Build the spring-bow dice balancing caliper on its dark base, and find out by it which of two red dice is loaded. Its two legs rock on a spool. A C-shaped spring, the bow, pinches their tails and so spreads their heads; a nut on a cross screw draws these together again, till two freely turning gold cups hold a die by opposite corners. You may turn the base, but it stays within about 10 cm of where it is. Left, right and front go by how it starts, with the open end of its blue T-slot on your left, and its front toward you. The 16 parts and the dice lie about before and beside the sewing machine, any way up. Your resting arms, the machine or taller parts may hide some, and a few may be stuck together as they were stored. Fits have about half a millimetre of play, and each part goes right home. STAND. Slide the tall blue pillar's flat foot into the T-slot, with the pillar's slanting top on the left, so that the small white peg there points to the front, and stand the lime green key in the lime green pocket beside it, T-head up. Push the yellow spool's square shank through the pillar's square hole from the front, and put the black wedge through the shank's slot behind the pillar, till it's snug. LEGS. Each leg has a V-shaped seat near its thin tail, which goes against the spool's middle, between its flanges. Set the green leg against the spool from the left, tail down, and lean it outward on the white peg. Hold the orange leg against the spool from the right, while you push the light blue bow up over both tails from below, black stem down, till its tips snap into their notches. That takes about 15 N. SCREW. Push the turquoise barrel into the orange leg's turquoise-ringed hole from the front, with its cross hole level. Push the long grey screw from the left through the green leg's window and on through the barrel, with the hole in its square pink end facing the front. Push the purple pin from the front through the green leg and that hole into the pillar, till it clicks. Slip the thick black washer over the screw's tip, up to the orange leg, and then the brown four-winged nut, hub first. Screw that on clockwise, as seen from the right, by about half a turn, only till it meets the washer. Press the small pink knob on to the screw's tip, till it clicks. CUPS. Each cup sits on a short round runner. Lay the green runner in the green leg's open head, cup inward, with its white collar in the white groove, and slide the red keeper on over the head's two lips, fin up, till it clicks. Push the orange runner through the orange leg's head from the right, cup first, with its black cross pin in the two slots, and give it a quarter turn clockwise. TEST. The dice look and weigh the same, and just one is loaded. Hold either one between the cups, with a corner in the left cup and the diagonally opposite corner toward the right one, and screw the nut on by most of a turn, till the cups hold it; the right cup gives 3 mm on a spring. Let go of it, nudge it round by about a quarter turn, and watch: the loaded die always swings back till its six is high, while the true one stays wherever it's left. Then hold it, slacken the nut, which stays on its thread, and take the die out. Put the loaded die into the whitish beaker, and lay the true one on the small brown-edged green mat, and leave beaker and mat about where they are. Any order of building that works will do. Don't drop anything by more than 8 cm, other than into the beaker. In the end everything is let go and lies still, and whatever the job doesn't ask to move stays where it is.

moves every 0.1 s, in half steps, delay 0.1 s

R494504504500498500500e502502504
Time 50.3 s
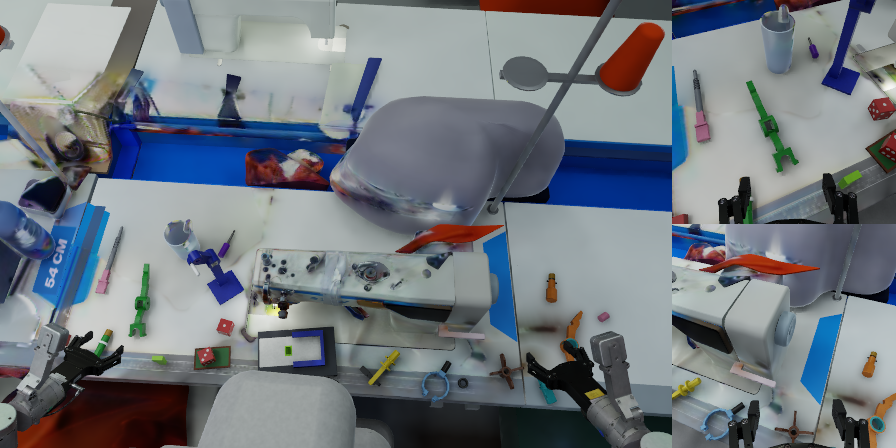C562 R604735308477559577596500529070e583727195 L383772322531560574592501460070e402740206

R475516516496492502500e511504511
R448530529494482504500e523508523
R420540539490474505500e532510534
R398548542488466503500e541510544
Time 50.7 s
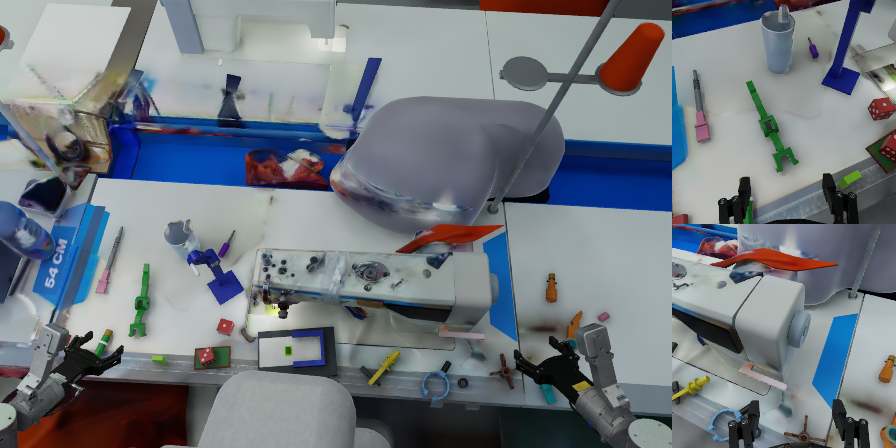C562 R595742313468562571592504538070e587728199 L383772322531560574592501460070e402740206

R384552541486462501500e545508551
R376554530484458499500e548506557
R375554518484456497500e548502559
R382556503484458495500e546496559
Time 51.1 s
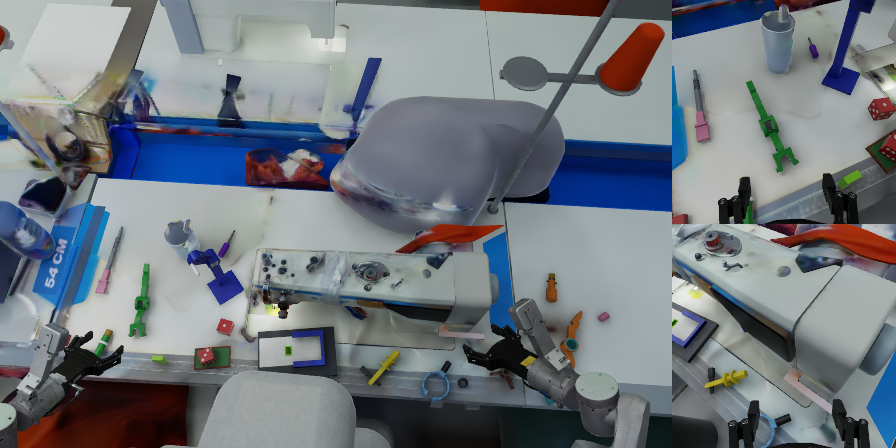C562 R571754319451570552578509562070e595729209 L383772322531560574592501460070e402740206

R395554488483460491500e544492557
R412552477483462487500e539488554
R428546472485466487500e535486550
R446538471487474489500e529486540
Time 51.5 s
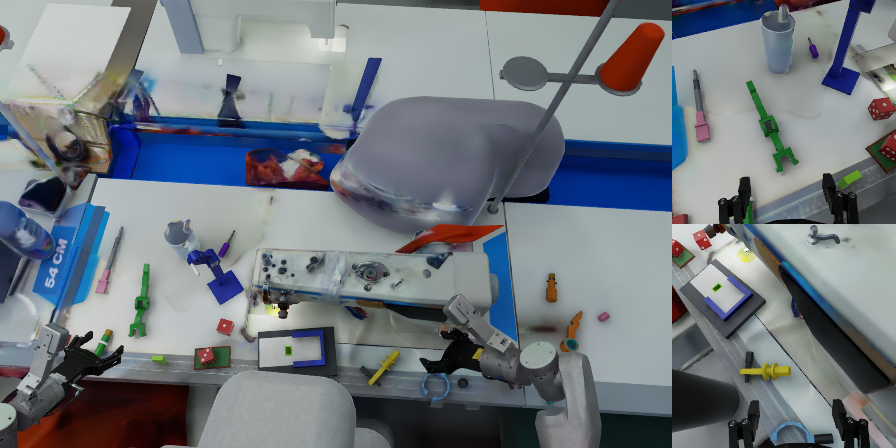C562 R553765314446579529561513578070e603727219 L383772322531560574592501460070e402740206

R464528476489480491500e520488529
R481516485496488494500e513492519
R494504494e504496506
hold
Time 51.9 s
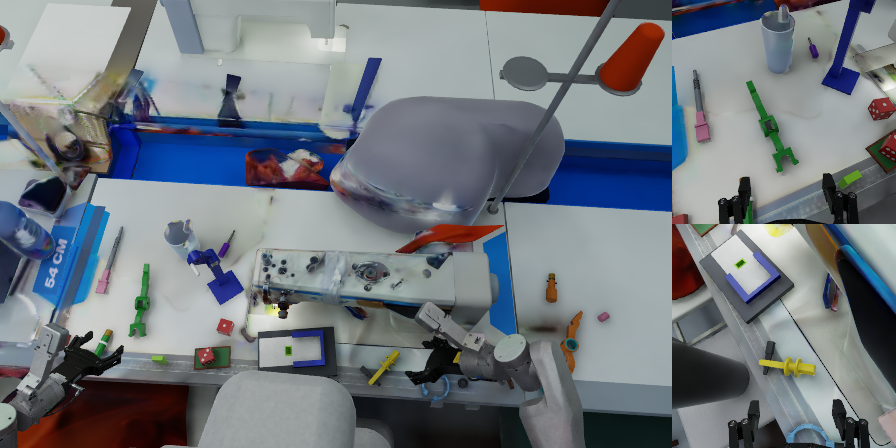C562 R549769311447582521554514583070e606725223 L383772322531560574592501460070e402740206

hold
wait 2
R496502500e502500506
R488504503500496500500e501504510
R478506507500494502500e501510520
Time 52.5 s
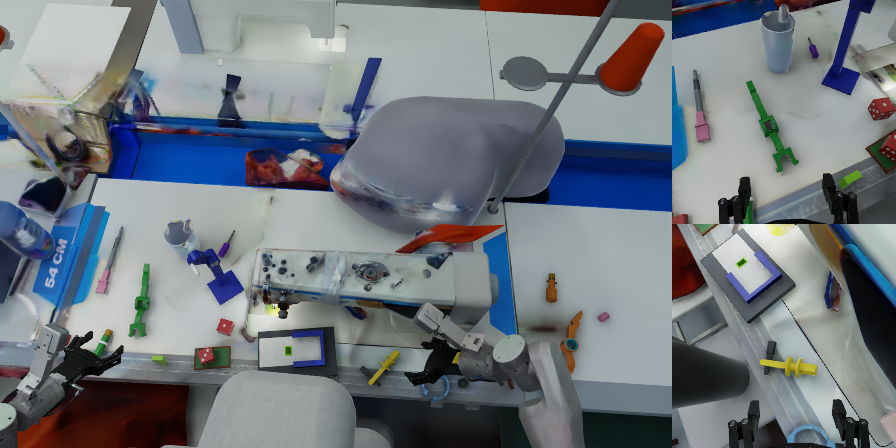C562 R547770311447582520553514584070e606726224 L383772322531560574592501460070e402740206

R469510512502492504500e500514526
R461514514504488504500e498518532
R451516515504484504500e498522540
R443516518504482504500e497522550
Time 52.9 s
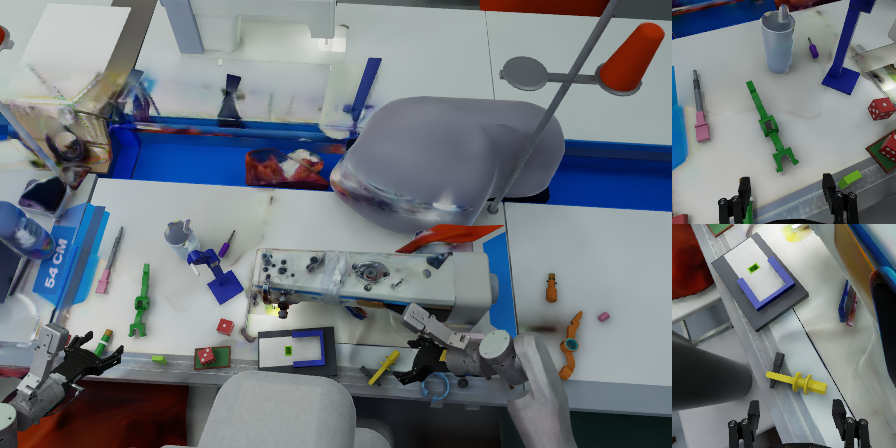C562 R539773312443581516545514588070e606729230 L383772322531560574592501460070e402740206

R439516518506480502500e497520556
R437516516506478500500e498518560
R437518512506476500500e498514562
R439520512508476498500e498510564
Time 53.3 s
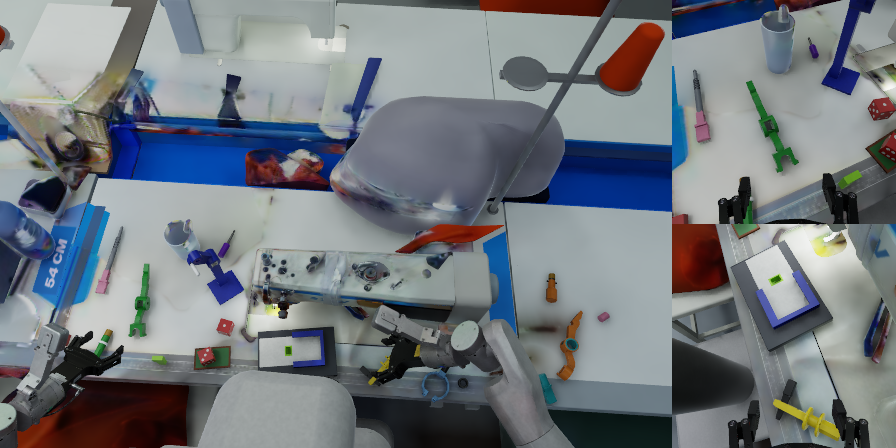C562 R526777314441580509530512595070e606732241 L383772322531560574592501460070e402740206

R442524508508474496500e498504566
R448524505508474494500e496500568
R458524505507474490500e496496566
R466524502509476489500e498492562
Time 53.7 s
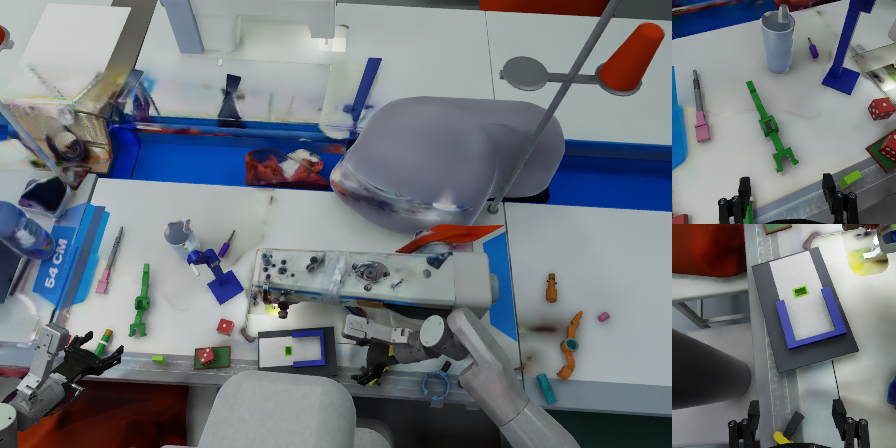C562 R516783313444583501513507599070e605732253 L383772322531560574592501460070e402740206

R474524502509476489500e497488556
R484526501507480490500e497486550
R488522503505484490500e497486544
R494520502505486490500e498486536
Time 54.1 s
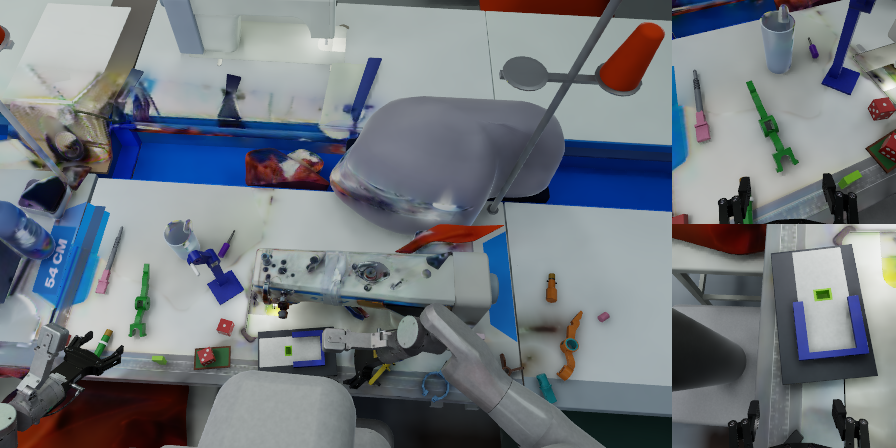C562 R512789312450587497498502600070e605730262 L383772322531560574592501460070e402740206

R498514504506490492500e498490528
R500508506504494496500e499494516
R500502506e498498508
R500500504
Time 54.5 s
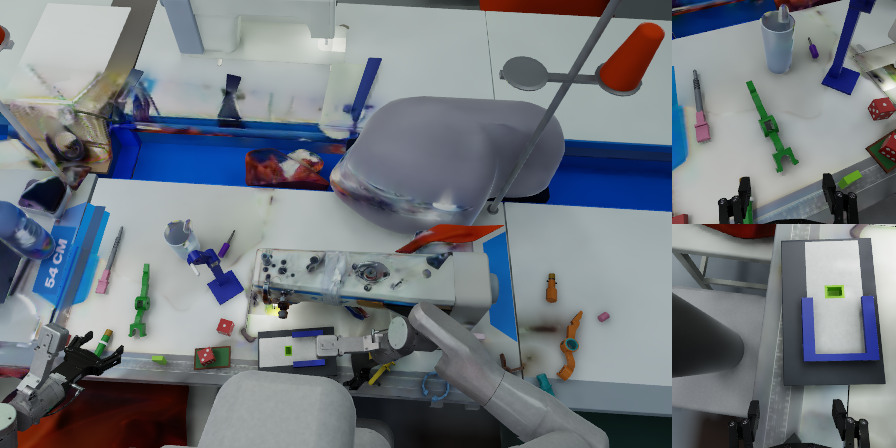C562 R512791313454588497493500600070e605729266 L383772322531560574592501460070e402740206

hold
hold
hold
R498506502500500500485
R498512500500500500485
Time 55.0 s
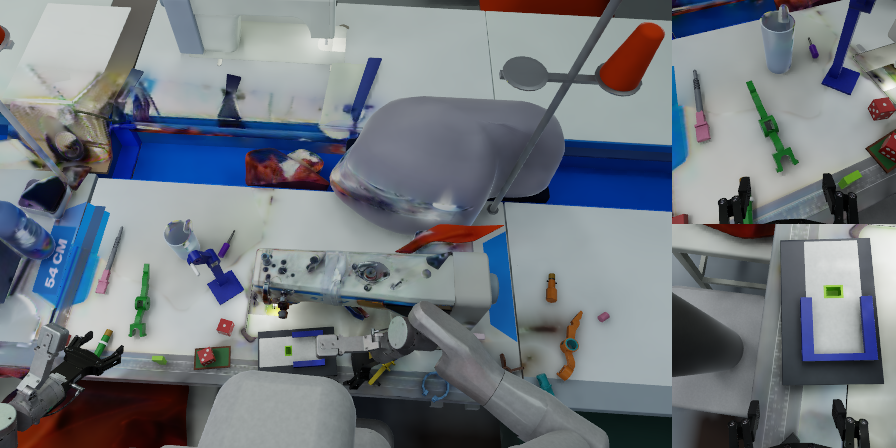C562 R512791313454589497493500600066e604729267 L383772322531560574592501460070e402740206

R498514498500500500475
R498514496500500500482
R498514498500500500475
R500514498498500500483
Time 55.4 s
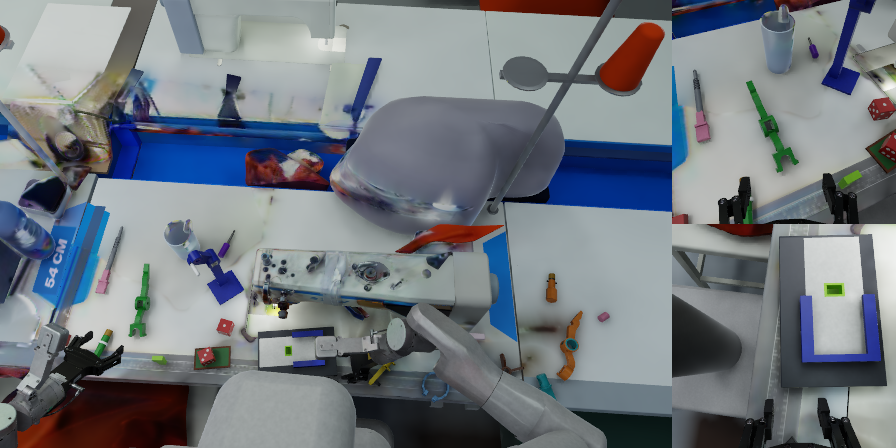C562 R511794313454589497493499600036e604729266 L383772322531560574592501460070e402740206

R500514498498500500475
R498514496500500500482
R498518496500500502485
R498520496500500502494
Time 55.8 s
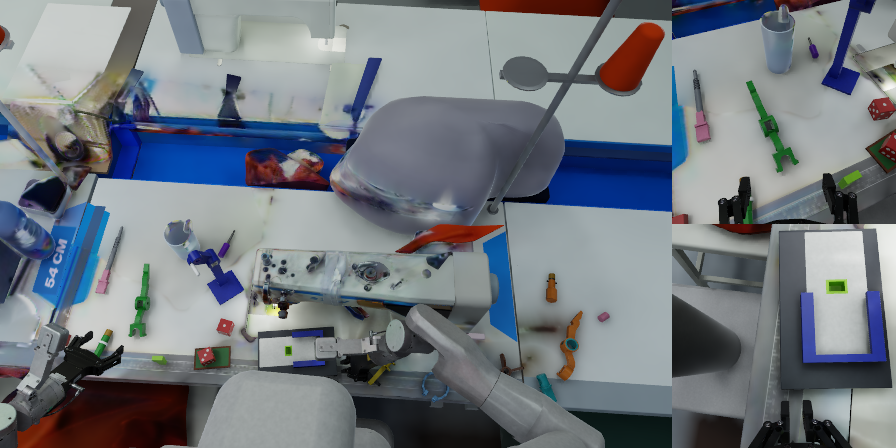C562 R511796313453588497492499600008e603730266 L383772322531560574592501460070e402740206

R498524496
R494526496
R494516496
R490506495
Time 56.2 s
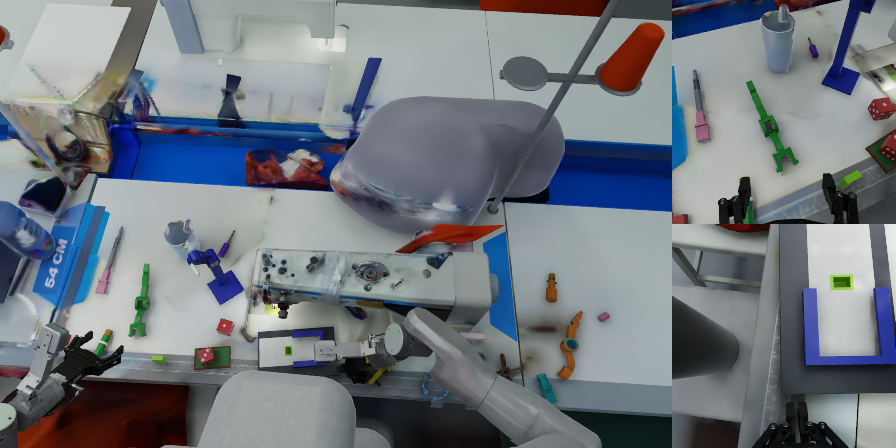C562 R510800312453588497493499600003e602732266 L383772322531560574592501460070e402740206

R484502495498502500500
R481502491498506500500
R481500489500508500500
R485498489
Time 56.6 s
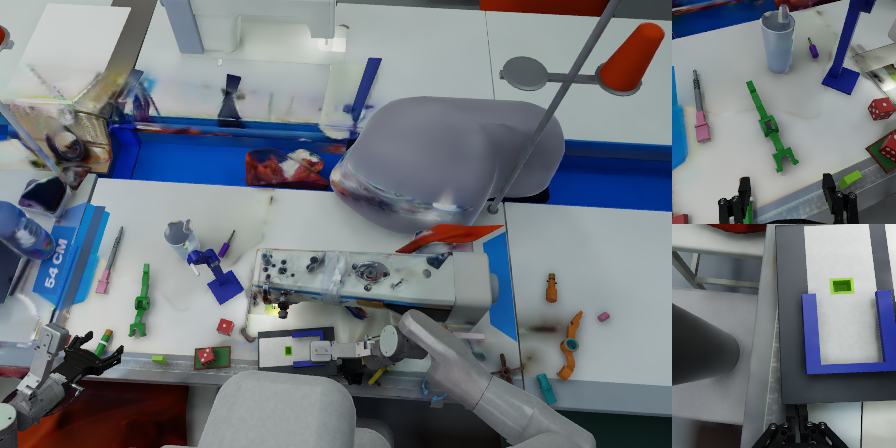C562 R509801312454589500497499600003e601733266 L383772322531560574592501460070e402740206

R479496485498502504500
R475496483498504504500
R473496482
R473496480498502504500
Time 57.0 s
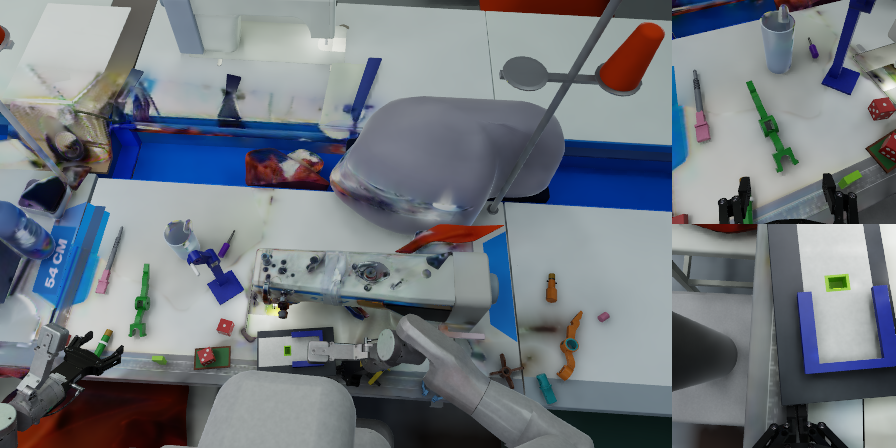C562 R507801312455589502501499600002e601734264 L383772322531560574592501460070e402740206

R475496480
R473496480498502504500
R500500500500500500500
R500500500500500500500
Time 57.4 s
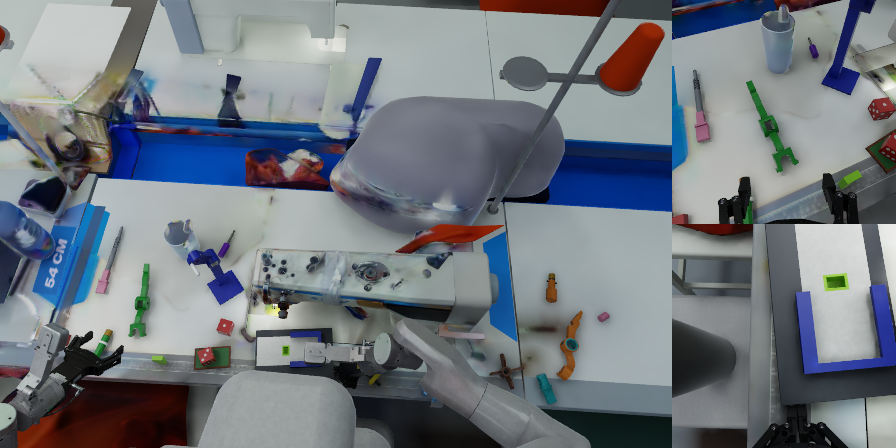C562 R506801311455589503503498600002e600735264 L383772322531560574592501460070e402740206

R508500506
R506500504
R506500502
hold
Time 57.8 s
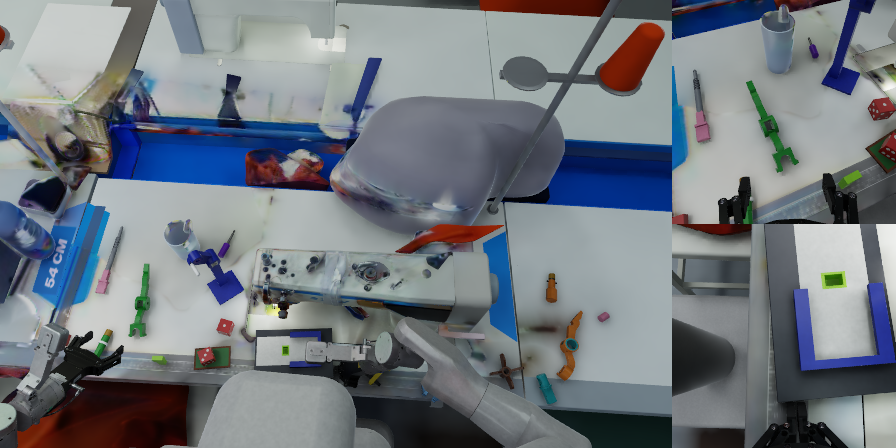C562 R507801312455589504504498600002e601735264 L383772322531560574592501460070e402740206

hold
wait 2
R502488500500500500508
R506478500500500500508
R508470502500500500506
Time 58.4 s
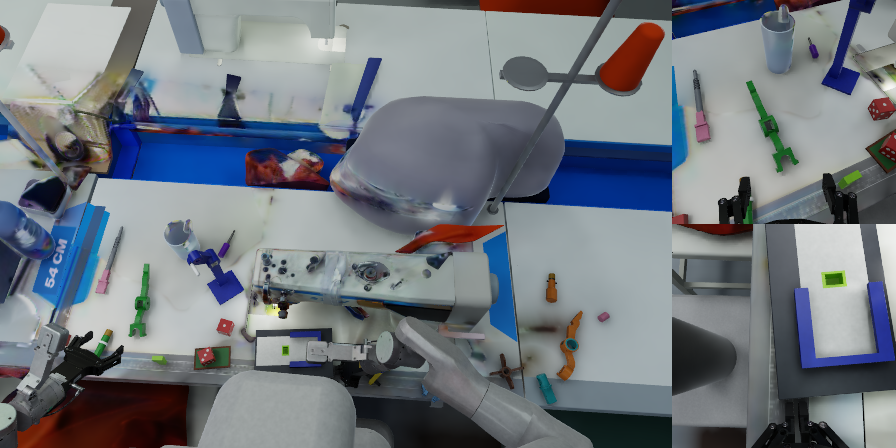C562 R508799312455589503504498600008e601734264 L383772322531560574592501460070e402740206

R506476502
R502474504502500500515
R502472502500500500514
R500470502500500500509
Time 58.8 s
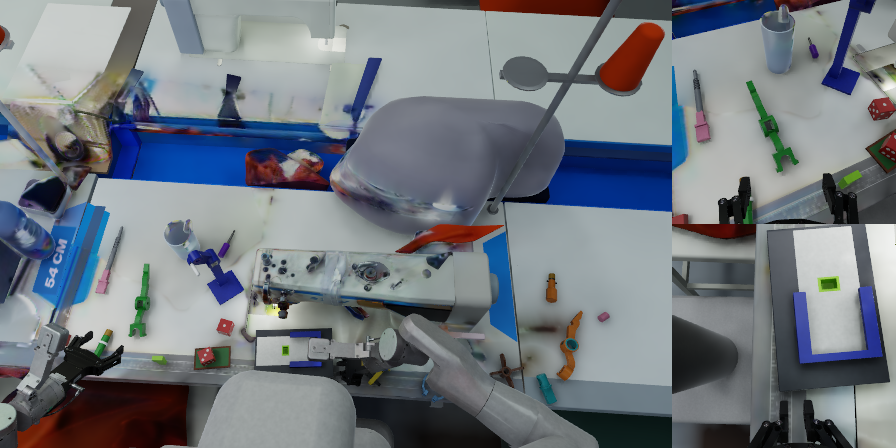C562 R509794312455589503504499600022e602732264 L383772322531560574592501460070e402740206

R500470504
R500478502
R500490502
hold
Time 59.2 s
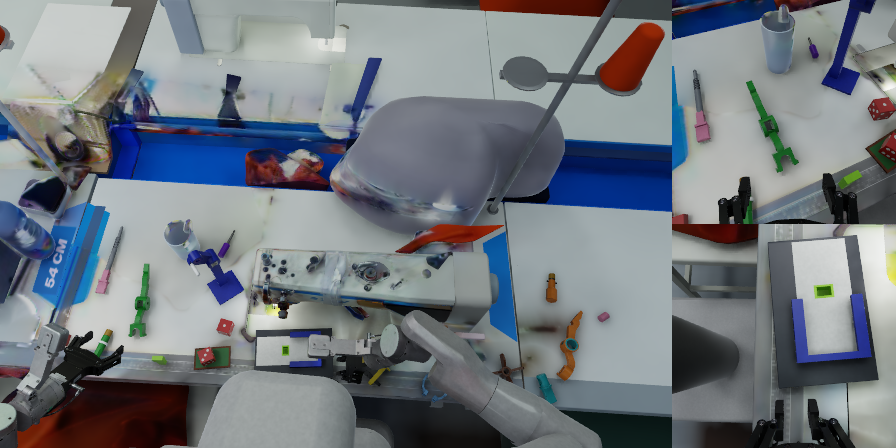C562 R509790312455589503504498600023e603731266 L383772322531560574592501460070e402740206

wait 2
R494498502504494500500e498498506
R477494509514480499500e494494526
R455490517524460499500e485488553
R447488523532440496500e479476577
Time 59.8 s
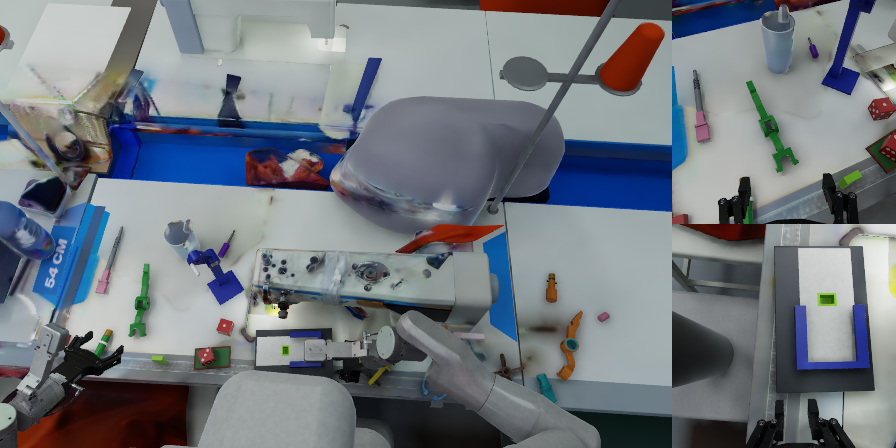C562 R504790313455589504489490599023e601729271 L383772322531560574592501460070e402740206

R452490527537428490500e475462590
R470496526541424479500e472448594
R490502529540426473500e471438590
R508506532534434472500e475434576
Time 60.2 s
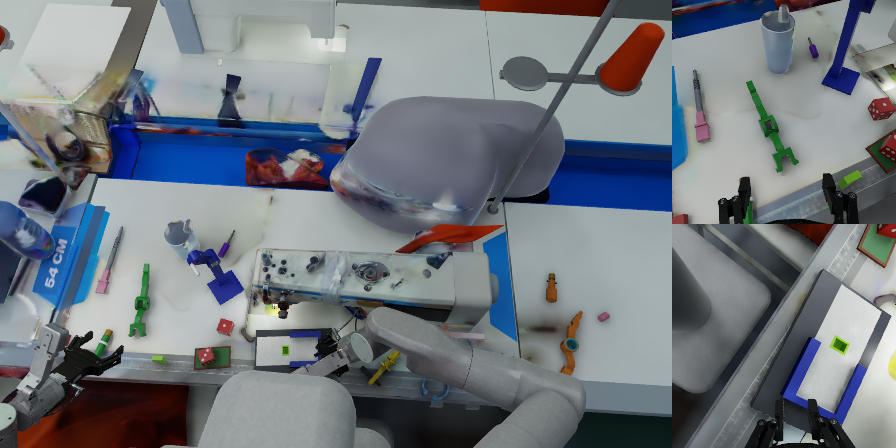C562 R498790316464593506438471573023e597721287 L383772322531560574592501460070e402740206

R520506531526448474500e479442557
R518502525517468481500e486460535
R509500515507488492500e493482514
R500498506
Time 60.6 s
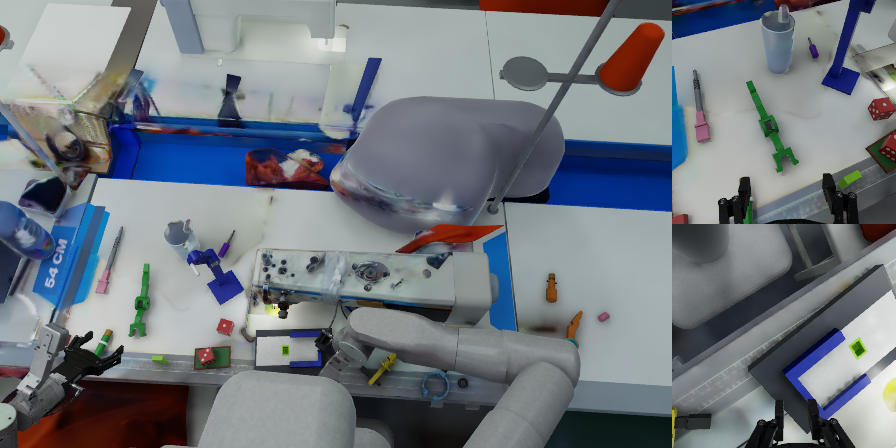C562 R501791321474596510419473551023e594713296 L383772322531560574592501460070e402740206

hold
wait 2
R490500499502490496500e487492515
R470498494507466488500e455470549
R460496494514440473500e417438581
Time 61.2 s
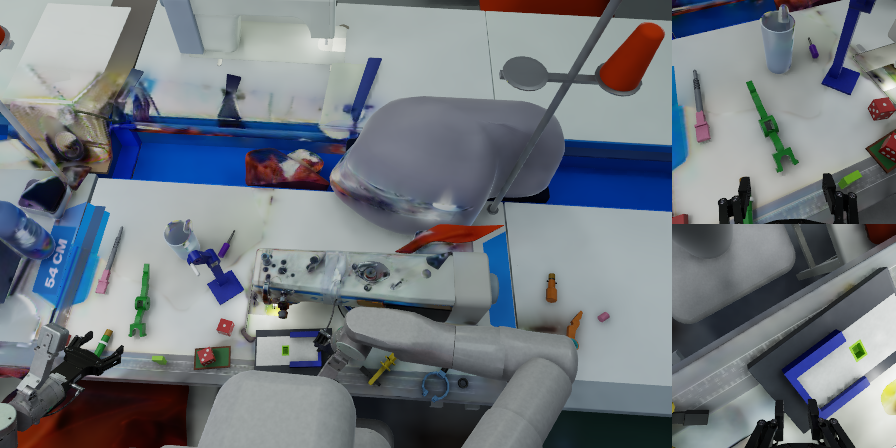C562 R498791319477597509413475542023e588709301 L383772322531560574592501460070e402740206

R474494508522428461500e389410589
R496492528525434456500e390400573
R510492533520456467500e418424543
R505492522511482483500e463464516
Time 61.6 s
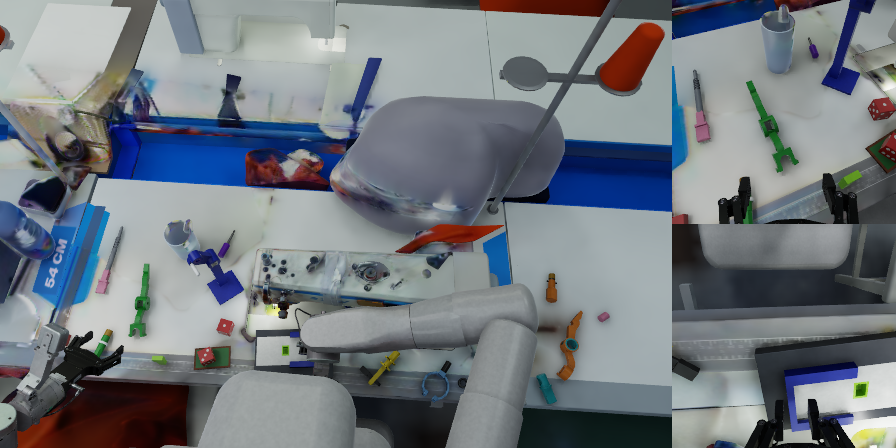C562 R497791322498599516400498498023e573696312 L383772322531560574592501460070e402740206

R503496510504496496500
hold
hold
hold
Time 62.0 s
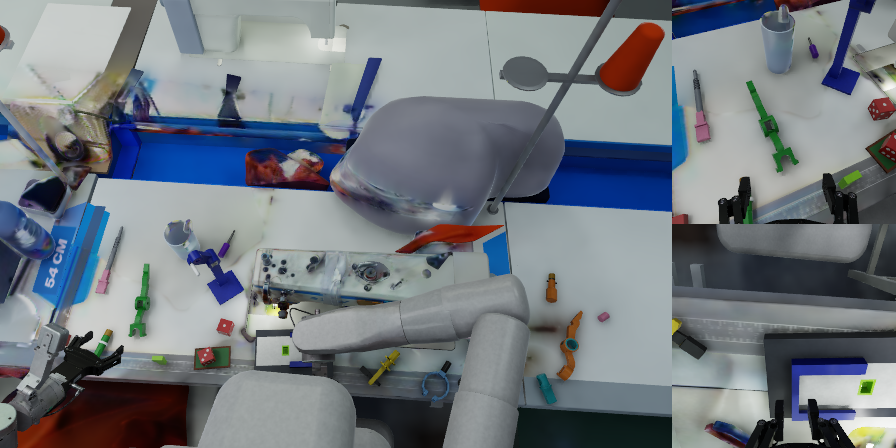C562 R497790323499598517400500497023e569694314 L383772322531560574592501460070e402740206

hold
R498514504e496508500
R499542510e490522501
R500552506e488528501
R502532498e492518500
R500510496
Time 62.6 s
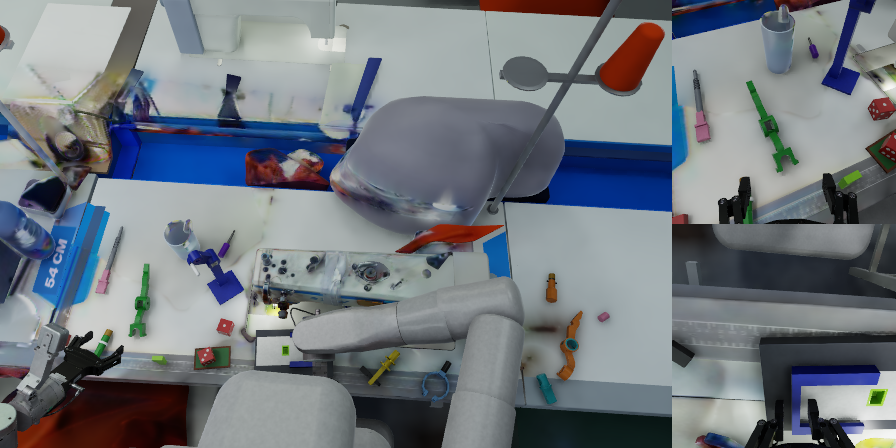C562 R497797325499598518400500497023e569696314 L383772322531560574592501460070e402740206

hold
hold
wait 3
R500502498500500500477
R500502498500500500477
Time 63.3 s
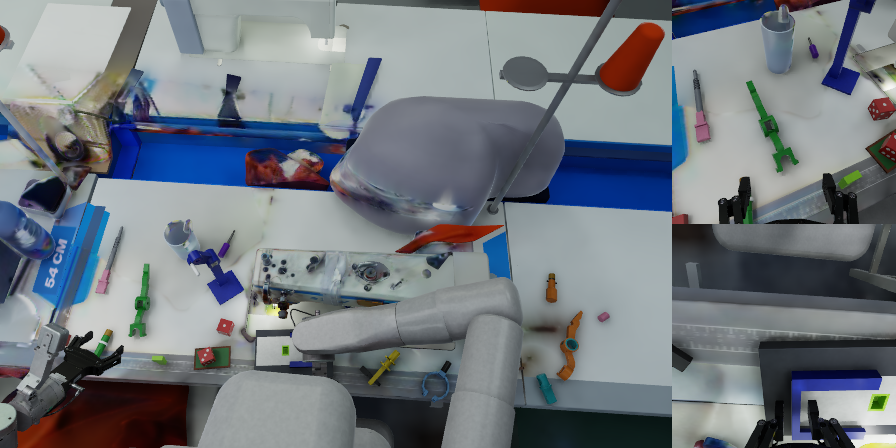C562 R497797324499598518400500497013e568697314 L383772322531560574592501460070e402740206

R500500500500500500488
R500500500500500500493
R500500500500500500493
R500500500500500500493
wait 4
R500498498500502500493
R498494496500504500493
R498494494500506500493
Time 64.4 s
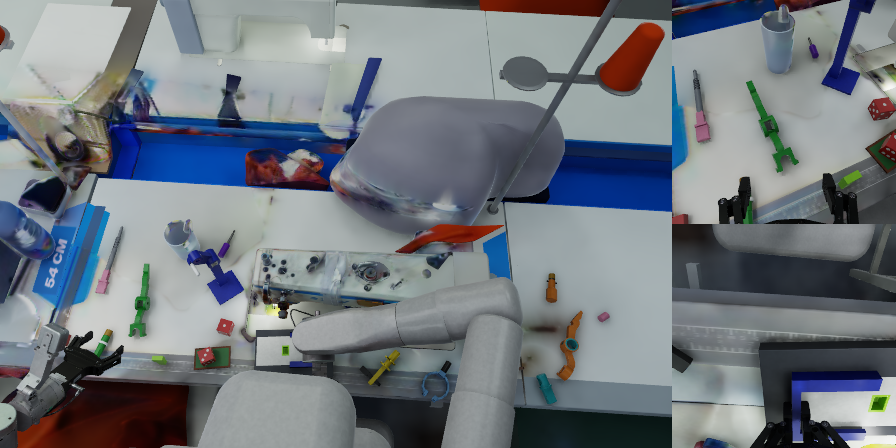C562 R497797324500598517400500498008e568696314 L383772322531560574592501460070e402740206

R496496492500508500493e484478507
R494496494e480472507
R494494496502502500493
R492496494502502502493
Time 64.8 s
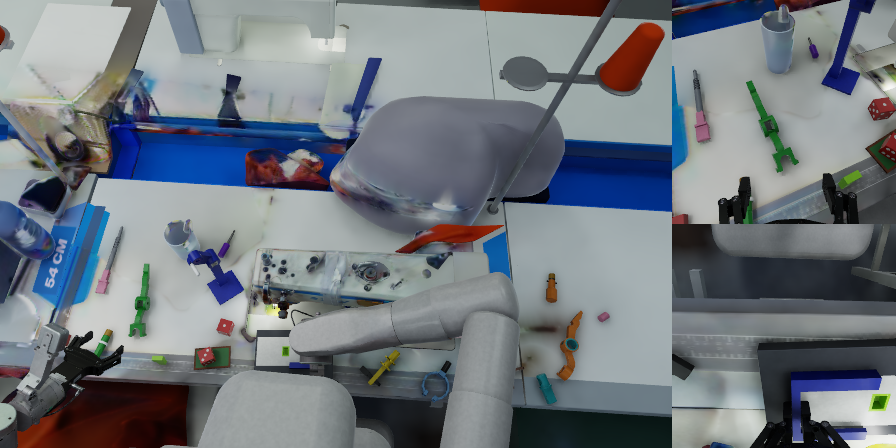C562 R497797323501598517400501503008e566694315 L383772322531560574592501460070e402740206

R492496493500504502493
R490496493e486484505
R490496493500504502493e482480505
R490496495502504502493
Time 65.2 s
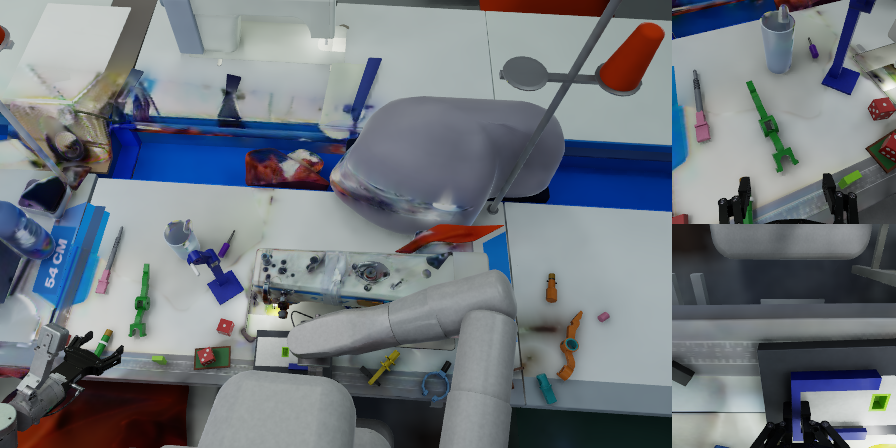C562 R497797322502598518400501506008e564693316 L383772322531560574592501460070e402740206

R490496495
R488496493
R487496491498502502492
R487496489498504502492
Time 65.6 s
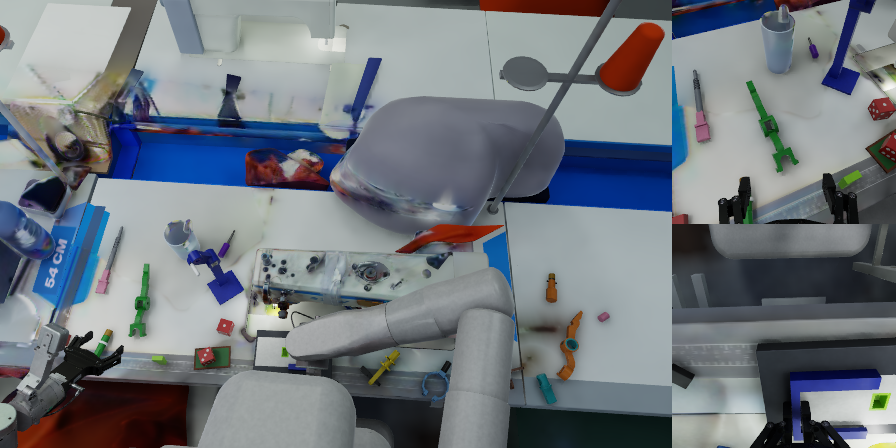C562 R497797321502598518400501508008e563692316 L383772322531560574592501460070e402740206

R488496493e488488503
R488498495e486488503
R488500497502500502493
R488502497
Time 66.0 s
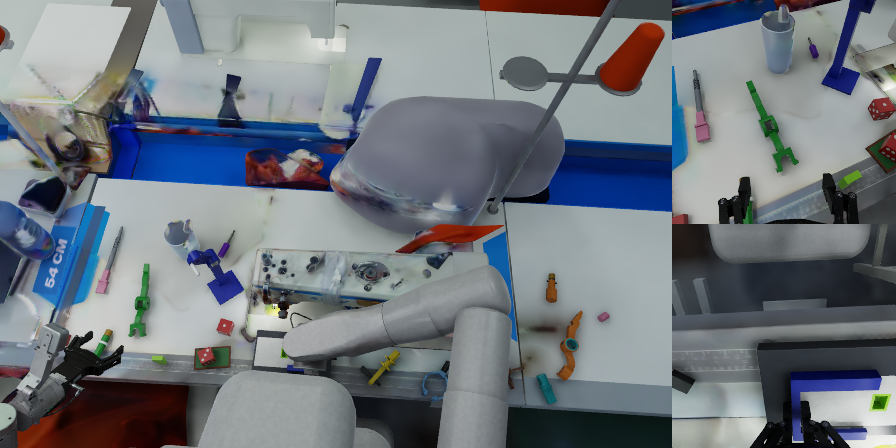C562 R496797321503598518401502510008e561691316 L383772322531560574592501460070e402740206

R488502497
R488500497
R488500497
R488500497
R488500497
R488500497
R488500497
R488500497
R488500497
R488500497
R488500497
R488500497
R488500497
R488500497498500504521
R488500497498500504521
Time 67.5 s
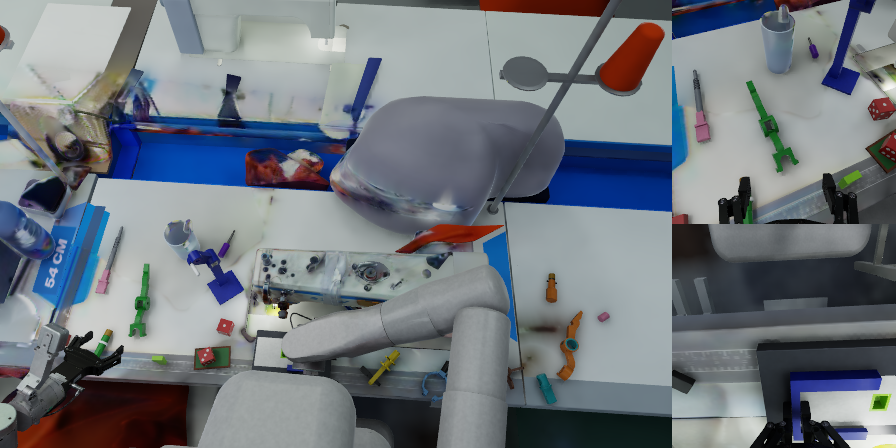C562 R496797321503598518401501511012e561691316 L383772322531560574592501460070e402740206

R492500496500500504516
hold
hold
hold
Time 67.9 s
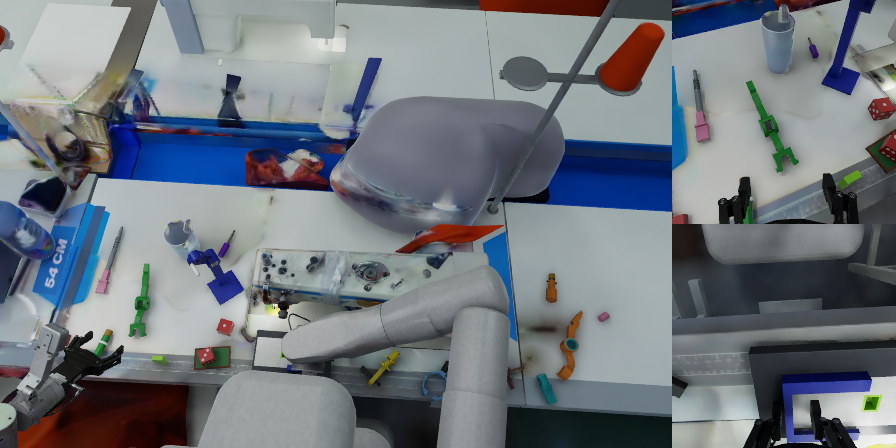C562 R495797320501598518401499510027e561691316 L383772322531560574592501460070e402740206

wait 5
R498484500e502490500
R498456500e508474498
R498446504e512468497
R500468506e508480498
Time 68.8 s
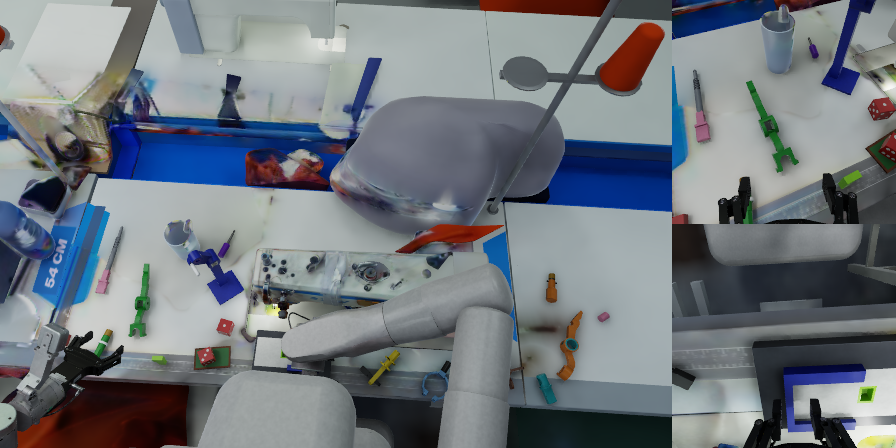C562 R495791320501598517401499511027e562689316 L383772322531560574592501460070e402740206

R500490504
hold
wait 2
R508498500498502500500e508500498
R532500500496514502500e536506492
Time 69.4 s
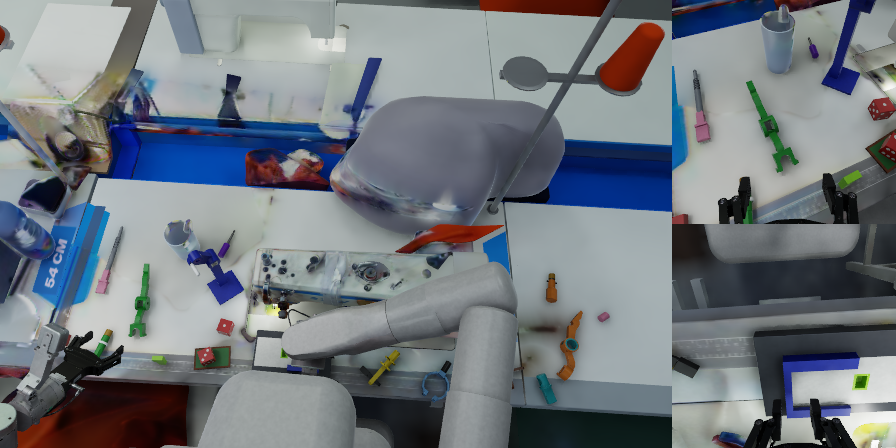C562 R495790320501598517401499511027e566687315 L383772322531560574592501460070e402740206

R562504498494532504500e569514480
R588508491490544505500e594522466
R603508482488552505500e611526451
R611508473488556505500e614524437
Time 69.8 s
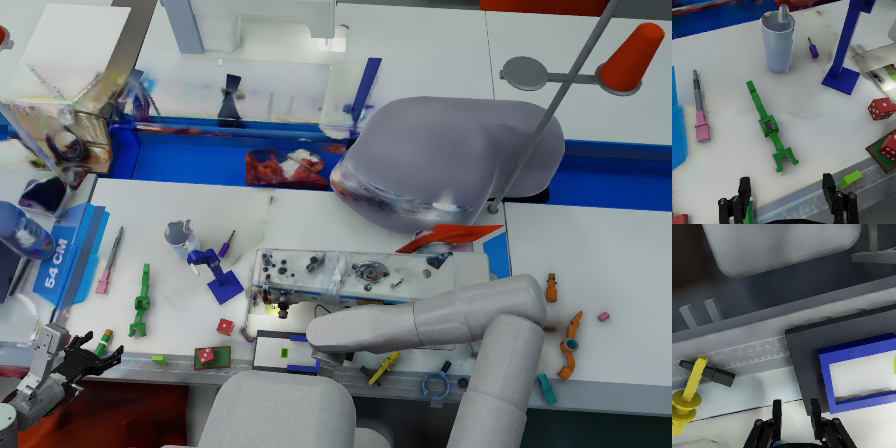C562 R511791319502599512408497538027e580690309 L383772322531560574592501460070e402740206

R606508463488554505500e608522427
R594506460490548503500e592518426
R574506463492538502500e568512438
R547504475494524500500e541506457
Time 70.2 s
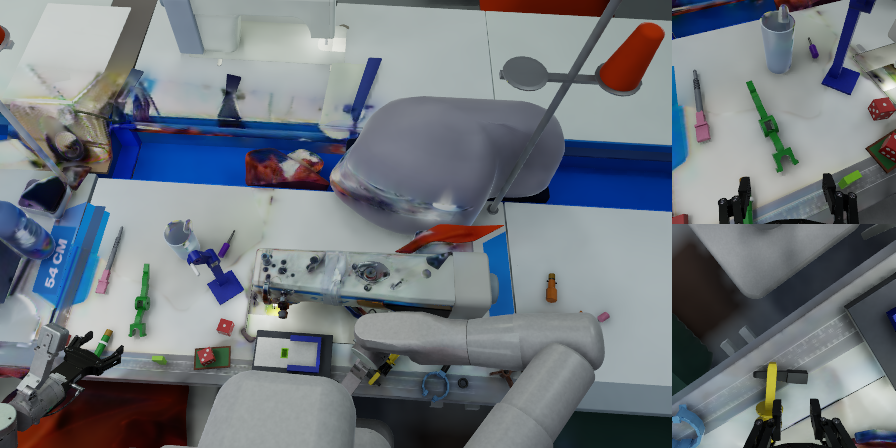C562 R529792312503600505425499567027e597693298 L383772322531560574592501460070e402740206

R521502489498510500500e517504481
R504500496
hold
hold
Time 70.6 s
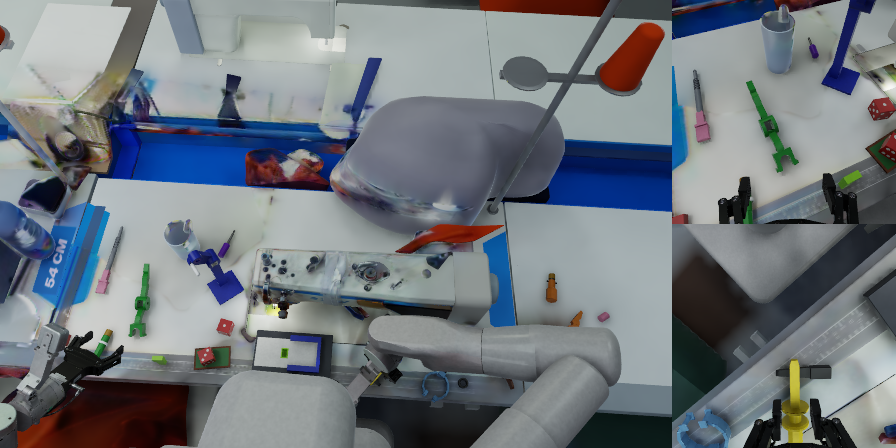C562 R532792311503600503428500570027e601694294 L383772322531560574592501460070e402740206

hold
L504502506502502498500e498504504
L519508523504506494500e493512516
L543516547507512490500e486522535
L564522570511520487500e479530551
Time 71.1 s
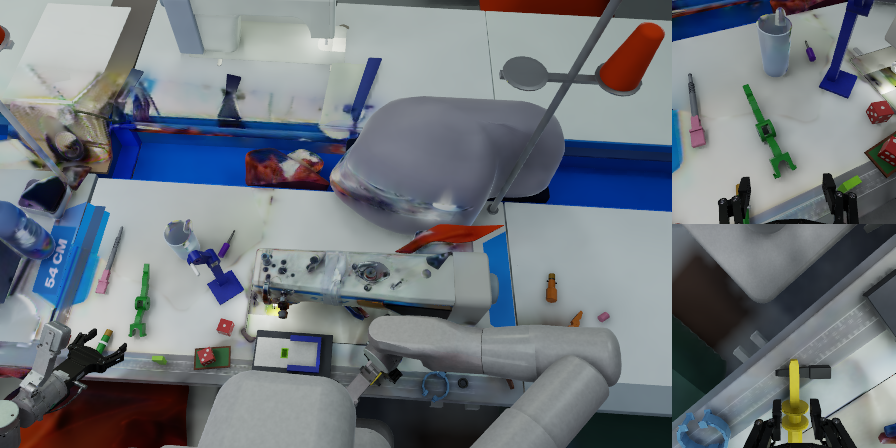C562 R532792311503600504428499570027e601694294 L387774326536557574590499457070e401742210

L581526585513524483500e474534568
L594526592513528483500e471534580
L604526594513530485500e469530588
L606522592511532489500e468524594
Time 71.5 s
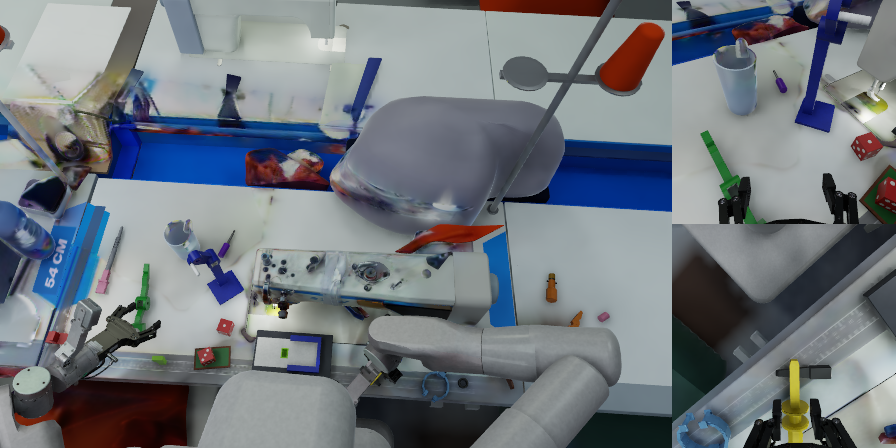C562 R532792311503600504428499570027e601694294 L405780344556545570580494440070e395748224

L601524582510532493500e470516596
L591520573510530497500e472508592
L578522559506526502500e473500584
L561520548504522504500e476496574
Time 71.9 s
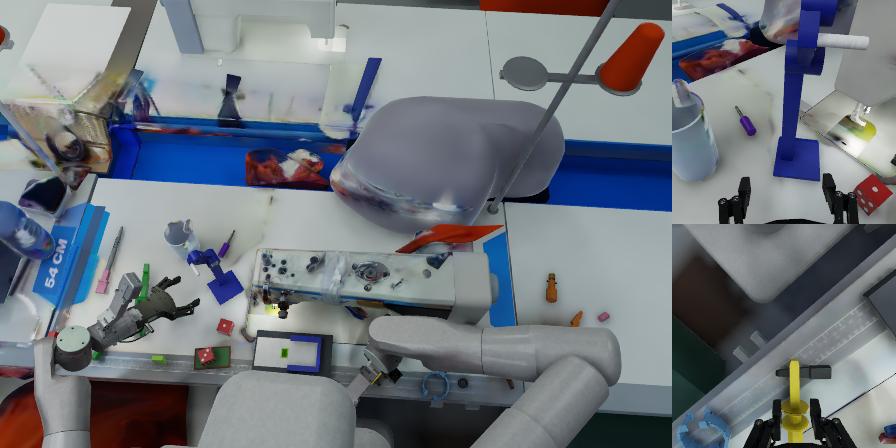C562 R532792311503600504428499570027e601694294 L424785358570539559565497424070e390750241

L544518537504518504500e482492561
L528514528504514504500e485492547
L515508515502508504500e492494529
L504502508e497498512
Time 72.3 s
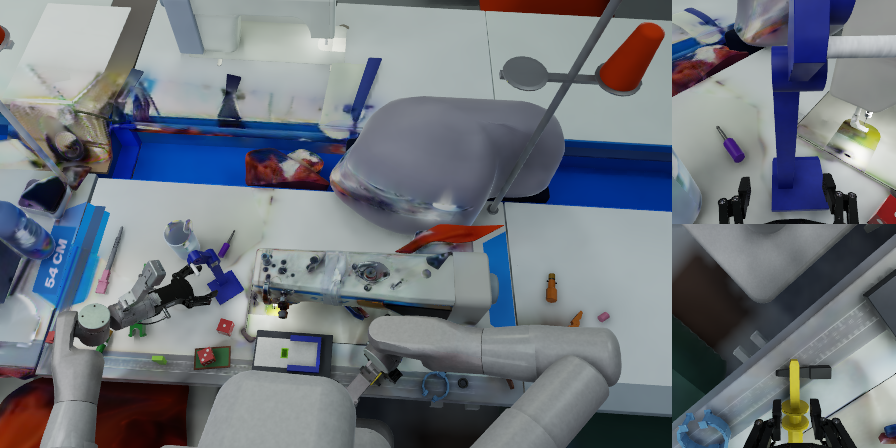C562 R532792311503600504428499570027e601694294 L430787363575540553557500418070e387749250

hold
hold
hold
hold
L504506502500500500488
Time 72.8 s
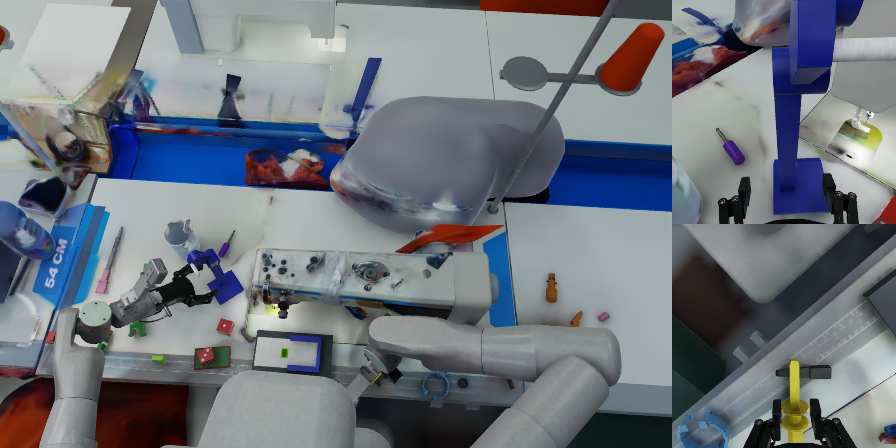C562 R532792311503600504428499570027e601694294 L430788364575540553557500418070e387749251

L508510504500500500488
L510512505500500498480
L510512505500500498486
L506508504500500500492
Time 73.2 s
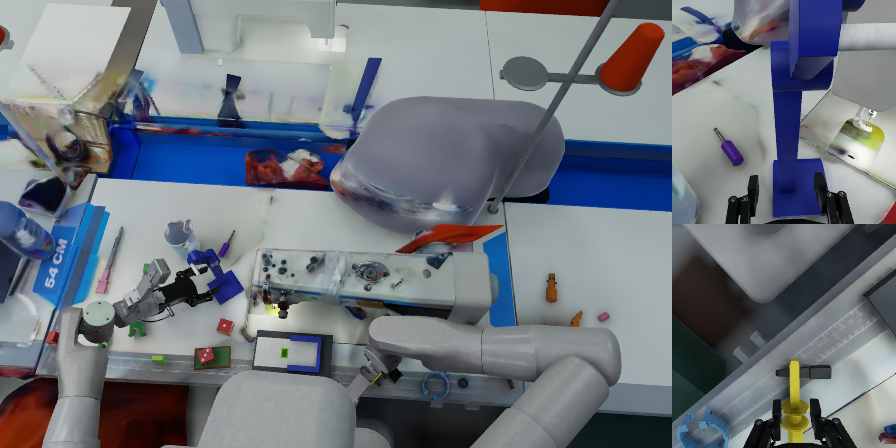C562 R532792311503600504428499570027e601694294 L432790365575540552557500418048e387750252

L506504504500500500492
L508504506500500500494
L510508505
L508506504
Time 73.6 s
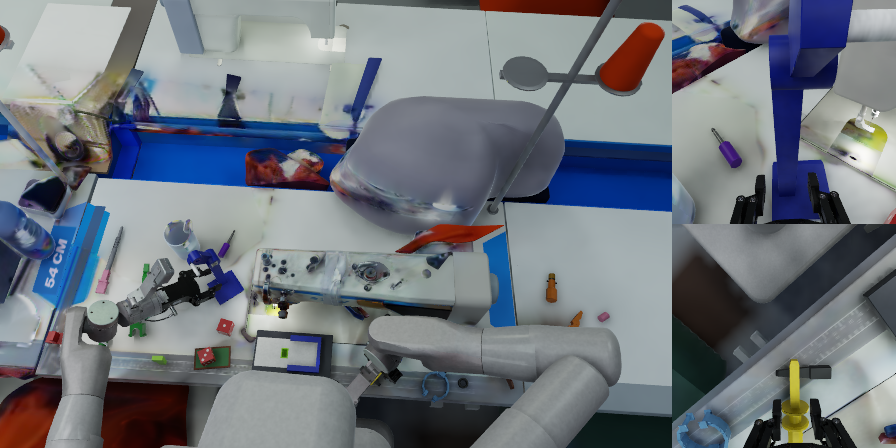C562 R532792311503600504428499570027e601694294 L433791365575540552557500418041e388751253

L506504504
L506502506
L508502506
L508504506
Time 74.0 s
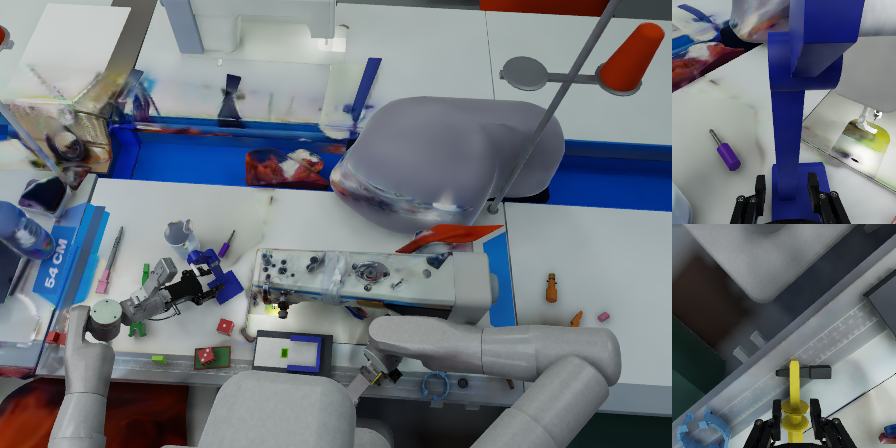C562 R532792311503600504428499570027e601694294 L434792366575540552557500418041e389751254

L508504504
L506502504
L506502504
L506504506
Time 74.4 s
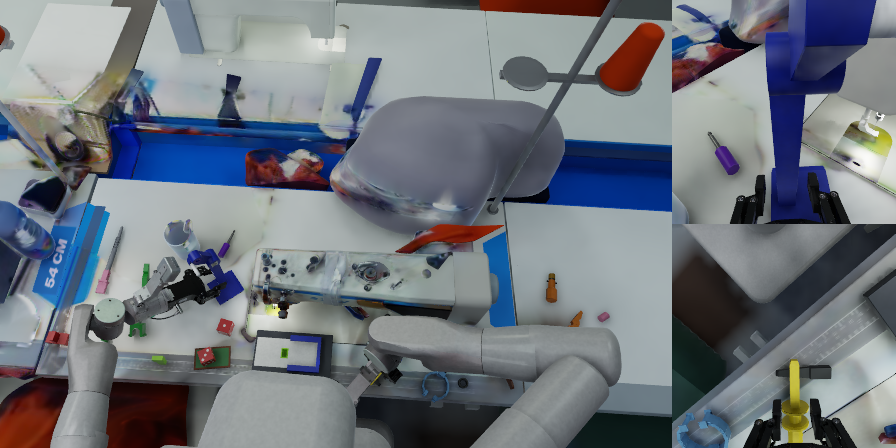C562 R532792311503600504428499570027e601694294 L435792367575540552557501418041e390752255

L508504506
L508504506
L508504504
L506504504
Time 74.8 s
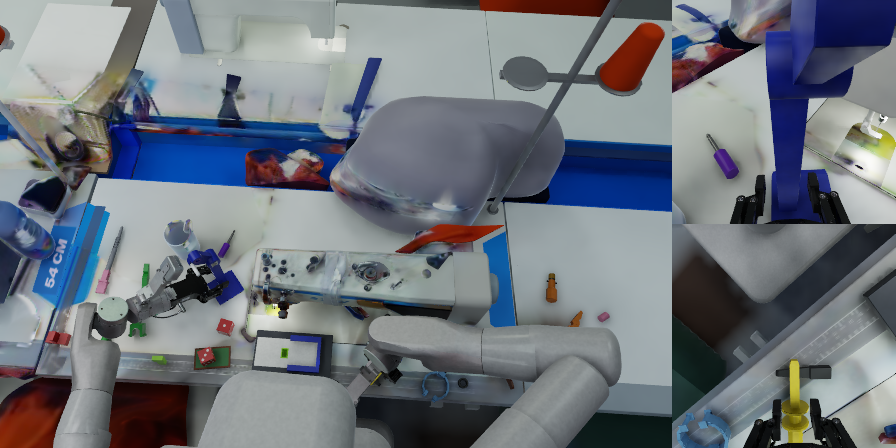C562 R532792311503600504428499570027e601694294 L437793368575540552557500418041e390752256

L504502502
hold
hold
hold
L502500502500500498460
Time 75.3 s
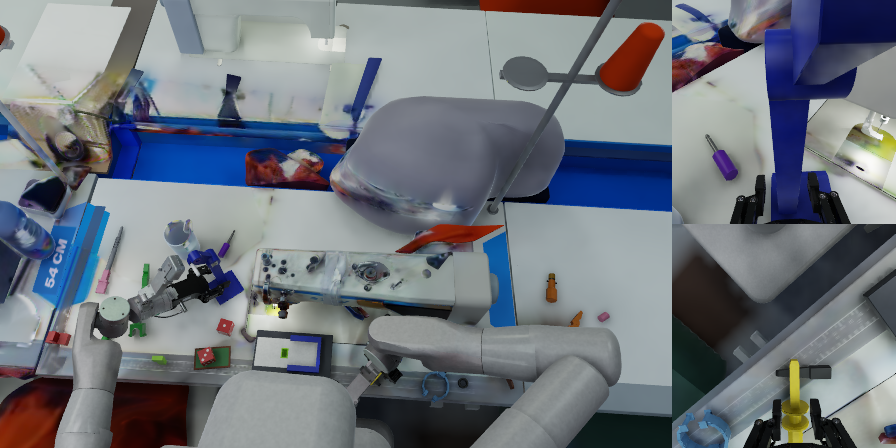C562 R532792311503600504428499570027e601694294 L437793368575540552557500418041e391752256

L500500500500500498460
L500500500500500500473
L500500500500500500483
L500500500500500500483
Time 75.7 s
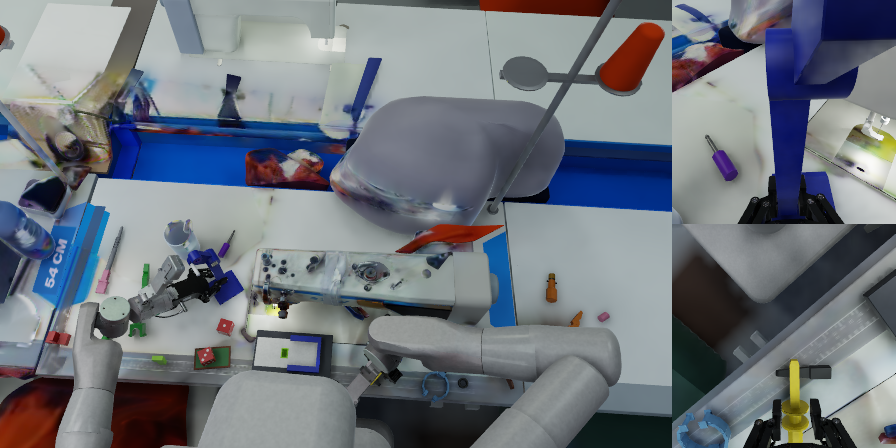C562 R532792311503600504428499570027e601694294 L437793368575540552557500418018e390752256

L500500500500500500483
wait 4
L500484500e496498496
L500454500e490492493
L498442502e486490493
L496460504e492494496
L498488502
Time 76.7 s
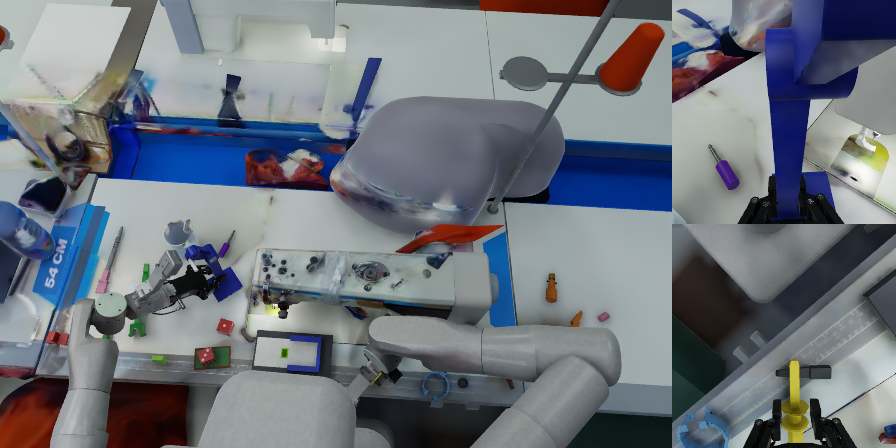C562 R532792311503600504428499570027e601694294 L437786368575540552557500418018e389751255

L498494502
L498494502
L498494502
L498494502
L500494502
L500496502
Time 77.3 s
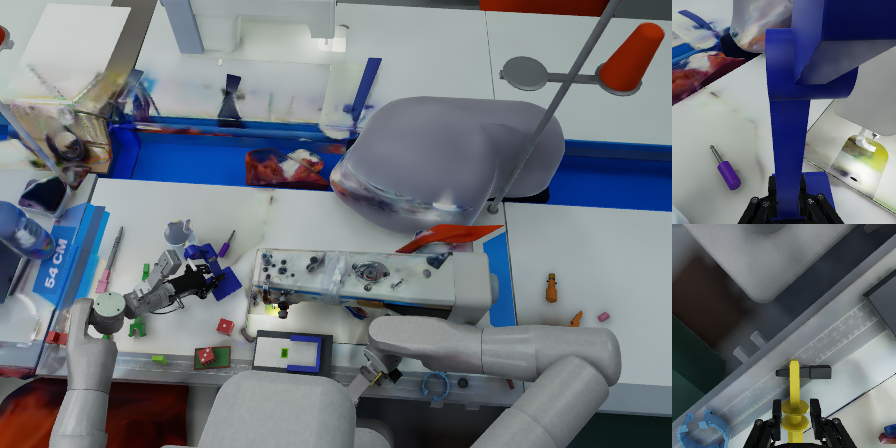C562 R532792311503600504428499570027e601694294 L437786368575540552557500418018e389751255

hold
hold
L515490487502510498490e490492503
L547476447500534496490e463468512
L564468396498560494490e435436522
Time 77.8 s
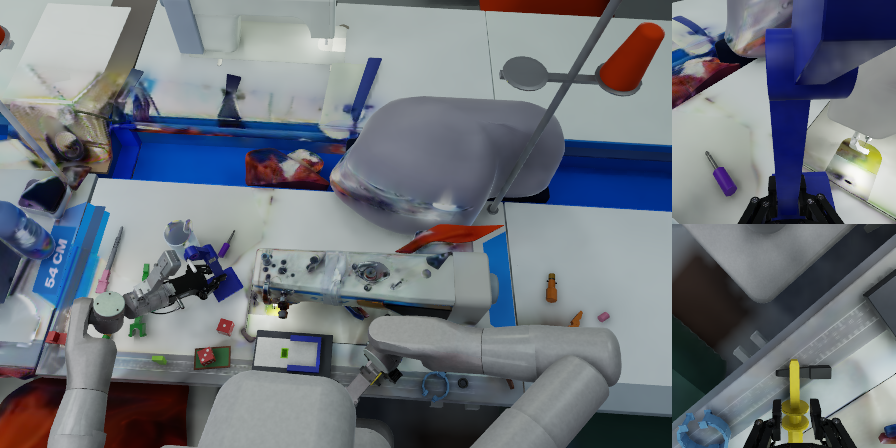C562 R532792311503600504428499570027e601694294 L442783363582538544548499412018e385747256

L550470363494570494490e425416525
L516484365488560499490e433416520
L496494408490536501490e457438511
L494500462496514502490e482472505
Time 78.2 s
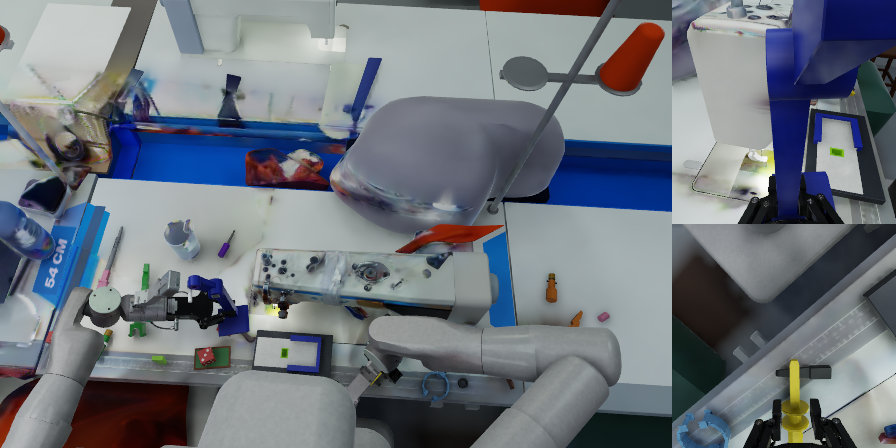C562 R532792311503600504428499570027e601694294 L448777339594534506509493401018e375735260

L497504490
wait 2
L500504498
L500504498
hold
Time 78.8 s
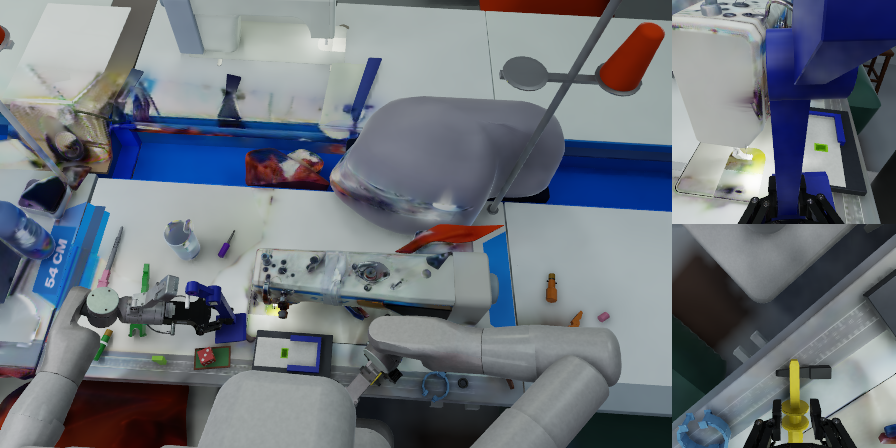C562 R532792311503600504428499570027e601694294 L448778338594535505508492401018e373733260

L527518488500504502490e504504504
L588550461506516508490e513516513
L636564432515528509490e521526523
L622542434512526503490e519522519
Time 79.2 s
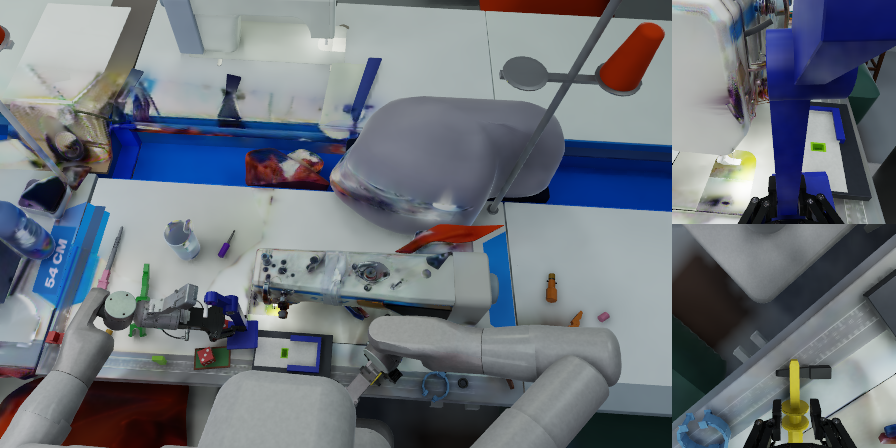C562 R532792311503600504428499570027e601694294 L462787331591541498498498400018e374735262

L560510466506512500490e509510509
L514498495
hold
hold
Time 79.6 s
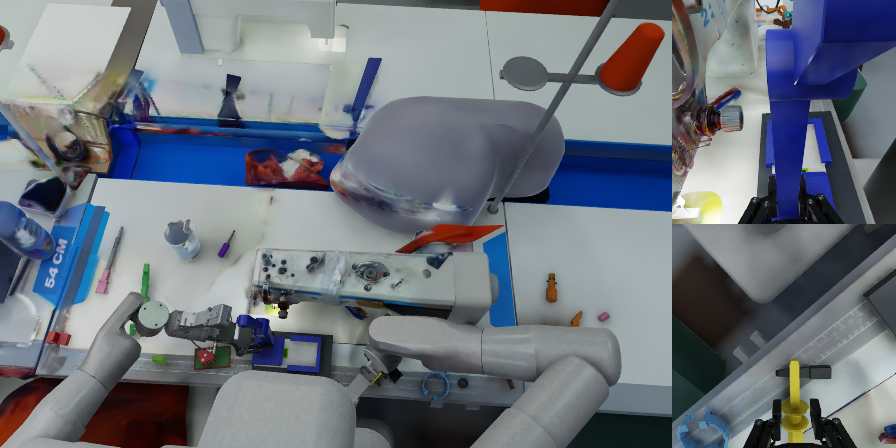C562 R532792311503600504428499570027e601694294 L469788327591541494493500400018e376737264

hold
L502504500
L504506498
L506506498
L508506496
L510504495
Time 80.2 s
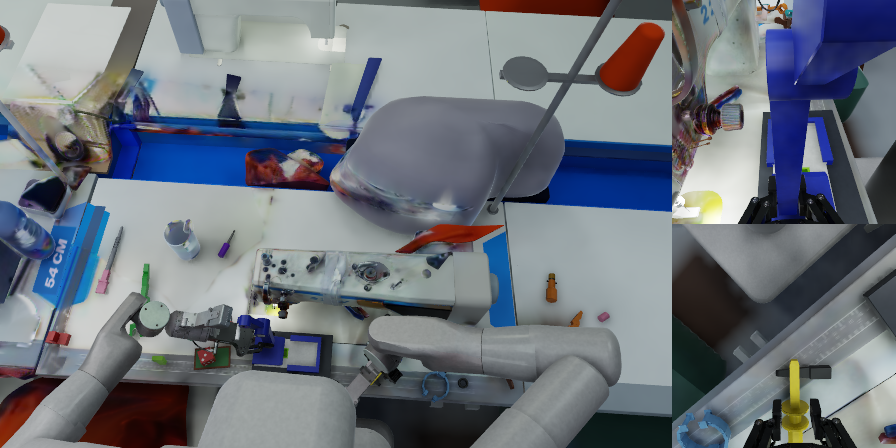C562 R532792311503600504428499570027e601694294 L470789327591541494493501400018e376737264

L512502495e497494510
L510502495e495490512
L506500498
L508500498
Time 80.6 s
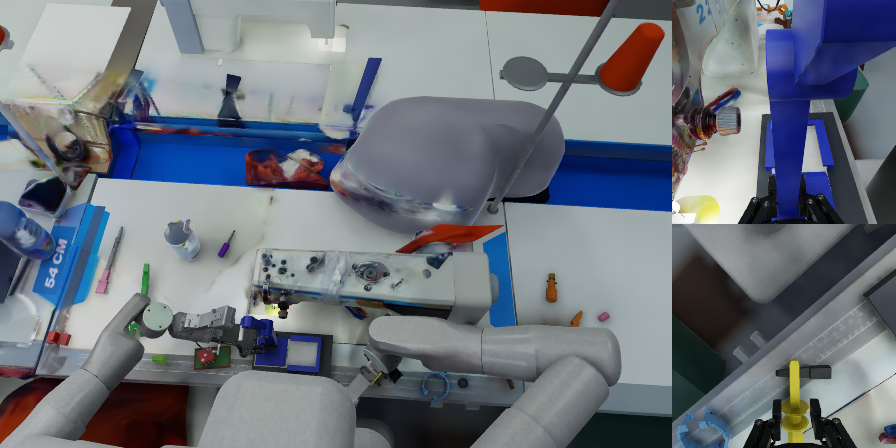C562 R532792311503600504428499570027e601694294 L471789326591541494493501400018e376736265

L510500497
L508500498
L508500498
L510500497
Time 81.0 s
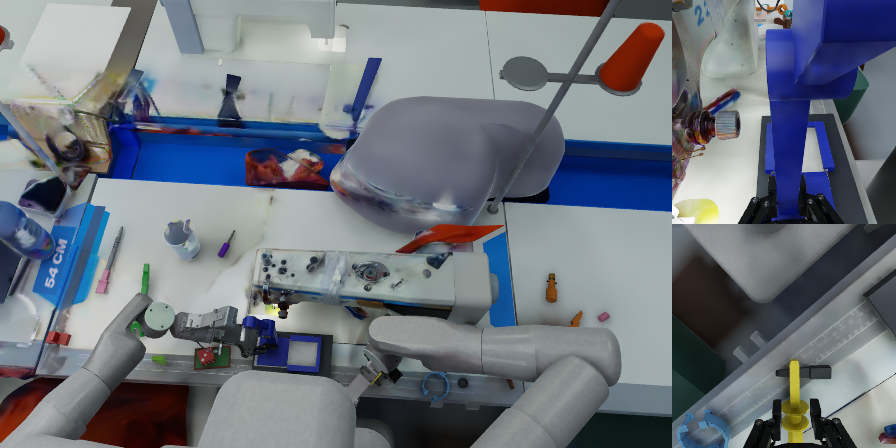C562 R532792311503600504428499570027e601694294 L472789326591541494493501400018e376736265

L512500497
L510500497
L506500498
L504500500e498494508
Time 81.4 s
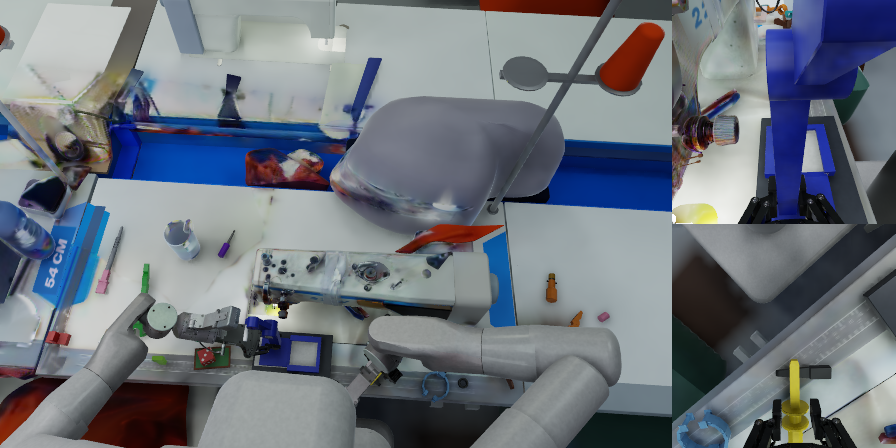C562 R532792311503600504428499570027e601694294 L474789326591541494493501400018e377737265

Le498494508
hold
hold
hold
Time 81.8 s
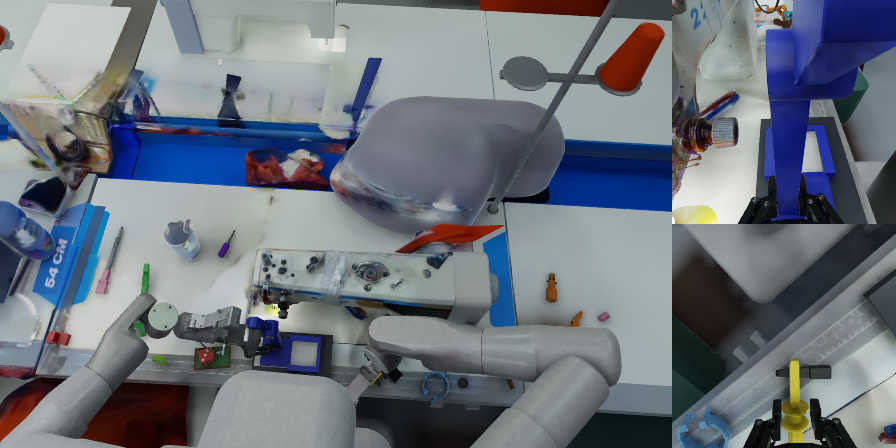C562 R532792311503600504428499570027e601694294 L474789326591541494493501400018e376736266

L508500500
L514500499
L518500499
L518500499
L518500499
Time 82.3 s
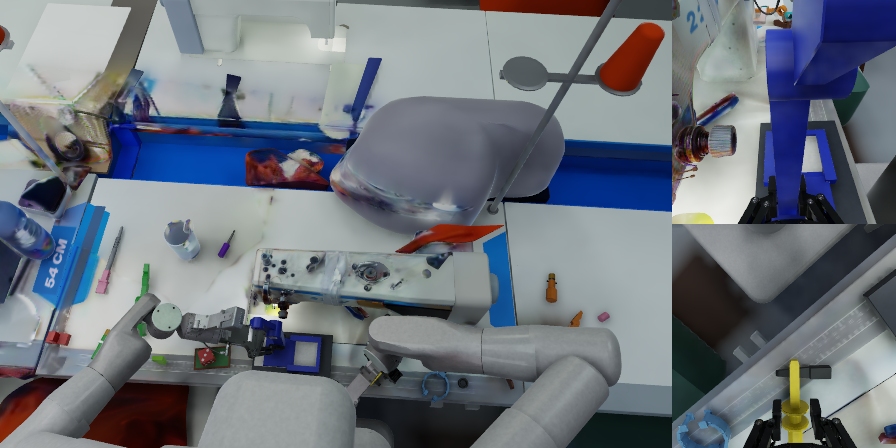C562 R532792311503600504428499570027e601694294 L477789326591541494493501400018e377737266

L518500499
L520500499
L520500499
L518500499
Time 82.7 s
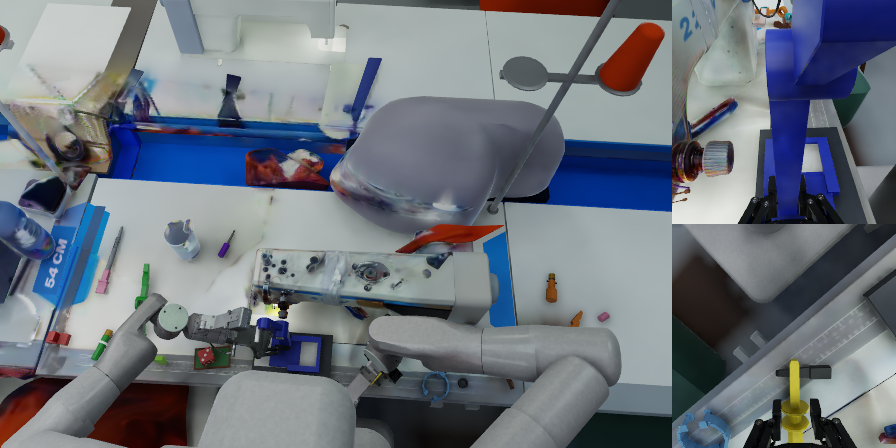C562 R532792311503600504428499570027e601694294 L480790326591541494493500400018e378738267

L518500499
L512500499
L512500499
L514500499
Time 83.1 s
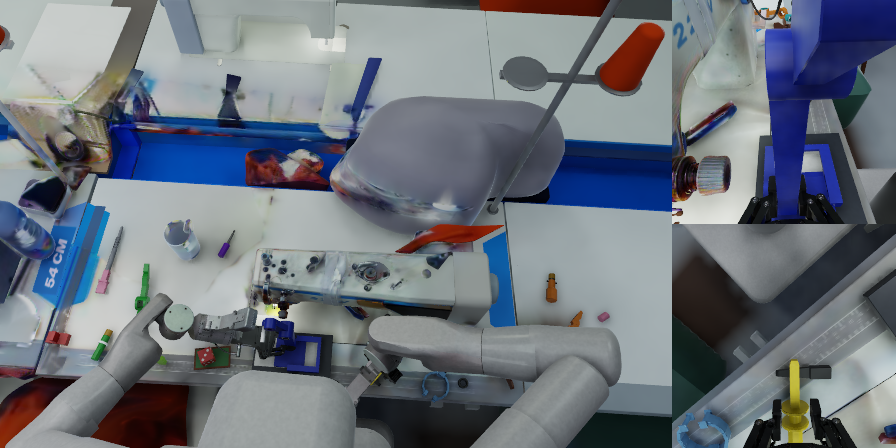C562 R532792311503600504428499570027e601694294 L483790325591541494493500400018e379740267

L514500499
L512500499
L512498499
L512498499
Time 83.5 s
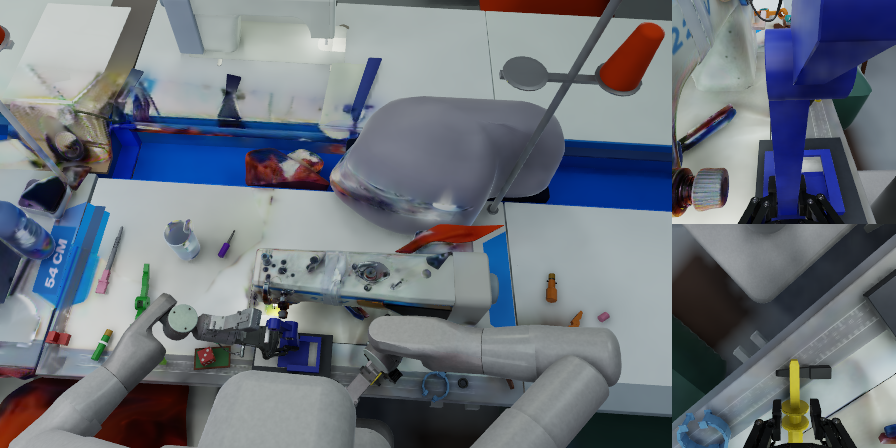C562 R532792311503600504428499570027e601694294 L484790325591541494493500400018e380740268

L512498499
L514498499
L516498499
L512498499
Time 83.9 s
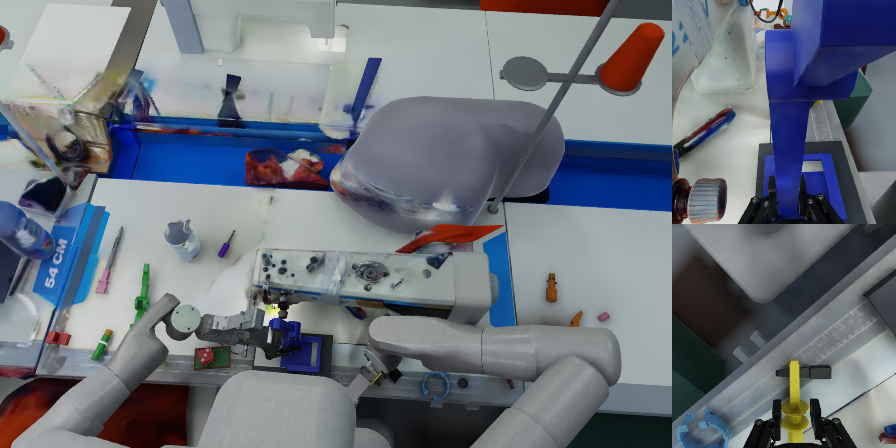C562 R532792311503600504428499570027e601694294 L486790325591541494493500400018e381741268

L510498499
L510498499
L512498499
L512498499
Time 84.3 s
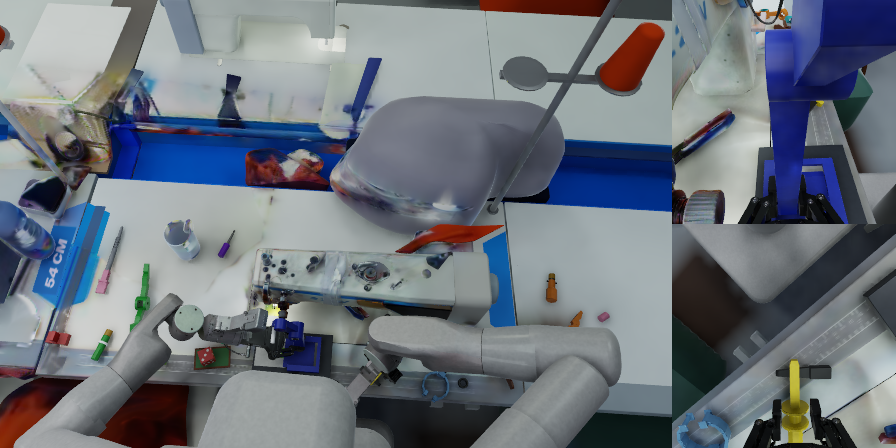C562 R532792311503600504428499570027e601694294 L488790325591541494493500400018e381742268

L512498499
L508498500
L504498500
hold
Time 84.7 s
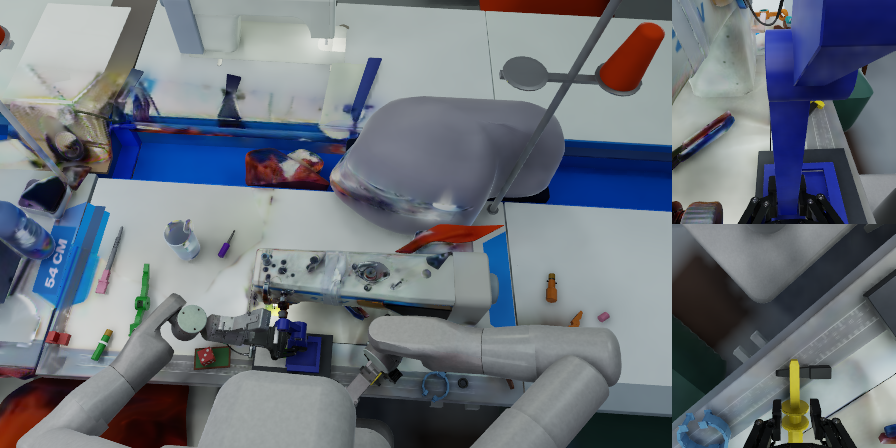C562 R532792311503600504428499570027e601694294 L489790325591541494493500400018e382742269

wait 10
L504498500500500498522
L504498500500500498522
L502502500500500498518
L498506498
L498506498
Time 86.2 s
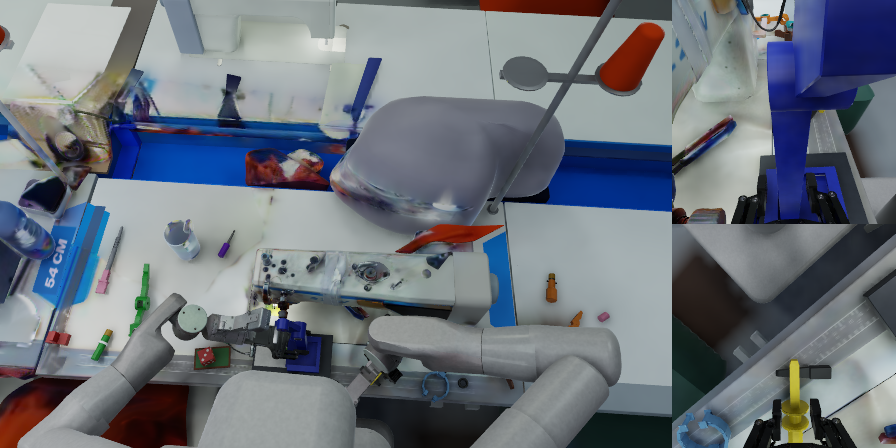C562 R532792311503600504428499570027e601694294 L490789325592539494493501400039e382742269

L498504498
L498504498
hold
hold
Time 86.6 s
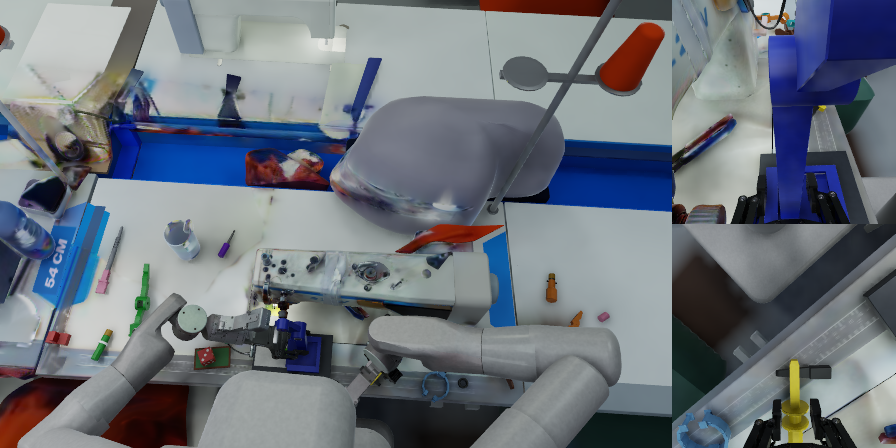C562 R532792311503600504428499570027e601694294 L489789325592540494493501400039e382742269

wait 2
L486494501e492492498
L460482502e478476493
L450478505e473472492
L470488506e486484495
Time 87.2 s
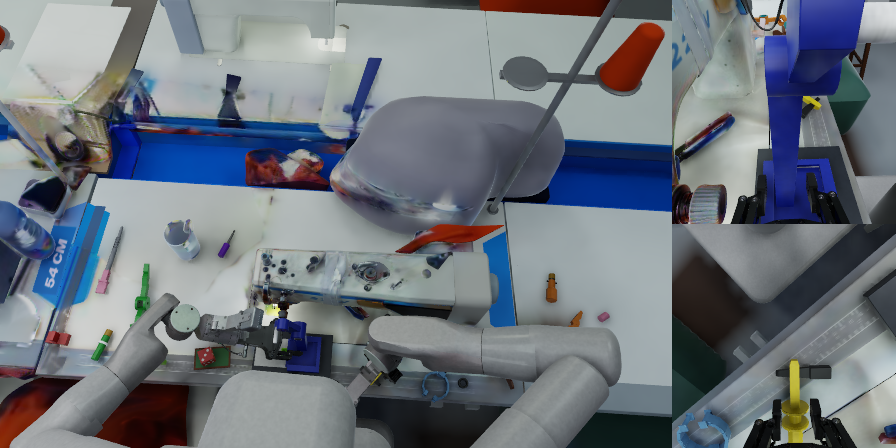C562 R532792311503600504428499570027e601694294 L483787325592539494493500400039e380740268

L492496502
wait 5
Le500502500
L500498502502496498500e501504490
L500496502504492496500e501508476
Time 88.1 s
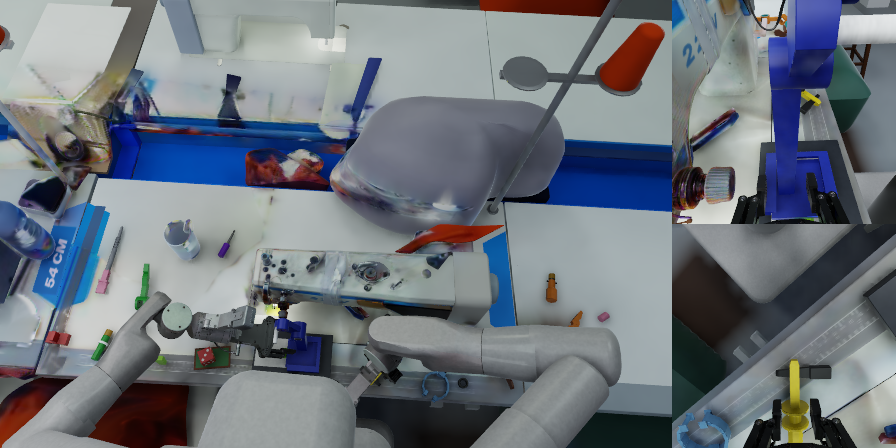C562 R532792311503600504428499570027e601694294 L482786326592539495494501400039e378739265

L498494502506488492500e502512462
L490492507507482490500e501512448
L480494507507476492500e500510436
L470494506507474492500e501506426
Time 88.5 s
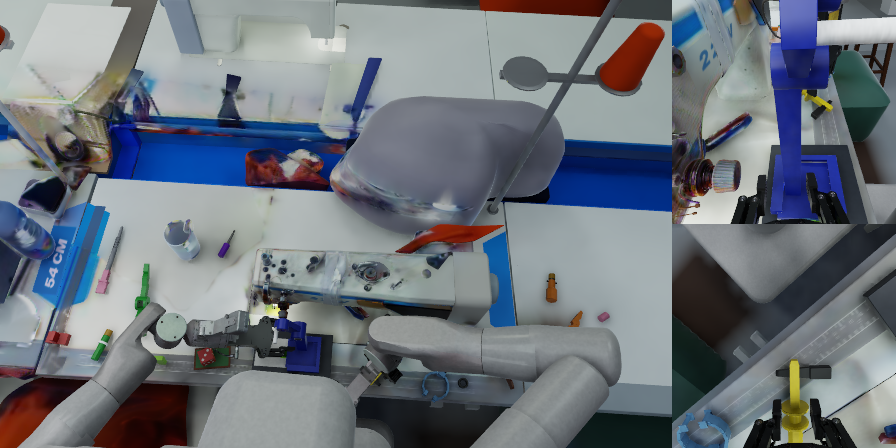C562 R532792311503600504428499570027e601694294 L480784327594534508507507400039e379740257

L458494505510472493500e501502418
L444496507510468495500e501494412
L430496504510466497500e500484408
L418498499510466503500e500474406
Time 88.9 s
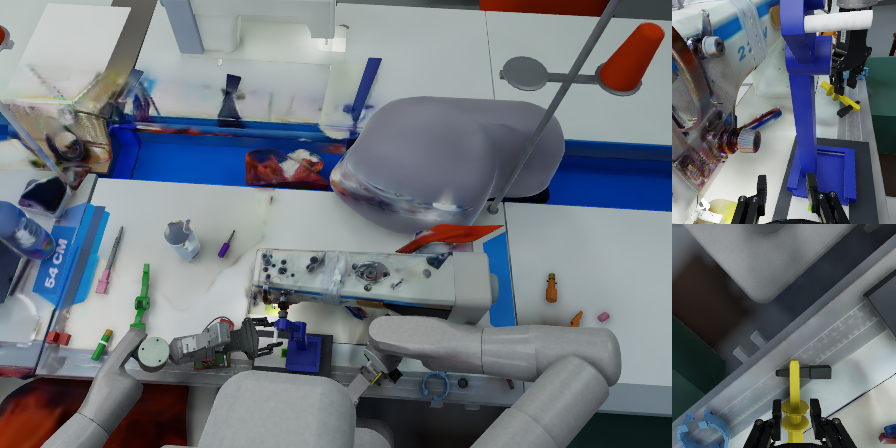C562 R532792311503600504428499570027e601694294 L470782330591528531528514405039e379739241

L408498496510466507500e502464408
L403496490511468511500e503456412
L401496484511472513500e503448418
L403492480511476515500e501444426
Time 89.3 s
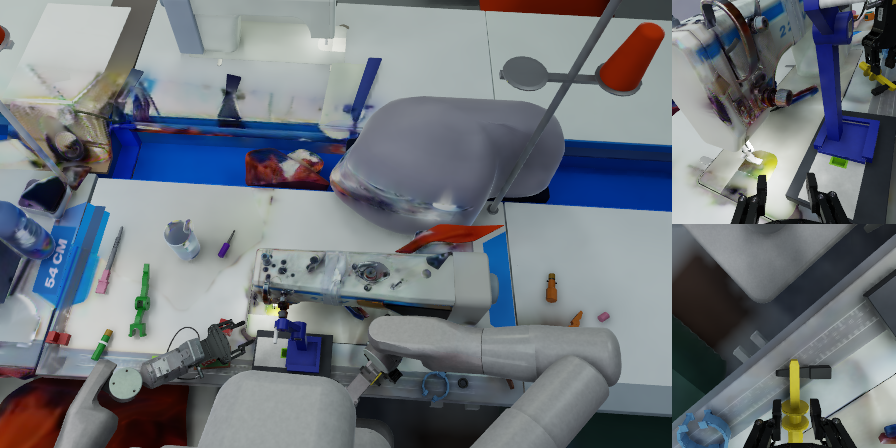C562 R532792311503600504428499570027e601694294 L451781329579530553547525415039e379731224

L408492478509478517500e502440436
L418488477507482518500e503442446
L433488478505486518500e503446456
L445488481505490516500e502454466
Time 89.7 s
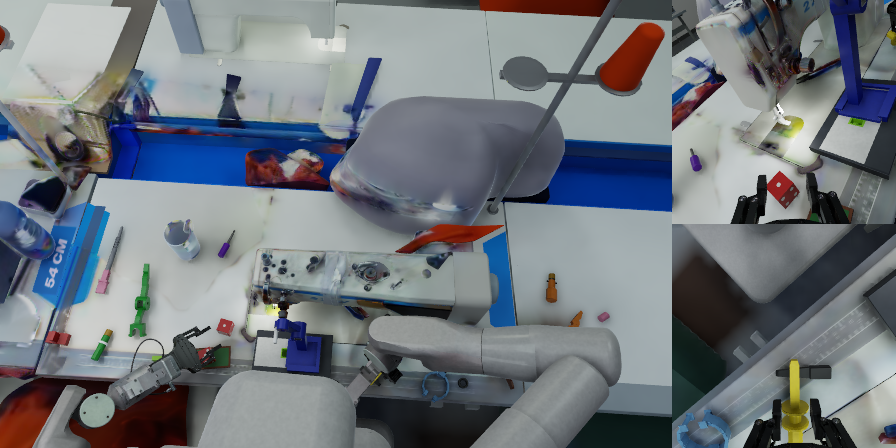C562 R532792311503600504428499570027e601694294 L435778325568536564553537424039e379721213

L461488484505494510500e503464476
L475494491502496506500e501478486
L488498497e502490494
L496498498
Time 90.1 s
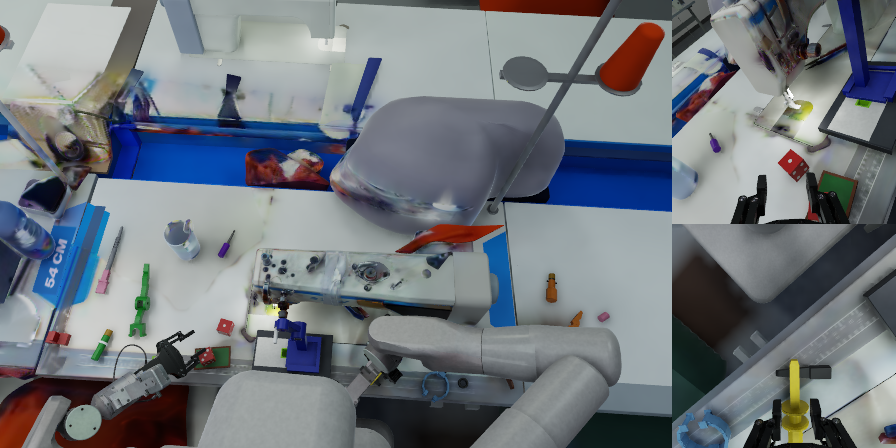C562 R532792311503600504428499570027e601694294 L430777323564537567553540426039e380716209

hold
hold
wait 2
L492500500498488494500e509498489
L474502500493460478500e532498462
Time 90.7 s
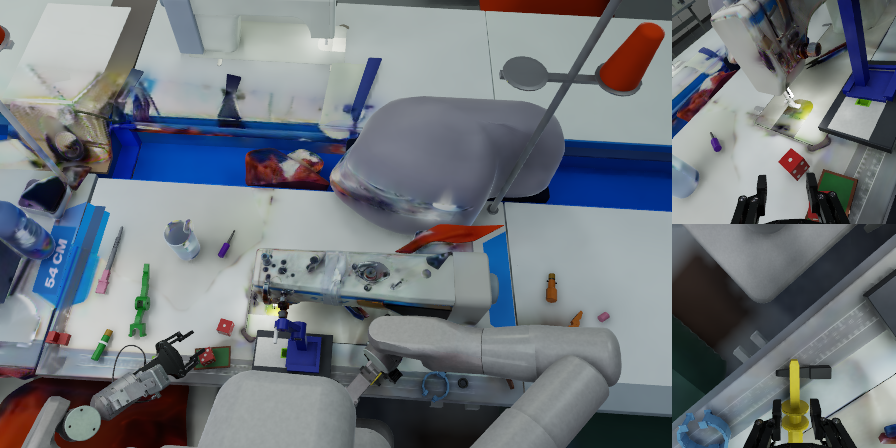C562 R532792311503600504428499570027e601694294 L429776324562537569557540428039e383715206

L447514487486428461500e564494432
L420534465477406453500e589484416
L404552440471400456500e599476418
L417554425472414466500e592472434
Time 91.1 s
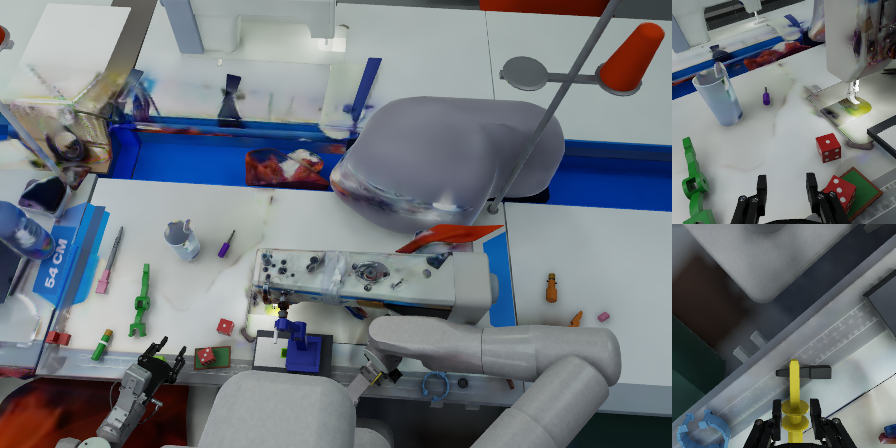C562 R532792311503600504428499570027e601694294 L412782319520535592596509475039e394713195

L448540437481444479500e564478460
L484518469492478493500e527490484
L500506492
hold
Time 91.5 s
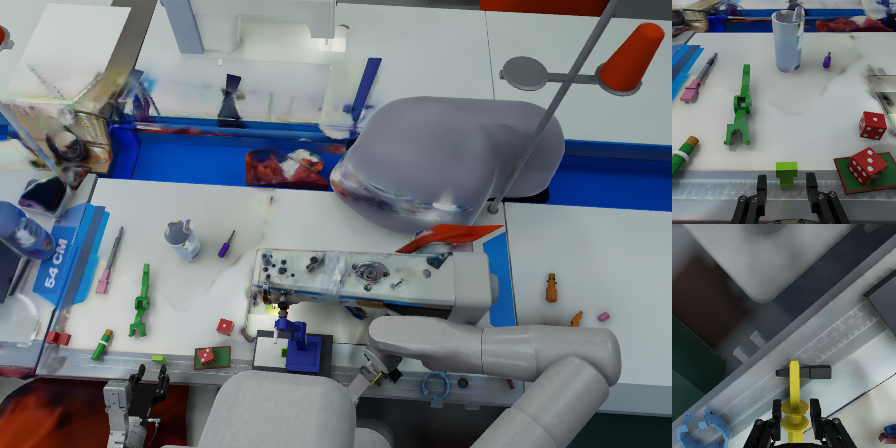C562 R532792311503600504428499570027e601694294 L405786311501542591600500499039e404711188

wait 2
L502506506
L503512510
L501512514
L501512512e514528501
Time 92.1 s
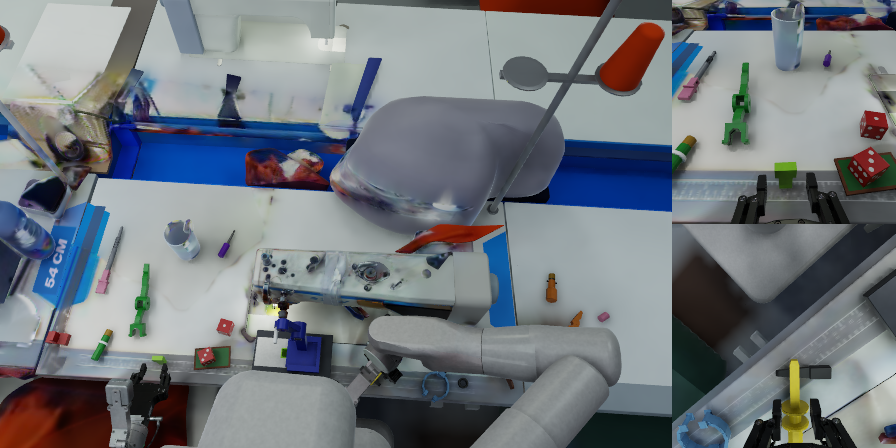C562 R532792311503600504428499570027e601694294 L406788312501542591600500499039e404713189

L501510512e518528501
L497508512
L499504510
L500504508
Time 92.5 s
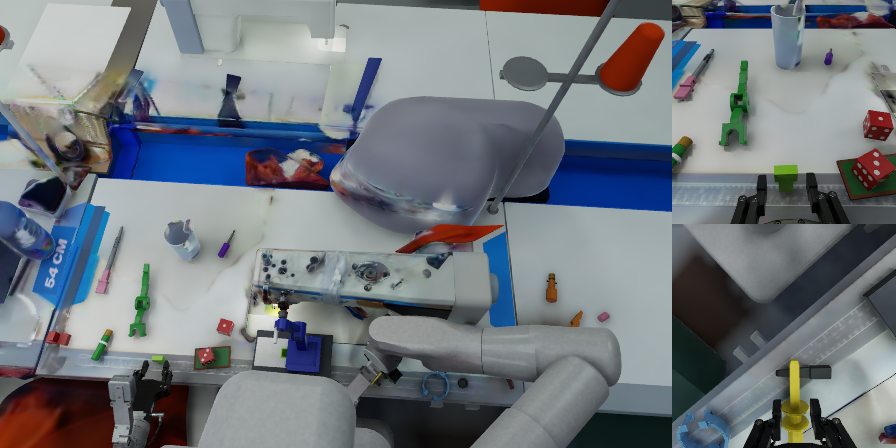C562 R532792311503600504428499570027e601694294 L406790314501542591600500499039e406717189

L500504508
L501504510
L501504510e510518501
L501504510e512518501
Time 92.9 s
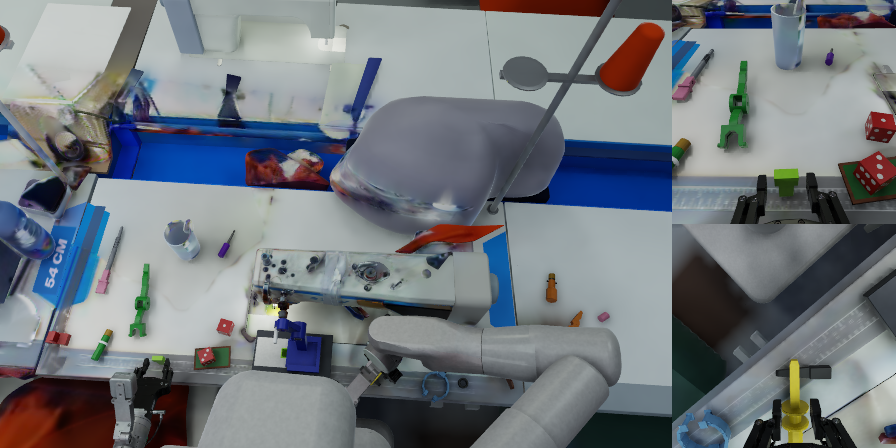C562 R532792311503600504428499570027e601694294 L406791316502542591600500498039e406718190

L497502510
L497502510
L498502508
L499502510
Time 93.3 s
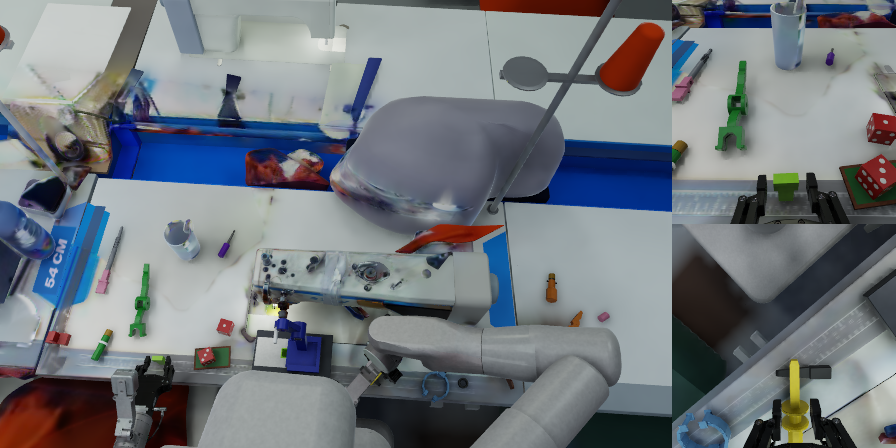C562 R532792311503600504428499570027e601694294 L406792317501542591600500499039e407721191

L499504510
L501504510
L500504508
L500502506
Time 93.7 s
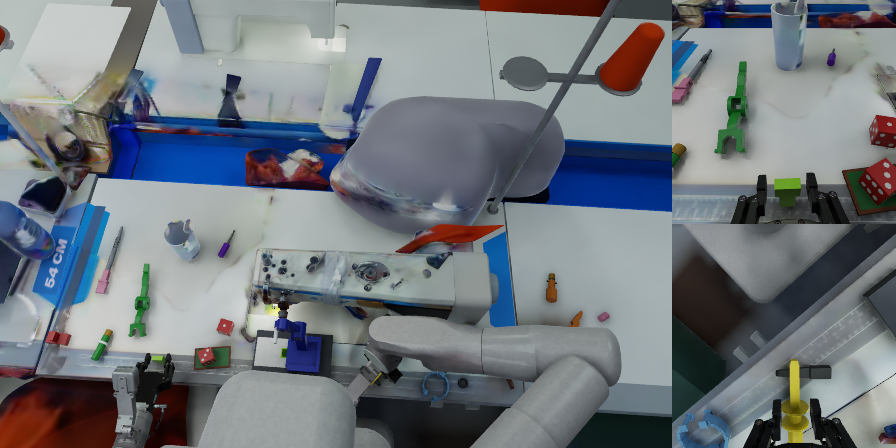C562 R532792311503600504428499570027e601694294 L406792319501542591600500499039e406722191

hold
hold
hold
hold
L500500502502500500462
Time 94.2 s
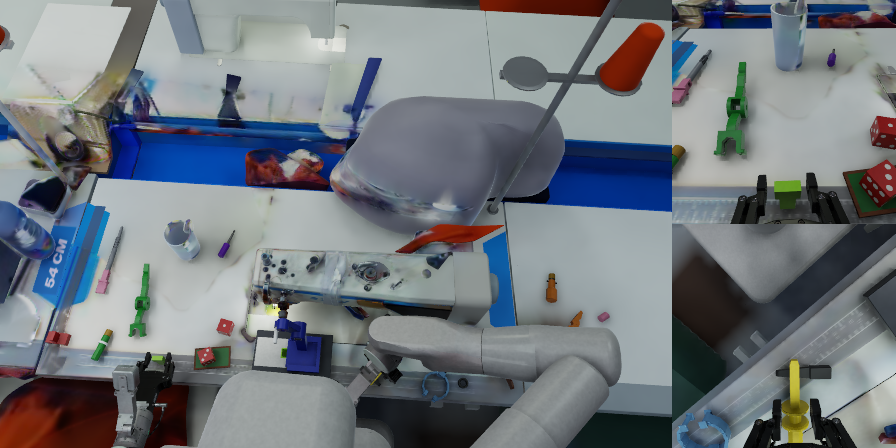C562 R532792311503600504428499570027e601694294 L406792319501542591600500499039e406723192

L500500500502500500462
L502500500500500500475
L502500500500500500478
L500500500500500500478
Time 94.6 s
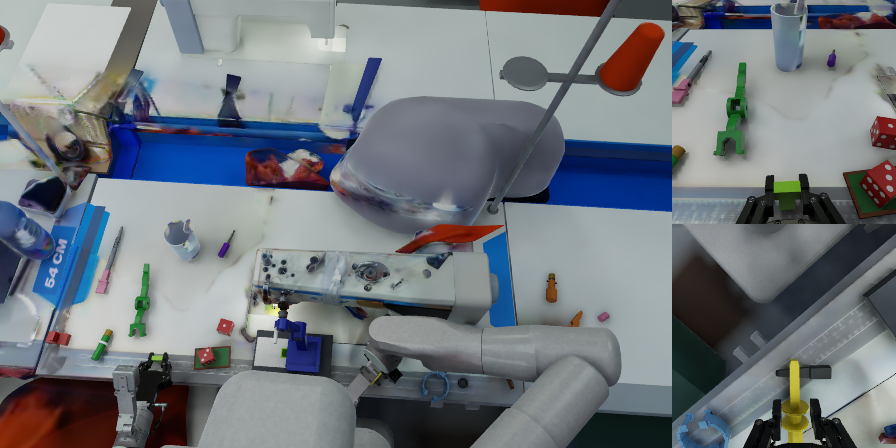C562 R532792311503600504428499570027e601694294 L406792319501542591600500499024e406723192

L500500500500500500478
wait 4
L500488500e500492496
L500464500e499478490
L498456500e499474488
L496474498e500484494
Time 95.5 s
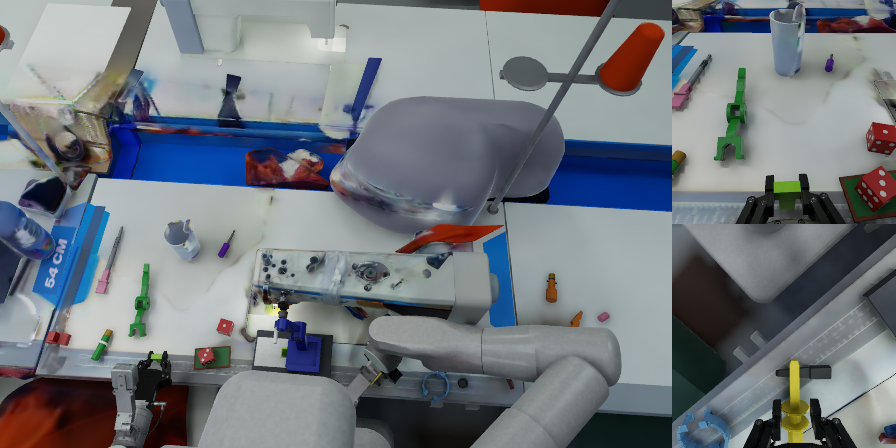C562 R532792311503600504428499570027e601694294 L406787319502542591600499499024e406721191

L496492498
hold
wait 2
L519494513504508500490e492506506
L571484542512530499490e470528528
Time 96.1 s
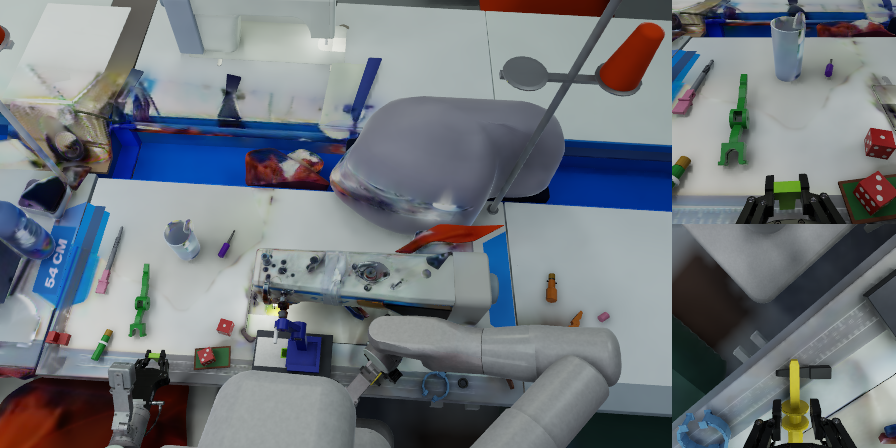C562 R532792311503600504428499570027e601694294 L407786320503541591600500497024e404721193

L635470570520558499490e441550558
L677458575526578504490e421562587
L688456557529590510490e413560610
L670466528527592516490e415546619
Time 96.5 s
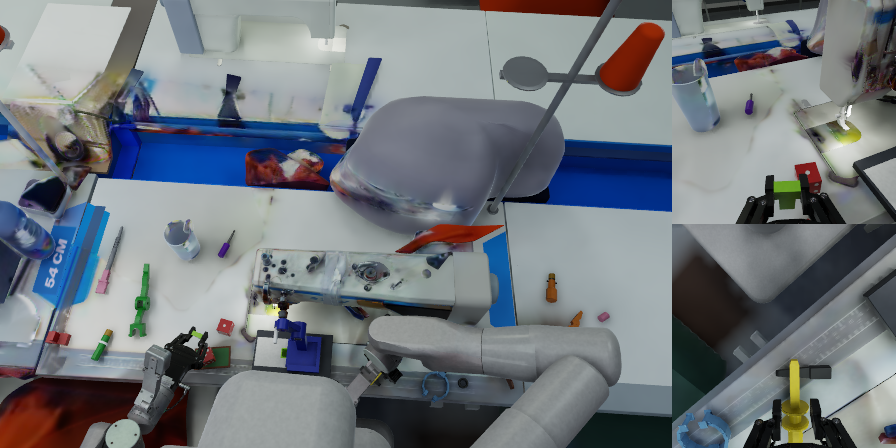C562 R532792311503600504428499570027e601694294 L440779332549528583585507447024e392729206

L628482504524582525490e425526615
L584496493518564525490e442510596
L544502493511540517490e466502562
L516500499504516508490e486500527
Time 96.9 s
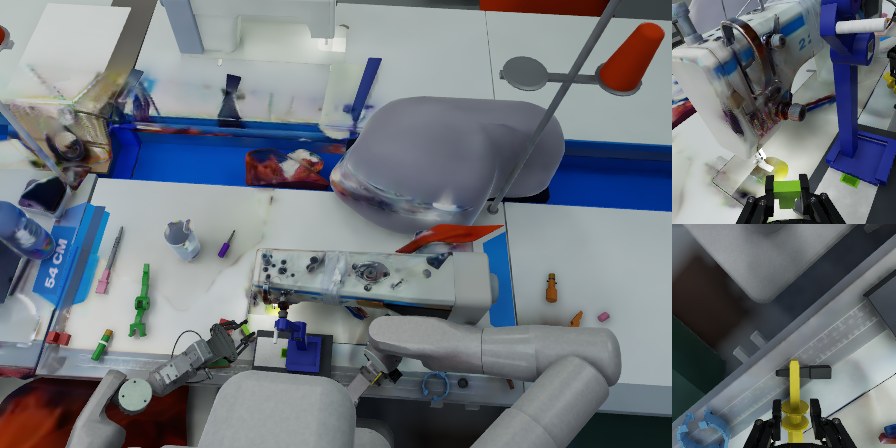C562 R532792311503600504428499570027e601694294 L459778331578529556550526417024e381733223

hold
hold
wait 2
L506502500500502500490e500504504
L520510497496510498490e501514518
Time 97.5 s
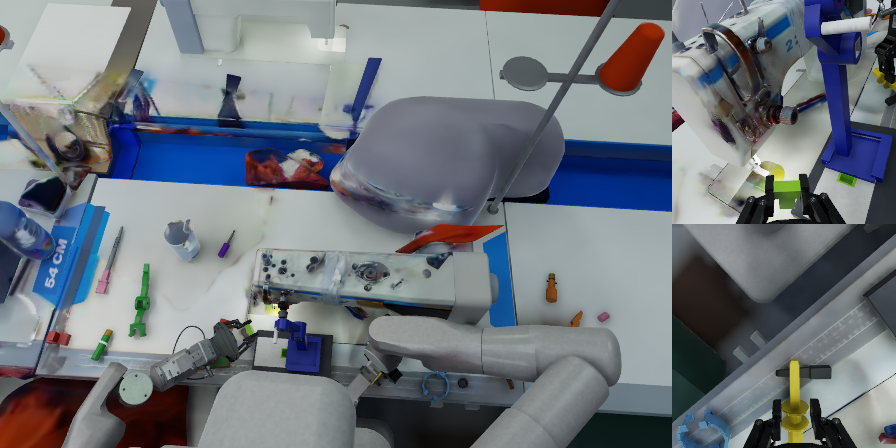C562 R532792311503600504428499570027e601694294 L460778331579529554548526416024e379734227

L536518494490518499490e502524536
L548522495486526499490e501530554
L556520491486534499490e500532570
L553518489484538501490e501530580
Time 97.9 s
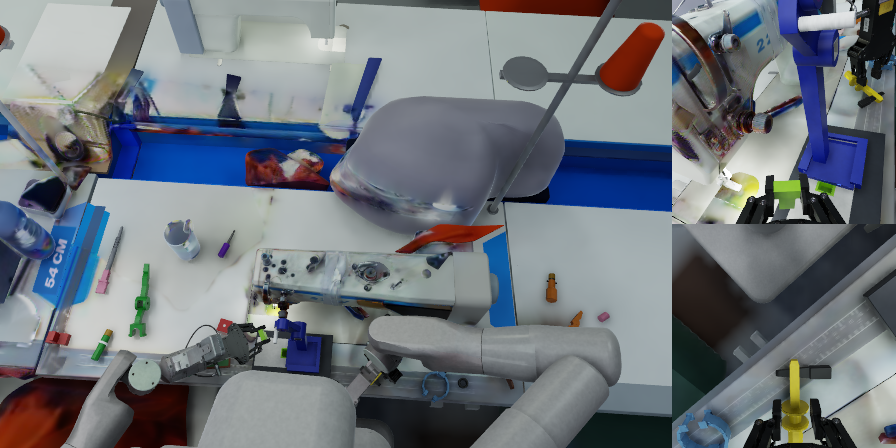C562 R532792311503600504428499570027e601694294 L470782328588533535531517406024e380739236

L547514485482538505490e501524586
L537508488484538507490e501516586
L525504486486536507490e503508582
L511502491488530507490e502502570
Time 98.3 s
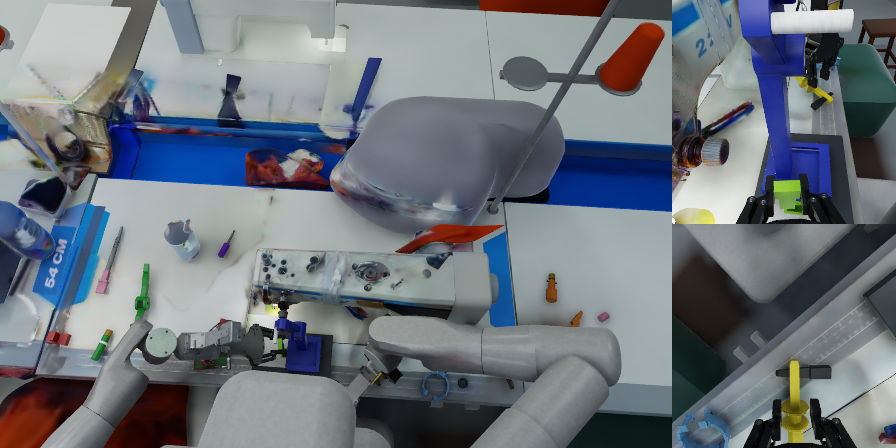C562 R532792311503600504428499570027e601694294 L478785323592539504503504400024e380742251

L504500496490522507490e501498554
L500498500494512504490e500498534
Le501498514
hold
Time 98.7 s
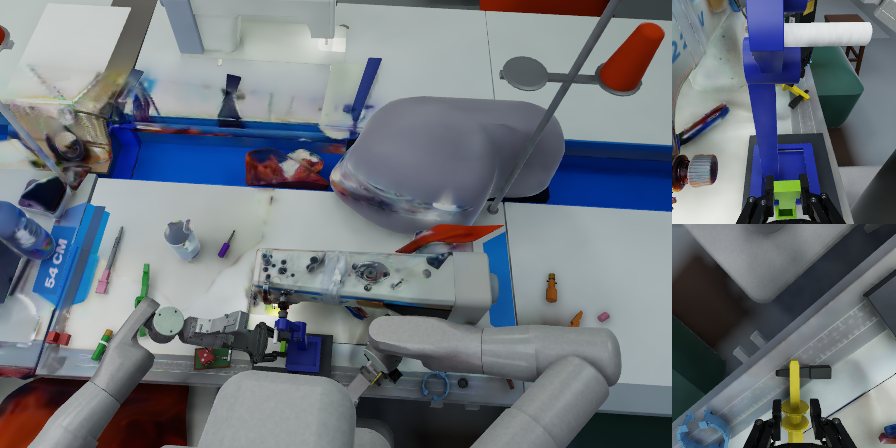C562 R532792311503600504428499570027e601694294 L478785322591542493492499400024e380742259

hold
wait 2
L500506500
L500510500
L502510500
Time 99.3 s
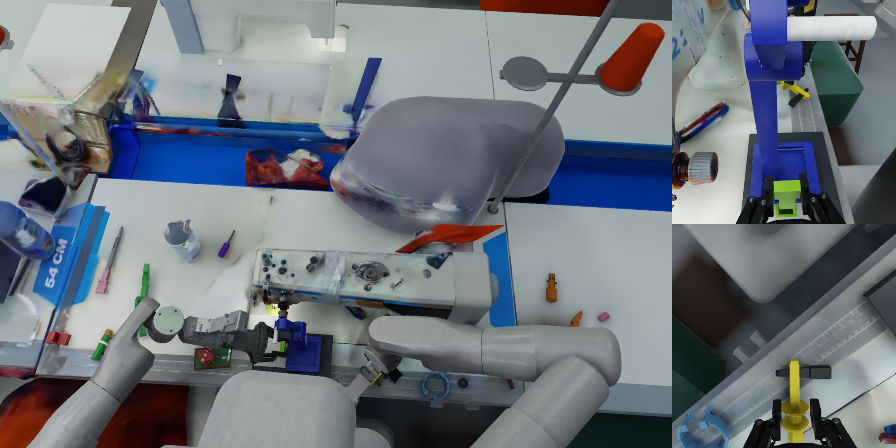C562 R532792311503600504428499570027e601694294 L478786322590542493492499400024e380742260

L502508500e493490512
L502508502e491488513
L498510500
L500506500
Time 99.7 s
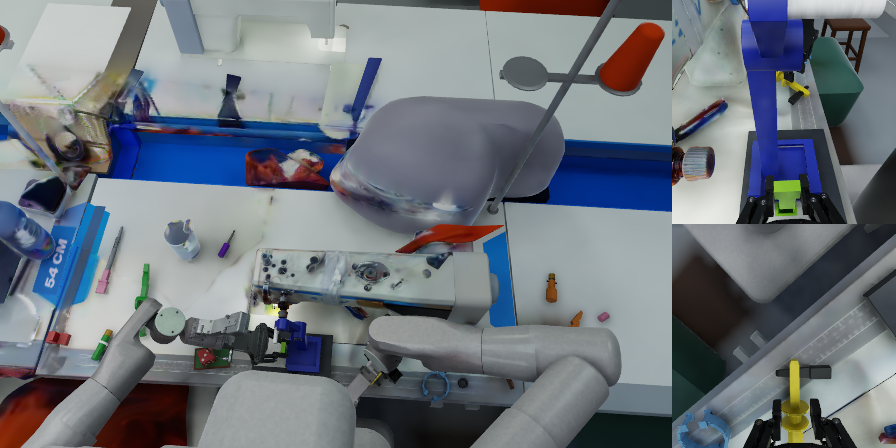C562 R532792311503600504428499570027e601694294 L478788322590542492492499400024e379741261

L500506502
L500508502
L502508500
L502508500e495492510
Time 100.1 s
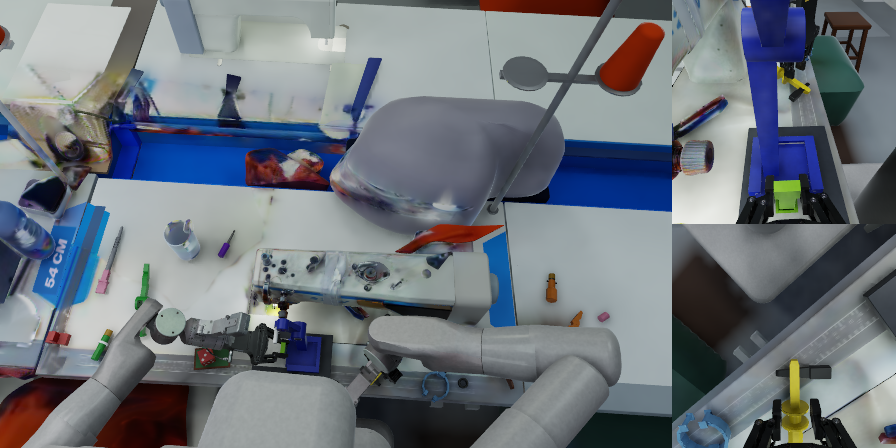C562 R532792311503600504428499570027e601694294 L478789322590542493492499400024e379741261

L502508500e495490510
L500508500
L500508500
L500508500
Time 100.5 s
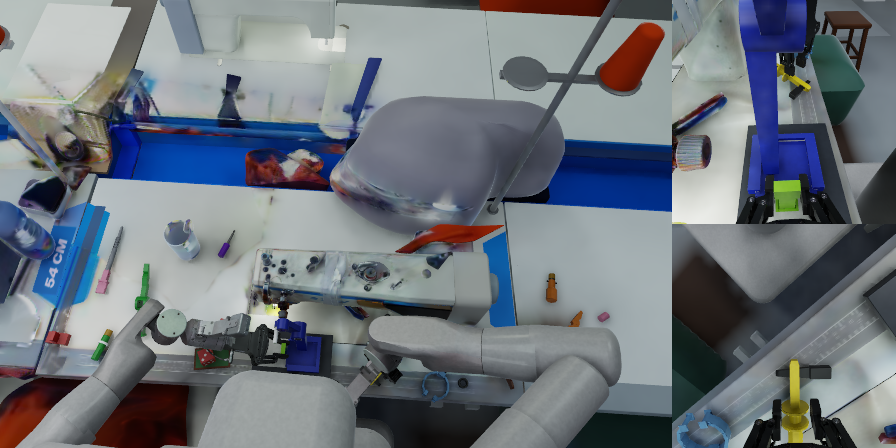C562 R532792311503600504428499570027e601694294 L478791322590542493492499400024e379740262

L502504500
hold
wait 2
L500502500500500502514
L500502500500500502514
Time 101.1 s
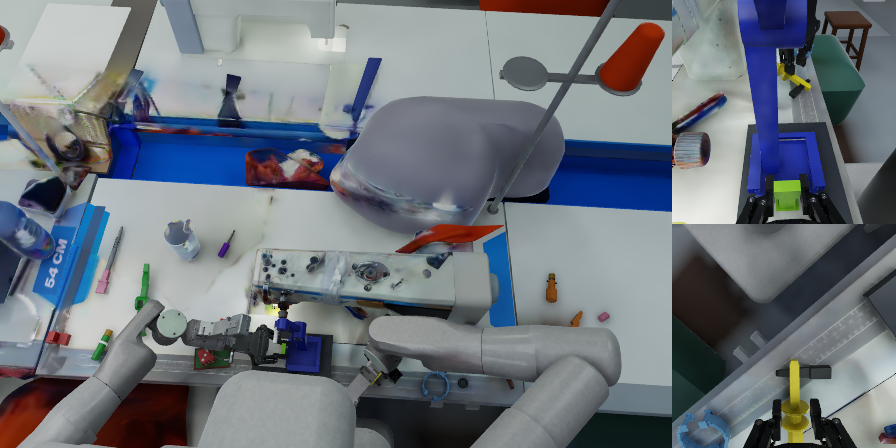C562 R532792311503600504428499570027e601694294 L478791322590542493492499400025e379741262

L500502500500500500512
hold
hold
hold
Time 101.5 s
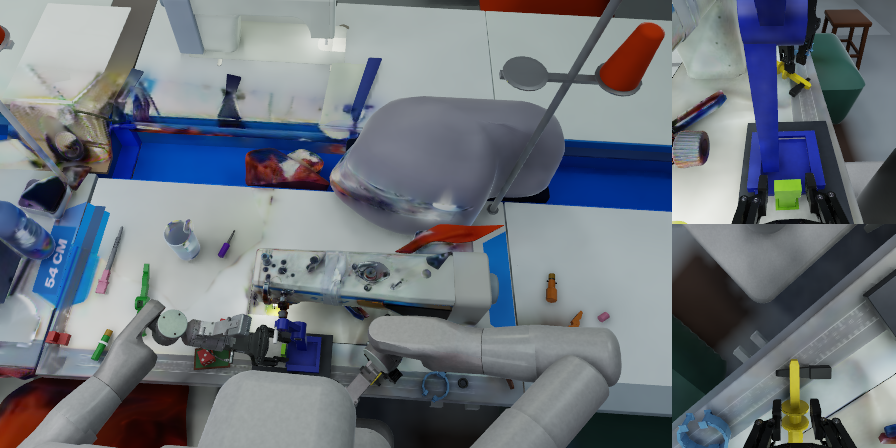C562 R532792311503600504428499570027e601694294 L478792322590542493492499400037e378740262

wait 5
L486492501e492492498
L460480502e480476495
L450480505e476470493
L470492504e486482497
L492500498
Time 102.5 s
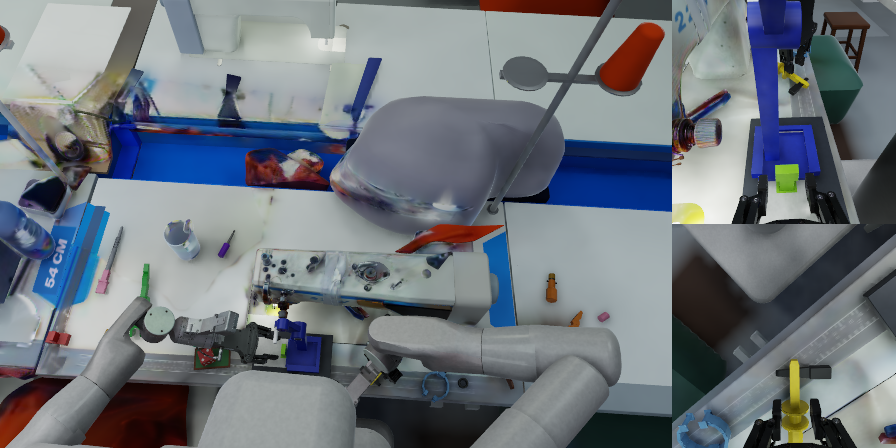C562 R532792311503600504428499570027e601694294 L472788323590542493492499400037e376737261

hold
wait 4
R500518502e498510502
R502552504502500502500e494526502
R502562498e494530502
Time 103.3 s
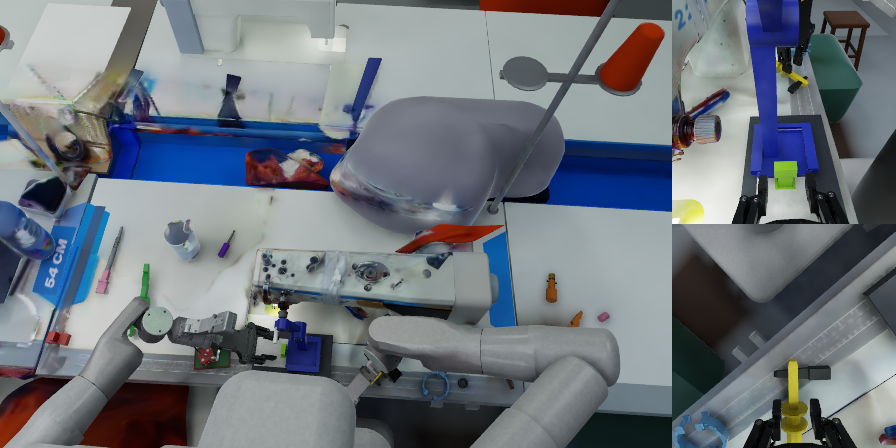C562 R532796312502600506428497570027e600696294 L472788322590542493492499400037e376736261

R503538490e496518502
R500512494
hold
hold
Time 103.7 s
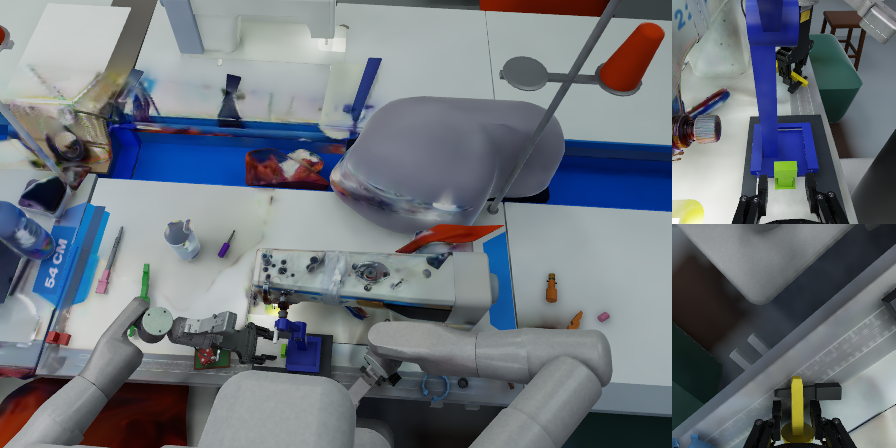C562 R532801311502600505429498570027e600698294 L472788322590542493492499400037e376736261

hold
R500500500500500502473
R500500500500500500473
R502500500500500500484
R500500500500500500491
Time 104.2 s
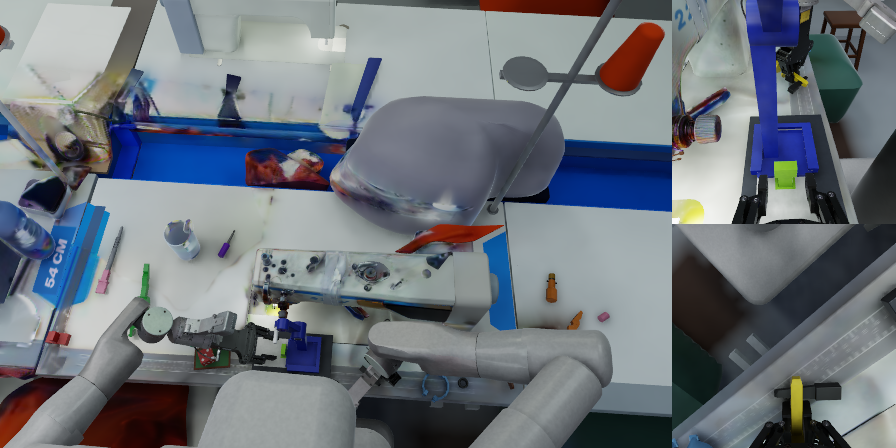C562 R532801311502600505428498570010e600698294 L472788322590542493492499400037e376736261

R500500500500500500491
R500500500500500500491
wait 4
R500484502e504492498
R500456502e510478493
R498446502e511472491
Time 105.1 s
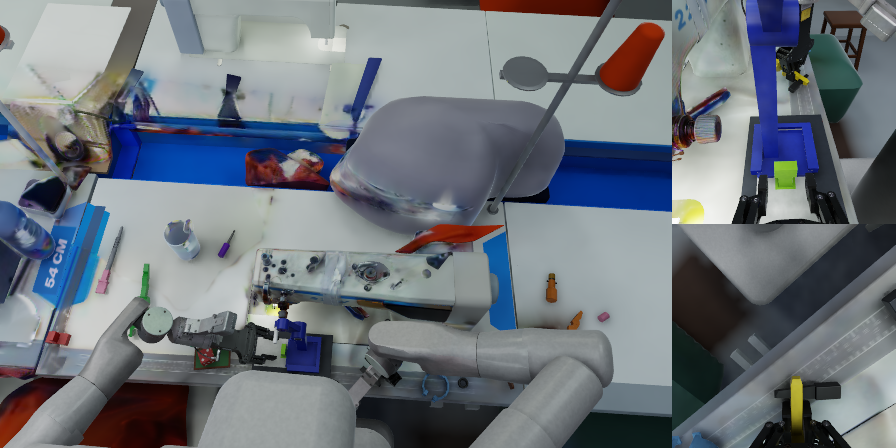C562 R532798310502600504428499570010e600697294 L472788322590542493492499400037e376736261

R498468506e508484494
R498488504
hold
hold
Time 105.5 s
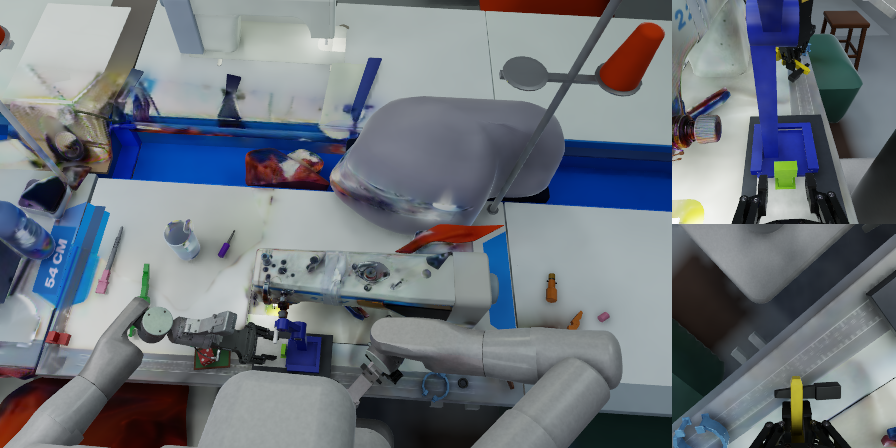C562 R532794311502600504428498570010e602696292 L472788322590542493492499400037e376736261

hold
R488500497498500506491e504506494
R455500481491498523491e513524481
R420496463483498543491e524544462
R399484458477502557491e531556446
R400468466476508566491e532558434
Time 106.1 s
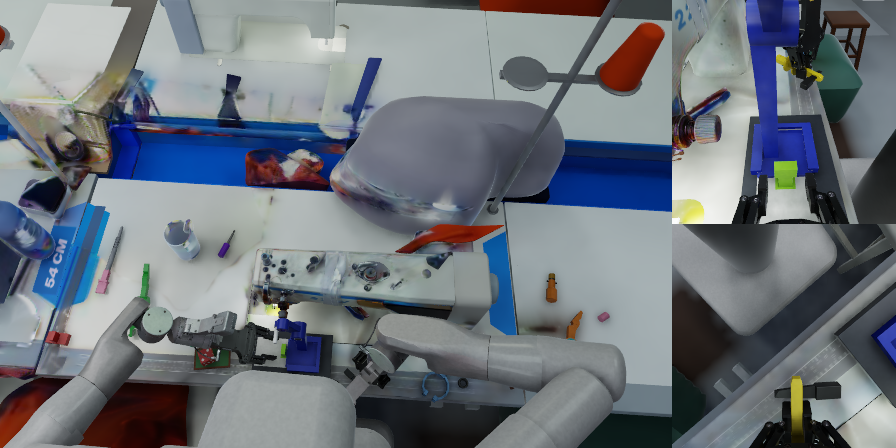C562 R517791305474596494429485569010e605701286 L472788322590542493492499400037e376736261

R412452477480512565491e532552426
R437444492486514559491e528540428
R460450500489512547491e522526439
R484470503494510528491e514514461
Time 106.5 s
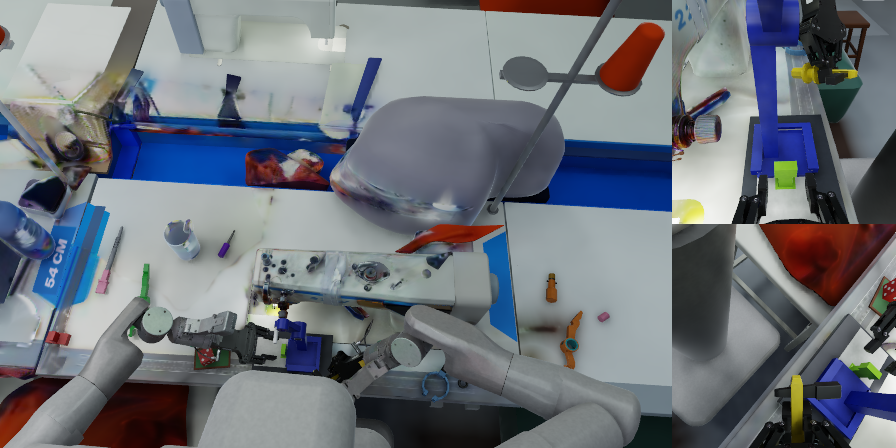C562 R501779303435575488445465576010e610709275 L472788322590542493492499400037e376736261

R496490502497506512491e505506482
hold
hold
hold
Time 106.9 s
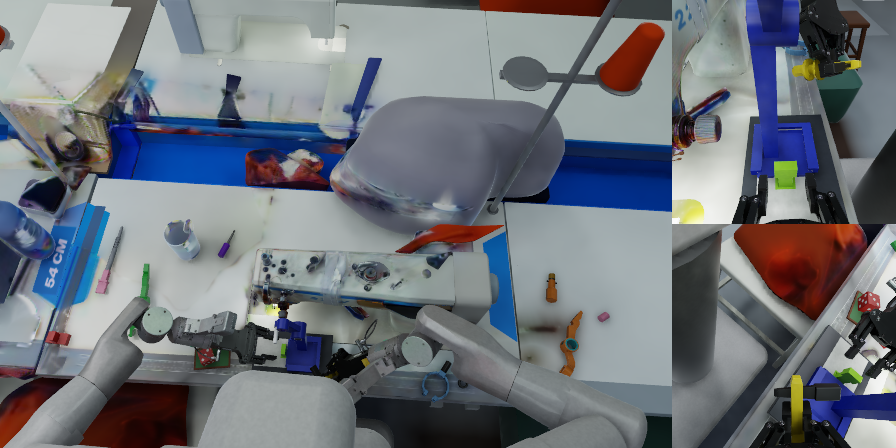C562 R501778304431572489449463578010e612711271 L472788322590542493492499400037e376736261

hold
R486490495498500508491e498506500
R447456485494498528491e494522496
R406410476489500555491e489542489
R388366477485504577491e485556479
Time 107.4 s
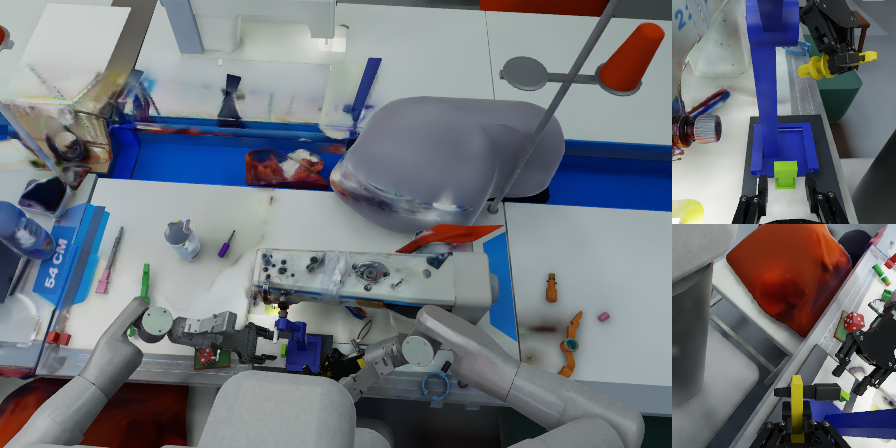C562 R490767302418555487458456579010e611715269 L472788322590542493492499400037e376736261

R405334486481510589491e482564469
R438320510480518591491e479566459
R480334527479522583491e481558455
R508370536482522567491e483546459
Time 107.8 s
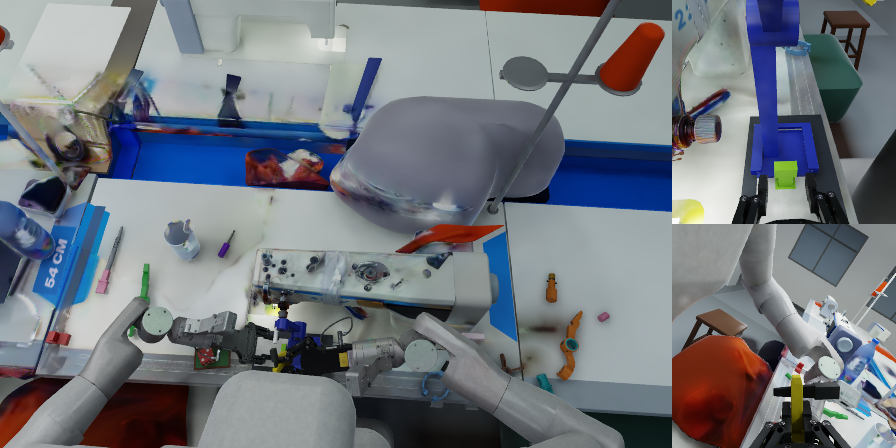C562 R477730304400492494499451587010e608725263 L472788322590542493492499400037e376736261

R516424527486514541491e488528473
R507474510493506516491e493514488
R500496502
hold
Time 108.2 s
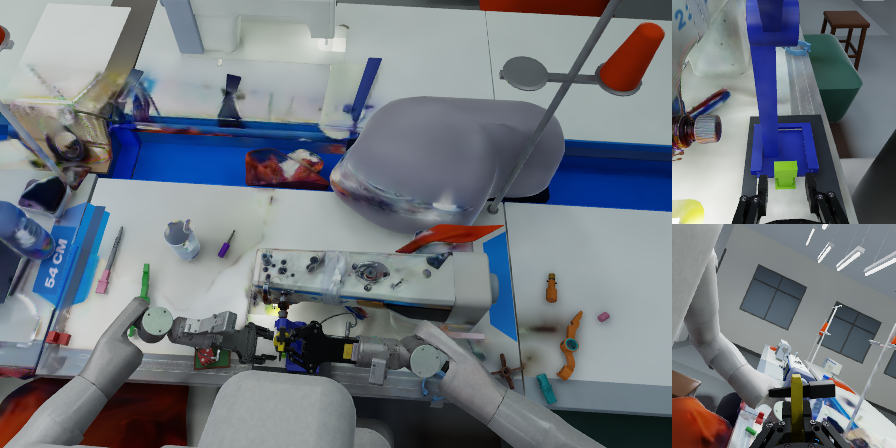C562 R479721307403474502513457590010e606730259 L472788322590542493492499400037e375736261

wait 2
L500492498500502498500e498498502
L504468494503508488500e494490506
L505436488509512475500e487480509
L499416484512514467500e483470511
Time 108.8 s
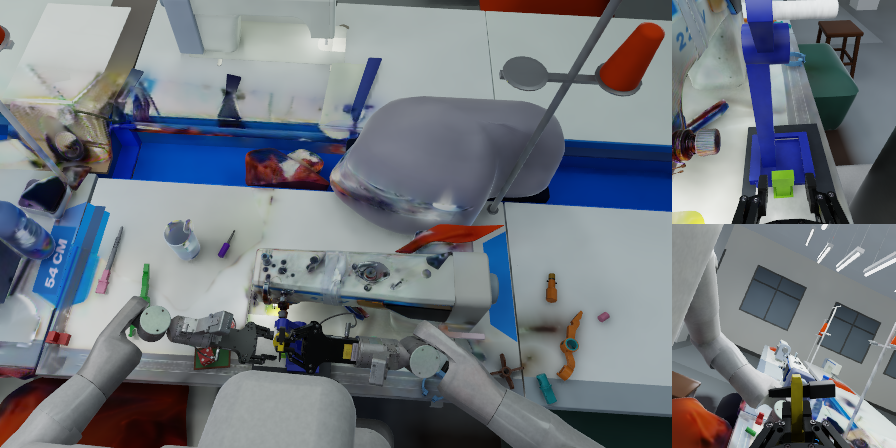C562 R479721307403474502513457590010e606730259 L472781321594533490488503401037e374734262

L491402483516516463500e481464511
L483400487520514463500e481462511
L477404491520510465500e481462509
L474418496518506469500e482466507
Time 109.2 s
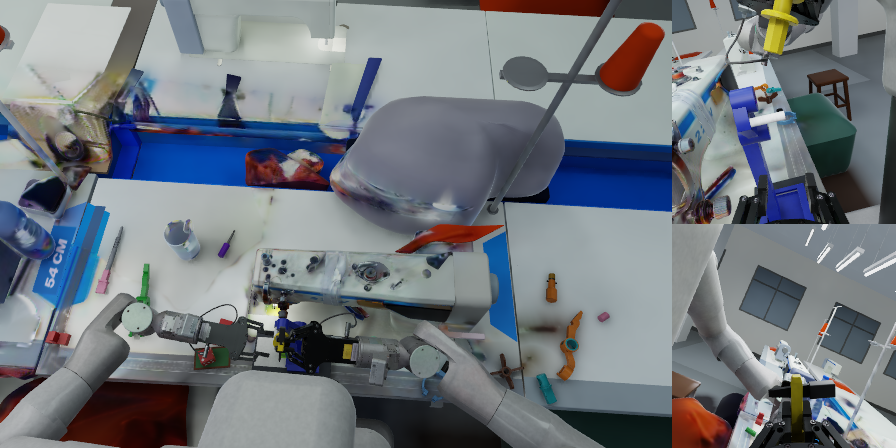C562 R479721307403474502513457590010e606730259 L470759318598507483482521404037e371728264

L476438497517502477500e486472505
L484466499509502487500e492482502
L494488498e496492502
hold
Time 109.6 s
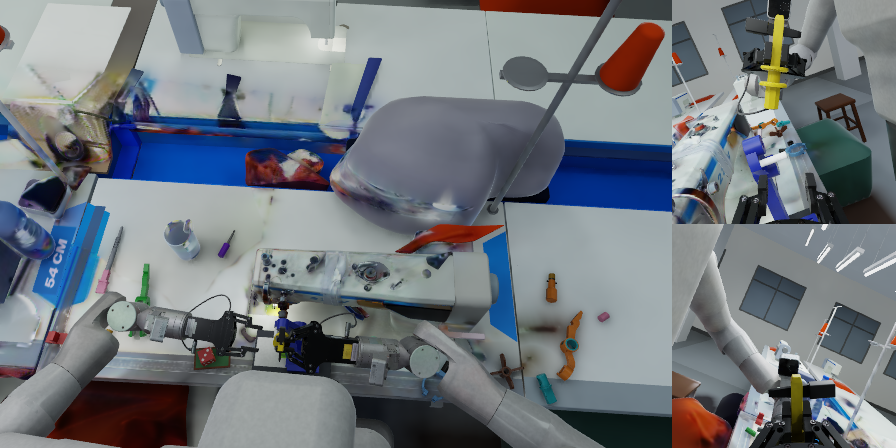C562 R479721307403474502513457590010e606730259 L467750318598497482483530406037e369723265

hold
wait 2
L508482496506500492500e498496504
L525440490515502475500e499490514
L535410482518502463500e499488522
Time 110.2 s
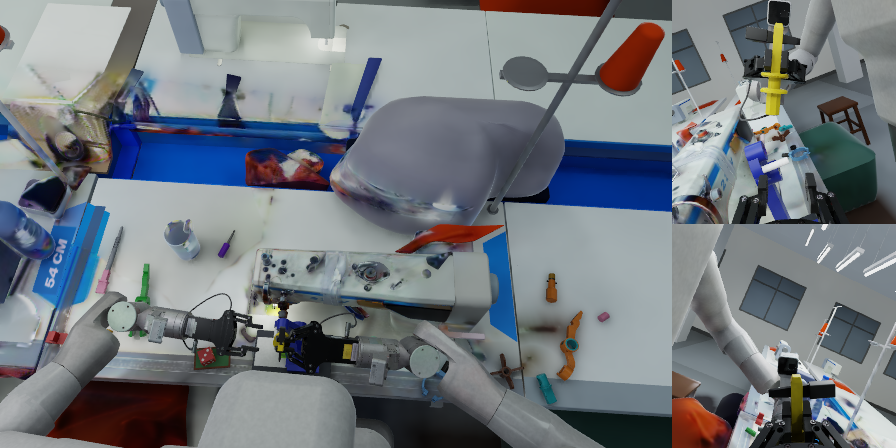C562 R479721307403474502513457590010e606730259 L469745317598489481486536408037e369723266

L525424484514502469500e499490518
L511468489505502488500e501494510
L504494498
hold
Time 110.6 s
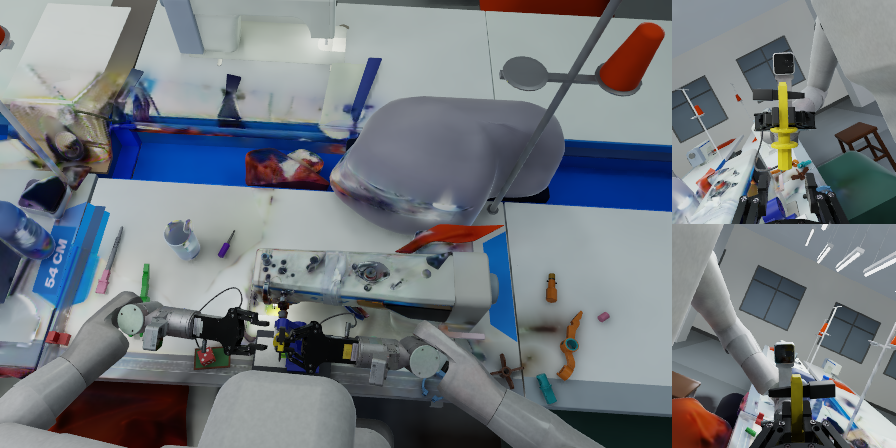C562 R479721307403474502513457590010e606730259 L472735315595477480491543410037e369721269

hold
hold
L522494495e504508504
L563482486e511520511
L573474482e515524513
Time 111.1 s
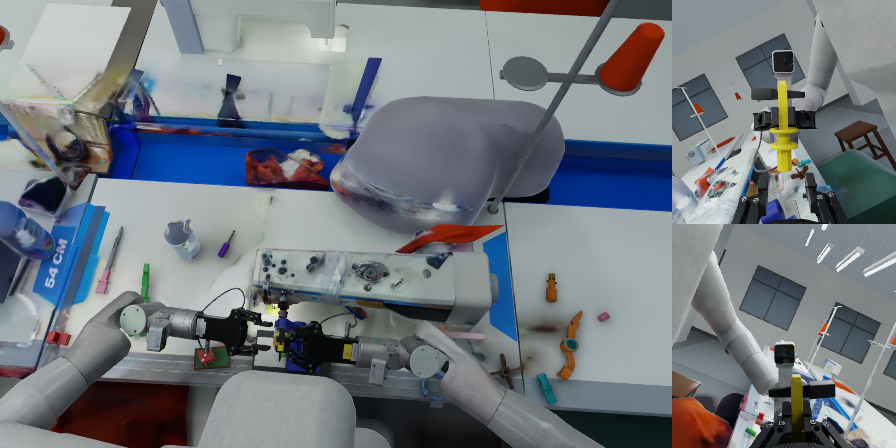C562 R479721307403474502513457590010e606730259 L478735314596479480491542410037e369722269

L539480486e509514509
L510494495
hold
hold
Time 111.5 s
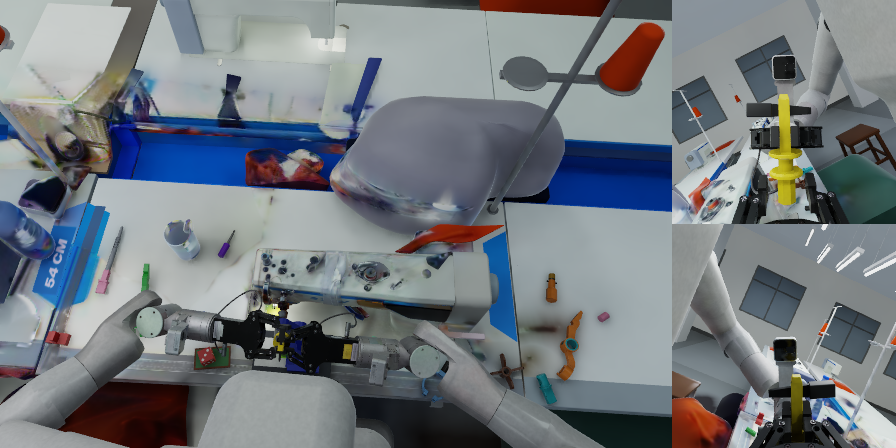C562 R479721307403474502513457590010e606730259 L482732312595477479491543410037e370724270

hold
L500500500500502500464
L500500500500502500464
L500500502500500500477
L500500500500500500485
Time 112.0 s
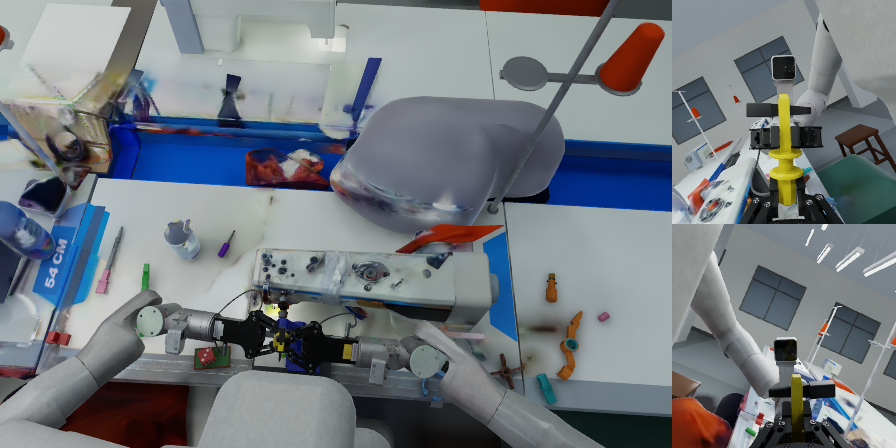C562 R479721307403474502513457590010e606730259 L482732312595477479490543410016e370724270

L500500500500500500485
L500500500500500500485
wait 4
R500500500500500500515
R500500500500500500515
R500500500500500500512
hold
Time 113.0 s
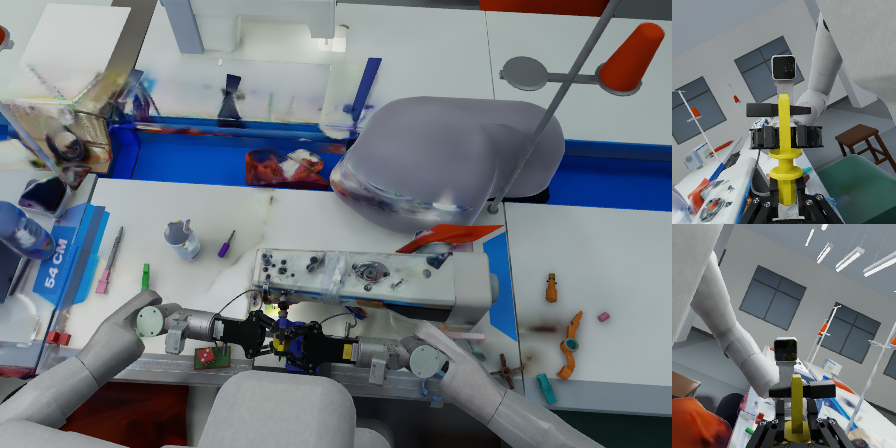C562 R479721307403474502513457590023e606730259 L482732313595477479490543410016e370724270

hold
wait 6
R518504499e510488493
R550514499e525468480
R560520500e529462476
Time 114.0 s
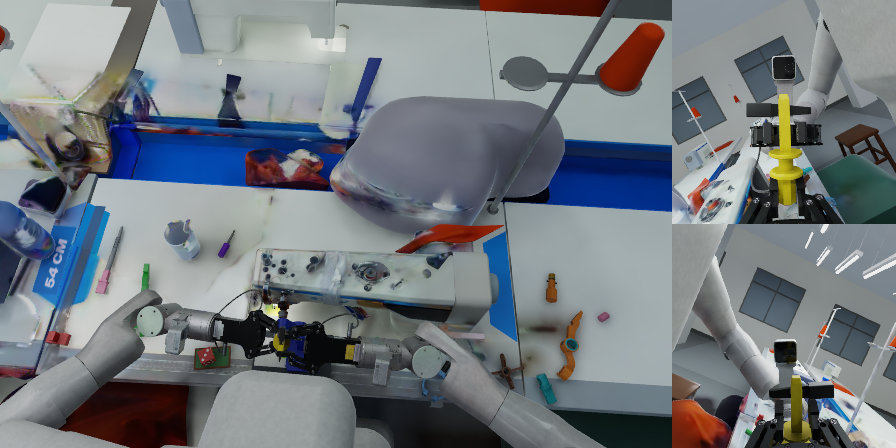C562 R483721306404472501513457589023e607728258 L482732313595477479490543410016e370724270

R534518506e515478485
R510508503
hold
hold
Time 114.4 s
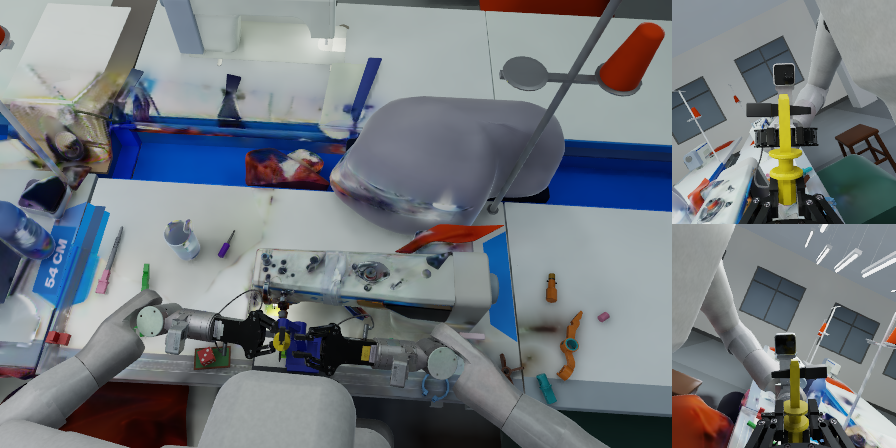C562 R487723307404474502513457590023e610725256 L482732313595477479490543410016e370723271

hold
L486536471517514513490e496486508
L447608421546538535490e489462519
L425626424551542541490e487454517
L454566471523520523490e493472508
L488512501504502506490
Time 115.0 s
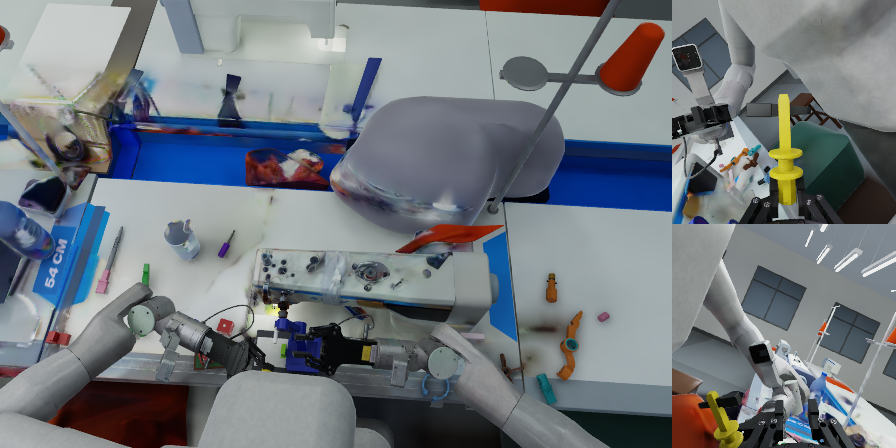C562 R487723307404474502513457589023e610724256 L472751300589506455460559430016e369719273

hold
hold
hold
L508516502500502504490e505506510
L526554506499504510490e520524531
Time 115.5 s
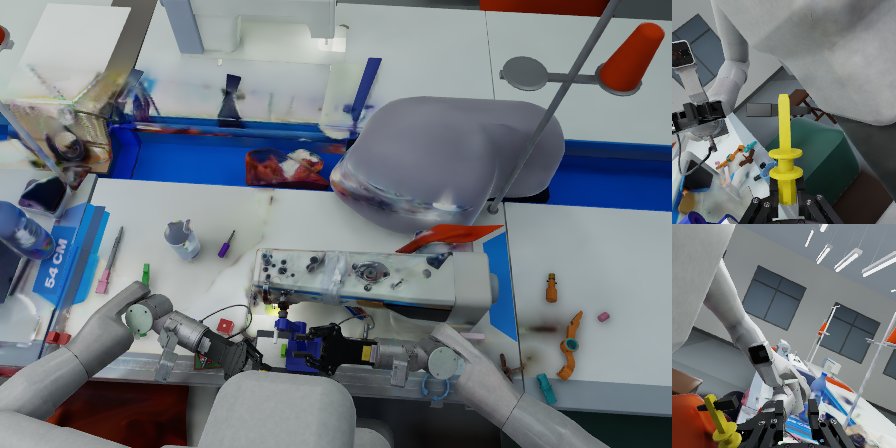C562 R487723307403474502513457589023e610724256 L473752300589508455459559430016e370719275

L549596511499508518490e539542554
L559620508503512524490e552546569
L555610507505514524490e554534567
L536574504505510518490e539520548
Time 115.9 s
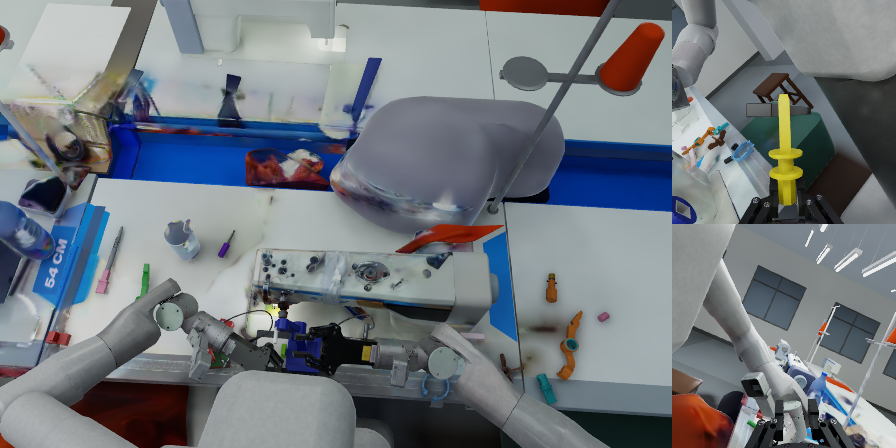C562 R487723307403474502513457589023e610724256 L482775301583522449445552435016e376725284

L516530503502504508490e517506521
L504506502
hold
hold
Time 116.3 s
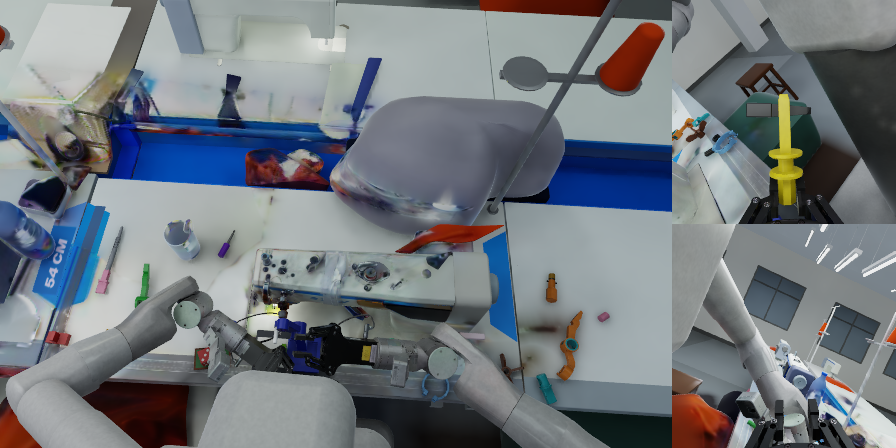C562 R487723307403474502513457589023e610724256 L484779301581526448442551436016e380727288

hold
R496502496502496498500e498500506
R489506487508490494500e497498516
R480510475517482489500e496496532
R474516464525474482500e493492547
R473524460531468476500e492486559
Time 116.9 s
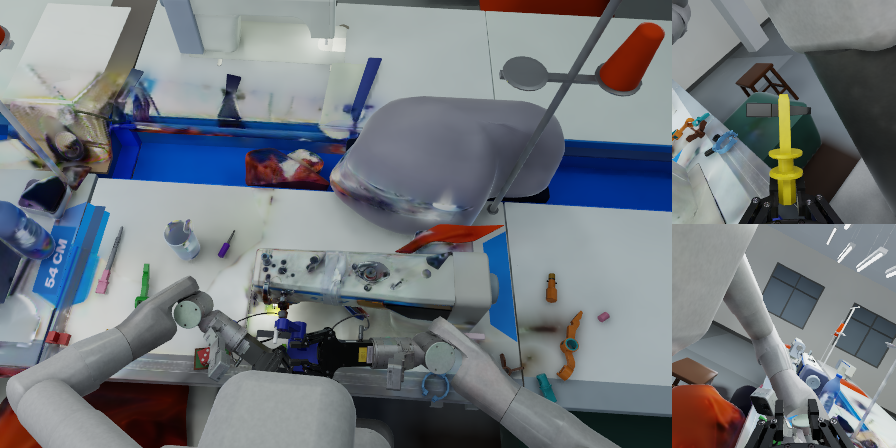C562 R484726301402483488498448586023e609723262 L484779302581526448442551436016e380727288

R479536459536464470500e490478567
R488548463540462466500e488468573
R500558472542462461500e487458575
R515564487541464457500e486448573
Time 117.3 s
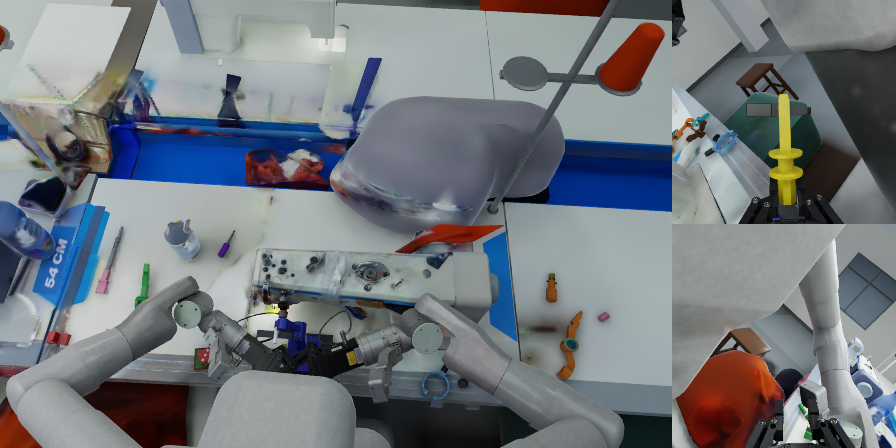C562 R482738293409514461462434565023e607718274 L485779302581526448442551436016e380727288

R530564502541466455500e486442567
R541560516539470456500e486438559
R544552525536476460500e487440549
R544540531532480466500e488446539
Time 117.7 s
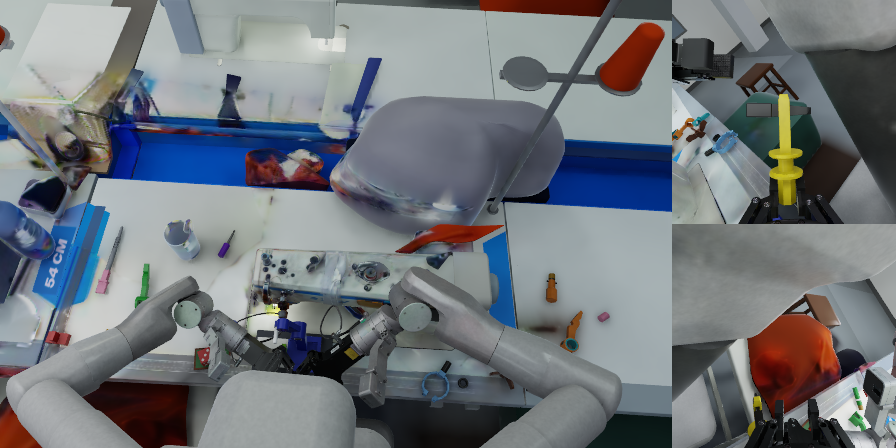C562 R490751294430552452430438536023e605708286 L485779302581526448442551436016e380727288

R538528530524486472500e490456529
R523514521515492483500e493472516
R509504509506496494500e496488508
hold
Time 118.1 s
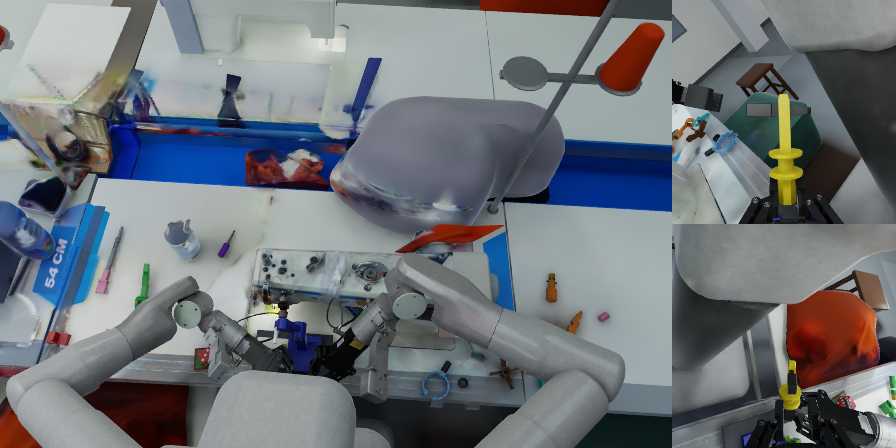C562 R496755298440566454420445524023e603701290 L485779302581526448442551436016e380727288

hold
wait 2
R487516489e494508504
R462546468498502498500e483526513
R455550459e479534515
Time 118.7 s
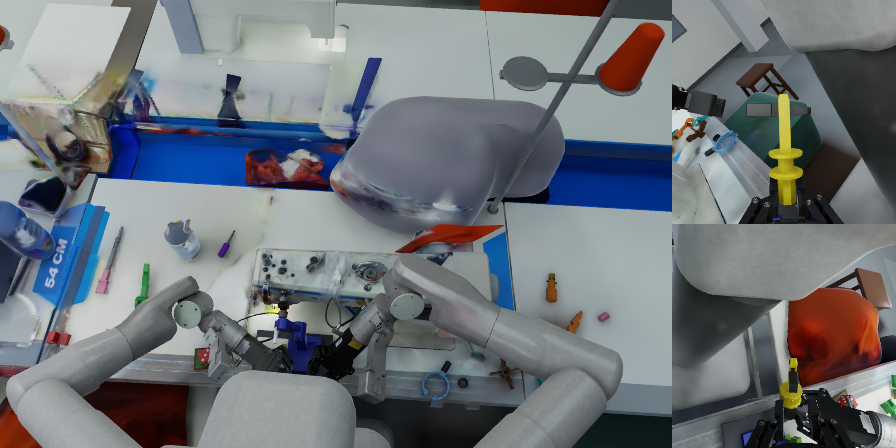C562 R493760297440567455420445525023e602702291 L485779302581526448442551436016e380727288

R474526468e487520509
R491506489
hold
hold
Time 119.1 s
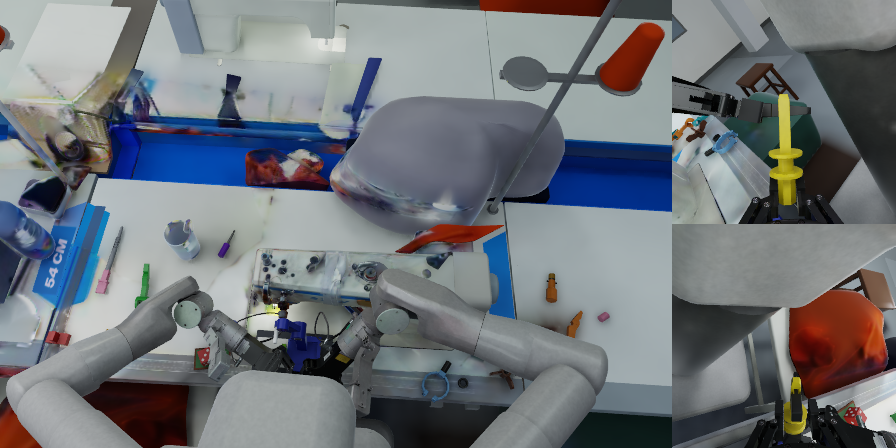C562 R490763293441566454420446525023e600705292 L485779302581526448442551436016e380727288

hold
R498500498500502500477
R498500498500502500477
R500500498500500500488
R500500500500500500491
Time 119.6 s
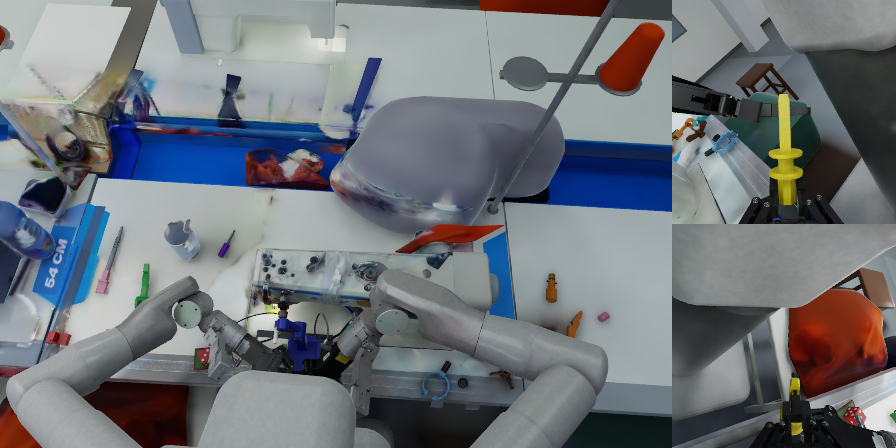C562 R489763293440566454420446526009e600705292 L485779302581526448442551436016e380727288

R500500500500500500491
R500500500500500500491
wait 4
R506494506
R513488511
R515486517
R515486519
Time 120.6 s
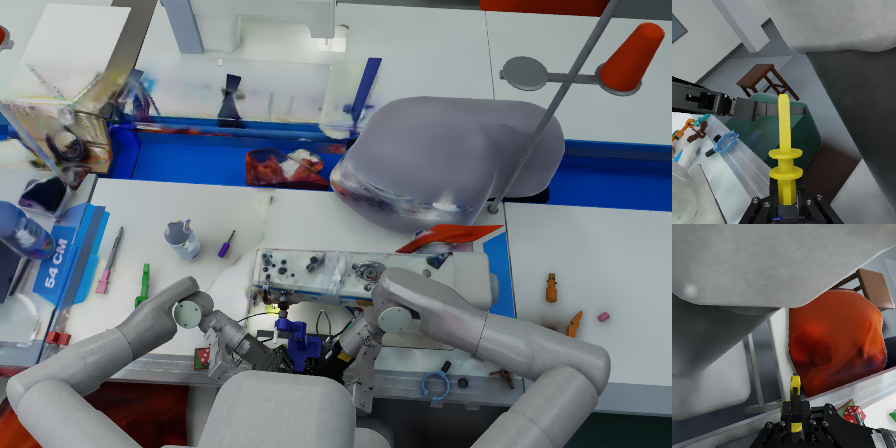C562 R491761294441566454420446526009e601704292 L485778302581526448443551436016e380727288

R515484519
R515484521
R515486521
R515486521
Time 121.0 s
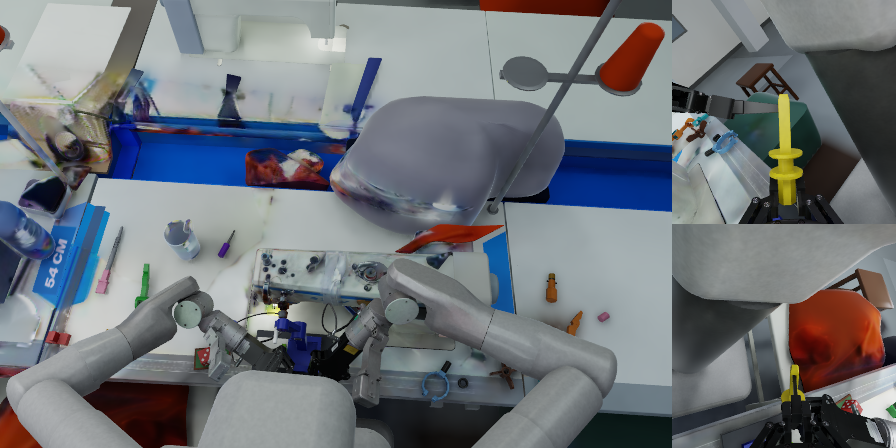C562 R494758297441566454420446525009e602702291 L485779302581526448443551436016e380727288

R509490515
R503496510e500486504
R500498504e500488504
R500498504
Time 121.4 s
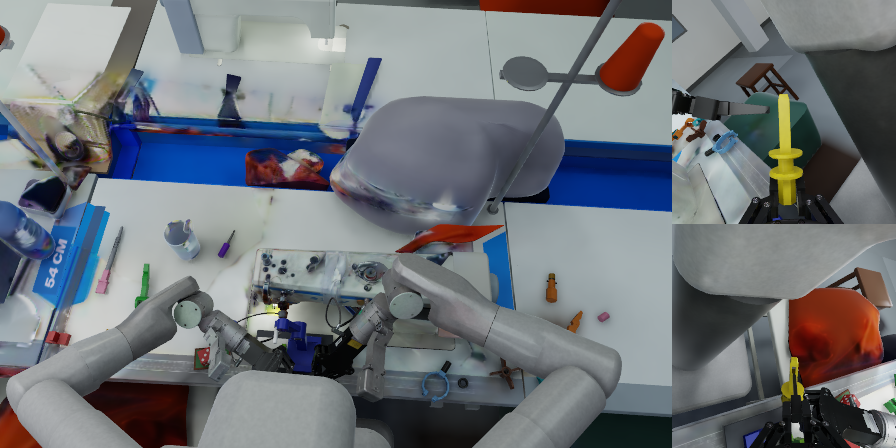C562 R495757299441566454420446526009e602701291 L485779302581526448443551436016e380727288

hold
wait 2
R498498506504498496492e494492508
R497498522511494489492e483474525
R499496542521490479492e467450544
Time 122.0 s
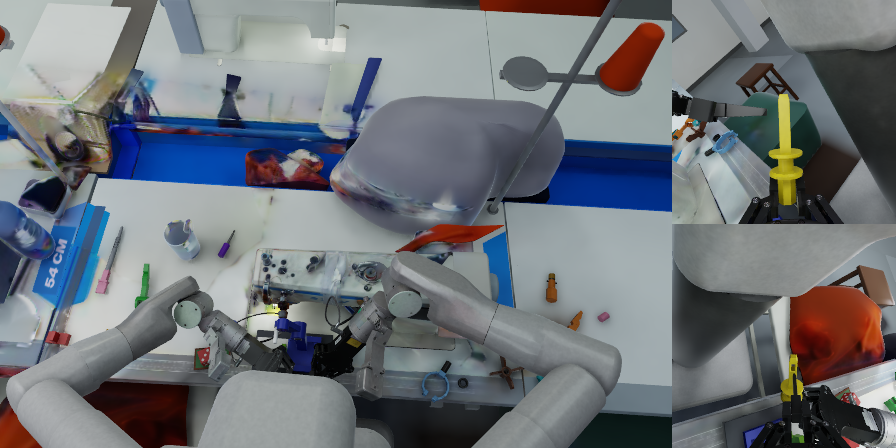C562 R495757300443569455418448523009e599696294 L485779302581526448443551436016e380727288

R502490564532488468491e449424555
R507480580542486459491e435398556
R514470591545486453491e427382547
R520460595547490453492e424378531
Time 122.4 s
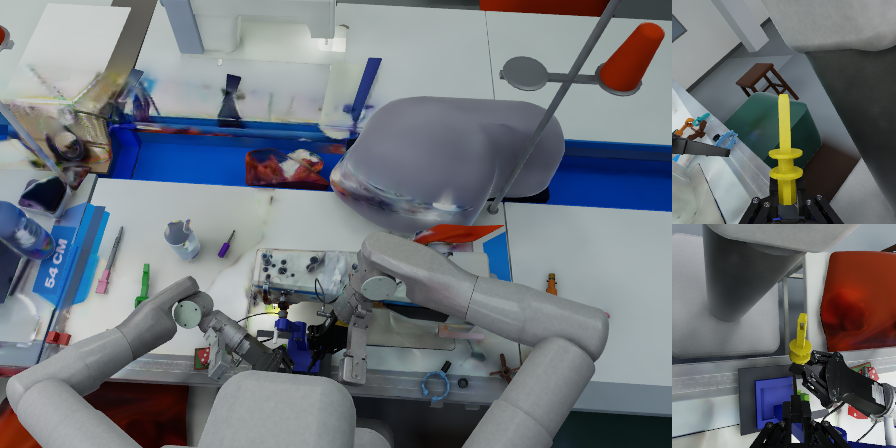C562 R497755315469591471405469505009e589681302 L485779302581526448443551436016e380727288

R522452591545496457492e431384512
R523454575538498466491e442406500
R515466549525498478492e464440494
R509484521509500489492e484474497
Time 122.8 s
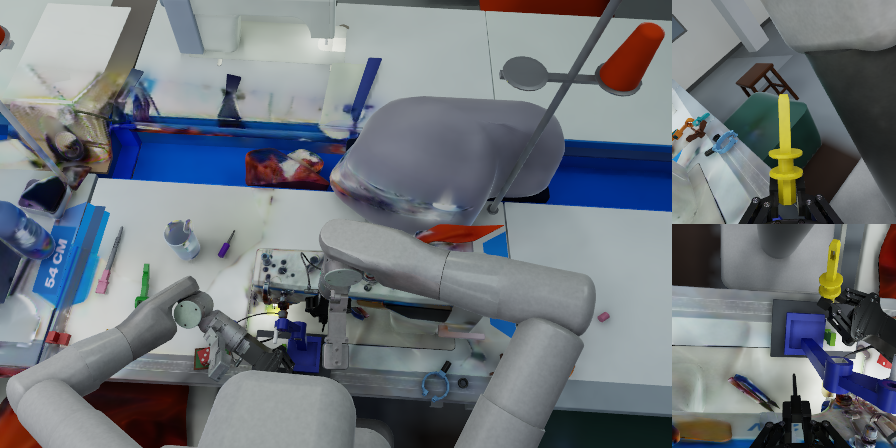C562 R500747329492600495400492498009e578664305 L485779302581526448443551436016e380727288

R504496506
hold
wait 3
R482494503506502498492e482486501
R442478504514508493492e434456506
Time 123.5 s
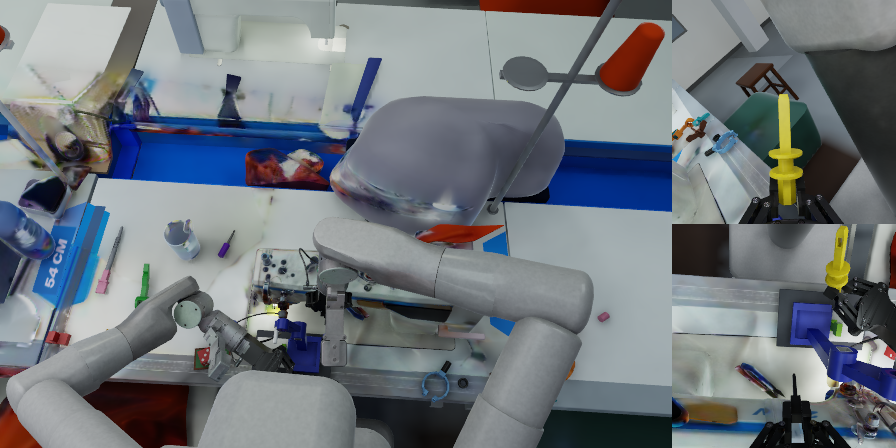C562 R500746330494600497400494499009e573659305 L485779302581526448443551436016e380727288

R414468499519512489492e398434502
R428474498519508489492e408444496
R466488498512500493492e454472495
R492498500
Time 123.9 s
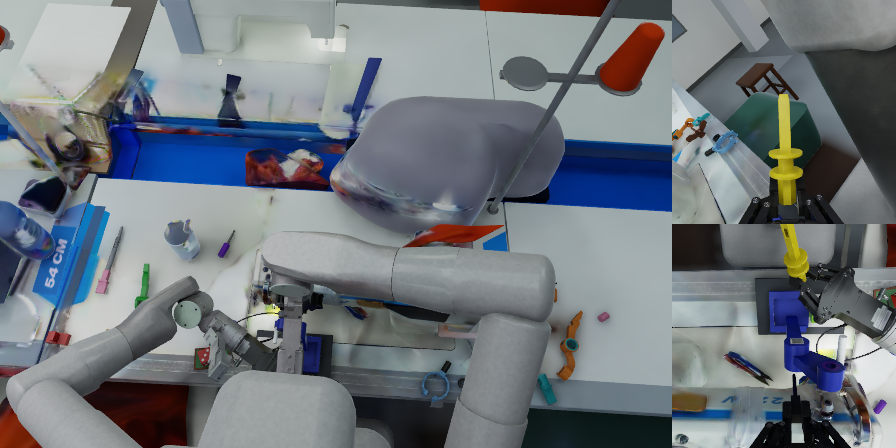C562 R487741330500600507400500505009e561652305 L485779302581526448443551436016e380727288

hold
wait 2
L502496500496498498490e498502496
L510486495486490497490e493504486
L516476493470478498490e486508471
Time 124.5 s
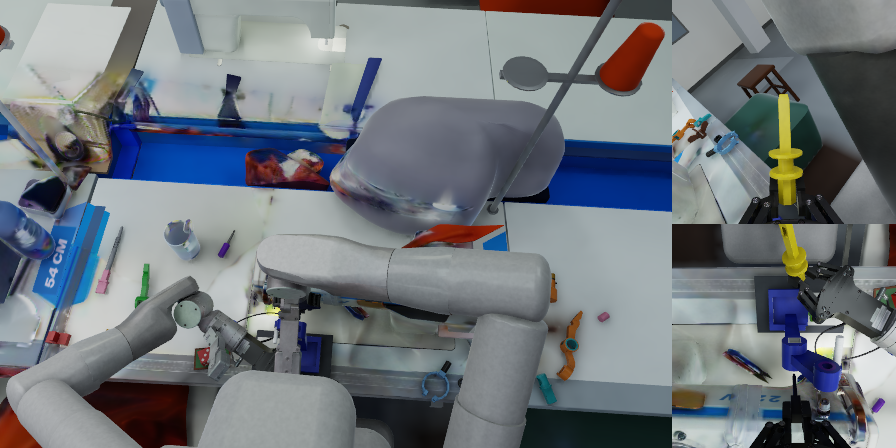C562 R487741330500600508400500505009e560651305 L485777302583523449445549432016e379727286

L517468491454470497490e481510457
L515464491442464498490e477508447
L511464491432462500490e474504439
L503468490424464501490e472500434
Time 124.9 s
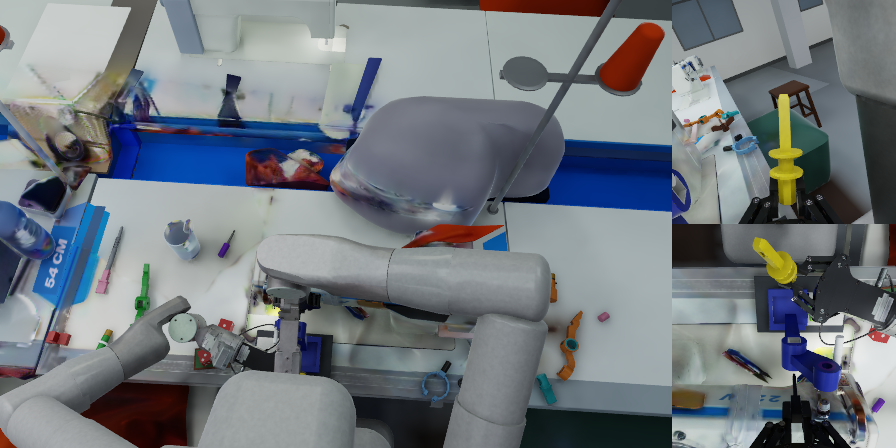C562 R487741330500600508400500505009e560651305 L489769301594504467466516407016e375728278

L495474488418466503490e472492432
L489482483414470505490e472484434
L485486477416476505490e474478439
L486490469418484505490e477474447
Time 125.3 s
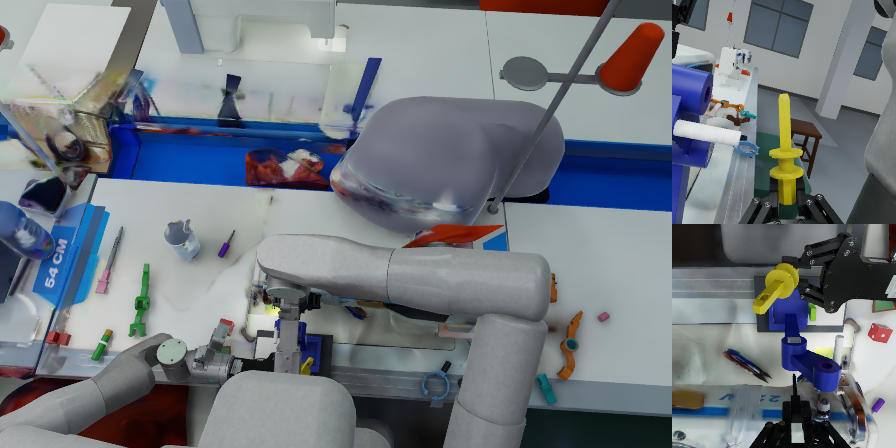C562 R487741330500600508400500505009e560651305 L488764300599493490488457411016e370726265

L488490463424490503490e481472455
L490490461434494502490e484472463
L492490462444498501490e486474473
L494490468458500501490e491478481
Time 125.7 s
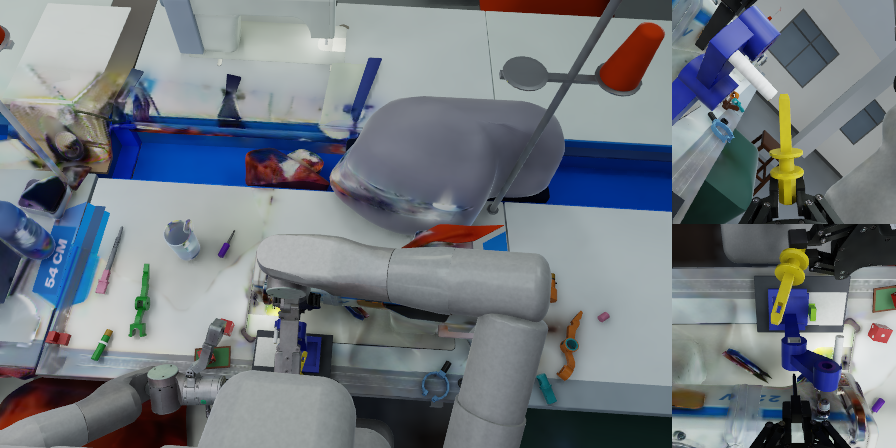C562 R487741330500600508400500505009e560651305 L485761293600492499493419442016e367721258

L497496480476500499490e493486488
L499500490492500500490e498494496
L500500496
hold
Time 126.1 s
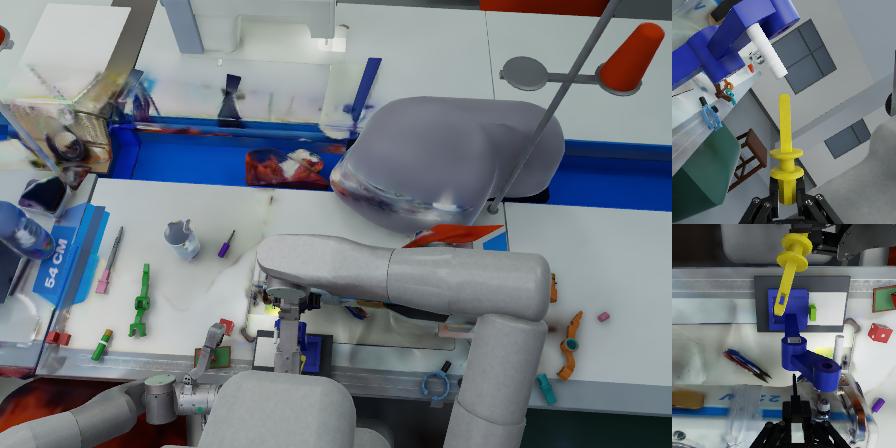C562 R487741330500600508400500505009e560651305 L485760291600492500493414450016e366719256

hold
hold
L502498504492496500490e500498496
L503488514476484499490e495490486
L503478520460474498490e493478476
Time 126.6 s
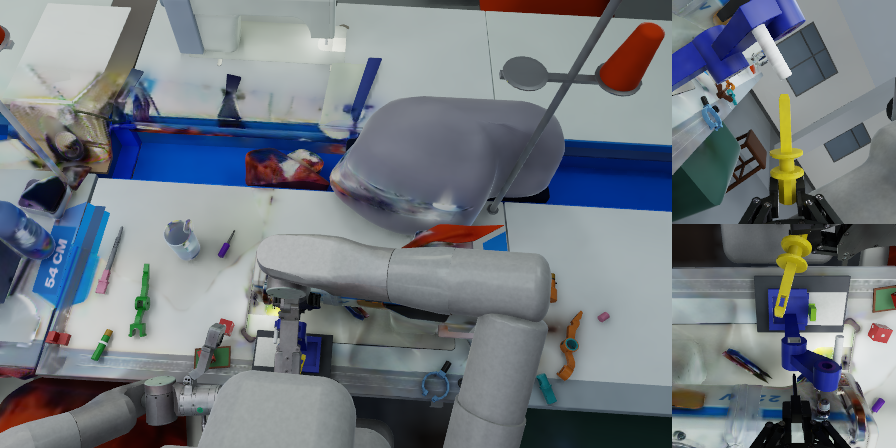C562 R487741330500600508400500505009e560651305 L485759293600492506496410457016e365717255

L505480516448472499490e490472473
L504488506442476502490e490470475
L504494494448482501490e493472480
L503498490466490500490e495480490
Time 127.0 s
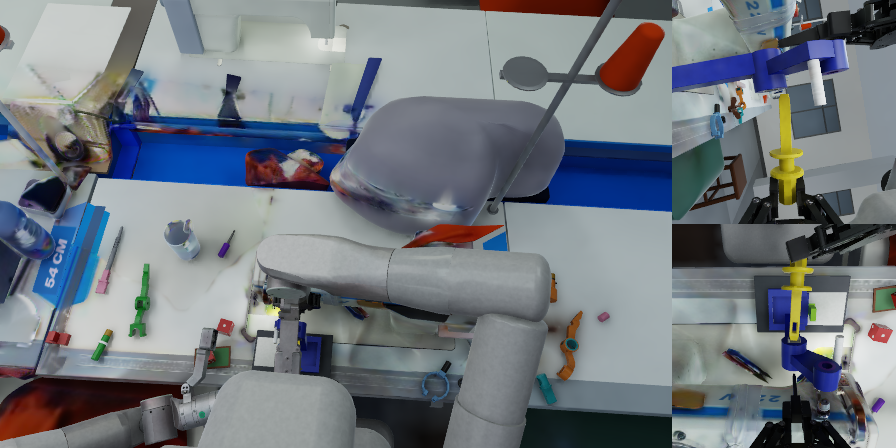C562 R487741330500600508400500505009e560651305 L486757296596500527501400494016e364713251

L502500492488498501490e498492496
hold
hold
hold
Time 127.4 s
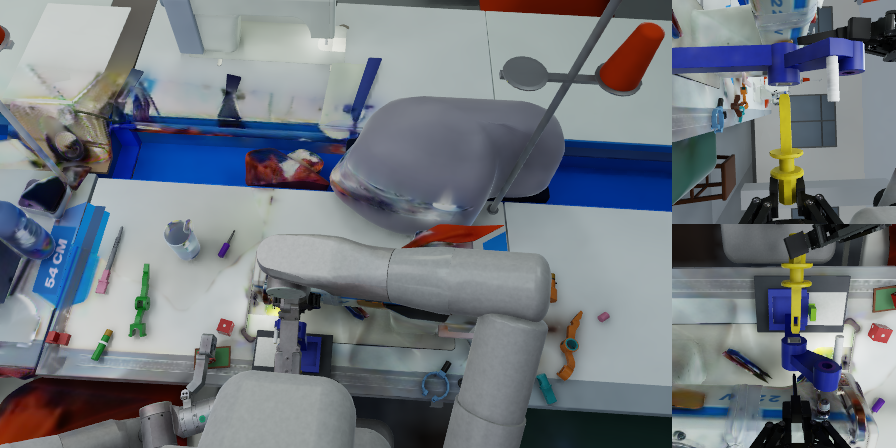C562 R487741330500600508400500505009e560651305 L486757295596501528501400500016e363711250

hold
L500500504
L500500508
L501500512
L501500512
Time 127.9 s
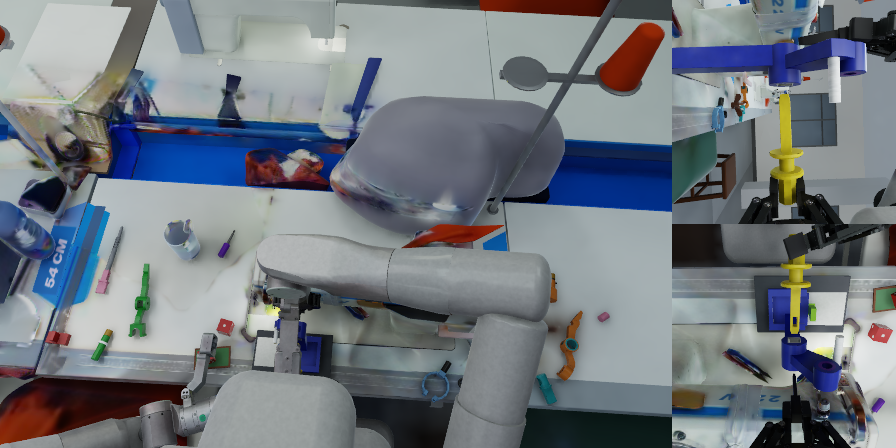C562 R487741330500600508400500505009e560651305 L486757296596502527502400500016e364712250

L501498512
L501498514500500498490
L501498510
L499500510
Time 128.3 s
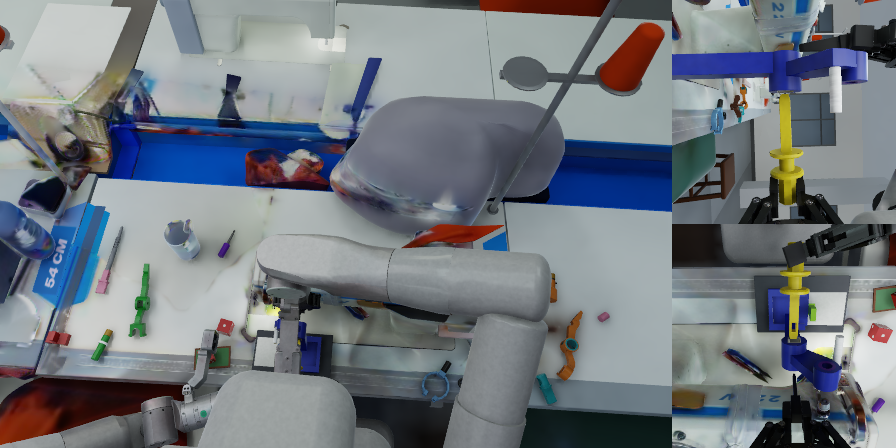C562 R487741330500600508400500505009e560651305 L487757297596501527501400500016e364713249

L501500510
L501500512
L501498512
L499498514
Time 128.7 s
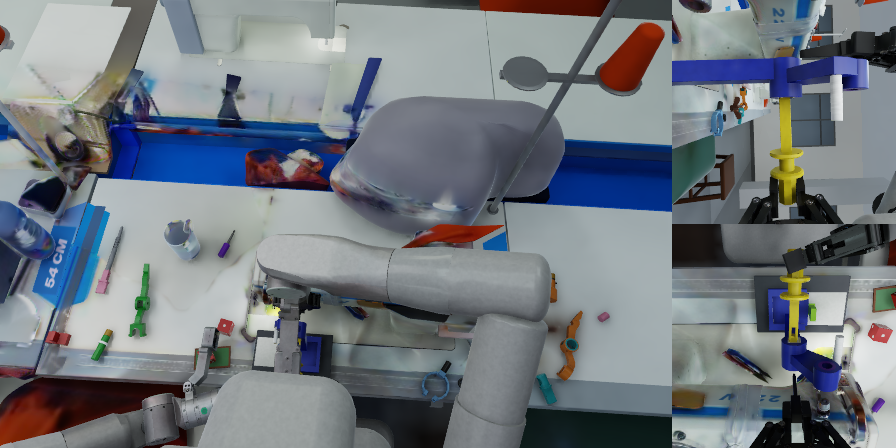C562 R487741330500600508400500505009e560651305 L487757299596501527501400500016e364714249

L499500514
L501500514
L501500510
L498500506
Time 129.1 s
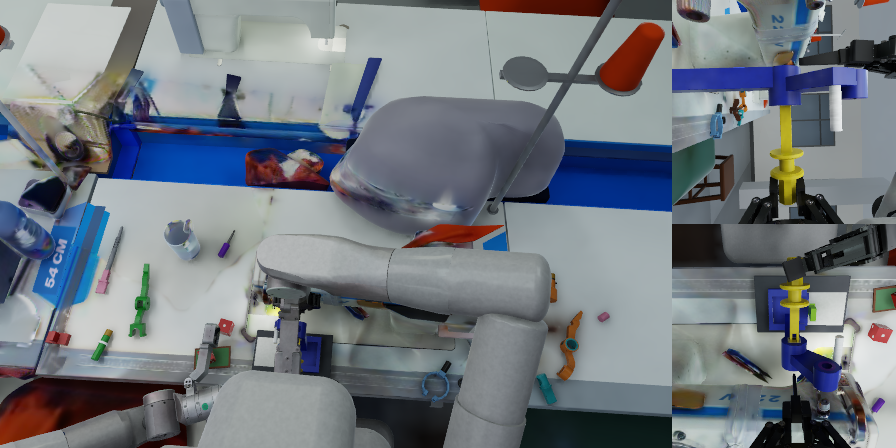C562 R487741330500600508400500505009e560651305 L487757300596501527501400500016e364715249

hold
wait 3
L499500510
L501500518
L501500518
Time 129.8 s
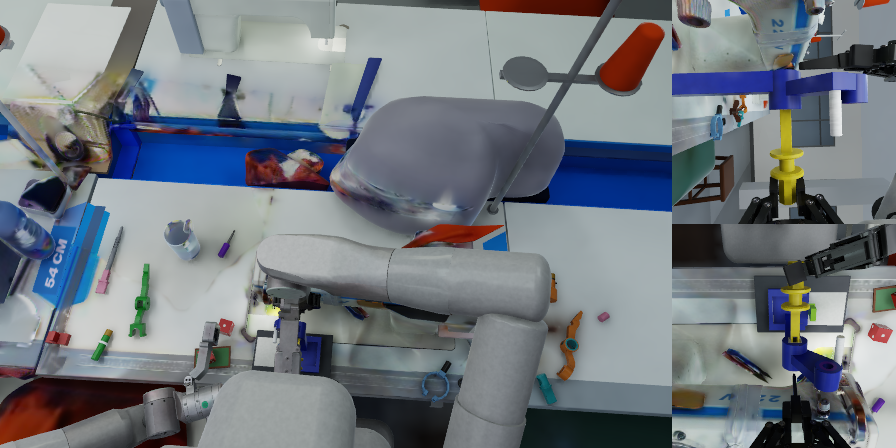C562 R487741330500600508400500505009e560651305 L487757302596501527501400500016e365716249

L501500518
L501500516
L501500516
L501500514
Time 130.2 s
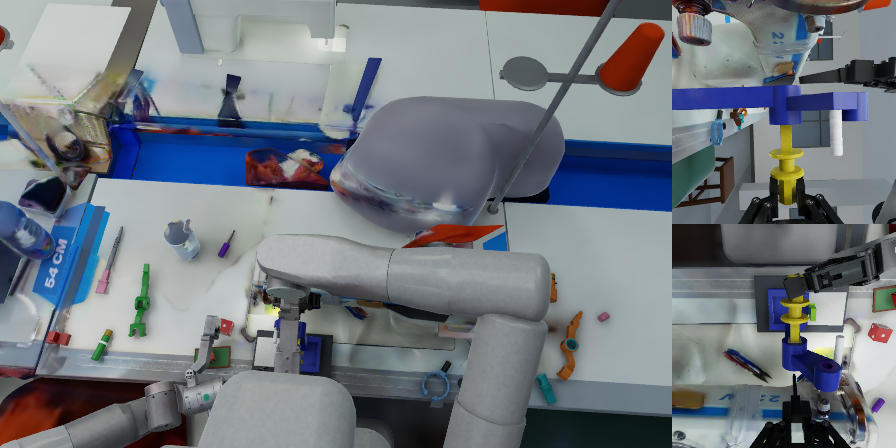C562 R487741330500600508400500505009e560651305 L487757305596501527501400500016e365718249

L501500512
L501500512
L501500512500502500490
L501500510
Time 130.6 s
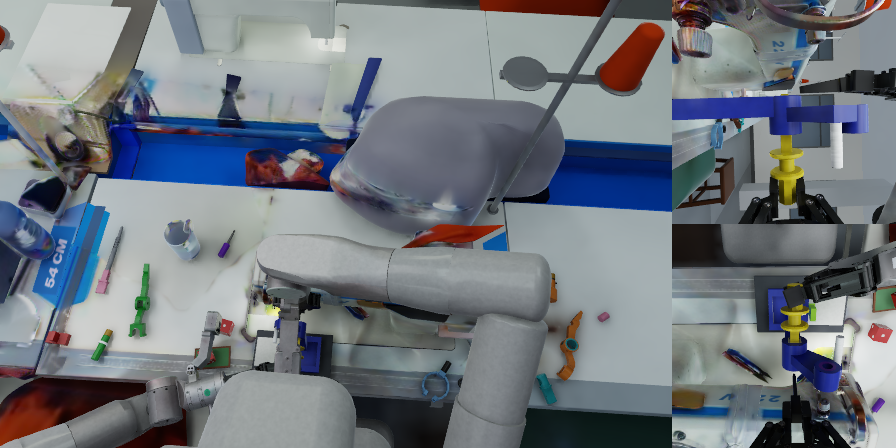C562 R487741330500600508400500505009e560651305 L487757307596501526501400500016e366720249

L501500510
L500500508
L500500508
L501500510
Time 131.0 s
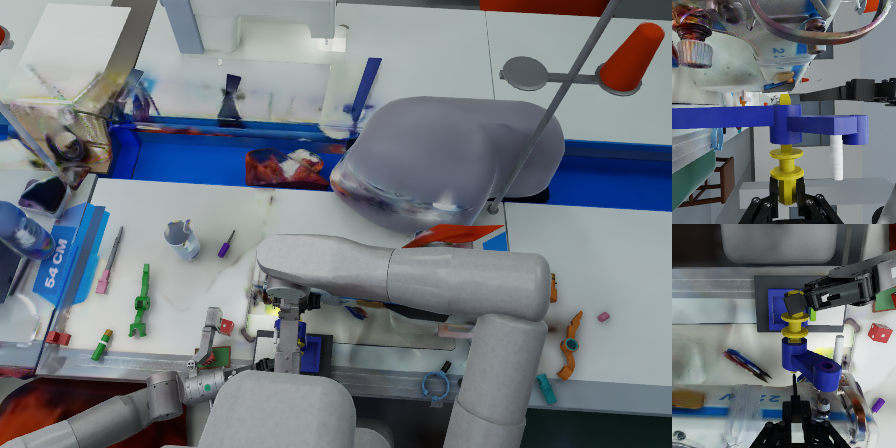C562 R487741330500600508400500505009e560651305 L487757309597501526501400500016e366721250

L501500510
L501500510
L501500510
L501500510
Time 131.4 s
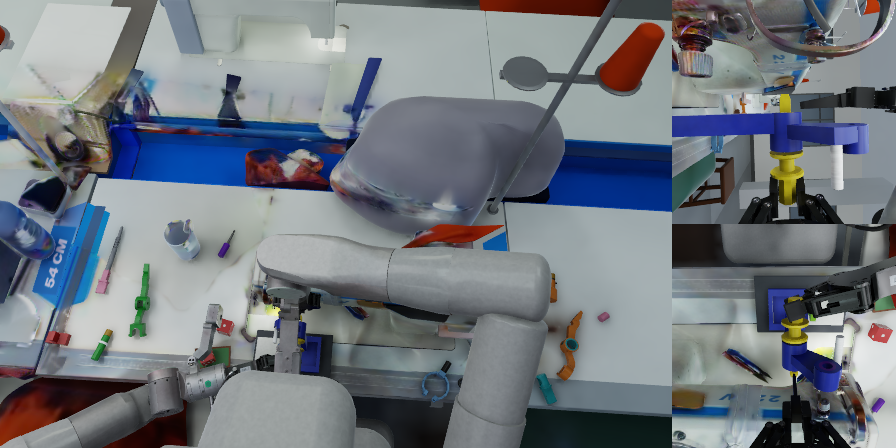C562 R487741330500600508400500505009e560651305 L487757310597501526501400500016e367722250

L500500506
hold
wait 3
L500500502500500500514
L500500502500500500514
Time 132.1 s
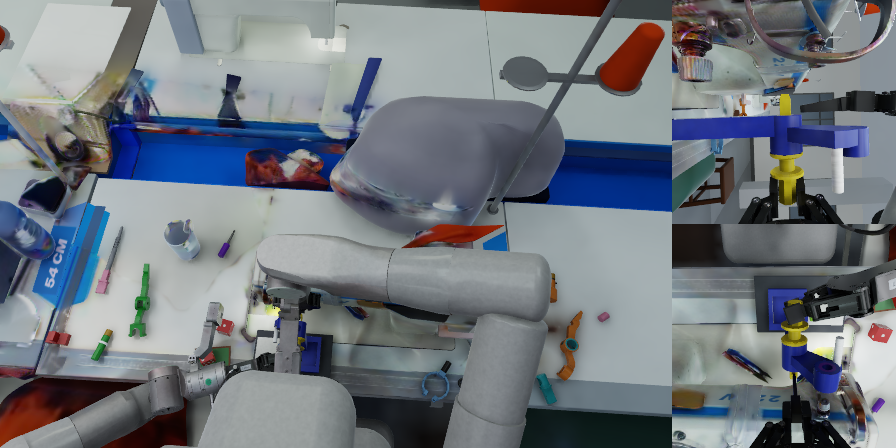C562 R487741330500600508400500505009e560651305 L488757311597501526501400500017e367722250

L500500502500500500512
hold
hold
hold
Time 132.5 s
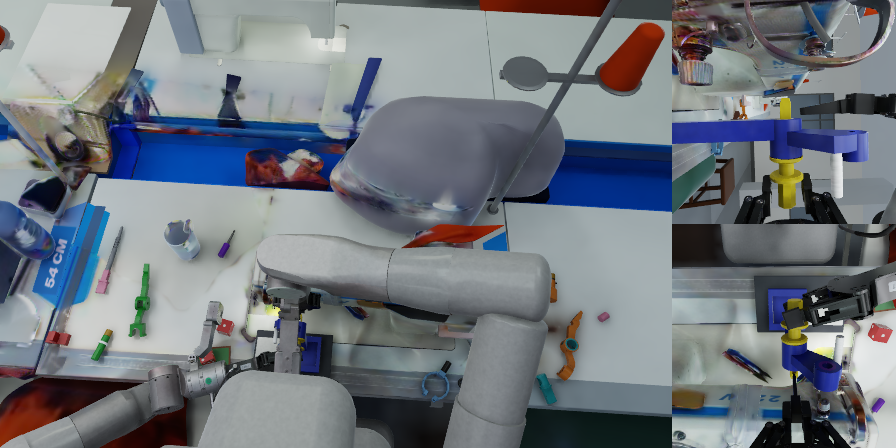C562 R487742330500600508400500505009e559650305 L488757311597501526501400500029e367723250

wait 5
R500504500
R500506500
R500508498500500502491e489478487
R500508498e487472483
R506504502
R502504500
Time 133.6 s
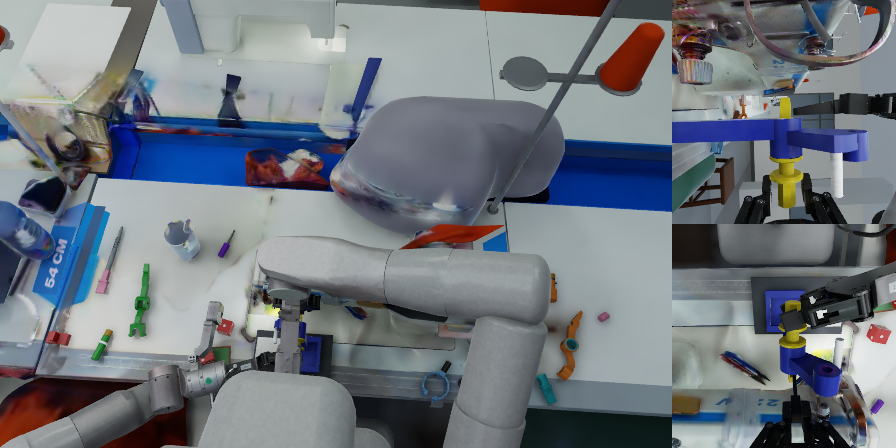C562 R487743330499600508400499505009e558648304 L488757311597501526501400500029e367723250

R502504498
R500504498e489486491
R500506498e487484491
R502504500
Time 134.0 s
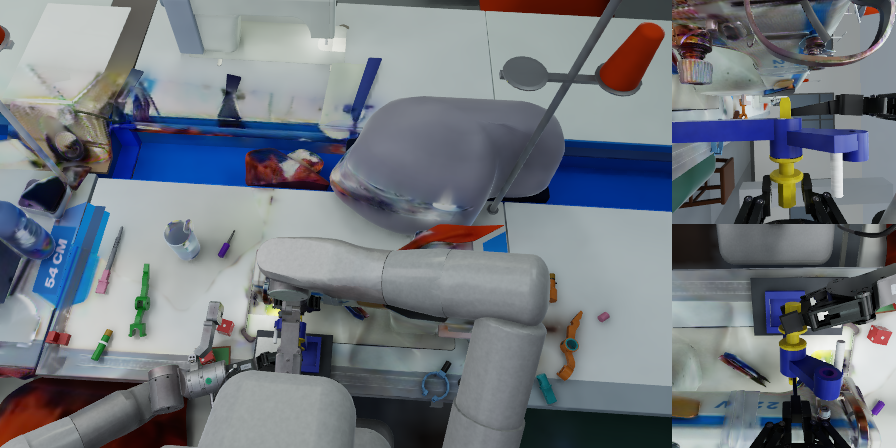C562 R487744330499600508400499505009e557647303 L488757311597501526501400500029e367723250

R502504498
R502506498
R502506498
R500508498
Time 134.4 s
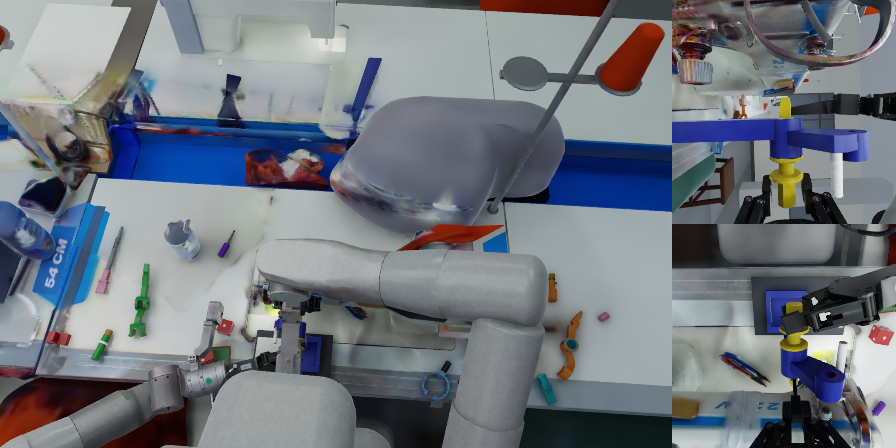C562 R487745330499600508400499505009e556646303 L488757311597501526501400500029e367723250

R500506498
R500504498e494494496
Re496492494
hold
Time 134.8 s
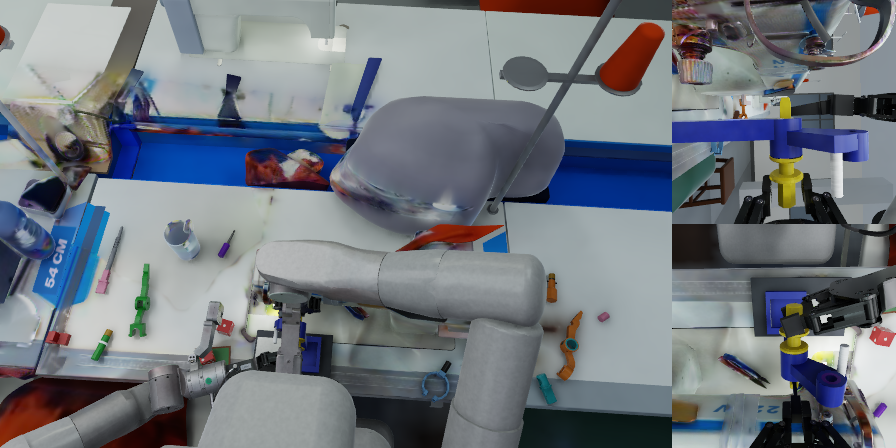C562 R487746330499600508400499505009e556646303 L488757311597501526501400500029e367723250

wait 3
R500504500
R500506500
R500508498
R500510498
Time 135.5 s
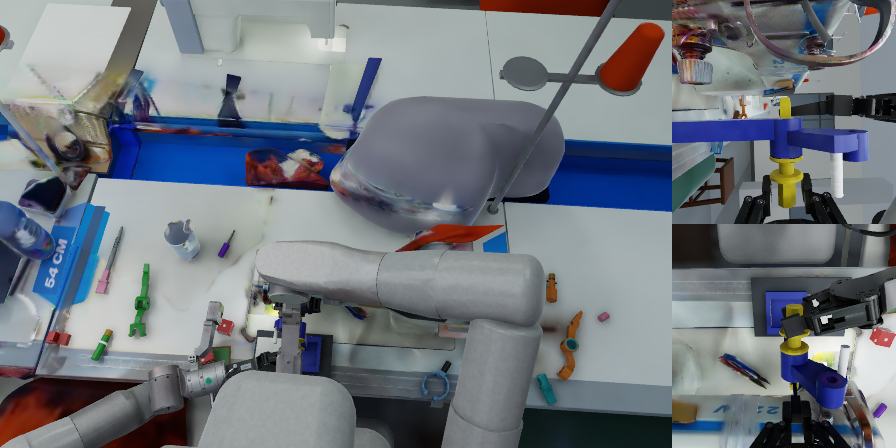C562 R487747329499600508400499505009e555646302 L488757311597501526501400500029e367723250

R500510500
R500508500
R500506500
R500506500
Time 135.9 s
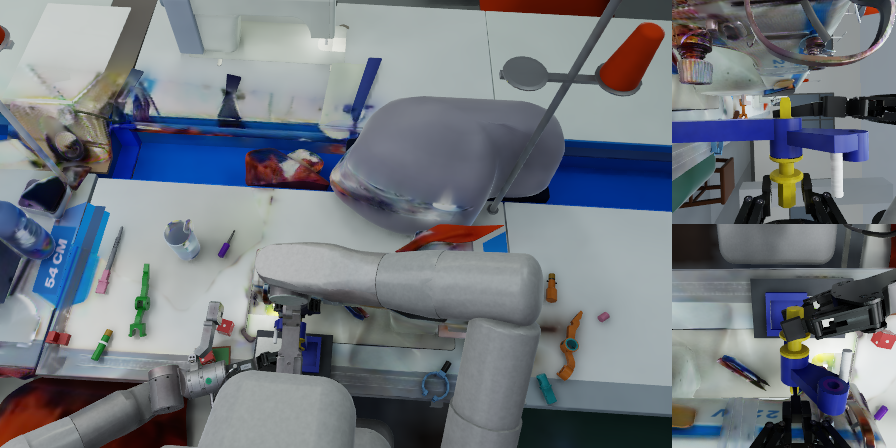C562 R487748329499600508400499505009e555646303 L488757311597501526501400500029e367723250

R500508500
R500508500
R500508500
R500508500
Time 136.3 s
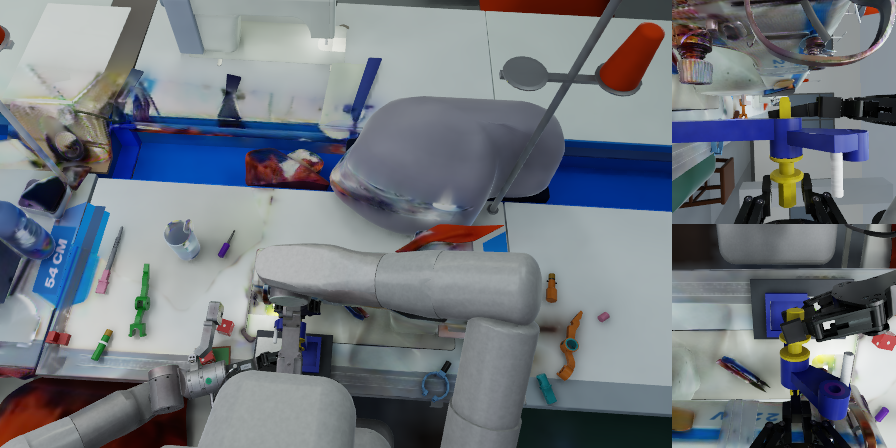C562 R487749329499600508400499505009e555647303 L488757311597501526501400500029e367723250

R502508500
R502508498
R500510498
R500508498
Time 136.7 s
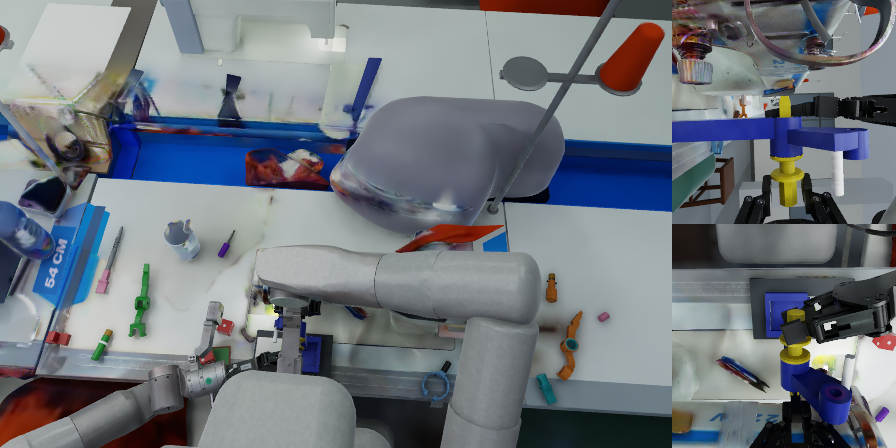C562 R487750329499600508400499505009e554647303 L488757311597501526501400500029e367723250

R500508498
R502508498
R502508498
R500508498
R500508498
R502508498
R502506498
R502506498
R500508498
R500508498
R502506498
R502506498
R500504500
R500500500
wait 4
R500502500498502500514
R500502500498502500510
R500500500500500500508
hold
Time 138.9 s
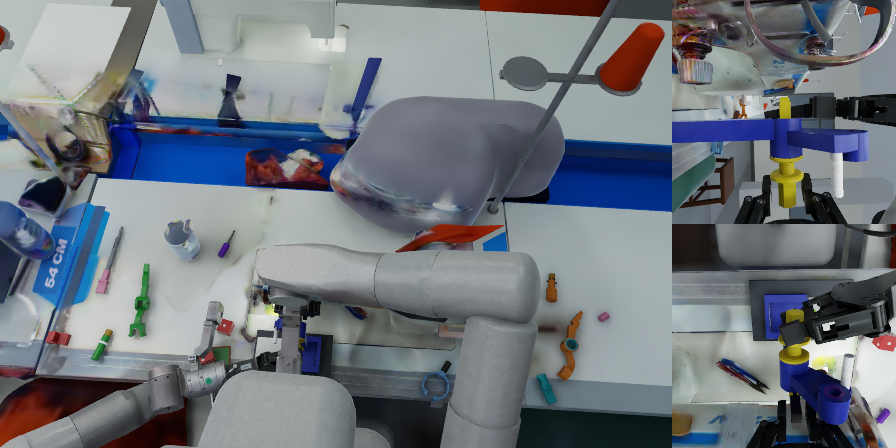C562 R487750329499600507400499505018e554647304 L488757311597501526501400500029e367721250

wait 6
L484502497e492482500
L457502489e480446507
L449504487e479436509
L471506492e488462507
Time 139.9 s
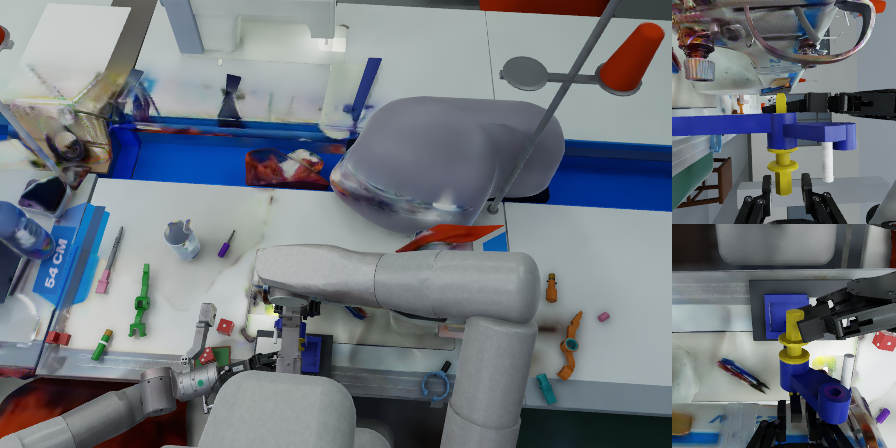C562 R487750329499600508400499505018e554647304 L481756310597500526500400500029e365717251

L492504496
hold
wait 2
R500478500e504490492
R500434496e513472477
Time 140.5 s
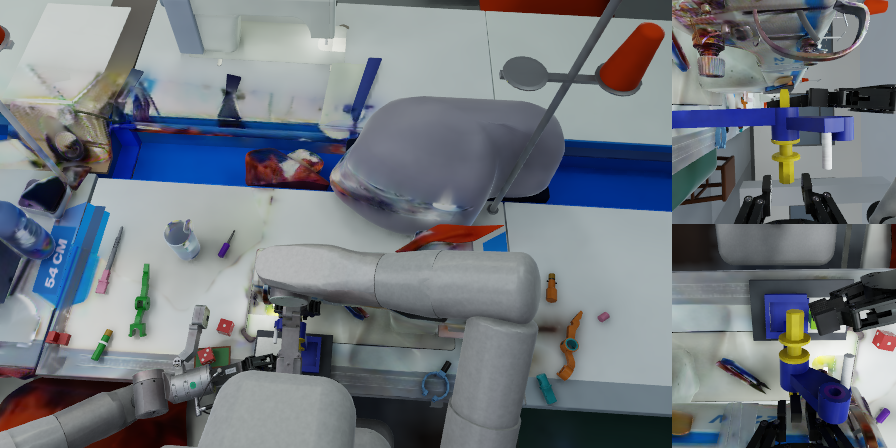C562 R487749329500600507400499505018e555646303 L480757309597501526501400500029e364713252

R498422498e514468471
R496452504e509480483
R500486504
hold
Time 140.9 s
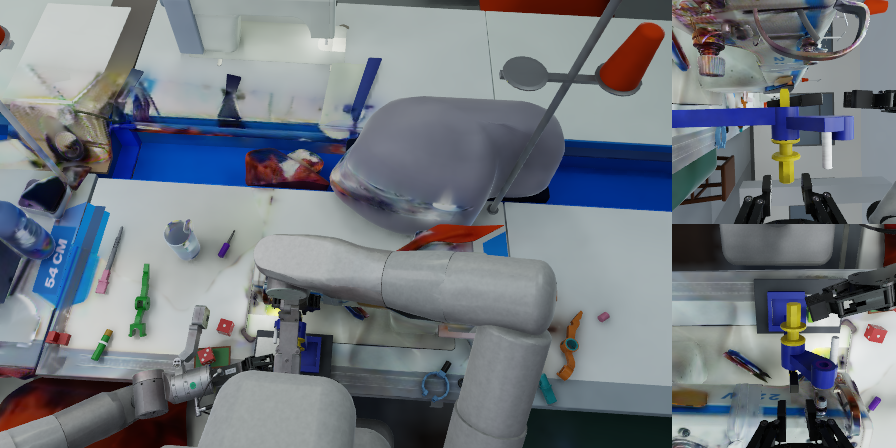C562 R487739328499600508400499505018e557643300 L480757309597501526501400500029e364713252

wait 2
R508504502e506504502
R529512508498504500500e526512504
R561528512496508498500e553526509
R591546512494512498500e579542509
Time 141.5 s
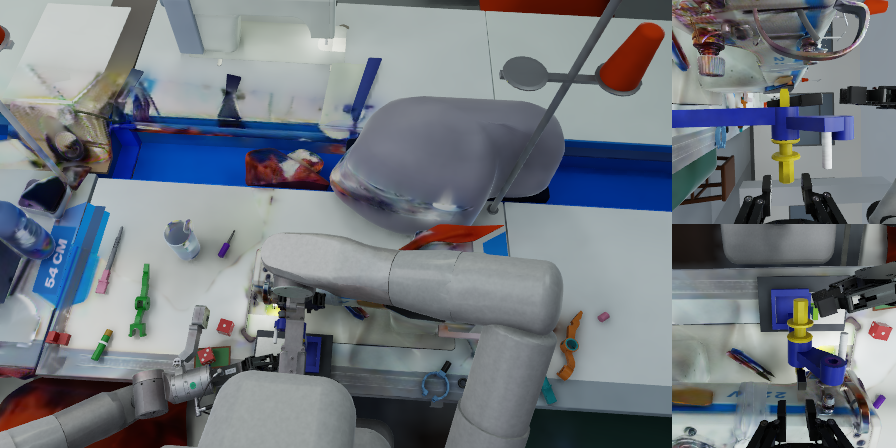C562 R493741330500600508400500507018e563646300 L480757309597501526501400500029e364713252

R611562505492514498500e599556506
R628576490488516499500e612570495
R635588472486518499500e619580483
R635598452484520499500e618586467
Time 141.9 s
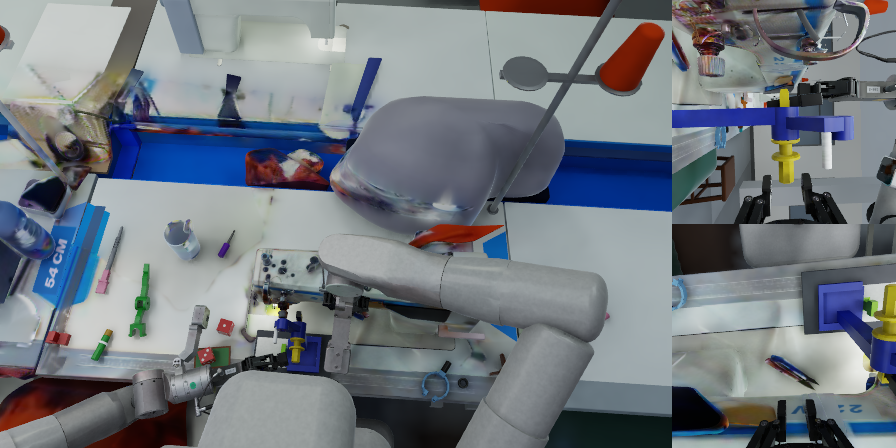C562 R518754331503600503401502516018e582658298 L480757309597501526501400500029e364713252

R628600430484520499500e613588453
R617596413484520499500e603584440
R600586404482518499500e588576431
R582574403484516499500e570564430
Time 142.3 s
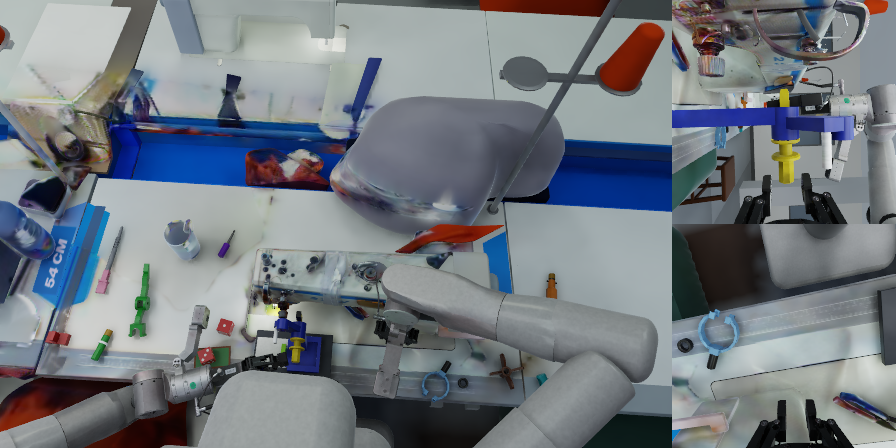C562 R542773316505600493404506528018e602673289 L480757309597501526501400500029e364713252

R563560412486514499500e554550435
R544542427488510501500e539536448
R525524454494506500500e522522465
R509510477e509510485
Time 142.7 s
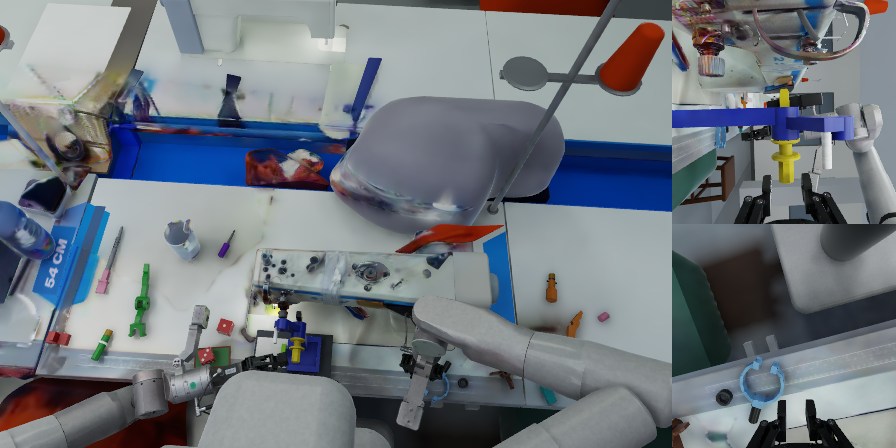C562 R552782303504599486406509533018e611681279 L480757309597501526501400500029e364713252

R502504492
hold
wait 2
R517514521504508504500e509508485
R562542564516526507500e525524448
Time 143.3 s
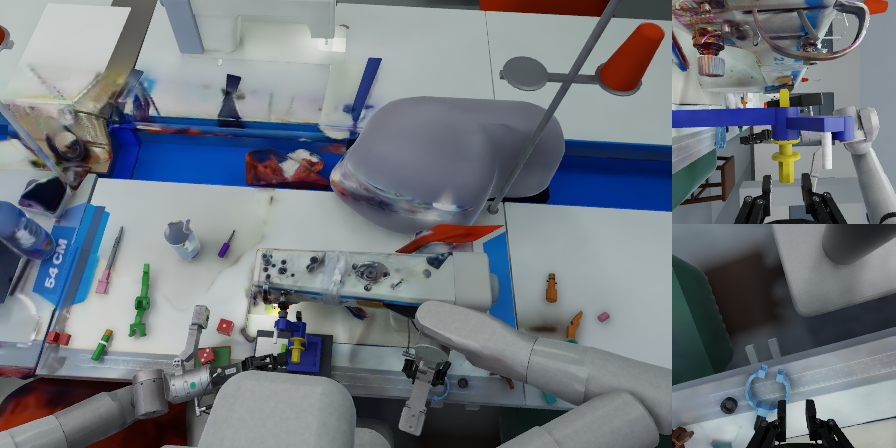C562 R553783304503599488407507535018e613683275 L480757309597501526501400500029e364713252

R615562583522542507500e535534420
R617554553514536503500e528528426
R565528514504518500500e512512461
R514508499
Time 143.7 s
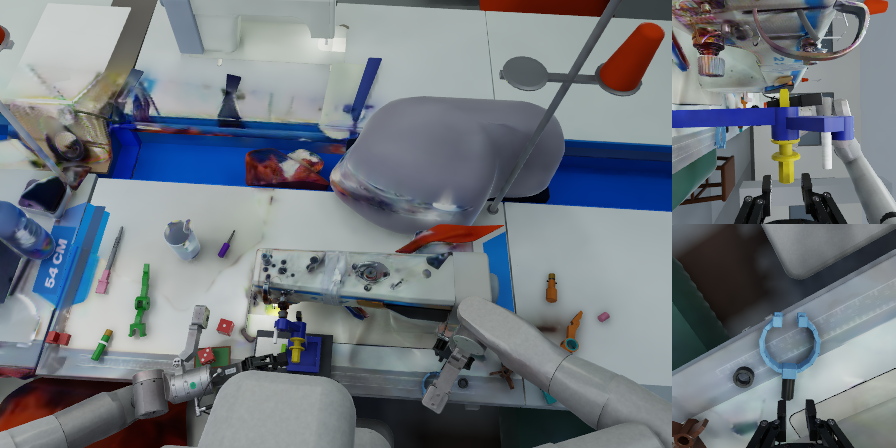C562 R571792315499600499416500554018e617687265 L480757309597501526501400500029e364713252

hold
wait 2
L500502502e500500500
L496504502506500504500e500500500
L492510504515502509500e498496502
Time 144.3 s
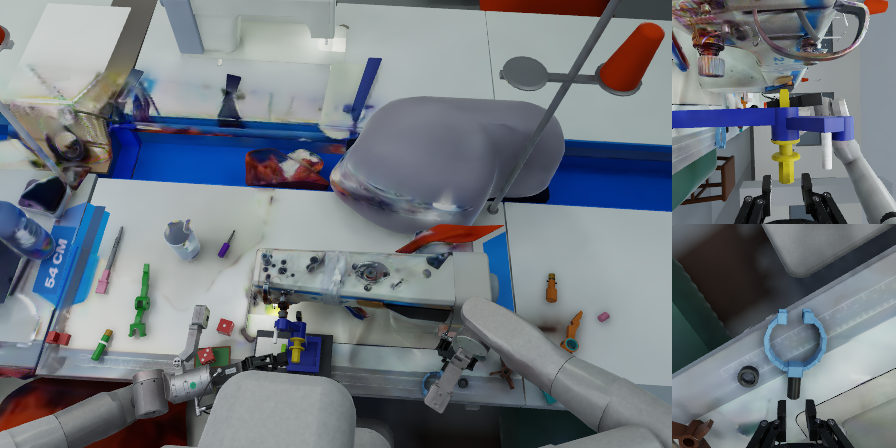C562 R571792315499600499416500554018e617687264 L480757309597501526502400498029e364713252

L487516509519504513500e498492504
L483520513525504517500e496490504
L479520515533504520500e496486506
L475522518538506524500e496484506
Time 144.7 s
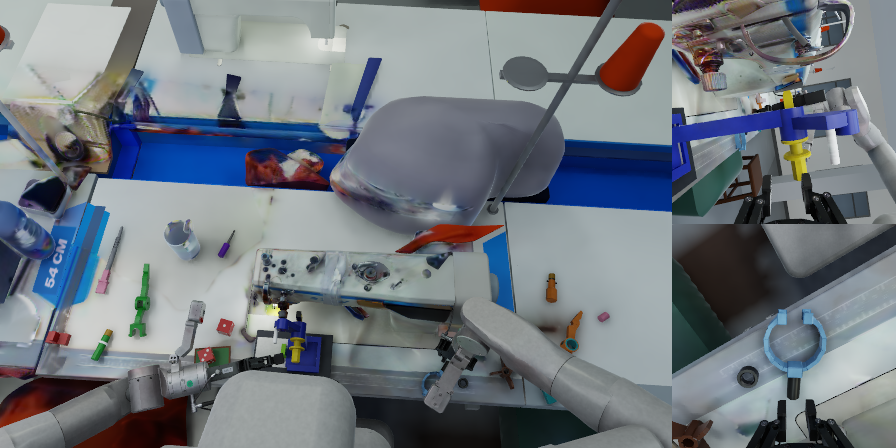C562 R571792315499600499416500554018e617687264 L477761311597508523513403479029e363711253

L469528518540508526500e496482506
L465528520544512527500e496480508
L461528522546514531500e497478510
L460526527550516531500e497478510
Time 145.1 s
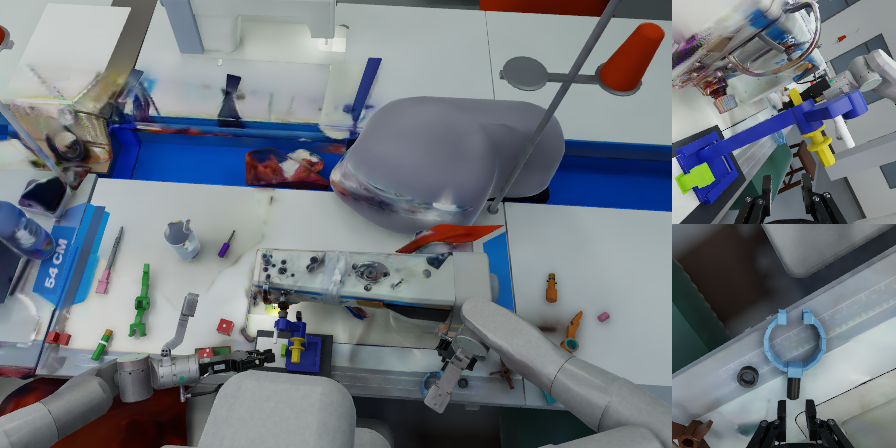C562 R571792315499600499416500554018e617687264 L470767314596521519528420448029e363707254

L455526525552520531500e497478510
L451526525554522533500e497476510
L450524527554524535500e497474512
L447526523552528535500e499474512
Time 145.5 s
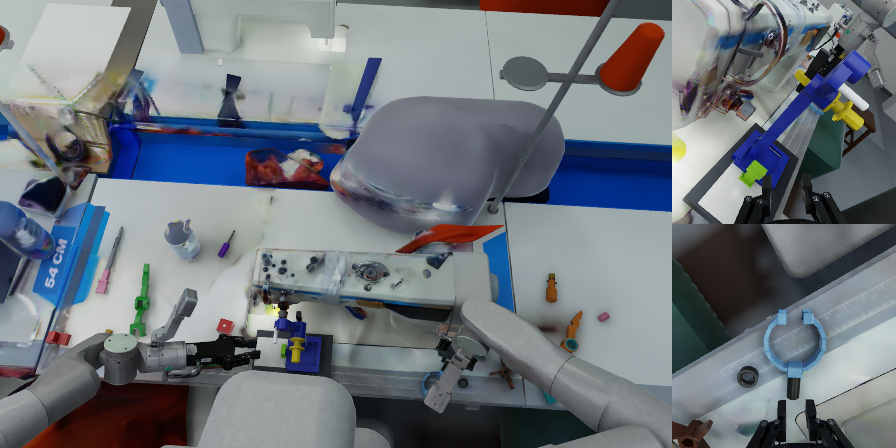C562 R571792315499600499416500554018e617687264 L461772319592538515532455417029e362703257

L443526525552532535500e499476514
L440526528548534537500e499476514
L438522530546534537500e499474514
L434520530546536537500e501474512
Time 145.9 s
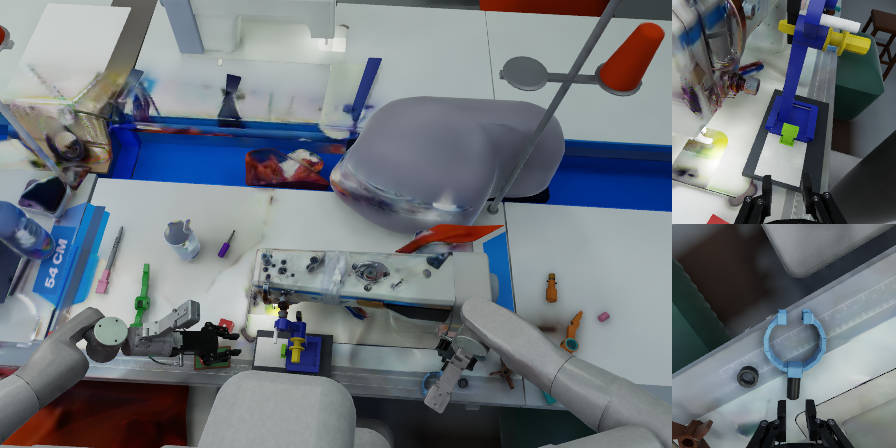C562 R571792315499600499416500554018e617687264 L449778323582557509514496401029e362698259

L430520528542536537500e501476510
L430516532536536536500e501478512
L428512532532536536500e501480512
L432504540534534534500e503470518
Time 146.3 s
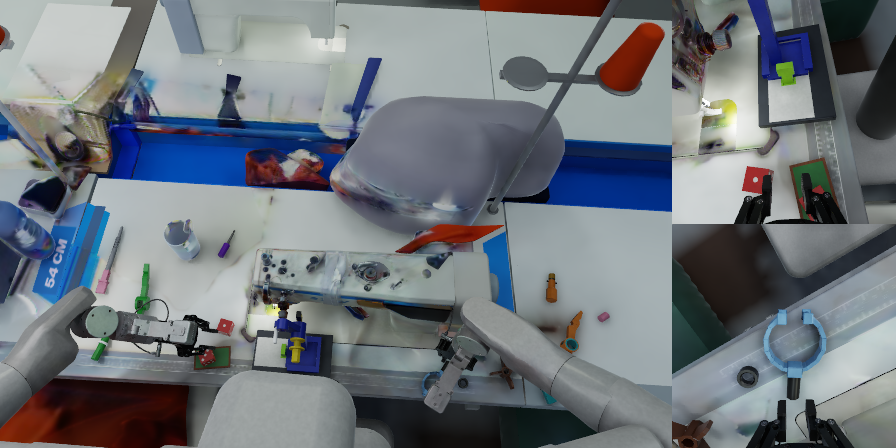C562 R571792315499600499416500554018e617687264 L434783327565575506483522404029e362695260

L432500542530532532500e503458522
L434500536524528531500e504454526
L434496540524528531500e506448528
L440488542522524529500e506442530
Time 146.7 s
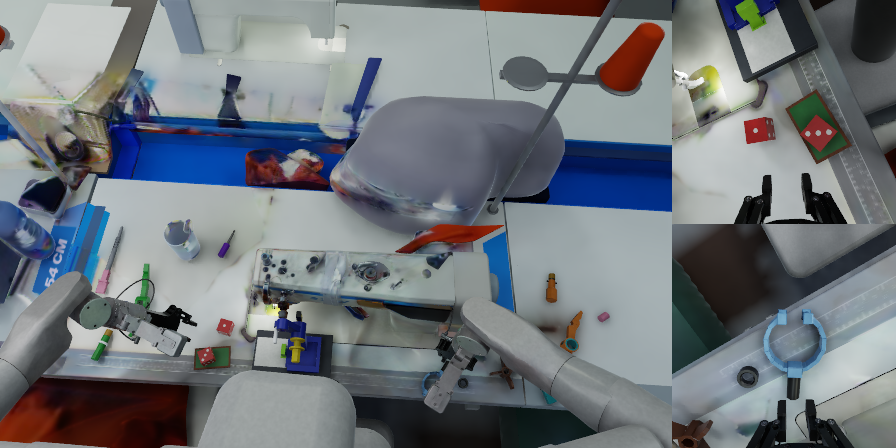C562 R571792315499600499416500554018e617687264 L420785333549587507457531415029e362695261

L446488539518522527500e506438532
L454488535515518521500e508436532
L460488531513516519500e508434532
L470488526511512513500e508434530
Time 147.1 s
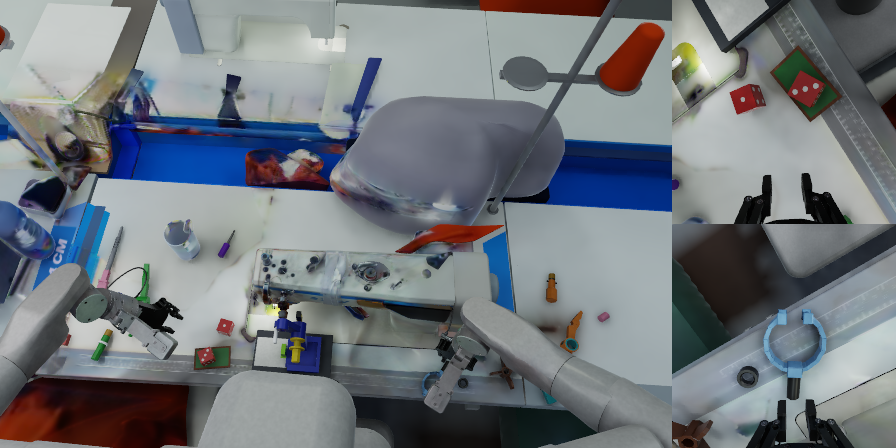C562 R571792315499600499416500554018e617687264 L413785336538592509445531423029e362695262

L479488521509508509500e508436528
L487488517506504506500e508438526
L491488515506502504500e505442524
L495490512e505446522
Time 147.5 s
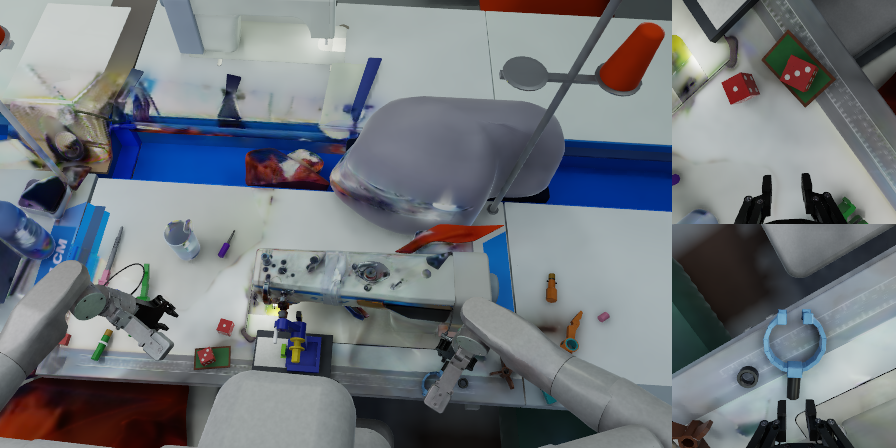C562 R571792315499600499416500554018e617687264 L411784338535593510441531425029e362694262

L500494508e505448524
Le505448524
Le505448524
Le505448524
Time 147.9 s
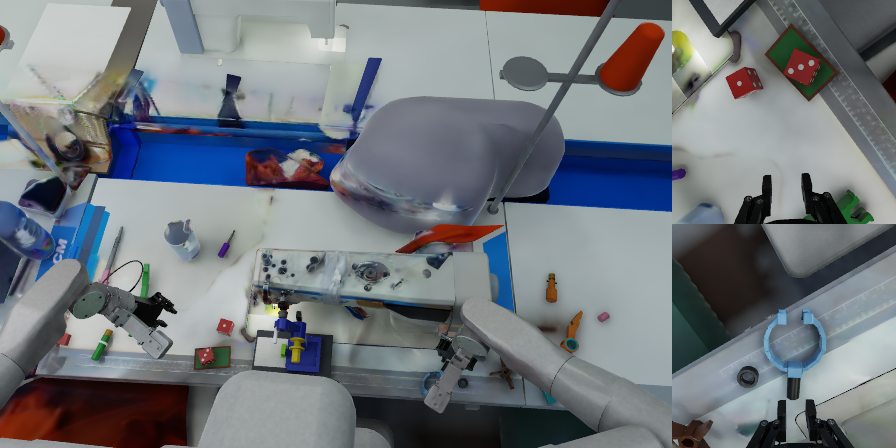C562 R571792315499600499416500554019e617687264 L411783339535593511441531426029e362694262

L498500502500502502500e500498504
L490502507504510506500e500498504
L483506511511518509500e500498504
L477508513513526513500e500500506
L473508514513534519500e501500510
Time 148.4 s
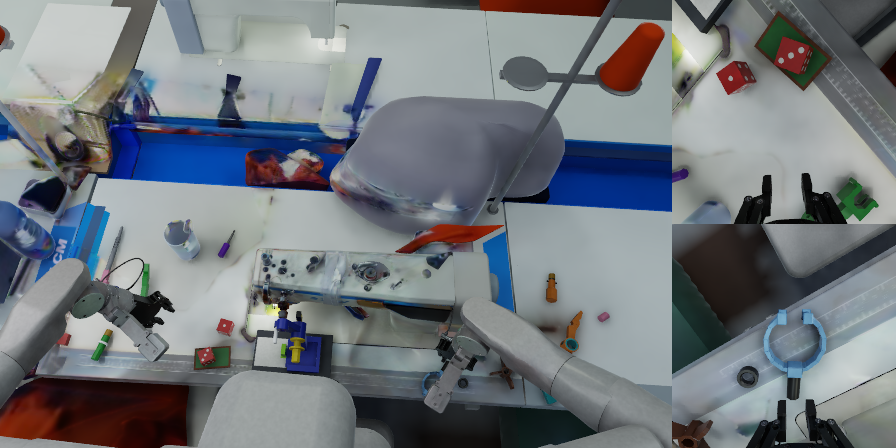C562 R571792315499600499416500554019e617687264 L407784341530594513430532436029e362693263

L471508514513540521500e503500510
L469512510511544521500e503502510
L464514506509544523500e503504510
L464516500505544524500e503506510
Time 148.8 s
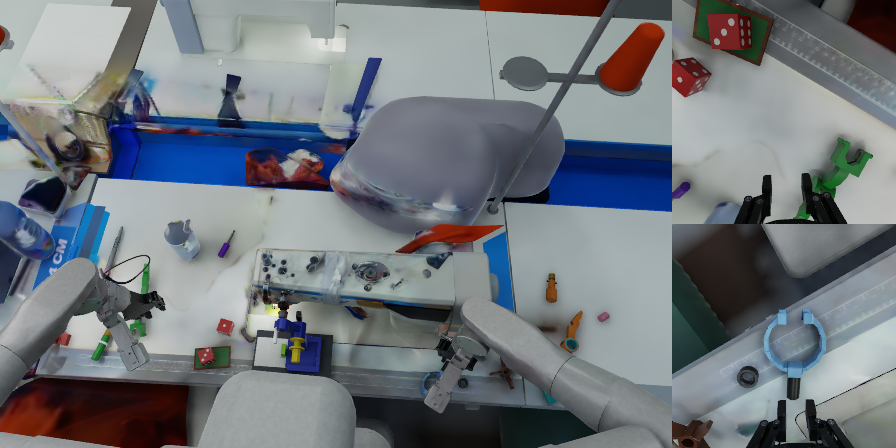C562 R571792315499600499416500554019e617687264 L400786344518597515409523465029e362693265

L466516496501542522500e503508512
L464514494497538522500e503508512
L465514492497532520500e503510510
L472512494497526516500e502508506
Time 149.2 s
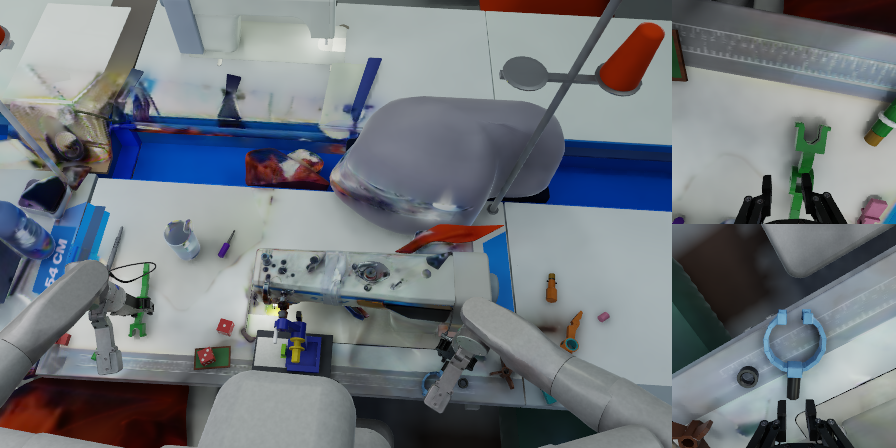C562 R571792315499600499416500554019e617687264 L392788343506599512400507493029e363695267

L477510491495518512500e500508506
L486506497496510508500e500504504
L496502498e500502502
hold
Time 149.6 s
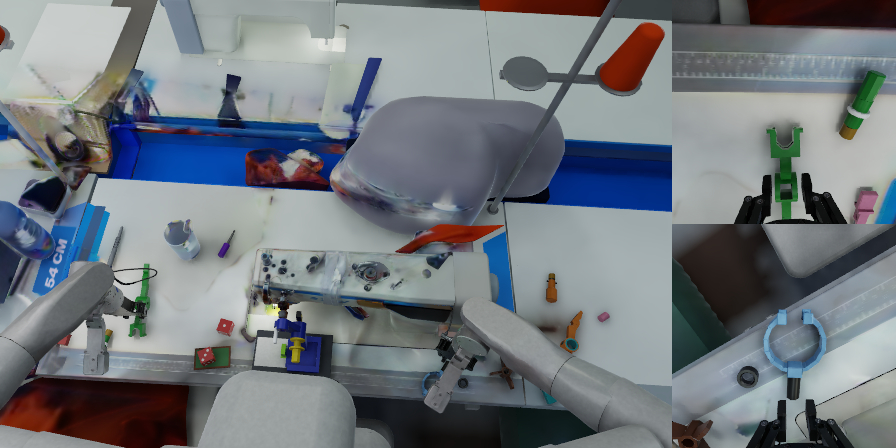C562 R571792315499600499416500554019e617687264 L389790342500600509400500502029e363696268

hold
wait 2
L498520502500500504500e503502510
L498554506501500510500e508508530
L500566500499500512500e510512535
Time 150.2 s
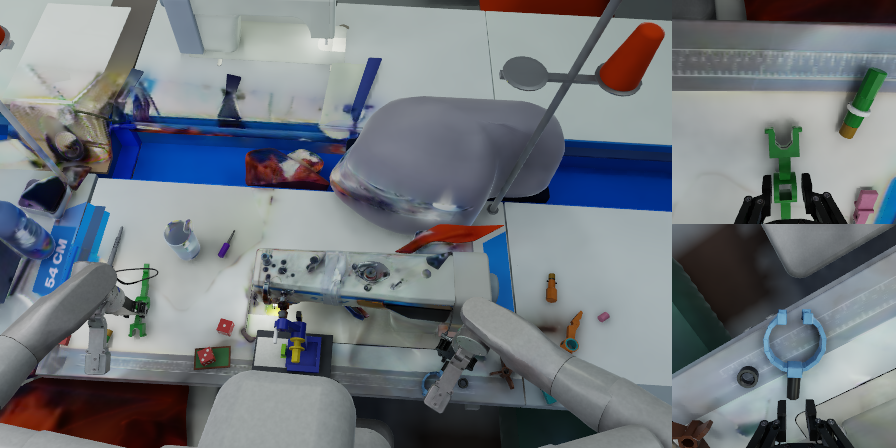C562 R571792315499600499416500554019e617687264 L388794344497599511400497501029e363696270

L504540494498500506500e505508520
L500512496
hold
hold
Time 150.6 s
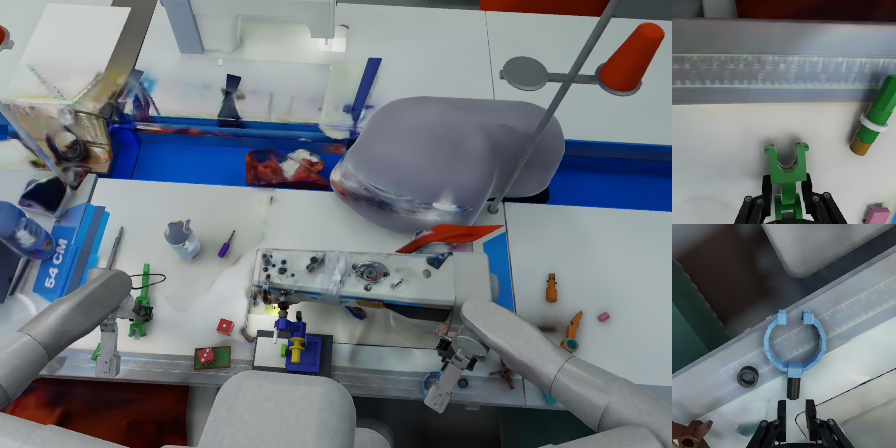C562 R571792315499600499416500554019e617687264 L389798343494599510400494501029e364697273

hold
L498502498500500500471
L500502498500500500471
L500500500500500500483
L500500500500500500488
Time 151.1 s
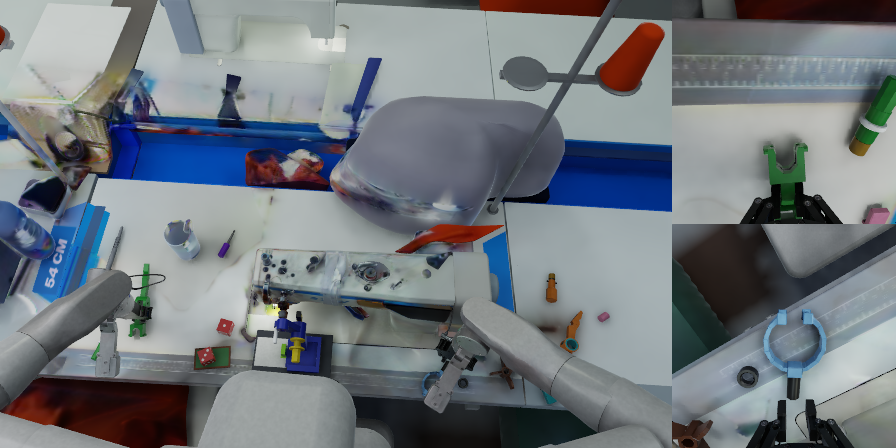C562 R571792315499600499416500554019e617687264 L389799343494599510400494501013e364697273

L500500500500500500488
L500500500500500500488
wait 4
L500486500e500498496
L500456500e495492486
L500446504e495492482
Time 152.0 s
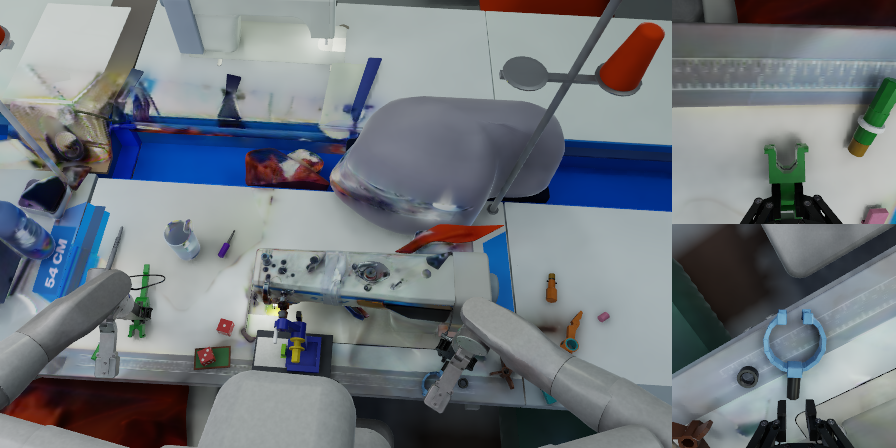C562 R571792315499600499416500554019e617687264 L388796341494599508400494501012e364697272

L501464512e497496490
L500486508
L500494506
L500494506
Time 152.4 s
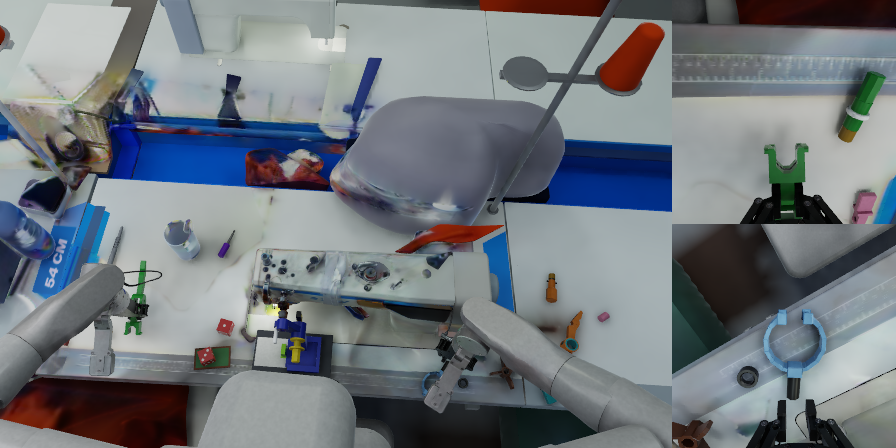C562 R571792315499600499416500554019e617687264 L389792342494599510400494501012e364696270

L500494506
L500494506
L500496504
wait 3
L506500500e500500502
L522498495498498494490e500502500
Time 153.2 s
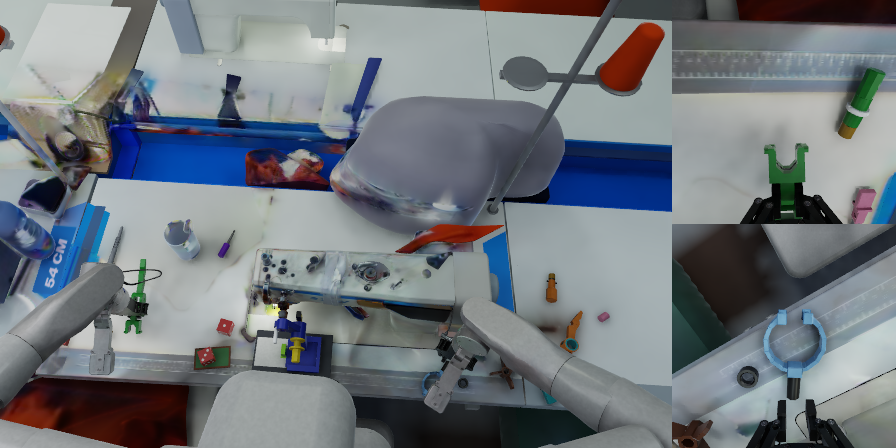C562 R571792315499600499416500554019e617687264 L389791343494599510400494501012e364696270

L543498489497494486490e500504498
L561498484497492480490e500506494
L577494477494490474490e498508492
L588488471492488470490e497508490
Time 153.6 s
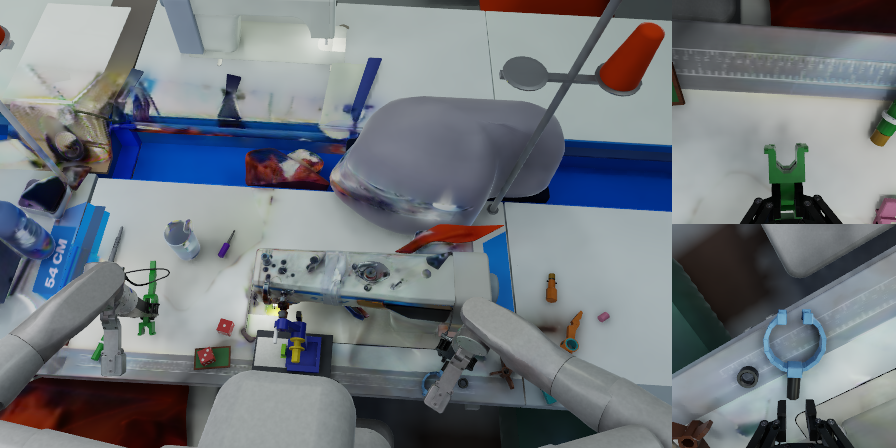C562 R571792315499600499416500554019e617687264 L401789340508599508400508495012e363697269

L598482464492484468490e497508488
L604474458488484467490e497506484
L605464452484484465490e497506486
L603456450482484465490e497504484
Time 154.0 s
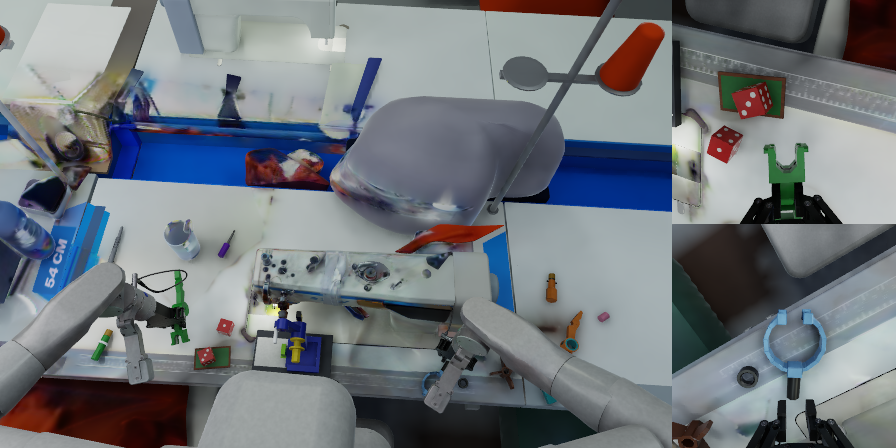C562 R571792315499600499416500554019e617687264 L423783333532595502407532481012e363698267

L599450444480484465490e497502482
L594446438476486467490e497502482
L586442435474488472490e497500484
L580438433472490472490e497498486
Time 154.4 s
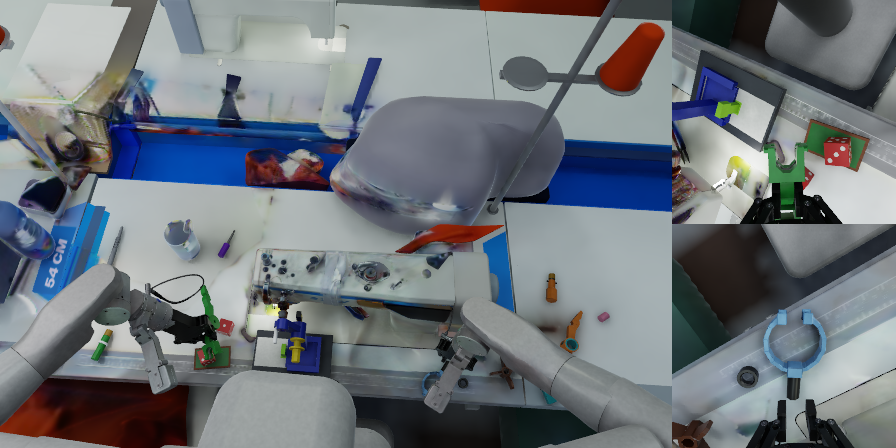C562 R571792315499600499416500554019e617687264 L443771321554584492420549465012e362698264

L574436431472492474490e497496486
L564440434473494480490e497496488
L556442434473496482490e499498490
L548446439475498483490e500496492
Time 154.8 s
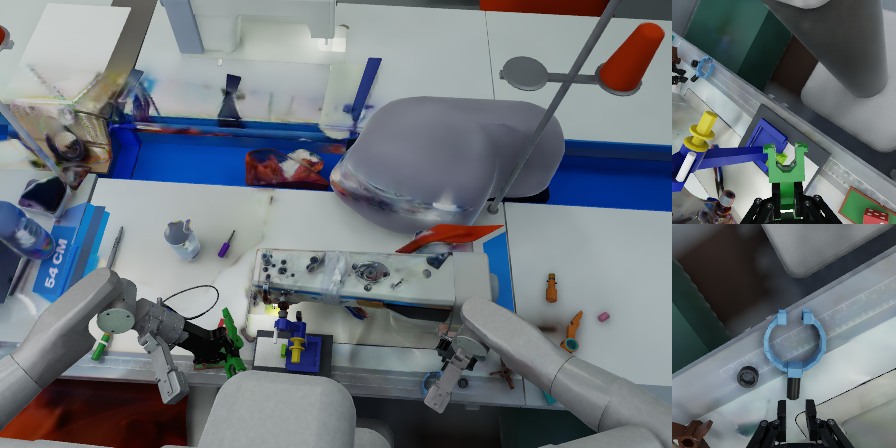C562 R571792315499600499416500554019e617687264 L457757307569570480431553451012e362697262

L537454446477500487490e500498494
L529462456481500489490e500498496
L520474467486500493490e500500496
L511486479490500497490e500502498
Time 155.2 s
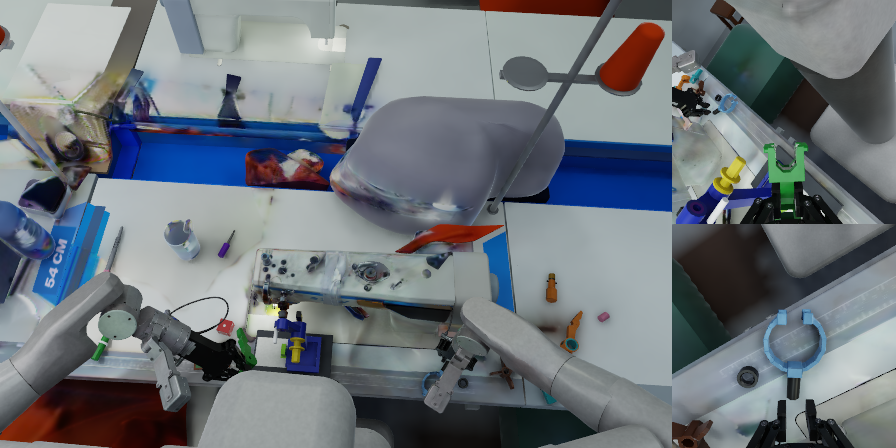C562 R571792315499600499416500554019e617687264 L464748298574561471435551444012e362696261

L506496492e500504500
L502500496
hold
hold
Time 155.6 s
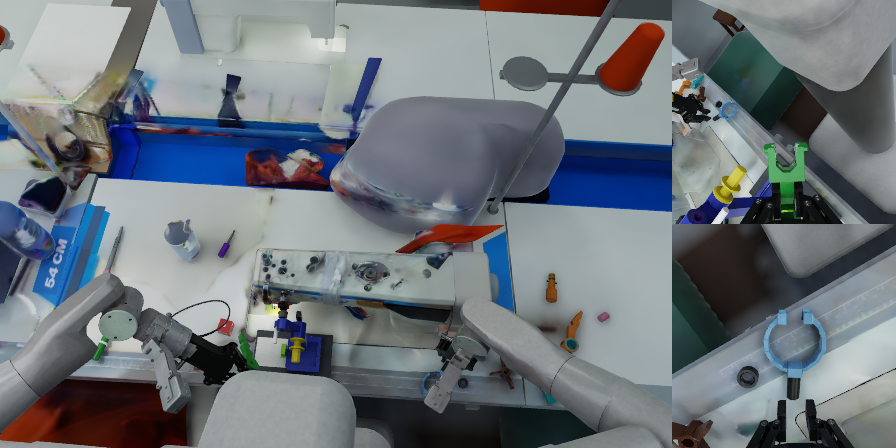C562 R571792315499600499416500554019e617687264 L464748298574561470435550443012e362696261

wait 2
L510494499496498496490e500506502
L530482502483488489490e502518506
L553468507469476478490e502534508
L563458514456468471490e504548504
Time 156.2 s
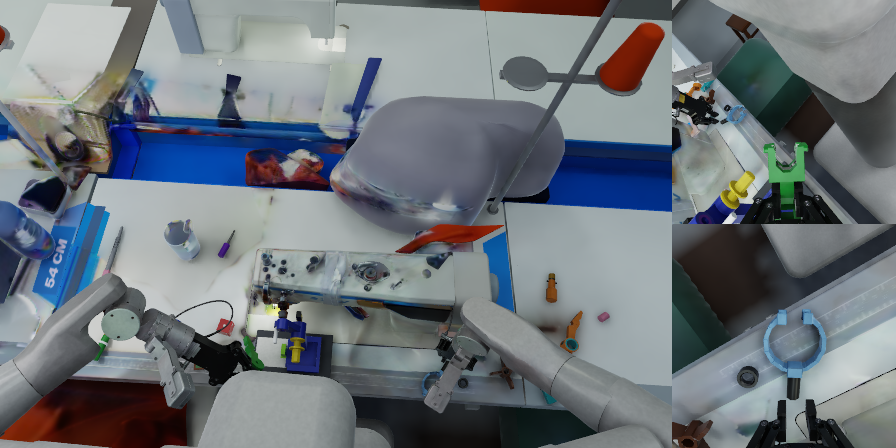C562 R571792315499600499416500554019e617687264 L470743298581550471446548431012e362700261

L559456522444462469490e506560498
L548458533438460470490e509564487
L531466542436460472490e511560477
L515478543441464478490e510552469
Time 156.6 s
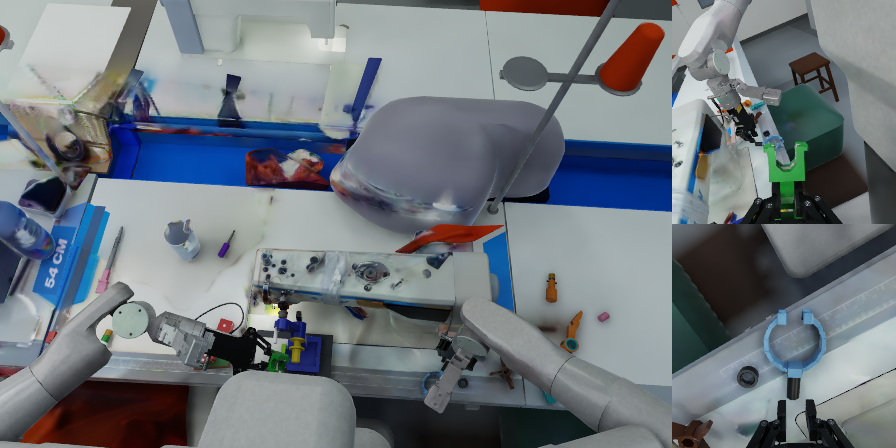C562 R571792315499600499416500554019e617687264 L481733305596520482478520405012e364710260

L502490536453472483490e508540469
L497496522471484490490e505524478
L498502508490494497490e503510490
hold
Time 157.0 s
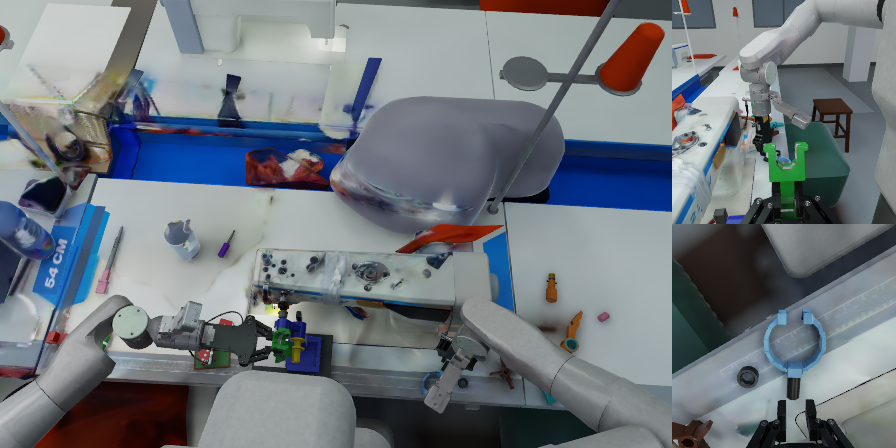C562 R571792315499600499416500554019e617687264 L481732310599509491492499400012e365716256

hold
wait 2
L501500510
L501500520
L499500520500498500490
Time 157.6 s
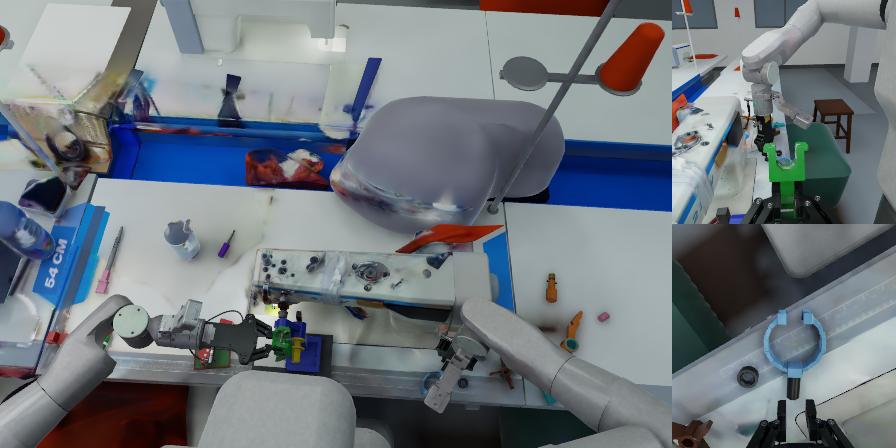C562 R571792315499600499416500554019e617687264 L481732312599509492492499400012e366718256

L501500518
L501502518
L501500516500498498490
L501500512
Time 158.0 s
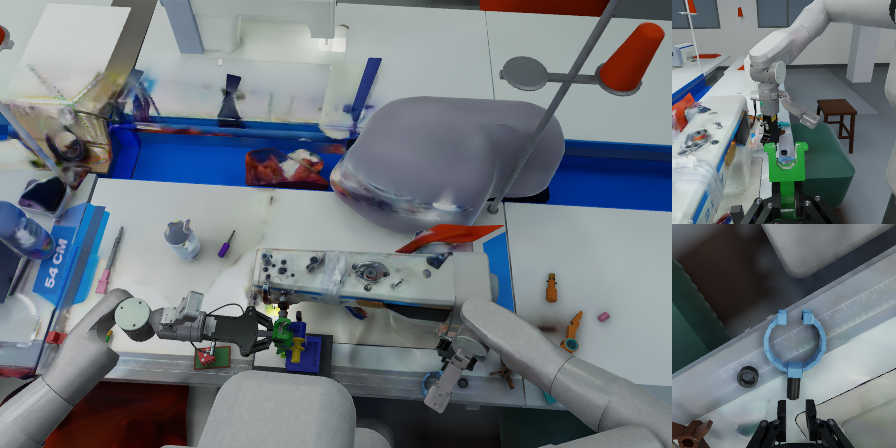C562 R571792315499600499416500554019e617687264 L481732315599508493493500400012e367722257

L498506506499500486490
L498508504498500474490
L500514504497500476490
L496512502497500482490
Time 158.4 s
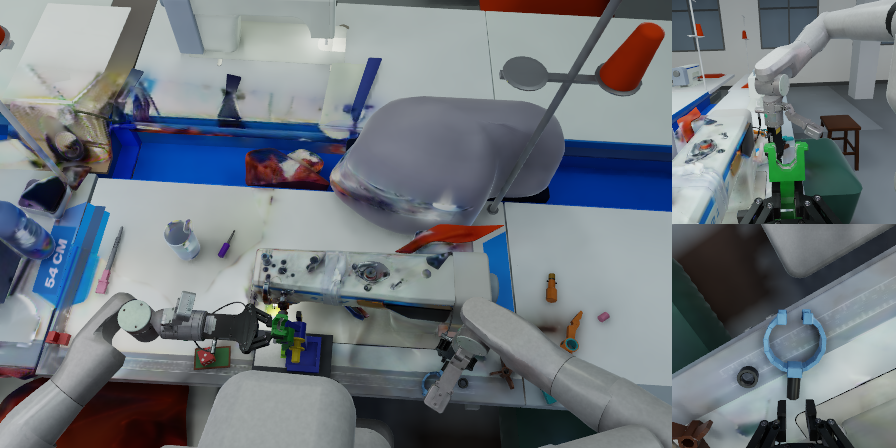C562 R571792315499600499416500554019e617687264 L481733317600495493493501400012e370728257

L494508500497500484490
L492508500497500486490
L494508500497500486490
L494506500497500486490e504506500
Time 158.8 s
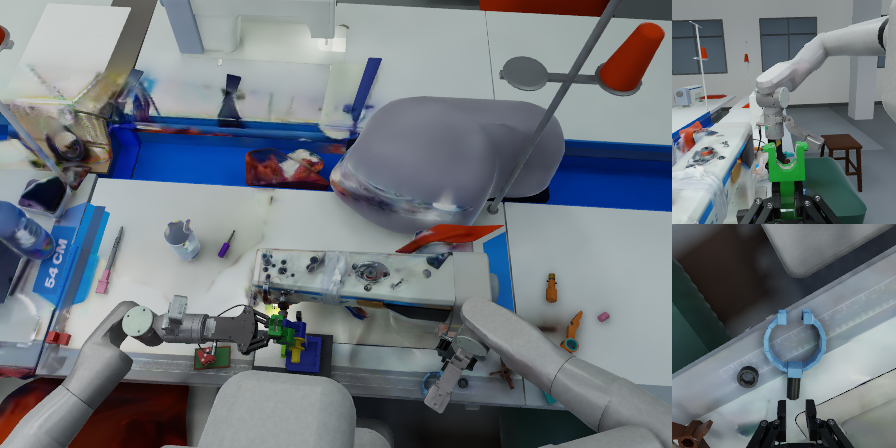C562 R571792315499600499416500554019e617687264 L479734317599484493493501400012e372733255

L496506500497500490490e500500504
L494506500498500492490
L494504500497500490490
L494506500497500488490
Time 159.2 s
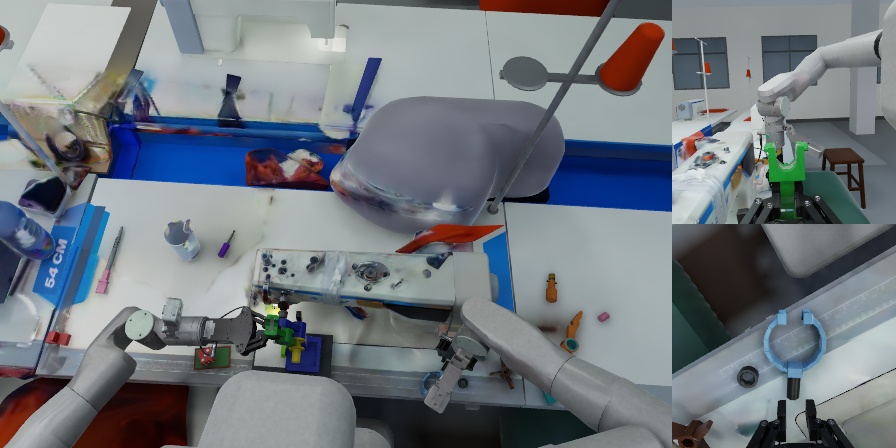C562 R571792315499600499416500554019e617687264 L478735317597477494494500400012e374734255

L494506498499500488490
L494506498499500488490e502504506
L494506500497500488490e500500508
L494506500497502490490
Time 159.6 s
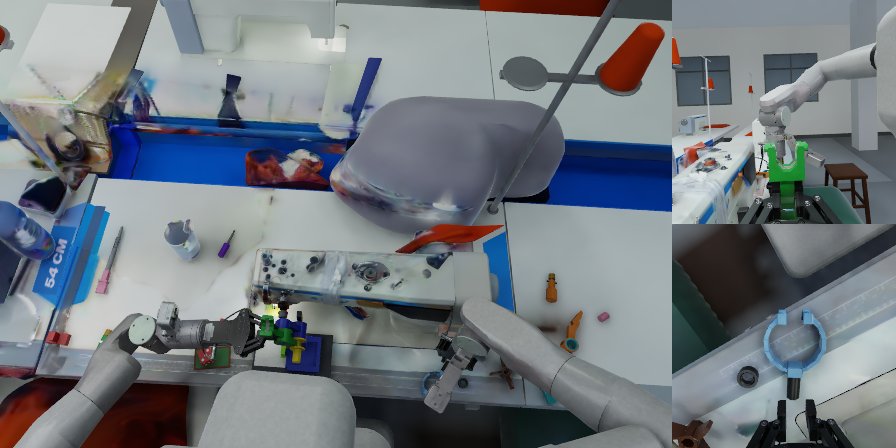C562 R571792315499600499416500554019e617687264 L476736317595468494494500400012e375737255

L496502500
hold
hold
hold
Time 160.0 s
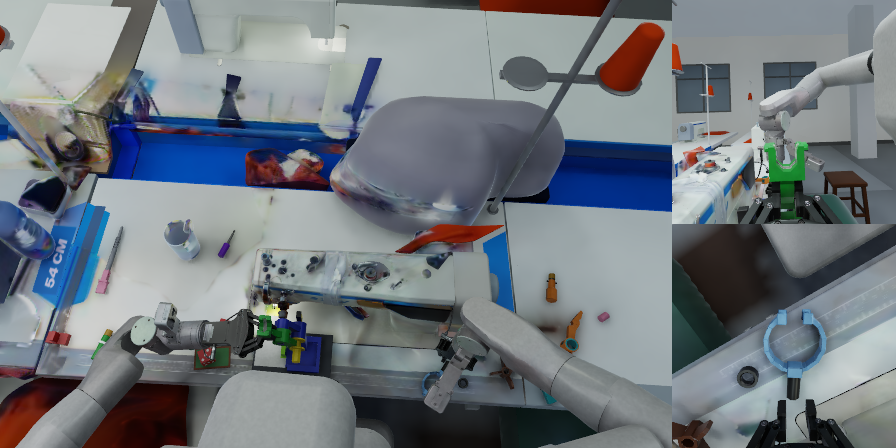C562 R571792315499600499416500554019e617687264 L476736317594466494493500400012e376737256

L502500500500500500514
L502500500500500500512
L500502498500500500509
L500502498
hold
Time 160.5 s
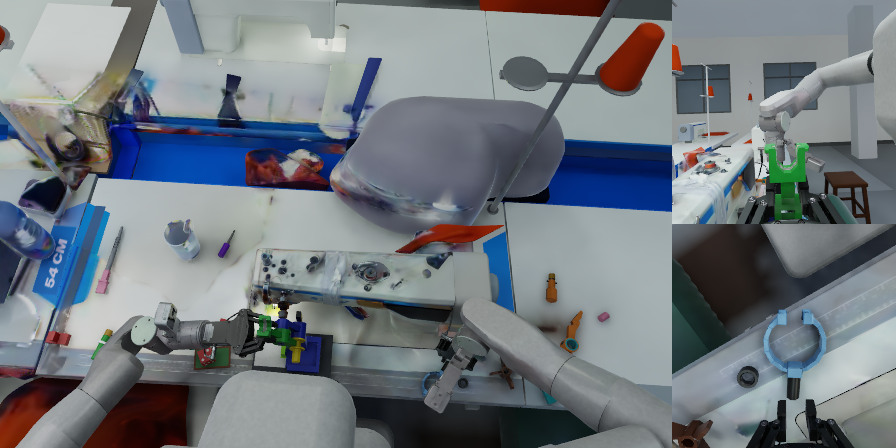C562 R571792315499600499416500554019e617687264 L476736317594466494493500400023e375737256

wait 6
L486506501e496494498
L458516505e490486497
L450520507e490486495
L472512508e494492496
L492502504
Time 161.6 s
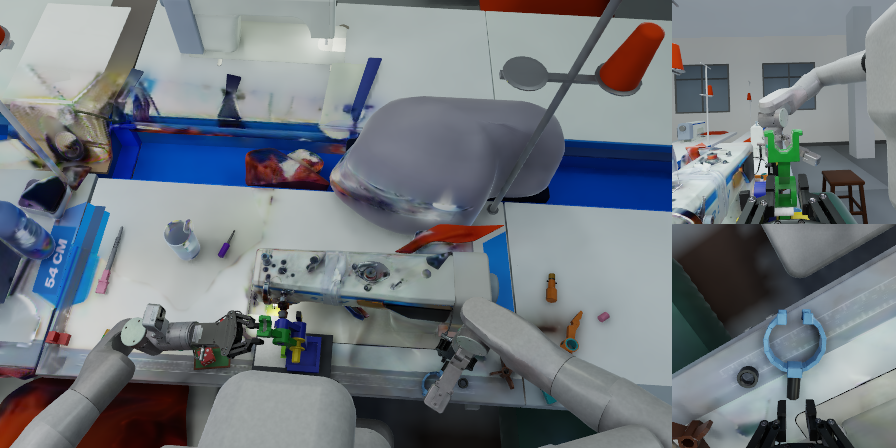C562 R571792315499600499416500554019e617687264 L469739317594466494493500400023e374735255

hold
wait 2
R495502490e503506490
R488506465500500504500e508518469
R484508435e513526443
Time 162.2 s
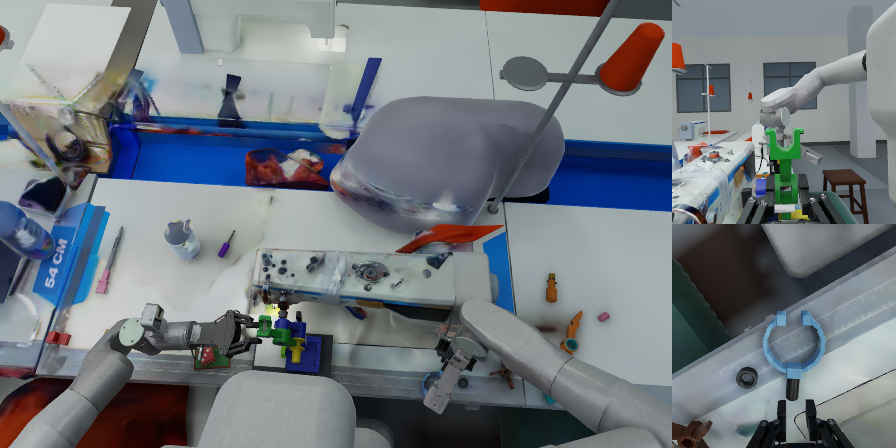C562 R570792313498600500416499554019e618689261 L469739317594466494493500400023e374735255

R491506420e512524431
R499502424496502498500e508514433
R507500443e505504454
R502502470e503500478
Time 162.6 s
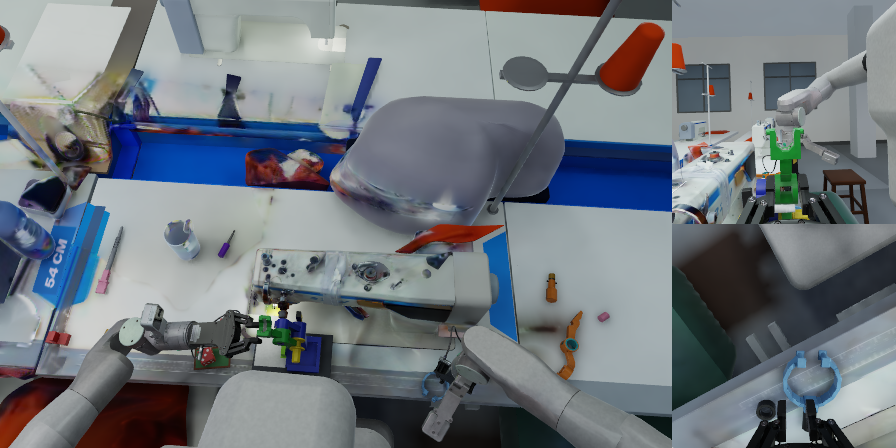C562 R569792301499600499416499554019e619692252 L469738317594466494493500400023e374735255

R503502490
hold
hold
hold
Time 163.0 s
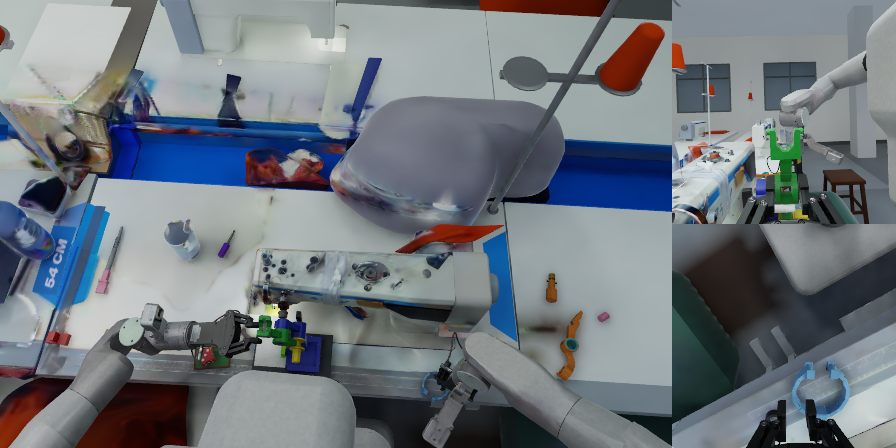C562 R569793300499600498416500554019e620692250 L469738317594466494493500400023e374735255

hold
R500506500
R500514500
R500518500502500500500
R500516498
R498514498
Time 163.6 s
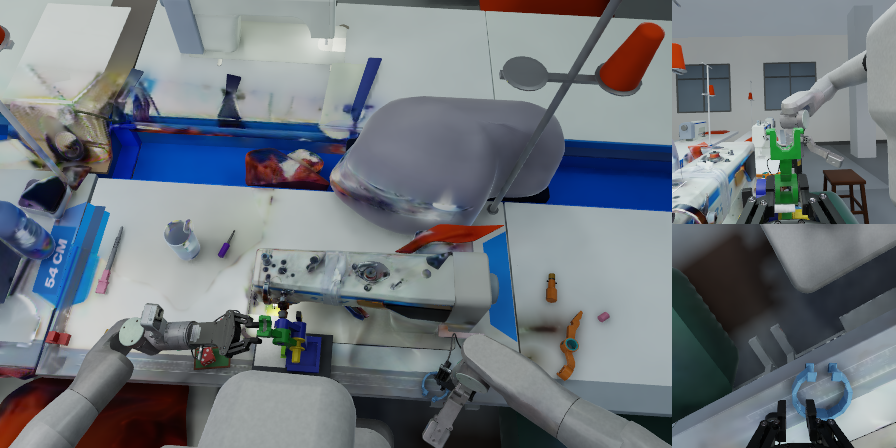C562 R569795300499600500416499554019e620692250 L469738317594466494493500400023e374735255

R498512500
R500512500
R500508500
R500508498
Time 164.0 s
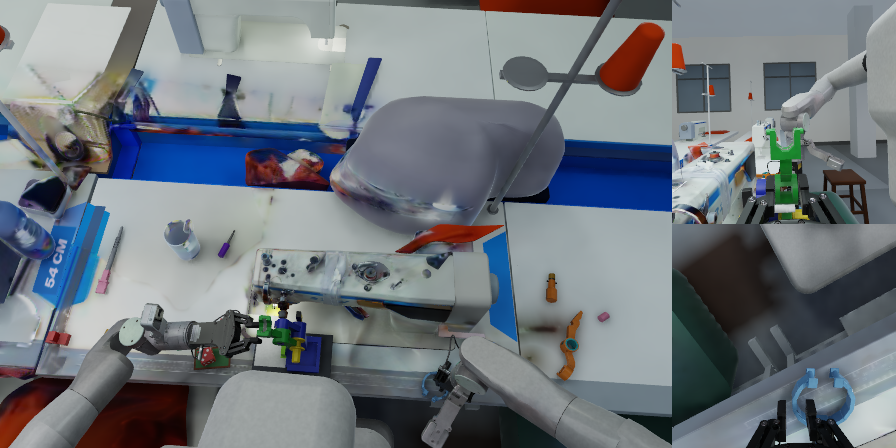C562 R569797300499600499416499554019e619693251 L469738317594466494493500400023e374735255

R500508500
R500510500
R500508500
R500508498
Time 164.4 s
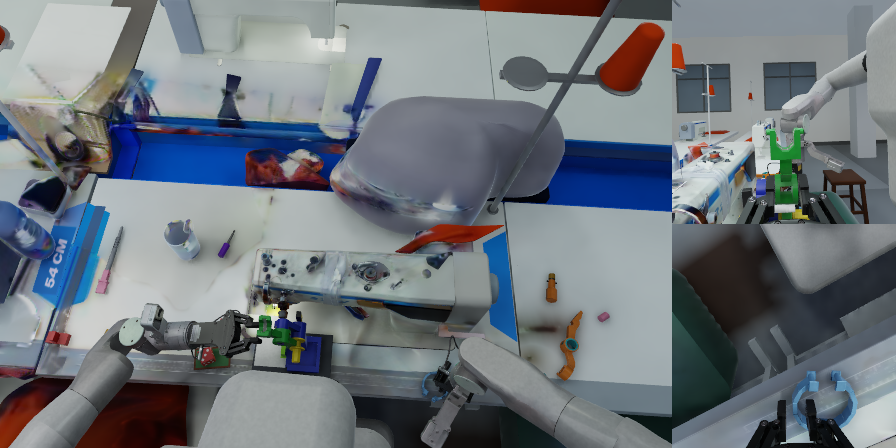C562 R569798300499600499416499554019e619693252 L469738317594466494493500400023e374735255

R500508500
R500506500
R500506500
R500506500
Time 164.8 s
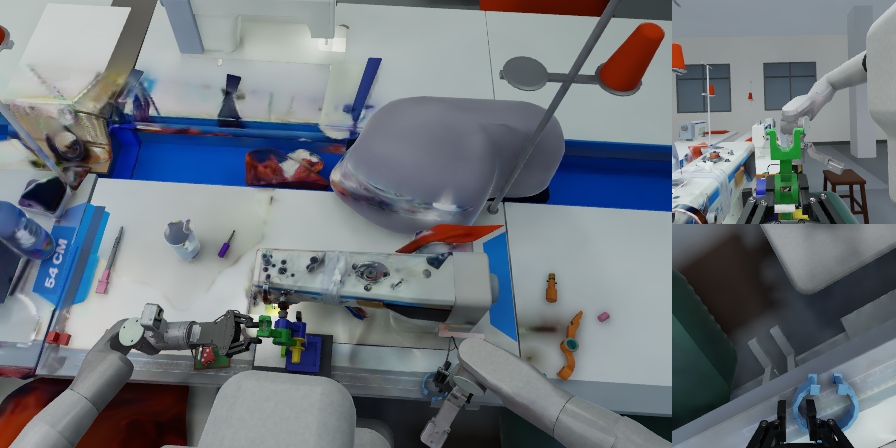C562 R569799300499600499416499554019e619693253 L469738317594466494493500400023e374735255

R500508500
R500508500
R500508500
R500508500
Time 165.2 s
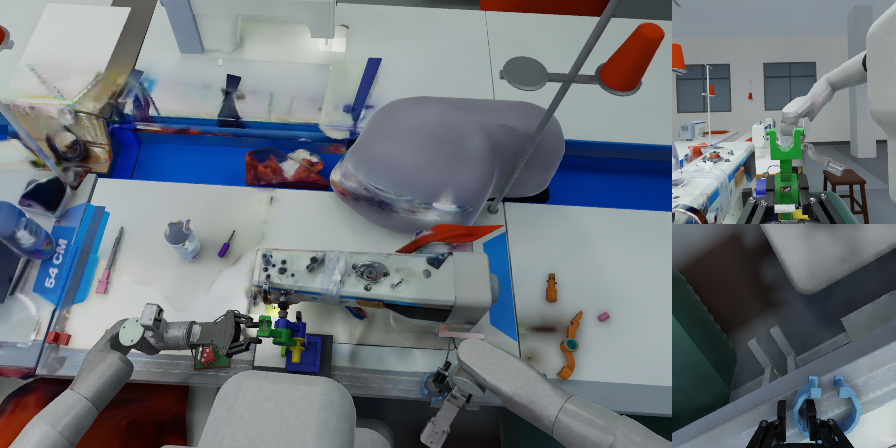C562 R569801300499600499416499554019e619694253 L469738317594466494493500400023e374735255

R500508500
R500506500
hold
hold
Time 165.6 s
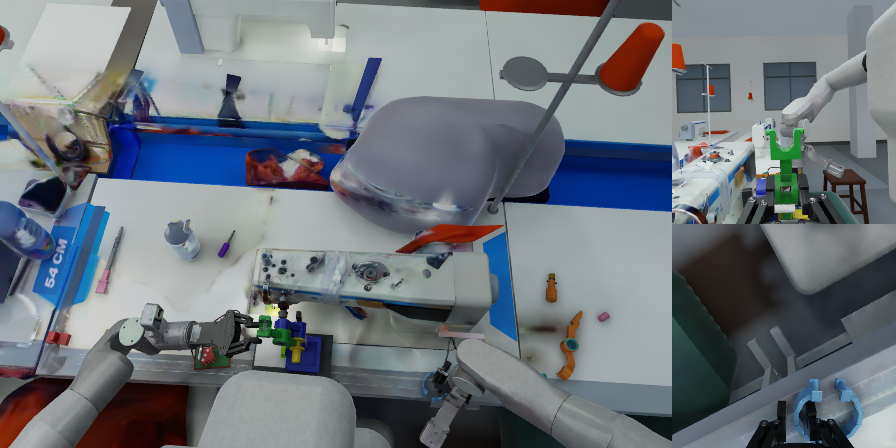C562 R569801300499600499416499554019e619694254 L469738317594466494493500400023e374735255

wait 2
R500500500500502498481
R500500500500502498482
R498500498500500500491
R498500498500500500495
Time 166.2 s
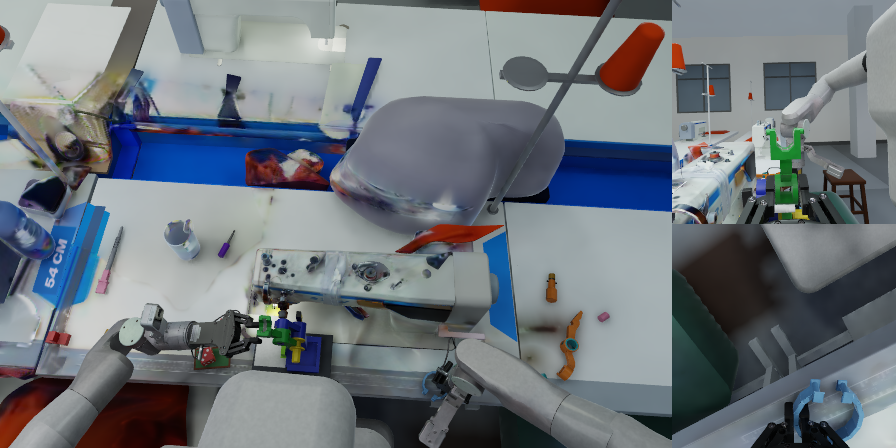C562 R569802300499600500416500555006e619694254 L469738317594466494493500400023e374735255

R500500498500500500495
R500500500500500500495
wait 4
R500484500e502494492
R500454500e503486478
R500446504e502484474
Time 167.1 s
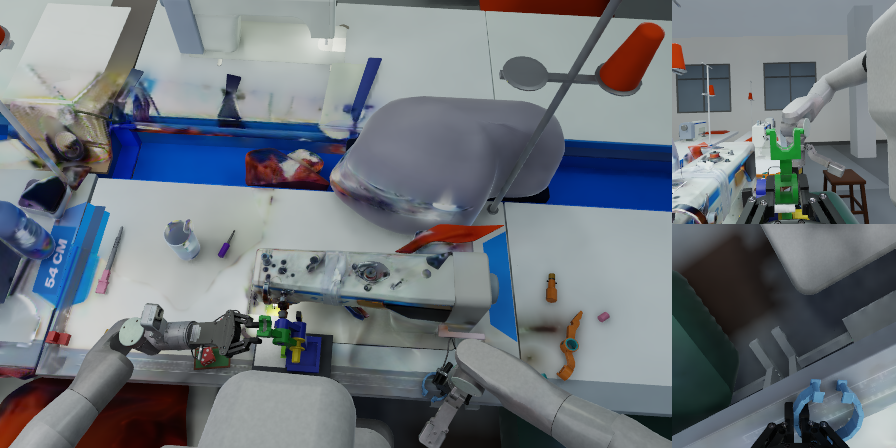C562 R569798299499600498416500555006e619693253 L469738317594466494493500400023e374735255

R502468508e501492484
R502490506
hold
hold
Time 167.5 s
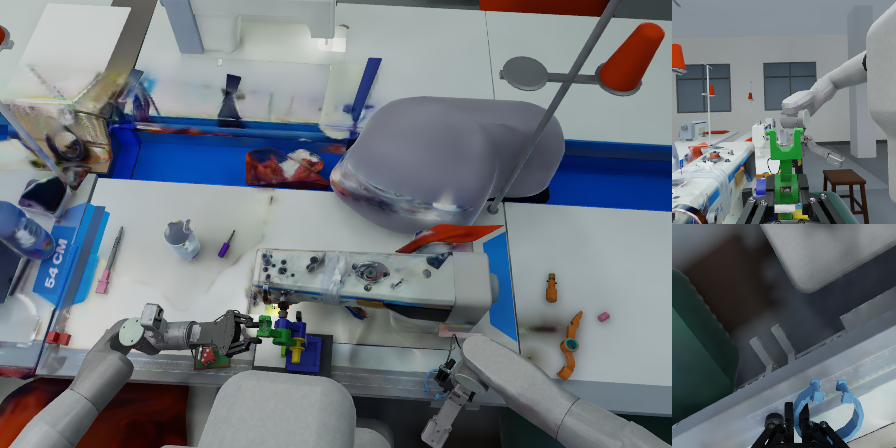C562 R569794300499600500416500555006e620692250 L469738317594466494493500400023e374735255

hold
R488492507500498504495e500500504
R459474521499490516495e499500510
R422444539500482532495e499498518
R393412553503476544495e497496524
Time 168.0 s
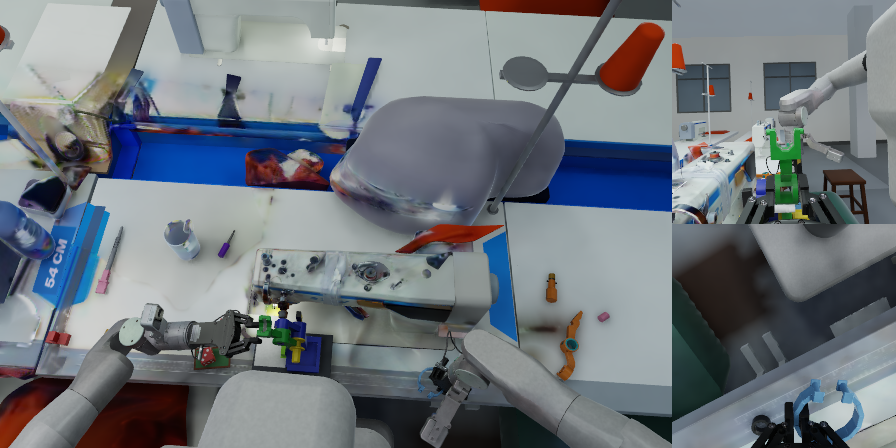C562 R560789302487599496413490549006e619692252 L469738317594466494493500400023e374735255

R379382555507470550495e496492530
R377364550509466552495e496490530
R392360537511466547495e496490528
R417378521510472539495e495490522
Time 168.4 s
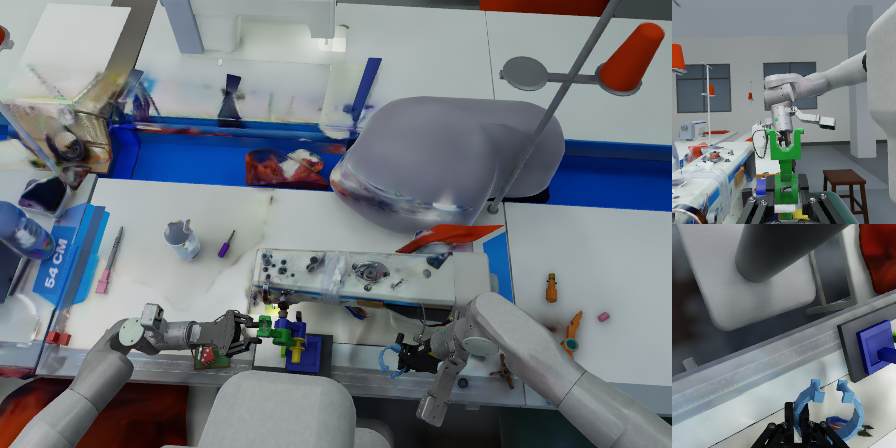C562 R535763309452588491414456527006e619690257 L469738317594466494493500400023e374735255

R451420511507482524495e497492512
R481466509505492510495e498496508
R496492506
hold
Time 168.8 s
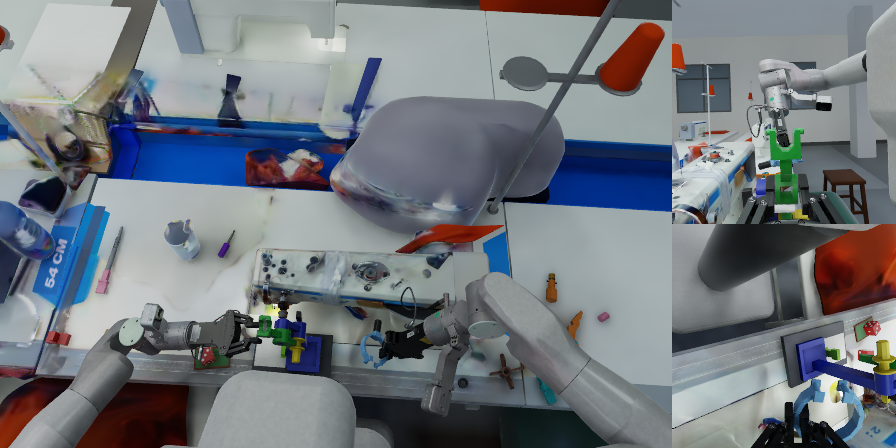C562 R529753310444582490418446519006e618689259 L469738317594466494493500400023e374735255

hold
hold
R486460531507500510495e499496510
R463378578518498527495e494488528
R457350587522496533495e492486533
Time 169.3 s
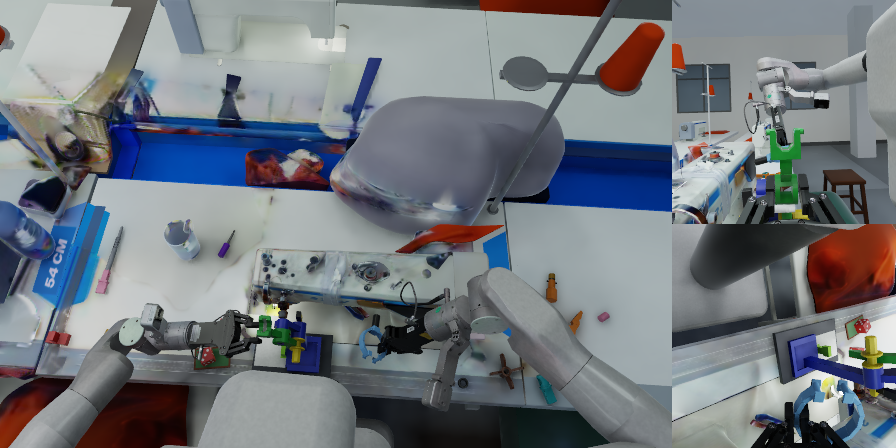C562 R525742316436577492423438516006e618689261 L469738317594466494493500400023e374735255

R479414549515498517495e495492518
R497478514
hold
hold
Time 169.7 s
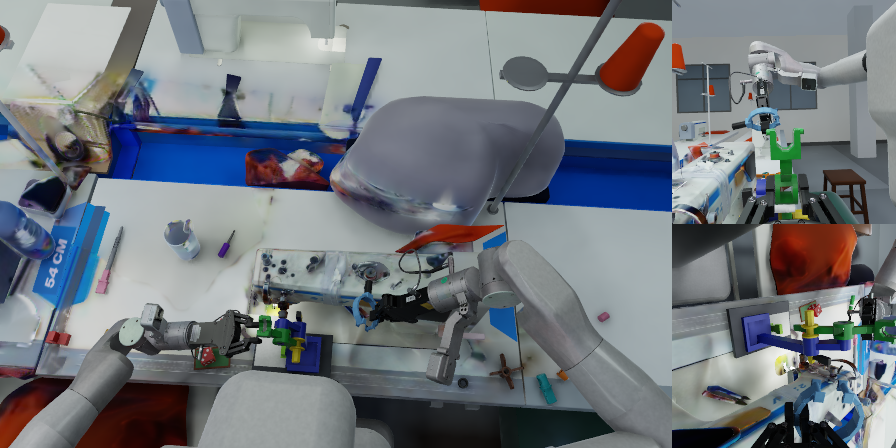C562 R523732323431572497428431511006e617687264 L469738317594466494493500400023e374735256

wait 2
L500500502508500504500e498496506
L502500506529502512500e495490520
L501502516551502523500e492484539
L494502528572504530500e491474551
L484502541582506533500e490466559
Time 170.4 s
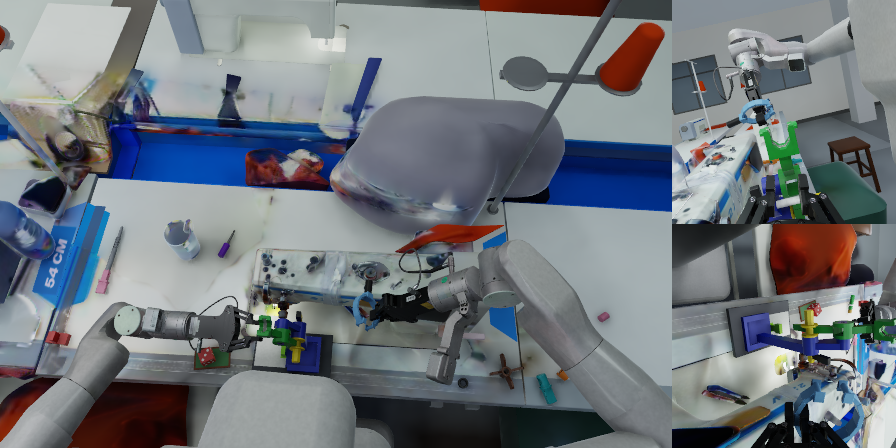C562 R523731323431572497428431511006e617687264 L469740320597484483489533406023e373731262

L475500550584506535500e489462555
L469498552578506533500e491462545
L469494548562506526500e492466535
L480492533537504516500e495478522
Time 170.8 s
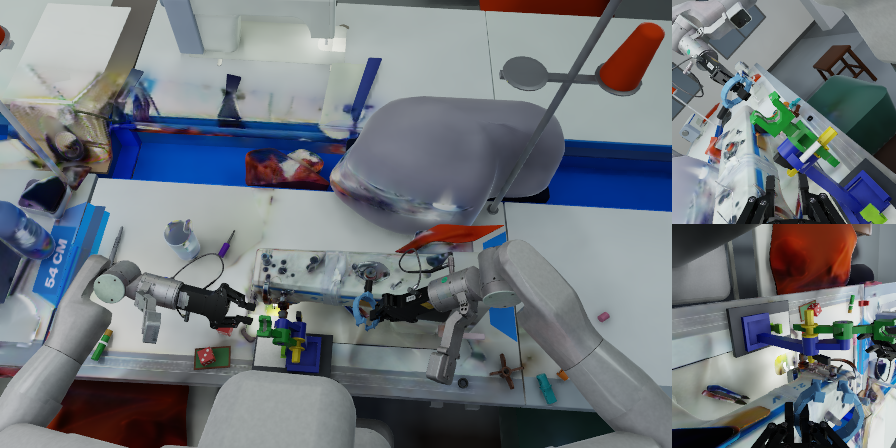C562 R523731323431572497428431511006e617687264 L463741329596518479472573437023e371725270

L493496512514502507500e499490510
hold
hold
hold
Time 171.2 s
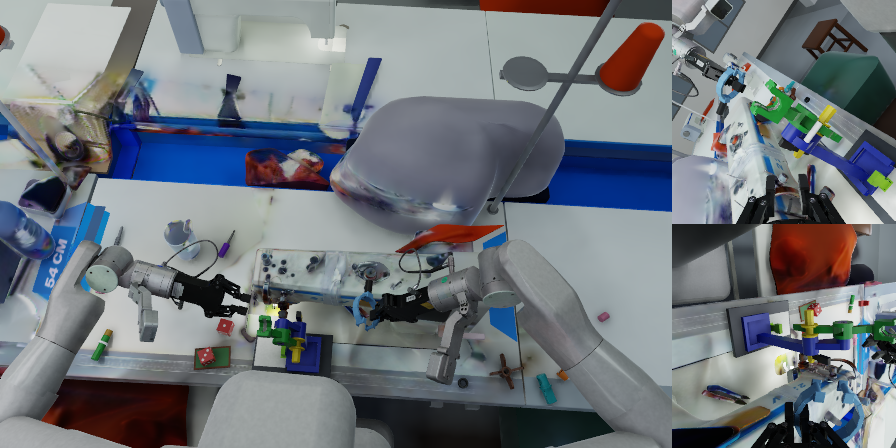C562 R523731323431572497428431511006e617687264 L462740331595523480470576442023e371723273

hold
L506500500e502502504
L520494501502502502500e507504514
L542486503504506504500e514506529
L564476504506510508500e521506545
L580468503513512511500e526502559
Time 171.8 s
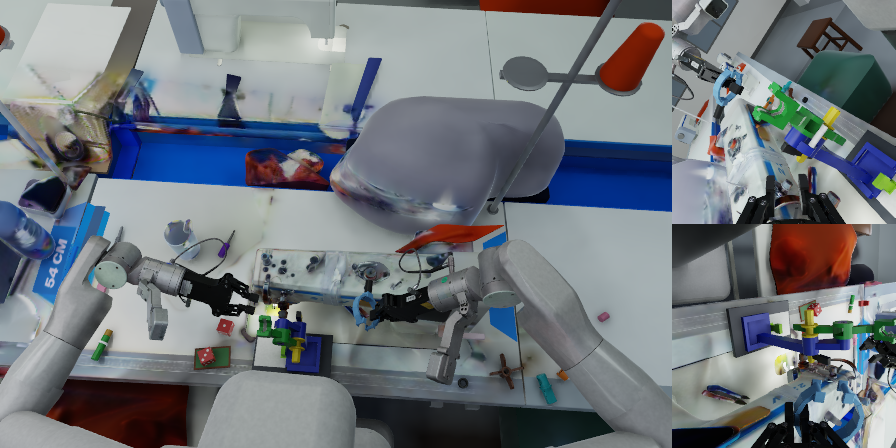C562 R523731323431572497428431511006e617687264 L469739332593527477464575445023e373724278

L592460502519512513500e530494568
L598456500523512517500e535484576
L602454496527512520500e539472582
L600452494533510522500e543460584
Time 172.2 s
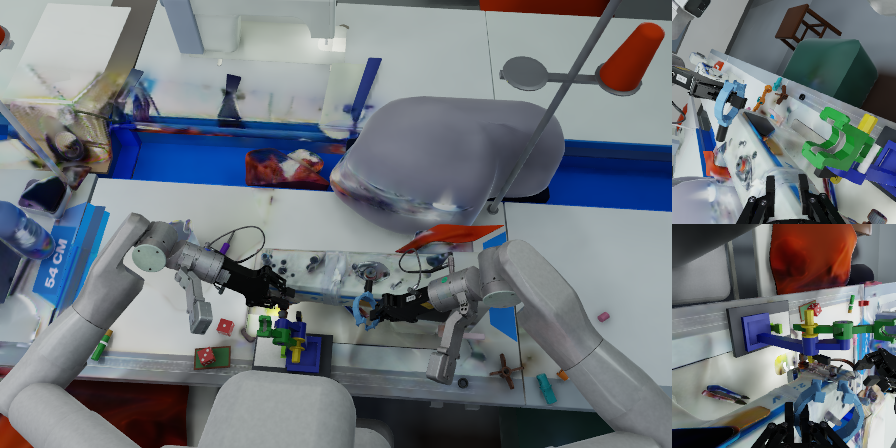C562 R523731323431572497428431511006e617687264 L488732333587543476450577459023e380721292

L594454492537508522500e543448578
L586456493539506520500e542440572
L574460493539504518500e542434562
L562464494535504516500e537434550
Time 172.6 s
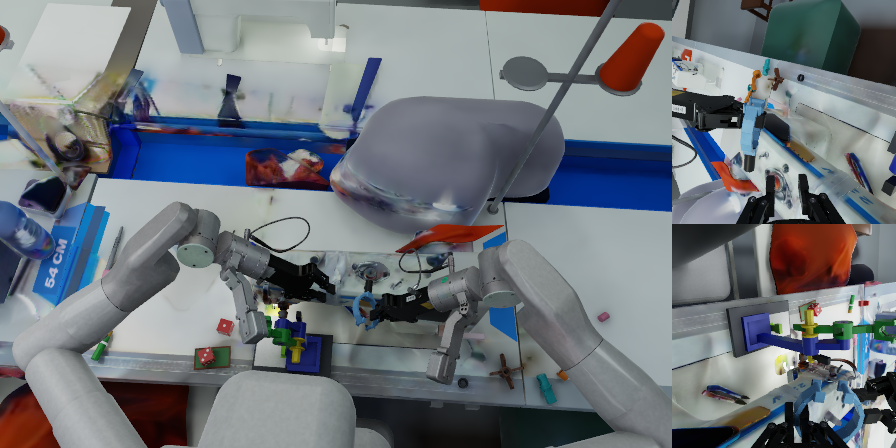C562 R523731323431572497428431511006e617687264 L505724332578561488438576481023e387711305

L548470495531502514500e532440538
L536478498525500511500e524454527
L522486497516500505500e515472515
L510494497506502502500e506488506
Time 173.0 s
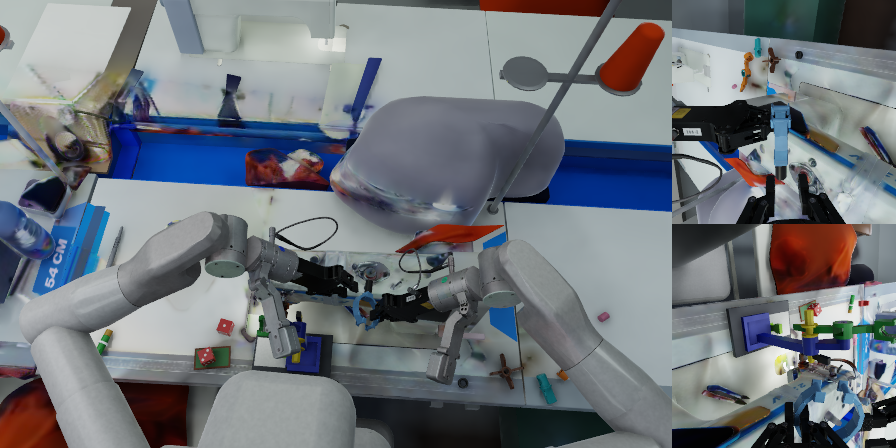C562 R523731323431572497428431511006e617687264 L513720332573568499432573495023e392702311

hold
hold
hold
hold
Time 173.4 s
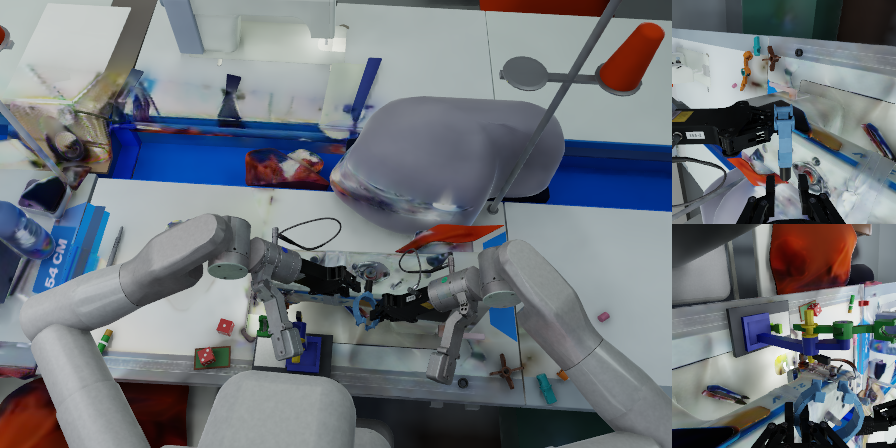C562 R523731323431572497428431511006e617687264 L513720332573568499432573495023e393701312

L506506500500500500510
L512512499500500500510
L514514499498500500506
L514514499e504490504
L512514501e502486502
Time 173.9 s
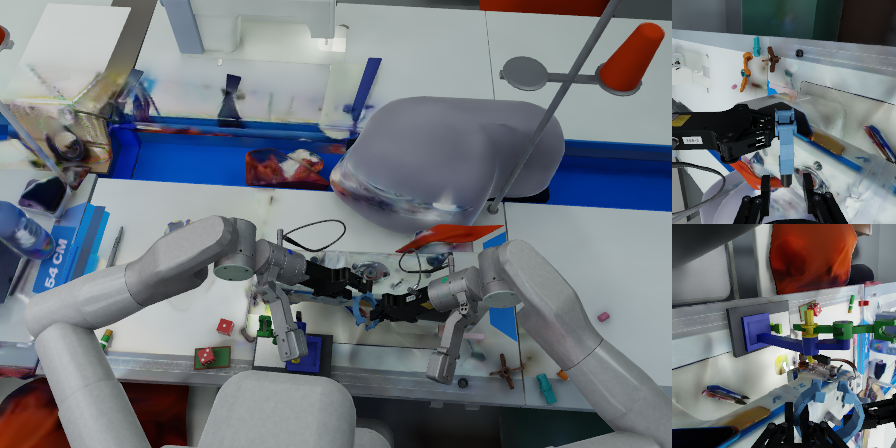C562 R523731323431572497428431511005e617687264 L516722332573568498432573495032e394701313

L508512502
L508508502
L508506502
L508508502
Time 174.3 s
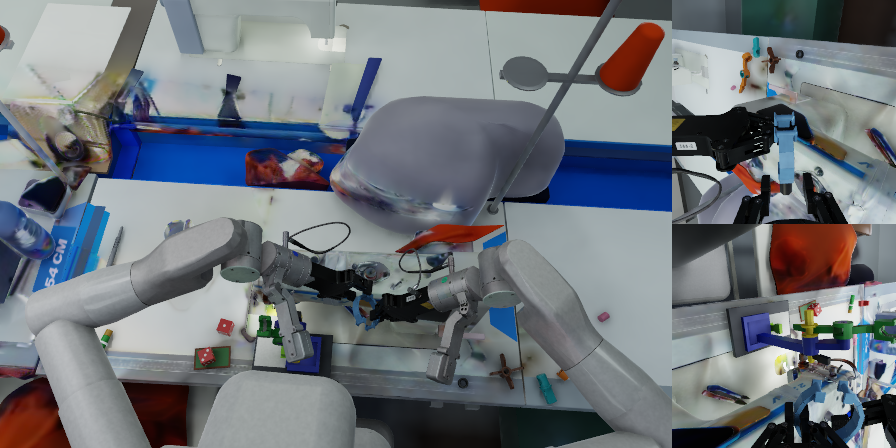C562 R523731323431572497428431511005e617687264 L517724332573568499432573495032e395699314

L508508500
L508508500
L506508500e500492502
L506508500e500490500
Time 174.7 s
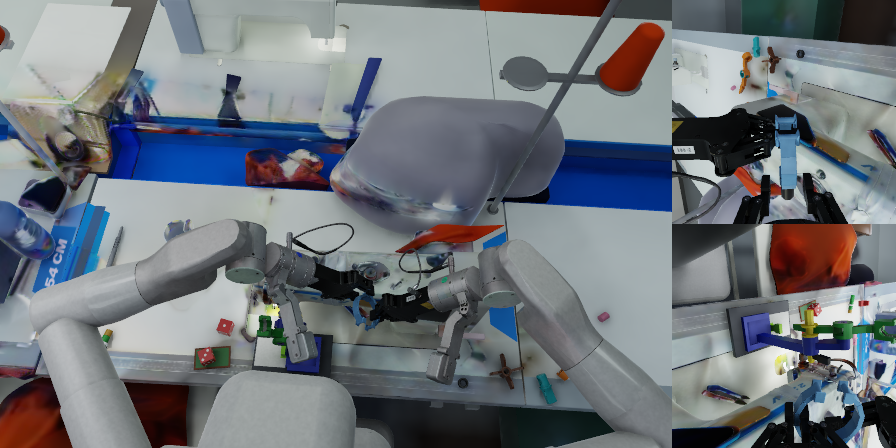C562 R523731323431572497428431511005e617687264 L519725332573568498432573495032e396699314

L504506502
L506506502
L506506502
L506506502
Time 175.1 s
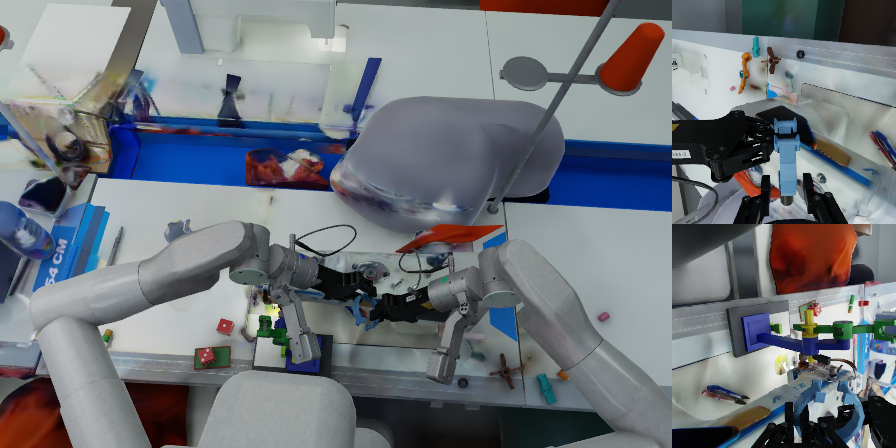C562 R523731323431572497428431511005e617687264 L520726332573568499432573495032e397699315

L506508502
L508508500
L506506500
L502504500
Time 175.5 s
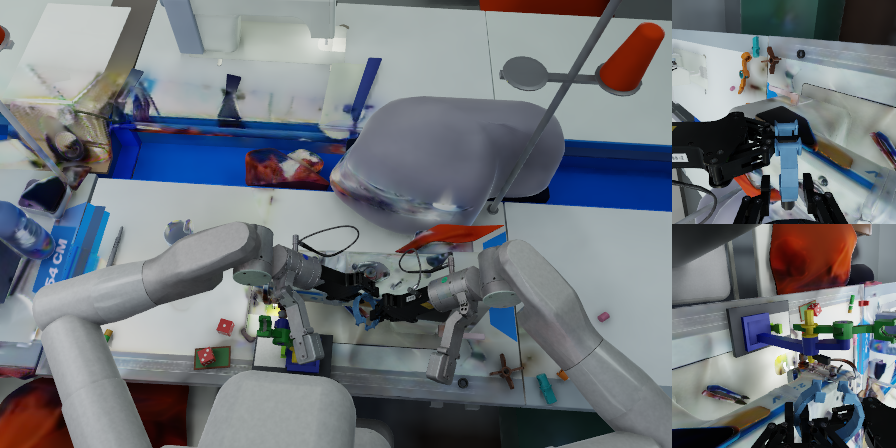C562 R523731323431572497428431511005e617687264 L521727332573568499432573495032e398699315

hold
hold
hold
L500502500500500500469
L500502500500500500469
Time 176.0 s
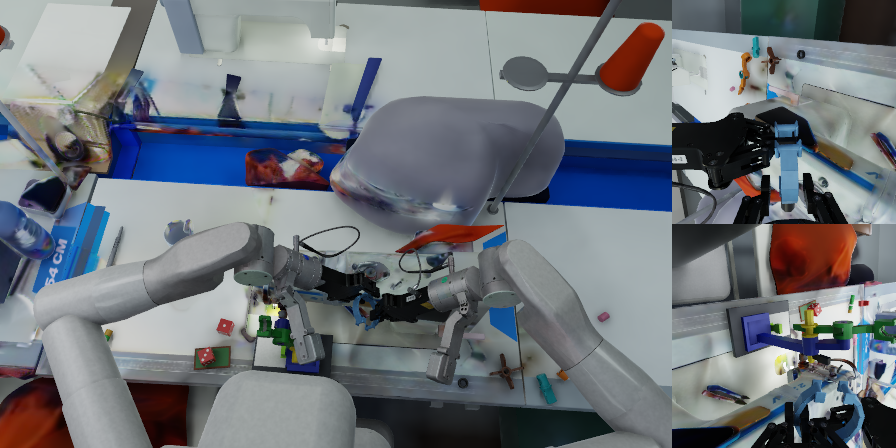C562 R523731323431572497428431511005e617687264 L521727332573568499432573495020e398699315

L500500500500500500481
L500500500500500500485
L500500500500500500485
L500500500500500500485
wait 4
R498500500500500500516
R498500500500500500516
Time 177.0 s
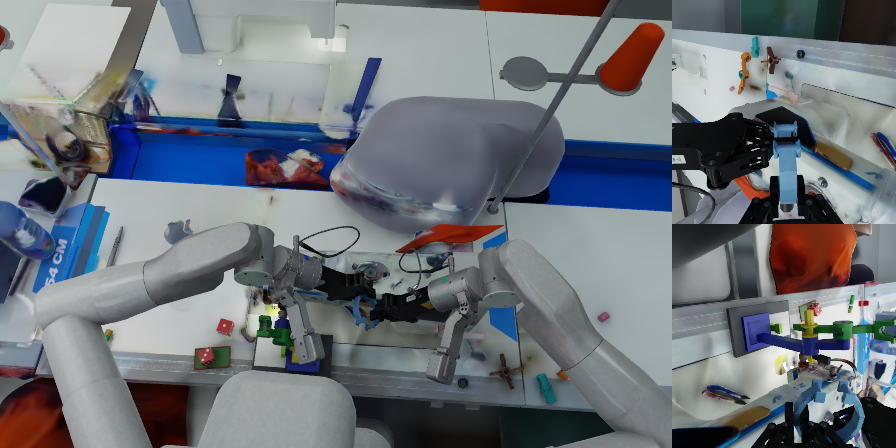C562 R523731323431572497428432511007e617687264 L521727332573568499432573495016e398699315

R500500500500500500512
hold
hold
hold
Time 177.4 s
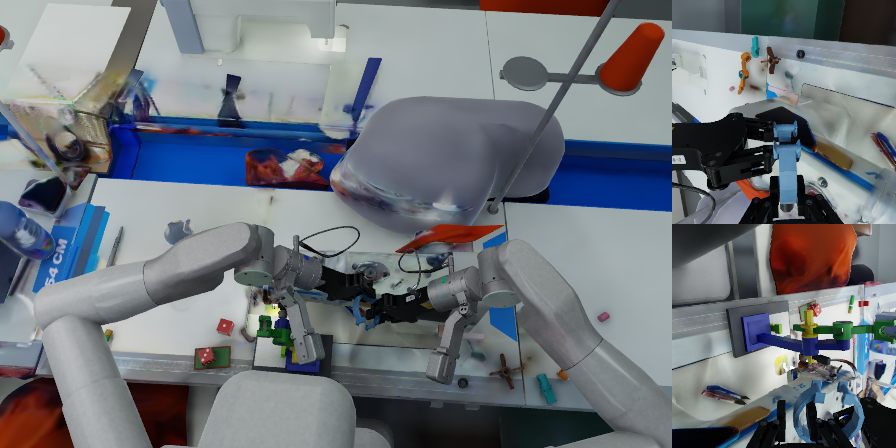C562 R523731323431572497428432511019e617687263 L521727332573568499432573495016e398699315

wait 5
R508492500
R516482501
R520478503
R520478505
R522478505
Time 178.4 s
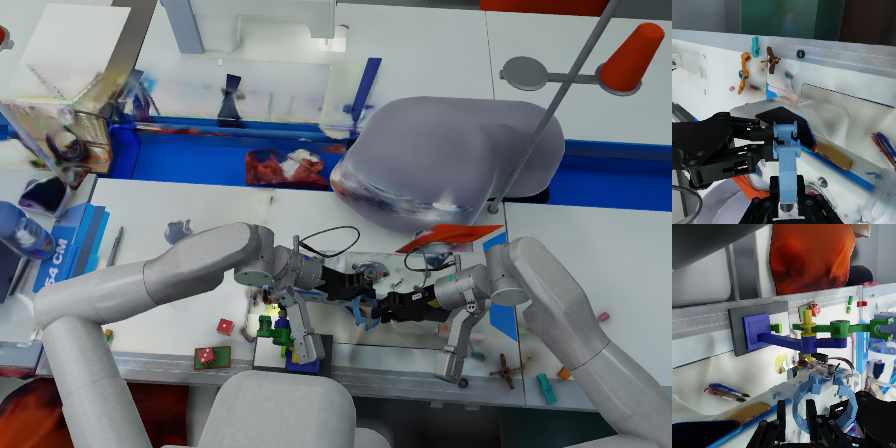C562 R526728322431572496428431511019e618687262 L521727332573568499432573495016e398699315

R522478505
R512486503
R504496502
hold
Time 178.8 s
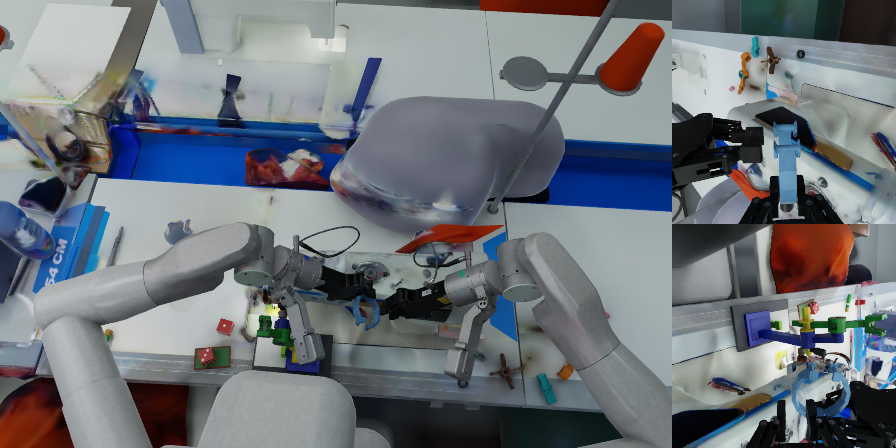C562 R528725323431572497428431511019e618686260 L521727332573568499432573495016e398699315

hold
R533514510496508496500e503500488
R618550529489526489500e509504453
R714590529481546483500e513510413
R768614496475556481500e509514389
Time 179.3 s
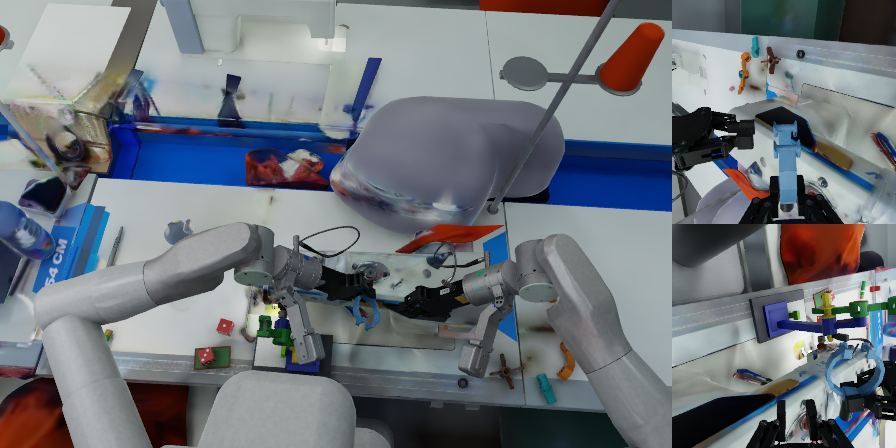C562 R550735327436577502426438527019e619687252 L521727332573568499432573495016e398699315

R754614452473554484500e502512394
R673584443479538489500e497508426
R574536469490518497500e498506468
R518504495
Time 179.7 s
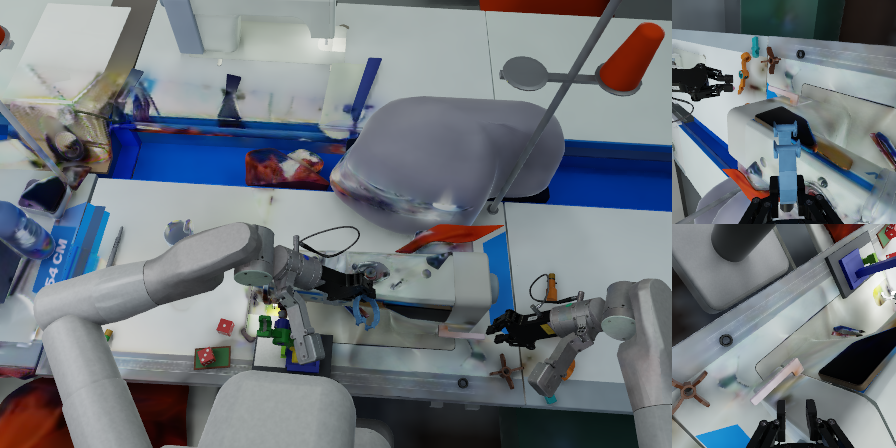C562 R586751319444582507433450554019e619689238 L521727332573568499432573495016e398699315

R500496504
hold
hold
hold
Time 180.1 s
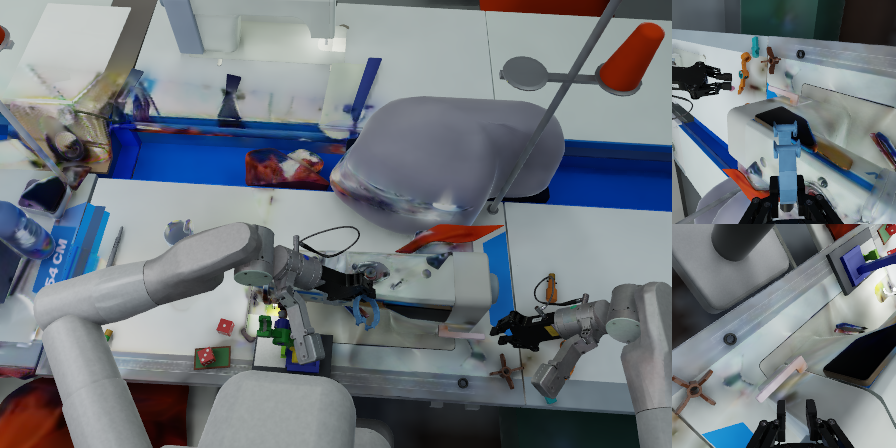C562 R586751319444582507433449554019e619689238 L521727332573568499432573495016e398699315

R508508504e500500506
R525532513494508496500e501498518
R547560523487516491500e502498536
R572588528483520485500e503498552
R596608526481524477500e500498562
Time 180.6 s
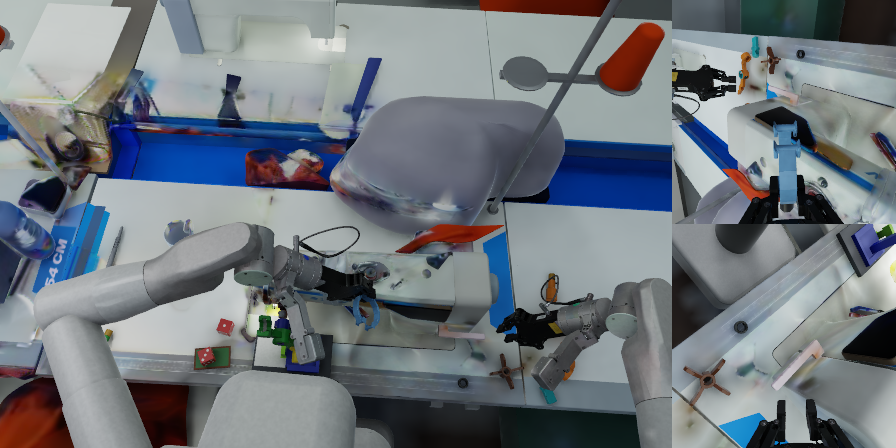C562 R596762324450586507435457563019e620688244 L521727332573568499432573495016e398699315

R617616519480524469500e498496570
R635608514484520465500e494496572
R645590511488516461500e490496573
R644572503487512459500e488498567
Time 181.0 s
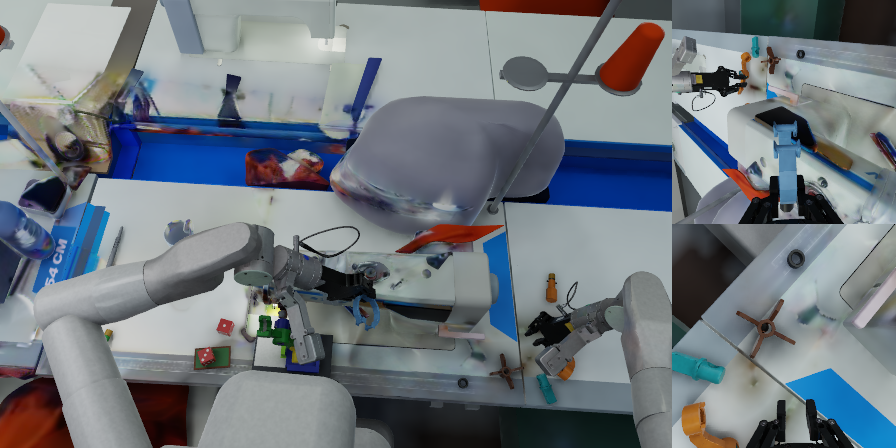C562 R624784326474596503439481577019e619688257 L521727332573568499432573495016e398699315

R628548500490506461500e488500559
R600528500492502468500e489500545
R560512500495500482500e492500527
R524504501498500492500e497500510
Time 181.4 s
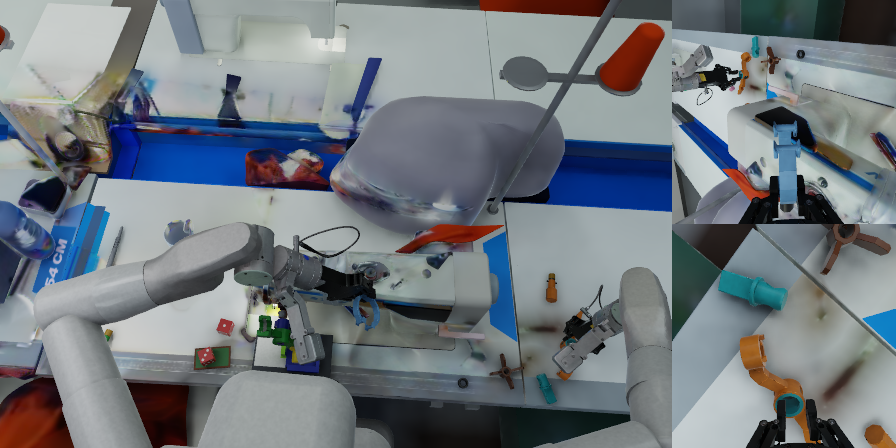C562 R645791326496600498439499579019e617688266 L521727332573568499432573495016e398699315

R504502500
hold
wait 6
L488498507498498498490e490504495
L453494525490494497490e467516478
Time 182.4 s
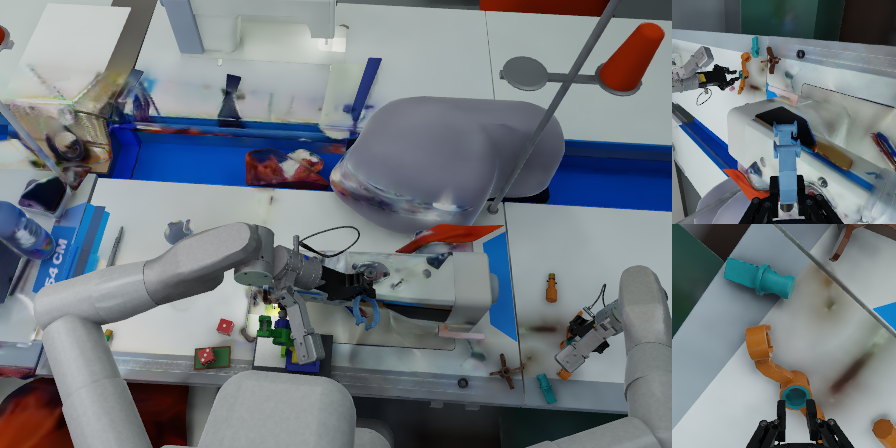C562 R646791326497600498439500579019e616688267 L520727332573568498432573495016e395700313

L407490548484490493490e437526454
L362488569481484489490e416530431
L326488573481480489490e406526410
L306488566485480491490e410516397
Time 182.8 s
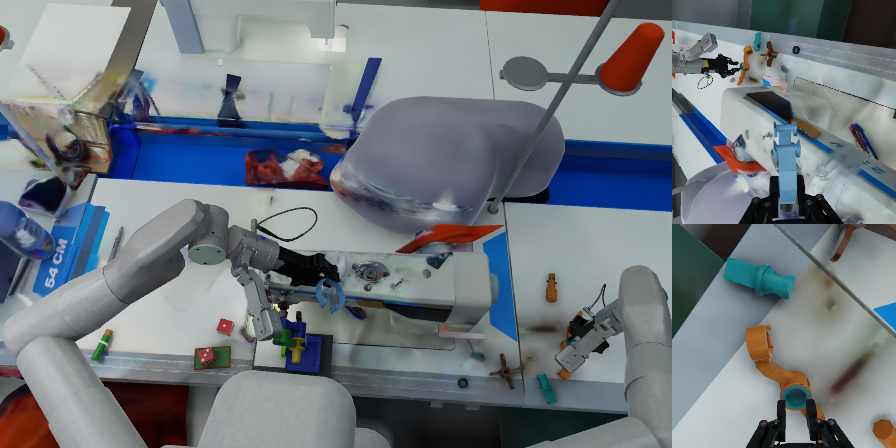C562 R646791326497600497439500579019e616688267 L495725342578563495438576480016e383704301

L303488550494480492490e421504393
L320488533500480494490e436494398
L355490517502484498490e453488417
L410494507502490500490e475488449
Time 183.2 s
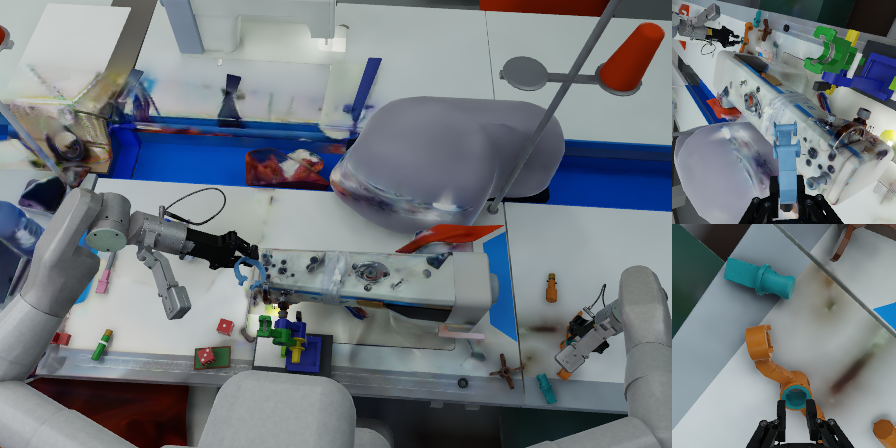C562 R646791326497600497439500579019e616688267 L460722349580559503444578472016e370704284

L464498504e491494481
L492500500
hold
hold
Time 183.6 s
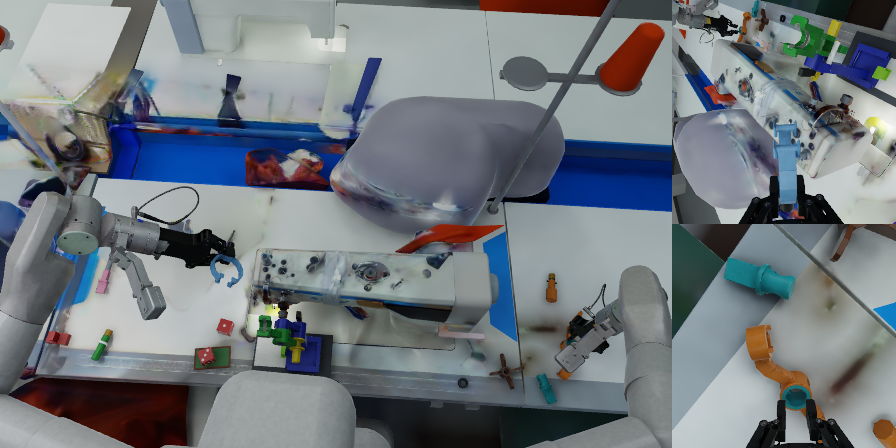C562 R646791326497600497439500579019e616688267 L455722349580559505444578471016e367703278

hold
L499526488490498501490e498500492
L501588454466494496490e490500473
L500656406437488492490e483496449
L494694364417482489490e480488435
L486684343413474489490e482480435
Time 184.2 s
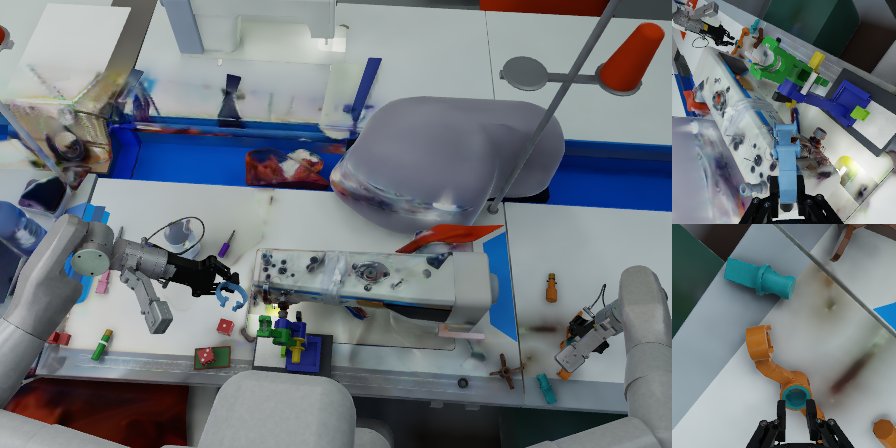C562 R646791326497600497439500579019e616688267 L456746334585552491453565440016e364702271

L483648349424474495490e486474443
L485590393448482499490e492478464
L493538452478492499490e497490486
L499508488
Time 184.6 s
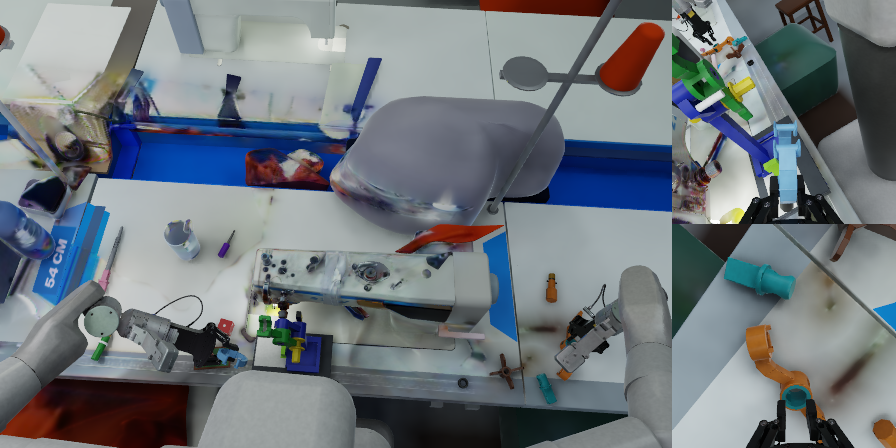C562 R646791326497600497439500579019e616688267 L453766313588545484465539415016e362699263

hold
hold
hold
L514508499494496498490e502510506
L552526499481490491490e507536524
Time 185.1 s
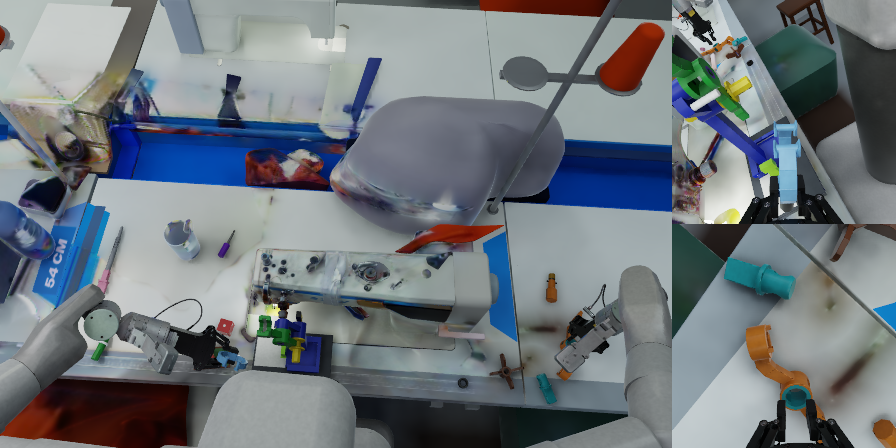C562 R646791326497600497439500579019e616688267 L454767313588545485466538414016e363701264

L598548494465482484490e516572537
L625564484453474483490e526600534
L627568474449472483490e533608518
L608560467455474485490e534598502
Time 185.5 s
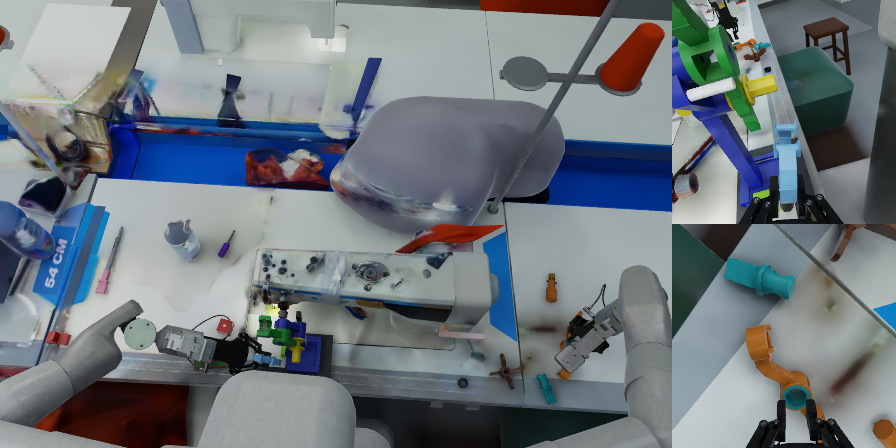C562 R646791326497600497439500579019e616688267 L476778311595531490486513402016e366714269

L571540474469482490490e526566494
L529514486486494497490e512528495
L506502502
L500496504
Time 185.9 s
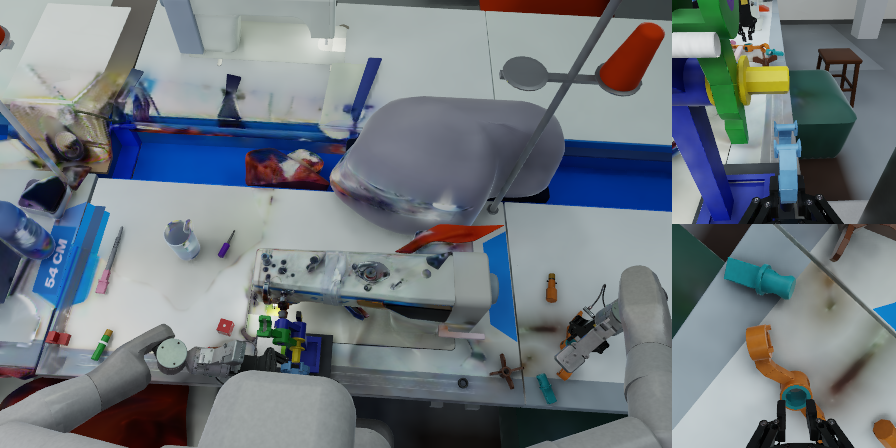C562 R646791326497600497439500579019e616688267 L485784308596527493493500400016e370724269

hold
hold
R500508500500500502514
R498514500500500502514
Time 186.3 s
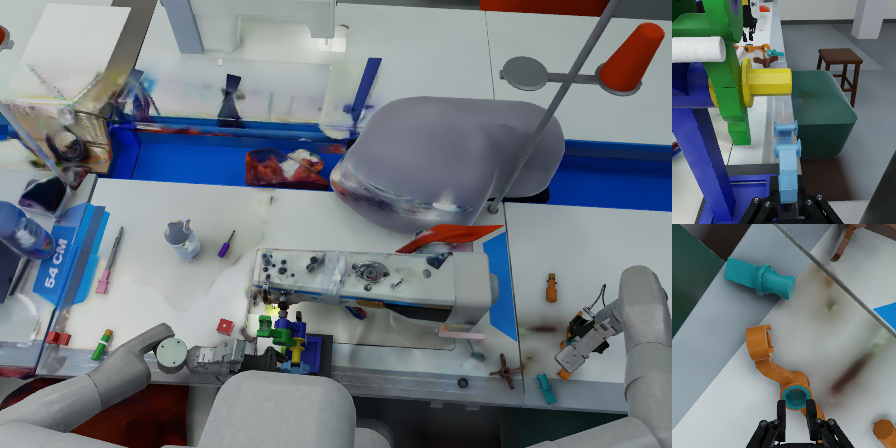C562 R645792327496600498439499579024e616688267 L485783308596527493493500400016e370724269

R500510498500500500509
R500510498500500500516
R498512500500500500515
R500512500500500500509
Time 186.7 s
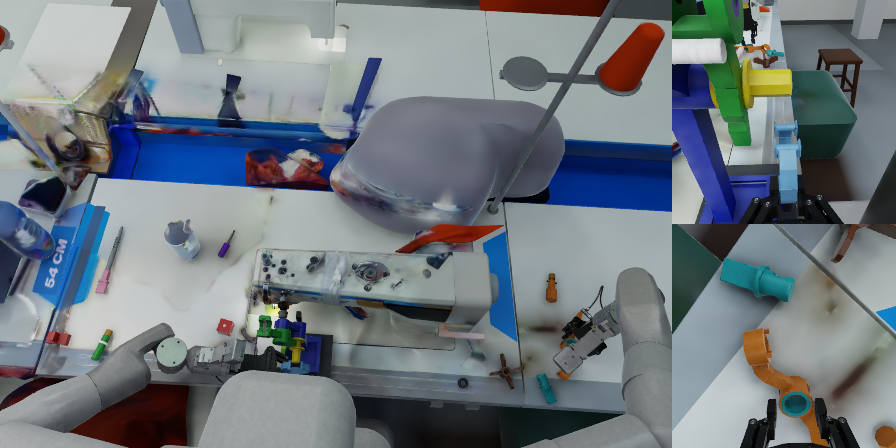C562 R645794326496600497439500579045e616689268 L485783308596527493493500400016e370724269

R500510500500500500505
R502510500
R502510500
R502508500e502510496
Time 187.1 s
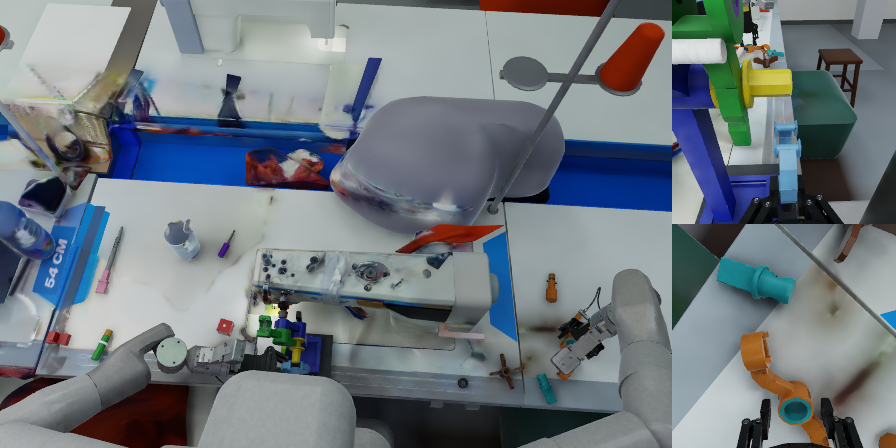C562 R645796326496600497439500579049e616690269 L485783308596527493493500400016e370724269

R500506500e502510496
R500508498
R502504498
R502502500
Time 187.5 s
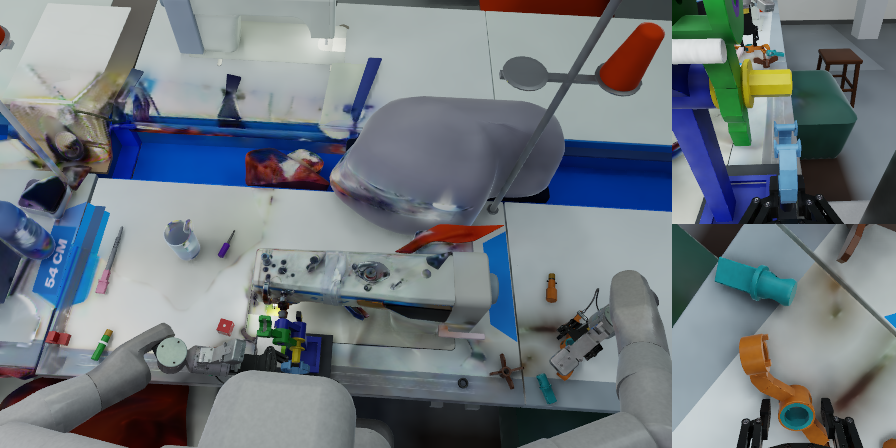C562 R645797326496600497439500579049e616691269 L485783308596527493493500400016e370724269

R500504502
R500506502
R500506502
R502504502
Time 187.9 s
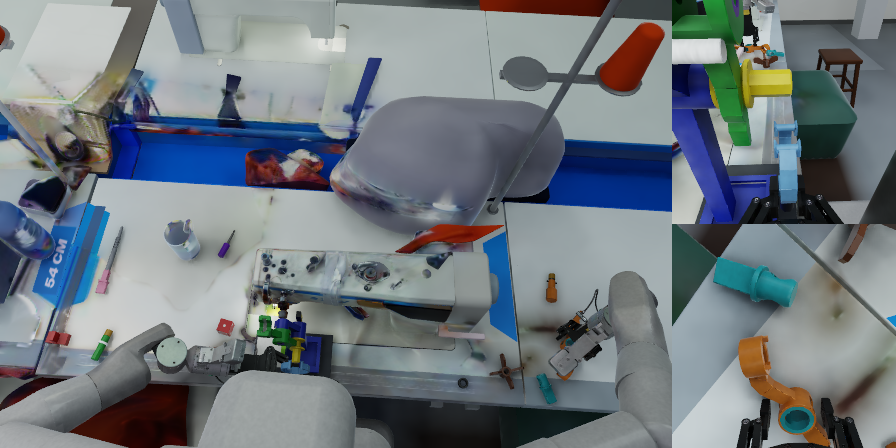C562 R645798326496600497439500579049e616692269 L485783308596527493493500400016e370724269

R502504502
R500506502
R500506502
R502506500
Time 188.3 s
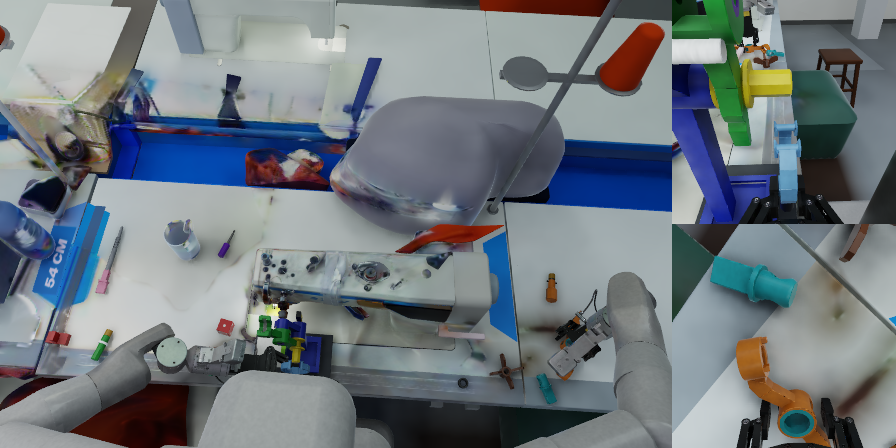C562 R645800326496600497439500579049e615692270 L485783308596527493493500400016e370724269

R502502500
hold
hold
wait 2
R500500502502500500460
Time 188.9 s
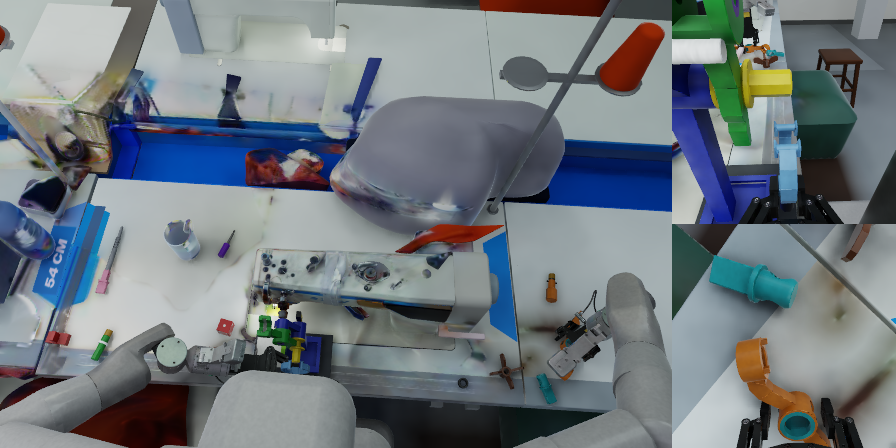C562 R645800326496600497439500579049e615692270 L485783308596527493493500400016e370724269

R500500502502500500460
R500498500500500502463
R500498500500500502467
R500500502500500500467
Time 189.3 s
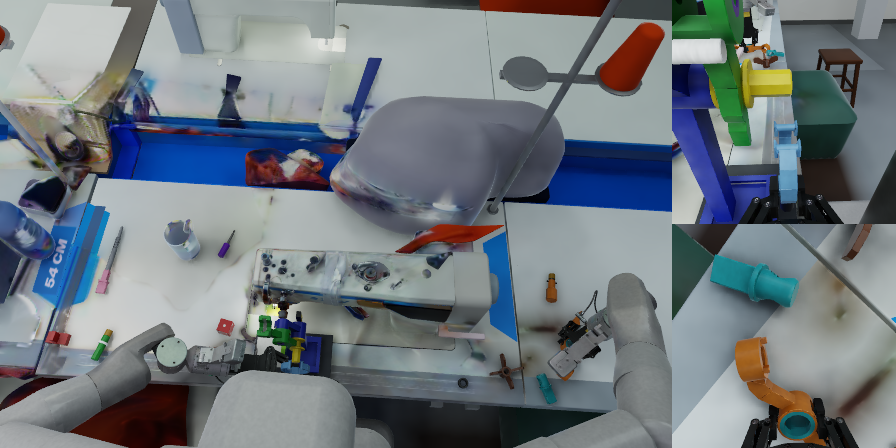C562 R645800326496600498439499579034e615692270 L485783308596527493493500400016e370724269

R498502500500500500467
hold
hold
hold
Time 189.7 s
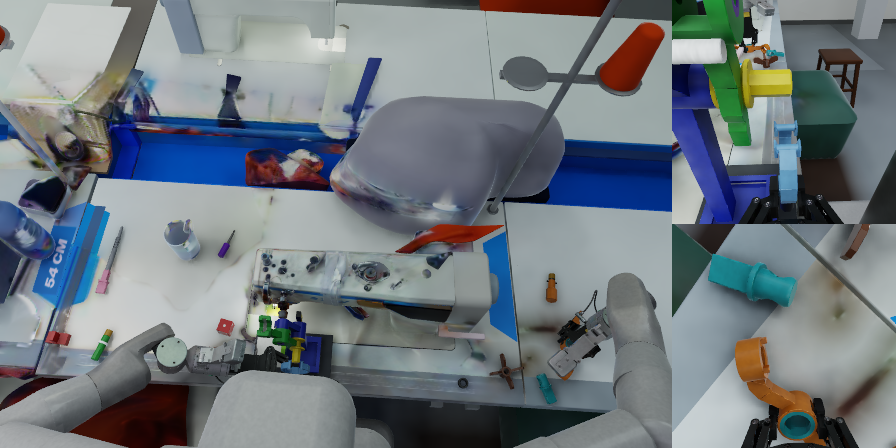C562 R645800326496600498439500579034e616692269 L485783308596527493493500400016e370724269

hold
R500484500e504494492
R500454500e509482477
R500446504e509478475
R500468508e505488486
R500490504
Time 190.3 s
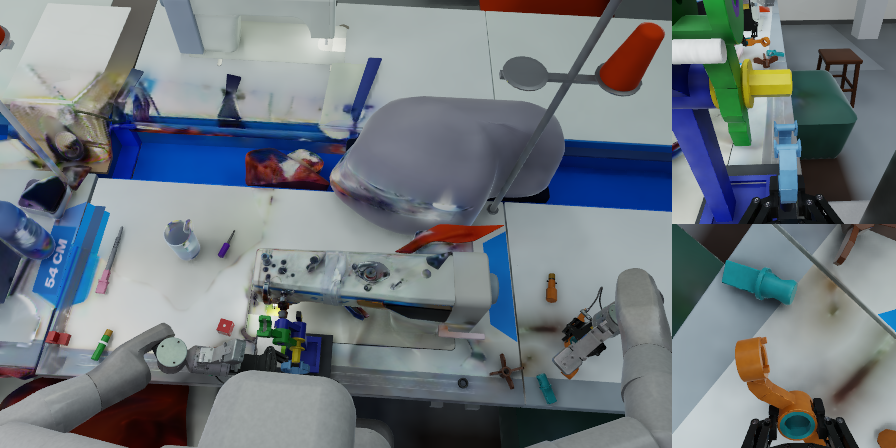C562 R645793326496600497439500579034e616690267 L485783308596527493493500400016e370724269

hold
hold
hold
R498498502502502500490e502498496
R492498506504508502490e503498490
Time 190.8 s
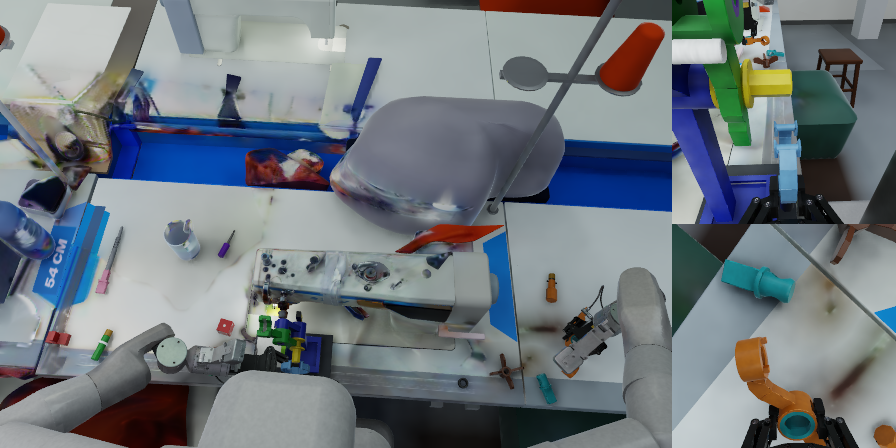C562 R645792326496600498439499579034e617689266 L485783308596527493493500400016e370724269

R485496511508516504490e505496484
R477494513512522507490e506494474
R467490512513530509490e508494465
R459486511513538513490e509494457
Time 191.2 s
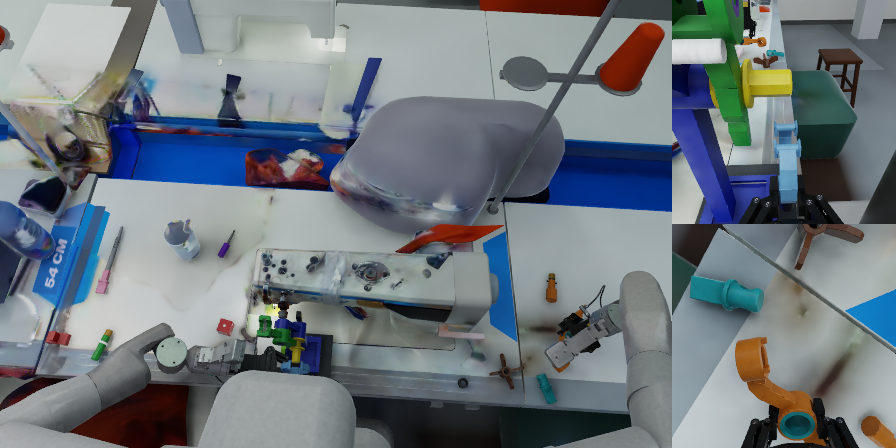C562 R640791329492599507453490588034e618689261 L485783308596527493493500400016e370724269

R446482507511542517490e509496453
R438480498507546522490e509498447
R423476491502548528490e507500445
R409470482496550534490e504504442
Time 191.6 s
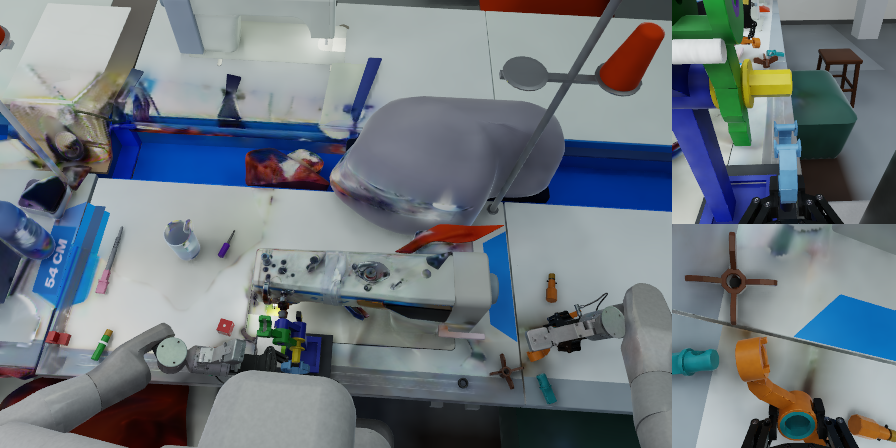C562 R626787329480597516488481598034e619688251 L485783308596527493493500400016e370724269

R394464474492548539490e502506440
R384462463487546543490e500508440
R373456454479540547490e496510442
R369446452477534549490e495514446
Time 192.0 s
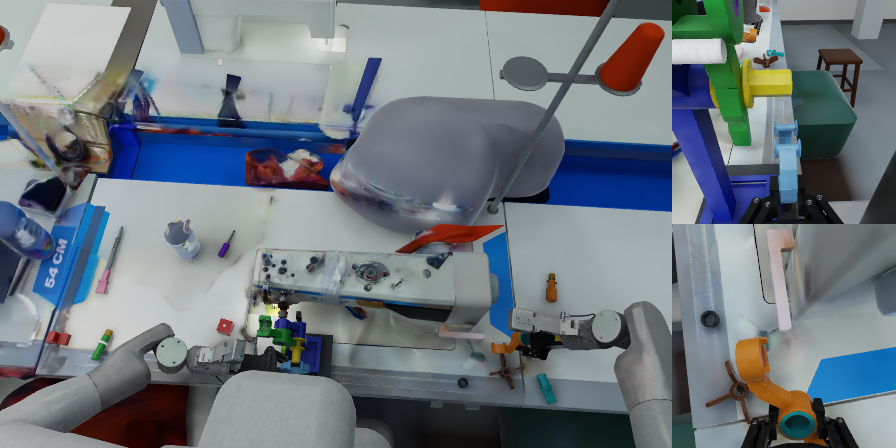C562 R602779322456588516526495596034e619690240 L485783308596527493493500400016e370724269

R367430460479528549490e493520446
R373422458477522547490e493520452
R383422457479514545490e491518458
R399428460480510541490e492516466
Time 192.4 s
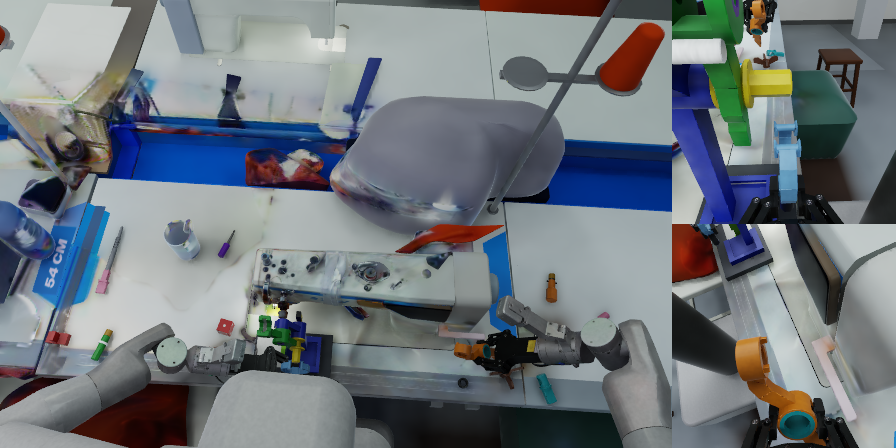C562 R575764313430570512539524589034e618693230 L485783308596527493493500400016e370724269

R420438465482506533490e492514472
R444452473487502523490e495512480
R467470486493502514490e495508488
R488488495498502506490e498504494
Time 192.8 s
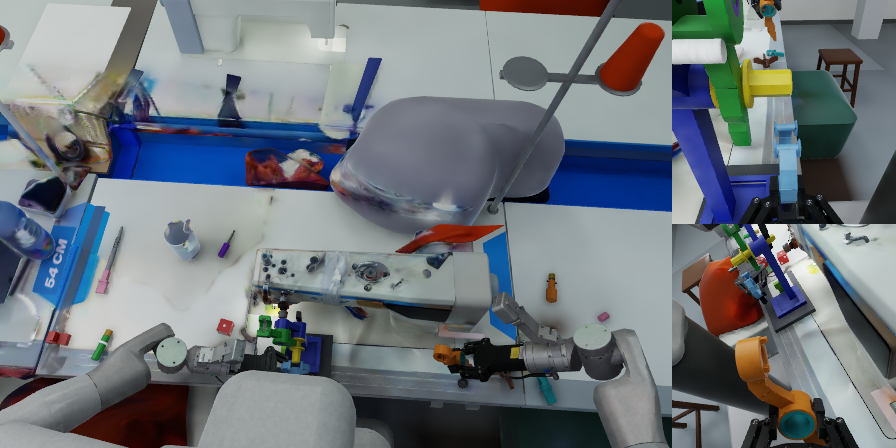C562 R563754307418557508536539585034e617695226 L485783308596527493493500400016e370724269

R498498498
hold
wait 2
R498506498498496496490e502496506
R496520494497488488490e505490520
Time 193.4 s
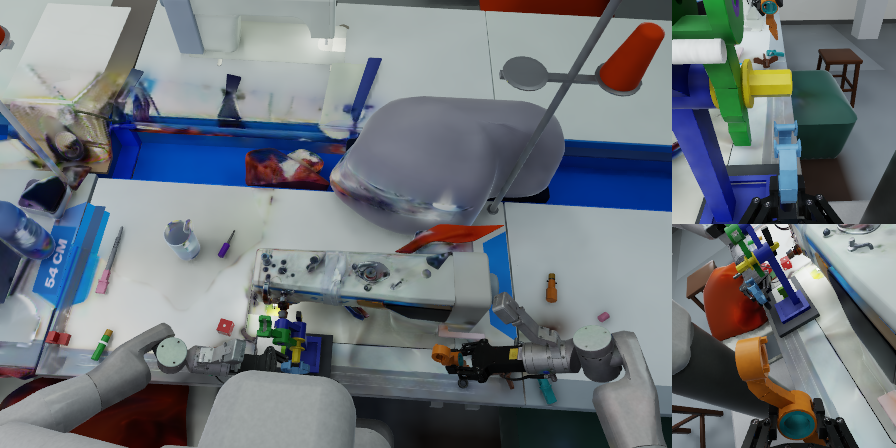C562 R563754307418557507535539585034e617695227 L485783308596527493493500400016e370724269

R493538488497478476490e510480539
R493556482498466466490e514472557
R493568478497456458490e513470579
R491574481499446452490e508470596
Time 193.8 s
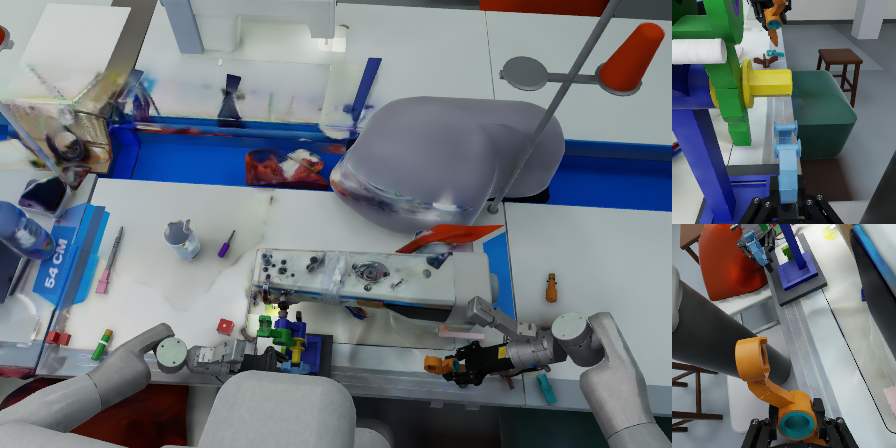C562 R563765304435575491525533591034e619691238 L485783308596527493493500400016e370724269

R489576483503438452490e503476612
R481576489507430455490e491482623
R476568505513426457490e482488629
R461562514518422465490e470500632
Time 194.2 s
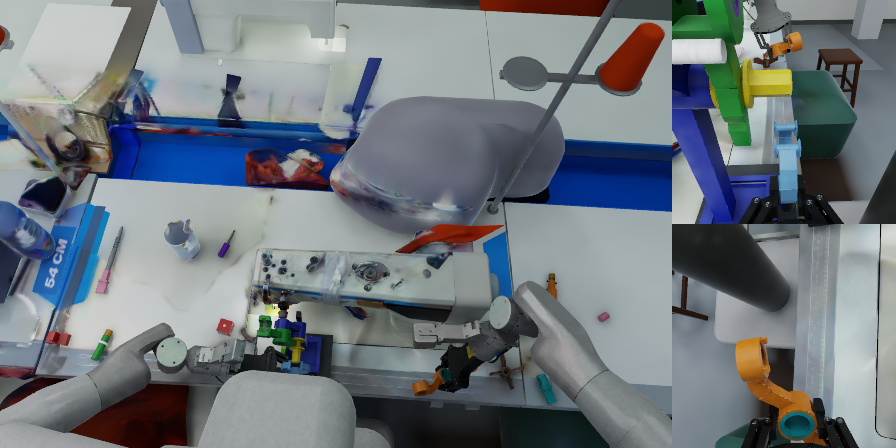C562 R561780304474593475489523597034e617687259 L485783308596527493493500400016e370724269

R441558518520422473490e458512625
R419552519523424483490e449522619
R401544516523426491490e442530608
R392536511522432497490e440534594
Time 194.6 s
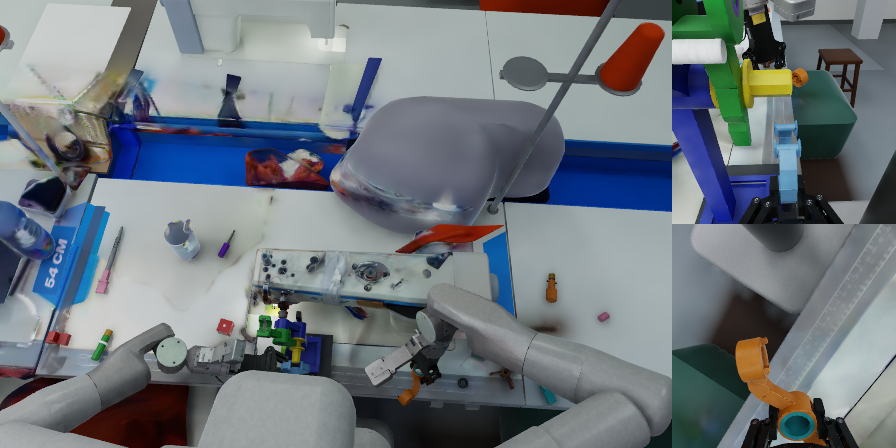C562 R548791310501599487442511581034e609690282 L485783308596527493493500400016e370724269

R390526501518442503490e442534576
R399518494516454507490e450530559
R419512493512466507490e460524540
R451506493506480504490e474516526
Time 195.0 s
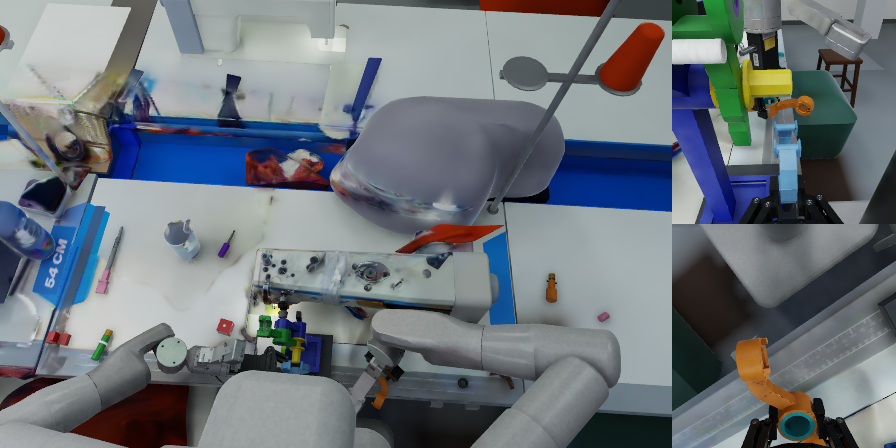C562 R529795310500600500418500558034e600695294 L485783308596527493493500400016e370724269

R478502495502492502490e489508511
R494500498
hold
hold
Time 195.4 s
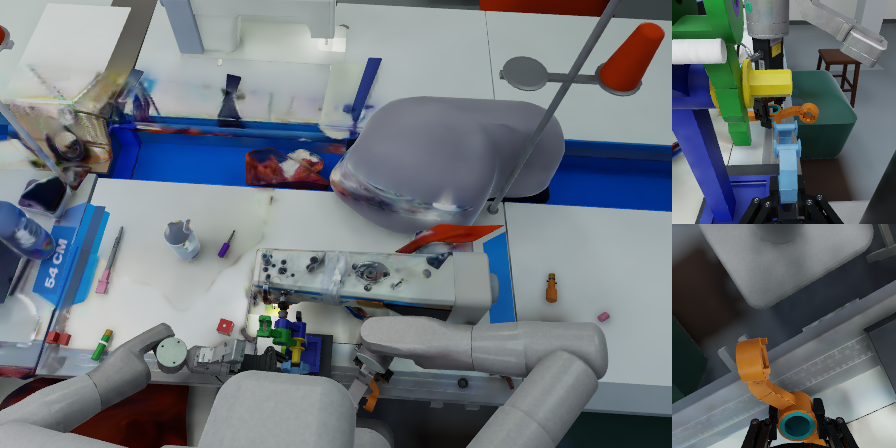C562 R526795310499600501416499555034e598697297 L485783308596527493493500400016e370724269

hold
R500506502
R500510502
R500510500
R500510500e491490511
R500510500e489486513
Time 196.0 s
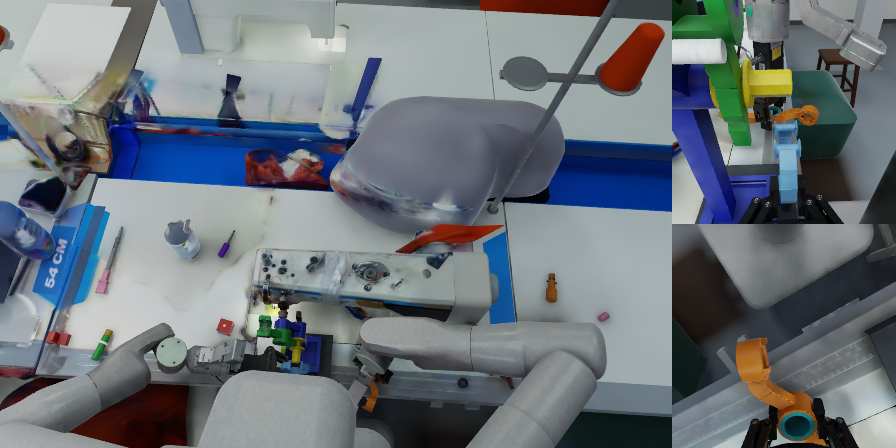C562 R526797309499600501416499555034e597697297 L485783308596527493493500400016e370724269

R502506506
R502504504
R500506502
R500506502
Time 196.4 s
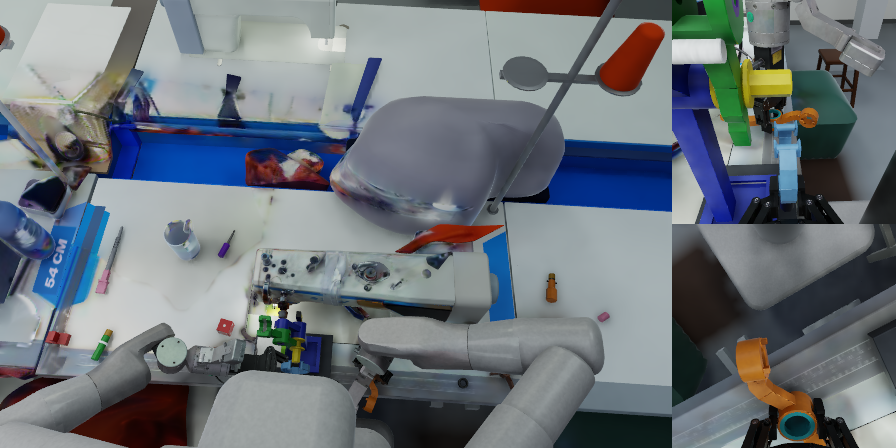C562 R526798310499600501416499555034e596696298 L485783308596527493493500400016e370724269

R500508502
R500508502
R502508500e493490508
R502508500e493490508
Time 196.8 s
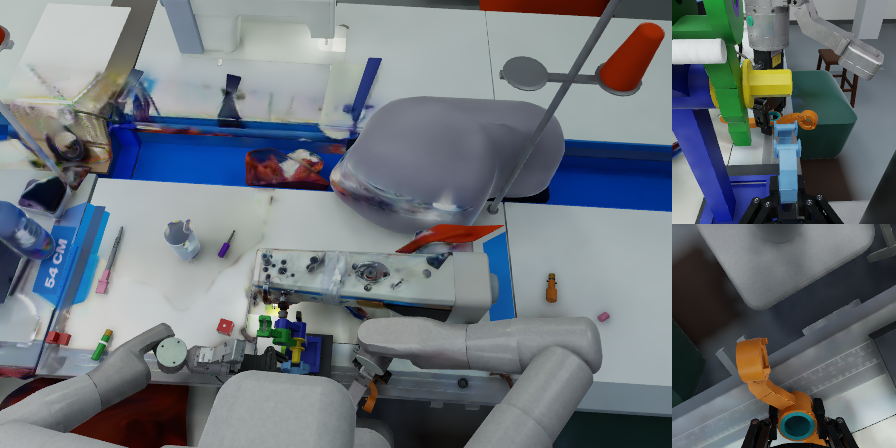C562 R526799309499600501416499555034e596696299 L485783308596527493493500400016e370724269

R502504504
R500506504
R500506502
R502504502
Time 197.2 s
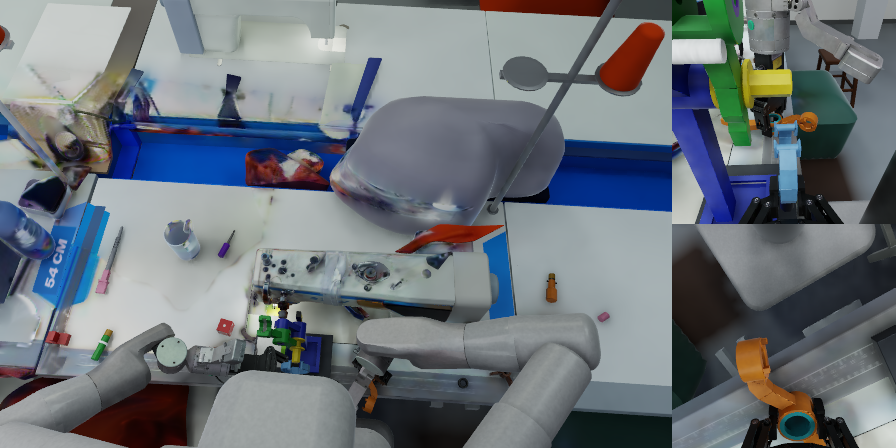C562 R526800309499600501416499555034e595695300 L485783308596527493493500400016e370724269

R502502502
R500502502
hold
R500502502500500500514
R502502500500500500512
R500502500500500500510
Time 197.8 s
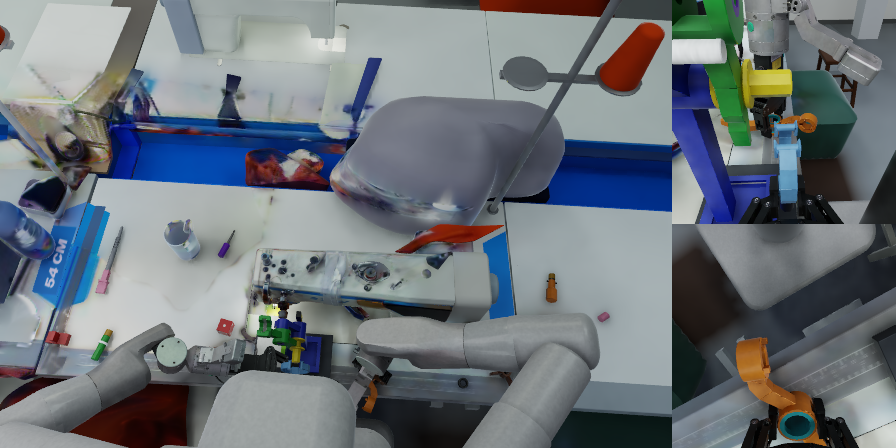C562 R526800310499600501416499555043e595695300 L485783308596527493493500400016e370724269

hold
hold
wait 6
R500484500e504490498
R500454500e510476493
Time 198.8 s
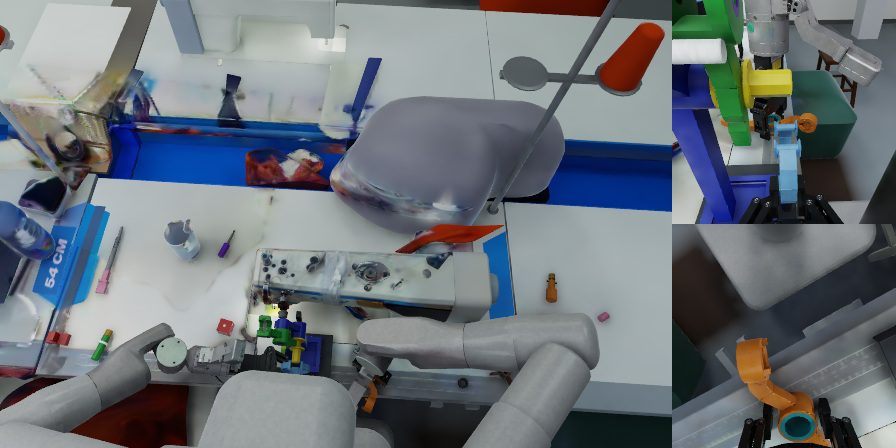C562 R526800309499600501416499555044e595694299 L485783308596527493493500400016e370724269

R500446502e513472491
R500468504e508484494
R502490502
hold
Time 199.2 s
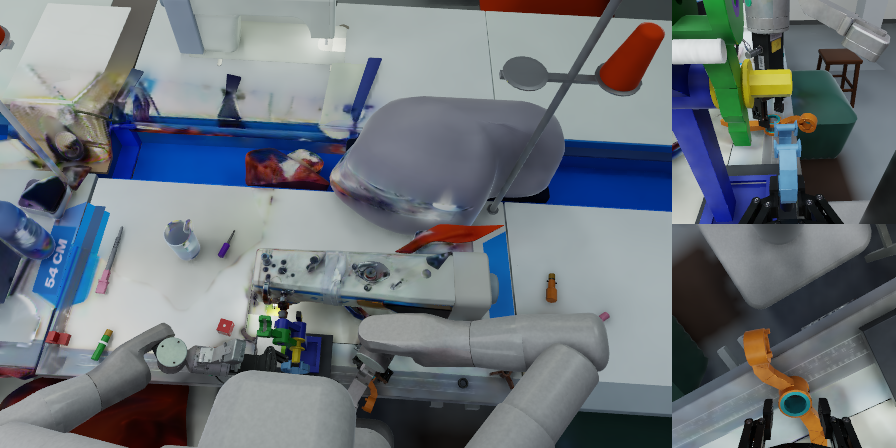C562 R526793310499600501416499555044e597691297 L485783308596527493493500400016e370724269

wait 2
R507496510506506506500e519496483
R518488533523518521500e556494440
R529476550536528532500e582492403
R532474536530526526500e569492410
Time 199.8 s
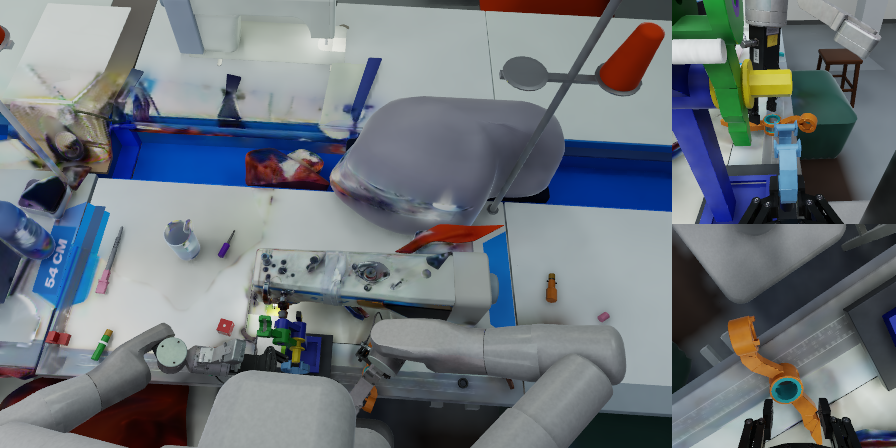C562 R528791316486598517424479561044e603691291 L485783308596527493493500400016e370724269

R521486513513514511500e531496452
R508496502
hold
hold
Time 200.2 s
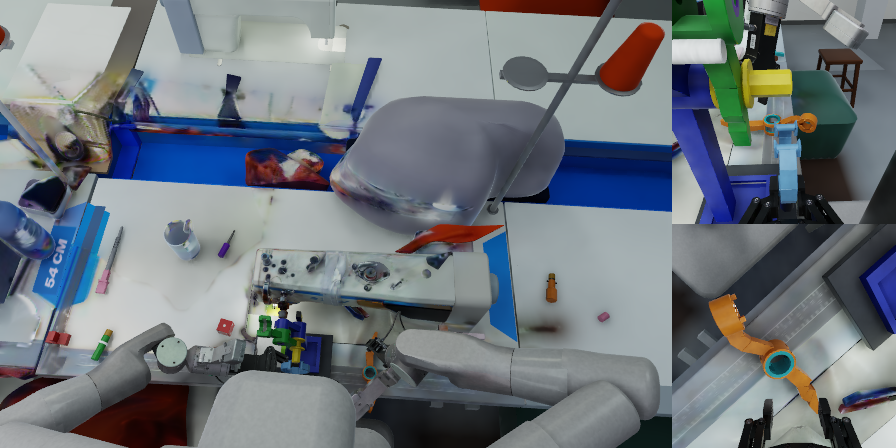C562 R530789318483596523429472564044e610691282 L485783308596527493493500400016e370724269

hold
R496500502502500502500e502504498
R493504508506500508500e507512488
R489510513511502515500e516524471
R493514516515504521500e523532453
R501516516519506523500e526534438
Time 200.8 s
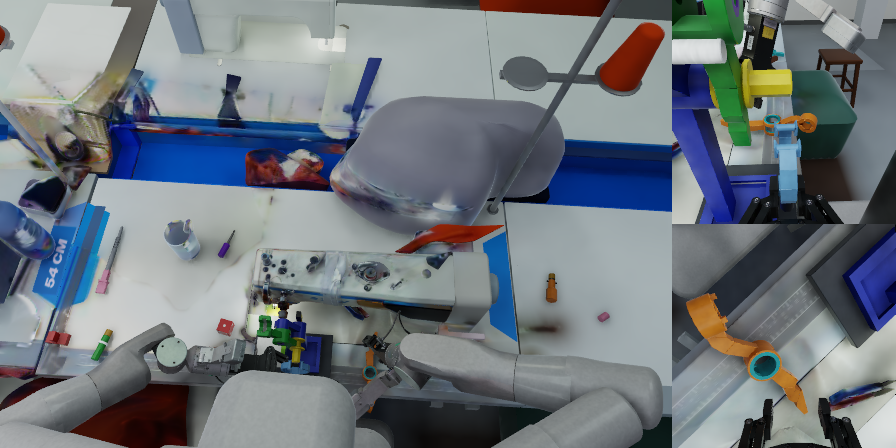C562 R527789322473591533432458560044e612694276 L485783308596527493493500400016e370724269

R515518511523508523500e527532424
R528516500525506520500e527524412
R543516487525504517500e524512404
R554514473525502513500e520496403
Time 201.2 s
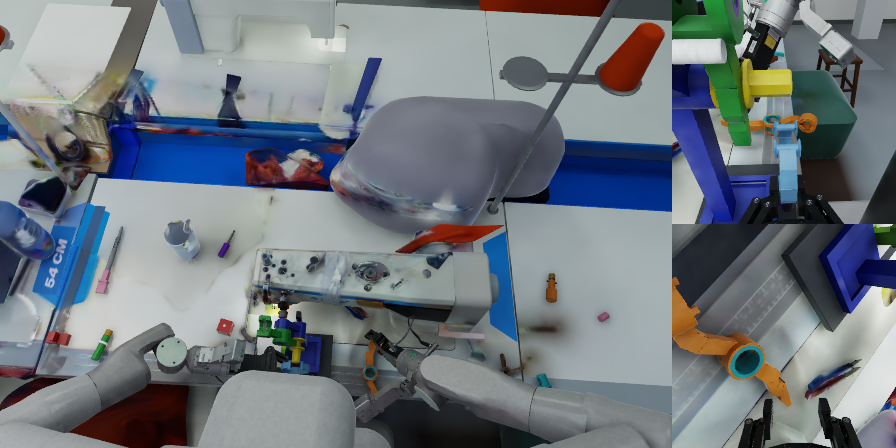C562 R530789326460575552442435549044e617697261 L485783308596527493493500400016e370724269

R561512452523498509500e514478405
R562510434518492505500e509462411
R559506420514488501500e503448424
R553504409512484497500e500440438
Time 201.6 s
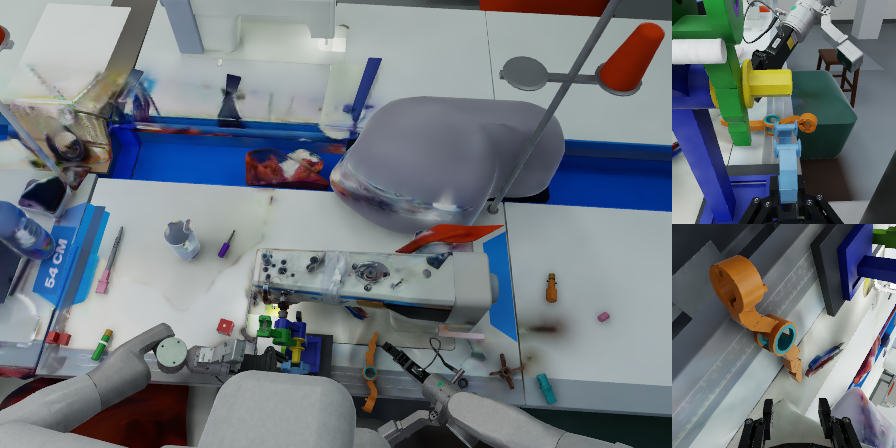C562 R540788316451562562443424531044e619692244 L485783308596527493493500400016e370724269

R542500403508480498500e495436454
R532498406502478498500e494438468
R527500414498482498500e493446480
R520500431496486498500e493458488
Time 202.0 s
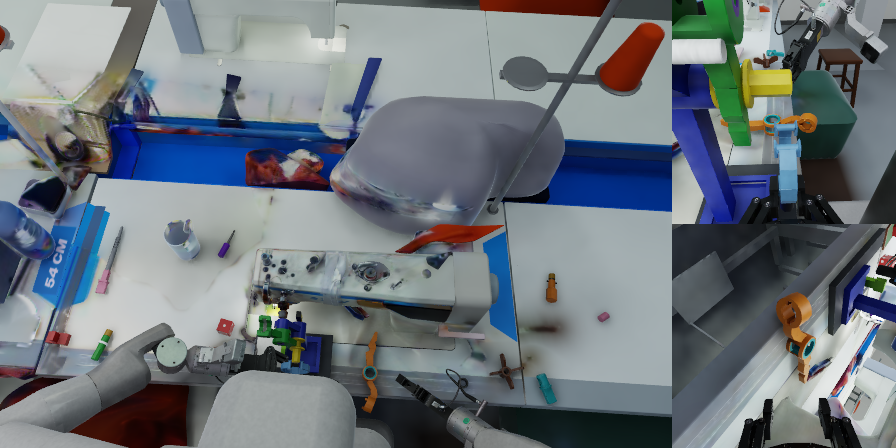C562 R545785299442558557439423517044e619681236 L485783308596527493493500400016e370724269

R511502457498490498500e496474496
R507502484e498490500
R504502494
hold
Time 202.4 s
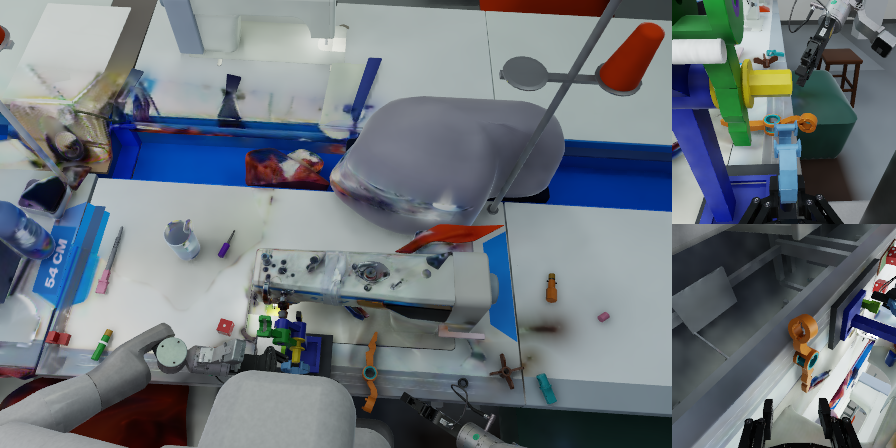C562 R546786293440559554438423515044e618678236 L485783308596527493493500400016e370724269

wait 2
R498504500500500502500e502506504
R490512501500494508500e505522514
R476522499503488518500e509546523
R466532496506484526500e510570529
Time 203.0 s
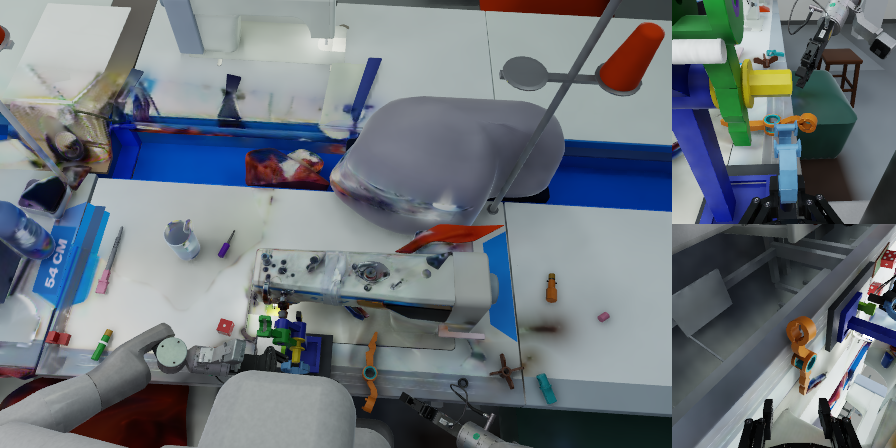C562 R544787294434554552443419511044e619683238 L485783308596527493493500400016e370724269

R457536493506484534500e506590528
R455536493504488540500e497604520
R455536491505492542500e488614507
R463536482505500544500e477616489
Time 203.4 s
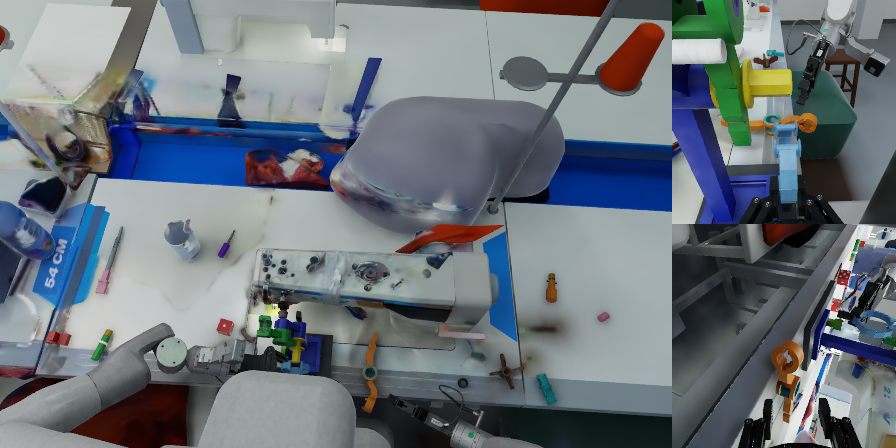C562 R536792294417530547466406500044e618700241 L485783308596527493493500400016e370724269

R472536476501506544500e468612476
R482534475498510538500e464596466
R493528476500514530500e464578464
R499522478499512524500e468556466
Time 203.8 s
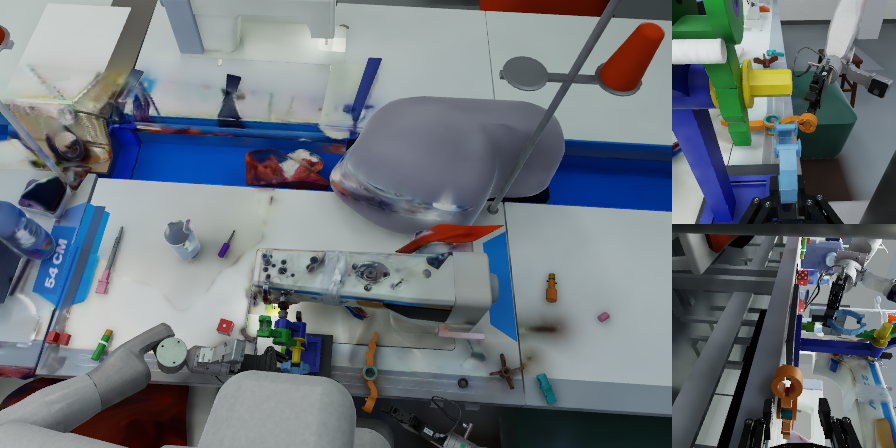C562 R533796290415505553494400499044e613718237 L485783308596527493493500400016e370724269

R499516484497508514500e479534477
R500510492498504504500e491512489
hold
hold
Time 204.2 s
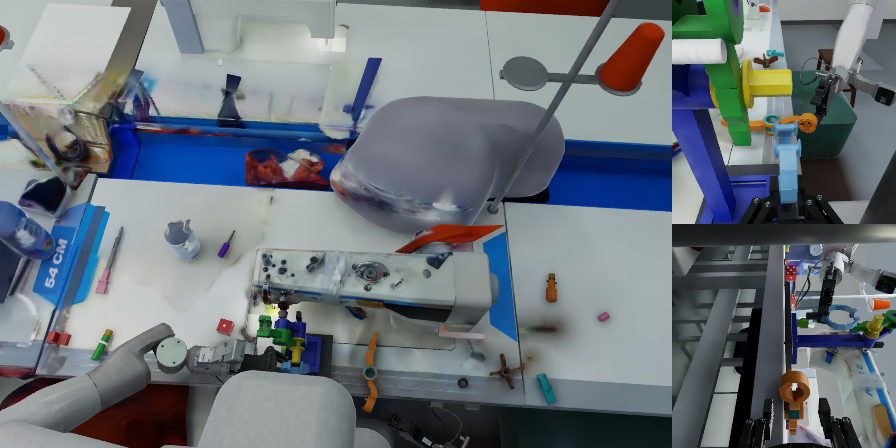C562 R533798288417500556500400500044e610724234 L485783308596527493493500400016e370724269

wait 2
R492500504500500500510
R487500509500500500510
R485498511500500500506
R485498511
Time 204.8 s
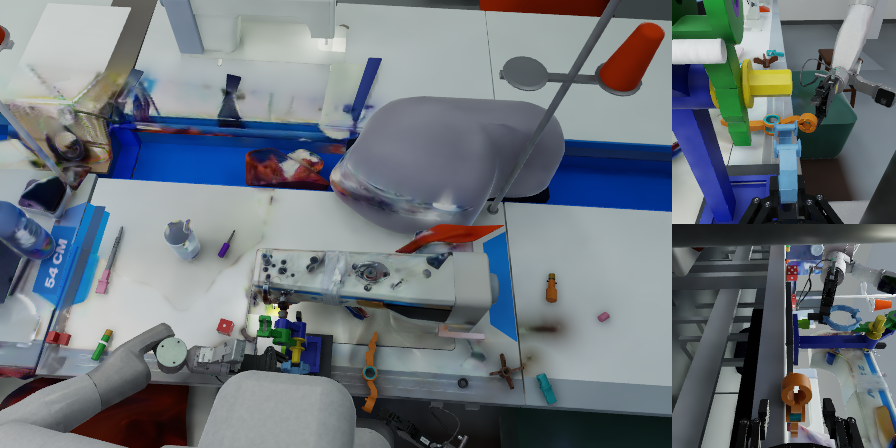C562 R531799289417501556499400500053e609725234 L485783308596527493493500400016e370724269

R487498511
R487498511
R489498509
R490498507
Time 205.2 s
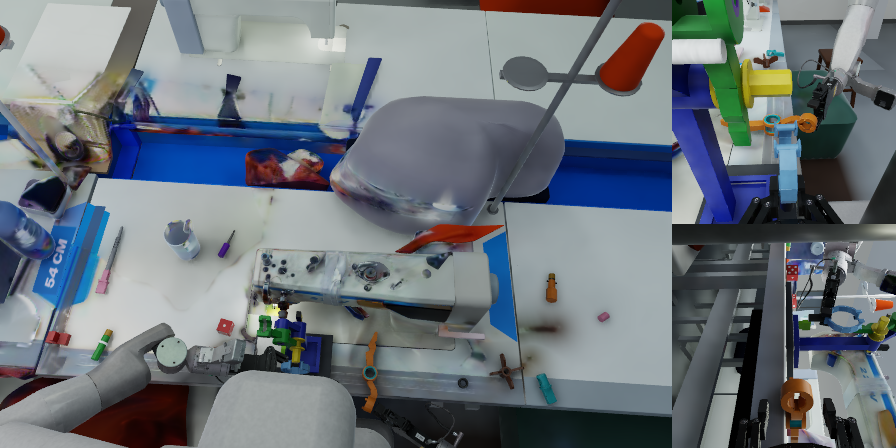C562 R529799291417501556499400500053e609726234 L485783308596527493493500400016e370724269

R492498506
R492498506
R490498507
R490498507
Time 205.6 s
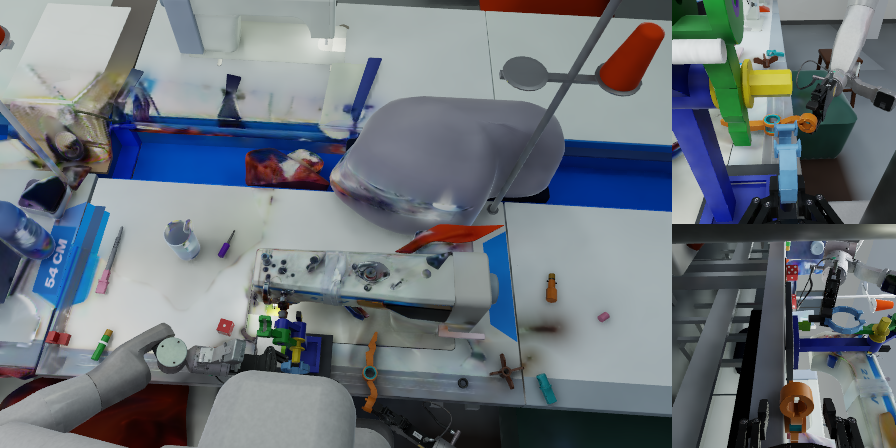C562 R527798292417501556499400500053e609726234 L485783308596527493493500400016e370724269

R492498504
R494498504
R494500504
R492500506e495504490
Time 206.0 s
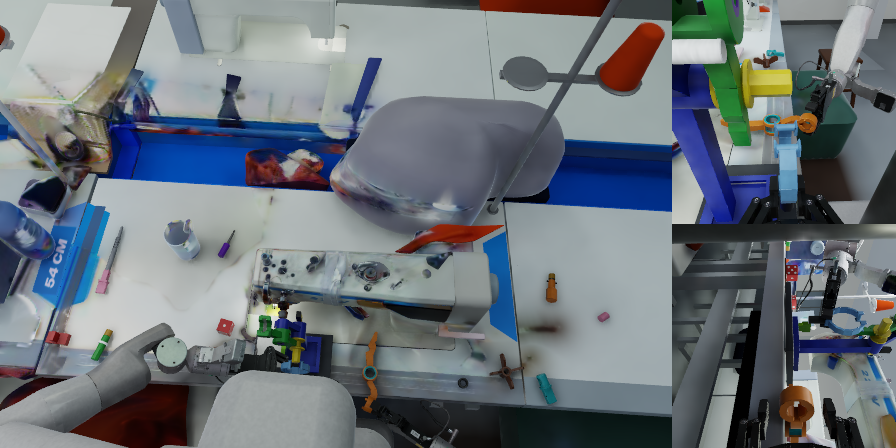C562 R526798292417500556499400500053e608727234 L485783308596527493493500400016e370724269

R492500506e495504490
R494500502
R494500500
R492498502
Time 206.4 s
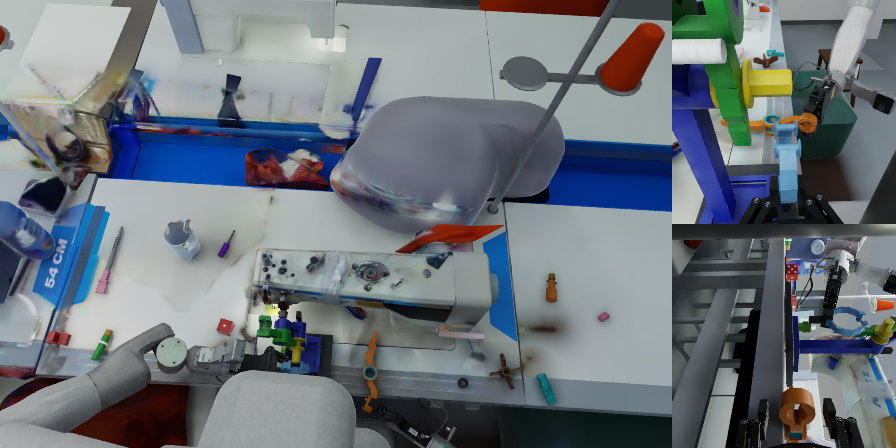C562 R525798293417500556499400500053e608727233 L485783308596527493493500400016e370724269

R492498504
R492498504
R496500504
hold
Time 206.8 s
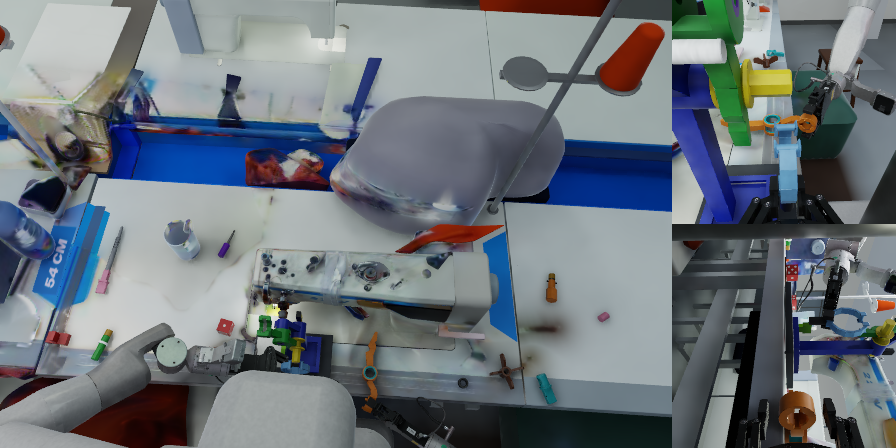C562 R524798294417500556500400500053e608728233 L485783308596527493493500400016e370724269

hold
hold
R500500500500500500460
R500500500500500500460
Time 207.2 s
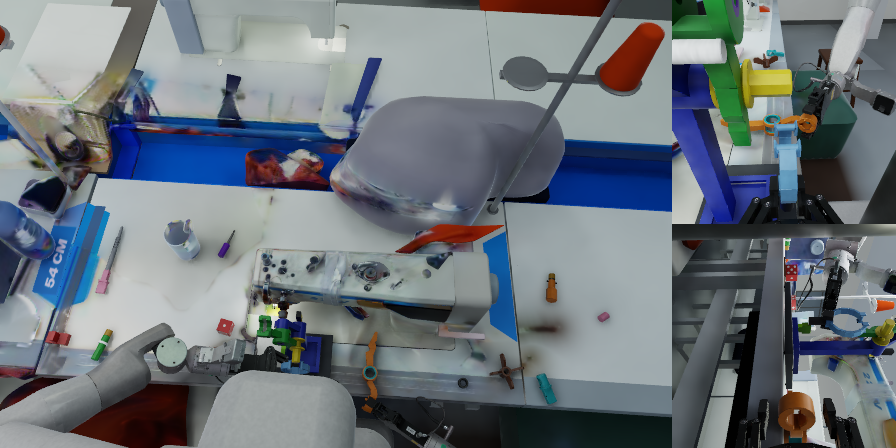C562 R524798294417500556500400500041e608728233 L485783308596527493493500400016e370724269

R500500500500500500460
R500500500500500500467
R500500500500500500467
R500500500500500500467
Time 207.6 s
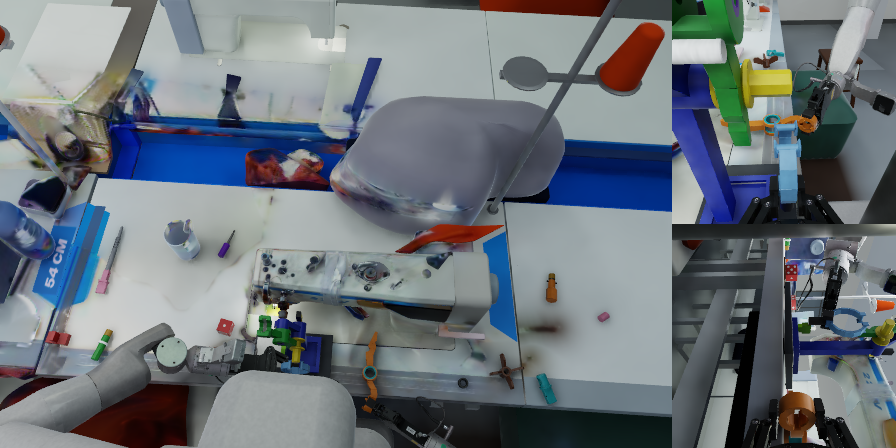C562 R524798294417500556500400500034e608727233 L485783308596527493493500400016e370724269

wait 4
R500488500e506490500
R500464500e518470499
R500456500e522464501
R502474498e512478499
R502492498
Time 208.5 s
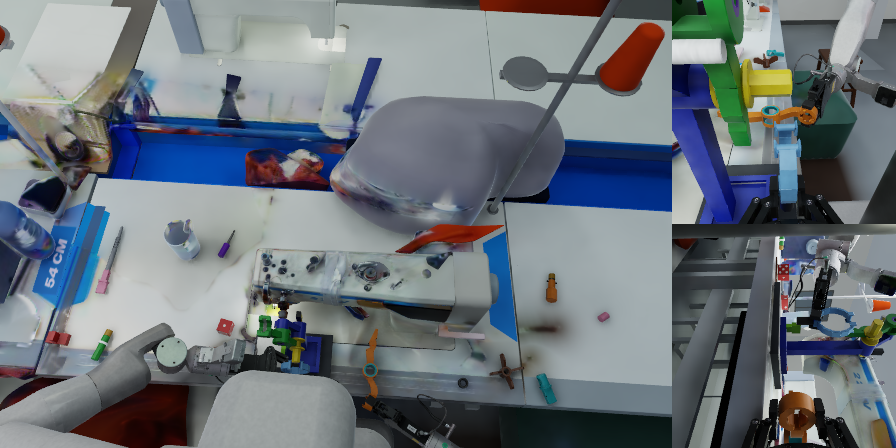C562 R524792294417500556500400500034e610724233 L485783308596527493493500400016e370724269

hold
hold
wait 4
R500498506496500500490e502496502
R501492520488502501490e506488508
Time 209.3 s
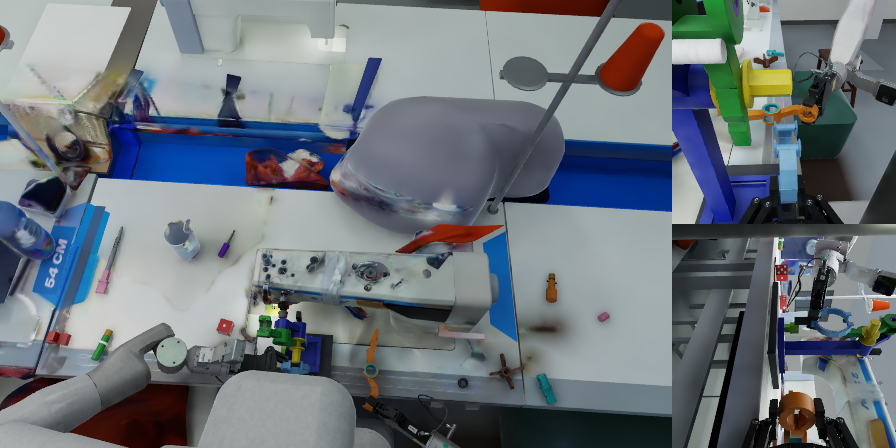C562 R524792294417501556500400501034e611722234 L485783308596527493493500400016e370724269

R502482538480504505490e513478515
R499468548472502508490e517468523
R493456547465496510490e522458525
R484440535463492514490e524450525
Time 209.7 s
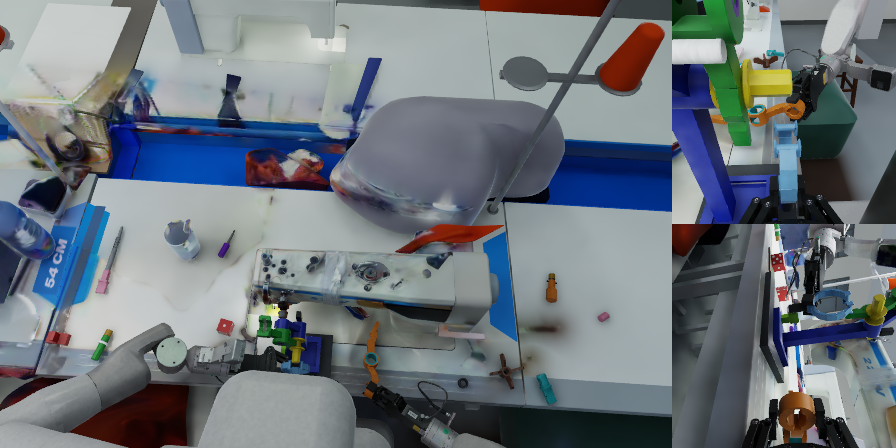C562 R524787302417509555505403524034e614716237 L485783308596527493493500400016e370724269

R473426522463488516490e522444525
R464416502463482516490e519442521
R461406486467478518490e517442515
R460404474471478518490e513446511
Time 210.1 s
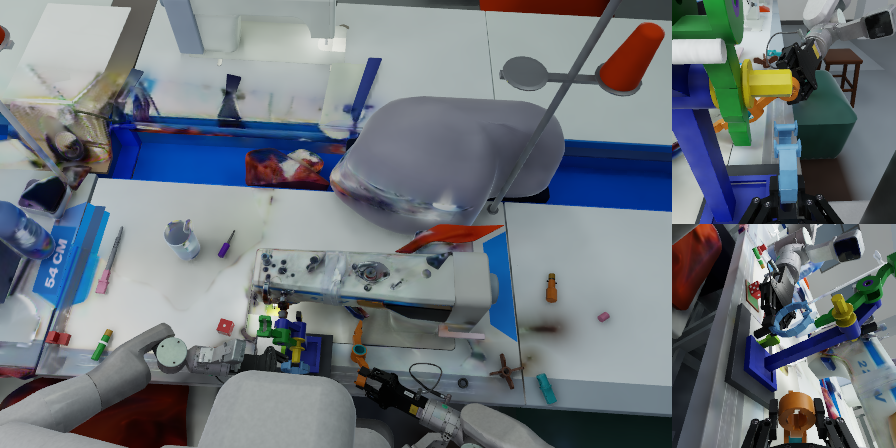C562 R517772303410512542513415552034e618706241 L485783308596527493493500400016e370724269

R466412468477478515490e508452507
R474428470485482513490e506464504
R485456483493490508490e502478502
R494482494e502492502
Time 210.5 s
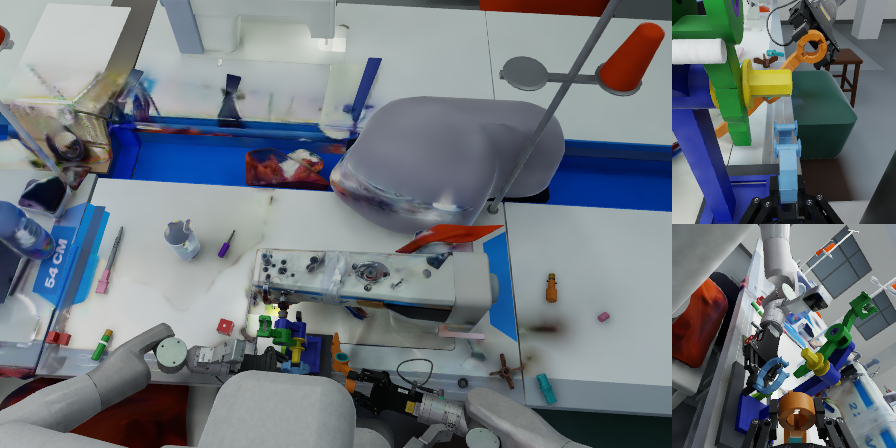C562 R511757297405508529513424564034e619699242 L485783308596527493493500400016e370724269

R500496500
hold
hold
hold
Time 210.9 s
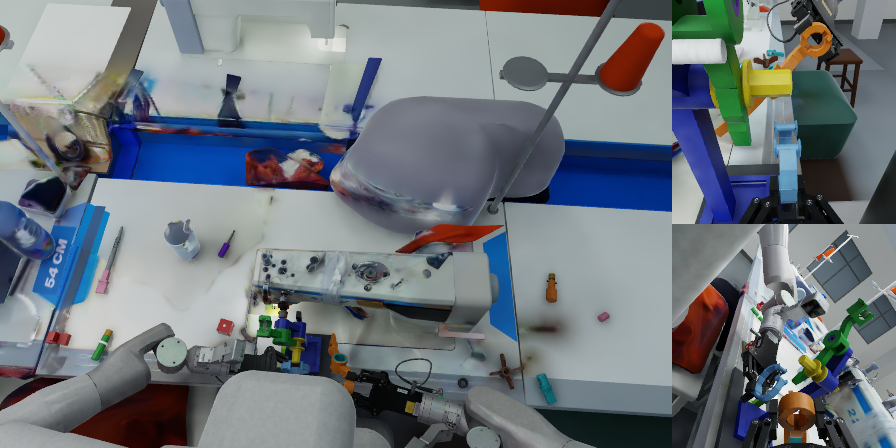C562 R511757297405508529513424564034e619698242 L485783308596527493493500400016e370724269

R500500506e500500500
R501504516498504498490e500502500
R502510528494506494490e500506500
R502512540492508493490e498510500
R503512548490510493490e498514502
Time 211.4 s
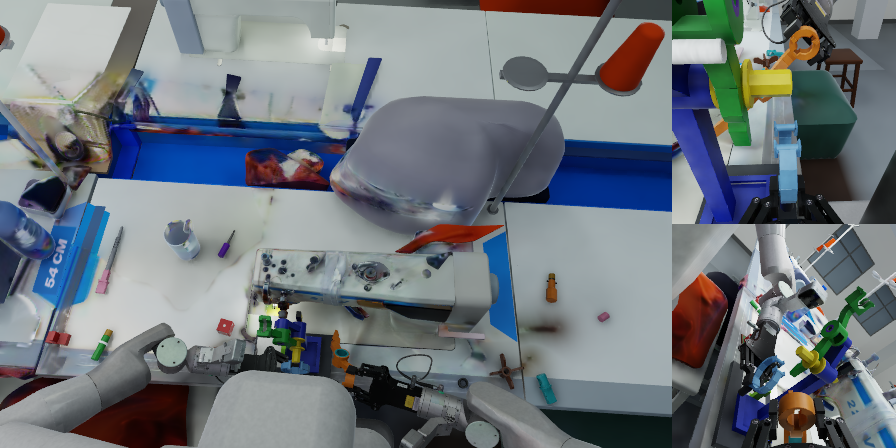C562 R512759302406513532513427567034e619699242 L485783308596527493493500400016e370724269

R503512552486510493490e498518502
R503512556482510495490e496522502
R503510556478510495490e496524502
R503504552474510498490e496524502
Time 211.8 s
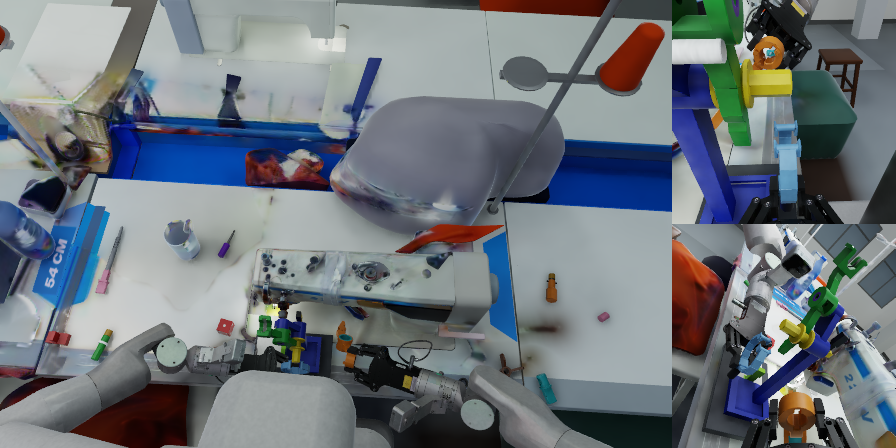C562 R512761313409522536515437576034e618703242 L485783308596527493493500400016e370724269

R501494546472508502490e494524500
R498488534468504506490e494526500
R495476524467500510490e494526500
R491466515467498514490e494524500
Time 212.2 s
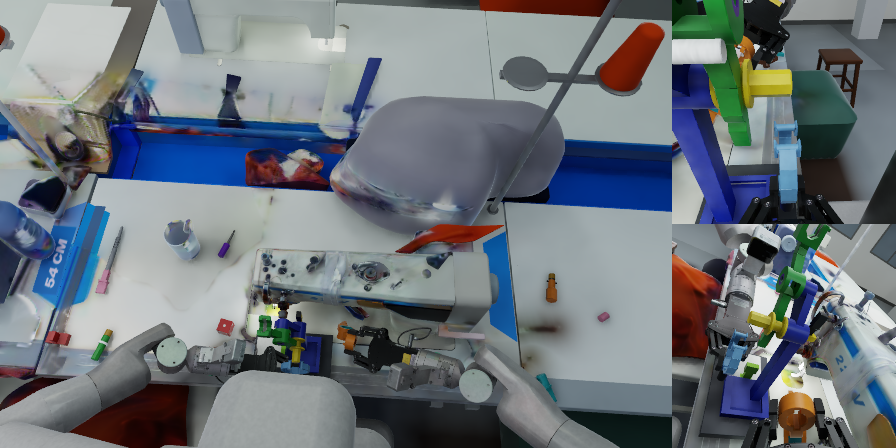C562 R512759320409527533519458589034e617707243 L485783308596527493493500400016e370724269

R488454507469494518490e494524500
R488446499471490520490e492524500
R490438495473488522490e492522500
R491432489475488524490e494520498
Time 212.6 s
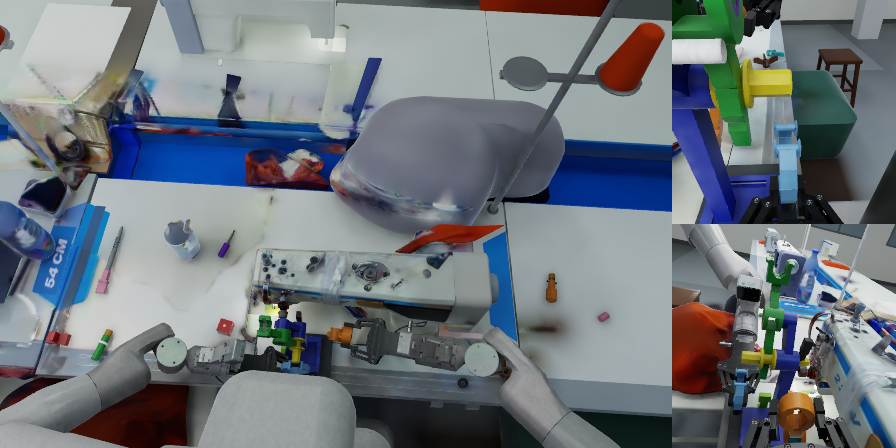C562 R510748319404520520517482597034e616711243 L485783308596527493493500400016e370724269

R495430486479488523490e494518498
R499436484483488521490e494516498
R501446486487488519490e494514500
R501460490491492515490e496510500
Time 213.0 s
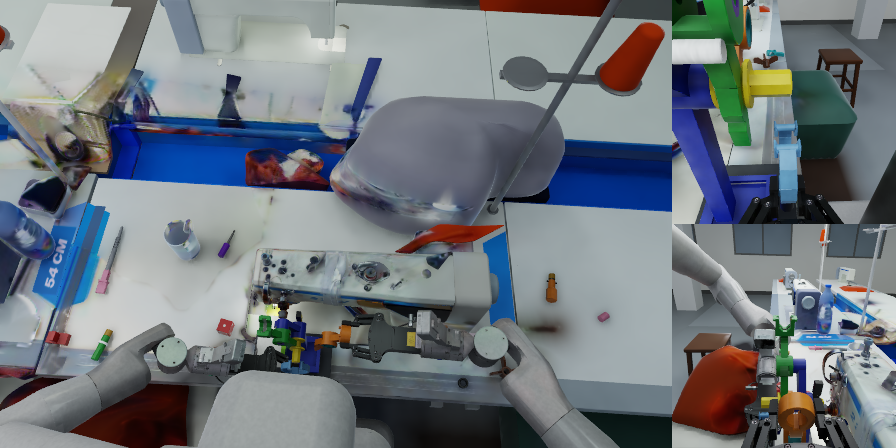C562 R509734315401506509509498600034e615714243 L485783308596527493493500400016e370724269

R502476496496496508490e498506500
R502492498e498504500
hold
hold
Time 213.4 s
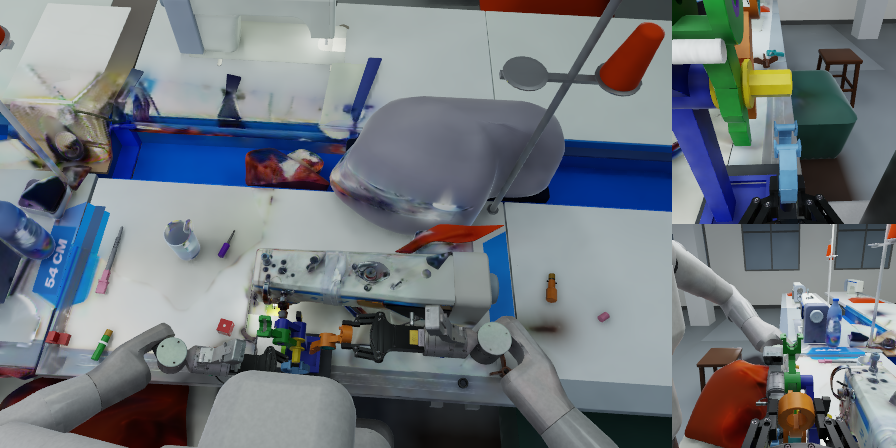C562 R509731314400502507507499600034e615716243 L485783308596527493493500400016e370725269

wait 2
R494500502 L500504506
R488500503 L501508512
R486498501 L501508514
R488496501 L501504514
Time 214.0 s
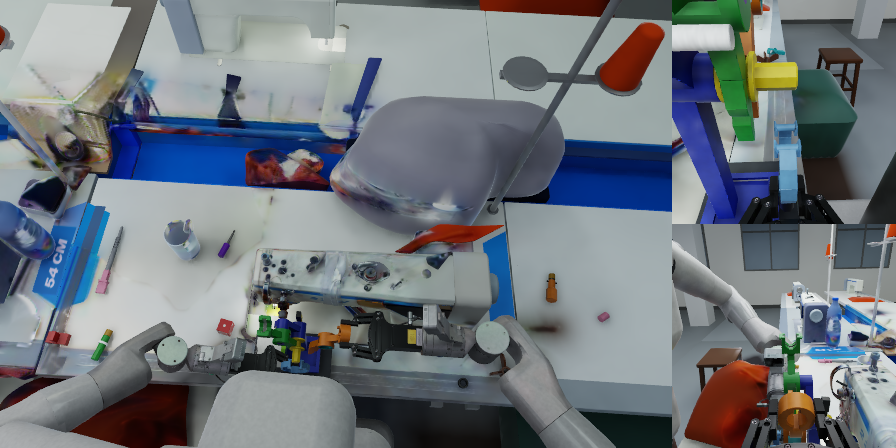C562 R507731315400502507507500600034e614717243 L485785309596527493493499400016e371726269

R488498501500500498490 L501502514
R488498501 L501500514
R490496499 L501500514
R490498499 L503500512
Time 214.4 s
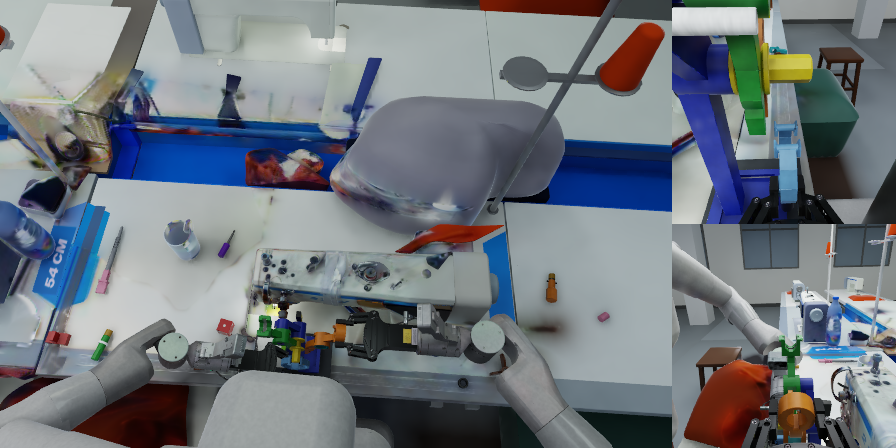C562 R506731315400503507507500600034e614718244 L485786311596527493493499400016e372727270

R492498500 L503500512
R492498500 L501500510
R494498500 L500498508
R494498498 L502498508
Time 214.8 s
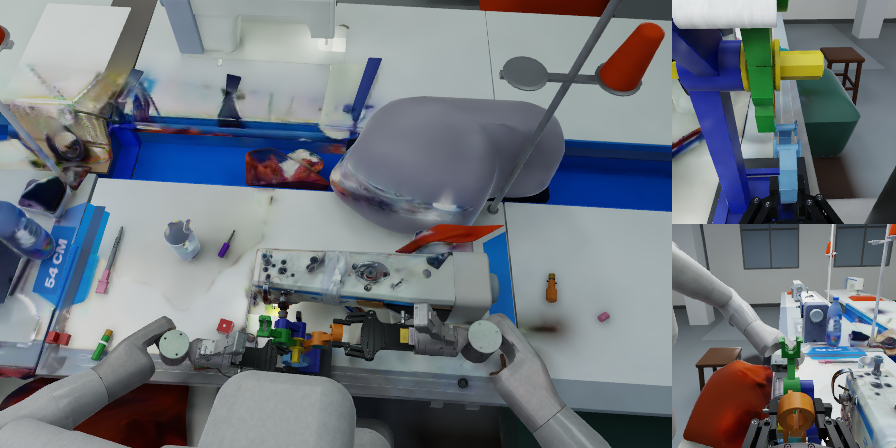C562 R504731315400503507507500600034e613719244 L485786313596527493493499400016e372728271

R494500498 L503498510
R492500500 L501498510
R492498500 L501496510
R494498500 L502496508
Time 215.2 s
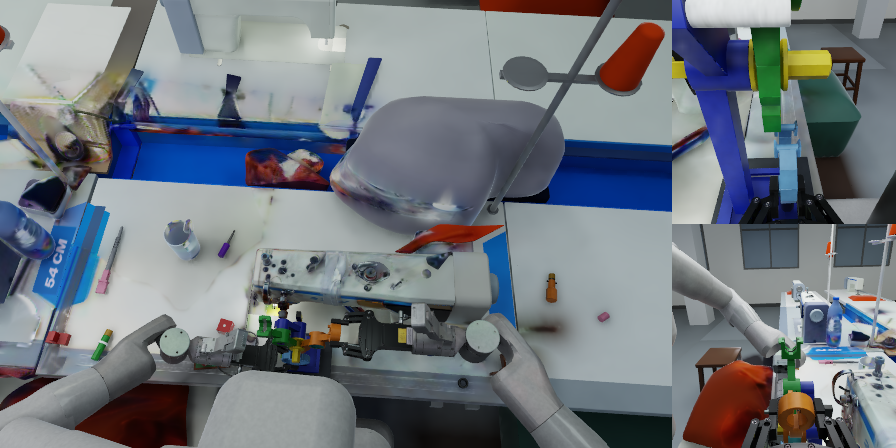C562 R503731315400503507507500600034e613720244 L485786314596527493493499400016e373728271

R494498498 L503496510
R494498498 L501498510
R492500498500500498490 L501498510
R492500500 L500498508
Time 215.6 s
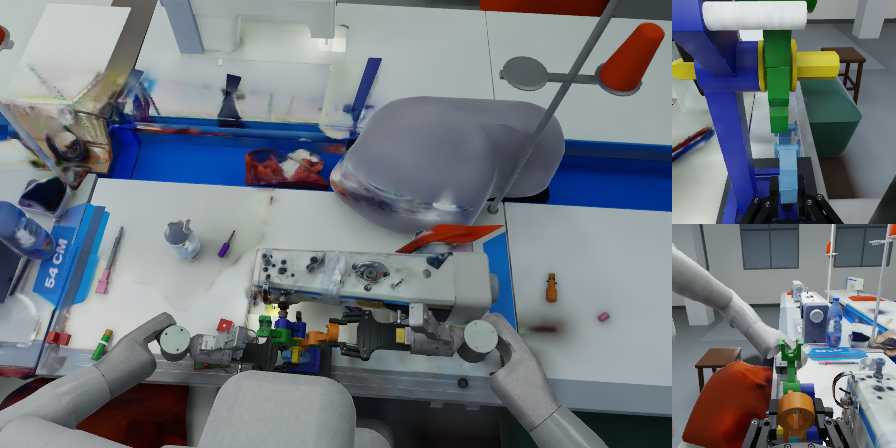C562 R502731315400504507507500600034e613720245 L485786315596527493493499400016e373728272

R494498500 L502496508
R496498498 L502496508
L502498506
L500498504
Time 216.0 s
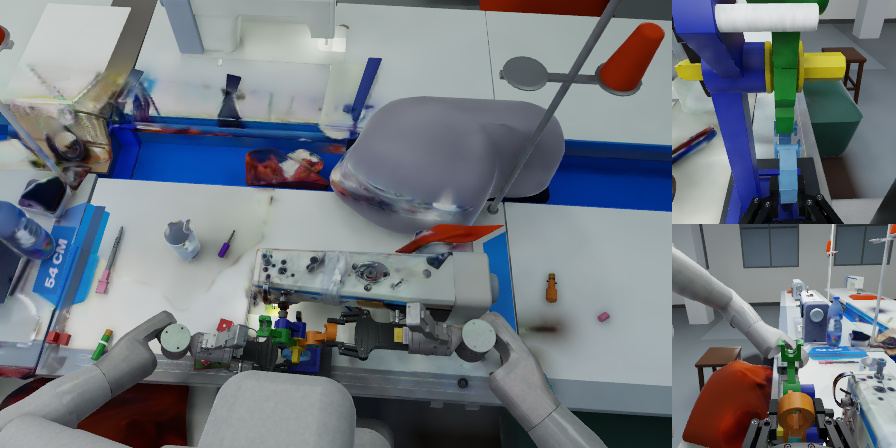C562 R502730315400504507507500600034e613721245 L485786316596527493493499400016e373729272

hold
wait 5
L500496500
L500490500
L500488500
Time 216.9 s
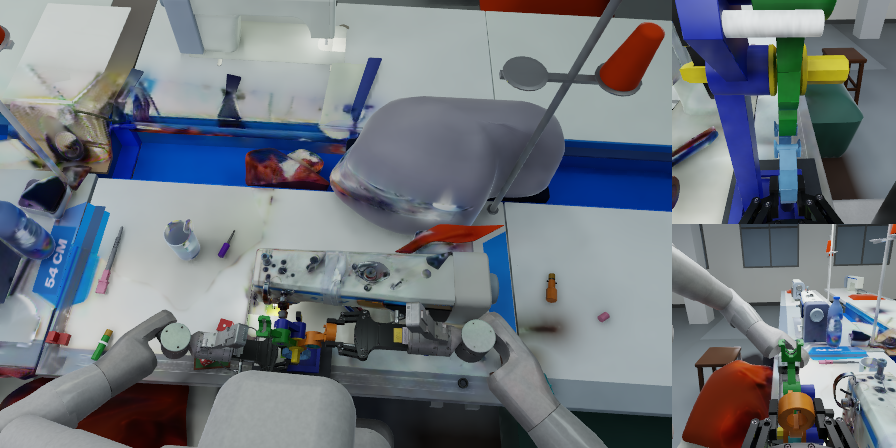C562 R502730315400504507507500600034e613721245 L485785316596526493493499400016e373728272

L502488500
L502488500
L500488500
L500488502
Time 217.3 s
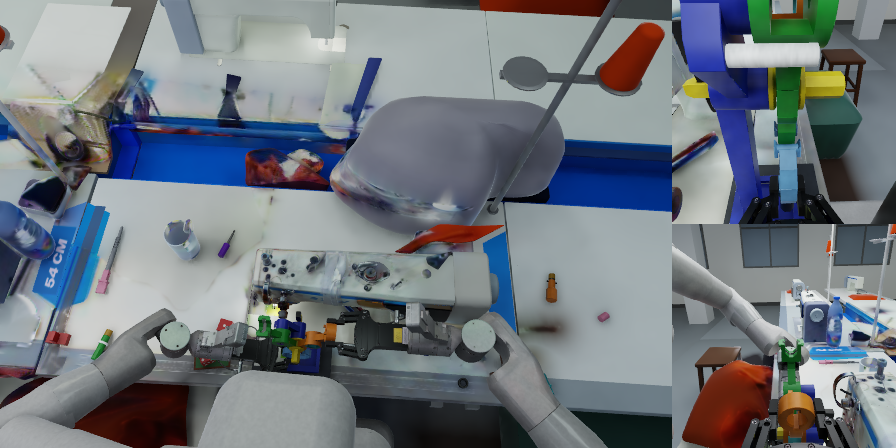C562 R502730315400504507507500600034e613721245 L485782316596526493493499400016e372727272

L500490502
L500488502
L502486500
L504482502
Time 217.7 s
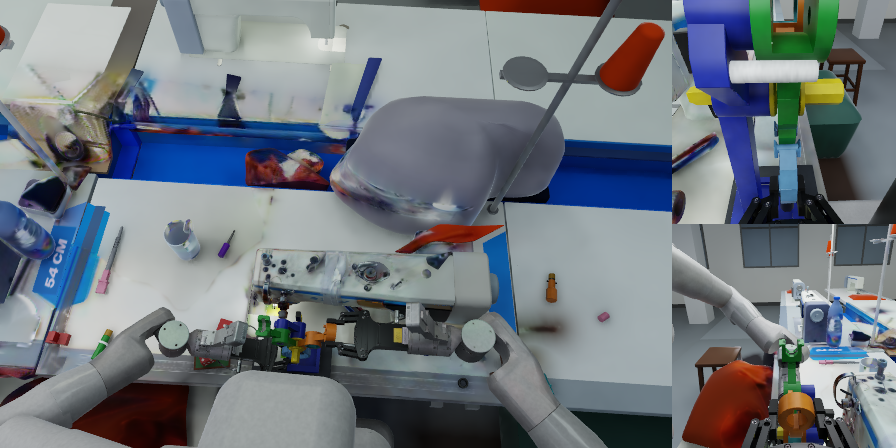C562 R502730315400504507507500600034e613721245 L485781316596528493493499400016e372726272

L504478502
L506474502
L508472502504502496490
L508474504504502494490
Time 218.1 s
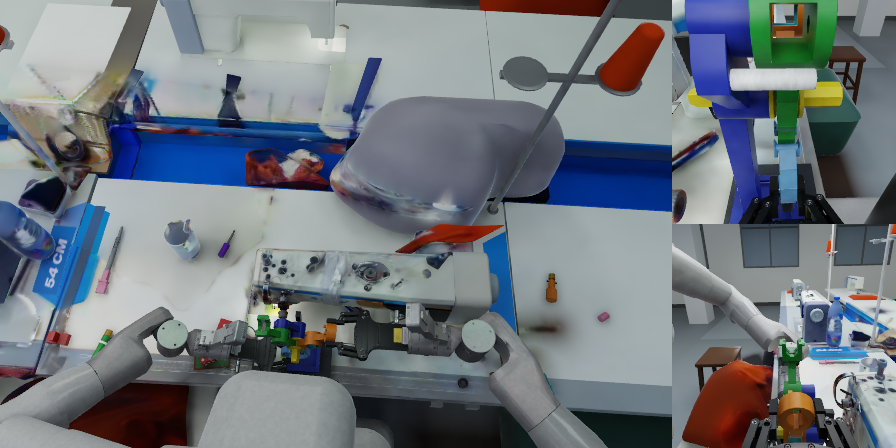C562 R502730315400504507507500600034e613721245 L485780316595529493493498400016e371725272

L508478504504500494490
L508480504502500494490
L508480502502500494490
L508480502502500494490
L508482504
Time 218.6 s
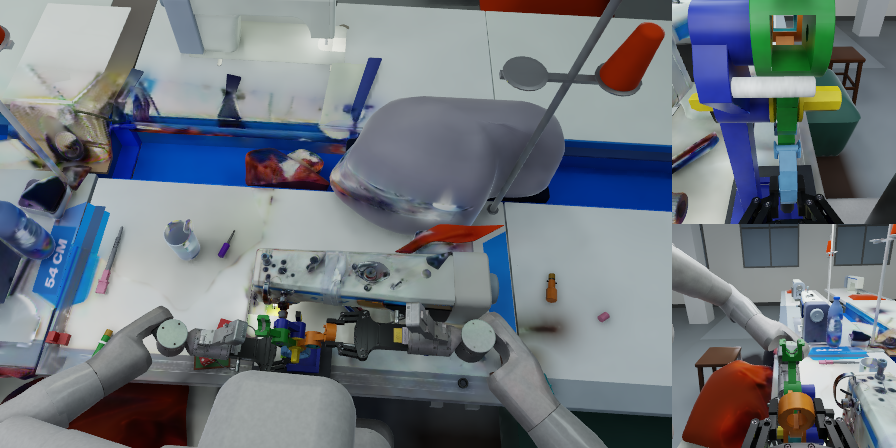C562 R502730315400504507507500600034e613721245 L485779316596528493493498400016e371725272

L506486504
L504490502
hold
hold
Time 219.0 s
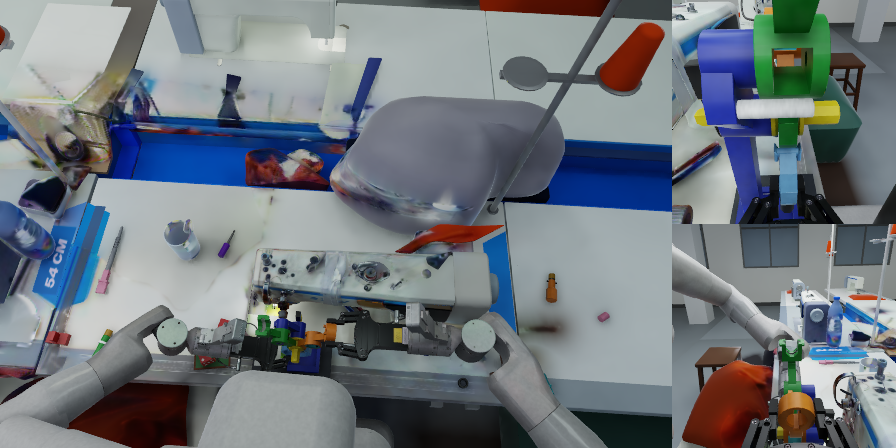C562 R502730315400504507507500600034e613721245 L486777316596526493493499400016e371725272

R500500500500500500515 L500502500500500502514
R500500500500500500515 L500502500500500502510
R500500500500500500513 L498504500500500502507
L496510498
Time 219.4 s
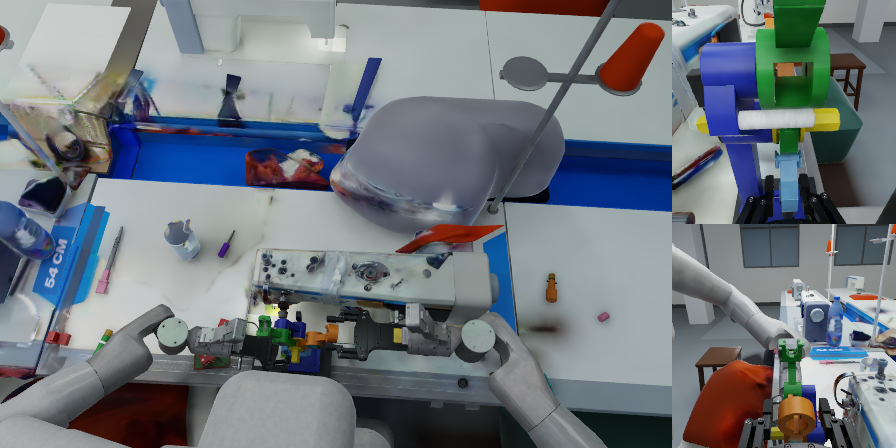C562 R502730315400504507507500600047e613721245 L486776317596525493493500400025e371725272

L496510498
L498508496
L498506498
L498504498
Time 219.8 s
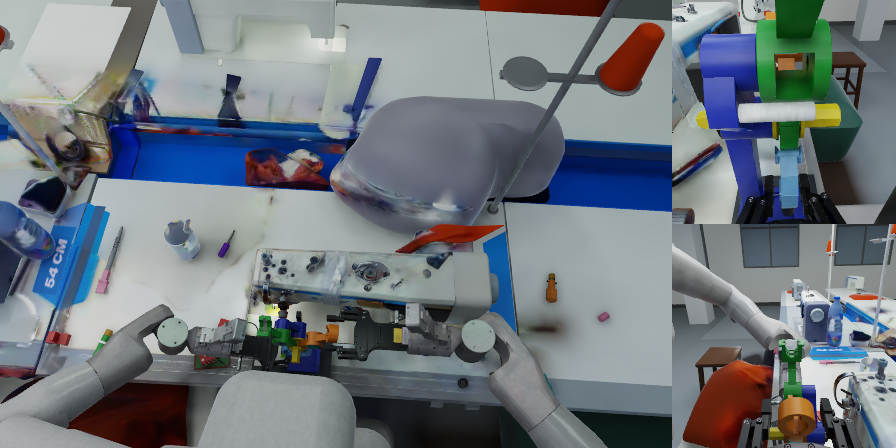C562 R502730315400504507507500600047e613721245 L486777316596526493493500400025e371724271

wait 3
L478494501e492488494
L436484504e477460483
L424478509e475454481
L456490509e487474489
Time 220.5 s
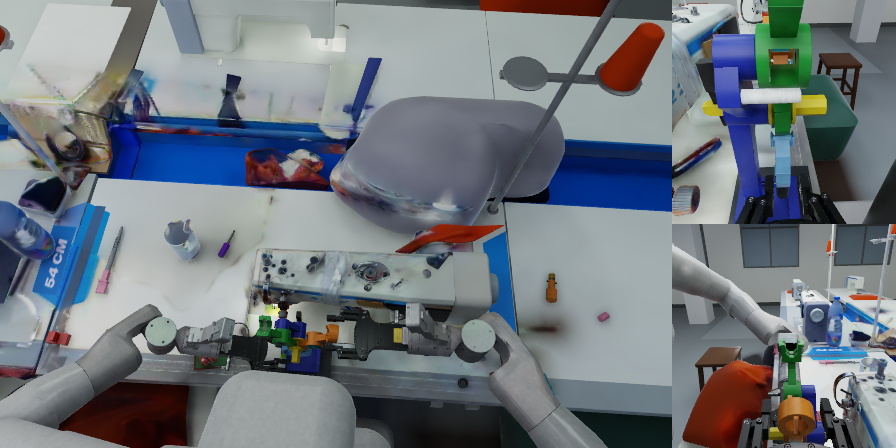C562 R502730315400504507507500600047e613721245 L476775316596526493493499400025e369720270

L490496505
hold
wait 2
R516500499e506486494
R544498497e517462485
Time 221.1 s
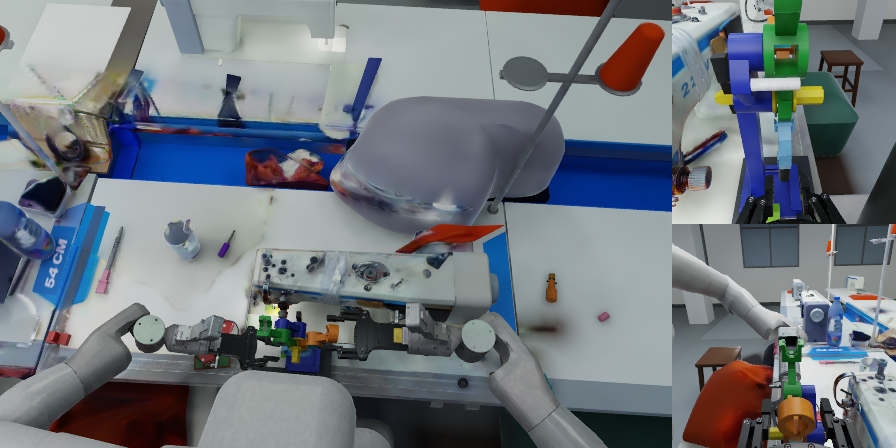C562 R503730314400504507507500600047e613719245 L475774317596527493493500400025e367718269

R552500499e519454483
R530506500e511472491
R508506500
hold
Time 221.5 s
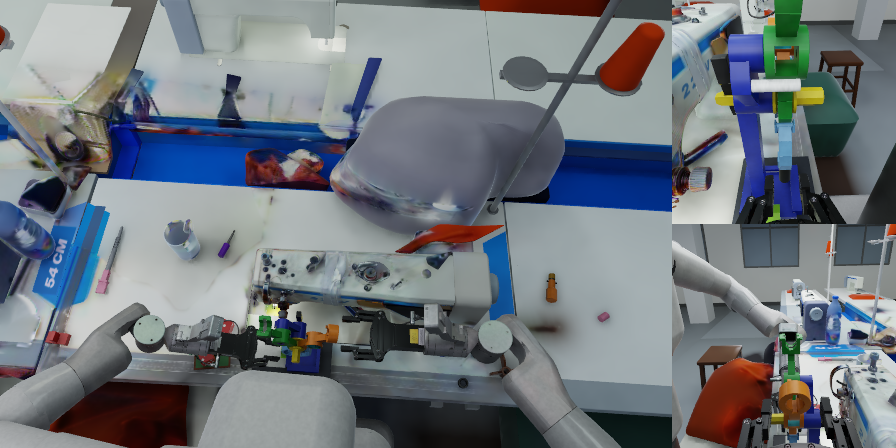C562 R509730314400504507507500600047e615714243 L475774317596527493493500400025e367718269

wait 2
L492502506498496498500e500498498
L476508526494482498500e495492488
L445520551486464501500e489480479
L410532574480448503500e484468471
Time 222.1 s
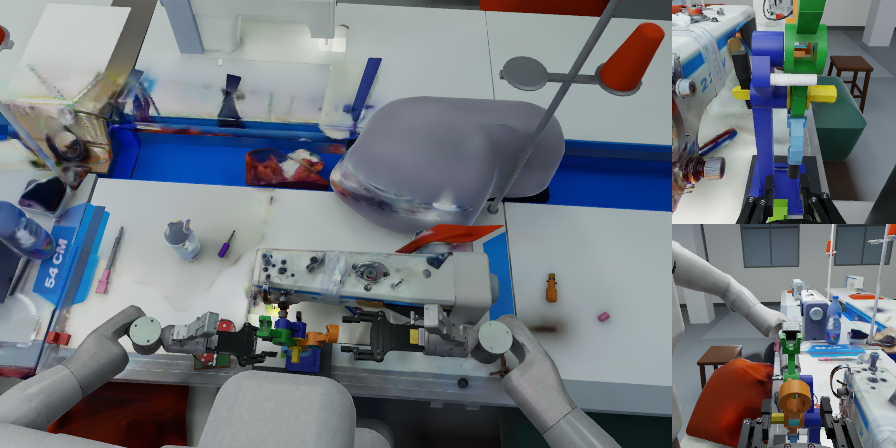C562 R509730314400504507507500600047e615714243 L470775323597525505507495400025e366715266

L373546588476436507500e482458467
L335558592475428512500e482448469
L301566590475422516500e484440475
L272566578477420521500e487434483
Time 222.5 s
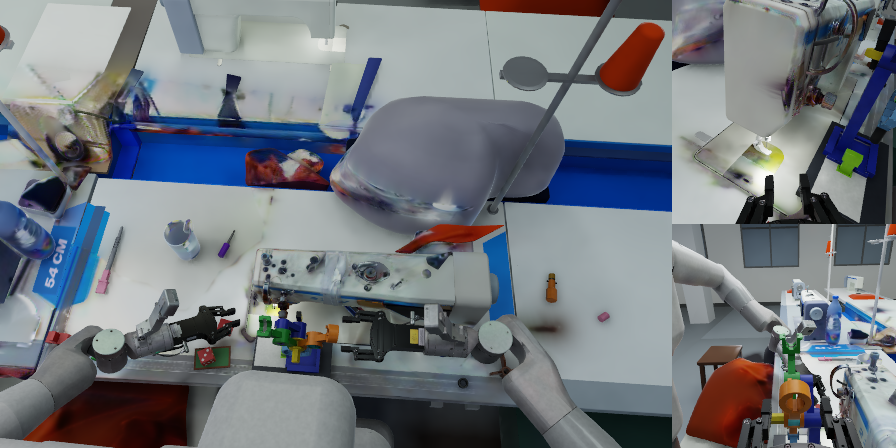C562 R509730314400504507507500600047e615714243 L439784344581534548556480420025e363706261

L255558561480422525500e491432491
L252544543484426529500e496434500
L263530526488434531500e500440508
L291512517490444529500e503446518
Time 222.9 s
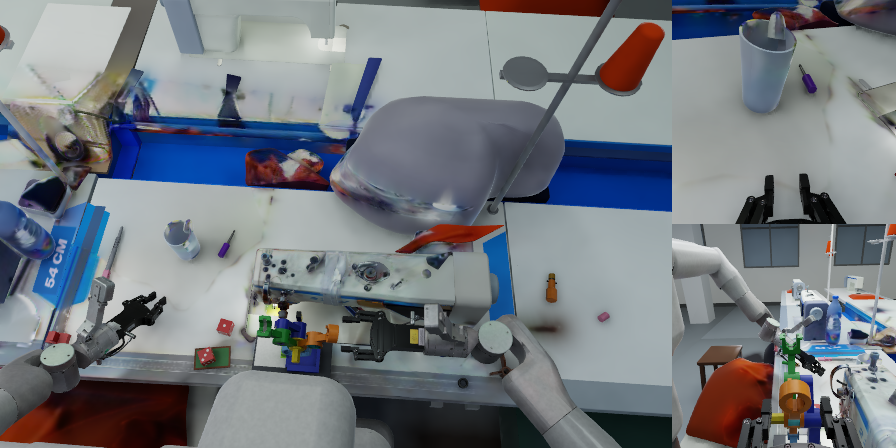C562 R509730314400504507507500600047e615714243 L388793356536552577593487465025e362694260

L328504504491456525500e505454524
L375502496493470518500e505468520
L428502494495482512500e503482512
L472500500498494506500e502492506
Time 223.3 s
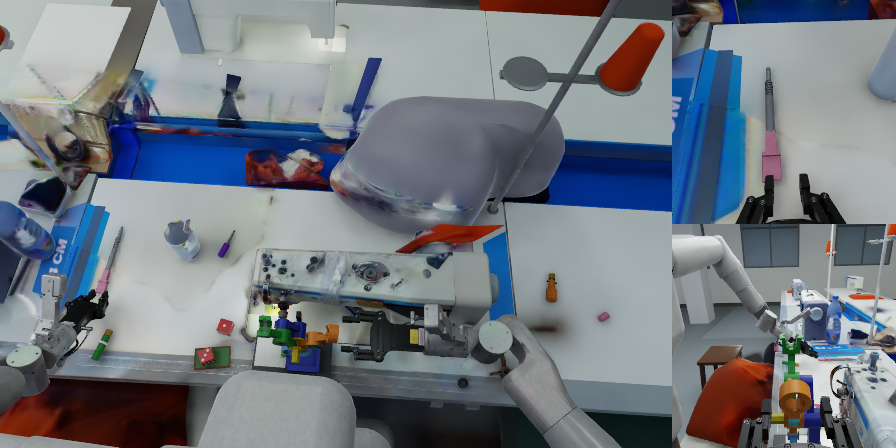C562 R509730314400504507507500600047e615714243 L361793357509558581599499489025e362687263

L494500498
hold
hold
hold
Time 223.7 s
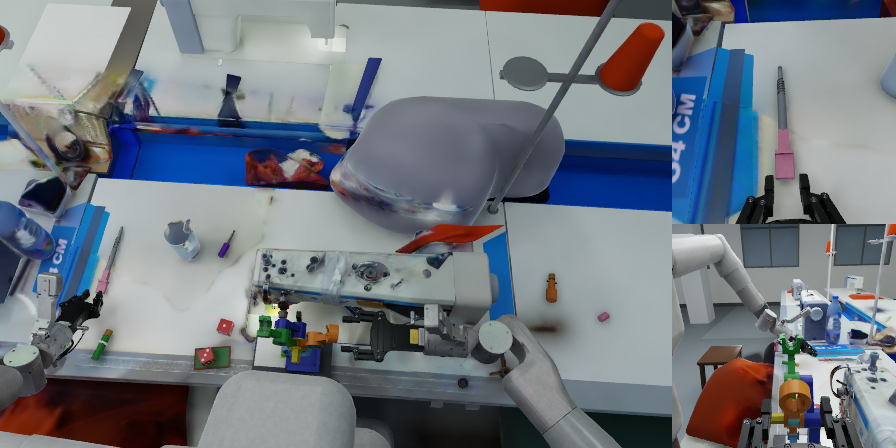C562 R509730314400504507507500600047e616712243 L361793357509558581599500490025e363686264

hold
R506516500498500492500e504490502
R524562499490500473500e512460507
R560618498479502445500e521424513
R616654499471508424500e522392507
R682660499471518412500e515372491
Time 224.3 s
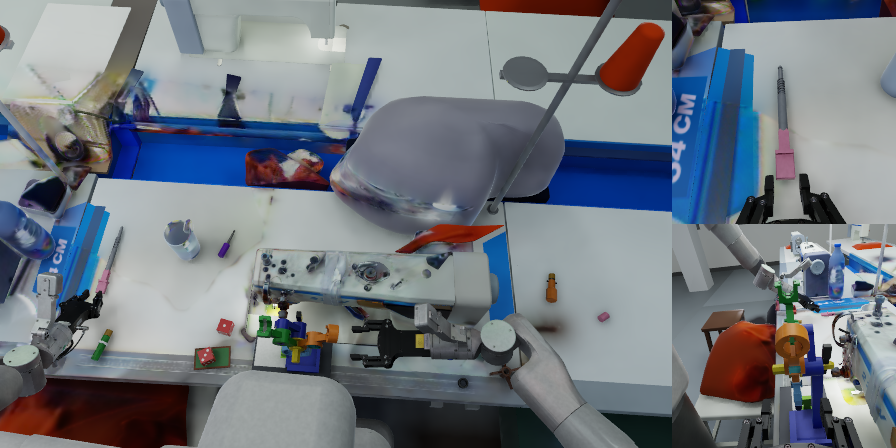C562 R521752313408539506511512599047e618700243 L360793357509558581599500489025e363686264

R742640493470530406500e504364470
R777600481472540410500e491370450
R772556465477544421500e480390441
R728522454482540439500e477418443
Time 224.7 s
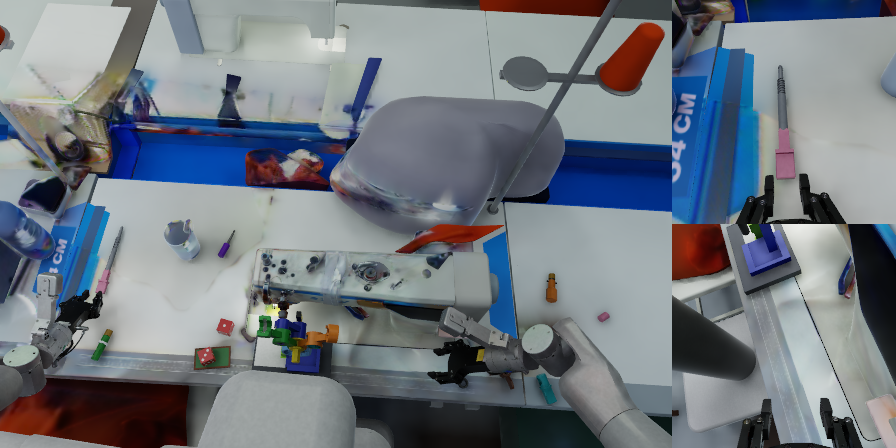C562 R572776308451587509545516588047e618678237 L360793356509558581599500489025e363686264

R642500465490526465500e482452461
R557494486497510486500e491482483
R512498499
hold
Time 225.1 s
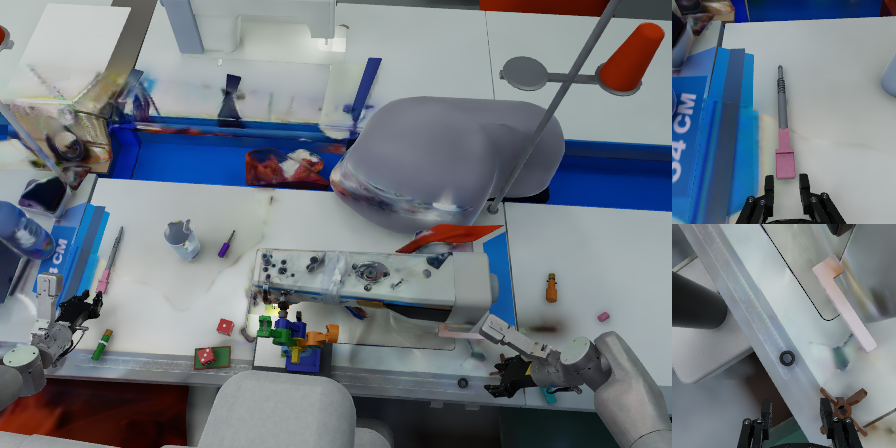C562 R590776303466593511557511581047e616670231 L360793356509558581599500489025e363686264

hold
hold
R522508503498512496500e502504498
R579532507495540488500e504514496
R642558499491568477500e506526492
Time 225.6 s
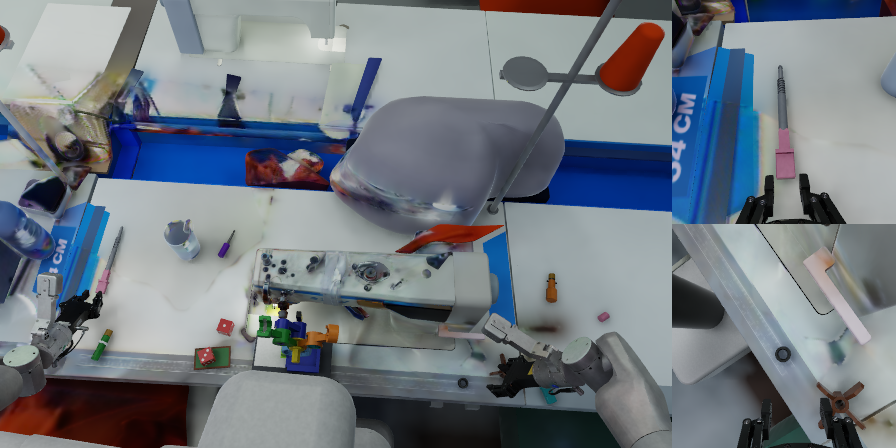C562 R597779304471595513567510573047e616672231 L360793356509558581599500489025e363686264

R677570471484578469500e506532492
R661560450482568471500e506530496
R605538455487544481500e504520498
R541514483496516492500e502510500
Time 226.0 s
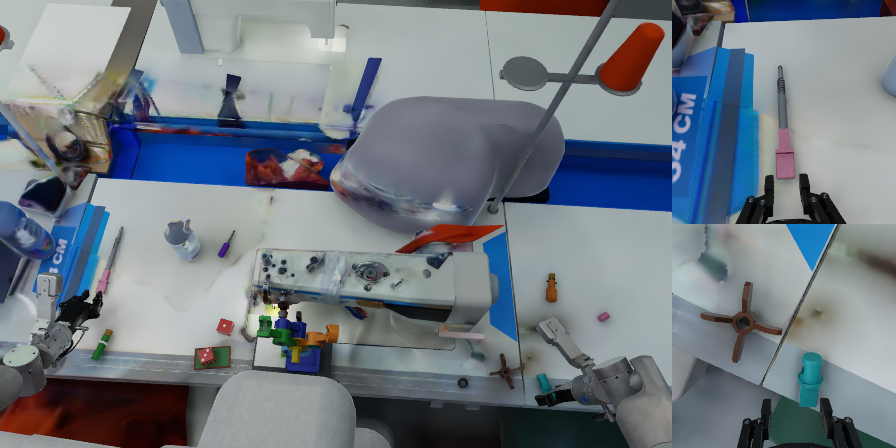C562 R628792295496600509594501533047e617676230 L360793356509558581599500489025e363686264

R508502502
hold
hold
hold
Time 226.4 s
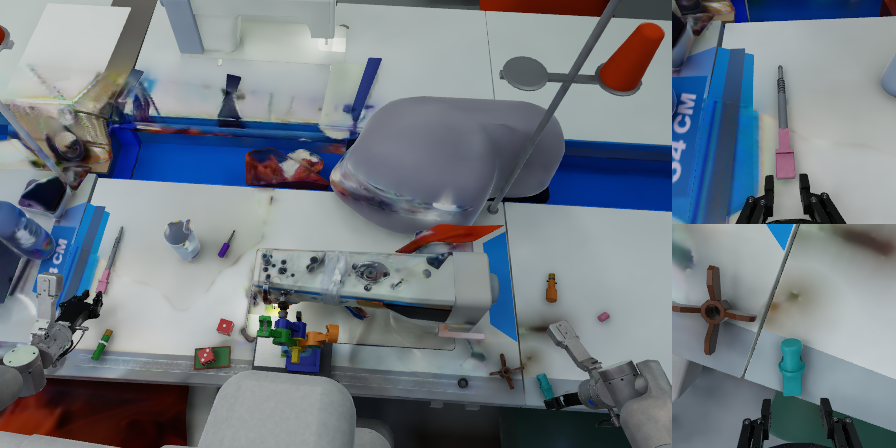C562 R630792295497600509595500532047e617678230 L360793356509558581599500489025e363686264

hold
R496518502e505510510
R494554504e510526525
R492562504e510532531
R492536500e505518520
R498510500
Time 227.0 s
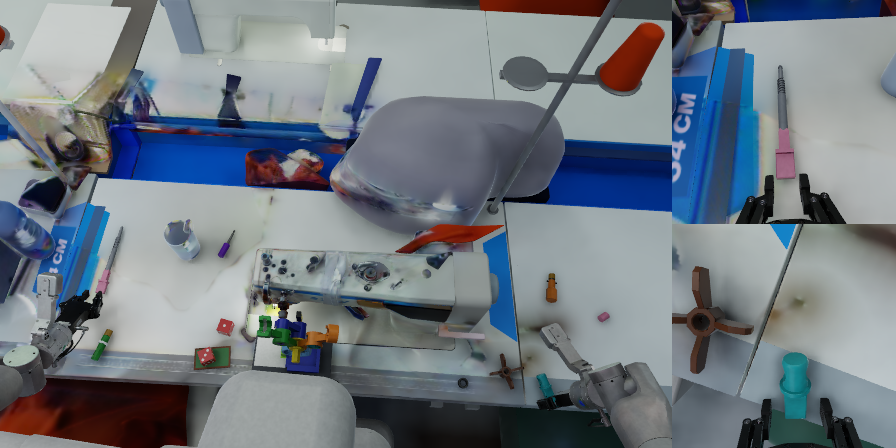C562 R628801296497600509595500533047e618681233 L360793356509558581599500489025e363686264

hold
hold
hold
R502500500500500500460
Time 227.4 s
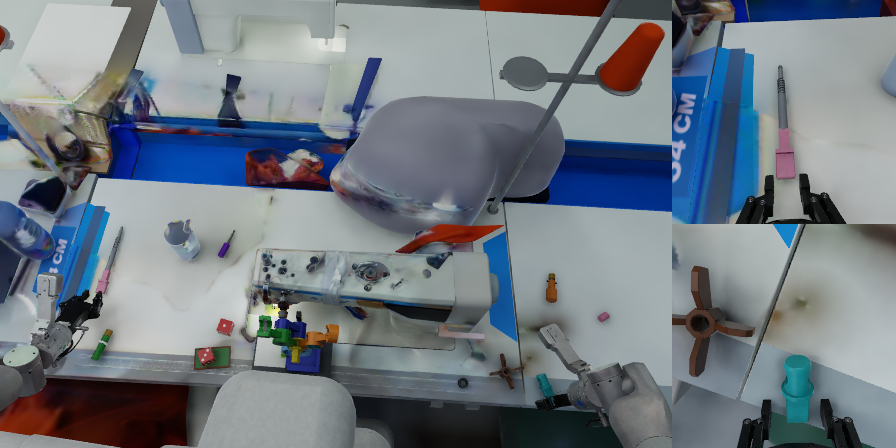C562 R628801296497600509595500533047e618681234 L360793356509558581599500489025e363686264

R502500500500498500460
R500500500500498500465
R498500500500500500481
R498500500500500500481
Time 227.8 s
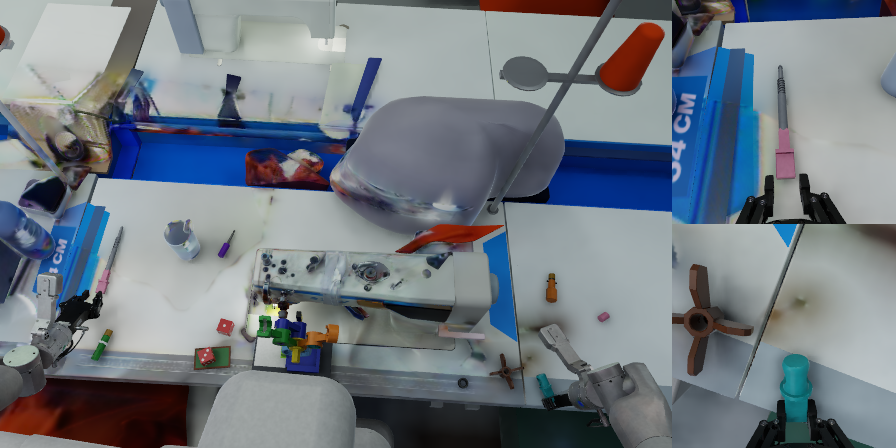C562 R629801296497600509594500533020e618681234 L360793356509558581599500489025e363686264

R500500500498500500481
hold
hold
hold
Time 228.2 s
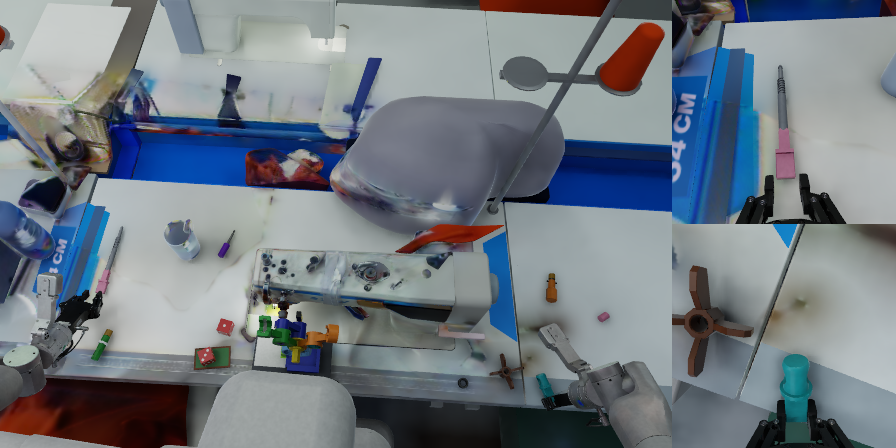C562 R629801296497600508594500533020e618681233 L360793356509558581599500489025e363686264

hold
R500484500e498492492
R500456500e493480478
R500446502e492476474
R504468504e495484484
R502490502
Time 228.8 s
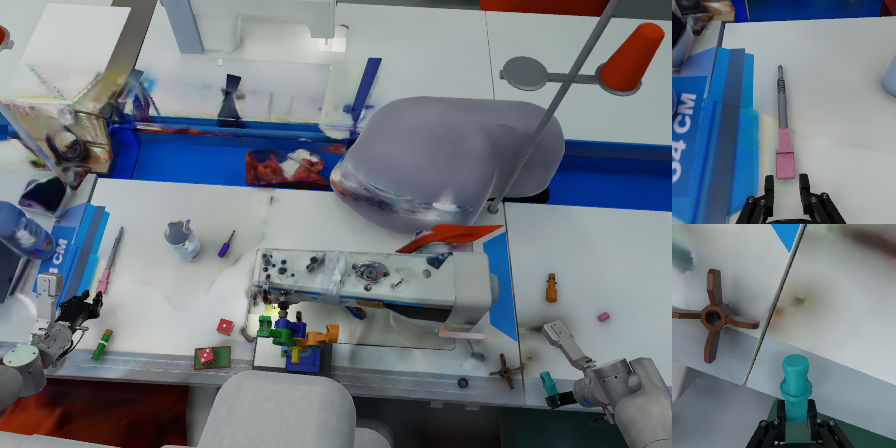C562 R629794296497600508594500533020e618678231 L360793356509558581599500489025e363686264

hold
hold
hold
R502500500502498498490e500498496
R510502501504494492490e498498496
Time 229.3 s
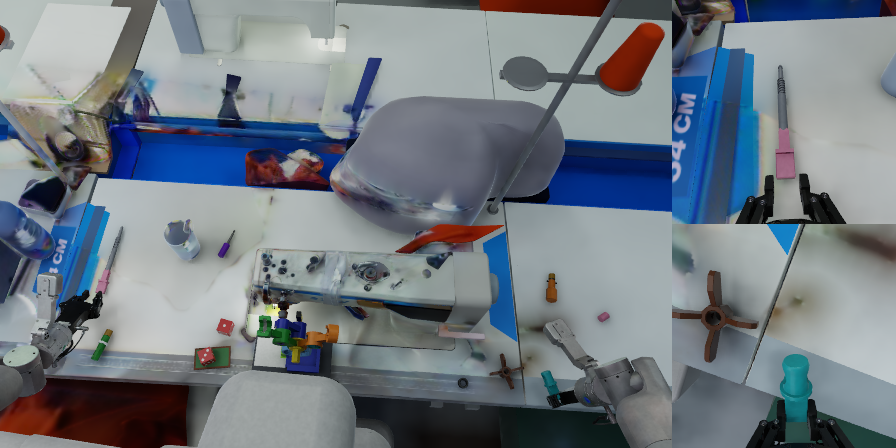C562 R629794296497600508594500533020e617678231 L360793356509558581599500489025e363686264

R522504503505488486490e498498496
R531504508509482479490e498498494
R535504514511478475490e498498492
R535500520514472471490e497498490
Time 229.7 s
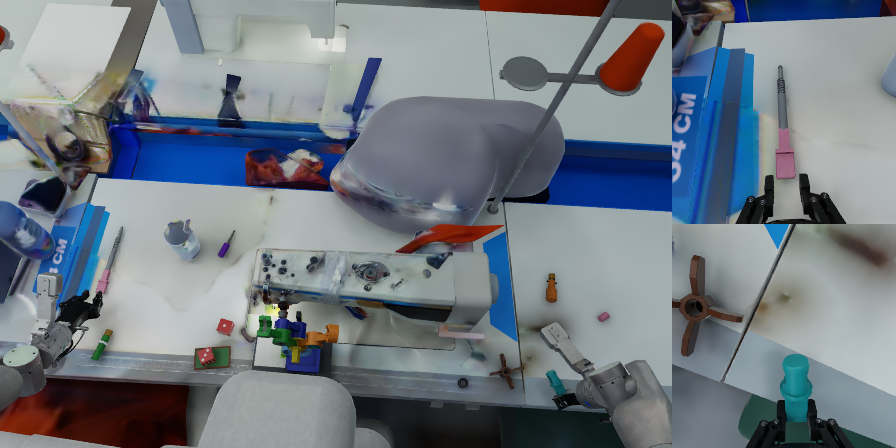C562 R635794298511598514588484544020e617677229 L360793356509558581599500489025e363686264

R532496530518468469490e497498488
R520490539522464469490e497498488
R507484550526458468490e497498486
R487476557528454472490e495498484
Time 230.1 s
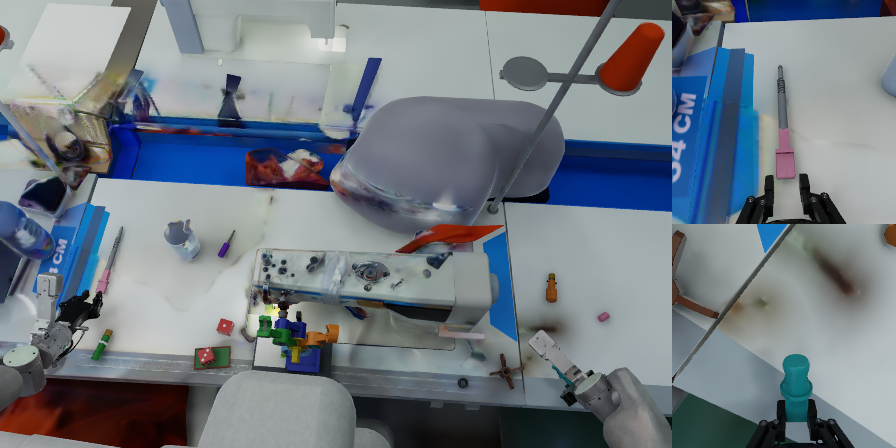C562 R641792306528590535566456561020e616677227 L360793356509558581599500489025e363686264

R464468562533452476490e495500484
R440462566537450478490e495500482
R412456561539448484490e495502482
R385448555540446492490e495500482
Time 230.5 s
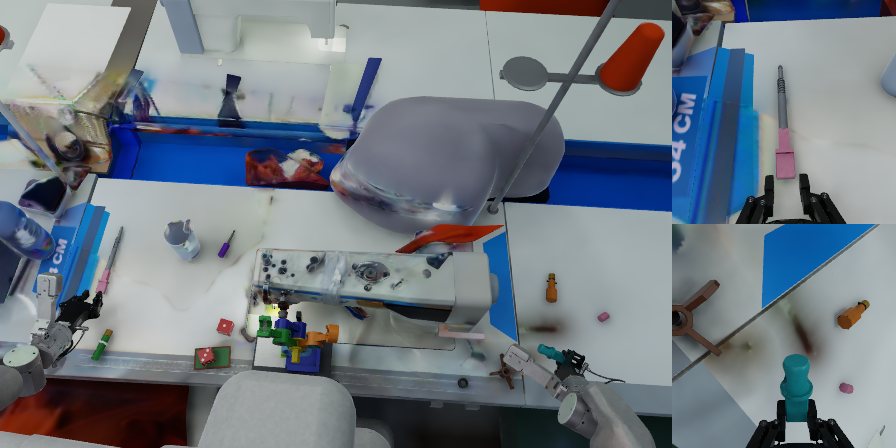C562 R629784320522571566531430564020e616677224 L360793356509558581599500489025e363686264

R366442542540446496490e495500480
R351438527542448501490e495502480
R340432512541450510490e495504482
R337426494539450514490e493504482
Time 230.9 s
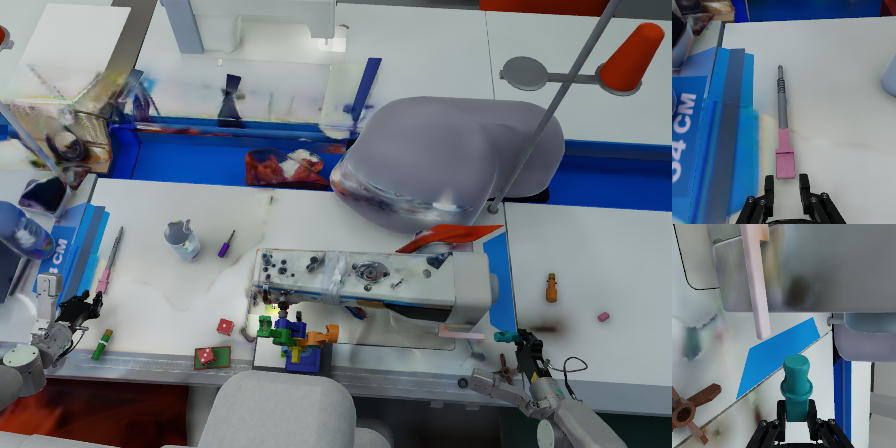C562 R599771327491547588508413548020e614677220 L360793356509558581599500489025e363686264

R340420480537454518490e493504482
R348420465535458522490e495504482
R357418455532460524490e495506484
R375420450528462524490e495504484
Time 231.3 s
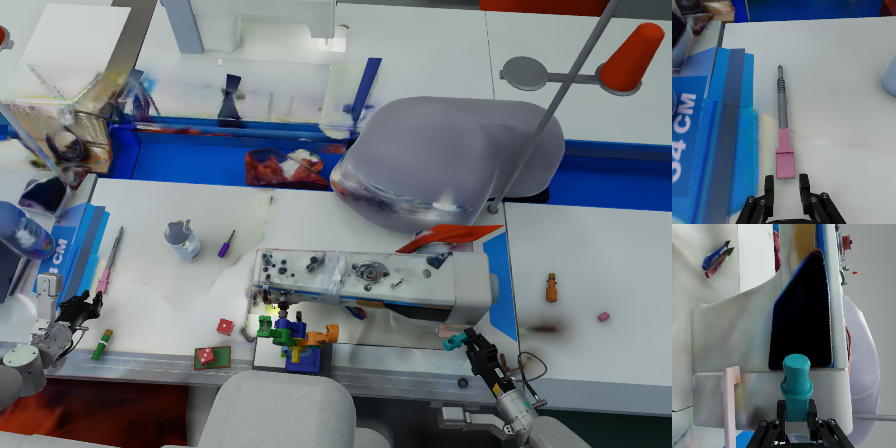C562 R566754320456520588508404526020e613678217 L360793356509558581599500489025e363686264

R393424446525468522490e495504486
R411432447521472523490e495504488
R427440452515476521490e495504490
R446452461513482517490e495502490
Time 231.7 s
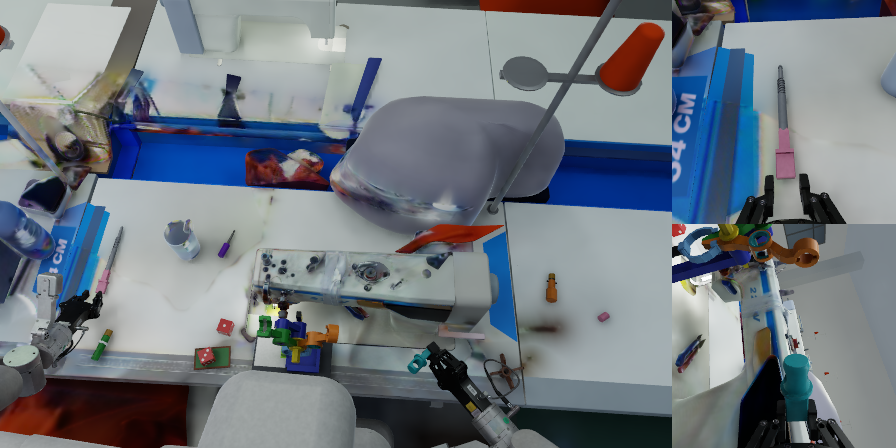C562 R547740309436499577519403514020e613679215 L360793356509558581599500489025e363686264

R462464470509488513490e498502494
R479478483504494508490e498500496
R492490493e498500496
R498496496
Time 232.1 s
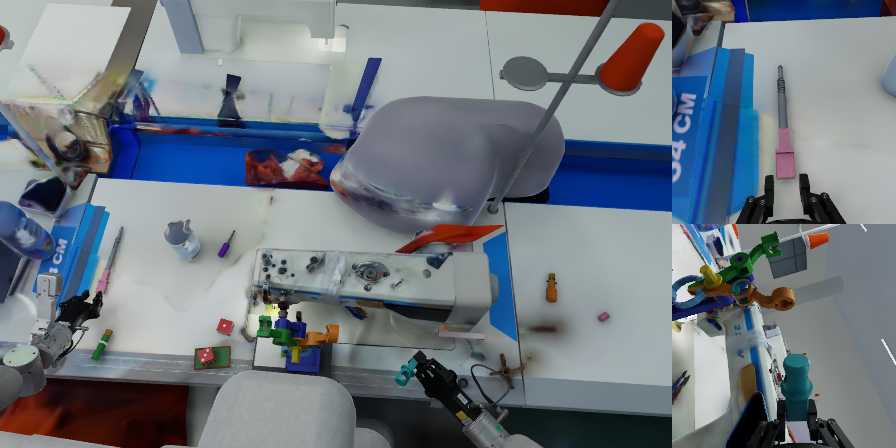C562 R542736305432492573523403511020e612679214 L360793356509558581599500489025e363686264

R498496498
R498496498
hold
R494496500502496500490e502504504
R478492501508490498490e507510514
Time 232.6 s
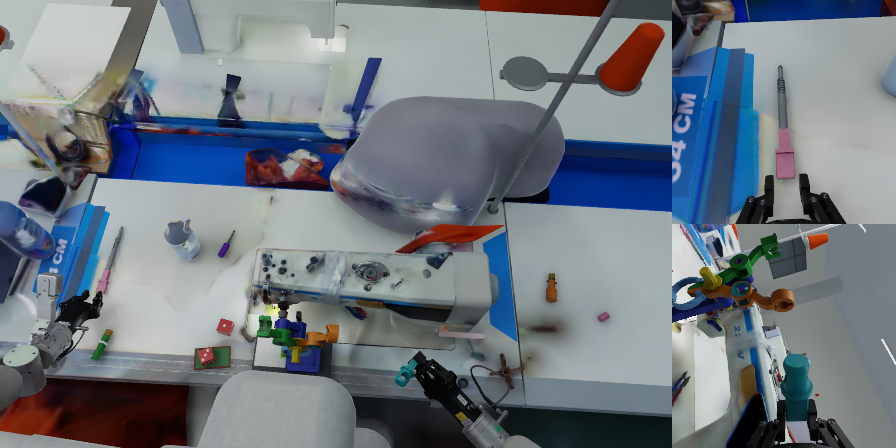C562 R541735305432492573524403511020e613680215 L360793356509558581599500489025e363686264

R458486503518480493490e516520527
R440480502525472490490e521528543
R426474499533464486490e523532557
R411468491543456483490e524534573
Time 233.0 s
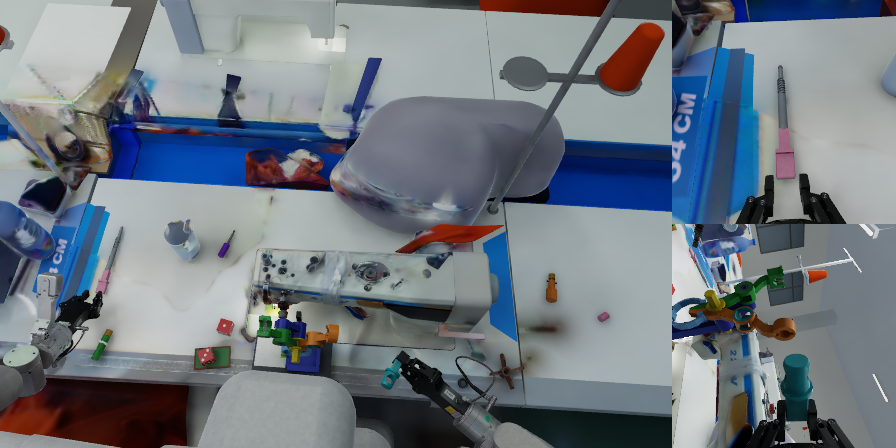C562 R530732304418486556515401498020e616684223 L360793356509558581599500489025e363686264

R405468484551452481490e523532589
R400468474559446478490e520526603
R402474464567442476490e513518615
R407482456575440473490e504506624
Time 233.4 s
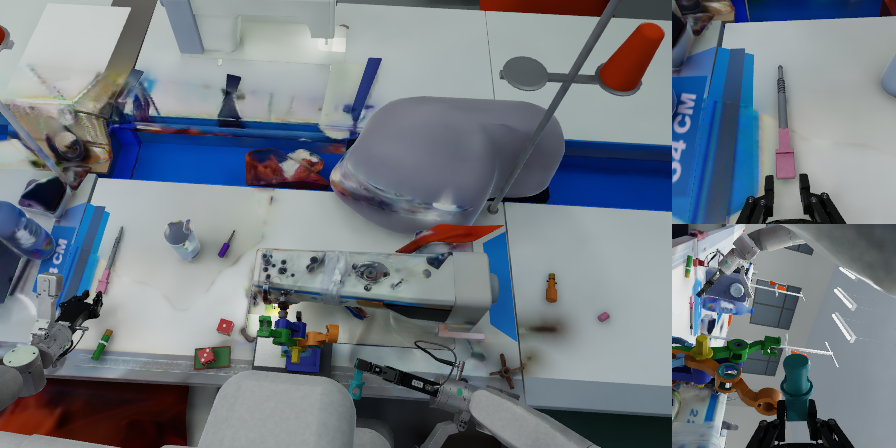C562 R510726298402487515507408461020e619688242 L360793356509558581599500489025e363686264

R415494449579438473490e492490631
R427498452588436473490e478468638
R439510456591434474490e464452634
R454524461591434474490e450436625
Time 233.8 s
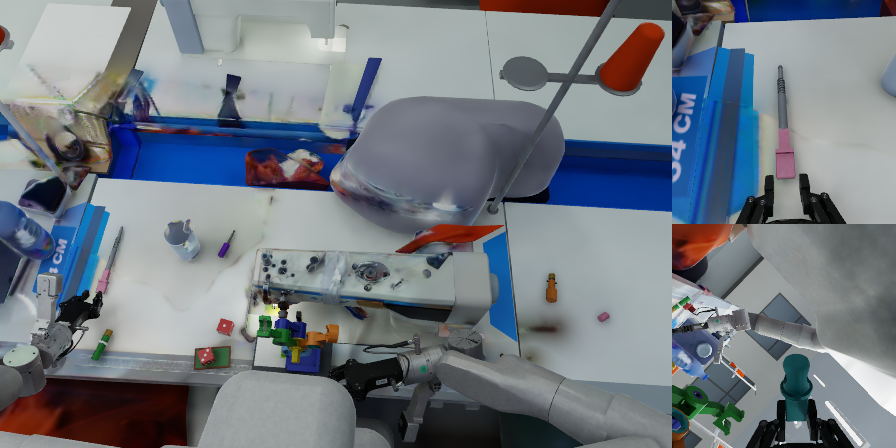C562 R495728287406512469519443420020e615684266 L360793356509558581599500489025e363686264

R464532470591432474490e437420614
R477536481591432474490e424408599
R488538495587432477490e415400579
R494538506583432477490e406398562
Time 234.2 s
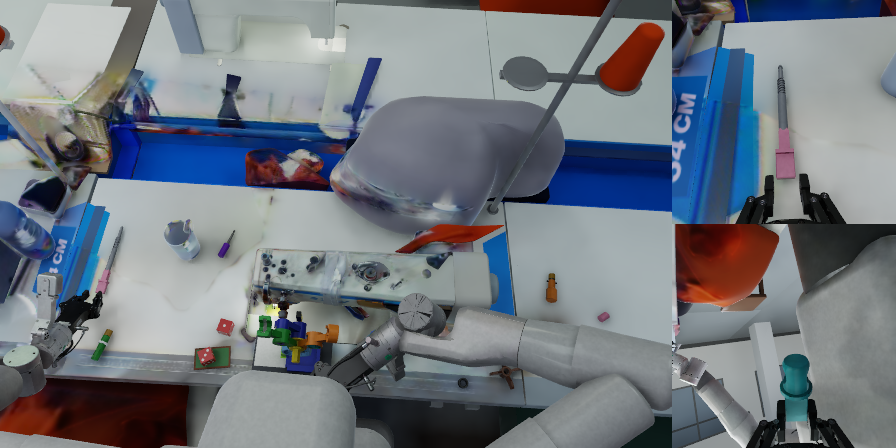C562 R491736283433554450555492417020e602668286 L360793356509558581599500489025e363686264

R501536518577434477490e401398544
R504532526571436476490e399402526
R506526534565440476490e401412512
R506520534557444479490e406422500
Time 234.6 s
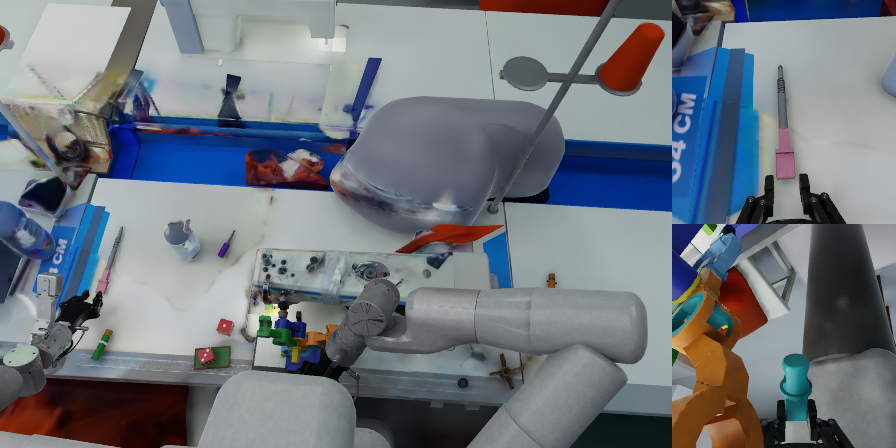C562 R492744288466587464587515453020e583650293 L360793356509558581599500489025e363686264

R506514536547452479490e413432491
R506510534539460482490e425446487
R504506530531466484490e439458486
R503504520523476489490e453470489
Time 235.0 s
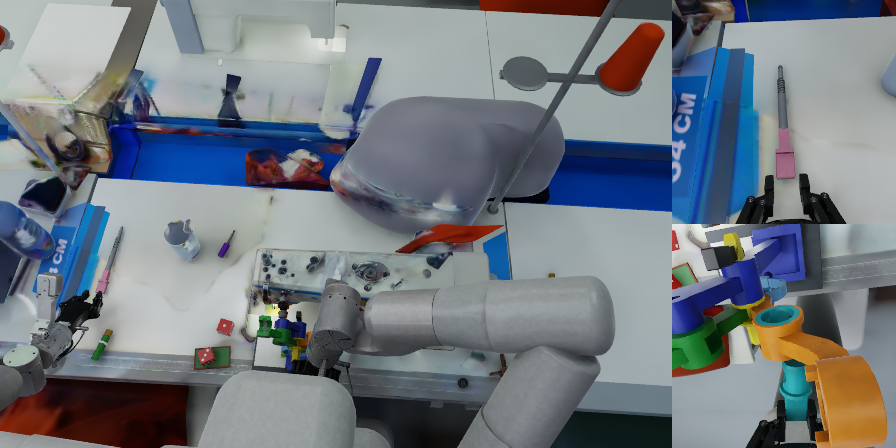C562 R494746294486598483598512486020e569639292 L360793356509558581599500489025e363686264

R501502512514486493490e471482492
R500500504504494496490e488494497
hold
hold
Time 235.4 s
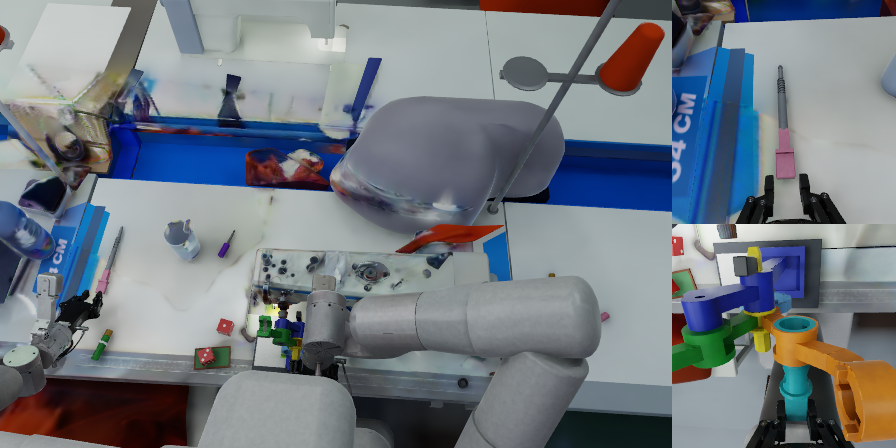C562 R494746296490599488599509492019e564636291 L360793356509558581599500489025e363686264

hold
hold
R500500502
R500500504498500502490
R500500506
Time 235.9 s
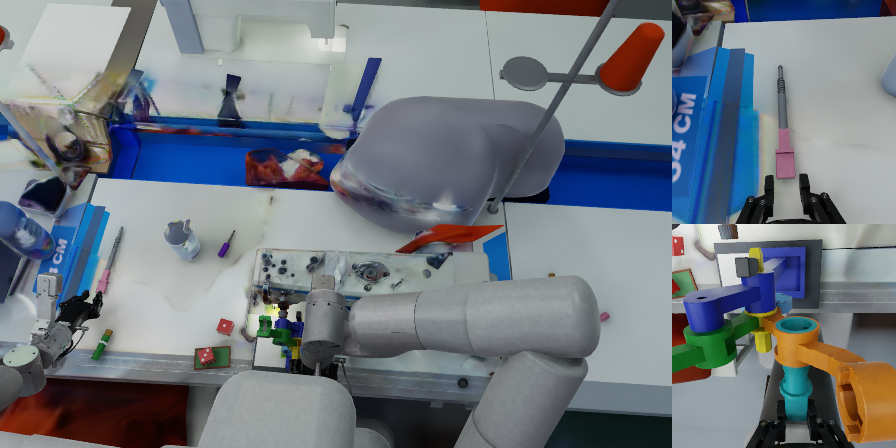C562 R494746296490599487599509493019e564635290 L360793356509558581599500489025e363686264

R500500508e485482485
R500500506e479476479
R503500510
R500500508
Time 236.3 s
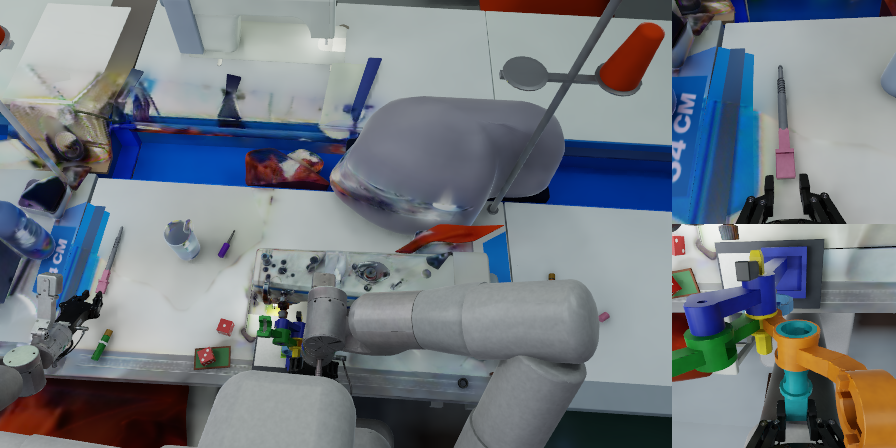C562 R494747297489599487599510493019e562634289 L360793356509558581599500489025e363686264

R500500508
R500500508e489488489
R500500506e487488487
R502500506
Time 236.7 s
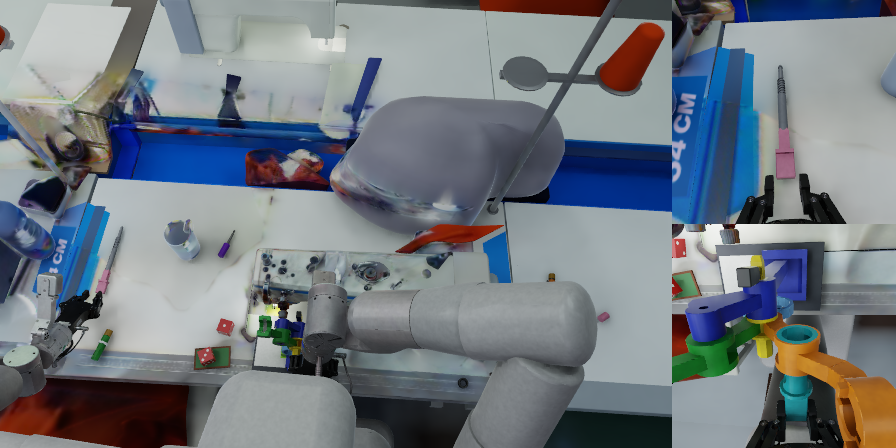C562 R494747298489599487599510493019e561633288 L360793356509558581599500489025e363686264

hold
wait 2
R500500506
R500500508
R501500510
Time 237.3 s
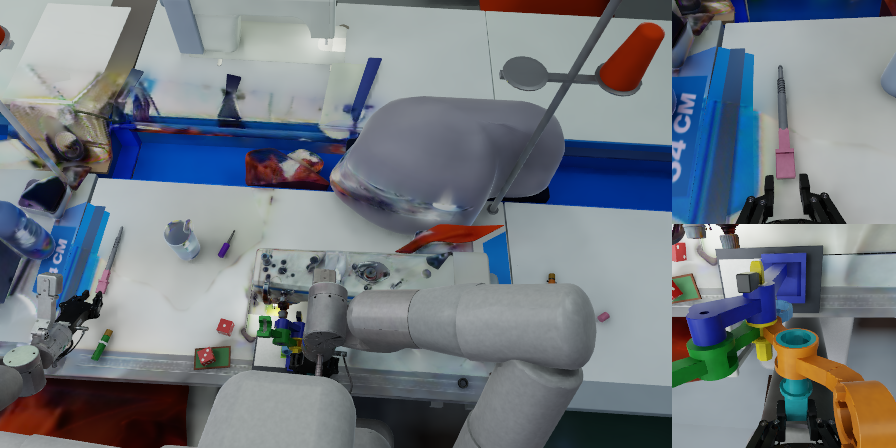C562 R494746299489599487599510492019e560632287 L360793356509558581599500489025e363686264

R500500508
R500500508
R500502506
R500502506498500502490
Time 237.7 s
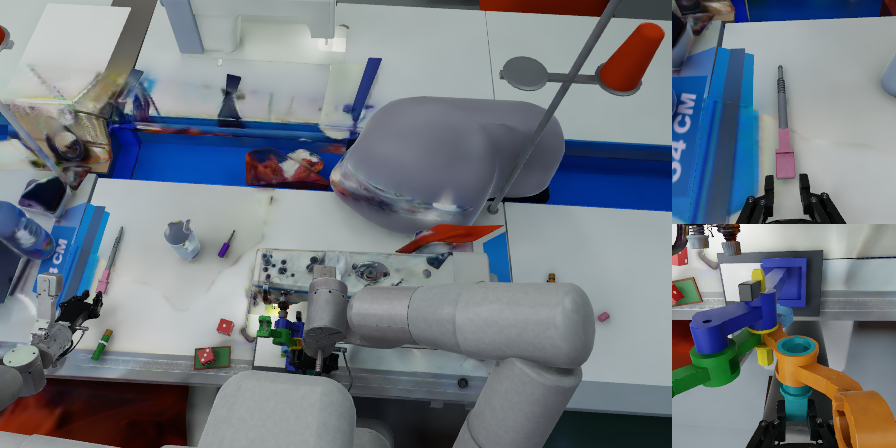C562 R494747301489599487599510492019e560633288 L360793356509558581599500489025e363686264

R502500506
R500500506e494496494
R500500504e492494494
R502500506
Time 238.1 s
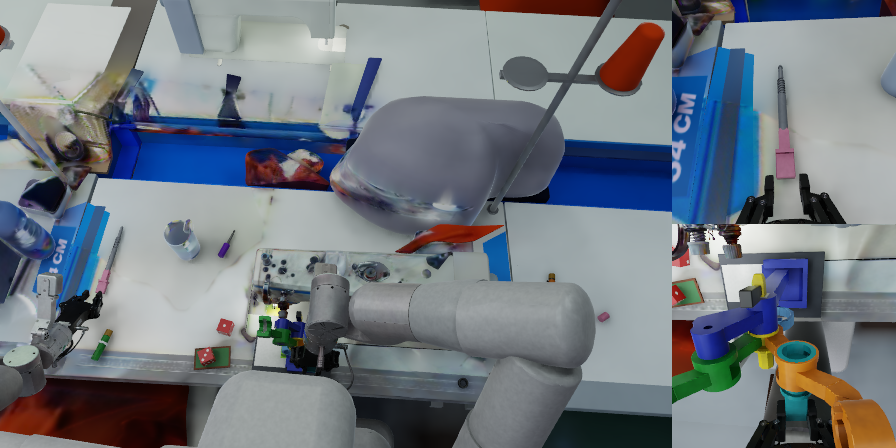C562 R494747302488598486599511492019e560633288 L360793356509558581599500489025e363686264

R500500506
R500500508
R500502506
R502502506
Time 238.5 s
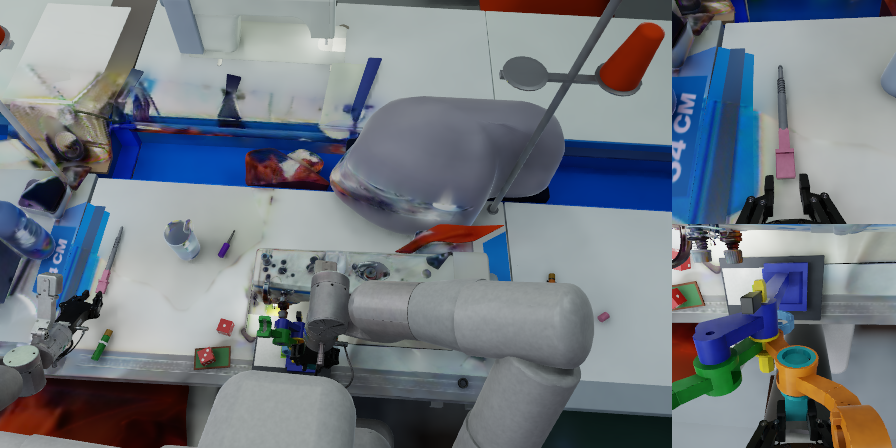C562 R494747303488598487599511492019e560633288 L360793356509558581599500489025e363686264

R502500506
hold
hold
hold
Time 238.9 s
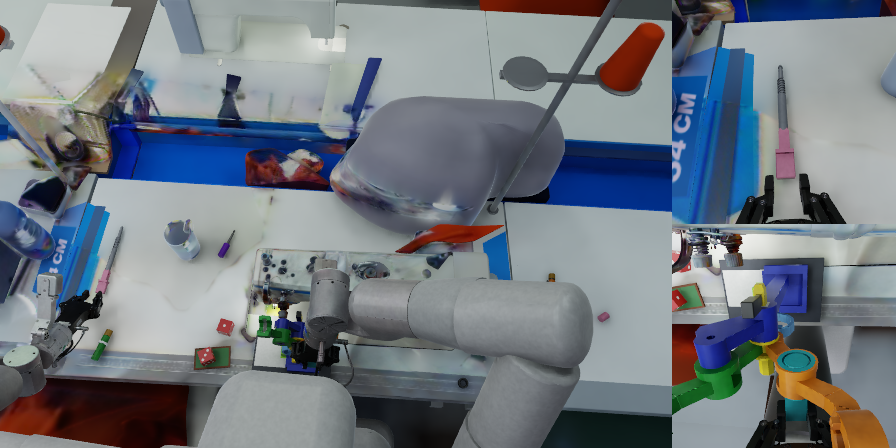C562 R494747304488598486599511492019e560633288 L360793356509558581599500489025e363686264

hold
hold
R500500500502498500514
R500500500502498500512
R500500498500500500510
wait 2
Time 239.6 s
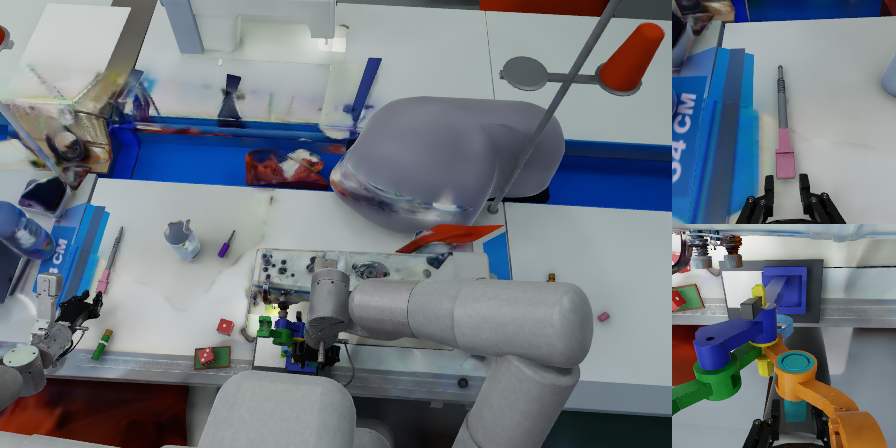C562 R494747304488598487599511493030e560633288 L360793356509558581599500489025e363686264

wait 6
R500488502
R502476504
R502470508
R502478506
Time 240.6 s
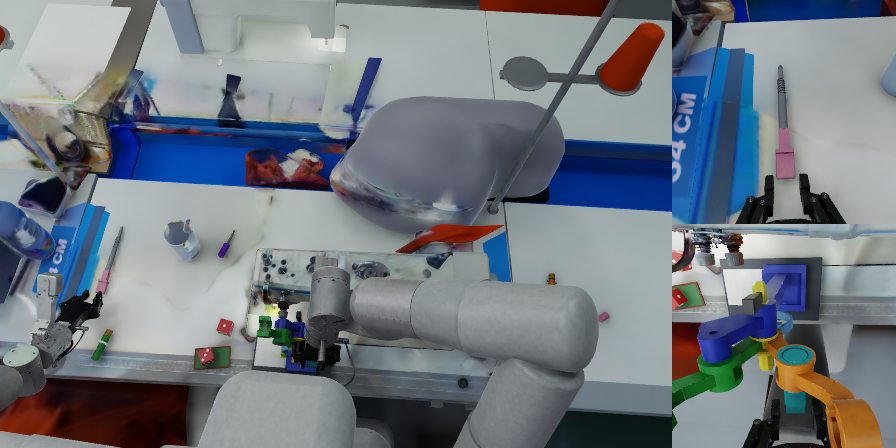C562 R495743304489598486599511493030e561632286 L360793356509558581599500489025e363686264

R502478506
R504474506
R502468508
R502476506
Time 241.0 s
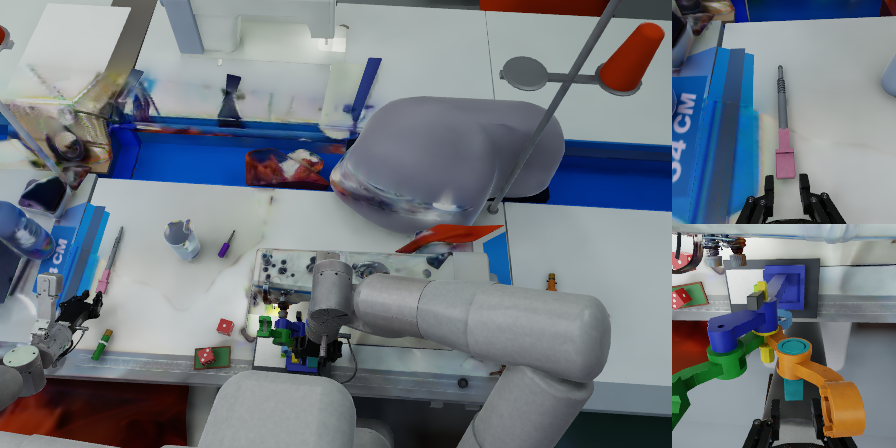C562 R495738304489598486599510493030e563631284 L360793356509558581599500489025e363686264

R500488506
Re508506506
Re506506506
hold
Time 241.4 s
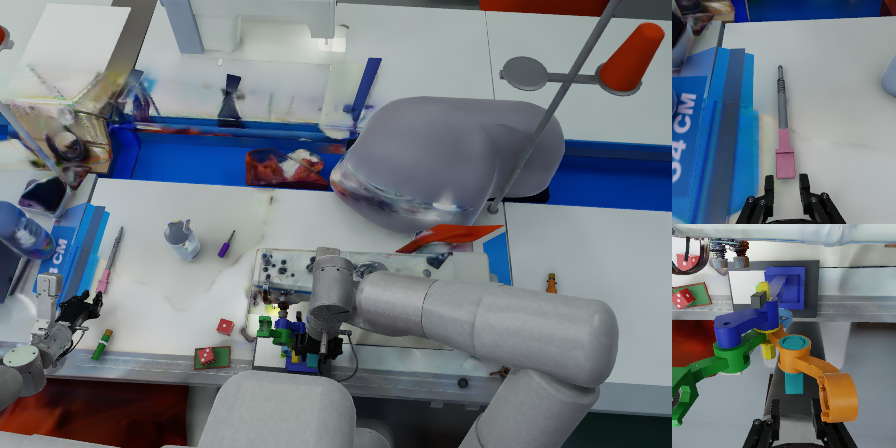C562 R495737305488598487599511493030e564631284 L360793356509558581599500489025e363686264

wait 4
R498500498498502502500e504502502
R488496495495512510500e518508505
R471488492487526521500e539518508
R461478490480536529500e555528511
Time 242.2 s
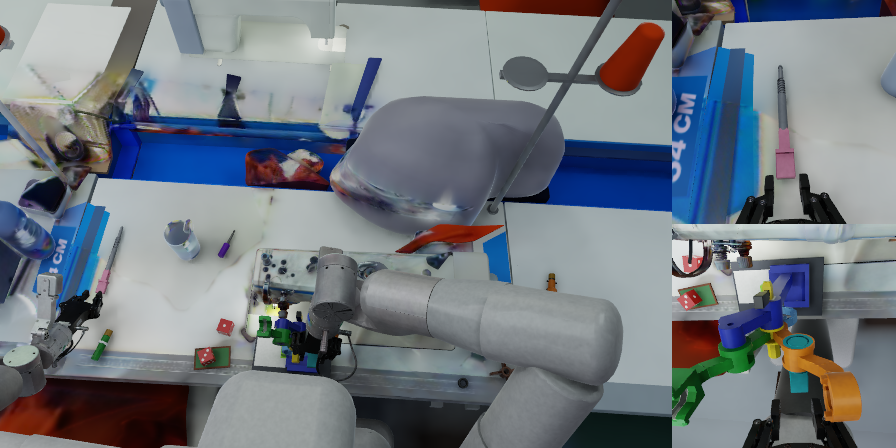C562 R492735304480597484597517483030e569633285 L360793356509558581599500489025e363686264

R456468495472546538500e571540510
R454458505467558544500e585552507
R463450520461568544500e596564500
R476446536453576545500e602576492
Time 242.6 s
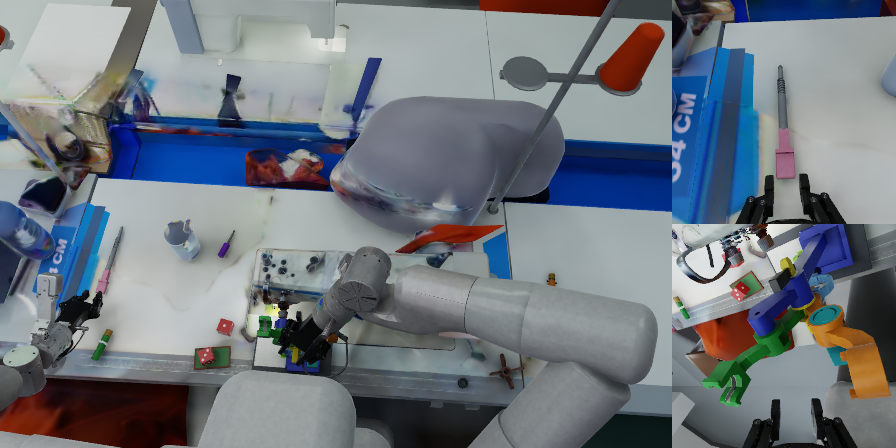C562 R483727306446581479573534441030e584643285 L360793356509558581599500489025e363686264

R495448552447582545500e603586480
R520458565438584542500e602596466
R546474569432584538500e597602450
R568494566426584535500e590604432
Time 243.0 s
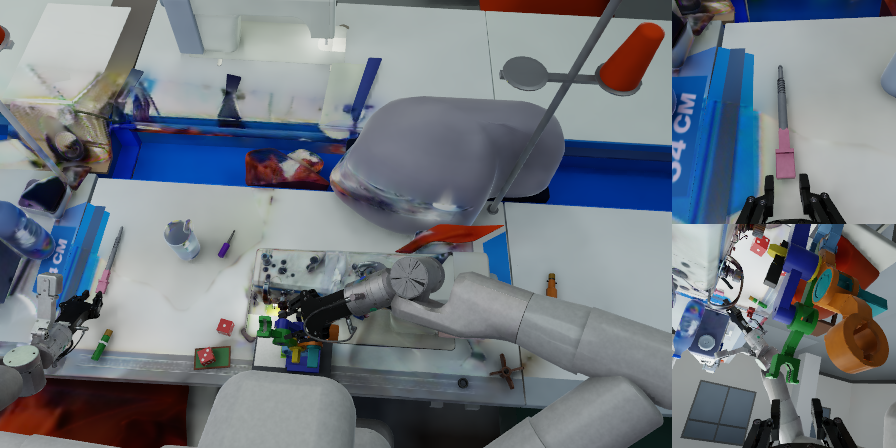C562 R485718319416553493515511402030e603660278 L360793356509558581599500489025e363686264

R586514555422582531500e579602415
R597532538417576527500e564598402
R601544516415566527500e549590391
R600552492417558527500e533578382
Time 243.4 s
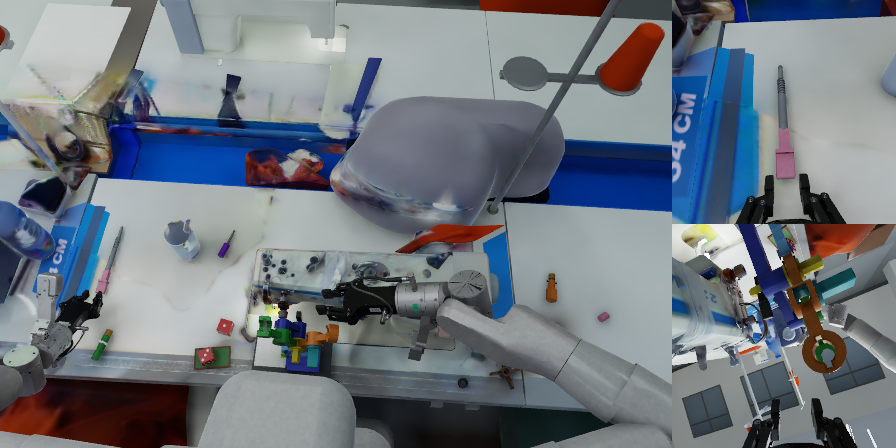C562 R504722327409538515466452419030e616679260 L360793356509558581599500489025e363686264

R592554472421552525500e519564377
R580548457425544527500e505550377
R567540446431536526500e495536384
R557530442439530526500e485526391
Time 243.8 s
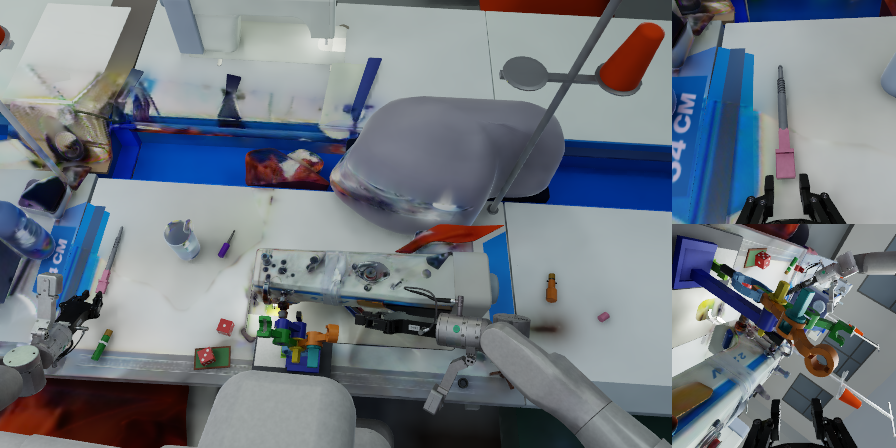C562 R520732319409533525461413470030e619690238 L360793356509558581599500489025e363686264

R543514445449526525500e480516401
R535510450459520523500e477508417
R526504458469514518500e478502433
R518500469477510513500e483500453
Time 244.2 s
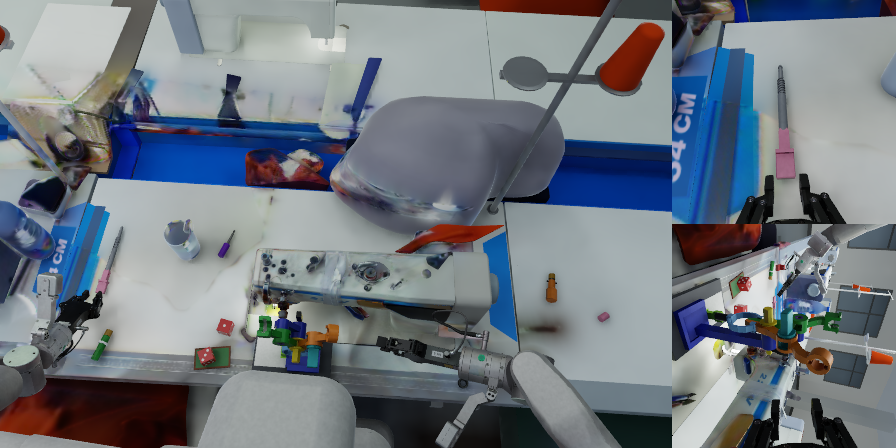C562 R528734309408526529474404504030e616692221 L360793356509558581599500489025e363686264

R509500481487506509500e488500471
R504500492496502502500e495500488
R498500496
hold
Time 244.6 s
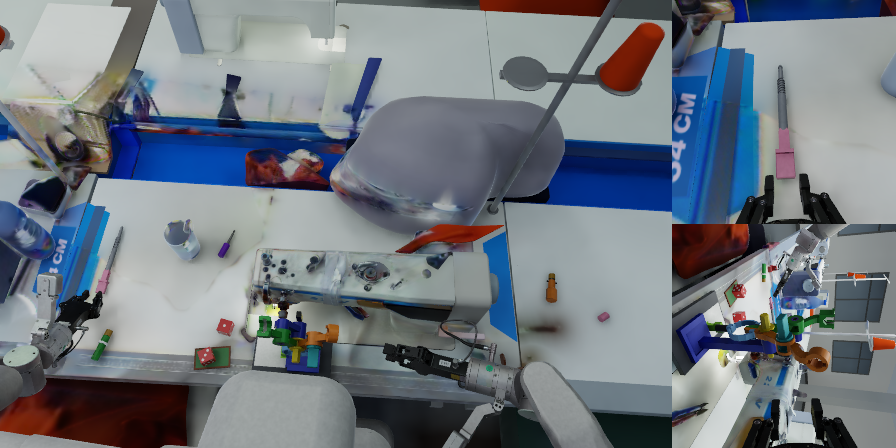C562 R529734307408524530477403509030e614693217 L360793356509558581599500489025e363686264

hold
hold
R502504502498502498500e500500500
R513518511492504496500e502498506
R527534522486508495500e507496516
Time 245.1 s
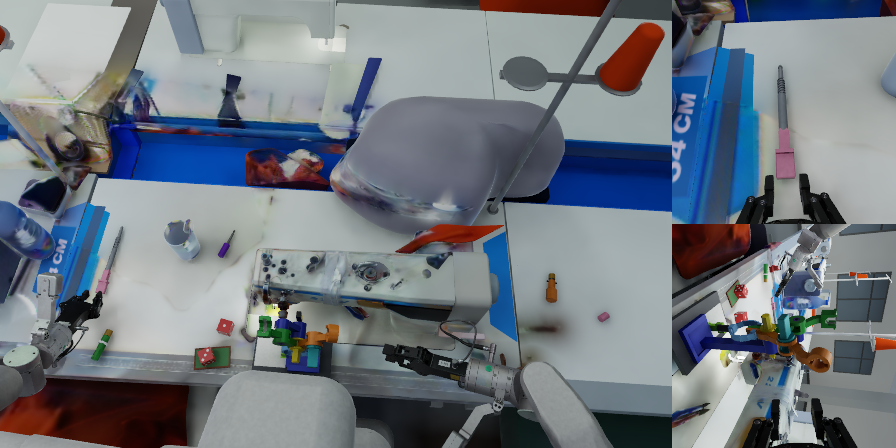C562 R530735307408526531477404512030e614692218 L360793356509558581599500489025e363686264

R542554532479512489500e509494523
R554572537471516486500e512492529
R564586536465518484500e512492537
R574598534461520482500e513492543
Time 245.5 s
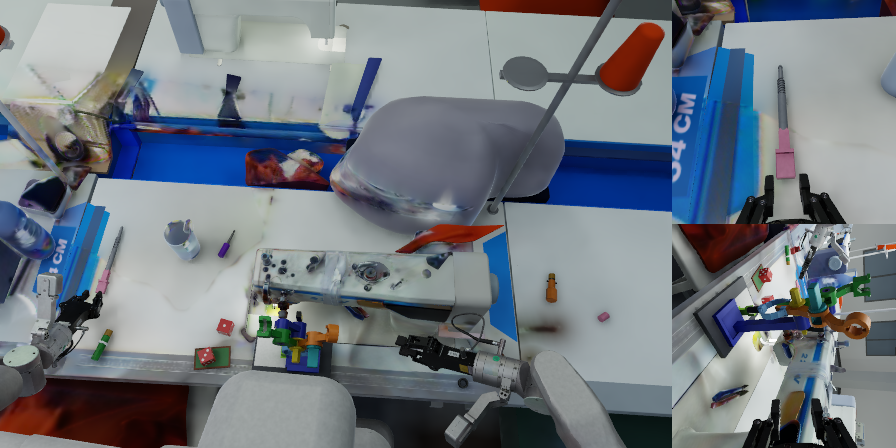C562 R540749314415541534471411534030e616691223 L360793356509558581599500489025e363686264

R582604527457520483500e513492549
R587606517453518481500e513492553
R588604505451516481500e511494555
R588598495449516481500e510496558
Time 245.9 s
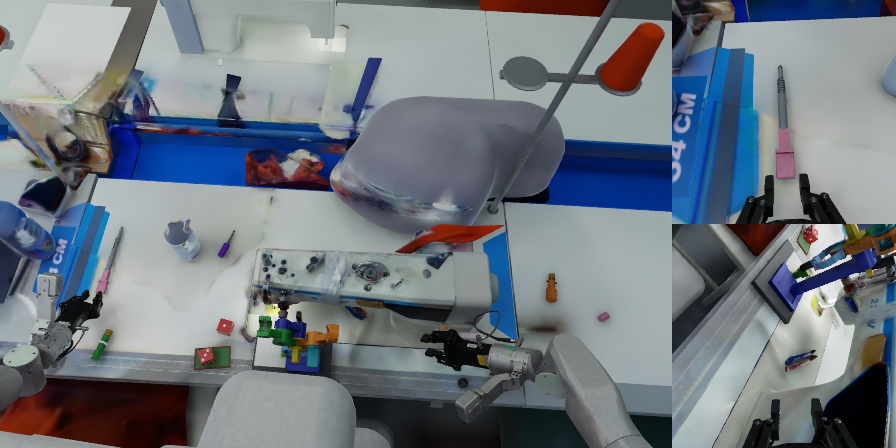C562 R558770318426562527467432565030e619690233 L360793356509558581599500489025e363686264

R583590485449516483500e506498558
R577578477449514485500e504500558
R570566470449510487500e501502556
R560550472453508489500e499502554
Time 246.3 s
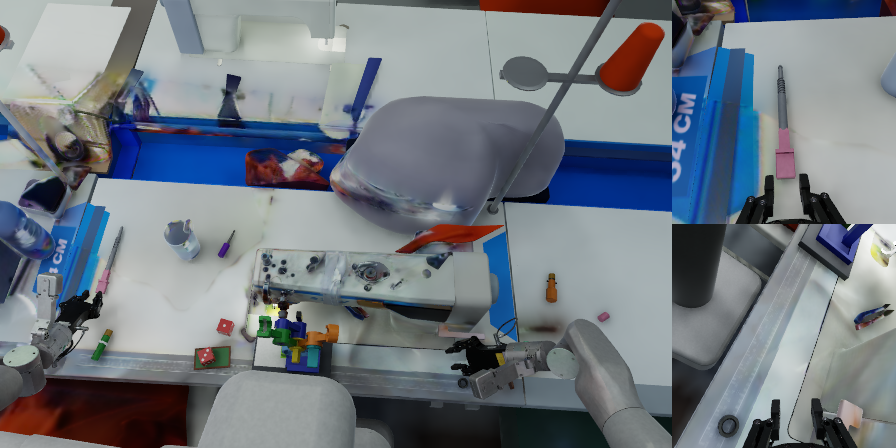C562 R574786313435576508469465588030e620690244 L360793356509558581599500489025e363686264

R551536477459508492500e499502550
R541522481466506494500e497502544
R535516482470506496500e496502536
R525510484476504497500e496502530
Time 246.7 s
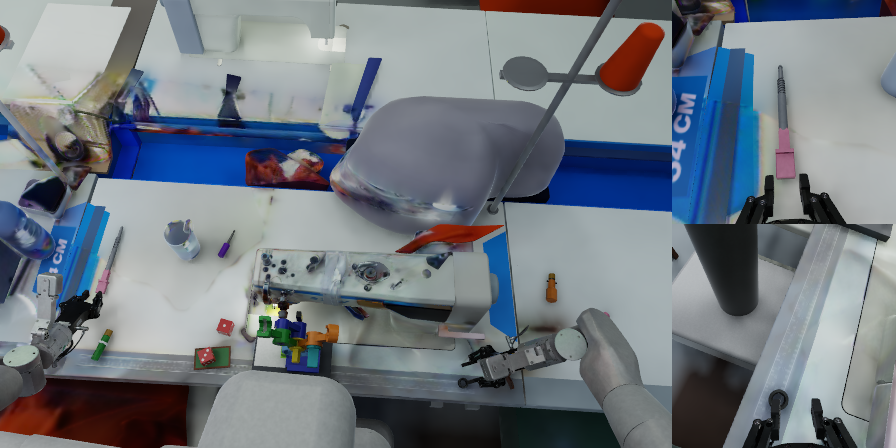C562 R582791308438578490473491596030e619690253 L360793356509558581599500489025e363686264

R517506487482502497500e497502522
R510504493490502499500e499502512
R504502498e498502506
hold
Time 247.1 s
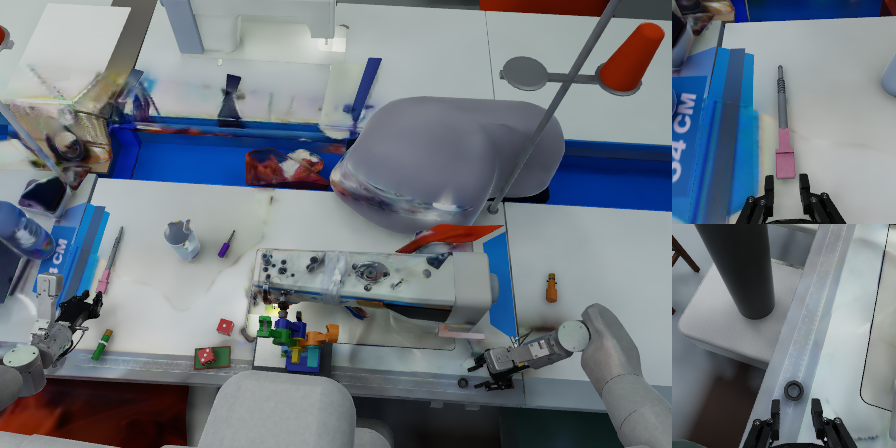C562 R584792306439577484474499597030e619690256 L360793356509558581599500489025e363686264

hold
hold
hold
L500506506500500500514
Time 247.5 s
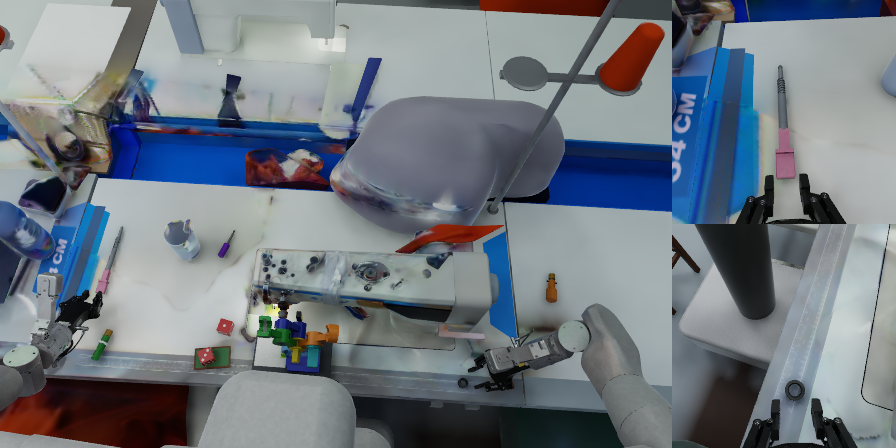C562 R584792306439577484474499597030e619690256 L360793356509558581599500489025e363687264

L501512510500500498514
L501512514500498498509
L503510514
L503506514
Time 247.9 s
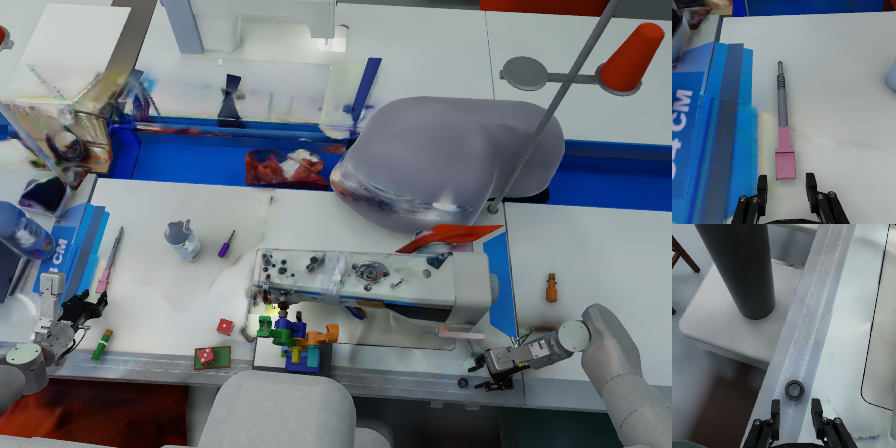C562 R584792306439577484474499597030e619690257 L361796358509559580599499490038e362690262

L501504510
L499502512
L499502512
L501502512
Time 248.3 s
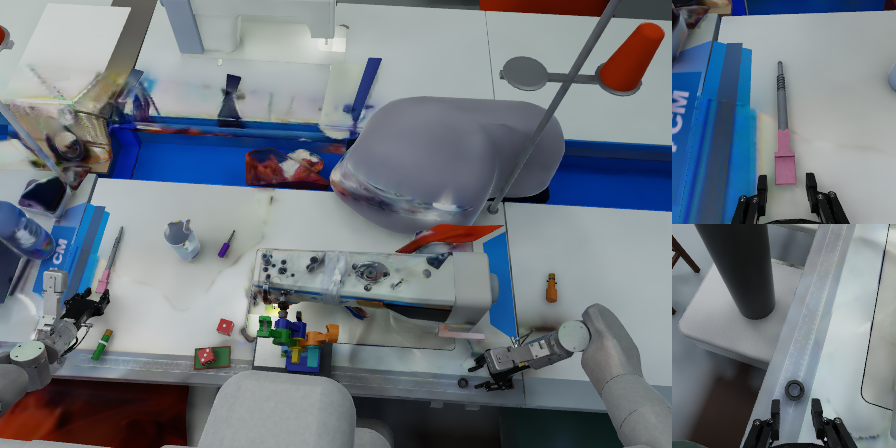C562 R584792306439577484474499597030e619690257 L361797360509559580599499490038e362694261

L501504510
L501502510
L501502512
L501502512
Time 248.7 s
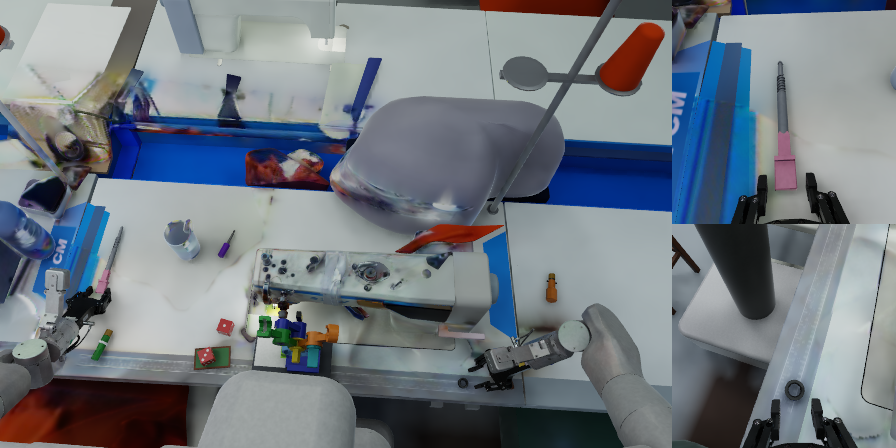C562 R584792306439577484474499597030e619690257 L361798361509559580599499490038e362697259

L501502510
L499502510
L499500512
L501500512
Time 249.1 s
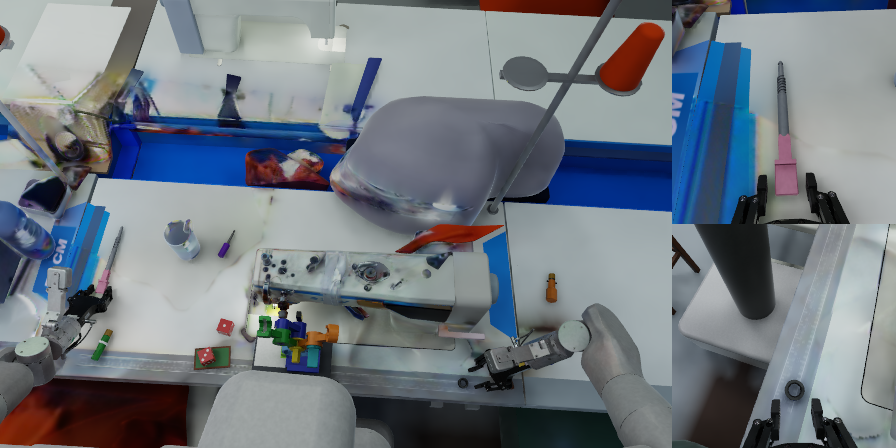C562 R584792306439577484474499597030e619690257 L361799362509559580599499490038e362700258

L503500510
L502502508
L500500506
L500498504
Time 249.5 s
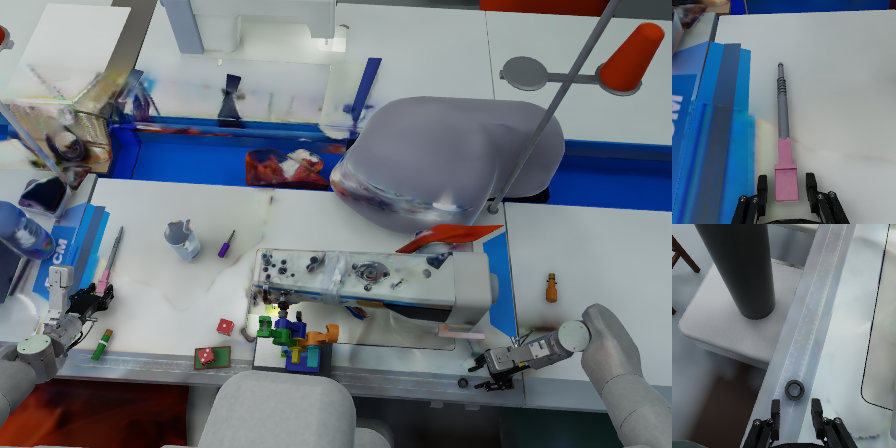C562 R584792306439577484474499597030e619690257 L361800363509559580599499490038e362702258

hold
hold
L500498504
hold
hold
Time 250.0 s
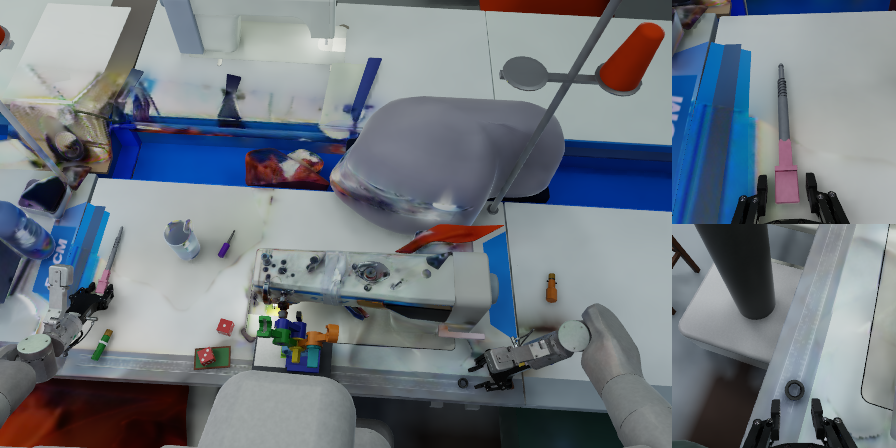C562 R584792306439577484474499597030e619690257 L361800364509559580599499490038e362702258

hold
hold
L500500500502500498462
L500500500500500498462
L500500498500500500476
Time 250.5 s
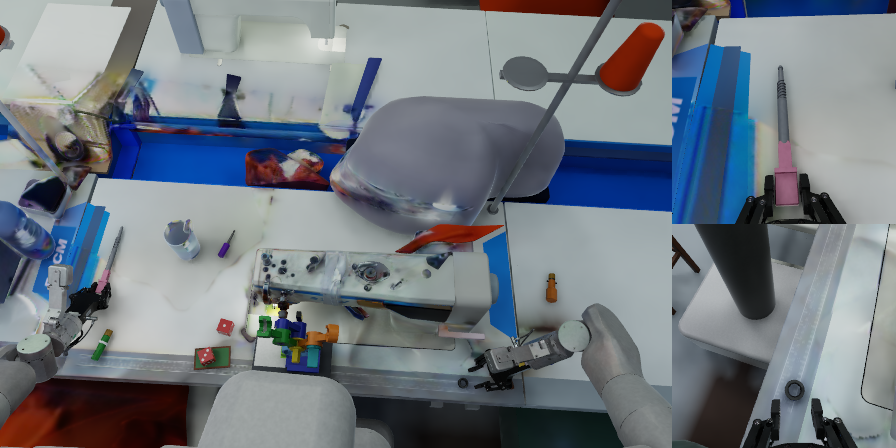C562 R584792306439577484474499597030e619690257 L361799364509558581599498490021e362702258

L500500498500500500480
L500502498500500500480
L500502498500500500480
hold
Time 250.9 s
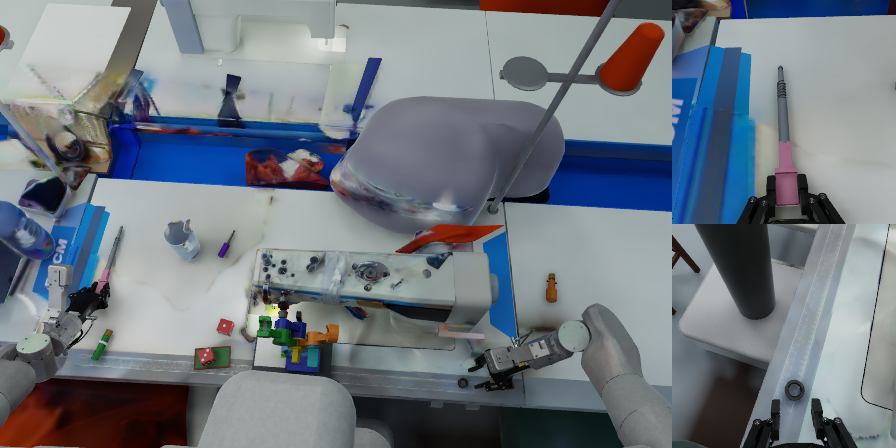C562 R584792306439577484474499597030e619690257 L361799364509558581599499490021e362700258

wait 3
L498484500e498478506
L498456500e497436522
L502446502e500426528
L502468504e501456516
L504496500
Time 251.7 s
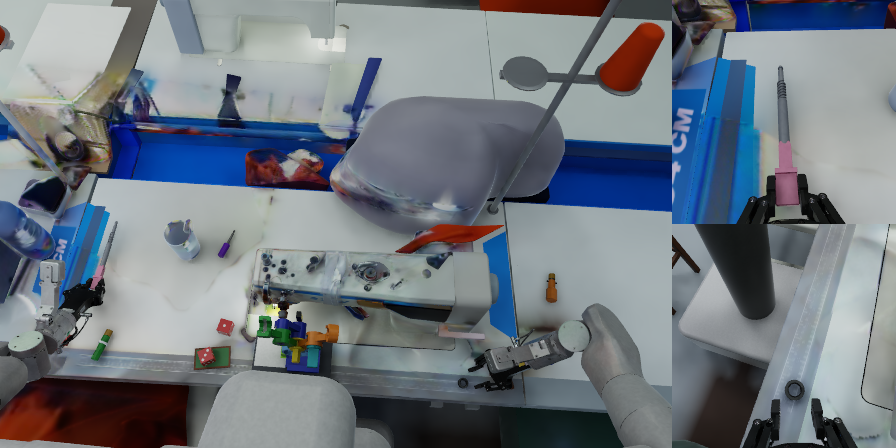C562 R584792306439577484474499597030e619690257 L361792364509558581599499490021e362693261

hold
hold
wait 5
L510494499498508500490e500490504
L534480494494526504490e503468512
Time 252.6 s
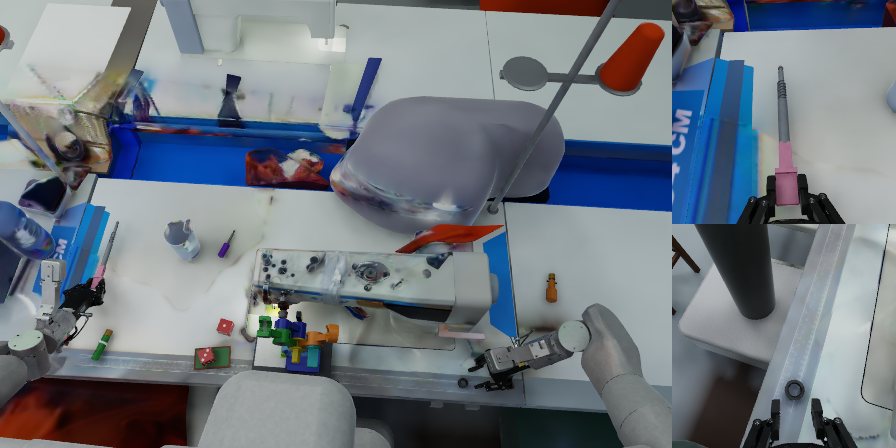C562 R584792306439577484474499597030e619690257 L362792364511559580599498488021e362689262

L555464483489544509490e507442518
L562454460483558513490e513422517
L548450433477562515490e521408513
L525450410471556518490e526404506
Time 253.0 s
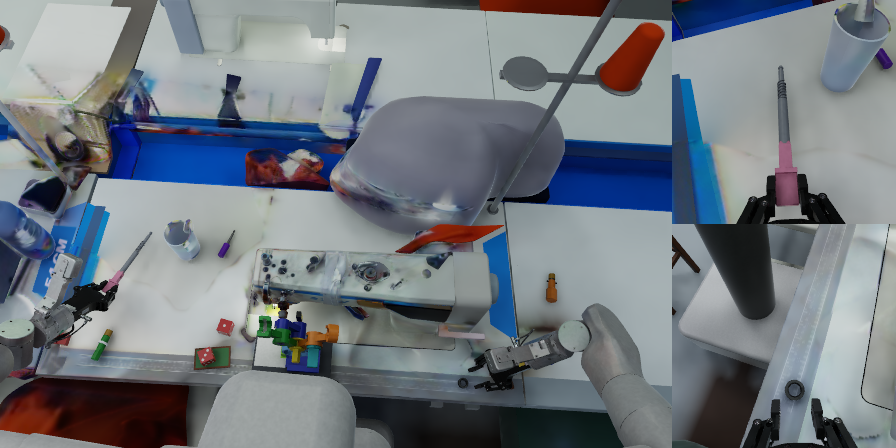C562 R584792306439577484474499597030e619690257 L375784355535570563587501450021e365677265

L502452400471546518490e530412498
L489458411475532514490e526430492
L486472441483518509490e518458493
L493486478494506504490e508482496
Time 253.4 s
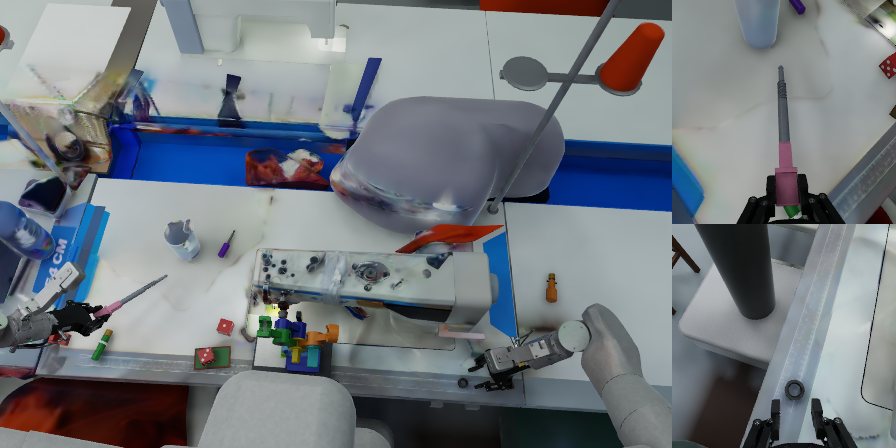C562 R584792306439577484474499597030e619690257 L375777337541583538571497430022e369664265

L498496496
hold
hold
hold
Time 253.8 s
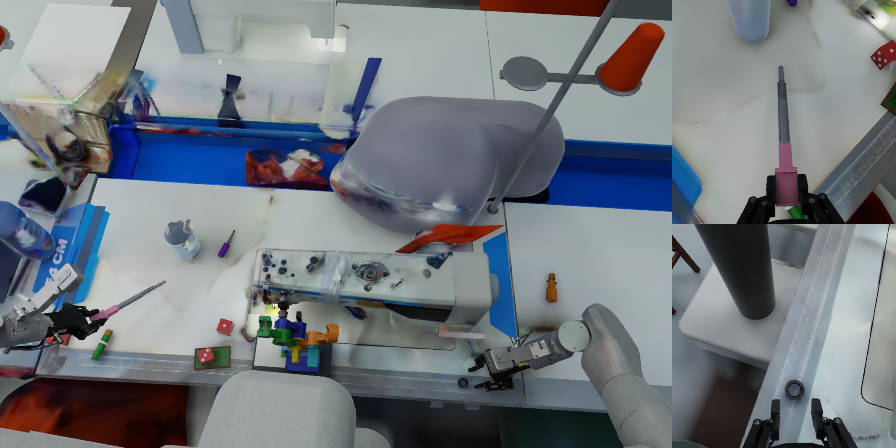C562 R584792306439577484474499597030e619690257 L375776337541583538571497429022e370662264

L534486504502510492490e498502496
L621444509507536478490e497502484
L710388501514566465490e494500470
L747346471522588463490e494502460
L718342433524596472490e493504458
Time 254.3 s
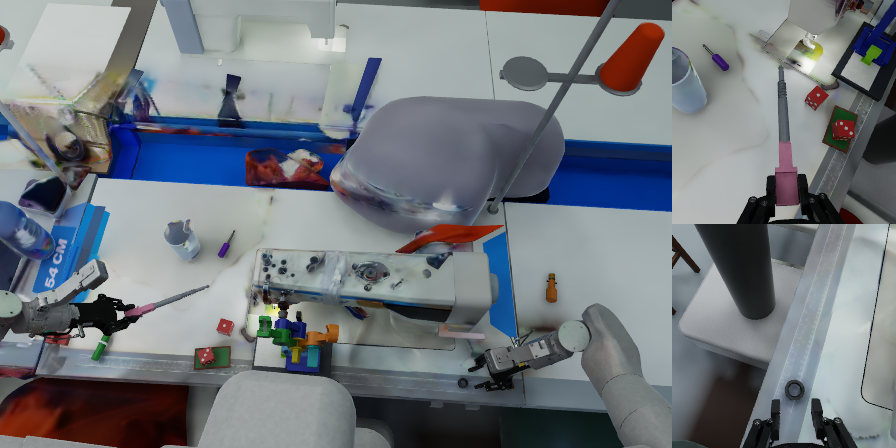C562 R584792306439577484474499597030e619690257 L410757333570569518533491406022e369662260

L655370418523586487490e494506464
L586418439516556495490e497506476
L533466476508522498490e497504490
L508492498
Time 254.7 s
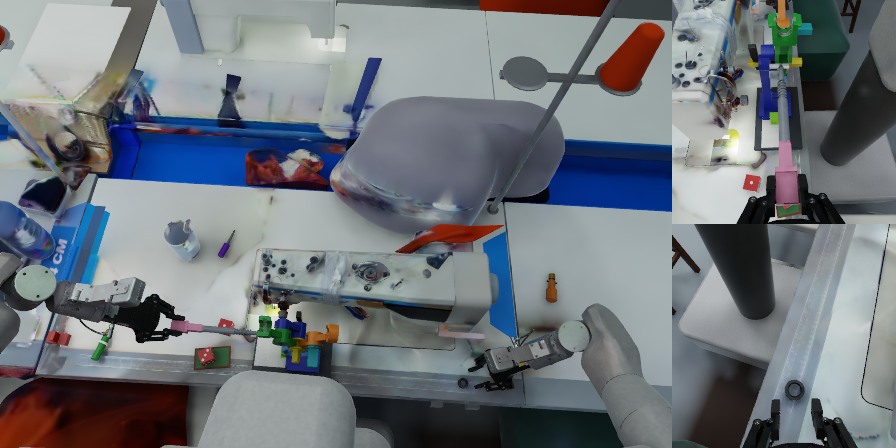C562 R584792306439577484474499597030e619690257 L431740321576564494492501400022e368663255

hold
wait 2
L508500500
L514502497
L516502497
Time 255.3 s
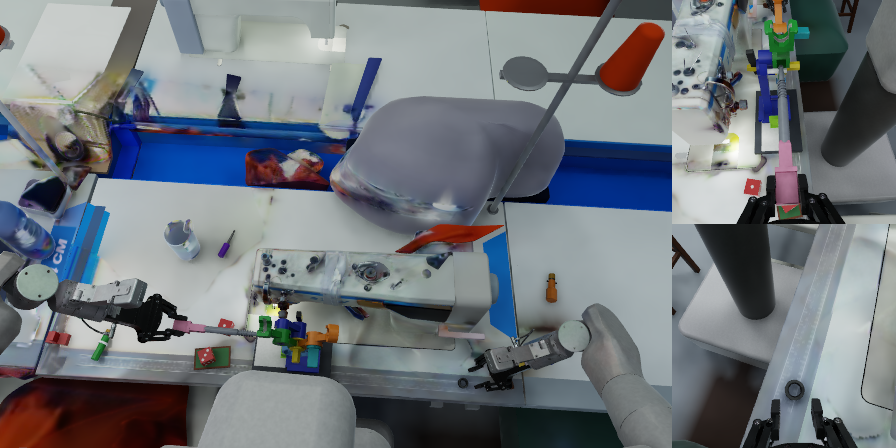C562 R584792306439577484474499597030e619690257 L433740320577564494492501400022e368664254

L514502497e489524491
L514502497e487530491
L516498499500498498490
L512500497
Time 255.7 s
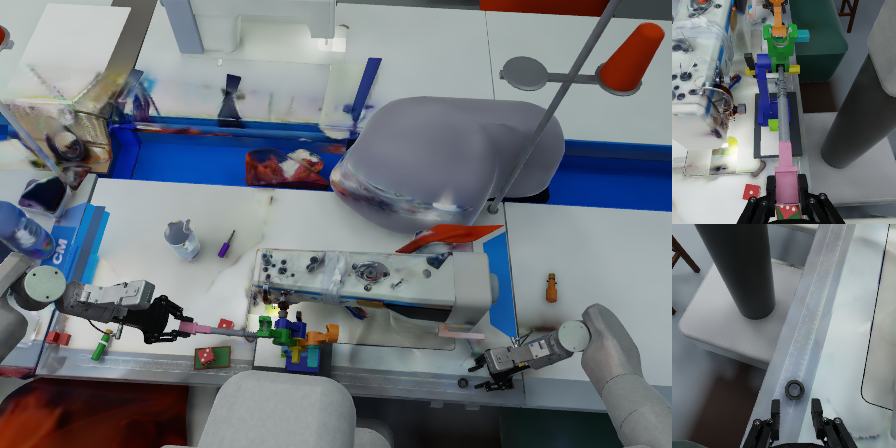C562 R584792306439577484474499597030e619690257 L435740320576564495492501400022e367667253

L510502497
L508502498e494518496
L508502498e492520496
L510500497
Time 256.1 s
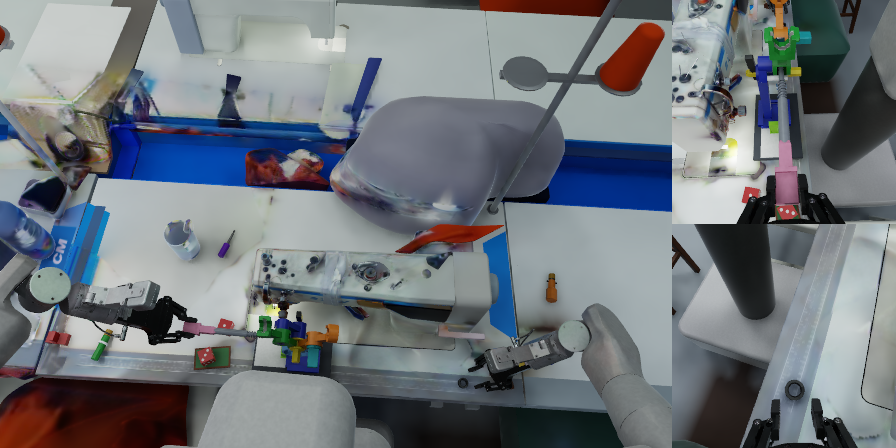C562 R584792306439577484474499597030e619690257 L437740320576564495493501400022e366668253

L510500499
L508500500
L508500500
L508502498
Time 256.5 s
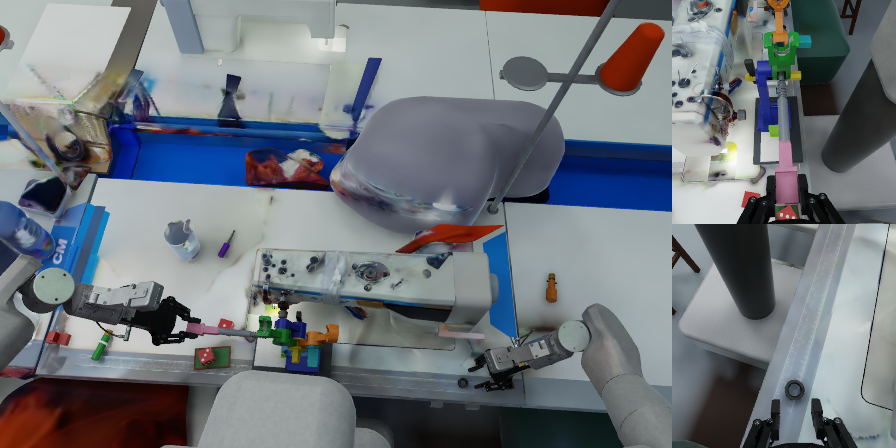C562 R584792306439577484474499597030e619690257 L439740320577564495493501400022e365670253

L508502498
L508502498498500500490e494516498
L510502499e494518498
L510500499
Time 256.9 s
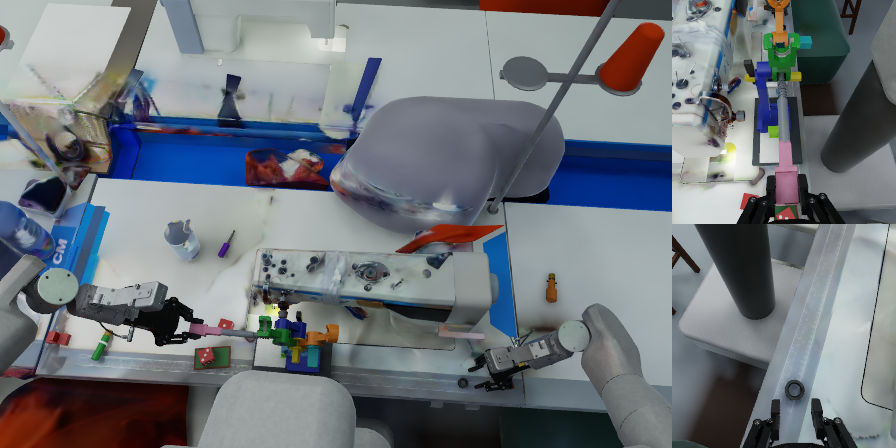C562 R584792306439577484474499597030e619690257 L440741319576564495493500400022e365671253

L504500500
hold
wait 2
L504500500
L508500500
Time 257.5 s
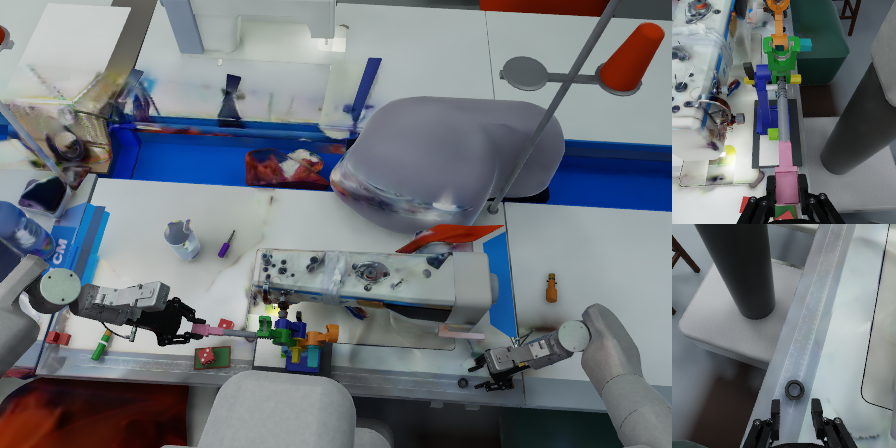C562 R584792306439577484474499597030e619690257 L441741319577564495493500400022e365672253

L508500498500498498490
L506502498
L506502498
L506502498
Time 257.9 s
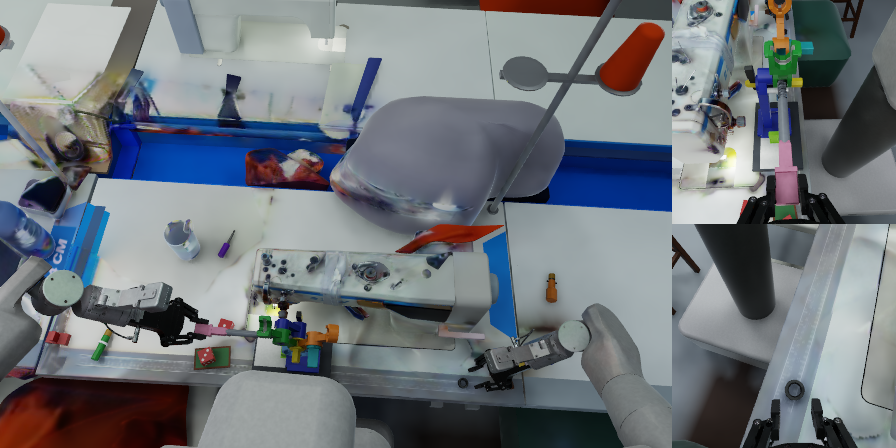C562 R584792306439577484474499597030e619690257 L442741319577564495494500400022e365672253

L508502498
L508502500
L506500500e496514502
hold
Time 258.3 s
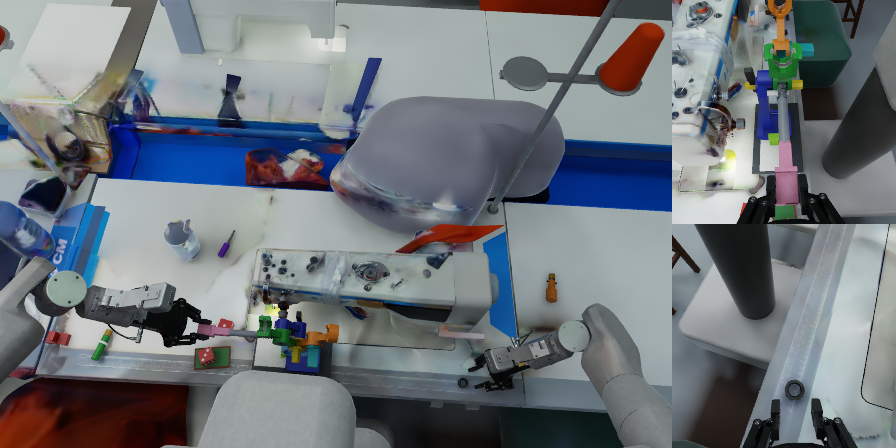C562 R584792306439577484474499597030e619690257 L444741319577564495494500400022e364673253

hold
hold
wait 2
L512502497
L524502497
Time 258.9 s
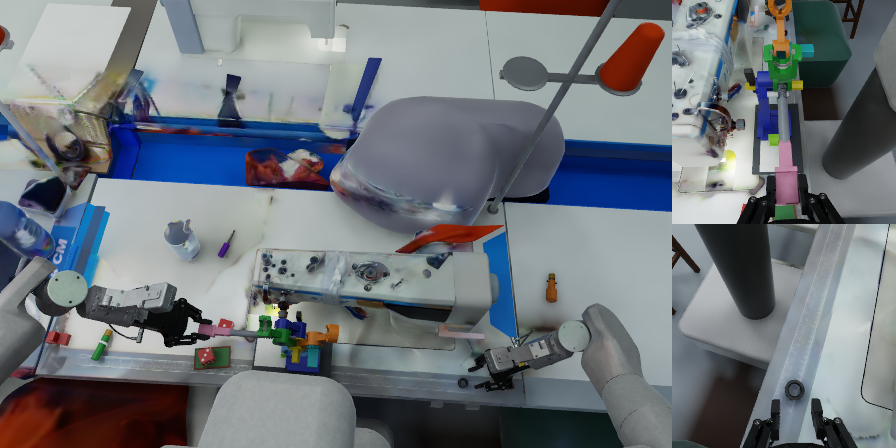C562 R584792306439577484474499597030e619690257 L444741319577564495494500400022e364675253

L530502498
L530502498
L520500499
L516500499
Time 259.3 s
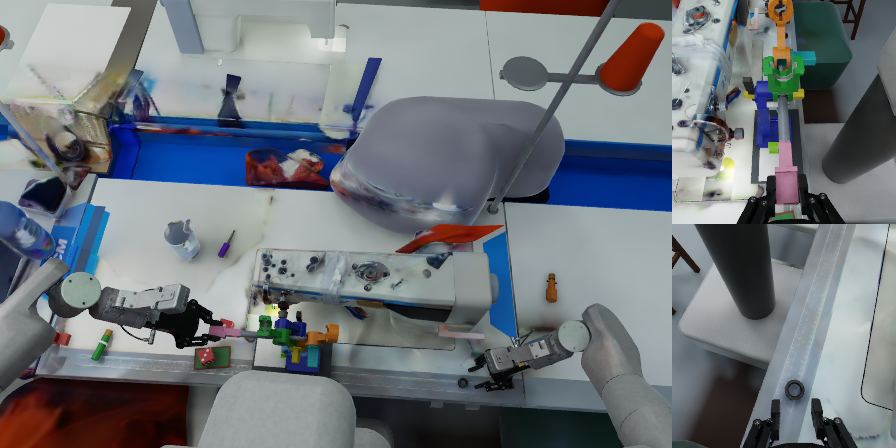C562 R584792306439577484474500597030e619690257 L450741319577563495494500400022e363677255

L518502499
L520500499
L518500499
L518500499
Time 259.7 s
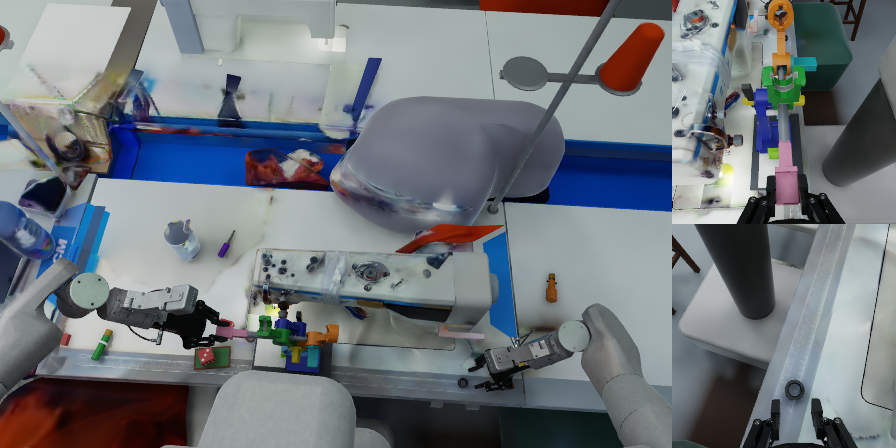C562 R584792306439577484474500597030e619690257 L453742318577564495494500400022e363680256

L516502499
L514500499
L514500499
L512500499
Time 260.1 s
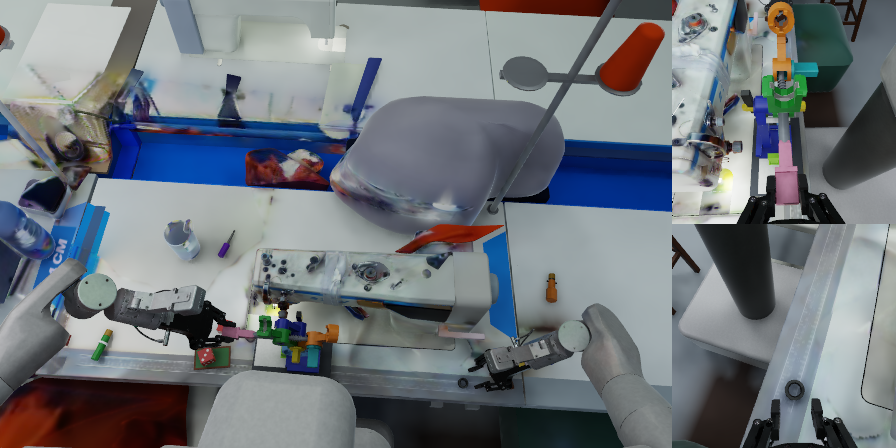C562 R584792306439577484474500597030e619690257 L456742318577564495494500400022e362683257

L512500499
L510500499
L510500499
L510500499
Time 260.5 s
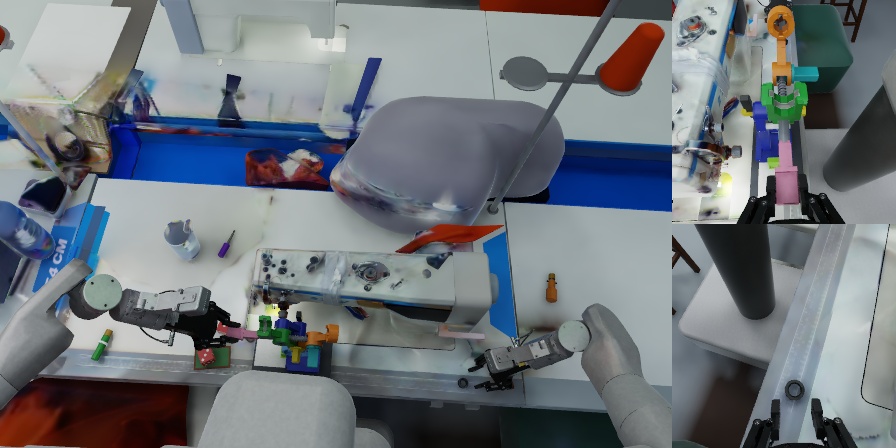C562 R584792306439577484474500597030e619690257 L457742318577564495494500400022e362685258

L506500500
L506500500
L508500502
L510500499
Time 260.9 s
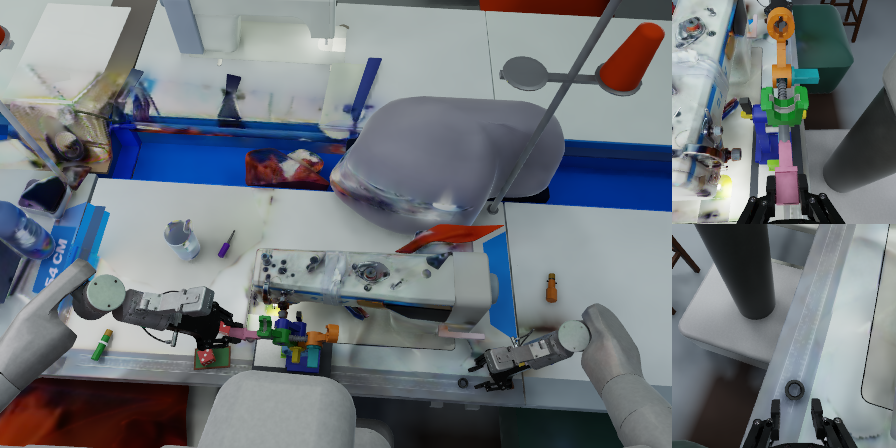C562 R584792306439577484474500597030e619690257 L459742318577564495494500400022e362687258

L510500499
L510500499
L510500499
L508500500
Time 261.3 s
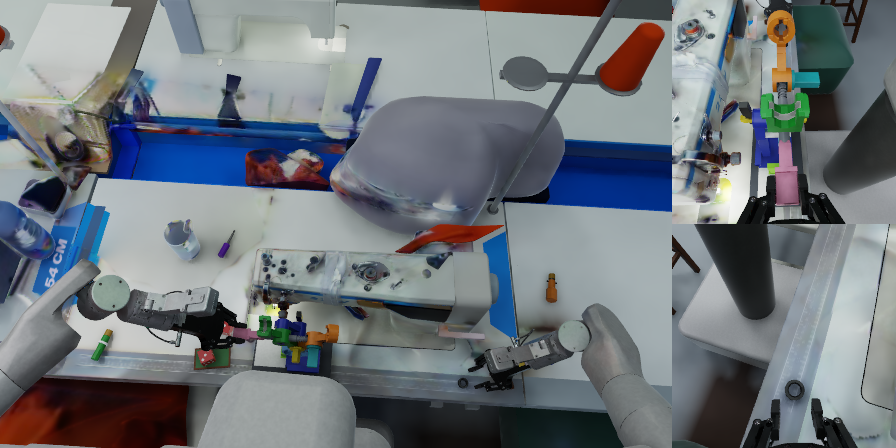C562 R584792306439577484474500597030e619690257 L461743318577564495494500400022e362690259

L506500502
Le500514506
hold
hold
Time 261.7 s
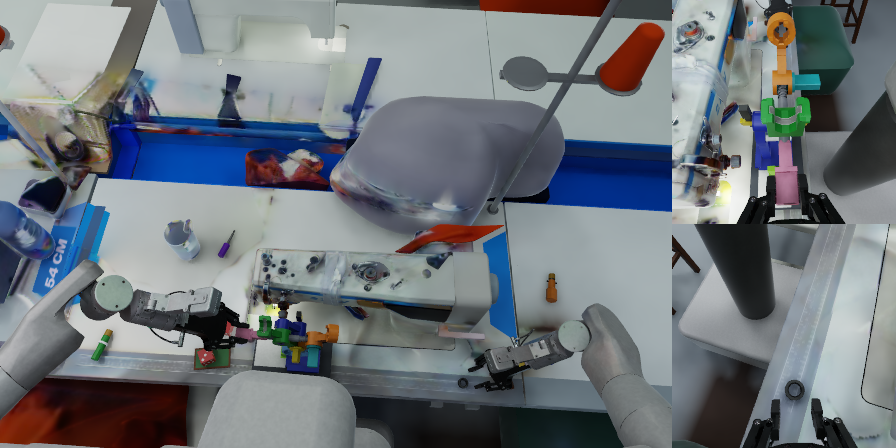C562 R584792306439577484474500597030e619690257 L461743318577563495494500400022e362692260

hold
hold
L508500500498500500490
L516500499
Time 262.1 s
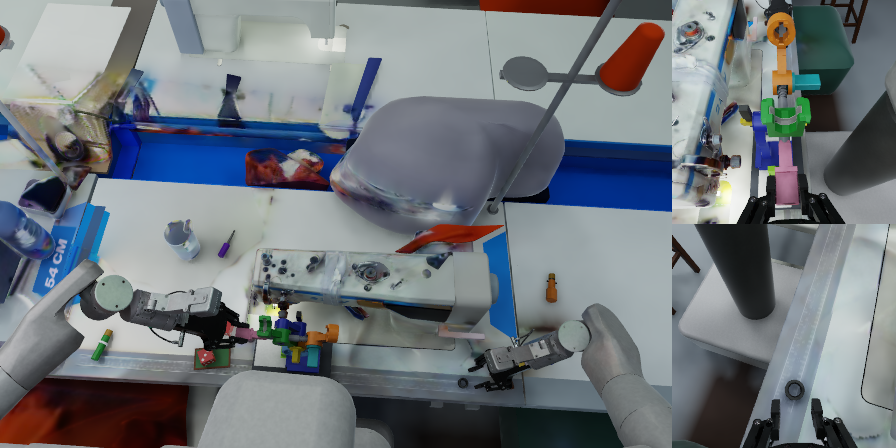C562 R584792306439577484474500597030e619690257 L462743318577564495494499400022e362693260

L512500499
L512498499
L514500501
L516500499
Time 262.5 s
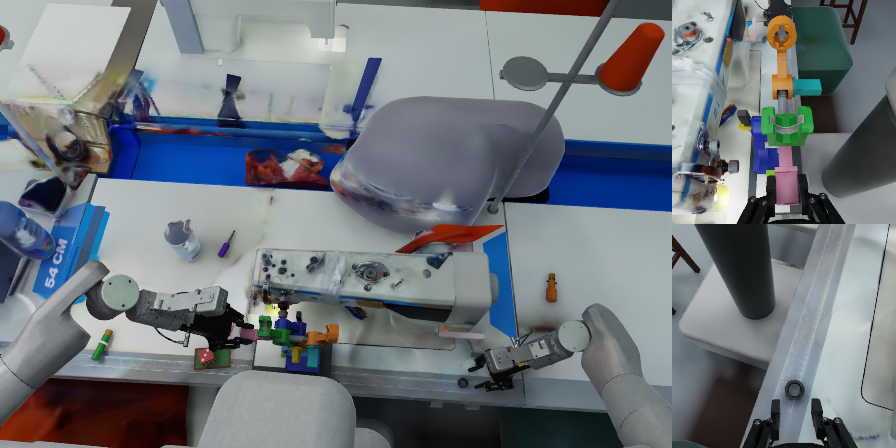C562 R584792306439577484474500597030e619690257 L464743318577564494494499400022e362697262

L514498499
L512498499
L512498499
L512498499
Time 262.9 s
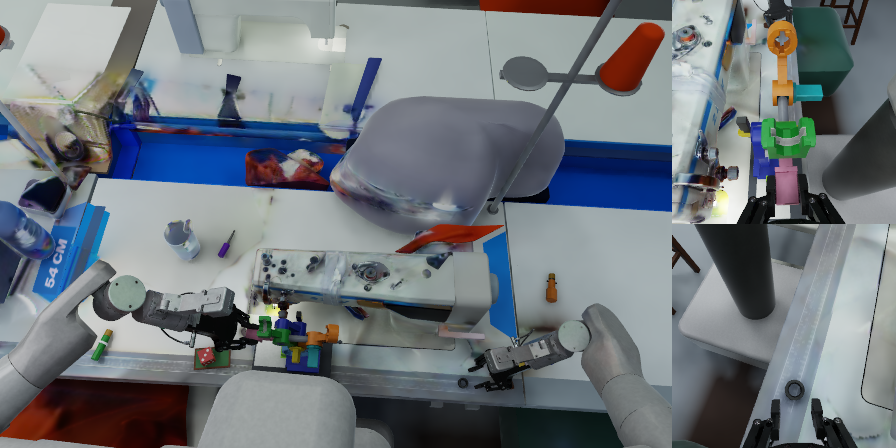C562 R584792306439577484474500597030e619690257 L467743317577564494494499400022e362701263

L510500499
L510500499
L510500499
L510500499
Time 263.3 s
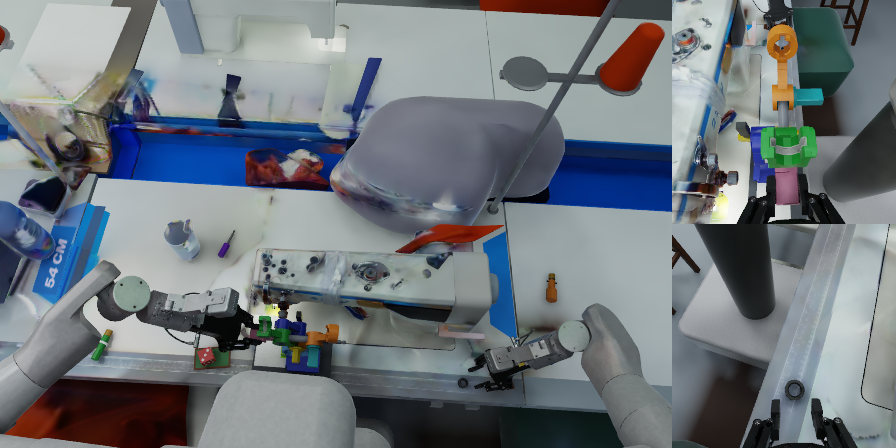C562 R584792306439577484474500597030e619690257 L469743317577564495494499400022e363703264

L510500499
L506500500
L506500500
L508500500
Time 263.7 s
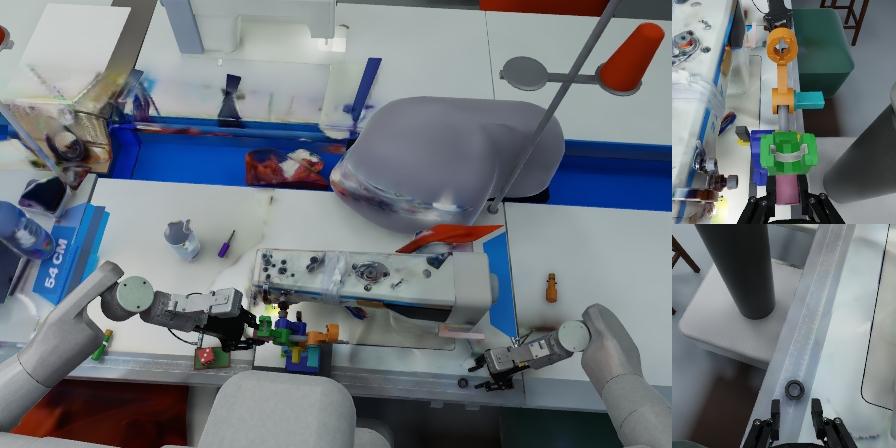C562 R584792306439577484474500597030e619690257 L470743317577564495494499400022e363706265

L510500499
L512502499
L512502497
L508500498
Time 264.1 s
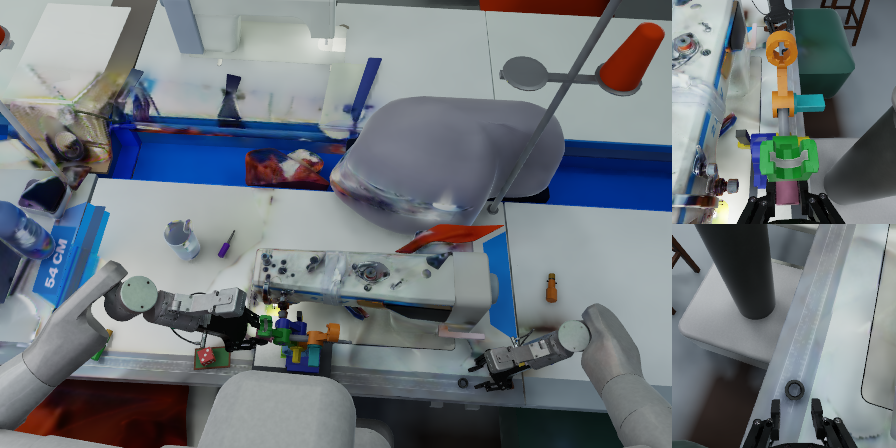C562 R584792306439577484474500597030e619690257 L472743317577563495494499400022e364707266

hold
hold
hold
L502502500500502500514
L502502500500502500512
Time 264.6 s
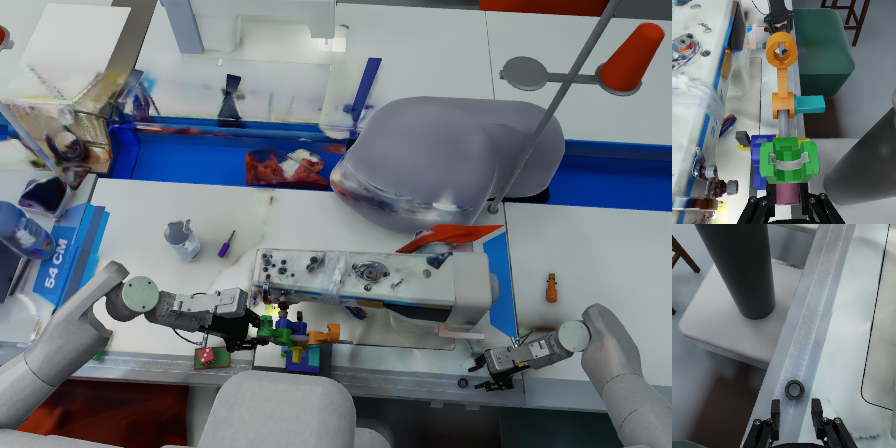C562 R584792306439577484474500597030e619690257 L472743317577564495493499400023e364708267

L502500498500500500510
hold
hold
hold
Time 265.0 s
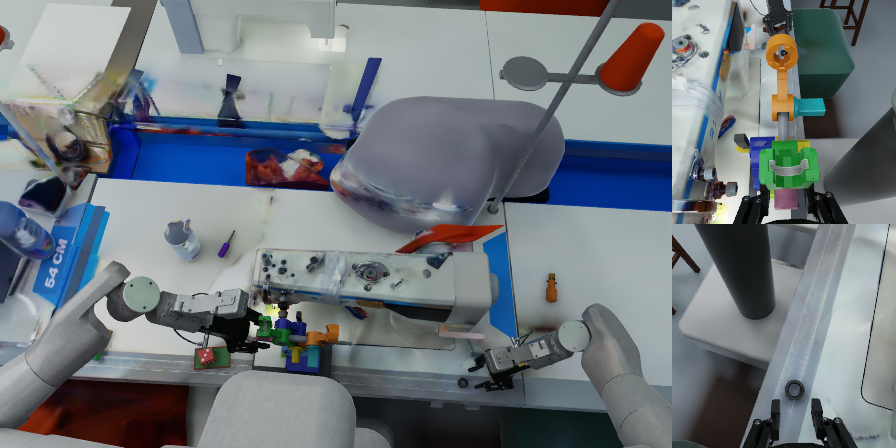C562 R584792306439577484474500597030e619690257 L472743317577564494493499400033e364707266

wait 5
L486490503e496484492
L460468504e486446475
L452464505e486434471
L470484506e493462482
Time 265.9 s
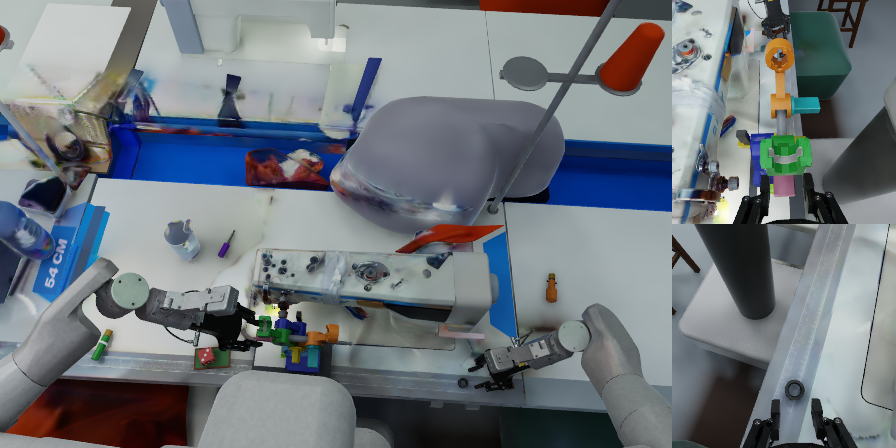C562 R584792306439577484474500597030e619690257 L466738318577563494493500400033e363702264

L492500500
hold
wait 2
L499504514492490498500e500504502
L487518553476464497500e500506506
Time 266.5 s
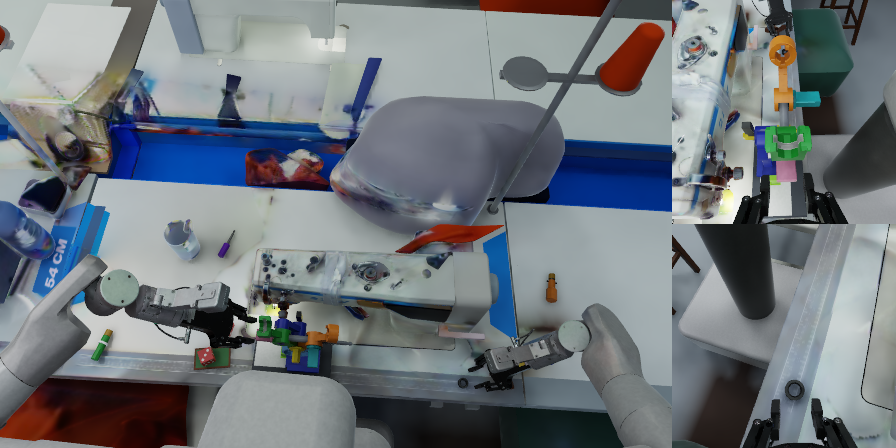C562 R584792306439577484474500597030e619690257 L465738319577563495496497400033e362699263

L466540592460438498500e502508508
L442566596450428507500e503508510
L432578572453438513500e503506510
L450556539469462510500e502504508
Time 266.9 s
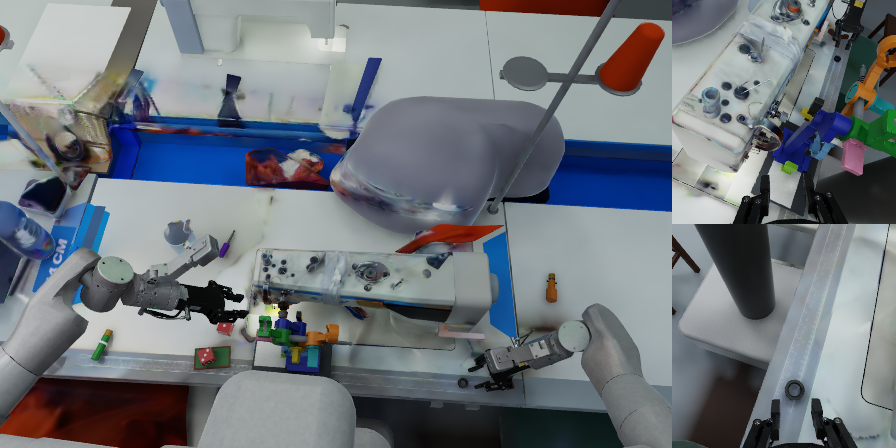C562 R584792306439577484474500597030e619690257 L455750336573568510542467415033e363701265

L477524515488486505500e500502504
L496504504
hold
hold
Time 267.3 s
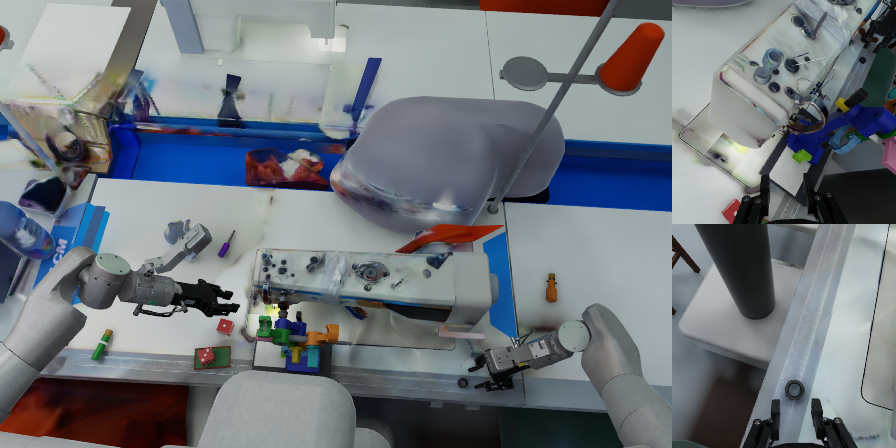C562 R584792306439577484474500597030e619690257 L452753338571569511547464420033e363701266

hold
L498504506500498500500e500502502
L495512524502492502500e502510506
L491524549506486504500e505522514
L488536567508480506500e509532521
L483544583509474509500e514540527
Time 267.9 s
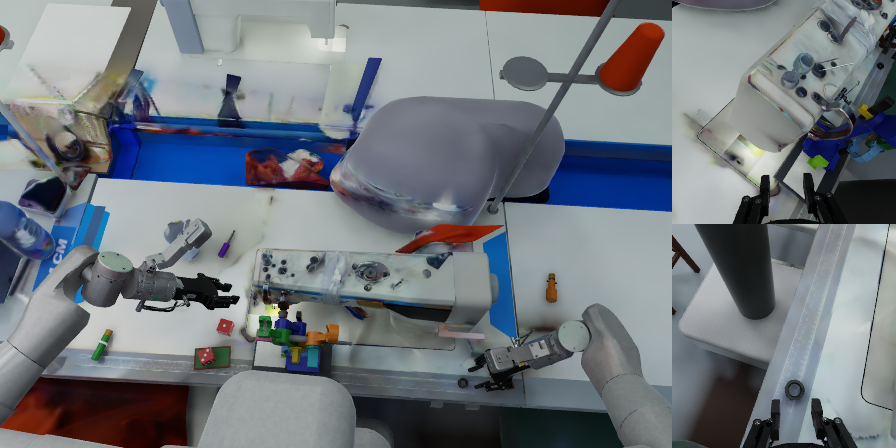C562 R584792306439577484474500597030e619690257 L450758347567571521556469423033e364705268

L479554589507470510500e518548533
L476560592507468512500e522552535
L471568590505468514500e526554536
L471574580503468516500e530556536
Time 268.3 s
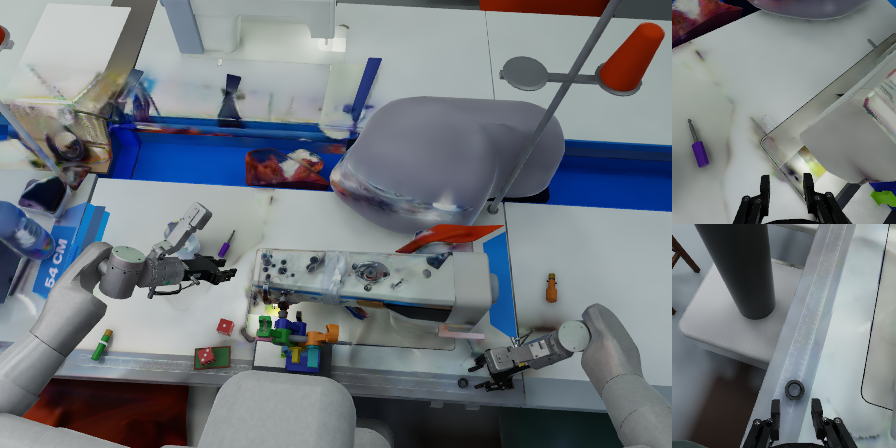C562 R584792306439577484474500597030e619690257 L444770367552576539576480438033e368715274

L468572572503468518500e532554534
L472570560501470516500e534550530
L475570546499474516500e534546528
L478562533497478516500e534540524
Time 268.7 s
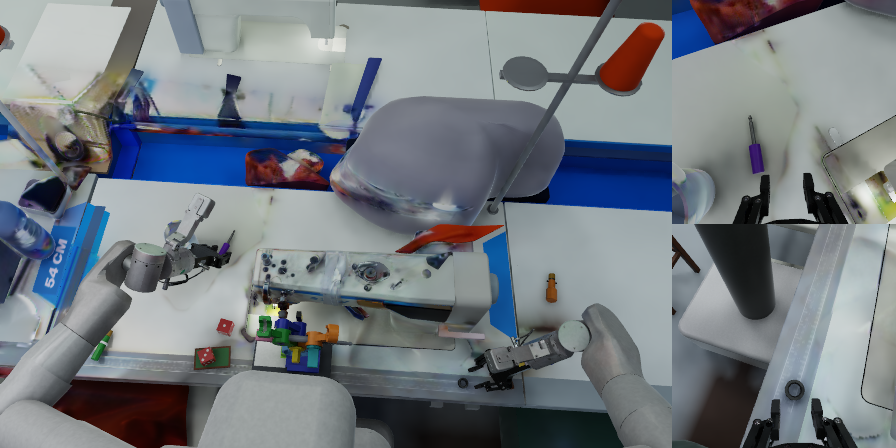C562 R584792306439577484474500597030e619690257 L436784381531580551590493456033e374724280

L483552521497482514500e529532518
L489538515499486510500e521524513
L494524506498492506500e512514507
L498510500e506506502
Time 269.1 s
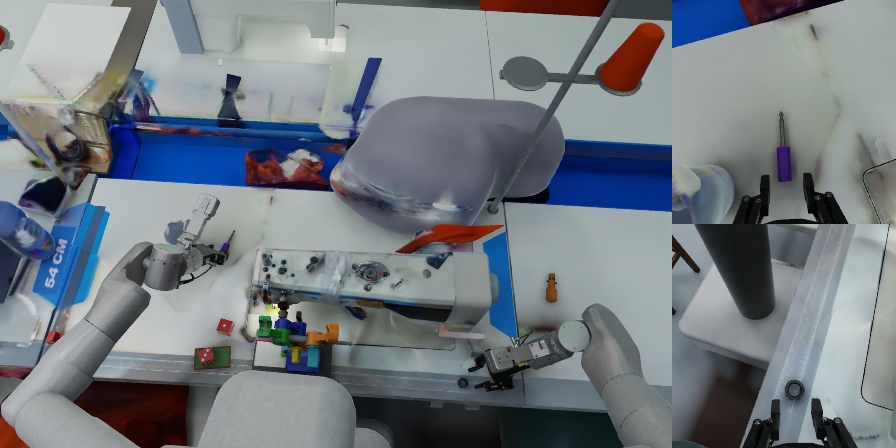C562 R584792306439577484474500597030e619690257 L433791384519583552594500466033e379730283

L500504498
hold
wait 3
L503516512e508506507
L510548527498498500500e530520524
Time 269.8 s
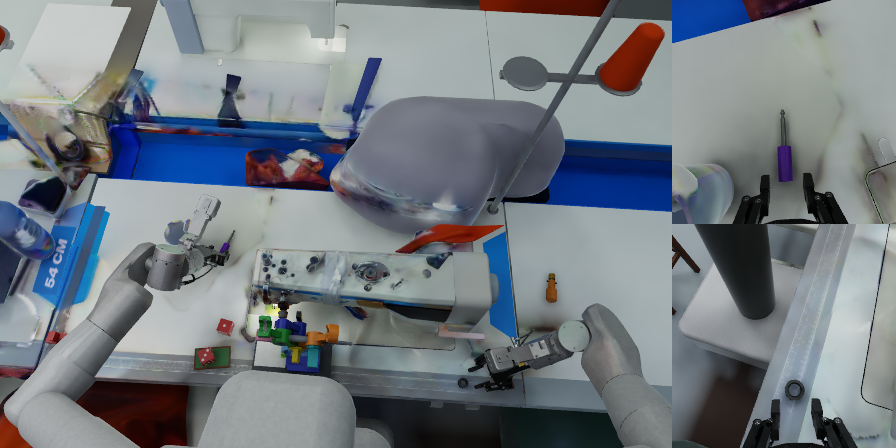C562 R584792306439577484474500597030e619690257 L433793385518583552594500466033e381731285

L514556527e534522528
L511532513e519512517
L504506506
L502498502
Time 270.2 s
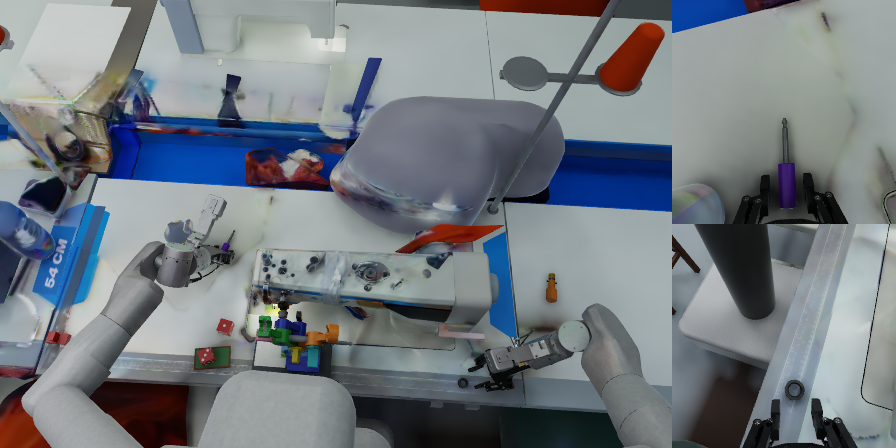C562 R584792306439577484474500597030e619690257 L434800389518584551594500467033e384734287

hold
hold
hold
L500500500500500502468
L500498502500500502468
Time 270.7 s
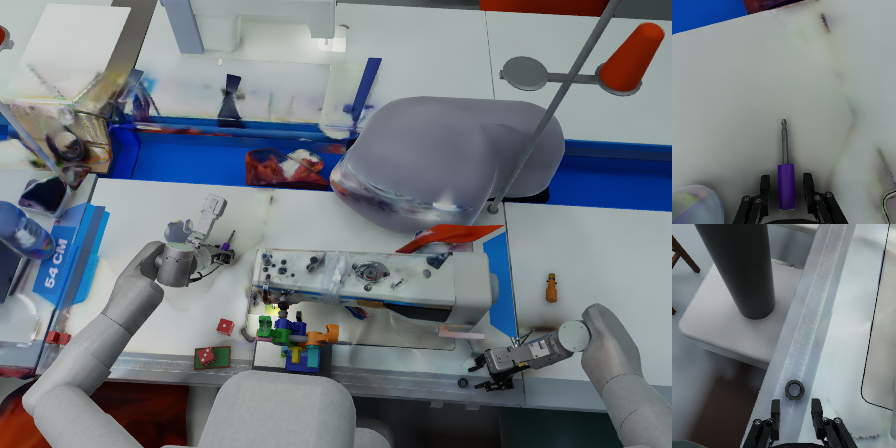C562 R584792306439577484474500597030e619690257 L434800389518584552594500467021e384734287

L502498500500500500480
L502500500500500500486
L500500500500500500486
L498500500500498500486
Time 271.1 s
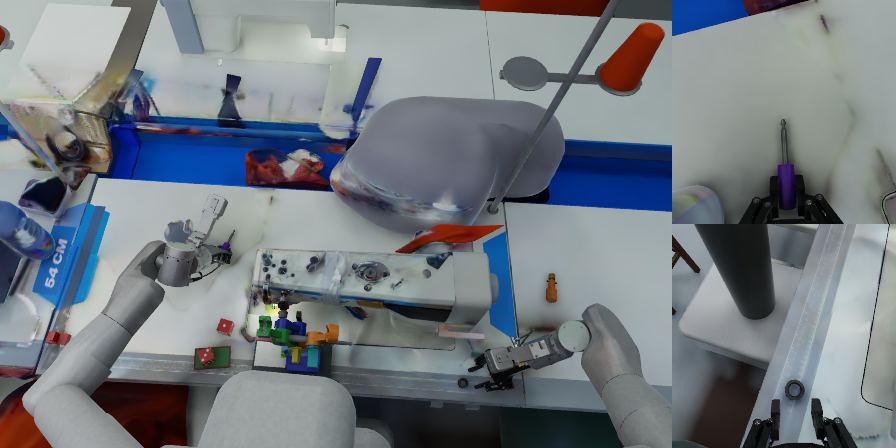C562 R584792306439577484474500597030e619690257 L435800389518584552594500467016e384734288

hold
hold
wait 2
L500486500e498496502
L500456500e494490502
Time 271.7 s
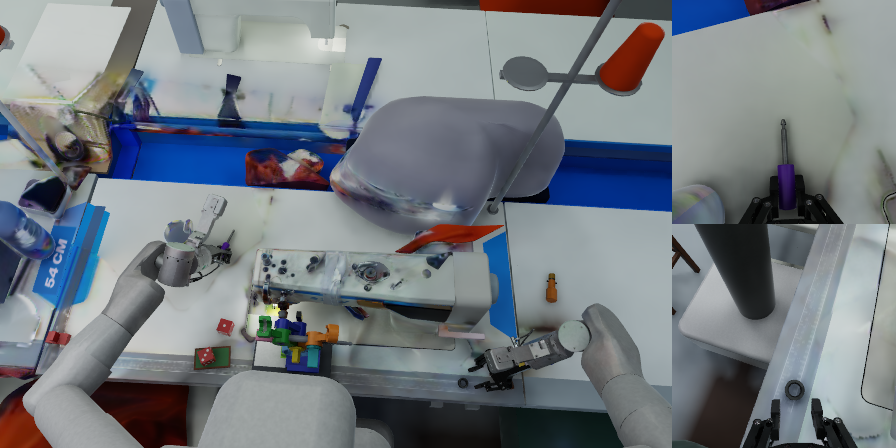C562 R584792306439577484474500597030e619690257 L435799388518584551595500468016e384733288

L498444504e492488502
L498462508e496492502
L498488504
L496498500
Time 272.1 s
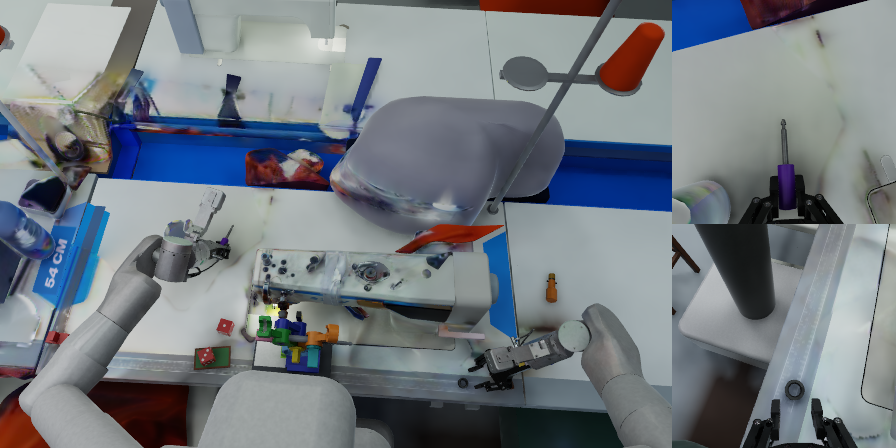C562 R584792306439577484474500597030e619690257 L435793389518584551595500468016e383732288

L496498502
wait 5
L502502498500502498490e500500498
L507506490498502492490e497504490
L513512479497500484490e495512478
L520516469499502478490e492518464
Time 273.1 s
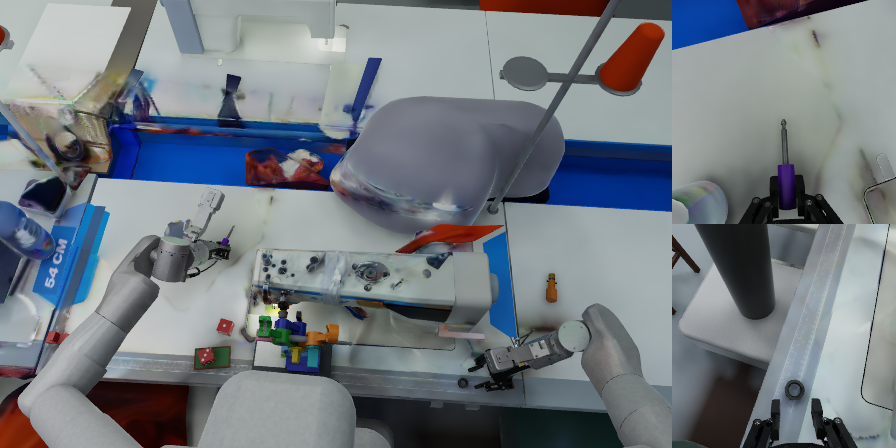C562 R584792306439577484474500597030e619690257 L437793387523583551594494467015e382733285

L524518460498504472490e489520455
L523514453498504468490e487520447
L517508447498504466490e484518437
L512500441500504464490e484514431
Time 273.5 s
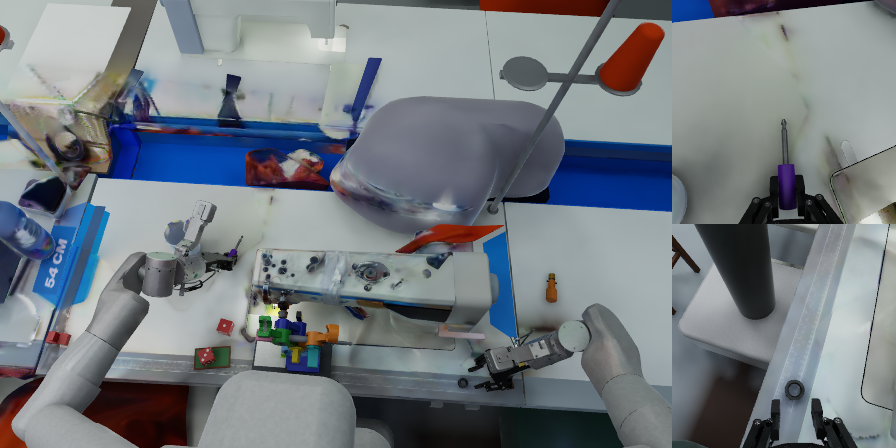C562 R584792306439577484474500597030e619690257 L442794379544575549589473463015e380736275

L504492438504506466490e481510425
L498484434504508468490e481504421
L492476428506510470490e481496423
L488470427508512473490e481488423
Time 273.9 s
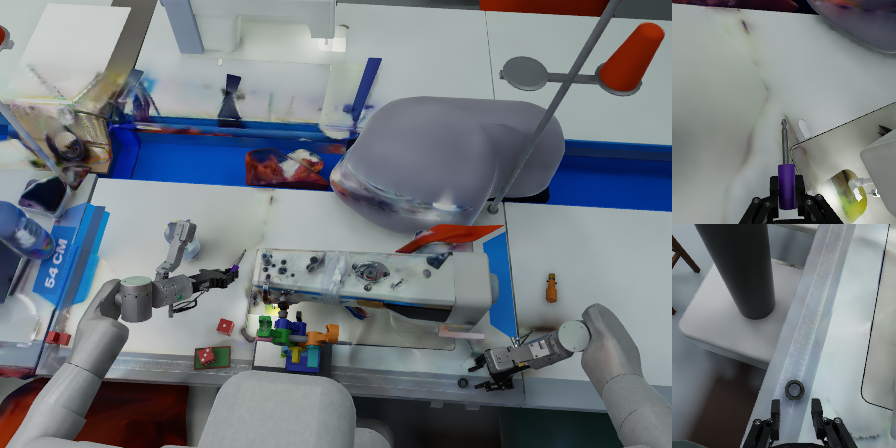C562 R584792306439577484474500597030e619690257 L444789366565559548576453455015e376737261

L483468421507514478490e482482427
L483464419509516481490e484476431
L483464419509518483490e484472437
L487466419507520488490e487470447
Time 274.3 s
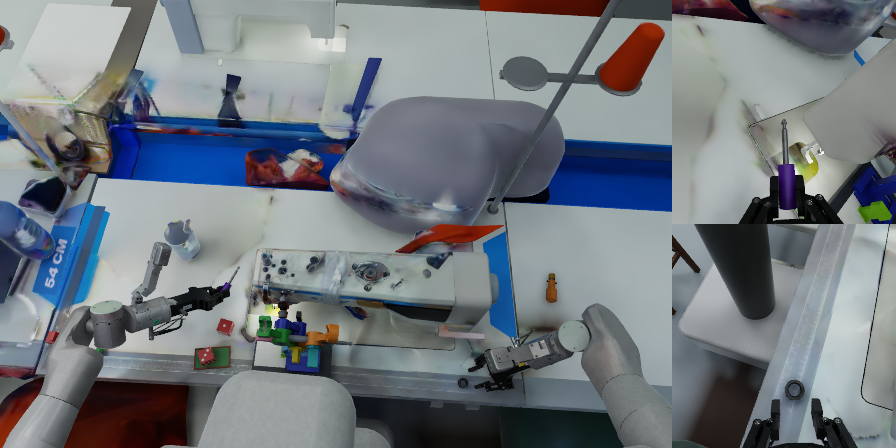C562 R584792306439577484474500597030e619690257 L442780350579544543561446442015e373733248

L489470425506518492490e487470455
L492472430506518494490e490472463
L492480440504516496490e492476470
L493486456502512496490e495480480
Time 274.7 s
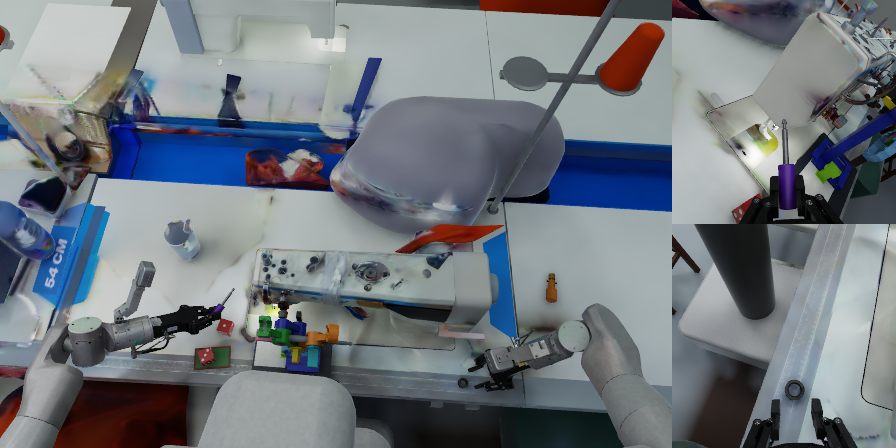C562 R584792306439577484474500597030e619690257 L440774336586538533550446432015e371728240

L496492474502506498490e495488488
L499498490e498494494
L502500496
hold
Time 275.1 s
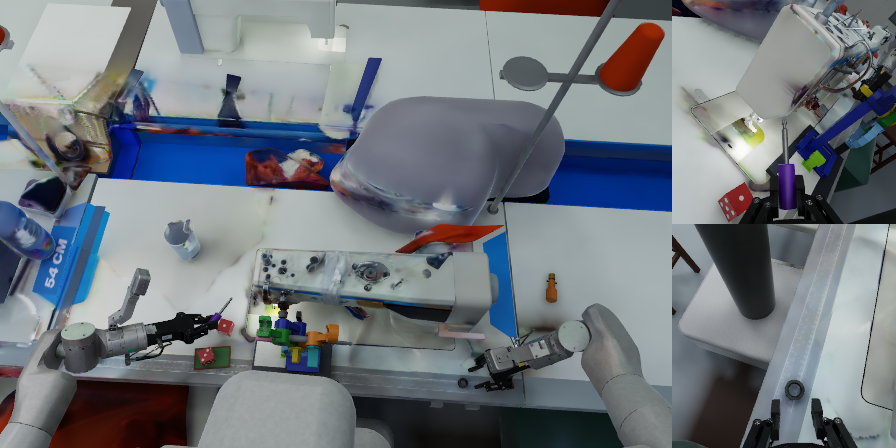C562 R584792306439577484474500597030e619690257 L440773333588537531547446431015e371727237

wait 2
L515504483492500493490e504504494
L556510440474498468490e518520471
L607510385450496435490e541538441
L641490351430492410490e563548414
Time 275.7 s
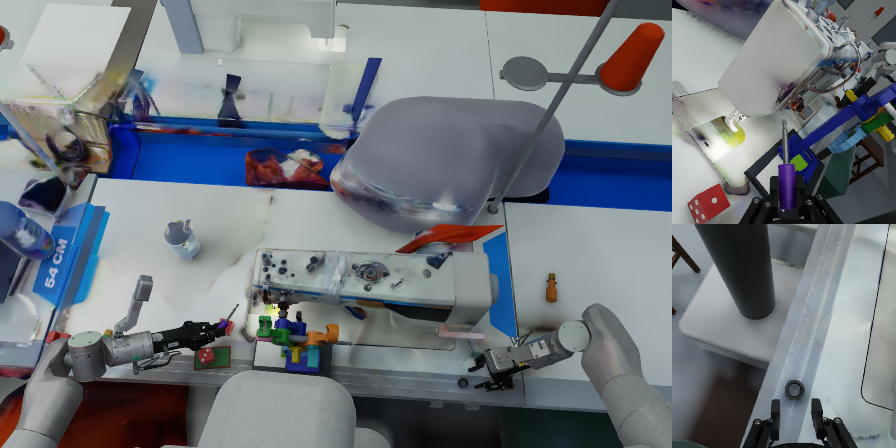C562 R584792306439577484474500597030e619690257 L451773322594520528533425443015e376730231

L647448353423488392490e582544397
L631406378423484382490e597534390
L595386416429480384490e604520395
L555388451441478393490e599506410
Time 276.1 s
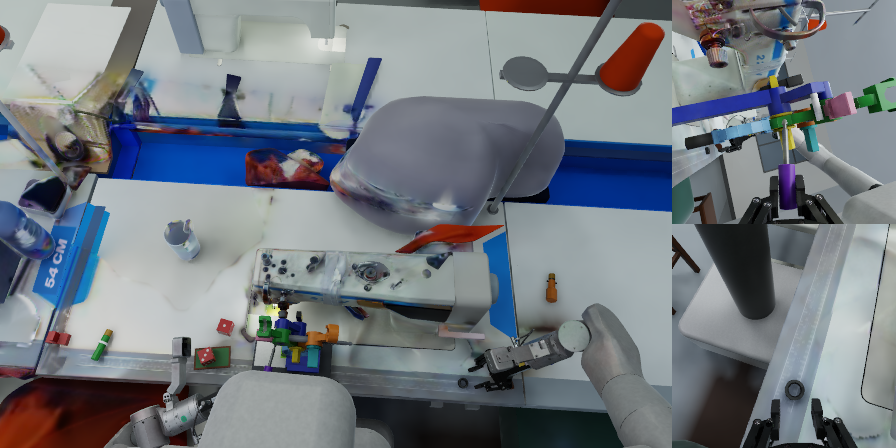C562 R584792306439577484474500597030e619690257 L475755299582462544462408492016e391736213

L523414477455480417490e582496431
L507448492473488448490e552494459
L504478496491494479490e523498483
L502494498
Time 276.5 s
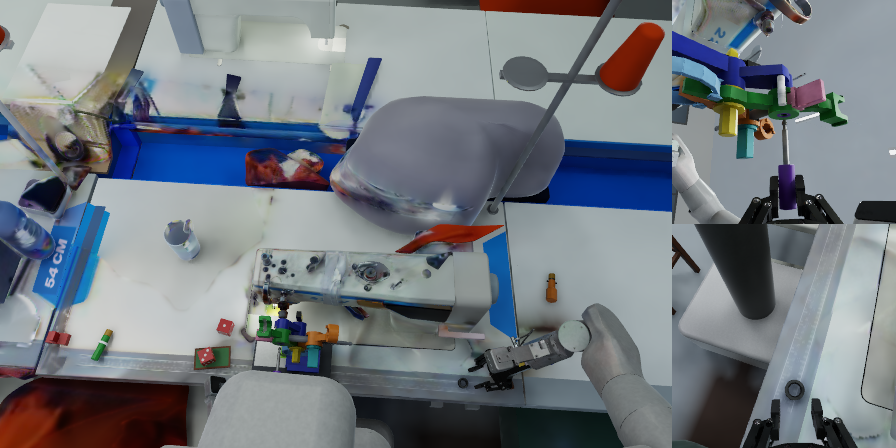C562 R584792306439577484474500597030e619690257 L478743296557445561429430504016e403737202

hold
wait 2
L502500502502504502490
L500502506504508504490
L499502510506508504490
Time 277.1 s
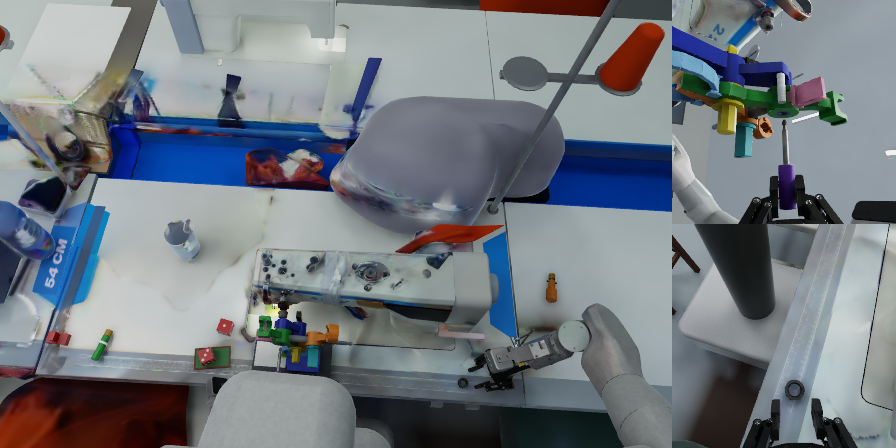C562 R584792306439577484474500597030e619690257 L478743296559444559429430505016e403737203

L498502508504506504490
L498502508
L499500510
L501500512
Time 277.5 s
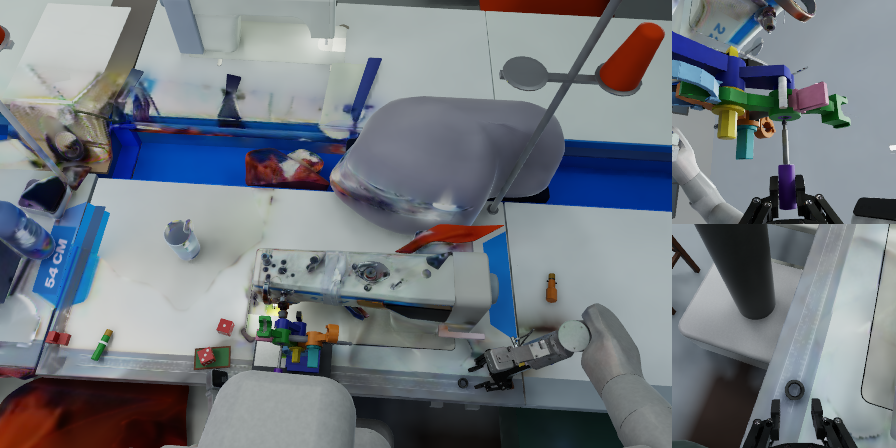C562 R584792306439577484474500597030e619690257 L478744298561444556430429506016e402739205

L501500510
L499500510
L499500510
L501500512
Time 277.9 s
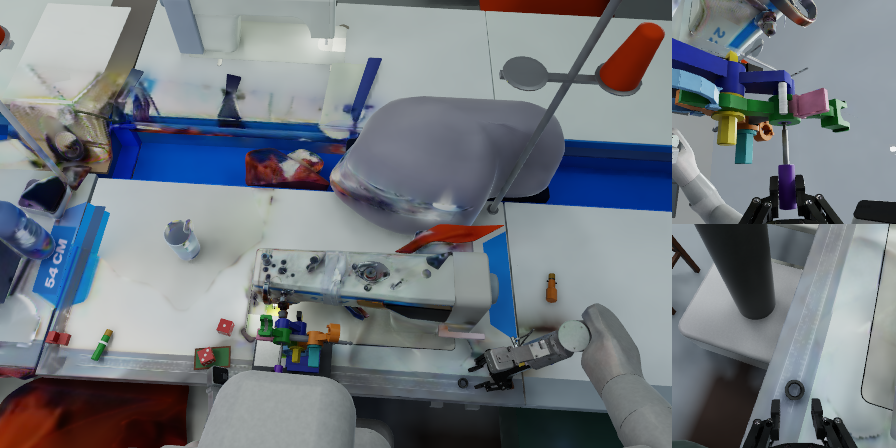C562 R584792306439577484474500597030e619690257 L478744299561445556430429506016e402739206

L501500510
L500500506
hold
hold
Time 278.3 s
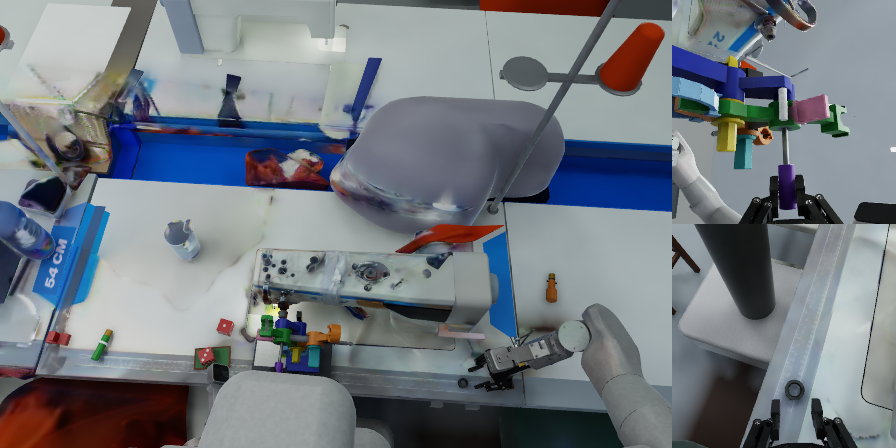C562 R584792306439577484474500597030e619690257 L479744300561444556430428505016e402740206

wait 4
L500500508
L501500514
L501498510
L501498510
L501498512
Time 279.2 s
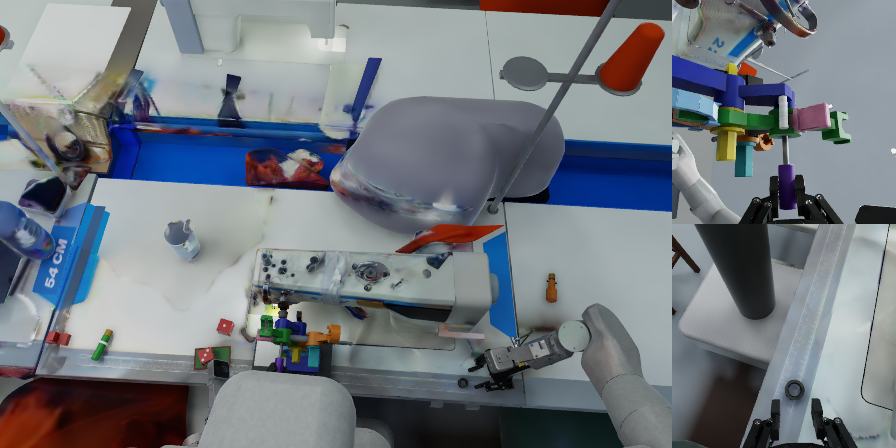C562 R584792306439577484474500597030e619690257 L479744303561445556430428505016e403742207

L501498512
L501498510
L503500510
L503498510502500502490
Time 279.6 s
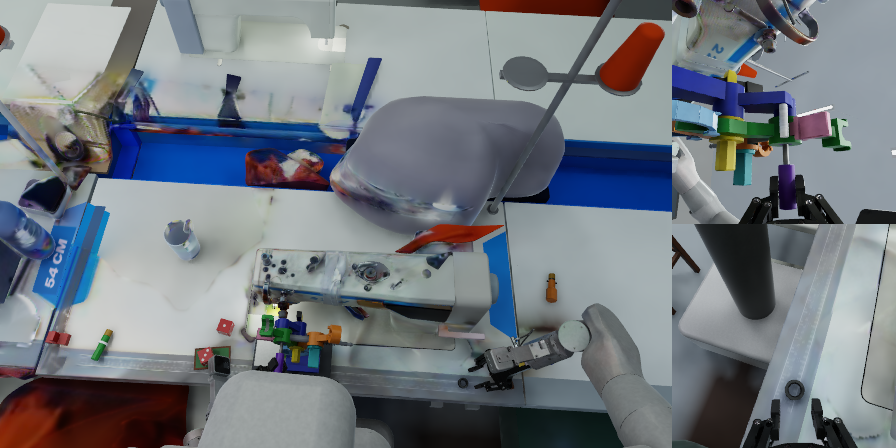C562 R584792306439577484474500597030e619690257 L479744305561445556430428505016e403743208

L501498510
L502498508
L502500508
L503500510
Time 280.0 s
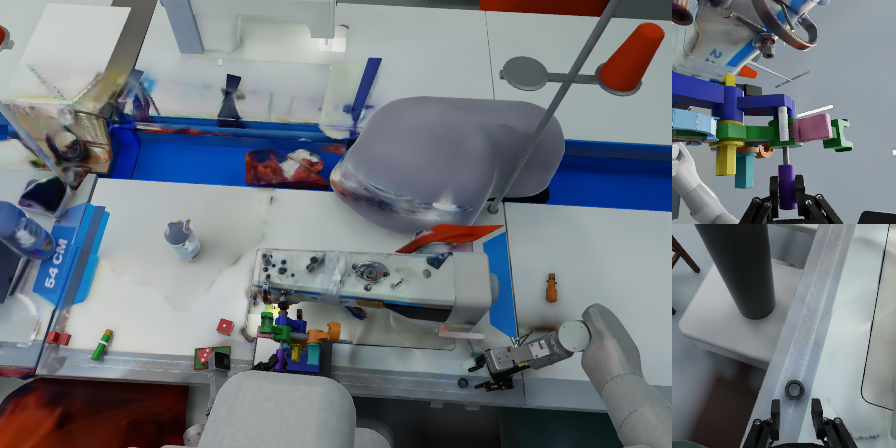C562 R584792306439577484474500597030e619690257 L479743306562444556431428505016e403744209

L503500510
L500502508
L500504508
L501504510
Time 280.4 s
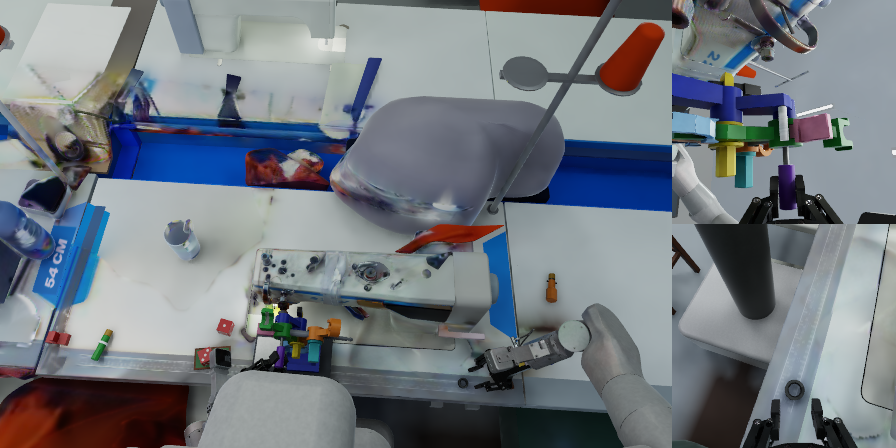C562 R584792306439577484474500597030e619690257 L479743308562444555430428505015e404745210

L501504512
L503506512
L503506510
L502508506
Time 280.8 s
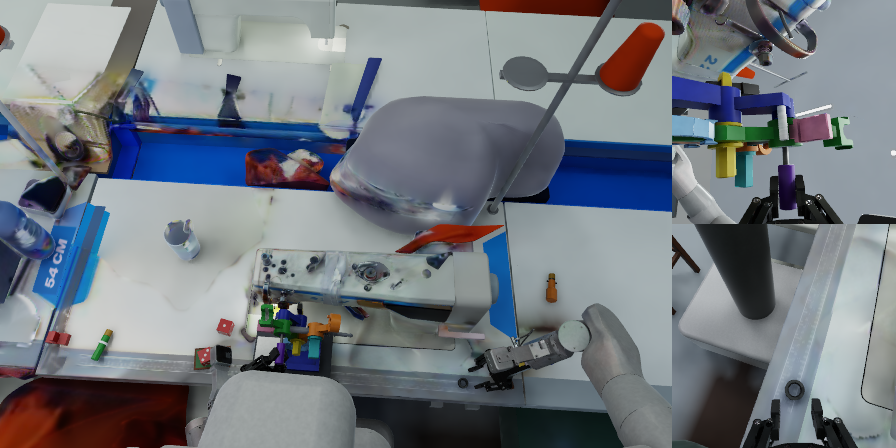C562 R584792306439577484474500597030e619690257 L479742309561443555430429505015e404746211

L500508504
L500508504
L502508502
L502508502
L500508502
L500508502
L502508502
L502508502
L500508502
L500508502
L502508502
L502508502
L500508498
L500508494
L500508494
L500508494
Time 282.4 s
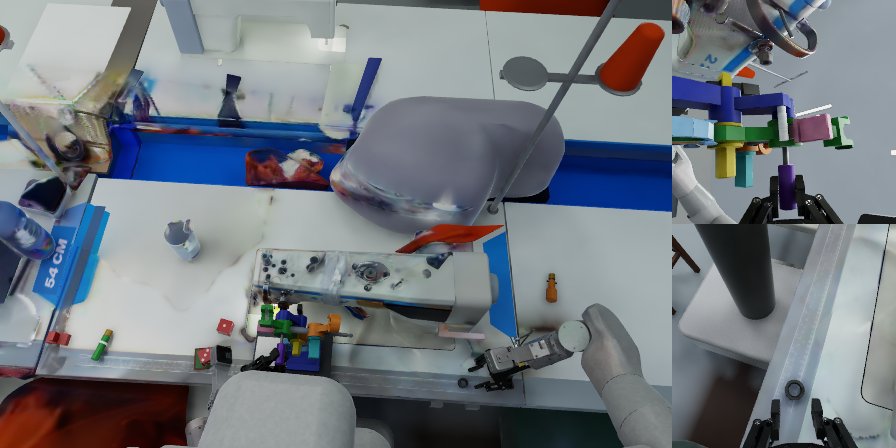C562 R584792306439577484474500597030e619690257 L479742308562444555430429505015e404745211

L500506494
L500506492
L500506494
L500504494
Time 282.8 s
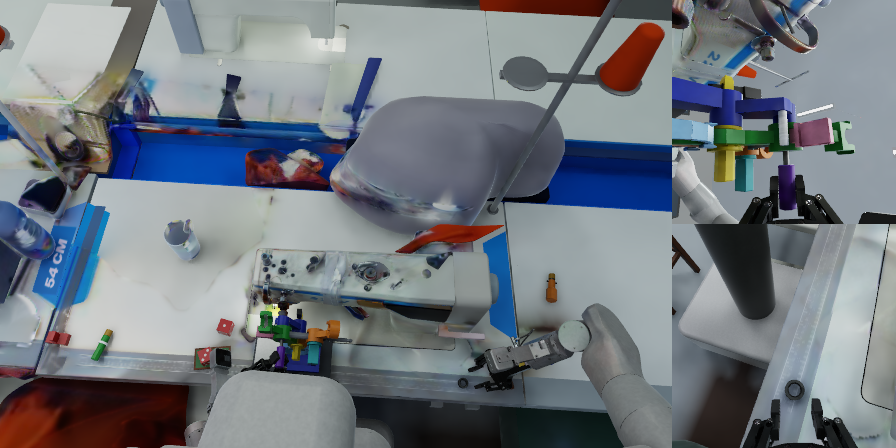C562 R584792306439577484474500597030e619690257 L479743307562444555431428505016e404745210

L500502492
L499502490
L500502492
L499500490
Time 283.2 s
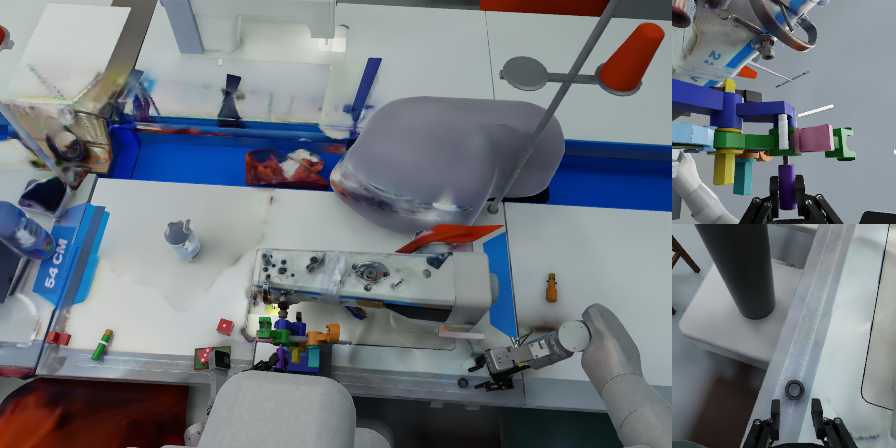C562 R584792306439577484474500597030e619690257 L479743306562444556431428504016e404744209

L501500488
L501500486
L501500488
L502500492
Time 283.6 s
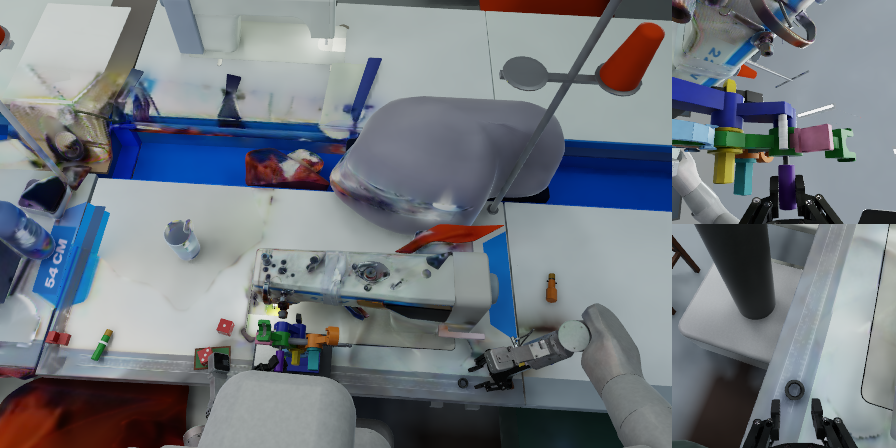C562 R584792306439577484474500597030e619690257 L479743305561444556431428504015e403743209

L502500494
L502500494
L502500494
L502500494
L502500494
L502500494
L502500494
L502500494
L502500496
L502500496
L502500494
L502500496
L502500496
L502500496
L502500500
L502502504
hold
L500500504500502500490
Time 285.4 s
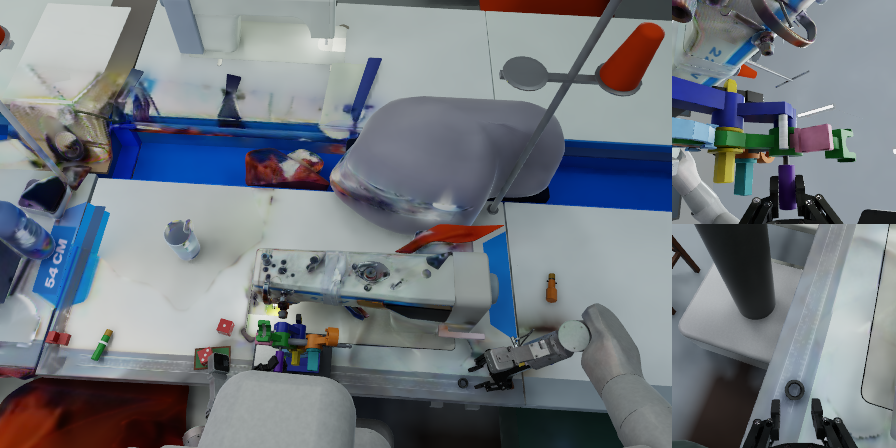C562 R584792306439577484474500597030e619690257 L479743305562445556431428504015e403743209

L500500506
L500500506500504502490
L500500506
L498500508
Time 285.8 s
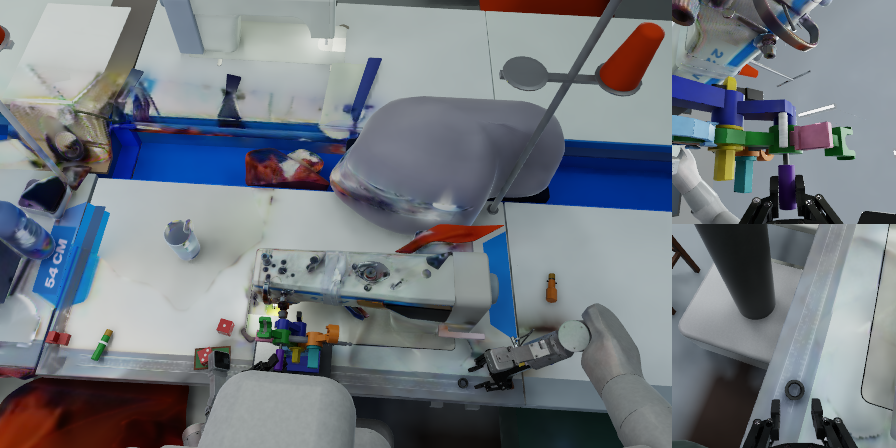C562 R584792306439577484474500597030e619690257 L479743306563445555431427506015e403744210

L498500508
L498500506
hold
hold
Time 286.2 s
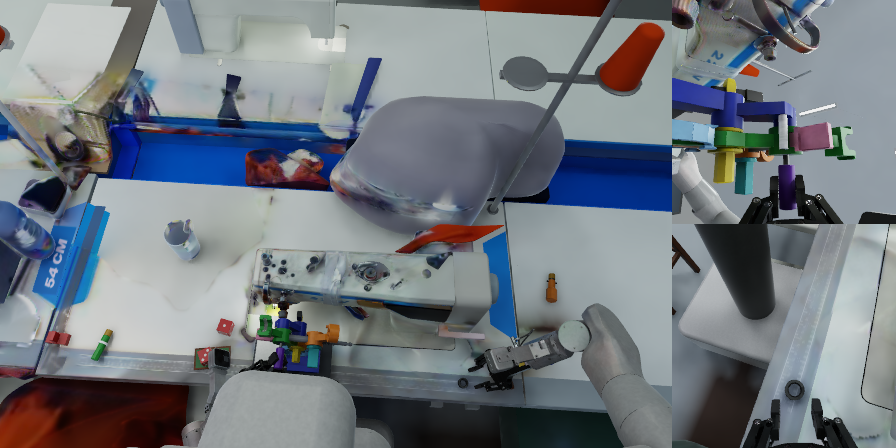C562 R584792306439577484474500597030e619690257 L479743307563445555432427506015e402744211

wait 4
L500500504
L500500508
L500500508
L500500506
L500500506
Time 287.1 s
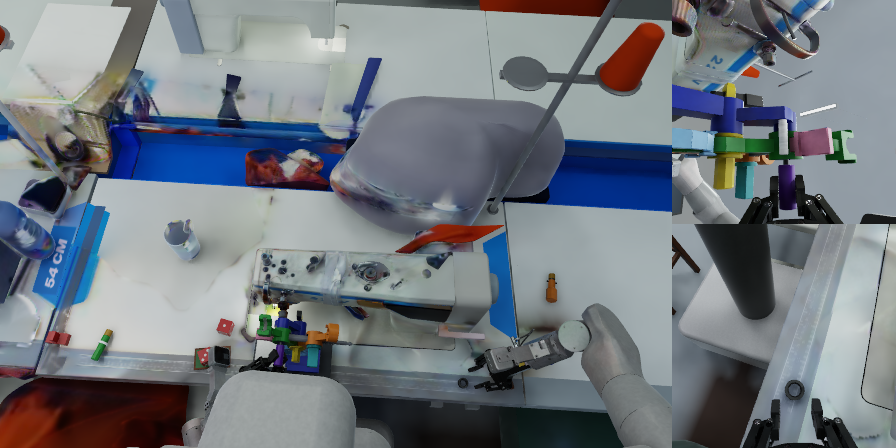C562 R584792306439577484474500597030e619690257 L479744308563445555432427506015e402745211

L500500508
L500500508
L500500506
hold
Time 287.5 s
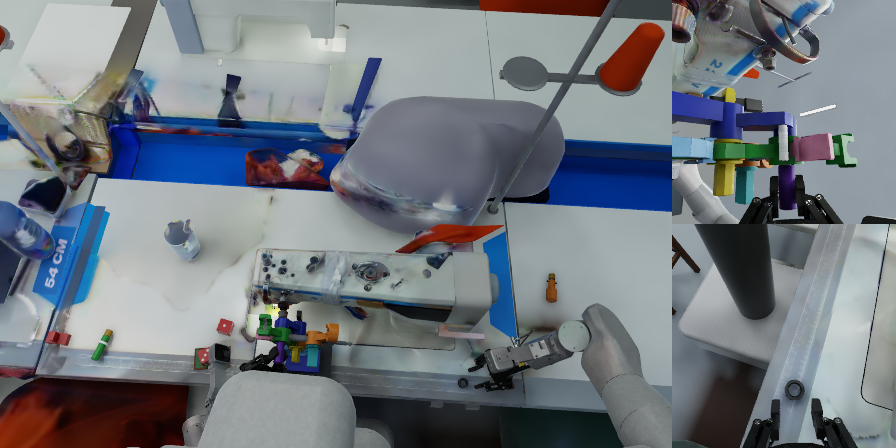C562 R584792306439577484474500597030e619690257 L479743310563445555432427506015e403746212

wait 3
L500500502500500500514
L500500502500500500512
L500500500500500500509
hold
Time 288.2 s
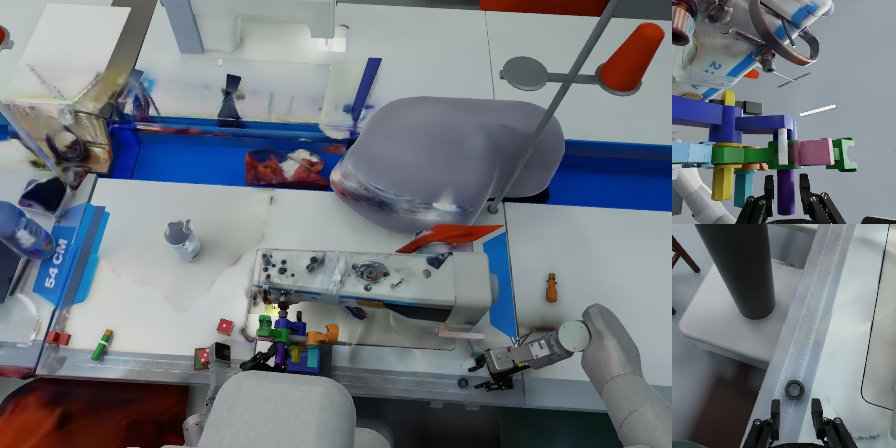C562 R584792306439577484474500597030e619690257 L479743310563445555432427506026e403746212

hold
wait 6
L490510493e494496498
L472526476e486486493
L468532472e483482491
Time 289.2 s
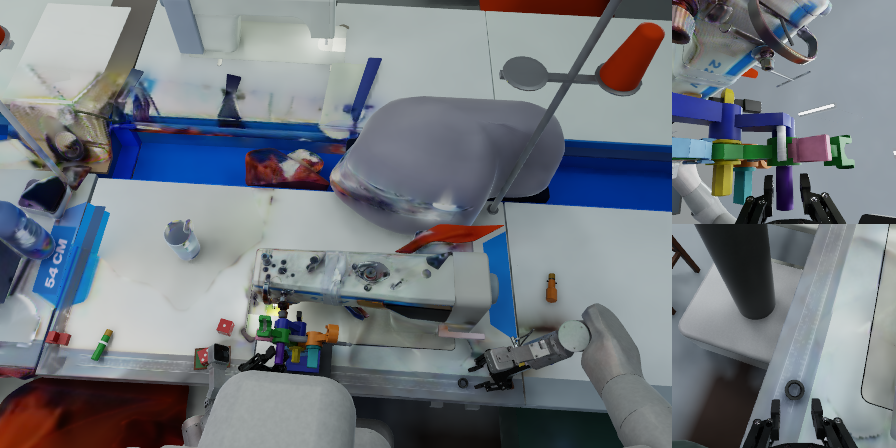C562 R584792306439577484474500597030e619690257 L476745308563444554431428505026e402745212

L483520485e492490494
L496506498
hold
hold
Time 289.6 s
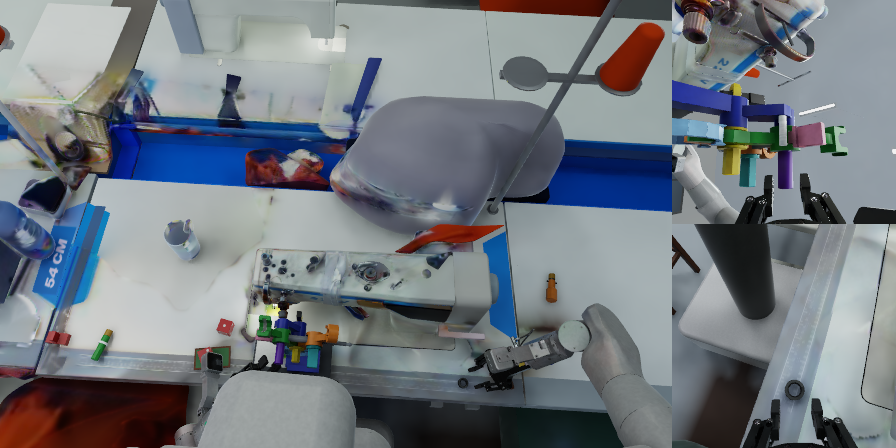C562 R584792306439577484474500597030e619690257 L474748306563445555432427506026e400742210

hold
L492500498507496514500e492490494
L478502495523490543500e477468483
L467502492536486564500e465450478
L472500494529488552500e469456482
L486498495513496523500e485478491
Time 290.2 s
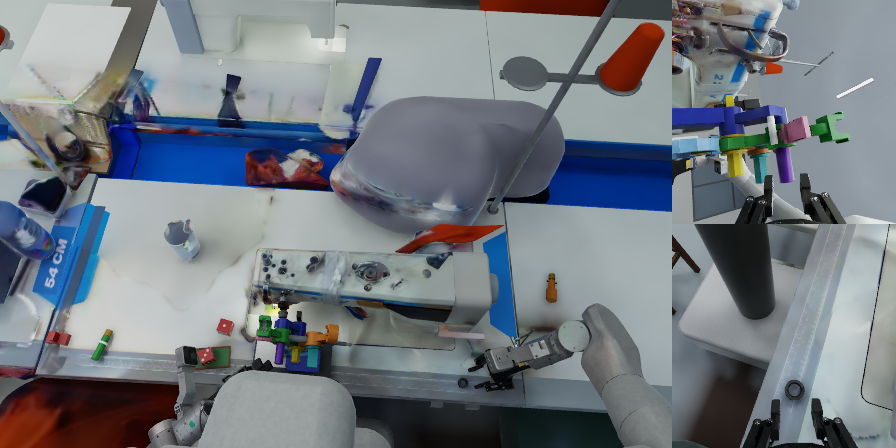C562 R584792306439577484474500597030e619690257 L470748305576459551461409485026e396738208

L498500496
L500498500
hold
hold
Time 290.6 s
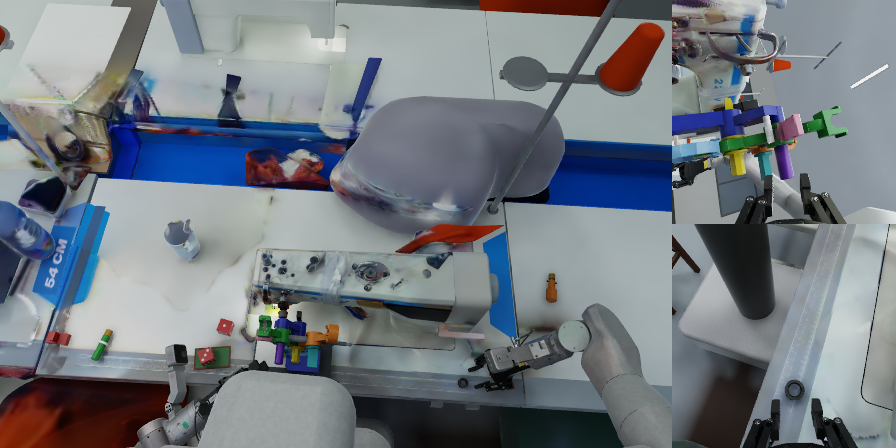C562 R584792306439577484474500597030e619690257 L469748304577460550463408484026e395735207

L498504500502500506500e500498498
L492520498507500524500e498490494
L478542495515502547500e491480489
L460562496520504567500e487472487
L438576502521504579500e485466485
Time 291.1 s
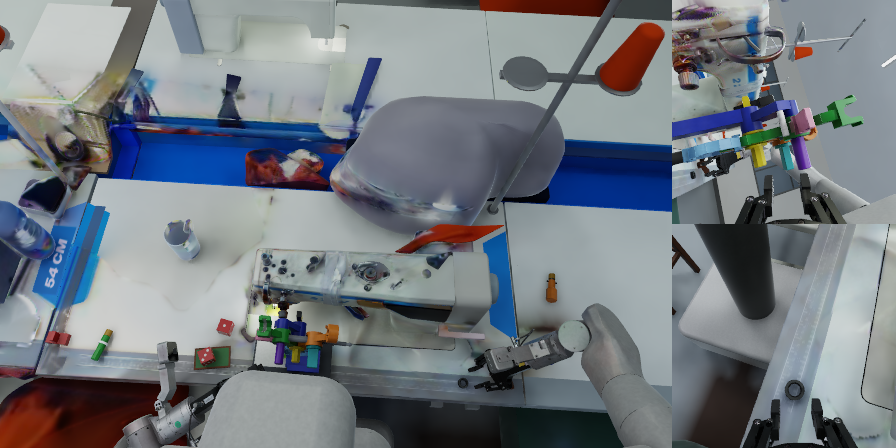C562 R584792306439577484474500597030e619690257 L466757303587482545493403475026e394732206

L420578507519502581500e485464485
L410570509515502575500e487466487
L418552509512502561500e489472491
L444530507508500538500e494482494
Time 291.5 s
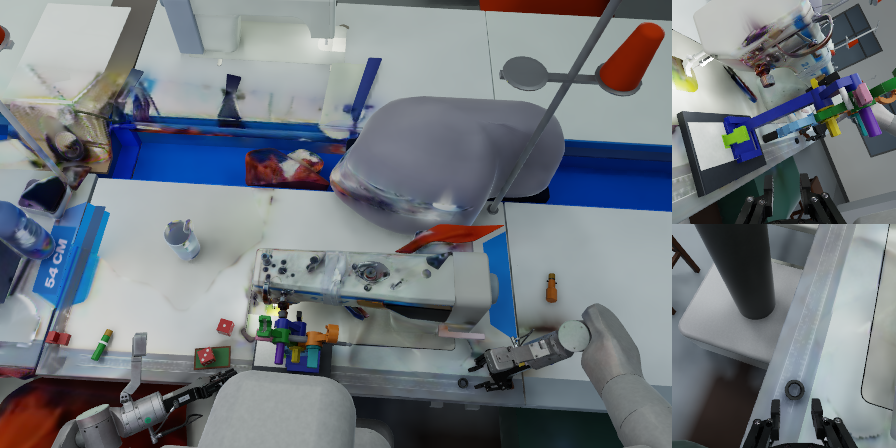C562 R584792306439577484474500597030e619690257 L449772305587525544542417464026e391727204

L476510501503500514500e498492496
L494502498
hold
hold
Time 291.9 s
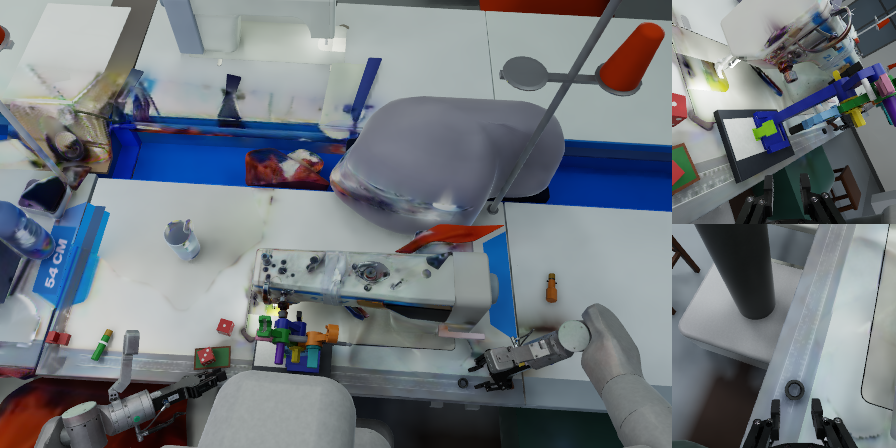C562 R584792306439577484474500597030e619690257 L446773305585529544547420463026e390724203

hold
L472520506503496514500e498496498
L395562522507490550500e490484499
L300590540513484583500e482472501
L240572548516482599500e476466503
L244532540516484591500e478466503
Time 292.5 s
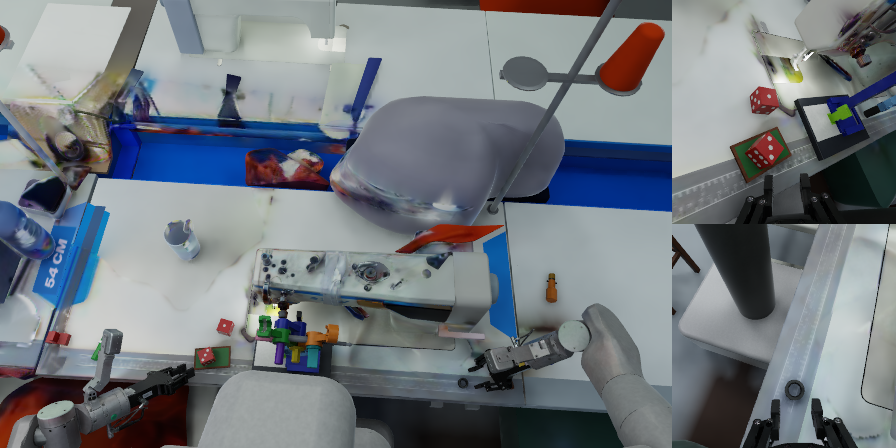C562 R584792306439577484474500597030e619690257 L411788312555563555584459464026e388721203

L323500525512492561500e486476501
L424496509504496526500e494490500
L484498503
hold
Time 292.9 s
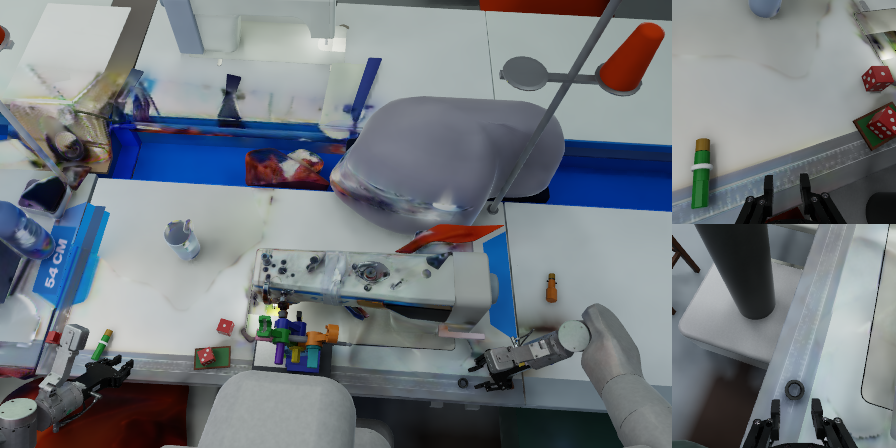C562 R584792306439577484474500597030e619690257 L389788315534573560593484466026e386717203

hold
hold
L454512505501496518500e498498502
L372524510503490550500e494496504
L356518509503488556500e492494504
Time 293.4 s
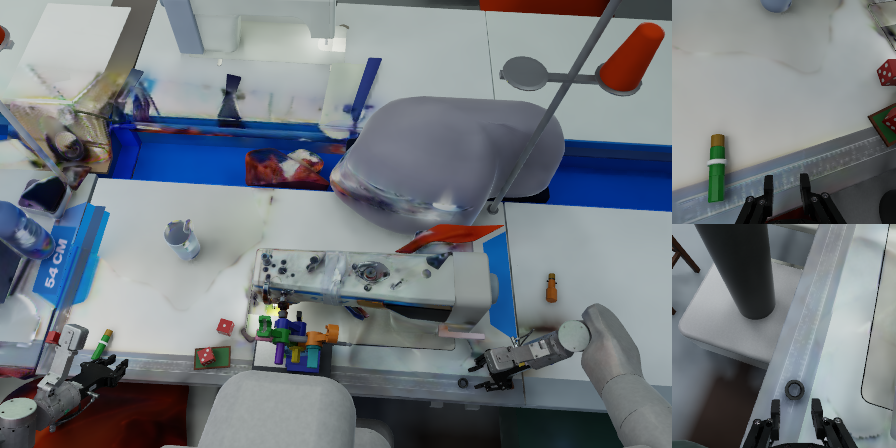C562 R584792306439577484474500597030e619690257 L376791316519577561595502469026e386717203

L426506503502494528500e496496502
L486502499
hold
hold
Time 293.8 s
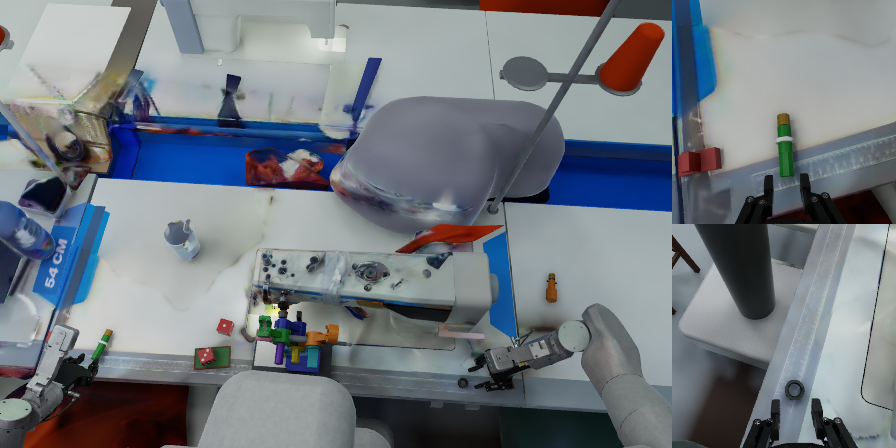C562 R584792306439577484474500597030e619690257 L367792317508578562595514472026e385717204

hold
L500506504500498500505
L502512508500498500505
L505514510
L503514510500500502500
L503512510
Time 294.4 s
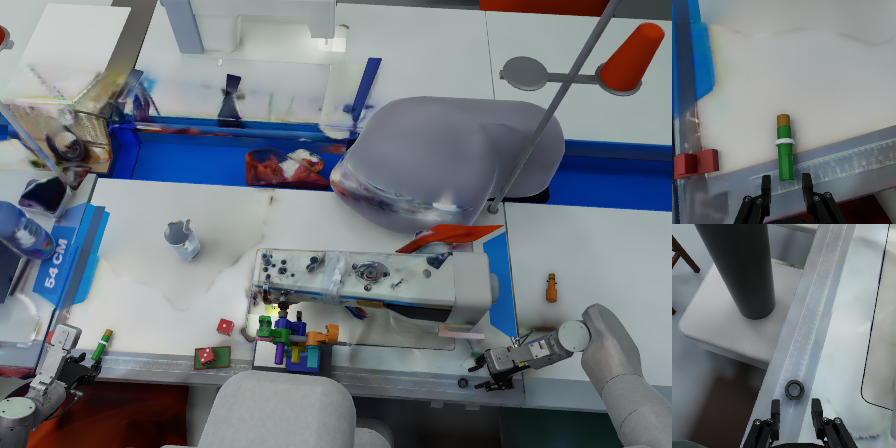C562 R584792306439577484474500597030e619690257 L367794318506578562595514472030e384718205

L504510508
L502510508500498500500
L500508508
L502508508
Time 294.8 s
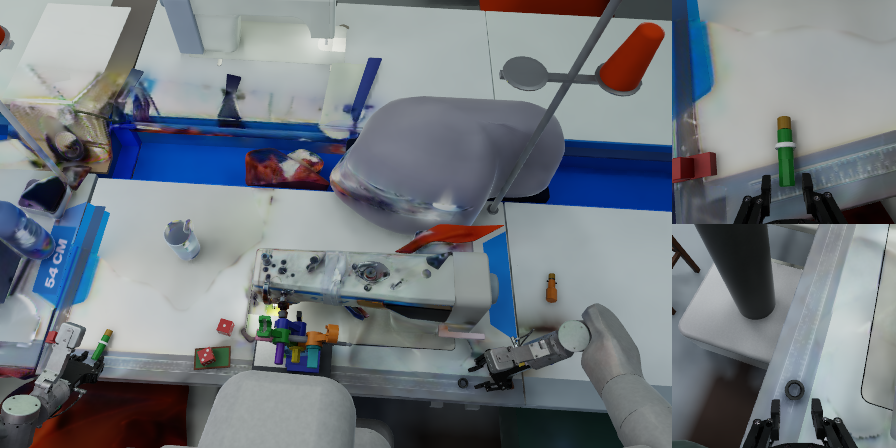C562 R584792306439577484474500597030e619690257 L367796319506578562595515473030e384719206

L500508508
L502508508
L502506508
L502504506
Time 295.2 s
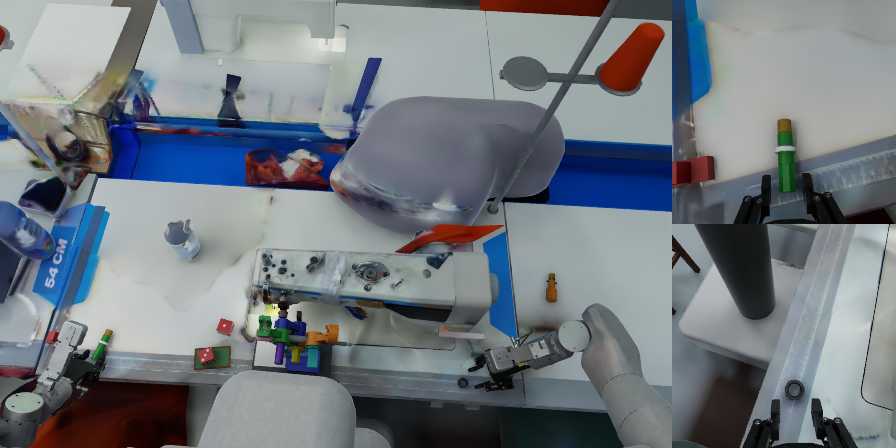C562 R584792306439577484474500597030e619690257 L368797320506578562595515473030e383720207

L500504504
L500506506
L500508508
L502508508
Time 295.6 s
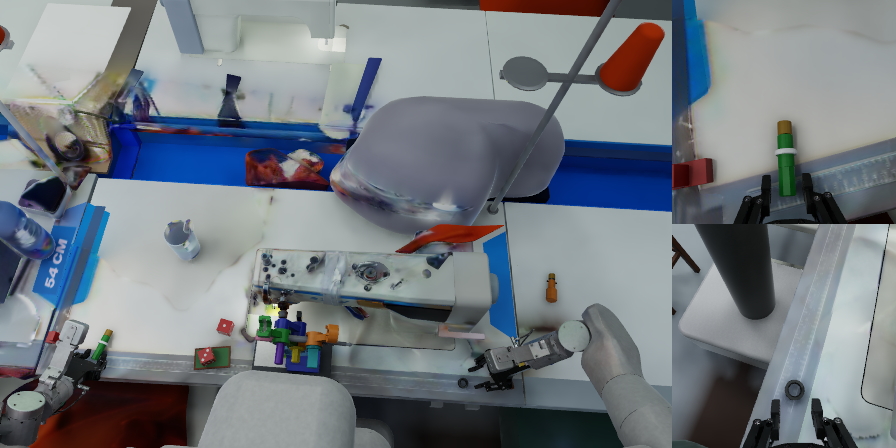C562 R584792306439577484474500597030e619690257 L367798321506578562595515473030e383721208

L502506508
L502504506
L500502504
hold
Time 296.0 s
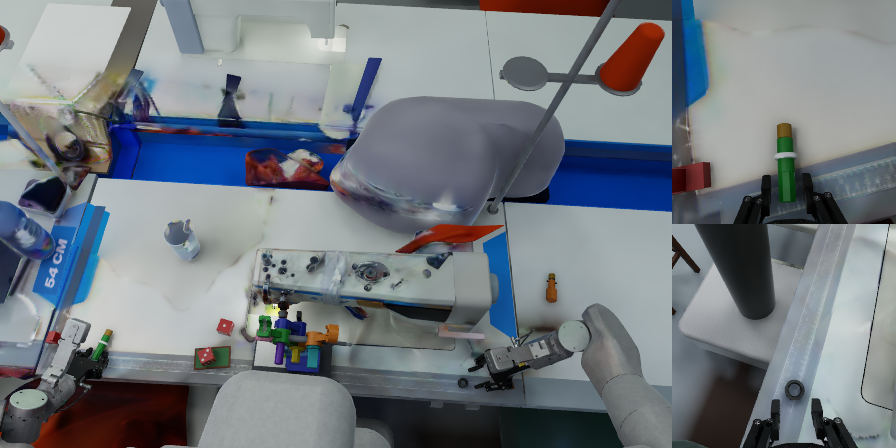C562 R584792306439577484474500597030e619690257 L368799322506578562595515473030e383721209

hold
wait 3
L500500500500500500470
L500500500500500500470
L500500500500500500482
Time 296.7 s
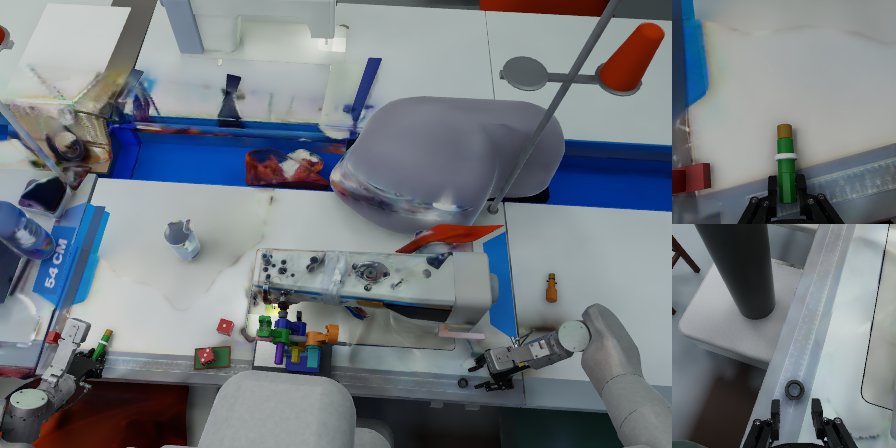C562 R584792306439577484474500597030e619690257 L368799322506578562595515473016e383721209

L500500500500500500485
L500500500500500500485
L500500500500500500485
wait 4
L500484500e500496498
L500456500e500486492
L500446500e501482490
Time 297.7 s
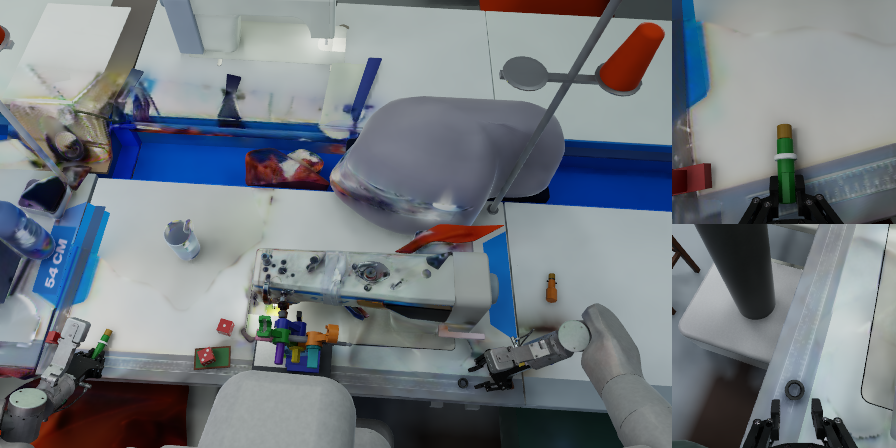C562 R584792306439577484474500597030e619690257 L368796322506578562595514473016e382721209

L498470500e502490494
L500492498
hold
hold
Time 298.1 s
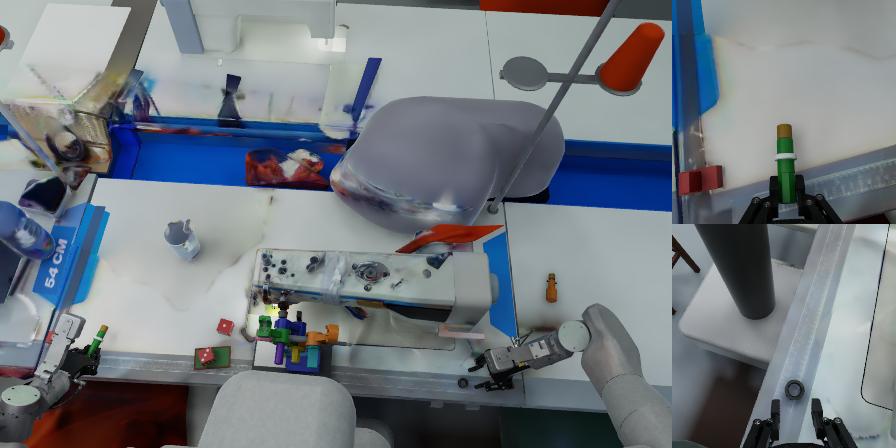C562 R584792306439577484474500597030e619690257 L368792322506578562595515473016e381718209

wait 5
L515484513502506496490e492496506
L559442550507522488490e472486528
L620384587515544479490e447474555
L682336595518566471490e433462580
L732306566516584465490e430452600
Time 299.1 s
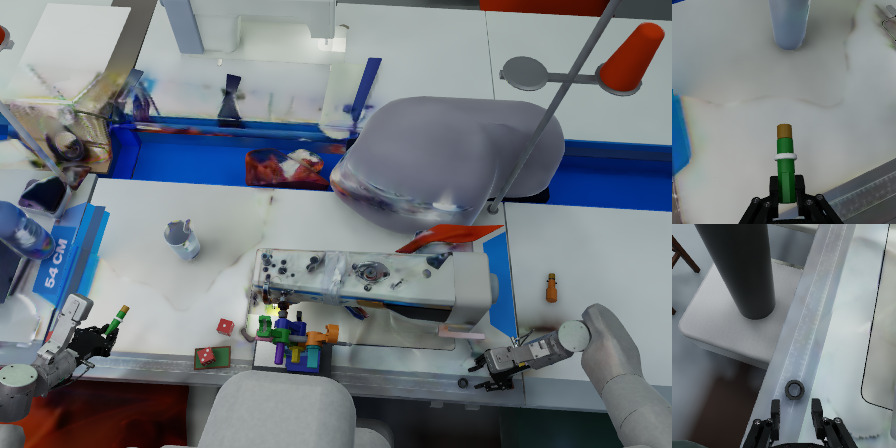C562 R584792306439577484474500597030e619690257 L392771336537569562585501448016e374714218

L757298514512594465490e435446614
L750312457508596469490e449444615
L711344413503590476490e464450606
L654384402499574484490e479460585
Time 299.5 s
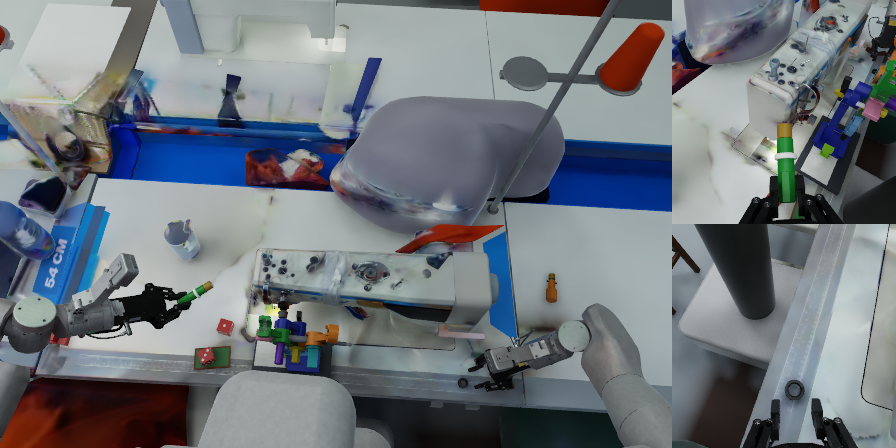C562 R584792306439577484474500597030e619690257 L442732328583551522532488406016e364705237

L588432431502546492490e489474555
L532474472502520498490e495488522
L506496496
hold
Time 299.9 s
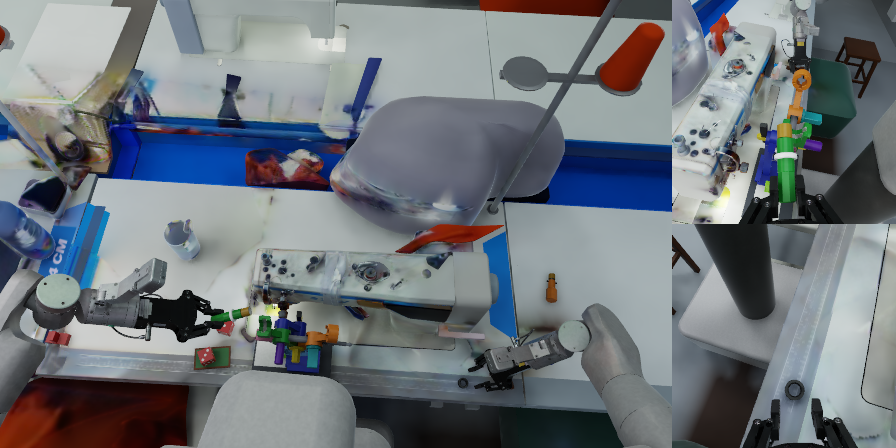C562 R584792306439577484474500597030e619690257 L453724320588548504512487401016e362700246

hold
hold
L510498499500504502490e499496514
L532494498498514508490e497482550
L554490495497524518490e500460592
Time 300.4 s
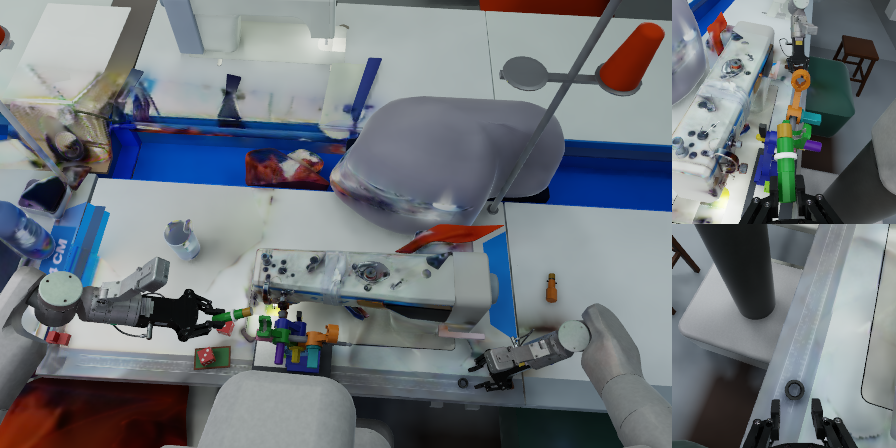C562 R584792306439577484474500597030e619690257 L456723319587550500508487401016e362697252

L560490492498530528490e507434614
L551494489498528536490e519418609
L534498494500520536490e525412583
L514498501504510526490e521434547
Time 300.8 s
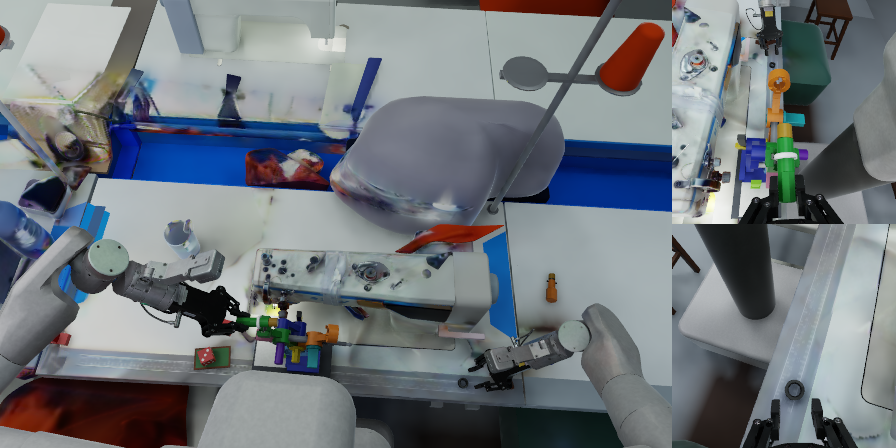C562 R584792306439577484474500597030e619690257 L466723317572568484493484402016e364687269

L504498504503504512490e509472515
hold
hold
hold
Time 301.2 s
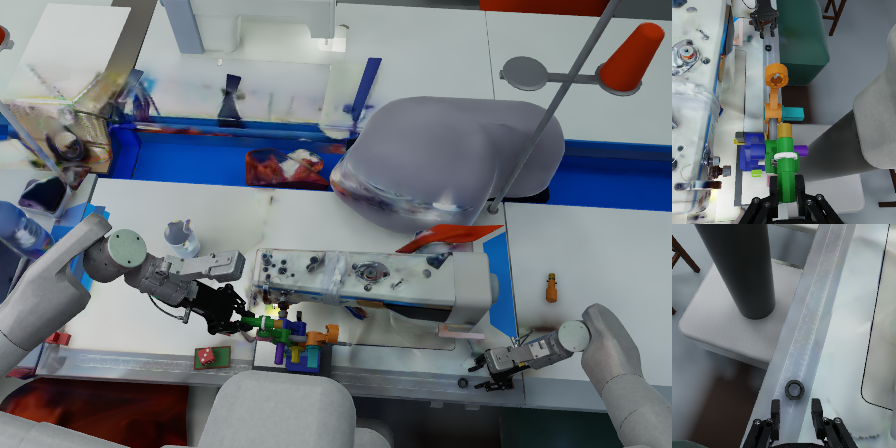C562 R584792306439577484474500597030e619690257 L467722317568571483492485402016e366681274

hold
L498506500
L498510500498498498490
L498512498
L498512498
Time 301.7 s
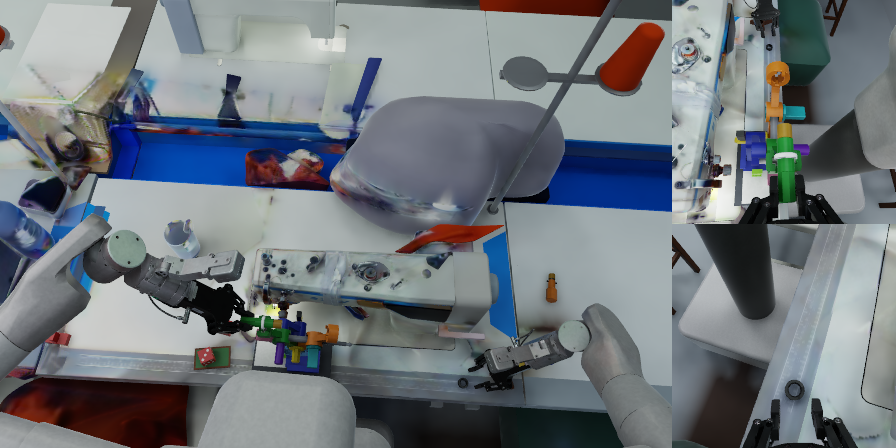C562 R584792306439577484474500597030e619690257 L466724317569571483493484402016e366681273

L500512500
L500512500
L500512498
L500510498
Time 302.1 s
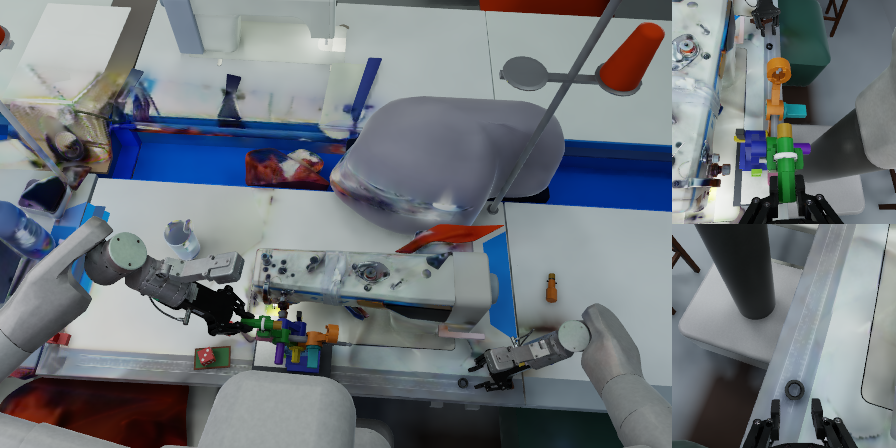C562 R584792306439577484474500597030e619690257 L466726318569571483493484402016e365682273

L500510498
L500510500
L500512500
L500510500
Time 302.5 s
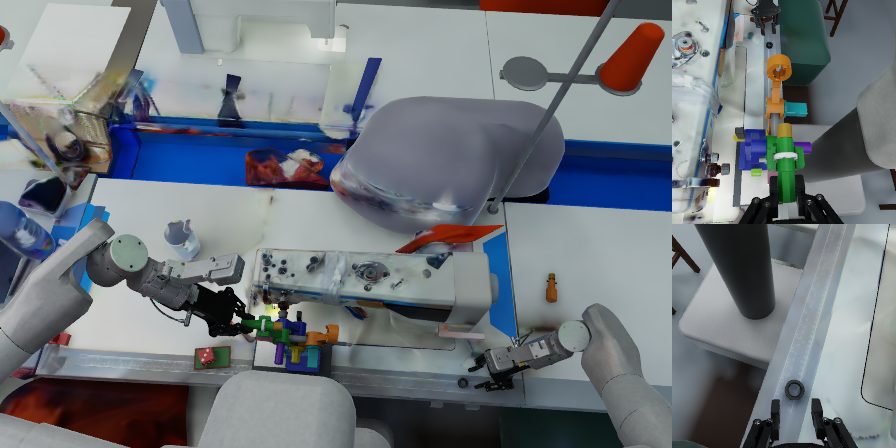C562 R584792306439577484474500597030e619690257 L466727318569571483493484402016e365682273

L500510498
L500510498
L500510498
L500510500
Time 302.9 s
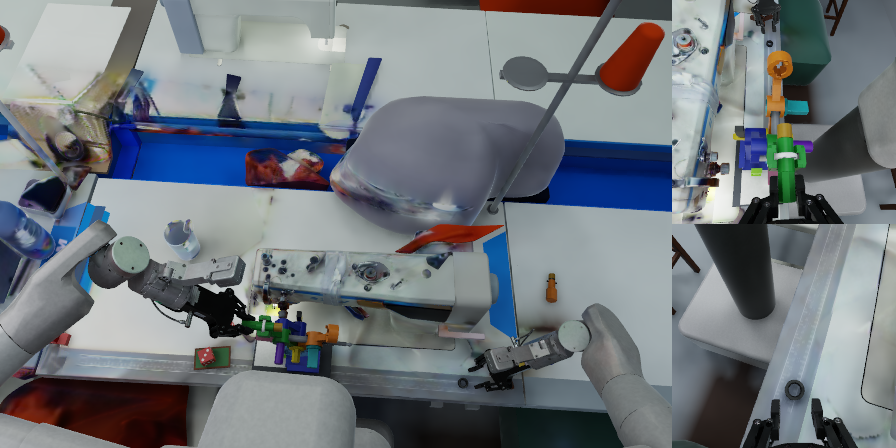C562 R584792306439577484474500597030e619690257 L466729317569571483493484402016e365682273

L500508500
L500506498
hold
hold
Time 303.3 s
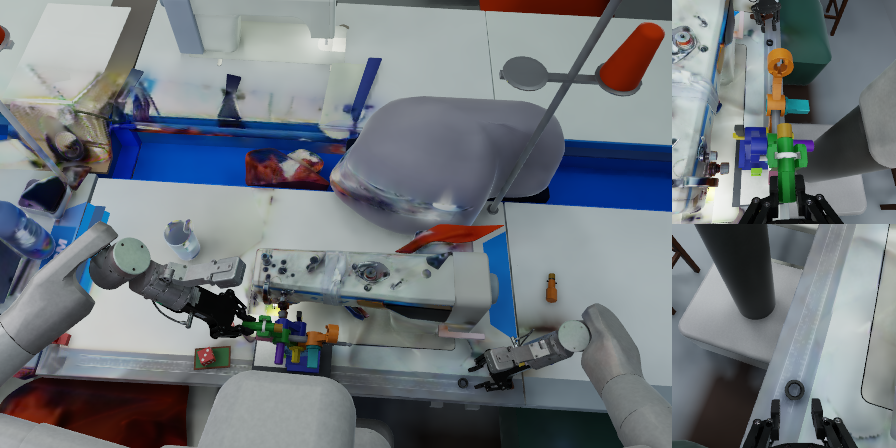C562 R584792306439577484474500597030e619690257 L466730317569571483493484402016e365683273

hold
L500502500500500500514
L500500500500500500512
L500500500500500500510
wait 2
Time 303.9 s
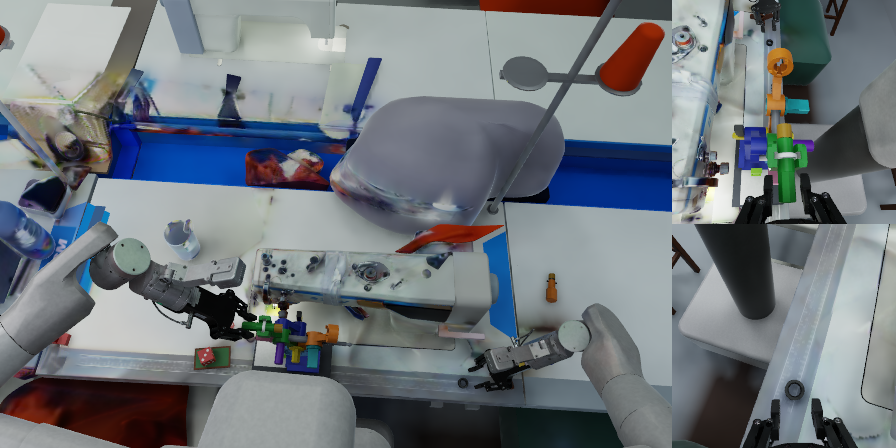C562 R584792306439577484474500597030e619690257 L466730317569571483493484402027e365683273

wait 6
L490490503e498502494
L470470508e495504486
L465460512e495506484
L481474511e497504490
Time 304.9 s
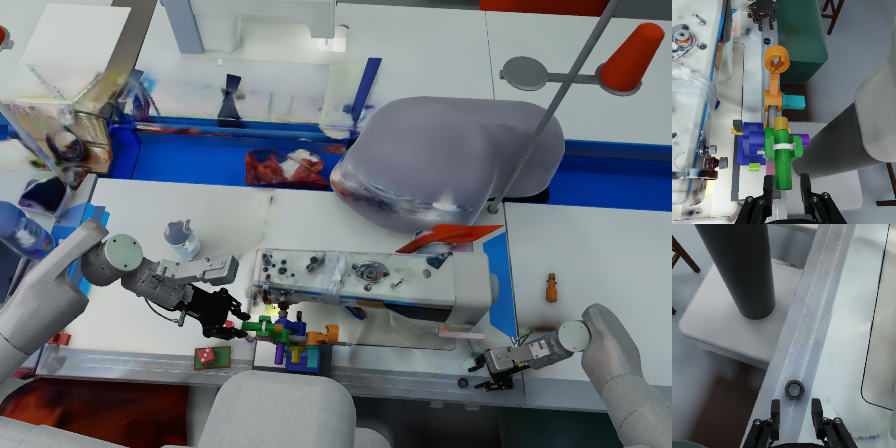C562 R584792306439577484474500597030e619690257 L461726318568571482492483402027e365683272

L496490506
hold
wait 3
L491500517502492500500e498506494
L462512560506474498500e491524479
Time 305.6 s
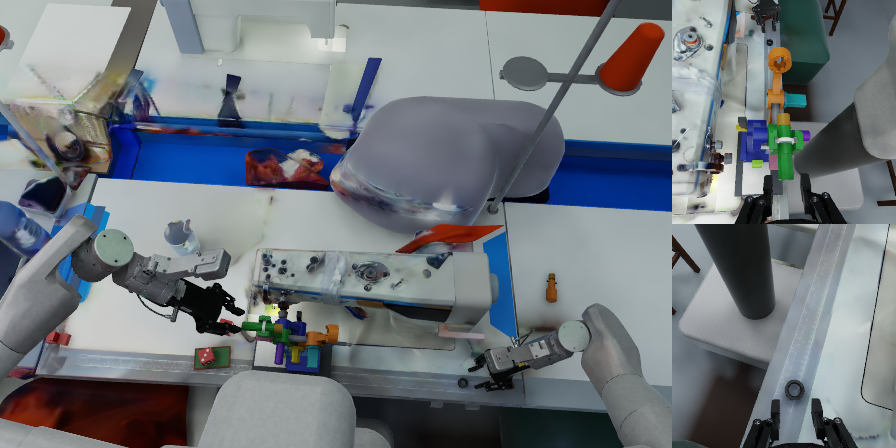C562 R584792306439577484474500597030e619690257 L460725320569571485495484401027e364686269

L413530616510450495500e485548455
L355558647508426496500e484566433
L289590647504408498500e489578413
L226628611498398504500e498582396
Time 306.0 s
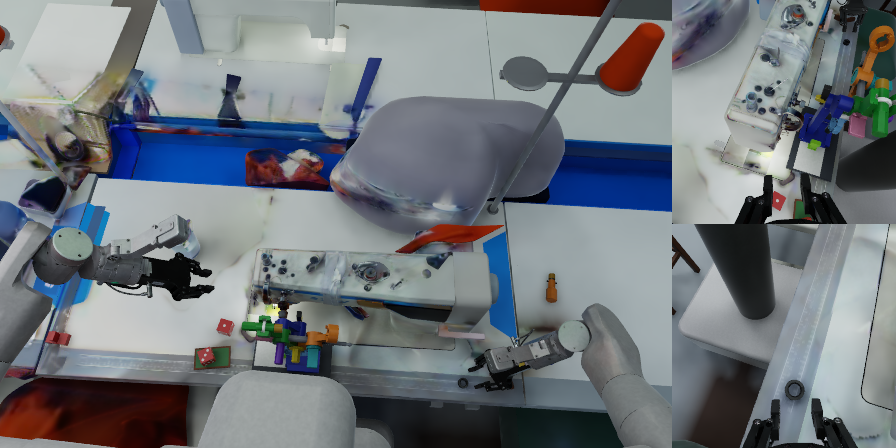C562 R584792306439577484474500597030e619690257 L432736348567570525542492410027e362696258

L189660551493396510500e509582389
L312602507492440504500e510548431
L311616459486442507500e516540433
L254650417481426517500e527546414
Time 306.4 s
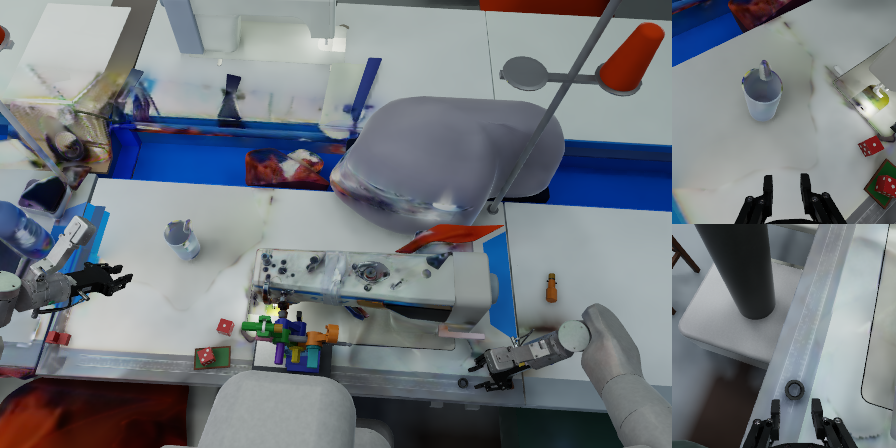C562 R584792306439577484474500597030e619690257 L384760354539575552583495445027e364708241

L327616420483446509500e520532437
L372596406482458507500e521522449
L361596390483458513500e525522446
L389584395483464509500e521516455
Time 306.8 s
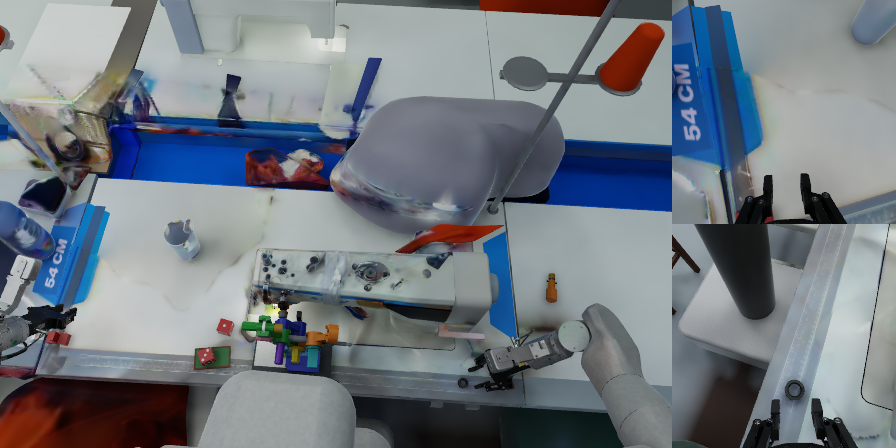C562 R584792306439577484474500597030e619690257 L346784334510585552598499482027e367713230

L463536454492486502500e509506481
L495508490
L502504496
L502502498
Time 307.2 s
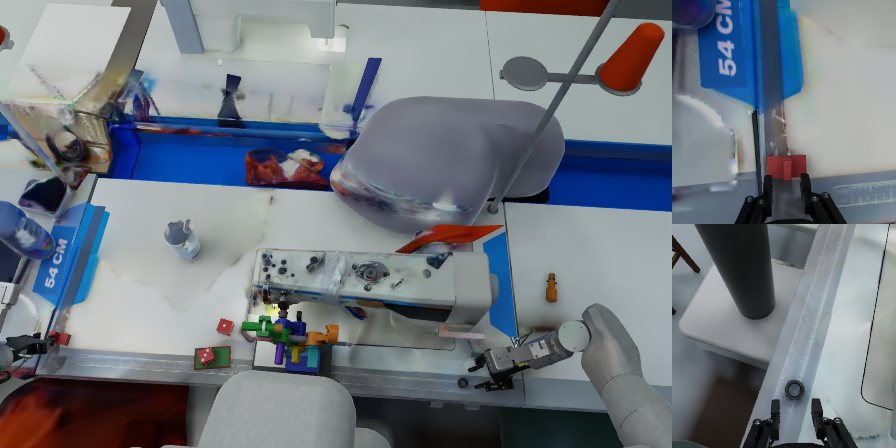C562 R584792306439577484474500597030e619690257 L341788328506587549599499488027e369715227

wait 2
L504520508e497504510
L507552524498502502500e492510531
L508556530496504504500e490510539
L505528518e493504522
L500504508
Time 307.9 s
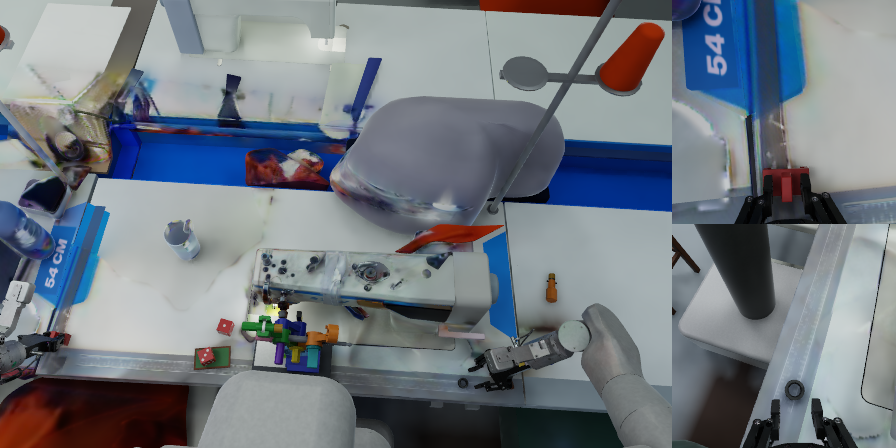C562 R584792306439577484474500597030e619690257 L343796332505588548599501487027e368716231

hold
hold
hold
hold
L500500502500500500473
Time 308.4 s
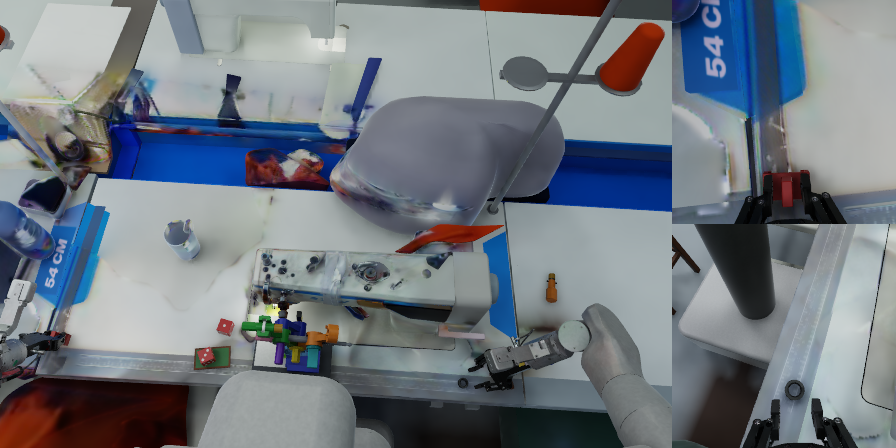C562 R584792306439577484474500597030e619690257 L342796332505588548599501487027e368716231

L500500500500500500473
L500500500500500500485
L500500500500500500492
L500500500500500500492
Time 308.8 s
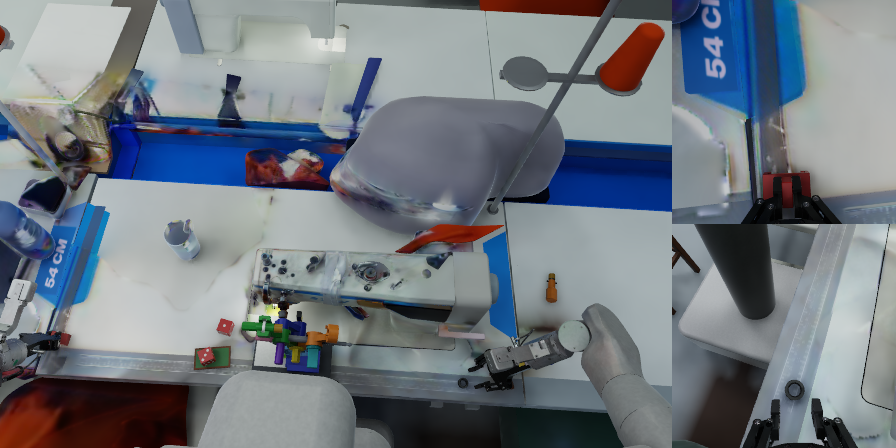C562 R584792306439577484474500597030e619690257 L342796332505588548599501487009e368716231

L500500500500500500492
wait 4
L500484500e500498496
L500456500e499490490
L500448500e499488488
L498470500e500492494
L500494498
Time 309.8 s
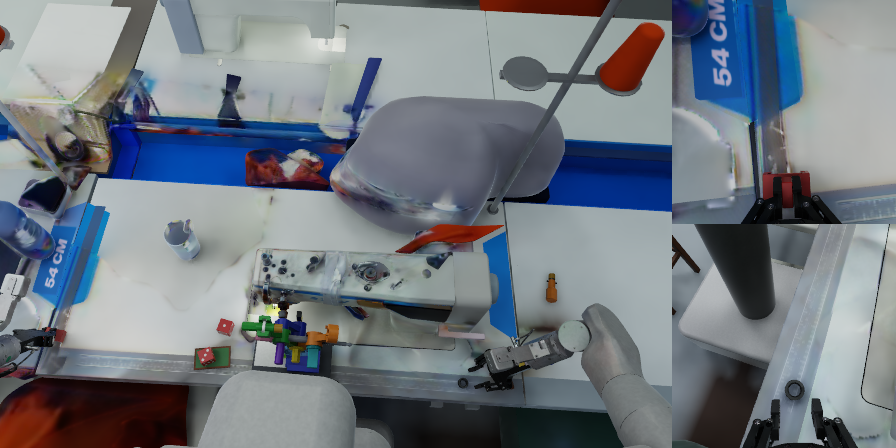C562 R584792306439577484474500597030e619690257 L342789333505588548599501486009e368715230

hold
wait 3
L532478524504506494492e496496508
L617418581513528481492e486484533
L730336628522560467492e474466566
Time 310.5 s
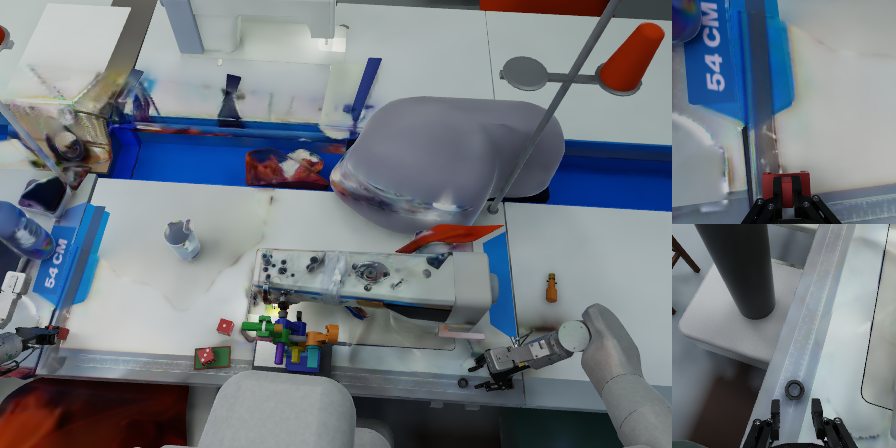C562 R584792306439577484474500597030e619690257 L353783338515586549598494479010e367713233

L666376588517544479492e481476549
L710352553515556477492e482466559
L821300498508588461491e481444583
L728346494511566479492e486456565
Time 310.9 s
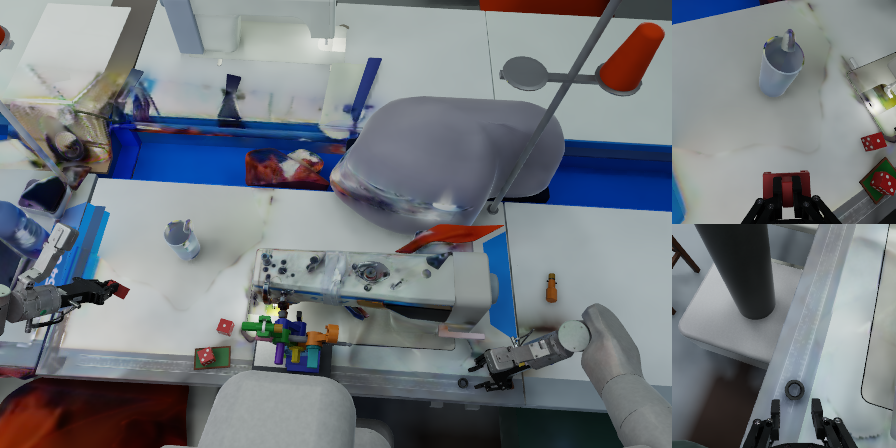C562 R584792306439577484474500597030e619690257 L407748350559571539572475435010e363706245

L698376434503566486492e494454560
L736362361491586481491e496440572
L654406398498560492491e499456552
L594448406494544498491e502468536
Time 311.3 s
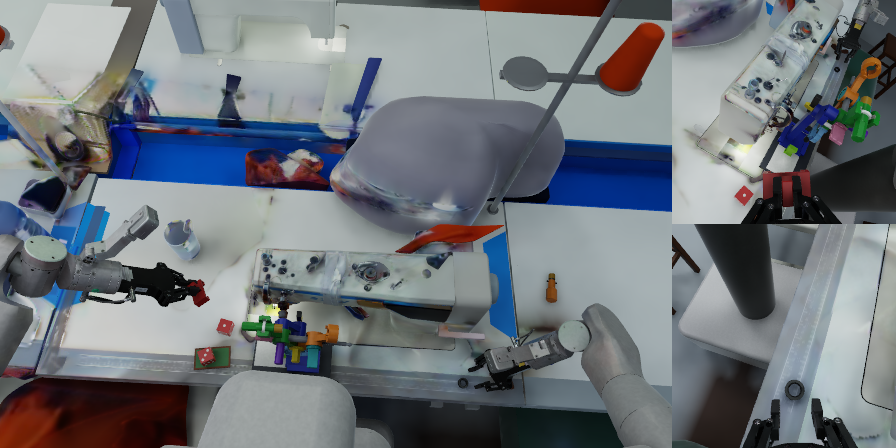C562 R584792306439577484474500597030e619690257 L444725332577564506533469411010e362696258

L577456409492538496491e504474530
L543476449498522500491e503484518
L507496492
hold
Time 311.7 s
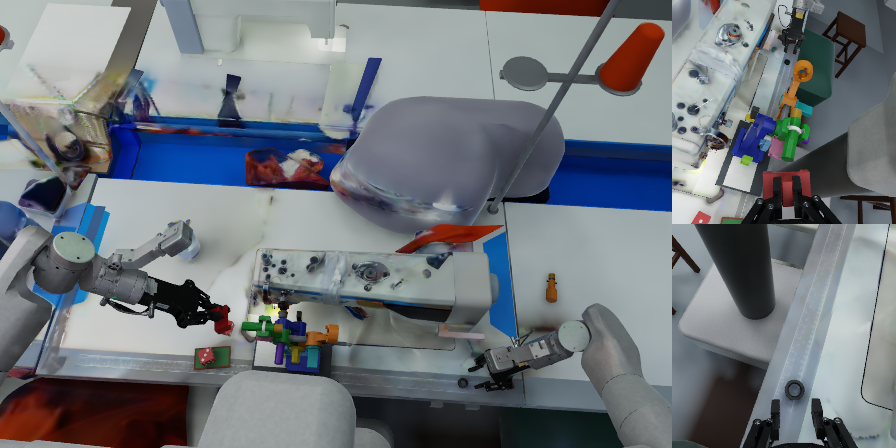C562 R584792306439577484474500597030e619690257 L453719321577563491518465408010e362692262

hold
hold
L510498497506506506491e503488512
L536498494519520519491e508460540
L555500487536536534491e520426563
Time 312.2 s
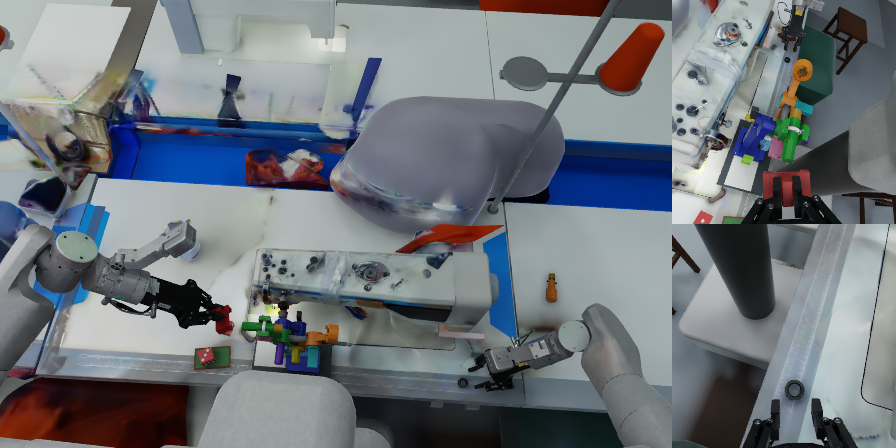C562 R584792306439577484474500597030e619690257 L456719320573568490514471405010e363688265

L557502482547544543491e532402564
L543504485543538541491e537400548
L523506491530524530491e530428526
L508504498513510513491e515468509
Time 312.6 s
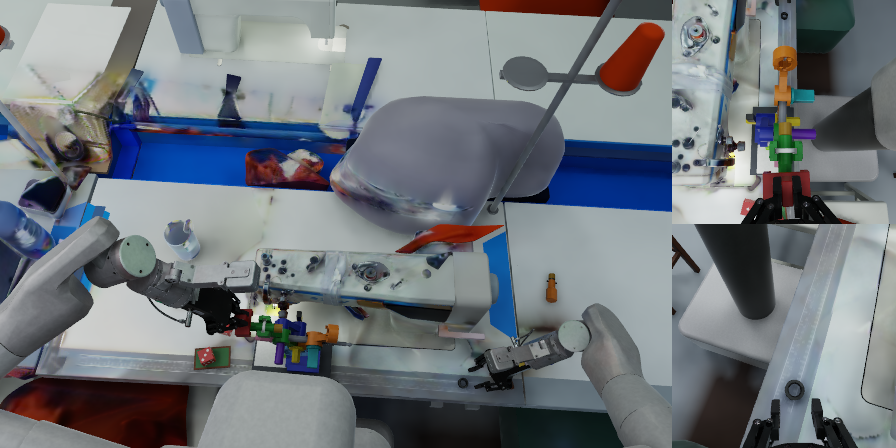C562 R584792306439577484474500597030e619690257 L465720318550586496494499400010e368674274

hold
hold
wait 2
L502502500502500502491
L504506500
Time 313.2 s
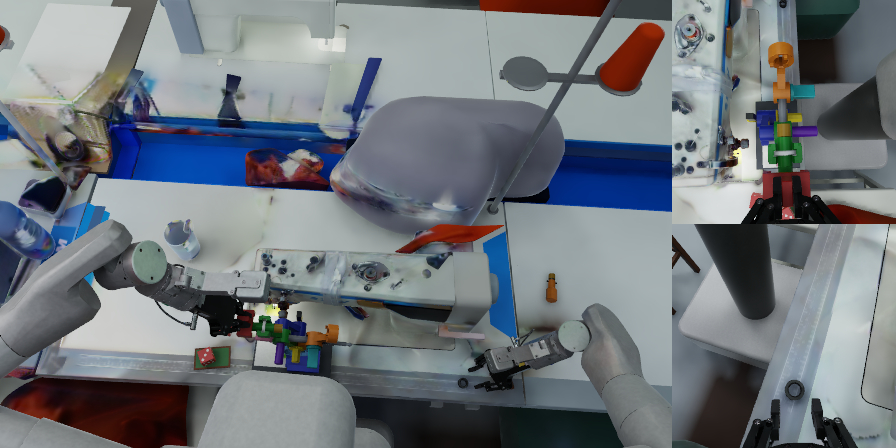C562 R584792306439577484474500597030e619690257 L465721318549587497493501400010e369670275

L504506498500502504491
L502506498
L504504498
L508504500
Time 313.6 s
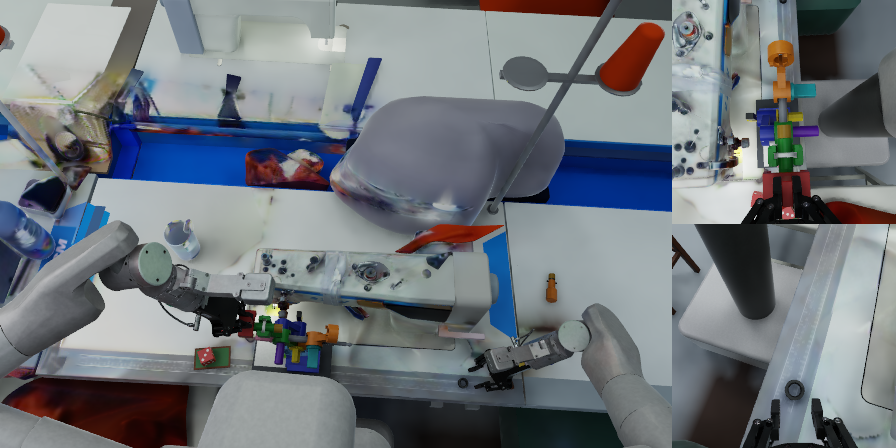C562 R584792306439577484474500597030e619690257 L466722318547588497492501400010e370669276

L510504497502500502491
L506504498
L506502498
L508500498
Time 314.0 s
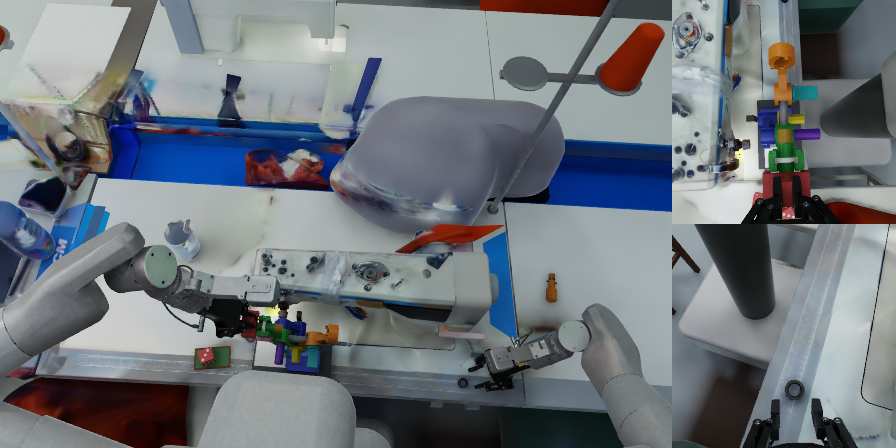C562 R584792306439577484474500597030e619690257 L467722318547588498492502400010e371668277

L508500498
L508500498
L504500498
hold
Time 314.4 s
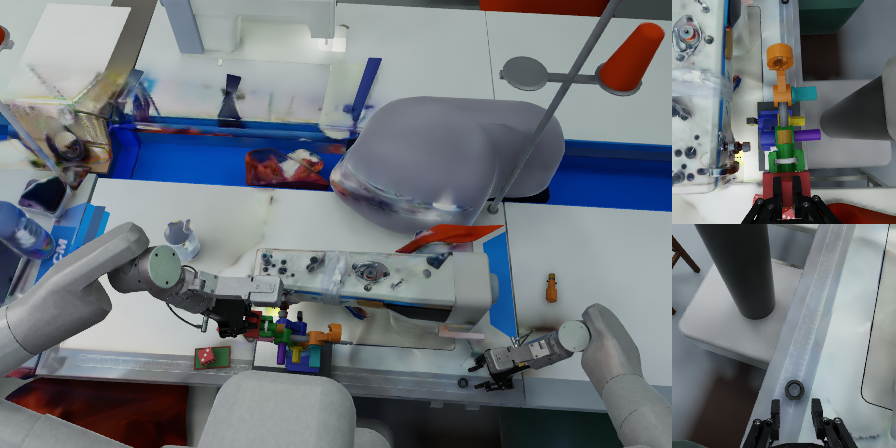C562 R584792306439577484474500597030e619690257 L469722318547588499492502400010e371668278

hold
hold
L498500498
L494500498
L496500500
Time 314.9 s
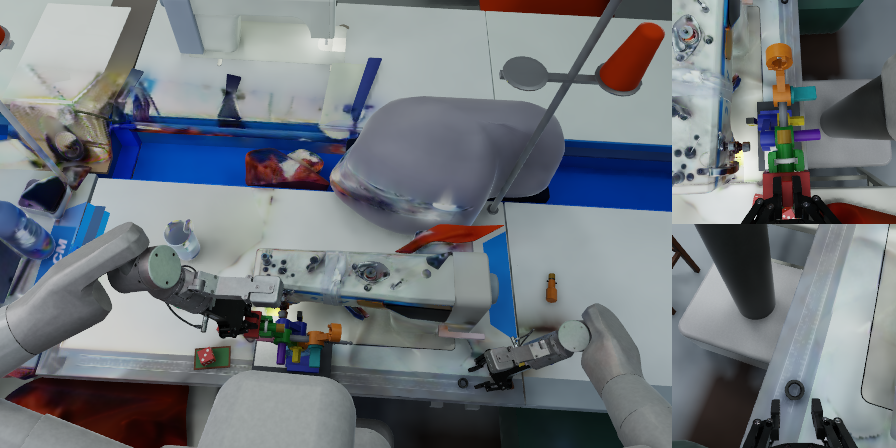C562 R584792306439577484474500597030e619690257 L468722317547588498492502400010e371668278

L494498500500498502491
L492498500
L494498502
L496500502
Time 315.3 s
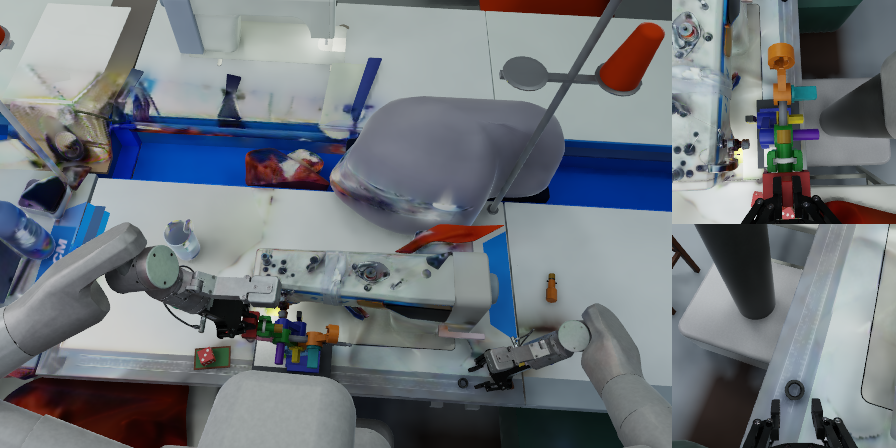C562 R584792306439577484474500597030e619690257 L467722317546589498493502400010e371668277

hold
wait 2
L502500500
L506500500
L504500500
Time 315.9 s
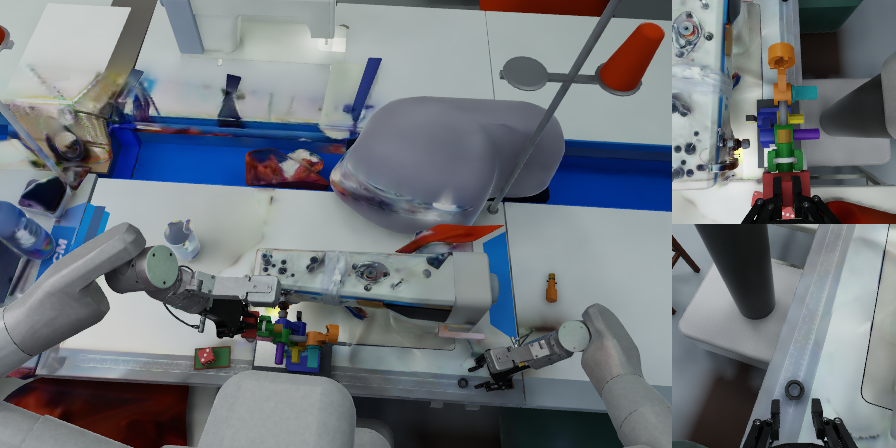C562 R584792306439577484474500597030e619690257 L468722317546589499493502400010e371668277

L506500498500500498491
L508500498
L506500498
hold
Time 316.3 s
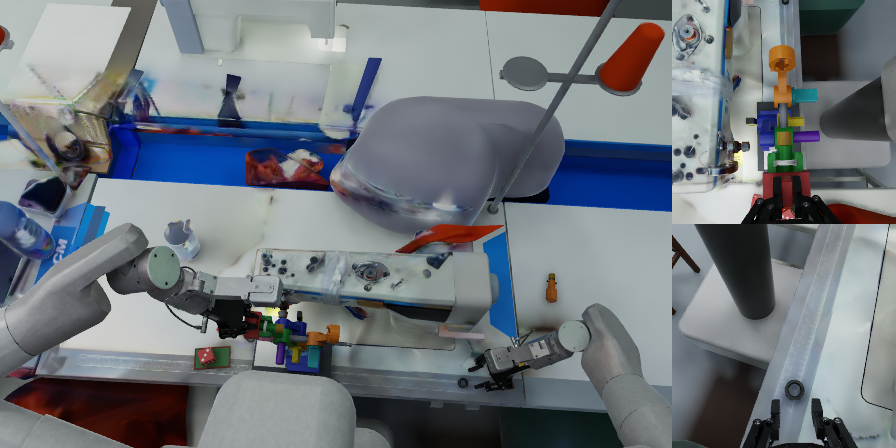C562 R584792306439577484474500597030e619690257 L469722317547588499493502400010e371668278

hold
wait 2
L504500500
L508500500
L506500500
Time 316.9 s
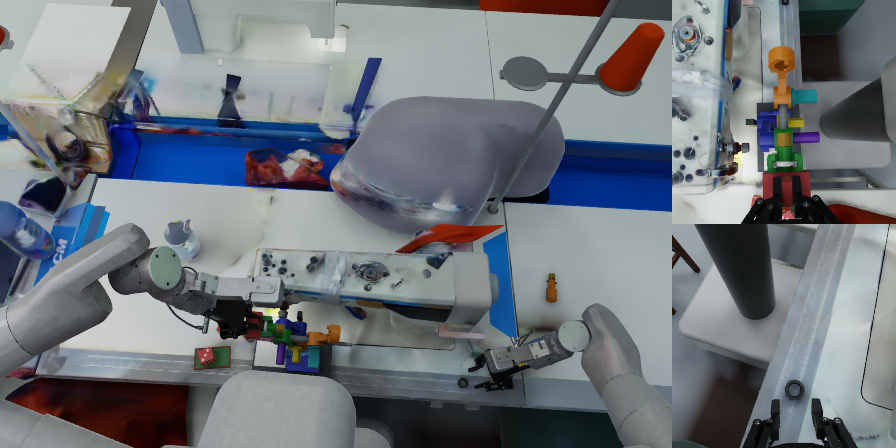C562 R584792306439577484474500597030e619690257 L469722317547588499493502400010e371668278

L506498500
L506498500502500502491
L504498500
hold
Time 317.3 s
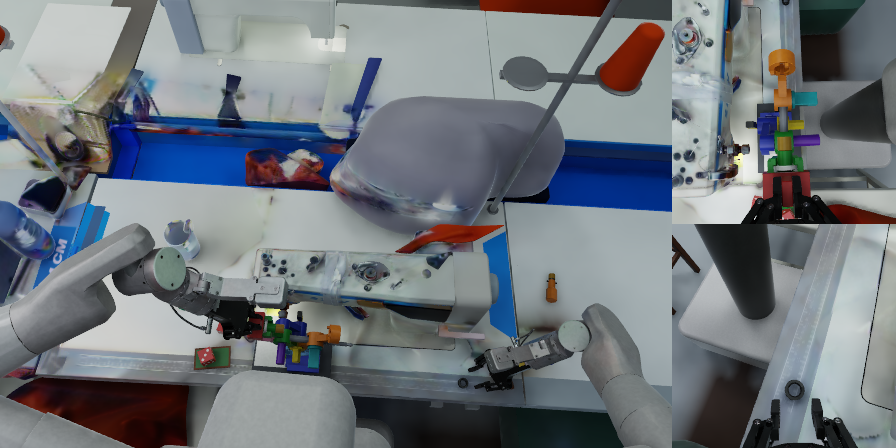C562 R584792306439577484474500597030e619690257 L470722317546589499493503400010e372667279

hold
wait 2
L506500500
L508500500
L508500500500502498491
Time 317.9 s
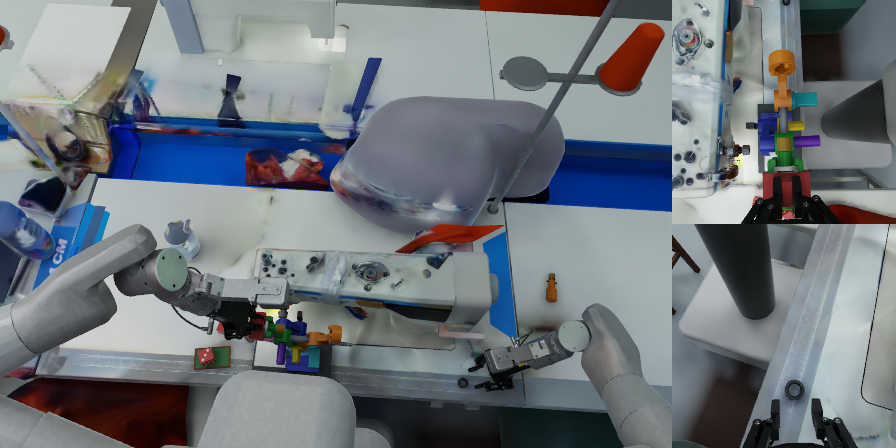C562 R584792306439577484474500597030e619690257 L471722317546589500493503400010e372666279

L506500500
L508500500
L510500499
L510500499
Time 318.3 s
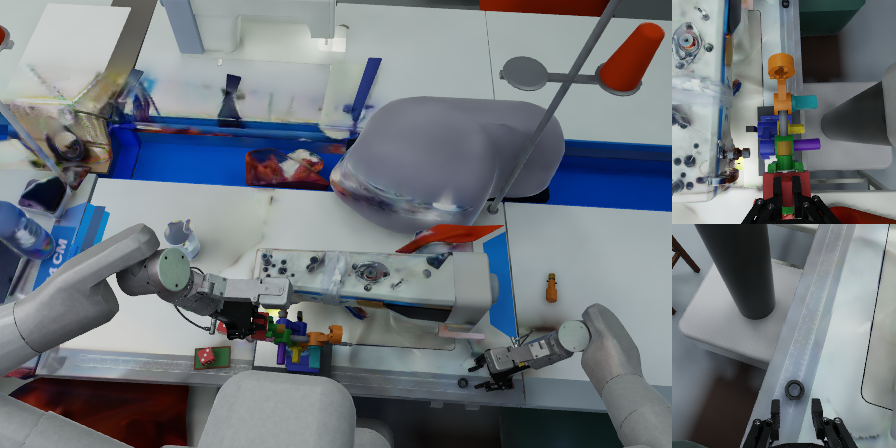C562 R584792306439577484474500597030e619690257 L472722317547588499493503400009e373666280

L506502500
L506504500500500498492
L508504500
L508504500
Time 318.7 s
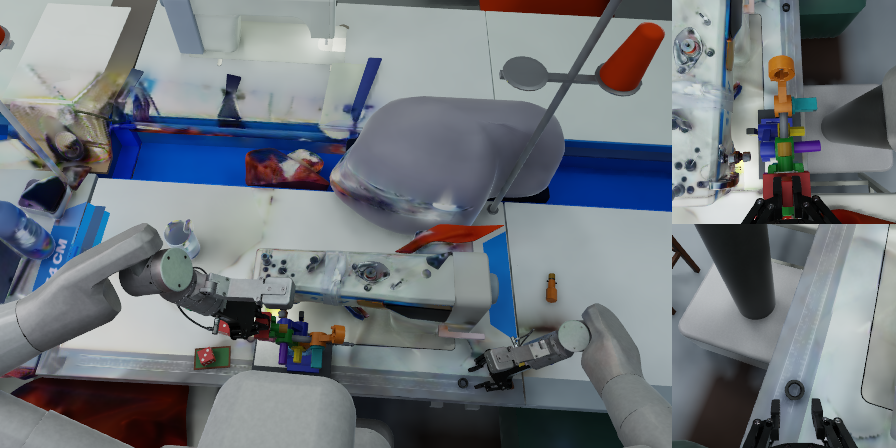C562 R584792306439577484474500597030e619690257 L474722317548588499493503400009e373666281

L506504500
hold
hold
hold
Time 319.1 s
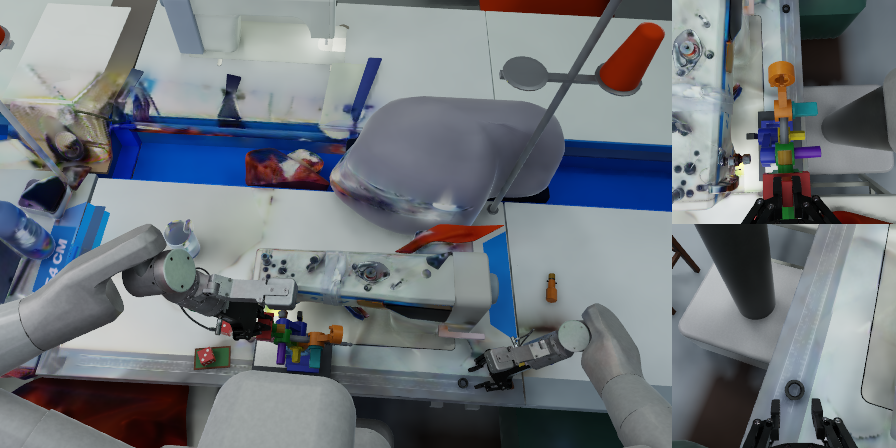C562 R584792306439577484474500597030e619690257 L474722317548588499493503400009e374665281

hold
L500502500500500500514
L500502500500500500512
L500502500500500500509
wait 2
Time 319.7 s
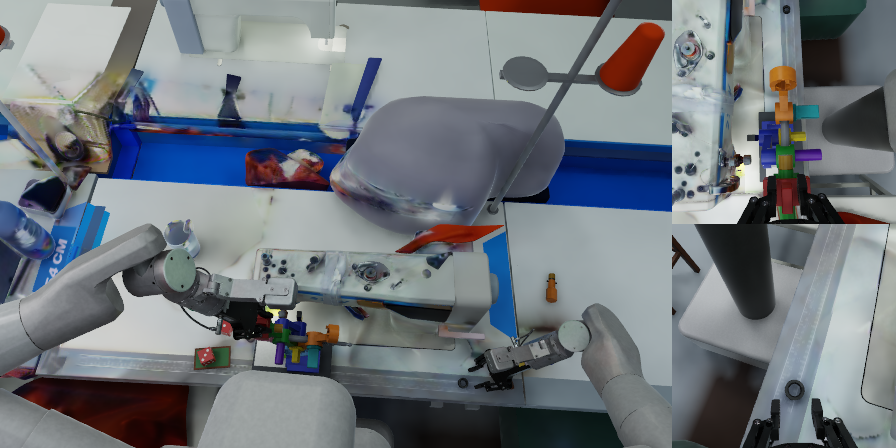C562 R584792306439577484474500597030e619690257 L474722317548588499493503400020e374665281

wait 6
L494488500e498500494
L482466499e493498482
L480458503e493498478
L490474507e495498488
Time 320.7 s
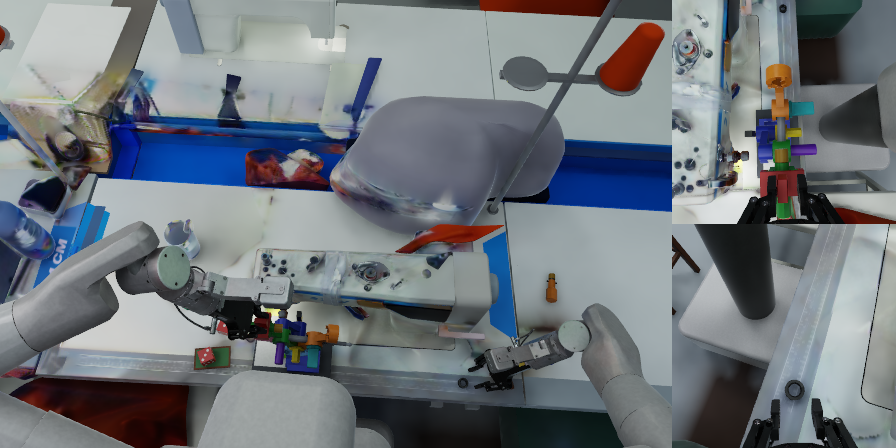C562 R584792306439577484474500597030e619690257 L472717316548588499492503400020e373665280

L496492504
L498498500
hold
hold
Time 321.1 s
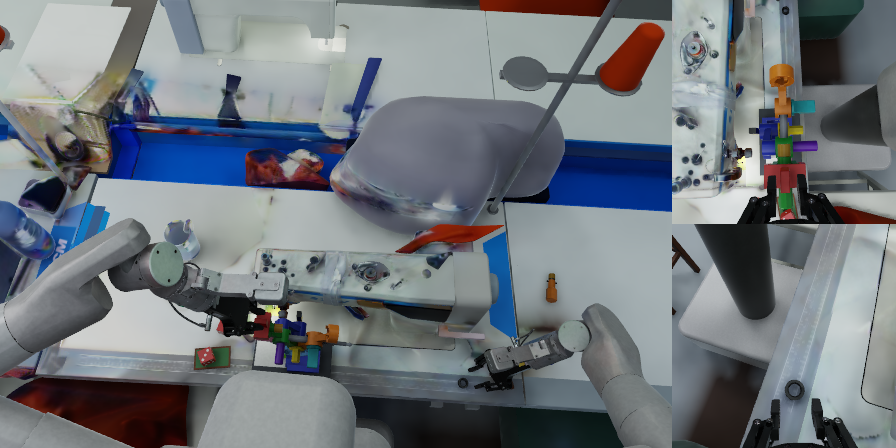C562 R584792306439577484474500597030e619690257 L471717317548588499493503400020e372665278

hold
Le500500496
L498498500502506496500e497496486
L496496500504512492500e494492474
L488496501505514490500e492490464
L486492499507514488500e489492459
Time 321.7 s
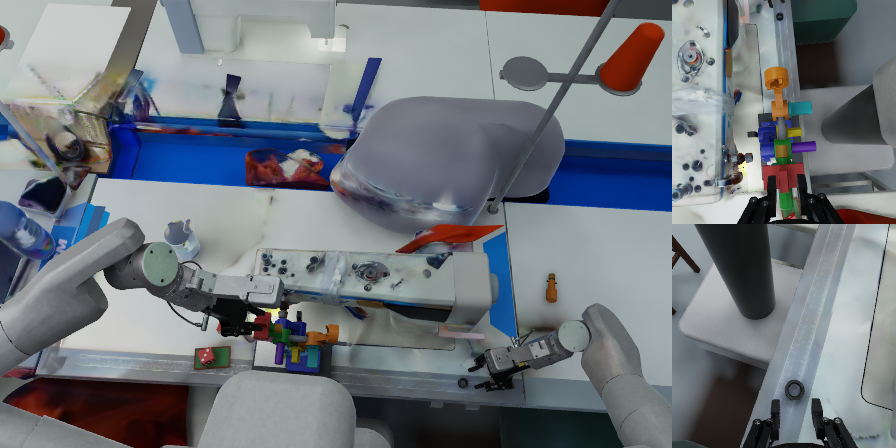C562 R584792306439577484474500597030e619690257 L471716316552585497485506401020e372664274

L484492497507516488500e489494457
L484492495507516488500e492496460
L484492497505512490500e492500466
L490494499504506494500e495502478
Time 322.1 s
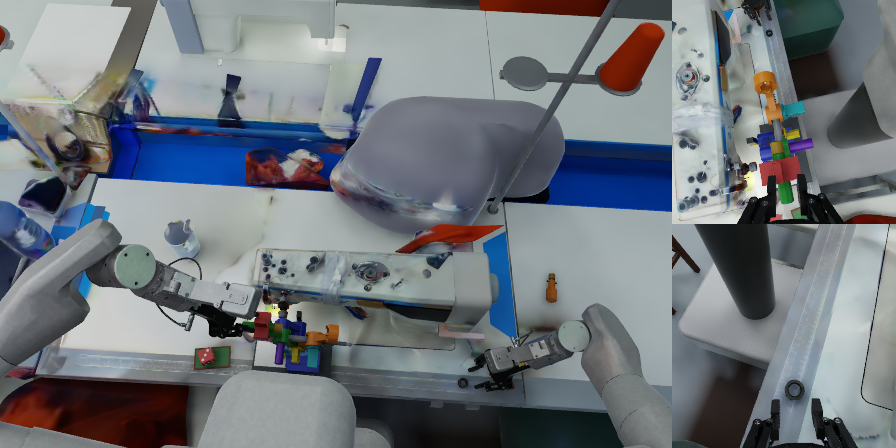C562 R584792306439577484474500597030e619690257 L468715315559580494474512404020e370663268

L496496500e497502490
hold
hold
hold
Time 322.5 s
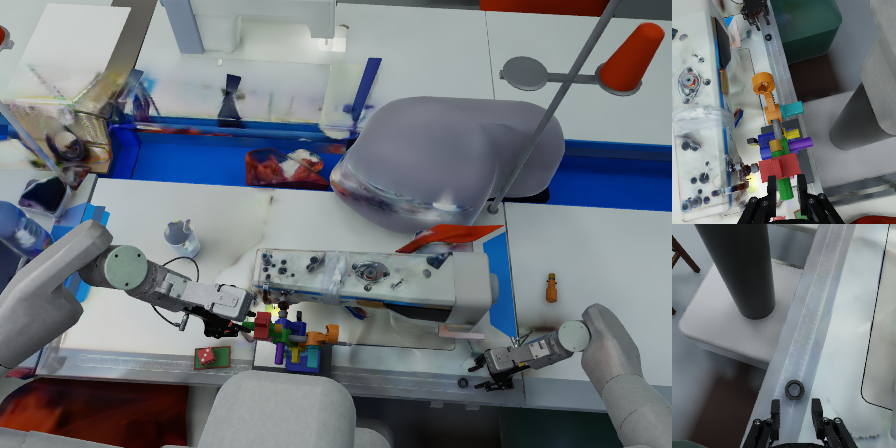C562 R584792306439577484474500597030e619690257 L467714315560580494474513404020e369663265

hold
L498502502e500502498
L494506506502498500500e498502496
L491510515502494498500e498502494
L487514521500492498500e498504492
L480518527500490498500e496504492
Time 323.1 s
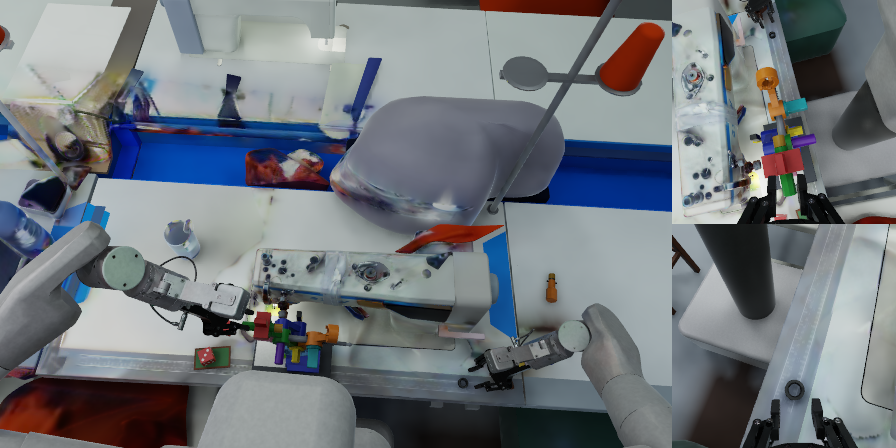C562 R584792306439577484474500597030e619690257 L466716317561580497477513404020e369664264

L476522534502488498500e495506488
L470528538502486496500e495508486
L466534538500484496500e493510484
L460540538500482496500e493510484
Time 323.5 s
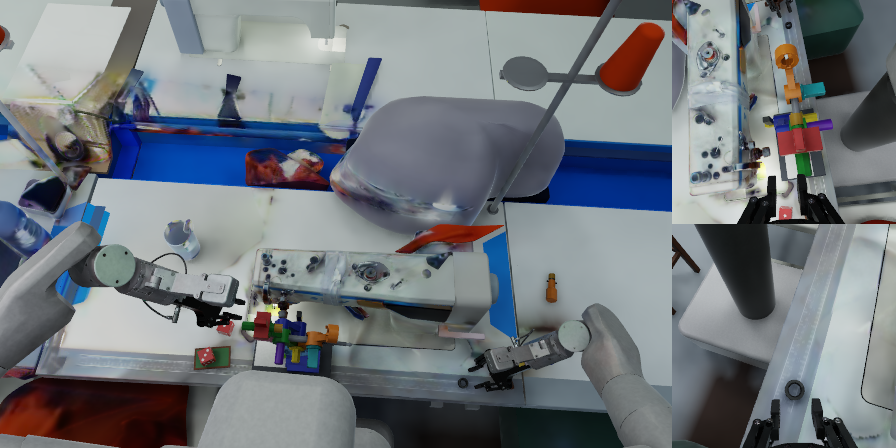C562 R584792306439577484474500597030e619690257 L460722324562578503487514402020e368665262

L456542539500480496500e493512480
L452548537500480496500e493514480
L450552533500480494500e493514480
L450556527500480494500e493516480
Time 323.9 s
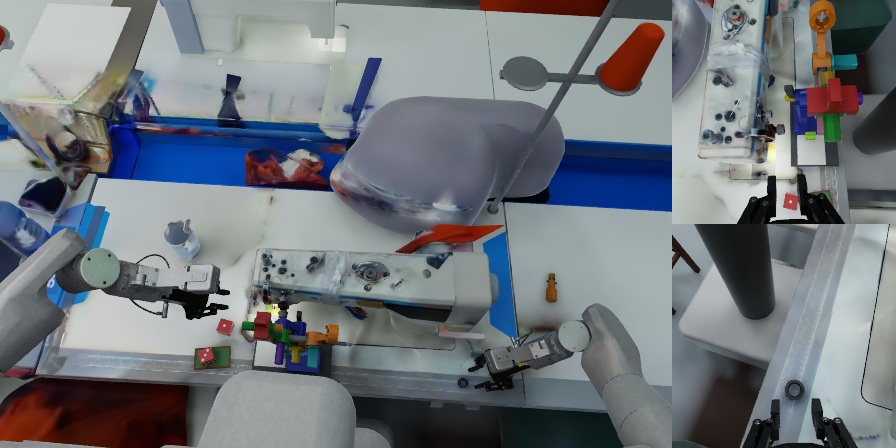C562 R584792306439577484474500597030e619690257 L451732332564576512500515401020e367668259

L447562523498480496500e493518482
L449564517498480496500e493520484
L451568513498480494500e493520484
L454570505498482494500e493520484
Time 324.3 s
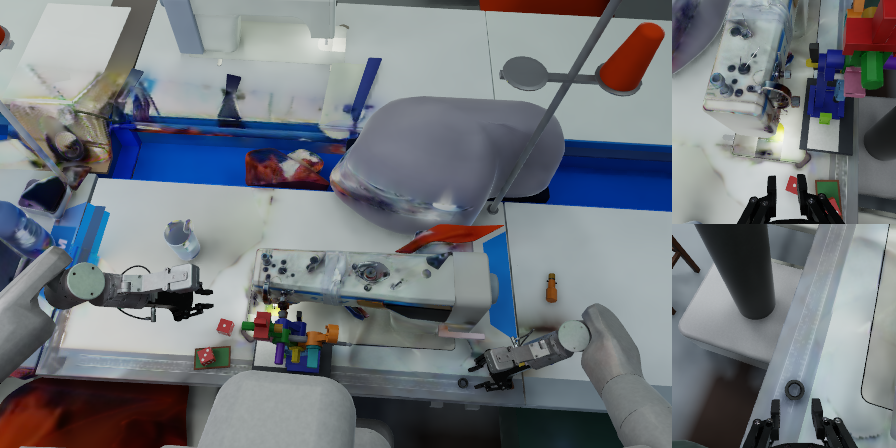C562 R584792306439577484474500597030e619690257 L440745336564574520514514402020e365671255

L456572499496482494500e493522486
L459572492496484494500e493522486
L463574486496484496500e493522488
L469572482496486496500e495520490
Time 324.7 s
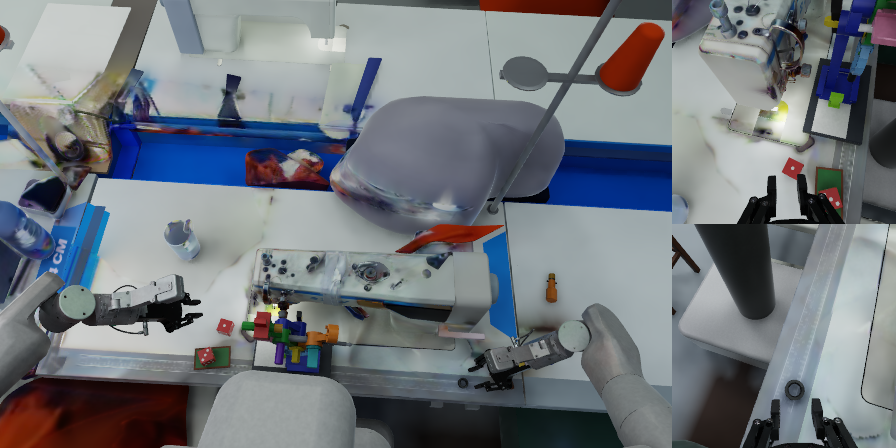C562 R584792306439577484474500597030e619690257 L432761334564573526526511404020e364676253

L474570476496488494500e496520492
L478568473494488494500e496520492
L482564469494488496500e496520492
L486558469496490496500e496518494
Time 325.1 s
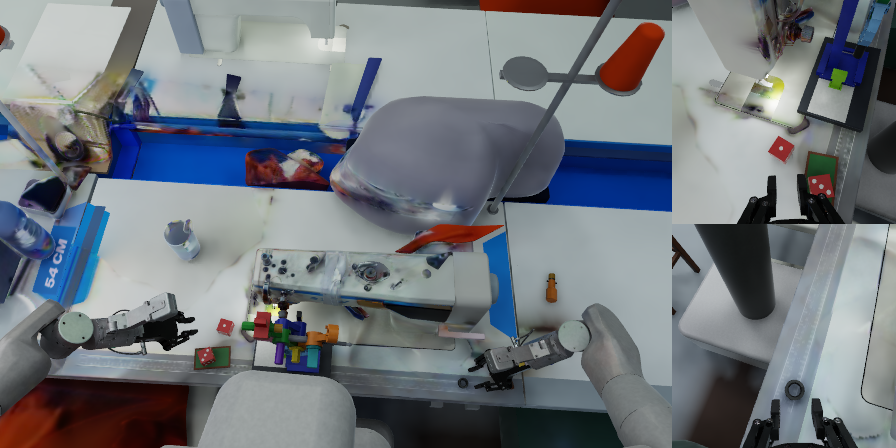C562 R584792306439577484474500597030e619690257 L428775329564571528534507406020e363680251

L492554466496492496500e498516496
L492550468496494496500e498516498
L496542470496494496500e498514498
L496536472496494498500e498512498
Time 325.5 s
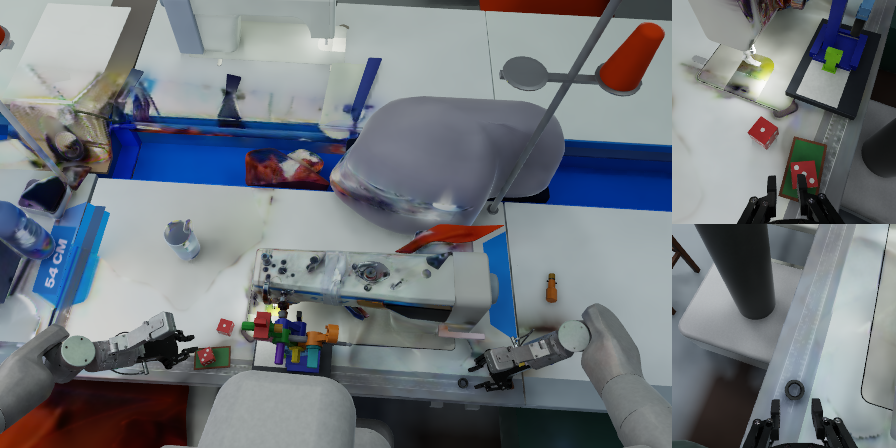C562 R584792306439577484474500597030e619690257 L426785322565571529539503408020e362683250

L499530476496496498500e498510498
L499524480e498510500
L497516488498498498500e500506500
L498510494e500504500
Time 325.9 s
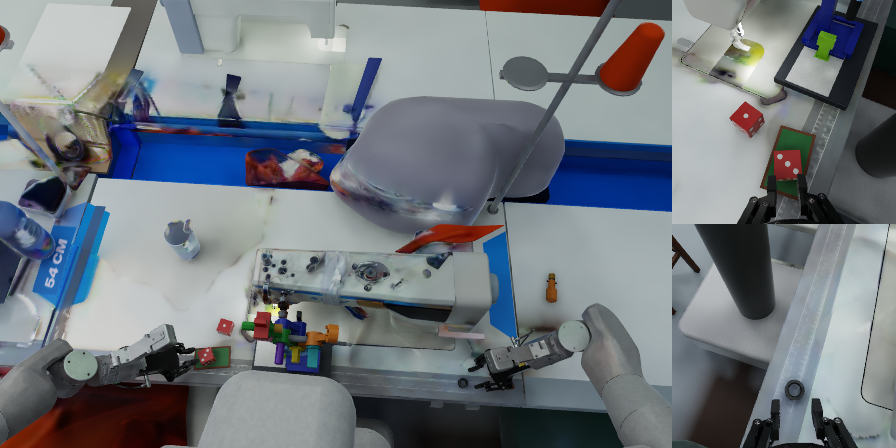C562 R584792306439577484474500597030e619690257 L426790317565570529540500409020e362684250

L498504498e500502500
hold
hold
hold
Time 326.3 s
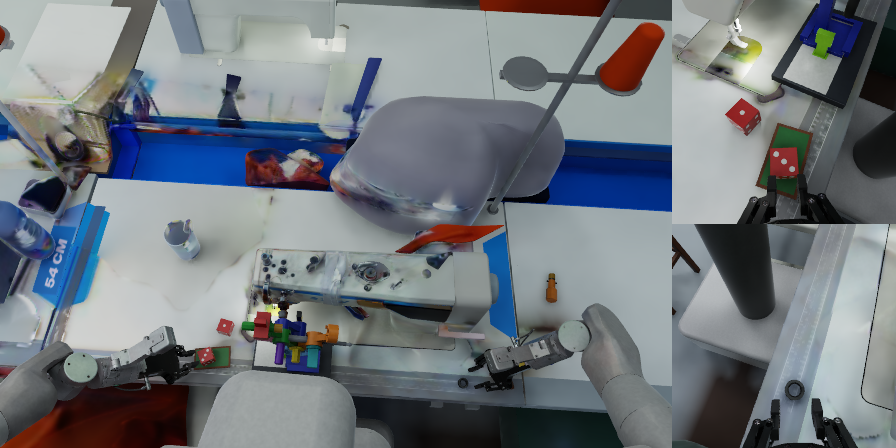C562 R584792306439577484474500597030e619691257 L426790317565570529541500409020e362685250

hold
R496506500500500500508
R492512498500500500508
R492516494500500500505
R492514494
R492512494
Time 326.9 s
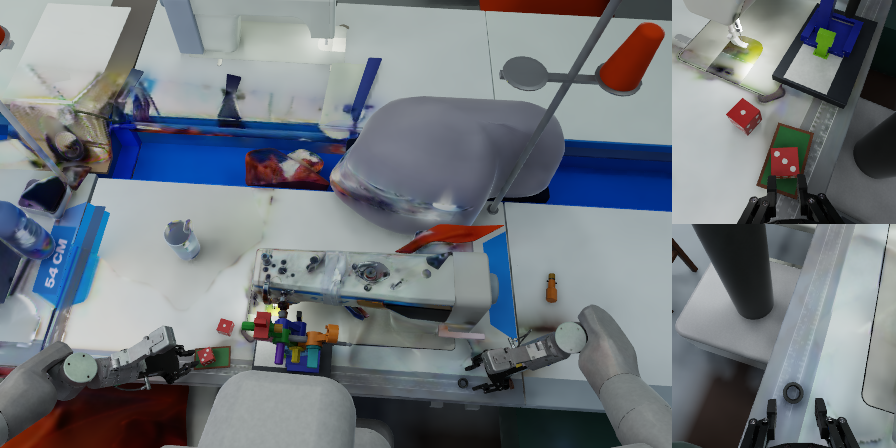C562 R583794306439578485475499597037e619691258 L426790317565570529541500409020e362685250

R492512496
R492512496
R496508496
R496506496
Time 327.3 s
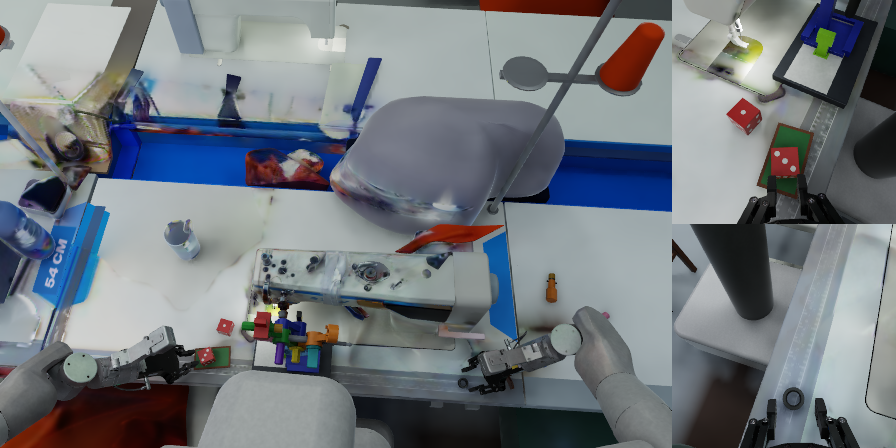C562 R582796306439577485475499597037e619691258 L426790317565570529541500409020e362685250

R496506496
R494508496
R494508496
R494506496
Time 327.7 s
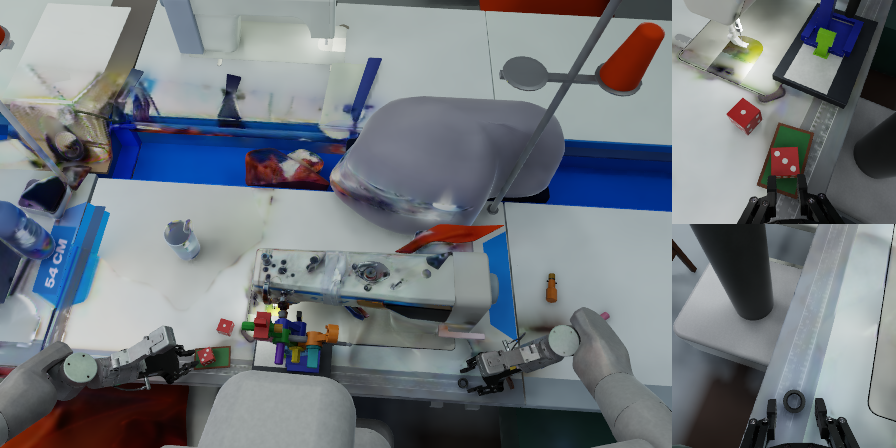C562 R581797306439577485475499597037e618692259 L426790317565570529541500409020e362685250

R496506496
R498506498
R496506498
R496506498
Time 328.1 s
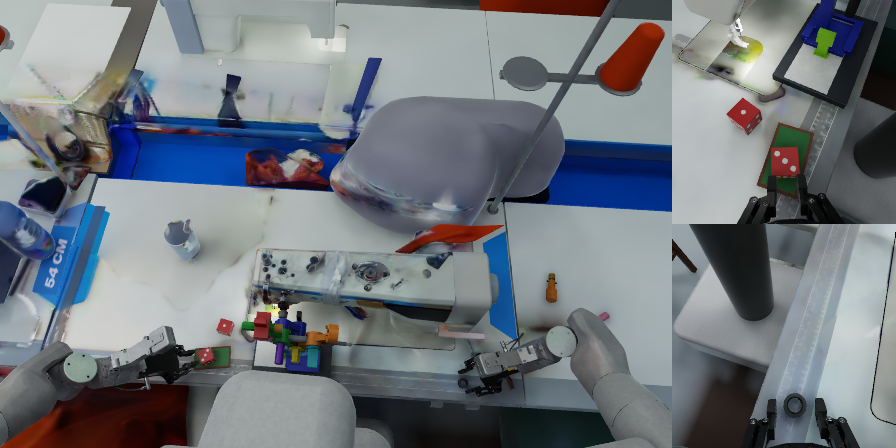C562 R580798306439577485475499597037e618692259 L426790317565570529541500409020e362685250

R498506496
R496506496
R496506496
R496506498
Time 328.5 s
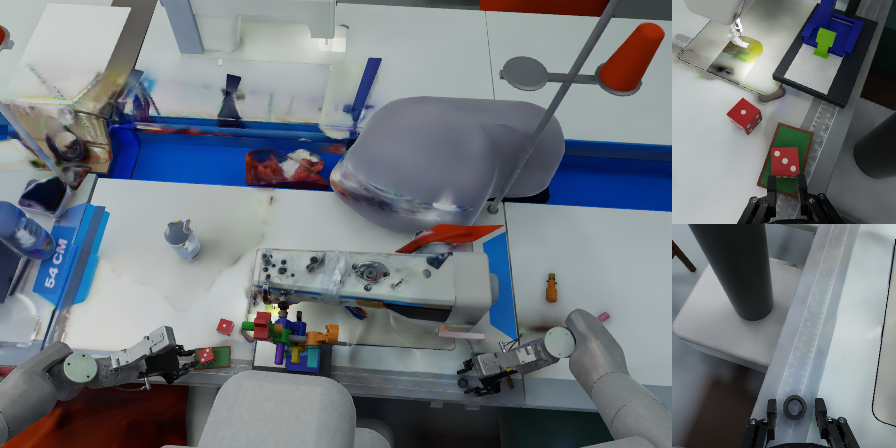C562 R580799305439577485475499597037e618692260 L426790317565570529541500409020e362685250

R496506498
R496506498e502506494
R498504496e502506492
R500502494
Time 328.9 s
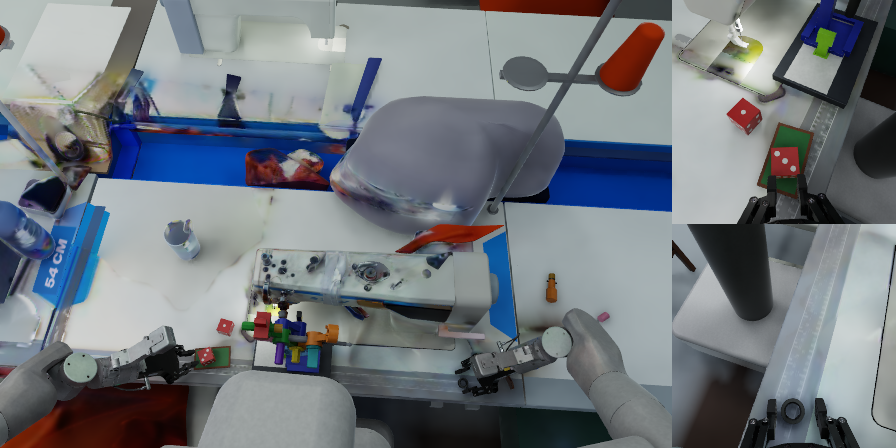C562 R579799306439577485475499597037e618693260 L426790317565570529541500409020e362685250

R502502496
hold
hold
hold
R500500500500502498463
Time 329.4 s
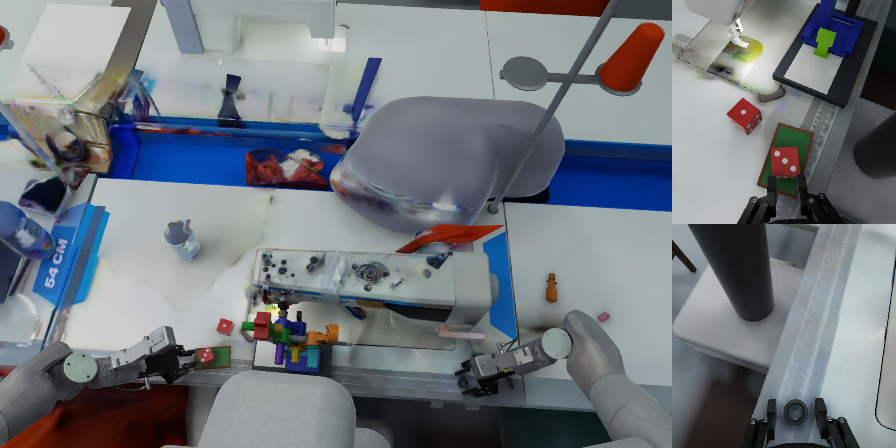C562 R579800305439577485475499597037e618693259 L426790317565570529541500409020e362685250

R500500500500502498463
R498498500500500500476
R500498502500500500478
R500500500500500500478
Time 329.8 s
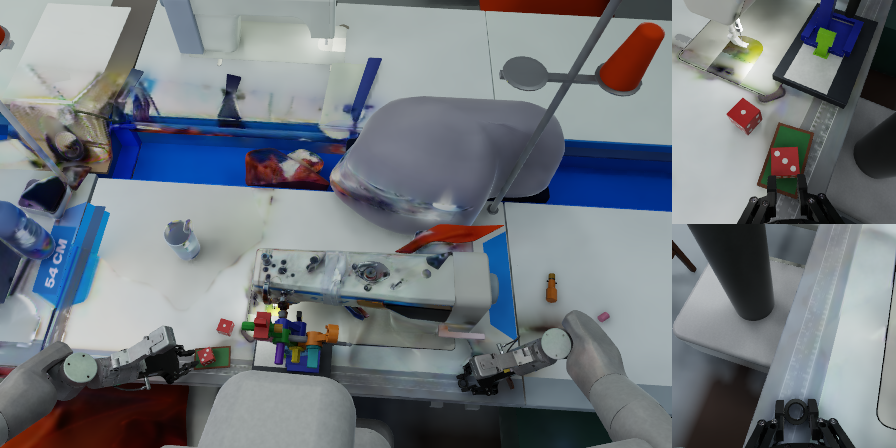C562 R579800305439578485475500597022e619693258 L426790317565570529541500409020e362685250

R500500500500500500478
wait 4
R500484500e501496490
R500456500e506488472
R500448504e506486466
R500468506e503492480
R498490502
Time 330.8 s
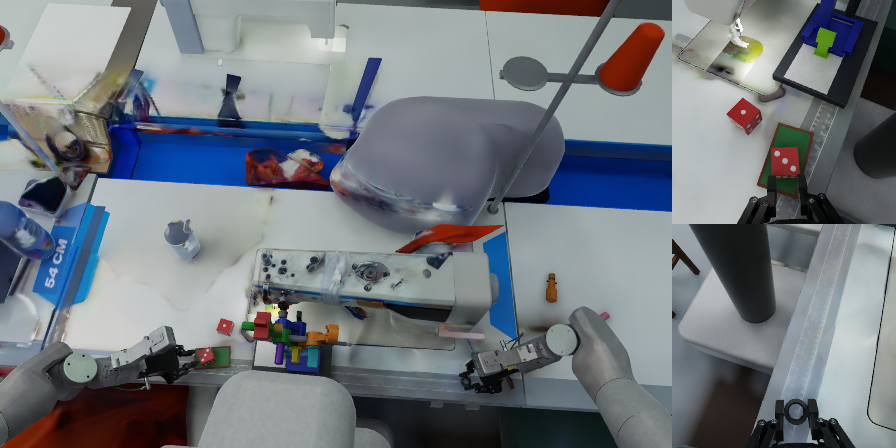C562 R579792305439578485475499597022e619691255 L426790317565570529541500409020e362685250

hold
hold
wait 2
R500502500e500500498
R500504502504498498490e500500496
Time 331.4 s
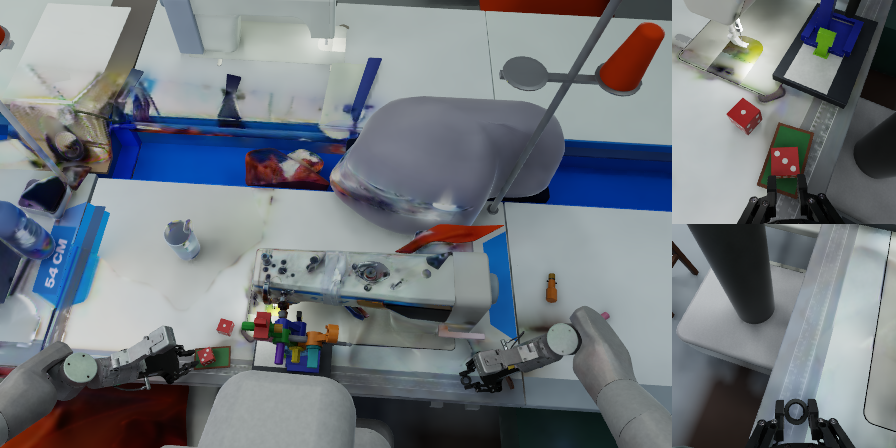C562 R579792305439578485475499597022e619691254 L426790317565570529541500409020e362685250

R502508506510496495490e501498490
R499508510518496495490e501498486
R495508514522494495490e503496482
R493506516526490494490e503498480
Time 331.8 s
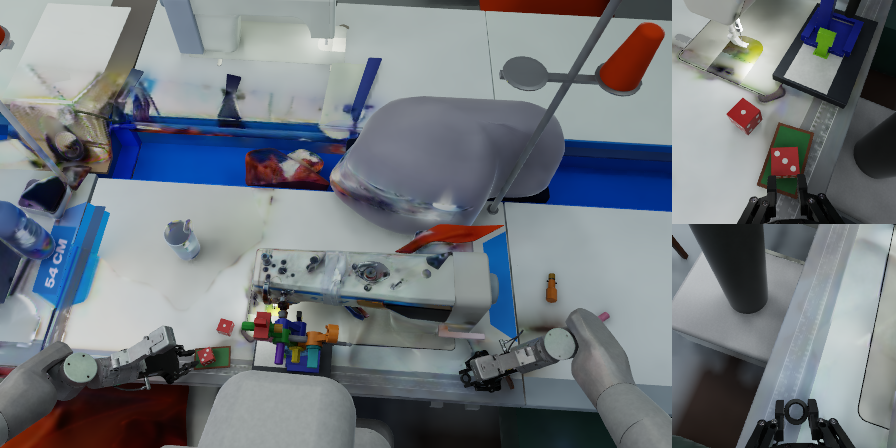C562 R579795307443582492471490595022e619691251 L426790317565570529541500409020e362685250

R489502523530488494490e503498476
R483498521532488496490e502498472
R477492523536484498490e500496470
R471484522538482498490e500496468
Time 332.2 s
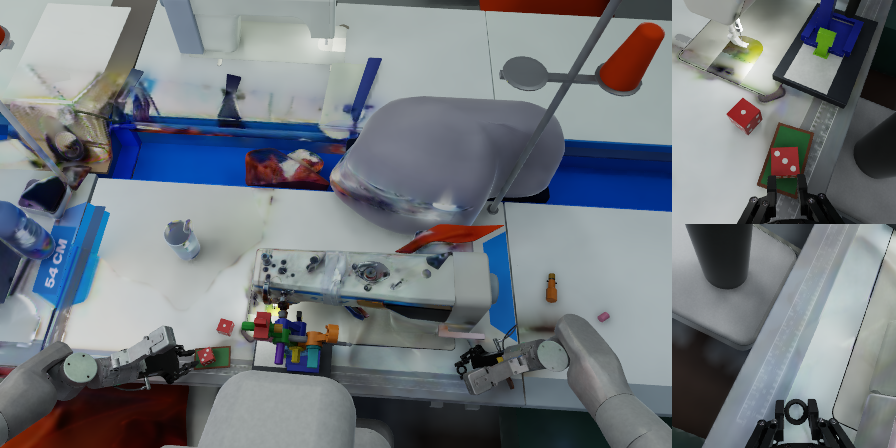C562 R577795313447585507461469587022e620690246 L426790317565570529541500409020e362685250

R463474522540480500490e500494468
R457468519542478503490e500494466
R451460515540476506490e498496466
R444454509540474506490e498496466
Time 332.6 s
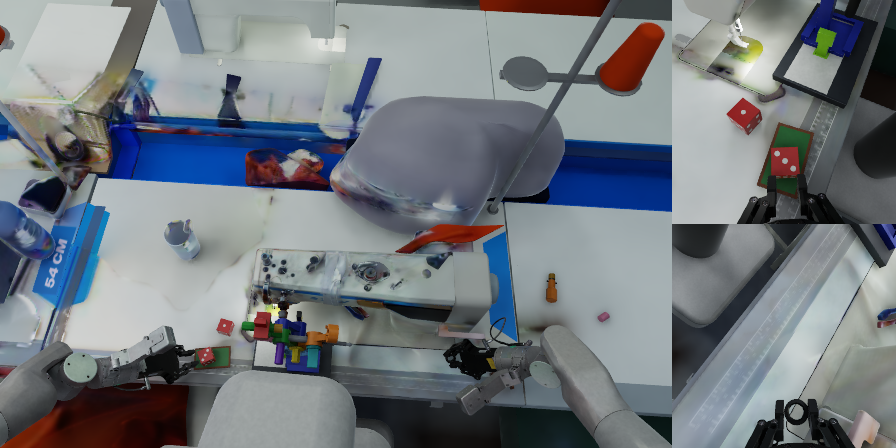C562 R569789317444580523449445566022e620689240 L426790317565570529541500409020e362685250

R440444506540472506490e496496466
R438442498537472508490e496496468
R437442490535472510490e496496470
R441446482531472508490e496496472
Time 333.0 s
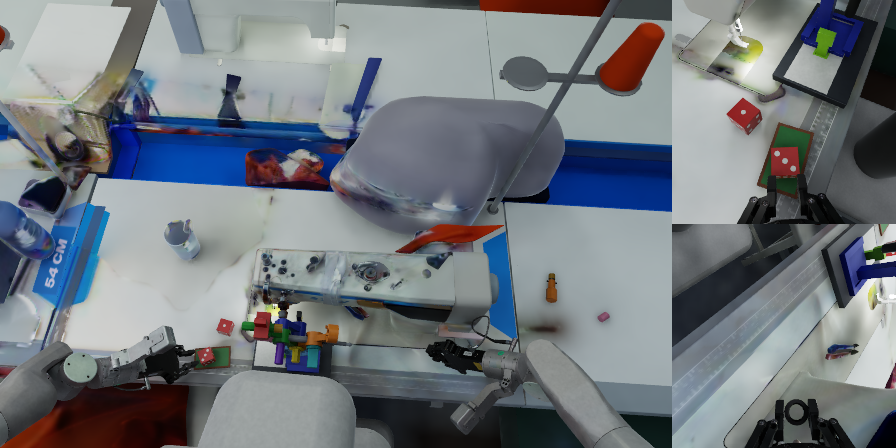C562 R556777317434569531441427535022e619688234 L426790317565570529541500409020e362685250

R445450477527474508490e494496474
R450456475523476509490e495496478
R458462474520480507490e495496480
R466468476516484505490e497496482
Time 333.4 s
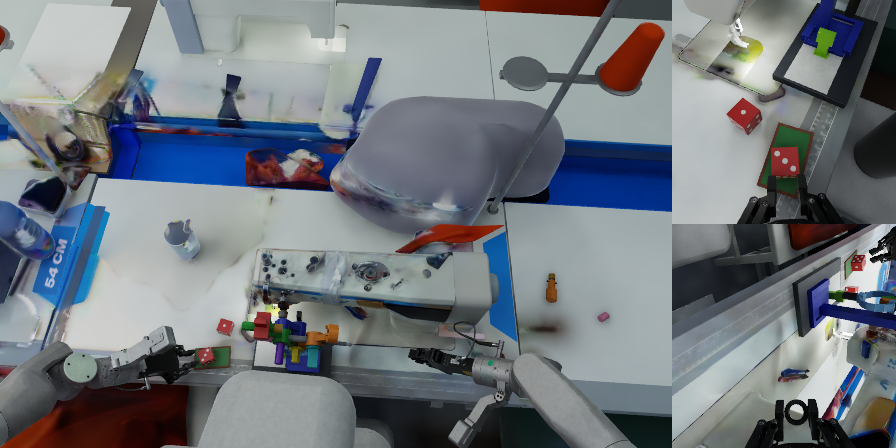C562 R546768312425559530441420511022e618688230 L426790317565570529541500409020e362685250

R477478481510488503490e497496488
R487488489504492502490e500498494
R494496494e500500498
hold
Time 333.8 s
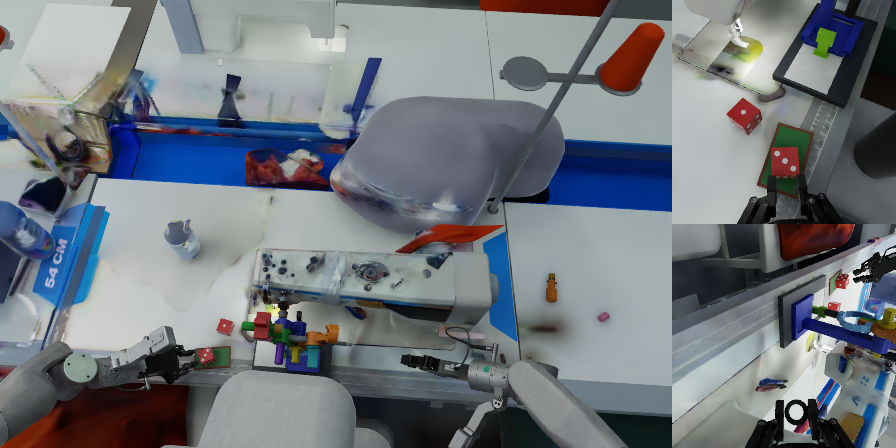C562 R542765310423557529442419504022e618687228 L426790317565570529541500409020e362685250

hold
hold
hold
R496496504504496500490e500500504
R489488517514488499490e505502520
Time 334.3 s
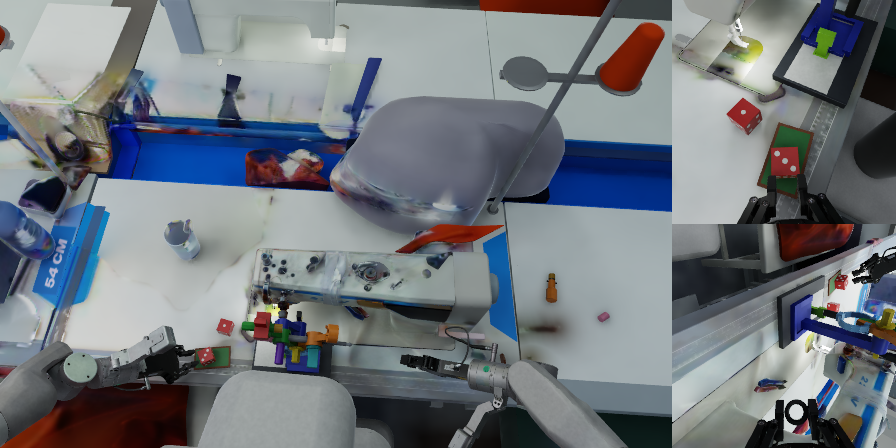C562 R542765310423557528442419502022e618688229 L426790317565570529541500409020e362685250

R478478533526478500490e509504542
R464470540534466500490e510508562
R448462539540454502490e509510580
R436454534544444503490e505510590
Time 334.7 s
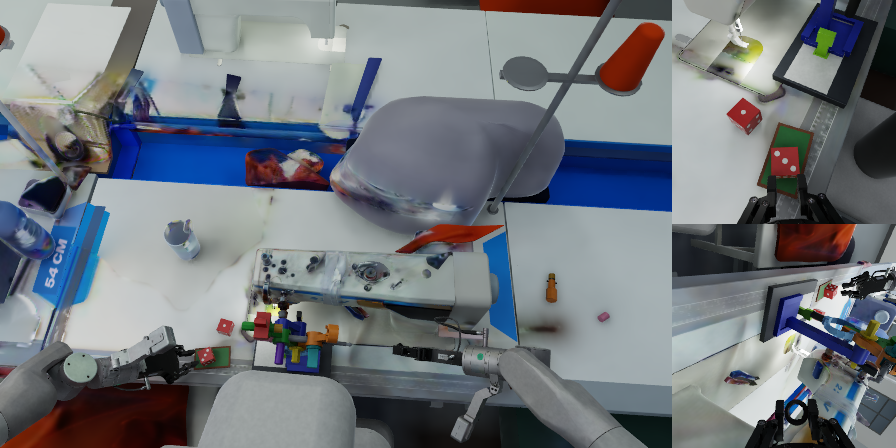C562 R535759317416550522445422469022e619689239 L426790317565570529541500409020e362685250

R431458516544438503490e500510596
R432460502542434503490e494508597
R440462494540434502490e488506593
R451472487534438500490e483506585
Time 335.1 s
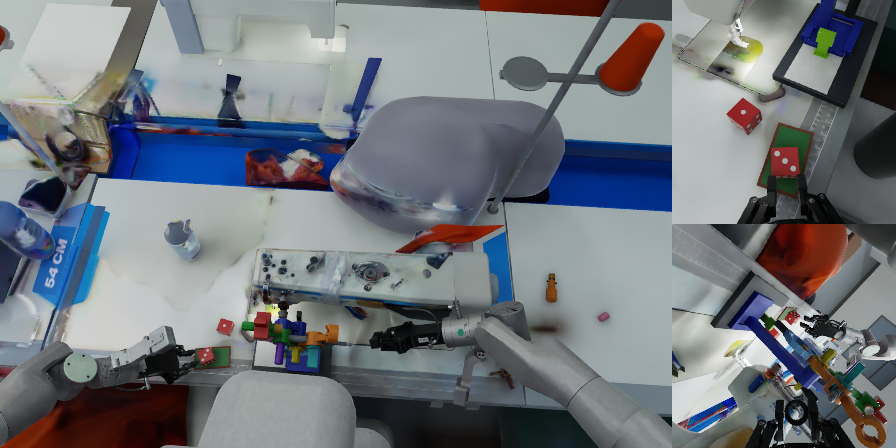C562 R522751316411546495472438427022e619690257 L426790317565570529541500409020e362685250

R463480482526446500490e482506573
R475488485518458499490e483504555
R486494493510476499490e488502535
R494496500504490500490e495500514
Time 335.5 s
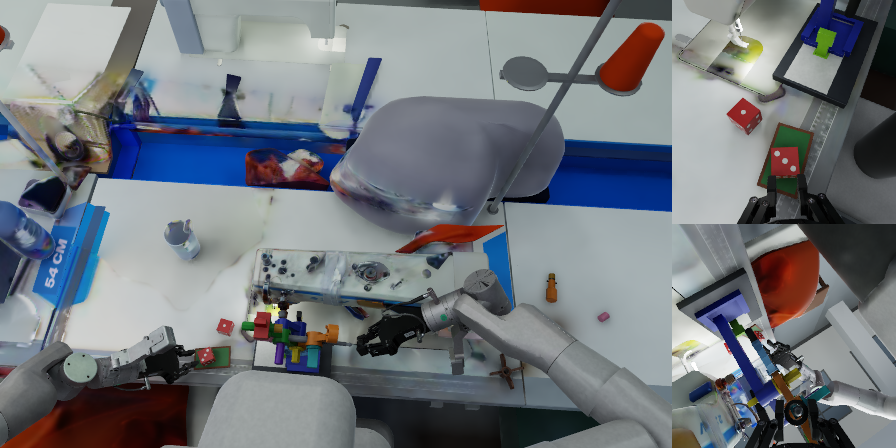C562 R517748313416548475496449414022e616691268 L426790317565570529541500409020e362685250

hold
hold
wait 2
R492500500
R484500501
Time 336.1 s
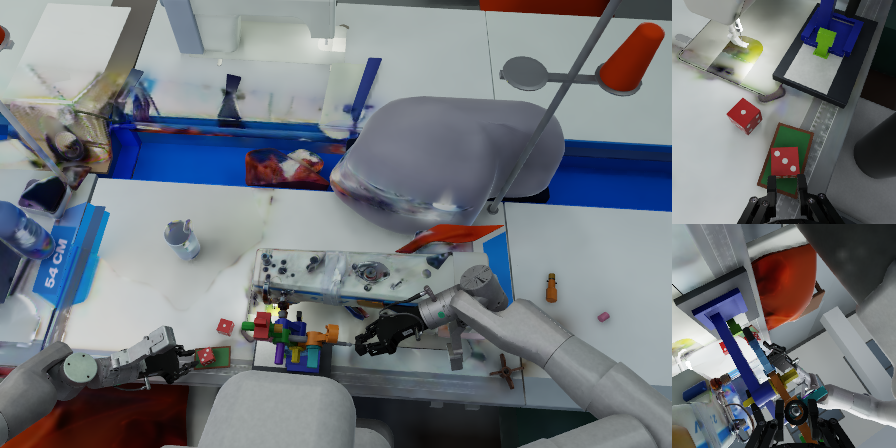C562 R516748313417549474497449414022e615691270 L426790317565570529541500409020e362685250

R484498499500502500490
R484498497
R486498499
R486498499
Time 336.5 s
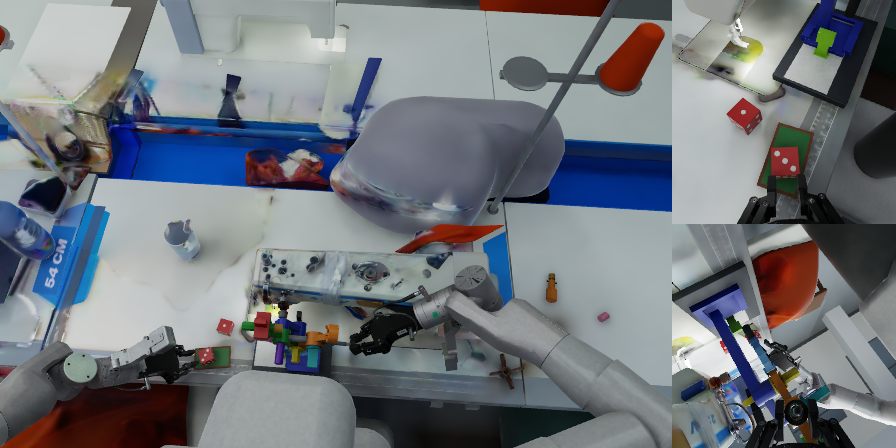C562 R513748313417549475496449414022e615691271 L426790317565570529541500409020e362685250

R488498499
R490500499
R490500501
R490500499
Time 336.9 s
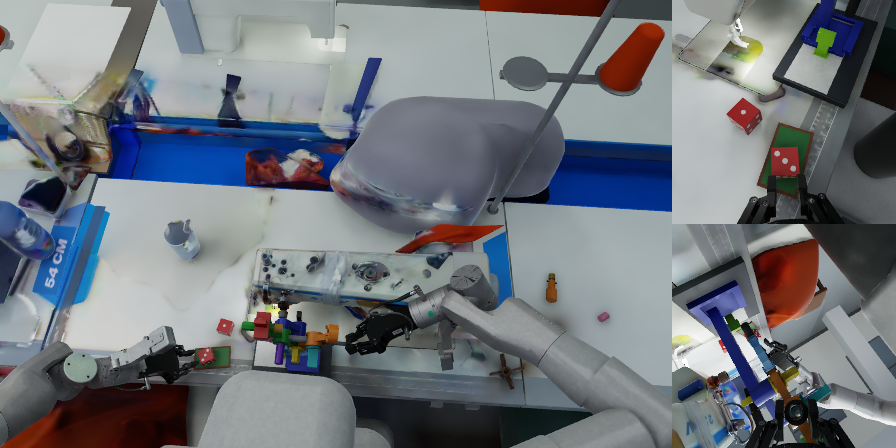C562 R511748314417549475496449414022e615692272 L426790317565570529541500409020e362685250

R490498499
R492498498
R492500500
R494500500
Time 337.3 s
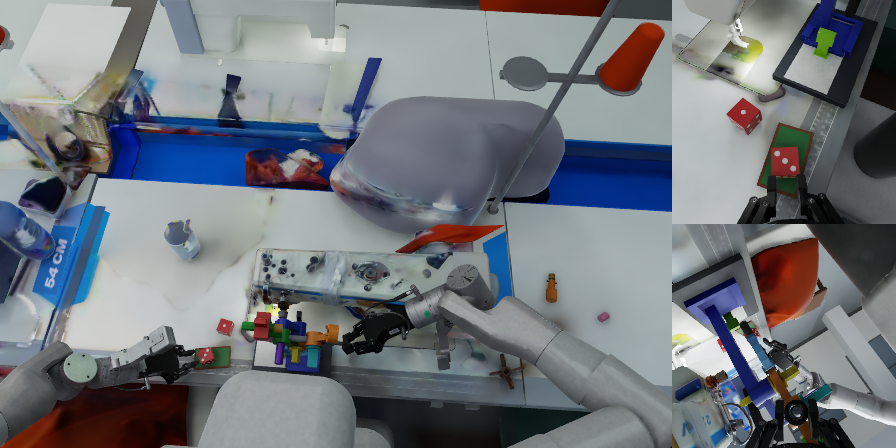C562 R510747314417549475496449414022e614692273 L426790317565570529541500409020e362685250

R494500498
R494500500
R492498498
R492498498
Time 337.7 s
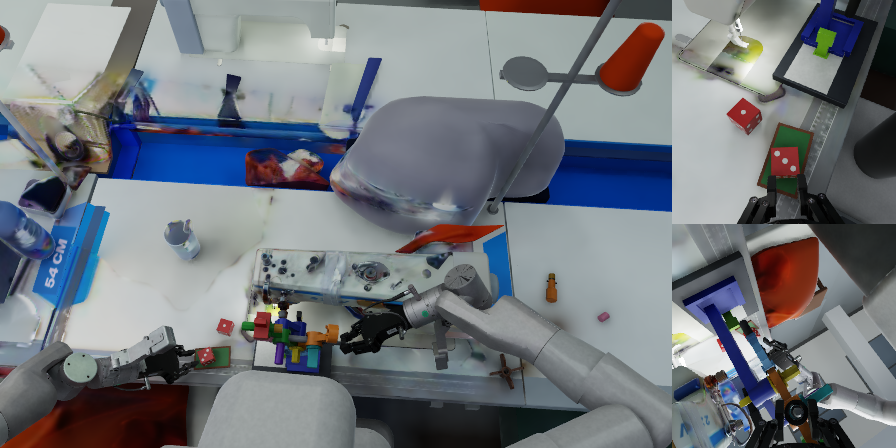C562 R509747314417549475496449414022e614692274 L426790317565570529541500409020e362685250

R492500498
R492500500
R492498500
R494498500
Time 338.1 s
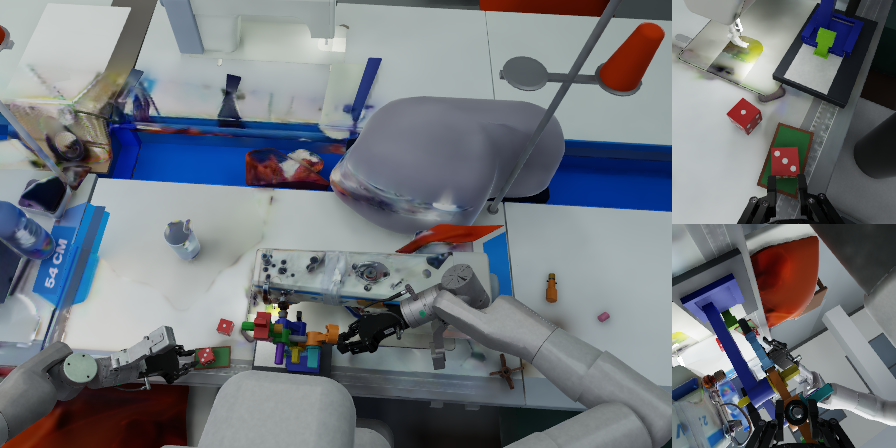C562 R508747314417549475497449414022e614692274 L426790317565570529541500409020e362685250

R496500500
hold
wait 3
R494498498
R488498499
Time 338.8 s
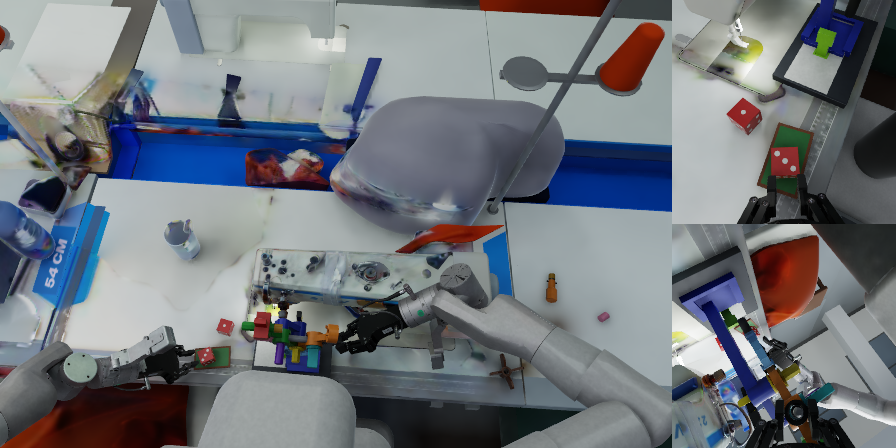C562 R507747314417549475496449414022e613692275 L426790317565570529541500409020e362685250

R490498499
R490498499
R488498499
R486498499
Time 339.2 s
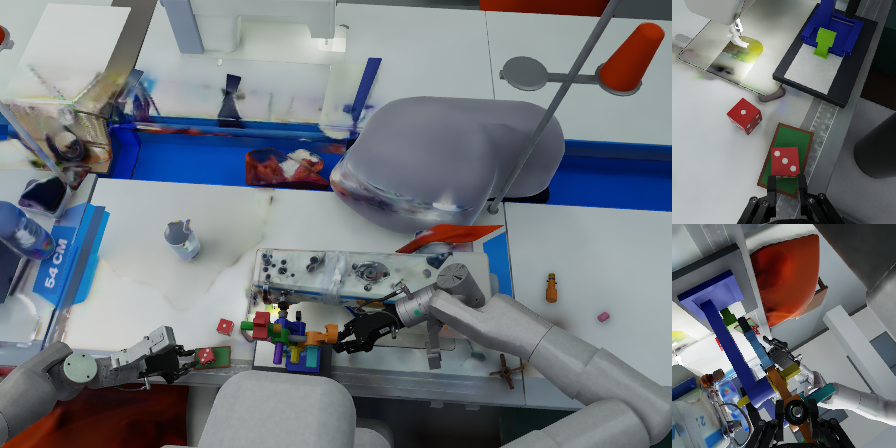C562 R505747314417549475496449414022e613692276 L426790317565570529541500409020e362685250

R488498499
R490498499
R490498499
R488498499
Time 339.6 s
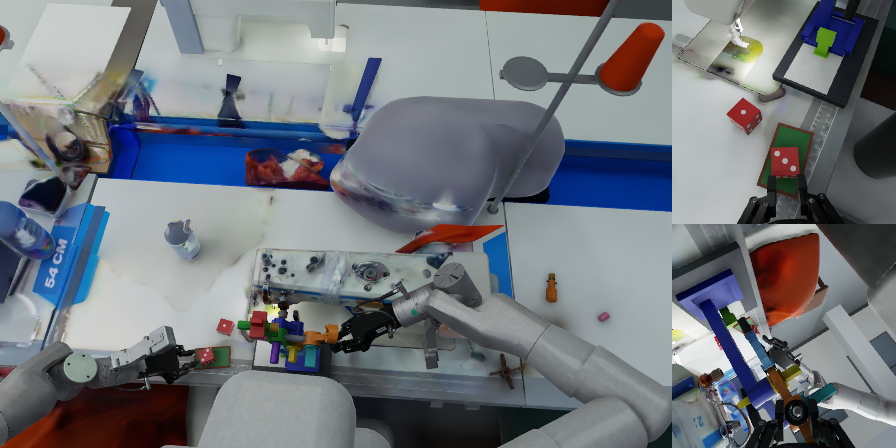C562 R504747314417549475496449414022e612692277 L426790317565570529541500409020e362685250

R488498499
R490498499
R490498499
R490498499
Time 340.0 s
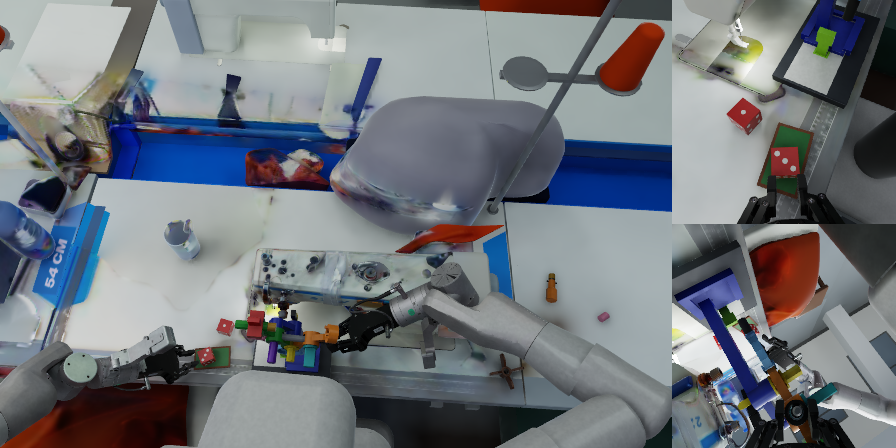C562 R503747314417549475496449414022e612692278 L426790317565570529541500409020e362685250

R490498499
R490500499
R490498499
R490498499
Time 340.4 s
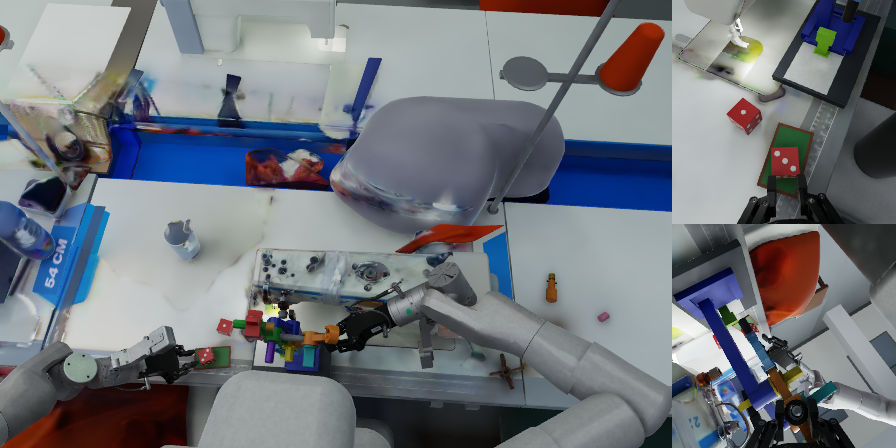C562 R502747314417549475496449414022e612693278 L426790317565570529541500409020e362685250

R490498499
R492500498
R494500498
R496500498
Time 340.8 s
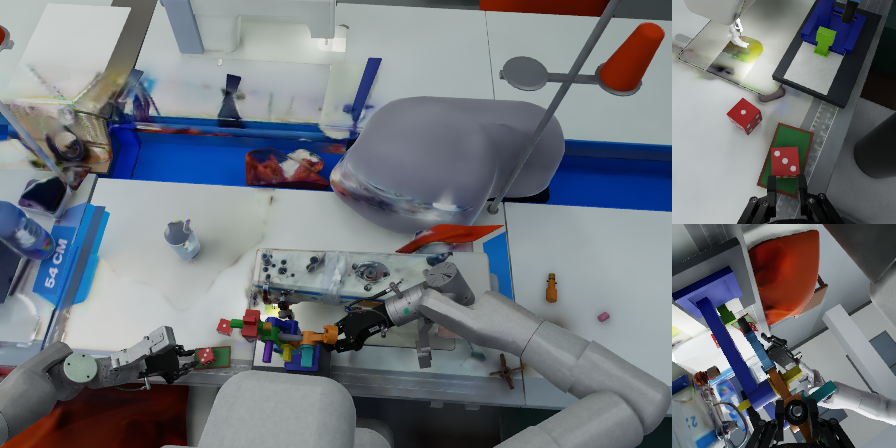C562 R501747314417549475496449414022e611693279 L426790317565570529541500409020e362685250

R496502498
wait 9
R494500498502500498490
R492500496
R494500496
R496500496
R496500498
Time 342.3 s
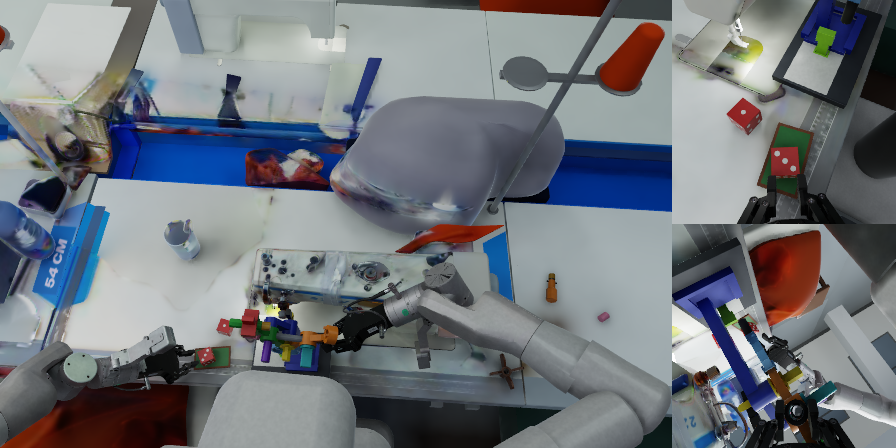C562 R500746314417550475495449414022e611692279 L426790317565570529541500409020e362685250

R496500498
R496500498
hold
R496500498
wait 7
R494500498500500498490
R492500498
R490500499502500496490
R492500498
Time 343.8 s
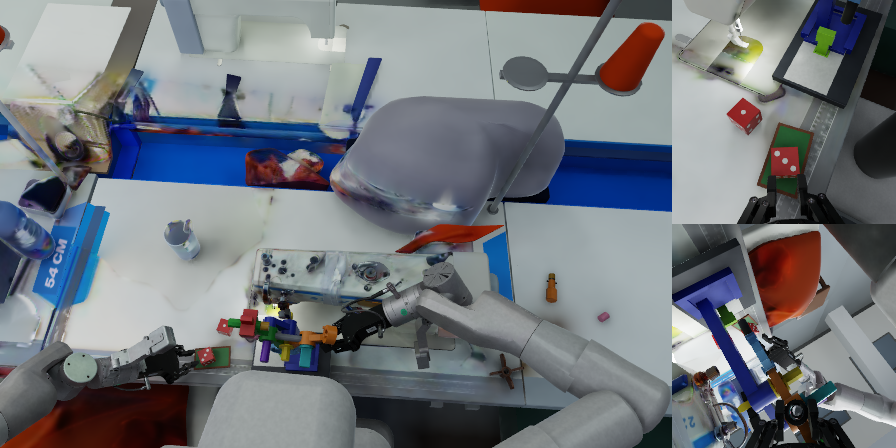C562 R500746314418551475494449414022e611692279 L426790317565570529541500409020e362685250

R494502498
R492504498
R492502498500498496490
R492504498
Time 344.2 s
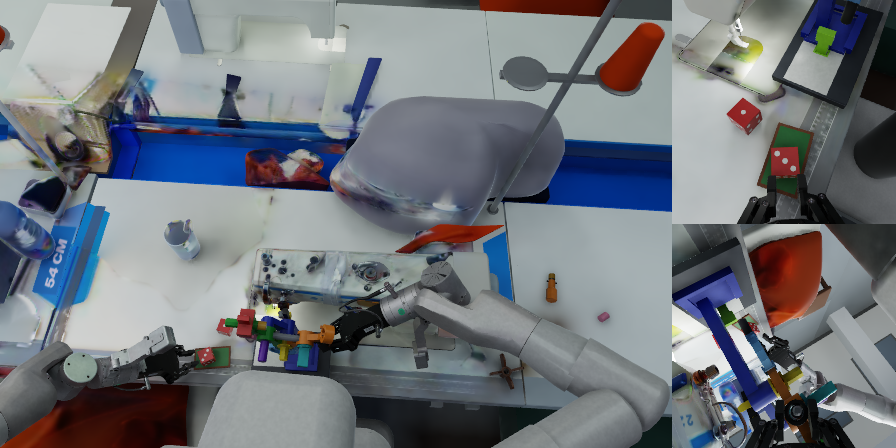C562 R499745314418552475494449414022e611692280 L426790317565570529541500409020e362685250

R490504499
R494506498502500496490
R498508498
R498508498
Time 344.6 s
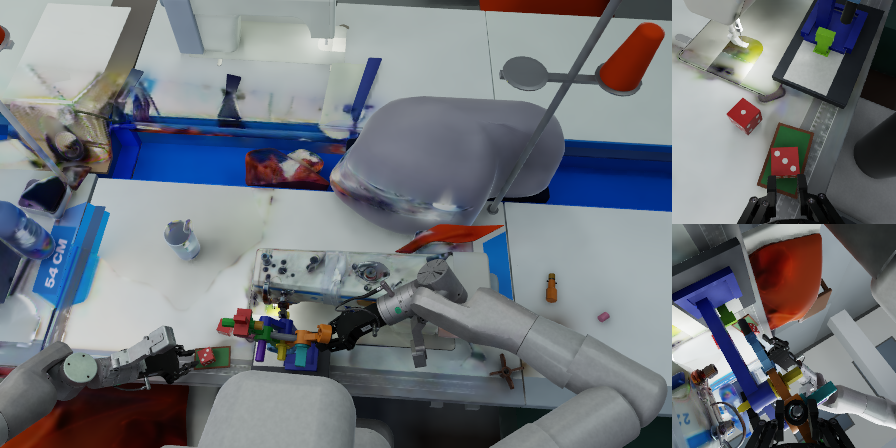C562 R498745314419553475493450414022e610692281 L426790317565570529541500409020e362685250

R498508498
R498508498
R498508498
R498508498
R498508498
R498508498
R498508498
R498508498
R498508498
R498508498
R498508498
R496508498
R492508498
R492508498
R496510498
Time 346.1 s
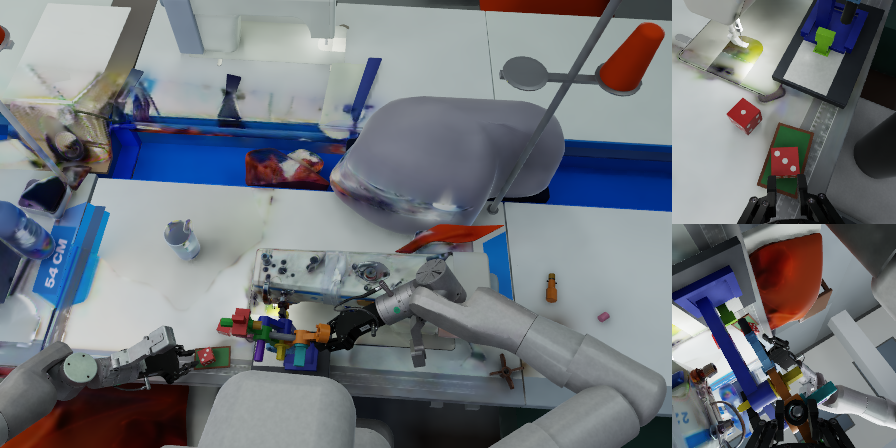C562 R497744314419553475493450414022e610692281 L426790317565570529541500409020e362685250

R500512498
R500512498
R500512498
R500512498
R500512498
R500512498
R500512498
R500512498
R500512498
R500512498
R500512498
R500512498
R504512498500500500490
R508512498
R512512499500500502490
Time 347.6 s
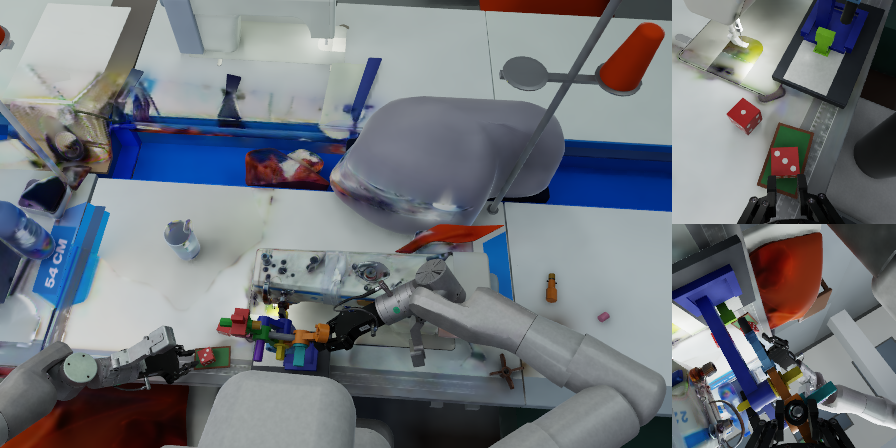C562 R498745314419553475494450414022e610692281 L426790317565570529541500409020e362685250

R512508499500500504490
R512506499498500504490
R512504499498500504490
R512502501
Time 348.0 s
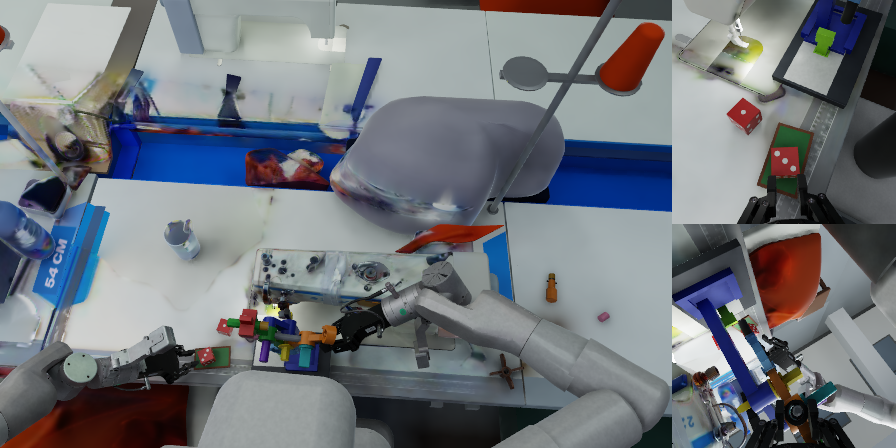C562 R500746314418551475495449414022e611692279 L426790317565570529541500409020e362685250

R510500501500500504490
R510498501
R510500499
R506498500
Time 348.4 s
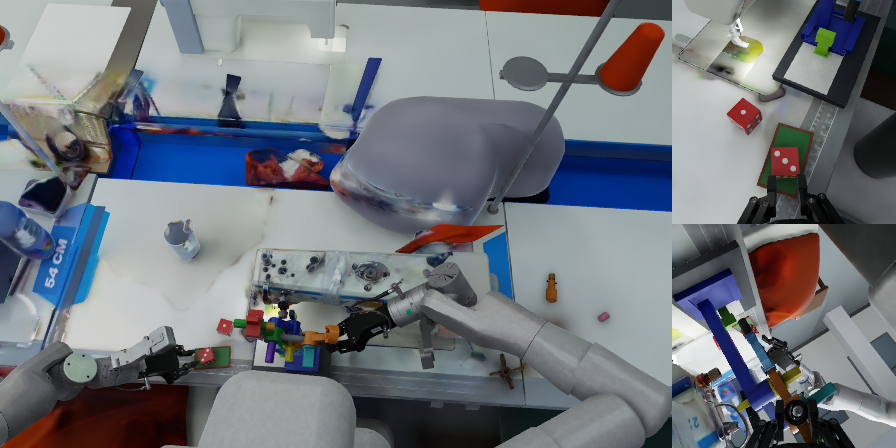C562 R503747314417550475496449414022e612692278 L426790317565570529541500409020e362685250

R504498500
R504498500
R504498500
R506498500
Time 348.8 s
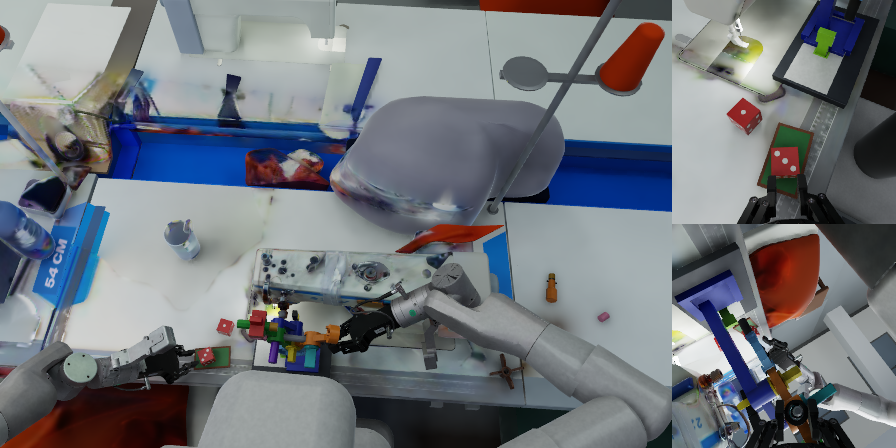C562 R504747314417550475495449414022e612692277 L426790317565570529541500409020e362685250

R506498500
R504498502
R502496502
R502496500
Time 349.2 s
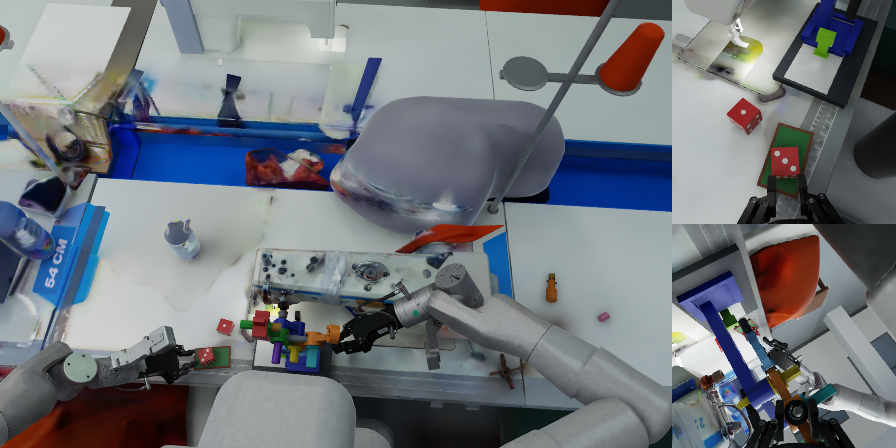C562 R505747314417550475496449414022e613692276 L426790317565570529541500409020e362685250

R504498500
R504498500
R506500500
R504500500
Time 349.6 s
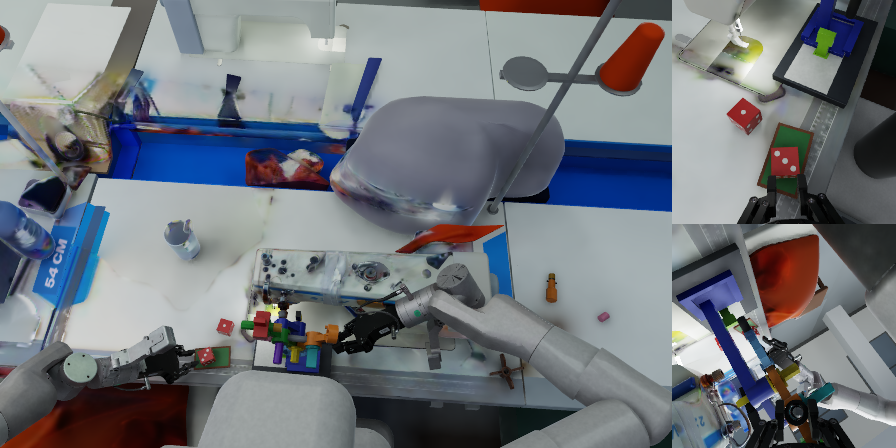C562 R506747314417549475496449414022e613692275 L426790317565570529541500409020e362685250

R506500500
R506500500
R508502502
R508502502
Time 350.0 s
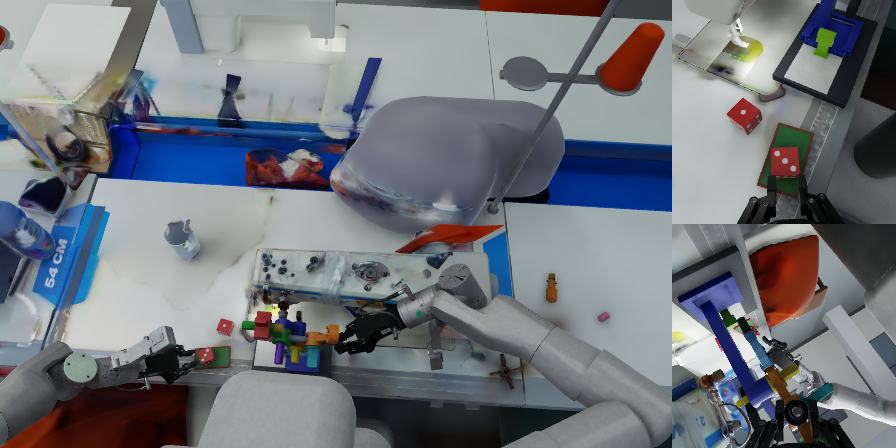C562 R507747313417549475496449414022e613692275 L426790317565570529541500409020e362685250

R506500502
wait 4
R500500500
R496502500
R496502500
R494500498
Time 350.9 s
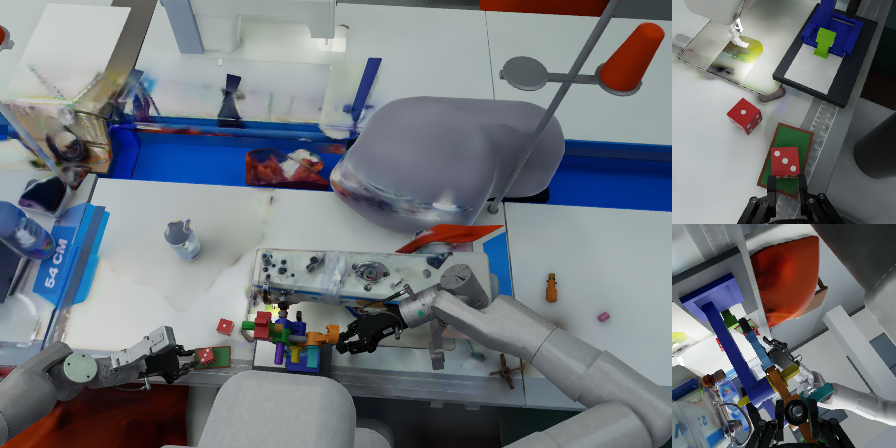C562 R507747314417549475496449414022e613692275 L426790317565570529541500409020e362685250

R494500498500500498490
R494500496
R496498498
hold
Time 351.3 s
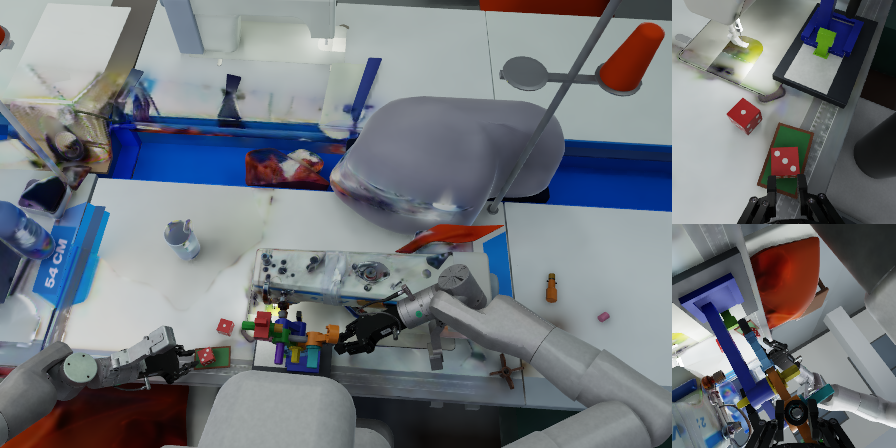C562 R507747313417550475496449414022e613692275 L426790317565570529541500409020e362685250

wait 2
R496500500
R494500500
R492500500
R494500500
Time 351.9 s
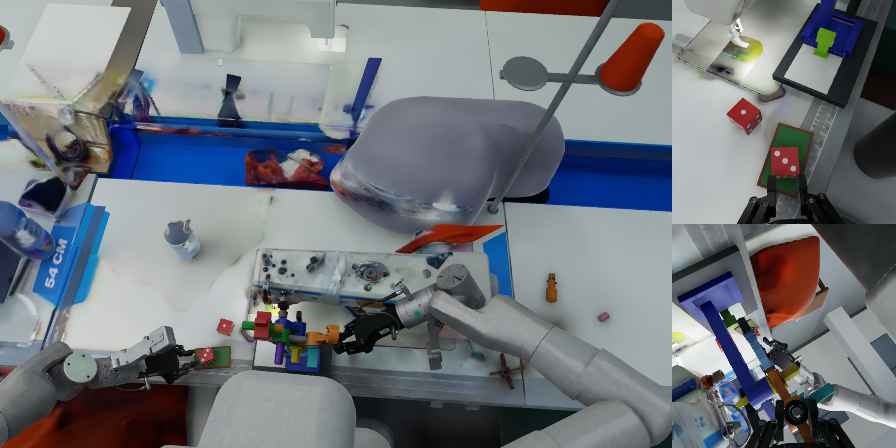C562 R506747314417550475496449414022e613692276 L426790317565570529541500409020e362685250

R496500500
R494500500
R494500500
R496500500
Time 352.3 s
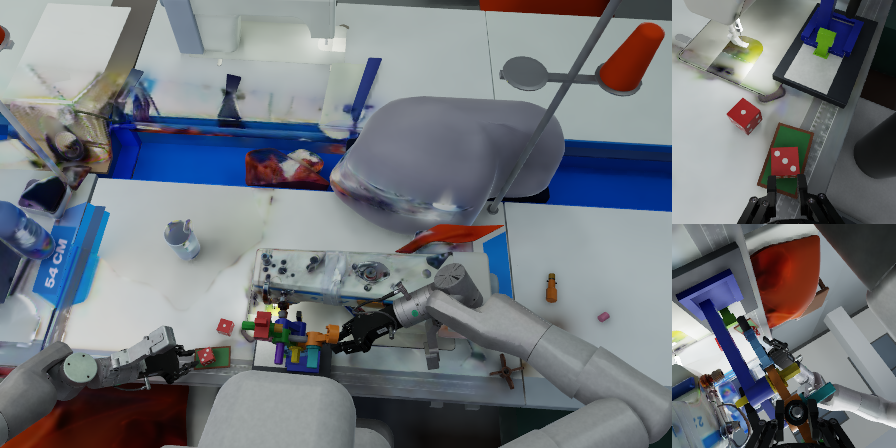C562 R505747314417550475496449414022e613692276 L426790317565570529541500409020e362685250

hold
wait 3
R496500500
R494500500
R494500500
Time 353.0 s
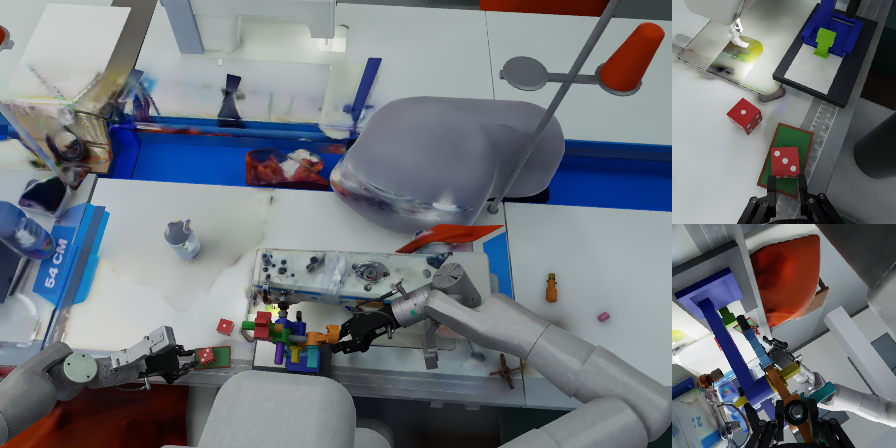C562 R504747314417550475495449414022e612692277 L426790317565570529541500409020e362685250

R494500500
R494500500
R494500500
R494500500
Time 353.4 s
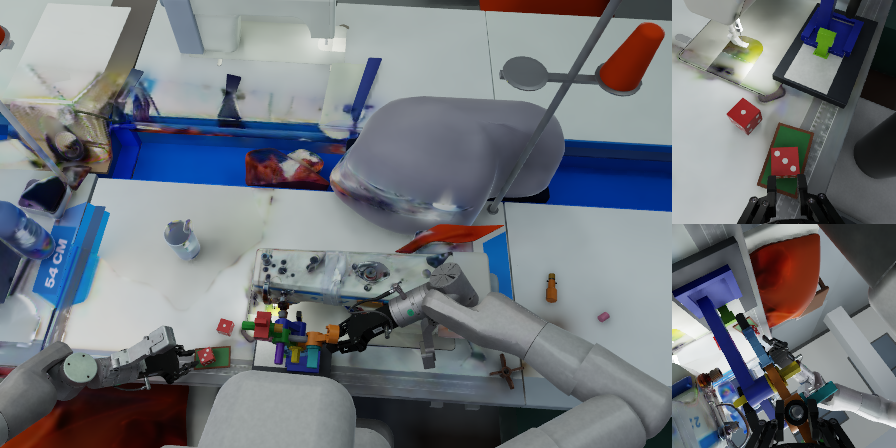C562 R503747314417550475496449414022e612692278 L426790317565570529541500409020e362685250

R494500500
hold
R498500498
R496500500
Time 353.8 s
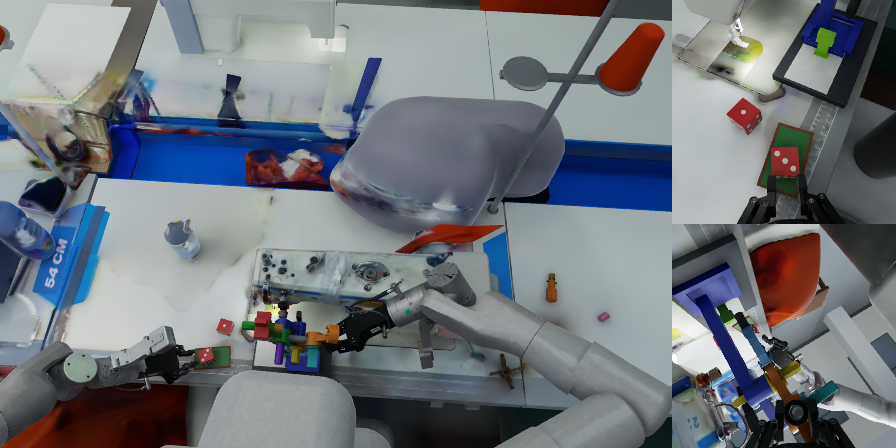C562 R502747314417550475496449414022e612692278 L426790317565570529541500409020e362685250

R494500500
R494500500
hold
hold
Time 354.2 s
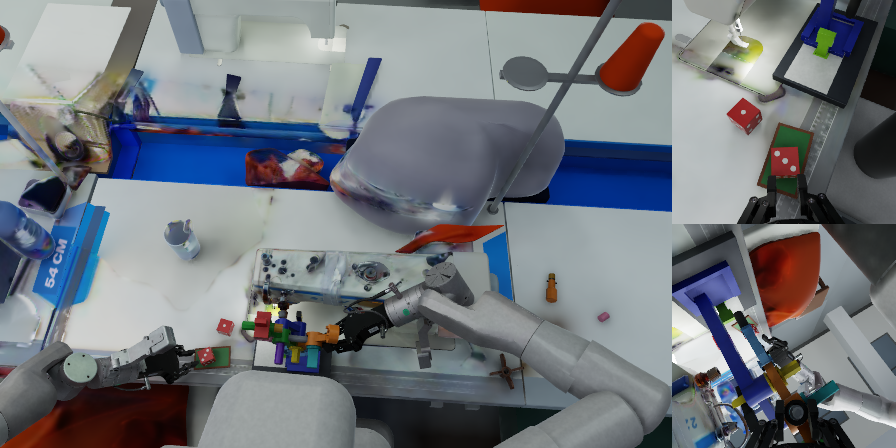C562 R501747314417550475496449414022e611692279 L426790317565570529541500409020e362685250

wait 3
R500500500500502500514
R500500500500502500512
R500500498500500500510
hold
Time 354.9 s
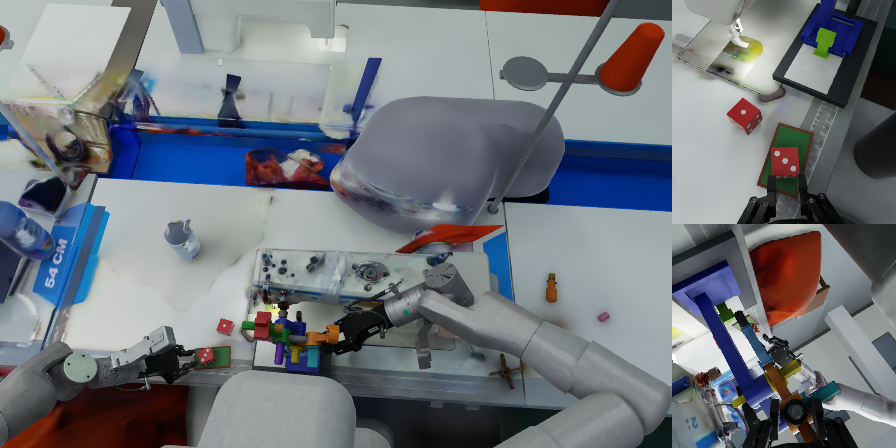C562 R501747314417550475495449414033e611692279 L426790317565570529541500409020e362685250

hold
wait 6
R520490507e505494490
R555468519e514484473
R566462526e516482467
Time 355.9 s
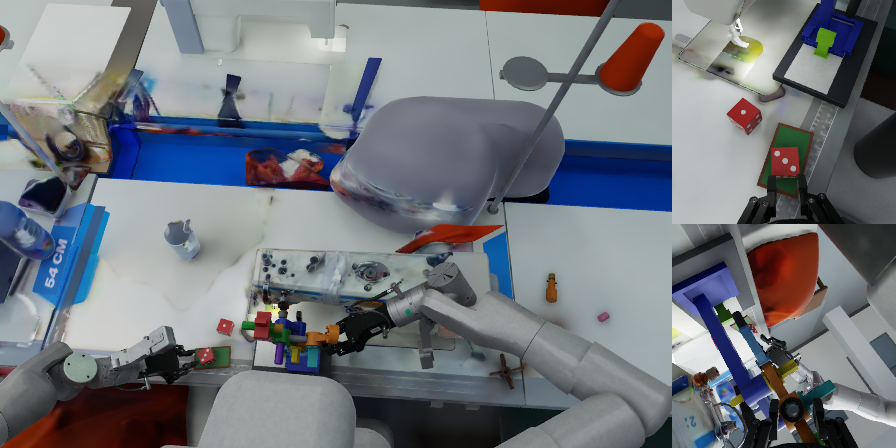C562 R505744314417550473497448414033e612692277 L426790317565570529541500409020e362685250

R537476520e509490479
R510492507
hold
hold
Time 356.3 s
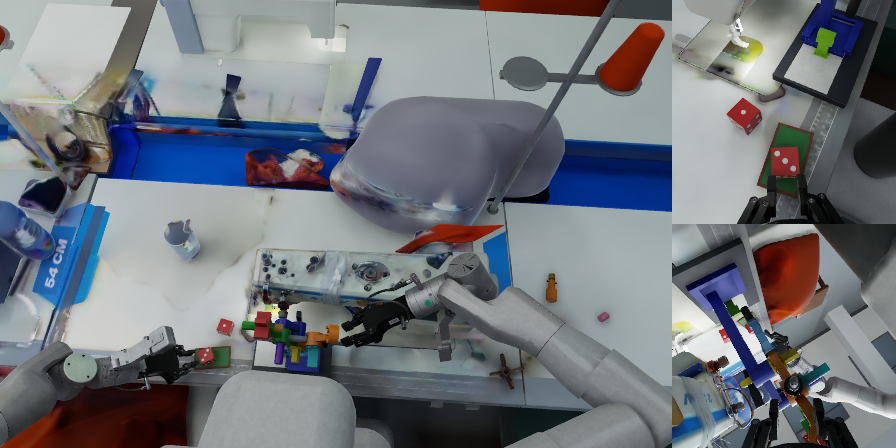C562 R510741317417550475495449414033e614690274 L426790317565570529541500409020e362685250

hold
R502496502498502502500e502502498
R502490504493506508500e503508490
R504482508487514517500e509516479
R511476513479522523500e514520465
R523472521476530530500e515522453
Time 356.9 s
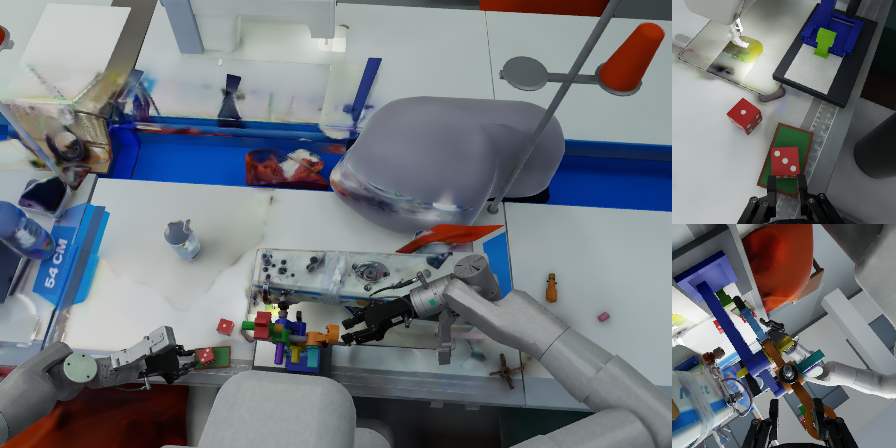C562 R510737318410538479494441419033e615692269 L426790317565570529541500409020e362685250

R538468532472538534500e516522441
R559470541468544534500e516516433
R579474549468548534500e516506427
R600480556470552534500e511496425
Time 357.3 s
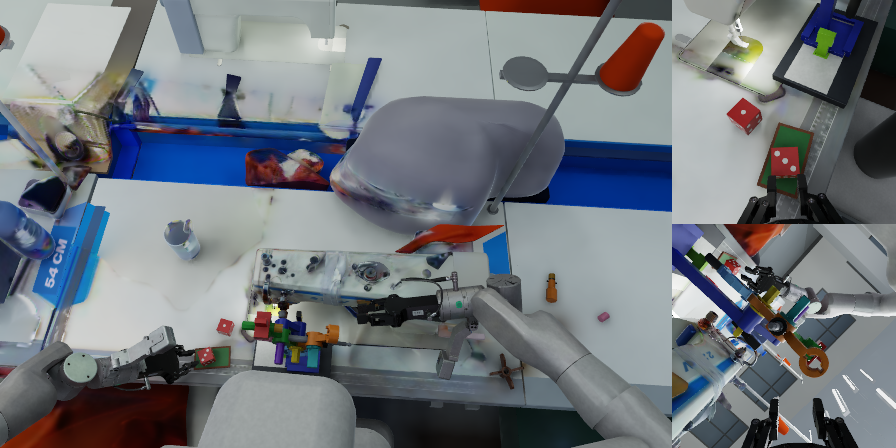C562 R520727326401510502491424436033e618695257 L426790317565570529541500409020e362685250

R618486557470554530500e509484425
R634492554472556526500e506470428
R645494551475556522500e502456434
R649496547477554515500e499448444
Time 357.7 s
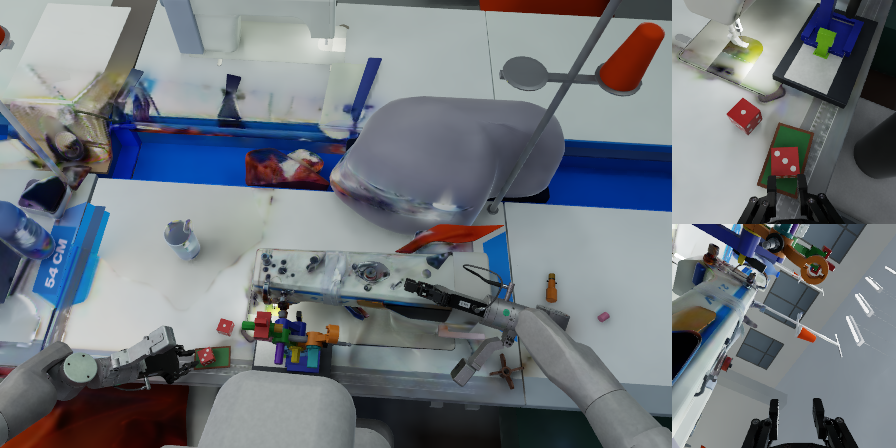C562 R546722339409493540488411456033e620689244 L426790317565570529541500409020e362685250

R647492541481552511500e495440456
R640496534484548507500e492432472
R626508524482540503500e491434487
R608506521484534501500e490440495
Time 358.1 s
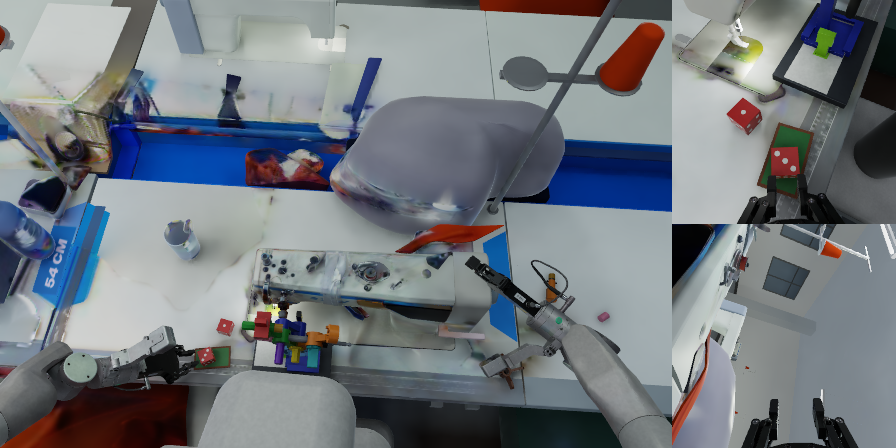C562 R574718347428492569483406470033e618679237 L426790317565570529541500409020e362685250

R589498521490528499500e490448501
R569500516492522496500e490456505
R549500511494516496500e492468506
R528502506496510498500e494480504
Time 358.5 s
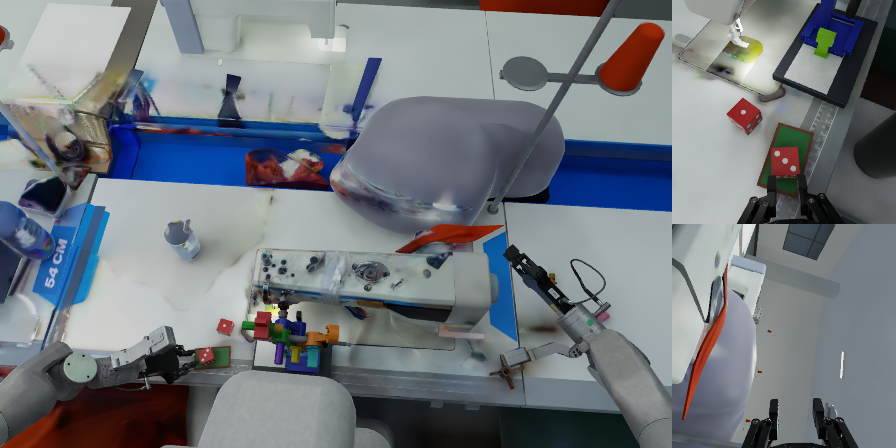C562 R589716351440495580478405478033e617670237 L426790317565570529541500409020e362685250

R514504503e498492502
R504504500
hold
hold
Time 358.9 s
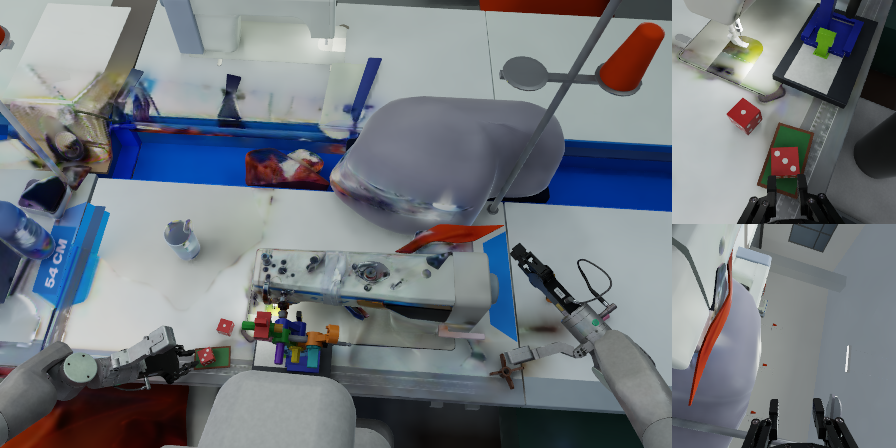C562 R590716351442496581477405480033e617669238 L426790317565570529541500409020e362685250

hold
R502502508e502506502
R506504526500506506500e506520508
R513504551501516516500e513542513
R520512571499524524500e515564517
R531516582498530532500e515584519
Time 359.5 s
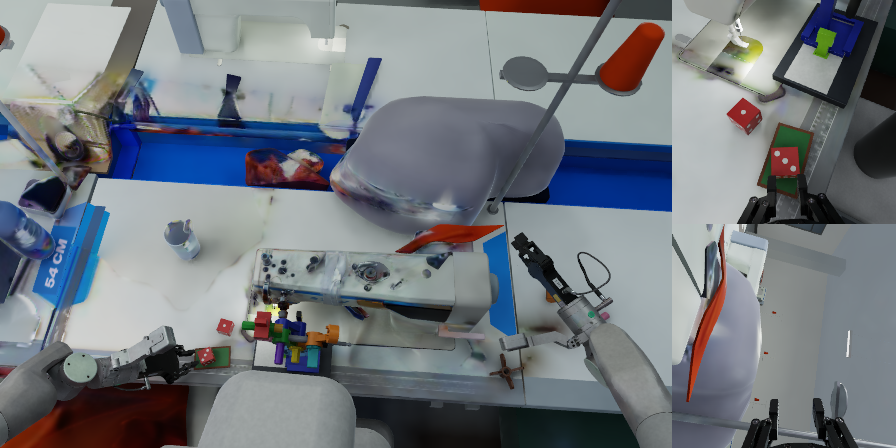C562 R593717361452491587484403482033e618677240 L426790317565570529541500409020e362685250

R547528587495536542500e511602517
R567542582489540553500e505616512
R583554573486544563500e494624506
R605598546476548572500e481634489
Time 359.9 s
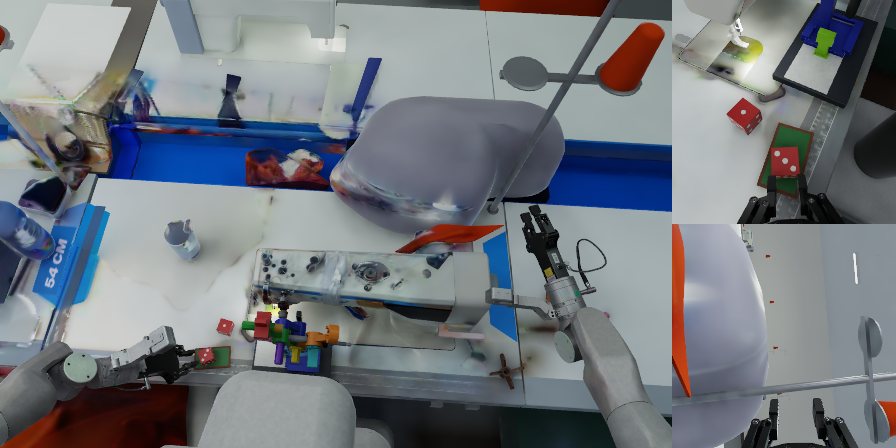C562 R608722379484486598516402489033e618697242 L426790317565570529541500409020e362685250

R611642511469546582500e466636476
R607660481469544590500e454628467
R595672454472542594500e443618459
R576678429476536594500e435606452
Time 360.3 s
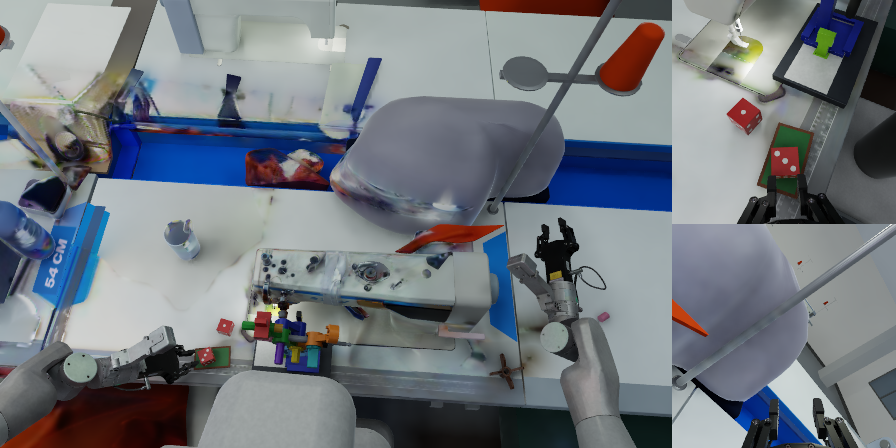C562 R629753377517510598570429495033e611721237 L426790317565570529541500409020e362685250

R557670412481532589500e429592448
R540654401485530583500e429576448
R524628402492526573500e433560450
R515600411498520560500e441544457
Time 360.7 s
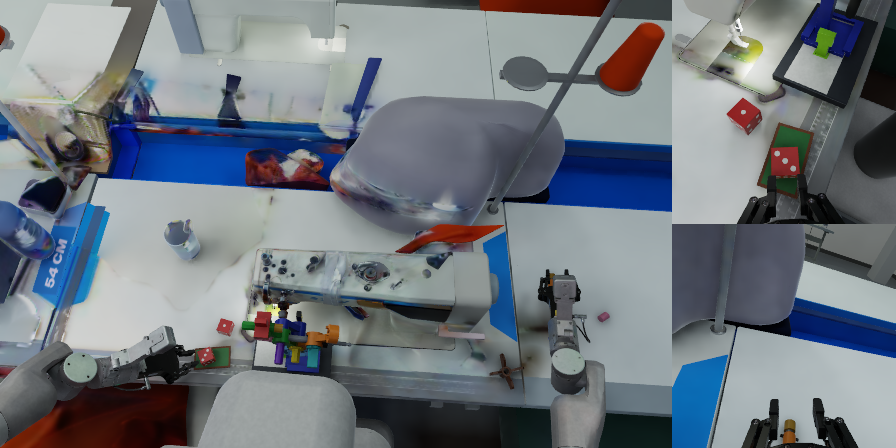C562 R638782360523532592596480483033e599737228 L426790317565570529541500409020e362685250

R508574429499516544500e454530469
R507542455499510524500e471518480
R501518482501504510500e488508493
R502506494
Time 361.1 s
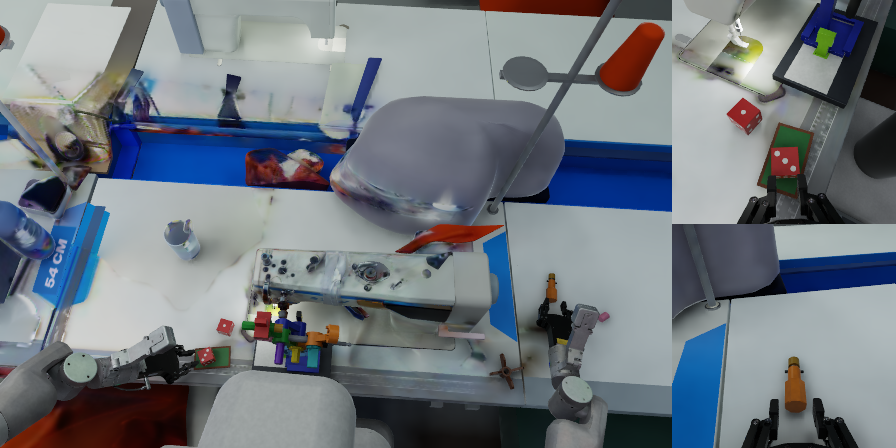C562 R639792350522537590597500476033e592742223 L426790317565570529541500409020e362685250

R500504498
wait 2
R502508504500500500507
R503512510500500500507
R501512514500500500505
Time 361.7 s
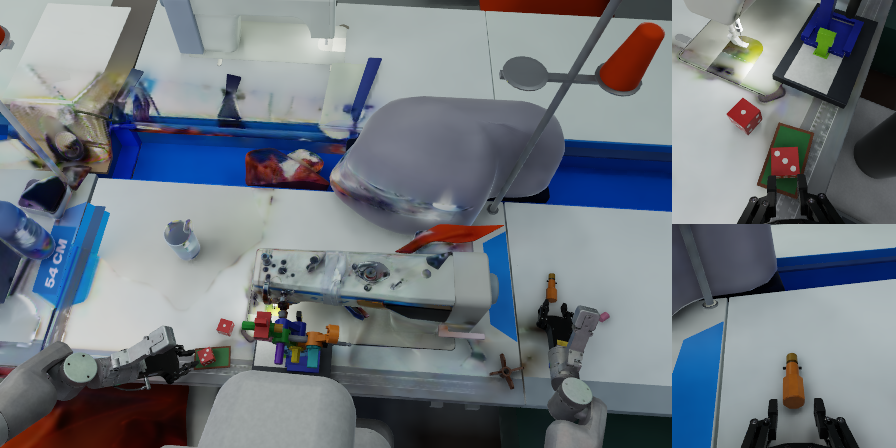C562 R639794351522537590597500476039e592743224 L426790317565570529541500409020e362685250

R501510514
R501508512
R501508510
R500506508
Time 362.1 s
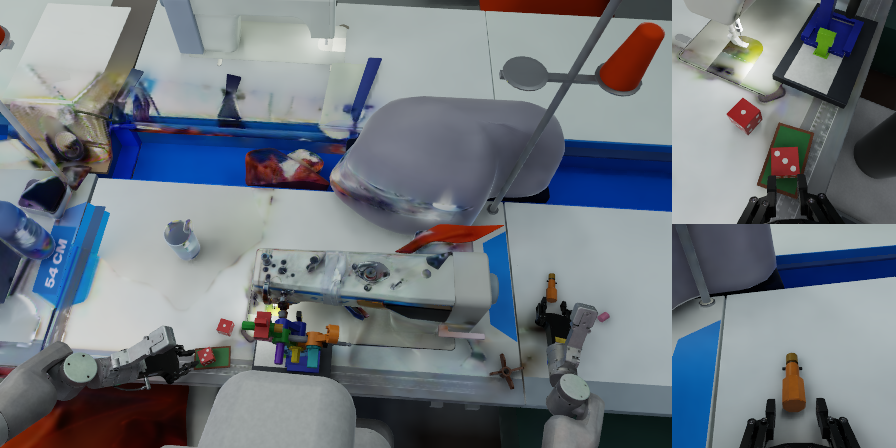C562 R640796353522537590597500476039e592744226 L426790317565570529541500409020e362685250

R500504508
R501502510
R499502510
R501502510
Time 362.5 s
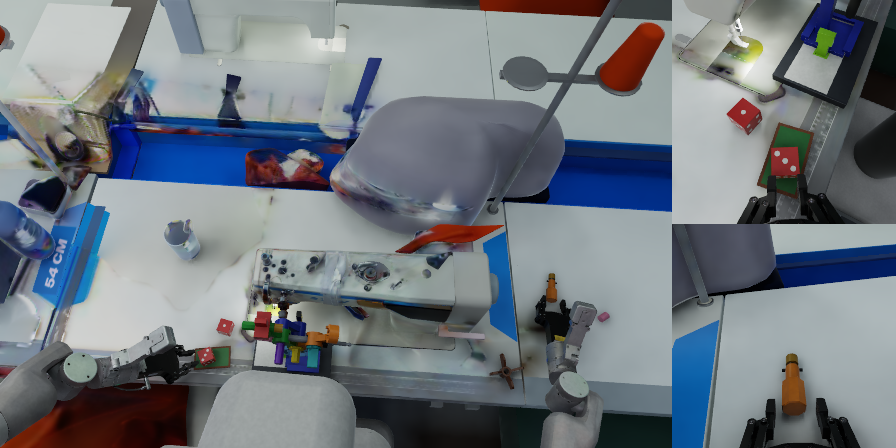C562 R640796354522537590597500476039e592744228 L426790317565570529541500409020e362685250

R501502510
R500500508
R498500506
R498502506
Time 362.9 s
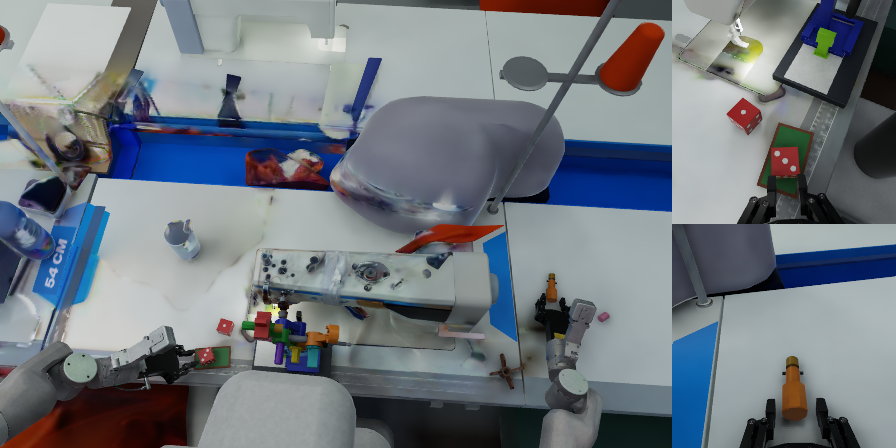C562 R640797355522537590597500476039e592744230 L426790317565570529541500409020e362685250

R500502506
R500502508
R500500508
R498500508
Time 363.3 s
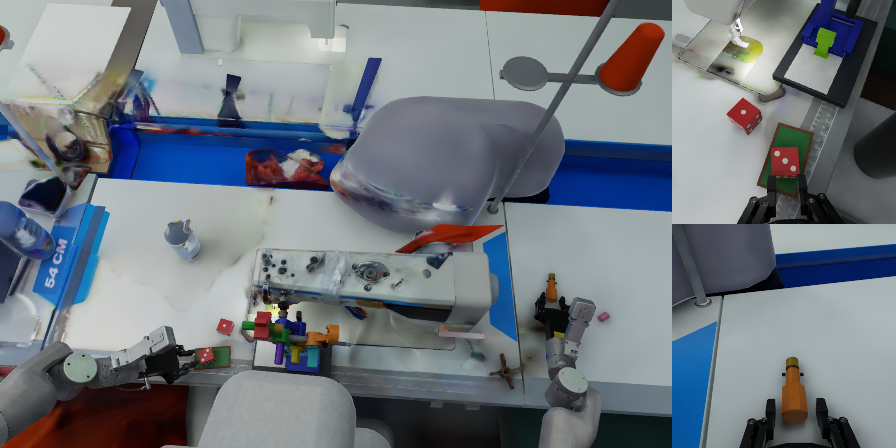C562 R641797356522537590597500476039e592745231 L426790317565570529541500409020e362685250

R500502506
R500502506
R500502508
R498500508
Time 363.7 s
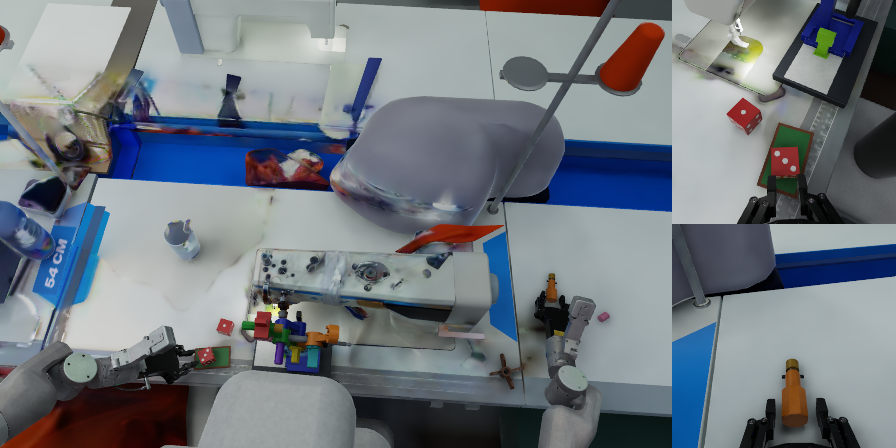C562 R641798357522537590597500476039e592745232 L426790317565570529541500409020e362685250

R498500504
hold
hold
hold
R498500502498500500461
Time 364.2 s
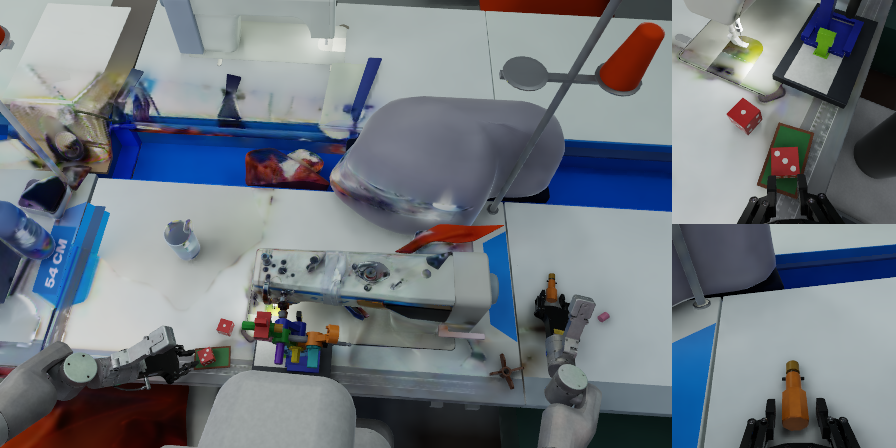C562 R641798358522537590597500476039e592745232 L426790317565570529541500409020e362685250

R500500502498500500461
R500498502500500500474
R500498500500500500477
R500498500500500500477
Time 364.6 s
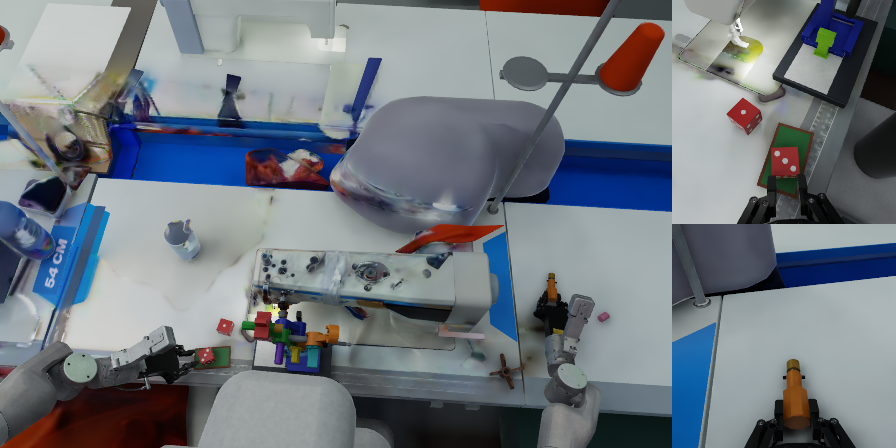C562 R641798358522538590597500476024e592745232 L426790317565570529541500409020e362685250

R500498500500500500477
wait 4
R502484500e504496494
R502456500e509488483
R502446500e511486481
R500470500e505492490
R498494498
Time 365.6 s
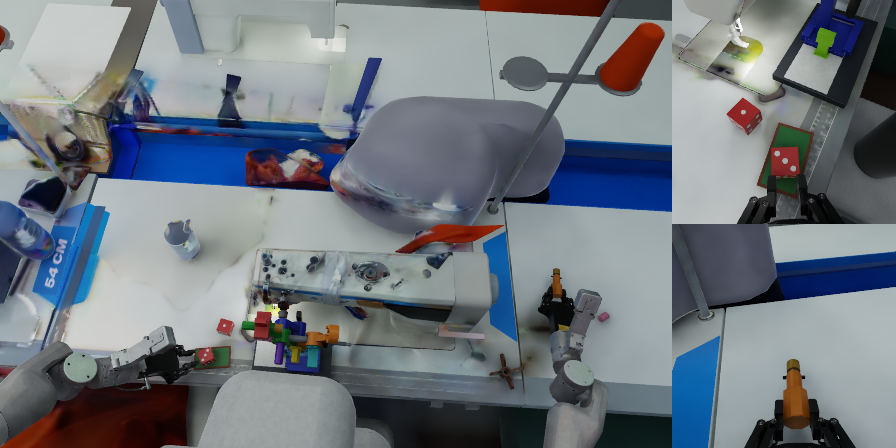C562 R641790358522538590597500476024e593743230 L426790317565570529541500409020e362685250

hold
hold
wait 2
R502498500502500496490e498500498
R508486496503502484490e498500492
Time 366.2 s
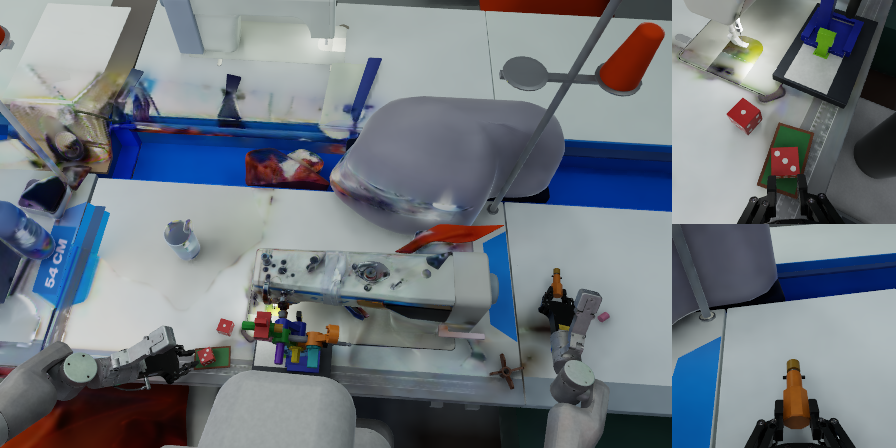C562 R641790358523537590597499476024e593743229 L426790317565570529541500409020e362685250

R513468491506502470490e497496482
R509446487514498459490e498494474
R499426484519496449490e498490466
R481410481523492443490e496488462
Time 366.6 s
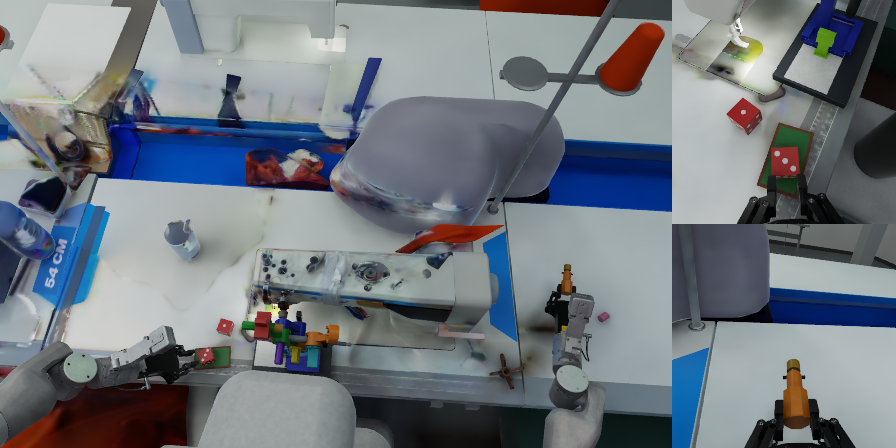C562 R643778356532520593593472474024e593742225 L426790317565570529541500409020e362685250

R453396481527486442490e495484458
R426388474533482444490e495482456
R396386466537476450490e495480454
R375396458535470456490e495478454
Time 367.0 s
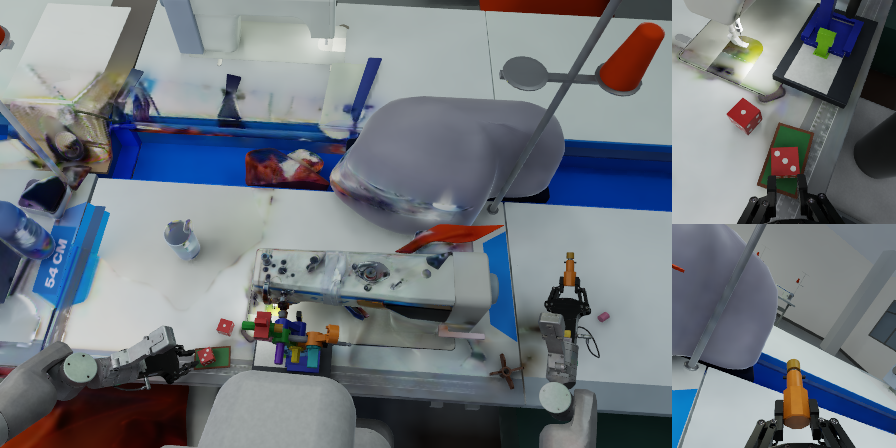C562 R629753352521484597577442474024e592738217 L426790317565570529541500409020e362685250

R367408448534466462490e495476458
R366422442532464472490e496476462
R376440439527466480490e496478468
R396456444521470485490e496482472
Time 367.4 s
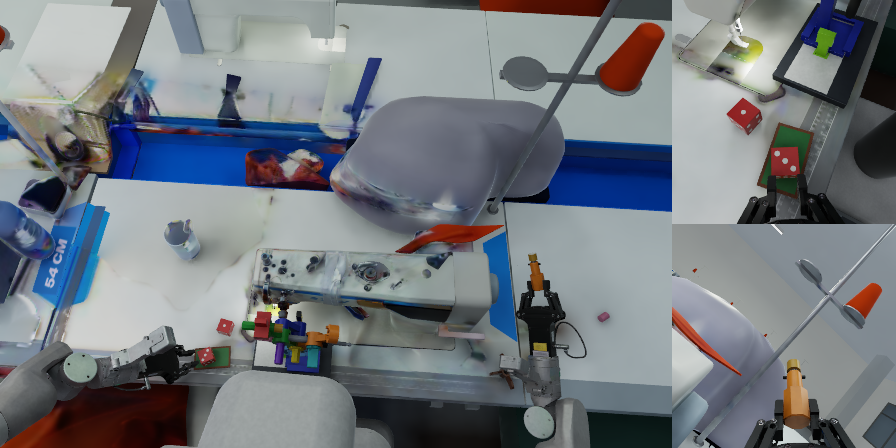C562 R601735340490459591568431477024e591734210 L426790317565570529541500409020e362685250

R423470455513476491490e497486480
R456484473508486496490e497490486
R481494487502494498490e500496494
R496500496
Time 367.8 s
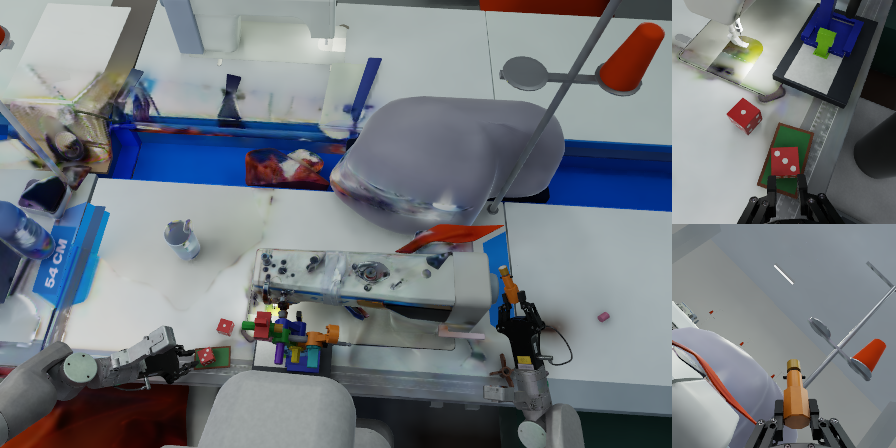C562 R591731334478454586568429480024e591732206 L426790317565570529541500409020e362685250

hold
hold
hold
R480498501502494496490e498504502
R430492500503482486490e502504508
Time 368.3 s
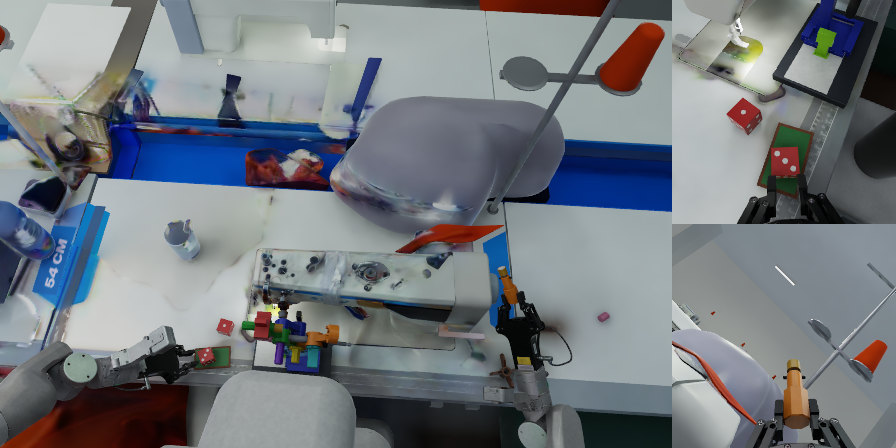C562 R589731334475454585567428481024e591732207 L426790317565570529541500409020e362685250

R368486496507466476490e511502513
R321484481510450465490e517500521
R301488462513442457490e520500525
R304500442515442451490e520500525
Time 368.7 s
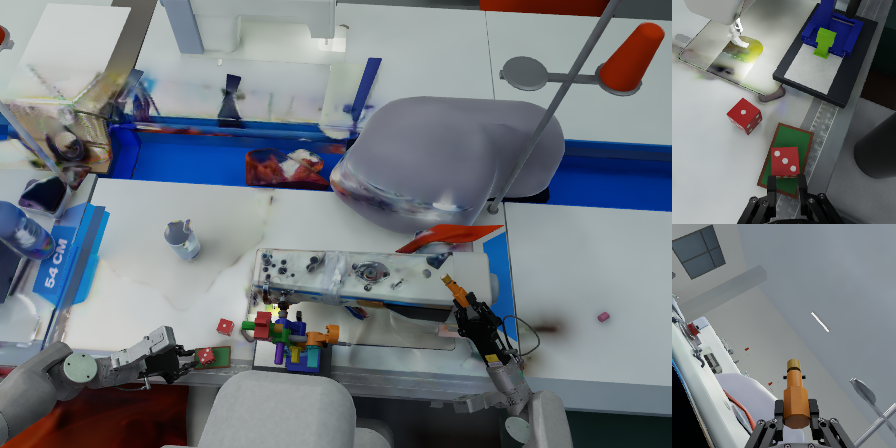C562 R556730330439461569550414496024e593732209 L426790317565570529541500409020e362685250

R325510429515444453490e520498525
R359518424516452459490e517496523
R398520436514464467490e515496517
R441512459509478479490e509498511
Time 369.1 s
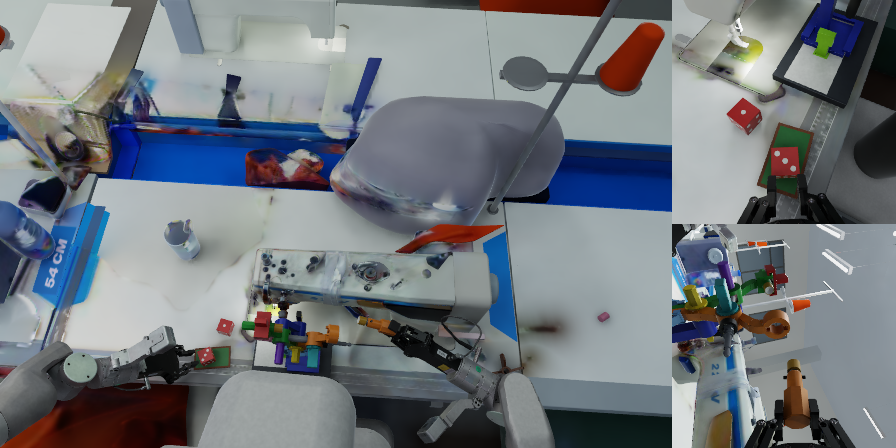C562 R526734315411479540522402499024e596732213 L426790317565570529541500409020e362685250

R477504483504490492490e504500506
R494500496
hold
hold
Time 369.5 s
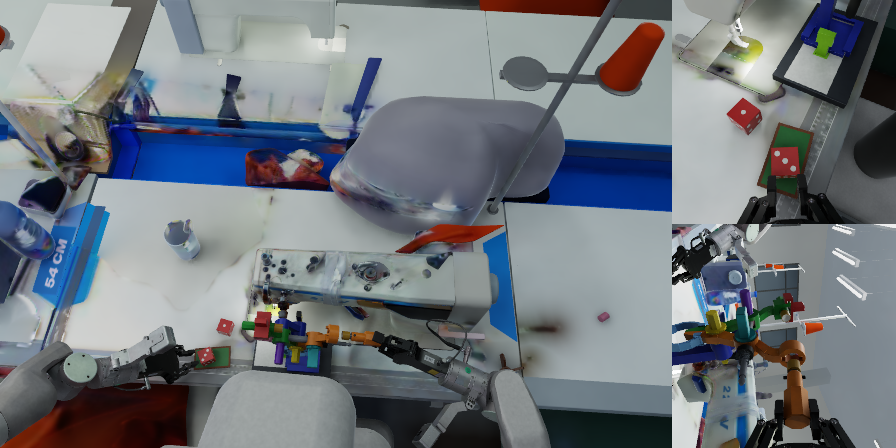C562 R523734313408482536519402498024e598731215 L426790317565570529541500409020e362685250

hold
R496500500
R496500500
R494500502e531470514
R494500502e539462518
R494504494498496496490
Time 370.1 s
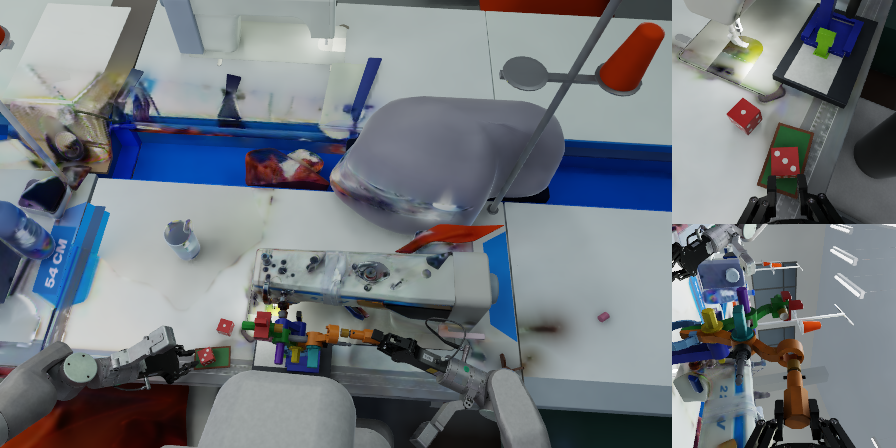C562 R522734314409482536519402498024e600729216 L426790317565570529541500409020e362685250

R494502496
R494500498
R494500500e519480511
R494498500e521476513
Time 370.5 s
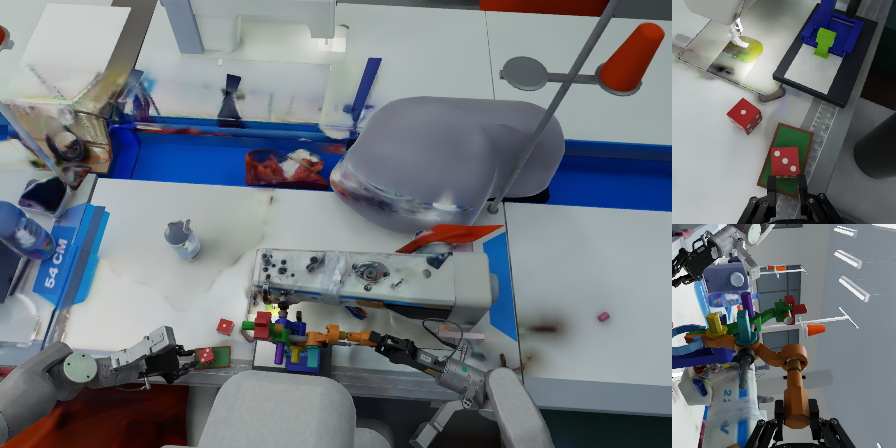C562 R521734314408482536518402498024e603726218 L426790317565570529541500409020e362685250

R494500498
R494498498
R496498500
Re508490506
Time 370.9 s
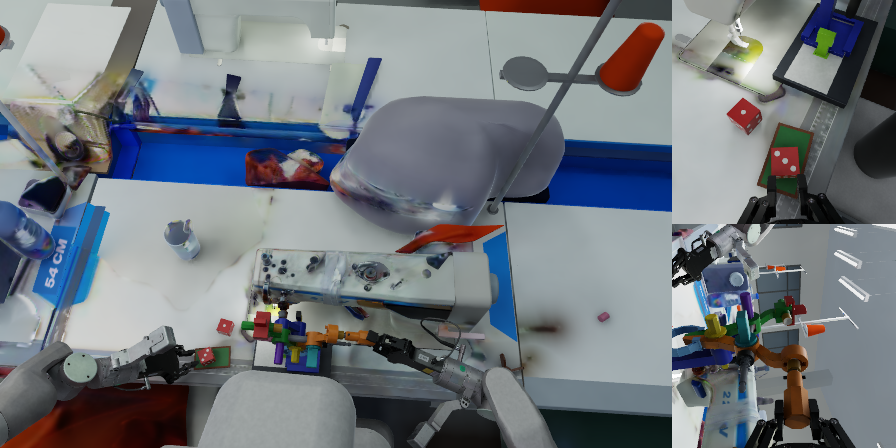C562 R520734314408483535518402499024e605724219 L426790317565570529541500409020e362685250

Re508490506
hold
hold
hold
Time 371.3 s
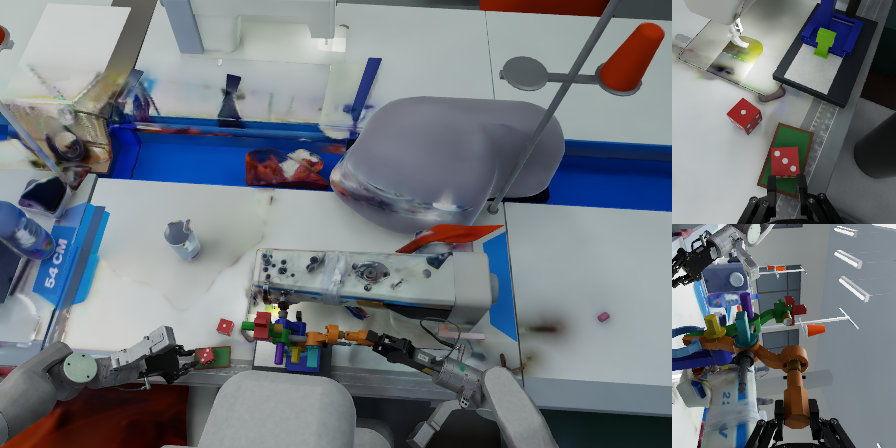C562 R520734314408483535518402499024e606723220 L426790317565570529541500409020e362685250

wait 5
R496500500
R492498500
R492498500
R492498500
R492498500e506492506
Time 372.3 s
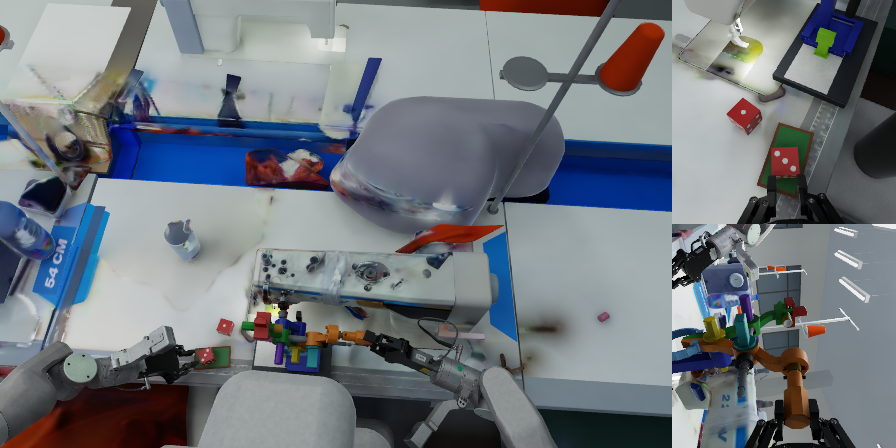C562 R518734314408483535518402499024e607723220 L426790317565570529541500409020e362685250

R492498500500500498490e508492507
R494498500
R496498500
R496498500
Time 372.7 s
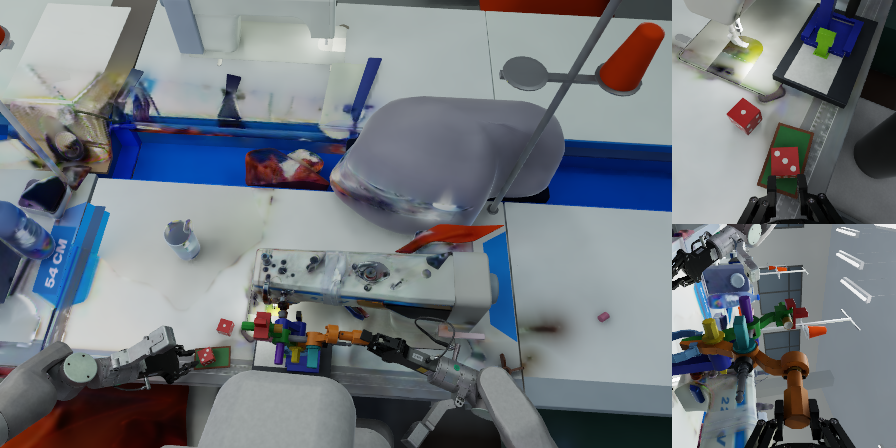C562 R517733314408484535517401499024e607722221 L426790317565570529541500409020e362685250

R494498500
R494498502
R494500502
R494500500
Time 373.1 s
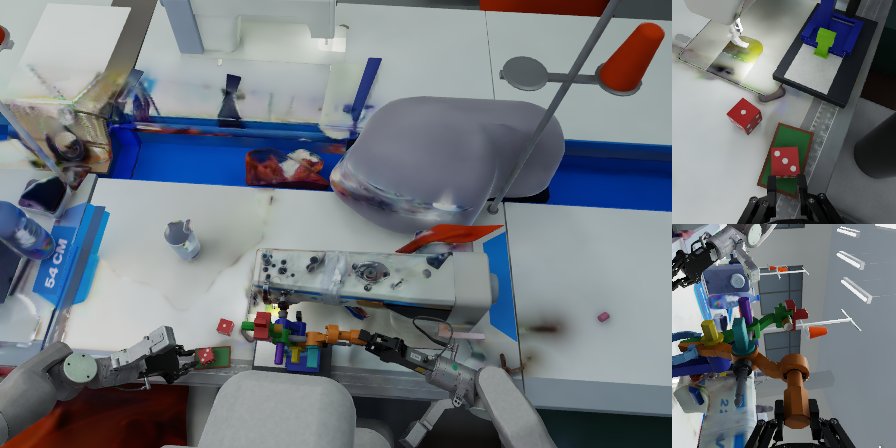C562 R516733314408484535517401499024e607723221 L426790317565570529541500409020e362685250

R494498500
R494498500
R494500500
R496500500
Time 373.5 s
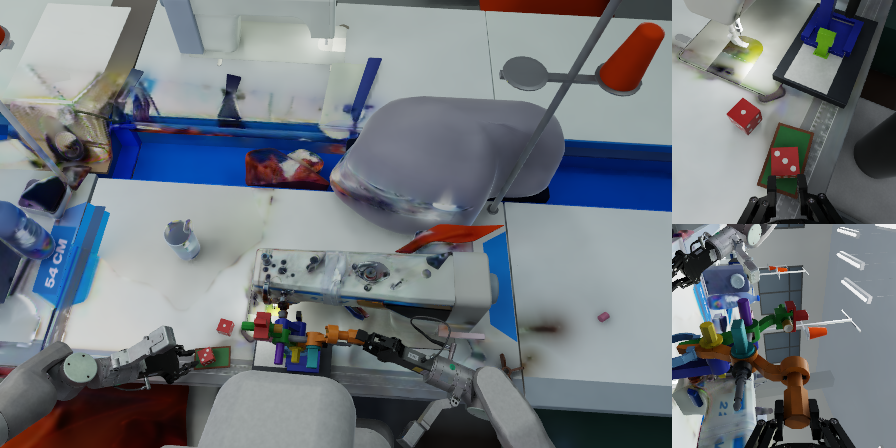C562 R515733314408484535517401499024e607723222 L426790317565570529541500409020e362685250

hold
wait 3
R496500502
R492498502
R492498500
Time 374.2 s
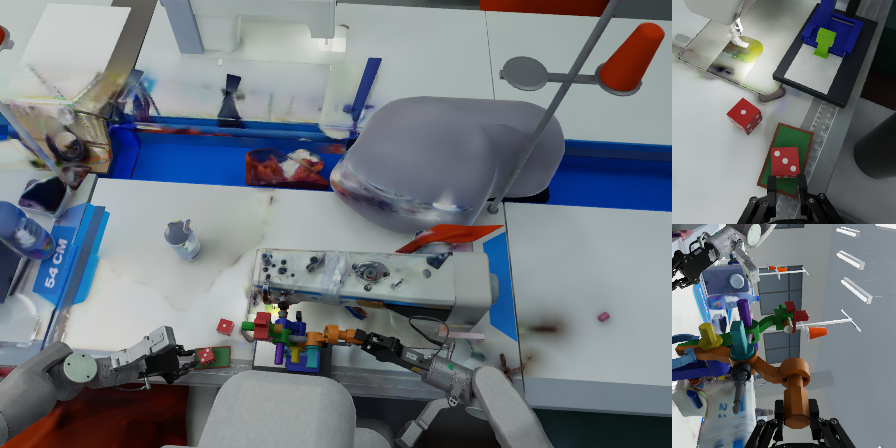C562 R514733314408484535517401499024e607724222 L426790317565570529541500409020e362685250

R494498500
R494498500
R494498500
R494498500
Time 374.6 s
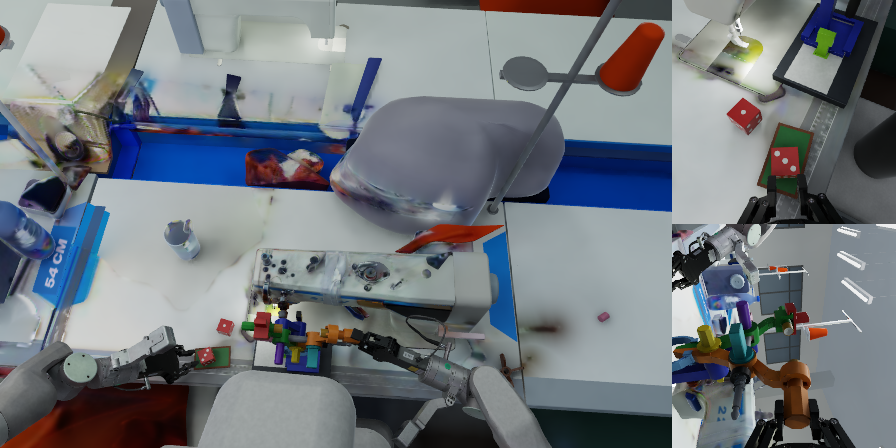C562 R512733314408484535517401499024e606724222 L426790317565570529541500409020e362685250

R494500500
R494500500
R494498500
R494498500
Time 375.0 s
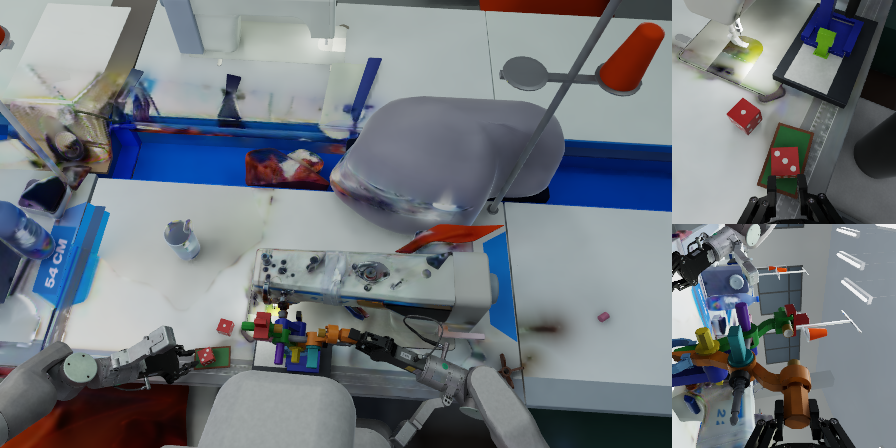C562 R511733314408484535517401499024e606725222 L426790317565570529541500409020e362685250

hold
R496500500
R496500500
R494498500
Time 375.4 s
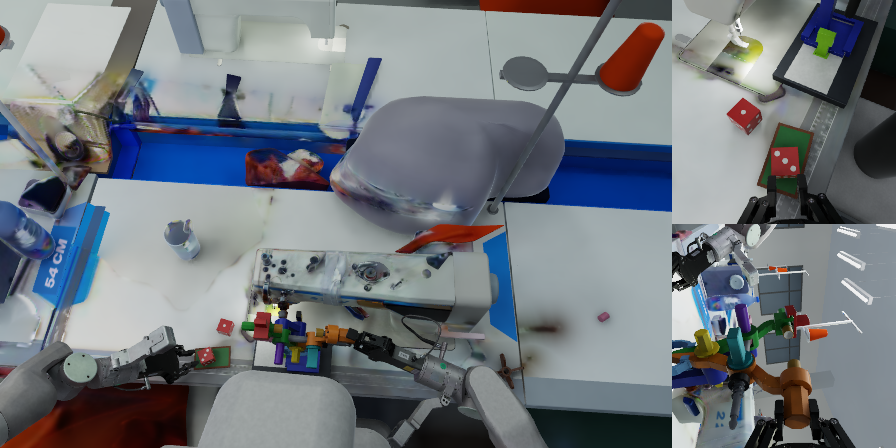C562 R510732314408484535517401499024e606725223 L426790317565570529541500409020e362685250

R494498500
hold
hold
hold
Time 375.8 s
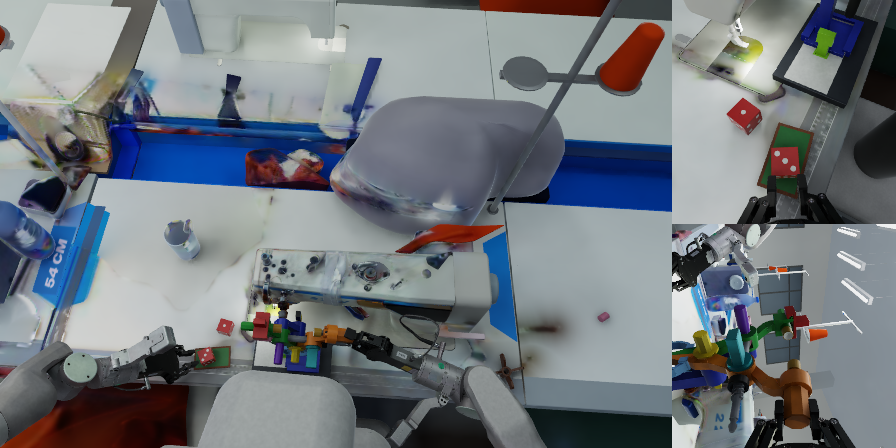C562 R510732314408484535517401499024e607724223 L426790317565570529541500409020e362685250

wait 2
R500500500484498501490
R500500500468494502490
R500502496464492500490
R500502496464492500490
R498502496462492500490
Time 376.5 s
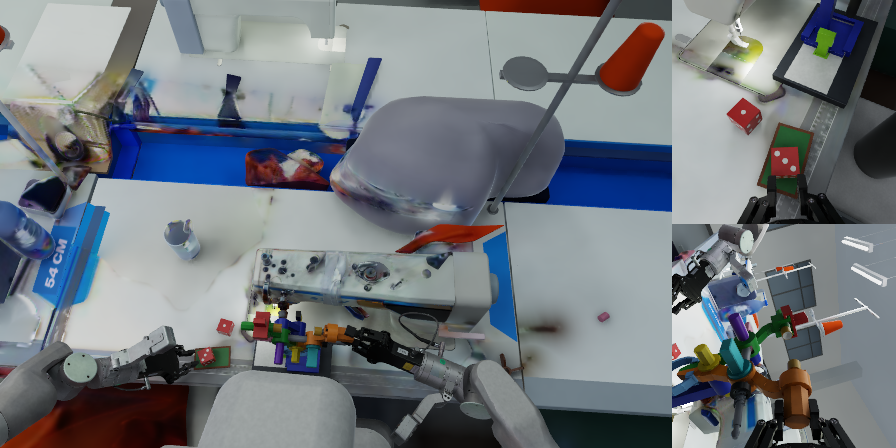C562 R510732315407491535519405525024e611718227 L426790317565570529541500409020e362685250

R498502498462492500490
R500500498464492498490
R500502498464492498490
R500502496464492500490
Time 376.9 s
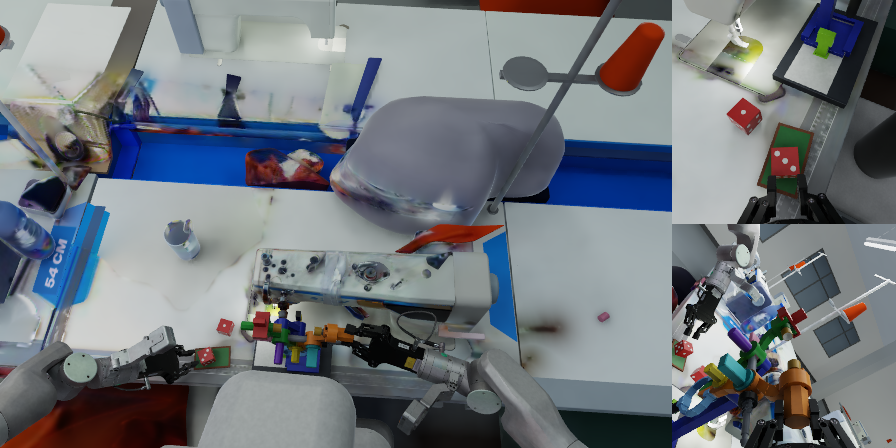C562 R510732315405499532519417553024e616708233 L426790317565570529541500409020e362685250

R500500498464492500490
R500500498464492500490
R500500500466492500490
R500500500466492500490
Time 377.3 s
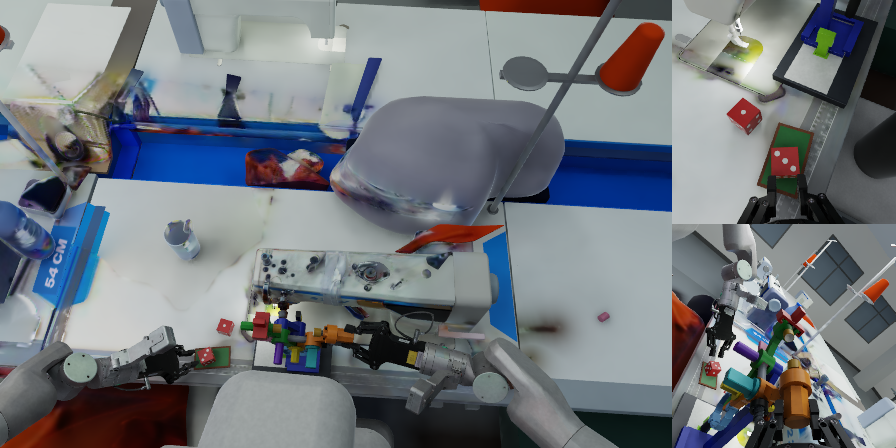C562 R509732314404506526517436575024e618702238 L426790317565570529541500409020e362685250

R502500502464492500490
R502500502464494502490
R500500502466494502490
R500500502464494502490
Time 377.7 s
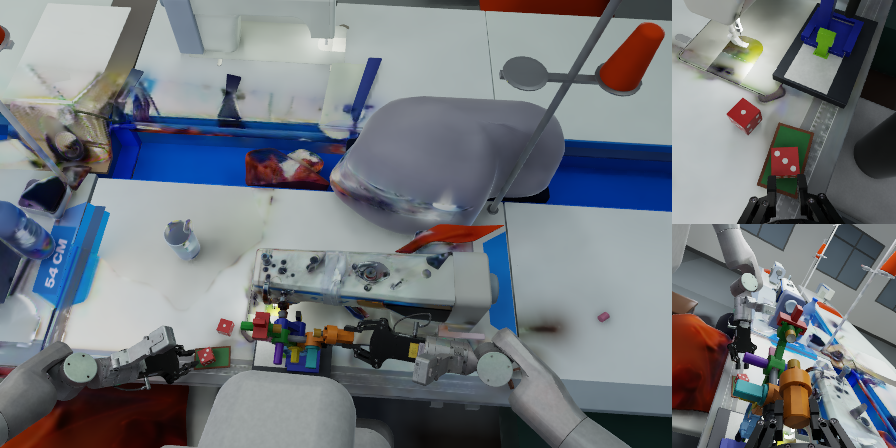C562 R510732314402510519513460591024e618703240 L426790317565570529541500409020e362685250

R500500502464494502490
R500500502464494502490
R500500502464494502490
R500500502464494500490
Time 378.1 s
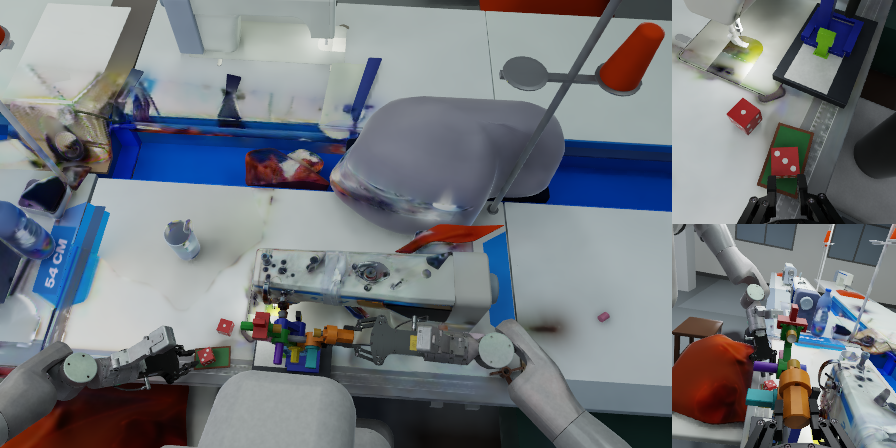C562 R509732314401512511509487599024e617707242 L426790317565570529541500409020e362685250

R500500502464494502490
R500500502480496501490
hold
hold
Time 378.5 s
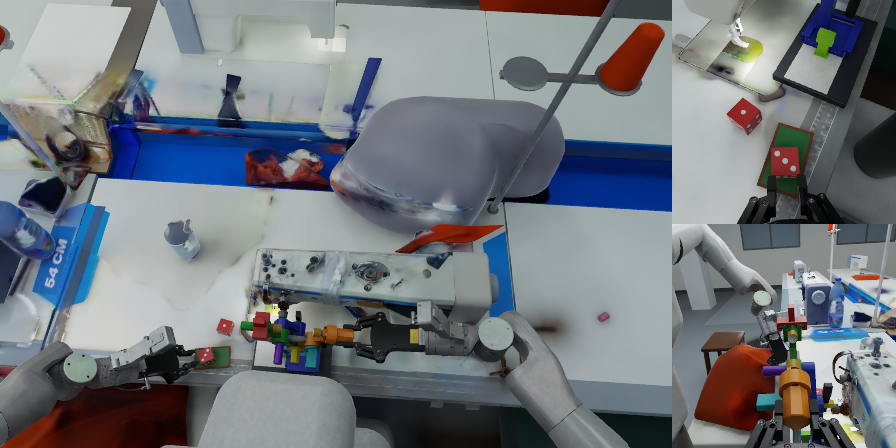C562 R509732314401513506507503600024e617711243 L426790317565570529541500409020e362685250

hold
hold
R502502500500500500514
R502502500500500500512
R500500500500500500510
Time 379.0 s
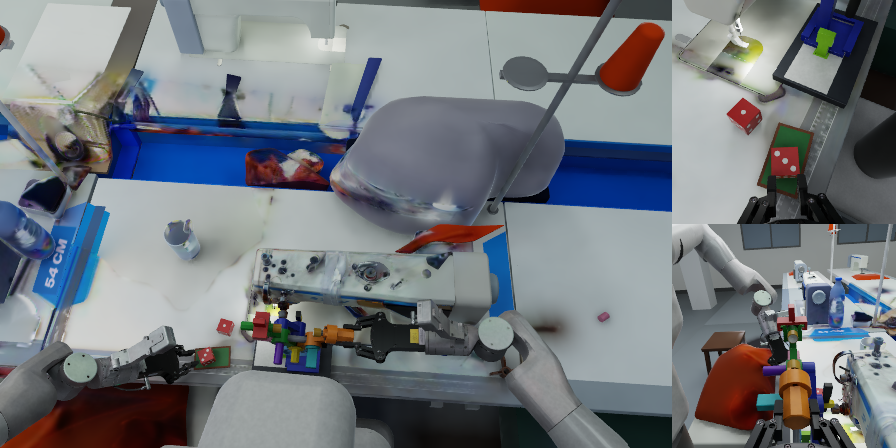C562 R509732314401513506506503600033e616711243 L426790317565570529541500409020e362685250

hold
hold
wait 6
R520498501e506478496
R554494499e515440487
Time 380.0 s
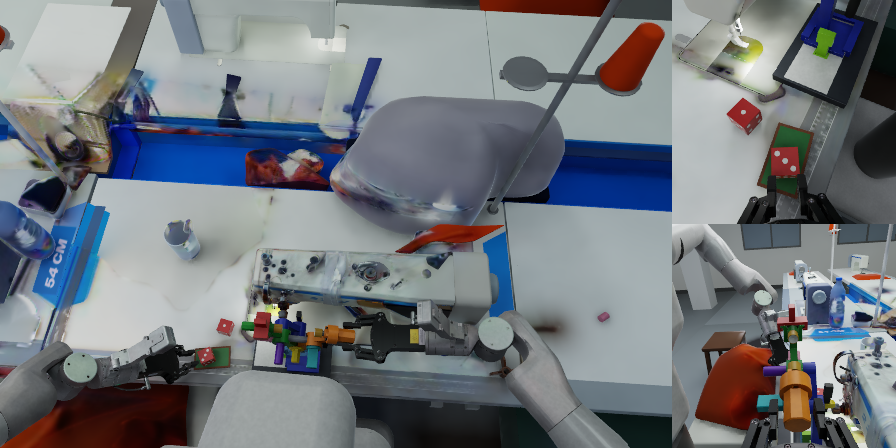C562 R511731314401512506506503600034e617708243 L426790317565570529541500409020e362685250

R562498496e515428487
R534508496e508458494
R510508495
hold
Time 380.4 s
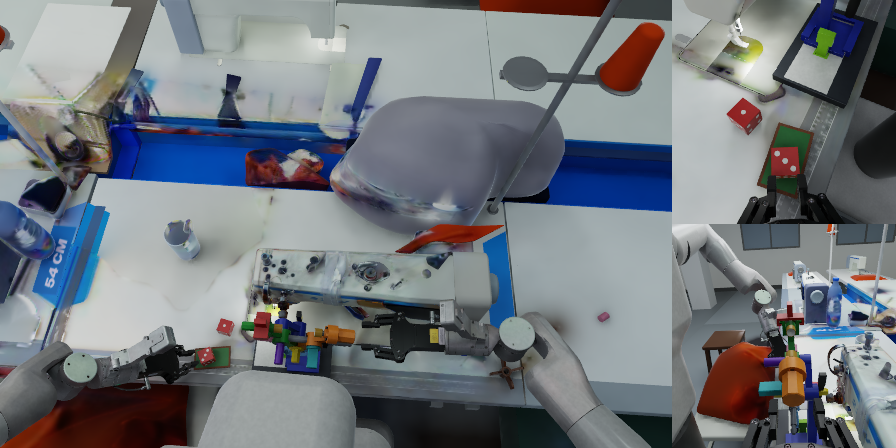C562 R518731313401513506507503600034e619701242 L426790317565570529541500409020e362685250

hold
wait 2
R500502498500500498500e500500500
R504510498504498494500e500500500
R508524496509496489500e500500500
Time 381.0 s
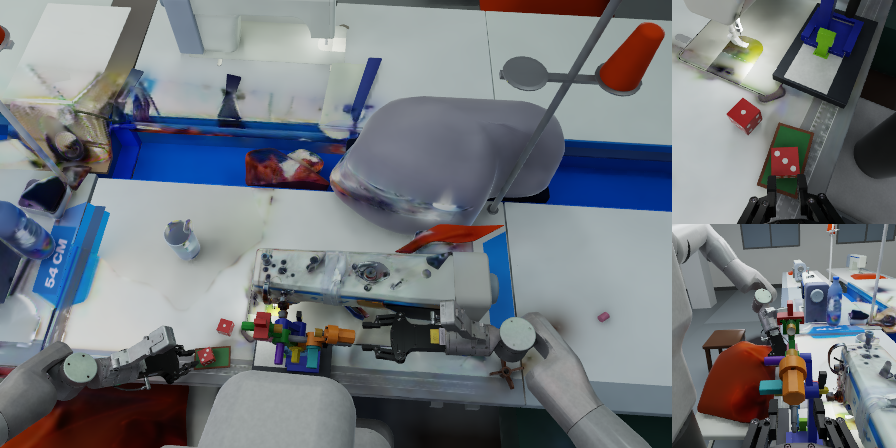C562 R519732313401515506506502600034e619701241 L426790317565570529541500409020e362685250

R516534497515494485500e500498498
R524544497519494479500e500498498
R530554498522492475500e500496496
R536564494522490473500e500496498
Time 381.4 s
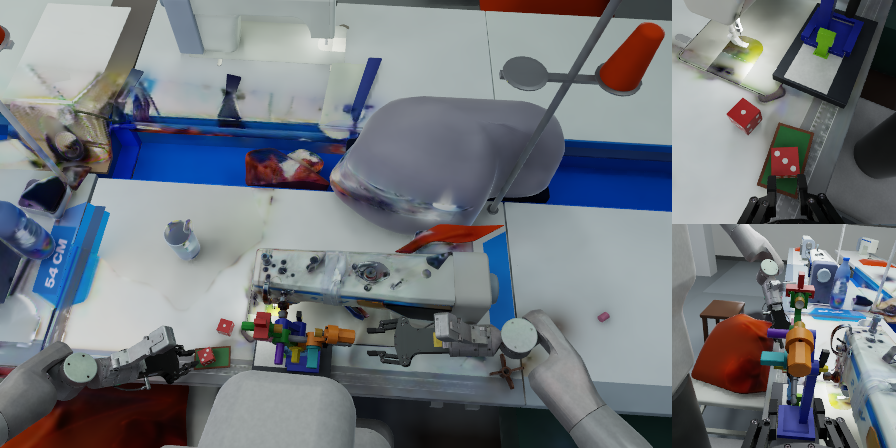C562 R523741312404529504500487599034e619700241 L426790317565570529541500409020e362685250

R546570495524488468500e500496496
R556576495526484464500e500496496
R564580496526482460500e500496496
R574580497526482458500e500496496
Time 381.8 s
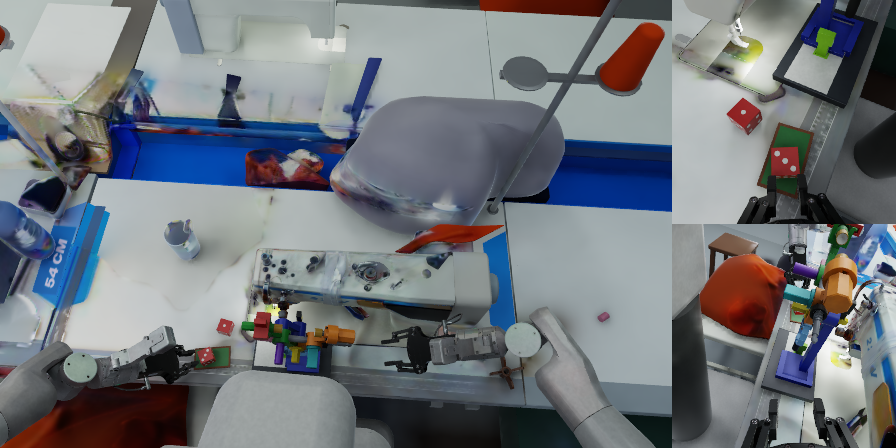C562 R534757311415553501482470594034e619699240 L426790317565570529541500409020e362685250

R584578499524480458500e500494494
R594580496521478455500e500494496
R602574500519478453500e500494496
R608566497517478455500e500494496
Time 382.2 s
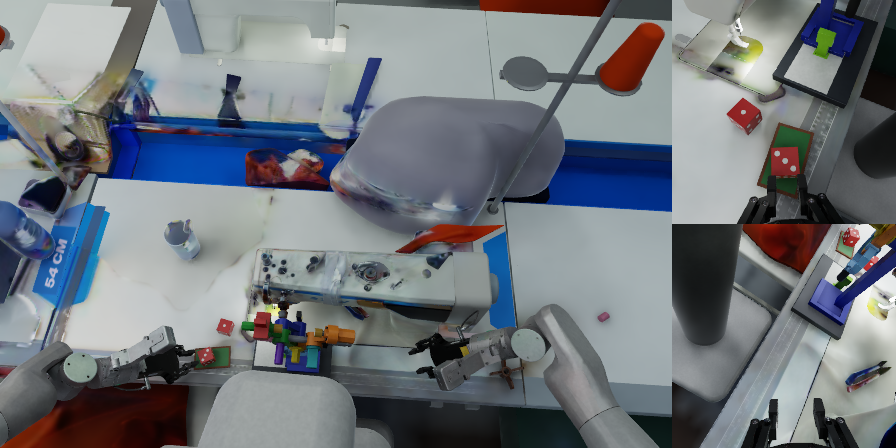C562 R554774311437578499456465583034e619698240 L426790317565570529541500409020e362685250

R614560499515478455500e500494496
R614554495509478455500e500496498
R614542497507478457500e500496500
R610530503508480459500e500496498
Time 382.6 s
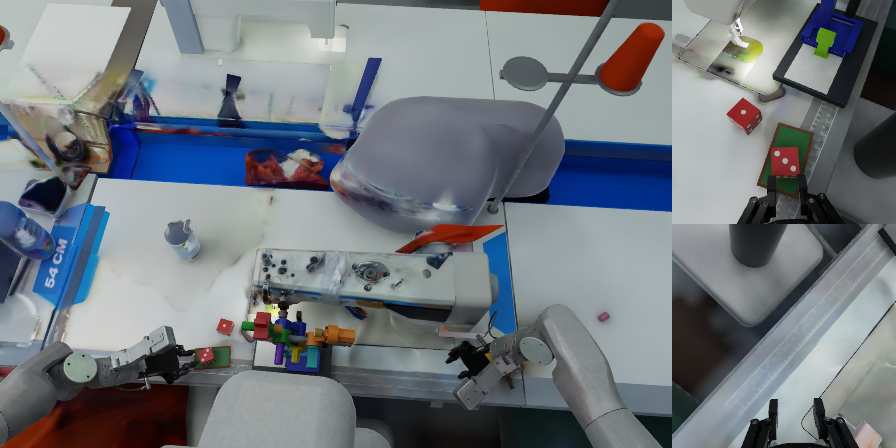C562 R578785310466594499432476570034e619697239 L426790317565570529541500409020e362685250

R604524502506484462500e500496498
R592516500502486468500e500496498
R580510497500486472500e500496500
R566504502503490476500e500498498
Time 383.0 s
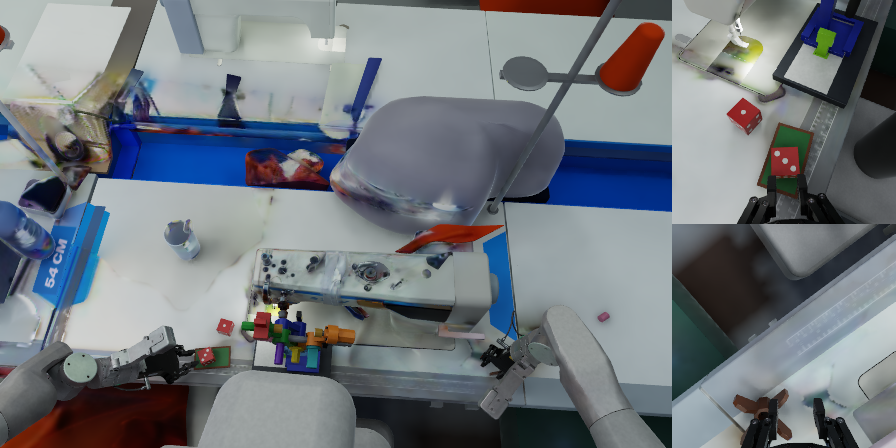C562 R598789311491600499421493560034e619697239 L426790317565570529541500409020e362685250

R546502501501494484500e500498498
R526504496500496492500e500500500
R512500499e500500500
hold
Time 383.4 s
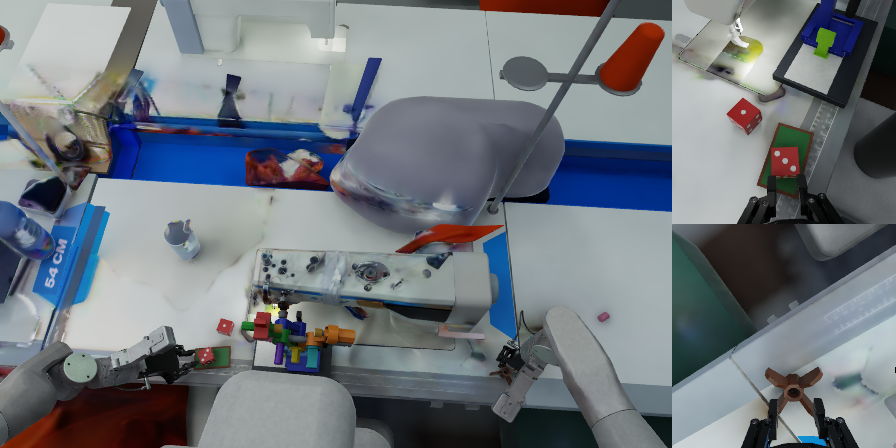C562 R604789311499600500418499558034e619696238 L426790317565570529541500409020e362685250

hold
hold
hold
R500508502
R500514502
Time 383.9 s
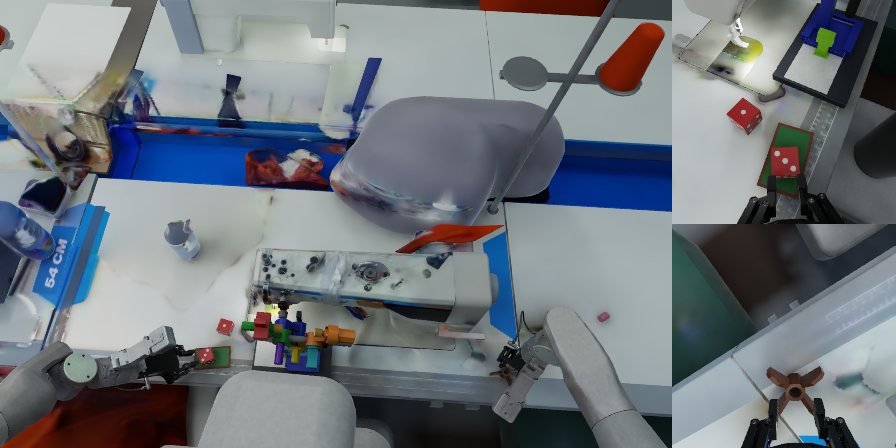C562 R604790311498600500418499558034e619696239 L426790317565570529541500409020e362685250

R504512502e503488512
R502510504e500500506
R502510506
R500508506
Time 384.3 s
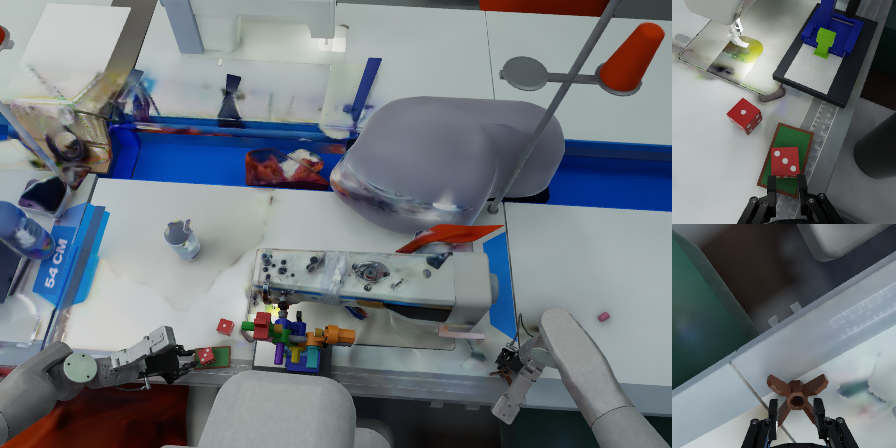C562 R605793310499600499418500557034e619695240 L426790317565570529541500409020e362685250

R498508504e500508500
R498508502
R500508502
R500506502
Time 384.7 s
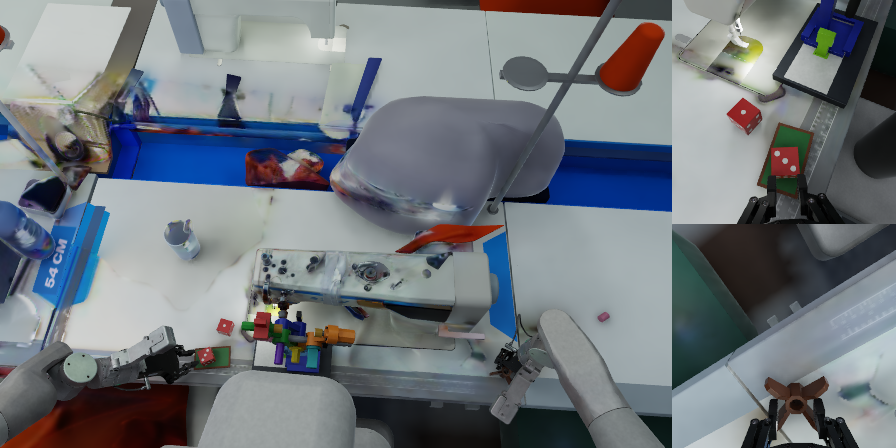C562 R604794311499600500418499558034e619698240 L426790317565570529541500409020e362685250

R500506500
R500506500
R500508500
R500506500
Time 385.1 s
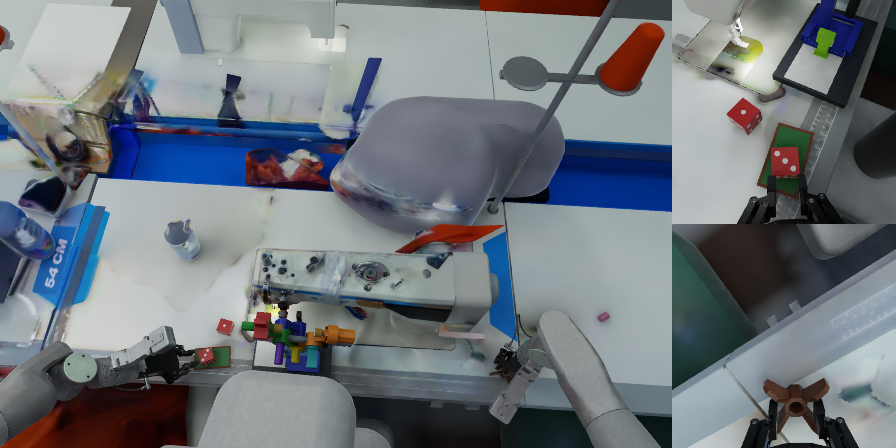C562 R605795311499600500418499558034e619699240 L426790317565570529541500409020e362685250

R498504500e502492504
R500504500e502490506
R504502504
R502504504
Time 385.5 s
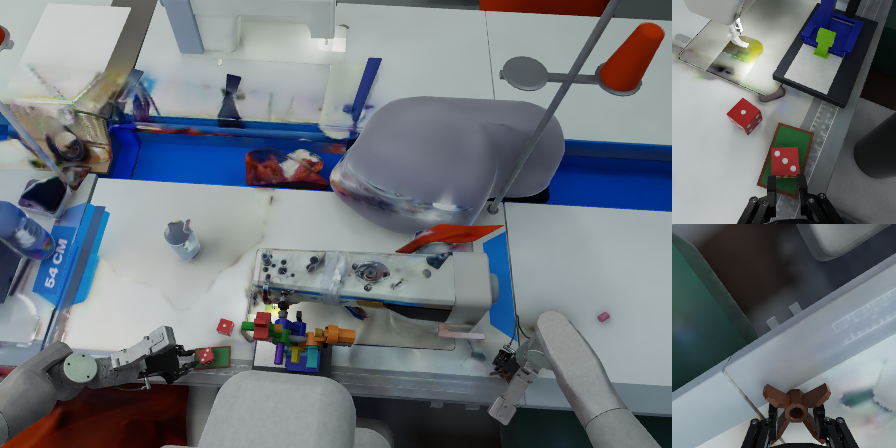C562 R604796311499600500418499558034e619699240 L426790317565570529541500409020e362685250

R500506502
R500508500
R500506500
R498504500
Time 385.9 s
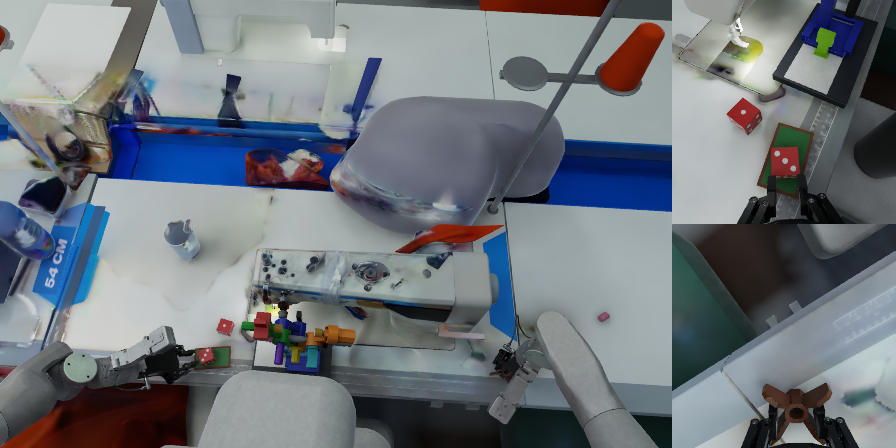C562 R604798311499600500418499558034e619701240 L426790317565570529541500409020e362685250

hold
Re502492502
Re502490502
hold
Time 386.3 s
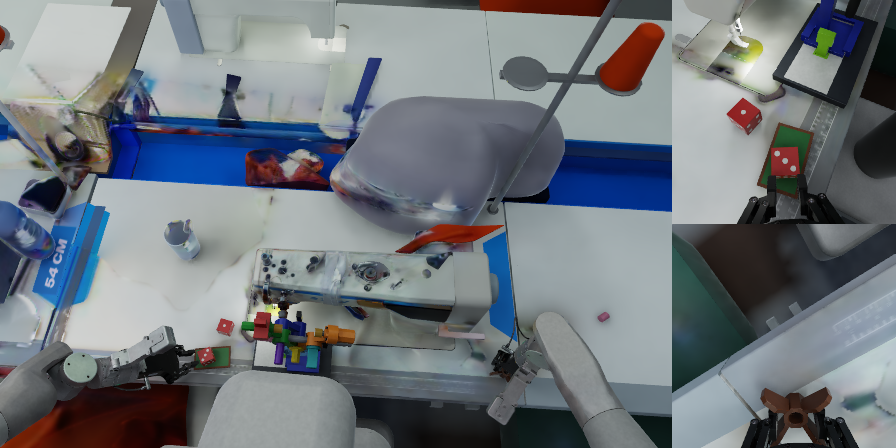C562 R604798311499600500418500557034e619701240 L426790317565570529541500409020e362685250

hold
hold
hold
R500500498500500498466
R500500500502500498466
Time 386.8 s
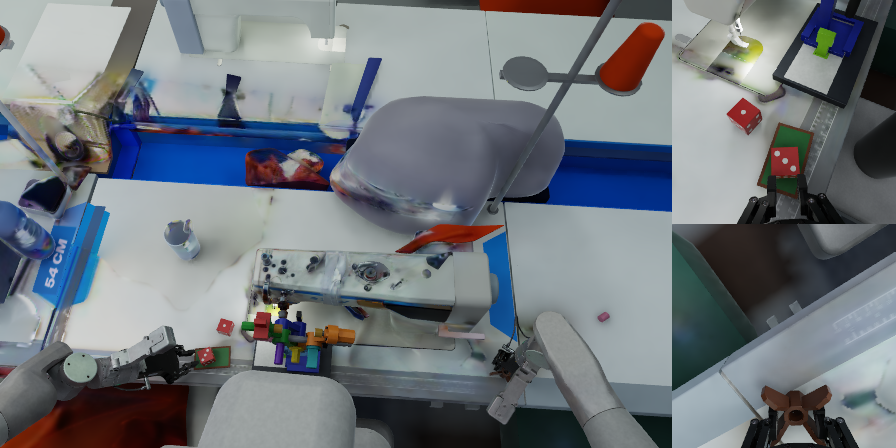C562 R604798311500600500419500558023e619700240 L426790317565570529541500409020e362685250

R500500498500500500477
R500502496500500500477
R502500500500500498477
hold
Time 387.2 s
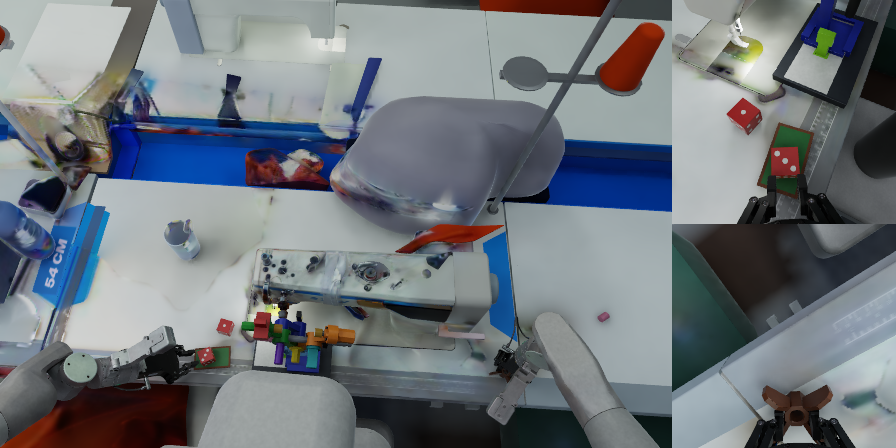C562 R605798311500600500418500558023e619700240 L426790317565570529541500409020e362685250

hold
hold
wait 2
R502484498e504474504
R502456498e507430512
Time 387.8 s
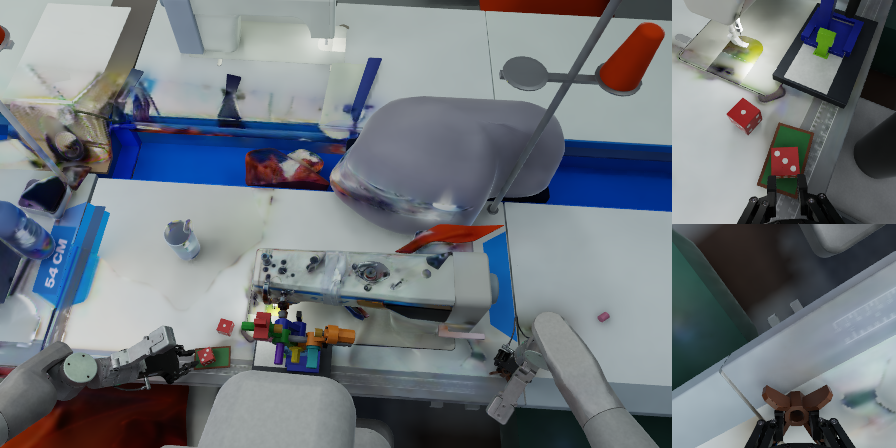C562 R604797311499600500419499558023e619697241 L426790317565570529541500409020e362685250

R504448502e505418516
R510468503e500454508
R504486508
R500496504
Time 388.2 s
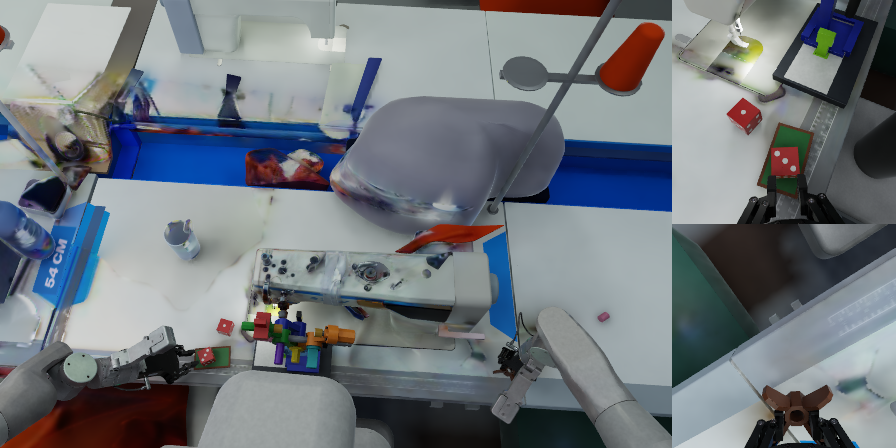C562 R605791311500600500418500558023e620689242 L426790317565570529541500409020e362685250

hold
hold
R500498502502498500490e500496500
R498500506506494500490e500492500
R499502512510490495490e500488500
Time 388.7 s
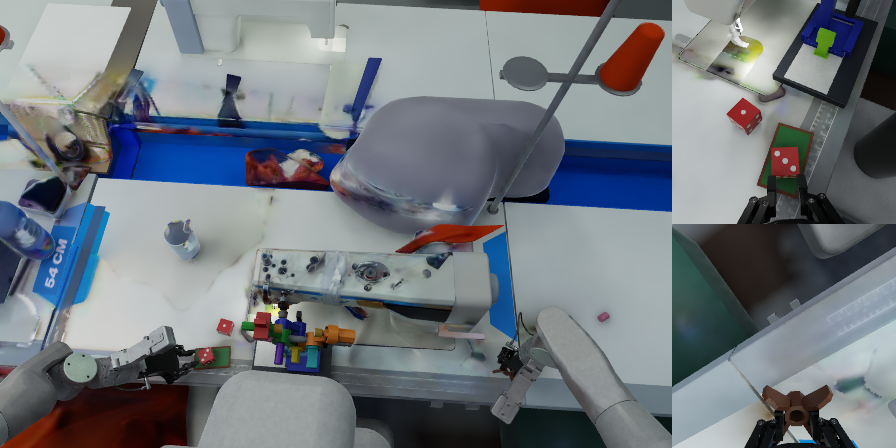C562 R604791311500600501417499556023e620688242 L426790317565570529541500409020e362685250

R497502518514486495490e500482500
R491504515516480495490e498474498
R488506507518476495490e498468494
R478504505520472499490e497466490
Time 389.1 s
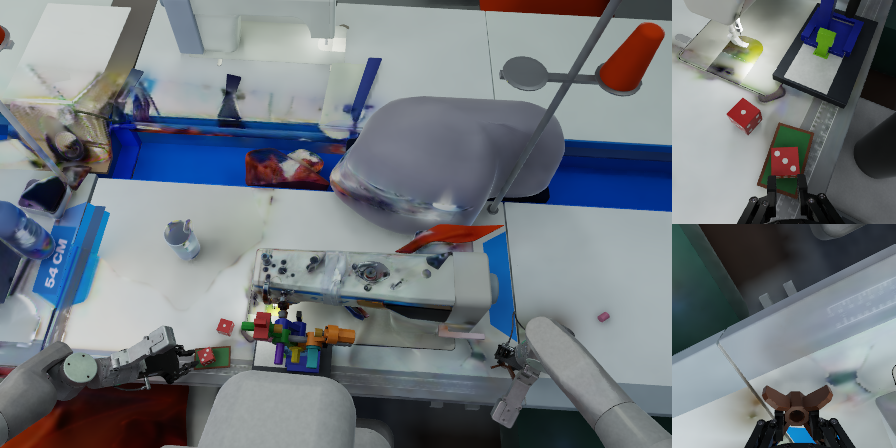C562 R603792314503599514410496544023e619683242 L426790317565570529541500409020e362685250

R470496504522468501490e495464486
R462494494520464505490e493464482
R451492483519462509490e493464478
R444488475517462511490e490466475
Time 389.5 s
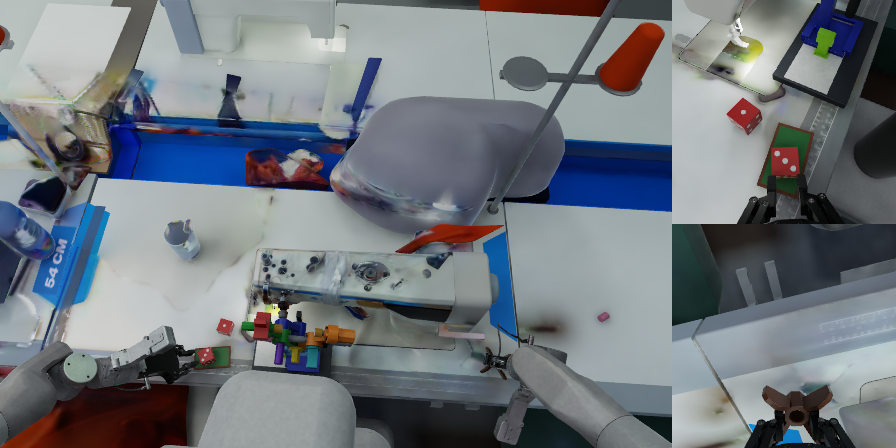C562 R594792314494596529402488518023e618677239 L426790317565570529541500409020e362685250

R436488462515462513490e490468473
R431486454513464515490e490472471
R431484448509468517490e490476471
R437484452507472518490e490482473
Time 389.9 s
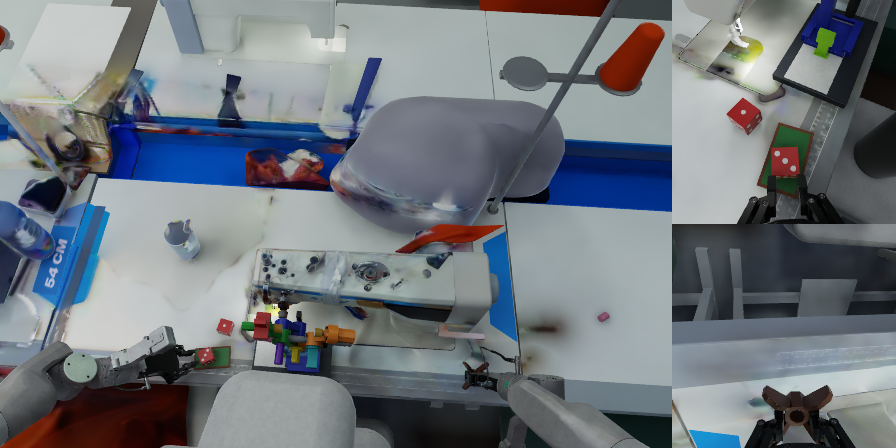C562 R580789305474591533403477489023e617671234 L426790317565570529541500409020e362685250

R447486455505476514490e493486476
R460488464503482510490e493490480
R475492478500490508490e495494488
R490496493e498498494
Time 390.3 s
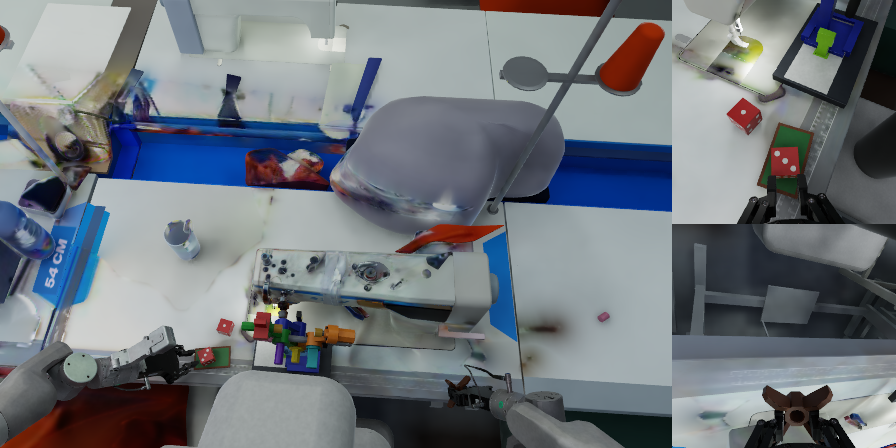C562 R571787298463588531408470476024e615669230 L426790317565570529541500409020e362685250

R498498496
hold
R498500496
hold
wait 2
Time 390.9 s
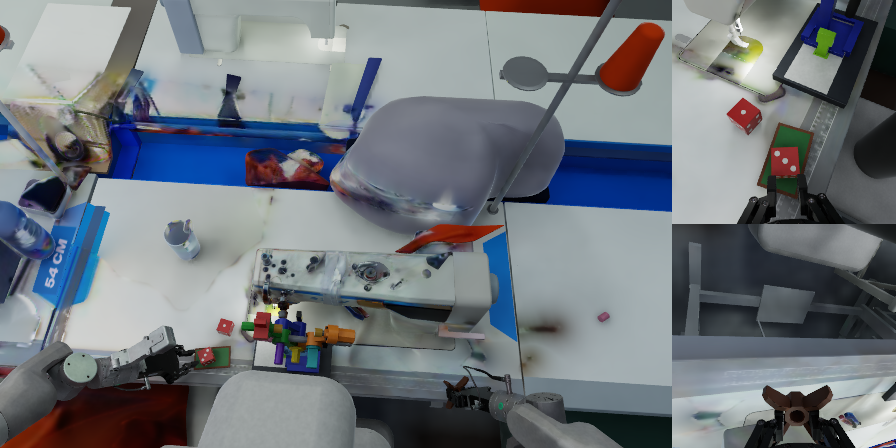C562 R571787298463587531408469476023e615669230 L426790317565570529541500409020e362685250

R491498509504498504490e502504502
R466488534515494513490e506518508
R436474566526488528490e513538517
R407456586538478540490e518556529
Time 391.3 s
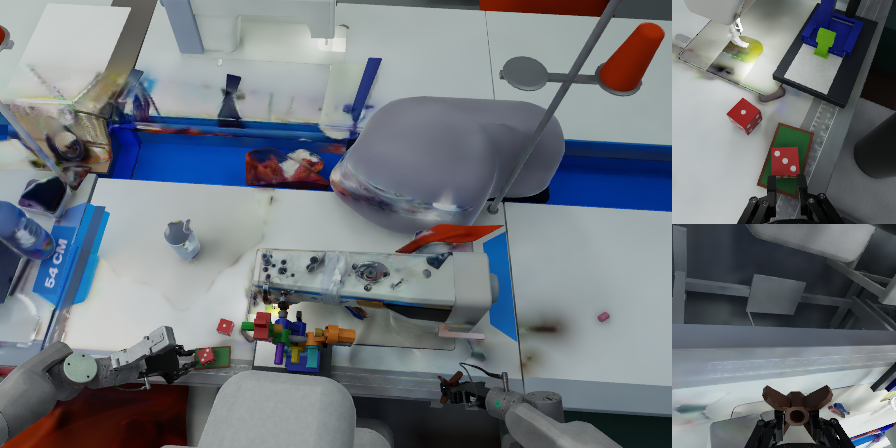C562 R563784304452579537413462468023e616673232 L426790317565570529541500409020e362685250

R387436591547470547490e518570539
R377416578551462553490e517578547
R377402556557456553490e511582553
R385402527559452548490e505582556
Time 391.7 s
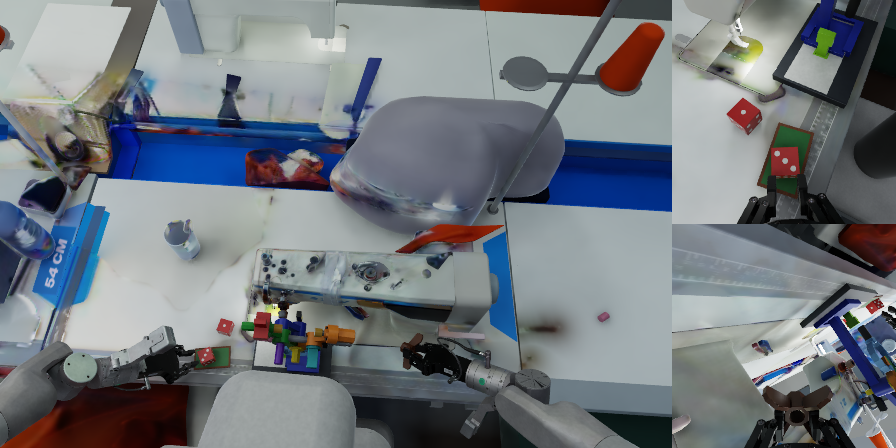C562 R539766319418538542444455431024e619687240 L426790317565570529541500409020e362685250

R398408500555450545490e500578558
R417424479550452537490e493570557
R438444470546458529490e491558549
R458464470535466520490e490544539
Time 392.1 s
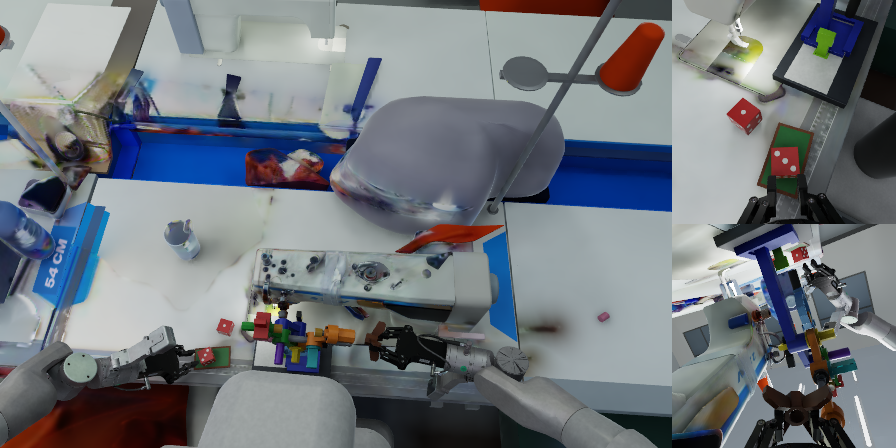C562 R521750315401501516484476404024e619699249 L426790317565570529541500409020e362685250

R477482481521480511490e493526524
R492492496508494506490e497510510
hold
hold
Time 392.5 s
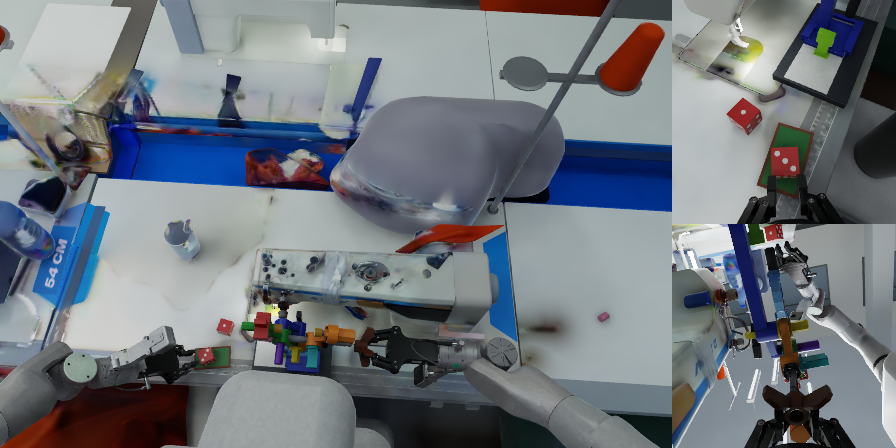C562 R518747313400495507493484401024e618704254 L426790317565570529541500409020e362685250

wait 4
R492500500
R486500501498498500490
R484500499
R484500501
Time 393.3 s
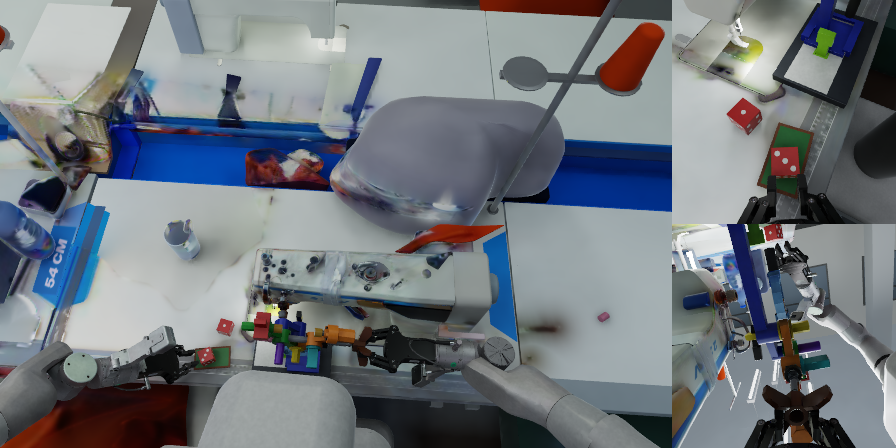C562 R517747313400495507494484402024e618705254 L426790317565570529541500409020e362685250

R484500501
R486498499
R488498499
R490500501
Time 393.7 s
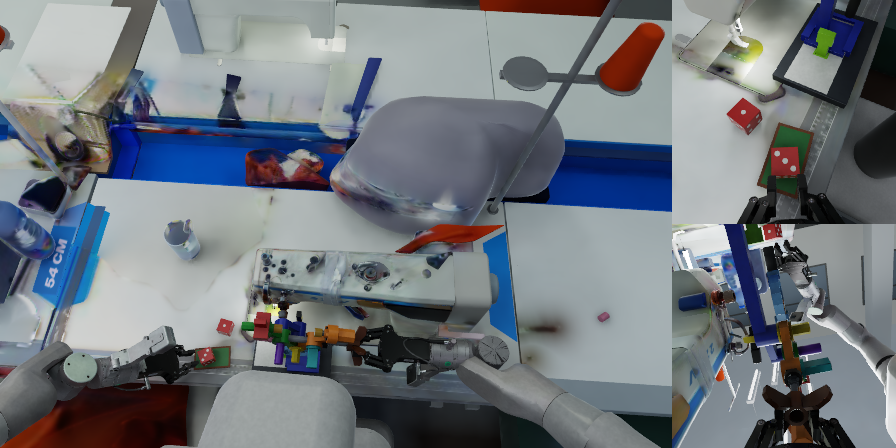C562 R514747313400495507494484402024e617706255 L426790317565570529541500409020e362685250

R490500501
R490500499
R490498499
R490498501
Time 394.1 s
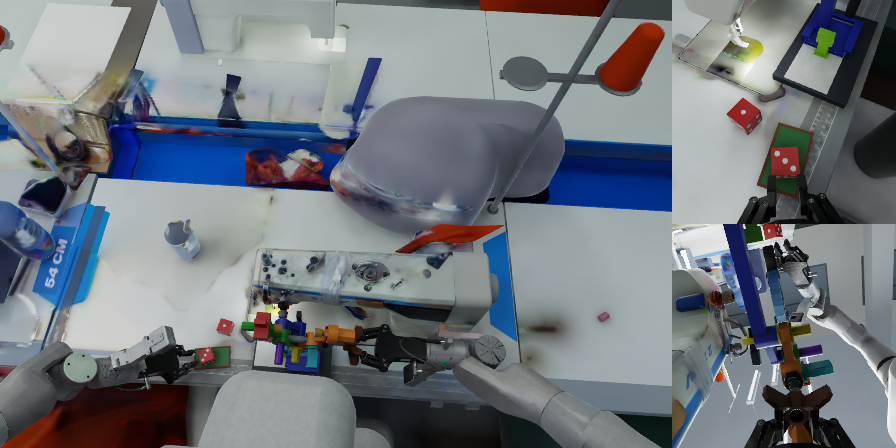C562 R512747313400495507494484402024e617706256 L426790317565570529541500409020e362685250

R492500500
R494500500
R494500498
R492500498
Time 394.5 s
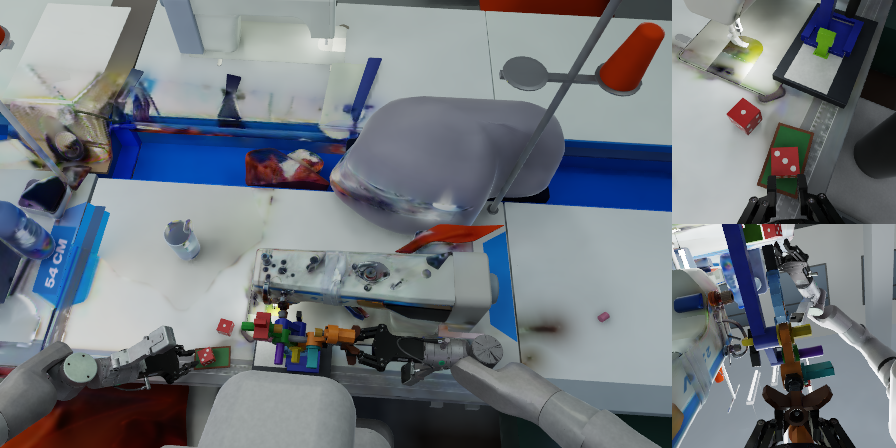C562 R511747314400495507494484402024e617707256 L426790317565570529541500409020e362685250

R492500498
R492500500
R494498500
R492498500
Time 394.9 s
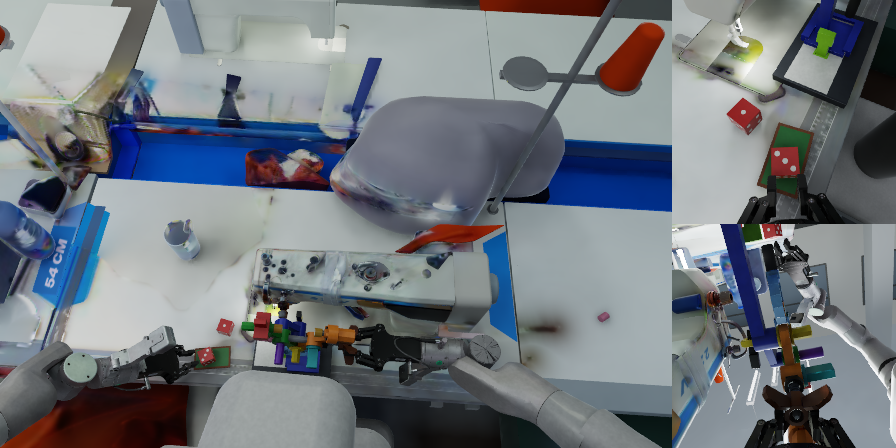C562 R510747314400495507494484402024e617707257 L426790317565570529541500409020e362685250

R492500500
R492500498
R496500498
hold
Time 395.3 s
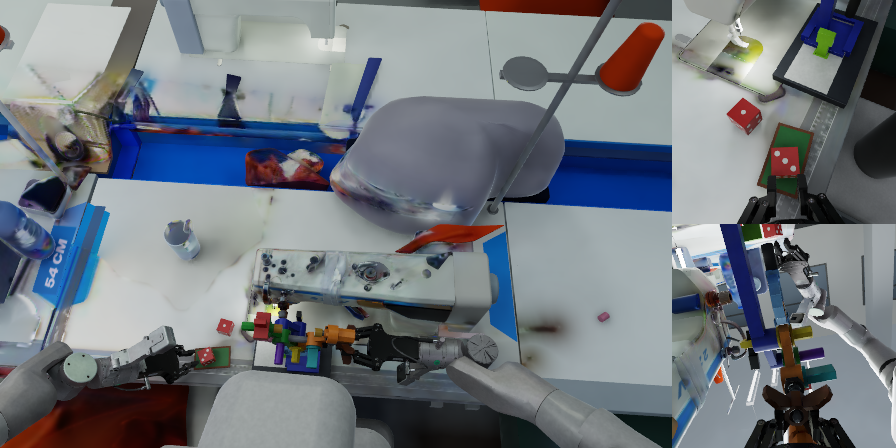C562 R509747314400495507494484402024e616707257 L426790317565570529541500409020e362685250

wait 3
R496500500
R494500500
R494498500
R494498500
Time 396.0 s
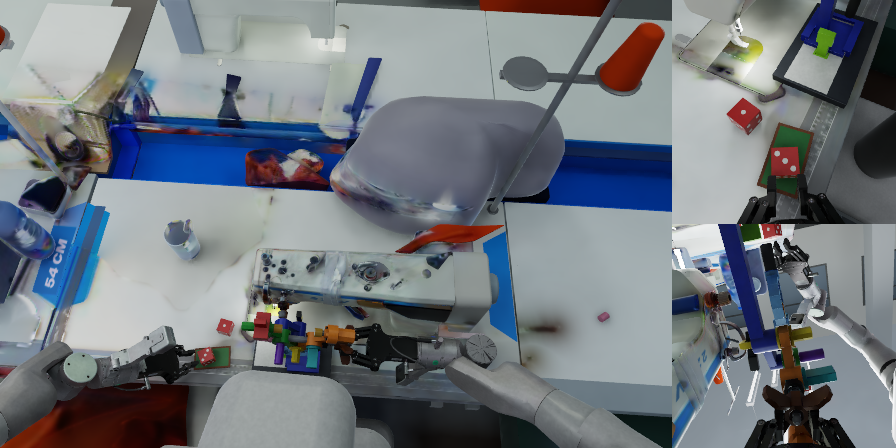C562 R508747314400495507494483402023e616708257 L426790317565570529541500409020e362685250

R494498500
R494498500
R494500500
R494500500
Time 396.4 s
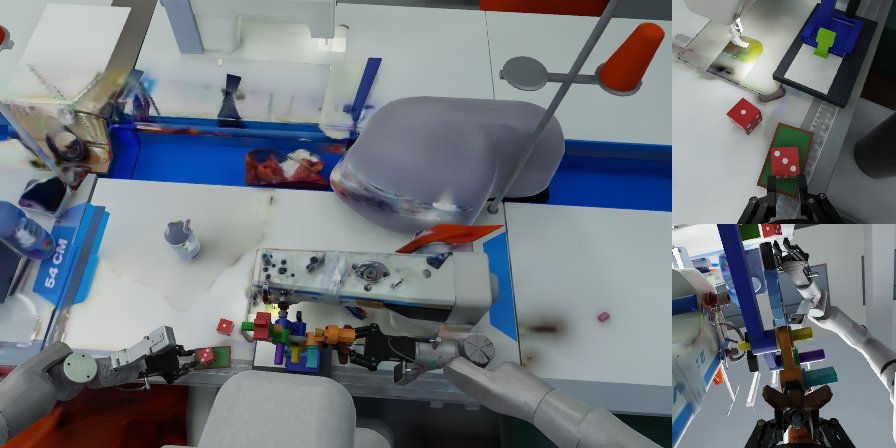C562 R507747314400495507494484402023e616708258 L426790317565570529541500409020e362685250

R494498500
R494498500
R494498500
R494500500
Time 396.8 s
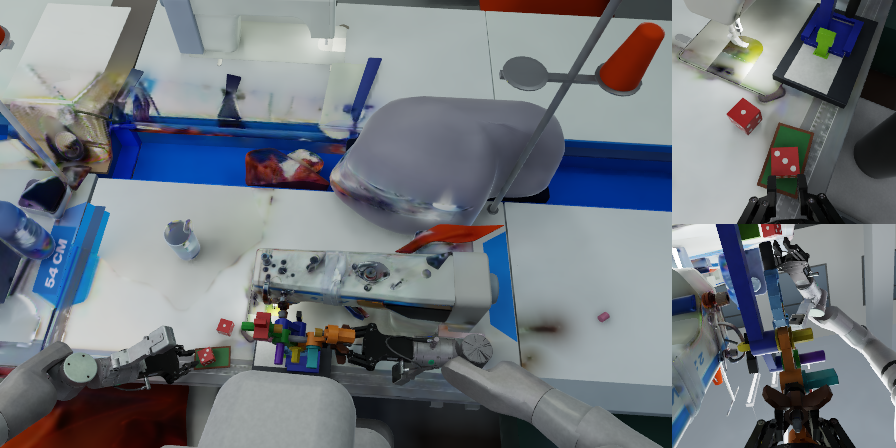C562 R506747314400495507494483402023e616708258 L426790317565570529541500409020e362685250

hold
hold
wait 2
R500500500482500501490
R500500500466498502490
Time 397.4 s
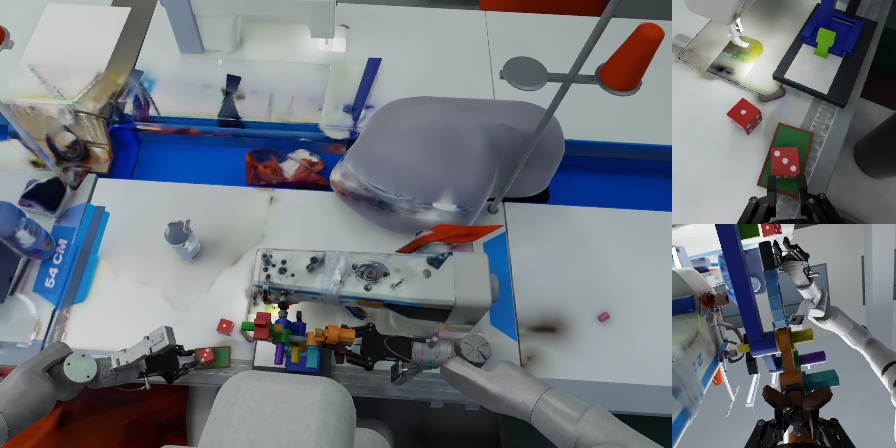C562 R506747314400495507494478403023e616709258 L426790317565570529541500409020e362685250

R500498498462496504490
R500498500464496504490
R500500500464496502490
R502500502462496502490
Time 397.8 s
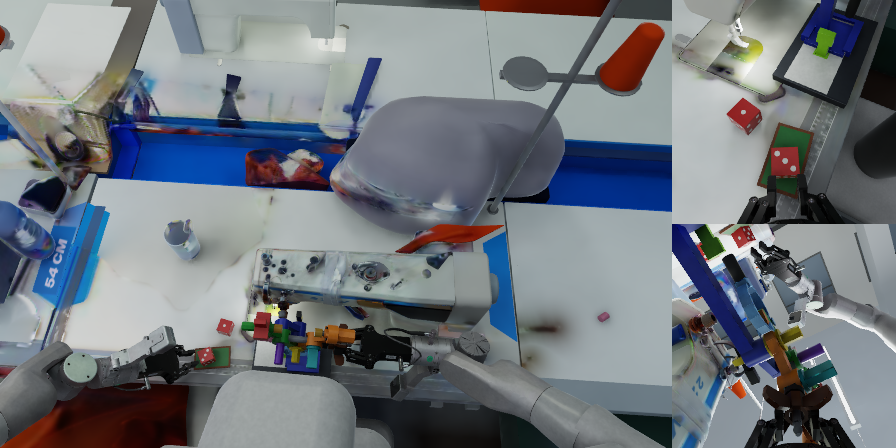C562 R505746314400495506497451413023e616709259 L426790317565570529541500409020e362685250

R502500502462496504490
R500500502464498504490
R500500500464498504490
R500500500462496504490
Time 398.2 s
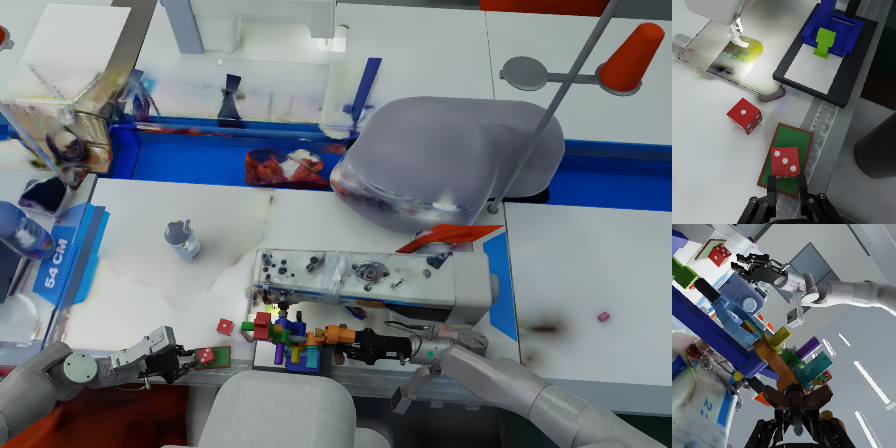C562 R505746314400493506501429430023e616709260 L426790317565570529541500409020e362685250

R500500500462496504490
R500500502464496502490
R500500502464496502490
R500500502462498504490
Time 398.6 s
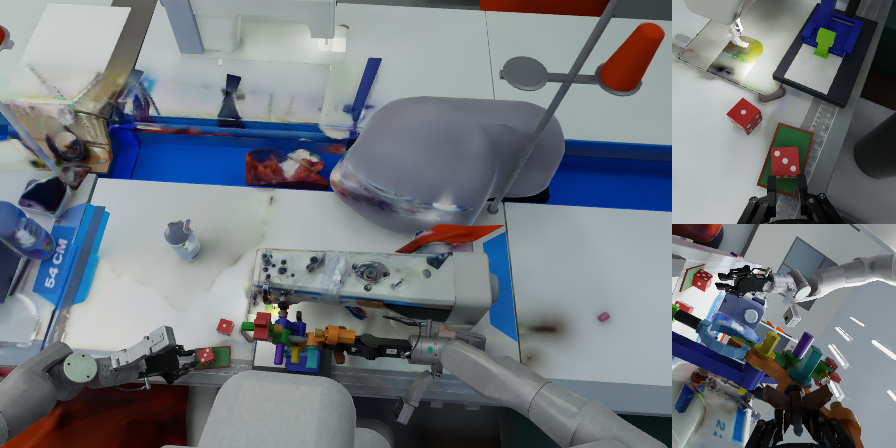C562 R505746314400492504505412453023e615709260 L426790317565570529541500409020e362685250

R500500502462498504490
R500500502464496502490
R500500502464496502490
R502500502462498502490
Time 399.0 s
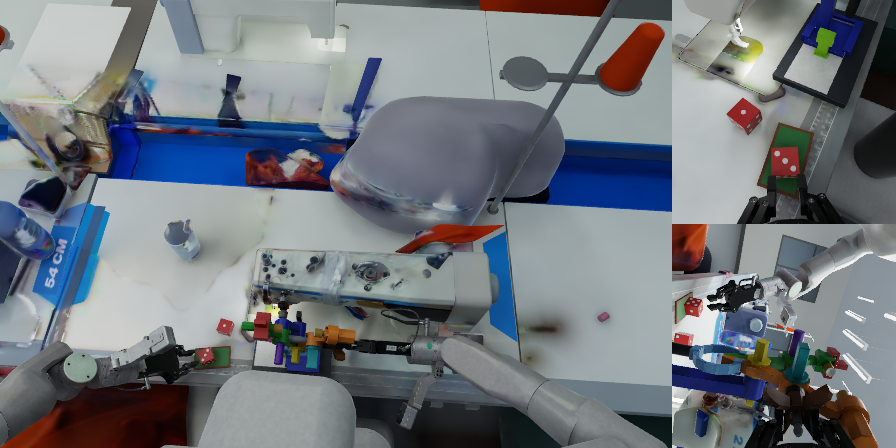C562 R505746314400491504508402479023e615709261 L426790317565570529541500409020e362685250

R502502502462498504490
R500502502464498504490
R500502502462496502490
R500500502462496502490
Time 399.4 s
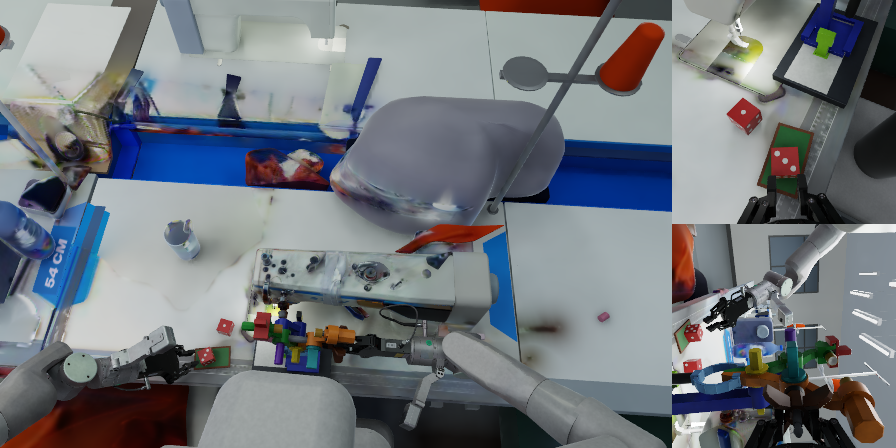C562 R505746314401490505511401508023e615710262 L426790317565570529541500409020e362685250

R500500502464498504490
R500500500464498504490
R500502502462496502490
R502500502462496502490
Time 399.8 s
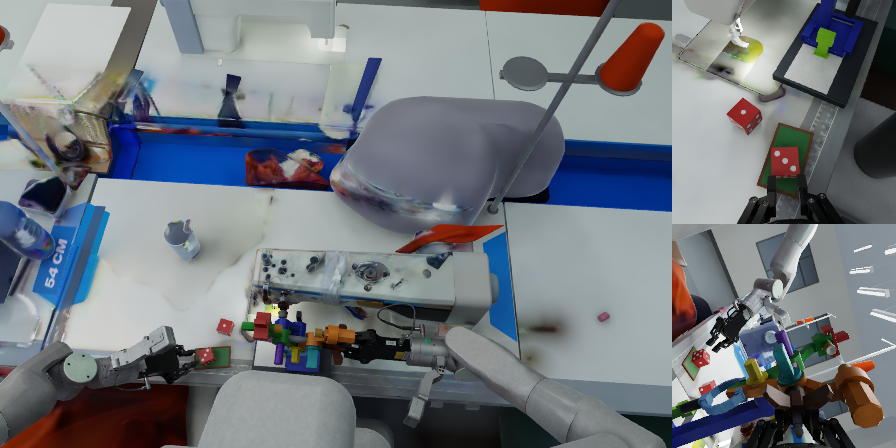C562 R505746314401489506513408536023e615709263 L426790317565570529541500409020e362685250

R502500502464496502490
R500500502464496502490
R500500502464498504490
R500500502464498504490
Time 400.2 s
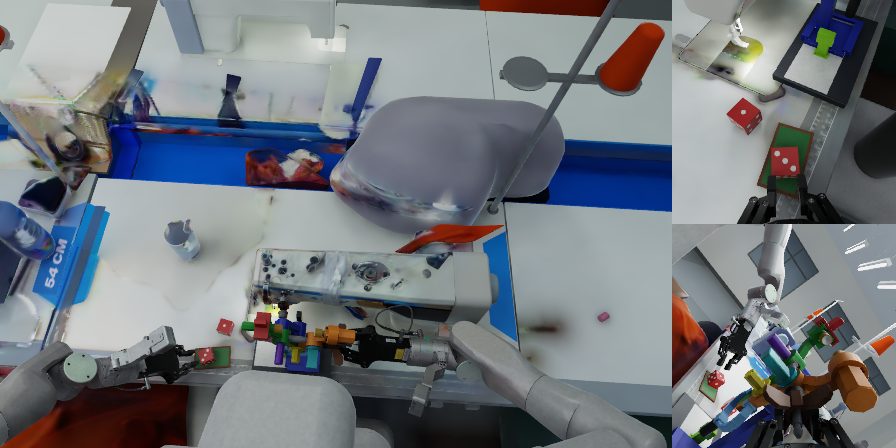C562 R505746314401488507514422561023e615708265 L426790317565570529541500409020e362685250

R500500502462496502490
R500498502464496502490
R500498500464496504490
R500498500464496504490
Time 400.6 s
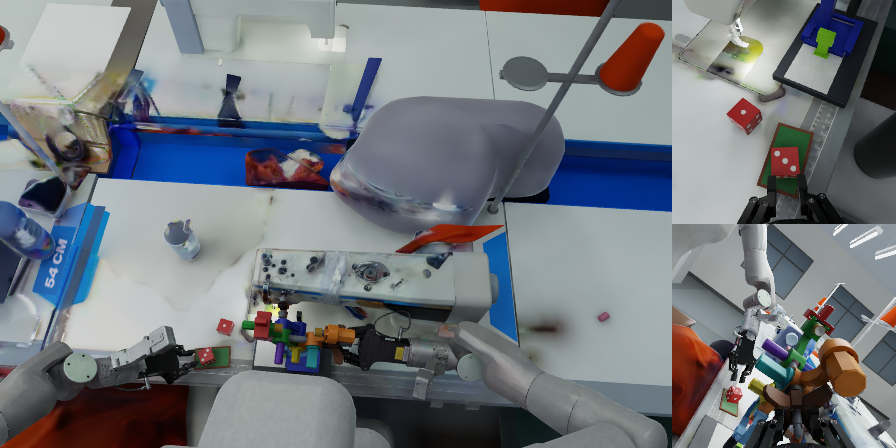C562 R505746314401487508514443581023e614706267 L426790317565570529541500409020e362685250

R500498500464496502490
R500498500464496502490
R498498500464496504490
R498498500464496504490
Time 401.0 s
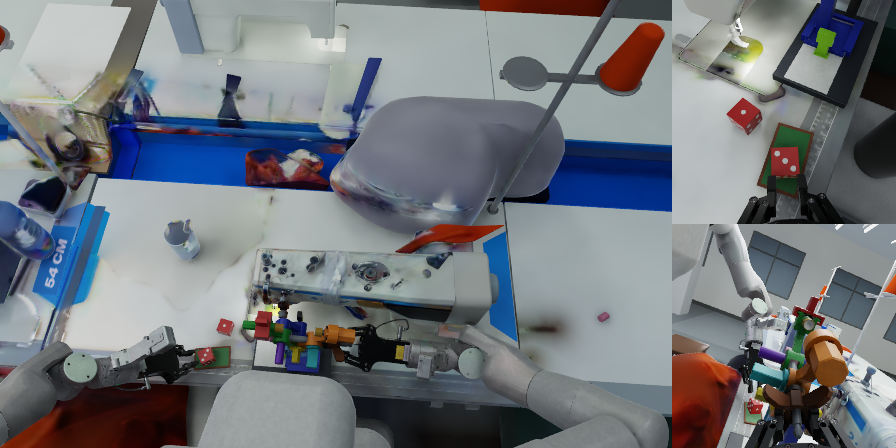C562 R505746314401487509513468594023e614703269 L426790317565570529541500409020e362685250

R498498500464496502490
R498498500464496502490
R498498500464496504490
R498498500462496504490e502502494
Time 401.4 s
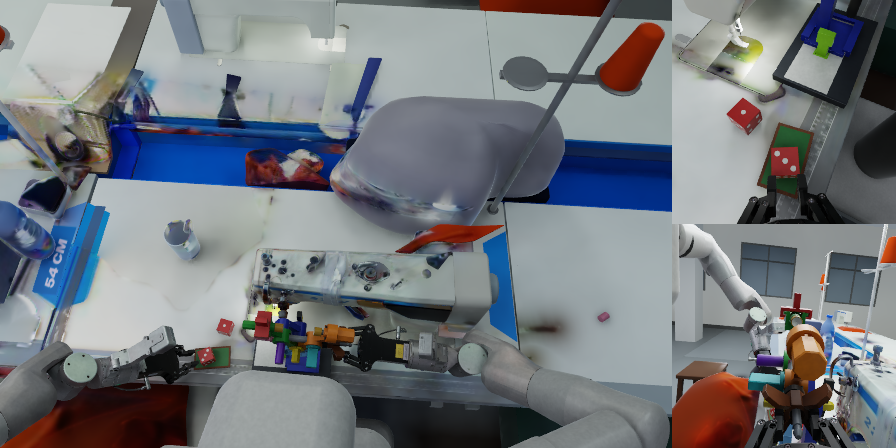C562 R505746314401487510511495599023e614702271 L426790317565570529541500409020e362685250

R498500500462496502490e503502490
R500500500462498502490
R500500500462498502490
R500500500462496504490
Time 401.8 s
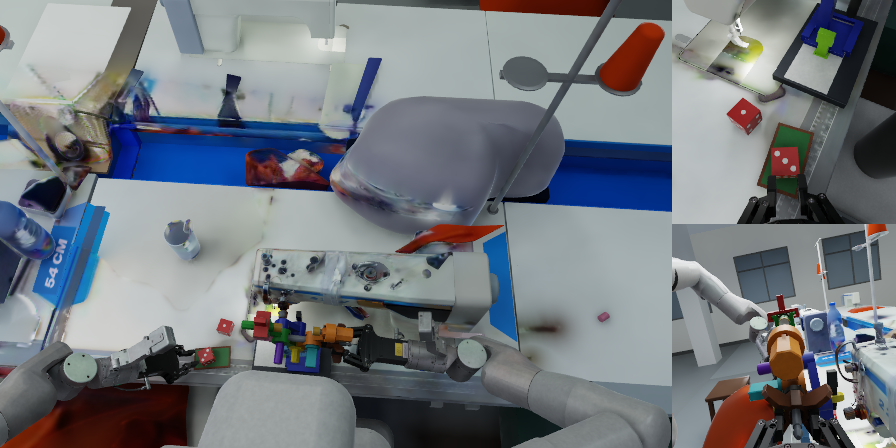C562 R504746314401487511508524597023e614702270 L426790317565570529541500409020e362685250

R500502500462496504490
R500502500462496502490
R500502500462496502490
R500502500462496502490
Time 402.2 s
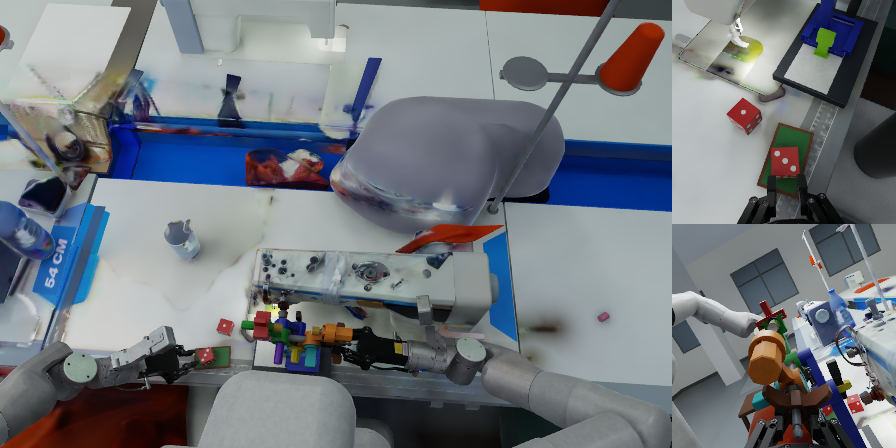C562 R504746314401487511504550586023e615701270 L426790317565570529541500409020e362685250

R500502500462498502490
R500502498462498502490
R502502498478498501490
hold
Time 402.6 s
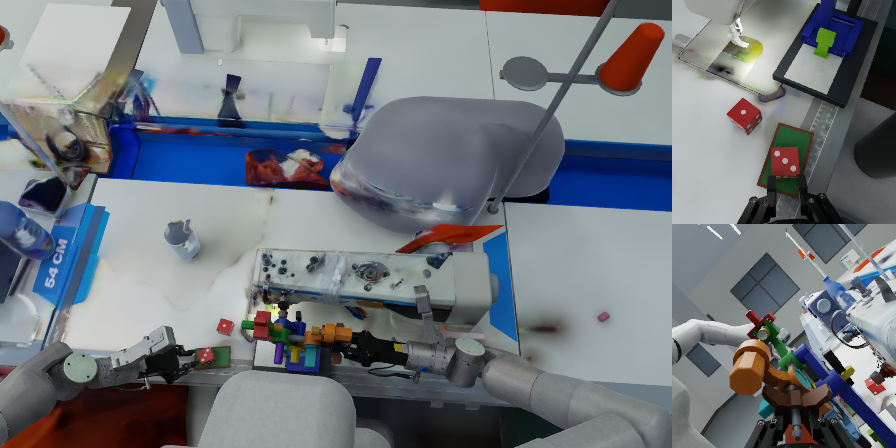C562 R504746314401488512501569573023e615700269 L426790317565570529541500409020e362685250

hold
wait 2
R500502500500500500514
R500502500500500500510
R500502500500500500508
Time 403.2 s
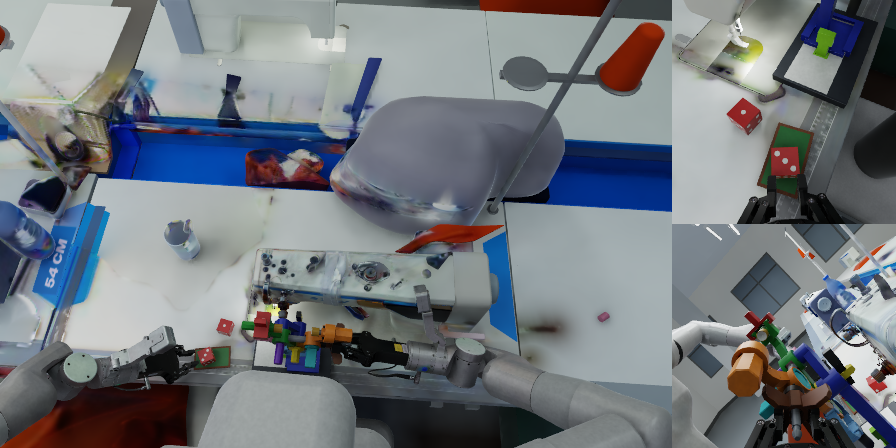C562 R504746314401489512501569572032e615700269 L426790317565570529541500409020e362685250

hold
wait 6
R520502499e505494488
R558506494e512486467
R570510496e514484461
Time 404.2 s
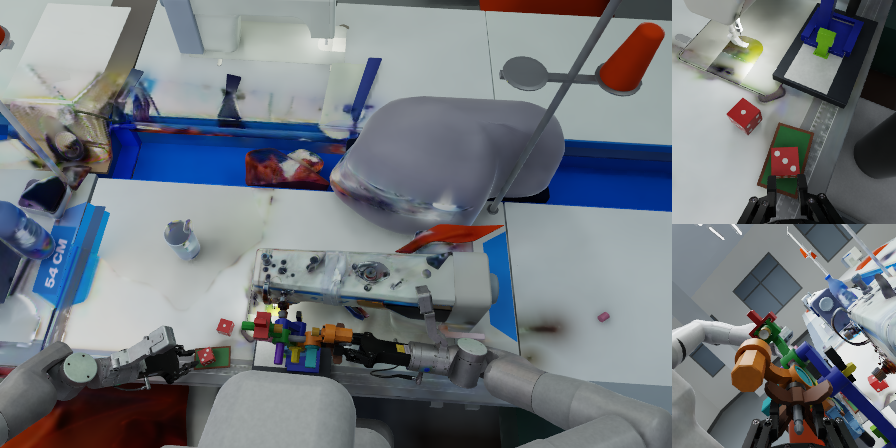C562 R509746313401487511499568573032e615700268 L426790317565570529541500409020e362685250

R542510499e509490475
R512504501
hold
hold
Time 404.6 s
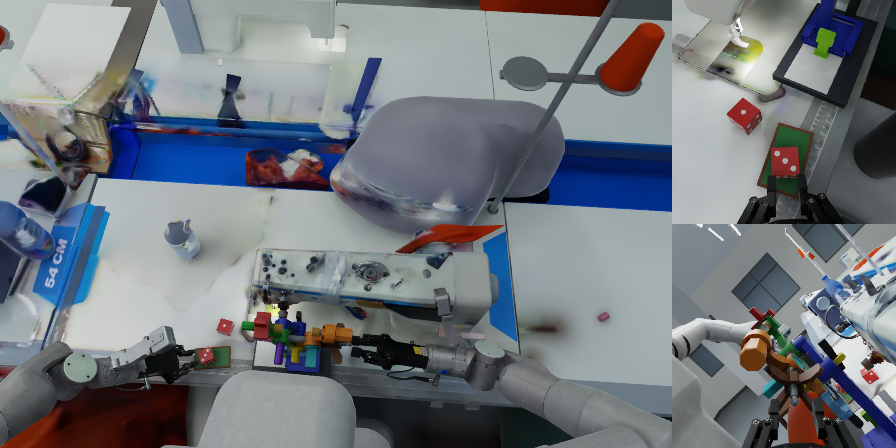C562 R514747313401488512501569573032e617698264 L426790317565570529541500409020e362685250

hold
R502502498500500498500e502498496
R506504496504496494500e502496494
R511508491509492489500e504494492
R519514489513490485500e503492488
R529522486517488481500e505492484
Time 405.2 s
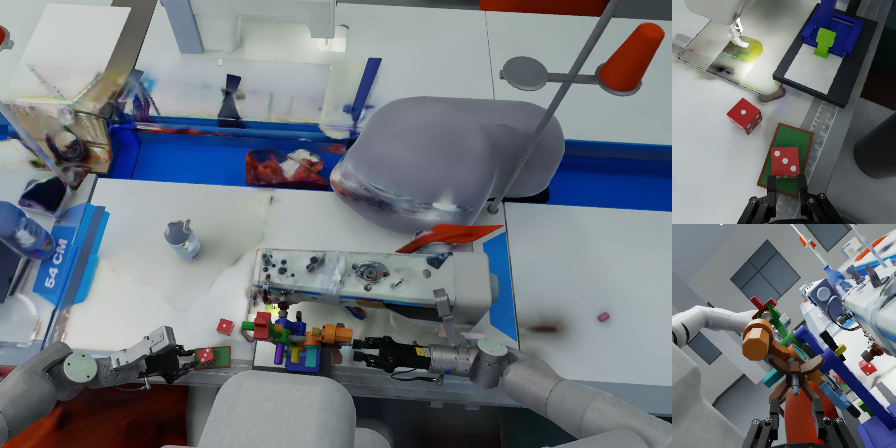C562 R516750310400495506501565576032e617697262 L426790317565570529541500409020e362685250

R539530488519484477500e505490480
R551538489520484471500e507490478
R564546492520484465500e506486474
R578552497520484461500e506486470
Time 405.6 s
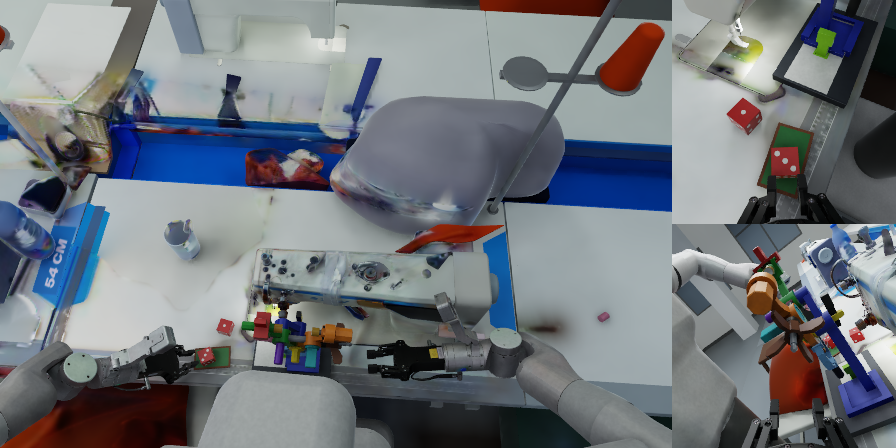C562 R526758306402516493503553585032e618695258 L426790317565570529541500409020e362685250

R590556503521486455500e506486470
R607560506519488451500e506484466
R623554513517492449500e504484466
R635550518515496447500e504486466
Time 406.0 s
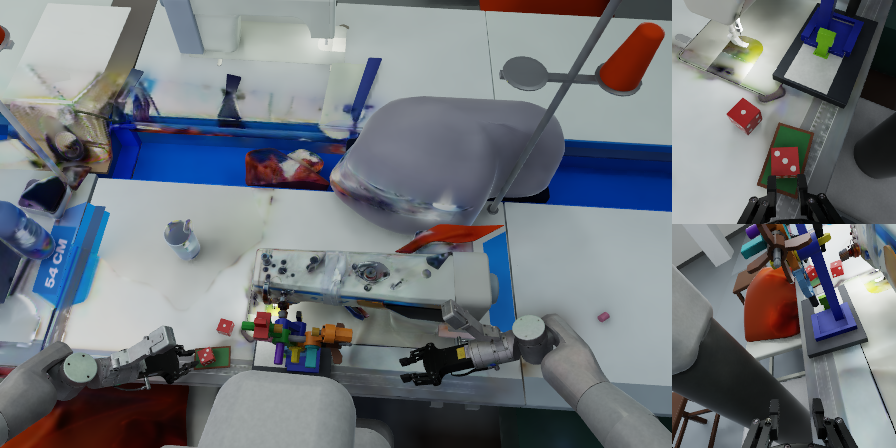C562 R547772306415551487510539592032e619692251 L426790317565570529541500409020e362685250

R647542519513498447500e502486466
R655534519509500445500e502488466
R659524518509504445500e500488466
R657510516507508449500e500490466
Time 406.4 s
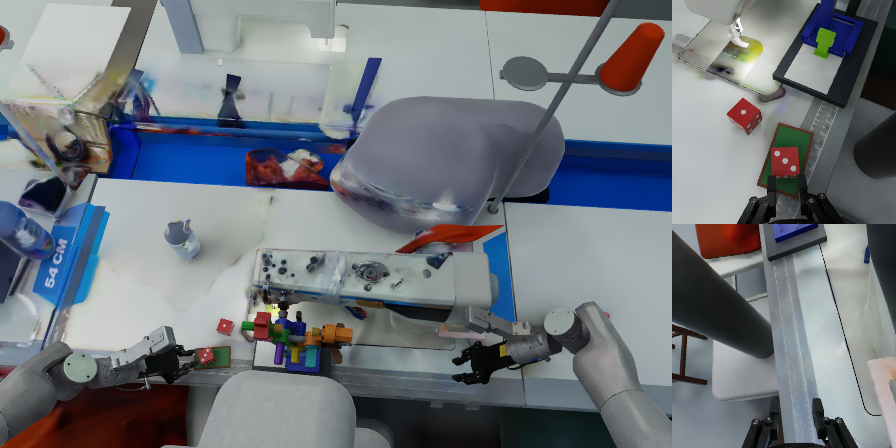C562 R579780309443581490521526594032e620690245 L426790317565570529541500409020e362685250

R655500511505510452500e498490468
R643490507505512456500e498492472
R628484502504512462500e498492474
R612482499502510468500e499494480
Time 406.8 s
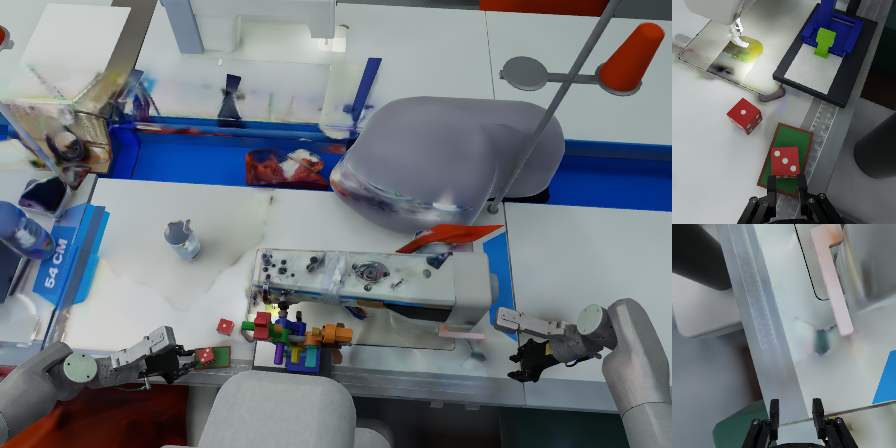C562 R609779310472596496535514593032e620688239 L426790317565570529541500409020e362685250

R590482497502510474500e499496484
R564486496501508482500e499496486
R538490498501504490500e500498492
R516494499e500498496
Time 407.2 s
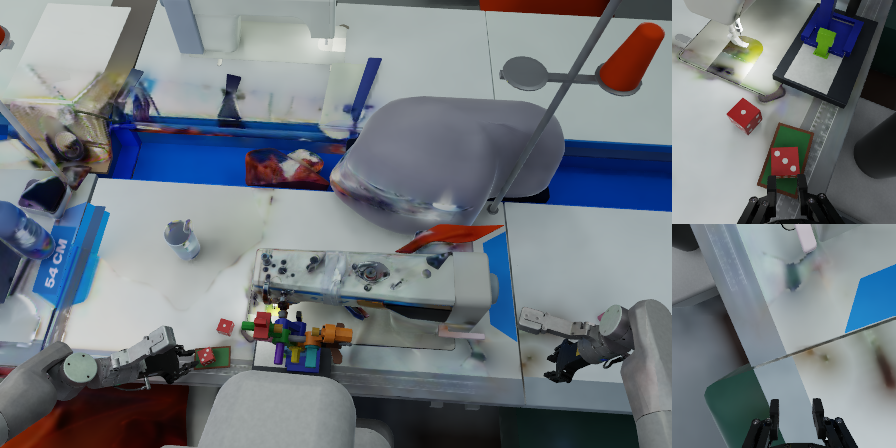C562 R623777309485599497541508591032e619687237 L426790317565570529541500409020e362685250

R506498500
hold
hold
hold
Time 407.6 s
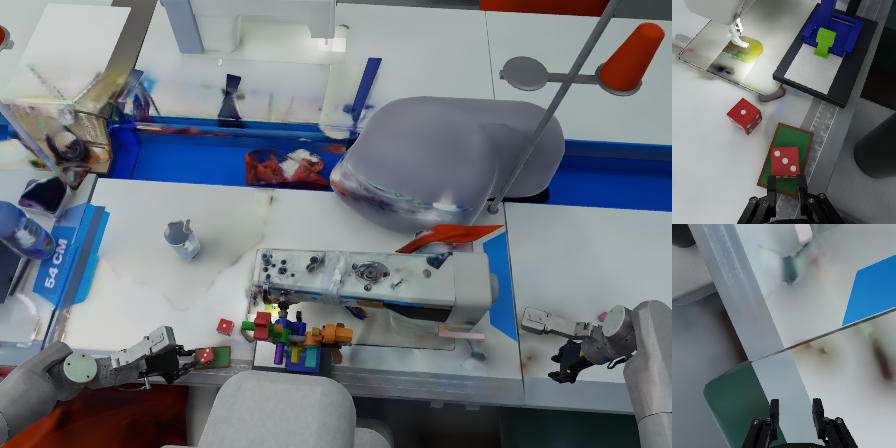C562 R624777309486599498541508591032e619687237 L426790317565570529541500409020e362685250

R508506506502498496500e500502504
R533520518503492486500e501504514
R564538532507482476500e504508530
R587550547510472465500e502510540
R599554554510462459500e503512550
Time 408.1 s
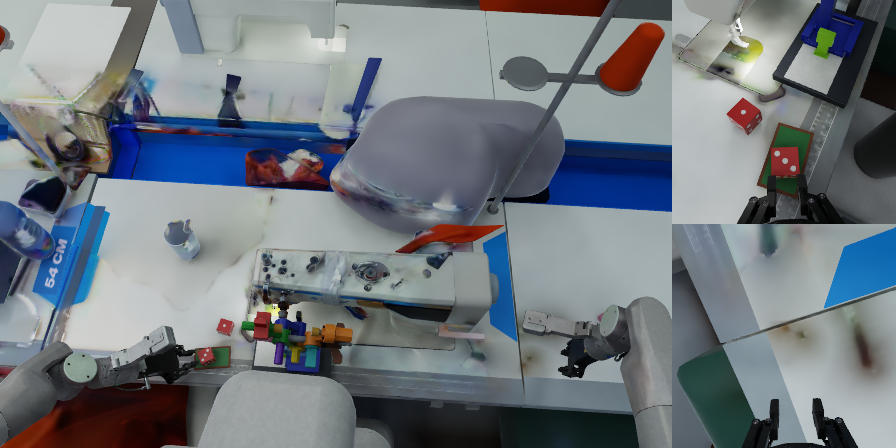C562 R637783315504600503530496595032e620689242 L426790317565570529541500409020e362685250

R600550564507452455500e500512558
R595538572505446456500e498508564
R581522581504442460500e496504566
R569506584500440464500e492500563
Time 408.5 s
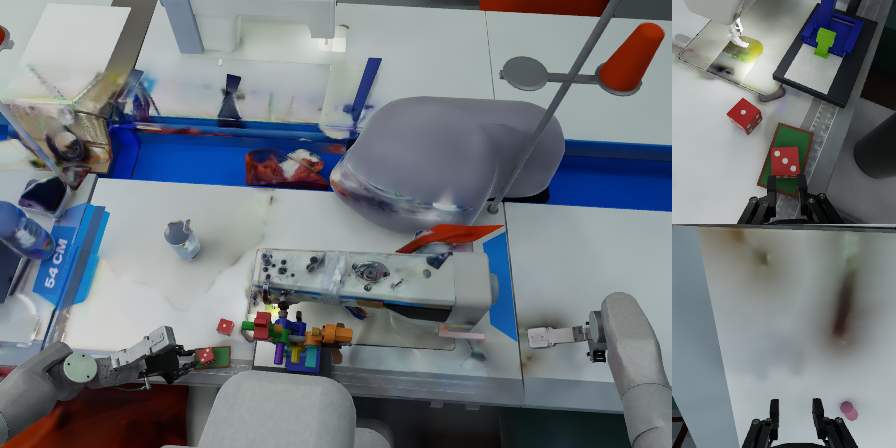C562 R658791329532593515488488599032e619690252 L426790317565570529541500409020e362685250

R552502571494444470500e491498557
R538500558493452476500e491496549
R525498543493462482500e492496537
R512496525495478488500e495496520
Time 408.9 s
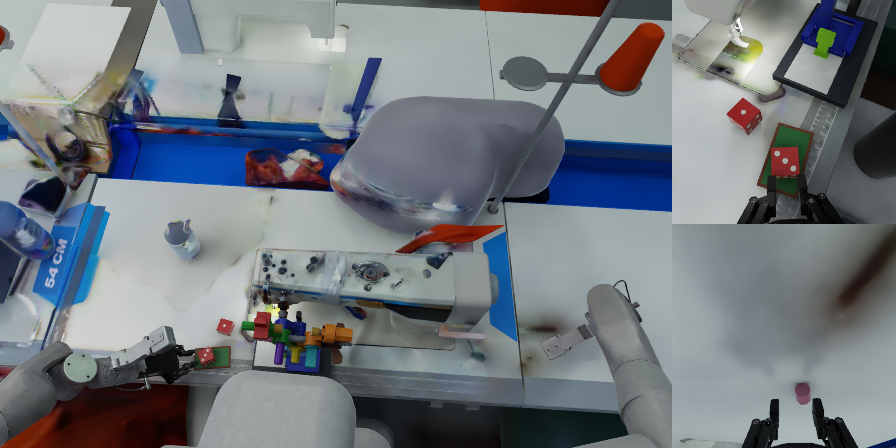C562 R667792341542588524453498588032e618690261 L426790317565570529541500409020e362685250

R505498510498492496500e498498508
R500498504
hold
hold
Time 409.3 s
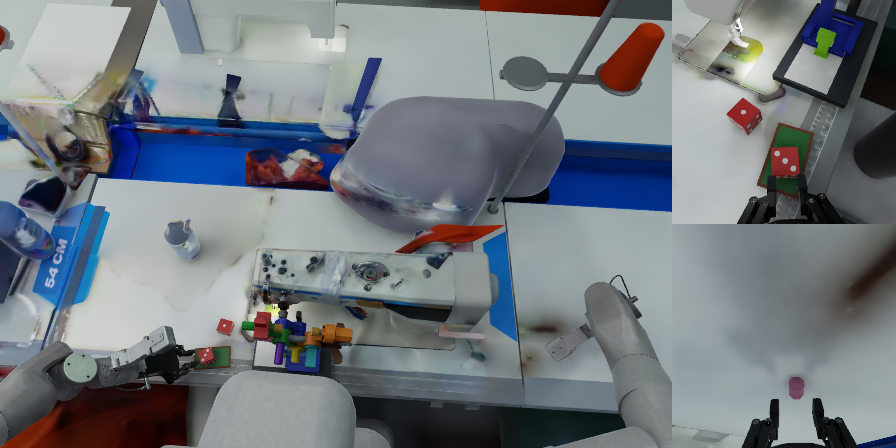C562 R667792342542587525450500586032e617690264 L426790317565570529541500409020e362685250

hold
R504510506e497504510
R517534511e490516533
R523552515500498498500e483526549
R519548509e485526543
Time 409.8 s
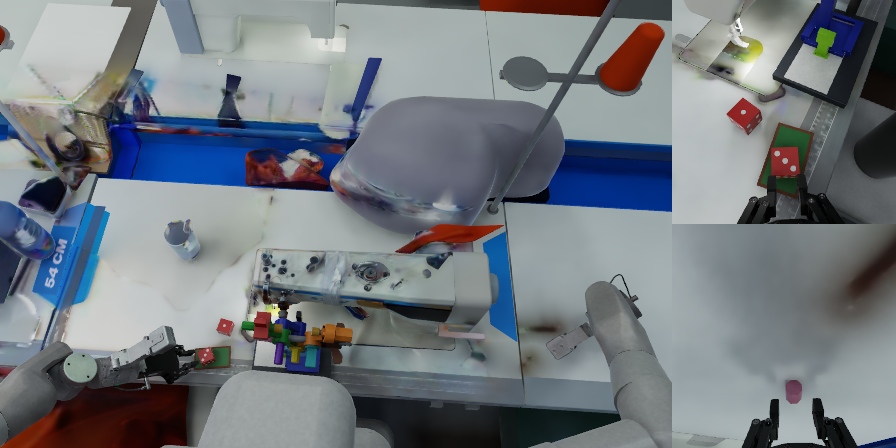C562 R670797345542587526449498586032e616692267 L426790317565570529541500409020e362685250

R508526502e491514521
R502510498
hold
hold
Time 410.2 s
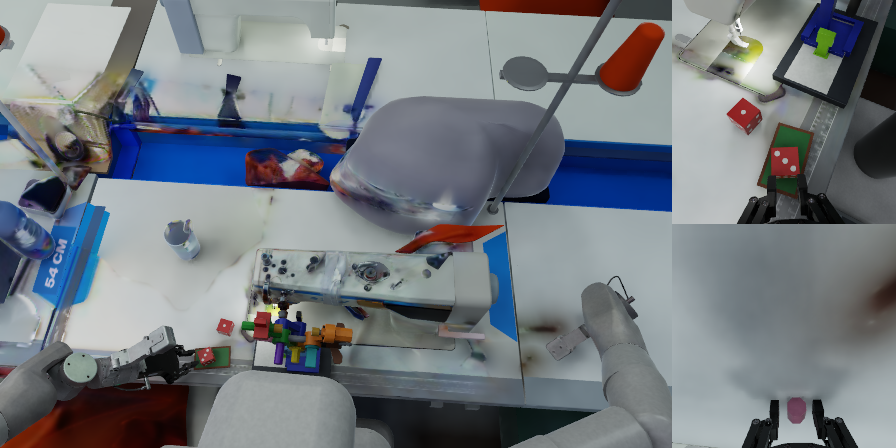C562 R671800345543587525449500586032e615694271 L426790317565570529541500409020e362685250

hold
R500500502502500500468
R500500500500500500468
R500500498500500500480
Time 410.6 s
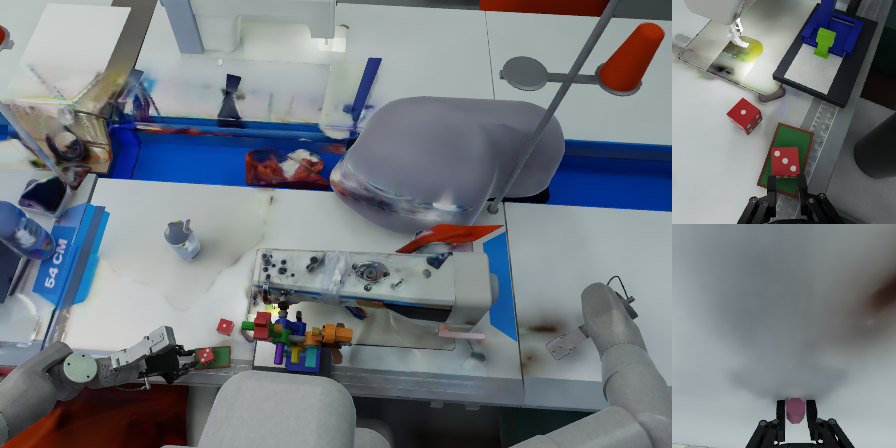C562 R671800345543586526449500586016e615694271 L426790317565570529541500409020e362685250

R500500498500500500485
R500500498500500500485
R500500500500500500485
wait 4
R500484500e504492492
R500456500e509480477
R502446502e510476473
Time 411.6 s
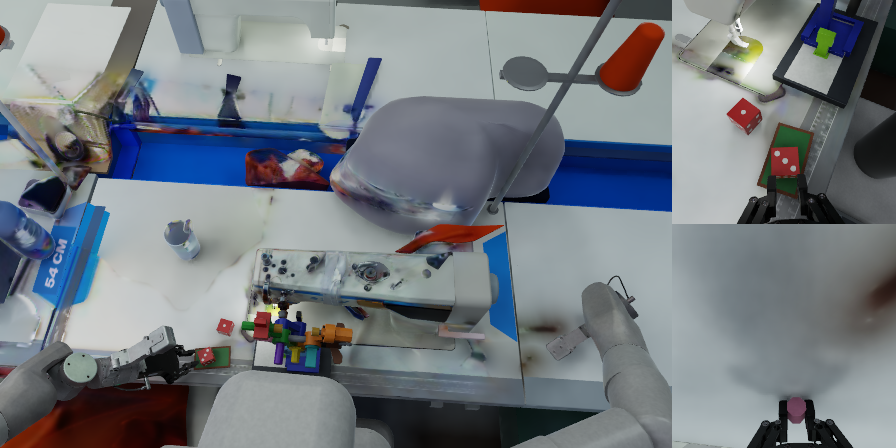C562 R671797344543587525449501586016e615693270 L426790317565570529541500409020e362685250

R500466506e505486484
R500488504
hold
hold
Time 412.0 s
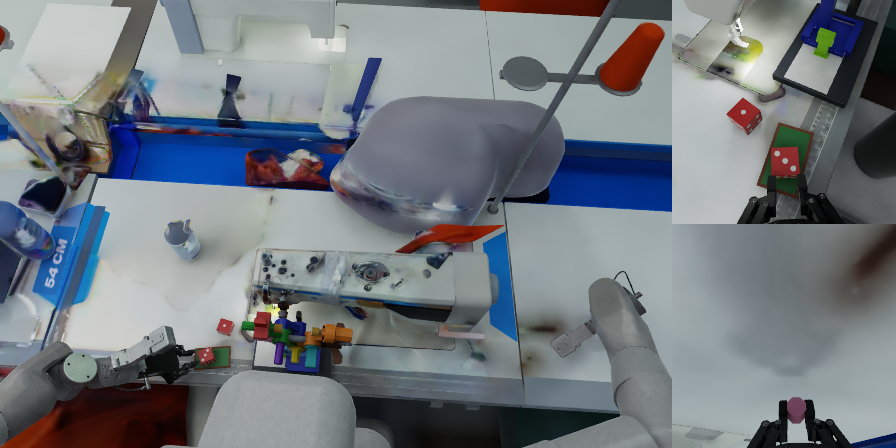C562 R671792345543587526449500586016e616691267 L426790317565570529541500409020e362685250

hold
R490498505502496504490e502500496
R459496521507486512490e505498484
R416488541513474521490e510496467
R377468556522462531490e513496451
R345440560528452536490e514494437
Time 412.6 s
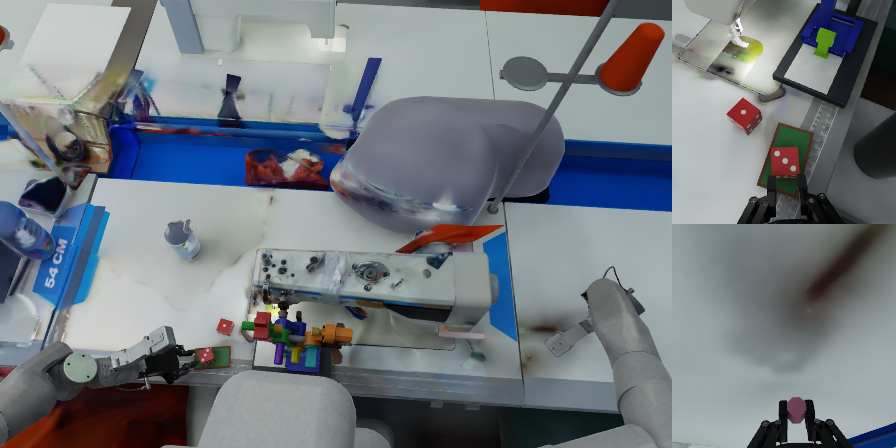C562 R655789353524588540435484574016e618690261 L426790317565570529541500409020e362685250

R327404551532444536490e511492425
R316366535536438534490e509492417
R318338511536438528490e505492414
R330328480533438520490e499494412
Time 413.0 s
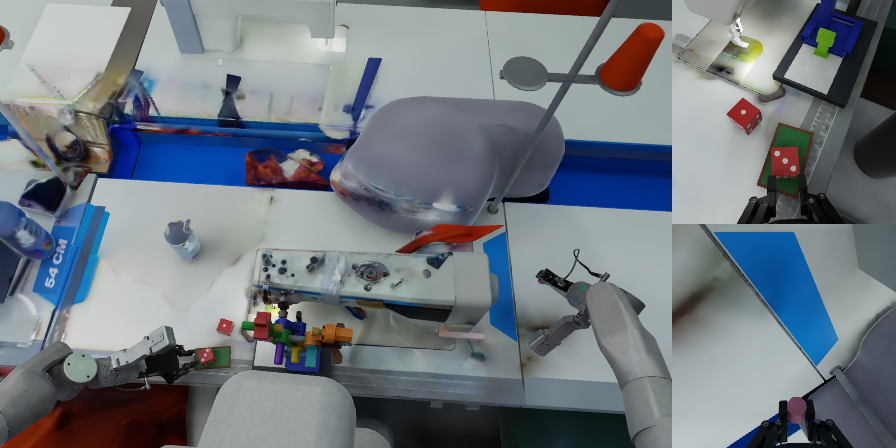C562 R617765360480577561418453532016e619689246 L426790317565570529541500409020e362685250

R347332451531440512490e495494414
R370348432526446504490e491494418
R393378418520454497490e488496427
R417412419512464493490e486496439
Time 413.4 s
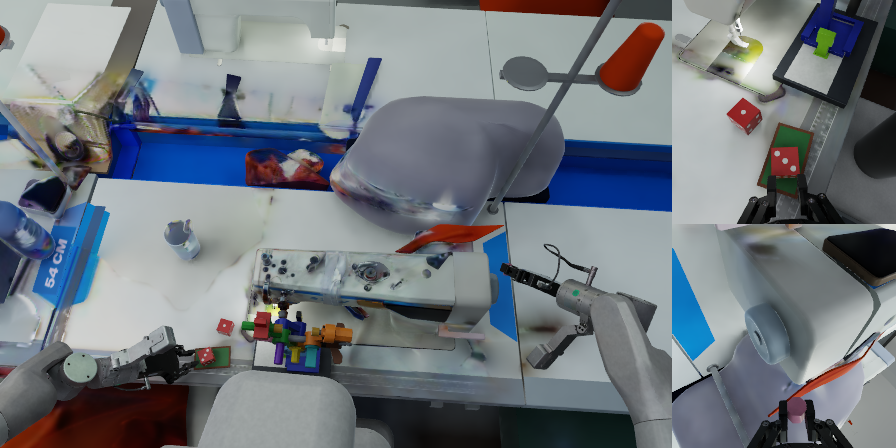C562 R588735347452565559415448488016e618688231 L426790317565570529541500409020e362685250

R442438435508474494490e489498455
R467466460506484496490e492500474
R487488485502494498490e497500488
R498496498
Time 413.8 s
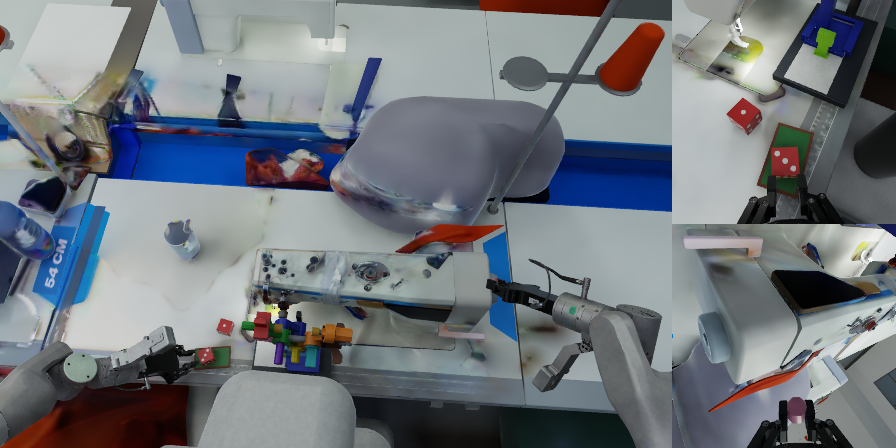C562 R580726338447565555416452476016e617688224 L426790317565570529541500409020e362685250

hold
hold
hold
R488502503500496502490e502500508
R457508511502484502490e508502530
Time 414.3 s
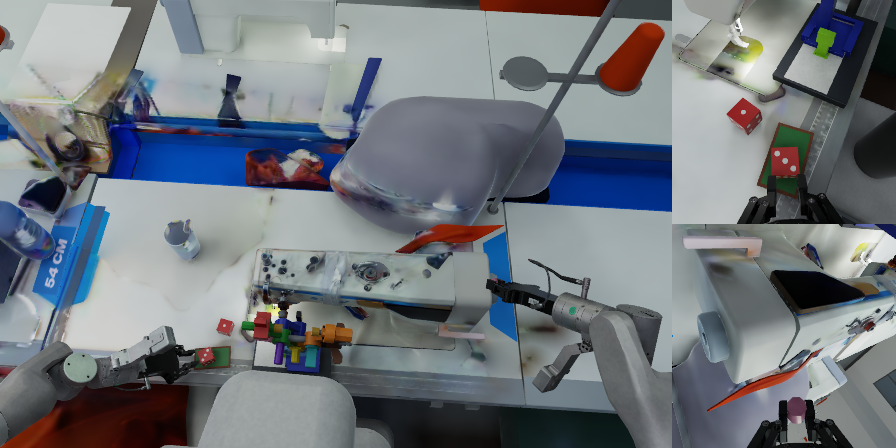C562 R579726338446564554416451475016e617688226 L426790317565570529541500409020e362685250

R413516515504466502490e514504559
R371522514504448502490e518502591
R344528502502436502490e513500615
R328536478500426500490e504496632
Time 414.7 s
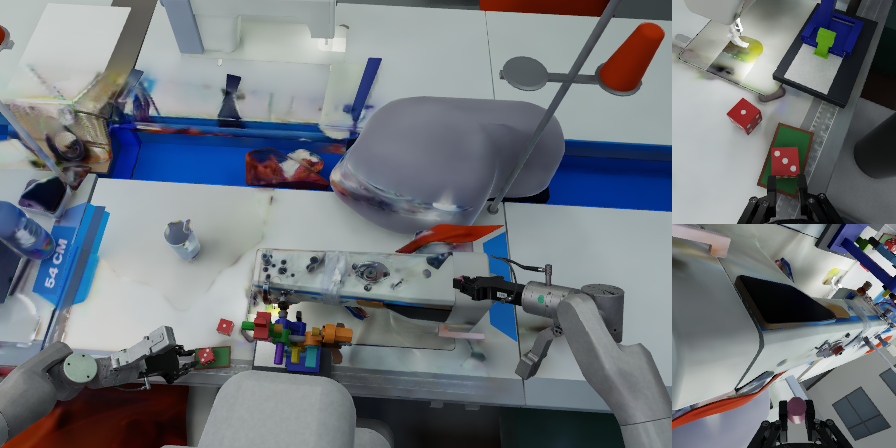C562 R556731340431563535430452447016e619688241 L426790317565570529541500409020e362685250

R331544452498420496490e492492639
R348544431496416492490e478484640
R373544416493418490490e466480634
R406544412493424486490e459478617
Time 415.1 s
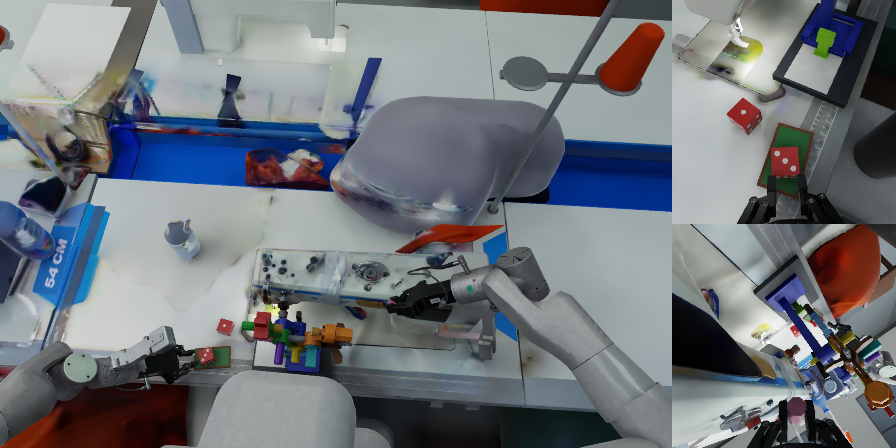C562 R526741326426567490468452419016e616686265 L426790317565570529541500409020e362685250

R439540418493434486490e458480597
R464530436493450488490e462484572
R482518463496470492490e475488544
R493506486498488496490e489494517
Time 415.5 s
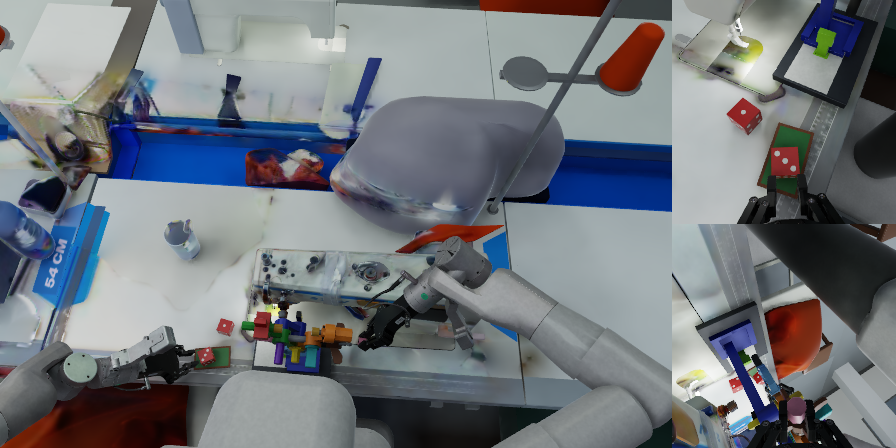C562 R518747313441571462495449414016e610683281 L426790317565570529541500409020e362685250

hold
hold
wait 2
R496500502
R494500502
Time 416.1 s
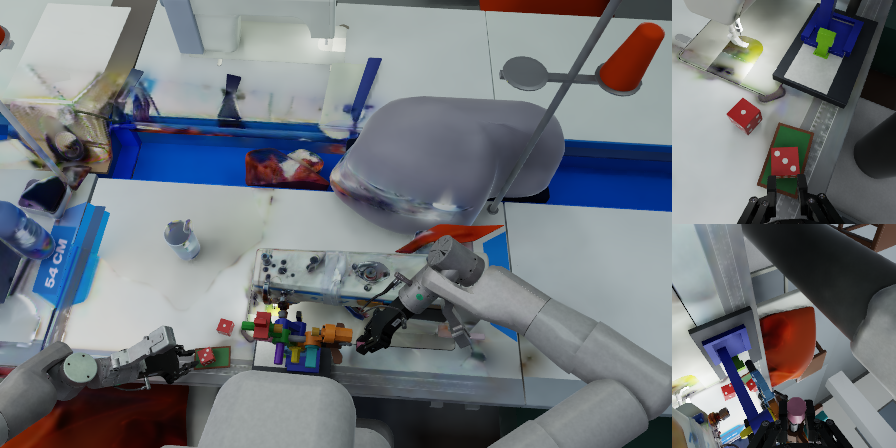C562 R517747312442571461495449414016e609682283 L426790317565570529541500409020e362685250

R492500502
R494500502502500500490
R494500500
R494500498
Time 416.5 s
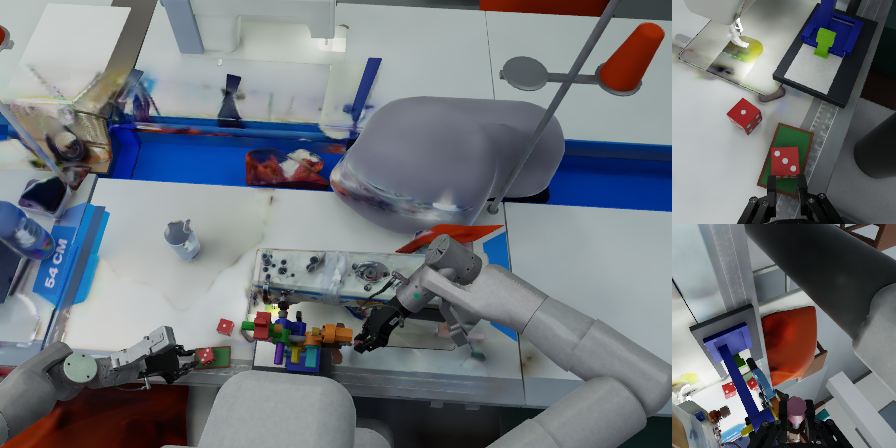C562 R516747313442572462495450413016e608682284 L426790317565570529541500409020e362685250

R492500498
R492500498e494488506
R494500498e494486506
R496500502
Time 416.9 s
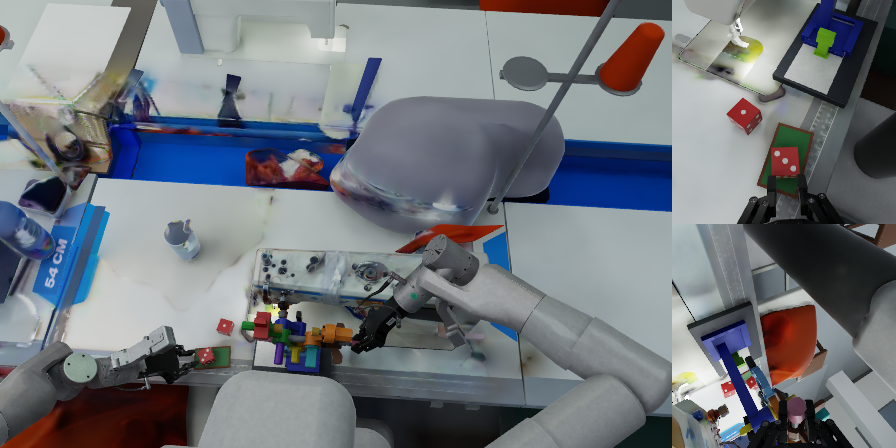C562 R515747313442572461495450414016e607681285 L426790317565570529541500409020e362685250

R494500502
R494502500
R494500500
R494500500
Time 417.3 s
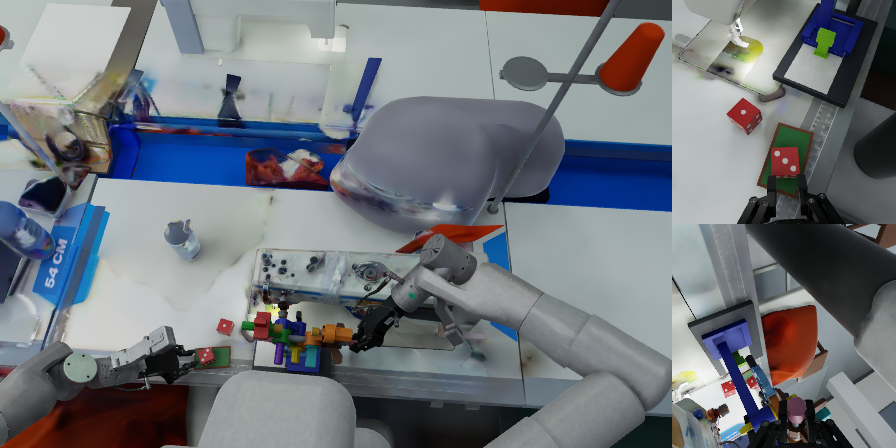C562 R514747313442572462496450414016e607680285 L426790317565570529541500409020e362685250

R496500500
hold
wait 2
R496500500
R494500500
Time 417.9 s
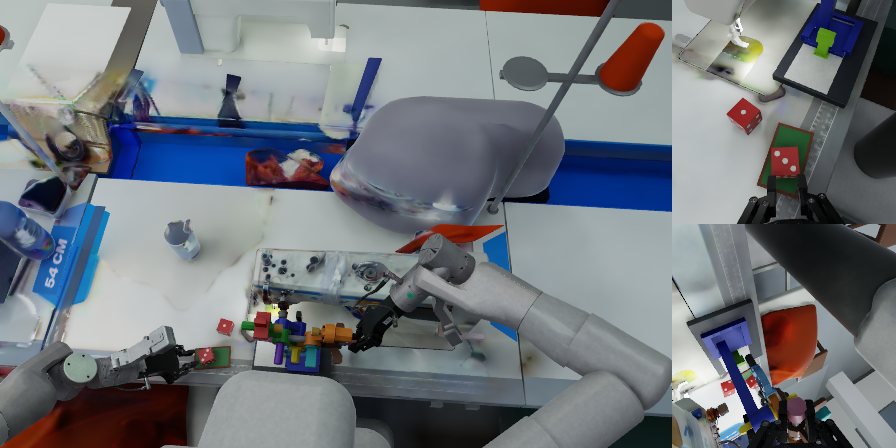C562 R513747313442572462495450414016e607680286 L426790317565570529541500409020e362685250

R494500500
R494500500
hold
R496500500
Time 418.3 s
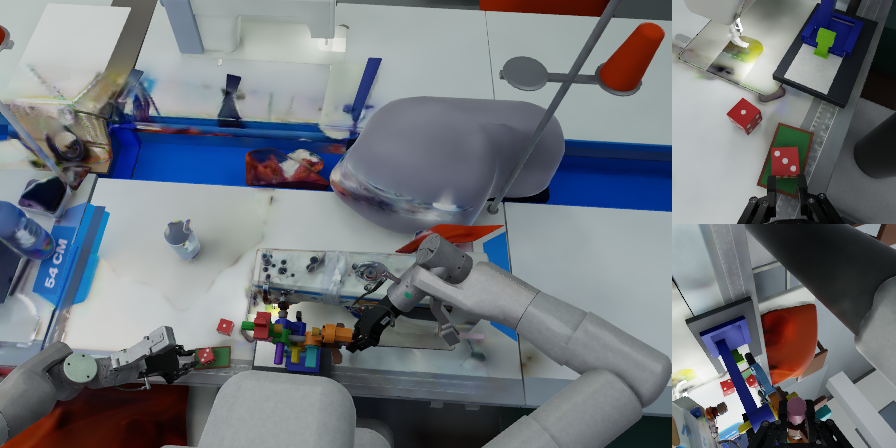C562 R512747313442572462496450413016e606680286 L426790317565570529541500409020e362685250

R496500500
R494500500
R494500500
R496500500
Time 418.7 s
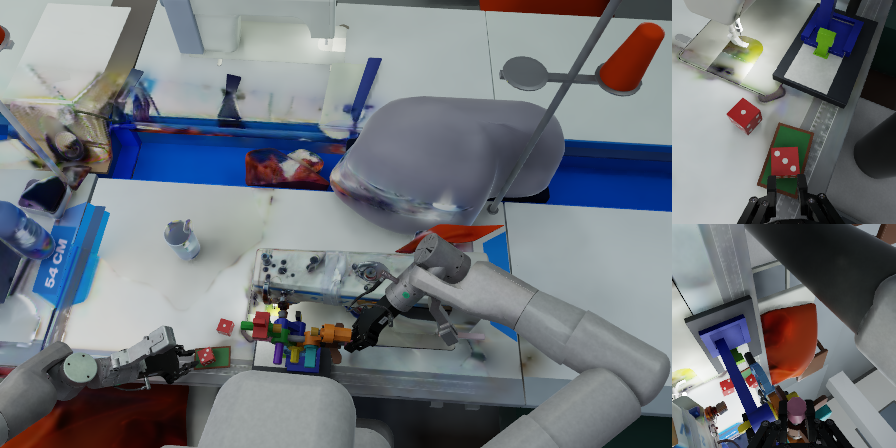C562 R512747313442572461495450414016e606680287 L426790317565570529541500409020e362685250

R496500500e494490504
R496500500e494490504
R496500502
R496500502
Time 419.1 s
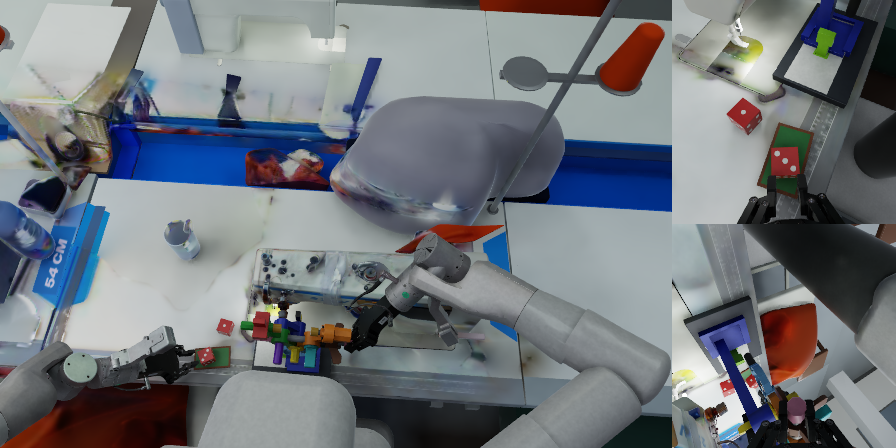C562 R512747313442572461495449414016e605679287 L426790317565570529541500409020e362685250

R496500500
R496500500
R496500500
R496500500
R496500500
R496500500
R496500500
R496500500
R496500500
R494500500
R492500500
R492500500
R494500502
R494500502
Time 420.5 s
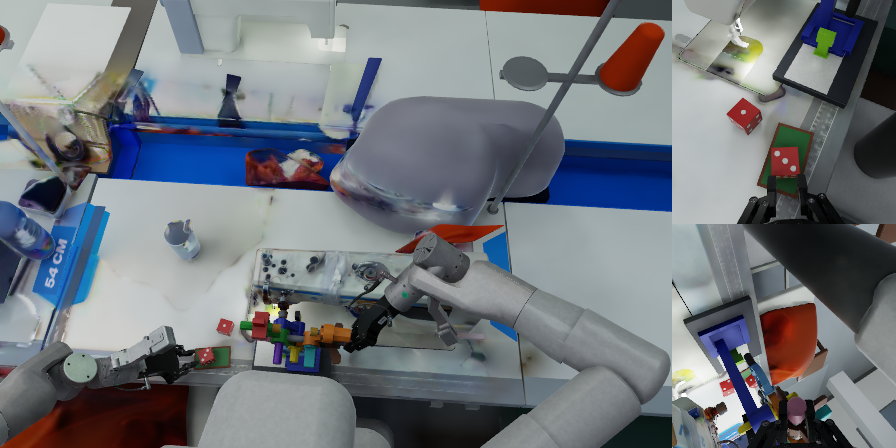C562 R511747313442572461495449414016e605679287 L426790317565570529541500409020e362685250

R494500500
R494500500
R496500500
R496500500
R496500500
R496500500
R496500500
R496500500
R496500500
R496500500
R496500500502498500514
R496500500502498500510
R496500500500500500507
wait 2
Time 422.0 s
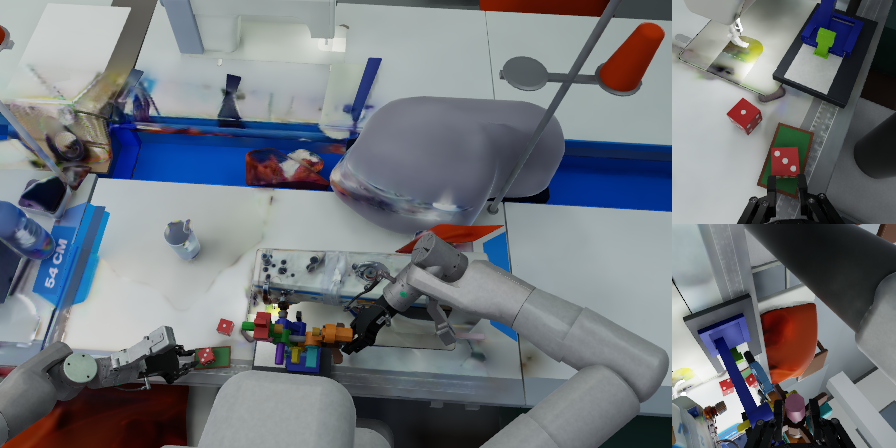C562 R511747313442572461495450414025e605679288 L426790317565570529541500409020e362685250

hold
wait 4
R510488507e502494496
R529464520e505484488
R536458528e507482486
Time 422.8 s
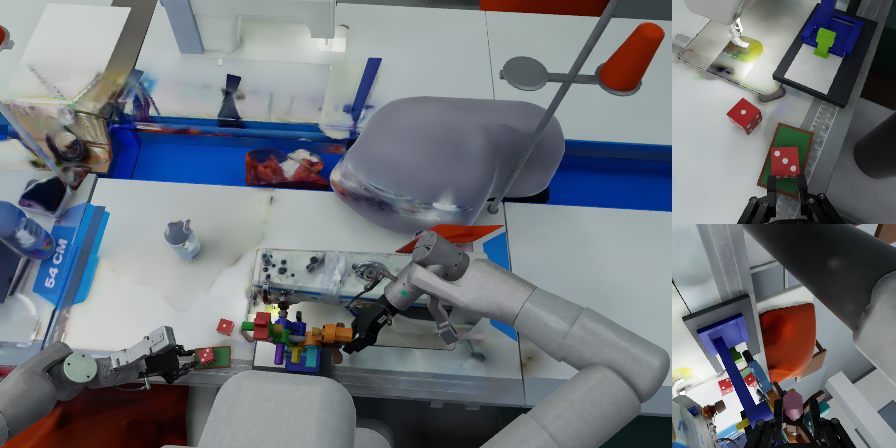C562 R513744314442571460496449414025e605678287 L426790317565570529541500409020e362685250

R519476519e504490492
R506494508
hold
hold
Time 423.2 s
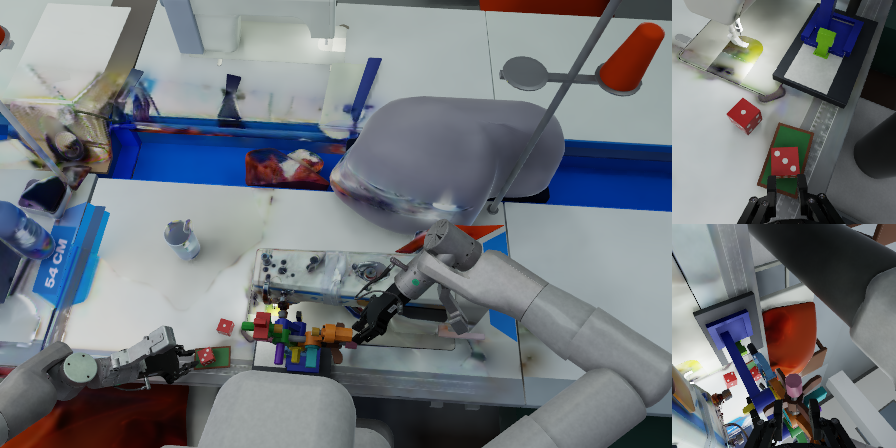C562 R516741317442572461495450414025e607678284 L426790317565570529541500409020e362685250

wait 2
R502502496498504508500e509510487
R503504490492514531500e533534458
R513506485487530553500e553560419
R532508492484548561500e561566384
R548506501486560559500e552554367
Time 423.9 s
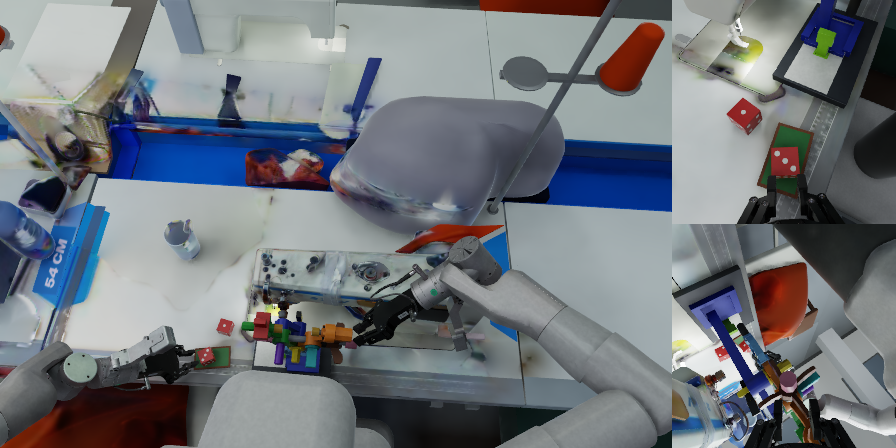C562 R517740316416546472497443418025e613684272 L426790317565570529541500409020e362685250

R557508509491558545500e534534376
R548510505494540526500e519514415
R524506501497518510500e506504462
R506504498
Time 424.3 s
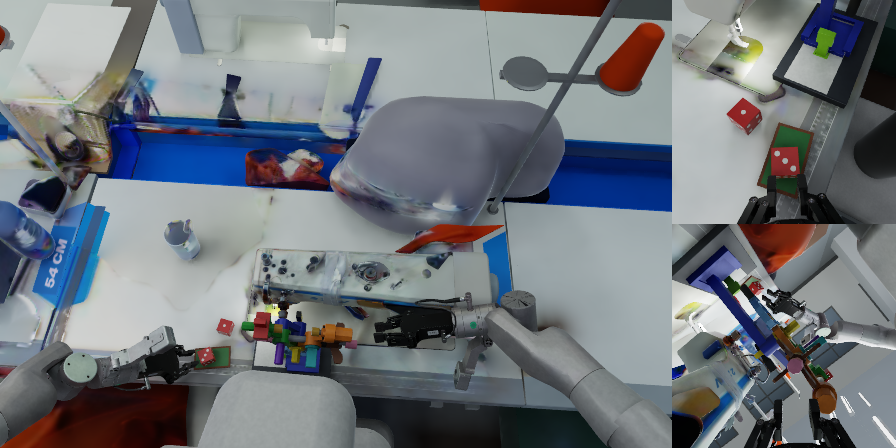C562 R526741317403525496487438422025e619690255 L426790317565570529541500409020e362685250

hold
hold
hold
R492502498498500504500e500502504
R482508493497502516500e499510512
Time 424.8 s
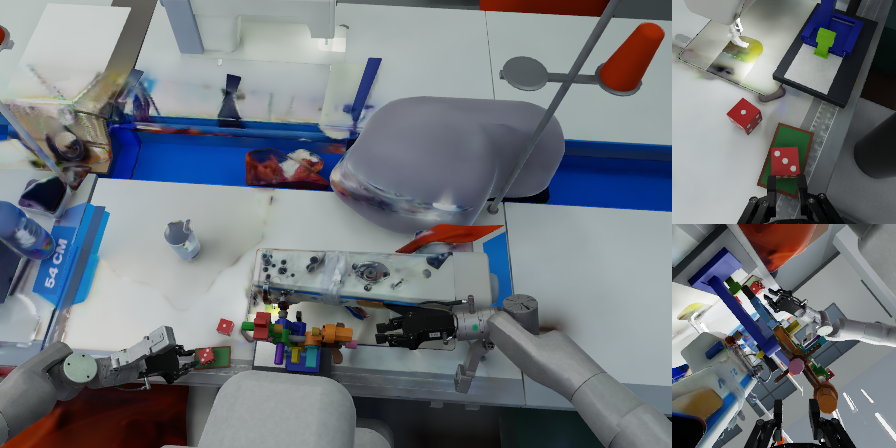C562 R525740317403524497488438423025e619691255 L426790317565570529541500409020e362685250

R471518486494506528500e497522518
R467530478488510535500e495532522
R470536476488512535500e493538520
R479534479490512529500e493536516
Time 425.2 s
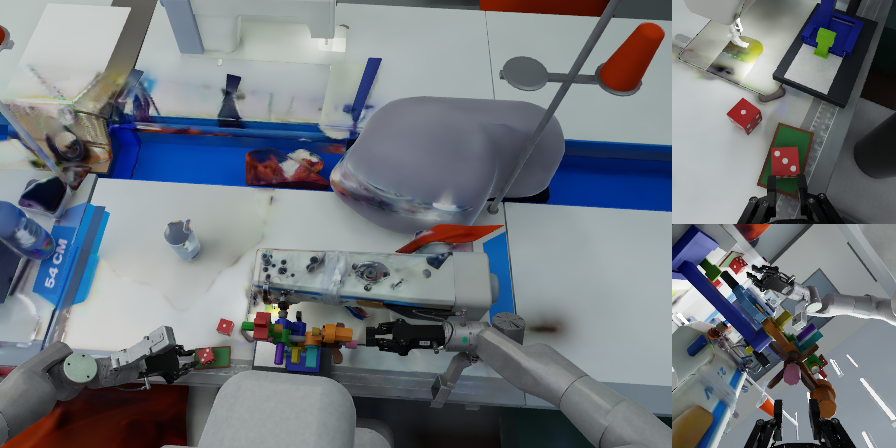C562 R519743315400500504497434425025e618695258 L426790317565570529541500409020e362685250

R487526485491508517500e495526510
R493516490494502506500e498512504
R498504496
hold
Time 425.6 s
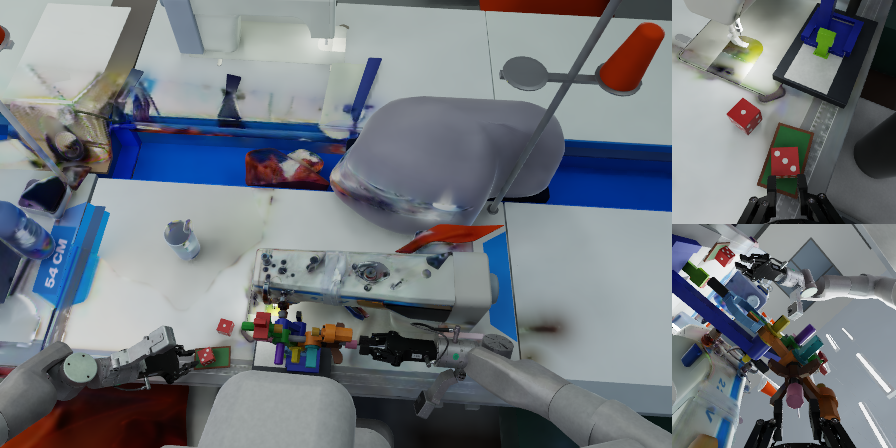C562 R518747313401493507499431428025e618699260 L426790317565570529541500409020e362685250

hold
hold
L504506502500500500513
L508512504500500500513
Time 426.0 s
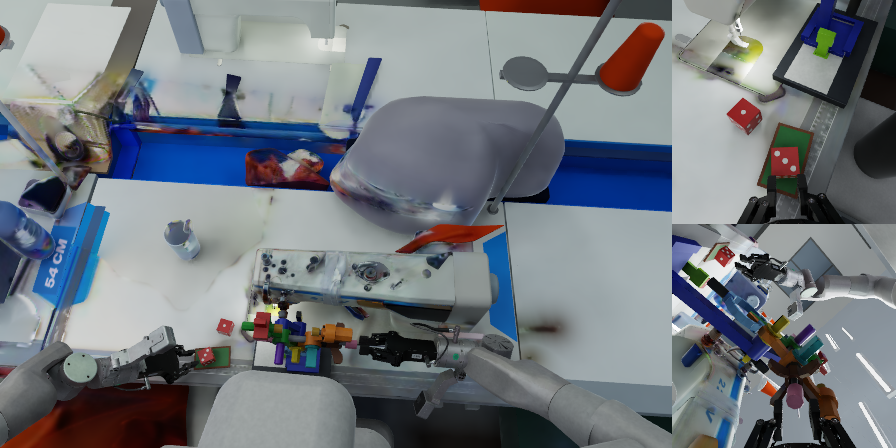C562 R518747313401493507499431428025e618699260 L426790318565570529541500409024e362685250

L508514504500500500509
L508514502500500500515
L508514502500500502513
L508512500498500502508
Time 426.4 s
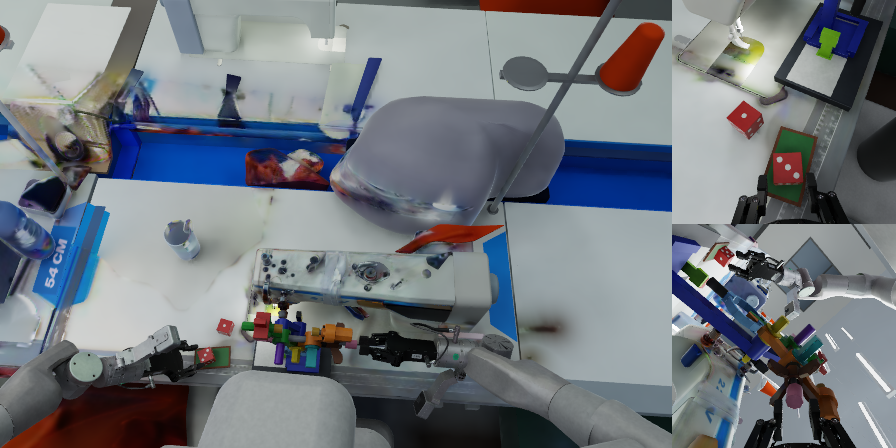C562 R518747313401493507500431428025e618699260 L428793319564570530541501409044e362687252

L508508498
L506508500
L506508502
L506510500
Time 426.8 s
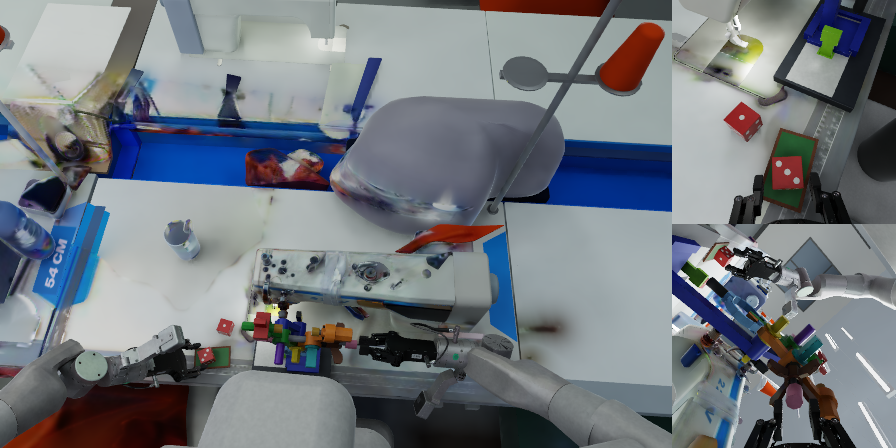C562 R518747313401493507500431428025e618699260 L429794319564571529541501409045e362688253

L506510500
L504510500
L504508500
L504508500
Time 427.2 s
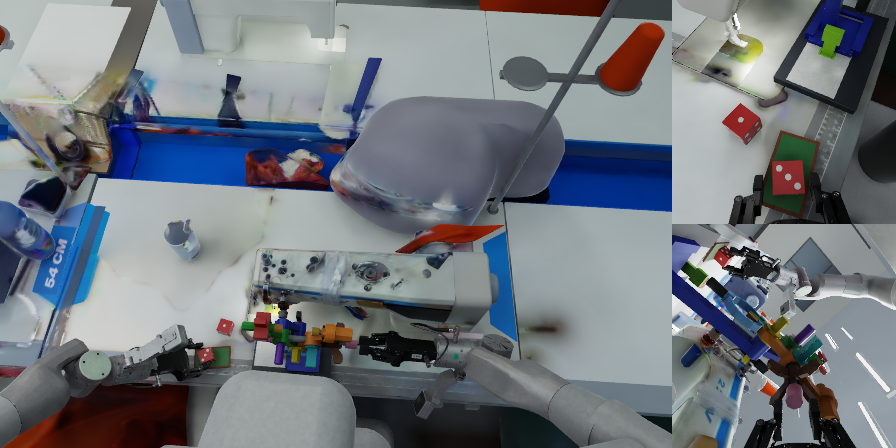C562 R518747313401493507500431428025e618699260 L430795320564571529541501409045e361690254

L506508500
L506508500
L506510500
L504510500
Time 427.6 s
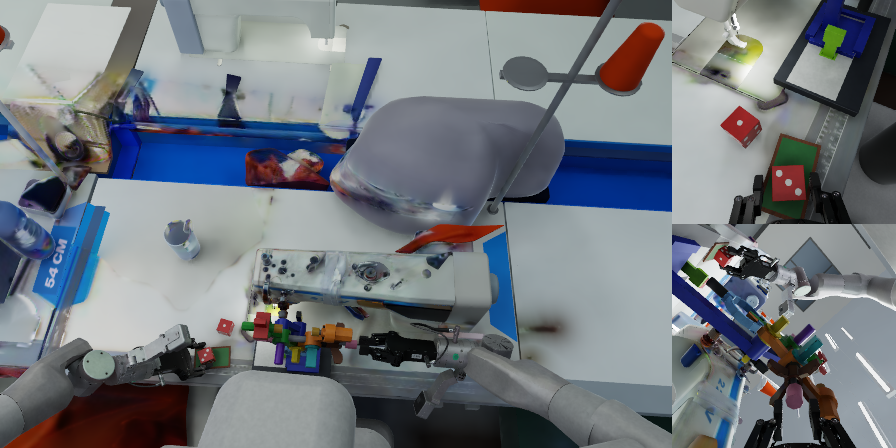C562 R518747313401493507500431428025e618699260 L431796320564571529541501409045e361691255

L504508500
L502506498
L500504498
L500504498
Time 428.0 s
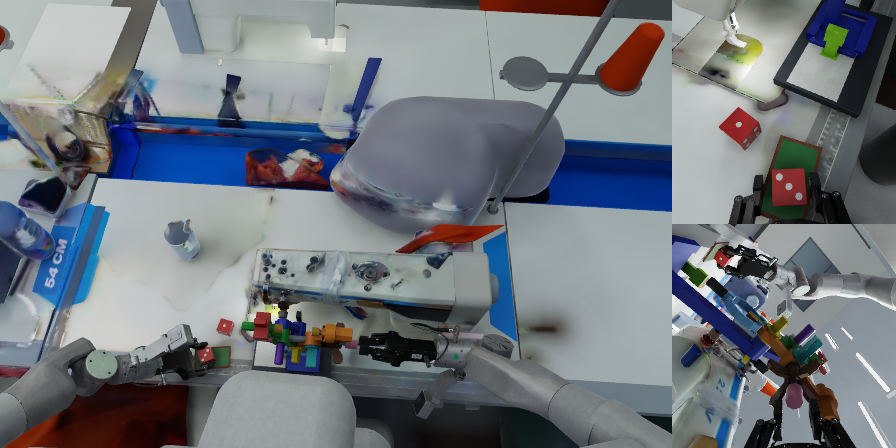C562 R518747313401493507500431428025e618699260 L432797320564571529541500409045e361692256

L500502498
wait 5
L500502498500500500460
L500502500500500500460
L500500500500500500468
L500500500500500500471
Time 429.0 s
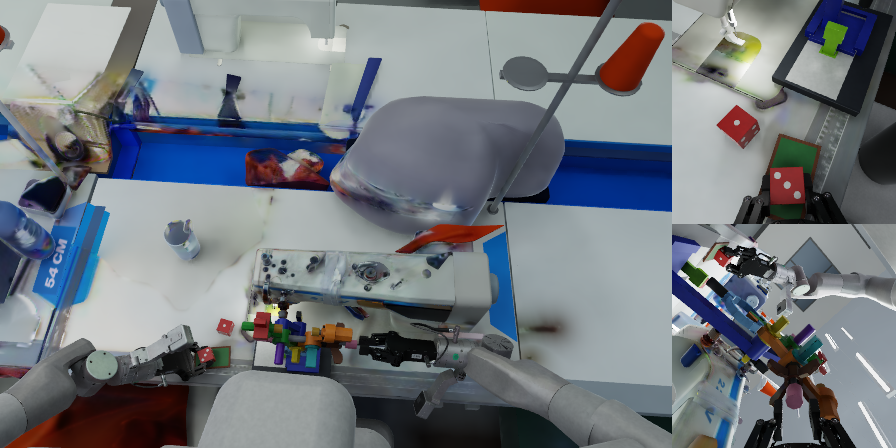C562 R518747313401493507500431428025e618699260 L432798320564571529541500409030e361691256

L500500500500500500471
L500500500500500500471
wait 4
L500484502e500492492
L500454502e501474478
L502444504e502470472
L500466506e501484484
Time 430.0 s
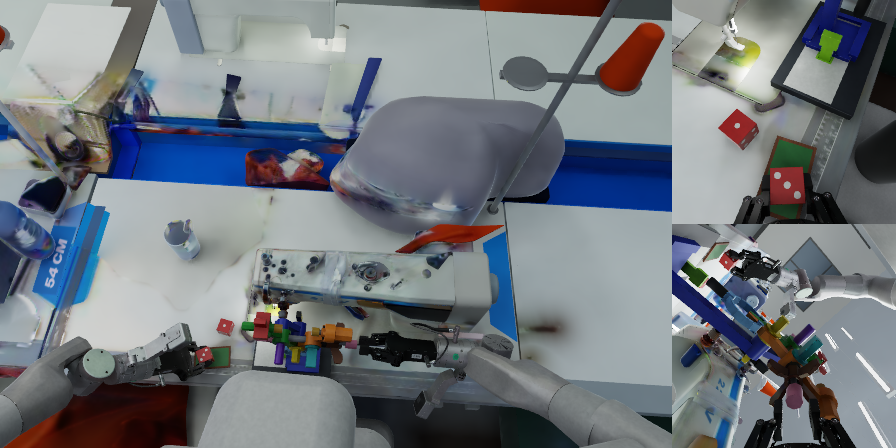C562 R518747313401493507500431428025e618699260 L432792319564571528541499409030e361689254

L500488504
L502496502
L502496502
L502496502
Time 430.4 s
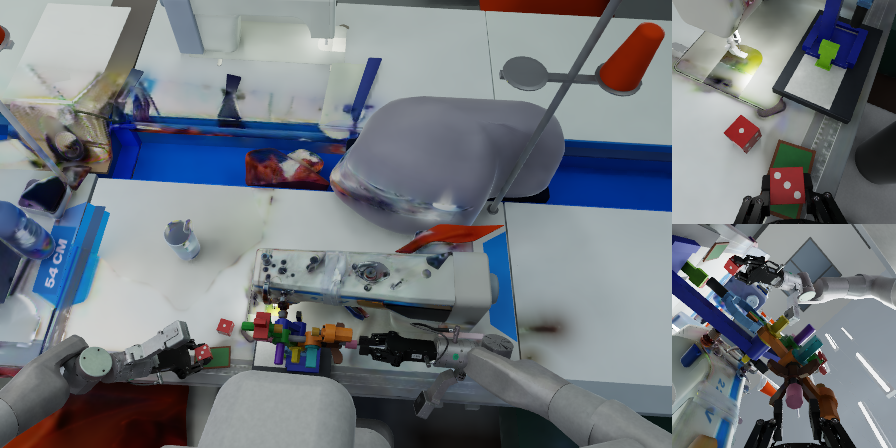C562 R518747313401493507500431428025e618699260 L432790320564571529541500409030e362688252

L500498502
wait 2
L515486509506508498490e500504502
L550450527520526493490e499512510
L591404543539552490490e499524518
L617366543558574490490e500532528
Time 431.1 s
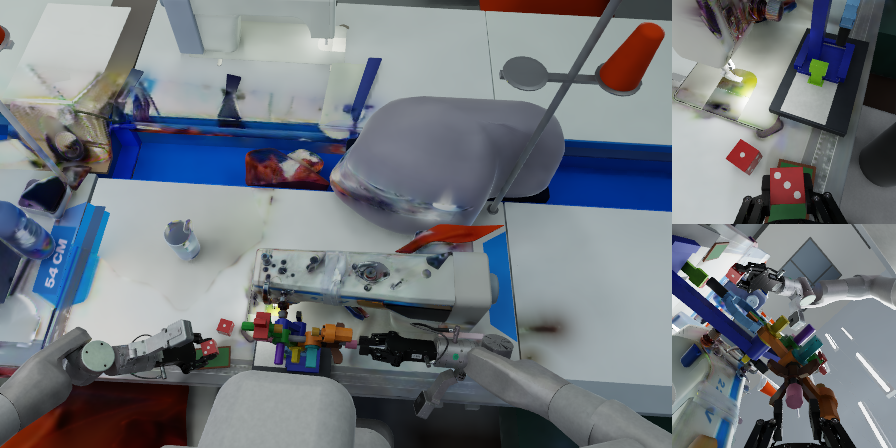C562 R518747313401493507500431428025e618699260 L441781323572565524522512403030e362690254

L618346535570590500490e500534540
L598346522581598513490e503532550
L565360520590598529490e508524558
L528378532595588546490e510516562
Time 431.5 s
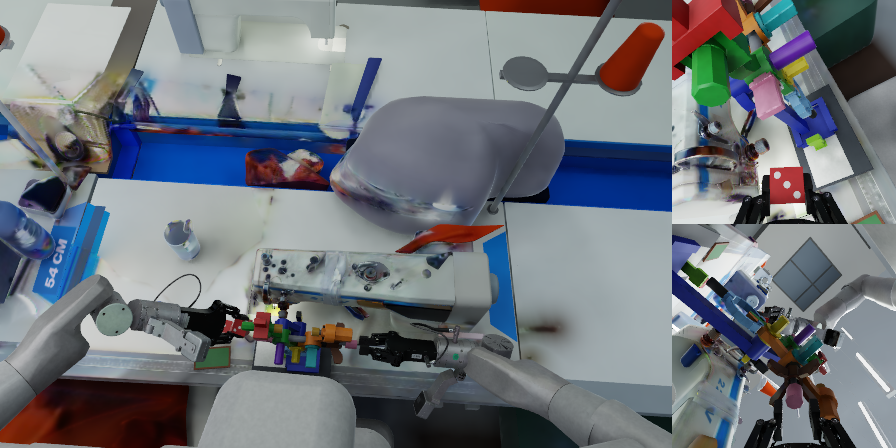C562 R518747313401493507500431428025e618699260 L460753327576565504454557432030e362695263

L499384554598574556490e512504561
L480384571594556556490e513496555
L473386578583538551490e513490547
L476400566566522538490e510488535
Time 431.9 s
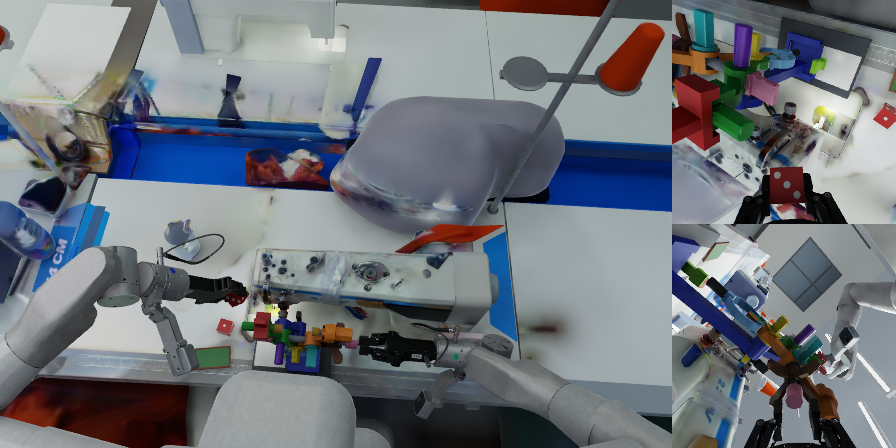C562 R518747313401493507500431428025e618699260 L455732340548584526413550500030e364696273

L486432541541512522490e507492522
L497470514517504509490e503496510
L502492504
hold
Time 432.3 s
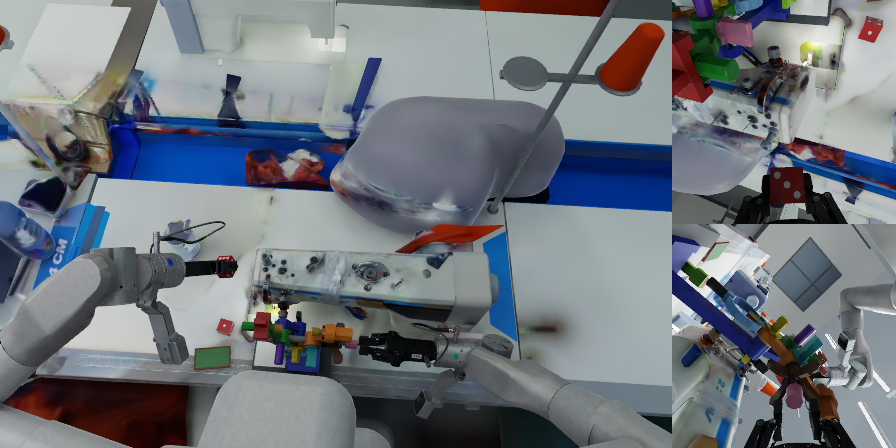C562 R518747313401493507500431428025e618699260 L453723345542582539409540513030e365695276

hold
hold
L514500495500506500490e505498512
L553494481500526502490e514492539
L600486460502548506490e533478574
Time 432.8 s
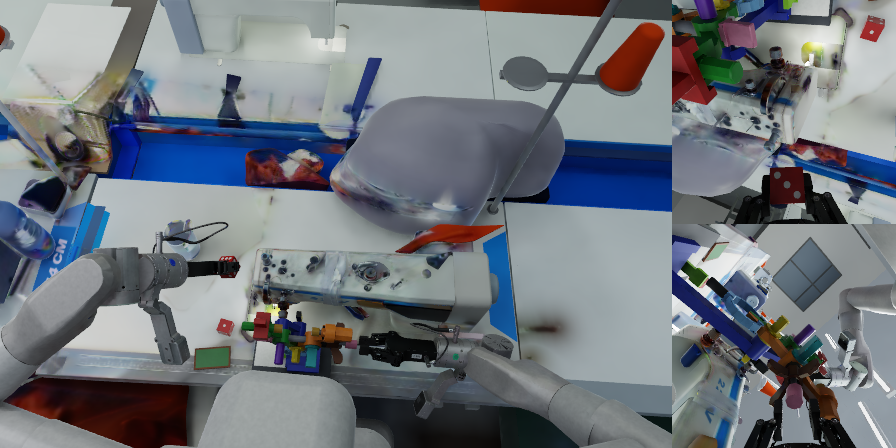C562 R518747313401493507500431428025e618699260 L458723343544582536410540520030e368692282

L628482438505566514490e552456597
L629486418507576524490e570428604
L609496409510576533490e586406593
L577508413513570541490e592392571
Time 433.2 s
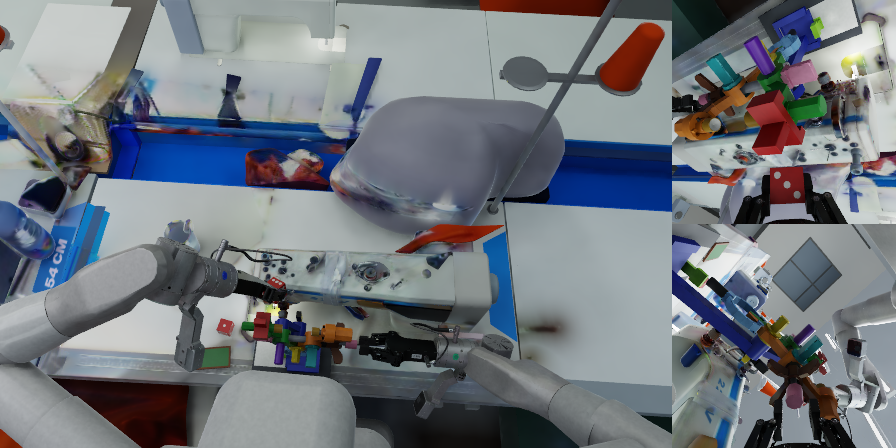C562 R518747313401493507500431428025e618699260 L482721327544588515427525563030e380681297

L544518429513558543490e591392545
L519518453510542537490e575408521
L505512476508524526490e549440507
L500504492503508512490e522474503
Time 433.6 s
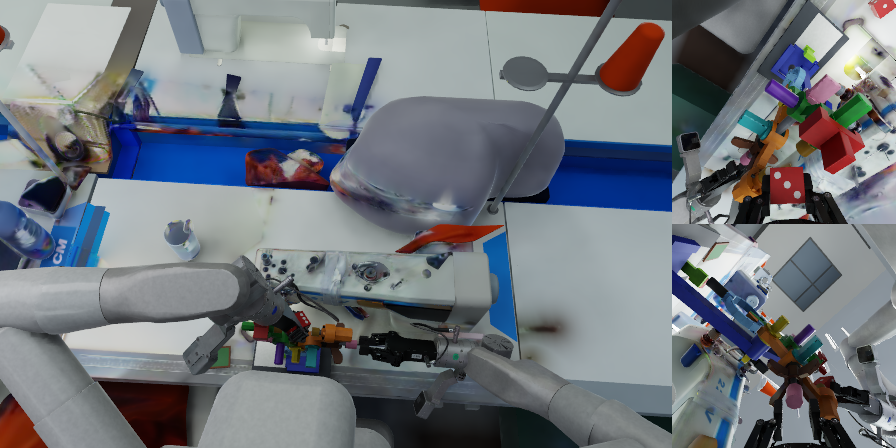C562 R518747313401493507500431428025e618699260 L488724316524596511447504585030e393665305

hold
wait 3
L500504500
L500508500
L500512500
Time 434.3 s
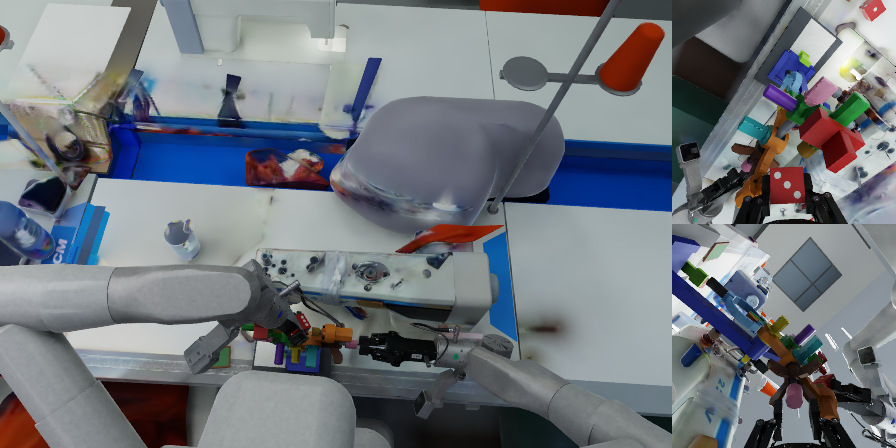C562 R518747313401493507500431428025e618699260 L488725316523597511448503585030e395662305

L500510498e497482486
L498510496e497474482
L492506502
L494508500
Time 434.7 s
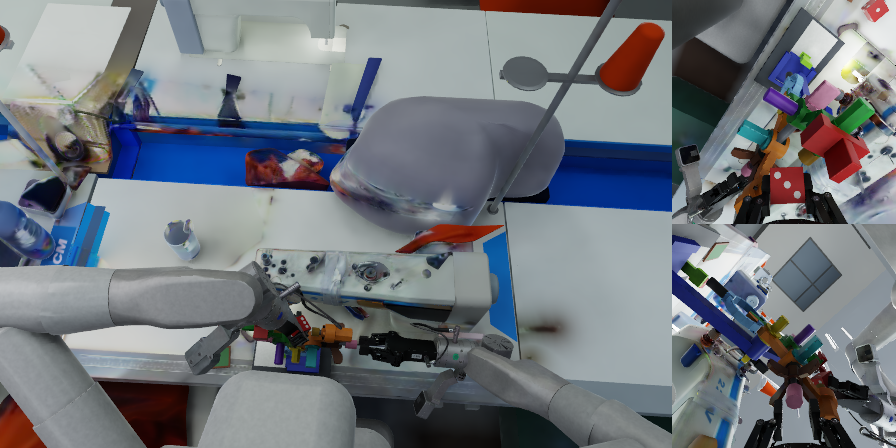C562 R518747313401493507500431428025e618699260 L488727316523597510448503585030e395660304

L496508500
L496508498500500508490e514476493
L494508498501500514490e530458492
L494506502503500516490
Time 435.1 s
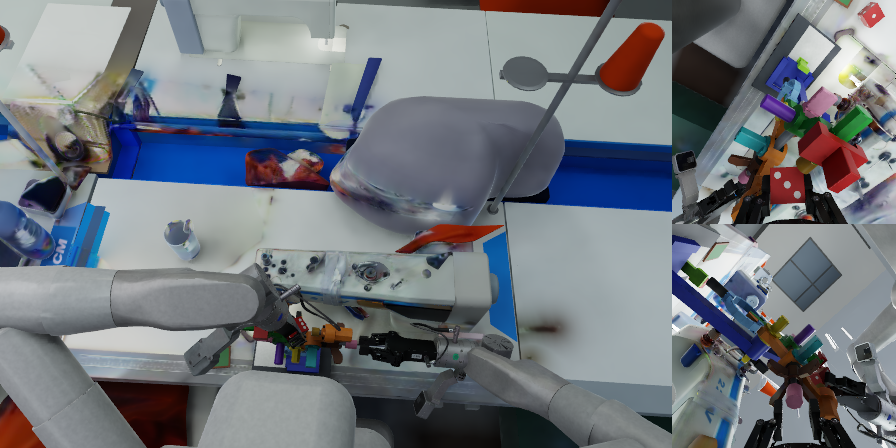C562 R518747313401493507500431428025e618699260 L486728316518598511448500585030e399657303

L496506502503500524490
L498508500504500532490
L500504502503500522490e561448486
L500502504500500508490e523474489
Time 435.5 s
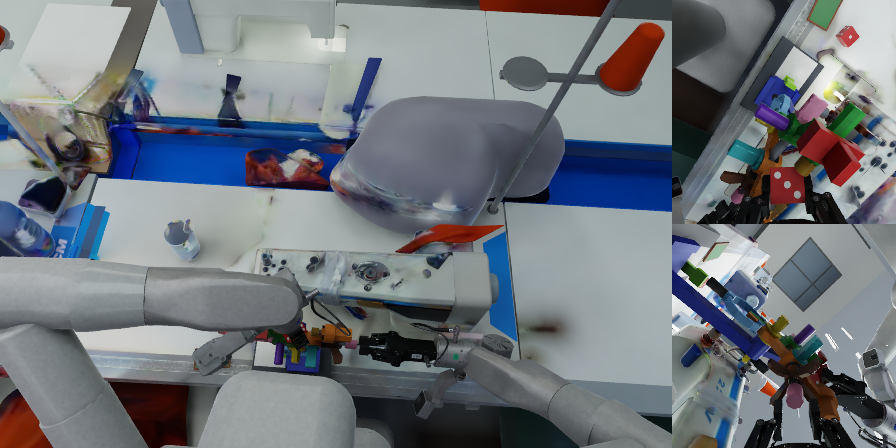C562 R518747313401493507500431428025e618699260 L486730316502599512449490585030e408648302

L498498504
hold
hold
hold
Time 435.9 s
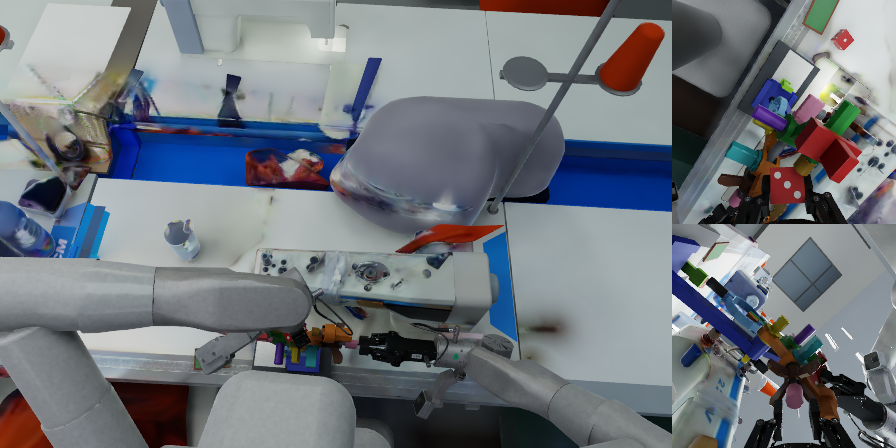C562 R518747313401493507500431428025e618699260 L486729316501599512448490585030e410646301

hold
R490500501500500500511
R480500501500500500511
R476496501500500500507
R478496501
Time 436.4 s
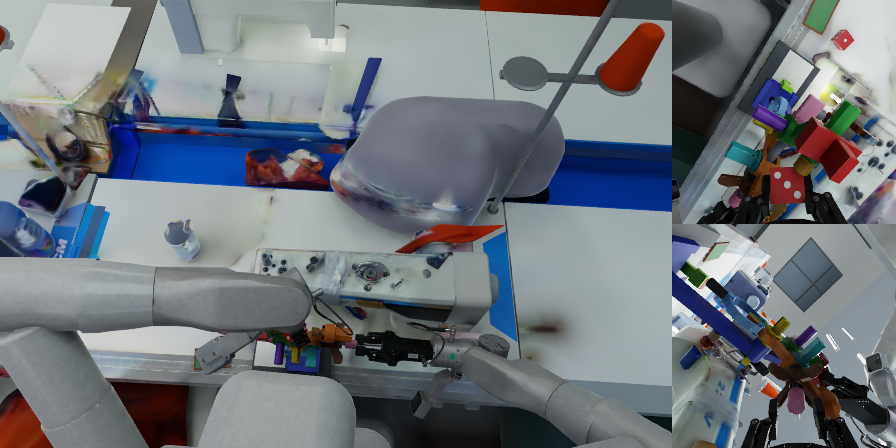C562 R515747314401493508499431428035e617700261 L486729316501599512448490585030e410646301

R480496501
R488496501
R488496501
R486498503
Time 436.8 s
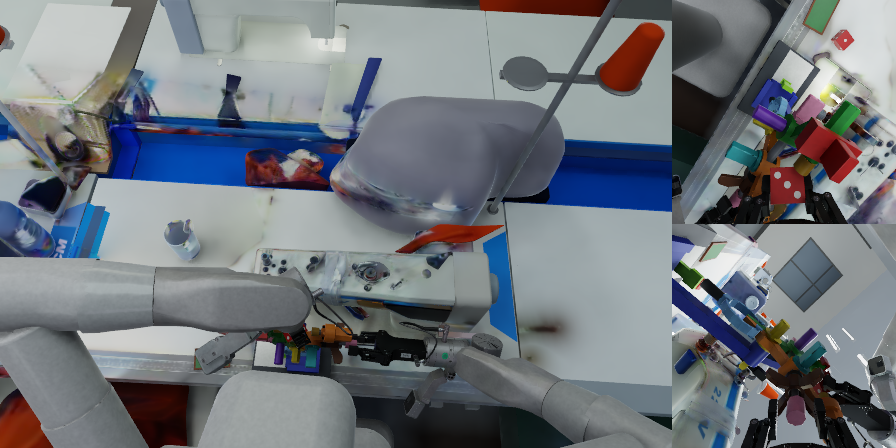C562 R512747314401493508499431428035e617700262 L486729316501599512448490585030e410646301

R486496501
R488496501
R488498501
R488498501
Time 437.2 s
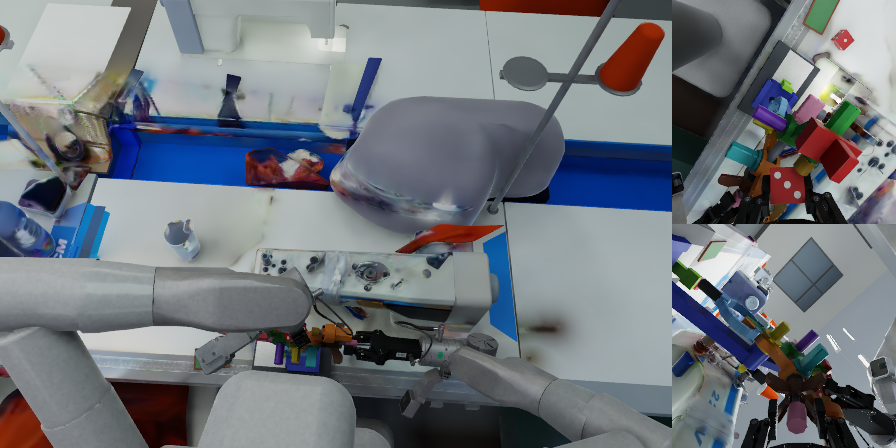C562 R510746314401493507499431428035e617701263 L486729316501599512448490585030e410646301

R492498500
R492498500
R492498500
R492496500
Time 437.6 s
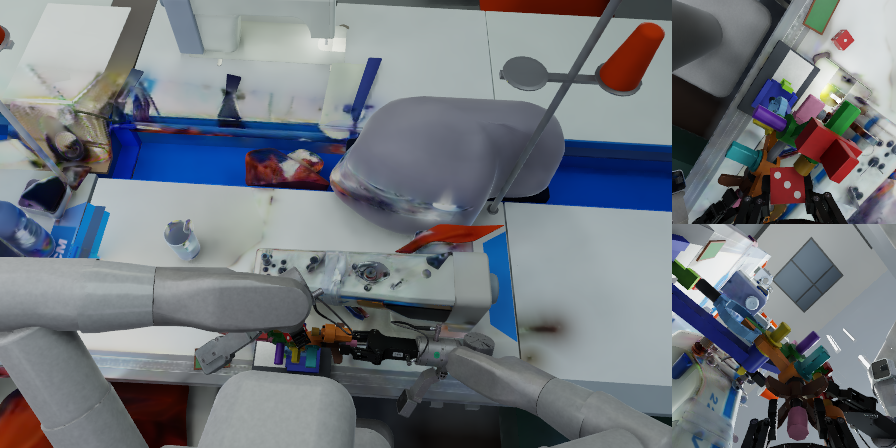C562 R508746314401493507499431428035e616701264 L486729316501599512448490585030e410646301

R492498500
R492498500
R492498500
R494498500
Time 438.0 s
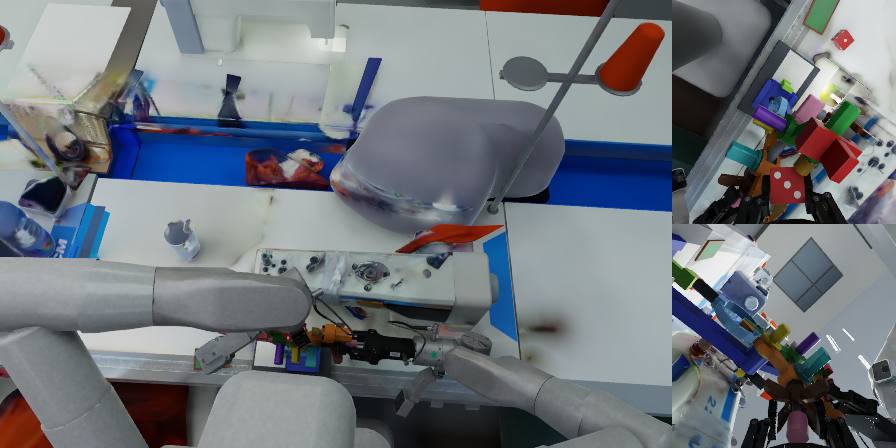C562 R507746314401493507499431428035e616701264 L486729316501599512448490585030e410646301

R494498500
R494498502
R492498500
R492498500
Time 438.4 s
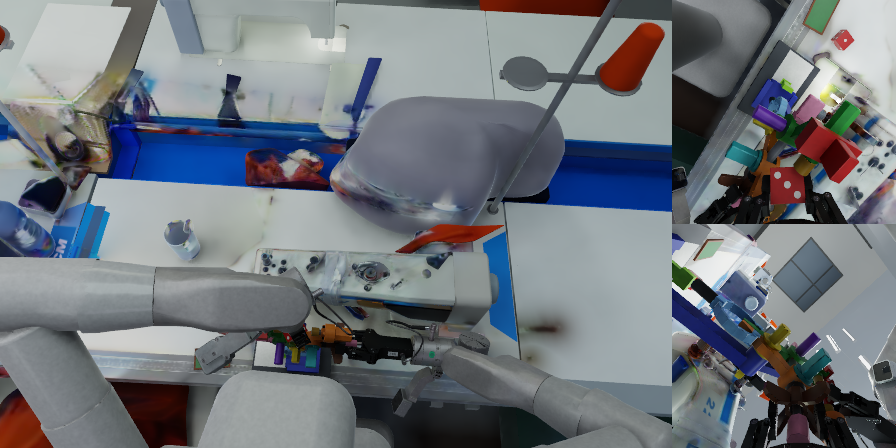C562 R506746314401493507499431428035e616702265 L486729316501599512448490585030e410646301

R492498500
R494498500
hold
hold
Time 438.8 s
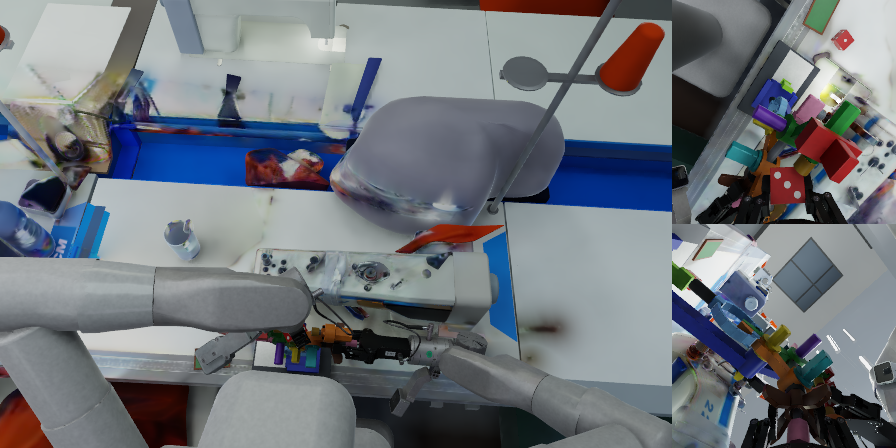C562 R505746314400493507499431428035e616702265 L486729316501599512448490585030e410646301

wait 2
R500500500468498504500
R500500500438496506500
R500502498430494504500
R502502500430494504500
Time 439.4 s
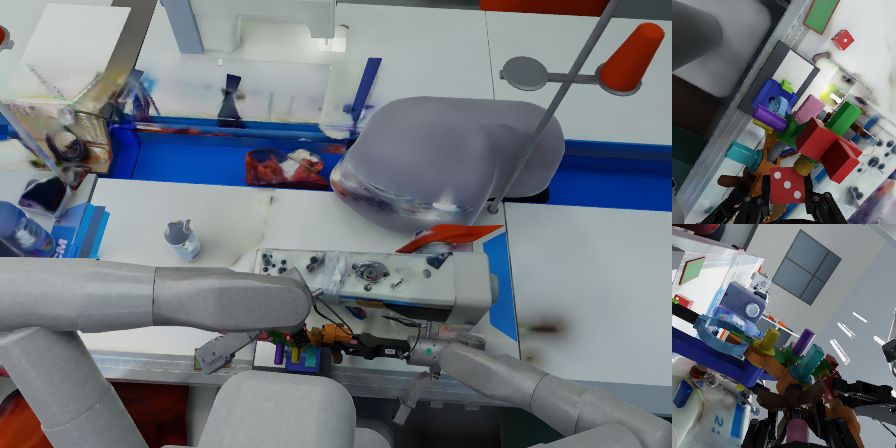C562 R505745314401492508504410458035e616702266 L486729316501599512448490585030e410646301

R502502500430494504500
R502502500430494504500
R502504500430494504500
R500504500430494504500
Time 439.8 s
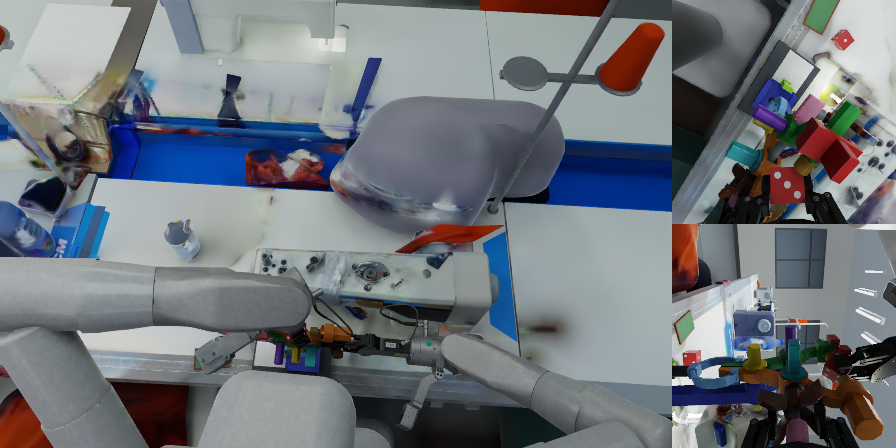C562 R505745315401492508509401510035e615701267 L486729316501599512448490585030e410646301

R500504498430494504500
R502504498432494504500
R502504498432492504500
R502504498430492504500
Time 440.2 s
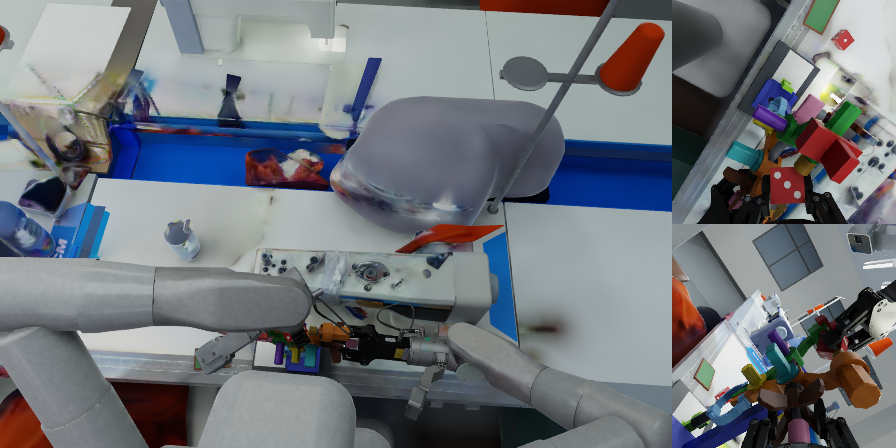C562 R505745315401492508511421560036e615700270 L486729316501599512448490585030e410646301

R502504498432494504500
R502504498432494502500
R502504498432492502500
R502504498432492504500
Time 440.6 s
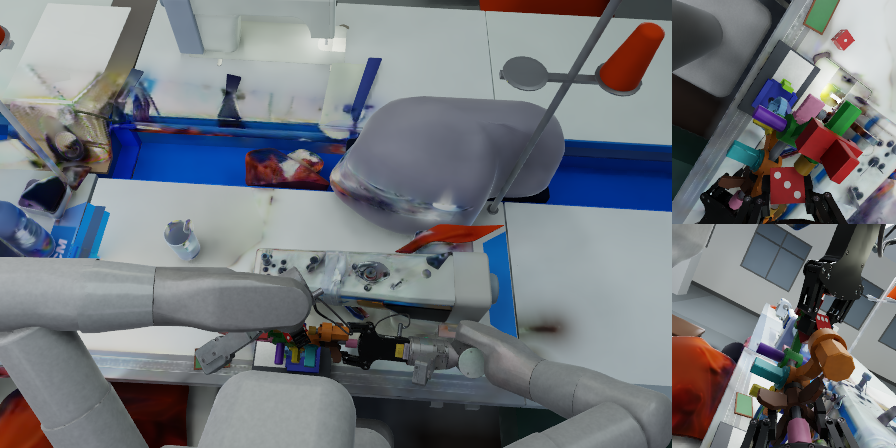C562 R505745315401492509511463592036e613696274 L486729316501599512448490585030e410646301

R500504498432492502500e495486512
R500504496432492502500e504498494
R504502496430494504500
R502504496430494504500
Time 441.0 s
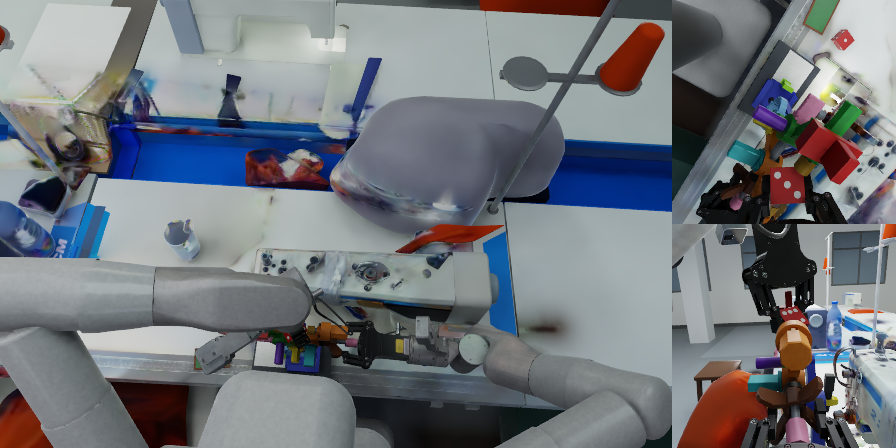C562 R505745315401492508507516599036e612693277 L486729316501599512448490585030e410646301

R502504498430494504500e509512479
R502504498430494504500e512520471
R504504498428498506500
R502504498428496504500
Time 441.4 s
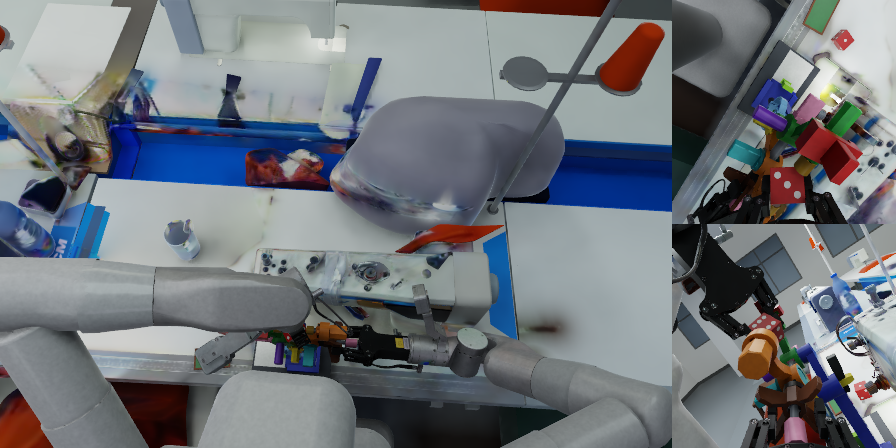C562 R505745315401492508501563577036e613694274 L486729316501599512448490585030e410646301

R502504498460498500500
R502506500492500498500e503508488
R504506500e503510490
R504506500
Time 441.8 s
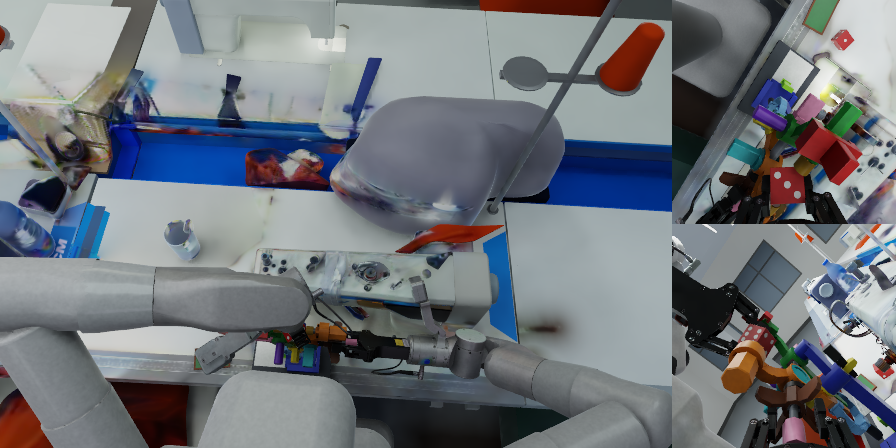C562 R504745314401492507499576565036e614695273 L486729316501599512448490585030e410646301

R502506500
R502506500
R502504502
R502504500
R502504500
hold
R512502499e502498494
R530504498e507496484
R534500498e507496482
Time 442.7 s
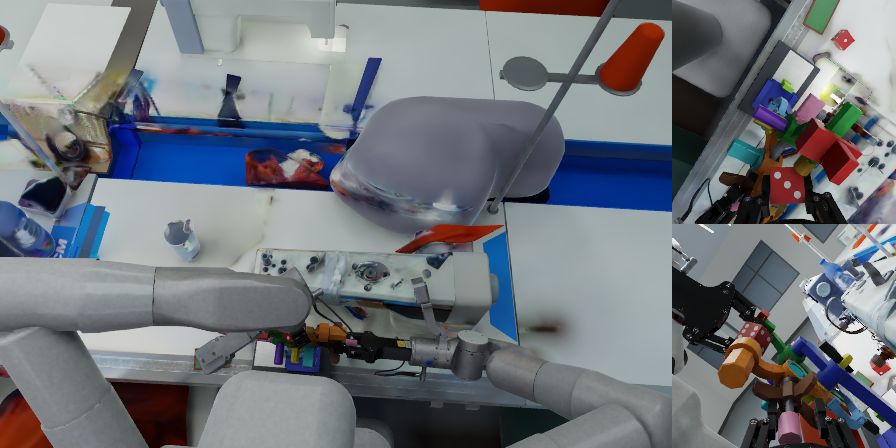C562 R507747314401494508500576565036e614695272 L486729316501599512448490585030e410646301

R518496501e503498490
R504492502
R500490502
R498490502
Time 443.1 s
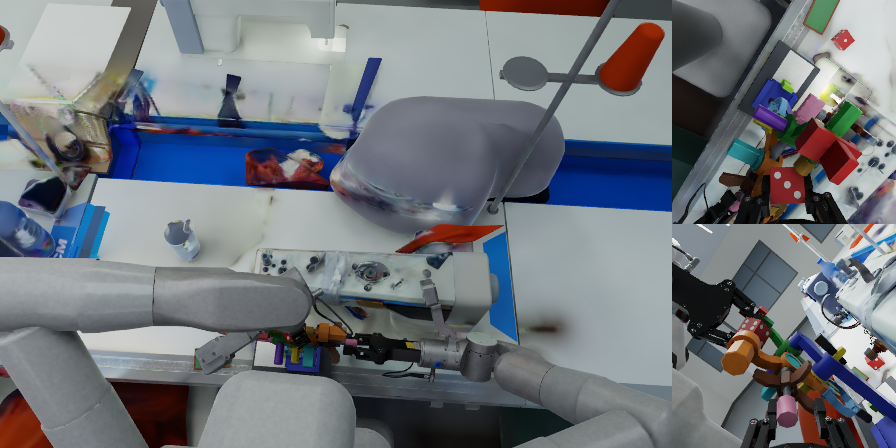C562 R510747314401494508501576564036e615694270 L486729316501599512448490585030e410646301

R498492502
R498492502
R498494500
R498496500
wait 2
R500498500534502498500
R500498500568504496500
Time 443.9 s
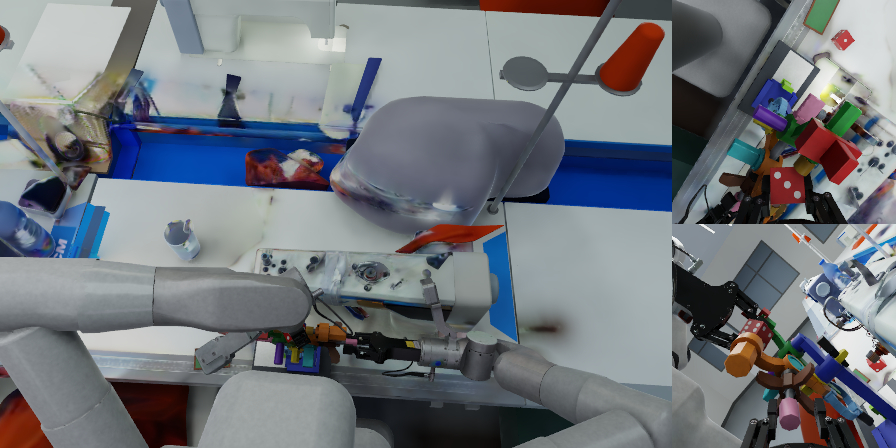C562 R510746314401493507501568573036e615694270 L486729316501599512448490585030e410646301

R500502500576506495500
R502504502574506493500
R502504502574506493500e503512490
R502502502576508495500e503514490
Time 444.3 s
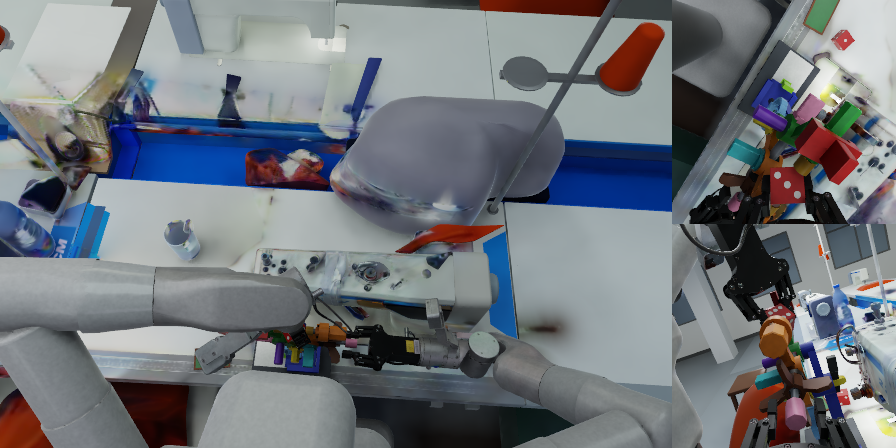C562 R509746314400493506505516599036e615696270 L486729316501599512448490585030e410646301

R504504502576508495500
R502502502576508495500
R502500504576508495500
R504502502574508495500
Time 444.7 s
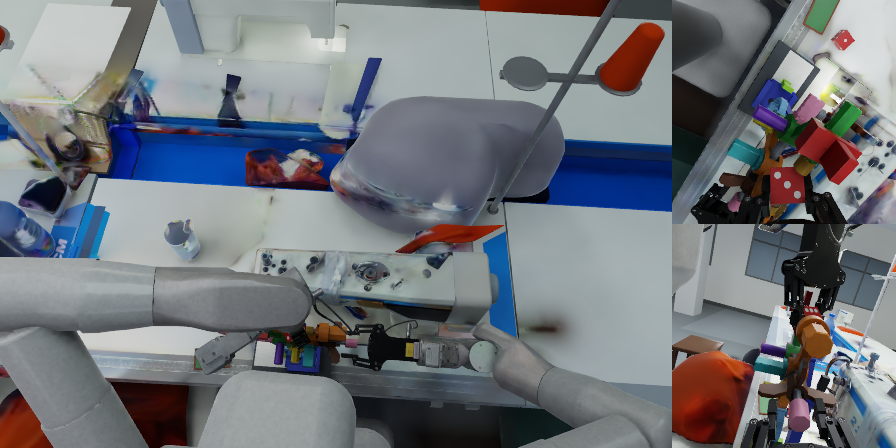C562 R509746314400493507509458591036e616698267 L486729316501599512448490585030e410646301

R504502504576508495500
R504502502580508495500
R504504502548506497500
R504502502518504501500
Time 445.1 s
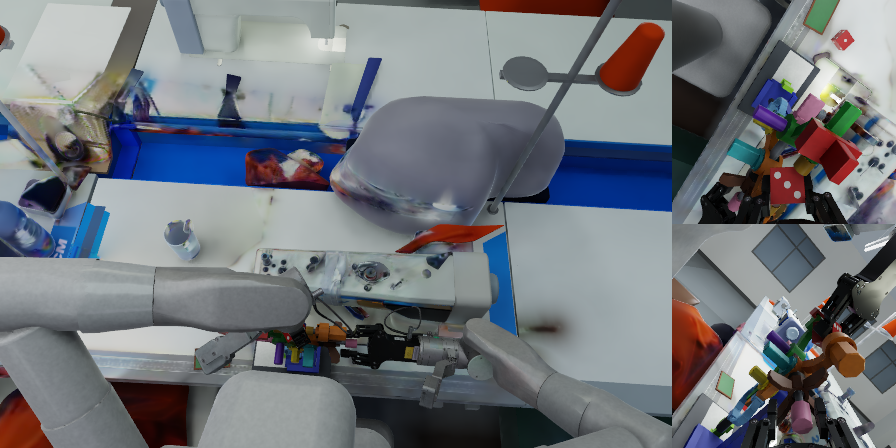C562 R509746314400493507510422561036e616702264 L486729316501599512448490585030e410646301

R504504502
R502504502
hold
hold
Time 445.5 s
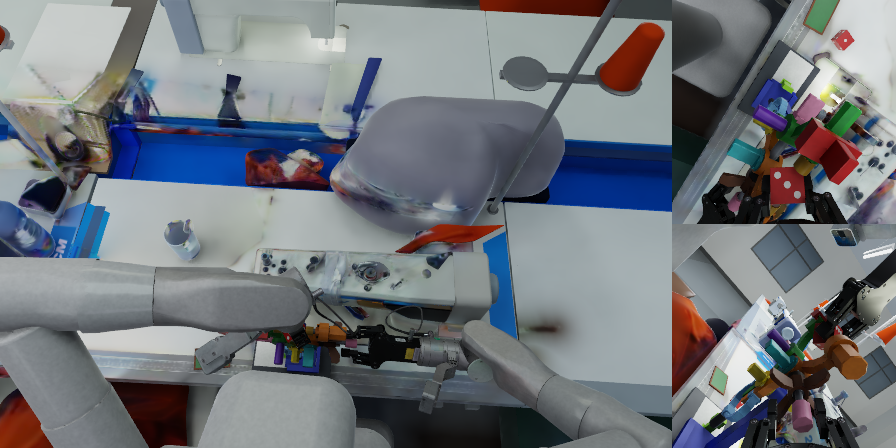C562 R510746314401493508510421560036e616702263 L486729316501599512448490585030e410646301

hold
R492498502498500496500e500496502
R472490504494500492500e500490504
R466486498492500493500e500488506
R480488495e500492502
R494494496
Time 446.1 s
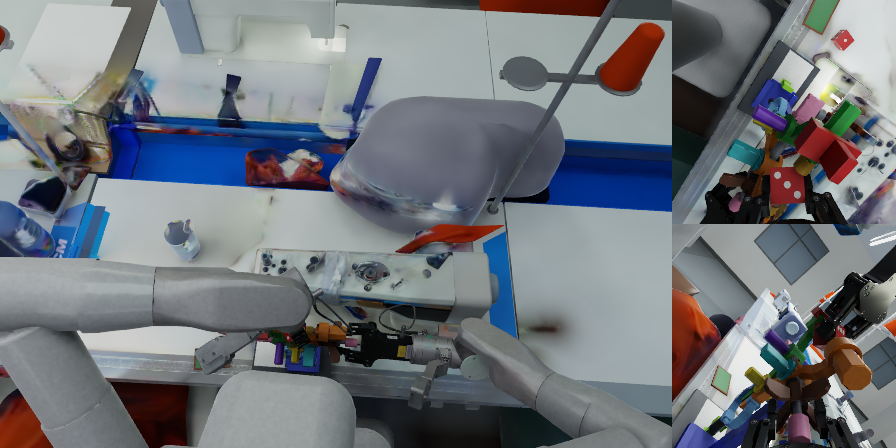C562 R505745314400497508507424564036e616701264 L486729316501599512448490585030e410646301

hold
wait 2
R500500500456498503500
R500500500410498507500
R498498494390494509500
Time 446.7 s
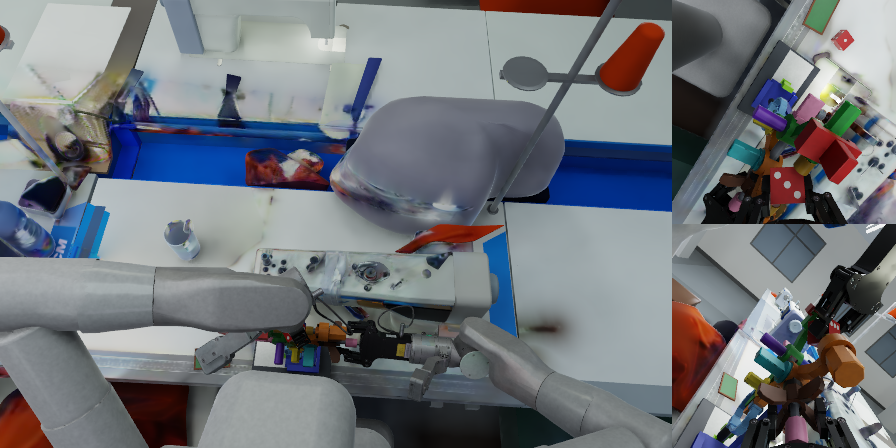C562 R505744315400498510509443582036e616700265 L486729316501599512448490585030e410646301

R498498492378494509500
R498496492414494507500
R500496492452496507500
R500498494490498503500
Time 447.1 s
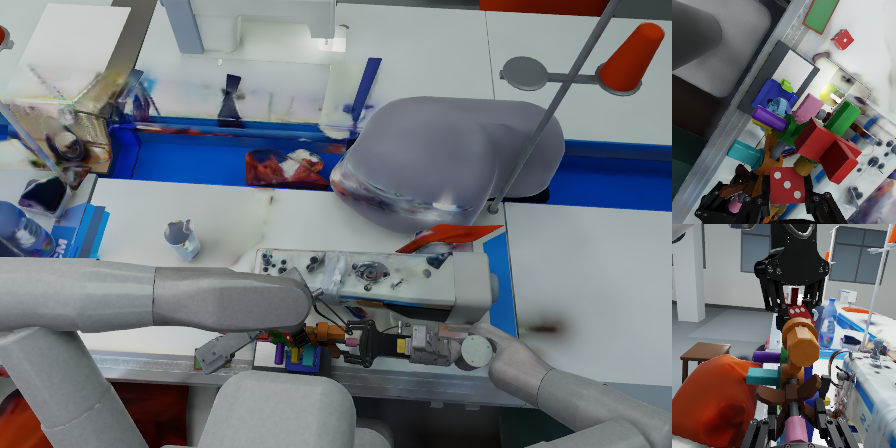C562 R505745315400498509509492599036e616697267 L486729316501599512448490585030e410646301

R498500496
R498500496
R498500496
R498500496
R498498496
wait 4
L500500500502500500522
L500500500502500500522
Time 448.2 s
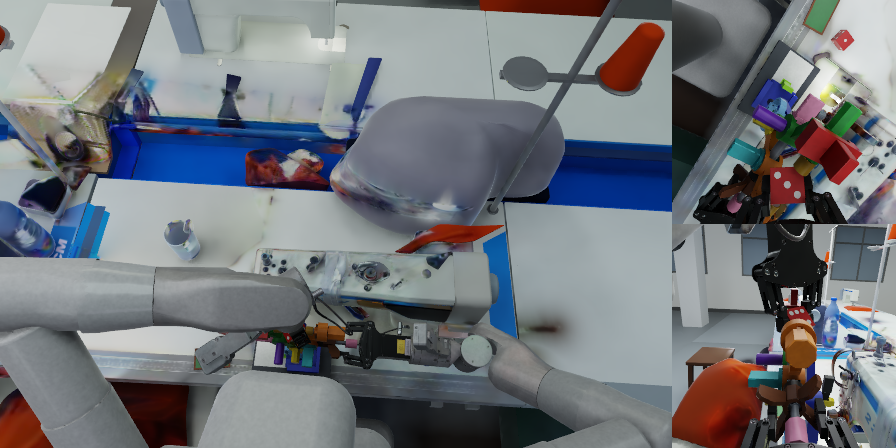C562 R505744314400498508509493599036e616697267 L486729316501599512448490585032e410646301

L500500500500500500519
L500500500500500500505
hold
hold
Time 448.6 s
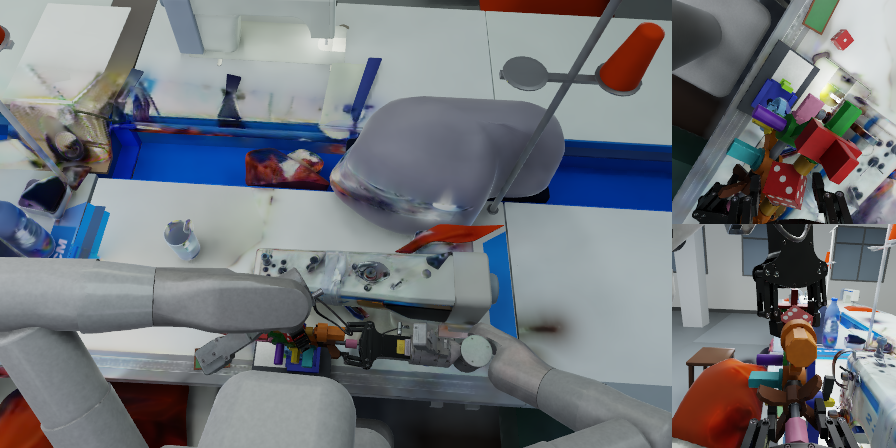C562 R505744314400498508508493599036e616697267 L486729316501599513448490585051e410645300

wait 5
L500480498e497490488
L500442494e498470466
L502428496e497464456
L502458504e498478474
L500488504
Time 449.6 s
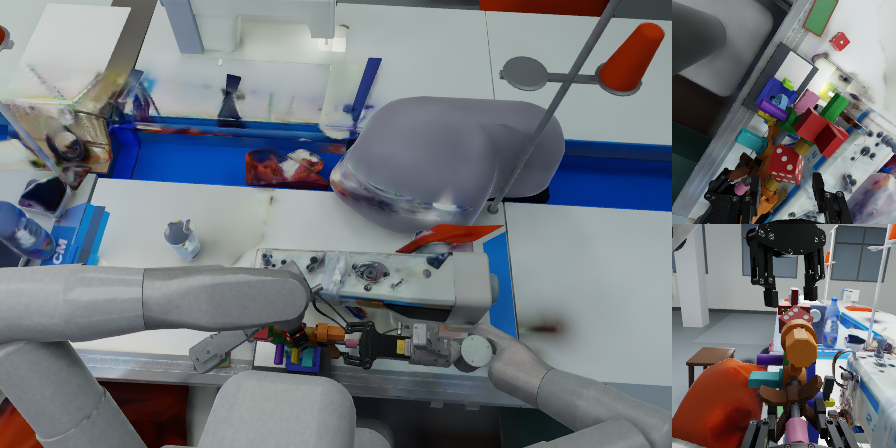C562 R505744314400498508508493599036e616697267 L486720315501599512448490585051e410641296

hold
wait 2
L502500500498496498500e498502500
L510500501496484492500e496502500
L516500503491466487500e494504502
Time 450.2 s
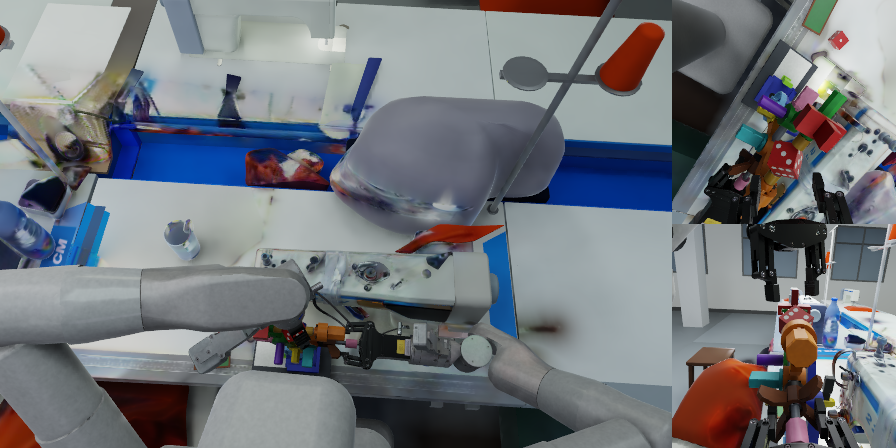C562 R505744314400498508508493599036e616697267 L487719315503599511444492583051e410641295

L520498507485450483500e492506502
L521496511481440481500e492506502
L517494517477430483500e490506503
L511494519475426485500e490508503
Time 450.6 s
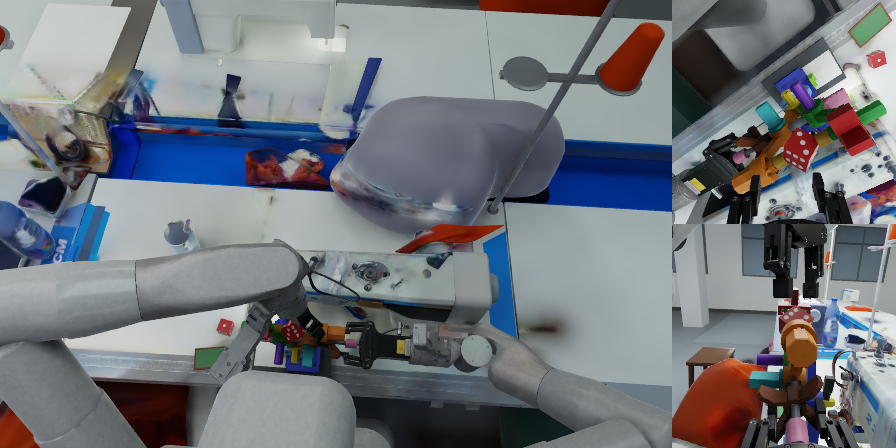C562 R505744314400498508508493599036e616697267 L492718316513599501415510551051e408642295

L505494520473424490500e488508503
L497494516472428494500e490508503
L495494512472434498500e490508503
L493496508474444500500e492506502
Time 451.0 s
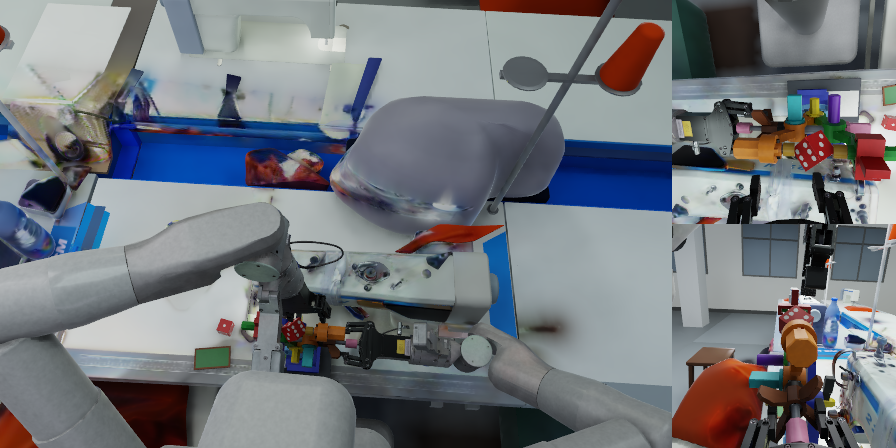C562 R505744314400498508508493599036e616697267 L492717319520597490402520498051e406643296

L492498504480460499500e494506502
L494500502488476501500e496504502
L498500500494490500500e498502502
hold
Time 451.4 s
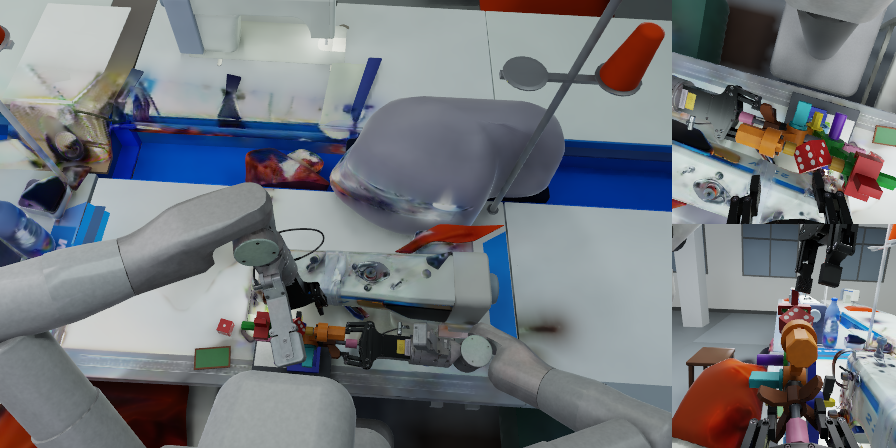C562 R505744314400498508508493599036e616697267 L491716319523596485404519477051e405643296

hold
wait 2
L500500500498496500500e500500500
L504500500496490500500e500502502
L508500500494482498500e500502502
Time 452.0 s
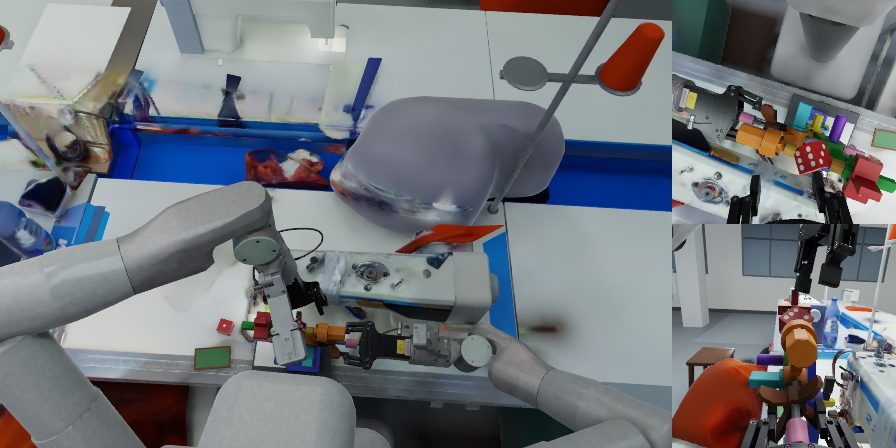C562 R505744314400498508508493599036e616697267 L491716319523596485405519474051e405644296

L514498499492474496500e498504502
L516498499488466499500e498504504
L516500499486460499500e498506504
L516500501484456499500e496506504
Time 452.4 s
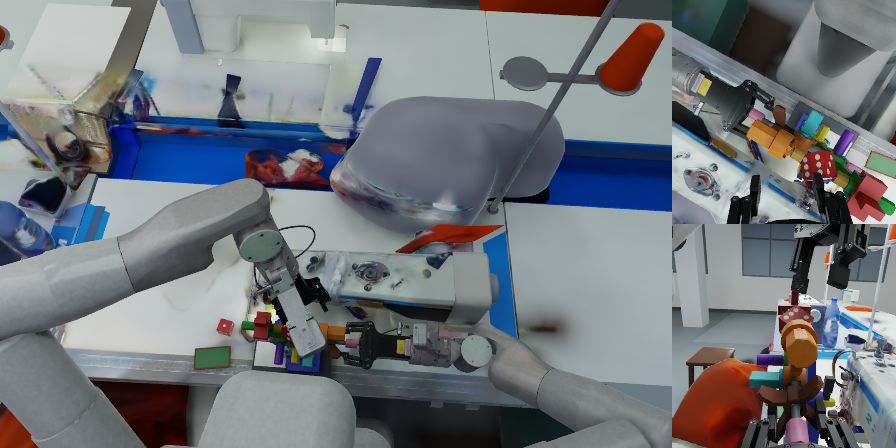C562 R505744314400498508508493599036e616697267 L494716320528594483415516450051e405644297

L510500499482452501500e496506504
L506502500482450505500e496506504
L502504498480450507500e496508506
L498506496481450509500e496508506
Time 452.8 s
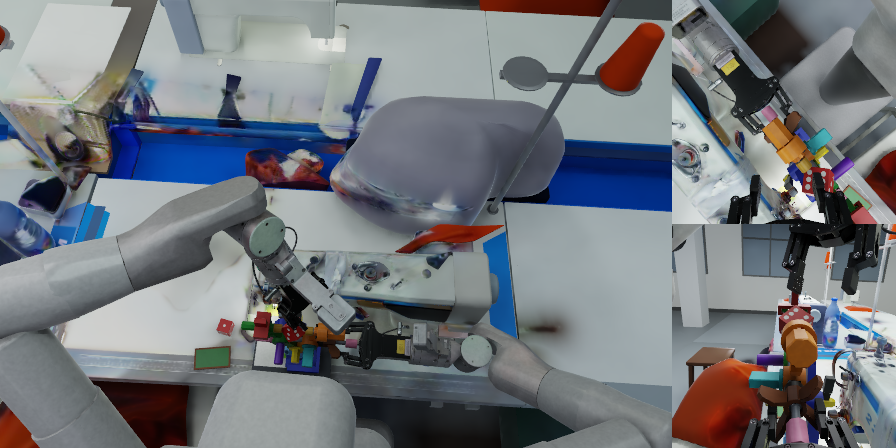C562 R505744314400498508508493599036e616697267 L495717319532593481440504420051e404646297

L492506494481452511500e496508504
L489506491479456513500e496506504
L485508489481460513500e498506504
L483506487483464513500e496506504
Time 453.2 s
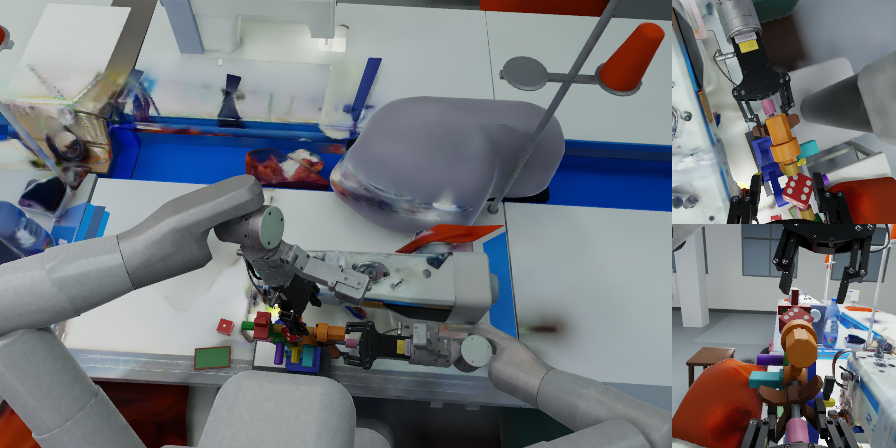C562 R505744314400498508508493599036e616697267 L493718318530593478470487405051e404647298

L483506485485470513500e496506504
L487504487487476511500e500504504
L489502489491484509500e500504504
L494502494494492506500e500502502
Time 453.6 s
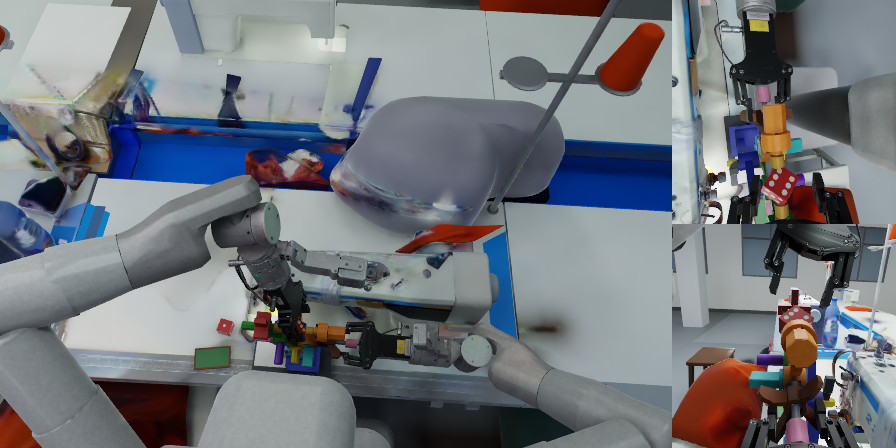C562 R505744314400498508508493599036e616697267 L489720316526593474490476404051e403648299

Le502500502
hold
hold
hold
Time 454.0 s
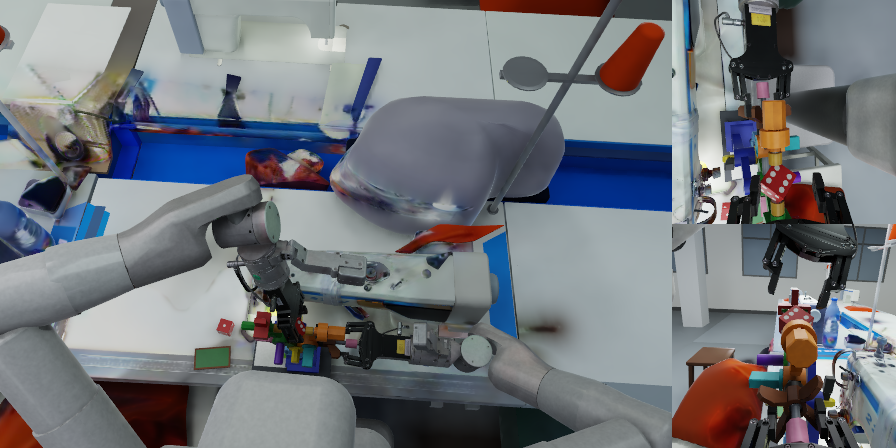C562 R505744314400498508508493599036e616697267 L489720315525593473491474404051e403648299

hold
L500508496
L500516494
L500514496
L500512496e509478483
L500514496e511472479
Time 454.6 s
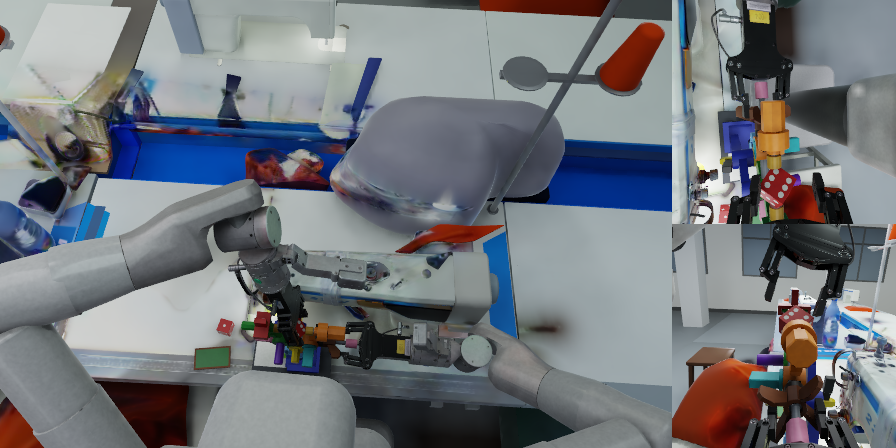C562 R505744314400498508508493599036e616697267 L490722314526592472490473404051e403648299

L494516500
L496514498
L498514498
L498514498e507486490
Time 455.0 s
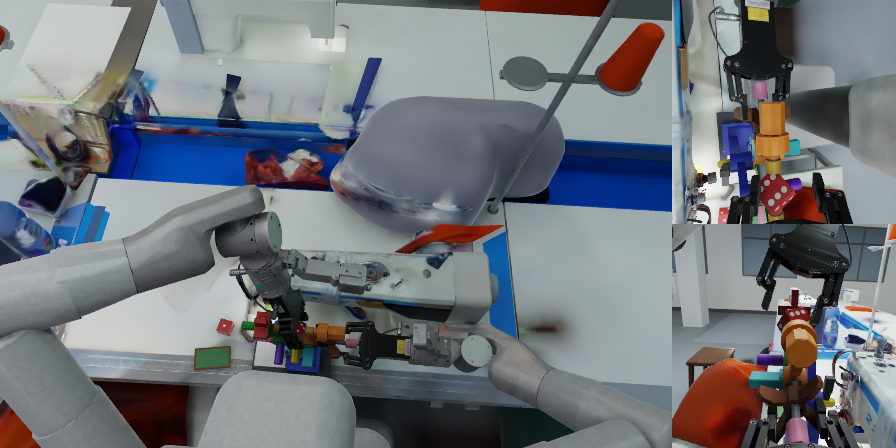C562 R505744314400498508508493599036e616697267 L489725314525593473491475404051e405645298

L498512496e509484487
L494510500
L496510498
L496512498
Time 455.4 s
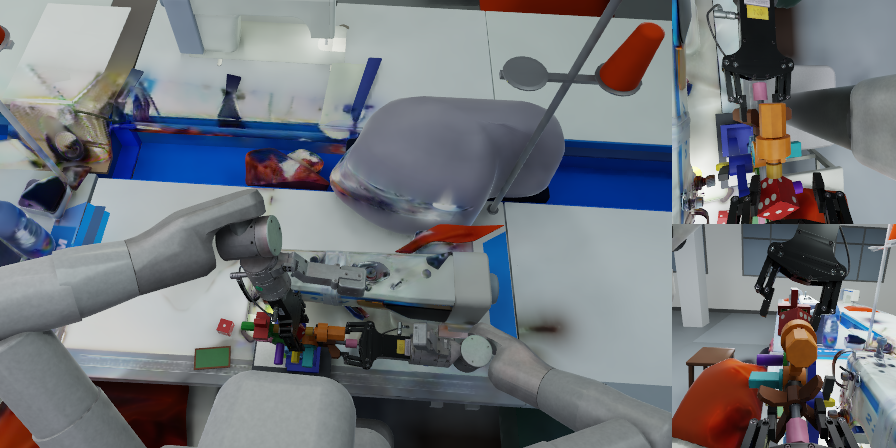C562 R505744314400498508508493599036e616697267 L489727313526593473491475404051e406644297

L496512496
L498512496e506492494
L498508496e506490492
L496508498
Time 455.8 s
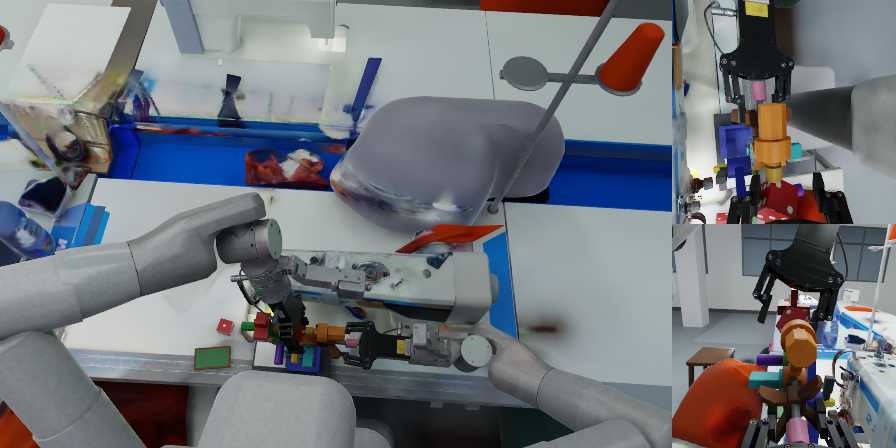C562 R505744314400498508508493599036e616697267 L489729313526593473491474404051e406644297

L496508498
L498510498
L498510498
L498510496
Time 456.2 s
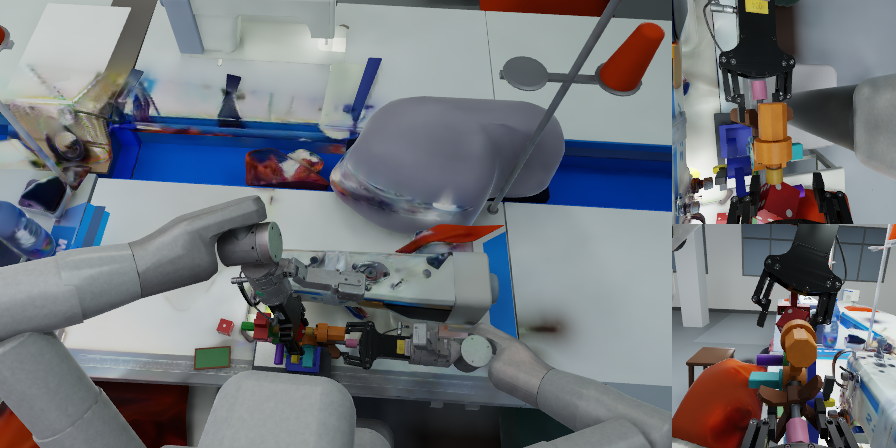C562 R505744314400498508508493599036e616697267 L489730312525593473491475404051e406644297

L498510496
L498506498
L498504498
hold
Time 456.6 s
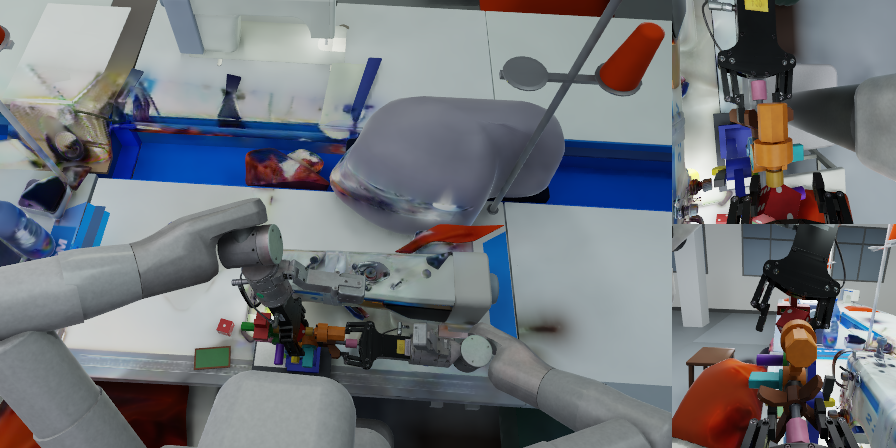C562 R505744314400498508508493599036e616697267 L489731312526593473491475404051e407643296

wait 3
L498478506e498496494
L499432518e501486484
L503416524e501482480
L507450516e501488486
L504484508
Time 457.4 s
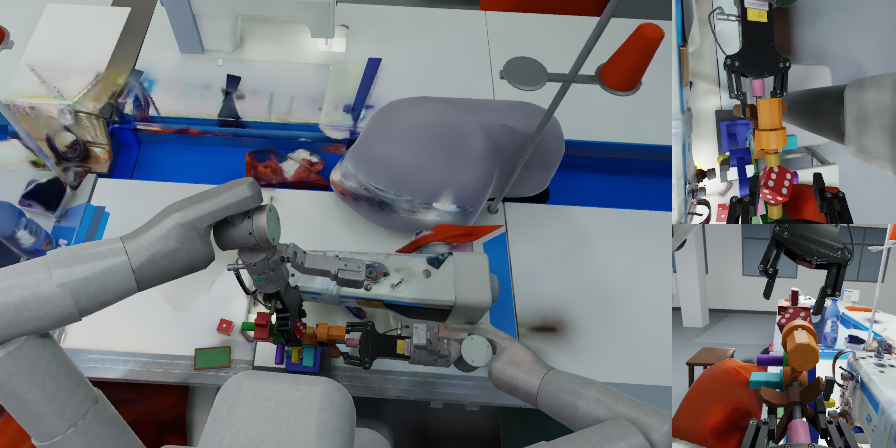C562 R505744314400498508508493599036e616697267 L489720315525593472491473404052e407642295

L502494502
L502496504
L502496504
L502496504
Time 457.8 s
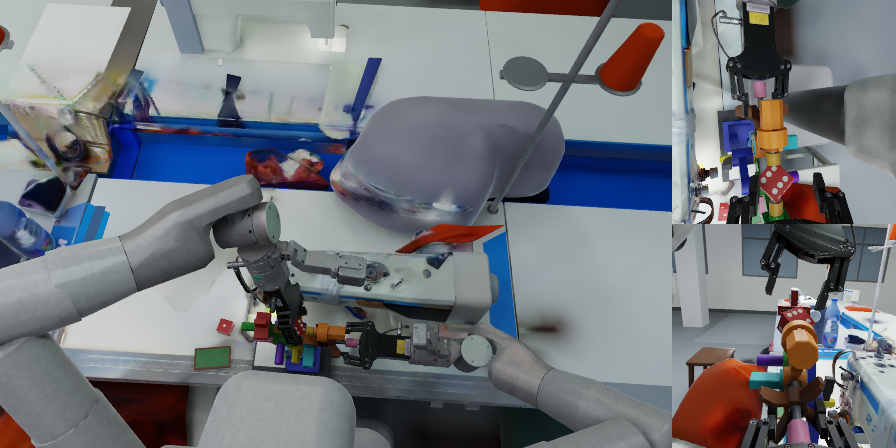C562 R505744314400498508508493599036e616697267 L489720315525593472491474404052e407642295

hold
hold
hold
hold
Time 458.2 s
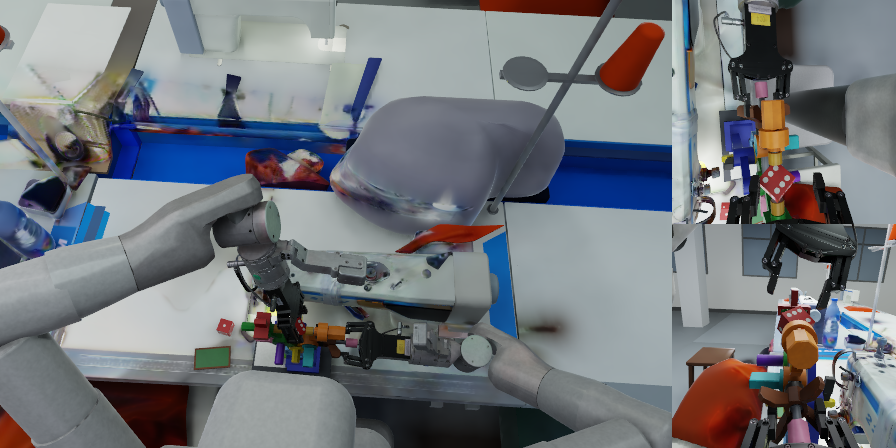C562 R505744314400498508508493599036e616697267 L489720315525593473491474404052e407641294

hold
hold
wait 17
L500500500502502498500e496500498
L502498506504512492500e496502498
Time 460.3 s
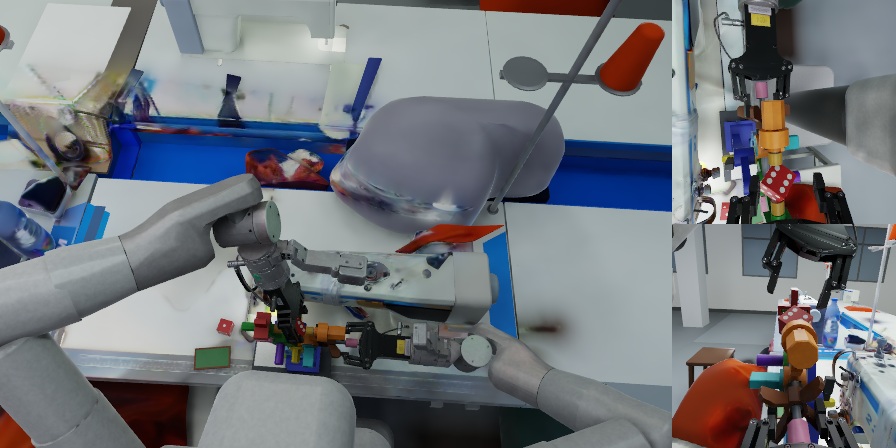C562 R505744314400498508508493599036e616697267 L489719315526593473490475404052e407642294

L503498512507524486500e494502498
L499498514509532483500e492502498
L493498512511540483500e492504498
L485498511511544485500e492504498
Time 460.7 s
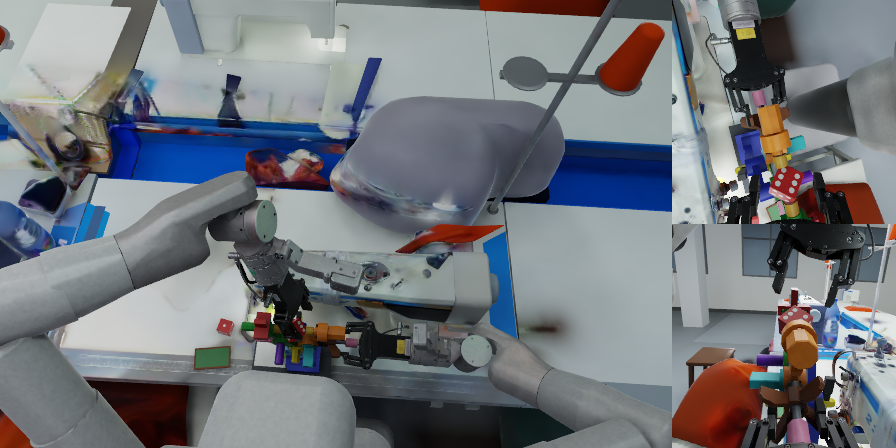C562 R505744314400498508508493599036e616697267 L490719317530591473464484408052e406642294

L475500510509544489500e492502498
L470502508510540493500e492502498
L472504508508530496500e494502498
L480504505504518498500e496502498
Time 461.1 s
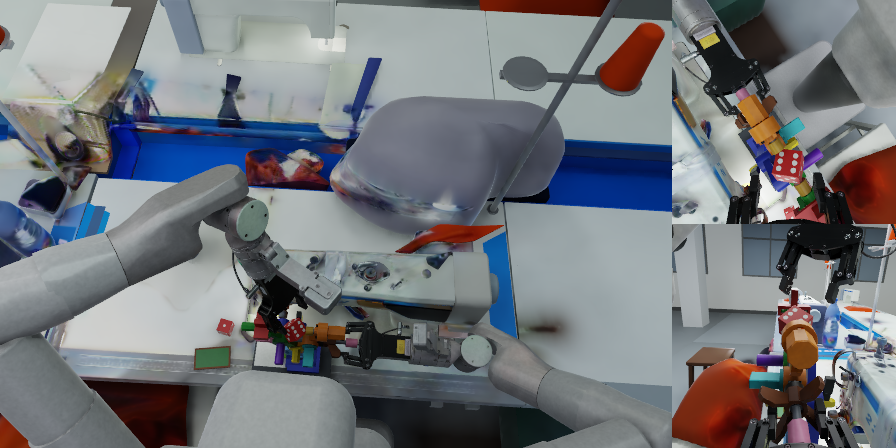C562 R505744314400498508508493599036e616697267 L484719319527592471438493422052e404642294

L490502503500506500500e498502500
hold
hold
hold
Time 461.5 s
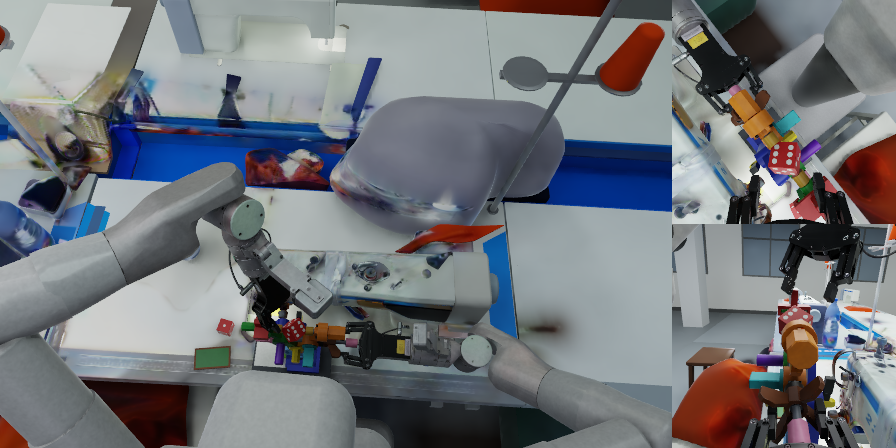C562 R505744314400498508508493599036e616697267 L483719319526592470436493424052e404643294

hold
L506524494e498508508
L517562481e499520524
L518570473e500524528
L507538478e499514516
L502510492
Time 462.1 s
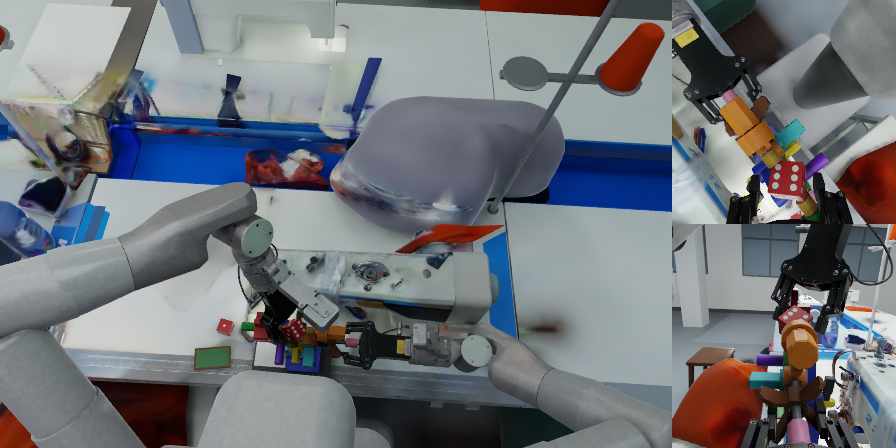C562 R505744314400498508508493599036e616697267 L486729316525592470436493424052e404645297

hold
hold
hold
L502500500502500500460
L502500500500500500460
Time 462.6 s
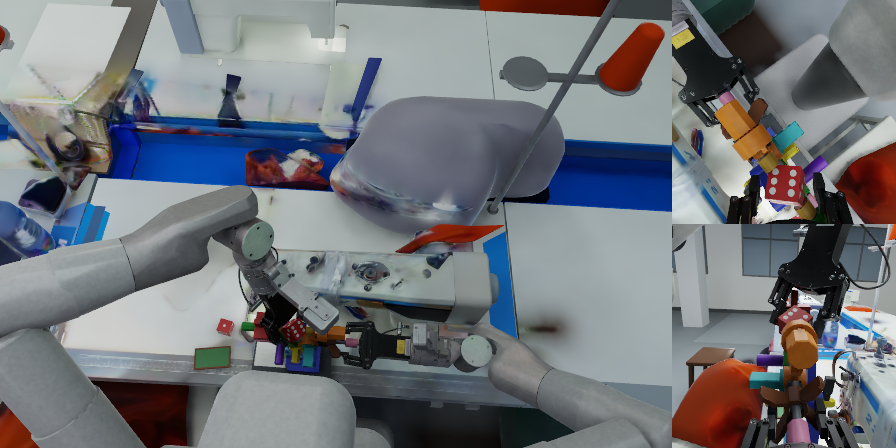C562 R505744314400498508508493599036e616697267 L486729316526592470436493424040e404646298

L500498500500502500461
L500500500500500500471
L500500500500500500471
L500500500500500500471
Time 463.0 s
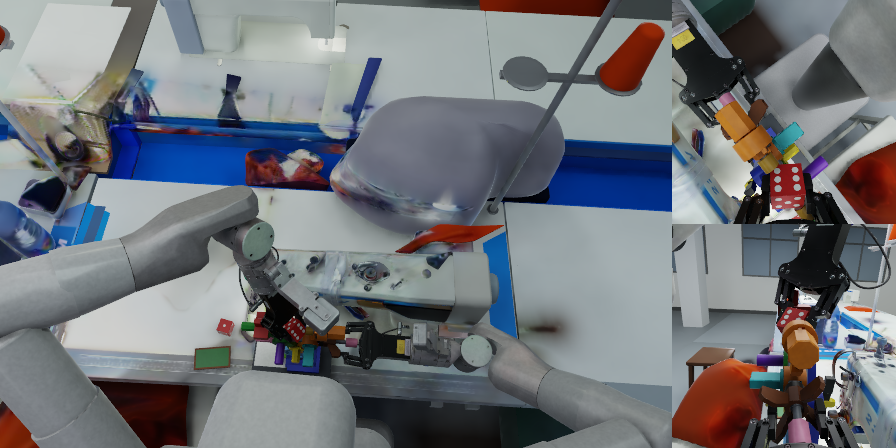C562 R505744314400498508508493599036e616697267 L486729316526592470436493424030e404646298

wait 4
R500500500534500496500
R500500500566500494500
R502498502572502496500
R502498502572502498500
R502496502572502498500
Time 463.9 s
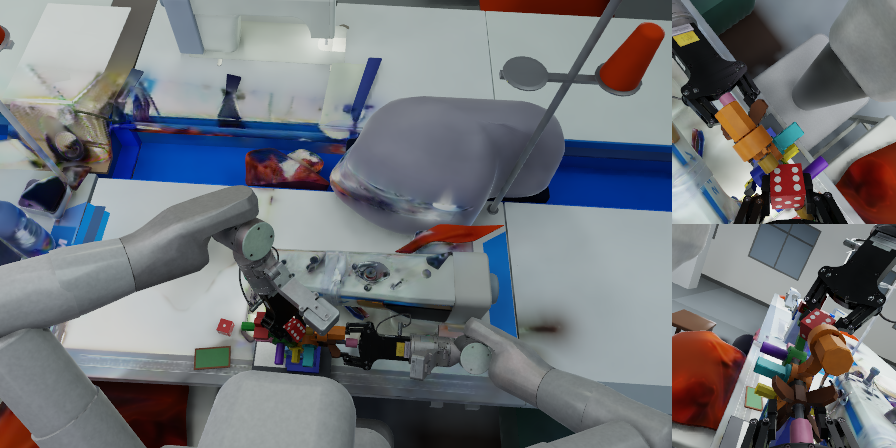C562 R505745314400499507507443582036e616699266 L486729316526592470436493424030e404646298

R500496502572502496500
R500496502572504496500
R500498500572502496500
R500498500572502496500
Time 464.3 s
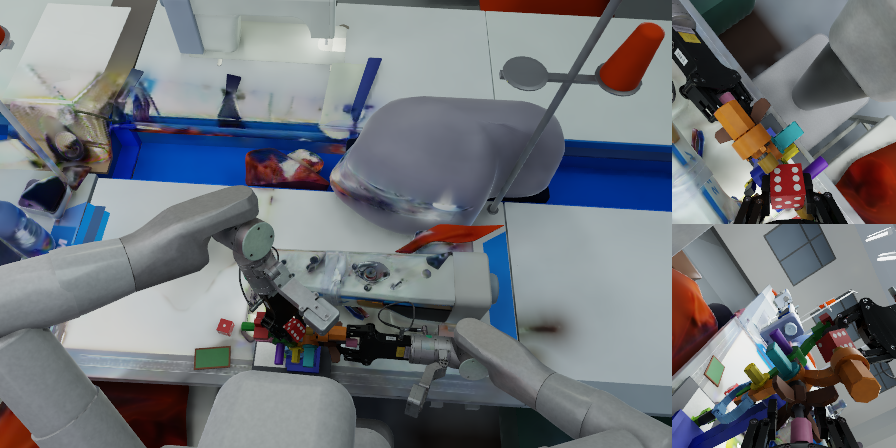C562 R505745314400499508504408539036e616701263 L486729316526592470436493424030e404646298

R500498500572502498500
R500496498572502498500
R498496498572502496500
R498496498572500496500
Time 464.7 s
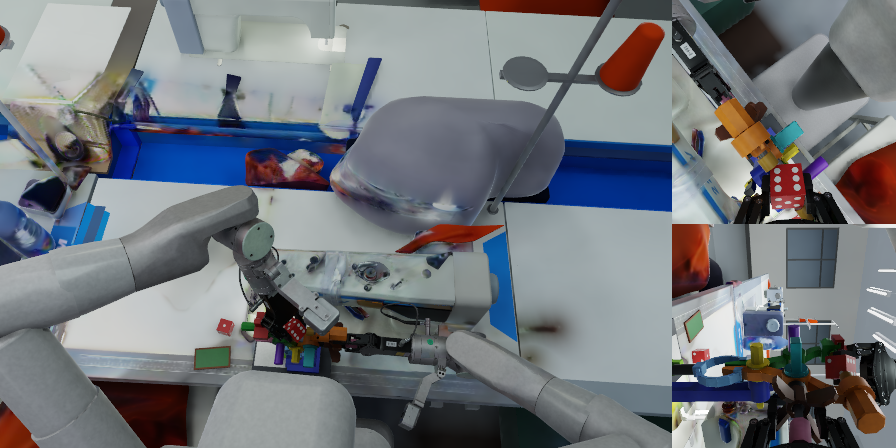C562 R505745314400498508500401484036e617703262 L486729316526592470436493424030e404646298

R498494498572500496500
R498496500574502495500
R498496498574502495500
R500496498572500496500
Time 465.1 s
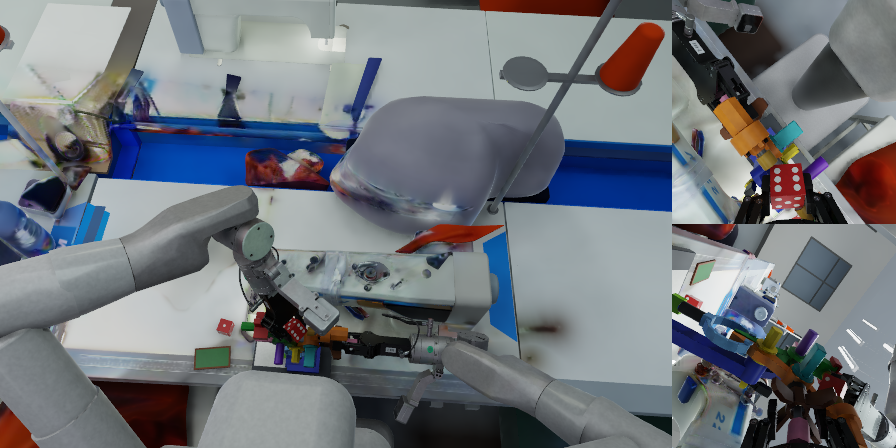C562 R505745315400498508496425434036e617703261 L486729316526592470436493424030e404646298

R500496498572500496500
R498496498574502495500
R498496500574502495500
R498496500572502496500
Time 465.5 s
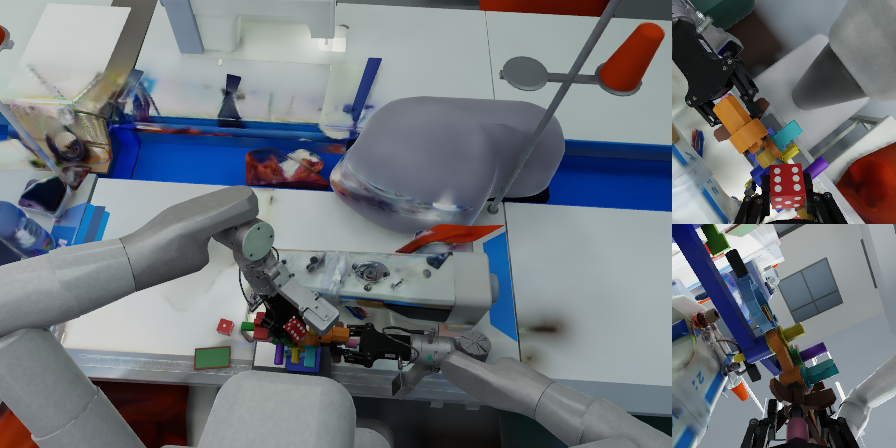C562 R505745314400498508493472404036e617703261 L486729316526592470436493424030e404646298

R500496500572502494500
R500498500574502493500
R500496500574502495500
R498496500540500500500
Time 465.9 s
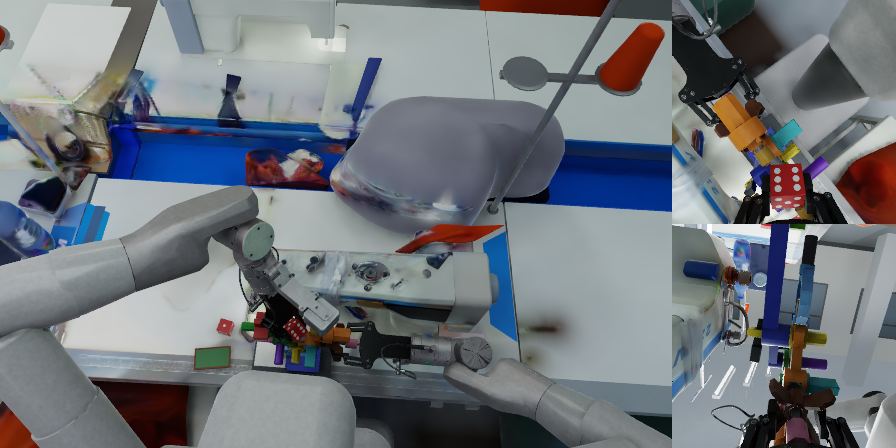C562 R505745314400499508492528404036e617704260 L486729316526592470436493424030e404646298

R498496500508500502500
hold
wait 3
R510498499492500500500 L500500502500494496490
R522500499484498503500 L500498504500488492490
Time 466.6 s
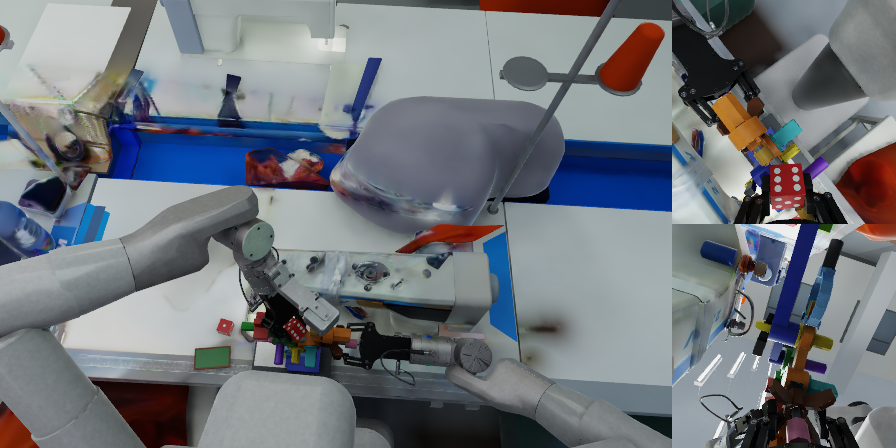C562 R506744314400498508492529405036e617704260 L486729316527592471437494423030e403646297

R530504498482498501500 L498496502499486490490
R524506501488500499500 L498498502500488492490
R522506501488502499500 L500498502500490494490
R522504501486500501500 L502498502500490494490
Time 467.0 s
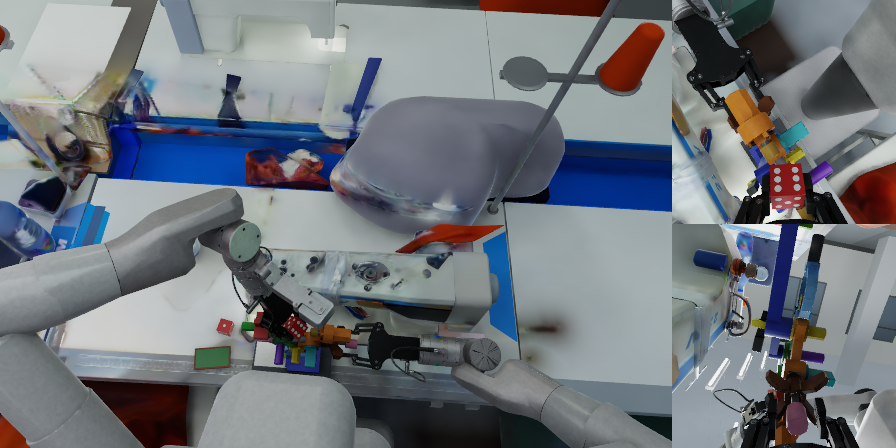C562 R510744313400497508492518402036e617702258 L486729317535590473444497417030e398648295

R524506501486500501500 L502496502502490492490
R522506501488500499500 L500498500500492494490
R520506501490500499500 L500498500500492494490
R512504501494500498500 L500498500500494496490
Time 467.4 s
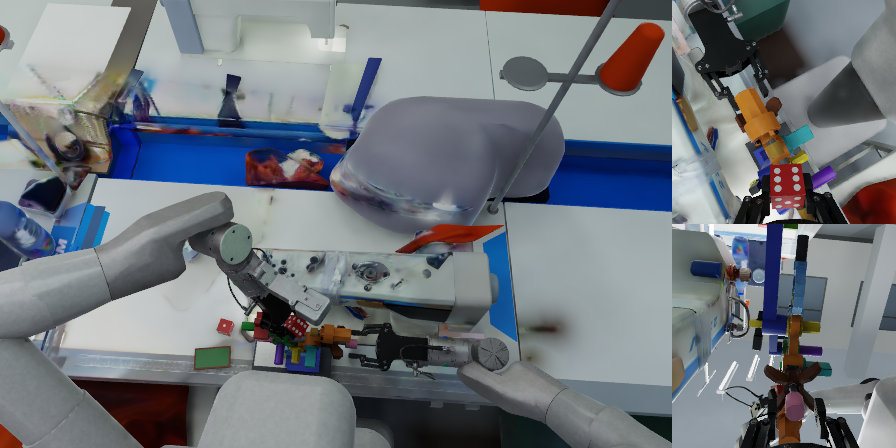C562 R514744313400496507492510401036e618701257 L487729317541588476449500414030e396649294

R512506501494500498500 L500498500
R514504499492500500500 L502498502e494510506
R514506501492502500500 L504496504e494512506
R512506499492500498500 L506496502
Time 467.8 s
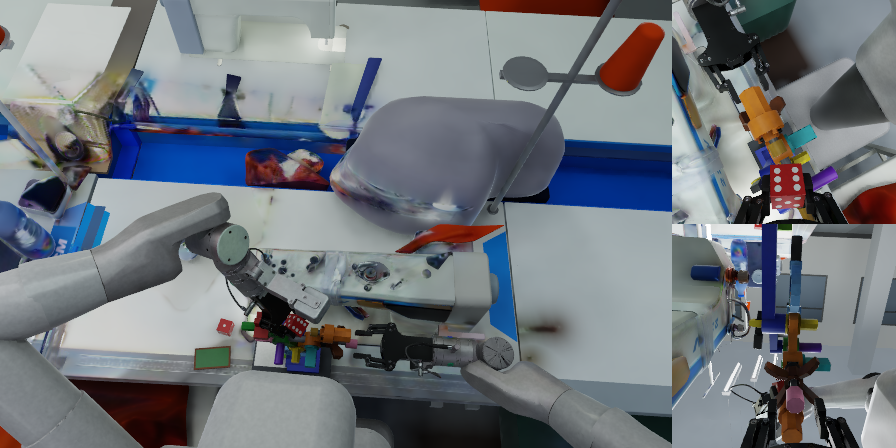C562 R516744313400496508492505400036e618700256 L487728318541588476450500413030e394650294

R512506499492500498500 L504498502
R512504501494500500500
R510504499494500500500 L502498500
R510504499 L504498500
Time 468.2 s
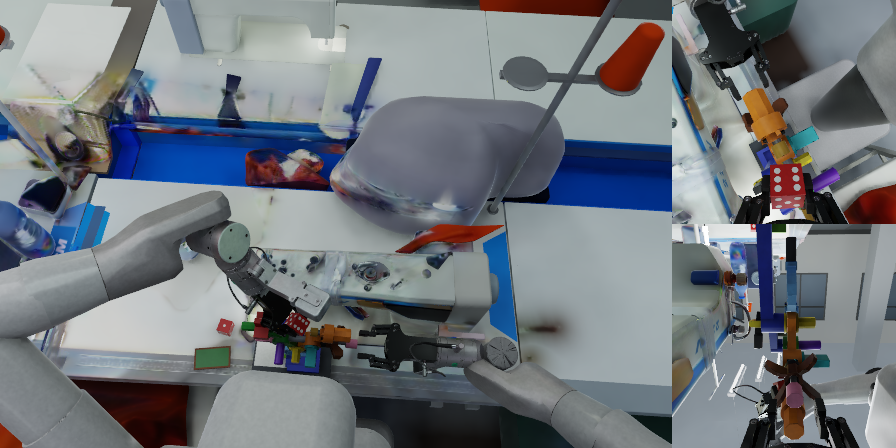C562 R518745313400496507492501400036e618700255 L487728318541588476450500413030e394651295

R510504499494500498500 L504498500
R508504502494500498500 L502498500500498498490
R508504502
R508504500496500500500 L502498500
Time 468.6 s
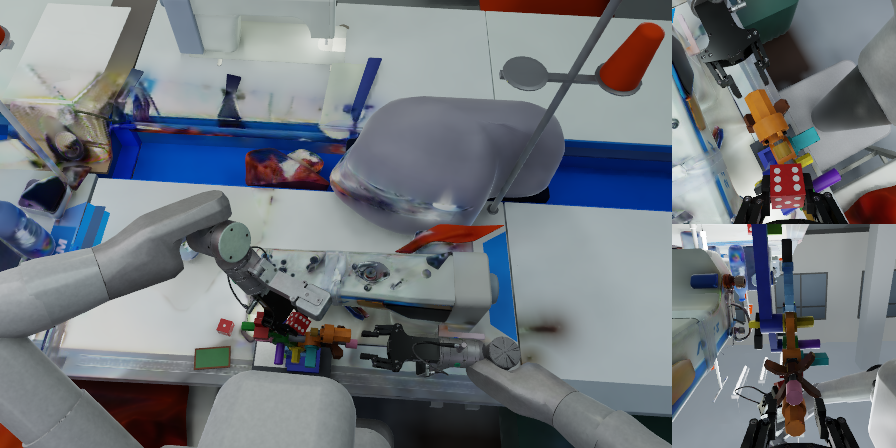C562 R519745313400497507493498400036e618699255 L488728318542588477451500413030e394651295

R506504500 L502498502
R502504500 L502496504
R502504500 L502496504
L502496504
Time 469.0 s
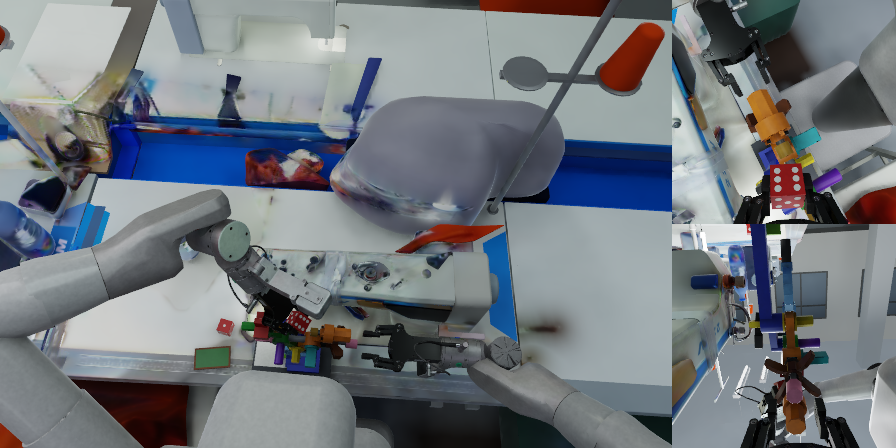C562 R519745313400496507493497400036e618699255 L488727319542588477451500413030e395651295

L502496504
L504496504
L502498504
hold
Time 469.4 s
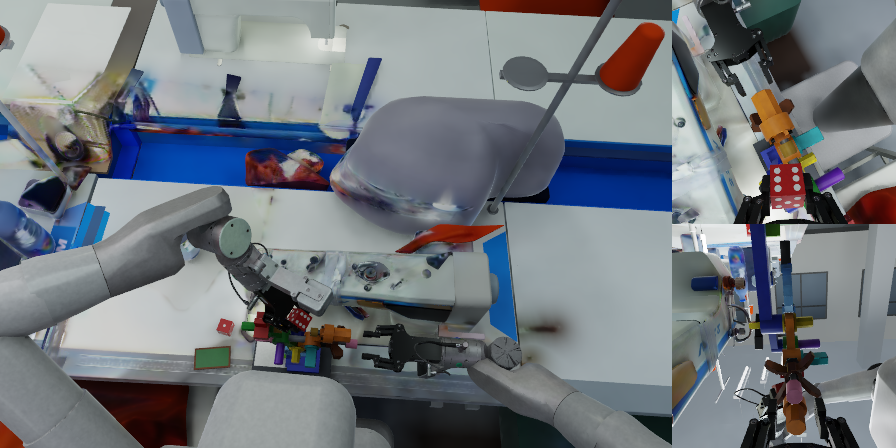C562 R520745313400496507493497400036e618699255 L488727320542588477451500413030e395650295

hold
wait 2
L500500506502502498490e500502502
L503498524510506493490e494508504
L503494550519510489490e488518507
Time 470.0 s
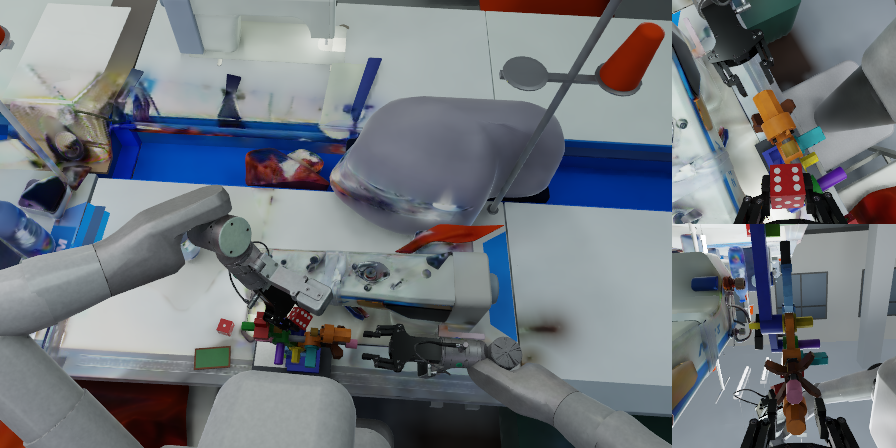C562 R520745313400497507493497400036e618699255 L489727322543588478449504414030e394652296

L502490572527512484490e483526509
L499488588533516482490e477532509
L492486597537518482490e474538508
L484486601541518481490e470542506
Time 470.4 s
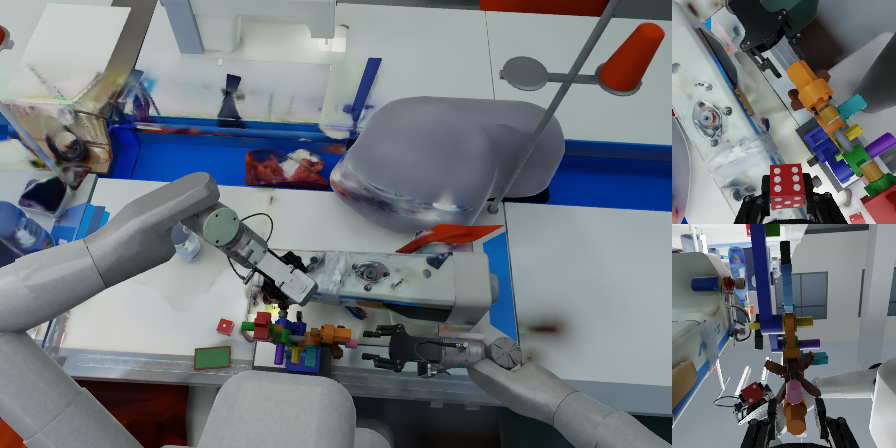C562 R520745313400497507493497400036e618699255 L488725339551586494440530426030e391657297

L472490602541518485490e470544504
L460494597539518490490e472544502
L451498589536516494490e472544500
L445504578532514498490e474542498
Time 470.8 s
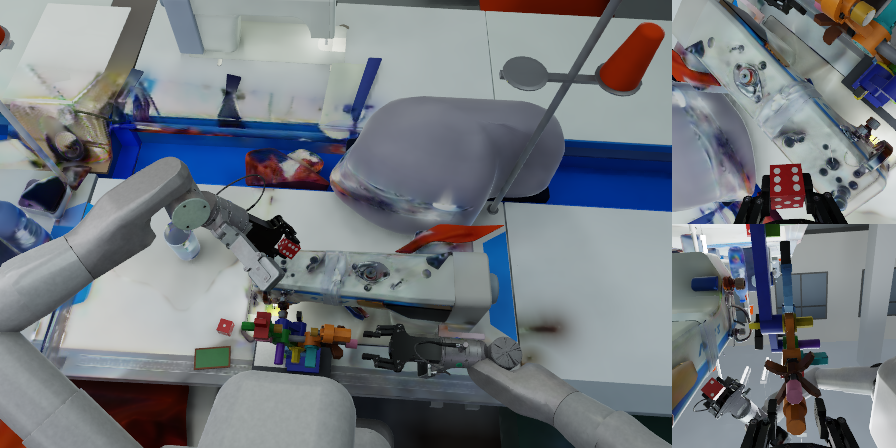C562 R520745313400497507493497400036e618699255 L480724360557581511433554449030e385665298

L446508565526512500490e478536495
L449510549520510501490e482530495
L458510537514508501490e486522495
L473506522508504502490e492512496
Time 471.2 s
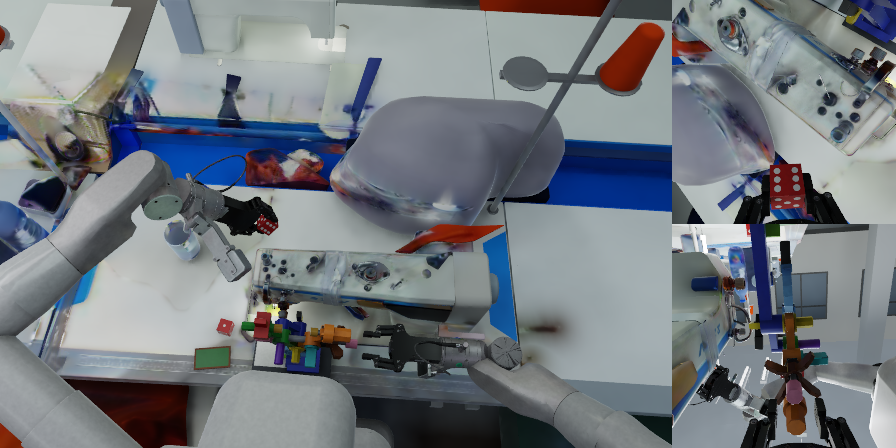C562 R520745313400497507493497400036e618699255 L469726370557580519428560464030e382671297

L491500509e496504498
hold
hold
hold
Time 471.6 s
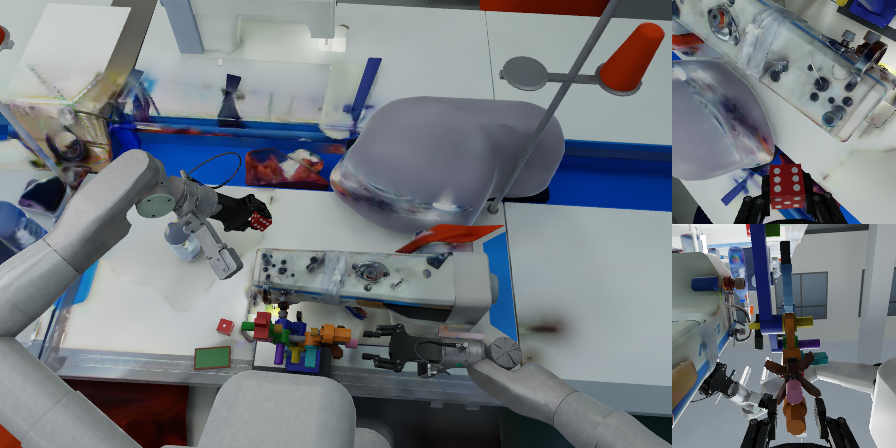C562 R520745313400497507493497400036e618699255 L468726372557580520428560465030e381673297

hold
L490510507500498504490e500502500
L459540521503494516490e500504502
L416576539506490532490e500508504
L377604548505486544490e500510506
L351612549505484552490e500512506
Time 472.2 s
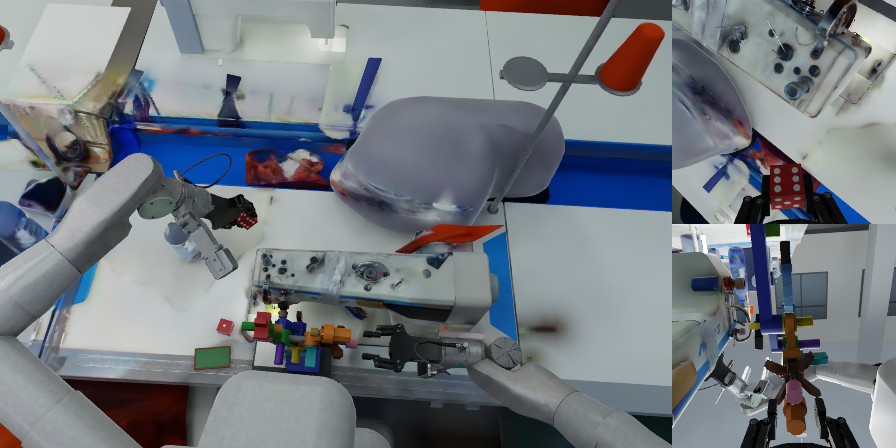C562 R520745313400497507493497400036e618699255 L452739379538589527419546463030e381674298

L336608544505486556490e500514508
L338592534505488554490e500514506
L351572523503490550490e500512506
L381550513502494540490e500510504
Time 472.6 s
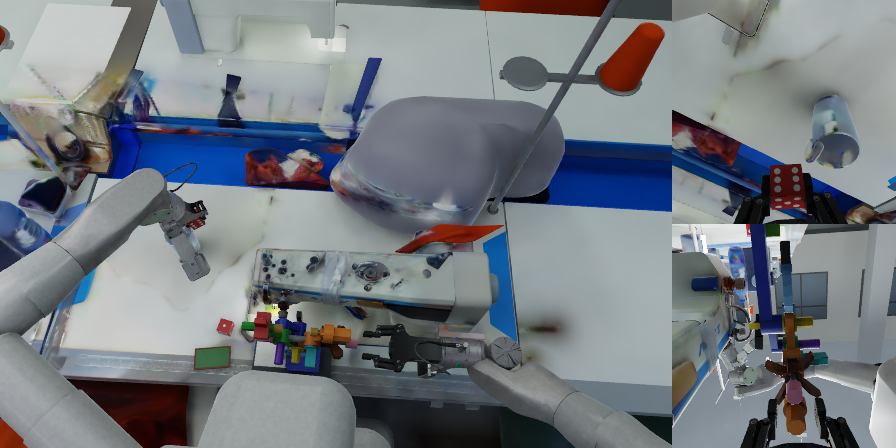C562 R520745313400497507493497400036e618699255 L419757387498594534410514458030e381676299

L426530508501496524490e500506502
L470514500498498508490e500502502
L492504498
hold
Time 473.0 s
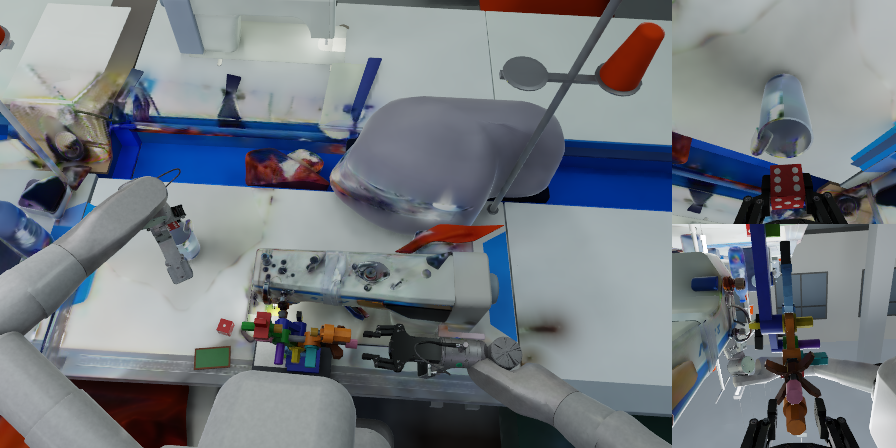C562 R520745313400497507493497400036e618699255 L410760388489593534410505457030e381678300

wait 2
L496522500e502506504
L494560498e502520508
L492572494e501524510
L495546490e500514504
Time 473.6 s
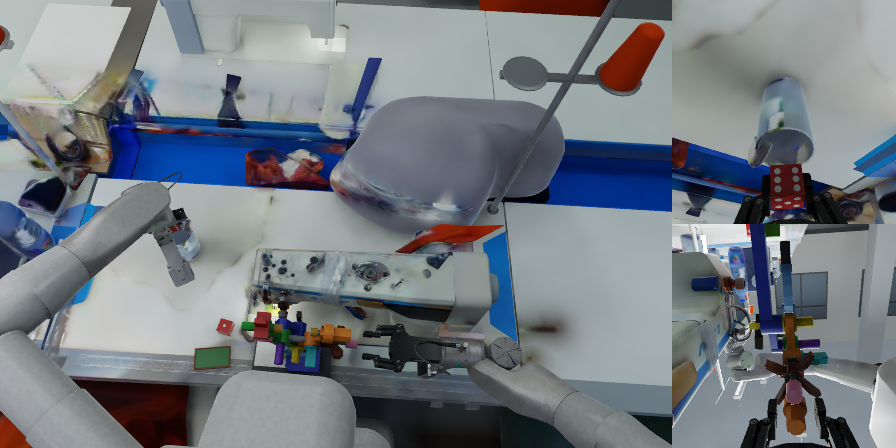C562 R520745313400497507493497400036e618699255 L409769388489593534410505457030e382679300

L498512498
hold
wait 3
L500502500500500500514
L500502500500500500511
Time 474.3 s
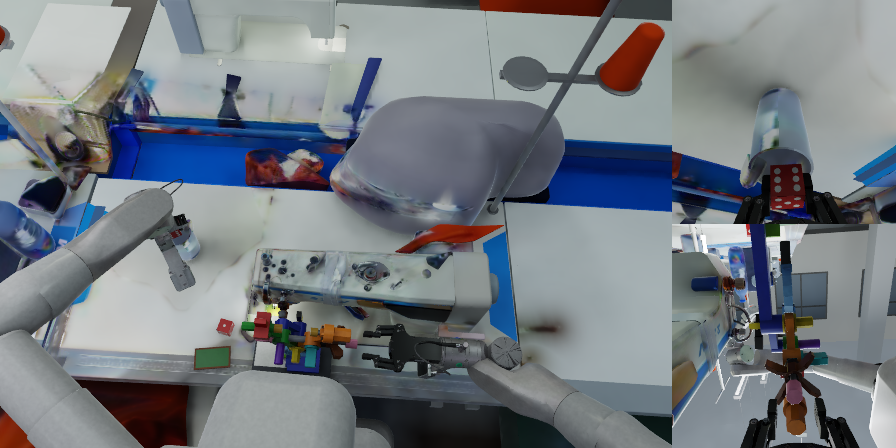C562 R520745313400497507493497400036e618699255 L409770388488593534410505457031e382681301

L500502498500500500509
hold
hold
hold
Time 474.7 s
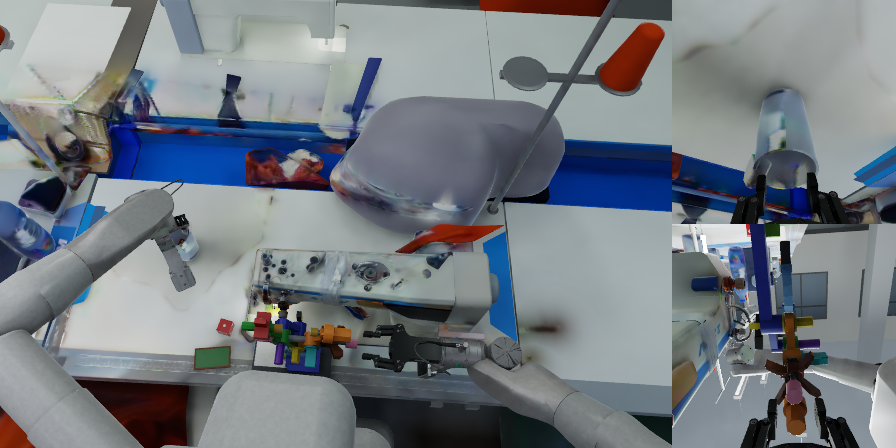C562 R520745313400497507493497400036e618699255 L409771388488593534410505457040e382680301

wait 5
L500478502e498494496
L500440502e495480488
L502426504e493476486
L504452508e495486490
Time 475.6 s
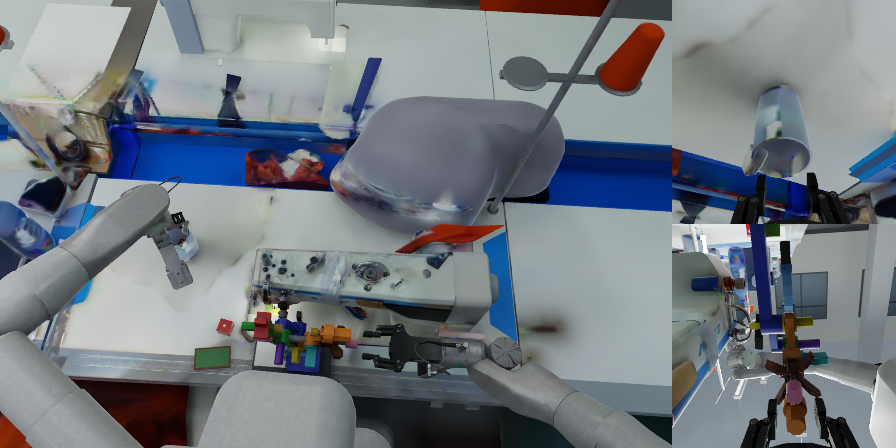C562 R520745313400497507493497400036e618699255 L409763388488593533410504456040e381679300

L502484504
L502496500
hold
L502496502
L502496502
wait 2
L519514485496510500500e500502502
L562556440484534503500e502508506
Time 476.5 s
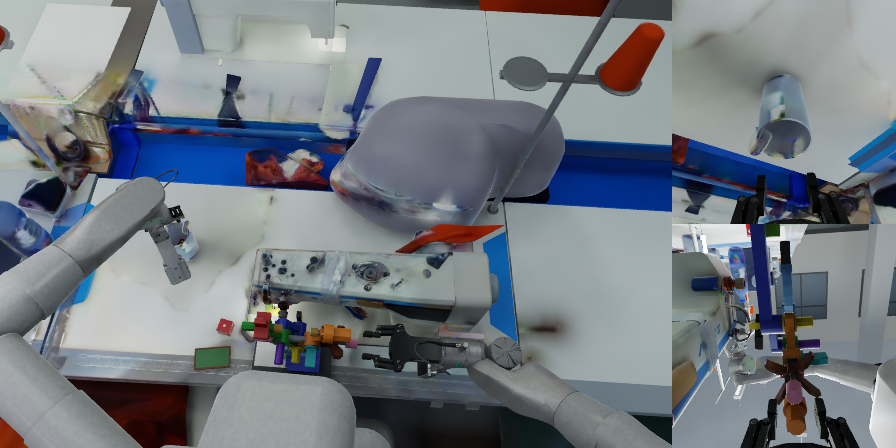C562 R520745313400497507493497400036e618699255 L410761387489594534409504459040e381678299

L607606377470562506500e507514512
L629634316458578505500e509520515
L619624282454580503500e509522515
L590594294458568501500e509520513
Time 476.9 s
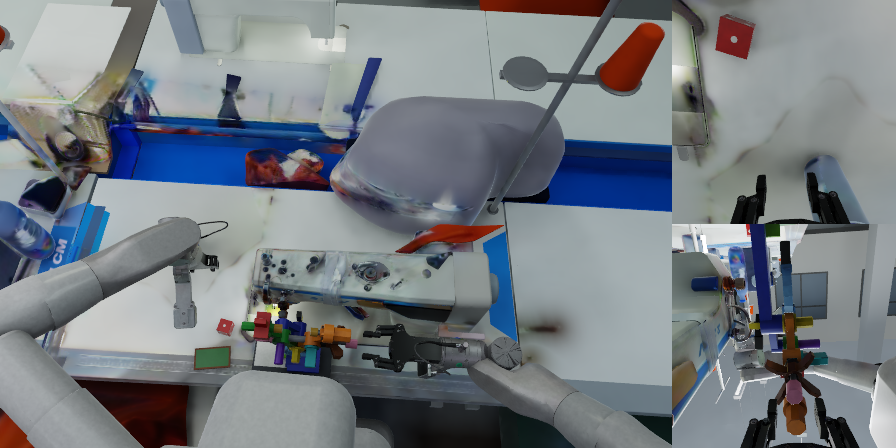C562 R520745313400497507493497400036e618699255 L434783356498599513400497509040e382680301

L551556355472544498500e507512510
L518524435488518499500e502506504
L501506482
L500502496
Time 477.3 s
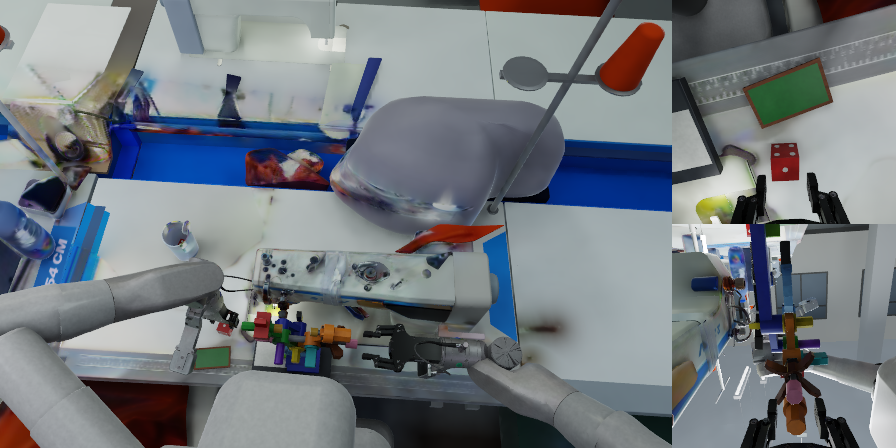C562 R520745313400497507493497400036e618699255 L440790338500600501404500528040e383682303

hold
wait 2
L500510498500500500506
L500516500500500500506
L500516500
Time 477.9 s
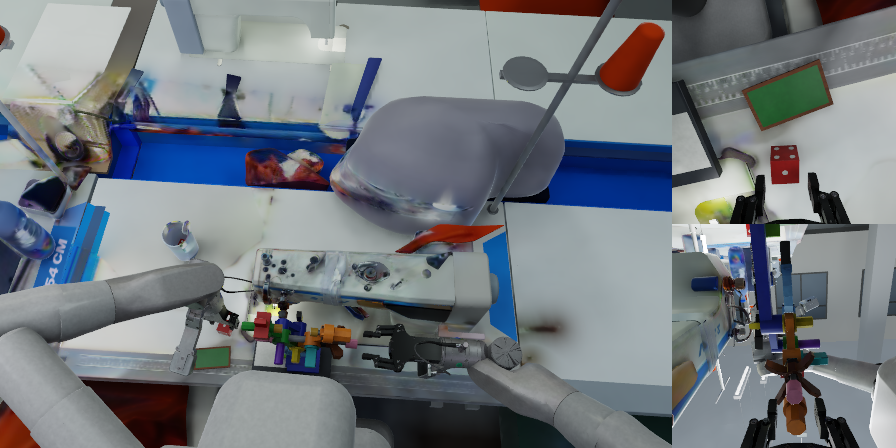C562 R520745313400497507493497400036e618699255 L440791337500600501404500528045e383684303

L500514500e494524498
L500514500e492528496
L502514498
L500512498
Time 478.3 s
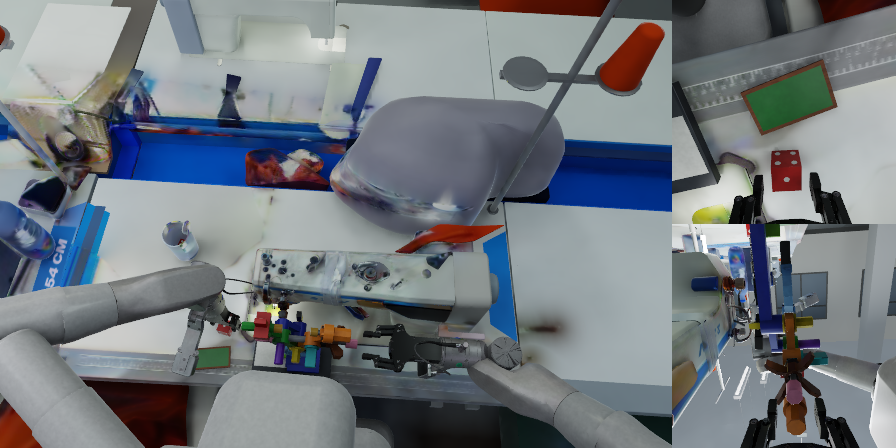C562 R520745313400497507493497400036e618699255 L441794337500600500404500528045e382687303

L500508500
L500506502
L500508502
L500510500
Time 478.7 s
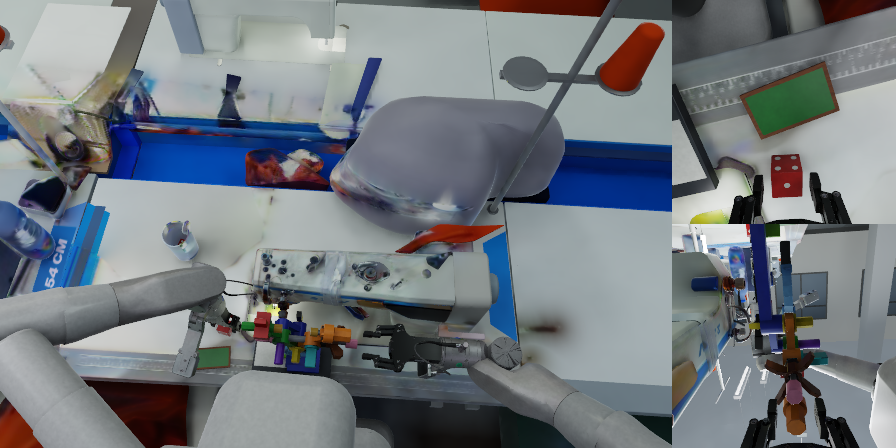C562 R520745313400497507493497400036e618699255 L440795337500600500404500528045e383688303

L500510500
L500510500e496514498
L500506500e496512496
L500506500
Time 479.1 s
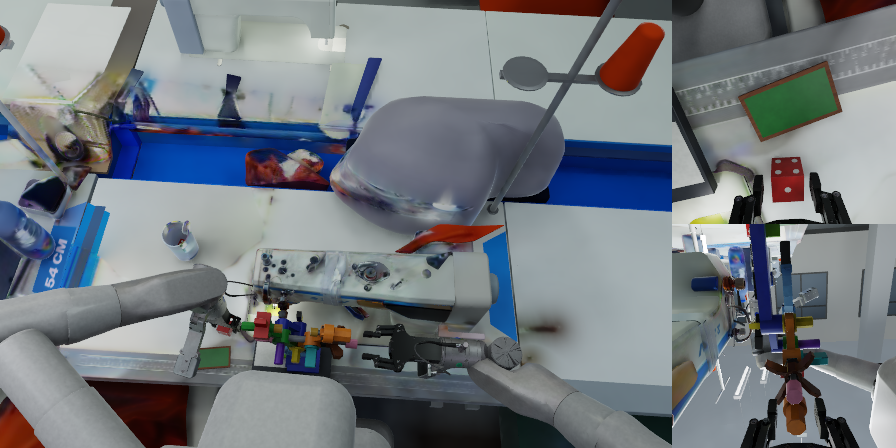C562 R520745313400497507493497400036e618699255 L441797337500600500404500528045e383689304

L498508500
L498510500
L500510500
L500510500
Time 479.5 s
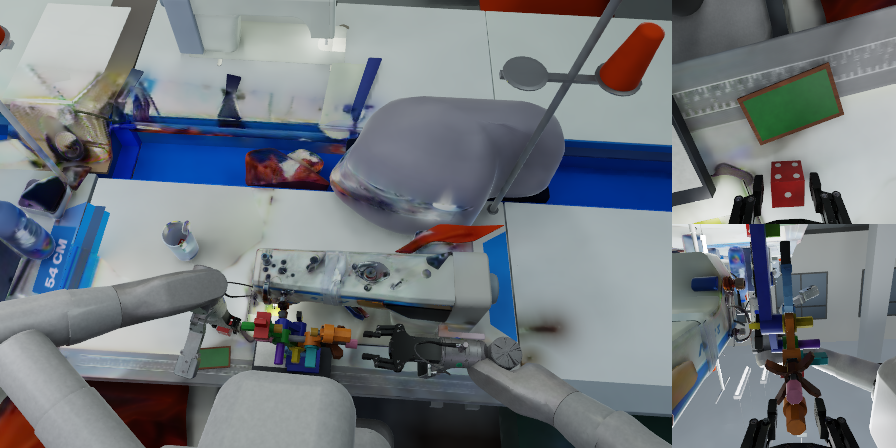C562 R520745313400497507493497400036e618699255 L441798337500600501404500528045e383690304

L500506500
hold
hold
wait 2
L498502500500500500460
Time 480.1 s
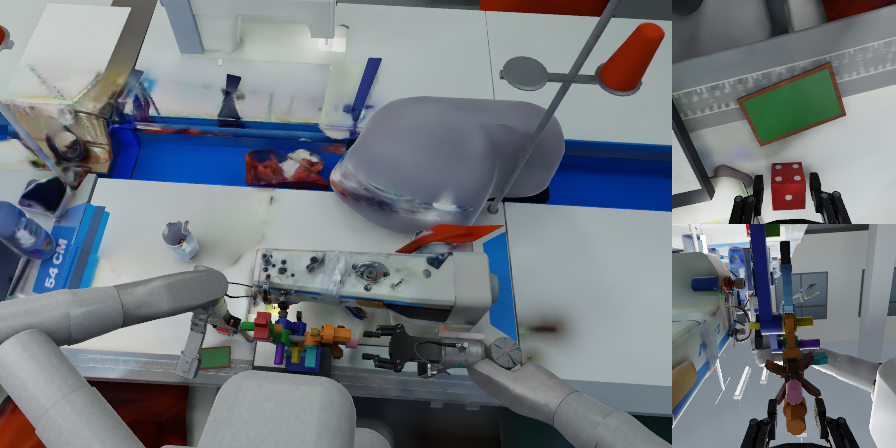C562 R520745313400497507493497400036e618699255 L441799337500600501404500528045e383691304

L498502500500500500460
L498502498500500500468
L498502498500500500471
L498502498500498500471
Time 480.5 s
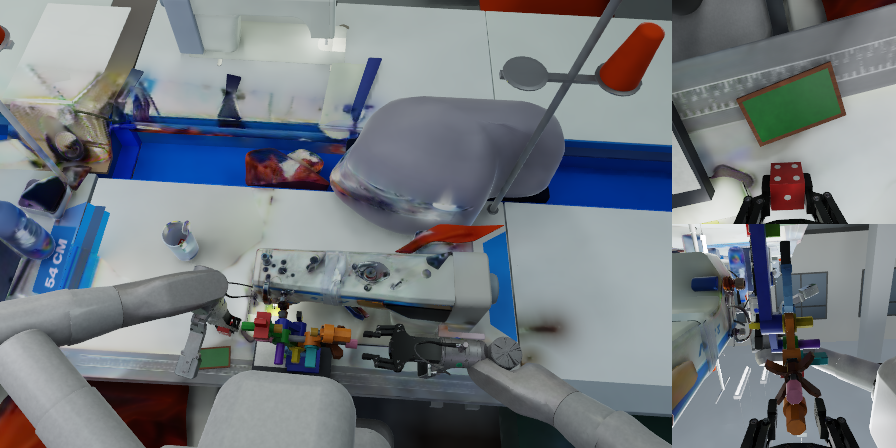C562 R520745313400497507493497400036e618699255 L441799337501600501404500528030e383691304

L498502498500498500471
L500502498
L500502498
L498502498
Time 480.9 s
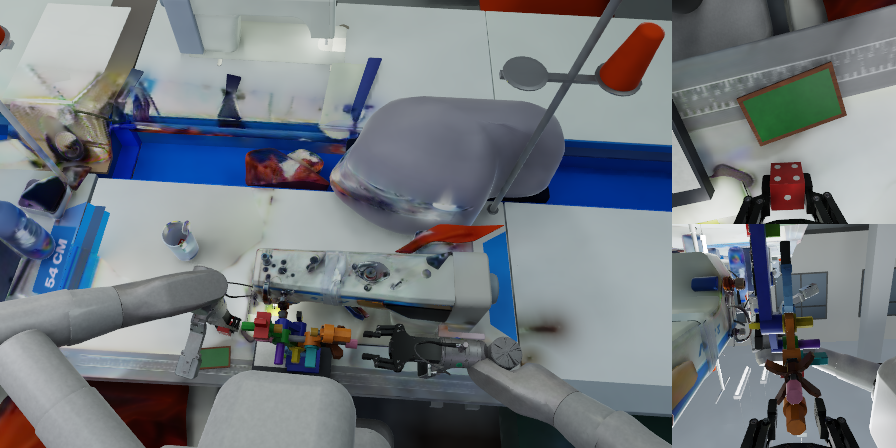C562 R520745313400497507493497400036e618699255 L441799337501600501404500527030e382690303

L498502498
L500486500e496494496
L500456500e491480489
L502444504e489474485
L503464510e493484490
L502486508
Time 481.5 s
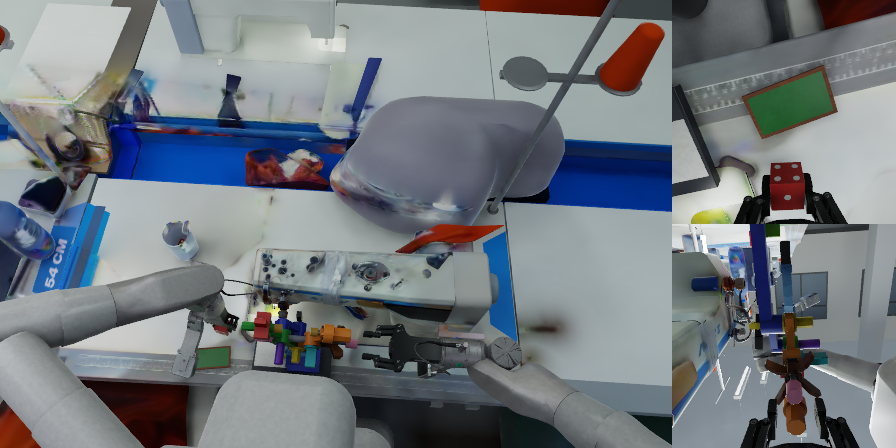C562 R520745313400497507493497400036e618699255 L440792337500600500404500527030e381688302

L502494504
L502494504
L502494504
L502494504
L502496502
hold
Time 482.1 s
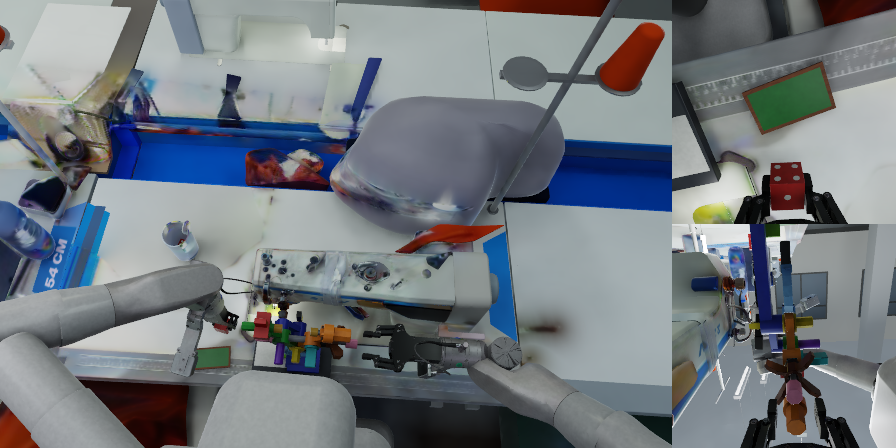C562 R520745313400497507493497400036e618699255 L440792337500600500404500527030e380688301

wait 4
L493504476498502500490e485512485
L474508427496508500490e453532445
L459508390496510500490e433544412
L466502406e445534419
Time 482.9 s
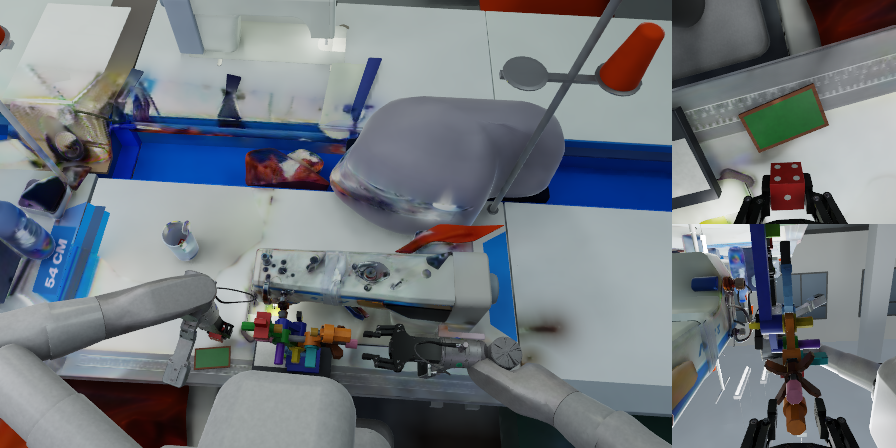C562 R520745313400497507493497400036e618699255 L435792326499600500405499532030e375691295

L487500453e475516457
L499502488
hold
hold
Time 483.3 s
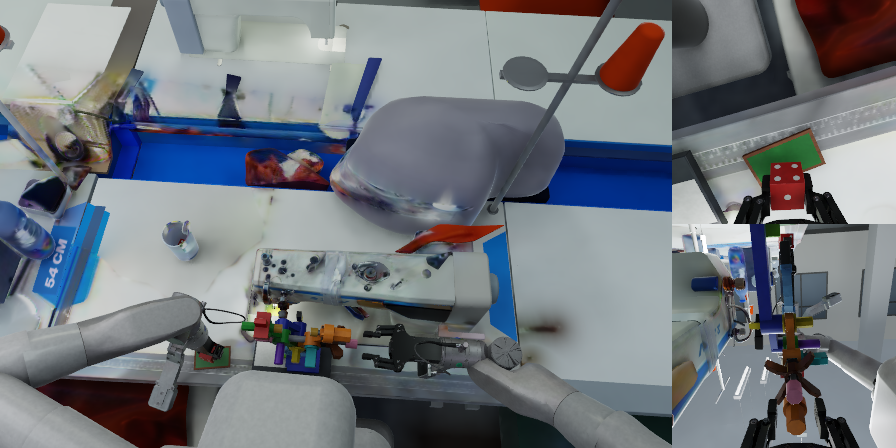C562 R520745313400497507493497400036e618699255 L434792320500600499405500532030e370695287

hold
L500506500
L500510500
L500512498
L500510498
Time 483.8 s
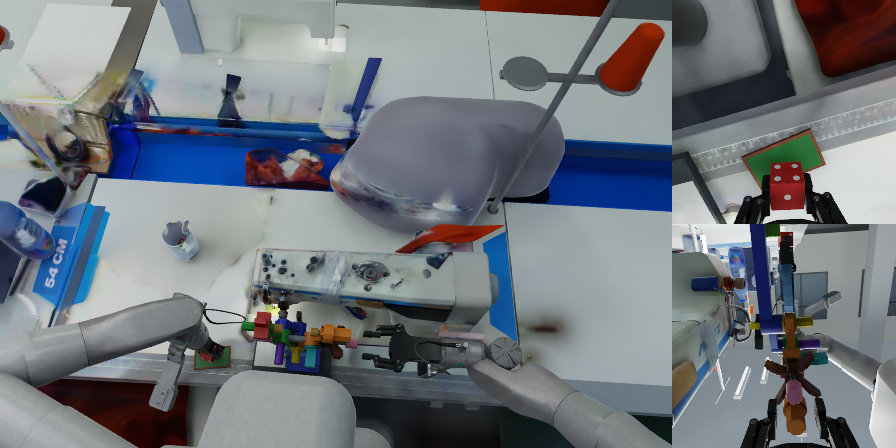C562 R520745313400497507493497400036e618699255 L434793321500600500405500532030e370695288

L500510496
L500512496
L500512496
L500512498
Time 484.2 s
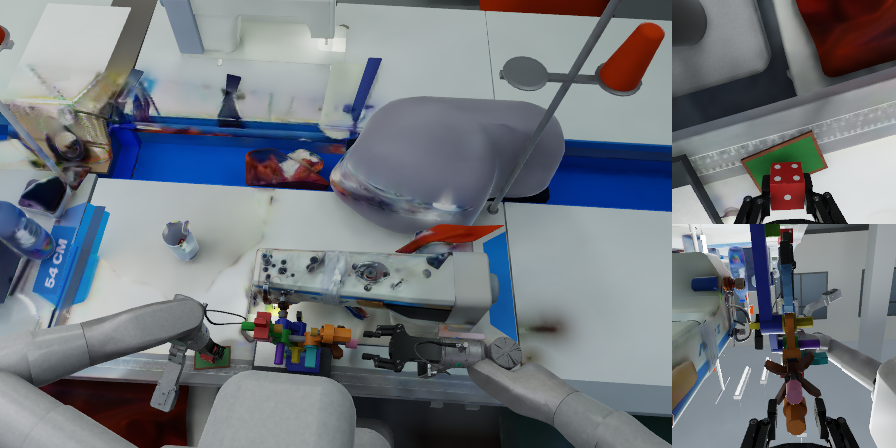C562 R520745313400497507493497400036e618699255 L434795321500600500405500532030e371695288

L500510498
L498510496
L498510496
L500512496
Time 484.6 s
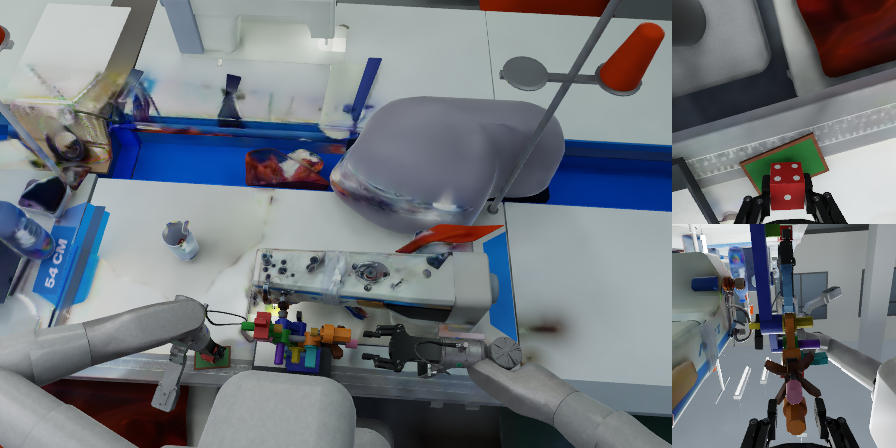C562 R520745313400497507493497400036e618699255 L434796321500600500405500532030e371696289

L500512496
L500510496500500502490
L500506496
L500504496
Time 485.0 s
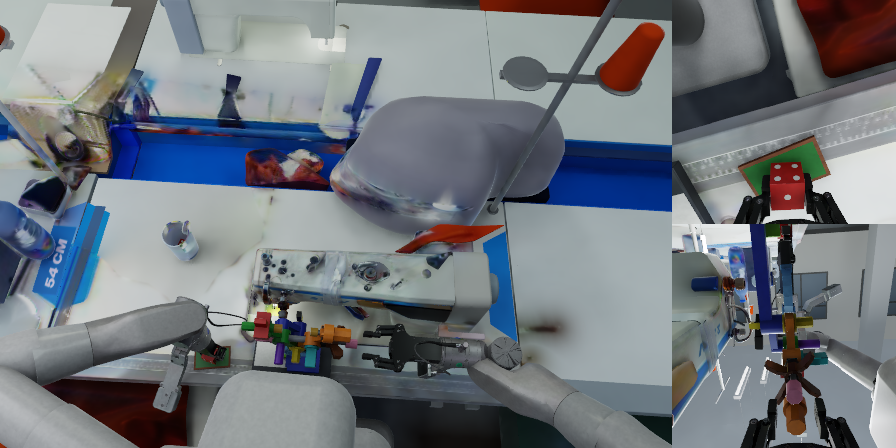C562 R520745313400497507493497400036e618699255 L434797321500600500405500532030e371696289

L498502496
L498502496
L498502496
hold
hold
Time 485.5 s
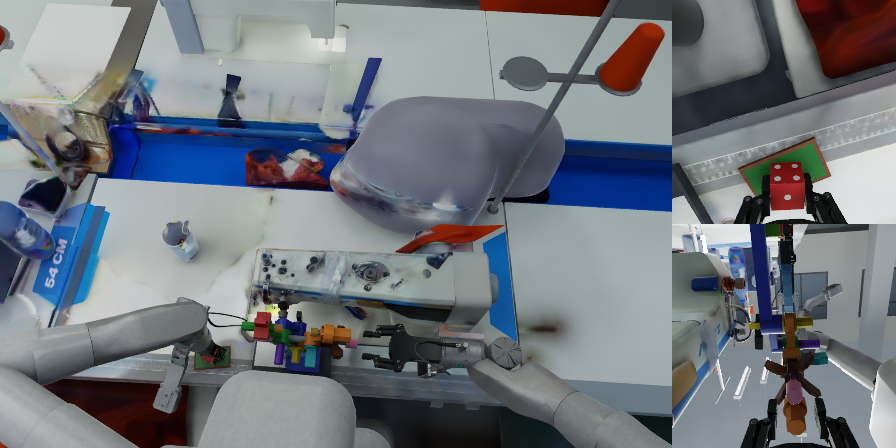C562 R520745313400497507493497400036e618699255 L434798320499600500405499532030e371696289

hold
L500500500500500500516
L500500500500500500516
L500500500500500500513
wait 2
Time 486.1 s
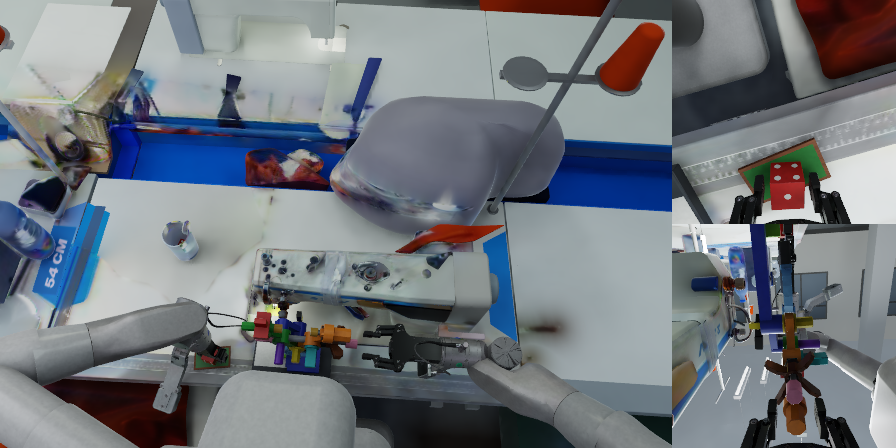C562 R520745313400497507493497400036e618699255 L434798320499600500405499532044e371696289

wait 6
L500474502e496492492
L500426502e487476479
L504412508e486474475
L505448514506500498500e493484484
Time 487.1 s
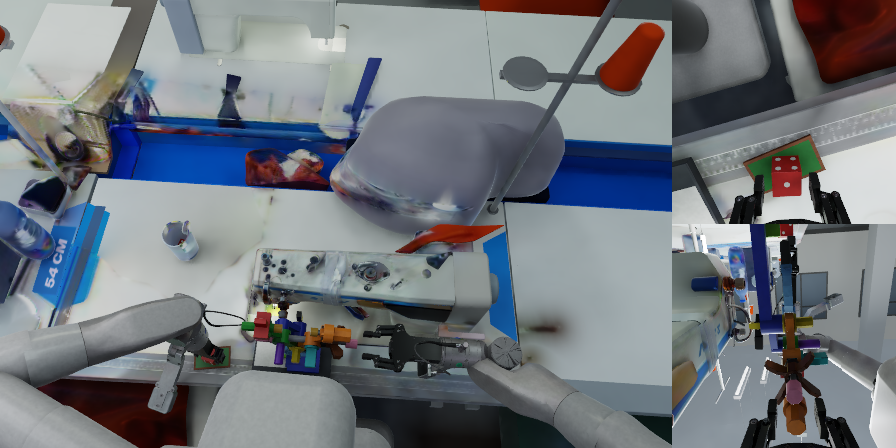C562 R520745313400497507493497400036e618699255 L434787319499600498405499532044e370694287

L503484510
L500496504
hold
hold
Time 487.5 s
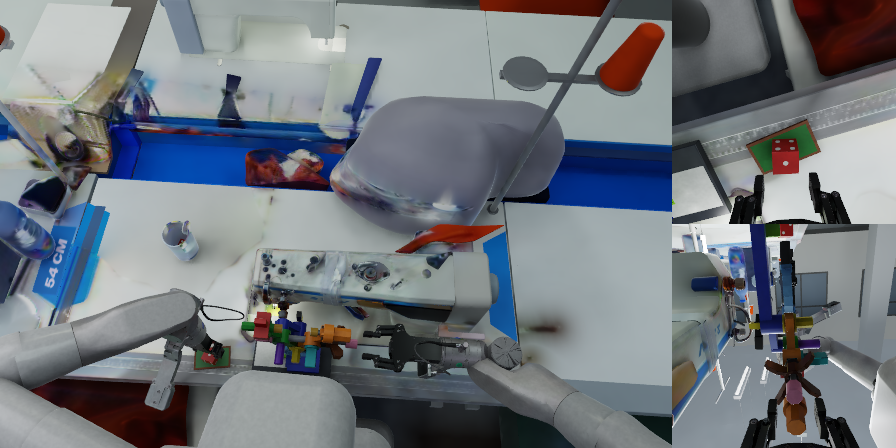C562 R520745313400497507493497400036e618699255 L434785320500600500405500532044e369693286

hold
hold
hold
hold
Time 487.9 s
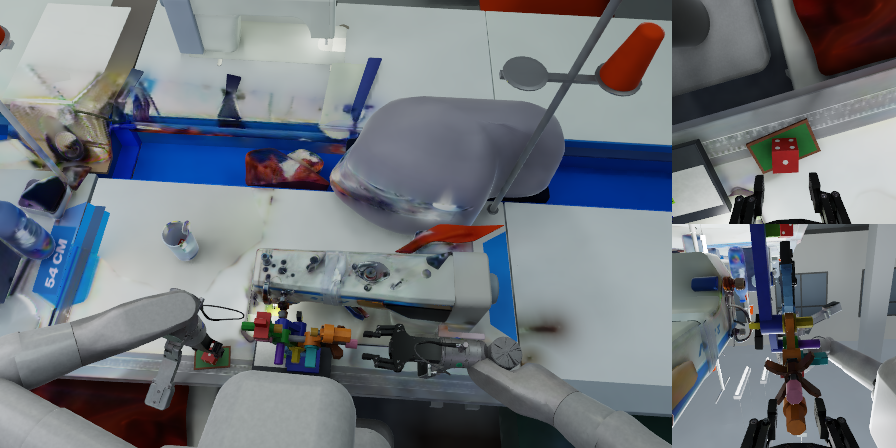C562 R520745313400497507493497400036e618699255 L434785320500600500405500532044e369693286

hold
hold
hold
hold
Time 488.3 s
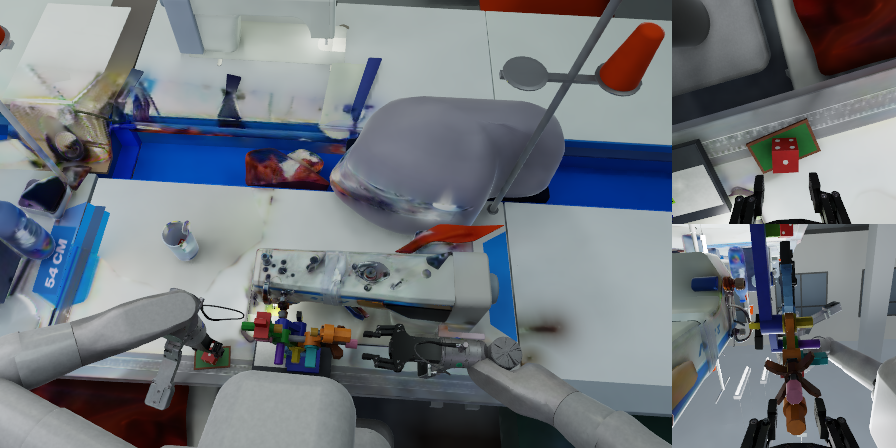C562 R520745313400497507493497400036e618699255 L434785320500600500405500532044e369692286

hold
hold
hold
hold
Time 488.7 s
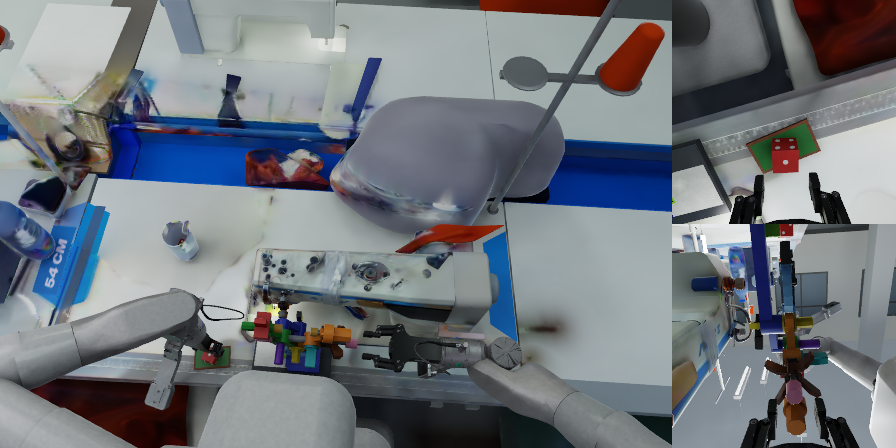C562 R520745313400497507493497400036e618699255 L434785320500600500405500532044e369692286

done
